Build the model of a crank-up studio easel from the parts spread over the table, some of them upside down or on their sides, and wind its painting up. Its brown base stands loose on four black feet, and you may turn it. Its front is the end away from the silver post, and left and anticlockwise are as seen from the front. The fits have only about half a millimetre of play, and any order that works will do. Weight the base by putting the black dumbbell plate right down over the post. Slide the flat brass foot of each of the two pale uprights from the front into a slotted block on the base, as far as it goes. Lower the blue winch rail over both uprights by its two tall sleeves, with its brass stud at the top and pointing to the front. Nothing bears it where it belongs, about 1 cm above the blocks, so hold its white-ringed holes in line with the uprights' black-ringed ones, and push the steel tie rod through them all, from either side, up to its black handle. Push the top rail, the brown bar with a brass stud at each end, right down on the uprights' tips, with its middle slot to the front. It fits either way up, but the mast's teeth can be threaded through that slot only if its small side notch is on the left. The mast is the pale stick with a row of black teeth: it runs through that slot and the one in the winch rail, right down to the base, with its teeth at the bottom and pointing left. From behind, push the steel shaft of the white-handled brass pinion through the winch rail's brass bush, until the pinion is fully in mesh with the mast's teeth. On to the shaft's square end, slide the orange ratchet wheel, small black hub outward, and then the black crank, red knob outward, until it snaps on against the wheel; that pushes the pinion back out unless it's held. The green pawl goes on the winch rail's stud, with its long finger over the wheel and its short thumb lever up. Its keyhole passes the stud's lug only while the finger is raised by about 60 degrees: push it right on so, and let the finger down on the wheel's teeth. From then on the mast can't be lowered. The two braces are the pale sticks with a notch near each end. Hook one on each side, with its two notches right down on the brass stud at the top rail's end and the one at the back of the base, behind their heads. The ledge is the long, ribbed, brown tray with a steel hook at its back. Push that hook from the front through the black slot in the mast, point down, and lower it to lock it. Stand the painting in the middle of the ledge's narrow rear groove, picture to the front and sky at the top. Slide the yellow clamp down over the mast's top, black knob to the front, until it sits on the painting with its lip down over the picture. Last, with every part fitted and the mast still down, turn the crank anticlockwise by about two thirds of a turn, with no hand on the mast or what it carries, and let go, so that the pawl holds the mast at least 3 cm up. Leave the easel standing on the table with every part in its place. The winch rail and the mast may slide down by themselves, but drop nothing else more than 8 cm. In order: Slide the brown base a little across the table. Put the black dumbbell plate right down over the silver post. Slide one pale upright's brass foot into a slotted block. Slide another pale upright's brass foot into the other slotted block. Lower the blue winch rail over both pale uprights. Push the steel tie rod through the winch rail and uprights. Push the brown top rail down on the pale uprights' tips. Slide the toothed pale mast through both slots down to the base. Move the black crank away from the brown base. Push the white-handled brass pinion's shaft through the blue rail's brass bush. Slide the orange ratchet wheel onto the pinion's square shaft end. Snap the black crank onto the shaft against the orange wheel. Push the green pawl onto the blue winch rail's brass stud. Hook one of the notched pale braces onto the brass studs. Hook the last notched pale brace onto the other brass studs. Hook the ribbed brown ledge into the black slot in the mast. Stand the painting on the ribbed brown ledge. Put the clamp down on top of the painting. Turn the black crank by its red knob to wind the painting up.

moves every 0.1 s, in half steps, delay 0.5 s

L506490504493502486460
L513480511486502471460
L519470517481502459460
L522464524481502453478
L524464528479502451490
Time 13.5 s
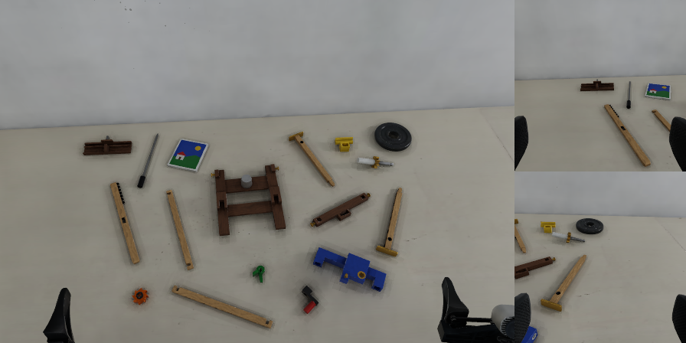C553 R584631299512531594599492491100 L422623292488515598599507511100

L526466532479500451500
L528470536477500450500
L529472540477498450500
L531474544475496452500
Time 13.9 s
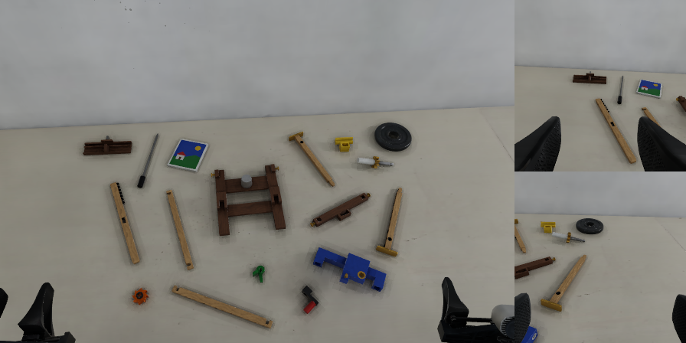C553 R584631299512531594599492491100 L424620294491523597599494510050

L533476546475496454500
L533480550475494454500
L533486552473492458500
L534490554473492458500
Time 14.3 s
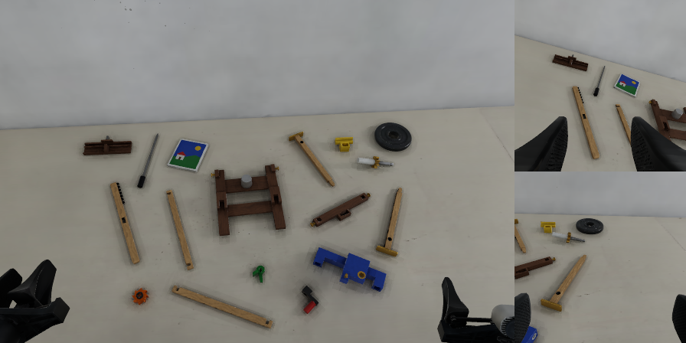C553 R584631299512531594599492491100 L427615299499536593595471513045

L538492557471490458500
L540496561471490460500
L544500561469490460500
L546506563469488460500
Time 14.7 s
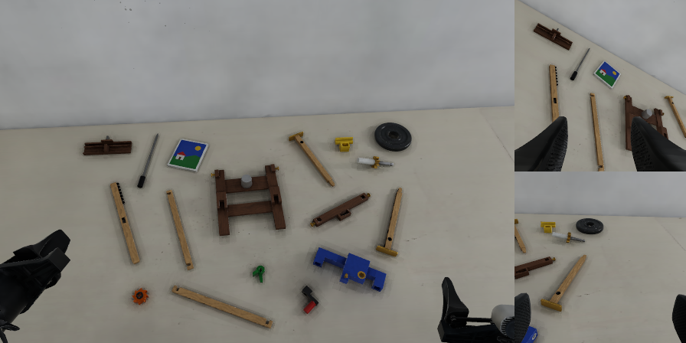C553 R584631299512531594599492491100 L433610307508549587583448522045

L550510563468488462500
L554516564466488462500
L556520562466486462500
L558526562466486464500
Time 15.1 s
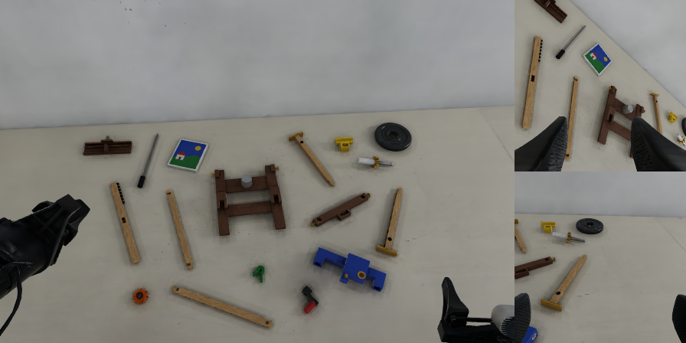C553 R584631299512531594599492491100 L439610317515560578568436536045

L560532560464486466500
L541522541476490476500
L544526537475490478500
L549530541472488476500
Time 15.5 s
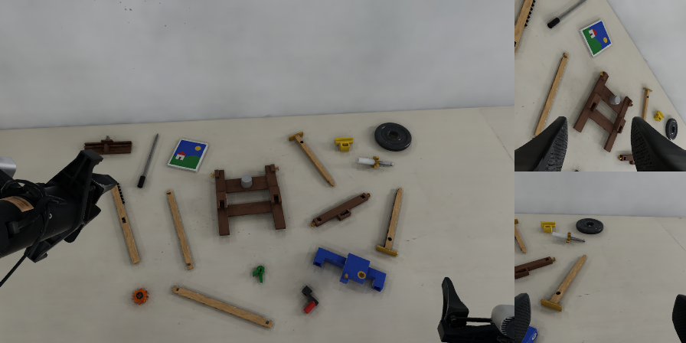C553 R584631299512531594599492491100 L446613328523570568552432552045

L544526533475490478500
L546532533473488478500
L552538536471488478500
L546534531475490482500
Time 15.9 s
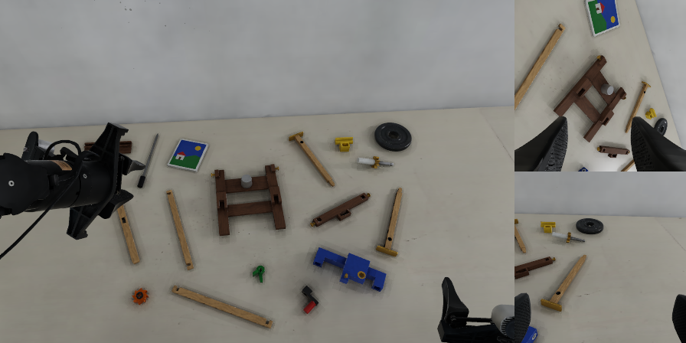C553 R584631299512531594599492491100 L453617336529576558538435566045

L548540529473488482500
L552546530471488480500
L548540527475490482500
L553546524471488482500
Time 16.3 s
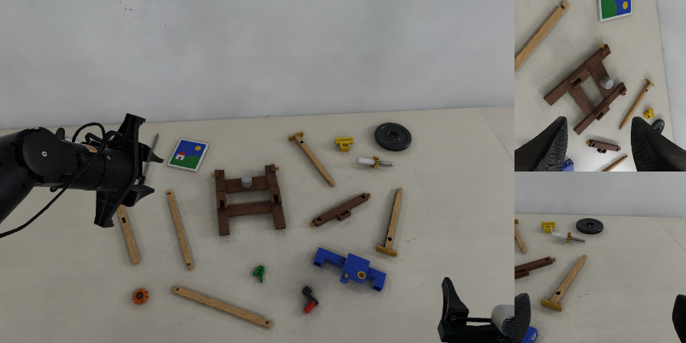C553 R584631299512531594599492491100 L460623343534580549527442577045

L555550524469486484500
L551546519473488484500
L553552516471488484500
L555558516469488484500
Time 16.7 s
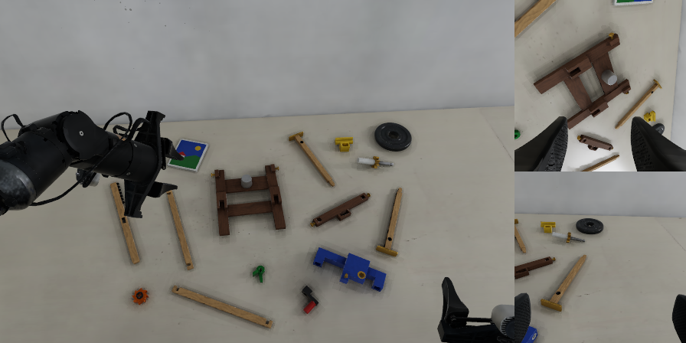C553 R584631299512531594599492491100 L467630349538584540516452586045

L551554513471488486500
L553558510469486488500
L552558505469488488500
L552556505471488488500
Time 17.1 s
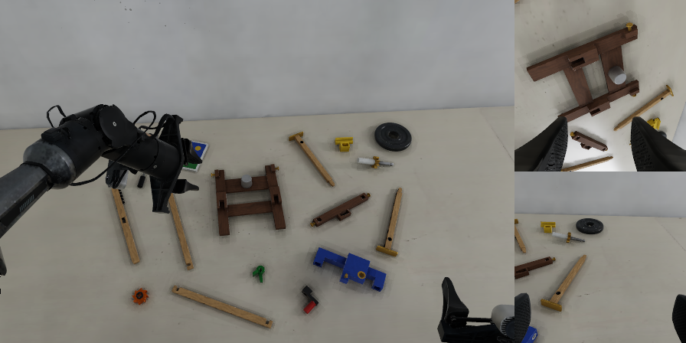C553 R584631299512531594599492491100 L474639353542586530507464593045

L536538500479492491500
L532530496482494493500
L528526494484494495500
L528526496484494495500
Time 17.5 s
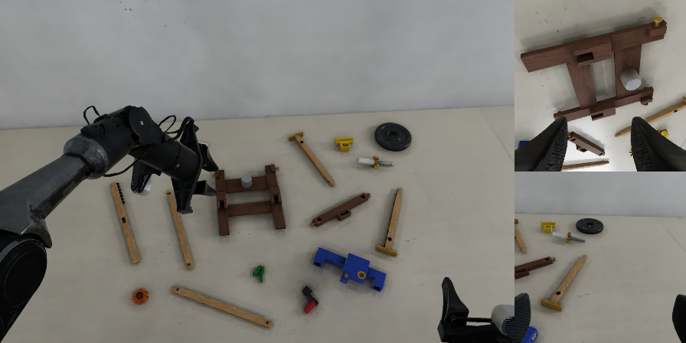C553 R584631299512531594599492491100 L481649356545587521497478598045

L526524494484494495500
L524520494486496495500
L522516493488496495500
L520514493490498495500
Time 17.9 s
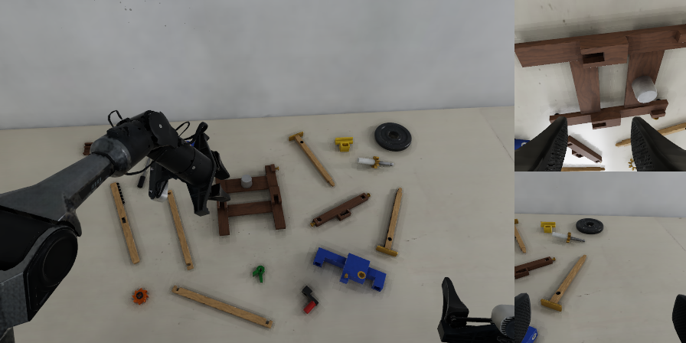C553 R584631299512531594599492491100 L485655357547587515493487599045

L518514493490498495500
L518512493490498495500
L516510493490498495500
L514504493492498497500
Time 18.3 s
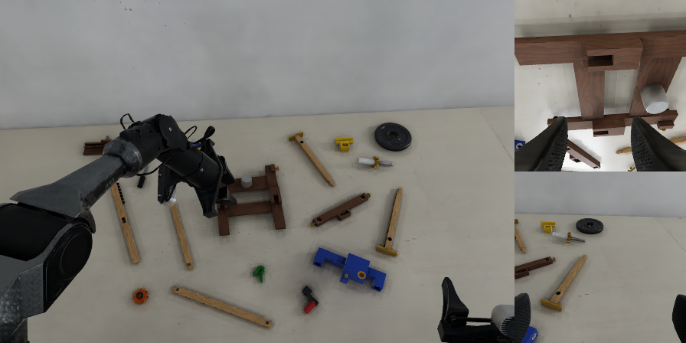C553 R584631299512531594599492491100 L488659357547587511489493599045

L513500493494500498500
L511498493
L509498493
L509500493
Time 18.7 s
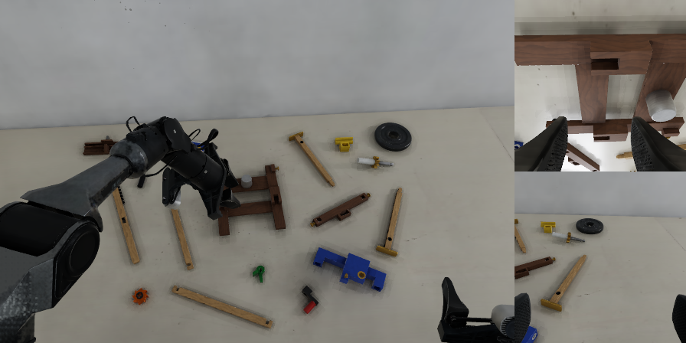C553 R584631299512531594599492491100 L489662357548587509487497599045

L508500495
L506500496
hold
hold
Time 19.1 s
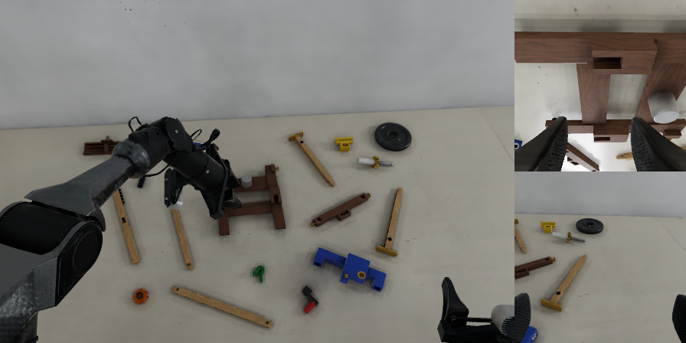C553 R584631299512531594599492491100 L490662357549587508487498599045

hold
hold
L510522501
L516538503
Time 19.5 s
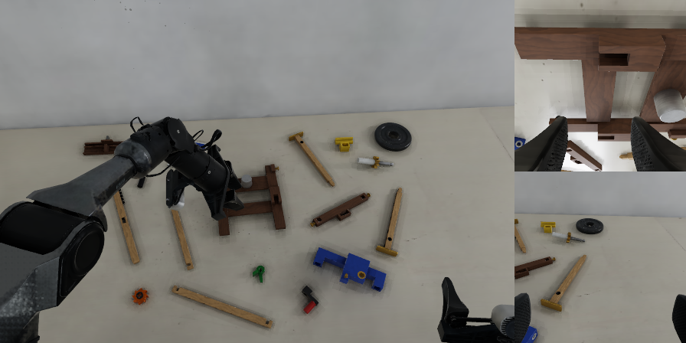C553 R584631299512531594599492491100 L491662356549587506487500599045

L520544503
L518540507
L515532511
L513526511
L511520511
L509516509
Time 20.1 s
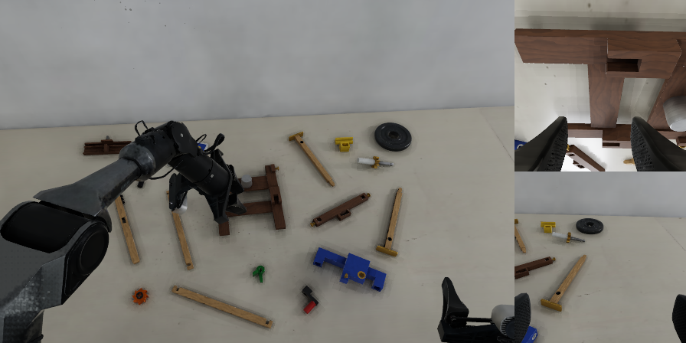C553 R584631299512531594599492491100 L493667355549587504488503599045

L509514509
L509514509
L509514509
L507512511
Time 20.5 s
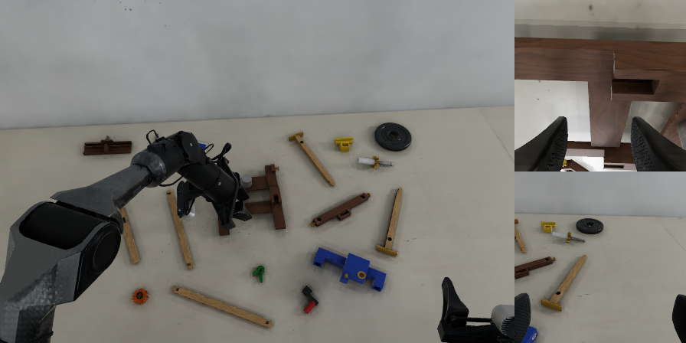C553 R584631299512531594599492491100 L495672355549587504487503599045

L503508508
L501502508
L499500508
L499500508
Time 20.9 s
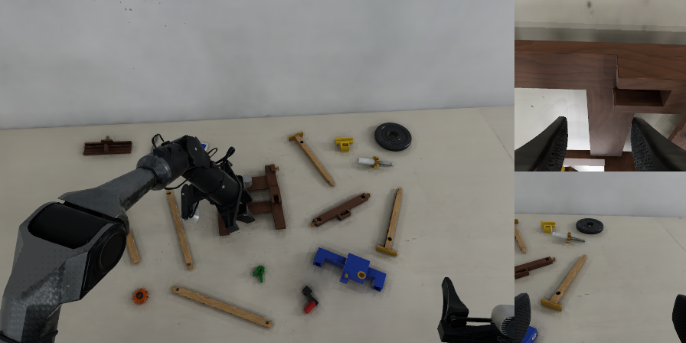C553 R584631299512531594599492491100 L497675356549587504487503599045

L500500506
L500500506
hold
hold
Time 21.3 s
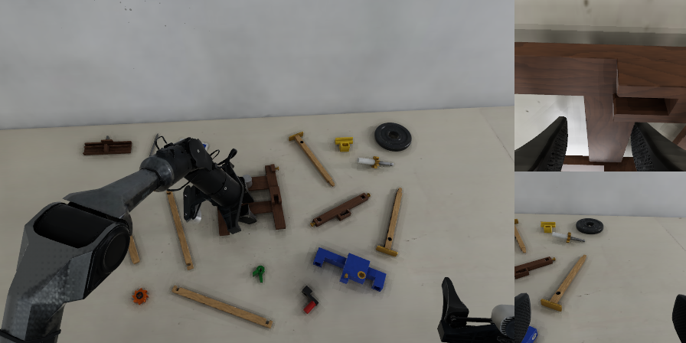C553 R584631299512531594599492491100 L497676356549587504487502599045

L500500500500500500470
L500500500498500500470
L500500500498500500483
L500500498498500500487
L500500500500500500487
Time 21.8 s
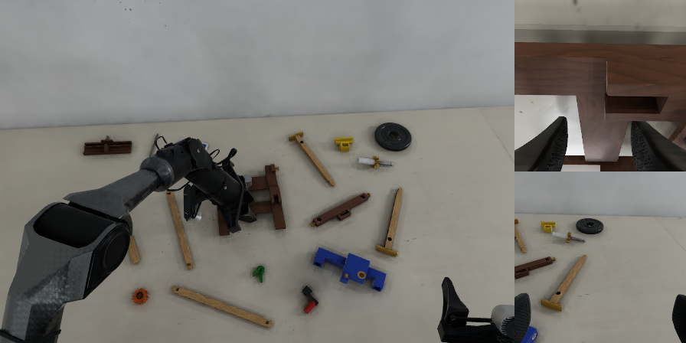C553 R584631299512531594599492491100 L497675357549587506487501599045

L500500500500500500487
hold
hold
hold
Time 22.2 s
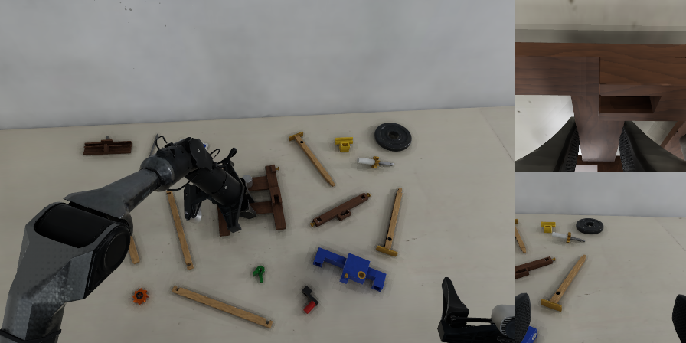C553 R584631299512531594599492491100 L497675357549587506487501599028

hold
L499496488500490500490
L498494474500482500490
L497496454498470500490
L498496446498464498490
L499496456498468498490
L498496464498472498490
L498494470500474498490
L498494472500476498490
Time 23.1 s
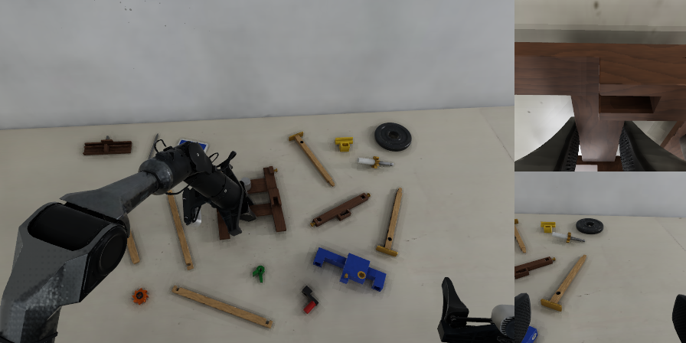C553 R584631299512531594599492491100 L497675353548587509481501598028

L500496476500480500490
L499494480500482500490
L499494484500486498490
L497498484500488498490
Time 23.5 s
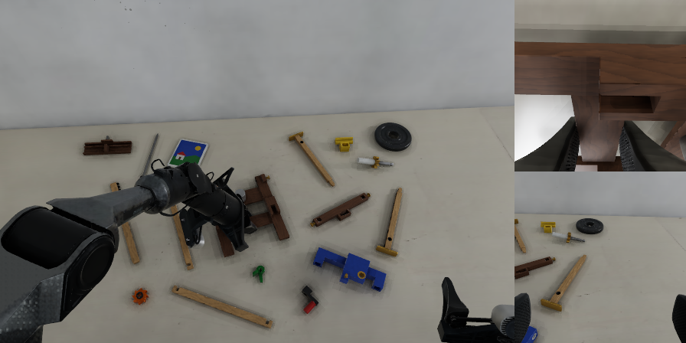C553 R584631299512531594599492491100 L497675347547587515467501594028

L497502486500488498490
L497506486500490500490
L499506488498492500490
L499506488
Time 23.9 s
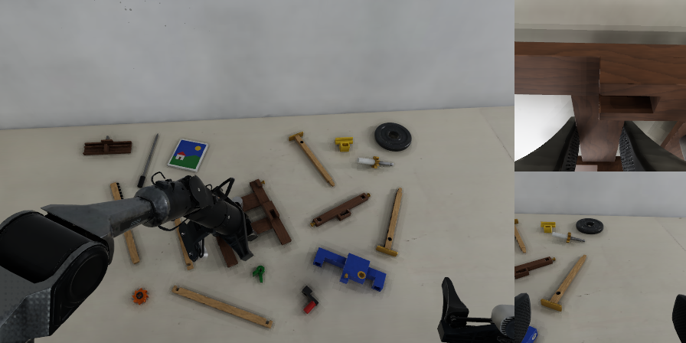C553 R584631299512531594599492491100 L497675343545587520457501590028

L501506488
L501506488
L501506488
L501506490
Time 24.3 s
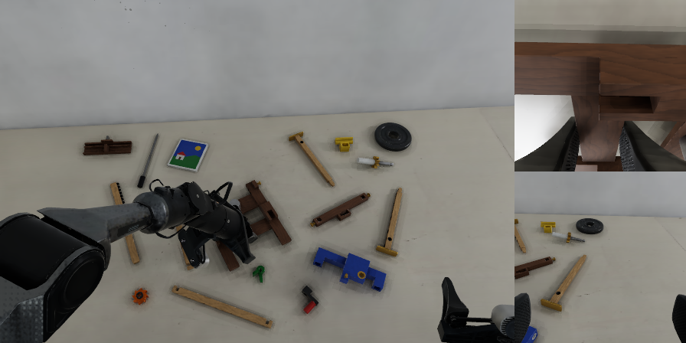C553 R584631299512531594599492491100 L497675343544586524452500588028

L499504490
L501504490
L499504492
L498504496
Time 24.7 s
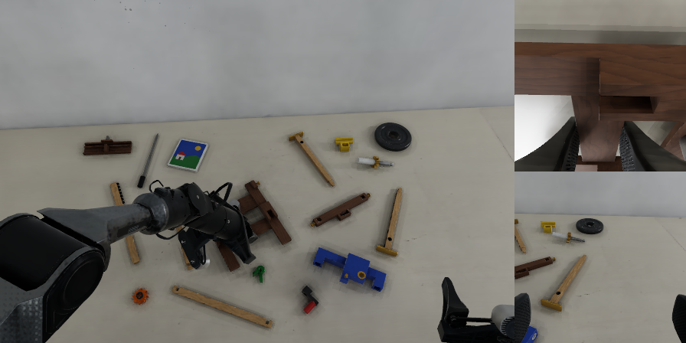C553 R584631299512531594599492491100 L497675342544586524452501587028

L498504498
hold
hold
hold
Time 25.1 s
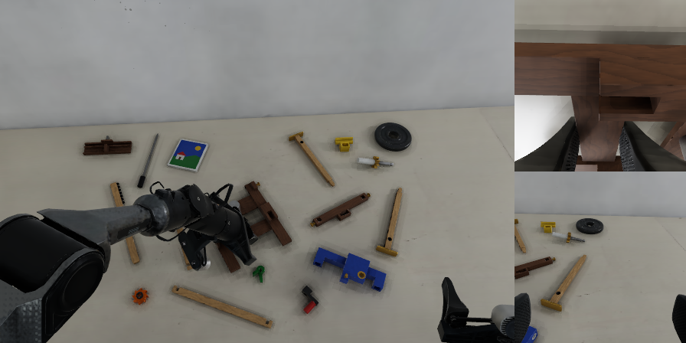C553 R584631299512531594599492491100 L497675342544586524451501587028

hold
L498500502500500500517
L498500504500500500517
L498498504500500500512
L498498506
L498498506
L497498508
L497498508
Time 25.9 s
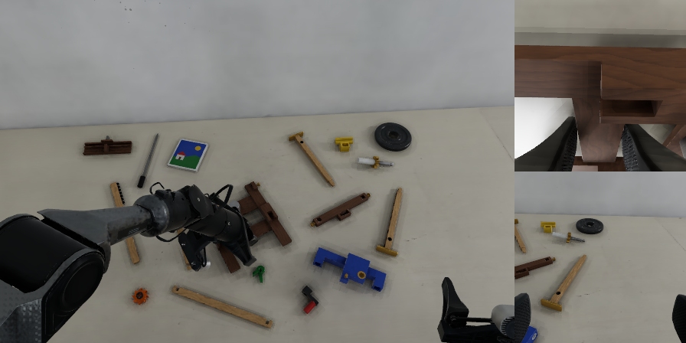C553 R584631299512531594599492491100 L497676341544587524451501587043

L498498506
L500498504
L502498504
L502498504
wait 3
R486468527488492501500 L490474497
R474436556476486502500 L480450493
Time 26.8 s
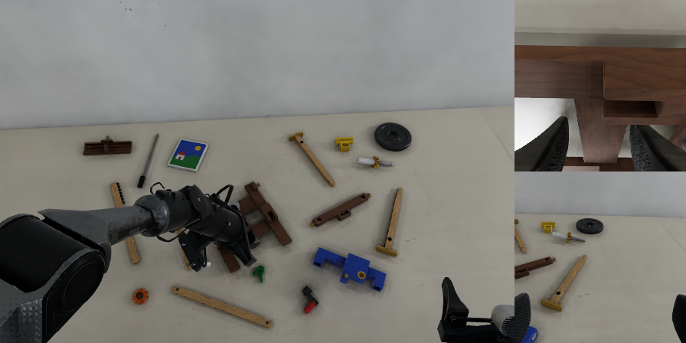C553 R584631299512531594599492491100 L497676341544587523451501587043

R471422578478488503500 L477438490
R480440561492492501500 L484452493
R490470533 L492474495
R497488512 L496490494
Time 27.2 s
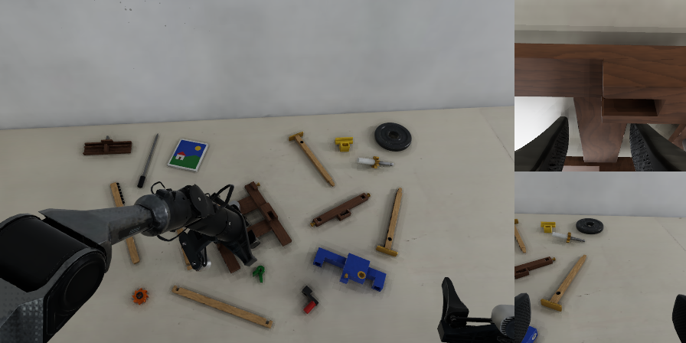C553 R584632300511535593599491492100 L497676341544587523451501587043

R500490506 L498492496
R500488506 L498490498
R500488506 L500490500
R500490504 L500494500
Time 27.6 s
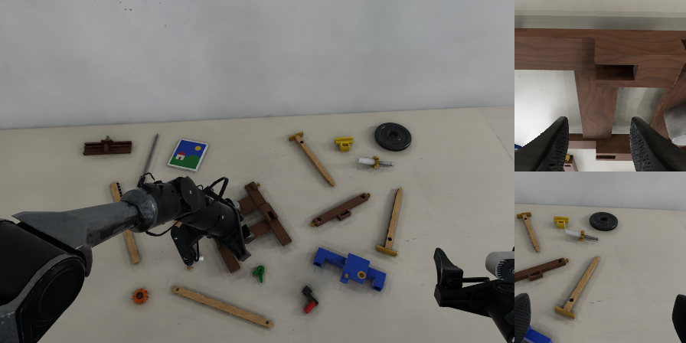C553 R580623308506544590600492498100 L494669341544587523452501588043

R500494502
hold
hold
hold
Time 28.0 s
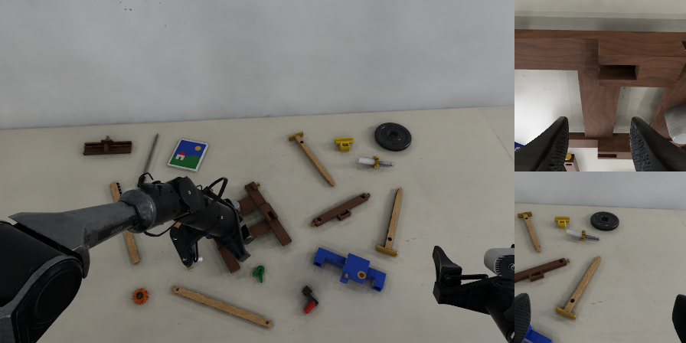C553 R580623309505544589600492498100 L494668340544587523452501587043

R486498527490494499500
R470496552478488501500
R466494558476486500500
R466498564480486503500
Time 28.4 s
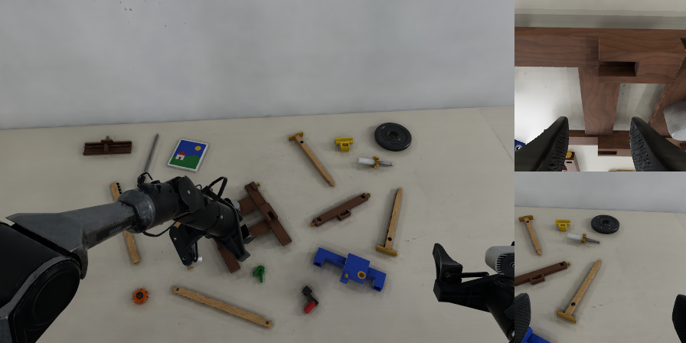C553 R580622309505543590600492498100 L494668340544587523452501587043

R469506568482488503500
R471508578482488505500
R482504557488492503500
R488506559492494503500
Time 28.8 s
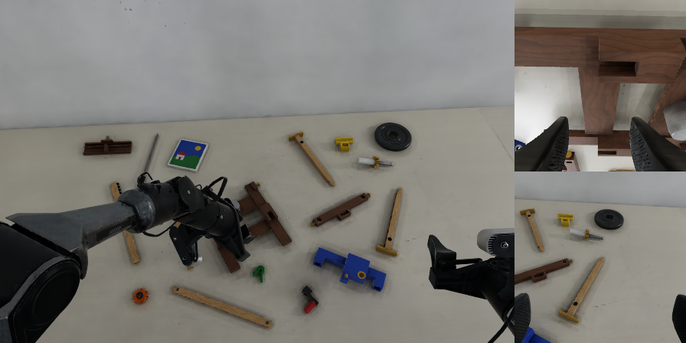C553 R577621316502551586600492503100 L494668340544587523452501587043

R494514566492496503500
R495514580492496503500
R496510558494496504500
R502514556496498502500
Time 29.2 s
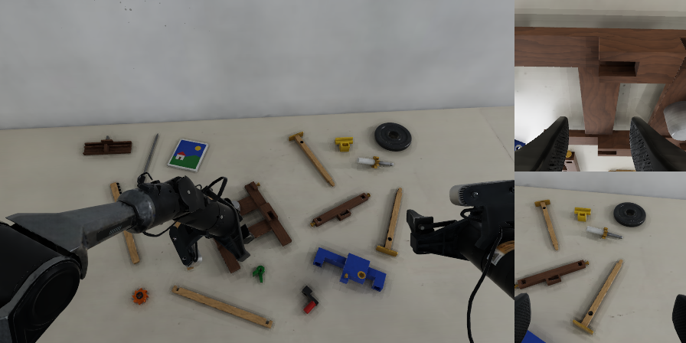C553 R572622326496559580599494509100 L494668340544587523452501587043

R508520563496498502500
R511528575494500502500
R508518555
R515526551498502502500
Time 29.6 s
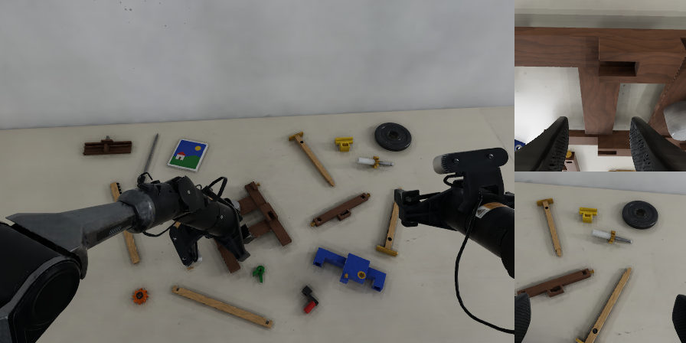C553 R571625339492564576599497512100 L494668340544587523452501587043

R523534552498504502500
R528544562496504500500
R519532543
R519530545498502500500
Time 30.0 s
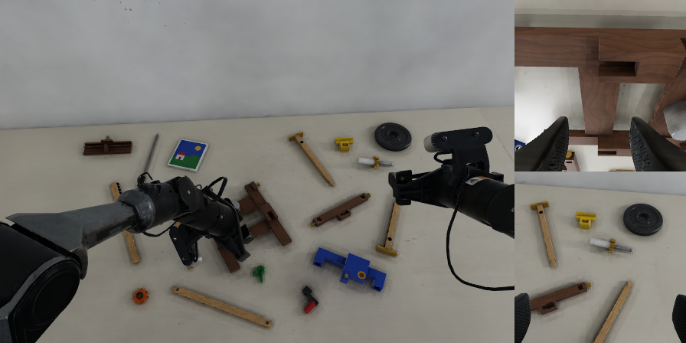C553 R572628348491566574599498513100 L494668340544587523452501587043

R519532553498502502500
R524538566498504502500
R515526545
R515526545
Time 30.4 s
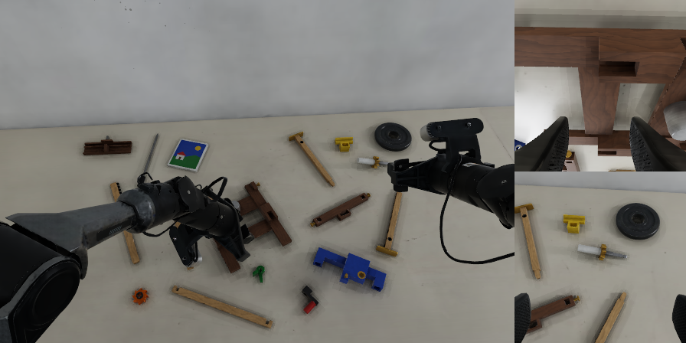C553 R576635357493568573599499511100 L494668340544587523452501587043

R515528553498500502500
R520536567498502502500
R517538571
R513538571
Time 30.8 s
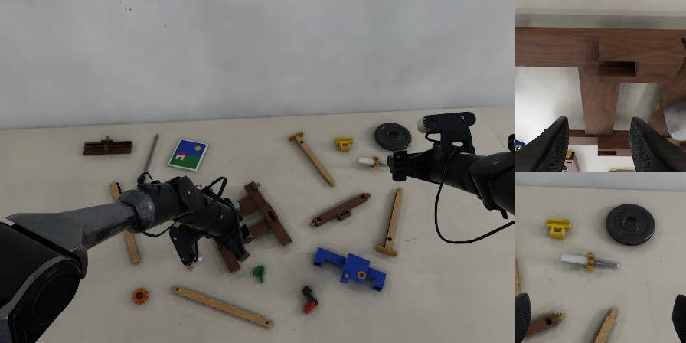C553 R580641367495569572600499508100 L494668340544587523452501587043

R511538573
R505524546
R503522548
R502522556498498504500
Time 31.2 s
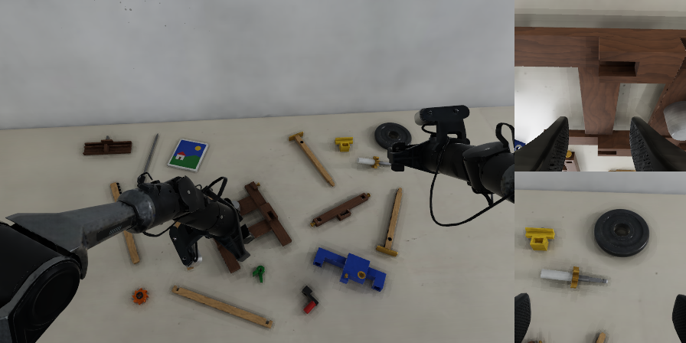C553 R583646376496569572600499507100 L494668340544587523452501587043

R504526566
R499524546496498504500
R500526534496498504500
R498526528496498504500
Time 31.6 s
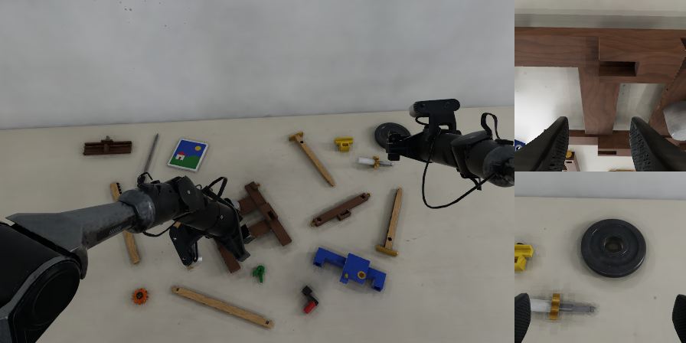C553 R586653388497569572600498506100 L494668340544587523452501587043

R498524526
R499520520
R499516516
R497512512
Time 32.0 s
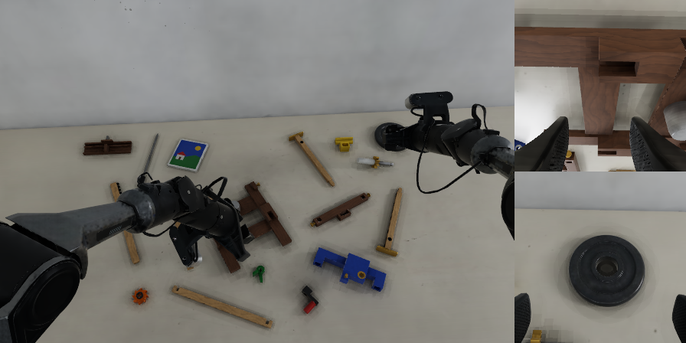C553 R588657398497569572600499506100 L494668340544587523452501587043

R497510510
R495510508496500502500
R495510508
R495510508
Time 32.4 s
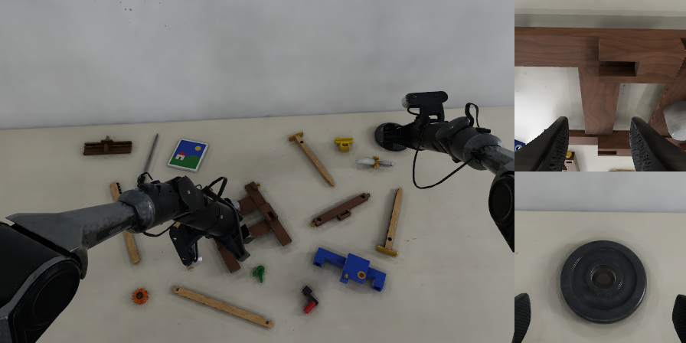C553 R589662403497570571600499506100 L494668340544587523452501587043

R492506503
R490502499
R490498495
R490496495
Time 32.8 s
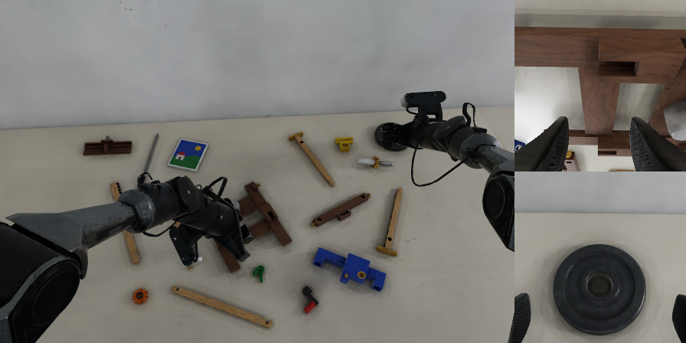C553 R590664405497570571600499505100 L494668340544587523452501587043

R488496495
R490496495
R490496497
R492494497
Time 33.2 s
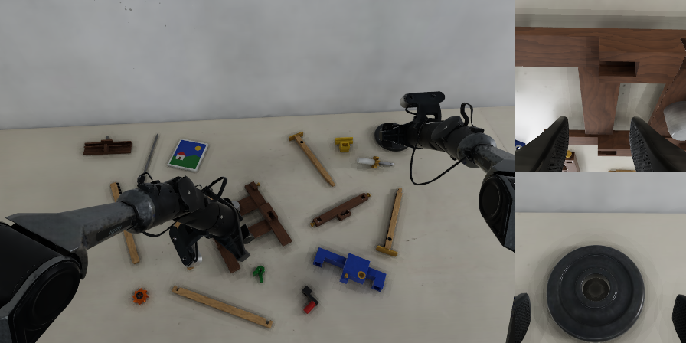C553 R591665407498570571600499504100 L494668340544587523452501587043

R496492500
R496492502
R496494500
R498498500
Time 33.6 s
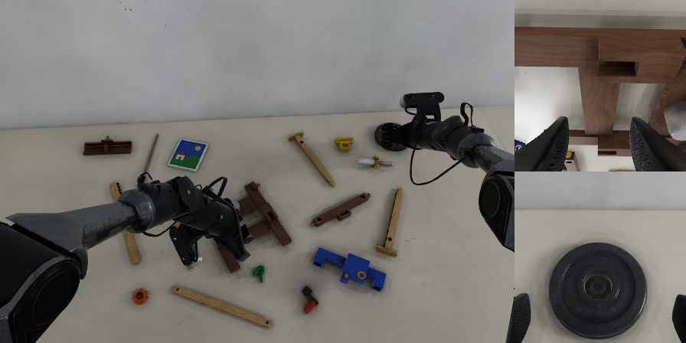C553 R590666406497571570600500505100 L494668340544587523452501587043

hold
hold
hold
R500526506
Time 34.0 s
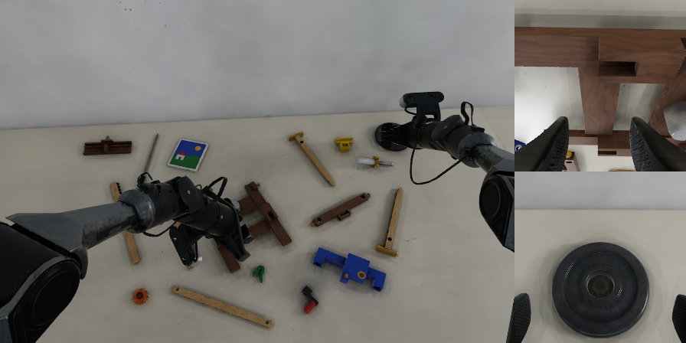C553 R589665406496571570600500505100 L494668340544587523452501587043

R497546514
R497558516
R501554522
R502538526504502498500
R504526528
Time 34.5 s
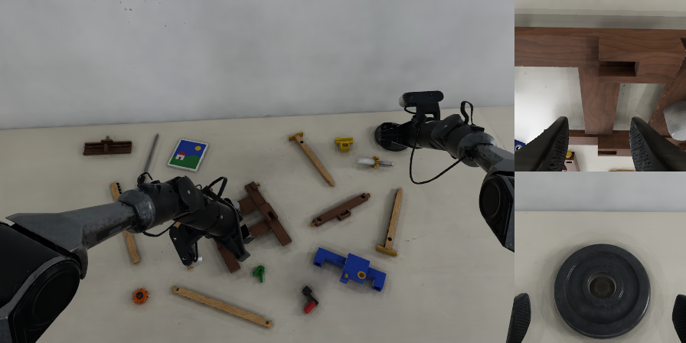C553 R589665406496571570600500506100 L494668340544587523452501587043

R505516522
R503510520
R503508520
R503506520
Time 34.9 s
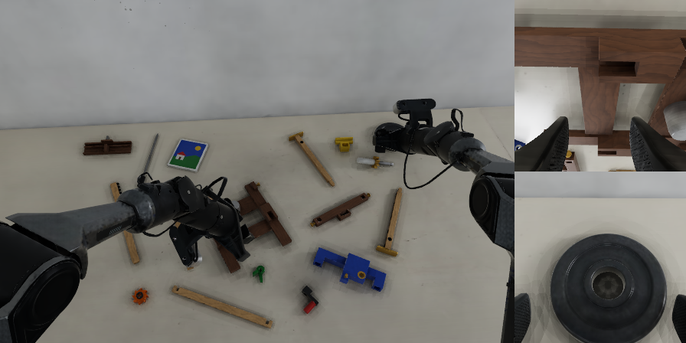C553 R588673408495572569600501506100 L494668340544587523452501587043

R501508518
R499510516
R499512512
R498514506
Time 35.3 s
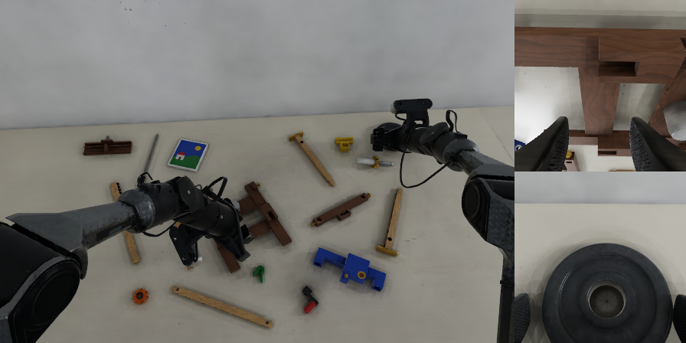C553 R588674412496570571600500505100 L494668340544587523452501587043

R500512500
R498512500
R500510500
R500510500
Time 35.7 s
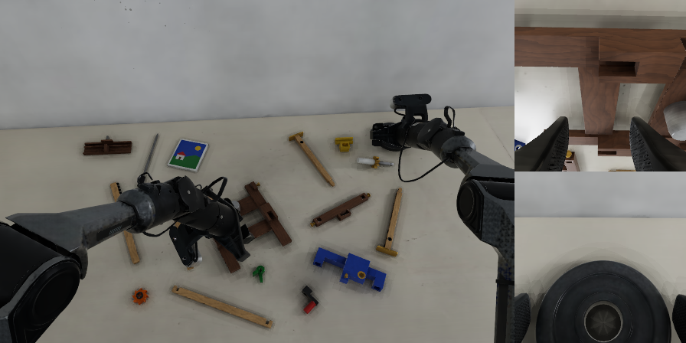C553 R589674415497570572600500505100 L494668340544587523452501587043

R500510498
R500506498
hold
hold
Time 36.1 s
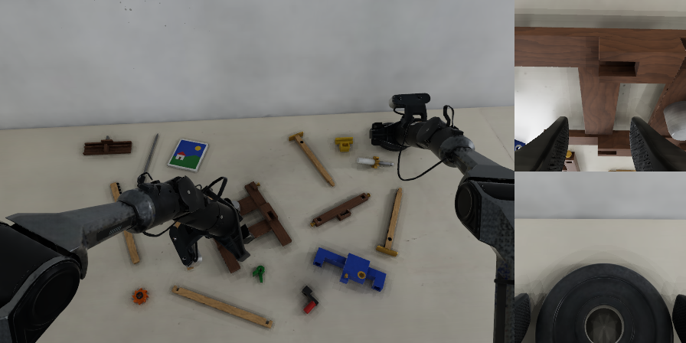C553 R588674416497570571600500505100 L494668340544587523452501587043

hold
R500502500500500500478
R500502500500500500478
R500502500500500500486
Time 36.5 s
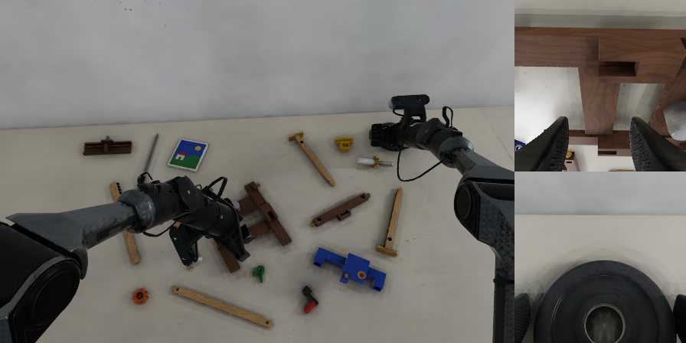C553 R588675415497570571600500505100 L494668340544587523452501587043

R500502500500500500486
R500500500500500500486
hold
hold
hold
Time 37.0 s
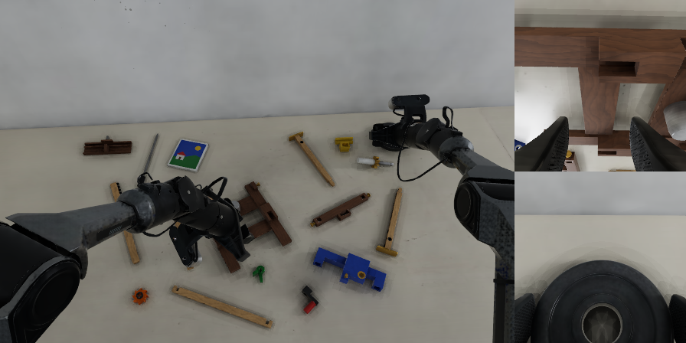C553 R589675415497570571600500505093 L494668340544587523452501587043

hold
R500456502 L492466495510510503500
R500412502504500500490 L486430493520522507500
R486386499502494500490 L479412489527532512500
R474362502506492498490 L475412486529538516500
R453358507510486497490 L471434484525536516500
R437362512514480495490 L473452482523532516500
R435378512514478495490 L477466484519528513500
R427394507512476495490 L479472485519526513500
R422402503512474497490 L479472487519524513500
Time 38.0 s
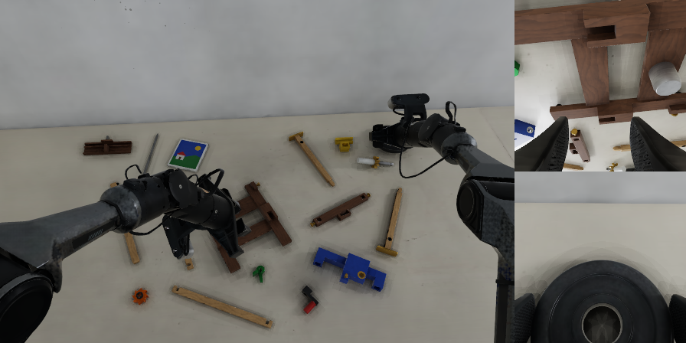C553 R586672411493577564600502509093 L492655339544585529464487592043

R420404501512472497490 L477474486519524513500
R447408511516482497490 L483484491513518509500
R445412508516482499490 L483484491513518509500
R438414504516478501490 L483482489513520511500
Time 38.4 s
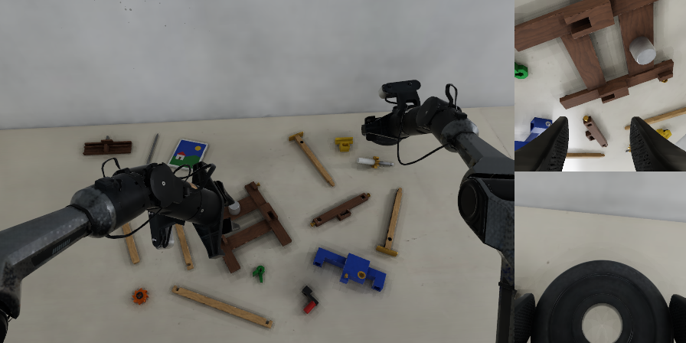C553 R577664410487578561598501519093 L489648337543585531479476595043

R426414497516474501490 L481476487517522513500
R442416502516480501490 L485484491513518511500
R438420498516480501490 L483486491513518511500
R431426489514476501490 L481484489515520511500
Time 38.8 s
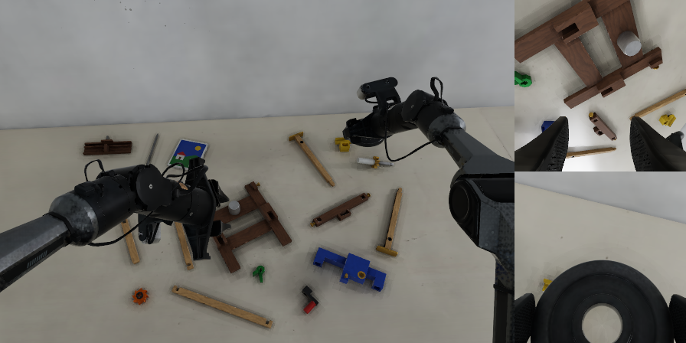C553 R564662406479581555594501534093 L486643335542584534492466594043

R425426485512472503490 L479480485517522513500
R444428492514480503490 L485486489513516511500
R440430492514480503490 L485486491513516511500
R435428490514478503490 L483486489515520513500
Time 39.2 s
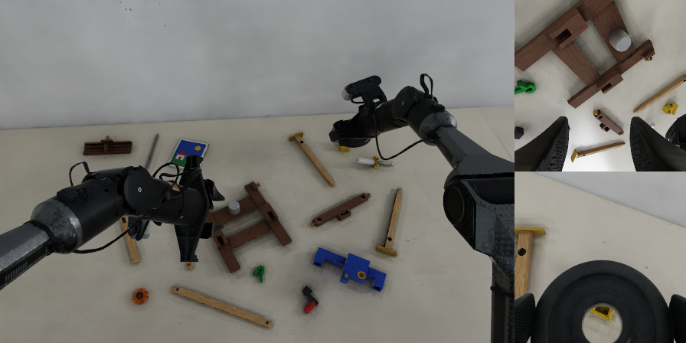C553 R555660403473581552589501545093 L484640334542583537502459591043

R423430483512474503490 L479480487519522515500
R441432490512480505490 L485486491513518511500
R437428488514478507490 L483488489513516513500
R431424483514476507490 L481486487515518513500
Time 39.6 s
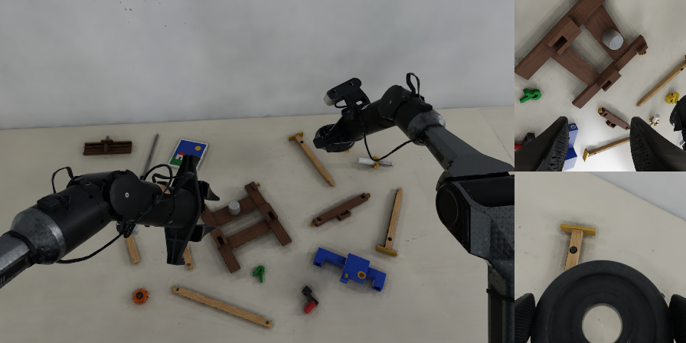C553 R544659399465582546582502558093 L481636332541582539513452587043

R427422479516472507490 L479482485519522515500
R422422469516470507490 L477482484521524517500
R420424463513468509490 L477482484521524519500
R422426461513468511490 L477482486521524519500
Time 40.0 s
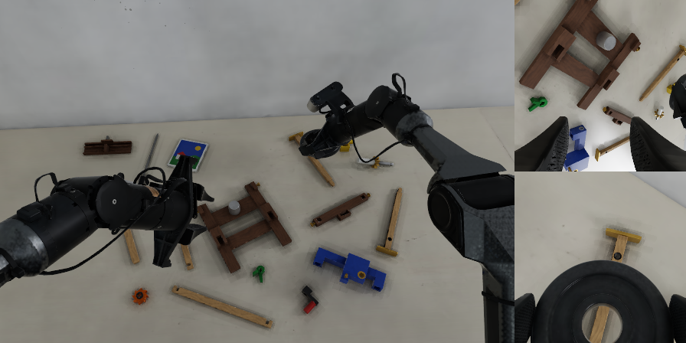C553 R533659393459583538572504569093 L478633330541581542525446580043

R421430457511468511490 L477482486521524519500
R423434457511468511490 L477482484521524519500
R427434459511470511490 L477484484519522517500
R425440455513470511490 L477484484521522519500
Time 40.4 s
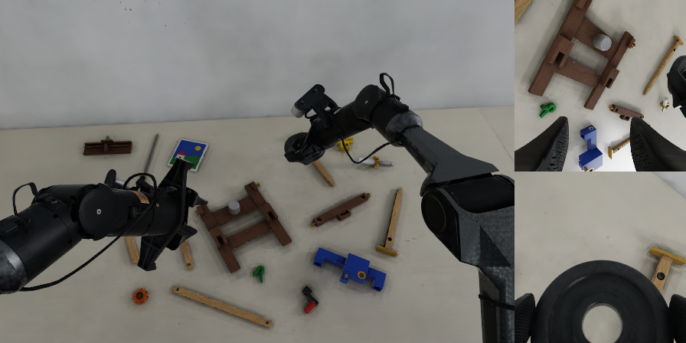C553 R523656387452582532560504580093 L475630327539580546538441571043

R425444451513468513490 L477486484521522519500
R429448451511470513490 L477486484519522519500
R429456449511468515490 L477486484521522521500
R431462447511468515490 L477484484521522521500
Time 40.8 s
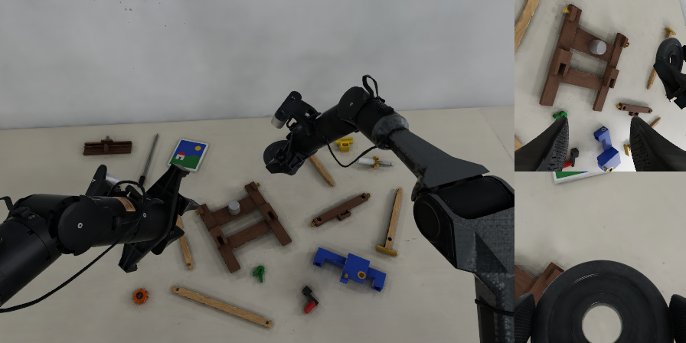C553 R511654378444580522544505590093 L472627324538578550552438558043

R437466452511472515490 L479488485519522521500
R437474452511472515490 L479488485521522521500
R437482454511472517490 L475488480522524524500
R448482464509478515490 L479490485519520521500
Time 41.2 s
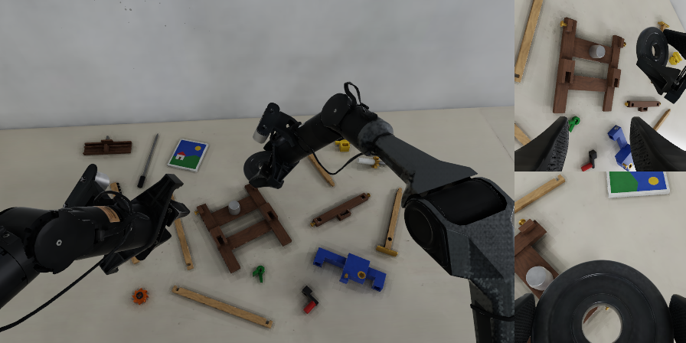C553 R501654371439578514529505596093 L469624321537577553562438547043

R458494473507484514490 L477488484520522523500
R467506482507488513490 L475486482524524528500
R478516495507494511490 L469486478526528532500
R484522503505498508490 L470488476528528534500
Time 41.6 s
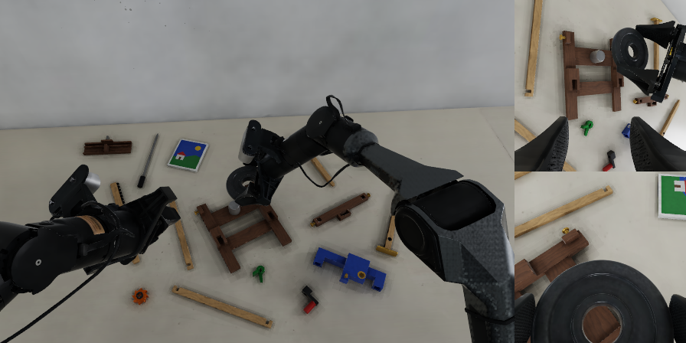C553 R492657361435575505512504599093 L465622318535575556574441532043

R489502509505502508490 L470488476528528534500
R491484511505502508490 L470490476528528534500
R493482510504504506490 L471490478528528536500
R495482508 L471492478528526536500
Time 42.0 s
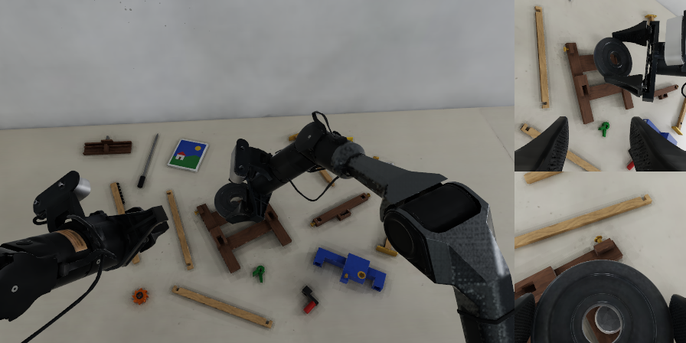C553 R487664354432573498500504600093 L461619314533572561585449514043

R495482508 L481494489518518525500
R496484506 L483494491517516523500
R498484506 L485494491517516521500
R498484506 L485494489517516521500
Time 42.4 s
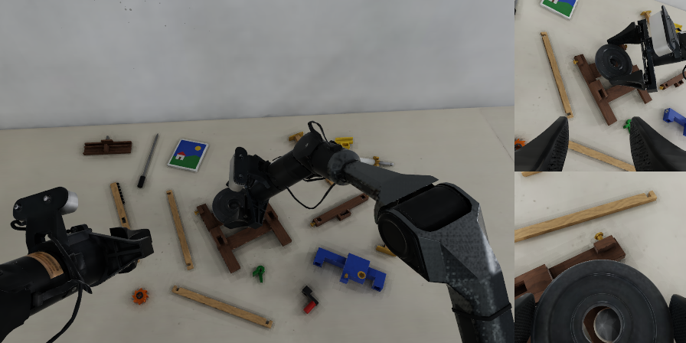C553 R486666355430571499500501600093 L456618309531568566593465493043

R498486504 L488496493513512517500
R498486504 L490496495511510515500
R498486504 L488498493513510515500
R500488502 L486498493513510517500
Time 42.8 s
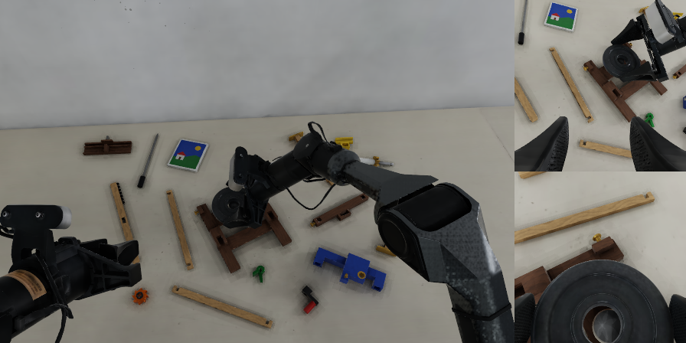C553 R485666355430571500501502600093 L453617307528566570596478482043

R498488502 L486496493515512519500
R498490502 L492494497511508515500
R500494502 L496496500507504509500
R500496500 L498496504
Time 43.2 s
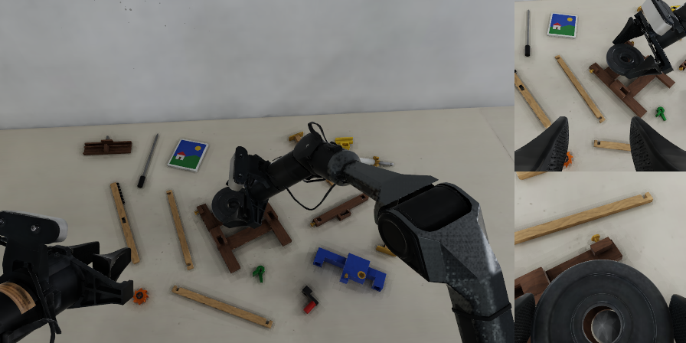C553 R485666356429571500502502600093 L451617305528564572596487474043

R500496500 L502498504
L504498504
L504498504
L502498504
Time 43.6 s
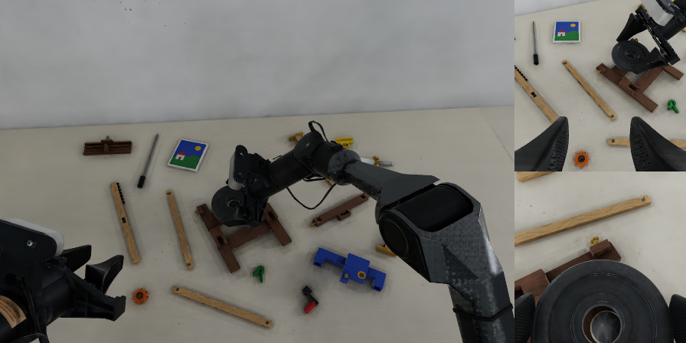C553 R485665356429571501502501600093 L448616303525561575595498469043

hold
hold
hold
hold
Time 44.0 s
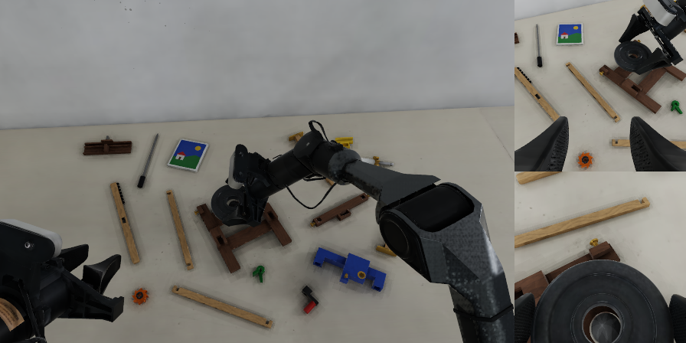C553 R485665356429570501502501600093 L448616303525561575595499469043

hold
hold
hold
hold
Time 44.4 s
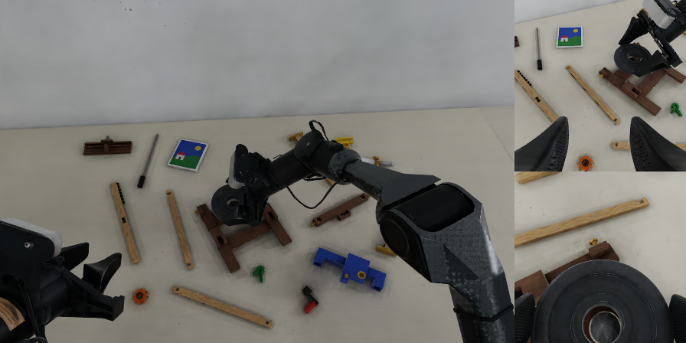C553 R485665356429570501502501600093 L448615304525560576595499469043

R502500502500500498490
R502498506500500496490
R502500506
R502498506
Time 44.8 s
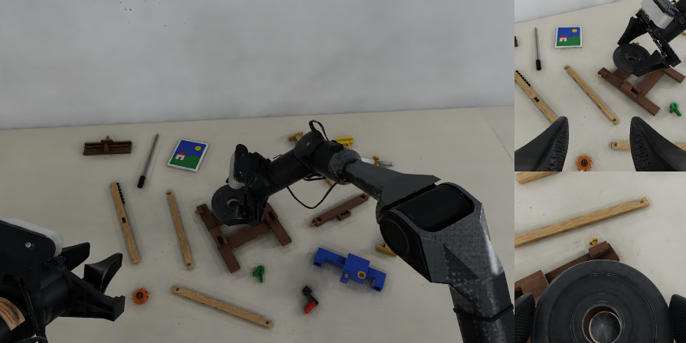C553 R485665356429570501502501600093 L449616304526560575595499468043

hold
hold
hold
R500504502
R500504502
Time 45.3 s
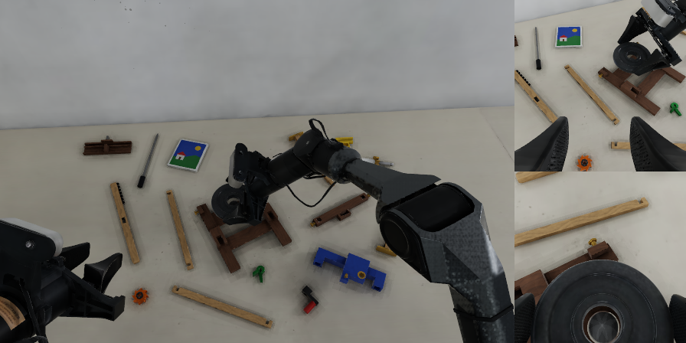C553 R485664356430571501502500600093 L449616304526560575595499469043

R500504502
hold
hold
hold
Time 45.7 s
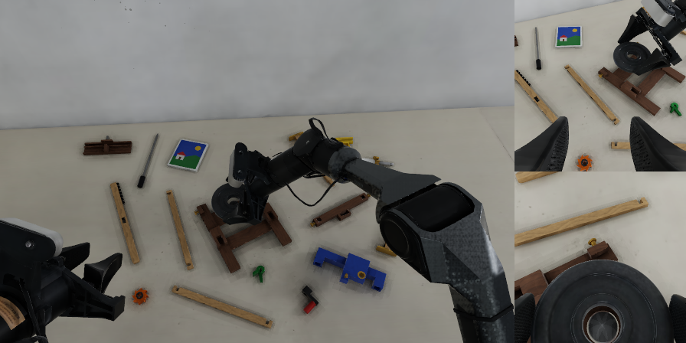C553 R486664357430571501502500600093 L449616304526560575595499469043

hold
R500504500
R500506500
R500510500
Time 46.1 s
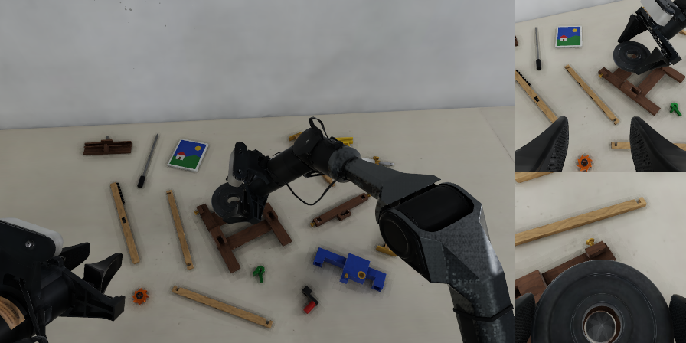C553 R486664357430571501502500600093 L449616304526560575595499469043

R500512500
R500512500
R500512500
R498512502
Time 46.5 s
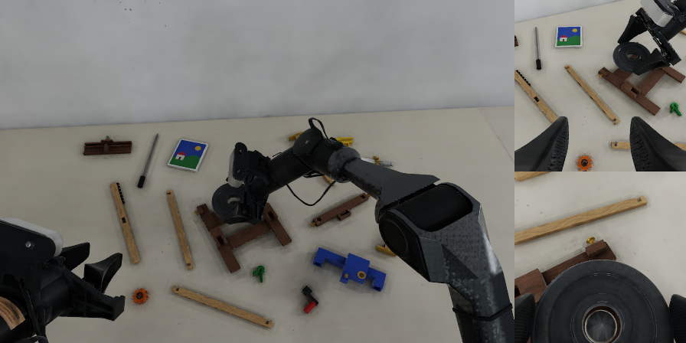C553 R486665357430572501502500600093 L449616304526560575595499469043

R500516502
R500520502
R500522502
R500520500
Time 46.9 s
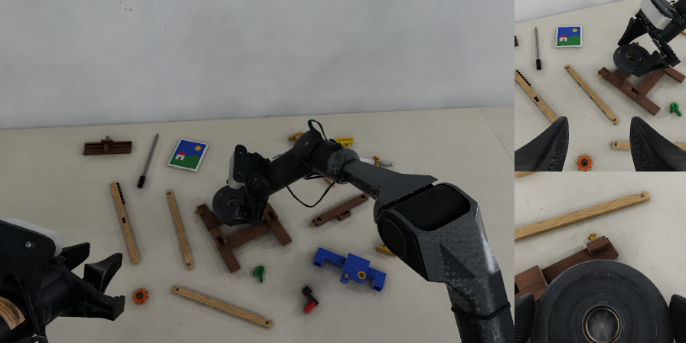C553 R486666356430572500501501600093 L449616304526560575595499469043

R500520500
R500520500
R500520500
R500516500
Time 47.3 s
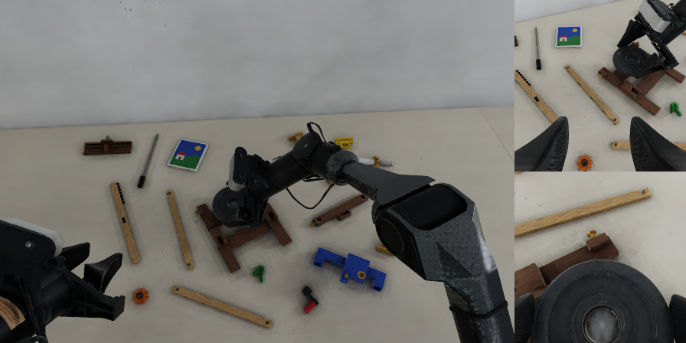C553 R486668357430572500501501600093 L449616304526560575595499469043

R500510498
R500506498
R500504498
R500504498
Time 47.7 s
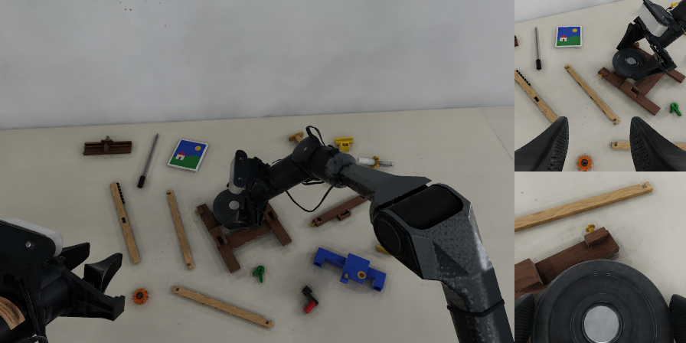C553 R486671357430571501501501600093 L449616304526560575595499469043

hold
hold
hold
hold
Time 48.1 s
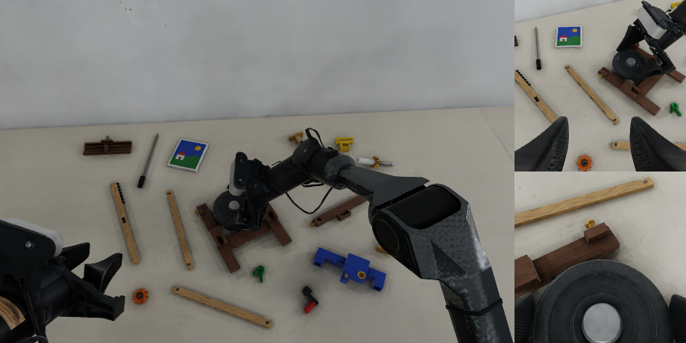C553 R486671357430572501502501600093 L449616304526560575595499469043

R500502500500500500514
R500502500500500500507
R500502498500500500506
R502512496
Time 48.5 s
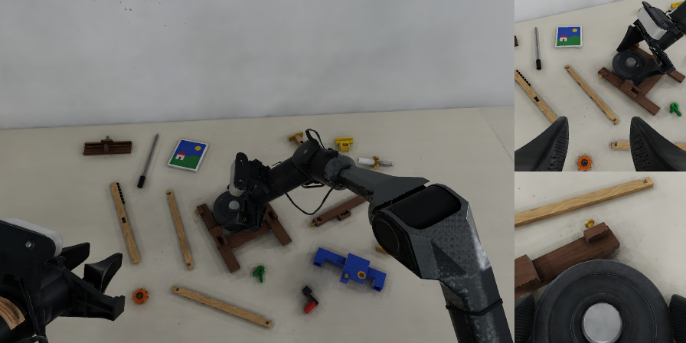C553 R486672357430571501502500600093 L449616304526560575595499469043

R504520494
R504520494
R504518496
R504518496
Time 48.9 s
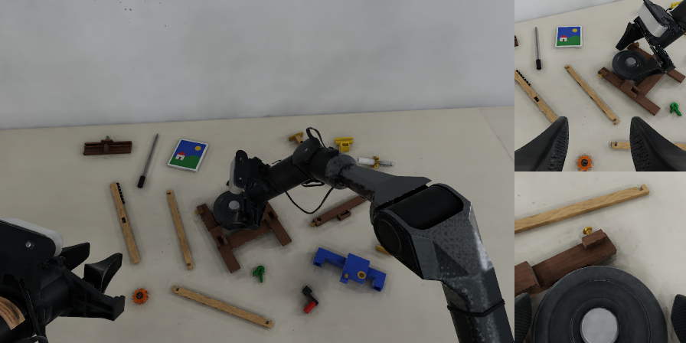C553 R485669357429570503503499600099 L449616304526560575595499469043

R504512496
R502506498
hold
hold
R520480499498502498500
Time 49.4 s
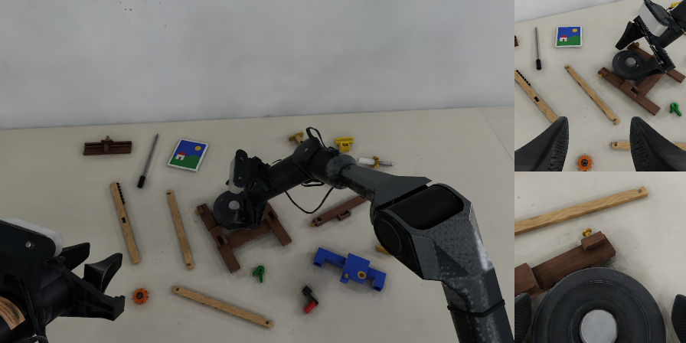C553 R485670357429570502503500600099 L449616304526560575595499469043

R538458501
R553438512494512494500
R561426522493520491500
R564442530489530489500
R564464534487536487500
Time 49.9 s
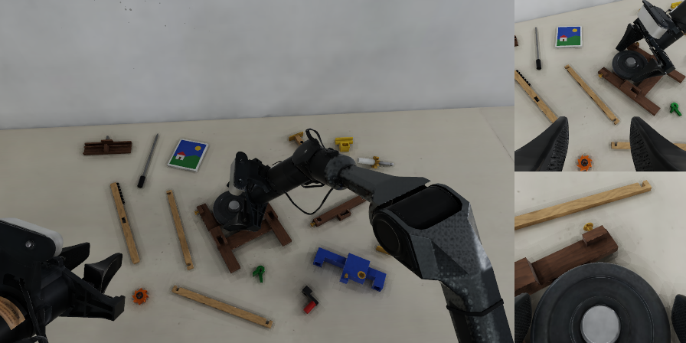C553 R486671357430571501502500600099 L449616304526560575595499469043

R566488538487540485500
R569500543489542485500
R569504549491544485500
R571506553493546487500
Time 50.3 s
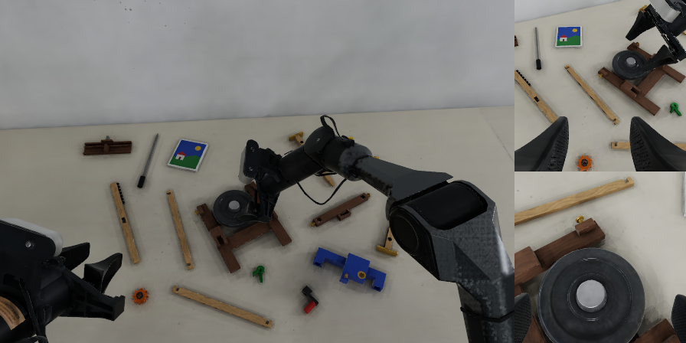C553 R494662360434575506510501599099 L449616304526560575595499469043

R573504553495548488500
R573500555497548490500
R575498555499550492500
R575496555500550494500
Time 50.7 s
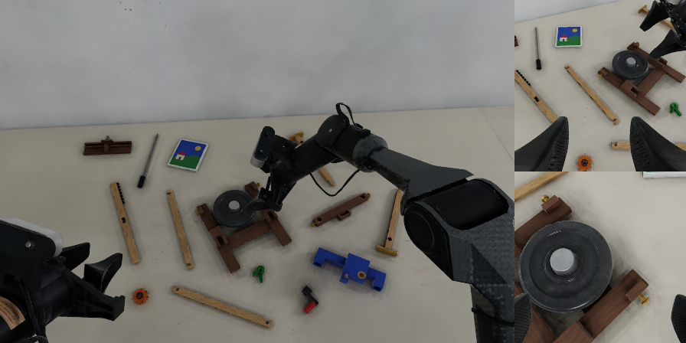C553 R504663365443581513530507595099 L449616304526560575595499469043

R577492555502550494500
R577490553504550494500
R573488549504546496500
R565486542506540498500
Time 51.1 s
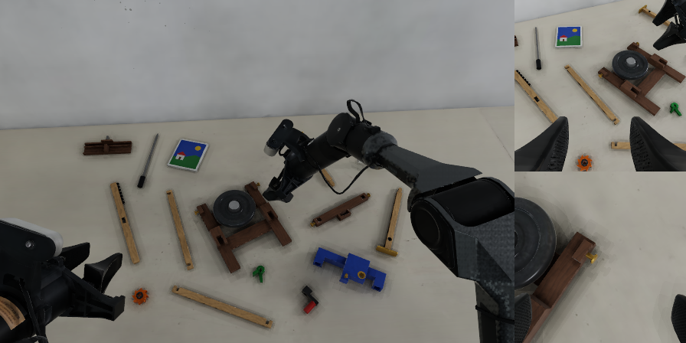C553 R513665371452585521550507586099 L449616304526560575595499469043

R556484536506534500500
R538484527506524500500
R532484524506520500500
R529484522506518500500
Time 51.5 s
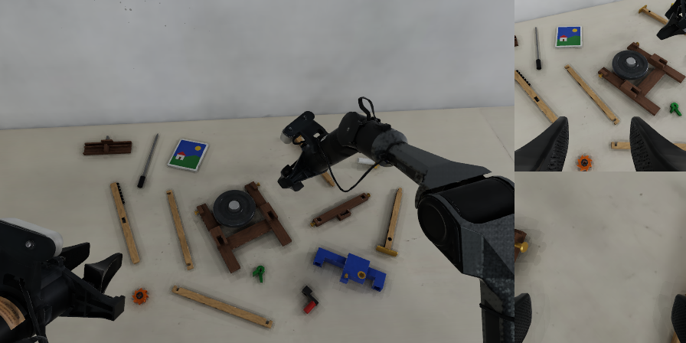C553 R525666379463587532571504570099 L449616304526560575595499469043

R529484520506518502500
R529484520506516502500
R527482520506516502500
R525482518506514500500
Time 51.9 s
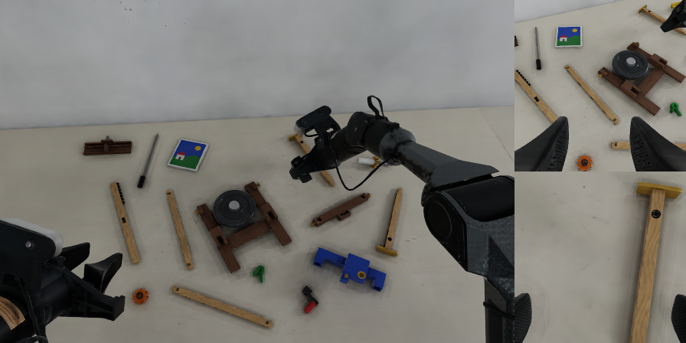C553 R532666383471588538582502558099 L449616304526560575595499469043

R525482518506514500500
R523482518506512500500
R519484515506510502500
R513484511504508502500
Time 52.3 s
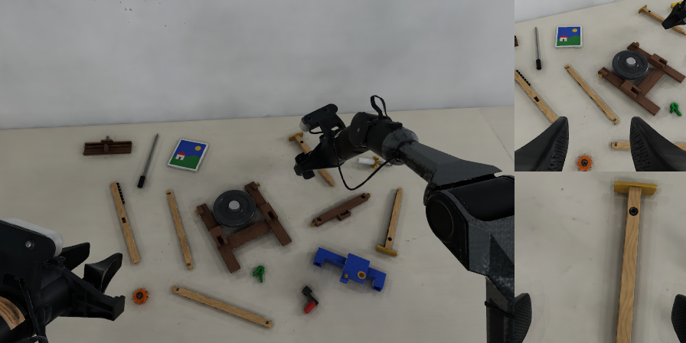C553 R535666385473587541586502552099 L449616304526560575595499469043

R509484509504506502500
R507484509504504500500
R507484509
R507484509
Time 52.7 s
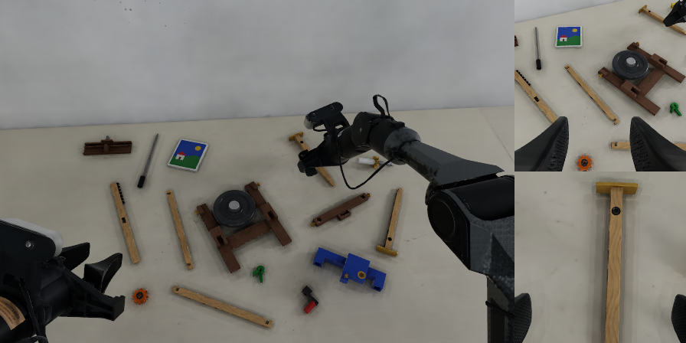C553 R537666386476587543588501548099 L449616304526560575595499469043

R505486508
R506490506
R502494504
R500496502
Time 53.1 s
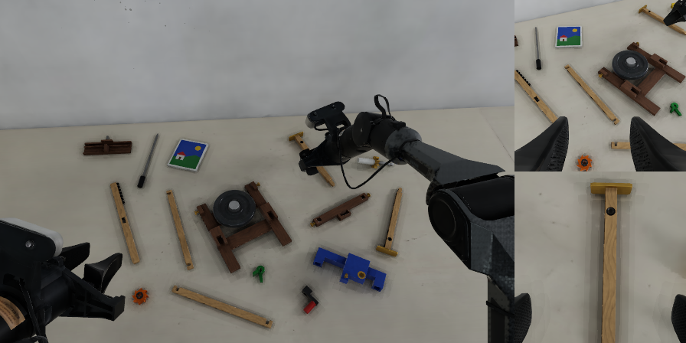C553 R538666387476587544588501547099 L449616304526560575595499469043

R500498502
hold
hold
R493512510500500500460
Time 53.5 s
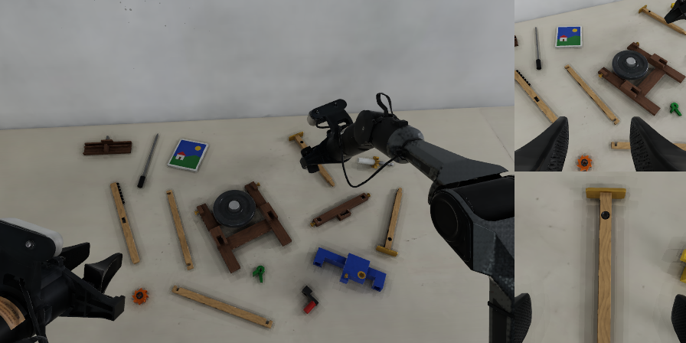C553 R539664388476586545589501546099 L449616304526560575595499469043

R487522519500500502460
R484534527500500502460
R482544525498500500462
R483536515498498500475
R483532513498498500491
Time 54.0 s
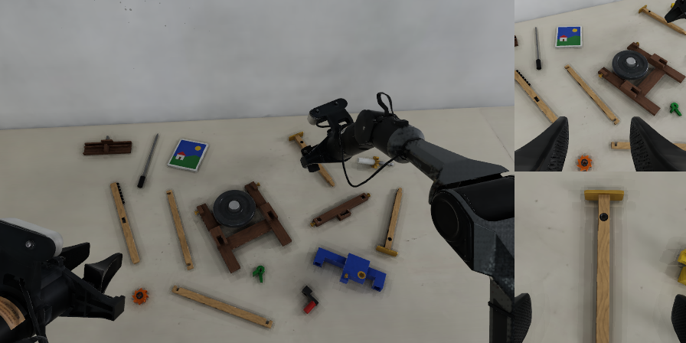C553 R539664388476586546589500545085 L449616304526560575595499469043

R483528511
R485528511
R488524505
R488524503
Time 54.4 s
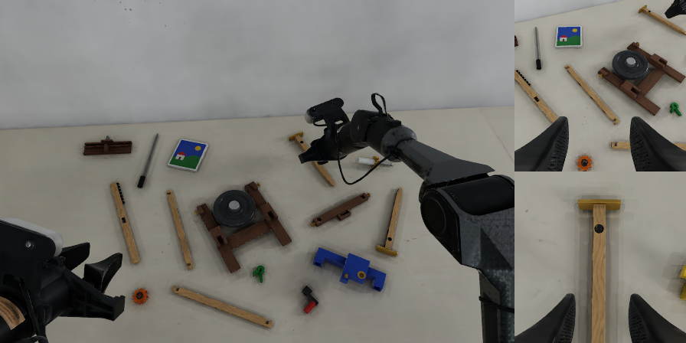C553 R538668392476586546589500545029 L449616304526560575595499469043

R488522503
R488524505
R488526505
R490526503
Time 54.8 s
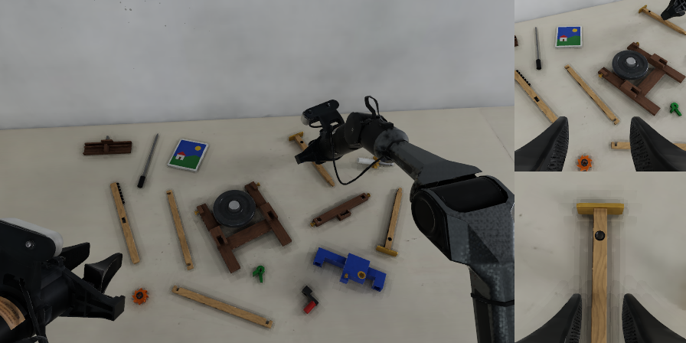C553 R536671395476585546589500545029 L449616304526560575595499469043

R490520499
R490514495
R492510495
R492510495
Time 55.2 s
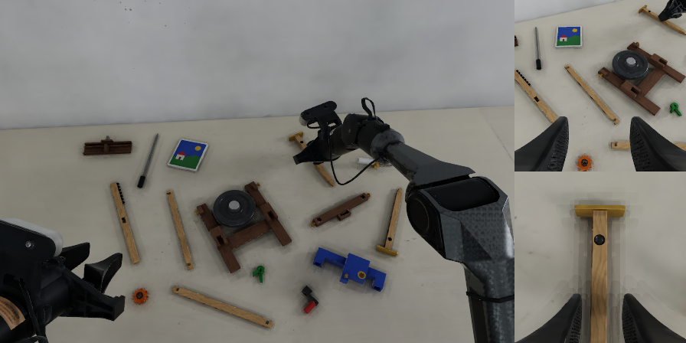C553 R536673396476585547589500545029 L449616304526560575595499469043

R492510495
R492510495
R494508496
R498504496
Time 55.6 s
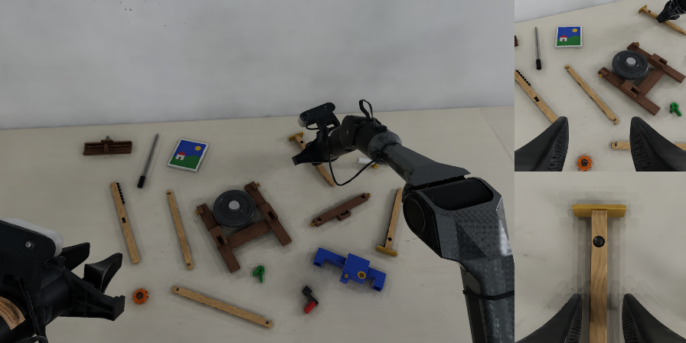C553 R535675397476585547589500545029 L449616304526560575595499469043

hold
hold
R502500498500500500471
R500500498500500500471
R500500498500500500485
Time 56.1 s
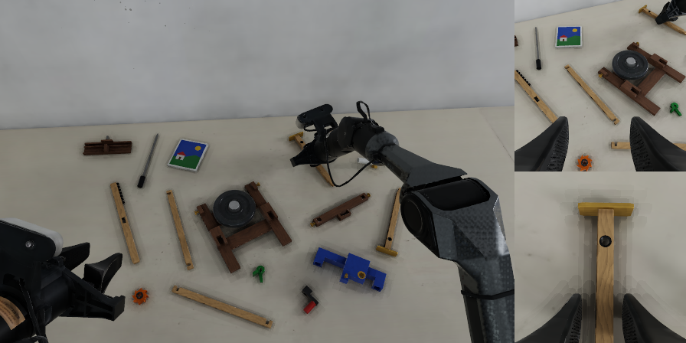C553 R534676396476586546589500546029 L449616304526560575595499469043

R502500500500500500489
R502500500500500500489
R500500498500500500489
hold
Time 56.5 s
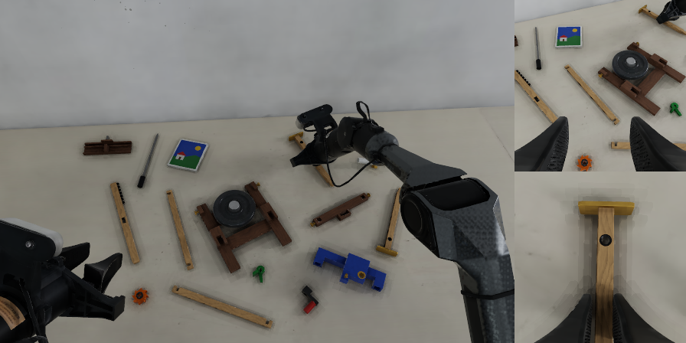C553 R534676396476586546589501546012 L449616304526560575595499469043

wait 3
R498472496500502502490 L502500498500502500480
R497442492498504504490 L504500498500502500480
R496440494498504504490 L504500498500502500489
R487440487495510510490 L496494528512500507500
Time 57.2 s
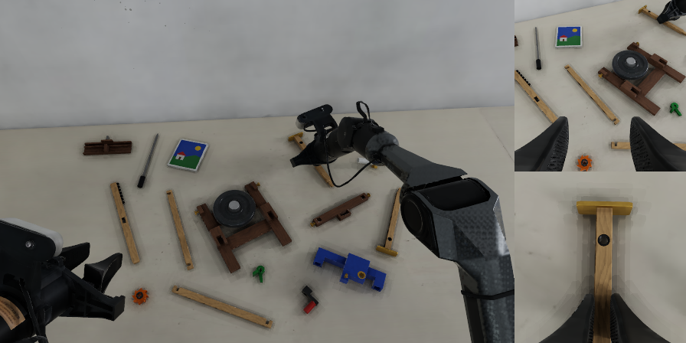C553 R534676396476586546589501546012 L449616304526560575595499469043

R479446481493514516490 L488484557521498515500
R477456478491514515490 L488482563523498516500
R472462468487518519490 L495476572529502518500
R467464460484522523490 L501472580533506520500
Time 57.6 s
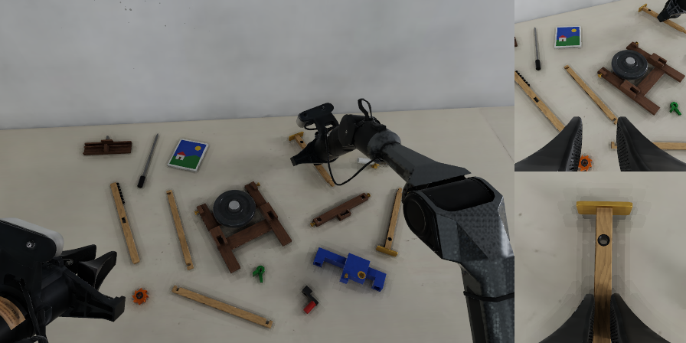C553 R534672395476586544589502545012 L449616304526560575595499468024

R472472466487518519490 L504474562527506516500
R466468464484520523490 L516474561527514516500
R463466457482522527490 L530476566529518516500
R459462447478526531490 L546476569533528516500
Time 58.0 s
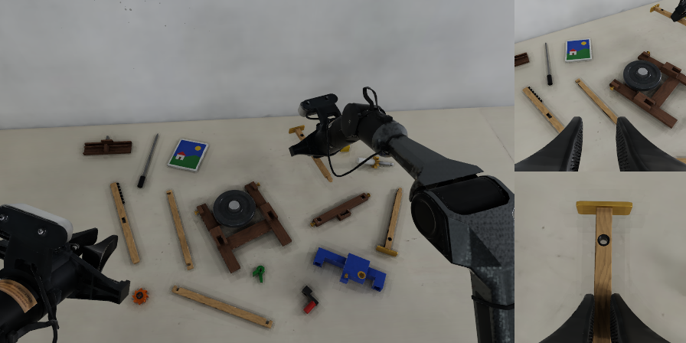C553 R532664391474587543592510537012 L448615312522555581594510468024

R456460441476530532490 L558480564533534516500
R458460439474530530490 L567488551529538512500
R458460439474530530490 L573494541525542510500
R460460437474528530490 L580504525520544505500
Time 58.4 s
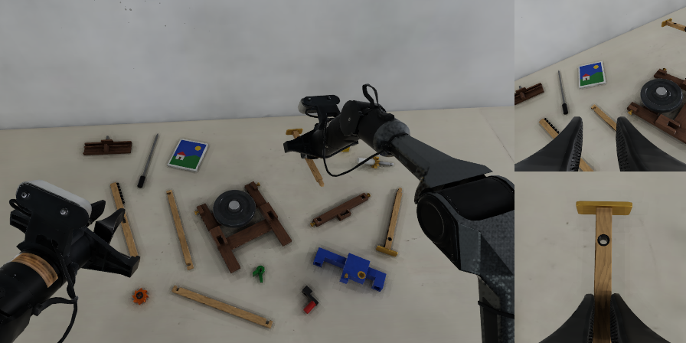C553 R528661386470587539594521526012 L449613321521547586591521466024

R460460435472528530490 L583510514516546503500
R460460435470528528490 L580516501510546499500
R460462433470528528490 L579520493506548496500
R462462433470528528490 L577524481502548494500
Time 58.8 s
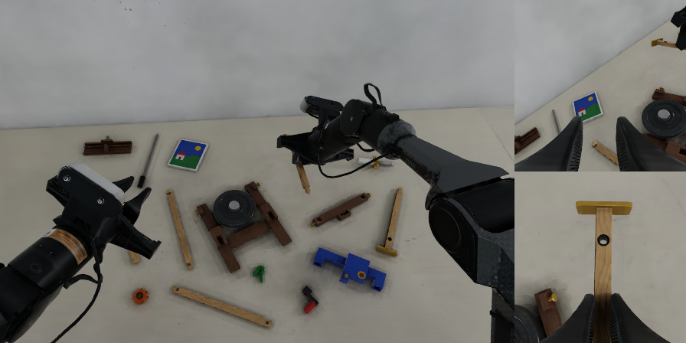C553 R522655375461586532592540503012 L459614332535537586580536452024

R464462431468528528490 L574526473498548494500
R464462431468528526490 L569528464497546492500
R465460430466526526490 L563528458493546489500
R467462428466526526490 L557528452491544487500
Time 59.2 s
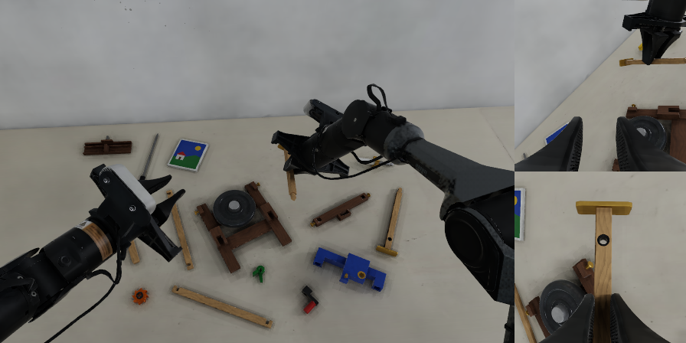C553 R517650366455585527585550484012 L470619333553534578567540437024

R469462428464526526490 L554528447489544487500
R469462428464526524490 L546526441487544487500
R471462428464524524490 L540524439485542487500
R471462426462524524490 L527512458489528491500
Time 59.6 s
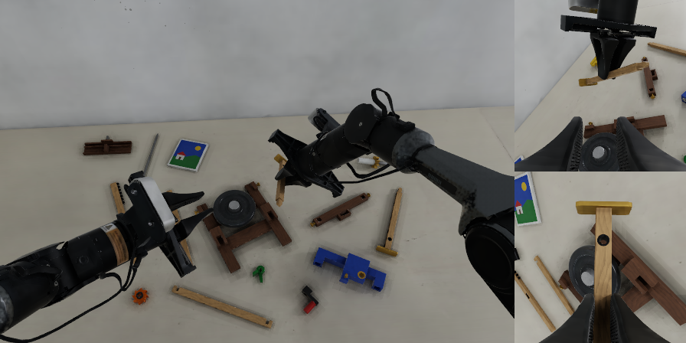C553 R512644354447582521572557459012 L483626328574533558547536419024

R473464424462524524490 L513500479494516494500
R473464422460524521490 L504494494498506496500
R475464424460522521490 L502492500
R481474449471514516490 L502494500
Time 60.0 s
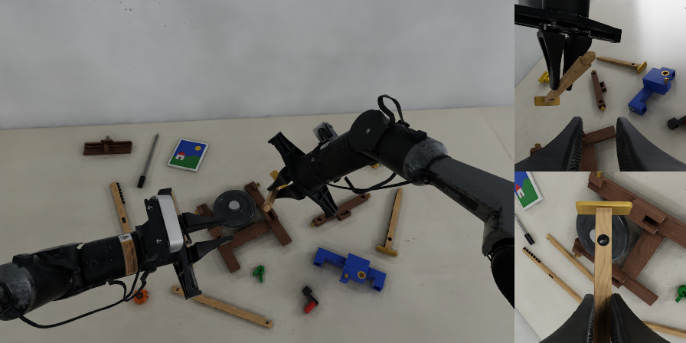C553 R508639345441579516559556441012 L490631320586532539531528409024

R483476453473512514490 L502494500
R485476455475512512490 L502496500
R485476451475512512490 L502496502
R486480463481508511490
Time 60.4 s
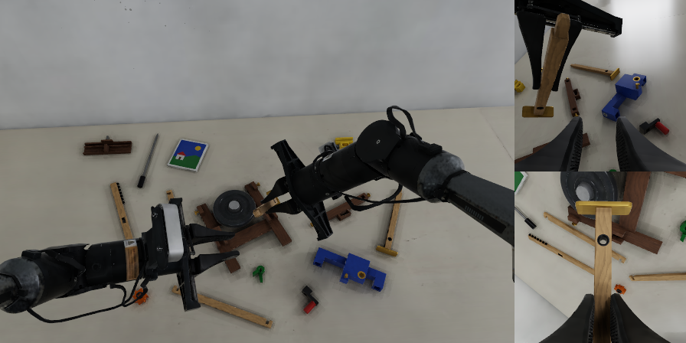C553 R505633332434574509541547422012 L492633316590531530523523406024

R488484469483506509490
R490486471485504509490
R492486471485504509490
R490484473486504507490
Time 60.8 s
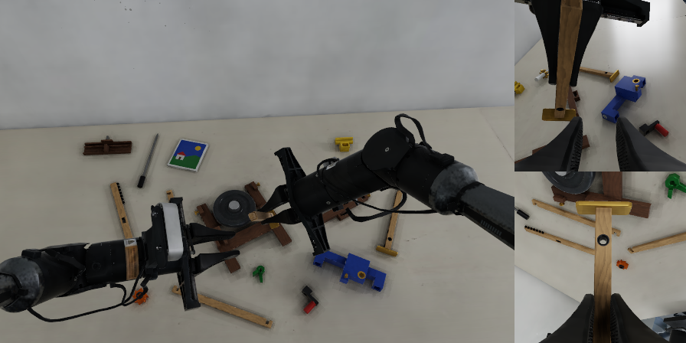C553 R503630326430571506533539414012 L492632316591530529523523405024

R490484475486504507490
R492486475486504507490
R492486475486504507490
R491488479490502505490
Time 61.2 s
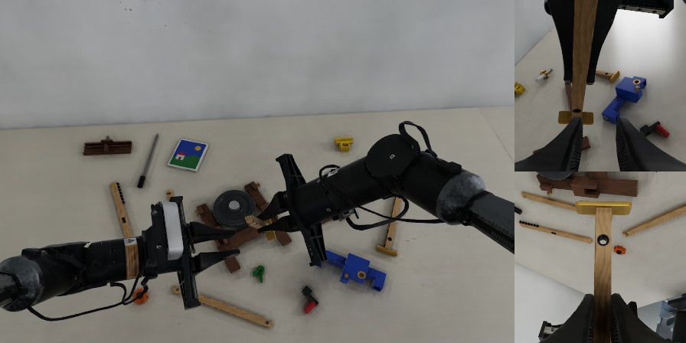C553 R502629322428569504528534410012 L492632316591530529523523405024

R491490485494500506490
R493492489496498504490
R495494492
R495494492
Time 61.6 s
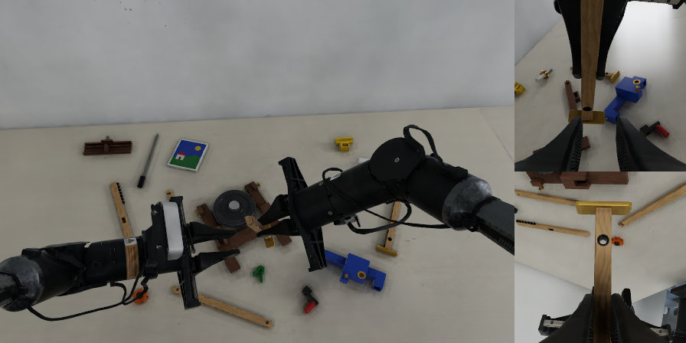C553 R502627319426568502523529407012 L492632316591530529523523405024

R495494492
R494494494
R496494496
R498496500
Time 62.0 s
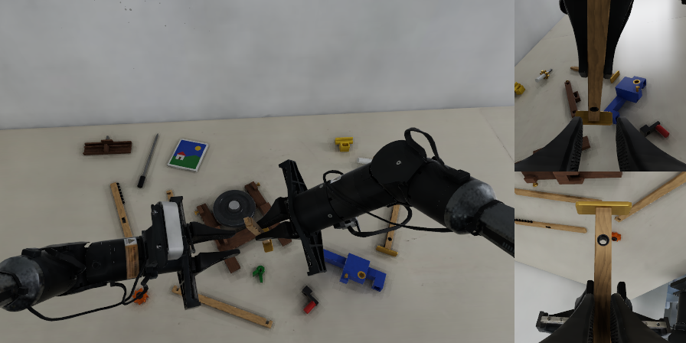C553 R502627318426567502522527406012 L492632316591530529523523405024

hold
hold
hold
L520502503
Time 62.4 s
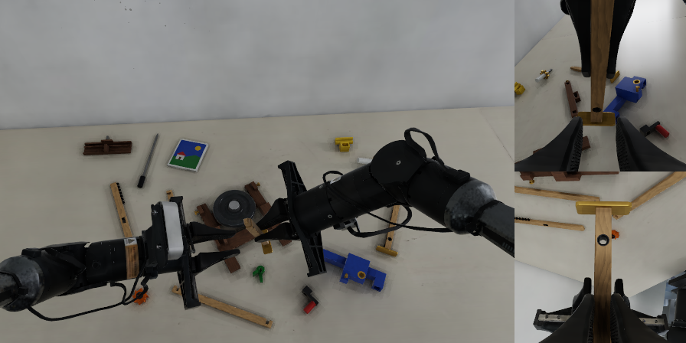C553 R501626317425566500522526406012 L492632316591530529523523405024

L536504506502500498500
L541504511
L535506514
L529506516
L525506514502496500500
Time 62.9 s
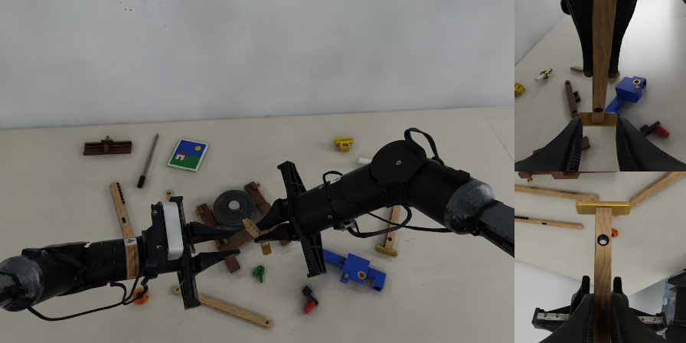C553 R501626317425566500523525406012 L493632316591530529523523405024

L519506511
L515506509
L515506509
L515506509
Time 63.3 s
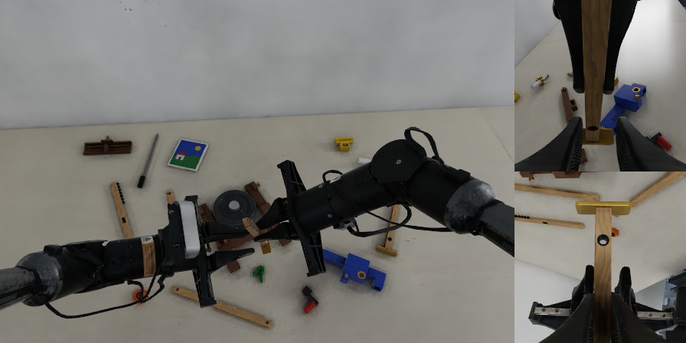C553 R501626317425566500523526406012 L498632317592528528522523405024

L515506511
L511504509
L506504506
L502502504
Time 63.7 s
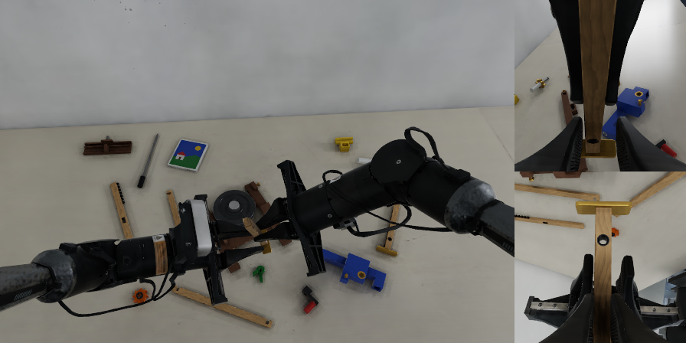C553 R501626317425566500523526406012 L502633318592528529523523405024

L500502504
L500502504
L500502504
hold
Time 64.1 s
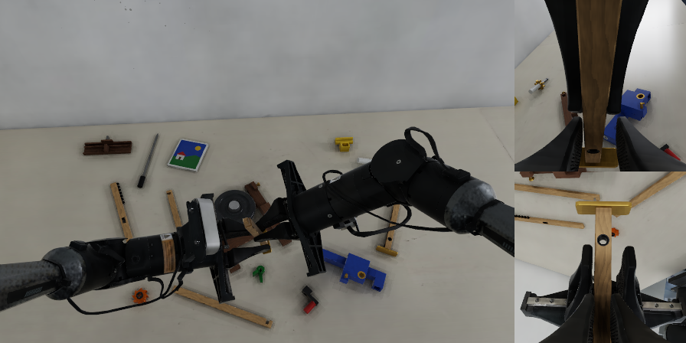C553 R501626317425566500523526406012 L504634319592528529523523405024

hold
L500500502502500500477
L500500500502500500477
L502500498500502500489
L502500498500502500489
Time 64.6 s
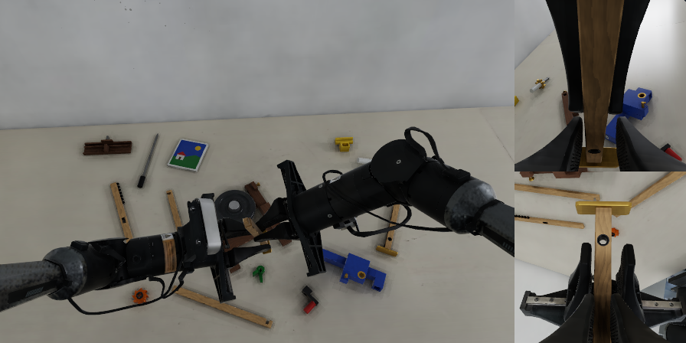C553 R501626317425566500523526406012 L504634319591528530524524406024

L502500498500500500489
hold
hold
hold
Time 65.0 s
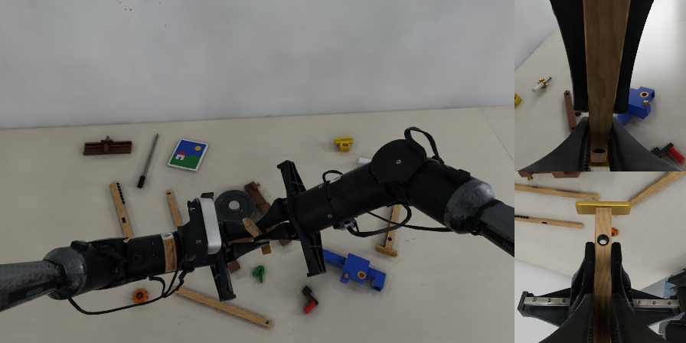C553 R501626317425566500523525406012 L504634319591528530524524406012

hold
R504502502500502500520
R506504502500502500520
R506504500500502500515
R506504500 L496500504
R506504500 L496500504
R506506500 L496500504
R506506500 L496500504
R506504500 L496500502
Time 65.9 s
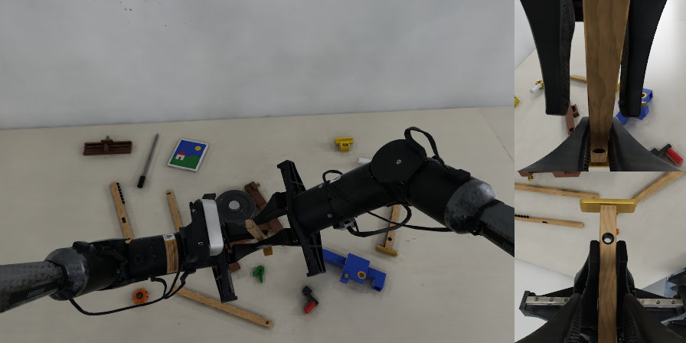C553 R501626317425566500522525406030 L505634319591528530523525406012

R504502500
hold
hold
hold
R522484501 L481510513488492503490
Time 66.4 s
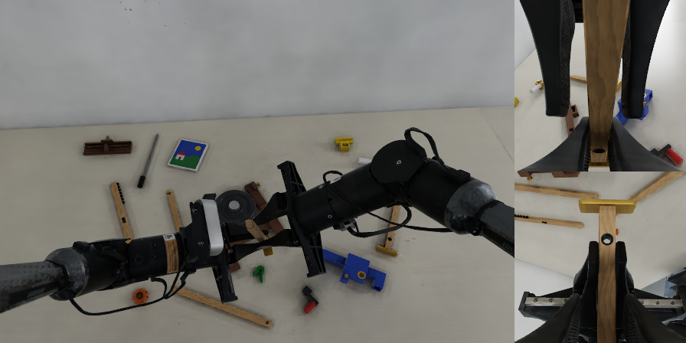C553 R501626316425566500522525406030 L505634319591528530523525406012

R542468503500498500500 L462518528477482509490
R537482512504490500500 L451540537469474512490
R521504517506482500500 L449554537469474514490
R505512516506484500500 L464540526479482509490
R490536523508482501500 L469548520481484509490
R478552529508478503500 L469558516482484507490
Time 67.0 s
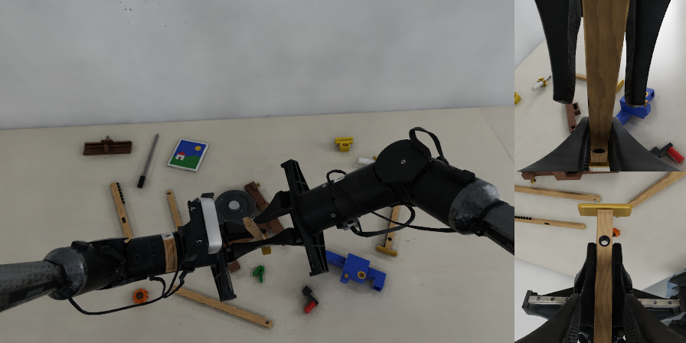C553 R504624318425566502520526406030 L502636321589531532527520406012

R472558532510478503500 L467562516482484507490
R472566534512478503500 L469564512482484507490
R472568534514480503500 L473564510486486507490
R472566532514480503500 L478560507488490505490
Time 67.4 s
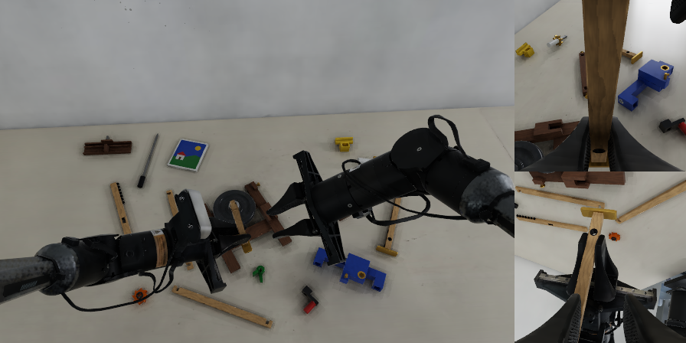C553 R507625320425566499526529408030 L495642325583541538537509408012

R478546523510486503500 L482544505492494505490
R481538517508488503500 L490530501
R483536513506490502500 L496520498
R483536513506490502500 L500518498
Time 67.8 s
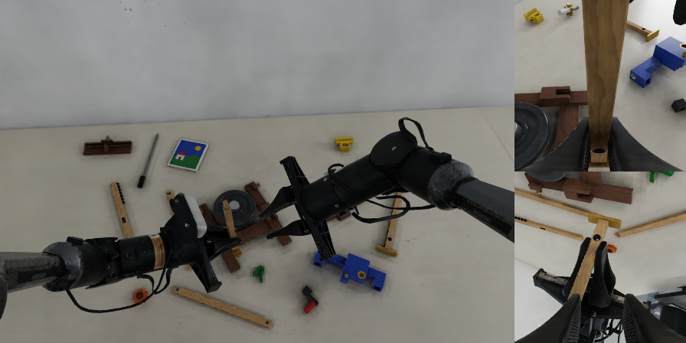C553 R505635325424565494536534413030 L491652328578547540545502411012

R485532511506492502500 L500514498
R485526509506494502500 L502510496
R486520507504494502500 L502508496
R487518507504494500500 L504506496
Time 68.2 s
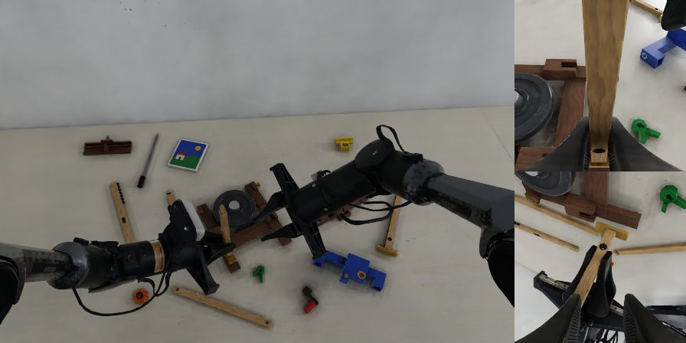C553 R502645329424565491543539418030 L488659329575551541549498413012

R488518505504494500500 L504504496
R488518505504494500500 L504504496
R488516505 L504504496
R490510503 L504502496
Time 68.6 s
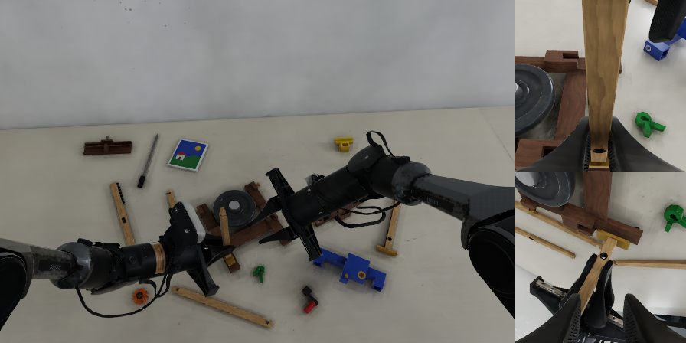C553 R501649330424565491545541420030 L487661329575552541549499413012

R492504503 L504500496
R492502501 L504498496
R492502501 L504498496
R492502501 L504498496
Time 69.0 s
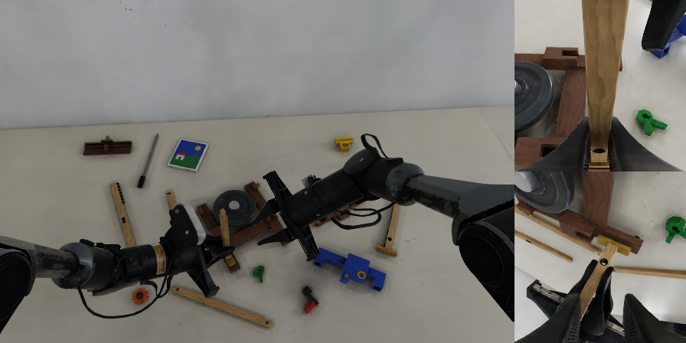C553 R500652330425565490547542422030 L487662329575552541549499413012

R492502501 L502498496
R494500502 L502498496
R496500500
hold
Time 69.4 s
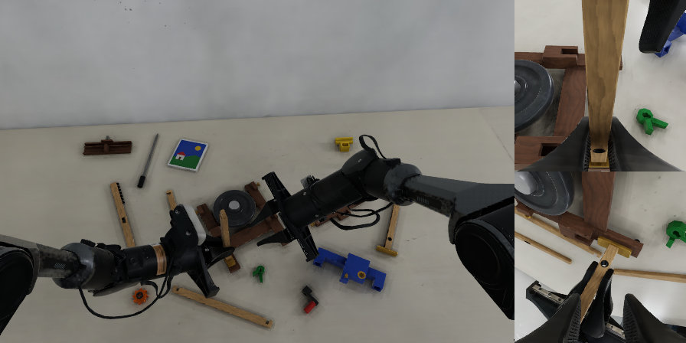C553 R500653331425565490547542423030 L488663329575552541549499413012

hold
hold
hold
hold
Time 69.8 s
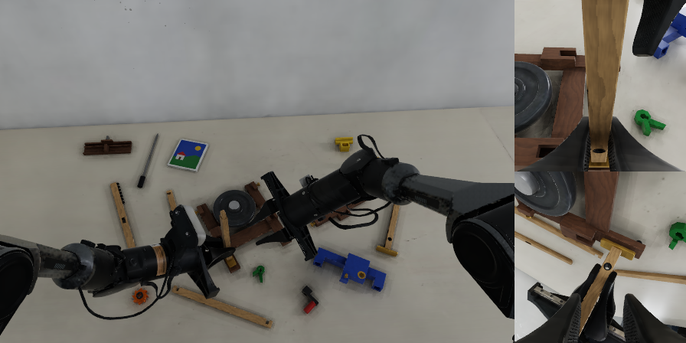C553 R500653331425565490547543423030 L488663329575552541549498413012

L500502502502500500490
L500504506
L500504506
L500504504
L500502504
L500500506
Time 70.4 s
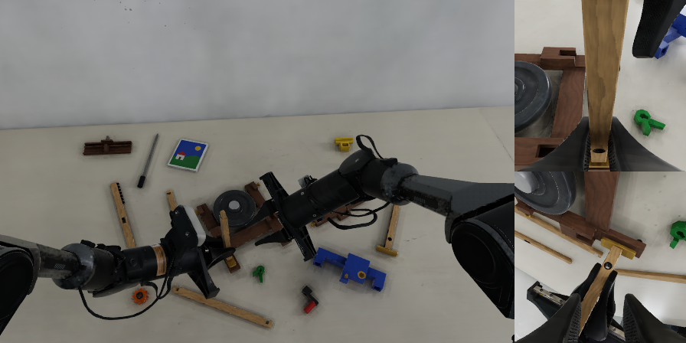C553 R499653331425565489547543423030 L488663329575552541549499413012

L500500504
L500500504
L500500504
L500500504
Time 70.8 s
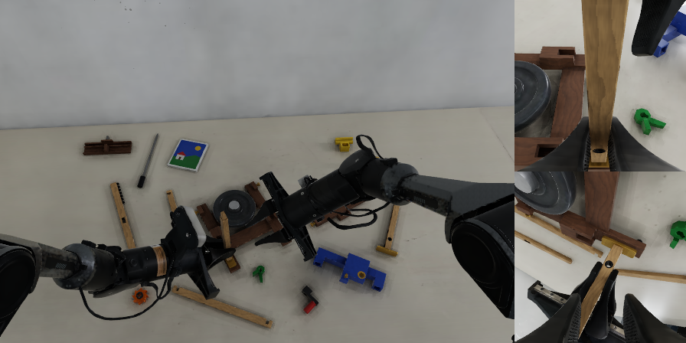C553 R499653331425565489548543423030 L488663329575551541548499412012

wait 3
L498502504
L498502506
L495502508
L496502506
L496502504
L498502502
L498502502
L498502502
L496502504
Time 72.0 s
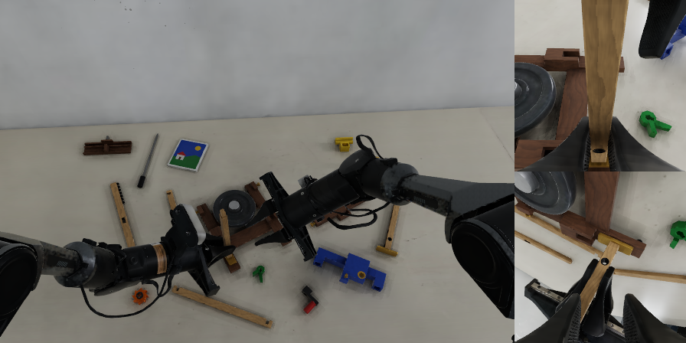C553 R499653331425565489548543423030 L487663330575551542549499413012

L493500510
L491500513
L500500500
L500500500500500500490
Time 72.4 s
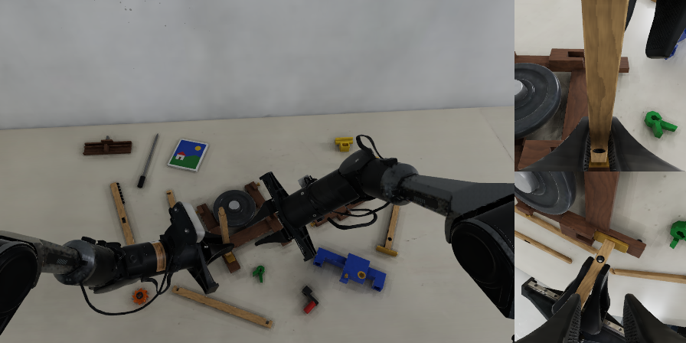C553 R499653331425565489548543423030 L487663331575551542549500413012

hold
hold
L498500504
L493500510500498500490
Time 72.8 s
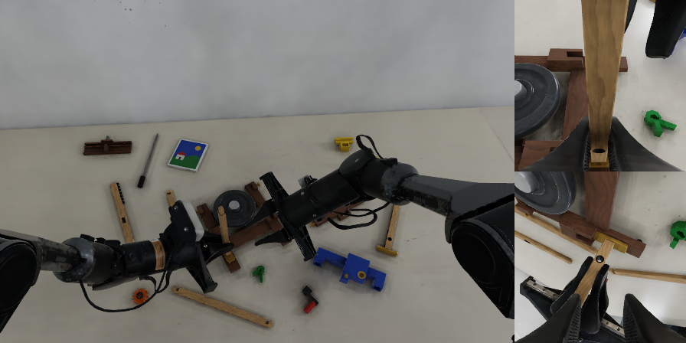C553 R499653331425565489548543423030 L487663331576551540548499412012

L493500512
L491502515
L489502519502496502490
L500500500500500500490
L500500500
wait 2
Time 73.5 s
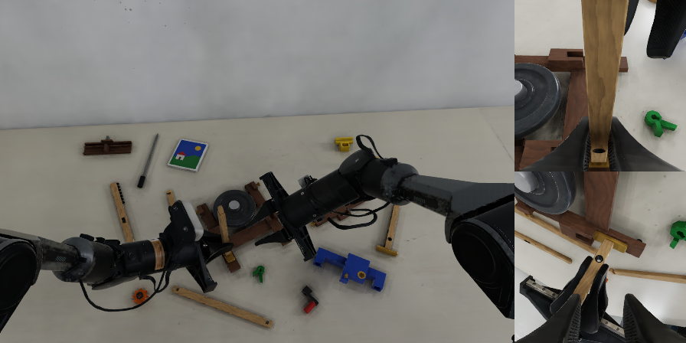C553 R499653331425565489548543423030 L487663332576550540547499412012

L502502498
L504502500500500502490
L500502502
L496502506
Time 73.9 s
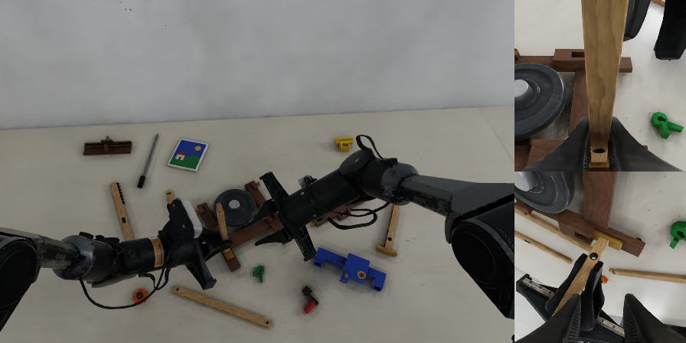C553 R499653331425565489548543423030 L486663333576550541548499412012

L493502508
L493502508
L493502508
L491502509
L491502511
L493502508
L496502506
L496502506
L495502508
L495502508
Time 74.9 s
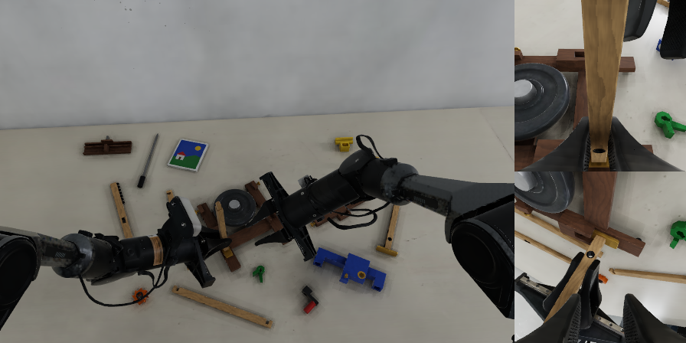C553 R499653331425565489548543423030 L486663334576550541548499412012

L496502506
L496500506
L496502506
L498502506
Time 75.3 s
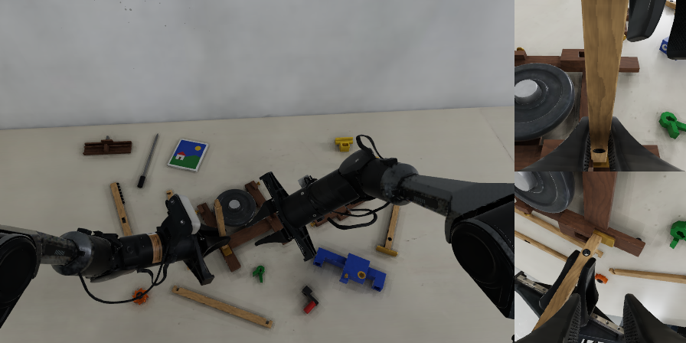C553 R499653331425565489548543423030 L485663335576550541548499412012

hold
hold
hold
L498500500
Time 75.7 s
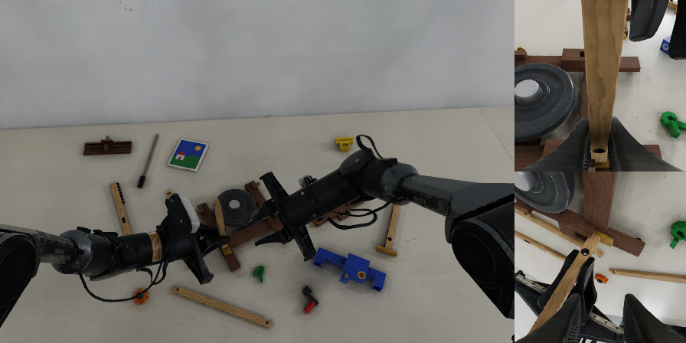C553 R499653331425565489548543423030 L485663335576550541548499412012

L498500500500498500490
L496500502
L496500504
L496500506
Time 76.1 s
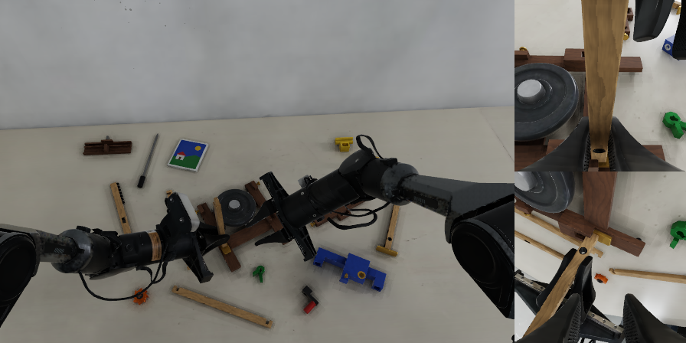C553 R499653331425565489548543423030 L485663336576551541548499412012

L495500510
L495500512
L497500508
L496502506
L496500506
L493500508
L493500510
L493500508
L496500504
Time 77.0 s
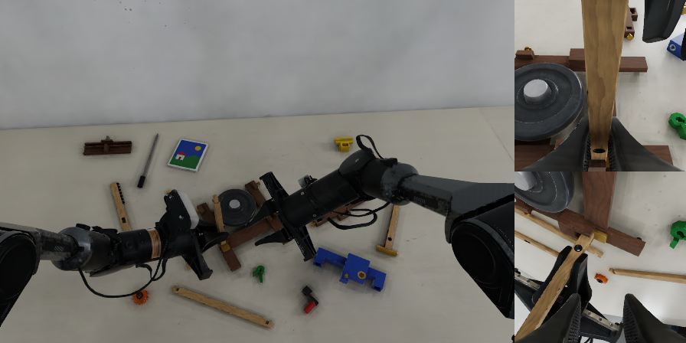C553 R499653331425565489548543423030 L484663337576551542549499413012

hold
hold
hold
hold
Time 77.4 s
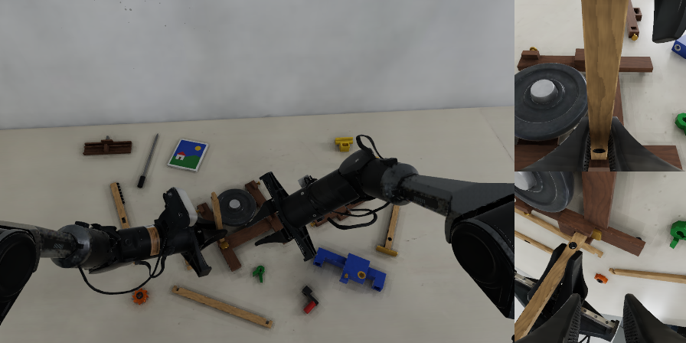C553 R499653331425565489548543423030 L483663339575551542549500413012

L500500498500500500520
L500500496500500500520
L500500496500500500516
L502500494
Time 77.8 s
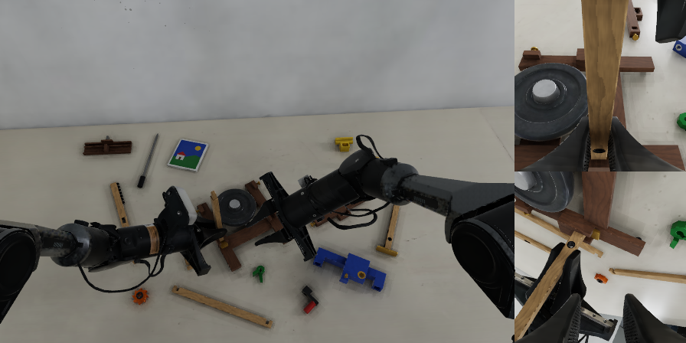C553 R499653331425565489548543423030 L483663339575551542549499413012

L502500494
L502500494
L502500494
L502500494
L502500494
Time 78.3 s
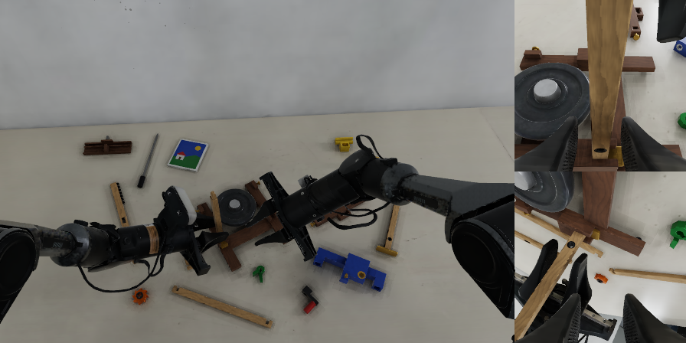C553 R499653331425565489548543423030 L483663339575551542549499413031

L502500496
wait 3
R530498502505496488500 L502498498
R562498504512492475500 L506498496500502500500
R564496504512494475500 L506498496
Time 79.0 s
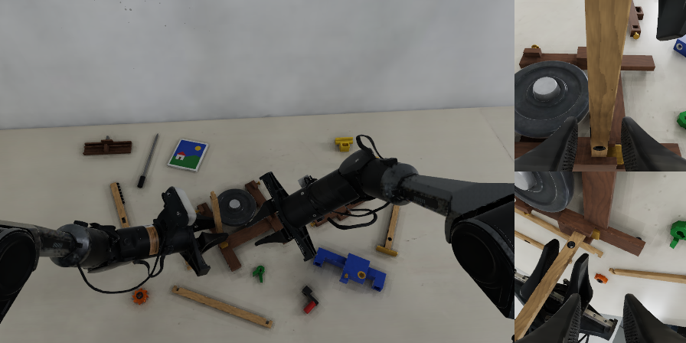C553 R499653331425565489548543423030 L483663339575551542549499413031

R572498507514494471500 L493490491
R578504507514494467500 L477482484
R570506505512494471500 L477484484
R576512507514494469500 L473482482
R584514510516494467500 L471480480
R576514509516494469500 L475480480
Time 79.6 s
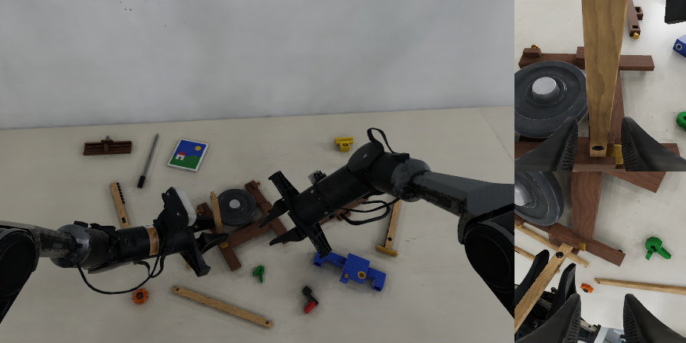C553 R508653331433574490556541428030 L483663338575551542549499413031

R581518513516494469500 L485488487
R585520516518494467500 L497494492
R579518515518496469500 L500496494
R583512518520494469500 L502498496
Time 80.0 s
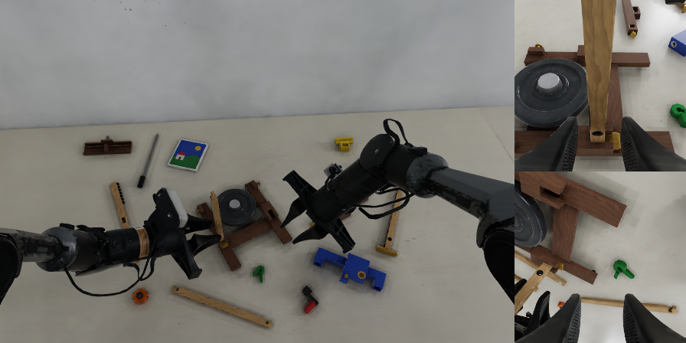C553 R519654332446584492566536434030 L478660336575551542549500413031

R589506520520494467500 L502498496
R581502519518494471500 L502498496
R585504520518494469500
R589506520520492467500
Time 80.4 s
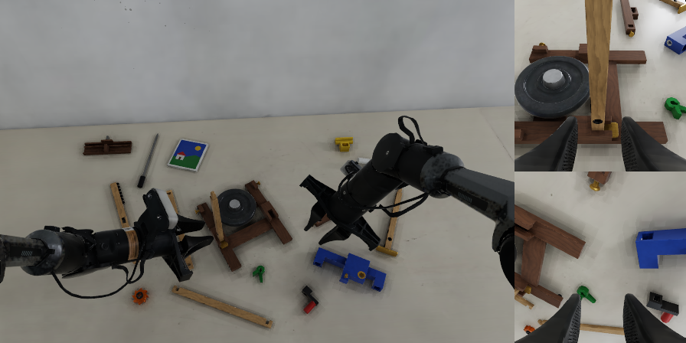C553 R530656332459591495574530440030 L476659335575551542549500413031

R579506519518494469500
R581506523520492469500
R579506523520492471500
R575504523520492473500
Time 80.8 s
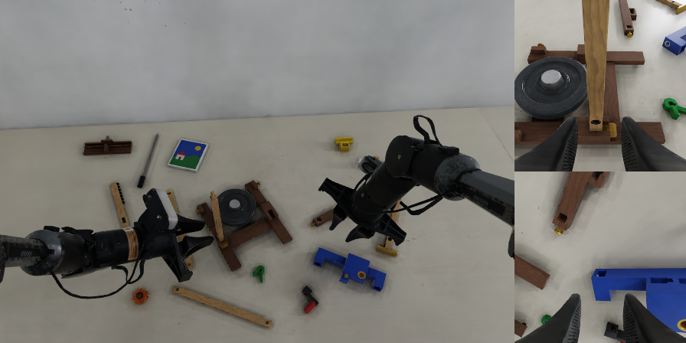C553 R544658335475597502582522447030 L477658334575551541548499412031

R553502520515494481500
R541502517513494483500
R537504516513494485500
R535506516513496487500
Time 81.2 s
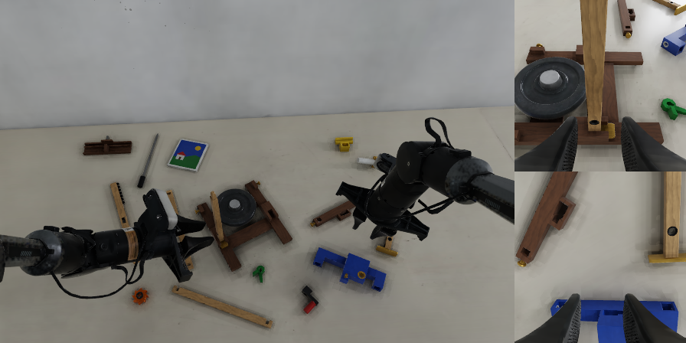C553 R555659336489599508587513452030 L477658334576551541548499412031

R533504516513496489500
R527504514513496491500
R523502514511496491500
R521502511511498493500
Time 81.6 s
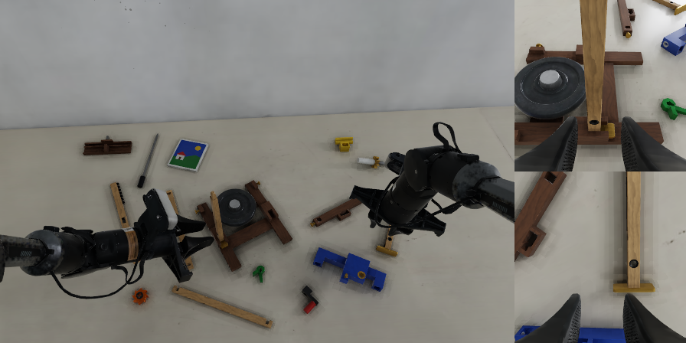C553 R564660338500599513590505457030 L477658334576551541548499412031

R521500513511498493500
R521502511511498493500
R515500511508498495500
R509498511506498496500
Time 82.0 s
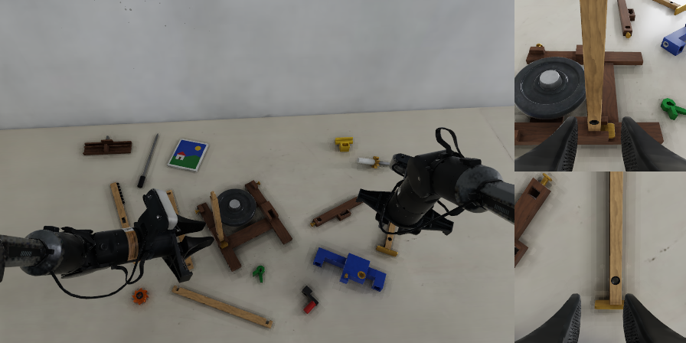C553 R568662339505599516591502460030 L477658334576551541548499412031

R503496508
R501496508
R503496508
R503496508
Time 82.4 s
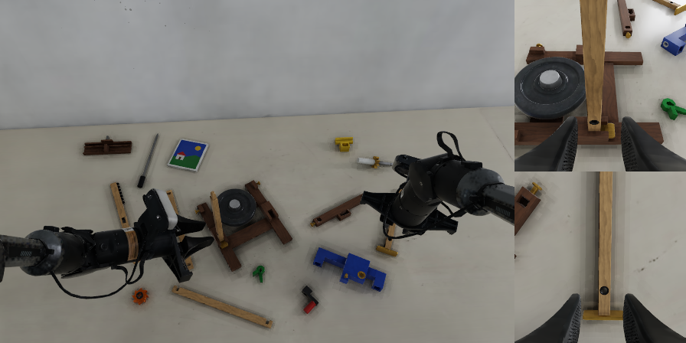C553 R571662340508598519592500461030 L477658334576551541548499412031

R502498506
R502498504
hold
hold
hold
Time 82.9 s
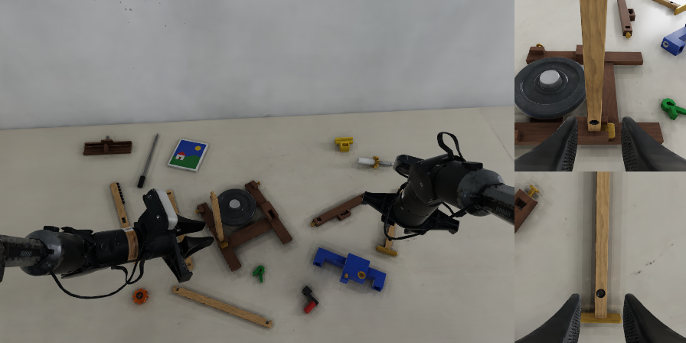C553 R571662340509598520592499462030 L477658334576551541548499412031

hold
R503522510
R507540516500502500500
R509548519
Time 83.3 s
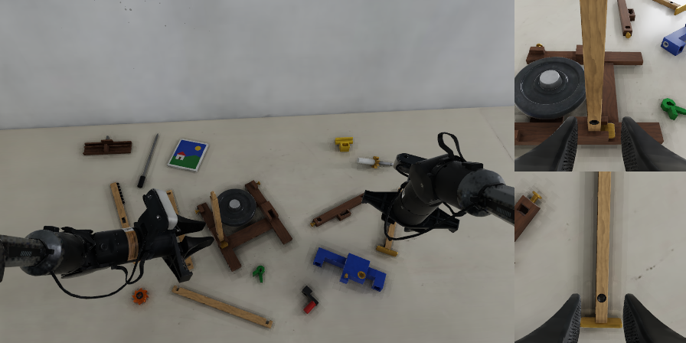C553 R571662341509597521592500462030 L477658334576551541548499412031

R507546516
R505540514
R503534512
R503528510
R501524510
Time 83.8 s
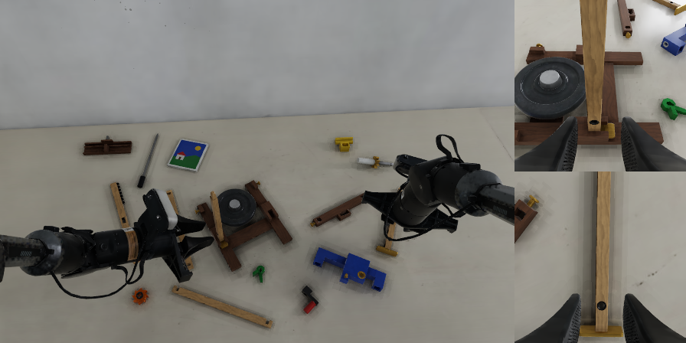C553 R572666343509597522592500461030 L477658334576551541548499412031

R501522510
R501522510
R501522510
R501518508
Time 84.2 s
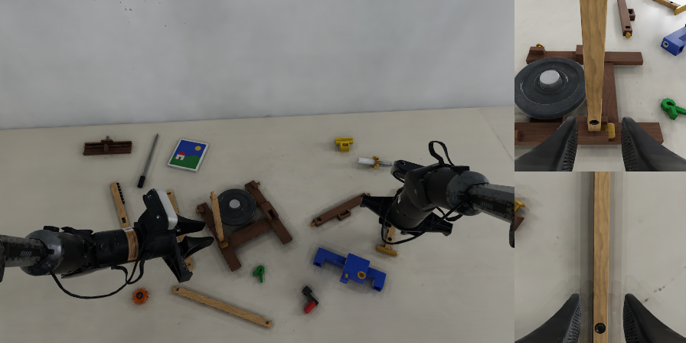C553 R573671344509597522592500461030 L477658334576551541548499412031

R499512508
R500508506
R500506504
R500504504
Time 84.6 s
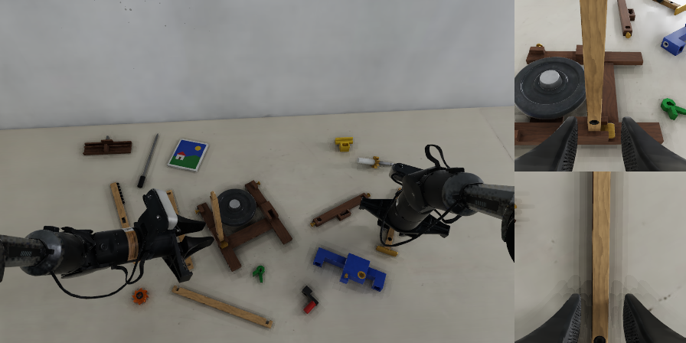C553 R573675345509597521592500461030 L477658334576551541548499412031

R500504504
R500504504
R500504504
R500502504
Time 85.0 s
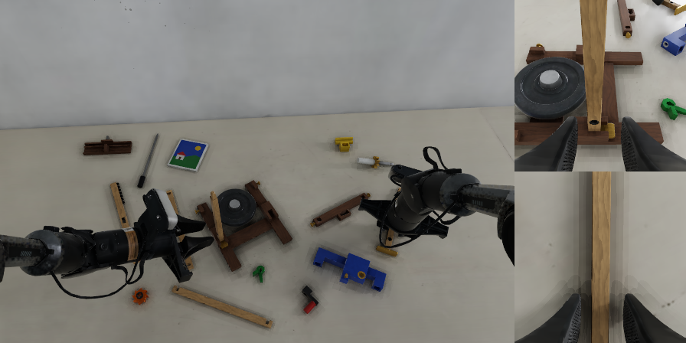C553 R574676345509597522592500461030 L477658334576551541548499412031

hold
hold
R500500502502500500470
R500500500502500500470
R500500500500500500484
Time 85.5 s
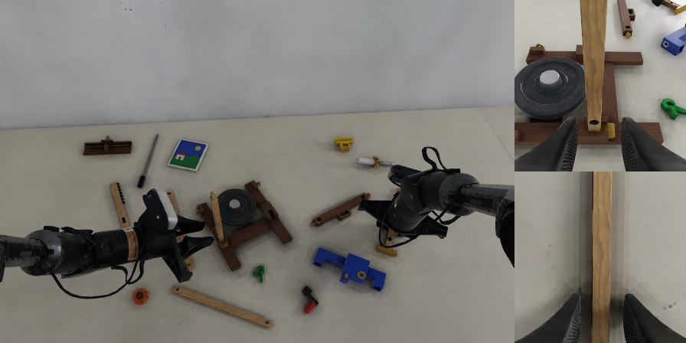C553 R574676346509597521592500461030 L477658334576551541548499412031

R500500498500500500489
R500500496500500500489
R500500496500500500489
hold
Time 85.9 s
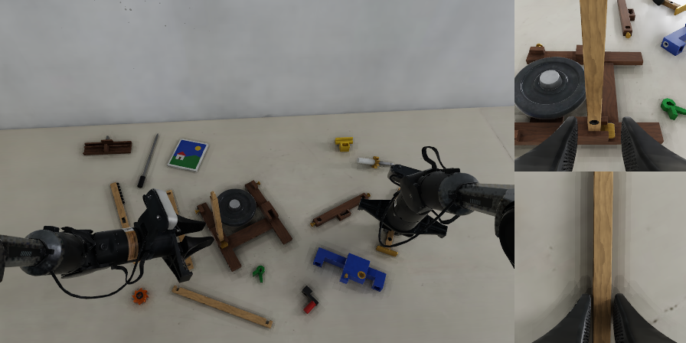C553 R573676346509597522592500461014 L477658334576551541548499412031

hold
hold
hold
hold
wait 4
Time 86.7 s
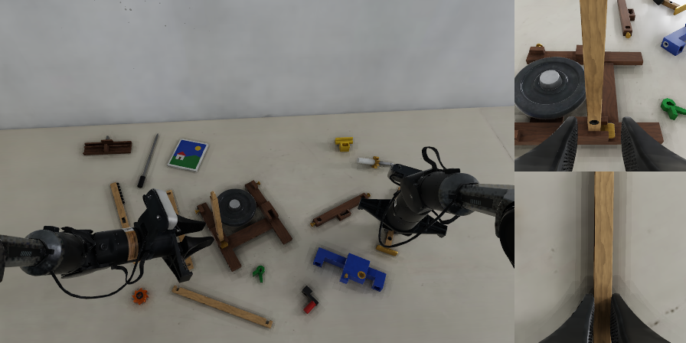C553 R573676346509597523592500461012 L477658334576551541548499412031

L484474497498488500492
L468450492496478500492
L457438489494470502500
R494462500500496500490 L445436480492460499500
R488426499500492500490 L438436472492454497500
R476402500504480498490 L434434470492450493500
R462398503508470497490 L432432473495448492500
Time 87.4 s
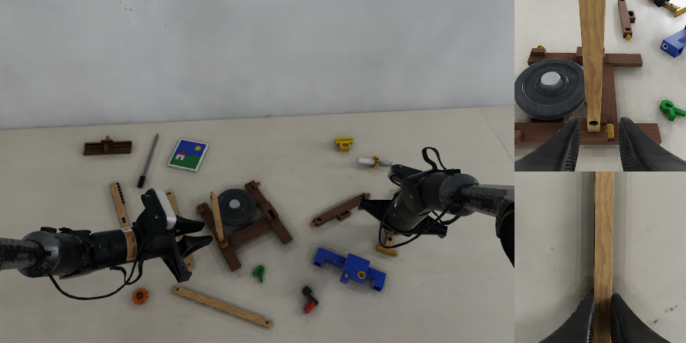C553 R573676346509597522592500461012 L475654333574550544552499414024

R451410507510460495490 L433438486495448490500
R445420506513454493490 L434444494497448490500
R442434504513452493490 L437452506497448486500
R442444500514450493490 L441458516497448484500
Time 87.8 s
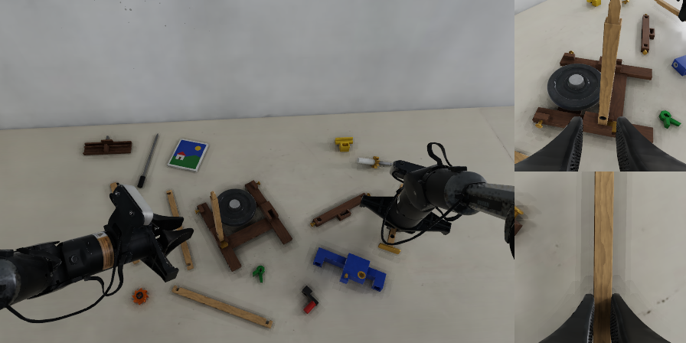C553 R573668345509597522593500463012 L466642329564551558569497428024

R442456498515450491490 L442460524497450482500
R442462496515450491490 L442462530499450482500
R442466496517450491490 L446462526497452480500
R442466496519450491490 L450460523497452478500
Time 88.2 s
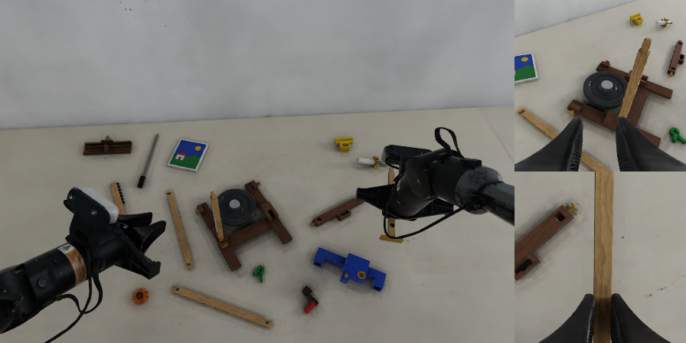C553 R566656345506595530599498486012 L457631326548548574586492449024

R442464496519450491490 L455464513494454476500
R442464494519450489490 L457470507492456473500
R442464492521448489490 L464476500490460471500
R443464490521448489490 L470480492488464469500
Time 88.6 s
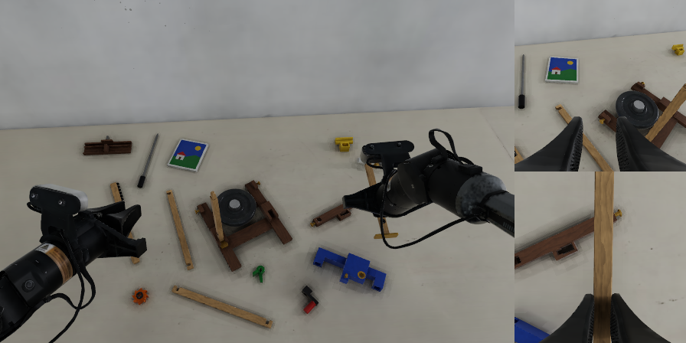C553 R558651344502593536600494508012 L448626329533545583594484471024

R443464488521450489490 L481486487484466467500
R443462488523450489490 L487490481482468465500
R443462484523450489490 L496494476480470463500
R443462484523450491490 L502496472478474462500
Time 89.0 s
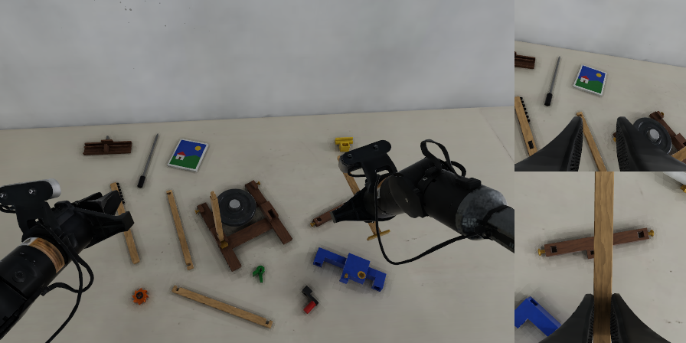C553 R550647342496590543594488533012 L441621331517544588595470496024

R443462482523452491490 L512498467477478460500
R443462478525452492490 L522500463477482458500
R443462476525452492490 L535500458475488458500
R444462474525452490490 L541500457475490458500
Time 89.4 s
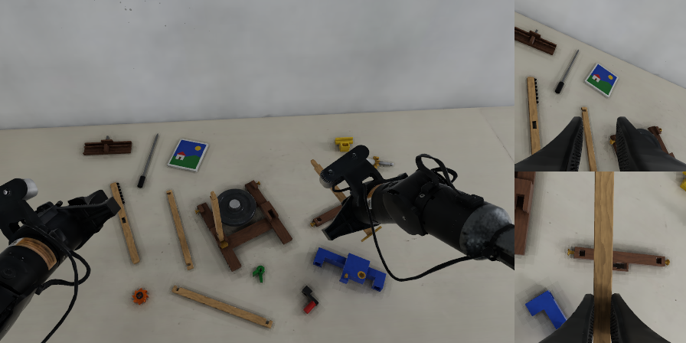C553 R541642338488586549578478558012 L437620327508550586586453519024

R446462474527452490490 L553496451473496458500
R448462472527452492490 L562492448473500458500
R448462470529452492490 L568488446473504456500
R448460466529452492490 L572488447473504456500
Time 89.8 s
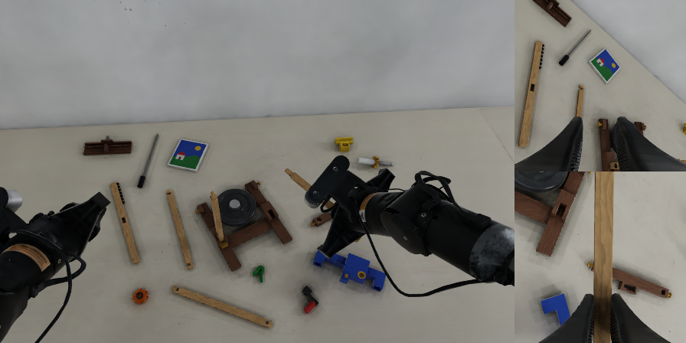C553 R535638335480582553563469571012 L439620322509557581572439534024

R448460464528454494490 L579486453473508456500
R448460464528454494490 L583484457473510456500
R450462463529454492490 L590484472475510456500
R453462459528456494490 L597484484475512456500
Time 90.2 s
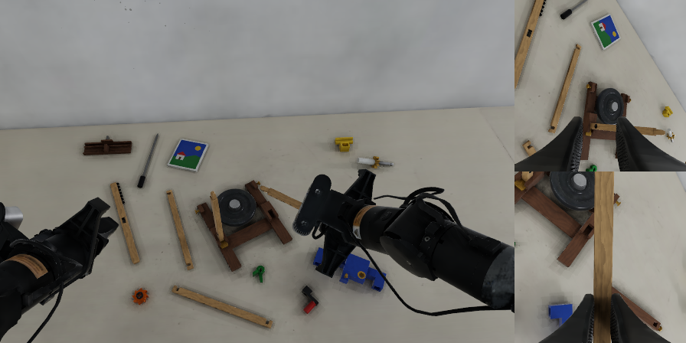C553 R527634329470577557537455581012 L448620313523566572553430548024

R466468474522470497490 L600486497477510456500
R477476488514482501490 L602490505477510456500
R486482499508492503490 L574490505484508469500
R488486501506496502490 L565488512486504473500
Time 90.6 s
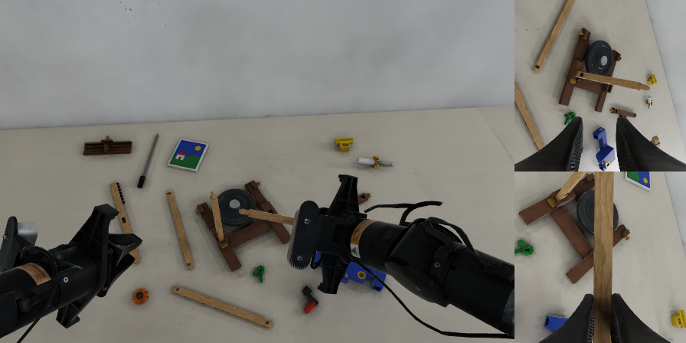C553 R521630323461572557517444581012 L458619307539567563538426556024

R490486501504498504490 L561488514488502475500
R490486501504498506490 L561488516488502475500
R490486501504498504490 L545490513491502481500
R492490501 L539492513493502484500
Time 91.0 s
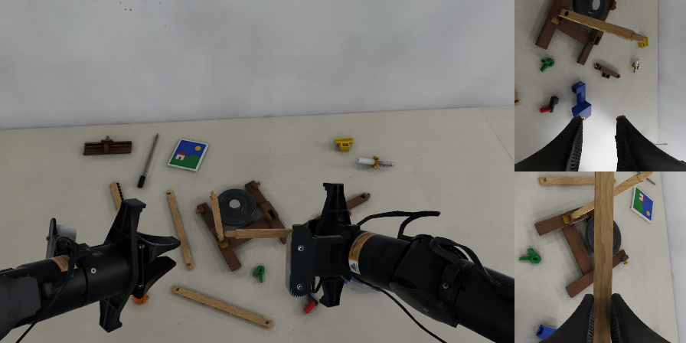C553 R517628319454568557501437577012 L475618306558563551521428565024

R496494502 L535494510493502486500
R498494502 L535494510493500487500
R498494502 L531492510493500487500
R498494502 L529492510495500490500
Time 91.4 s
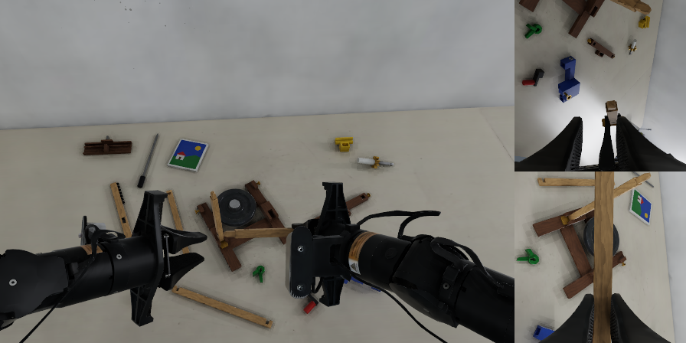C553 R516627319453567557502436577012 L482617307566559547512430571024

R498496502 L528494508495502490500
L528494508495502490500
L528494508497502492500
L522494505498502494500
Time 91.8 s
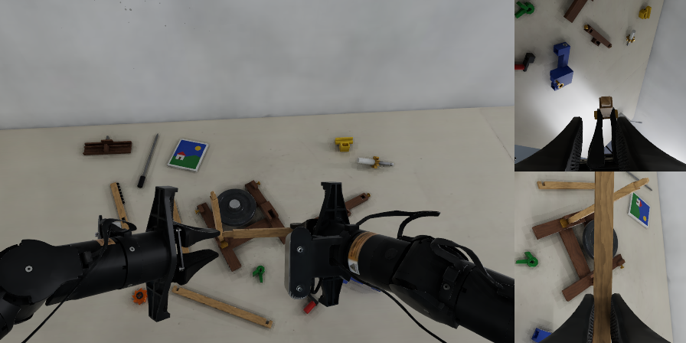C553 R516626319453567557502436577012 L487617309569557545507433574024

L516494503
L512494503
L510496501
L510496501
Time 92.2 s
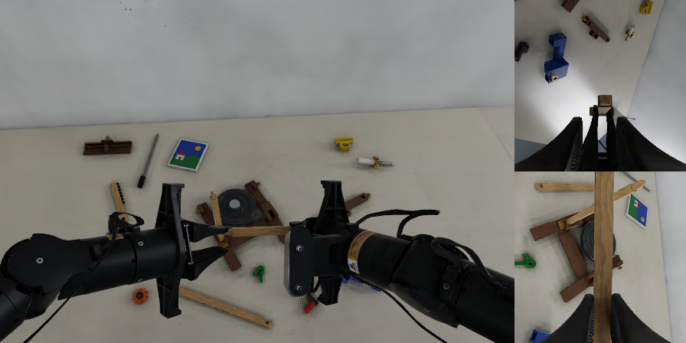C553 R515626319453566558502435576012 L490617310571555544502435576024

L510496501
L508496501
L506498500
hold
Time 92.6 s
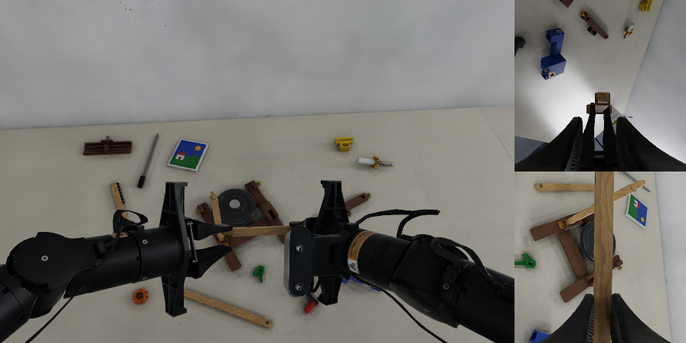C553 R515626319453566558502435576012 L490617310572554544502435576024

hold
hold
hold
L511512509
L519522517
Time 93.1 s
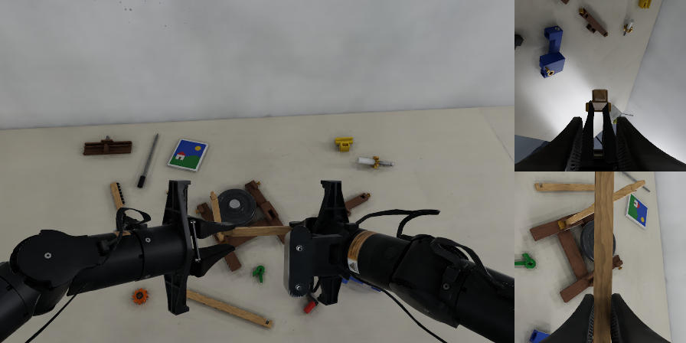C553 R515626319453566558502435576012 L491616310572553544502435576024

L521524519
L519520519
L517514517
L513512515
L509510513
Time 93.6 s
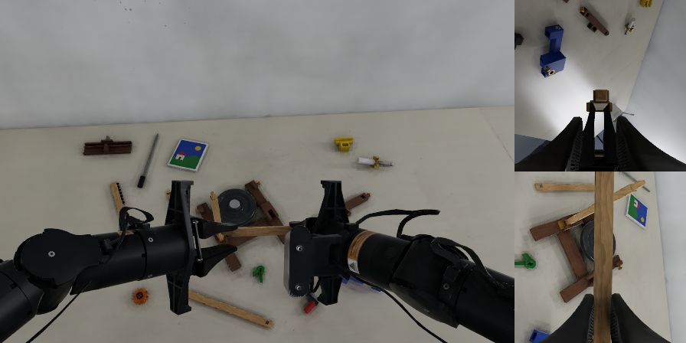C553 R515626319453566558502435576012 L493618311573554542503436577024

L509508511
L511508511
L511508511
L509508511
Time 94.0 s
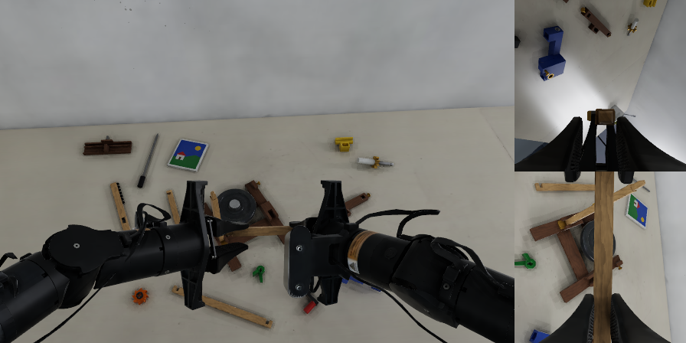C553 R515626319453566558502435576012 L496621313573554542503436577024

L506504506
L502502504
hold
hold
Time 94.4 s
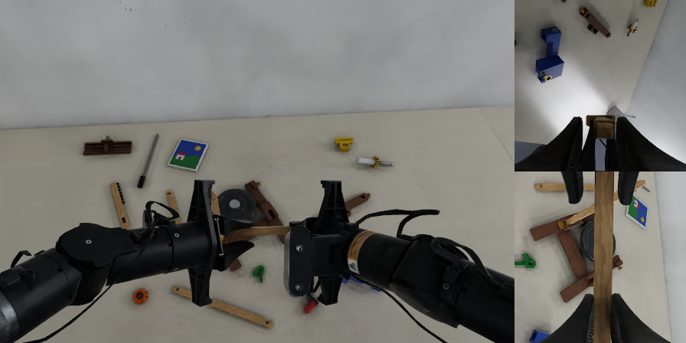C553 R515626319453566558502435576012 L498622315573553543503436576024

hold
L498500502500498500477
L498500502500498500477
L498502500498498500489
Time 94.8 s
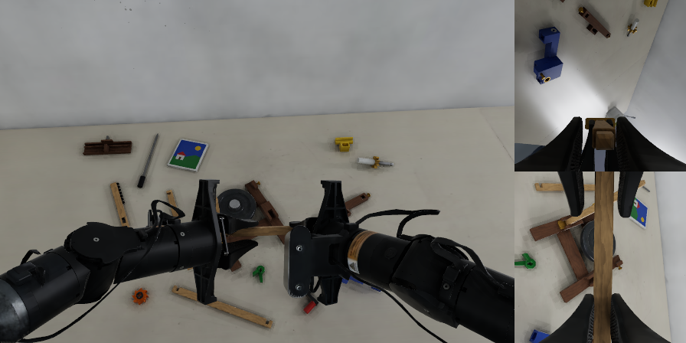C553 R515626319453566558502435576012 L499623315573553543502435576024

L500502500498500500489
L500500500498500500489
hold
hold
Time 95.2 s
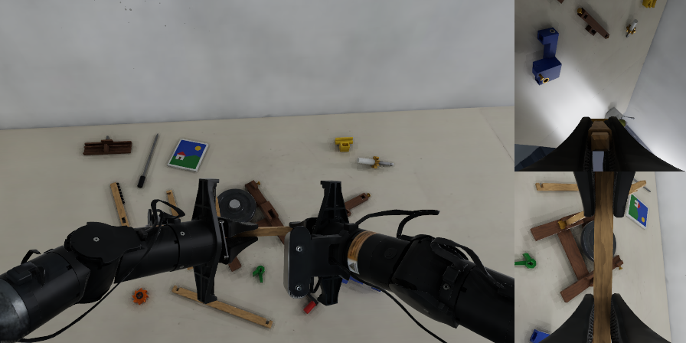C553 R515626319453567558502435576012 L499623316573553543502435576012

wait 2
R500500500500500500520
R500500500500500500520
R500500500500500500515
hold
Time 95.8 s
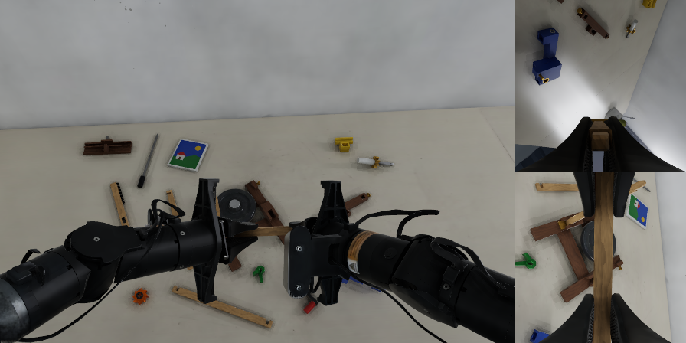C553 R515626319453567558502435576012 L499623316573553543502435576012

hold
hold
hold
hold
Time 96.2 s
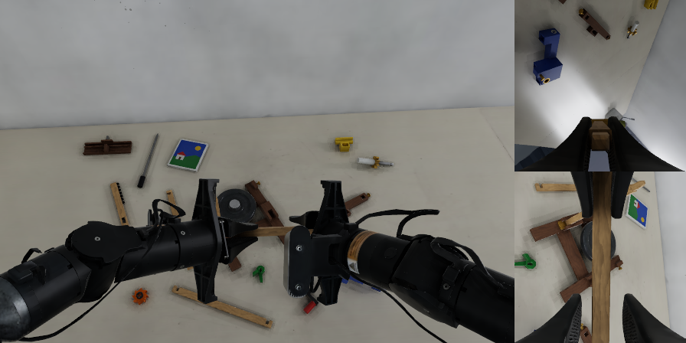C553 R515626319453566558502435576030 L499623316572554543502436577012

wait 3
R517480483500500500540 L498500500
R532462468498502502540 L498500502500498500490
R530468468498502500540
R534478478492510503536
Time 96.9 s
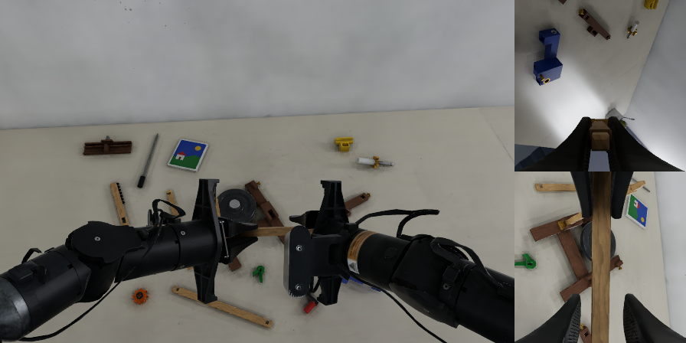C553 R515626319452566558502435576030 L499623316572554543502436577012

R539484489487518507523
R542486499481528515509
R544488507477536520500
R543492511474538524500
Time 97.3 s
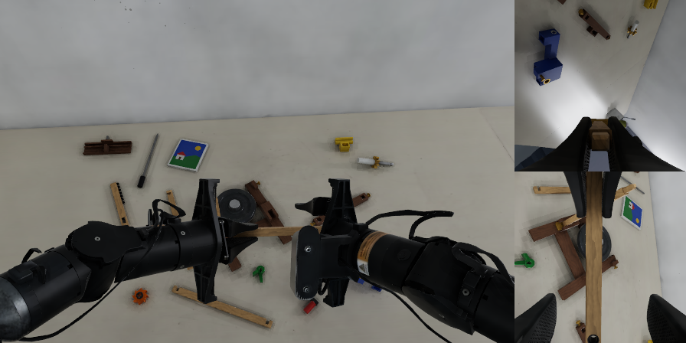C553 R517621317452565559504435576070 L499623316572554543502436577012

R543494513474538524500
R541494511476538526500
R538492509476538526500
R538492509476538528500
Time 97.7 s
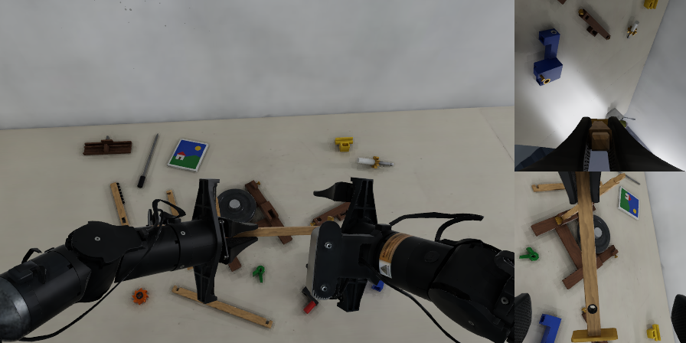C553 R524618316455566560516440579099 L499623316572554543502436577012

R538492507476538528500
R532492504478534525500 L479488481
R526492502480530523500 L458478463502500498490
R524494502483526521500 L443472448
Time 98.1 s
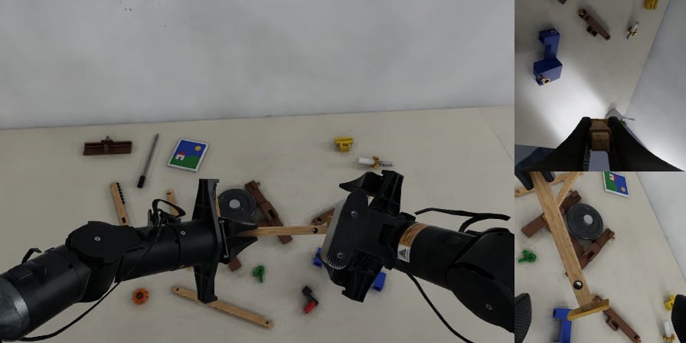C553 R530617318458567561540454579099 L499623316572554543502436577012

R518496499489518515500 L459484457
R518496499489520517500 L461494451500506502490
R520494499487522519500 L456502441500506504490
R522494499485522519500 L456506441500506506490
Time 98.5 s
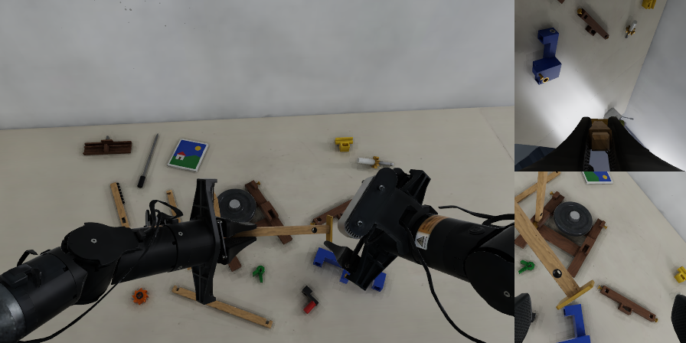C553 R535615320461568562560468573099 L496621314572553545500435576012

R524492498482526523500 L462508445501510510490
R524488498482530527500 L465508452505514514490
R526486498482534531500 L476508464513522519490
R528486500482534533500 L487510477517526523490
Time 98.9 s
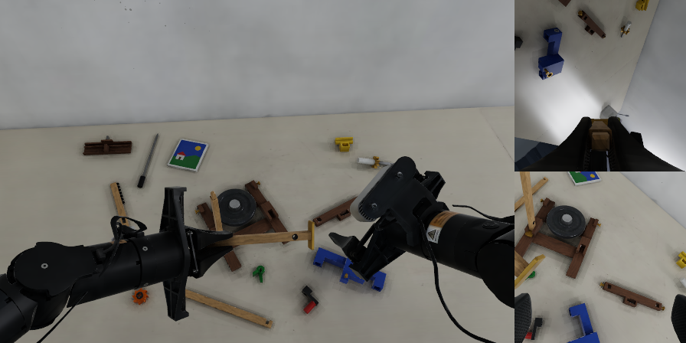C553 R537614320461568562569477568099 L489617308572551546500434575012

R526484498482534535500 L501510492520530527490
R524484498482534535500 L508506503524532530490
R524482496482532537500 L511504511526534530490
R524480496482532537500 L515506513526536530490
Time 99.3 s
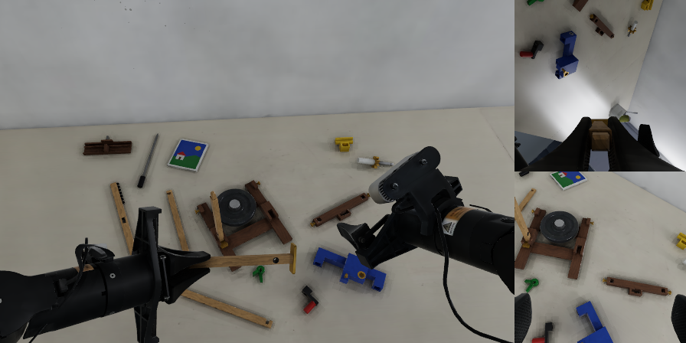C553 R542612321462568563582493556099 L482617300572554544508431572012

R520478495484530537500 L515508511526538530490
R516476495486530537500 L515510511526538528490
R516478497484530537500 L515510513526538528490
R514480497483530539500 L515510513526538528490
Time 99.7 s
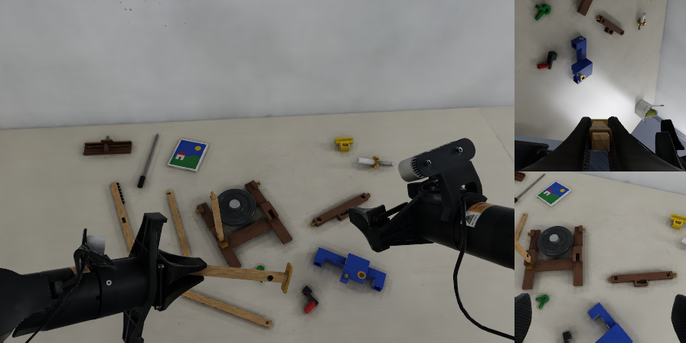C553 R546609321463566565591514538099 L482618300570559540528425560012

R508488501482526537500 L515510515526538528490
R500494504478524537500 L515512515526538528490
R489506511472518534500 L515514515524540528490
R481520517466514534500 L515514515524540528490
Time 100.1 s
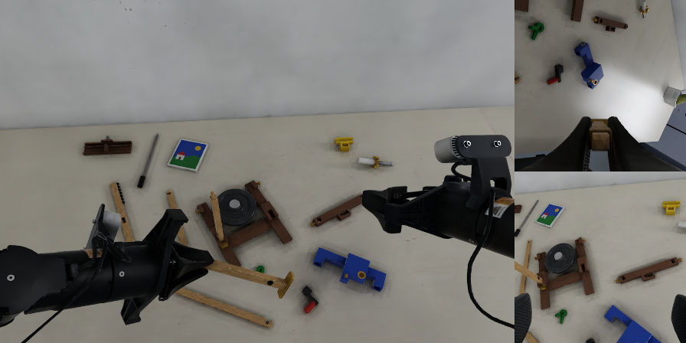C553 R550606322462564567592534520099 L484618302569563536548423542012

R474534522462512534500 L515514515524540528490
R468540524460510533500 L515514515524540528490
R466542524460508531500 L515514515524540528490
R464542524460508531500 L515516517524540528490
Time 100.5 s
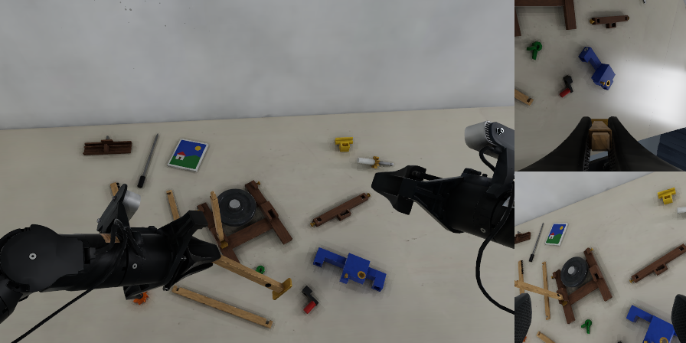C553 R551603323460562567585552503099 L486619305566567533565427520012

R462544524458508531500 L513516517524540526490
R460544521456508531500 L513516517524540526490
R461544519456508529500 L515516517524540526490
R461546517456508529500 L515518517524540526490
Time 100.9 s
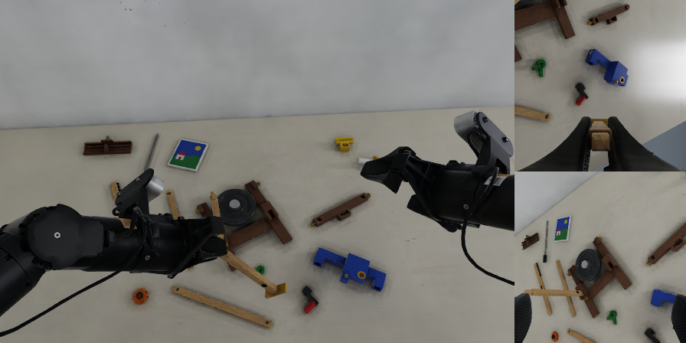C553 R547609327453568556575565485099 L488620308563572529576435496012

R461546517458510529500 L515518519524542526490
R461546517456510529500 L513518519522542526490
R461544515456510529500 L513518519522542526490
R461544515456510529500 L513520519522542526490
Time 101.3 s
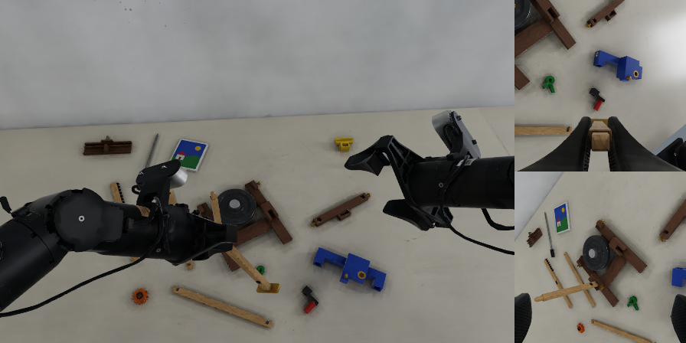C553 R542616332445571544562570465099 L490622312559576527580448472012

R459544511456510529500 L515520519522542526490
R461544513456510527500 L515520519522542526490
R461544511456512527500 L515520521522540526490
R463544512454512527500 L517520523520540525490
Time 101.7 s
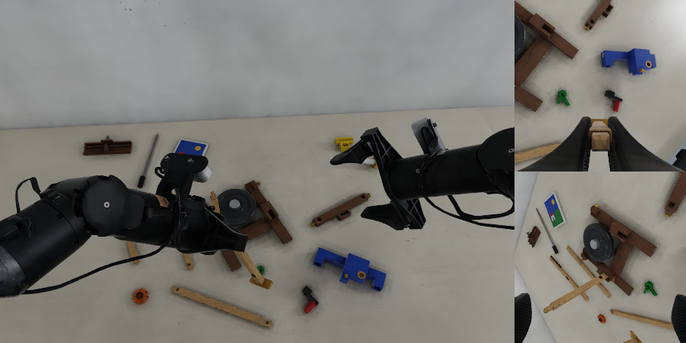C553 R538623336439571535551569448099 L492624315555579526578461452012

R463546512454512527500 L520520529519538523490
R463546512454512527500 L524520534519536521490
R467544510456512525500 L537520545513528517490
R467540508458512525500 L548520555509522515490
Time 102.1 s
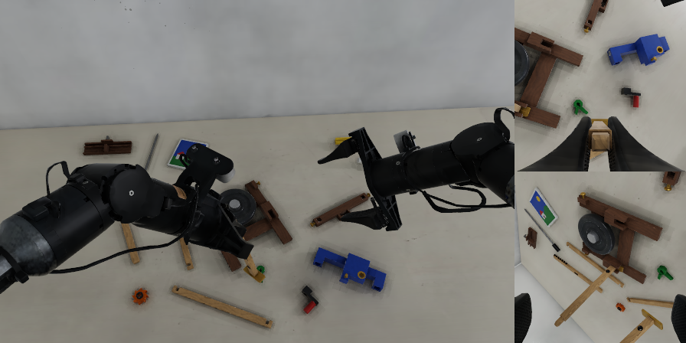C553 R532631341431569523535559427099 L494626319550583525568480430012

R474528502469508520500 L541516547505514510490
R476526500471508520500 L543518549504510506490
R476528502469508520500 L547522553502508504490
R478528503469508518500 L549520553500506504490
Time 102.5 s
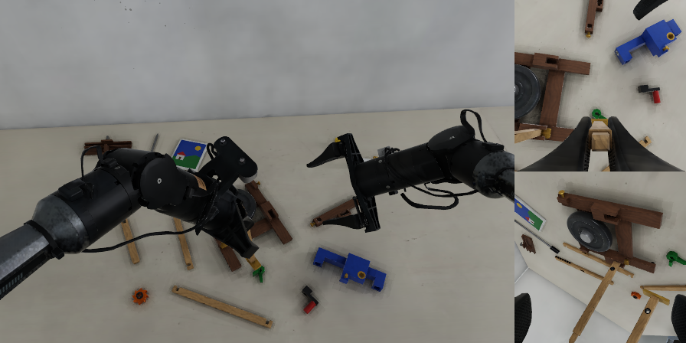C553 R527640344425565513522544413099 L498628325546586524555494417012

R478528501469508518500 L543526545500504504490
R478526499471508518500 L538528537
R478522499473506518500 L532530530
R482518499477506517500 L526528524
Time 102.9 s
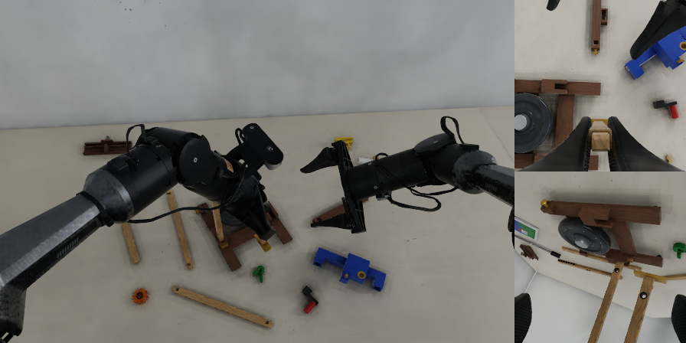C553 R525645346421561509514532406099 L504630333544586524551498414012

R486506495485502511500 L515520513
R486506495485502511500 L508518505
R486508495483502511500 L504518500
R486510495483502513500 L504520498
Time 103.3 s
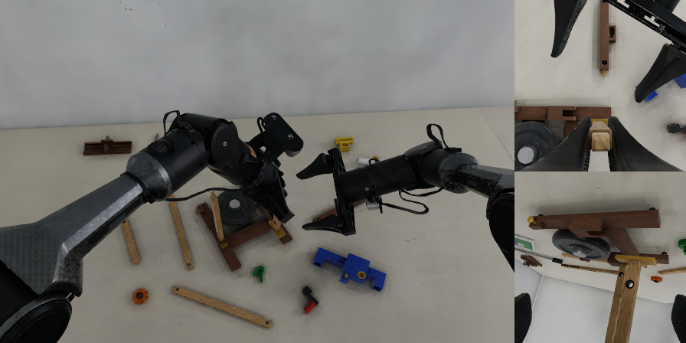C553 R522652347417556505505517402099 L512634342544586524550499413012

R486510493483504513500 L504522498
R486508493483502513500 L504524498
R486508495483502513500 L504526498
R486506493485502511500 L504524498
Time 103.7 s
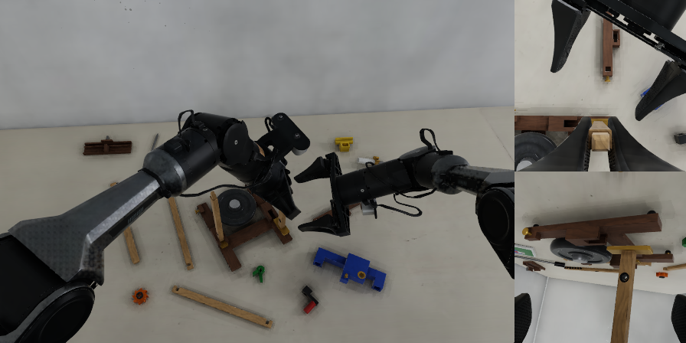C553 R521655348416554504502511401099 L513637343544587524550499413012

R488500493489500509500 L504518498
R491494491493500510500 L504514498
R493492491493498508500 L506512498
R493492491495498508500 L506510498
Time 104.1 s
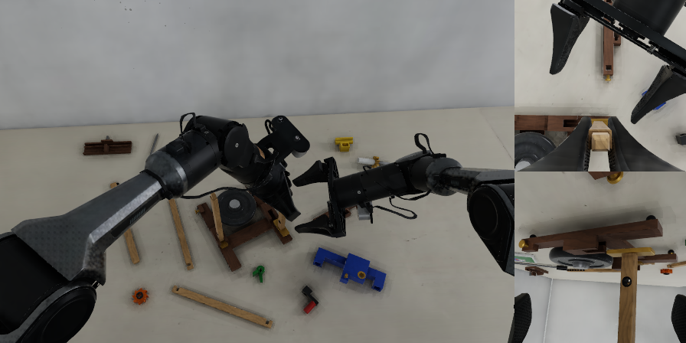C553 R520658349415552503499505400099 L513638344544587524550499413012

R493494489495498508500 L504510498
R495494492496498506500 L504508498
R496496494 L502504498
R498500496
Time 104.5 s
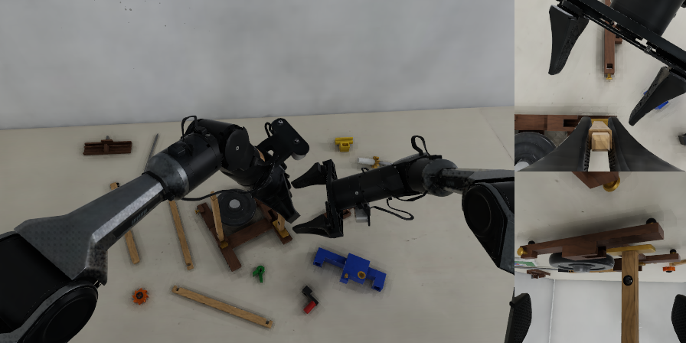C553 R520659349414551503497501400099 L513640344543587524550499413012

hold
hold
hold
hold
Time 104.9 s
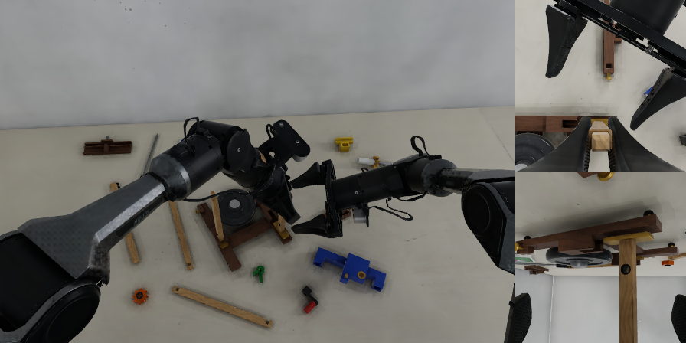C553 R519658348412548501498499400099 L514641344543587524549499413012

L500502502
L500504504
L500504504
L500500504
L498500504
L498500504
L500500504
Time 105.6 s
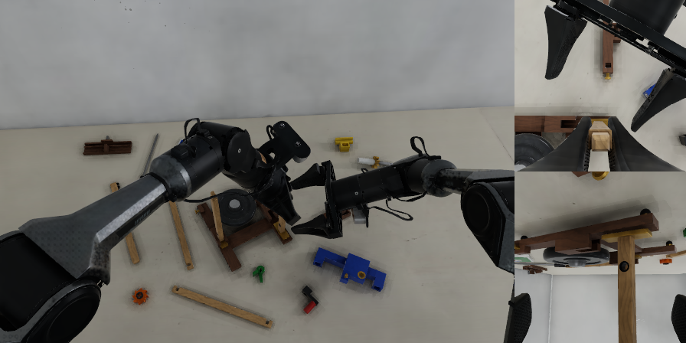C553 R519658348412548501498499400099 L514641343543587523549499413012

L500500504
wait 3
L498502504502500500490
L493502508
L493502508
L493502508
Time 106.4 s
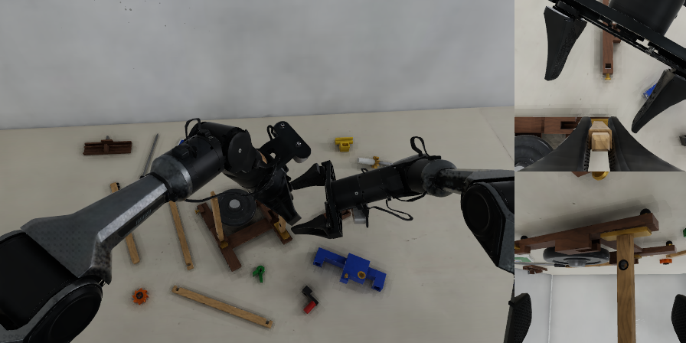C553 R519658348412548501498499400099 L514641344543587523549499413012

L493502508
L493502510
L491502509
L491502509
L489502511
L487500513
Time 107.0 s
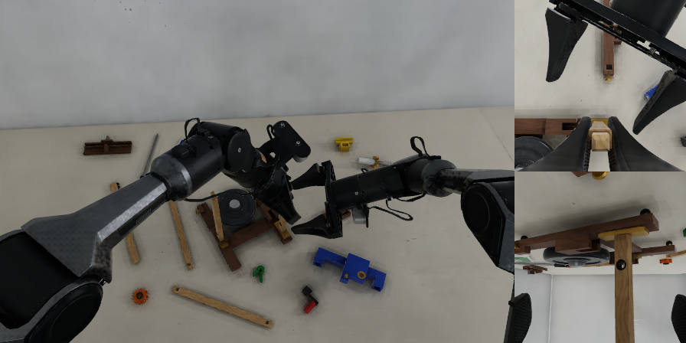C553 R519658348412548501498499400099 L514641344544587524549499413012

L485502515
L485500515
L483502517
L483500519
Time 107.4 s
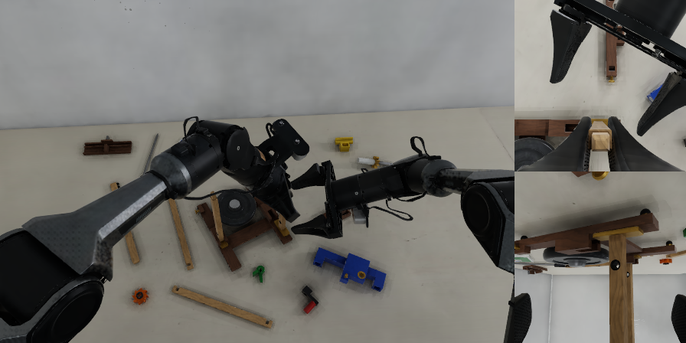C553 R519658348412548501498499400099 L514641346544586524549499413012

L480502523
L478502527
L474500530504498504490
L500500500500500500490
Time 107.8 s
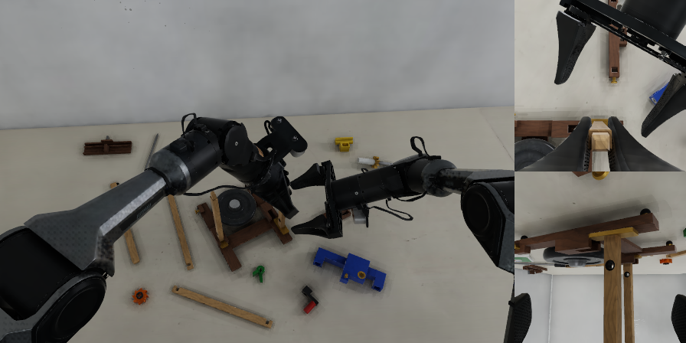C553 R519658348412548501498499400099 L513641347545586523549498413012

L500500500
hold
L496500502
L500500496
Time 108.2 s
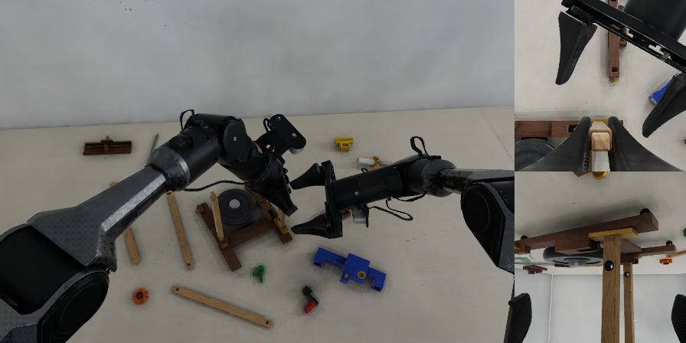C553 R519658348412548501498499400099 L513641347545587521549496413012

L503502492504500504490
L503502492
L503502490506498504490
L503502486506498504490
L499502486506498504490
L497502486
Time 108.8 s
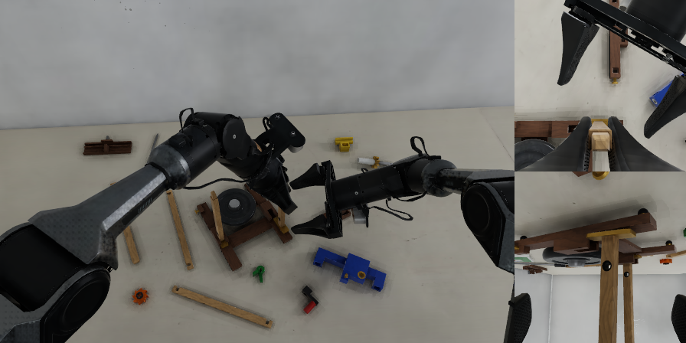C553 R519658348412548501498499400099 L513641348545587521549496413012

L495502488
L495502490
L497502490
L497502490
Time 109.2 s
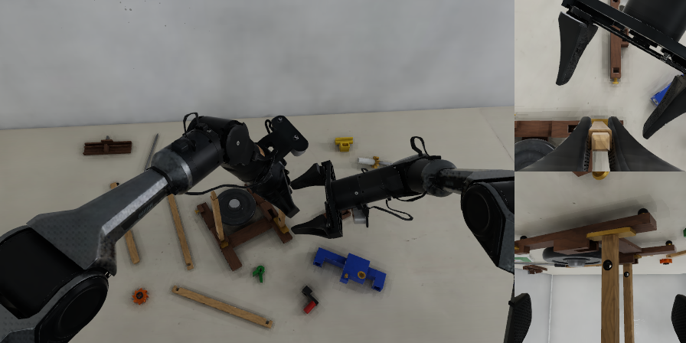C553 R519658348412548501498499400099 L514641347544587524550499413012

L497502492
L497502492
L496502494
L498502494
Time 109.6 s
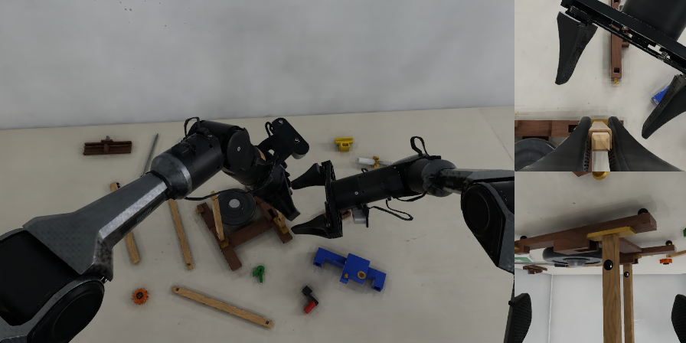C553 R519658348412548501498499400099 L514641346544586526550500414012

L498502496
hold
hold
hold
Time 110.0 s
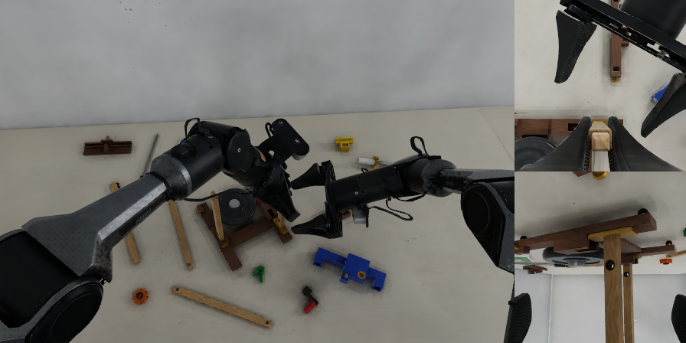C553 R519658348412548501498499400099 L513641346543586526550501414012

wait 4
L498500502
L496502504
L493502508500498500490
L493500510
L493500510
L495500510
L495500512
L493500514
L493500516
L493500520
L490500523
L490500527
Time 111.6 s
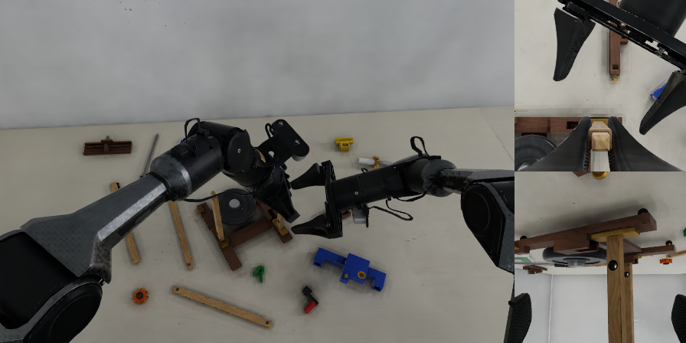C553 R519658348412548501498499400099 L513641345543587525550501413012

L488500529
L488500531
L488500533
L486500535
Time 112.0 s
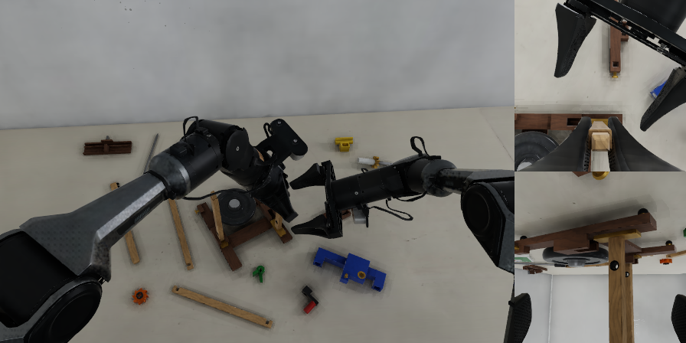C553 R519658348412548501498499400099 L512641346542587524550500413012

L483500539506498500490
L500500500500500500490
L500500500
hold
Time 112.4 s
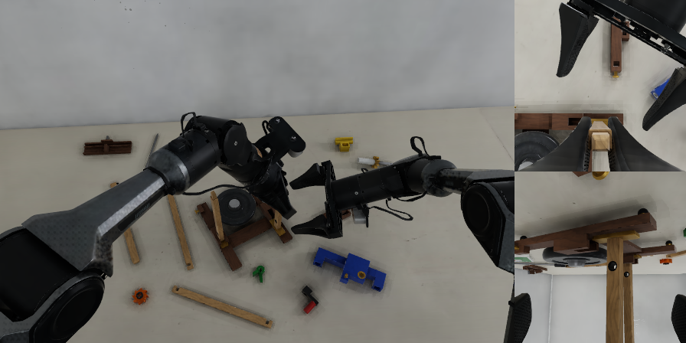C553 R519658348412548501498499400099 L512641346543588522550498414012

L497500508
L495500508
L504502506506498500490
L512502505510498499490
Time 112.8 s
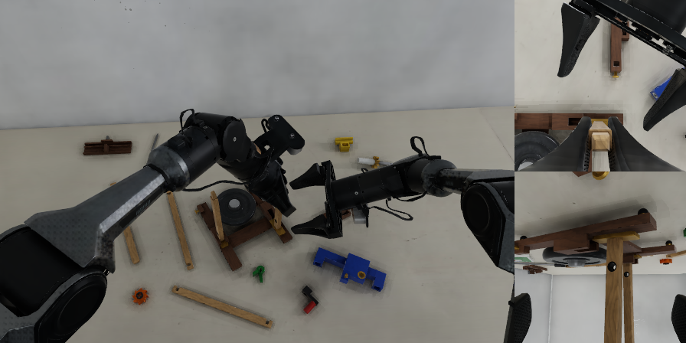C553 R519658348412548501498499400099 L512641346543588521550497414012

L512502507508498499490
L509502509506498498490
L503502510
L501502512
L499502510
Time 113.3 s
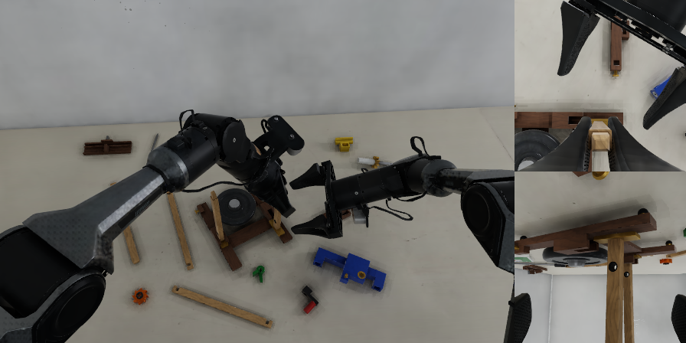C553 R519658348412548501498499400099 L512641346542588522550498414012

L497502510
L501500510
L503500510
L507500511
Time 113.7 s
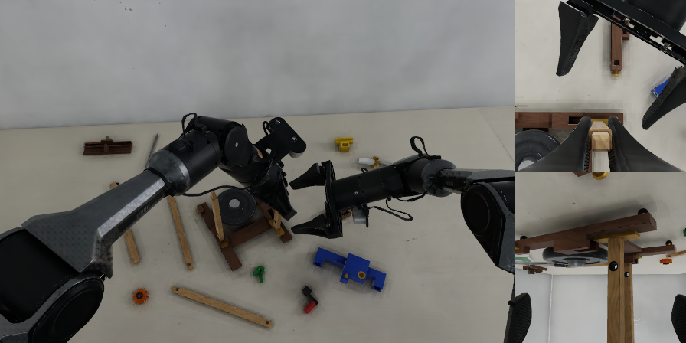C553 R519658348412548501498499400099 L512641346542588523550499414012

L511500511
L511500511
L509500513
L505502514
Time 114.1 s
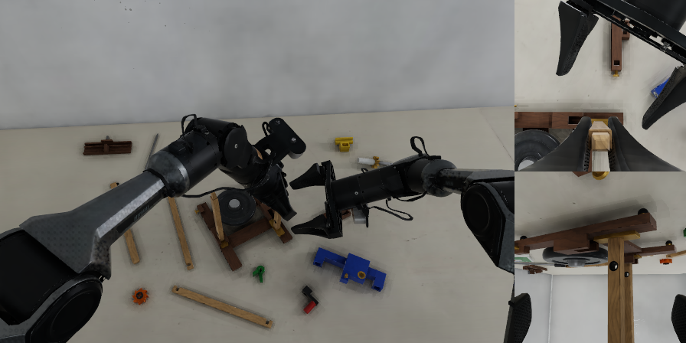C553 R519658348412548501498499400099 L512641346542588524550499414012

L503502514
L499502512
L497502510
L499500508
L502500506
L505500508
L509500509
L507500509
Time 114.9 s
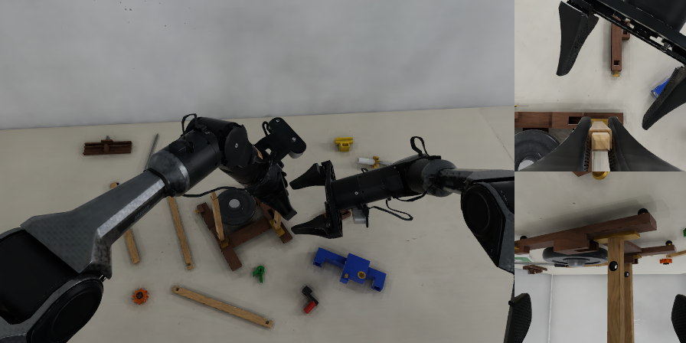C553 R519658348412548501498499400099 L512641346542588524551499414012

L505500510
L505500510
L505500510
L505500512
L505500510
L503500510
L503500508
L503500508
L504500504
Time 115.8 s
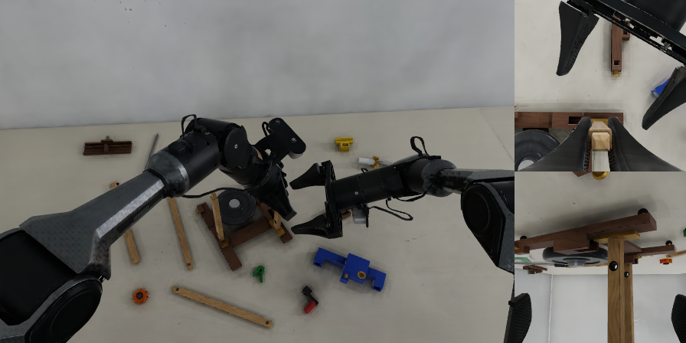C553 R519658348412548501498499400099 L512641346542588524551499414012

L504500500
L504500498
L506502498
L502502494
L503500492
L502500494
L502500494
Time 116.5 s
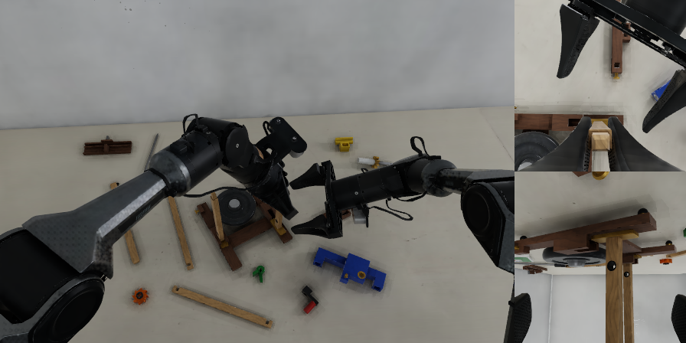C553 R519658348412548501498499400099 L513641347543587525551500414012

L503500492
L502500494
L502500494
L502502494
L502502494
L500502494
L500500496
L500500496
L502502496
L500502496
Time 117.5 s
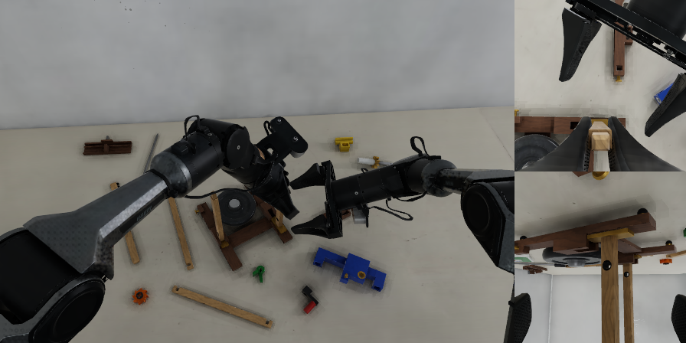C553 R519658348412548501498499400099 L513641347542587526551500414012

L500500496
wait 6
L502502496
L502502494500500502490
L502502494
L502502494
hold
L496502500
L496502502
L496502502
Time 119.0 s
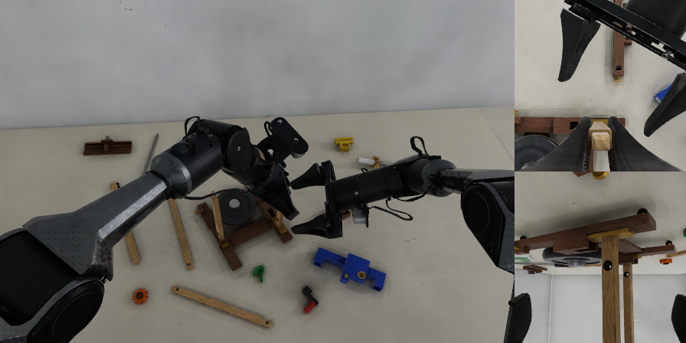C553 R519658348412548501498499400099 L513641346542587526551501414012

L496502500
L496502500
hold
hold
hold
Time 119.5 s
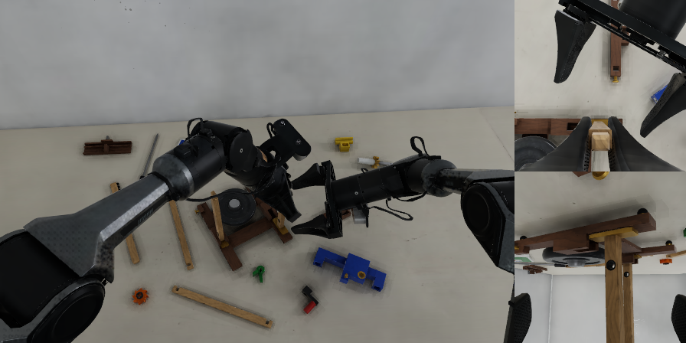C553 R519658348412548501498499400099 L514641346542587526551501414012

hold
L496502502
L496502504
L494502506
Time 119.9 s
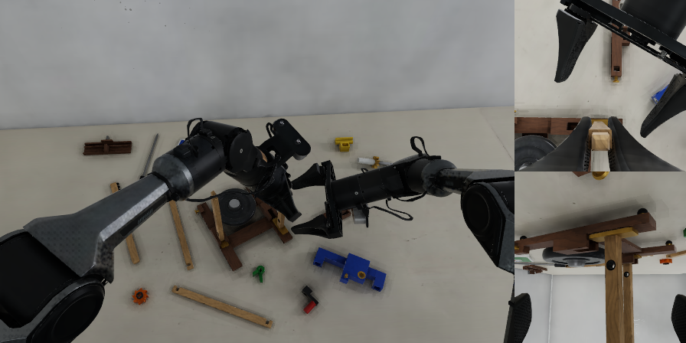C553 R519658348412548501498499400099 L514641346542587526551501414012

L491502507
L491500509
L491500511
L493500512
L493500514
L493500516
L491500517
L489500521
L486500525
L484500527
L482500529
L500500500500500500490
L500500500
hold
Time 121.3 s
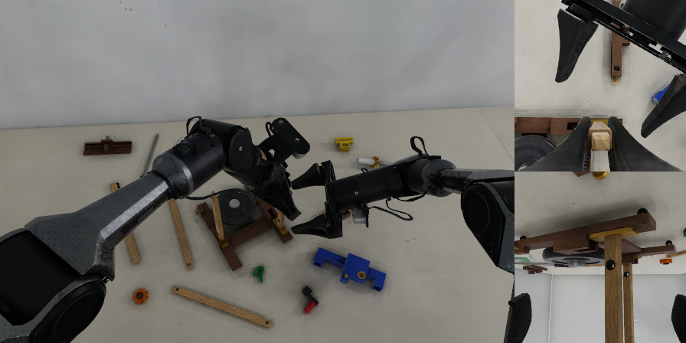C553 R519658348412548501498499400099 L513641346542587525551500414012

L496500504
L496500504
L500500500
L502502494
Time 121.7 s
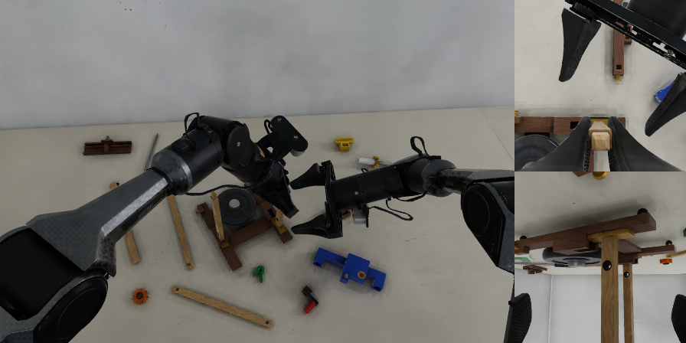C553 R519658348412548501498499400099 L513641347542587524551499414012

L505502492
L505502490500498502490
L505502488
L505502490
L502502494
L502502496
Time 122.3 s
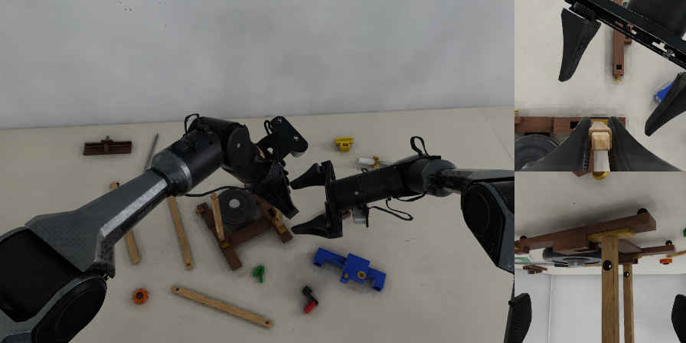C553 R519658348412548501498499400099 L513641347542587525551500414012

L502502496
L502502496
L502502496
hold
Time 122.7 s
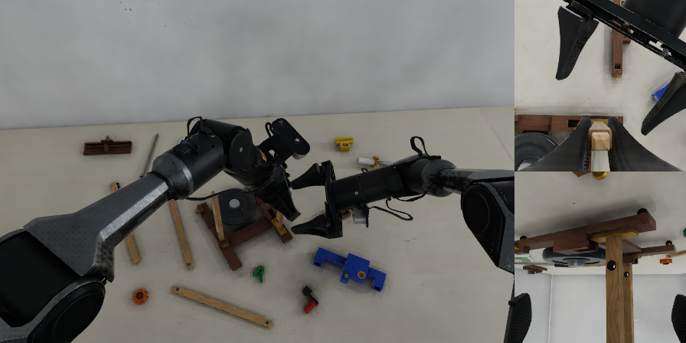C553 R519658348412548501498499400099 L513641346541587526552501414012

hold
L500502500
L498500502
L496500504
L495500508
L495500510
L495500512
L493500514
L493500516
L493500518502500498490
L491500517
L491500521
L486500523
L486500525
L484500529
L482500531
L500500500500500500490
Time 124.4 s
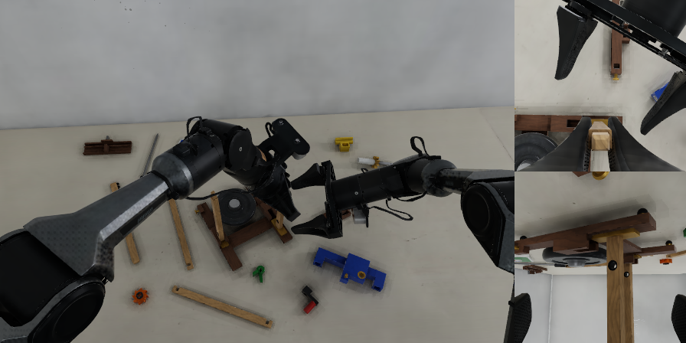C553 R519658348412548501498499400099 L513641346542587525551500414012

L500500500
L498500504
L496500506
L496500506
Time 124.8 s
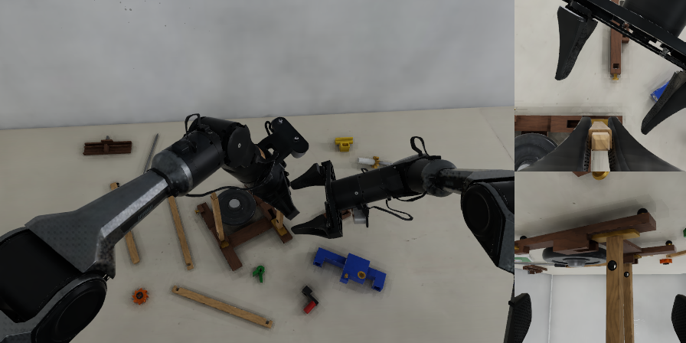C553 R519658348412548501498499400099 L513641346542588523551499414012

L498500506
L502500506504498500490
L500500506
L500502506
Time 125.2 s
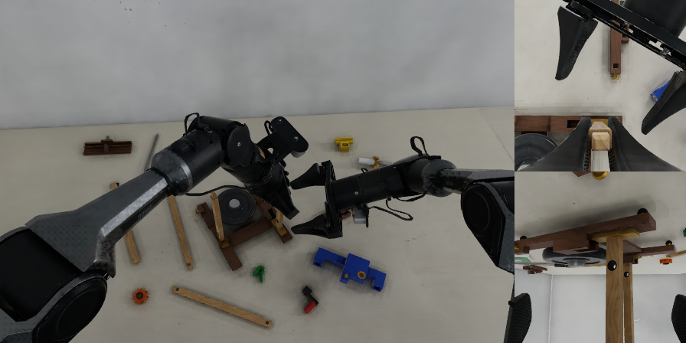C553 R519658348412548501498499400099 L513641346542588523551499414012

L496502506
L491502507
L492500505
L490500505
L492500505
L494498506
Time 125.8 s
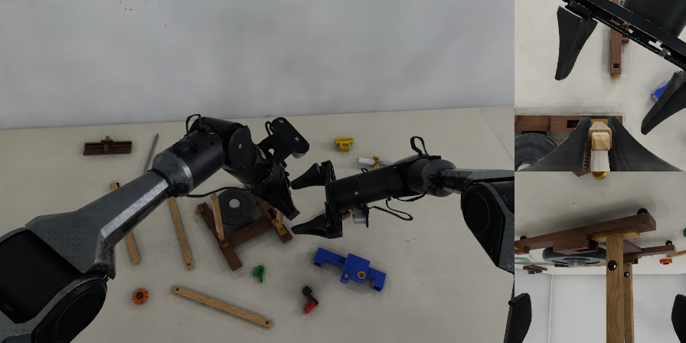C553 R519658348412548501498499400099 L513641346542588524551500414012

L497498508
L499498510
L501498510
L503500512
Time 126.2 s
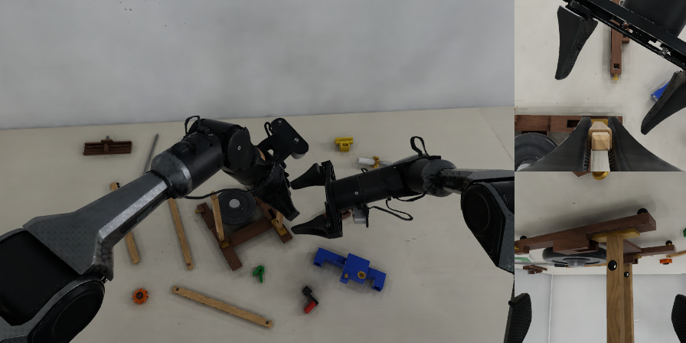C553 R519658348412548501498499400099 L513641346542587525551500414012

L499500510
L495502510
L491502507
L490502505
L490500505
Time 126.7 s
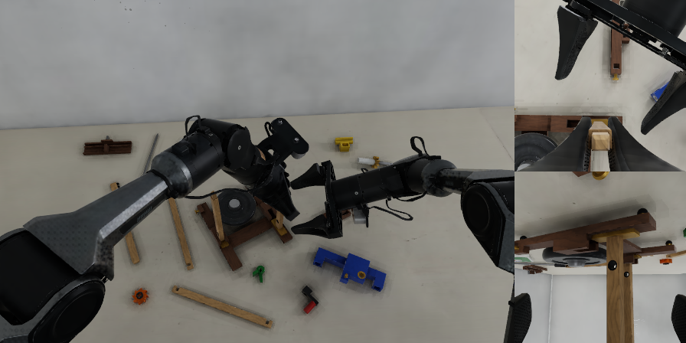C553 R519658348412548501498499400099 L513641346542587525551500414012

L490498505
L494500506
L500500506
L500500506
L497500508
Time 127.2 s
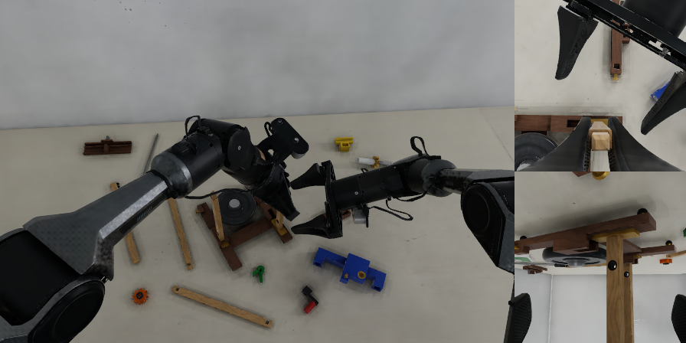C553 R519658348412548501498499400099 L513641346542587525551500414012

L497500508
L497500508
L497500508
L497500508
L497500508
L497500508
L498500506
L498500504
L500500504
L500500502
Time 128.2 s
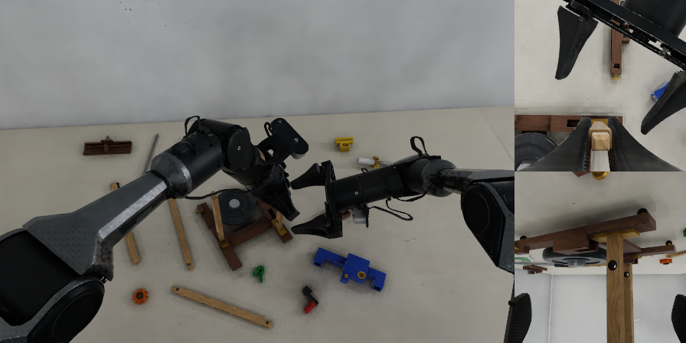C553 R519658348412548501498499400099 L513641346542587525551500414012

L498500500
L500500500
L502500498
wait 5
L498500502
L498500504
L496500506
L498500506
L495500508
L495500510
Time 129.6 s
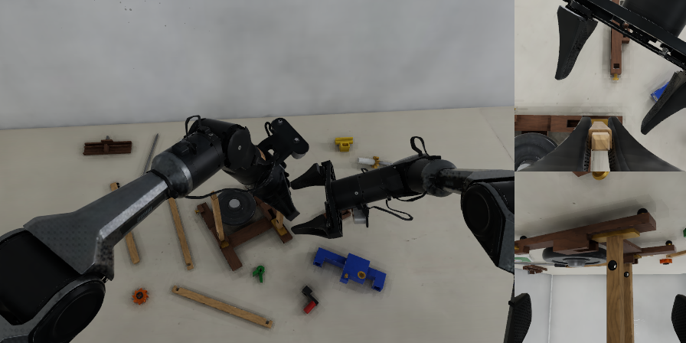C553 R519658348412548501498499400099 L513641346542587525551500414012

L495500510
L493500514
L493500516
L500500500
L500500500
hold
L498498500
L500496500
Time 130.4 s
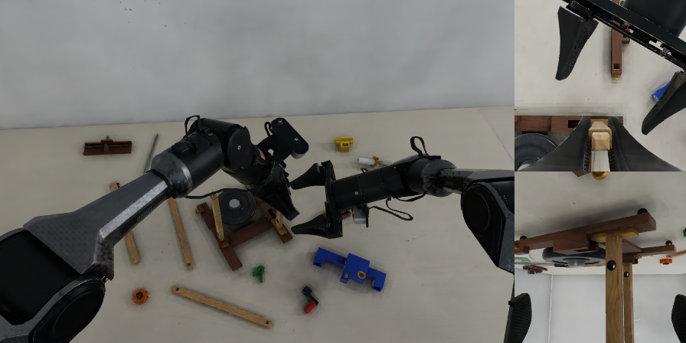C553 R519658348412548501498499400099 L513641346542587525551500414012

L500494498
L500492498
L500492498
L498494500
L498494504
L493494508
L493494512
L491494515
L487494519
L487494519
L487494517
L487494517
L487494519
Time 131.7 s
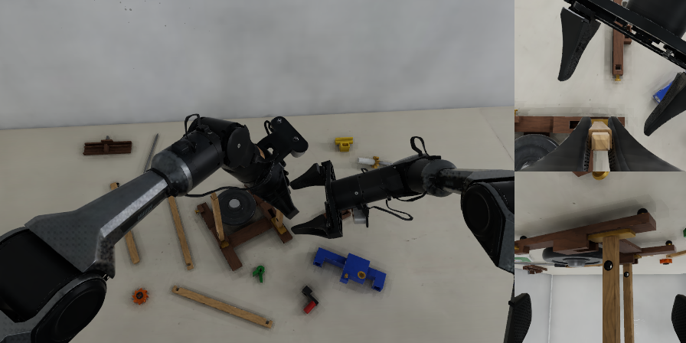C553 R519658348412548501498499400099 L513641347542587525551500414012

L487494521
L485494521
L487494517
L489494517
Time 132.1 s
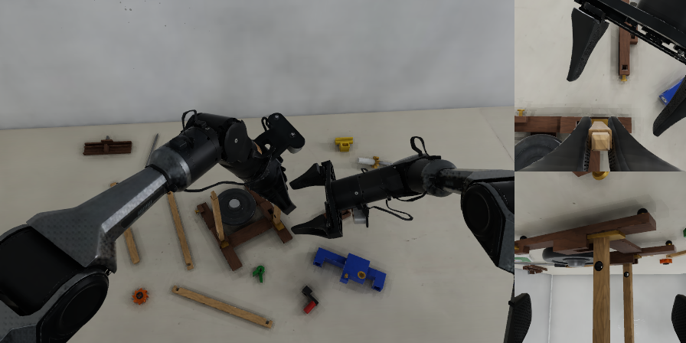C553 R519658348412548501498499400099 L512641349542587525551500414012

L487494519
L489494515
L491492511
L493494508
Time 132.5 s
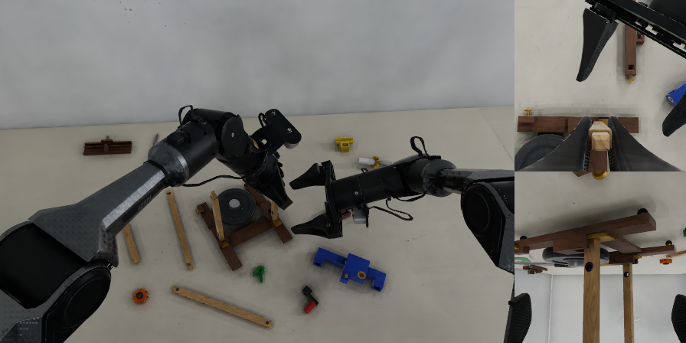C553 R519658348412548501498499400099 L510641351542587525551500414012

L494494506
L494492506
L494494506
L496494506
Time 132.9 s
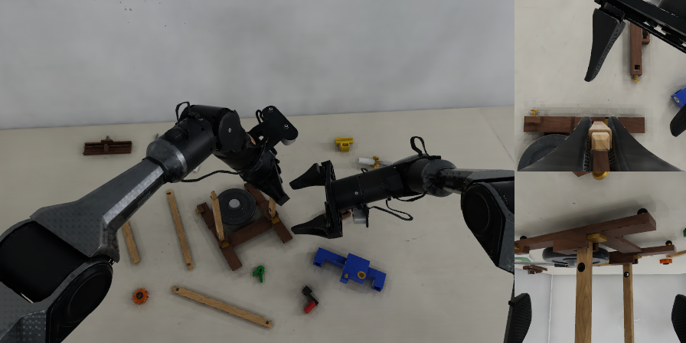C553 R519658348412548501498499400099 L509641353542587525551500414012

L496494504
L498494502
L498494500
L500494500
L500496500
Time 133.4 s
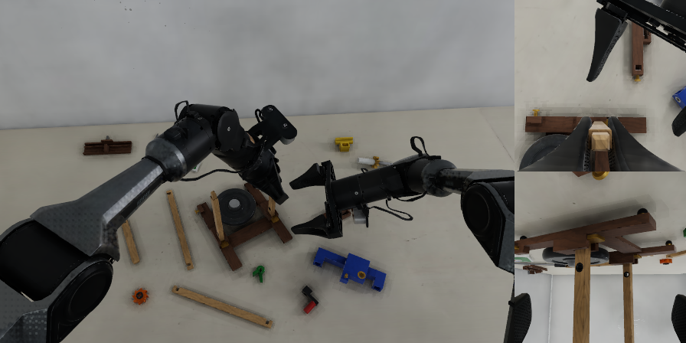C553 R519658348412548501498499400099 L509641354542587525551500414012

L500494500
L500496500
L500496500
L500496500
L500496500
L500496500
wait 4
L500500500
hold
hold
hold
L502500500500500500520
L504502498500500500520
L504502500500500500516
L508500499
L510500499
L510500499
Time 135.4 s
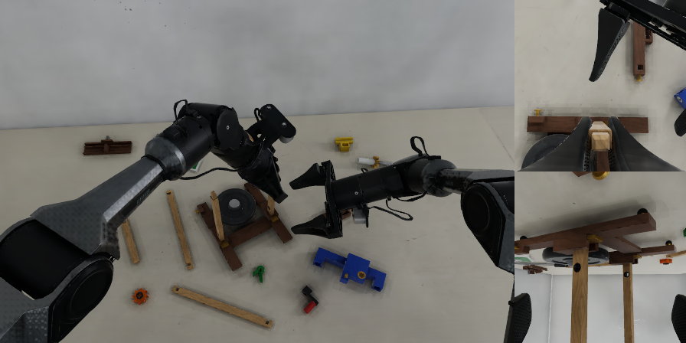C553 R519658348412548501498499400099 L509641354542587524551500414015

L510500499
L510500499
L508500501
L506500502
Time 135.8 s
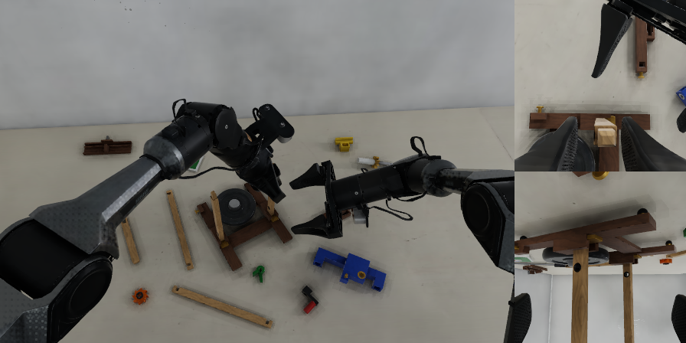C553 R519658348412548501498499400099 L508641354541588524551500414031

L504500502
L504500502
L504500500
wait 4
R510492471508490495460 L494486494
R520484443517478489460 L489470489
R520486445517478489473 L489470487
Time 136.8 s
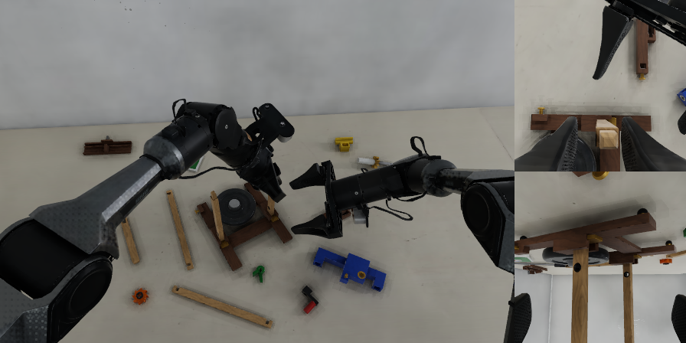C553 R519658348412548501498499400099 L508641354541587525551500414031

R524484439519474489492 L481462485
R527484430521472487500 L475460484
R522486439517476489500 L475468486
R524486433519472489500 L481482489
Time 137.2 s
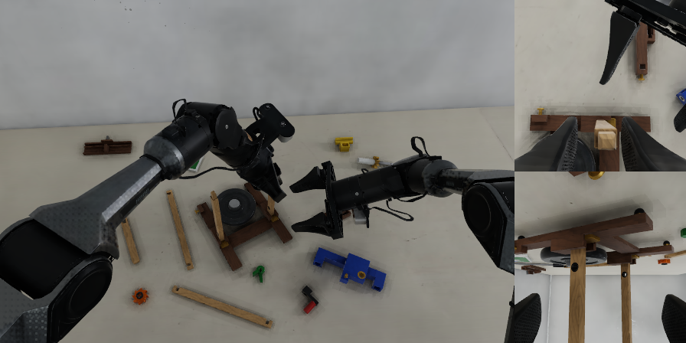C553 R519657345413550499502501400066 L508640354542587525551500414031

R529486426519470489500 L484494493
R524488433517474491500 L488500495
R529492430517472491500 L488502495
R533494426517470489500 L488502495
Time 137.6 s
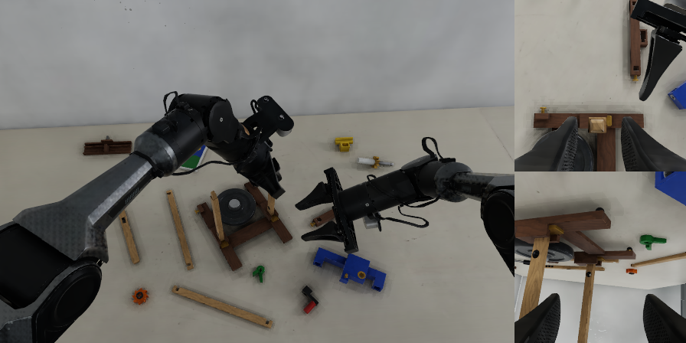C553 R522655337417555493514510402058 L507635352543587526550501414031

R530496434515472491500 L490500495
R531496430517470491500 L492500497
R531496422519466489500 L496500500
R526496436515472491500
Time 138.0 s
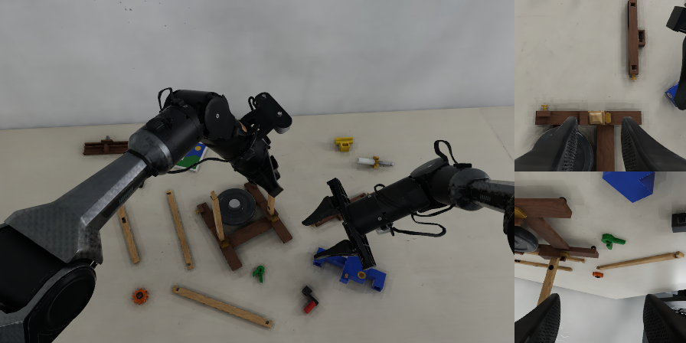C553 R526653325422561487531519407058 L507633352543587525550501414031

R528498434515468491500
R531500428517464489500
R529504426521456489500
R525508431521452489500
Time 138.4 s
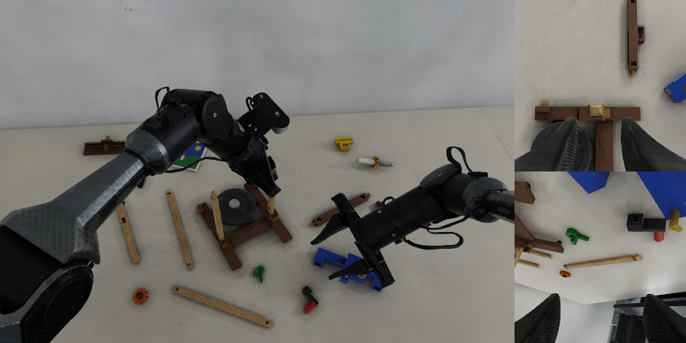C553 R531652314428567480546525415058 L505633351542587525551500414031

R518510443521452491500
R515510449521452491500
R515512455521452491500
R517512461521452491500
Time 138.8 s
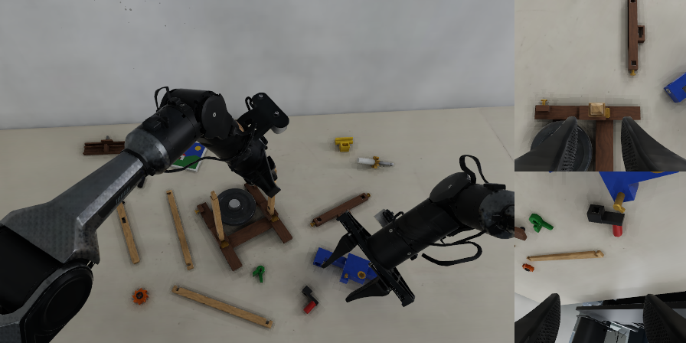C553 R535651306435572476560529425058 L505633351542587524551500414031

R518514467521452491500
R520514471520452493500
R522514473520452493500
R522512473522452493500
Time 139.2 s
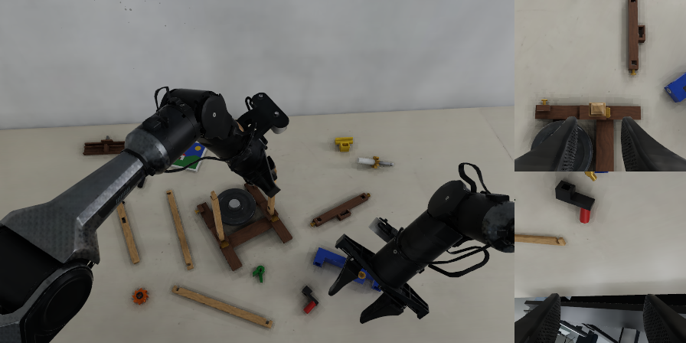C553 R538652296447578468580533450058 L505633351542587525551500414031

R522512477522452493500
R521510479520452493500
R523510483520452493500
R525510484520450495500
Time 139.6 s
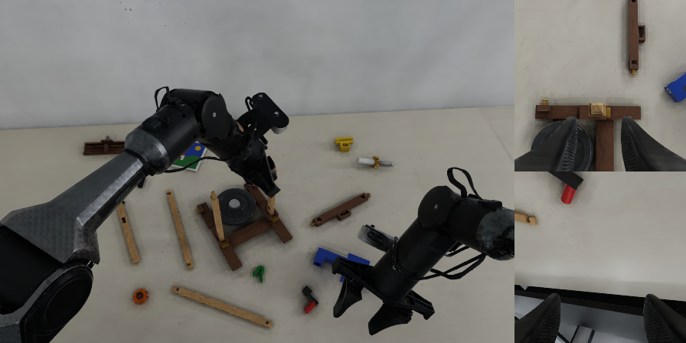C553 R540654291459583463591534476058 L505633351542587525551500414031

R525510486518450495500
R525510488518450495500
R525508492518450495500
R524506494518450495500
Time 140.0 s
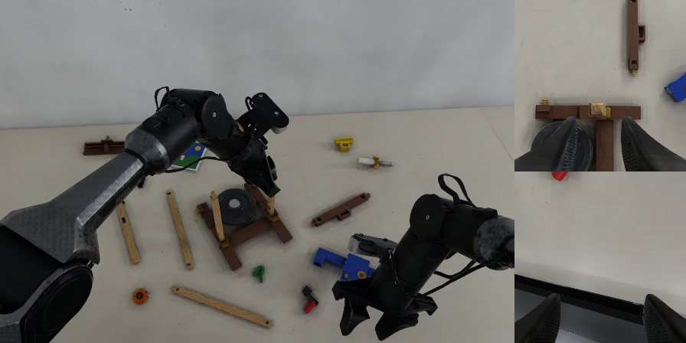C553 R543655288471588463594533503058 L505633351542587525551500414031

R524506496518450495500
R524506498518450495500
R522506499516450495500
R522504501516450495500
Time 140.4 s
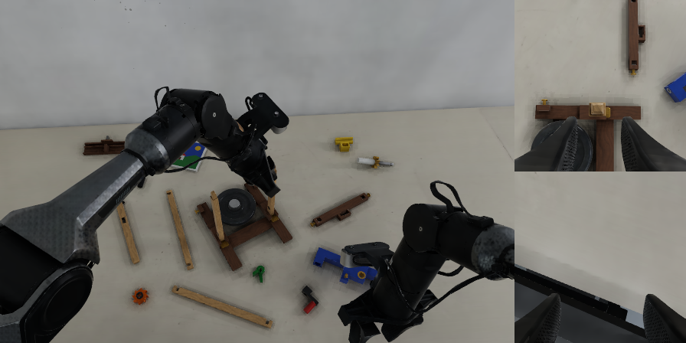C553 R546656285482592464590529531058 L505633351542587525551500414031

R522502503516448495500
R522502503516448495500
R522502505516448495500
R520502507516448495500
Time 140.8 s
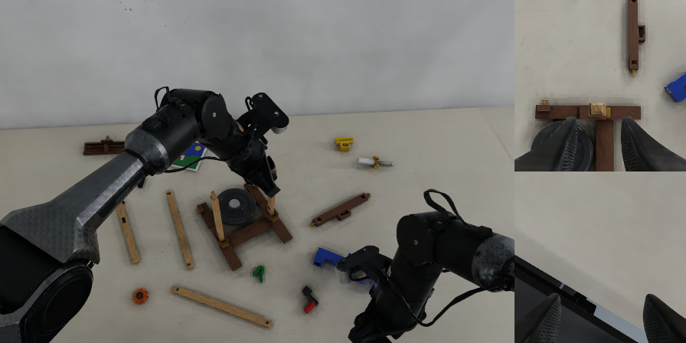C553 R549656285492594468581525553058 L505633351542587525551500414031

R517500511516450495500
R517498513514450495500
R517498513514448493500
R515498515514448493500
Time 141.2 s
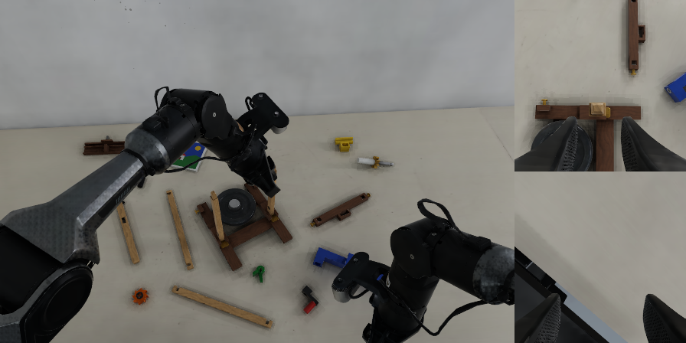C553 R552656285504597475561517577058 L505633351542587525551500414031

R513496515514448493500
R511496517514448493500
R509494519513448493500
R509494521513448493500
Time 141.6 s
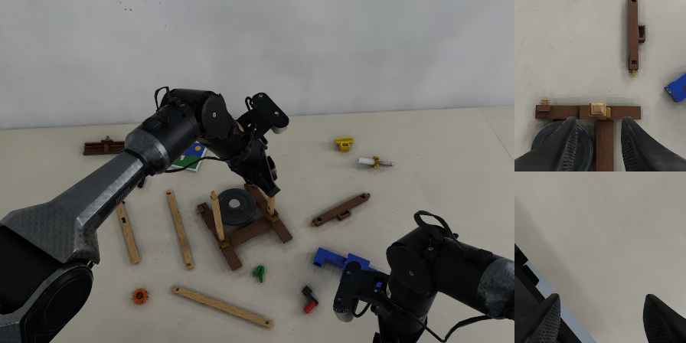C553 R555655286512598484538510592058 L505633351542587525551500414031

R507492522513448493500
R507494522514448493500
R502496528515448491500
R500498534513448491500
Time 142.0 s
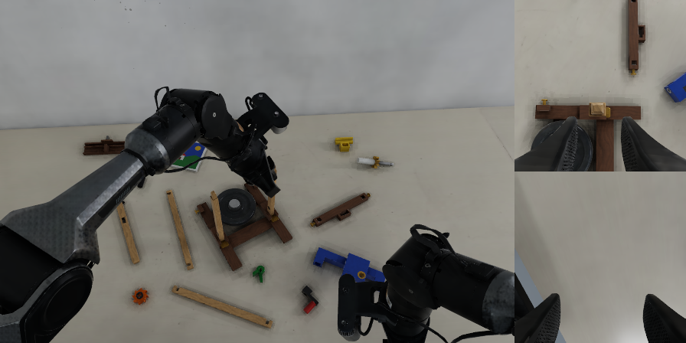C553 R557654288519598495512503599058 L505633351542587525551500414031

R493500544513448489500
R491502547513448489500
R488506553511448487500
R484506557511448487500
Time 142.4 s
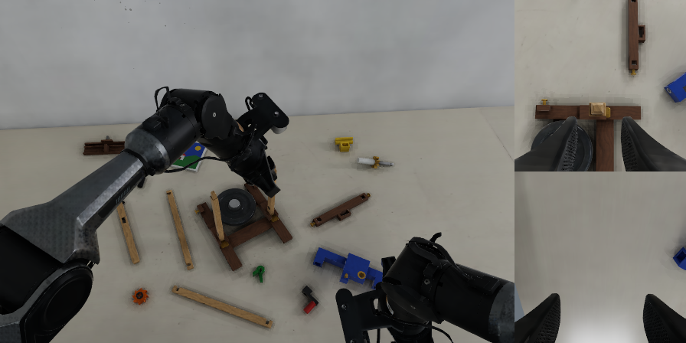C553 R558653291524597506485498599058 L505633351542587525551500414031

R478508559511448487500
R474506558511448489500
R470506556511448489500
R468506552509448487500
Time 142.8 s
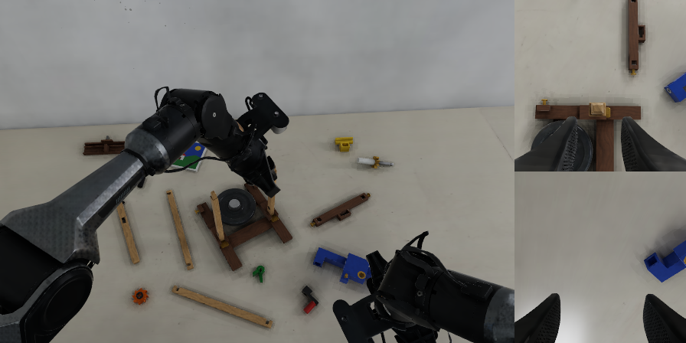C553 R557653296526595517462494592058 L505633351542587525551500414031

R476504536507462490500
R476502532505466492500
R476504530505468492500
R474504530505466492500
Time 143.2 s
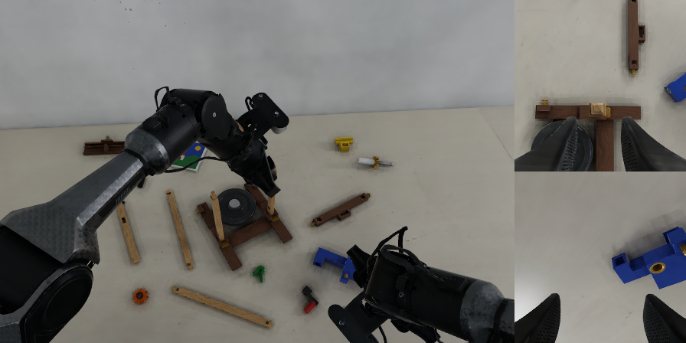C553 R555655305527592529436494576058 L505633351542587525551500414031

R478502523504474496500
R481502521504478496500
R481502519502480496500
R481504519502478494500
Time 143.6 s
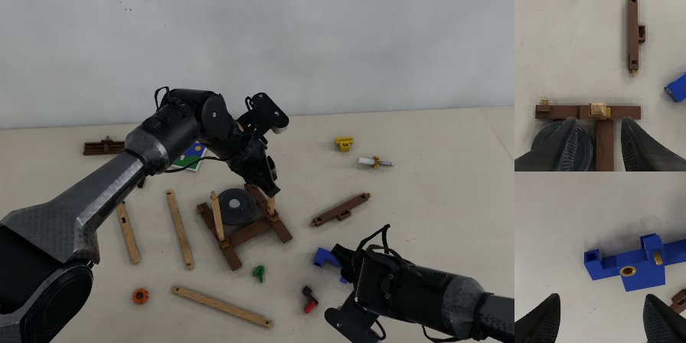C553 R552655310526590536424497564058 L505633351542587525551500414031

R479504519502476494500
R479504519502476496500
R483502517502480498500
R485500511502488500500
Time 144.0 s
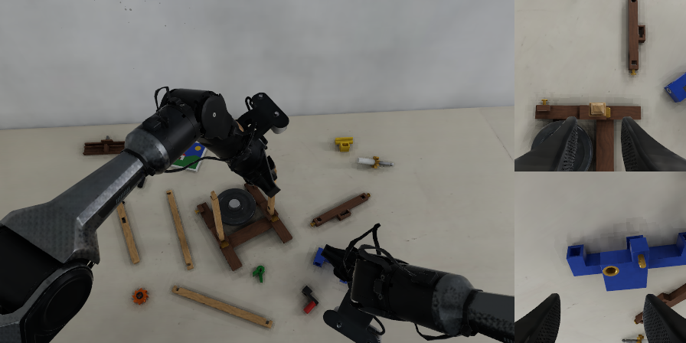C553 R549656313524588540416499554058 L505633351542587525551500414031

R489500507502492500500
R492500505502494500500
R492500505
R494500506
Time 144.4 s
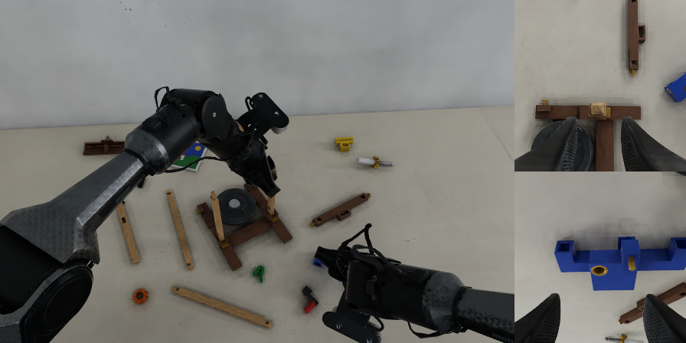C553 R547657315523587543411501545058 L505633351542587525551500414031

R494500504
R496500504
hold
hold
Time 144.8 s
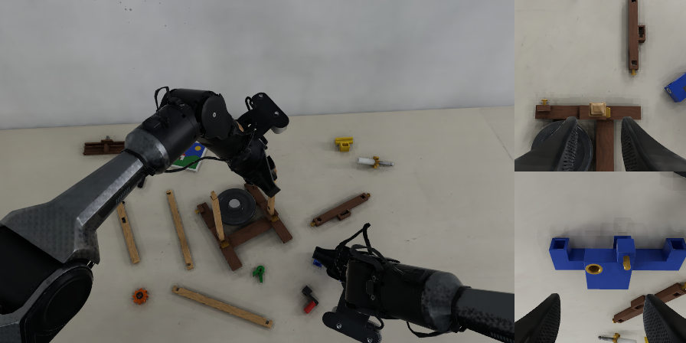C553 R547657316522587544410501543058 L505633351542587525551500414031

hold
hold
R502516504
R503532510
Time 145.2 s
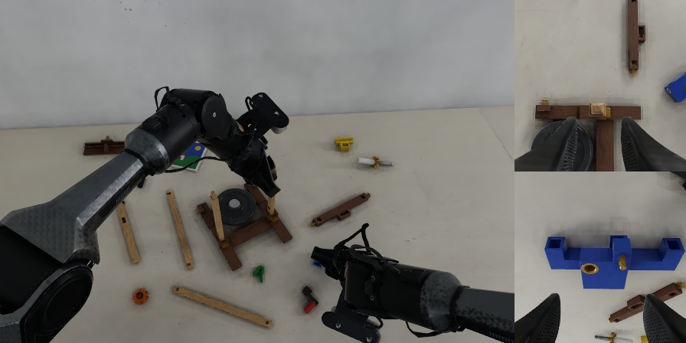C553 R546657316521587545409501542058 L505633351542587525551500414031

R507542513
R513546513
R514532507
R516528505
R516526505
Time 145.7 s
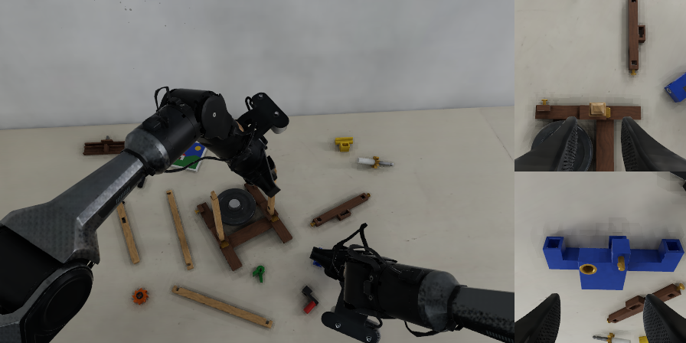C553 R546658317521587545408502540058 L505633351542587525551500414031

R518528505
R516520503
R514518501
R514518501
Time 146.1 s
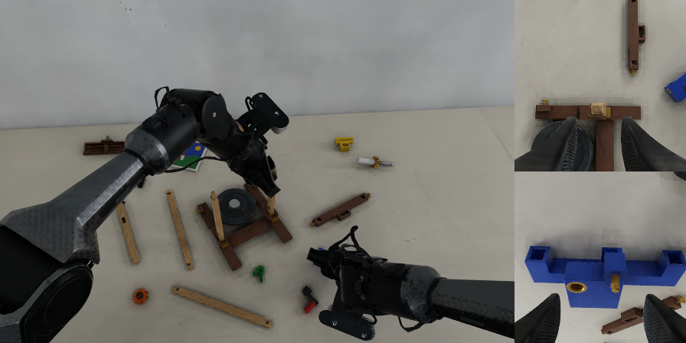C553 R546663319520587546408500539058 L505633351542587525551500414031

R514520501
R516520501
R516520501
R514514499
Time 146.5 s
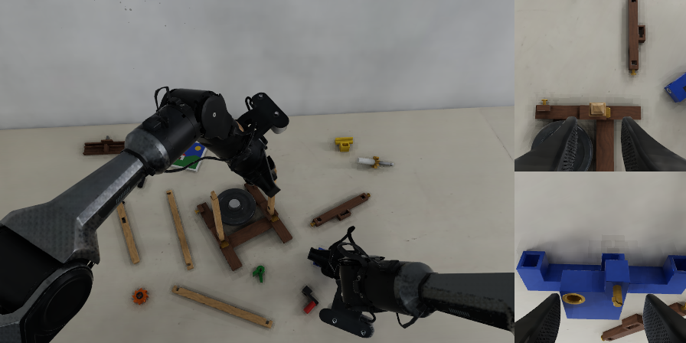C553 R546667321520587546408500539058 L505633351542587525551500414031

R512510497
R512506495
R512506495
R512504495
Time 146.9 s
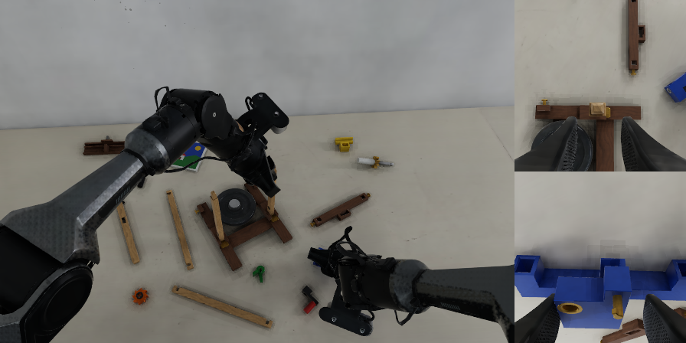C553 R547669322520587546408500539058 L505633351542587525551500414031

R513504493
R511504493
R506502496
hold
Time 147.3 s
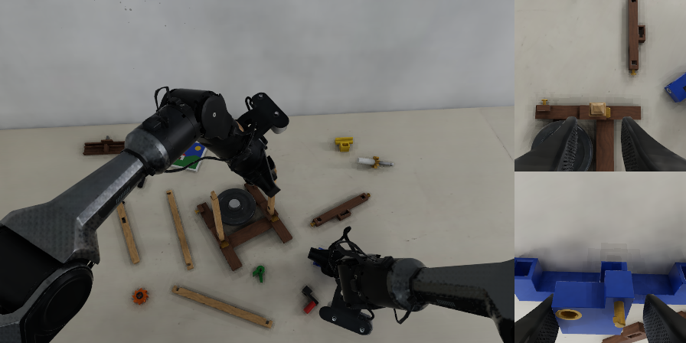C553 R547670323520587546408500539058 L505633351542587525551500414031

hold
hold
R500500500502500500470
R500500500502500500470
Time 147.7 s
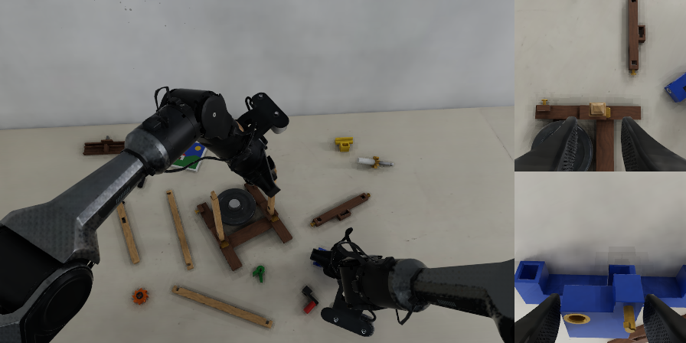C553 R548670322521587545409501541058 L505633351542587525551500414031

R500500500500500500483
R500500500500500500487
R498500500500498500487
R498500500500500500487
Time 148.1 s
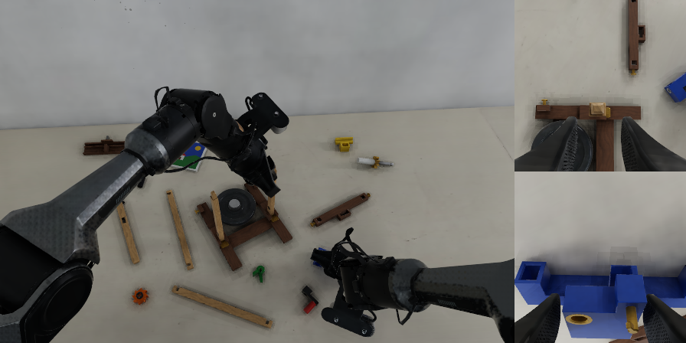C553 R548670322521587545409501541052 L505633351542587525551500414031

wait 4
R500470500 L500494500
R500440500 L500486500
R500422500 L500484500
R500440504 L500482498
R502466504 L500482498
R502484504 L498482498
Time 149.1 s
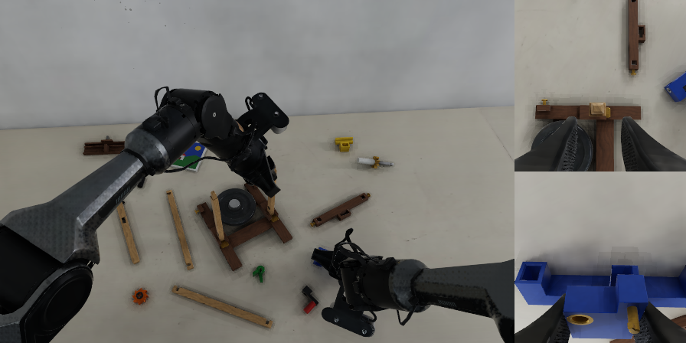C553 R549670322521587545409501541042 L505633351542587525551500414031

R500488506 L498480498
R500488506 L496482500
R500488506 L494484502
R500490506 L479496511498492500500
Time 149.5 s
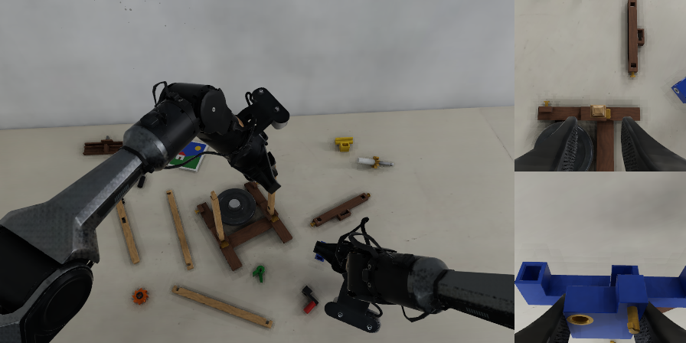C553 R549662321521587544409501541042 L505630352542587525551500414031

R500494504 L467506518498486500500
R500496502 L444518528498476500500
L431526536498472500500
L442518530500476500500
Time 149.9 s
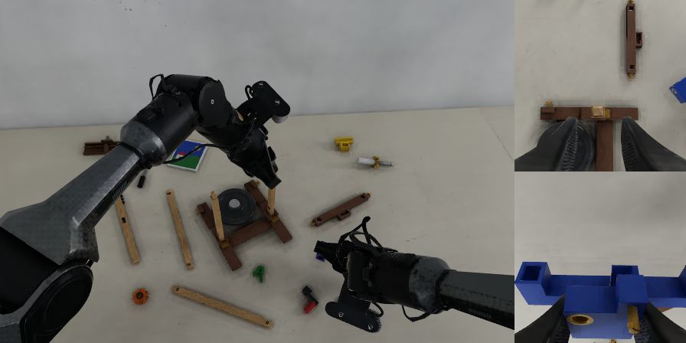C553 R549661321521587544409501541042 L505626352542587525551500414031

L442516534502476500500
L437516536502474500500
L440516534502474500500
L432520532502472500500
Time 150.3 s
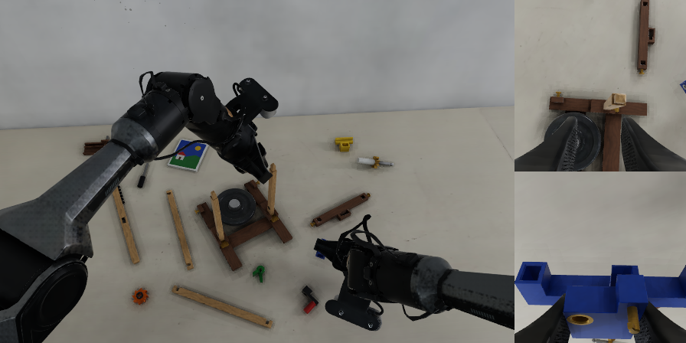C553 R549660322521587545409501541042 L498629355539588527559498419031

L426522531502470500500
L420522531502468500500
L442514522502478500500
L441512518504478498500
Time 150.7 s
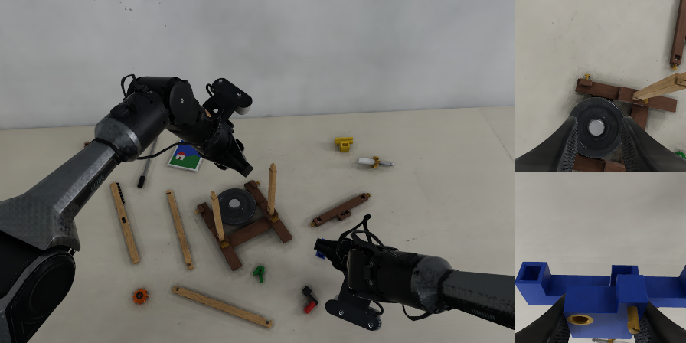C553 R549660322521587545409501541042 L488633361534588531570498428031

L435514518504476498500
L423520519502472500500
L439514516502478500500
L437514510504478500500
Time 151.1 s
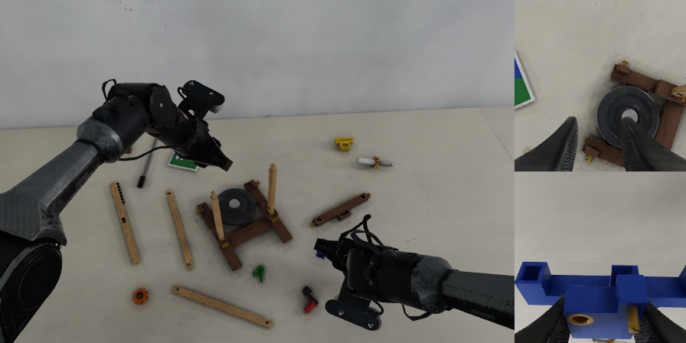C553 R549660322521587545409501541042 L477637365529589535579499439031

L431516505504476500500
L422520505504472500500
L439514506504480500500
L437516506504480500500
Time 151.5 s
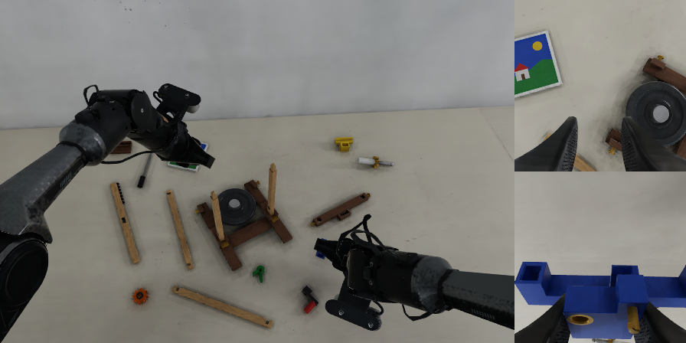C553 R549660322521587545409501541042 L465641368523589539587499451031

L433520506504478500500
L427524505504474498500
L420532503504472500500
L422534501504474500500
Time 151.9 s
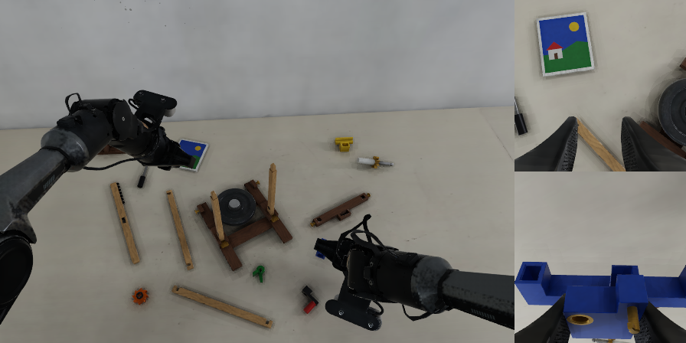C553 R549660322521587545409501541042 L454645368518589542593499463031

L430532499504476500500
L454522501504484500500
L474526500502490500500
L486534499
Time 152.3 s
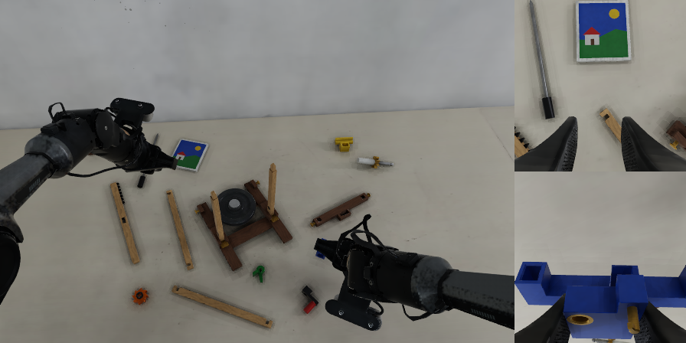C553 R549660322521587545409501541042 L443649369512589544597499476031

L490540499
L492538497500498500500
L492532497
L494526500
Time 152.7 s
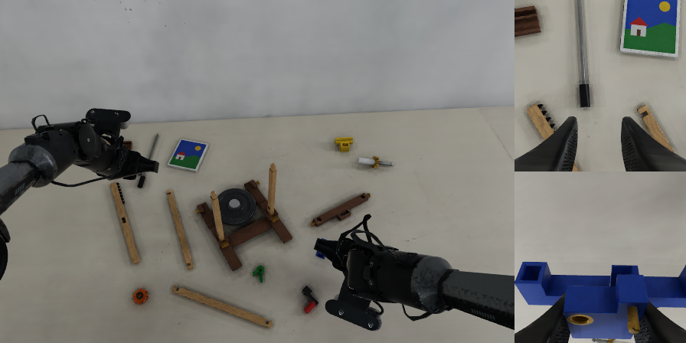C553 R549660322521587545409501541042 L434653369507588547599499486031

L496524500
L496524498502498500500
L496522498
L496520498
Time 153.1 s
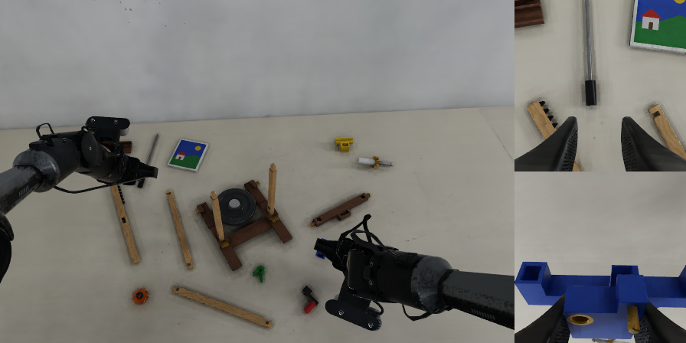C553 R549660322521587545409501541042 L433658368507588546599499487031

L498514498
L498510498
L498506498
L500506498
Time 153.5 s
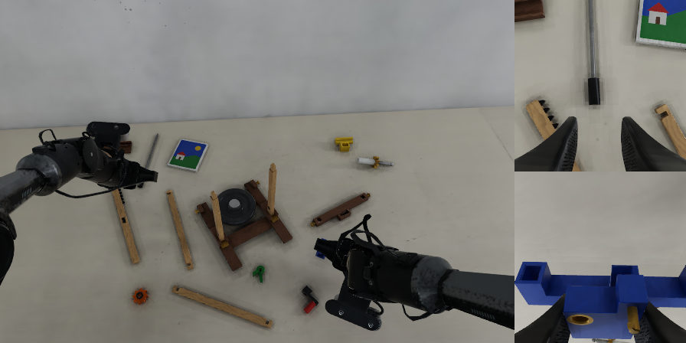C553 R549660322521587545409501541042 L432661368506588547599499488031

L500506498
L500506498
L500506498
hold
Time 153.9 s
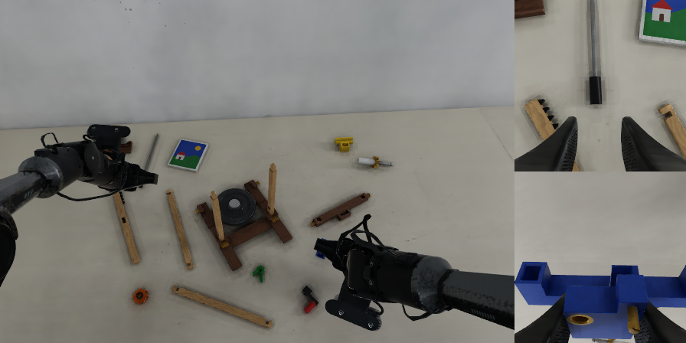C553 R549660322521587545409501541042 L432663368506588547599500488031

hold
hold
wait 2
L501518516
L502534528
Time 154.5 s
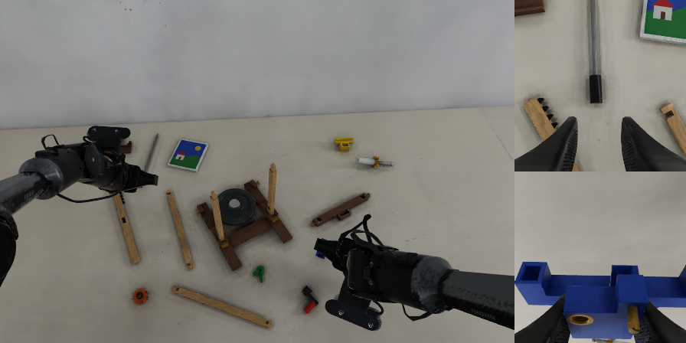C553 R549660322521587545409501541042 L432663368506588547599499488031

L504536532
L504528532
L504518530
L504514528
L504510524
L505508520
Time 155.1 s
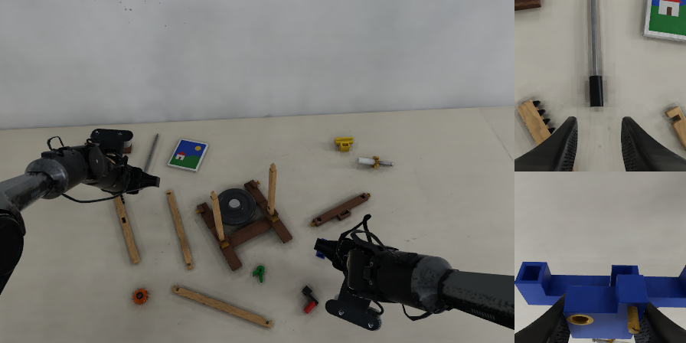C553 R549660322521587545409501541042 L432668370506589546599499489031

L505506520
L505506518
L505506518
L505502516
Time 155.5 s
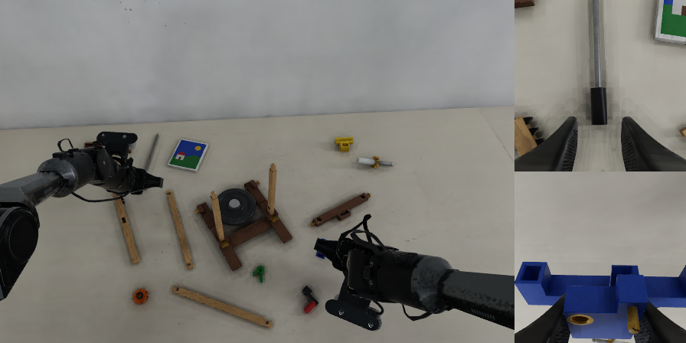C553 R549660322521587545409501541042 L432673373506589546599499489031

L505498514
L503494512
L503494508
L503494508
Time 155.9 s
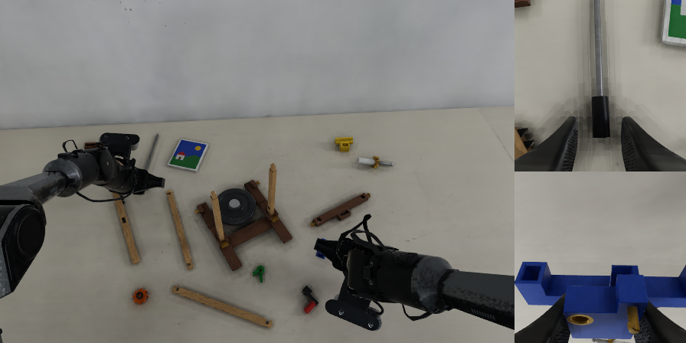C553 R549660322521587545409501541042 L432676375506589546599499489031

L504494506
L504494506
L504494506
L504494504
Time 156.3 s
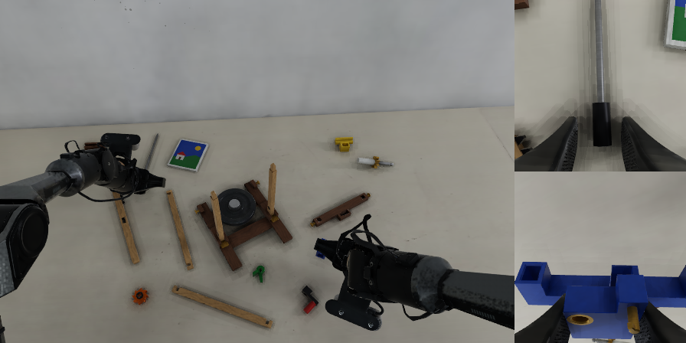C553 R549660322521587545409501541042 L432676376506588546599499489031

L504496502
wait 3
L500498500500500500469
L500498500500500500469
L500498500500500500483
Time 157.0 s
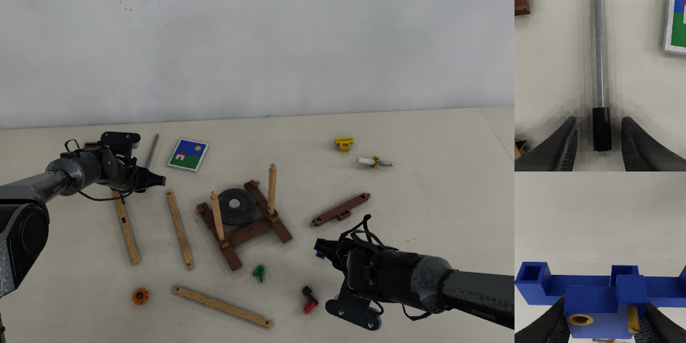C553 R549660322521587545409501541042 L432676376506588547599500489031

L500498500500500500489
L498498500500500500490
L500498500500500500490
hold
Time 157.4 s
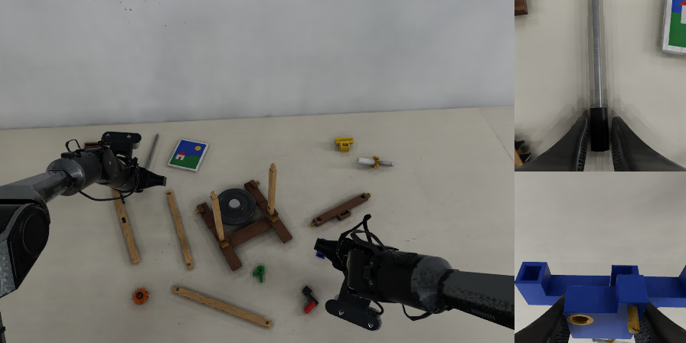C553 R549660322521587545409501541042 L432676376506588547599500489012

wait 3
R494496472497506514490
R488490441494512528490
R488494443494510526490
R486500437490510525490 L504470496500498498490
R484500435490512527490 L507440490498496494490
R486500439490510525490 L509434489498496494490
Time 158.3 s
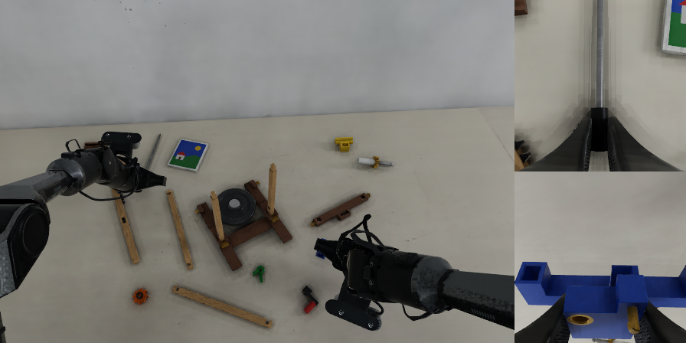C553 R549660322520587545409499542042 L432676376506588547599500489012

R484500439490510527490 L520434475497494486490
R480498437490512531490 L531440462495490478490
R480500445492510528490 L533454458493490478490
R475500448492510530490 L537460450492490473490
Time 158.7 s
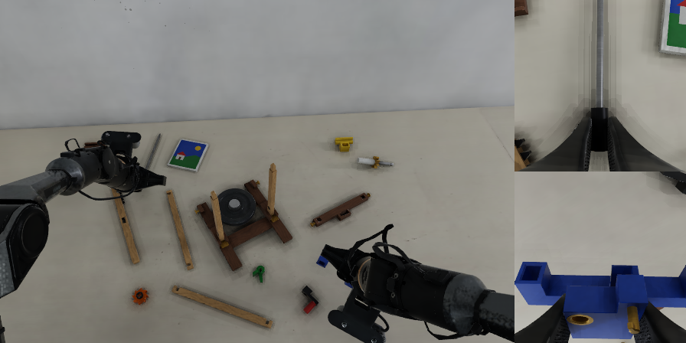C553 R548657312511591541414488550042 L433673376506588547599499489012

R473498452492510530490 L542460445492492471490
R473498456492510530490 L542462445492492471490
R464494466490512529490 L544460443492492469490
R456492473490512531490 L546458441492490469490
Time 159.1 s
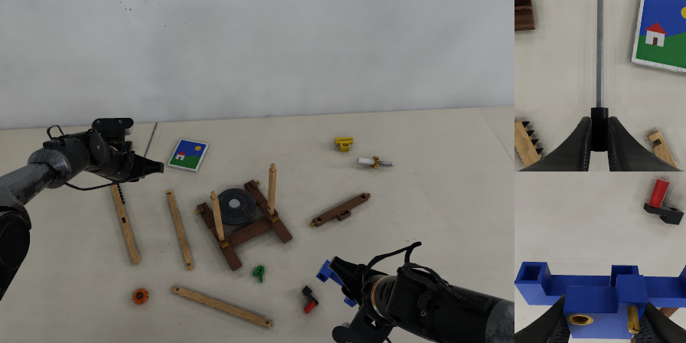C553 R546656303500593536421478558042 L436661373512587547599489494012

R453490481492510532490 L544462443492490469490
R447488486494510532490 L546460443492492469490
R445486488494512532490 L548458441492492467490
R447486490494512532490 L548460443492494467490
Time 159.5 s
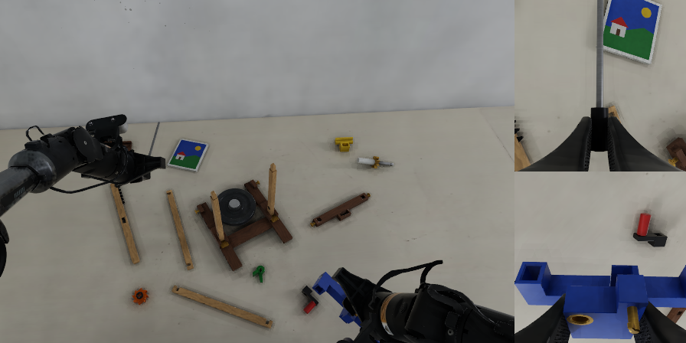C553 R542655296488594533429469564042 L443653365523586545597474500012

R444480496496514534490 L550456441494494466490
R442474502496514534490 L550454441494496466490
R443472506498514532490 L548456443494496468490
R443466510498514534490 L548454443496496466490
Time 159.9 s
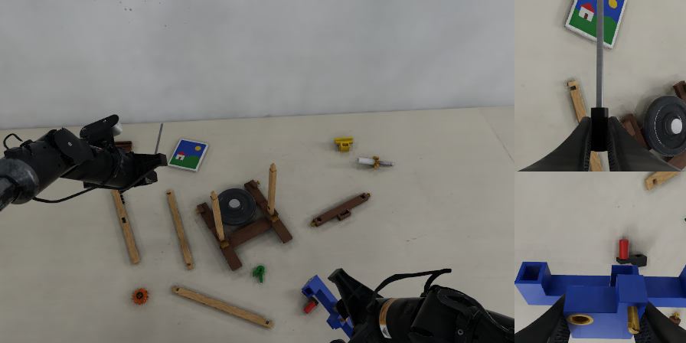C553 R536654294478593530438463569042 L449646358533583545592460506012

R443462512498516534490 L548452443496496466490
R447464515498514532490 L544454445496498468490
R449460517498516532490 L544450445498498466490
R451458519498518534490 L544448443498498464490
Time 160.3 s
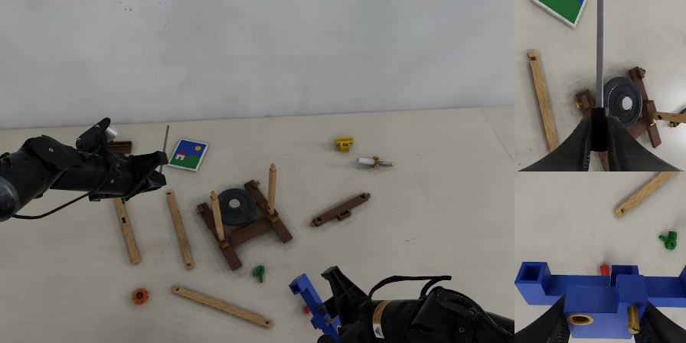C553 R528651293464589528451457576042 L457636348548576545581443511012

R455460519500518530490 L540452447498498466490
R456458523500520532490 L540450447498498464490
R456454527500522532490 L538446444500498464490
R460458525498520530490 L533452450500500466490
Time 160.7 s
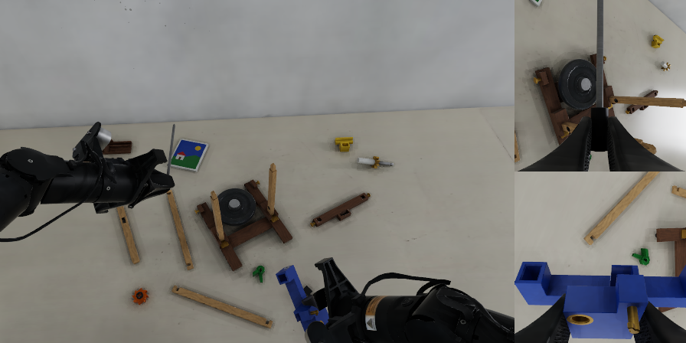C553 R521646294453583529465452581042 L464627341558566547569429514012

R462452532498522532490 L524470468499502478490
R462448536498526536490 L513490483499502490490
R463442540497530538490 L507502490
R469440546497534538490 L505506492
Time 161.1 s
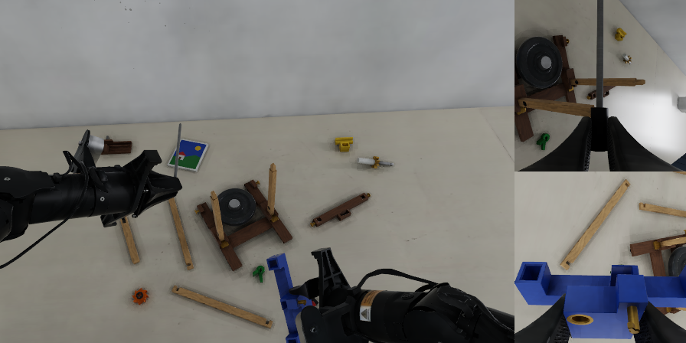C553 R515641296444576533481450585042 L470618333568553550554417515012

R477442549495536538490 L503506492
R481444549496536536490 L502506494
R491448551494536534490 L502504494
R498452554494538534490 L502502496
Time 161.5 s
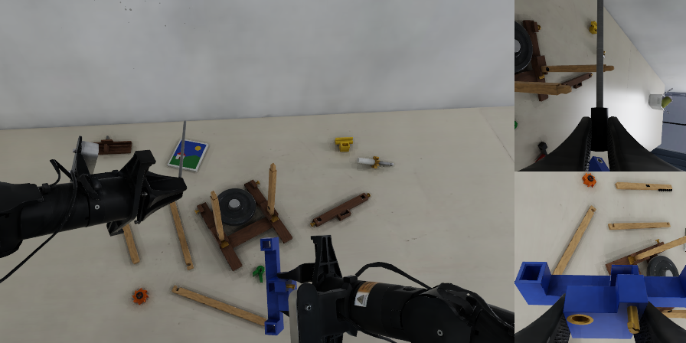C553 R510634299437568537498450587042 L472614329572547550547413514012

R498456554492538534490
R496460554490538533490
R490466561488538531490
R486470565488538529490
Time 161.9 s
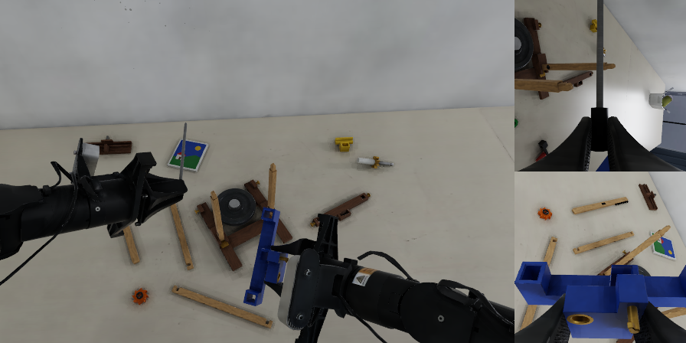C553 R506624307432555549527456586042 L472614329573547550547413515012

R479480575486540527490
R475486580484540525490
R472496586480542523490
R472502582481540521490
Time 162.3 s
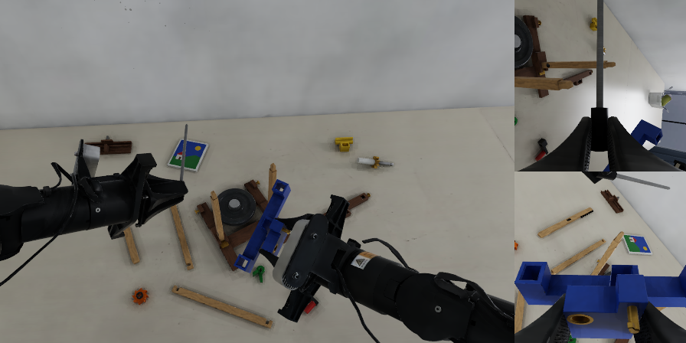C553 R506619313435548558548466581042 L472614329573547550546413515012

R480504563487530513490
R485512551489526509490
R487516543491522507490
R487518541492520505490
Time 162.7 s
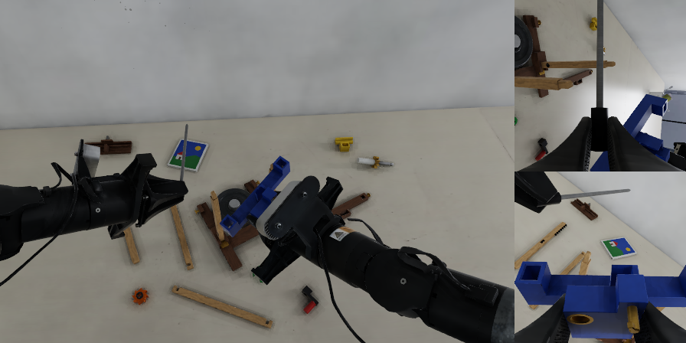C553 R502616325441545567567481572042 L473614328573547549546413515012

R490516535492518505490
R494510524494514504490
R497510516496510502490
R499512514498508500490
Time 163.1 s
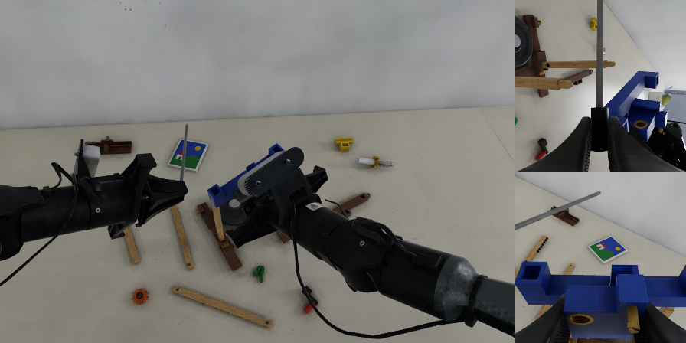C553 R497618335449547572580494560042 L473614328573547549546413515012

R499516512
R499516512500506500490
R499516512500506502490
R499516512500506500490
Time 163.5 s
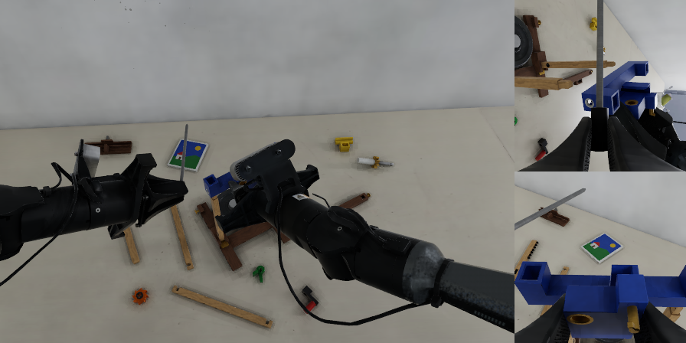C553 R496620339453549573584499555042 L473614328573547549546413515012

R501510510
R503506508
R501500508
R501500508
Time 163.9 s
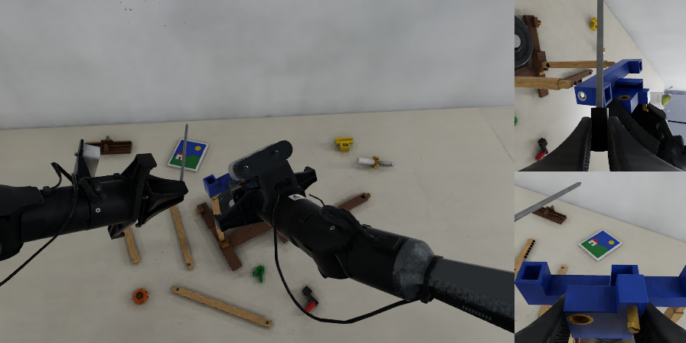C553 R495623340454550573585501553042 L473614328573547549546413515012

R501500508
R504498506
R502498504
hold
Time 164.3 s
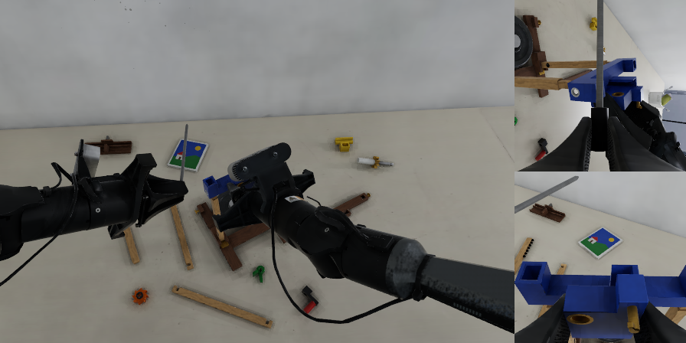C553 R495624340455551573585502552042 L473614328573547549546413515012

hold
hold
hold
hold
R498506498
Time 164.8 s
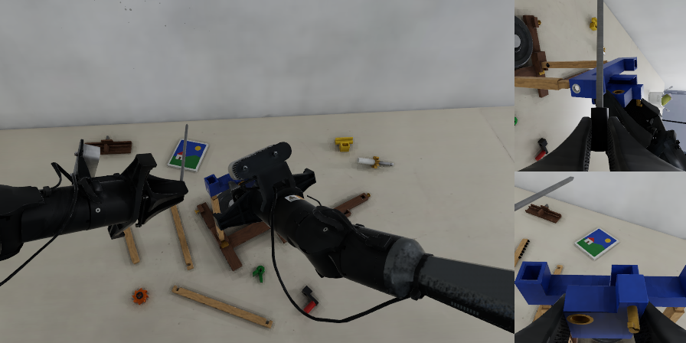C553 R496624341456550574586500551042 L473614328573547549546413515012

R494510498
R496510498
R498514496
R502518496
R504518498
R504522496
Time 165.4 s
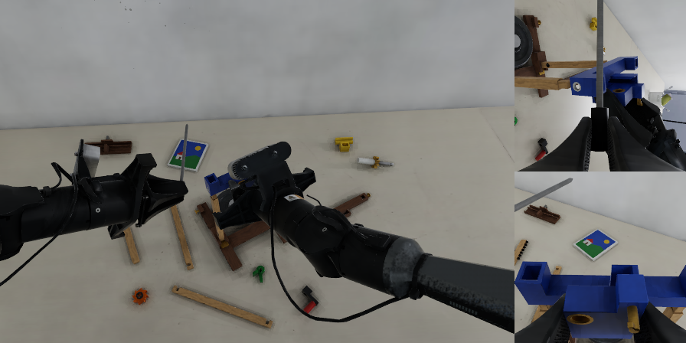C553 R495624342456550575586500551042 L473614328573547549546413515012

R504524496
R506522496
R506520496
R506518496
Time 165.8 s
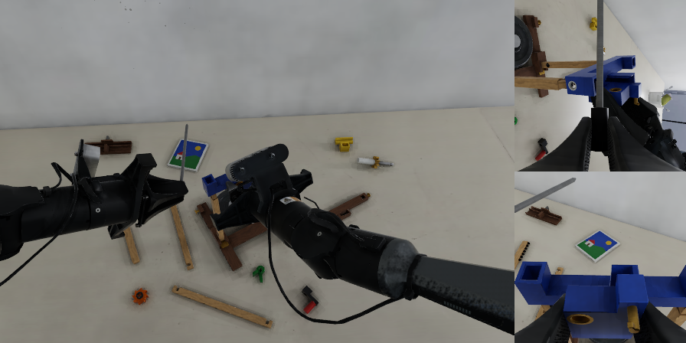C553 R494625341456549575586501551042 L473614328573547549546413515012

R506518496
R506518496
R506518496
R506518498
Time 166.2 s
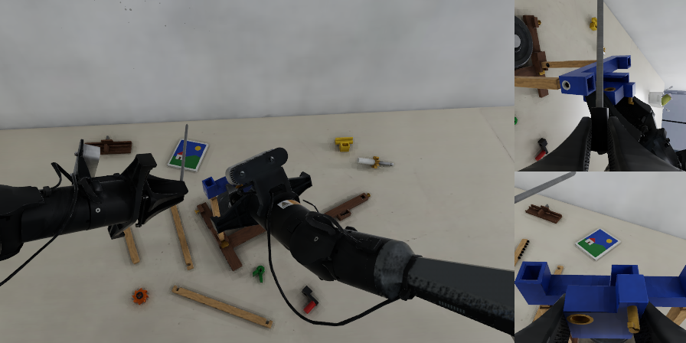C553 R494627341456549575586500551042 L473614328573547549546413515012

R506518498
R506520496
R506524496
R506528496
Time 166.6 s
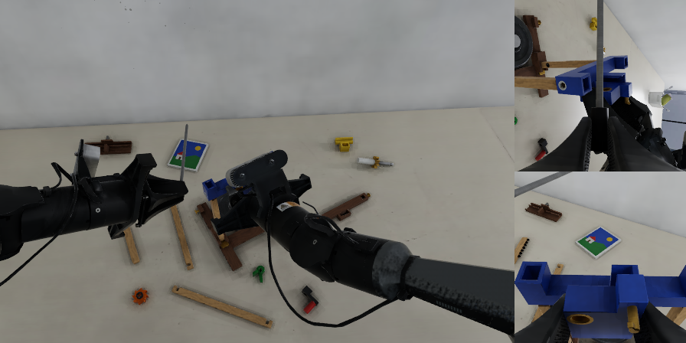C553 R494628341455549575586501551042 L473614328573547549546413515012

R506530496
R504530494
R500500500500500500490
hold
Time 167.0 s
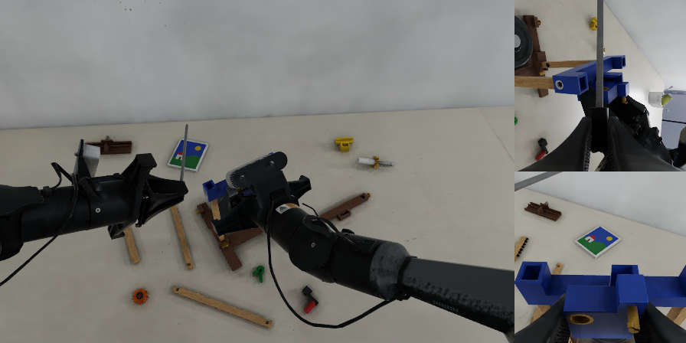C553 R494629342456549575586500551042 L473614328573547549546413515012

hold
hold
R502500500496500498490
R504496502492500497490
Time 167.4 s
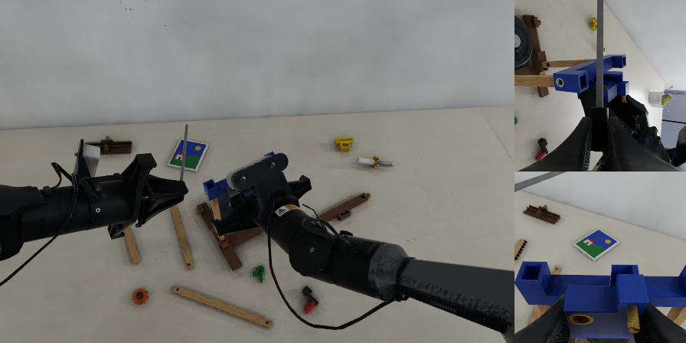C553 R494629342455547576586500551042 L473614328573547549546413515012

R502496500492500495490
R504498498494500498490
R504498498
R504496498
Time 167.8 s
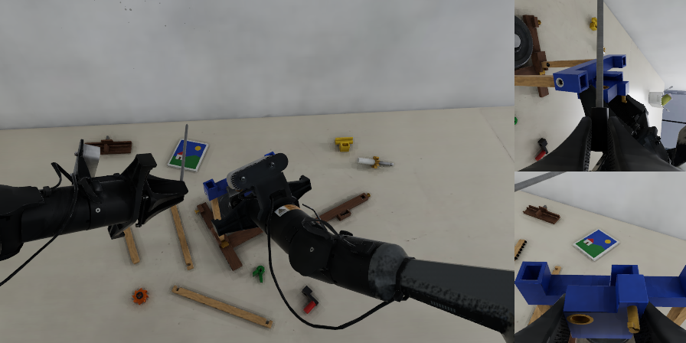C553 R494629342456547576586500550042 L473614328573547549546413515012

R504496498
R502496498
R502498500
R502498500
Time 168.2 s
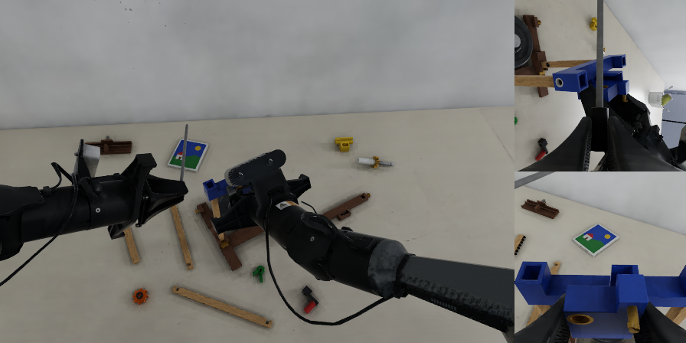C553 R494629342457551575587500550042 L473614328573547549546413515012

hold
hold
hold
hold
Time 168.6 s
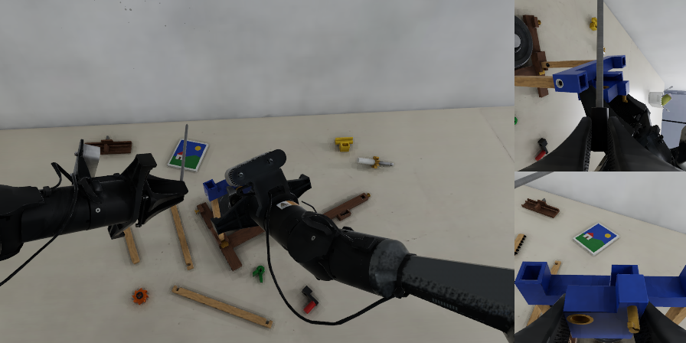C553 R495629342457551574587500550042 L473614328573547549546413515012

hold
R502502500
R502504498
R502506498
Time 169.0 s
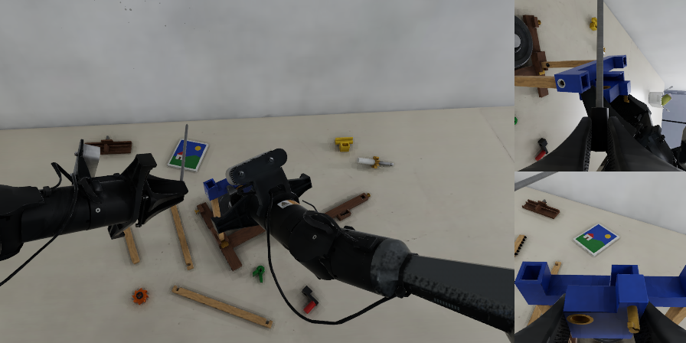C553 R495628342457551574587500550042 L473614328573547549546413515012

R502508498
R500508498
R498508496
R500510496
R500514496
R500518498
R500522498
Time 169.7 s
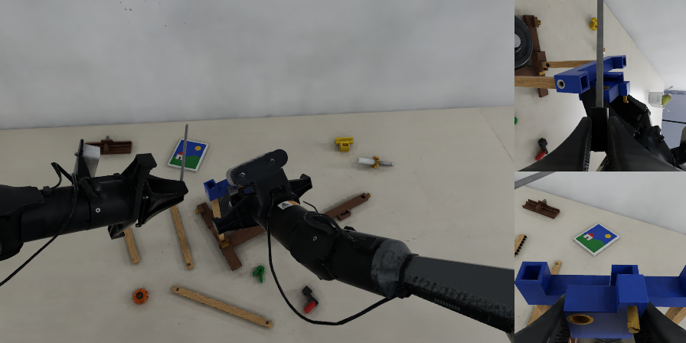C553 R495629342456551574586500550042 L473614328573547549546413515012

R500526498
R500532498
R500530496
R500530496
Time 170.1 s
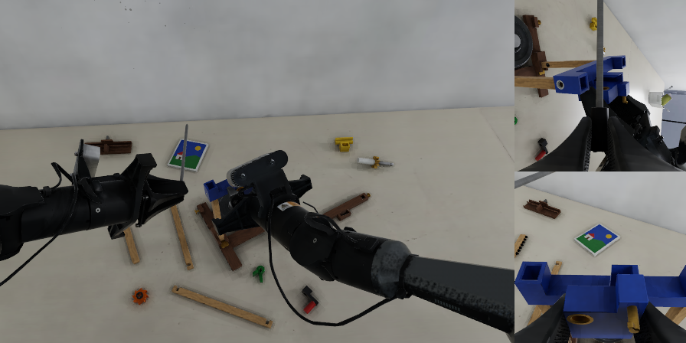C553 R495629342456550574586500551042 L473614328573547549546413515012

R500530494
R500530494
R500500500500500500490
hold
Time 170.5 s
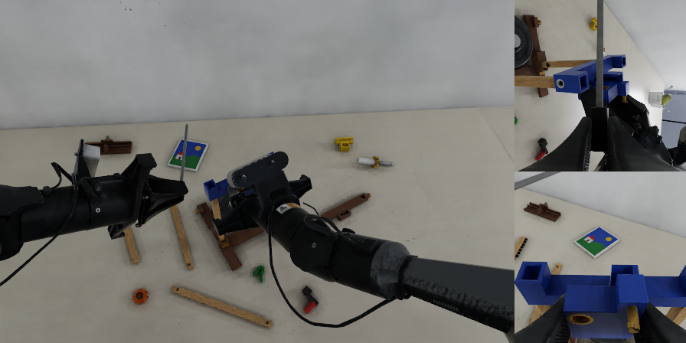C553 R495629342455548575586500551042 L473614328573547549546413515012

hold
hold
R502502500496500498490
R506504502494500496490
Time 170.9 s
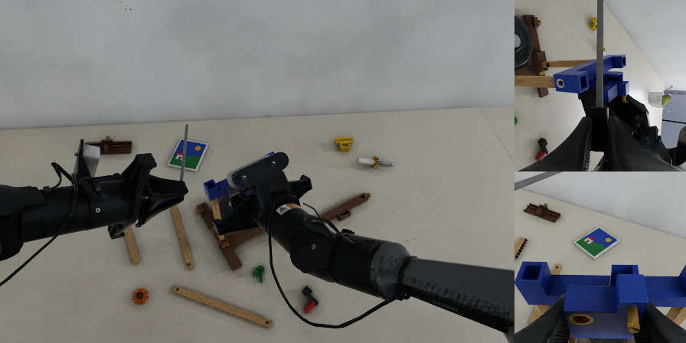C553 R495629342455548575586500551042 L473614328573547549546413515012

R506504498494500496490
R502504494
R499504490
R495504490
R491504491
R488504493
R492504501
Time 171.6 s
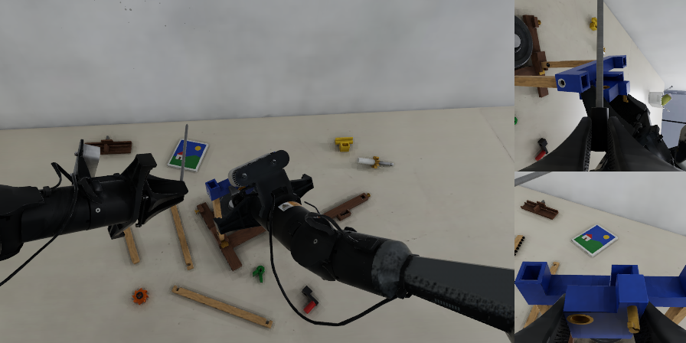C553 R496629342457550575587500550042 L473614328573547549546413515012

R495504508
R499504510
R503502510
R506504504
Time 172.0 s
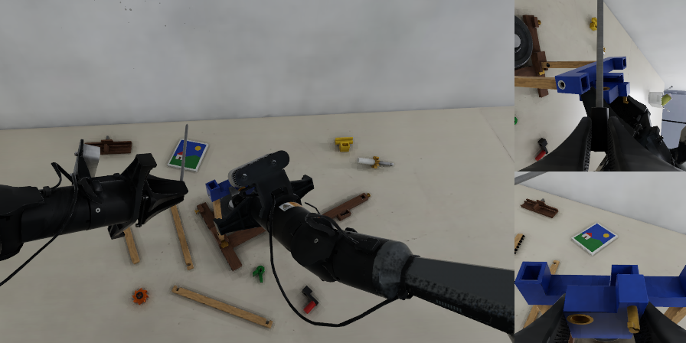C553 R495629341457551575586500550042 L473614328573547549546413515012

R506504498
R504504494
R501504488
R495504488
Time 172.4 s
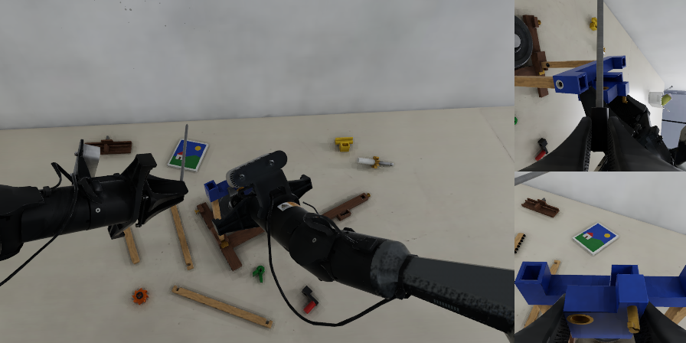C553 R495629342457551575586499550042 L473614328573547549546413515012

R491504489
R492504497
R494504506
R499502508
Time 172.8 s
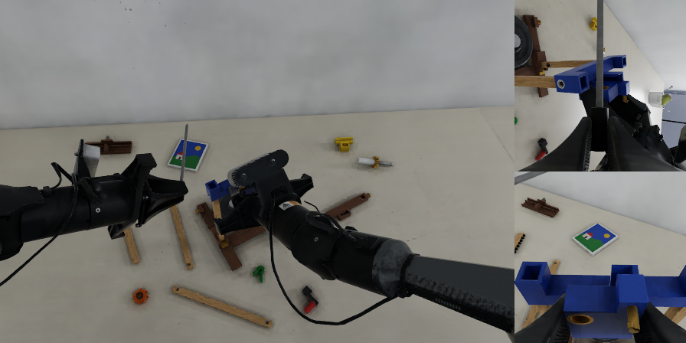C553 R495629342456551574586499551042 L473614328573547549546413515012

R504502504
R504502504
R502504502
hold
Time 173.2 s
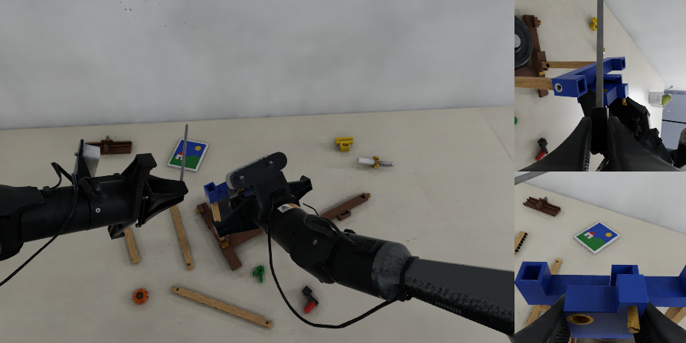C553 R495629341456551574586499551042 L473614328573547549546413515012

hold
hold
hold
hold
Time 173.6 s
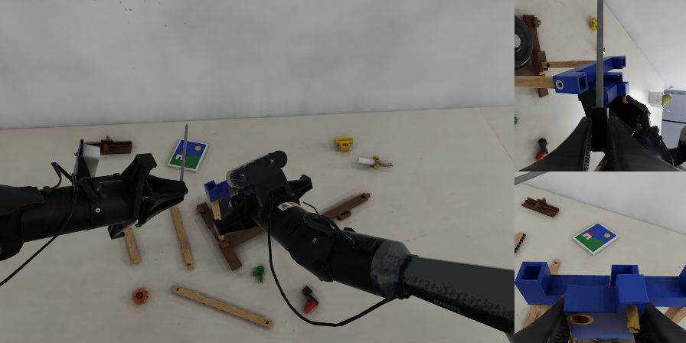C553 R495629342457551575586499551042 L473614328573547549546413515012

hold
hold
hold
R500500498
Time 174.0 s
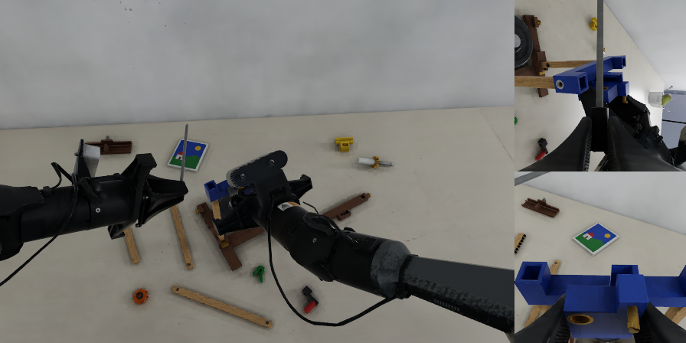C553 R495629342457551575586499551042 L473614328573547549546413515012

R500496498
R502496498
R502494498
R500494498
R500494498
R500494498
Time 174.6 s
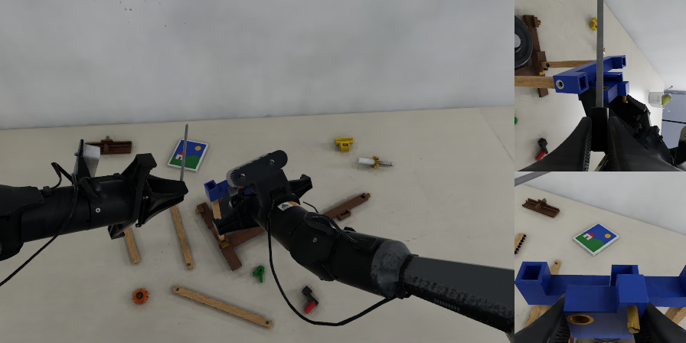C553 R495629342456551574586499551042 L473614328573547549546413515012

R500494498
R500494500
R500494500
R500496500
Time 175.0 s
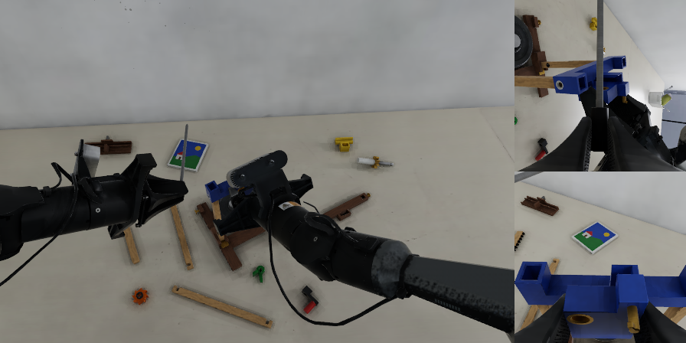C553 R495629342457551574586498551042 L473614328573547549546413515012

R500496500
hold
hold
hold
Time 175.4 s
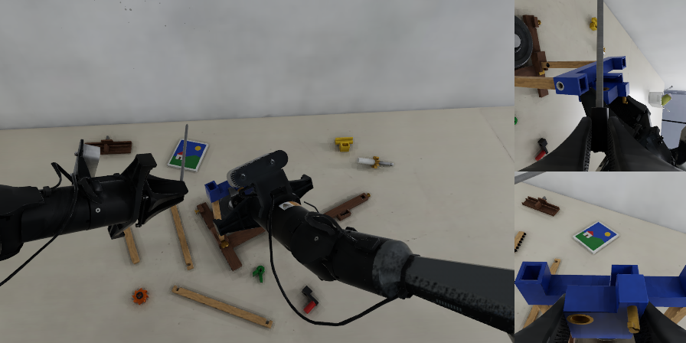C553 R495629341457551574586500551042 L473614328573547549546413515012

hold
R500498500502500502490
R500500500
R500502498
R498502498
R500504498
R500506500
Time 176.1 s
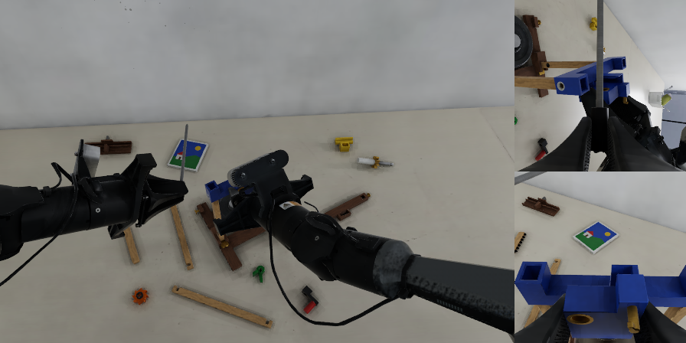C553 R495629341457551574586500551042 L473614328573547549546413515012

R500508500
R500508500
R502514500
R502518500
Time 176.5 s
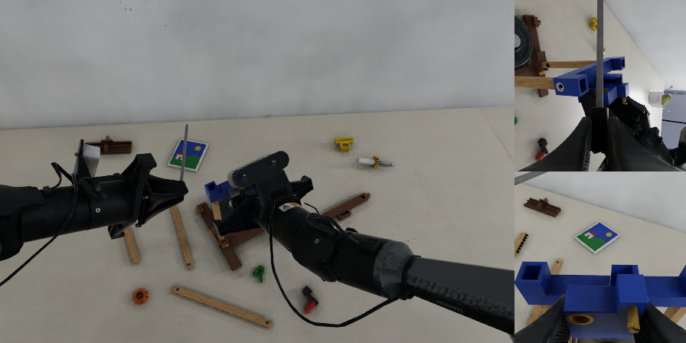C553 R495629341456551574586501551042 L473614328573547549546413515012

R502522500
R500526500
R500524500
R500516502
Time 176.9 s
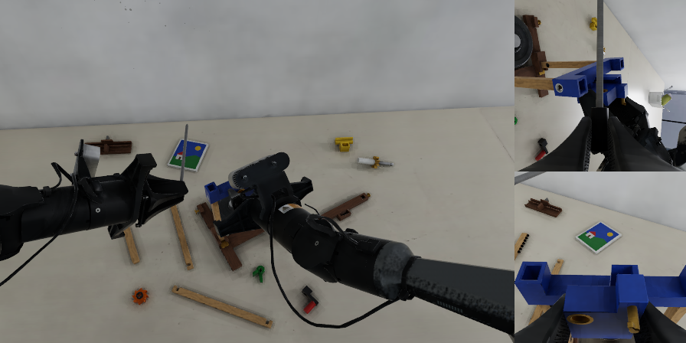C553 R495630341455551574586502551042 L473614328573547549546413515012

R500510502
R500508502
R502506502
R502506502
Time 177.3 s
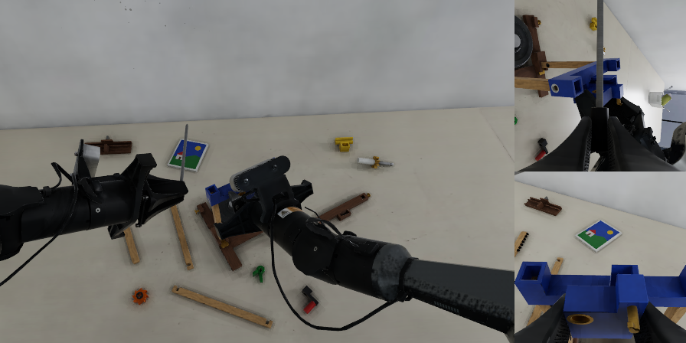C553 R495632341455551574586502551042 L473614328573547549546413515012

R502506502
hold
hold
hold
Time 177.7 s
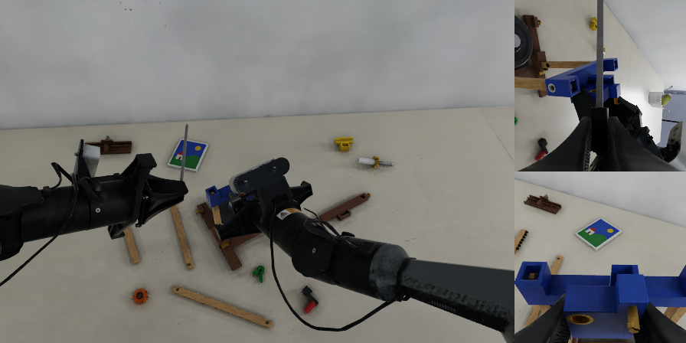C553 R495632341456551574586502551042 L473614328573547549546413515012

hold
R498504500502500502508
R498510500
R498514500
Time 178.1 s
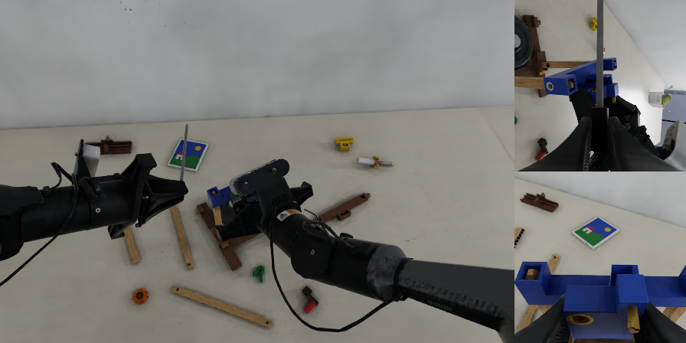C553 R496633341456551574586500550042 L473614328573547549546413515012

R498516500
R500516500
R500514500
R500514500
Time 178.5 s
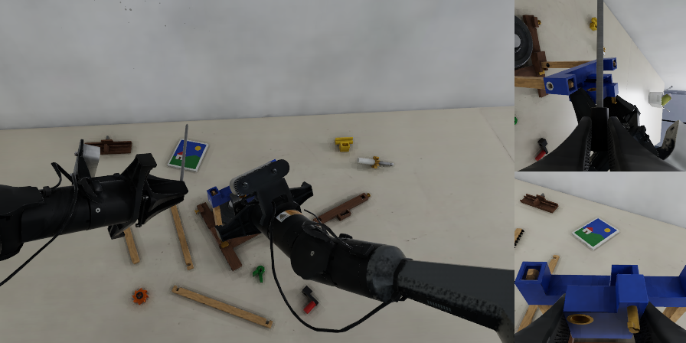C553 R496634341456550575586500550042 L473614328573547549546413515012

R500514502
R500514500
R500514500
R500516500
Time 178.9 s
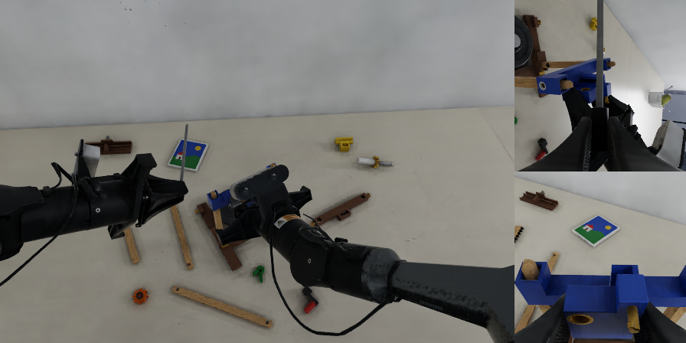C553 R495637341456550575586500550042 L473614328573547549546413515012

R500514502
R500514502
R500516500
R500514500
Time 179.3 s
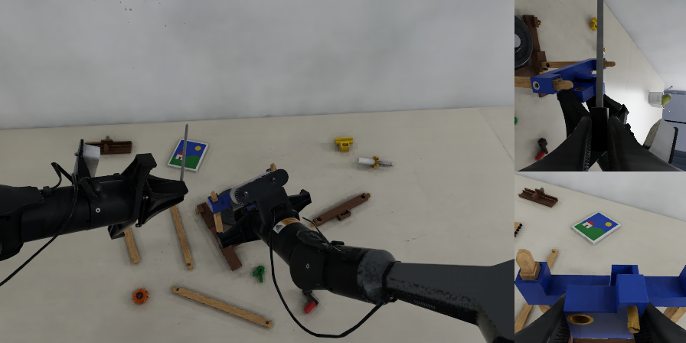C553 R495639341456550575586500550042 L473614328573547549546413515012

R500514500
R500516500
R500514500
R500514500
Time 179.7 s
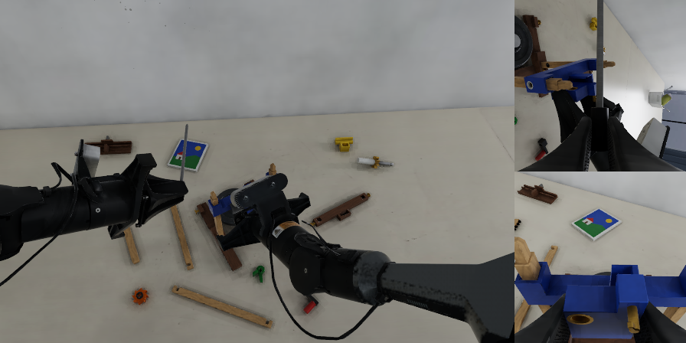C553 R495642341456550575586500551042 L473614328573547549546413515012

R500516500
R500514500
R500516500
R500516502
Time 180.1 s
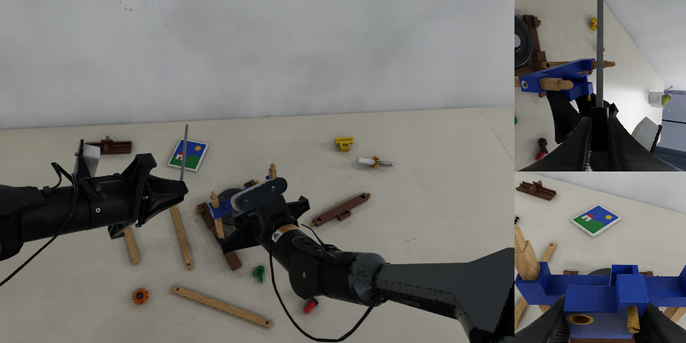C553 R495644341456550575586500550042 L473614328573547549546413515012

R500514500
R500514500
R502514500
R502514500
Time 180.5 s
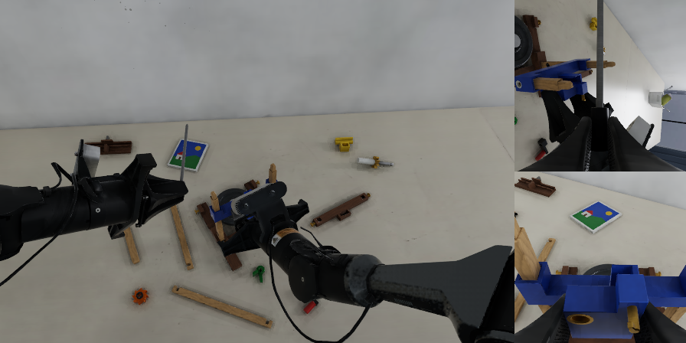C553 R495646341456550575586500550042 L473614328573547549546413515012

R500514500
R500516502
R500516502
R500516500
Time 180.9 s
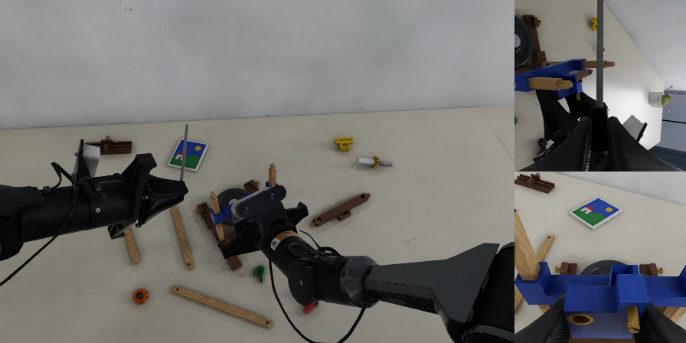C553 R495649341456550575586500550042 L473614328573547549546413515012

R502514500
R502512500
R502514500
R500516500
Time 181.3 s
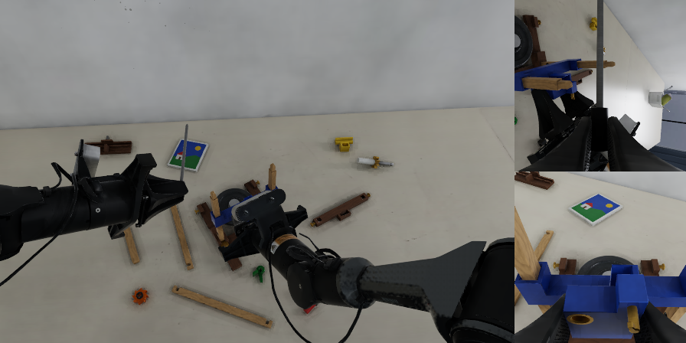C553 R495652341456550575586500550042 L473614328573547549546413515012

R500514500
R500514502
R502514502
R502514502
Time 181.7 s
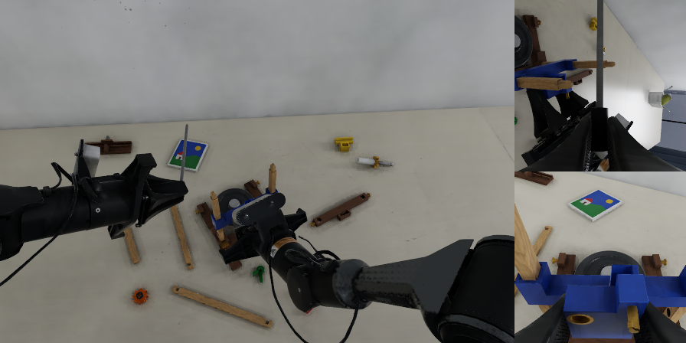C553 R495654341456550575586500550042 L473614328573547549546413515012

R500514500
R500514500
R502514500
R500514500
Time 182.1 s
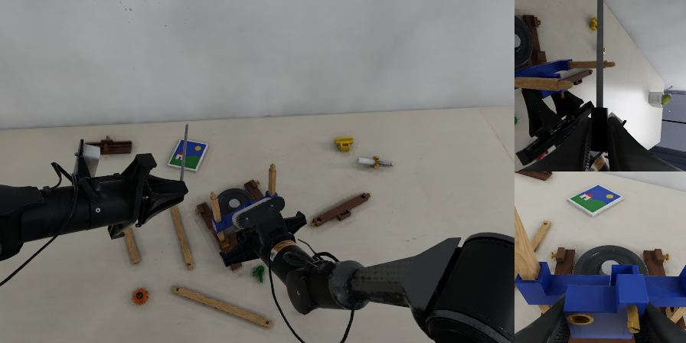C553 R495657341456550575586500550042 L473614328573547549546413515012

R500514502
R500512502
R500512502
R502514502
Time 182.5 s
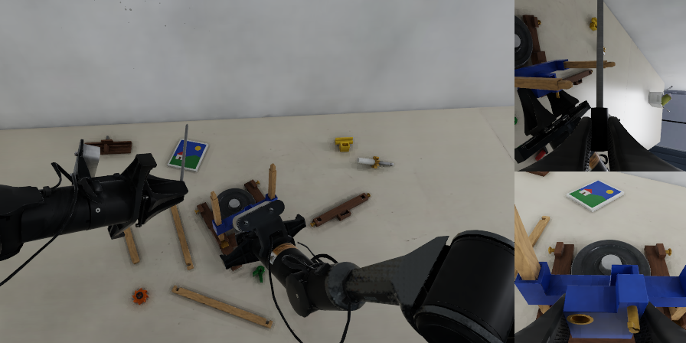C553 R495659341456550575586500550042 L473614328573547549546413515012

R500512502
R500508502
R502502500
hold
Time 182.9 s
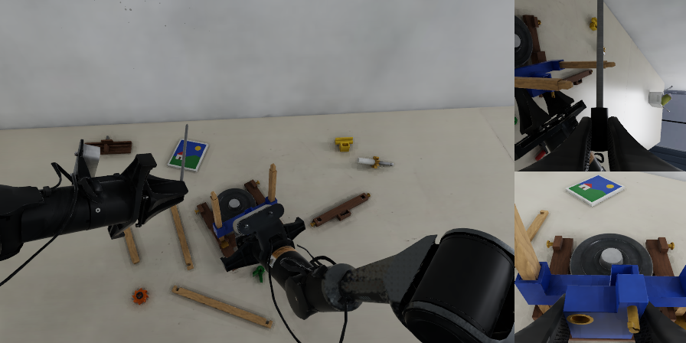C553 R495662341457550575586500550042 L473614328573547549546413515012

hold
hold
L481508481505510510490
L460516461511522523490
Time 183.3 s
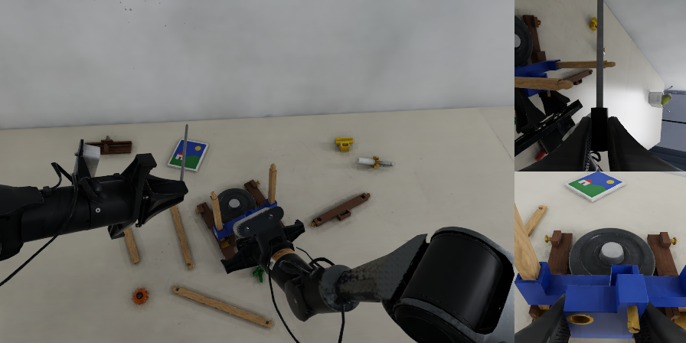C553 R495664341457550575586500550042 L473614328573547549546413515012

L447528448514530531490
L444540444514534537490
L447552452514536537490
L449560459514538535490
L450566467512540535490
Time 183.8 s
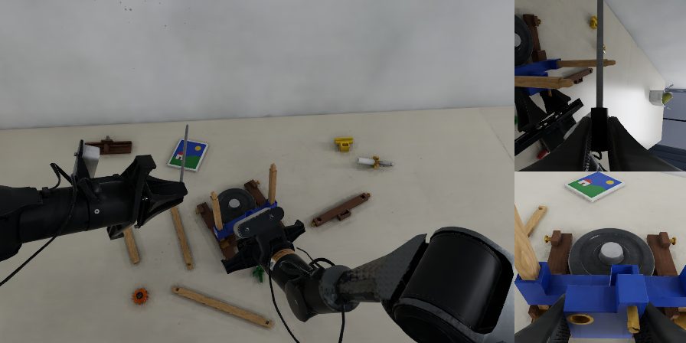C553 R496664341457550575586500550042 L470615326573549548550414511012

L452572471510540533490
L454574471508540531490
L454574469508542529490
L454572465506546524490
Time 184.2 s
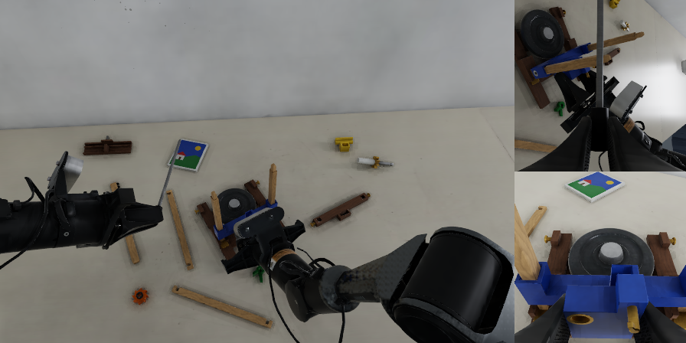C553 R496664341457550575586500550042 L461621319571559539566425493012

L454568461507548520490
L456568463505548516490
L458568465505548514490
L465572478503550510490
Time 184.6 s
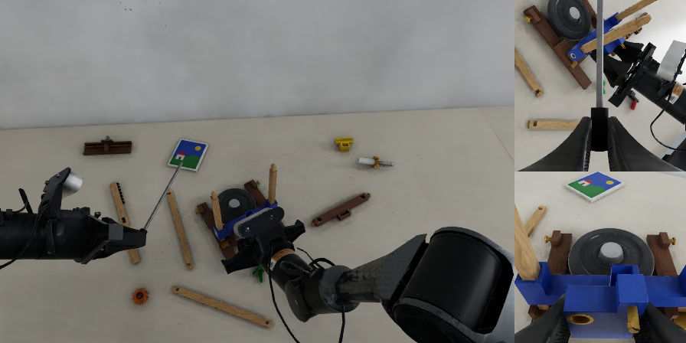C553 R496664341457550575586500550042 L454631315567569528574439473012

L469576490501550508490
L479576511502546502490
L489570521500538500490
L494560524500530498490
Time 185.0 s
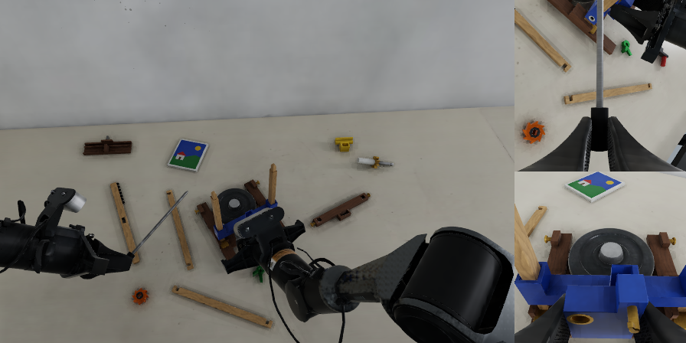C553 R496664341457550575586500550042 L447642310565575514570448451012

L499550522500524498490
L499532514500516500490
L501526512500512500490
L503524510498510500490
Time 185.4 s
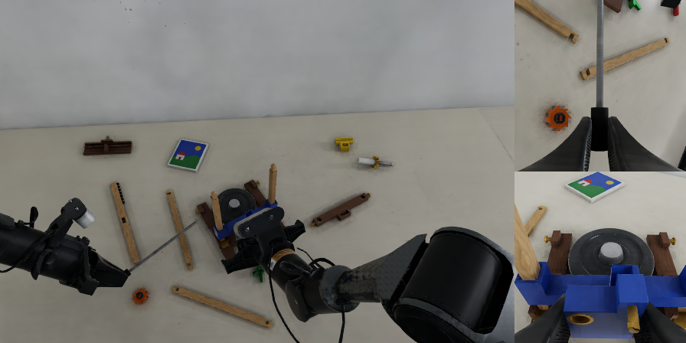C553 R496664341457550575586500550042 L443654310565576499557450435012

L505526510498510500490
L505524508498510500490
L505522508500510500490
L505522508500508500490
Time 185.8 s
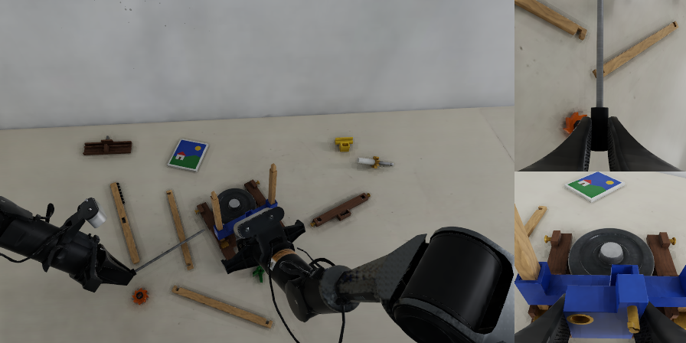C553 R496664341457550575586500550042 L443660313566575493550449430012

L505522508500508502490
L503518508500506502490
L502512506
L500510502
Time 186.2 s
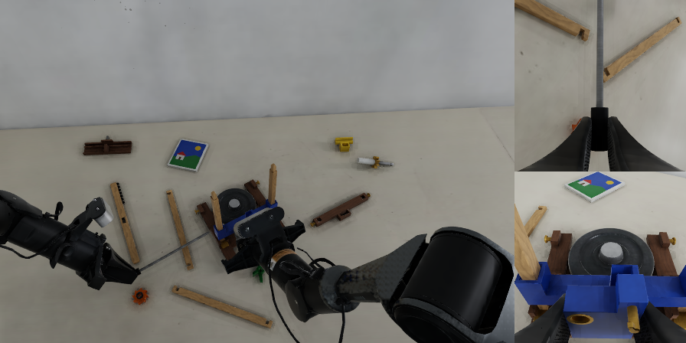C553 R496664341457550575586500550042 L444663315566574489546448428012

L498508500
L498506500
L500506500
hold
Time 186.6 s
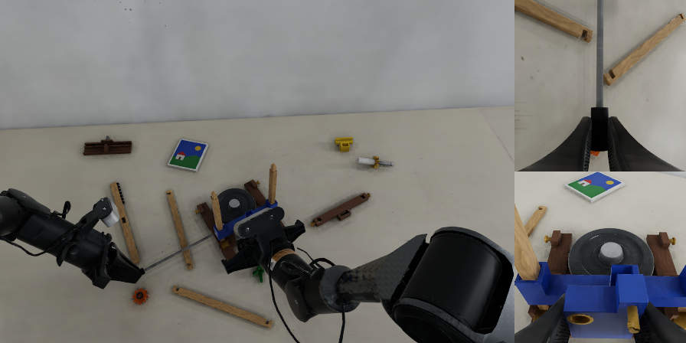C553 R496664341457550575586500550042 L445665316566574488544449427012

hold
hold
hold
hold
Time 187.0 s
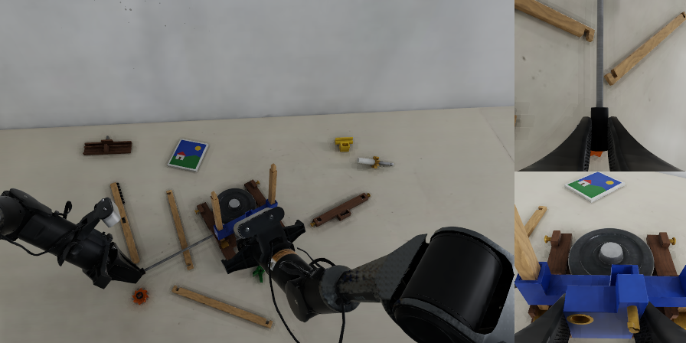C553 R496664341457550575586500550042 L445665316566574487544449426012

L500500502
L502500502
L504500502498502500490
L506500502
L506500502
L506498500
L506498500
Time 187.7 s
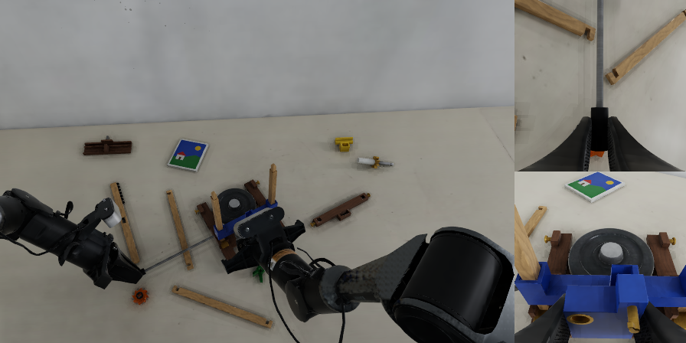C553 R496664341457550575586500550042 L445666316565575487544449426012

L506498500
L506498500
L506498500
L506498500
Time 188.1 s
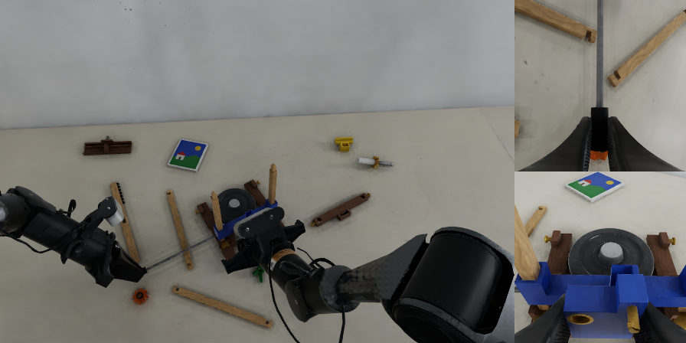C553 R496664341457550575586500550042 L445666317565575486543449425012

L508498503
L508498503
L508498503
L508498501
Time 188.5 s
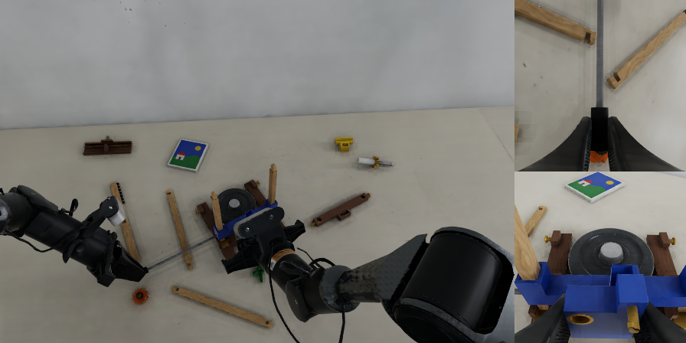C553 R496664341457550575586500550042 L446666317565575486542449425012

L510498501
L508498501
L508498501
L506498500
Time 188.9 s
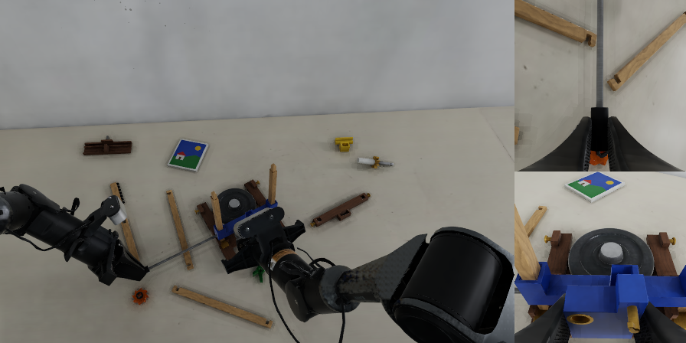C553 R496664341457550575586500550042 L446666317564575486543449425012

L506498500
L506498500
L504498500
hold
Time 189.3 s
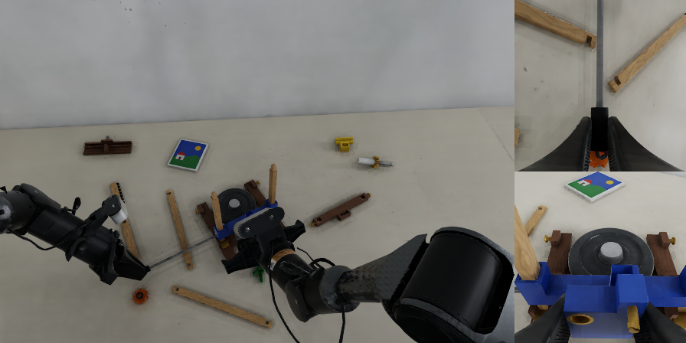C553 R496664341457550575586500550042 L447666318564575486543449425012

hold
hold
L504498500500500498508
L508498503
L510500505
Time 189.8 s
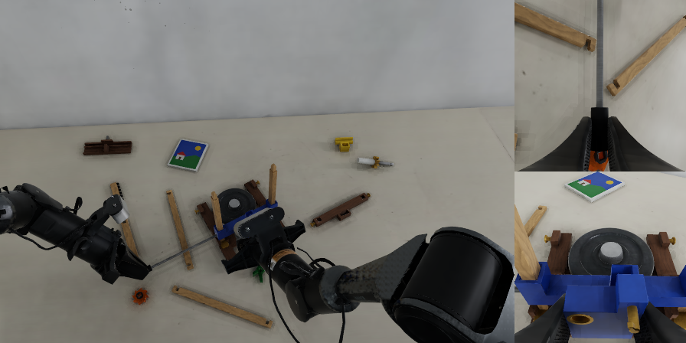C553 R496664341457550575586500550042 L448666318565575486543449426012

L514500507
L516500507
L515498509
L513500509
L513500509
L515500509
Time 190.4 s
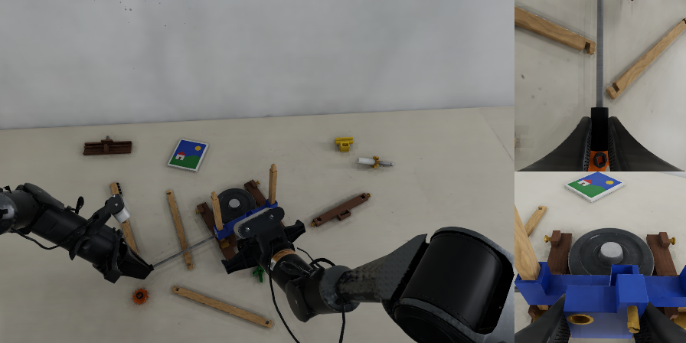C553 R496664341457550575586500550042 L449666318565574486543448426012

L513500509
L513500509
L515500509
L513500509
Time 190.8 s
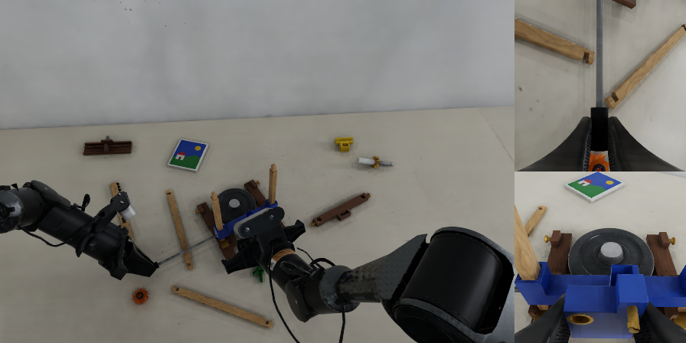C553 R496664341457550575586500550042 L451666319565574485543448426012

L515500511
L515500511
L515500509
L513500509
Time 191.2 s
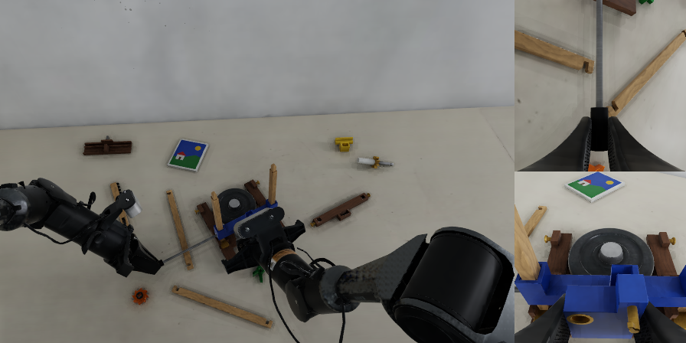C553 R496664341457550575586500550042 L453666321565574485543447427012

L515500509
L513498509
L515498511
L515500511
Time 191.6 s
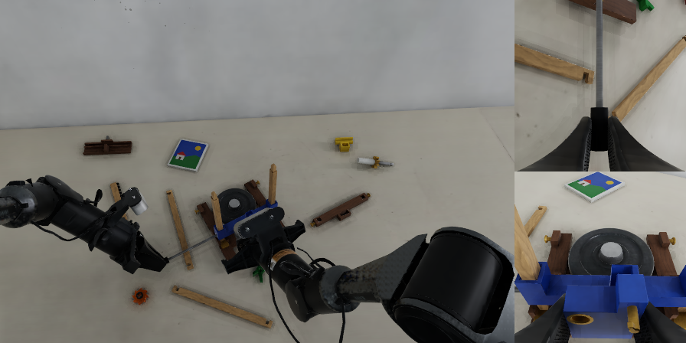C553 R496664341457550575586500550042 L456666322565574485543447427012

L515500509
L515500509
L515498511
L513498509
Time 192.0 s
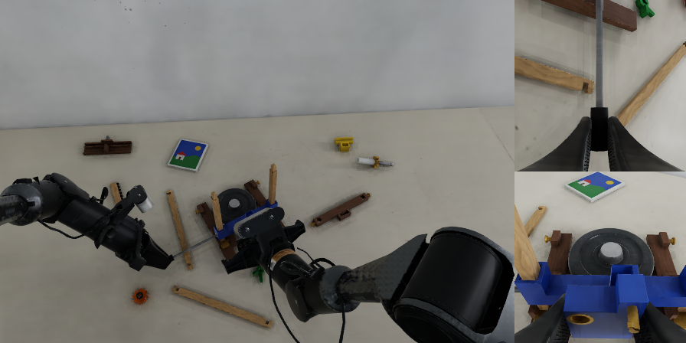C553 R496664341457550575586500550042 L458666323565574485543448427012

L515500509
L515500511
L515498511
L515498511
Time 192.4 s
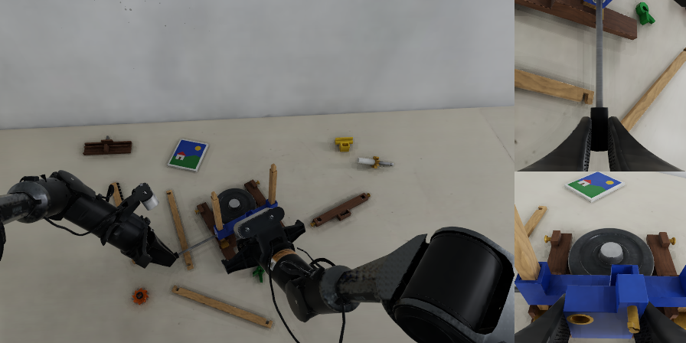C553 R496664341457550575586500550042 L460666324565574485543448427012

L515498509
L515498509
L515498509
L517498511
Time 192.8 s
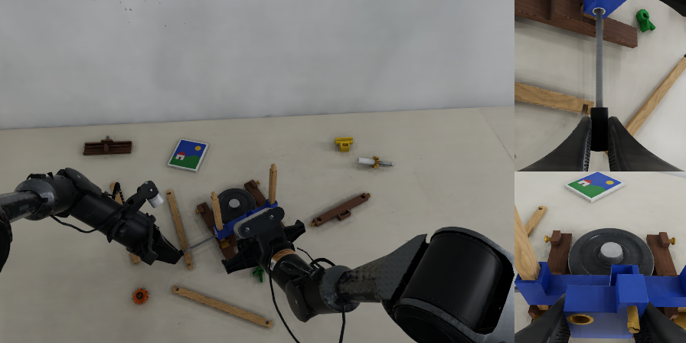C553 R496664341457550575586500550042 L462666326565574485543448426012

L515498511
L515498511
L515498511
L515498509
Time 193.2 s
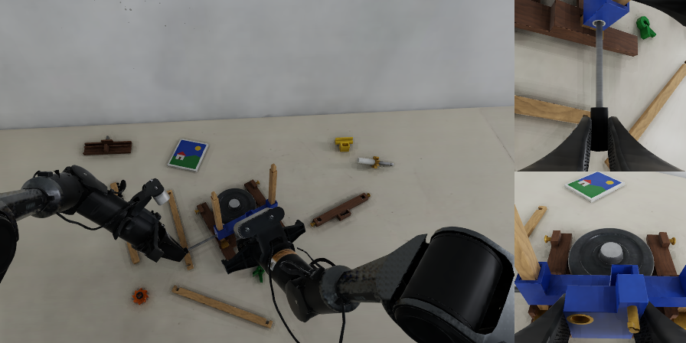C553 R496664341457550575586500550042 L464666327565574485543448427012

L515498509
L517498511
L515498509
L517498509
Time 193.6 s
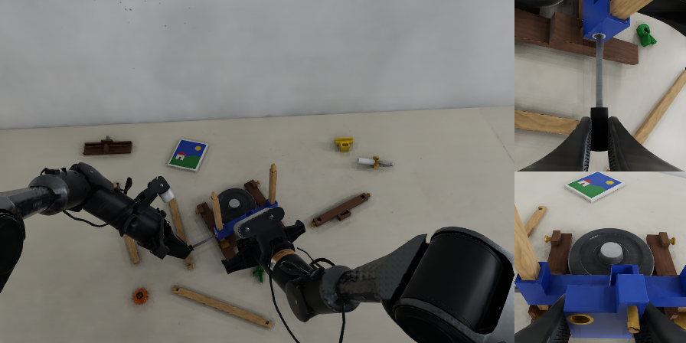C553 R496664341457550575586500550042 L467666328565574485543448426012

L517498511
L515498511
L515498509
L517498509
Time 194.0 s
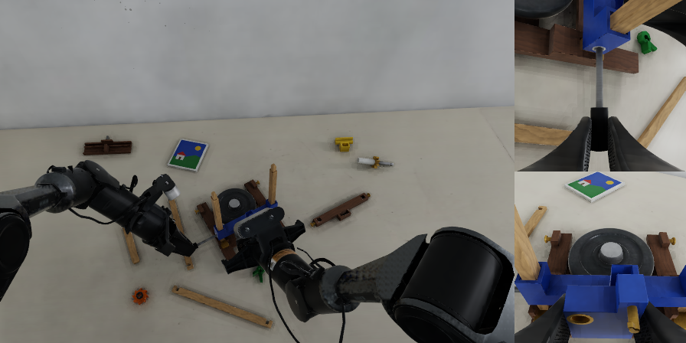C553 R496664341457550575586500550042 L469666330565574485543448426012

L515498509
L517498511
L517498511
L515498509
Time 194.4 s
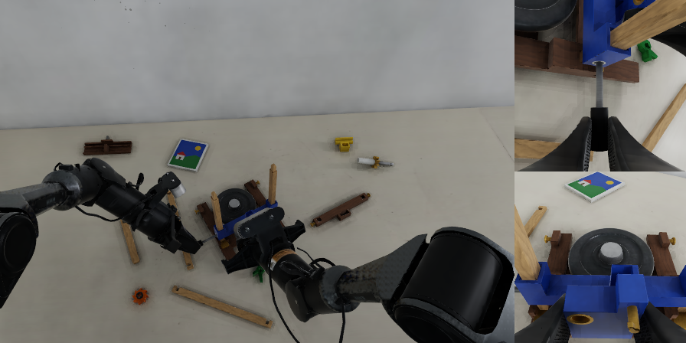C553 R496664341457550575586500550042 L471666331565575485543448426012

L515498509
L517498511
L517498511
L517498509
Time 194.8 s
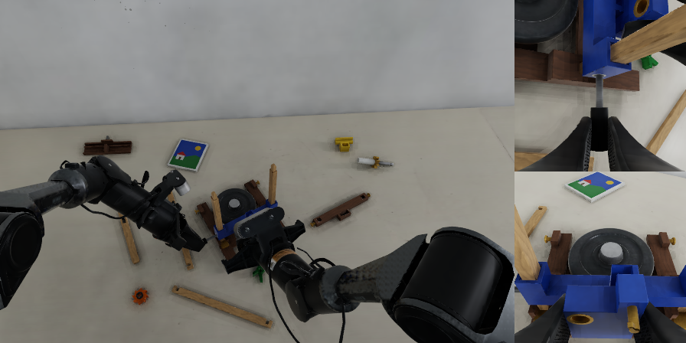C553 R496664341457550575586500550042 L473666332565575485543448426012

L515498509
L515498509
L512498507
L508498505
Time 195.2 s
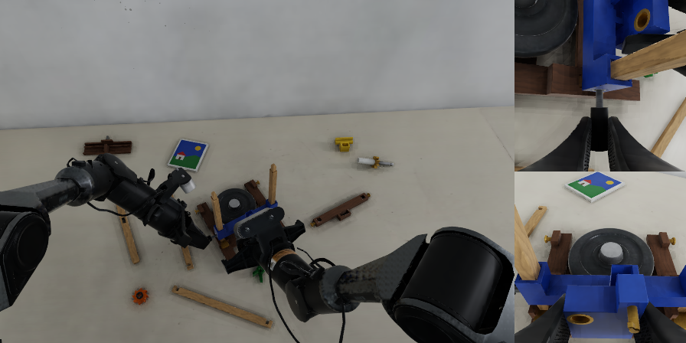C553 R496664341457550575586500550042 L475666333565575485543448426012

L504498502
L504498502
L504498502
L504498502
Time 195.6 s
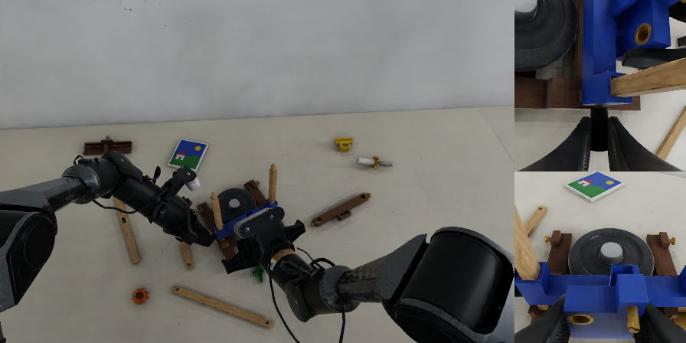C553 R496664341457550575586500550042 L477666335565575485543448426012

L504498502
L504498502
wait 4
L498500500500500500520
L492502499500500500520
L488502499498498500511
L482504501
L482506501
L480506501
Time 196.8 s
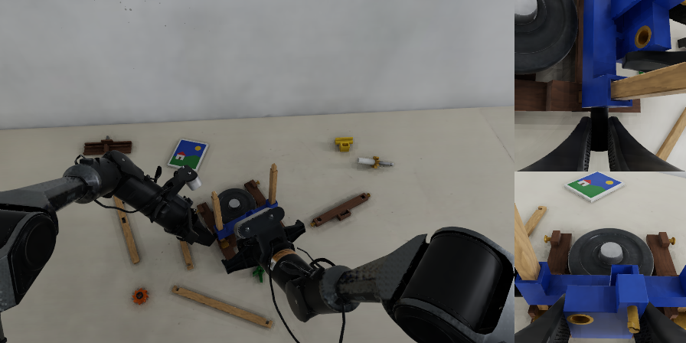C553 R496664341457550575587500550042 L478666335565575485543448426016

L480506501
L480506501
L484504499
L488504497
L492504495
L496504494
L498504494
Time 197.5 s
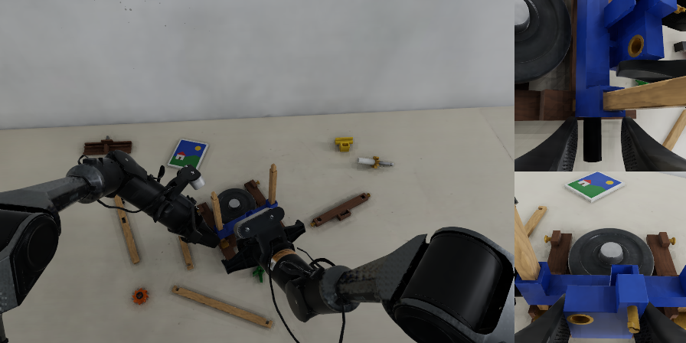C553 R496664341457550575586500550042 L479666335566574485542448426031

L498502496
L498502496
hold
hold
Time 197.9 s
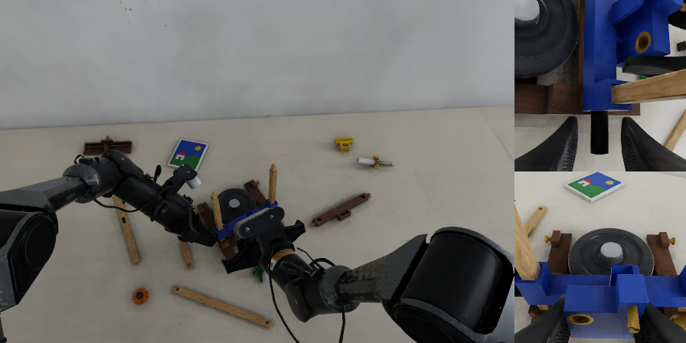C553 R496664341457550575586500550042 L477666335566574486543448426031

hold
hold
hold
R498498502502498500500
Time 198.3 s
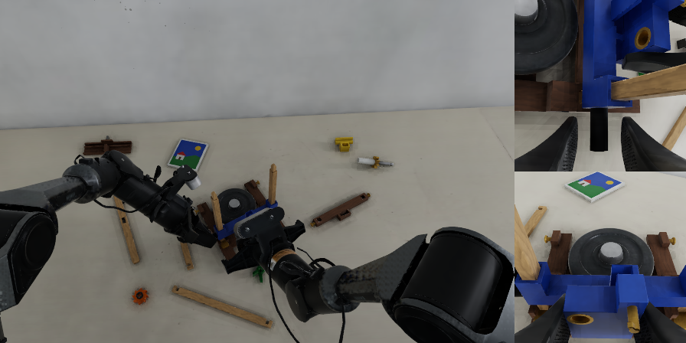C553 R496664341457550575586500550042 L477666335565574485543447427031

R498498504504500502500
R498500502
R498504502506500504500
R498504502
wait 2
R500500500
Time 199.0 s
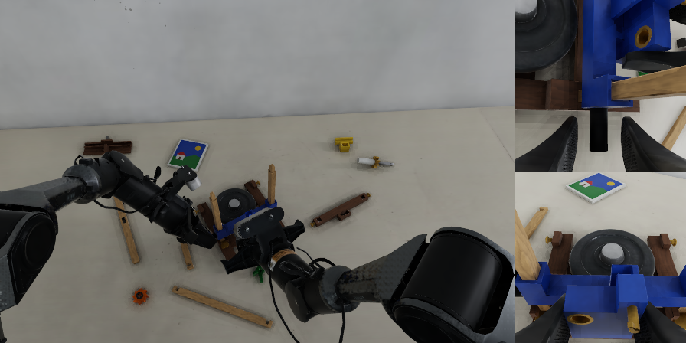C553 R495663341456549575586500550042 L477666334565574485543447427031

hold
hold
hold
hold
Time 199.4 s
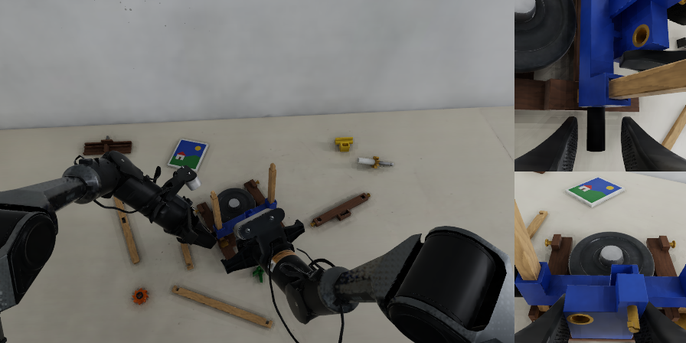C553 R495664341456547576586500550042 L477666334565574485543447427031

hold
R500500498500500500519
R502500498500500500519
R502504496498500500511
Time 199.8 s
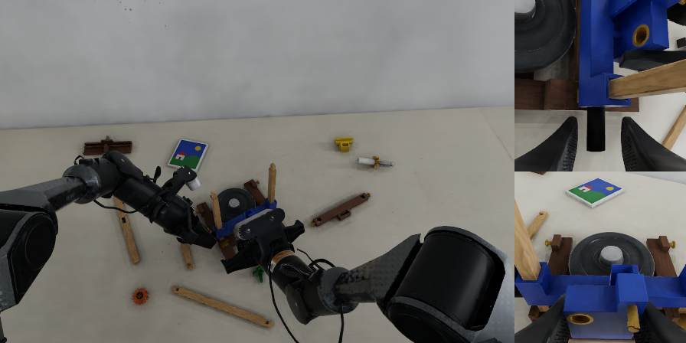C553 R495664341455547576586500550042 L477666334565574485543447427031

R504508494
R504508494
R504508496
R504508496
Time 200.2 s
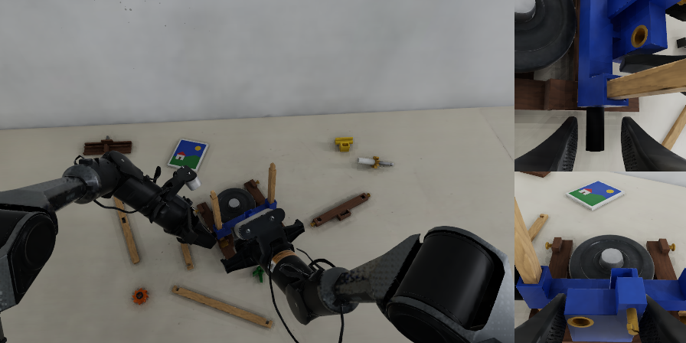C553 R495663342455546577586500550054 L477666334565574485543447427031

R504508496
R504508496
R504508496
R502506496
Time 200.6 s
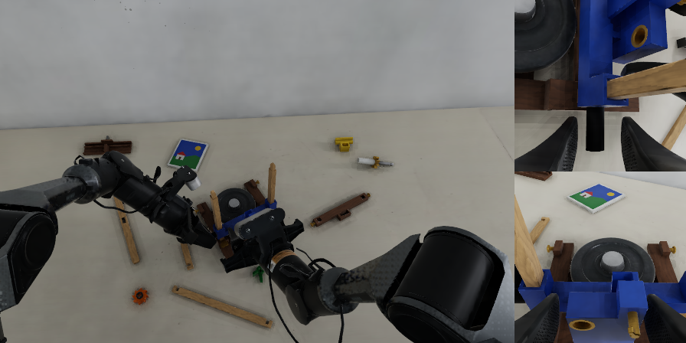C553 R495663342455545577586501550060 L477666334565574485543447427031

R502504498
R502500498
hold
hold
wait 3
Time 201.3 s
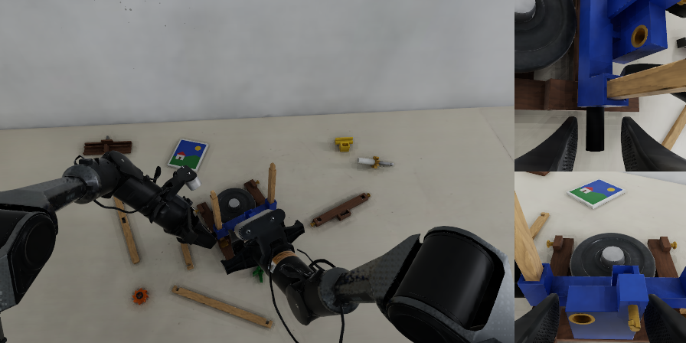C553 R495664341455547576586501551060 L477666334565574485543447427031

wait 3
R500502500 L479480511504500500514
L459460519506498502514
L461460519506498502508
R513490481 L459460539514496503500
R527476460 L458464555522494503500
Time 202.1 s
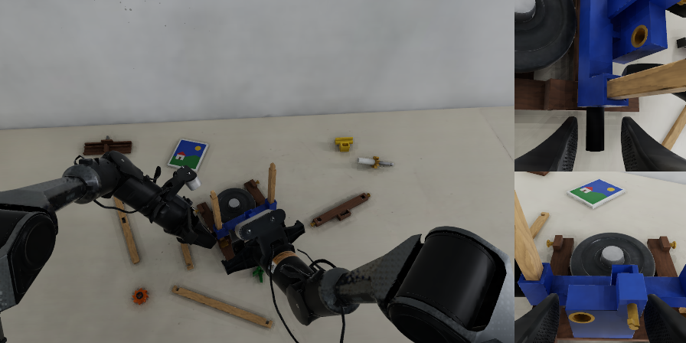C553 R495663341455547576586501551060 L477666334565574485543447427031

R525472460 L464468554522496503500
R531456462500500502500 L466470564528494506500
R535444462 L467474572534494508500
R534446464500498502500 L471476572534494508500
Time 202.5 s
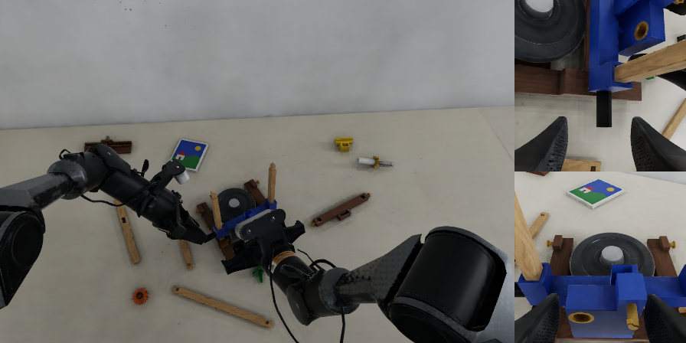C553 R496663340455547576586501551060 L471662337565575488544450425045

R536446466496496504500 L477476573535496510500
R540442467492496503500 L487476571535498510500
R538438468492494503500 L491478572535498510500
R544438473492494503500 L503478568535500512500
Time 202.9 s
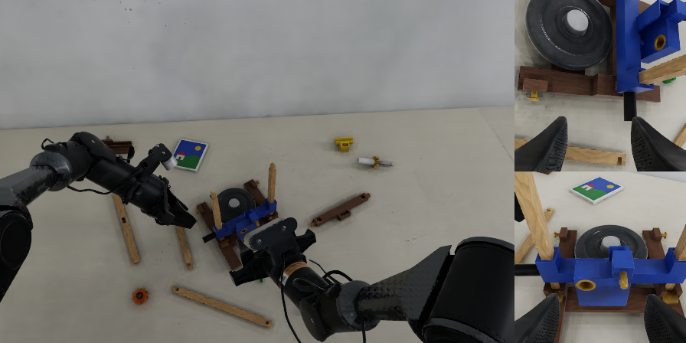C553 R501657333454547576586502551060 L466659346563577498547460421045

R548438475492494501500 L514478565535500512500
R548440477492492499500 L524478562535502514500
R546440473494490498500 L532478560535504514500
R546442467494488498500 L536478563537504514500
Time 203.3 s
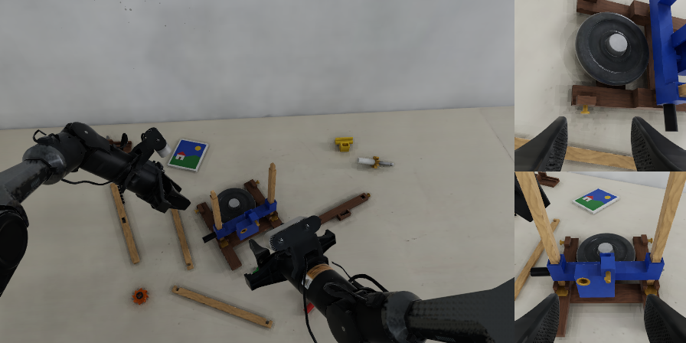C553 R507646327452548573586507551060 L462656356559579513550476417045

R542448467494488498500 L536480559535504514500
R552454475494494496500 L536478555533502512500
R563458484495502492500 L539476551531502510500
R573456489495504490500 L541472551533504510500
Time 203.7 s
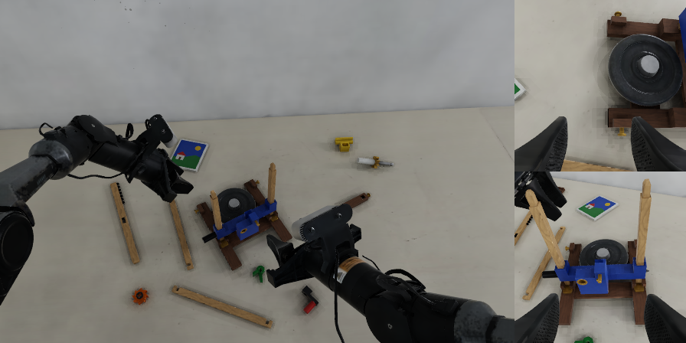C553 R515635323448550570584513553060 L465654364554580524549493413045

R554462496497504492500 L531478540526502508500
R555466490499504490500 L535474540528502508500
R563468484501508488500 L539468543530502508500
R576468479501510484500 L547462547534504508500
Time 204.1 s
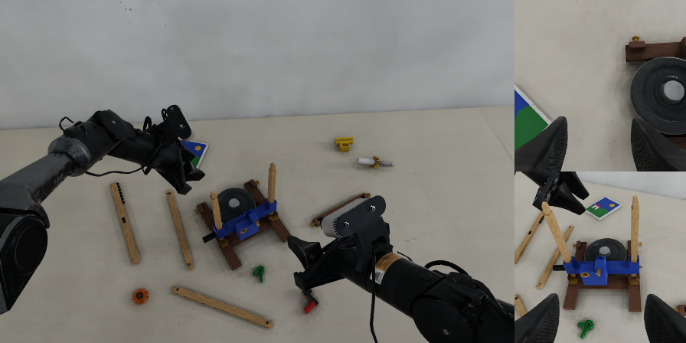C553 R523626318447552566582514555060 L470651371550579536546511412045

R582472477501514482500 L553456546536504508500
R584474473501516482500 L553452542536504508500
R584476473501518484500 L553452540536502506500
R557482484501514488500 L559444540540502507500
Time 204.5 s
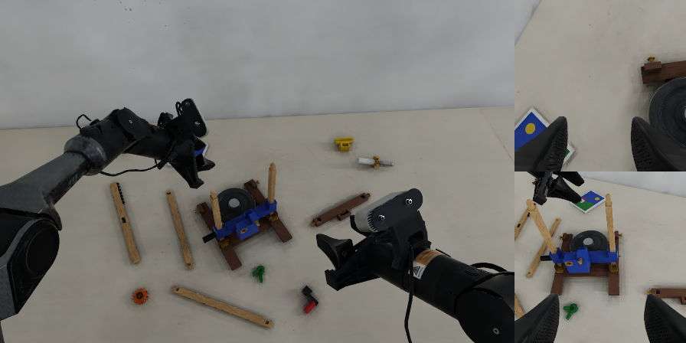C553 R533621316451556567584511553060 L476649376547575545543525413045

R528488494503506492500 L565436540544502505500
R512488503 L556442534538502505500
R504488504 L558436528538502503500
R504490504 L560432526538502503500
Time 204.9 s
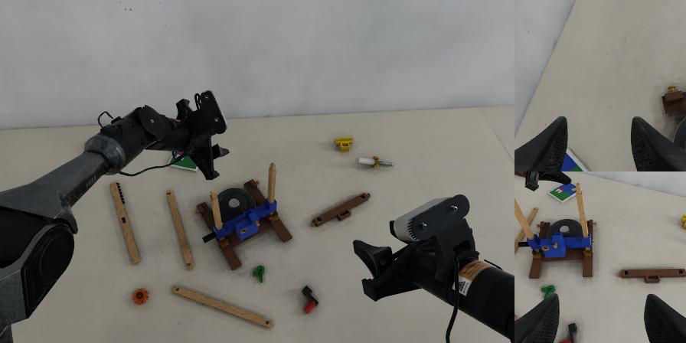C553 R545618311460560570588504547060 L483644381546570554539539417045

R502490504 L557436524536502502500
R502492504 L561430518536502500500
R502494504 L561426512538502499500
R502496502 L547438509530500496500
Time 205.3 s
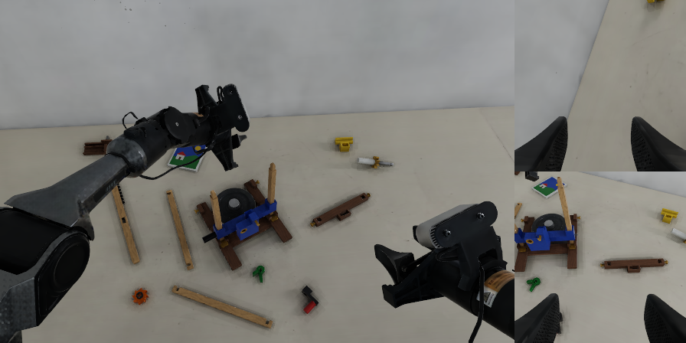C553 R550617309465561572590501543060 L493636386545559567534557426045

L552436505530502496500
L558430504532500494500
L566428500532502494500
L571434493529502492500
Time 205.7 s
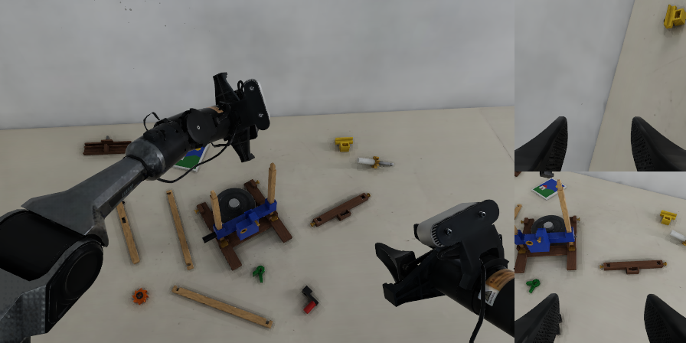C553 R550616310465560572590500543060 L502628388546548575531570436045

L573464481513504489500
L574492471501506486500
L554498477497504488500
L552510473491504487500
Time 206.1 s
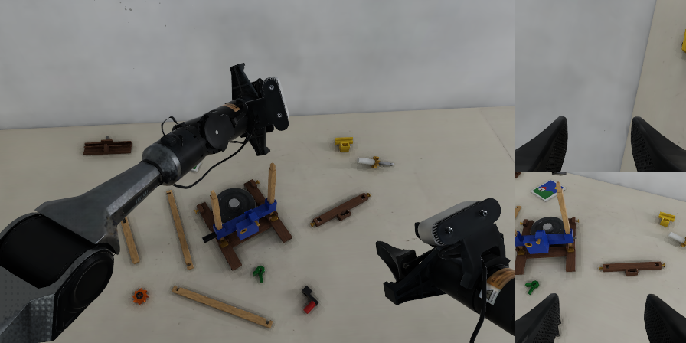C553 R550615310466560572590500543060 L511620388548536580529579446045

L552516469485504485500
L552518467483504485500
L561528460479506487500
L563536456477506486500
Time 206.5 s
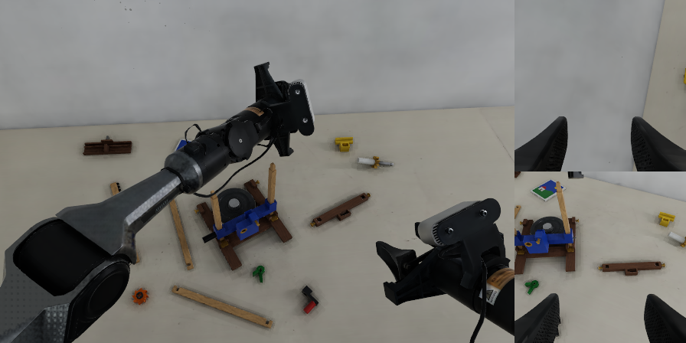C553 R550615310466560572590500543060 L522619383553533578529580447045

L563536456475506486500
L561536452475506488500
L560536448475506488500
L560534444475506488500
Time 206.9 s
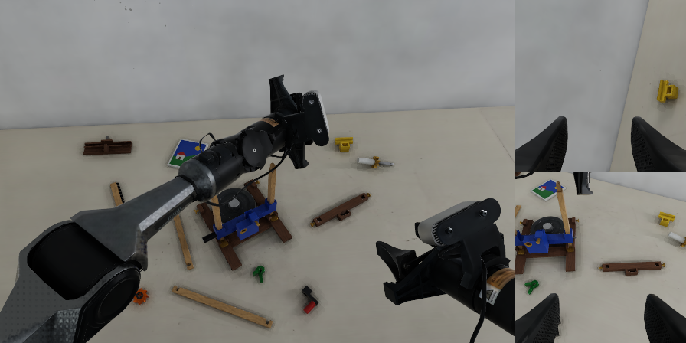C553 R550615310466560572590500543060 L528623378557536574531574440045

L545520459483504491500
L541528459478504493500
L541536457475502490500
L543540455475502490500
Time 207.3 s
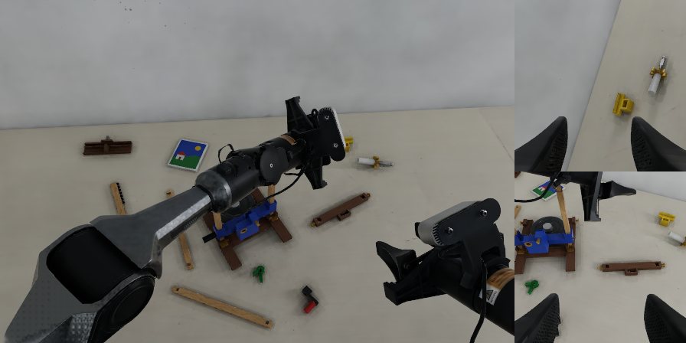C553 R550615310466560572590500543060 L537632370561544565531563428045

L539550450469500490500
L531556450463496490500
L511564461457490489500
L492572471454486491500
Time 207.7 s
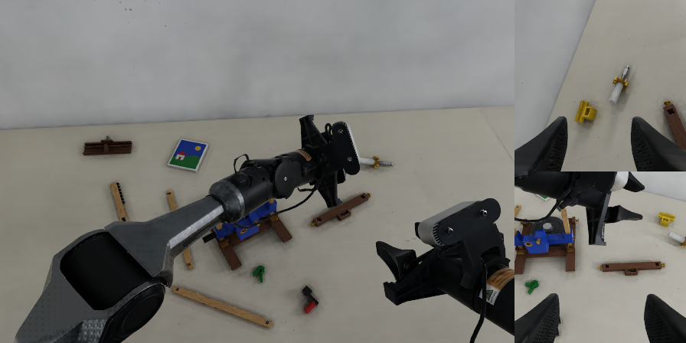C553 R550615310466560572590500543060 L542637364564549559531554421045

L479568483456482491500
L477560490462482493500
L476546500468482494500
L484528503478488495500
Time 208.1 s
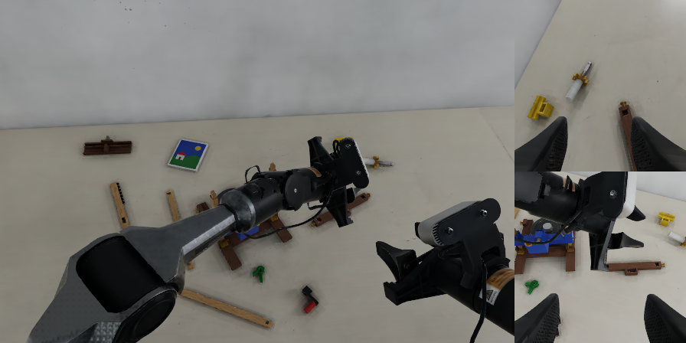C553 R550615310466560572590500543060 L547647355566558548532536412045

L488522501482488495500
L490520499484490495500
L490520497484490495500
L490518499486490495500
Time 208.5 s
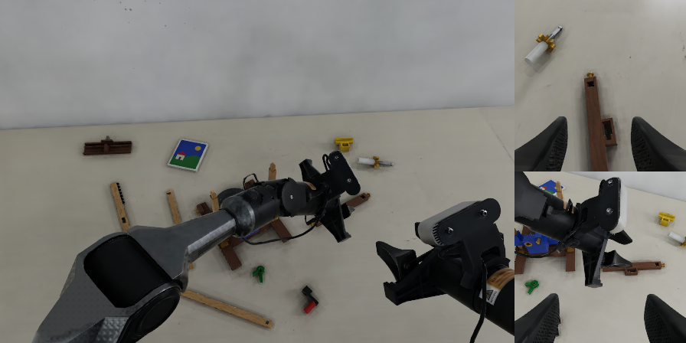C553 R550615310466560572590500543060 L544658352563566540539516410045

L492516499486490497500
L492514499488490497500
L492514499488492497500
L494512502490492497500
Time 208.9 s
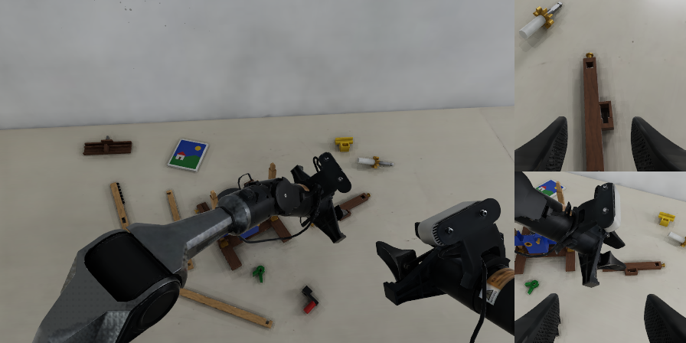C553 R550615310466560572590500543060 L542661352563569537543509410045

L496510502494494498500
L500504502496494498500
hold
L502498504
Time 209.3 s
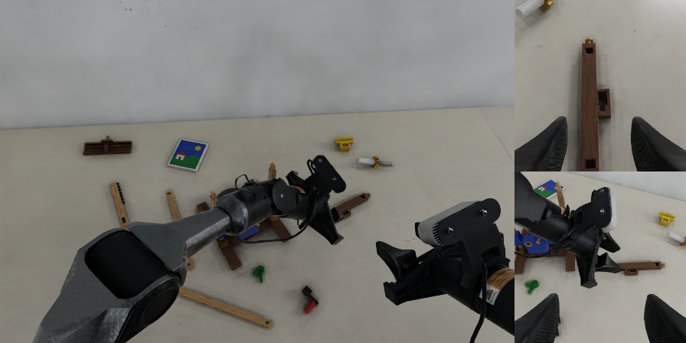C553 R550615310466560572590500543060 L540664351562571535546503411045

L502498504
L502498504
L502498504
L502498504
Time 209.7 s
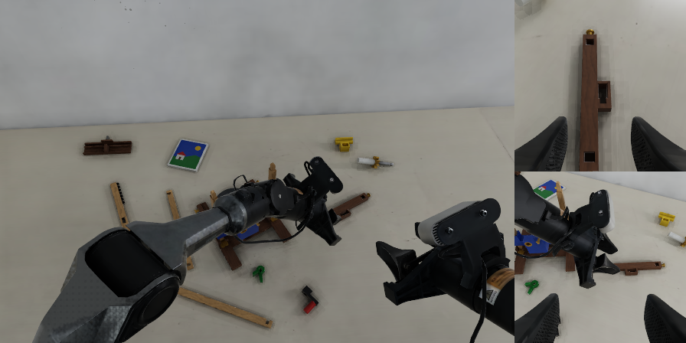C553 R550615310466560572590500543060 L539666351561572534548500412045

L502496504
L502496504
L500496504
L500496502
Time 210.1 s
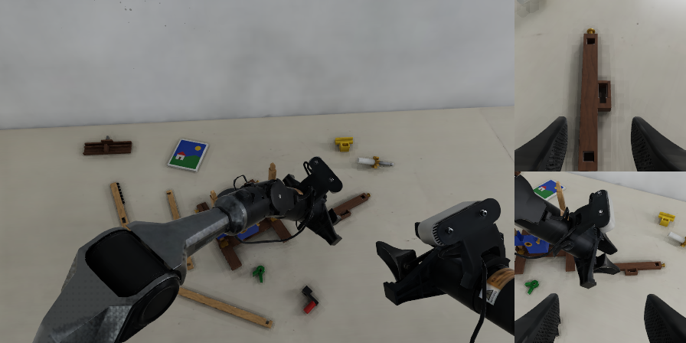C553 R550615310466560572590500543060 L539666351561572534549499413045

hold
hold
L519510509
L533522518
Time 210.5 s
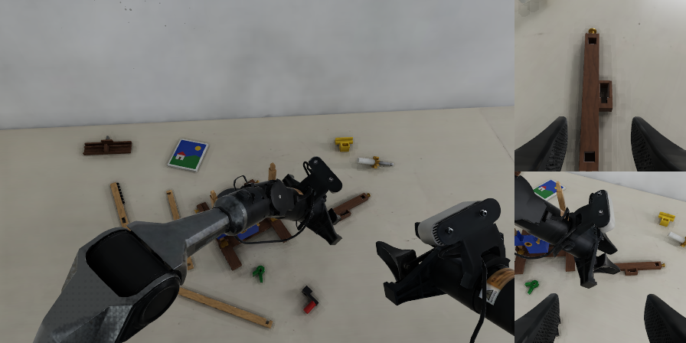C553 R550615310466560572590500543060 L539666351561572534549499413045

L537528518
L534532508
L530528500
L526524498
L520520497
L518518497
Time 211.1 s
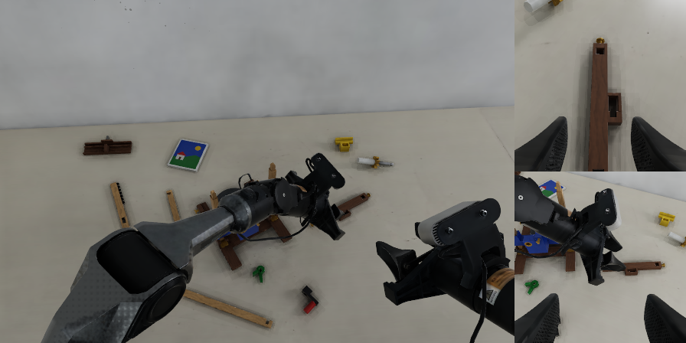C553 R550615310466560572590500543060 L542668356561570537551501414045

L516518495496504500500
L516516495
L516516495
L514514493
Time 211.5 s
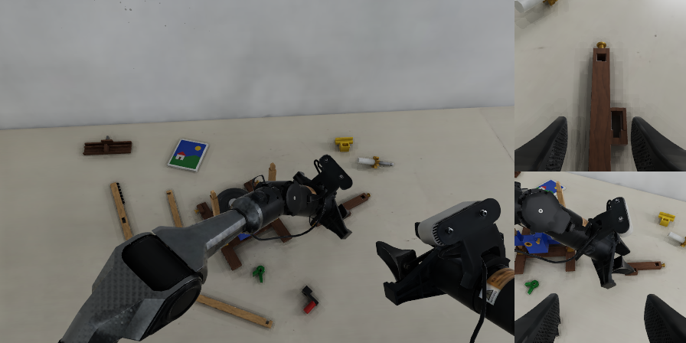C553 R550615310466560572590500543060 L546671357561570536551501414045

L511510491
L507508490
L505506490
L505504490
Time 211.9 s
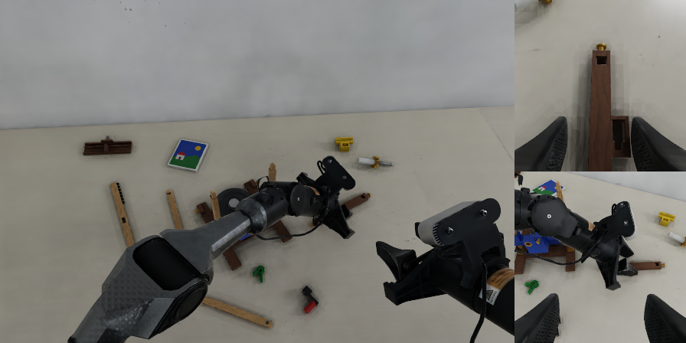C553 R550615310466560572590500543060 L548673358561570536550500413045

L503504490
L503504490
L503504490
L503502492
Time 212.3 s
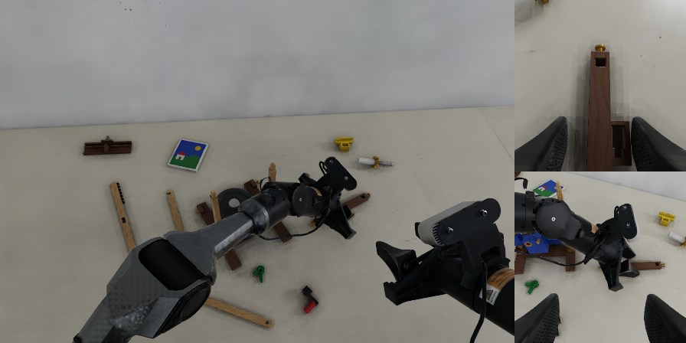C553 R550615310466560572590500543060 L549675359562570536550500413045

L502502496
hold
hold
hold
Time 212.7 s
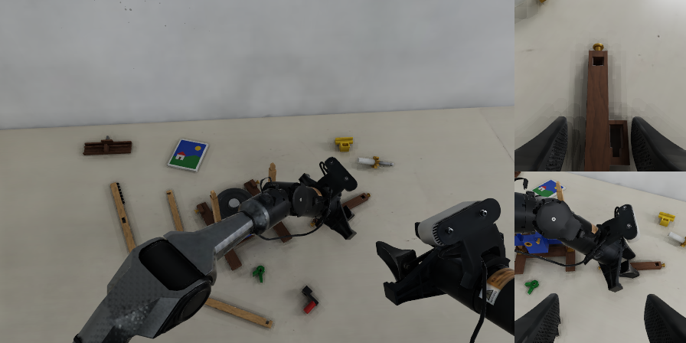C553 R550615310466560572590500543060 L549675358562571535549500413045

hold
L500500500502500500470
L500500502502500500470
L500500502502500500483
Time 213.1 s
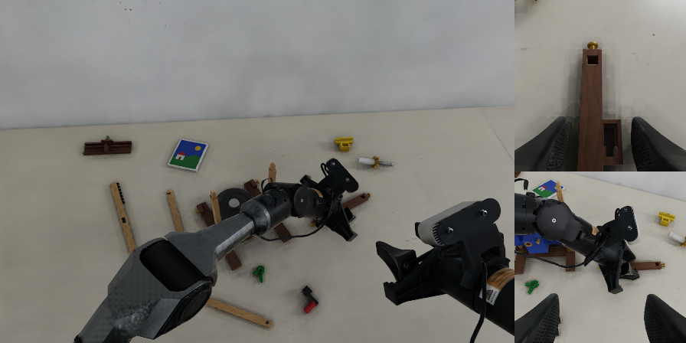C553 R550615310466560572590500543060 L549675357562571534549499413045

L500500500500500500487
L500498502500500500487
L500498502500500500487
hold
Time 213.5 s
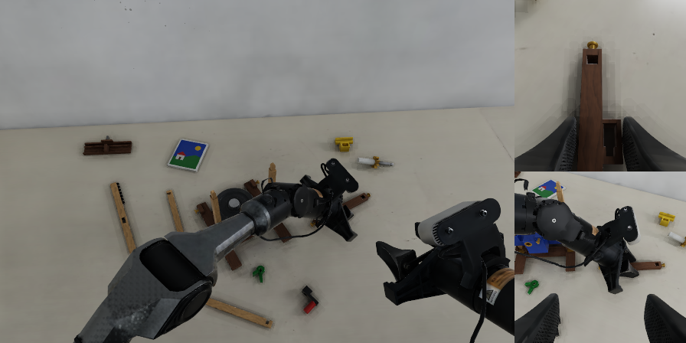C553 R550615310466560572590500543060 L549675357562571534549499413031

hold
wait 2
R500500500500500502540 L496470498
R500500500500500502540 L494440494
R498500500498500500525 L492424493
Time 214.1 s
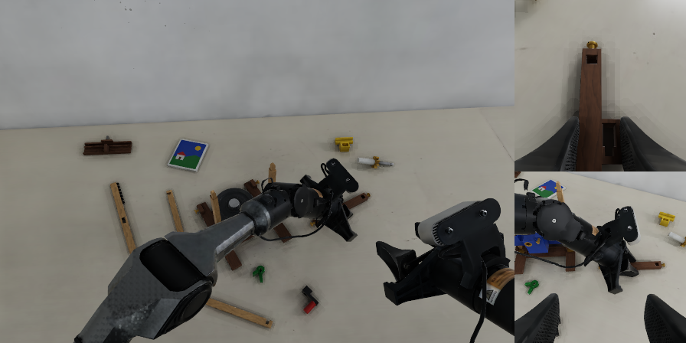C553 R550615310466560572590500543060 L549675357562571534549499413029

R498502500498500500506 L485412489
L477412484
L471416480
L466418476
L462420471
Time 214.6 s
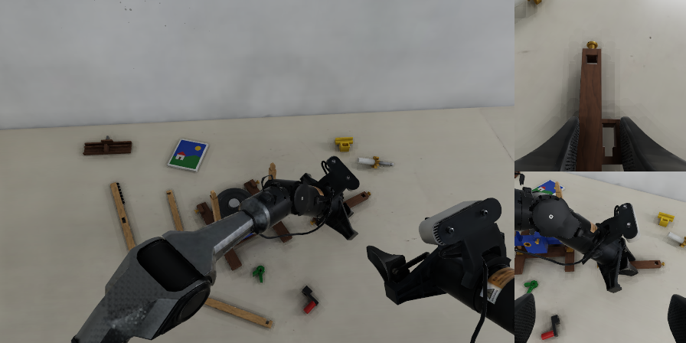C553 R550615310466560572590500543096 L549671357561572534549499413029

L460420469
L456422471
L450424475
L448426474500496500490
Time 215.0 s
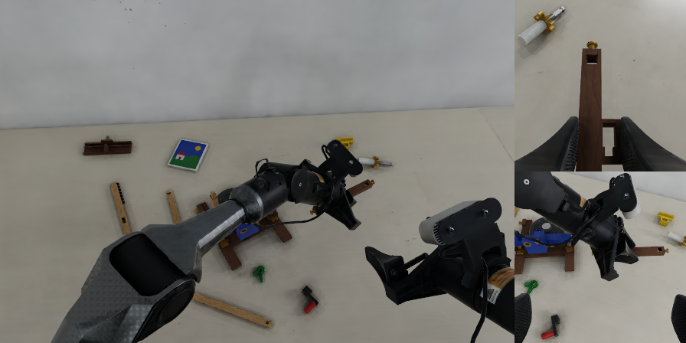C553 R550615310466560572590500543099 L546655354562571534548499412029

L439432482
L433438486
L430444491
R485496511492494497500 L426448495
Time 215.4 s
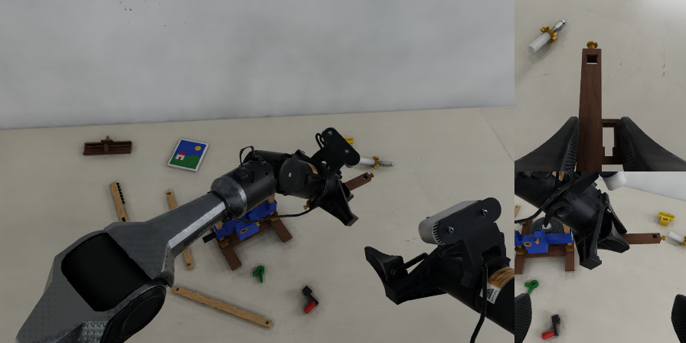C553 R550615310466560572590500543099 L540642348562571533548499412029

R472492524486490495500 L424450495
R462488532480484493500 L422450495
R472492522486488495500 L446466496
R468494522486486495500 L446466496
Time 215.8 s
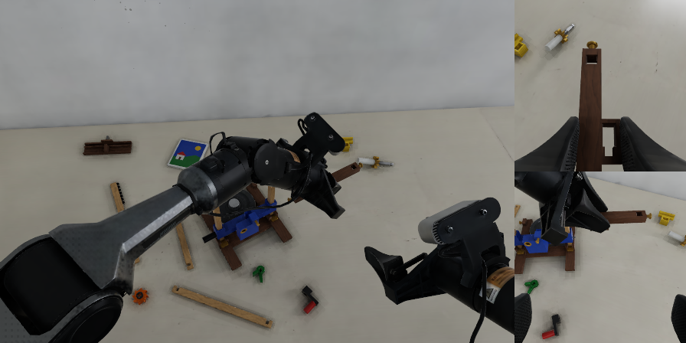C553 R550616310466560572590500543099 L531631346561571535550500413029

R462496528482482495500 L438466498
R454492535480478497500 L428462495
R445496540480474499500 L418462495
R439500546478470501500 L414466492
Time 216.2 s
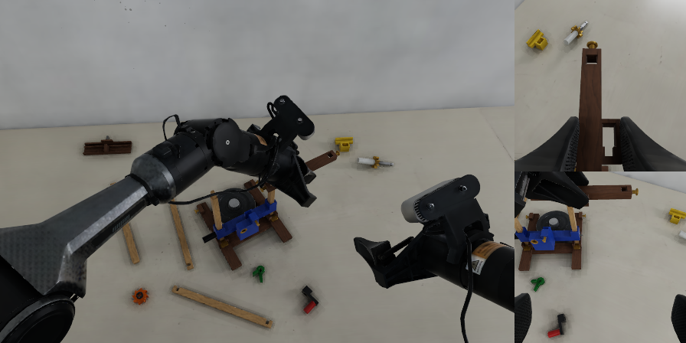C553 R545614314464568564587501548099 L519623347561571535550500414029

R450498535484474501500 L435476490
R447498537486472505500 L451504489500502500490
R443500540486468507500 L463530490
R452500535487474507500 L475534490
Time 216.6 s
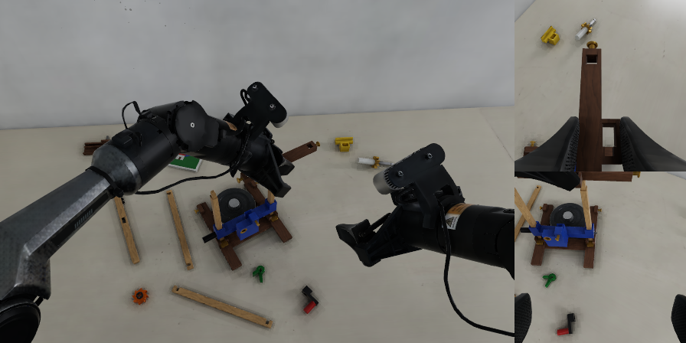C553 R538614320459575552582505557099 L509618347561571535550500414029

R454502535489474509500 L484538495
R456500533491474509500 L490536501
R458500533493474512500 L496538504
R468498522495480510500 L498526504
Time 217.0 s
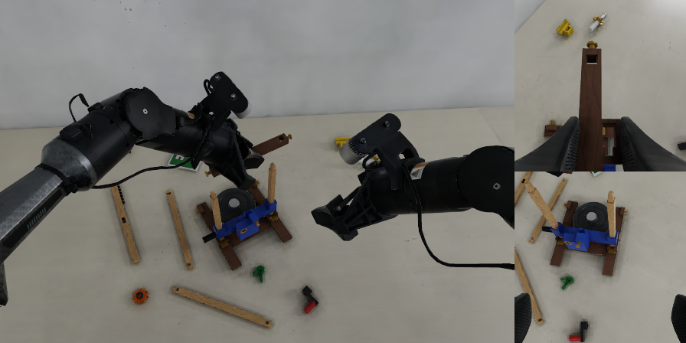C553 R530614327453579540573511567099 L499616346561571535550500414029

R475498516497484510500 L498516504
R479498515497486508500 L496510504
R481498515497486508500 L496506504
R483498513497488508500 L496506502
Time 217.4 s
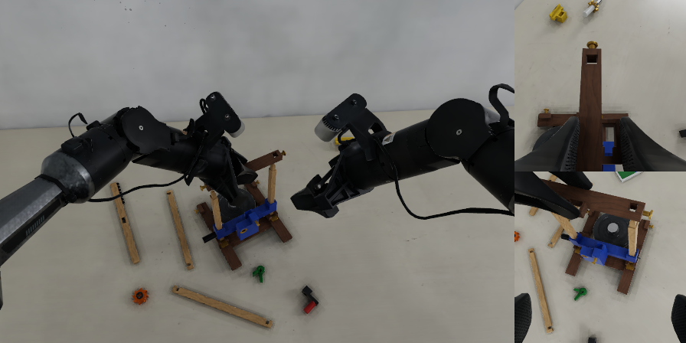C553 R521615334444579525561519577099 L497624344561572534549499413029

R485498511499490508500 L498506502
R487496509499490508500 L498506502
R487496509499490508500 L498504502
R487496511499490508500 L498504502
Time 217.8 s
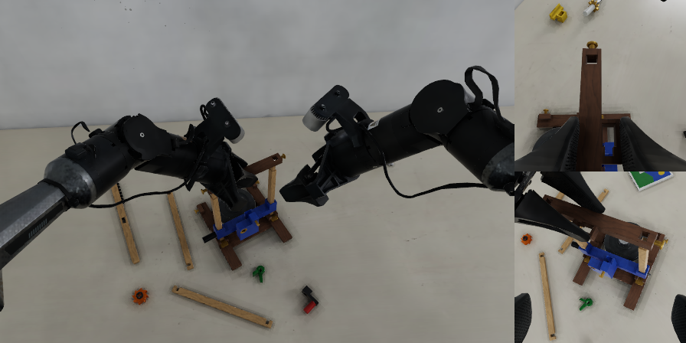C553 R517616337439577519554523581099 L497625345562571534549500413029

R492494505500492506500
R496494502500496504500
R498494498
R500494498
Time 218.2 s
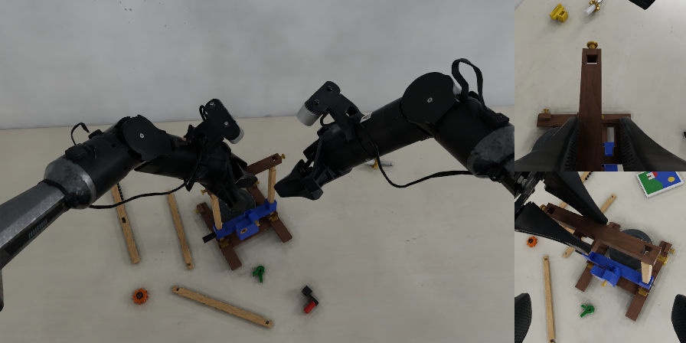C553 R515616340436575516550524583099 L497625345562571535549500413029

R500494498
R500494498
R500494498
R500496498
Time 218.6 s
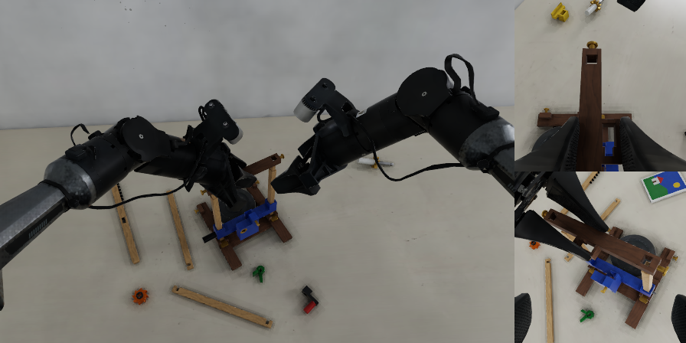C553 R514616341435574514547525585099 L497626345562571535550500413029

hold
hold
hold
L502502500
L502506500
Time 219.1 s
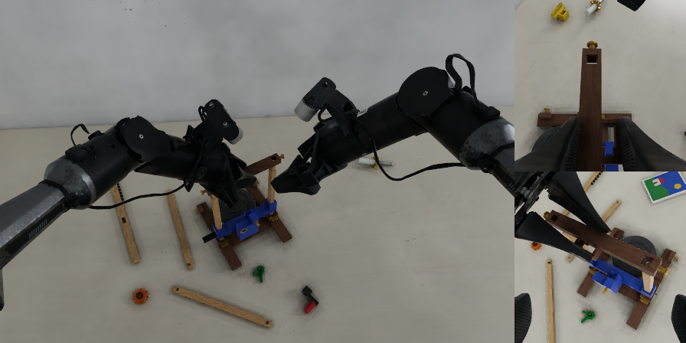C553 R514616341434574514546526585099 L497626345562571535550499413029

L502510500
L502512500
L502514500
L502514500
L502516500
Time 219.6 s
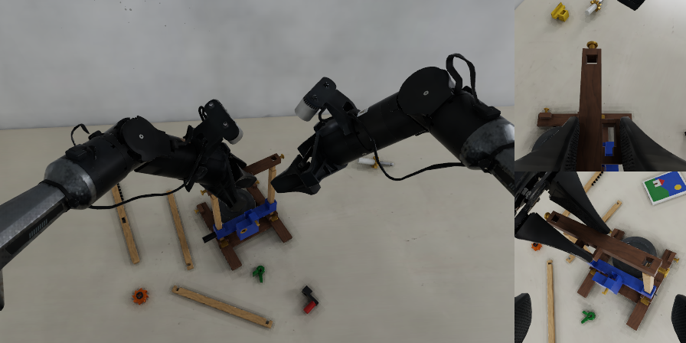C553 R514616341434574514546526585099 L497626345562571535550499413029

L502516500
L502518500
L502518498
L502512498
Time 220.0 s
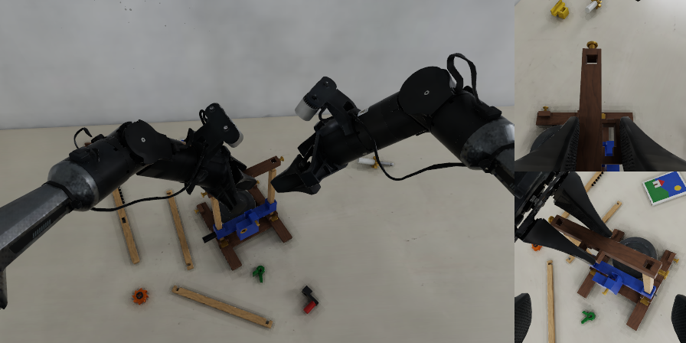C553 R514616341434573514546526585099 L497628345562571535550500413029

L500506498
L500508498
L500508498
L500508496
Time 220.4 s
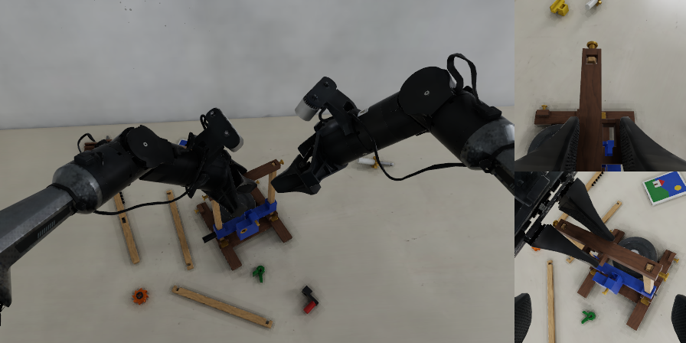C553 R514616341434574514546526585099 L497631345562571535550499413029

L500508498
L498508498
L498506498
L498506498
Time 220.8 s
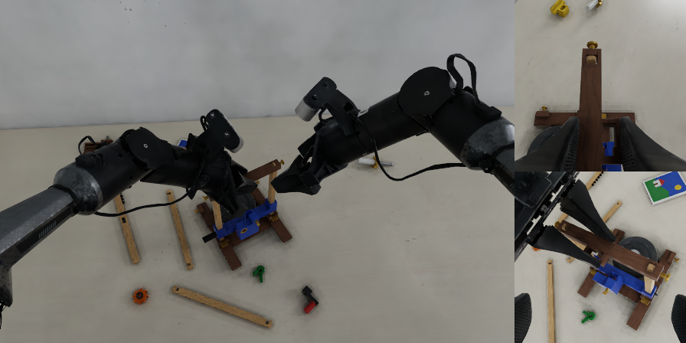C553 R514616341434574514546526585099 L497631345562570535550500413029

L498506498
L498506498
L500506498
L500500500
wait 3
L500504500
L500508498498500502490
L500508498
L500506500
L498506500
L498506500
L498506500
L498506500
L498506500
L500506500
L500500498500500500520
L500492498500500500520
L500492498500500500515
L502482502
L504480502
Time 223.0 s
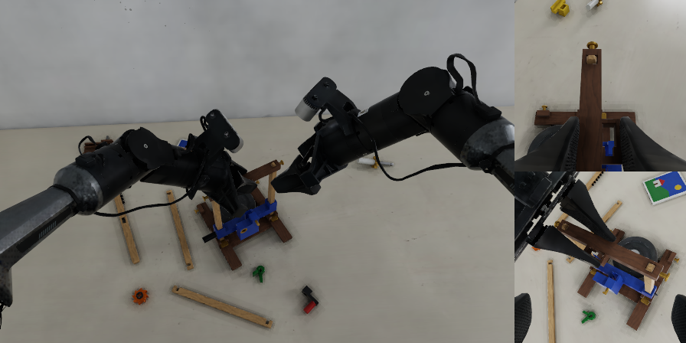C553 R514616341434574514546526585099 L497631345562570535550500413029

L504478502
L504478502
L504480500
L506480500
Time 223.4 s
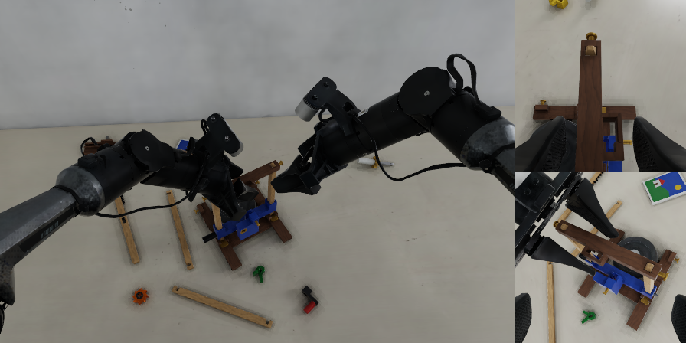C553 R514616341434574514546526585099 L496633345560572534550500413048

L504480502
L504482500
L504488500
L502494500
hold
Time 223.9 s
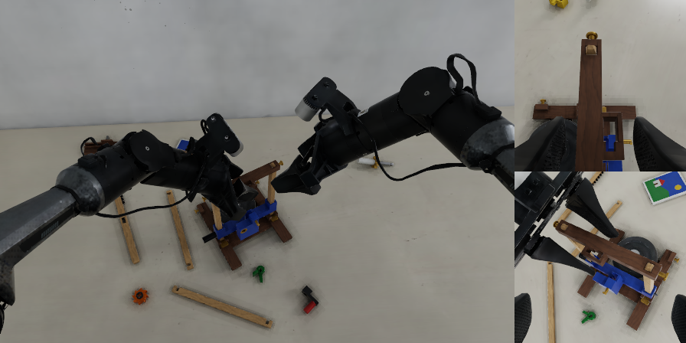C553 R514616341434574514546526585099 L496633345560572534550499413048

hold
hold
L479476489
L456452475498498500500
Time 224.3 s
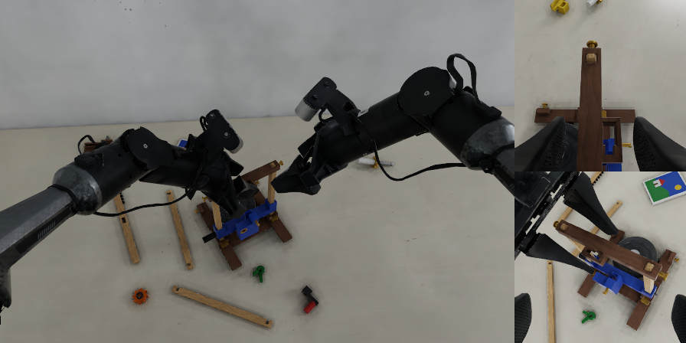C553 R514616341434574514546526585099 L496631345561571535550500413048

L436448464492490499500
L422462461486484503500
L426480461482482505500
L422488461480480505500
L421490457478476505500
L421492457478476505500
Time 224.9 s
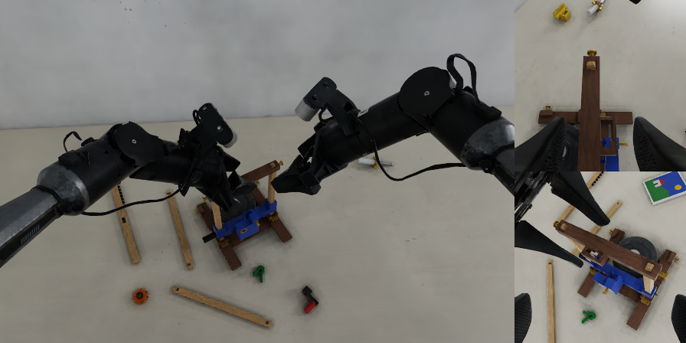C553 R514616341434574514546526585099 L493623342562569536551499414048

L421496453478472507500
L421498451478472507500
L429502455478474507500
L429504453478470507500
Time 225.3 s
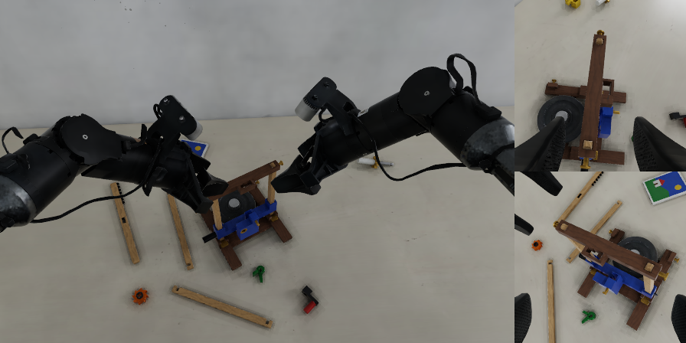C553 R514616341434574514546526585099 L481617336558573536561491421048

L427506449477468509500
L439508456482472507500
L435510458479470509500
L427512457477464509500
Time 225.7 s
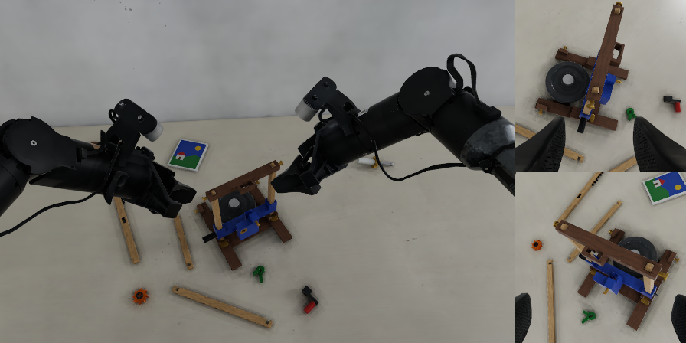C553 R514616341434574514546526585099 L471614330552577536571485431048

L424522471473460508500
L427530485471458508500
L439546516469460510500
L445558540469460510500
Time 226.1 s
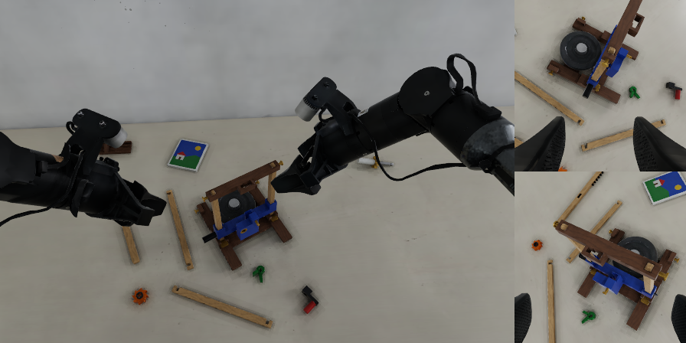C553 R514616341434574514546526585099 L460612322544582536582480447048

L461548538477472509500
L465548544480474507500
L464548554480474507500
L466546552480476507500
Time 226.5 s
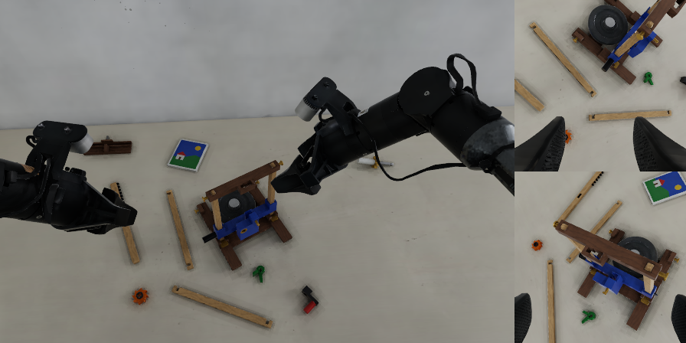C553 R514616341434574514546526585099 L450614318534588534591477466048

L464556552479474509500
L464564552479474511500
L465564550481474511500
L465570548481474511500
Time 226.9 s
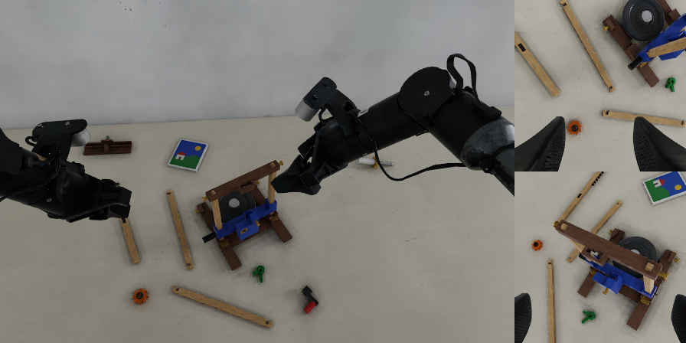C553 R514616341434574514546526585099 L444621326526593526596477487048

L465574548481472511500
L463574550481472511500
L461578548483474513500
L461580544485474513500
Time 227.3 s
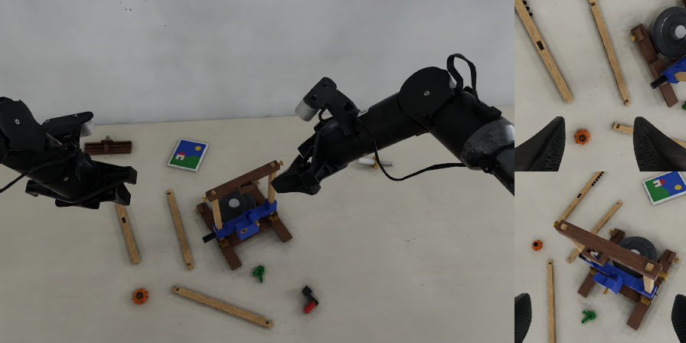C553 R514616341434574514546526585099 L441628333520596520598479502048

L461580538485474513500
L470560530489482511500
L472554526491484509500
L474548522493488510500
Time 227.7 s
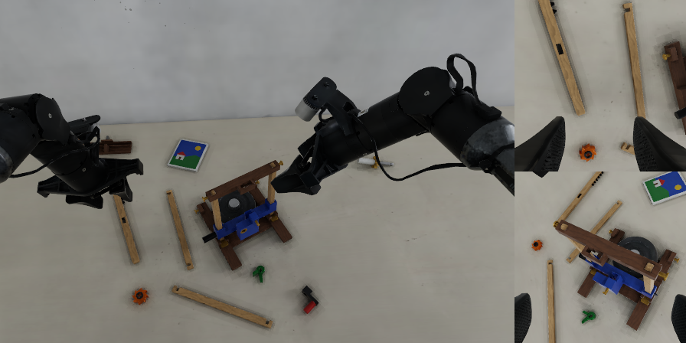C553 R514616341434574514546526585099 L436640342513599511597485520048

L475548518493488510500
L475544514495490510500
L479536513495492508500
L481530513498494506500
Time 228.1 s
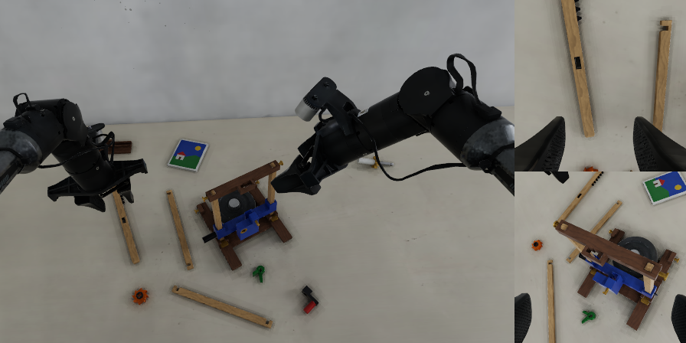C553 R514616341434574514546526585099 L433650346507600505594492532048

L481526511498494506500
L481526509498494506500
L481526509498496506500
L481528509498496506500
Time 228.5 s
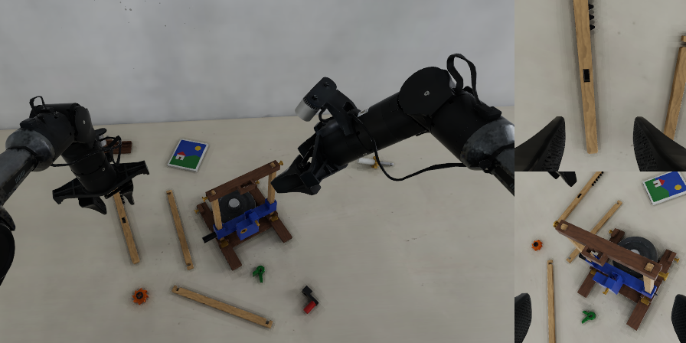C553 R514616341434574514546526585099 L431656348504600501592496539048

L484522507498498506500
L486516505
L488512505
L488510503
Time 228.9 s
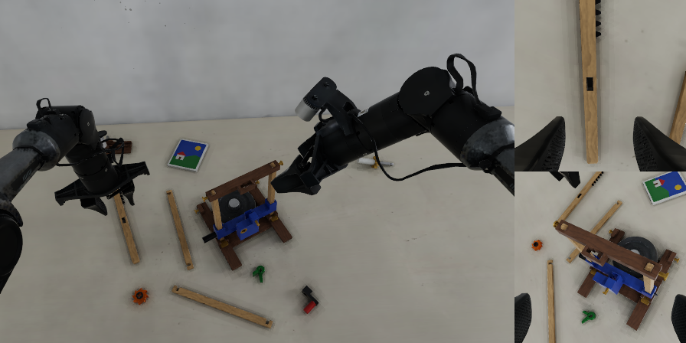C553 R514616341434574514546526585099 L430659349503600500591497542048

L488510501
L490508501
L494506502
L496504502
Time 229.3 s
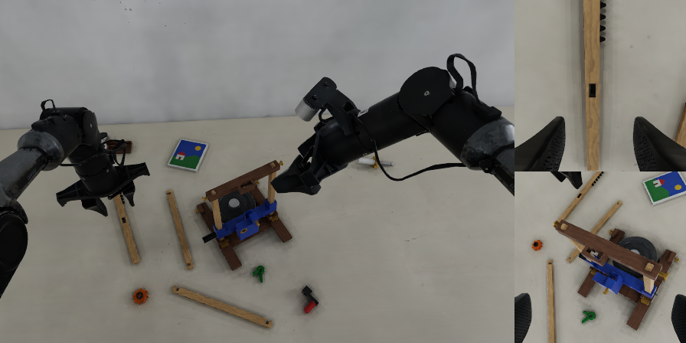C553 R514616341434574514546526585099 L430660350502600499590498543048

hold
hold
hold
hold
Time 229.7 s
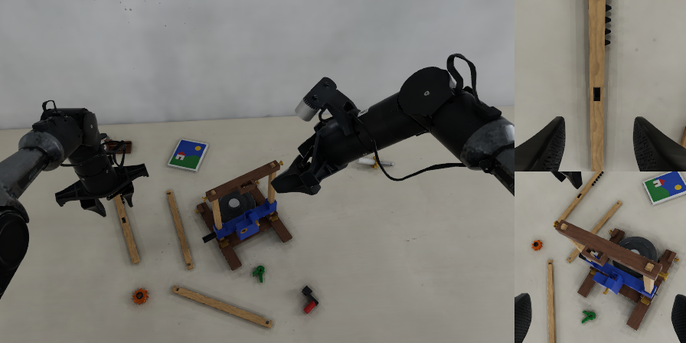C553 R514616341434574514546526585099 L428662350500600499590500543048

L498524504500500500482
L496544506500498500482
L496550506500498500490
L496548502
L498540502
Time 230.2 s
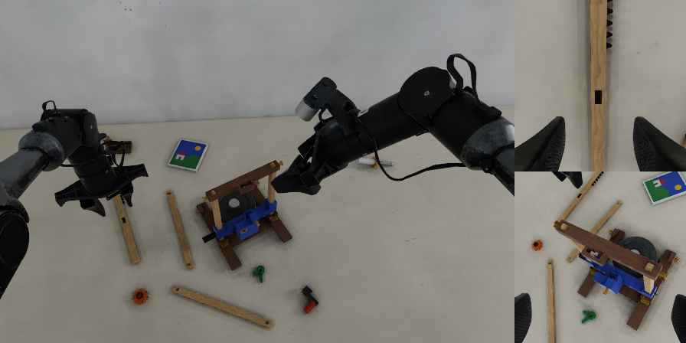C553 R514616341434574514546526585099 L428662350500600499590500543048

L500534500
L500528498
L500524496
L500522496
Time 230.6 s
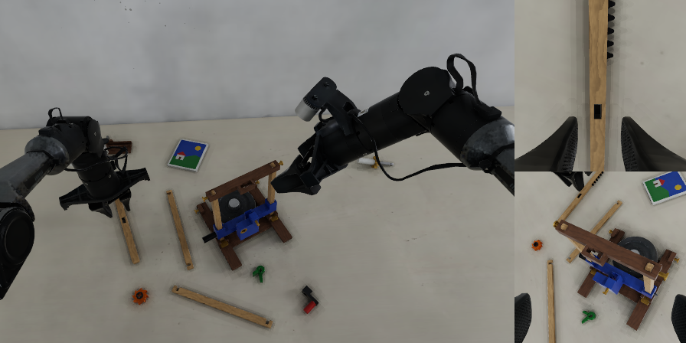C553 R514616341434574514546526585099 L427668352500600500590500543031

L500522496
L500522496
L500518496
L500512494
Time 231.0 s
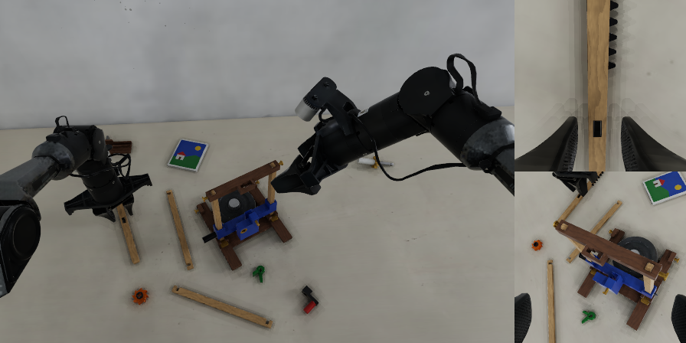C553 R514616341434574514546526585099 L427673352500600500590500543031

L500508494
L500504494
L500504494
L500504494
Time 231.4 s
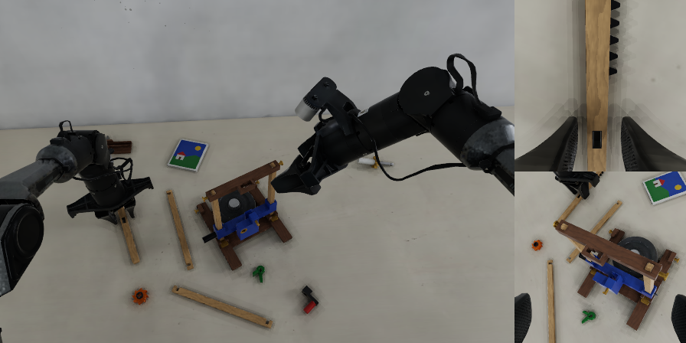C553 R514616341434574514546526585099 L427676353500600500590500543031

L500504494
L500502496
hold
hold
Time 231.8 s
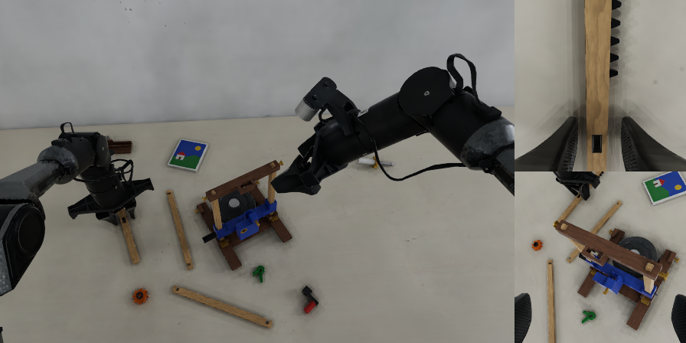C553 R514616341434574514546526585099 L427676352500600500590500543031

L500500500500500500470
L500500500500500500470
L500500500500500500484
L500500500500500500487
L500500500500500500487
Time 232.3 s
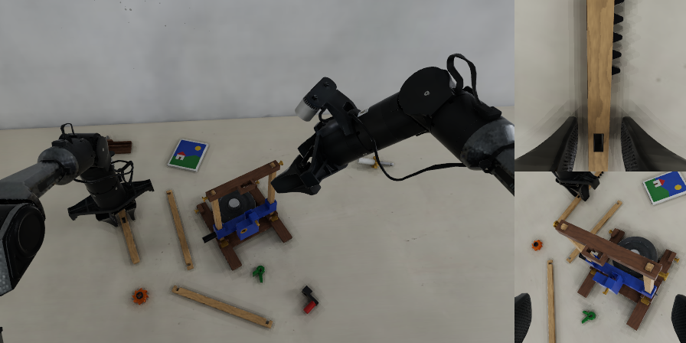C553 R514616341434574514546526585099 L427677352500600500590500543031

L500500500500500500487
hold
hold
hold
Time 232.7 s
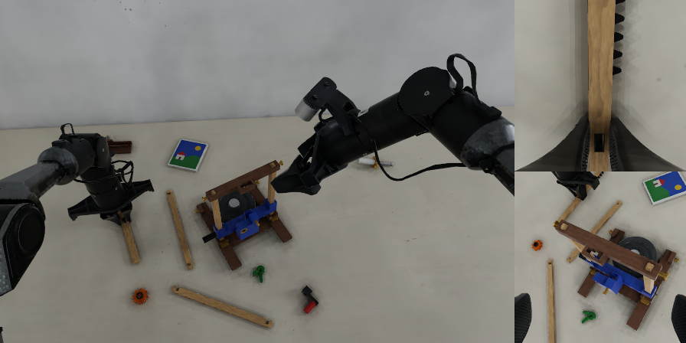C553 R514616341434574514546526585099 L427677352500600499590500543014

hold
R494508474503488492460
R486518445505478484460
R486520439505476480460
R489526429508470476460
R493530423510466473472
R498524444507474478489
R502524442510472477500
R504526436510470475500
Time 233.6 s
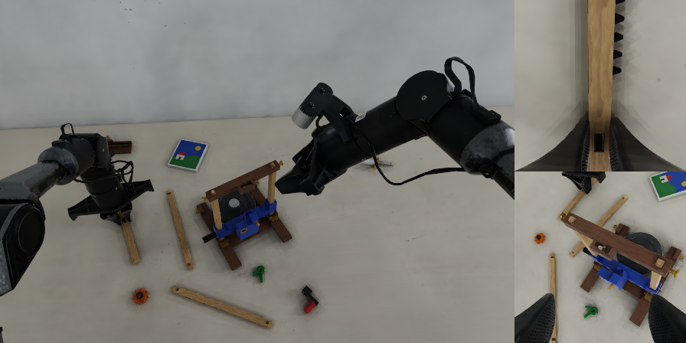C553 R513617337436576511543523587060 L427677352500600499590500543014

R511530427514464471500
R513532423514460469500
R521530427516460469500
R525528431518460469500
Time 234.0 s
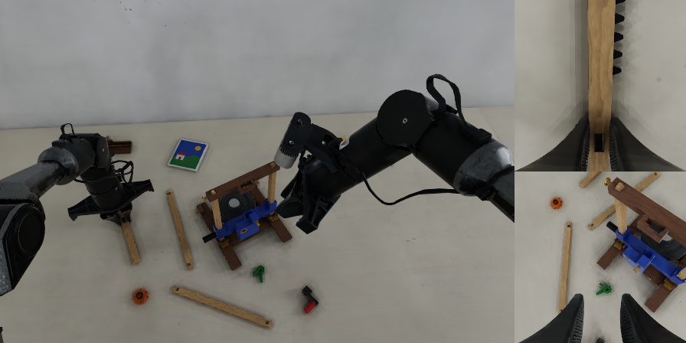C553 R511621324445583504529515594026 L427677352500600499590500543014

R528526438518460469500
R530524444518460471500
R534522448520460471500
R535520452520460471500
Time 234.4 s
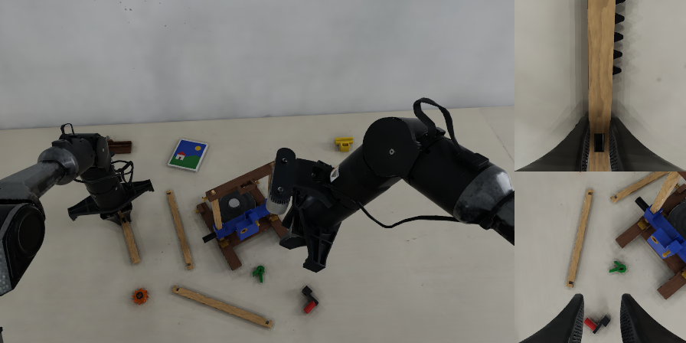C553 R512625312458591500511504599026 L427677352500600499590500543014

R539516458522460471500
R540514467524462472500
R538514470524462474500
R538514474524460474500
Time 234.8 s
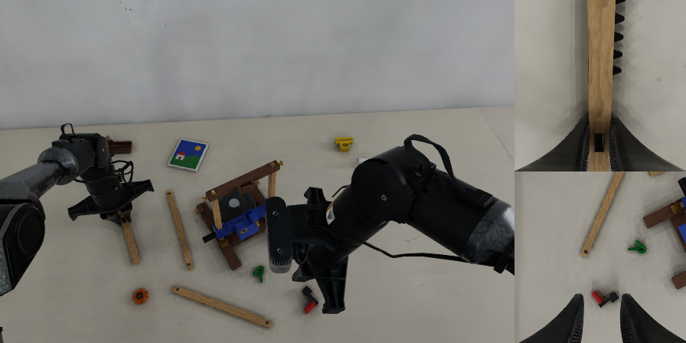C553 R516628302472596502489495599026 L427677352500600499590500543014

R533512480524460474500
R531512486524460474500
R518514497524460474500
R508516507526460474500
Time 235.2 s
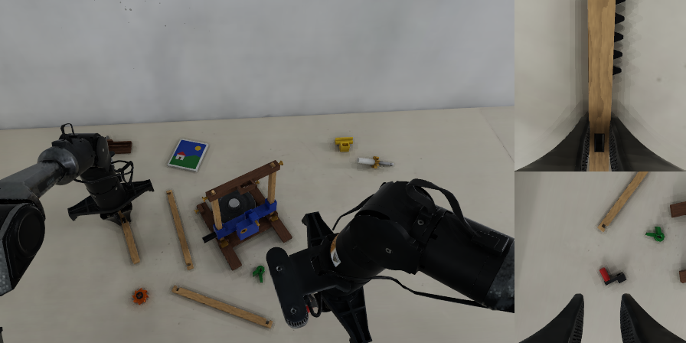C553 R521630295483598507469488594026 L427677352500600499590500543014

R499516514526460474500
R493520518524462472500
R487520519522464473500 L506472494
R483518519522464475500 L515442489
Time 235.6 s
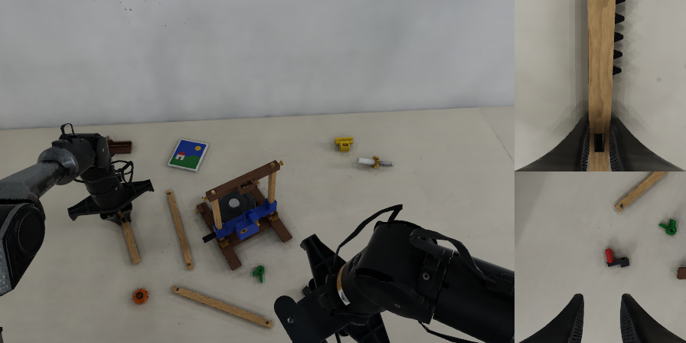C553 R526632291493598517447482583026 L427677352500600499590500543014

R483516515517470481500 L517432487502502502490
R479514515517472483500 L528430474
R475514512517472485500 L543436459504502502490
R475512512517470485500 L547444451
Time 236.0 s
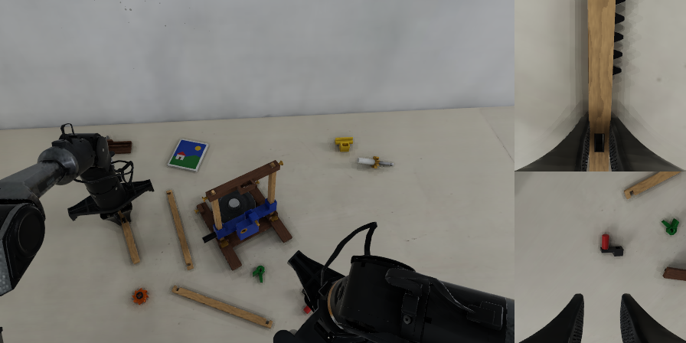C553 R526634292503595530427482566026 L427677352500600500590500544014

R473512510517470485500 L550450445504500502490
R471512510517470485500 L548454441506500500490
R469512508517470485500 L548456435508502501490
R467510508517468485500 L548458435510502501490
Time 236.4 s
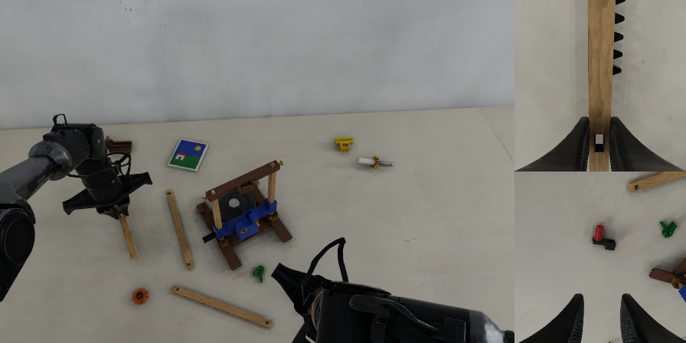C553 R524636294507592538416485552026 L430666349499600502590500544014

R468510506517468485500 L550460435510502501490
R468510504517468487500 L548462435510500501490
R464510502517468487500 L550466435510500501490
R462510499517466485500 L550468435512500499490
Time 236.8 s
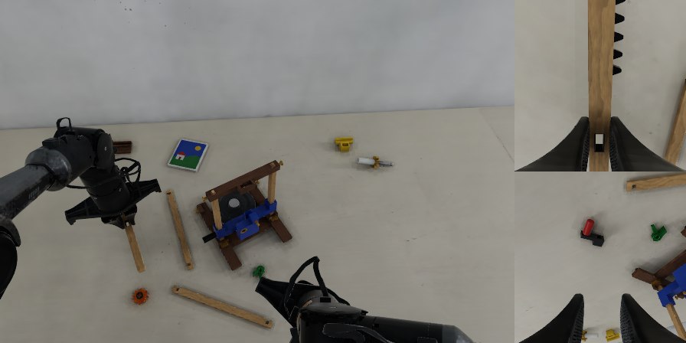C553 R520637295507588547408487538026 L438659338499600502590500544014

R464508500517468485500 L548472441512502499490
R460508497517466485500 L559474452512502497490
R456508495519464485500 L571476463512502495490
R460508495517468489500 L564478474512502495490
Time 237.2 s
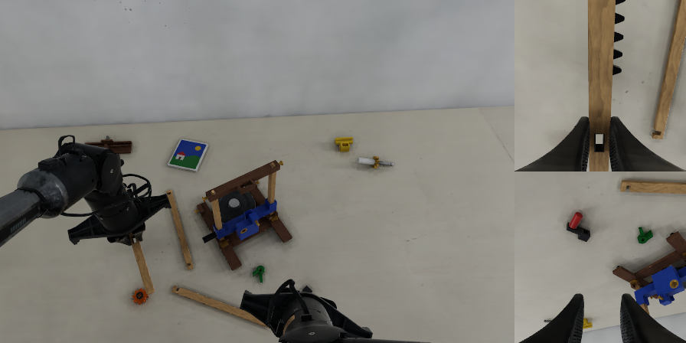C553 R516638295505584555403491522026 L445654327498600507590499543014

R460508493517468489500 L571480487512500495490
R461510489515468489500 L578482497512500495490
R461510487515468487500 L584480504514502493490
R461510485515468487500 L586480508515502491490
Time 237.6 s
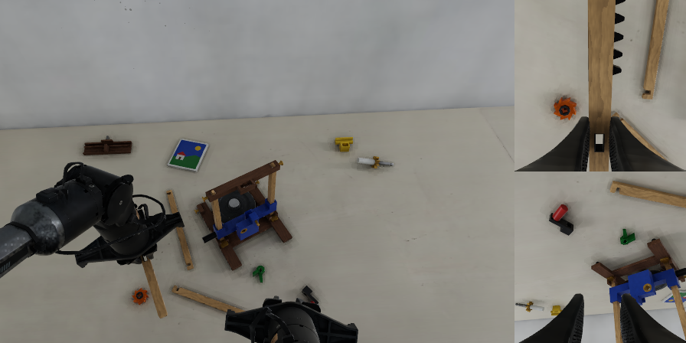C553 R510639294501579562400497505026 L454650317499599512591496542014

R463508488515472489500 L582482505513502491490
R467508488513474491500 L574486505509502493490
R471508490511478493500 L562486504509502493490
R477508490511482493500 L552488505506502494490
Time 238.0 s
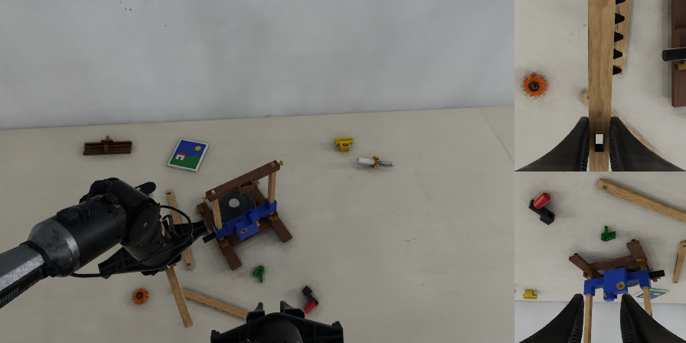C553 R505640293495574567400502491026 L464648315500599517591493542014

R482506493508486495500 L536490504506500496490
R481508491509484493500 L524492506
R481508491509484493500 L514494505
R479508489509482493500 L510494505
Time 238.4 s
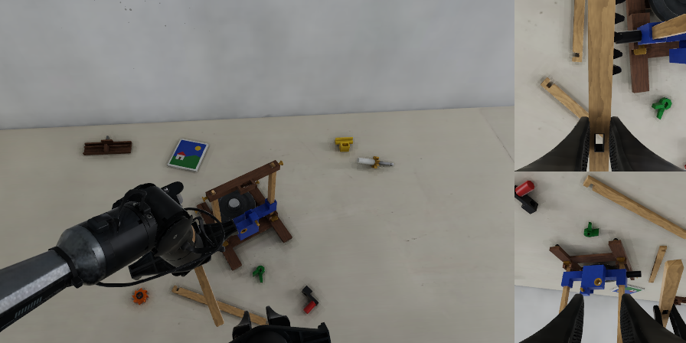C553 R501640291490571570403507479026 L476646315504598522591487540014

R479508489509482493500 L510494505
R477508488509482493500 L510494505
R477510486509482493500 L510494505
R477510482507482492500 L506496504
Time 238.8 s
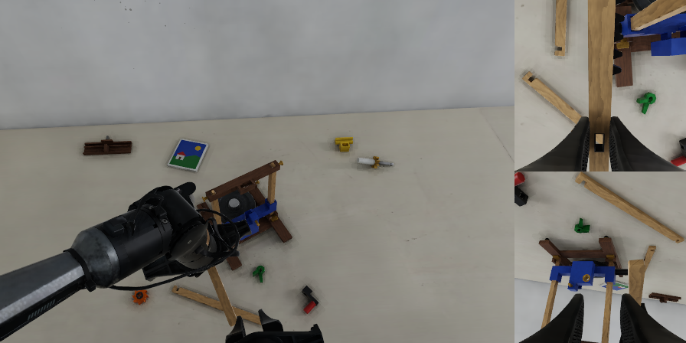C553 R498641289487568572404510473026 L480646315505597523590485540014

R479510483506484494500
R483512481504486494500
R485512481502488494500
R485514479502488494500
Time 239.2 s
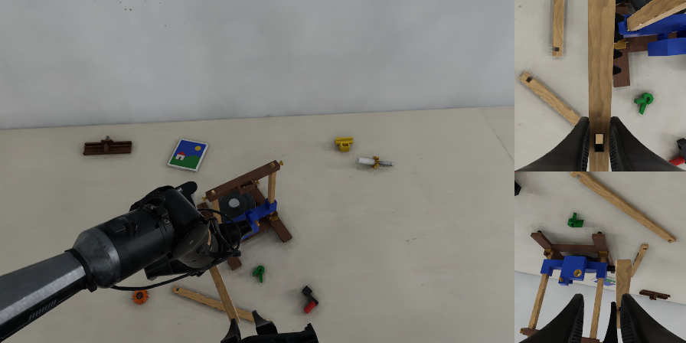C553 R496641289484566573406513468026 L481646315506597524590485540014

R487514479502488494500
R487514479502490496500
R487512481502490496500
R491512481500492496500
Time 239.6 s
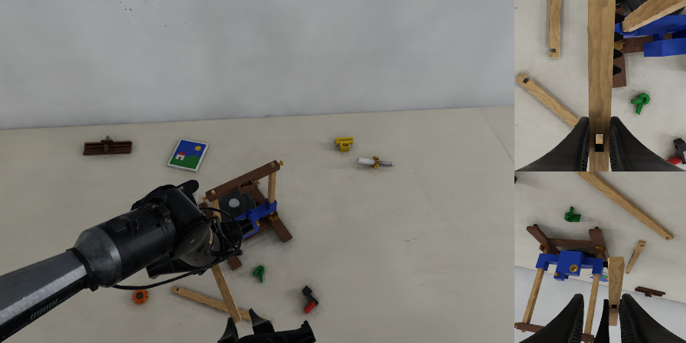C553 R495640290483565574407514466026 L481645316506597525590484540014

R493512480500492496500
R493510480500492498500
R493508482500494498500
R489526485500490496500
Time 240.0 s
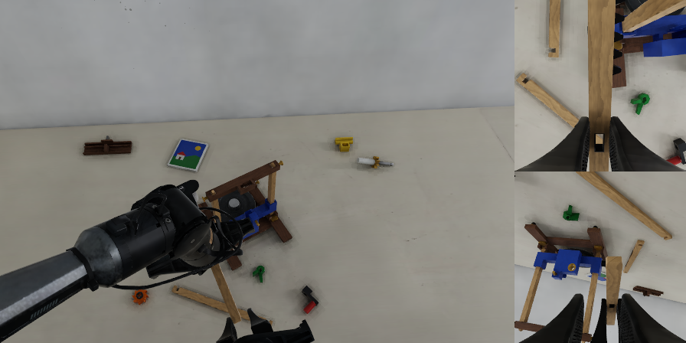C553 R495640290482564574408515465026 L481645316506597525590484540014

R485542491500488496500
R485546491500488496500
R490540501500492498500
R500500500500500500500
R500500500500500500500
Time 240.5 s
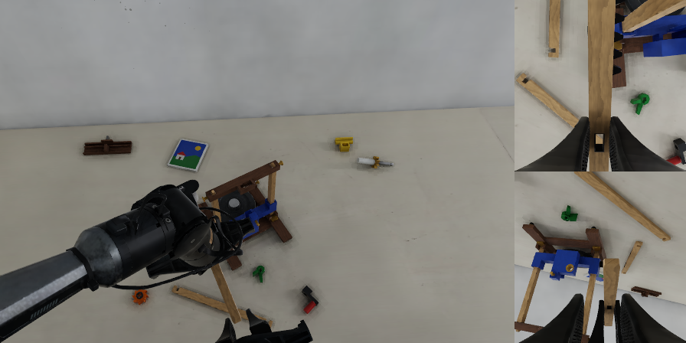C553 R494641290482565574408515464026 L481645316506597525590484540014

R504492504
R504492506
R503492508
R505490510
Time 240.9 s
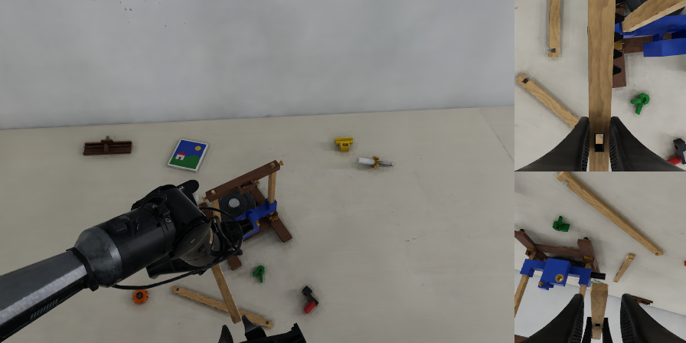C553 R493647289480565573410518459026 L481645316506597525590484540014

R505490510
R505490512
R505490514
R505490516
R505490518
R505490518
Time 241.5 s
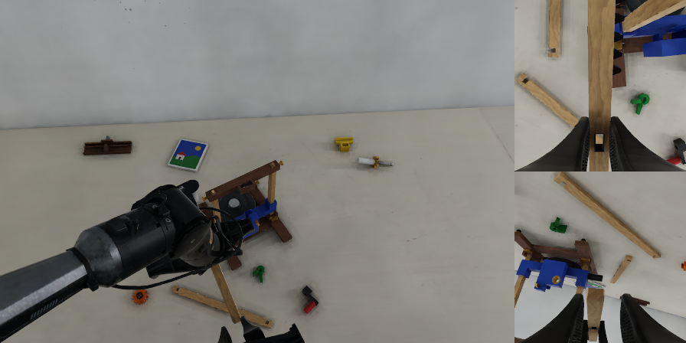C553 R492647289480565573411519458026 L481645316506597525590484540014

R505488518
R505488518500506502500
R506488524500508504500
R508488529499510508500
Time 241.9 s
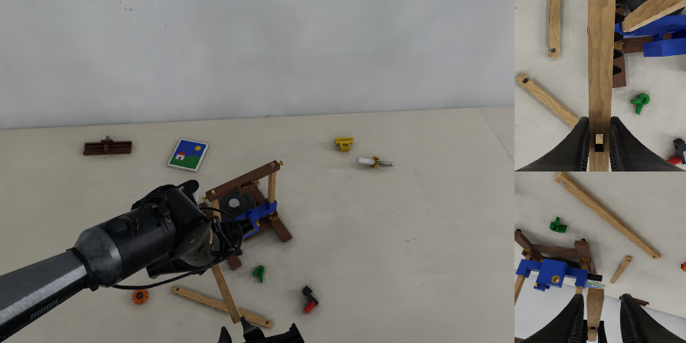C553 R492648289480565573411519458026 L481645316506597525590484540014

R506488530499512510500
R508490535499514510500
R506494534499512508500
R504498534500508506500
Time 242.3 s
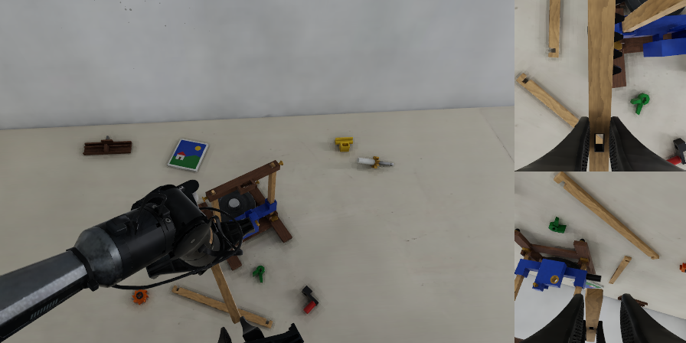C553 R492648288479565573412520457026 L481645316506597525590484540014

R502498530502506506500
R502502530502506504500
R504506530502508504500
R504506530500508502500
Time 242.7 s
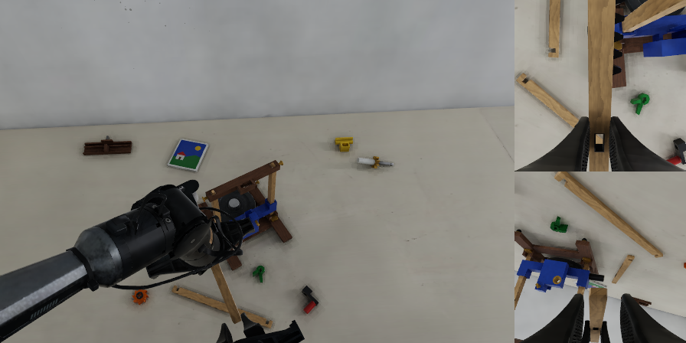C553 R492648290480565573411518459026 L481645316506597525590484540014

R504506530500508502500
R504506532500506502500
R502504530500506504500
R502500526502506504500
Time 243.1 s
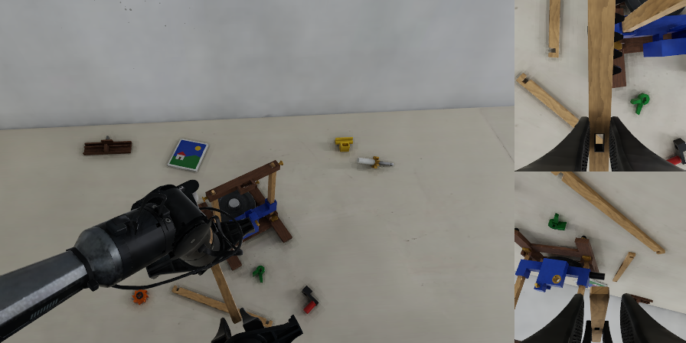C553 R492648292479565573410517459026 L481645316506597525590484540014

R505498522502506502500
R507498520500508502500
R509496519500508502500
R507496520500508502500
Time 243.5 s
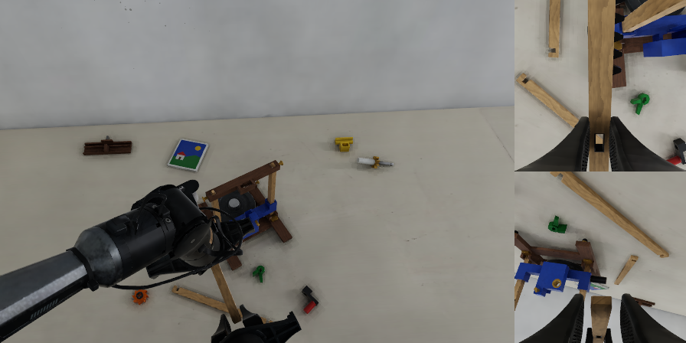C553 R491650294479565573410517460026 L481645316506597525590484540014

R505496514500506502500
R503496510
R500496504
R500496502
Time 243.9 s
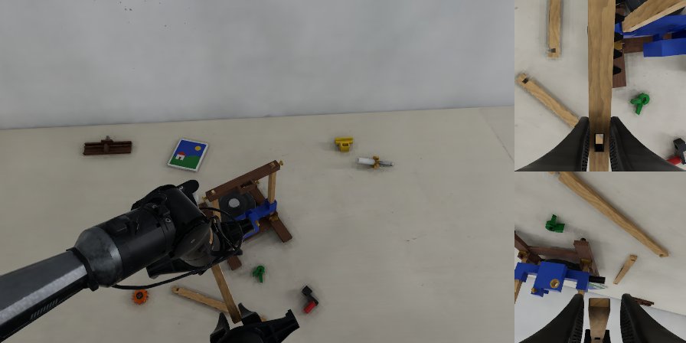C553 R491650295479565573410517460026 L481645316506597525590484540014

R498496500
hold
R496500496
R497502490500498500500
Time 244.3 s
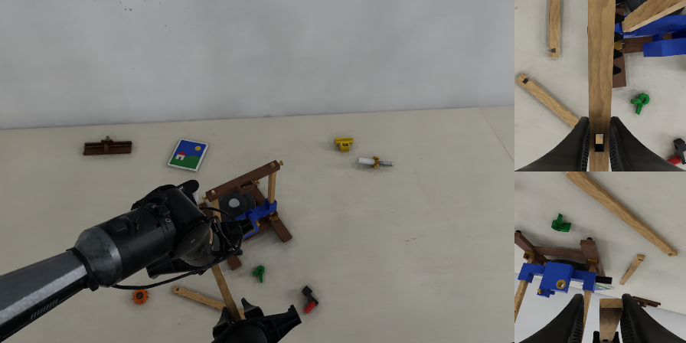C553 R492650297481565574409517462026 L481645316506597525590484540014

R497504486
R497506484
R499506488
R501506492
R502504496
R502504496
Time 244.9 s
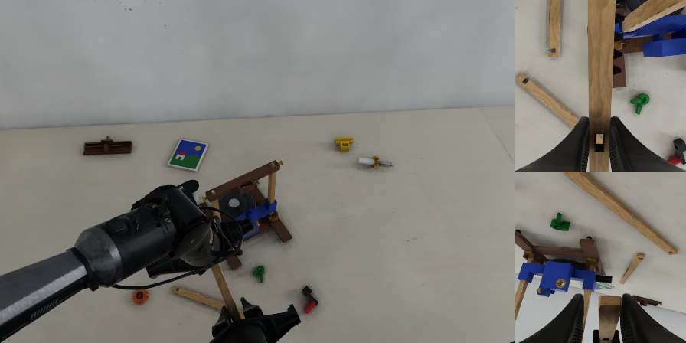C553 R492650296480565573409516462026 L481645316506597525590484540014

R502504496
R502504496
hold
hold
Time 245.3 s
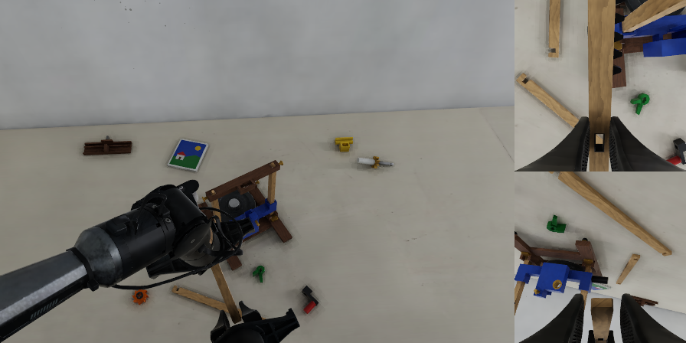C553 R491650295480565573409515461026 L481645316506597525590484540014

R502500500502498500474
R502500500502498500474
R500500500500498500487
R500500500500498500487
R500500500500498500487
hold
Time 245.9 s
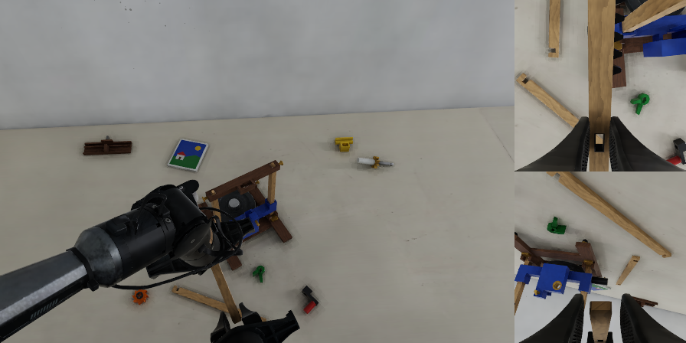C553 R491651295480565573409516462020 L481645316506597525590484540014

hold
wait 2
L500502498500500500520
L500502498500500500520
L500502498500500500516
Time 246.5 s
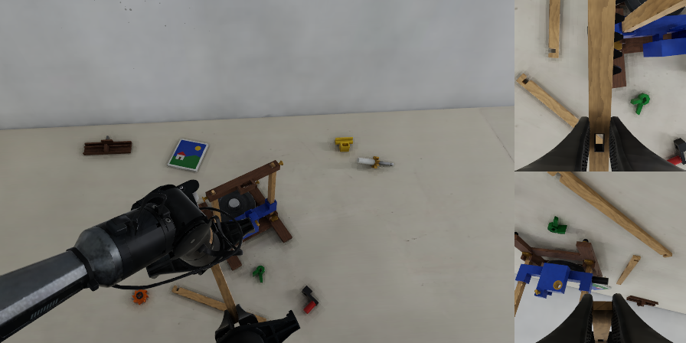C553 R491651295480565574409516461014 L481645316506597525591484539014

hold
hold
hold
R504482500494496506490 L499472492500500500540
R508464501485492511490 L497440484500500500540
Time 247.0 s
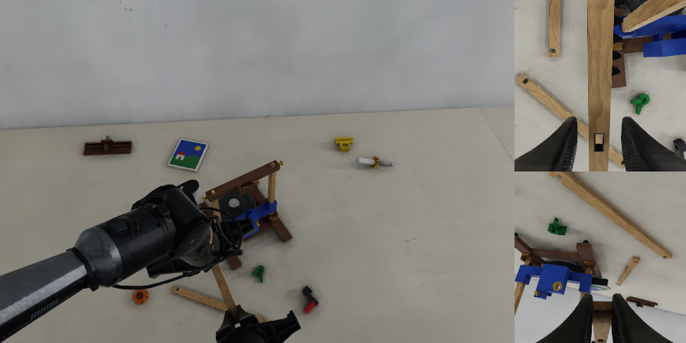C553 R492651295480565573409516461014 L481645316506597525590484540032

R512452499479486517490 L496412494499494492540
R514450497479484519490 L498398504499488484533
R513448493483482521490 L501394518500480472521
R511446489487480521490 L502392528500478466508
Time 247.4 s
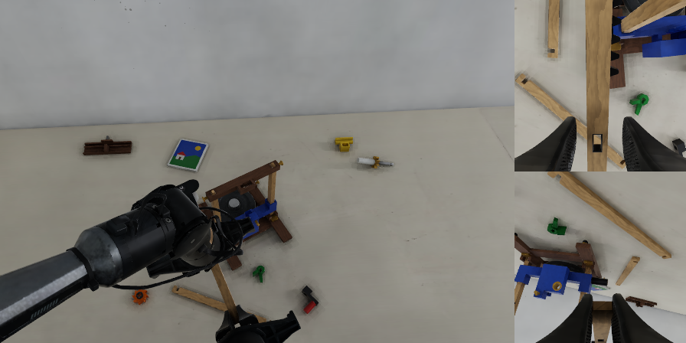C553 R492650295479565573409515460014 L481645316506597525590484540040

R511444491488482523490 L500390528501478460500
R509444491488484523490 L498388526501480458500
R504448498488492523490 L494400524501482458500
R502450504486500525490 L493412522501482458500
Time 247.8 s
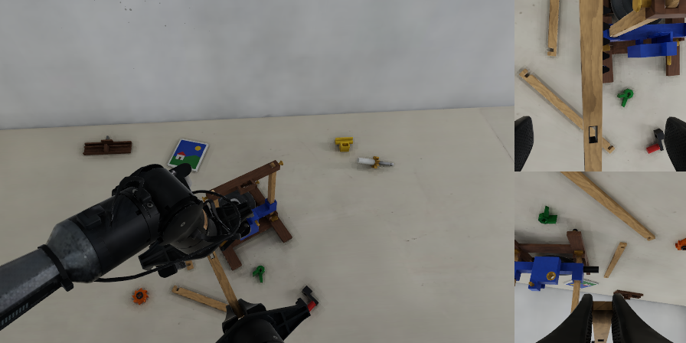C553 R493642294467569564412501453014 L482632316510596526588479543096

R495456514484512525490 L489434517499484458500
R491458519484520527490 L487448515499484456500
R486456527482528529490 L483460519501482456500
R482454533480532531490 L478468523505478456500
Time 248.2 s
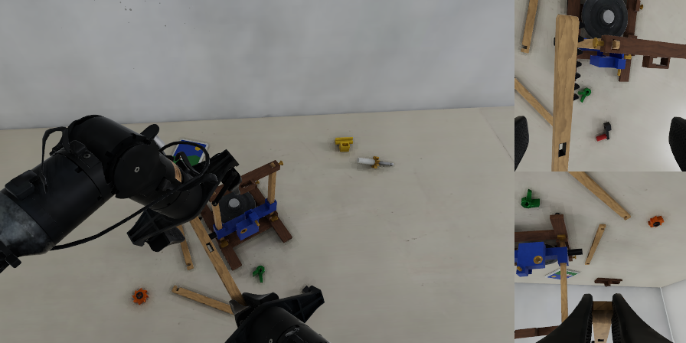C553 R495631293451567556417485446014 L482614323529591531572458555099

R484454535478536531490 L485480517504486470500
R486458537478538531490 L493486510503494484500
R489466539476540528490 L500490502502500494500
R493468542476540526490 L502492498
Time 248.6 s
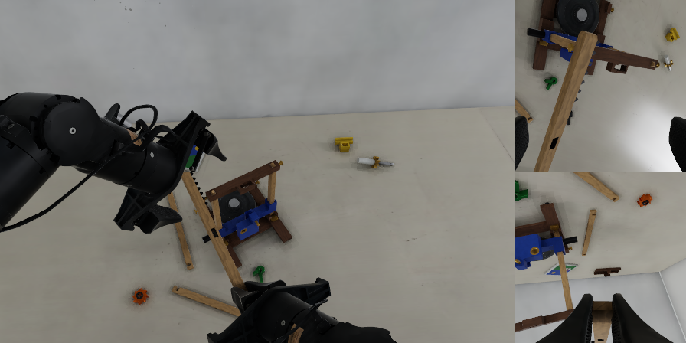C553 R494625296447564556416471454014 L479605326545582534554444563099

R493468540476540526490 L502492498
R493468540476538528490 L502492498
R493468538476538530490 L502494498
R493468538476538530490 L502494498
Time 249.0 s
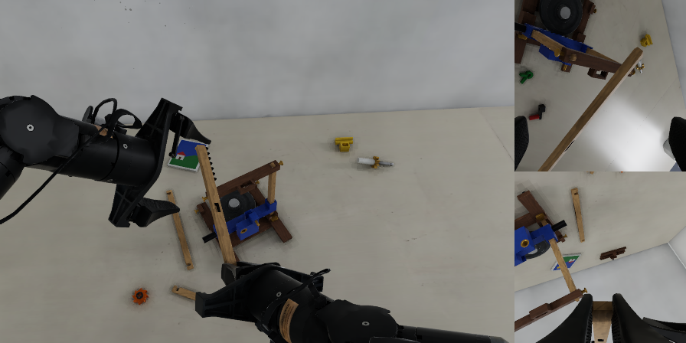C553 R491617301447561559416452474014 L477604328552577538543438566099

R495468538476538530490
R495470538476538530490
R498470536476538530490
R498470536478538531490
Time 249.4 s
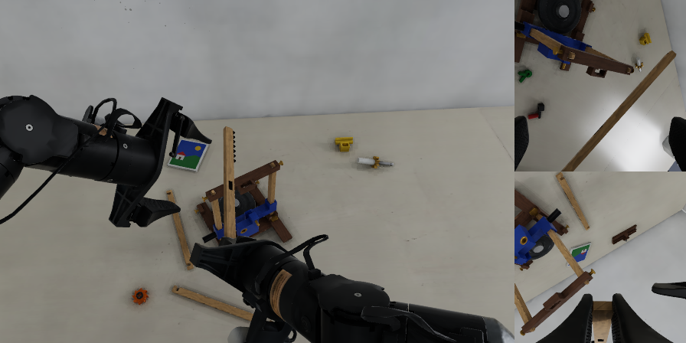C553 R491612306450561562420440495014 L477603328552576538542438566099

R498470536478536531490
R498470536478536533490
R498470534476536532490
R500470534476536532490
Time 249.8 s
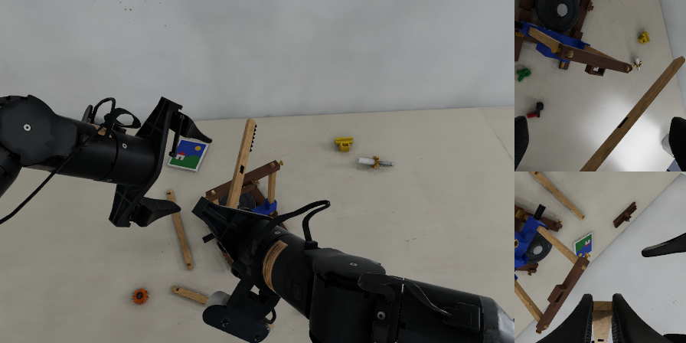C553 R490606312453560565433428517014 L477603328553576538542437565099

R500472534476534532490
R502472534478534533490
R500472532478534535490
R502470532478534535490
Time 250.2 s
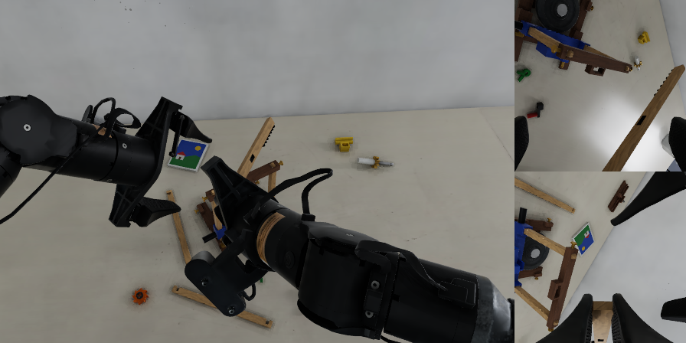C553 R490600318456559568453421539014 L477603328553576538542437565099

R502470532478534535490
R502470532478534535490
R502472530478534537490
R502472530478532537490
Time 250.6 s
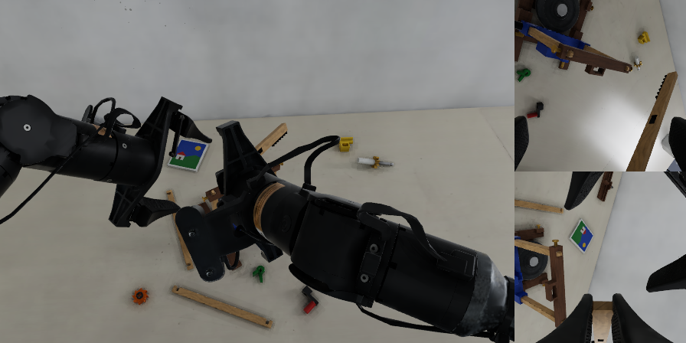C553 R491596322458559569473420553014 L477603328553576538542437565099

R504472528478532537490
R504472528478532537490
R504472528478532537490
R504472528478530537490
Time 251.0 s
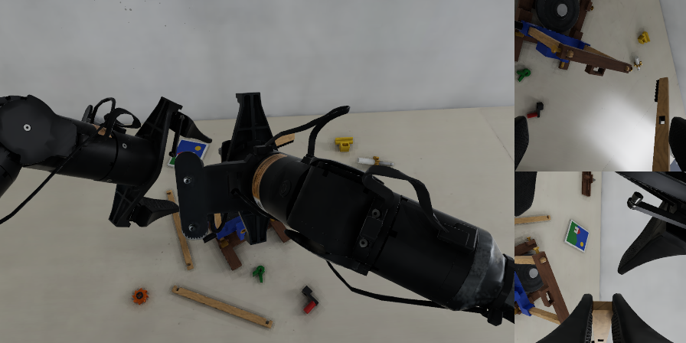C553 R491591327460559570499423564014 L477603328553576538542437565099

R504472528478530537490
R504472526477530539490
R504472526477530539490
R506472526477530539490
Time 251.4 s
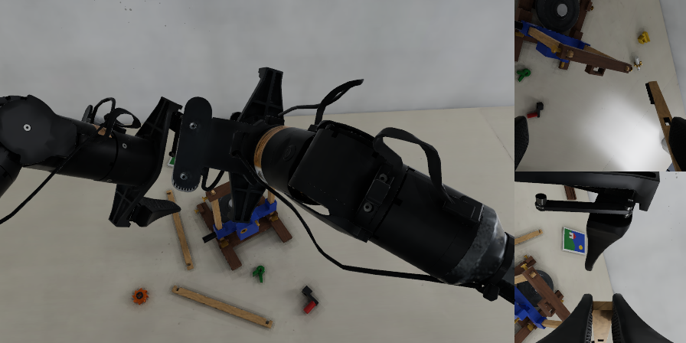C553 R492586331461559570525433570014 L477603328553576538542437565099

R506474524480530537490
R506476524480528537490
R504480524480526535490
R502482524478526535490
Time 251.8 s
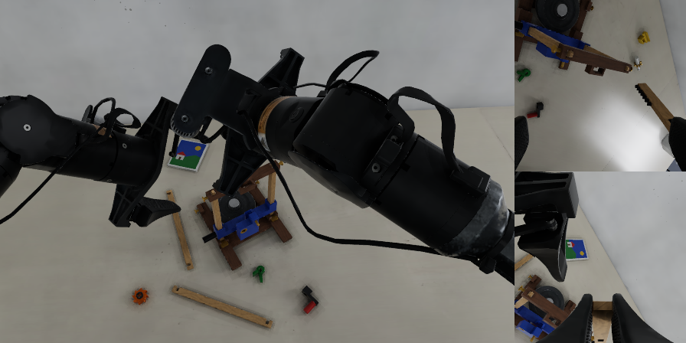C553 R493581335461560570549448571014 L477603328553576538542437565099

R501488522478524533490
R501490522480524531490
R501494520482520527490
R501496520484518525490
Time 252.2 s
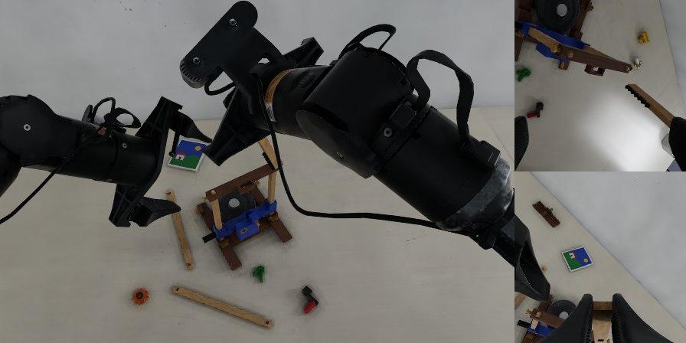C553 R495576339461560570570469564014 L478603328553576538542437565099

R499504516487516521490
R499512514489512517490
R497510510493508512490
R495514510496504506490
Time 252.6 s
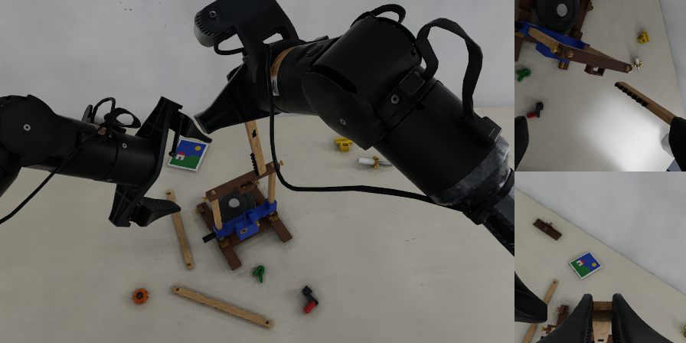C553 R496574342461561569581486557014 L478603328553576538542437565099

R493514508
R493516508
R493518508
R496508506
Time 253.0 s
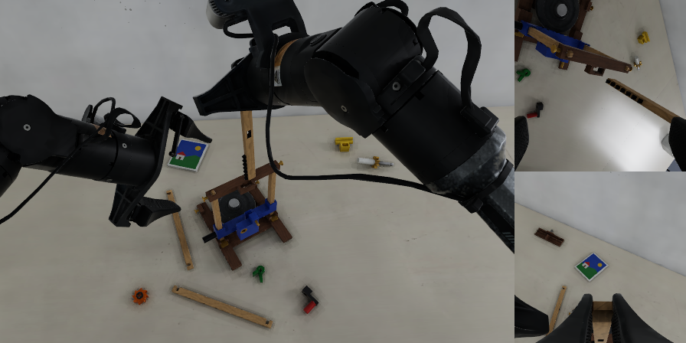C553 R496575344461562569586498551014 L478603328553576538542437565099

R498498506504500506490
R498492506504500506490
R498492506
R498492506
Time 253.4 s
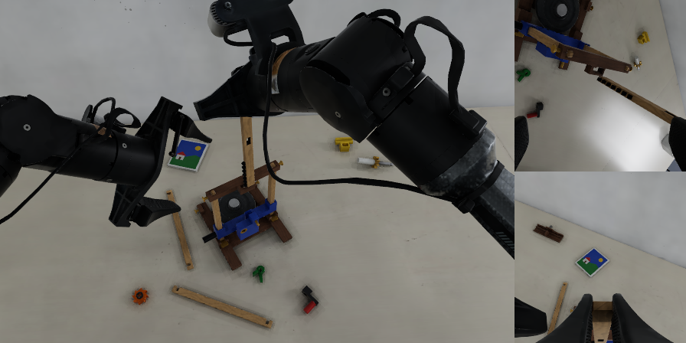C553 R496579344462564567587499550014 L478603328553576538542437565099

R500492506
R500492504
R500496502
hold
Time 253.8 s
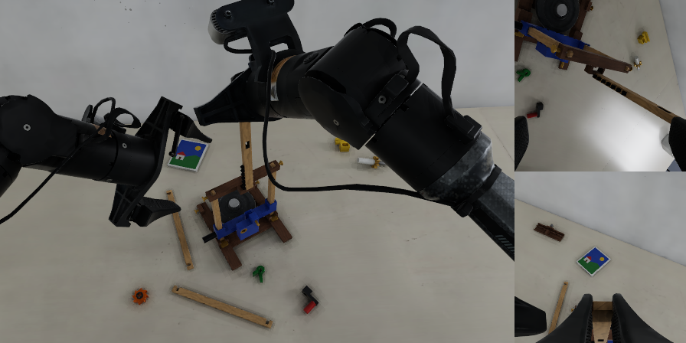C553 R496580344461563567587500550014 L478603328553576538542437565099

hold
hold
hold
R498498500
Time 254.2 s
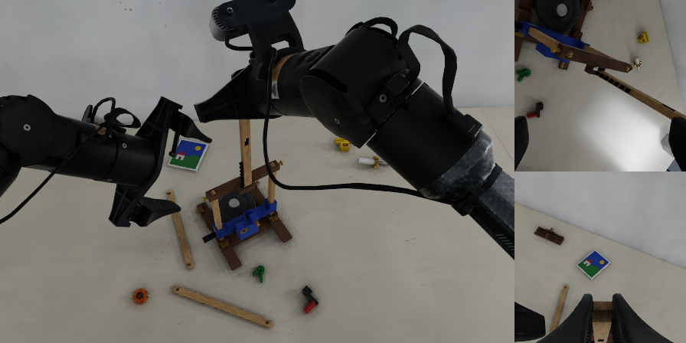C553 R496579345461562568587501549014 L478603328553576538542437565099

R500498502502498500490
hold
hold
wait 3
R498500498500500498507
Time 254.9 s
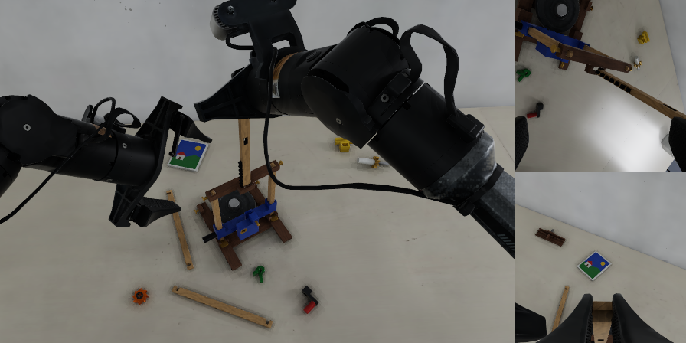C553 R496579345460561568587501549014 L478603328553576538542437565099

R496502498
R496506498
R498508498
R498510498
R498510498
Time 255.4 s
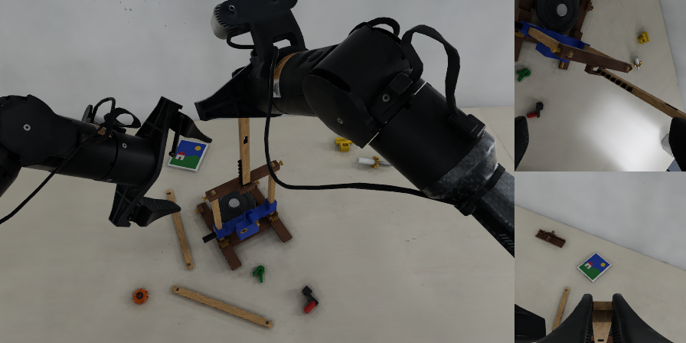C553 R496579345460561568587501550014 L478603328553576538542437565099

R498510498
R498512500
R498514500
R498516498
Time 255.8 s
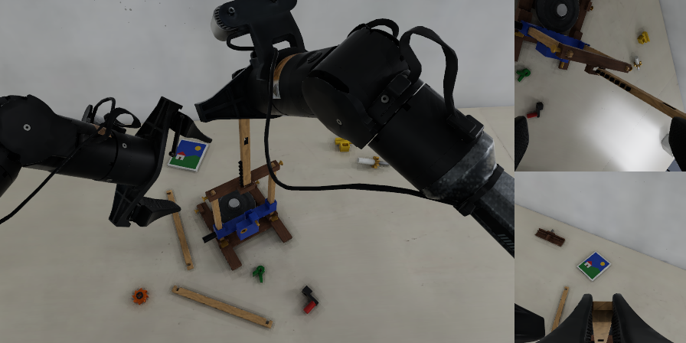C553 R496580345460561568587501550014 L478603328553576538542437565099

R496516498
R498516498
R498512498
R498512498
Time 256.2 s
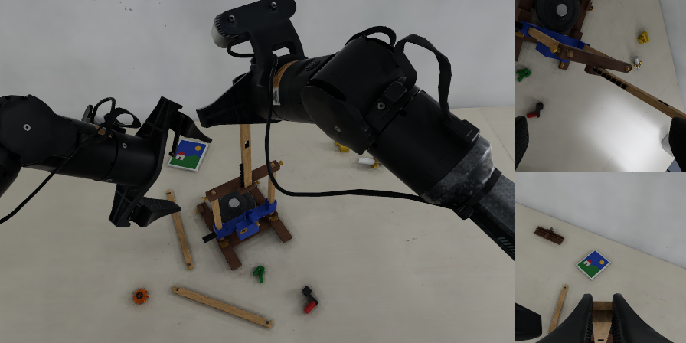C553 R496582345460561568587500550014 L478603328553576538542437565099

R498514500
R498514500
R496514498
R496514498
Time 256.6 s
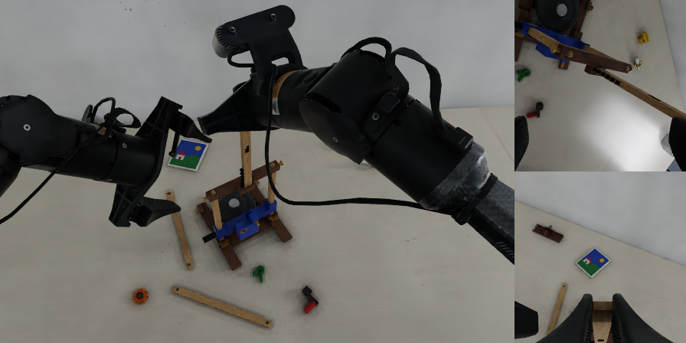C553 R496585345461561568587500550014 L478603328553576538542437565099

R498514498
R498514498
R498516498
R498514498
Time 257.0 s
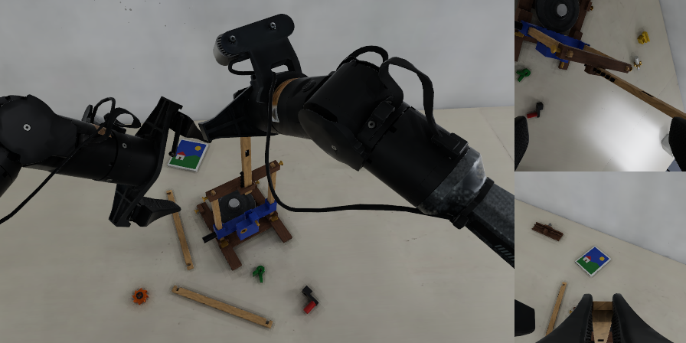C553 R496587345461562568587500550014 L478603328553576538542437565099

R498514500
R496514500
R496514498
R498514498
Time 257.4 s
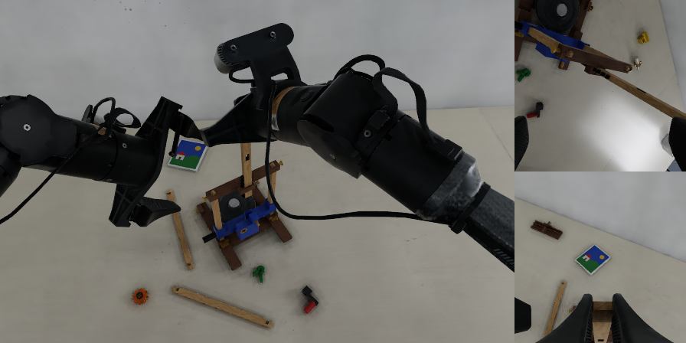C553 R496589345461561568587500550014 L478603328553576538542437565099

R498514498
R498514498
R496514498
R496516500
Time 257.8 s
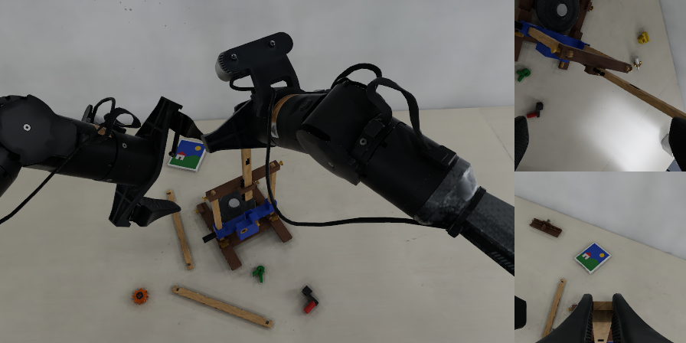C553 R496592345461562568587500549014 L478603328553576538542437565099

R496514500
R498514498
R498514498
R498514498
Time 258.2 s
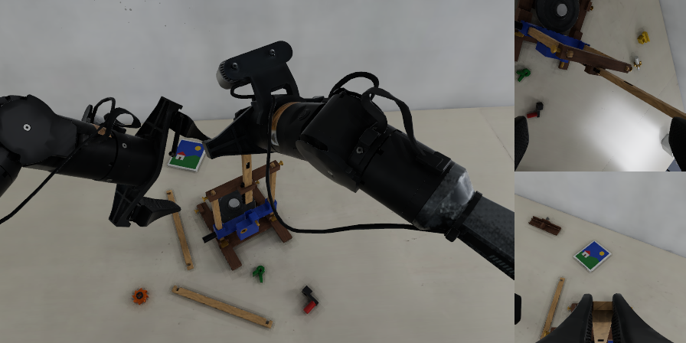C553 R496595345461561568587500549014 L478603328553576538542437565099

R496514498500498500500
R496516498
R496514498
R496516498
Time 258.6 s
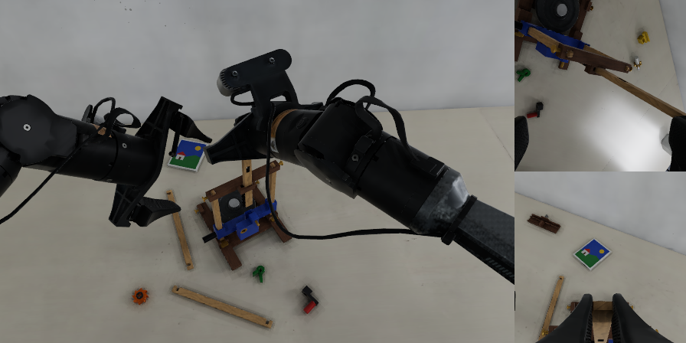C553 R496597345461561568587500549014 L478603328553576538542437565099

R498516498
R498516498
R498510500
R498504500
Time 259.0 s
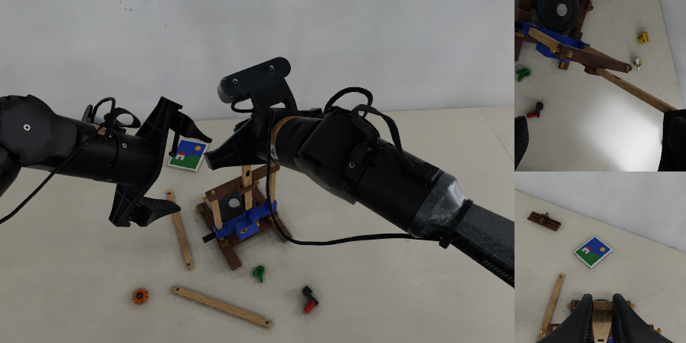C553 R496599345460562568587501550014 L478603328553576538542437565099

hold
hold
R498504500
R498506500502502500500
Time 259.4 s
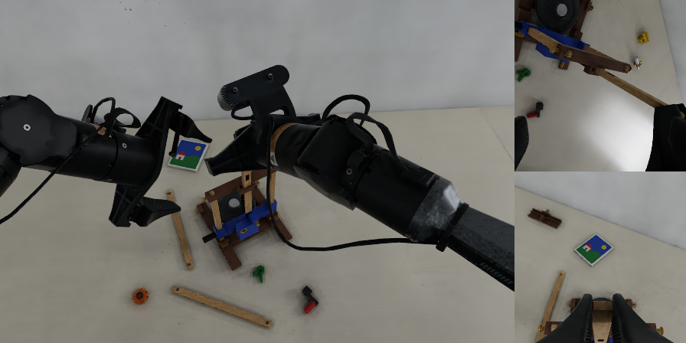C553 R496602345460562568586500551014 L478603328553576538542437565099

R498508500
R498508500
R498508498
R496508498
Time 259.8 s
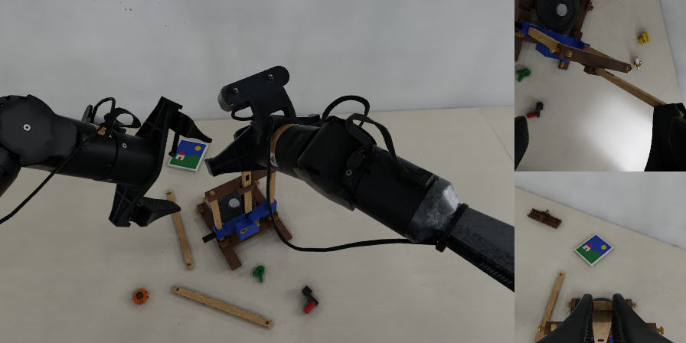C553 R496602345460561568586501550014 L478603328553576538542437565099

R496510498
R498510500
R498514500
R498514500
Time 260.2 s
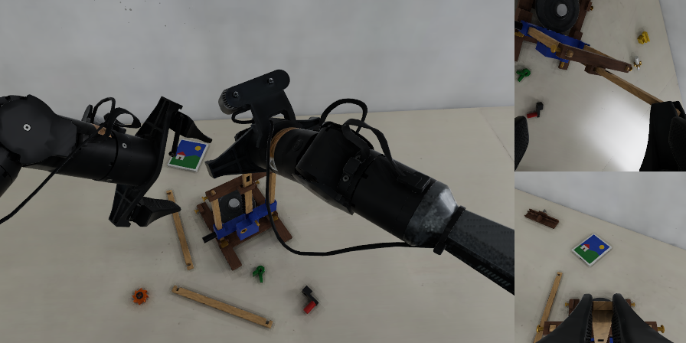C553 R496603345461561569587500549014 L478603328553576538542437565099

R498514500
R498514500
R498516500
R498520500
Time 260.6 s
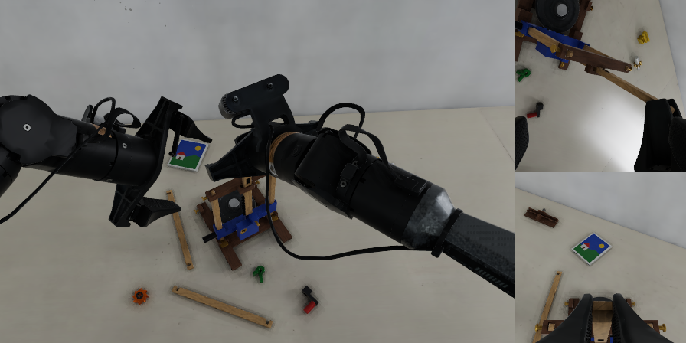C553 R496605345461561569587500549014 L478603328553576538542437565099

R498522500
R498522500
R496518500
R496520502
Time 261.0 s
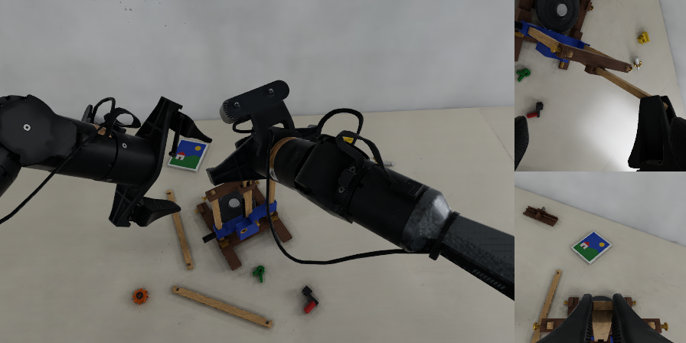C553 R496607345461561569587500549014 L478603328553576538542437565099

R496522502
R496522502
R496524500
R496524500
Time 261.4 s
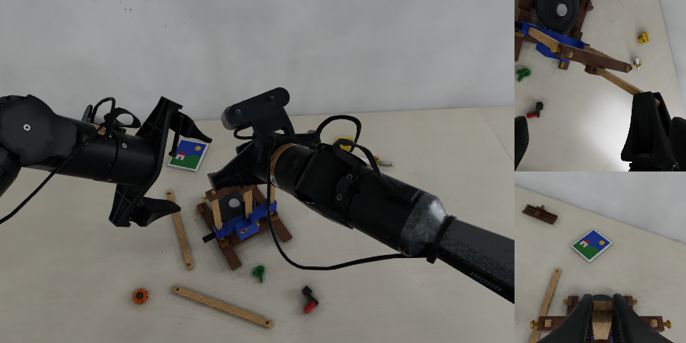C553 R496609345461560569587500549014 L478603328553576538542437565099

R496522500
R498524502
R500524504
R500524504
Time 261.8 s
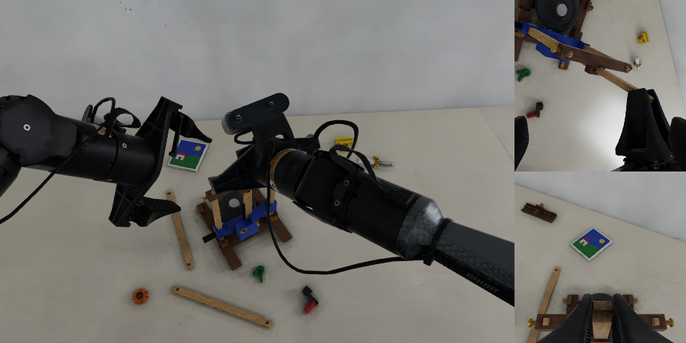C553 R496612345461560570587500549014 L478603328553576538542437565099

R498524502
R498528502
R498526502
R498526502
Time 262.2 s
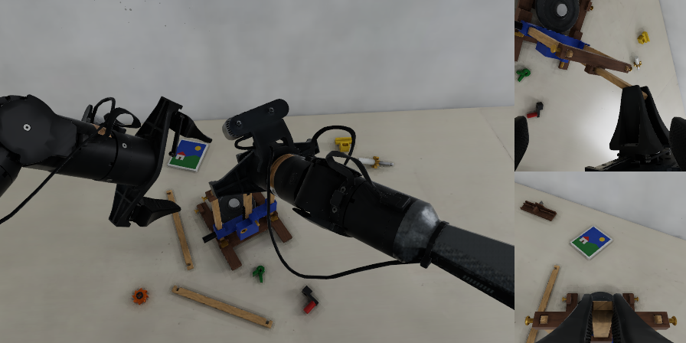C553 R496614345460560570587500549014 L478603328553576538542437565099

R498526502
R498524502
R498524502
R498524500
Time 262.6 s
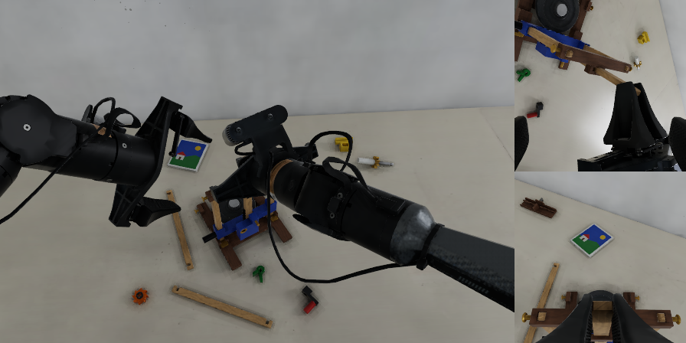C553 R496616345460560570587500550014 L478603328553576538542437565099

R498524502
R498524502
R498526502
R498524500
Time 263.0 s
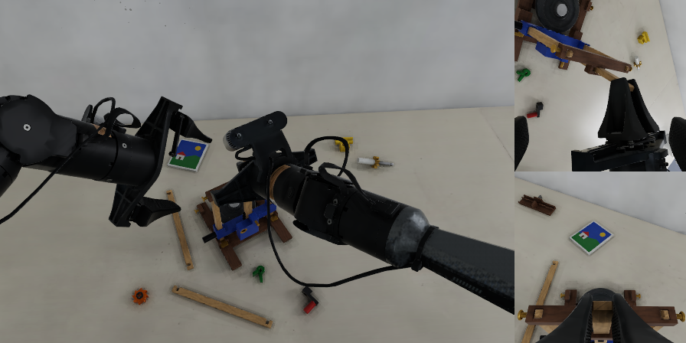C553 R496619345460560570587500550014 L478603328553576538542437565099

R498518500
R498512500
R500510500
R500510500
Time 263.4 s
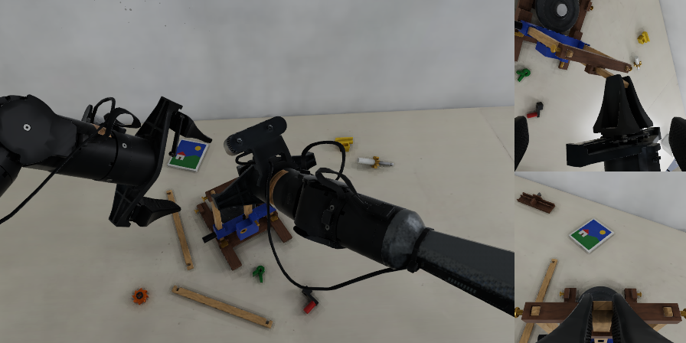C553 R496621345460560570587500549014 L478603328553576538542437565099

R500510500
R498508500
R500506500
R500504502
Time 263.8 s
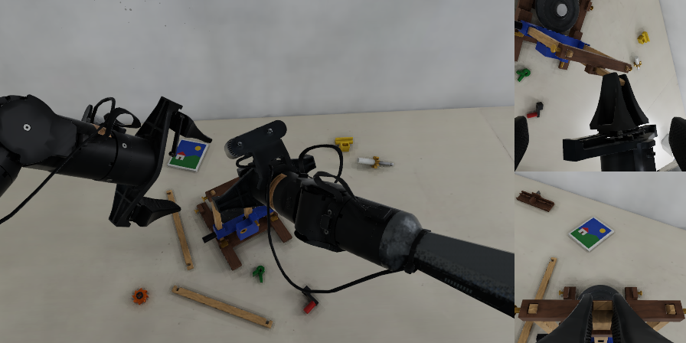C553 R496623345460560570587500549014 L478603328553576538542437565099

R500504502
R500504500
R500504500
R500504500
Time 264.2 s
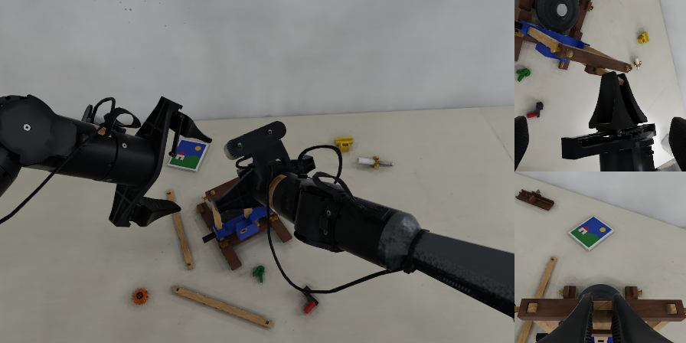C553 R496623345460560570587500550014 L478603328553576538542437565099

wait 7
R500500500
hold
hold
hold
R504498500500500500519
R506496502500502500519
R506494502502500500512
R504488500
R504486500
R504486502
R502484502
R502486502
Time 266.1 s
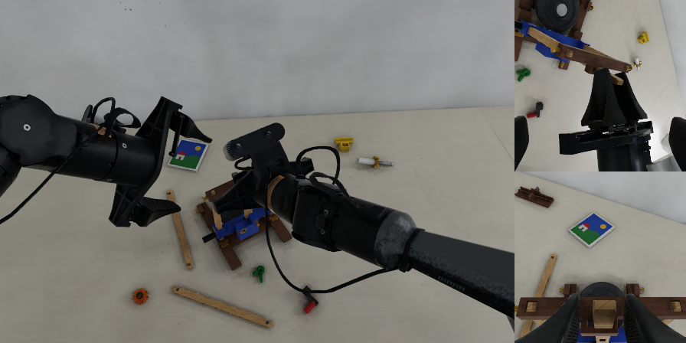C553 R496625345461561569587501549032 L478603328553576538542437565099

R502486500
R502488500
R502494500
hold
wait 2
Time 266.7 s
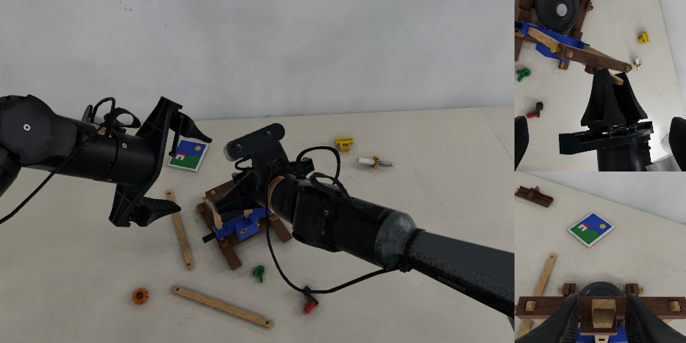C553 R496624345461561569587500549032 L478603328553576538542437565099

hold
hold
R507484482 L500500500502500498460
R516470467 L500500500502500498460
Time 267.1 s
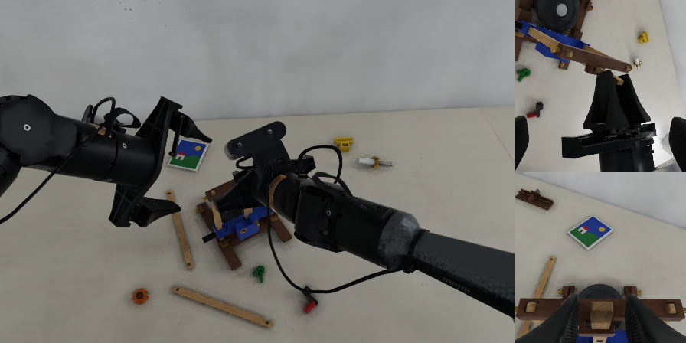C553 R496623345461560570587500550032 L478603328553576538542437565099

R535462458 L500500500502500500469
R553466459498504498500 L500502502500500500488
R568476466496506496500 L520520505506508502500
R580484473496508494500 L538534509512516505500
R584488479496508494500 L549544509516522507500
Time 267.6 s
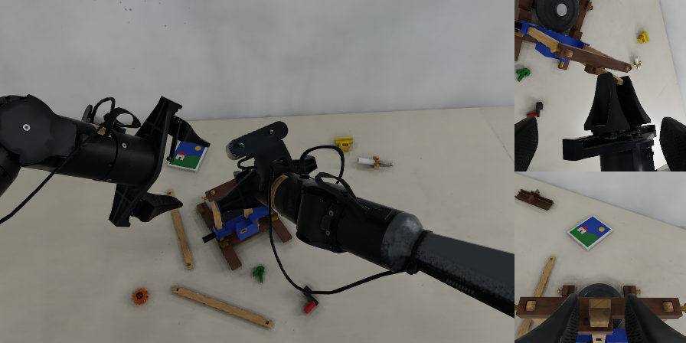C553 R497622344460560570587500549032 L478602328553575539542437565076

R584492475496508494500 L556550508517524509500
R584494471494506496500 L556552508517524509500
R584498470494506496500 L554552506517524509500
R558502478496504496500 L538536505512518507500
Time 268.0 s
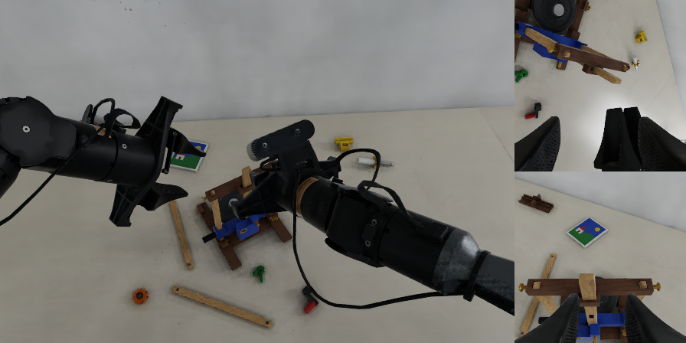C553 R505615338461559571588501548032 L478603328554575540544435563055

R556504472496502496500 L536538502511518509500
R562506466496502496500 L540542499513518509500
R575506457496502496500 L548550497517522511500
R552506467 L536540498511516509500
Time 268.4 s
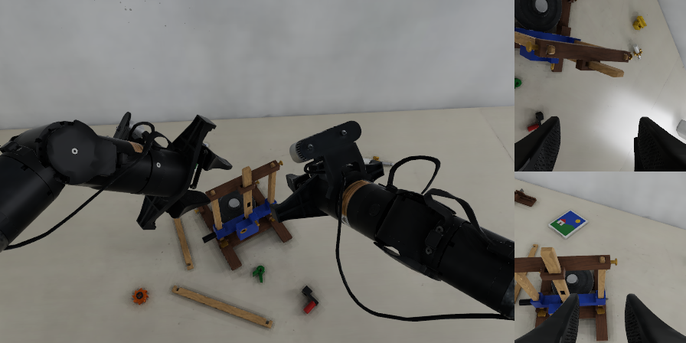C553 R519612334464560572590500545032 L487610329555573540554432550055

R549510463 L534538496513516509500
R551514455496500500500 L537542492515518509500
R562518444 L543550491517522511500
R543514459 L531540492511516509500
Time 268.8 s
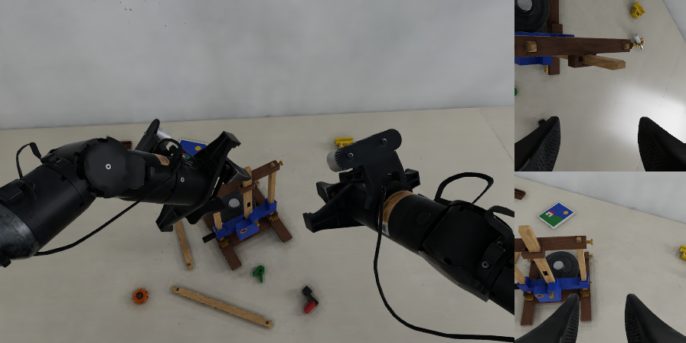C553 R530611329466561572590499543032 L493616329557572539562431538055

R537518454 L529540492511516509500
R540522447500498500500 L531542488515516511500
R546528435 L537550484517520513500
R531524450 L529540488513516511500
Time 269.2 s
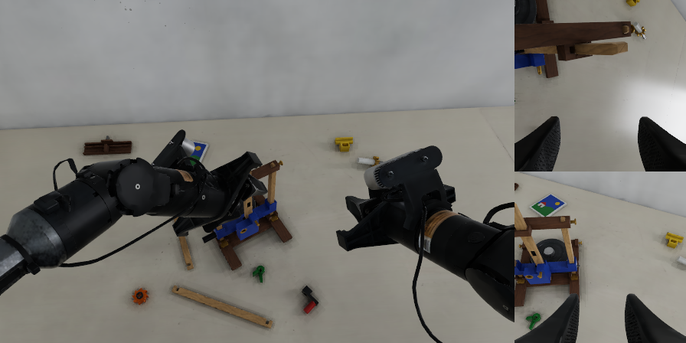C553 R540612323467561572591499542032 L499622328557572540568432526055

R512514473 L531548484517520513500
R501506490 L538558478523524518500
R498504496 L542570471527530520500
R498504498 L540572467529532522500
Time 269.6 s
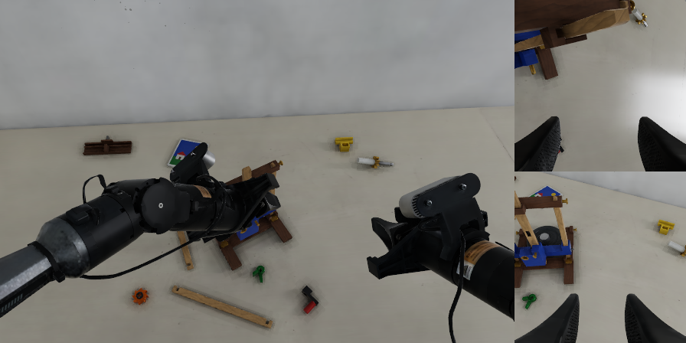C553 R549614314467560573591499541032 L504629326557571540574434512055

R496504498 L534570466530532524500
R496504498 L532566464532530524500
R496504498 L529562462532530524500
R496502498 L525560462532532524500
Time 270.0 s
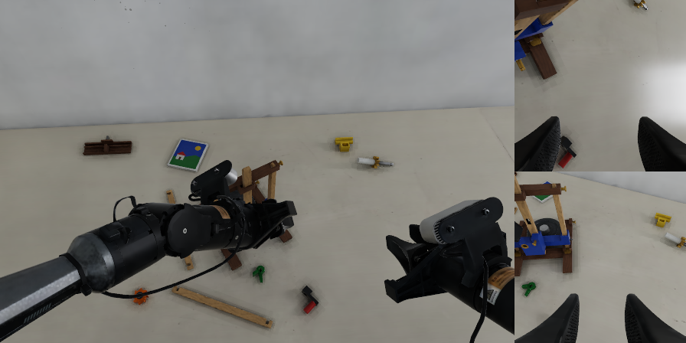C553 R551615310467560573591499542032 L510637323557571541579440495055

L521558461532532526500
L517556461532530526500
L511554461532528526500
L507550462530526524500
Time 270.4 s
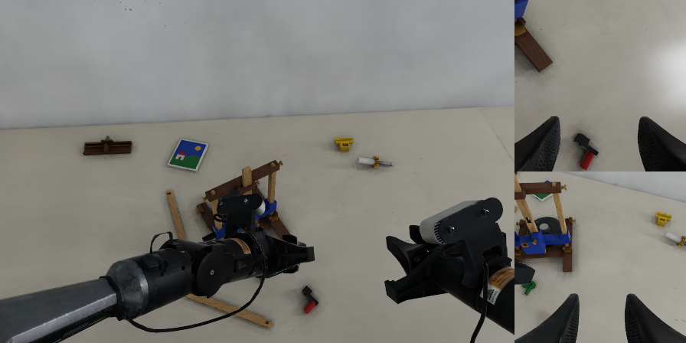C553 R551615310467560573591499542032 L514646318556571543583450475055

L504536474523520518500
L504530476521518515500
L501526478519518515500
L502528476519518515500
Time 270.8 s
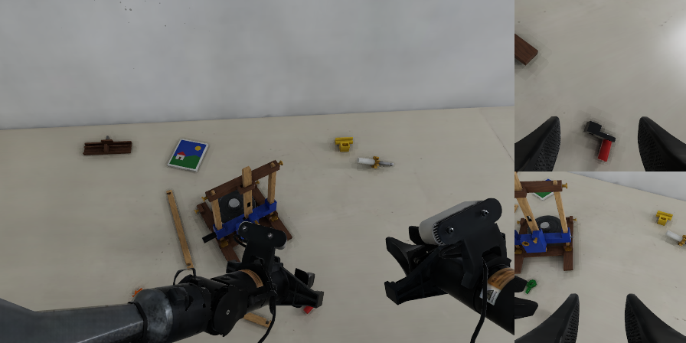C553 R551616310467560572591499542032 L518655310554571546581470450055

L501524482513514513500
L499520484511512511500
L499518484511512511500
L499520484511512511500
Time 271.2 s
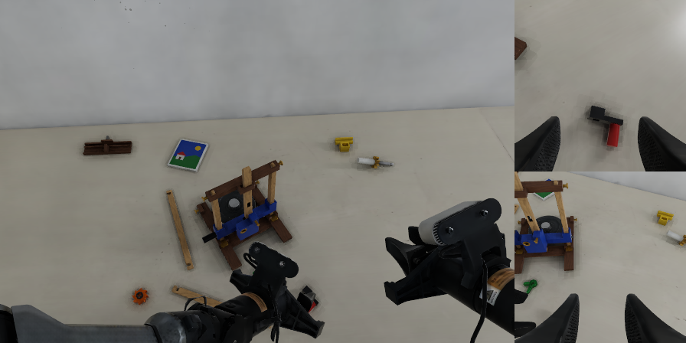C553 R550616310466560572591500542032 L518660306553569549578484439055

L499520482511512511500
L497520484511510511500
L497518486509508509500
L497514490506506504500
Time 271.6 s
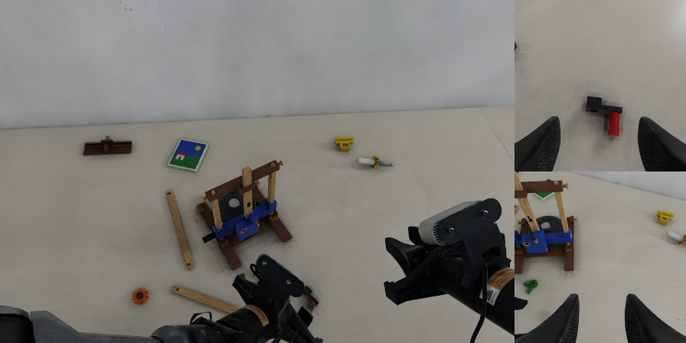C553 R550616310466560572591500542032 L518662304552569550574493433055

L498510494
L498508496
L500508496
L500508496
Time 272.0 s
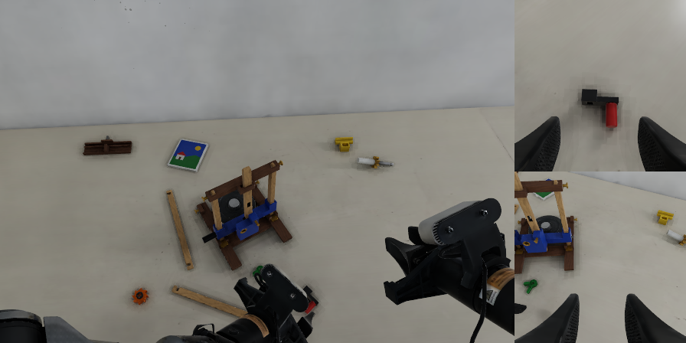C553 R550616310466560572591500542032 L518664302552568551569501428055

L500506496
L500504496
hold
hold
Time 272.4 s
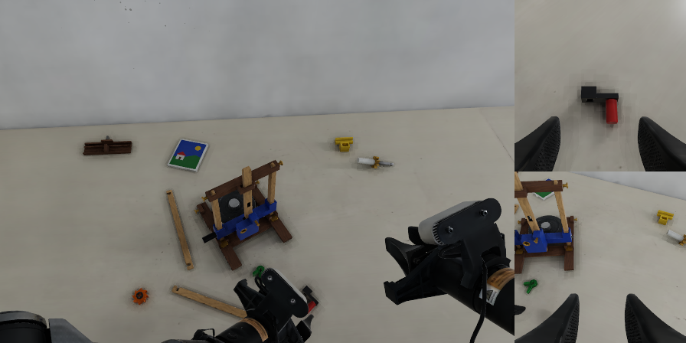C553 R550616310466560572591500542033 L518665302552568552569502427055

hold
hold
L513514515500498500500
L524524528
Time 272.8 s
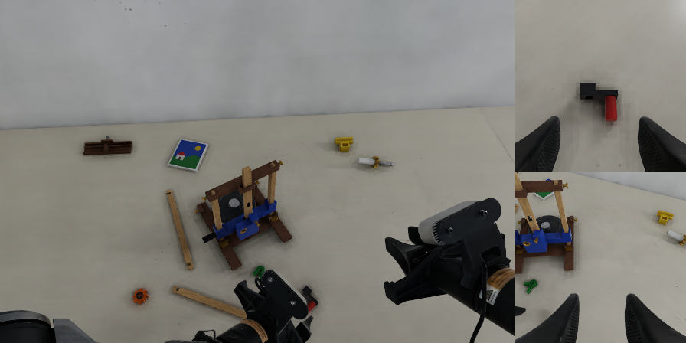C553 R550616310466560572591500542033 L518666301552568551569503427055

L530524534
L530516534
L526512532
L522510528
L518508525
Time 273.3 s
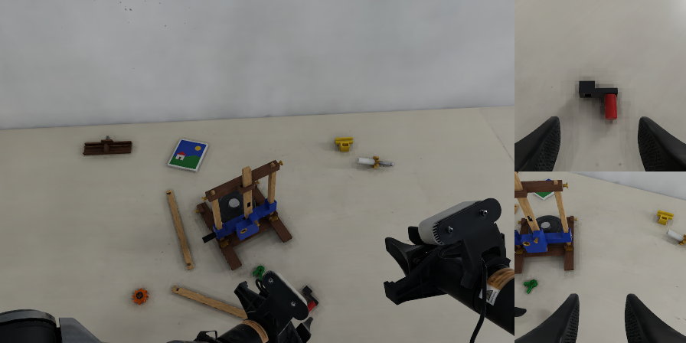C553 R550616310466560572591500542033 L519668301552569551568503427055

L517506523
L515504521
L515504519
L515504519
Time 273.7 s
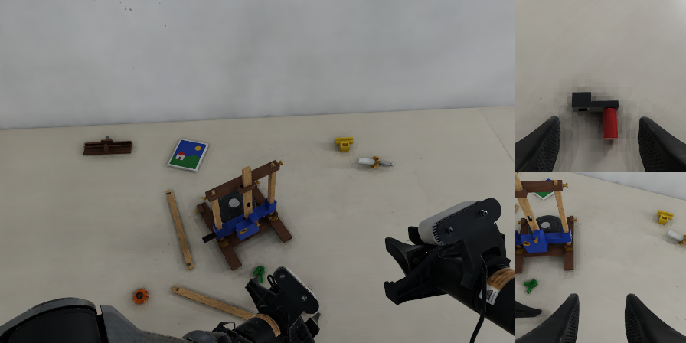C553 R550616310466560572591500542033 L523672305551569551568503427055

L513502519
L509496517
L505494514
L505492512
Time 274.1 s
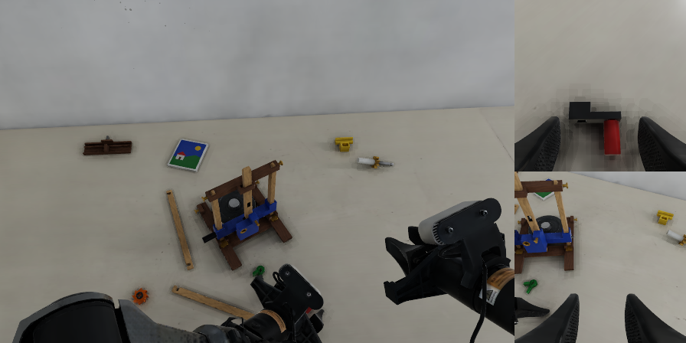C553 R550616310466560572591500542033 L525675307551569551568503427055

L505492510
L505492510
L503492510
L503494508
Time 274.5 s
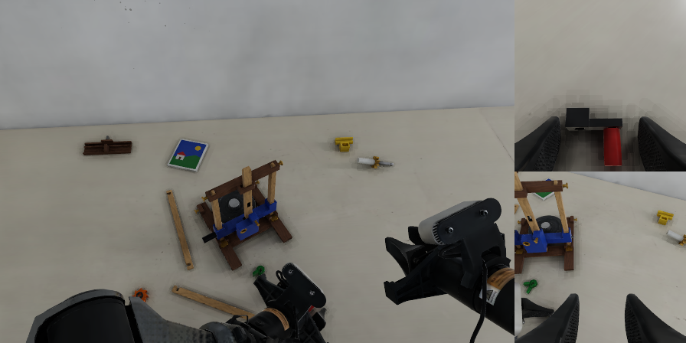C553 R550616310466560572591500542033 L526676308551569551568503427055

L502496506
L502498502
L500498502
hold
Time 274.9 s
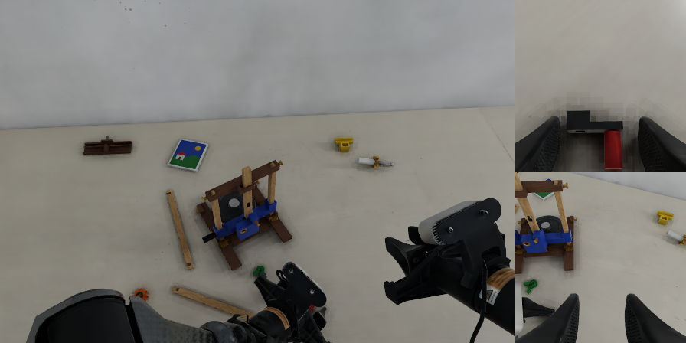C553 R550616310466560572591500542033 L526676309552569551568503427055

hold
L500500498500498500469
L500500498500498500469
L500500500500500502483
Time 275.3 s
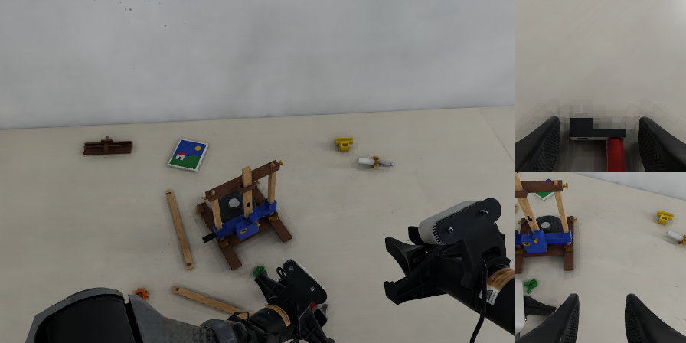C553 R550616310466560572591500542033 L527675310552568551569503427055

L500500500500500500488
L500500500500500500488
L500500498500500500488
hold
hold
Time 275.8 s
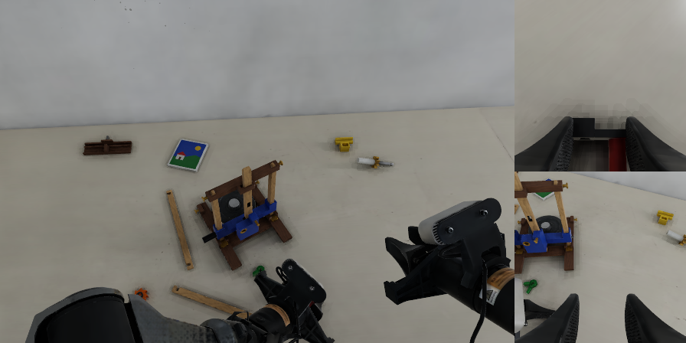C553 R550616310466560572591500542033 L526675310551568552569502428037

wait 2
L496470498496496500490
L492438495494494498490
L489436489484490493490
L485450483477484490490
L480474477469480488490
L474488472465476486490
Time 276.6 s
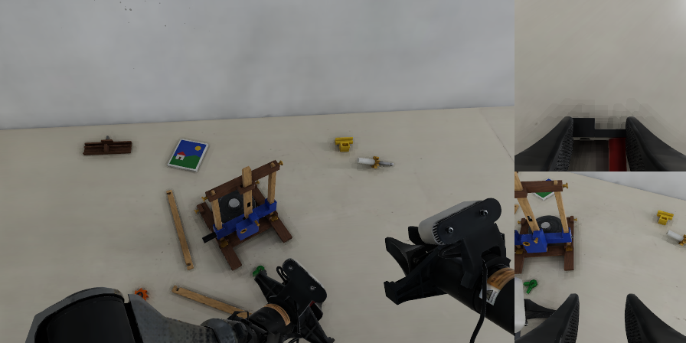C553 R550616310466560572591500542033 L526675310551568552570503428037

L472494472461474483490
L474498472459472483490
L478500472459472483490
L484502475459472483490
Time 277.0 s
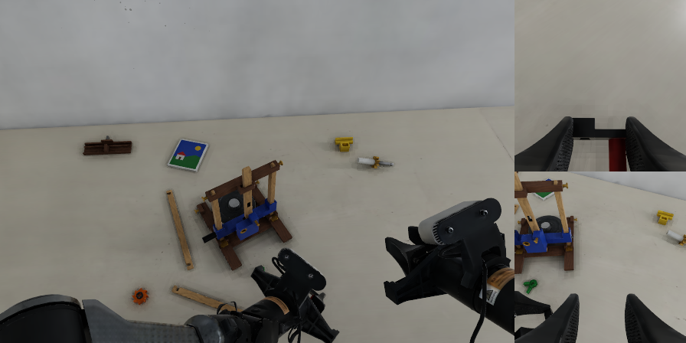C553 R550616310466560572591500542033 L525665308551570550575492435037

L489504477459472483490
L493506480459470483490
L497506482459470483490
L499506486459470483490
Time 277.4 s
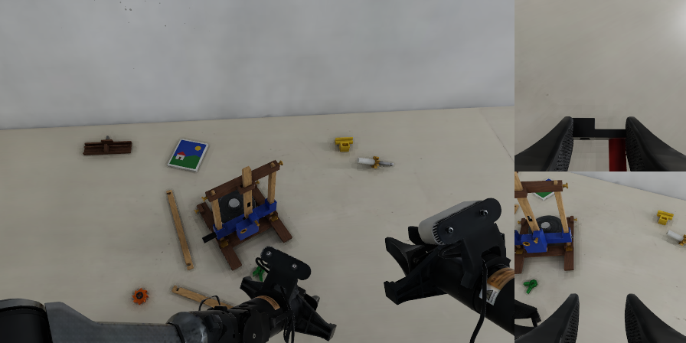C553 R550616310466560572591500542033 L521663305550575543582474450037

L505502488459470485490
L509500489459470485490
L511500489459470485490
L509504487459472489490
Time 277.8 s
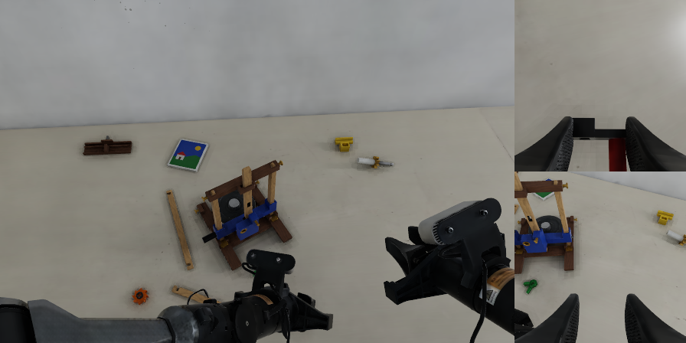C553 R550616310466560572591500542033 L520665302550579535586458472037

L507504486459474489490
L505506486459474489490
L505504486459474489490
L509502487457472489490
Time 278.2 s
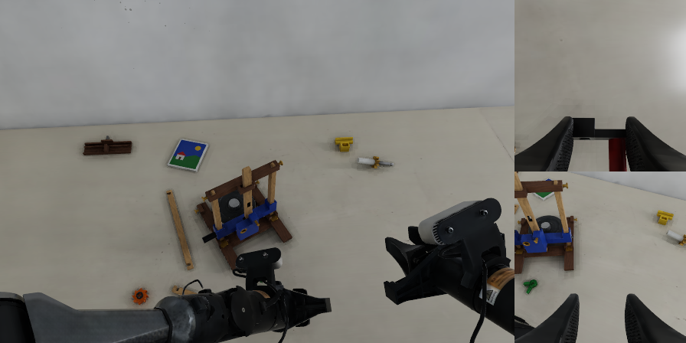C553 R550616310466560572591500542033 L520664301552581528584446498037

L509498485457470489490
L509496485457470489490
L509496485457472489490
L511494485455472489490
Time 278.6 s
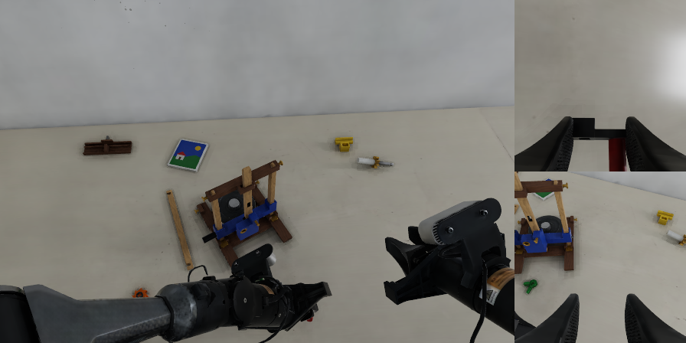C553 R550616310466560572591500542033 L521665300554582519579443523037

L513492485455472489490
L515492485455472489490
L519492489454474491490
L523494491454474491490
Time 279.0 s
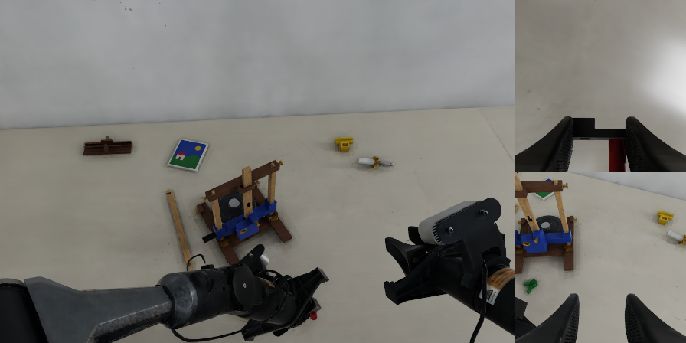C553 R550616310466560572591500542033 L523664299556582512571446545037

L536500500453474491490
L550508507453474491490
L561516516452476493490
L567522518452476493490
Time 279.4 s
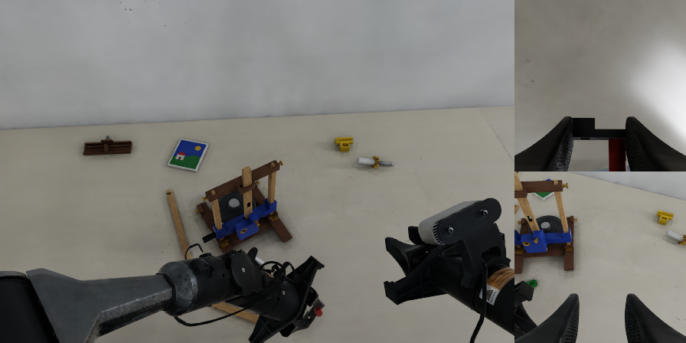C553 R550616310466560572591500542033 L525662298560580502557456569037

L565526516456478495490
L555526514460482495490
L542520507468486498490
L532520504474490498490
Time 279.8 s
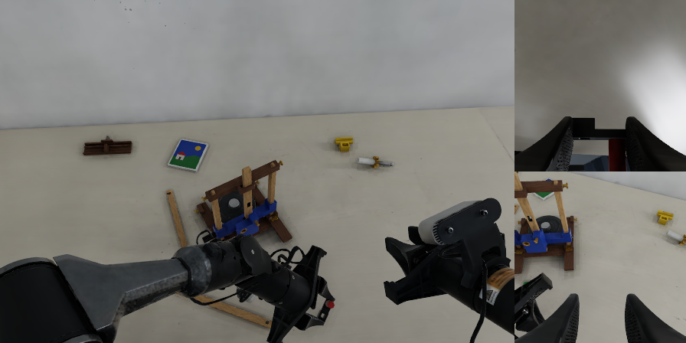C553 R550616310466560572591500542033 L532663300564577493543472586037

L526520502478492499490
L522520499482496499490
L516516497484496499490
L510512497488498497490
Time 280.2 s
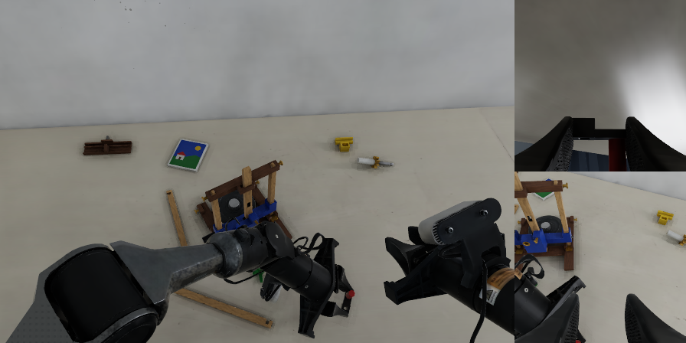C553 R550616310466560572591500542033 L542668304567573486531489594037

L506512494490500497490
L502514494492500497490
L502516494
L503514492
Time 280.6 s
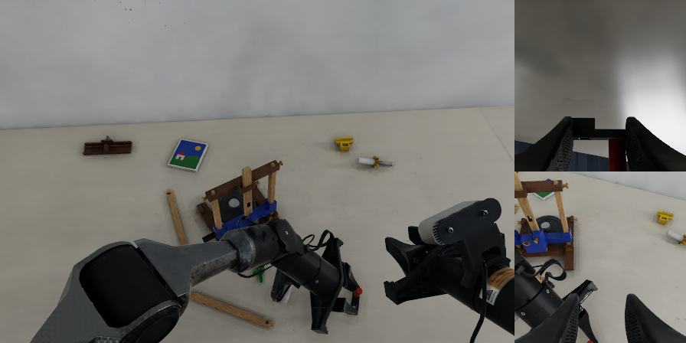C553 R550616310466560572591500542033 L546672305567572484527496596037

L500508494
L500502494
L500500496
L500500496
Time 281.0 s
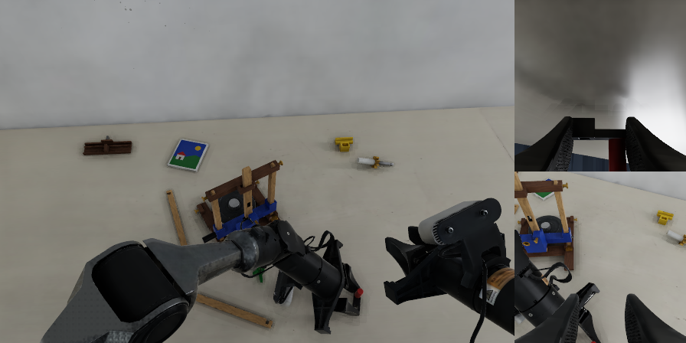C553 R550616310466560572591500542033 L547674306568571483525500597037

L500500496
L500500496
L500500496
L500500496
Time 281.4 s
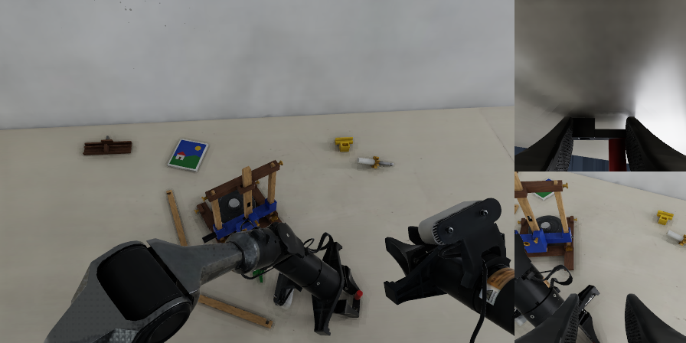C553 R550616310466560572591500542033 L547675305568571482525500597037

L500500496
hold
L500500500500500500534
L500502502500500500534
L500502502500500500524
L498502502500500500505
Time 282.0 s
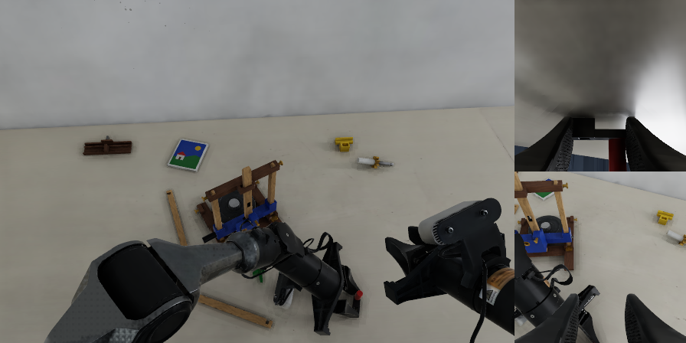C553 R550616310466560572591500542033 L547675305568571481526501597037

hold
hold
hold
hold
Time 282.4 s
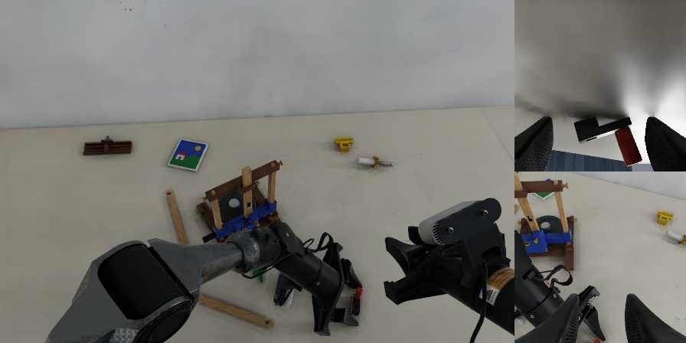C553 R550616310466560572591500542033 L547675305569570481526501596069

R500490526499494488487 L482478505
R501478552498490474487 L463454508
R499478548500490476492 L463452508
R501484550498490476500 L456444503506504498500
R504490556496488472500 L448444499510508499500
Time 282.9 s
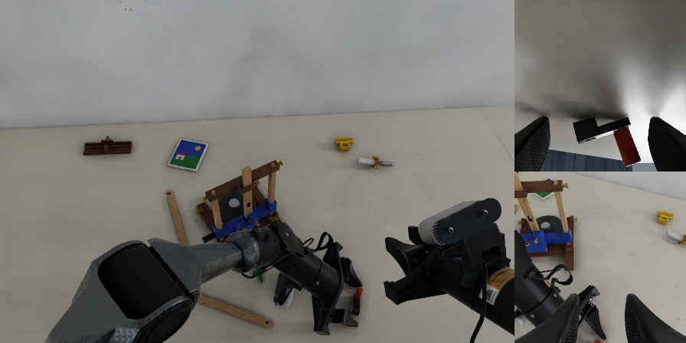C553 R550616310466560572591500542033 L547675305569570481526501596069

R506492557494488470500 L446446494510510499500
R506494559494486472500 L438446492516512497500
R508500559492486471500 L433448488518512495500
R510500563494486472500 L427448485520514495500
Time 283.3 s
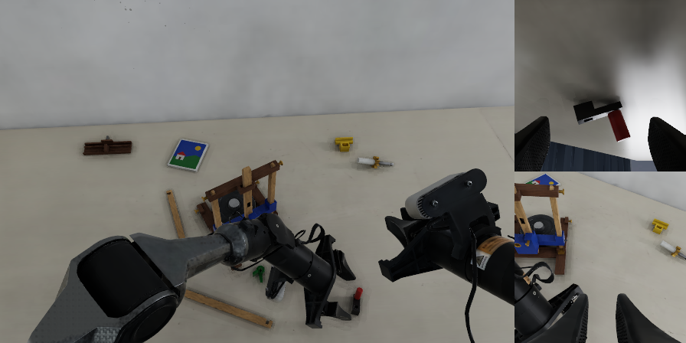C553 R550612318470564571588491546020 L542669307569570482525500597069

R512504567492486471500 L425448479522516493500
R515510569490484471500 L425450475524518494500
R516512567490484471500 L430456471524518494500
R520518567490482471500 L435456476524516494500
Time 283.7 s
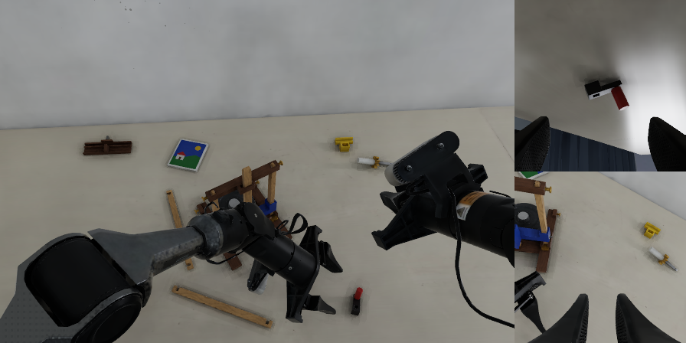C553 R550611328476571566582478553020 L532661307569570483530493595069

R521522572490482471500 L439454480526518494500
R522524566490482473500 L449458485524516494500
R524528564488482475500 L456458491526518494500
R528534566488482475500 L460460495528518496500
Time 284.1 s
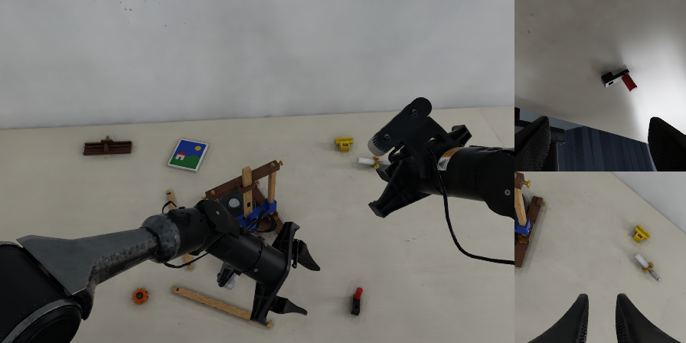C553 R551612340481577561573469561020 L520653304571569486537481591069

R528534564487482477500 L466462496528518496500
R532542562487480477500 L468462500528518496500
R534546558485480479500 L470462502528520496500
R536548559485480479500 L472462504528520496500
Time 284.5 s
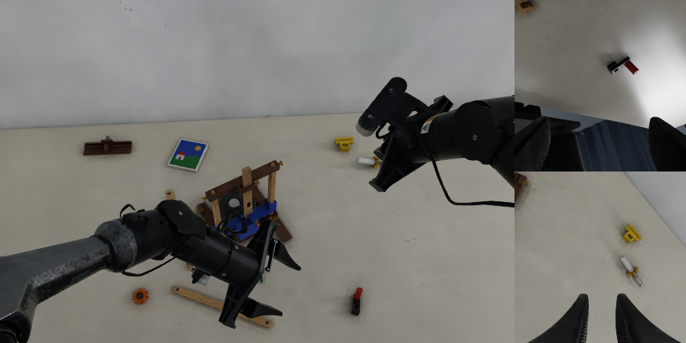C553 R554615353487582555561463570020 L511646302573568490542467585069

R538552555485480481500 L472462504530518498500
R539554553485478481500 L474460504530518498500
R541556549485478481500 L474460504532518498500
R541560545483478483500 L472462504532518498500
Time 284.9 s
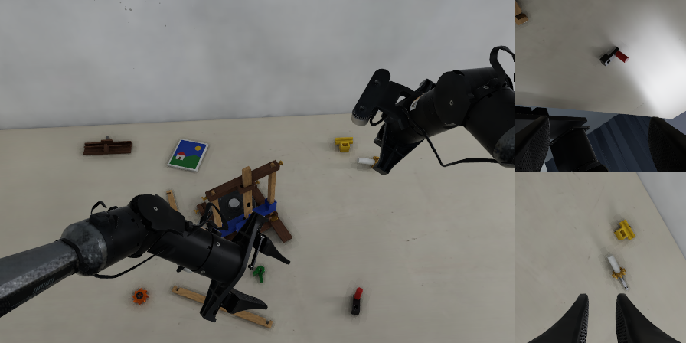C553 R557621363491587549550461577020 L507640303574567493547455576069

R543564541483480485500 L472460504532518500500
R546566537483480485500 L472462504532518500500
R546568533483478487500 L472462504532518502500
R546568527485478487500 L472460504534518502500
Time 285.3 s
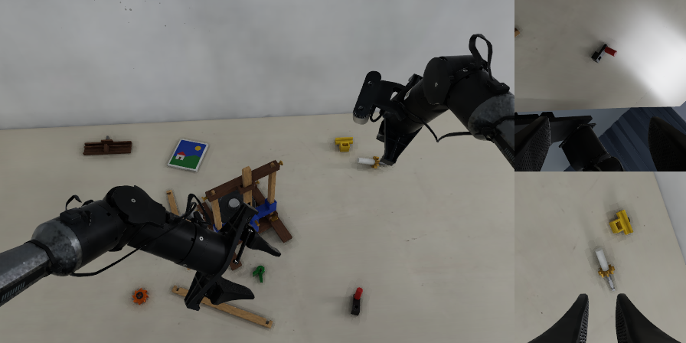C553 R562630373495591542537463585020 L503634305575566496552444564069

R546568525485478487500 L470460504534518502500
R547570521485480489500 L470462502534518502500
R547572517483480491500 L470464502534516504500
R547572513483478491500 L472464502534516504500
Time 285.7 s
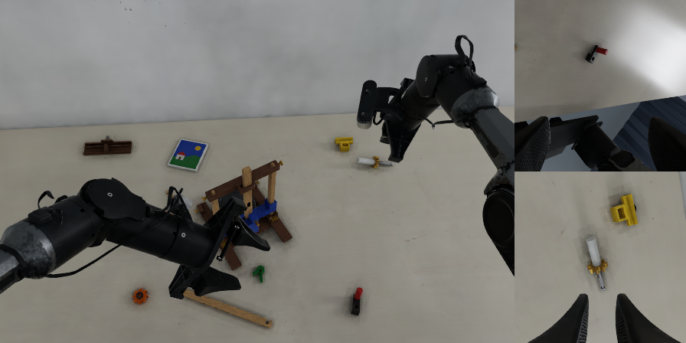C553 R568641381498594534523468592020 L498629306576566500557434550069

R534546504486486493500 L470460506538518507500
R520520497492492497500 L467456512542520507500
R509500493 L476456526546522509500
R504492494 L485460539547524509500
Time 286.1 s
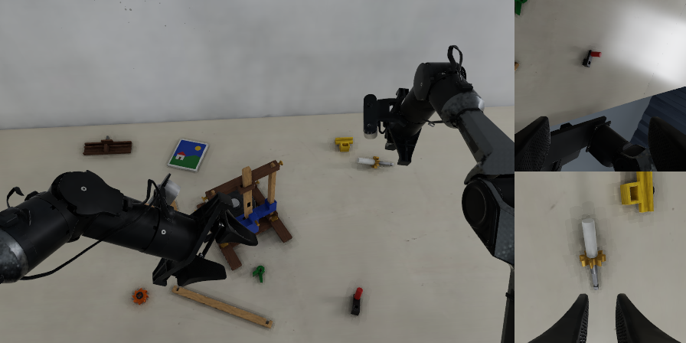C553 R576655387500597526509474596020 L493623306575566505561427531069

R504494494 L499466552545522511500
R504494494 L508474559541520511500
R504494494 L511484553532516508500
R502494496 L511490547526512508500
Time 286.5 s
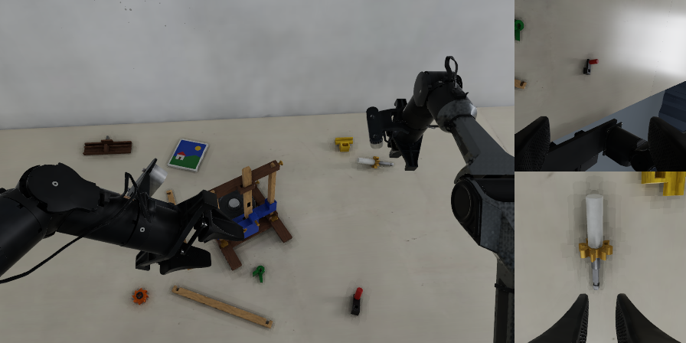C553 R580662389501598521502479598020 L489618308575566510565425514069

R500494498 L513492541522510505500
R498496498 L514494537520508505500
L512494531518506505500
L510494525516504505500
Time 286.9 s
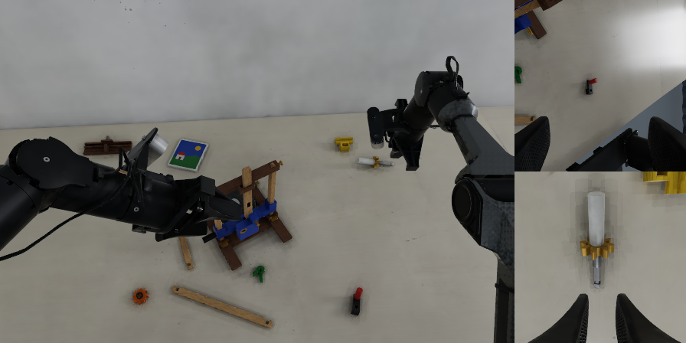C553 R580662388501598521502479598020 L489612317573566516568428487069

L509494523514504505500
L509494523514504503500
L509494523514504503500
L509494521512502503500
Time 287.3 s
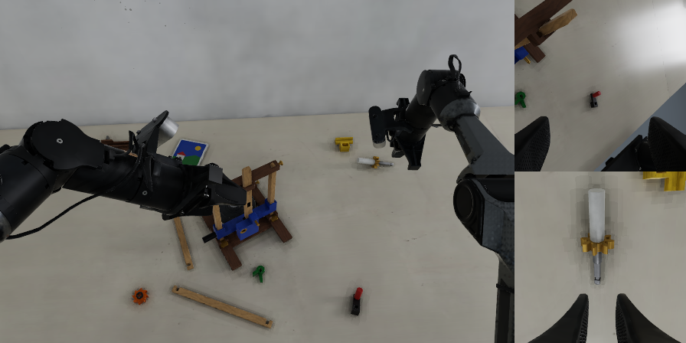C553 R580661388501598521502479598020 L490611322573566518568431478069

L507494516510502503500
L505496512508500503500
L503498508506500502500
L504498506
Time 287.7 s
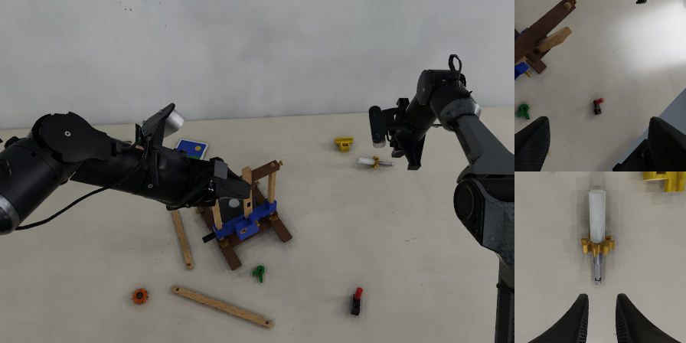C553 R580661388501598521502479598020 L491611325572566519569432473069

L504498506
L504496506
L502496504
hold
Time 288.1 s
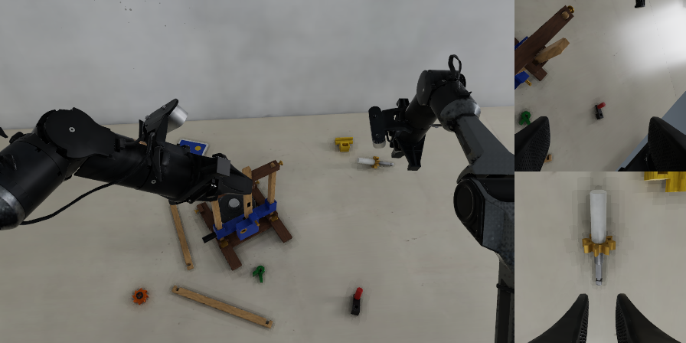C553 R580661388501598521502479598020 L492611326572566520569434471069

hold
hold
hold
R494524506498498500500
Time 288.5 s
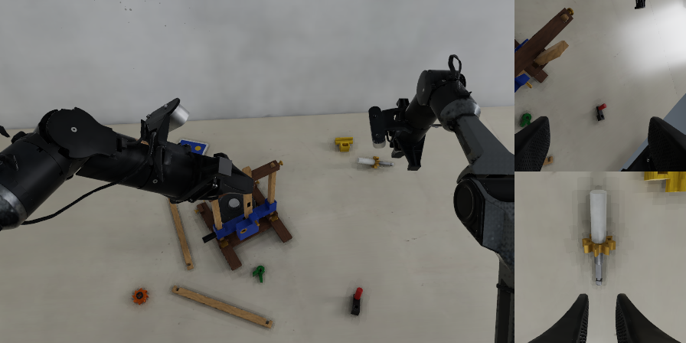C553 R580661388501598521502479598020 L492610327572566521569434470069

R489542507
R485550509496496498500
R487550511
R489542515
R495532518
R497524518
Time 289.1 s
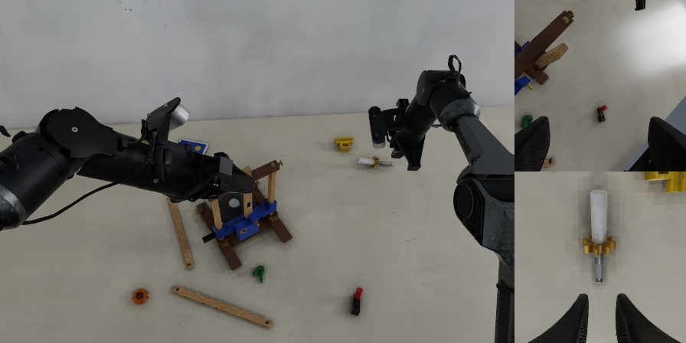C553 R580663388501598519502481598020 L492610327572566522569435470069

R499522518
R499520516
R499520516
R499520516
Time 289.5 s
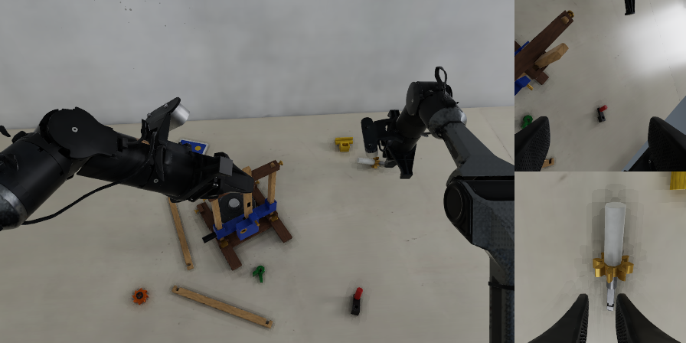C553 R578670387501599516500484599020 L492610327572566522569435470069

R499518514
R499512512
R497506512
R497504512
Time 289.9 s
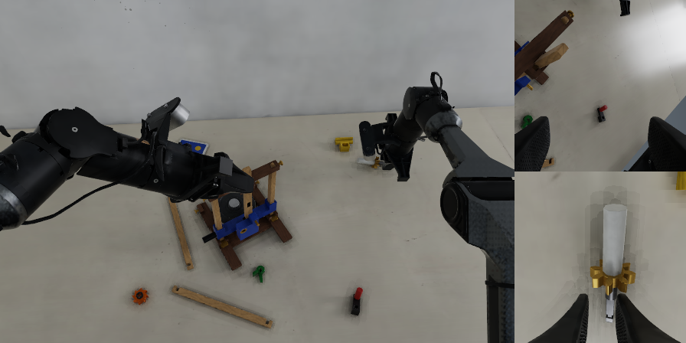C553 R578674388501599516500484599020 L492610327572566522569435470069

R497504510
R499504510
R499502508
R502502506
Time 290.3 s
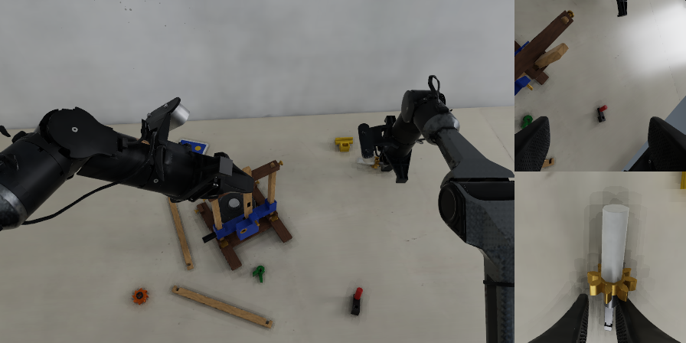C553 R578675389501599517500483599020 L492610327572566522569435470069

hold
hold
hold
hold
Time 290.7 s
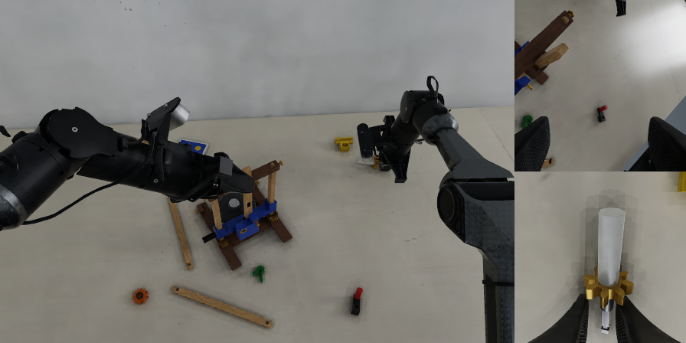C553 R578676390501598518500482598020 L492610327572566522569435470069

R500500500500500500481
R500500500500500500481
R500500500500500502492
R500500500500500500492
R500500500500500500492
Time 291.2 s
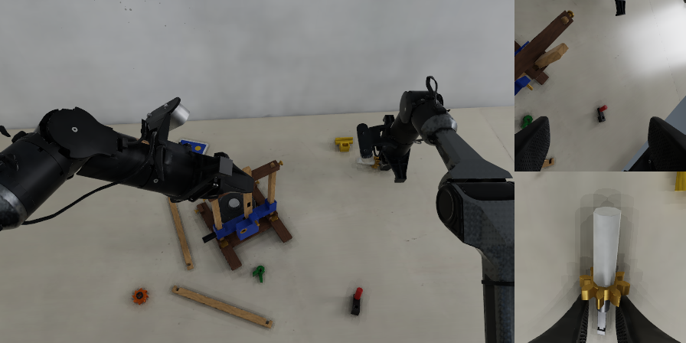C553 R578676390501598518500482598020 L492610327572566522569435470069

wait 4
R492470495502502504492 L500500502500500500460
R484442493504504506492 L500500502500500500460
R485434491506504506492 L500500502500500498468
R465432480503508512492 L500500502500500498488
R446440468499512518492 L498502502
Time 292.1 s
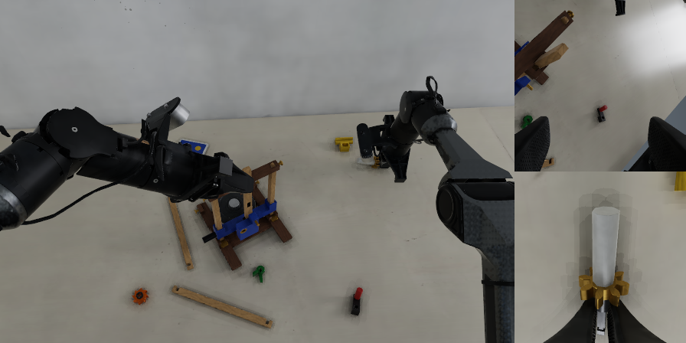C553 R578676390501598518500482598008 L492610327572566522569435470069

R438450462495514520492 L500502500500500496500
R431450457495514522492
R429452451492516524492
R427452447492516526492 L498502502
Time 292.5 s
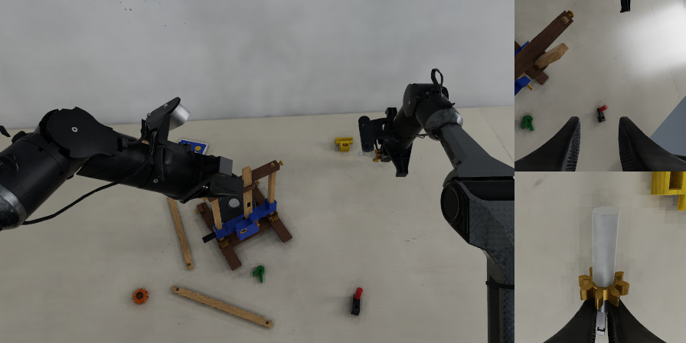C553 R577668390500598522502478598008 L492610327572566522569435470025

R427452447492518528492 L498502502
R425454447492518528492
R423454447490518527492
R445466460493512520492
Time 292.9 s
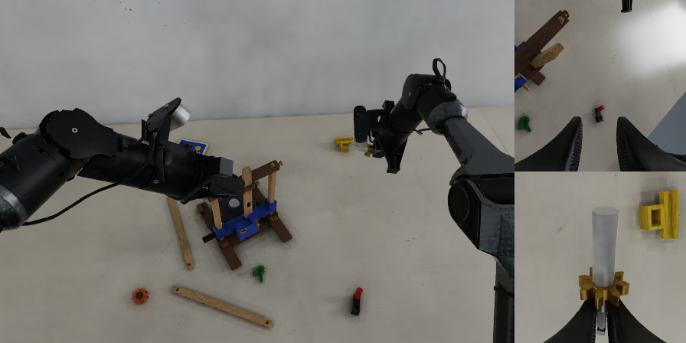C553 R567660385491597522511479597008 L493610327573565521568434469025

R449466457493512520492
R447466448491514521492
R438460440488516525492
R451466457493512520492
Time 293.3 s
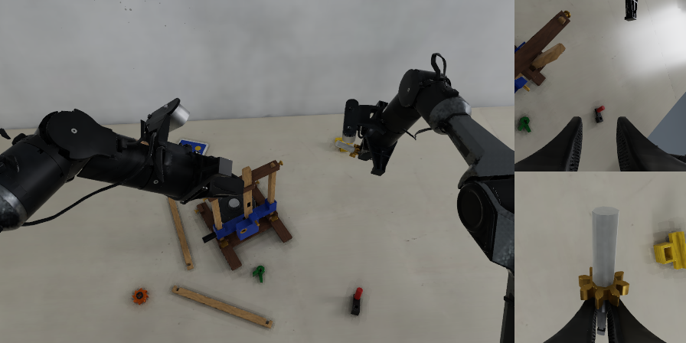C553 R556653378480596519522485596008 L493610327573565522568434469025

R451466455491512519492
R447464446489514519492
R442460438486518523492
R455468453491514517492
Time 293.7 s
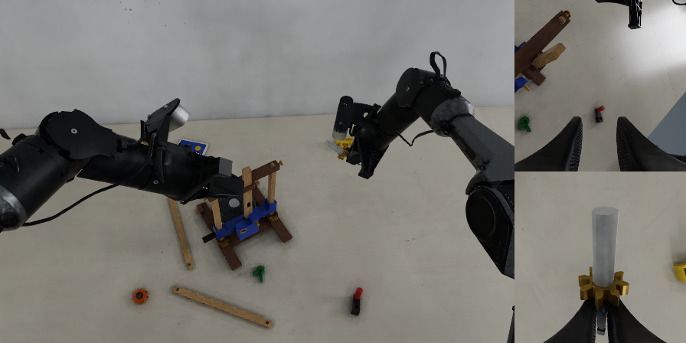C553 R548648371472595517531492595008 L493610327573565522568434469025

R455468449491512519492
R452466443489514521492
R446460434486518523492
R459468451489514517492
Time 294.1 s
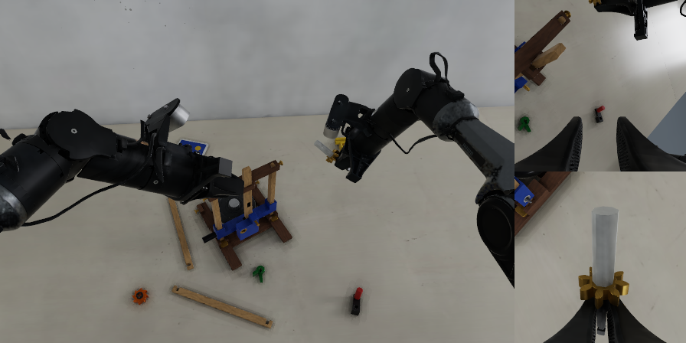C553 R541643364465592515538500592008 L493610327573565522568434469025

R459468449489514519492
R458468439487514521493
R453464429482516523492
R463472449489512517493
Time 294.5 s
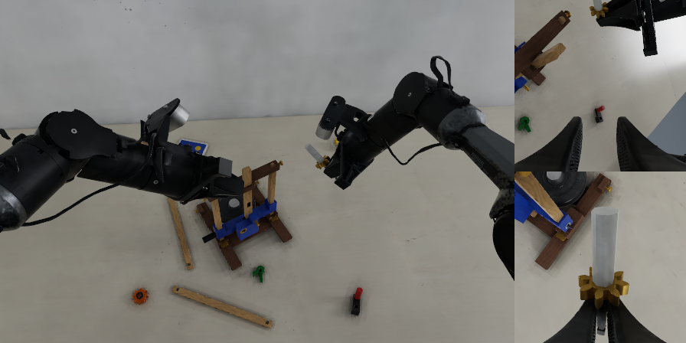C553 R534638355457589512545509589008 L493610327573565522568434469025

R464472445487512517492
R466472436483514519492
R465470428481516521492
R459468423478518523492
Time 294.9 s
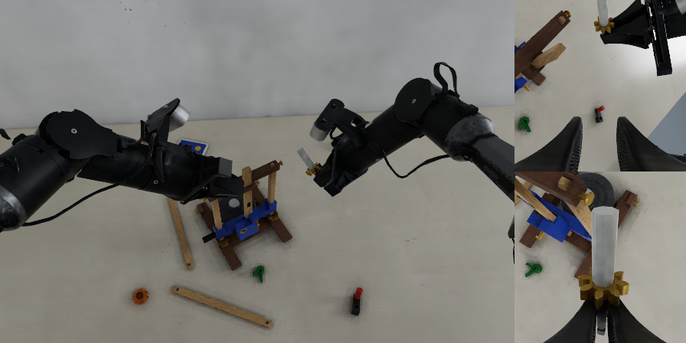C553 R528634346450586510550519585008 L493610327573565522568434469025

R453468421476518524492
R455470429478518523492
R452474431476518522492
R452478437476518522492
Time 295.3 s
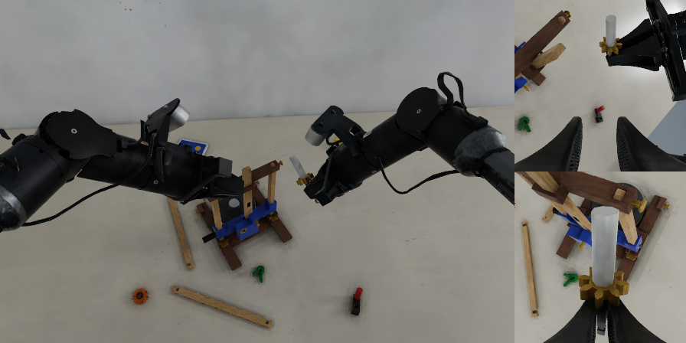C553 R523630339444583507553528580008 L493610327573565522568434469025

R456482443477516520492
R456490461481514519492
R460498475485512515492
R463502486487510511492
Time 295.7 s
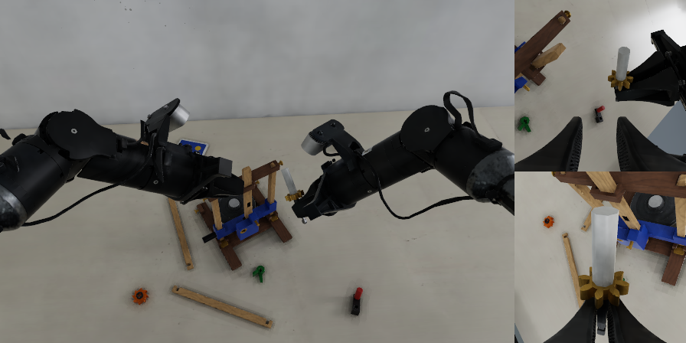C553 R516625326435576503557545569008 L493610327573565522568434469025

R469502490489508509492
R474504492489506507492
R478508493490506505492
R480510493490506505492
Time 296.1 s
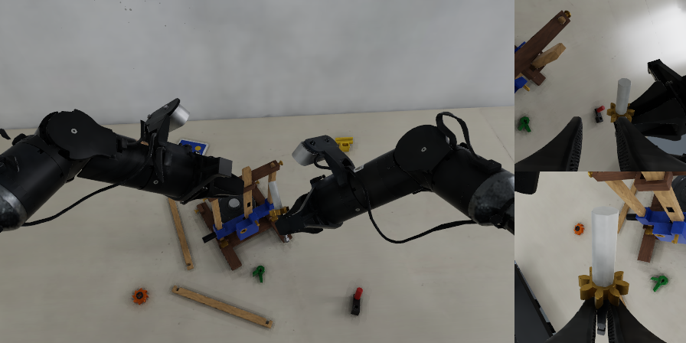C553 R508624318429570501557557559008 L493610327573565522568434469025

R480510493490504505492
R481510491490504505492
R485506491492504505492
R490504493494502504492
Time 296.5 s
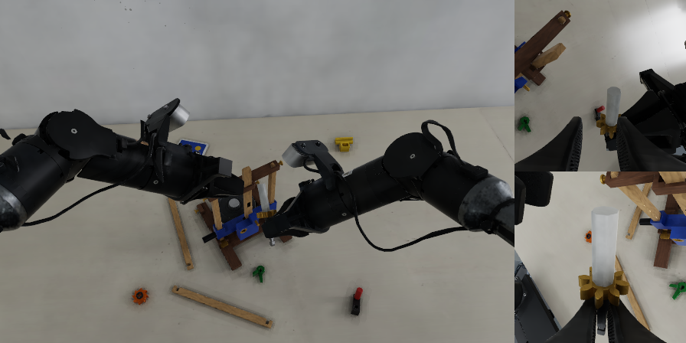C553 R505624318427568501557561556008 L493610327573565522568434469025

R494504496
R496504496
R498502496
R498500496
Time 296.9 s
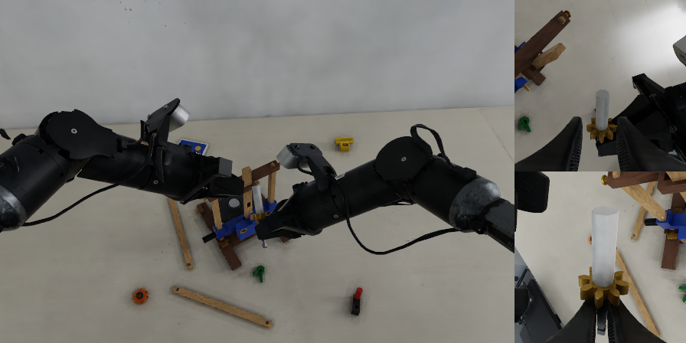C553 R502625317425566500557564552008 L493610327573565522568434469025

R498502496
R498502496
hold
hold
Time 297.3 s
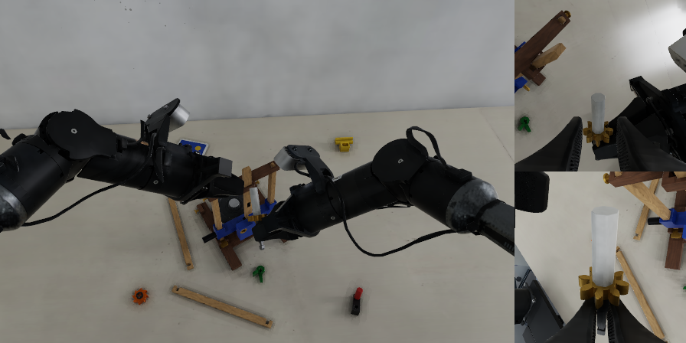C553 R501626317425566499557565551008 L493610327573565522568434469025

hold
hold
L514510507
L525520512
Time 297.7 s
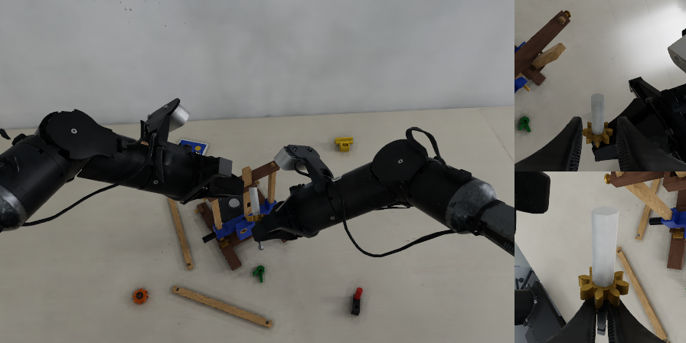C553 R501626317424565499556566550008 L493610327573565522568434469025

L529524516
L531524514
L527520512
L523514510
L521510509500502500500
L520508507
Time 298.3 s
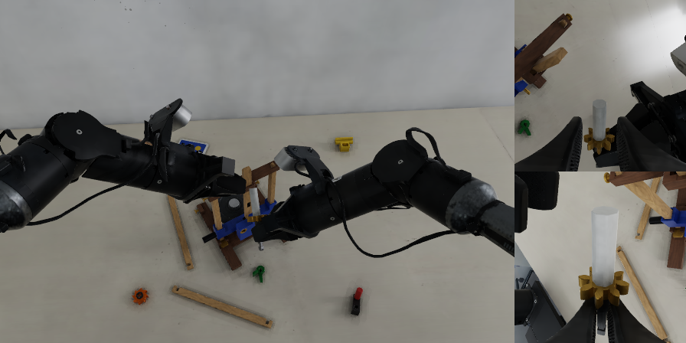C553 R501626317424566499556566550008 L494612328573565523568434470025

L520508507
L520508507
L520506507
L516502505
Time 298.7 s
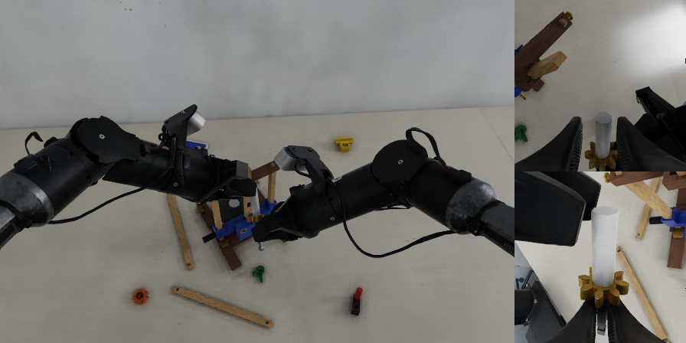C553 R501626317424566499556566550008 L497616330572565522569434470025

L512500503
L508498503
L508498503
L506498502
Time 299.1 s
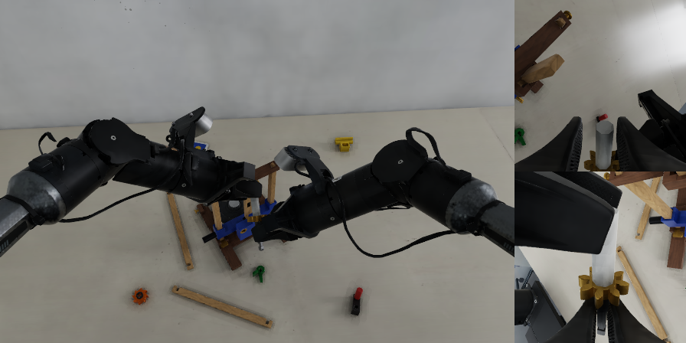C553 R501626317424566499556566550008 L500618330572566521569434471025

L506498502
L506498502
L504498500
hold
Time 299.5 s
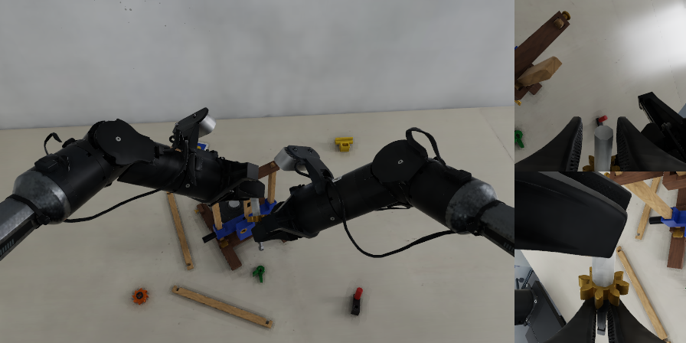C553 R501626317424566499556566550008 L500618331573565522569434470025

hold
hold
L500500500500500500476
L500500500500500500476
L500500500500498500489
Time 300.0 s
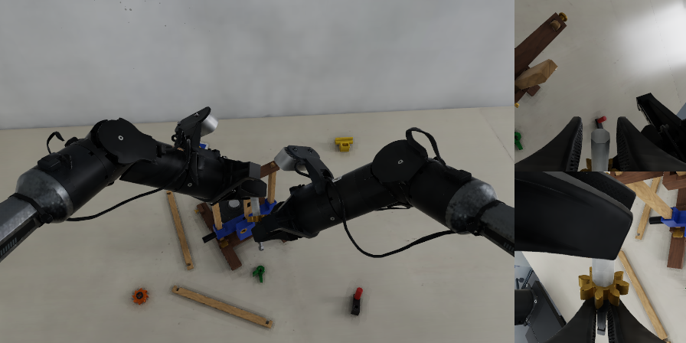C553 R501626317424566499556566550008 L501618331573565521568434470025

L500500500500498500489
L500500500500500500489
hold
hold
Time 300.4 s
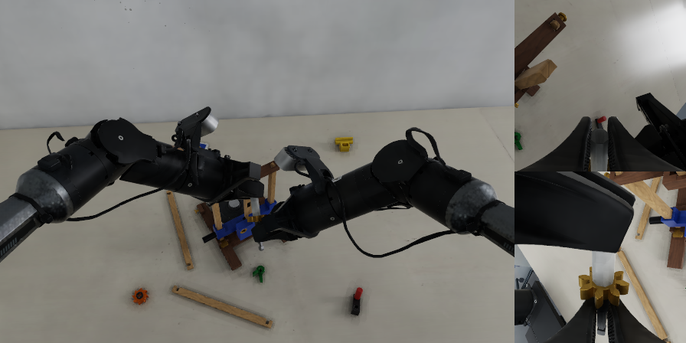C553 R501626317424566499556566550008 L501618331573565521568434470012

hold
hold
R502500502500502500520
R504500502500502500520
R504500502500500500515
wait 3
R502500502
hold
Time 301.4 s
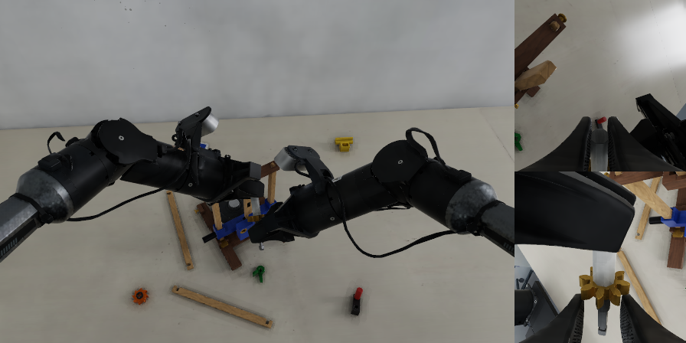C553 R501626317424566499556566550027 L501618331573565522568434470012

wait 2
R524480502500502500540 L498500500
R548462501500502500540 L496500502498498500490
R542464497500502500540
R529476492496504498539 L495476520498494496490
R514486493492510497526 L491454538498488494490
R514490493490514497510 L488434553499484492490
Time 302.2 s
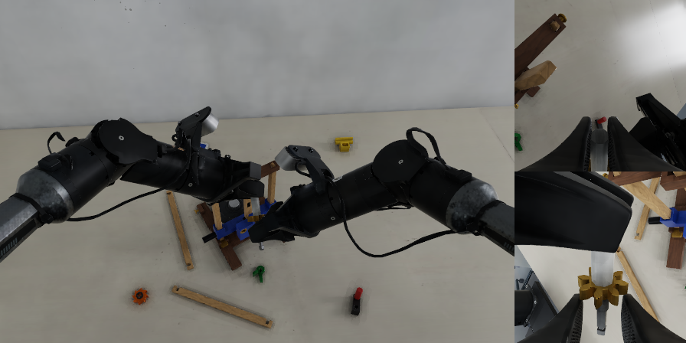C553 R502625317424565500557566549042 L501618331573565522568434470012

R510492495492512497500 L487450541498488494490
R506500494490516497500 L483452539496488494490
R502508494488522495500 L481448541496486494490
R500512494486526495500 L477436549494484494490
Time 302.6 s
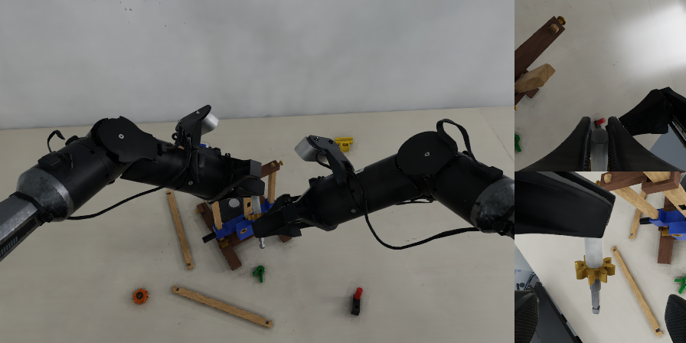C553 R507621318424565502558566547094 L501616332573564522568433471012

R498508496490520495500 L480452537496486496490
R498508498492520497500 L474452534496486496490
R496510498490524499500 L468448536496484494490
R496512498488528499500 L461438542496480494490
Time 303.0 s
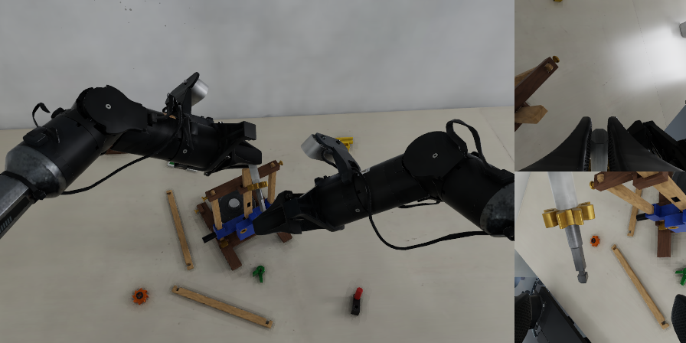C553 R509620317425566504562568539099 L500607340574561527567429476012

R492512499488532501500 L457434547495478492490
R488514503488536503500 L455436549495478492490
R490512503490530503500 L463450542494480494490
R484514507487534507500 L463478542490482495490
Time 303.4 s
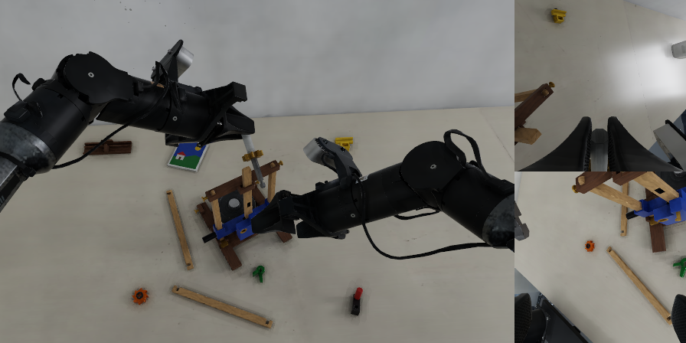C553 R509622317427568509568569526099 L497598346574559532566427483012

R476514506487538511500 L463502546486484497490
R471516510487544513500 L469538546484488499490
R467516510487542513500 L473564544482492501490
R473512510489534509500 L482562533486496503490
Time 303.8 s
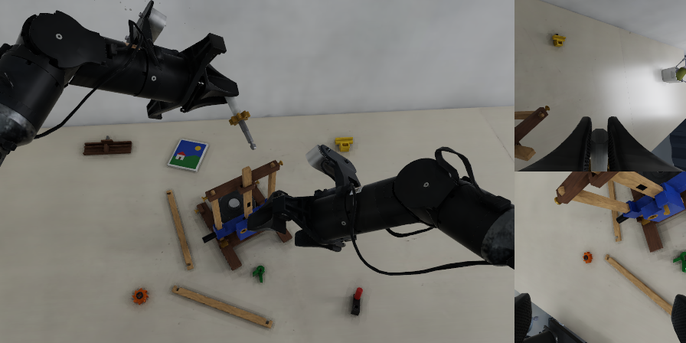C553 R507625317430569518571570507099 L490586355573555541563422493012

R479514509489530509500 L486566529486498503490
R484520505489530509500 L490566529488500503490
R486522505489532509500 L490572531488500503490
R488522503489532509500 L490580527488502501490
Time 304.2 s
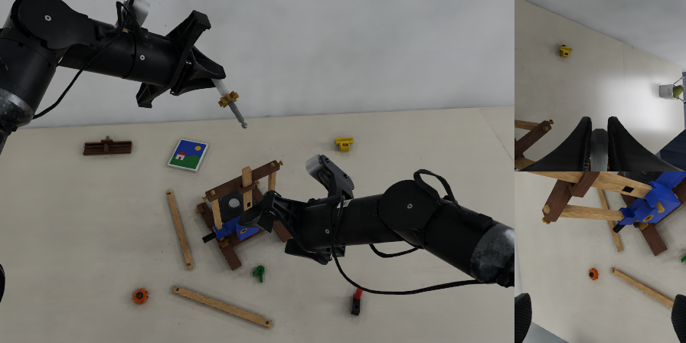C553 R504628318431567526567573490099 L486588361571557541562421502012

R488522503489532509500 L488582523488502501490
R490522501491532509500 L489582519486502501490
R494518502494524506500 L491556515490500499490
R498518502494524506500 L491558511490498499490
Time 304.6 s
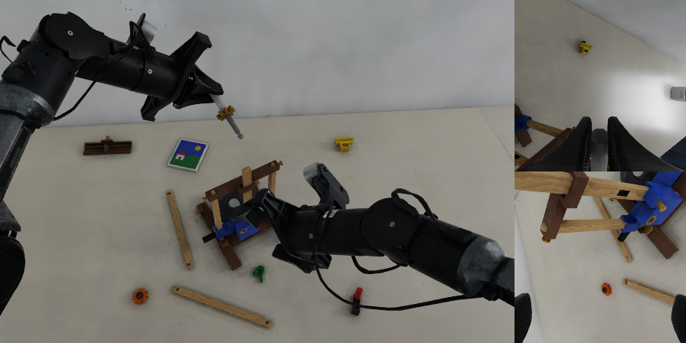C553 R500630319433565535560576475099 L484600366569562537563423510012

R498518500494524506500 L489566509490500499490
R500522500493528508500 L489580513488500499490
R498516498496522506500 L489562511492498499490
R502516498495522508500 L487562509490498499490
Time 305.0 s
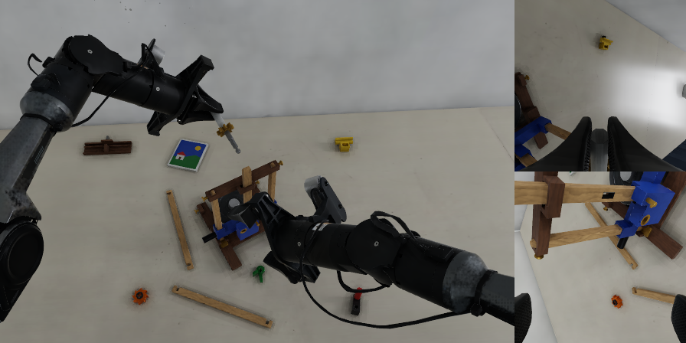C553 R498633320436564543551577462099 L483614369569565531564425516012

R504518496497524508500 L487566507490498499490
R506520496497528510500 L487578507488500499490
R504516498498520506500 L490560505490500501490
R506512498500520506500 L488562501490500501490
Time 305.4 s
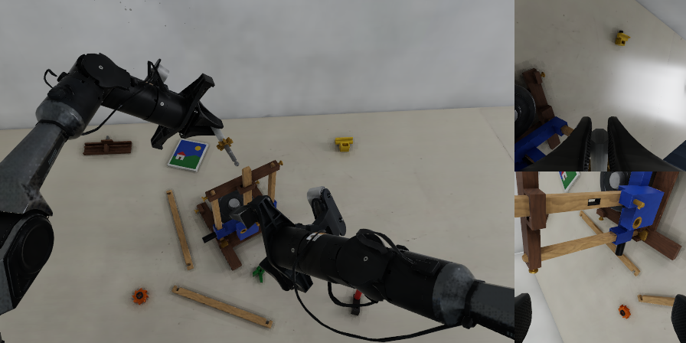C553 R498636320441563550542577452099 L482627370569568525564426521012

R510512497501524508500 L488566497488498499490
R514514497501530510500 L484578495486500499490
R514516499501534512500 L487588491484498499490
R512518503503536512500 L487590487486498499490
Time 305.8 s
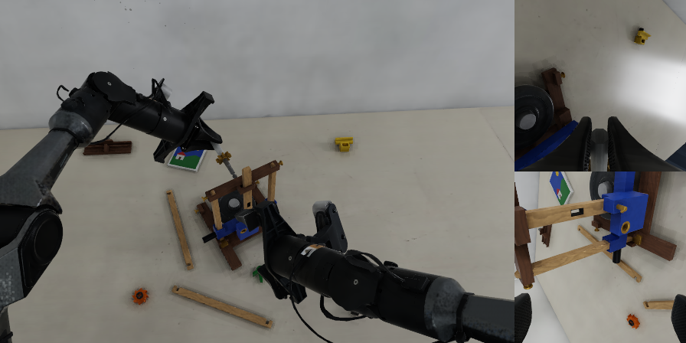C553 R499638320445562556533578446099 L481636371569569521564428525012

R510516503503532512500 L491574487488500499490
R497520512505532516500 L502554476492500499490
R485524519509534523500 L512538467494500500490
R468526528510534527500 L519520459
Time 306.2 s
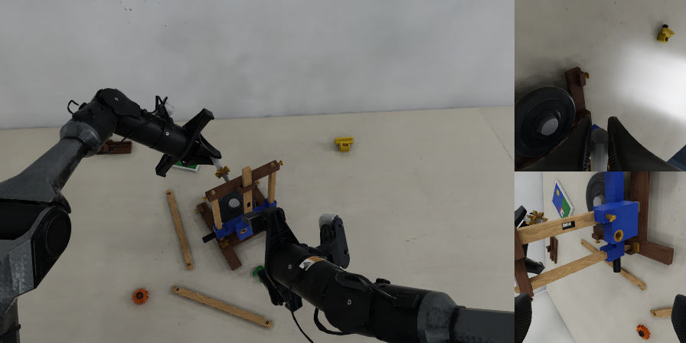C553 R501640319452559564520579442099 L479649370569571514564430531012

R456518531514530529500 L523502461
R454510527514522525500 L524490470
R459506519513514523500 L517488483
R463504512511508519500 L509490493
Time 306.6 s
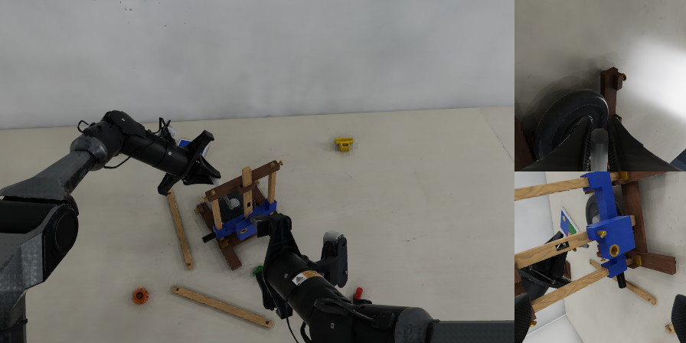C553 R502643320460556573505581441099 L478660366569571510564433536012

R465500508511504517500 L502492498
R468498504509502515500 L502492498
R470498504509500515500 L502492500
R472498502509500513500 L502492500
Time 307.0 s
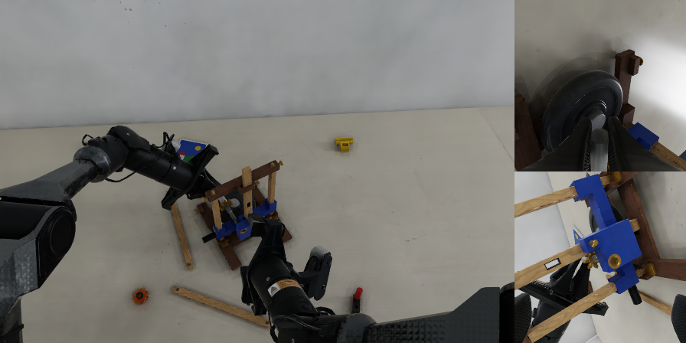C553 R497649325468547582483583446099 L481662360569572510564433537012

R472498502509500513500 L502492500
R472498502507500513500 L502496498
R476494500507498511500
R482492499506498506500
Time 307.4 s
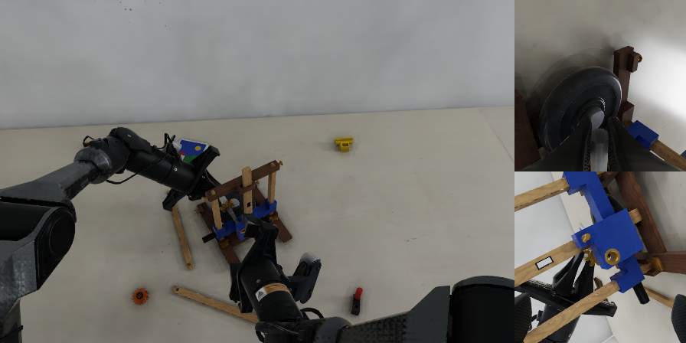C553 R493651327468542585476583450099 L481662360569572510564433537012

R484490499506498504500
R486490499504498504500
R488490497
R490492497
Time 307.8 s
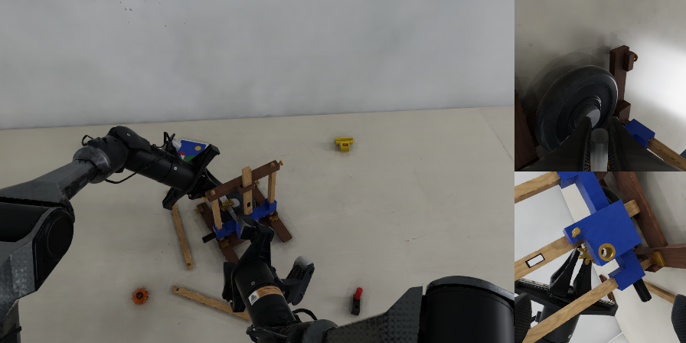C553 R491653327467538586471583452099 L482661360569571511564432536012

R490492497
R492494499
R496498500
hold
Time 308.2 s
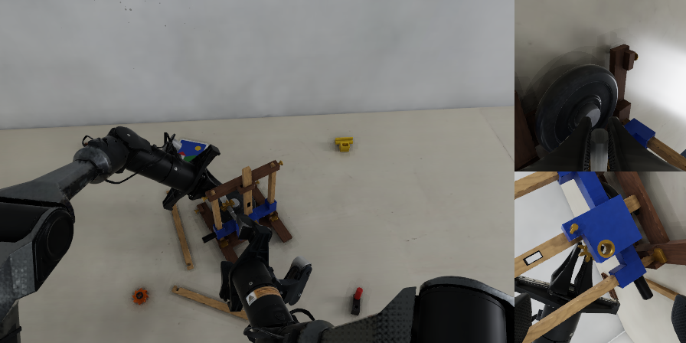C553 R490652328467537587470583453099 L482661360569571511564432536012

hold
hold
hold
L498498502498500498490
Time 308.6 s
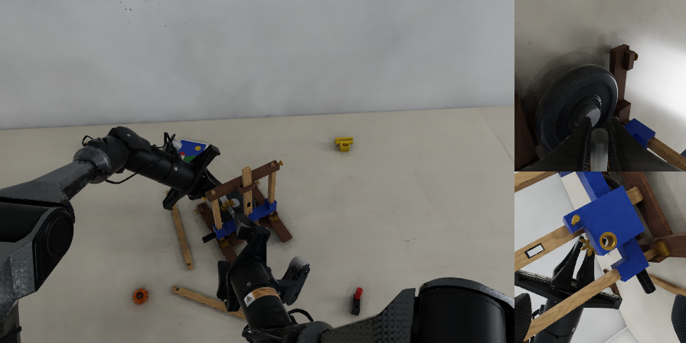C553 R489651327466536587469583453099 L482661360569571511564432536012

L496496504
L496496502
L498498502
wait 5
L500502498
hold
L502500494
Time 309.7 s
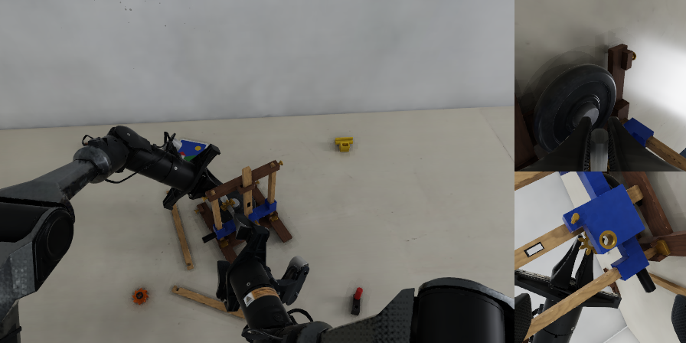C553 R489651327465536587469583453099 L482661360570571510564432536012

L505500492
L507502488
L507500488
L507498488
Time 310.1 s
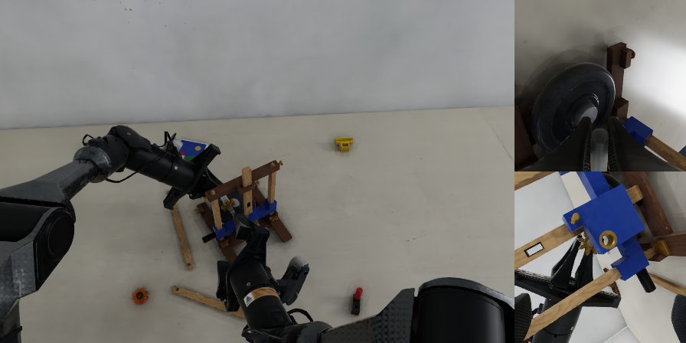C553 R489651327465536587469583453099 L482661360570571510564432536012

L509496489
L511496485
L513496483
L511498487
L511498487
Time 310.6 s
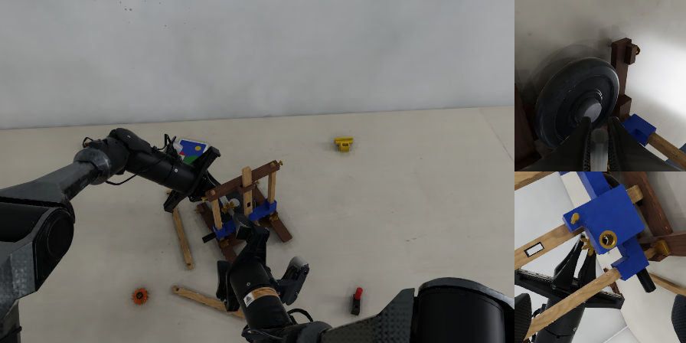C553 R489651327465536587469583453099 L482662359570571509563432538012

L511496487
L511496487
L511496487
L511498487
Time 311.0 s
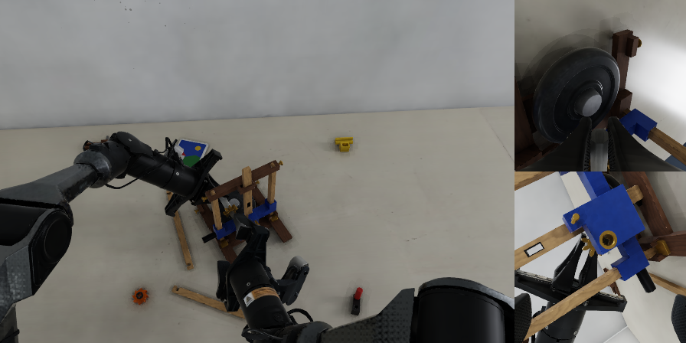C553 R489651327465536587469583453099 L484661356570570509563432539012

L511498487
L511498487
L507496490
L504496494
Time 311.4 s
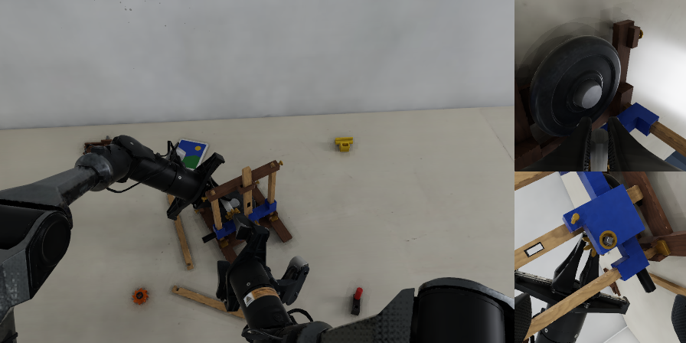C553 R489651327465536587469583453099 L485661354570570509563432538012

L504498498
L502498498
L502496498
hold
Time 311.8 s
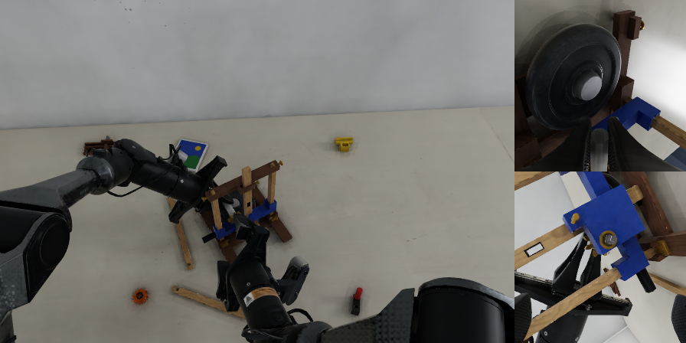C553 R489651327465536587469583453099 L486661352570570509563432538012

hold
hold
hold
hold
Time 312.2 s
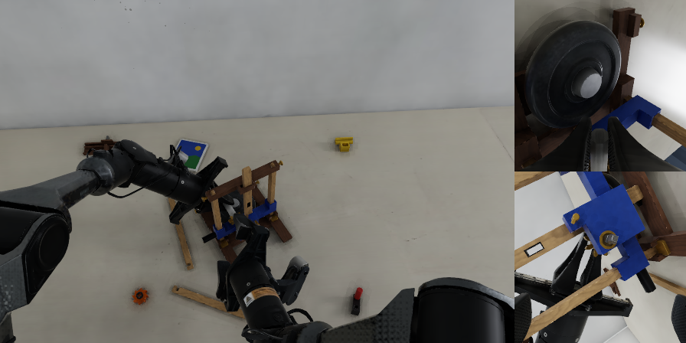C553 R489651327465536587469583453099 L486661352570571510563432538012

L502500498498502500490
L504500496
L504500496
L504500494
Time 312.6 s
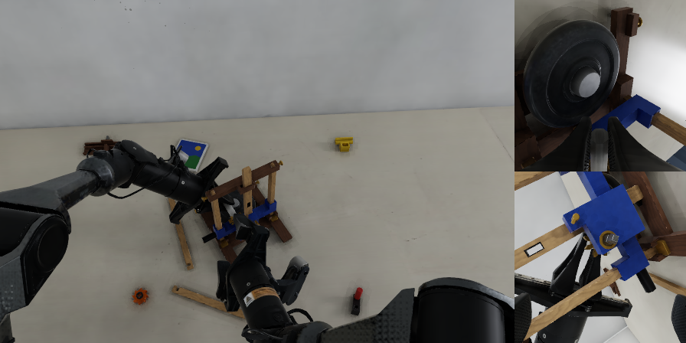C553 R489651327465536587469583453099 L486661352570571510563432537012

L504500494
L505500492
L505500490
L507500488
L505500490
L505500492
L502500496
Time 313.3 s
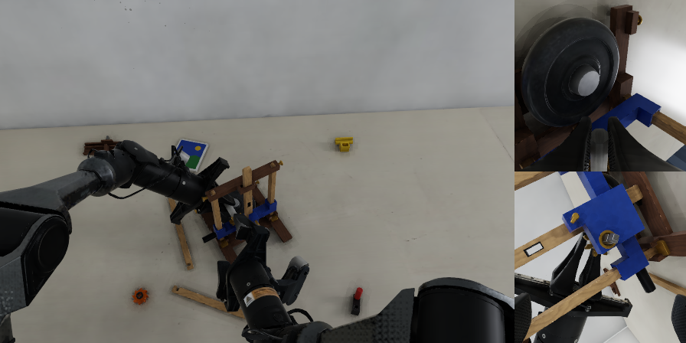C553 R489651327465536587469583453099 L487661352570571510564432537012

hold
hold
hold
hold
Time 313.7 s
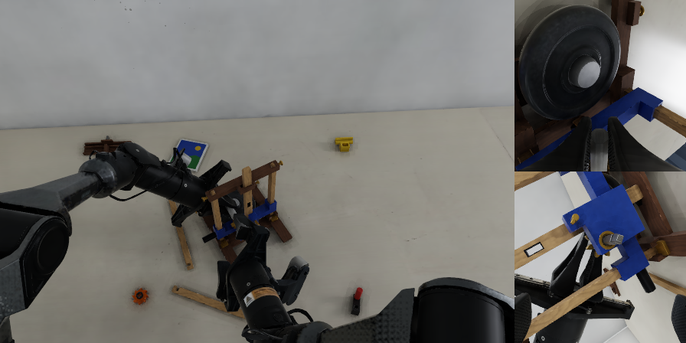C553 R489651327465536587469583453099 L488661350570571509564433537012

R500502472490490503460
R498506446477480509460
R495510426465474512460
R489514419459474511478
R477516428457474507491
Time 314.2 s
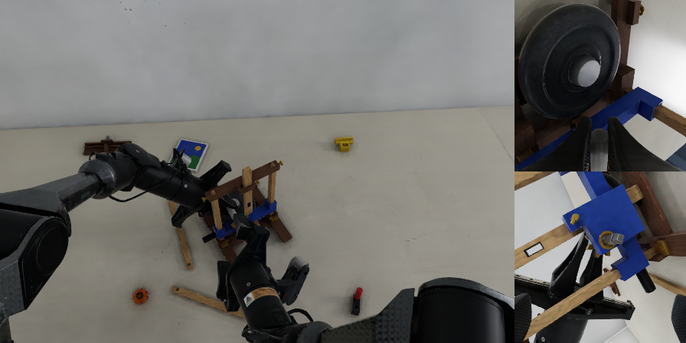C553 R489651327465536587469583453099 L488661350570571509564432537012

R466518438456474505500
R447514450458474503500
R436508466458474501500
R419500477460474501500
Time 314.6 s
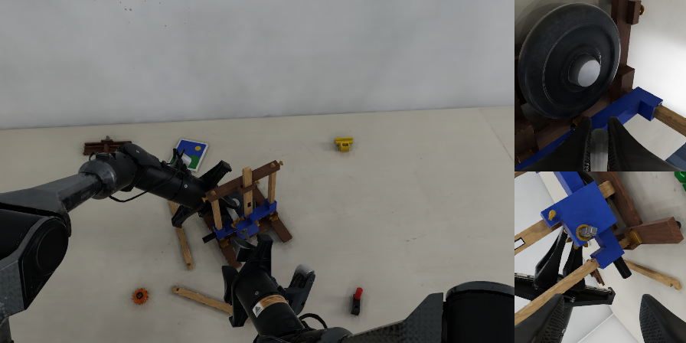C553 R489653318455546577472574439046 L488661350570571509564432537012

R413500482458474499500
R423494483460470495500
R439488484462466491500
R447480486464464492500
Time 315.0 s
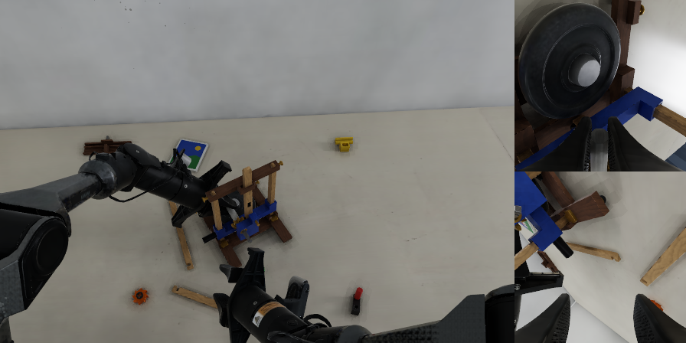C553 R483657309445561557481557420045 L488661350570571509564432537012

R449478487467464490500
R453480491467464488500
R456482493469464488500
R454496505469468484500
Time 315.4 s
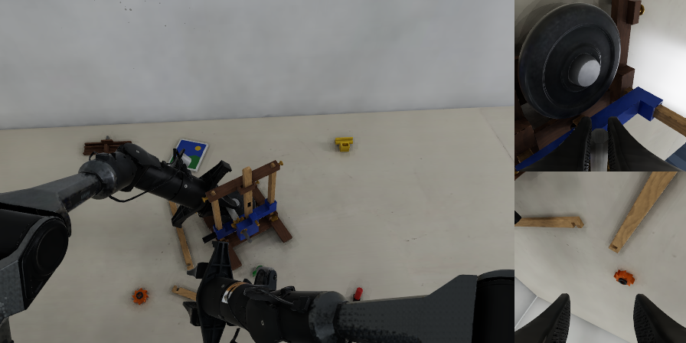C553 R470656306438572533495539408045 L488661350570571509564432537012

R453508511473470482500
R467510510481478487500
R481516509485486487500
R485518511489490489500
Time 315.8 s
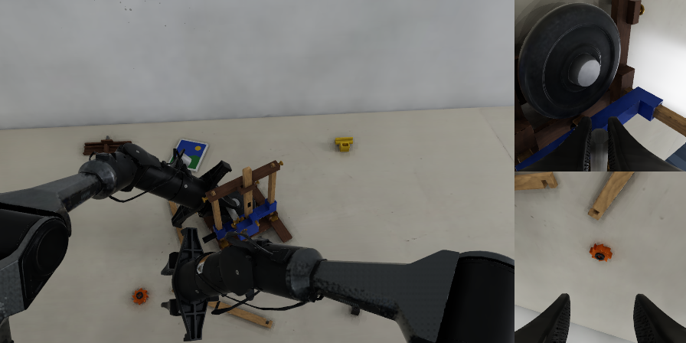C553 R462653306438578511513524404045 L488661350570571509564432537012

R485516513491494489500
R489514511493494491500
R493510510493496491500
R493506508492496493500
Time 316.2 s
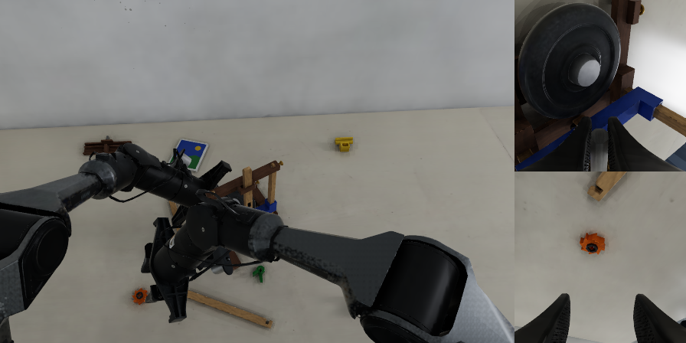C553 R454655307444583492529510405045 L488661350570571509564432537012

R495504510494498494500
R495502510494498494500
R495504510494498494500
R498500506494498496500
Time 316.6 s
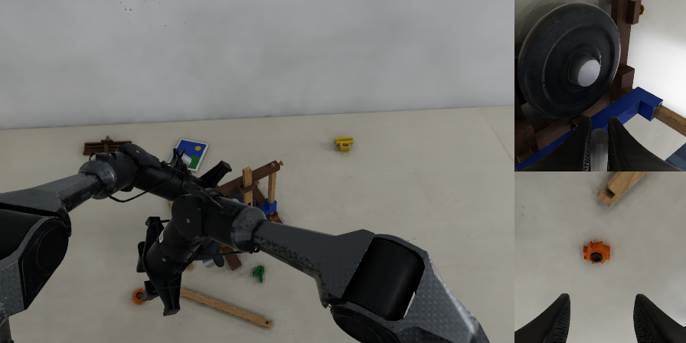C553 R451660310449585487534505406045 L488661350570571509564432537012

R502496502
R504492500
R502490502
R502488502
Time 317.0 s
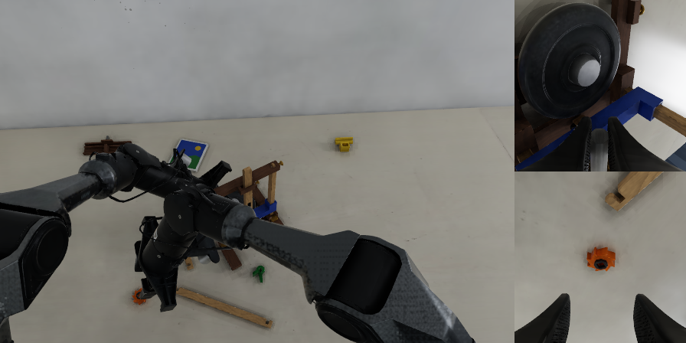C553 R449662311452586484535503407045 L488661350570571509564432537012

R502488502
R504492500
R502494500
R500494500
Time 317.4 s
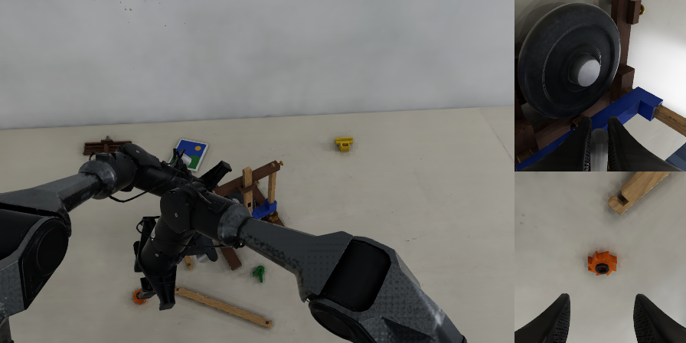C553 R449663311453587483536502407045 L488661350570571509564432537012

R498494498
R498496500
hold
hold
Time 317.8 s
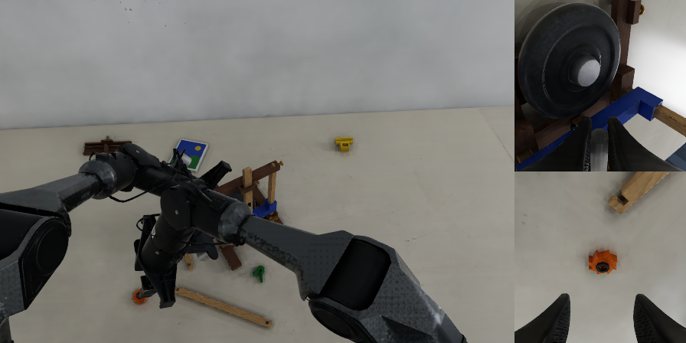C553 R450662312454587483536501407045 L488661350570571509564432537012

hold
R490520495
R483538491
R481546489
R479550489
R479542489
R478536493
R480528495
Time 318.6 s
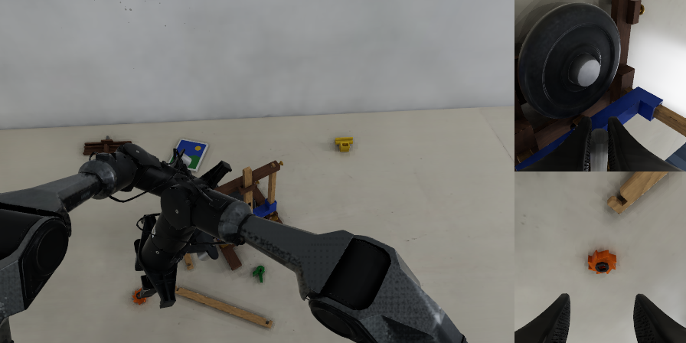C553 R450663312454587482536500407045 L488661350570571509564432537012

R482526495
R484522495
R484522493
R484524493
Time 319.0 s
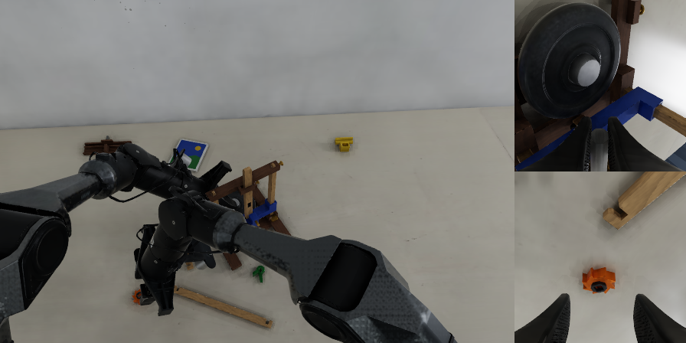C553 R448669310455587481535499406045 L488661350570571509564432537012

R486522495
R488516495
R490510497
R492506497
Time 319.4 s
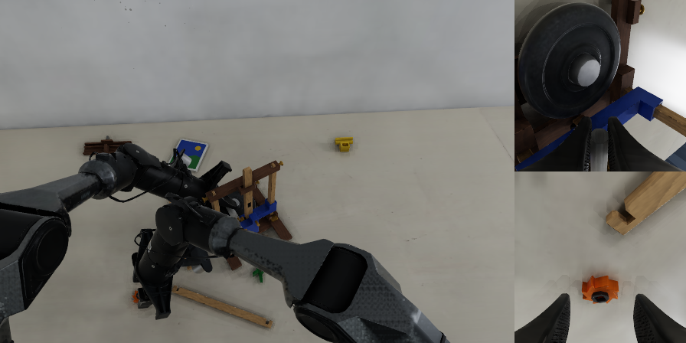C553 R446673310454587482536499407045 L488661350570571509564432537012

R492506495
R494508496
R496508496
R498506498
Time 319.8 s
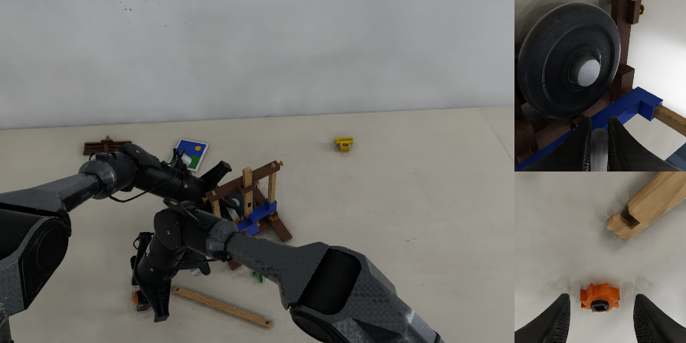C553 R445674310454587482536499407045 L488661350570571509564432537012

R500504500
R502504498
hold
hold
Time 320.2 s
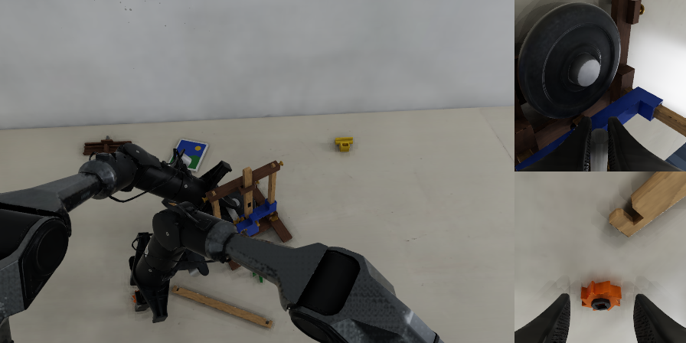C553 R444675309454587482536500407045 L488661350570571509564432537012

hold
R500502500500500500469
R500500500500500500469
R500500500500500500483
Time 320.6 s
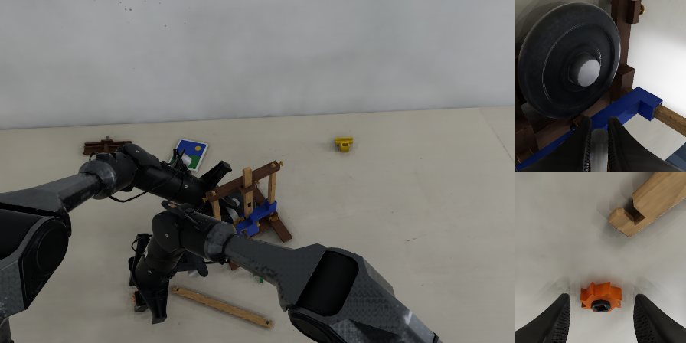C553 R444675309454587482536500407045 L488661350570571509564432537012

R500500500500500500488
R500500500500500500488
R500500500500500500488
hold
hold
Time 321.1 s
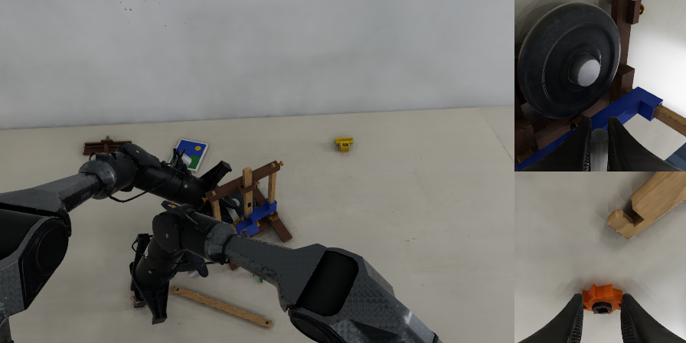C553 R444675309454587482536500407027 L488661350570571509564432537012

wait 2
R498468498502498502490
R498438496504496504490
R493426489511488511490
R489428485517480515490
R487448479525474518490
R485460479529472520490
R481464481532472524490
R481464481534472526490
R485462485536472524490
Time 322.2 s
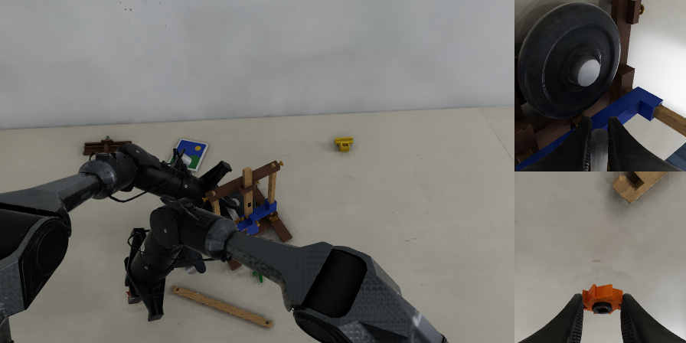C553 R443668309451586484538504407027 L488661350570571509564432537012

R489464487541474523490
R495464490543476521490
R501466492545476519490
R506468494545478515490
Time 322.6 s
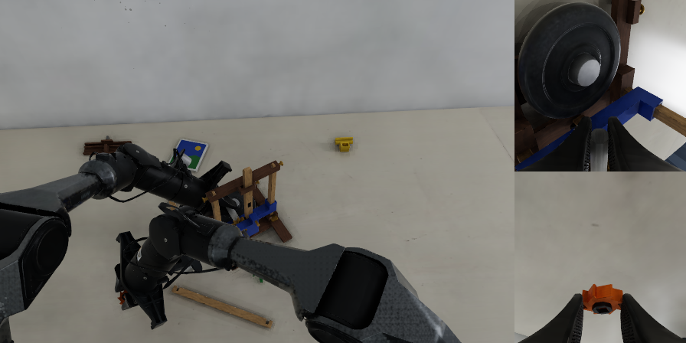C553 R442663305445582487550520416027 L488661350570571509564432537012

R510468497547480513490
R518470499547482511490
R522472499549482509490
R528474504550482505490
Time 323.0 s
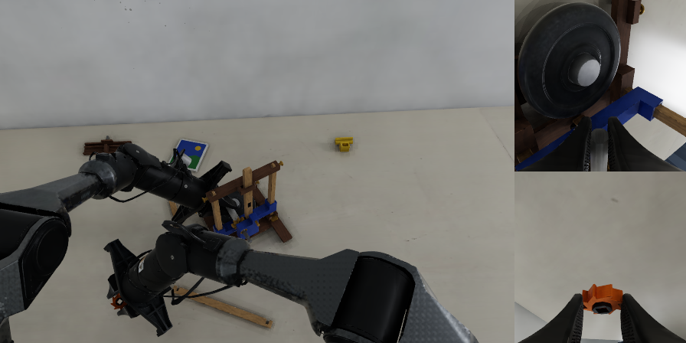C553 R441660301437577496558544432027 L488661350570571509564432537012

R532476506552484503490
R538476509552484499490
R542478509552486497490
R546480509550486495490
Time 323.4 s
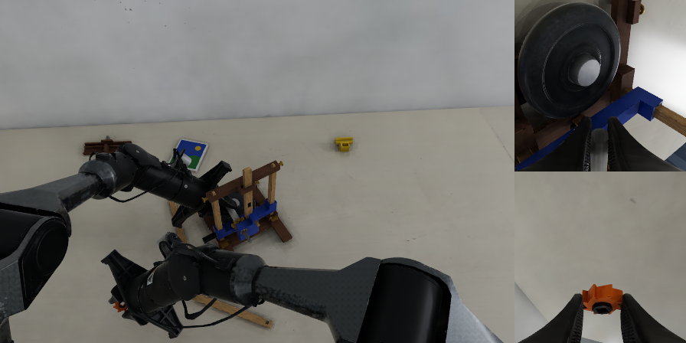C553 R445657300433574506562561451027 L488661350570571509564432537012

R549480511553486493490
R553482514553486489490
R555482514551486487490
R559482514551488483490
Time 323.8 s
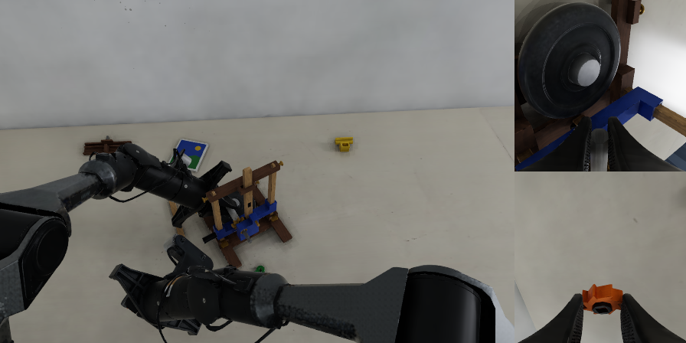C553 R451656300432571519566570473027 L488661350570571509564432537012

R563484514549490481490
R567484516549490479490
R569486517547490479490
R571486517546490477490
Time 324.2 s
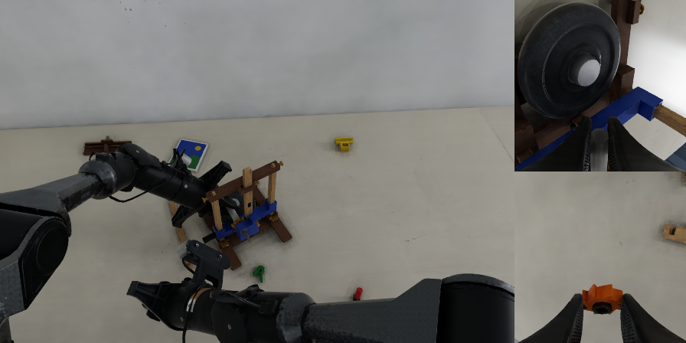C553 R461655301434568532571570497027 L488661350570571509564432537012

R573486515544490475490
R575484515544490473490
R577484515544492473490
R579484517542492471490
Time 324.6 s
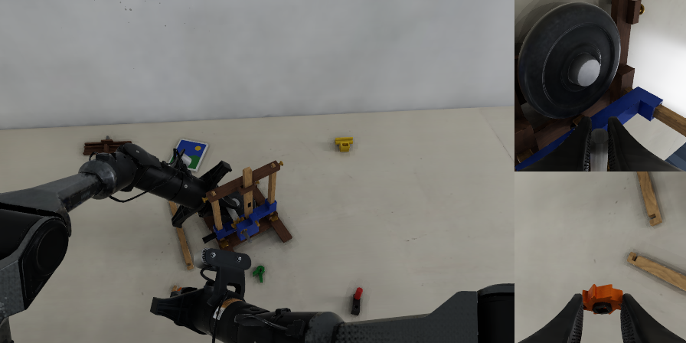C553 R472654302440566545579559517027 L488661350570571509564432537012

R579484515540492469490
R577484517538492466490
R573486519538494466490
R567490524538494466490
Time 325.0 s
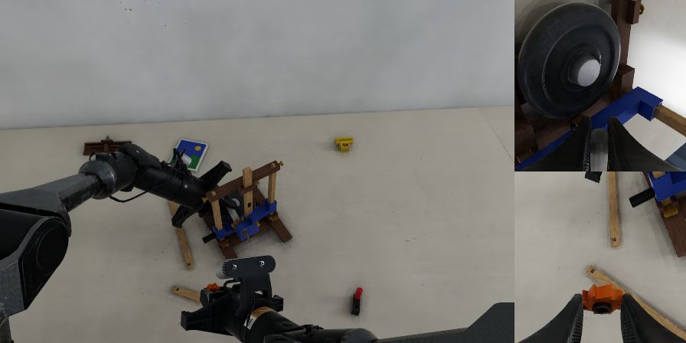C553 R484654304446564554584544531027 L488661350570571509564432537012

R560492530538494464490
R537498545536494464490
R514508557536494464490
R492520566532494466490
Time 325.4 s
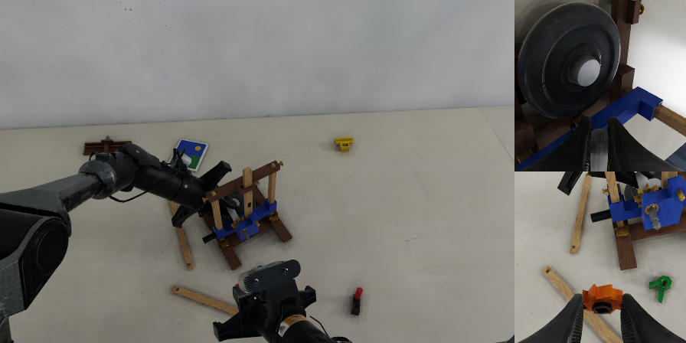C553 R498652306456561566589518543027 L488661350570571509564432537012

R476520565528494472490
R470514558523492480490
R475510548519494483490
R477506541517494489490
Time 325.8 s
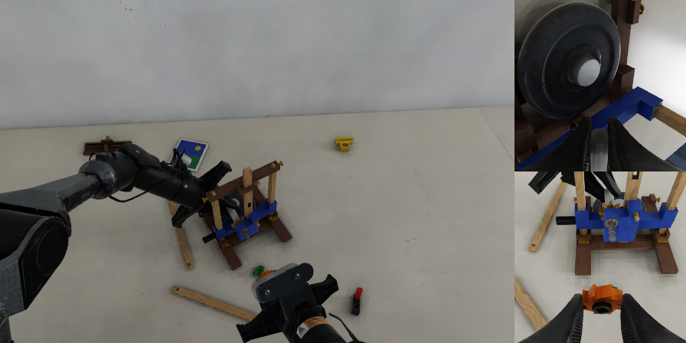C553 R507653311465556575588492547027 L488661350570571509564432537012

R480502535513496491490
R482500531510496495490
R484498527510496495490
R484498525508498495490
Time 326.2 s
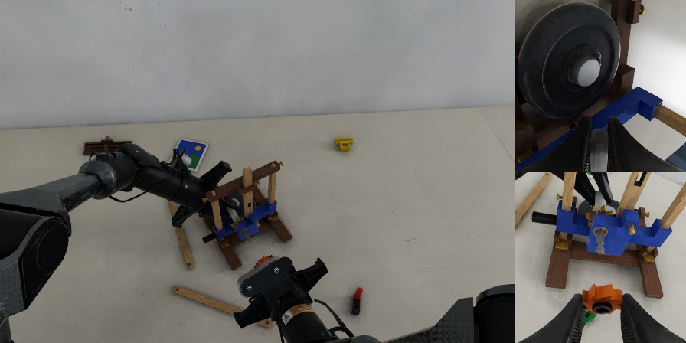C553 R504658320471552580584474547027 L488661350570571509564432537012

R484498525508498495490
R484498525508498497490
R490498523508498497490
R491494517506498498490
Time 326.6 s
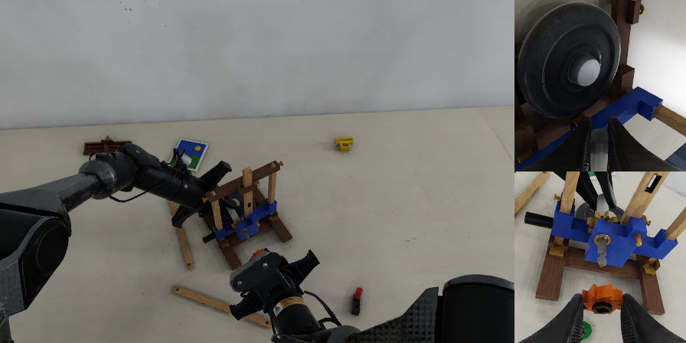C553 R502660324472550582582469547027 L488661350570571509564432537012

R491490513506498500490
R491490511506498500490
R491490509
R493490510
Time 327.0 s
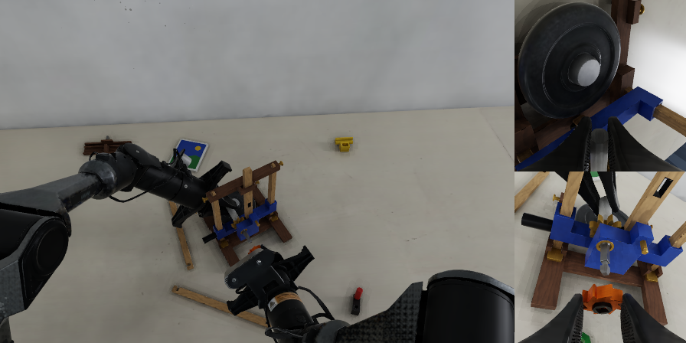C553 R501662326473550583581466547027 L488661350570571509564432537012

R493492508
R496496504
hold
hold
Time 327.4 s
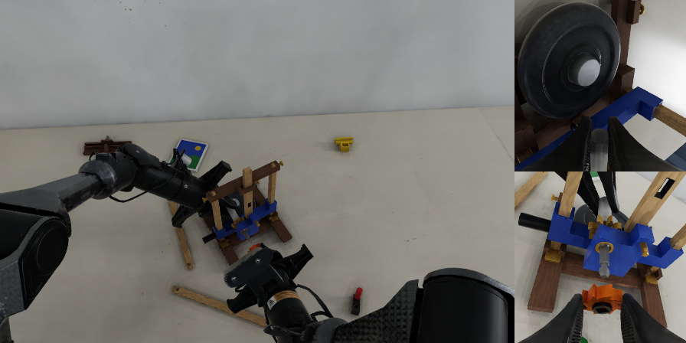C553 R501662327473549583581465547027 L488661350570571509564432537012

hold
R500498502
R498498506502500500490
R495498508
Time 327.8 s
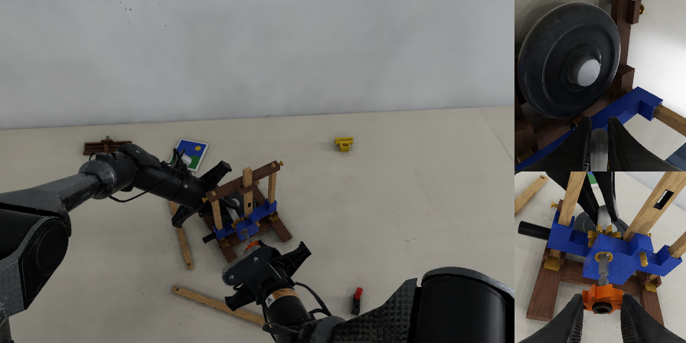C553 R500661328472547584581465547027 L488661350570571509564432537012

R495498508
R495498508
R498500506
R495502508
R493502512
R493502514
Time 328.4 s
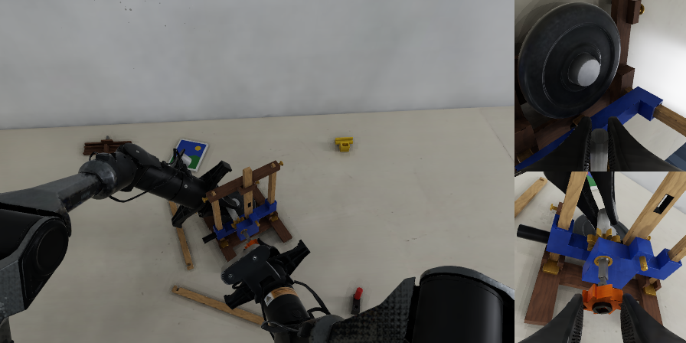C553 R499660329472546584581464547027 L488661350570571509564432537012

R493502516
R493502512
R493502512
R493502512
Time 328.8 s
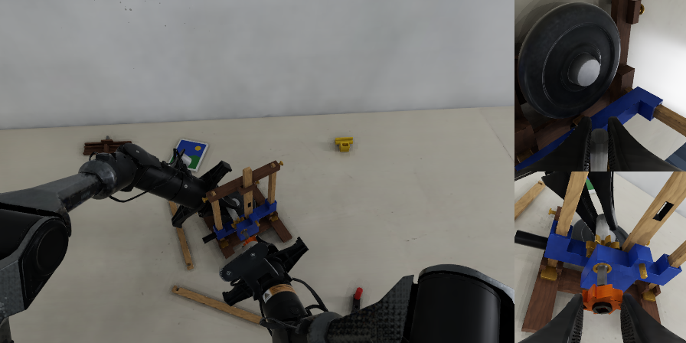C553 R499660330472546584581464546027 L488661350570571509564432537012

R495502508
R495502508
R493502510
R495502508
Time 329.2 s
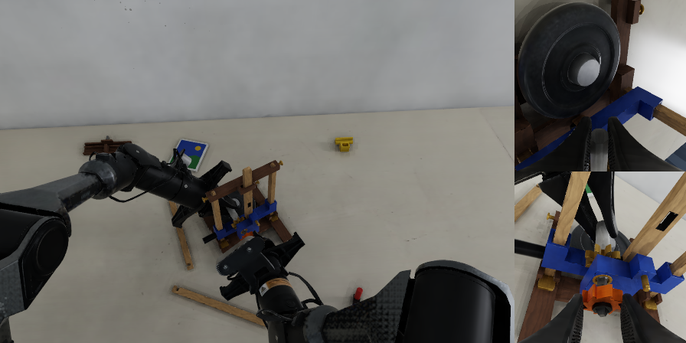C553 R497660332472546584581463546027 L488661350570571509564432537012

R498502504
hold
hold
hold
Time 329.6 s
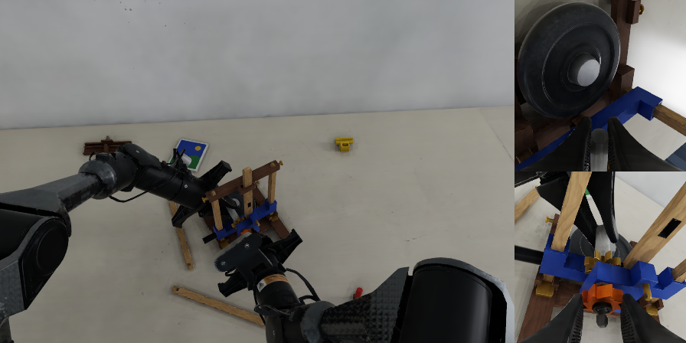C553 R496660334472546584581463546027 L488661350570571509564432537012

R500502500498500500514
R500502500498500500510
R500502500498500500506
hold
hold
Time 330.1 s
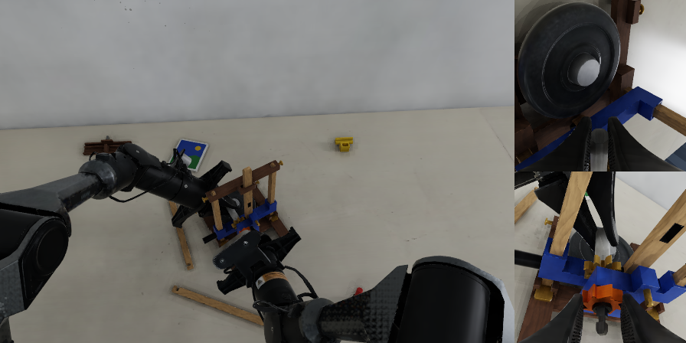C553 R496660334472546584581464547027 L488661350570571509564432537012

hold
hold
hold
hold
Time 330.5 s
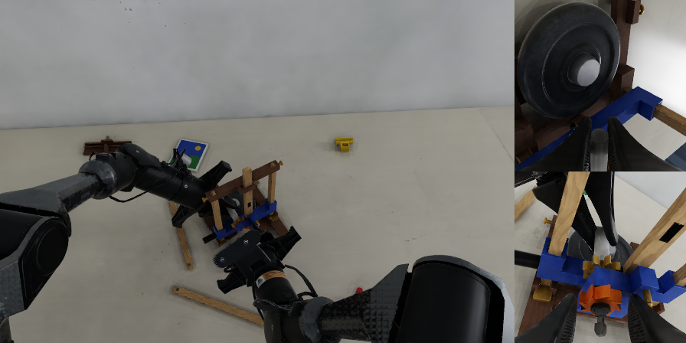C553 R496660335472546584581464547036 L488661350570571509564432537012

hold
R504488470500498500500
R508476444500496500500
R509480449
R495484450496488500500
R481488449494480500500
R464494439488468497500
R448502430484458497500
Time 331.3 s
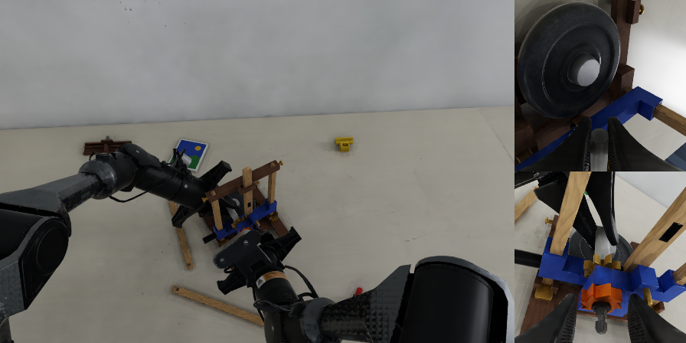C553 R496659331471547583580464548036 L488661350570571509564432537012

R447506424484452493500
R451508421485452491500
R461510417485452489500
R468510416485454489500
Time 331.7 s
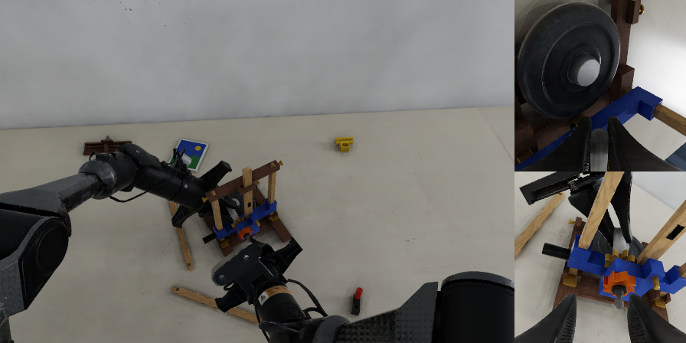C553 R493656324464549579576467556036 L488661350570571509564432537012

R478512412485454487500
R486512411487454485500
R498514412489454481500
R506514414489456477500
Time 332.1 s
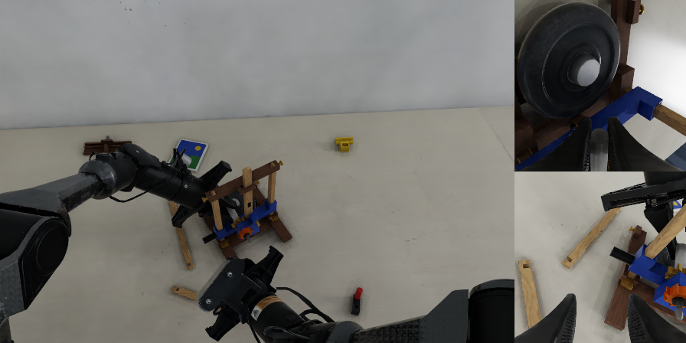C553 R485656314448556565560470574036 L488661350570571509564432537012

R516516417492458475500
R523518419492458473500
R535520426496458472500
R545520431498460470500
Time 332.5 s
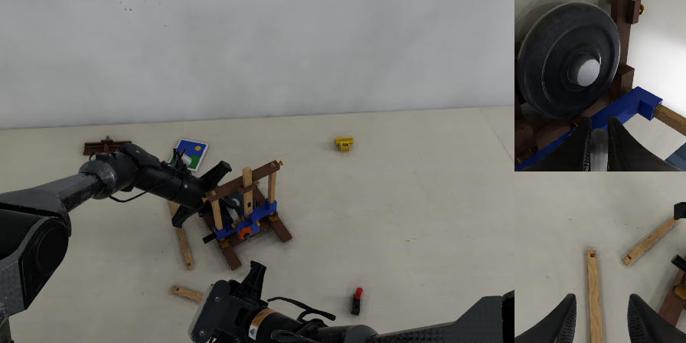C553 R480657299437565543534473590036 L488661350570571509564432537012

R556520442500462466500
R563520450502464464500
R571520459505466462500
R573522463507466462500
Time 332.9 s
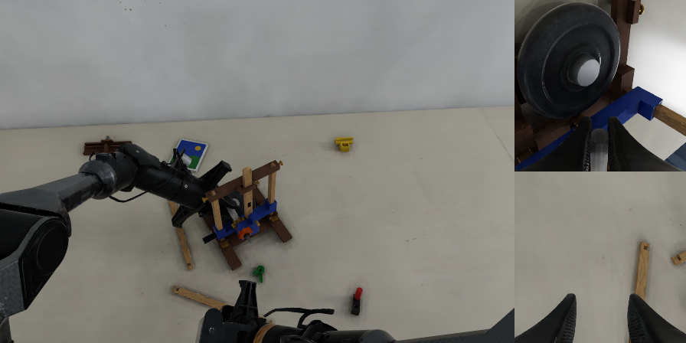C553 R482658287438574525508474596036 L488661350570571509564432537012

R578526473509468462500
R580528479513470461500
R583532489515470461500
R584534496517472459500
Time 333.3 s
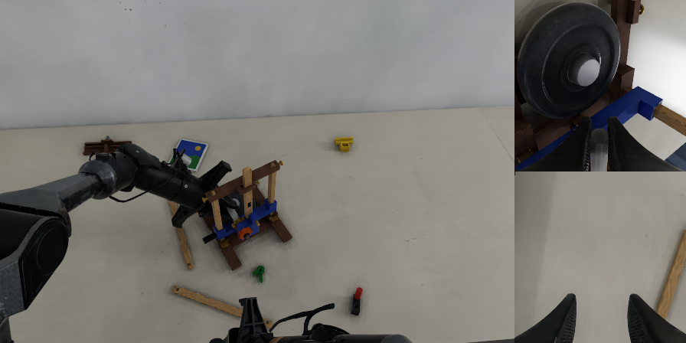C553 R491660279448584515483473595036 L488661350570571509564432537012

R584536502517472459500
R586536504517474459500
R584532508517474461500
R585530514519474461500
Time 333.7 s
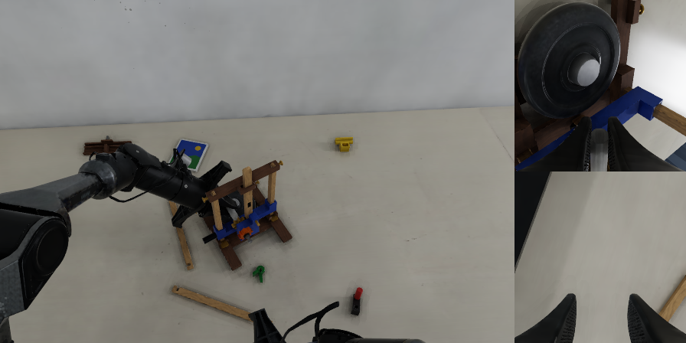C553 R502663275463592512461473588036 L488661350570571509564432537012

R583524520521474461500
R583520524521476459500
R580514529523476459500
R580510533523476459500
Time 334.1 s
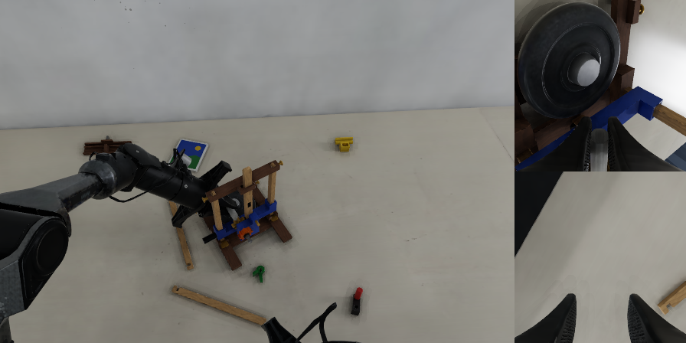C553 R512666276479596516444475579036 L488661350570571509564432537012

R578506537525476462500
R576502539525476462500
R569496543527476462500
R565490544527476462500
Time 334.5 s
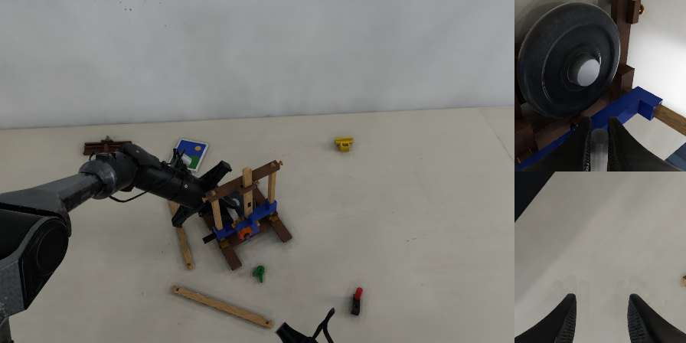C553 R523669279493597525429478567036 L488661350570571509564432537012

R548494531520482473500
R542492529520484475500
R538492527518486477500
R538490529518486477500
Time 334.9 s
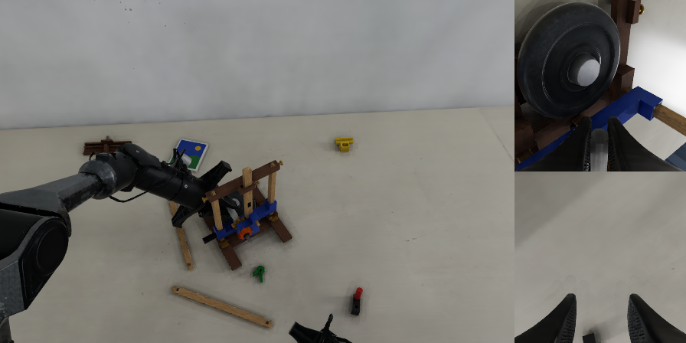C553 R533669285506593537416484553036 L488661350570571509564432537012

R533494520513490481500
R532486528520486477500
R536478536524482474500
R532484530520486477500
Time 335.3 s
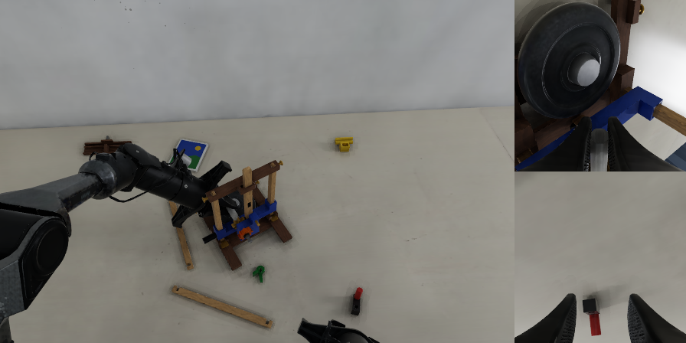C553 R539666291513586550409491540036 L488661350570571509564432537012

R525492518513492485500
R518498507507498490500
R516502503505500492500
R516502501503500492500
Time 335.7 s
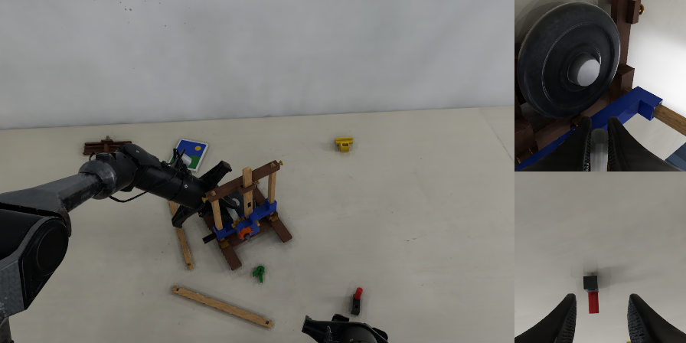C553 R541664295516581557406495533036 L488661350570571509564432537012

R516502501502500494500
R514502501
R510502501
hold
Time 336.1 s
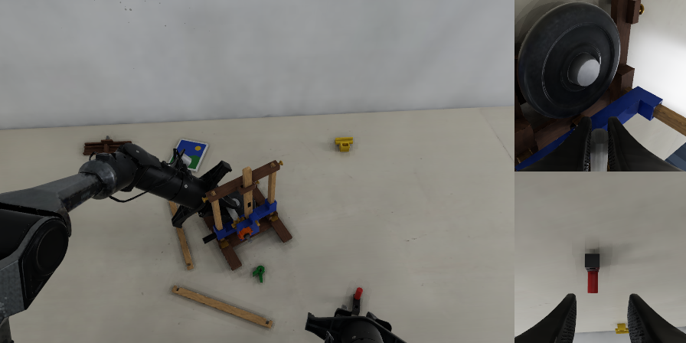C553 R543662298517576563404498528036 L488661350570571509564432537012

hold
hold
hold
R503520514500502500494
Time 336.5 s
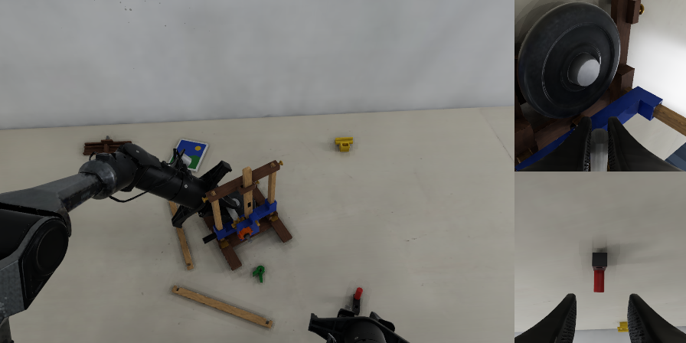C553 R545663298519575563404500528036 L488661350570571509564432537012

R506536524500502500494
R506542526
R503540522
R501534518
R499530516
R499526512
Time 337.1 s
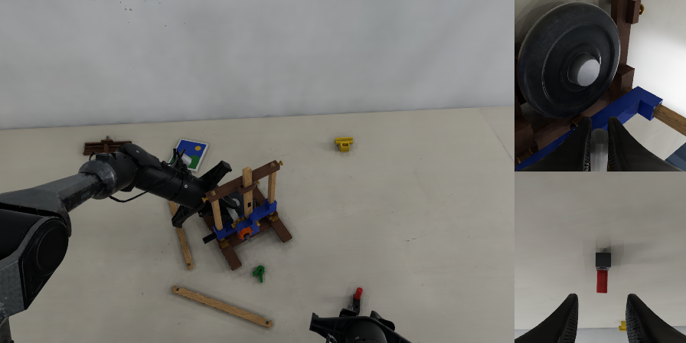C553 R545664299520574564404502528032 L488661350570571509564432537012

R499522510
R501520508
R501518508
R503518508
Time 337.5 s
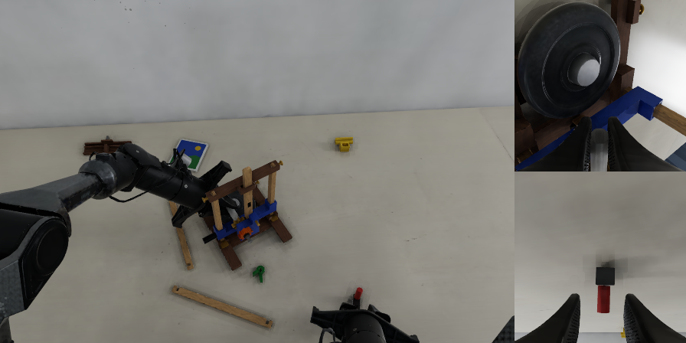C553 R547670303520574564404502528031 L488661350570571509564432537012

R502516506
R500512502
R500508500
R500506498
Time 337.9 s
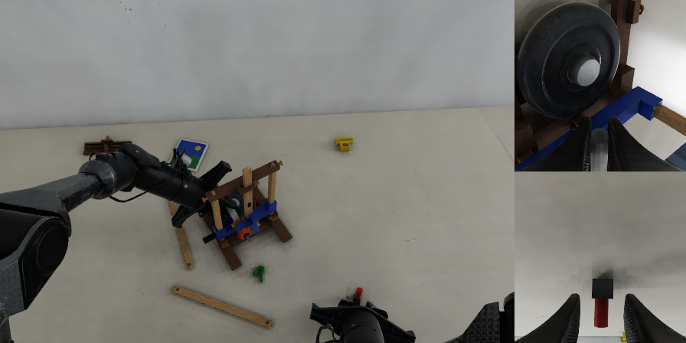C553 R547673306520574565404501528031 L488661350570571509564432537012

R500506496
R500506496
R500506496
R500504498
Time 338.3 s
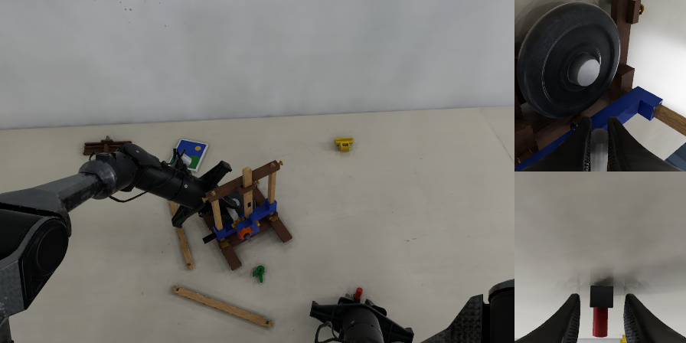C553 R547674307519574565404501527031 L488661350570571509564432537012

hold
hold
R500500500500500500469
R500500500500500500469
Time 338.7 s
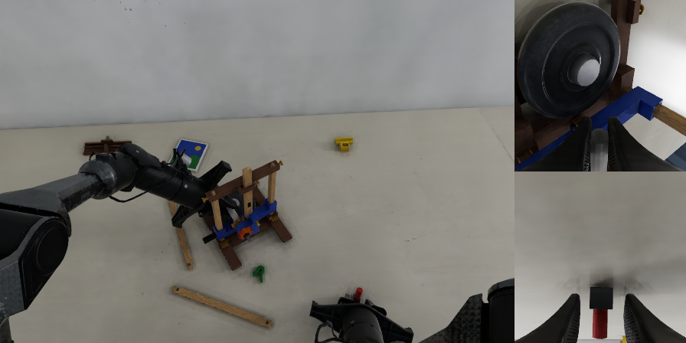C553 R547674307519574564404501528031 L488661350570571509564432537012

R500500500500500500484
R500500500500500500488
R500500500500500500488
R500500500500500500488
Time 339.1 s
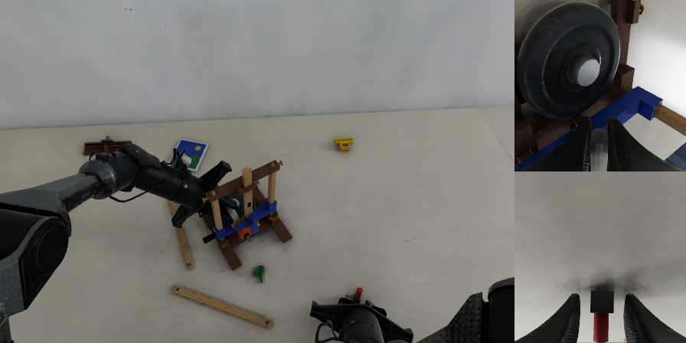C553 R547675306519575563404501528017 L488661350570571509564432537012

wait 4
R500470498500502502490
R500440496500504506490
R501440488495512514490
R499456484495518520490
R493474482494524528490
R485482481492528534490
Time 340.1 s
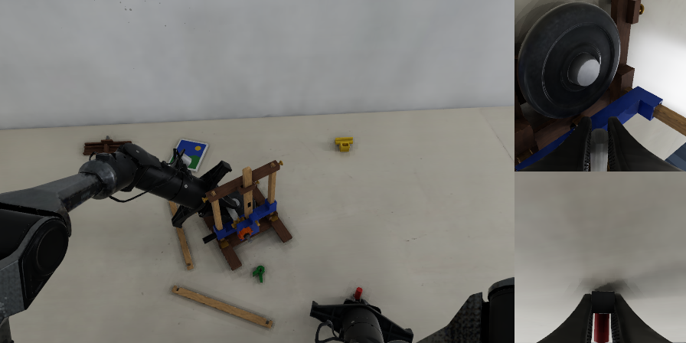C553 R547674306519575563404500528013 L488661350570571509564432537012

R479490479491530540490
R478494476491530542490
R473494478491530544490
R475496478489532541490
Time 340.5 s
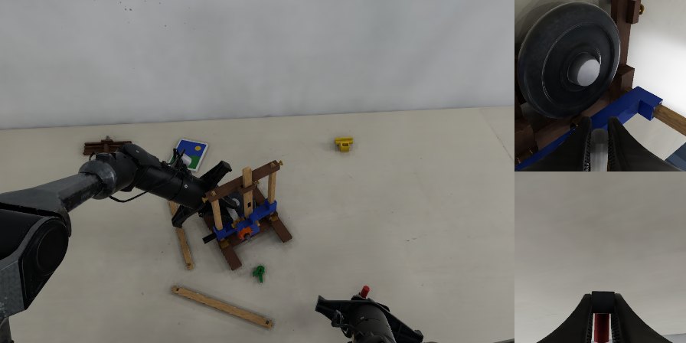C553 R548667304518578560406495534013 L488661350570571509564432537012

R475498482489532541490
R471498486489532541490
R466500496491532542490
R462500503491532542490
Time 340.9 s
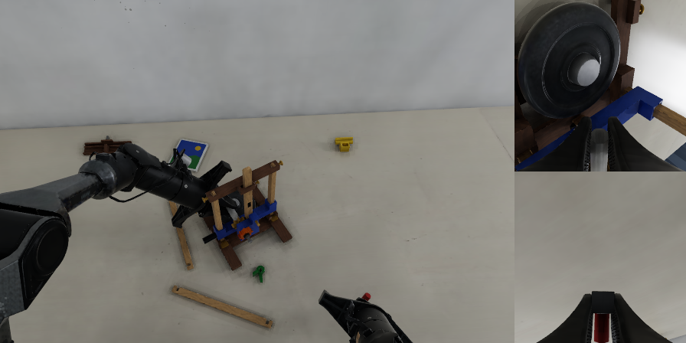C553 R545666300510584554417477550013 L488661350570571509564432537012

R455498509491532544490
R451496515493530542490
R447496517493530542490
R447496519491530542490
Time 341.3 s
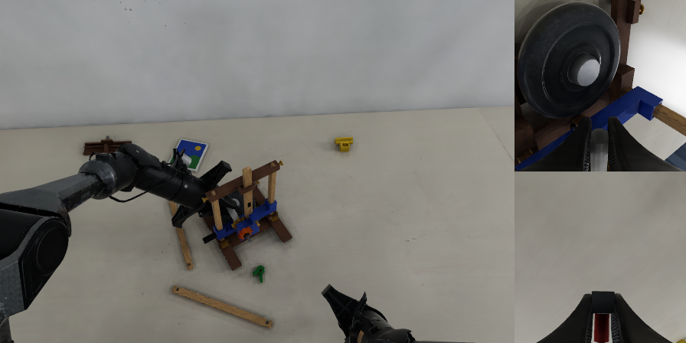C553 R542666298501588548433465565013 L488661350570571509564432537012

R447494519489530541490
R449494519487530541490
R451492519487530541490
R451492519485530541490
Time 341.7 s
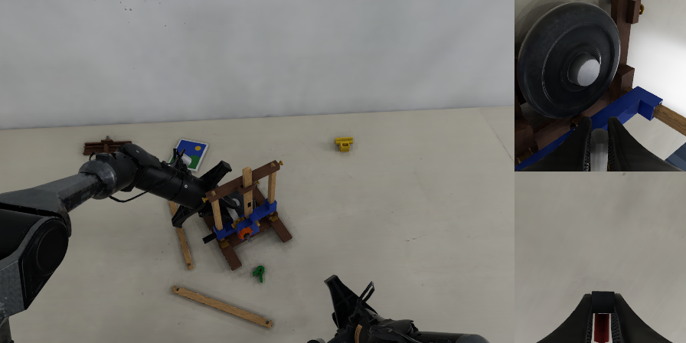C553 R537667300492589545454456577013 L488661350570571509564432537012

R453490519483530539490
R453490519483530539490
R455488517481528539490
R457488517481530539490
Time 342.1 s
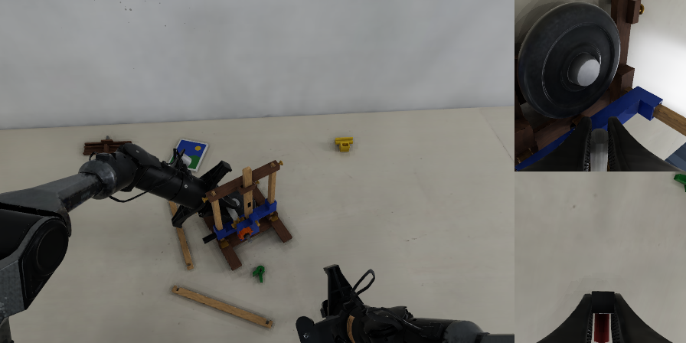C553 R531667302481589542478455586013 L488661350570571509564432537012

R459488517480528537490
R459486517480528537490
R461486515478530537490
R461484515478530537490
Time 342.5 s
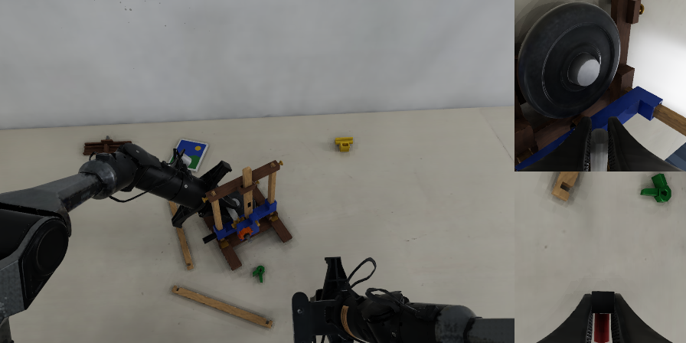C553 R527667304473588538499460592013 L488661350570571509564432537012

R463482516476530536490
R465482516474530536490
R467480516472528534490
R469480514472526532490
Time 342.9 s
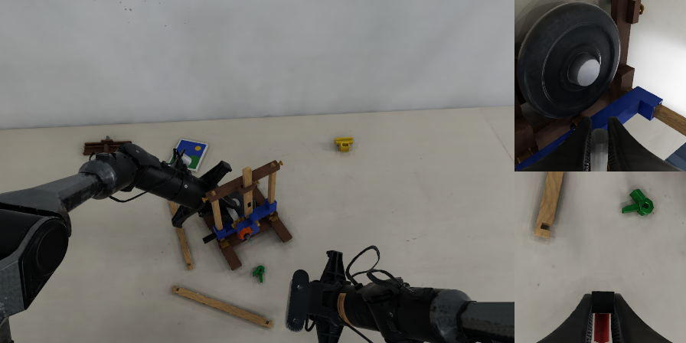C553 R522667305463587532520473594013 L488661350570571509564432537012

R471480514472526530490
R473480512470524530490
R473480514470524530490
R471480514468524530490
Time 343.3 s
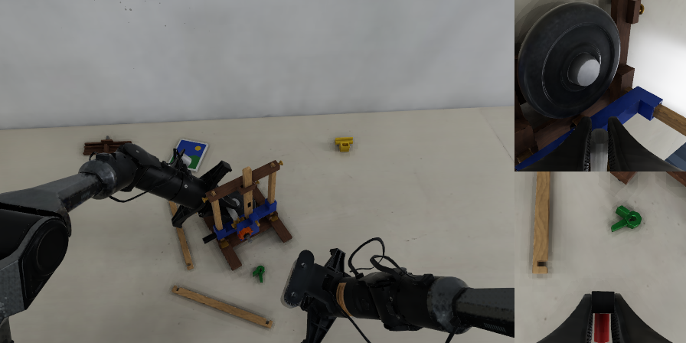C553 R518666307454584528540492591013 L488661350570571509564432537012

R467480520468524530490
R462480528468524530490
R458480533470524530490
R453480537470524530490
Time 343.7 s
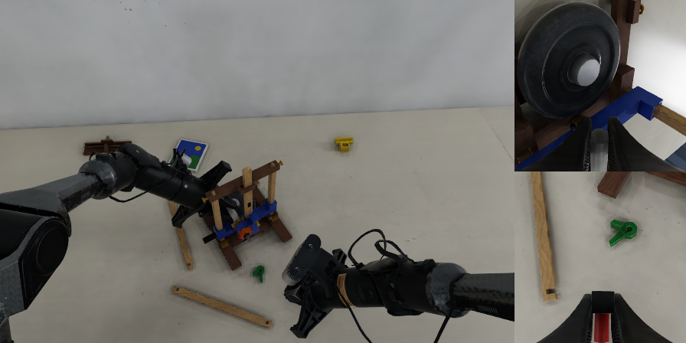C553 R516665308445581522554514583013 L488661350570571509564432537012

R451480543470524532490
R451480549470524532490
R463482538480516525490
R468482536484514523490
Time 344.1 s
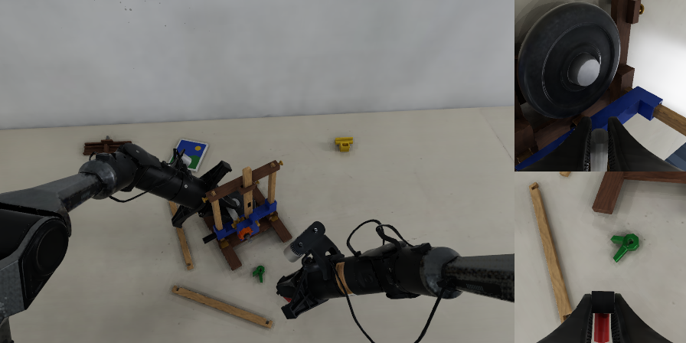C553 R511664311436575515562540567013 L488661350570571509564432537012

R470482534485514521490
R470480536485514521490
R476480528489512517490
R480482525493508514490
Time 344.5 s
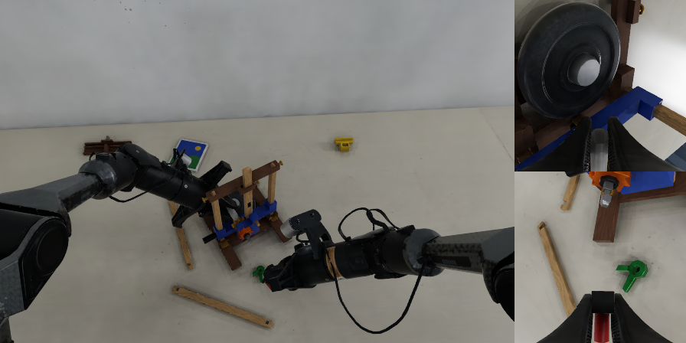C553 R505664317428569512564558551013 L488661350570571509564432537012

R480482525495506512490
R480482527497506512490
R480482527497504512490
R480482525497504510490
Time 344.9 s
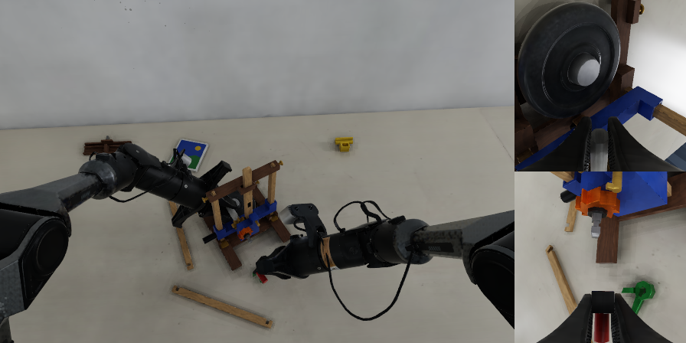C553 R502664320424564511562567541013 L488661350570571509564432537012

R482482525497504510490
R485484517499502508490
R489484511502500506490
R489484509504500506490
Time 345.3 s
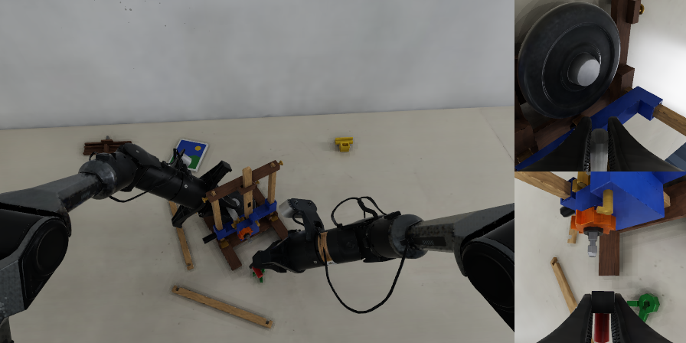C553 R501663323422562511561571536013 L488661350570571509564432537012

R489484509504500506490
R491484509504498504490
R489484509504498504490
R491486507
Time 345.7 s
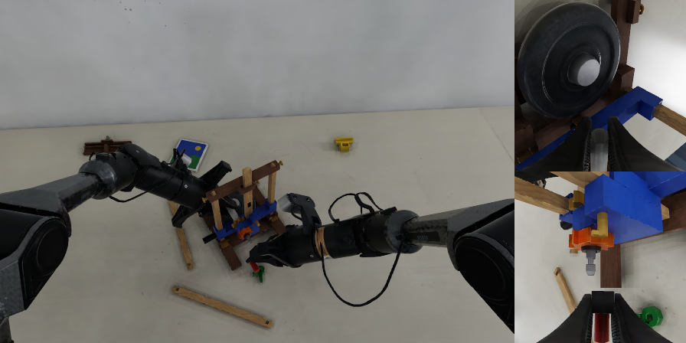C553 R500663325421561511560573533013 L488661350570571509564432537012

R496492504
R498496500
hold
hold
R496498500502500500508
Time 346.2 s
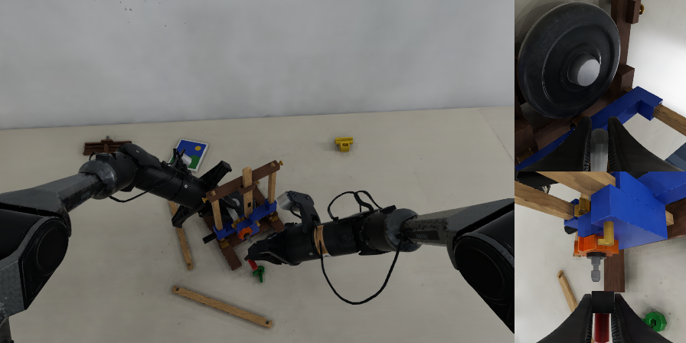C553 R499662326420559511559573534013 L488661350570571509564432537012

R494498500
R494498502
R494498504500498500500
R494498506
R494502504
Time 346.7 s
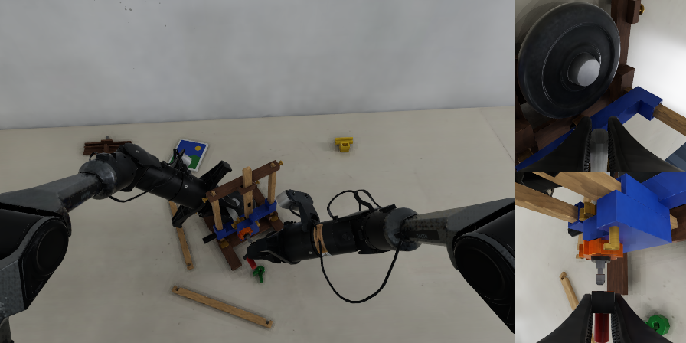C553 R498662326420559511559573534013 L488661350570571509564432537012

R494504504
R494502504
R494502506
R492500505
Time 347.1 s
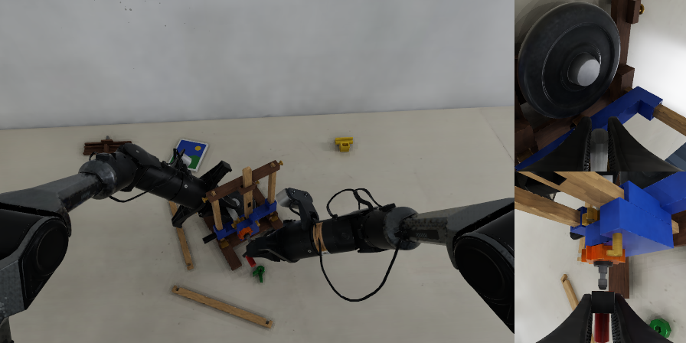C553 R498661327420559512559573534014 L488661350570571509564432537012

R491500507
R491500507
R491500507
R491500509
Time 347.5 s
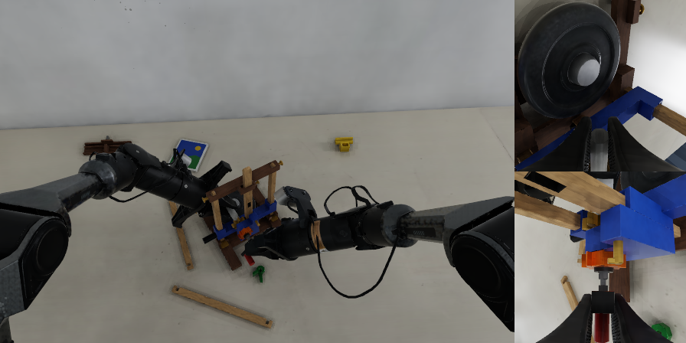C553 R497661328420559511559574534014 L488661350570571509564432537012

R493500508
R494500504
R496500502
R496500502
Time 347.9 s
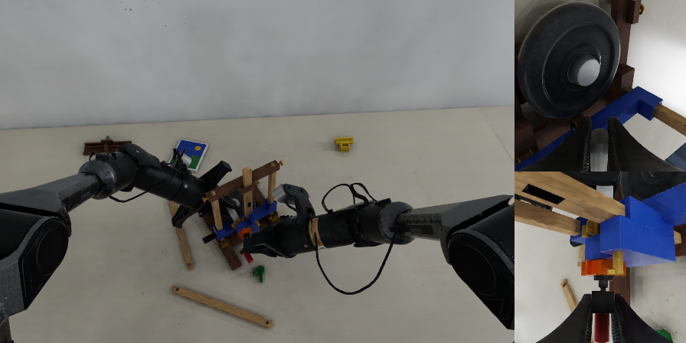C553 R497661329420559511558574534014 L488661350570571509564432537012

R496500502
R496500502
hold
hold
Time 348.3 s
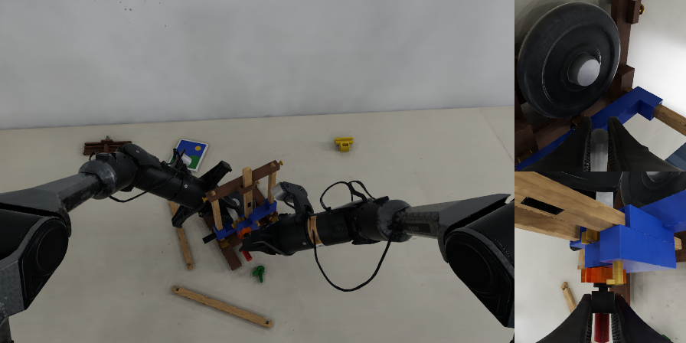C553 R496661330420559510558574534014 L488661350570571509564432537012

hold
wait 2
R500502500500500500514 L500500500500500498514
R500502500500500500511 L500500500500500498511
R500502498500500500505 L500500500500500498509
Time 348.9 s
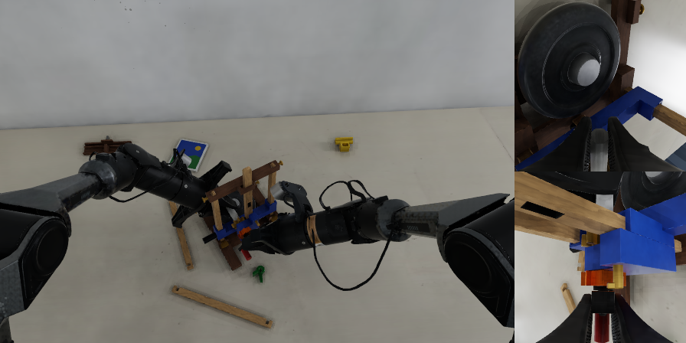C553 R496661330420559511559574534014 L488661350570571509564432537012

R502502496
R502502498 L498502502
R502504498 L498502502
R500502496 L498502502
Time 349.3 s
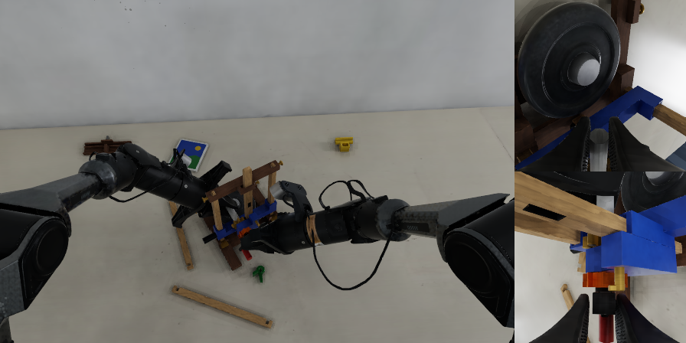C553 R496661330420559511558573534025 L488661349570570509563432537022

R500502496 L498502504
R502504496 L498502504
R502504498 L498502504
L498502504
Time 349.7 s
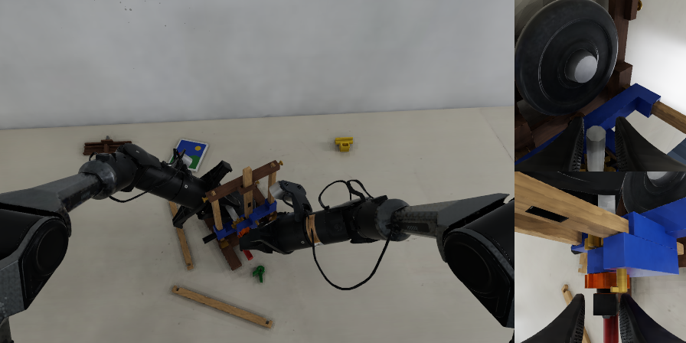C553 R495661330420559511558574534025 L488661349571570509563432537022

hold
hold
R528484496502500498500 L474478500502498502500
R555466494 L448454499
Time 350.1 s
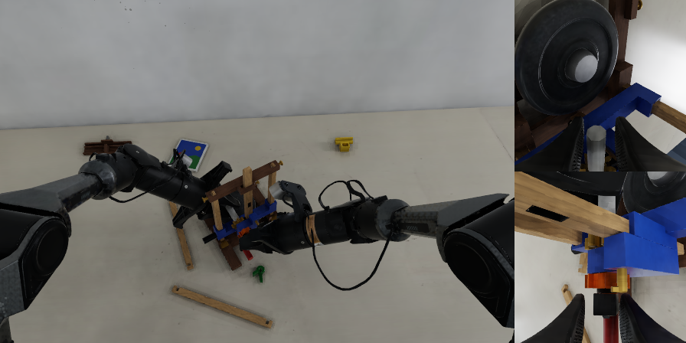C553 R495661330420559511558573535025 L488661349571570509563432537022

R557462494512500497500 L436434500508496505500
R544466495520498495500 L434426500512496507500
R530476494522498493500 L444432498514496507500
R526482496527498490500 L448434499516496507500
R524486500529498488500 L448434499517494509500
R522488501533498488500 L446430500519492511500
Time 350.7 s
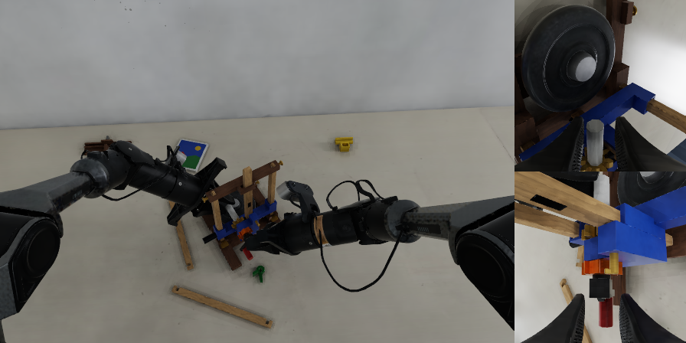C553 R502658329421560512560572536025 L483655350570570512563431536022

R514492503525498492500 L460450499513494509500
R518494499523498489500 L458450499513494509500
R522496495523498485500 L452448497515492509500
R526496494527496482500 L442436496519490511500
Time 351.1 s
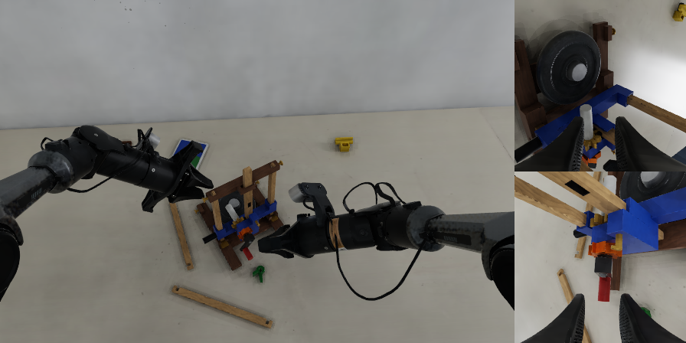C553 R506655327423561518561564546025 L474644351567571522564430531022

R520496497521498485500 L456452497515492509500
R518496499521496485500 L456452495517490511500
R520496499523496485500 L453448491517490511500
R522496497525496482500 L443436488521488513500
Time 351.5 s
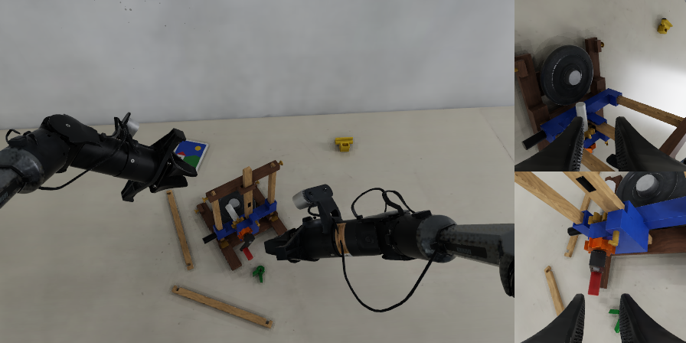C553 R508655326425562523563556554025 L469635351564571529566430527022

R518496501519498487500 L456452493515490511500
R514496507519496485500 L457452489515490511500
R509498509521494483500 L451448483517488513500
R511498513523494480500 L443438480521486513500
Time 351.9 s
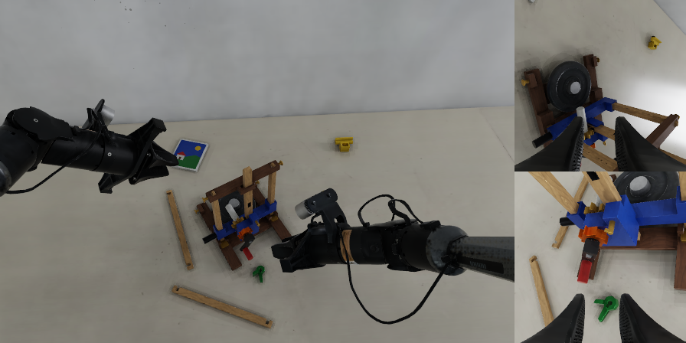C553 R512655325430566529566542563025 L461625350559570540568430523022

R509498509517496483500 L457452487517490511500
R505498512517496483500 L457454483517488511500
R503498516517494481500 L453450477517488513500
R501496522522494477500 L444438470521486517500
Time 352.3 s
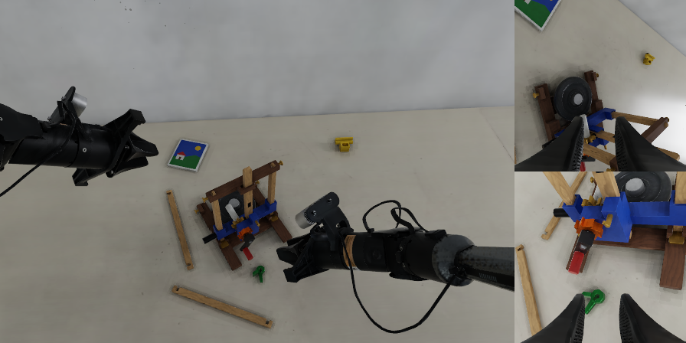C553 R514655325435568534566529569025 L454616349553569550571432519022

R501492522517496485500 L457454479515488513500
R498490524517496483500 L457456477517488513500
R496492528519494481500 L454452471517486513500
R494492532524494478500 L446442462521484515500
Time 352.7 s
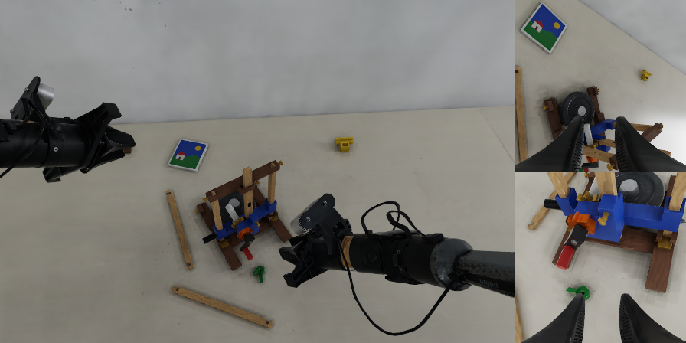C553 R515656325441571538566516574025 L447607345546566560573434517022

R492494530522492475500 L447436458523482518500
R494496528520492473500 L447438454525482520500
R494496526518492473500 L451442455523482518500
R495494522520490471500 L453444449523480520500
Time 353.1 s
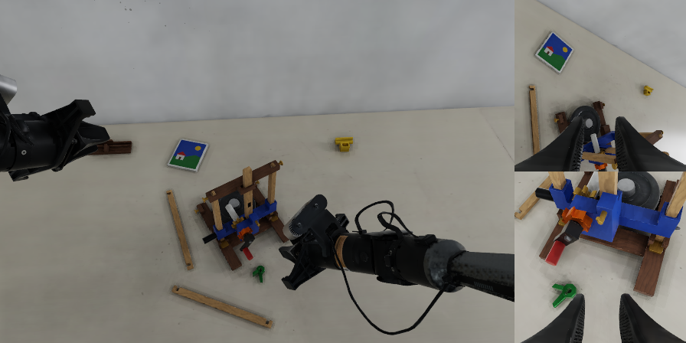C553 R515656328447573542564502577025 L441599341538562568577438514022

R495494522520488469500 L456446443523480522500
R495494520518490473500 L461454449521482519500
R495494518518490469500 L464456445521482519500
R493492516520488463500 L464458439523482522500
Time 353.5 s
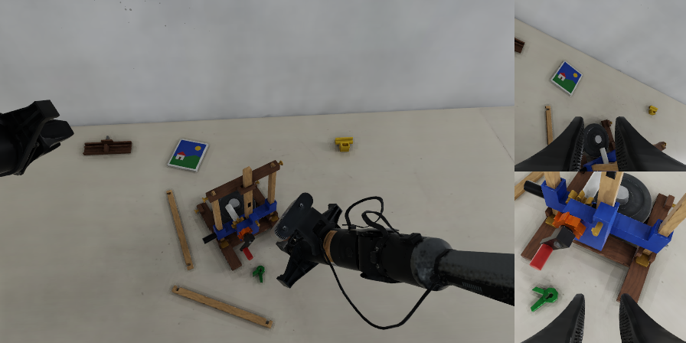C553 R514656331454576547558485580025 L433588334526555579581443513022

R491488511521484457500 L480480443517490523500
R491488507519482455500 L495502450510496525500
R492488501515482457500 L516536463502508526500
R494490498513484459500 L530558472496516528500
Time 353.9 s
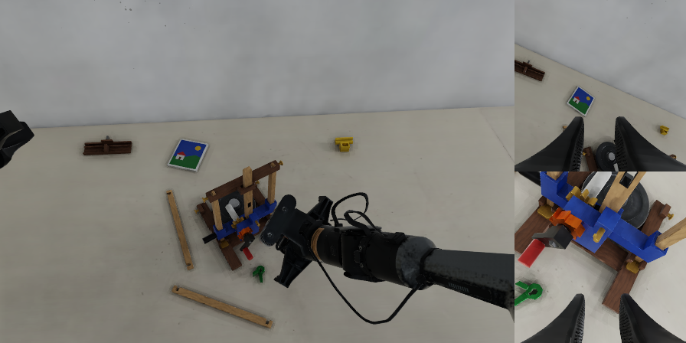C553 R513656332462578550549471582025 L428581326515548586586450513022

R496490498508490470500 L527550484495514522500
R498490496506492472500 L529552490493516520500
R496488494506490472500 L533556492493518520500
R496488494506490472500 L537560492491518517500
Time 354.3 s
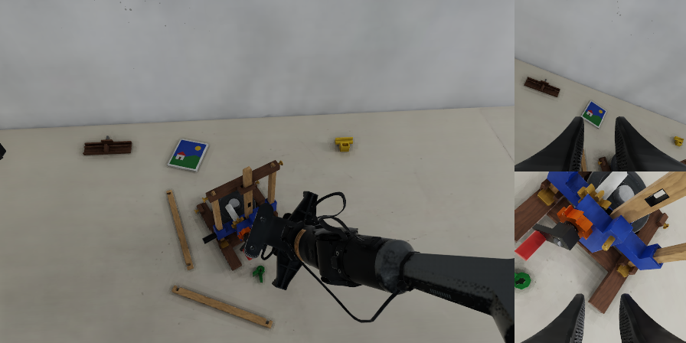C553 R511655333474580554531454583025 L426578316506542591590459513022

R497488488504488468500 L539564489493520520500
R495488484502488468500 L537564486495522522500
R497490484502488472500 L531554486497520520500
R495490484500488472500 L533552484497522520500
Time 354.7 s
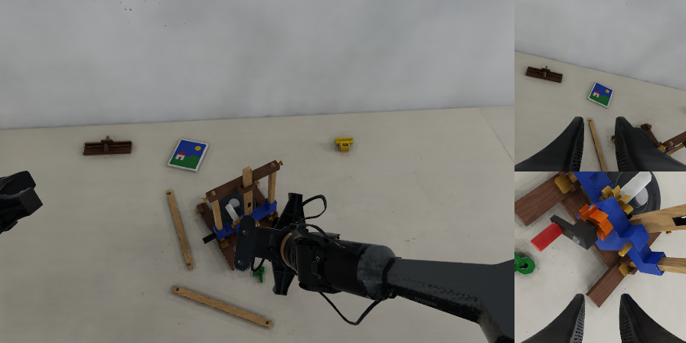C553 R510655331485582556513446583025 L433590313511548587596472503022

R495492482500488470500 L537556480497526522500
R495492486500490474500 L531546484499522518500
R493496489500490476500 L531548480501524520500
R488500493498490476500 L534552476501526520500
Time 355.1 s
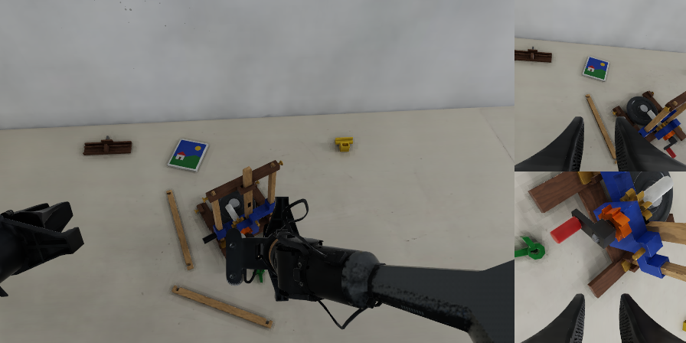C553 R509654327494583556496444583025 L440602310517555582598482491022

R490500499499492482500 L527540482503522518500
R488502499497492480500 L513520491503512510500
R484506499495490478500 L504500500504504502500
R478510499496490476500 L500494504
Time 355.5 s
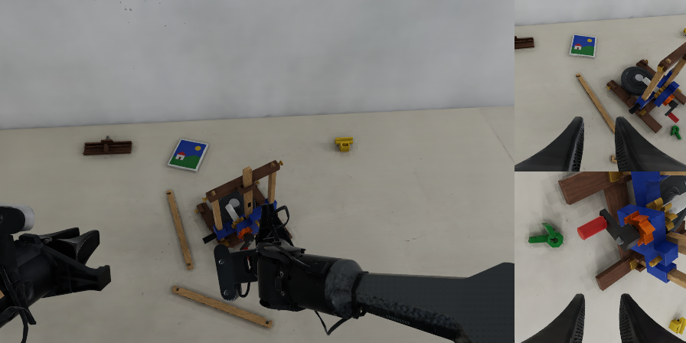C553 R507653324502584555480447582025 L446611306523560577597492478022

R478512499494488476500 L502494504
R480514497494488476500 L500494504
R480514495491488477500 L500494504
R480514493491488477500 L500494504
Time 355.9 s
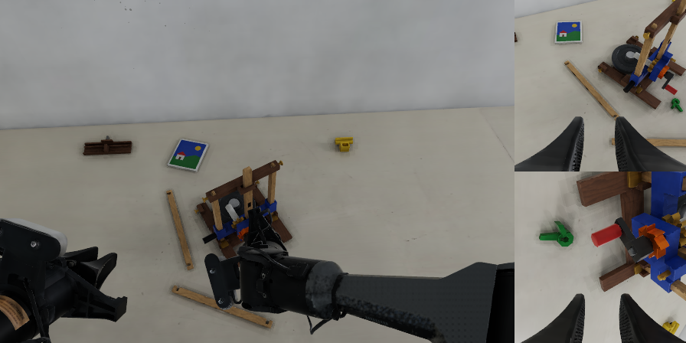C553 R506655323507584553471451582025 L449617303525562574595500468022

R480516493491488477500
R485514491491488477500
R487512491493490482500
R490508493493492484500
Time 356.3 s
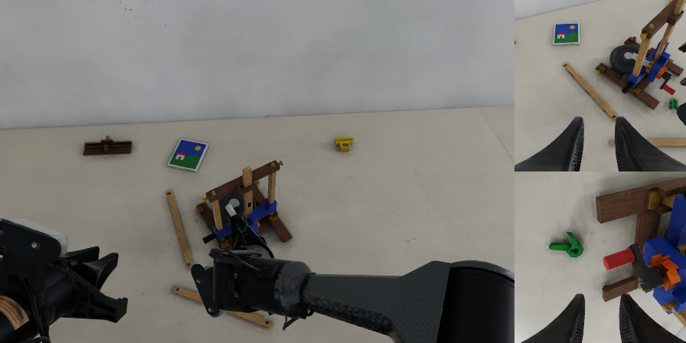C553 R502658322515585550457461581025 L449616304526561575594500467022

R494502498497498490500
R494502498497498492500
R494502498497496492500
R492504495497494490500
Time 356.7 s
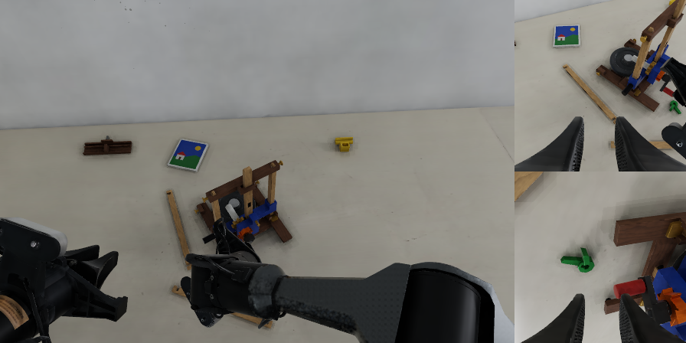C553 R499662320522586546446471579025 L449616304526561575594500467022

R492506495497494488500
R494502498499498492500
hold
R500494502
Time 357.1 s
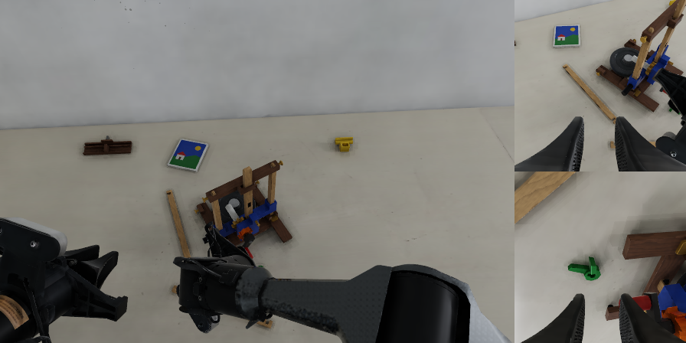C553 R497664319525586544442477578025 L449616304526561575595499468022

R500492504
R500492504
R500494504
hold
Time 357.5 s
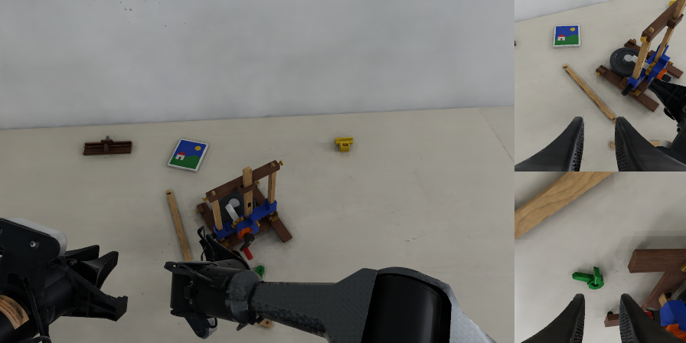C553 R496665318527586543438481576025 L449616304526561575595499468022

hold
hold
R506516506496500496489
R509530511495500492489
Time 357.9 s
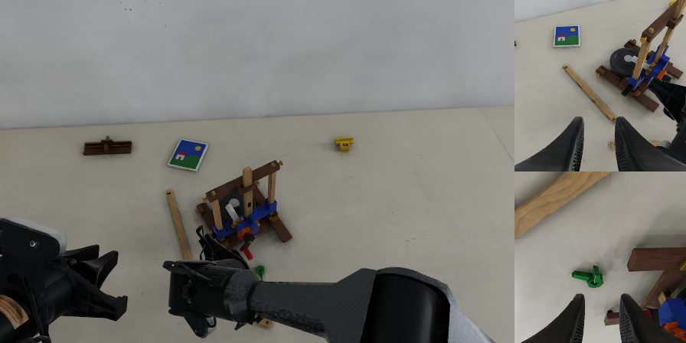C553 R496665318528586543439481577025 L449616304526561575595499468022

R509536513493500491495
R511534513494502494500
R511528513496502496500
R509522511
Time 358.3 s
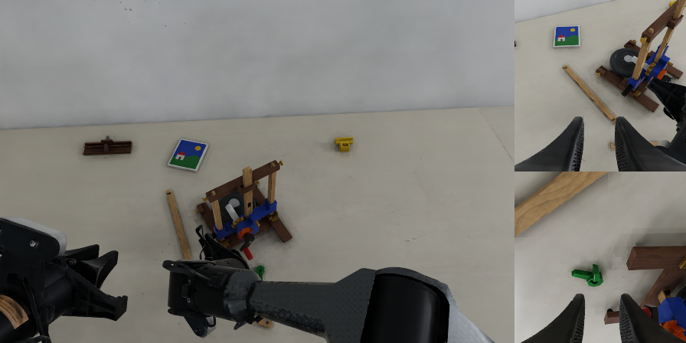C553 R496665318528586543439482577022 L449616304526561575595499468022

R505516510
R503514510
R501516512
R503520512
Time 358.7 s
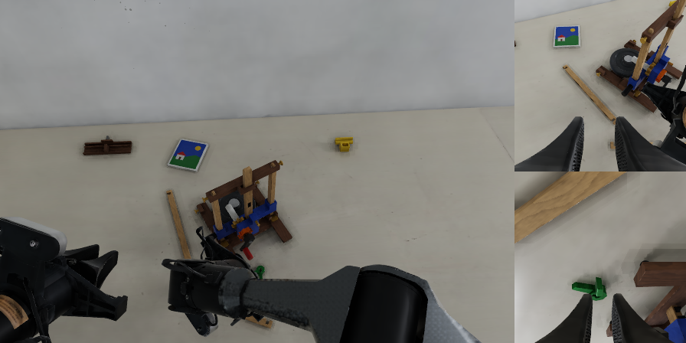C553 R498671319533586540438487578014 L449616304526561575595499468022

R505520512
R505514508
R506510506
R504506504
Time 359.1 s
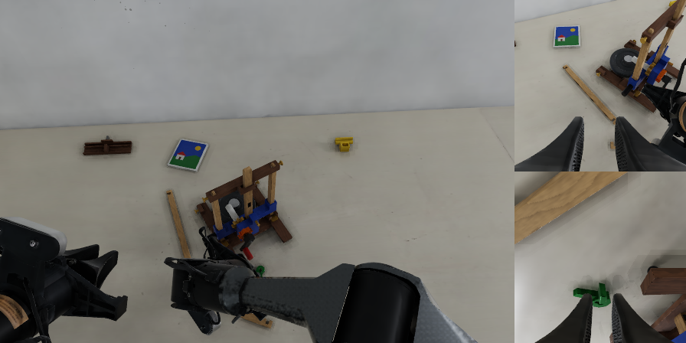C553 R498673320533586540439488578014 L449616304526561575595499468022

R504506504
R504506504
R504506504
R504504504
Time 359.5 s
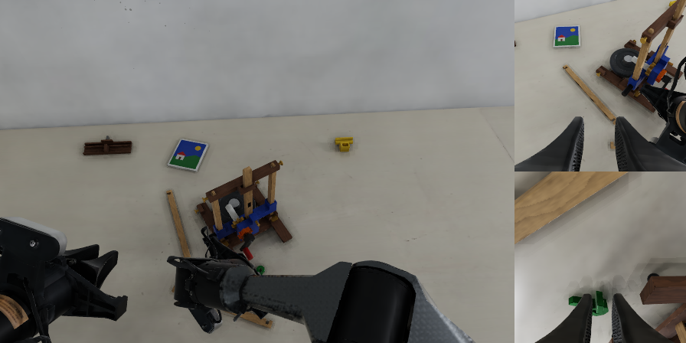C553 R499674321533586540438488578014 L449616304526561575595499468022

R502502502
hold
hold
R500500500498500500486
R500500500498500500486
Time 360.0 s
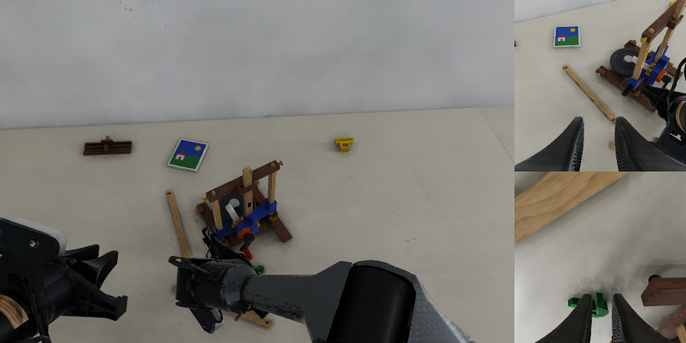C553 R499675321533586540438488578014 L449616304526561575595499468022

hold
hold
hold
hold
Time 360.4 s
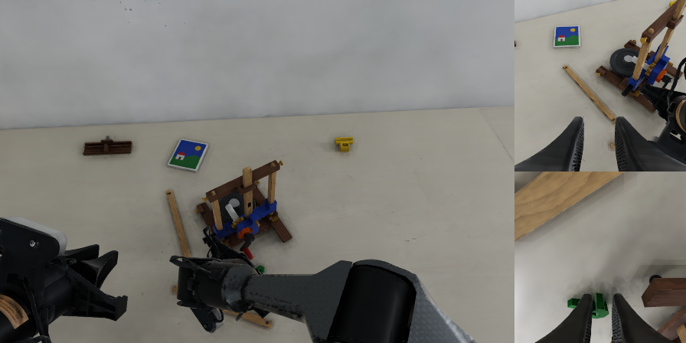C553 R499675321532586540438487578009 L449616304526561575595499468022

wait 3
R502470496500502502497 L500500498500500500540
R507440490502502504497 L500502498500500500540
R509436491 L500502500500500502540
R525436482503508514497 L500502500500500502540
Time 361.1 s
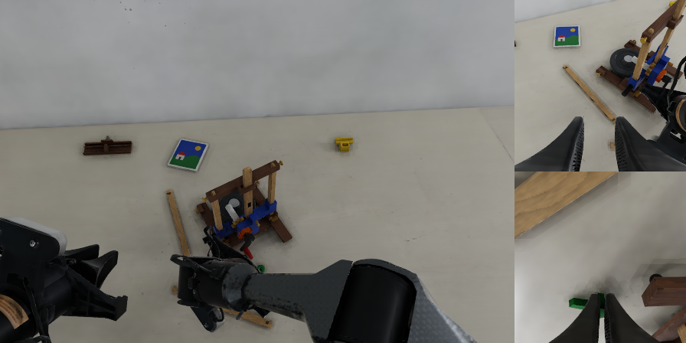C553 R499675322533586539438488578004 L449616304526561575595499468022

R544442469501514522497 L500502500500500502531
R557452456502522530497 L500502498500500500515
R559458454503526538497
R557468454503528542497
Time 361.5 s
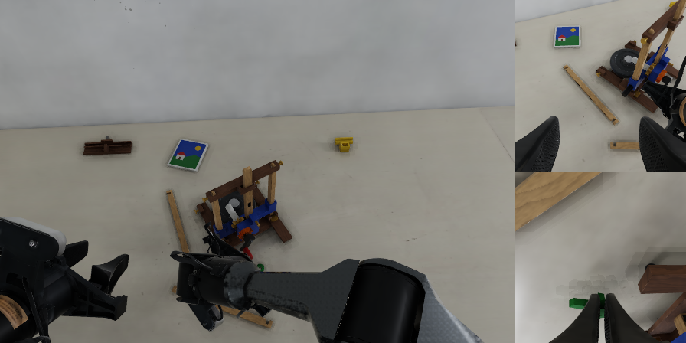C553 R499669321530587539440486578004 L449616304526561575595499468068

R555474456503528544497
R544480469505530544497
R531486482505532542497
R518490497507532543497
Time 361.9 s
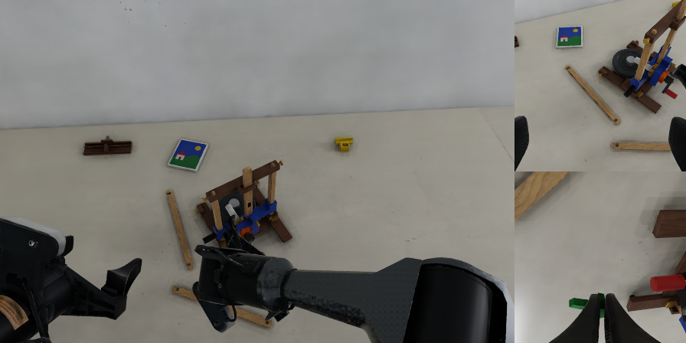C553 R508661315523590537449479583004 L449616304525561576595500469099

R512490507507532543497
R503492516507532543497
R499490522509532541497
R497490522509530541497
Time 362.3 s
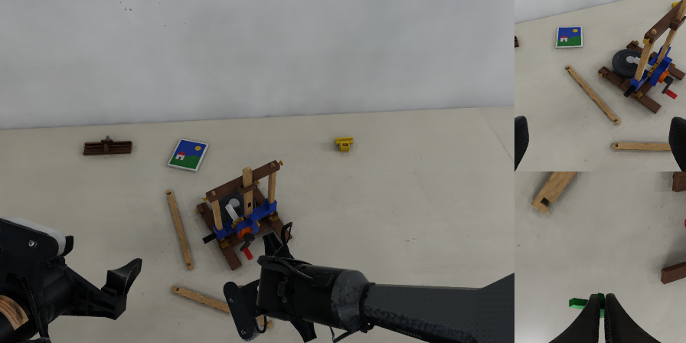C553 R517657309509593536469468589004 L449616304525561576595500469099

R499488520507530543497
R499486518505530542497
R497484516503528544497
R497484512501528544497
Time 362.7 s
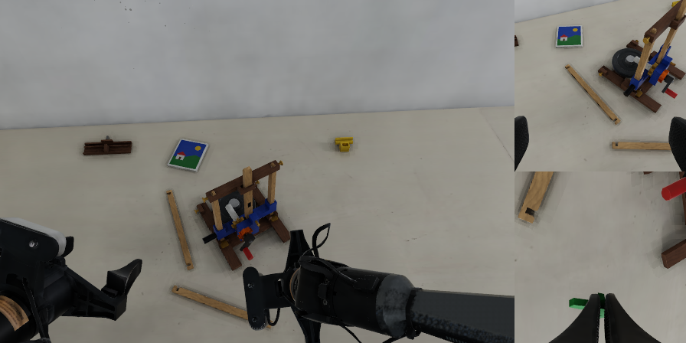C553 R518656310497592538491462592004 L449616304525561575595500469099

R497484510499526544497
R496482506499526544497
R496482504497526544497
R496480500495526546497
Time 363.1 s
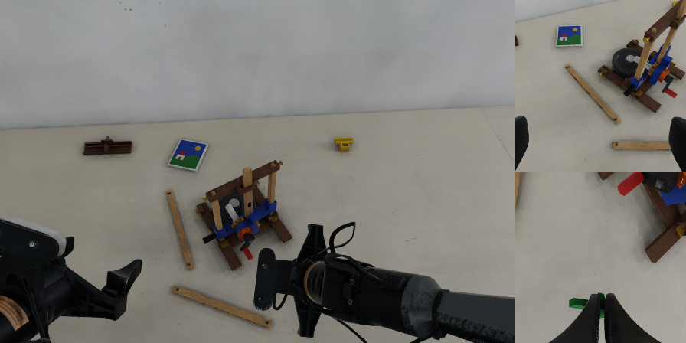C553 R519655313485589543516459590004 L449616304525561575595500469099

R496480498493524546497
R496478494493522546497
R495478492491522546497
R495476490489522547497
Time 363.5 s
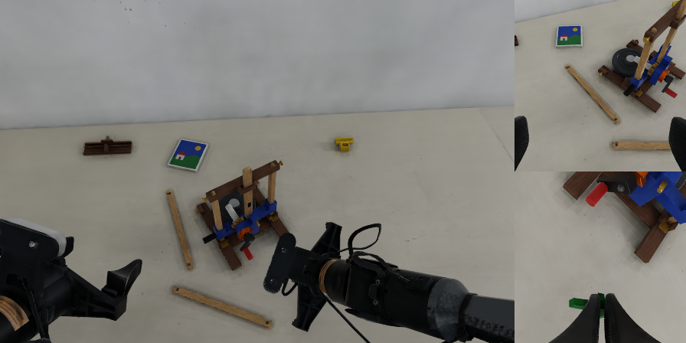C553 R519653315471584546542468585004 L449616304525561575595500469099

R493476489489522549497
R489478487485520549497
R485480487483518547497
R472484496483516547497
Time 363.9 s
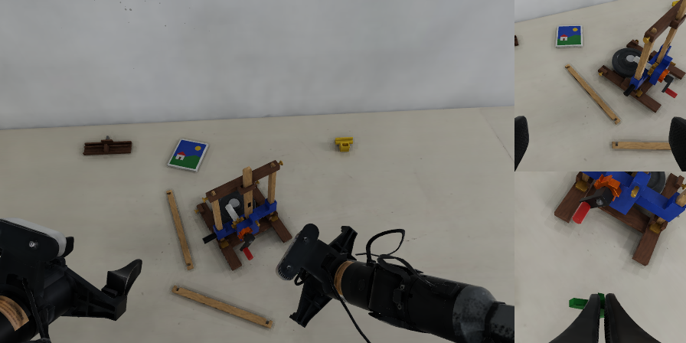C553 R519651315459578548559482579004 L449616304525561575595500469099

R463486508485514547497
R458492527487516545497
R459498539487520545497
R461500550489522543497
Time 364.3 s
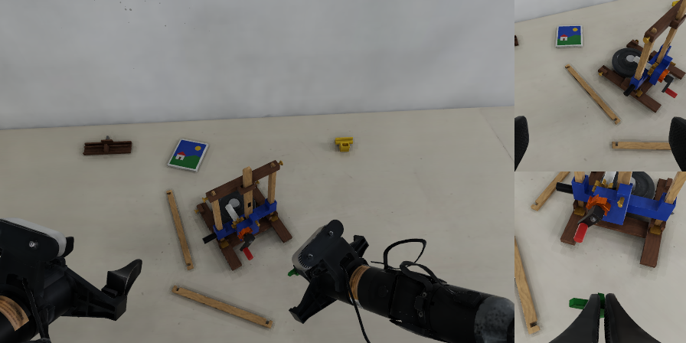C553 R518648314448570549571505570004 L449616304525561575595500469099

R458494559495522544497
R466492564499522538497
R476492563504520532497
R485492549505516522497
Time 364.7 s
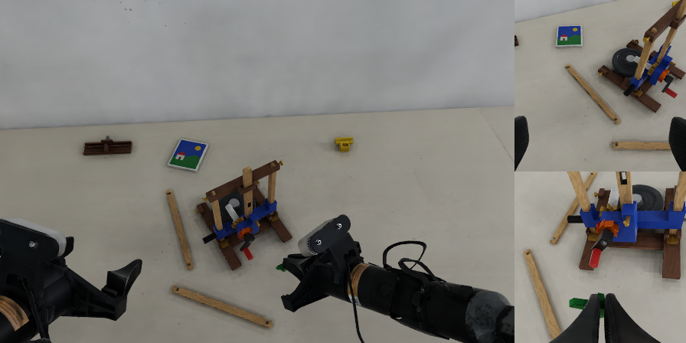C553 R513649316437561549574527561004 L449616304525561575595500469099

R489494539505512516497
R490496531505508512497
R492498530505506510497
R492498526505506508497
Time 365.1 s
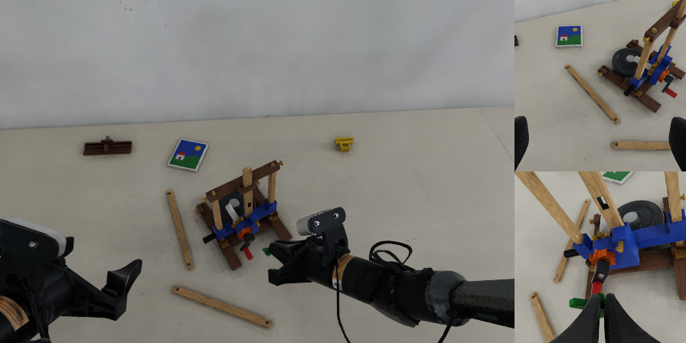C553 R508650326434551555575544549004 L449616304525561575595500469099

R493494518506504506497
R491494513506502506497
R489496513506498504497
R487498513506498504497
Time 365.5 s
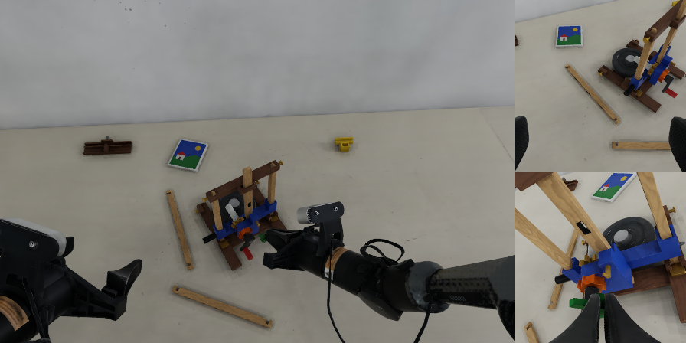C553 R507651330434547559575549545004 L449616304525561575595500469099

R487498513506498504497
R489496509506498504497
R492492505506498502497
R494488504504498502497
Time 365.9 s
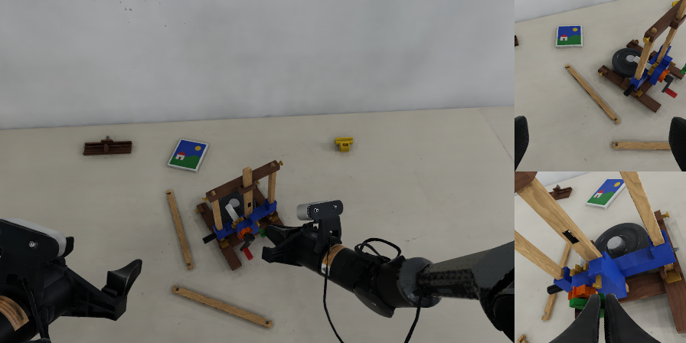C553 R507653333436545561576550543004 L449616304525561575595500469099

R494488504
R494490502
R496490502
R496492502
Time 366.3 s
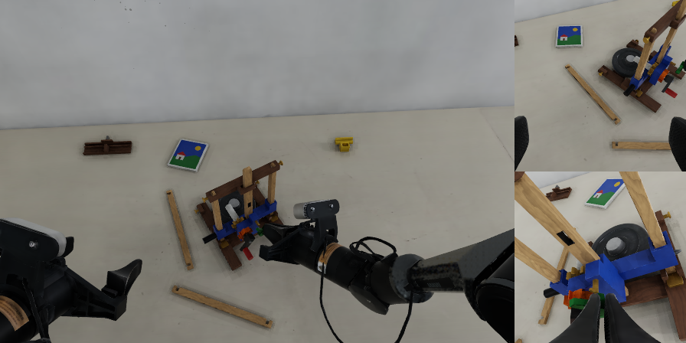C553 R506654335435545562575550543004 L449616304525561575595500469099

R496492502
R498494500
R498494500
R498496500
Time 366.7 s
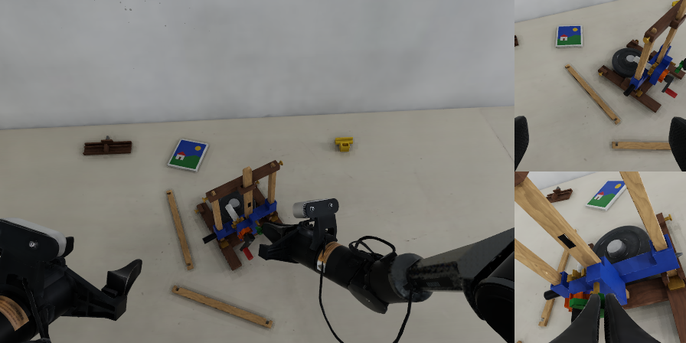C553 R505654335435544562575550543004 L449616304525561575595500469099

R498496500
hold
hold
hold
hold
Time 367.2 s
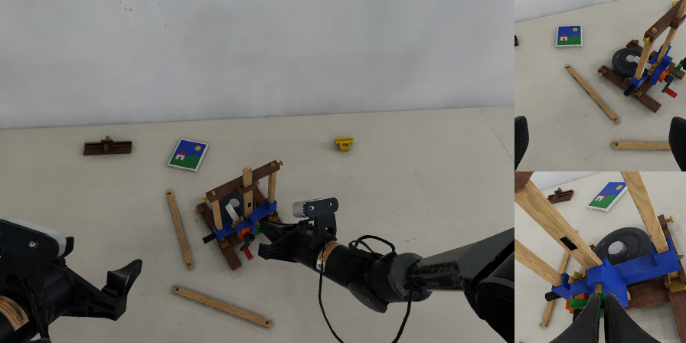C553 R505653335435544562575550544004 L449616304525561575595500469099

hold
R498498500498502500497
R496496500496504498497
R498498500494504498497
R500504500494504496497
R502506500494504496497
R502508500496502496497
R502506502
R500506502
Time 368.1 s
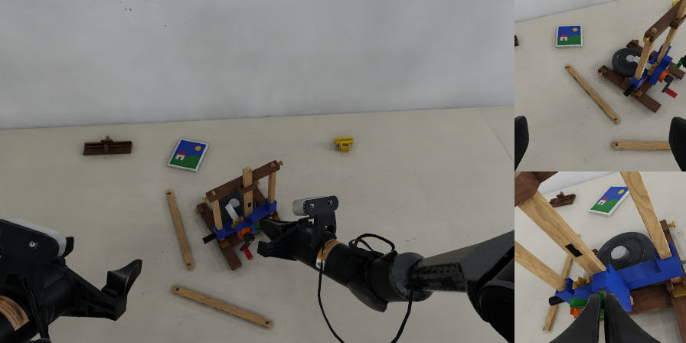C553 R505652336435543562575550543004 L449616304525561575595500469099

R502506502
R502506504498502498497
R502506504
R502506504
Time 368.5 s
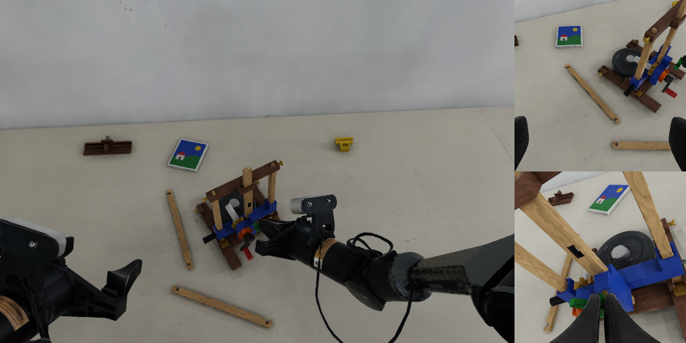C553 R504652336436545562576550542004 L449616304525561575595500469099

R500500500500500500497
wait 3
R504502500
R506504500
R508506501
R508508501
R506508500
R506508500
R506508500
R506508500
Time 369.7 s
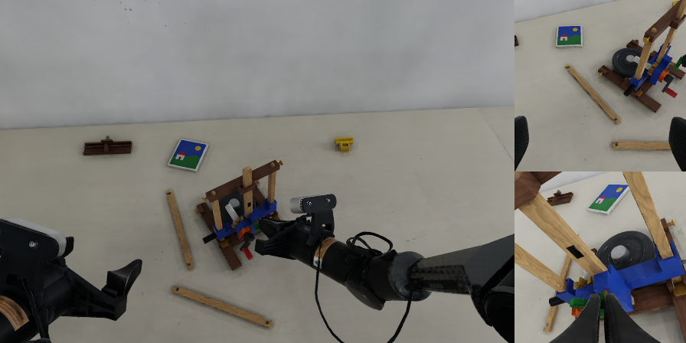C553 R504652336436545562576550542004 L449616304525561575595500469099

R506510500
R504508500
R504508498
R502506498
R502504498
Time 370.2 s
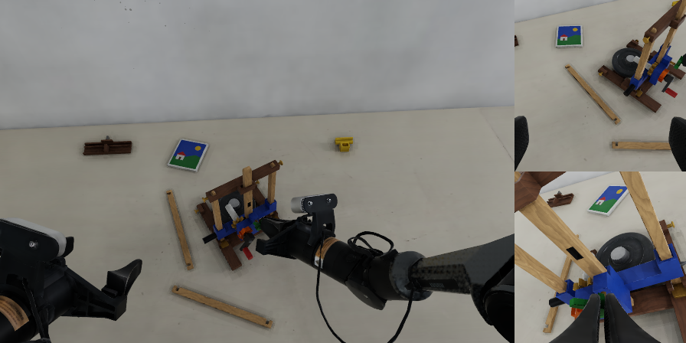C553 R505651336436544562575550543004 L449616304525561575595500469099

hold
hold
hold
R498504498
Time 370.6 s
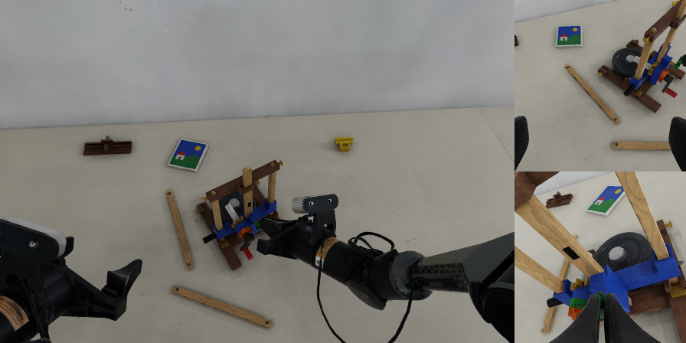C553 R505652336436544563575550542004 L449616304525561575595500469099

R496504496
R496504496
R496502496
R496502498
R496502498
R500502500
R502502504
R500500502
R496498500
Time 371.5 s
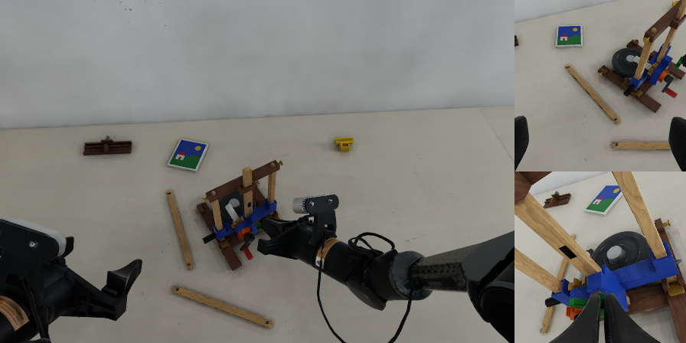C553 R505652336436544563576550542004 L449616304525561575595500469099

R496496500
R494498500
R496498502
R498500504
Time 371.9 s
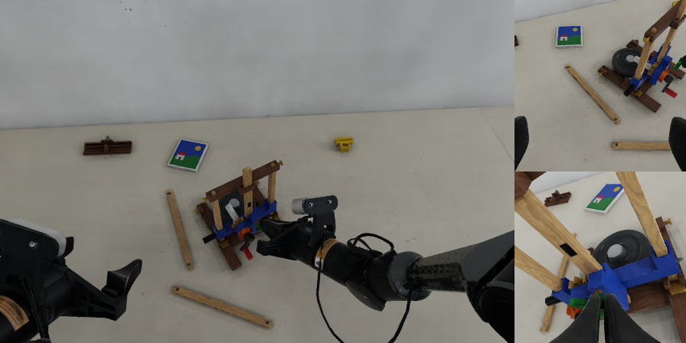C553 R505653336436545562576550542004 L449616304525561575595500469099

R500500506
R502498506
R500496506
R499494508
R498492506
R496492504
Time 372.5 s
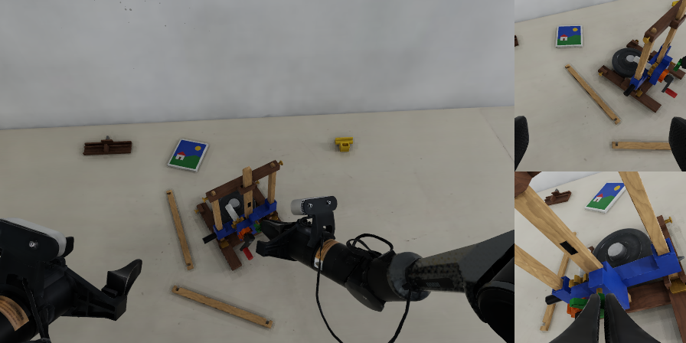C553 R505653336436545562576550542004 L449616304525561575595500469099

R496494506
R497494508
R495494508
R495494510
R495494512
R495494512
R493494514
R493494516
R493492518
R500500500500500500497
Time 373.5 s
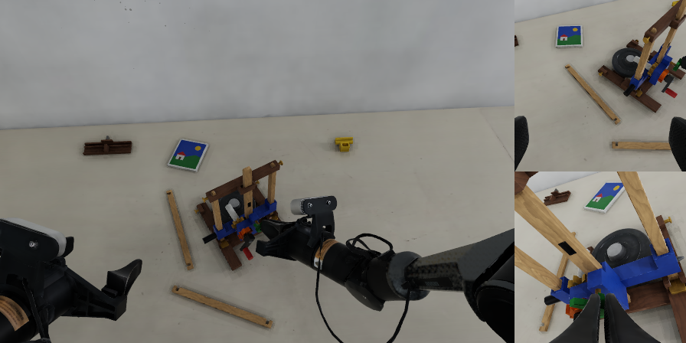C553 R505653336436545562576550542004 L449616304525561575595500469099

R500500500
hold
hold
R498496502
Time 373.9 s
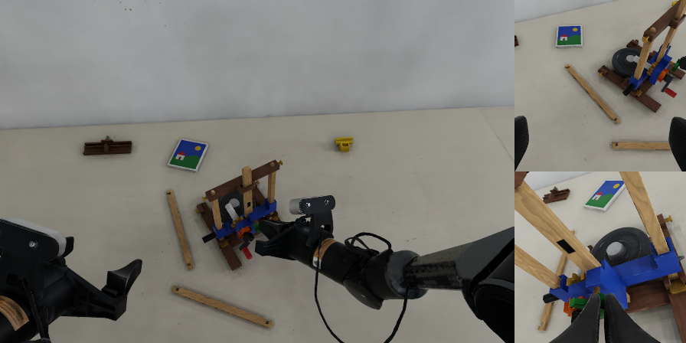C553 R504654336436546562576549542004 L449616304525561575595500469099

R498496502
R500494500
R500494498
R502490498
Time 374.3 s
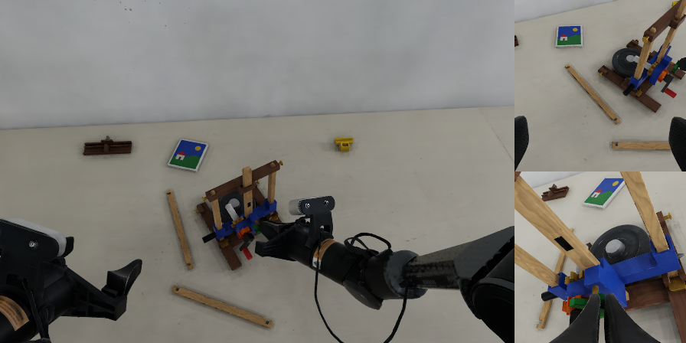C553 R505655336436546562576549542004 L449616304525561575595500469099

R502484500
R502482500
R502482500
R502488502
R502490502
R500494504
R500494506
R500492506
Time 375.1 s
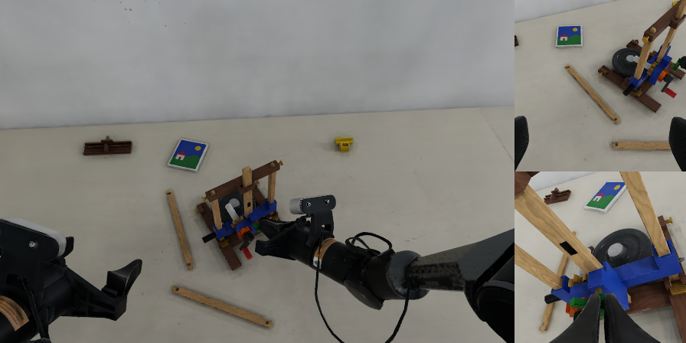C553 R505653336436545562576550542004 L449616304525561575595500469099

R499492508
R499492508
R501492510
R501492510
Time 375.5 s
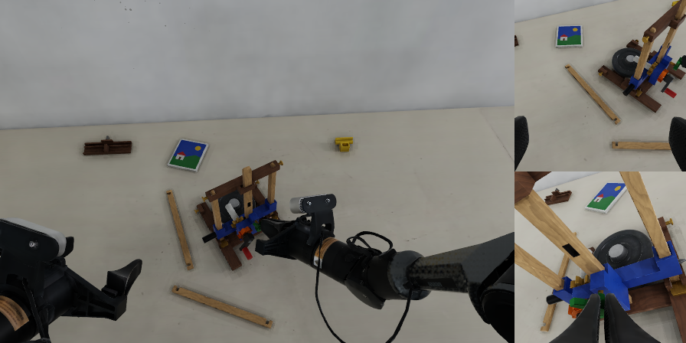C553 R505652336436546562576550542004 L449616304525561575595500469099

R501492508
R498492506
R496494504
R496494502
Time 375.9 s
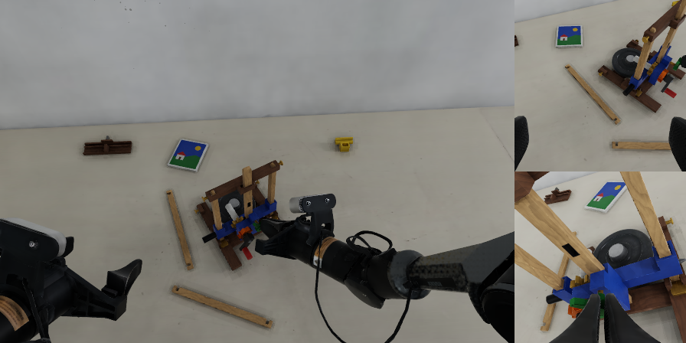C553 R505652336436546562576550542004 L449616304525561575595500469099

R494494500
R494494500
R496494502
R500496504
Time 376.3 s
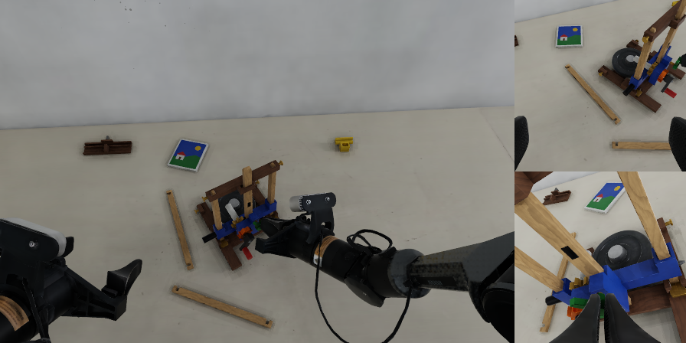C553 R505652337436546562576549542004 L449616304525561575595500469099

R502496506
R502496504
R502496504
R502496504
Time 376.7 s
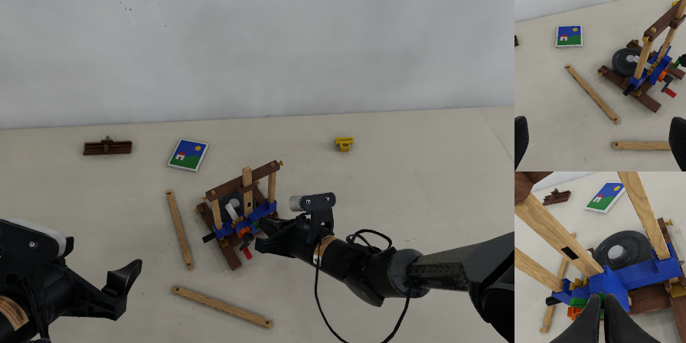C553 R504652337436546562576550542004 L449616304525561575595500469099

R502496504
R500496504
R496496502
R496496502
R494496500
R494498500
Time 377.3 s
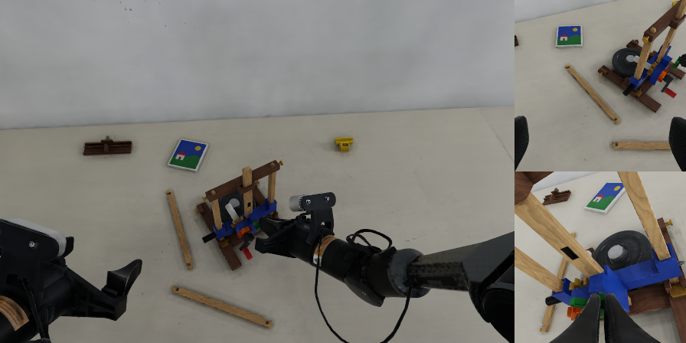C553 R505652337436546562576549542004 L449616304525561575595500469099

R494498500
R498498502
R500498504
R502498504
R502498504
R502498504
R502498504
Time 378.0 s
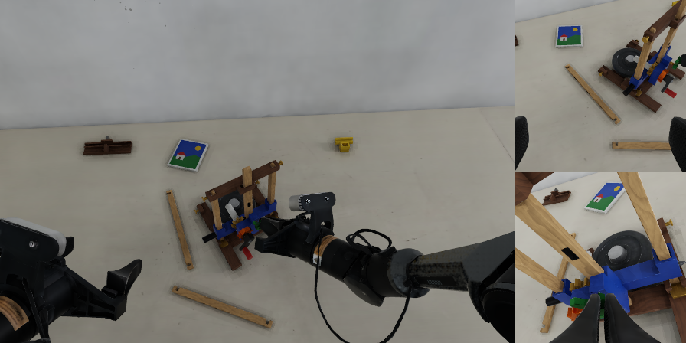C553 R504652337436546562576550542004 L449616304525561575595500469099

R500498502
R496498500
hold
hold
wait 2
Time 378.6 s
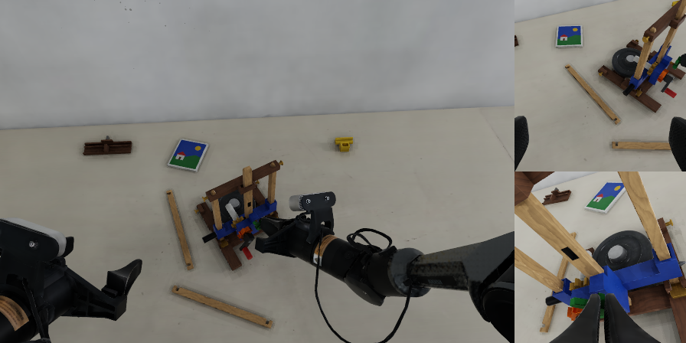C553 R505652337436546562576550542004 L449616304525561575595500469099

hold
hold
hold
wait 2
R498500502
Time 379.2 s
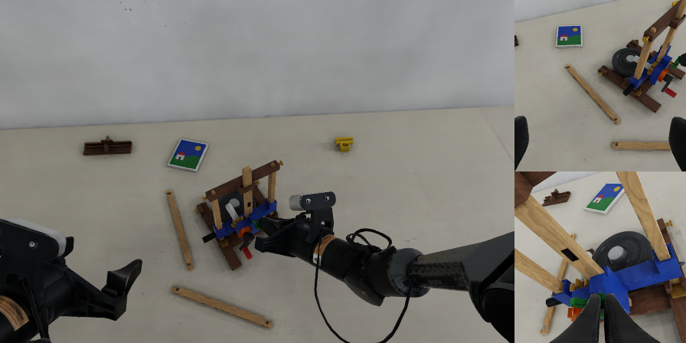C553 R504652337436546562576550541004 L449616304525561575595500469099

R496500504
R496500506
R496498506
R496498506
R497498508500502500497
R497498508
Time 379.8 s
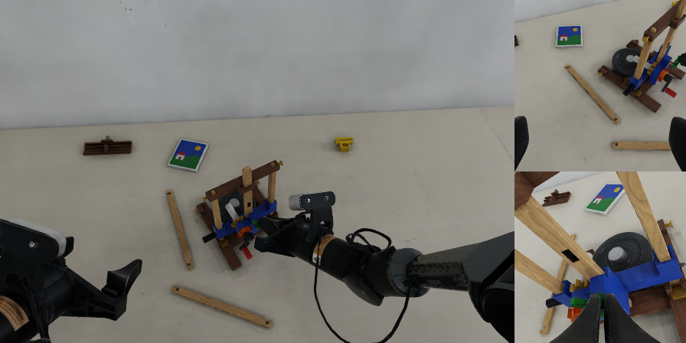C553 R504652337436546562576550542004 L449616304525561575595500469099

R497498508
R496498506
R496498506
R498498504
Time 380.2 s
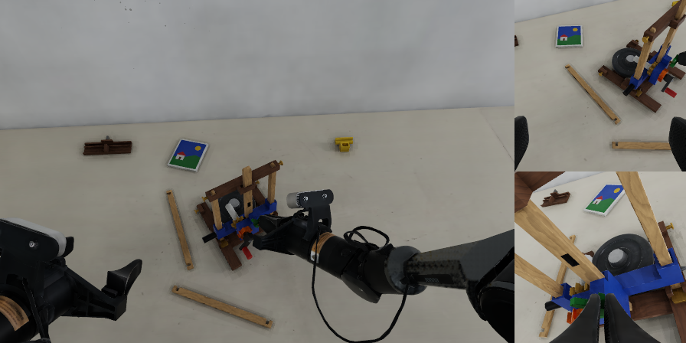C553 R504652338437546562577549542004 L449616304525561575595500469099

R500500500
hold
hold
hold
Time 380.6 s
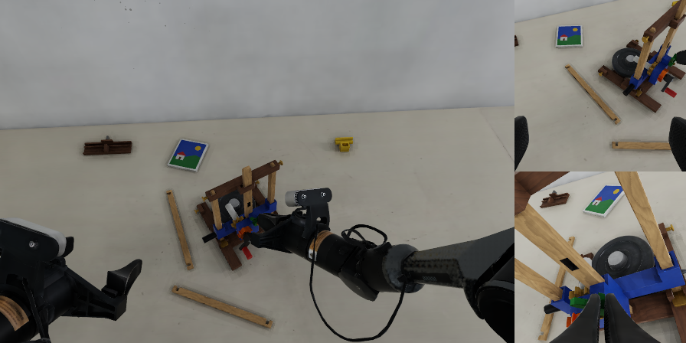C553 R503652339437546562577549541004 L449616304525561575595500469099

R500500502502502494507
R498500502505502490500
R500500502507504484500
R500498502507504482500
R500498502509504481500
R498498500509502479500
R496498500514502475500
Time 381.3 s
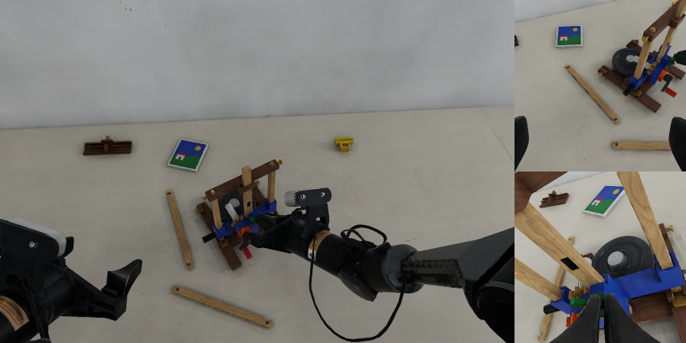C553 R503652339438547563578547541004 L449616304525561575595500469099

R496498500514502473500
R498498500516502469500
R496500500516500469500
R496500500518500465500
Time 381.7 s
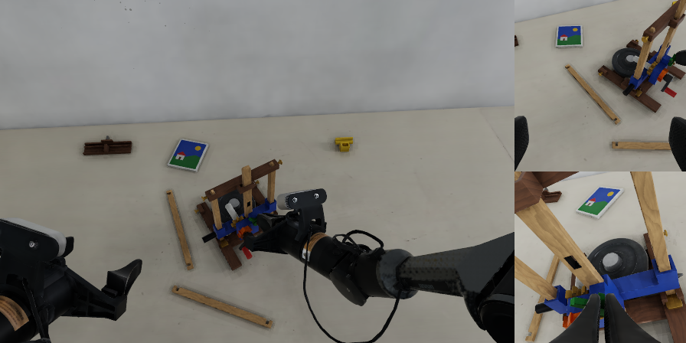C553 R503652339444549567583537542004 L449616304525561575595500469099

R494500498518500465500
R496500498520500463500
R496500500520500463500
R496500500520500465500
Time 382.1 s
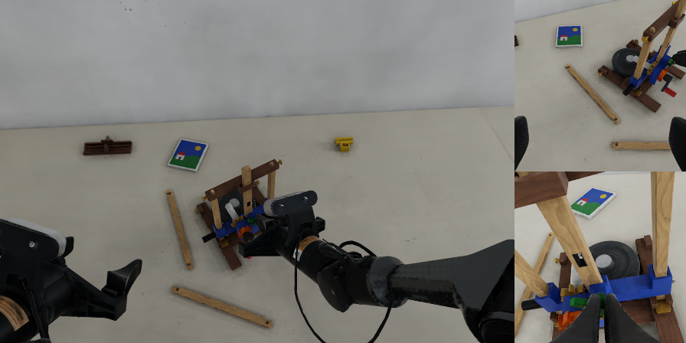C553 R502652339451551571587522544004 L449616304525561575595500469099

R496500500518500467500
R496500500518502469500
R496502500518502469500
R496502500518500469500
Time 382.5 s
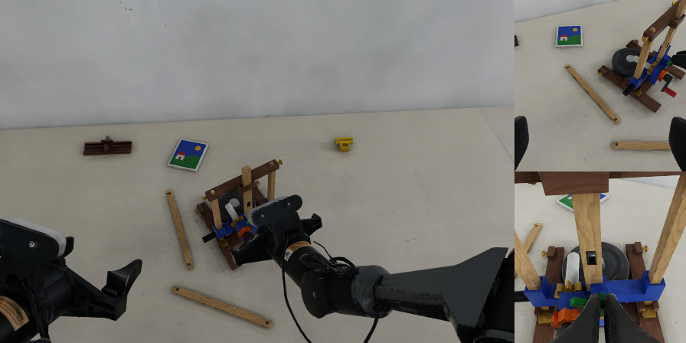C553 R501651338462552577589497546004 L449616304525561575595500469099

R496500498518500469500
R496500500511500479500
R498500500507500490500
hold
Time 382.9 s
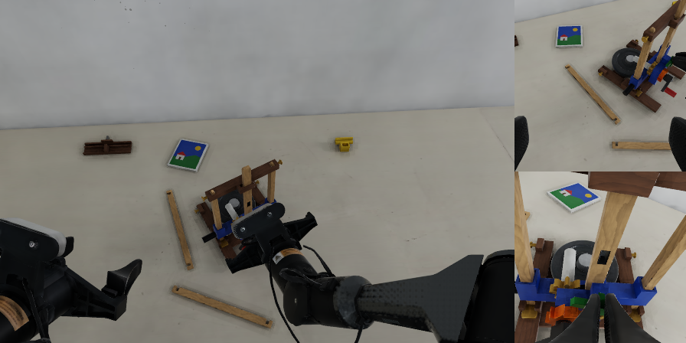C553 R501651338470550581587479545004 L449616304525561575595500469099

hold
R498500502500500500514
R498500502500500500511
R500500500500500500506
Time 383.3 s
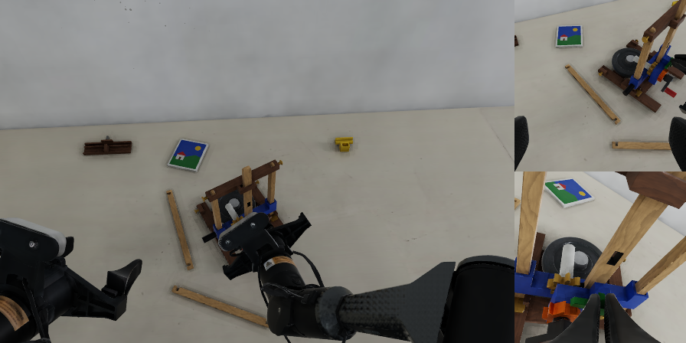C553 R500652337477547585582462543004 L449616304525561575595500469099

R502502500
hold
hold
hold
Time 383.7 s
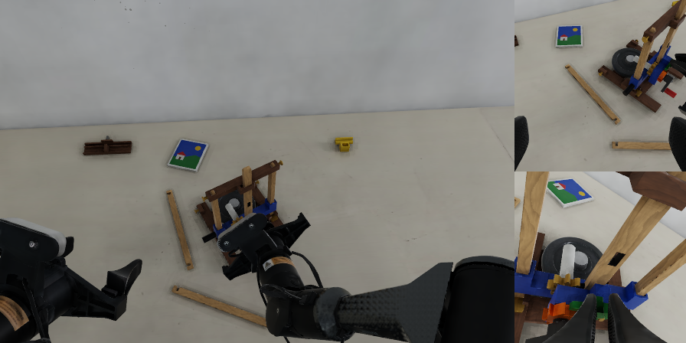C553 R500651337477546586582462542012 L449616304525561575595500469099

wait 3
L508508505489494491460
R504502500 L515516511479488483460
R507494484 L521522513470482476460
R510486467500498500500 L525530514464478472464
R511476453 L527534512462476473476
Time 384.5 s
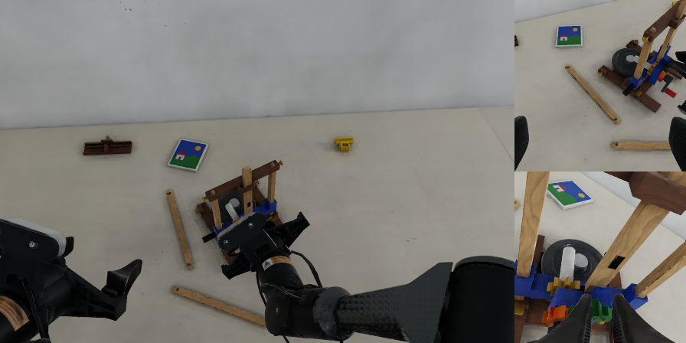C553 R500651338477546586582462542015 L449616304525561575595500469099

R512468447 L527534512462476473491
R508474464 L527534510464474476500
R507484482 L527534510464474476500
R504490494 L525536510461472477500
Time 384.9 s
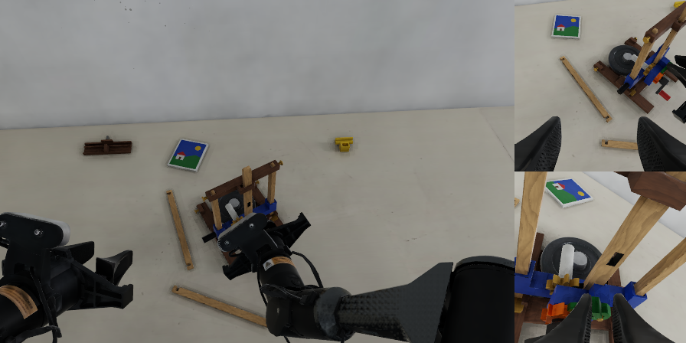C553 R501651337478547586582462542015 L451618305526565571596489475046

R502492496 L526538508461472477500
R502490498 L528540506461472479500
R502492498 L528538506461470481500
R502492498 L528538504461470483500
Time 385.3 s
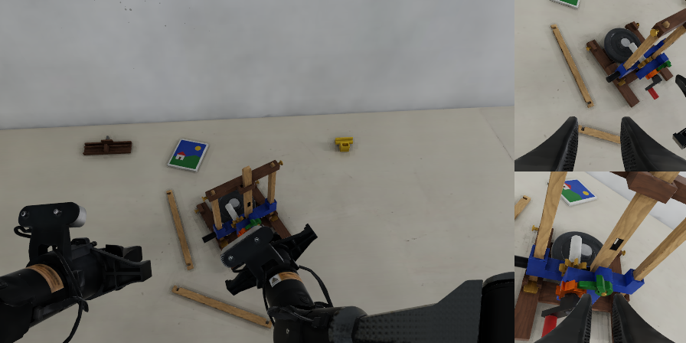C553 R502648330476547585582462544015 L455623307527574561596472492030

L528540504461470483500
L528542502463468486500
L528542500463468486500
L526542498463468488500
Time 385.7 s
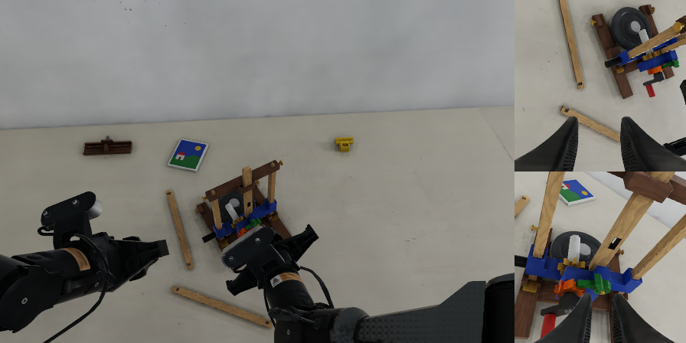C553 R502648330477546586582462543015 L459631309527584548591461517030

L526542498461468489500
L528544496461466489500
L528544494460466491500
L527546492462466493500
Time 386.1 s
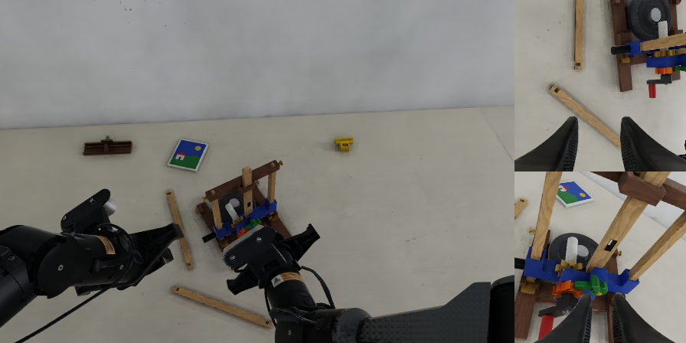C553 R503647330477546586582462542015 L463636310527589537583459537030

L527546492462466493500
L527546490462466495500
L527546488460466497500
L525542486462468497500
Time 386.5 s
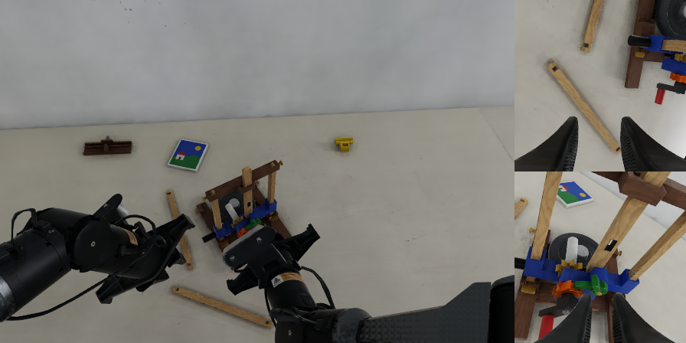C553 R503647330477546586582462543015 L467644311526594523570465562030

L521538485466470500500
L517532485472476500500
L511520489480484501500
L509516489484488501500
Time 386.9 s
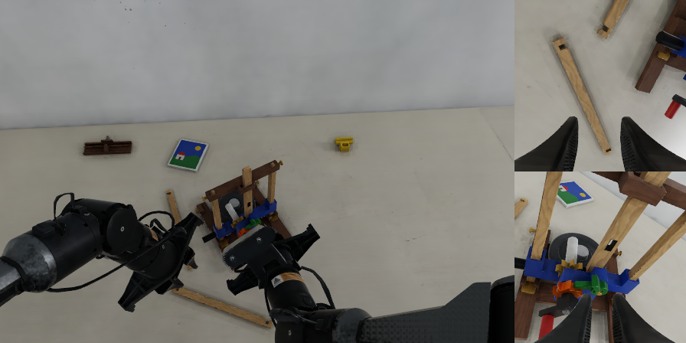C553 R503647330477546586582462543015 L472651310526596510556476580030

L509516489484490501500
L509518489482488501500
L511518487482488501500
L511518487482488501500
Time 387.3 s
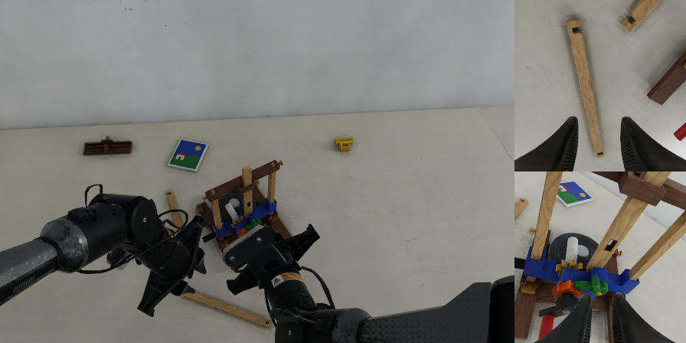C553 R503647330477546586582462543015 L474657309525597501543488589030

L509516487484490501500
L507510488488494501500
L505504490492498501500
L503502490494500500500
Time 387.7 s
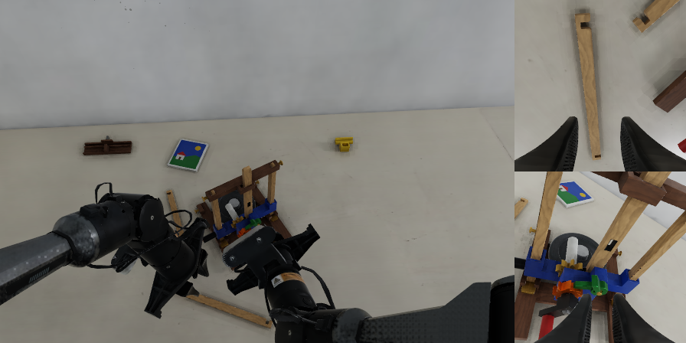C553 R503647330477546586582462543015 L475659309525597497537493593030

L501502492494500500500
L501502492494500500500
L501502492
L500500496
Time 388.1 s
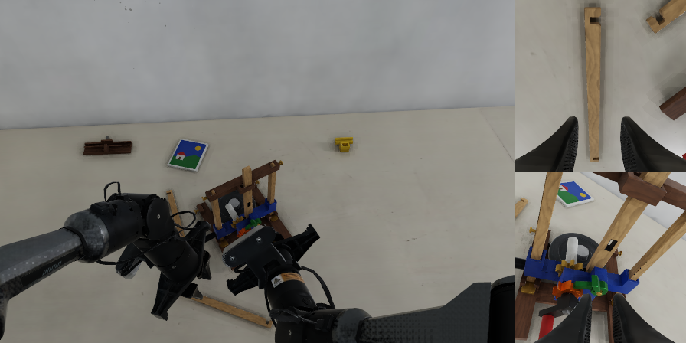C553 R503647330477546586582462543015 L476661308525597494533497594030

hold
hold
hold
L502524500
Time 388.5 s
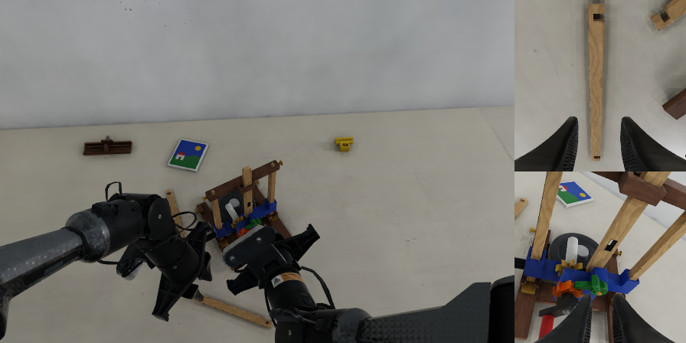C553 R503647330477546586582462543015 L476661308525597492533499594030

L504544498
L504552500
L504550498
L504542498
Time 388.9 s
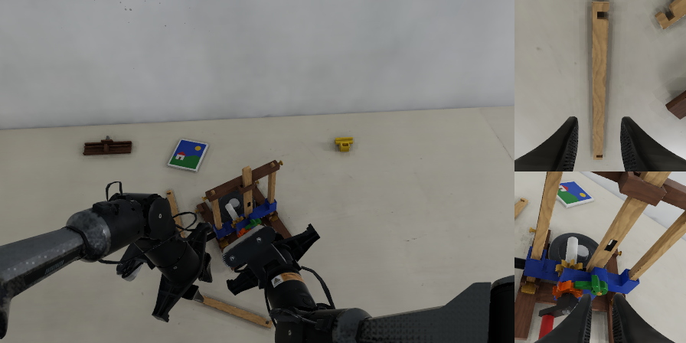C553 R503647330477546586582462543015 L476661307525597491533500594030

L504534496
L504530496
L504526496
L504524496
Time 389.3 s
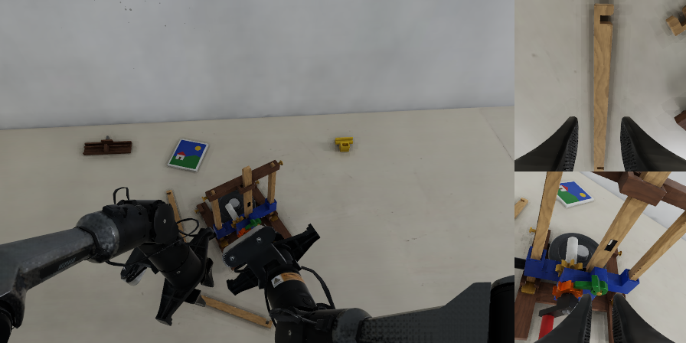C553 R503647330477546586582462543015 L477668307525596490533501595030

L504522496
L502522496
L502518494
L500514496
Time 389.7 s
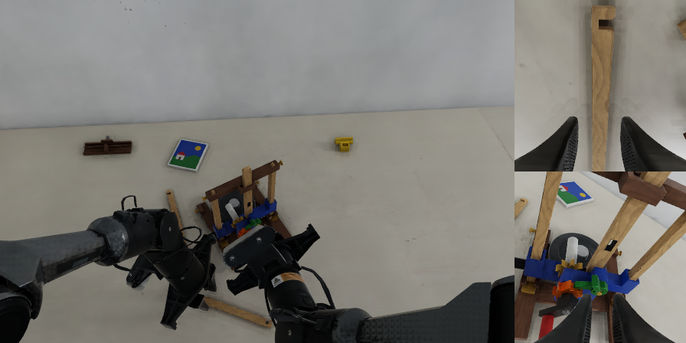C553 R503647330477546586582462543015 L478672307525596490533501595030

L500508496
L498506496
L498504496
L498504496
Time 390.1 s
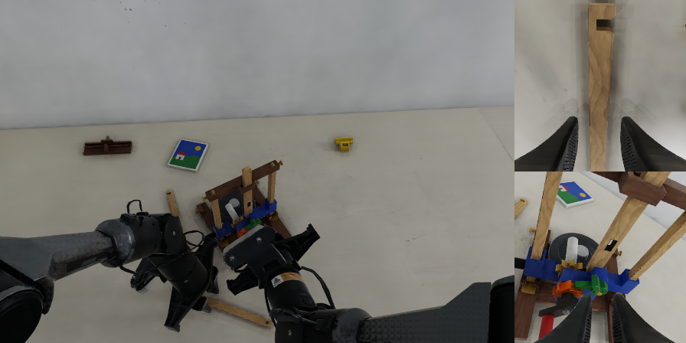C553 R503647330477546586582462543015 L478675307525596490533501595030

L500504496
hold
hold
hold
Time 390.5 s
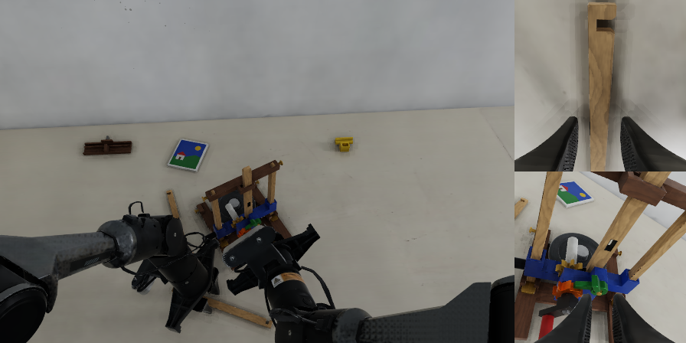C553 R503647330477546586582462543015 L479675307525596490533501595030

L500500500500500500470
L500500500500500500470
L500500500500500500485
L500500500500500500489
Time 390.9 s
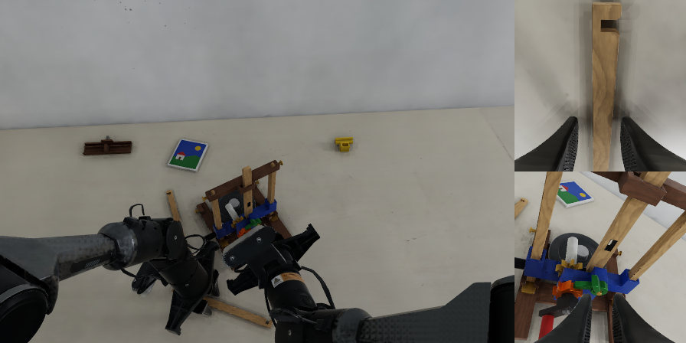C553 R503647330477546586582462543015 L478676306525596491533501594030

L500500500500500500489
L500500500500500500489
hold
hold
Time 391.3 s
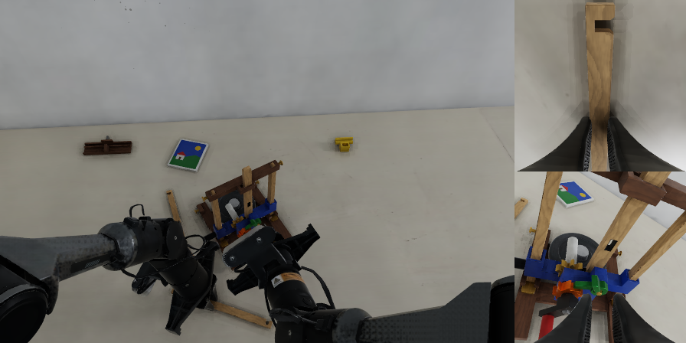C553 R503647330477546586582462543015 L478676306525596491533501594012

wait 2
L496466504502502500490
L492432505504504500490
L483418513514512499490
L475420516522518497490
L469434520528524498490
L461444517532530500490
L457450515534532502490
L457452517536534502490
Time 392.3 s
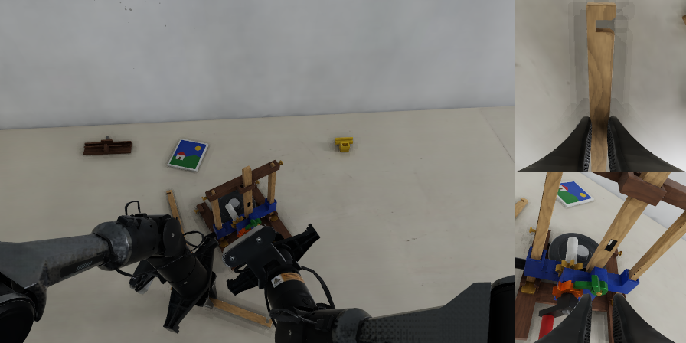C553 R503647330477546586582462543015 L478669306525596493536497593012

L457452519538532503490
L457454519540532505490
L455454517540532509490
L455456517541532511490
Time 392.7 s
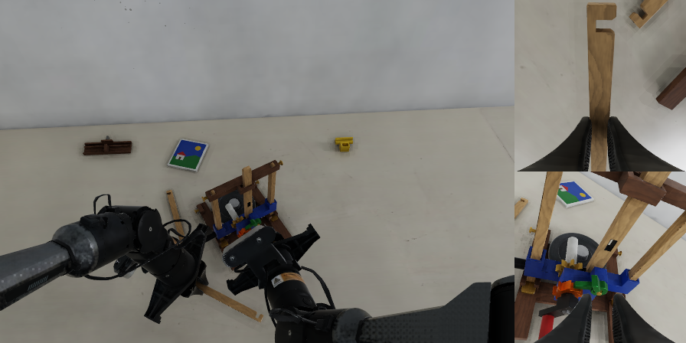C553 R503647330477546586582462543015 L474659308527596504548483586012

L455456515541532511490
L455456513541530513490
L455456511541530515490
L455458509541530517490
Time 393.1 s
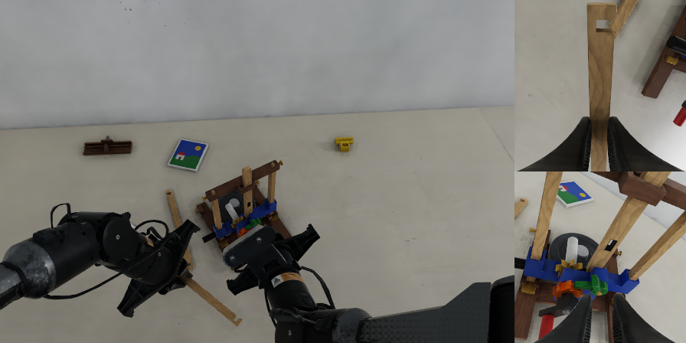C553 R503647330477546586582462543015 L468653310528594516561469573012

L455458507541528519490
L457458507539528521490
L458460505538526525490
L458462503538526527490
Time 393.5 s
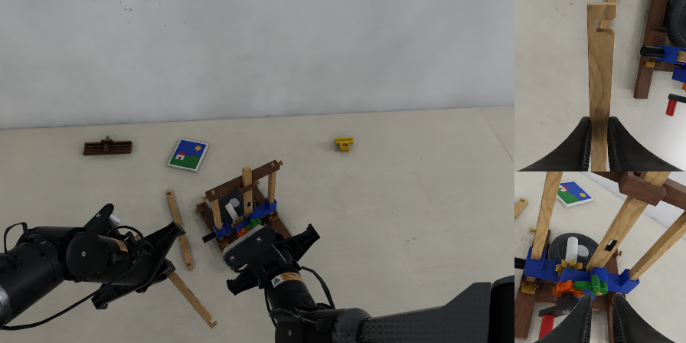C553 R503647330477546586582462543015 L461646311528590533575458551012

L458462503538524527490
L458462505538524527490
L457462513538522529490
L457464517538520531490
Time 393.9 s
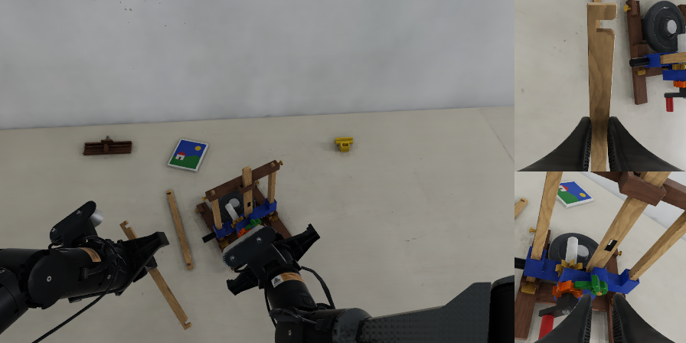C553 R503647330477546586582462543015 L456641311526586544584457532012

L457466537538518535490
L458466555538516537490
L463468574538514537490
L468470584536514536490
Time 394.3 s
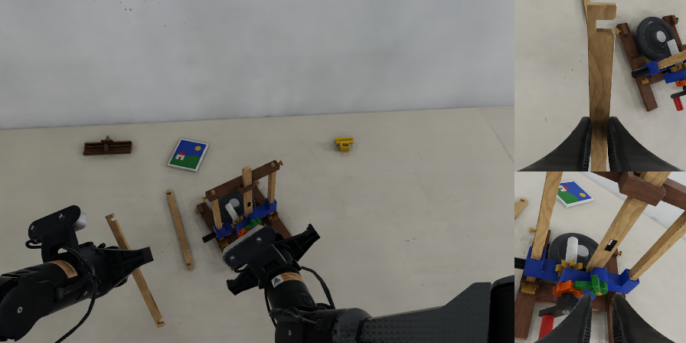C553 R503647330477546586582462543015 L449636311522578558594466510012

L472470592534516536490
L476466597536516536490
L483470571526512526490
L491470570526514524490
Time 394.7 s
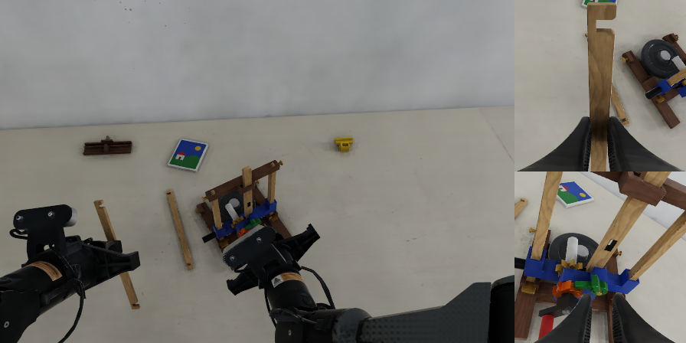C553 R503647330477546586582462543015 L443632317515570570598483495012

L497472576528518526490
L506474585532524530490
L514474585534528530490
L523478580532532526490
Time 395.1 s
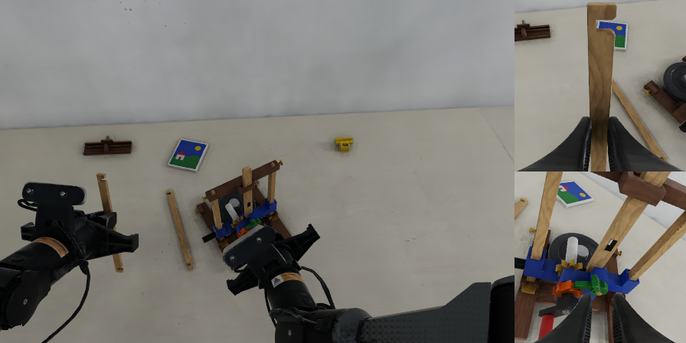C553 R503647330477546586582462543015 L439630330510561579599503485012

L529482574530536524490
L540490565529540520490
L546496559529540516490
L551500549527542512490
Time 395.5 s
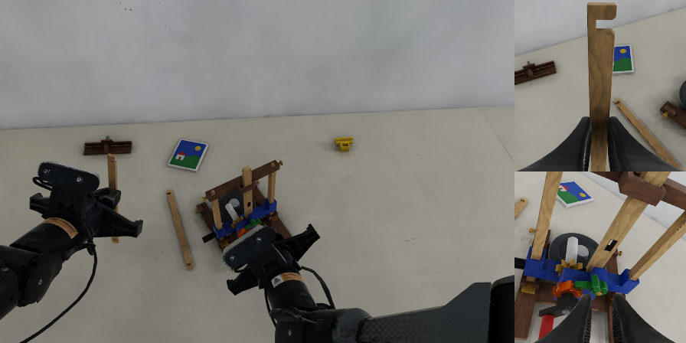C553 R503647330477546586582462543015 L440630339511554584596516477012

L555504542525544510490
L558510530524546508490
L561514522522546505490
L561518510518548501490
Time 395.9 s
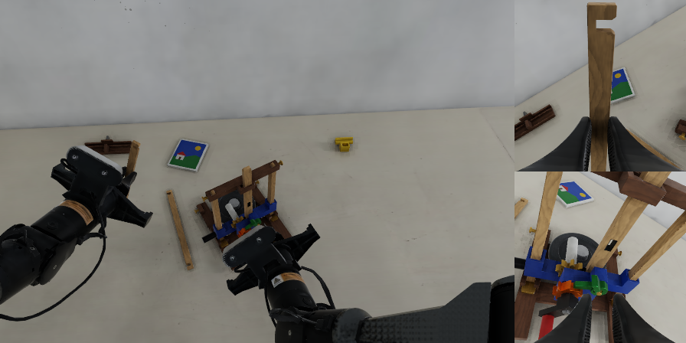C553 R503647330477546586582462543015 L445630350522544587586533461012

L560520502518548499490
L559522490514548495490
L555522480513546493490
L537510484511532493490
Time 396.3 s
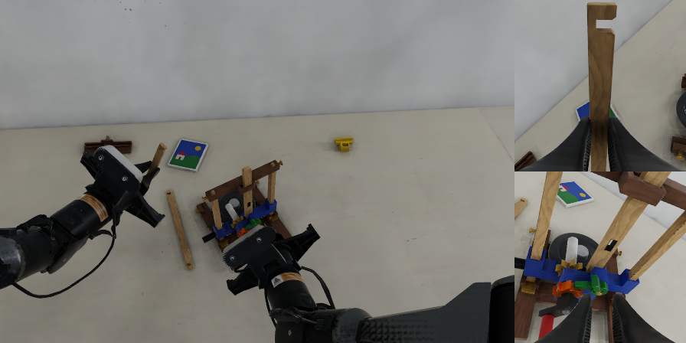C553 R503647330477546586582462543015 L454634355541537584573543446012

L529508484509526493490
L523506483509520493490
L523508483506520494490
L517504487506516496490
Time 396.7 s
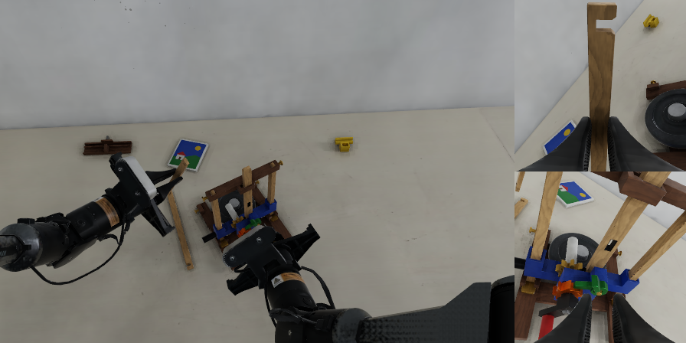C553 R503647330477546586582462543015 L464640354562531572557546432012

L513502489504510496490
L511500491504506496490
L509500491
L507502488
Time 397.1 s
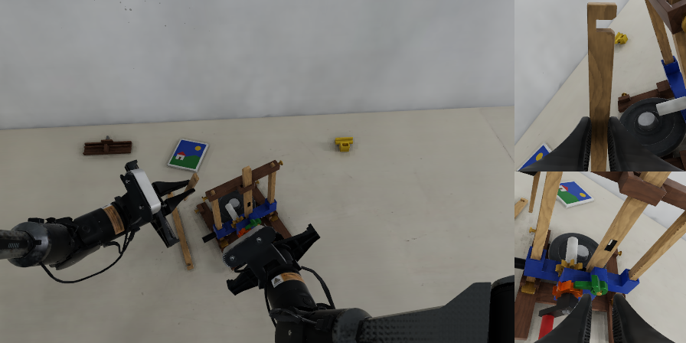C553 R503647330477546586582462543015 L469644351573527563548546425012

L507504488
L511504489
L509502491
L504498496
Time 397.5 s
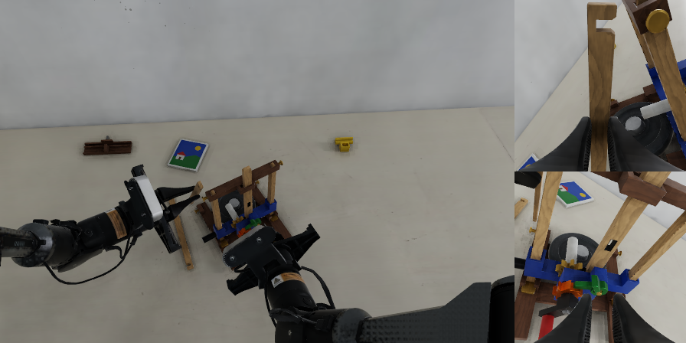C553 R503647330477546586582462543015 L471645348576525560544547424012

L502496500
L502494500
L502494500
L502496500
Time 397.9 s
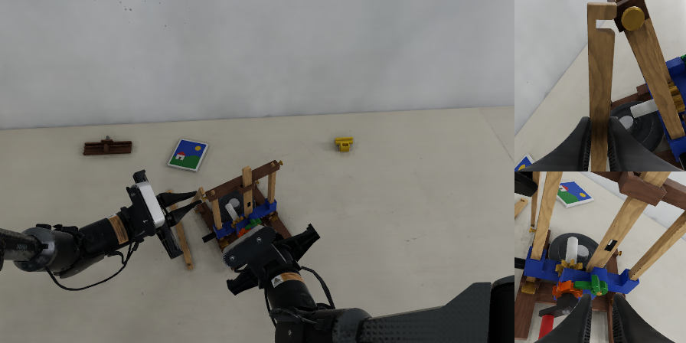C553 R503647330477546586582462543015 L473647346576525559544547423012

L502496500
hold
hold
hold
hold
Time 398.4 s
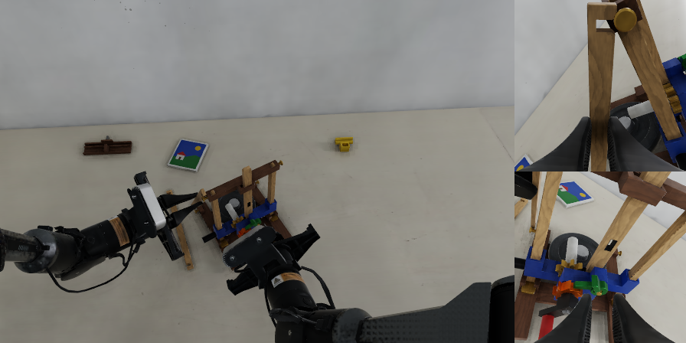C553 R503647330477546586582462543015 L473647346576525560544547424012

L500498500
L500496500502500502490
L500496500
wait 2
L498496500
hold
L500498498
L502502498504500502490
L502504496
L502504496504500502490
L502502496
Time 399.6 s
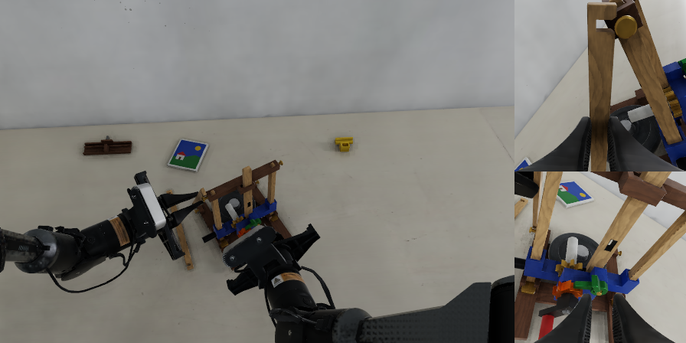C553 R503647330477546586582462543015 L473646346577524560544547424012

L502500496
L502500496
L502498496
L502498498
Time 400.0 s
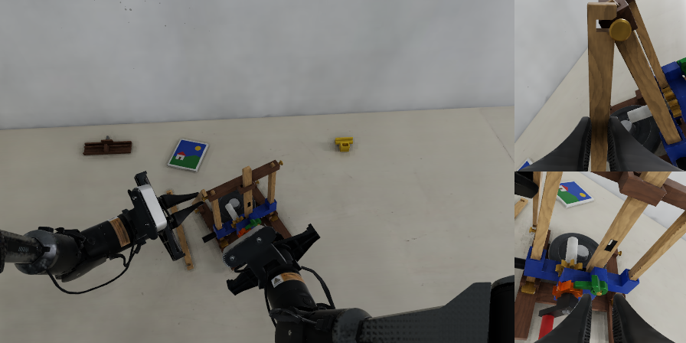C553 R503647330477546586582462543015 L473646345576524560544549425012

L502498500502500500490
L502500500
hold
L502502498
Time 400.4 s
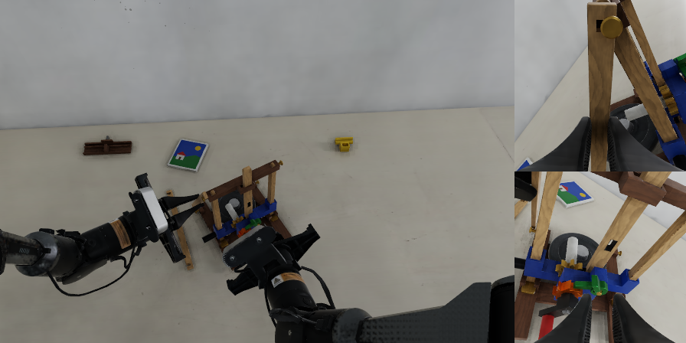C553 R503647330477546586582462543015 L473646345576524560543550425012

L500504498
L502502498502500498490
hold
hold
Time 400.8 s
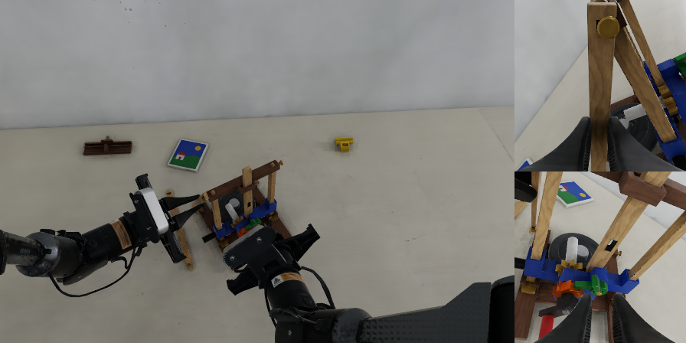C553 R503647330477546586582462543015 L474646345576524560543550425012

hold
hold
hold
hold
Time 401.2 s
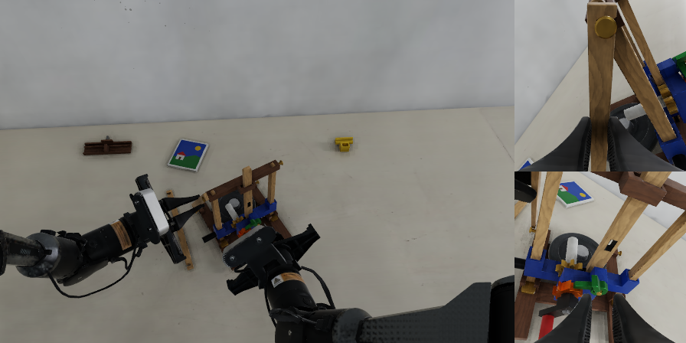C553 R503647330477546586582462543015 L474646345576524561543551426012

hold
hold
hold
L498500500496500498490
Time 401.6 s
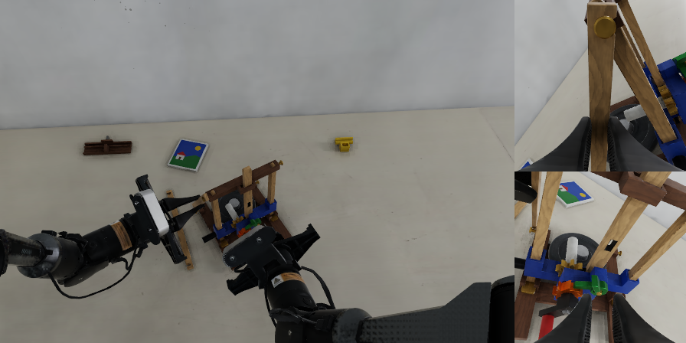C553 R503647330477546586582462543015 L474647345576523561544551426012

L498502498
L498502498494500498490
L500504498494500498490
L500504498494500498490
L500504498
L500504498
L500504496496502500490
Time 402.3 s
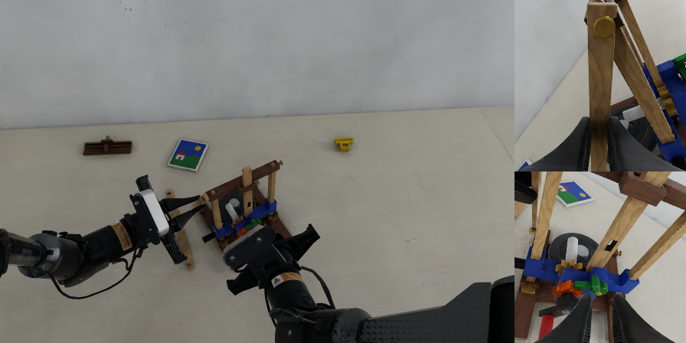C553 R503647330477546586582462543015 L474647345576523561544550425012

L502502494
L502502494
L502502496
L502502496
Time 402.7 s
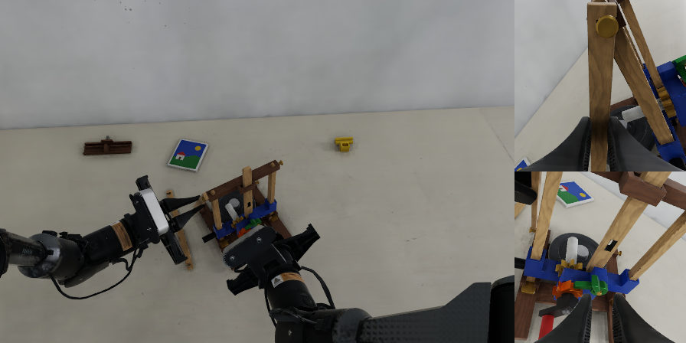C553 R503647330477546586582462543015 L474647345576523561545548425012

L502502496
L502502496
L502502496
hold
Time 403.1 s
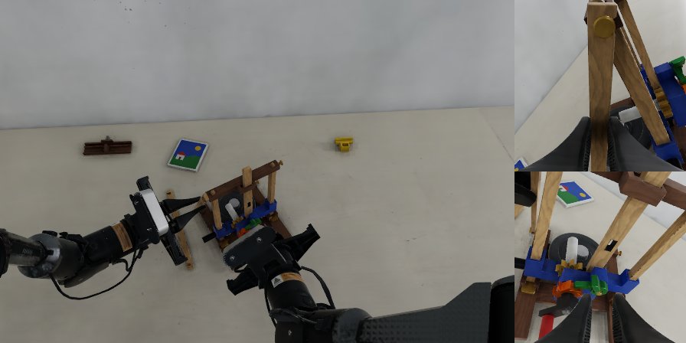C553 R503647330477546586582462543015 L474647344577524560545547424012

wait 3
L500502498500500500521
L500502498500500500521
L500502500500500500516
L500498504
L498498504
L498498504
L498498504
L498498504
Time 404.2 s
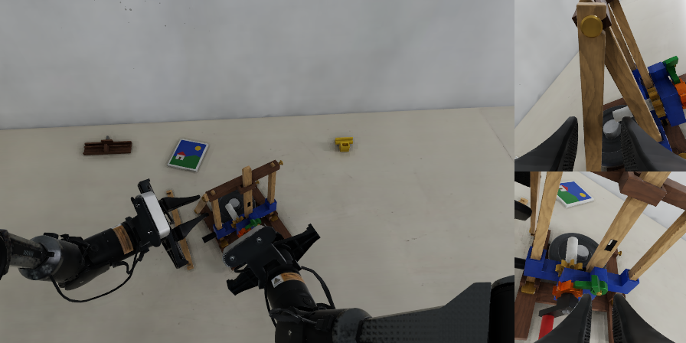C553 R503647330477546586582462543015 L475648343577524559545546423031

L498498504
L498498504
L500498504
L500498504
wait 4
R490494473495504512514 L475492486
R481488447491506521514 L450484473500498502500
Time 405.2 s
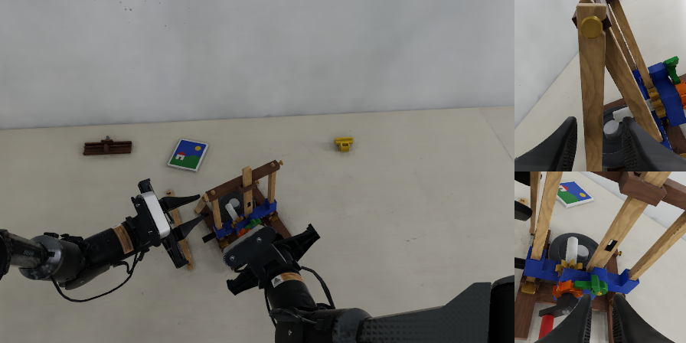C553 R503647330477546586582462543015 L475648343577524559544547423032

R459504449488508527507 L443476476500490506500
R444524466488510529500 L455472485499486512500
R443530486490510523500 L468478496499486512500
R436536496490510523500 L472480506497480514500
R432540499491510521500 L471476514497474516500
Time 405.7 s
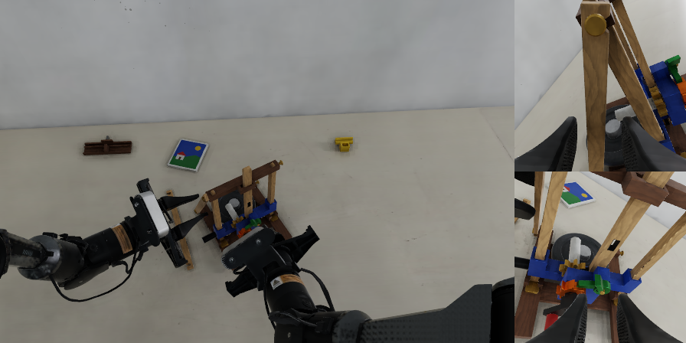C553 R501647327476546585583464543025 L473647343576524560545547424032

R434540500491508521500 L473476516495474516500
R432544503491506519500 L473472514495472512500
R429548507493506518500 L469470508493470510500
R427552509493504516500 L467466508495470510500
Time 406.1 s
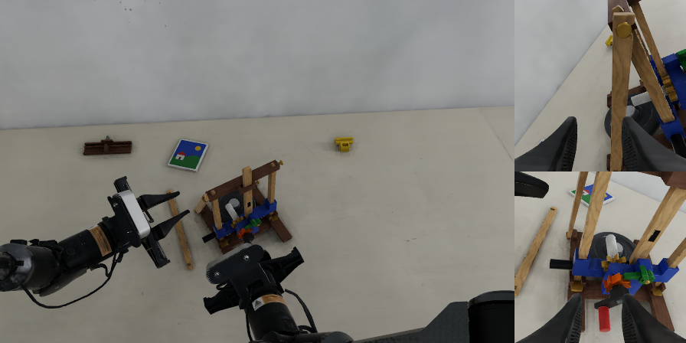C553 R493650321473548583588478541028 L466642342571526565547550428032

R427556513493504514500 L466464500494468506500
R427558519493502512500 L464464494492468503500
R428558521493502510500 L465464490490468501500
R453540513493502508500 L459458477488464497500
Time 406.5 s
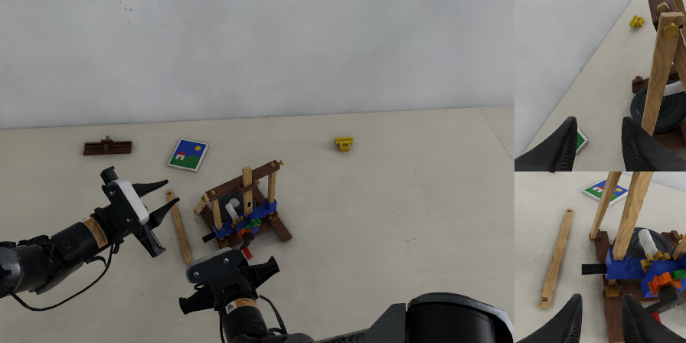C553 R482657322472549583592491537028 L460636345557532576554555436032

R477524509496502504500 L456454467486460493500
R494510506 L457454453483458487500
R498506506 L458458441479458483500
R498506506 L467470426476462476500
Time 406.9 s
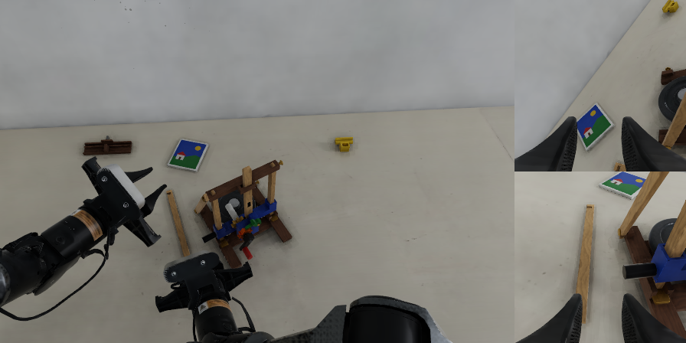C553 R470666324470549582593497536028 L455629346542535584563555445032

R498506506 L473478416474466474500
R498506504 L486490409472474472500
R500504502 L492498405470478470500
L497504428477484478500
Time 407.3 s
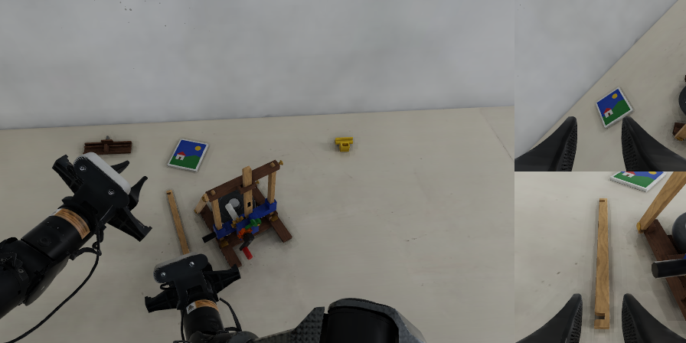C553 R467668325469549582593499536028 L449620342527537589575550456032

L503510428477488478500
L507512428477492480500
L507512428477496480500
L508512434479498483500
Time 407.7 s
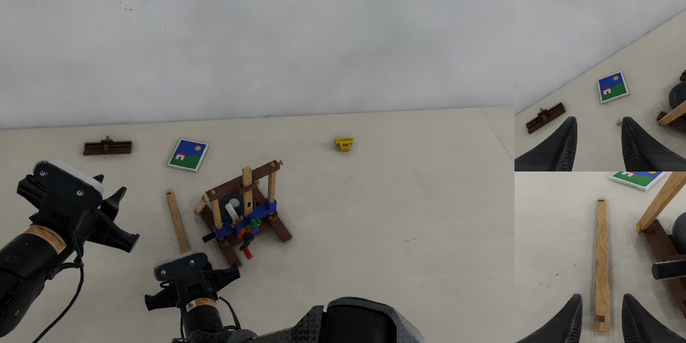C553 R467668325470549582594499535028 L445614330517545588588534466032

L510514445483500487500
L509512453487502491500
L507512460488500493500
L506512468490500493500
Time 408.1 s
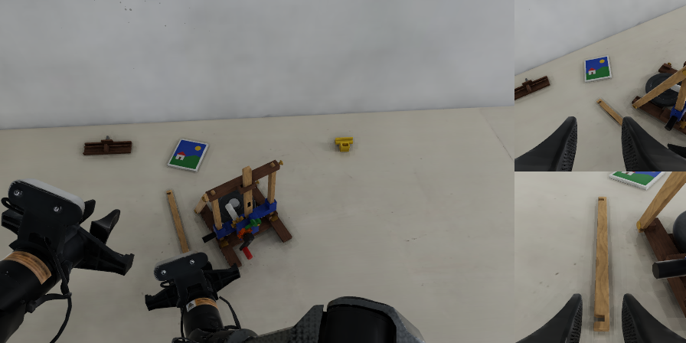C553 R467669325470550581594499535028 L446614318517552584594518470032

L504512472490500493500
L502512474492502495500
L504510474492502497500
L504510474492502497500
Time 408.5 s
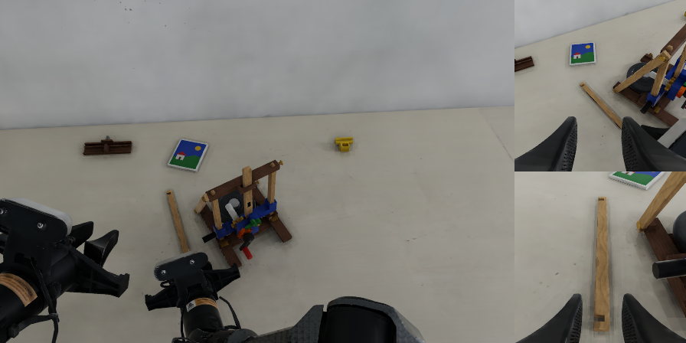C553 R467669325470550581594499535028 L447614311522556580595508469032

L499510480494500498500
L499508486
L499508490
L499510492
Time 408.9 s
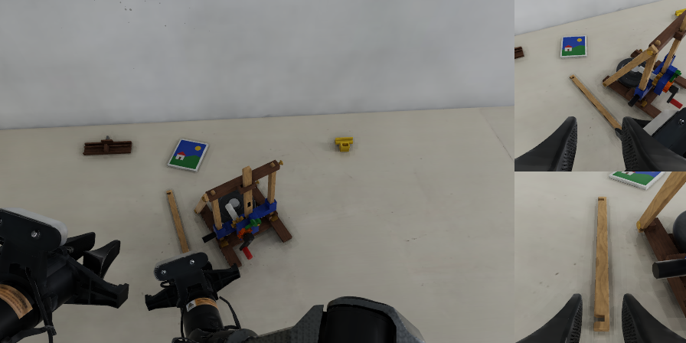C553 R467669325470550581594499535028 L449615307525558577595501469032

L497510492
L497508492
L498506494
L498504498
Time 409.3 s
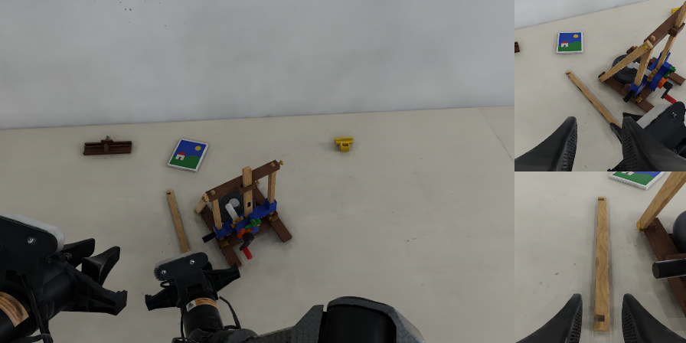C553 R467669325470550581594499535028 L449615305526559577595499469032

hold
hold
hold
hold
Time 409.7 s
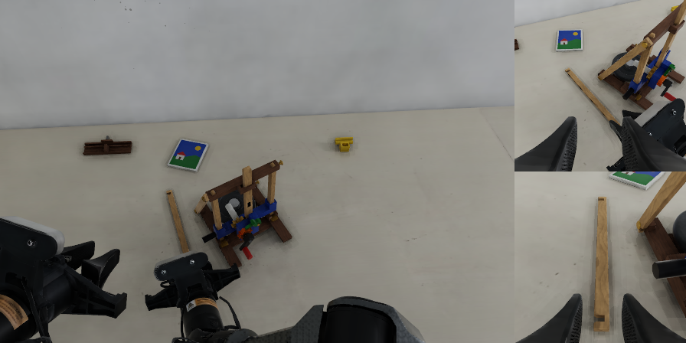C553 R467669325470550581594499535028 L449615304526560576595499469032

R491508521
R485516539
R483518543
R485516539
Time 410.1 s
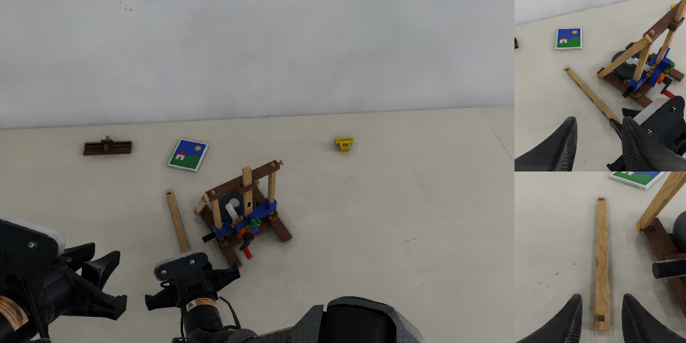C553 R467669325470550581594499535028 L449616304526560576595500468032

R484512531
R484510525
R487508521
R489508517
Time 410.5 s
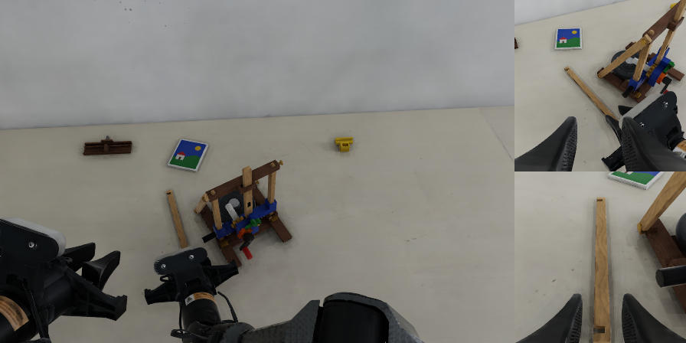C553 R466671330470550581594501534028 L449616304526560576595500468032

R489506515
R489506515
R491506515
R491506513
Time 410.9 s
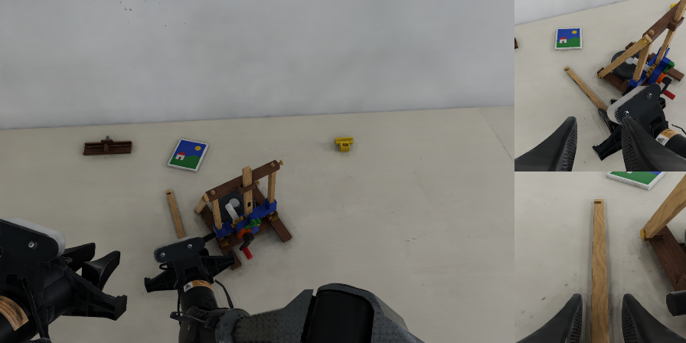C553 R464673335470550581594501534028 L449616304526560576595500468032

R493504508
R494500504
R494498500
R494496500
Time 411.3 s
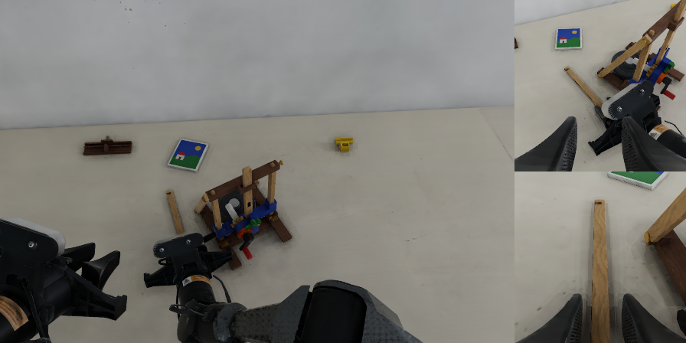C553 R463675337470550581594501534028 L449616304526560576595500468032

R496498500
R496498500
R496498500
hold
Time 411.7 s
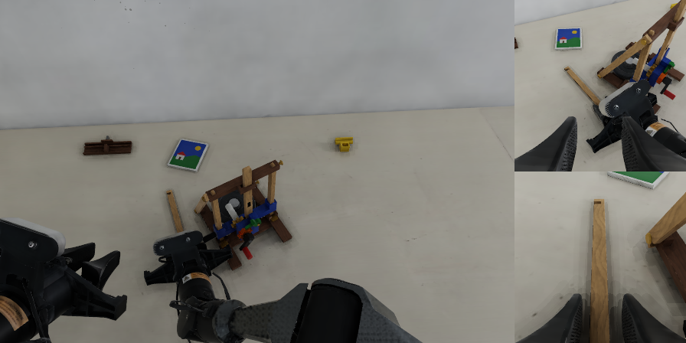C553 R463675338470550581594501534028 L449616304526560576595500468032

hold
hold
hold
R500500500500500500472
R500500500500500500472
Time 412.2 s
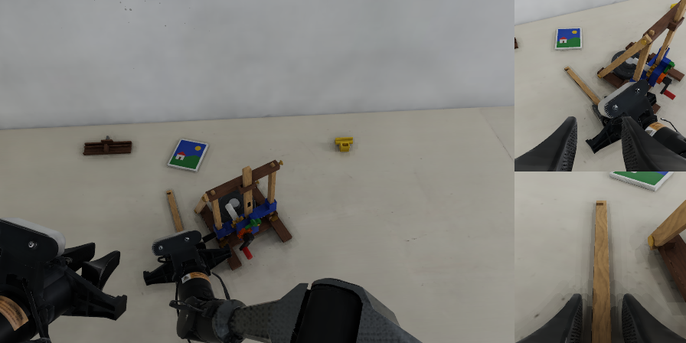C553 R462675338470550581594500535028 L449616304526560576595500468032

R500500500500500500486
hold
hold
hold
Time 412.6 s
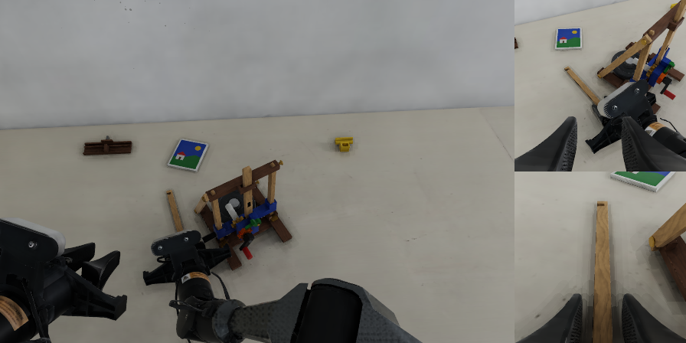C553 R462675338470550581594500535015 L449616304526560576595500468032

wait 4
L504500526486494499500
R500502502 L508498555472486496500
R503484492 L513502577464480496500
R505466482 L517510583462476493500
R505466482 L510512559472482496500
R505458480 L508520557472484498500
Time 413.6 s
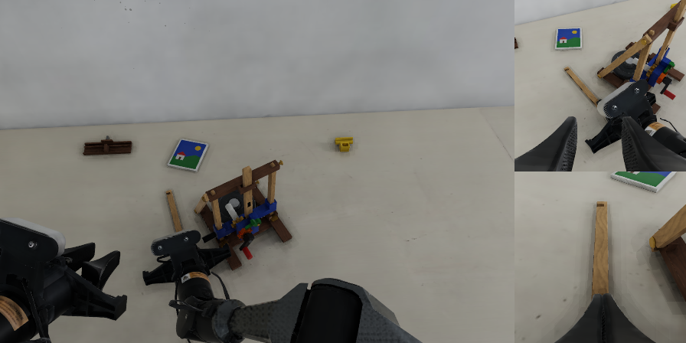C553 R462675338470550581594500535000 L449616304525560576595500468032

R508454476 L508526563472482498500
R509460481 L506524557476484498500
R507472486 L506532559474482498500
R506484494 L506540563472480500500
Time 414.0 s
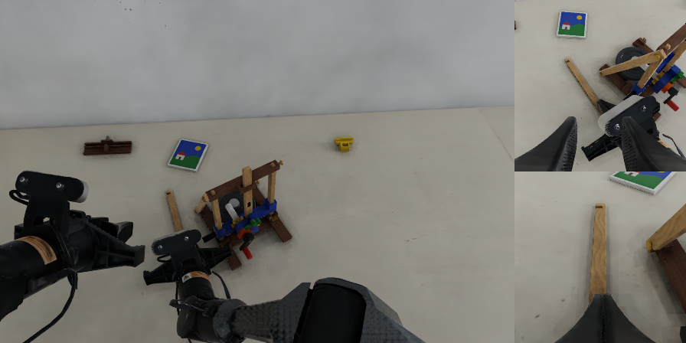C553 R463673338470550581594499535000 L452616316521572566597492478032

R506492496 L506540559474482500500
R506492496 L504548556476480502500
R504492498 L504554556476480502500
R504492498 L502554556476480502500
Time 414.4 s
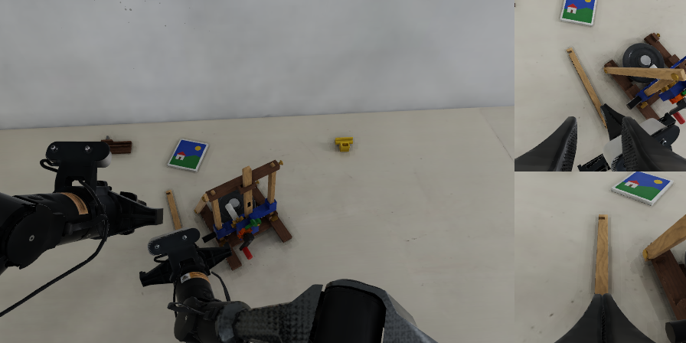C553 R463667335469550581593500536000 L453620326516582556599489489032

R504492498 L501560552476480504500
R504494498 L499564550476480504500
L499568550476480504500
L497572546476480504500
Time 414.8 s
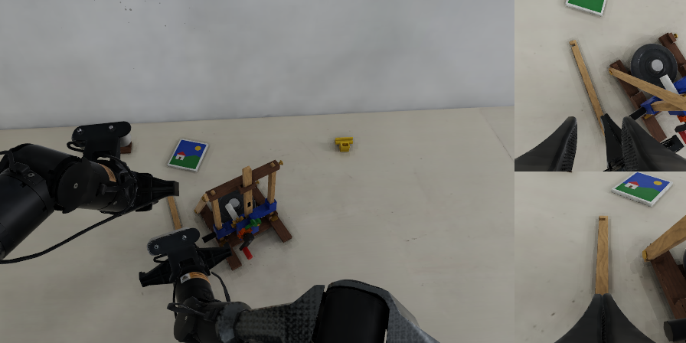C553 R463667335469550581593500536000 L455628336511589545599487502032

L495576542476480506500
L494572536478480507500
L492552524484484505500
L491544517488488505500
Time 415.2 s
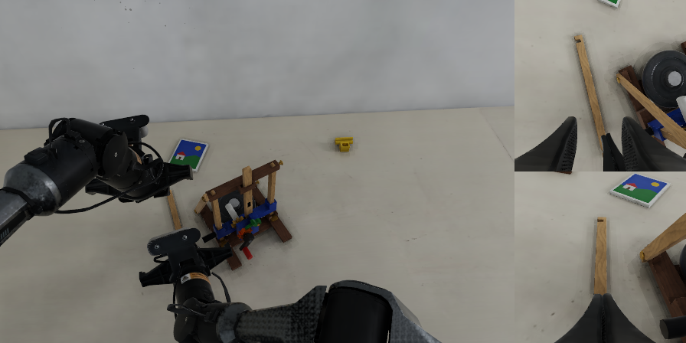C553 R464666334470550581594500535000 L456637344506594535599489512032

L491538513490490505500
L493538514490490505500
L493534510490492505500
L491528507492492505500
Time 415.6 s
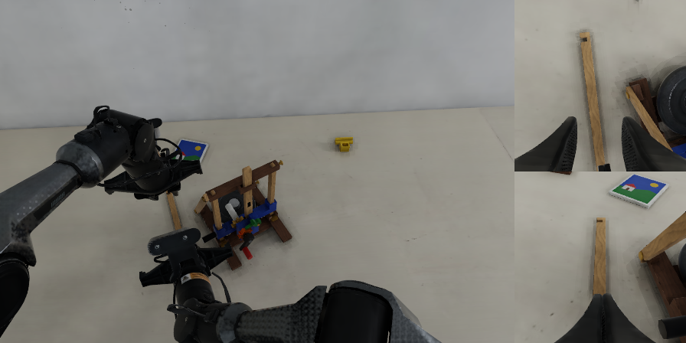C553 R464666334470550581594500535000 L456649351501597523597493524032

L492522505494494506500
L492520505494494506500
L494518506494494504500
L494518506494494504500
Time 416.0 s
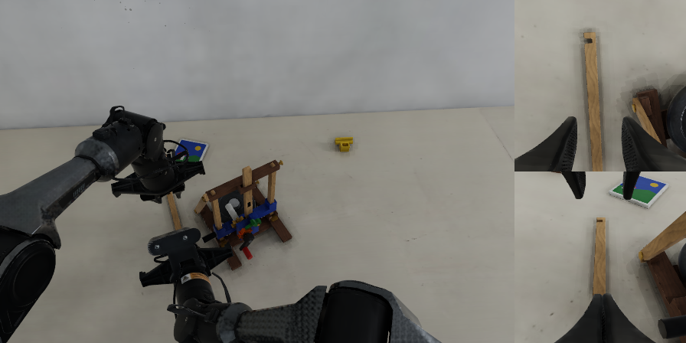C553 R464666334470550581594500535000 L456656353499598517595496530032

L492518503494496504500
L494512502496496504500
L494508500
L494504498
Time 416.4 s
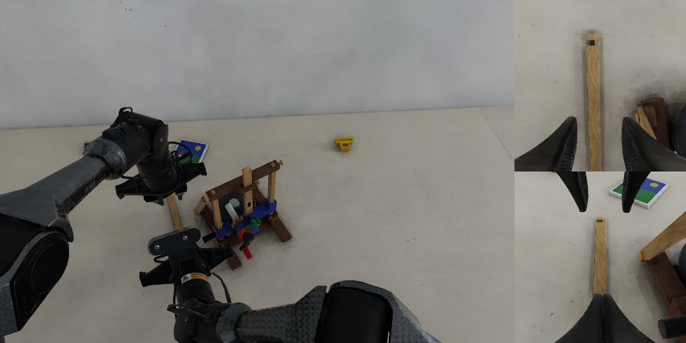C553 R464666334470550581594500535000 L456659355498599515595497532032

L494502500
L494502498
L494502498
L496502500
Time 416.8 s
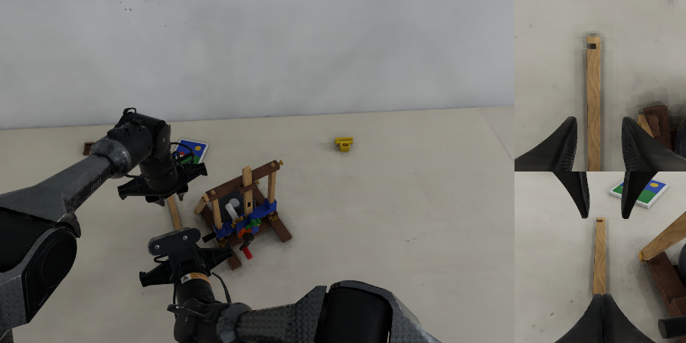C553 R464666334470550581594500535000 L456661355497599514594498534032

hold
hold
hold
hold
L498522506
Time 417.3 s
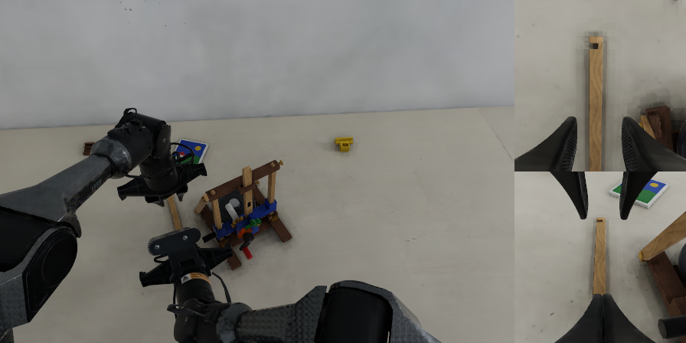C553 R464666334470550581594500535000 L455662355496599513594499535032

L495540510
L493548512
L493546514
L495538512
L497534510
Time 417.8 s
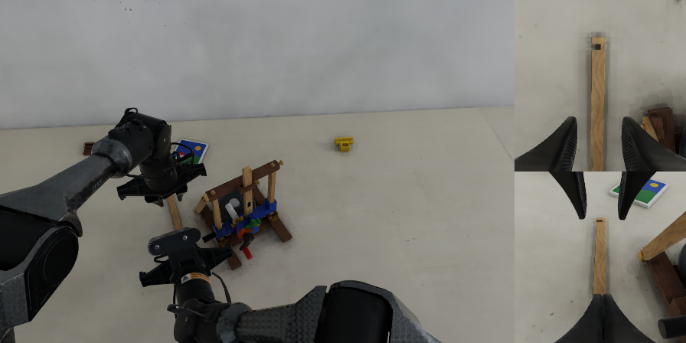C553 R464666334470550581594500535000 L455662355496599513594500535032

L497528508
L498524506
L498522506
L498522504
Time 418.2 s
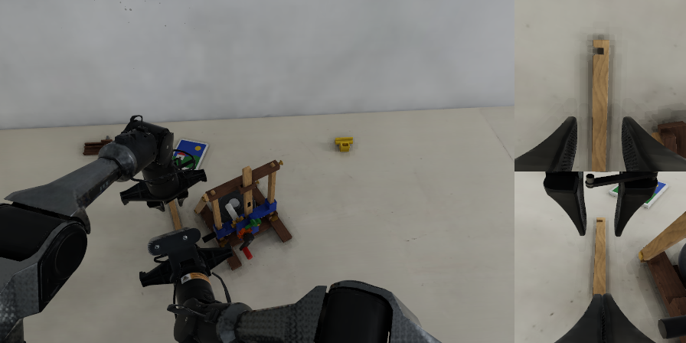C553 R464666334470550581594500535000 L454669356495599511594501535032

L496522504
L496520504
L498514502
L498510500
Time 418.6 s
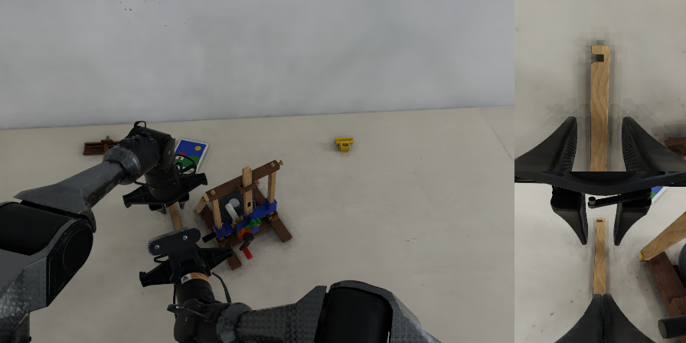C553 R464666334470550581594500535000 L454673357495599511594501535032

L498506500
L498504500
L498506500
L498504500
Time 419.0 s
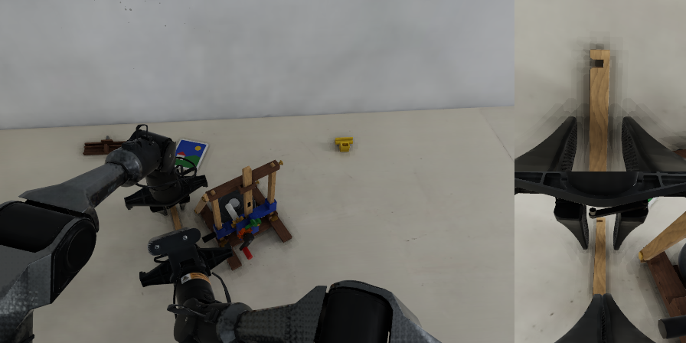C553 R464666334470550581594500535000 L454676358495599512594500535032

L498504500
hold
hold
hold
L500500500500500500469
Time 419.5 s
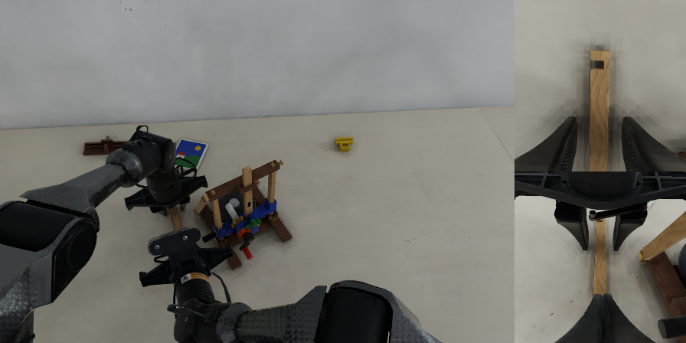C553 R464666334470550581594500535000 L454676358495599512594500535032

L500500500500500500469
L500500500500500500483
L500500498500500500489
L500500500500500500489
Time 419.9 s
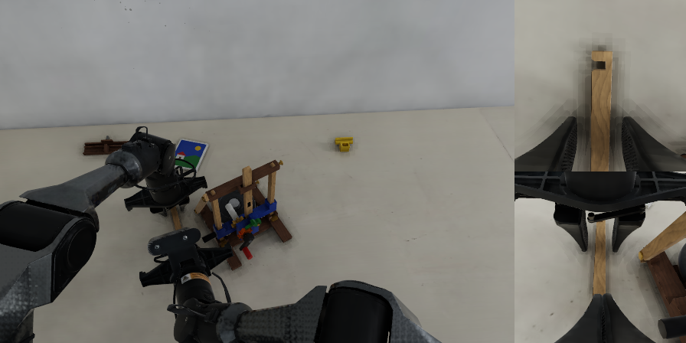C553 R464666334470550581594500535000 L453676358495599512594500535032

L500500500500500500489
hold
hold
hold
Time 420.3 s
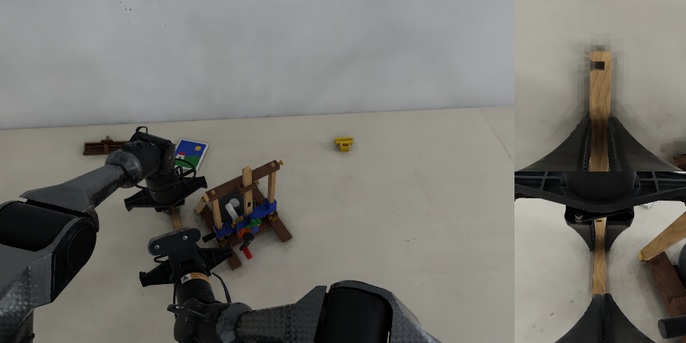C553 R464666334470550581594500535000 L453676358495599512594500535012

hold
R508472497491500511524 L502500500
R519444491484502523524 L504500498
R515442489484500527516
R521440489482502531500
R527440484480500531500
R523450485482500525500
R527448480480500527500
R534448472478498531500
R532460476480498525500
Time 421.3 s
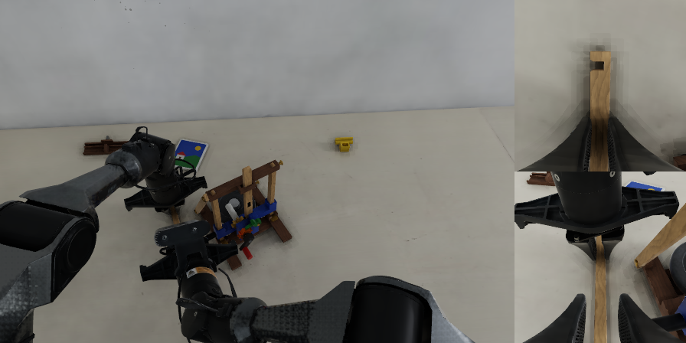C553 R467656332465551578593514533023 L453676358495599512594500535012

R530454476478500529500
R532448472476498530500
R524462478480498523500
R513464483478498527500 L496466494498498498490
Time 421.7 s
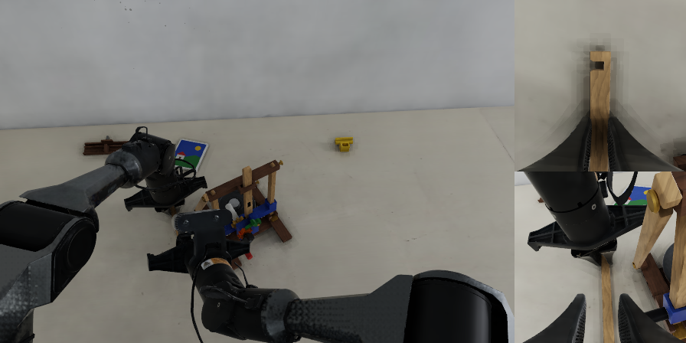C553 R471647329459552574591529530023 L453676358495599512594500535012

R507464486476498528500 L495432486496496496490
R503456488470498534500 L494416466493488487490
R497452492468498536500 L495414448489480477490
R490454495466496536500 L497428432486472469490
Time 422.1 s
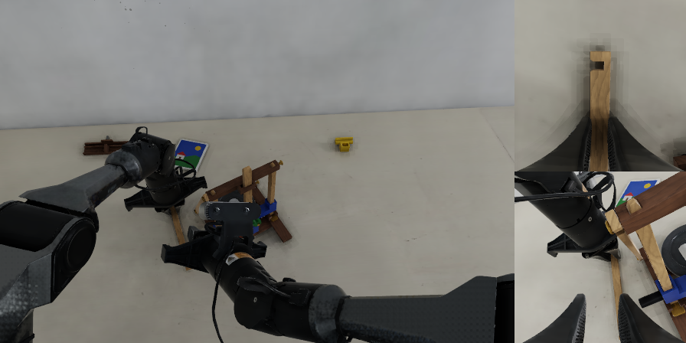C553 R477638325451553569585547524023 L453676358495599512594500535012

R486454499466496536500 L499440420482470467490
R486446499466496536500 L503446418482468465490
R488438497468496534500 L505446418484470465490
R492454497476496524500 L508458442488478473490
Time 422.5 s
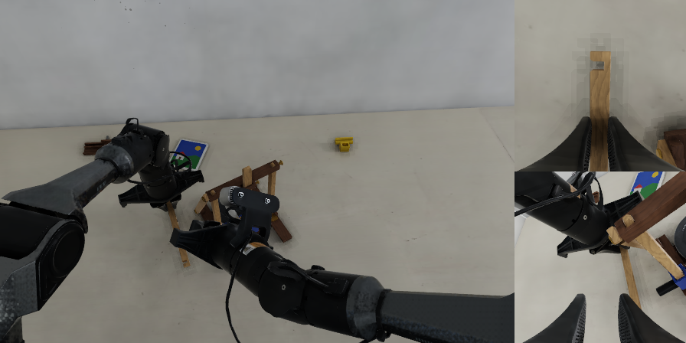C553 R478630323441552562573567514023 L453666354499599511592496540012

R496452496474496524500 L512458443490478471490
R500448494468496528500 L514454435488474467490
R507436490462496530500 L519446423488470463490
R511430487460496529500 L523442421489468461490
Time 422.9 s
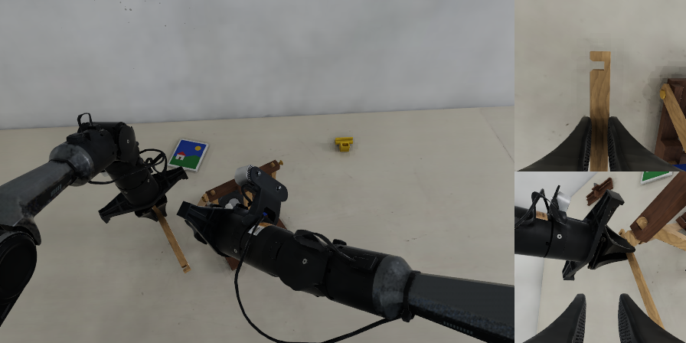C553 R477623323431551552559581499023 L452658341515599503581485556012

R521432483456496525500 L527442426489468459490
R527436480457496521500 L529442428489468459490
R538440476453496517500 L531442432491468457490
R544442473451498513500 L534442434493468457490
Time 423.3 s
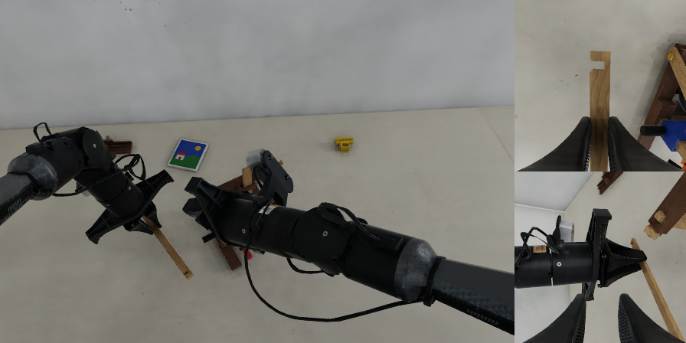C553 R477617323425549545549586488023 L452652333528596501571479567012

R552450469451500507500 L534442438493468457490
R556458466452502503500 L536444440495468458490
R558466466450504501500 L536446448497468458490
R556470468450506499500 L535446452499468456490
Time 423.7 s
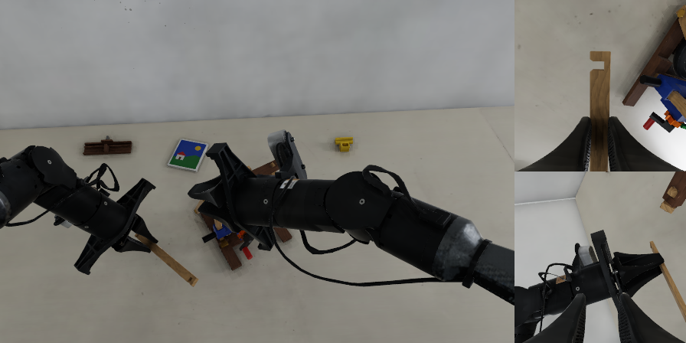C553 R482605320418547533535587464023 L455643319548588503550470581012

R546484475450508497500 L535446460499468456490
R535496480450508493500 L534446466501470456490
R525508488450508493500 L541448481501472458490
R521516491451510491500 L547450493501474458490
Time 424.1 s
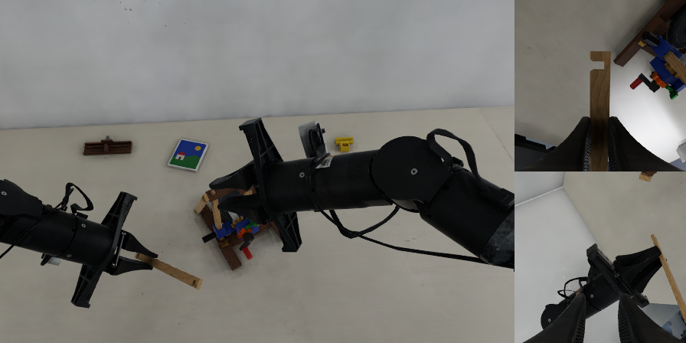C553 R490598316417550523531577444023 L459637309562578510529465589012

R516524495453510491500 L555456524501478460490
R514524497454510491500 L559462546502482464490
R510520499464508492500 L551468549502486472490
R506512500478504495500 L545482547499490480490
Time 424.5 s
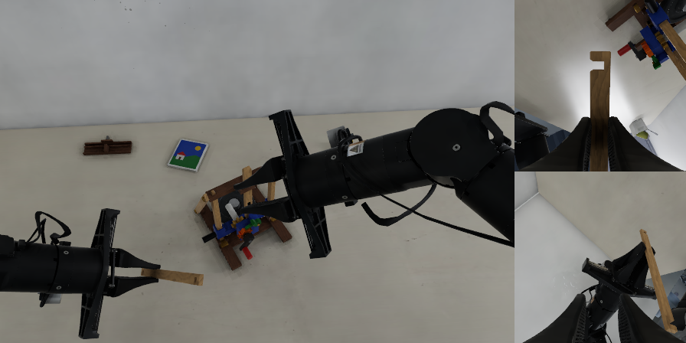C553 R497595313418556513528559424023 L464630302574564523504462593012

R504506500488500497500 L541490543499492486490
R502504502494500498500 L540490539499494488490
R502504502 L534488536501496490490
L528486532501498492490
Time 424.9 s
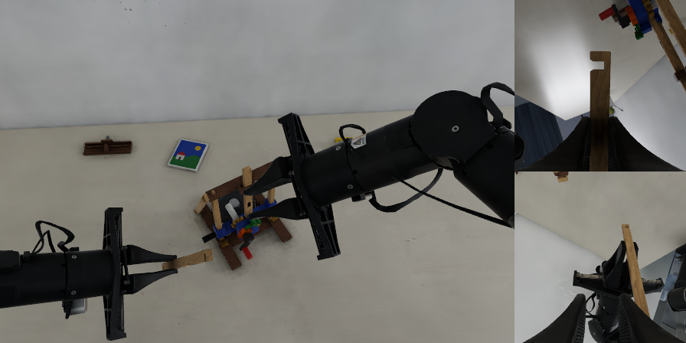C553 R500597312422562504524536410023 L473625306582547533484464592012

L524488528501498492490
L522488524501498492490
L521488521501498492490
L521486521503498492490
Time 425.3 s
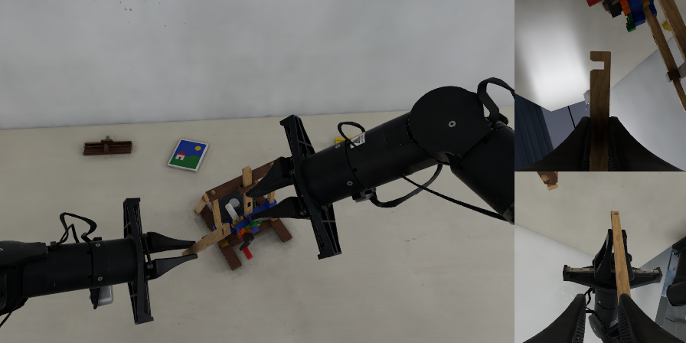C553 R500598312422563503523533408023 L478626310583544534479468592012

L521486521503498492490
L517486519502498494490
L511484515504500494490
L507484513
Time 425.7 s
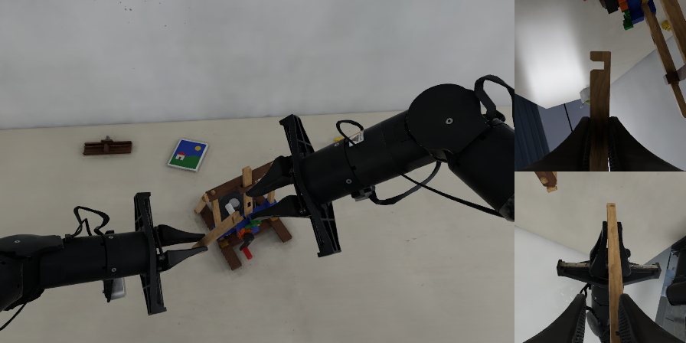C553 R500598312423563502524532408023 L481626313583544535477470593012

L507484511
L507484511
L507484509
L508486507
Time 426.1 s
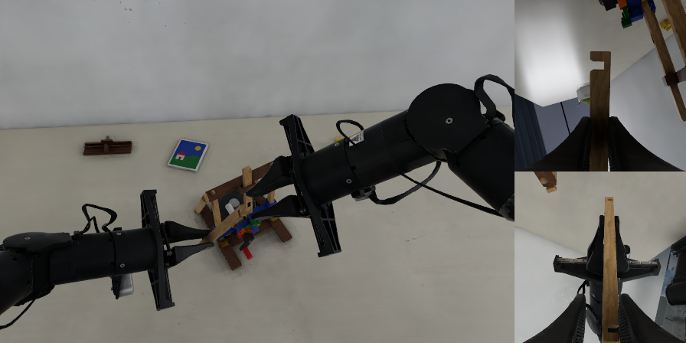C553 R500598312423563502524532408023 L483627314583543535476471592012

L506492502
L504494498
L502498498
hold
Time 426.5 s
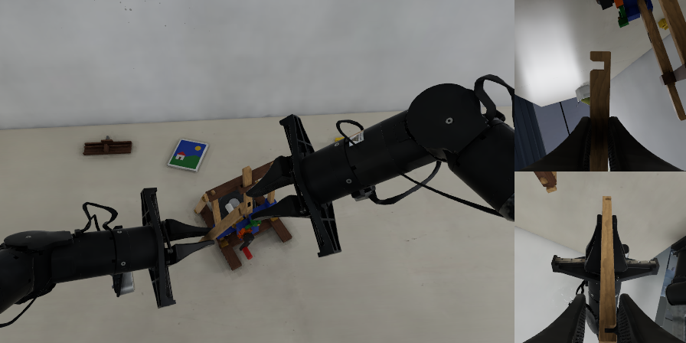C553 R500598312423563502524532408023 L483626316583542536475470592012

hold
hold
hold
R486514499
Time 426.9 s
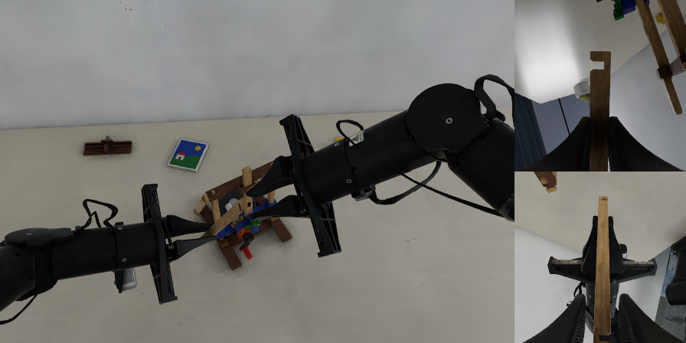C553 R500598312423563502524532408023 L484625316584540536475469592012

R476526500
R472530498
R470532500
R474526502
R476522502
R480518501
R482516499
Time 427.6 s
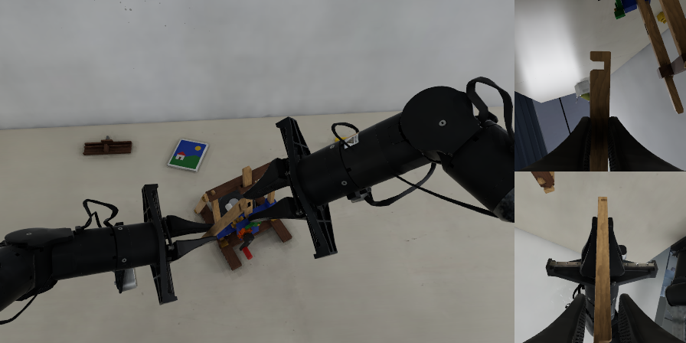C553 R498601312423564501524531408023 L484625316584540536475469592012

R482514499
R482514499
R482514499
R486512499
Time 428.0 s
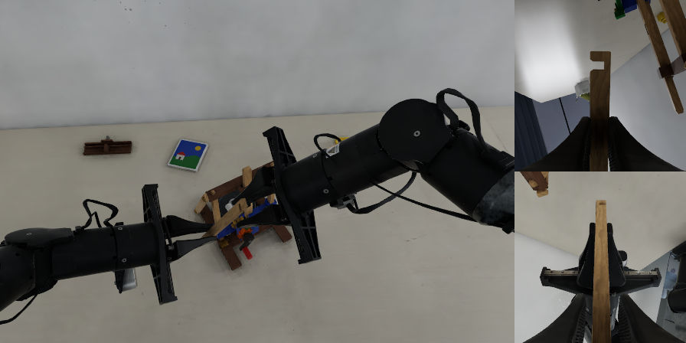C553 R495604312423564501524530408023 L484625316584540536476469592012

R490508499
R492504499
R494504498
R494502498
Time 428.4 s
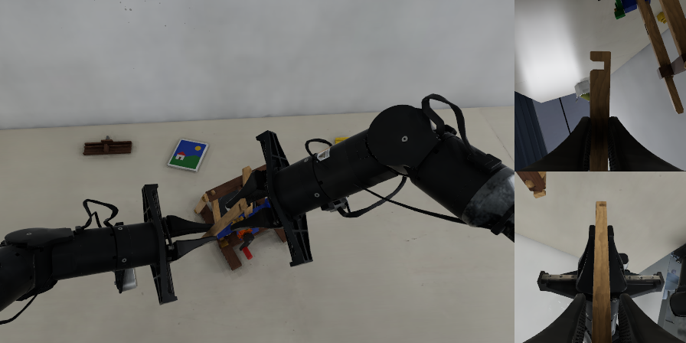C553 R493606312423564501524530408023 L484625316584540536476469592012

R494502498
R496502498
hold
hold
hold
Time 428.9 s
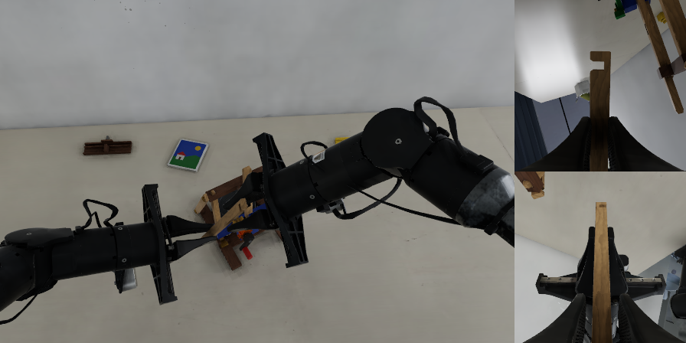C553 R492607312423564501524530408023 L484625316584540536476469592012

hold
R500500500500500498477
R500498500500500498477
R500498500498500498489
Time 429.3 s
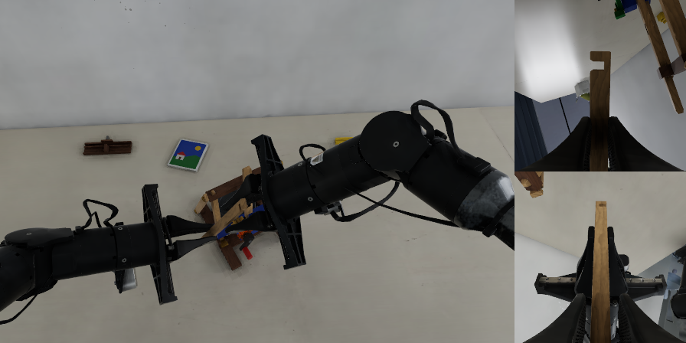C553 R491607312423564501524531408023 L484625316584540536476469592012

R500500500498500500489
R500500500500500500489
hold
hold
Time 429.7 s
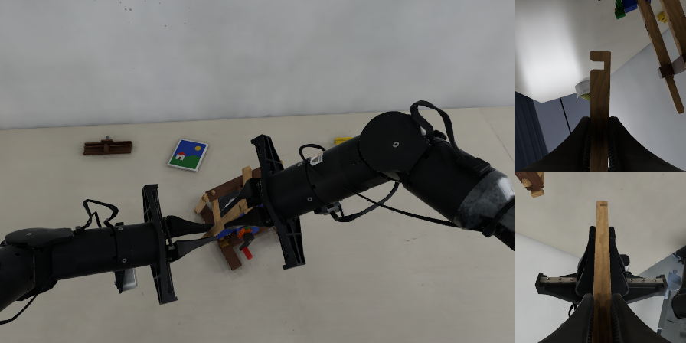C553 R491607312423564502524531408012 L484625316584540536476469592012

hold
hold
L498500502500500500521
L496502502500498500521
L498502502500500500516
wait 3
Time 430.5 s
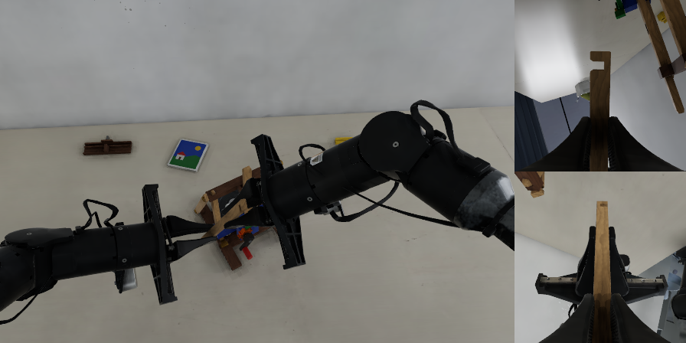C553 R491607312423564502524531408012 L484625316584540536476469592016

hold
R508470505502502502490 L488496493
R513442511506506506490 L477490488
R517418513507508509490 L469486484
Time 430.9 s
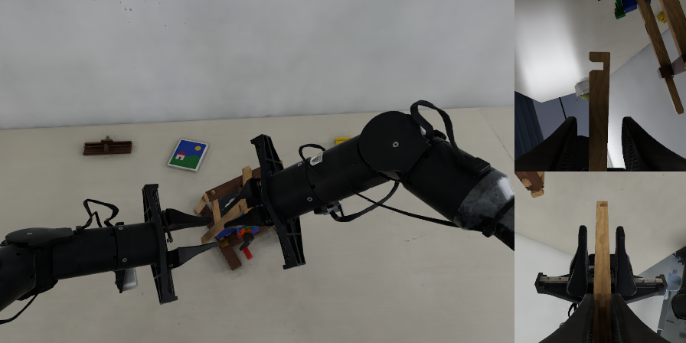C553 R491607312423564502524531408012 L484625316584540536476469592032

R519430511508508507490 L477490482
R524428506508508507490 L475492480
R530424500508510507490 L471492478
R534412500509512509490 L468490476
R528432498510508507490 L477494478
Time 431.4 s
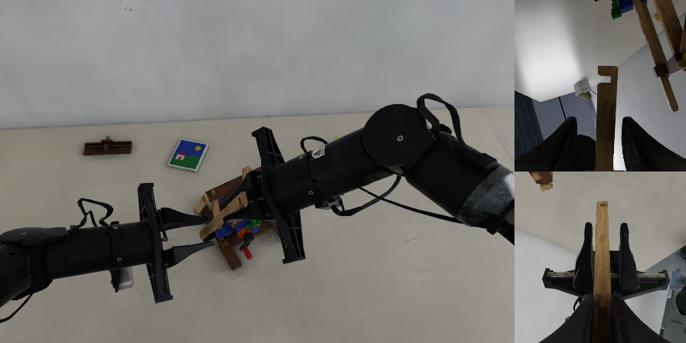C553 R492601314422562505521533408012 L481623316584539536475468592032

R528432502510508507490 L489500483
R530426508510510505490 L497504488
R529426510510510505490 L499504490
R529434520512510503490 L499504490
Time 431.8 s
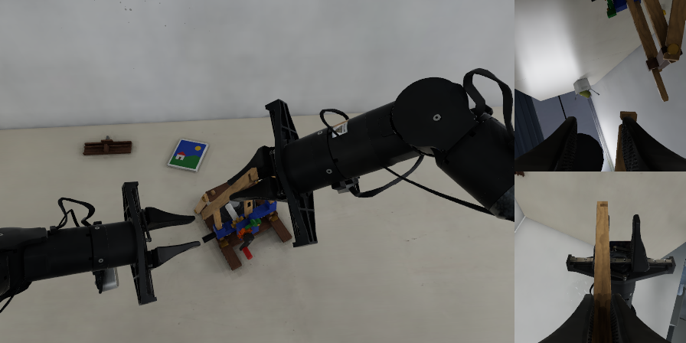C553 R495590314420559510515537408012 L476621314584539537475468591032

R528446532514508501490 L499504490
R521480553514504495490 L499504492
R513512571513502491490 L500502496
R508528565509498491490
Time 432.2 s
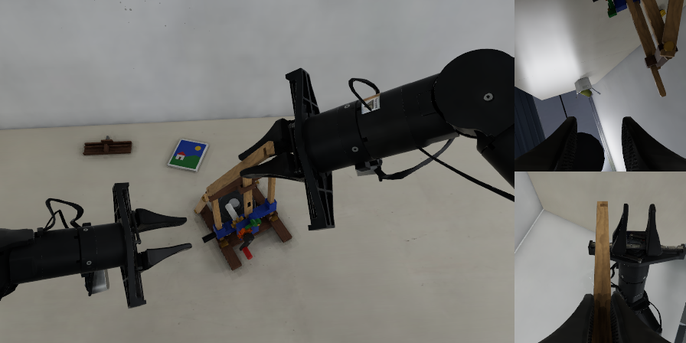C553 R499579316418556516510541409012 L475620313585539536476468592032

R504536566509498489490
R501538568511496487490
R499540574511496487490
R503548576511494487490
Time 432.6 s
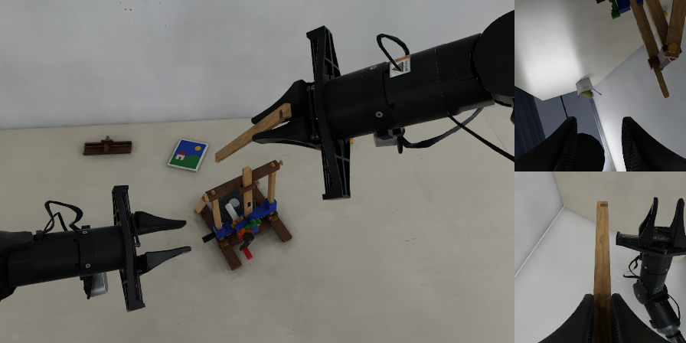C553 R501573321419554522507546412012 L475621312585540536476469592032

R505552574511494487490
R507556573509494487490
R507538551509496491490
R509538549509494491490
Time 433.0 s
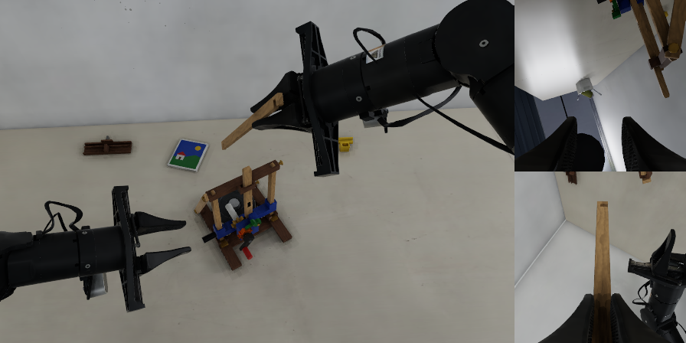C553 R501580333422559522512549413012 L475621312585540536476469592032

R511542553509494491490
R512552563511494489490
R513542549507496490490
R513544547507494490490
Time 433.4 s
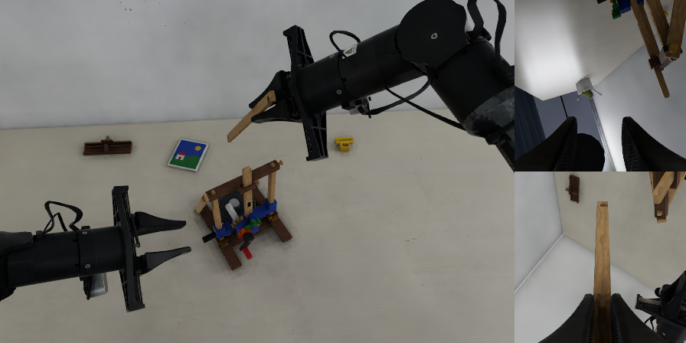C553 R500590344426563521518550415012 L475621312585540536476469592032

R515548551509494491490
R516558557509492489490
R515544543507494490490
R517546541507494490490
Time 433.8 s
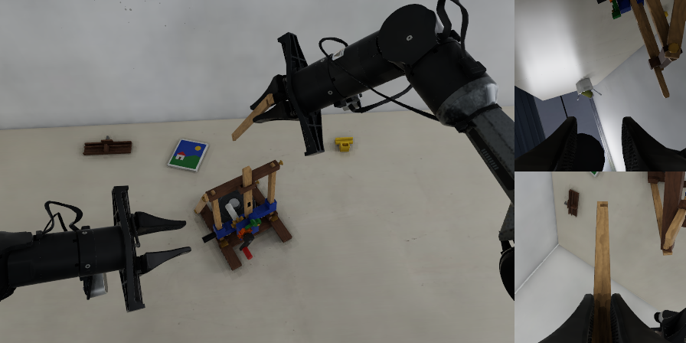C553 R501598352428566520523550417012 L475621312585540536476469592032

R519552541507492490490
R521560545509492491490
R523570546507492490490
R523572548507492488490
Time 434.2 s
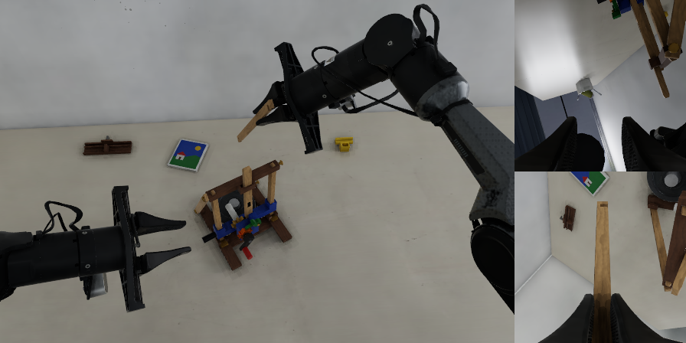C553 R502606359430569519527551418012 L475621312585540536476469592032

R519560545509492491490
R518558537507492492490
R518558527504492494490
R515554517504494494490
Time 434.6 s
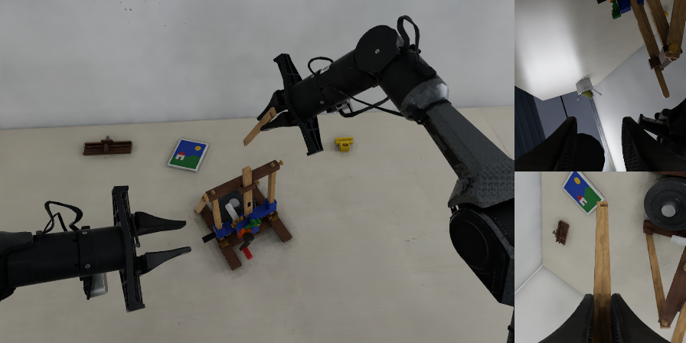C553 R504616364433572517533550420012 L475621312585540536476469592032

R511548509502494496490
R508542501
R506542496498496500490
R504536494
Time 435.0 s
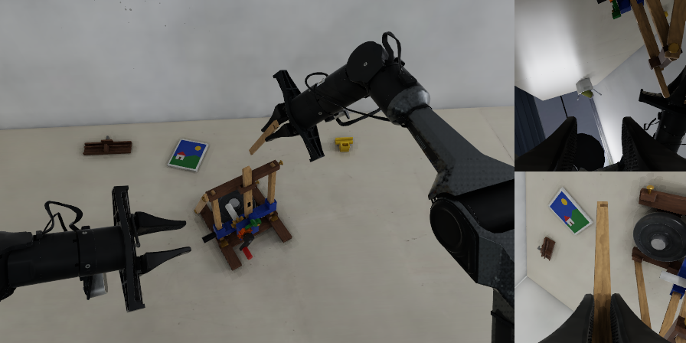C553 R506630370436575513540548422012 L475621312585540536476469592032

R502528494500498500490
R502520494
R498512494
R495504492
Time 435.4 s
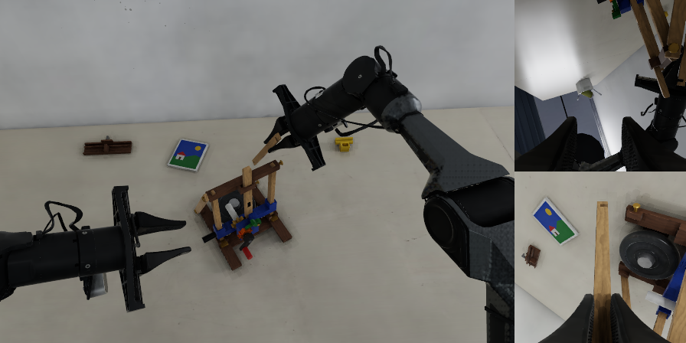C553 R507637369437577510544546423012 L475621312585540536476469592032

R493494491
R493490491
R491490489
R495492490
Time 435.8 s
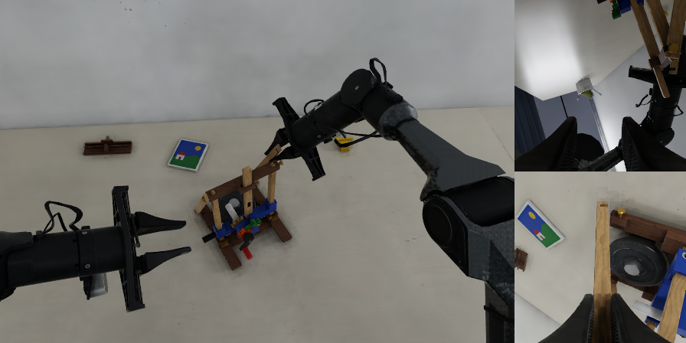C553 R508644367437578508545544422012 L475621312585540536476469592032

R497494488
R499494492
R498492496
R500492496
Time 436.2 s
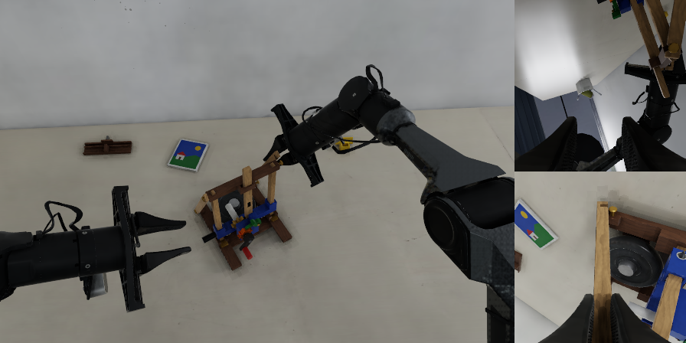C553 R507645365437578508545544422012 L475621312585540536476469592032

R500492498
R498492498
R498492498
R498492498
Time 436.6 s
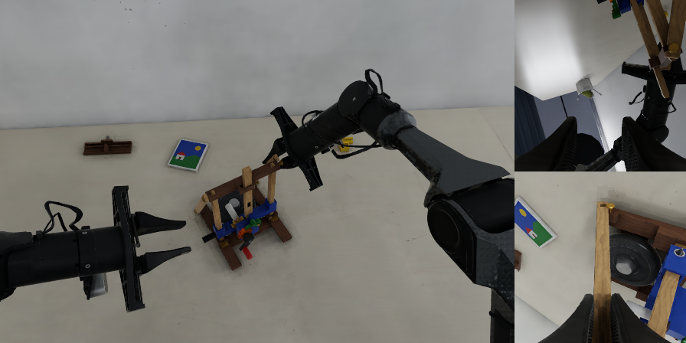C553 R507645364437577509544545422012 L475621312585540536476469592032

R500494498
R498494500
R498496500
R498496502
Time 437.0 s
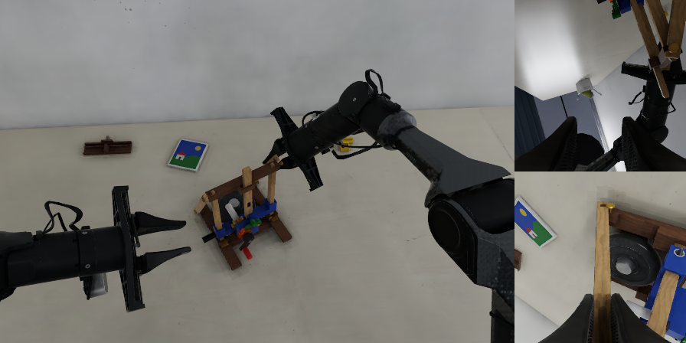C553 R507645364437577509545545423012 L475621312585540536476469592032

hold
hold
hold
R500496504
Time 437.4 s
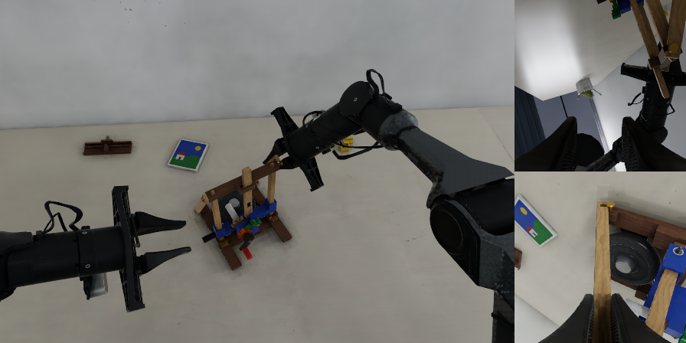C553 R507644364437577510545546423012 L475621312585540536476469592032

R500492504504500502490
R500494504
R500496502
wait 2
R504506500
R504506500
R504506500
R504506500
R504506500
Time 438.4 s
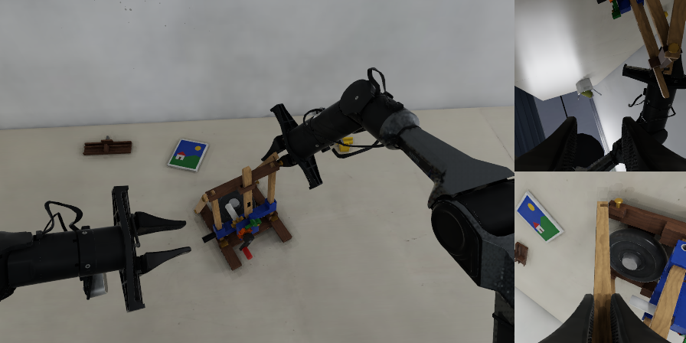C553 R506643364436576511544548424012 L475621312585540536476469592032

R504504500
R504504500
R502502502
R502502498502500500490
R504502496
R504504496504500502490
R502500494
R502502494
R503502492
R505502492
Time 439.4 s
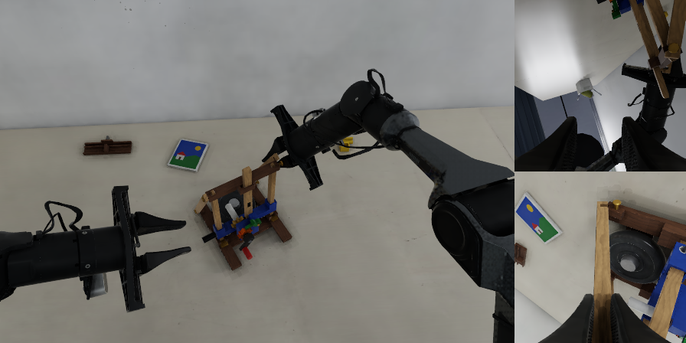C553 R507644364436576511544548424012 L475621312585540536476469592032

R505502492
R505504492
R502502494500498502490
R500500496
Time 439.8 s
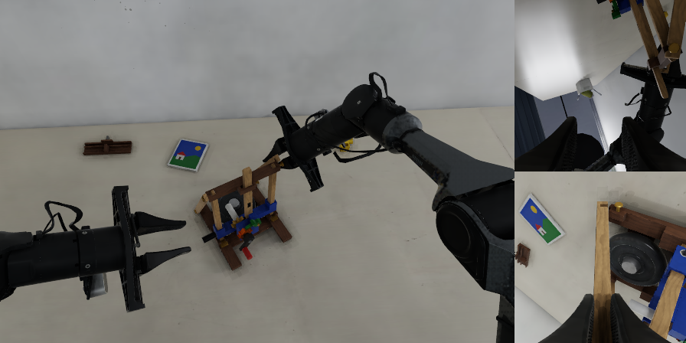C553 R507643364436575514543551425012 L475621312585540536476469592032

hold
R498500498
R498500498
hold
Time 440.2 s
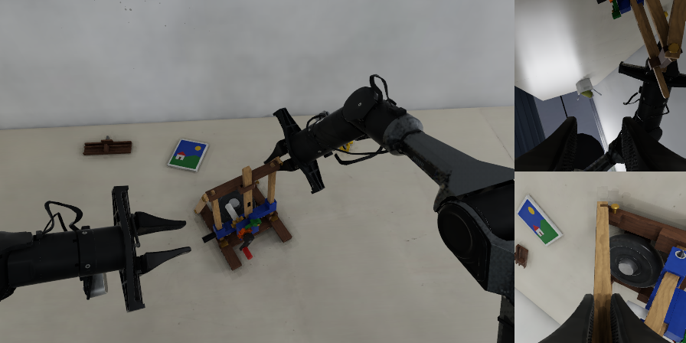C553 R507644364436576513544550425012 L475621312585540536476469592032

R500498498
hold
hold
hold
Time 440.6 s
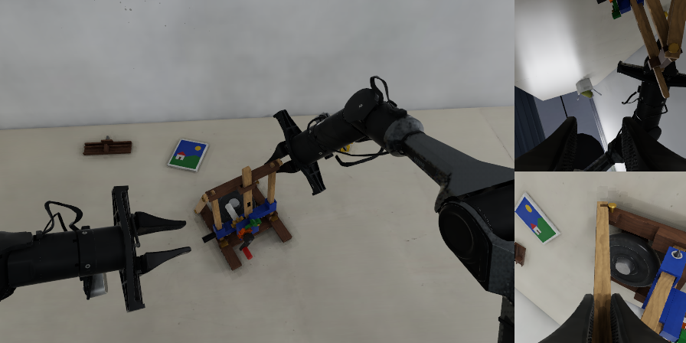C553 R507645363436575513544550426012 L475621312585540536476469592032

hold
hold
hold
hold
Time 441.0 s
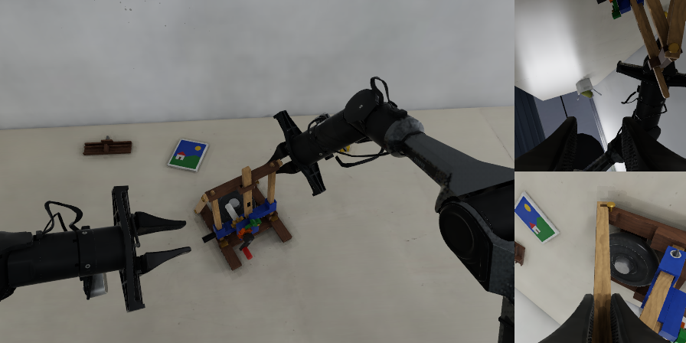C553 R508645363435575512544550426012 L475621312585540536476469592032

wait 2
R500498500498500500490
R500500498496500498490
R498500498
R498502500494500498490
R498504498494498496490
R498508496494498496490
R500512494494498496490
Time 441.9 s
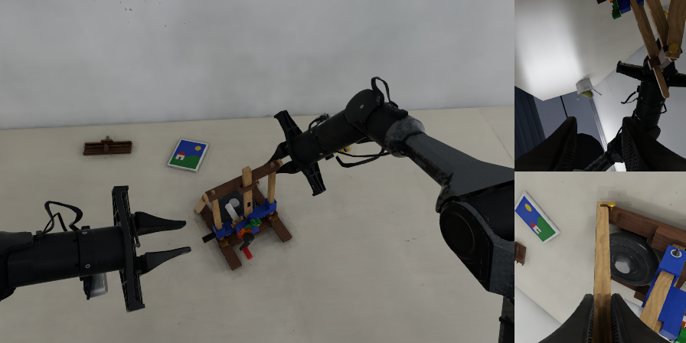C553 R508645363435575513544550425012 L475621312585540536476469592032

R500510494496498496490
R498508494
R501508492
R501508492
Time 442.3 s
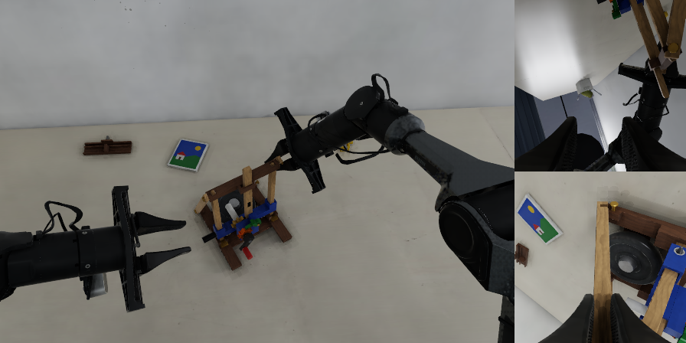C553 R508644363435575513543549424012 L475621312585540536476469592032

R501508492
R501508492
R501510490494498498490
R501510490
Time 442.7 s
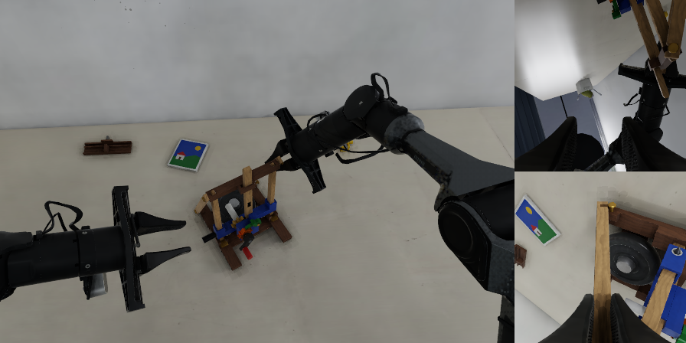C553 R508644363436576512544549424012 L475621312585540536476469592032

R501510490
R501510490
R501510490
R501510490
R501510492
R501508492
R501508492
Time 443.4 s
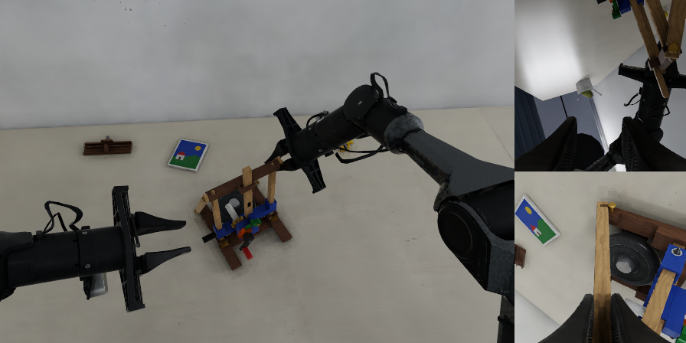C553 R508644363436576512544549425012 L475621312585540536476469592032

R501508492
R501508492
R501508492
R501506492
R502506494
R502506494
R500506494
R500504494
R500498504
R499496508
R499496508
R500496506
R500496506
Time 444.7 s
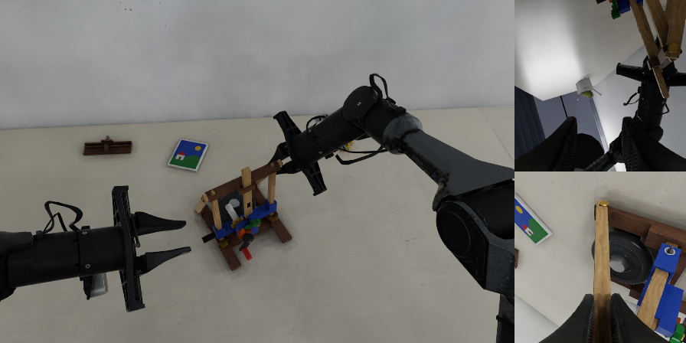C553 R508645361437577509545545423012 L475621312585540536476469592032

R500496506
R500496506
R500496506
R500496506
R500496506
R500496504502500500514
R502496502500500500513
R502496502500500500510
R500492504
R500492504
R500492504
R500492504
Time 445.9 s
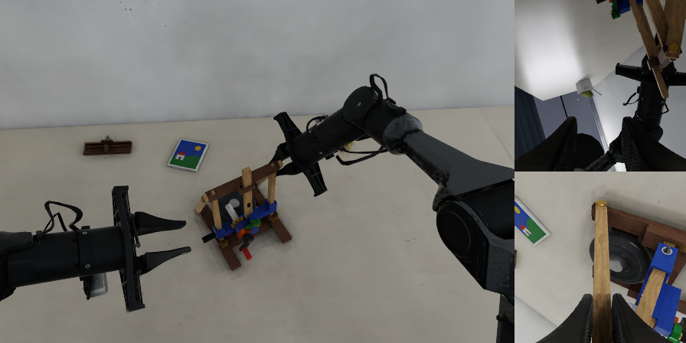C553 R508645361437577508545545423018 L475621312585540536476469592032

R500492504
R502492504
R500494504
R500496504
R502496502
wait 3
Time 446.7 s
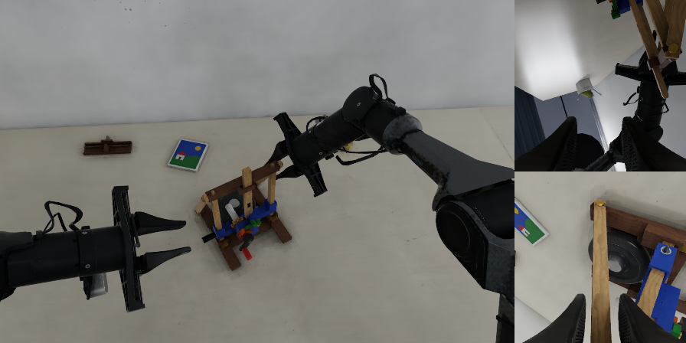C553 R508645361437577508545545423023 L475621312585540536476469592032

R520476497 L500502500500500500492
R538452495 L500502500500500502491
R540450495 L500502498500500502495
R541440487504504500500 L491510513505502510500
R541436479506504500500 L482518527511506519500
R544436471506506500500 L478522537514508525500
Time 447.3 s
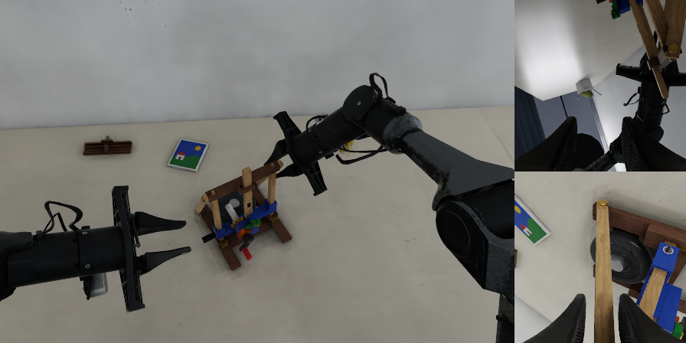C553 R508645361437577508545545423023 L475621312585540536476469592029

R546438465506506500500 L475526540516510527500
R547440461506506500500 L473526542516510529500
R547438457506506500500 L471528544516510529500
R534458468504504500500 L478520533513508521500
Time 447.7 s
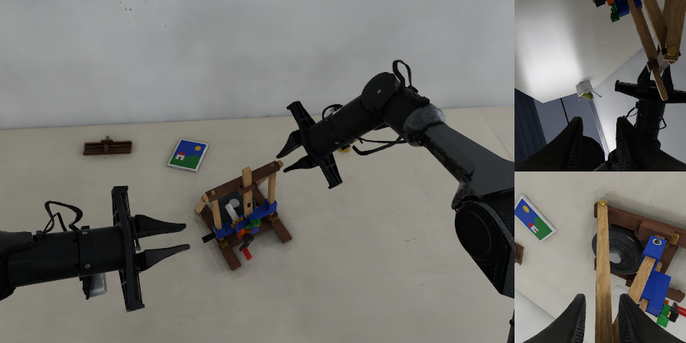C553 R514637360437577510545546423023 L474621313584542536477468592024

R533464462504504500500 L476520532513508521500
R535466452506506498500 L474522536515510523500
R542460441508506499500 L469524544516510527500
R544456437510506497500 L463528552520512531500
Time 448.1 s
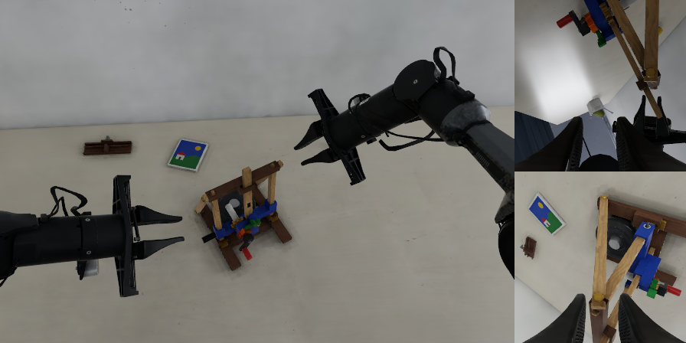C553 R523624355437576516541550424023 L470626319578552535489457590024

R544456437510506497500 L458530555520514533500
R538466446506504496500 L463526548518512529500
R528484448505500490500 L456528553520514533500
R518500447503496484500 L450530559522516538500
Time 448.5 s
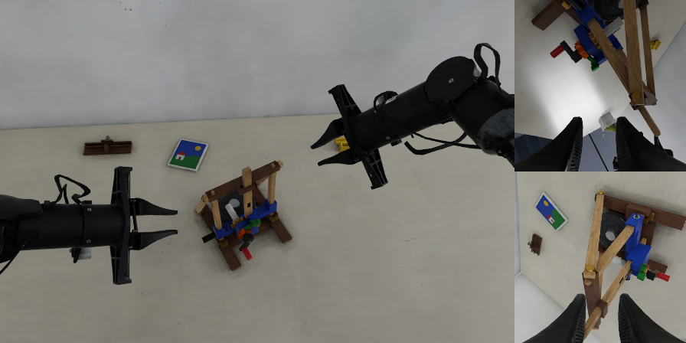C553 R529617348438576520539552424023 L467629324574558535498450587024

R503522456502490476500 L443534568523518542500
R490540465500484470500 L439534572523518544500
R487536479497488478500 L455524551518514531500
R483544489498486474500 L455522551518514531500
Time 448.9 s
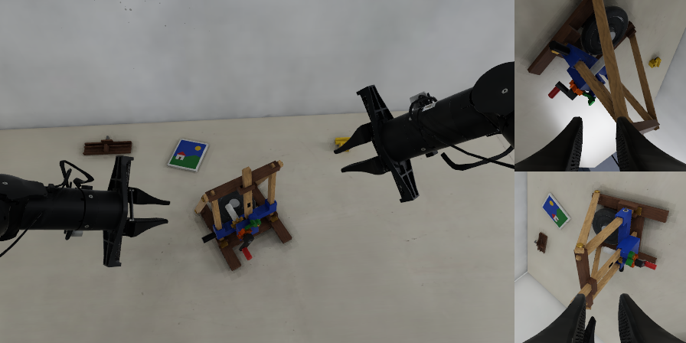C553 R534610339440575526538555426023 L462633331567565535511444582024

R476554496498484470500 L450524557520516533500
R480546503500488476500 L457518549516512527500
R477544509504486474500 L452520553516514529500
R471542510506482470500 L448520557518516533500
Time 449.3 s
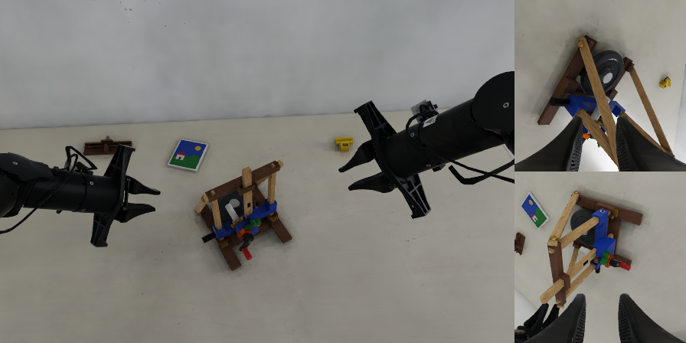C553 R535612332448582522549550429023 L454638340557574537531440574024

R475534510508486476500 L457516547516512529500
R471536510510484475500 L451516551516514531500
R465538512512482473500 L446518559518516535500
R471530512509484479500 L455514549514514527500
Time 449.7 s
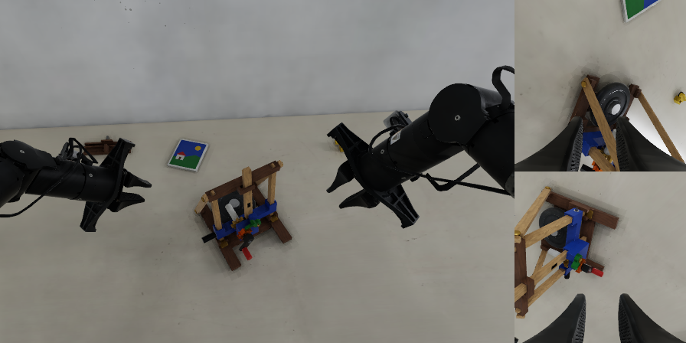C553 R532620330460590516563539433023 L447642348547579539546440565024

R467530512514482477500 L450514553516516531500
R461530513516478473500 L446514559518518535500
R467522512515482479500 L457510549514514529500
R461524511515480479500 L450510553516514531500
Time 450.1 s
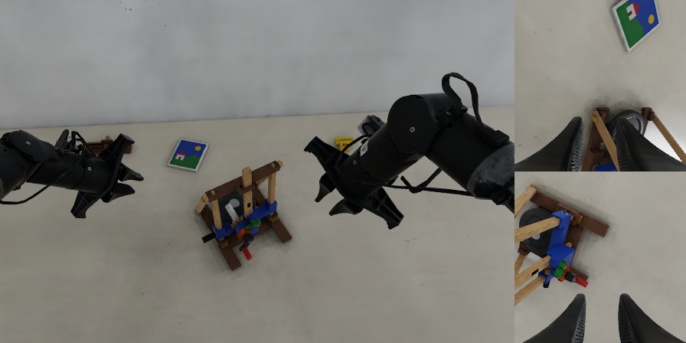C553 R528626330471595514574531441023 L441645355539582542559443557024

R453524511520478477500 L444512558518518535500
R439526510524472474500 L435512570519522541500
R431526507526470474500 L431512574519524545500
R427524505528468476500 L431514572519524545500
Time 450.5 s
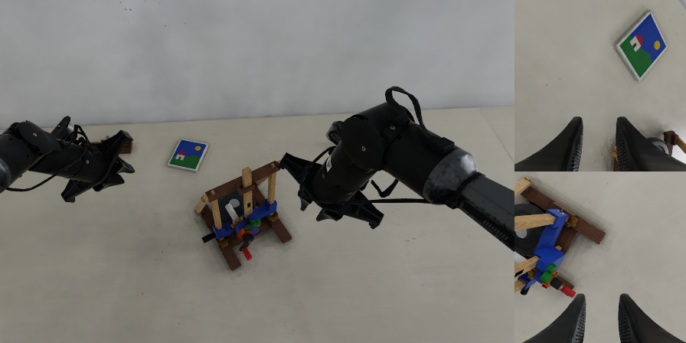C553 R523631330484597517585522452023 L434648362530584545572450547024

R424520503530466478500 L431516572519524545500
R416516496531466482500 L433522570519524545500
R410512490533464484500 L435526572519524545500
R434506494523476491500 L455518551514516533500
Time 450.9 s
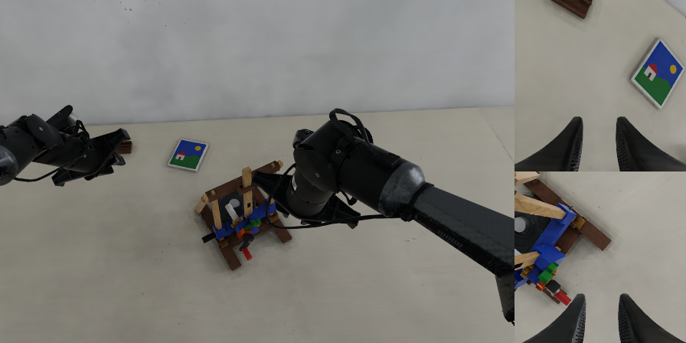C553 R515636330496597525594512468023 L425651372518585549586462534024

R438508494520478493500 L459526547514516531500
R436512494521478491500 L459536549514518531500
R444512494518480493500 L463532546514516529500
R437518486520476493500 L474518530511510519500
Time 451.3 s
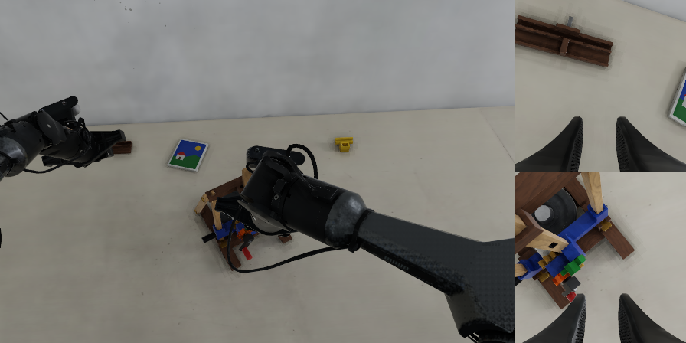C553 R503639329502592540599503487023 L415656383505583555596481519024

R435522484520476495500 L485500519507504511500
R445520488518480495500 L491490515506502506500
R458530491512484499500 L493488514506502504500
R474534494506490500500 L493492510506502502500
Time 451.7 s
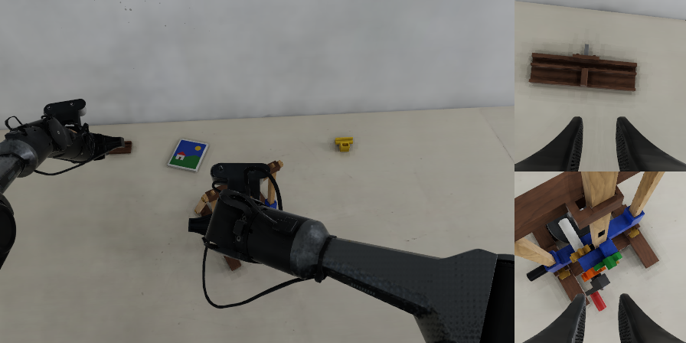C553 R496640327503588548600498498023 L410661388499581558599494510024

R484536497504494500500 L495494508
R488536495 L495494508
R490534495 L498496504
R490530495500494500500
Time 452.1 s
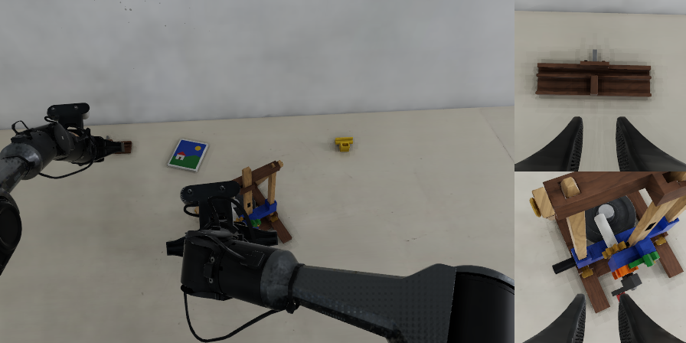C553 R487644325500582557599494510023 L408663390497580560600499507024

R490528495500494500500
R490528495502494500500
R490528493502494498500
R492522493
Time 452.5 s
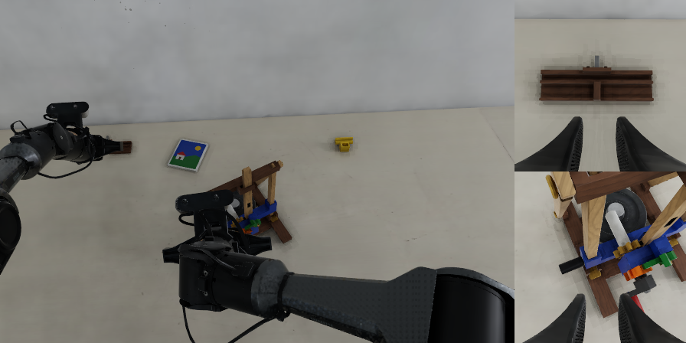C553 R486648325499581558599494510023 L407663391496579561600500506024

R494516494
R494512496
R494510496
R494510494
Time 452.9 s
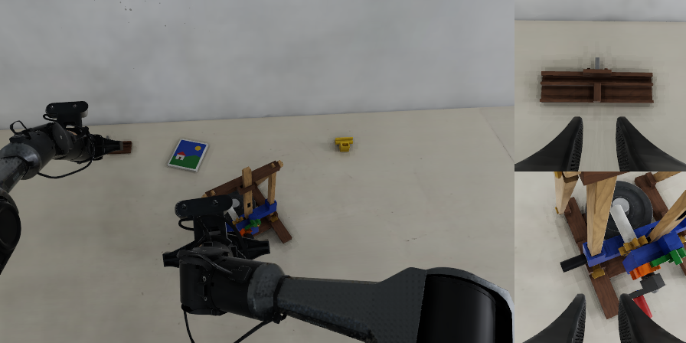C553 R485651325499581559599494511023 L407663391497579562600499506024

R494510496
R496508496
R498506498
hold
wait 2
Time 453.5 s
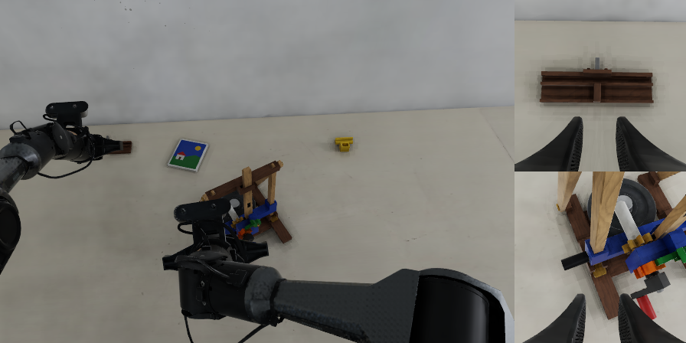C553 R484653325498581559599493512023 L407663391497579562600499506024

L499514520
L500526534
L499530538
L502534528
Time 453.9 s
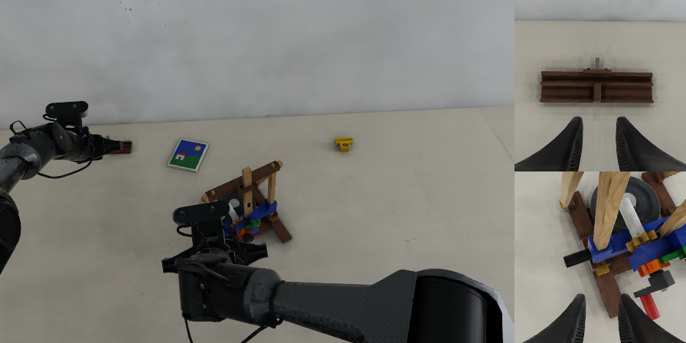C553 R484653324498581559599493513023 L407663391497579562600500506024

L503532520
L503528516
L503524512
L503522510
L503520508
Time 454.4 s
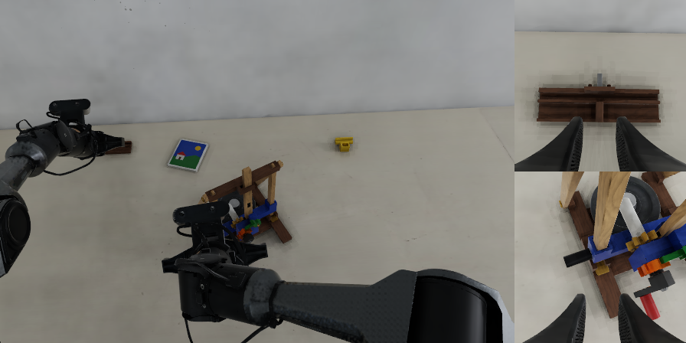C553 R484653324498581559599493513023 L406666397496577563600499507024

L503520508
L503520508
L506518506
L506512502
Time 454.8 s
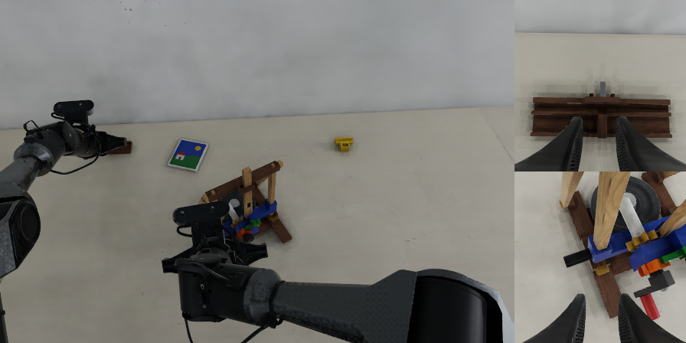C553 R484653324498581559599493513023 L406669400496578563600499507024

L506508498
L506506496
L506506496
L506506496
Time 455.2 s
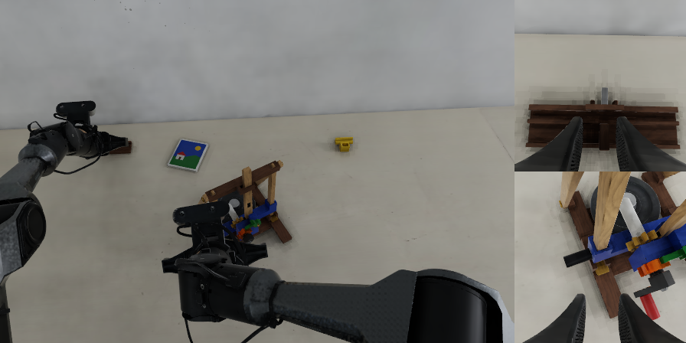C553 R484653324498581559599493513023 L405672402496578563600499507024

L506504496
L506502498
L504502500
hold
hold
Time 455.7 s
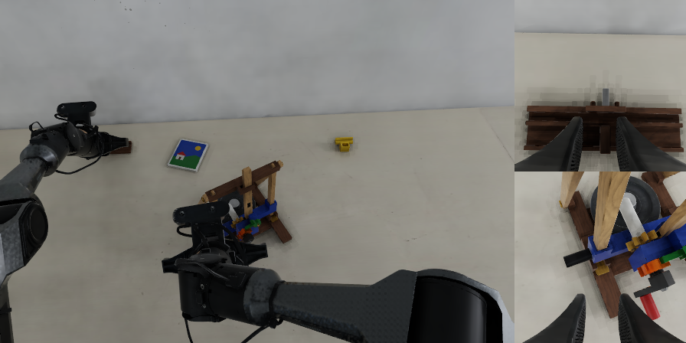C553 R484653324498581559599493513023 L405672402496578562600499507024

hold
L500500500500500502477
L500500500500500502477
L500500500500500500490
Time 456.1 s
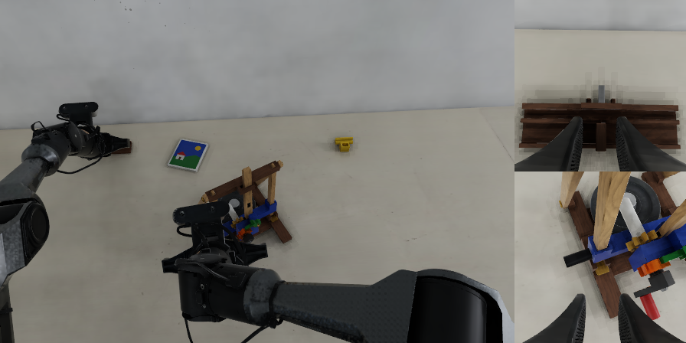C553 R484653324498581559599493513023 L406673402496579562600499507024

L500500500500500500495
L500498500500500500495
L500500500500500500495
hold
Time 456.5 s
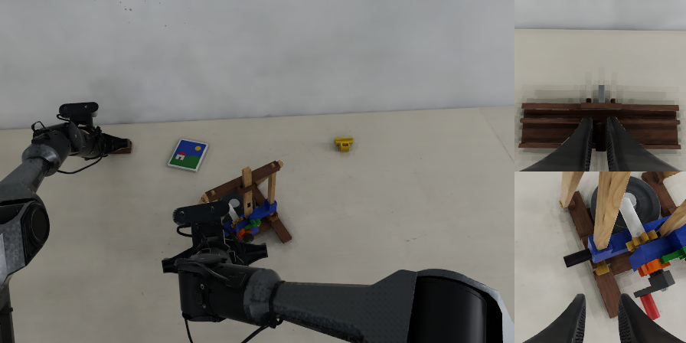C553 R484653324498581559599493513023 L406673402496579562600500507007

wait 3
L507466492500502500495
L515434485502504498495
L528426464502506496495
L539432448504506494495
L540454447504504494495
L540470443504504494495
L538474436506502494495
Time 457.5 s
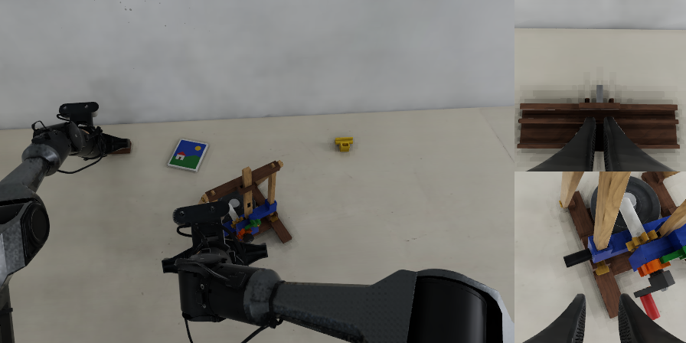C553 R484653324498581559599493513023 L406670401496579561600500506006

L536476436506502494495
L538478434508500495495
L541480433508498495495
L541484431506498496495
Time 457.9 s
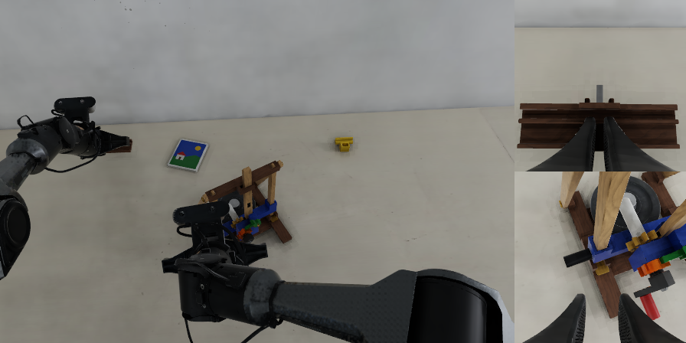C553 R484653324498581559599493513023 L412662393500579561600497503007

L546490435506496494495
L552496439506496494495
L556500444506494494495
L554504439504492496495
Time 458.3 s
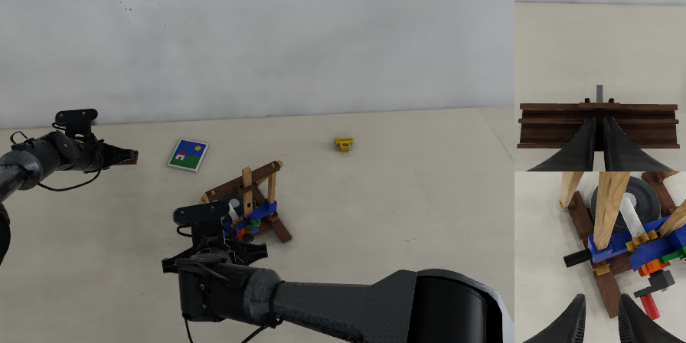C553 R484653324498581559599493513023 L419660380504578562600493502007

L548508435504490496495
L545510433502488496495
L544510435502486496495
L546510435502486498495
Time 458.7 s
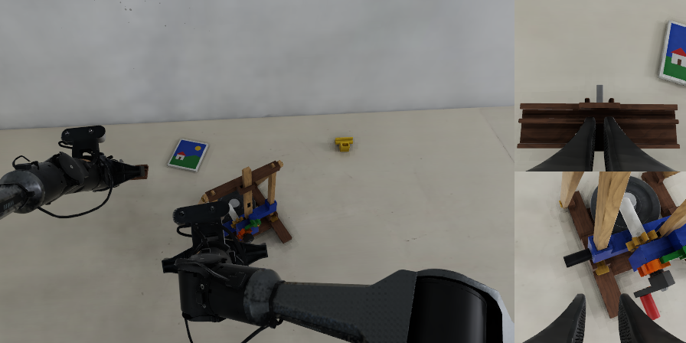C553 R484653324498581559599493513023 L427659370506577563600491502007

L548510435502486500495
L529506456502490500495
L507508448500488504495
L494512435497488508495
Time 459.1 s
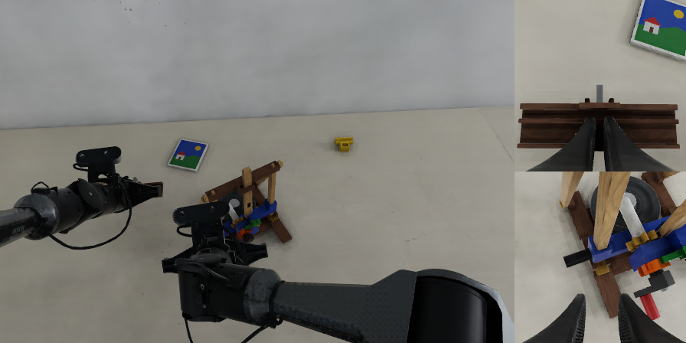C553 R484653324498581559599493513023 L436661359505577564599489505007

L487514427497486510495
L491518419495488510495
L491518421497488510495
L493514431497488510495
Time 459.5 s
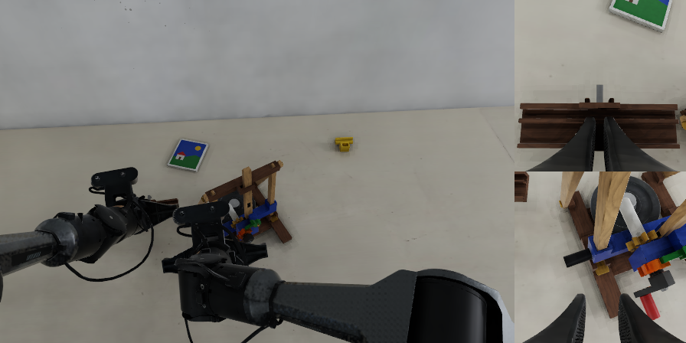C553 R484653324498581559599493513023 L445663349503577564599488510007

L488514441499488508495
L485512451499488508495
L483512459499490508495
L486508473500494506495
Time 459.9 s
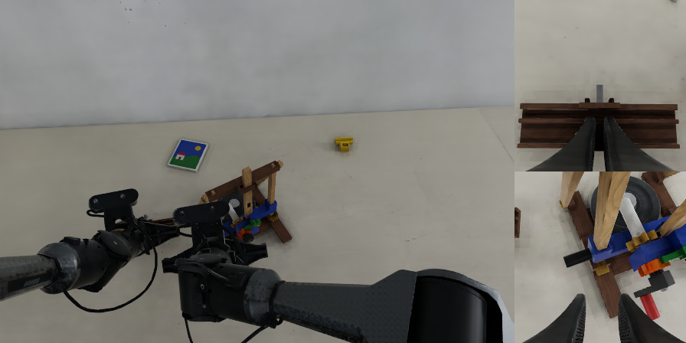C553 R484653324498581559599493513023 L444666336495578562599494516007

L485510479500494504495
L487512481
L487514481
L489512485
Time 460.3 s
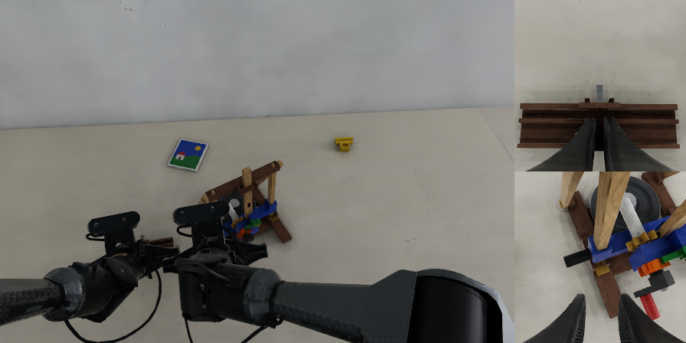C553 R484653324498581559599493513023 L444668328489579561598498520007

L491516489
L492518493
L492522493
L492518493
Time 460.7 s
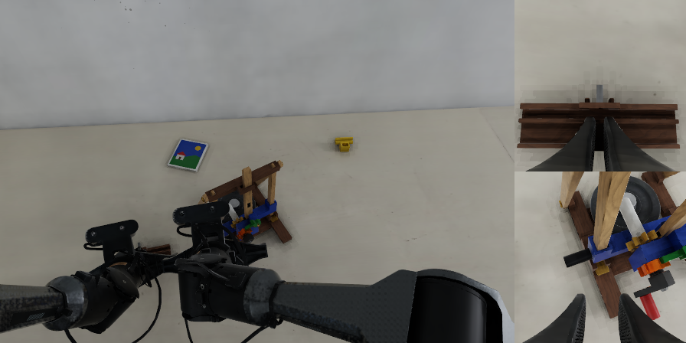C553 R484653324498581559599493513023 L443669326488579561597498522007

L492512493
L492506493
L490506493
L490506493
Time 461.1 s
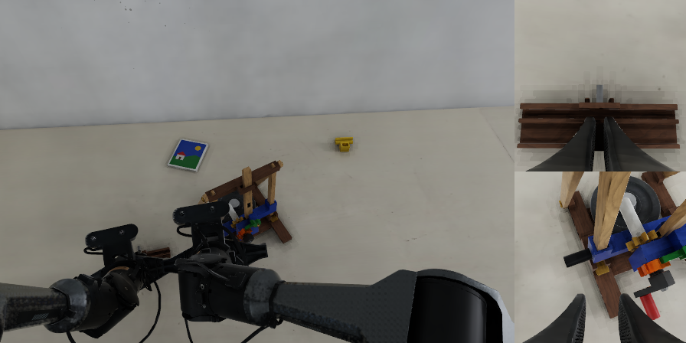C553 R484653324498581559599493513023 L443671325487579561597498523007

L492504495
L496502496
L498502498
hold
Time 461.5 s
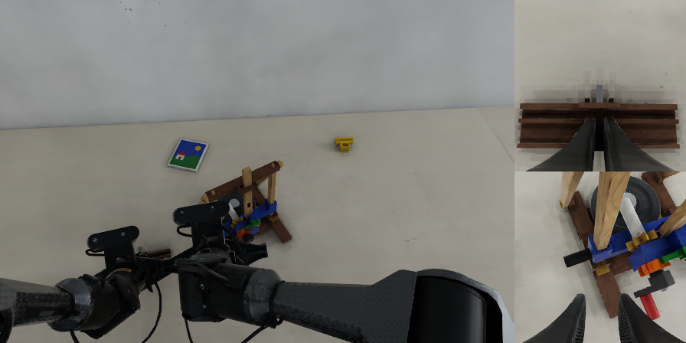C553 R484653324498581559599493513023 L443673325487579561597498523007

L500502498500498500520
L500500498500498500520
L500500500500498500515
hold
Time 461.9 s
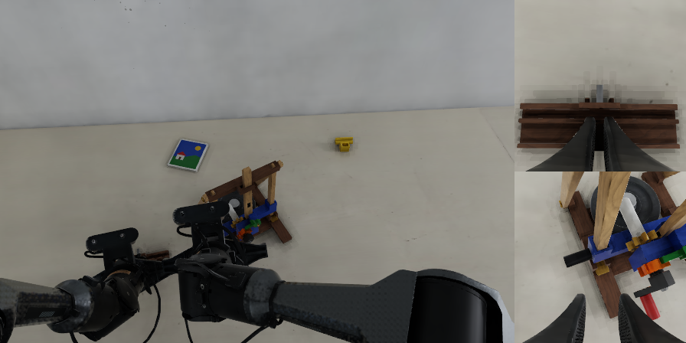C553 R484653324498581559599493513023 L442673325486578561597499522007

hold
hold
hold
hold
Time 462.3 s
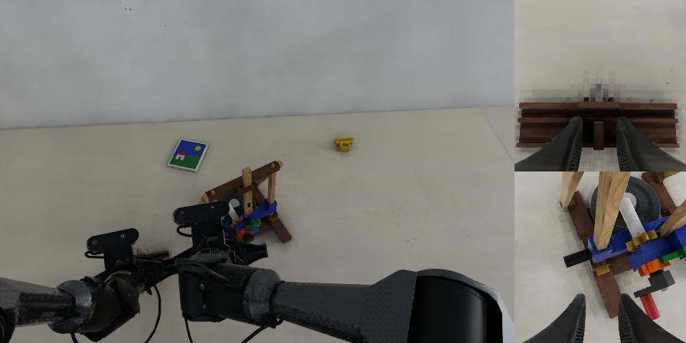C553 R484653324498581559599493513023 L442673324486578561597500523025

hold
hold
hold
L503474486
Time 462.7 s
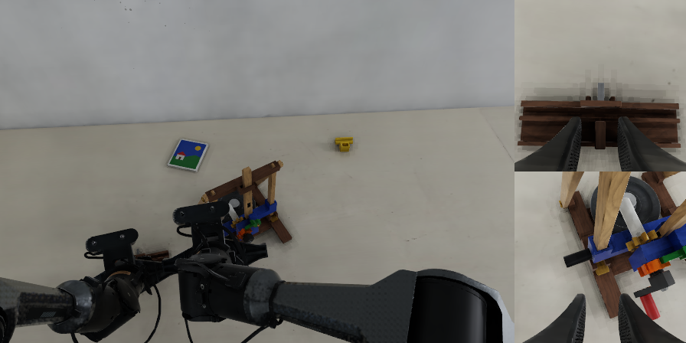C553 R484653324498581559599493513023 L442673324486578560597500524026

L504448470
L504452468498498500500
L491470455496490498500
L479484447494484494500
L466492446501474490500
L455498451505468488500
L458484469513468485500
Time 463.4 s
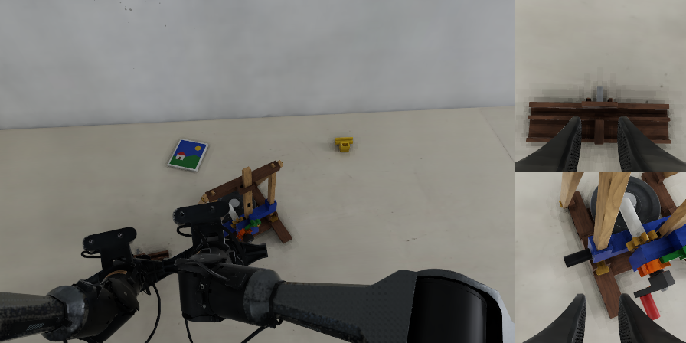C553 R484653324498581559599493513023 L442668323485577562597500524026

L465468486521472483500
L478440505529480482500
L483424515535486482500
L489440515527492486500
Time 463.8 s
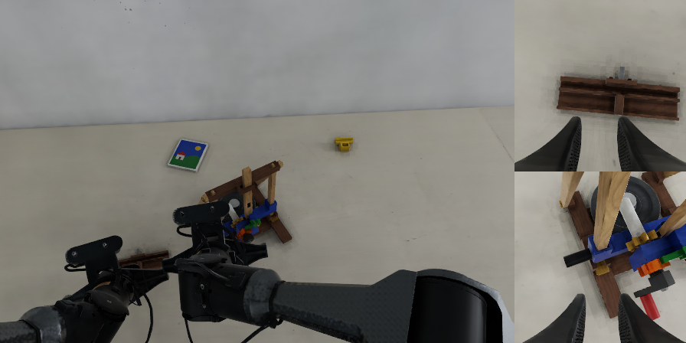C553 R484653324498581559599493513023 L438665315481579559594498533026

L493438518527494488500
L495430520529498486500
L497430518529498488500
L499426520529500486500
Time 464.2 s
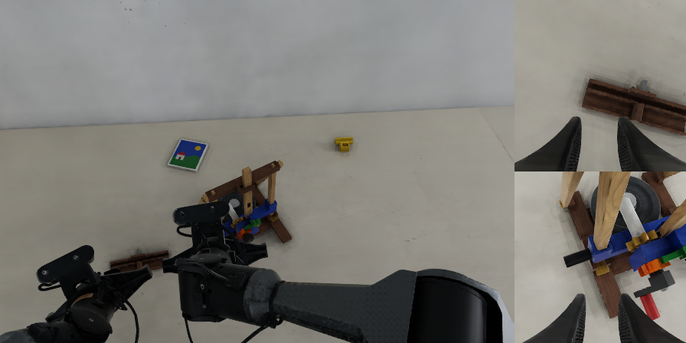C553 R484653324498581559599493513023 L434657314480572567587483545026

L501420518531502486500
L503428518527502488500
L517426517525512488500
L529420518525520488500
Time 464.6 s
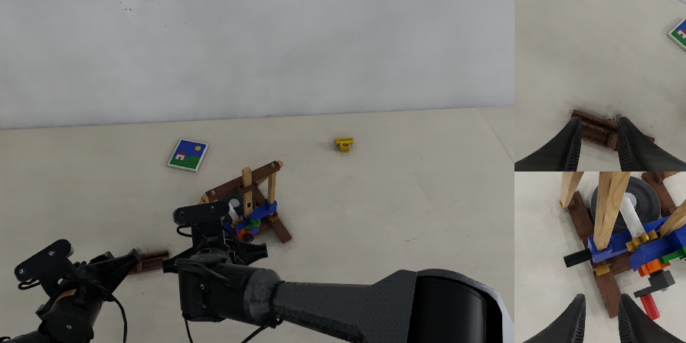C553 R484653324498581559599493513023 L433648316482563575585471545026

L529436514519520491500
L534436506516528497500
L538434501514534501500
R470506496506498502500 L542430499514538505500
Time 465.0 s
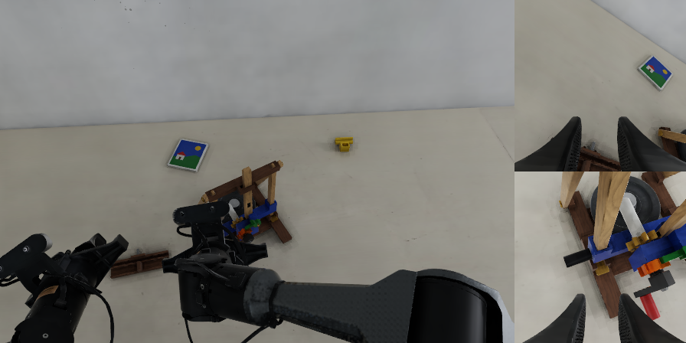C553 R484653324498581559599493513023 L433636319486551585582458539026

R442512494510496503500 L544434497512538507500
R420512493514496505500 L540442497509536509500
R412508490518496507500 L529452486507532514500
R416508490518498507500 L518460477503530520500
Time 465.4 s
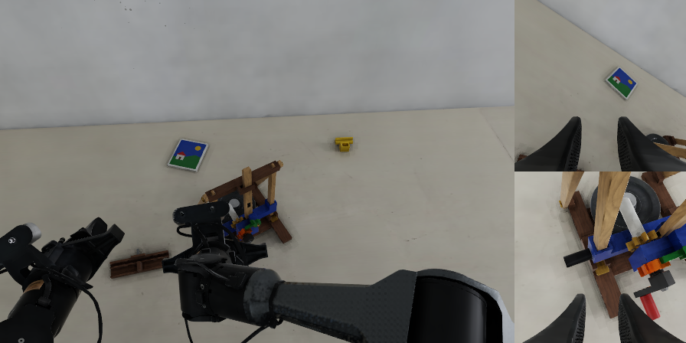C553 R484653324498581559599493513023 L437627321497544590584452526026

R423508489518498505500 L512464471500528524500
R425510485518498507500 L496476466494520530500
R425510479520498507500 L479488460490510533500
R427510477519498509500 L465498460488502533500
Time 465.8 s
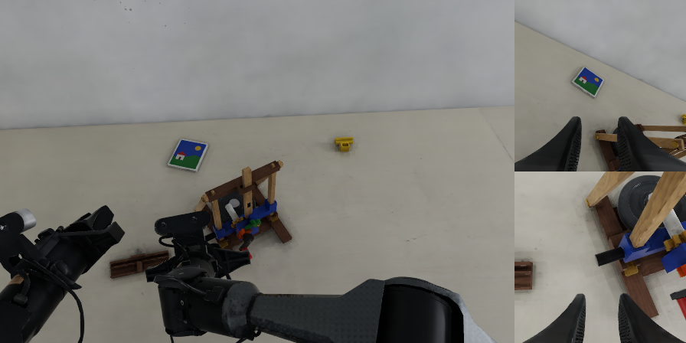C553 R475657323494578562598494516023 L442618321513539591588453507026

R428512473519498509500 L453500459486496533500
R434510472519498511500 L448500461486492529500
R442508472517498511500 L448500464488492527500
R455504479513500509500 L460500473491492519500
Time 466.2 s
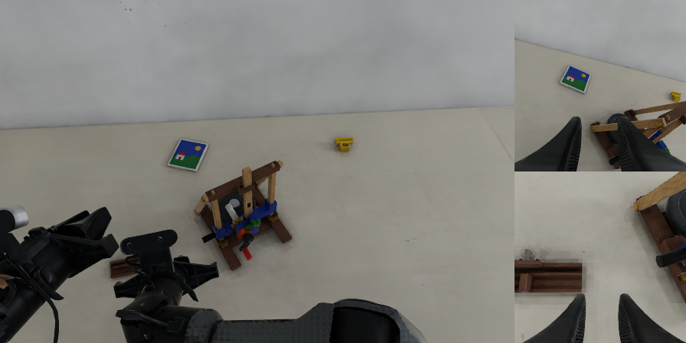C553 R460661319489571569598496520023 L443612316521541589594467493026

R476496492508502507500 L464498476493492518500
R492488501506504502500 L463496478493492516500
R501486508504504502500 L463496478493490514500
R501484508504504502500 L469496480495492512500
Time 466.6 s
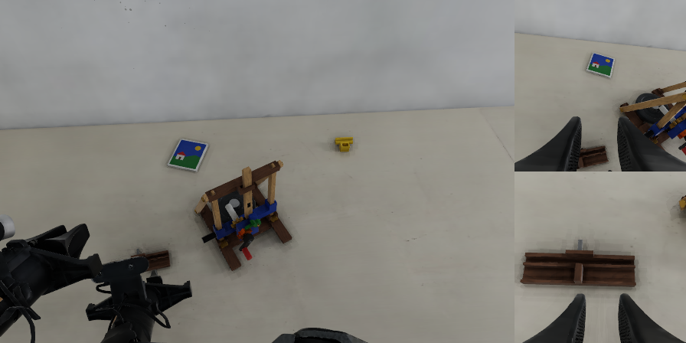C553 R448666314483564575597498523023 L436613310511550586599483497026

R502486506 L475496482495494512500
R502488506 L477496484497494510500
R502490506 L477496486497492508500
R502492504 L477494486497492508500
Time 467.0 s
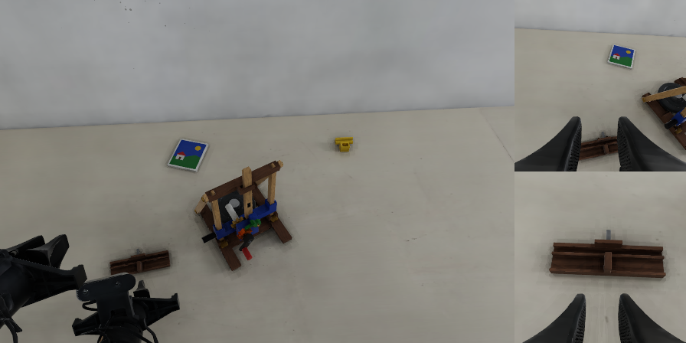C553 R444667311481562576597499525023 L431613307505554584600491500026

R500494502 L477494486497492508500
R500496502 L483494491498494506500
R500496502 L488494493
L492494495
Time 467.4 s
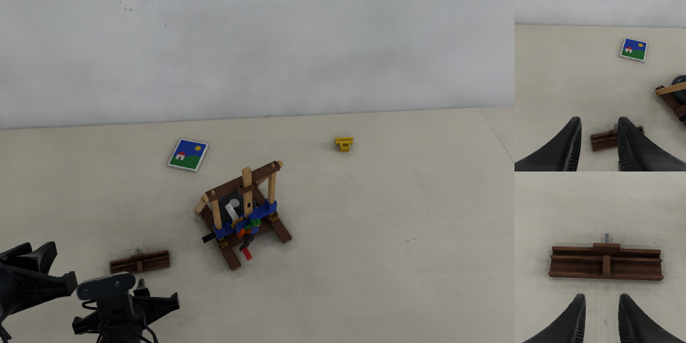C553 R445666312481561577597499524023 L428613304500556583600497503026

L492494495
L492494495
L494494498
L496496498
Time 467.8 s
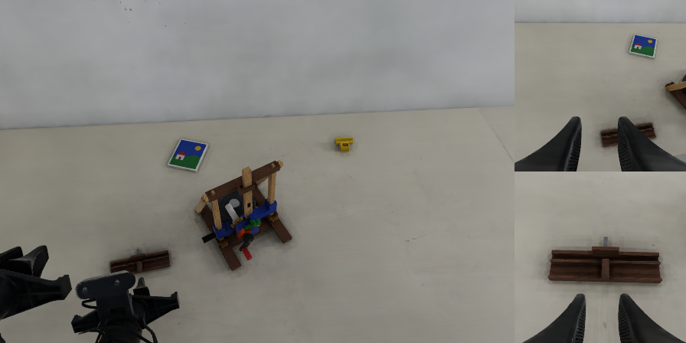C553 R445665312482560578597500523023 L426613303496557582600500505026

hold
hold
hold
hold
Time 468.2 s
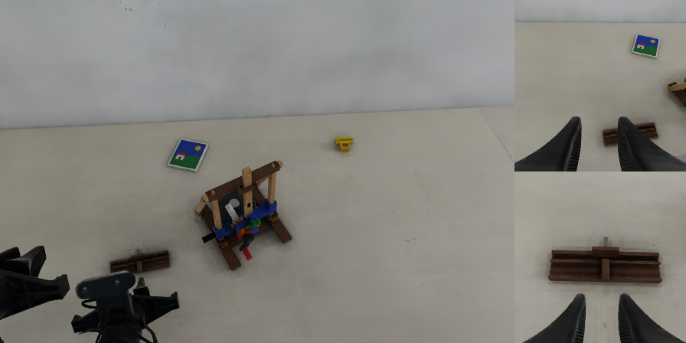C553 R445665312482560578597500523023 L425613303495557582600500506026

hold
hold
R497510522
R495518540500502500500
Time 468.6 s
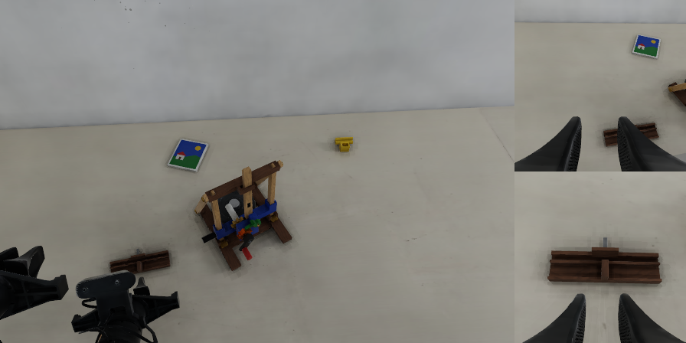C553 R445665312482560578597500523023 L425612302495557582600500506026

R493522550
R493532544
R490534531
R489532521
R489528515
R491524511
R491524511
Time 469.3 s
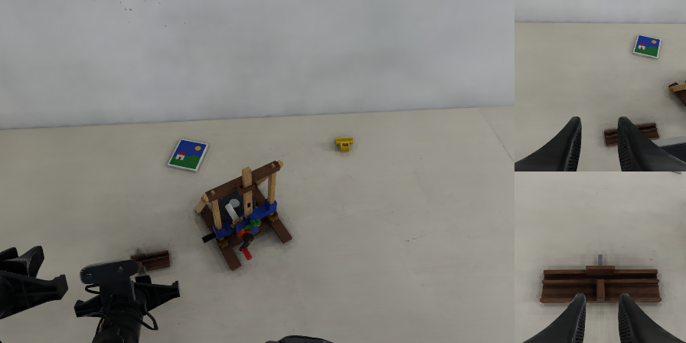C553 R444666320483559579598501520023 L425612302495557582600500506026

R491524509
R491526509
R493524508
R494522502
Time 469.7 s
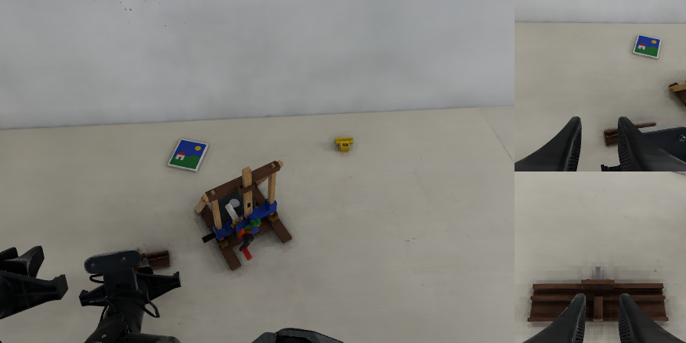C553 R444668323483559579598501520023 L425612302495557582600500506026

R494518498
R494516496
R494514496
R494516496
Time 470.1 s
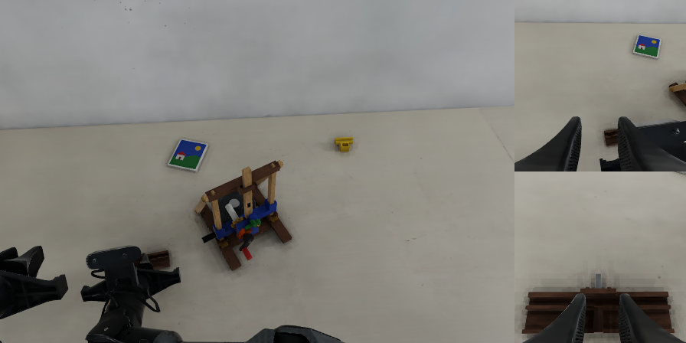C553 R443670326483559579598500521023 L425612302495557582600500506026

R496514496
R498508498
hold
hold
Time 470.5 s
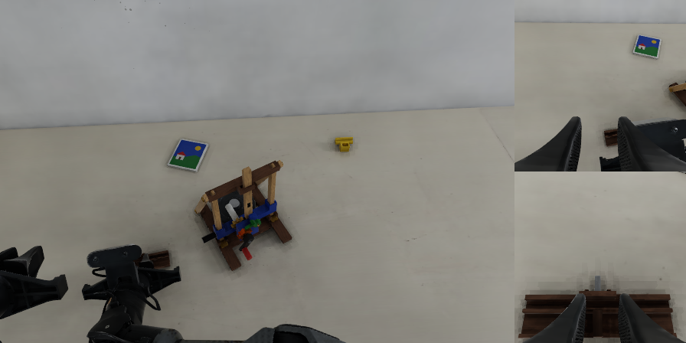C553 R443671326483559579598500521023 L425612302495557582600500506026

hold
R500500500500500500477
R500500500500500500477
R500500500500500500490
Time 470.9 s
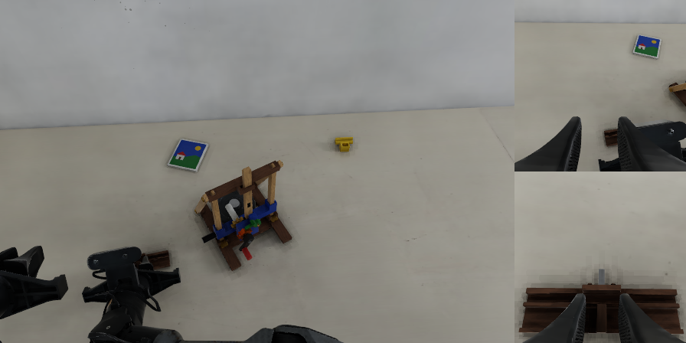C553 R442672326482560578598500522023 L425612302495557582600500506026

R500500500500500500494
R500500500500500500494
R500500500500500500494
hold
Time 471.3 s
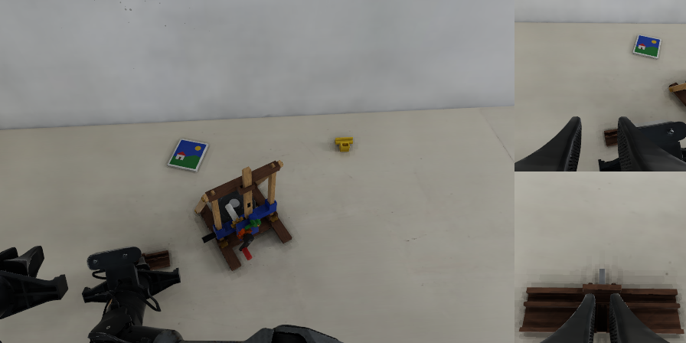C553 R442673326482560578598500522006 L425612302495557582600500506026

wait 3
R507472492 L500500500500500500540
R515442487 L500500500500500500540
R515440487 L500500500500500500540
R532442476 L508496503503510508540
R552456465 L516490505505520516528
R555468462 L520490505505522518511
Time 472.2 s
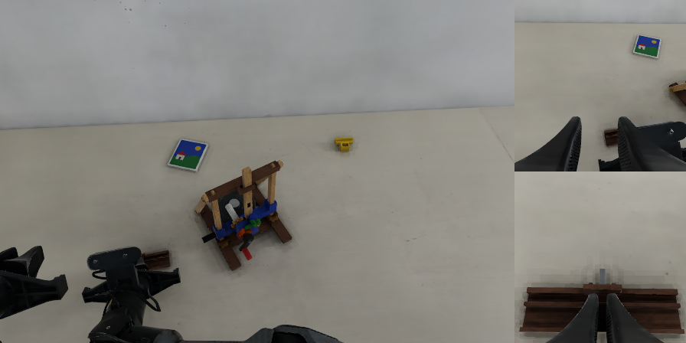C553 R443672326482560578598500522006 L425612302495557582600500506040

R557468464 L524490508507524520500
R562466466502498502494 L526488508509524519500
R564468468500498500494 L523488510509524521500
R570468479498498500494 L525492512509526523500
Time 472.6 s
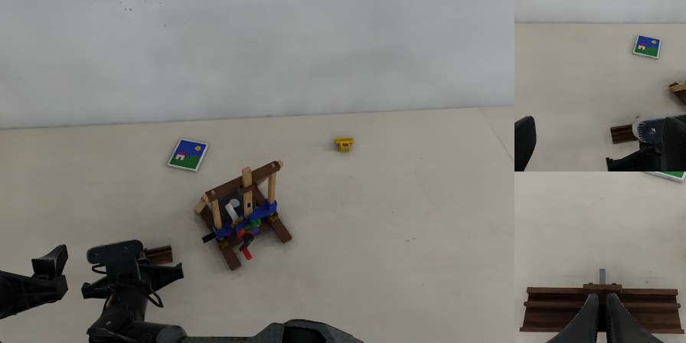C553 R447664324483561577598500522006 L425612302495557582600502505094

R573466485496496498494 L527494514508526525500
R573466491494496498494 L525498514507526522500
R572462499494494498494 L525508518507524522500
R576458509492492497494 L528516524506524524500
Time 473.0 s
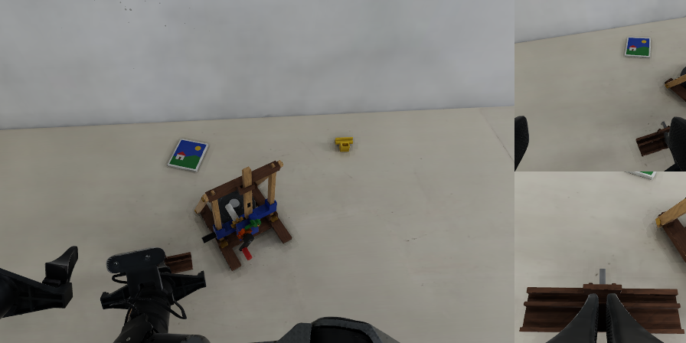C553 R459660318484562577598498521006 L428610304500553585599514492099

R577458511492490495494 L528520526505522520500
R577456515490490493494 L530520530507522522500
R577458515488490493494 L530520530507524522500
R577456517487490491494 L530522532507524522500
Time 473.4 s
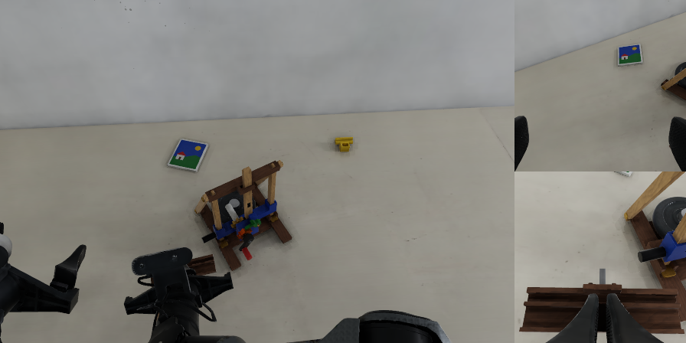C553 R469655316483564575597498524006 L431608305504549587595526481099

R580458509490486495494 L532524528508524525500
R582462499494484498494 L534526526509524523500
R583464493498484500494 L536526524509524521500
R555476494500488500494 L525520518505516516500
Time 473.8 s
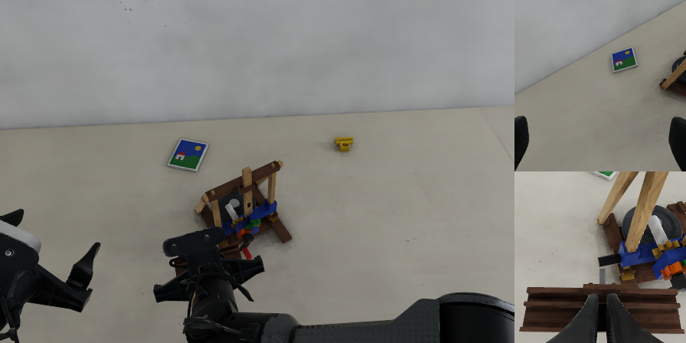C553 R481648318481568571596497528006 L435609309508546588588538472099

R552476497500488502494 L529522516507518516500
R560472500498486502494 L535526516509522521500
R560472500498486502494 L537528516509522521500
R554478506500486502494 L541530517510526525500
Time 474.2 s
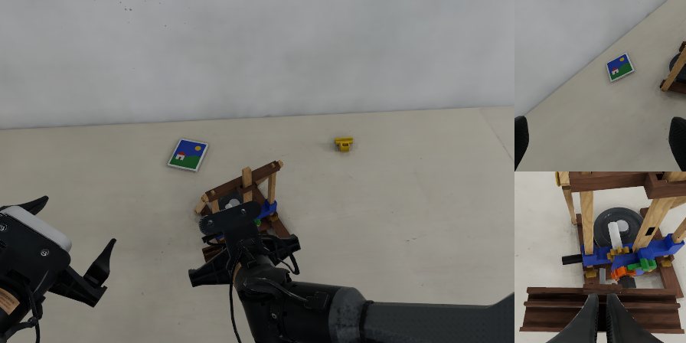C553 R496639320478572566593497535006 L440612314514543589577551463099

R547484511502484504494 L547532515514528527500
R520504527504486504494 L553536514518530531500
R493522542506490504494 L555536510520530533500
R469540548502494504494 L548532505518526529500
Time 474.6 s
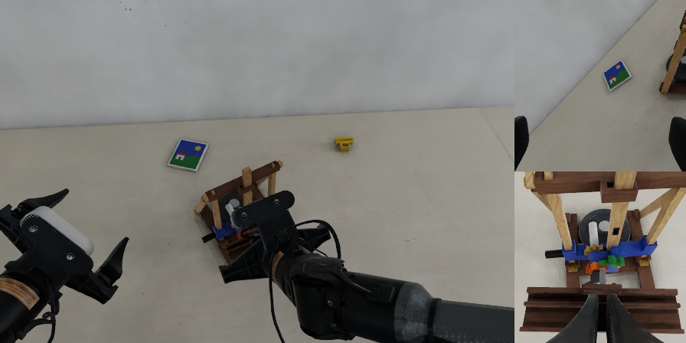C553 R505634321473572564591498541006 L444614317519540590568561458099

R457554549 L542530501516522525500
R455546545 L536528498515520521500
R461538540 L542530499517522523500
R468534536 L548534501518526525500
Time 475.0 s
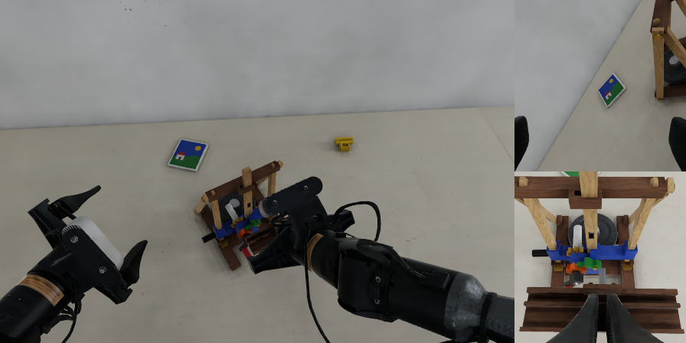C553 R510633325467570563588499547006 L453619320529536589549574454099

R480522525 L560540504522528528500
R489510513 L566544508524530530500
R494500506 L567546512524528528500
R496498502 L559542514522524524500
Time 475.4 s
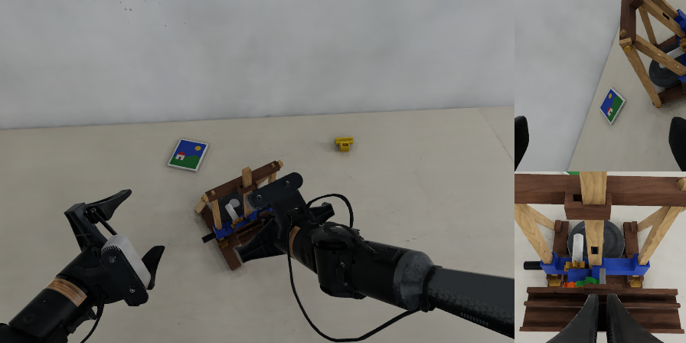C553 R504642333466571562587499549006 L459623321535532588533584456099

L553536512521522519500
L544530507517518515500
L538524505515514513500
L532520502513512511500
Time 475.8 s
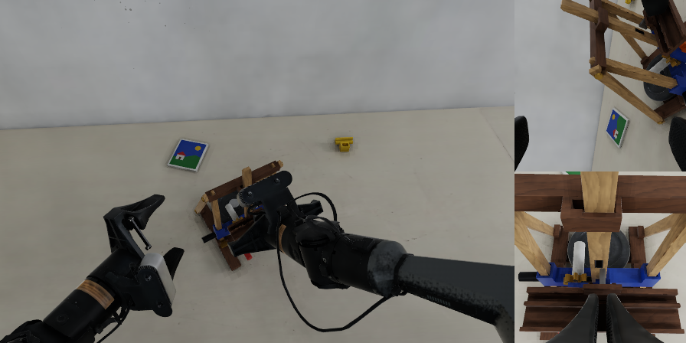C553 R502645336466570562587499549006 L468629322543528586515591462099

L524518502511508509500
L520516501508506507500
L518514501508506505500
L516514501506506504500
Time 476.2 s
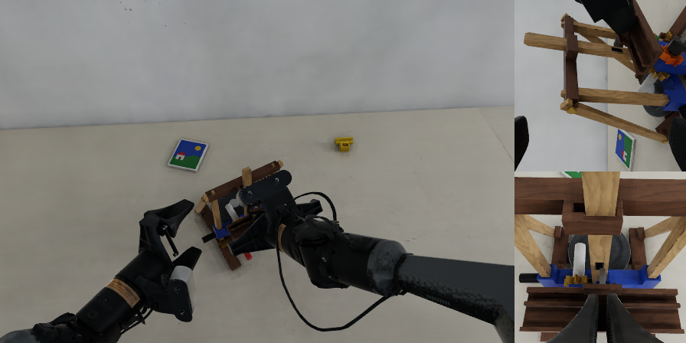C553 R502645336465570562587500549006 L476635324550525583500596471099

L516512501506506504500
L516512501506506504500
L512508499504504504500
L508504497
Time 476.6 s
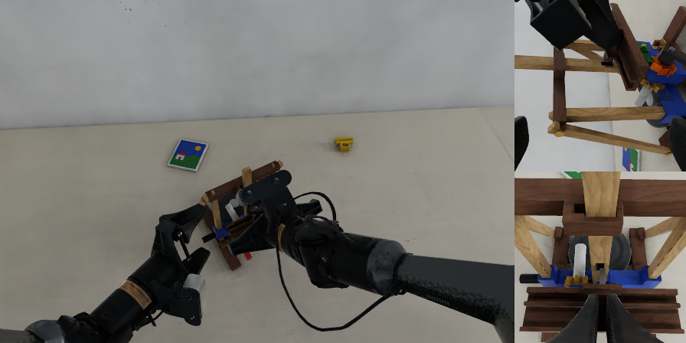C553 R502645336465570562587500549006 L479638325553523582495597476099

L506504496
L504504496
L504504498
L504502498
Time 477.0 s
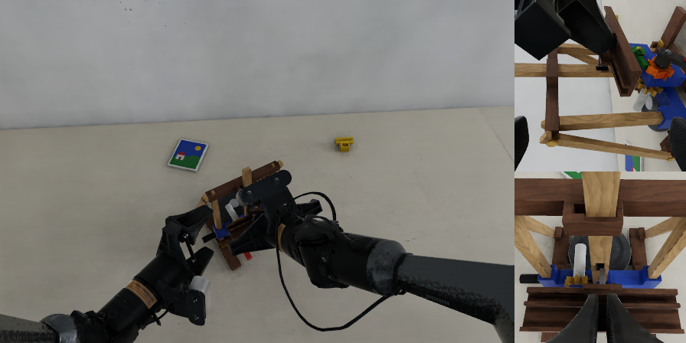C553 R502645336465570562587500549006 L480640325554522581493597478099

L502502498
hold
hold
hold
R498498500500498500494
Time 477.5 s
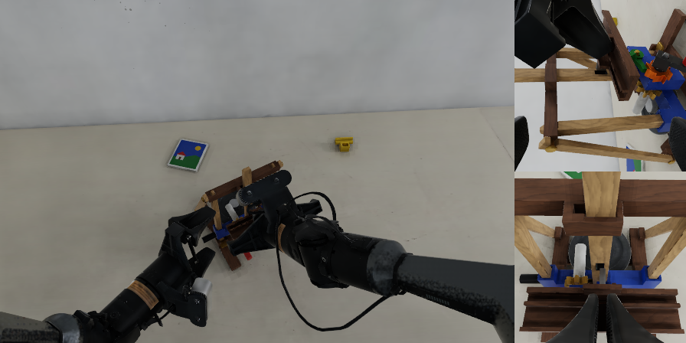C553 R502645336465570562587500549006 L481640325554522581492597479099

R496498498498498500494
R496498498
hold
hold
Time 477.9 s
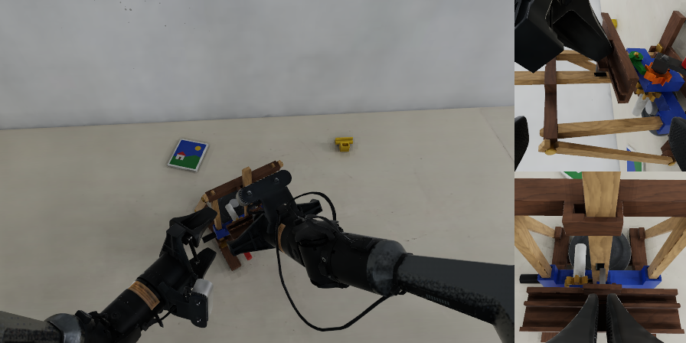C553 R501645336465570562587500549006 L482640325555522581492597479099

hold
R500500502
R500500504
R500500504
R500500504
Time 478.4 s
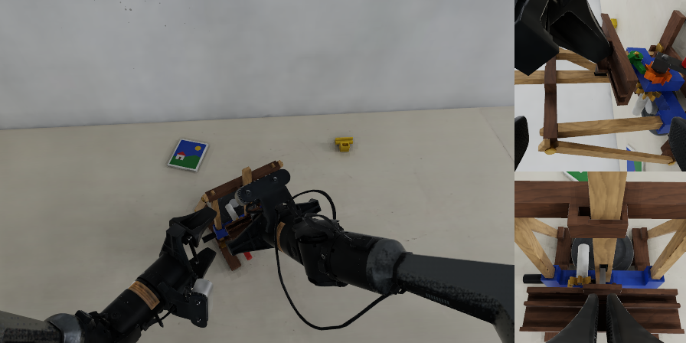C553 R501645336465571561587501549006 L482640325555522581492597479099

R500500506
R500500506
R502502506
R502502506
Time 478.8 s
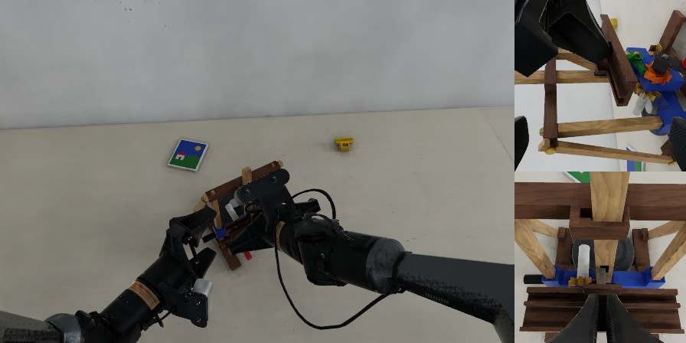C553 R501645336465571561587500550006 L482640325555522581492597479099

R501502508
R501502508
R499500510
R500500500
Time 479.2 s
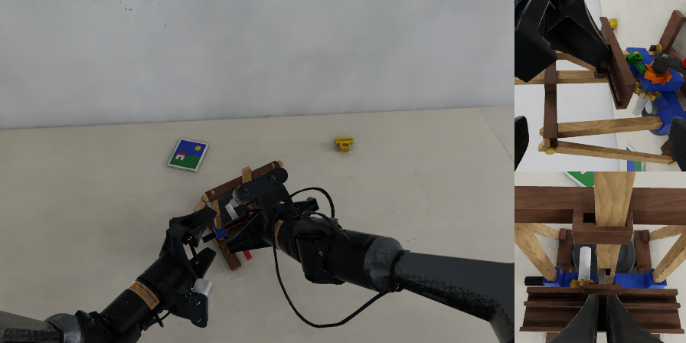C553 R500644336464571561587500550006 L482640325555522581492597479099

hold
hold
hold
R502500498500498498494
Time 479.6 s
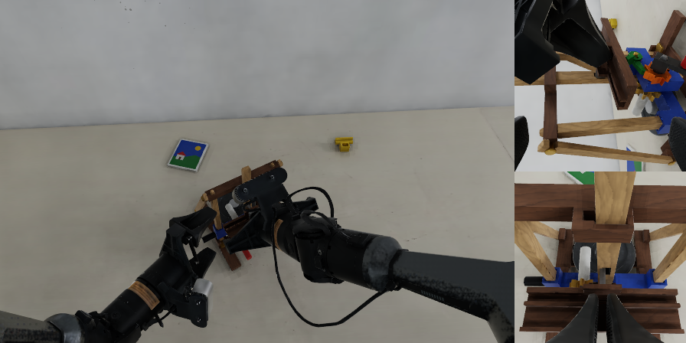C553 R500645336465571561587500550006 L481640325555522581492597479099

R506500496
R506498496498498496494
R508498499
R508498499
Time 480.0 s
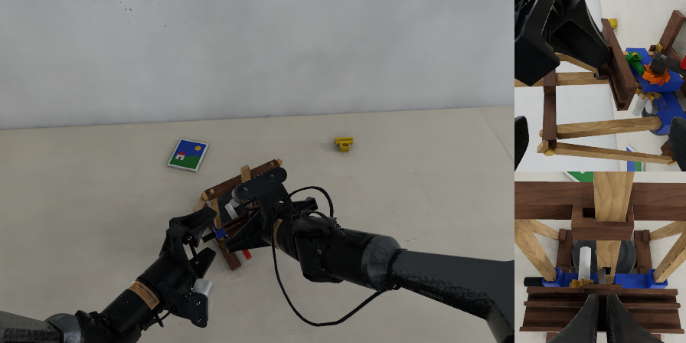C553 R500645337465571561587501550006 L481640325555522581492597479099

R508494503
R506492504
R508494505
R508494505
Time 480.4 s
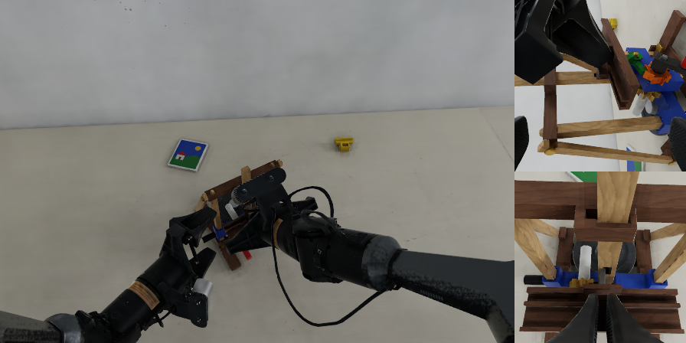C553 R500645336465572560586500551006 L481640325555522581492597479099

R506494502
R504498502
hold
hold
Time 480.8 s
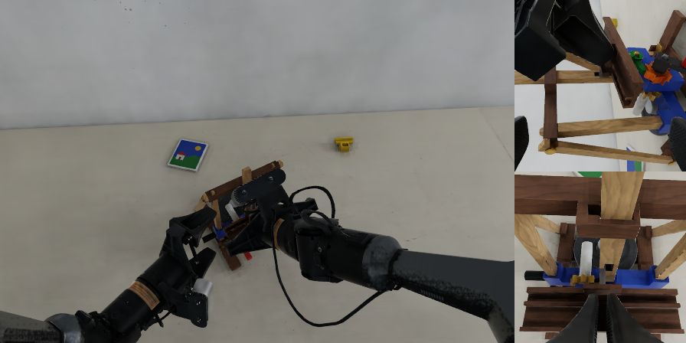C553 R500645336465572559586500551006 L481640325555522581492597479099

hold
hold
R502502498
R502502496502500500494
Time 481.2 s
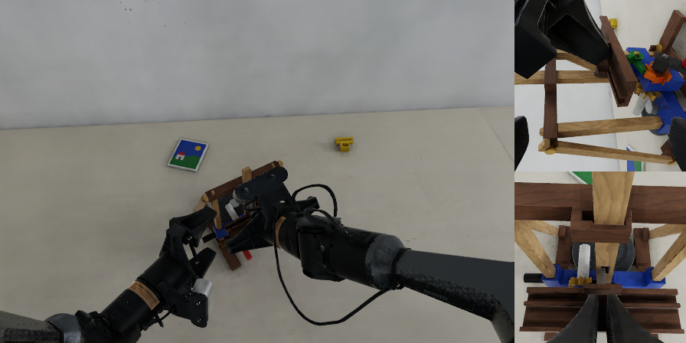C553 R501645336465572560586500551006 L481640325555522581492597479099

R502502496
R502502496
R500502494
R500502494
R498502494
R498502496
hold
R498500500
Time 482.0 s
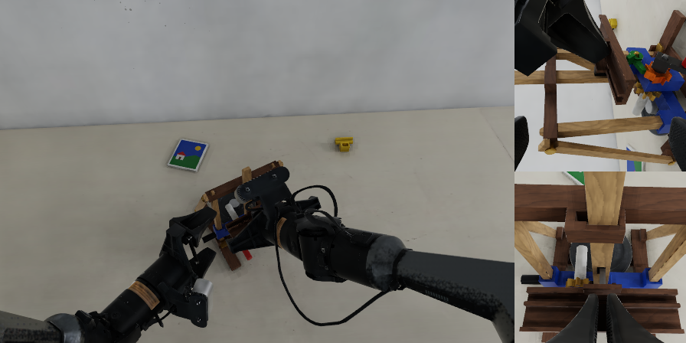C553 R501644336465571561587500550006 L481640325555522581492597479099

R498500502
R498500504
R498500506
R497500508
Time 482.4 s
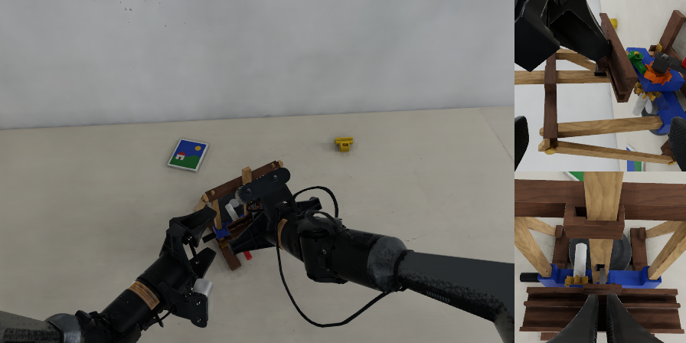C553 R501645336465571561586499550006 L481640325555522581492597479099

R495500508
R495500508
R493500510
R493502510
R495502510
R495502512
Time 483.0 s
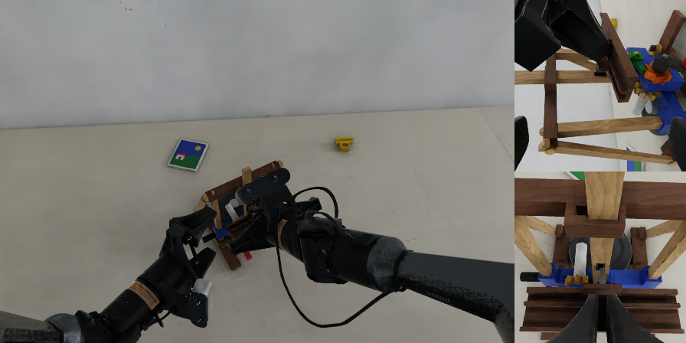C553 R501645336465571561586499550006 L481640325555522581492597479099

R495502512
R493502514
R493502516
R493500518
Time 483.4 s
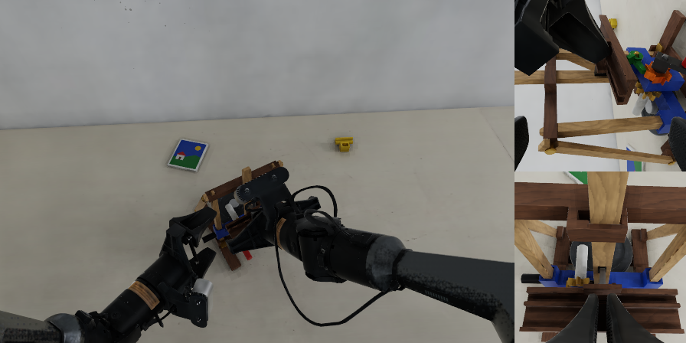C553 R501645336465571561586499550006 L481640325555522581492597479099

R493500518
R495500514
R497500512
R497500510
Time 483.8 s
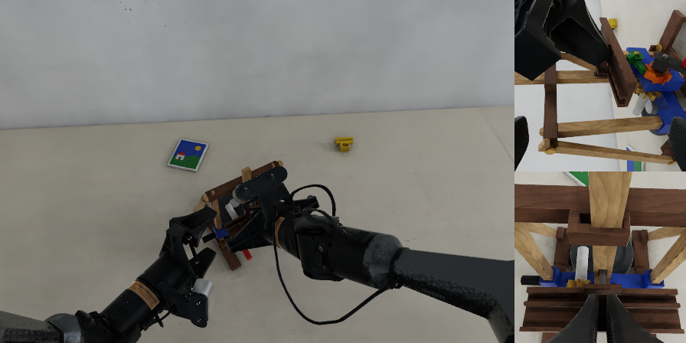C553 R500645337465571561586499551006 L481640325555522581492597479099

R497502510
R497500508
R497500508
R500500506
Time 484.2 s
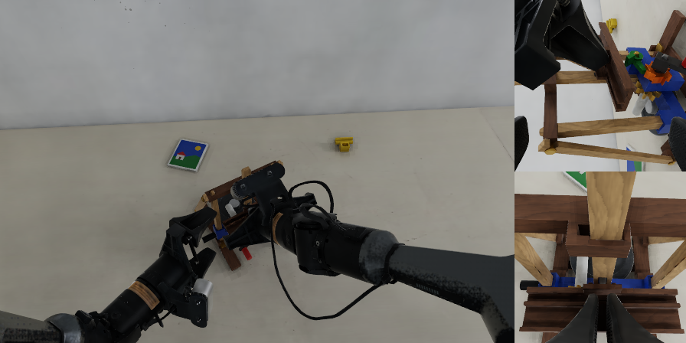C553 R500645338465571561586499551006 L481640325555522581492597479099

R500500504
hold
hold
R500504502
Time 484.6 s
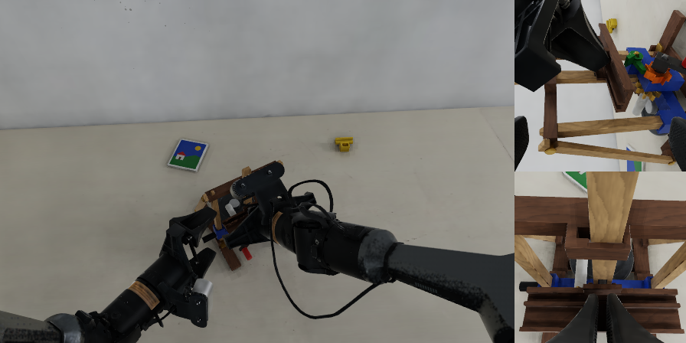C553 R499645339465571561586499550006 L481640325555522581492597479099

R500506500
R500506500
R500508500
R502510498
R502512496
R502512496
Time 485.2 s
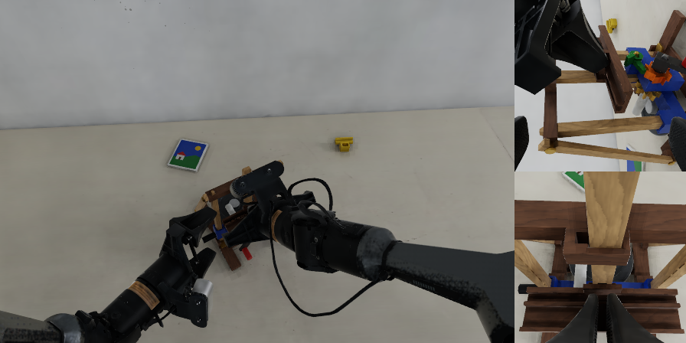C553 R499645339465571561586499551006 L481640325555522581492597479099

R502512496
R502510496
R502510496
R502512496
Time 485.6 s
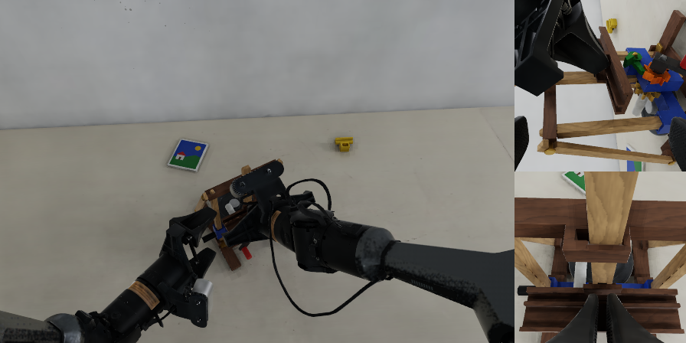C553 R499645340465571561586500550006 L481640325555522581492597479099

R502510496
R502510496
R502506496
hold
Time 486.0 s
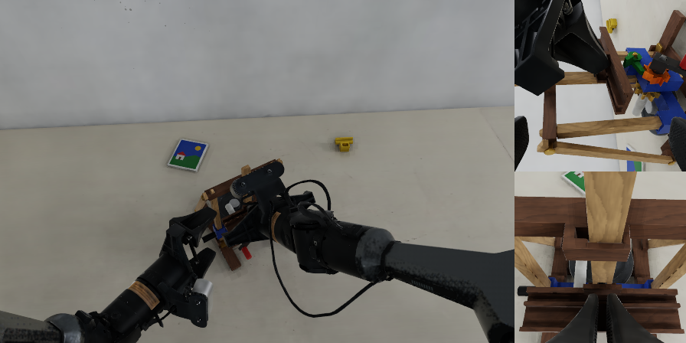C553 R499645340465571561586500550006 L481640325555522581492597479099

hold
R500500498500500502520
R500500498500500502520
R500500498500500500515
hold
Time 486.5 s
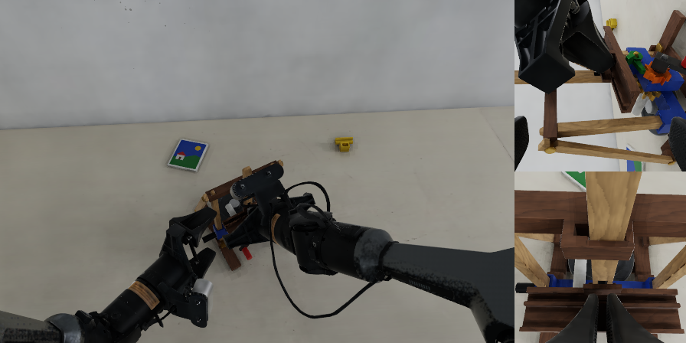C553 R499647339465571561586499551006 L481640325555522581492597479099

hold
hold
hold
hold
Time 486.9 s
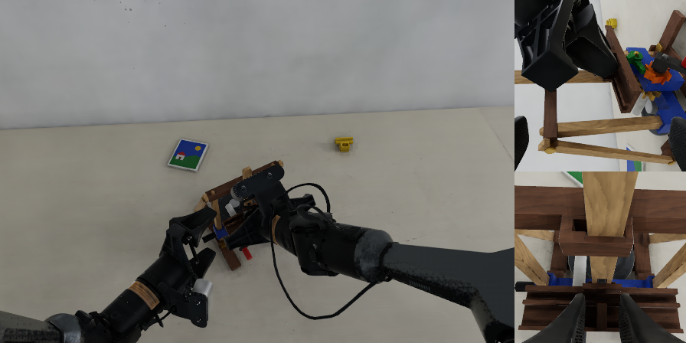C553 R500647339465571561586500550025 L481640325555522581492597479099

hold
hold
hold
R498496502
hold
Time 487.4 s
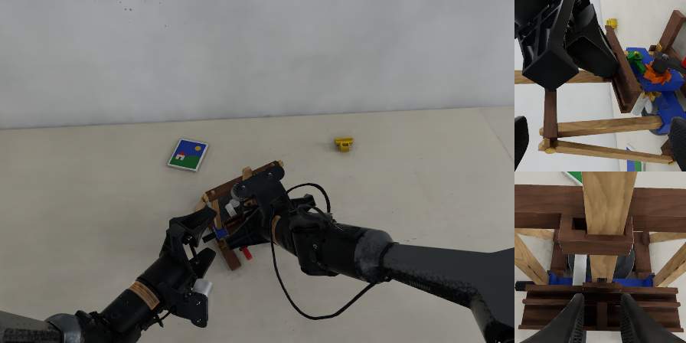C553 R500647339465571561586500550025 L481640325555522581492597479099

R498496502
R498496502
hold
hold
hold
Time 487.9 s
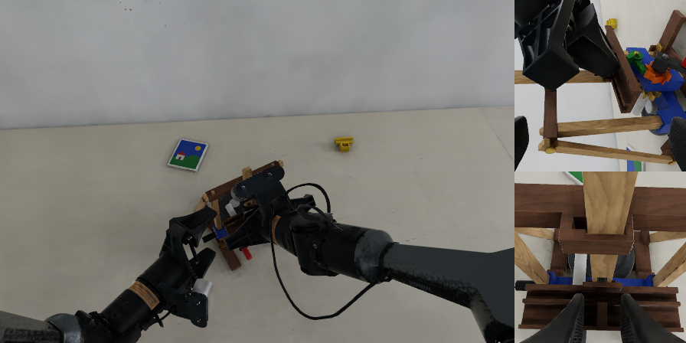C553 R500647339465572560586499551025 L481640325555522581492597479099

R511476483500500502540 L492454501507496490493
R524452466500502502540 L486408505513494481493
R538432468496512506540 L476374500518492473500
R549428479492522505528 L470364496520492471500
R549442489487526507515 L469382490518492473500
R544452497485528509505 L471398488514494477500
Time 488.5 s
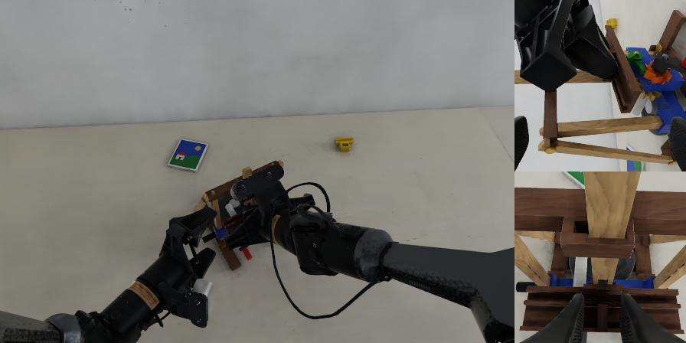C553 R499646339464571561586500551040 L481639325555521581492598480097

R538458501485526511500 L471410486511494479500
R526472502489518507500 L479442491507496486500
R524482500487516509500 L477442486509496487500
R524488498487518511500 L473434482509496485500
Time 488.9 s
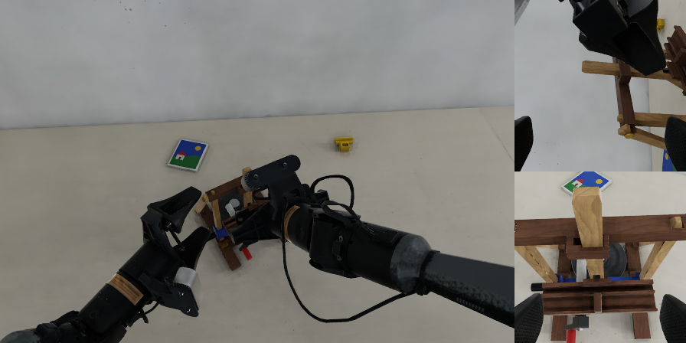C553 R505633335467571562590505542086 L478617324554503584508599492093

R528488496485522513500 L467420478511496481500
R522490497489516509500 L475444484507496486500
R520494497487518511500 L473446478509496487500
R520498495485520513500 L470440470511496485500
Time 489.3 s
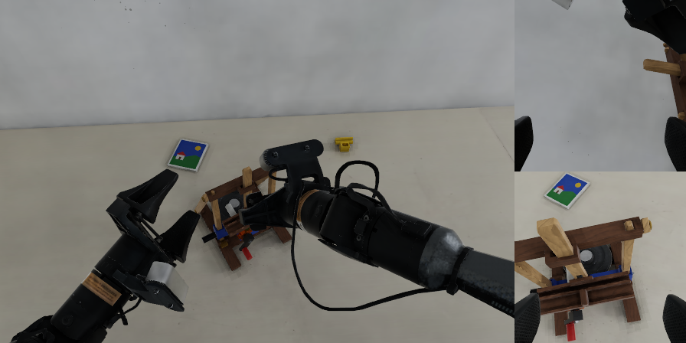C553 R509628335470573561594512532087 L475607322552493585517599498093

R524500494483522515500 L464428462513498481500
R518500495487516511500 L474450472509498487500
R520504495487520513500 L474450476507498486500
R522508493485524515500 L472444474507498484500
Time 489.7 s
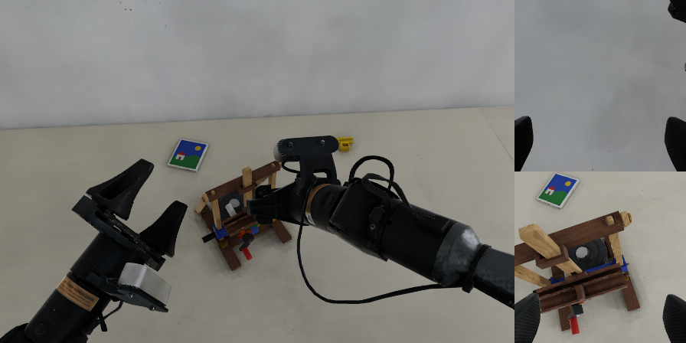C553 R512626334471576559596520521087 L471595318549483585525597505093

R524508494483524515500 L470442474507498484500
R529514488479528517500 L475440486501498482500
R531518484477530519500 L478440501497498482500
R531518482472534522500 L490458531485498483500
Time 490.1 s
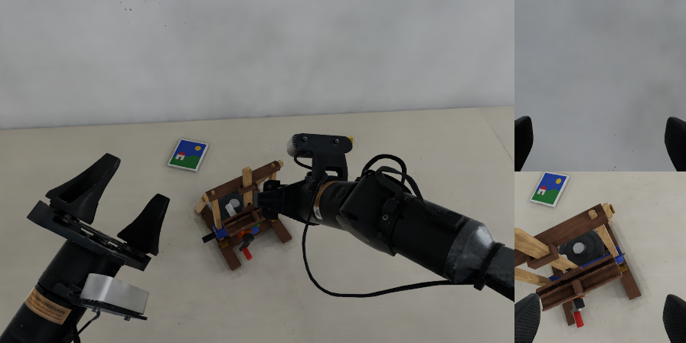C553 R515626333472578556596526512087 L467586313547473584533594511093

R529518480472536524500 L500478556475498484500
R527518480472534522500 L509494575467498488500
R524516478475532520500 L514510587460498491500
R519514483479526517500 L513512573466498494500
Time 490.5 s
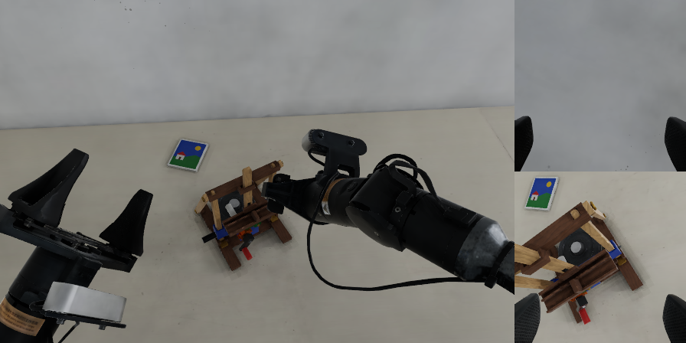C553 R518626332471580552593536495087 L462577310543467584541590514093

R517512483479524517500 L513518571468498494500
R517512483479524517500 L513526575466498494500
R517512483481524515500 L509522571470498492500
R515512481481524517500 L509526571468496494500
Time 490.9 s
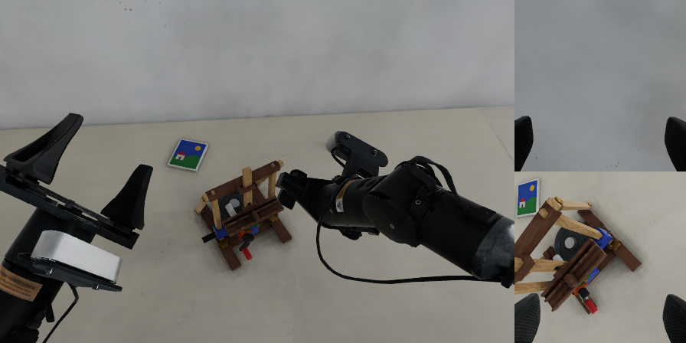C553 R521627329470583547584546473087 L463574320540477589547588501093

R515512481479526517500 L511532573468496494500
R513512483479524517500 L510530567470496496500
R513510481479524517500 L508536567468494492500
R511510481479524519500 L505540569466492492500
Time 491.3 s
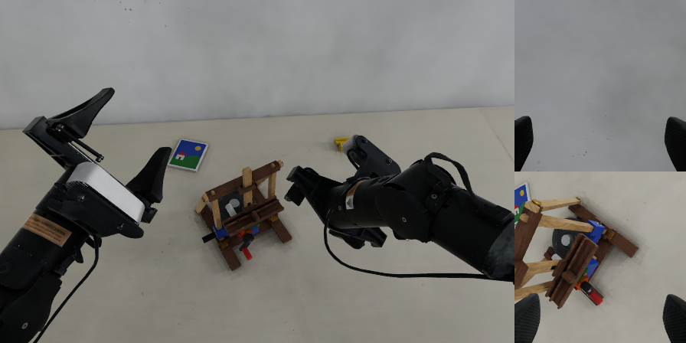C553 R523627327467584542576550458087 L466579332539494592551585485093

R511508481481524517500 L504538564470492492500
R509508481479524517500 L502542564468492492500
R509506481477526519500 L502546564468492492500
R509508483479524517500 L500544558470492492500
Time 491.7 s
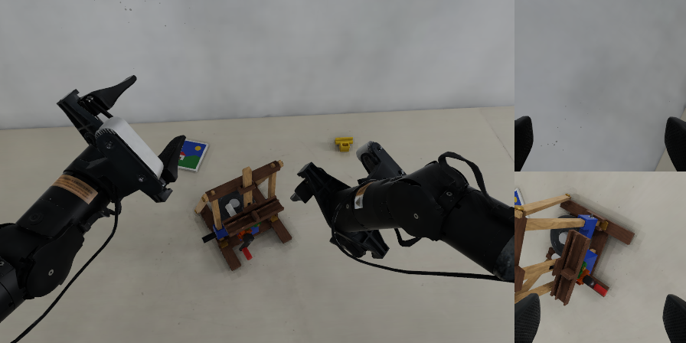C553 R524627325465585539566552446087 L468585342537507593552581473093

R507506482479524519500 L498548556468490492500
R507506480479524519500 L498552558468488492500
R505504482479522517500 L499548552470488492500
R505504482479522519500 L495554550470488492500
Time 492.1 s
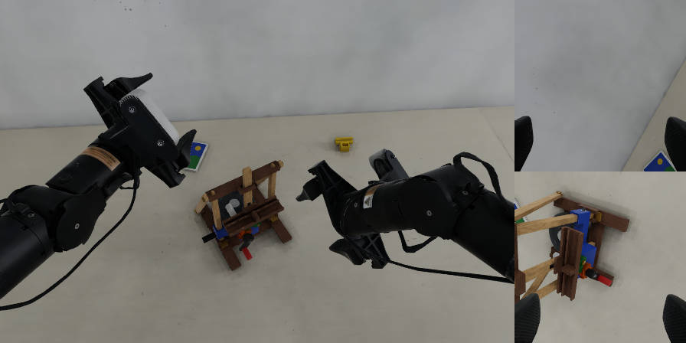C553 R525626322461585536552552433087 L469594354534524591556572460093

R505502482477524519500 L493558550470486494500
R503502482479522519500 L491552547472486496500
R503500482479522519500 L489558545472486496500
R501500482477524520500 L487562545470486496500
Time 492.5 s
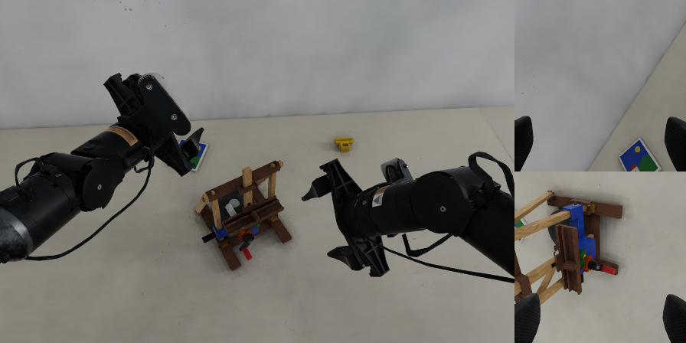C553 R525626320457584533540551424087 L470602362531537588561563452093

R501500482479522519500 L487558539472488494500
R501498484477522520500 L486562533472486494500
R501498484477522520500 L486568529470484494500
R501498484479520519500 L486562527474484494500
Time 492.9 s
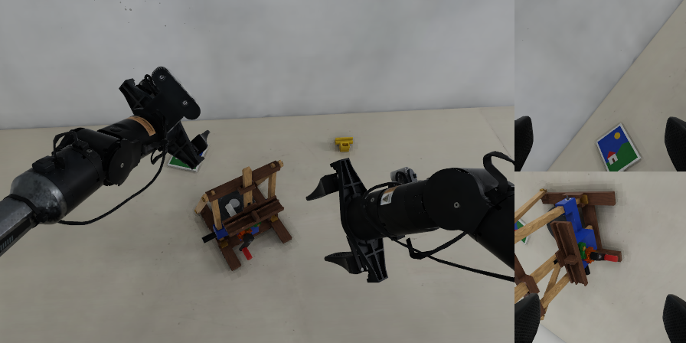C553 R525624319452582530526547415087 L470613369527550582566552446093

R499496484479520521500 L482566527472484494500
R499492484476522522500 L480568529470482494500
R499494486479520521500 L482558525474484496500
R497492486476522522500 L480560523472482494500
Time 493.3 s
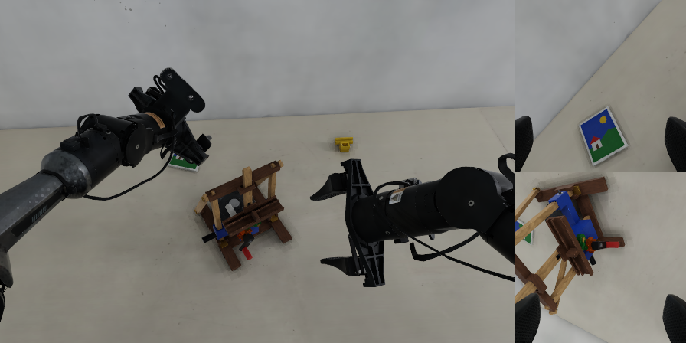C553 R525622317445579528509539409087 L468626376522564574572540444093

R497490486474522524500 L479564521470480494500
R497492488476520522500 L481552519476482494500
R499498490483512513500 L473552514474476492500
R501506492489506507500 L469548512475472490500
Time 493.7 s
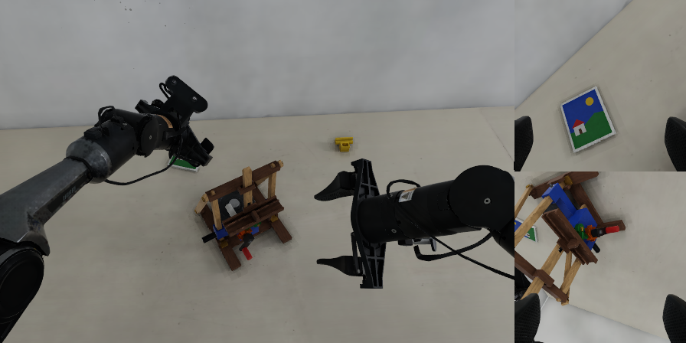C553 R524619315439575527496531405087 L466639380518575564578529445093

R503508492492504501500 L473530510483478491500
R502510494494504502500 L471526508483478491500
R502510494494502502500 L473522508485478491500
R502508496 L475522508485478491500
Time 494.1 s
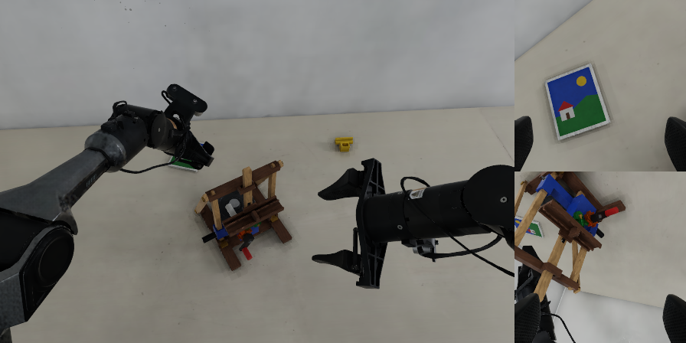C553 R523616315434570528483522404087 L464650382514583554584519449093

R502504498 L480514505488482493500
L482510503490486495500
L482506503490486495500
L482504505490486495500
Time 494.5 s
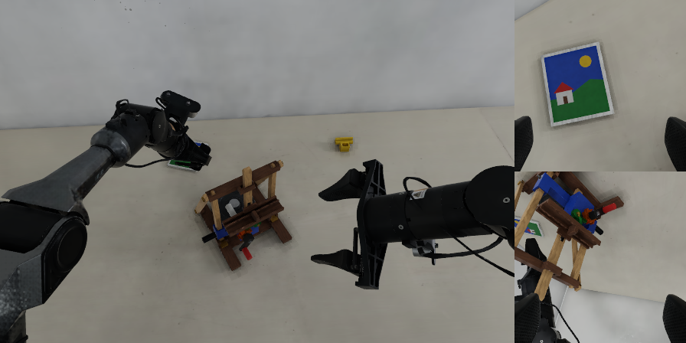C553 R523617314434570527482520404087 L460657384511588547591510459093

L482506503492486495500
L484506503492488495500
L484506501492488495500
L486502503492490495500
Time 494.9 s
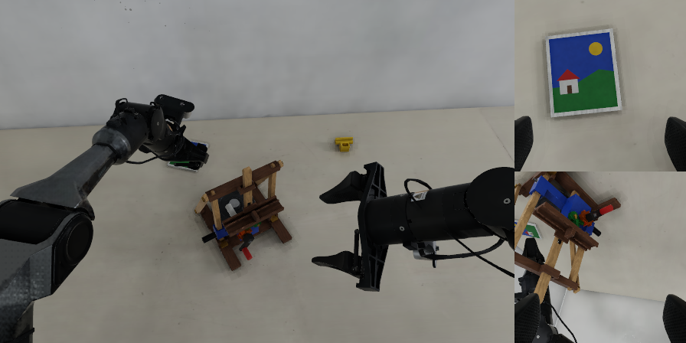C553 R524617314434570526482519404087 L458660384510590542594506466093

L488496501496492498500
L492492501
L494490502
L494492502
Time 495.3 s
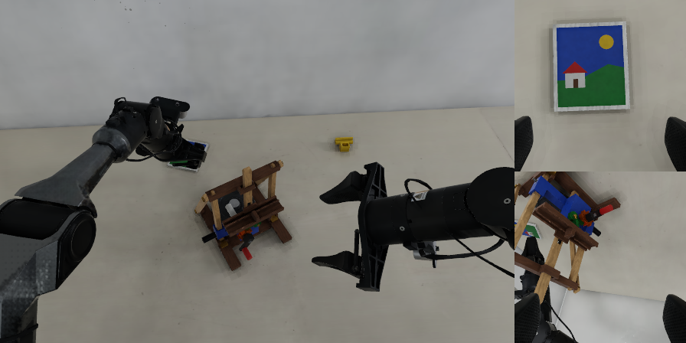C553 R524617314433570526482519404087 L456663384509592538596502473093

L494490502
L494492502
L496492502
L498494502
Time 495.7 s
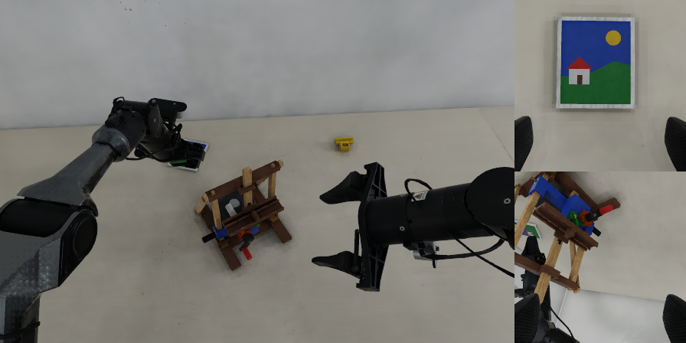C553 R524617314433570526482519404087 L455664384509592537597500476093

L498494502
L500496500
hold
hold
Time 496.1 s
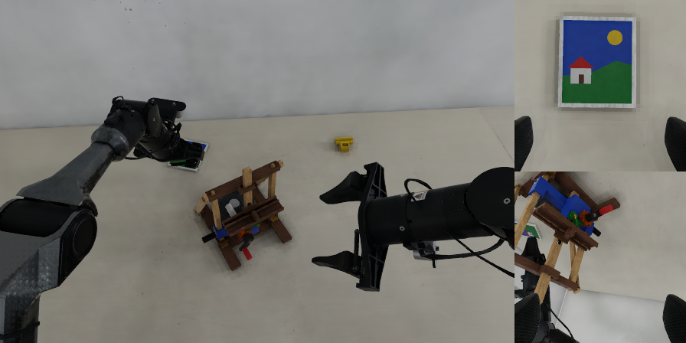C553 R524617314433570526482519404087 L454664384509593537597500476093

L503518512
L505534522
L504542524
L505548520
L505544516
L503538514
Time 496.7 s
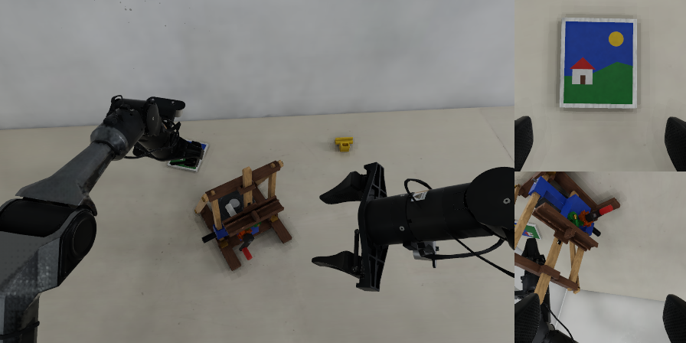C553 R524617314433570526482519404087 L454663385509592537597500476093

L503532510
L504528506
L504526504
L506526504
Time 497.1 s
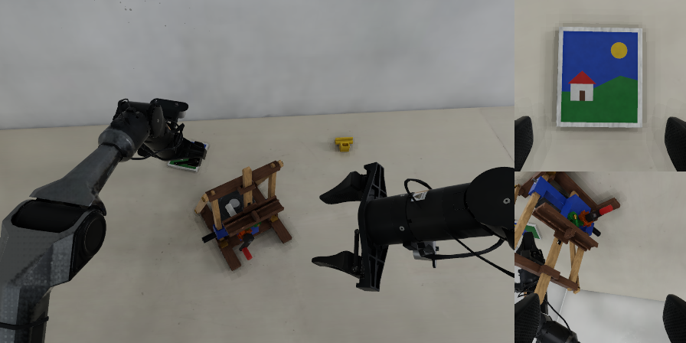C553 R524617314433570526482519404087 L455669389509592538597500476093

L506526504
L506526502
L504520500
L504514498
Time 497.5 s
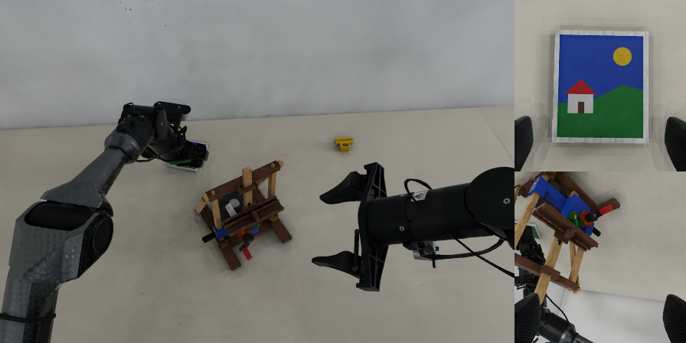C553 R524617314433570526482519404087 L455672391509592538597500476093

L502510498
L502510498
L502510498
L502510498
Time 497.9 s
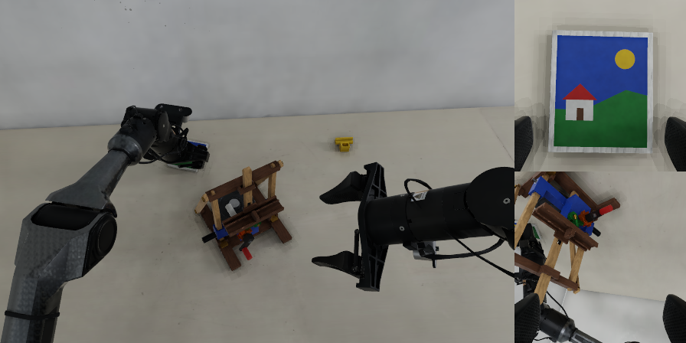C553 R524617314433570526482519404087 L455675392509592538597500477093

L500510498
L500508498
hold
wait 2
L502500500500502500469
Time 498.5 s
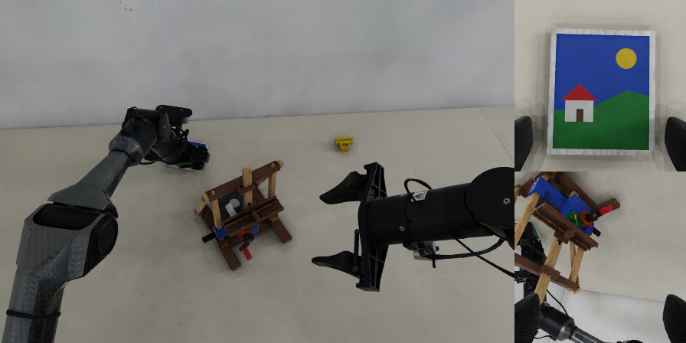C553 R524617314433570526482519404087 L455675392509592537597500477093

L502500500500502500469
L502500500500502500483
L502500500500502500488
L502500500500500500488
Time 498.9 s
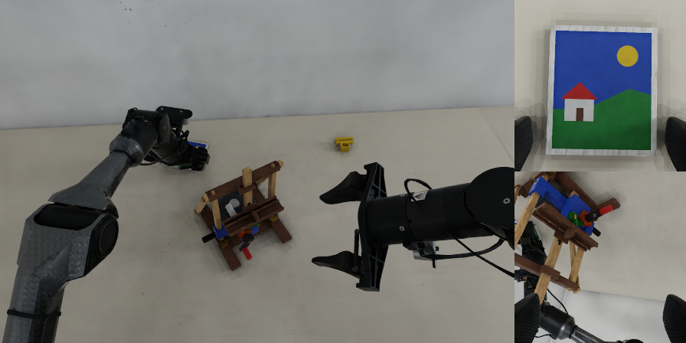C553 R524617314433570526482519404087 L455676391509592537597500477093

L500500500500500500488
hold
hold
hold
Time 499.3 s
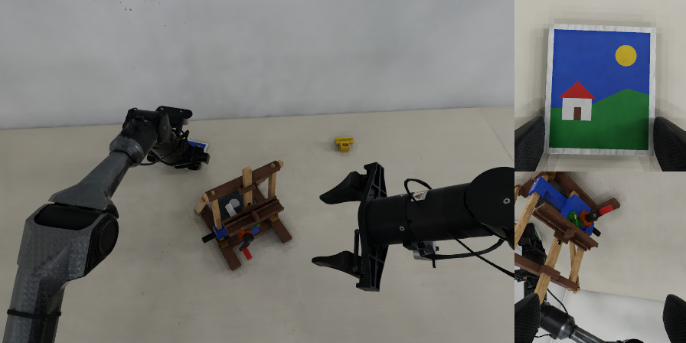C553 R524617314433570526482519404087 L455676392509592537597500477075

hold
R500502498500502500500 L504470496500504500490
R500502498500504500500 L508440495502506500490
R500502498502506502500 L510426495502508500490
L521408491508514503490
L531404486510518503490
R498494502 L535410480512522503490
R498492502 L538418472510526505490
R500494502 L538422466510528507490
L538424466512528505490
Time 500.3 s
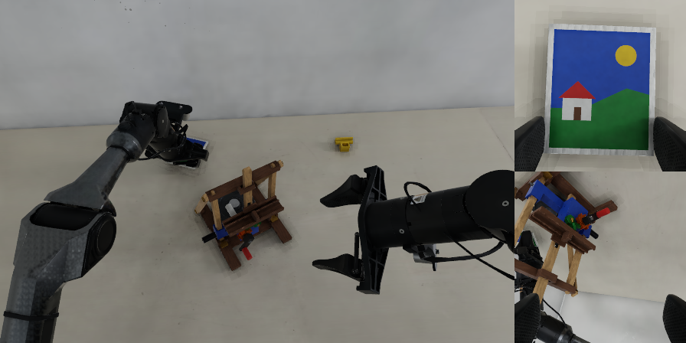C553 R524619313434570526481518403087 L456668390509593537596502473075

L540422465512528505490
L542420465514528505490
L542420467514528505490
L541420461516530505490
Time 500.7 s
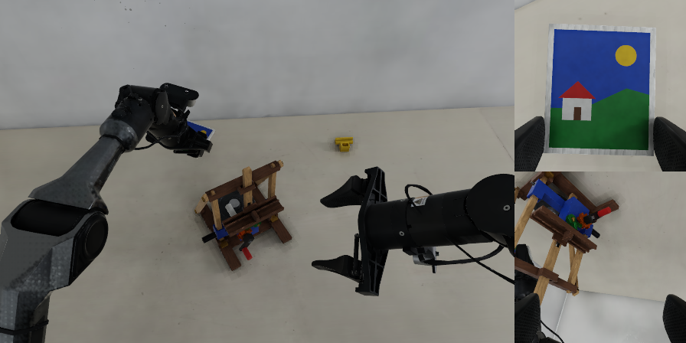C553 R524618313434570527480519404087 L461654387511591540591506460075

L537422456516530505490
L535428454514530505490
L533430452516530505490
L534430448516530505490
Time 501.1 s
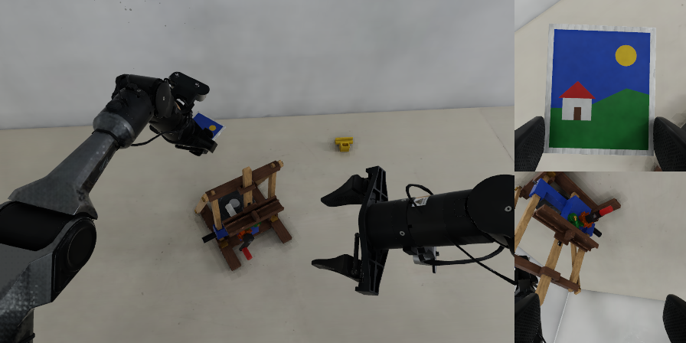C553 R524618313434569528479519404087 L467642381514589543583512446075

L532436448516528505490
L530436446516528505490
L528436442518530505490
L524440445516528503490
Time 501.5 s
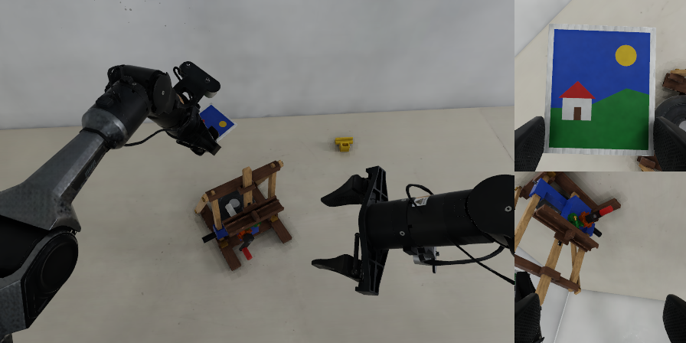C553 R524618313434569528479519404087 L472632375518587545574519435075

L524442441518528503490
L522444437518530505490
L520450439516528505490
L516452435518528505490
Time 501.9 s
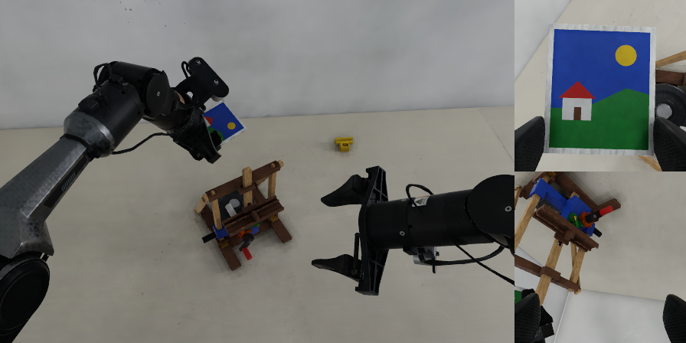C553 R524618313434569528479519404087 L476623366522585548561527425075

L515454429520530505490
L512462437518526503490
L516464435516528505490
L519466429516530505490
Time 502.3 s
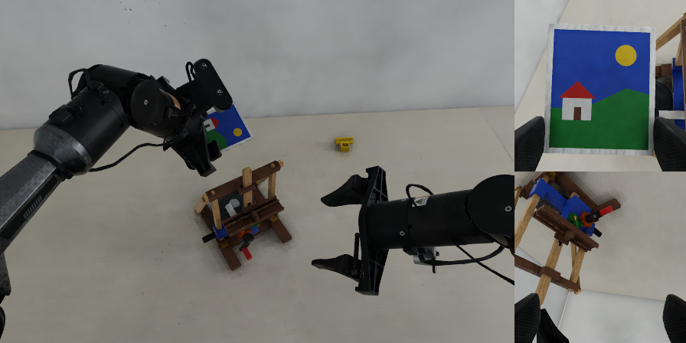C553 R524618313434569528479519404087 L480613354527582551544537418075

L516474443512524503490
L524490443506526502490
L532506442502528502490
L546530441492528501490
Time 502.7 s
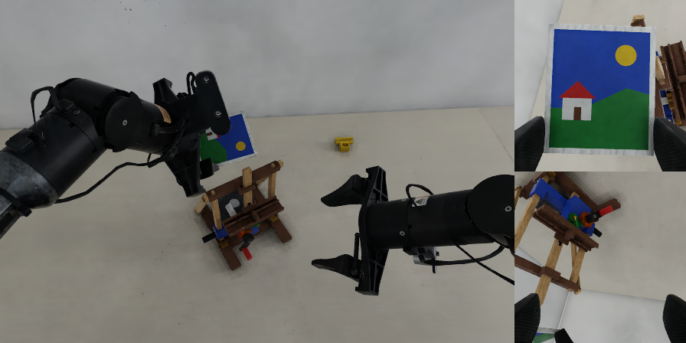C553 R524618313434569528479519404087 L481607344532579553529545415075

L554546447484524499490
L549548459482518499490
L551560463476518498490
L553568463474518500490
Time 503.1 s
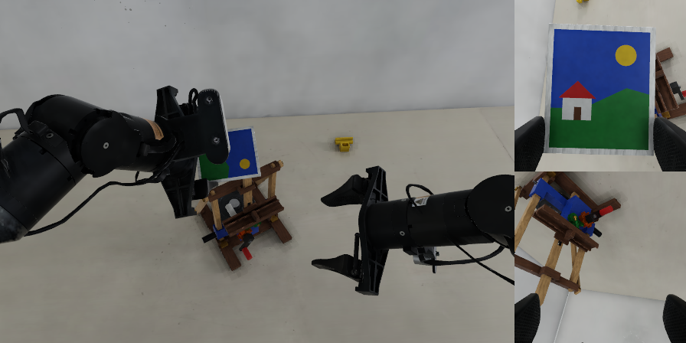C553 R524618313434569528479519404087 L483604335536578551515549414075

L555568464472516500490
L553564461472516500490
L548558465474514498490
L544546471478512497490
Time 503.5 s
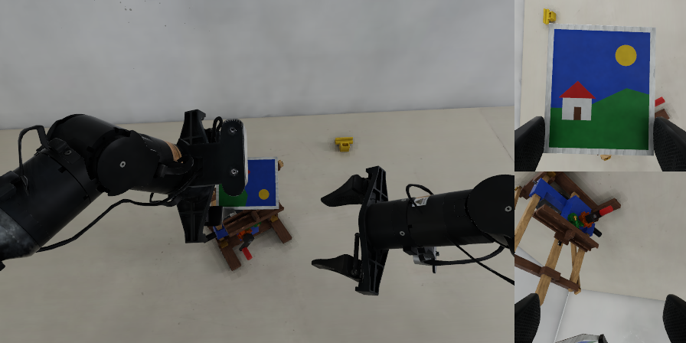C553 R524618313434569528479519404087 L492611327543581540502543410075

L540536477482510497490
L531522482486508497490
L529510488490508495490
L529500492493508491490
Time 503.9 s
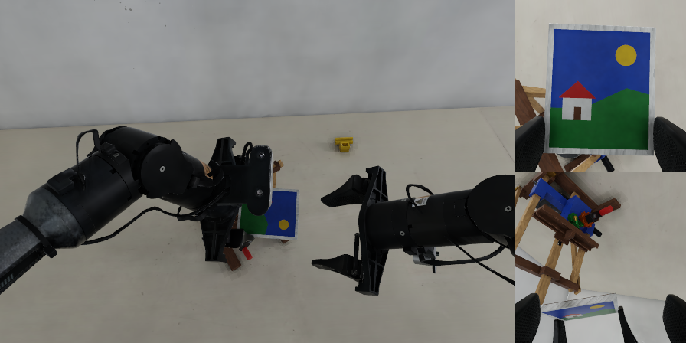C553 R524618313434569528479519404087 L499620322544586525494531405075

L527496492495508492490
L527496492495508492490
L524498494495508492490
L524498494492506493490
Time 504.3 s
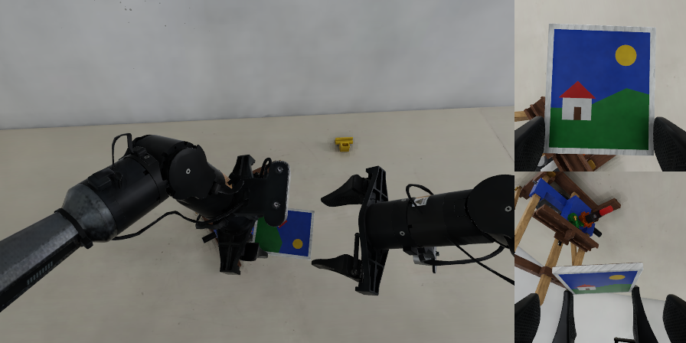C553 R524618313434569528479519404087 L504626319546588515488522403075

L522498493492506493490
L516498493494504494490
L510498495496502496490
L508498497
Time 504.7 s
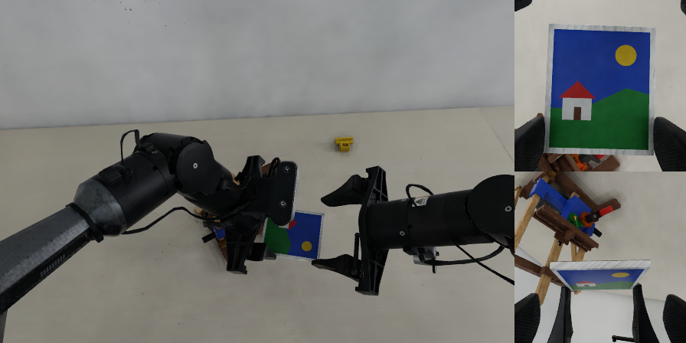C553 R524618313434569528479519404087 L508626318549586511484521403075

L506500496
L504500496
L504500496
L504500496
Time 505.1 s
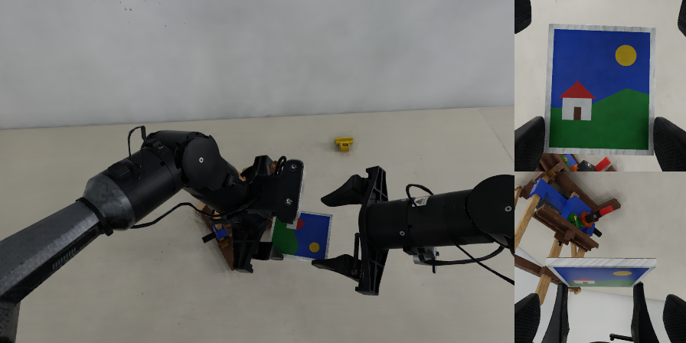C553 R524618313434569528479519404087 L511626318552585507482519404075

L502500496
hold
hold
hold
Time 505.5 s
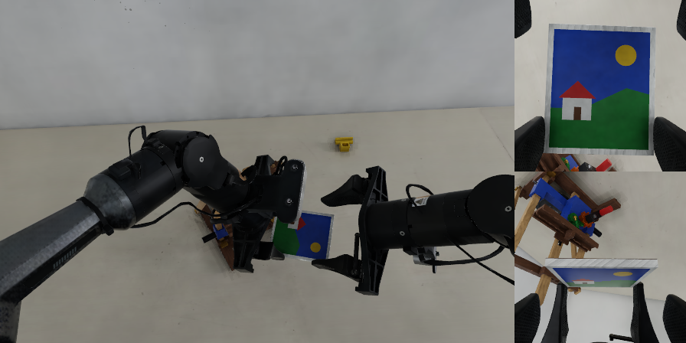C553 R524618313434569528479519404087 L511626318552585507482519404075

hold
R488516505
R479528511
R477532515
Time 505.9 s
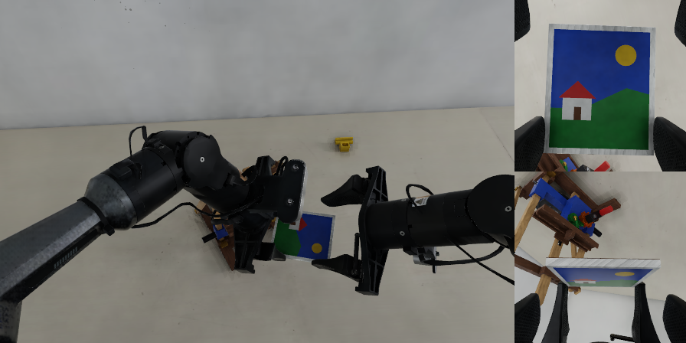C553 R524618313434569528479519404087 L511626317552585506482518403075

R481532515
R483528515
R485524513
R487520511
R489518509
R489518509
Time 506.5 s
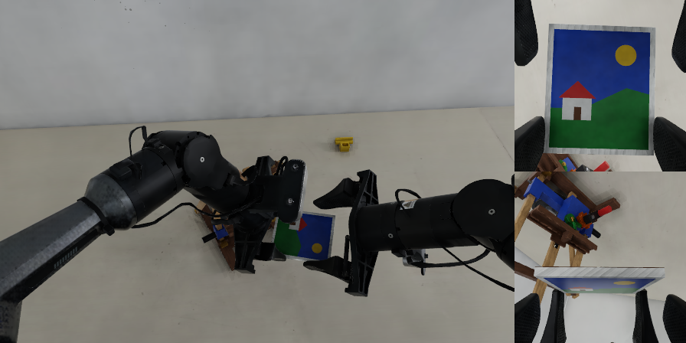C553 R521621314433569528479518404087 L511626317552585506482518403075

R487518509
R487518509
R491514507
R498510506
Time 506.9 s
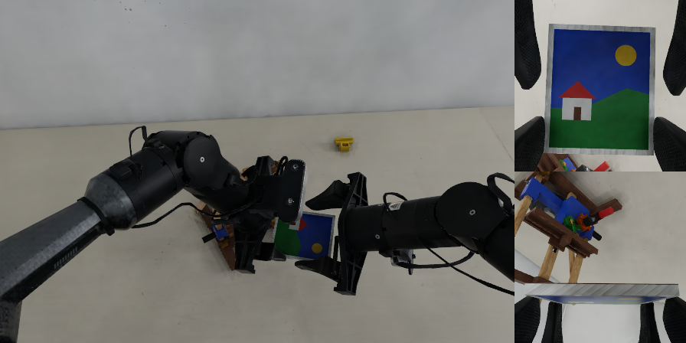C553 R519624315433569528479518404087 L511626317552585506482518403075

R500508504
R500508502
R500508502
R500508502
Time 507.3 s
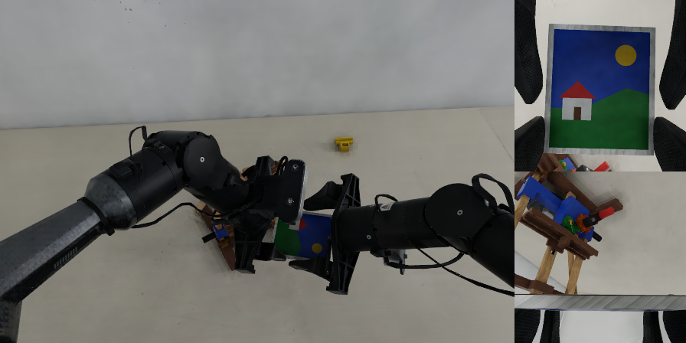C553 R516626316433569528479518404087 L511626317552585506482518403075

R500506502
hold
hold
hold
R500500500500500500475
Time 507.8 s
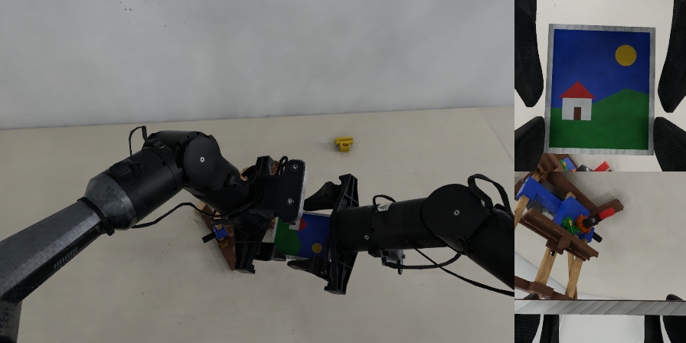C553 R516626316434569528479519404087 L511626317552585506482518403075

R500500500500500500475
R500500500500500500486
R502500500500500500487
R500500500500500500487
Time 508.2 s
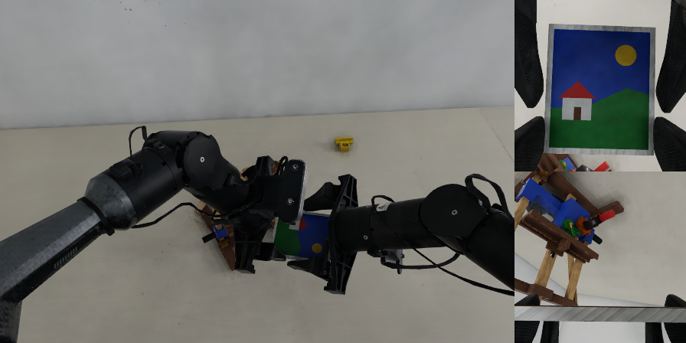C553 R516627316434569528479519404087 L511626317552585506482518403075

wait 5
L500500500500500500521
L500500500500500500521
L500500500500500500514
hold
hold
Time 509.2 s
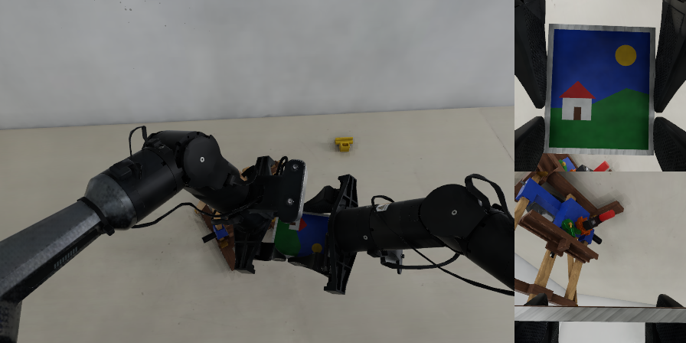C553 R516627316434569528479519404075 L511626317552585506482518403075

hold
hold
hold
hold
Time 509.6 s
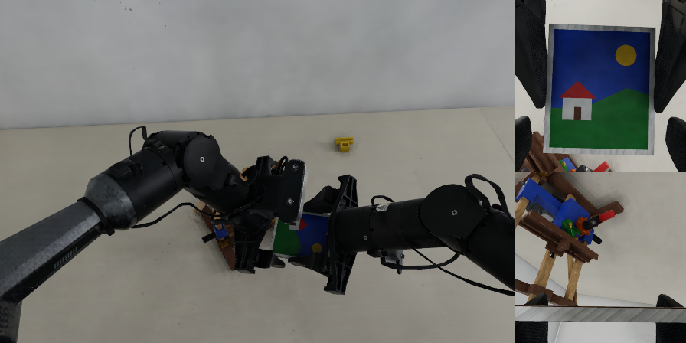C553 R516627316434569528479519404075 L511626317552585506482518403095

hold
R500504504509490491490 L484476501
R500508506517480483490 L468450498500498500500
R500506506517480483490 L468450500
R497500510521478483490 L461438507502488498500
R495498512523476481490 L453436513504480498500
R497498512521478483490 L459446513504480498500
R497498514521478481490 L455442515506474498500
R497500514523474481490 L451436517506466498500
R497498514521478483490 L457446517504470498500
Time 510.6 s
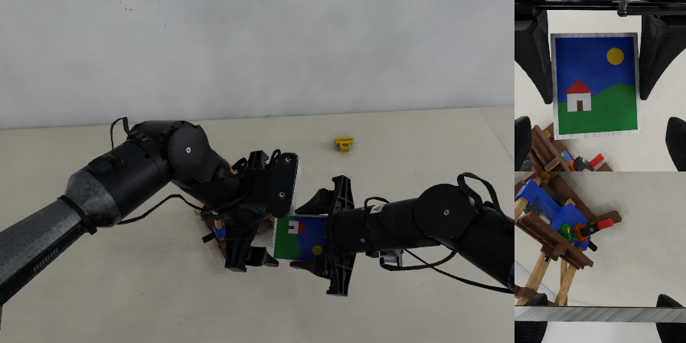C553 R516629316437573526490526404075 L508619316553585505483517403095

R497498514523476483490 L451442517504466496500
R497498516525474482490 L447438515506462494500
R497496516521478485490 L455450513506468496500
R497496516523476483490 L449446511506466494500
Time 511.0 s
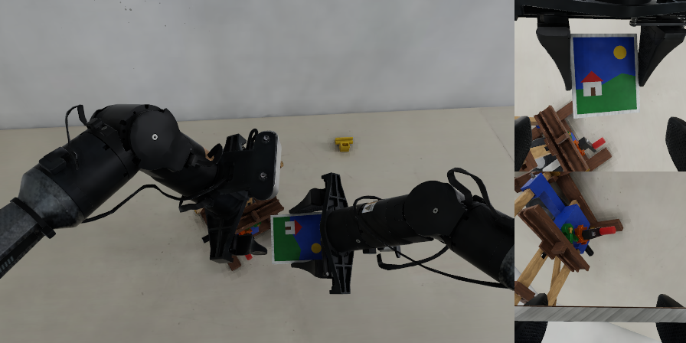C553 R516630317441576526506536407075 L501610317553584514497518402095

R495496518525474482490 L443442510506464494500
R495494516523478483490 L453452509504470494500
R497494518525476482490 L450452505505466492500
R495494520527472480490 L444448502507462490500
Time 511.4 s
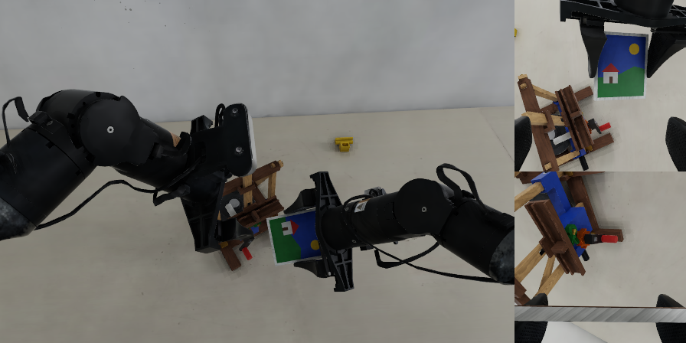C553 R515631318443578525520543412075 L495602318552582524513520403095

R494494524530468478490 L432446499507456488500
R492492526532466476490 L426450499507452486500
R492492526532464476490 L426480497505452486500
R490490527534464476490 L426504495505452484500
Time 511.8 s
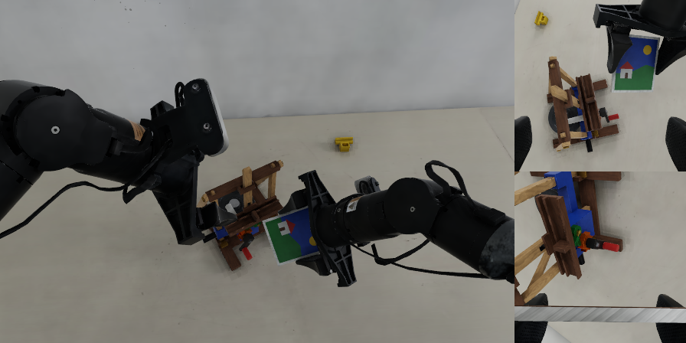C553 R515632319447581526535549420075 L489594318550580534530521407095

R490490527534464476490 L428530493505452484500
R490488527532466476490 L428542493505454482500
R493488522525476484490 L448532499507466486500
R493486522523476485490 L450534499507468488500
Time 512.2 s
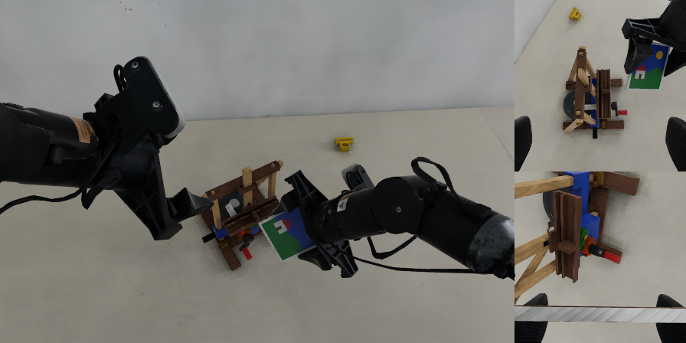C553 R514633321452583528553553434075 L479586316547575547552520417095

R490486523525474484490 L448540497507466488500
R491486521523476485490 L450536497507470488500
R491486521523478485490 L452542495509470489500
R491484521523478485490 L453546491509472487500
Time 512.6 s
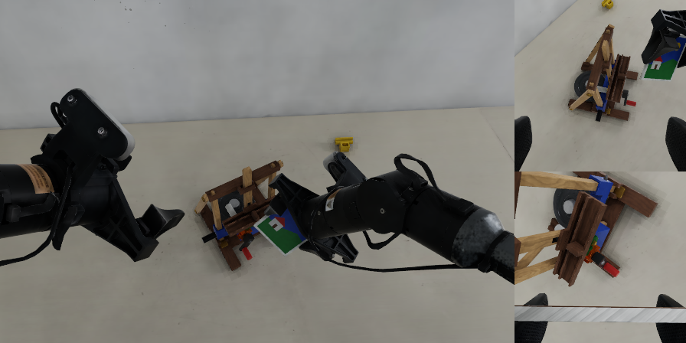C553 R513633324457585532572553456075 L467592312539571558574513434095

R488484523523476485490 L451554487509470487500
R488482523525476486490 L451558485511472487500
R486482523525476486490 L453560485511472487500
R486482523525476484490 L453560483511472487500
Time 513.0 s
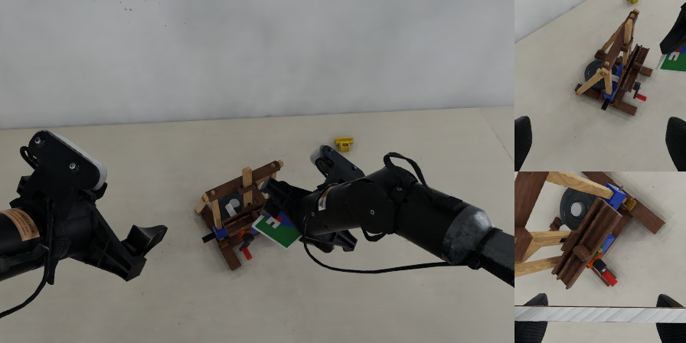C553 R512633326460585534580551469075 L461599310535569563583509445095

R489482519519482489490 L466538492511480491500
R487480521521478487490 L482512501508490495500
R482480525525472484490 L491492509508496499500
R480478529532468478490 L495490510508498501500
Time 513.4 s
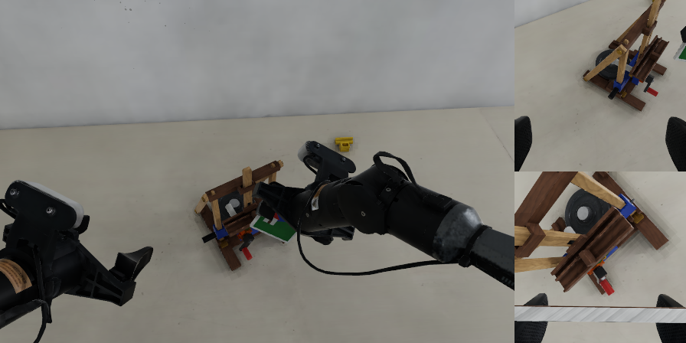C553 R510633328462585538588545486075 L453611305529565570592502460095

R478476529534464476490 L497490508506500502500
R476472528534464476490 L497492508506500502500
R474472528534464476490 L497492508
R474470528534464476490 L498494506
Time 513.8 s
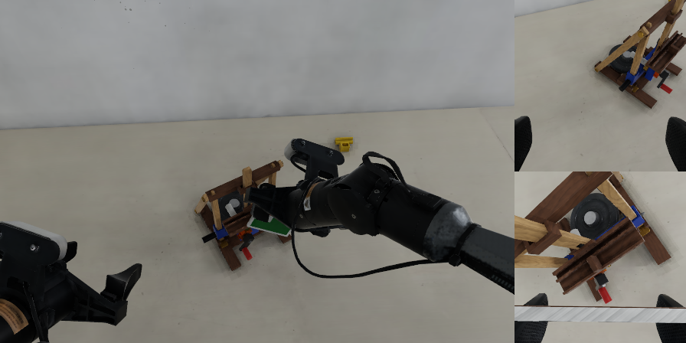C553 R509632330464584540592540498075 L449617303526562574595498468095

R472470528534466476490 L498496504
R472474526534468478490
R472478526531468480490
R476494526525476488490
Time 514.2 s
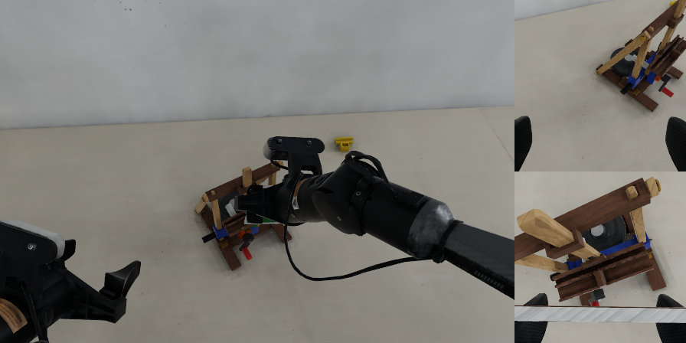C553 R506631333467583545594526521075 L449616303526561575595499468095

R478504525519484491490
R483508521512490497490
R489510515508494499490
R491508513506496500490
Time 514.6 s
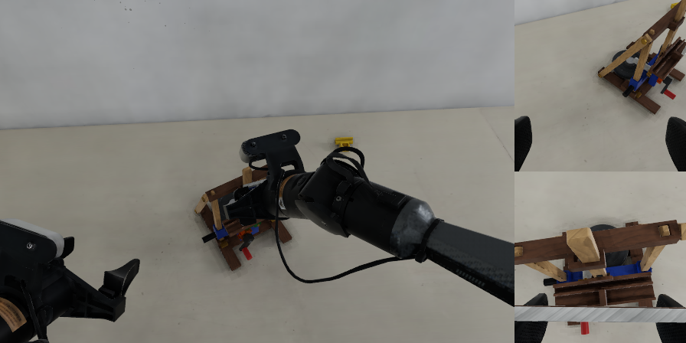C553 R502629336469580552590507543076 L449616304526560576595500468095

R493508512
R495508510
R497508510
R497508510
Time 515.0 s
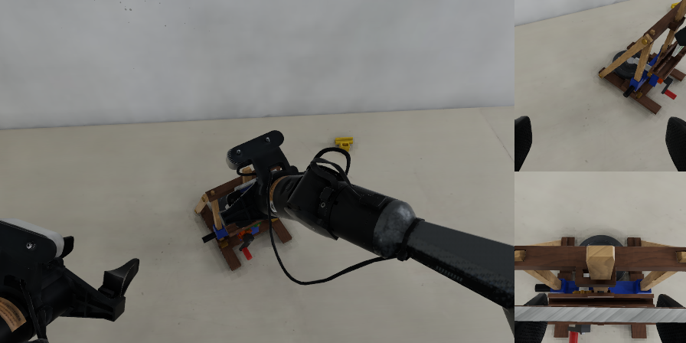C553 R500632339468578554587501549076 L449615304525560576595500468095

R497504510
R499498508
R501494508
R502492506
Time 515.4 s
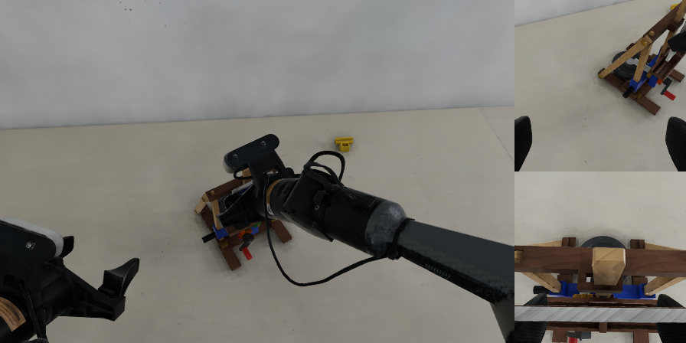C553 R499635340468578554586500551076 L449615304526560576595500468095

R502492506
R502492506
R502492506
R502494504
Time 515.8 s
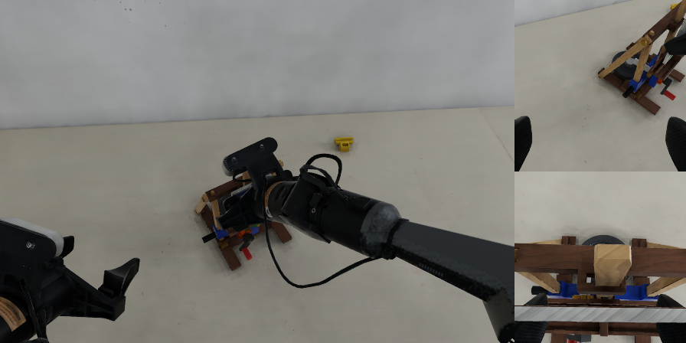C553 R498636340468578554586500551076 L449615304526560576595500468095

R502496504
R500496502
hold
hold
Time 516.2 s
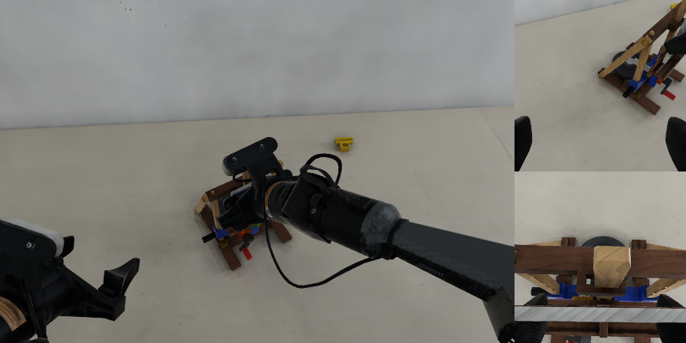C553 R498636340468577555586500551076 L449615304526560576595500468095

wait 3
R498500500
R498502502
R498506502500502500490
R498508504
R498512504
R496516504
R496516502
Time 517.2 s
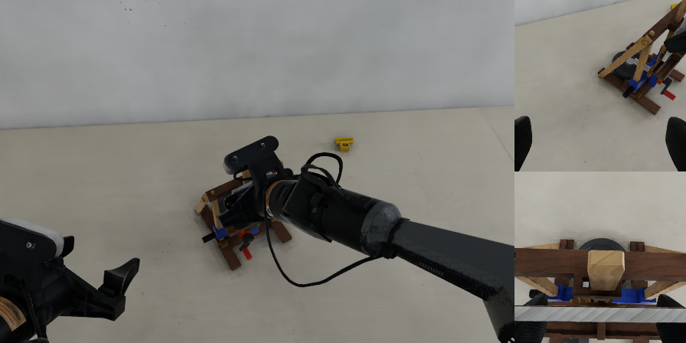C553 R498636341468577555586500551076 L449615304526560576595500468095

R498514500
R500512500
R498510500
R498510498
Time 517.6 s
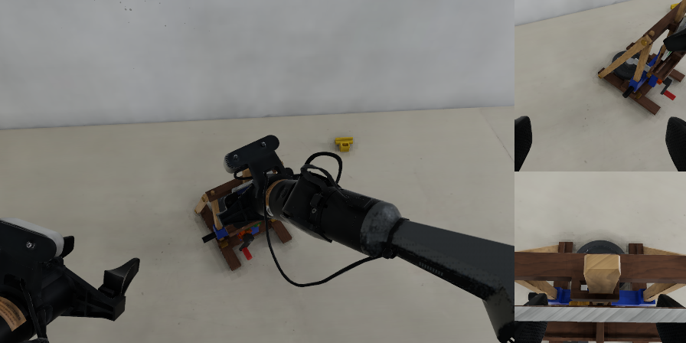C553 R498636342468576556587500550076 L449615304526560576595500468095

R500512498
R500510498
R500508498
R500508498
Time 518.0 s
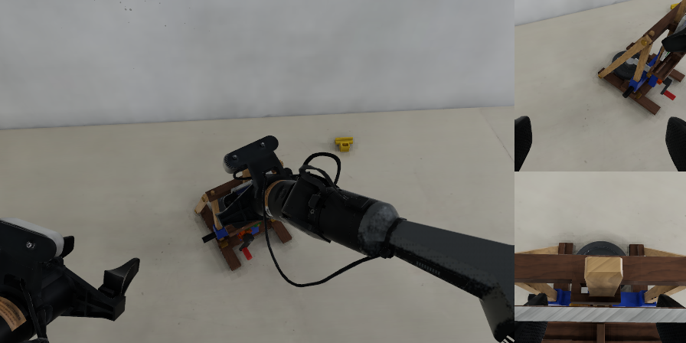C553 R498637342467576556587500550076 L449615304526560576595500468095

R500508498
R500508498
R500508498
R500508498
R500506498
R500506500
R502506500
R500508500
R500510498
R500512498
R502516500
R502518500
R502522498
R502524496
R500500500500500500490
R500500500
R502500498
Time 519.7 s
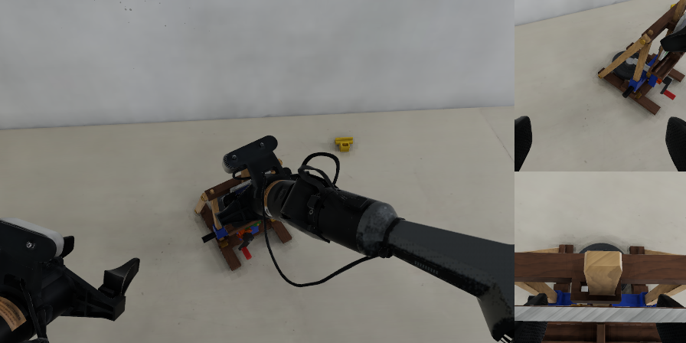C553 R497636342467575557586500550076 L449615304526560576595500468095

hold
R502498498
R502496496
R504494496
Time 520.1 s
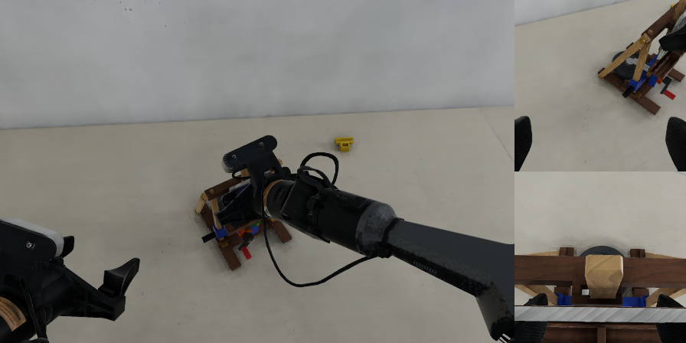C553 R497636343466575557586500550076 L449615304526560576595500468095

R504492496
R506492496
R506490496
R506488496
R506486496
R506486496
R506486496
R506486496
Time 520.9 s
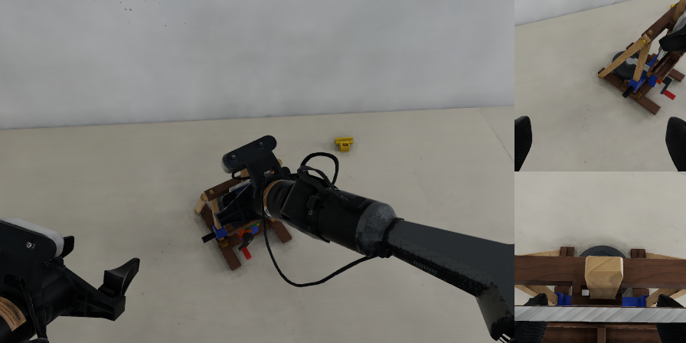C553 R497636343466575557586500551076 L449615304526560576595500468095

R506490496498502500490
R506494496496502498490
R504496494
R505496492496502498490
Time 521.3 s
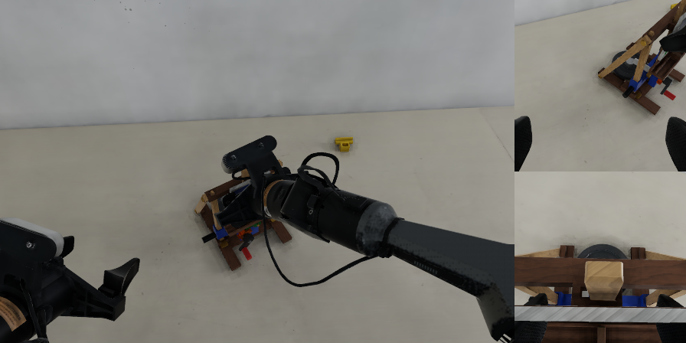C553 R497636342467575557586500551076 L449615304526560576595500468095

R504496494
R506496496
R506496498
R506496498
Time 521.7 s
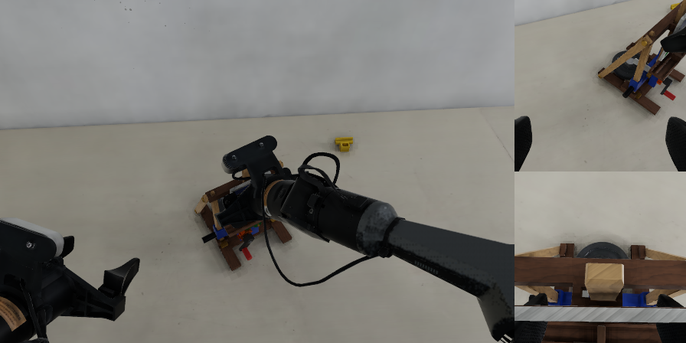C553 R497637342467576556586500550076 L449615304526560576595500468095

R506496496
R504496498
R504496498
R500494500
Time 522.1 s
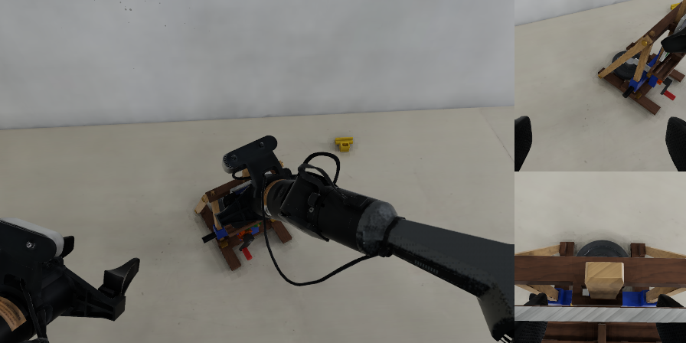C553 R498637342468577555587501550076 L449615304526560576595500468095

R496492502
R496492502
R498492502
R498492502
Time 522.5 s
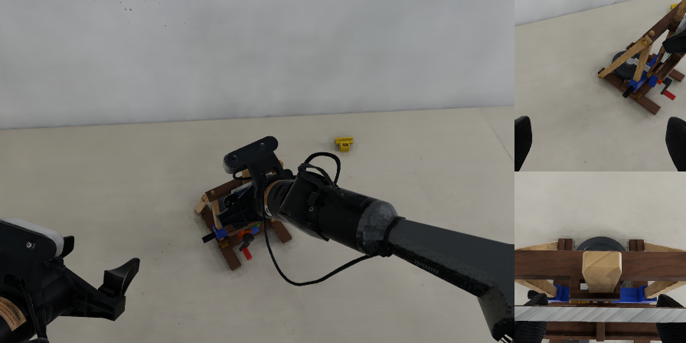C553 R499637341470578554587500549076 L449615304526560576595500468095

R496492502
R496494502
R496494502
R498496502
R498496502
R498496502
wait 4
R500498500502500502490
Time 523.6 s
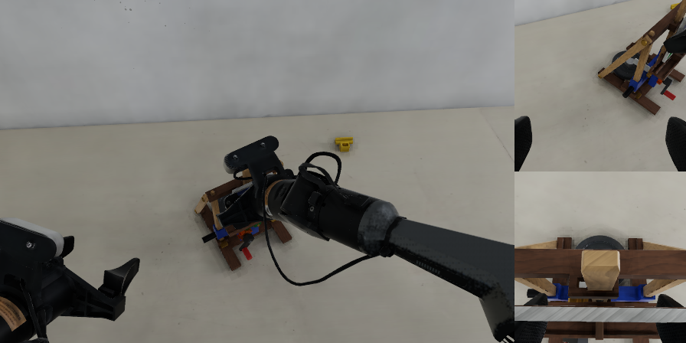C553 R498637341469578555587500549076 L449615304526560576595500468095

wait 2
R504504500
R504506498
R504504498
R502504500
hold
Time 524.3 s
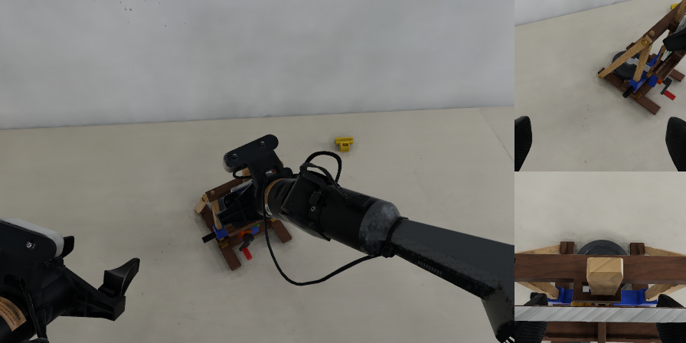C553 R498636341468577555587501550076 L449615304526560576595500468095

hold
R500502500
R500504500
R500508500
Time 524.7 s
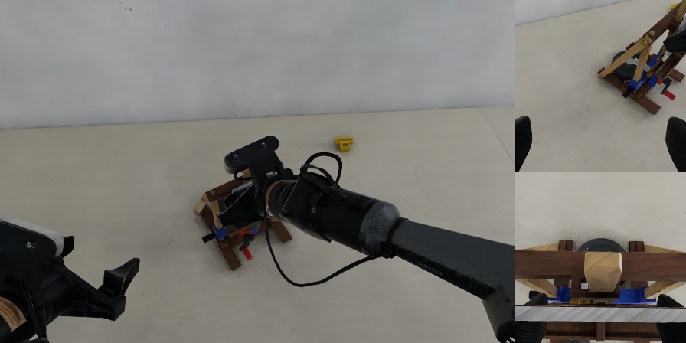C553 R498636341468577555587500550076 L449615304526560576595500468095

R500510500
R500512500
R500512500
R500514500
R500516500
R500516500
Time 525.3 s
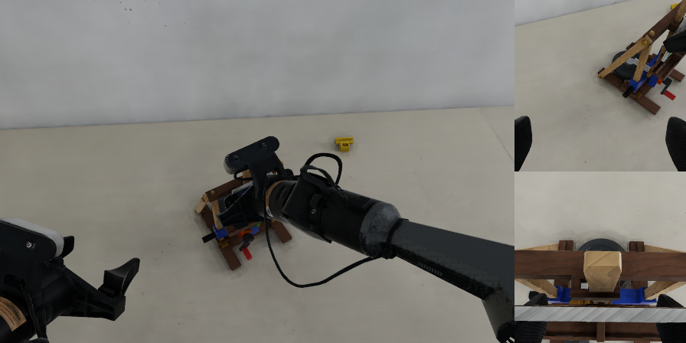C553 R498636341468577556587501550076 L449615304526560576595500468095

R500514500
R500512500
R500510500
R500510500
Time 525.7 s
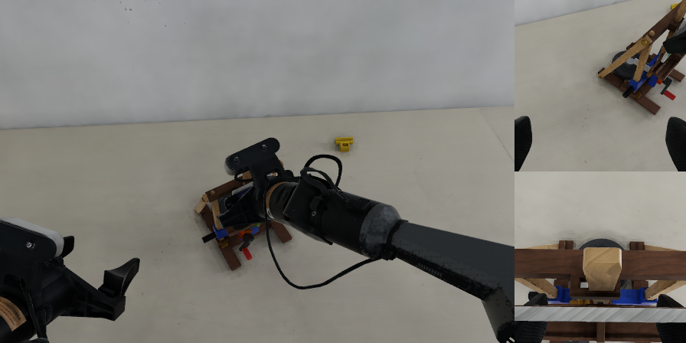C553 R498637341467576556587501550076 L449615304526560576595500468095

R500508500
R500504500
hold
hold
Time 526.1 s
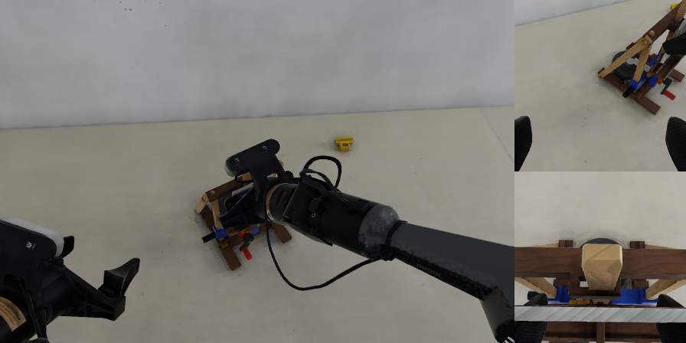C553 R498638341467576556587501550076 L449615304526560576595500468095

hold
R500494500
R502488502498502500490
R502490500
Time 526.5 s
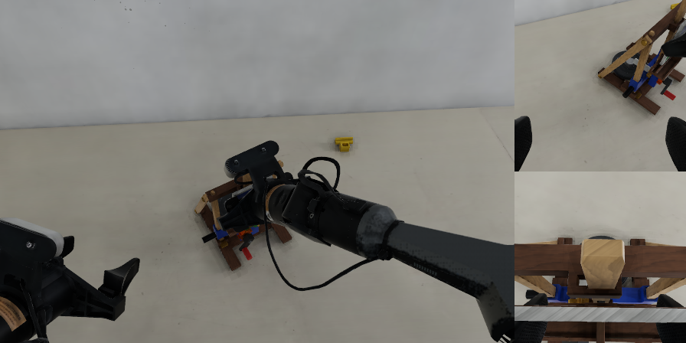C553 R498639341468577556587500550076 L449615304526560576595500468095

R504490498
R504492498
R504492498
R502492500
R502492502
R502492504
R502492506
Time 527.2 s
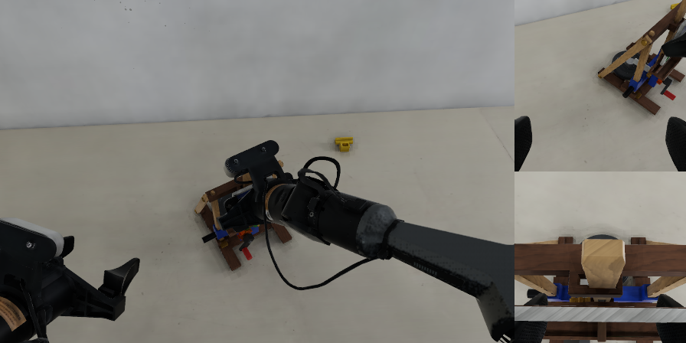C553 R498639341468577555587501549076 L449615304526560576595500468095

R502492506
R504492506
R504494504
R506494500
R506494498
R506496496
R506496498
R504494498
R504494502
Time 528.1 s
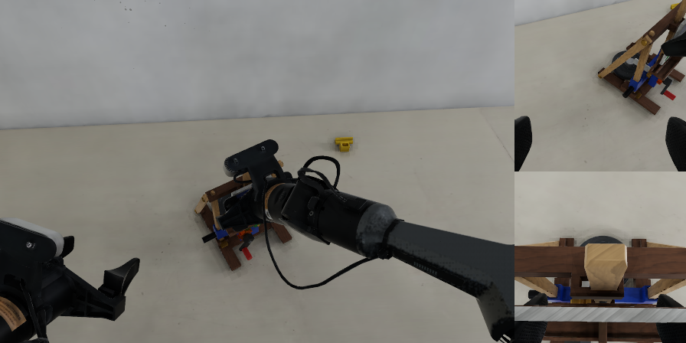C553 R498639341468577555587501549076 L449615304526560576595500468095

R504494504
R504494504
R504494504
R504492504
R504492504
R504494504
R502492504
R502494502
R500494502
R500496502
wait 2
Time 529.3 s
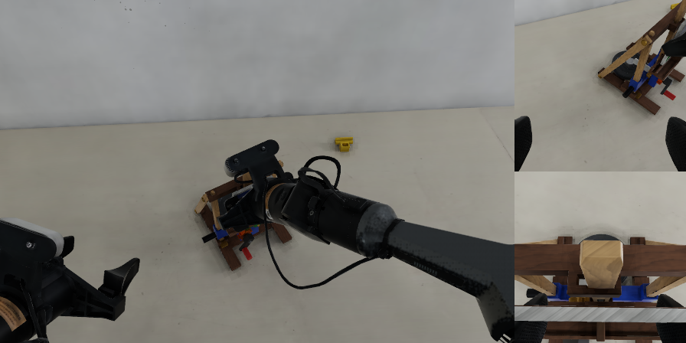C553 R499638341468578555587501549076 L449615304526560576595500468095

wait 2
R500494498
R500490496
R498490496
R496494498
R496498498
R496500498
R496502496
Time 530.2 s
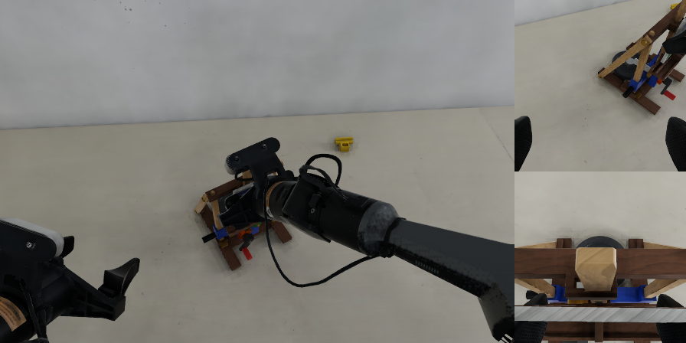C553 R499637341468577555587501549076 L449615304526560576595500468095

R496502496
R496502496
R496502496
hold
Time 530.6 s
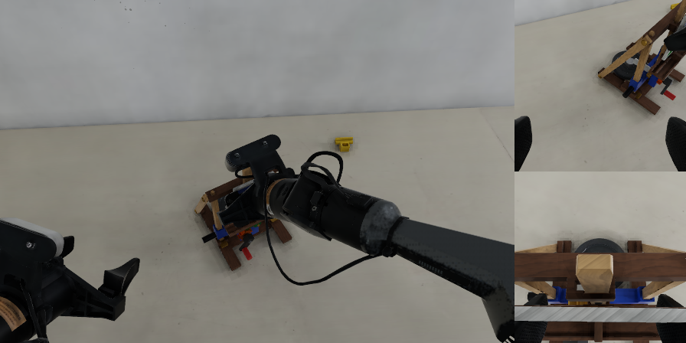C553 R499636342468577555588501548076 L449615304526560576595500468095

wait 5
R500502500500498498490
hold
hold
hold
hold
R498504500
R498506500
R500508500
R500510500
R500512500
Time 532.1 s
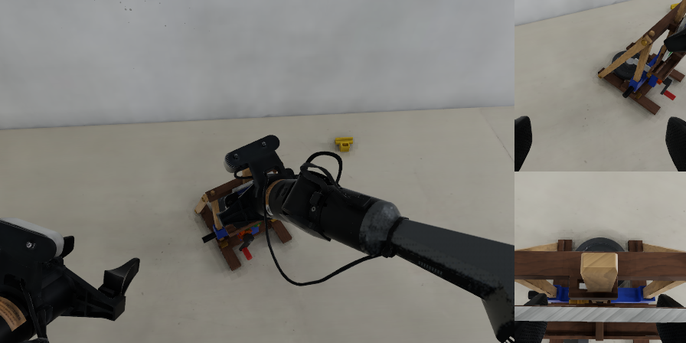C553 R499636341469577555587500549076 L449615304526560576595500468095

R498514500
R498516500
R498516500
R500514500
R500512498
R500510498
R500508498
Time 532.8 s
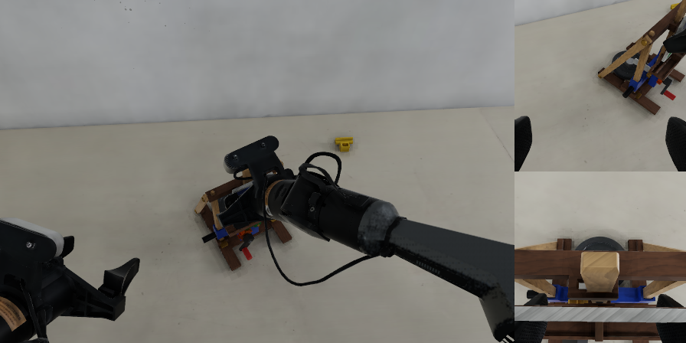C553 R499637341469578555587500549076 L449615304526560576595500468095

R500508498
R500508498
R498506500
R500504500
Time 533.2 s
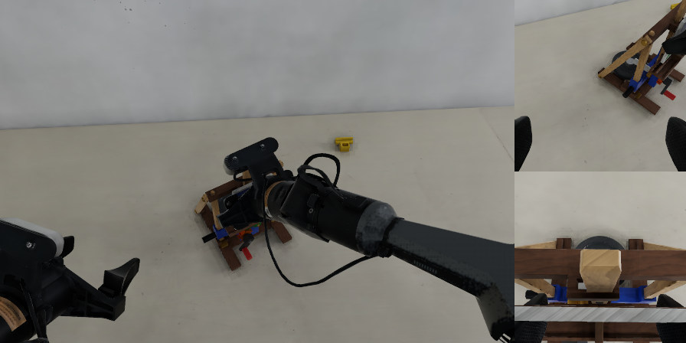C553 R499638341469578555587500549076 L449615304526560576595500468095

hold
hold
hold
hold
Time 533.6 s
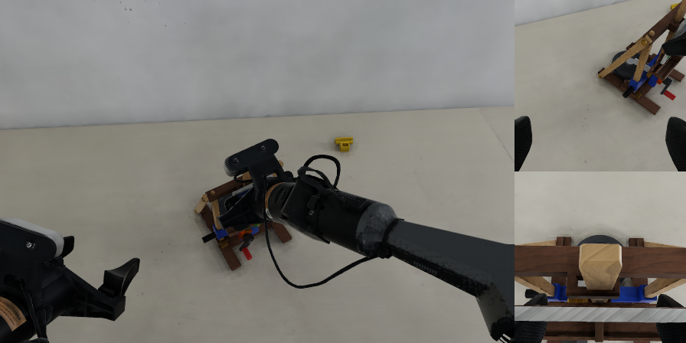C553 R499639341469577555587500549076 L449615304526560576595500468095

R500496500
R500492498
R502488498
R502484498
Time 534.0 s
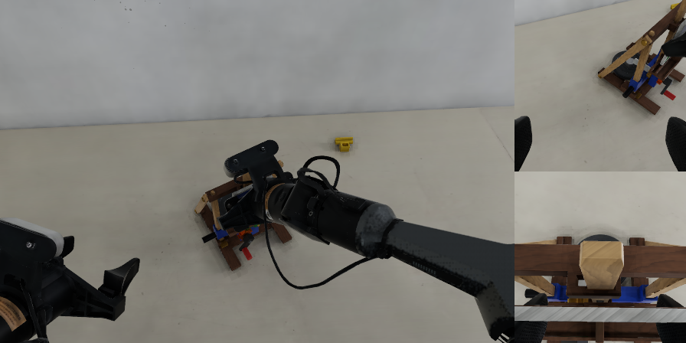C553 R498639341469577555587500550076 L449615304526560576595500468095

R502482500
R500480500
R500480502
R500482500
R502484500
R500484500
R500486500
R500488502
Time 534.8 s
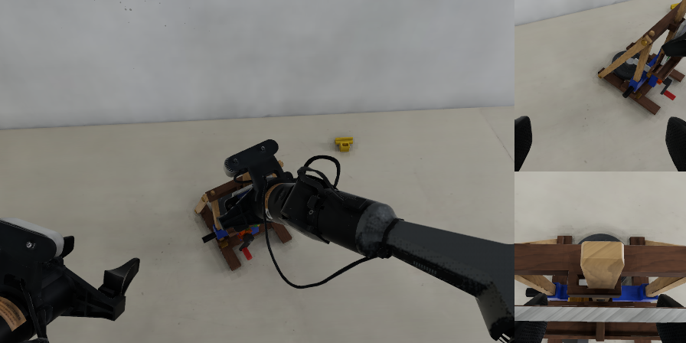C553 R499638341469578555587500550076 L449615304526560576595500468095

R500492502
hold
hold
hold
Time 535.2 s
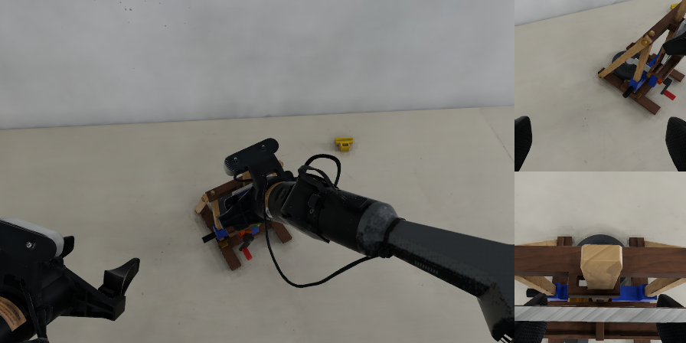C553 R499638341469578555587500549076 L449615304526560576595500468095

hold
hold
hold
hold
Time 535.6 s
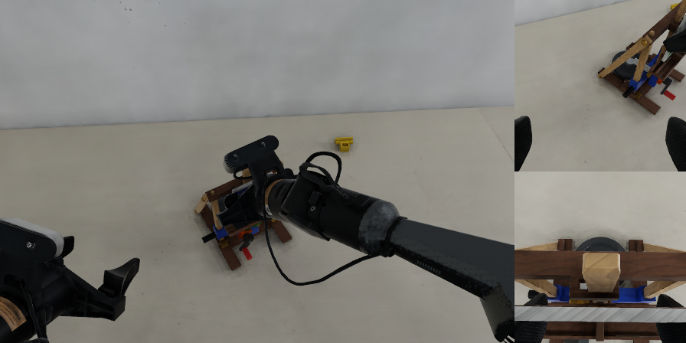C553 R498636341469578555587500549076 L449615304526560576595500468095

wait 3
R500502500
R500504500
R500508500
R500510500
R500512500
R500516500
R500518500
R500520500
R500520498
R500518498
R500518498
R500516498
R500516498
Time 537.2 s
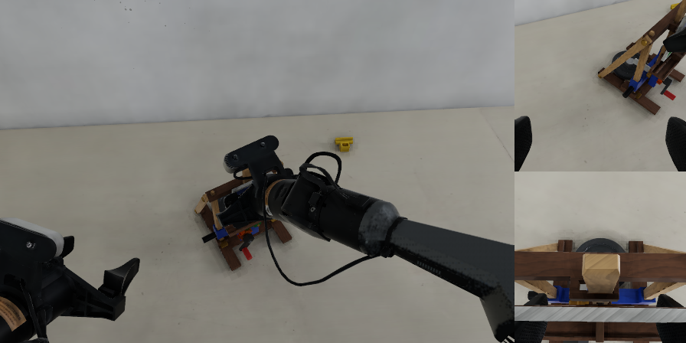C553 R498636341468577555587500549076 L449615304526560576595500468095

R500514500
R500508500
hold
hold
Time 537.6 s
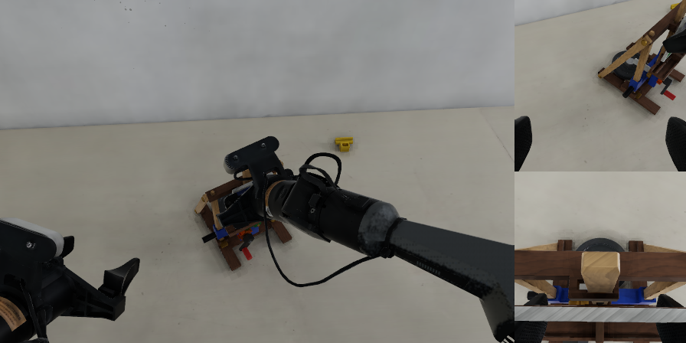C553 R498637341468577555587500549076 L449615304526560576595500468095

hold
R500494500
R500488502
R502490500
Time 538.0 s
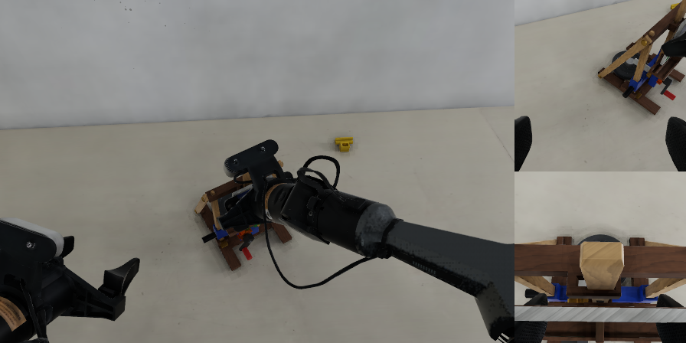C553 R498639341469577555587500550076 L449615304526560576595500468095

R502490496
R502490496
R502490496
R502492498
R502492500
R502492504
R502492506
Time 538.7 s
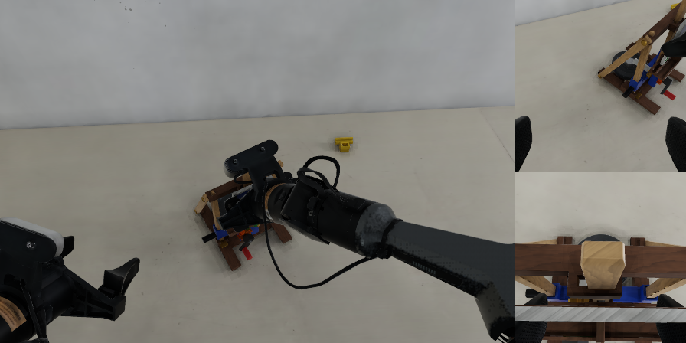C553 R498639341468577555587500550076 L449615304526560576595500468095

R500492506
R500492504
R502492502
R504494498
R504494496
R504494494
R504494494
R504494496
R504492502
R502492506
R504492504
R502492502
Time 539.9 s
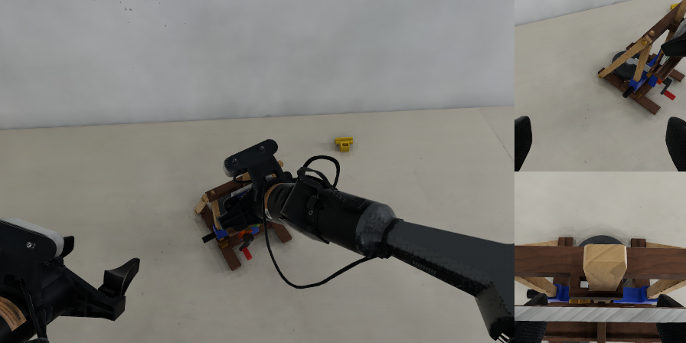C553 R498639341468577555587500550076 L449615304526560576595500468095

R502492502
R502492502
R502492500
R502492500
R502492502
R500494502
R500494500
R502496500
hold
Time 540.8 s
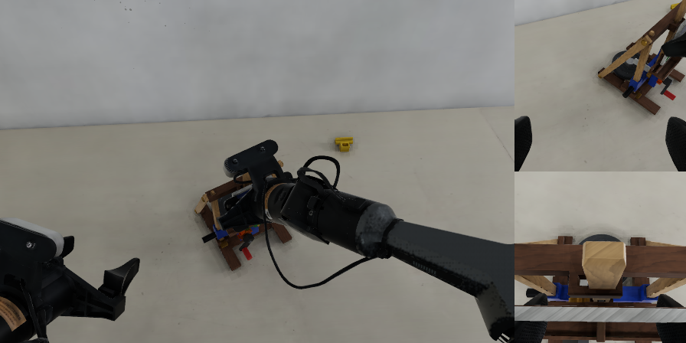C553 R498639341468578555587500550076 L449615304526560576595500468095

hold
hold
hold
R500496498
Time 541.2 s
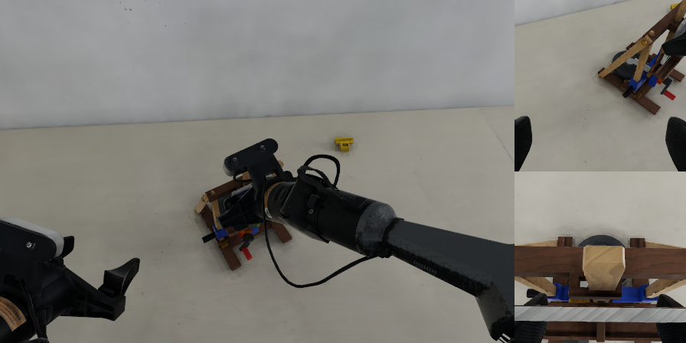C553 R498638341468577555587500550076 L449615304526560576595500468095

R500492498
R500490498
R498490500
R498494500
R498496500
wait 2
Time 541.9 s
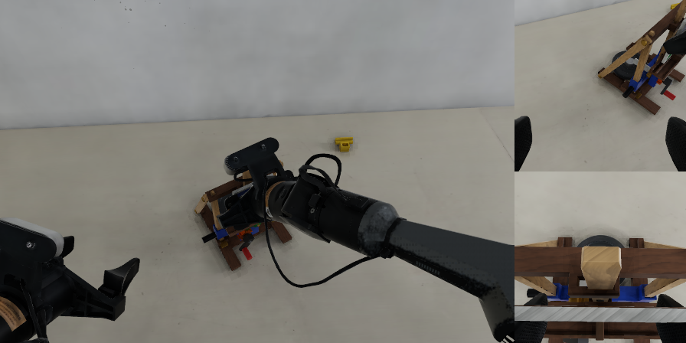C553 R499637341469578555587500549076 L449615304526560576595500468095

hold
hold
hold
hold
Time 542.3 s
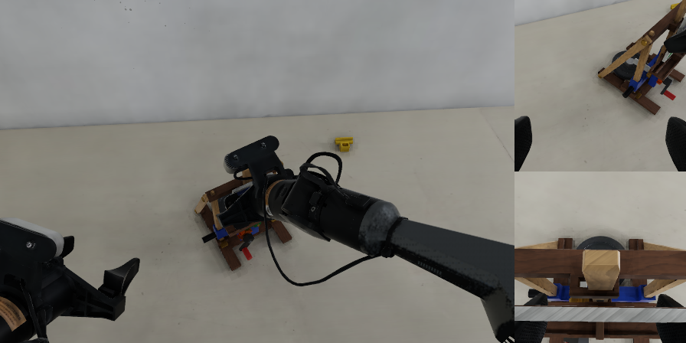C553 R498636341468577555587500550076 L449615304526560576595500468095

hold
hold
R500500500
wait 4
R500502500
R500506502
R500508502
R500510502
R500514502
R500516502
R500518502
R500522500
R500522500
R500520500
R500518500
R502518498
R502516498
R500514500
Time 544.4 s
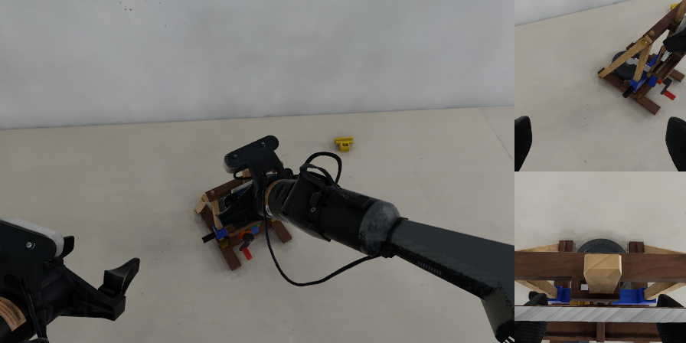C553 R498636341468577555587500550076 L449615304526560576595500468095

R500508500
hold
hold
hold
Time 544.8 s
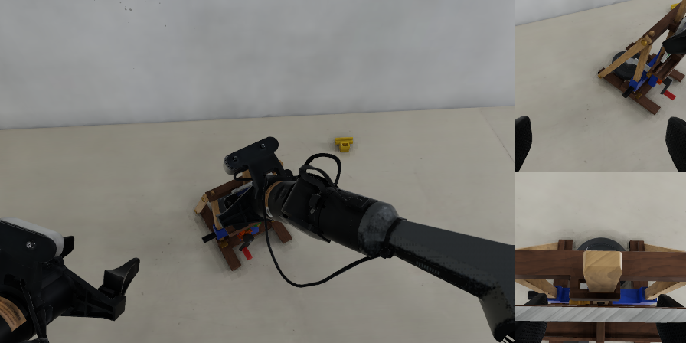C553 R498638341468577555587500550076 L449615304526560576595500468095

hold
R500496500
R502492500
R502488498
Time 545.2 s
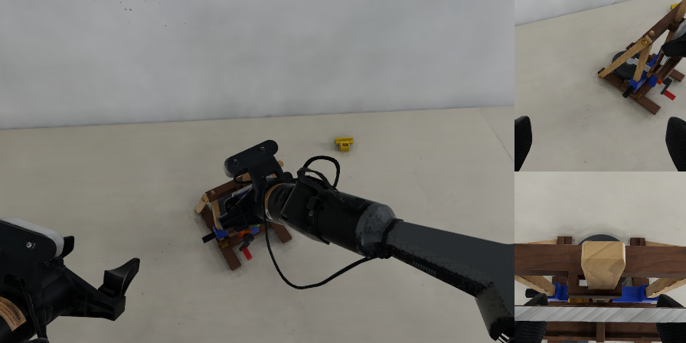C553 R498639341468578555587500550076 L449615304526560576595500468095

R502484498500502500490
R502482500
R500480500
R500480500
R500482500
R498484500
R498484500
R498486500
R498488498
R500492498
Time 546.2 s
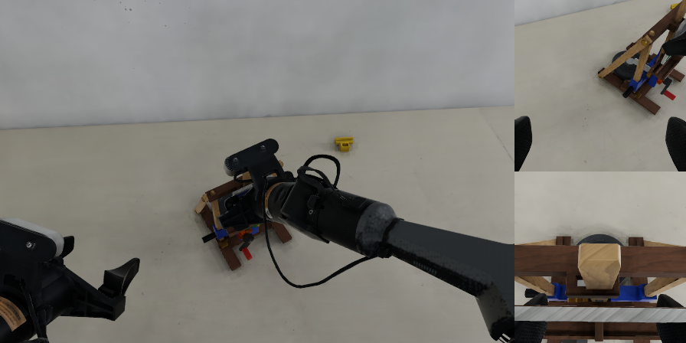C553 R499638341469578555587500549076 L449615304526560576595500468095

hold
hold
hold
hold
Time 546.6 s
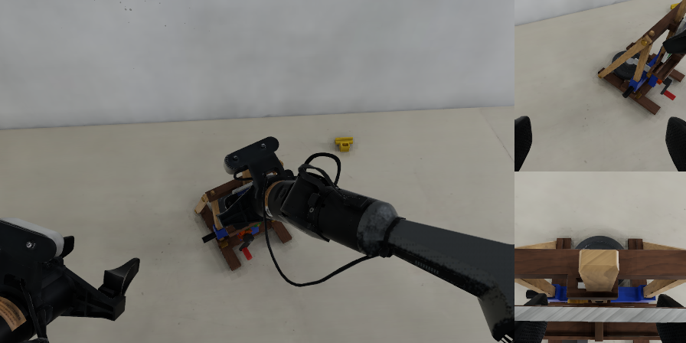C553 R499637341469578555587500549076 L449615304526560576595500468095

R498500500
hold
hold
hold
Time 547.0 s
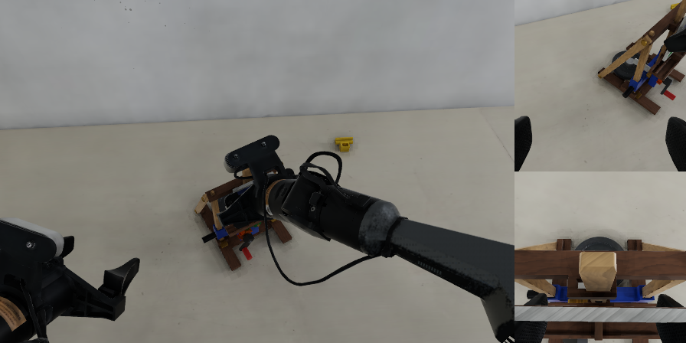C553 R499636341469577555587500549076 L449615304526560576595500468095

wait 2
R500504500
R498506500
R498508500
R500512500
R500514500
R500516500
R500520500
R500522500
R500520500
R498518498
R498514498
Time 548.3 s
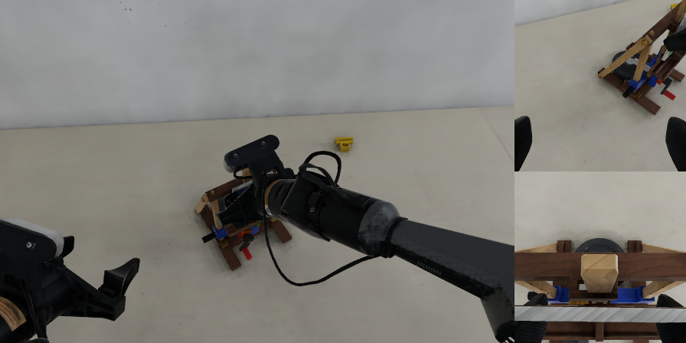C553 R499636341469577556588500548076 L449615304526560576595500468095

R500514498
R500514498
R500514498
R500510498
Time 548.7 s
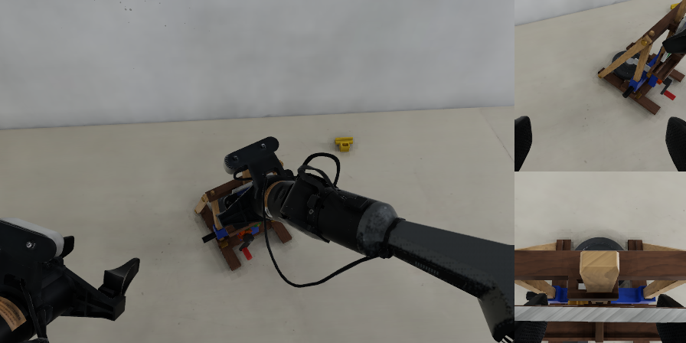C553 R499637341469577556587500548076 L449615304526560576595500468095

R500506500
hold
hold
hold
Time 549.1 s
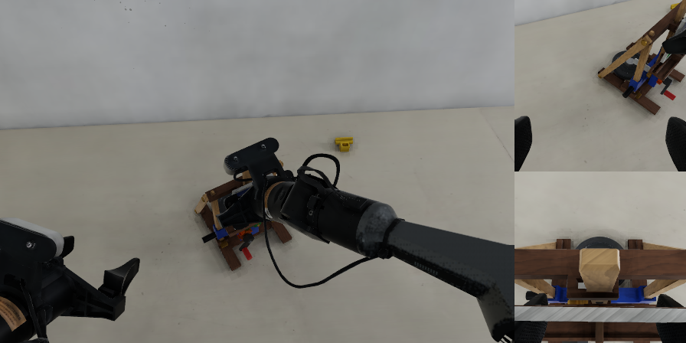C553 R499638341469577555587500549076 L449615304526560576595500468095

R500494500
R500488502
R502490500
R502490496
R502490496
R502490496
R502490498
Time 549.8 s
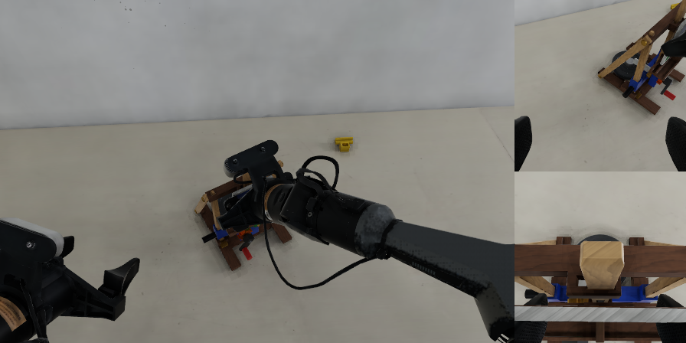C553 R498639341469577555587500549076 L449615304526560576595500468095

R502492500
R502490504
R502490506
R502490506
R500492506
R502494502
R504494498
R506494494
R507496492
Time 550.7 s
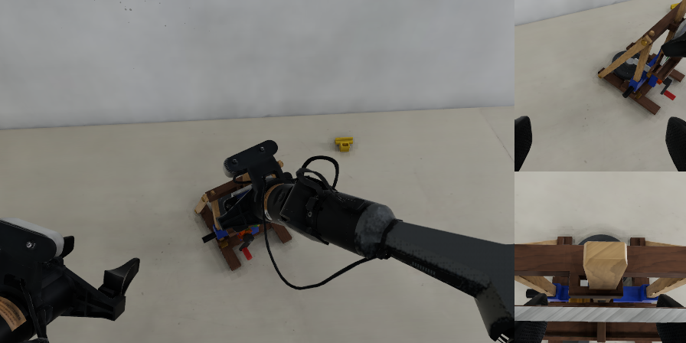C553 R498639341469577555587500549076 L449615304526560576595500468095

R504494494
R502492498
R502490502
R500490506
R502492506
R504492504
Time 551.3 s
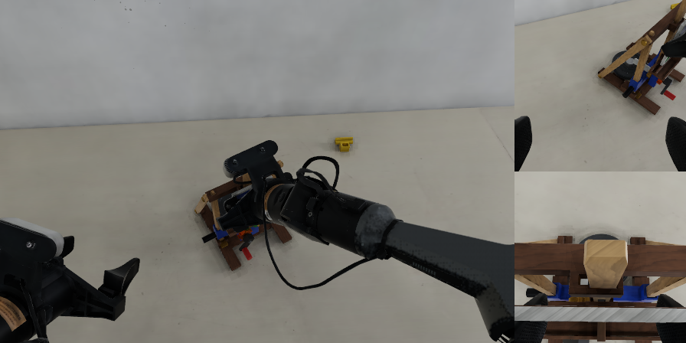C553 R498639341469578555587500549076 L449615304526560576595500468095

R504494502
R502494500
R502494500
R502494502
R502494502
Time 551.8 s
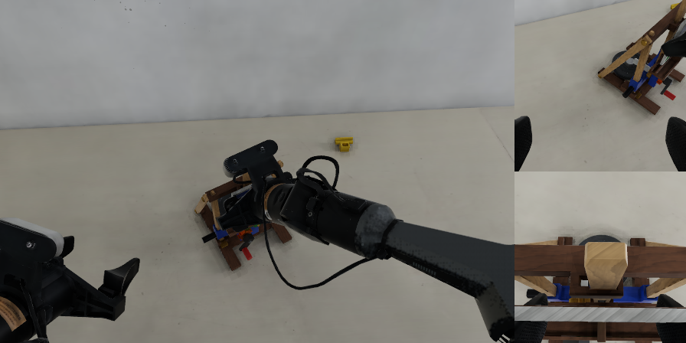C553 R498638341469577555587500549076 L449615304526560576595500468095

R502494502
R502494502
R502496500
R502496502
R500496502
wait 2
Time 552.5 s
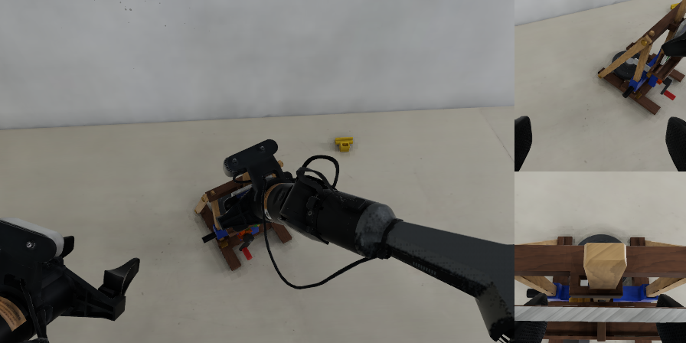C553 R498638341469578555587500549076 L449615304526560576595500468095

hold
hold
hold
R500496498
R500490496
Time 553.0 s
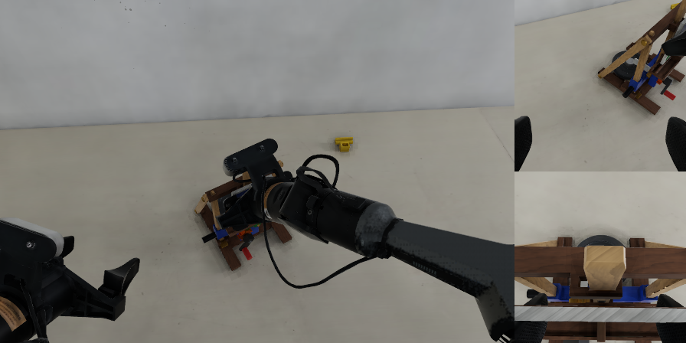C553 R498638341469578555587500549076 L449615304526560576595500468095

R500490498
R498492498
R496496500
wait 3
R498504498
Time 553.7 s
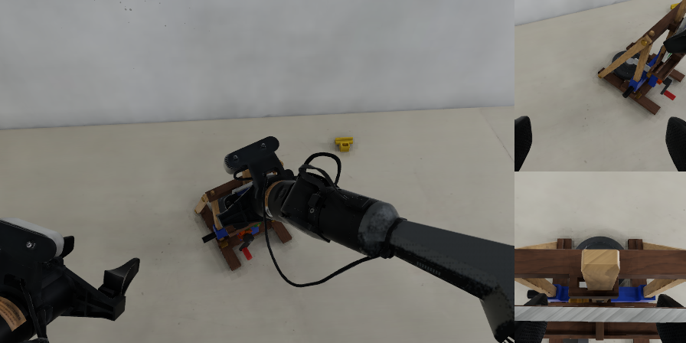C553 R499636341469577555587500549076 L449615304526560576595500468095

hold
hold
hold
hold
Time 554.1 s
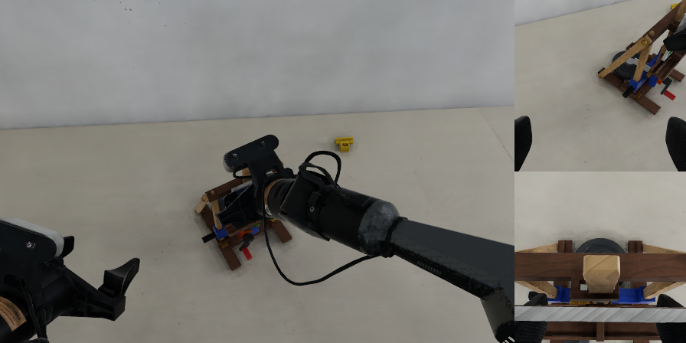C553 R498636341469577555587500549076 L449615304526560576595500468095

hold
hold
R502504500
R502502500
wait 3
R500504498
R500508500
R500510500
R498510500
R498510500
R498510502
R500510502
R500512502
R500508502
R500506502
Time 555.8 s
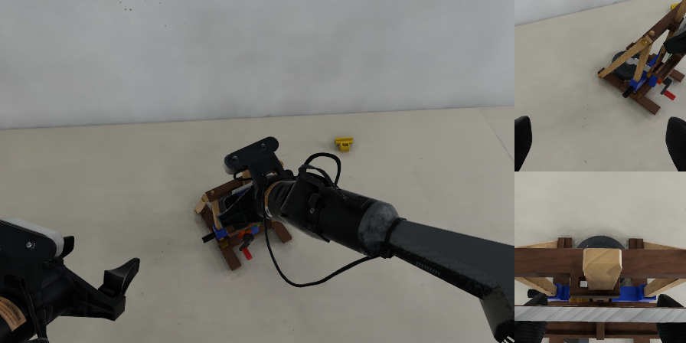C553 R499637341469578555587500549076 L449615304526560576595500468095

R498504502
hold
hold
hold
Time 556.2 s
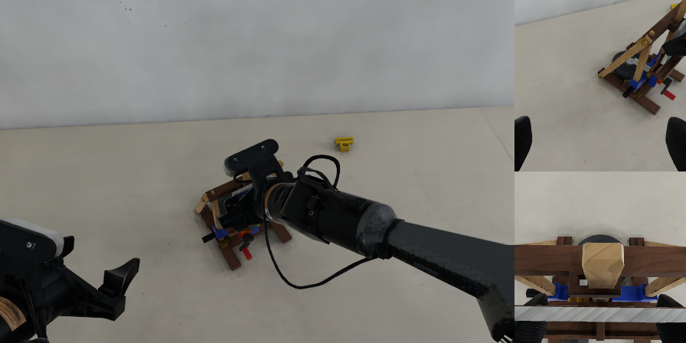C553 R498638341469578555587500549076 L449615304526560576595500468095

hold
hold
hold
R502496498
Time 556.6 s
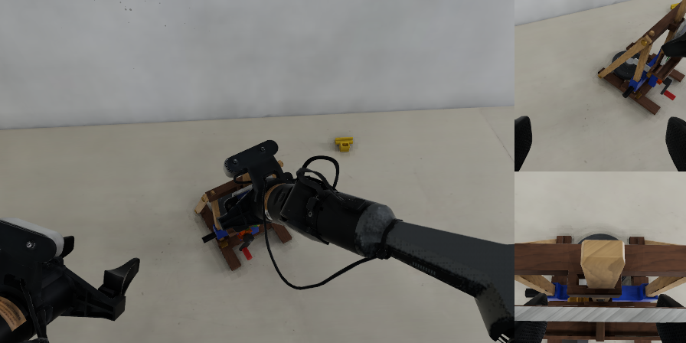C553 R498639341469578555587500549076 L449615304526560576595500468095

R502492498
R502488498
R502484498
R502482498
R502480500
R500482500
R500482500
R500482500
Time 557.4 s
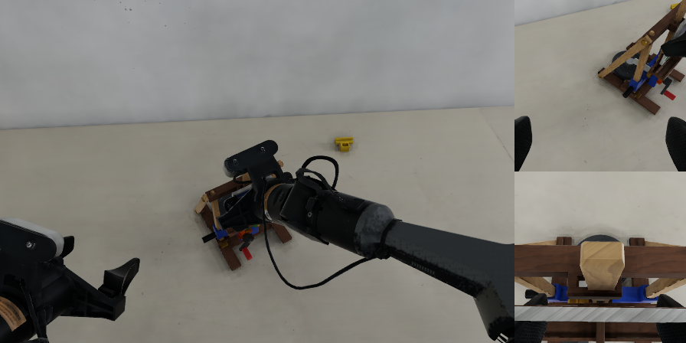C553 R498639341469577555587500549076 L449615304526560576595500468095

R502482502
R502482502
R500486500
R500492500
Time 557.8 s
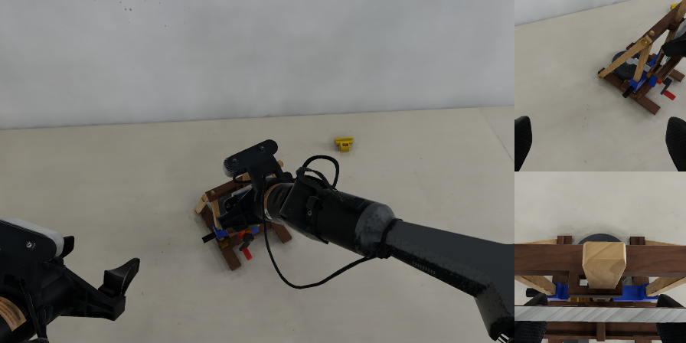C553 R498639341469578555587500549076 L449615304526560576595500468095

hold
hold
hold
hold
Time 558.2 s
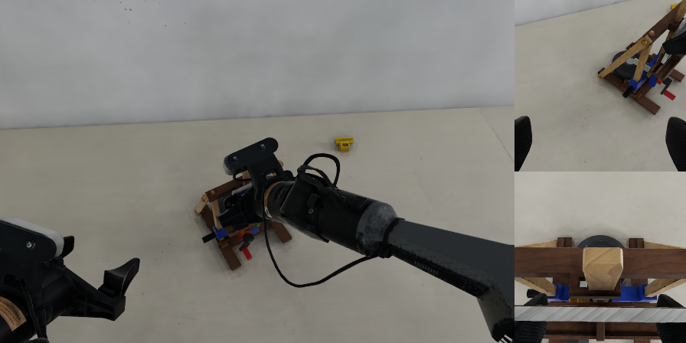C553 R498637341469578555587500549076 L449615304526560576595500468095

R500498500
hold
hold
hold
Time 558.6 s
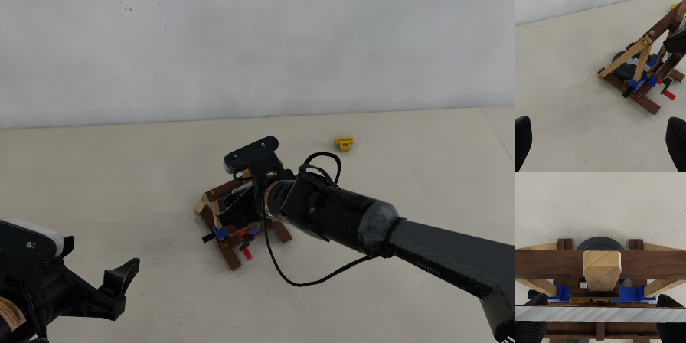C553 R498636341469577555587500549076 L449615304526560576595500468095

hold
R500502500
R500504500
R500508500
R500510500
R500512500
R500516500
R500518500
R500520500
R498520500
R500518500
R500518500
R500518500
R500518500
R500514500
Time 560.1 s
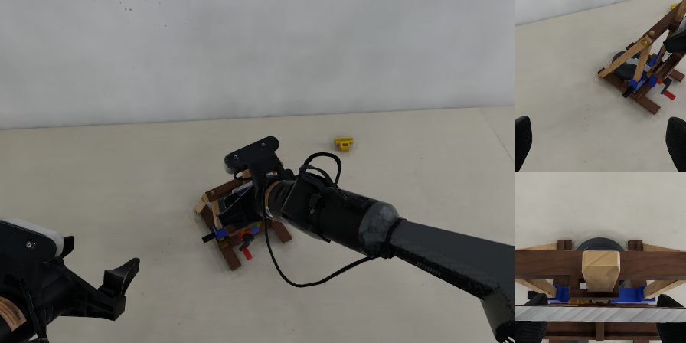C553 R498637341469577556587500549076 L449615304526560576595500468095

R500508500
hold
hold
hold
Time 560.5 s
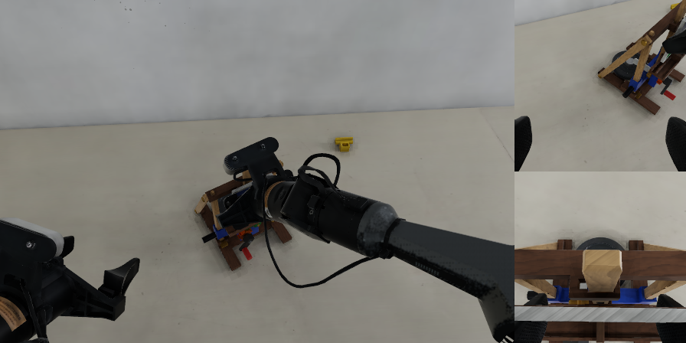C553 R498638341469577555587500549076 L449615304526560576595500468095

R502494500
R502488502
R502490500
R504490496
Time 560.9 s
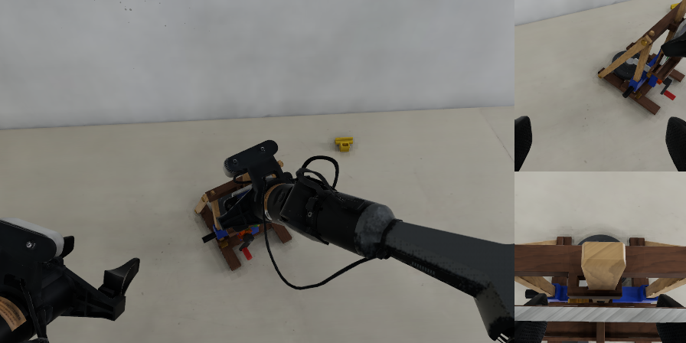C553 R498639341469577555587500549076 L449615304526560576595500468095

R504490496
R504490496
R502492498
R502492500
R502492502
R500492506
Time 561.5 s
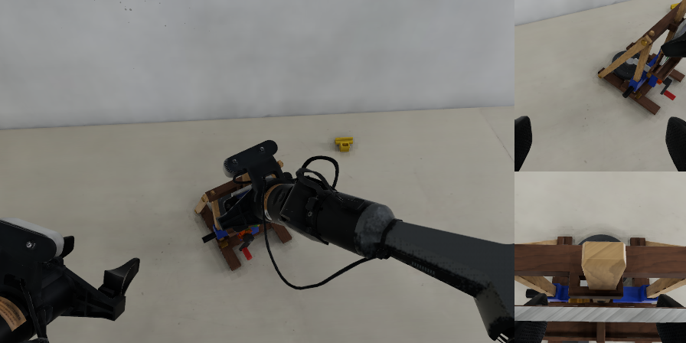C553 R498639341469577555587500549076 L449615304526560576595500468095

R500492506
R501492508
R504494504
R506494500
R506494496
R507496492
R504496494
R500494496
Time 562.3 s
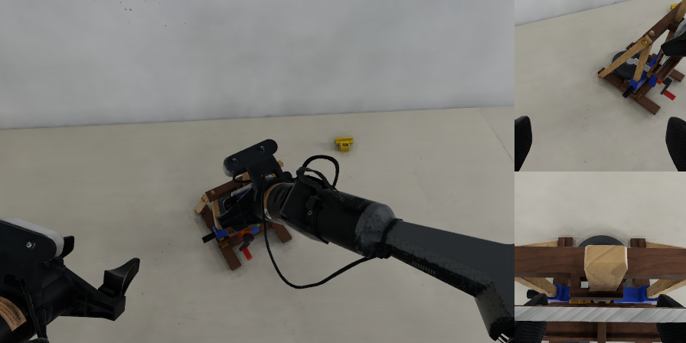C553 R498638341468577555587500550076 L449615304526560576595500468095

R500496502
R499494508
R500494506
R500496502
hold
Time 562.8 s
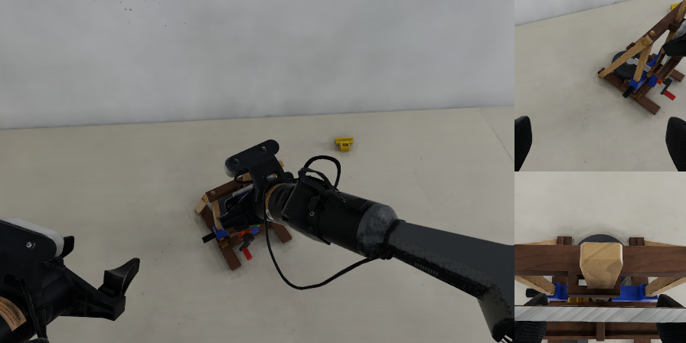C553 R499638341469577555587500549076 L449615304526560576595500468095

hold
hold
hold
hold
hold
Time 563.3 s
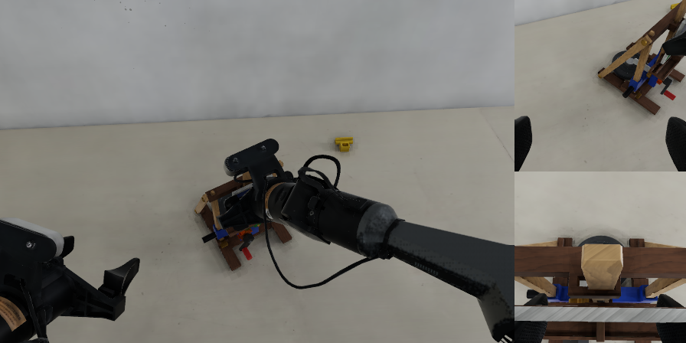C553 R499638341469577555587500549076 L449615304526560576595500468095

hold
hold
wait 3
R500494500
R500490498
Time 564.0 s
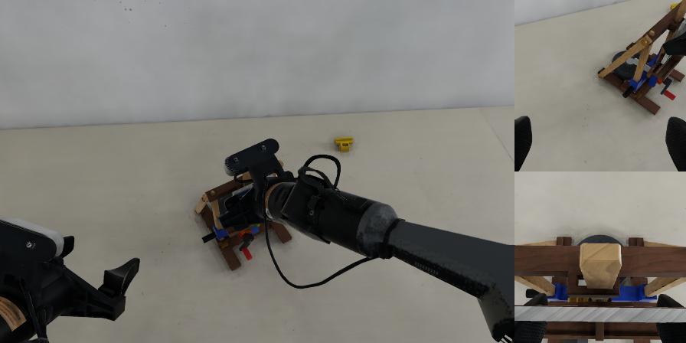C553 R499638341469577555587500549076 L449615304526560576595500468095

R498490498
R498492498
R498492498
R496494498
R496492498
R498494498
R498494498
hold
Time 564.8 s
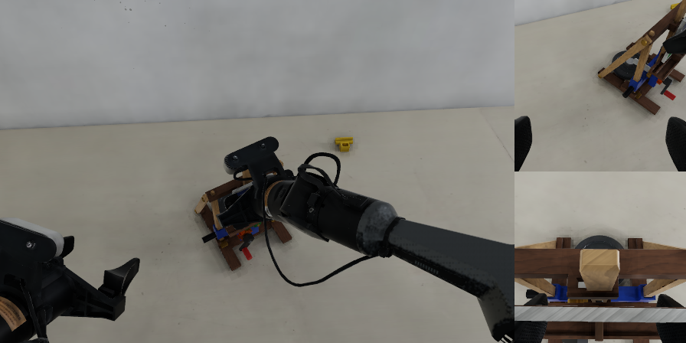C553 R499637341469578555587500549076 L449615304526560576595500468095

hold
hold
hold
hold
R498500498
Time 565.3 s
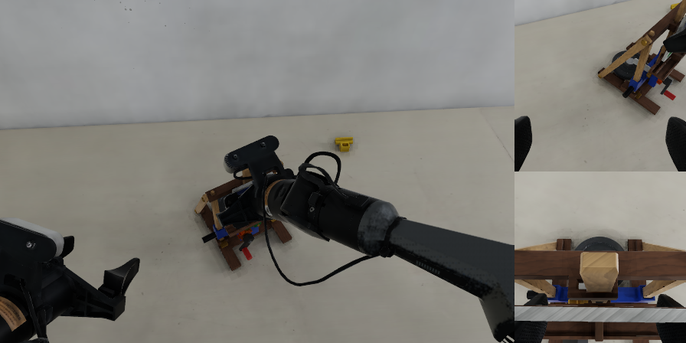C553 R499636341469577555587500549076 L449615304526560576595500468095

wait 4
R500502502
R500504502
R500506502
R500510502
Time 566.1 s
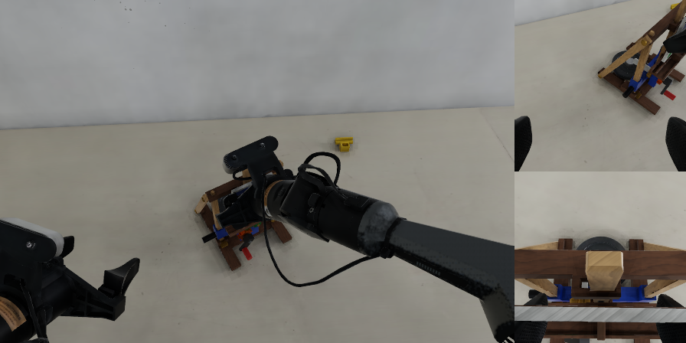C553 R498636341469578555587500549076 L449615304526560576595500468095

R500512500
R500514500
R498518500
R498520500
R498520498
R498520498
R498520498
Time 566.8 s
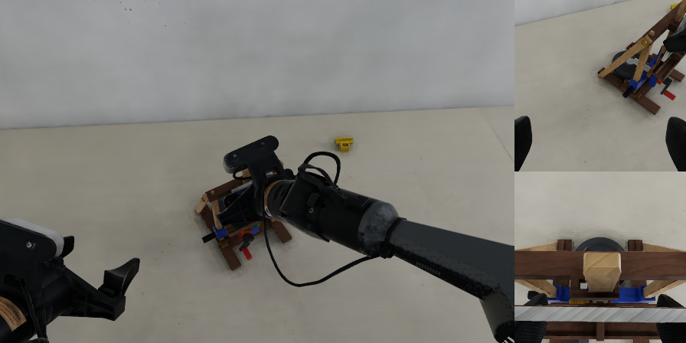C553 R498636341469577555587500549076 L449615304526560576595500468095

R498518498
R500516498
R500516498
R500514498
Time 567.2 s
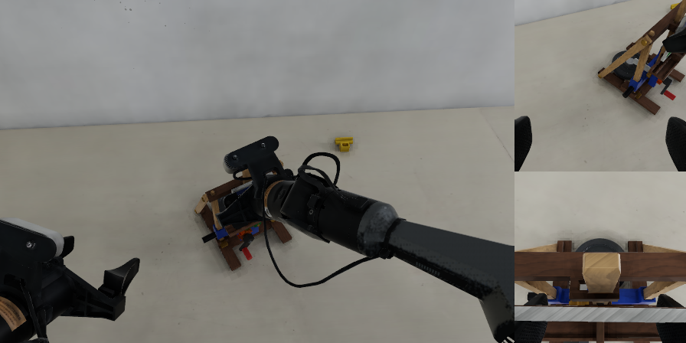C553 R498637341469577556587500548076 L449615304526560576595500468095

R498510500
R500504500
hold
hold
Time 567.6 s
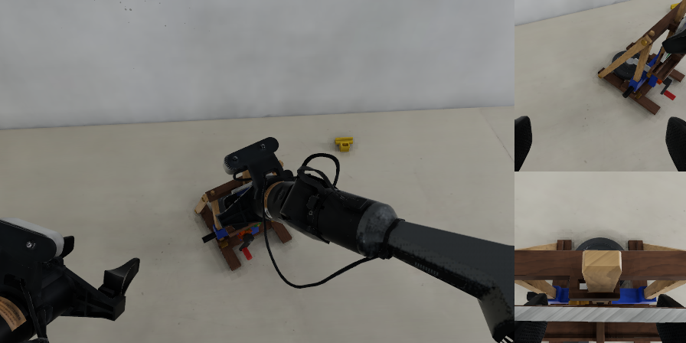C553 R498638341469577556587500549076 L449615304526560576595500468095

hold
R500496500
R502492500
R502488498
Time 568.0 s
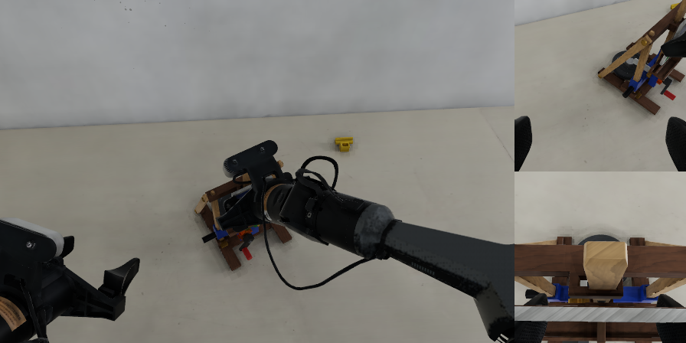C553 R498639341469577555587500549076 L449615304526560576595500468095

R502484498
R502482500
R502480500
R502482502
R502482502
R502484502
R502484502
R502484502
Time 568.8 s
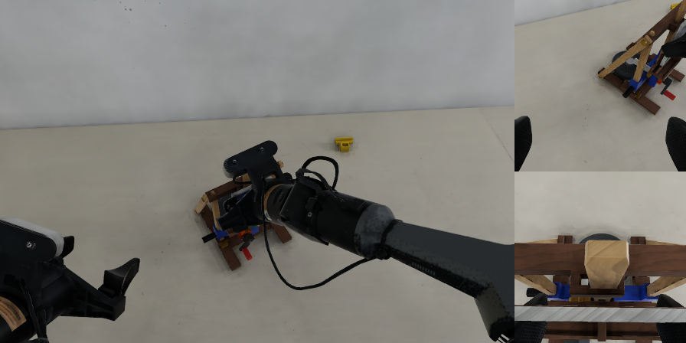C553 R498639341469578555587500549076 L449615304526560576595500468095

R502486502
R502490502
R500496500
hold
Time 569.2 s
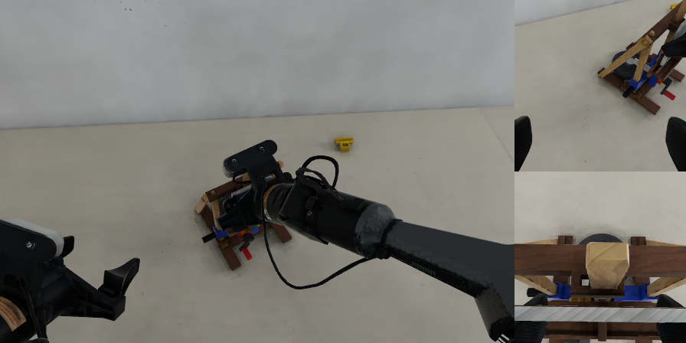C553 R498638341469578555587500549076 L449615304526560576595500468095

hold
hold
R502500502
R502498502
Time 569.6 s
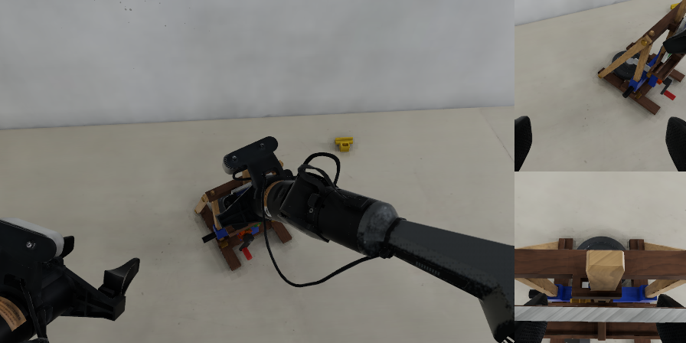C553 R498636341469578555587500549076 L449615304526560576595500468095

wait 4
R502502502
R500504502
R500506500
R500510500
R498512500
R498516500
R498518500
R498520500
R500520498
R500520498
R500518498
R500518498
R498516500
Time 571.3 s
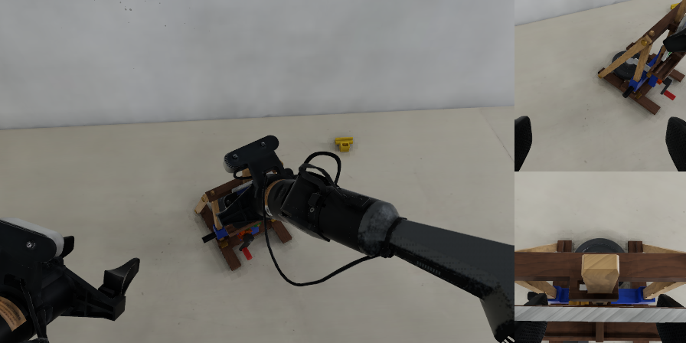C553 R498636341469577556587500549076 L449615304526560576595500468095

R498516500
R500514500
R500510498
R500504500
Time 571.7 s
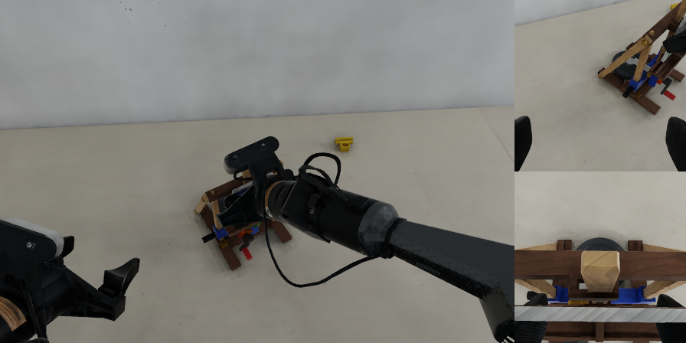C553 R498637341469577556587500549076 L449615304526560576595500468095

hold
hold
hold
R500494500
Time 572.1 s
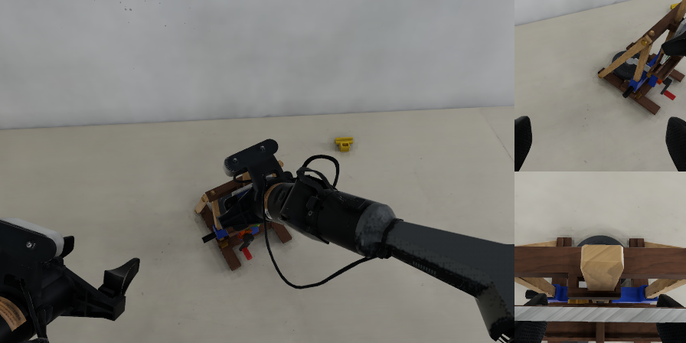C553 R498639341469577555587500549076 L449615304526560576595500468095

R500488502
R502490500
R502490496
R502492494
R502492494
R502492496
R502492500
R500492502
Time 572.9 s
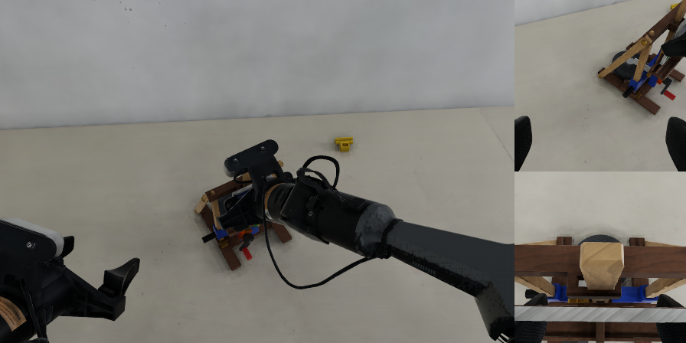C553 R498639341469577555587500549076 L449615304526560576595500468095

R498492506
R498492506
R500494506
R504498500
R504498496
R505500492
R507500488
R505498490
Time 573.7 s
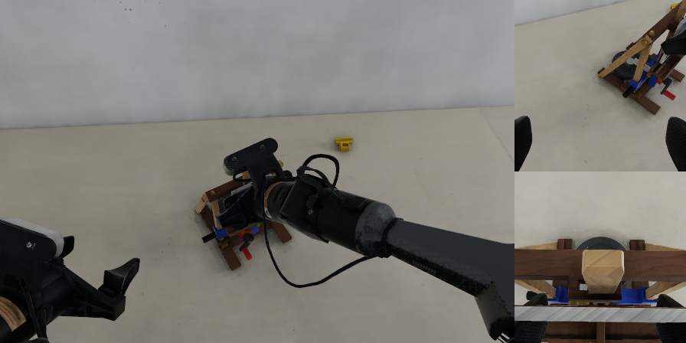C553 R498638342468577555587500549076 L449615304526560576595500468095

R498494494
R496494500
R496494506
R498494504
R498496500
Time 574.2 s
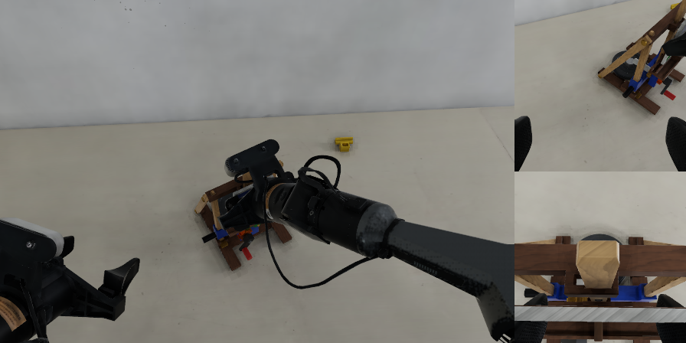C553 R499638341469577555587500549076 L449615304526560576595500468095

hold
hold
hold
hold
R500494498
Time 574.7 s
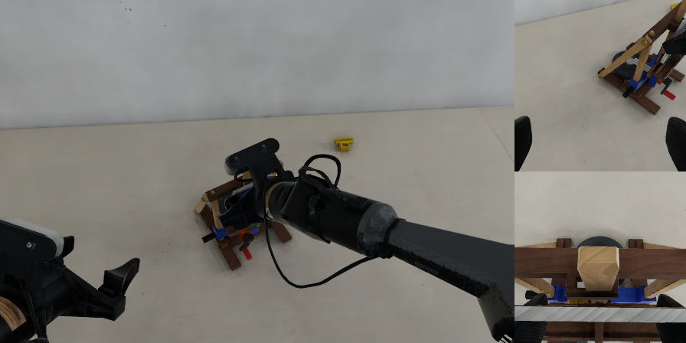C553 R499638341469577555587500549076 L449615304526560576595500468095

R498490496
R496488498
R494486498502500500490
R496488498
R496490500
R498490500
R498490500
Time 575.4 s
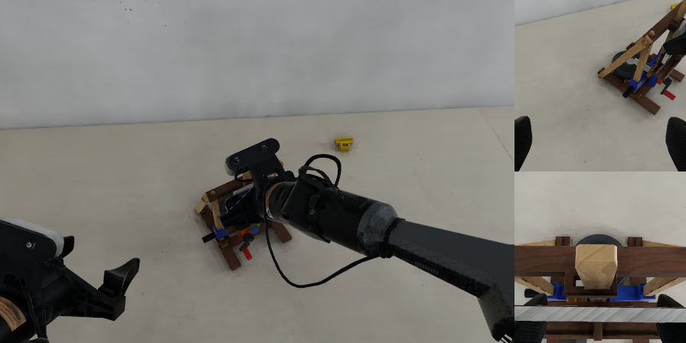C553 R499638341469578555587500549076 L449615304526560576595500468095

R498490500
R498492500
R498494500
R498496500
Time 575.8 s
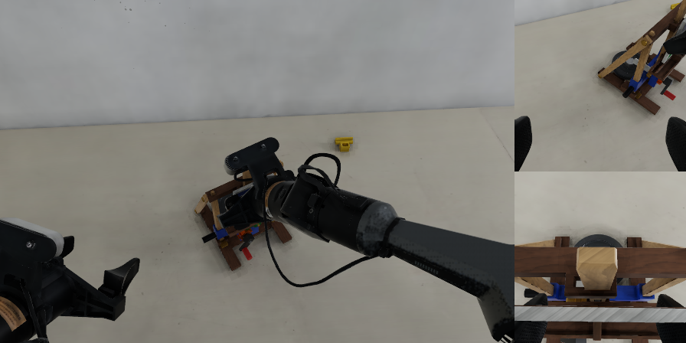C553 R499638341470578555587499549076 L449615304526560576595500468095

hold
hold
hold
hold
hold
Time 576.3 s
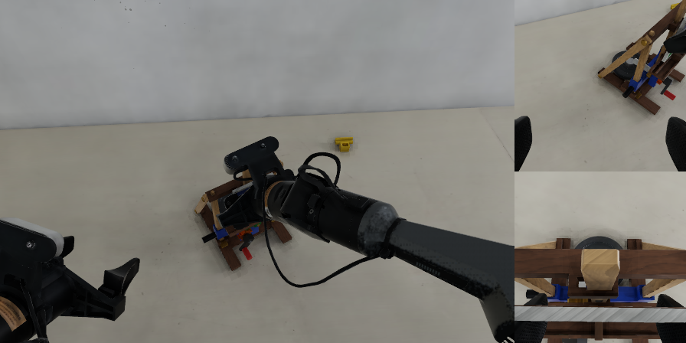C553 R499637341469577556587499549076 L449615304526560576595500468095

R498498500
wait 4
R500504500
R500506500
R500508500
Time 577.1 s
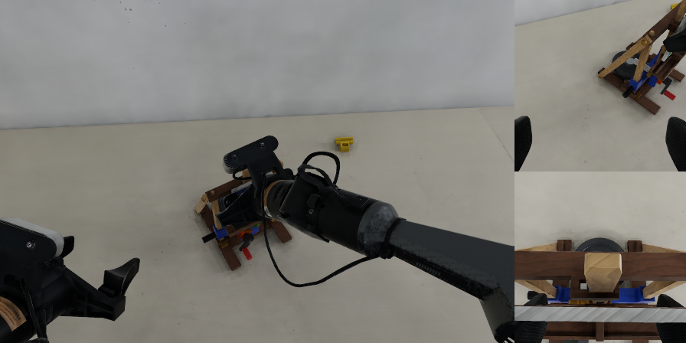C553 R498636341469577556587499549076 L449615304526560576595500468095

R500512500
R500514500
R500516500
R498520498
R498522498
R498522498
R498520498
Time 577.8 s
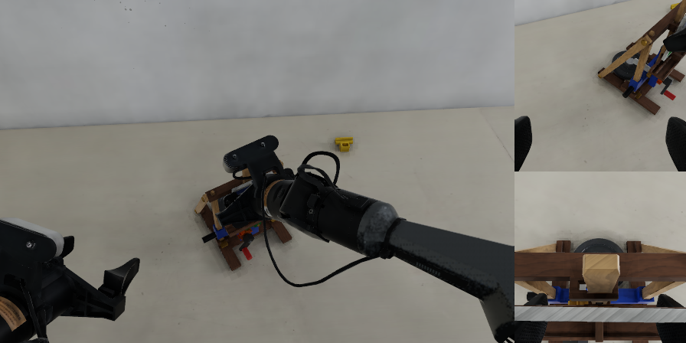C553 R499636341470577556588499548076 L449615304526560576595500468095

R498518498
R498516498
R498516498
R500514498
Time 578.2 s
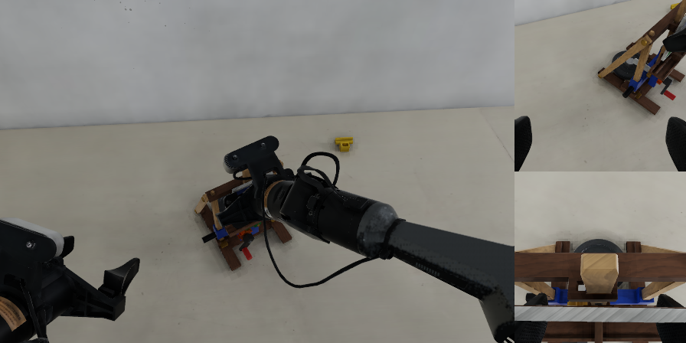C553 R499637342470577557588499548076 L449615304526560576595500468095

R500508498
hold
hold
hold
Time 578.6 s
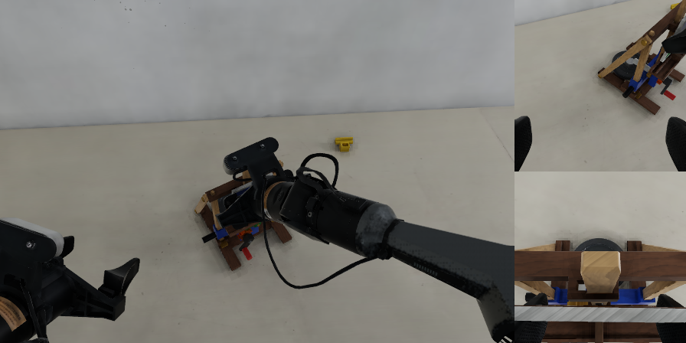C553 R498638342469577556588500548076 L449615304526560576595500468095

R500496500
R502492498
R502488498
R502484498
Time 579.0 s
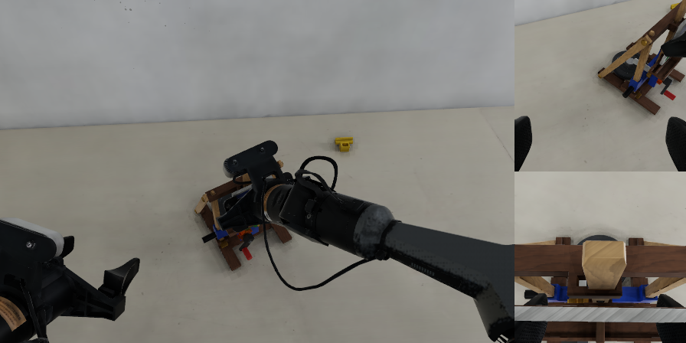C553 R498639341469577556587500549076 L449615304526560576595500468095

R502482498
R500482500
R500482500
R500482502
R502484500
R502484500
R500486500
R500492502
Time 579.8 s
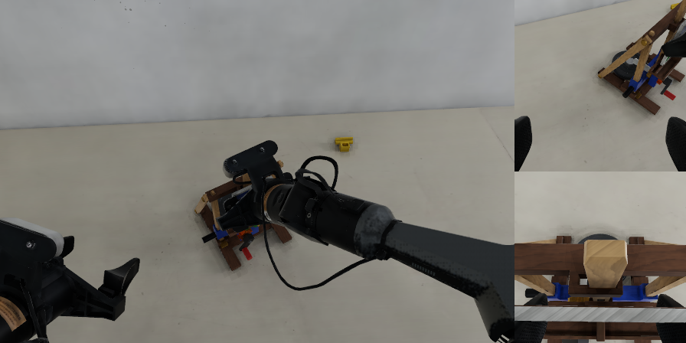C553 R498639341469578555587500549076 L449615304526560576595500468095

R500496500
hold
hold
hold
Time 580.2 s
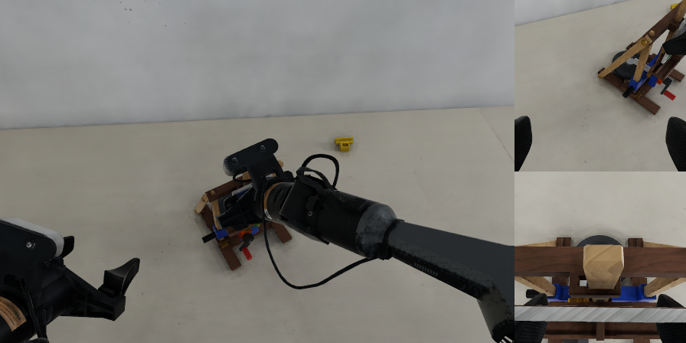C553 R499637341470577555587500549076 L449615304526560576595500468095

hold
R500500500
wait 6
R500504500
R500506502
R500508502
R498510502
R498514500
R498516500
R498518500
R498520500
R498518500
R500516500
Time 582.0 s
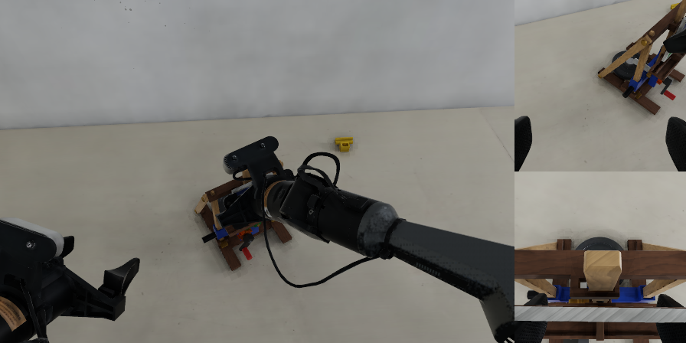C553 R499636341469577556587500549076 L449615304526560576595500468095

R500516500
R498516500
R498516498
R498512498
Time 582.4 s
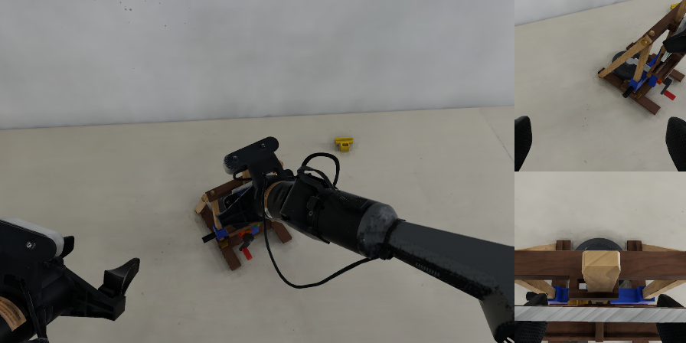C553 R499637341469577556588499548076 L449615304526560576595500468095

R500508500
hold
hold
hold
hold
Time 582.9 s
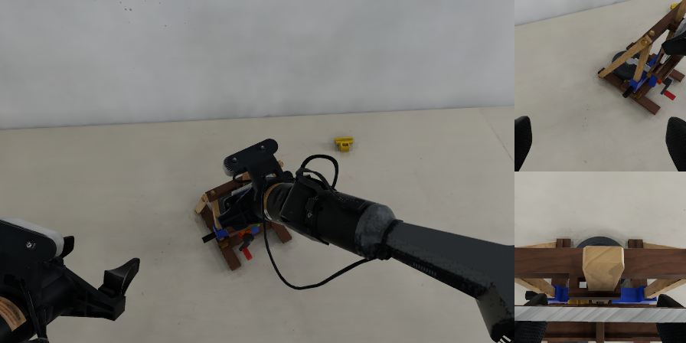C553 R498638341469577556587499549076 L449615304526560576595500468095

R502494502
R502488504
R502490498
R502490494
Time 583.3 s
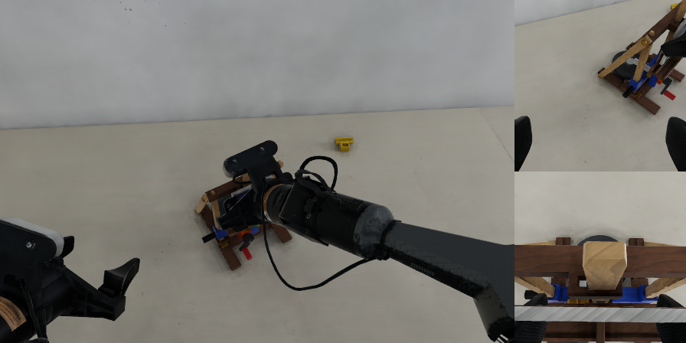C553 R498639341469577556587500549076 L449615304526560576595500468095

R504490494
R504492494
R504492498
R502492502
R502492506
R499490510
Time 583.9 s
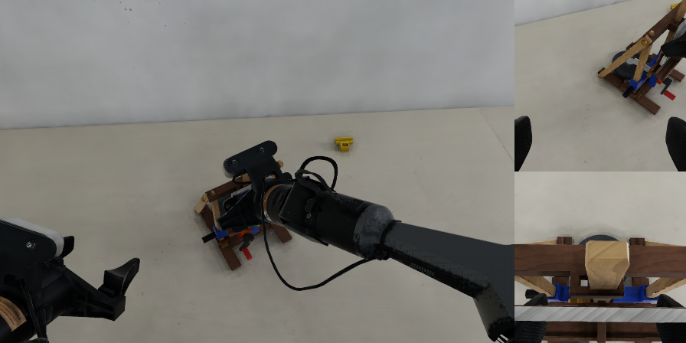C553 R498639341469577555587500549076 L449615304526560576595500468095

R497490510
R499492508
R506496500
R508496497
R509496493
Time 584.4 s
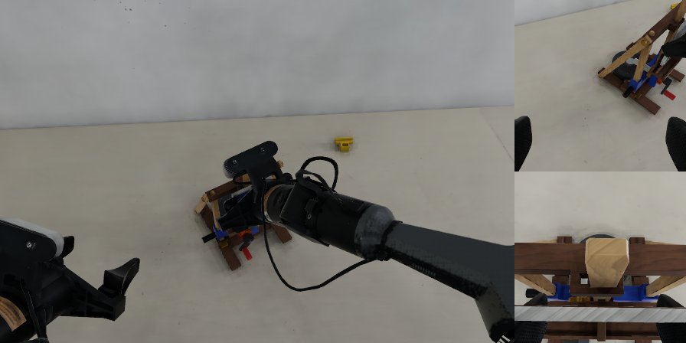C553 R498639341469577556587500549076 L449615304526560576595500468095

R511496489
R507494492
R504492498
R502492504
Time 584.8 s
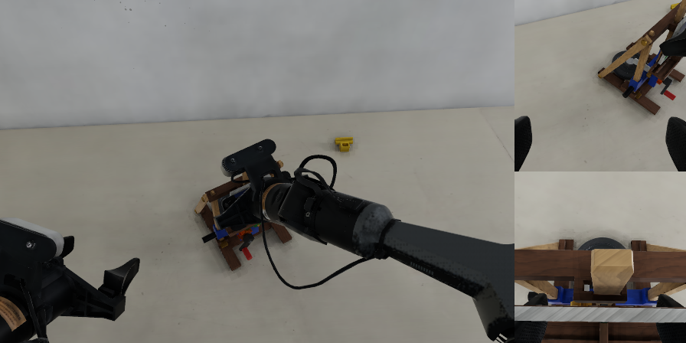C553 R497638341468577556587500550076 L449615304526560576595500468095

R499492508
R502492506
R502492502
R504494502
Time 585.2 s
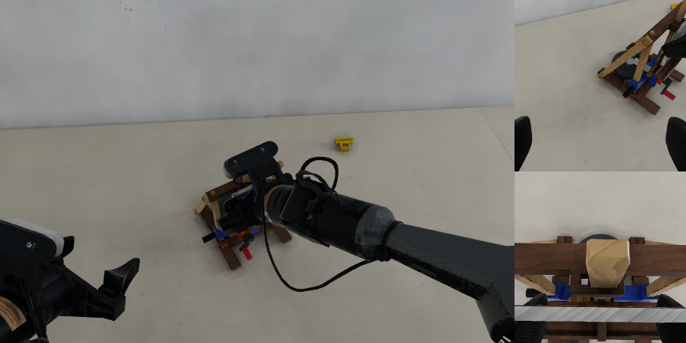C553 R498639341469577555587500549076 L449615304526560576595500468095

R504494502
R504494502
R504494502
R504494502
R504494502
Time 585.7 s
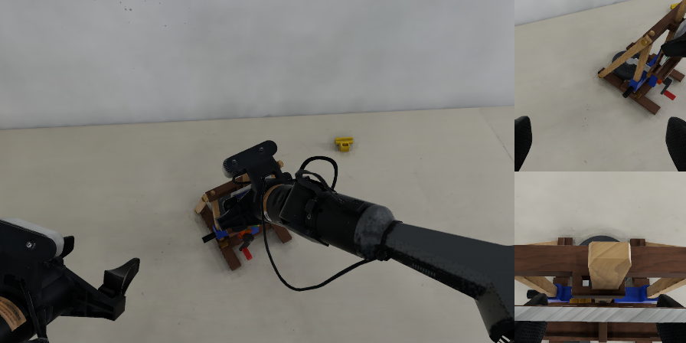C553 R498638341469577556587500549076 L449615304526560576595500468095

R502494502
R502494502
R502494502
R500496502
R500496502
hold
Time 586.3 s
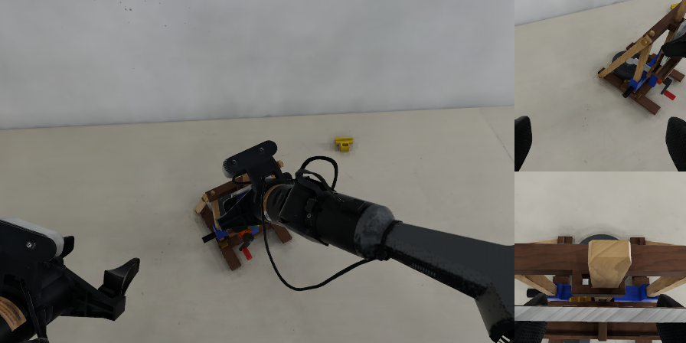C553 R498638341469577555587500549076 L449615304526560576595500468095

hold
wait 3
R500496498
R500490498
R500490498
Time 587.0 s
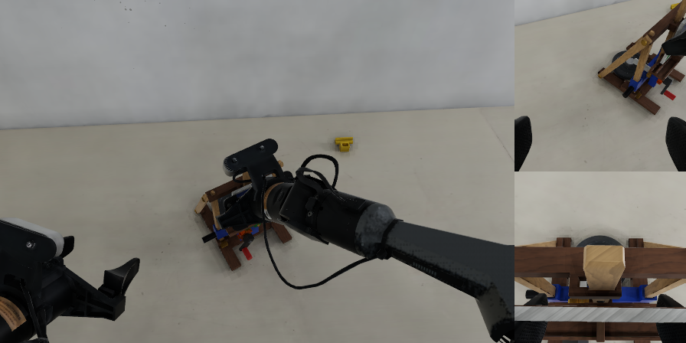C553 R498638341469577556587500549076 L449615304526560576595500468095

R500492500
hold
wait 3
R500504500
R498506500502498498490
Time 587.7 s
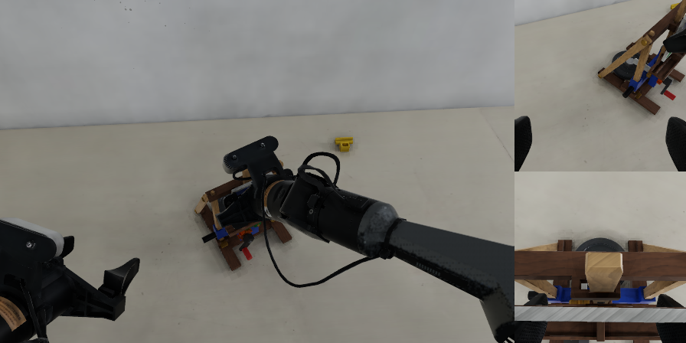C553 R498636341469577556587500549076 L449615304526560576595500468095

R498508500
R496510500
R496512500
R496514500
R494516500
R494518500
R496520500
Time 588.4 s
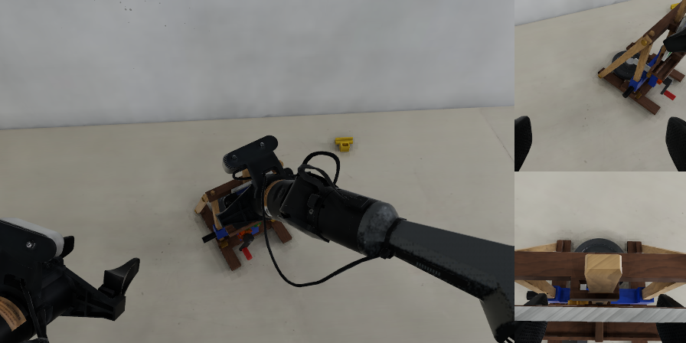C553 R499636342470577556587498549076 L449615304526560576595500468095

R496520500
R496522500
R498524498
R498524498
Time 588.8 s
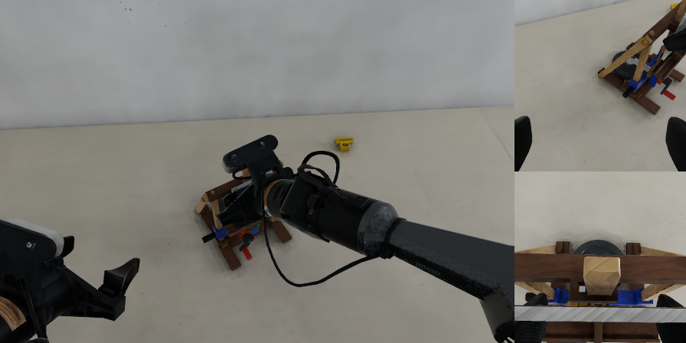C553 R498636342469577557587498549076 L449615304526560576595500468095

R498526498
R500528498
R500530496
R500530496
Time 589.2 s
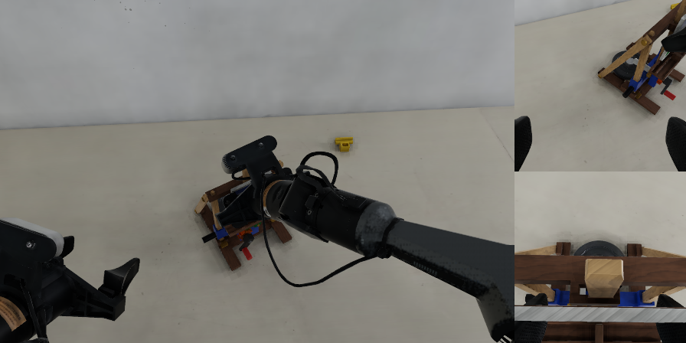C553 R498636342469576557587499549076 L449615304526560576595500468095

R500530496
R500530494494500496490
R502530494494500496490
R500500500500500500490
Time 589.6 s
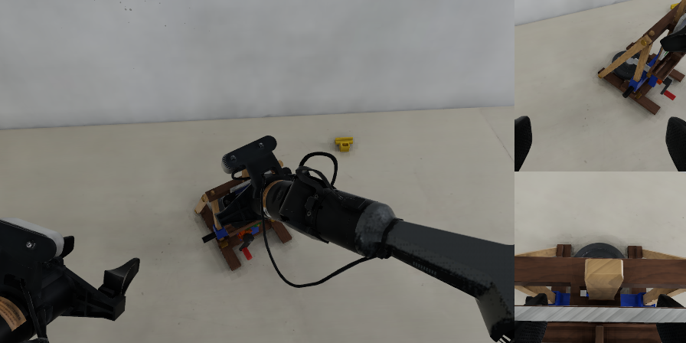C553 R498636342468576557587499550076 L449615304526560576595500468095

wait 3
R500500498496500498490
R500498498494500496490
R500498494494500496490
R503498490
R503498490
R503498492
R503498492
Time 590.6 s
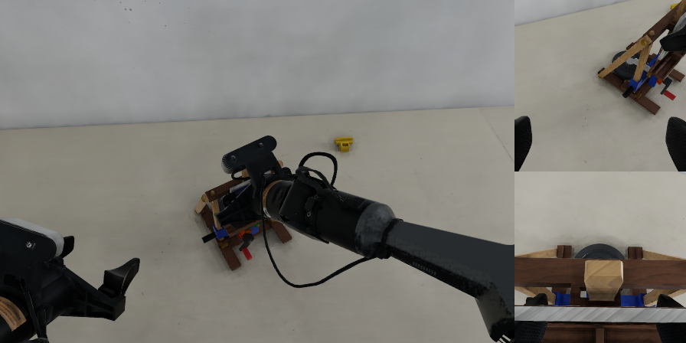C553 R498636342468576557587499550076 L449615304526560576595500468095

R503498492
R503498492
R503498492
R502498494
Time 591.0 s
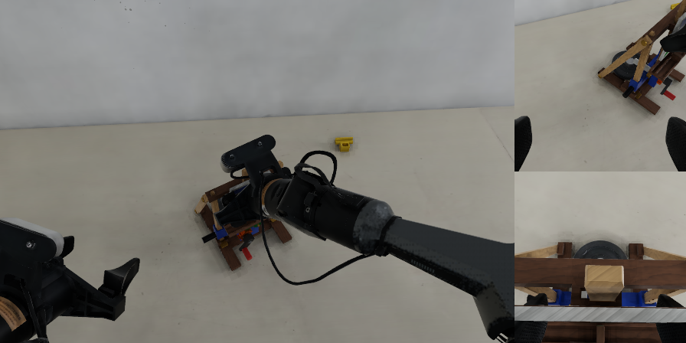C553 R498637342469577556587499549076 L449615304526560576595500468095

R502498496
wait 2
R496494502
R496494502
R496494502
R496496502
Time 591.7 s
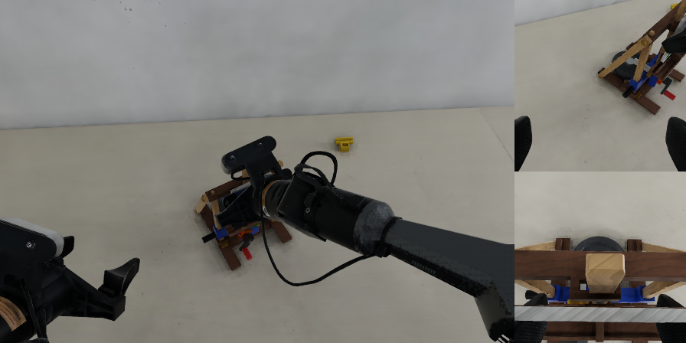C553 R499637341471578555587498549076 L449615304526560576595500468095

R496496502
R496496502
R498498502
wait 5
R500500498
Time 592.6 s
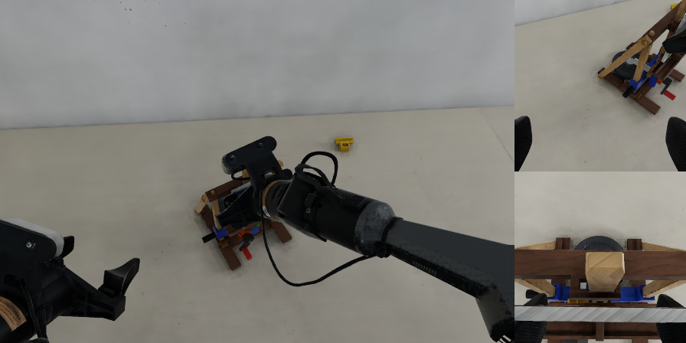C553 R498637341470578555587499549076 L449615304526560576595500468095

R498502496
R500504496
R500506498
R500506500
R500506500
R502508502
R502510504
R502508504
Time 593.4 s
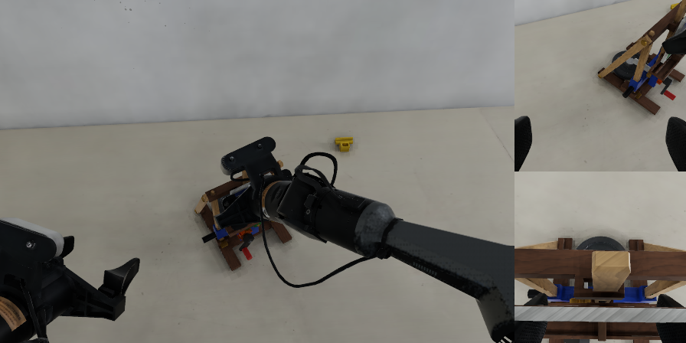C553 R498637341470578555587498550076 L449615304526560576595500468095

R500508502
R502510500
R502510500
R502508500
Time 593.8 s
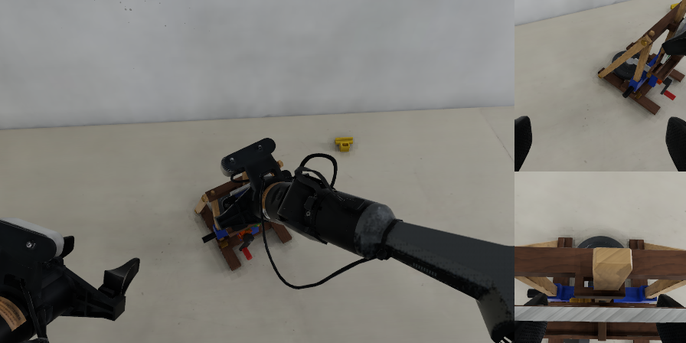C553 R498637341469577555587498550076 L449615304526560576595500468095

R500506500
R500504500
hold
hold
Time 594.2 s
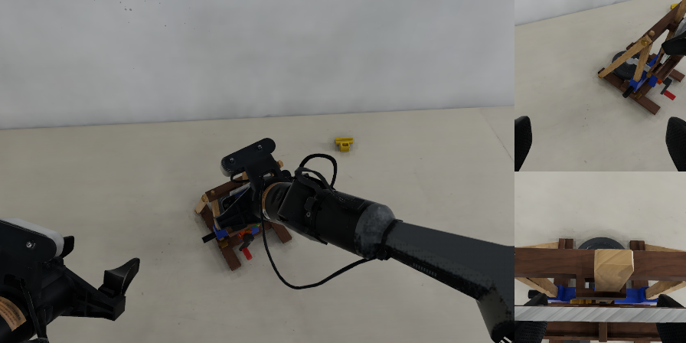C553 R498637341469577556587499550076 L449615304526560576595500468095

hold
R500502502
R500502504
R498502504
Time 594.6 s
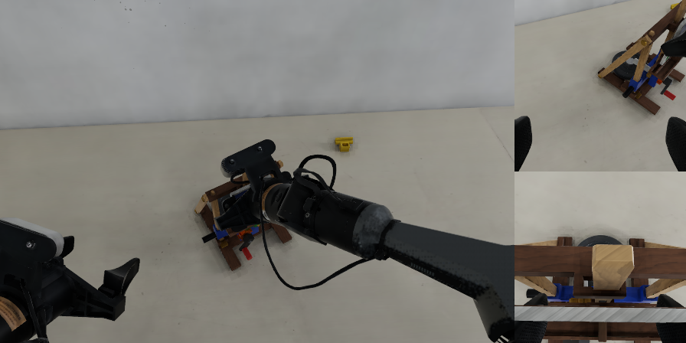C553 R498638341470578555587499550076 L449615304526560576595500468095

R498500506
R498500506
R498502506
R500504504
R500506504
R500508504
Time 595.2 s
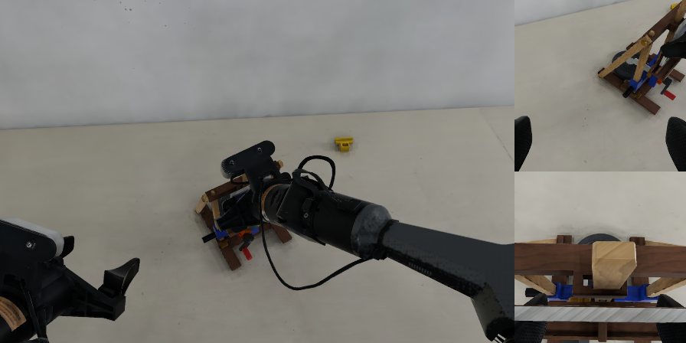C553 R498639341470578555587498550076 L449615304526560576595500468095

R502508502
R502508502
R502508502
R502504502
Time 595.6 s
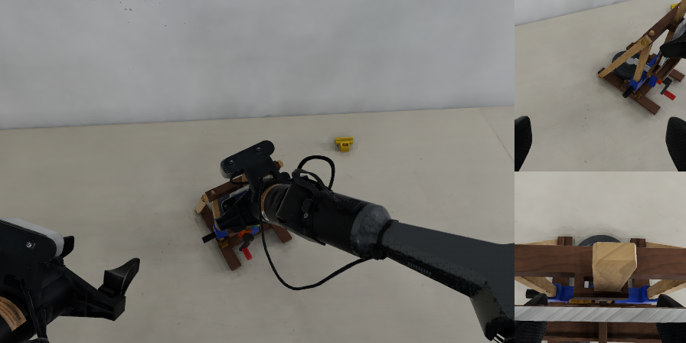C553 R497639341470577555587498550076 L449615304526560576595500468095

R502504502
R502504500
R502504500
R504504502
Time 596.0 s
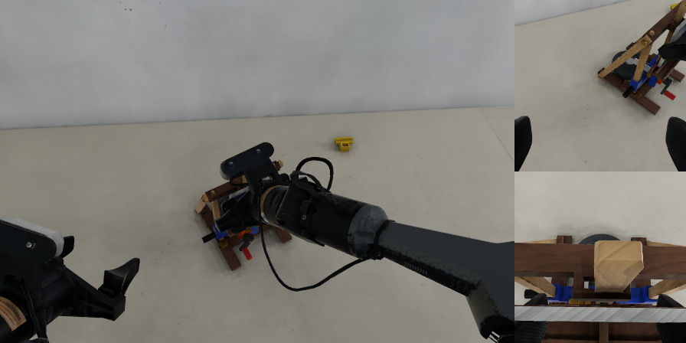C553 R497640341470577555587498550076 L449615304526560576595500468095

R502504500
R500500500
hold
hold
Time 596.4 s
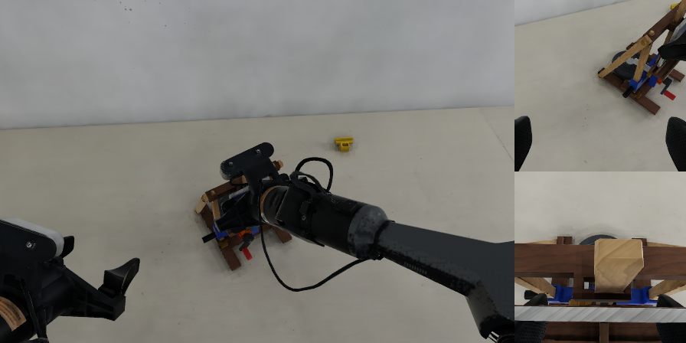C553 R497640341469577556587499550076 L449615304526560576595500468095

hold
hold
R500500502496500498490
R500500504494500496490
R502500504492500495490
R502498504494500496490
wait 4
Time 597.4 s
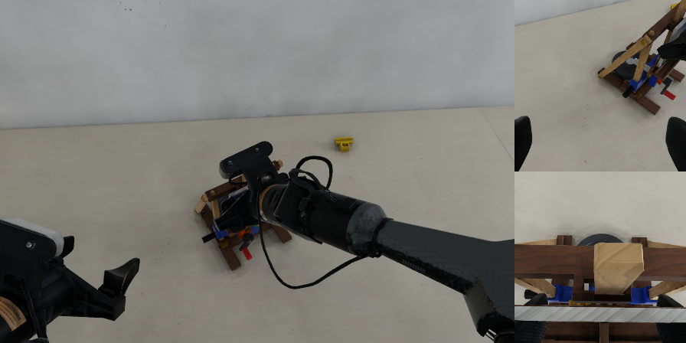C553 R497640342470579554587499550076 L449615304526560576595500468095

R502498502500502500520
R502500502500502500520
R502498502500502500514
R502496500
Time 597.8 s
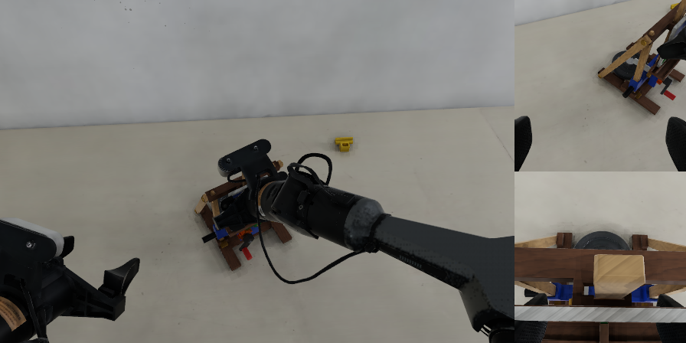C553 R497640342471580553587499550076 L449615304526560576595500468095

R500494500
R500496500
R500496500
R500496500
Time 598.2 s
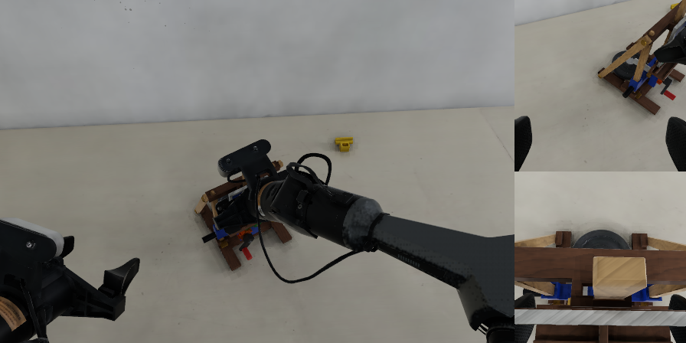C553 R497641342472580552587498550094 L449615304526560576595500468095

R498496500
R498496500
hold
hold
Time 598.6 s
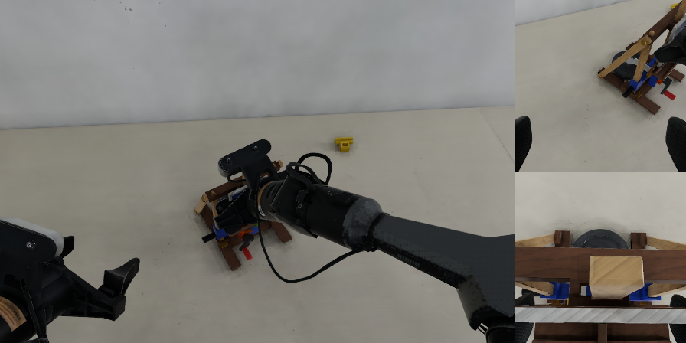C553 R497641342472581552587498549094 L449615304526560576595500468095

R503488492
R505478486
R505476482
R507480480
R507486478
R507488478
R509492479
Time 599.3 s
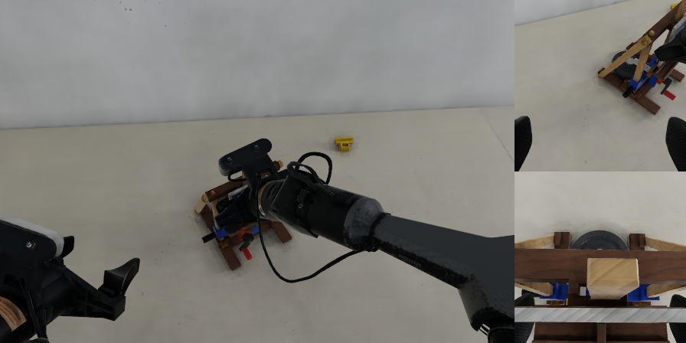C553 R498640342472580553587498549094 L449615304526560576595500468095

R509494479496498500500
R515500481496496502500
R519508483496494506500
R529514488495494512500
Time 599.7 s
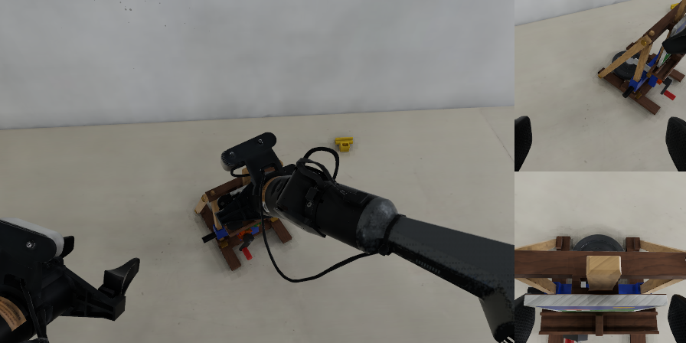C553 R499634341472579554587498549094 L449615304526560576595500468095

R536516494497494518500
R554512504502500524500
R569508511510506529500
R569502515512510527500
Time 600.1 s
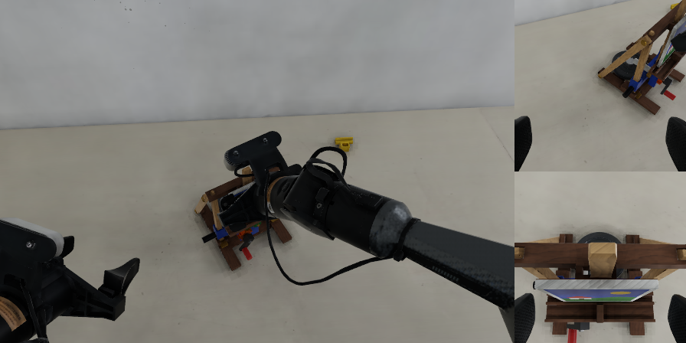C553 R501632337470579553587500549094 L449615304526560576595500468095

R573498519517514521500
R577496521519518515500
R583498524521520511500
R587500518520524507500
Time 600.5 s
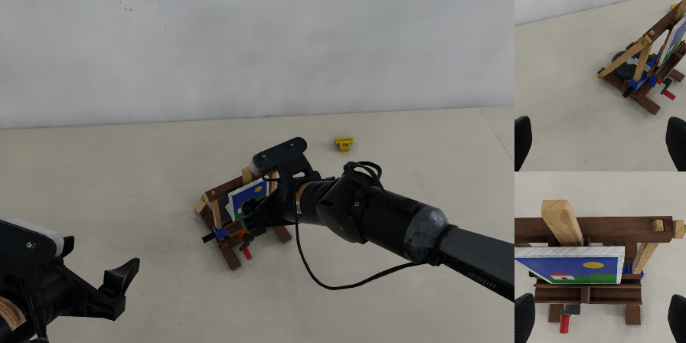C553 R508634337463577552586508550094 L449615304526560576595500468095

R591504512520526503500
R592506508518524501500
R593506512516526497500
R593506516516528495500
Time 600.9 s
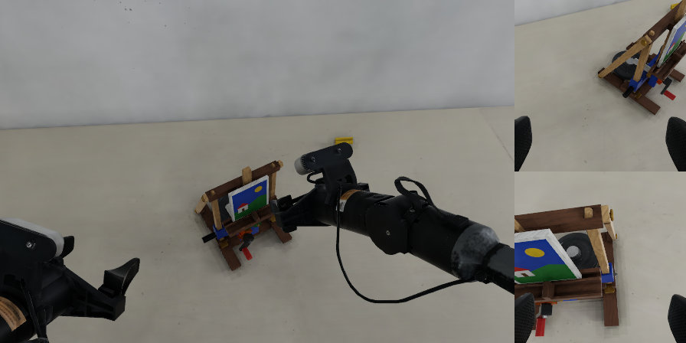C553 R520634339459568560589515544094 L449615304526560576595500468095

R589506518514526493500
R586510530515528491500
R583514542513528491500
R560514534511520493500
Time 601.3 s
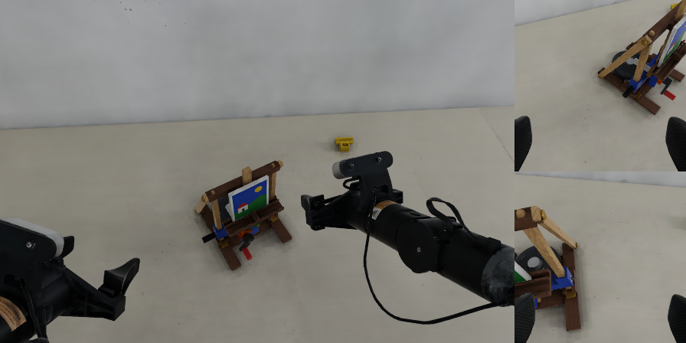C553 R536635341468561573594512531094 L449615304526560576595500468095

R541526545505516492500
R528534560504512494500
R522534564504512494500
R515528573506510496500
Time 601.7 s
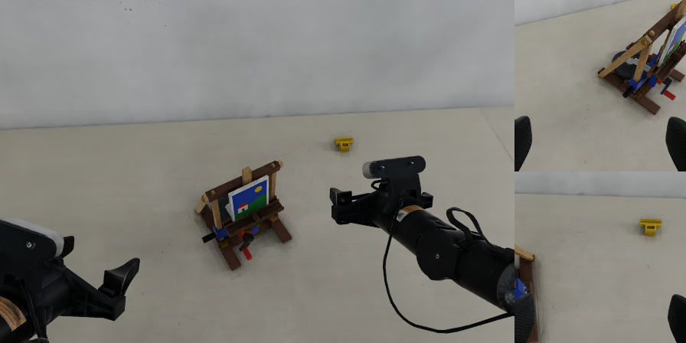C553 R549635346481556581598507518094 L449615304526560576595500468095

R511526579506510494500
R511528583504510494500
R511536581504508496500
R511544579504508496500
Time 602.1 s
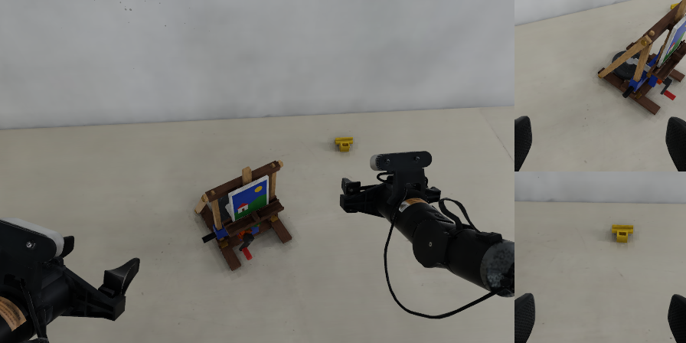C553 R554640353489555583599504511094 L449615304526560576595500468095

R511550577506506496500
R509536553504504498500
R509540549504504498500
R508548555504504498500
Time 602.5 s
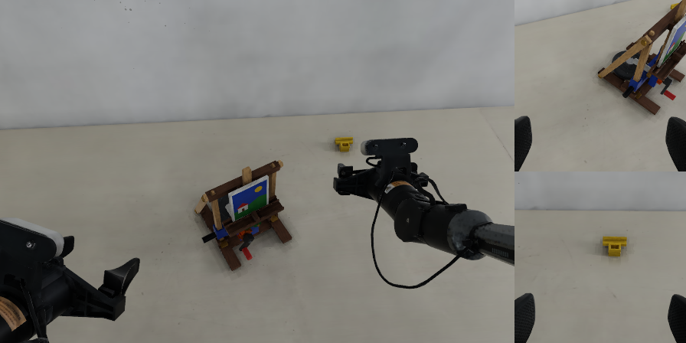C553 R554644366493554584600502507094 L449615304526560576595500468095

R508554561506506498500
R509542545504504498500
R510536535
R510534531
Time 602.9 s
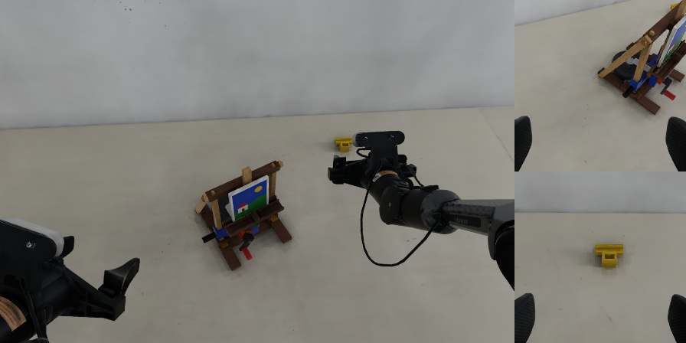C553 R555651375495553584600500505094 L449615304526560576595500468095

R510534529506502500500
R508530525
R509524521
R507518516
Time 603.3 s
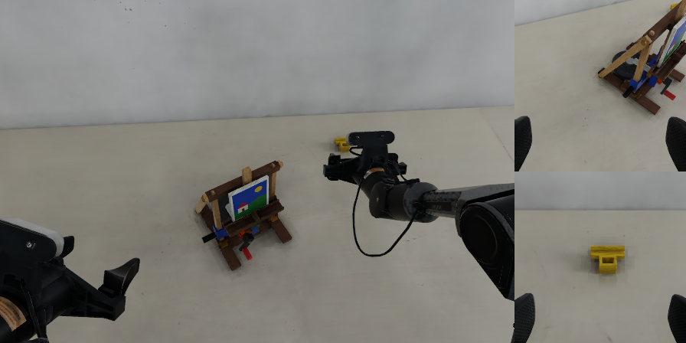C553 R555660383497553585600500504094 L449615304526560576595500468095

R507516514
R507516514
R507516514
R509516515
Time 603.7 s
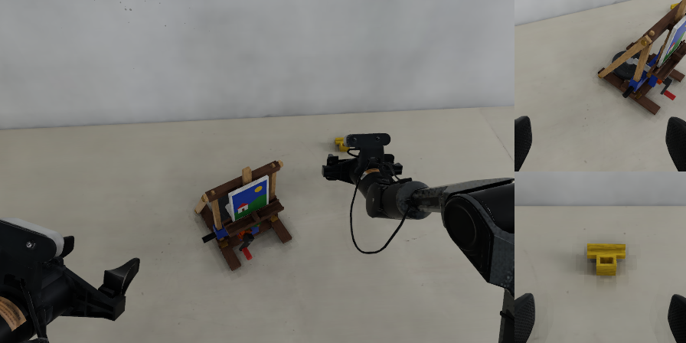C553 R556665387497552585600500504094 L449615304526560576595500468095

R507510511
R508506507
R508502505
R508502503
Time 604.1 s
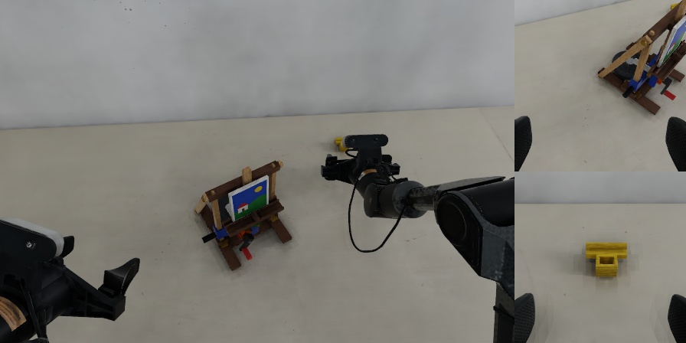C553 R556667389497552585600500504094 L449615304526560576595500468095

R506502502
R506502502
R506502502
R506502500
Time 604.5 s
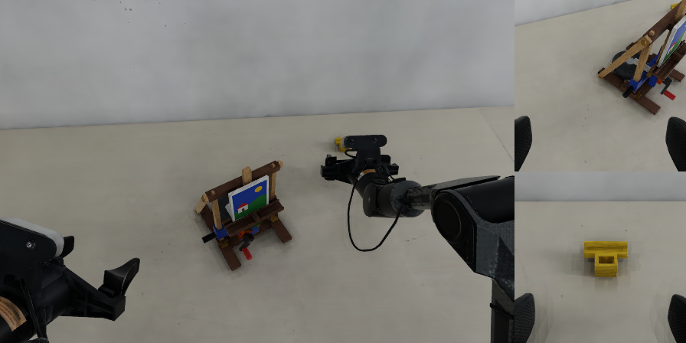C553 R556668390497552585600500504094 L449615304526560576595500468095

hold
hold
hold
hold
R499508514500502500460
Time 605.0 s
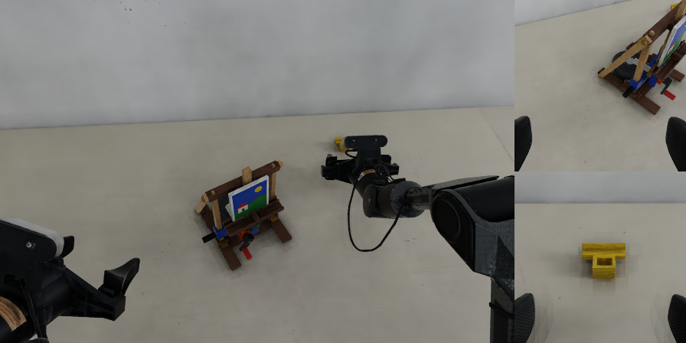C553 R557669390497551586600500503094 L449615304526560576595500468095

R498514528500502500460
R497516540500500500460
R497516542498500500478
R500514528496500498491
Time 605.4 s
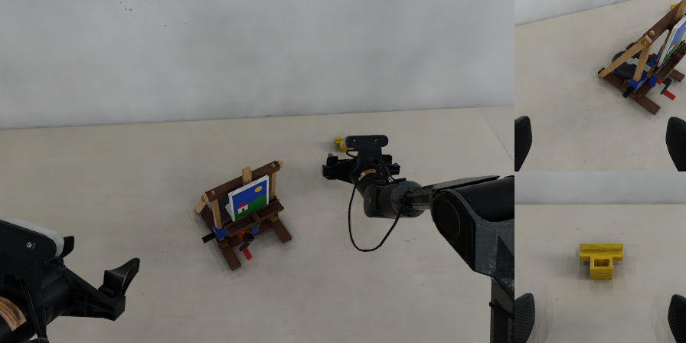C553 R557668390497550586600500503094 L449615304526560576595500468095

R501514522
R501514520
R501514522
R499510514
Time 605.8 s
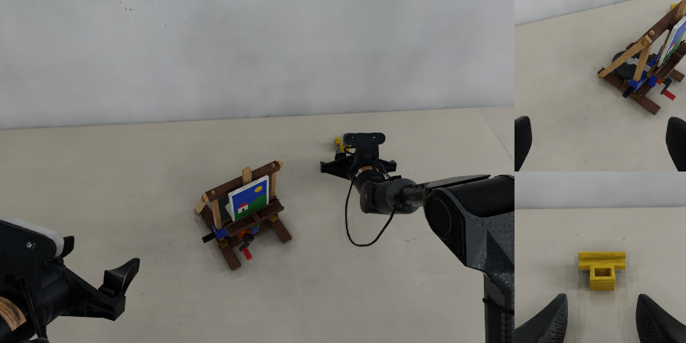C553 R556670396498549587600501502041 L449615304526560576595500468095

R499510512
R499510512
R499512514
R501512514
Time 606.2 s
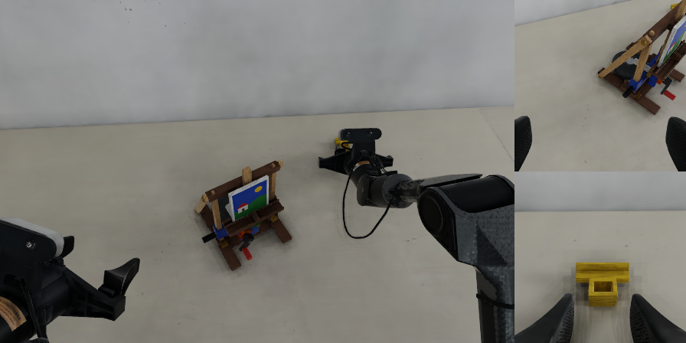C553 R556672399498550587600500503040 L449615304526560576595500468095

R501510512
R501508508
R500504504
hold
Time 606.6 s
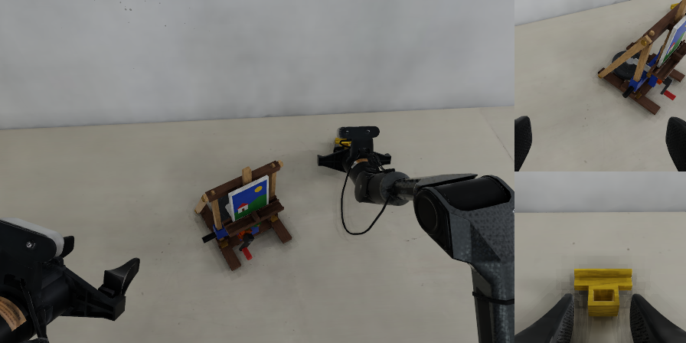C553 R556674402498550587600500503040 L449615304526560576595500468095

hold
hold
R498502498498498500470
R500502500498498500470
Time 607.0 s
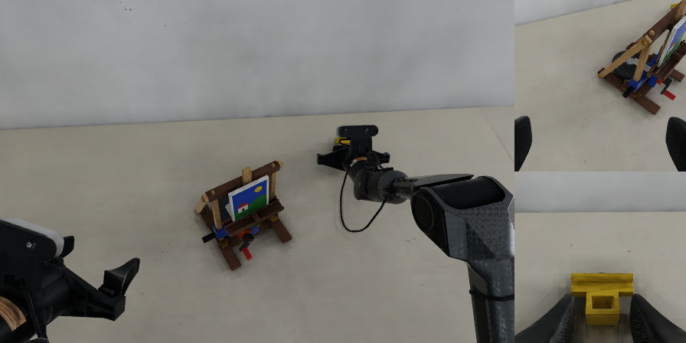C553 R556675404498550587600500502040 L449615304526560576595500468095

R500500500500500500483
R500502500500500500489
R500500500500500500489
R500500500500500502489
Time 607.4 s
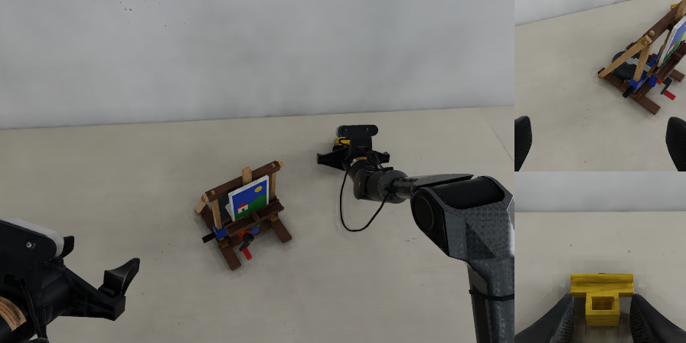C553 R556675404498550586600500502033 L449615304526560576595500468095

hold
hold
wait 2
R497472492496500502490 L491492519511500509460
R493442486494498504490 L481482539523500520460
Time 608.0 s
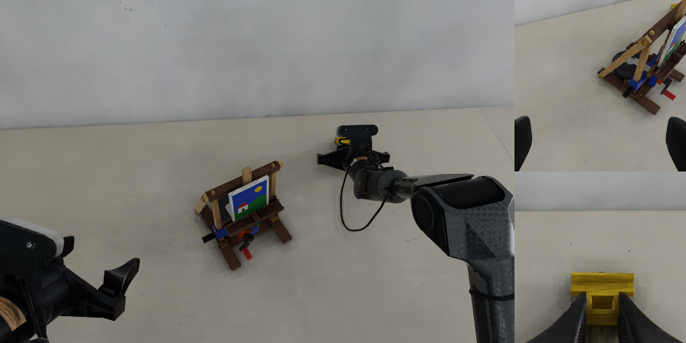C553 R556675404498550586600500503021 L449615304526560576595500468095

R495444486494500504490 L484484537521500519460
R490448467489500509490 L485480541525502522461
R484460445479502515490 L487476545526504524474
R475472424471502520490 L495472548530508526490
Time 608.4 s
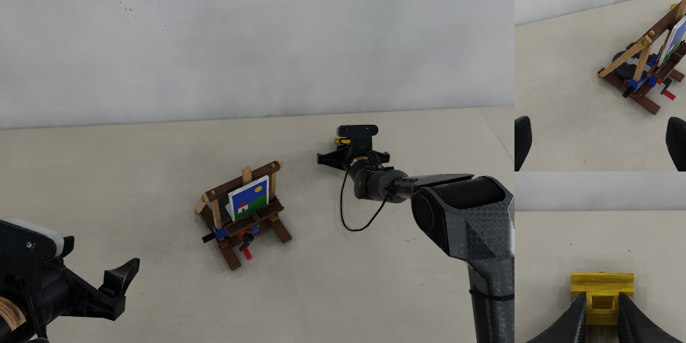C553 R556675404497551586600500503021 L449615304525559576595500468081

R468474416468502526490 L501470546532512526500
R470482432477500520490 L504478534525510520500
R467486430474500522490 L510482529521514519500
R463484425473502518490 L516484525521516519500
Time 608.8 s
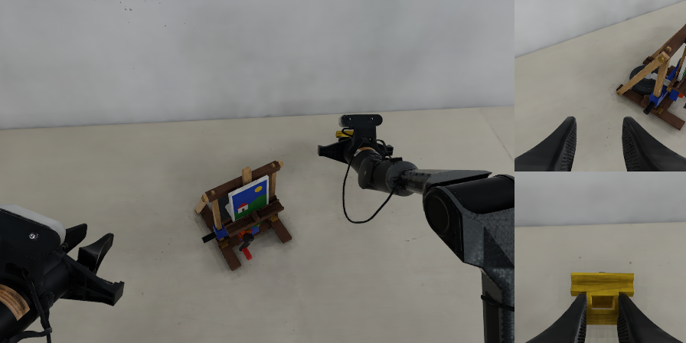C553 R555666399495556583600504503021 L446611311519551584593517468024

R470488442479500513490 L513490517515512515500
R480492467489500507490 L509496509509508509500
R489498485 L502502502
R495500490 L500506502
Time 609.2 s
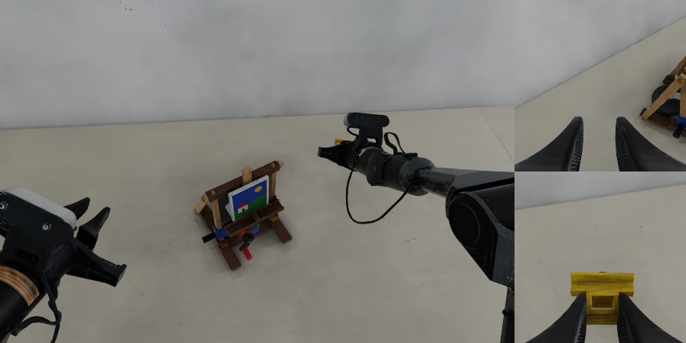C553 R552662389490566574599516500021 L446607317519540590589532467023

R495498492 L500508500
R494496494 L500508500
R494496496 L500506500
R496498498
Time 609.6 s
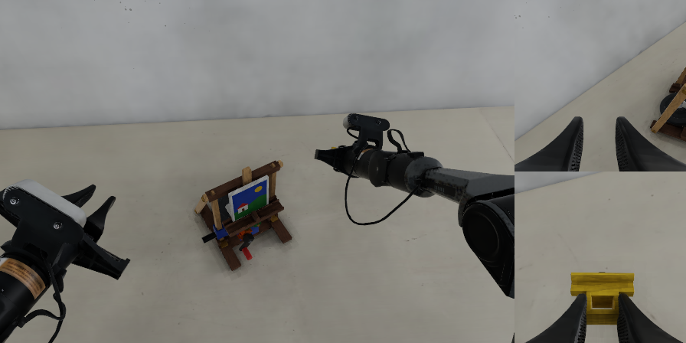C553 R548661382486572568597522497021 L448604320522534591584542465023

hold
hold
hold
R490498471489500507490 L498498500
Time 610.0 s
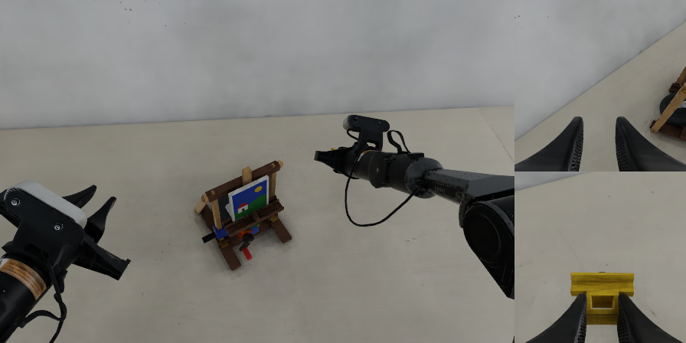C553 R548660381486572568597523496021 L448605320522534591584542464023

R480496443479502515490 L496498502500498500500
R478496438479502515490 L496496502
R470496434477502517490 L510492507508504507500
R467494428475500516490 L521488511513512513500
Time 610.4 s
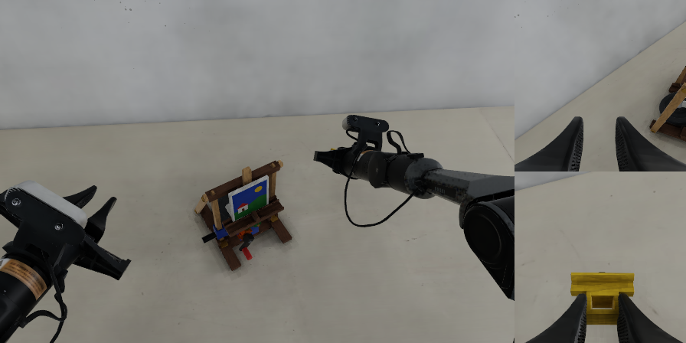C553 R548660381485572567597523497021 L448605320522534591584541464023

R465494426473500518490 L527486514517518515500
R461492423473500520490 L533486512517520517500
R459490423474500522490 L538490509517522517500
R459488423475500520490 L538492509515522517500
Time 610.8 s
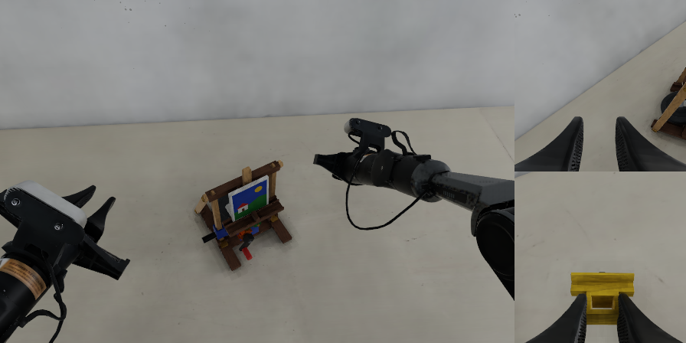C553 R545659372481578560595529493021 L448605320522534591583542465023

R455484423477496520490 L540494505515524517500
R453480423476496522490 L542496501513524515500
R453480423476496524490 L542498499513524515500
R453478423476494524490 L542504495513526515500
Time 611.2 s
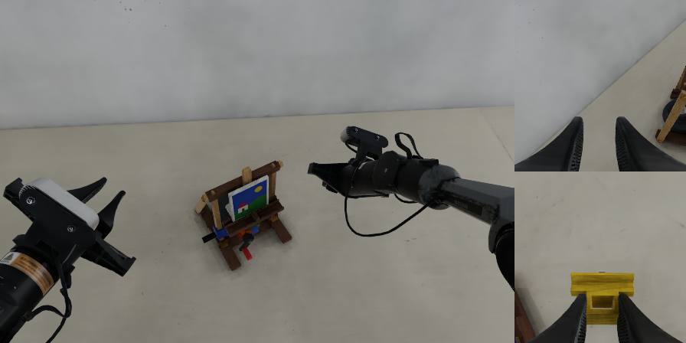C553 R538657360472583549592537489021 L453603322529529591575552460023

R451476423478492525490 L547508491511528515500
R451472423480490525490 L547510487509530515500
R451468425480490525490 L547514485505530514500
R451466425482488525490 L545518481503530514500
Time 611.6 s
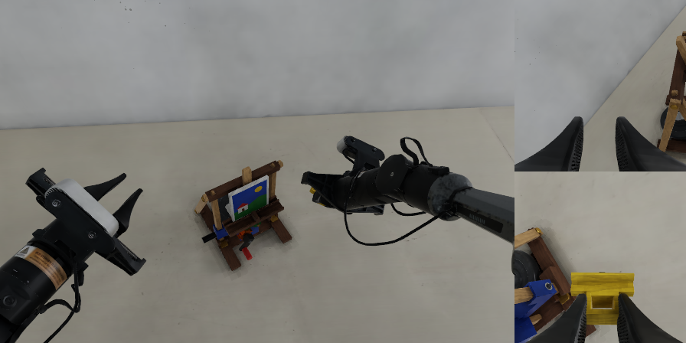C553 R531653348462584538587547485021 L458603324538526589564562455023

R453464427482488525490 L543520479503530512500
R455460427484488527490 L542522475501530512500
R457456429484486529490 L540526473499530512500
R458454431486486529490 L538528472497530512500
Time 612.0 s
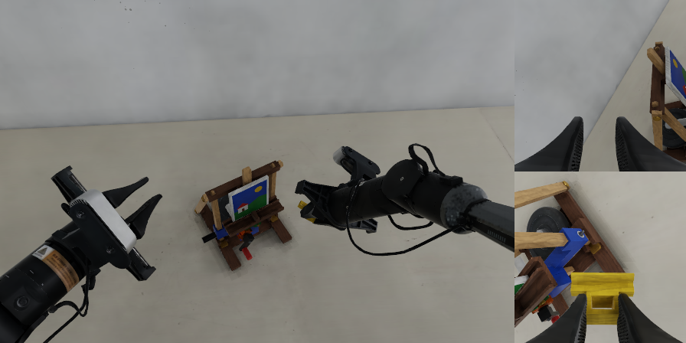C553 R524648336449581528581556483021 L466605322550525583550569448023

R458454431486486529490 L536532468497530512500
R457454429486486529490 L534534464495530512500
R460458433488488527490 L530532464495528510500
R462458435488488529490 L527534462493528510500
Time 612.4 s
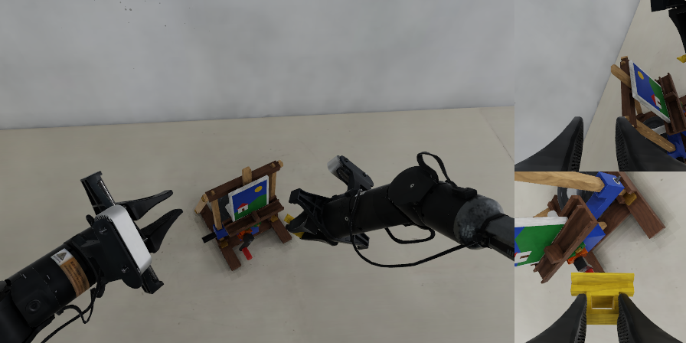C553 R516641325437575519573566483021 L473608318562528573535573442023

R466460442490488527490 L523534461491526509500
R467462448492488526490 L520532463491524509500
R475470460495490522490 L516524473493518508500
R480480469495492520490 L512522475494516506500
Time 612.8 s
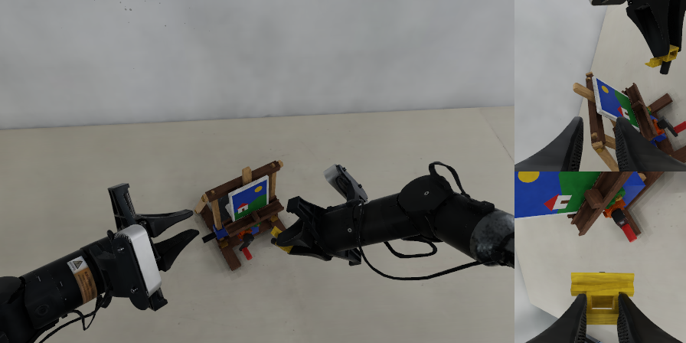C553 R511635316426566511564575483021 L479613313571533562521574436023

R484486475497494518490 L510518477494514504500
R485488477497496516490 L507516478494512504500
R487488481497496514490 L505516482496510504500
R487490481497496514490 L503514484496508504500
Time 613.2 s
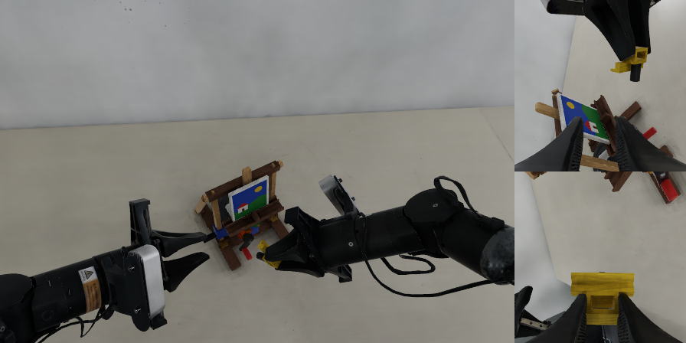C553 R506629308417556505554582483021 L483618307577540550507572431023

R487490483497496514490 L503512486496508504500
R489492483499496512490 L503512486496506504500
R489490483499494512490 L503512488496506502500
R491492487499496510490 L503508492
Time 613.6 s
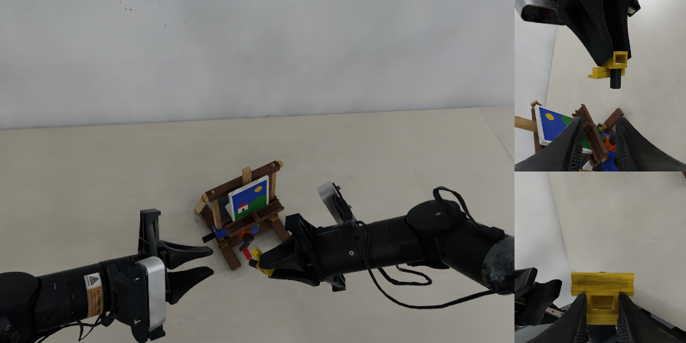C553 R504627304412548503547586483021 L484621303580544541498570429023

R493494489497496508490 L502504496
R496496494
R496496494
R496498494
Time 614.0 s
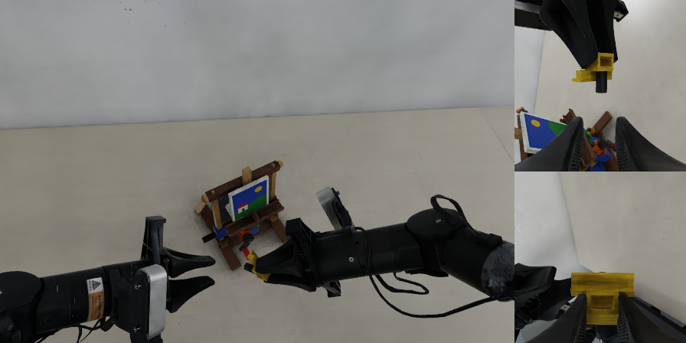C553 R502626302410543502543589483021 L485623301581546536494569427023

R496498494
R498500496
hold
hold
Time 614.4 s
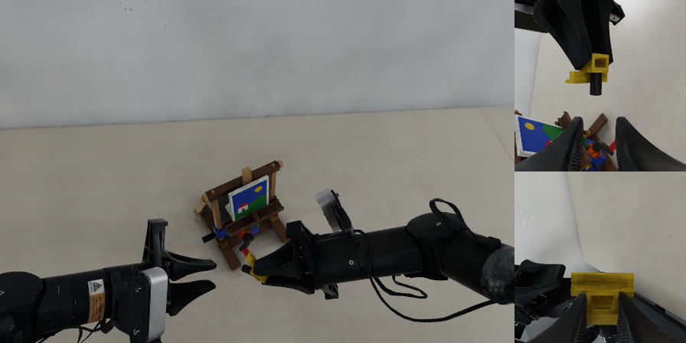C553 R502625301409541502541590484021 L485624300582546535493568427023

hold
hold
hold
hold
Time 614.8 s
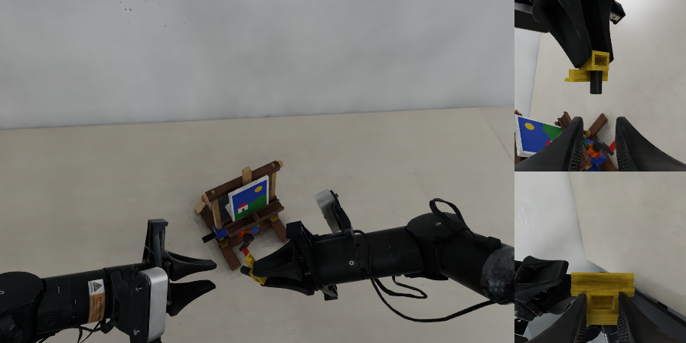C553 R501625301408540500540590483021 L485624300581546535493568427023

hold
L518506505
L534510508
L537512510
L533508512
L527504514
L525502514
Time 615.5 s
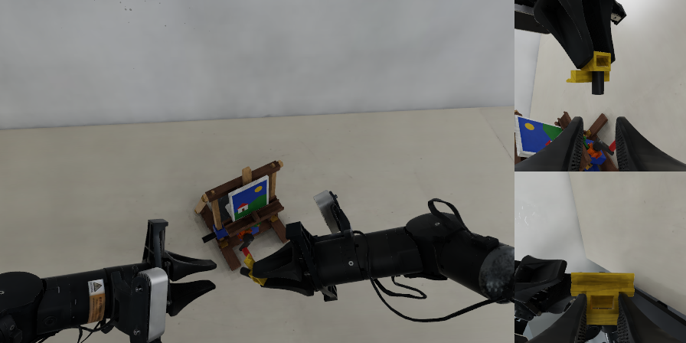C553 R501625300408540500540590483021 L486624300581546535493568427023

L521498511
L519498511
L517496511
L517496511
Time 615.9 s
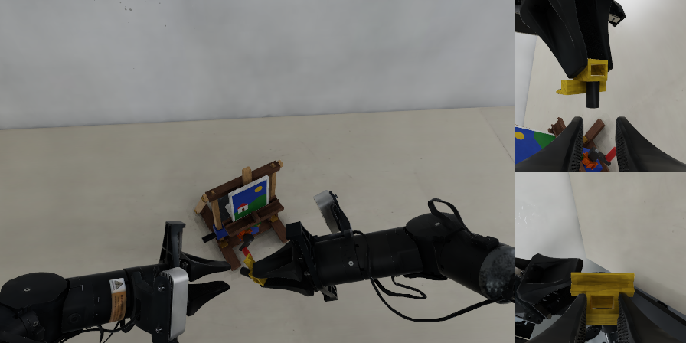C553 R501625300408540500540590483021 L491627301581547535493567426023

L517496511
L513494509
L510492507
L506490504
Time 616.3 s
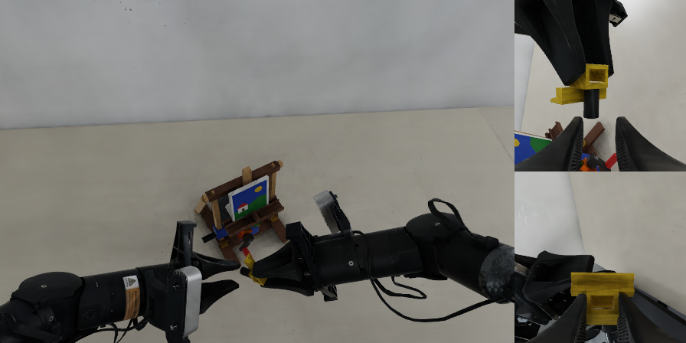C553 R501625300408540500540590483021 L494629302581547535493567426023

L506490504
L506490504
L506490504
L504492502
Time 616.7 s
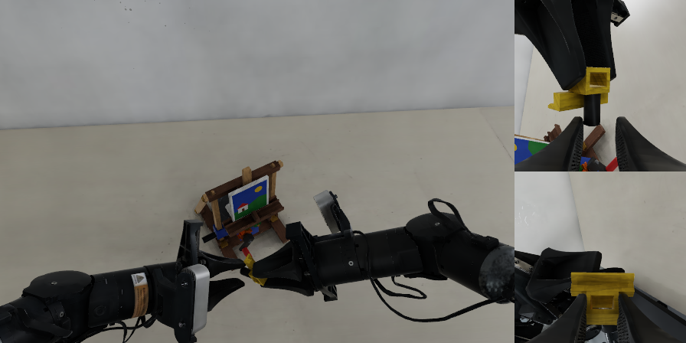C553 R501625300408540500540590483021 L495630303581547535493567426023

L502496502
hold
hold
L500500500500500502477
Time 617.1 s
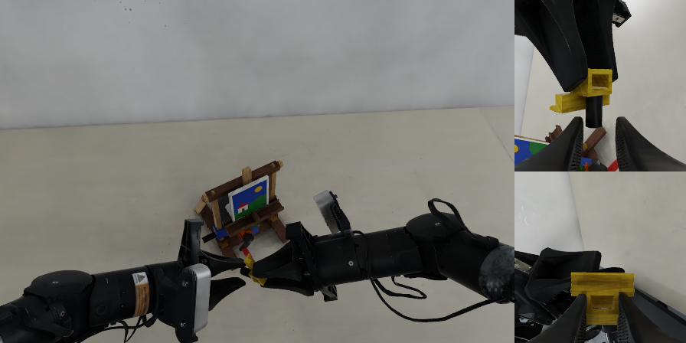C553 R501625300408540500540590483021 L495629303581547535493567426023

L500500500500500502477
L500500500500500500491
L500500500500500500491
L500500500500500500491
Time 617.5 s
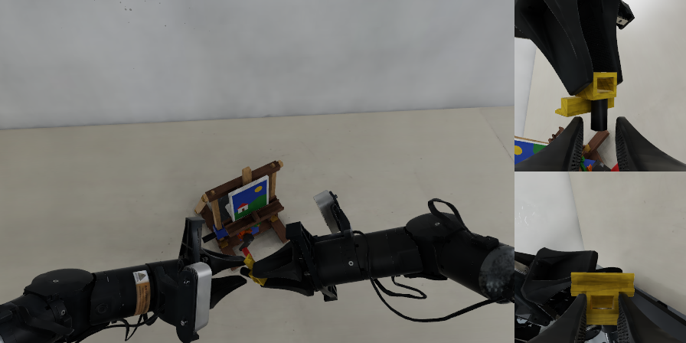C553 R501625300408540500540590483021 L496628303581547536493568427023

hold
hold
hold
hold
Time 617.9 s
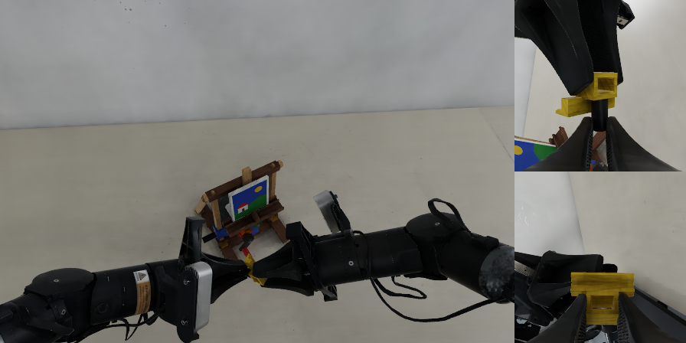C553 R501625300408540500540590483021 L496628304581547536493568427010

R500500502500500500521
R500500502500500500521
R500500502500500500514
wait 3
R528486504502502500540
R556474508502502500540 L498500502
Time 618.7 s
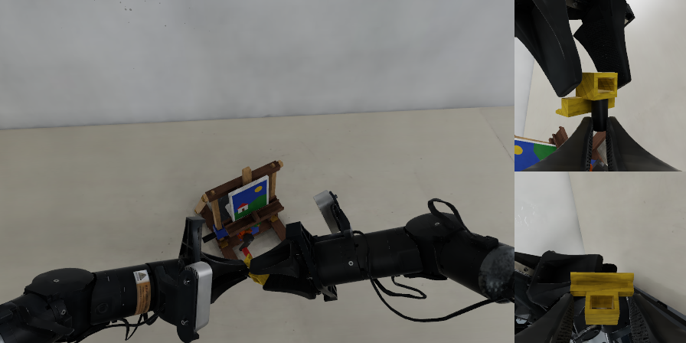C553 R501625300408540500540590483040 L496629304581547536493568427010

R552476505502502500540
R542476525506504502525 L499488522496488496491
R535472548512508507513 L497476540495478492491
R529472552514508507500 L495476544493474489491
R522474564517510509500 L495476542491474489491
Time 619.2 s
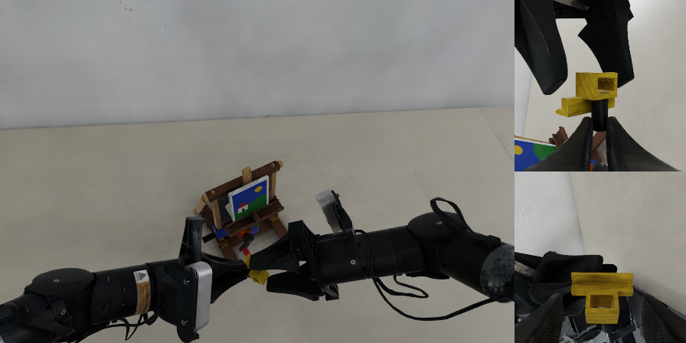C553 R504623302408540501539590483074 L496629304581547536493568427010

R517474575517512511500 L493478540489474487491
R516472589521516513500 L493476544489472487491
R512476567515512509500 L494484532493480491491
R516478565517514509500 L492484530491480489491
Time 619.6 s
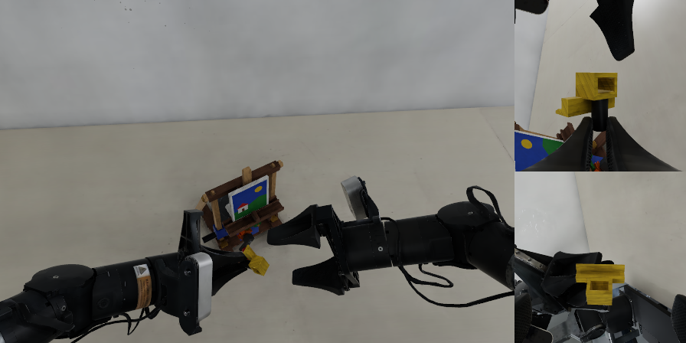C553 R511620307407537505536592485099 L495626308579545542501567426010

R521478572519516509500 L492484532491478489491
R526476586521518509500 L492480536489474487491
R522478566518514507500 L492484528491480489491
R513484539512508505500 L490480533487476485491
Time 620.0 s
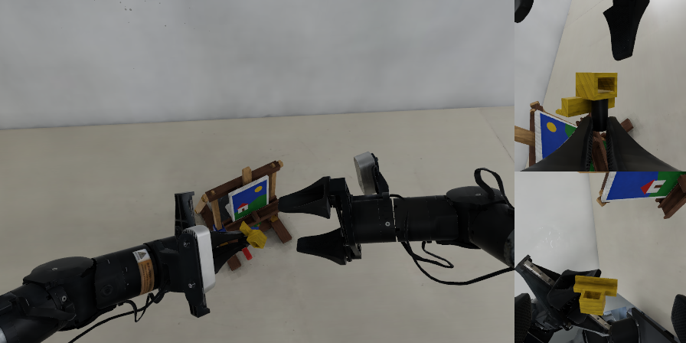C553 R513617319406531514530595490099 L495622314575542550515563424010

R505490516506502502500 L487476541485470483491
R503494508 L483470547481464477491
R504494506 L479470547480462475491
R504494504 L479472543478462474491
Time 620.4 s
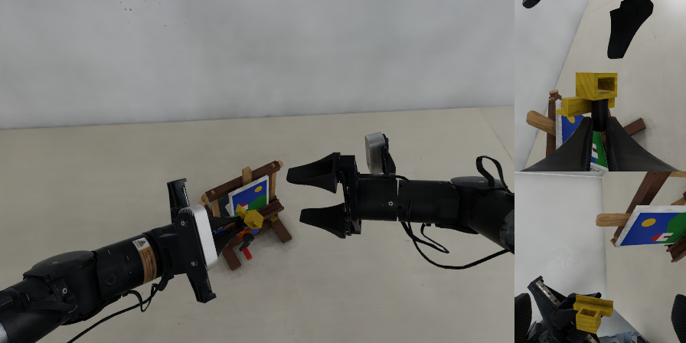C553 R516614330406525524525597496099 L493619319572540557528559424010

R504494504 L479474541478464474491
R502494504 L480476537478464474491
R502496502 L480478533476466472491
L482480529476466472491
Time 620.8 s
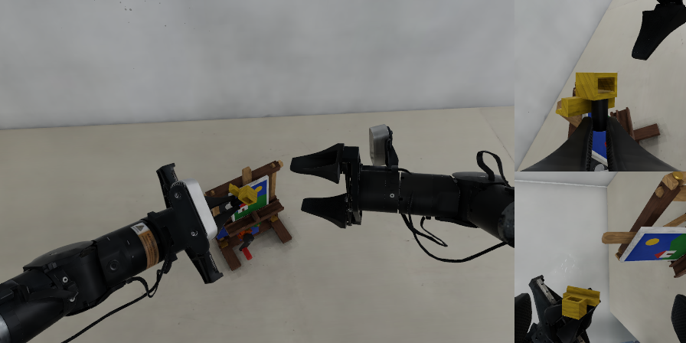C553 R516614331406524525524597497099 L491615326565538566546548426010

L482482525476468470491
L483484521476468470491
L485486519474470470491
L487488515474470470491
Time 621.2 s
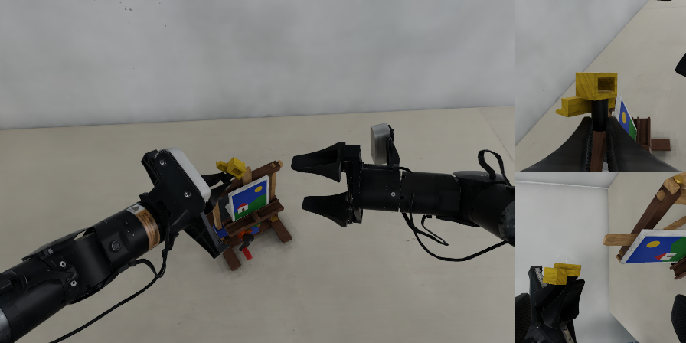C553 R517613331406524526524597498099 L488611332557538573564534432010

L489488513474470470491
L489490509474470470491
L491492507474472470491
L494492504476474472491
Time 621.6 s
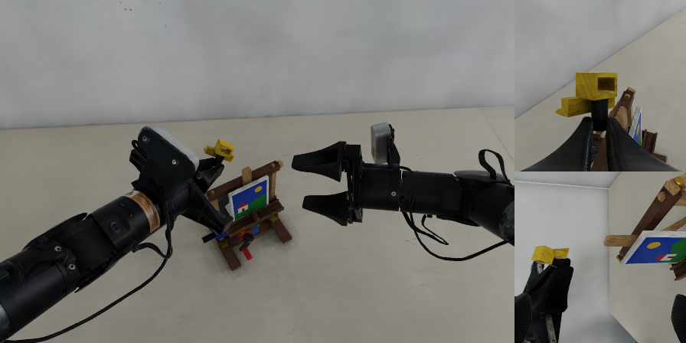C553 R517613332406524526524597498099 L485607336549540578581512443010

L496494502474476472491
L498494496472476470491
L500496494470476470491
L505498490468478470491
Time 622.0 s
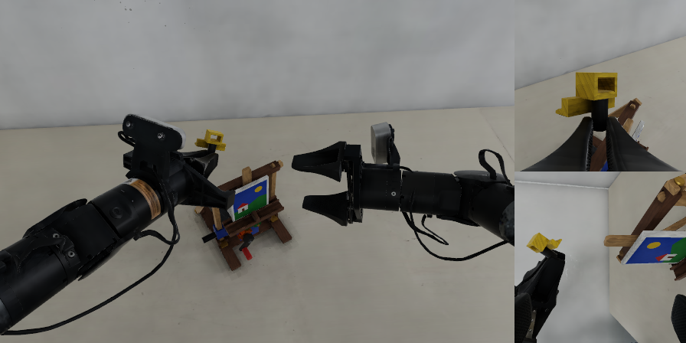C553 R517613332406524526524597498099 L483605338543544579590488458010

L507498488468478470491
L511498483468480470491
L513498479468480470491
L517500479468482470491
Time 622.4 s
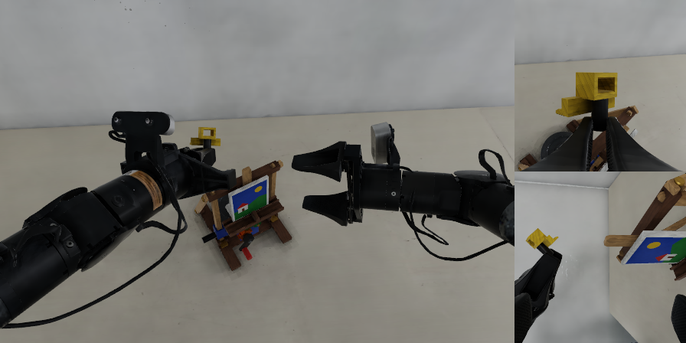C553 R517613332406524526524597498099 L483604338539549578591469474010

L521500479466482470491
L527502482466484470491
L531504484466484470491
L542514497466486472491
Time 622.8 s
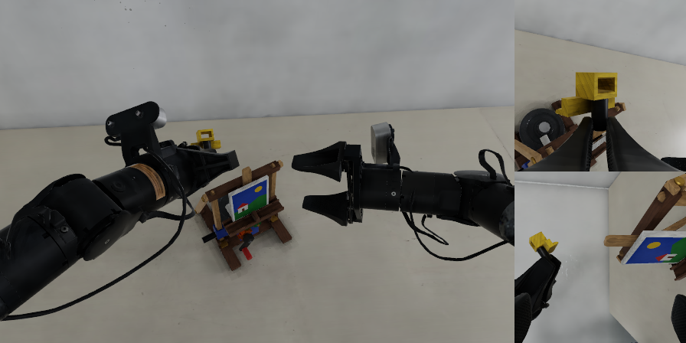C553 R517613332406524526524597498099 L484604336538555574588453490010

L554522508466486472491
L540518507475492480491
L535522510481494485491
L531522512487494489491
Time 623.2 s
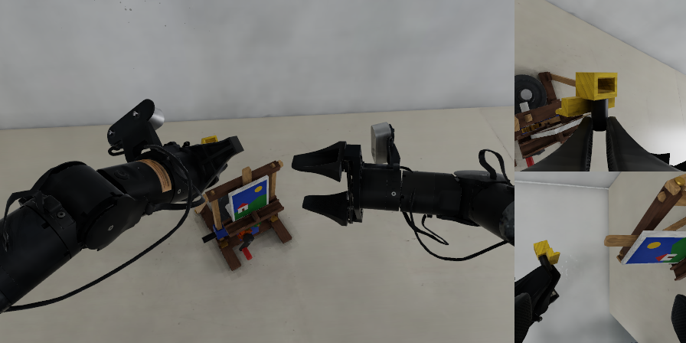C553 R517613332406524526524597498099 L487604333541561568578438509010

L531522514489494489491
L527518514491496491491
L519508511494498494491
L511506509
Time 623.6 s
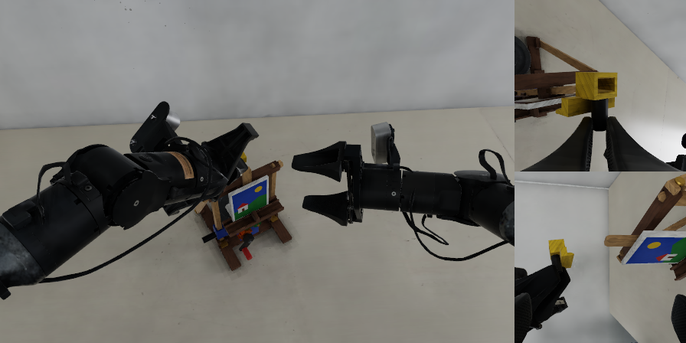C553 R517613332406524526524597498099 L495607334545567559567431527010

L506508504
L504512504502500498491
L504516504
L504520502500500498491
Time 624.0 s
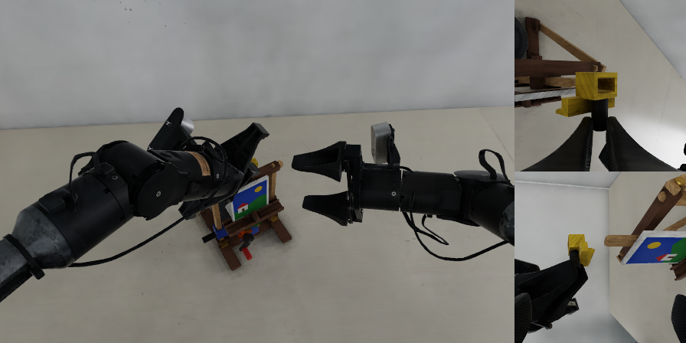C553 R517613332406524526524597498099 L499612335546569555563430535010

L504520502
L502514502
L500508502
L500504500
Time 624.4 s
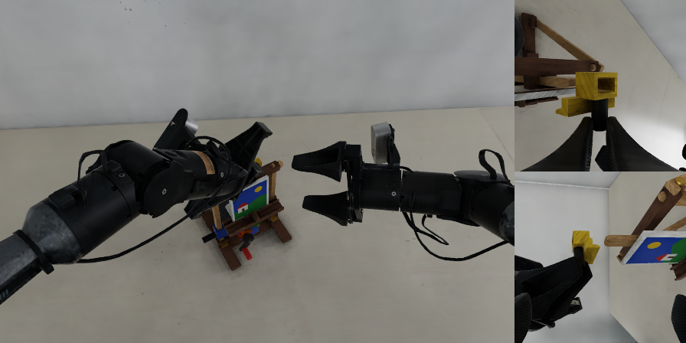C553 R517613332406524526524597498099 L500613336547569555562430535010

hold
hold
hold
hold
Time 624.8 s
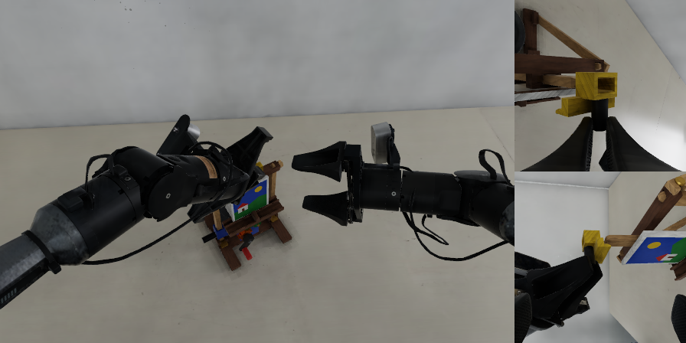C553 R517613332406524526524597498099 L501615336547569555561429536010

hold
hold
hold
L500500500500500500509
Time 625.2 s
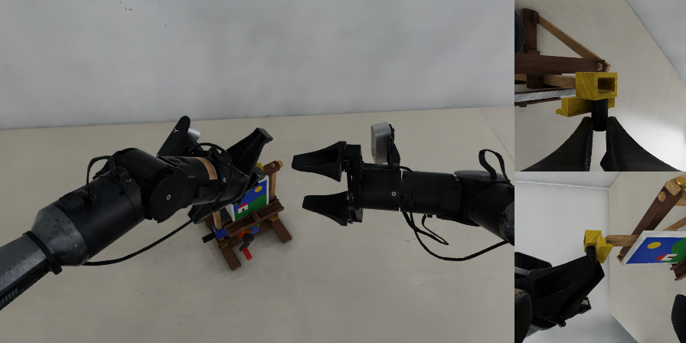C553 R517613332406524526524597498099 L501616336547569555561429536010

L500502500
L500504500
L500506500
L500508500
L500508500
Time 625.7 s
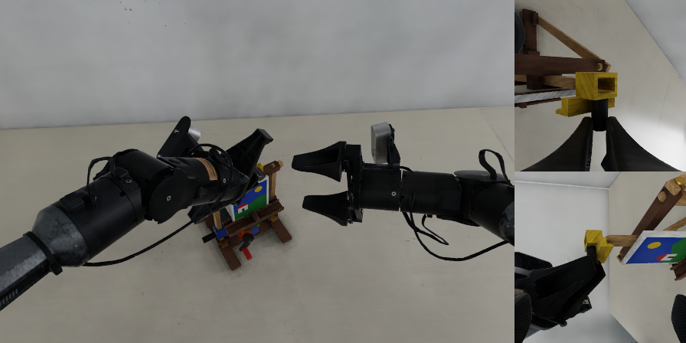C553 R517613332406524526524597498099 L501616336548569555561429535010

L500508500
L500508500
L500510500
L502512500
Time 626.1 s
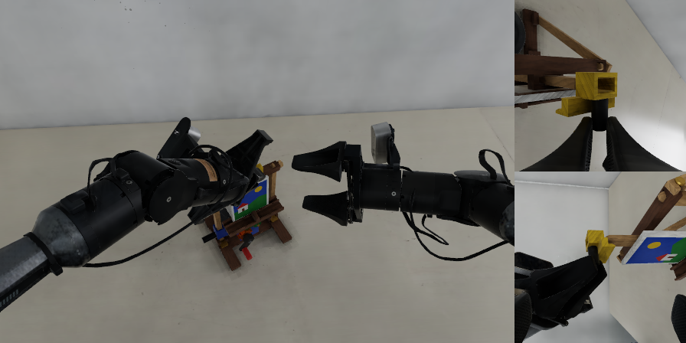C553 R517613332406524526524597498099 L500616336548568555561429535011

L502516500
L502518500
L500522500
L500524500
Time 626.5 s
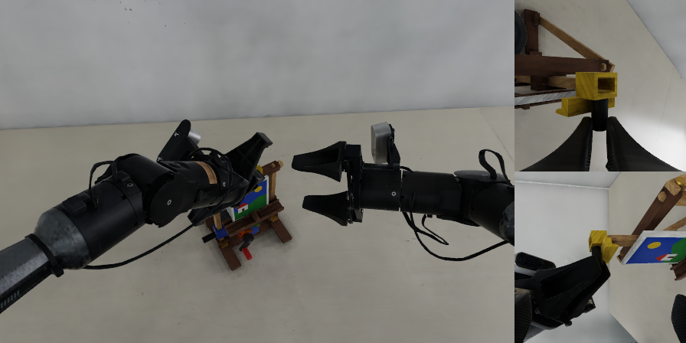C553 R517613332406524526524597498099 L500617336547568556561429535011

L500518500
L500518502
L500518502
L500518502
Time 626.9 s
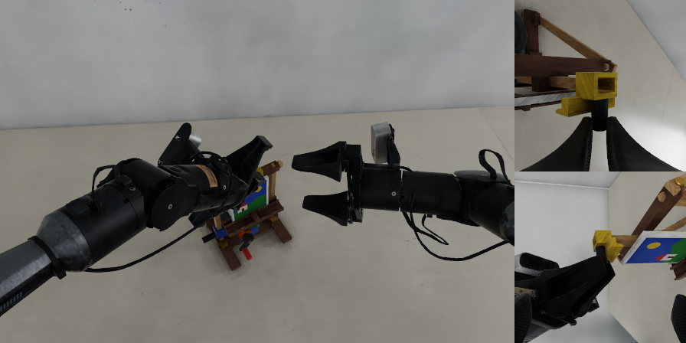C553 R517613332406524526524597498099 L500619336548568556561429534011

L500518502
L500518502
L500518502
L500514502
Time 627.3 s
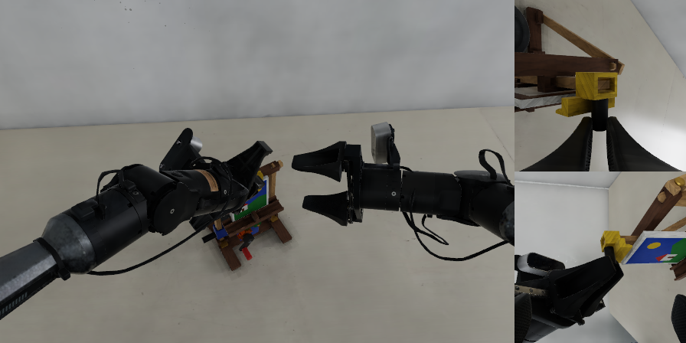C553 R517613332406524526524597498099 L501621336548568556561429534011

L500508502
L500504502
hold
L500504502
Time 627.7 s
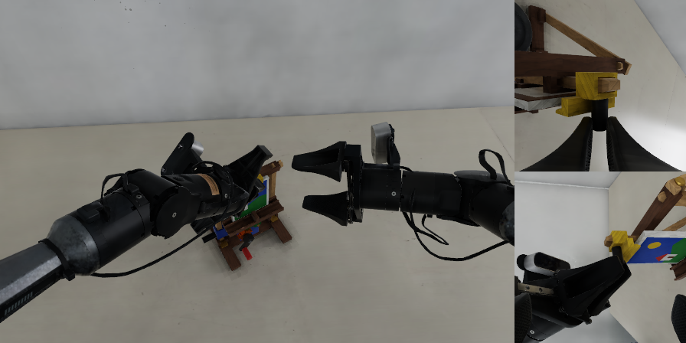C553 R517613332406524526524597498099 L501624336548568555562429534011

hold
hold
hold
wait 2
L498500500500498500520
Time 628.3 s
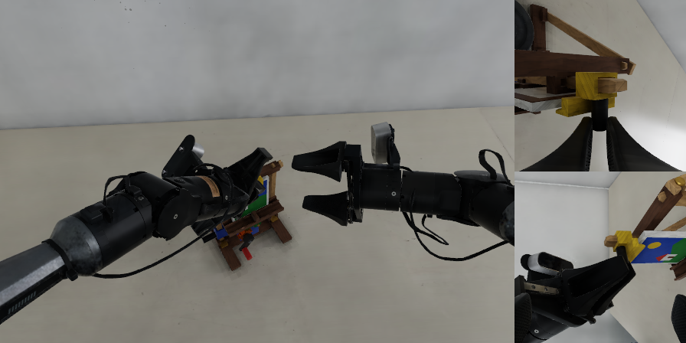C553 R517613332406524526524597498099 L501625336548568555561429535011

L498500500500498500520
L498500500500498500511
hold
hold
hold
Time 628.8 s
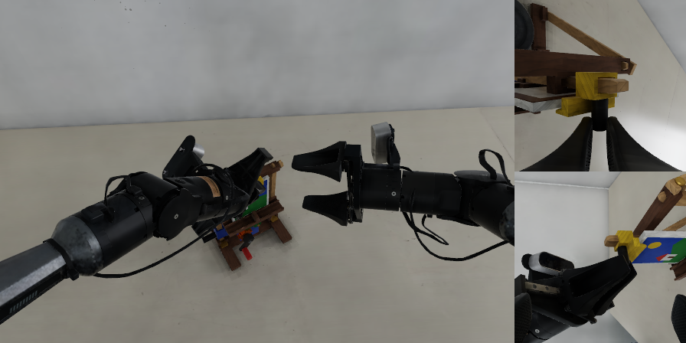C553 R517613332406524526524597498099 L501625336548568555561429535015

hold
hold
hold
hold
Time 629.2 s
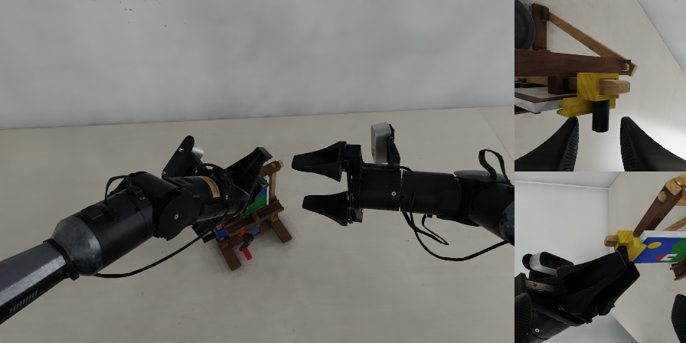C553 R517613332406524526524597498099 L501625336547568555560429536030

R485514491495498484460 L485480483
R471528482492494469460 L468462470
R465538482495498458460 L448452461507506509500
R467540486501502454460 L437454460513510515500
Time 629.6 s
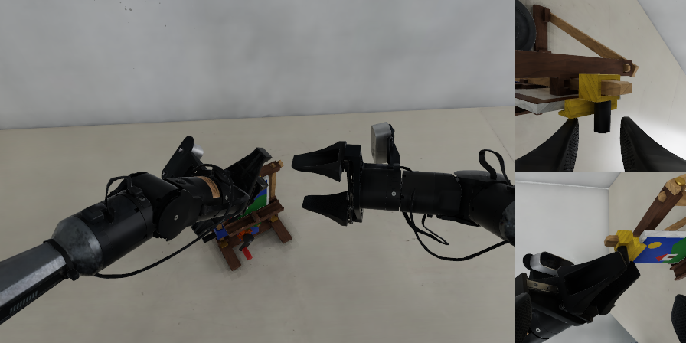C553 R517613332406524526524597498099 L500625336547569556561429536030

R473546490511506453473 L426466463519516523500
R477550490517506455490 L420476467522518530500
R485554487525506458500 L420482467524520534500
R491560483529506460500 L420484467526520534500
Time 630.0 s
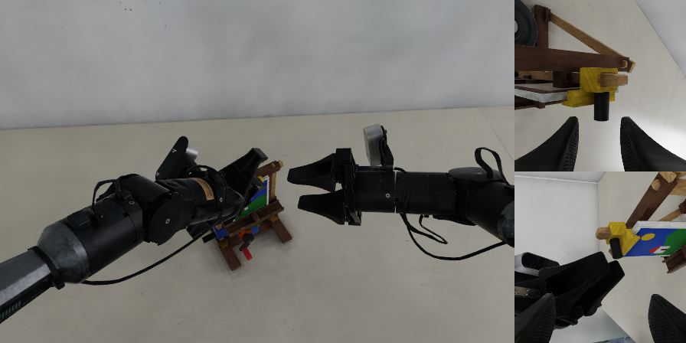C553 R513616328409535522535594496053 L497620332548567556561428534030

R493566480531504460500 L422488465526520534500
R495568478533502460500 L422490463526520536500
R501560478537500462500 L426494461524520536500
R509552479539498462500 L429498459524520538500
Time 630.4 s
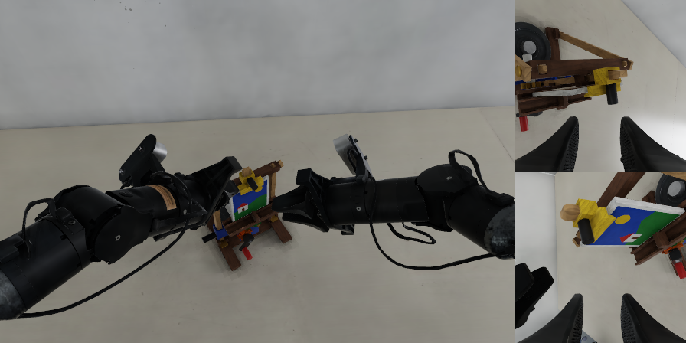C553 R509624325420554525557582502027 L486615327545566560572434520030

R517538485542498465500 L431502459522520538500
R521528487542496469500 L431504457522520538500
R519524491542496469500 L435508458519518539500
R516524493542496469500 L437510456519518539500
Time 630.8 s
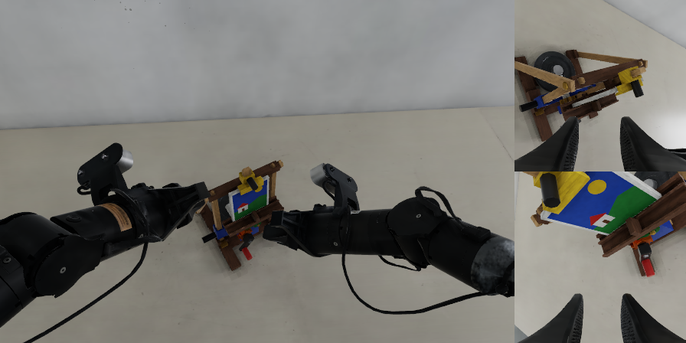C553 R507634319431564532570570513027 L475613322541564565583444504030

R506530504540496469500 L439514456519516539500
R497532514540494471500 L441516458519518539500
R478542527538494470500 L445520458517516539500
R470546534534494470500 L450520463514516537500
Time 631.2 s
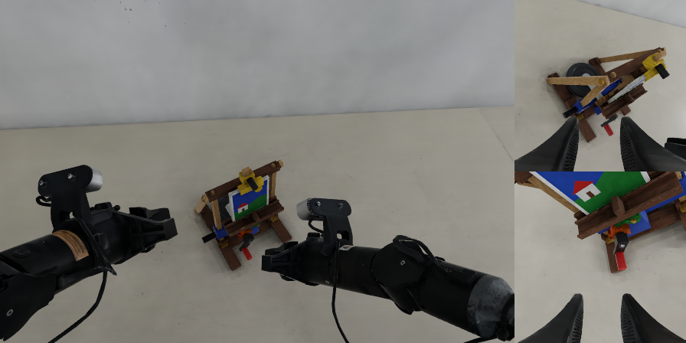C553 R509641314441569543581551529027 L464612315536563569592462487030

R470536534528498476500 L464516470510510527500
R468522532525496484500 L477510482505506516500
R468516528521498487500 L491506491500502506500
R470516524519498491500 L494502496
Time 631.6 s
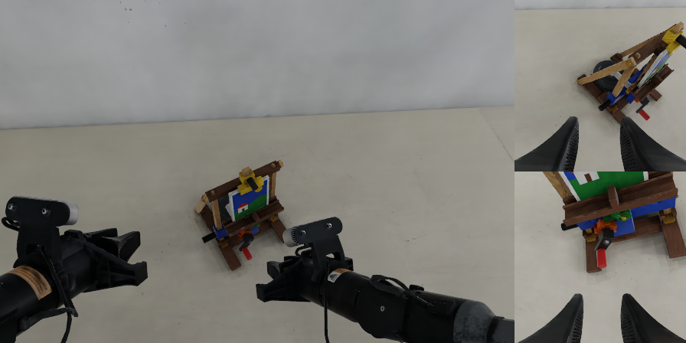C553 R509646313451569554586529541027 L455614308530561574595484474030

R473512520516498493500 L496502496
R477508519514498495500 L498502496
R479504517514498495500
R479502517514498497500
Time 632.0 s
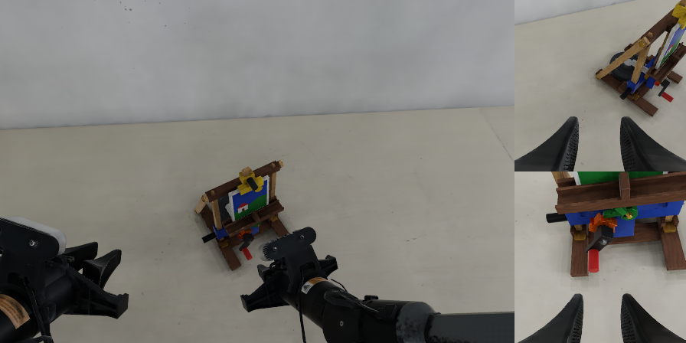C553 R505655317460569560588511546027 L449615304526559576595500468030

R479502517512498497500
R479502517512498497500
R481498515512498497500
R487494513512498499500
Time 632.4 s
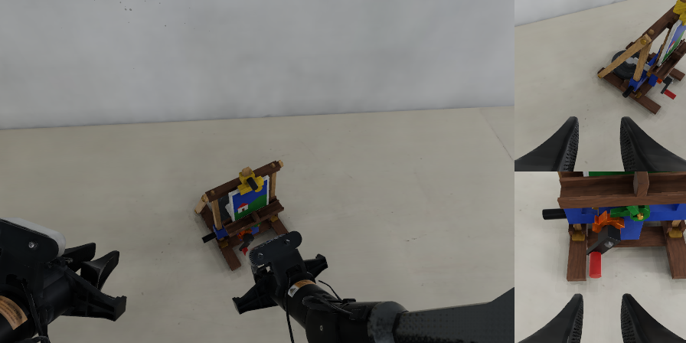C553 R503658318462568562588505548027 L449616304526560576594500467030

R489490511510500501500
R491490511508500501500
R491490509508500501500
R491490509508500503500
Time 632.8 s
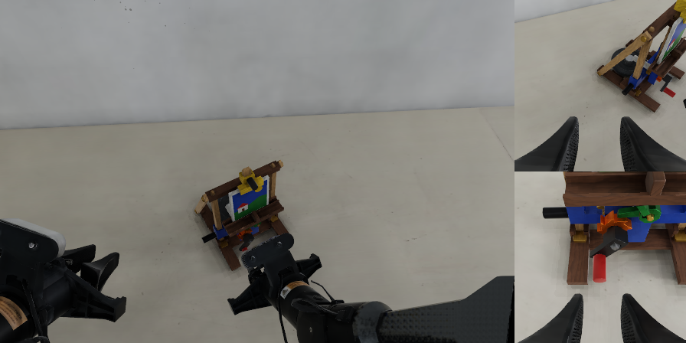C553 R501661319463567564587501549027 L449616304526561575595500468030

R493492508506500502500
R496496506
R496498502
hold
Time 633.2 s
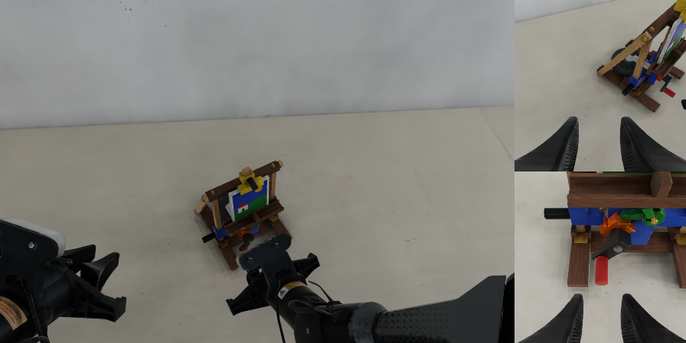C553 R500660319463567565587500550027 L449616304526561575595500468030

hold
hold
hold
R495510512500502500495
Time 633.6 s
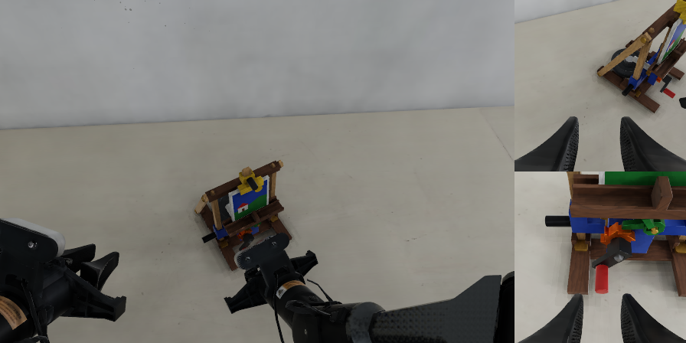C553 R500660320463565566587499550027 L449616304526561575595500468030

R491518521500502500495
R488520523
R492518524
R495514522
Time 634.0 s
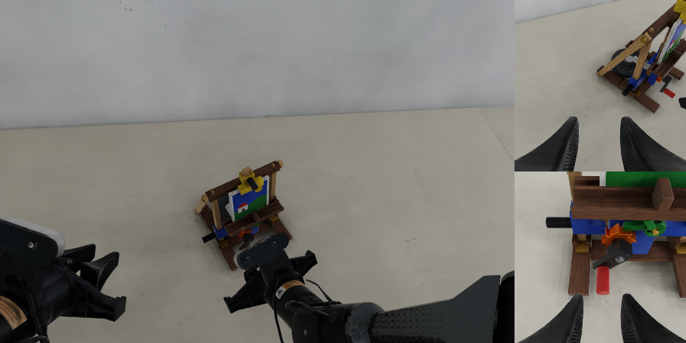C553 R499660320462564567587499550027 L449616304526561575595500468030

R497512520
R499508516
R499508514
R499508516
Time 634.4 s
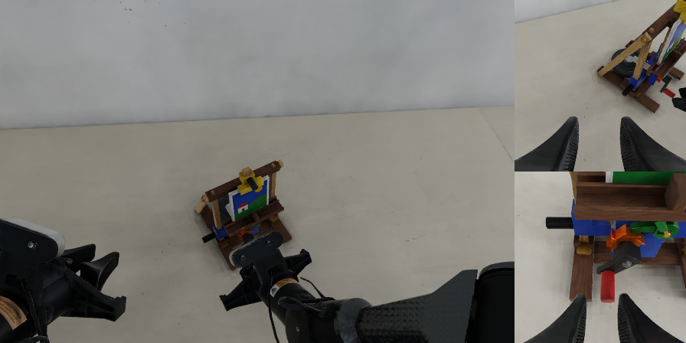C553 R497663323462565566587499550023 L449616304526561575595500468030

R499510516
R499508514
R501504510
R504500506
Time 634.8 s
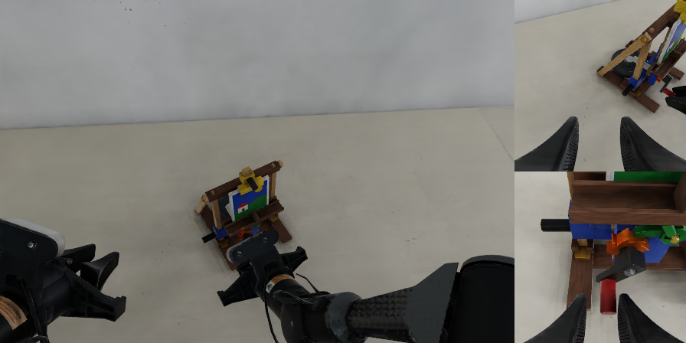C553 R496665325462565566587499550023 L449616304526561575595500468030

R504500506
R504500506
R506500506
R504498504
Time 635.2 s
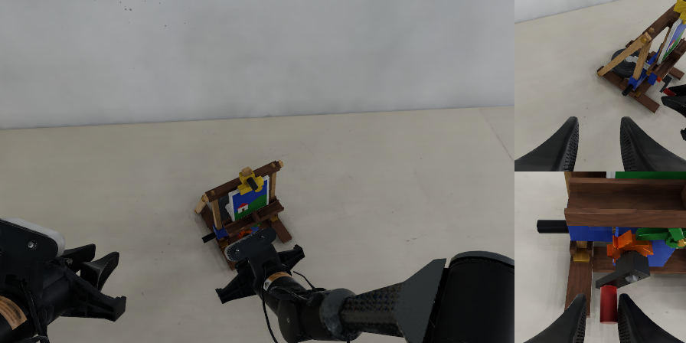C553 R495666326462565566587499550023 L449616304526561575595500468030

hold
hold
R502500500500500500486
R502500500500500500486
R500500500500500500493
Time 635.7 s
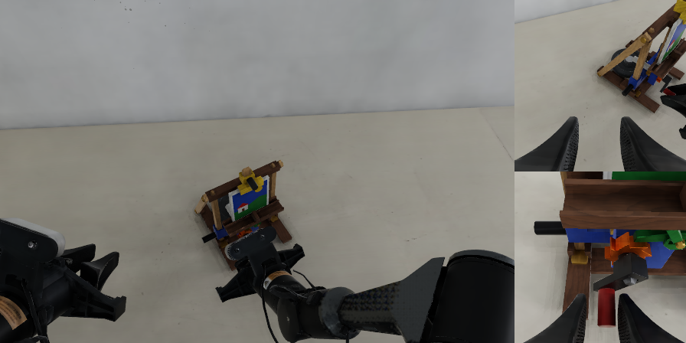C553 R495666327463565567587499549023 L449616304526561575595500468030

hold
hold
hold
hold
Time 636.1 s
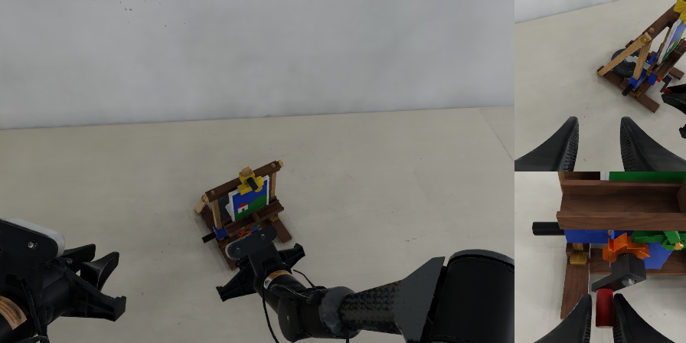C553 R496666327463565567587499549010 L449616304526561575595500468030

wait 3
R506500502
R510502505
R514502507
R515504509
R519504511
R517502509
R519500511
R521496511
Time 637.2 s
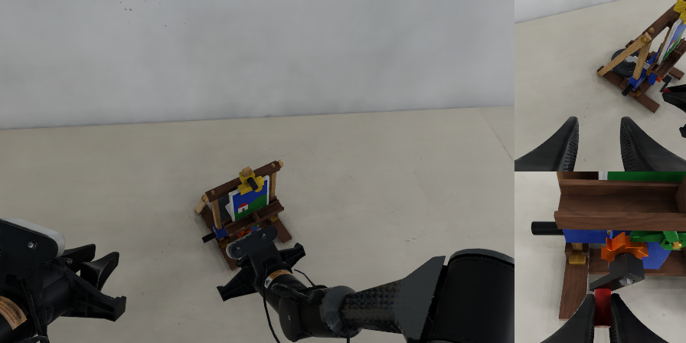C553 R496666327462565566587499550010 L449616304526561575595500468030

R519496511
R517492509
R515488509
R514488507
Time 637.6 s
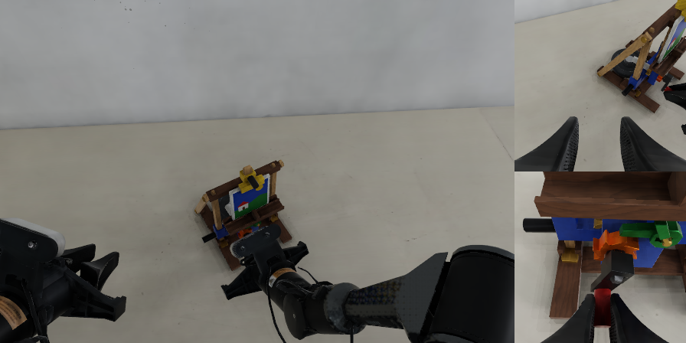C553 R498667328462565566586499551010 L449616304526561575595500468030

R514486507
R514484507
R512484505
R510482505
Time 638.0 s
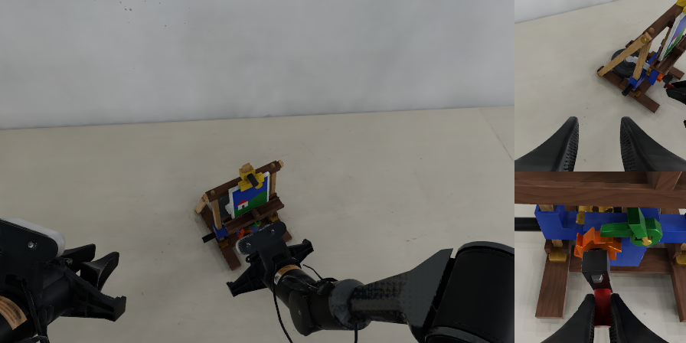C553 R500667330463565566587499550010 L449616304526561575595500468030

R508480505
R506482502
R504480502
R504478502
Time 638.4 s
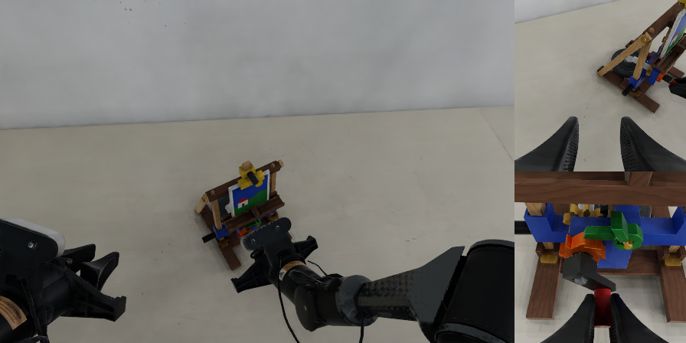C553 R502665331463565566587499550010 L449616304526561575595500468030

R502480502
R500478500
R498478498
R496480498
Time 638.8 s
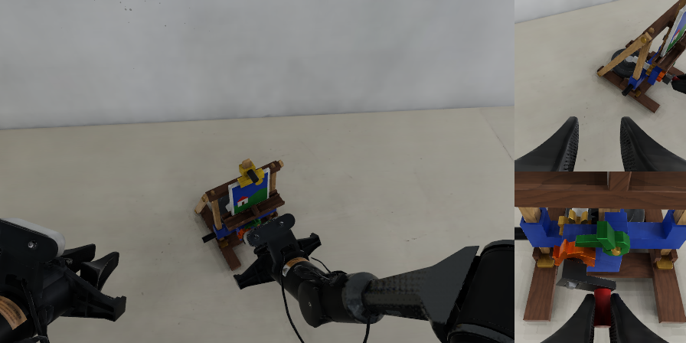C553 R503664331463565566587500549010 L449616304526561575595500468030

R492480495
R490480493
R490480495
R488482493
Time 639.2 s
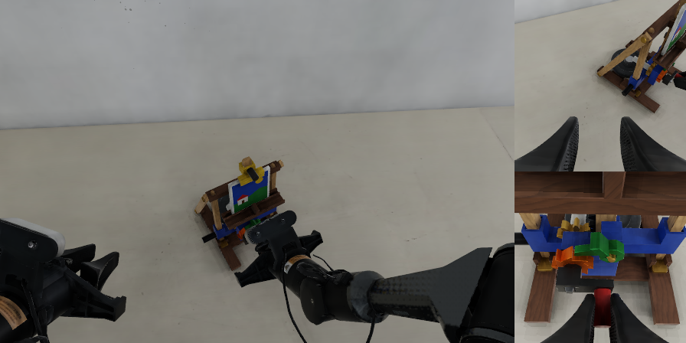C553 R503662331463565566587499549010 L449616304526561575595500468030

R486482493
R486482493
R485482491
R481484491
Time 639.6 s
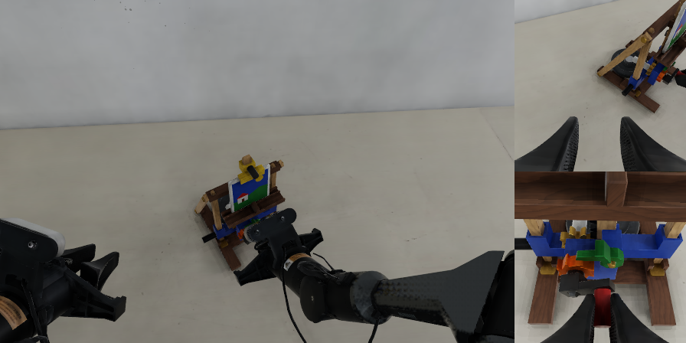C553 R503659331463565567587499549010 L449616304526561575595500468030

R483486491
R481486491
R477486488
R477488488
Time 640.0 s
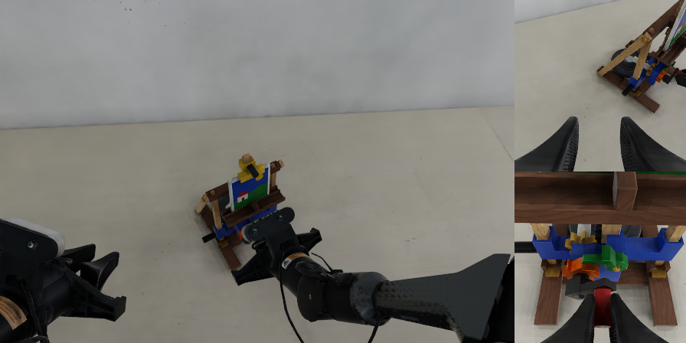C553 R502658331464565567587499549010 L449616304526561575595500468030

R477492488
R477494488
R479496491
R484496493
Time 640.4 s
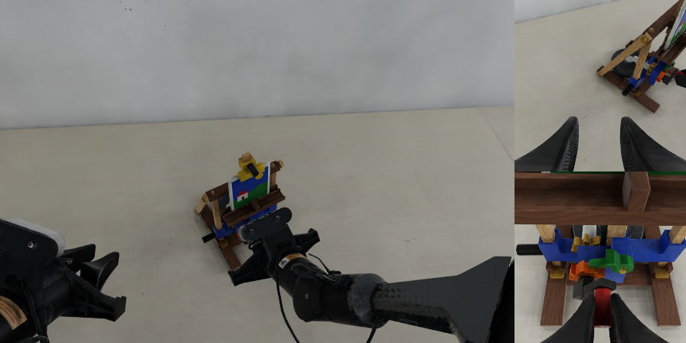C553 R501657330464565567588499548010 L449616304526561575595500468030

R490496495
R492496497
R490498497
R490496497
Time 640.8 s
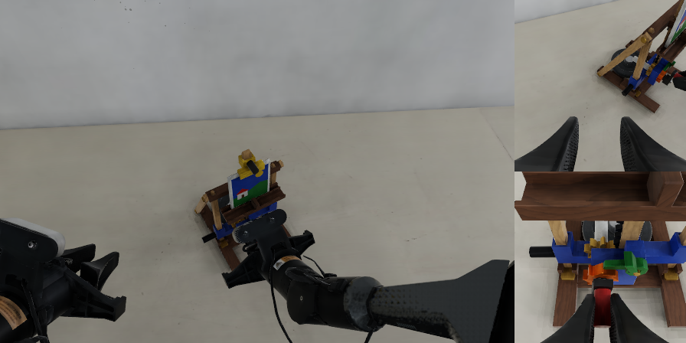C553 R499656329463565567588500548010 L449616304526561575595500468030

R492496497
R496496498
R496498500
R496498500
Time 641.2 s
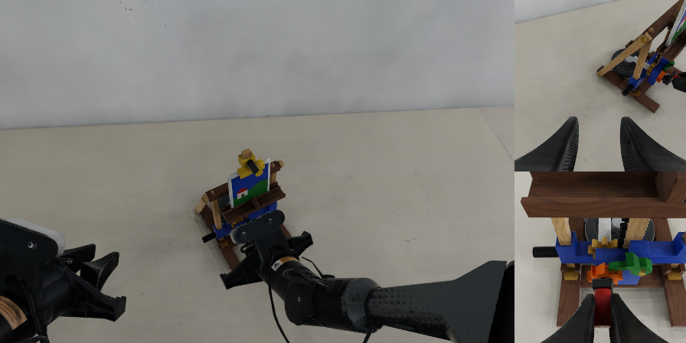C553 R498656328463565567588500548010 L449616304526561575595500468030

hold
hold
hold
hold
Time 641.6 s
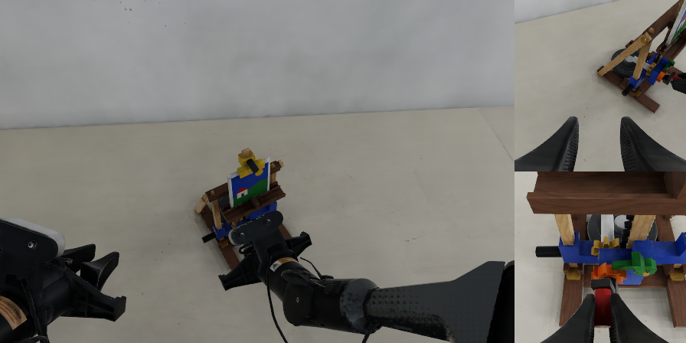C553 R497656328463565567587500549010 L449616304526561575595500468030

R500498500500500500514
R500498500500500500514
R502500500500500500509
R504502500
R506502500
R504502498
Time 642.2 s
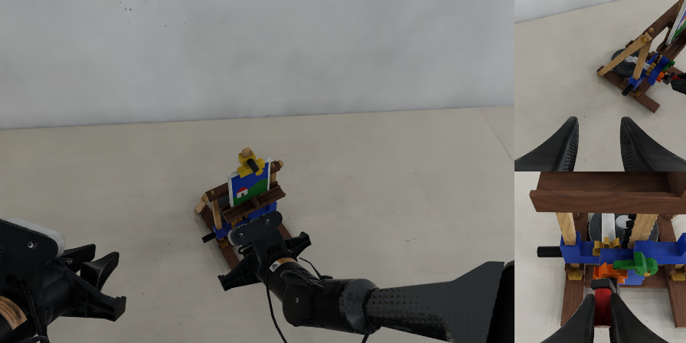C553 R497656328463565567587500549015 L449616304526561575595500468030

R504502498
R504502498
R504502498
R502502498
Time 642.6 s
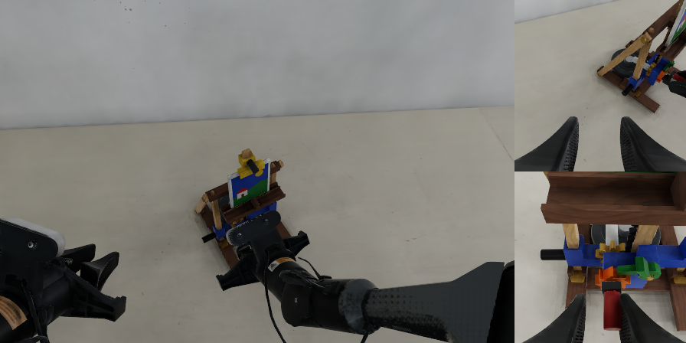C553 R496656328462564567587500549024 L449616304526560575595500468030

R502504498
R502504498
hold
R516480477
R529460452
R549444433
R561442424
R560456440
R549472457498500496500
R534482470
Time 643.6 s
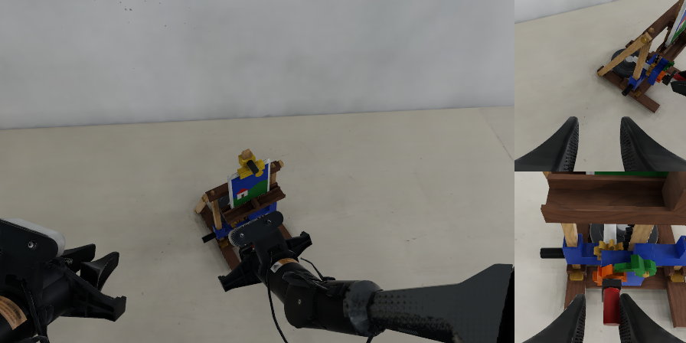C553 R499653325462564567587500549024 L449616304526560575595500468030

R528488476
R521492481
R517494483
R515494487
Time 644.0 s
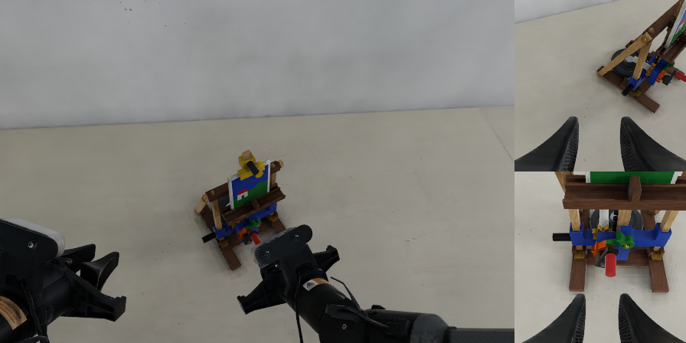C553 R507644314461564567587501550024 L449616304526560575595500468030

R513496487
R513496489
R513496487
R511498491
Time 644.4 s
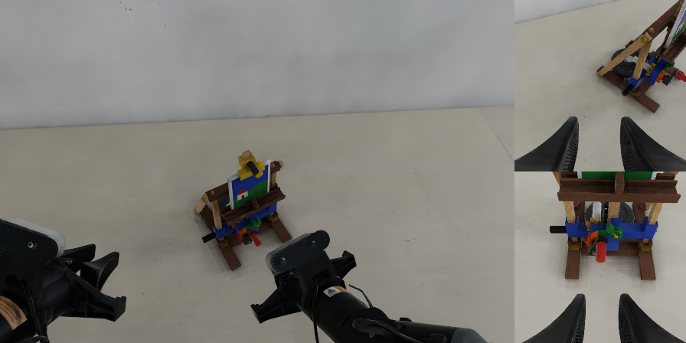C553 R511641312462564567587500550024 L449616304526560575595500468030

R506502494
R502504498
R500504498
R500504498
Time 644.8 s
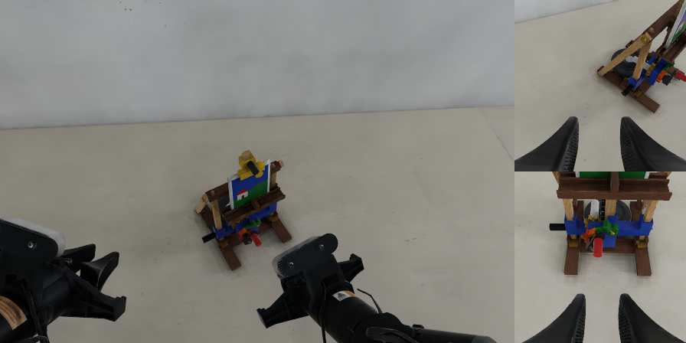C553 R513639310462564567587500549024 L449616304526560575595500468030

R500504498
hold
hold
hold
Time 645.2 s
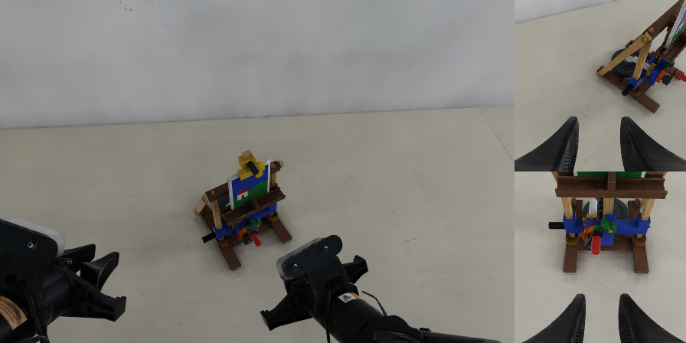C553 R514639309462564567587500549024 L449616304526560575595500468030

hold
hold
hold
hold
hold
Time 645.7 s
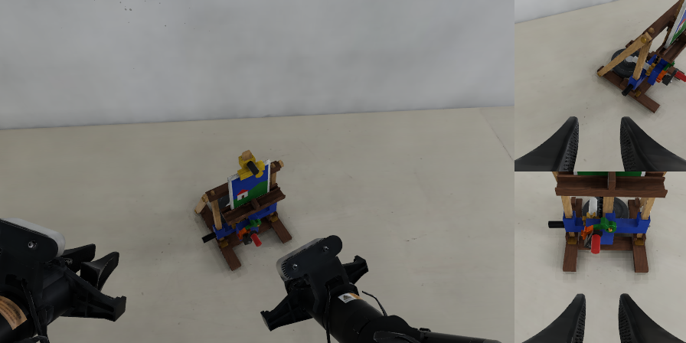C553 R514639309462564567587500549024 L449616304526560575595500468030

hold
hold
hold
hold
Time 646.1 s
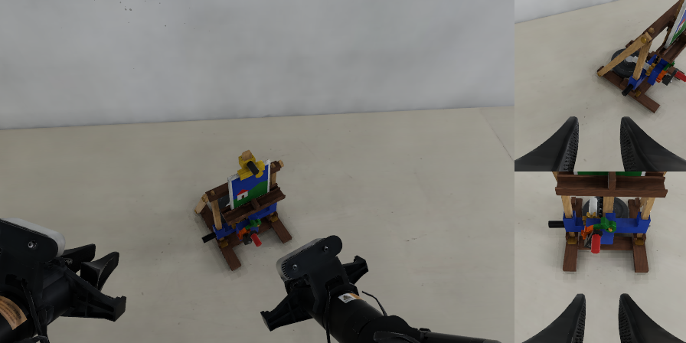C553 R514639309462564567587500549024 L449616304526560575595500468030

done
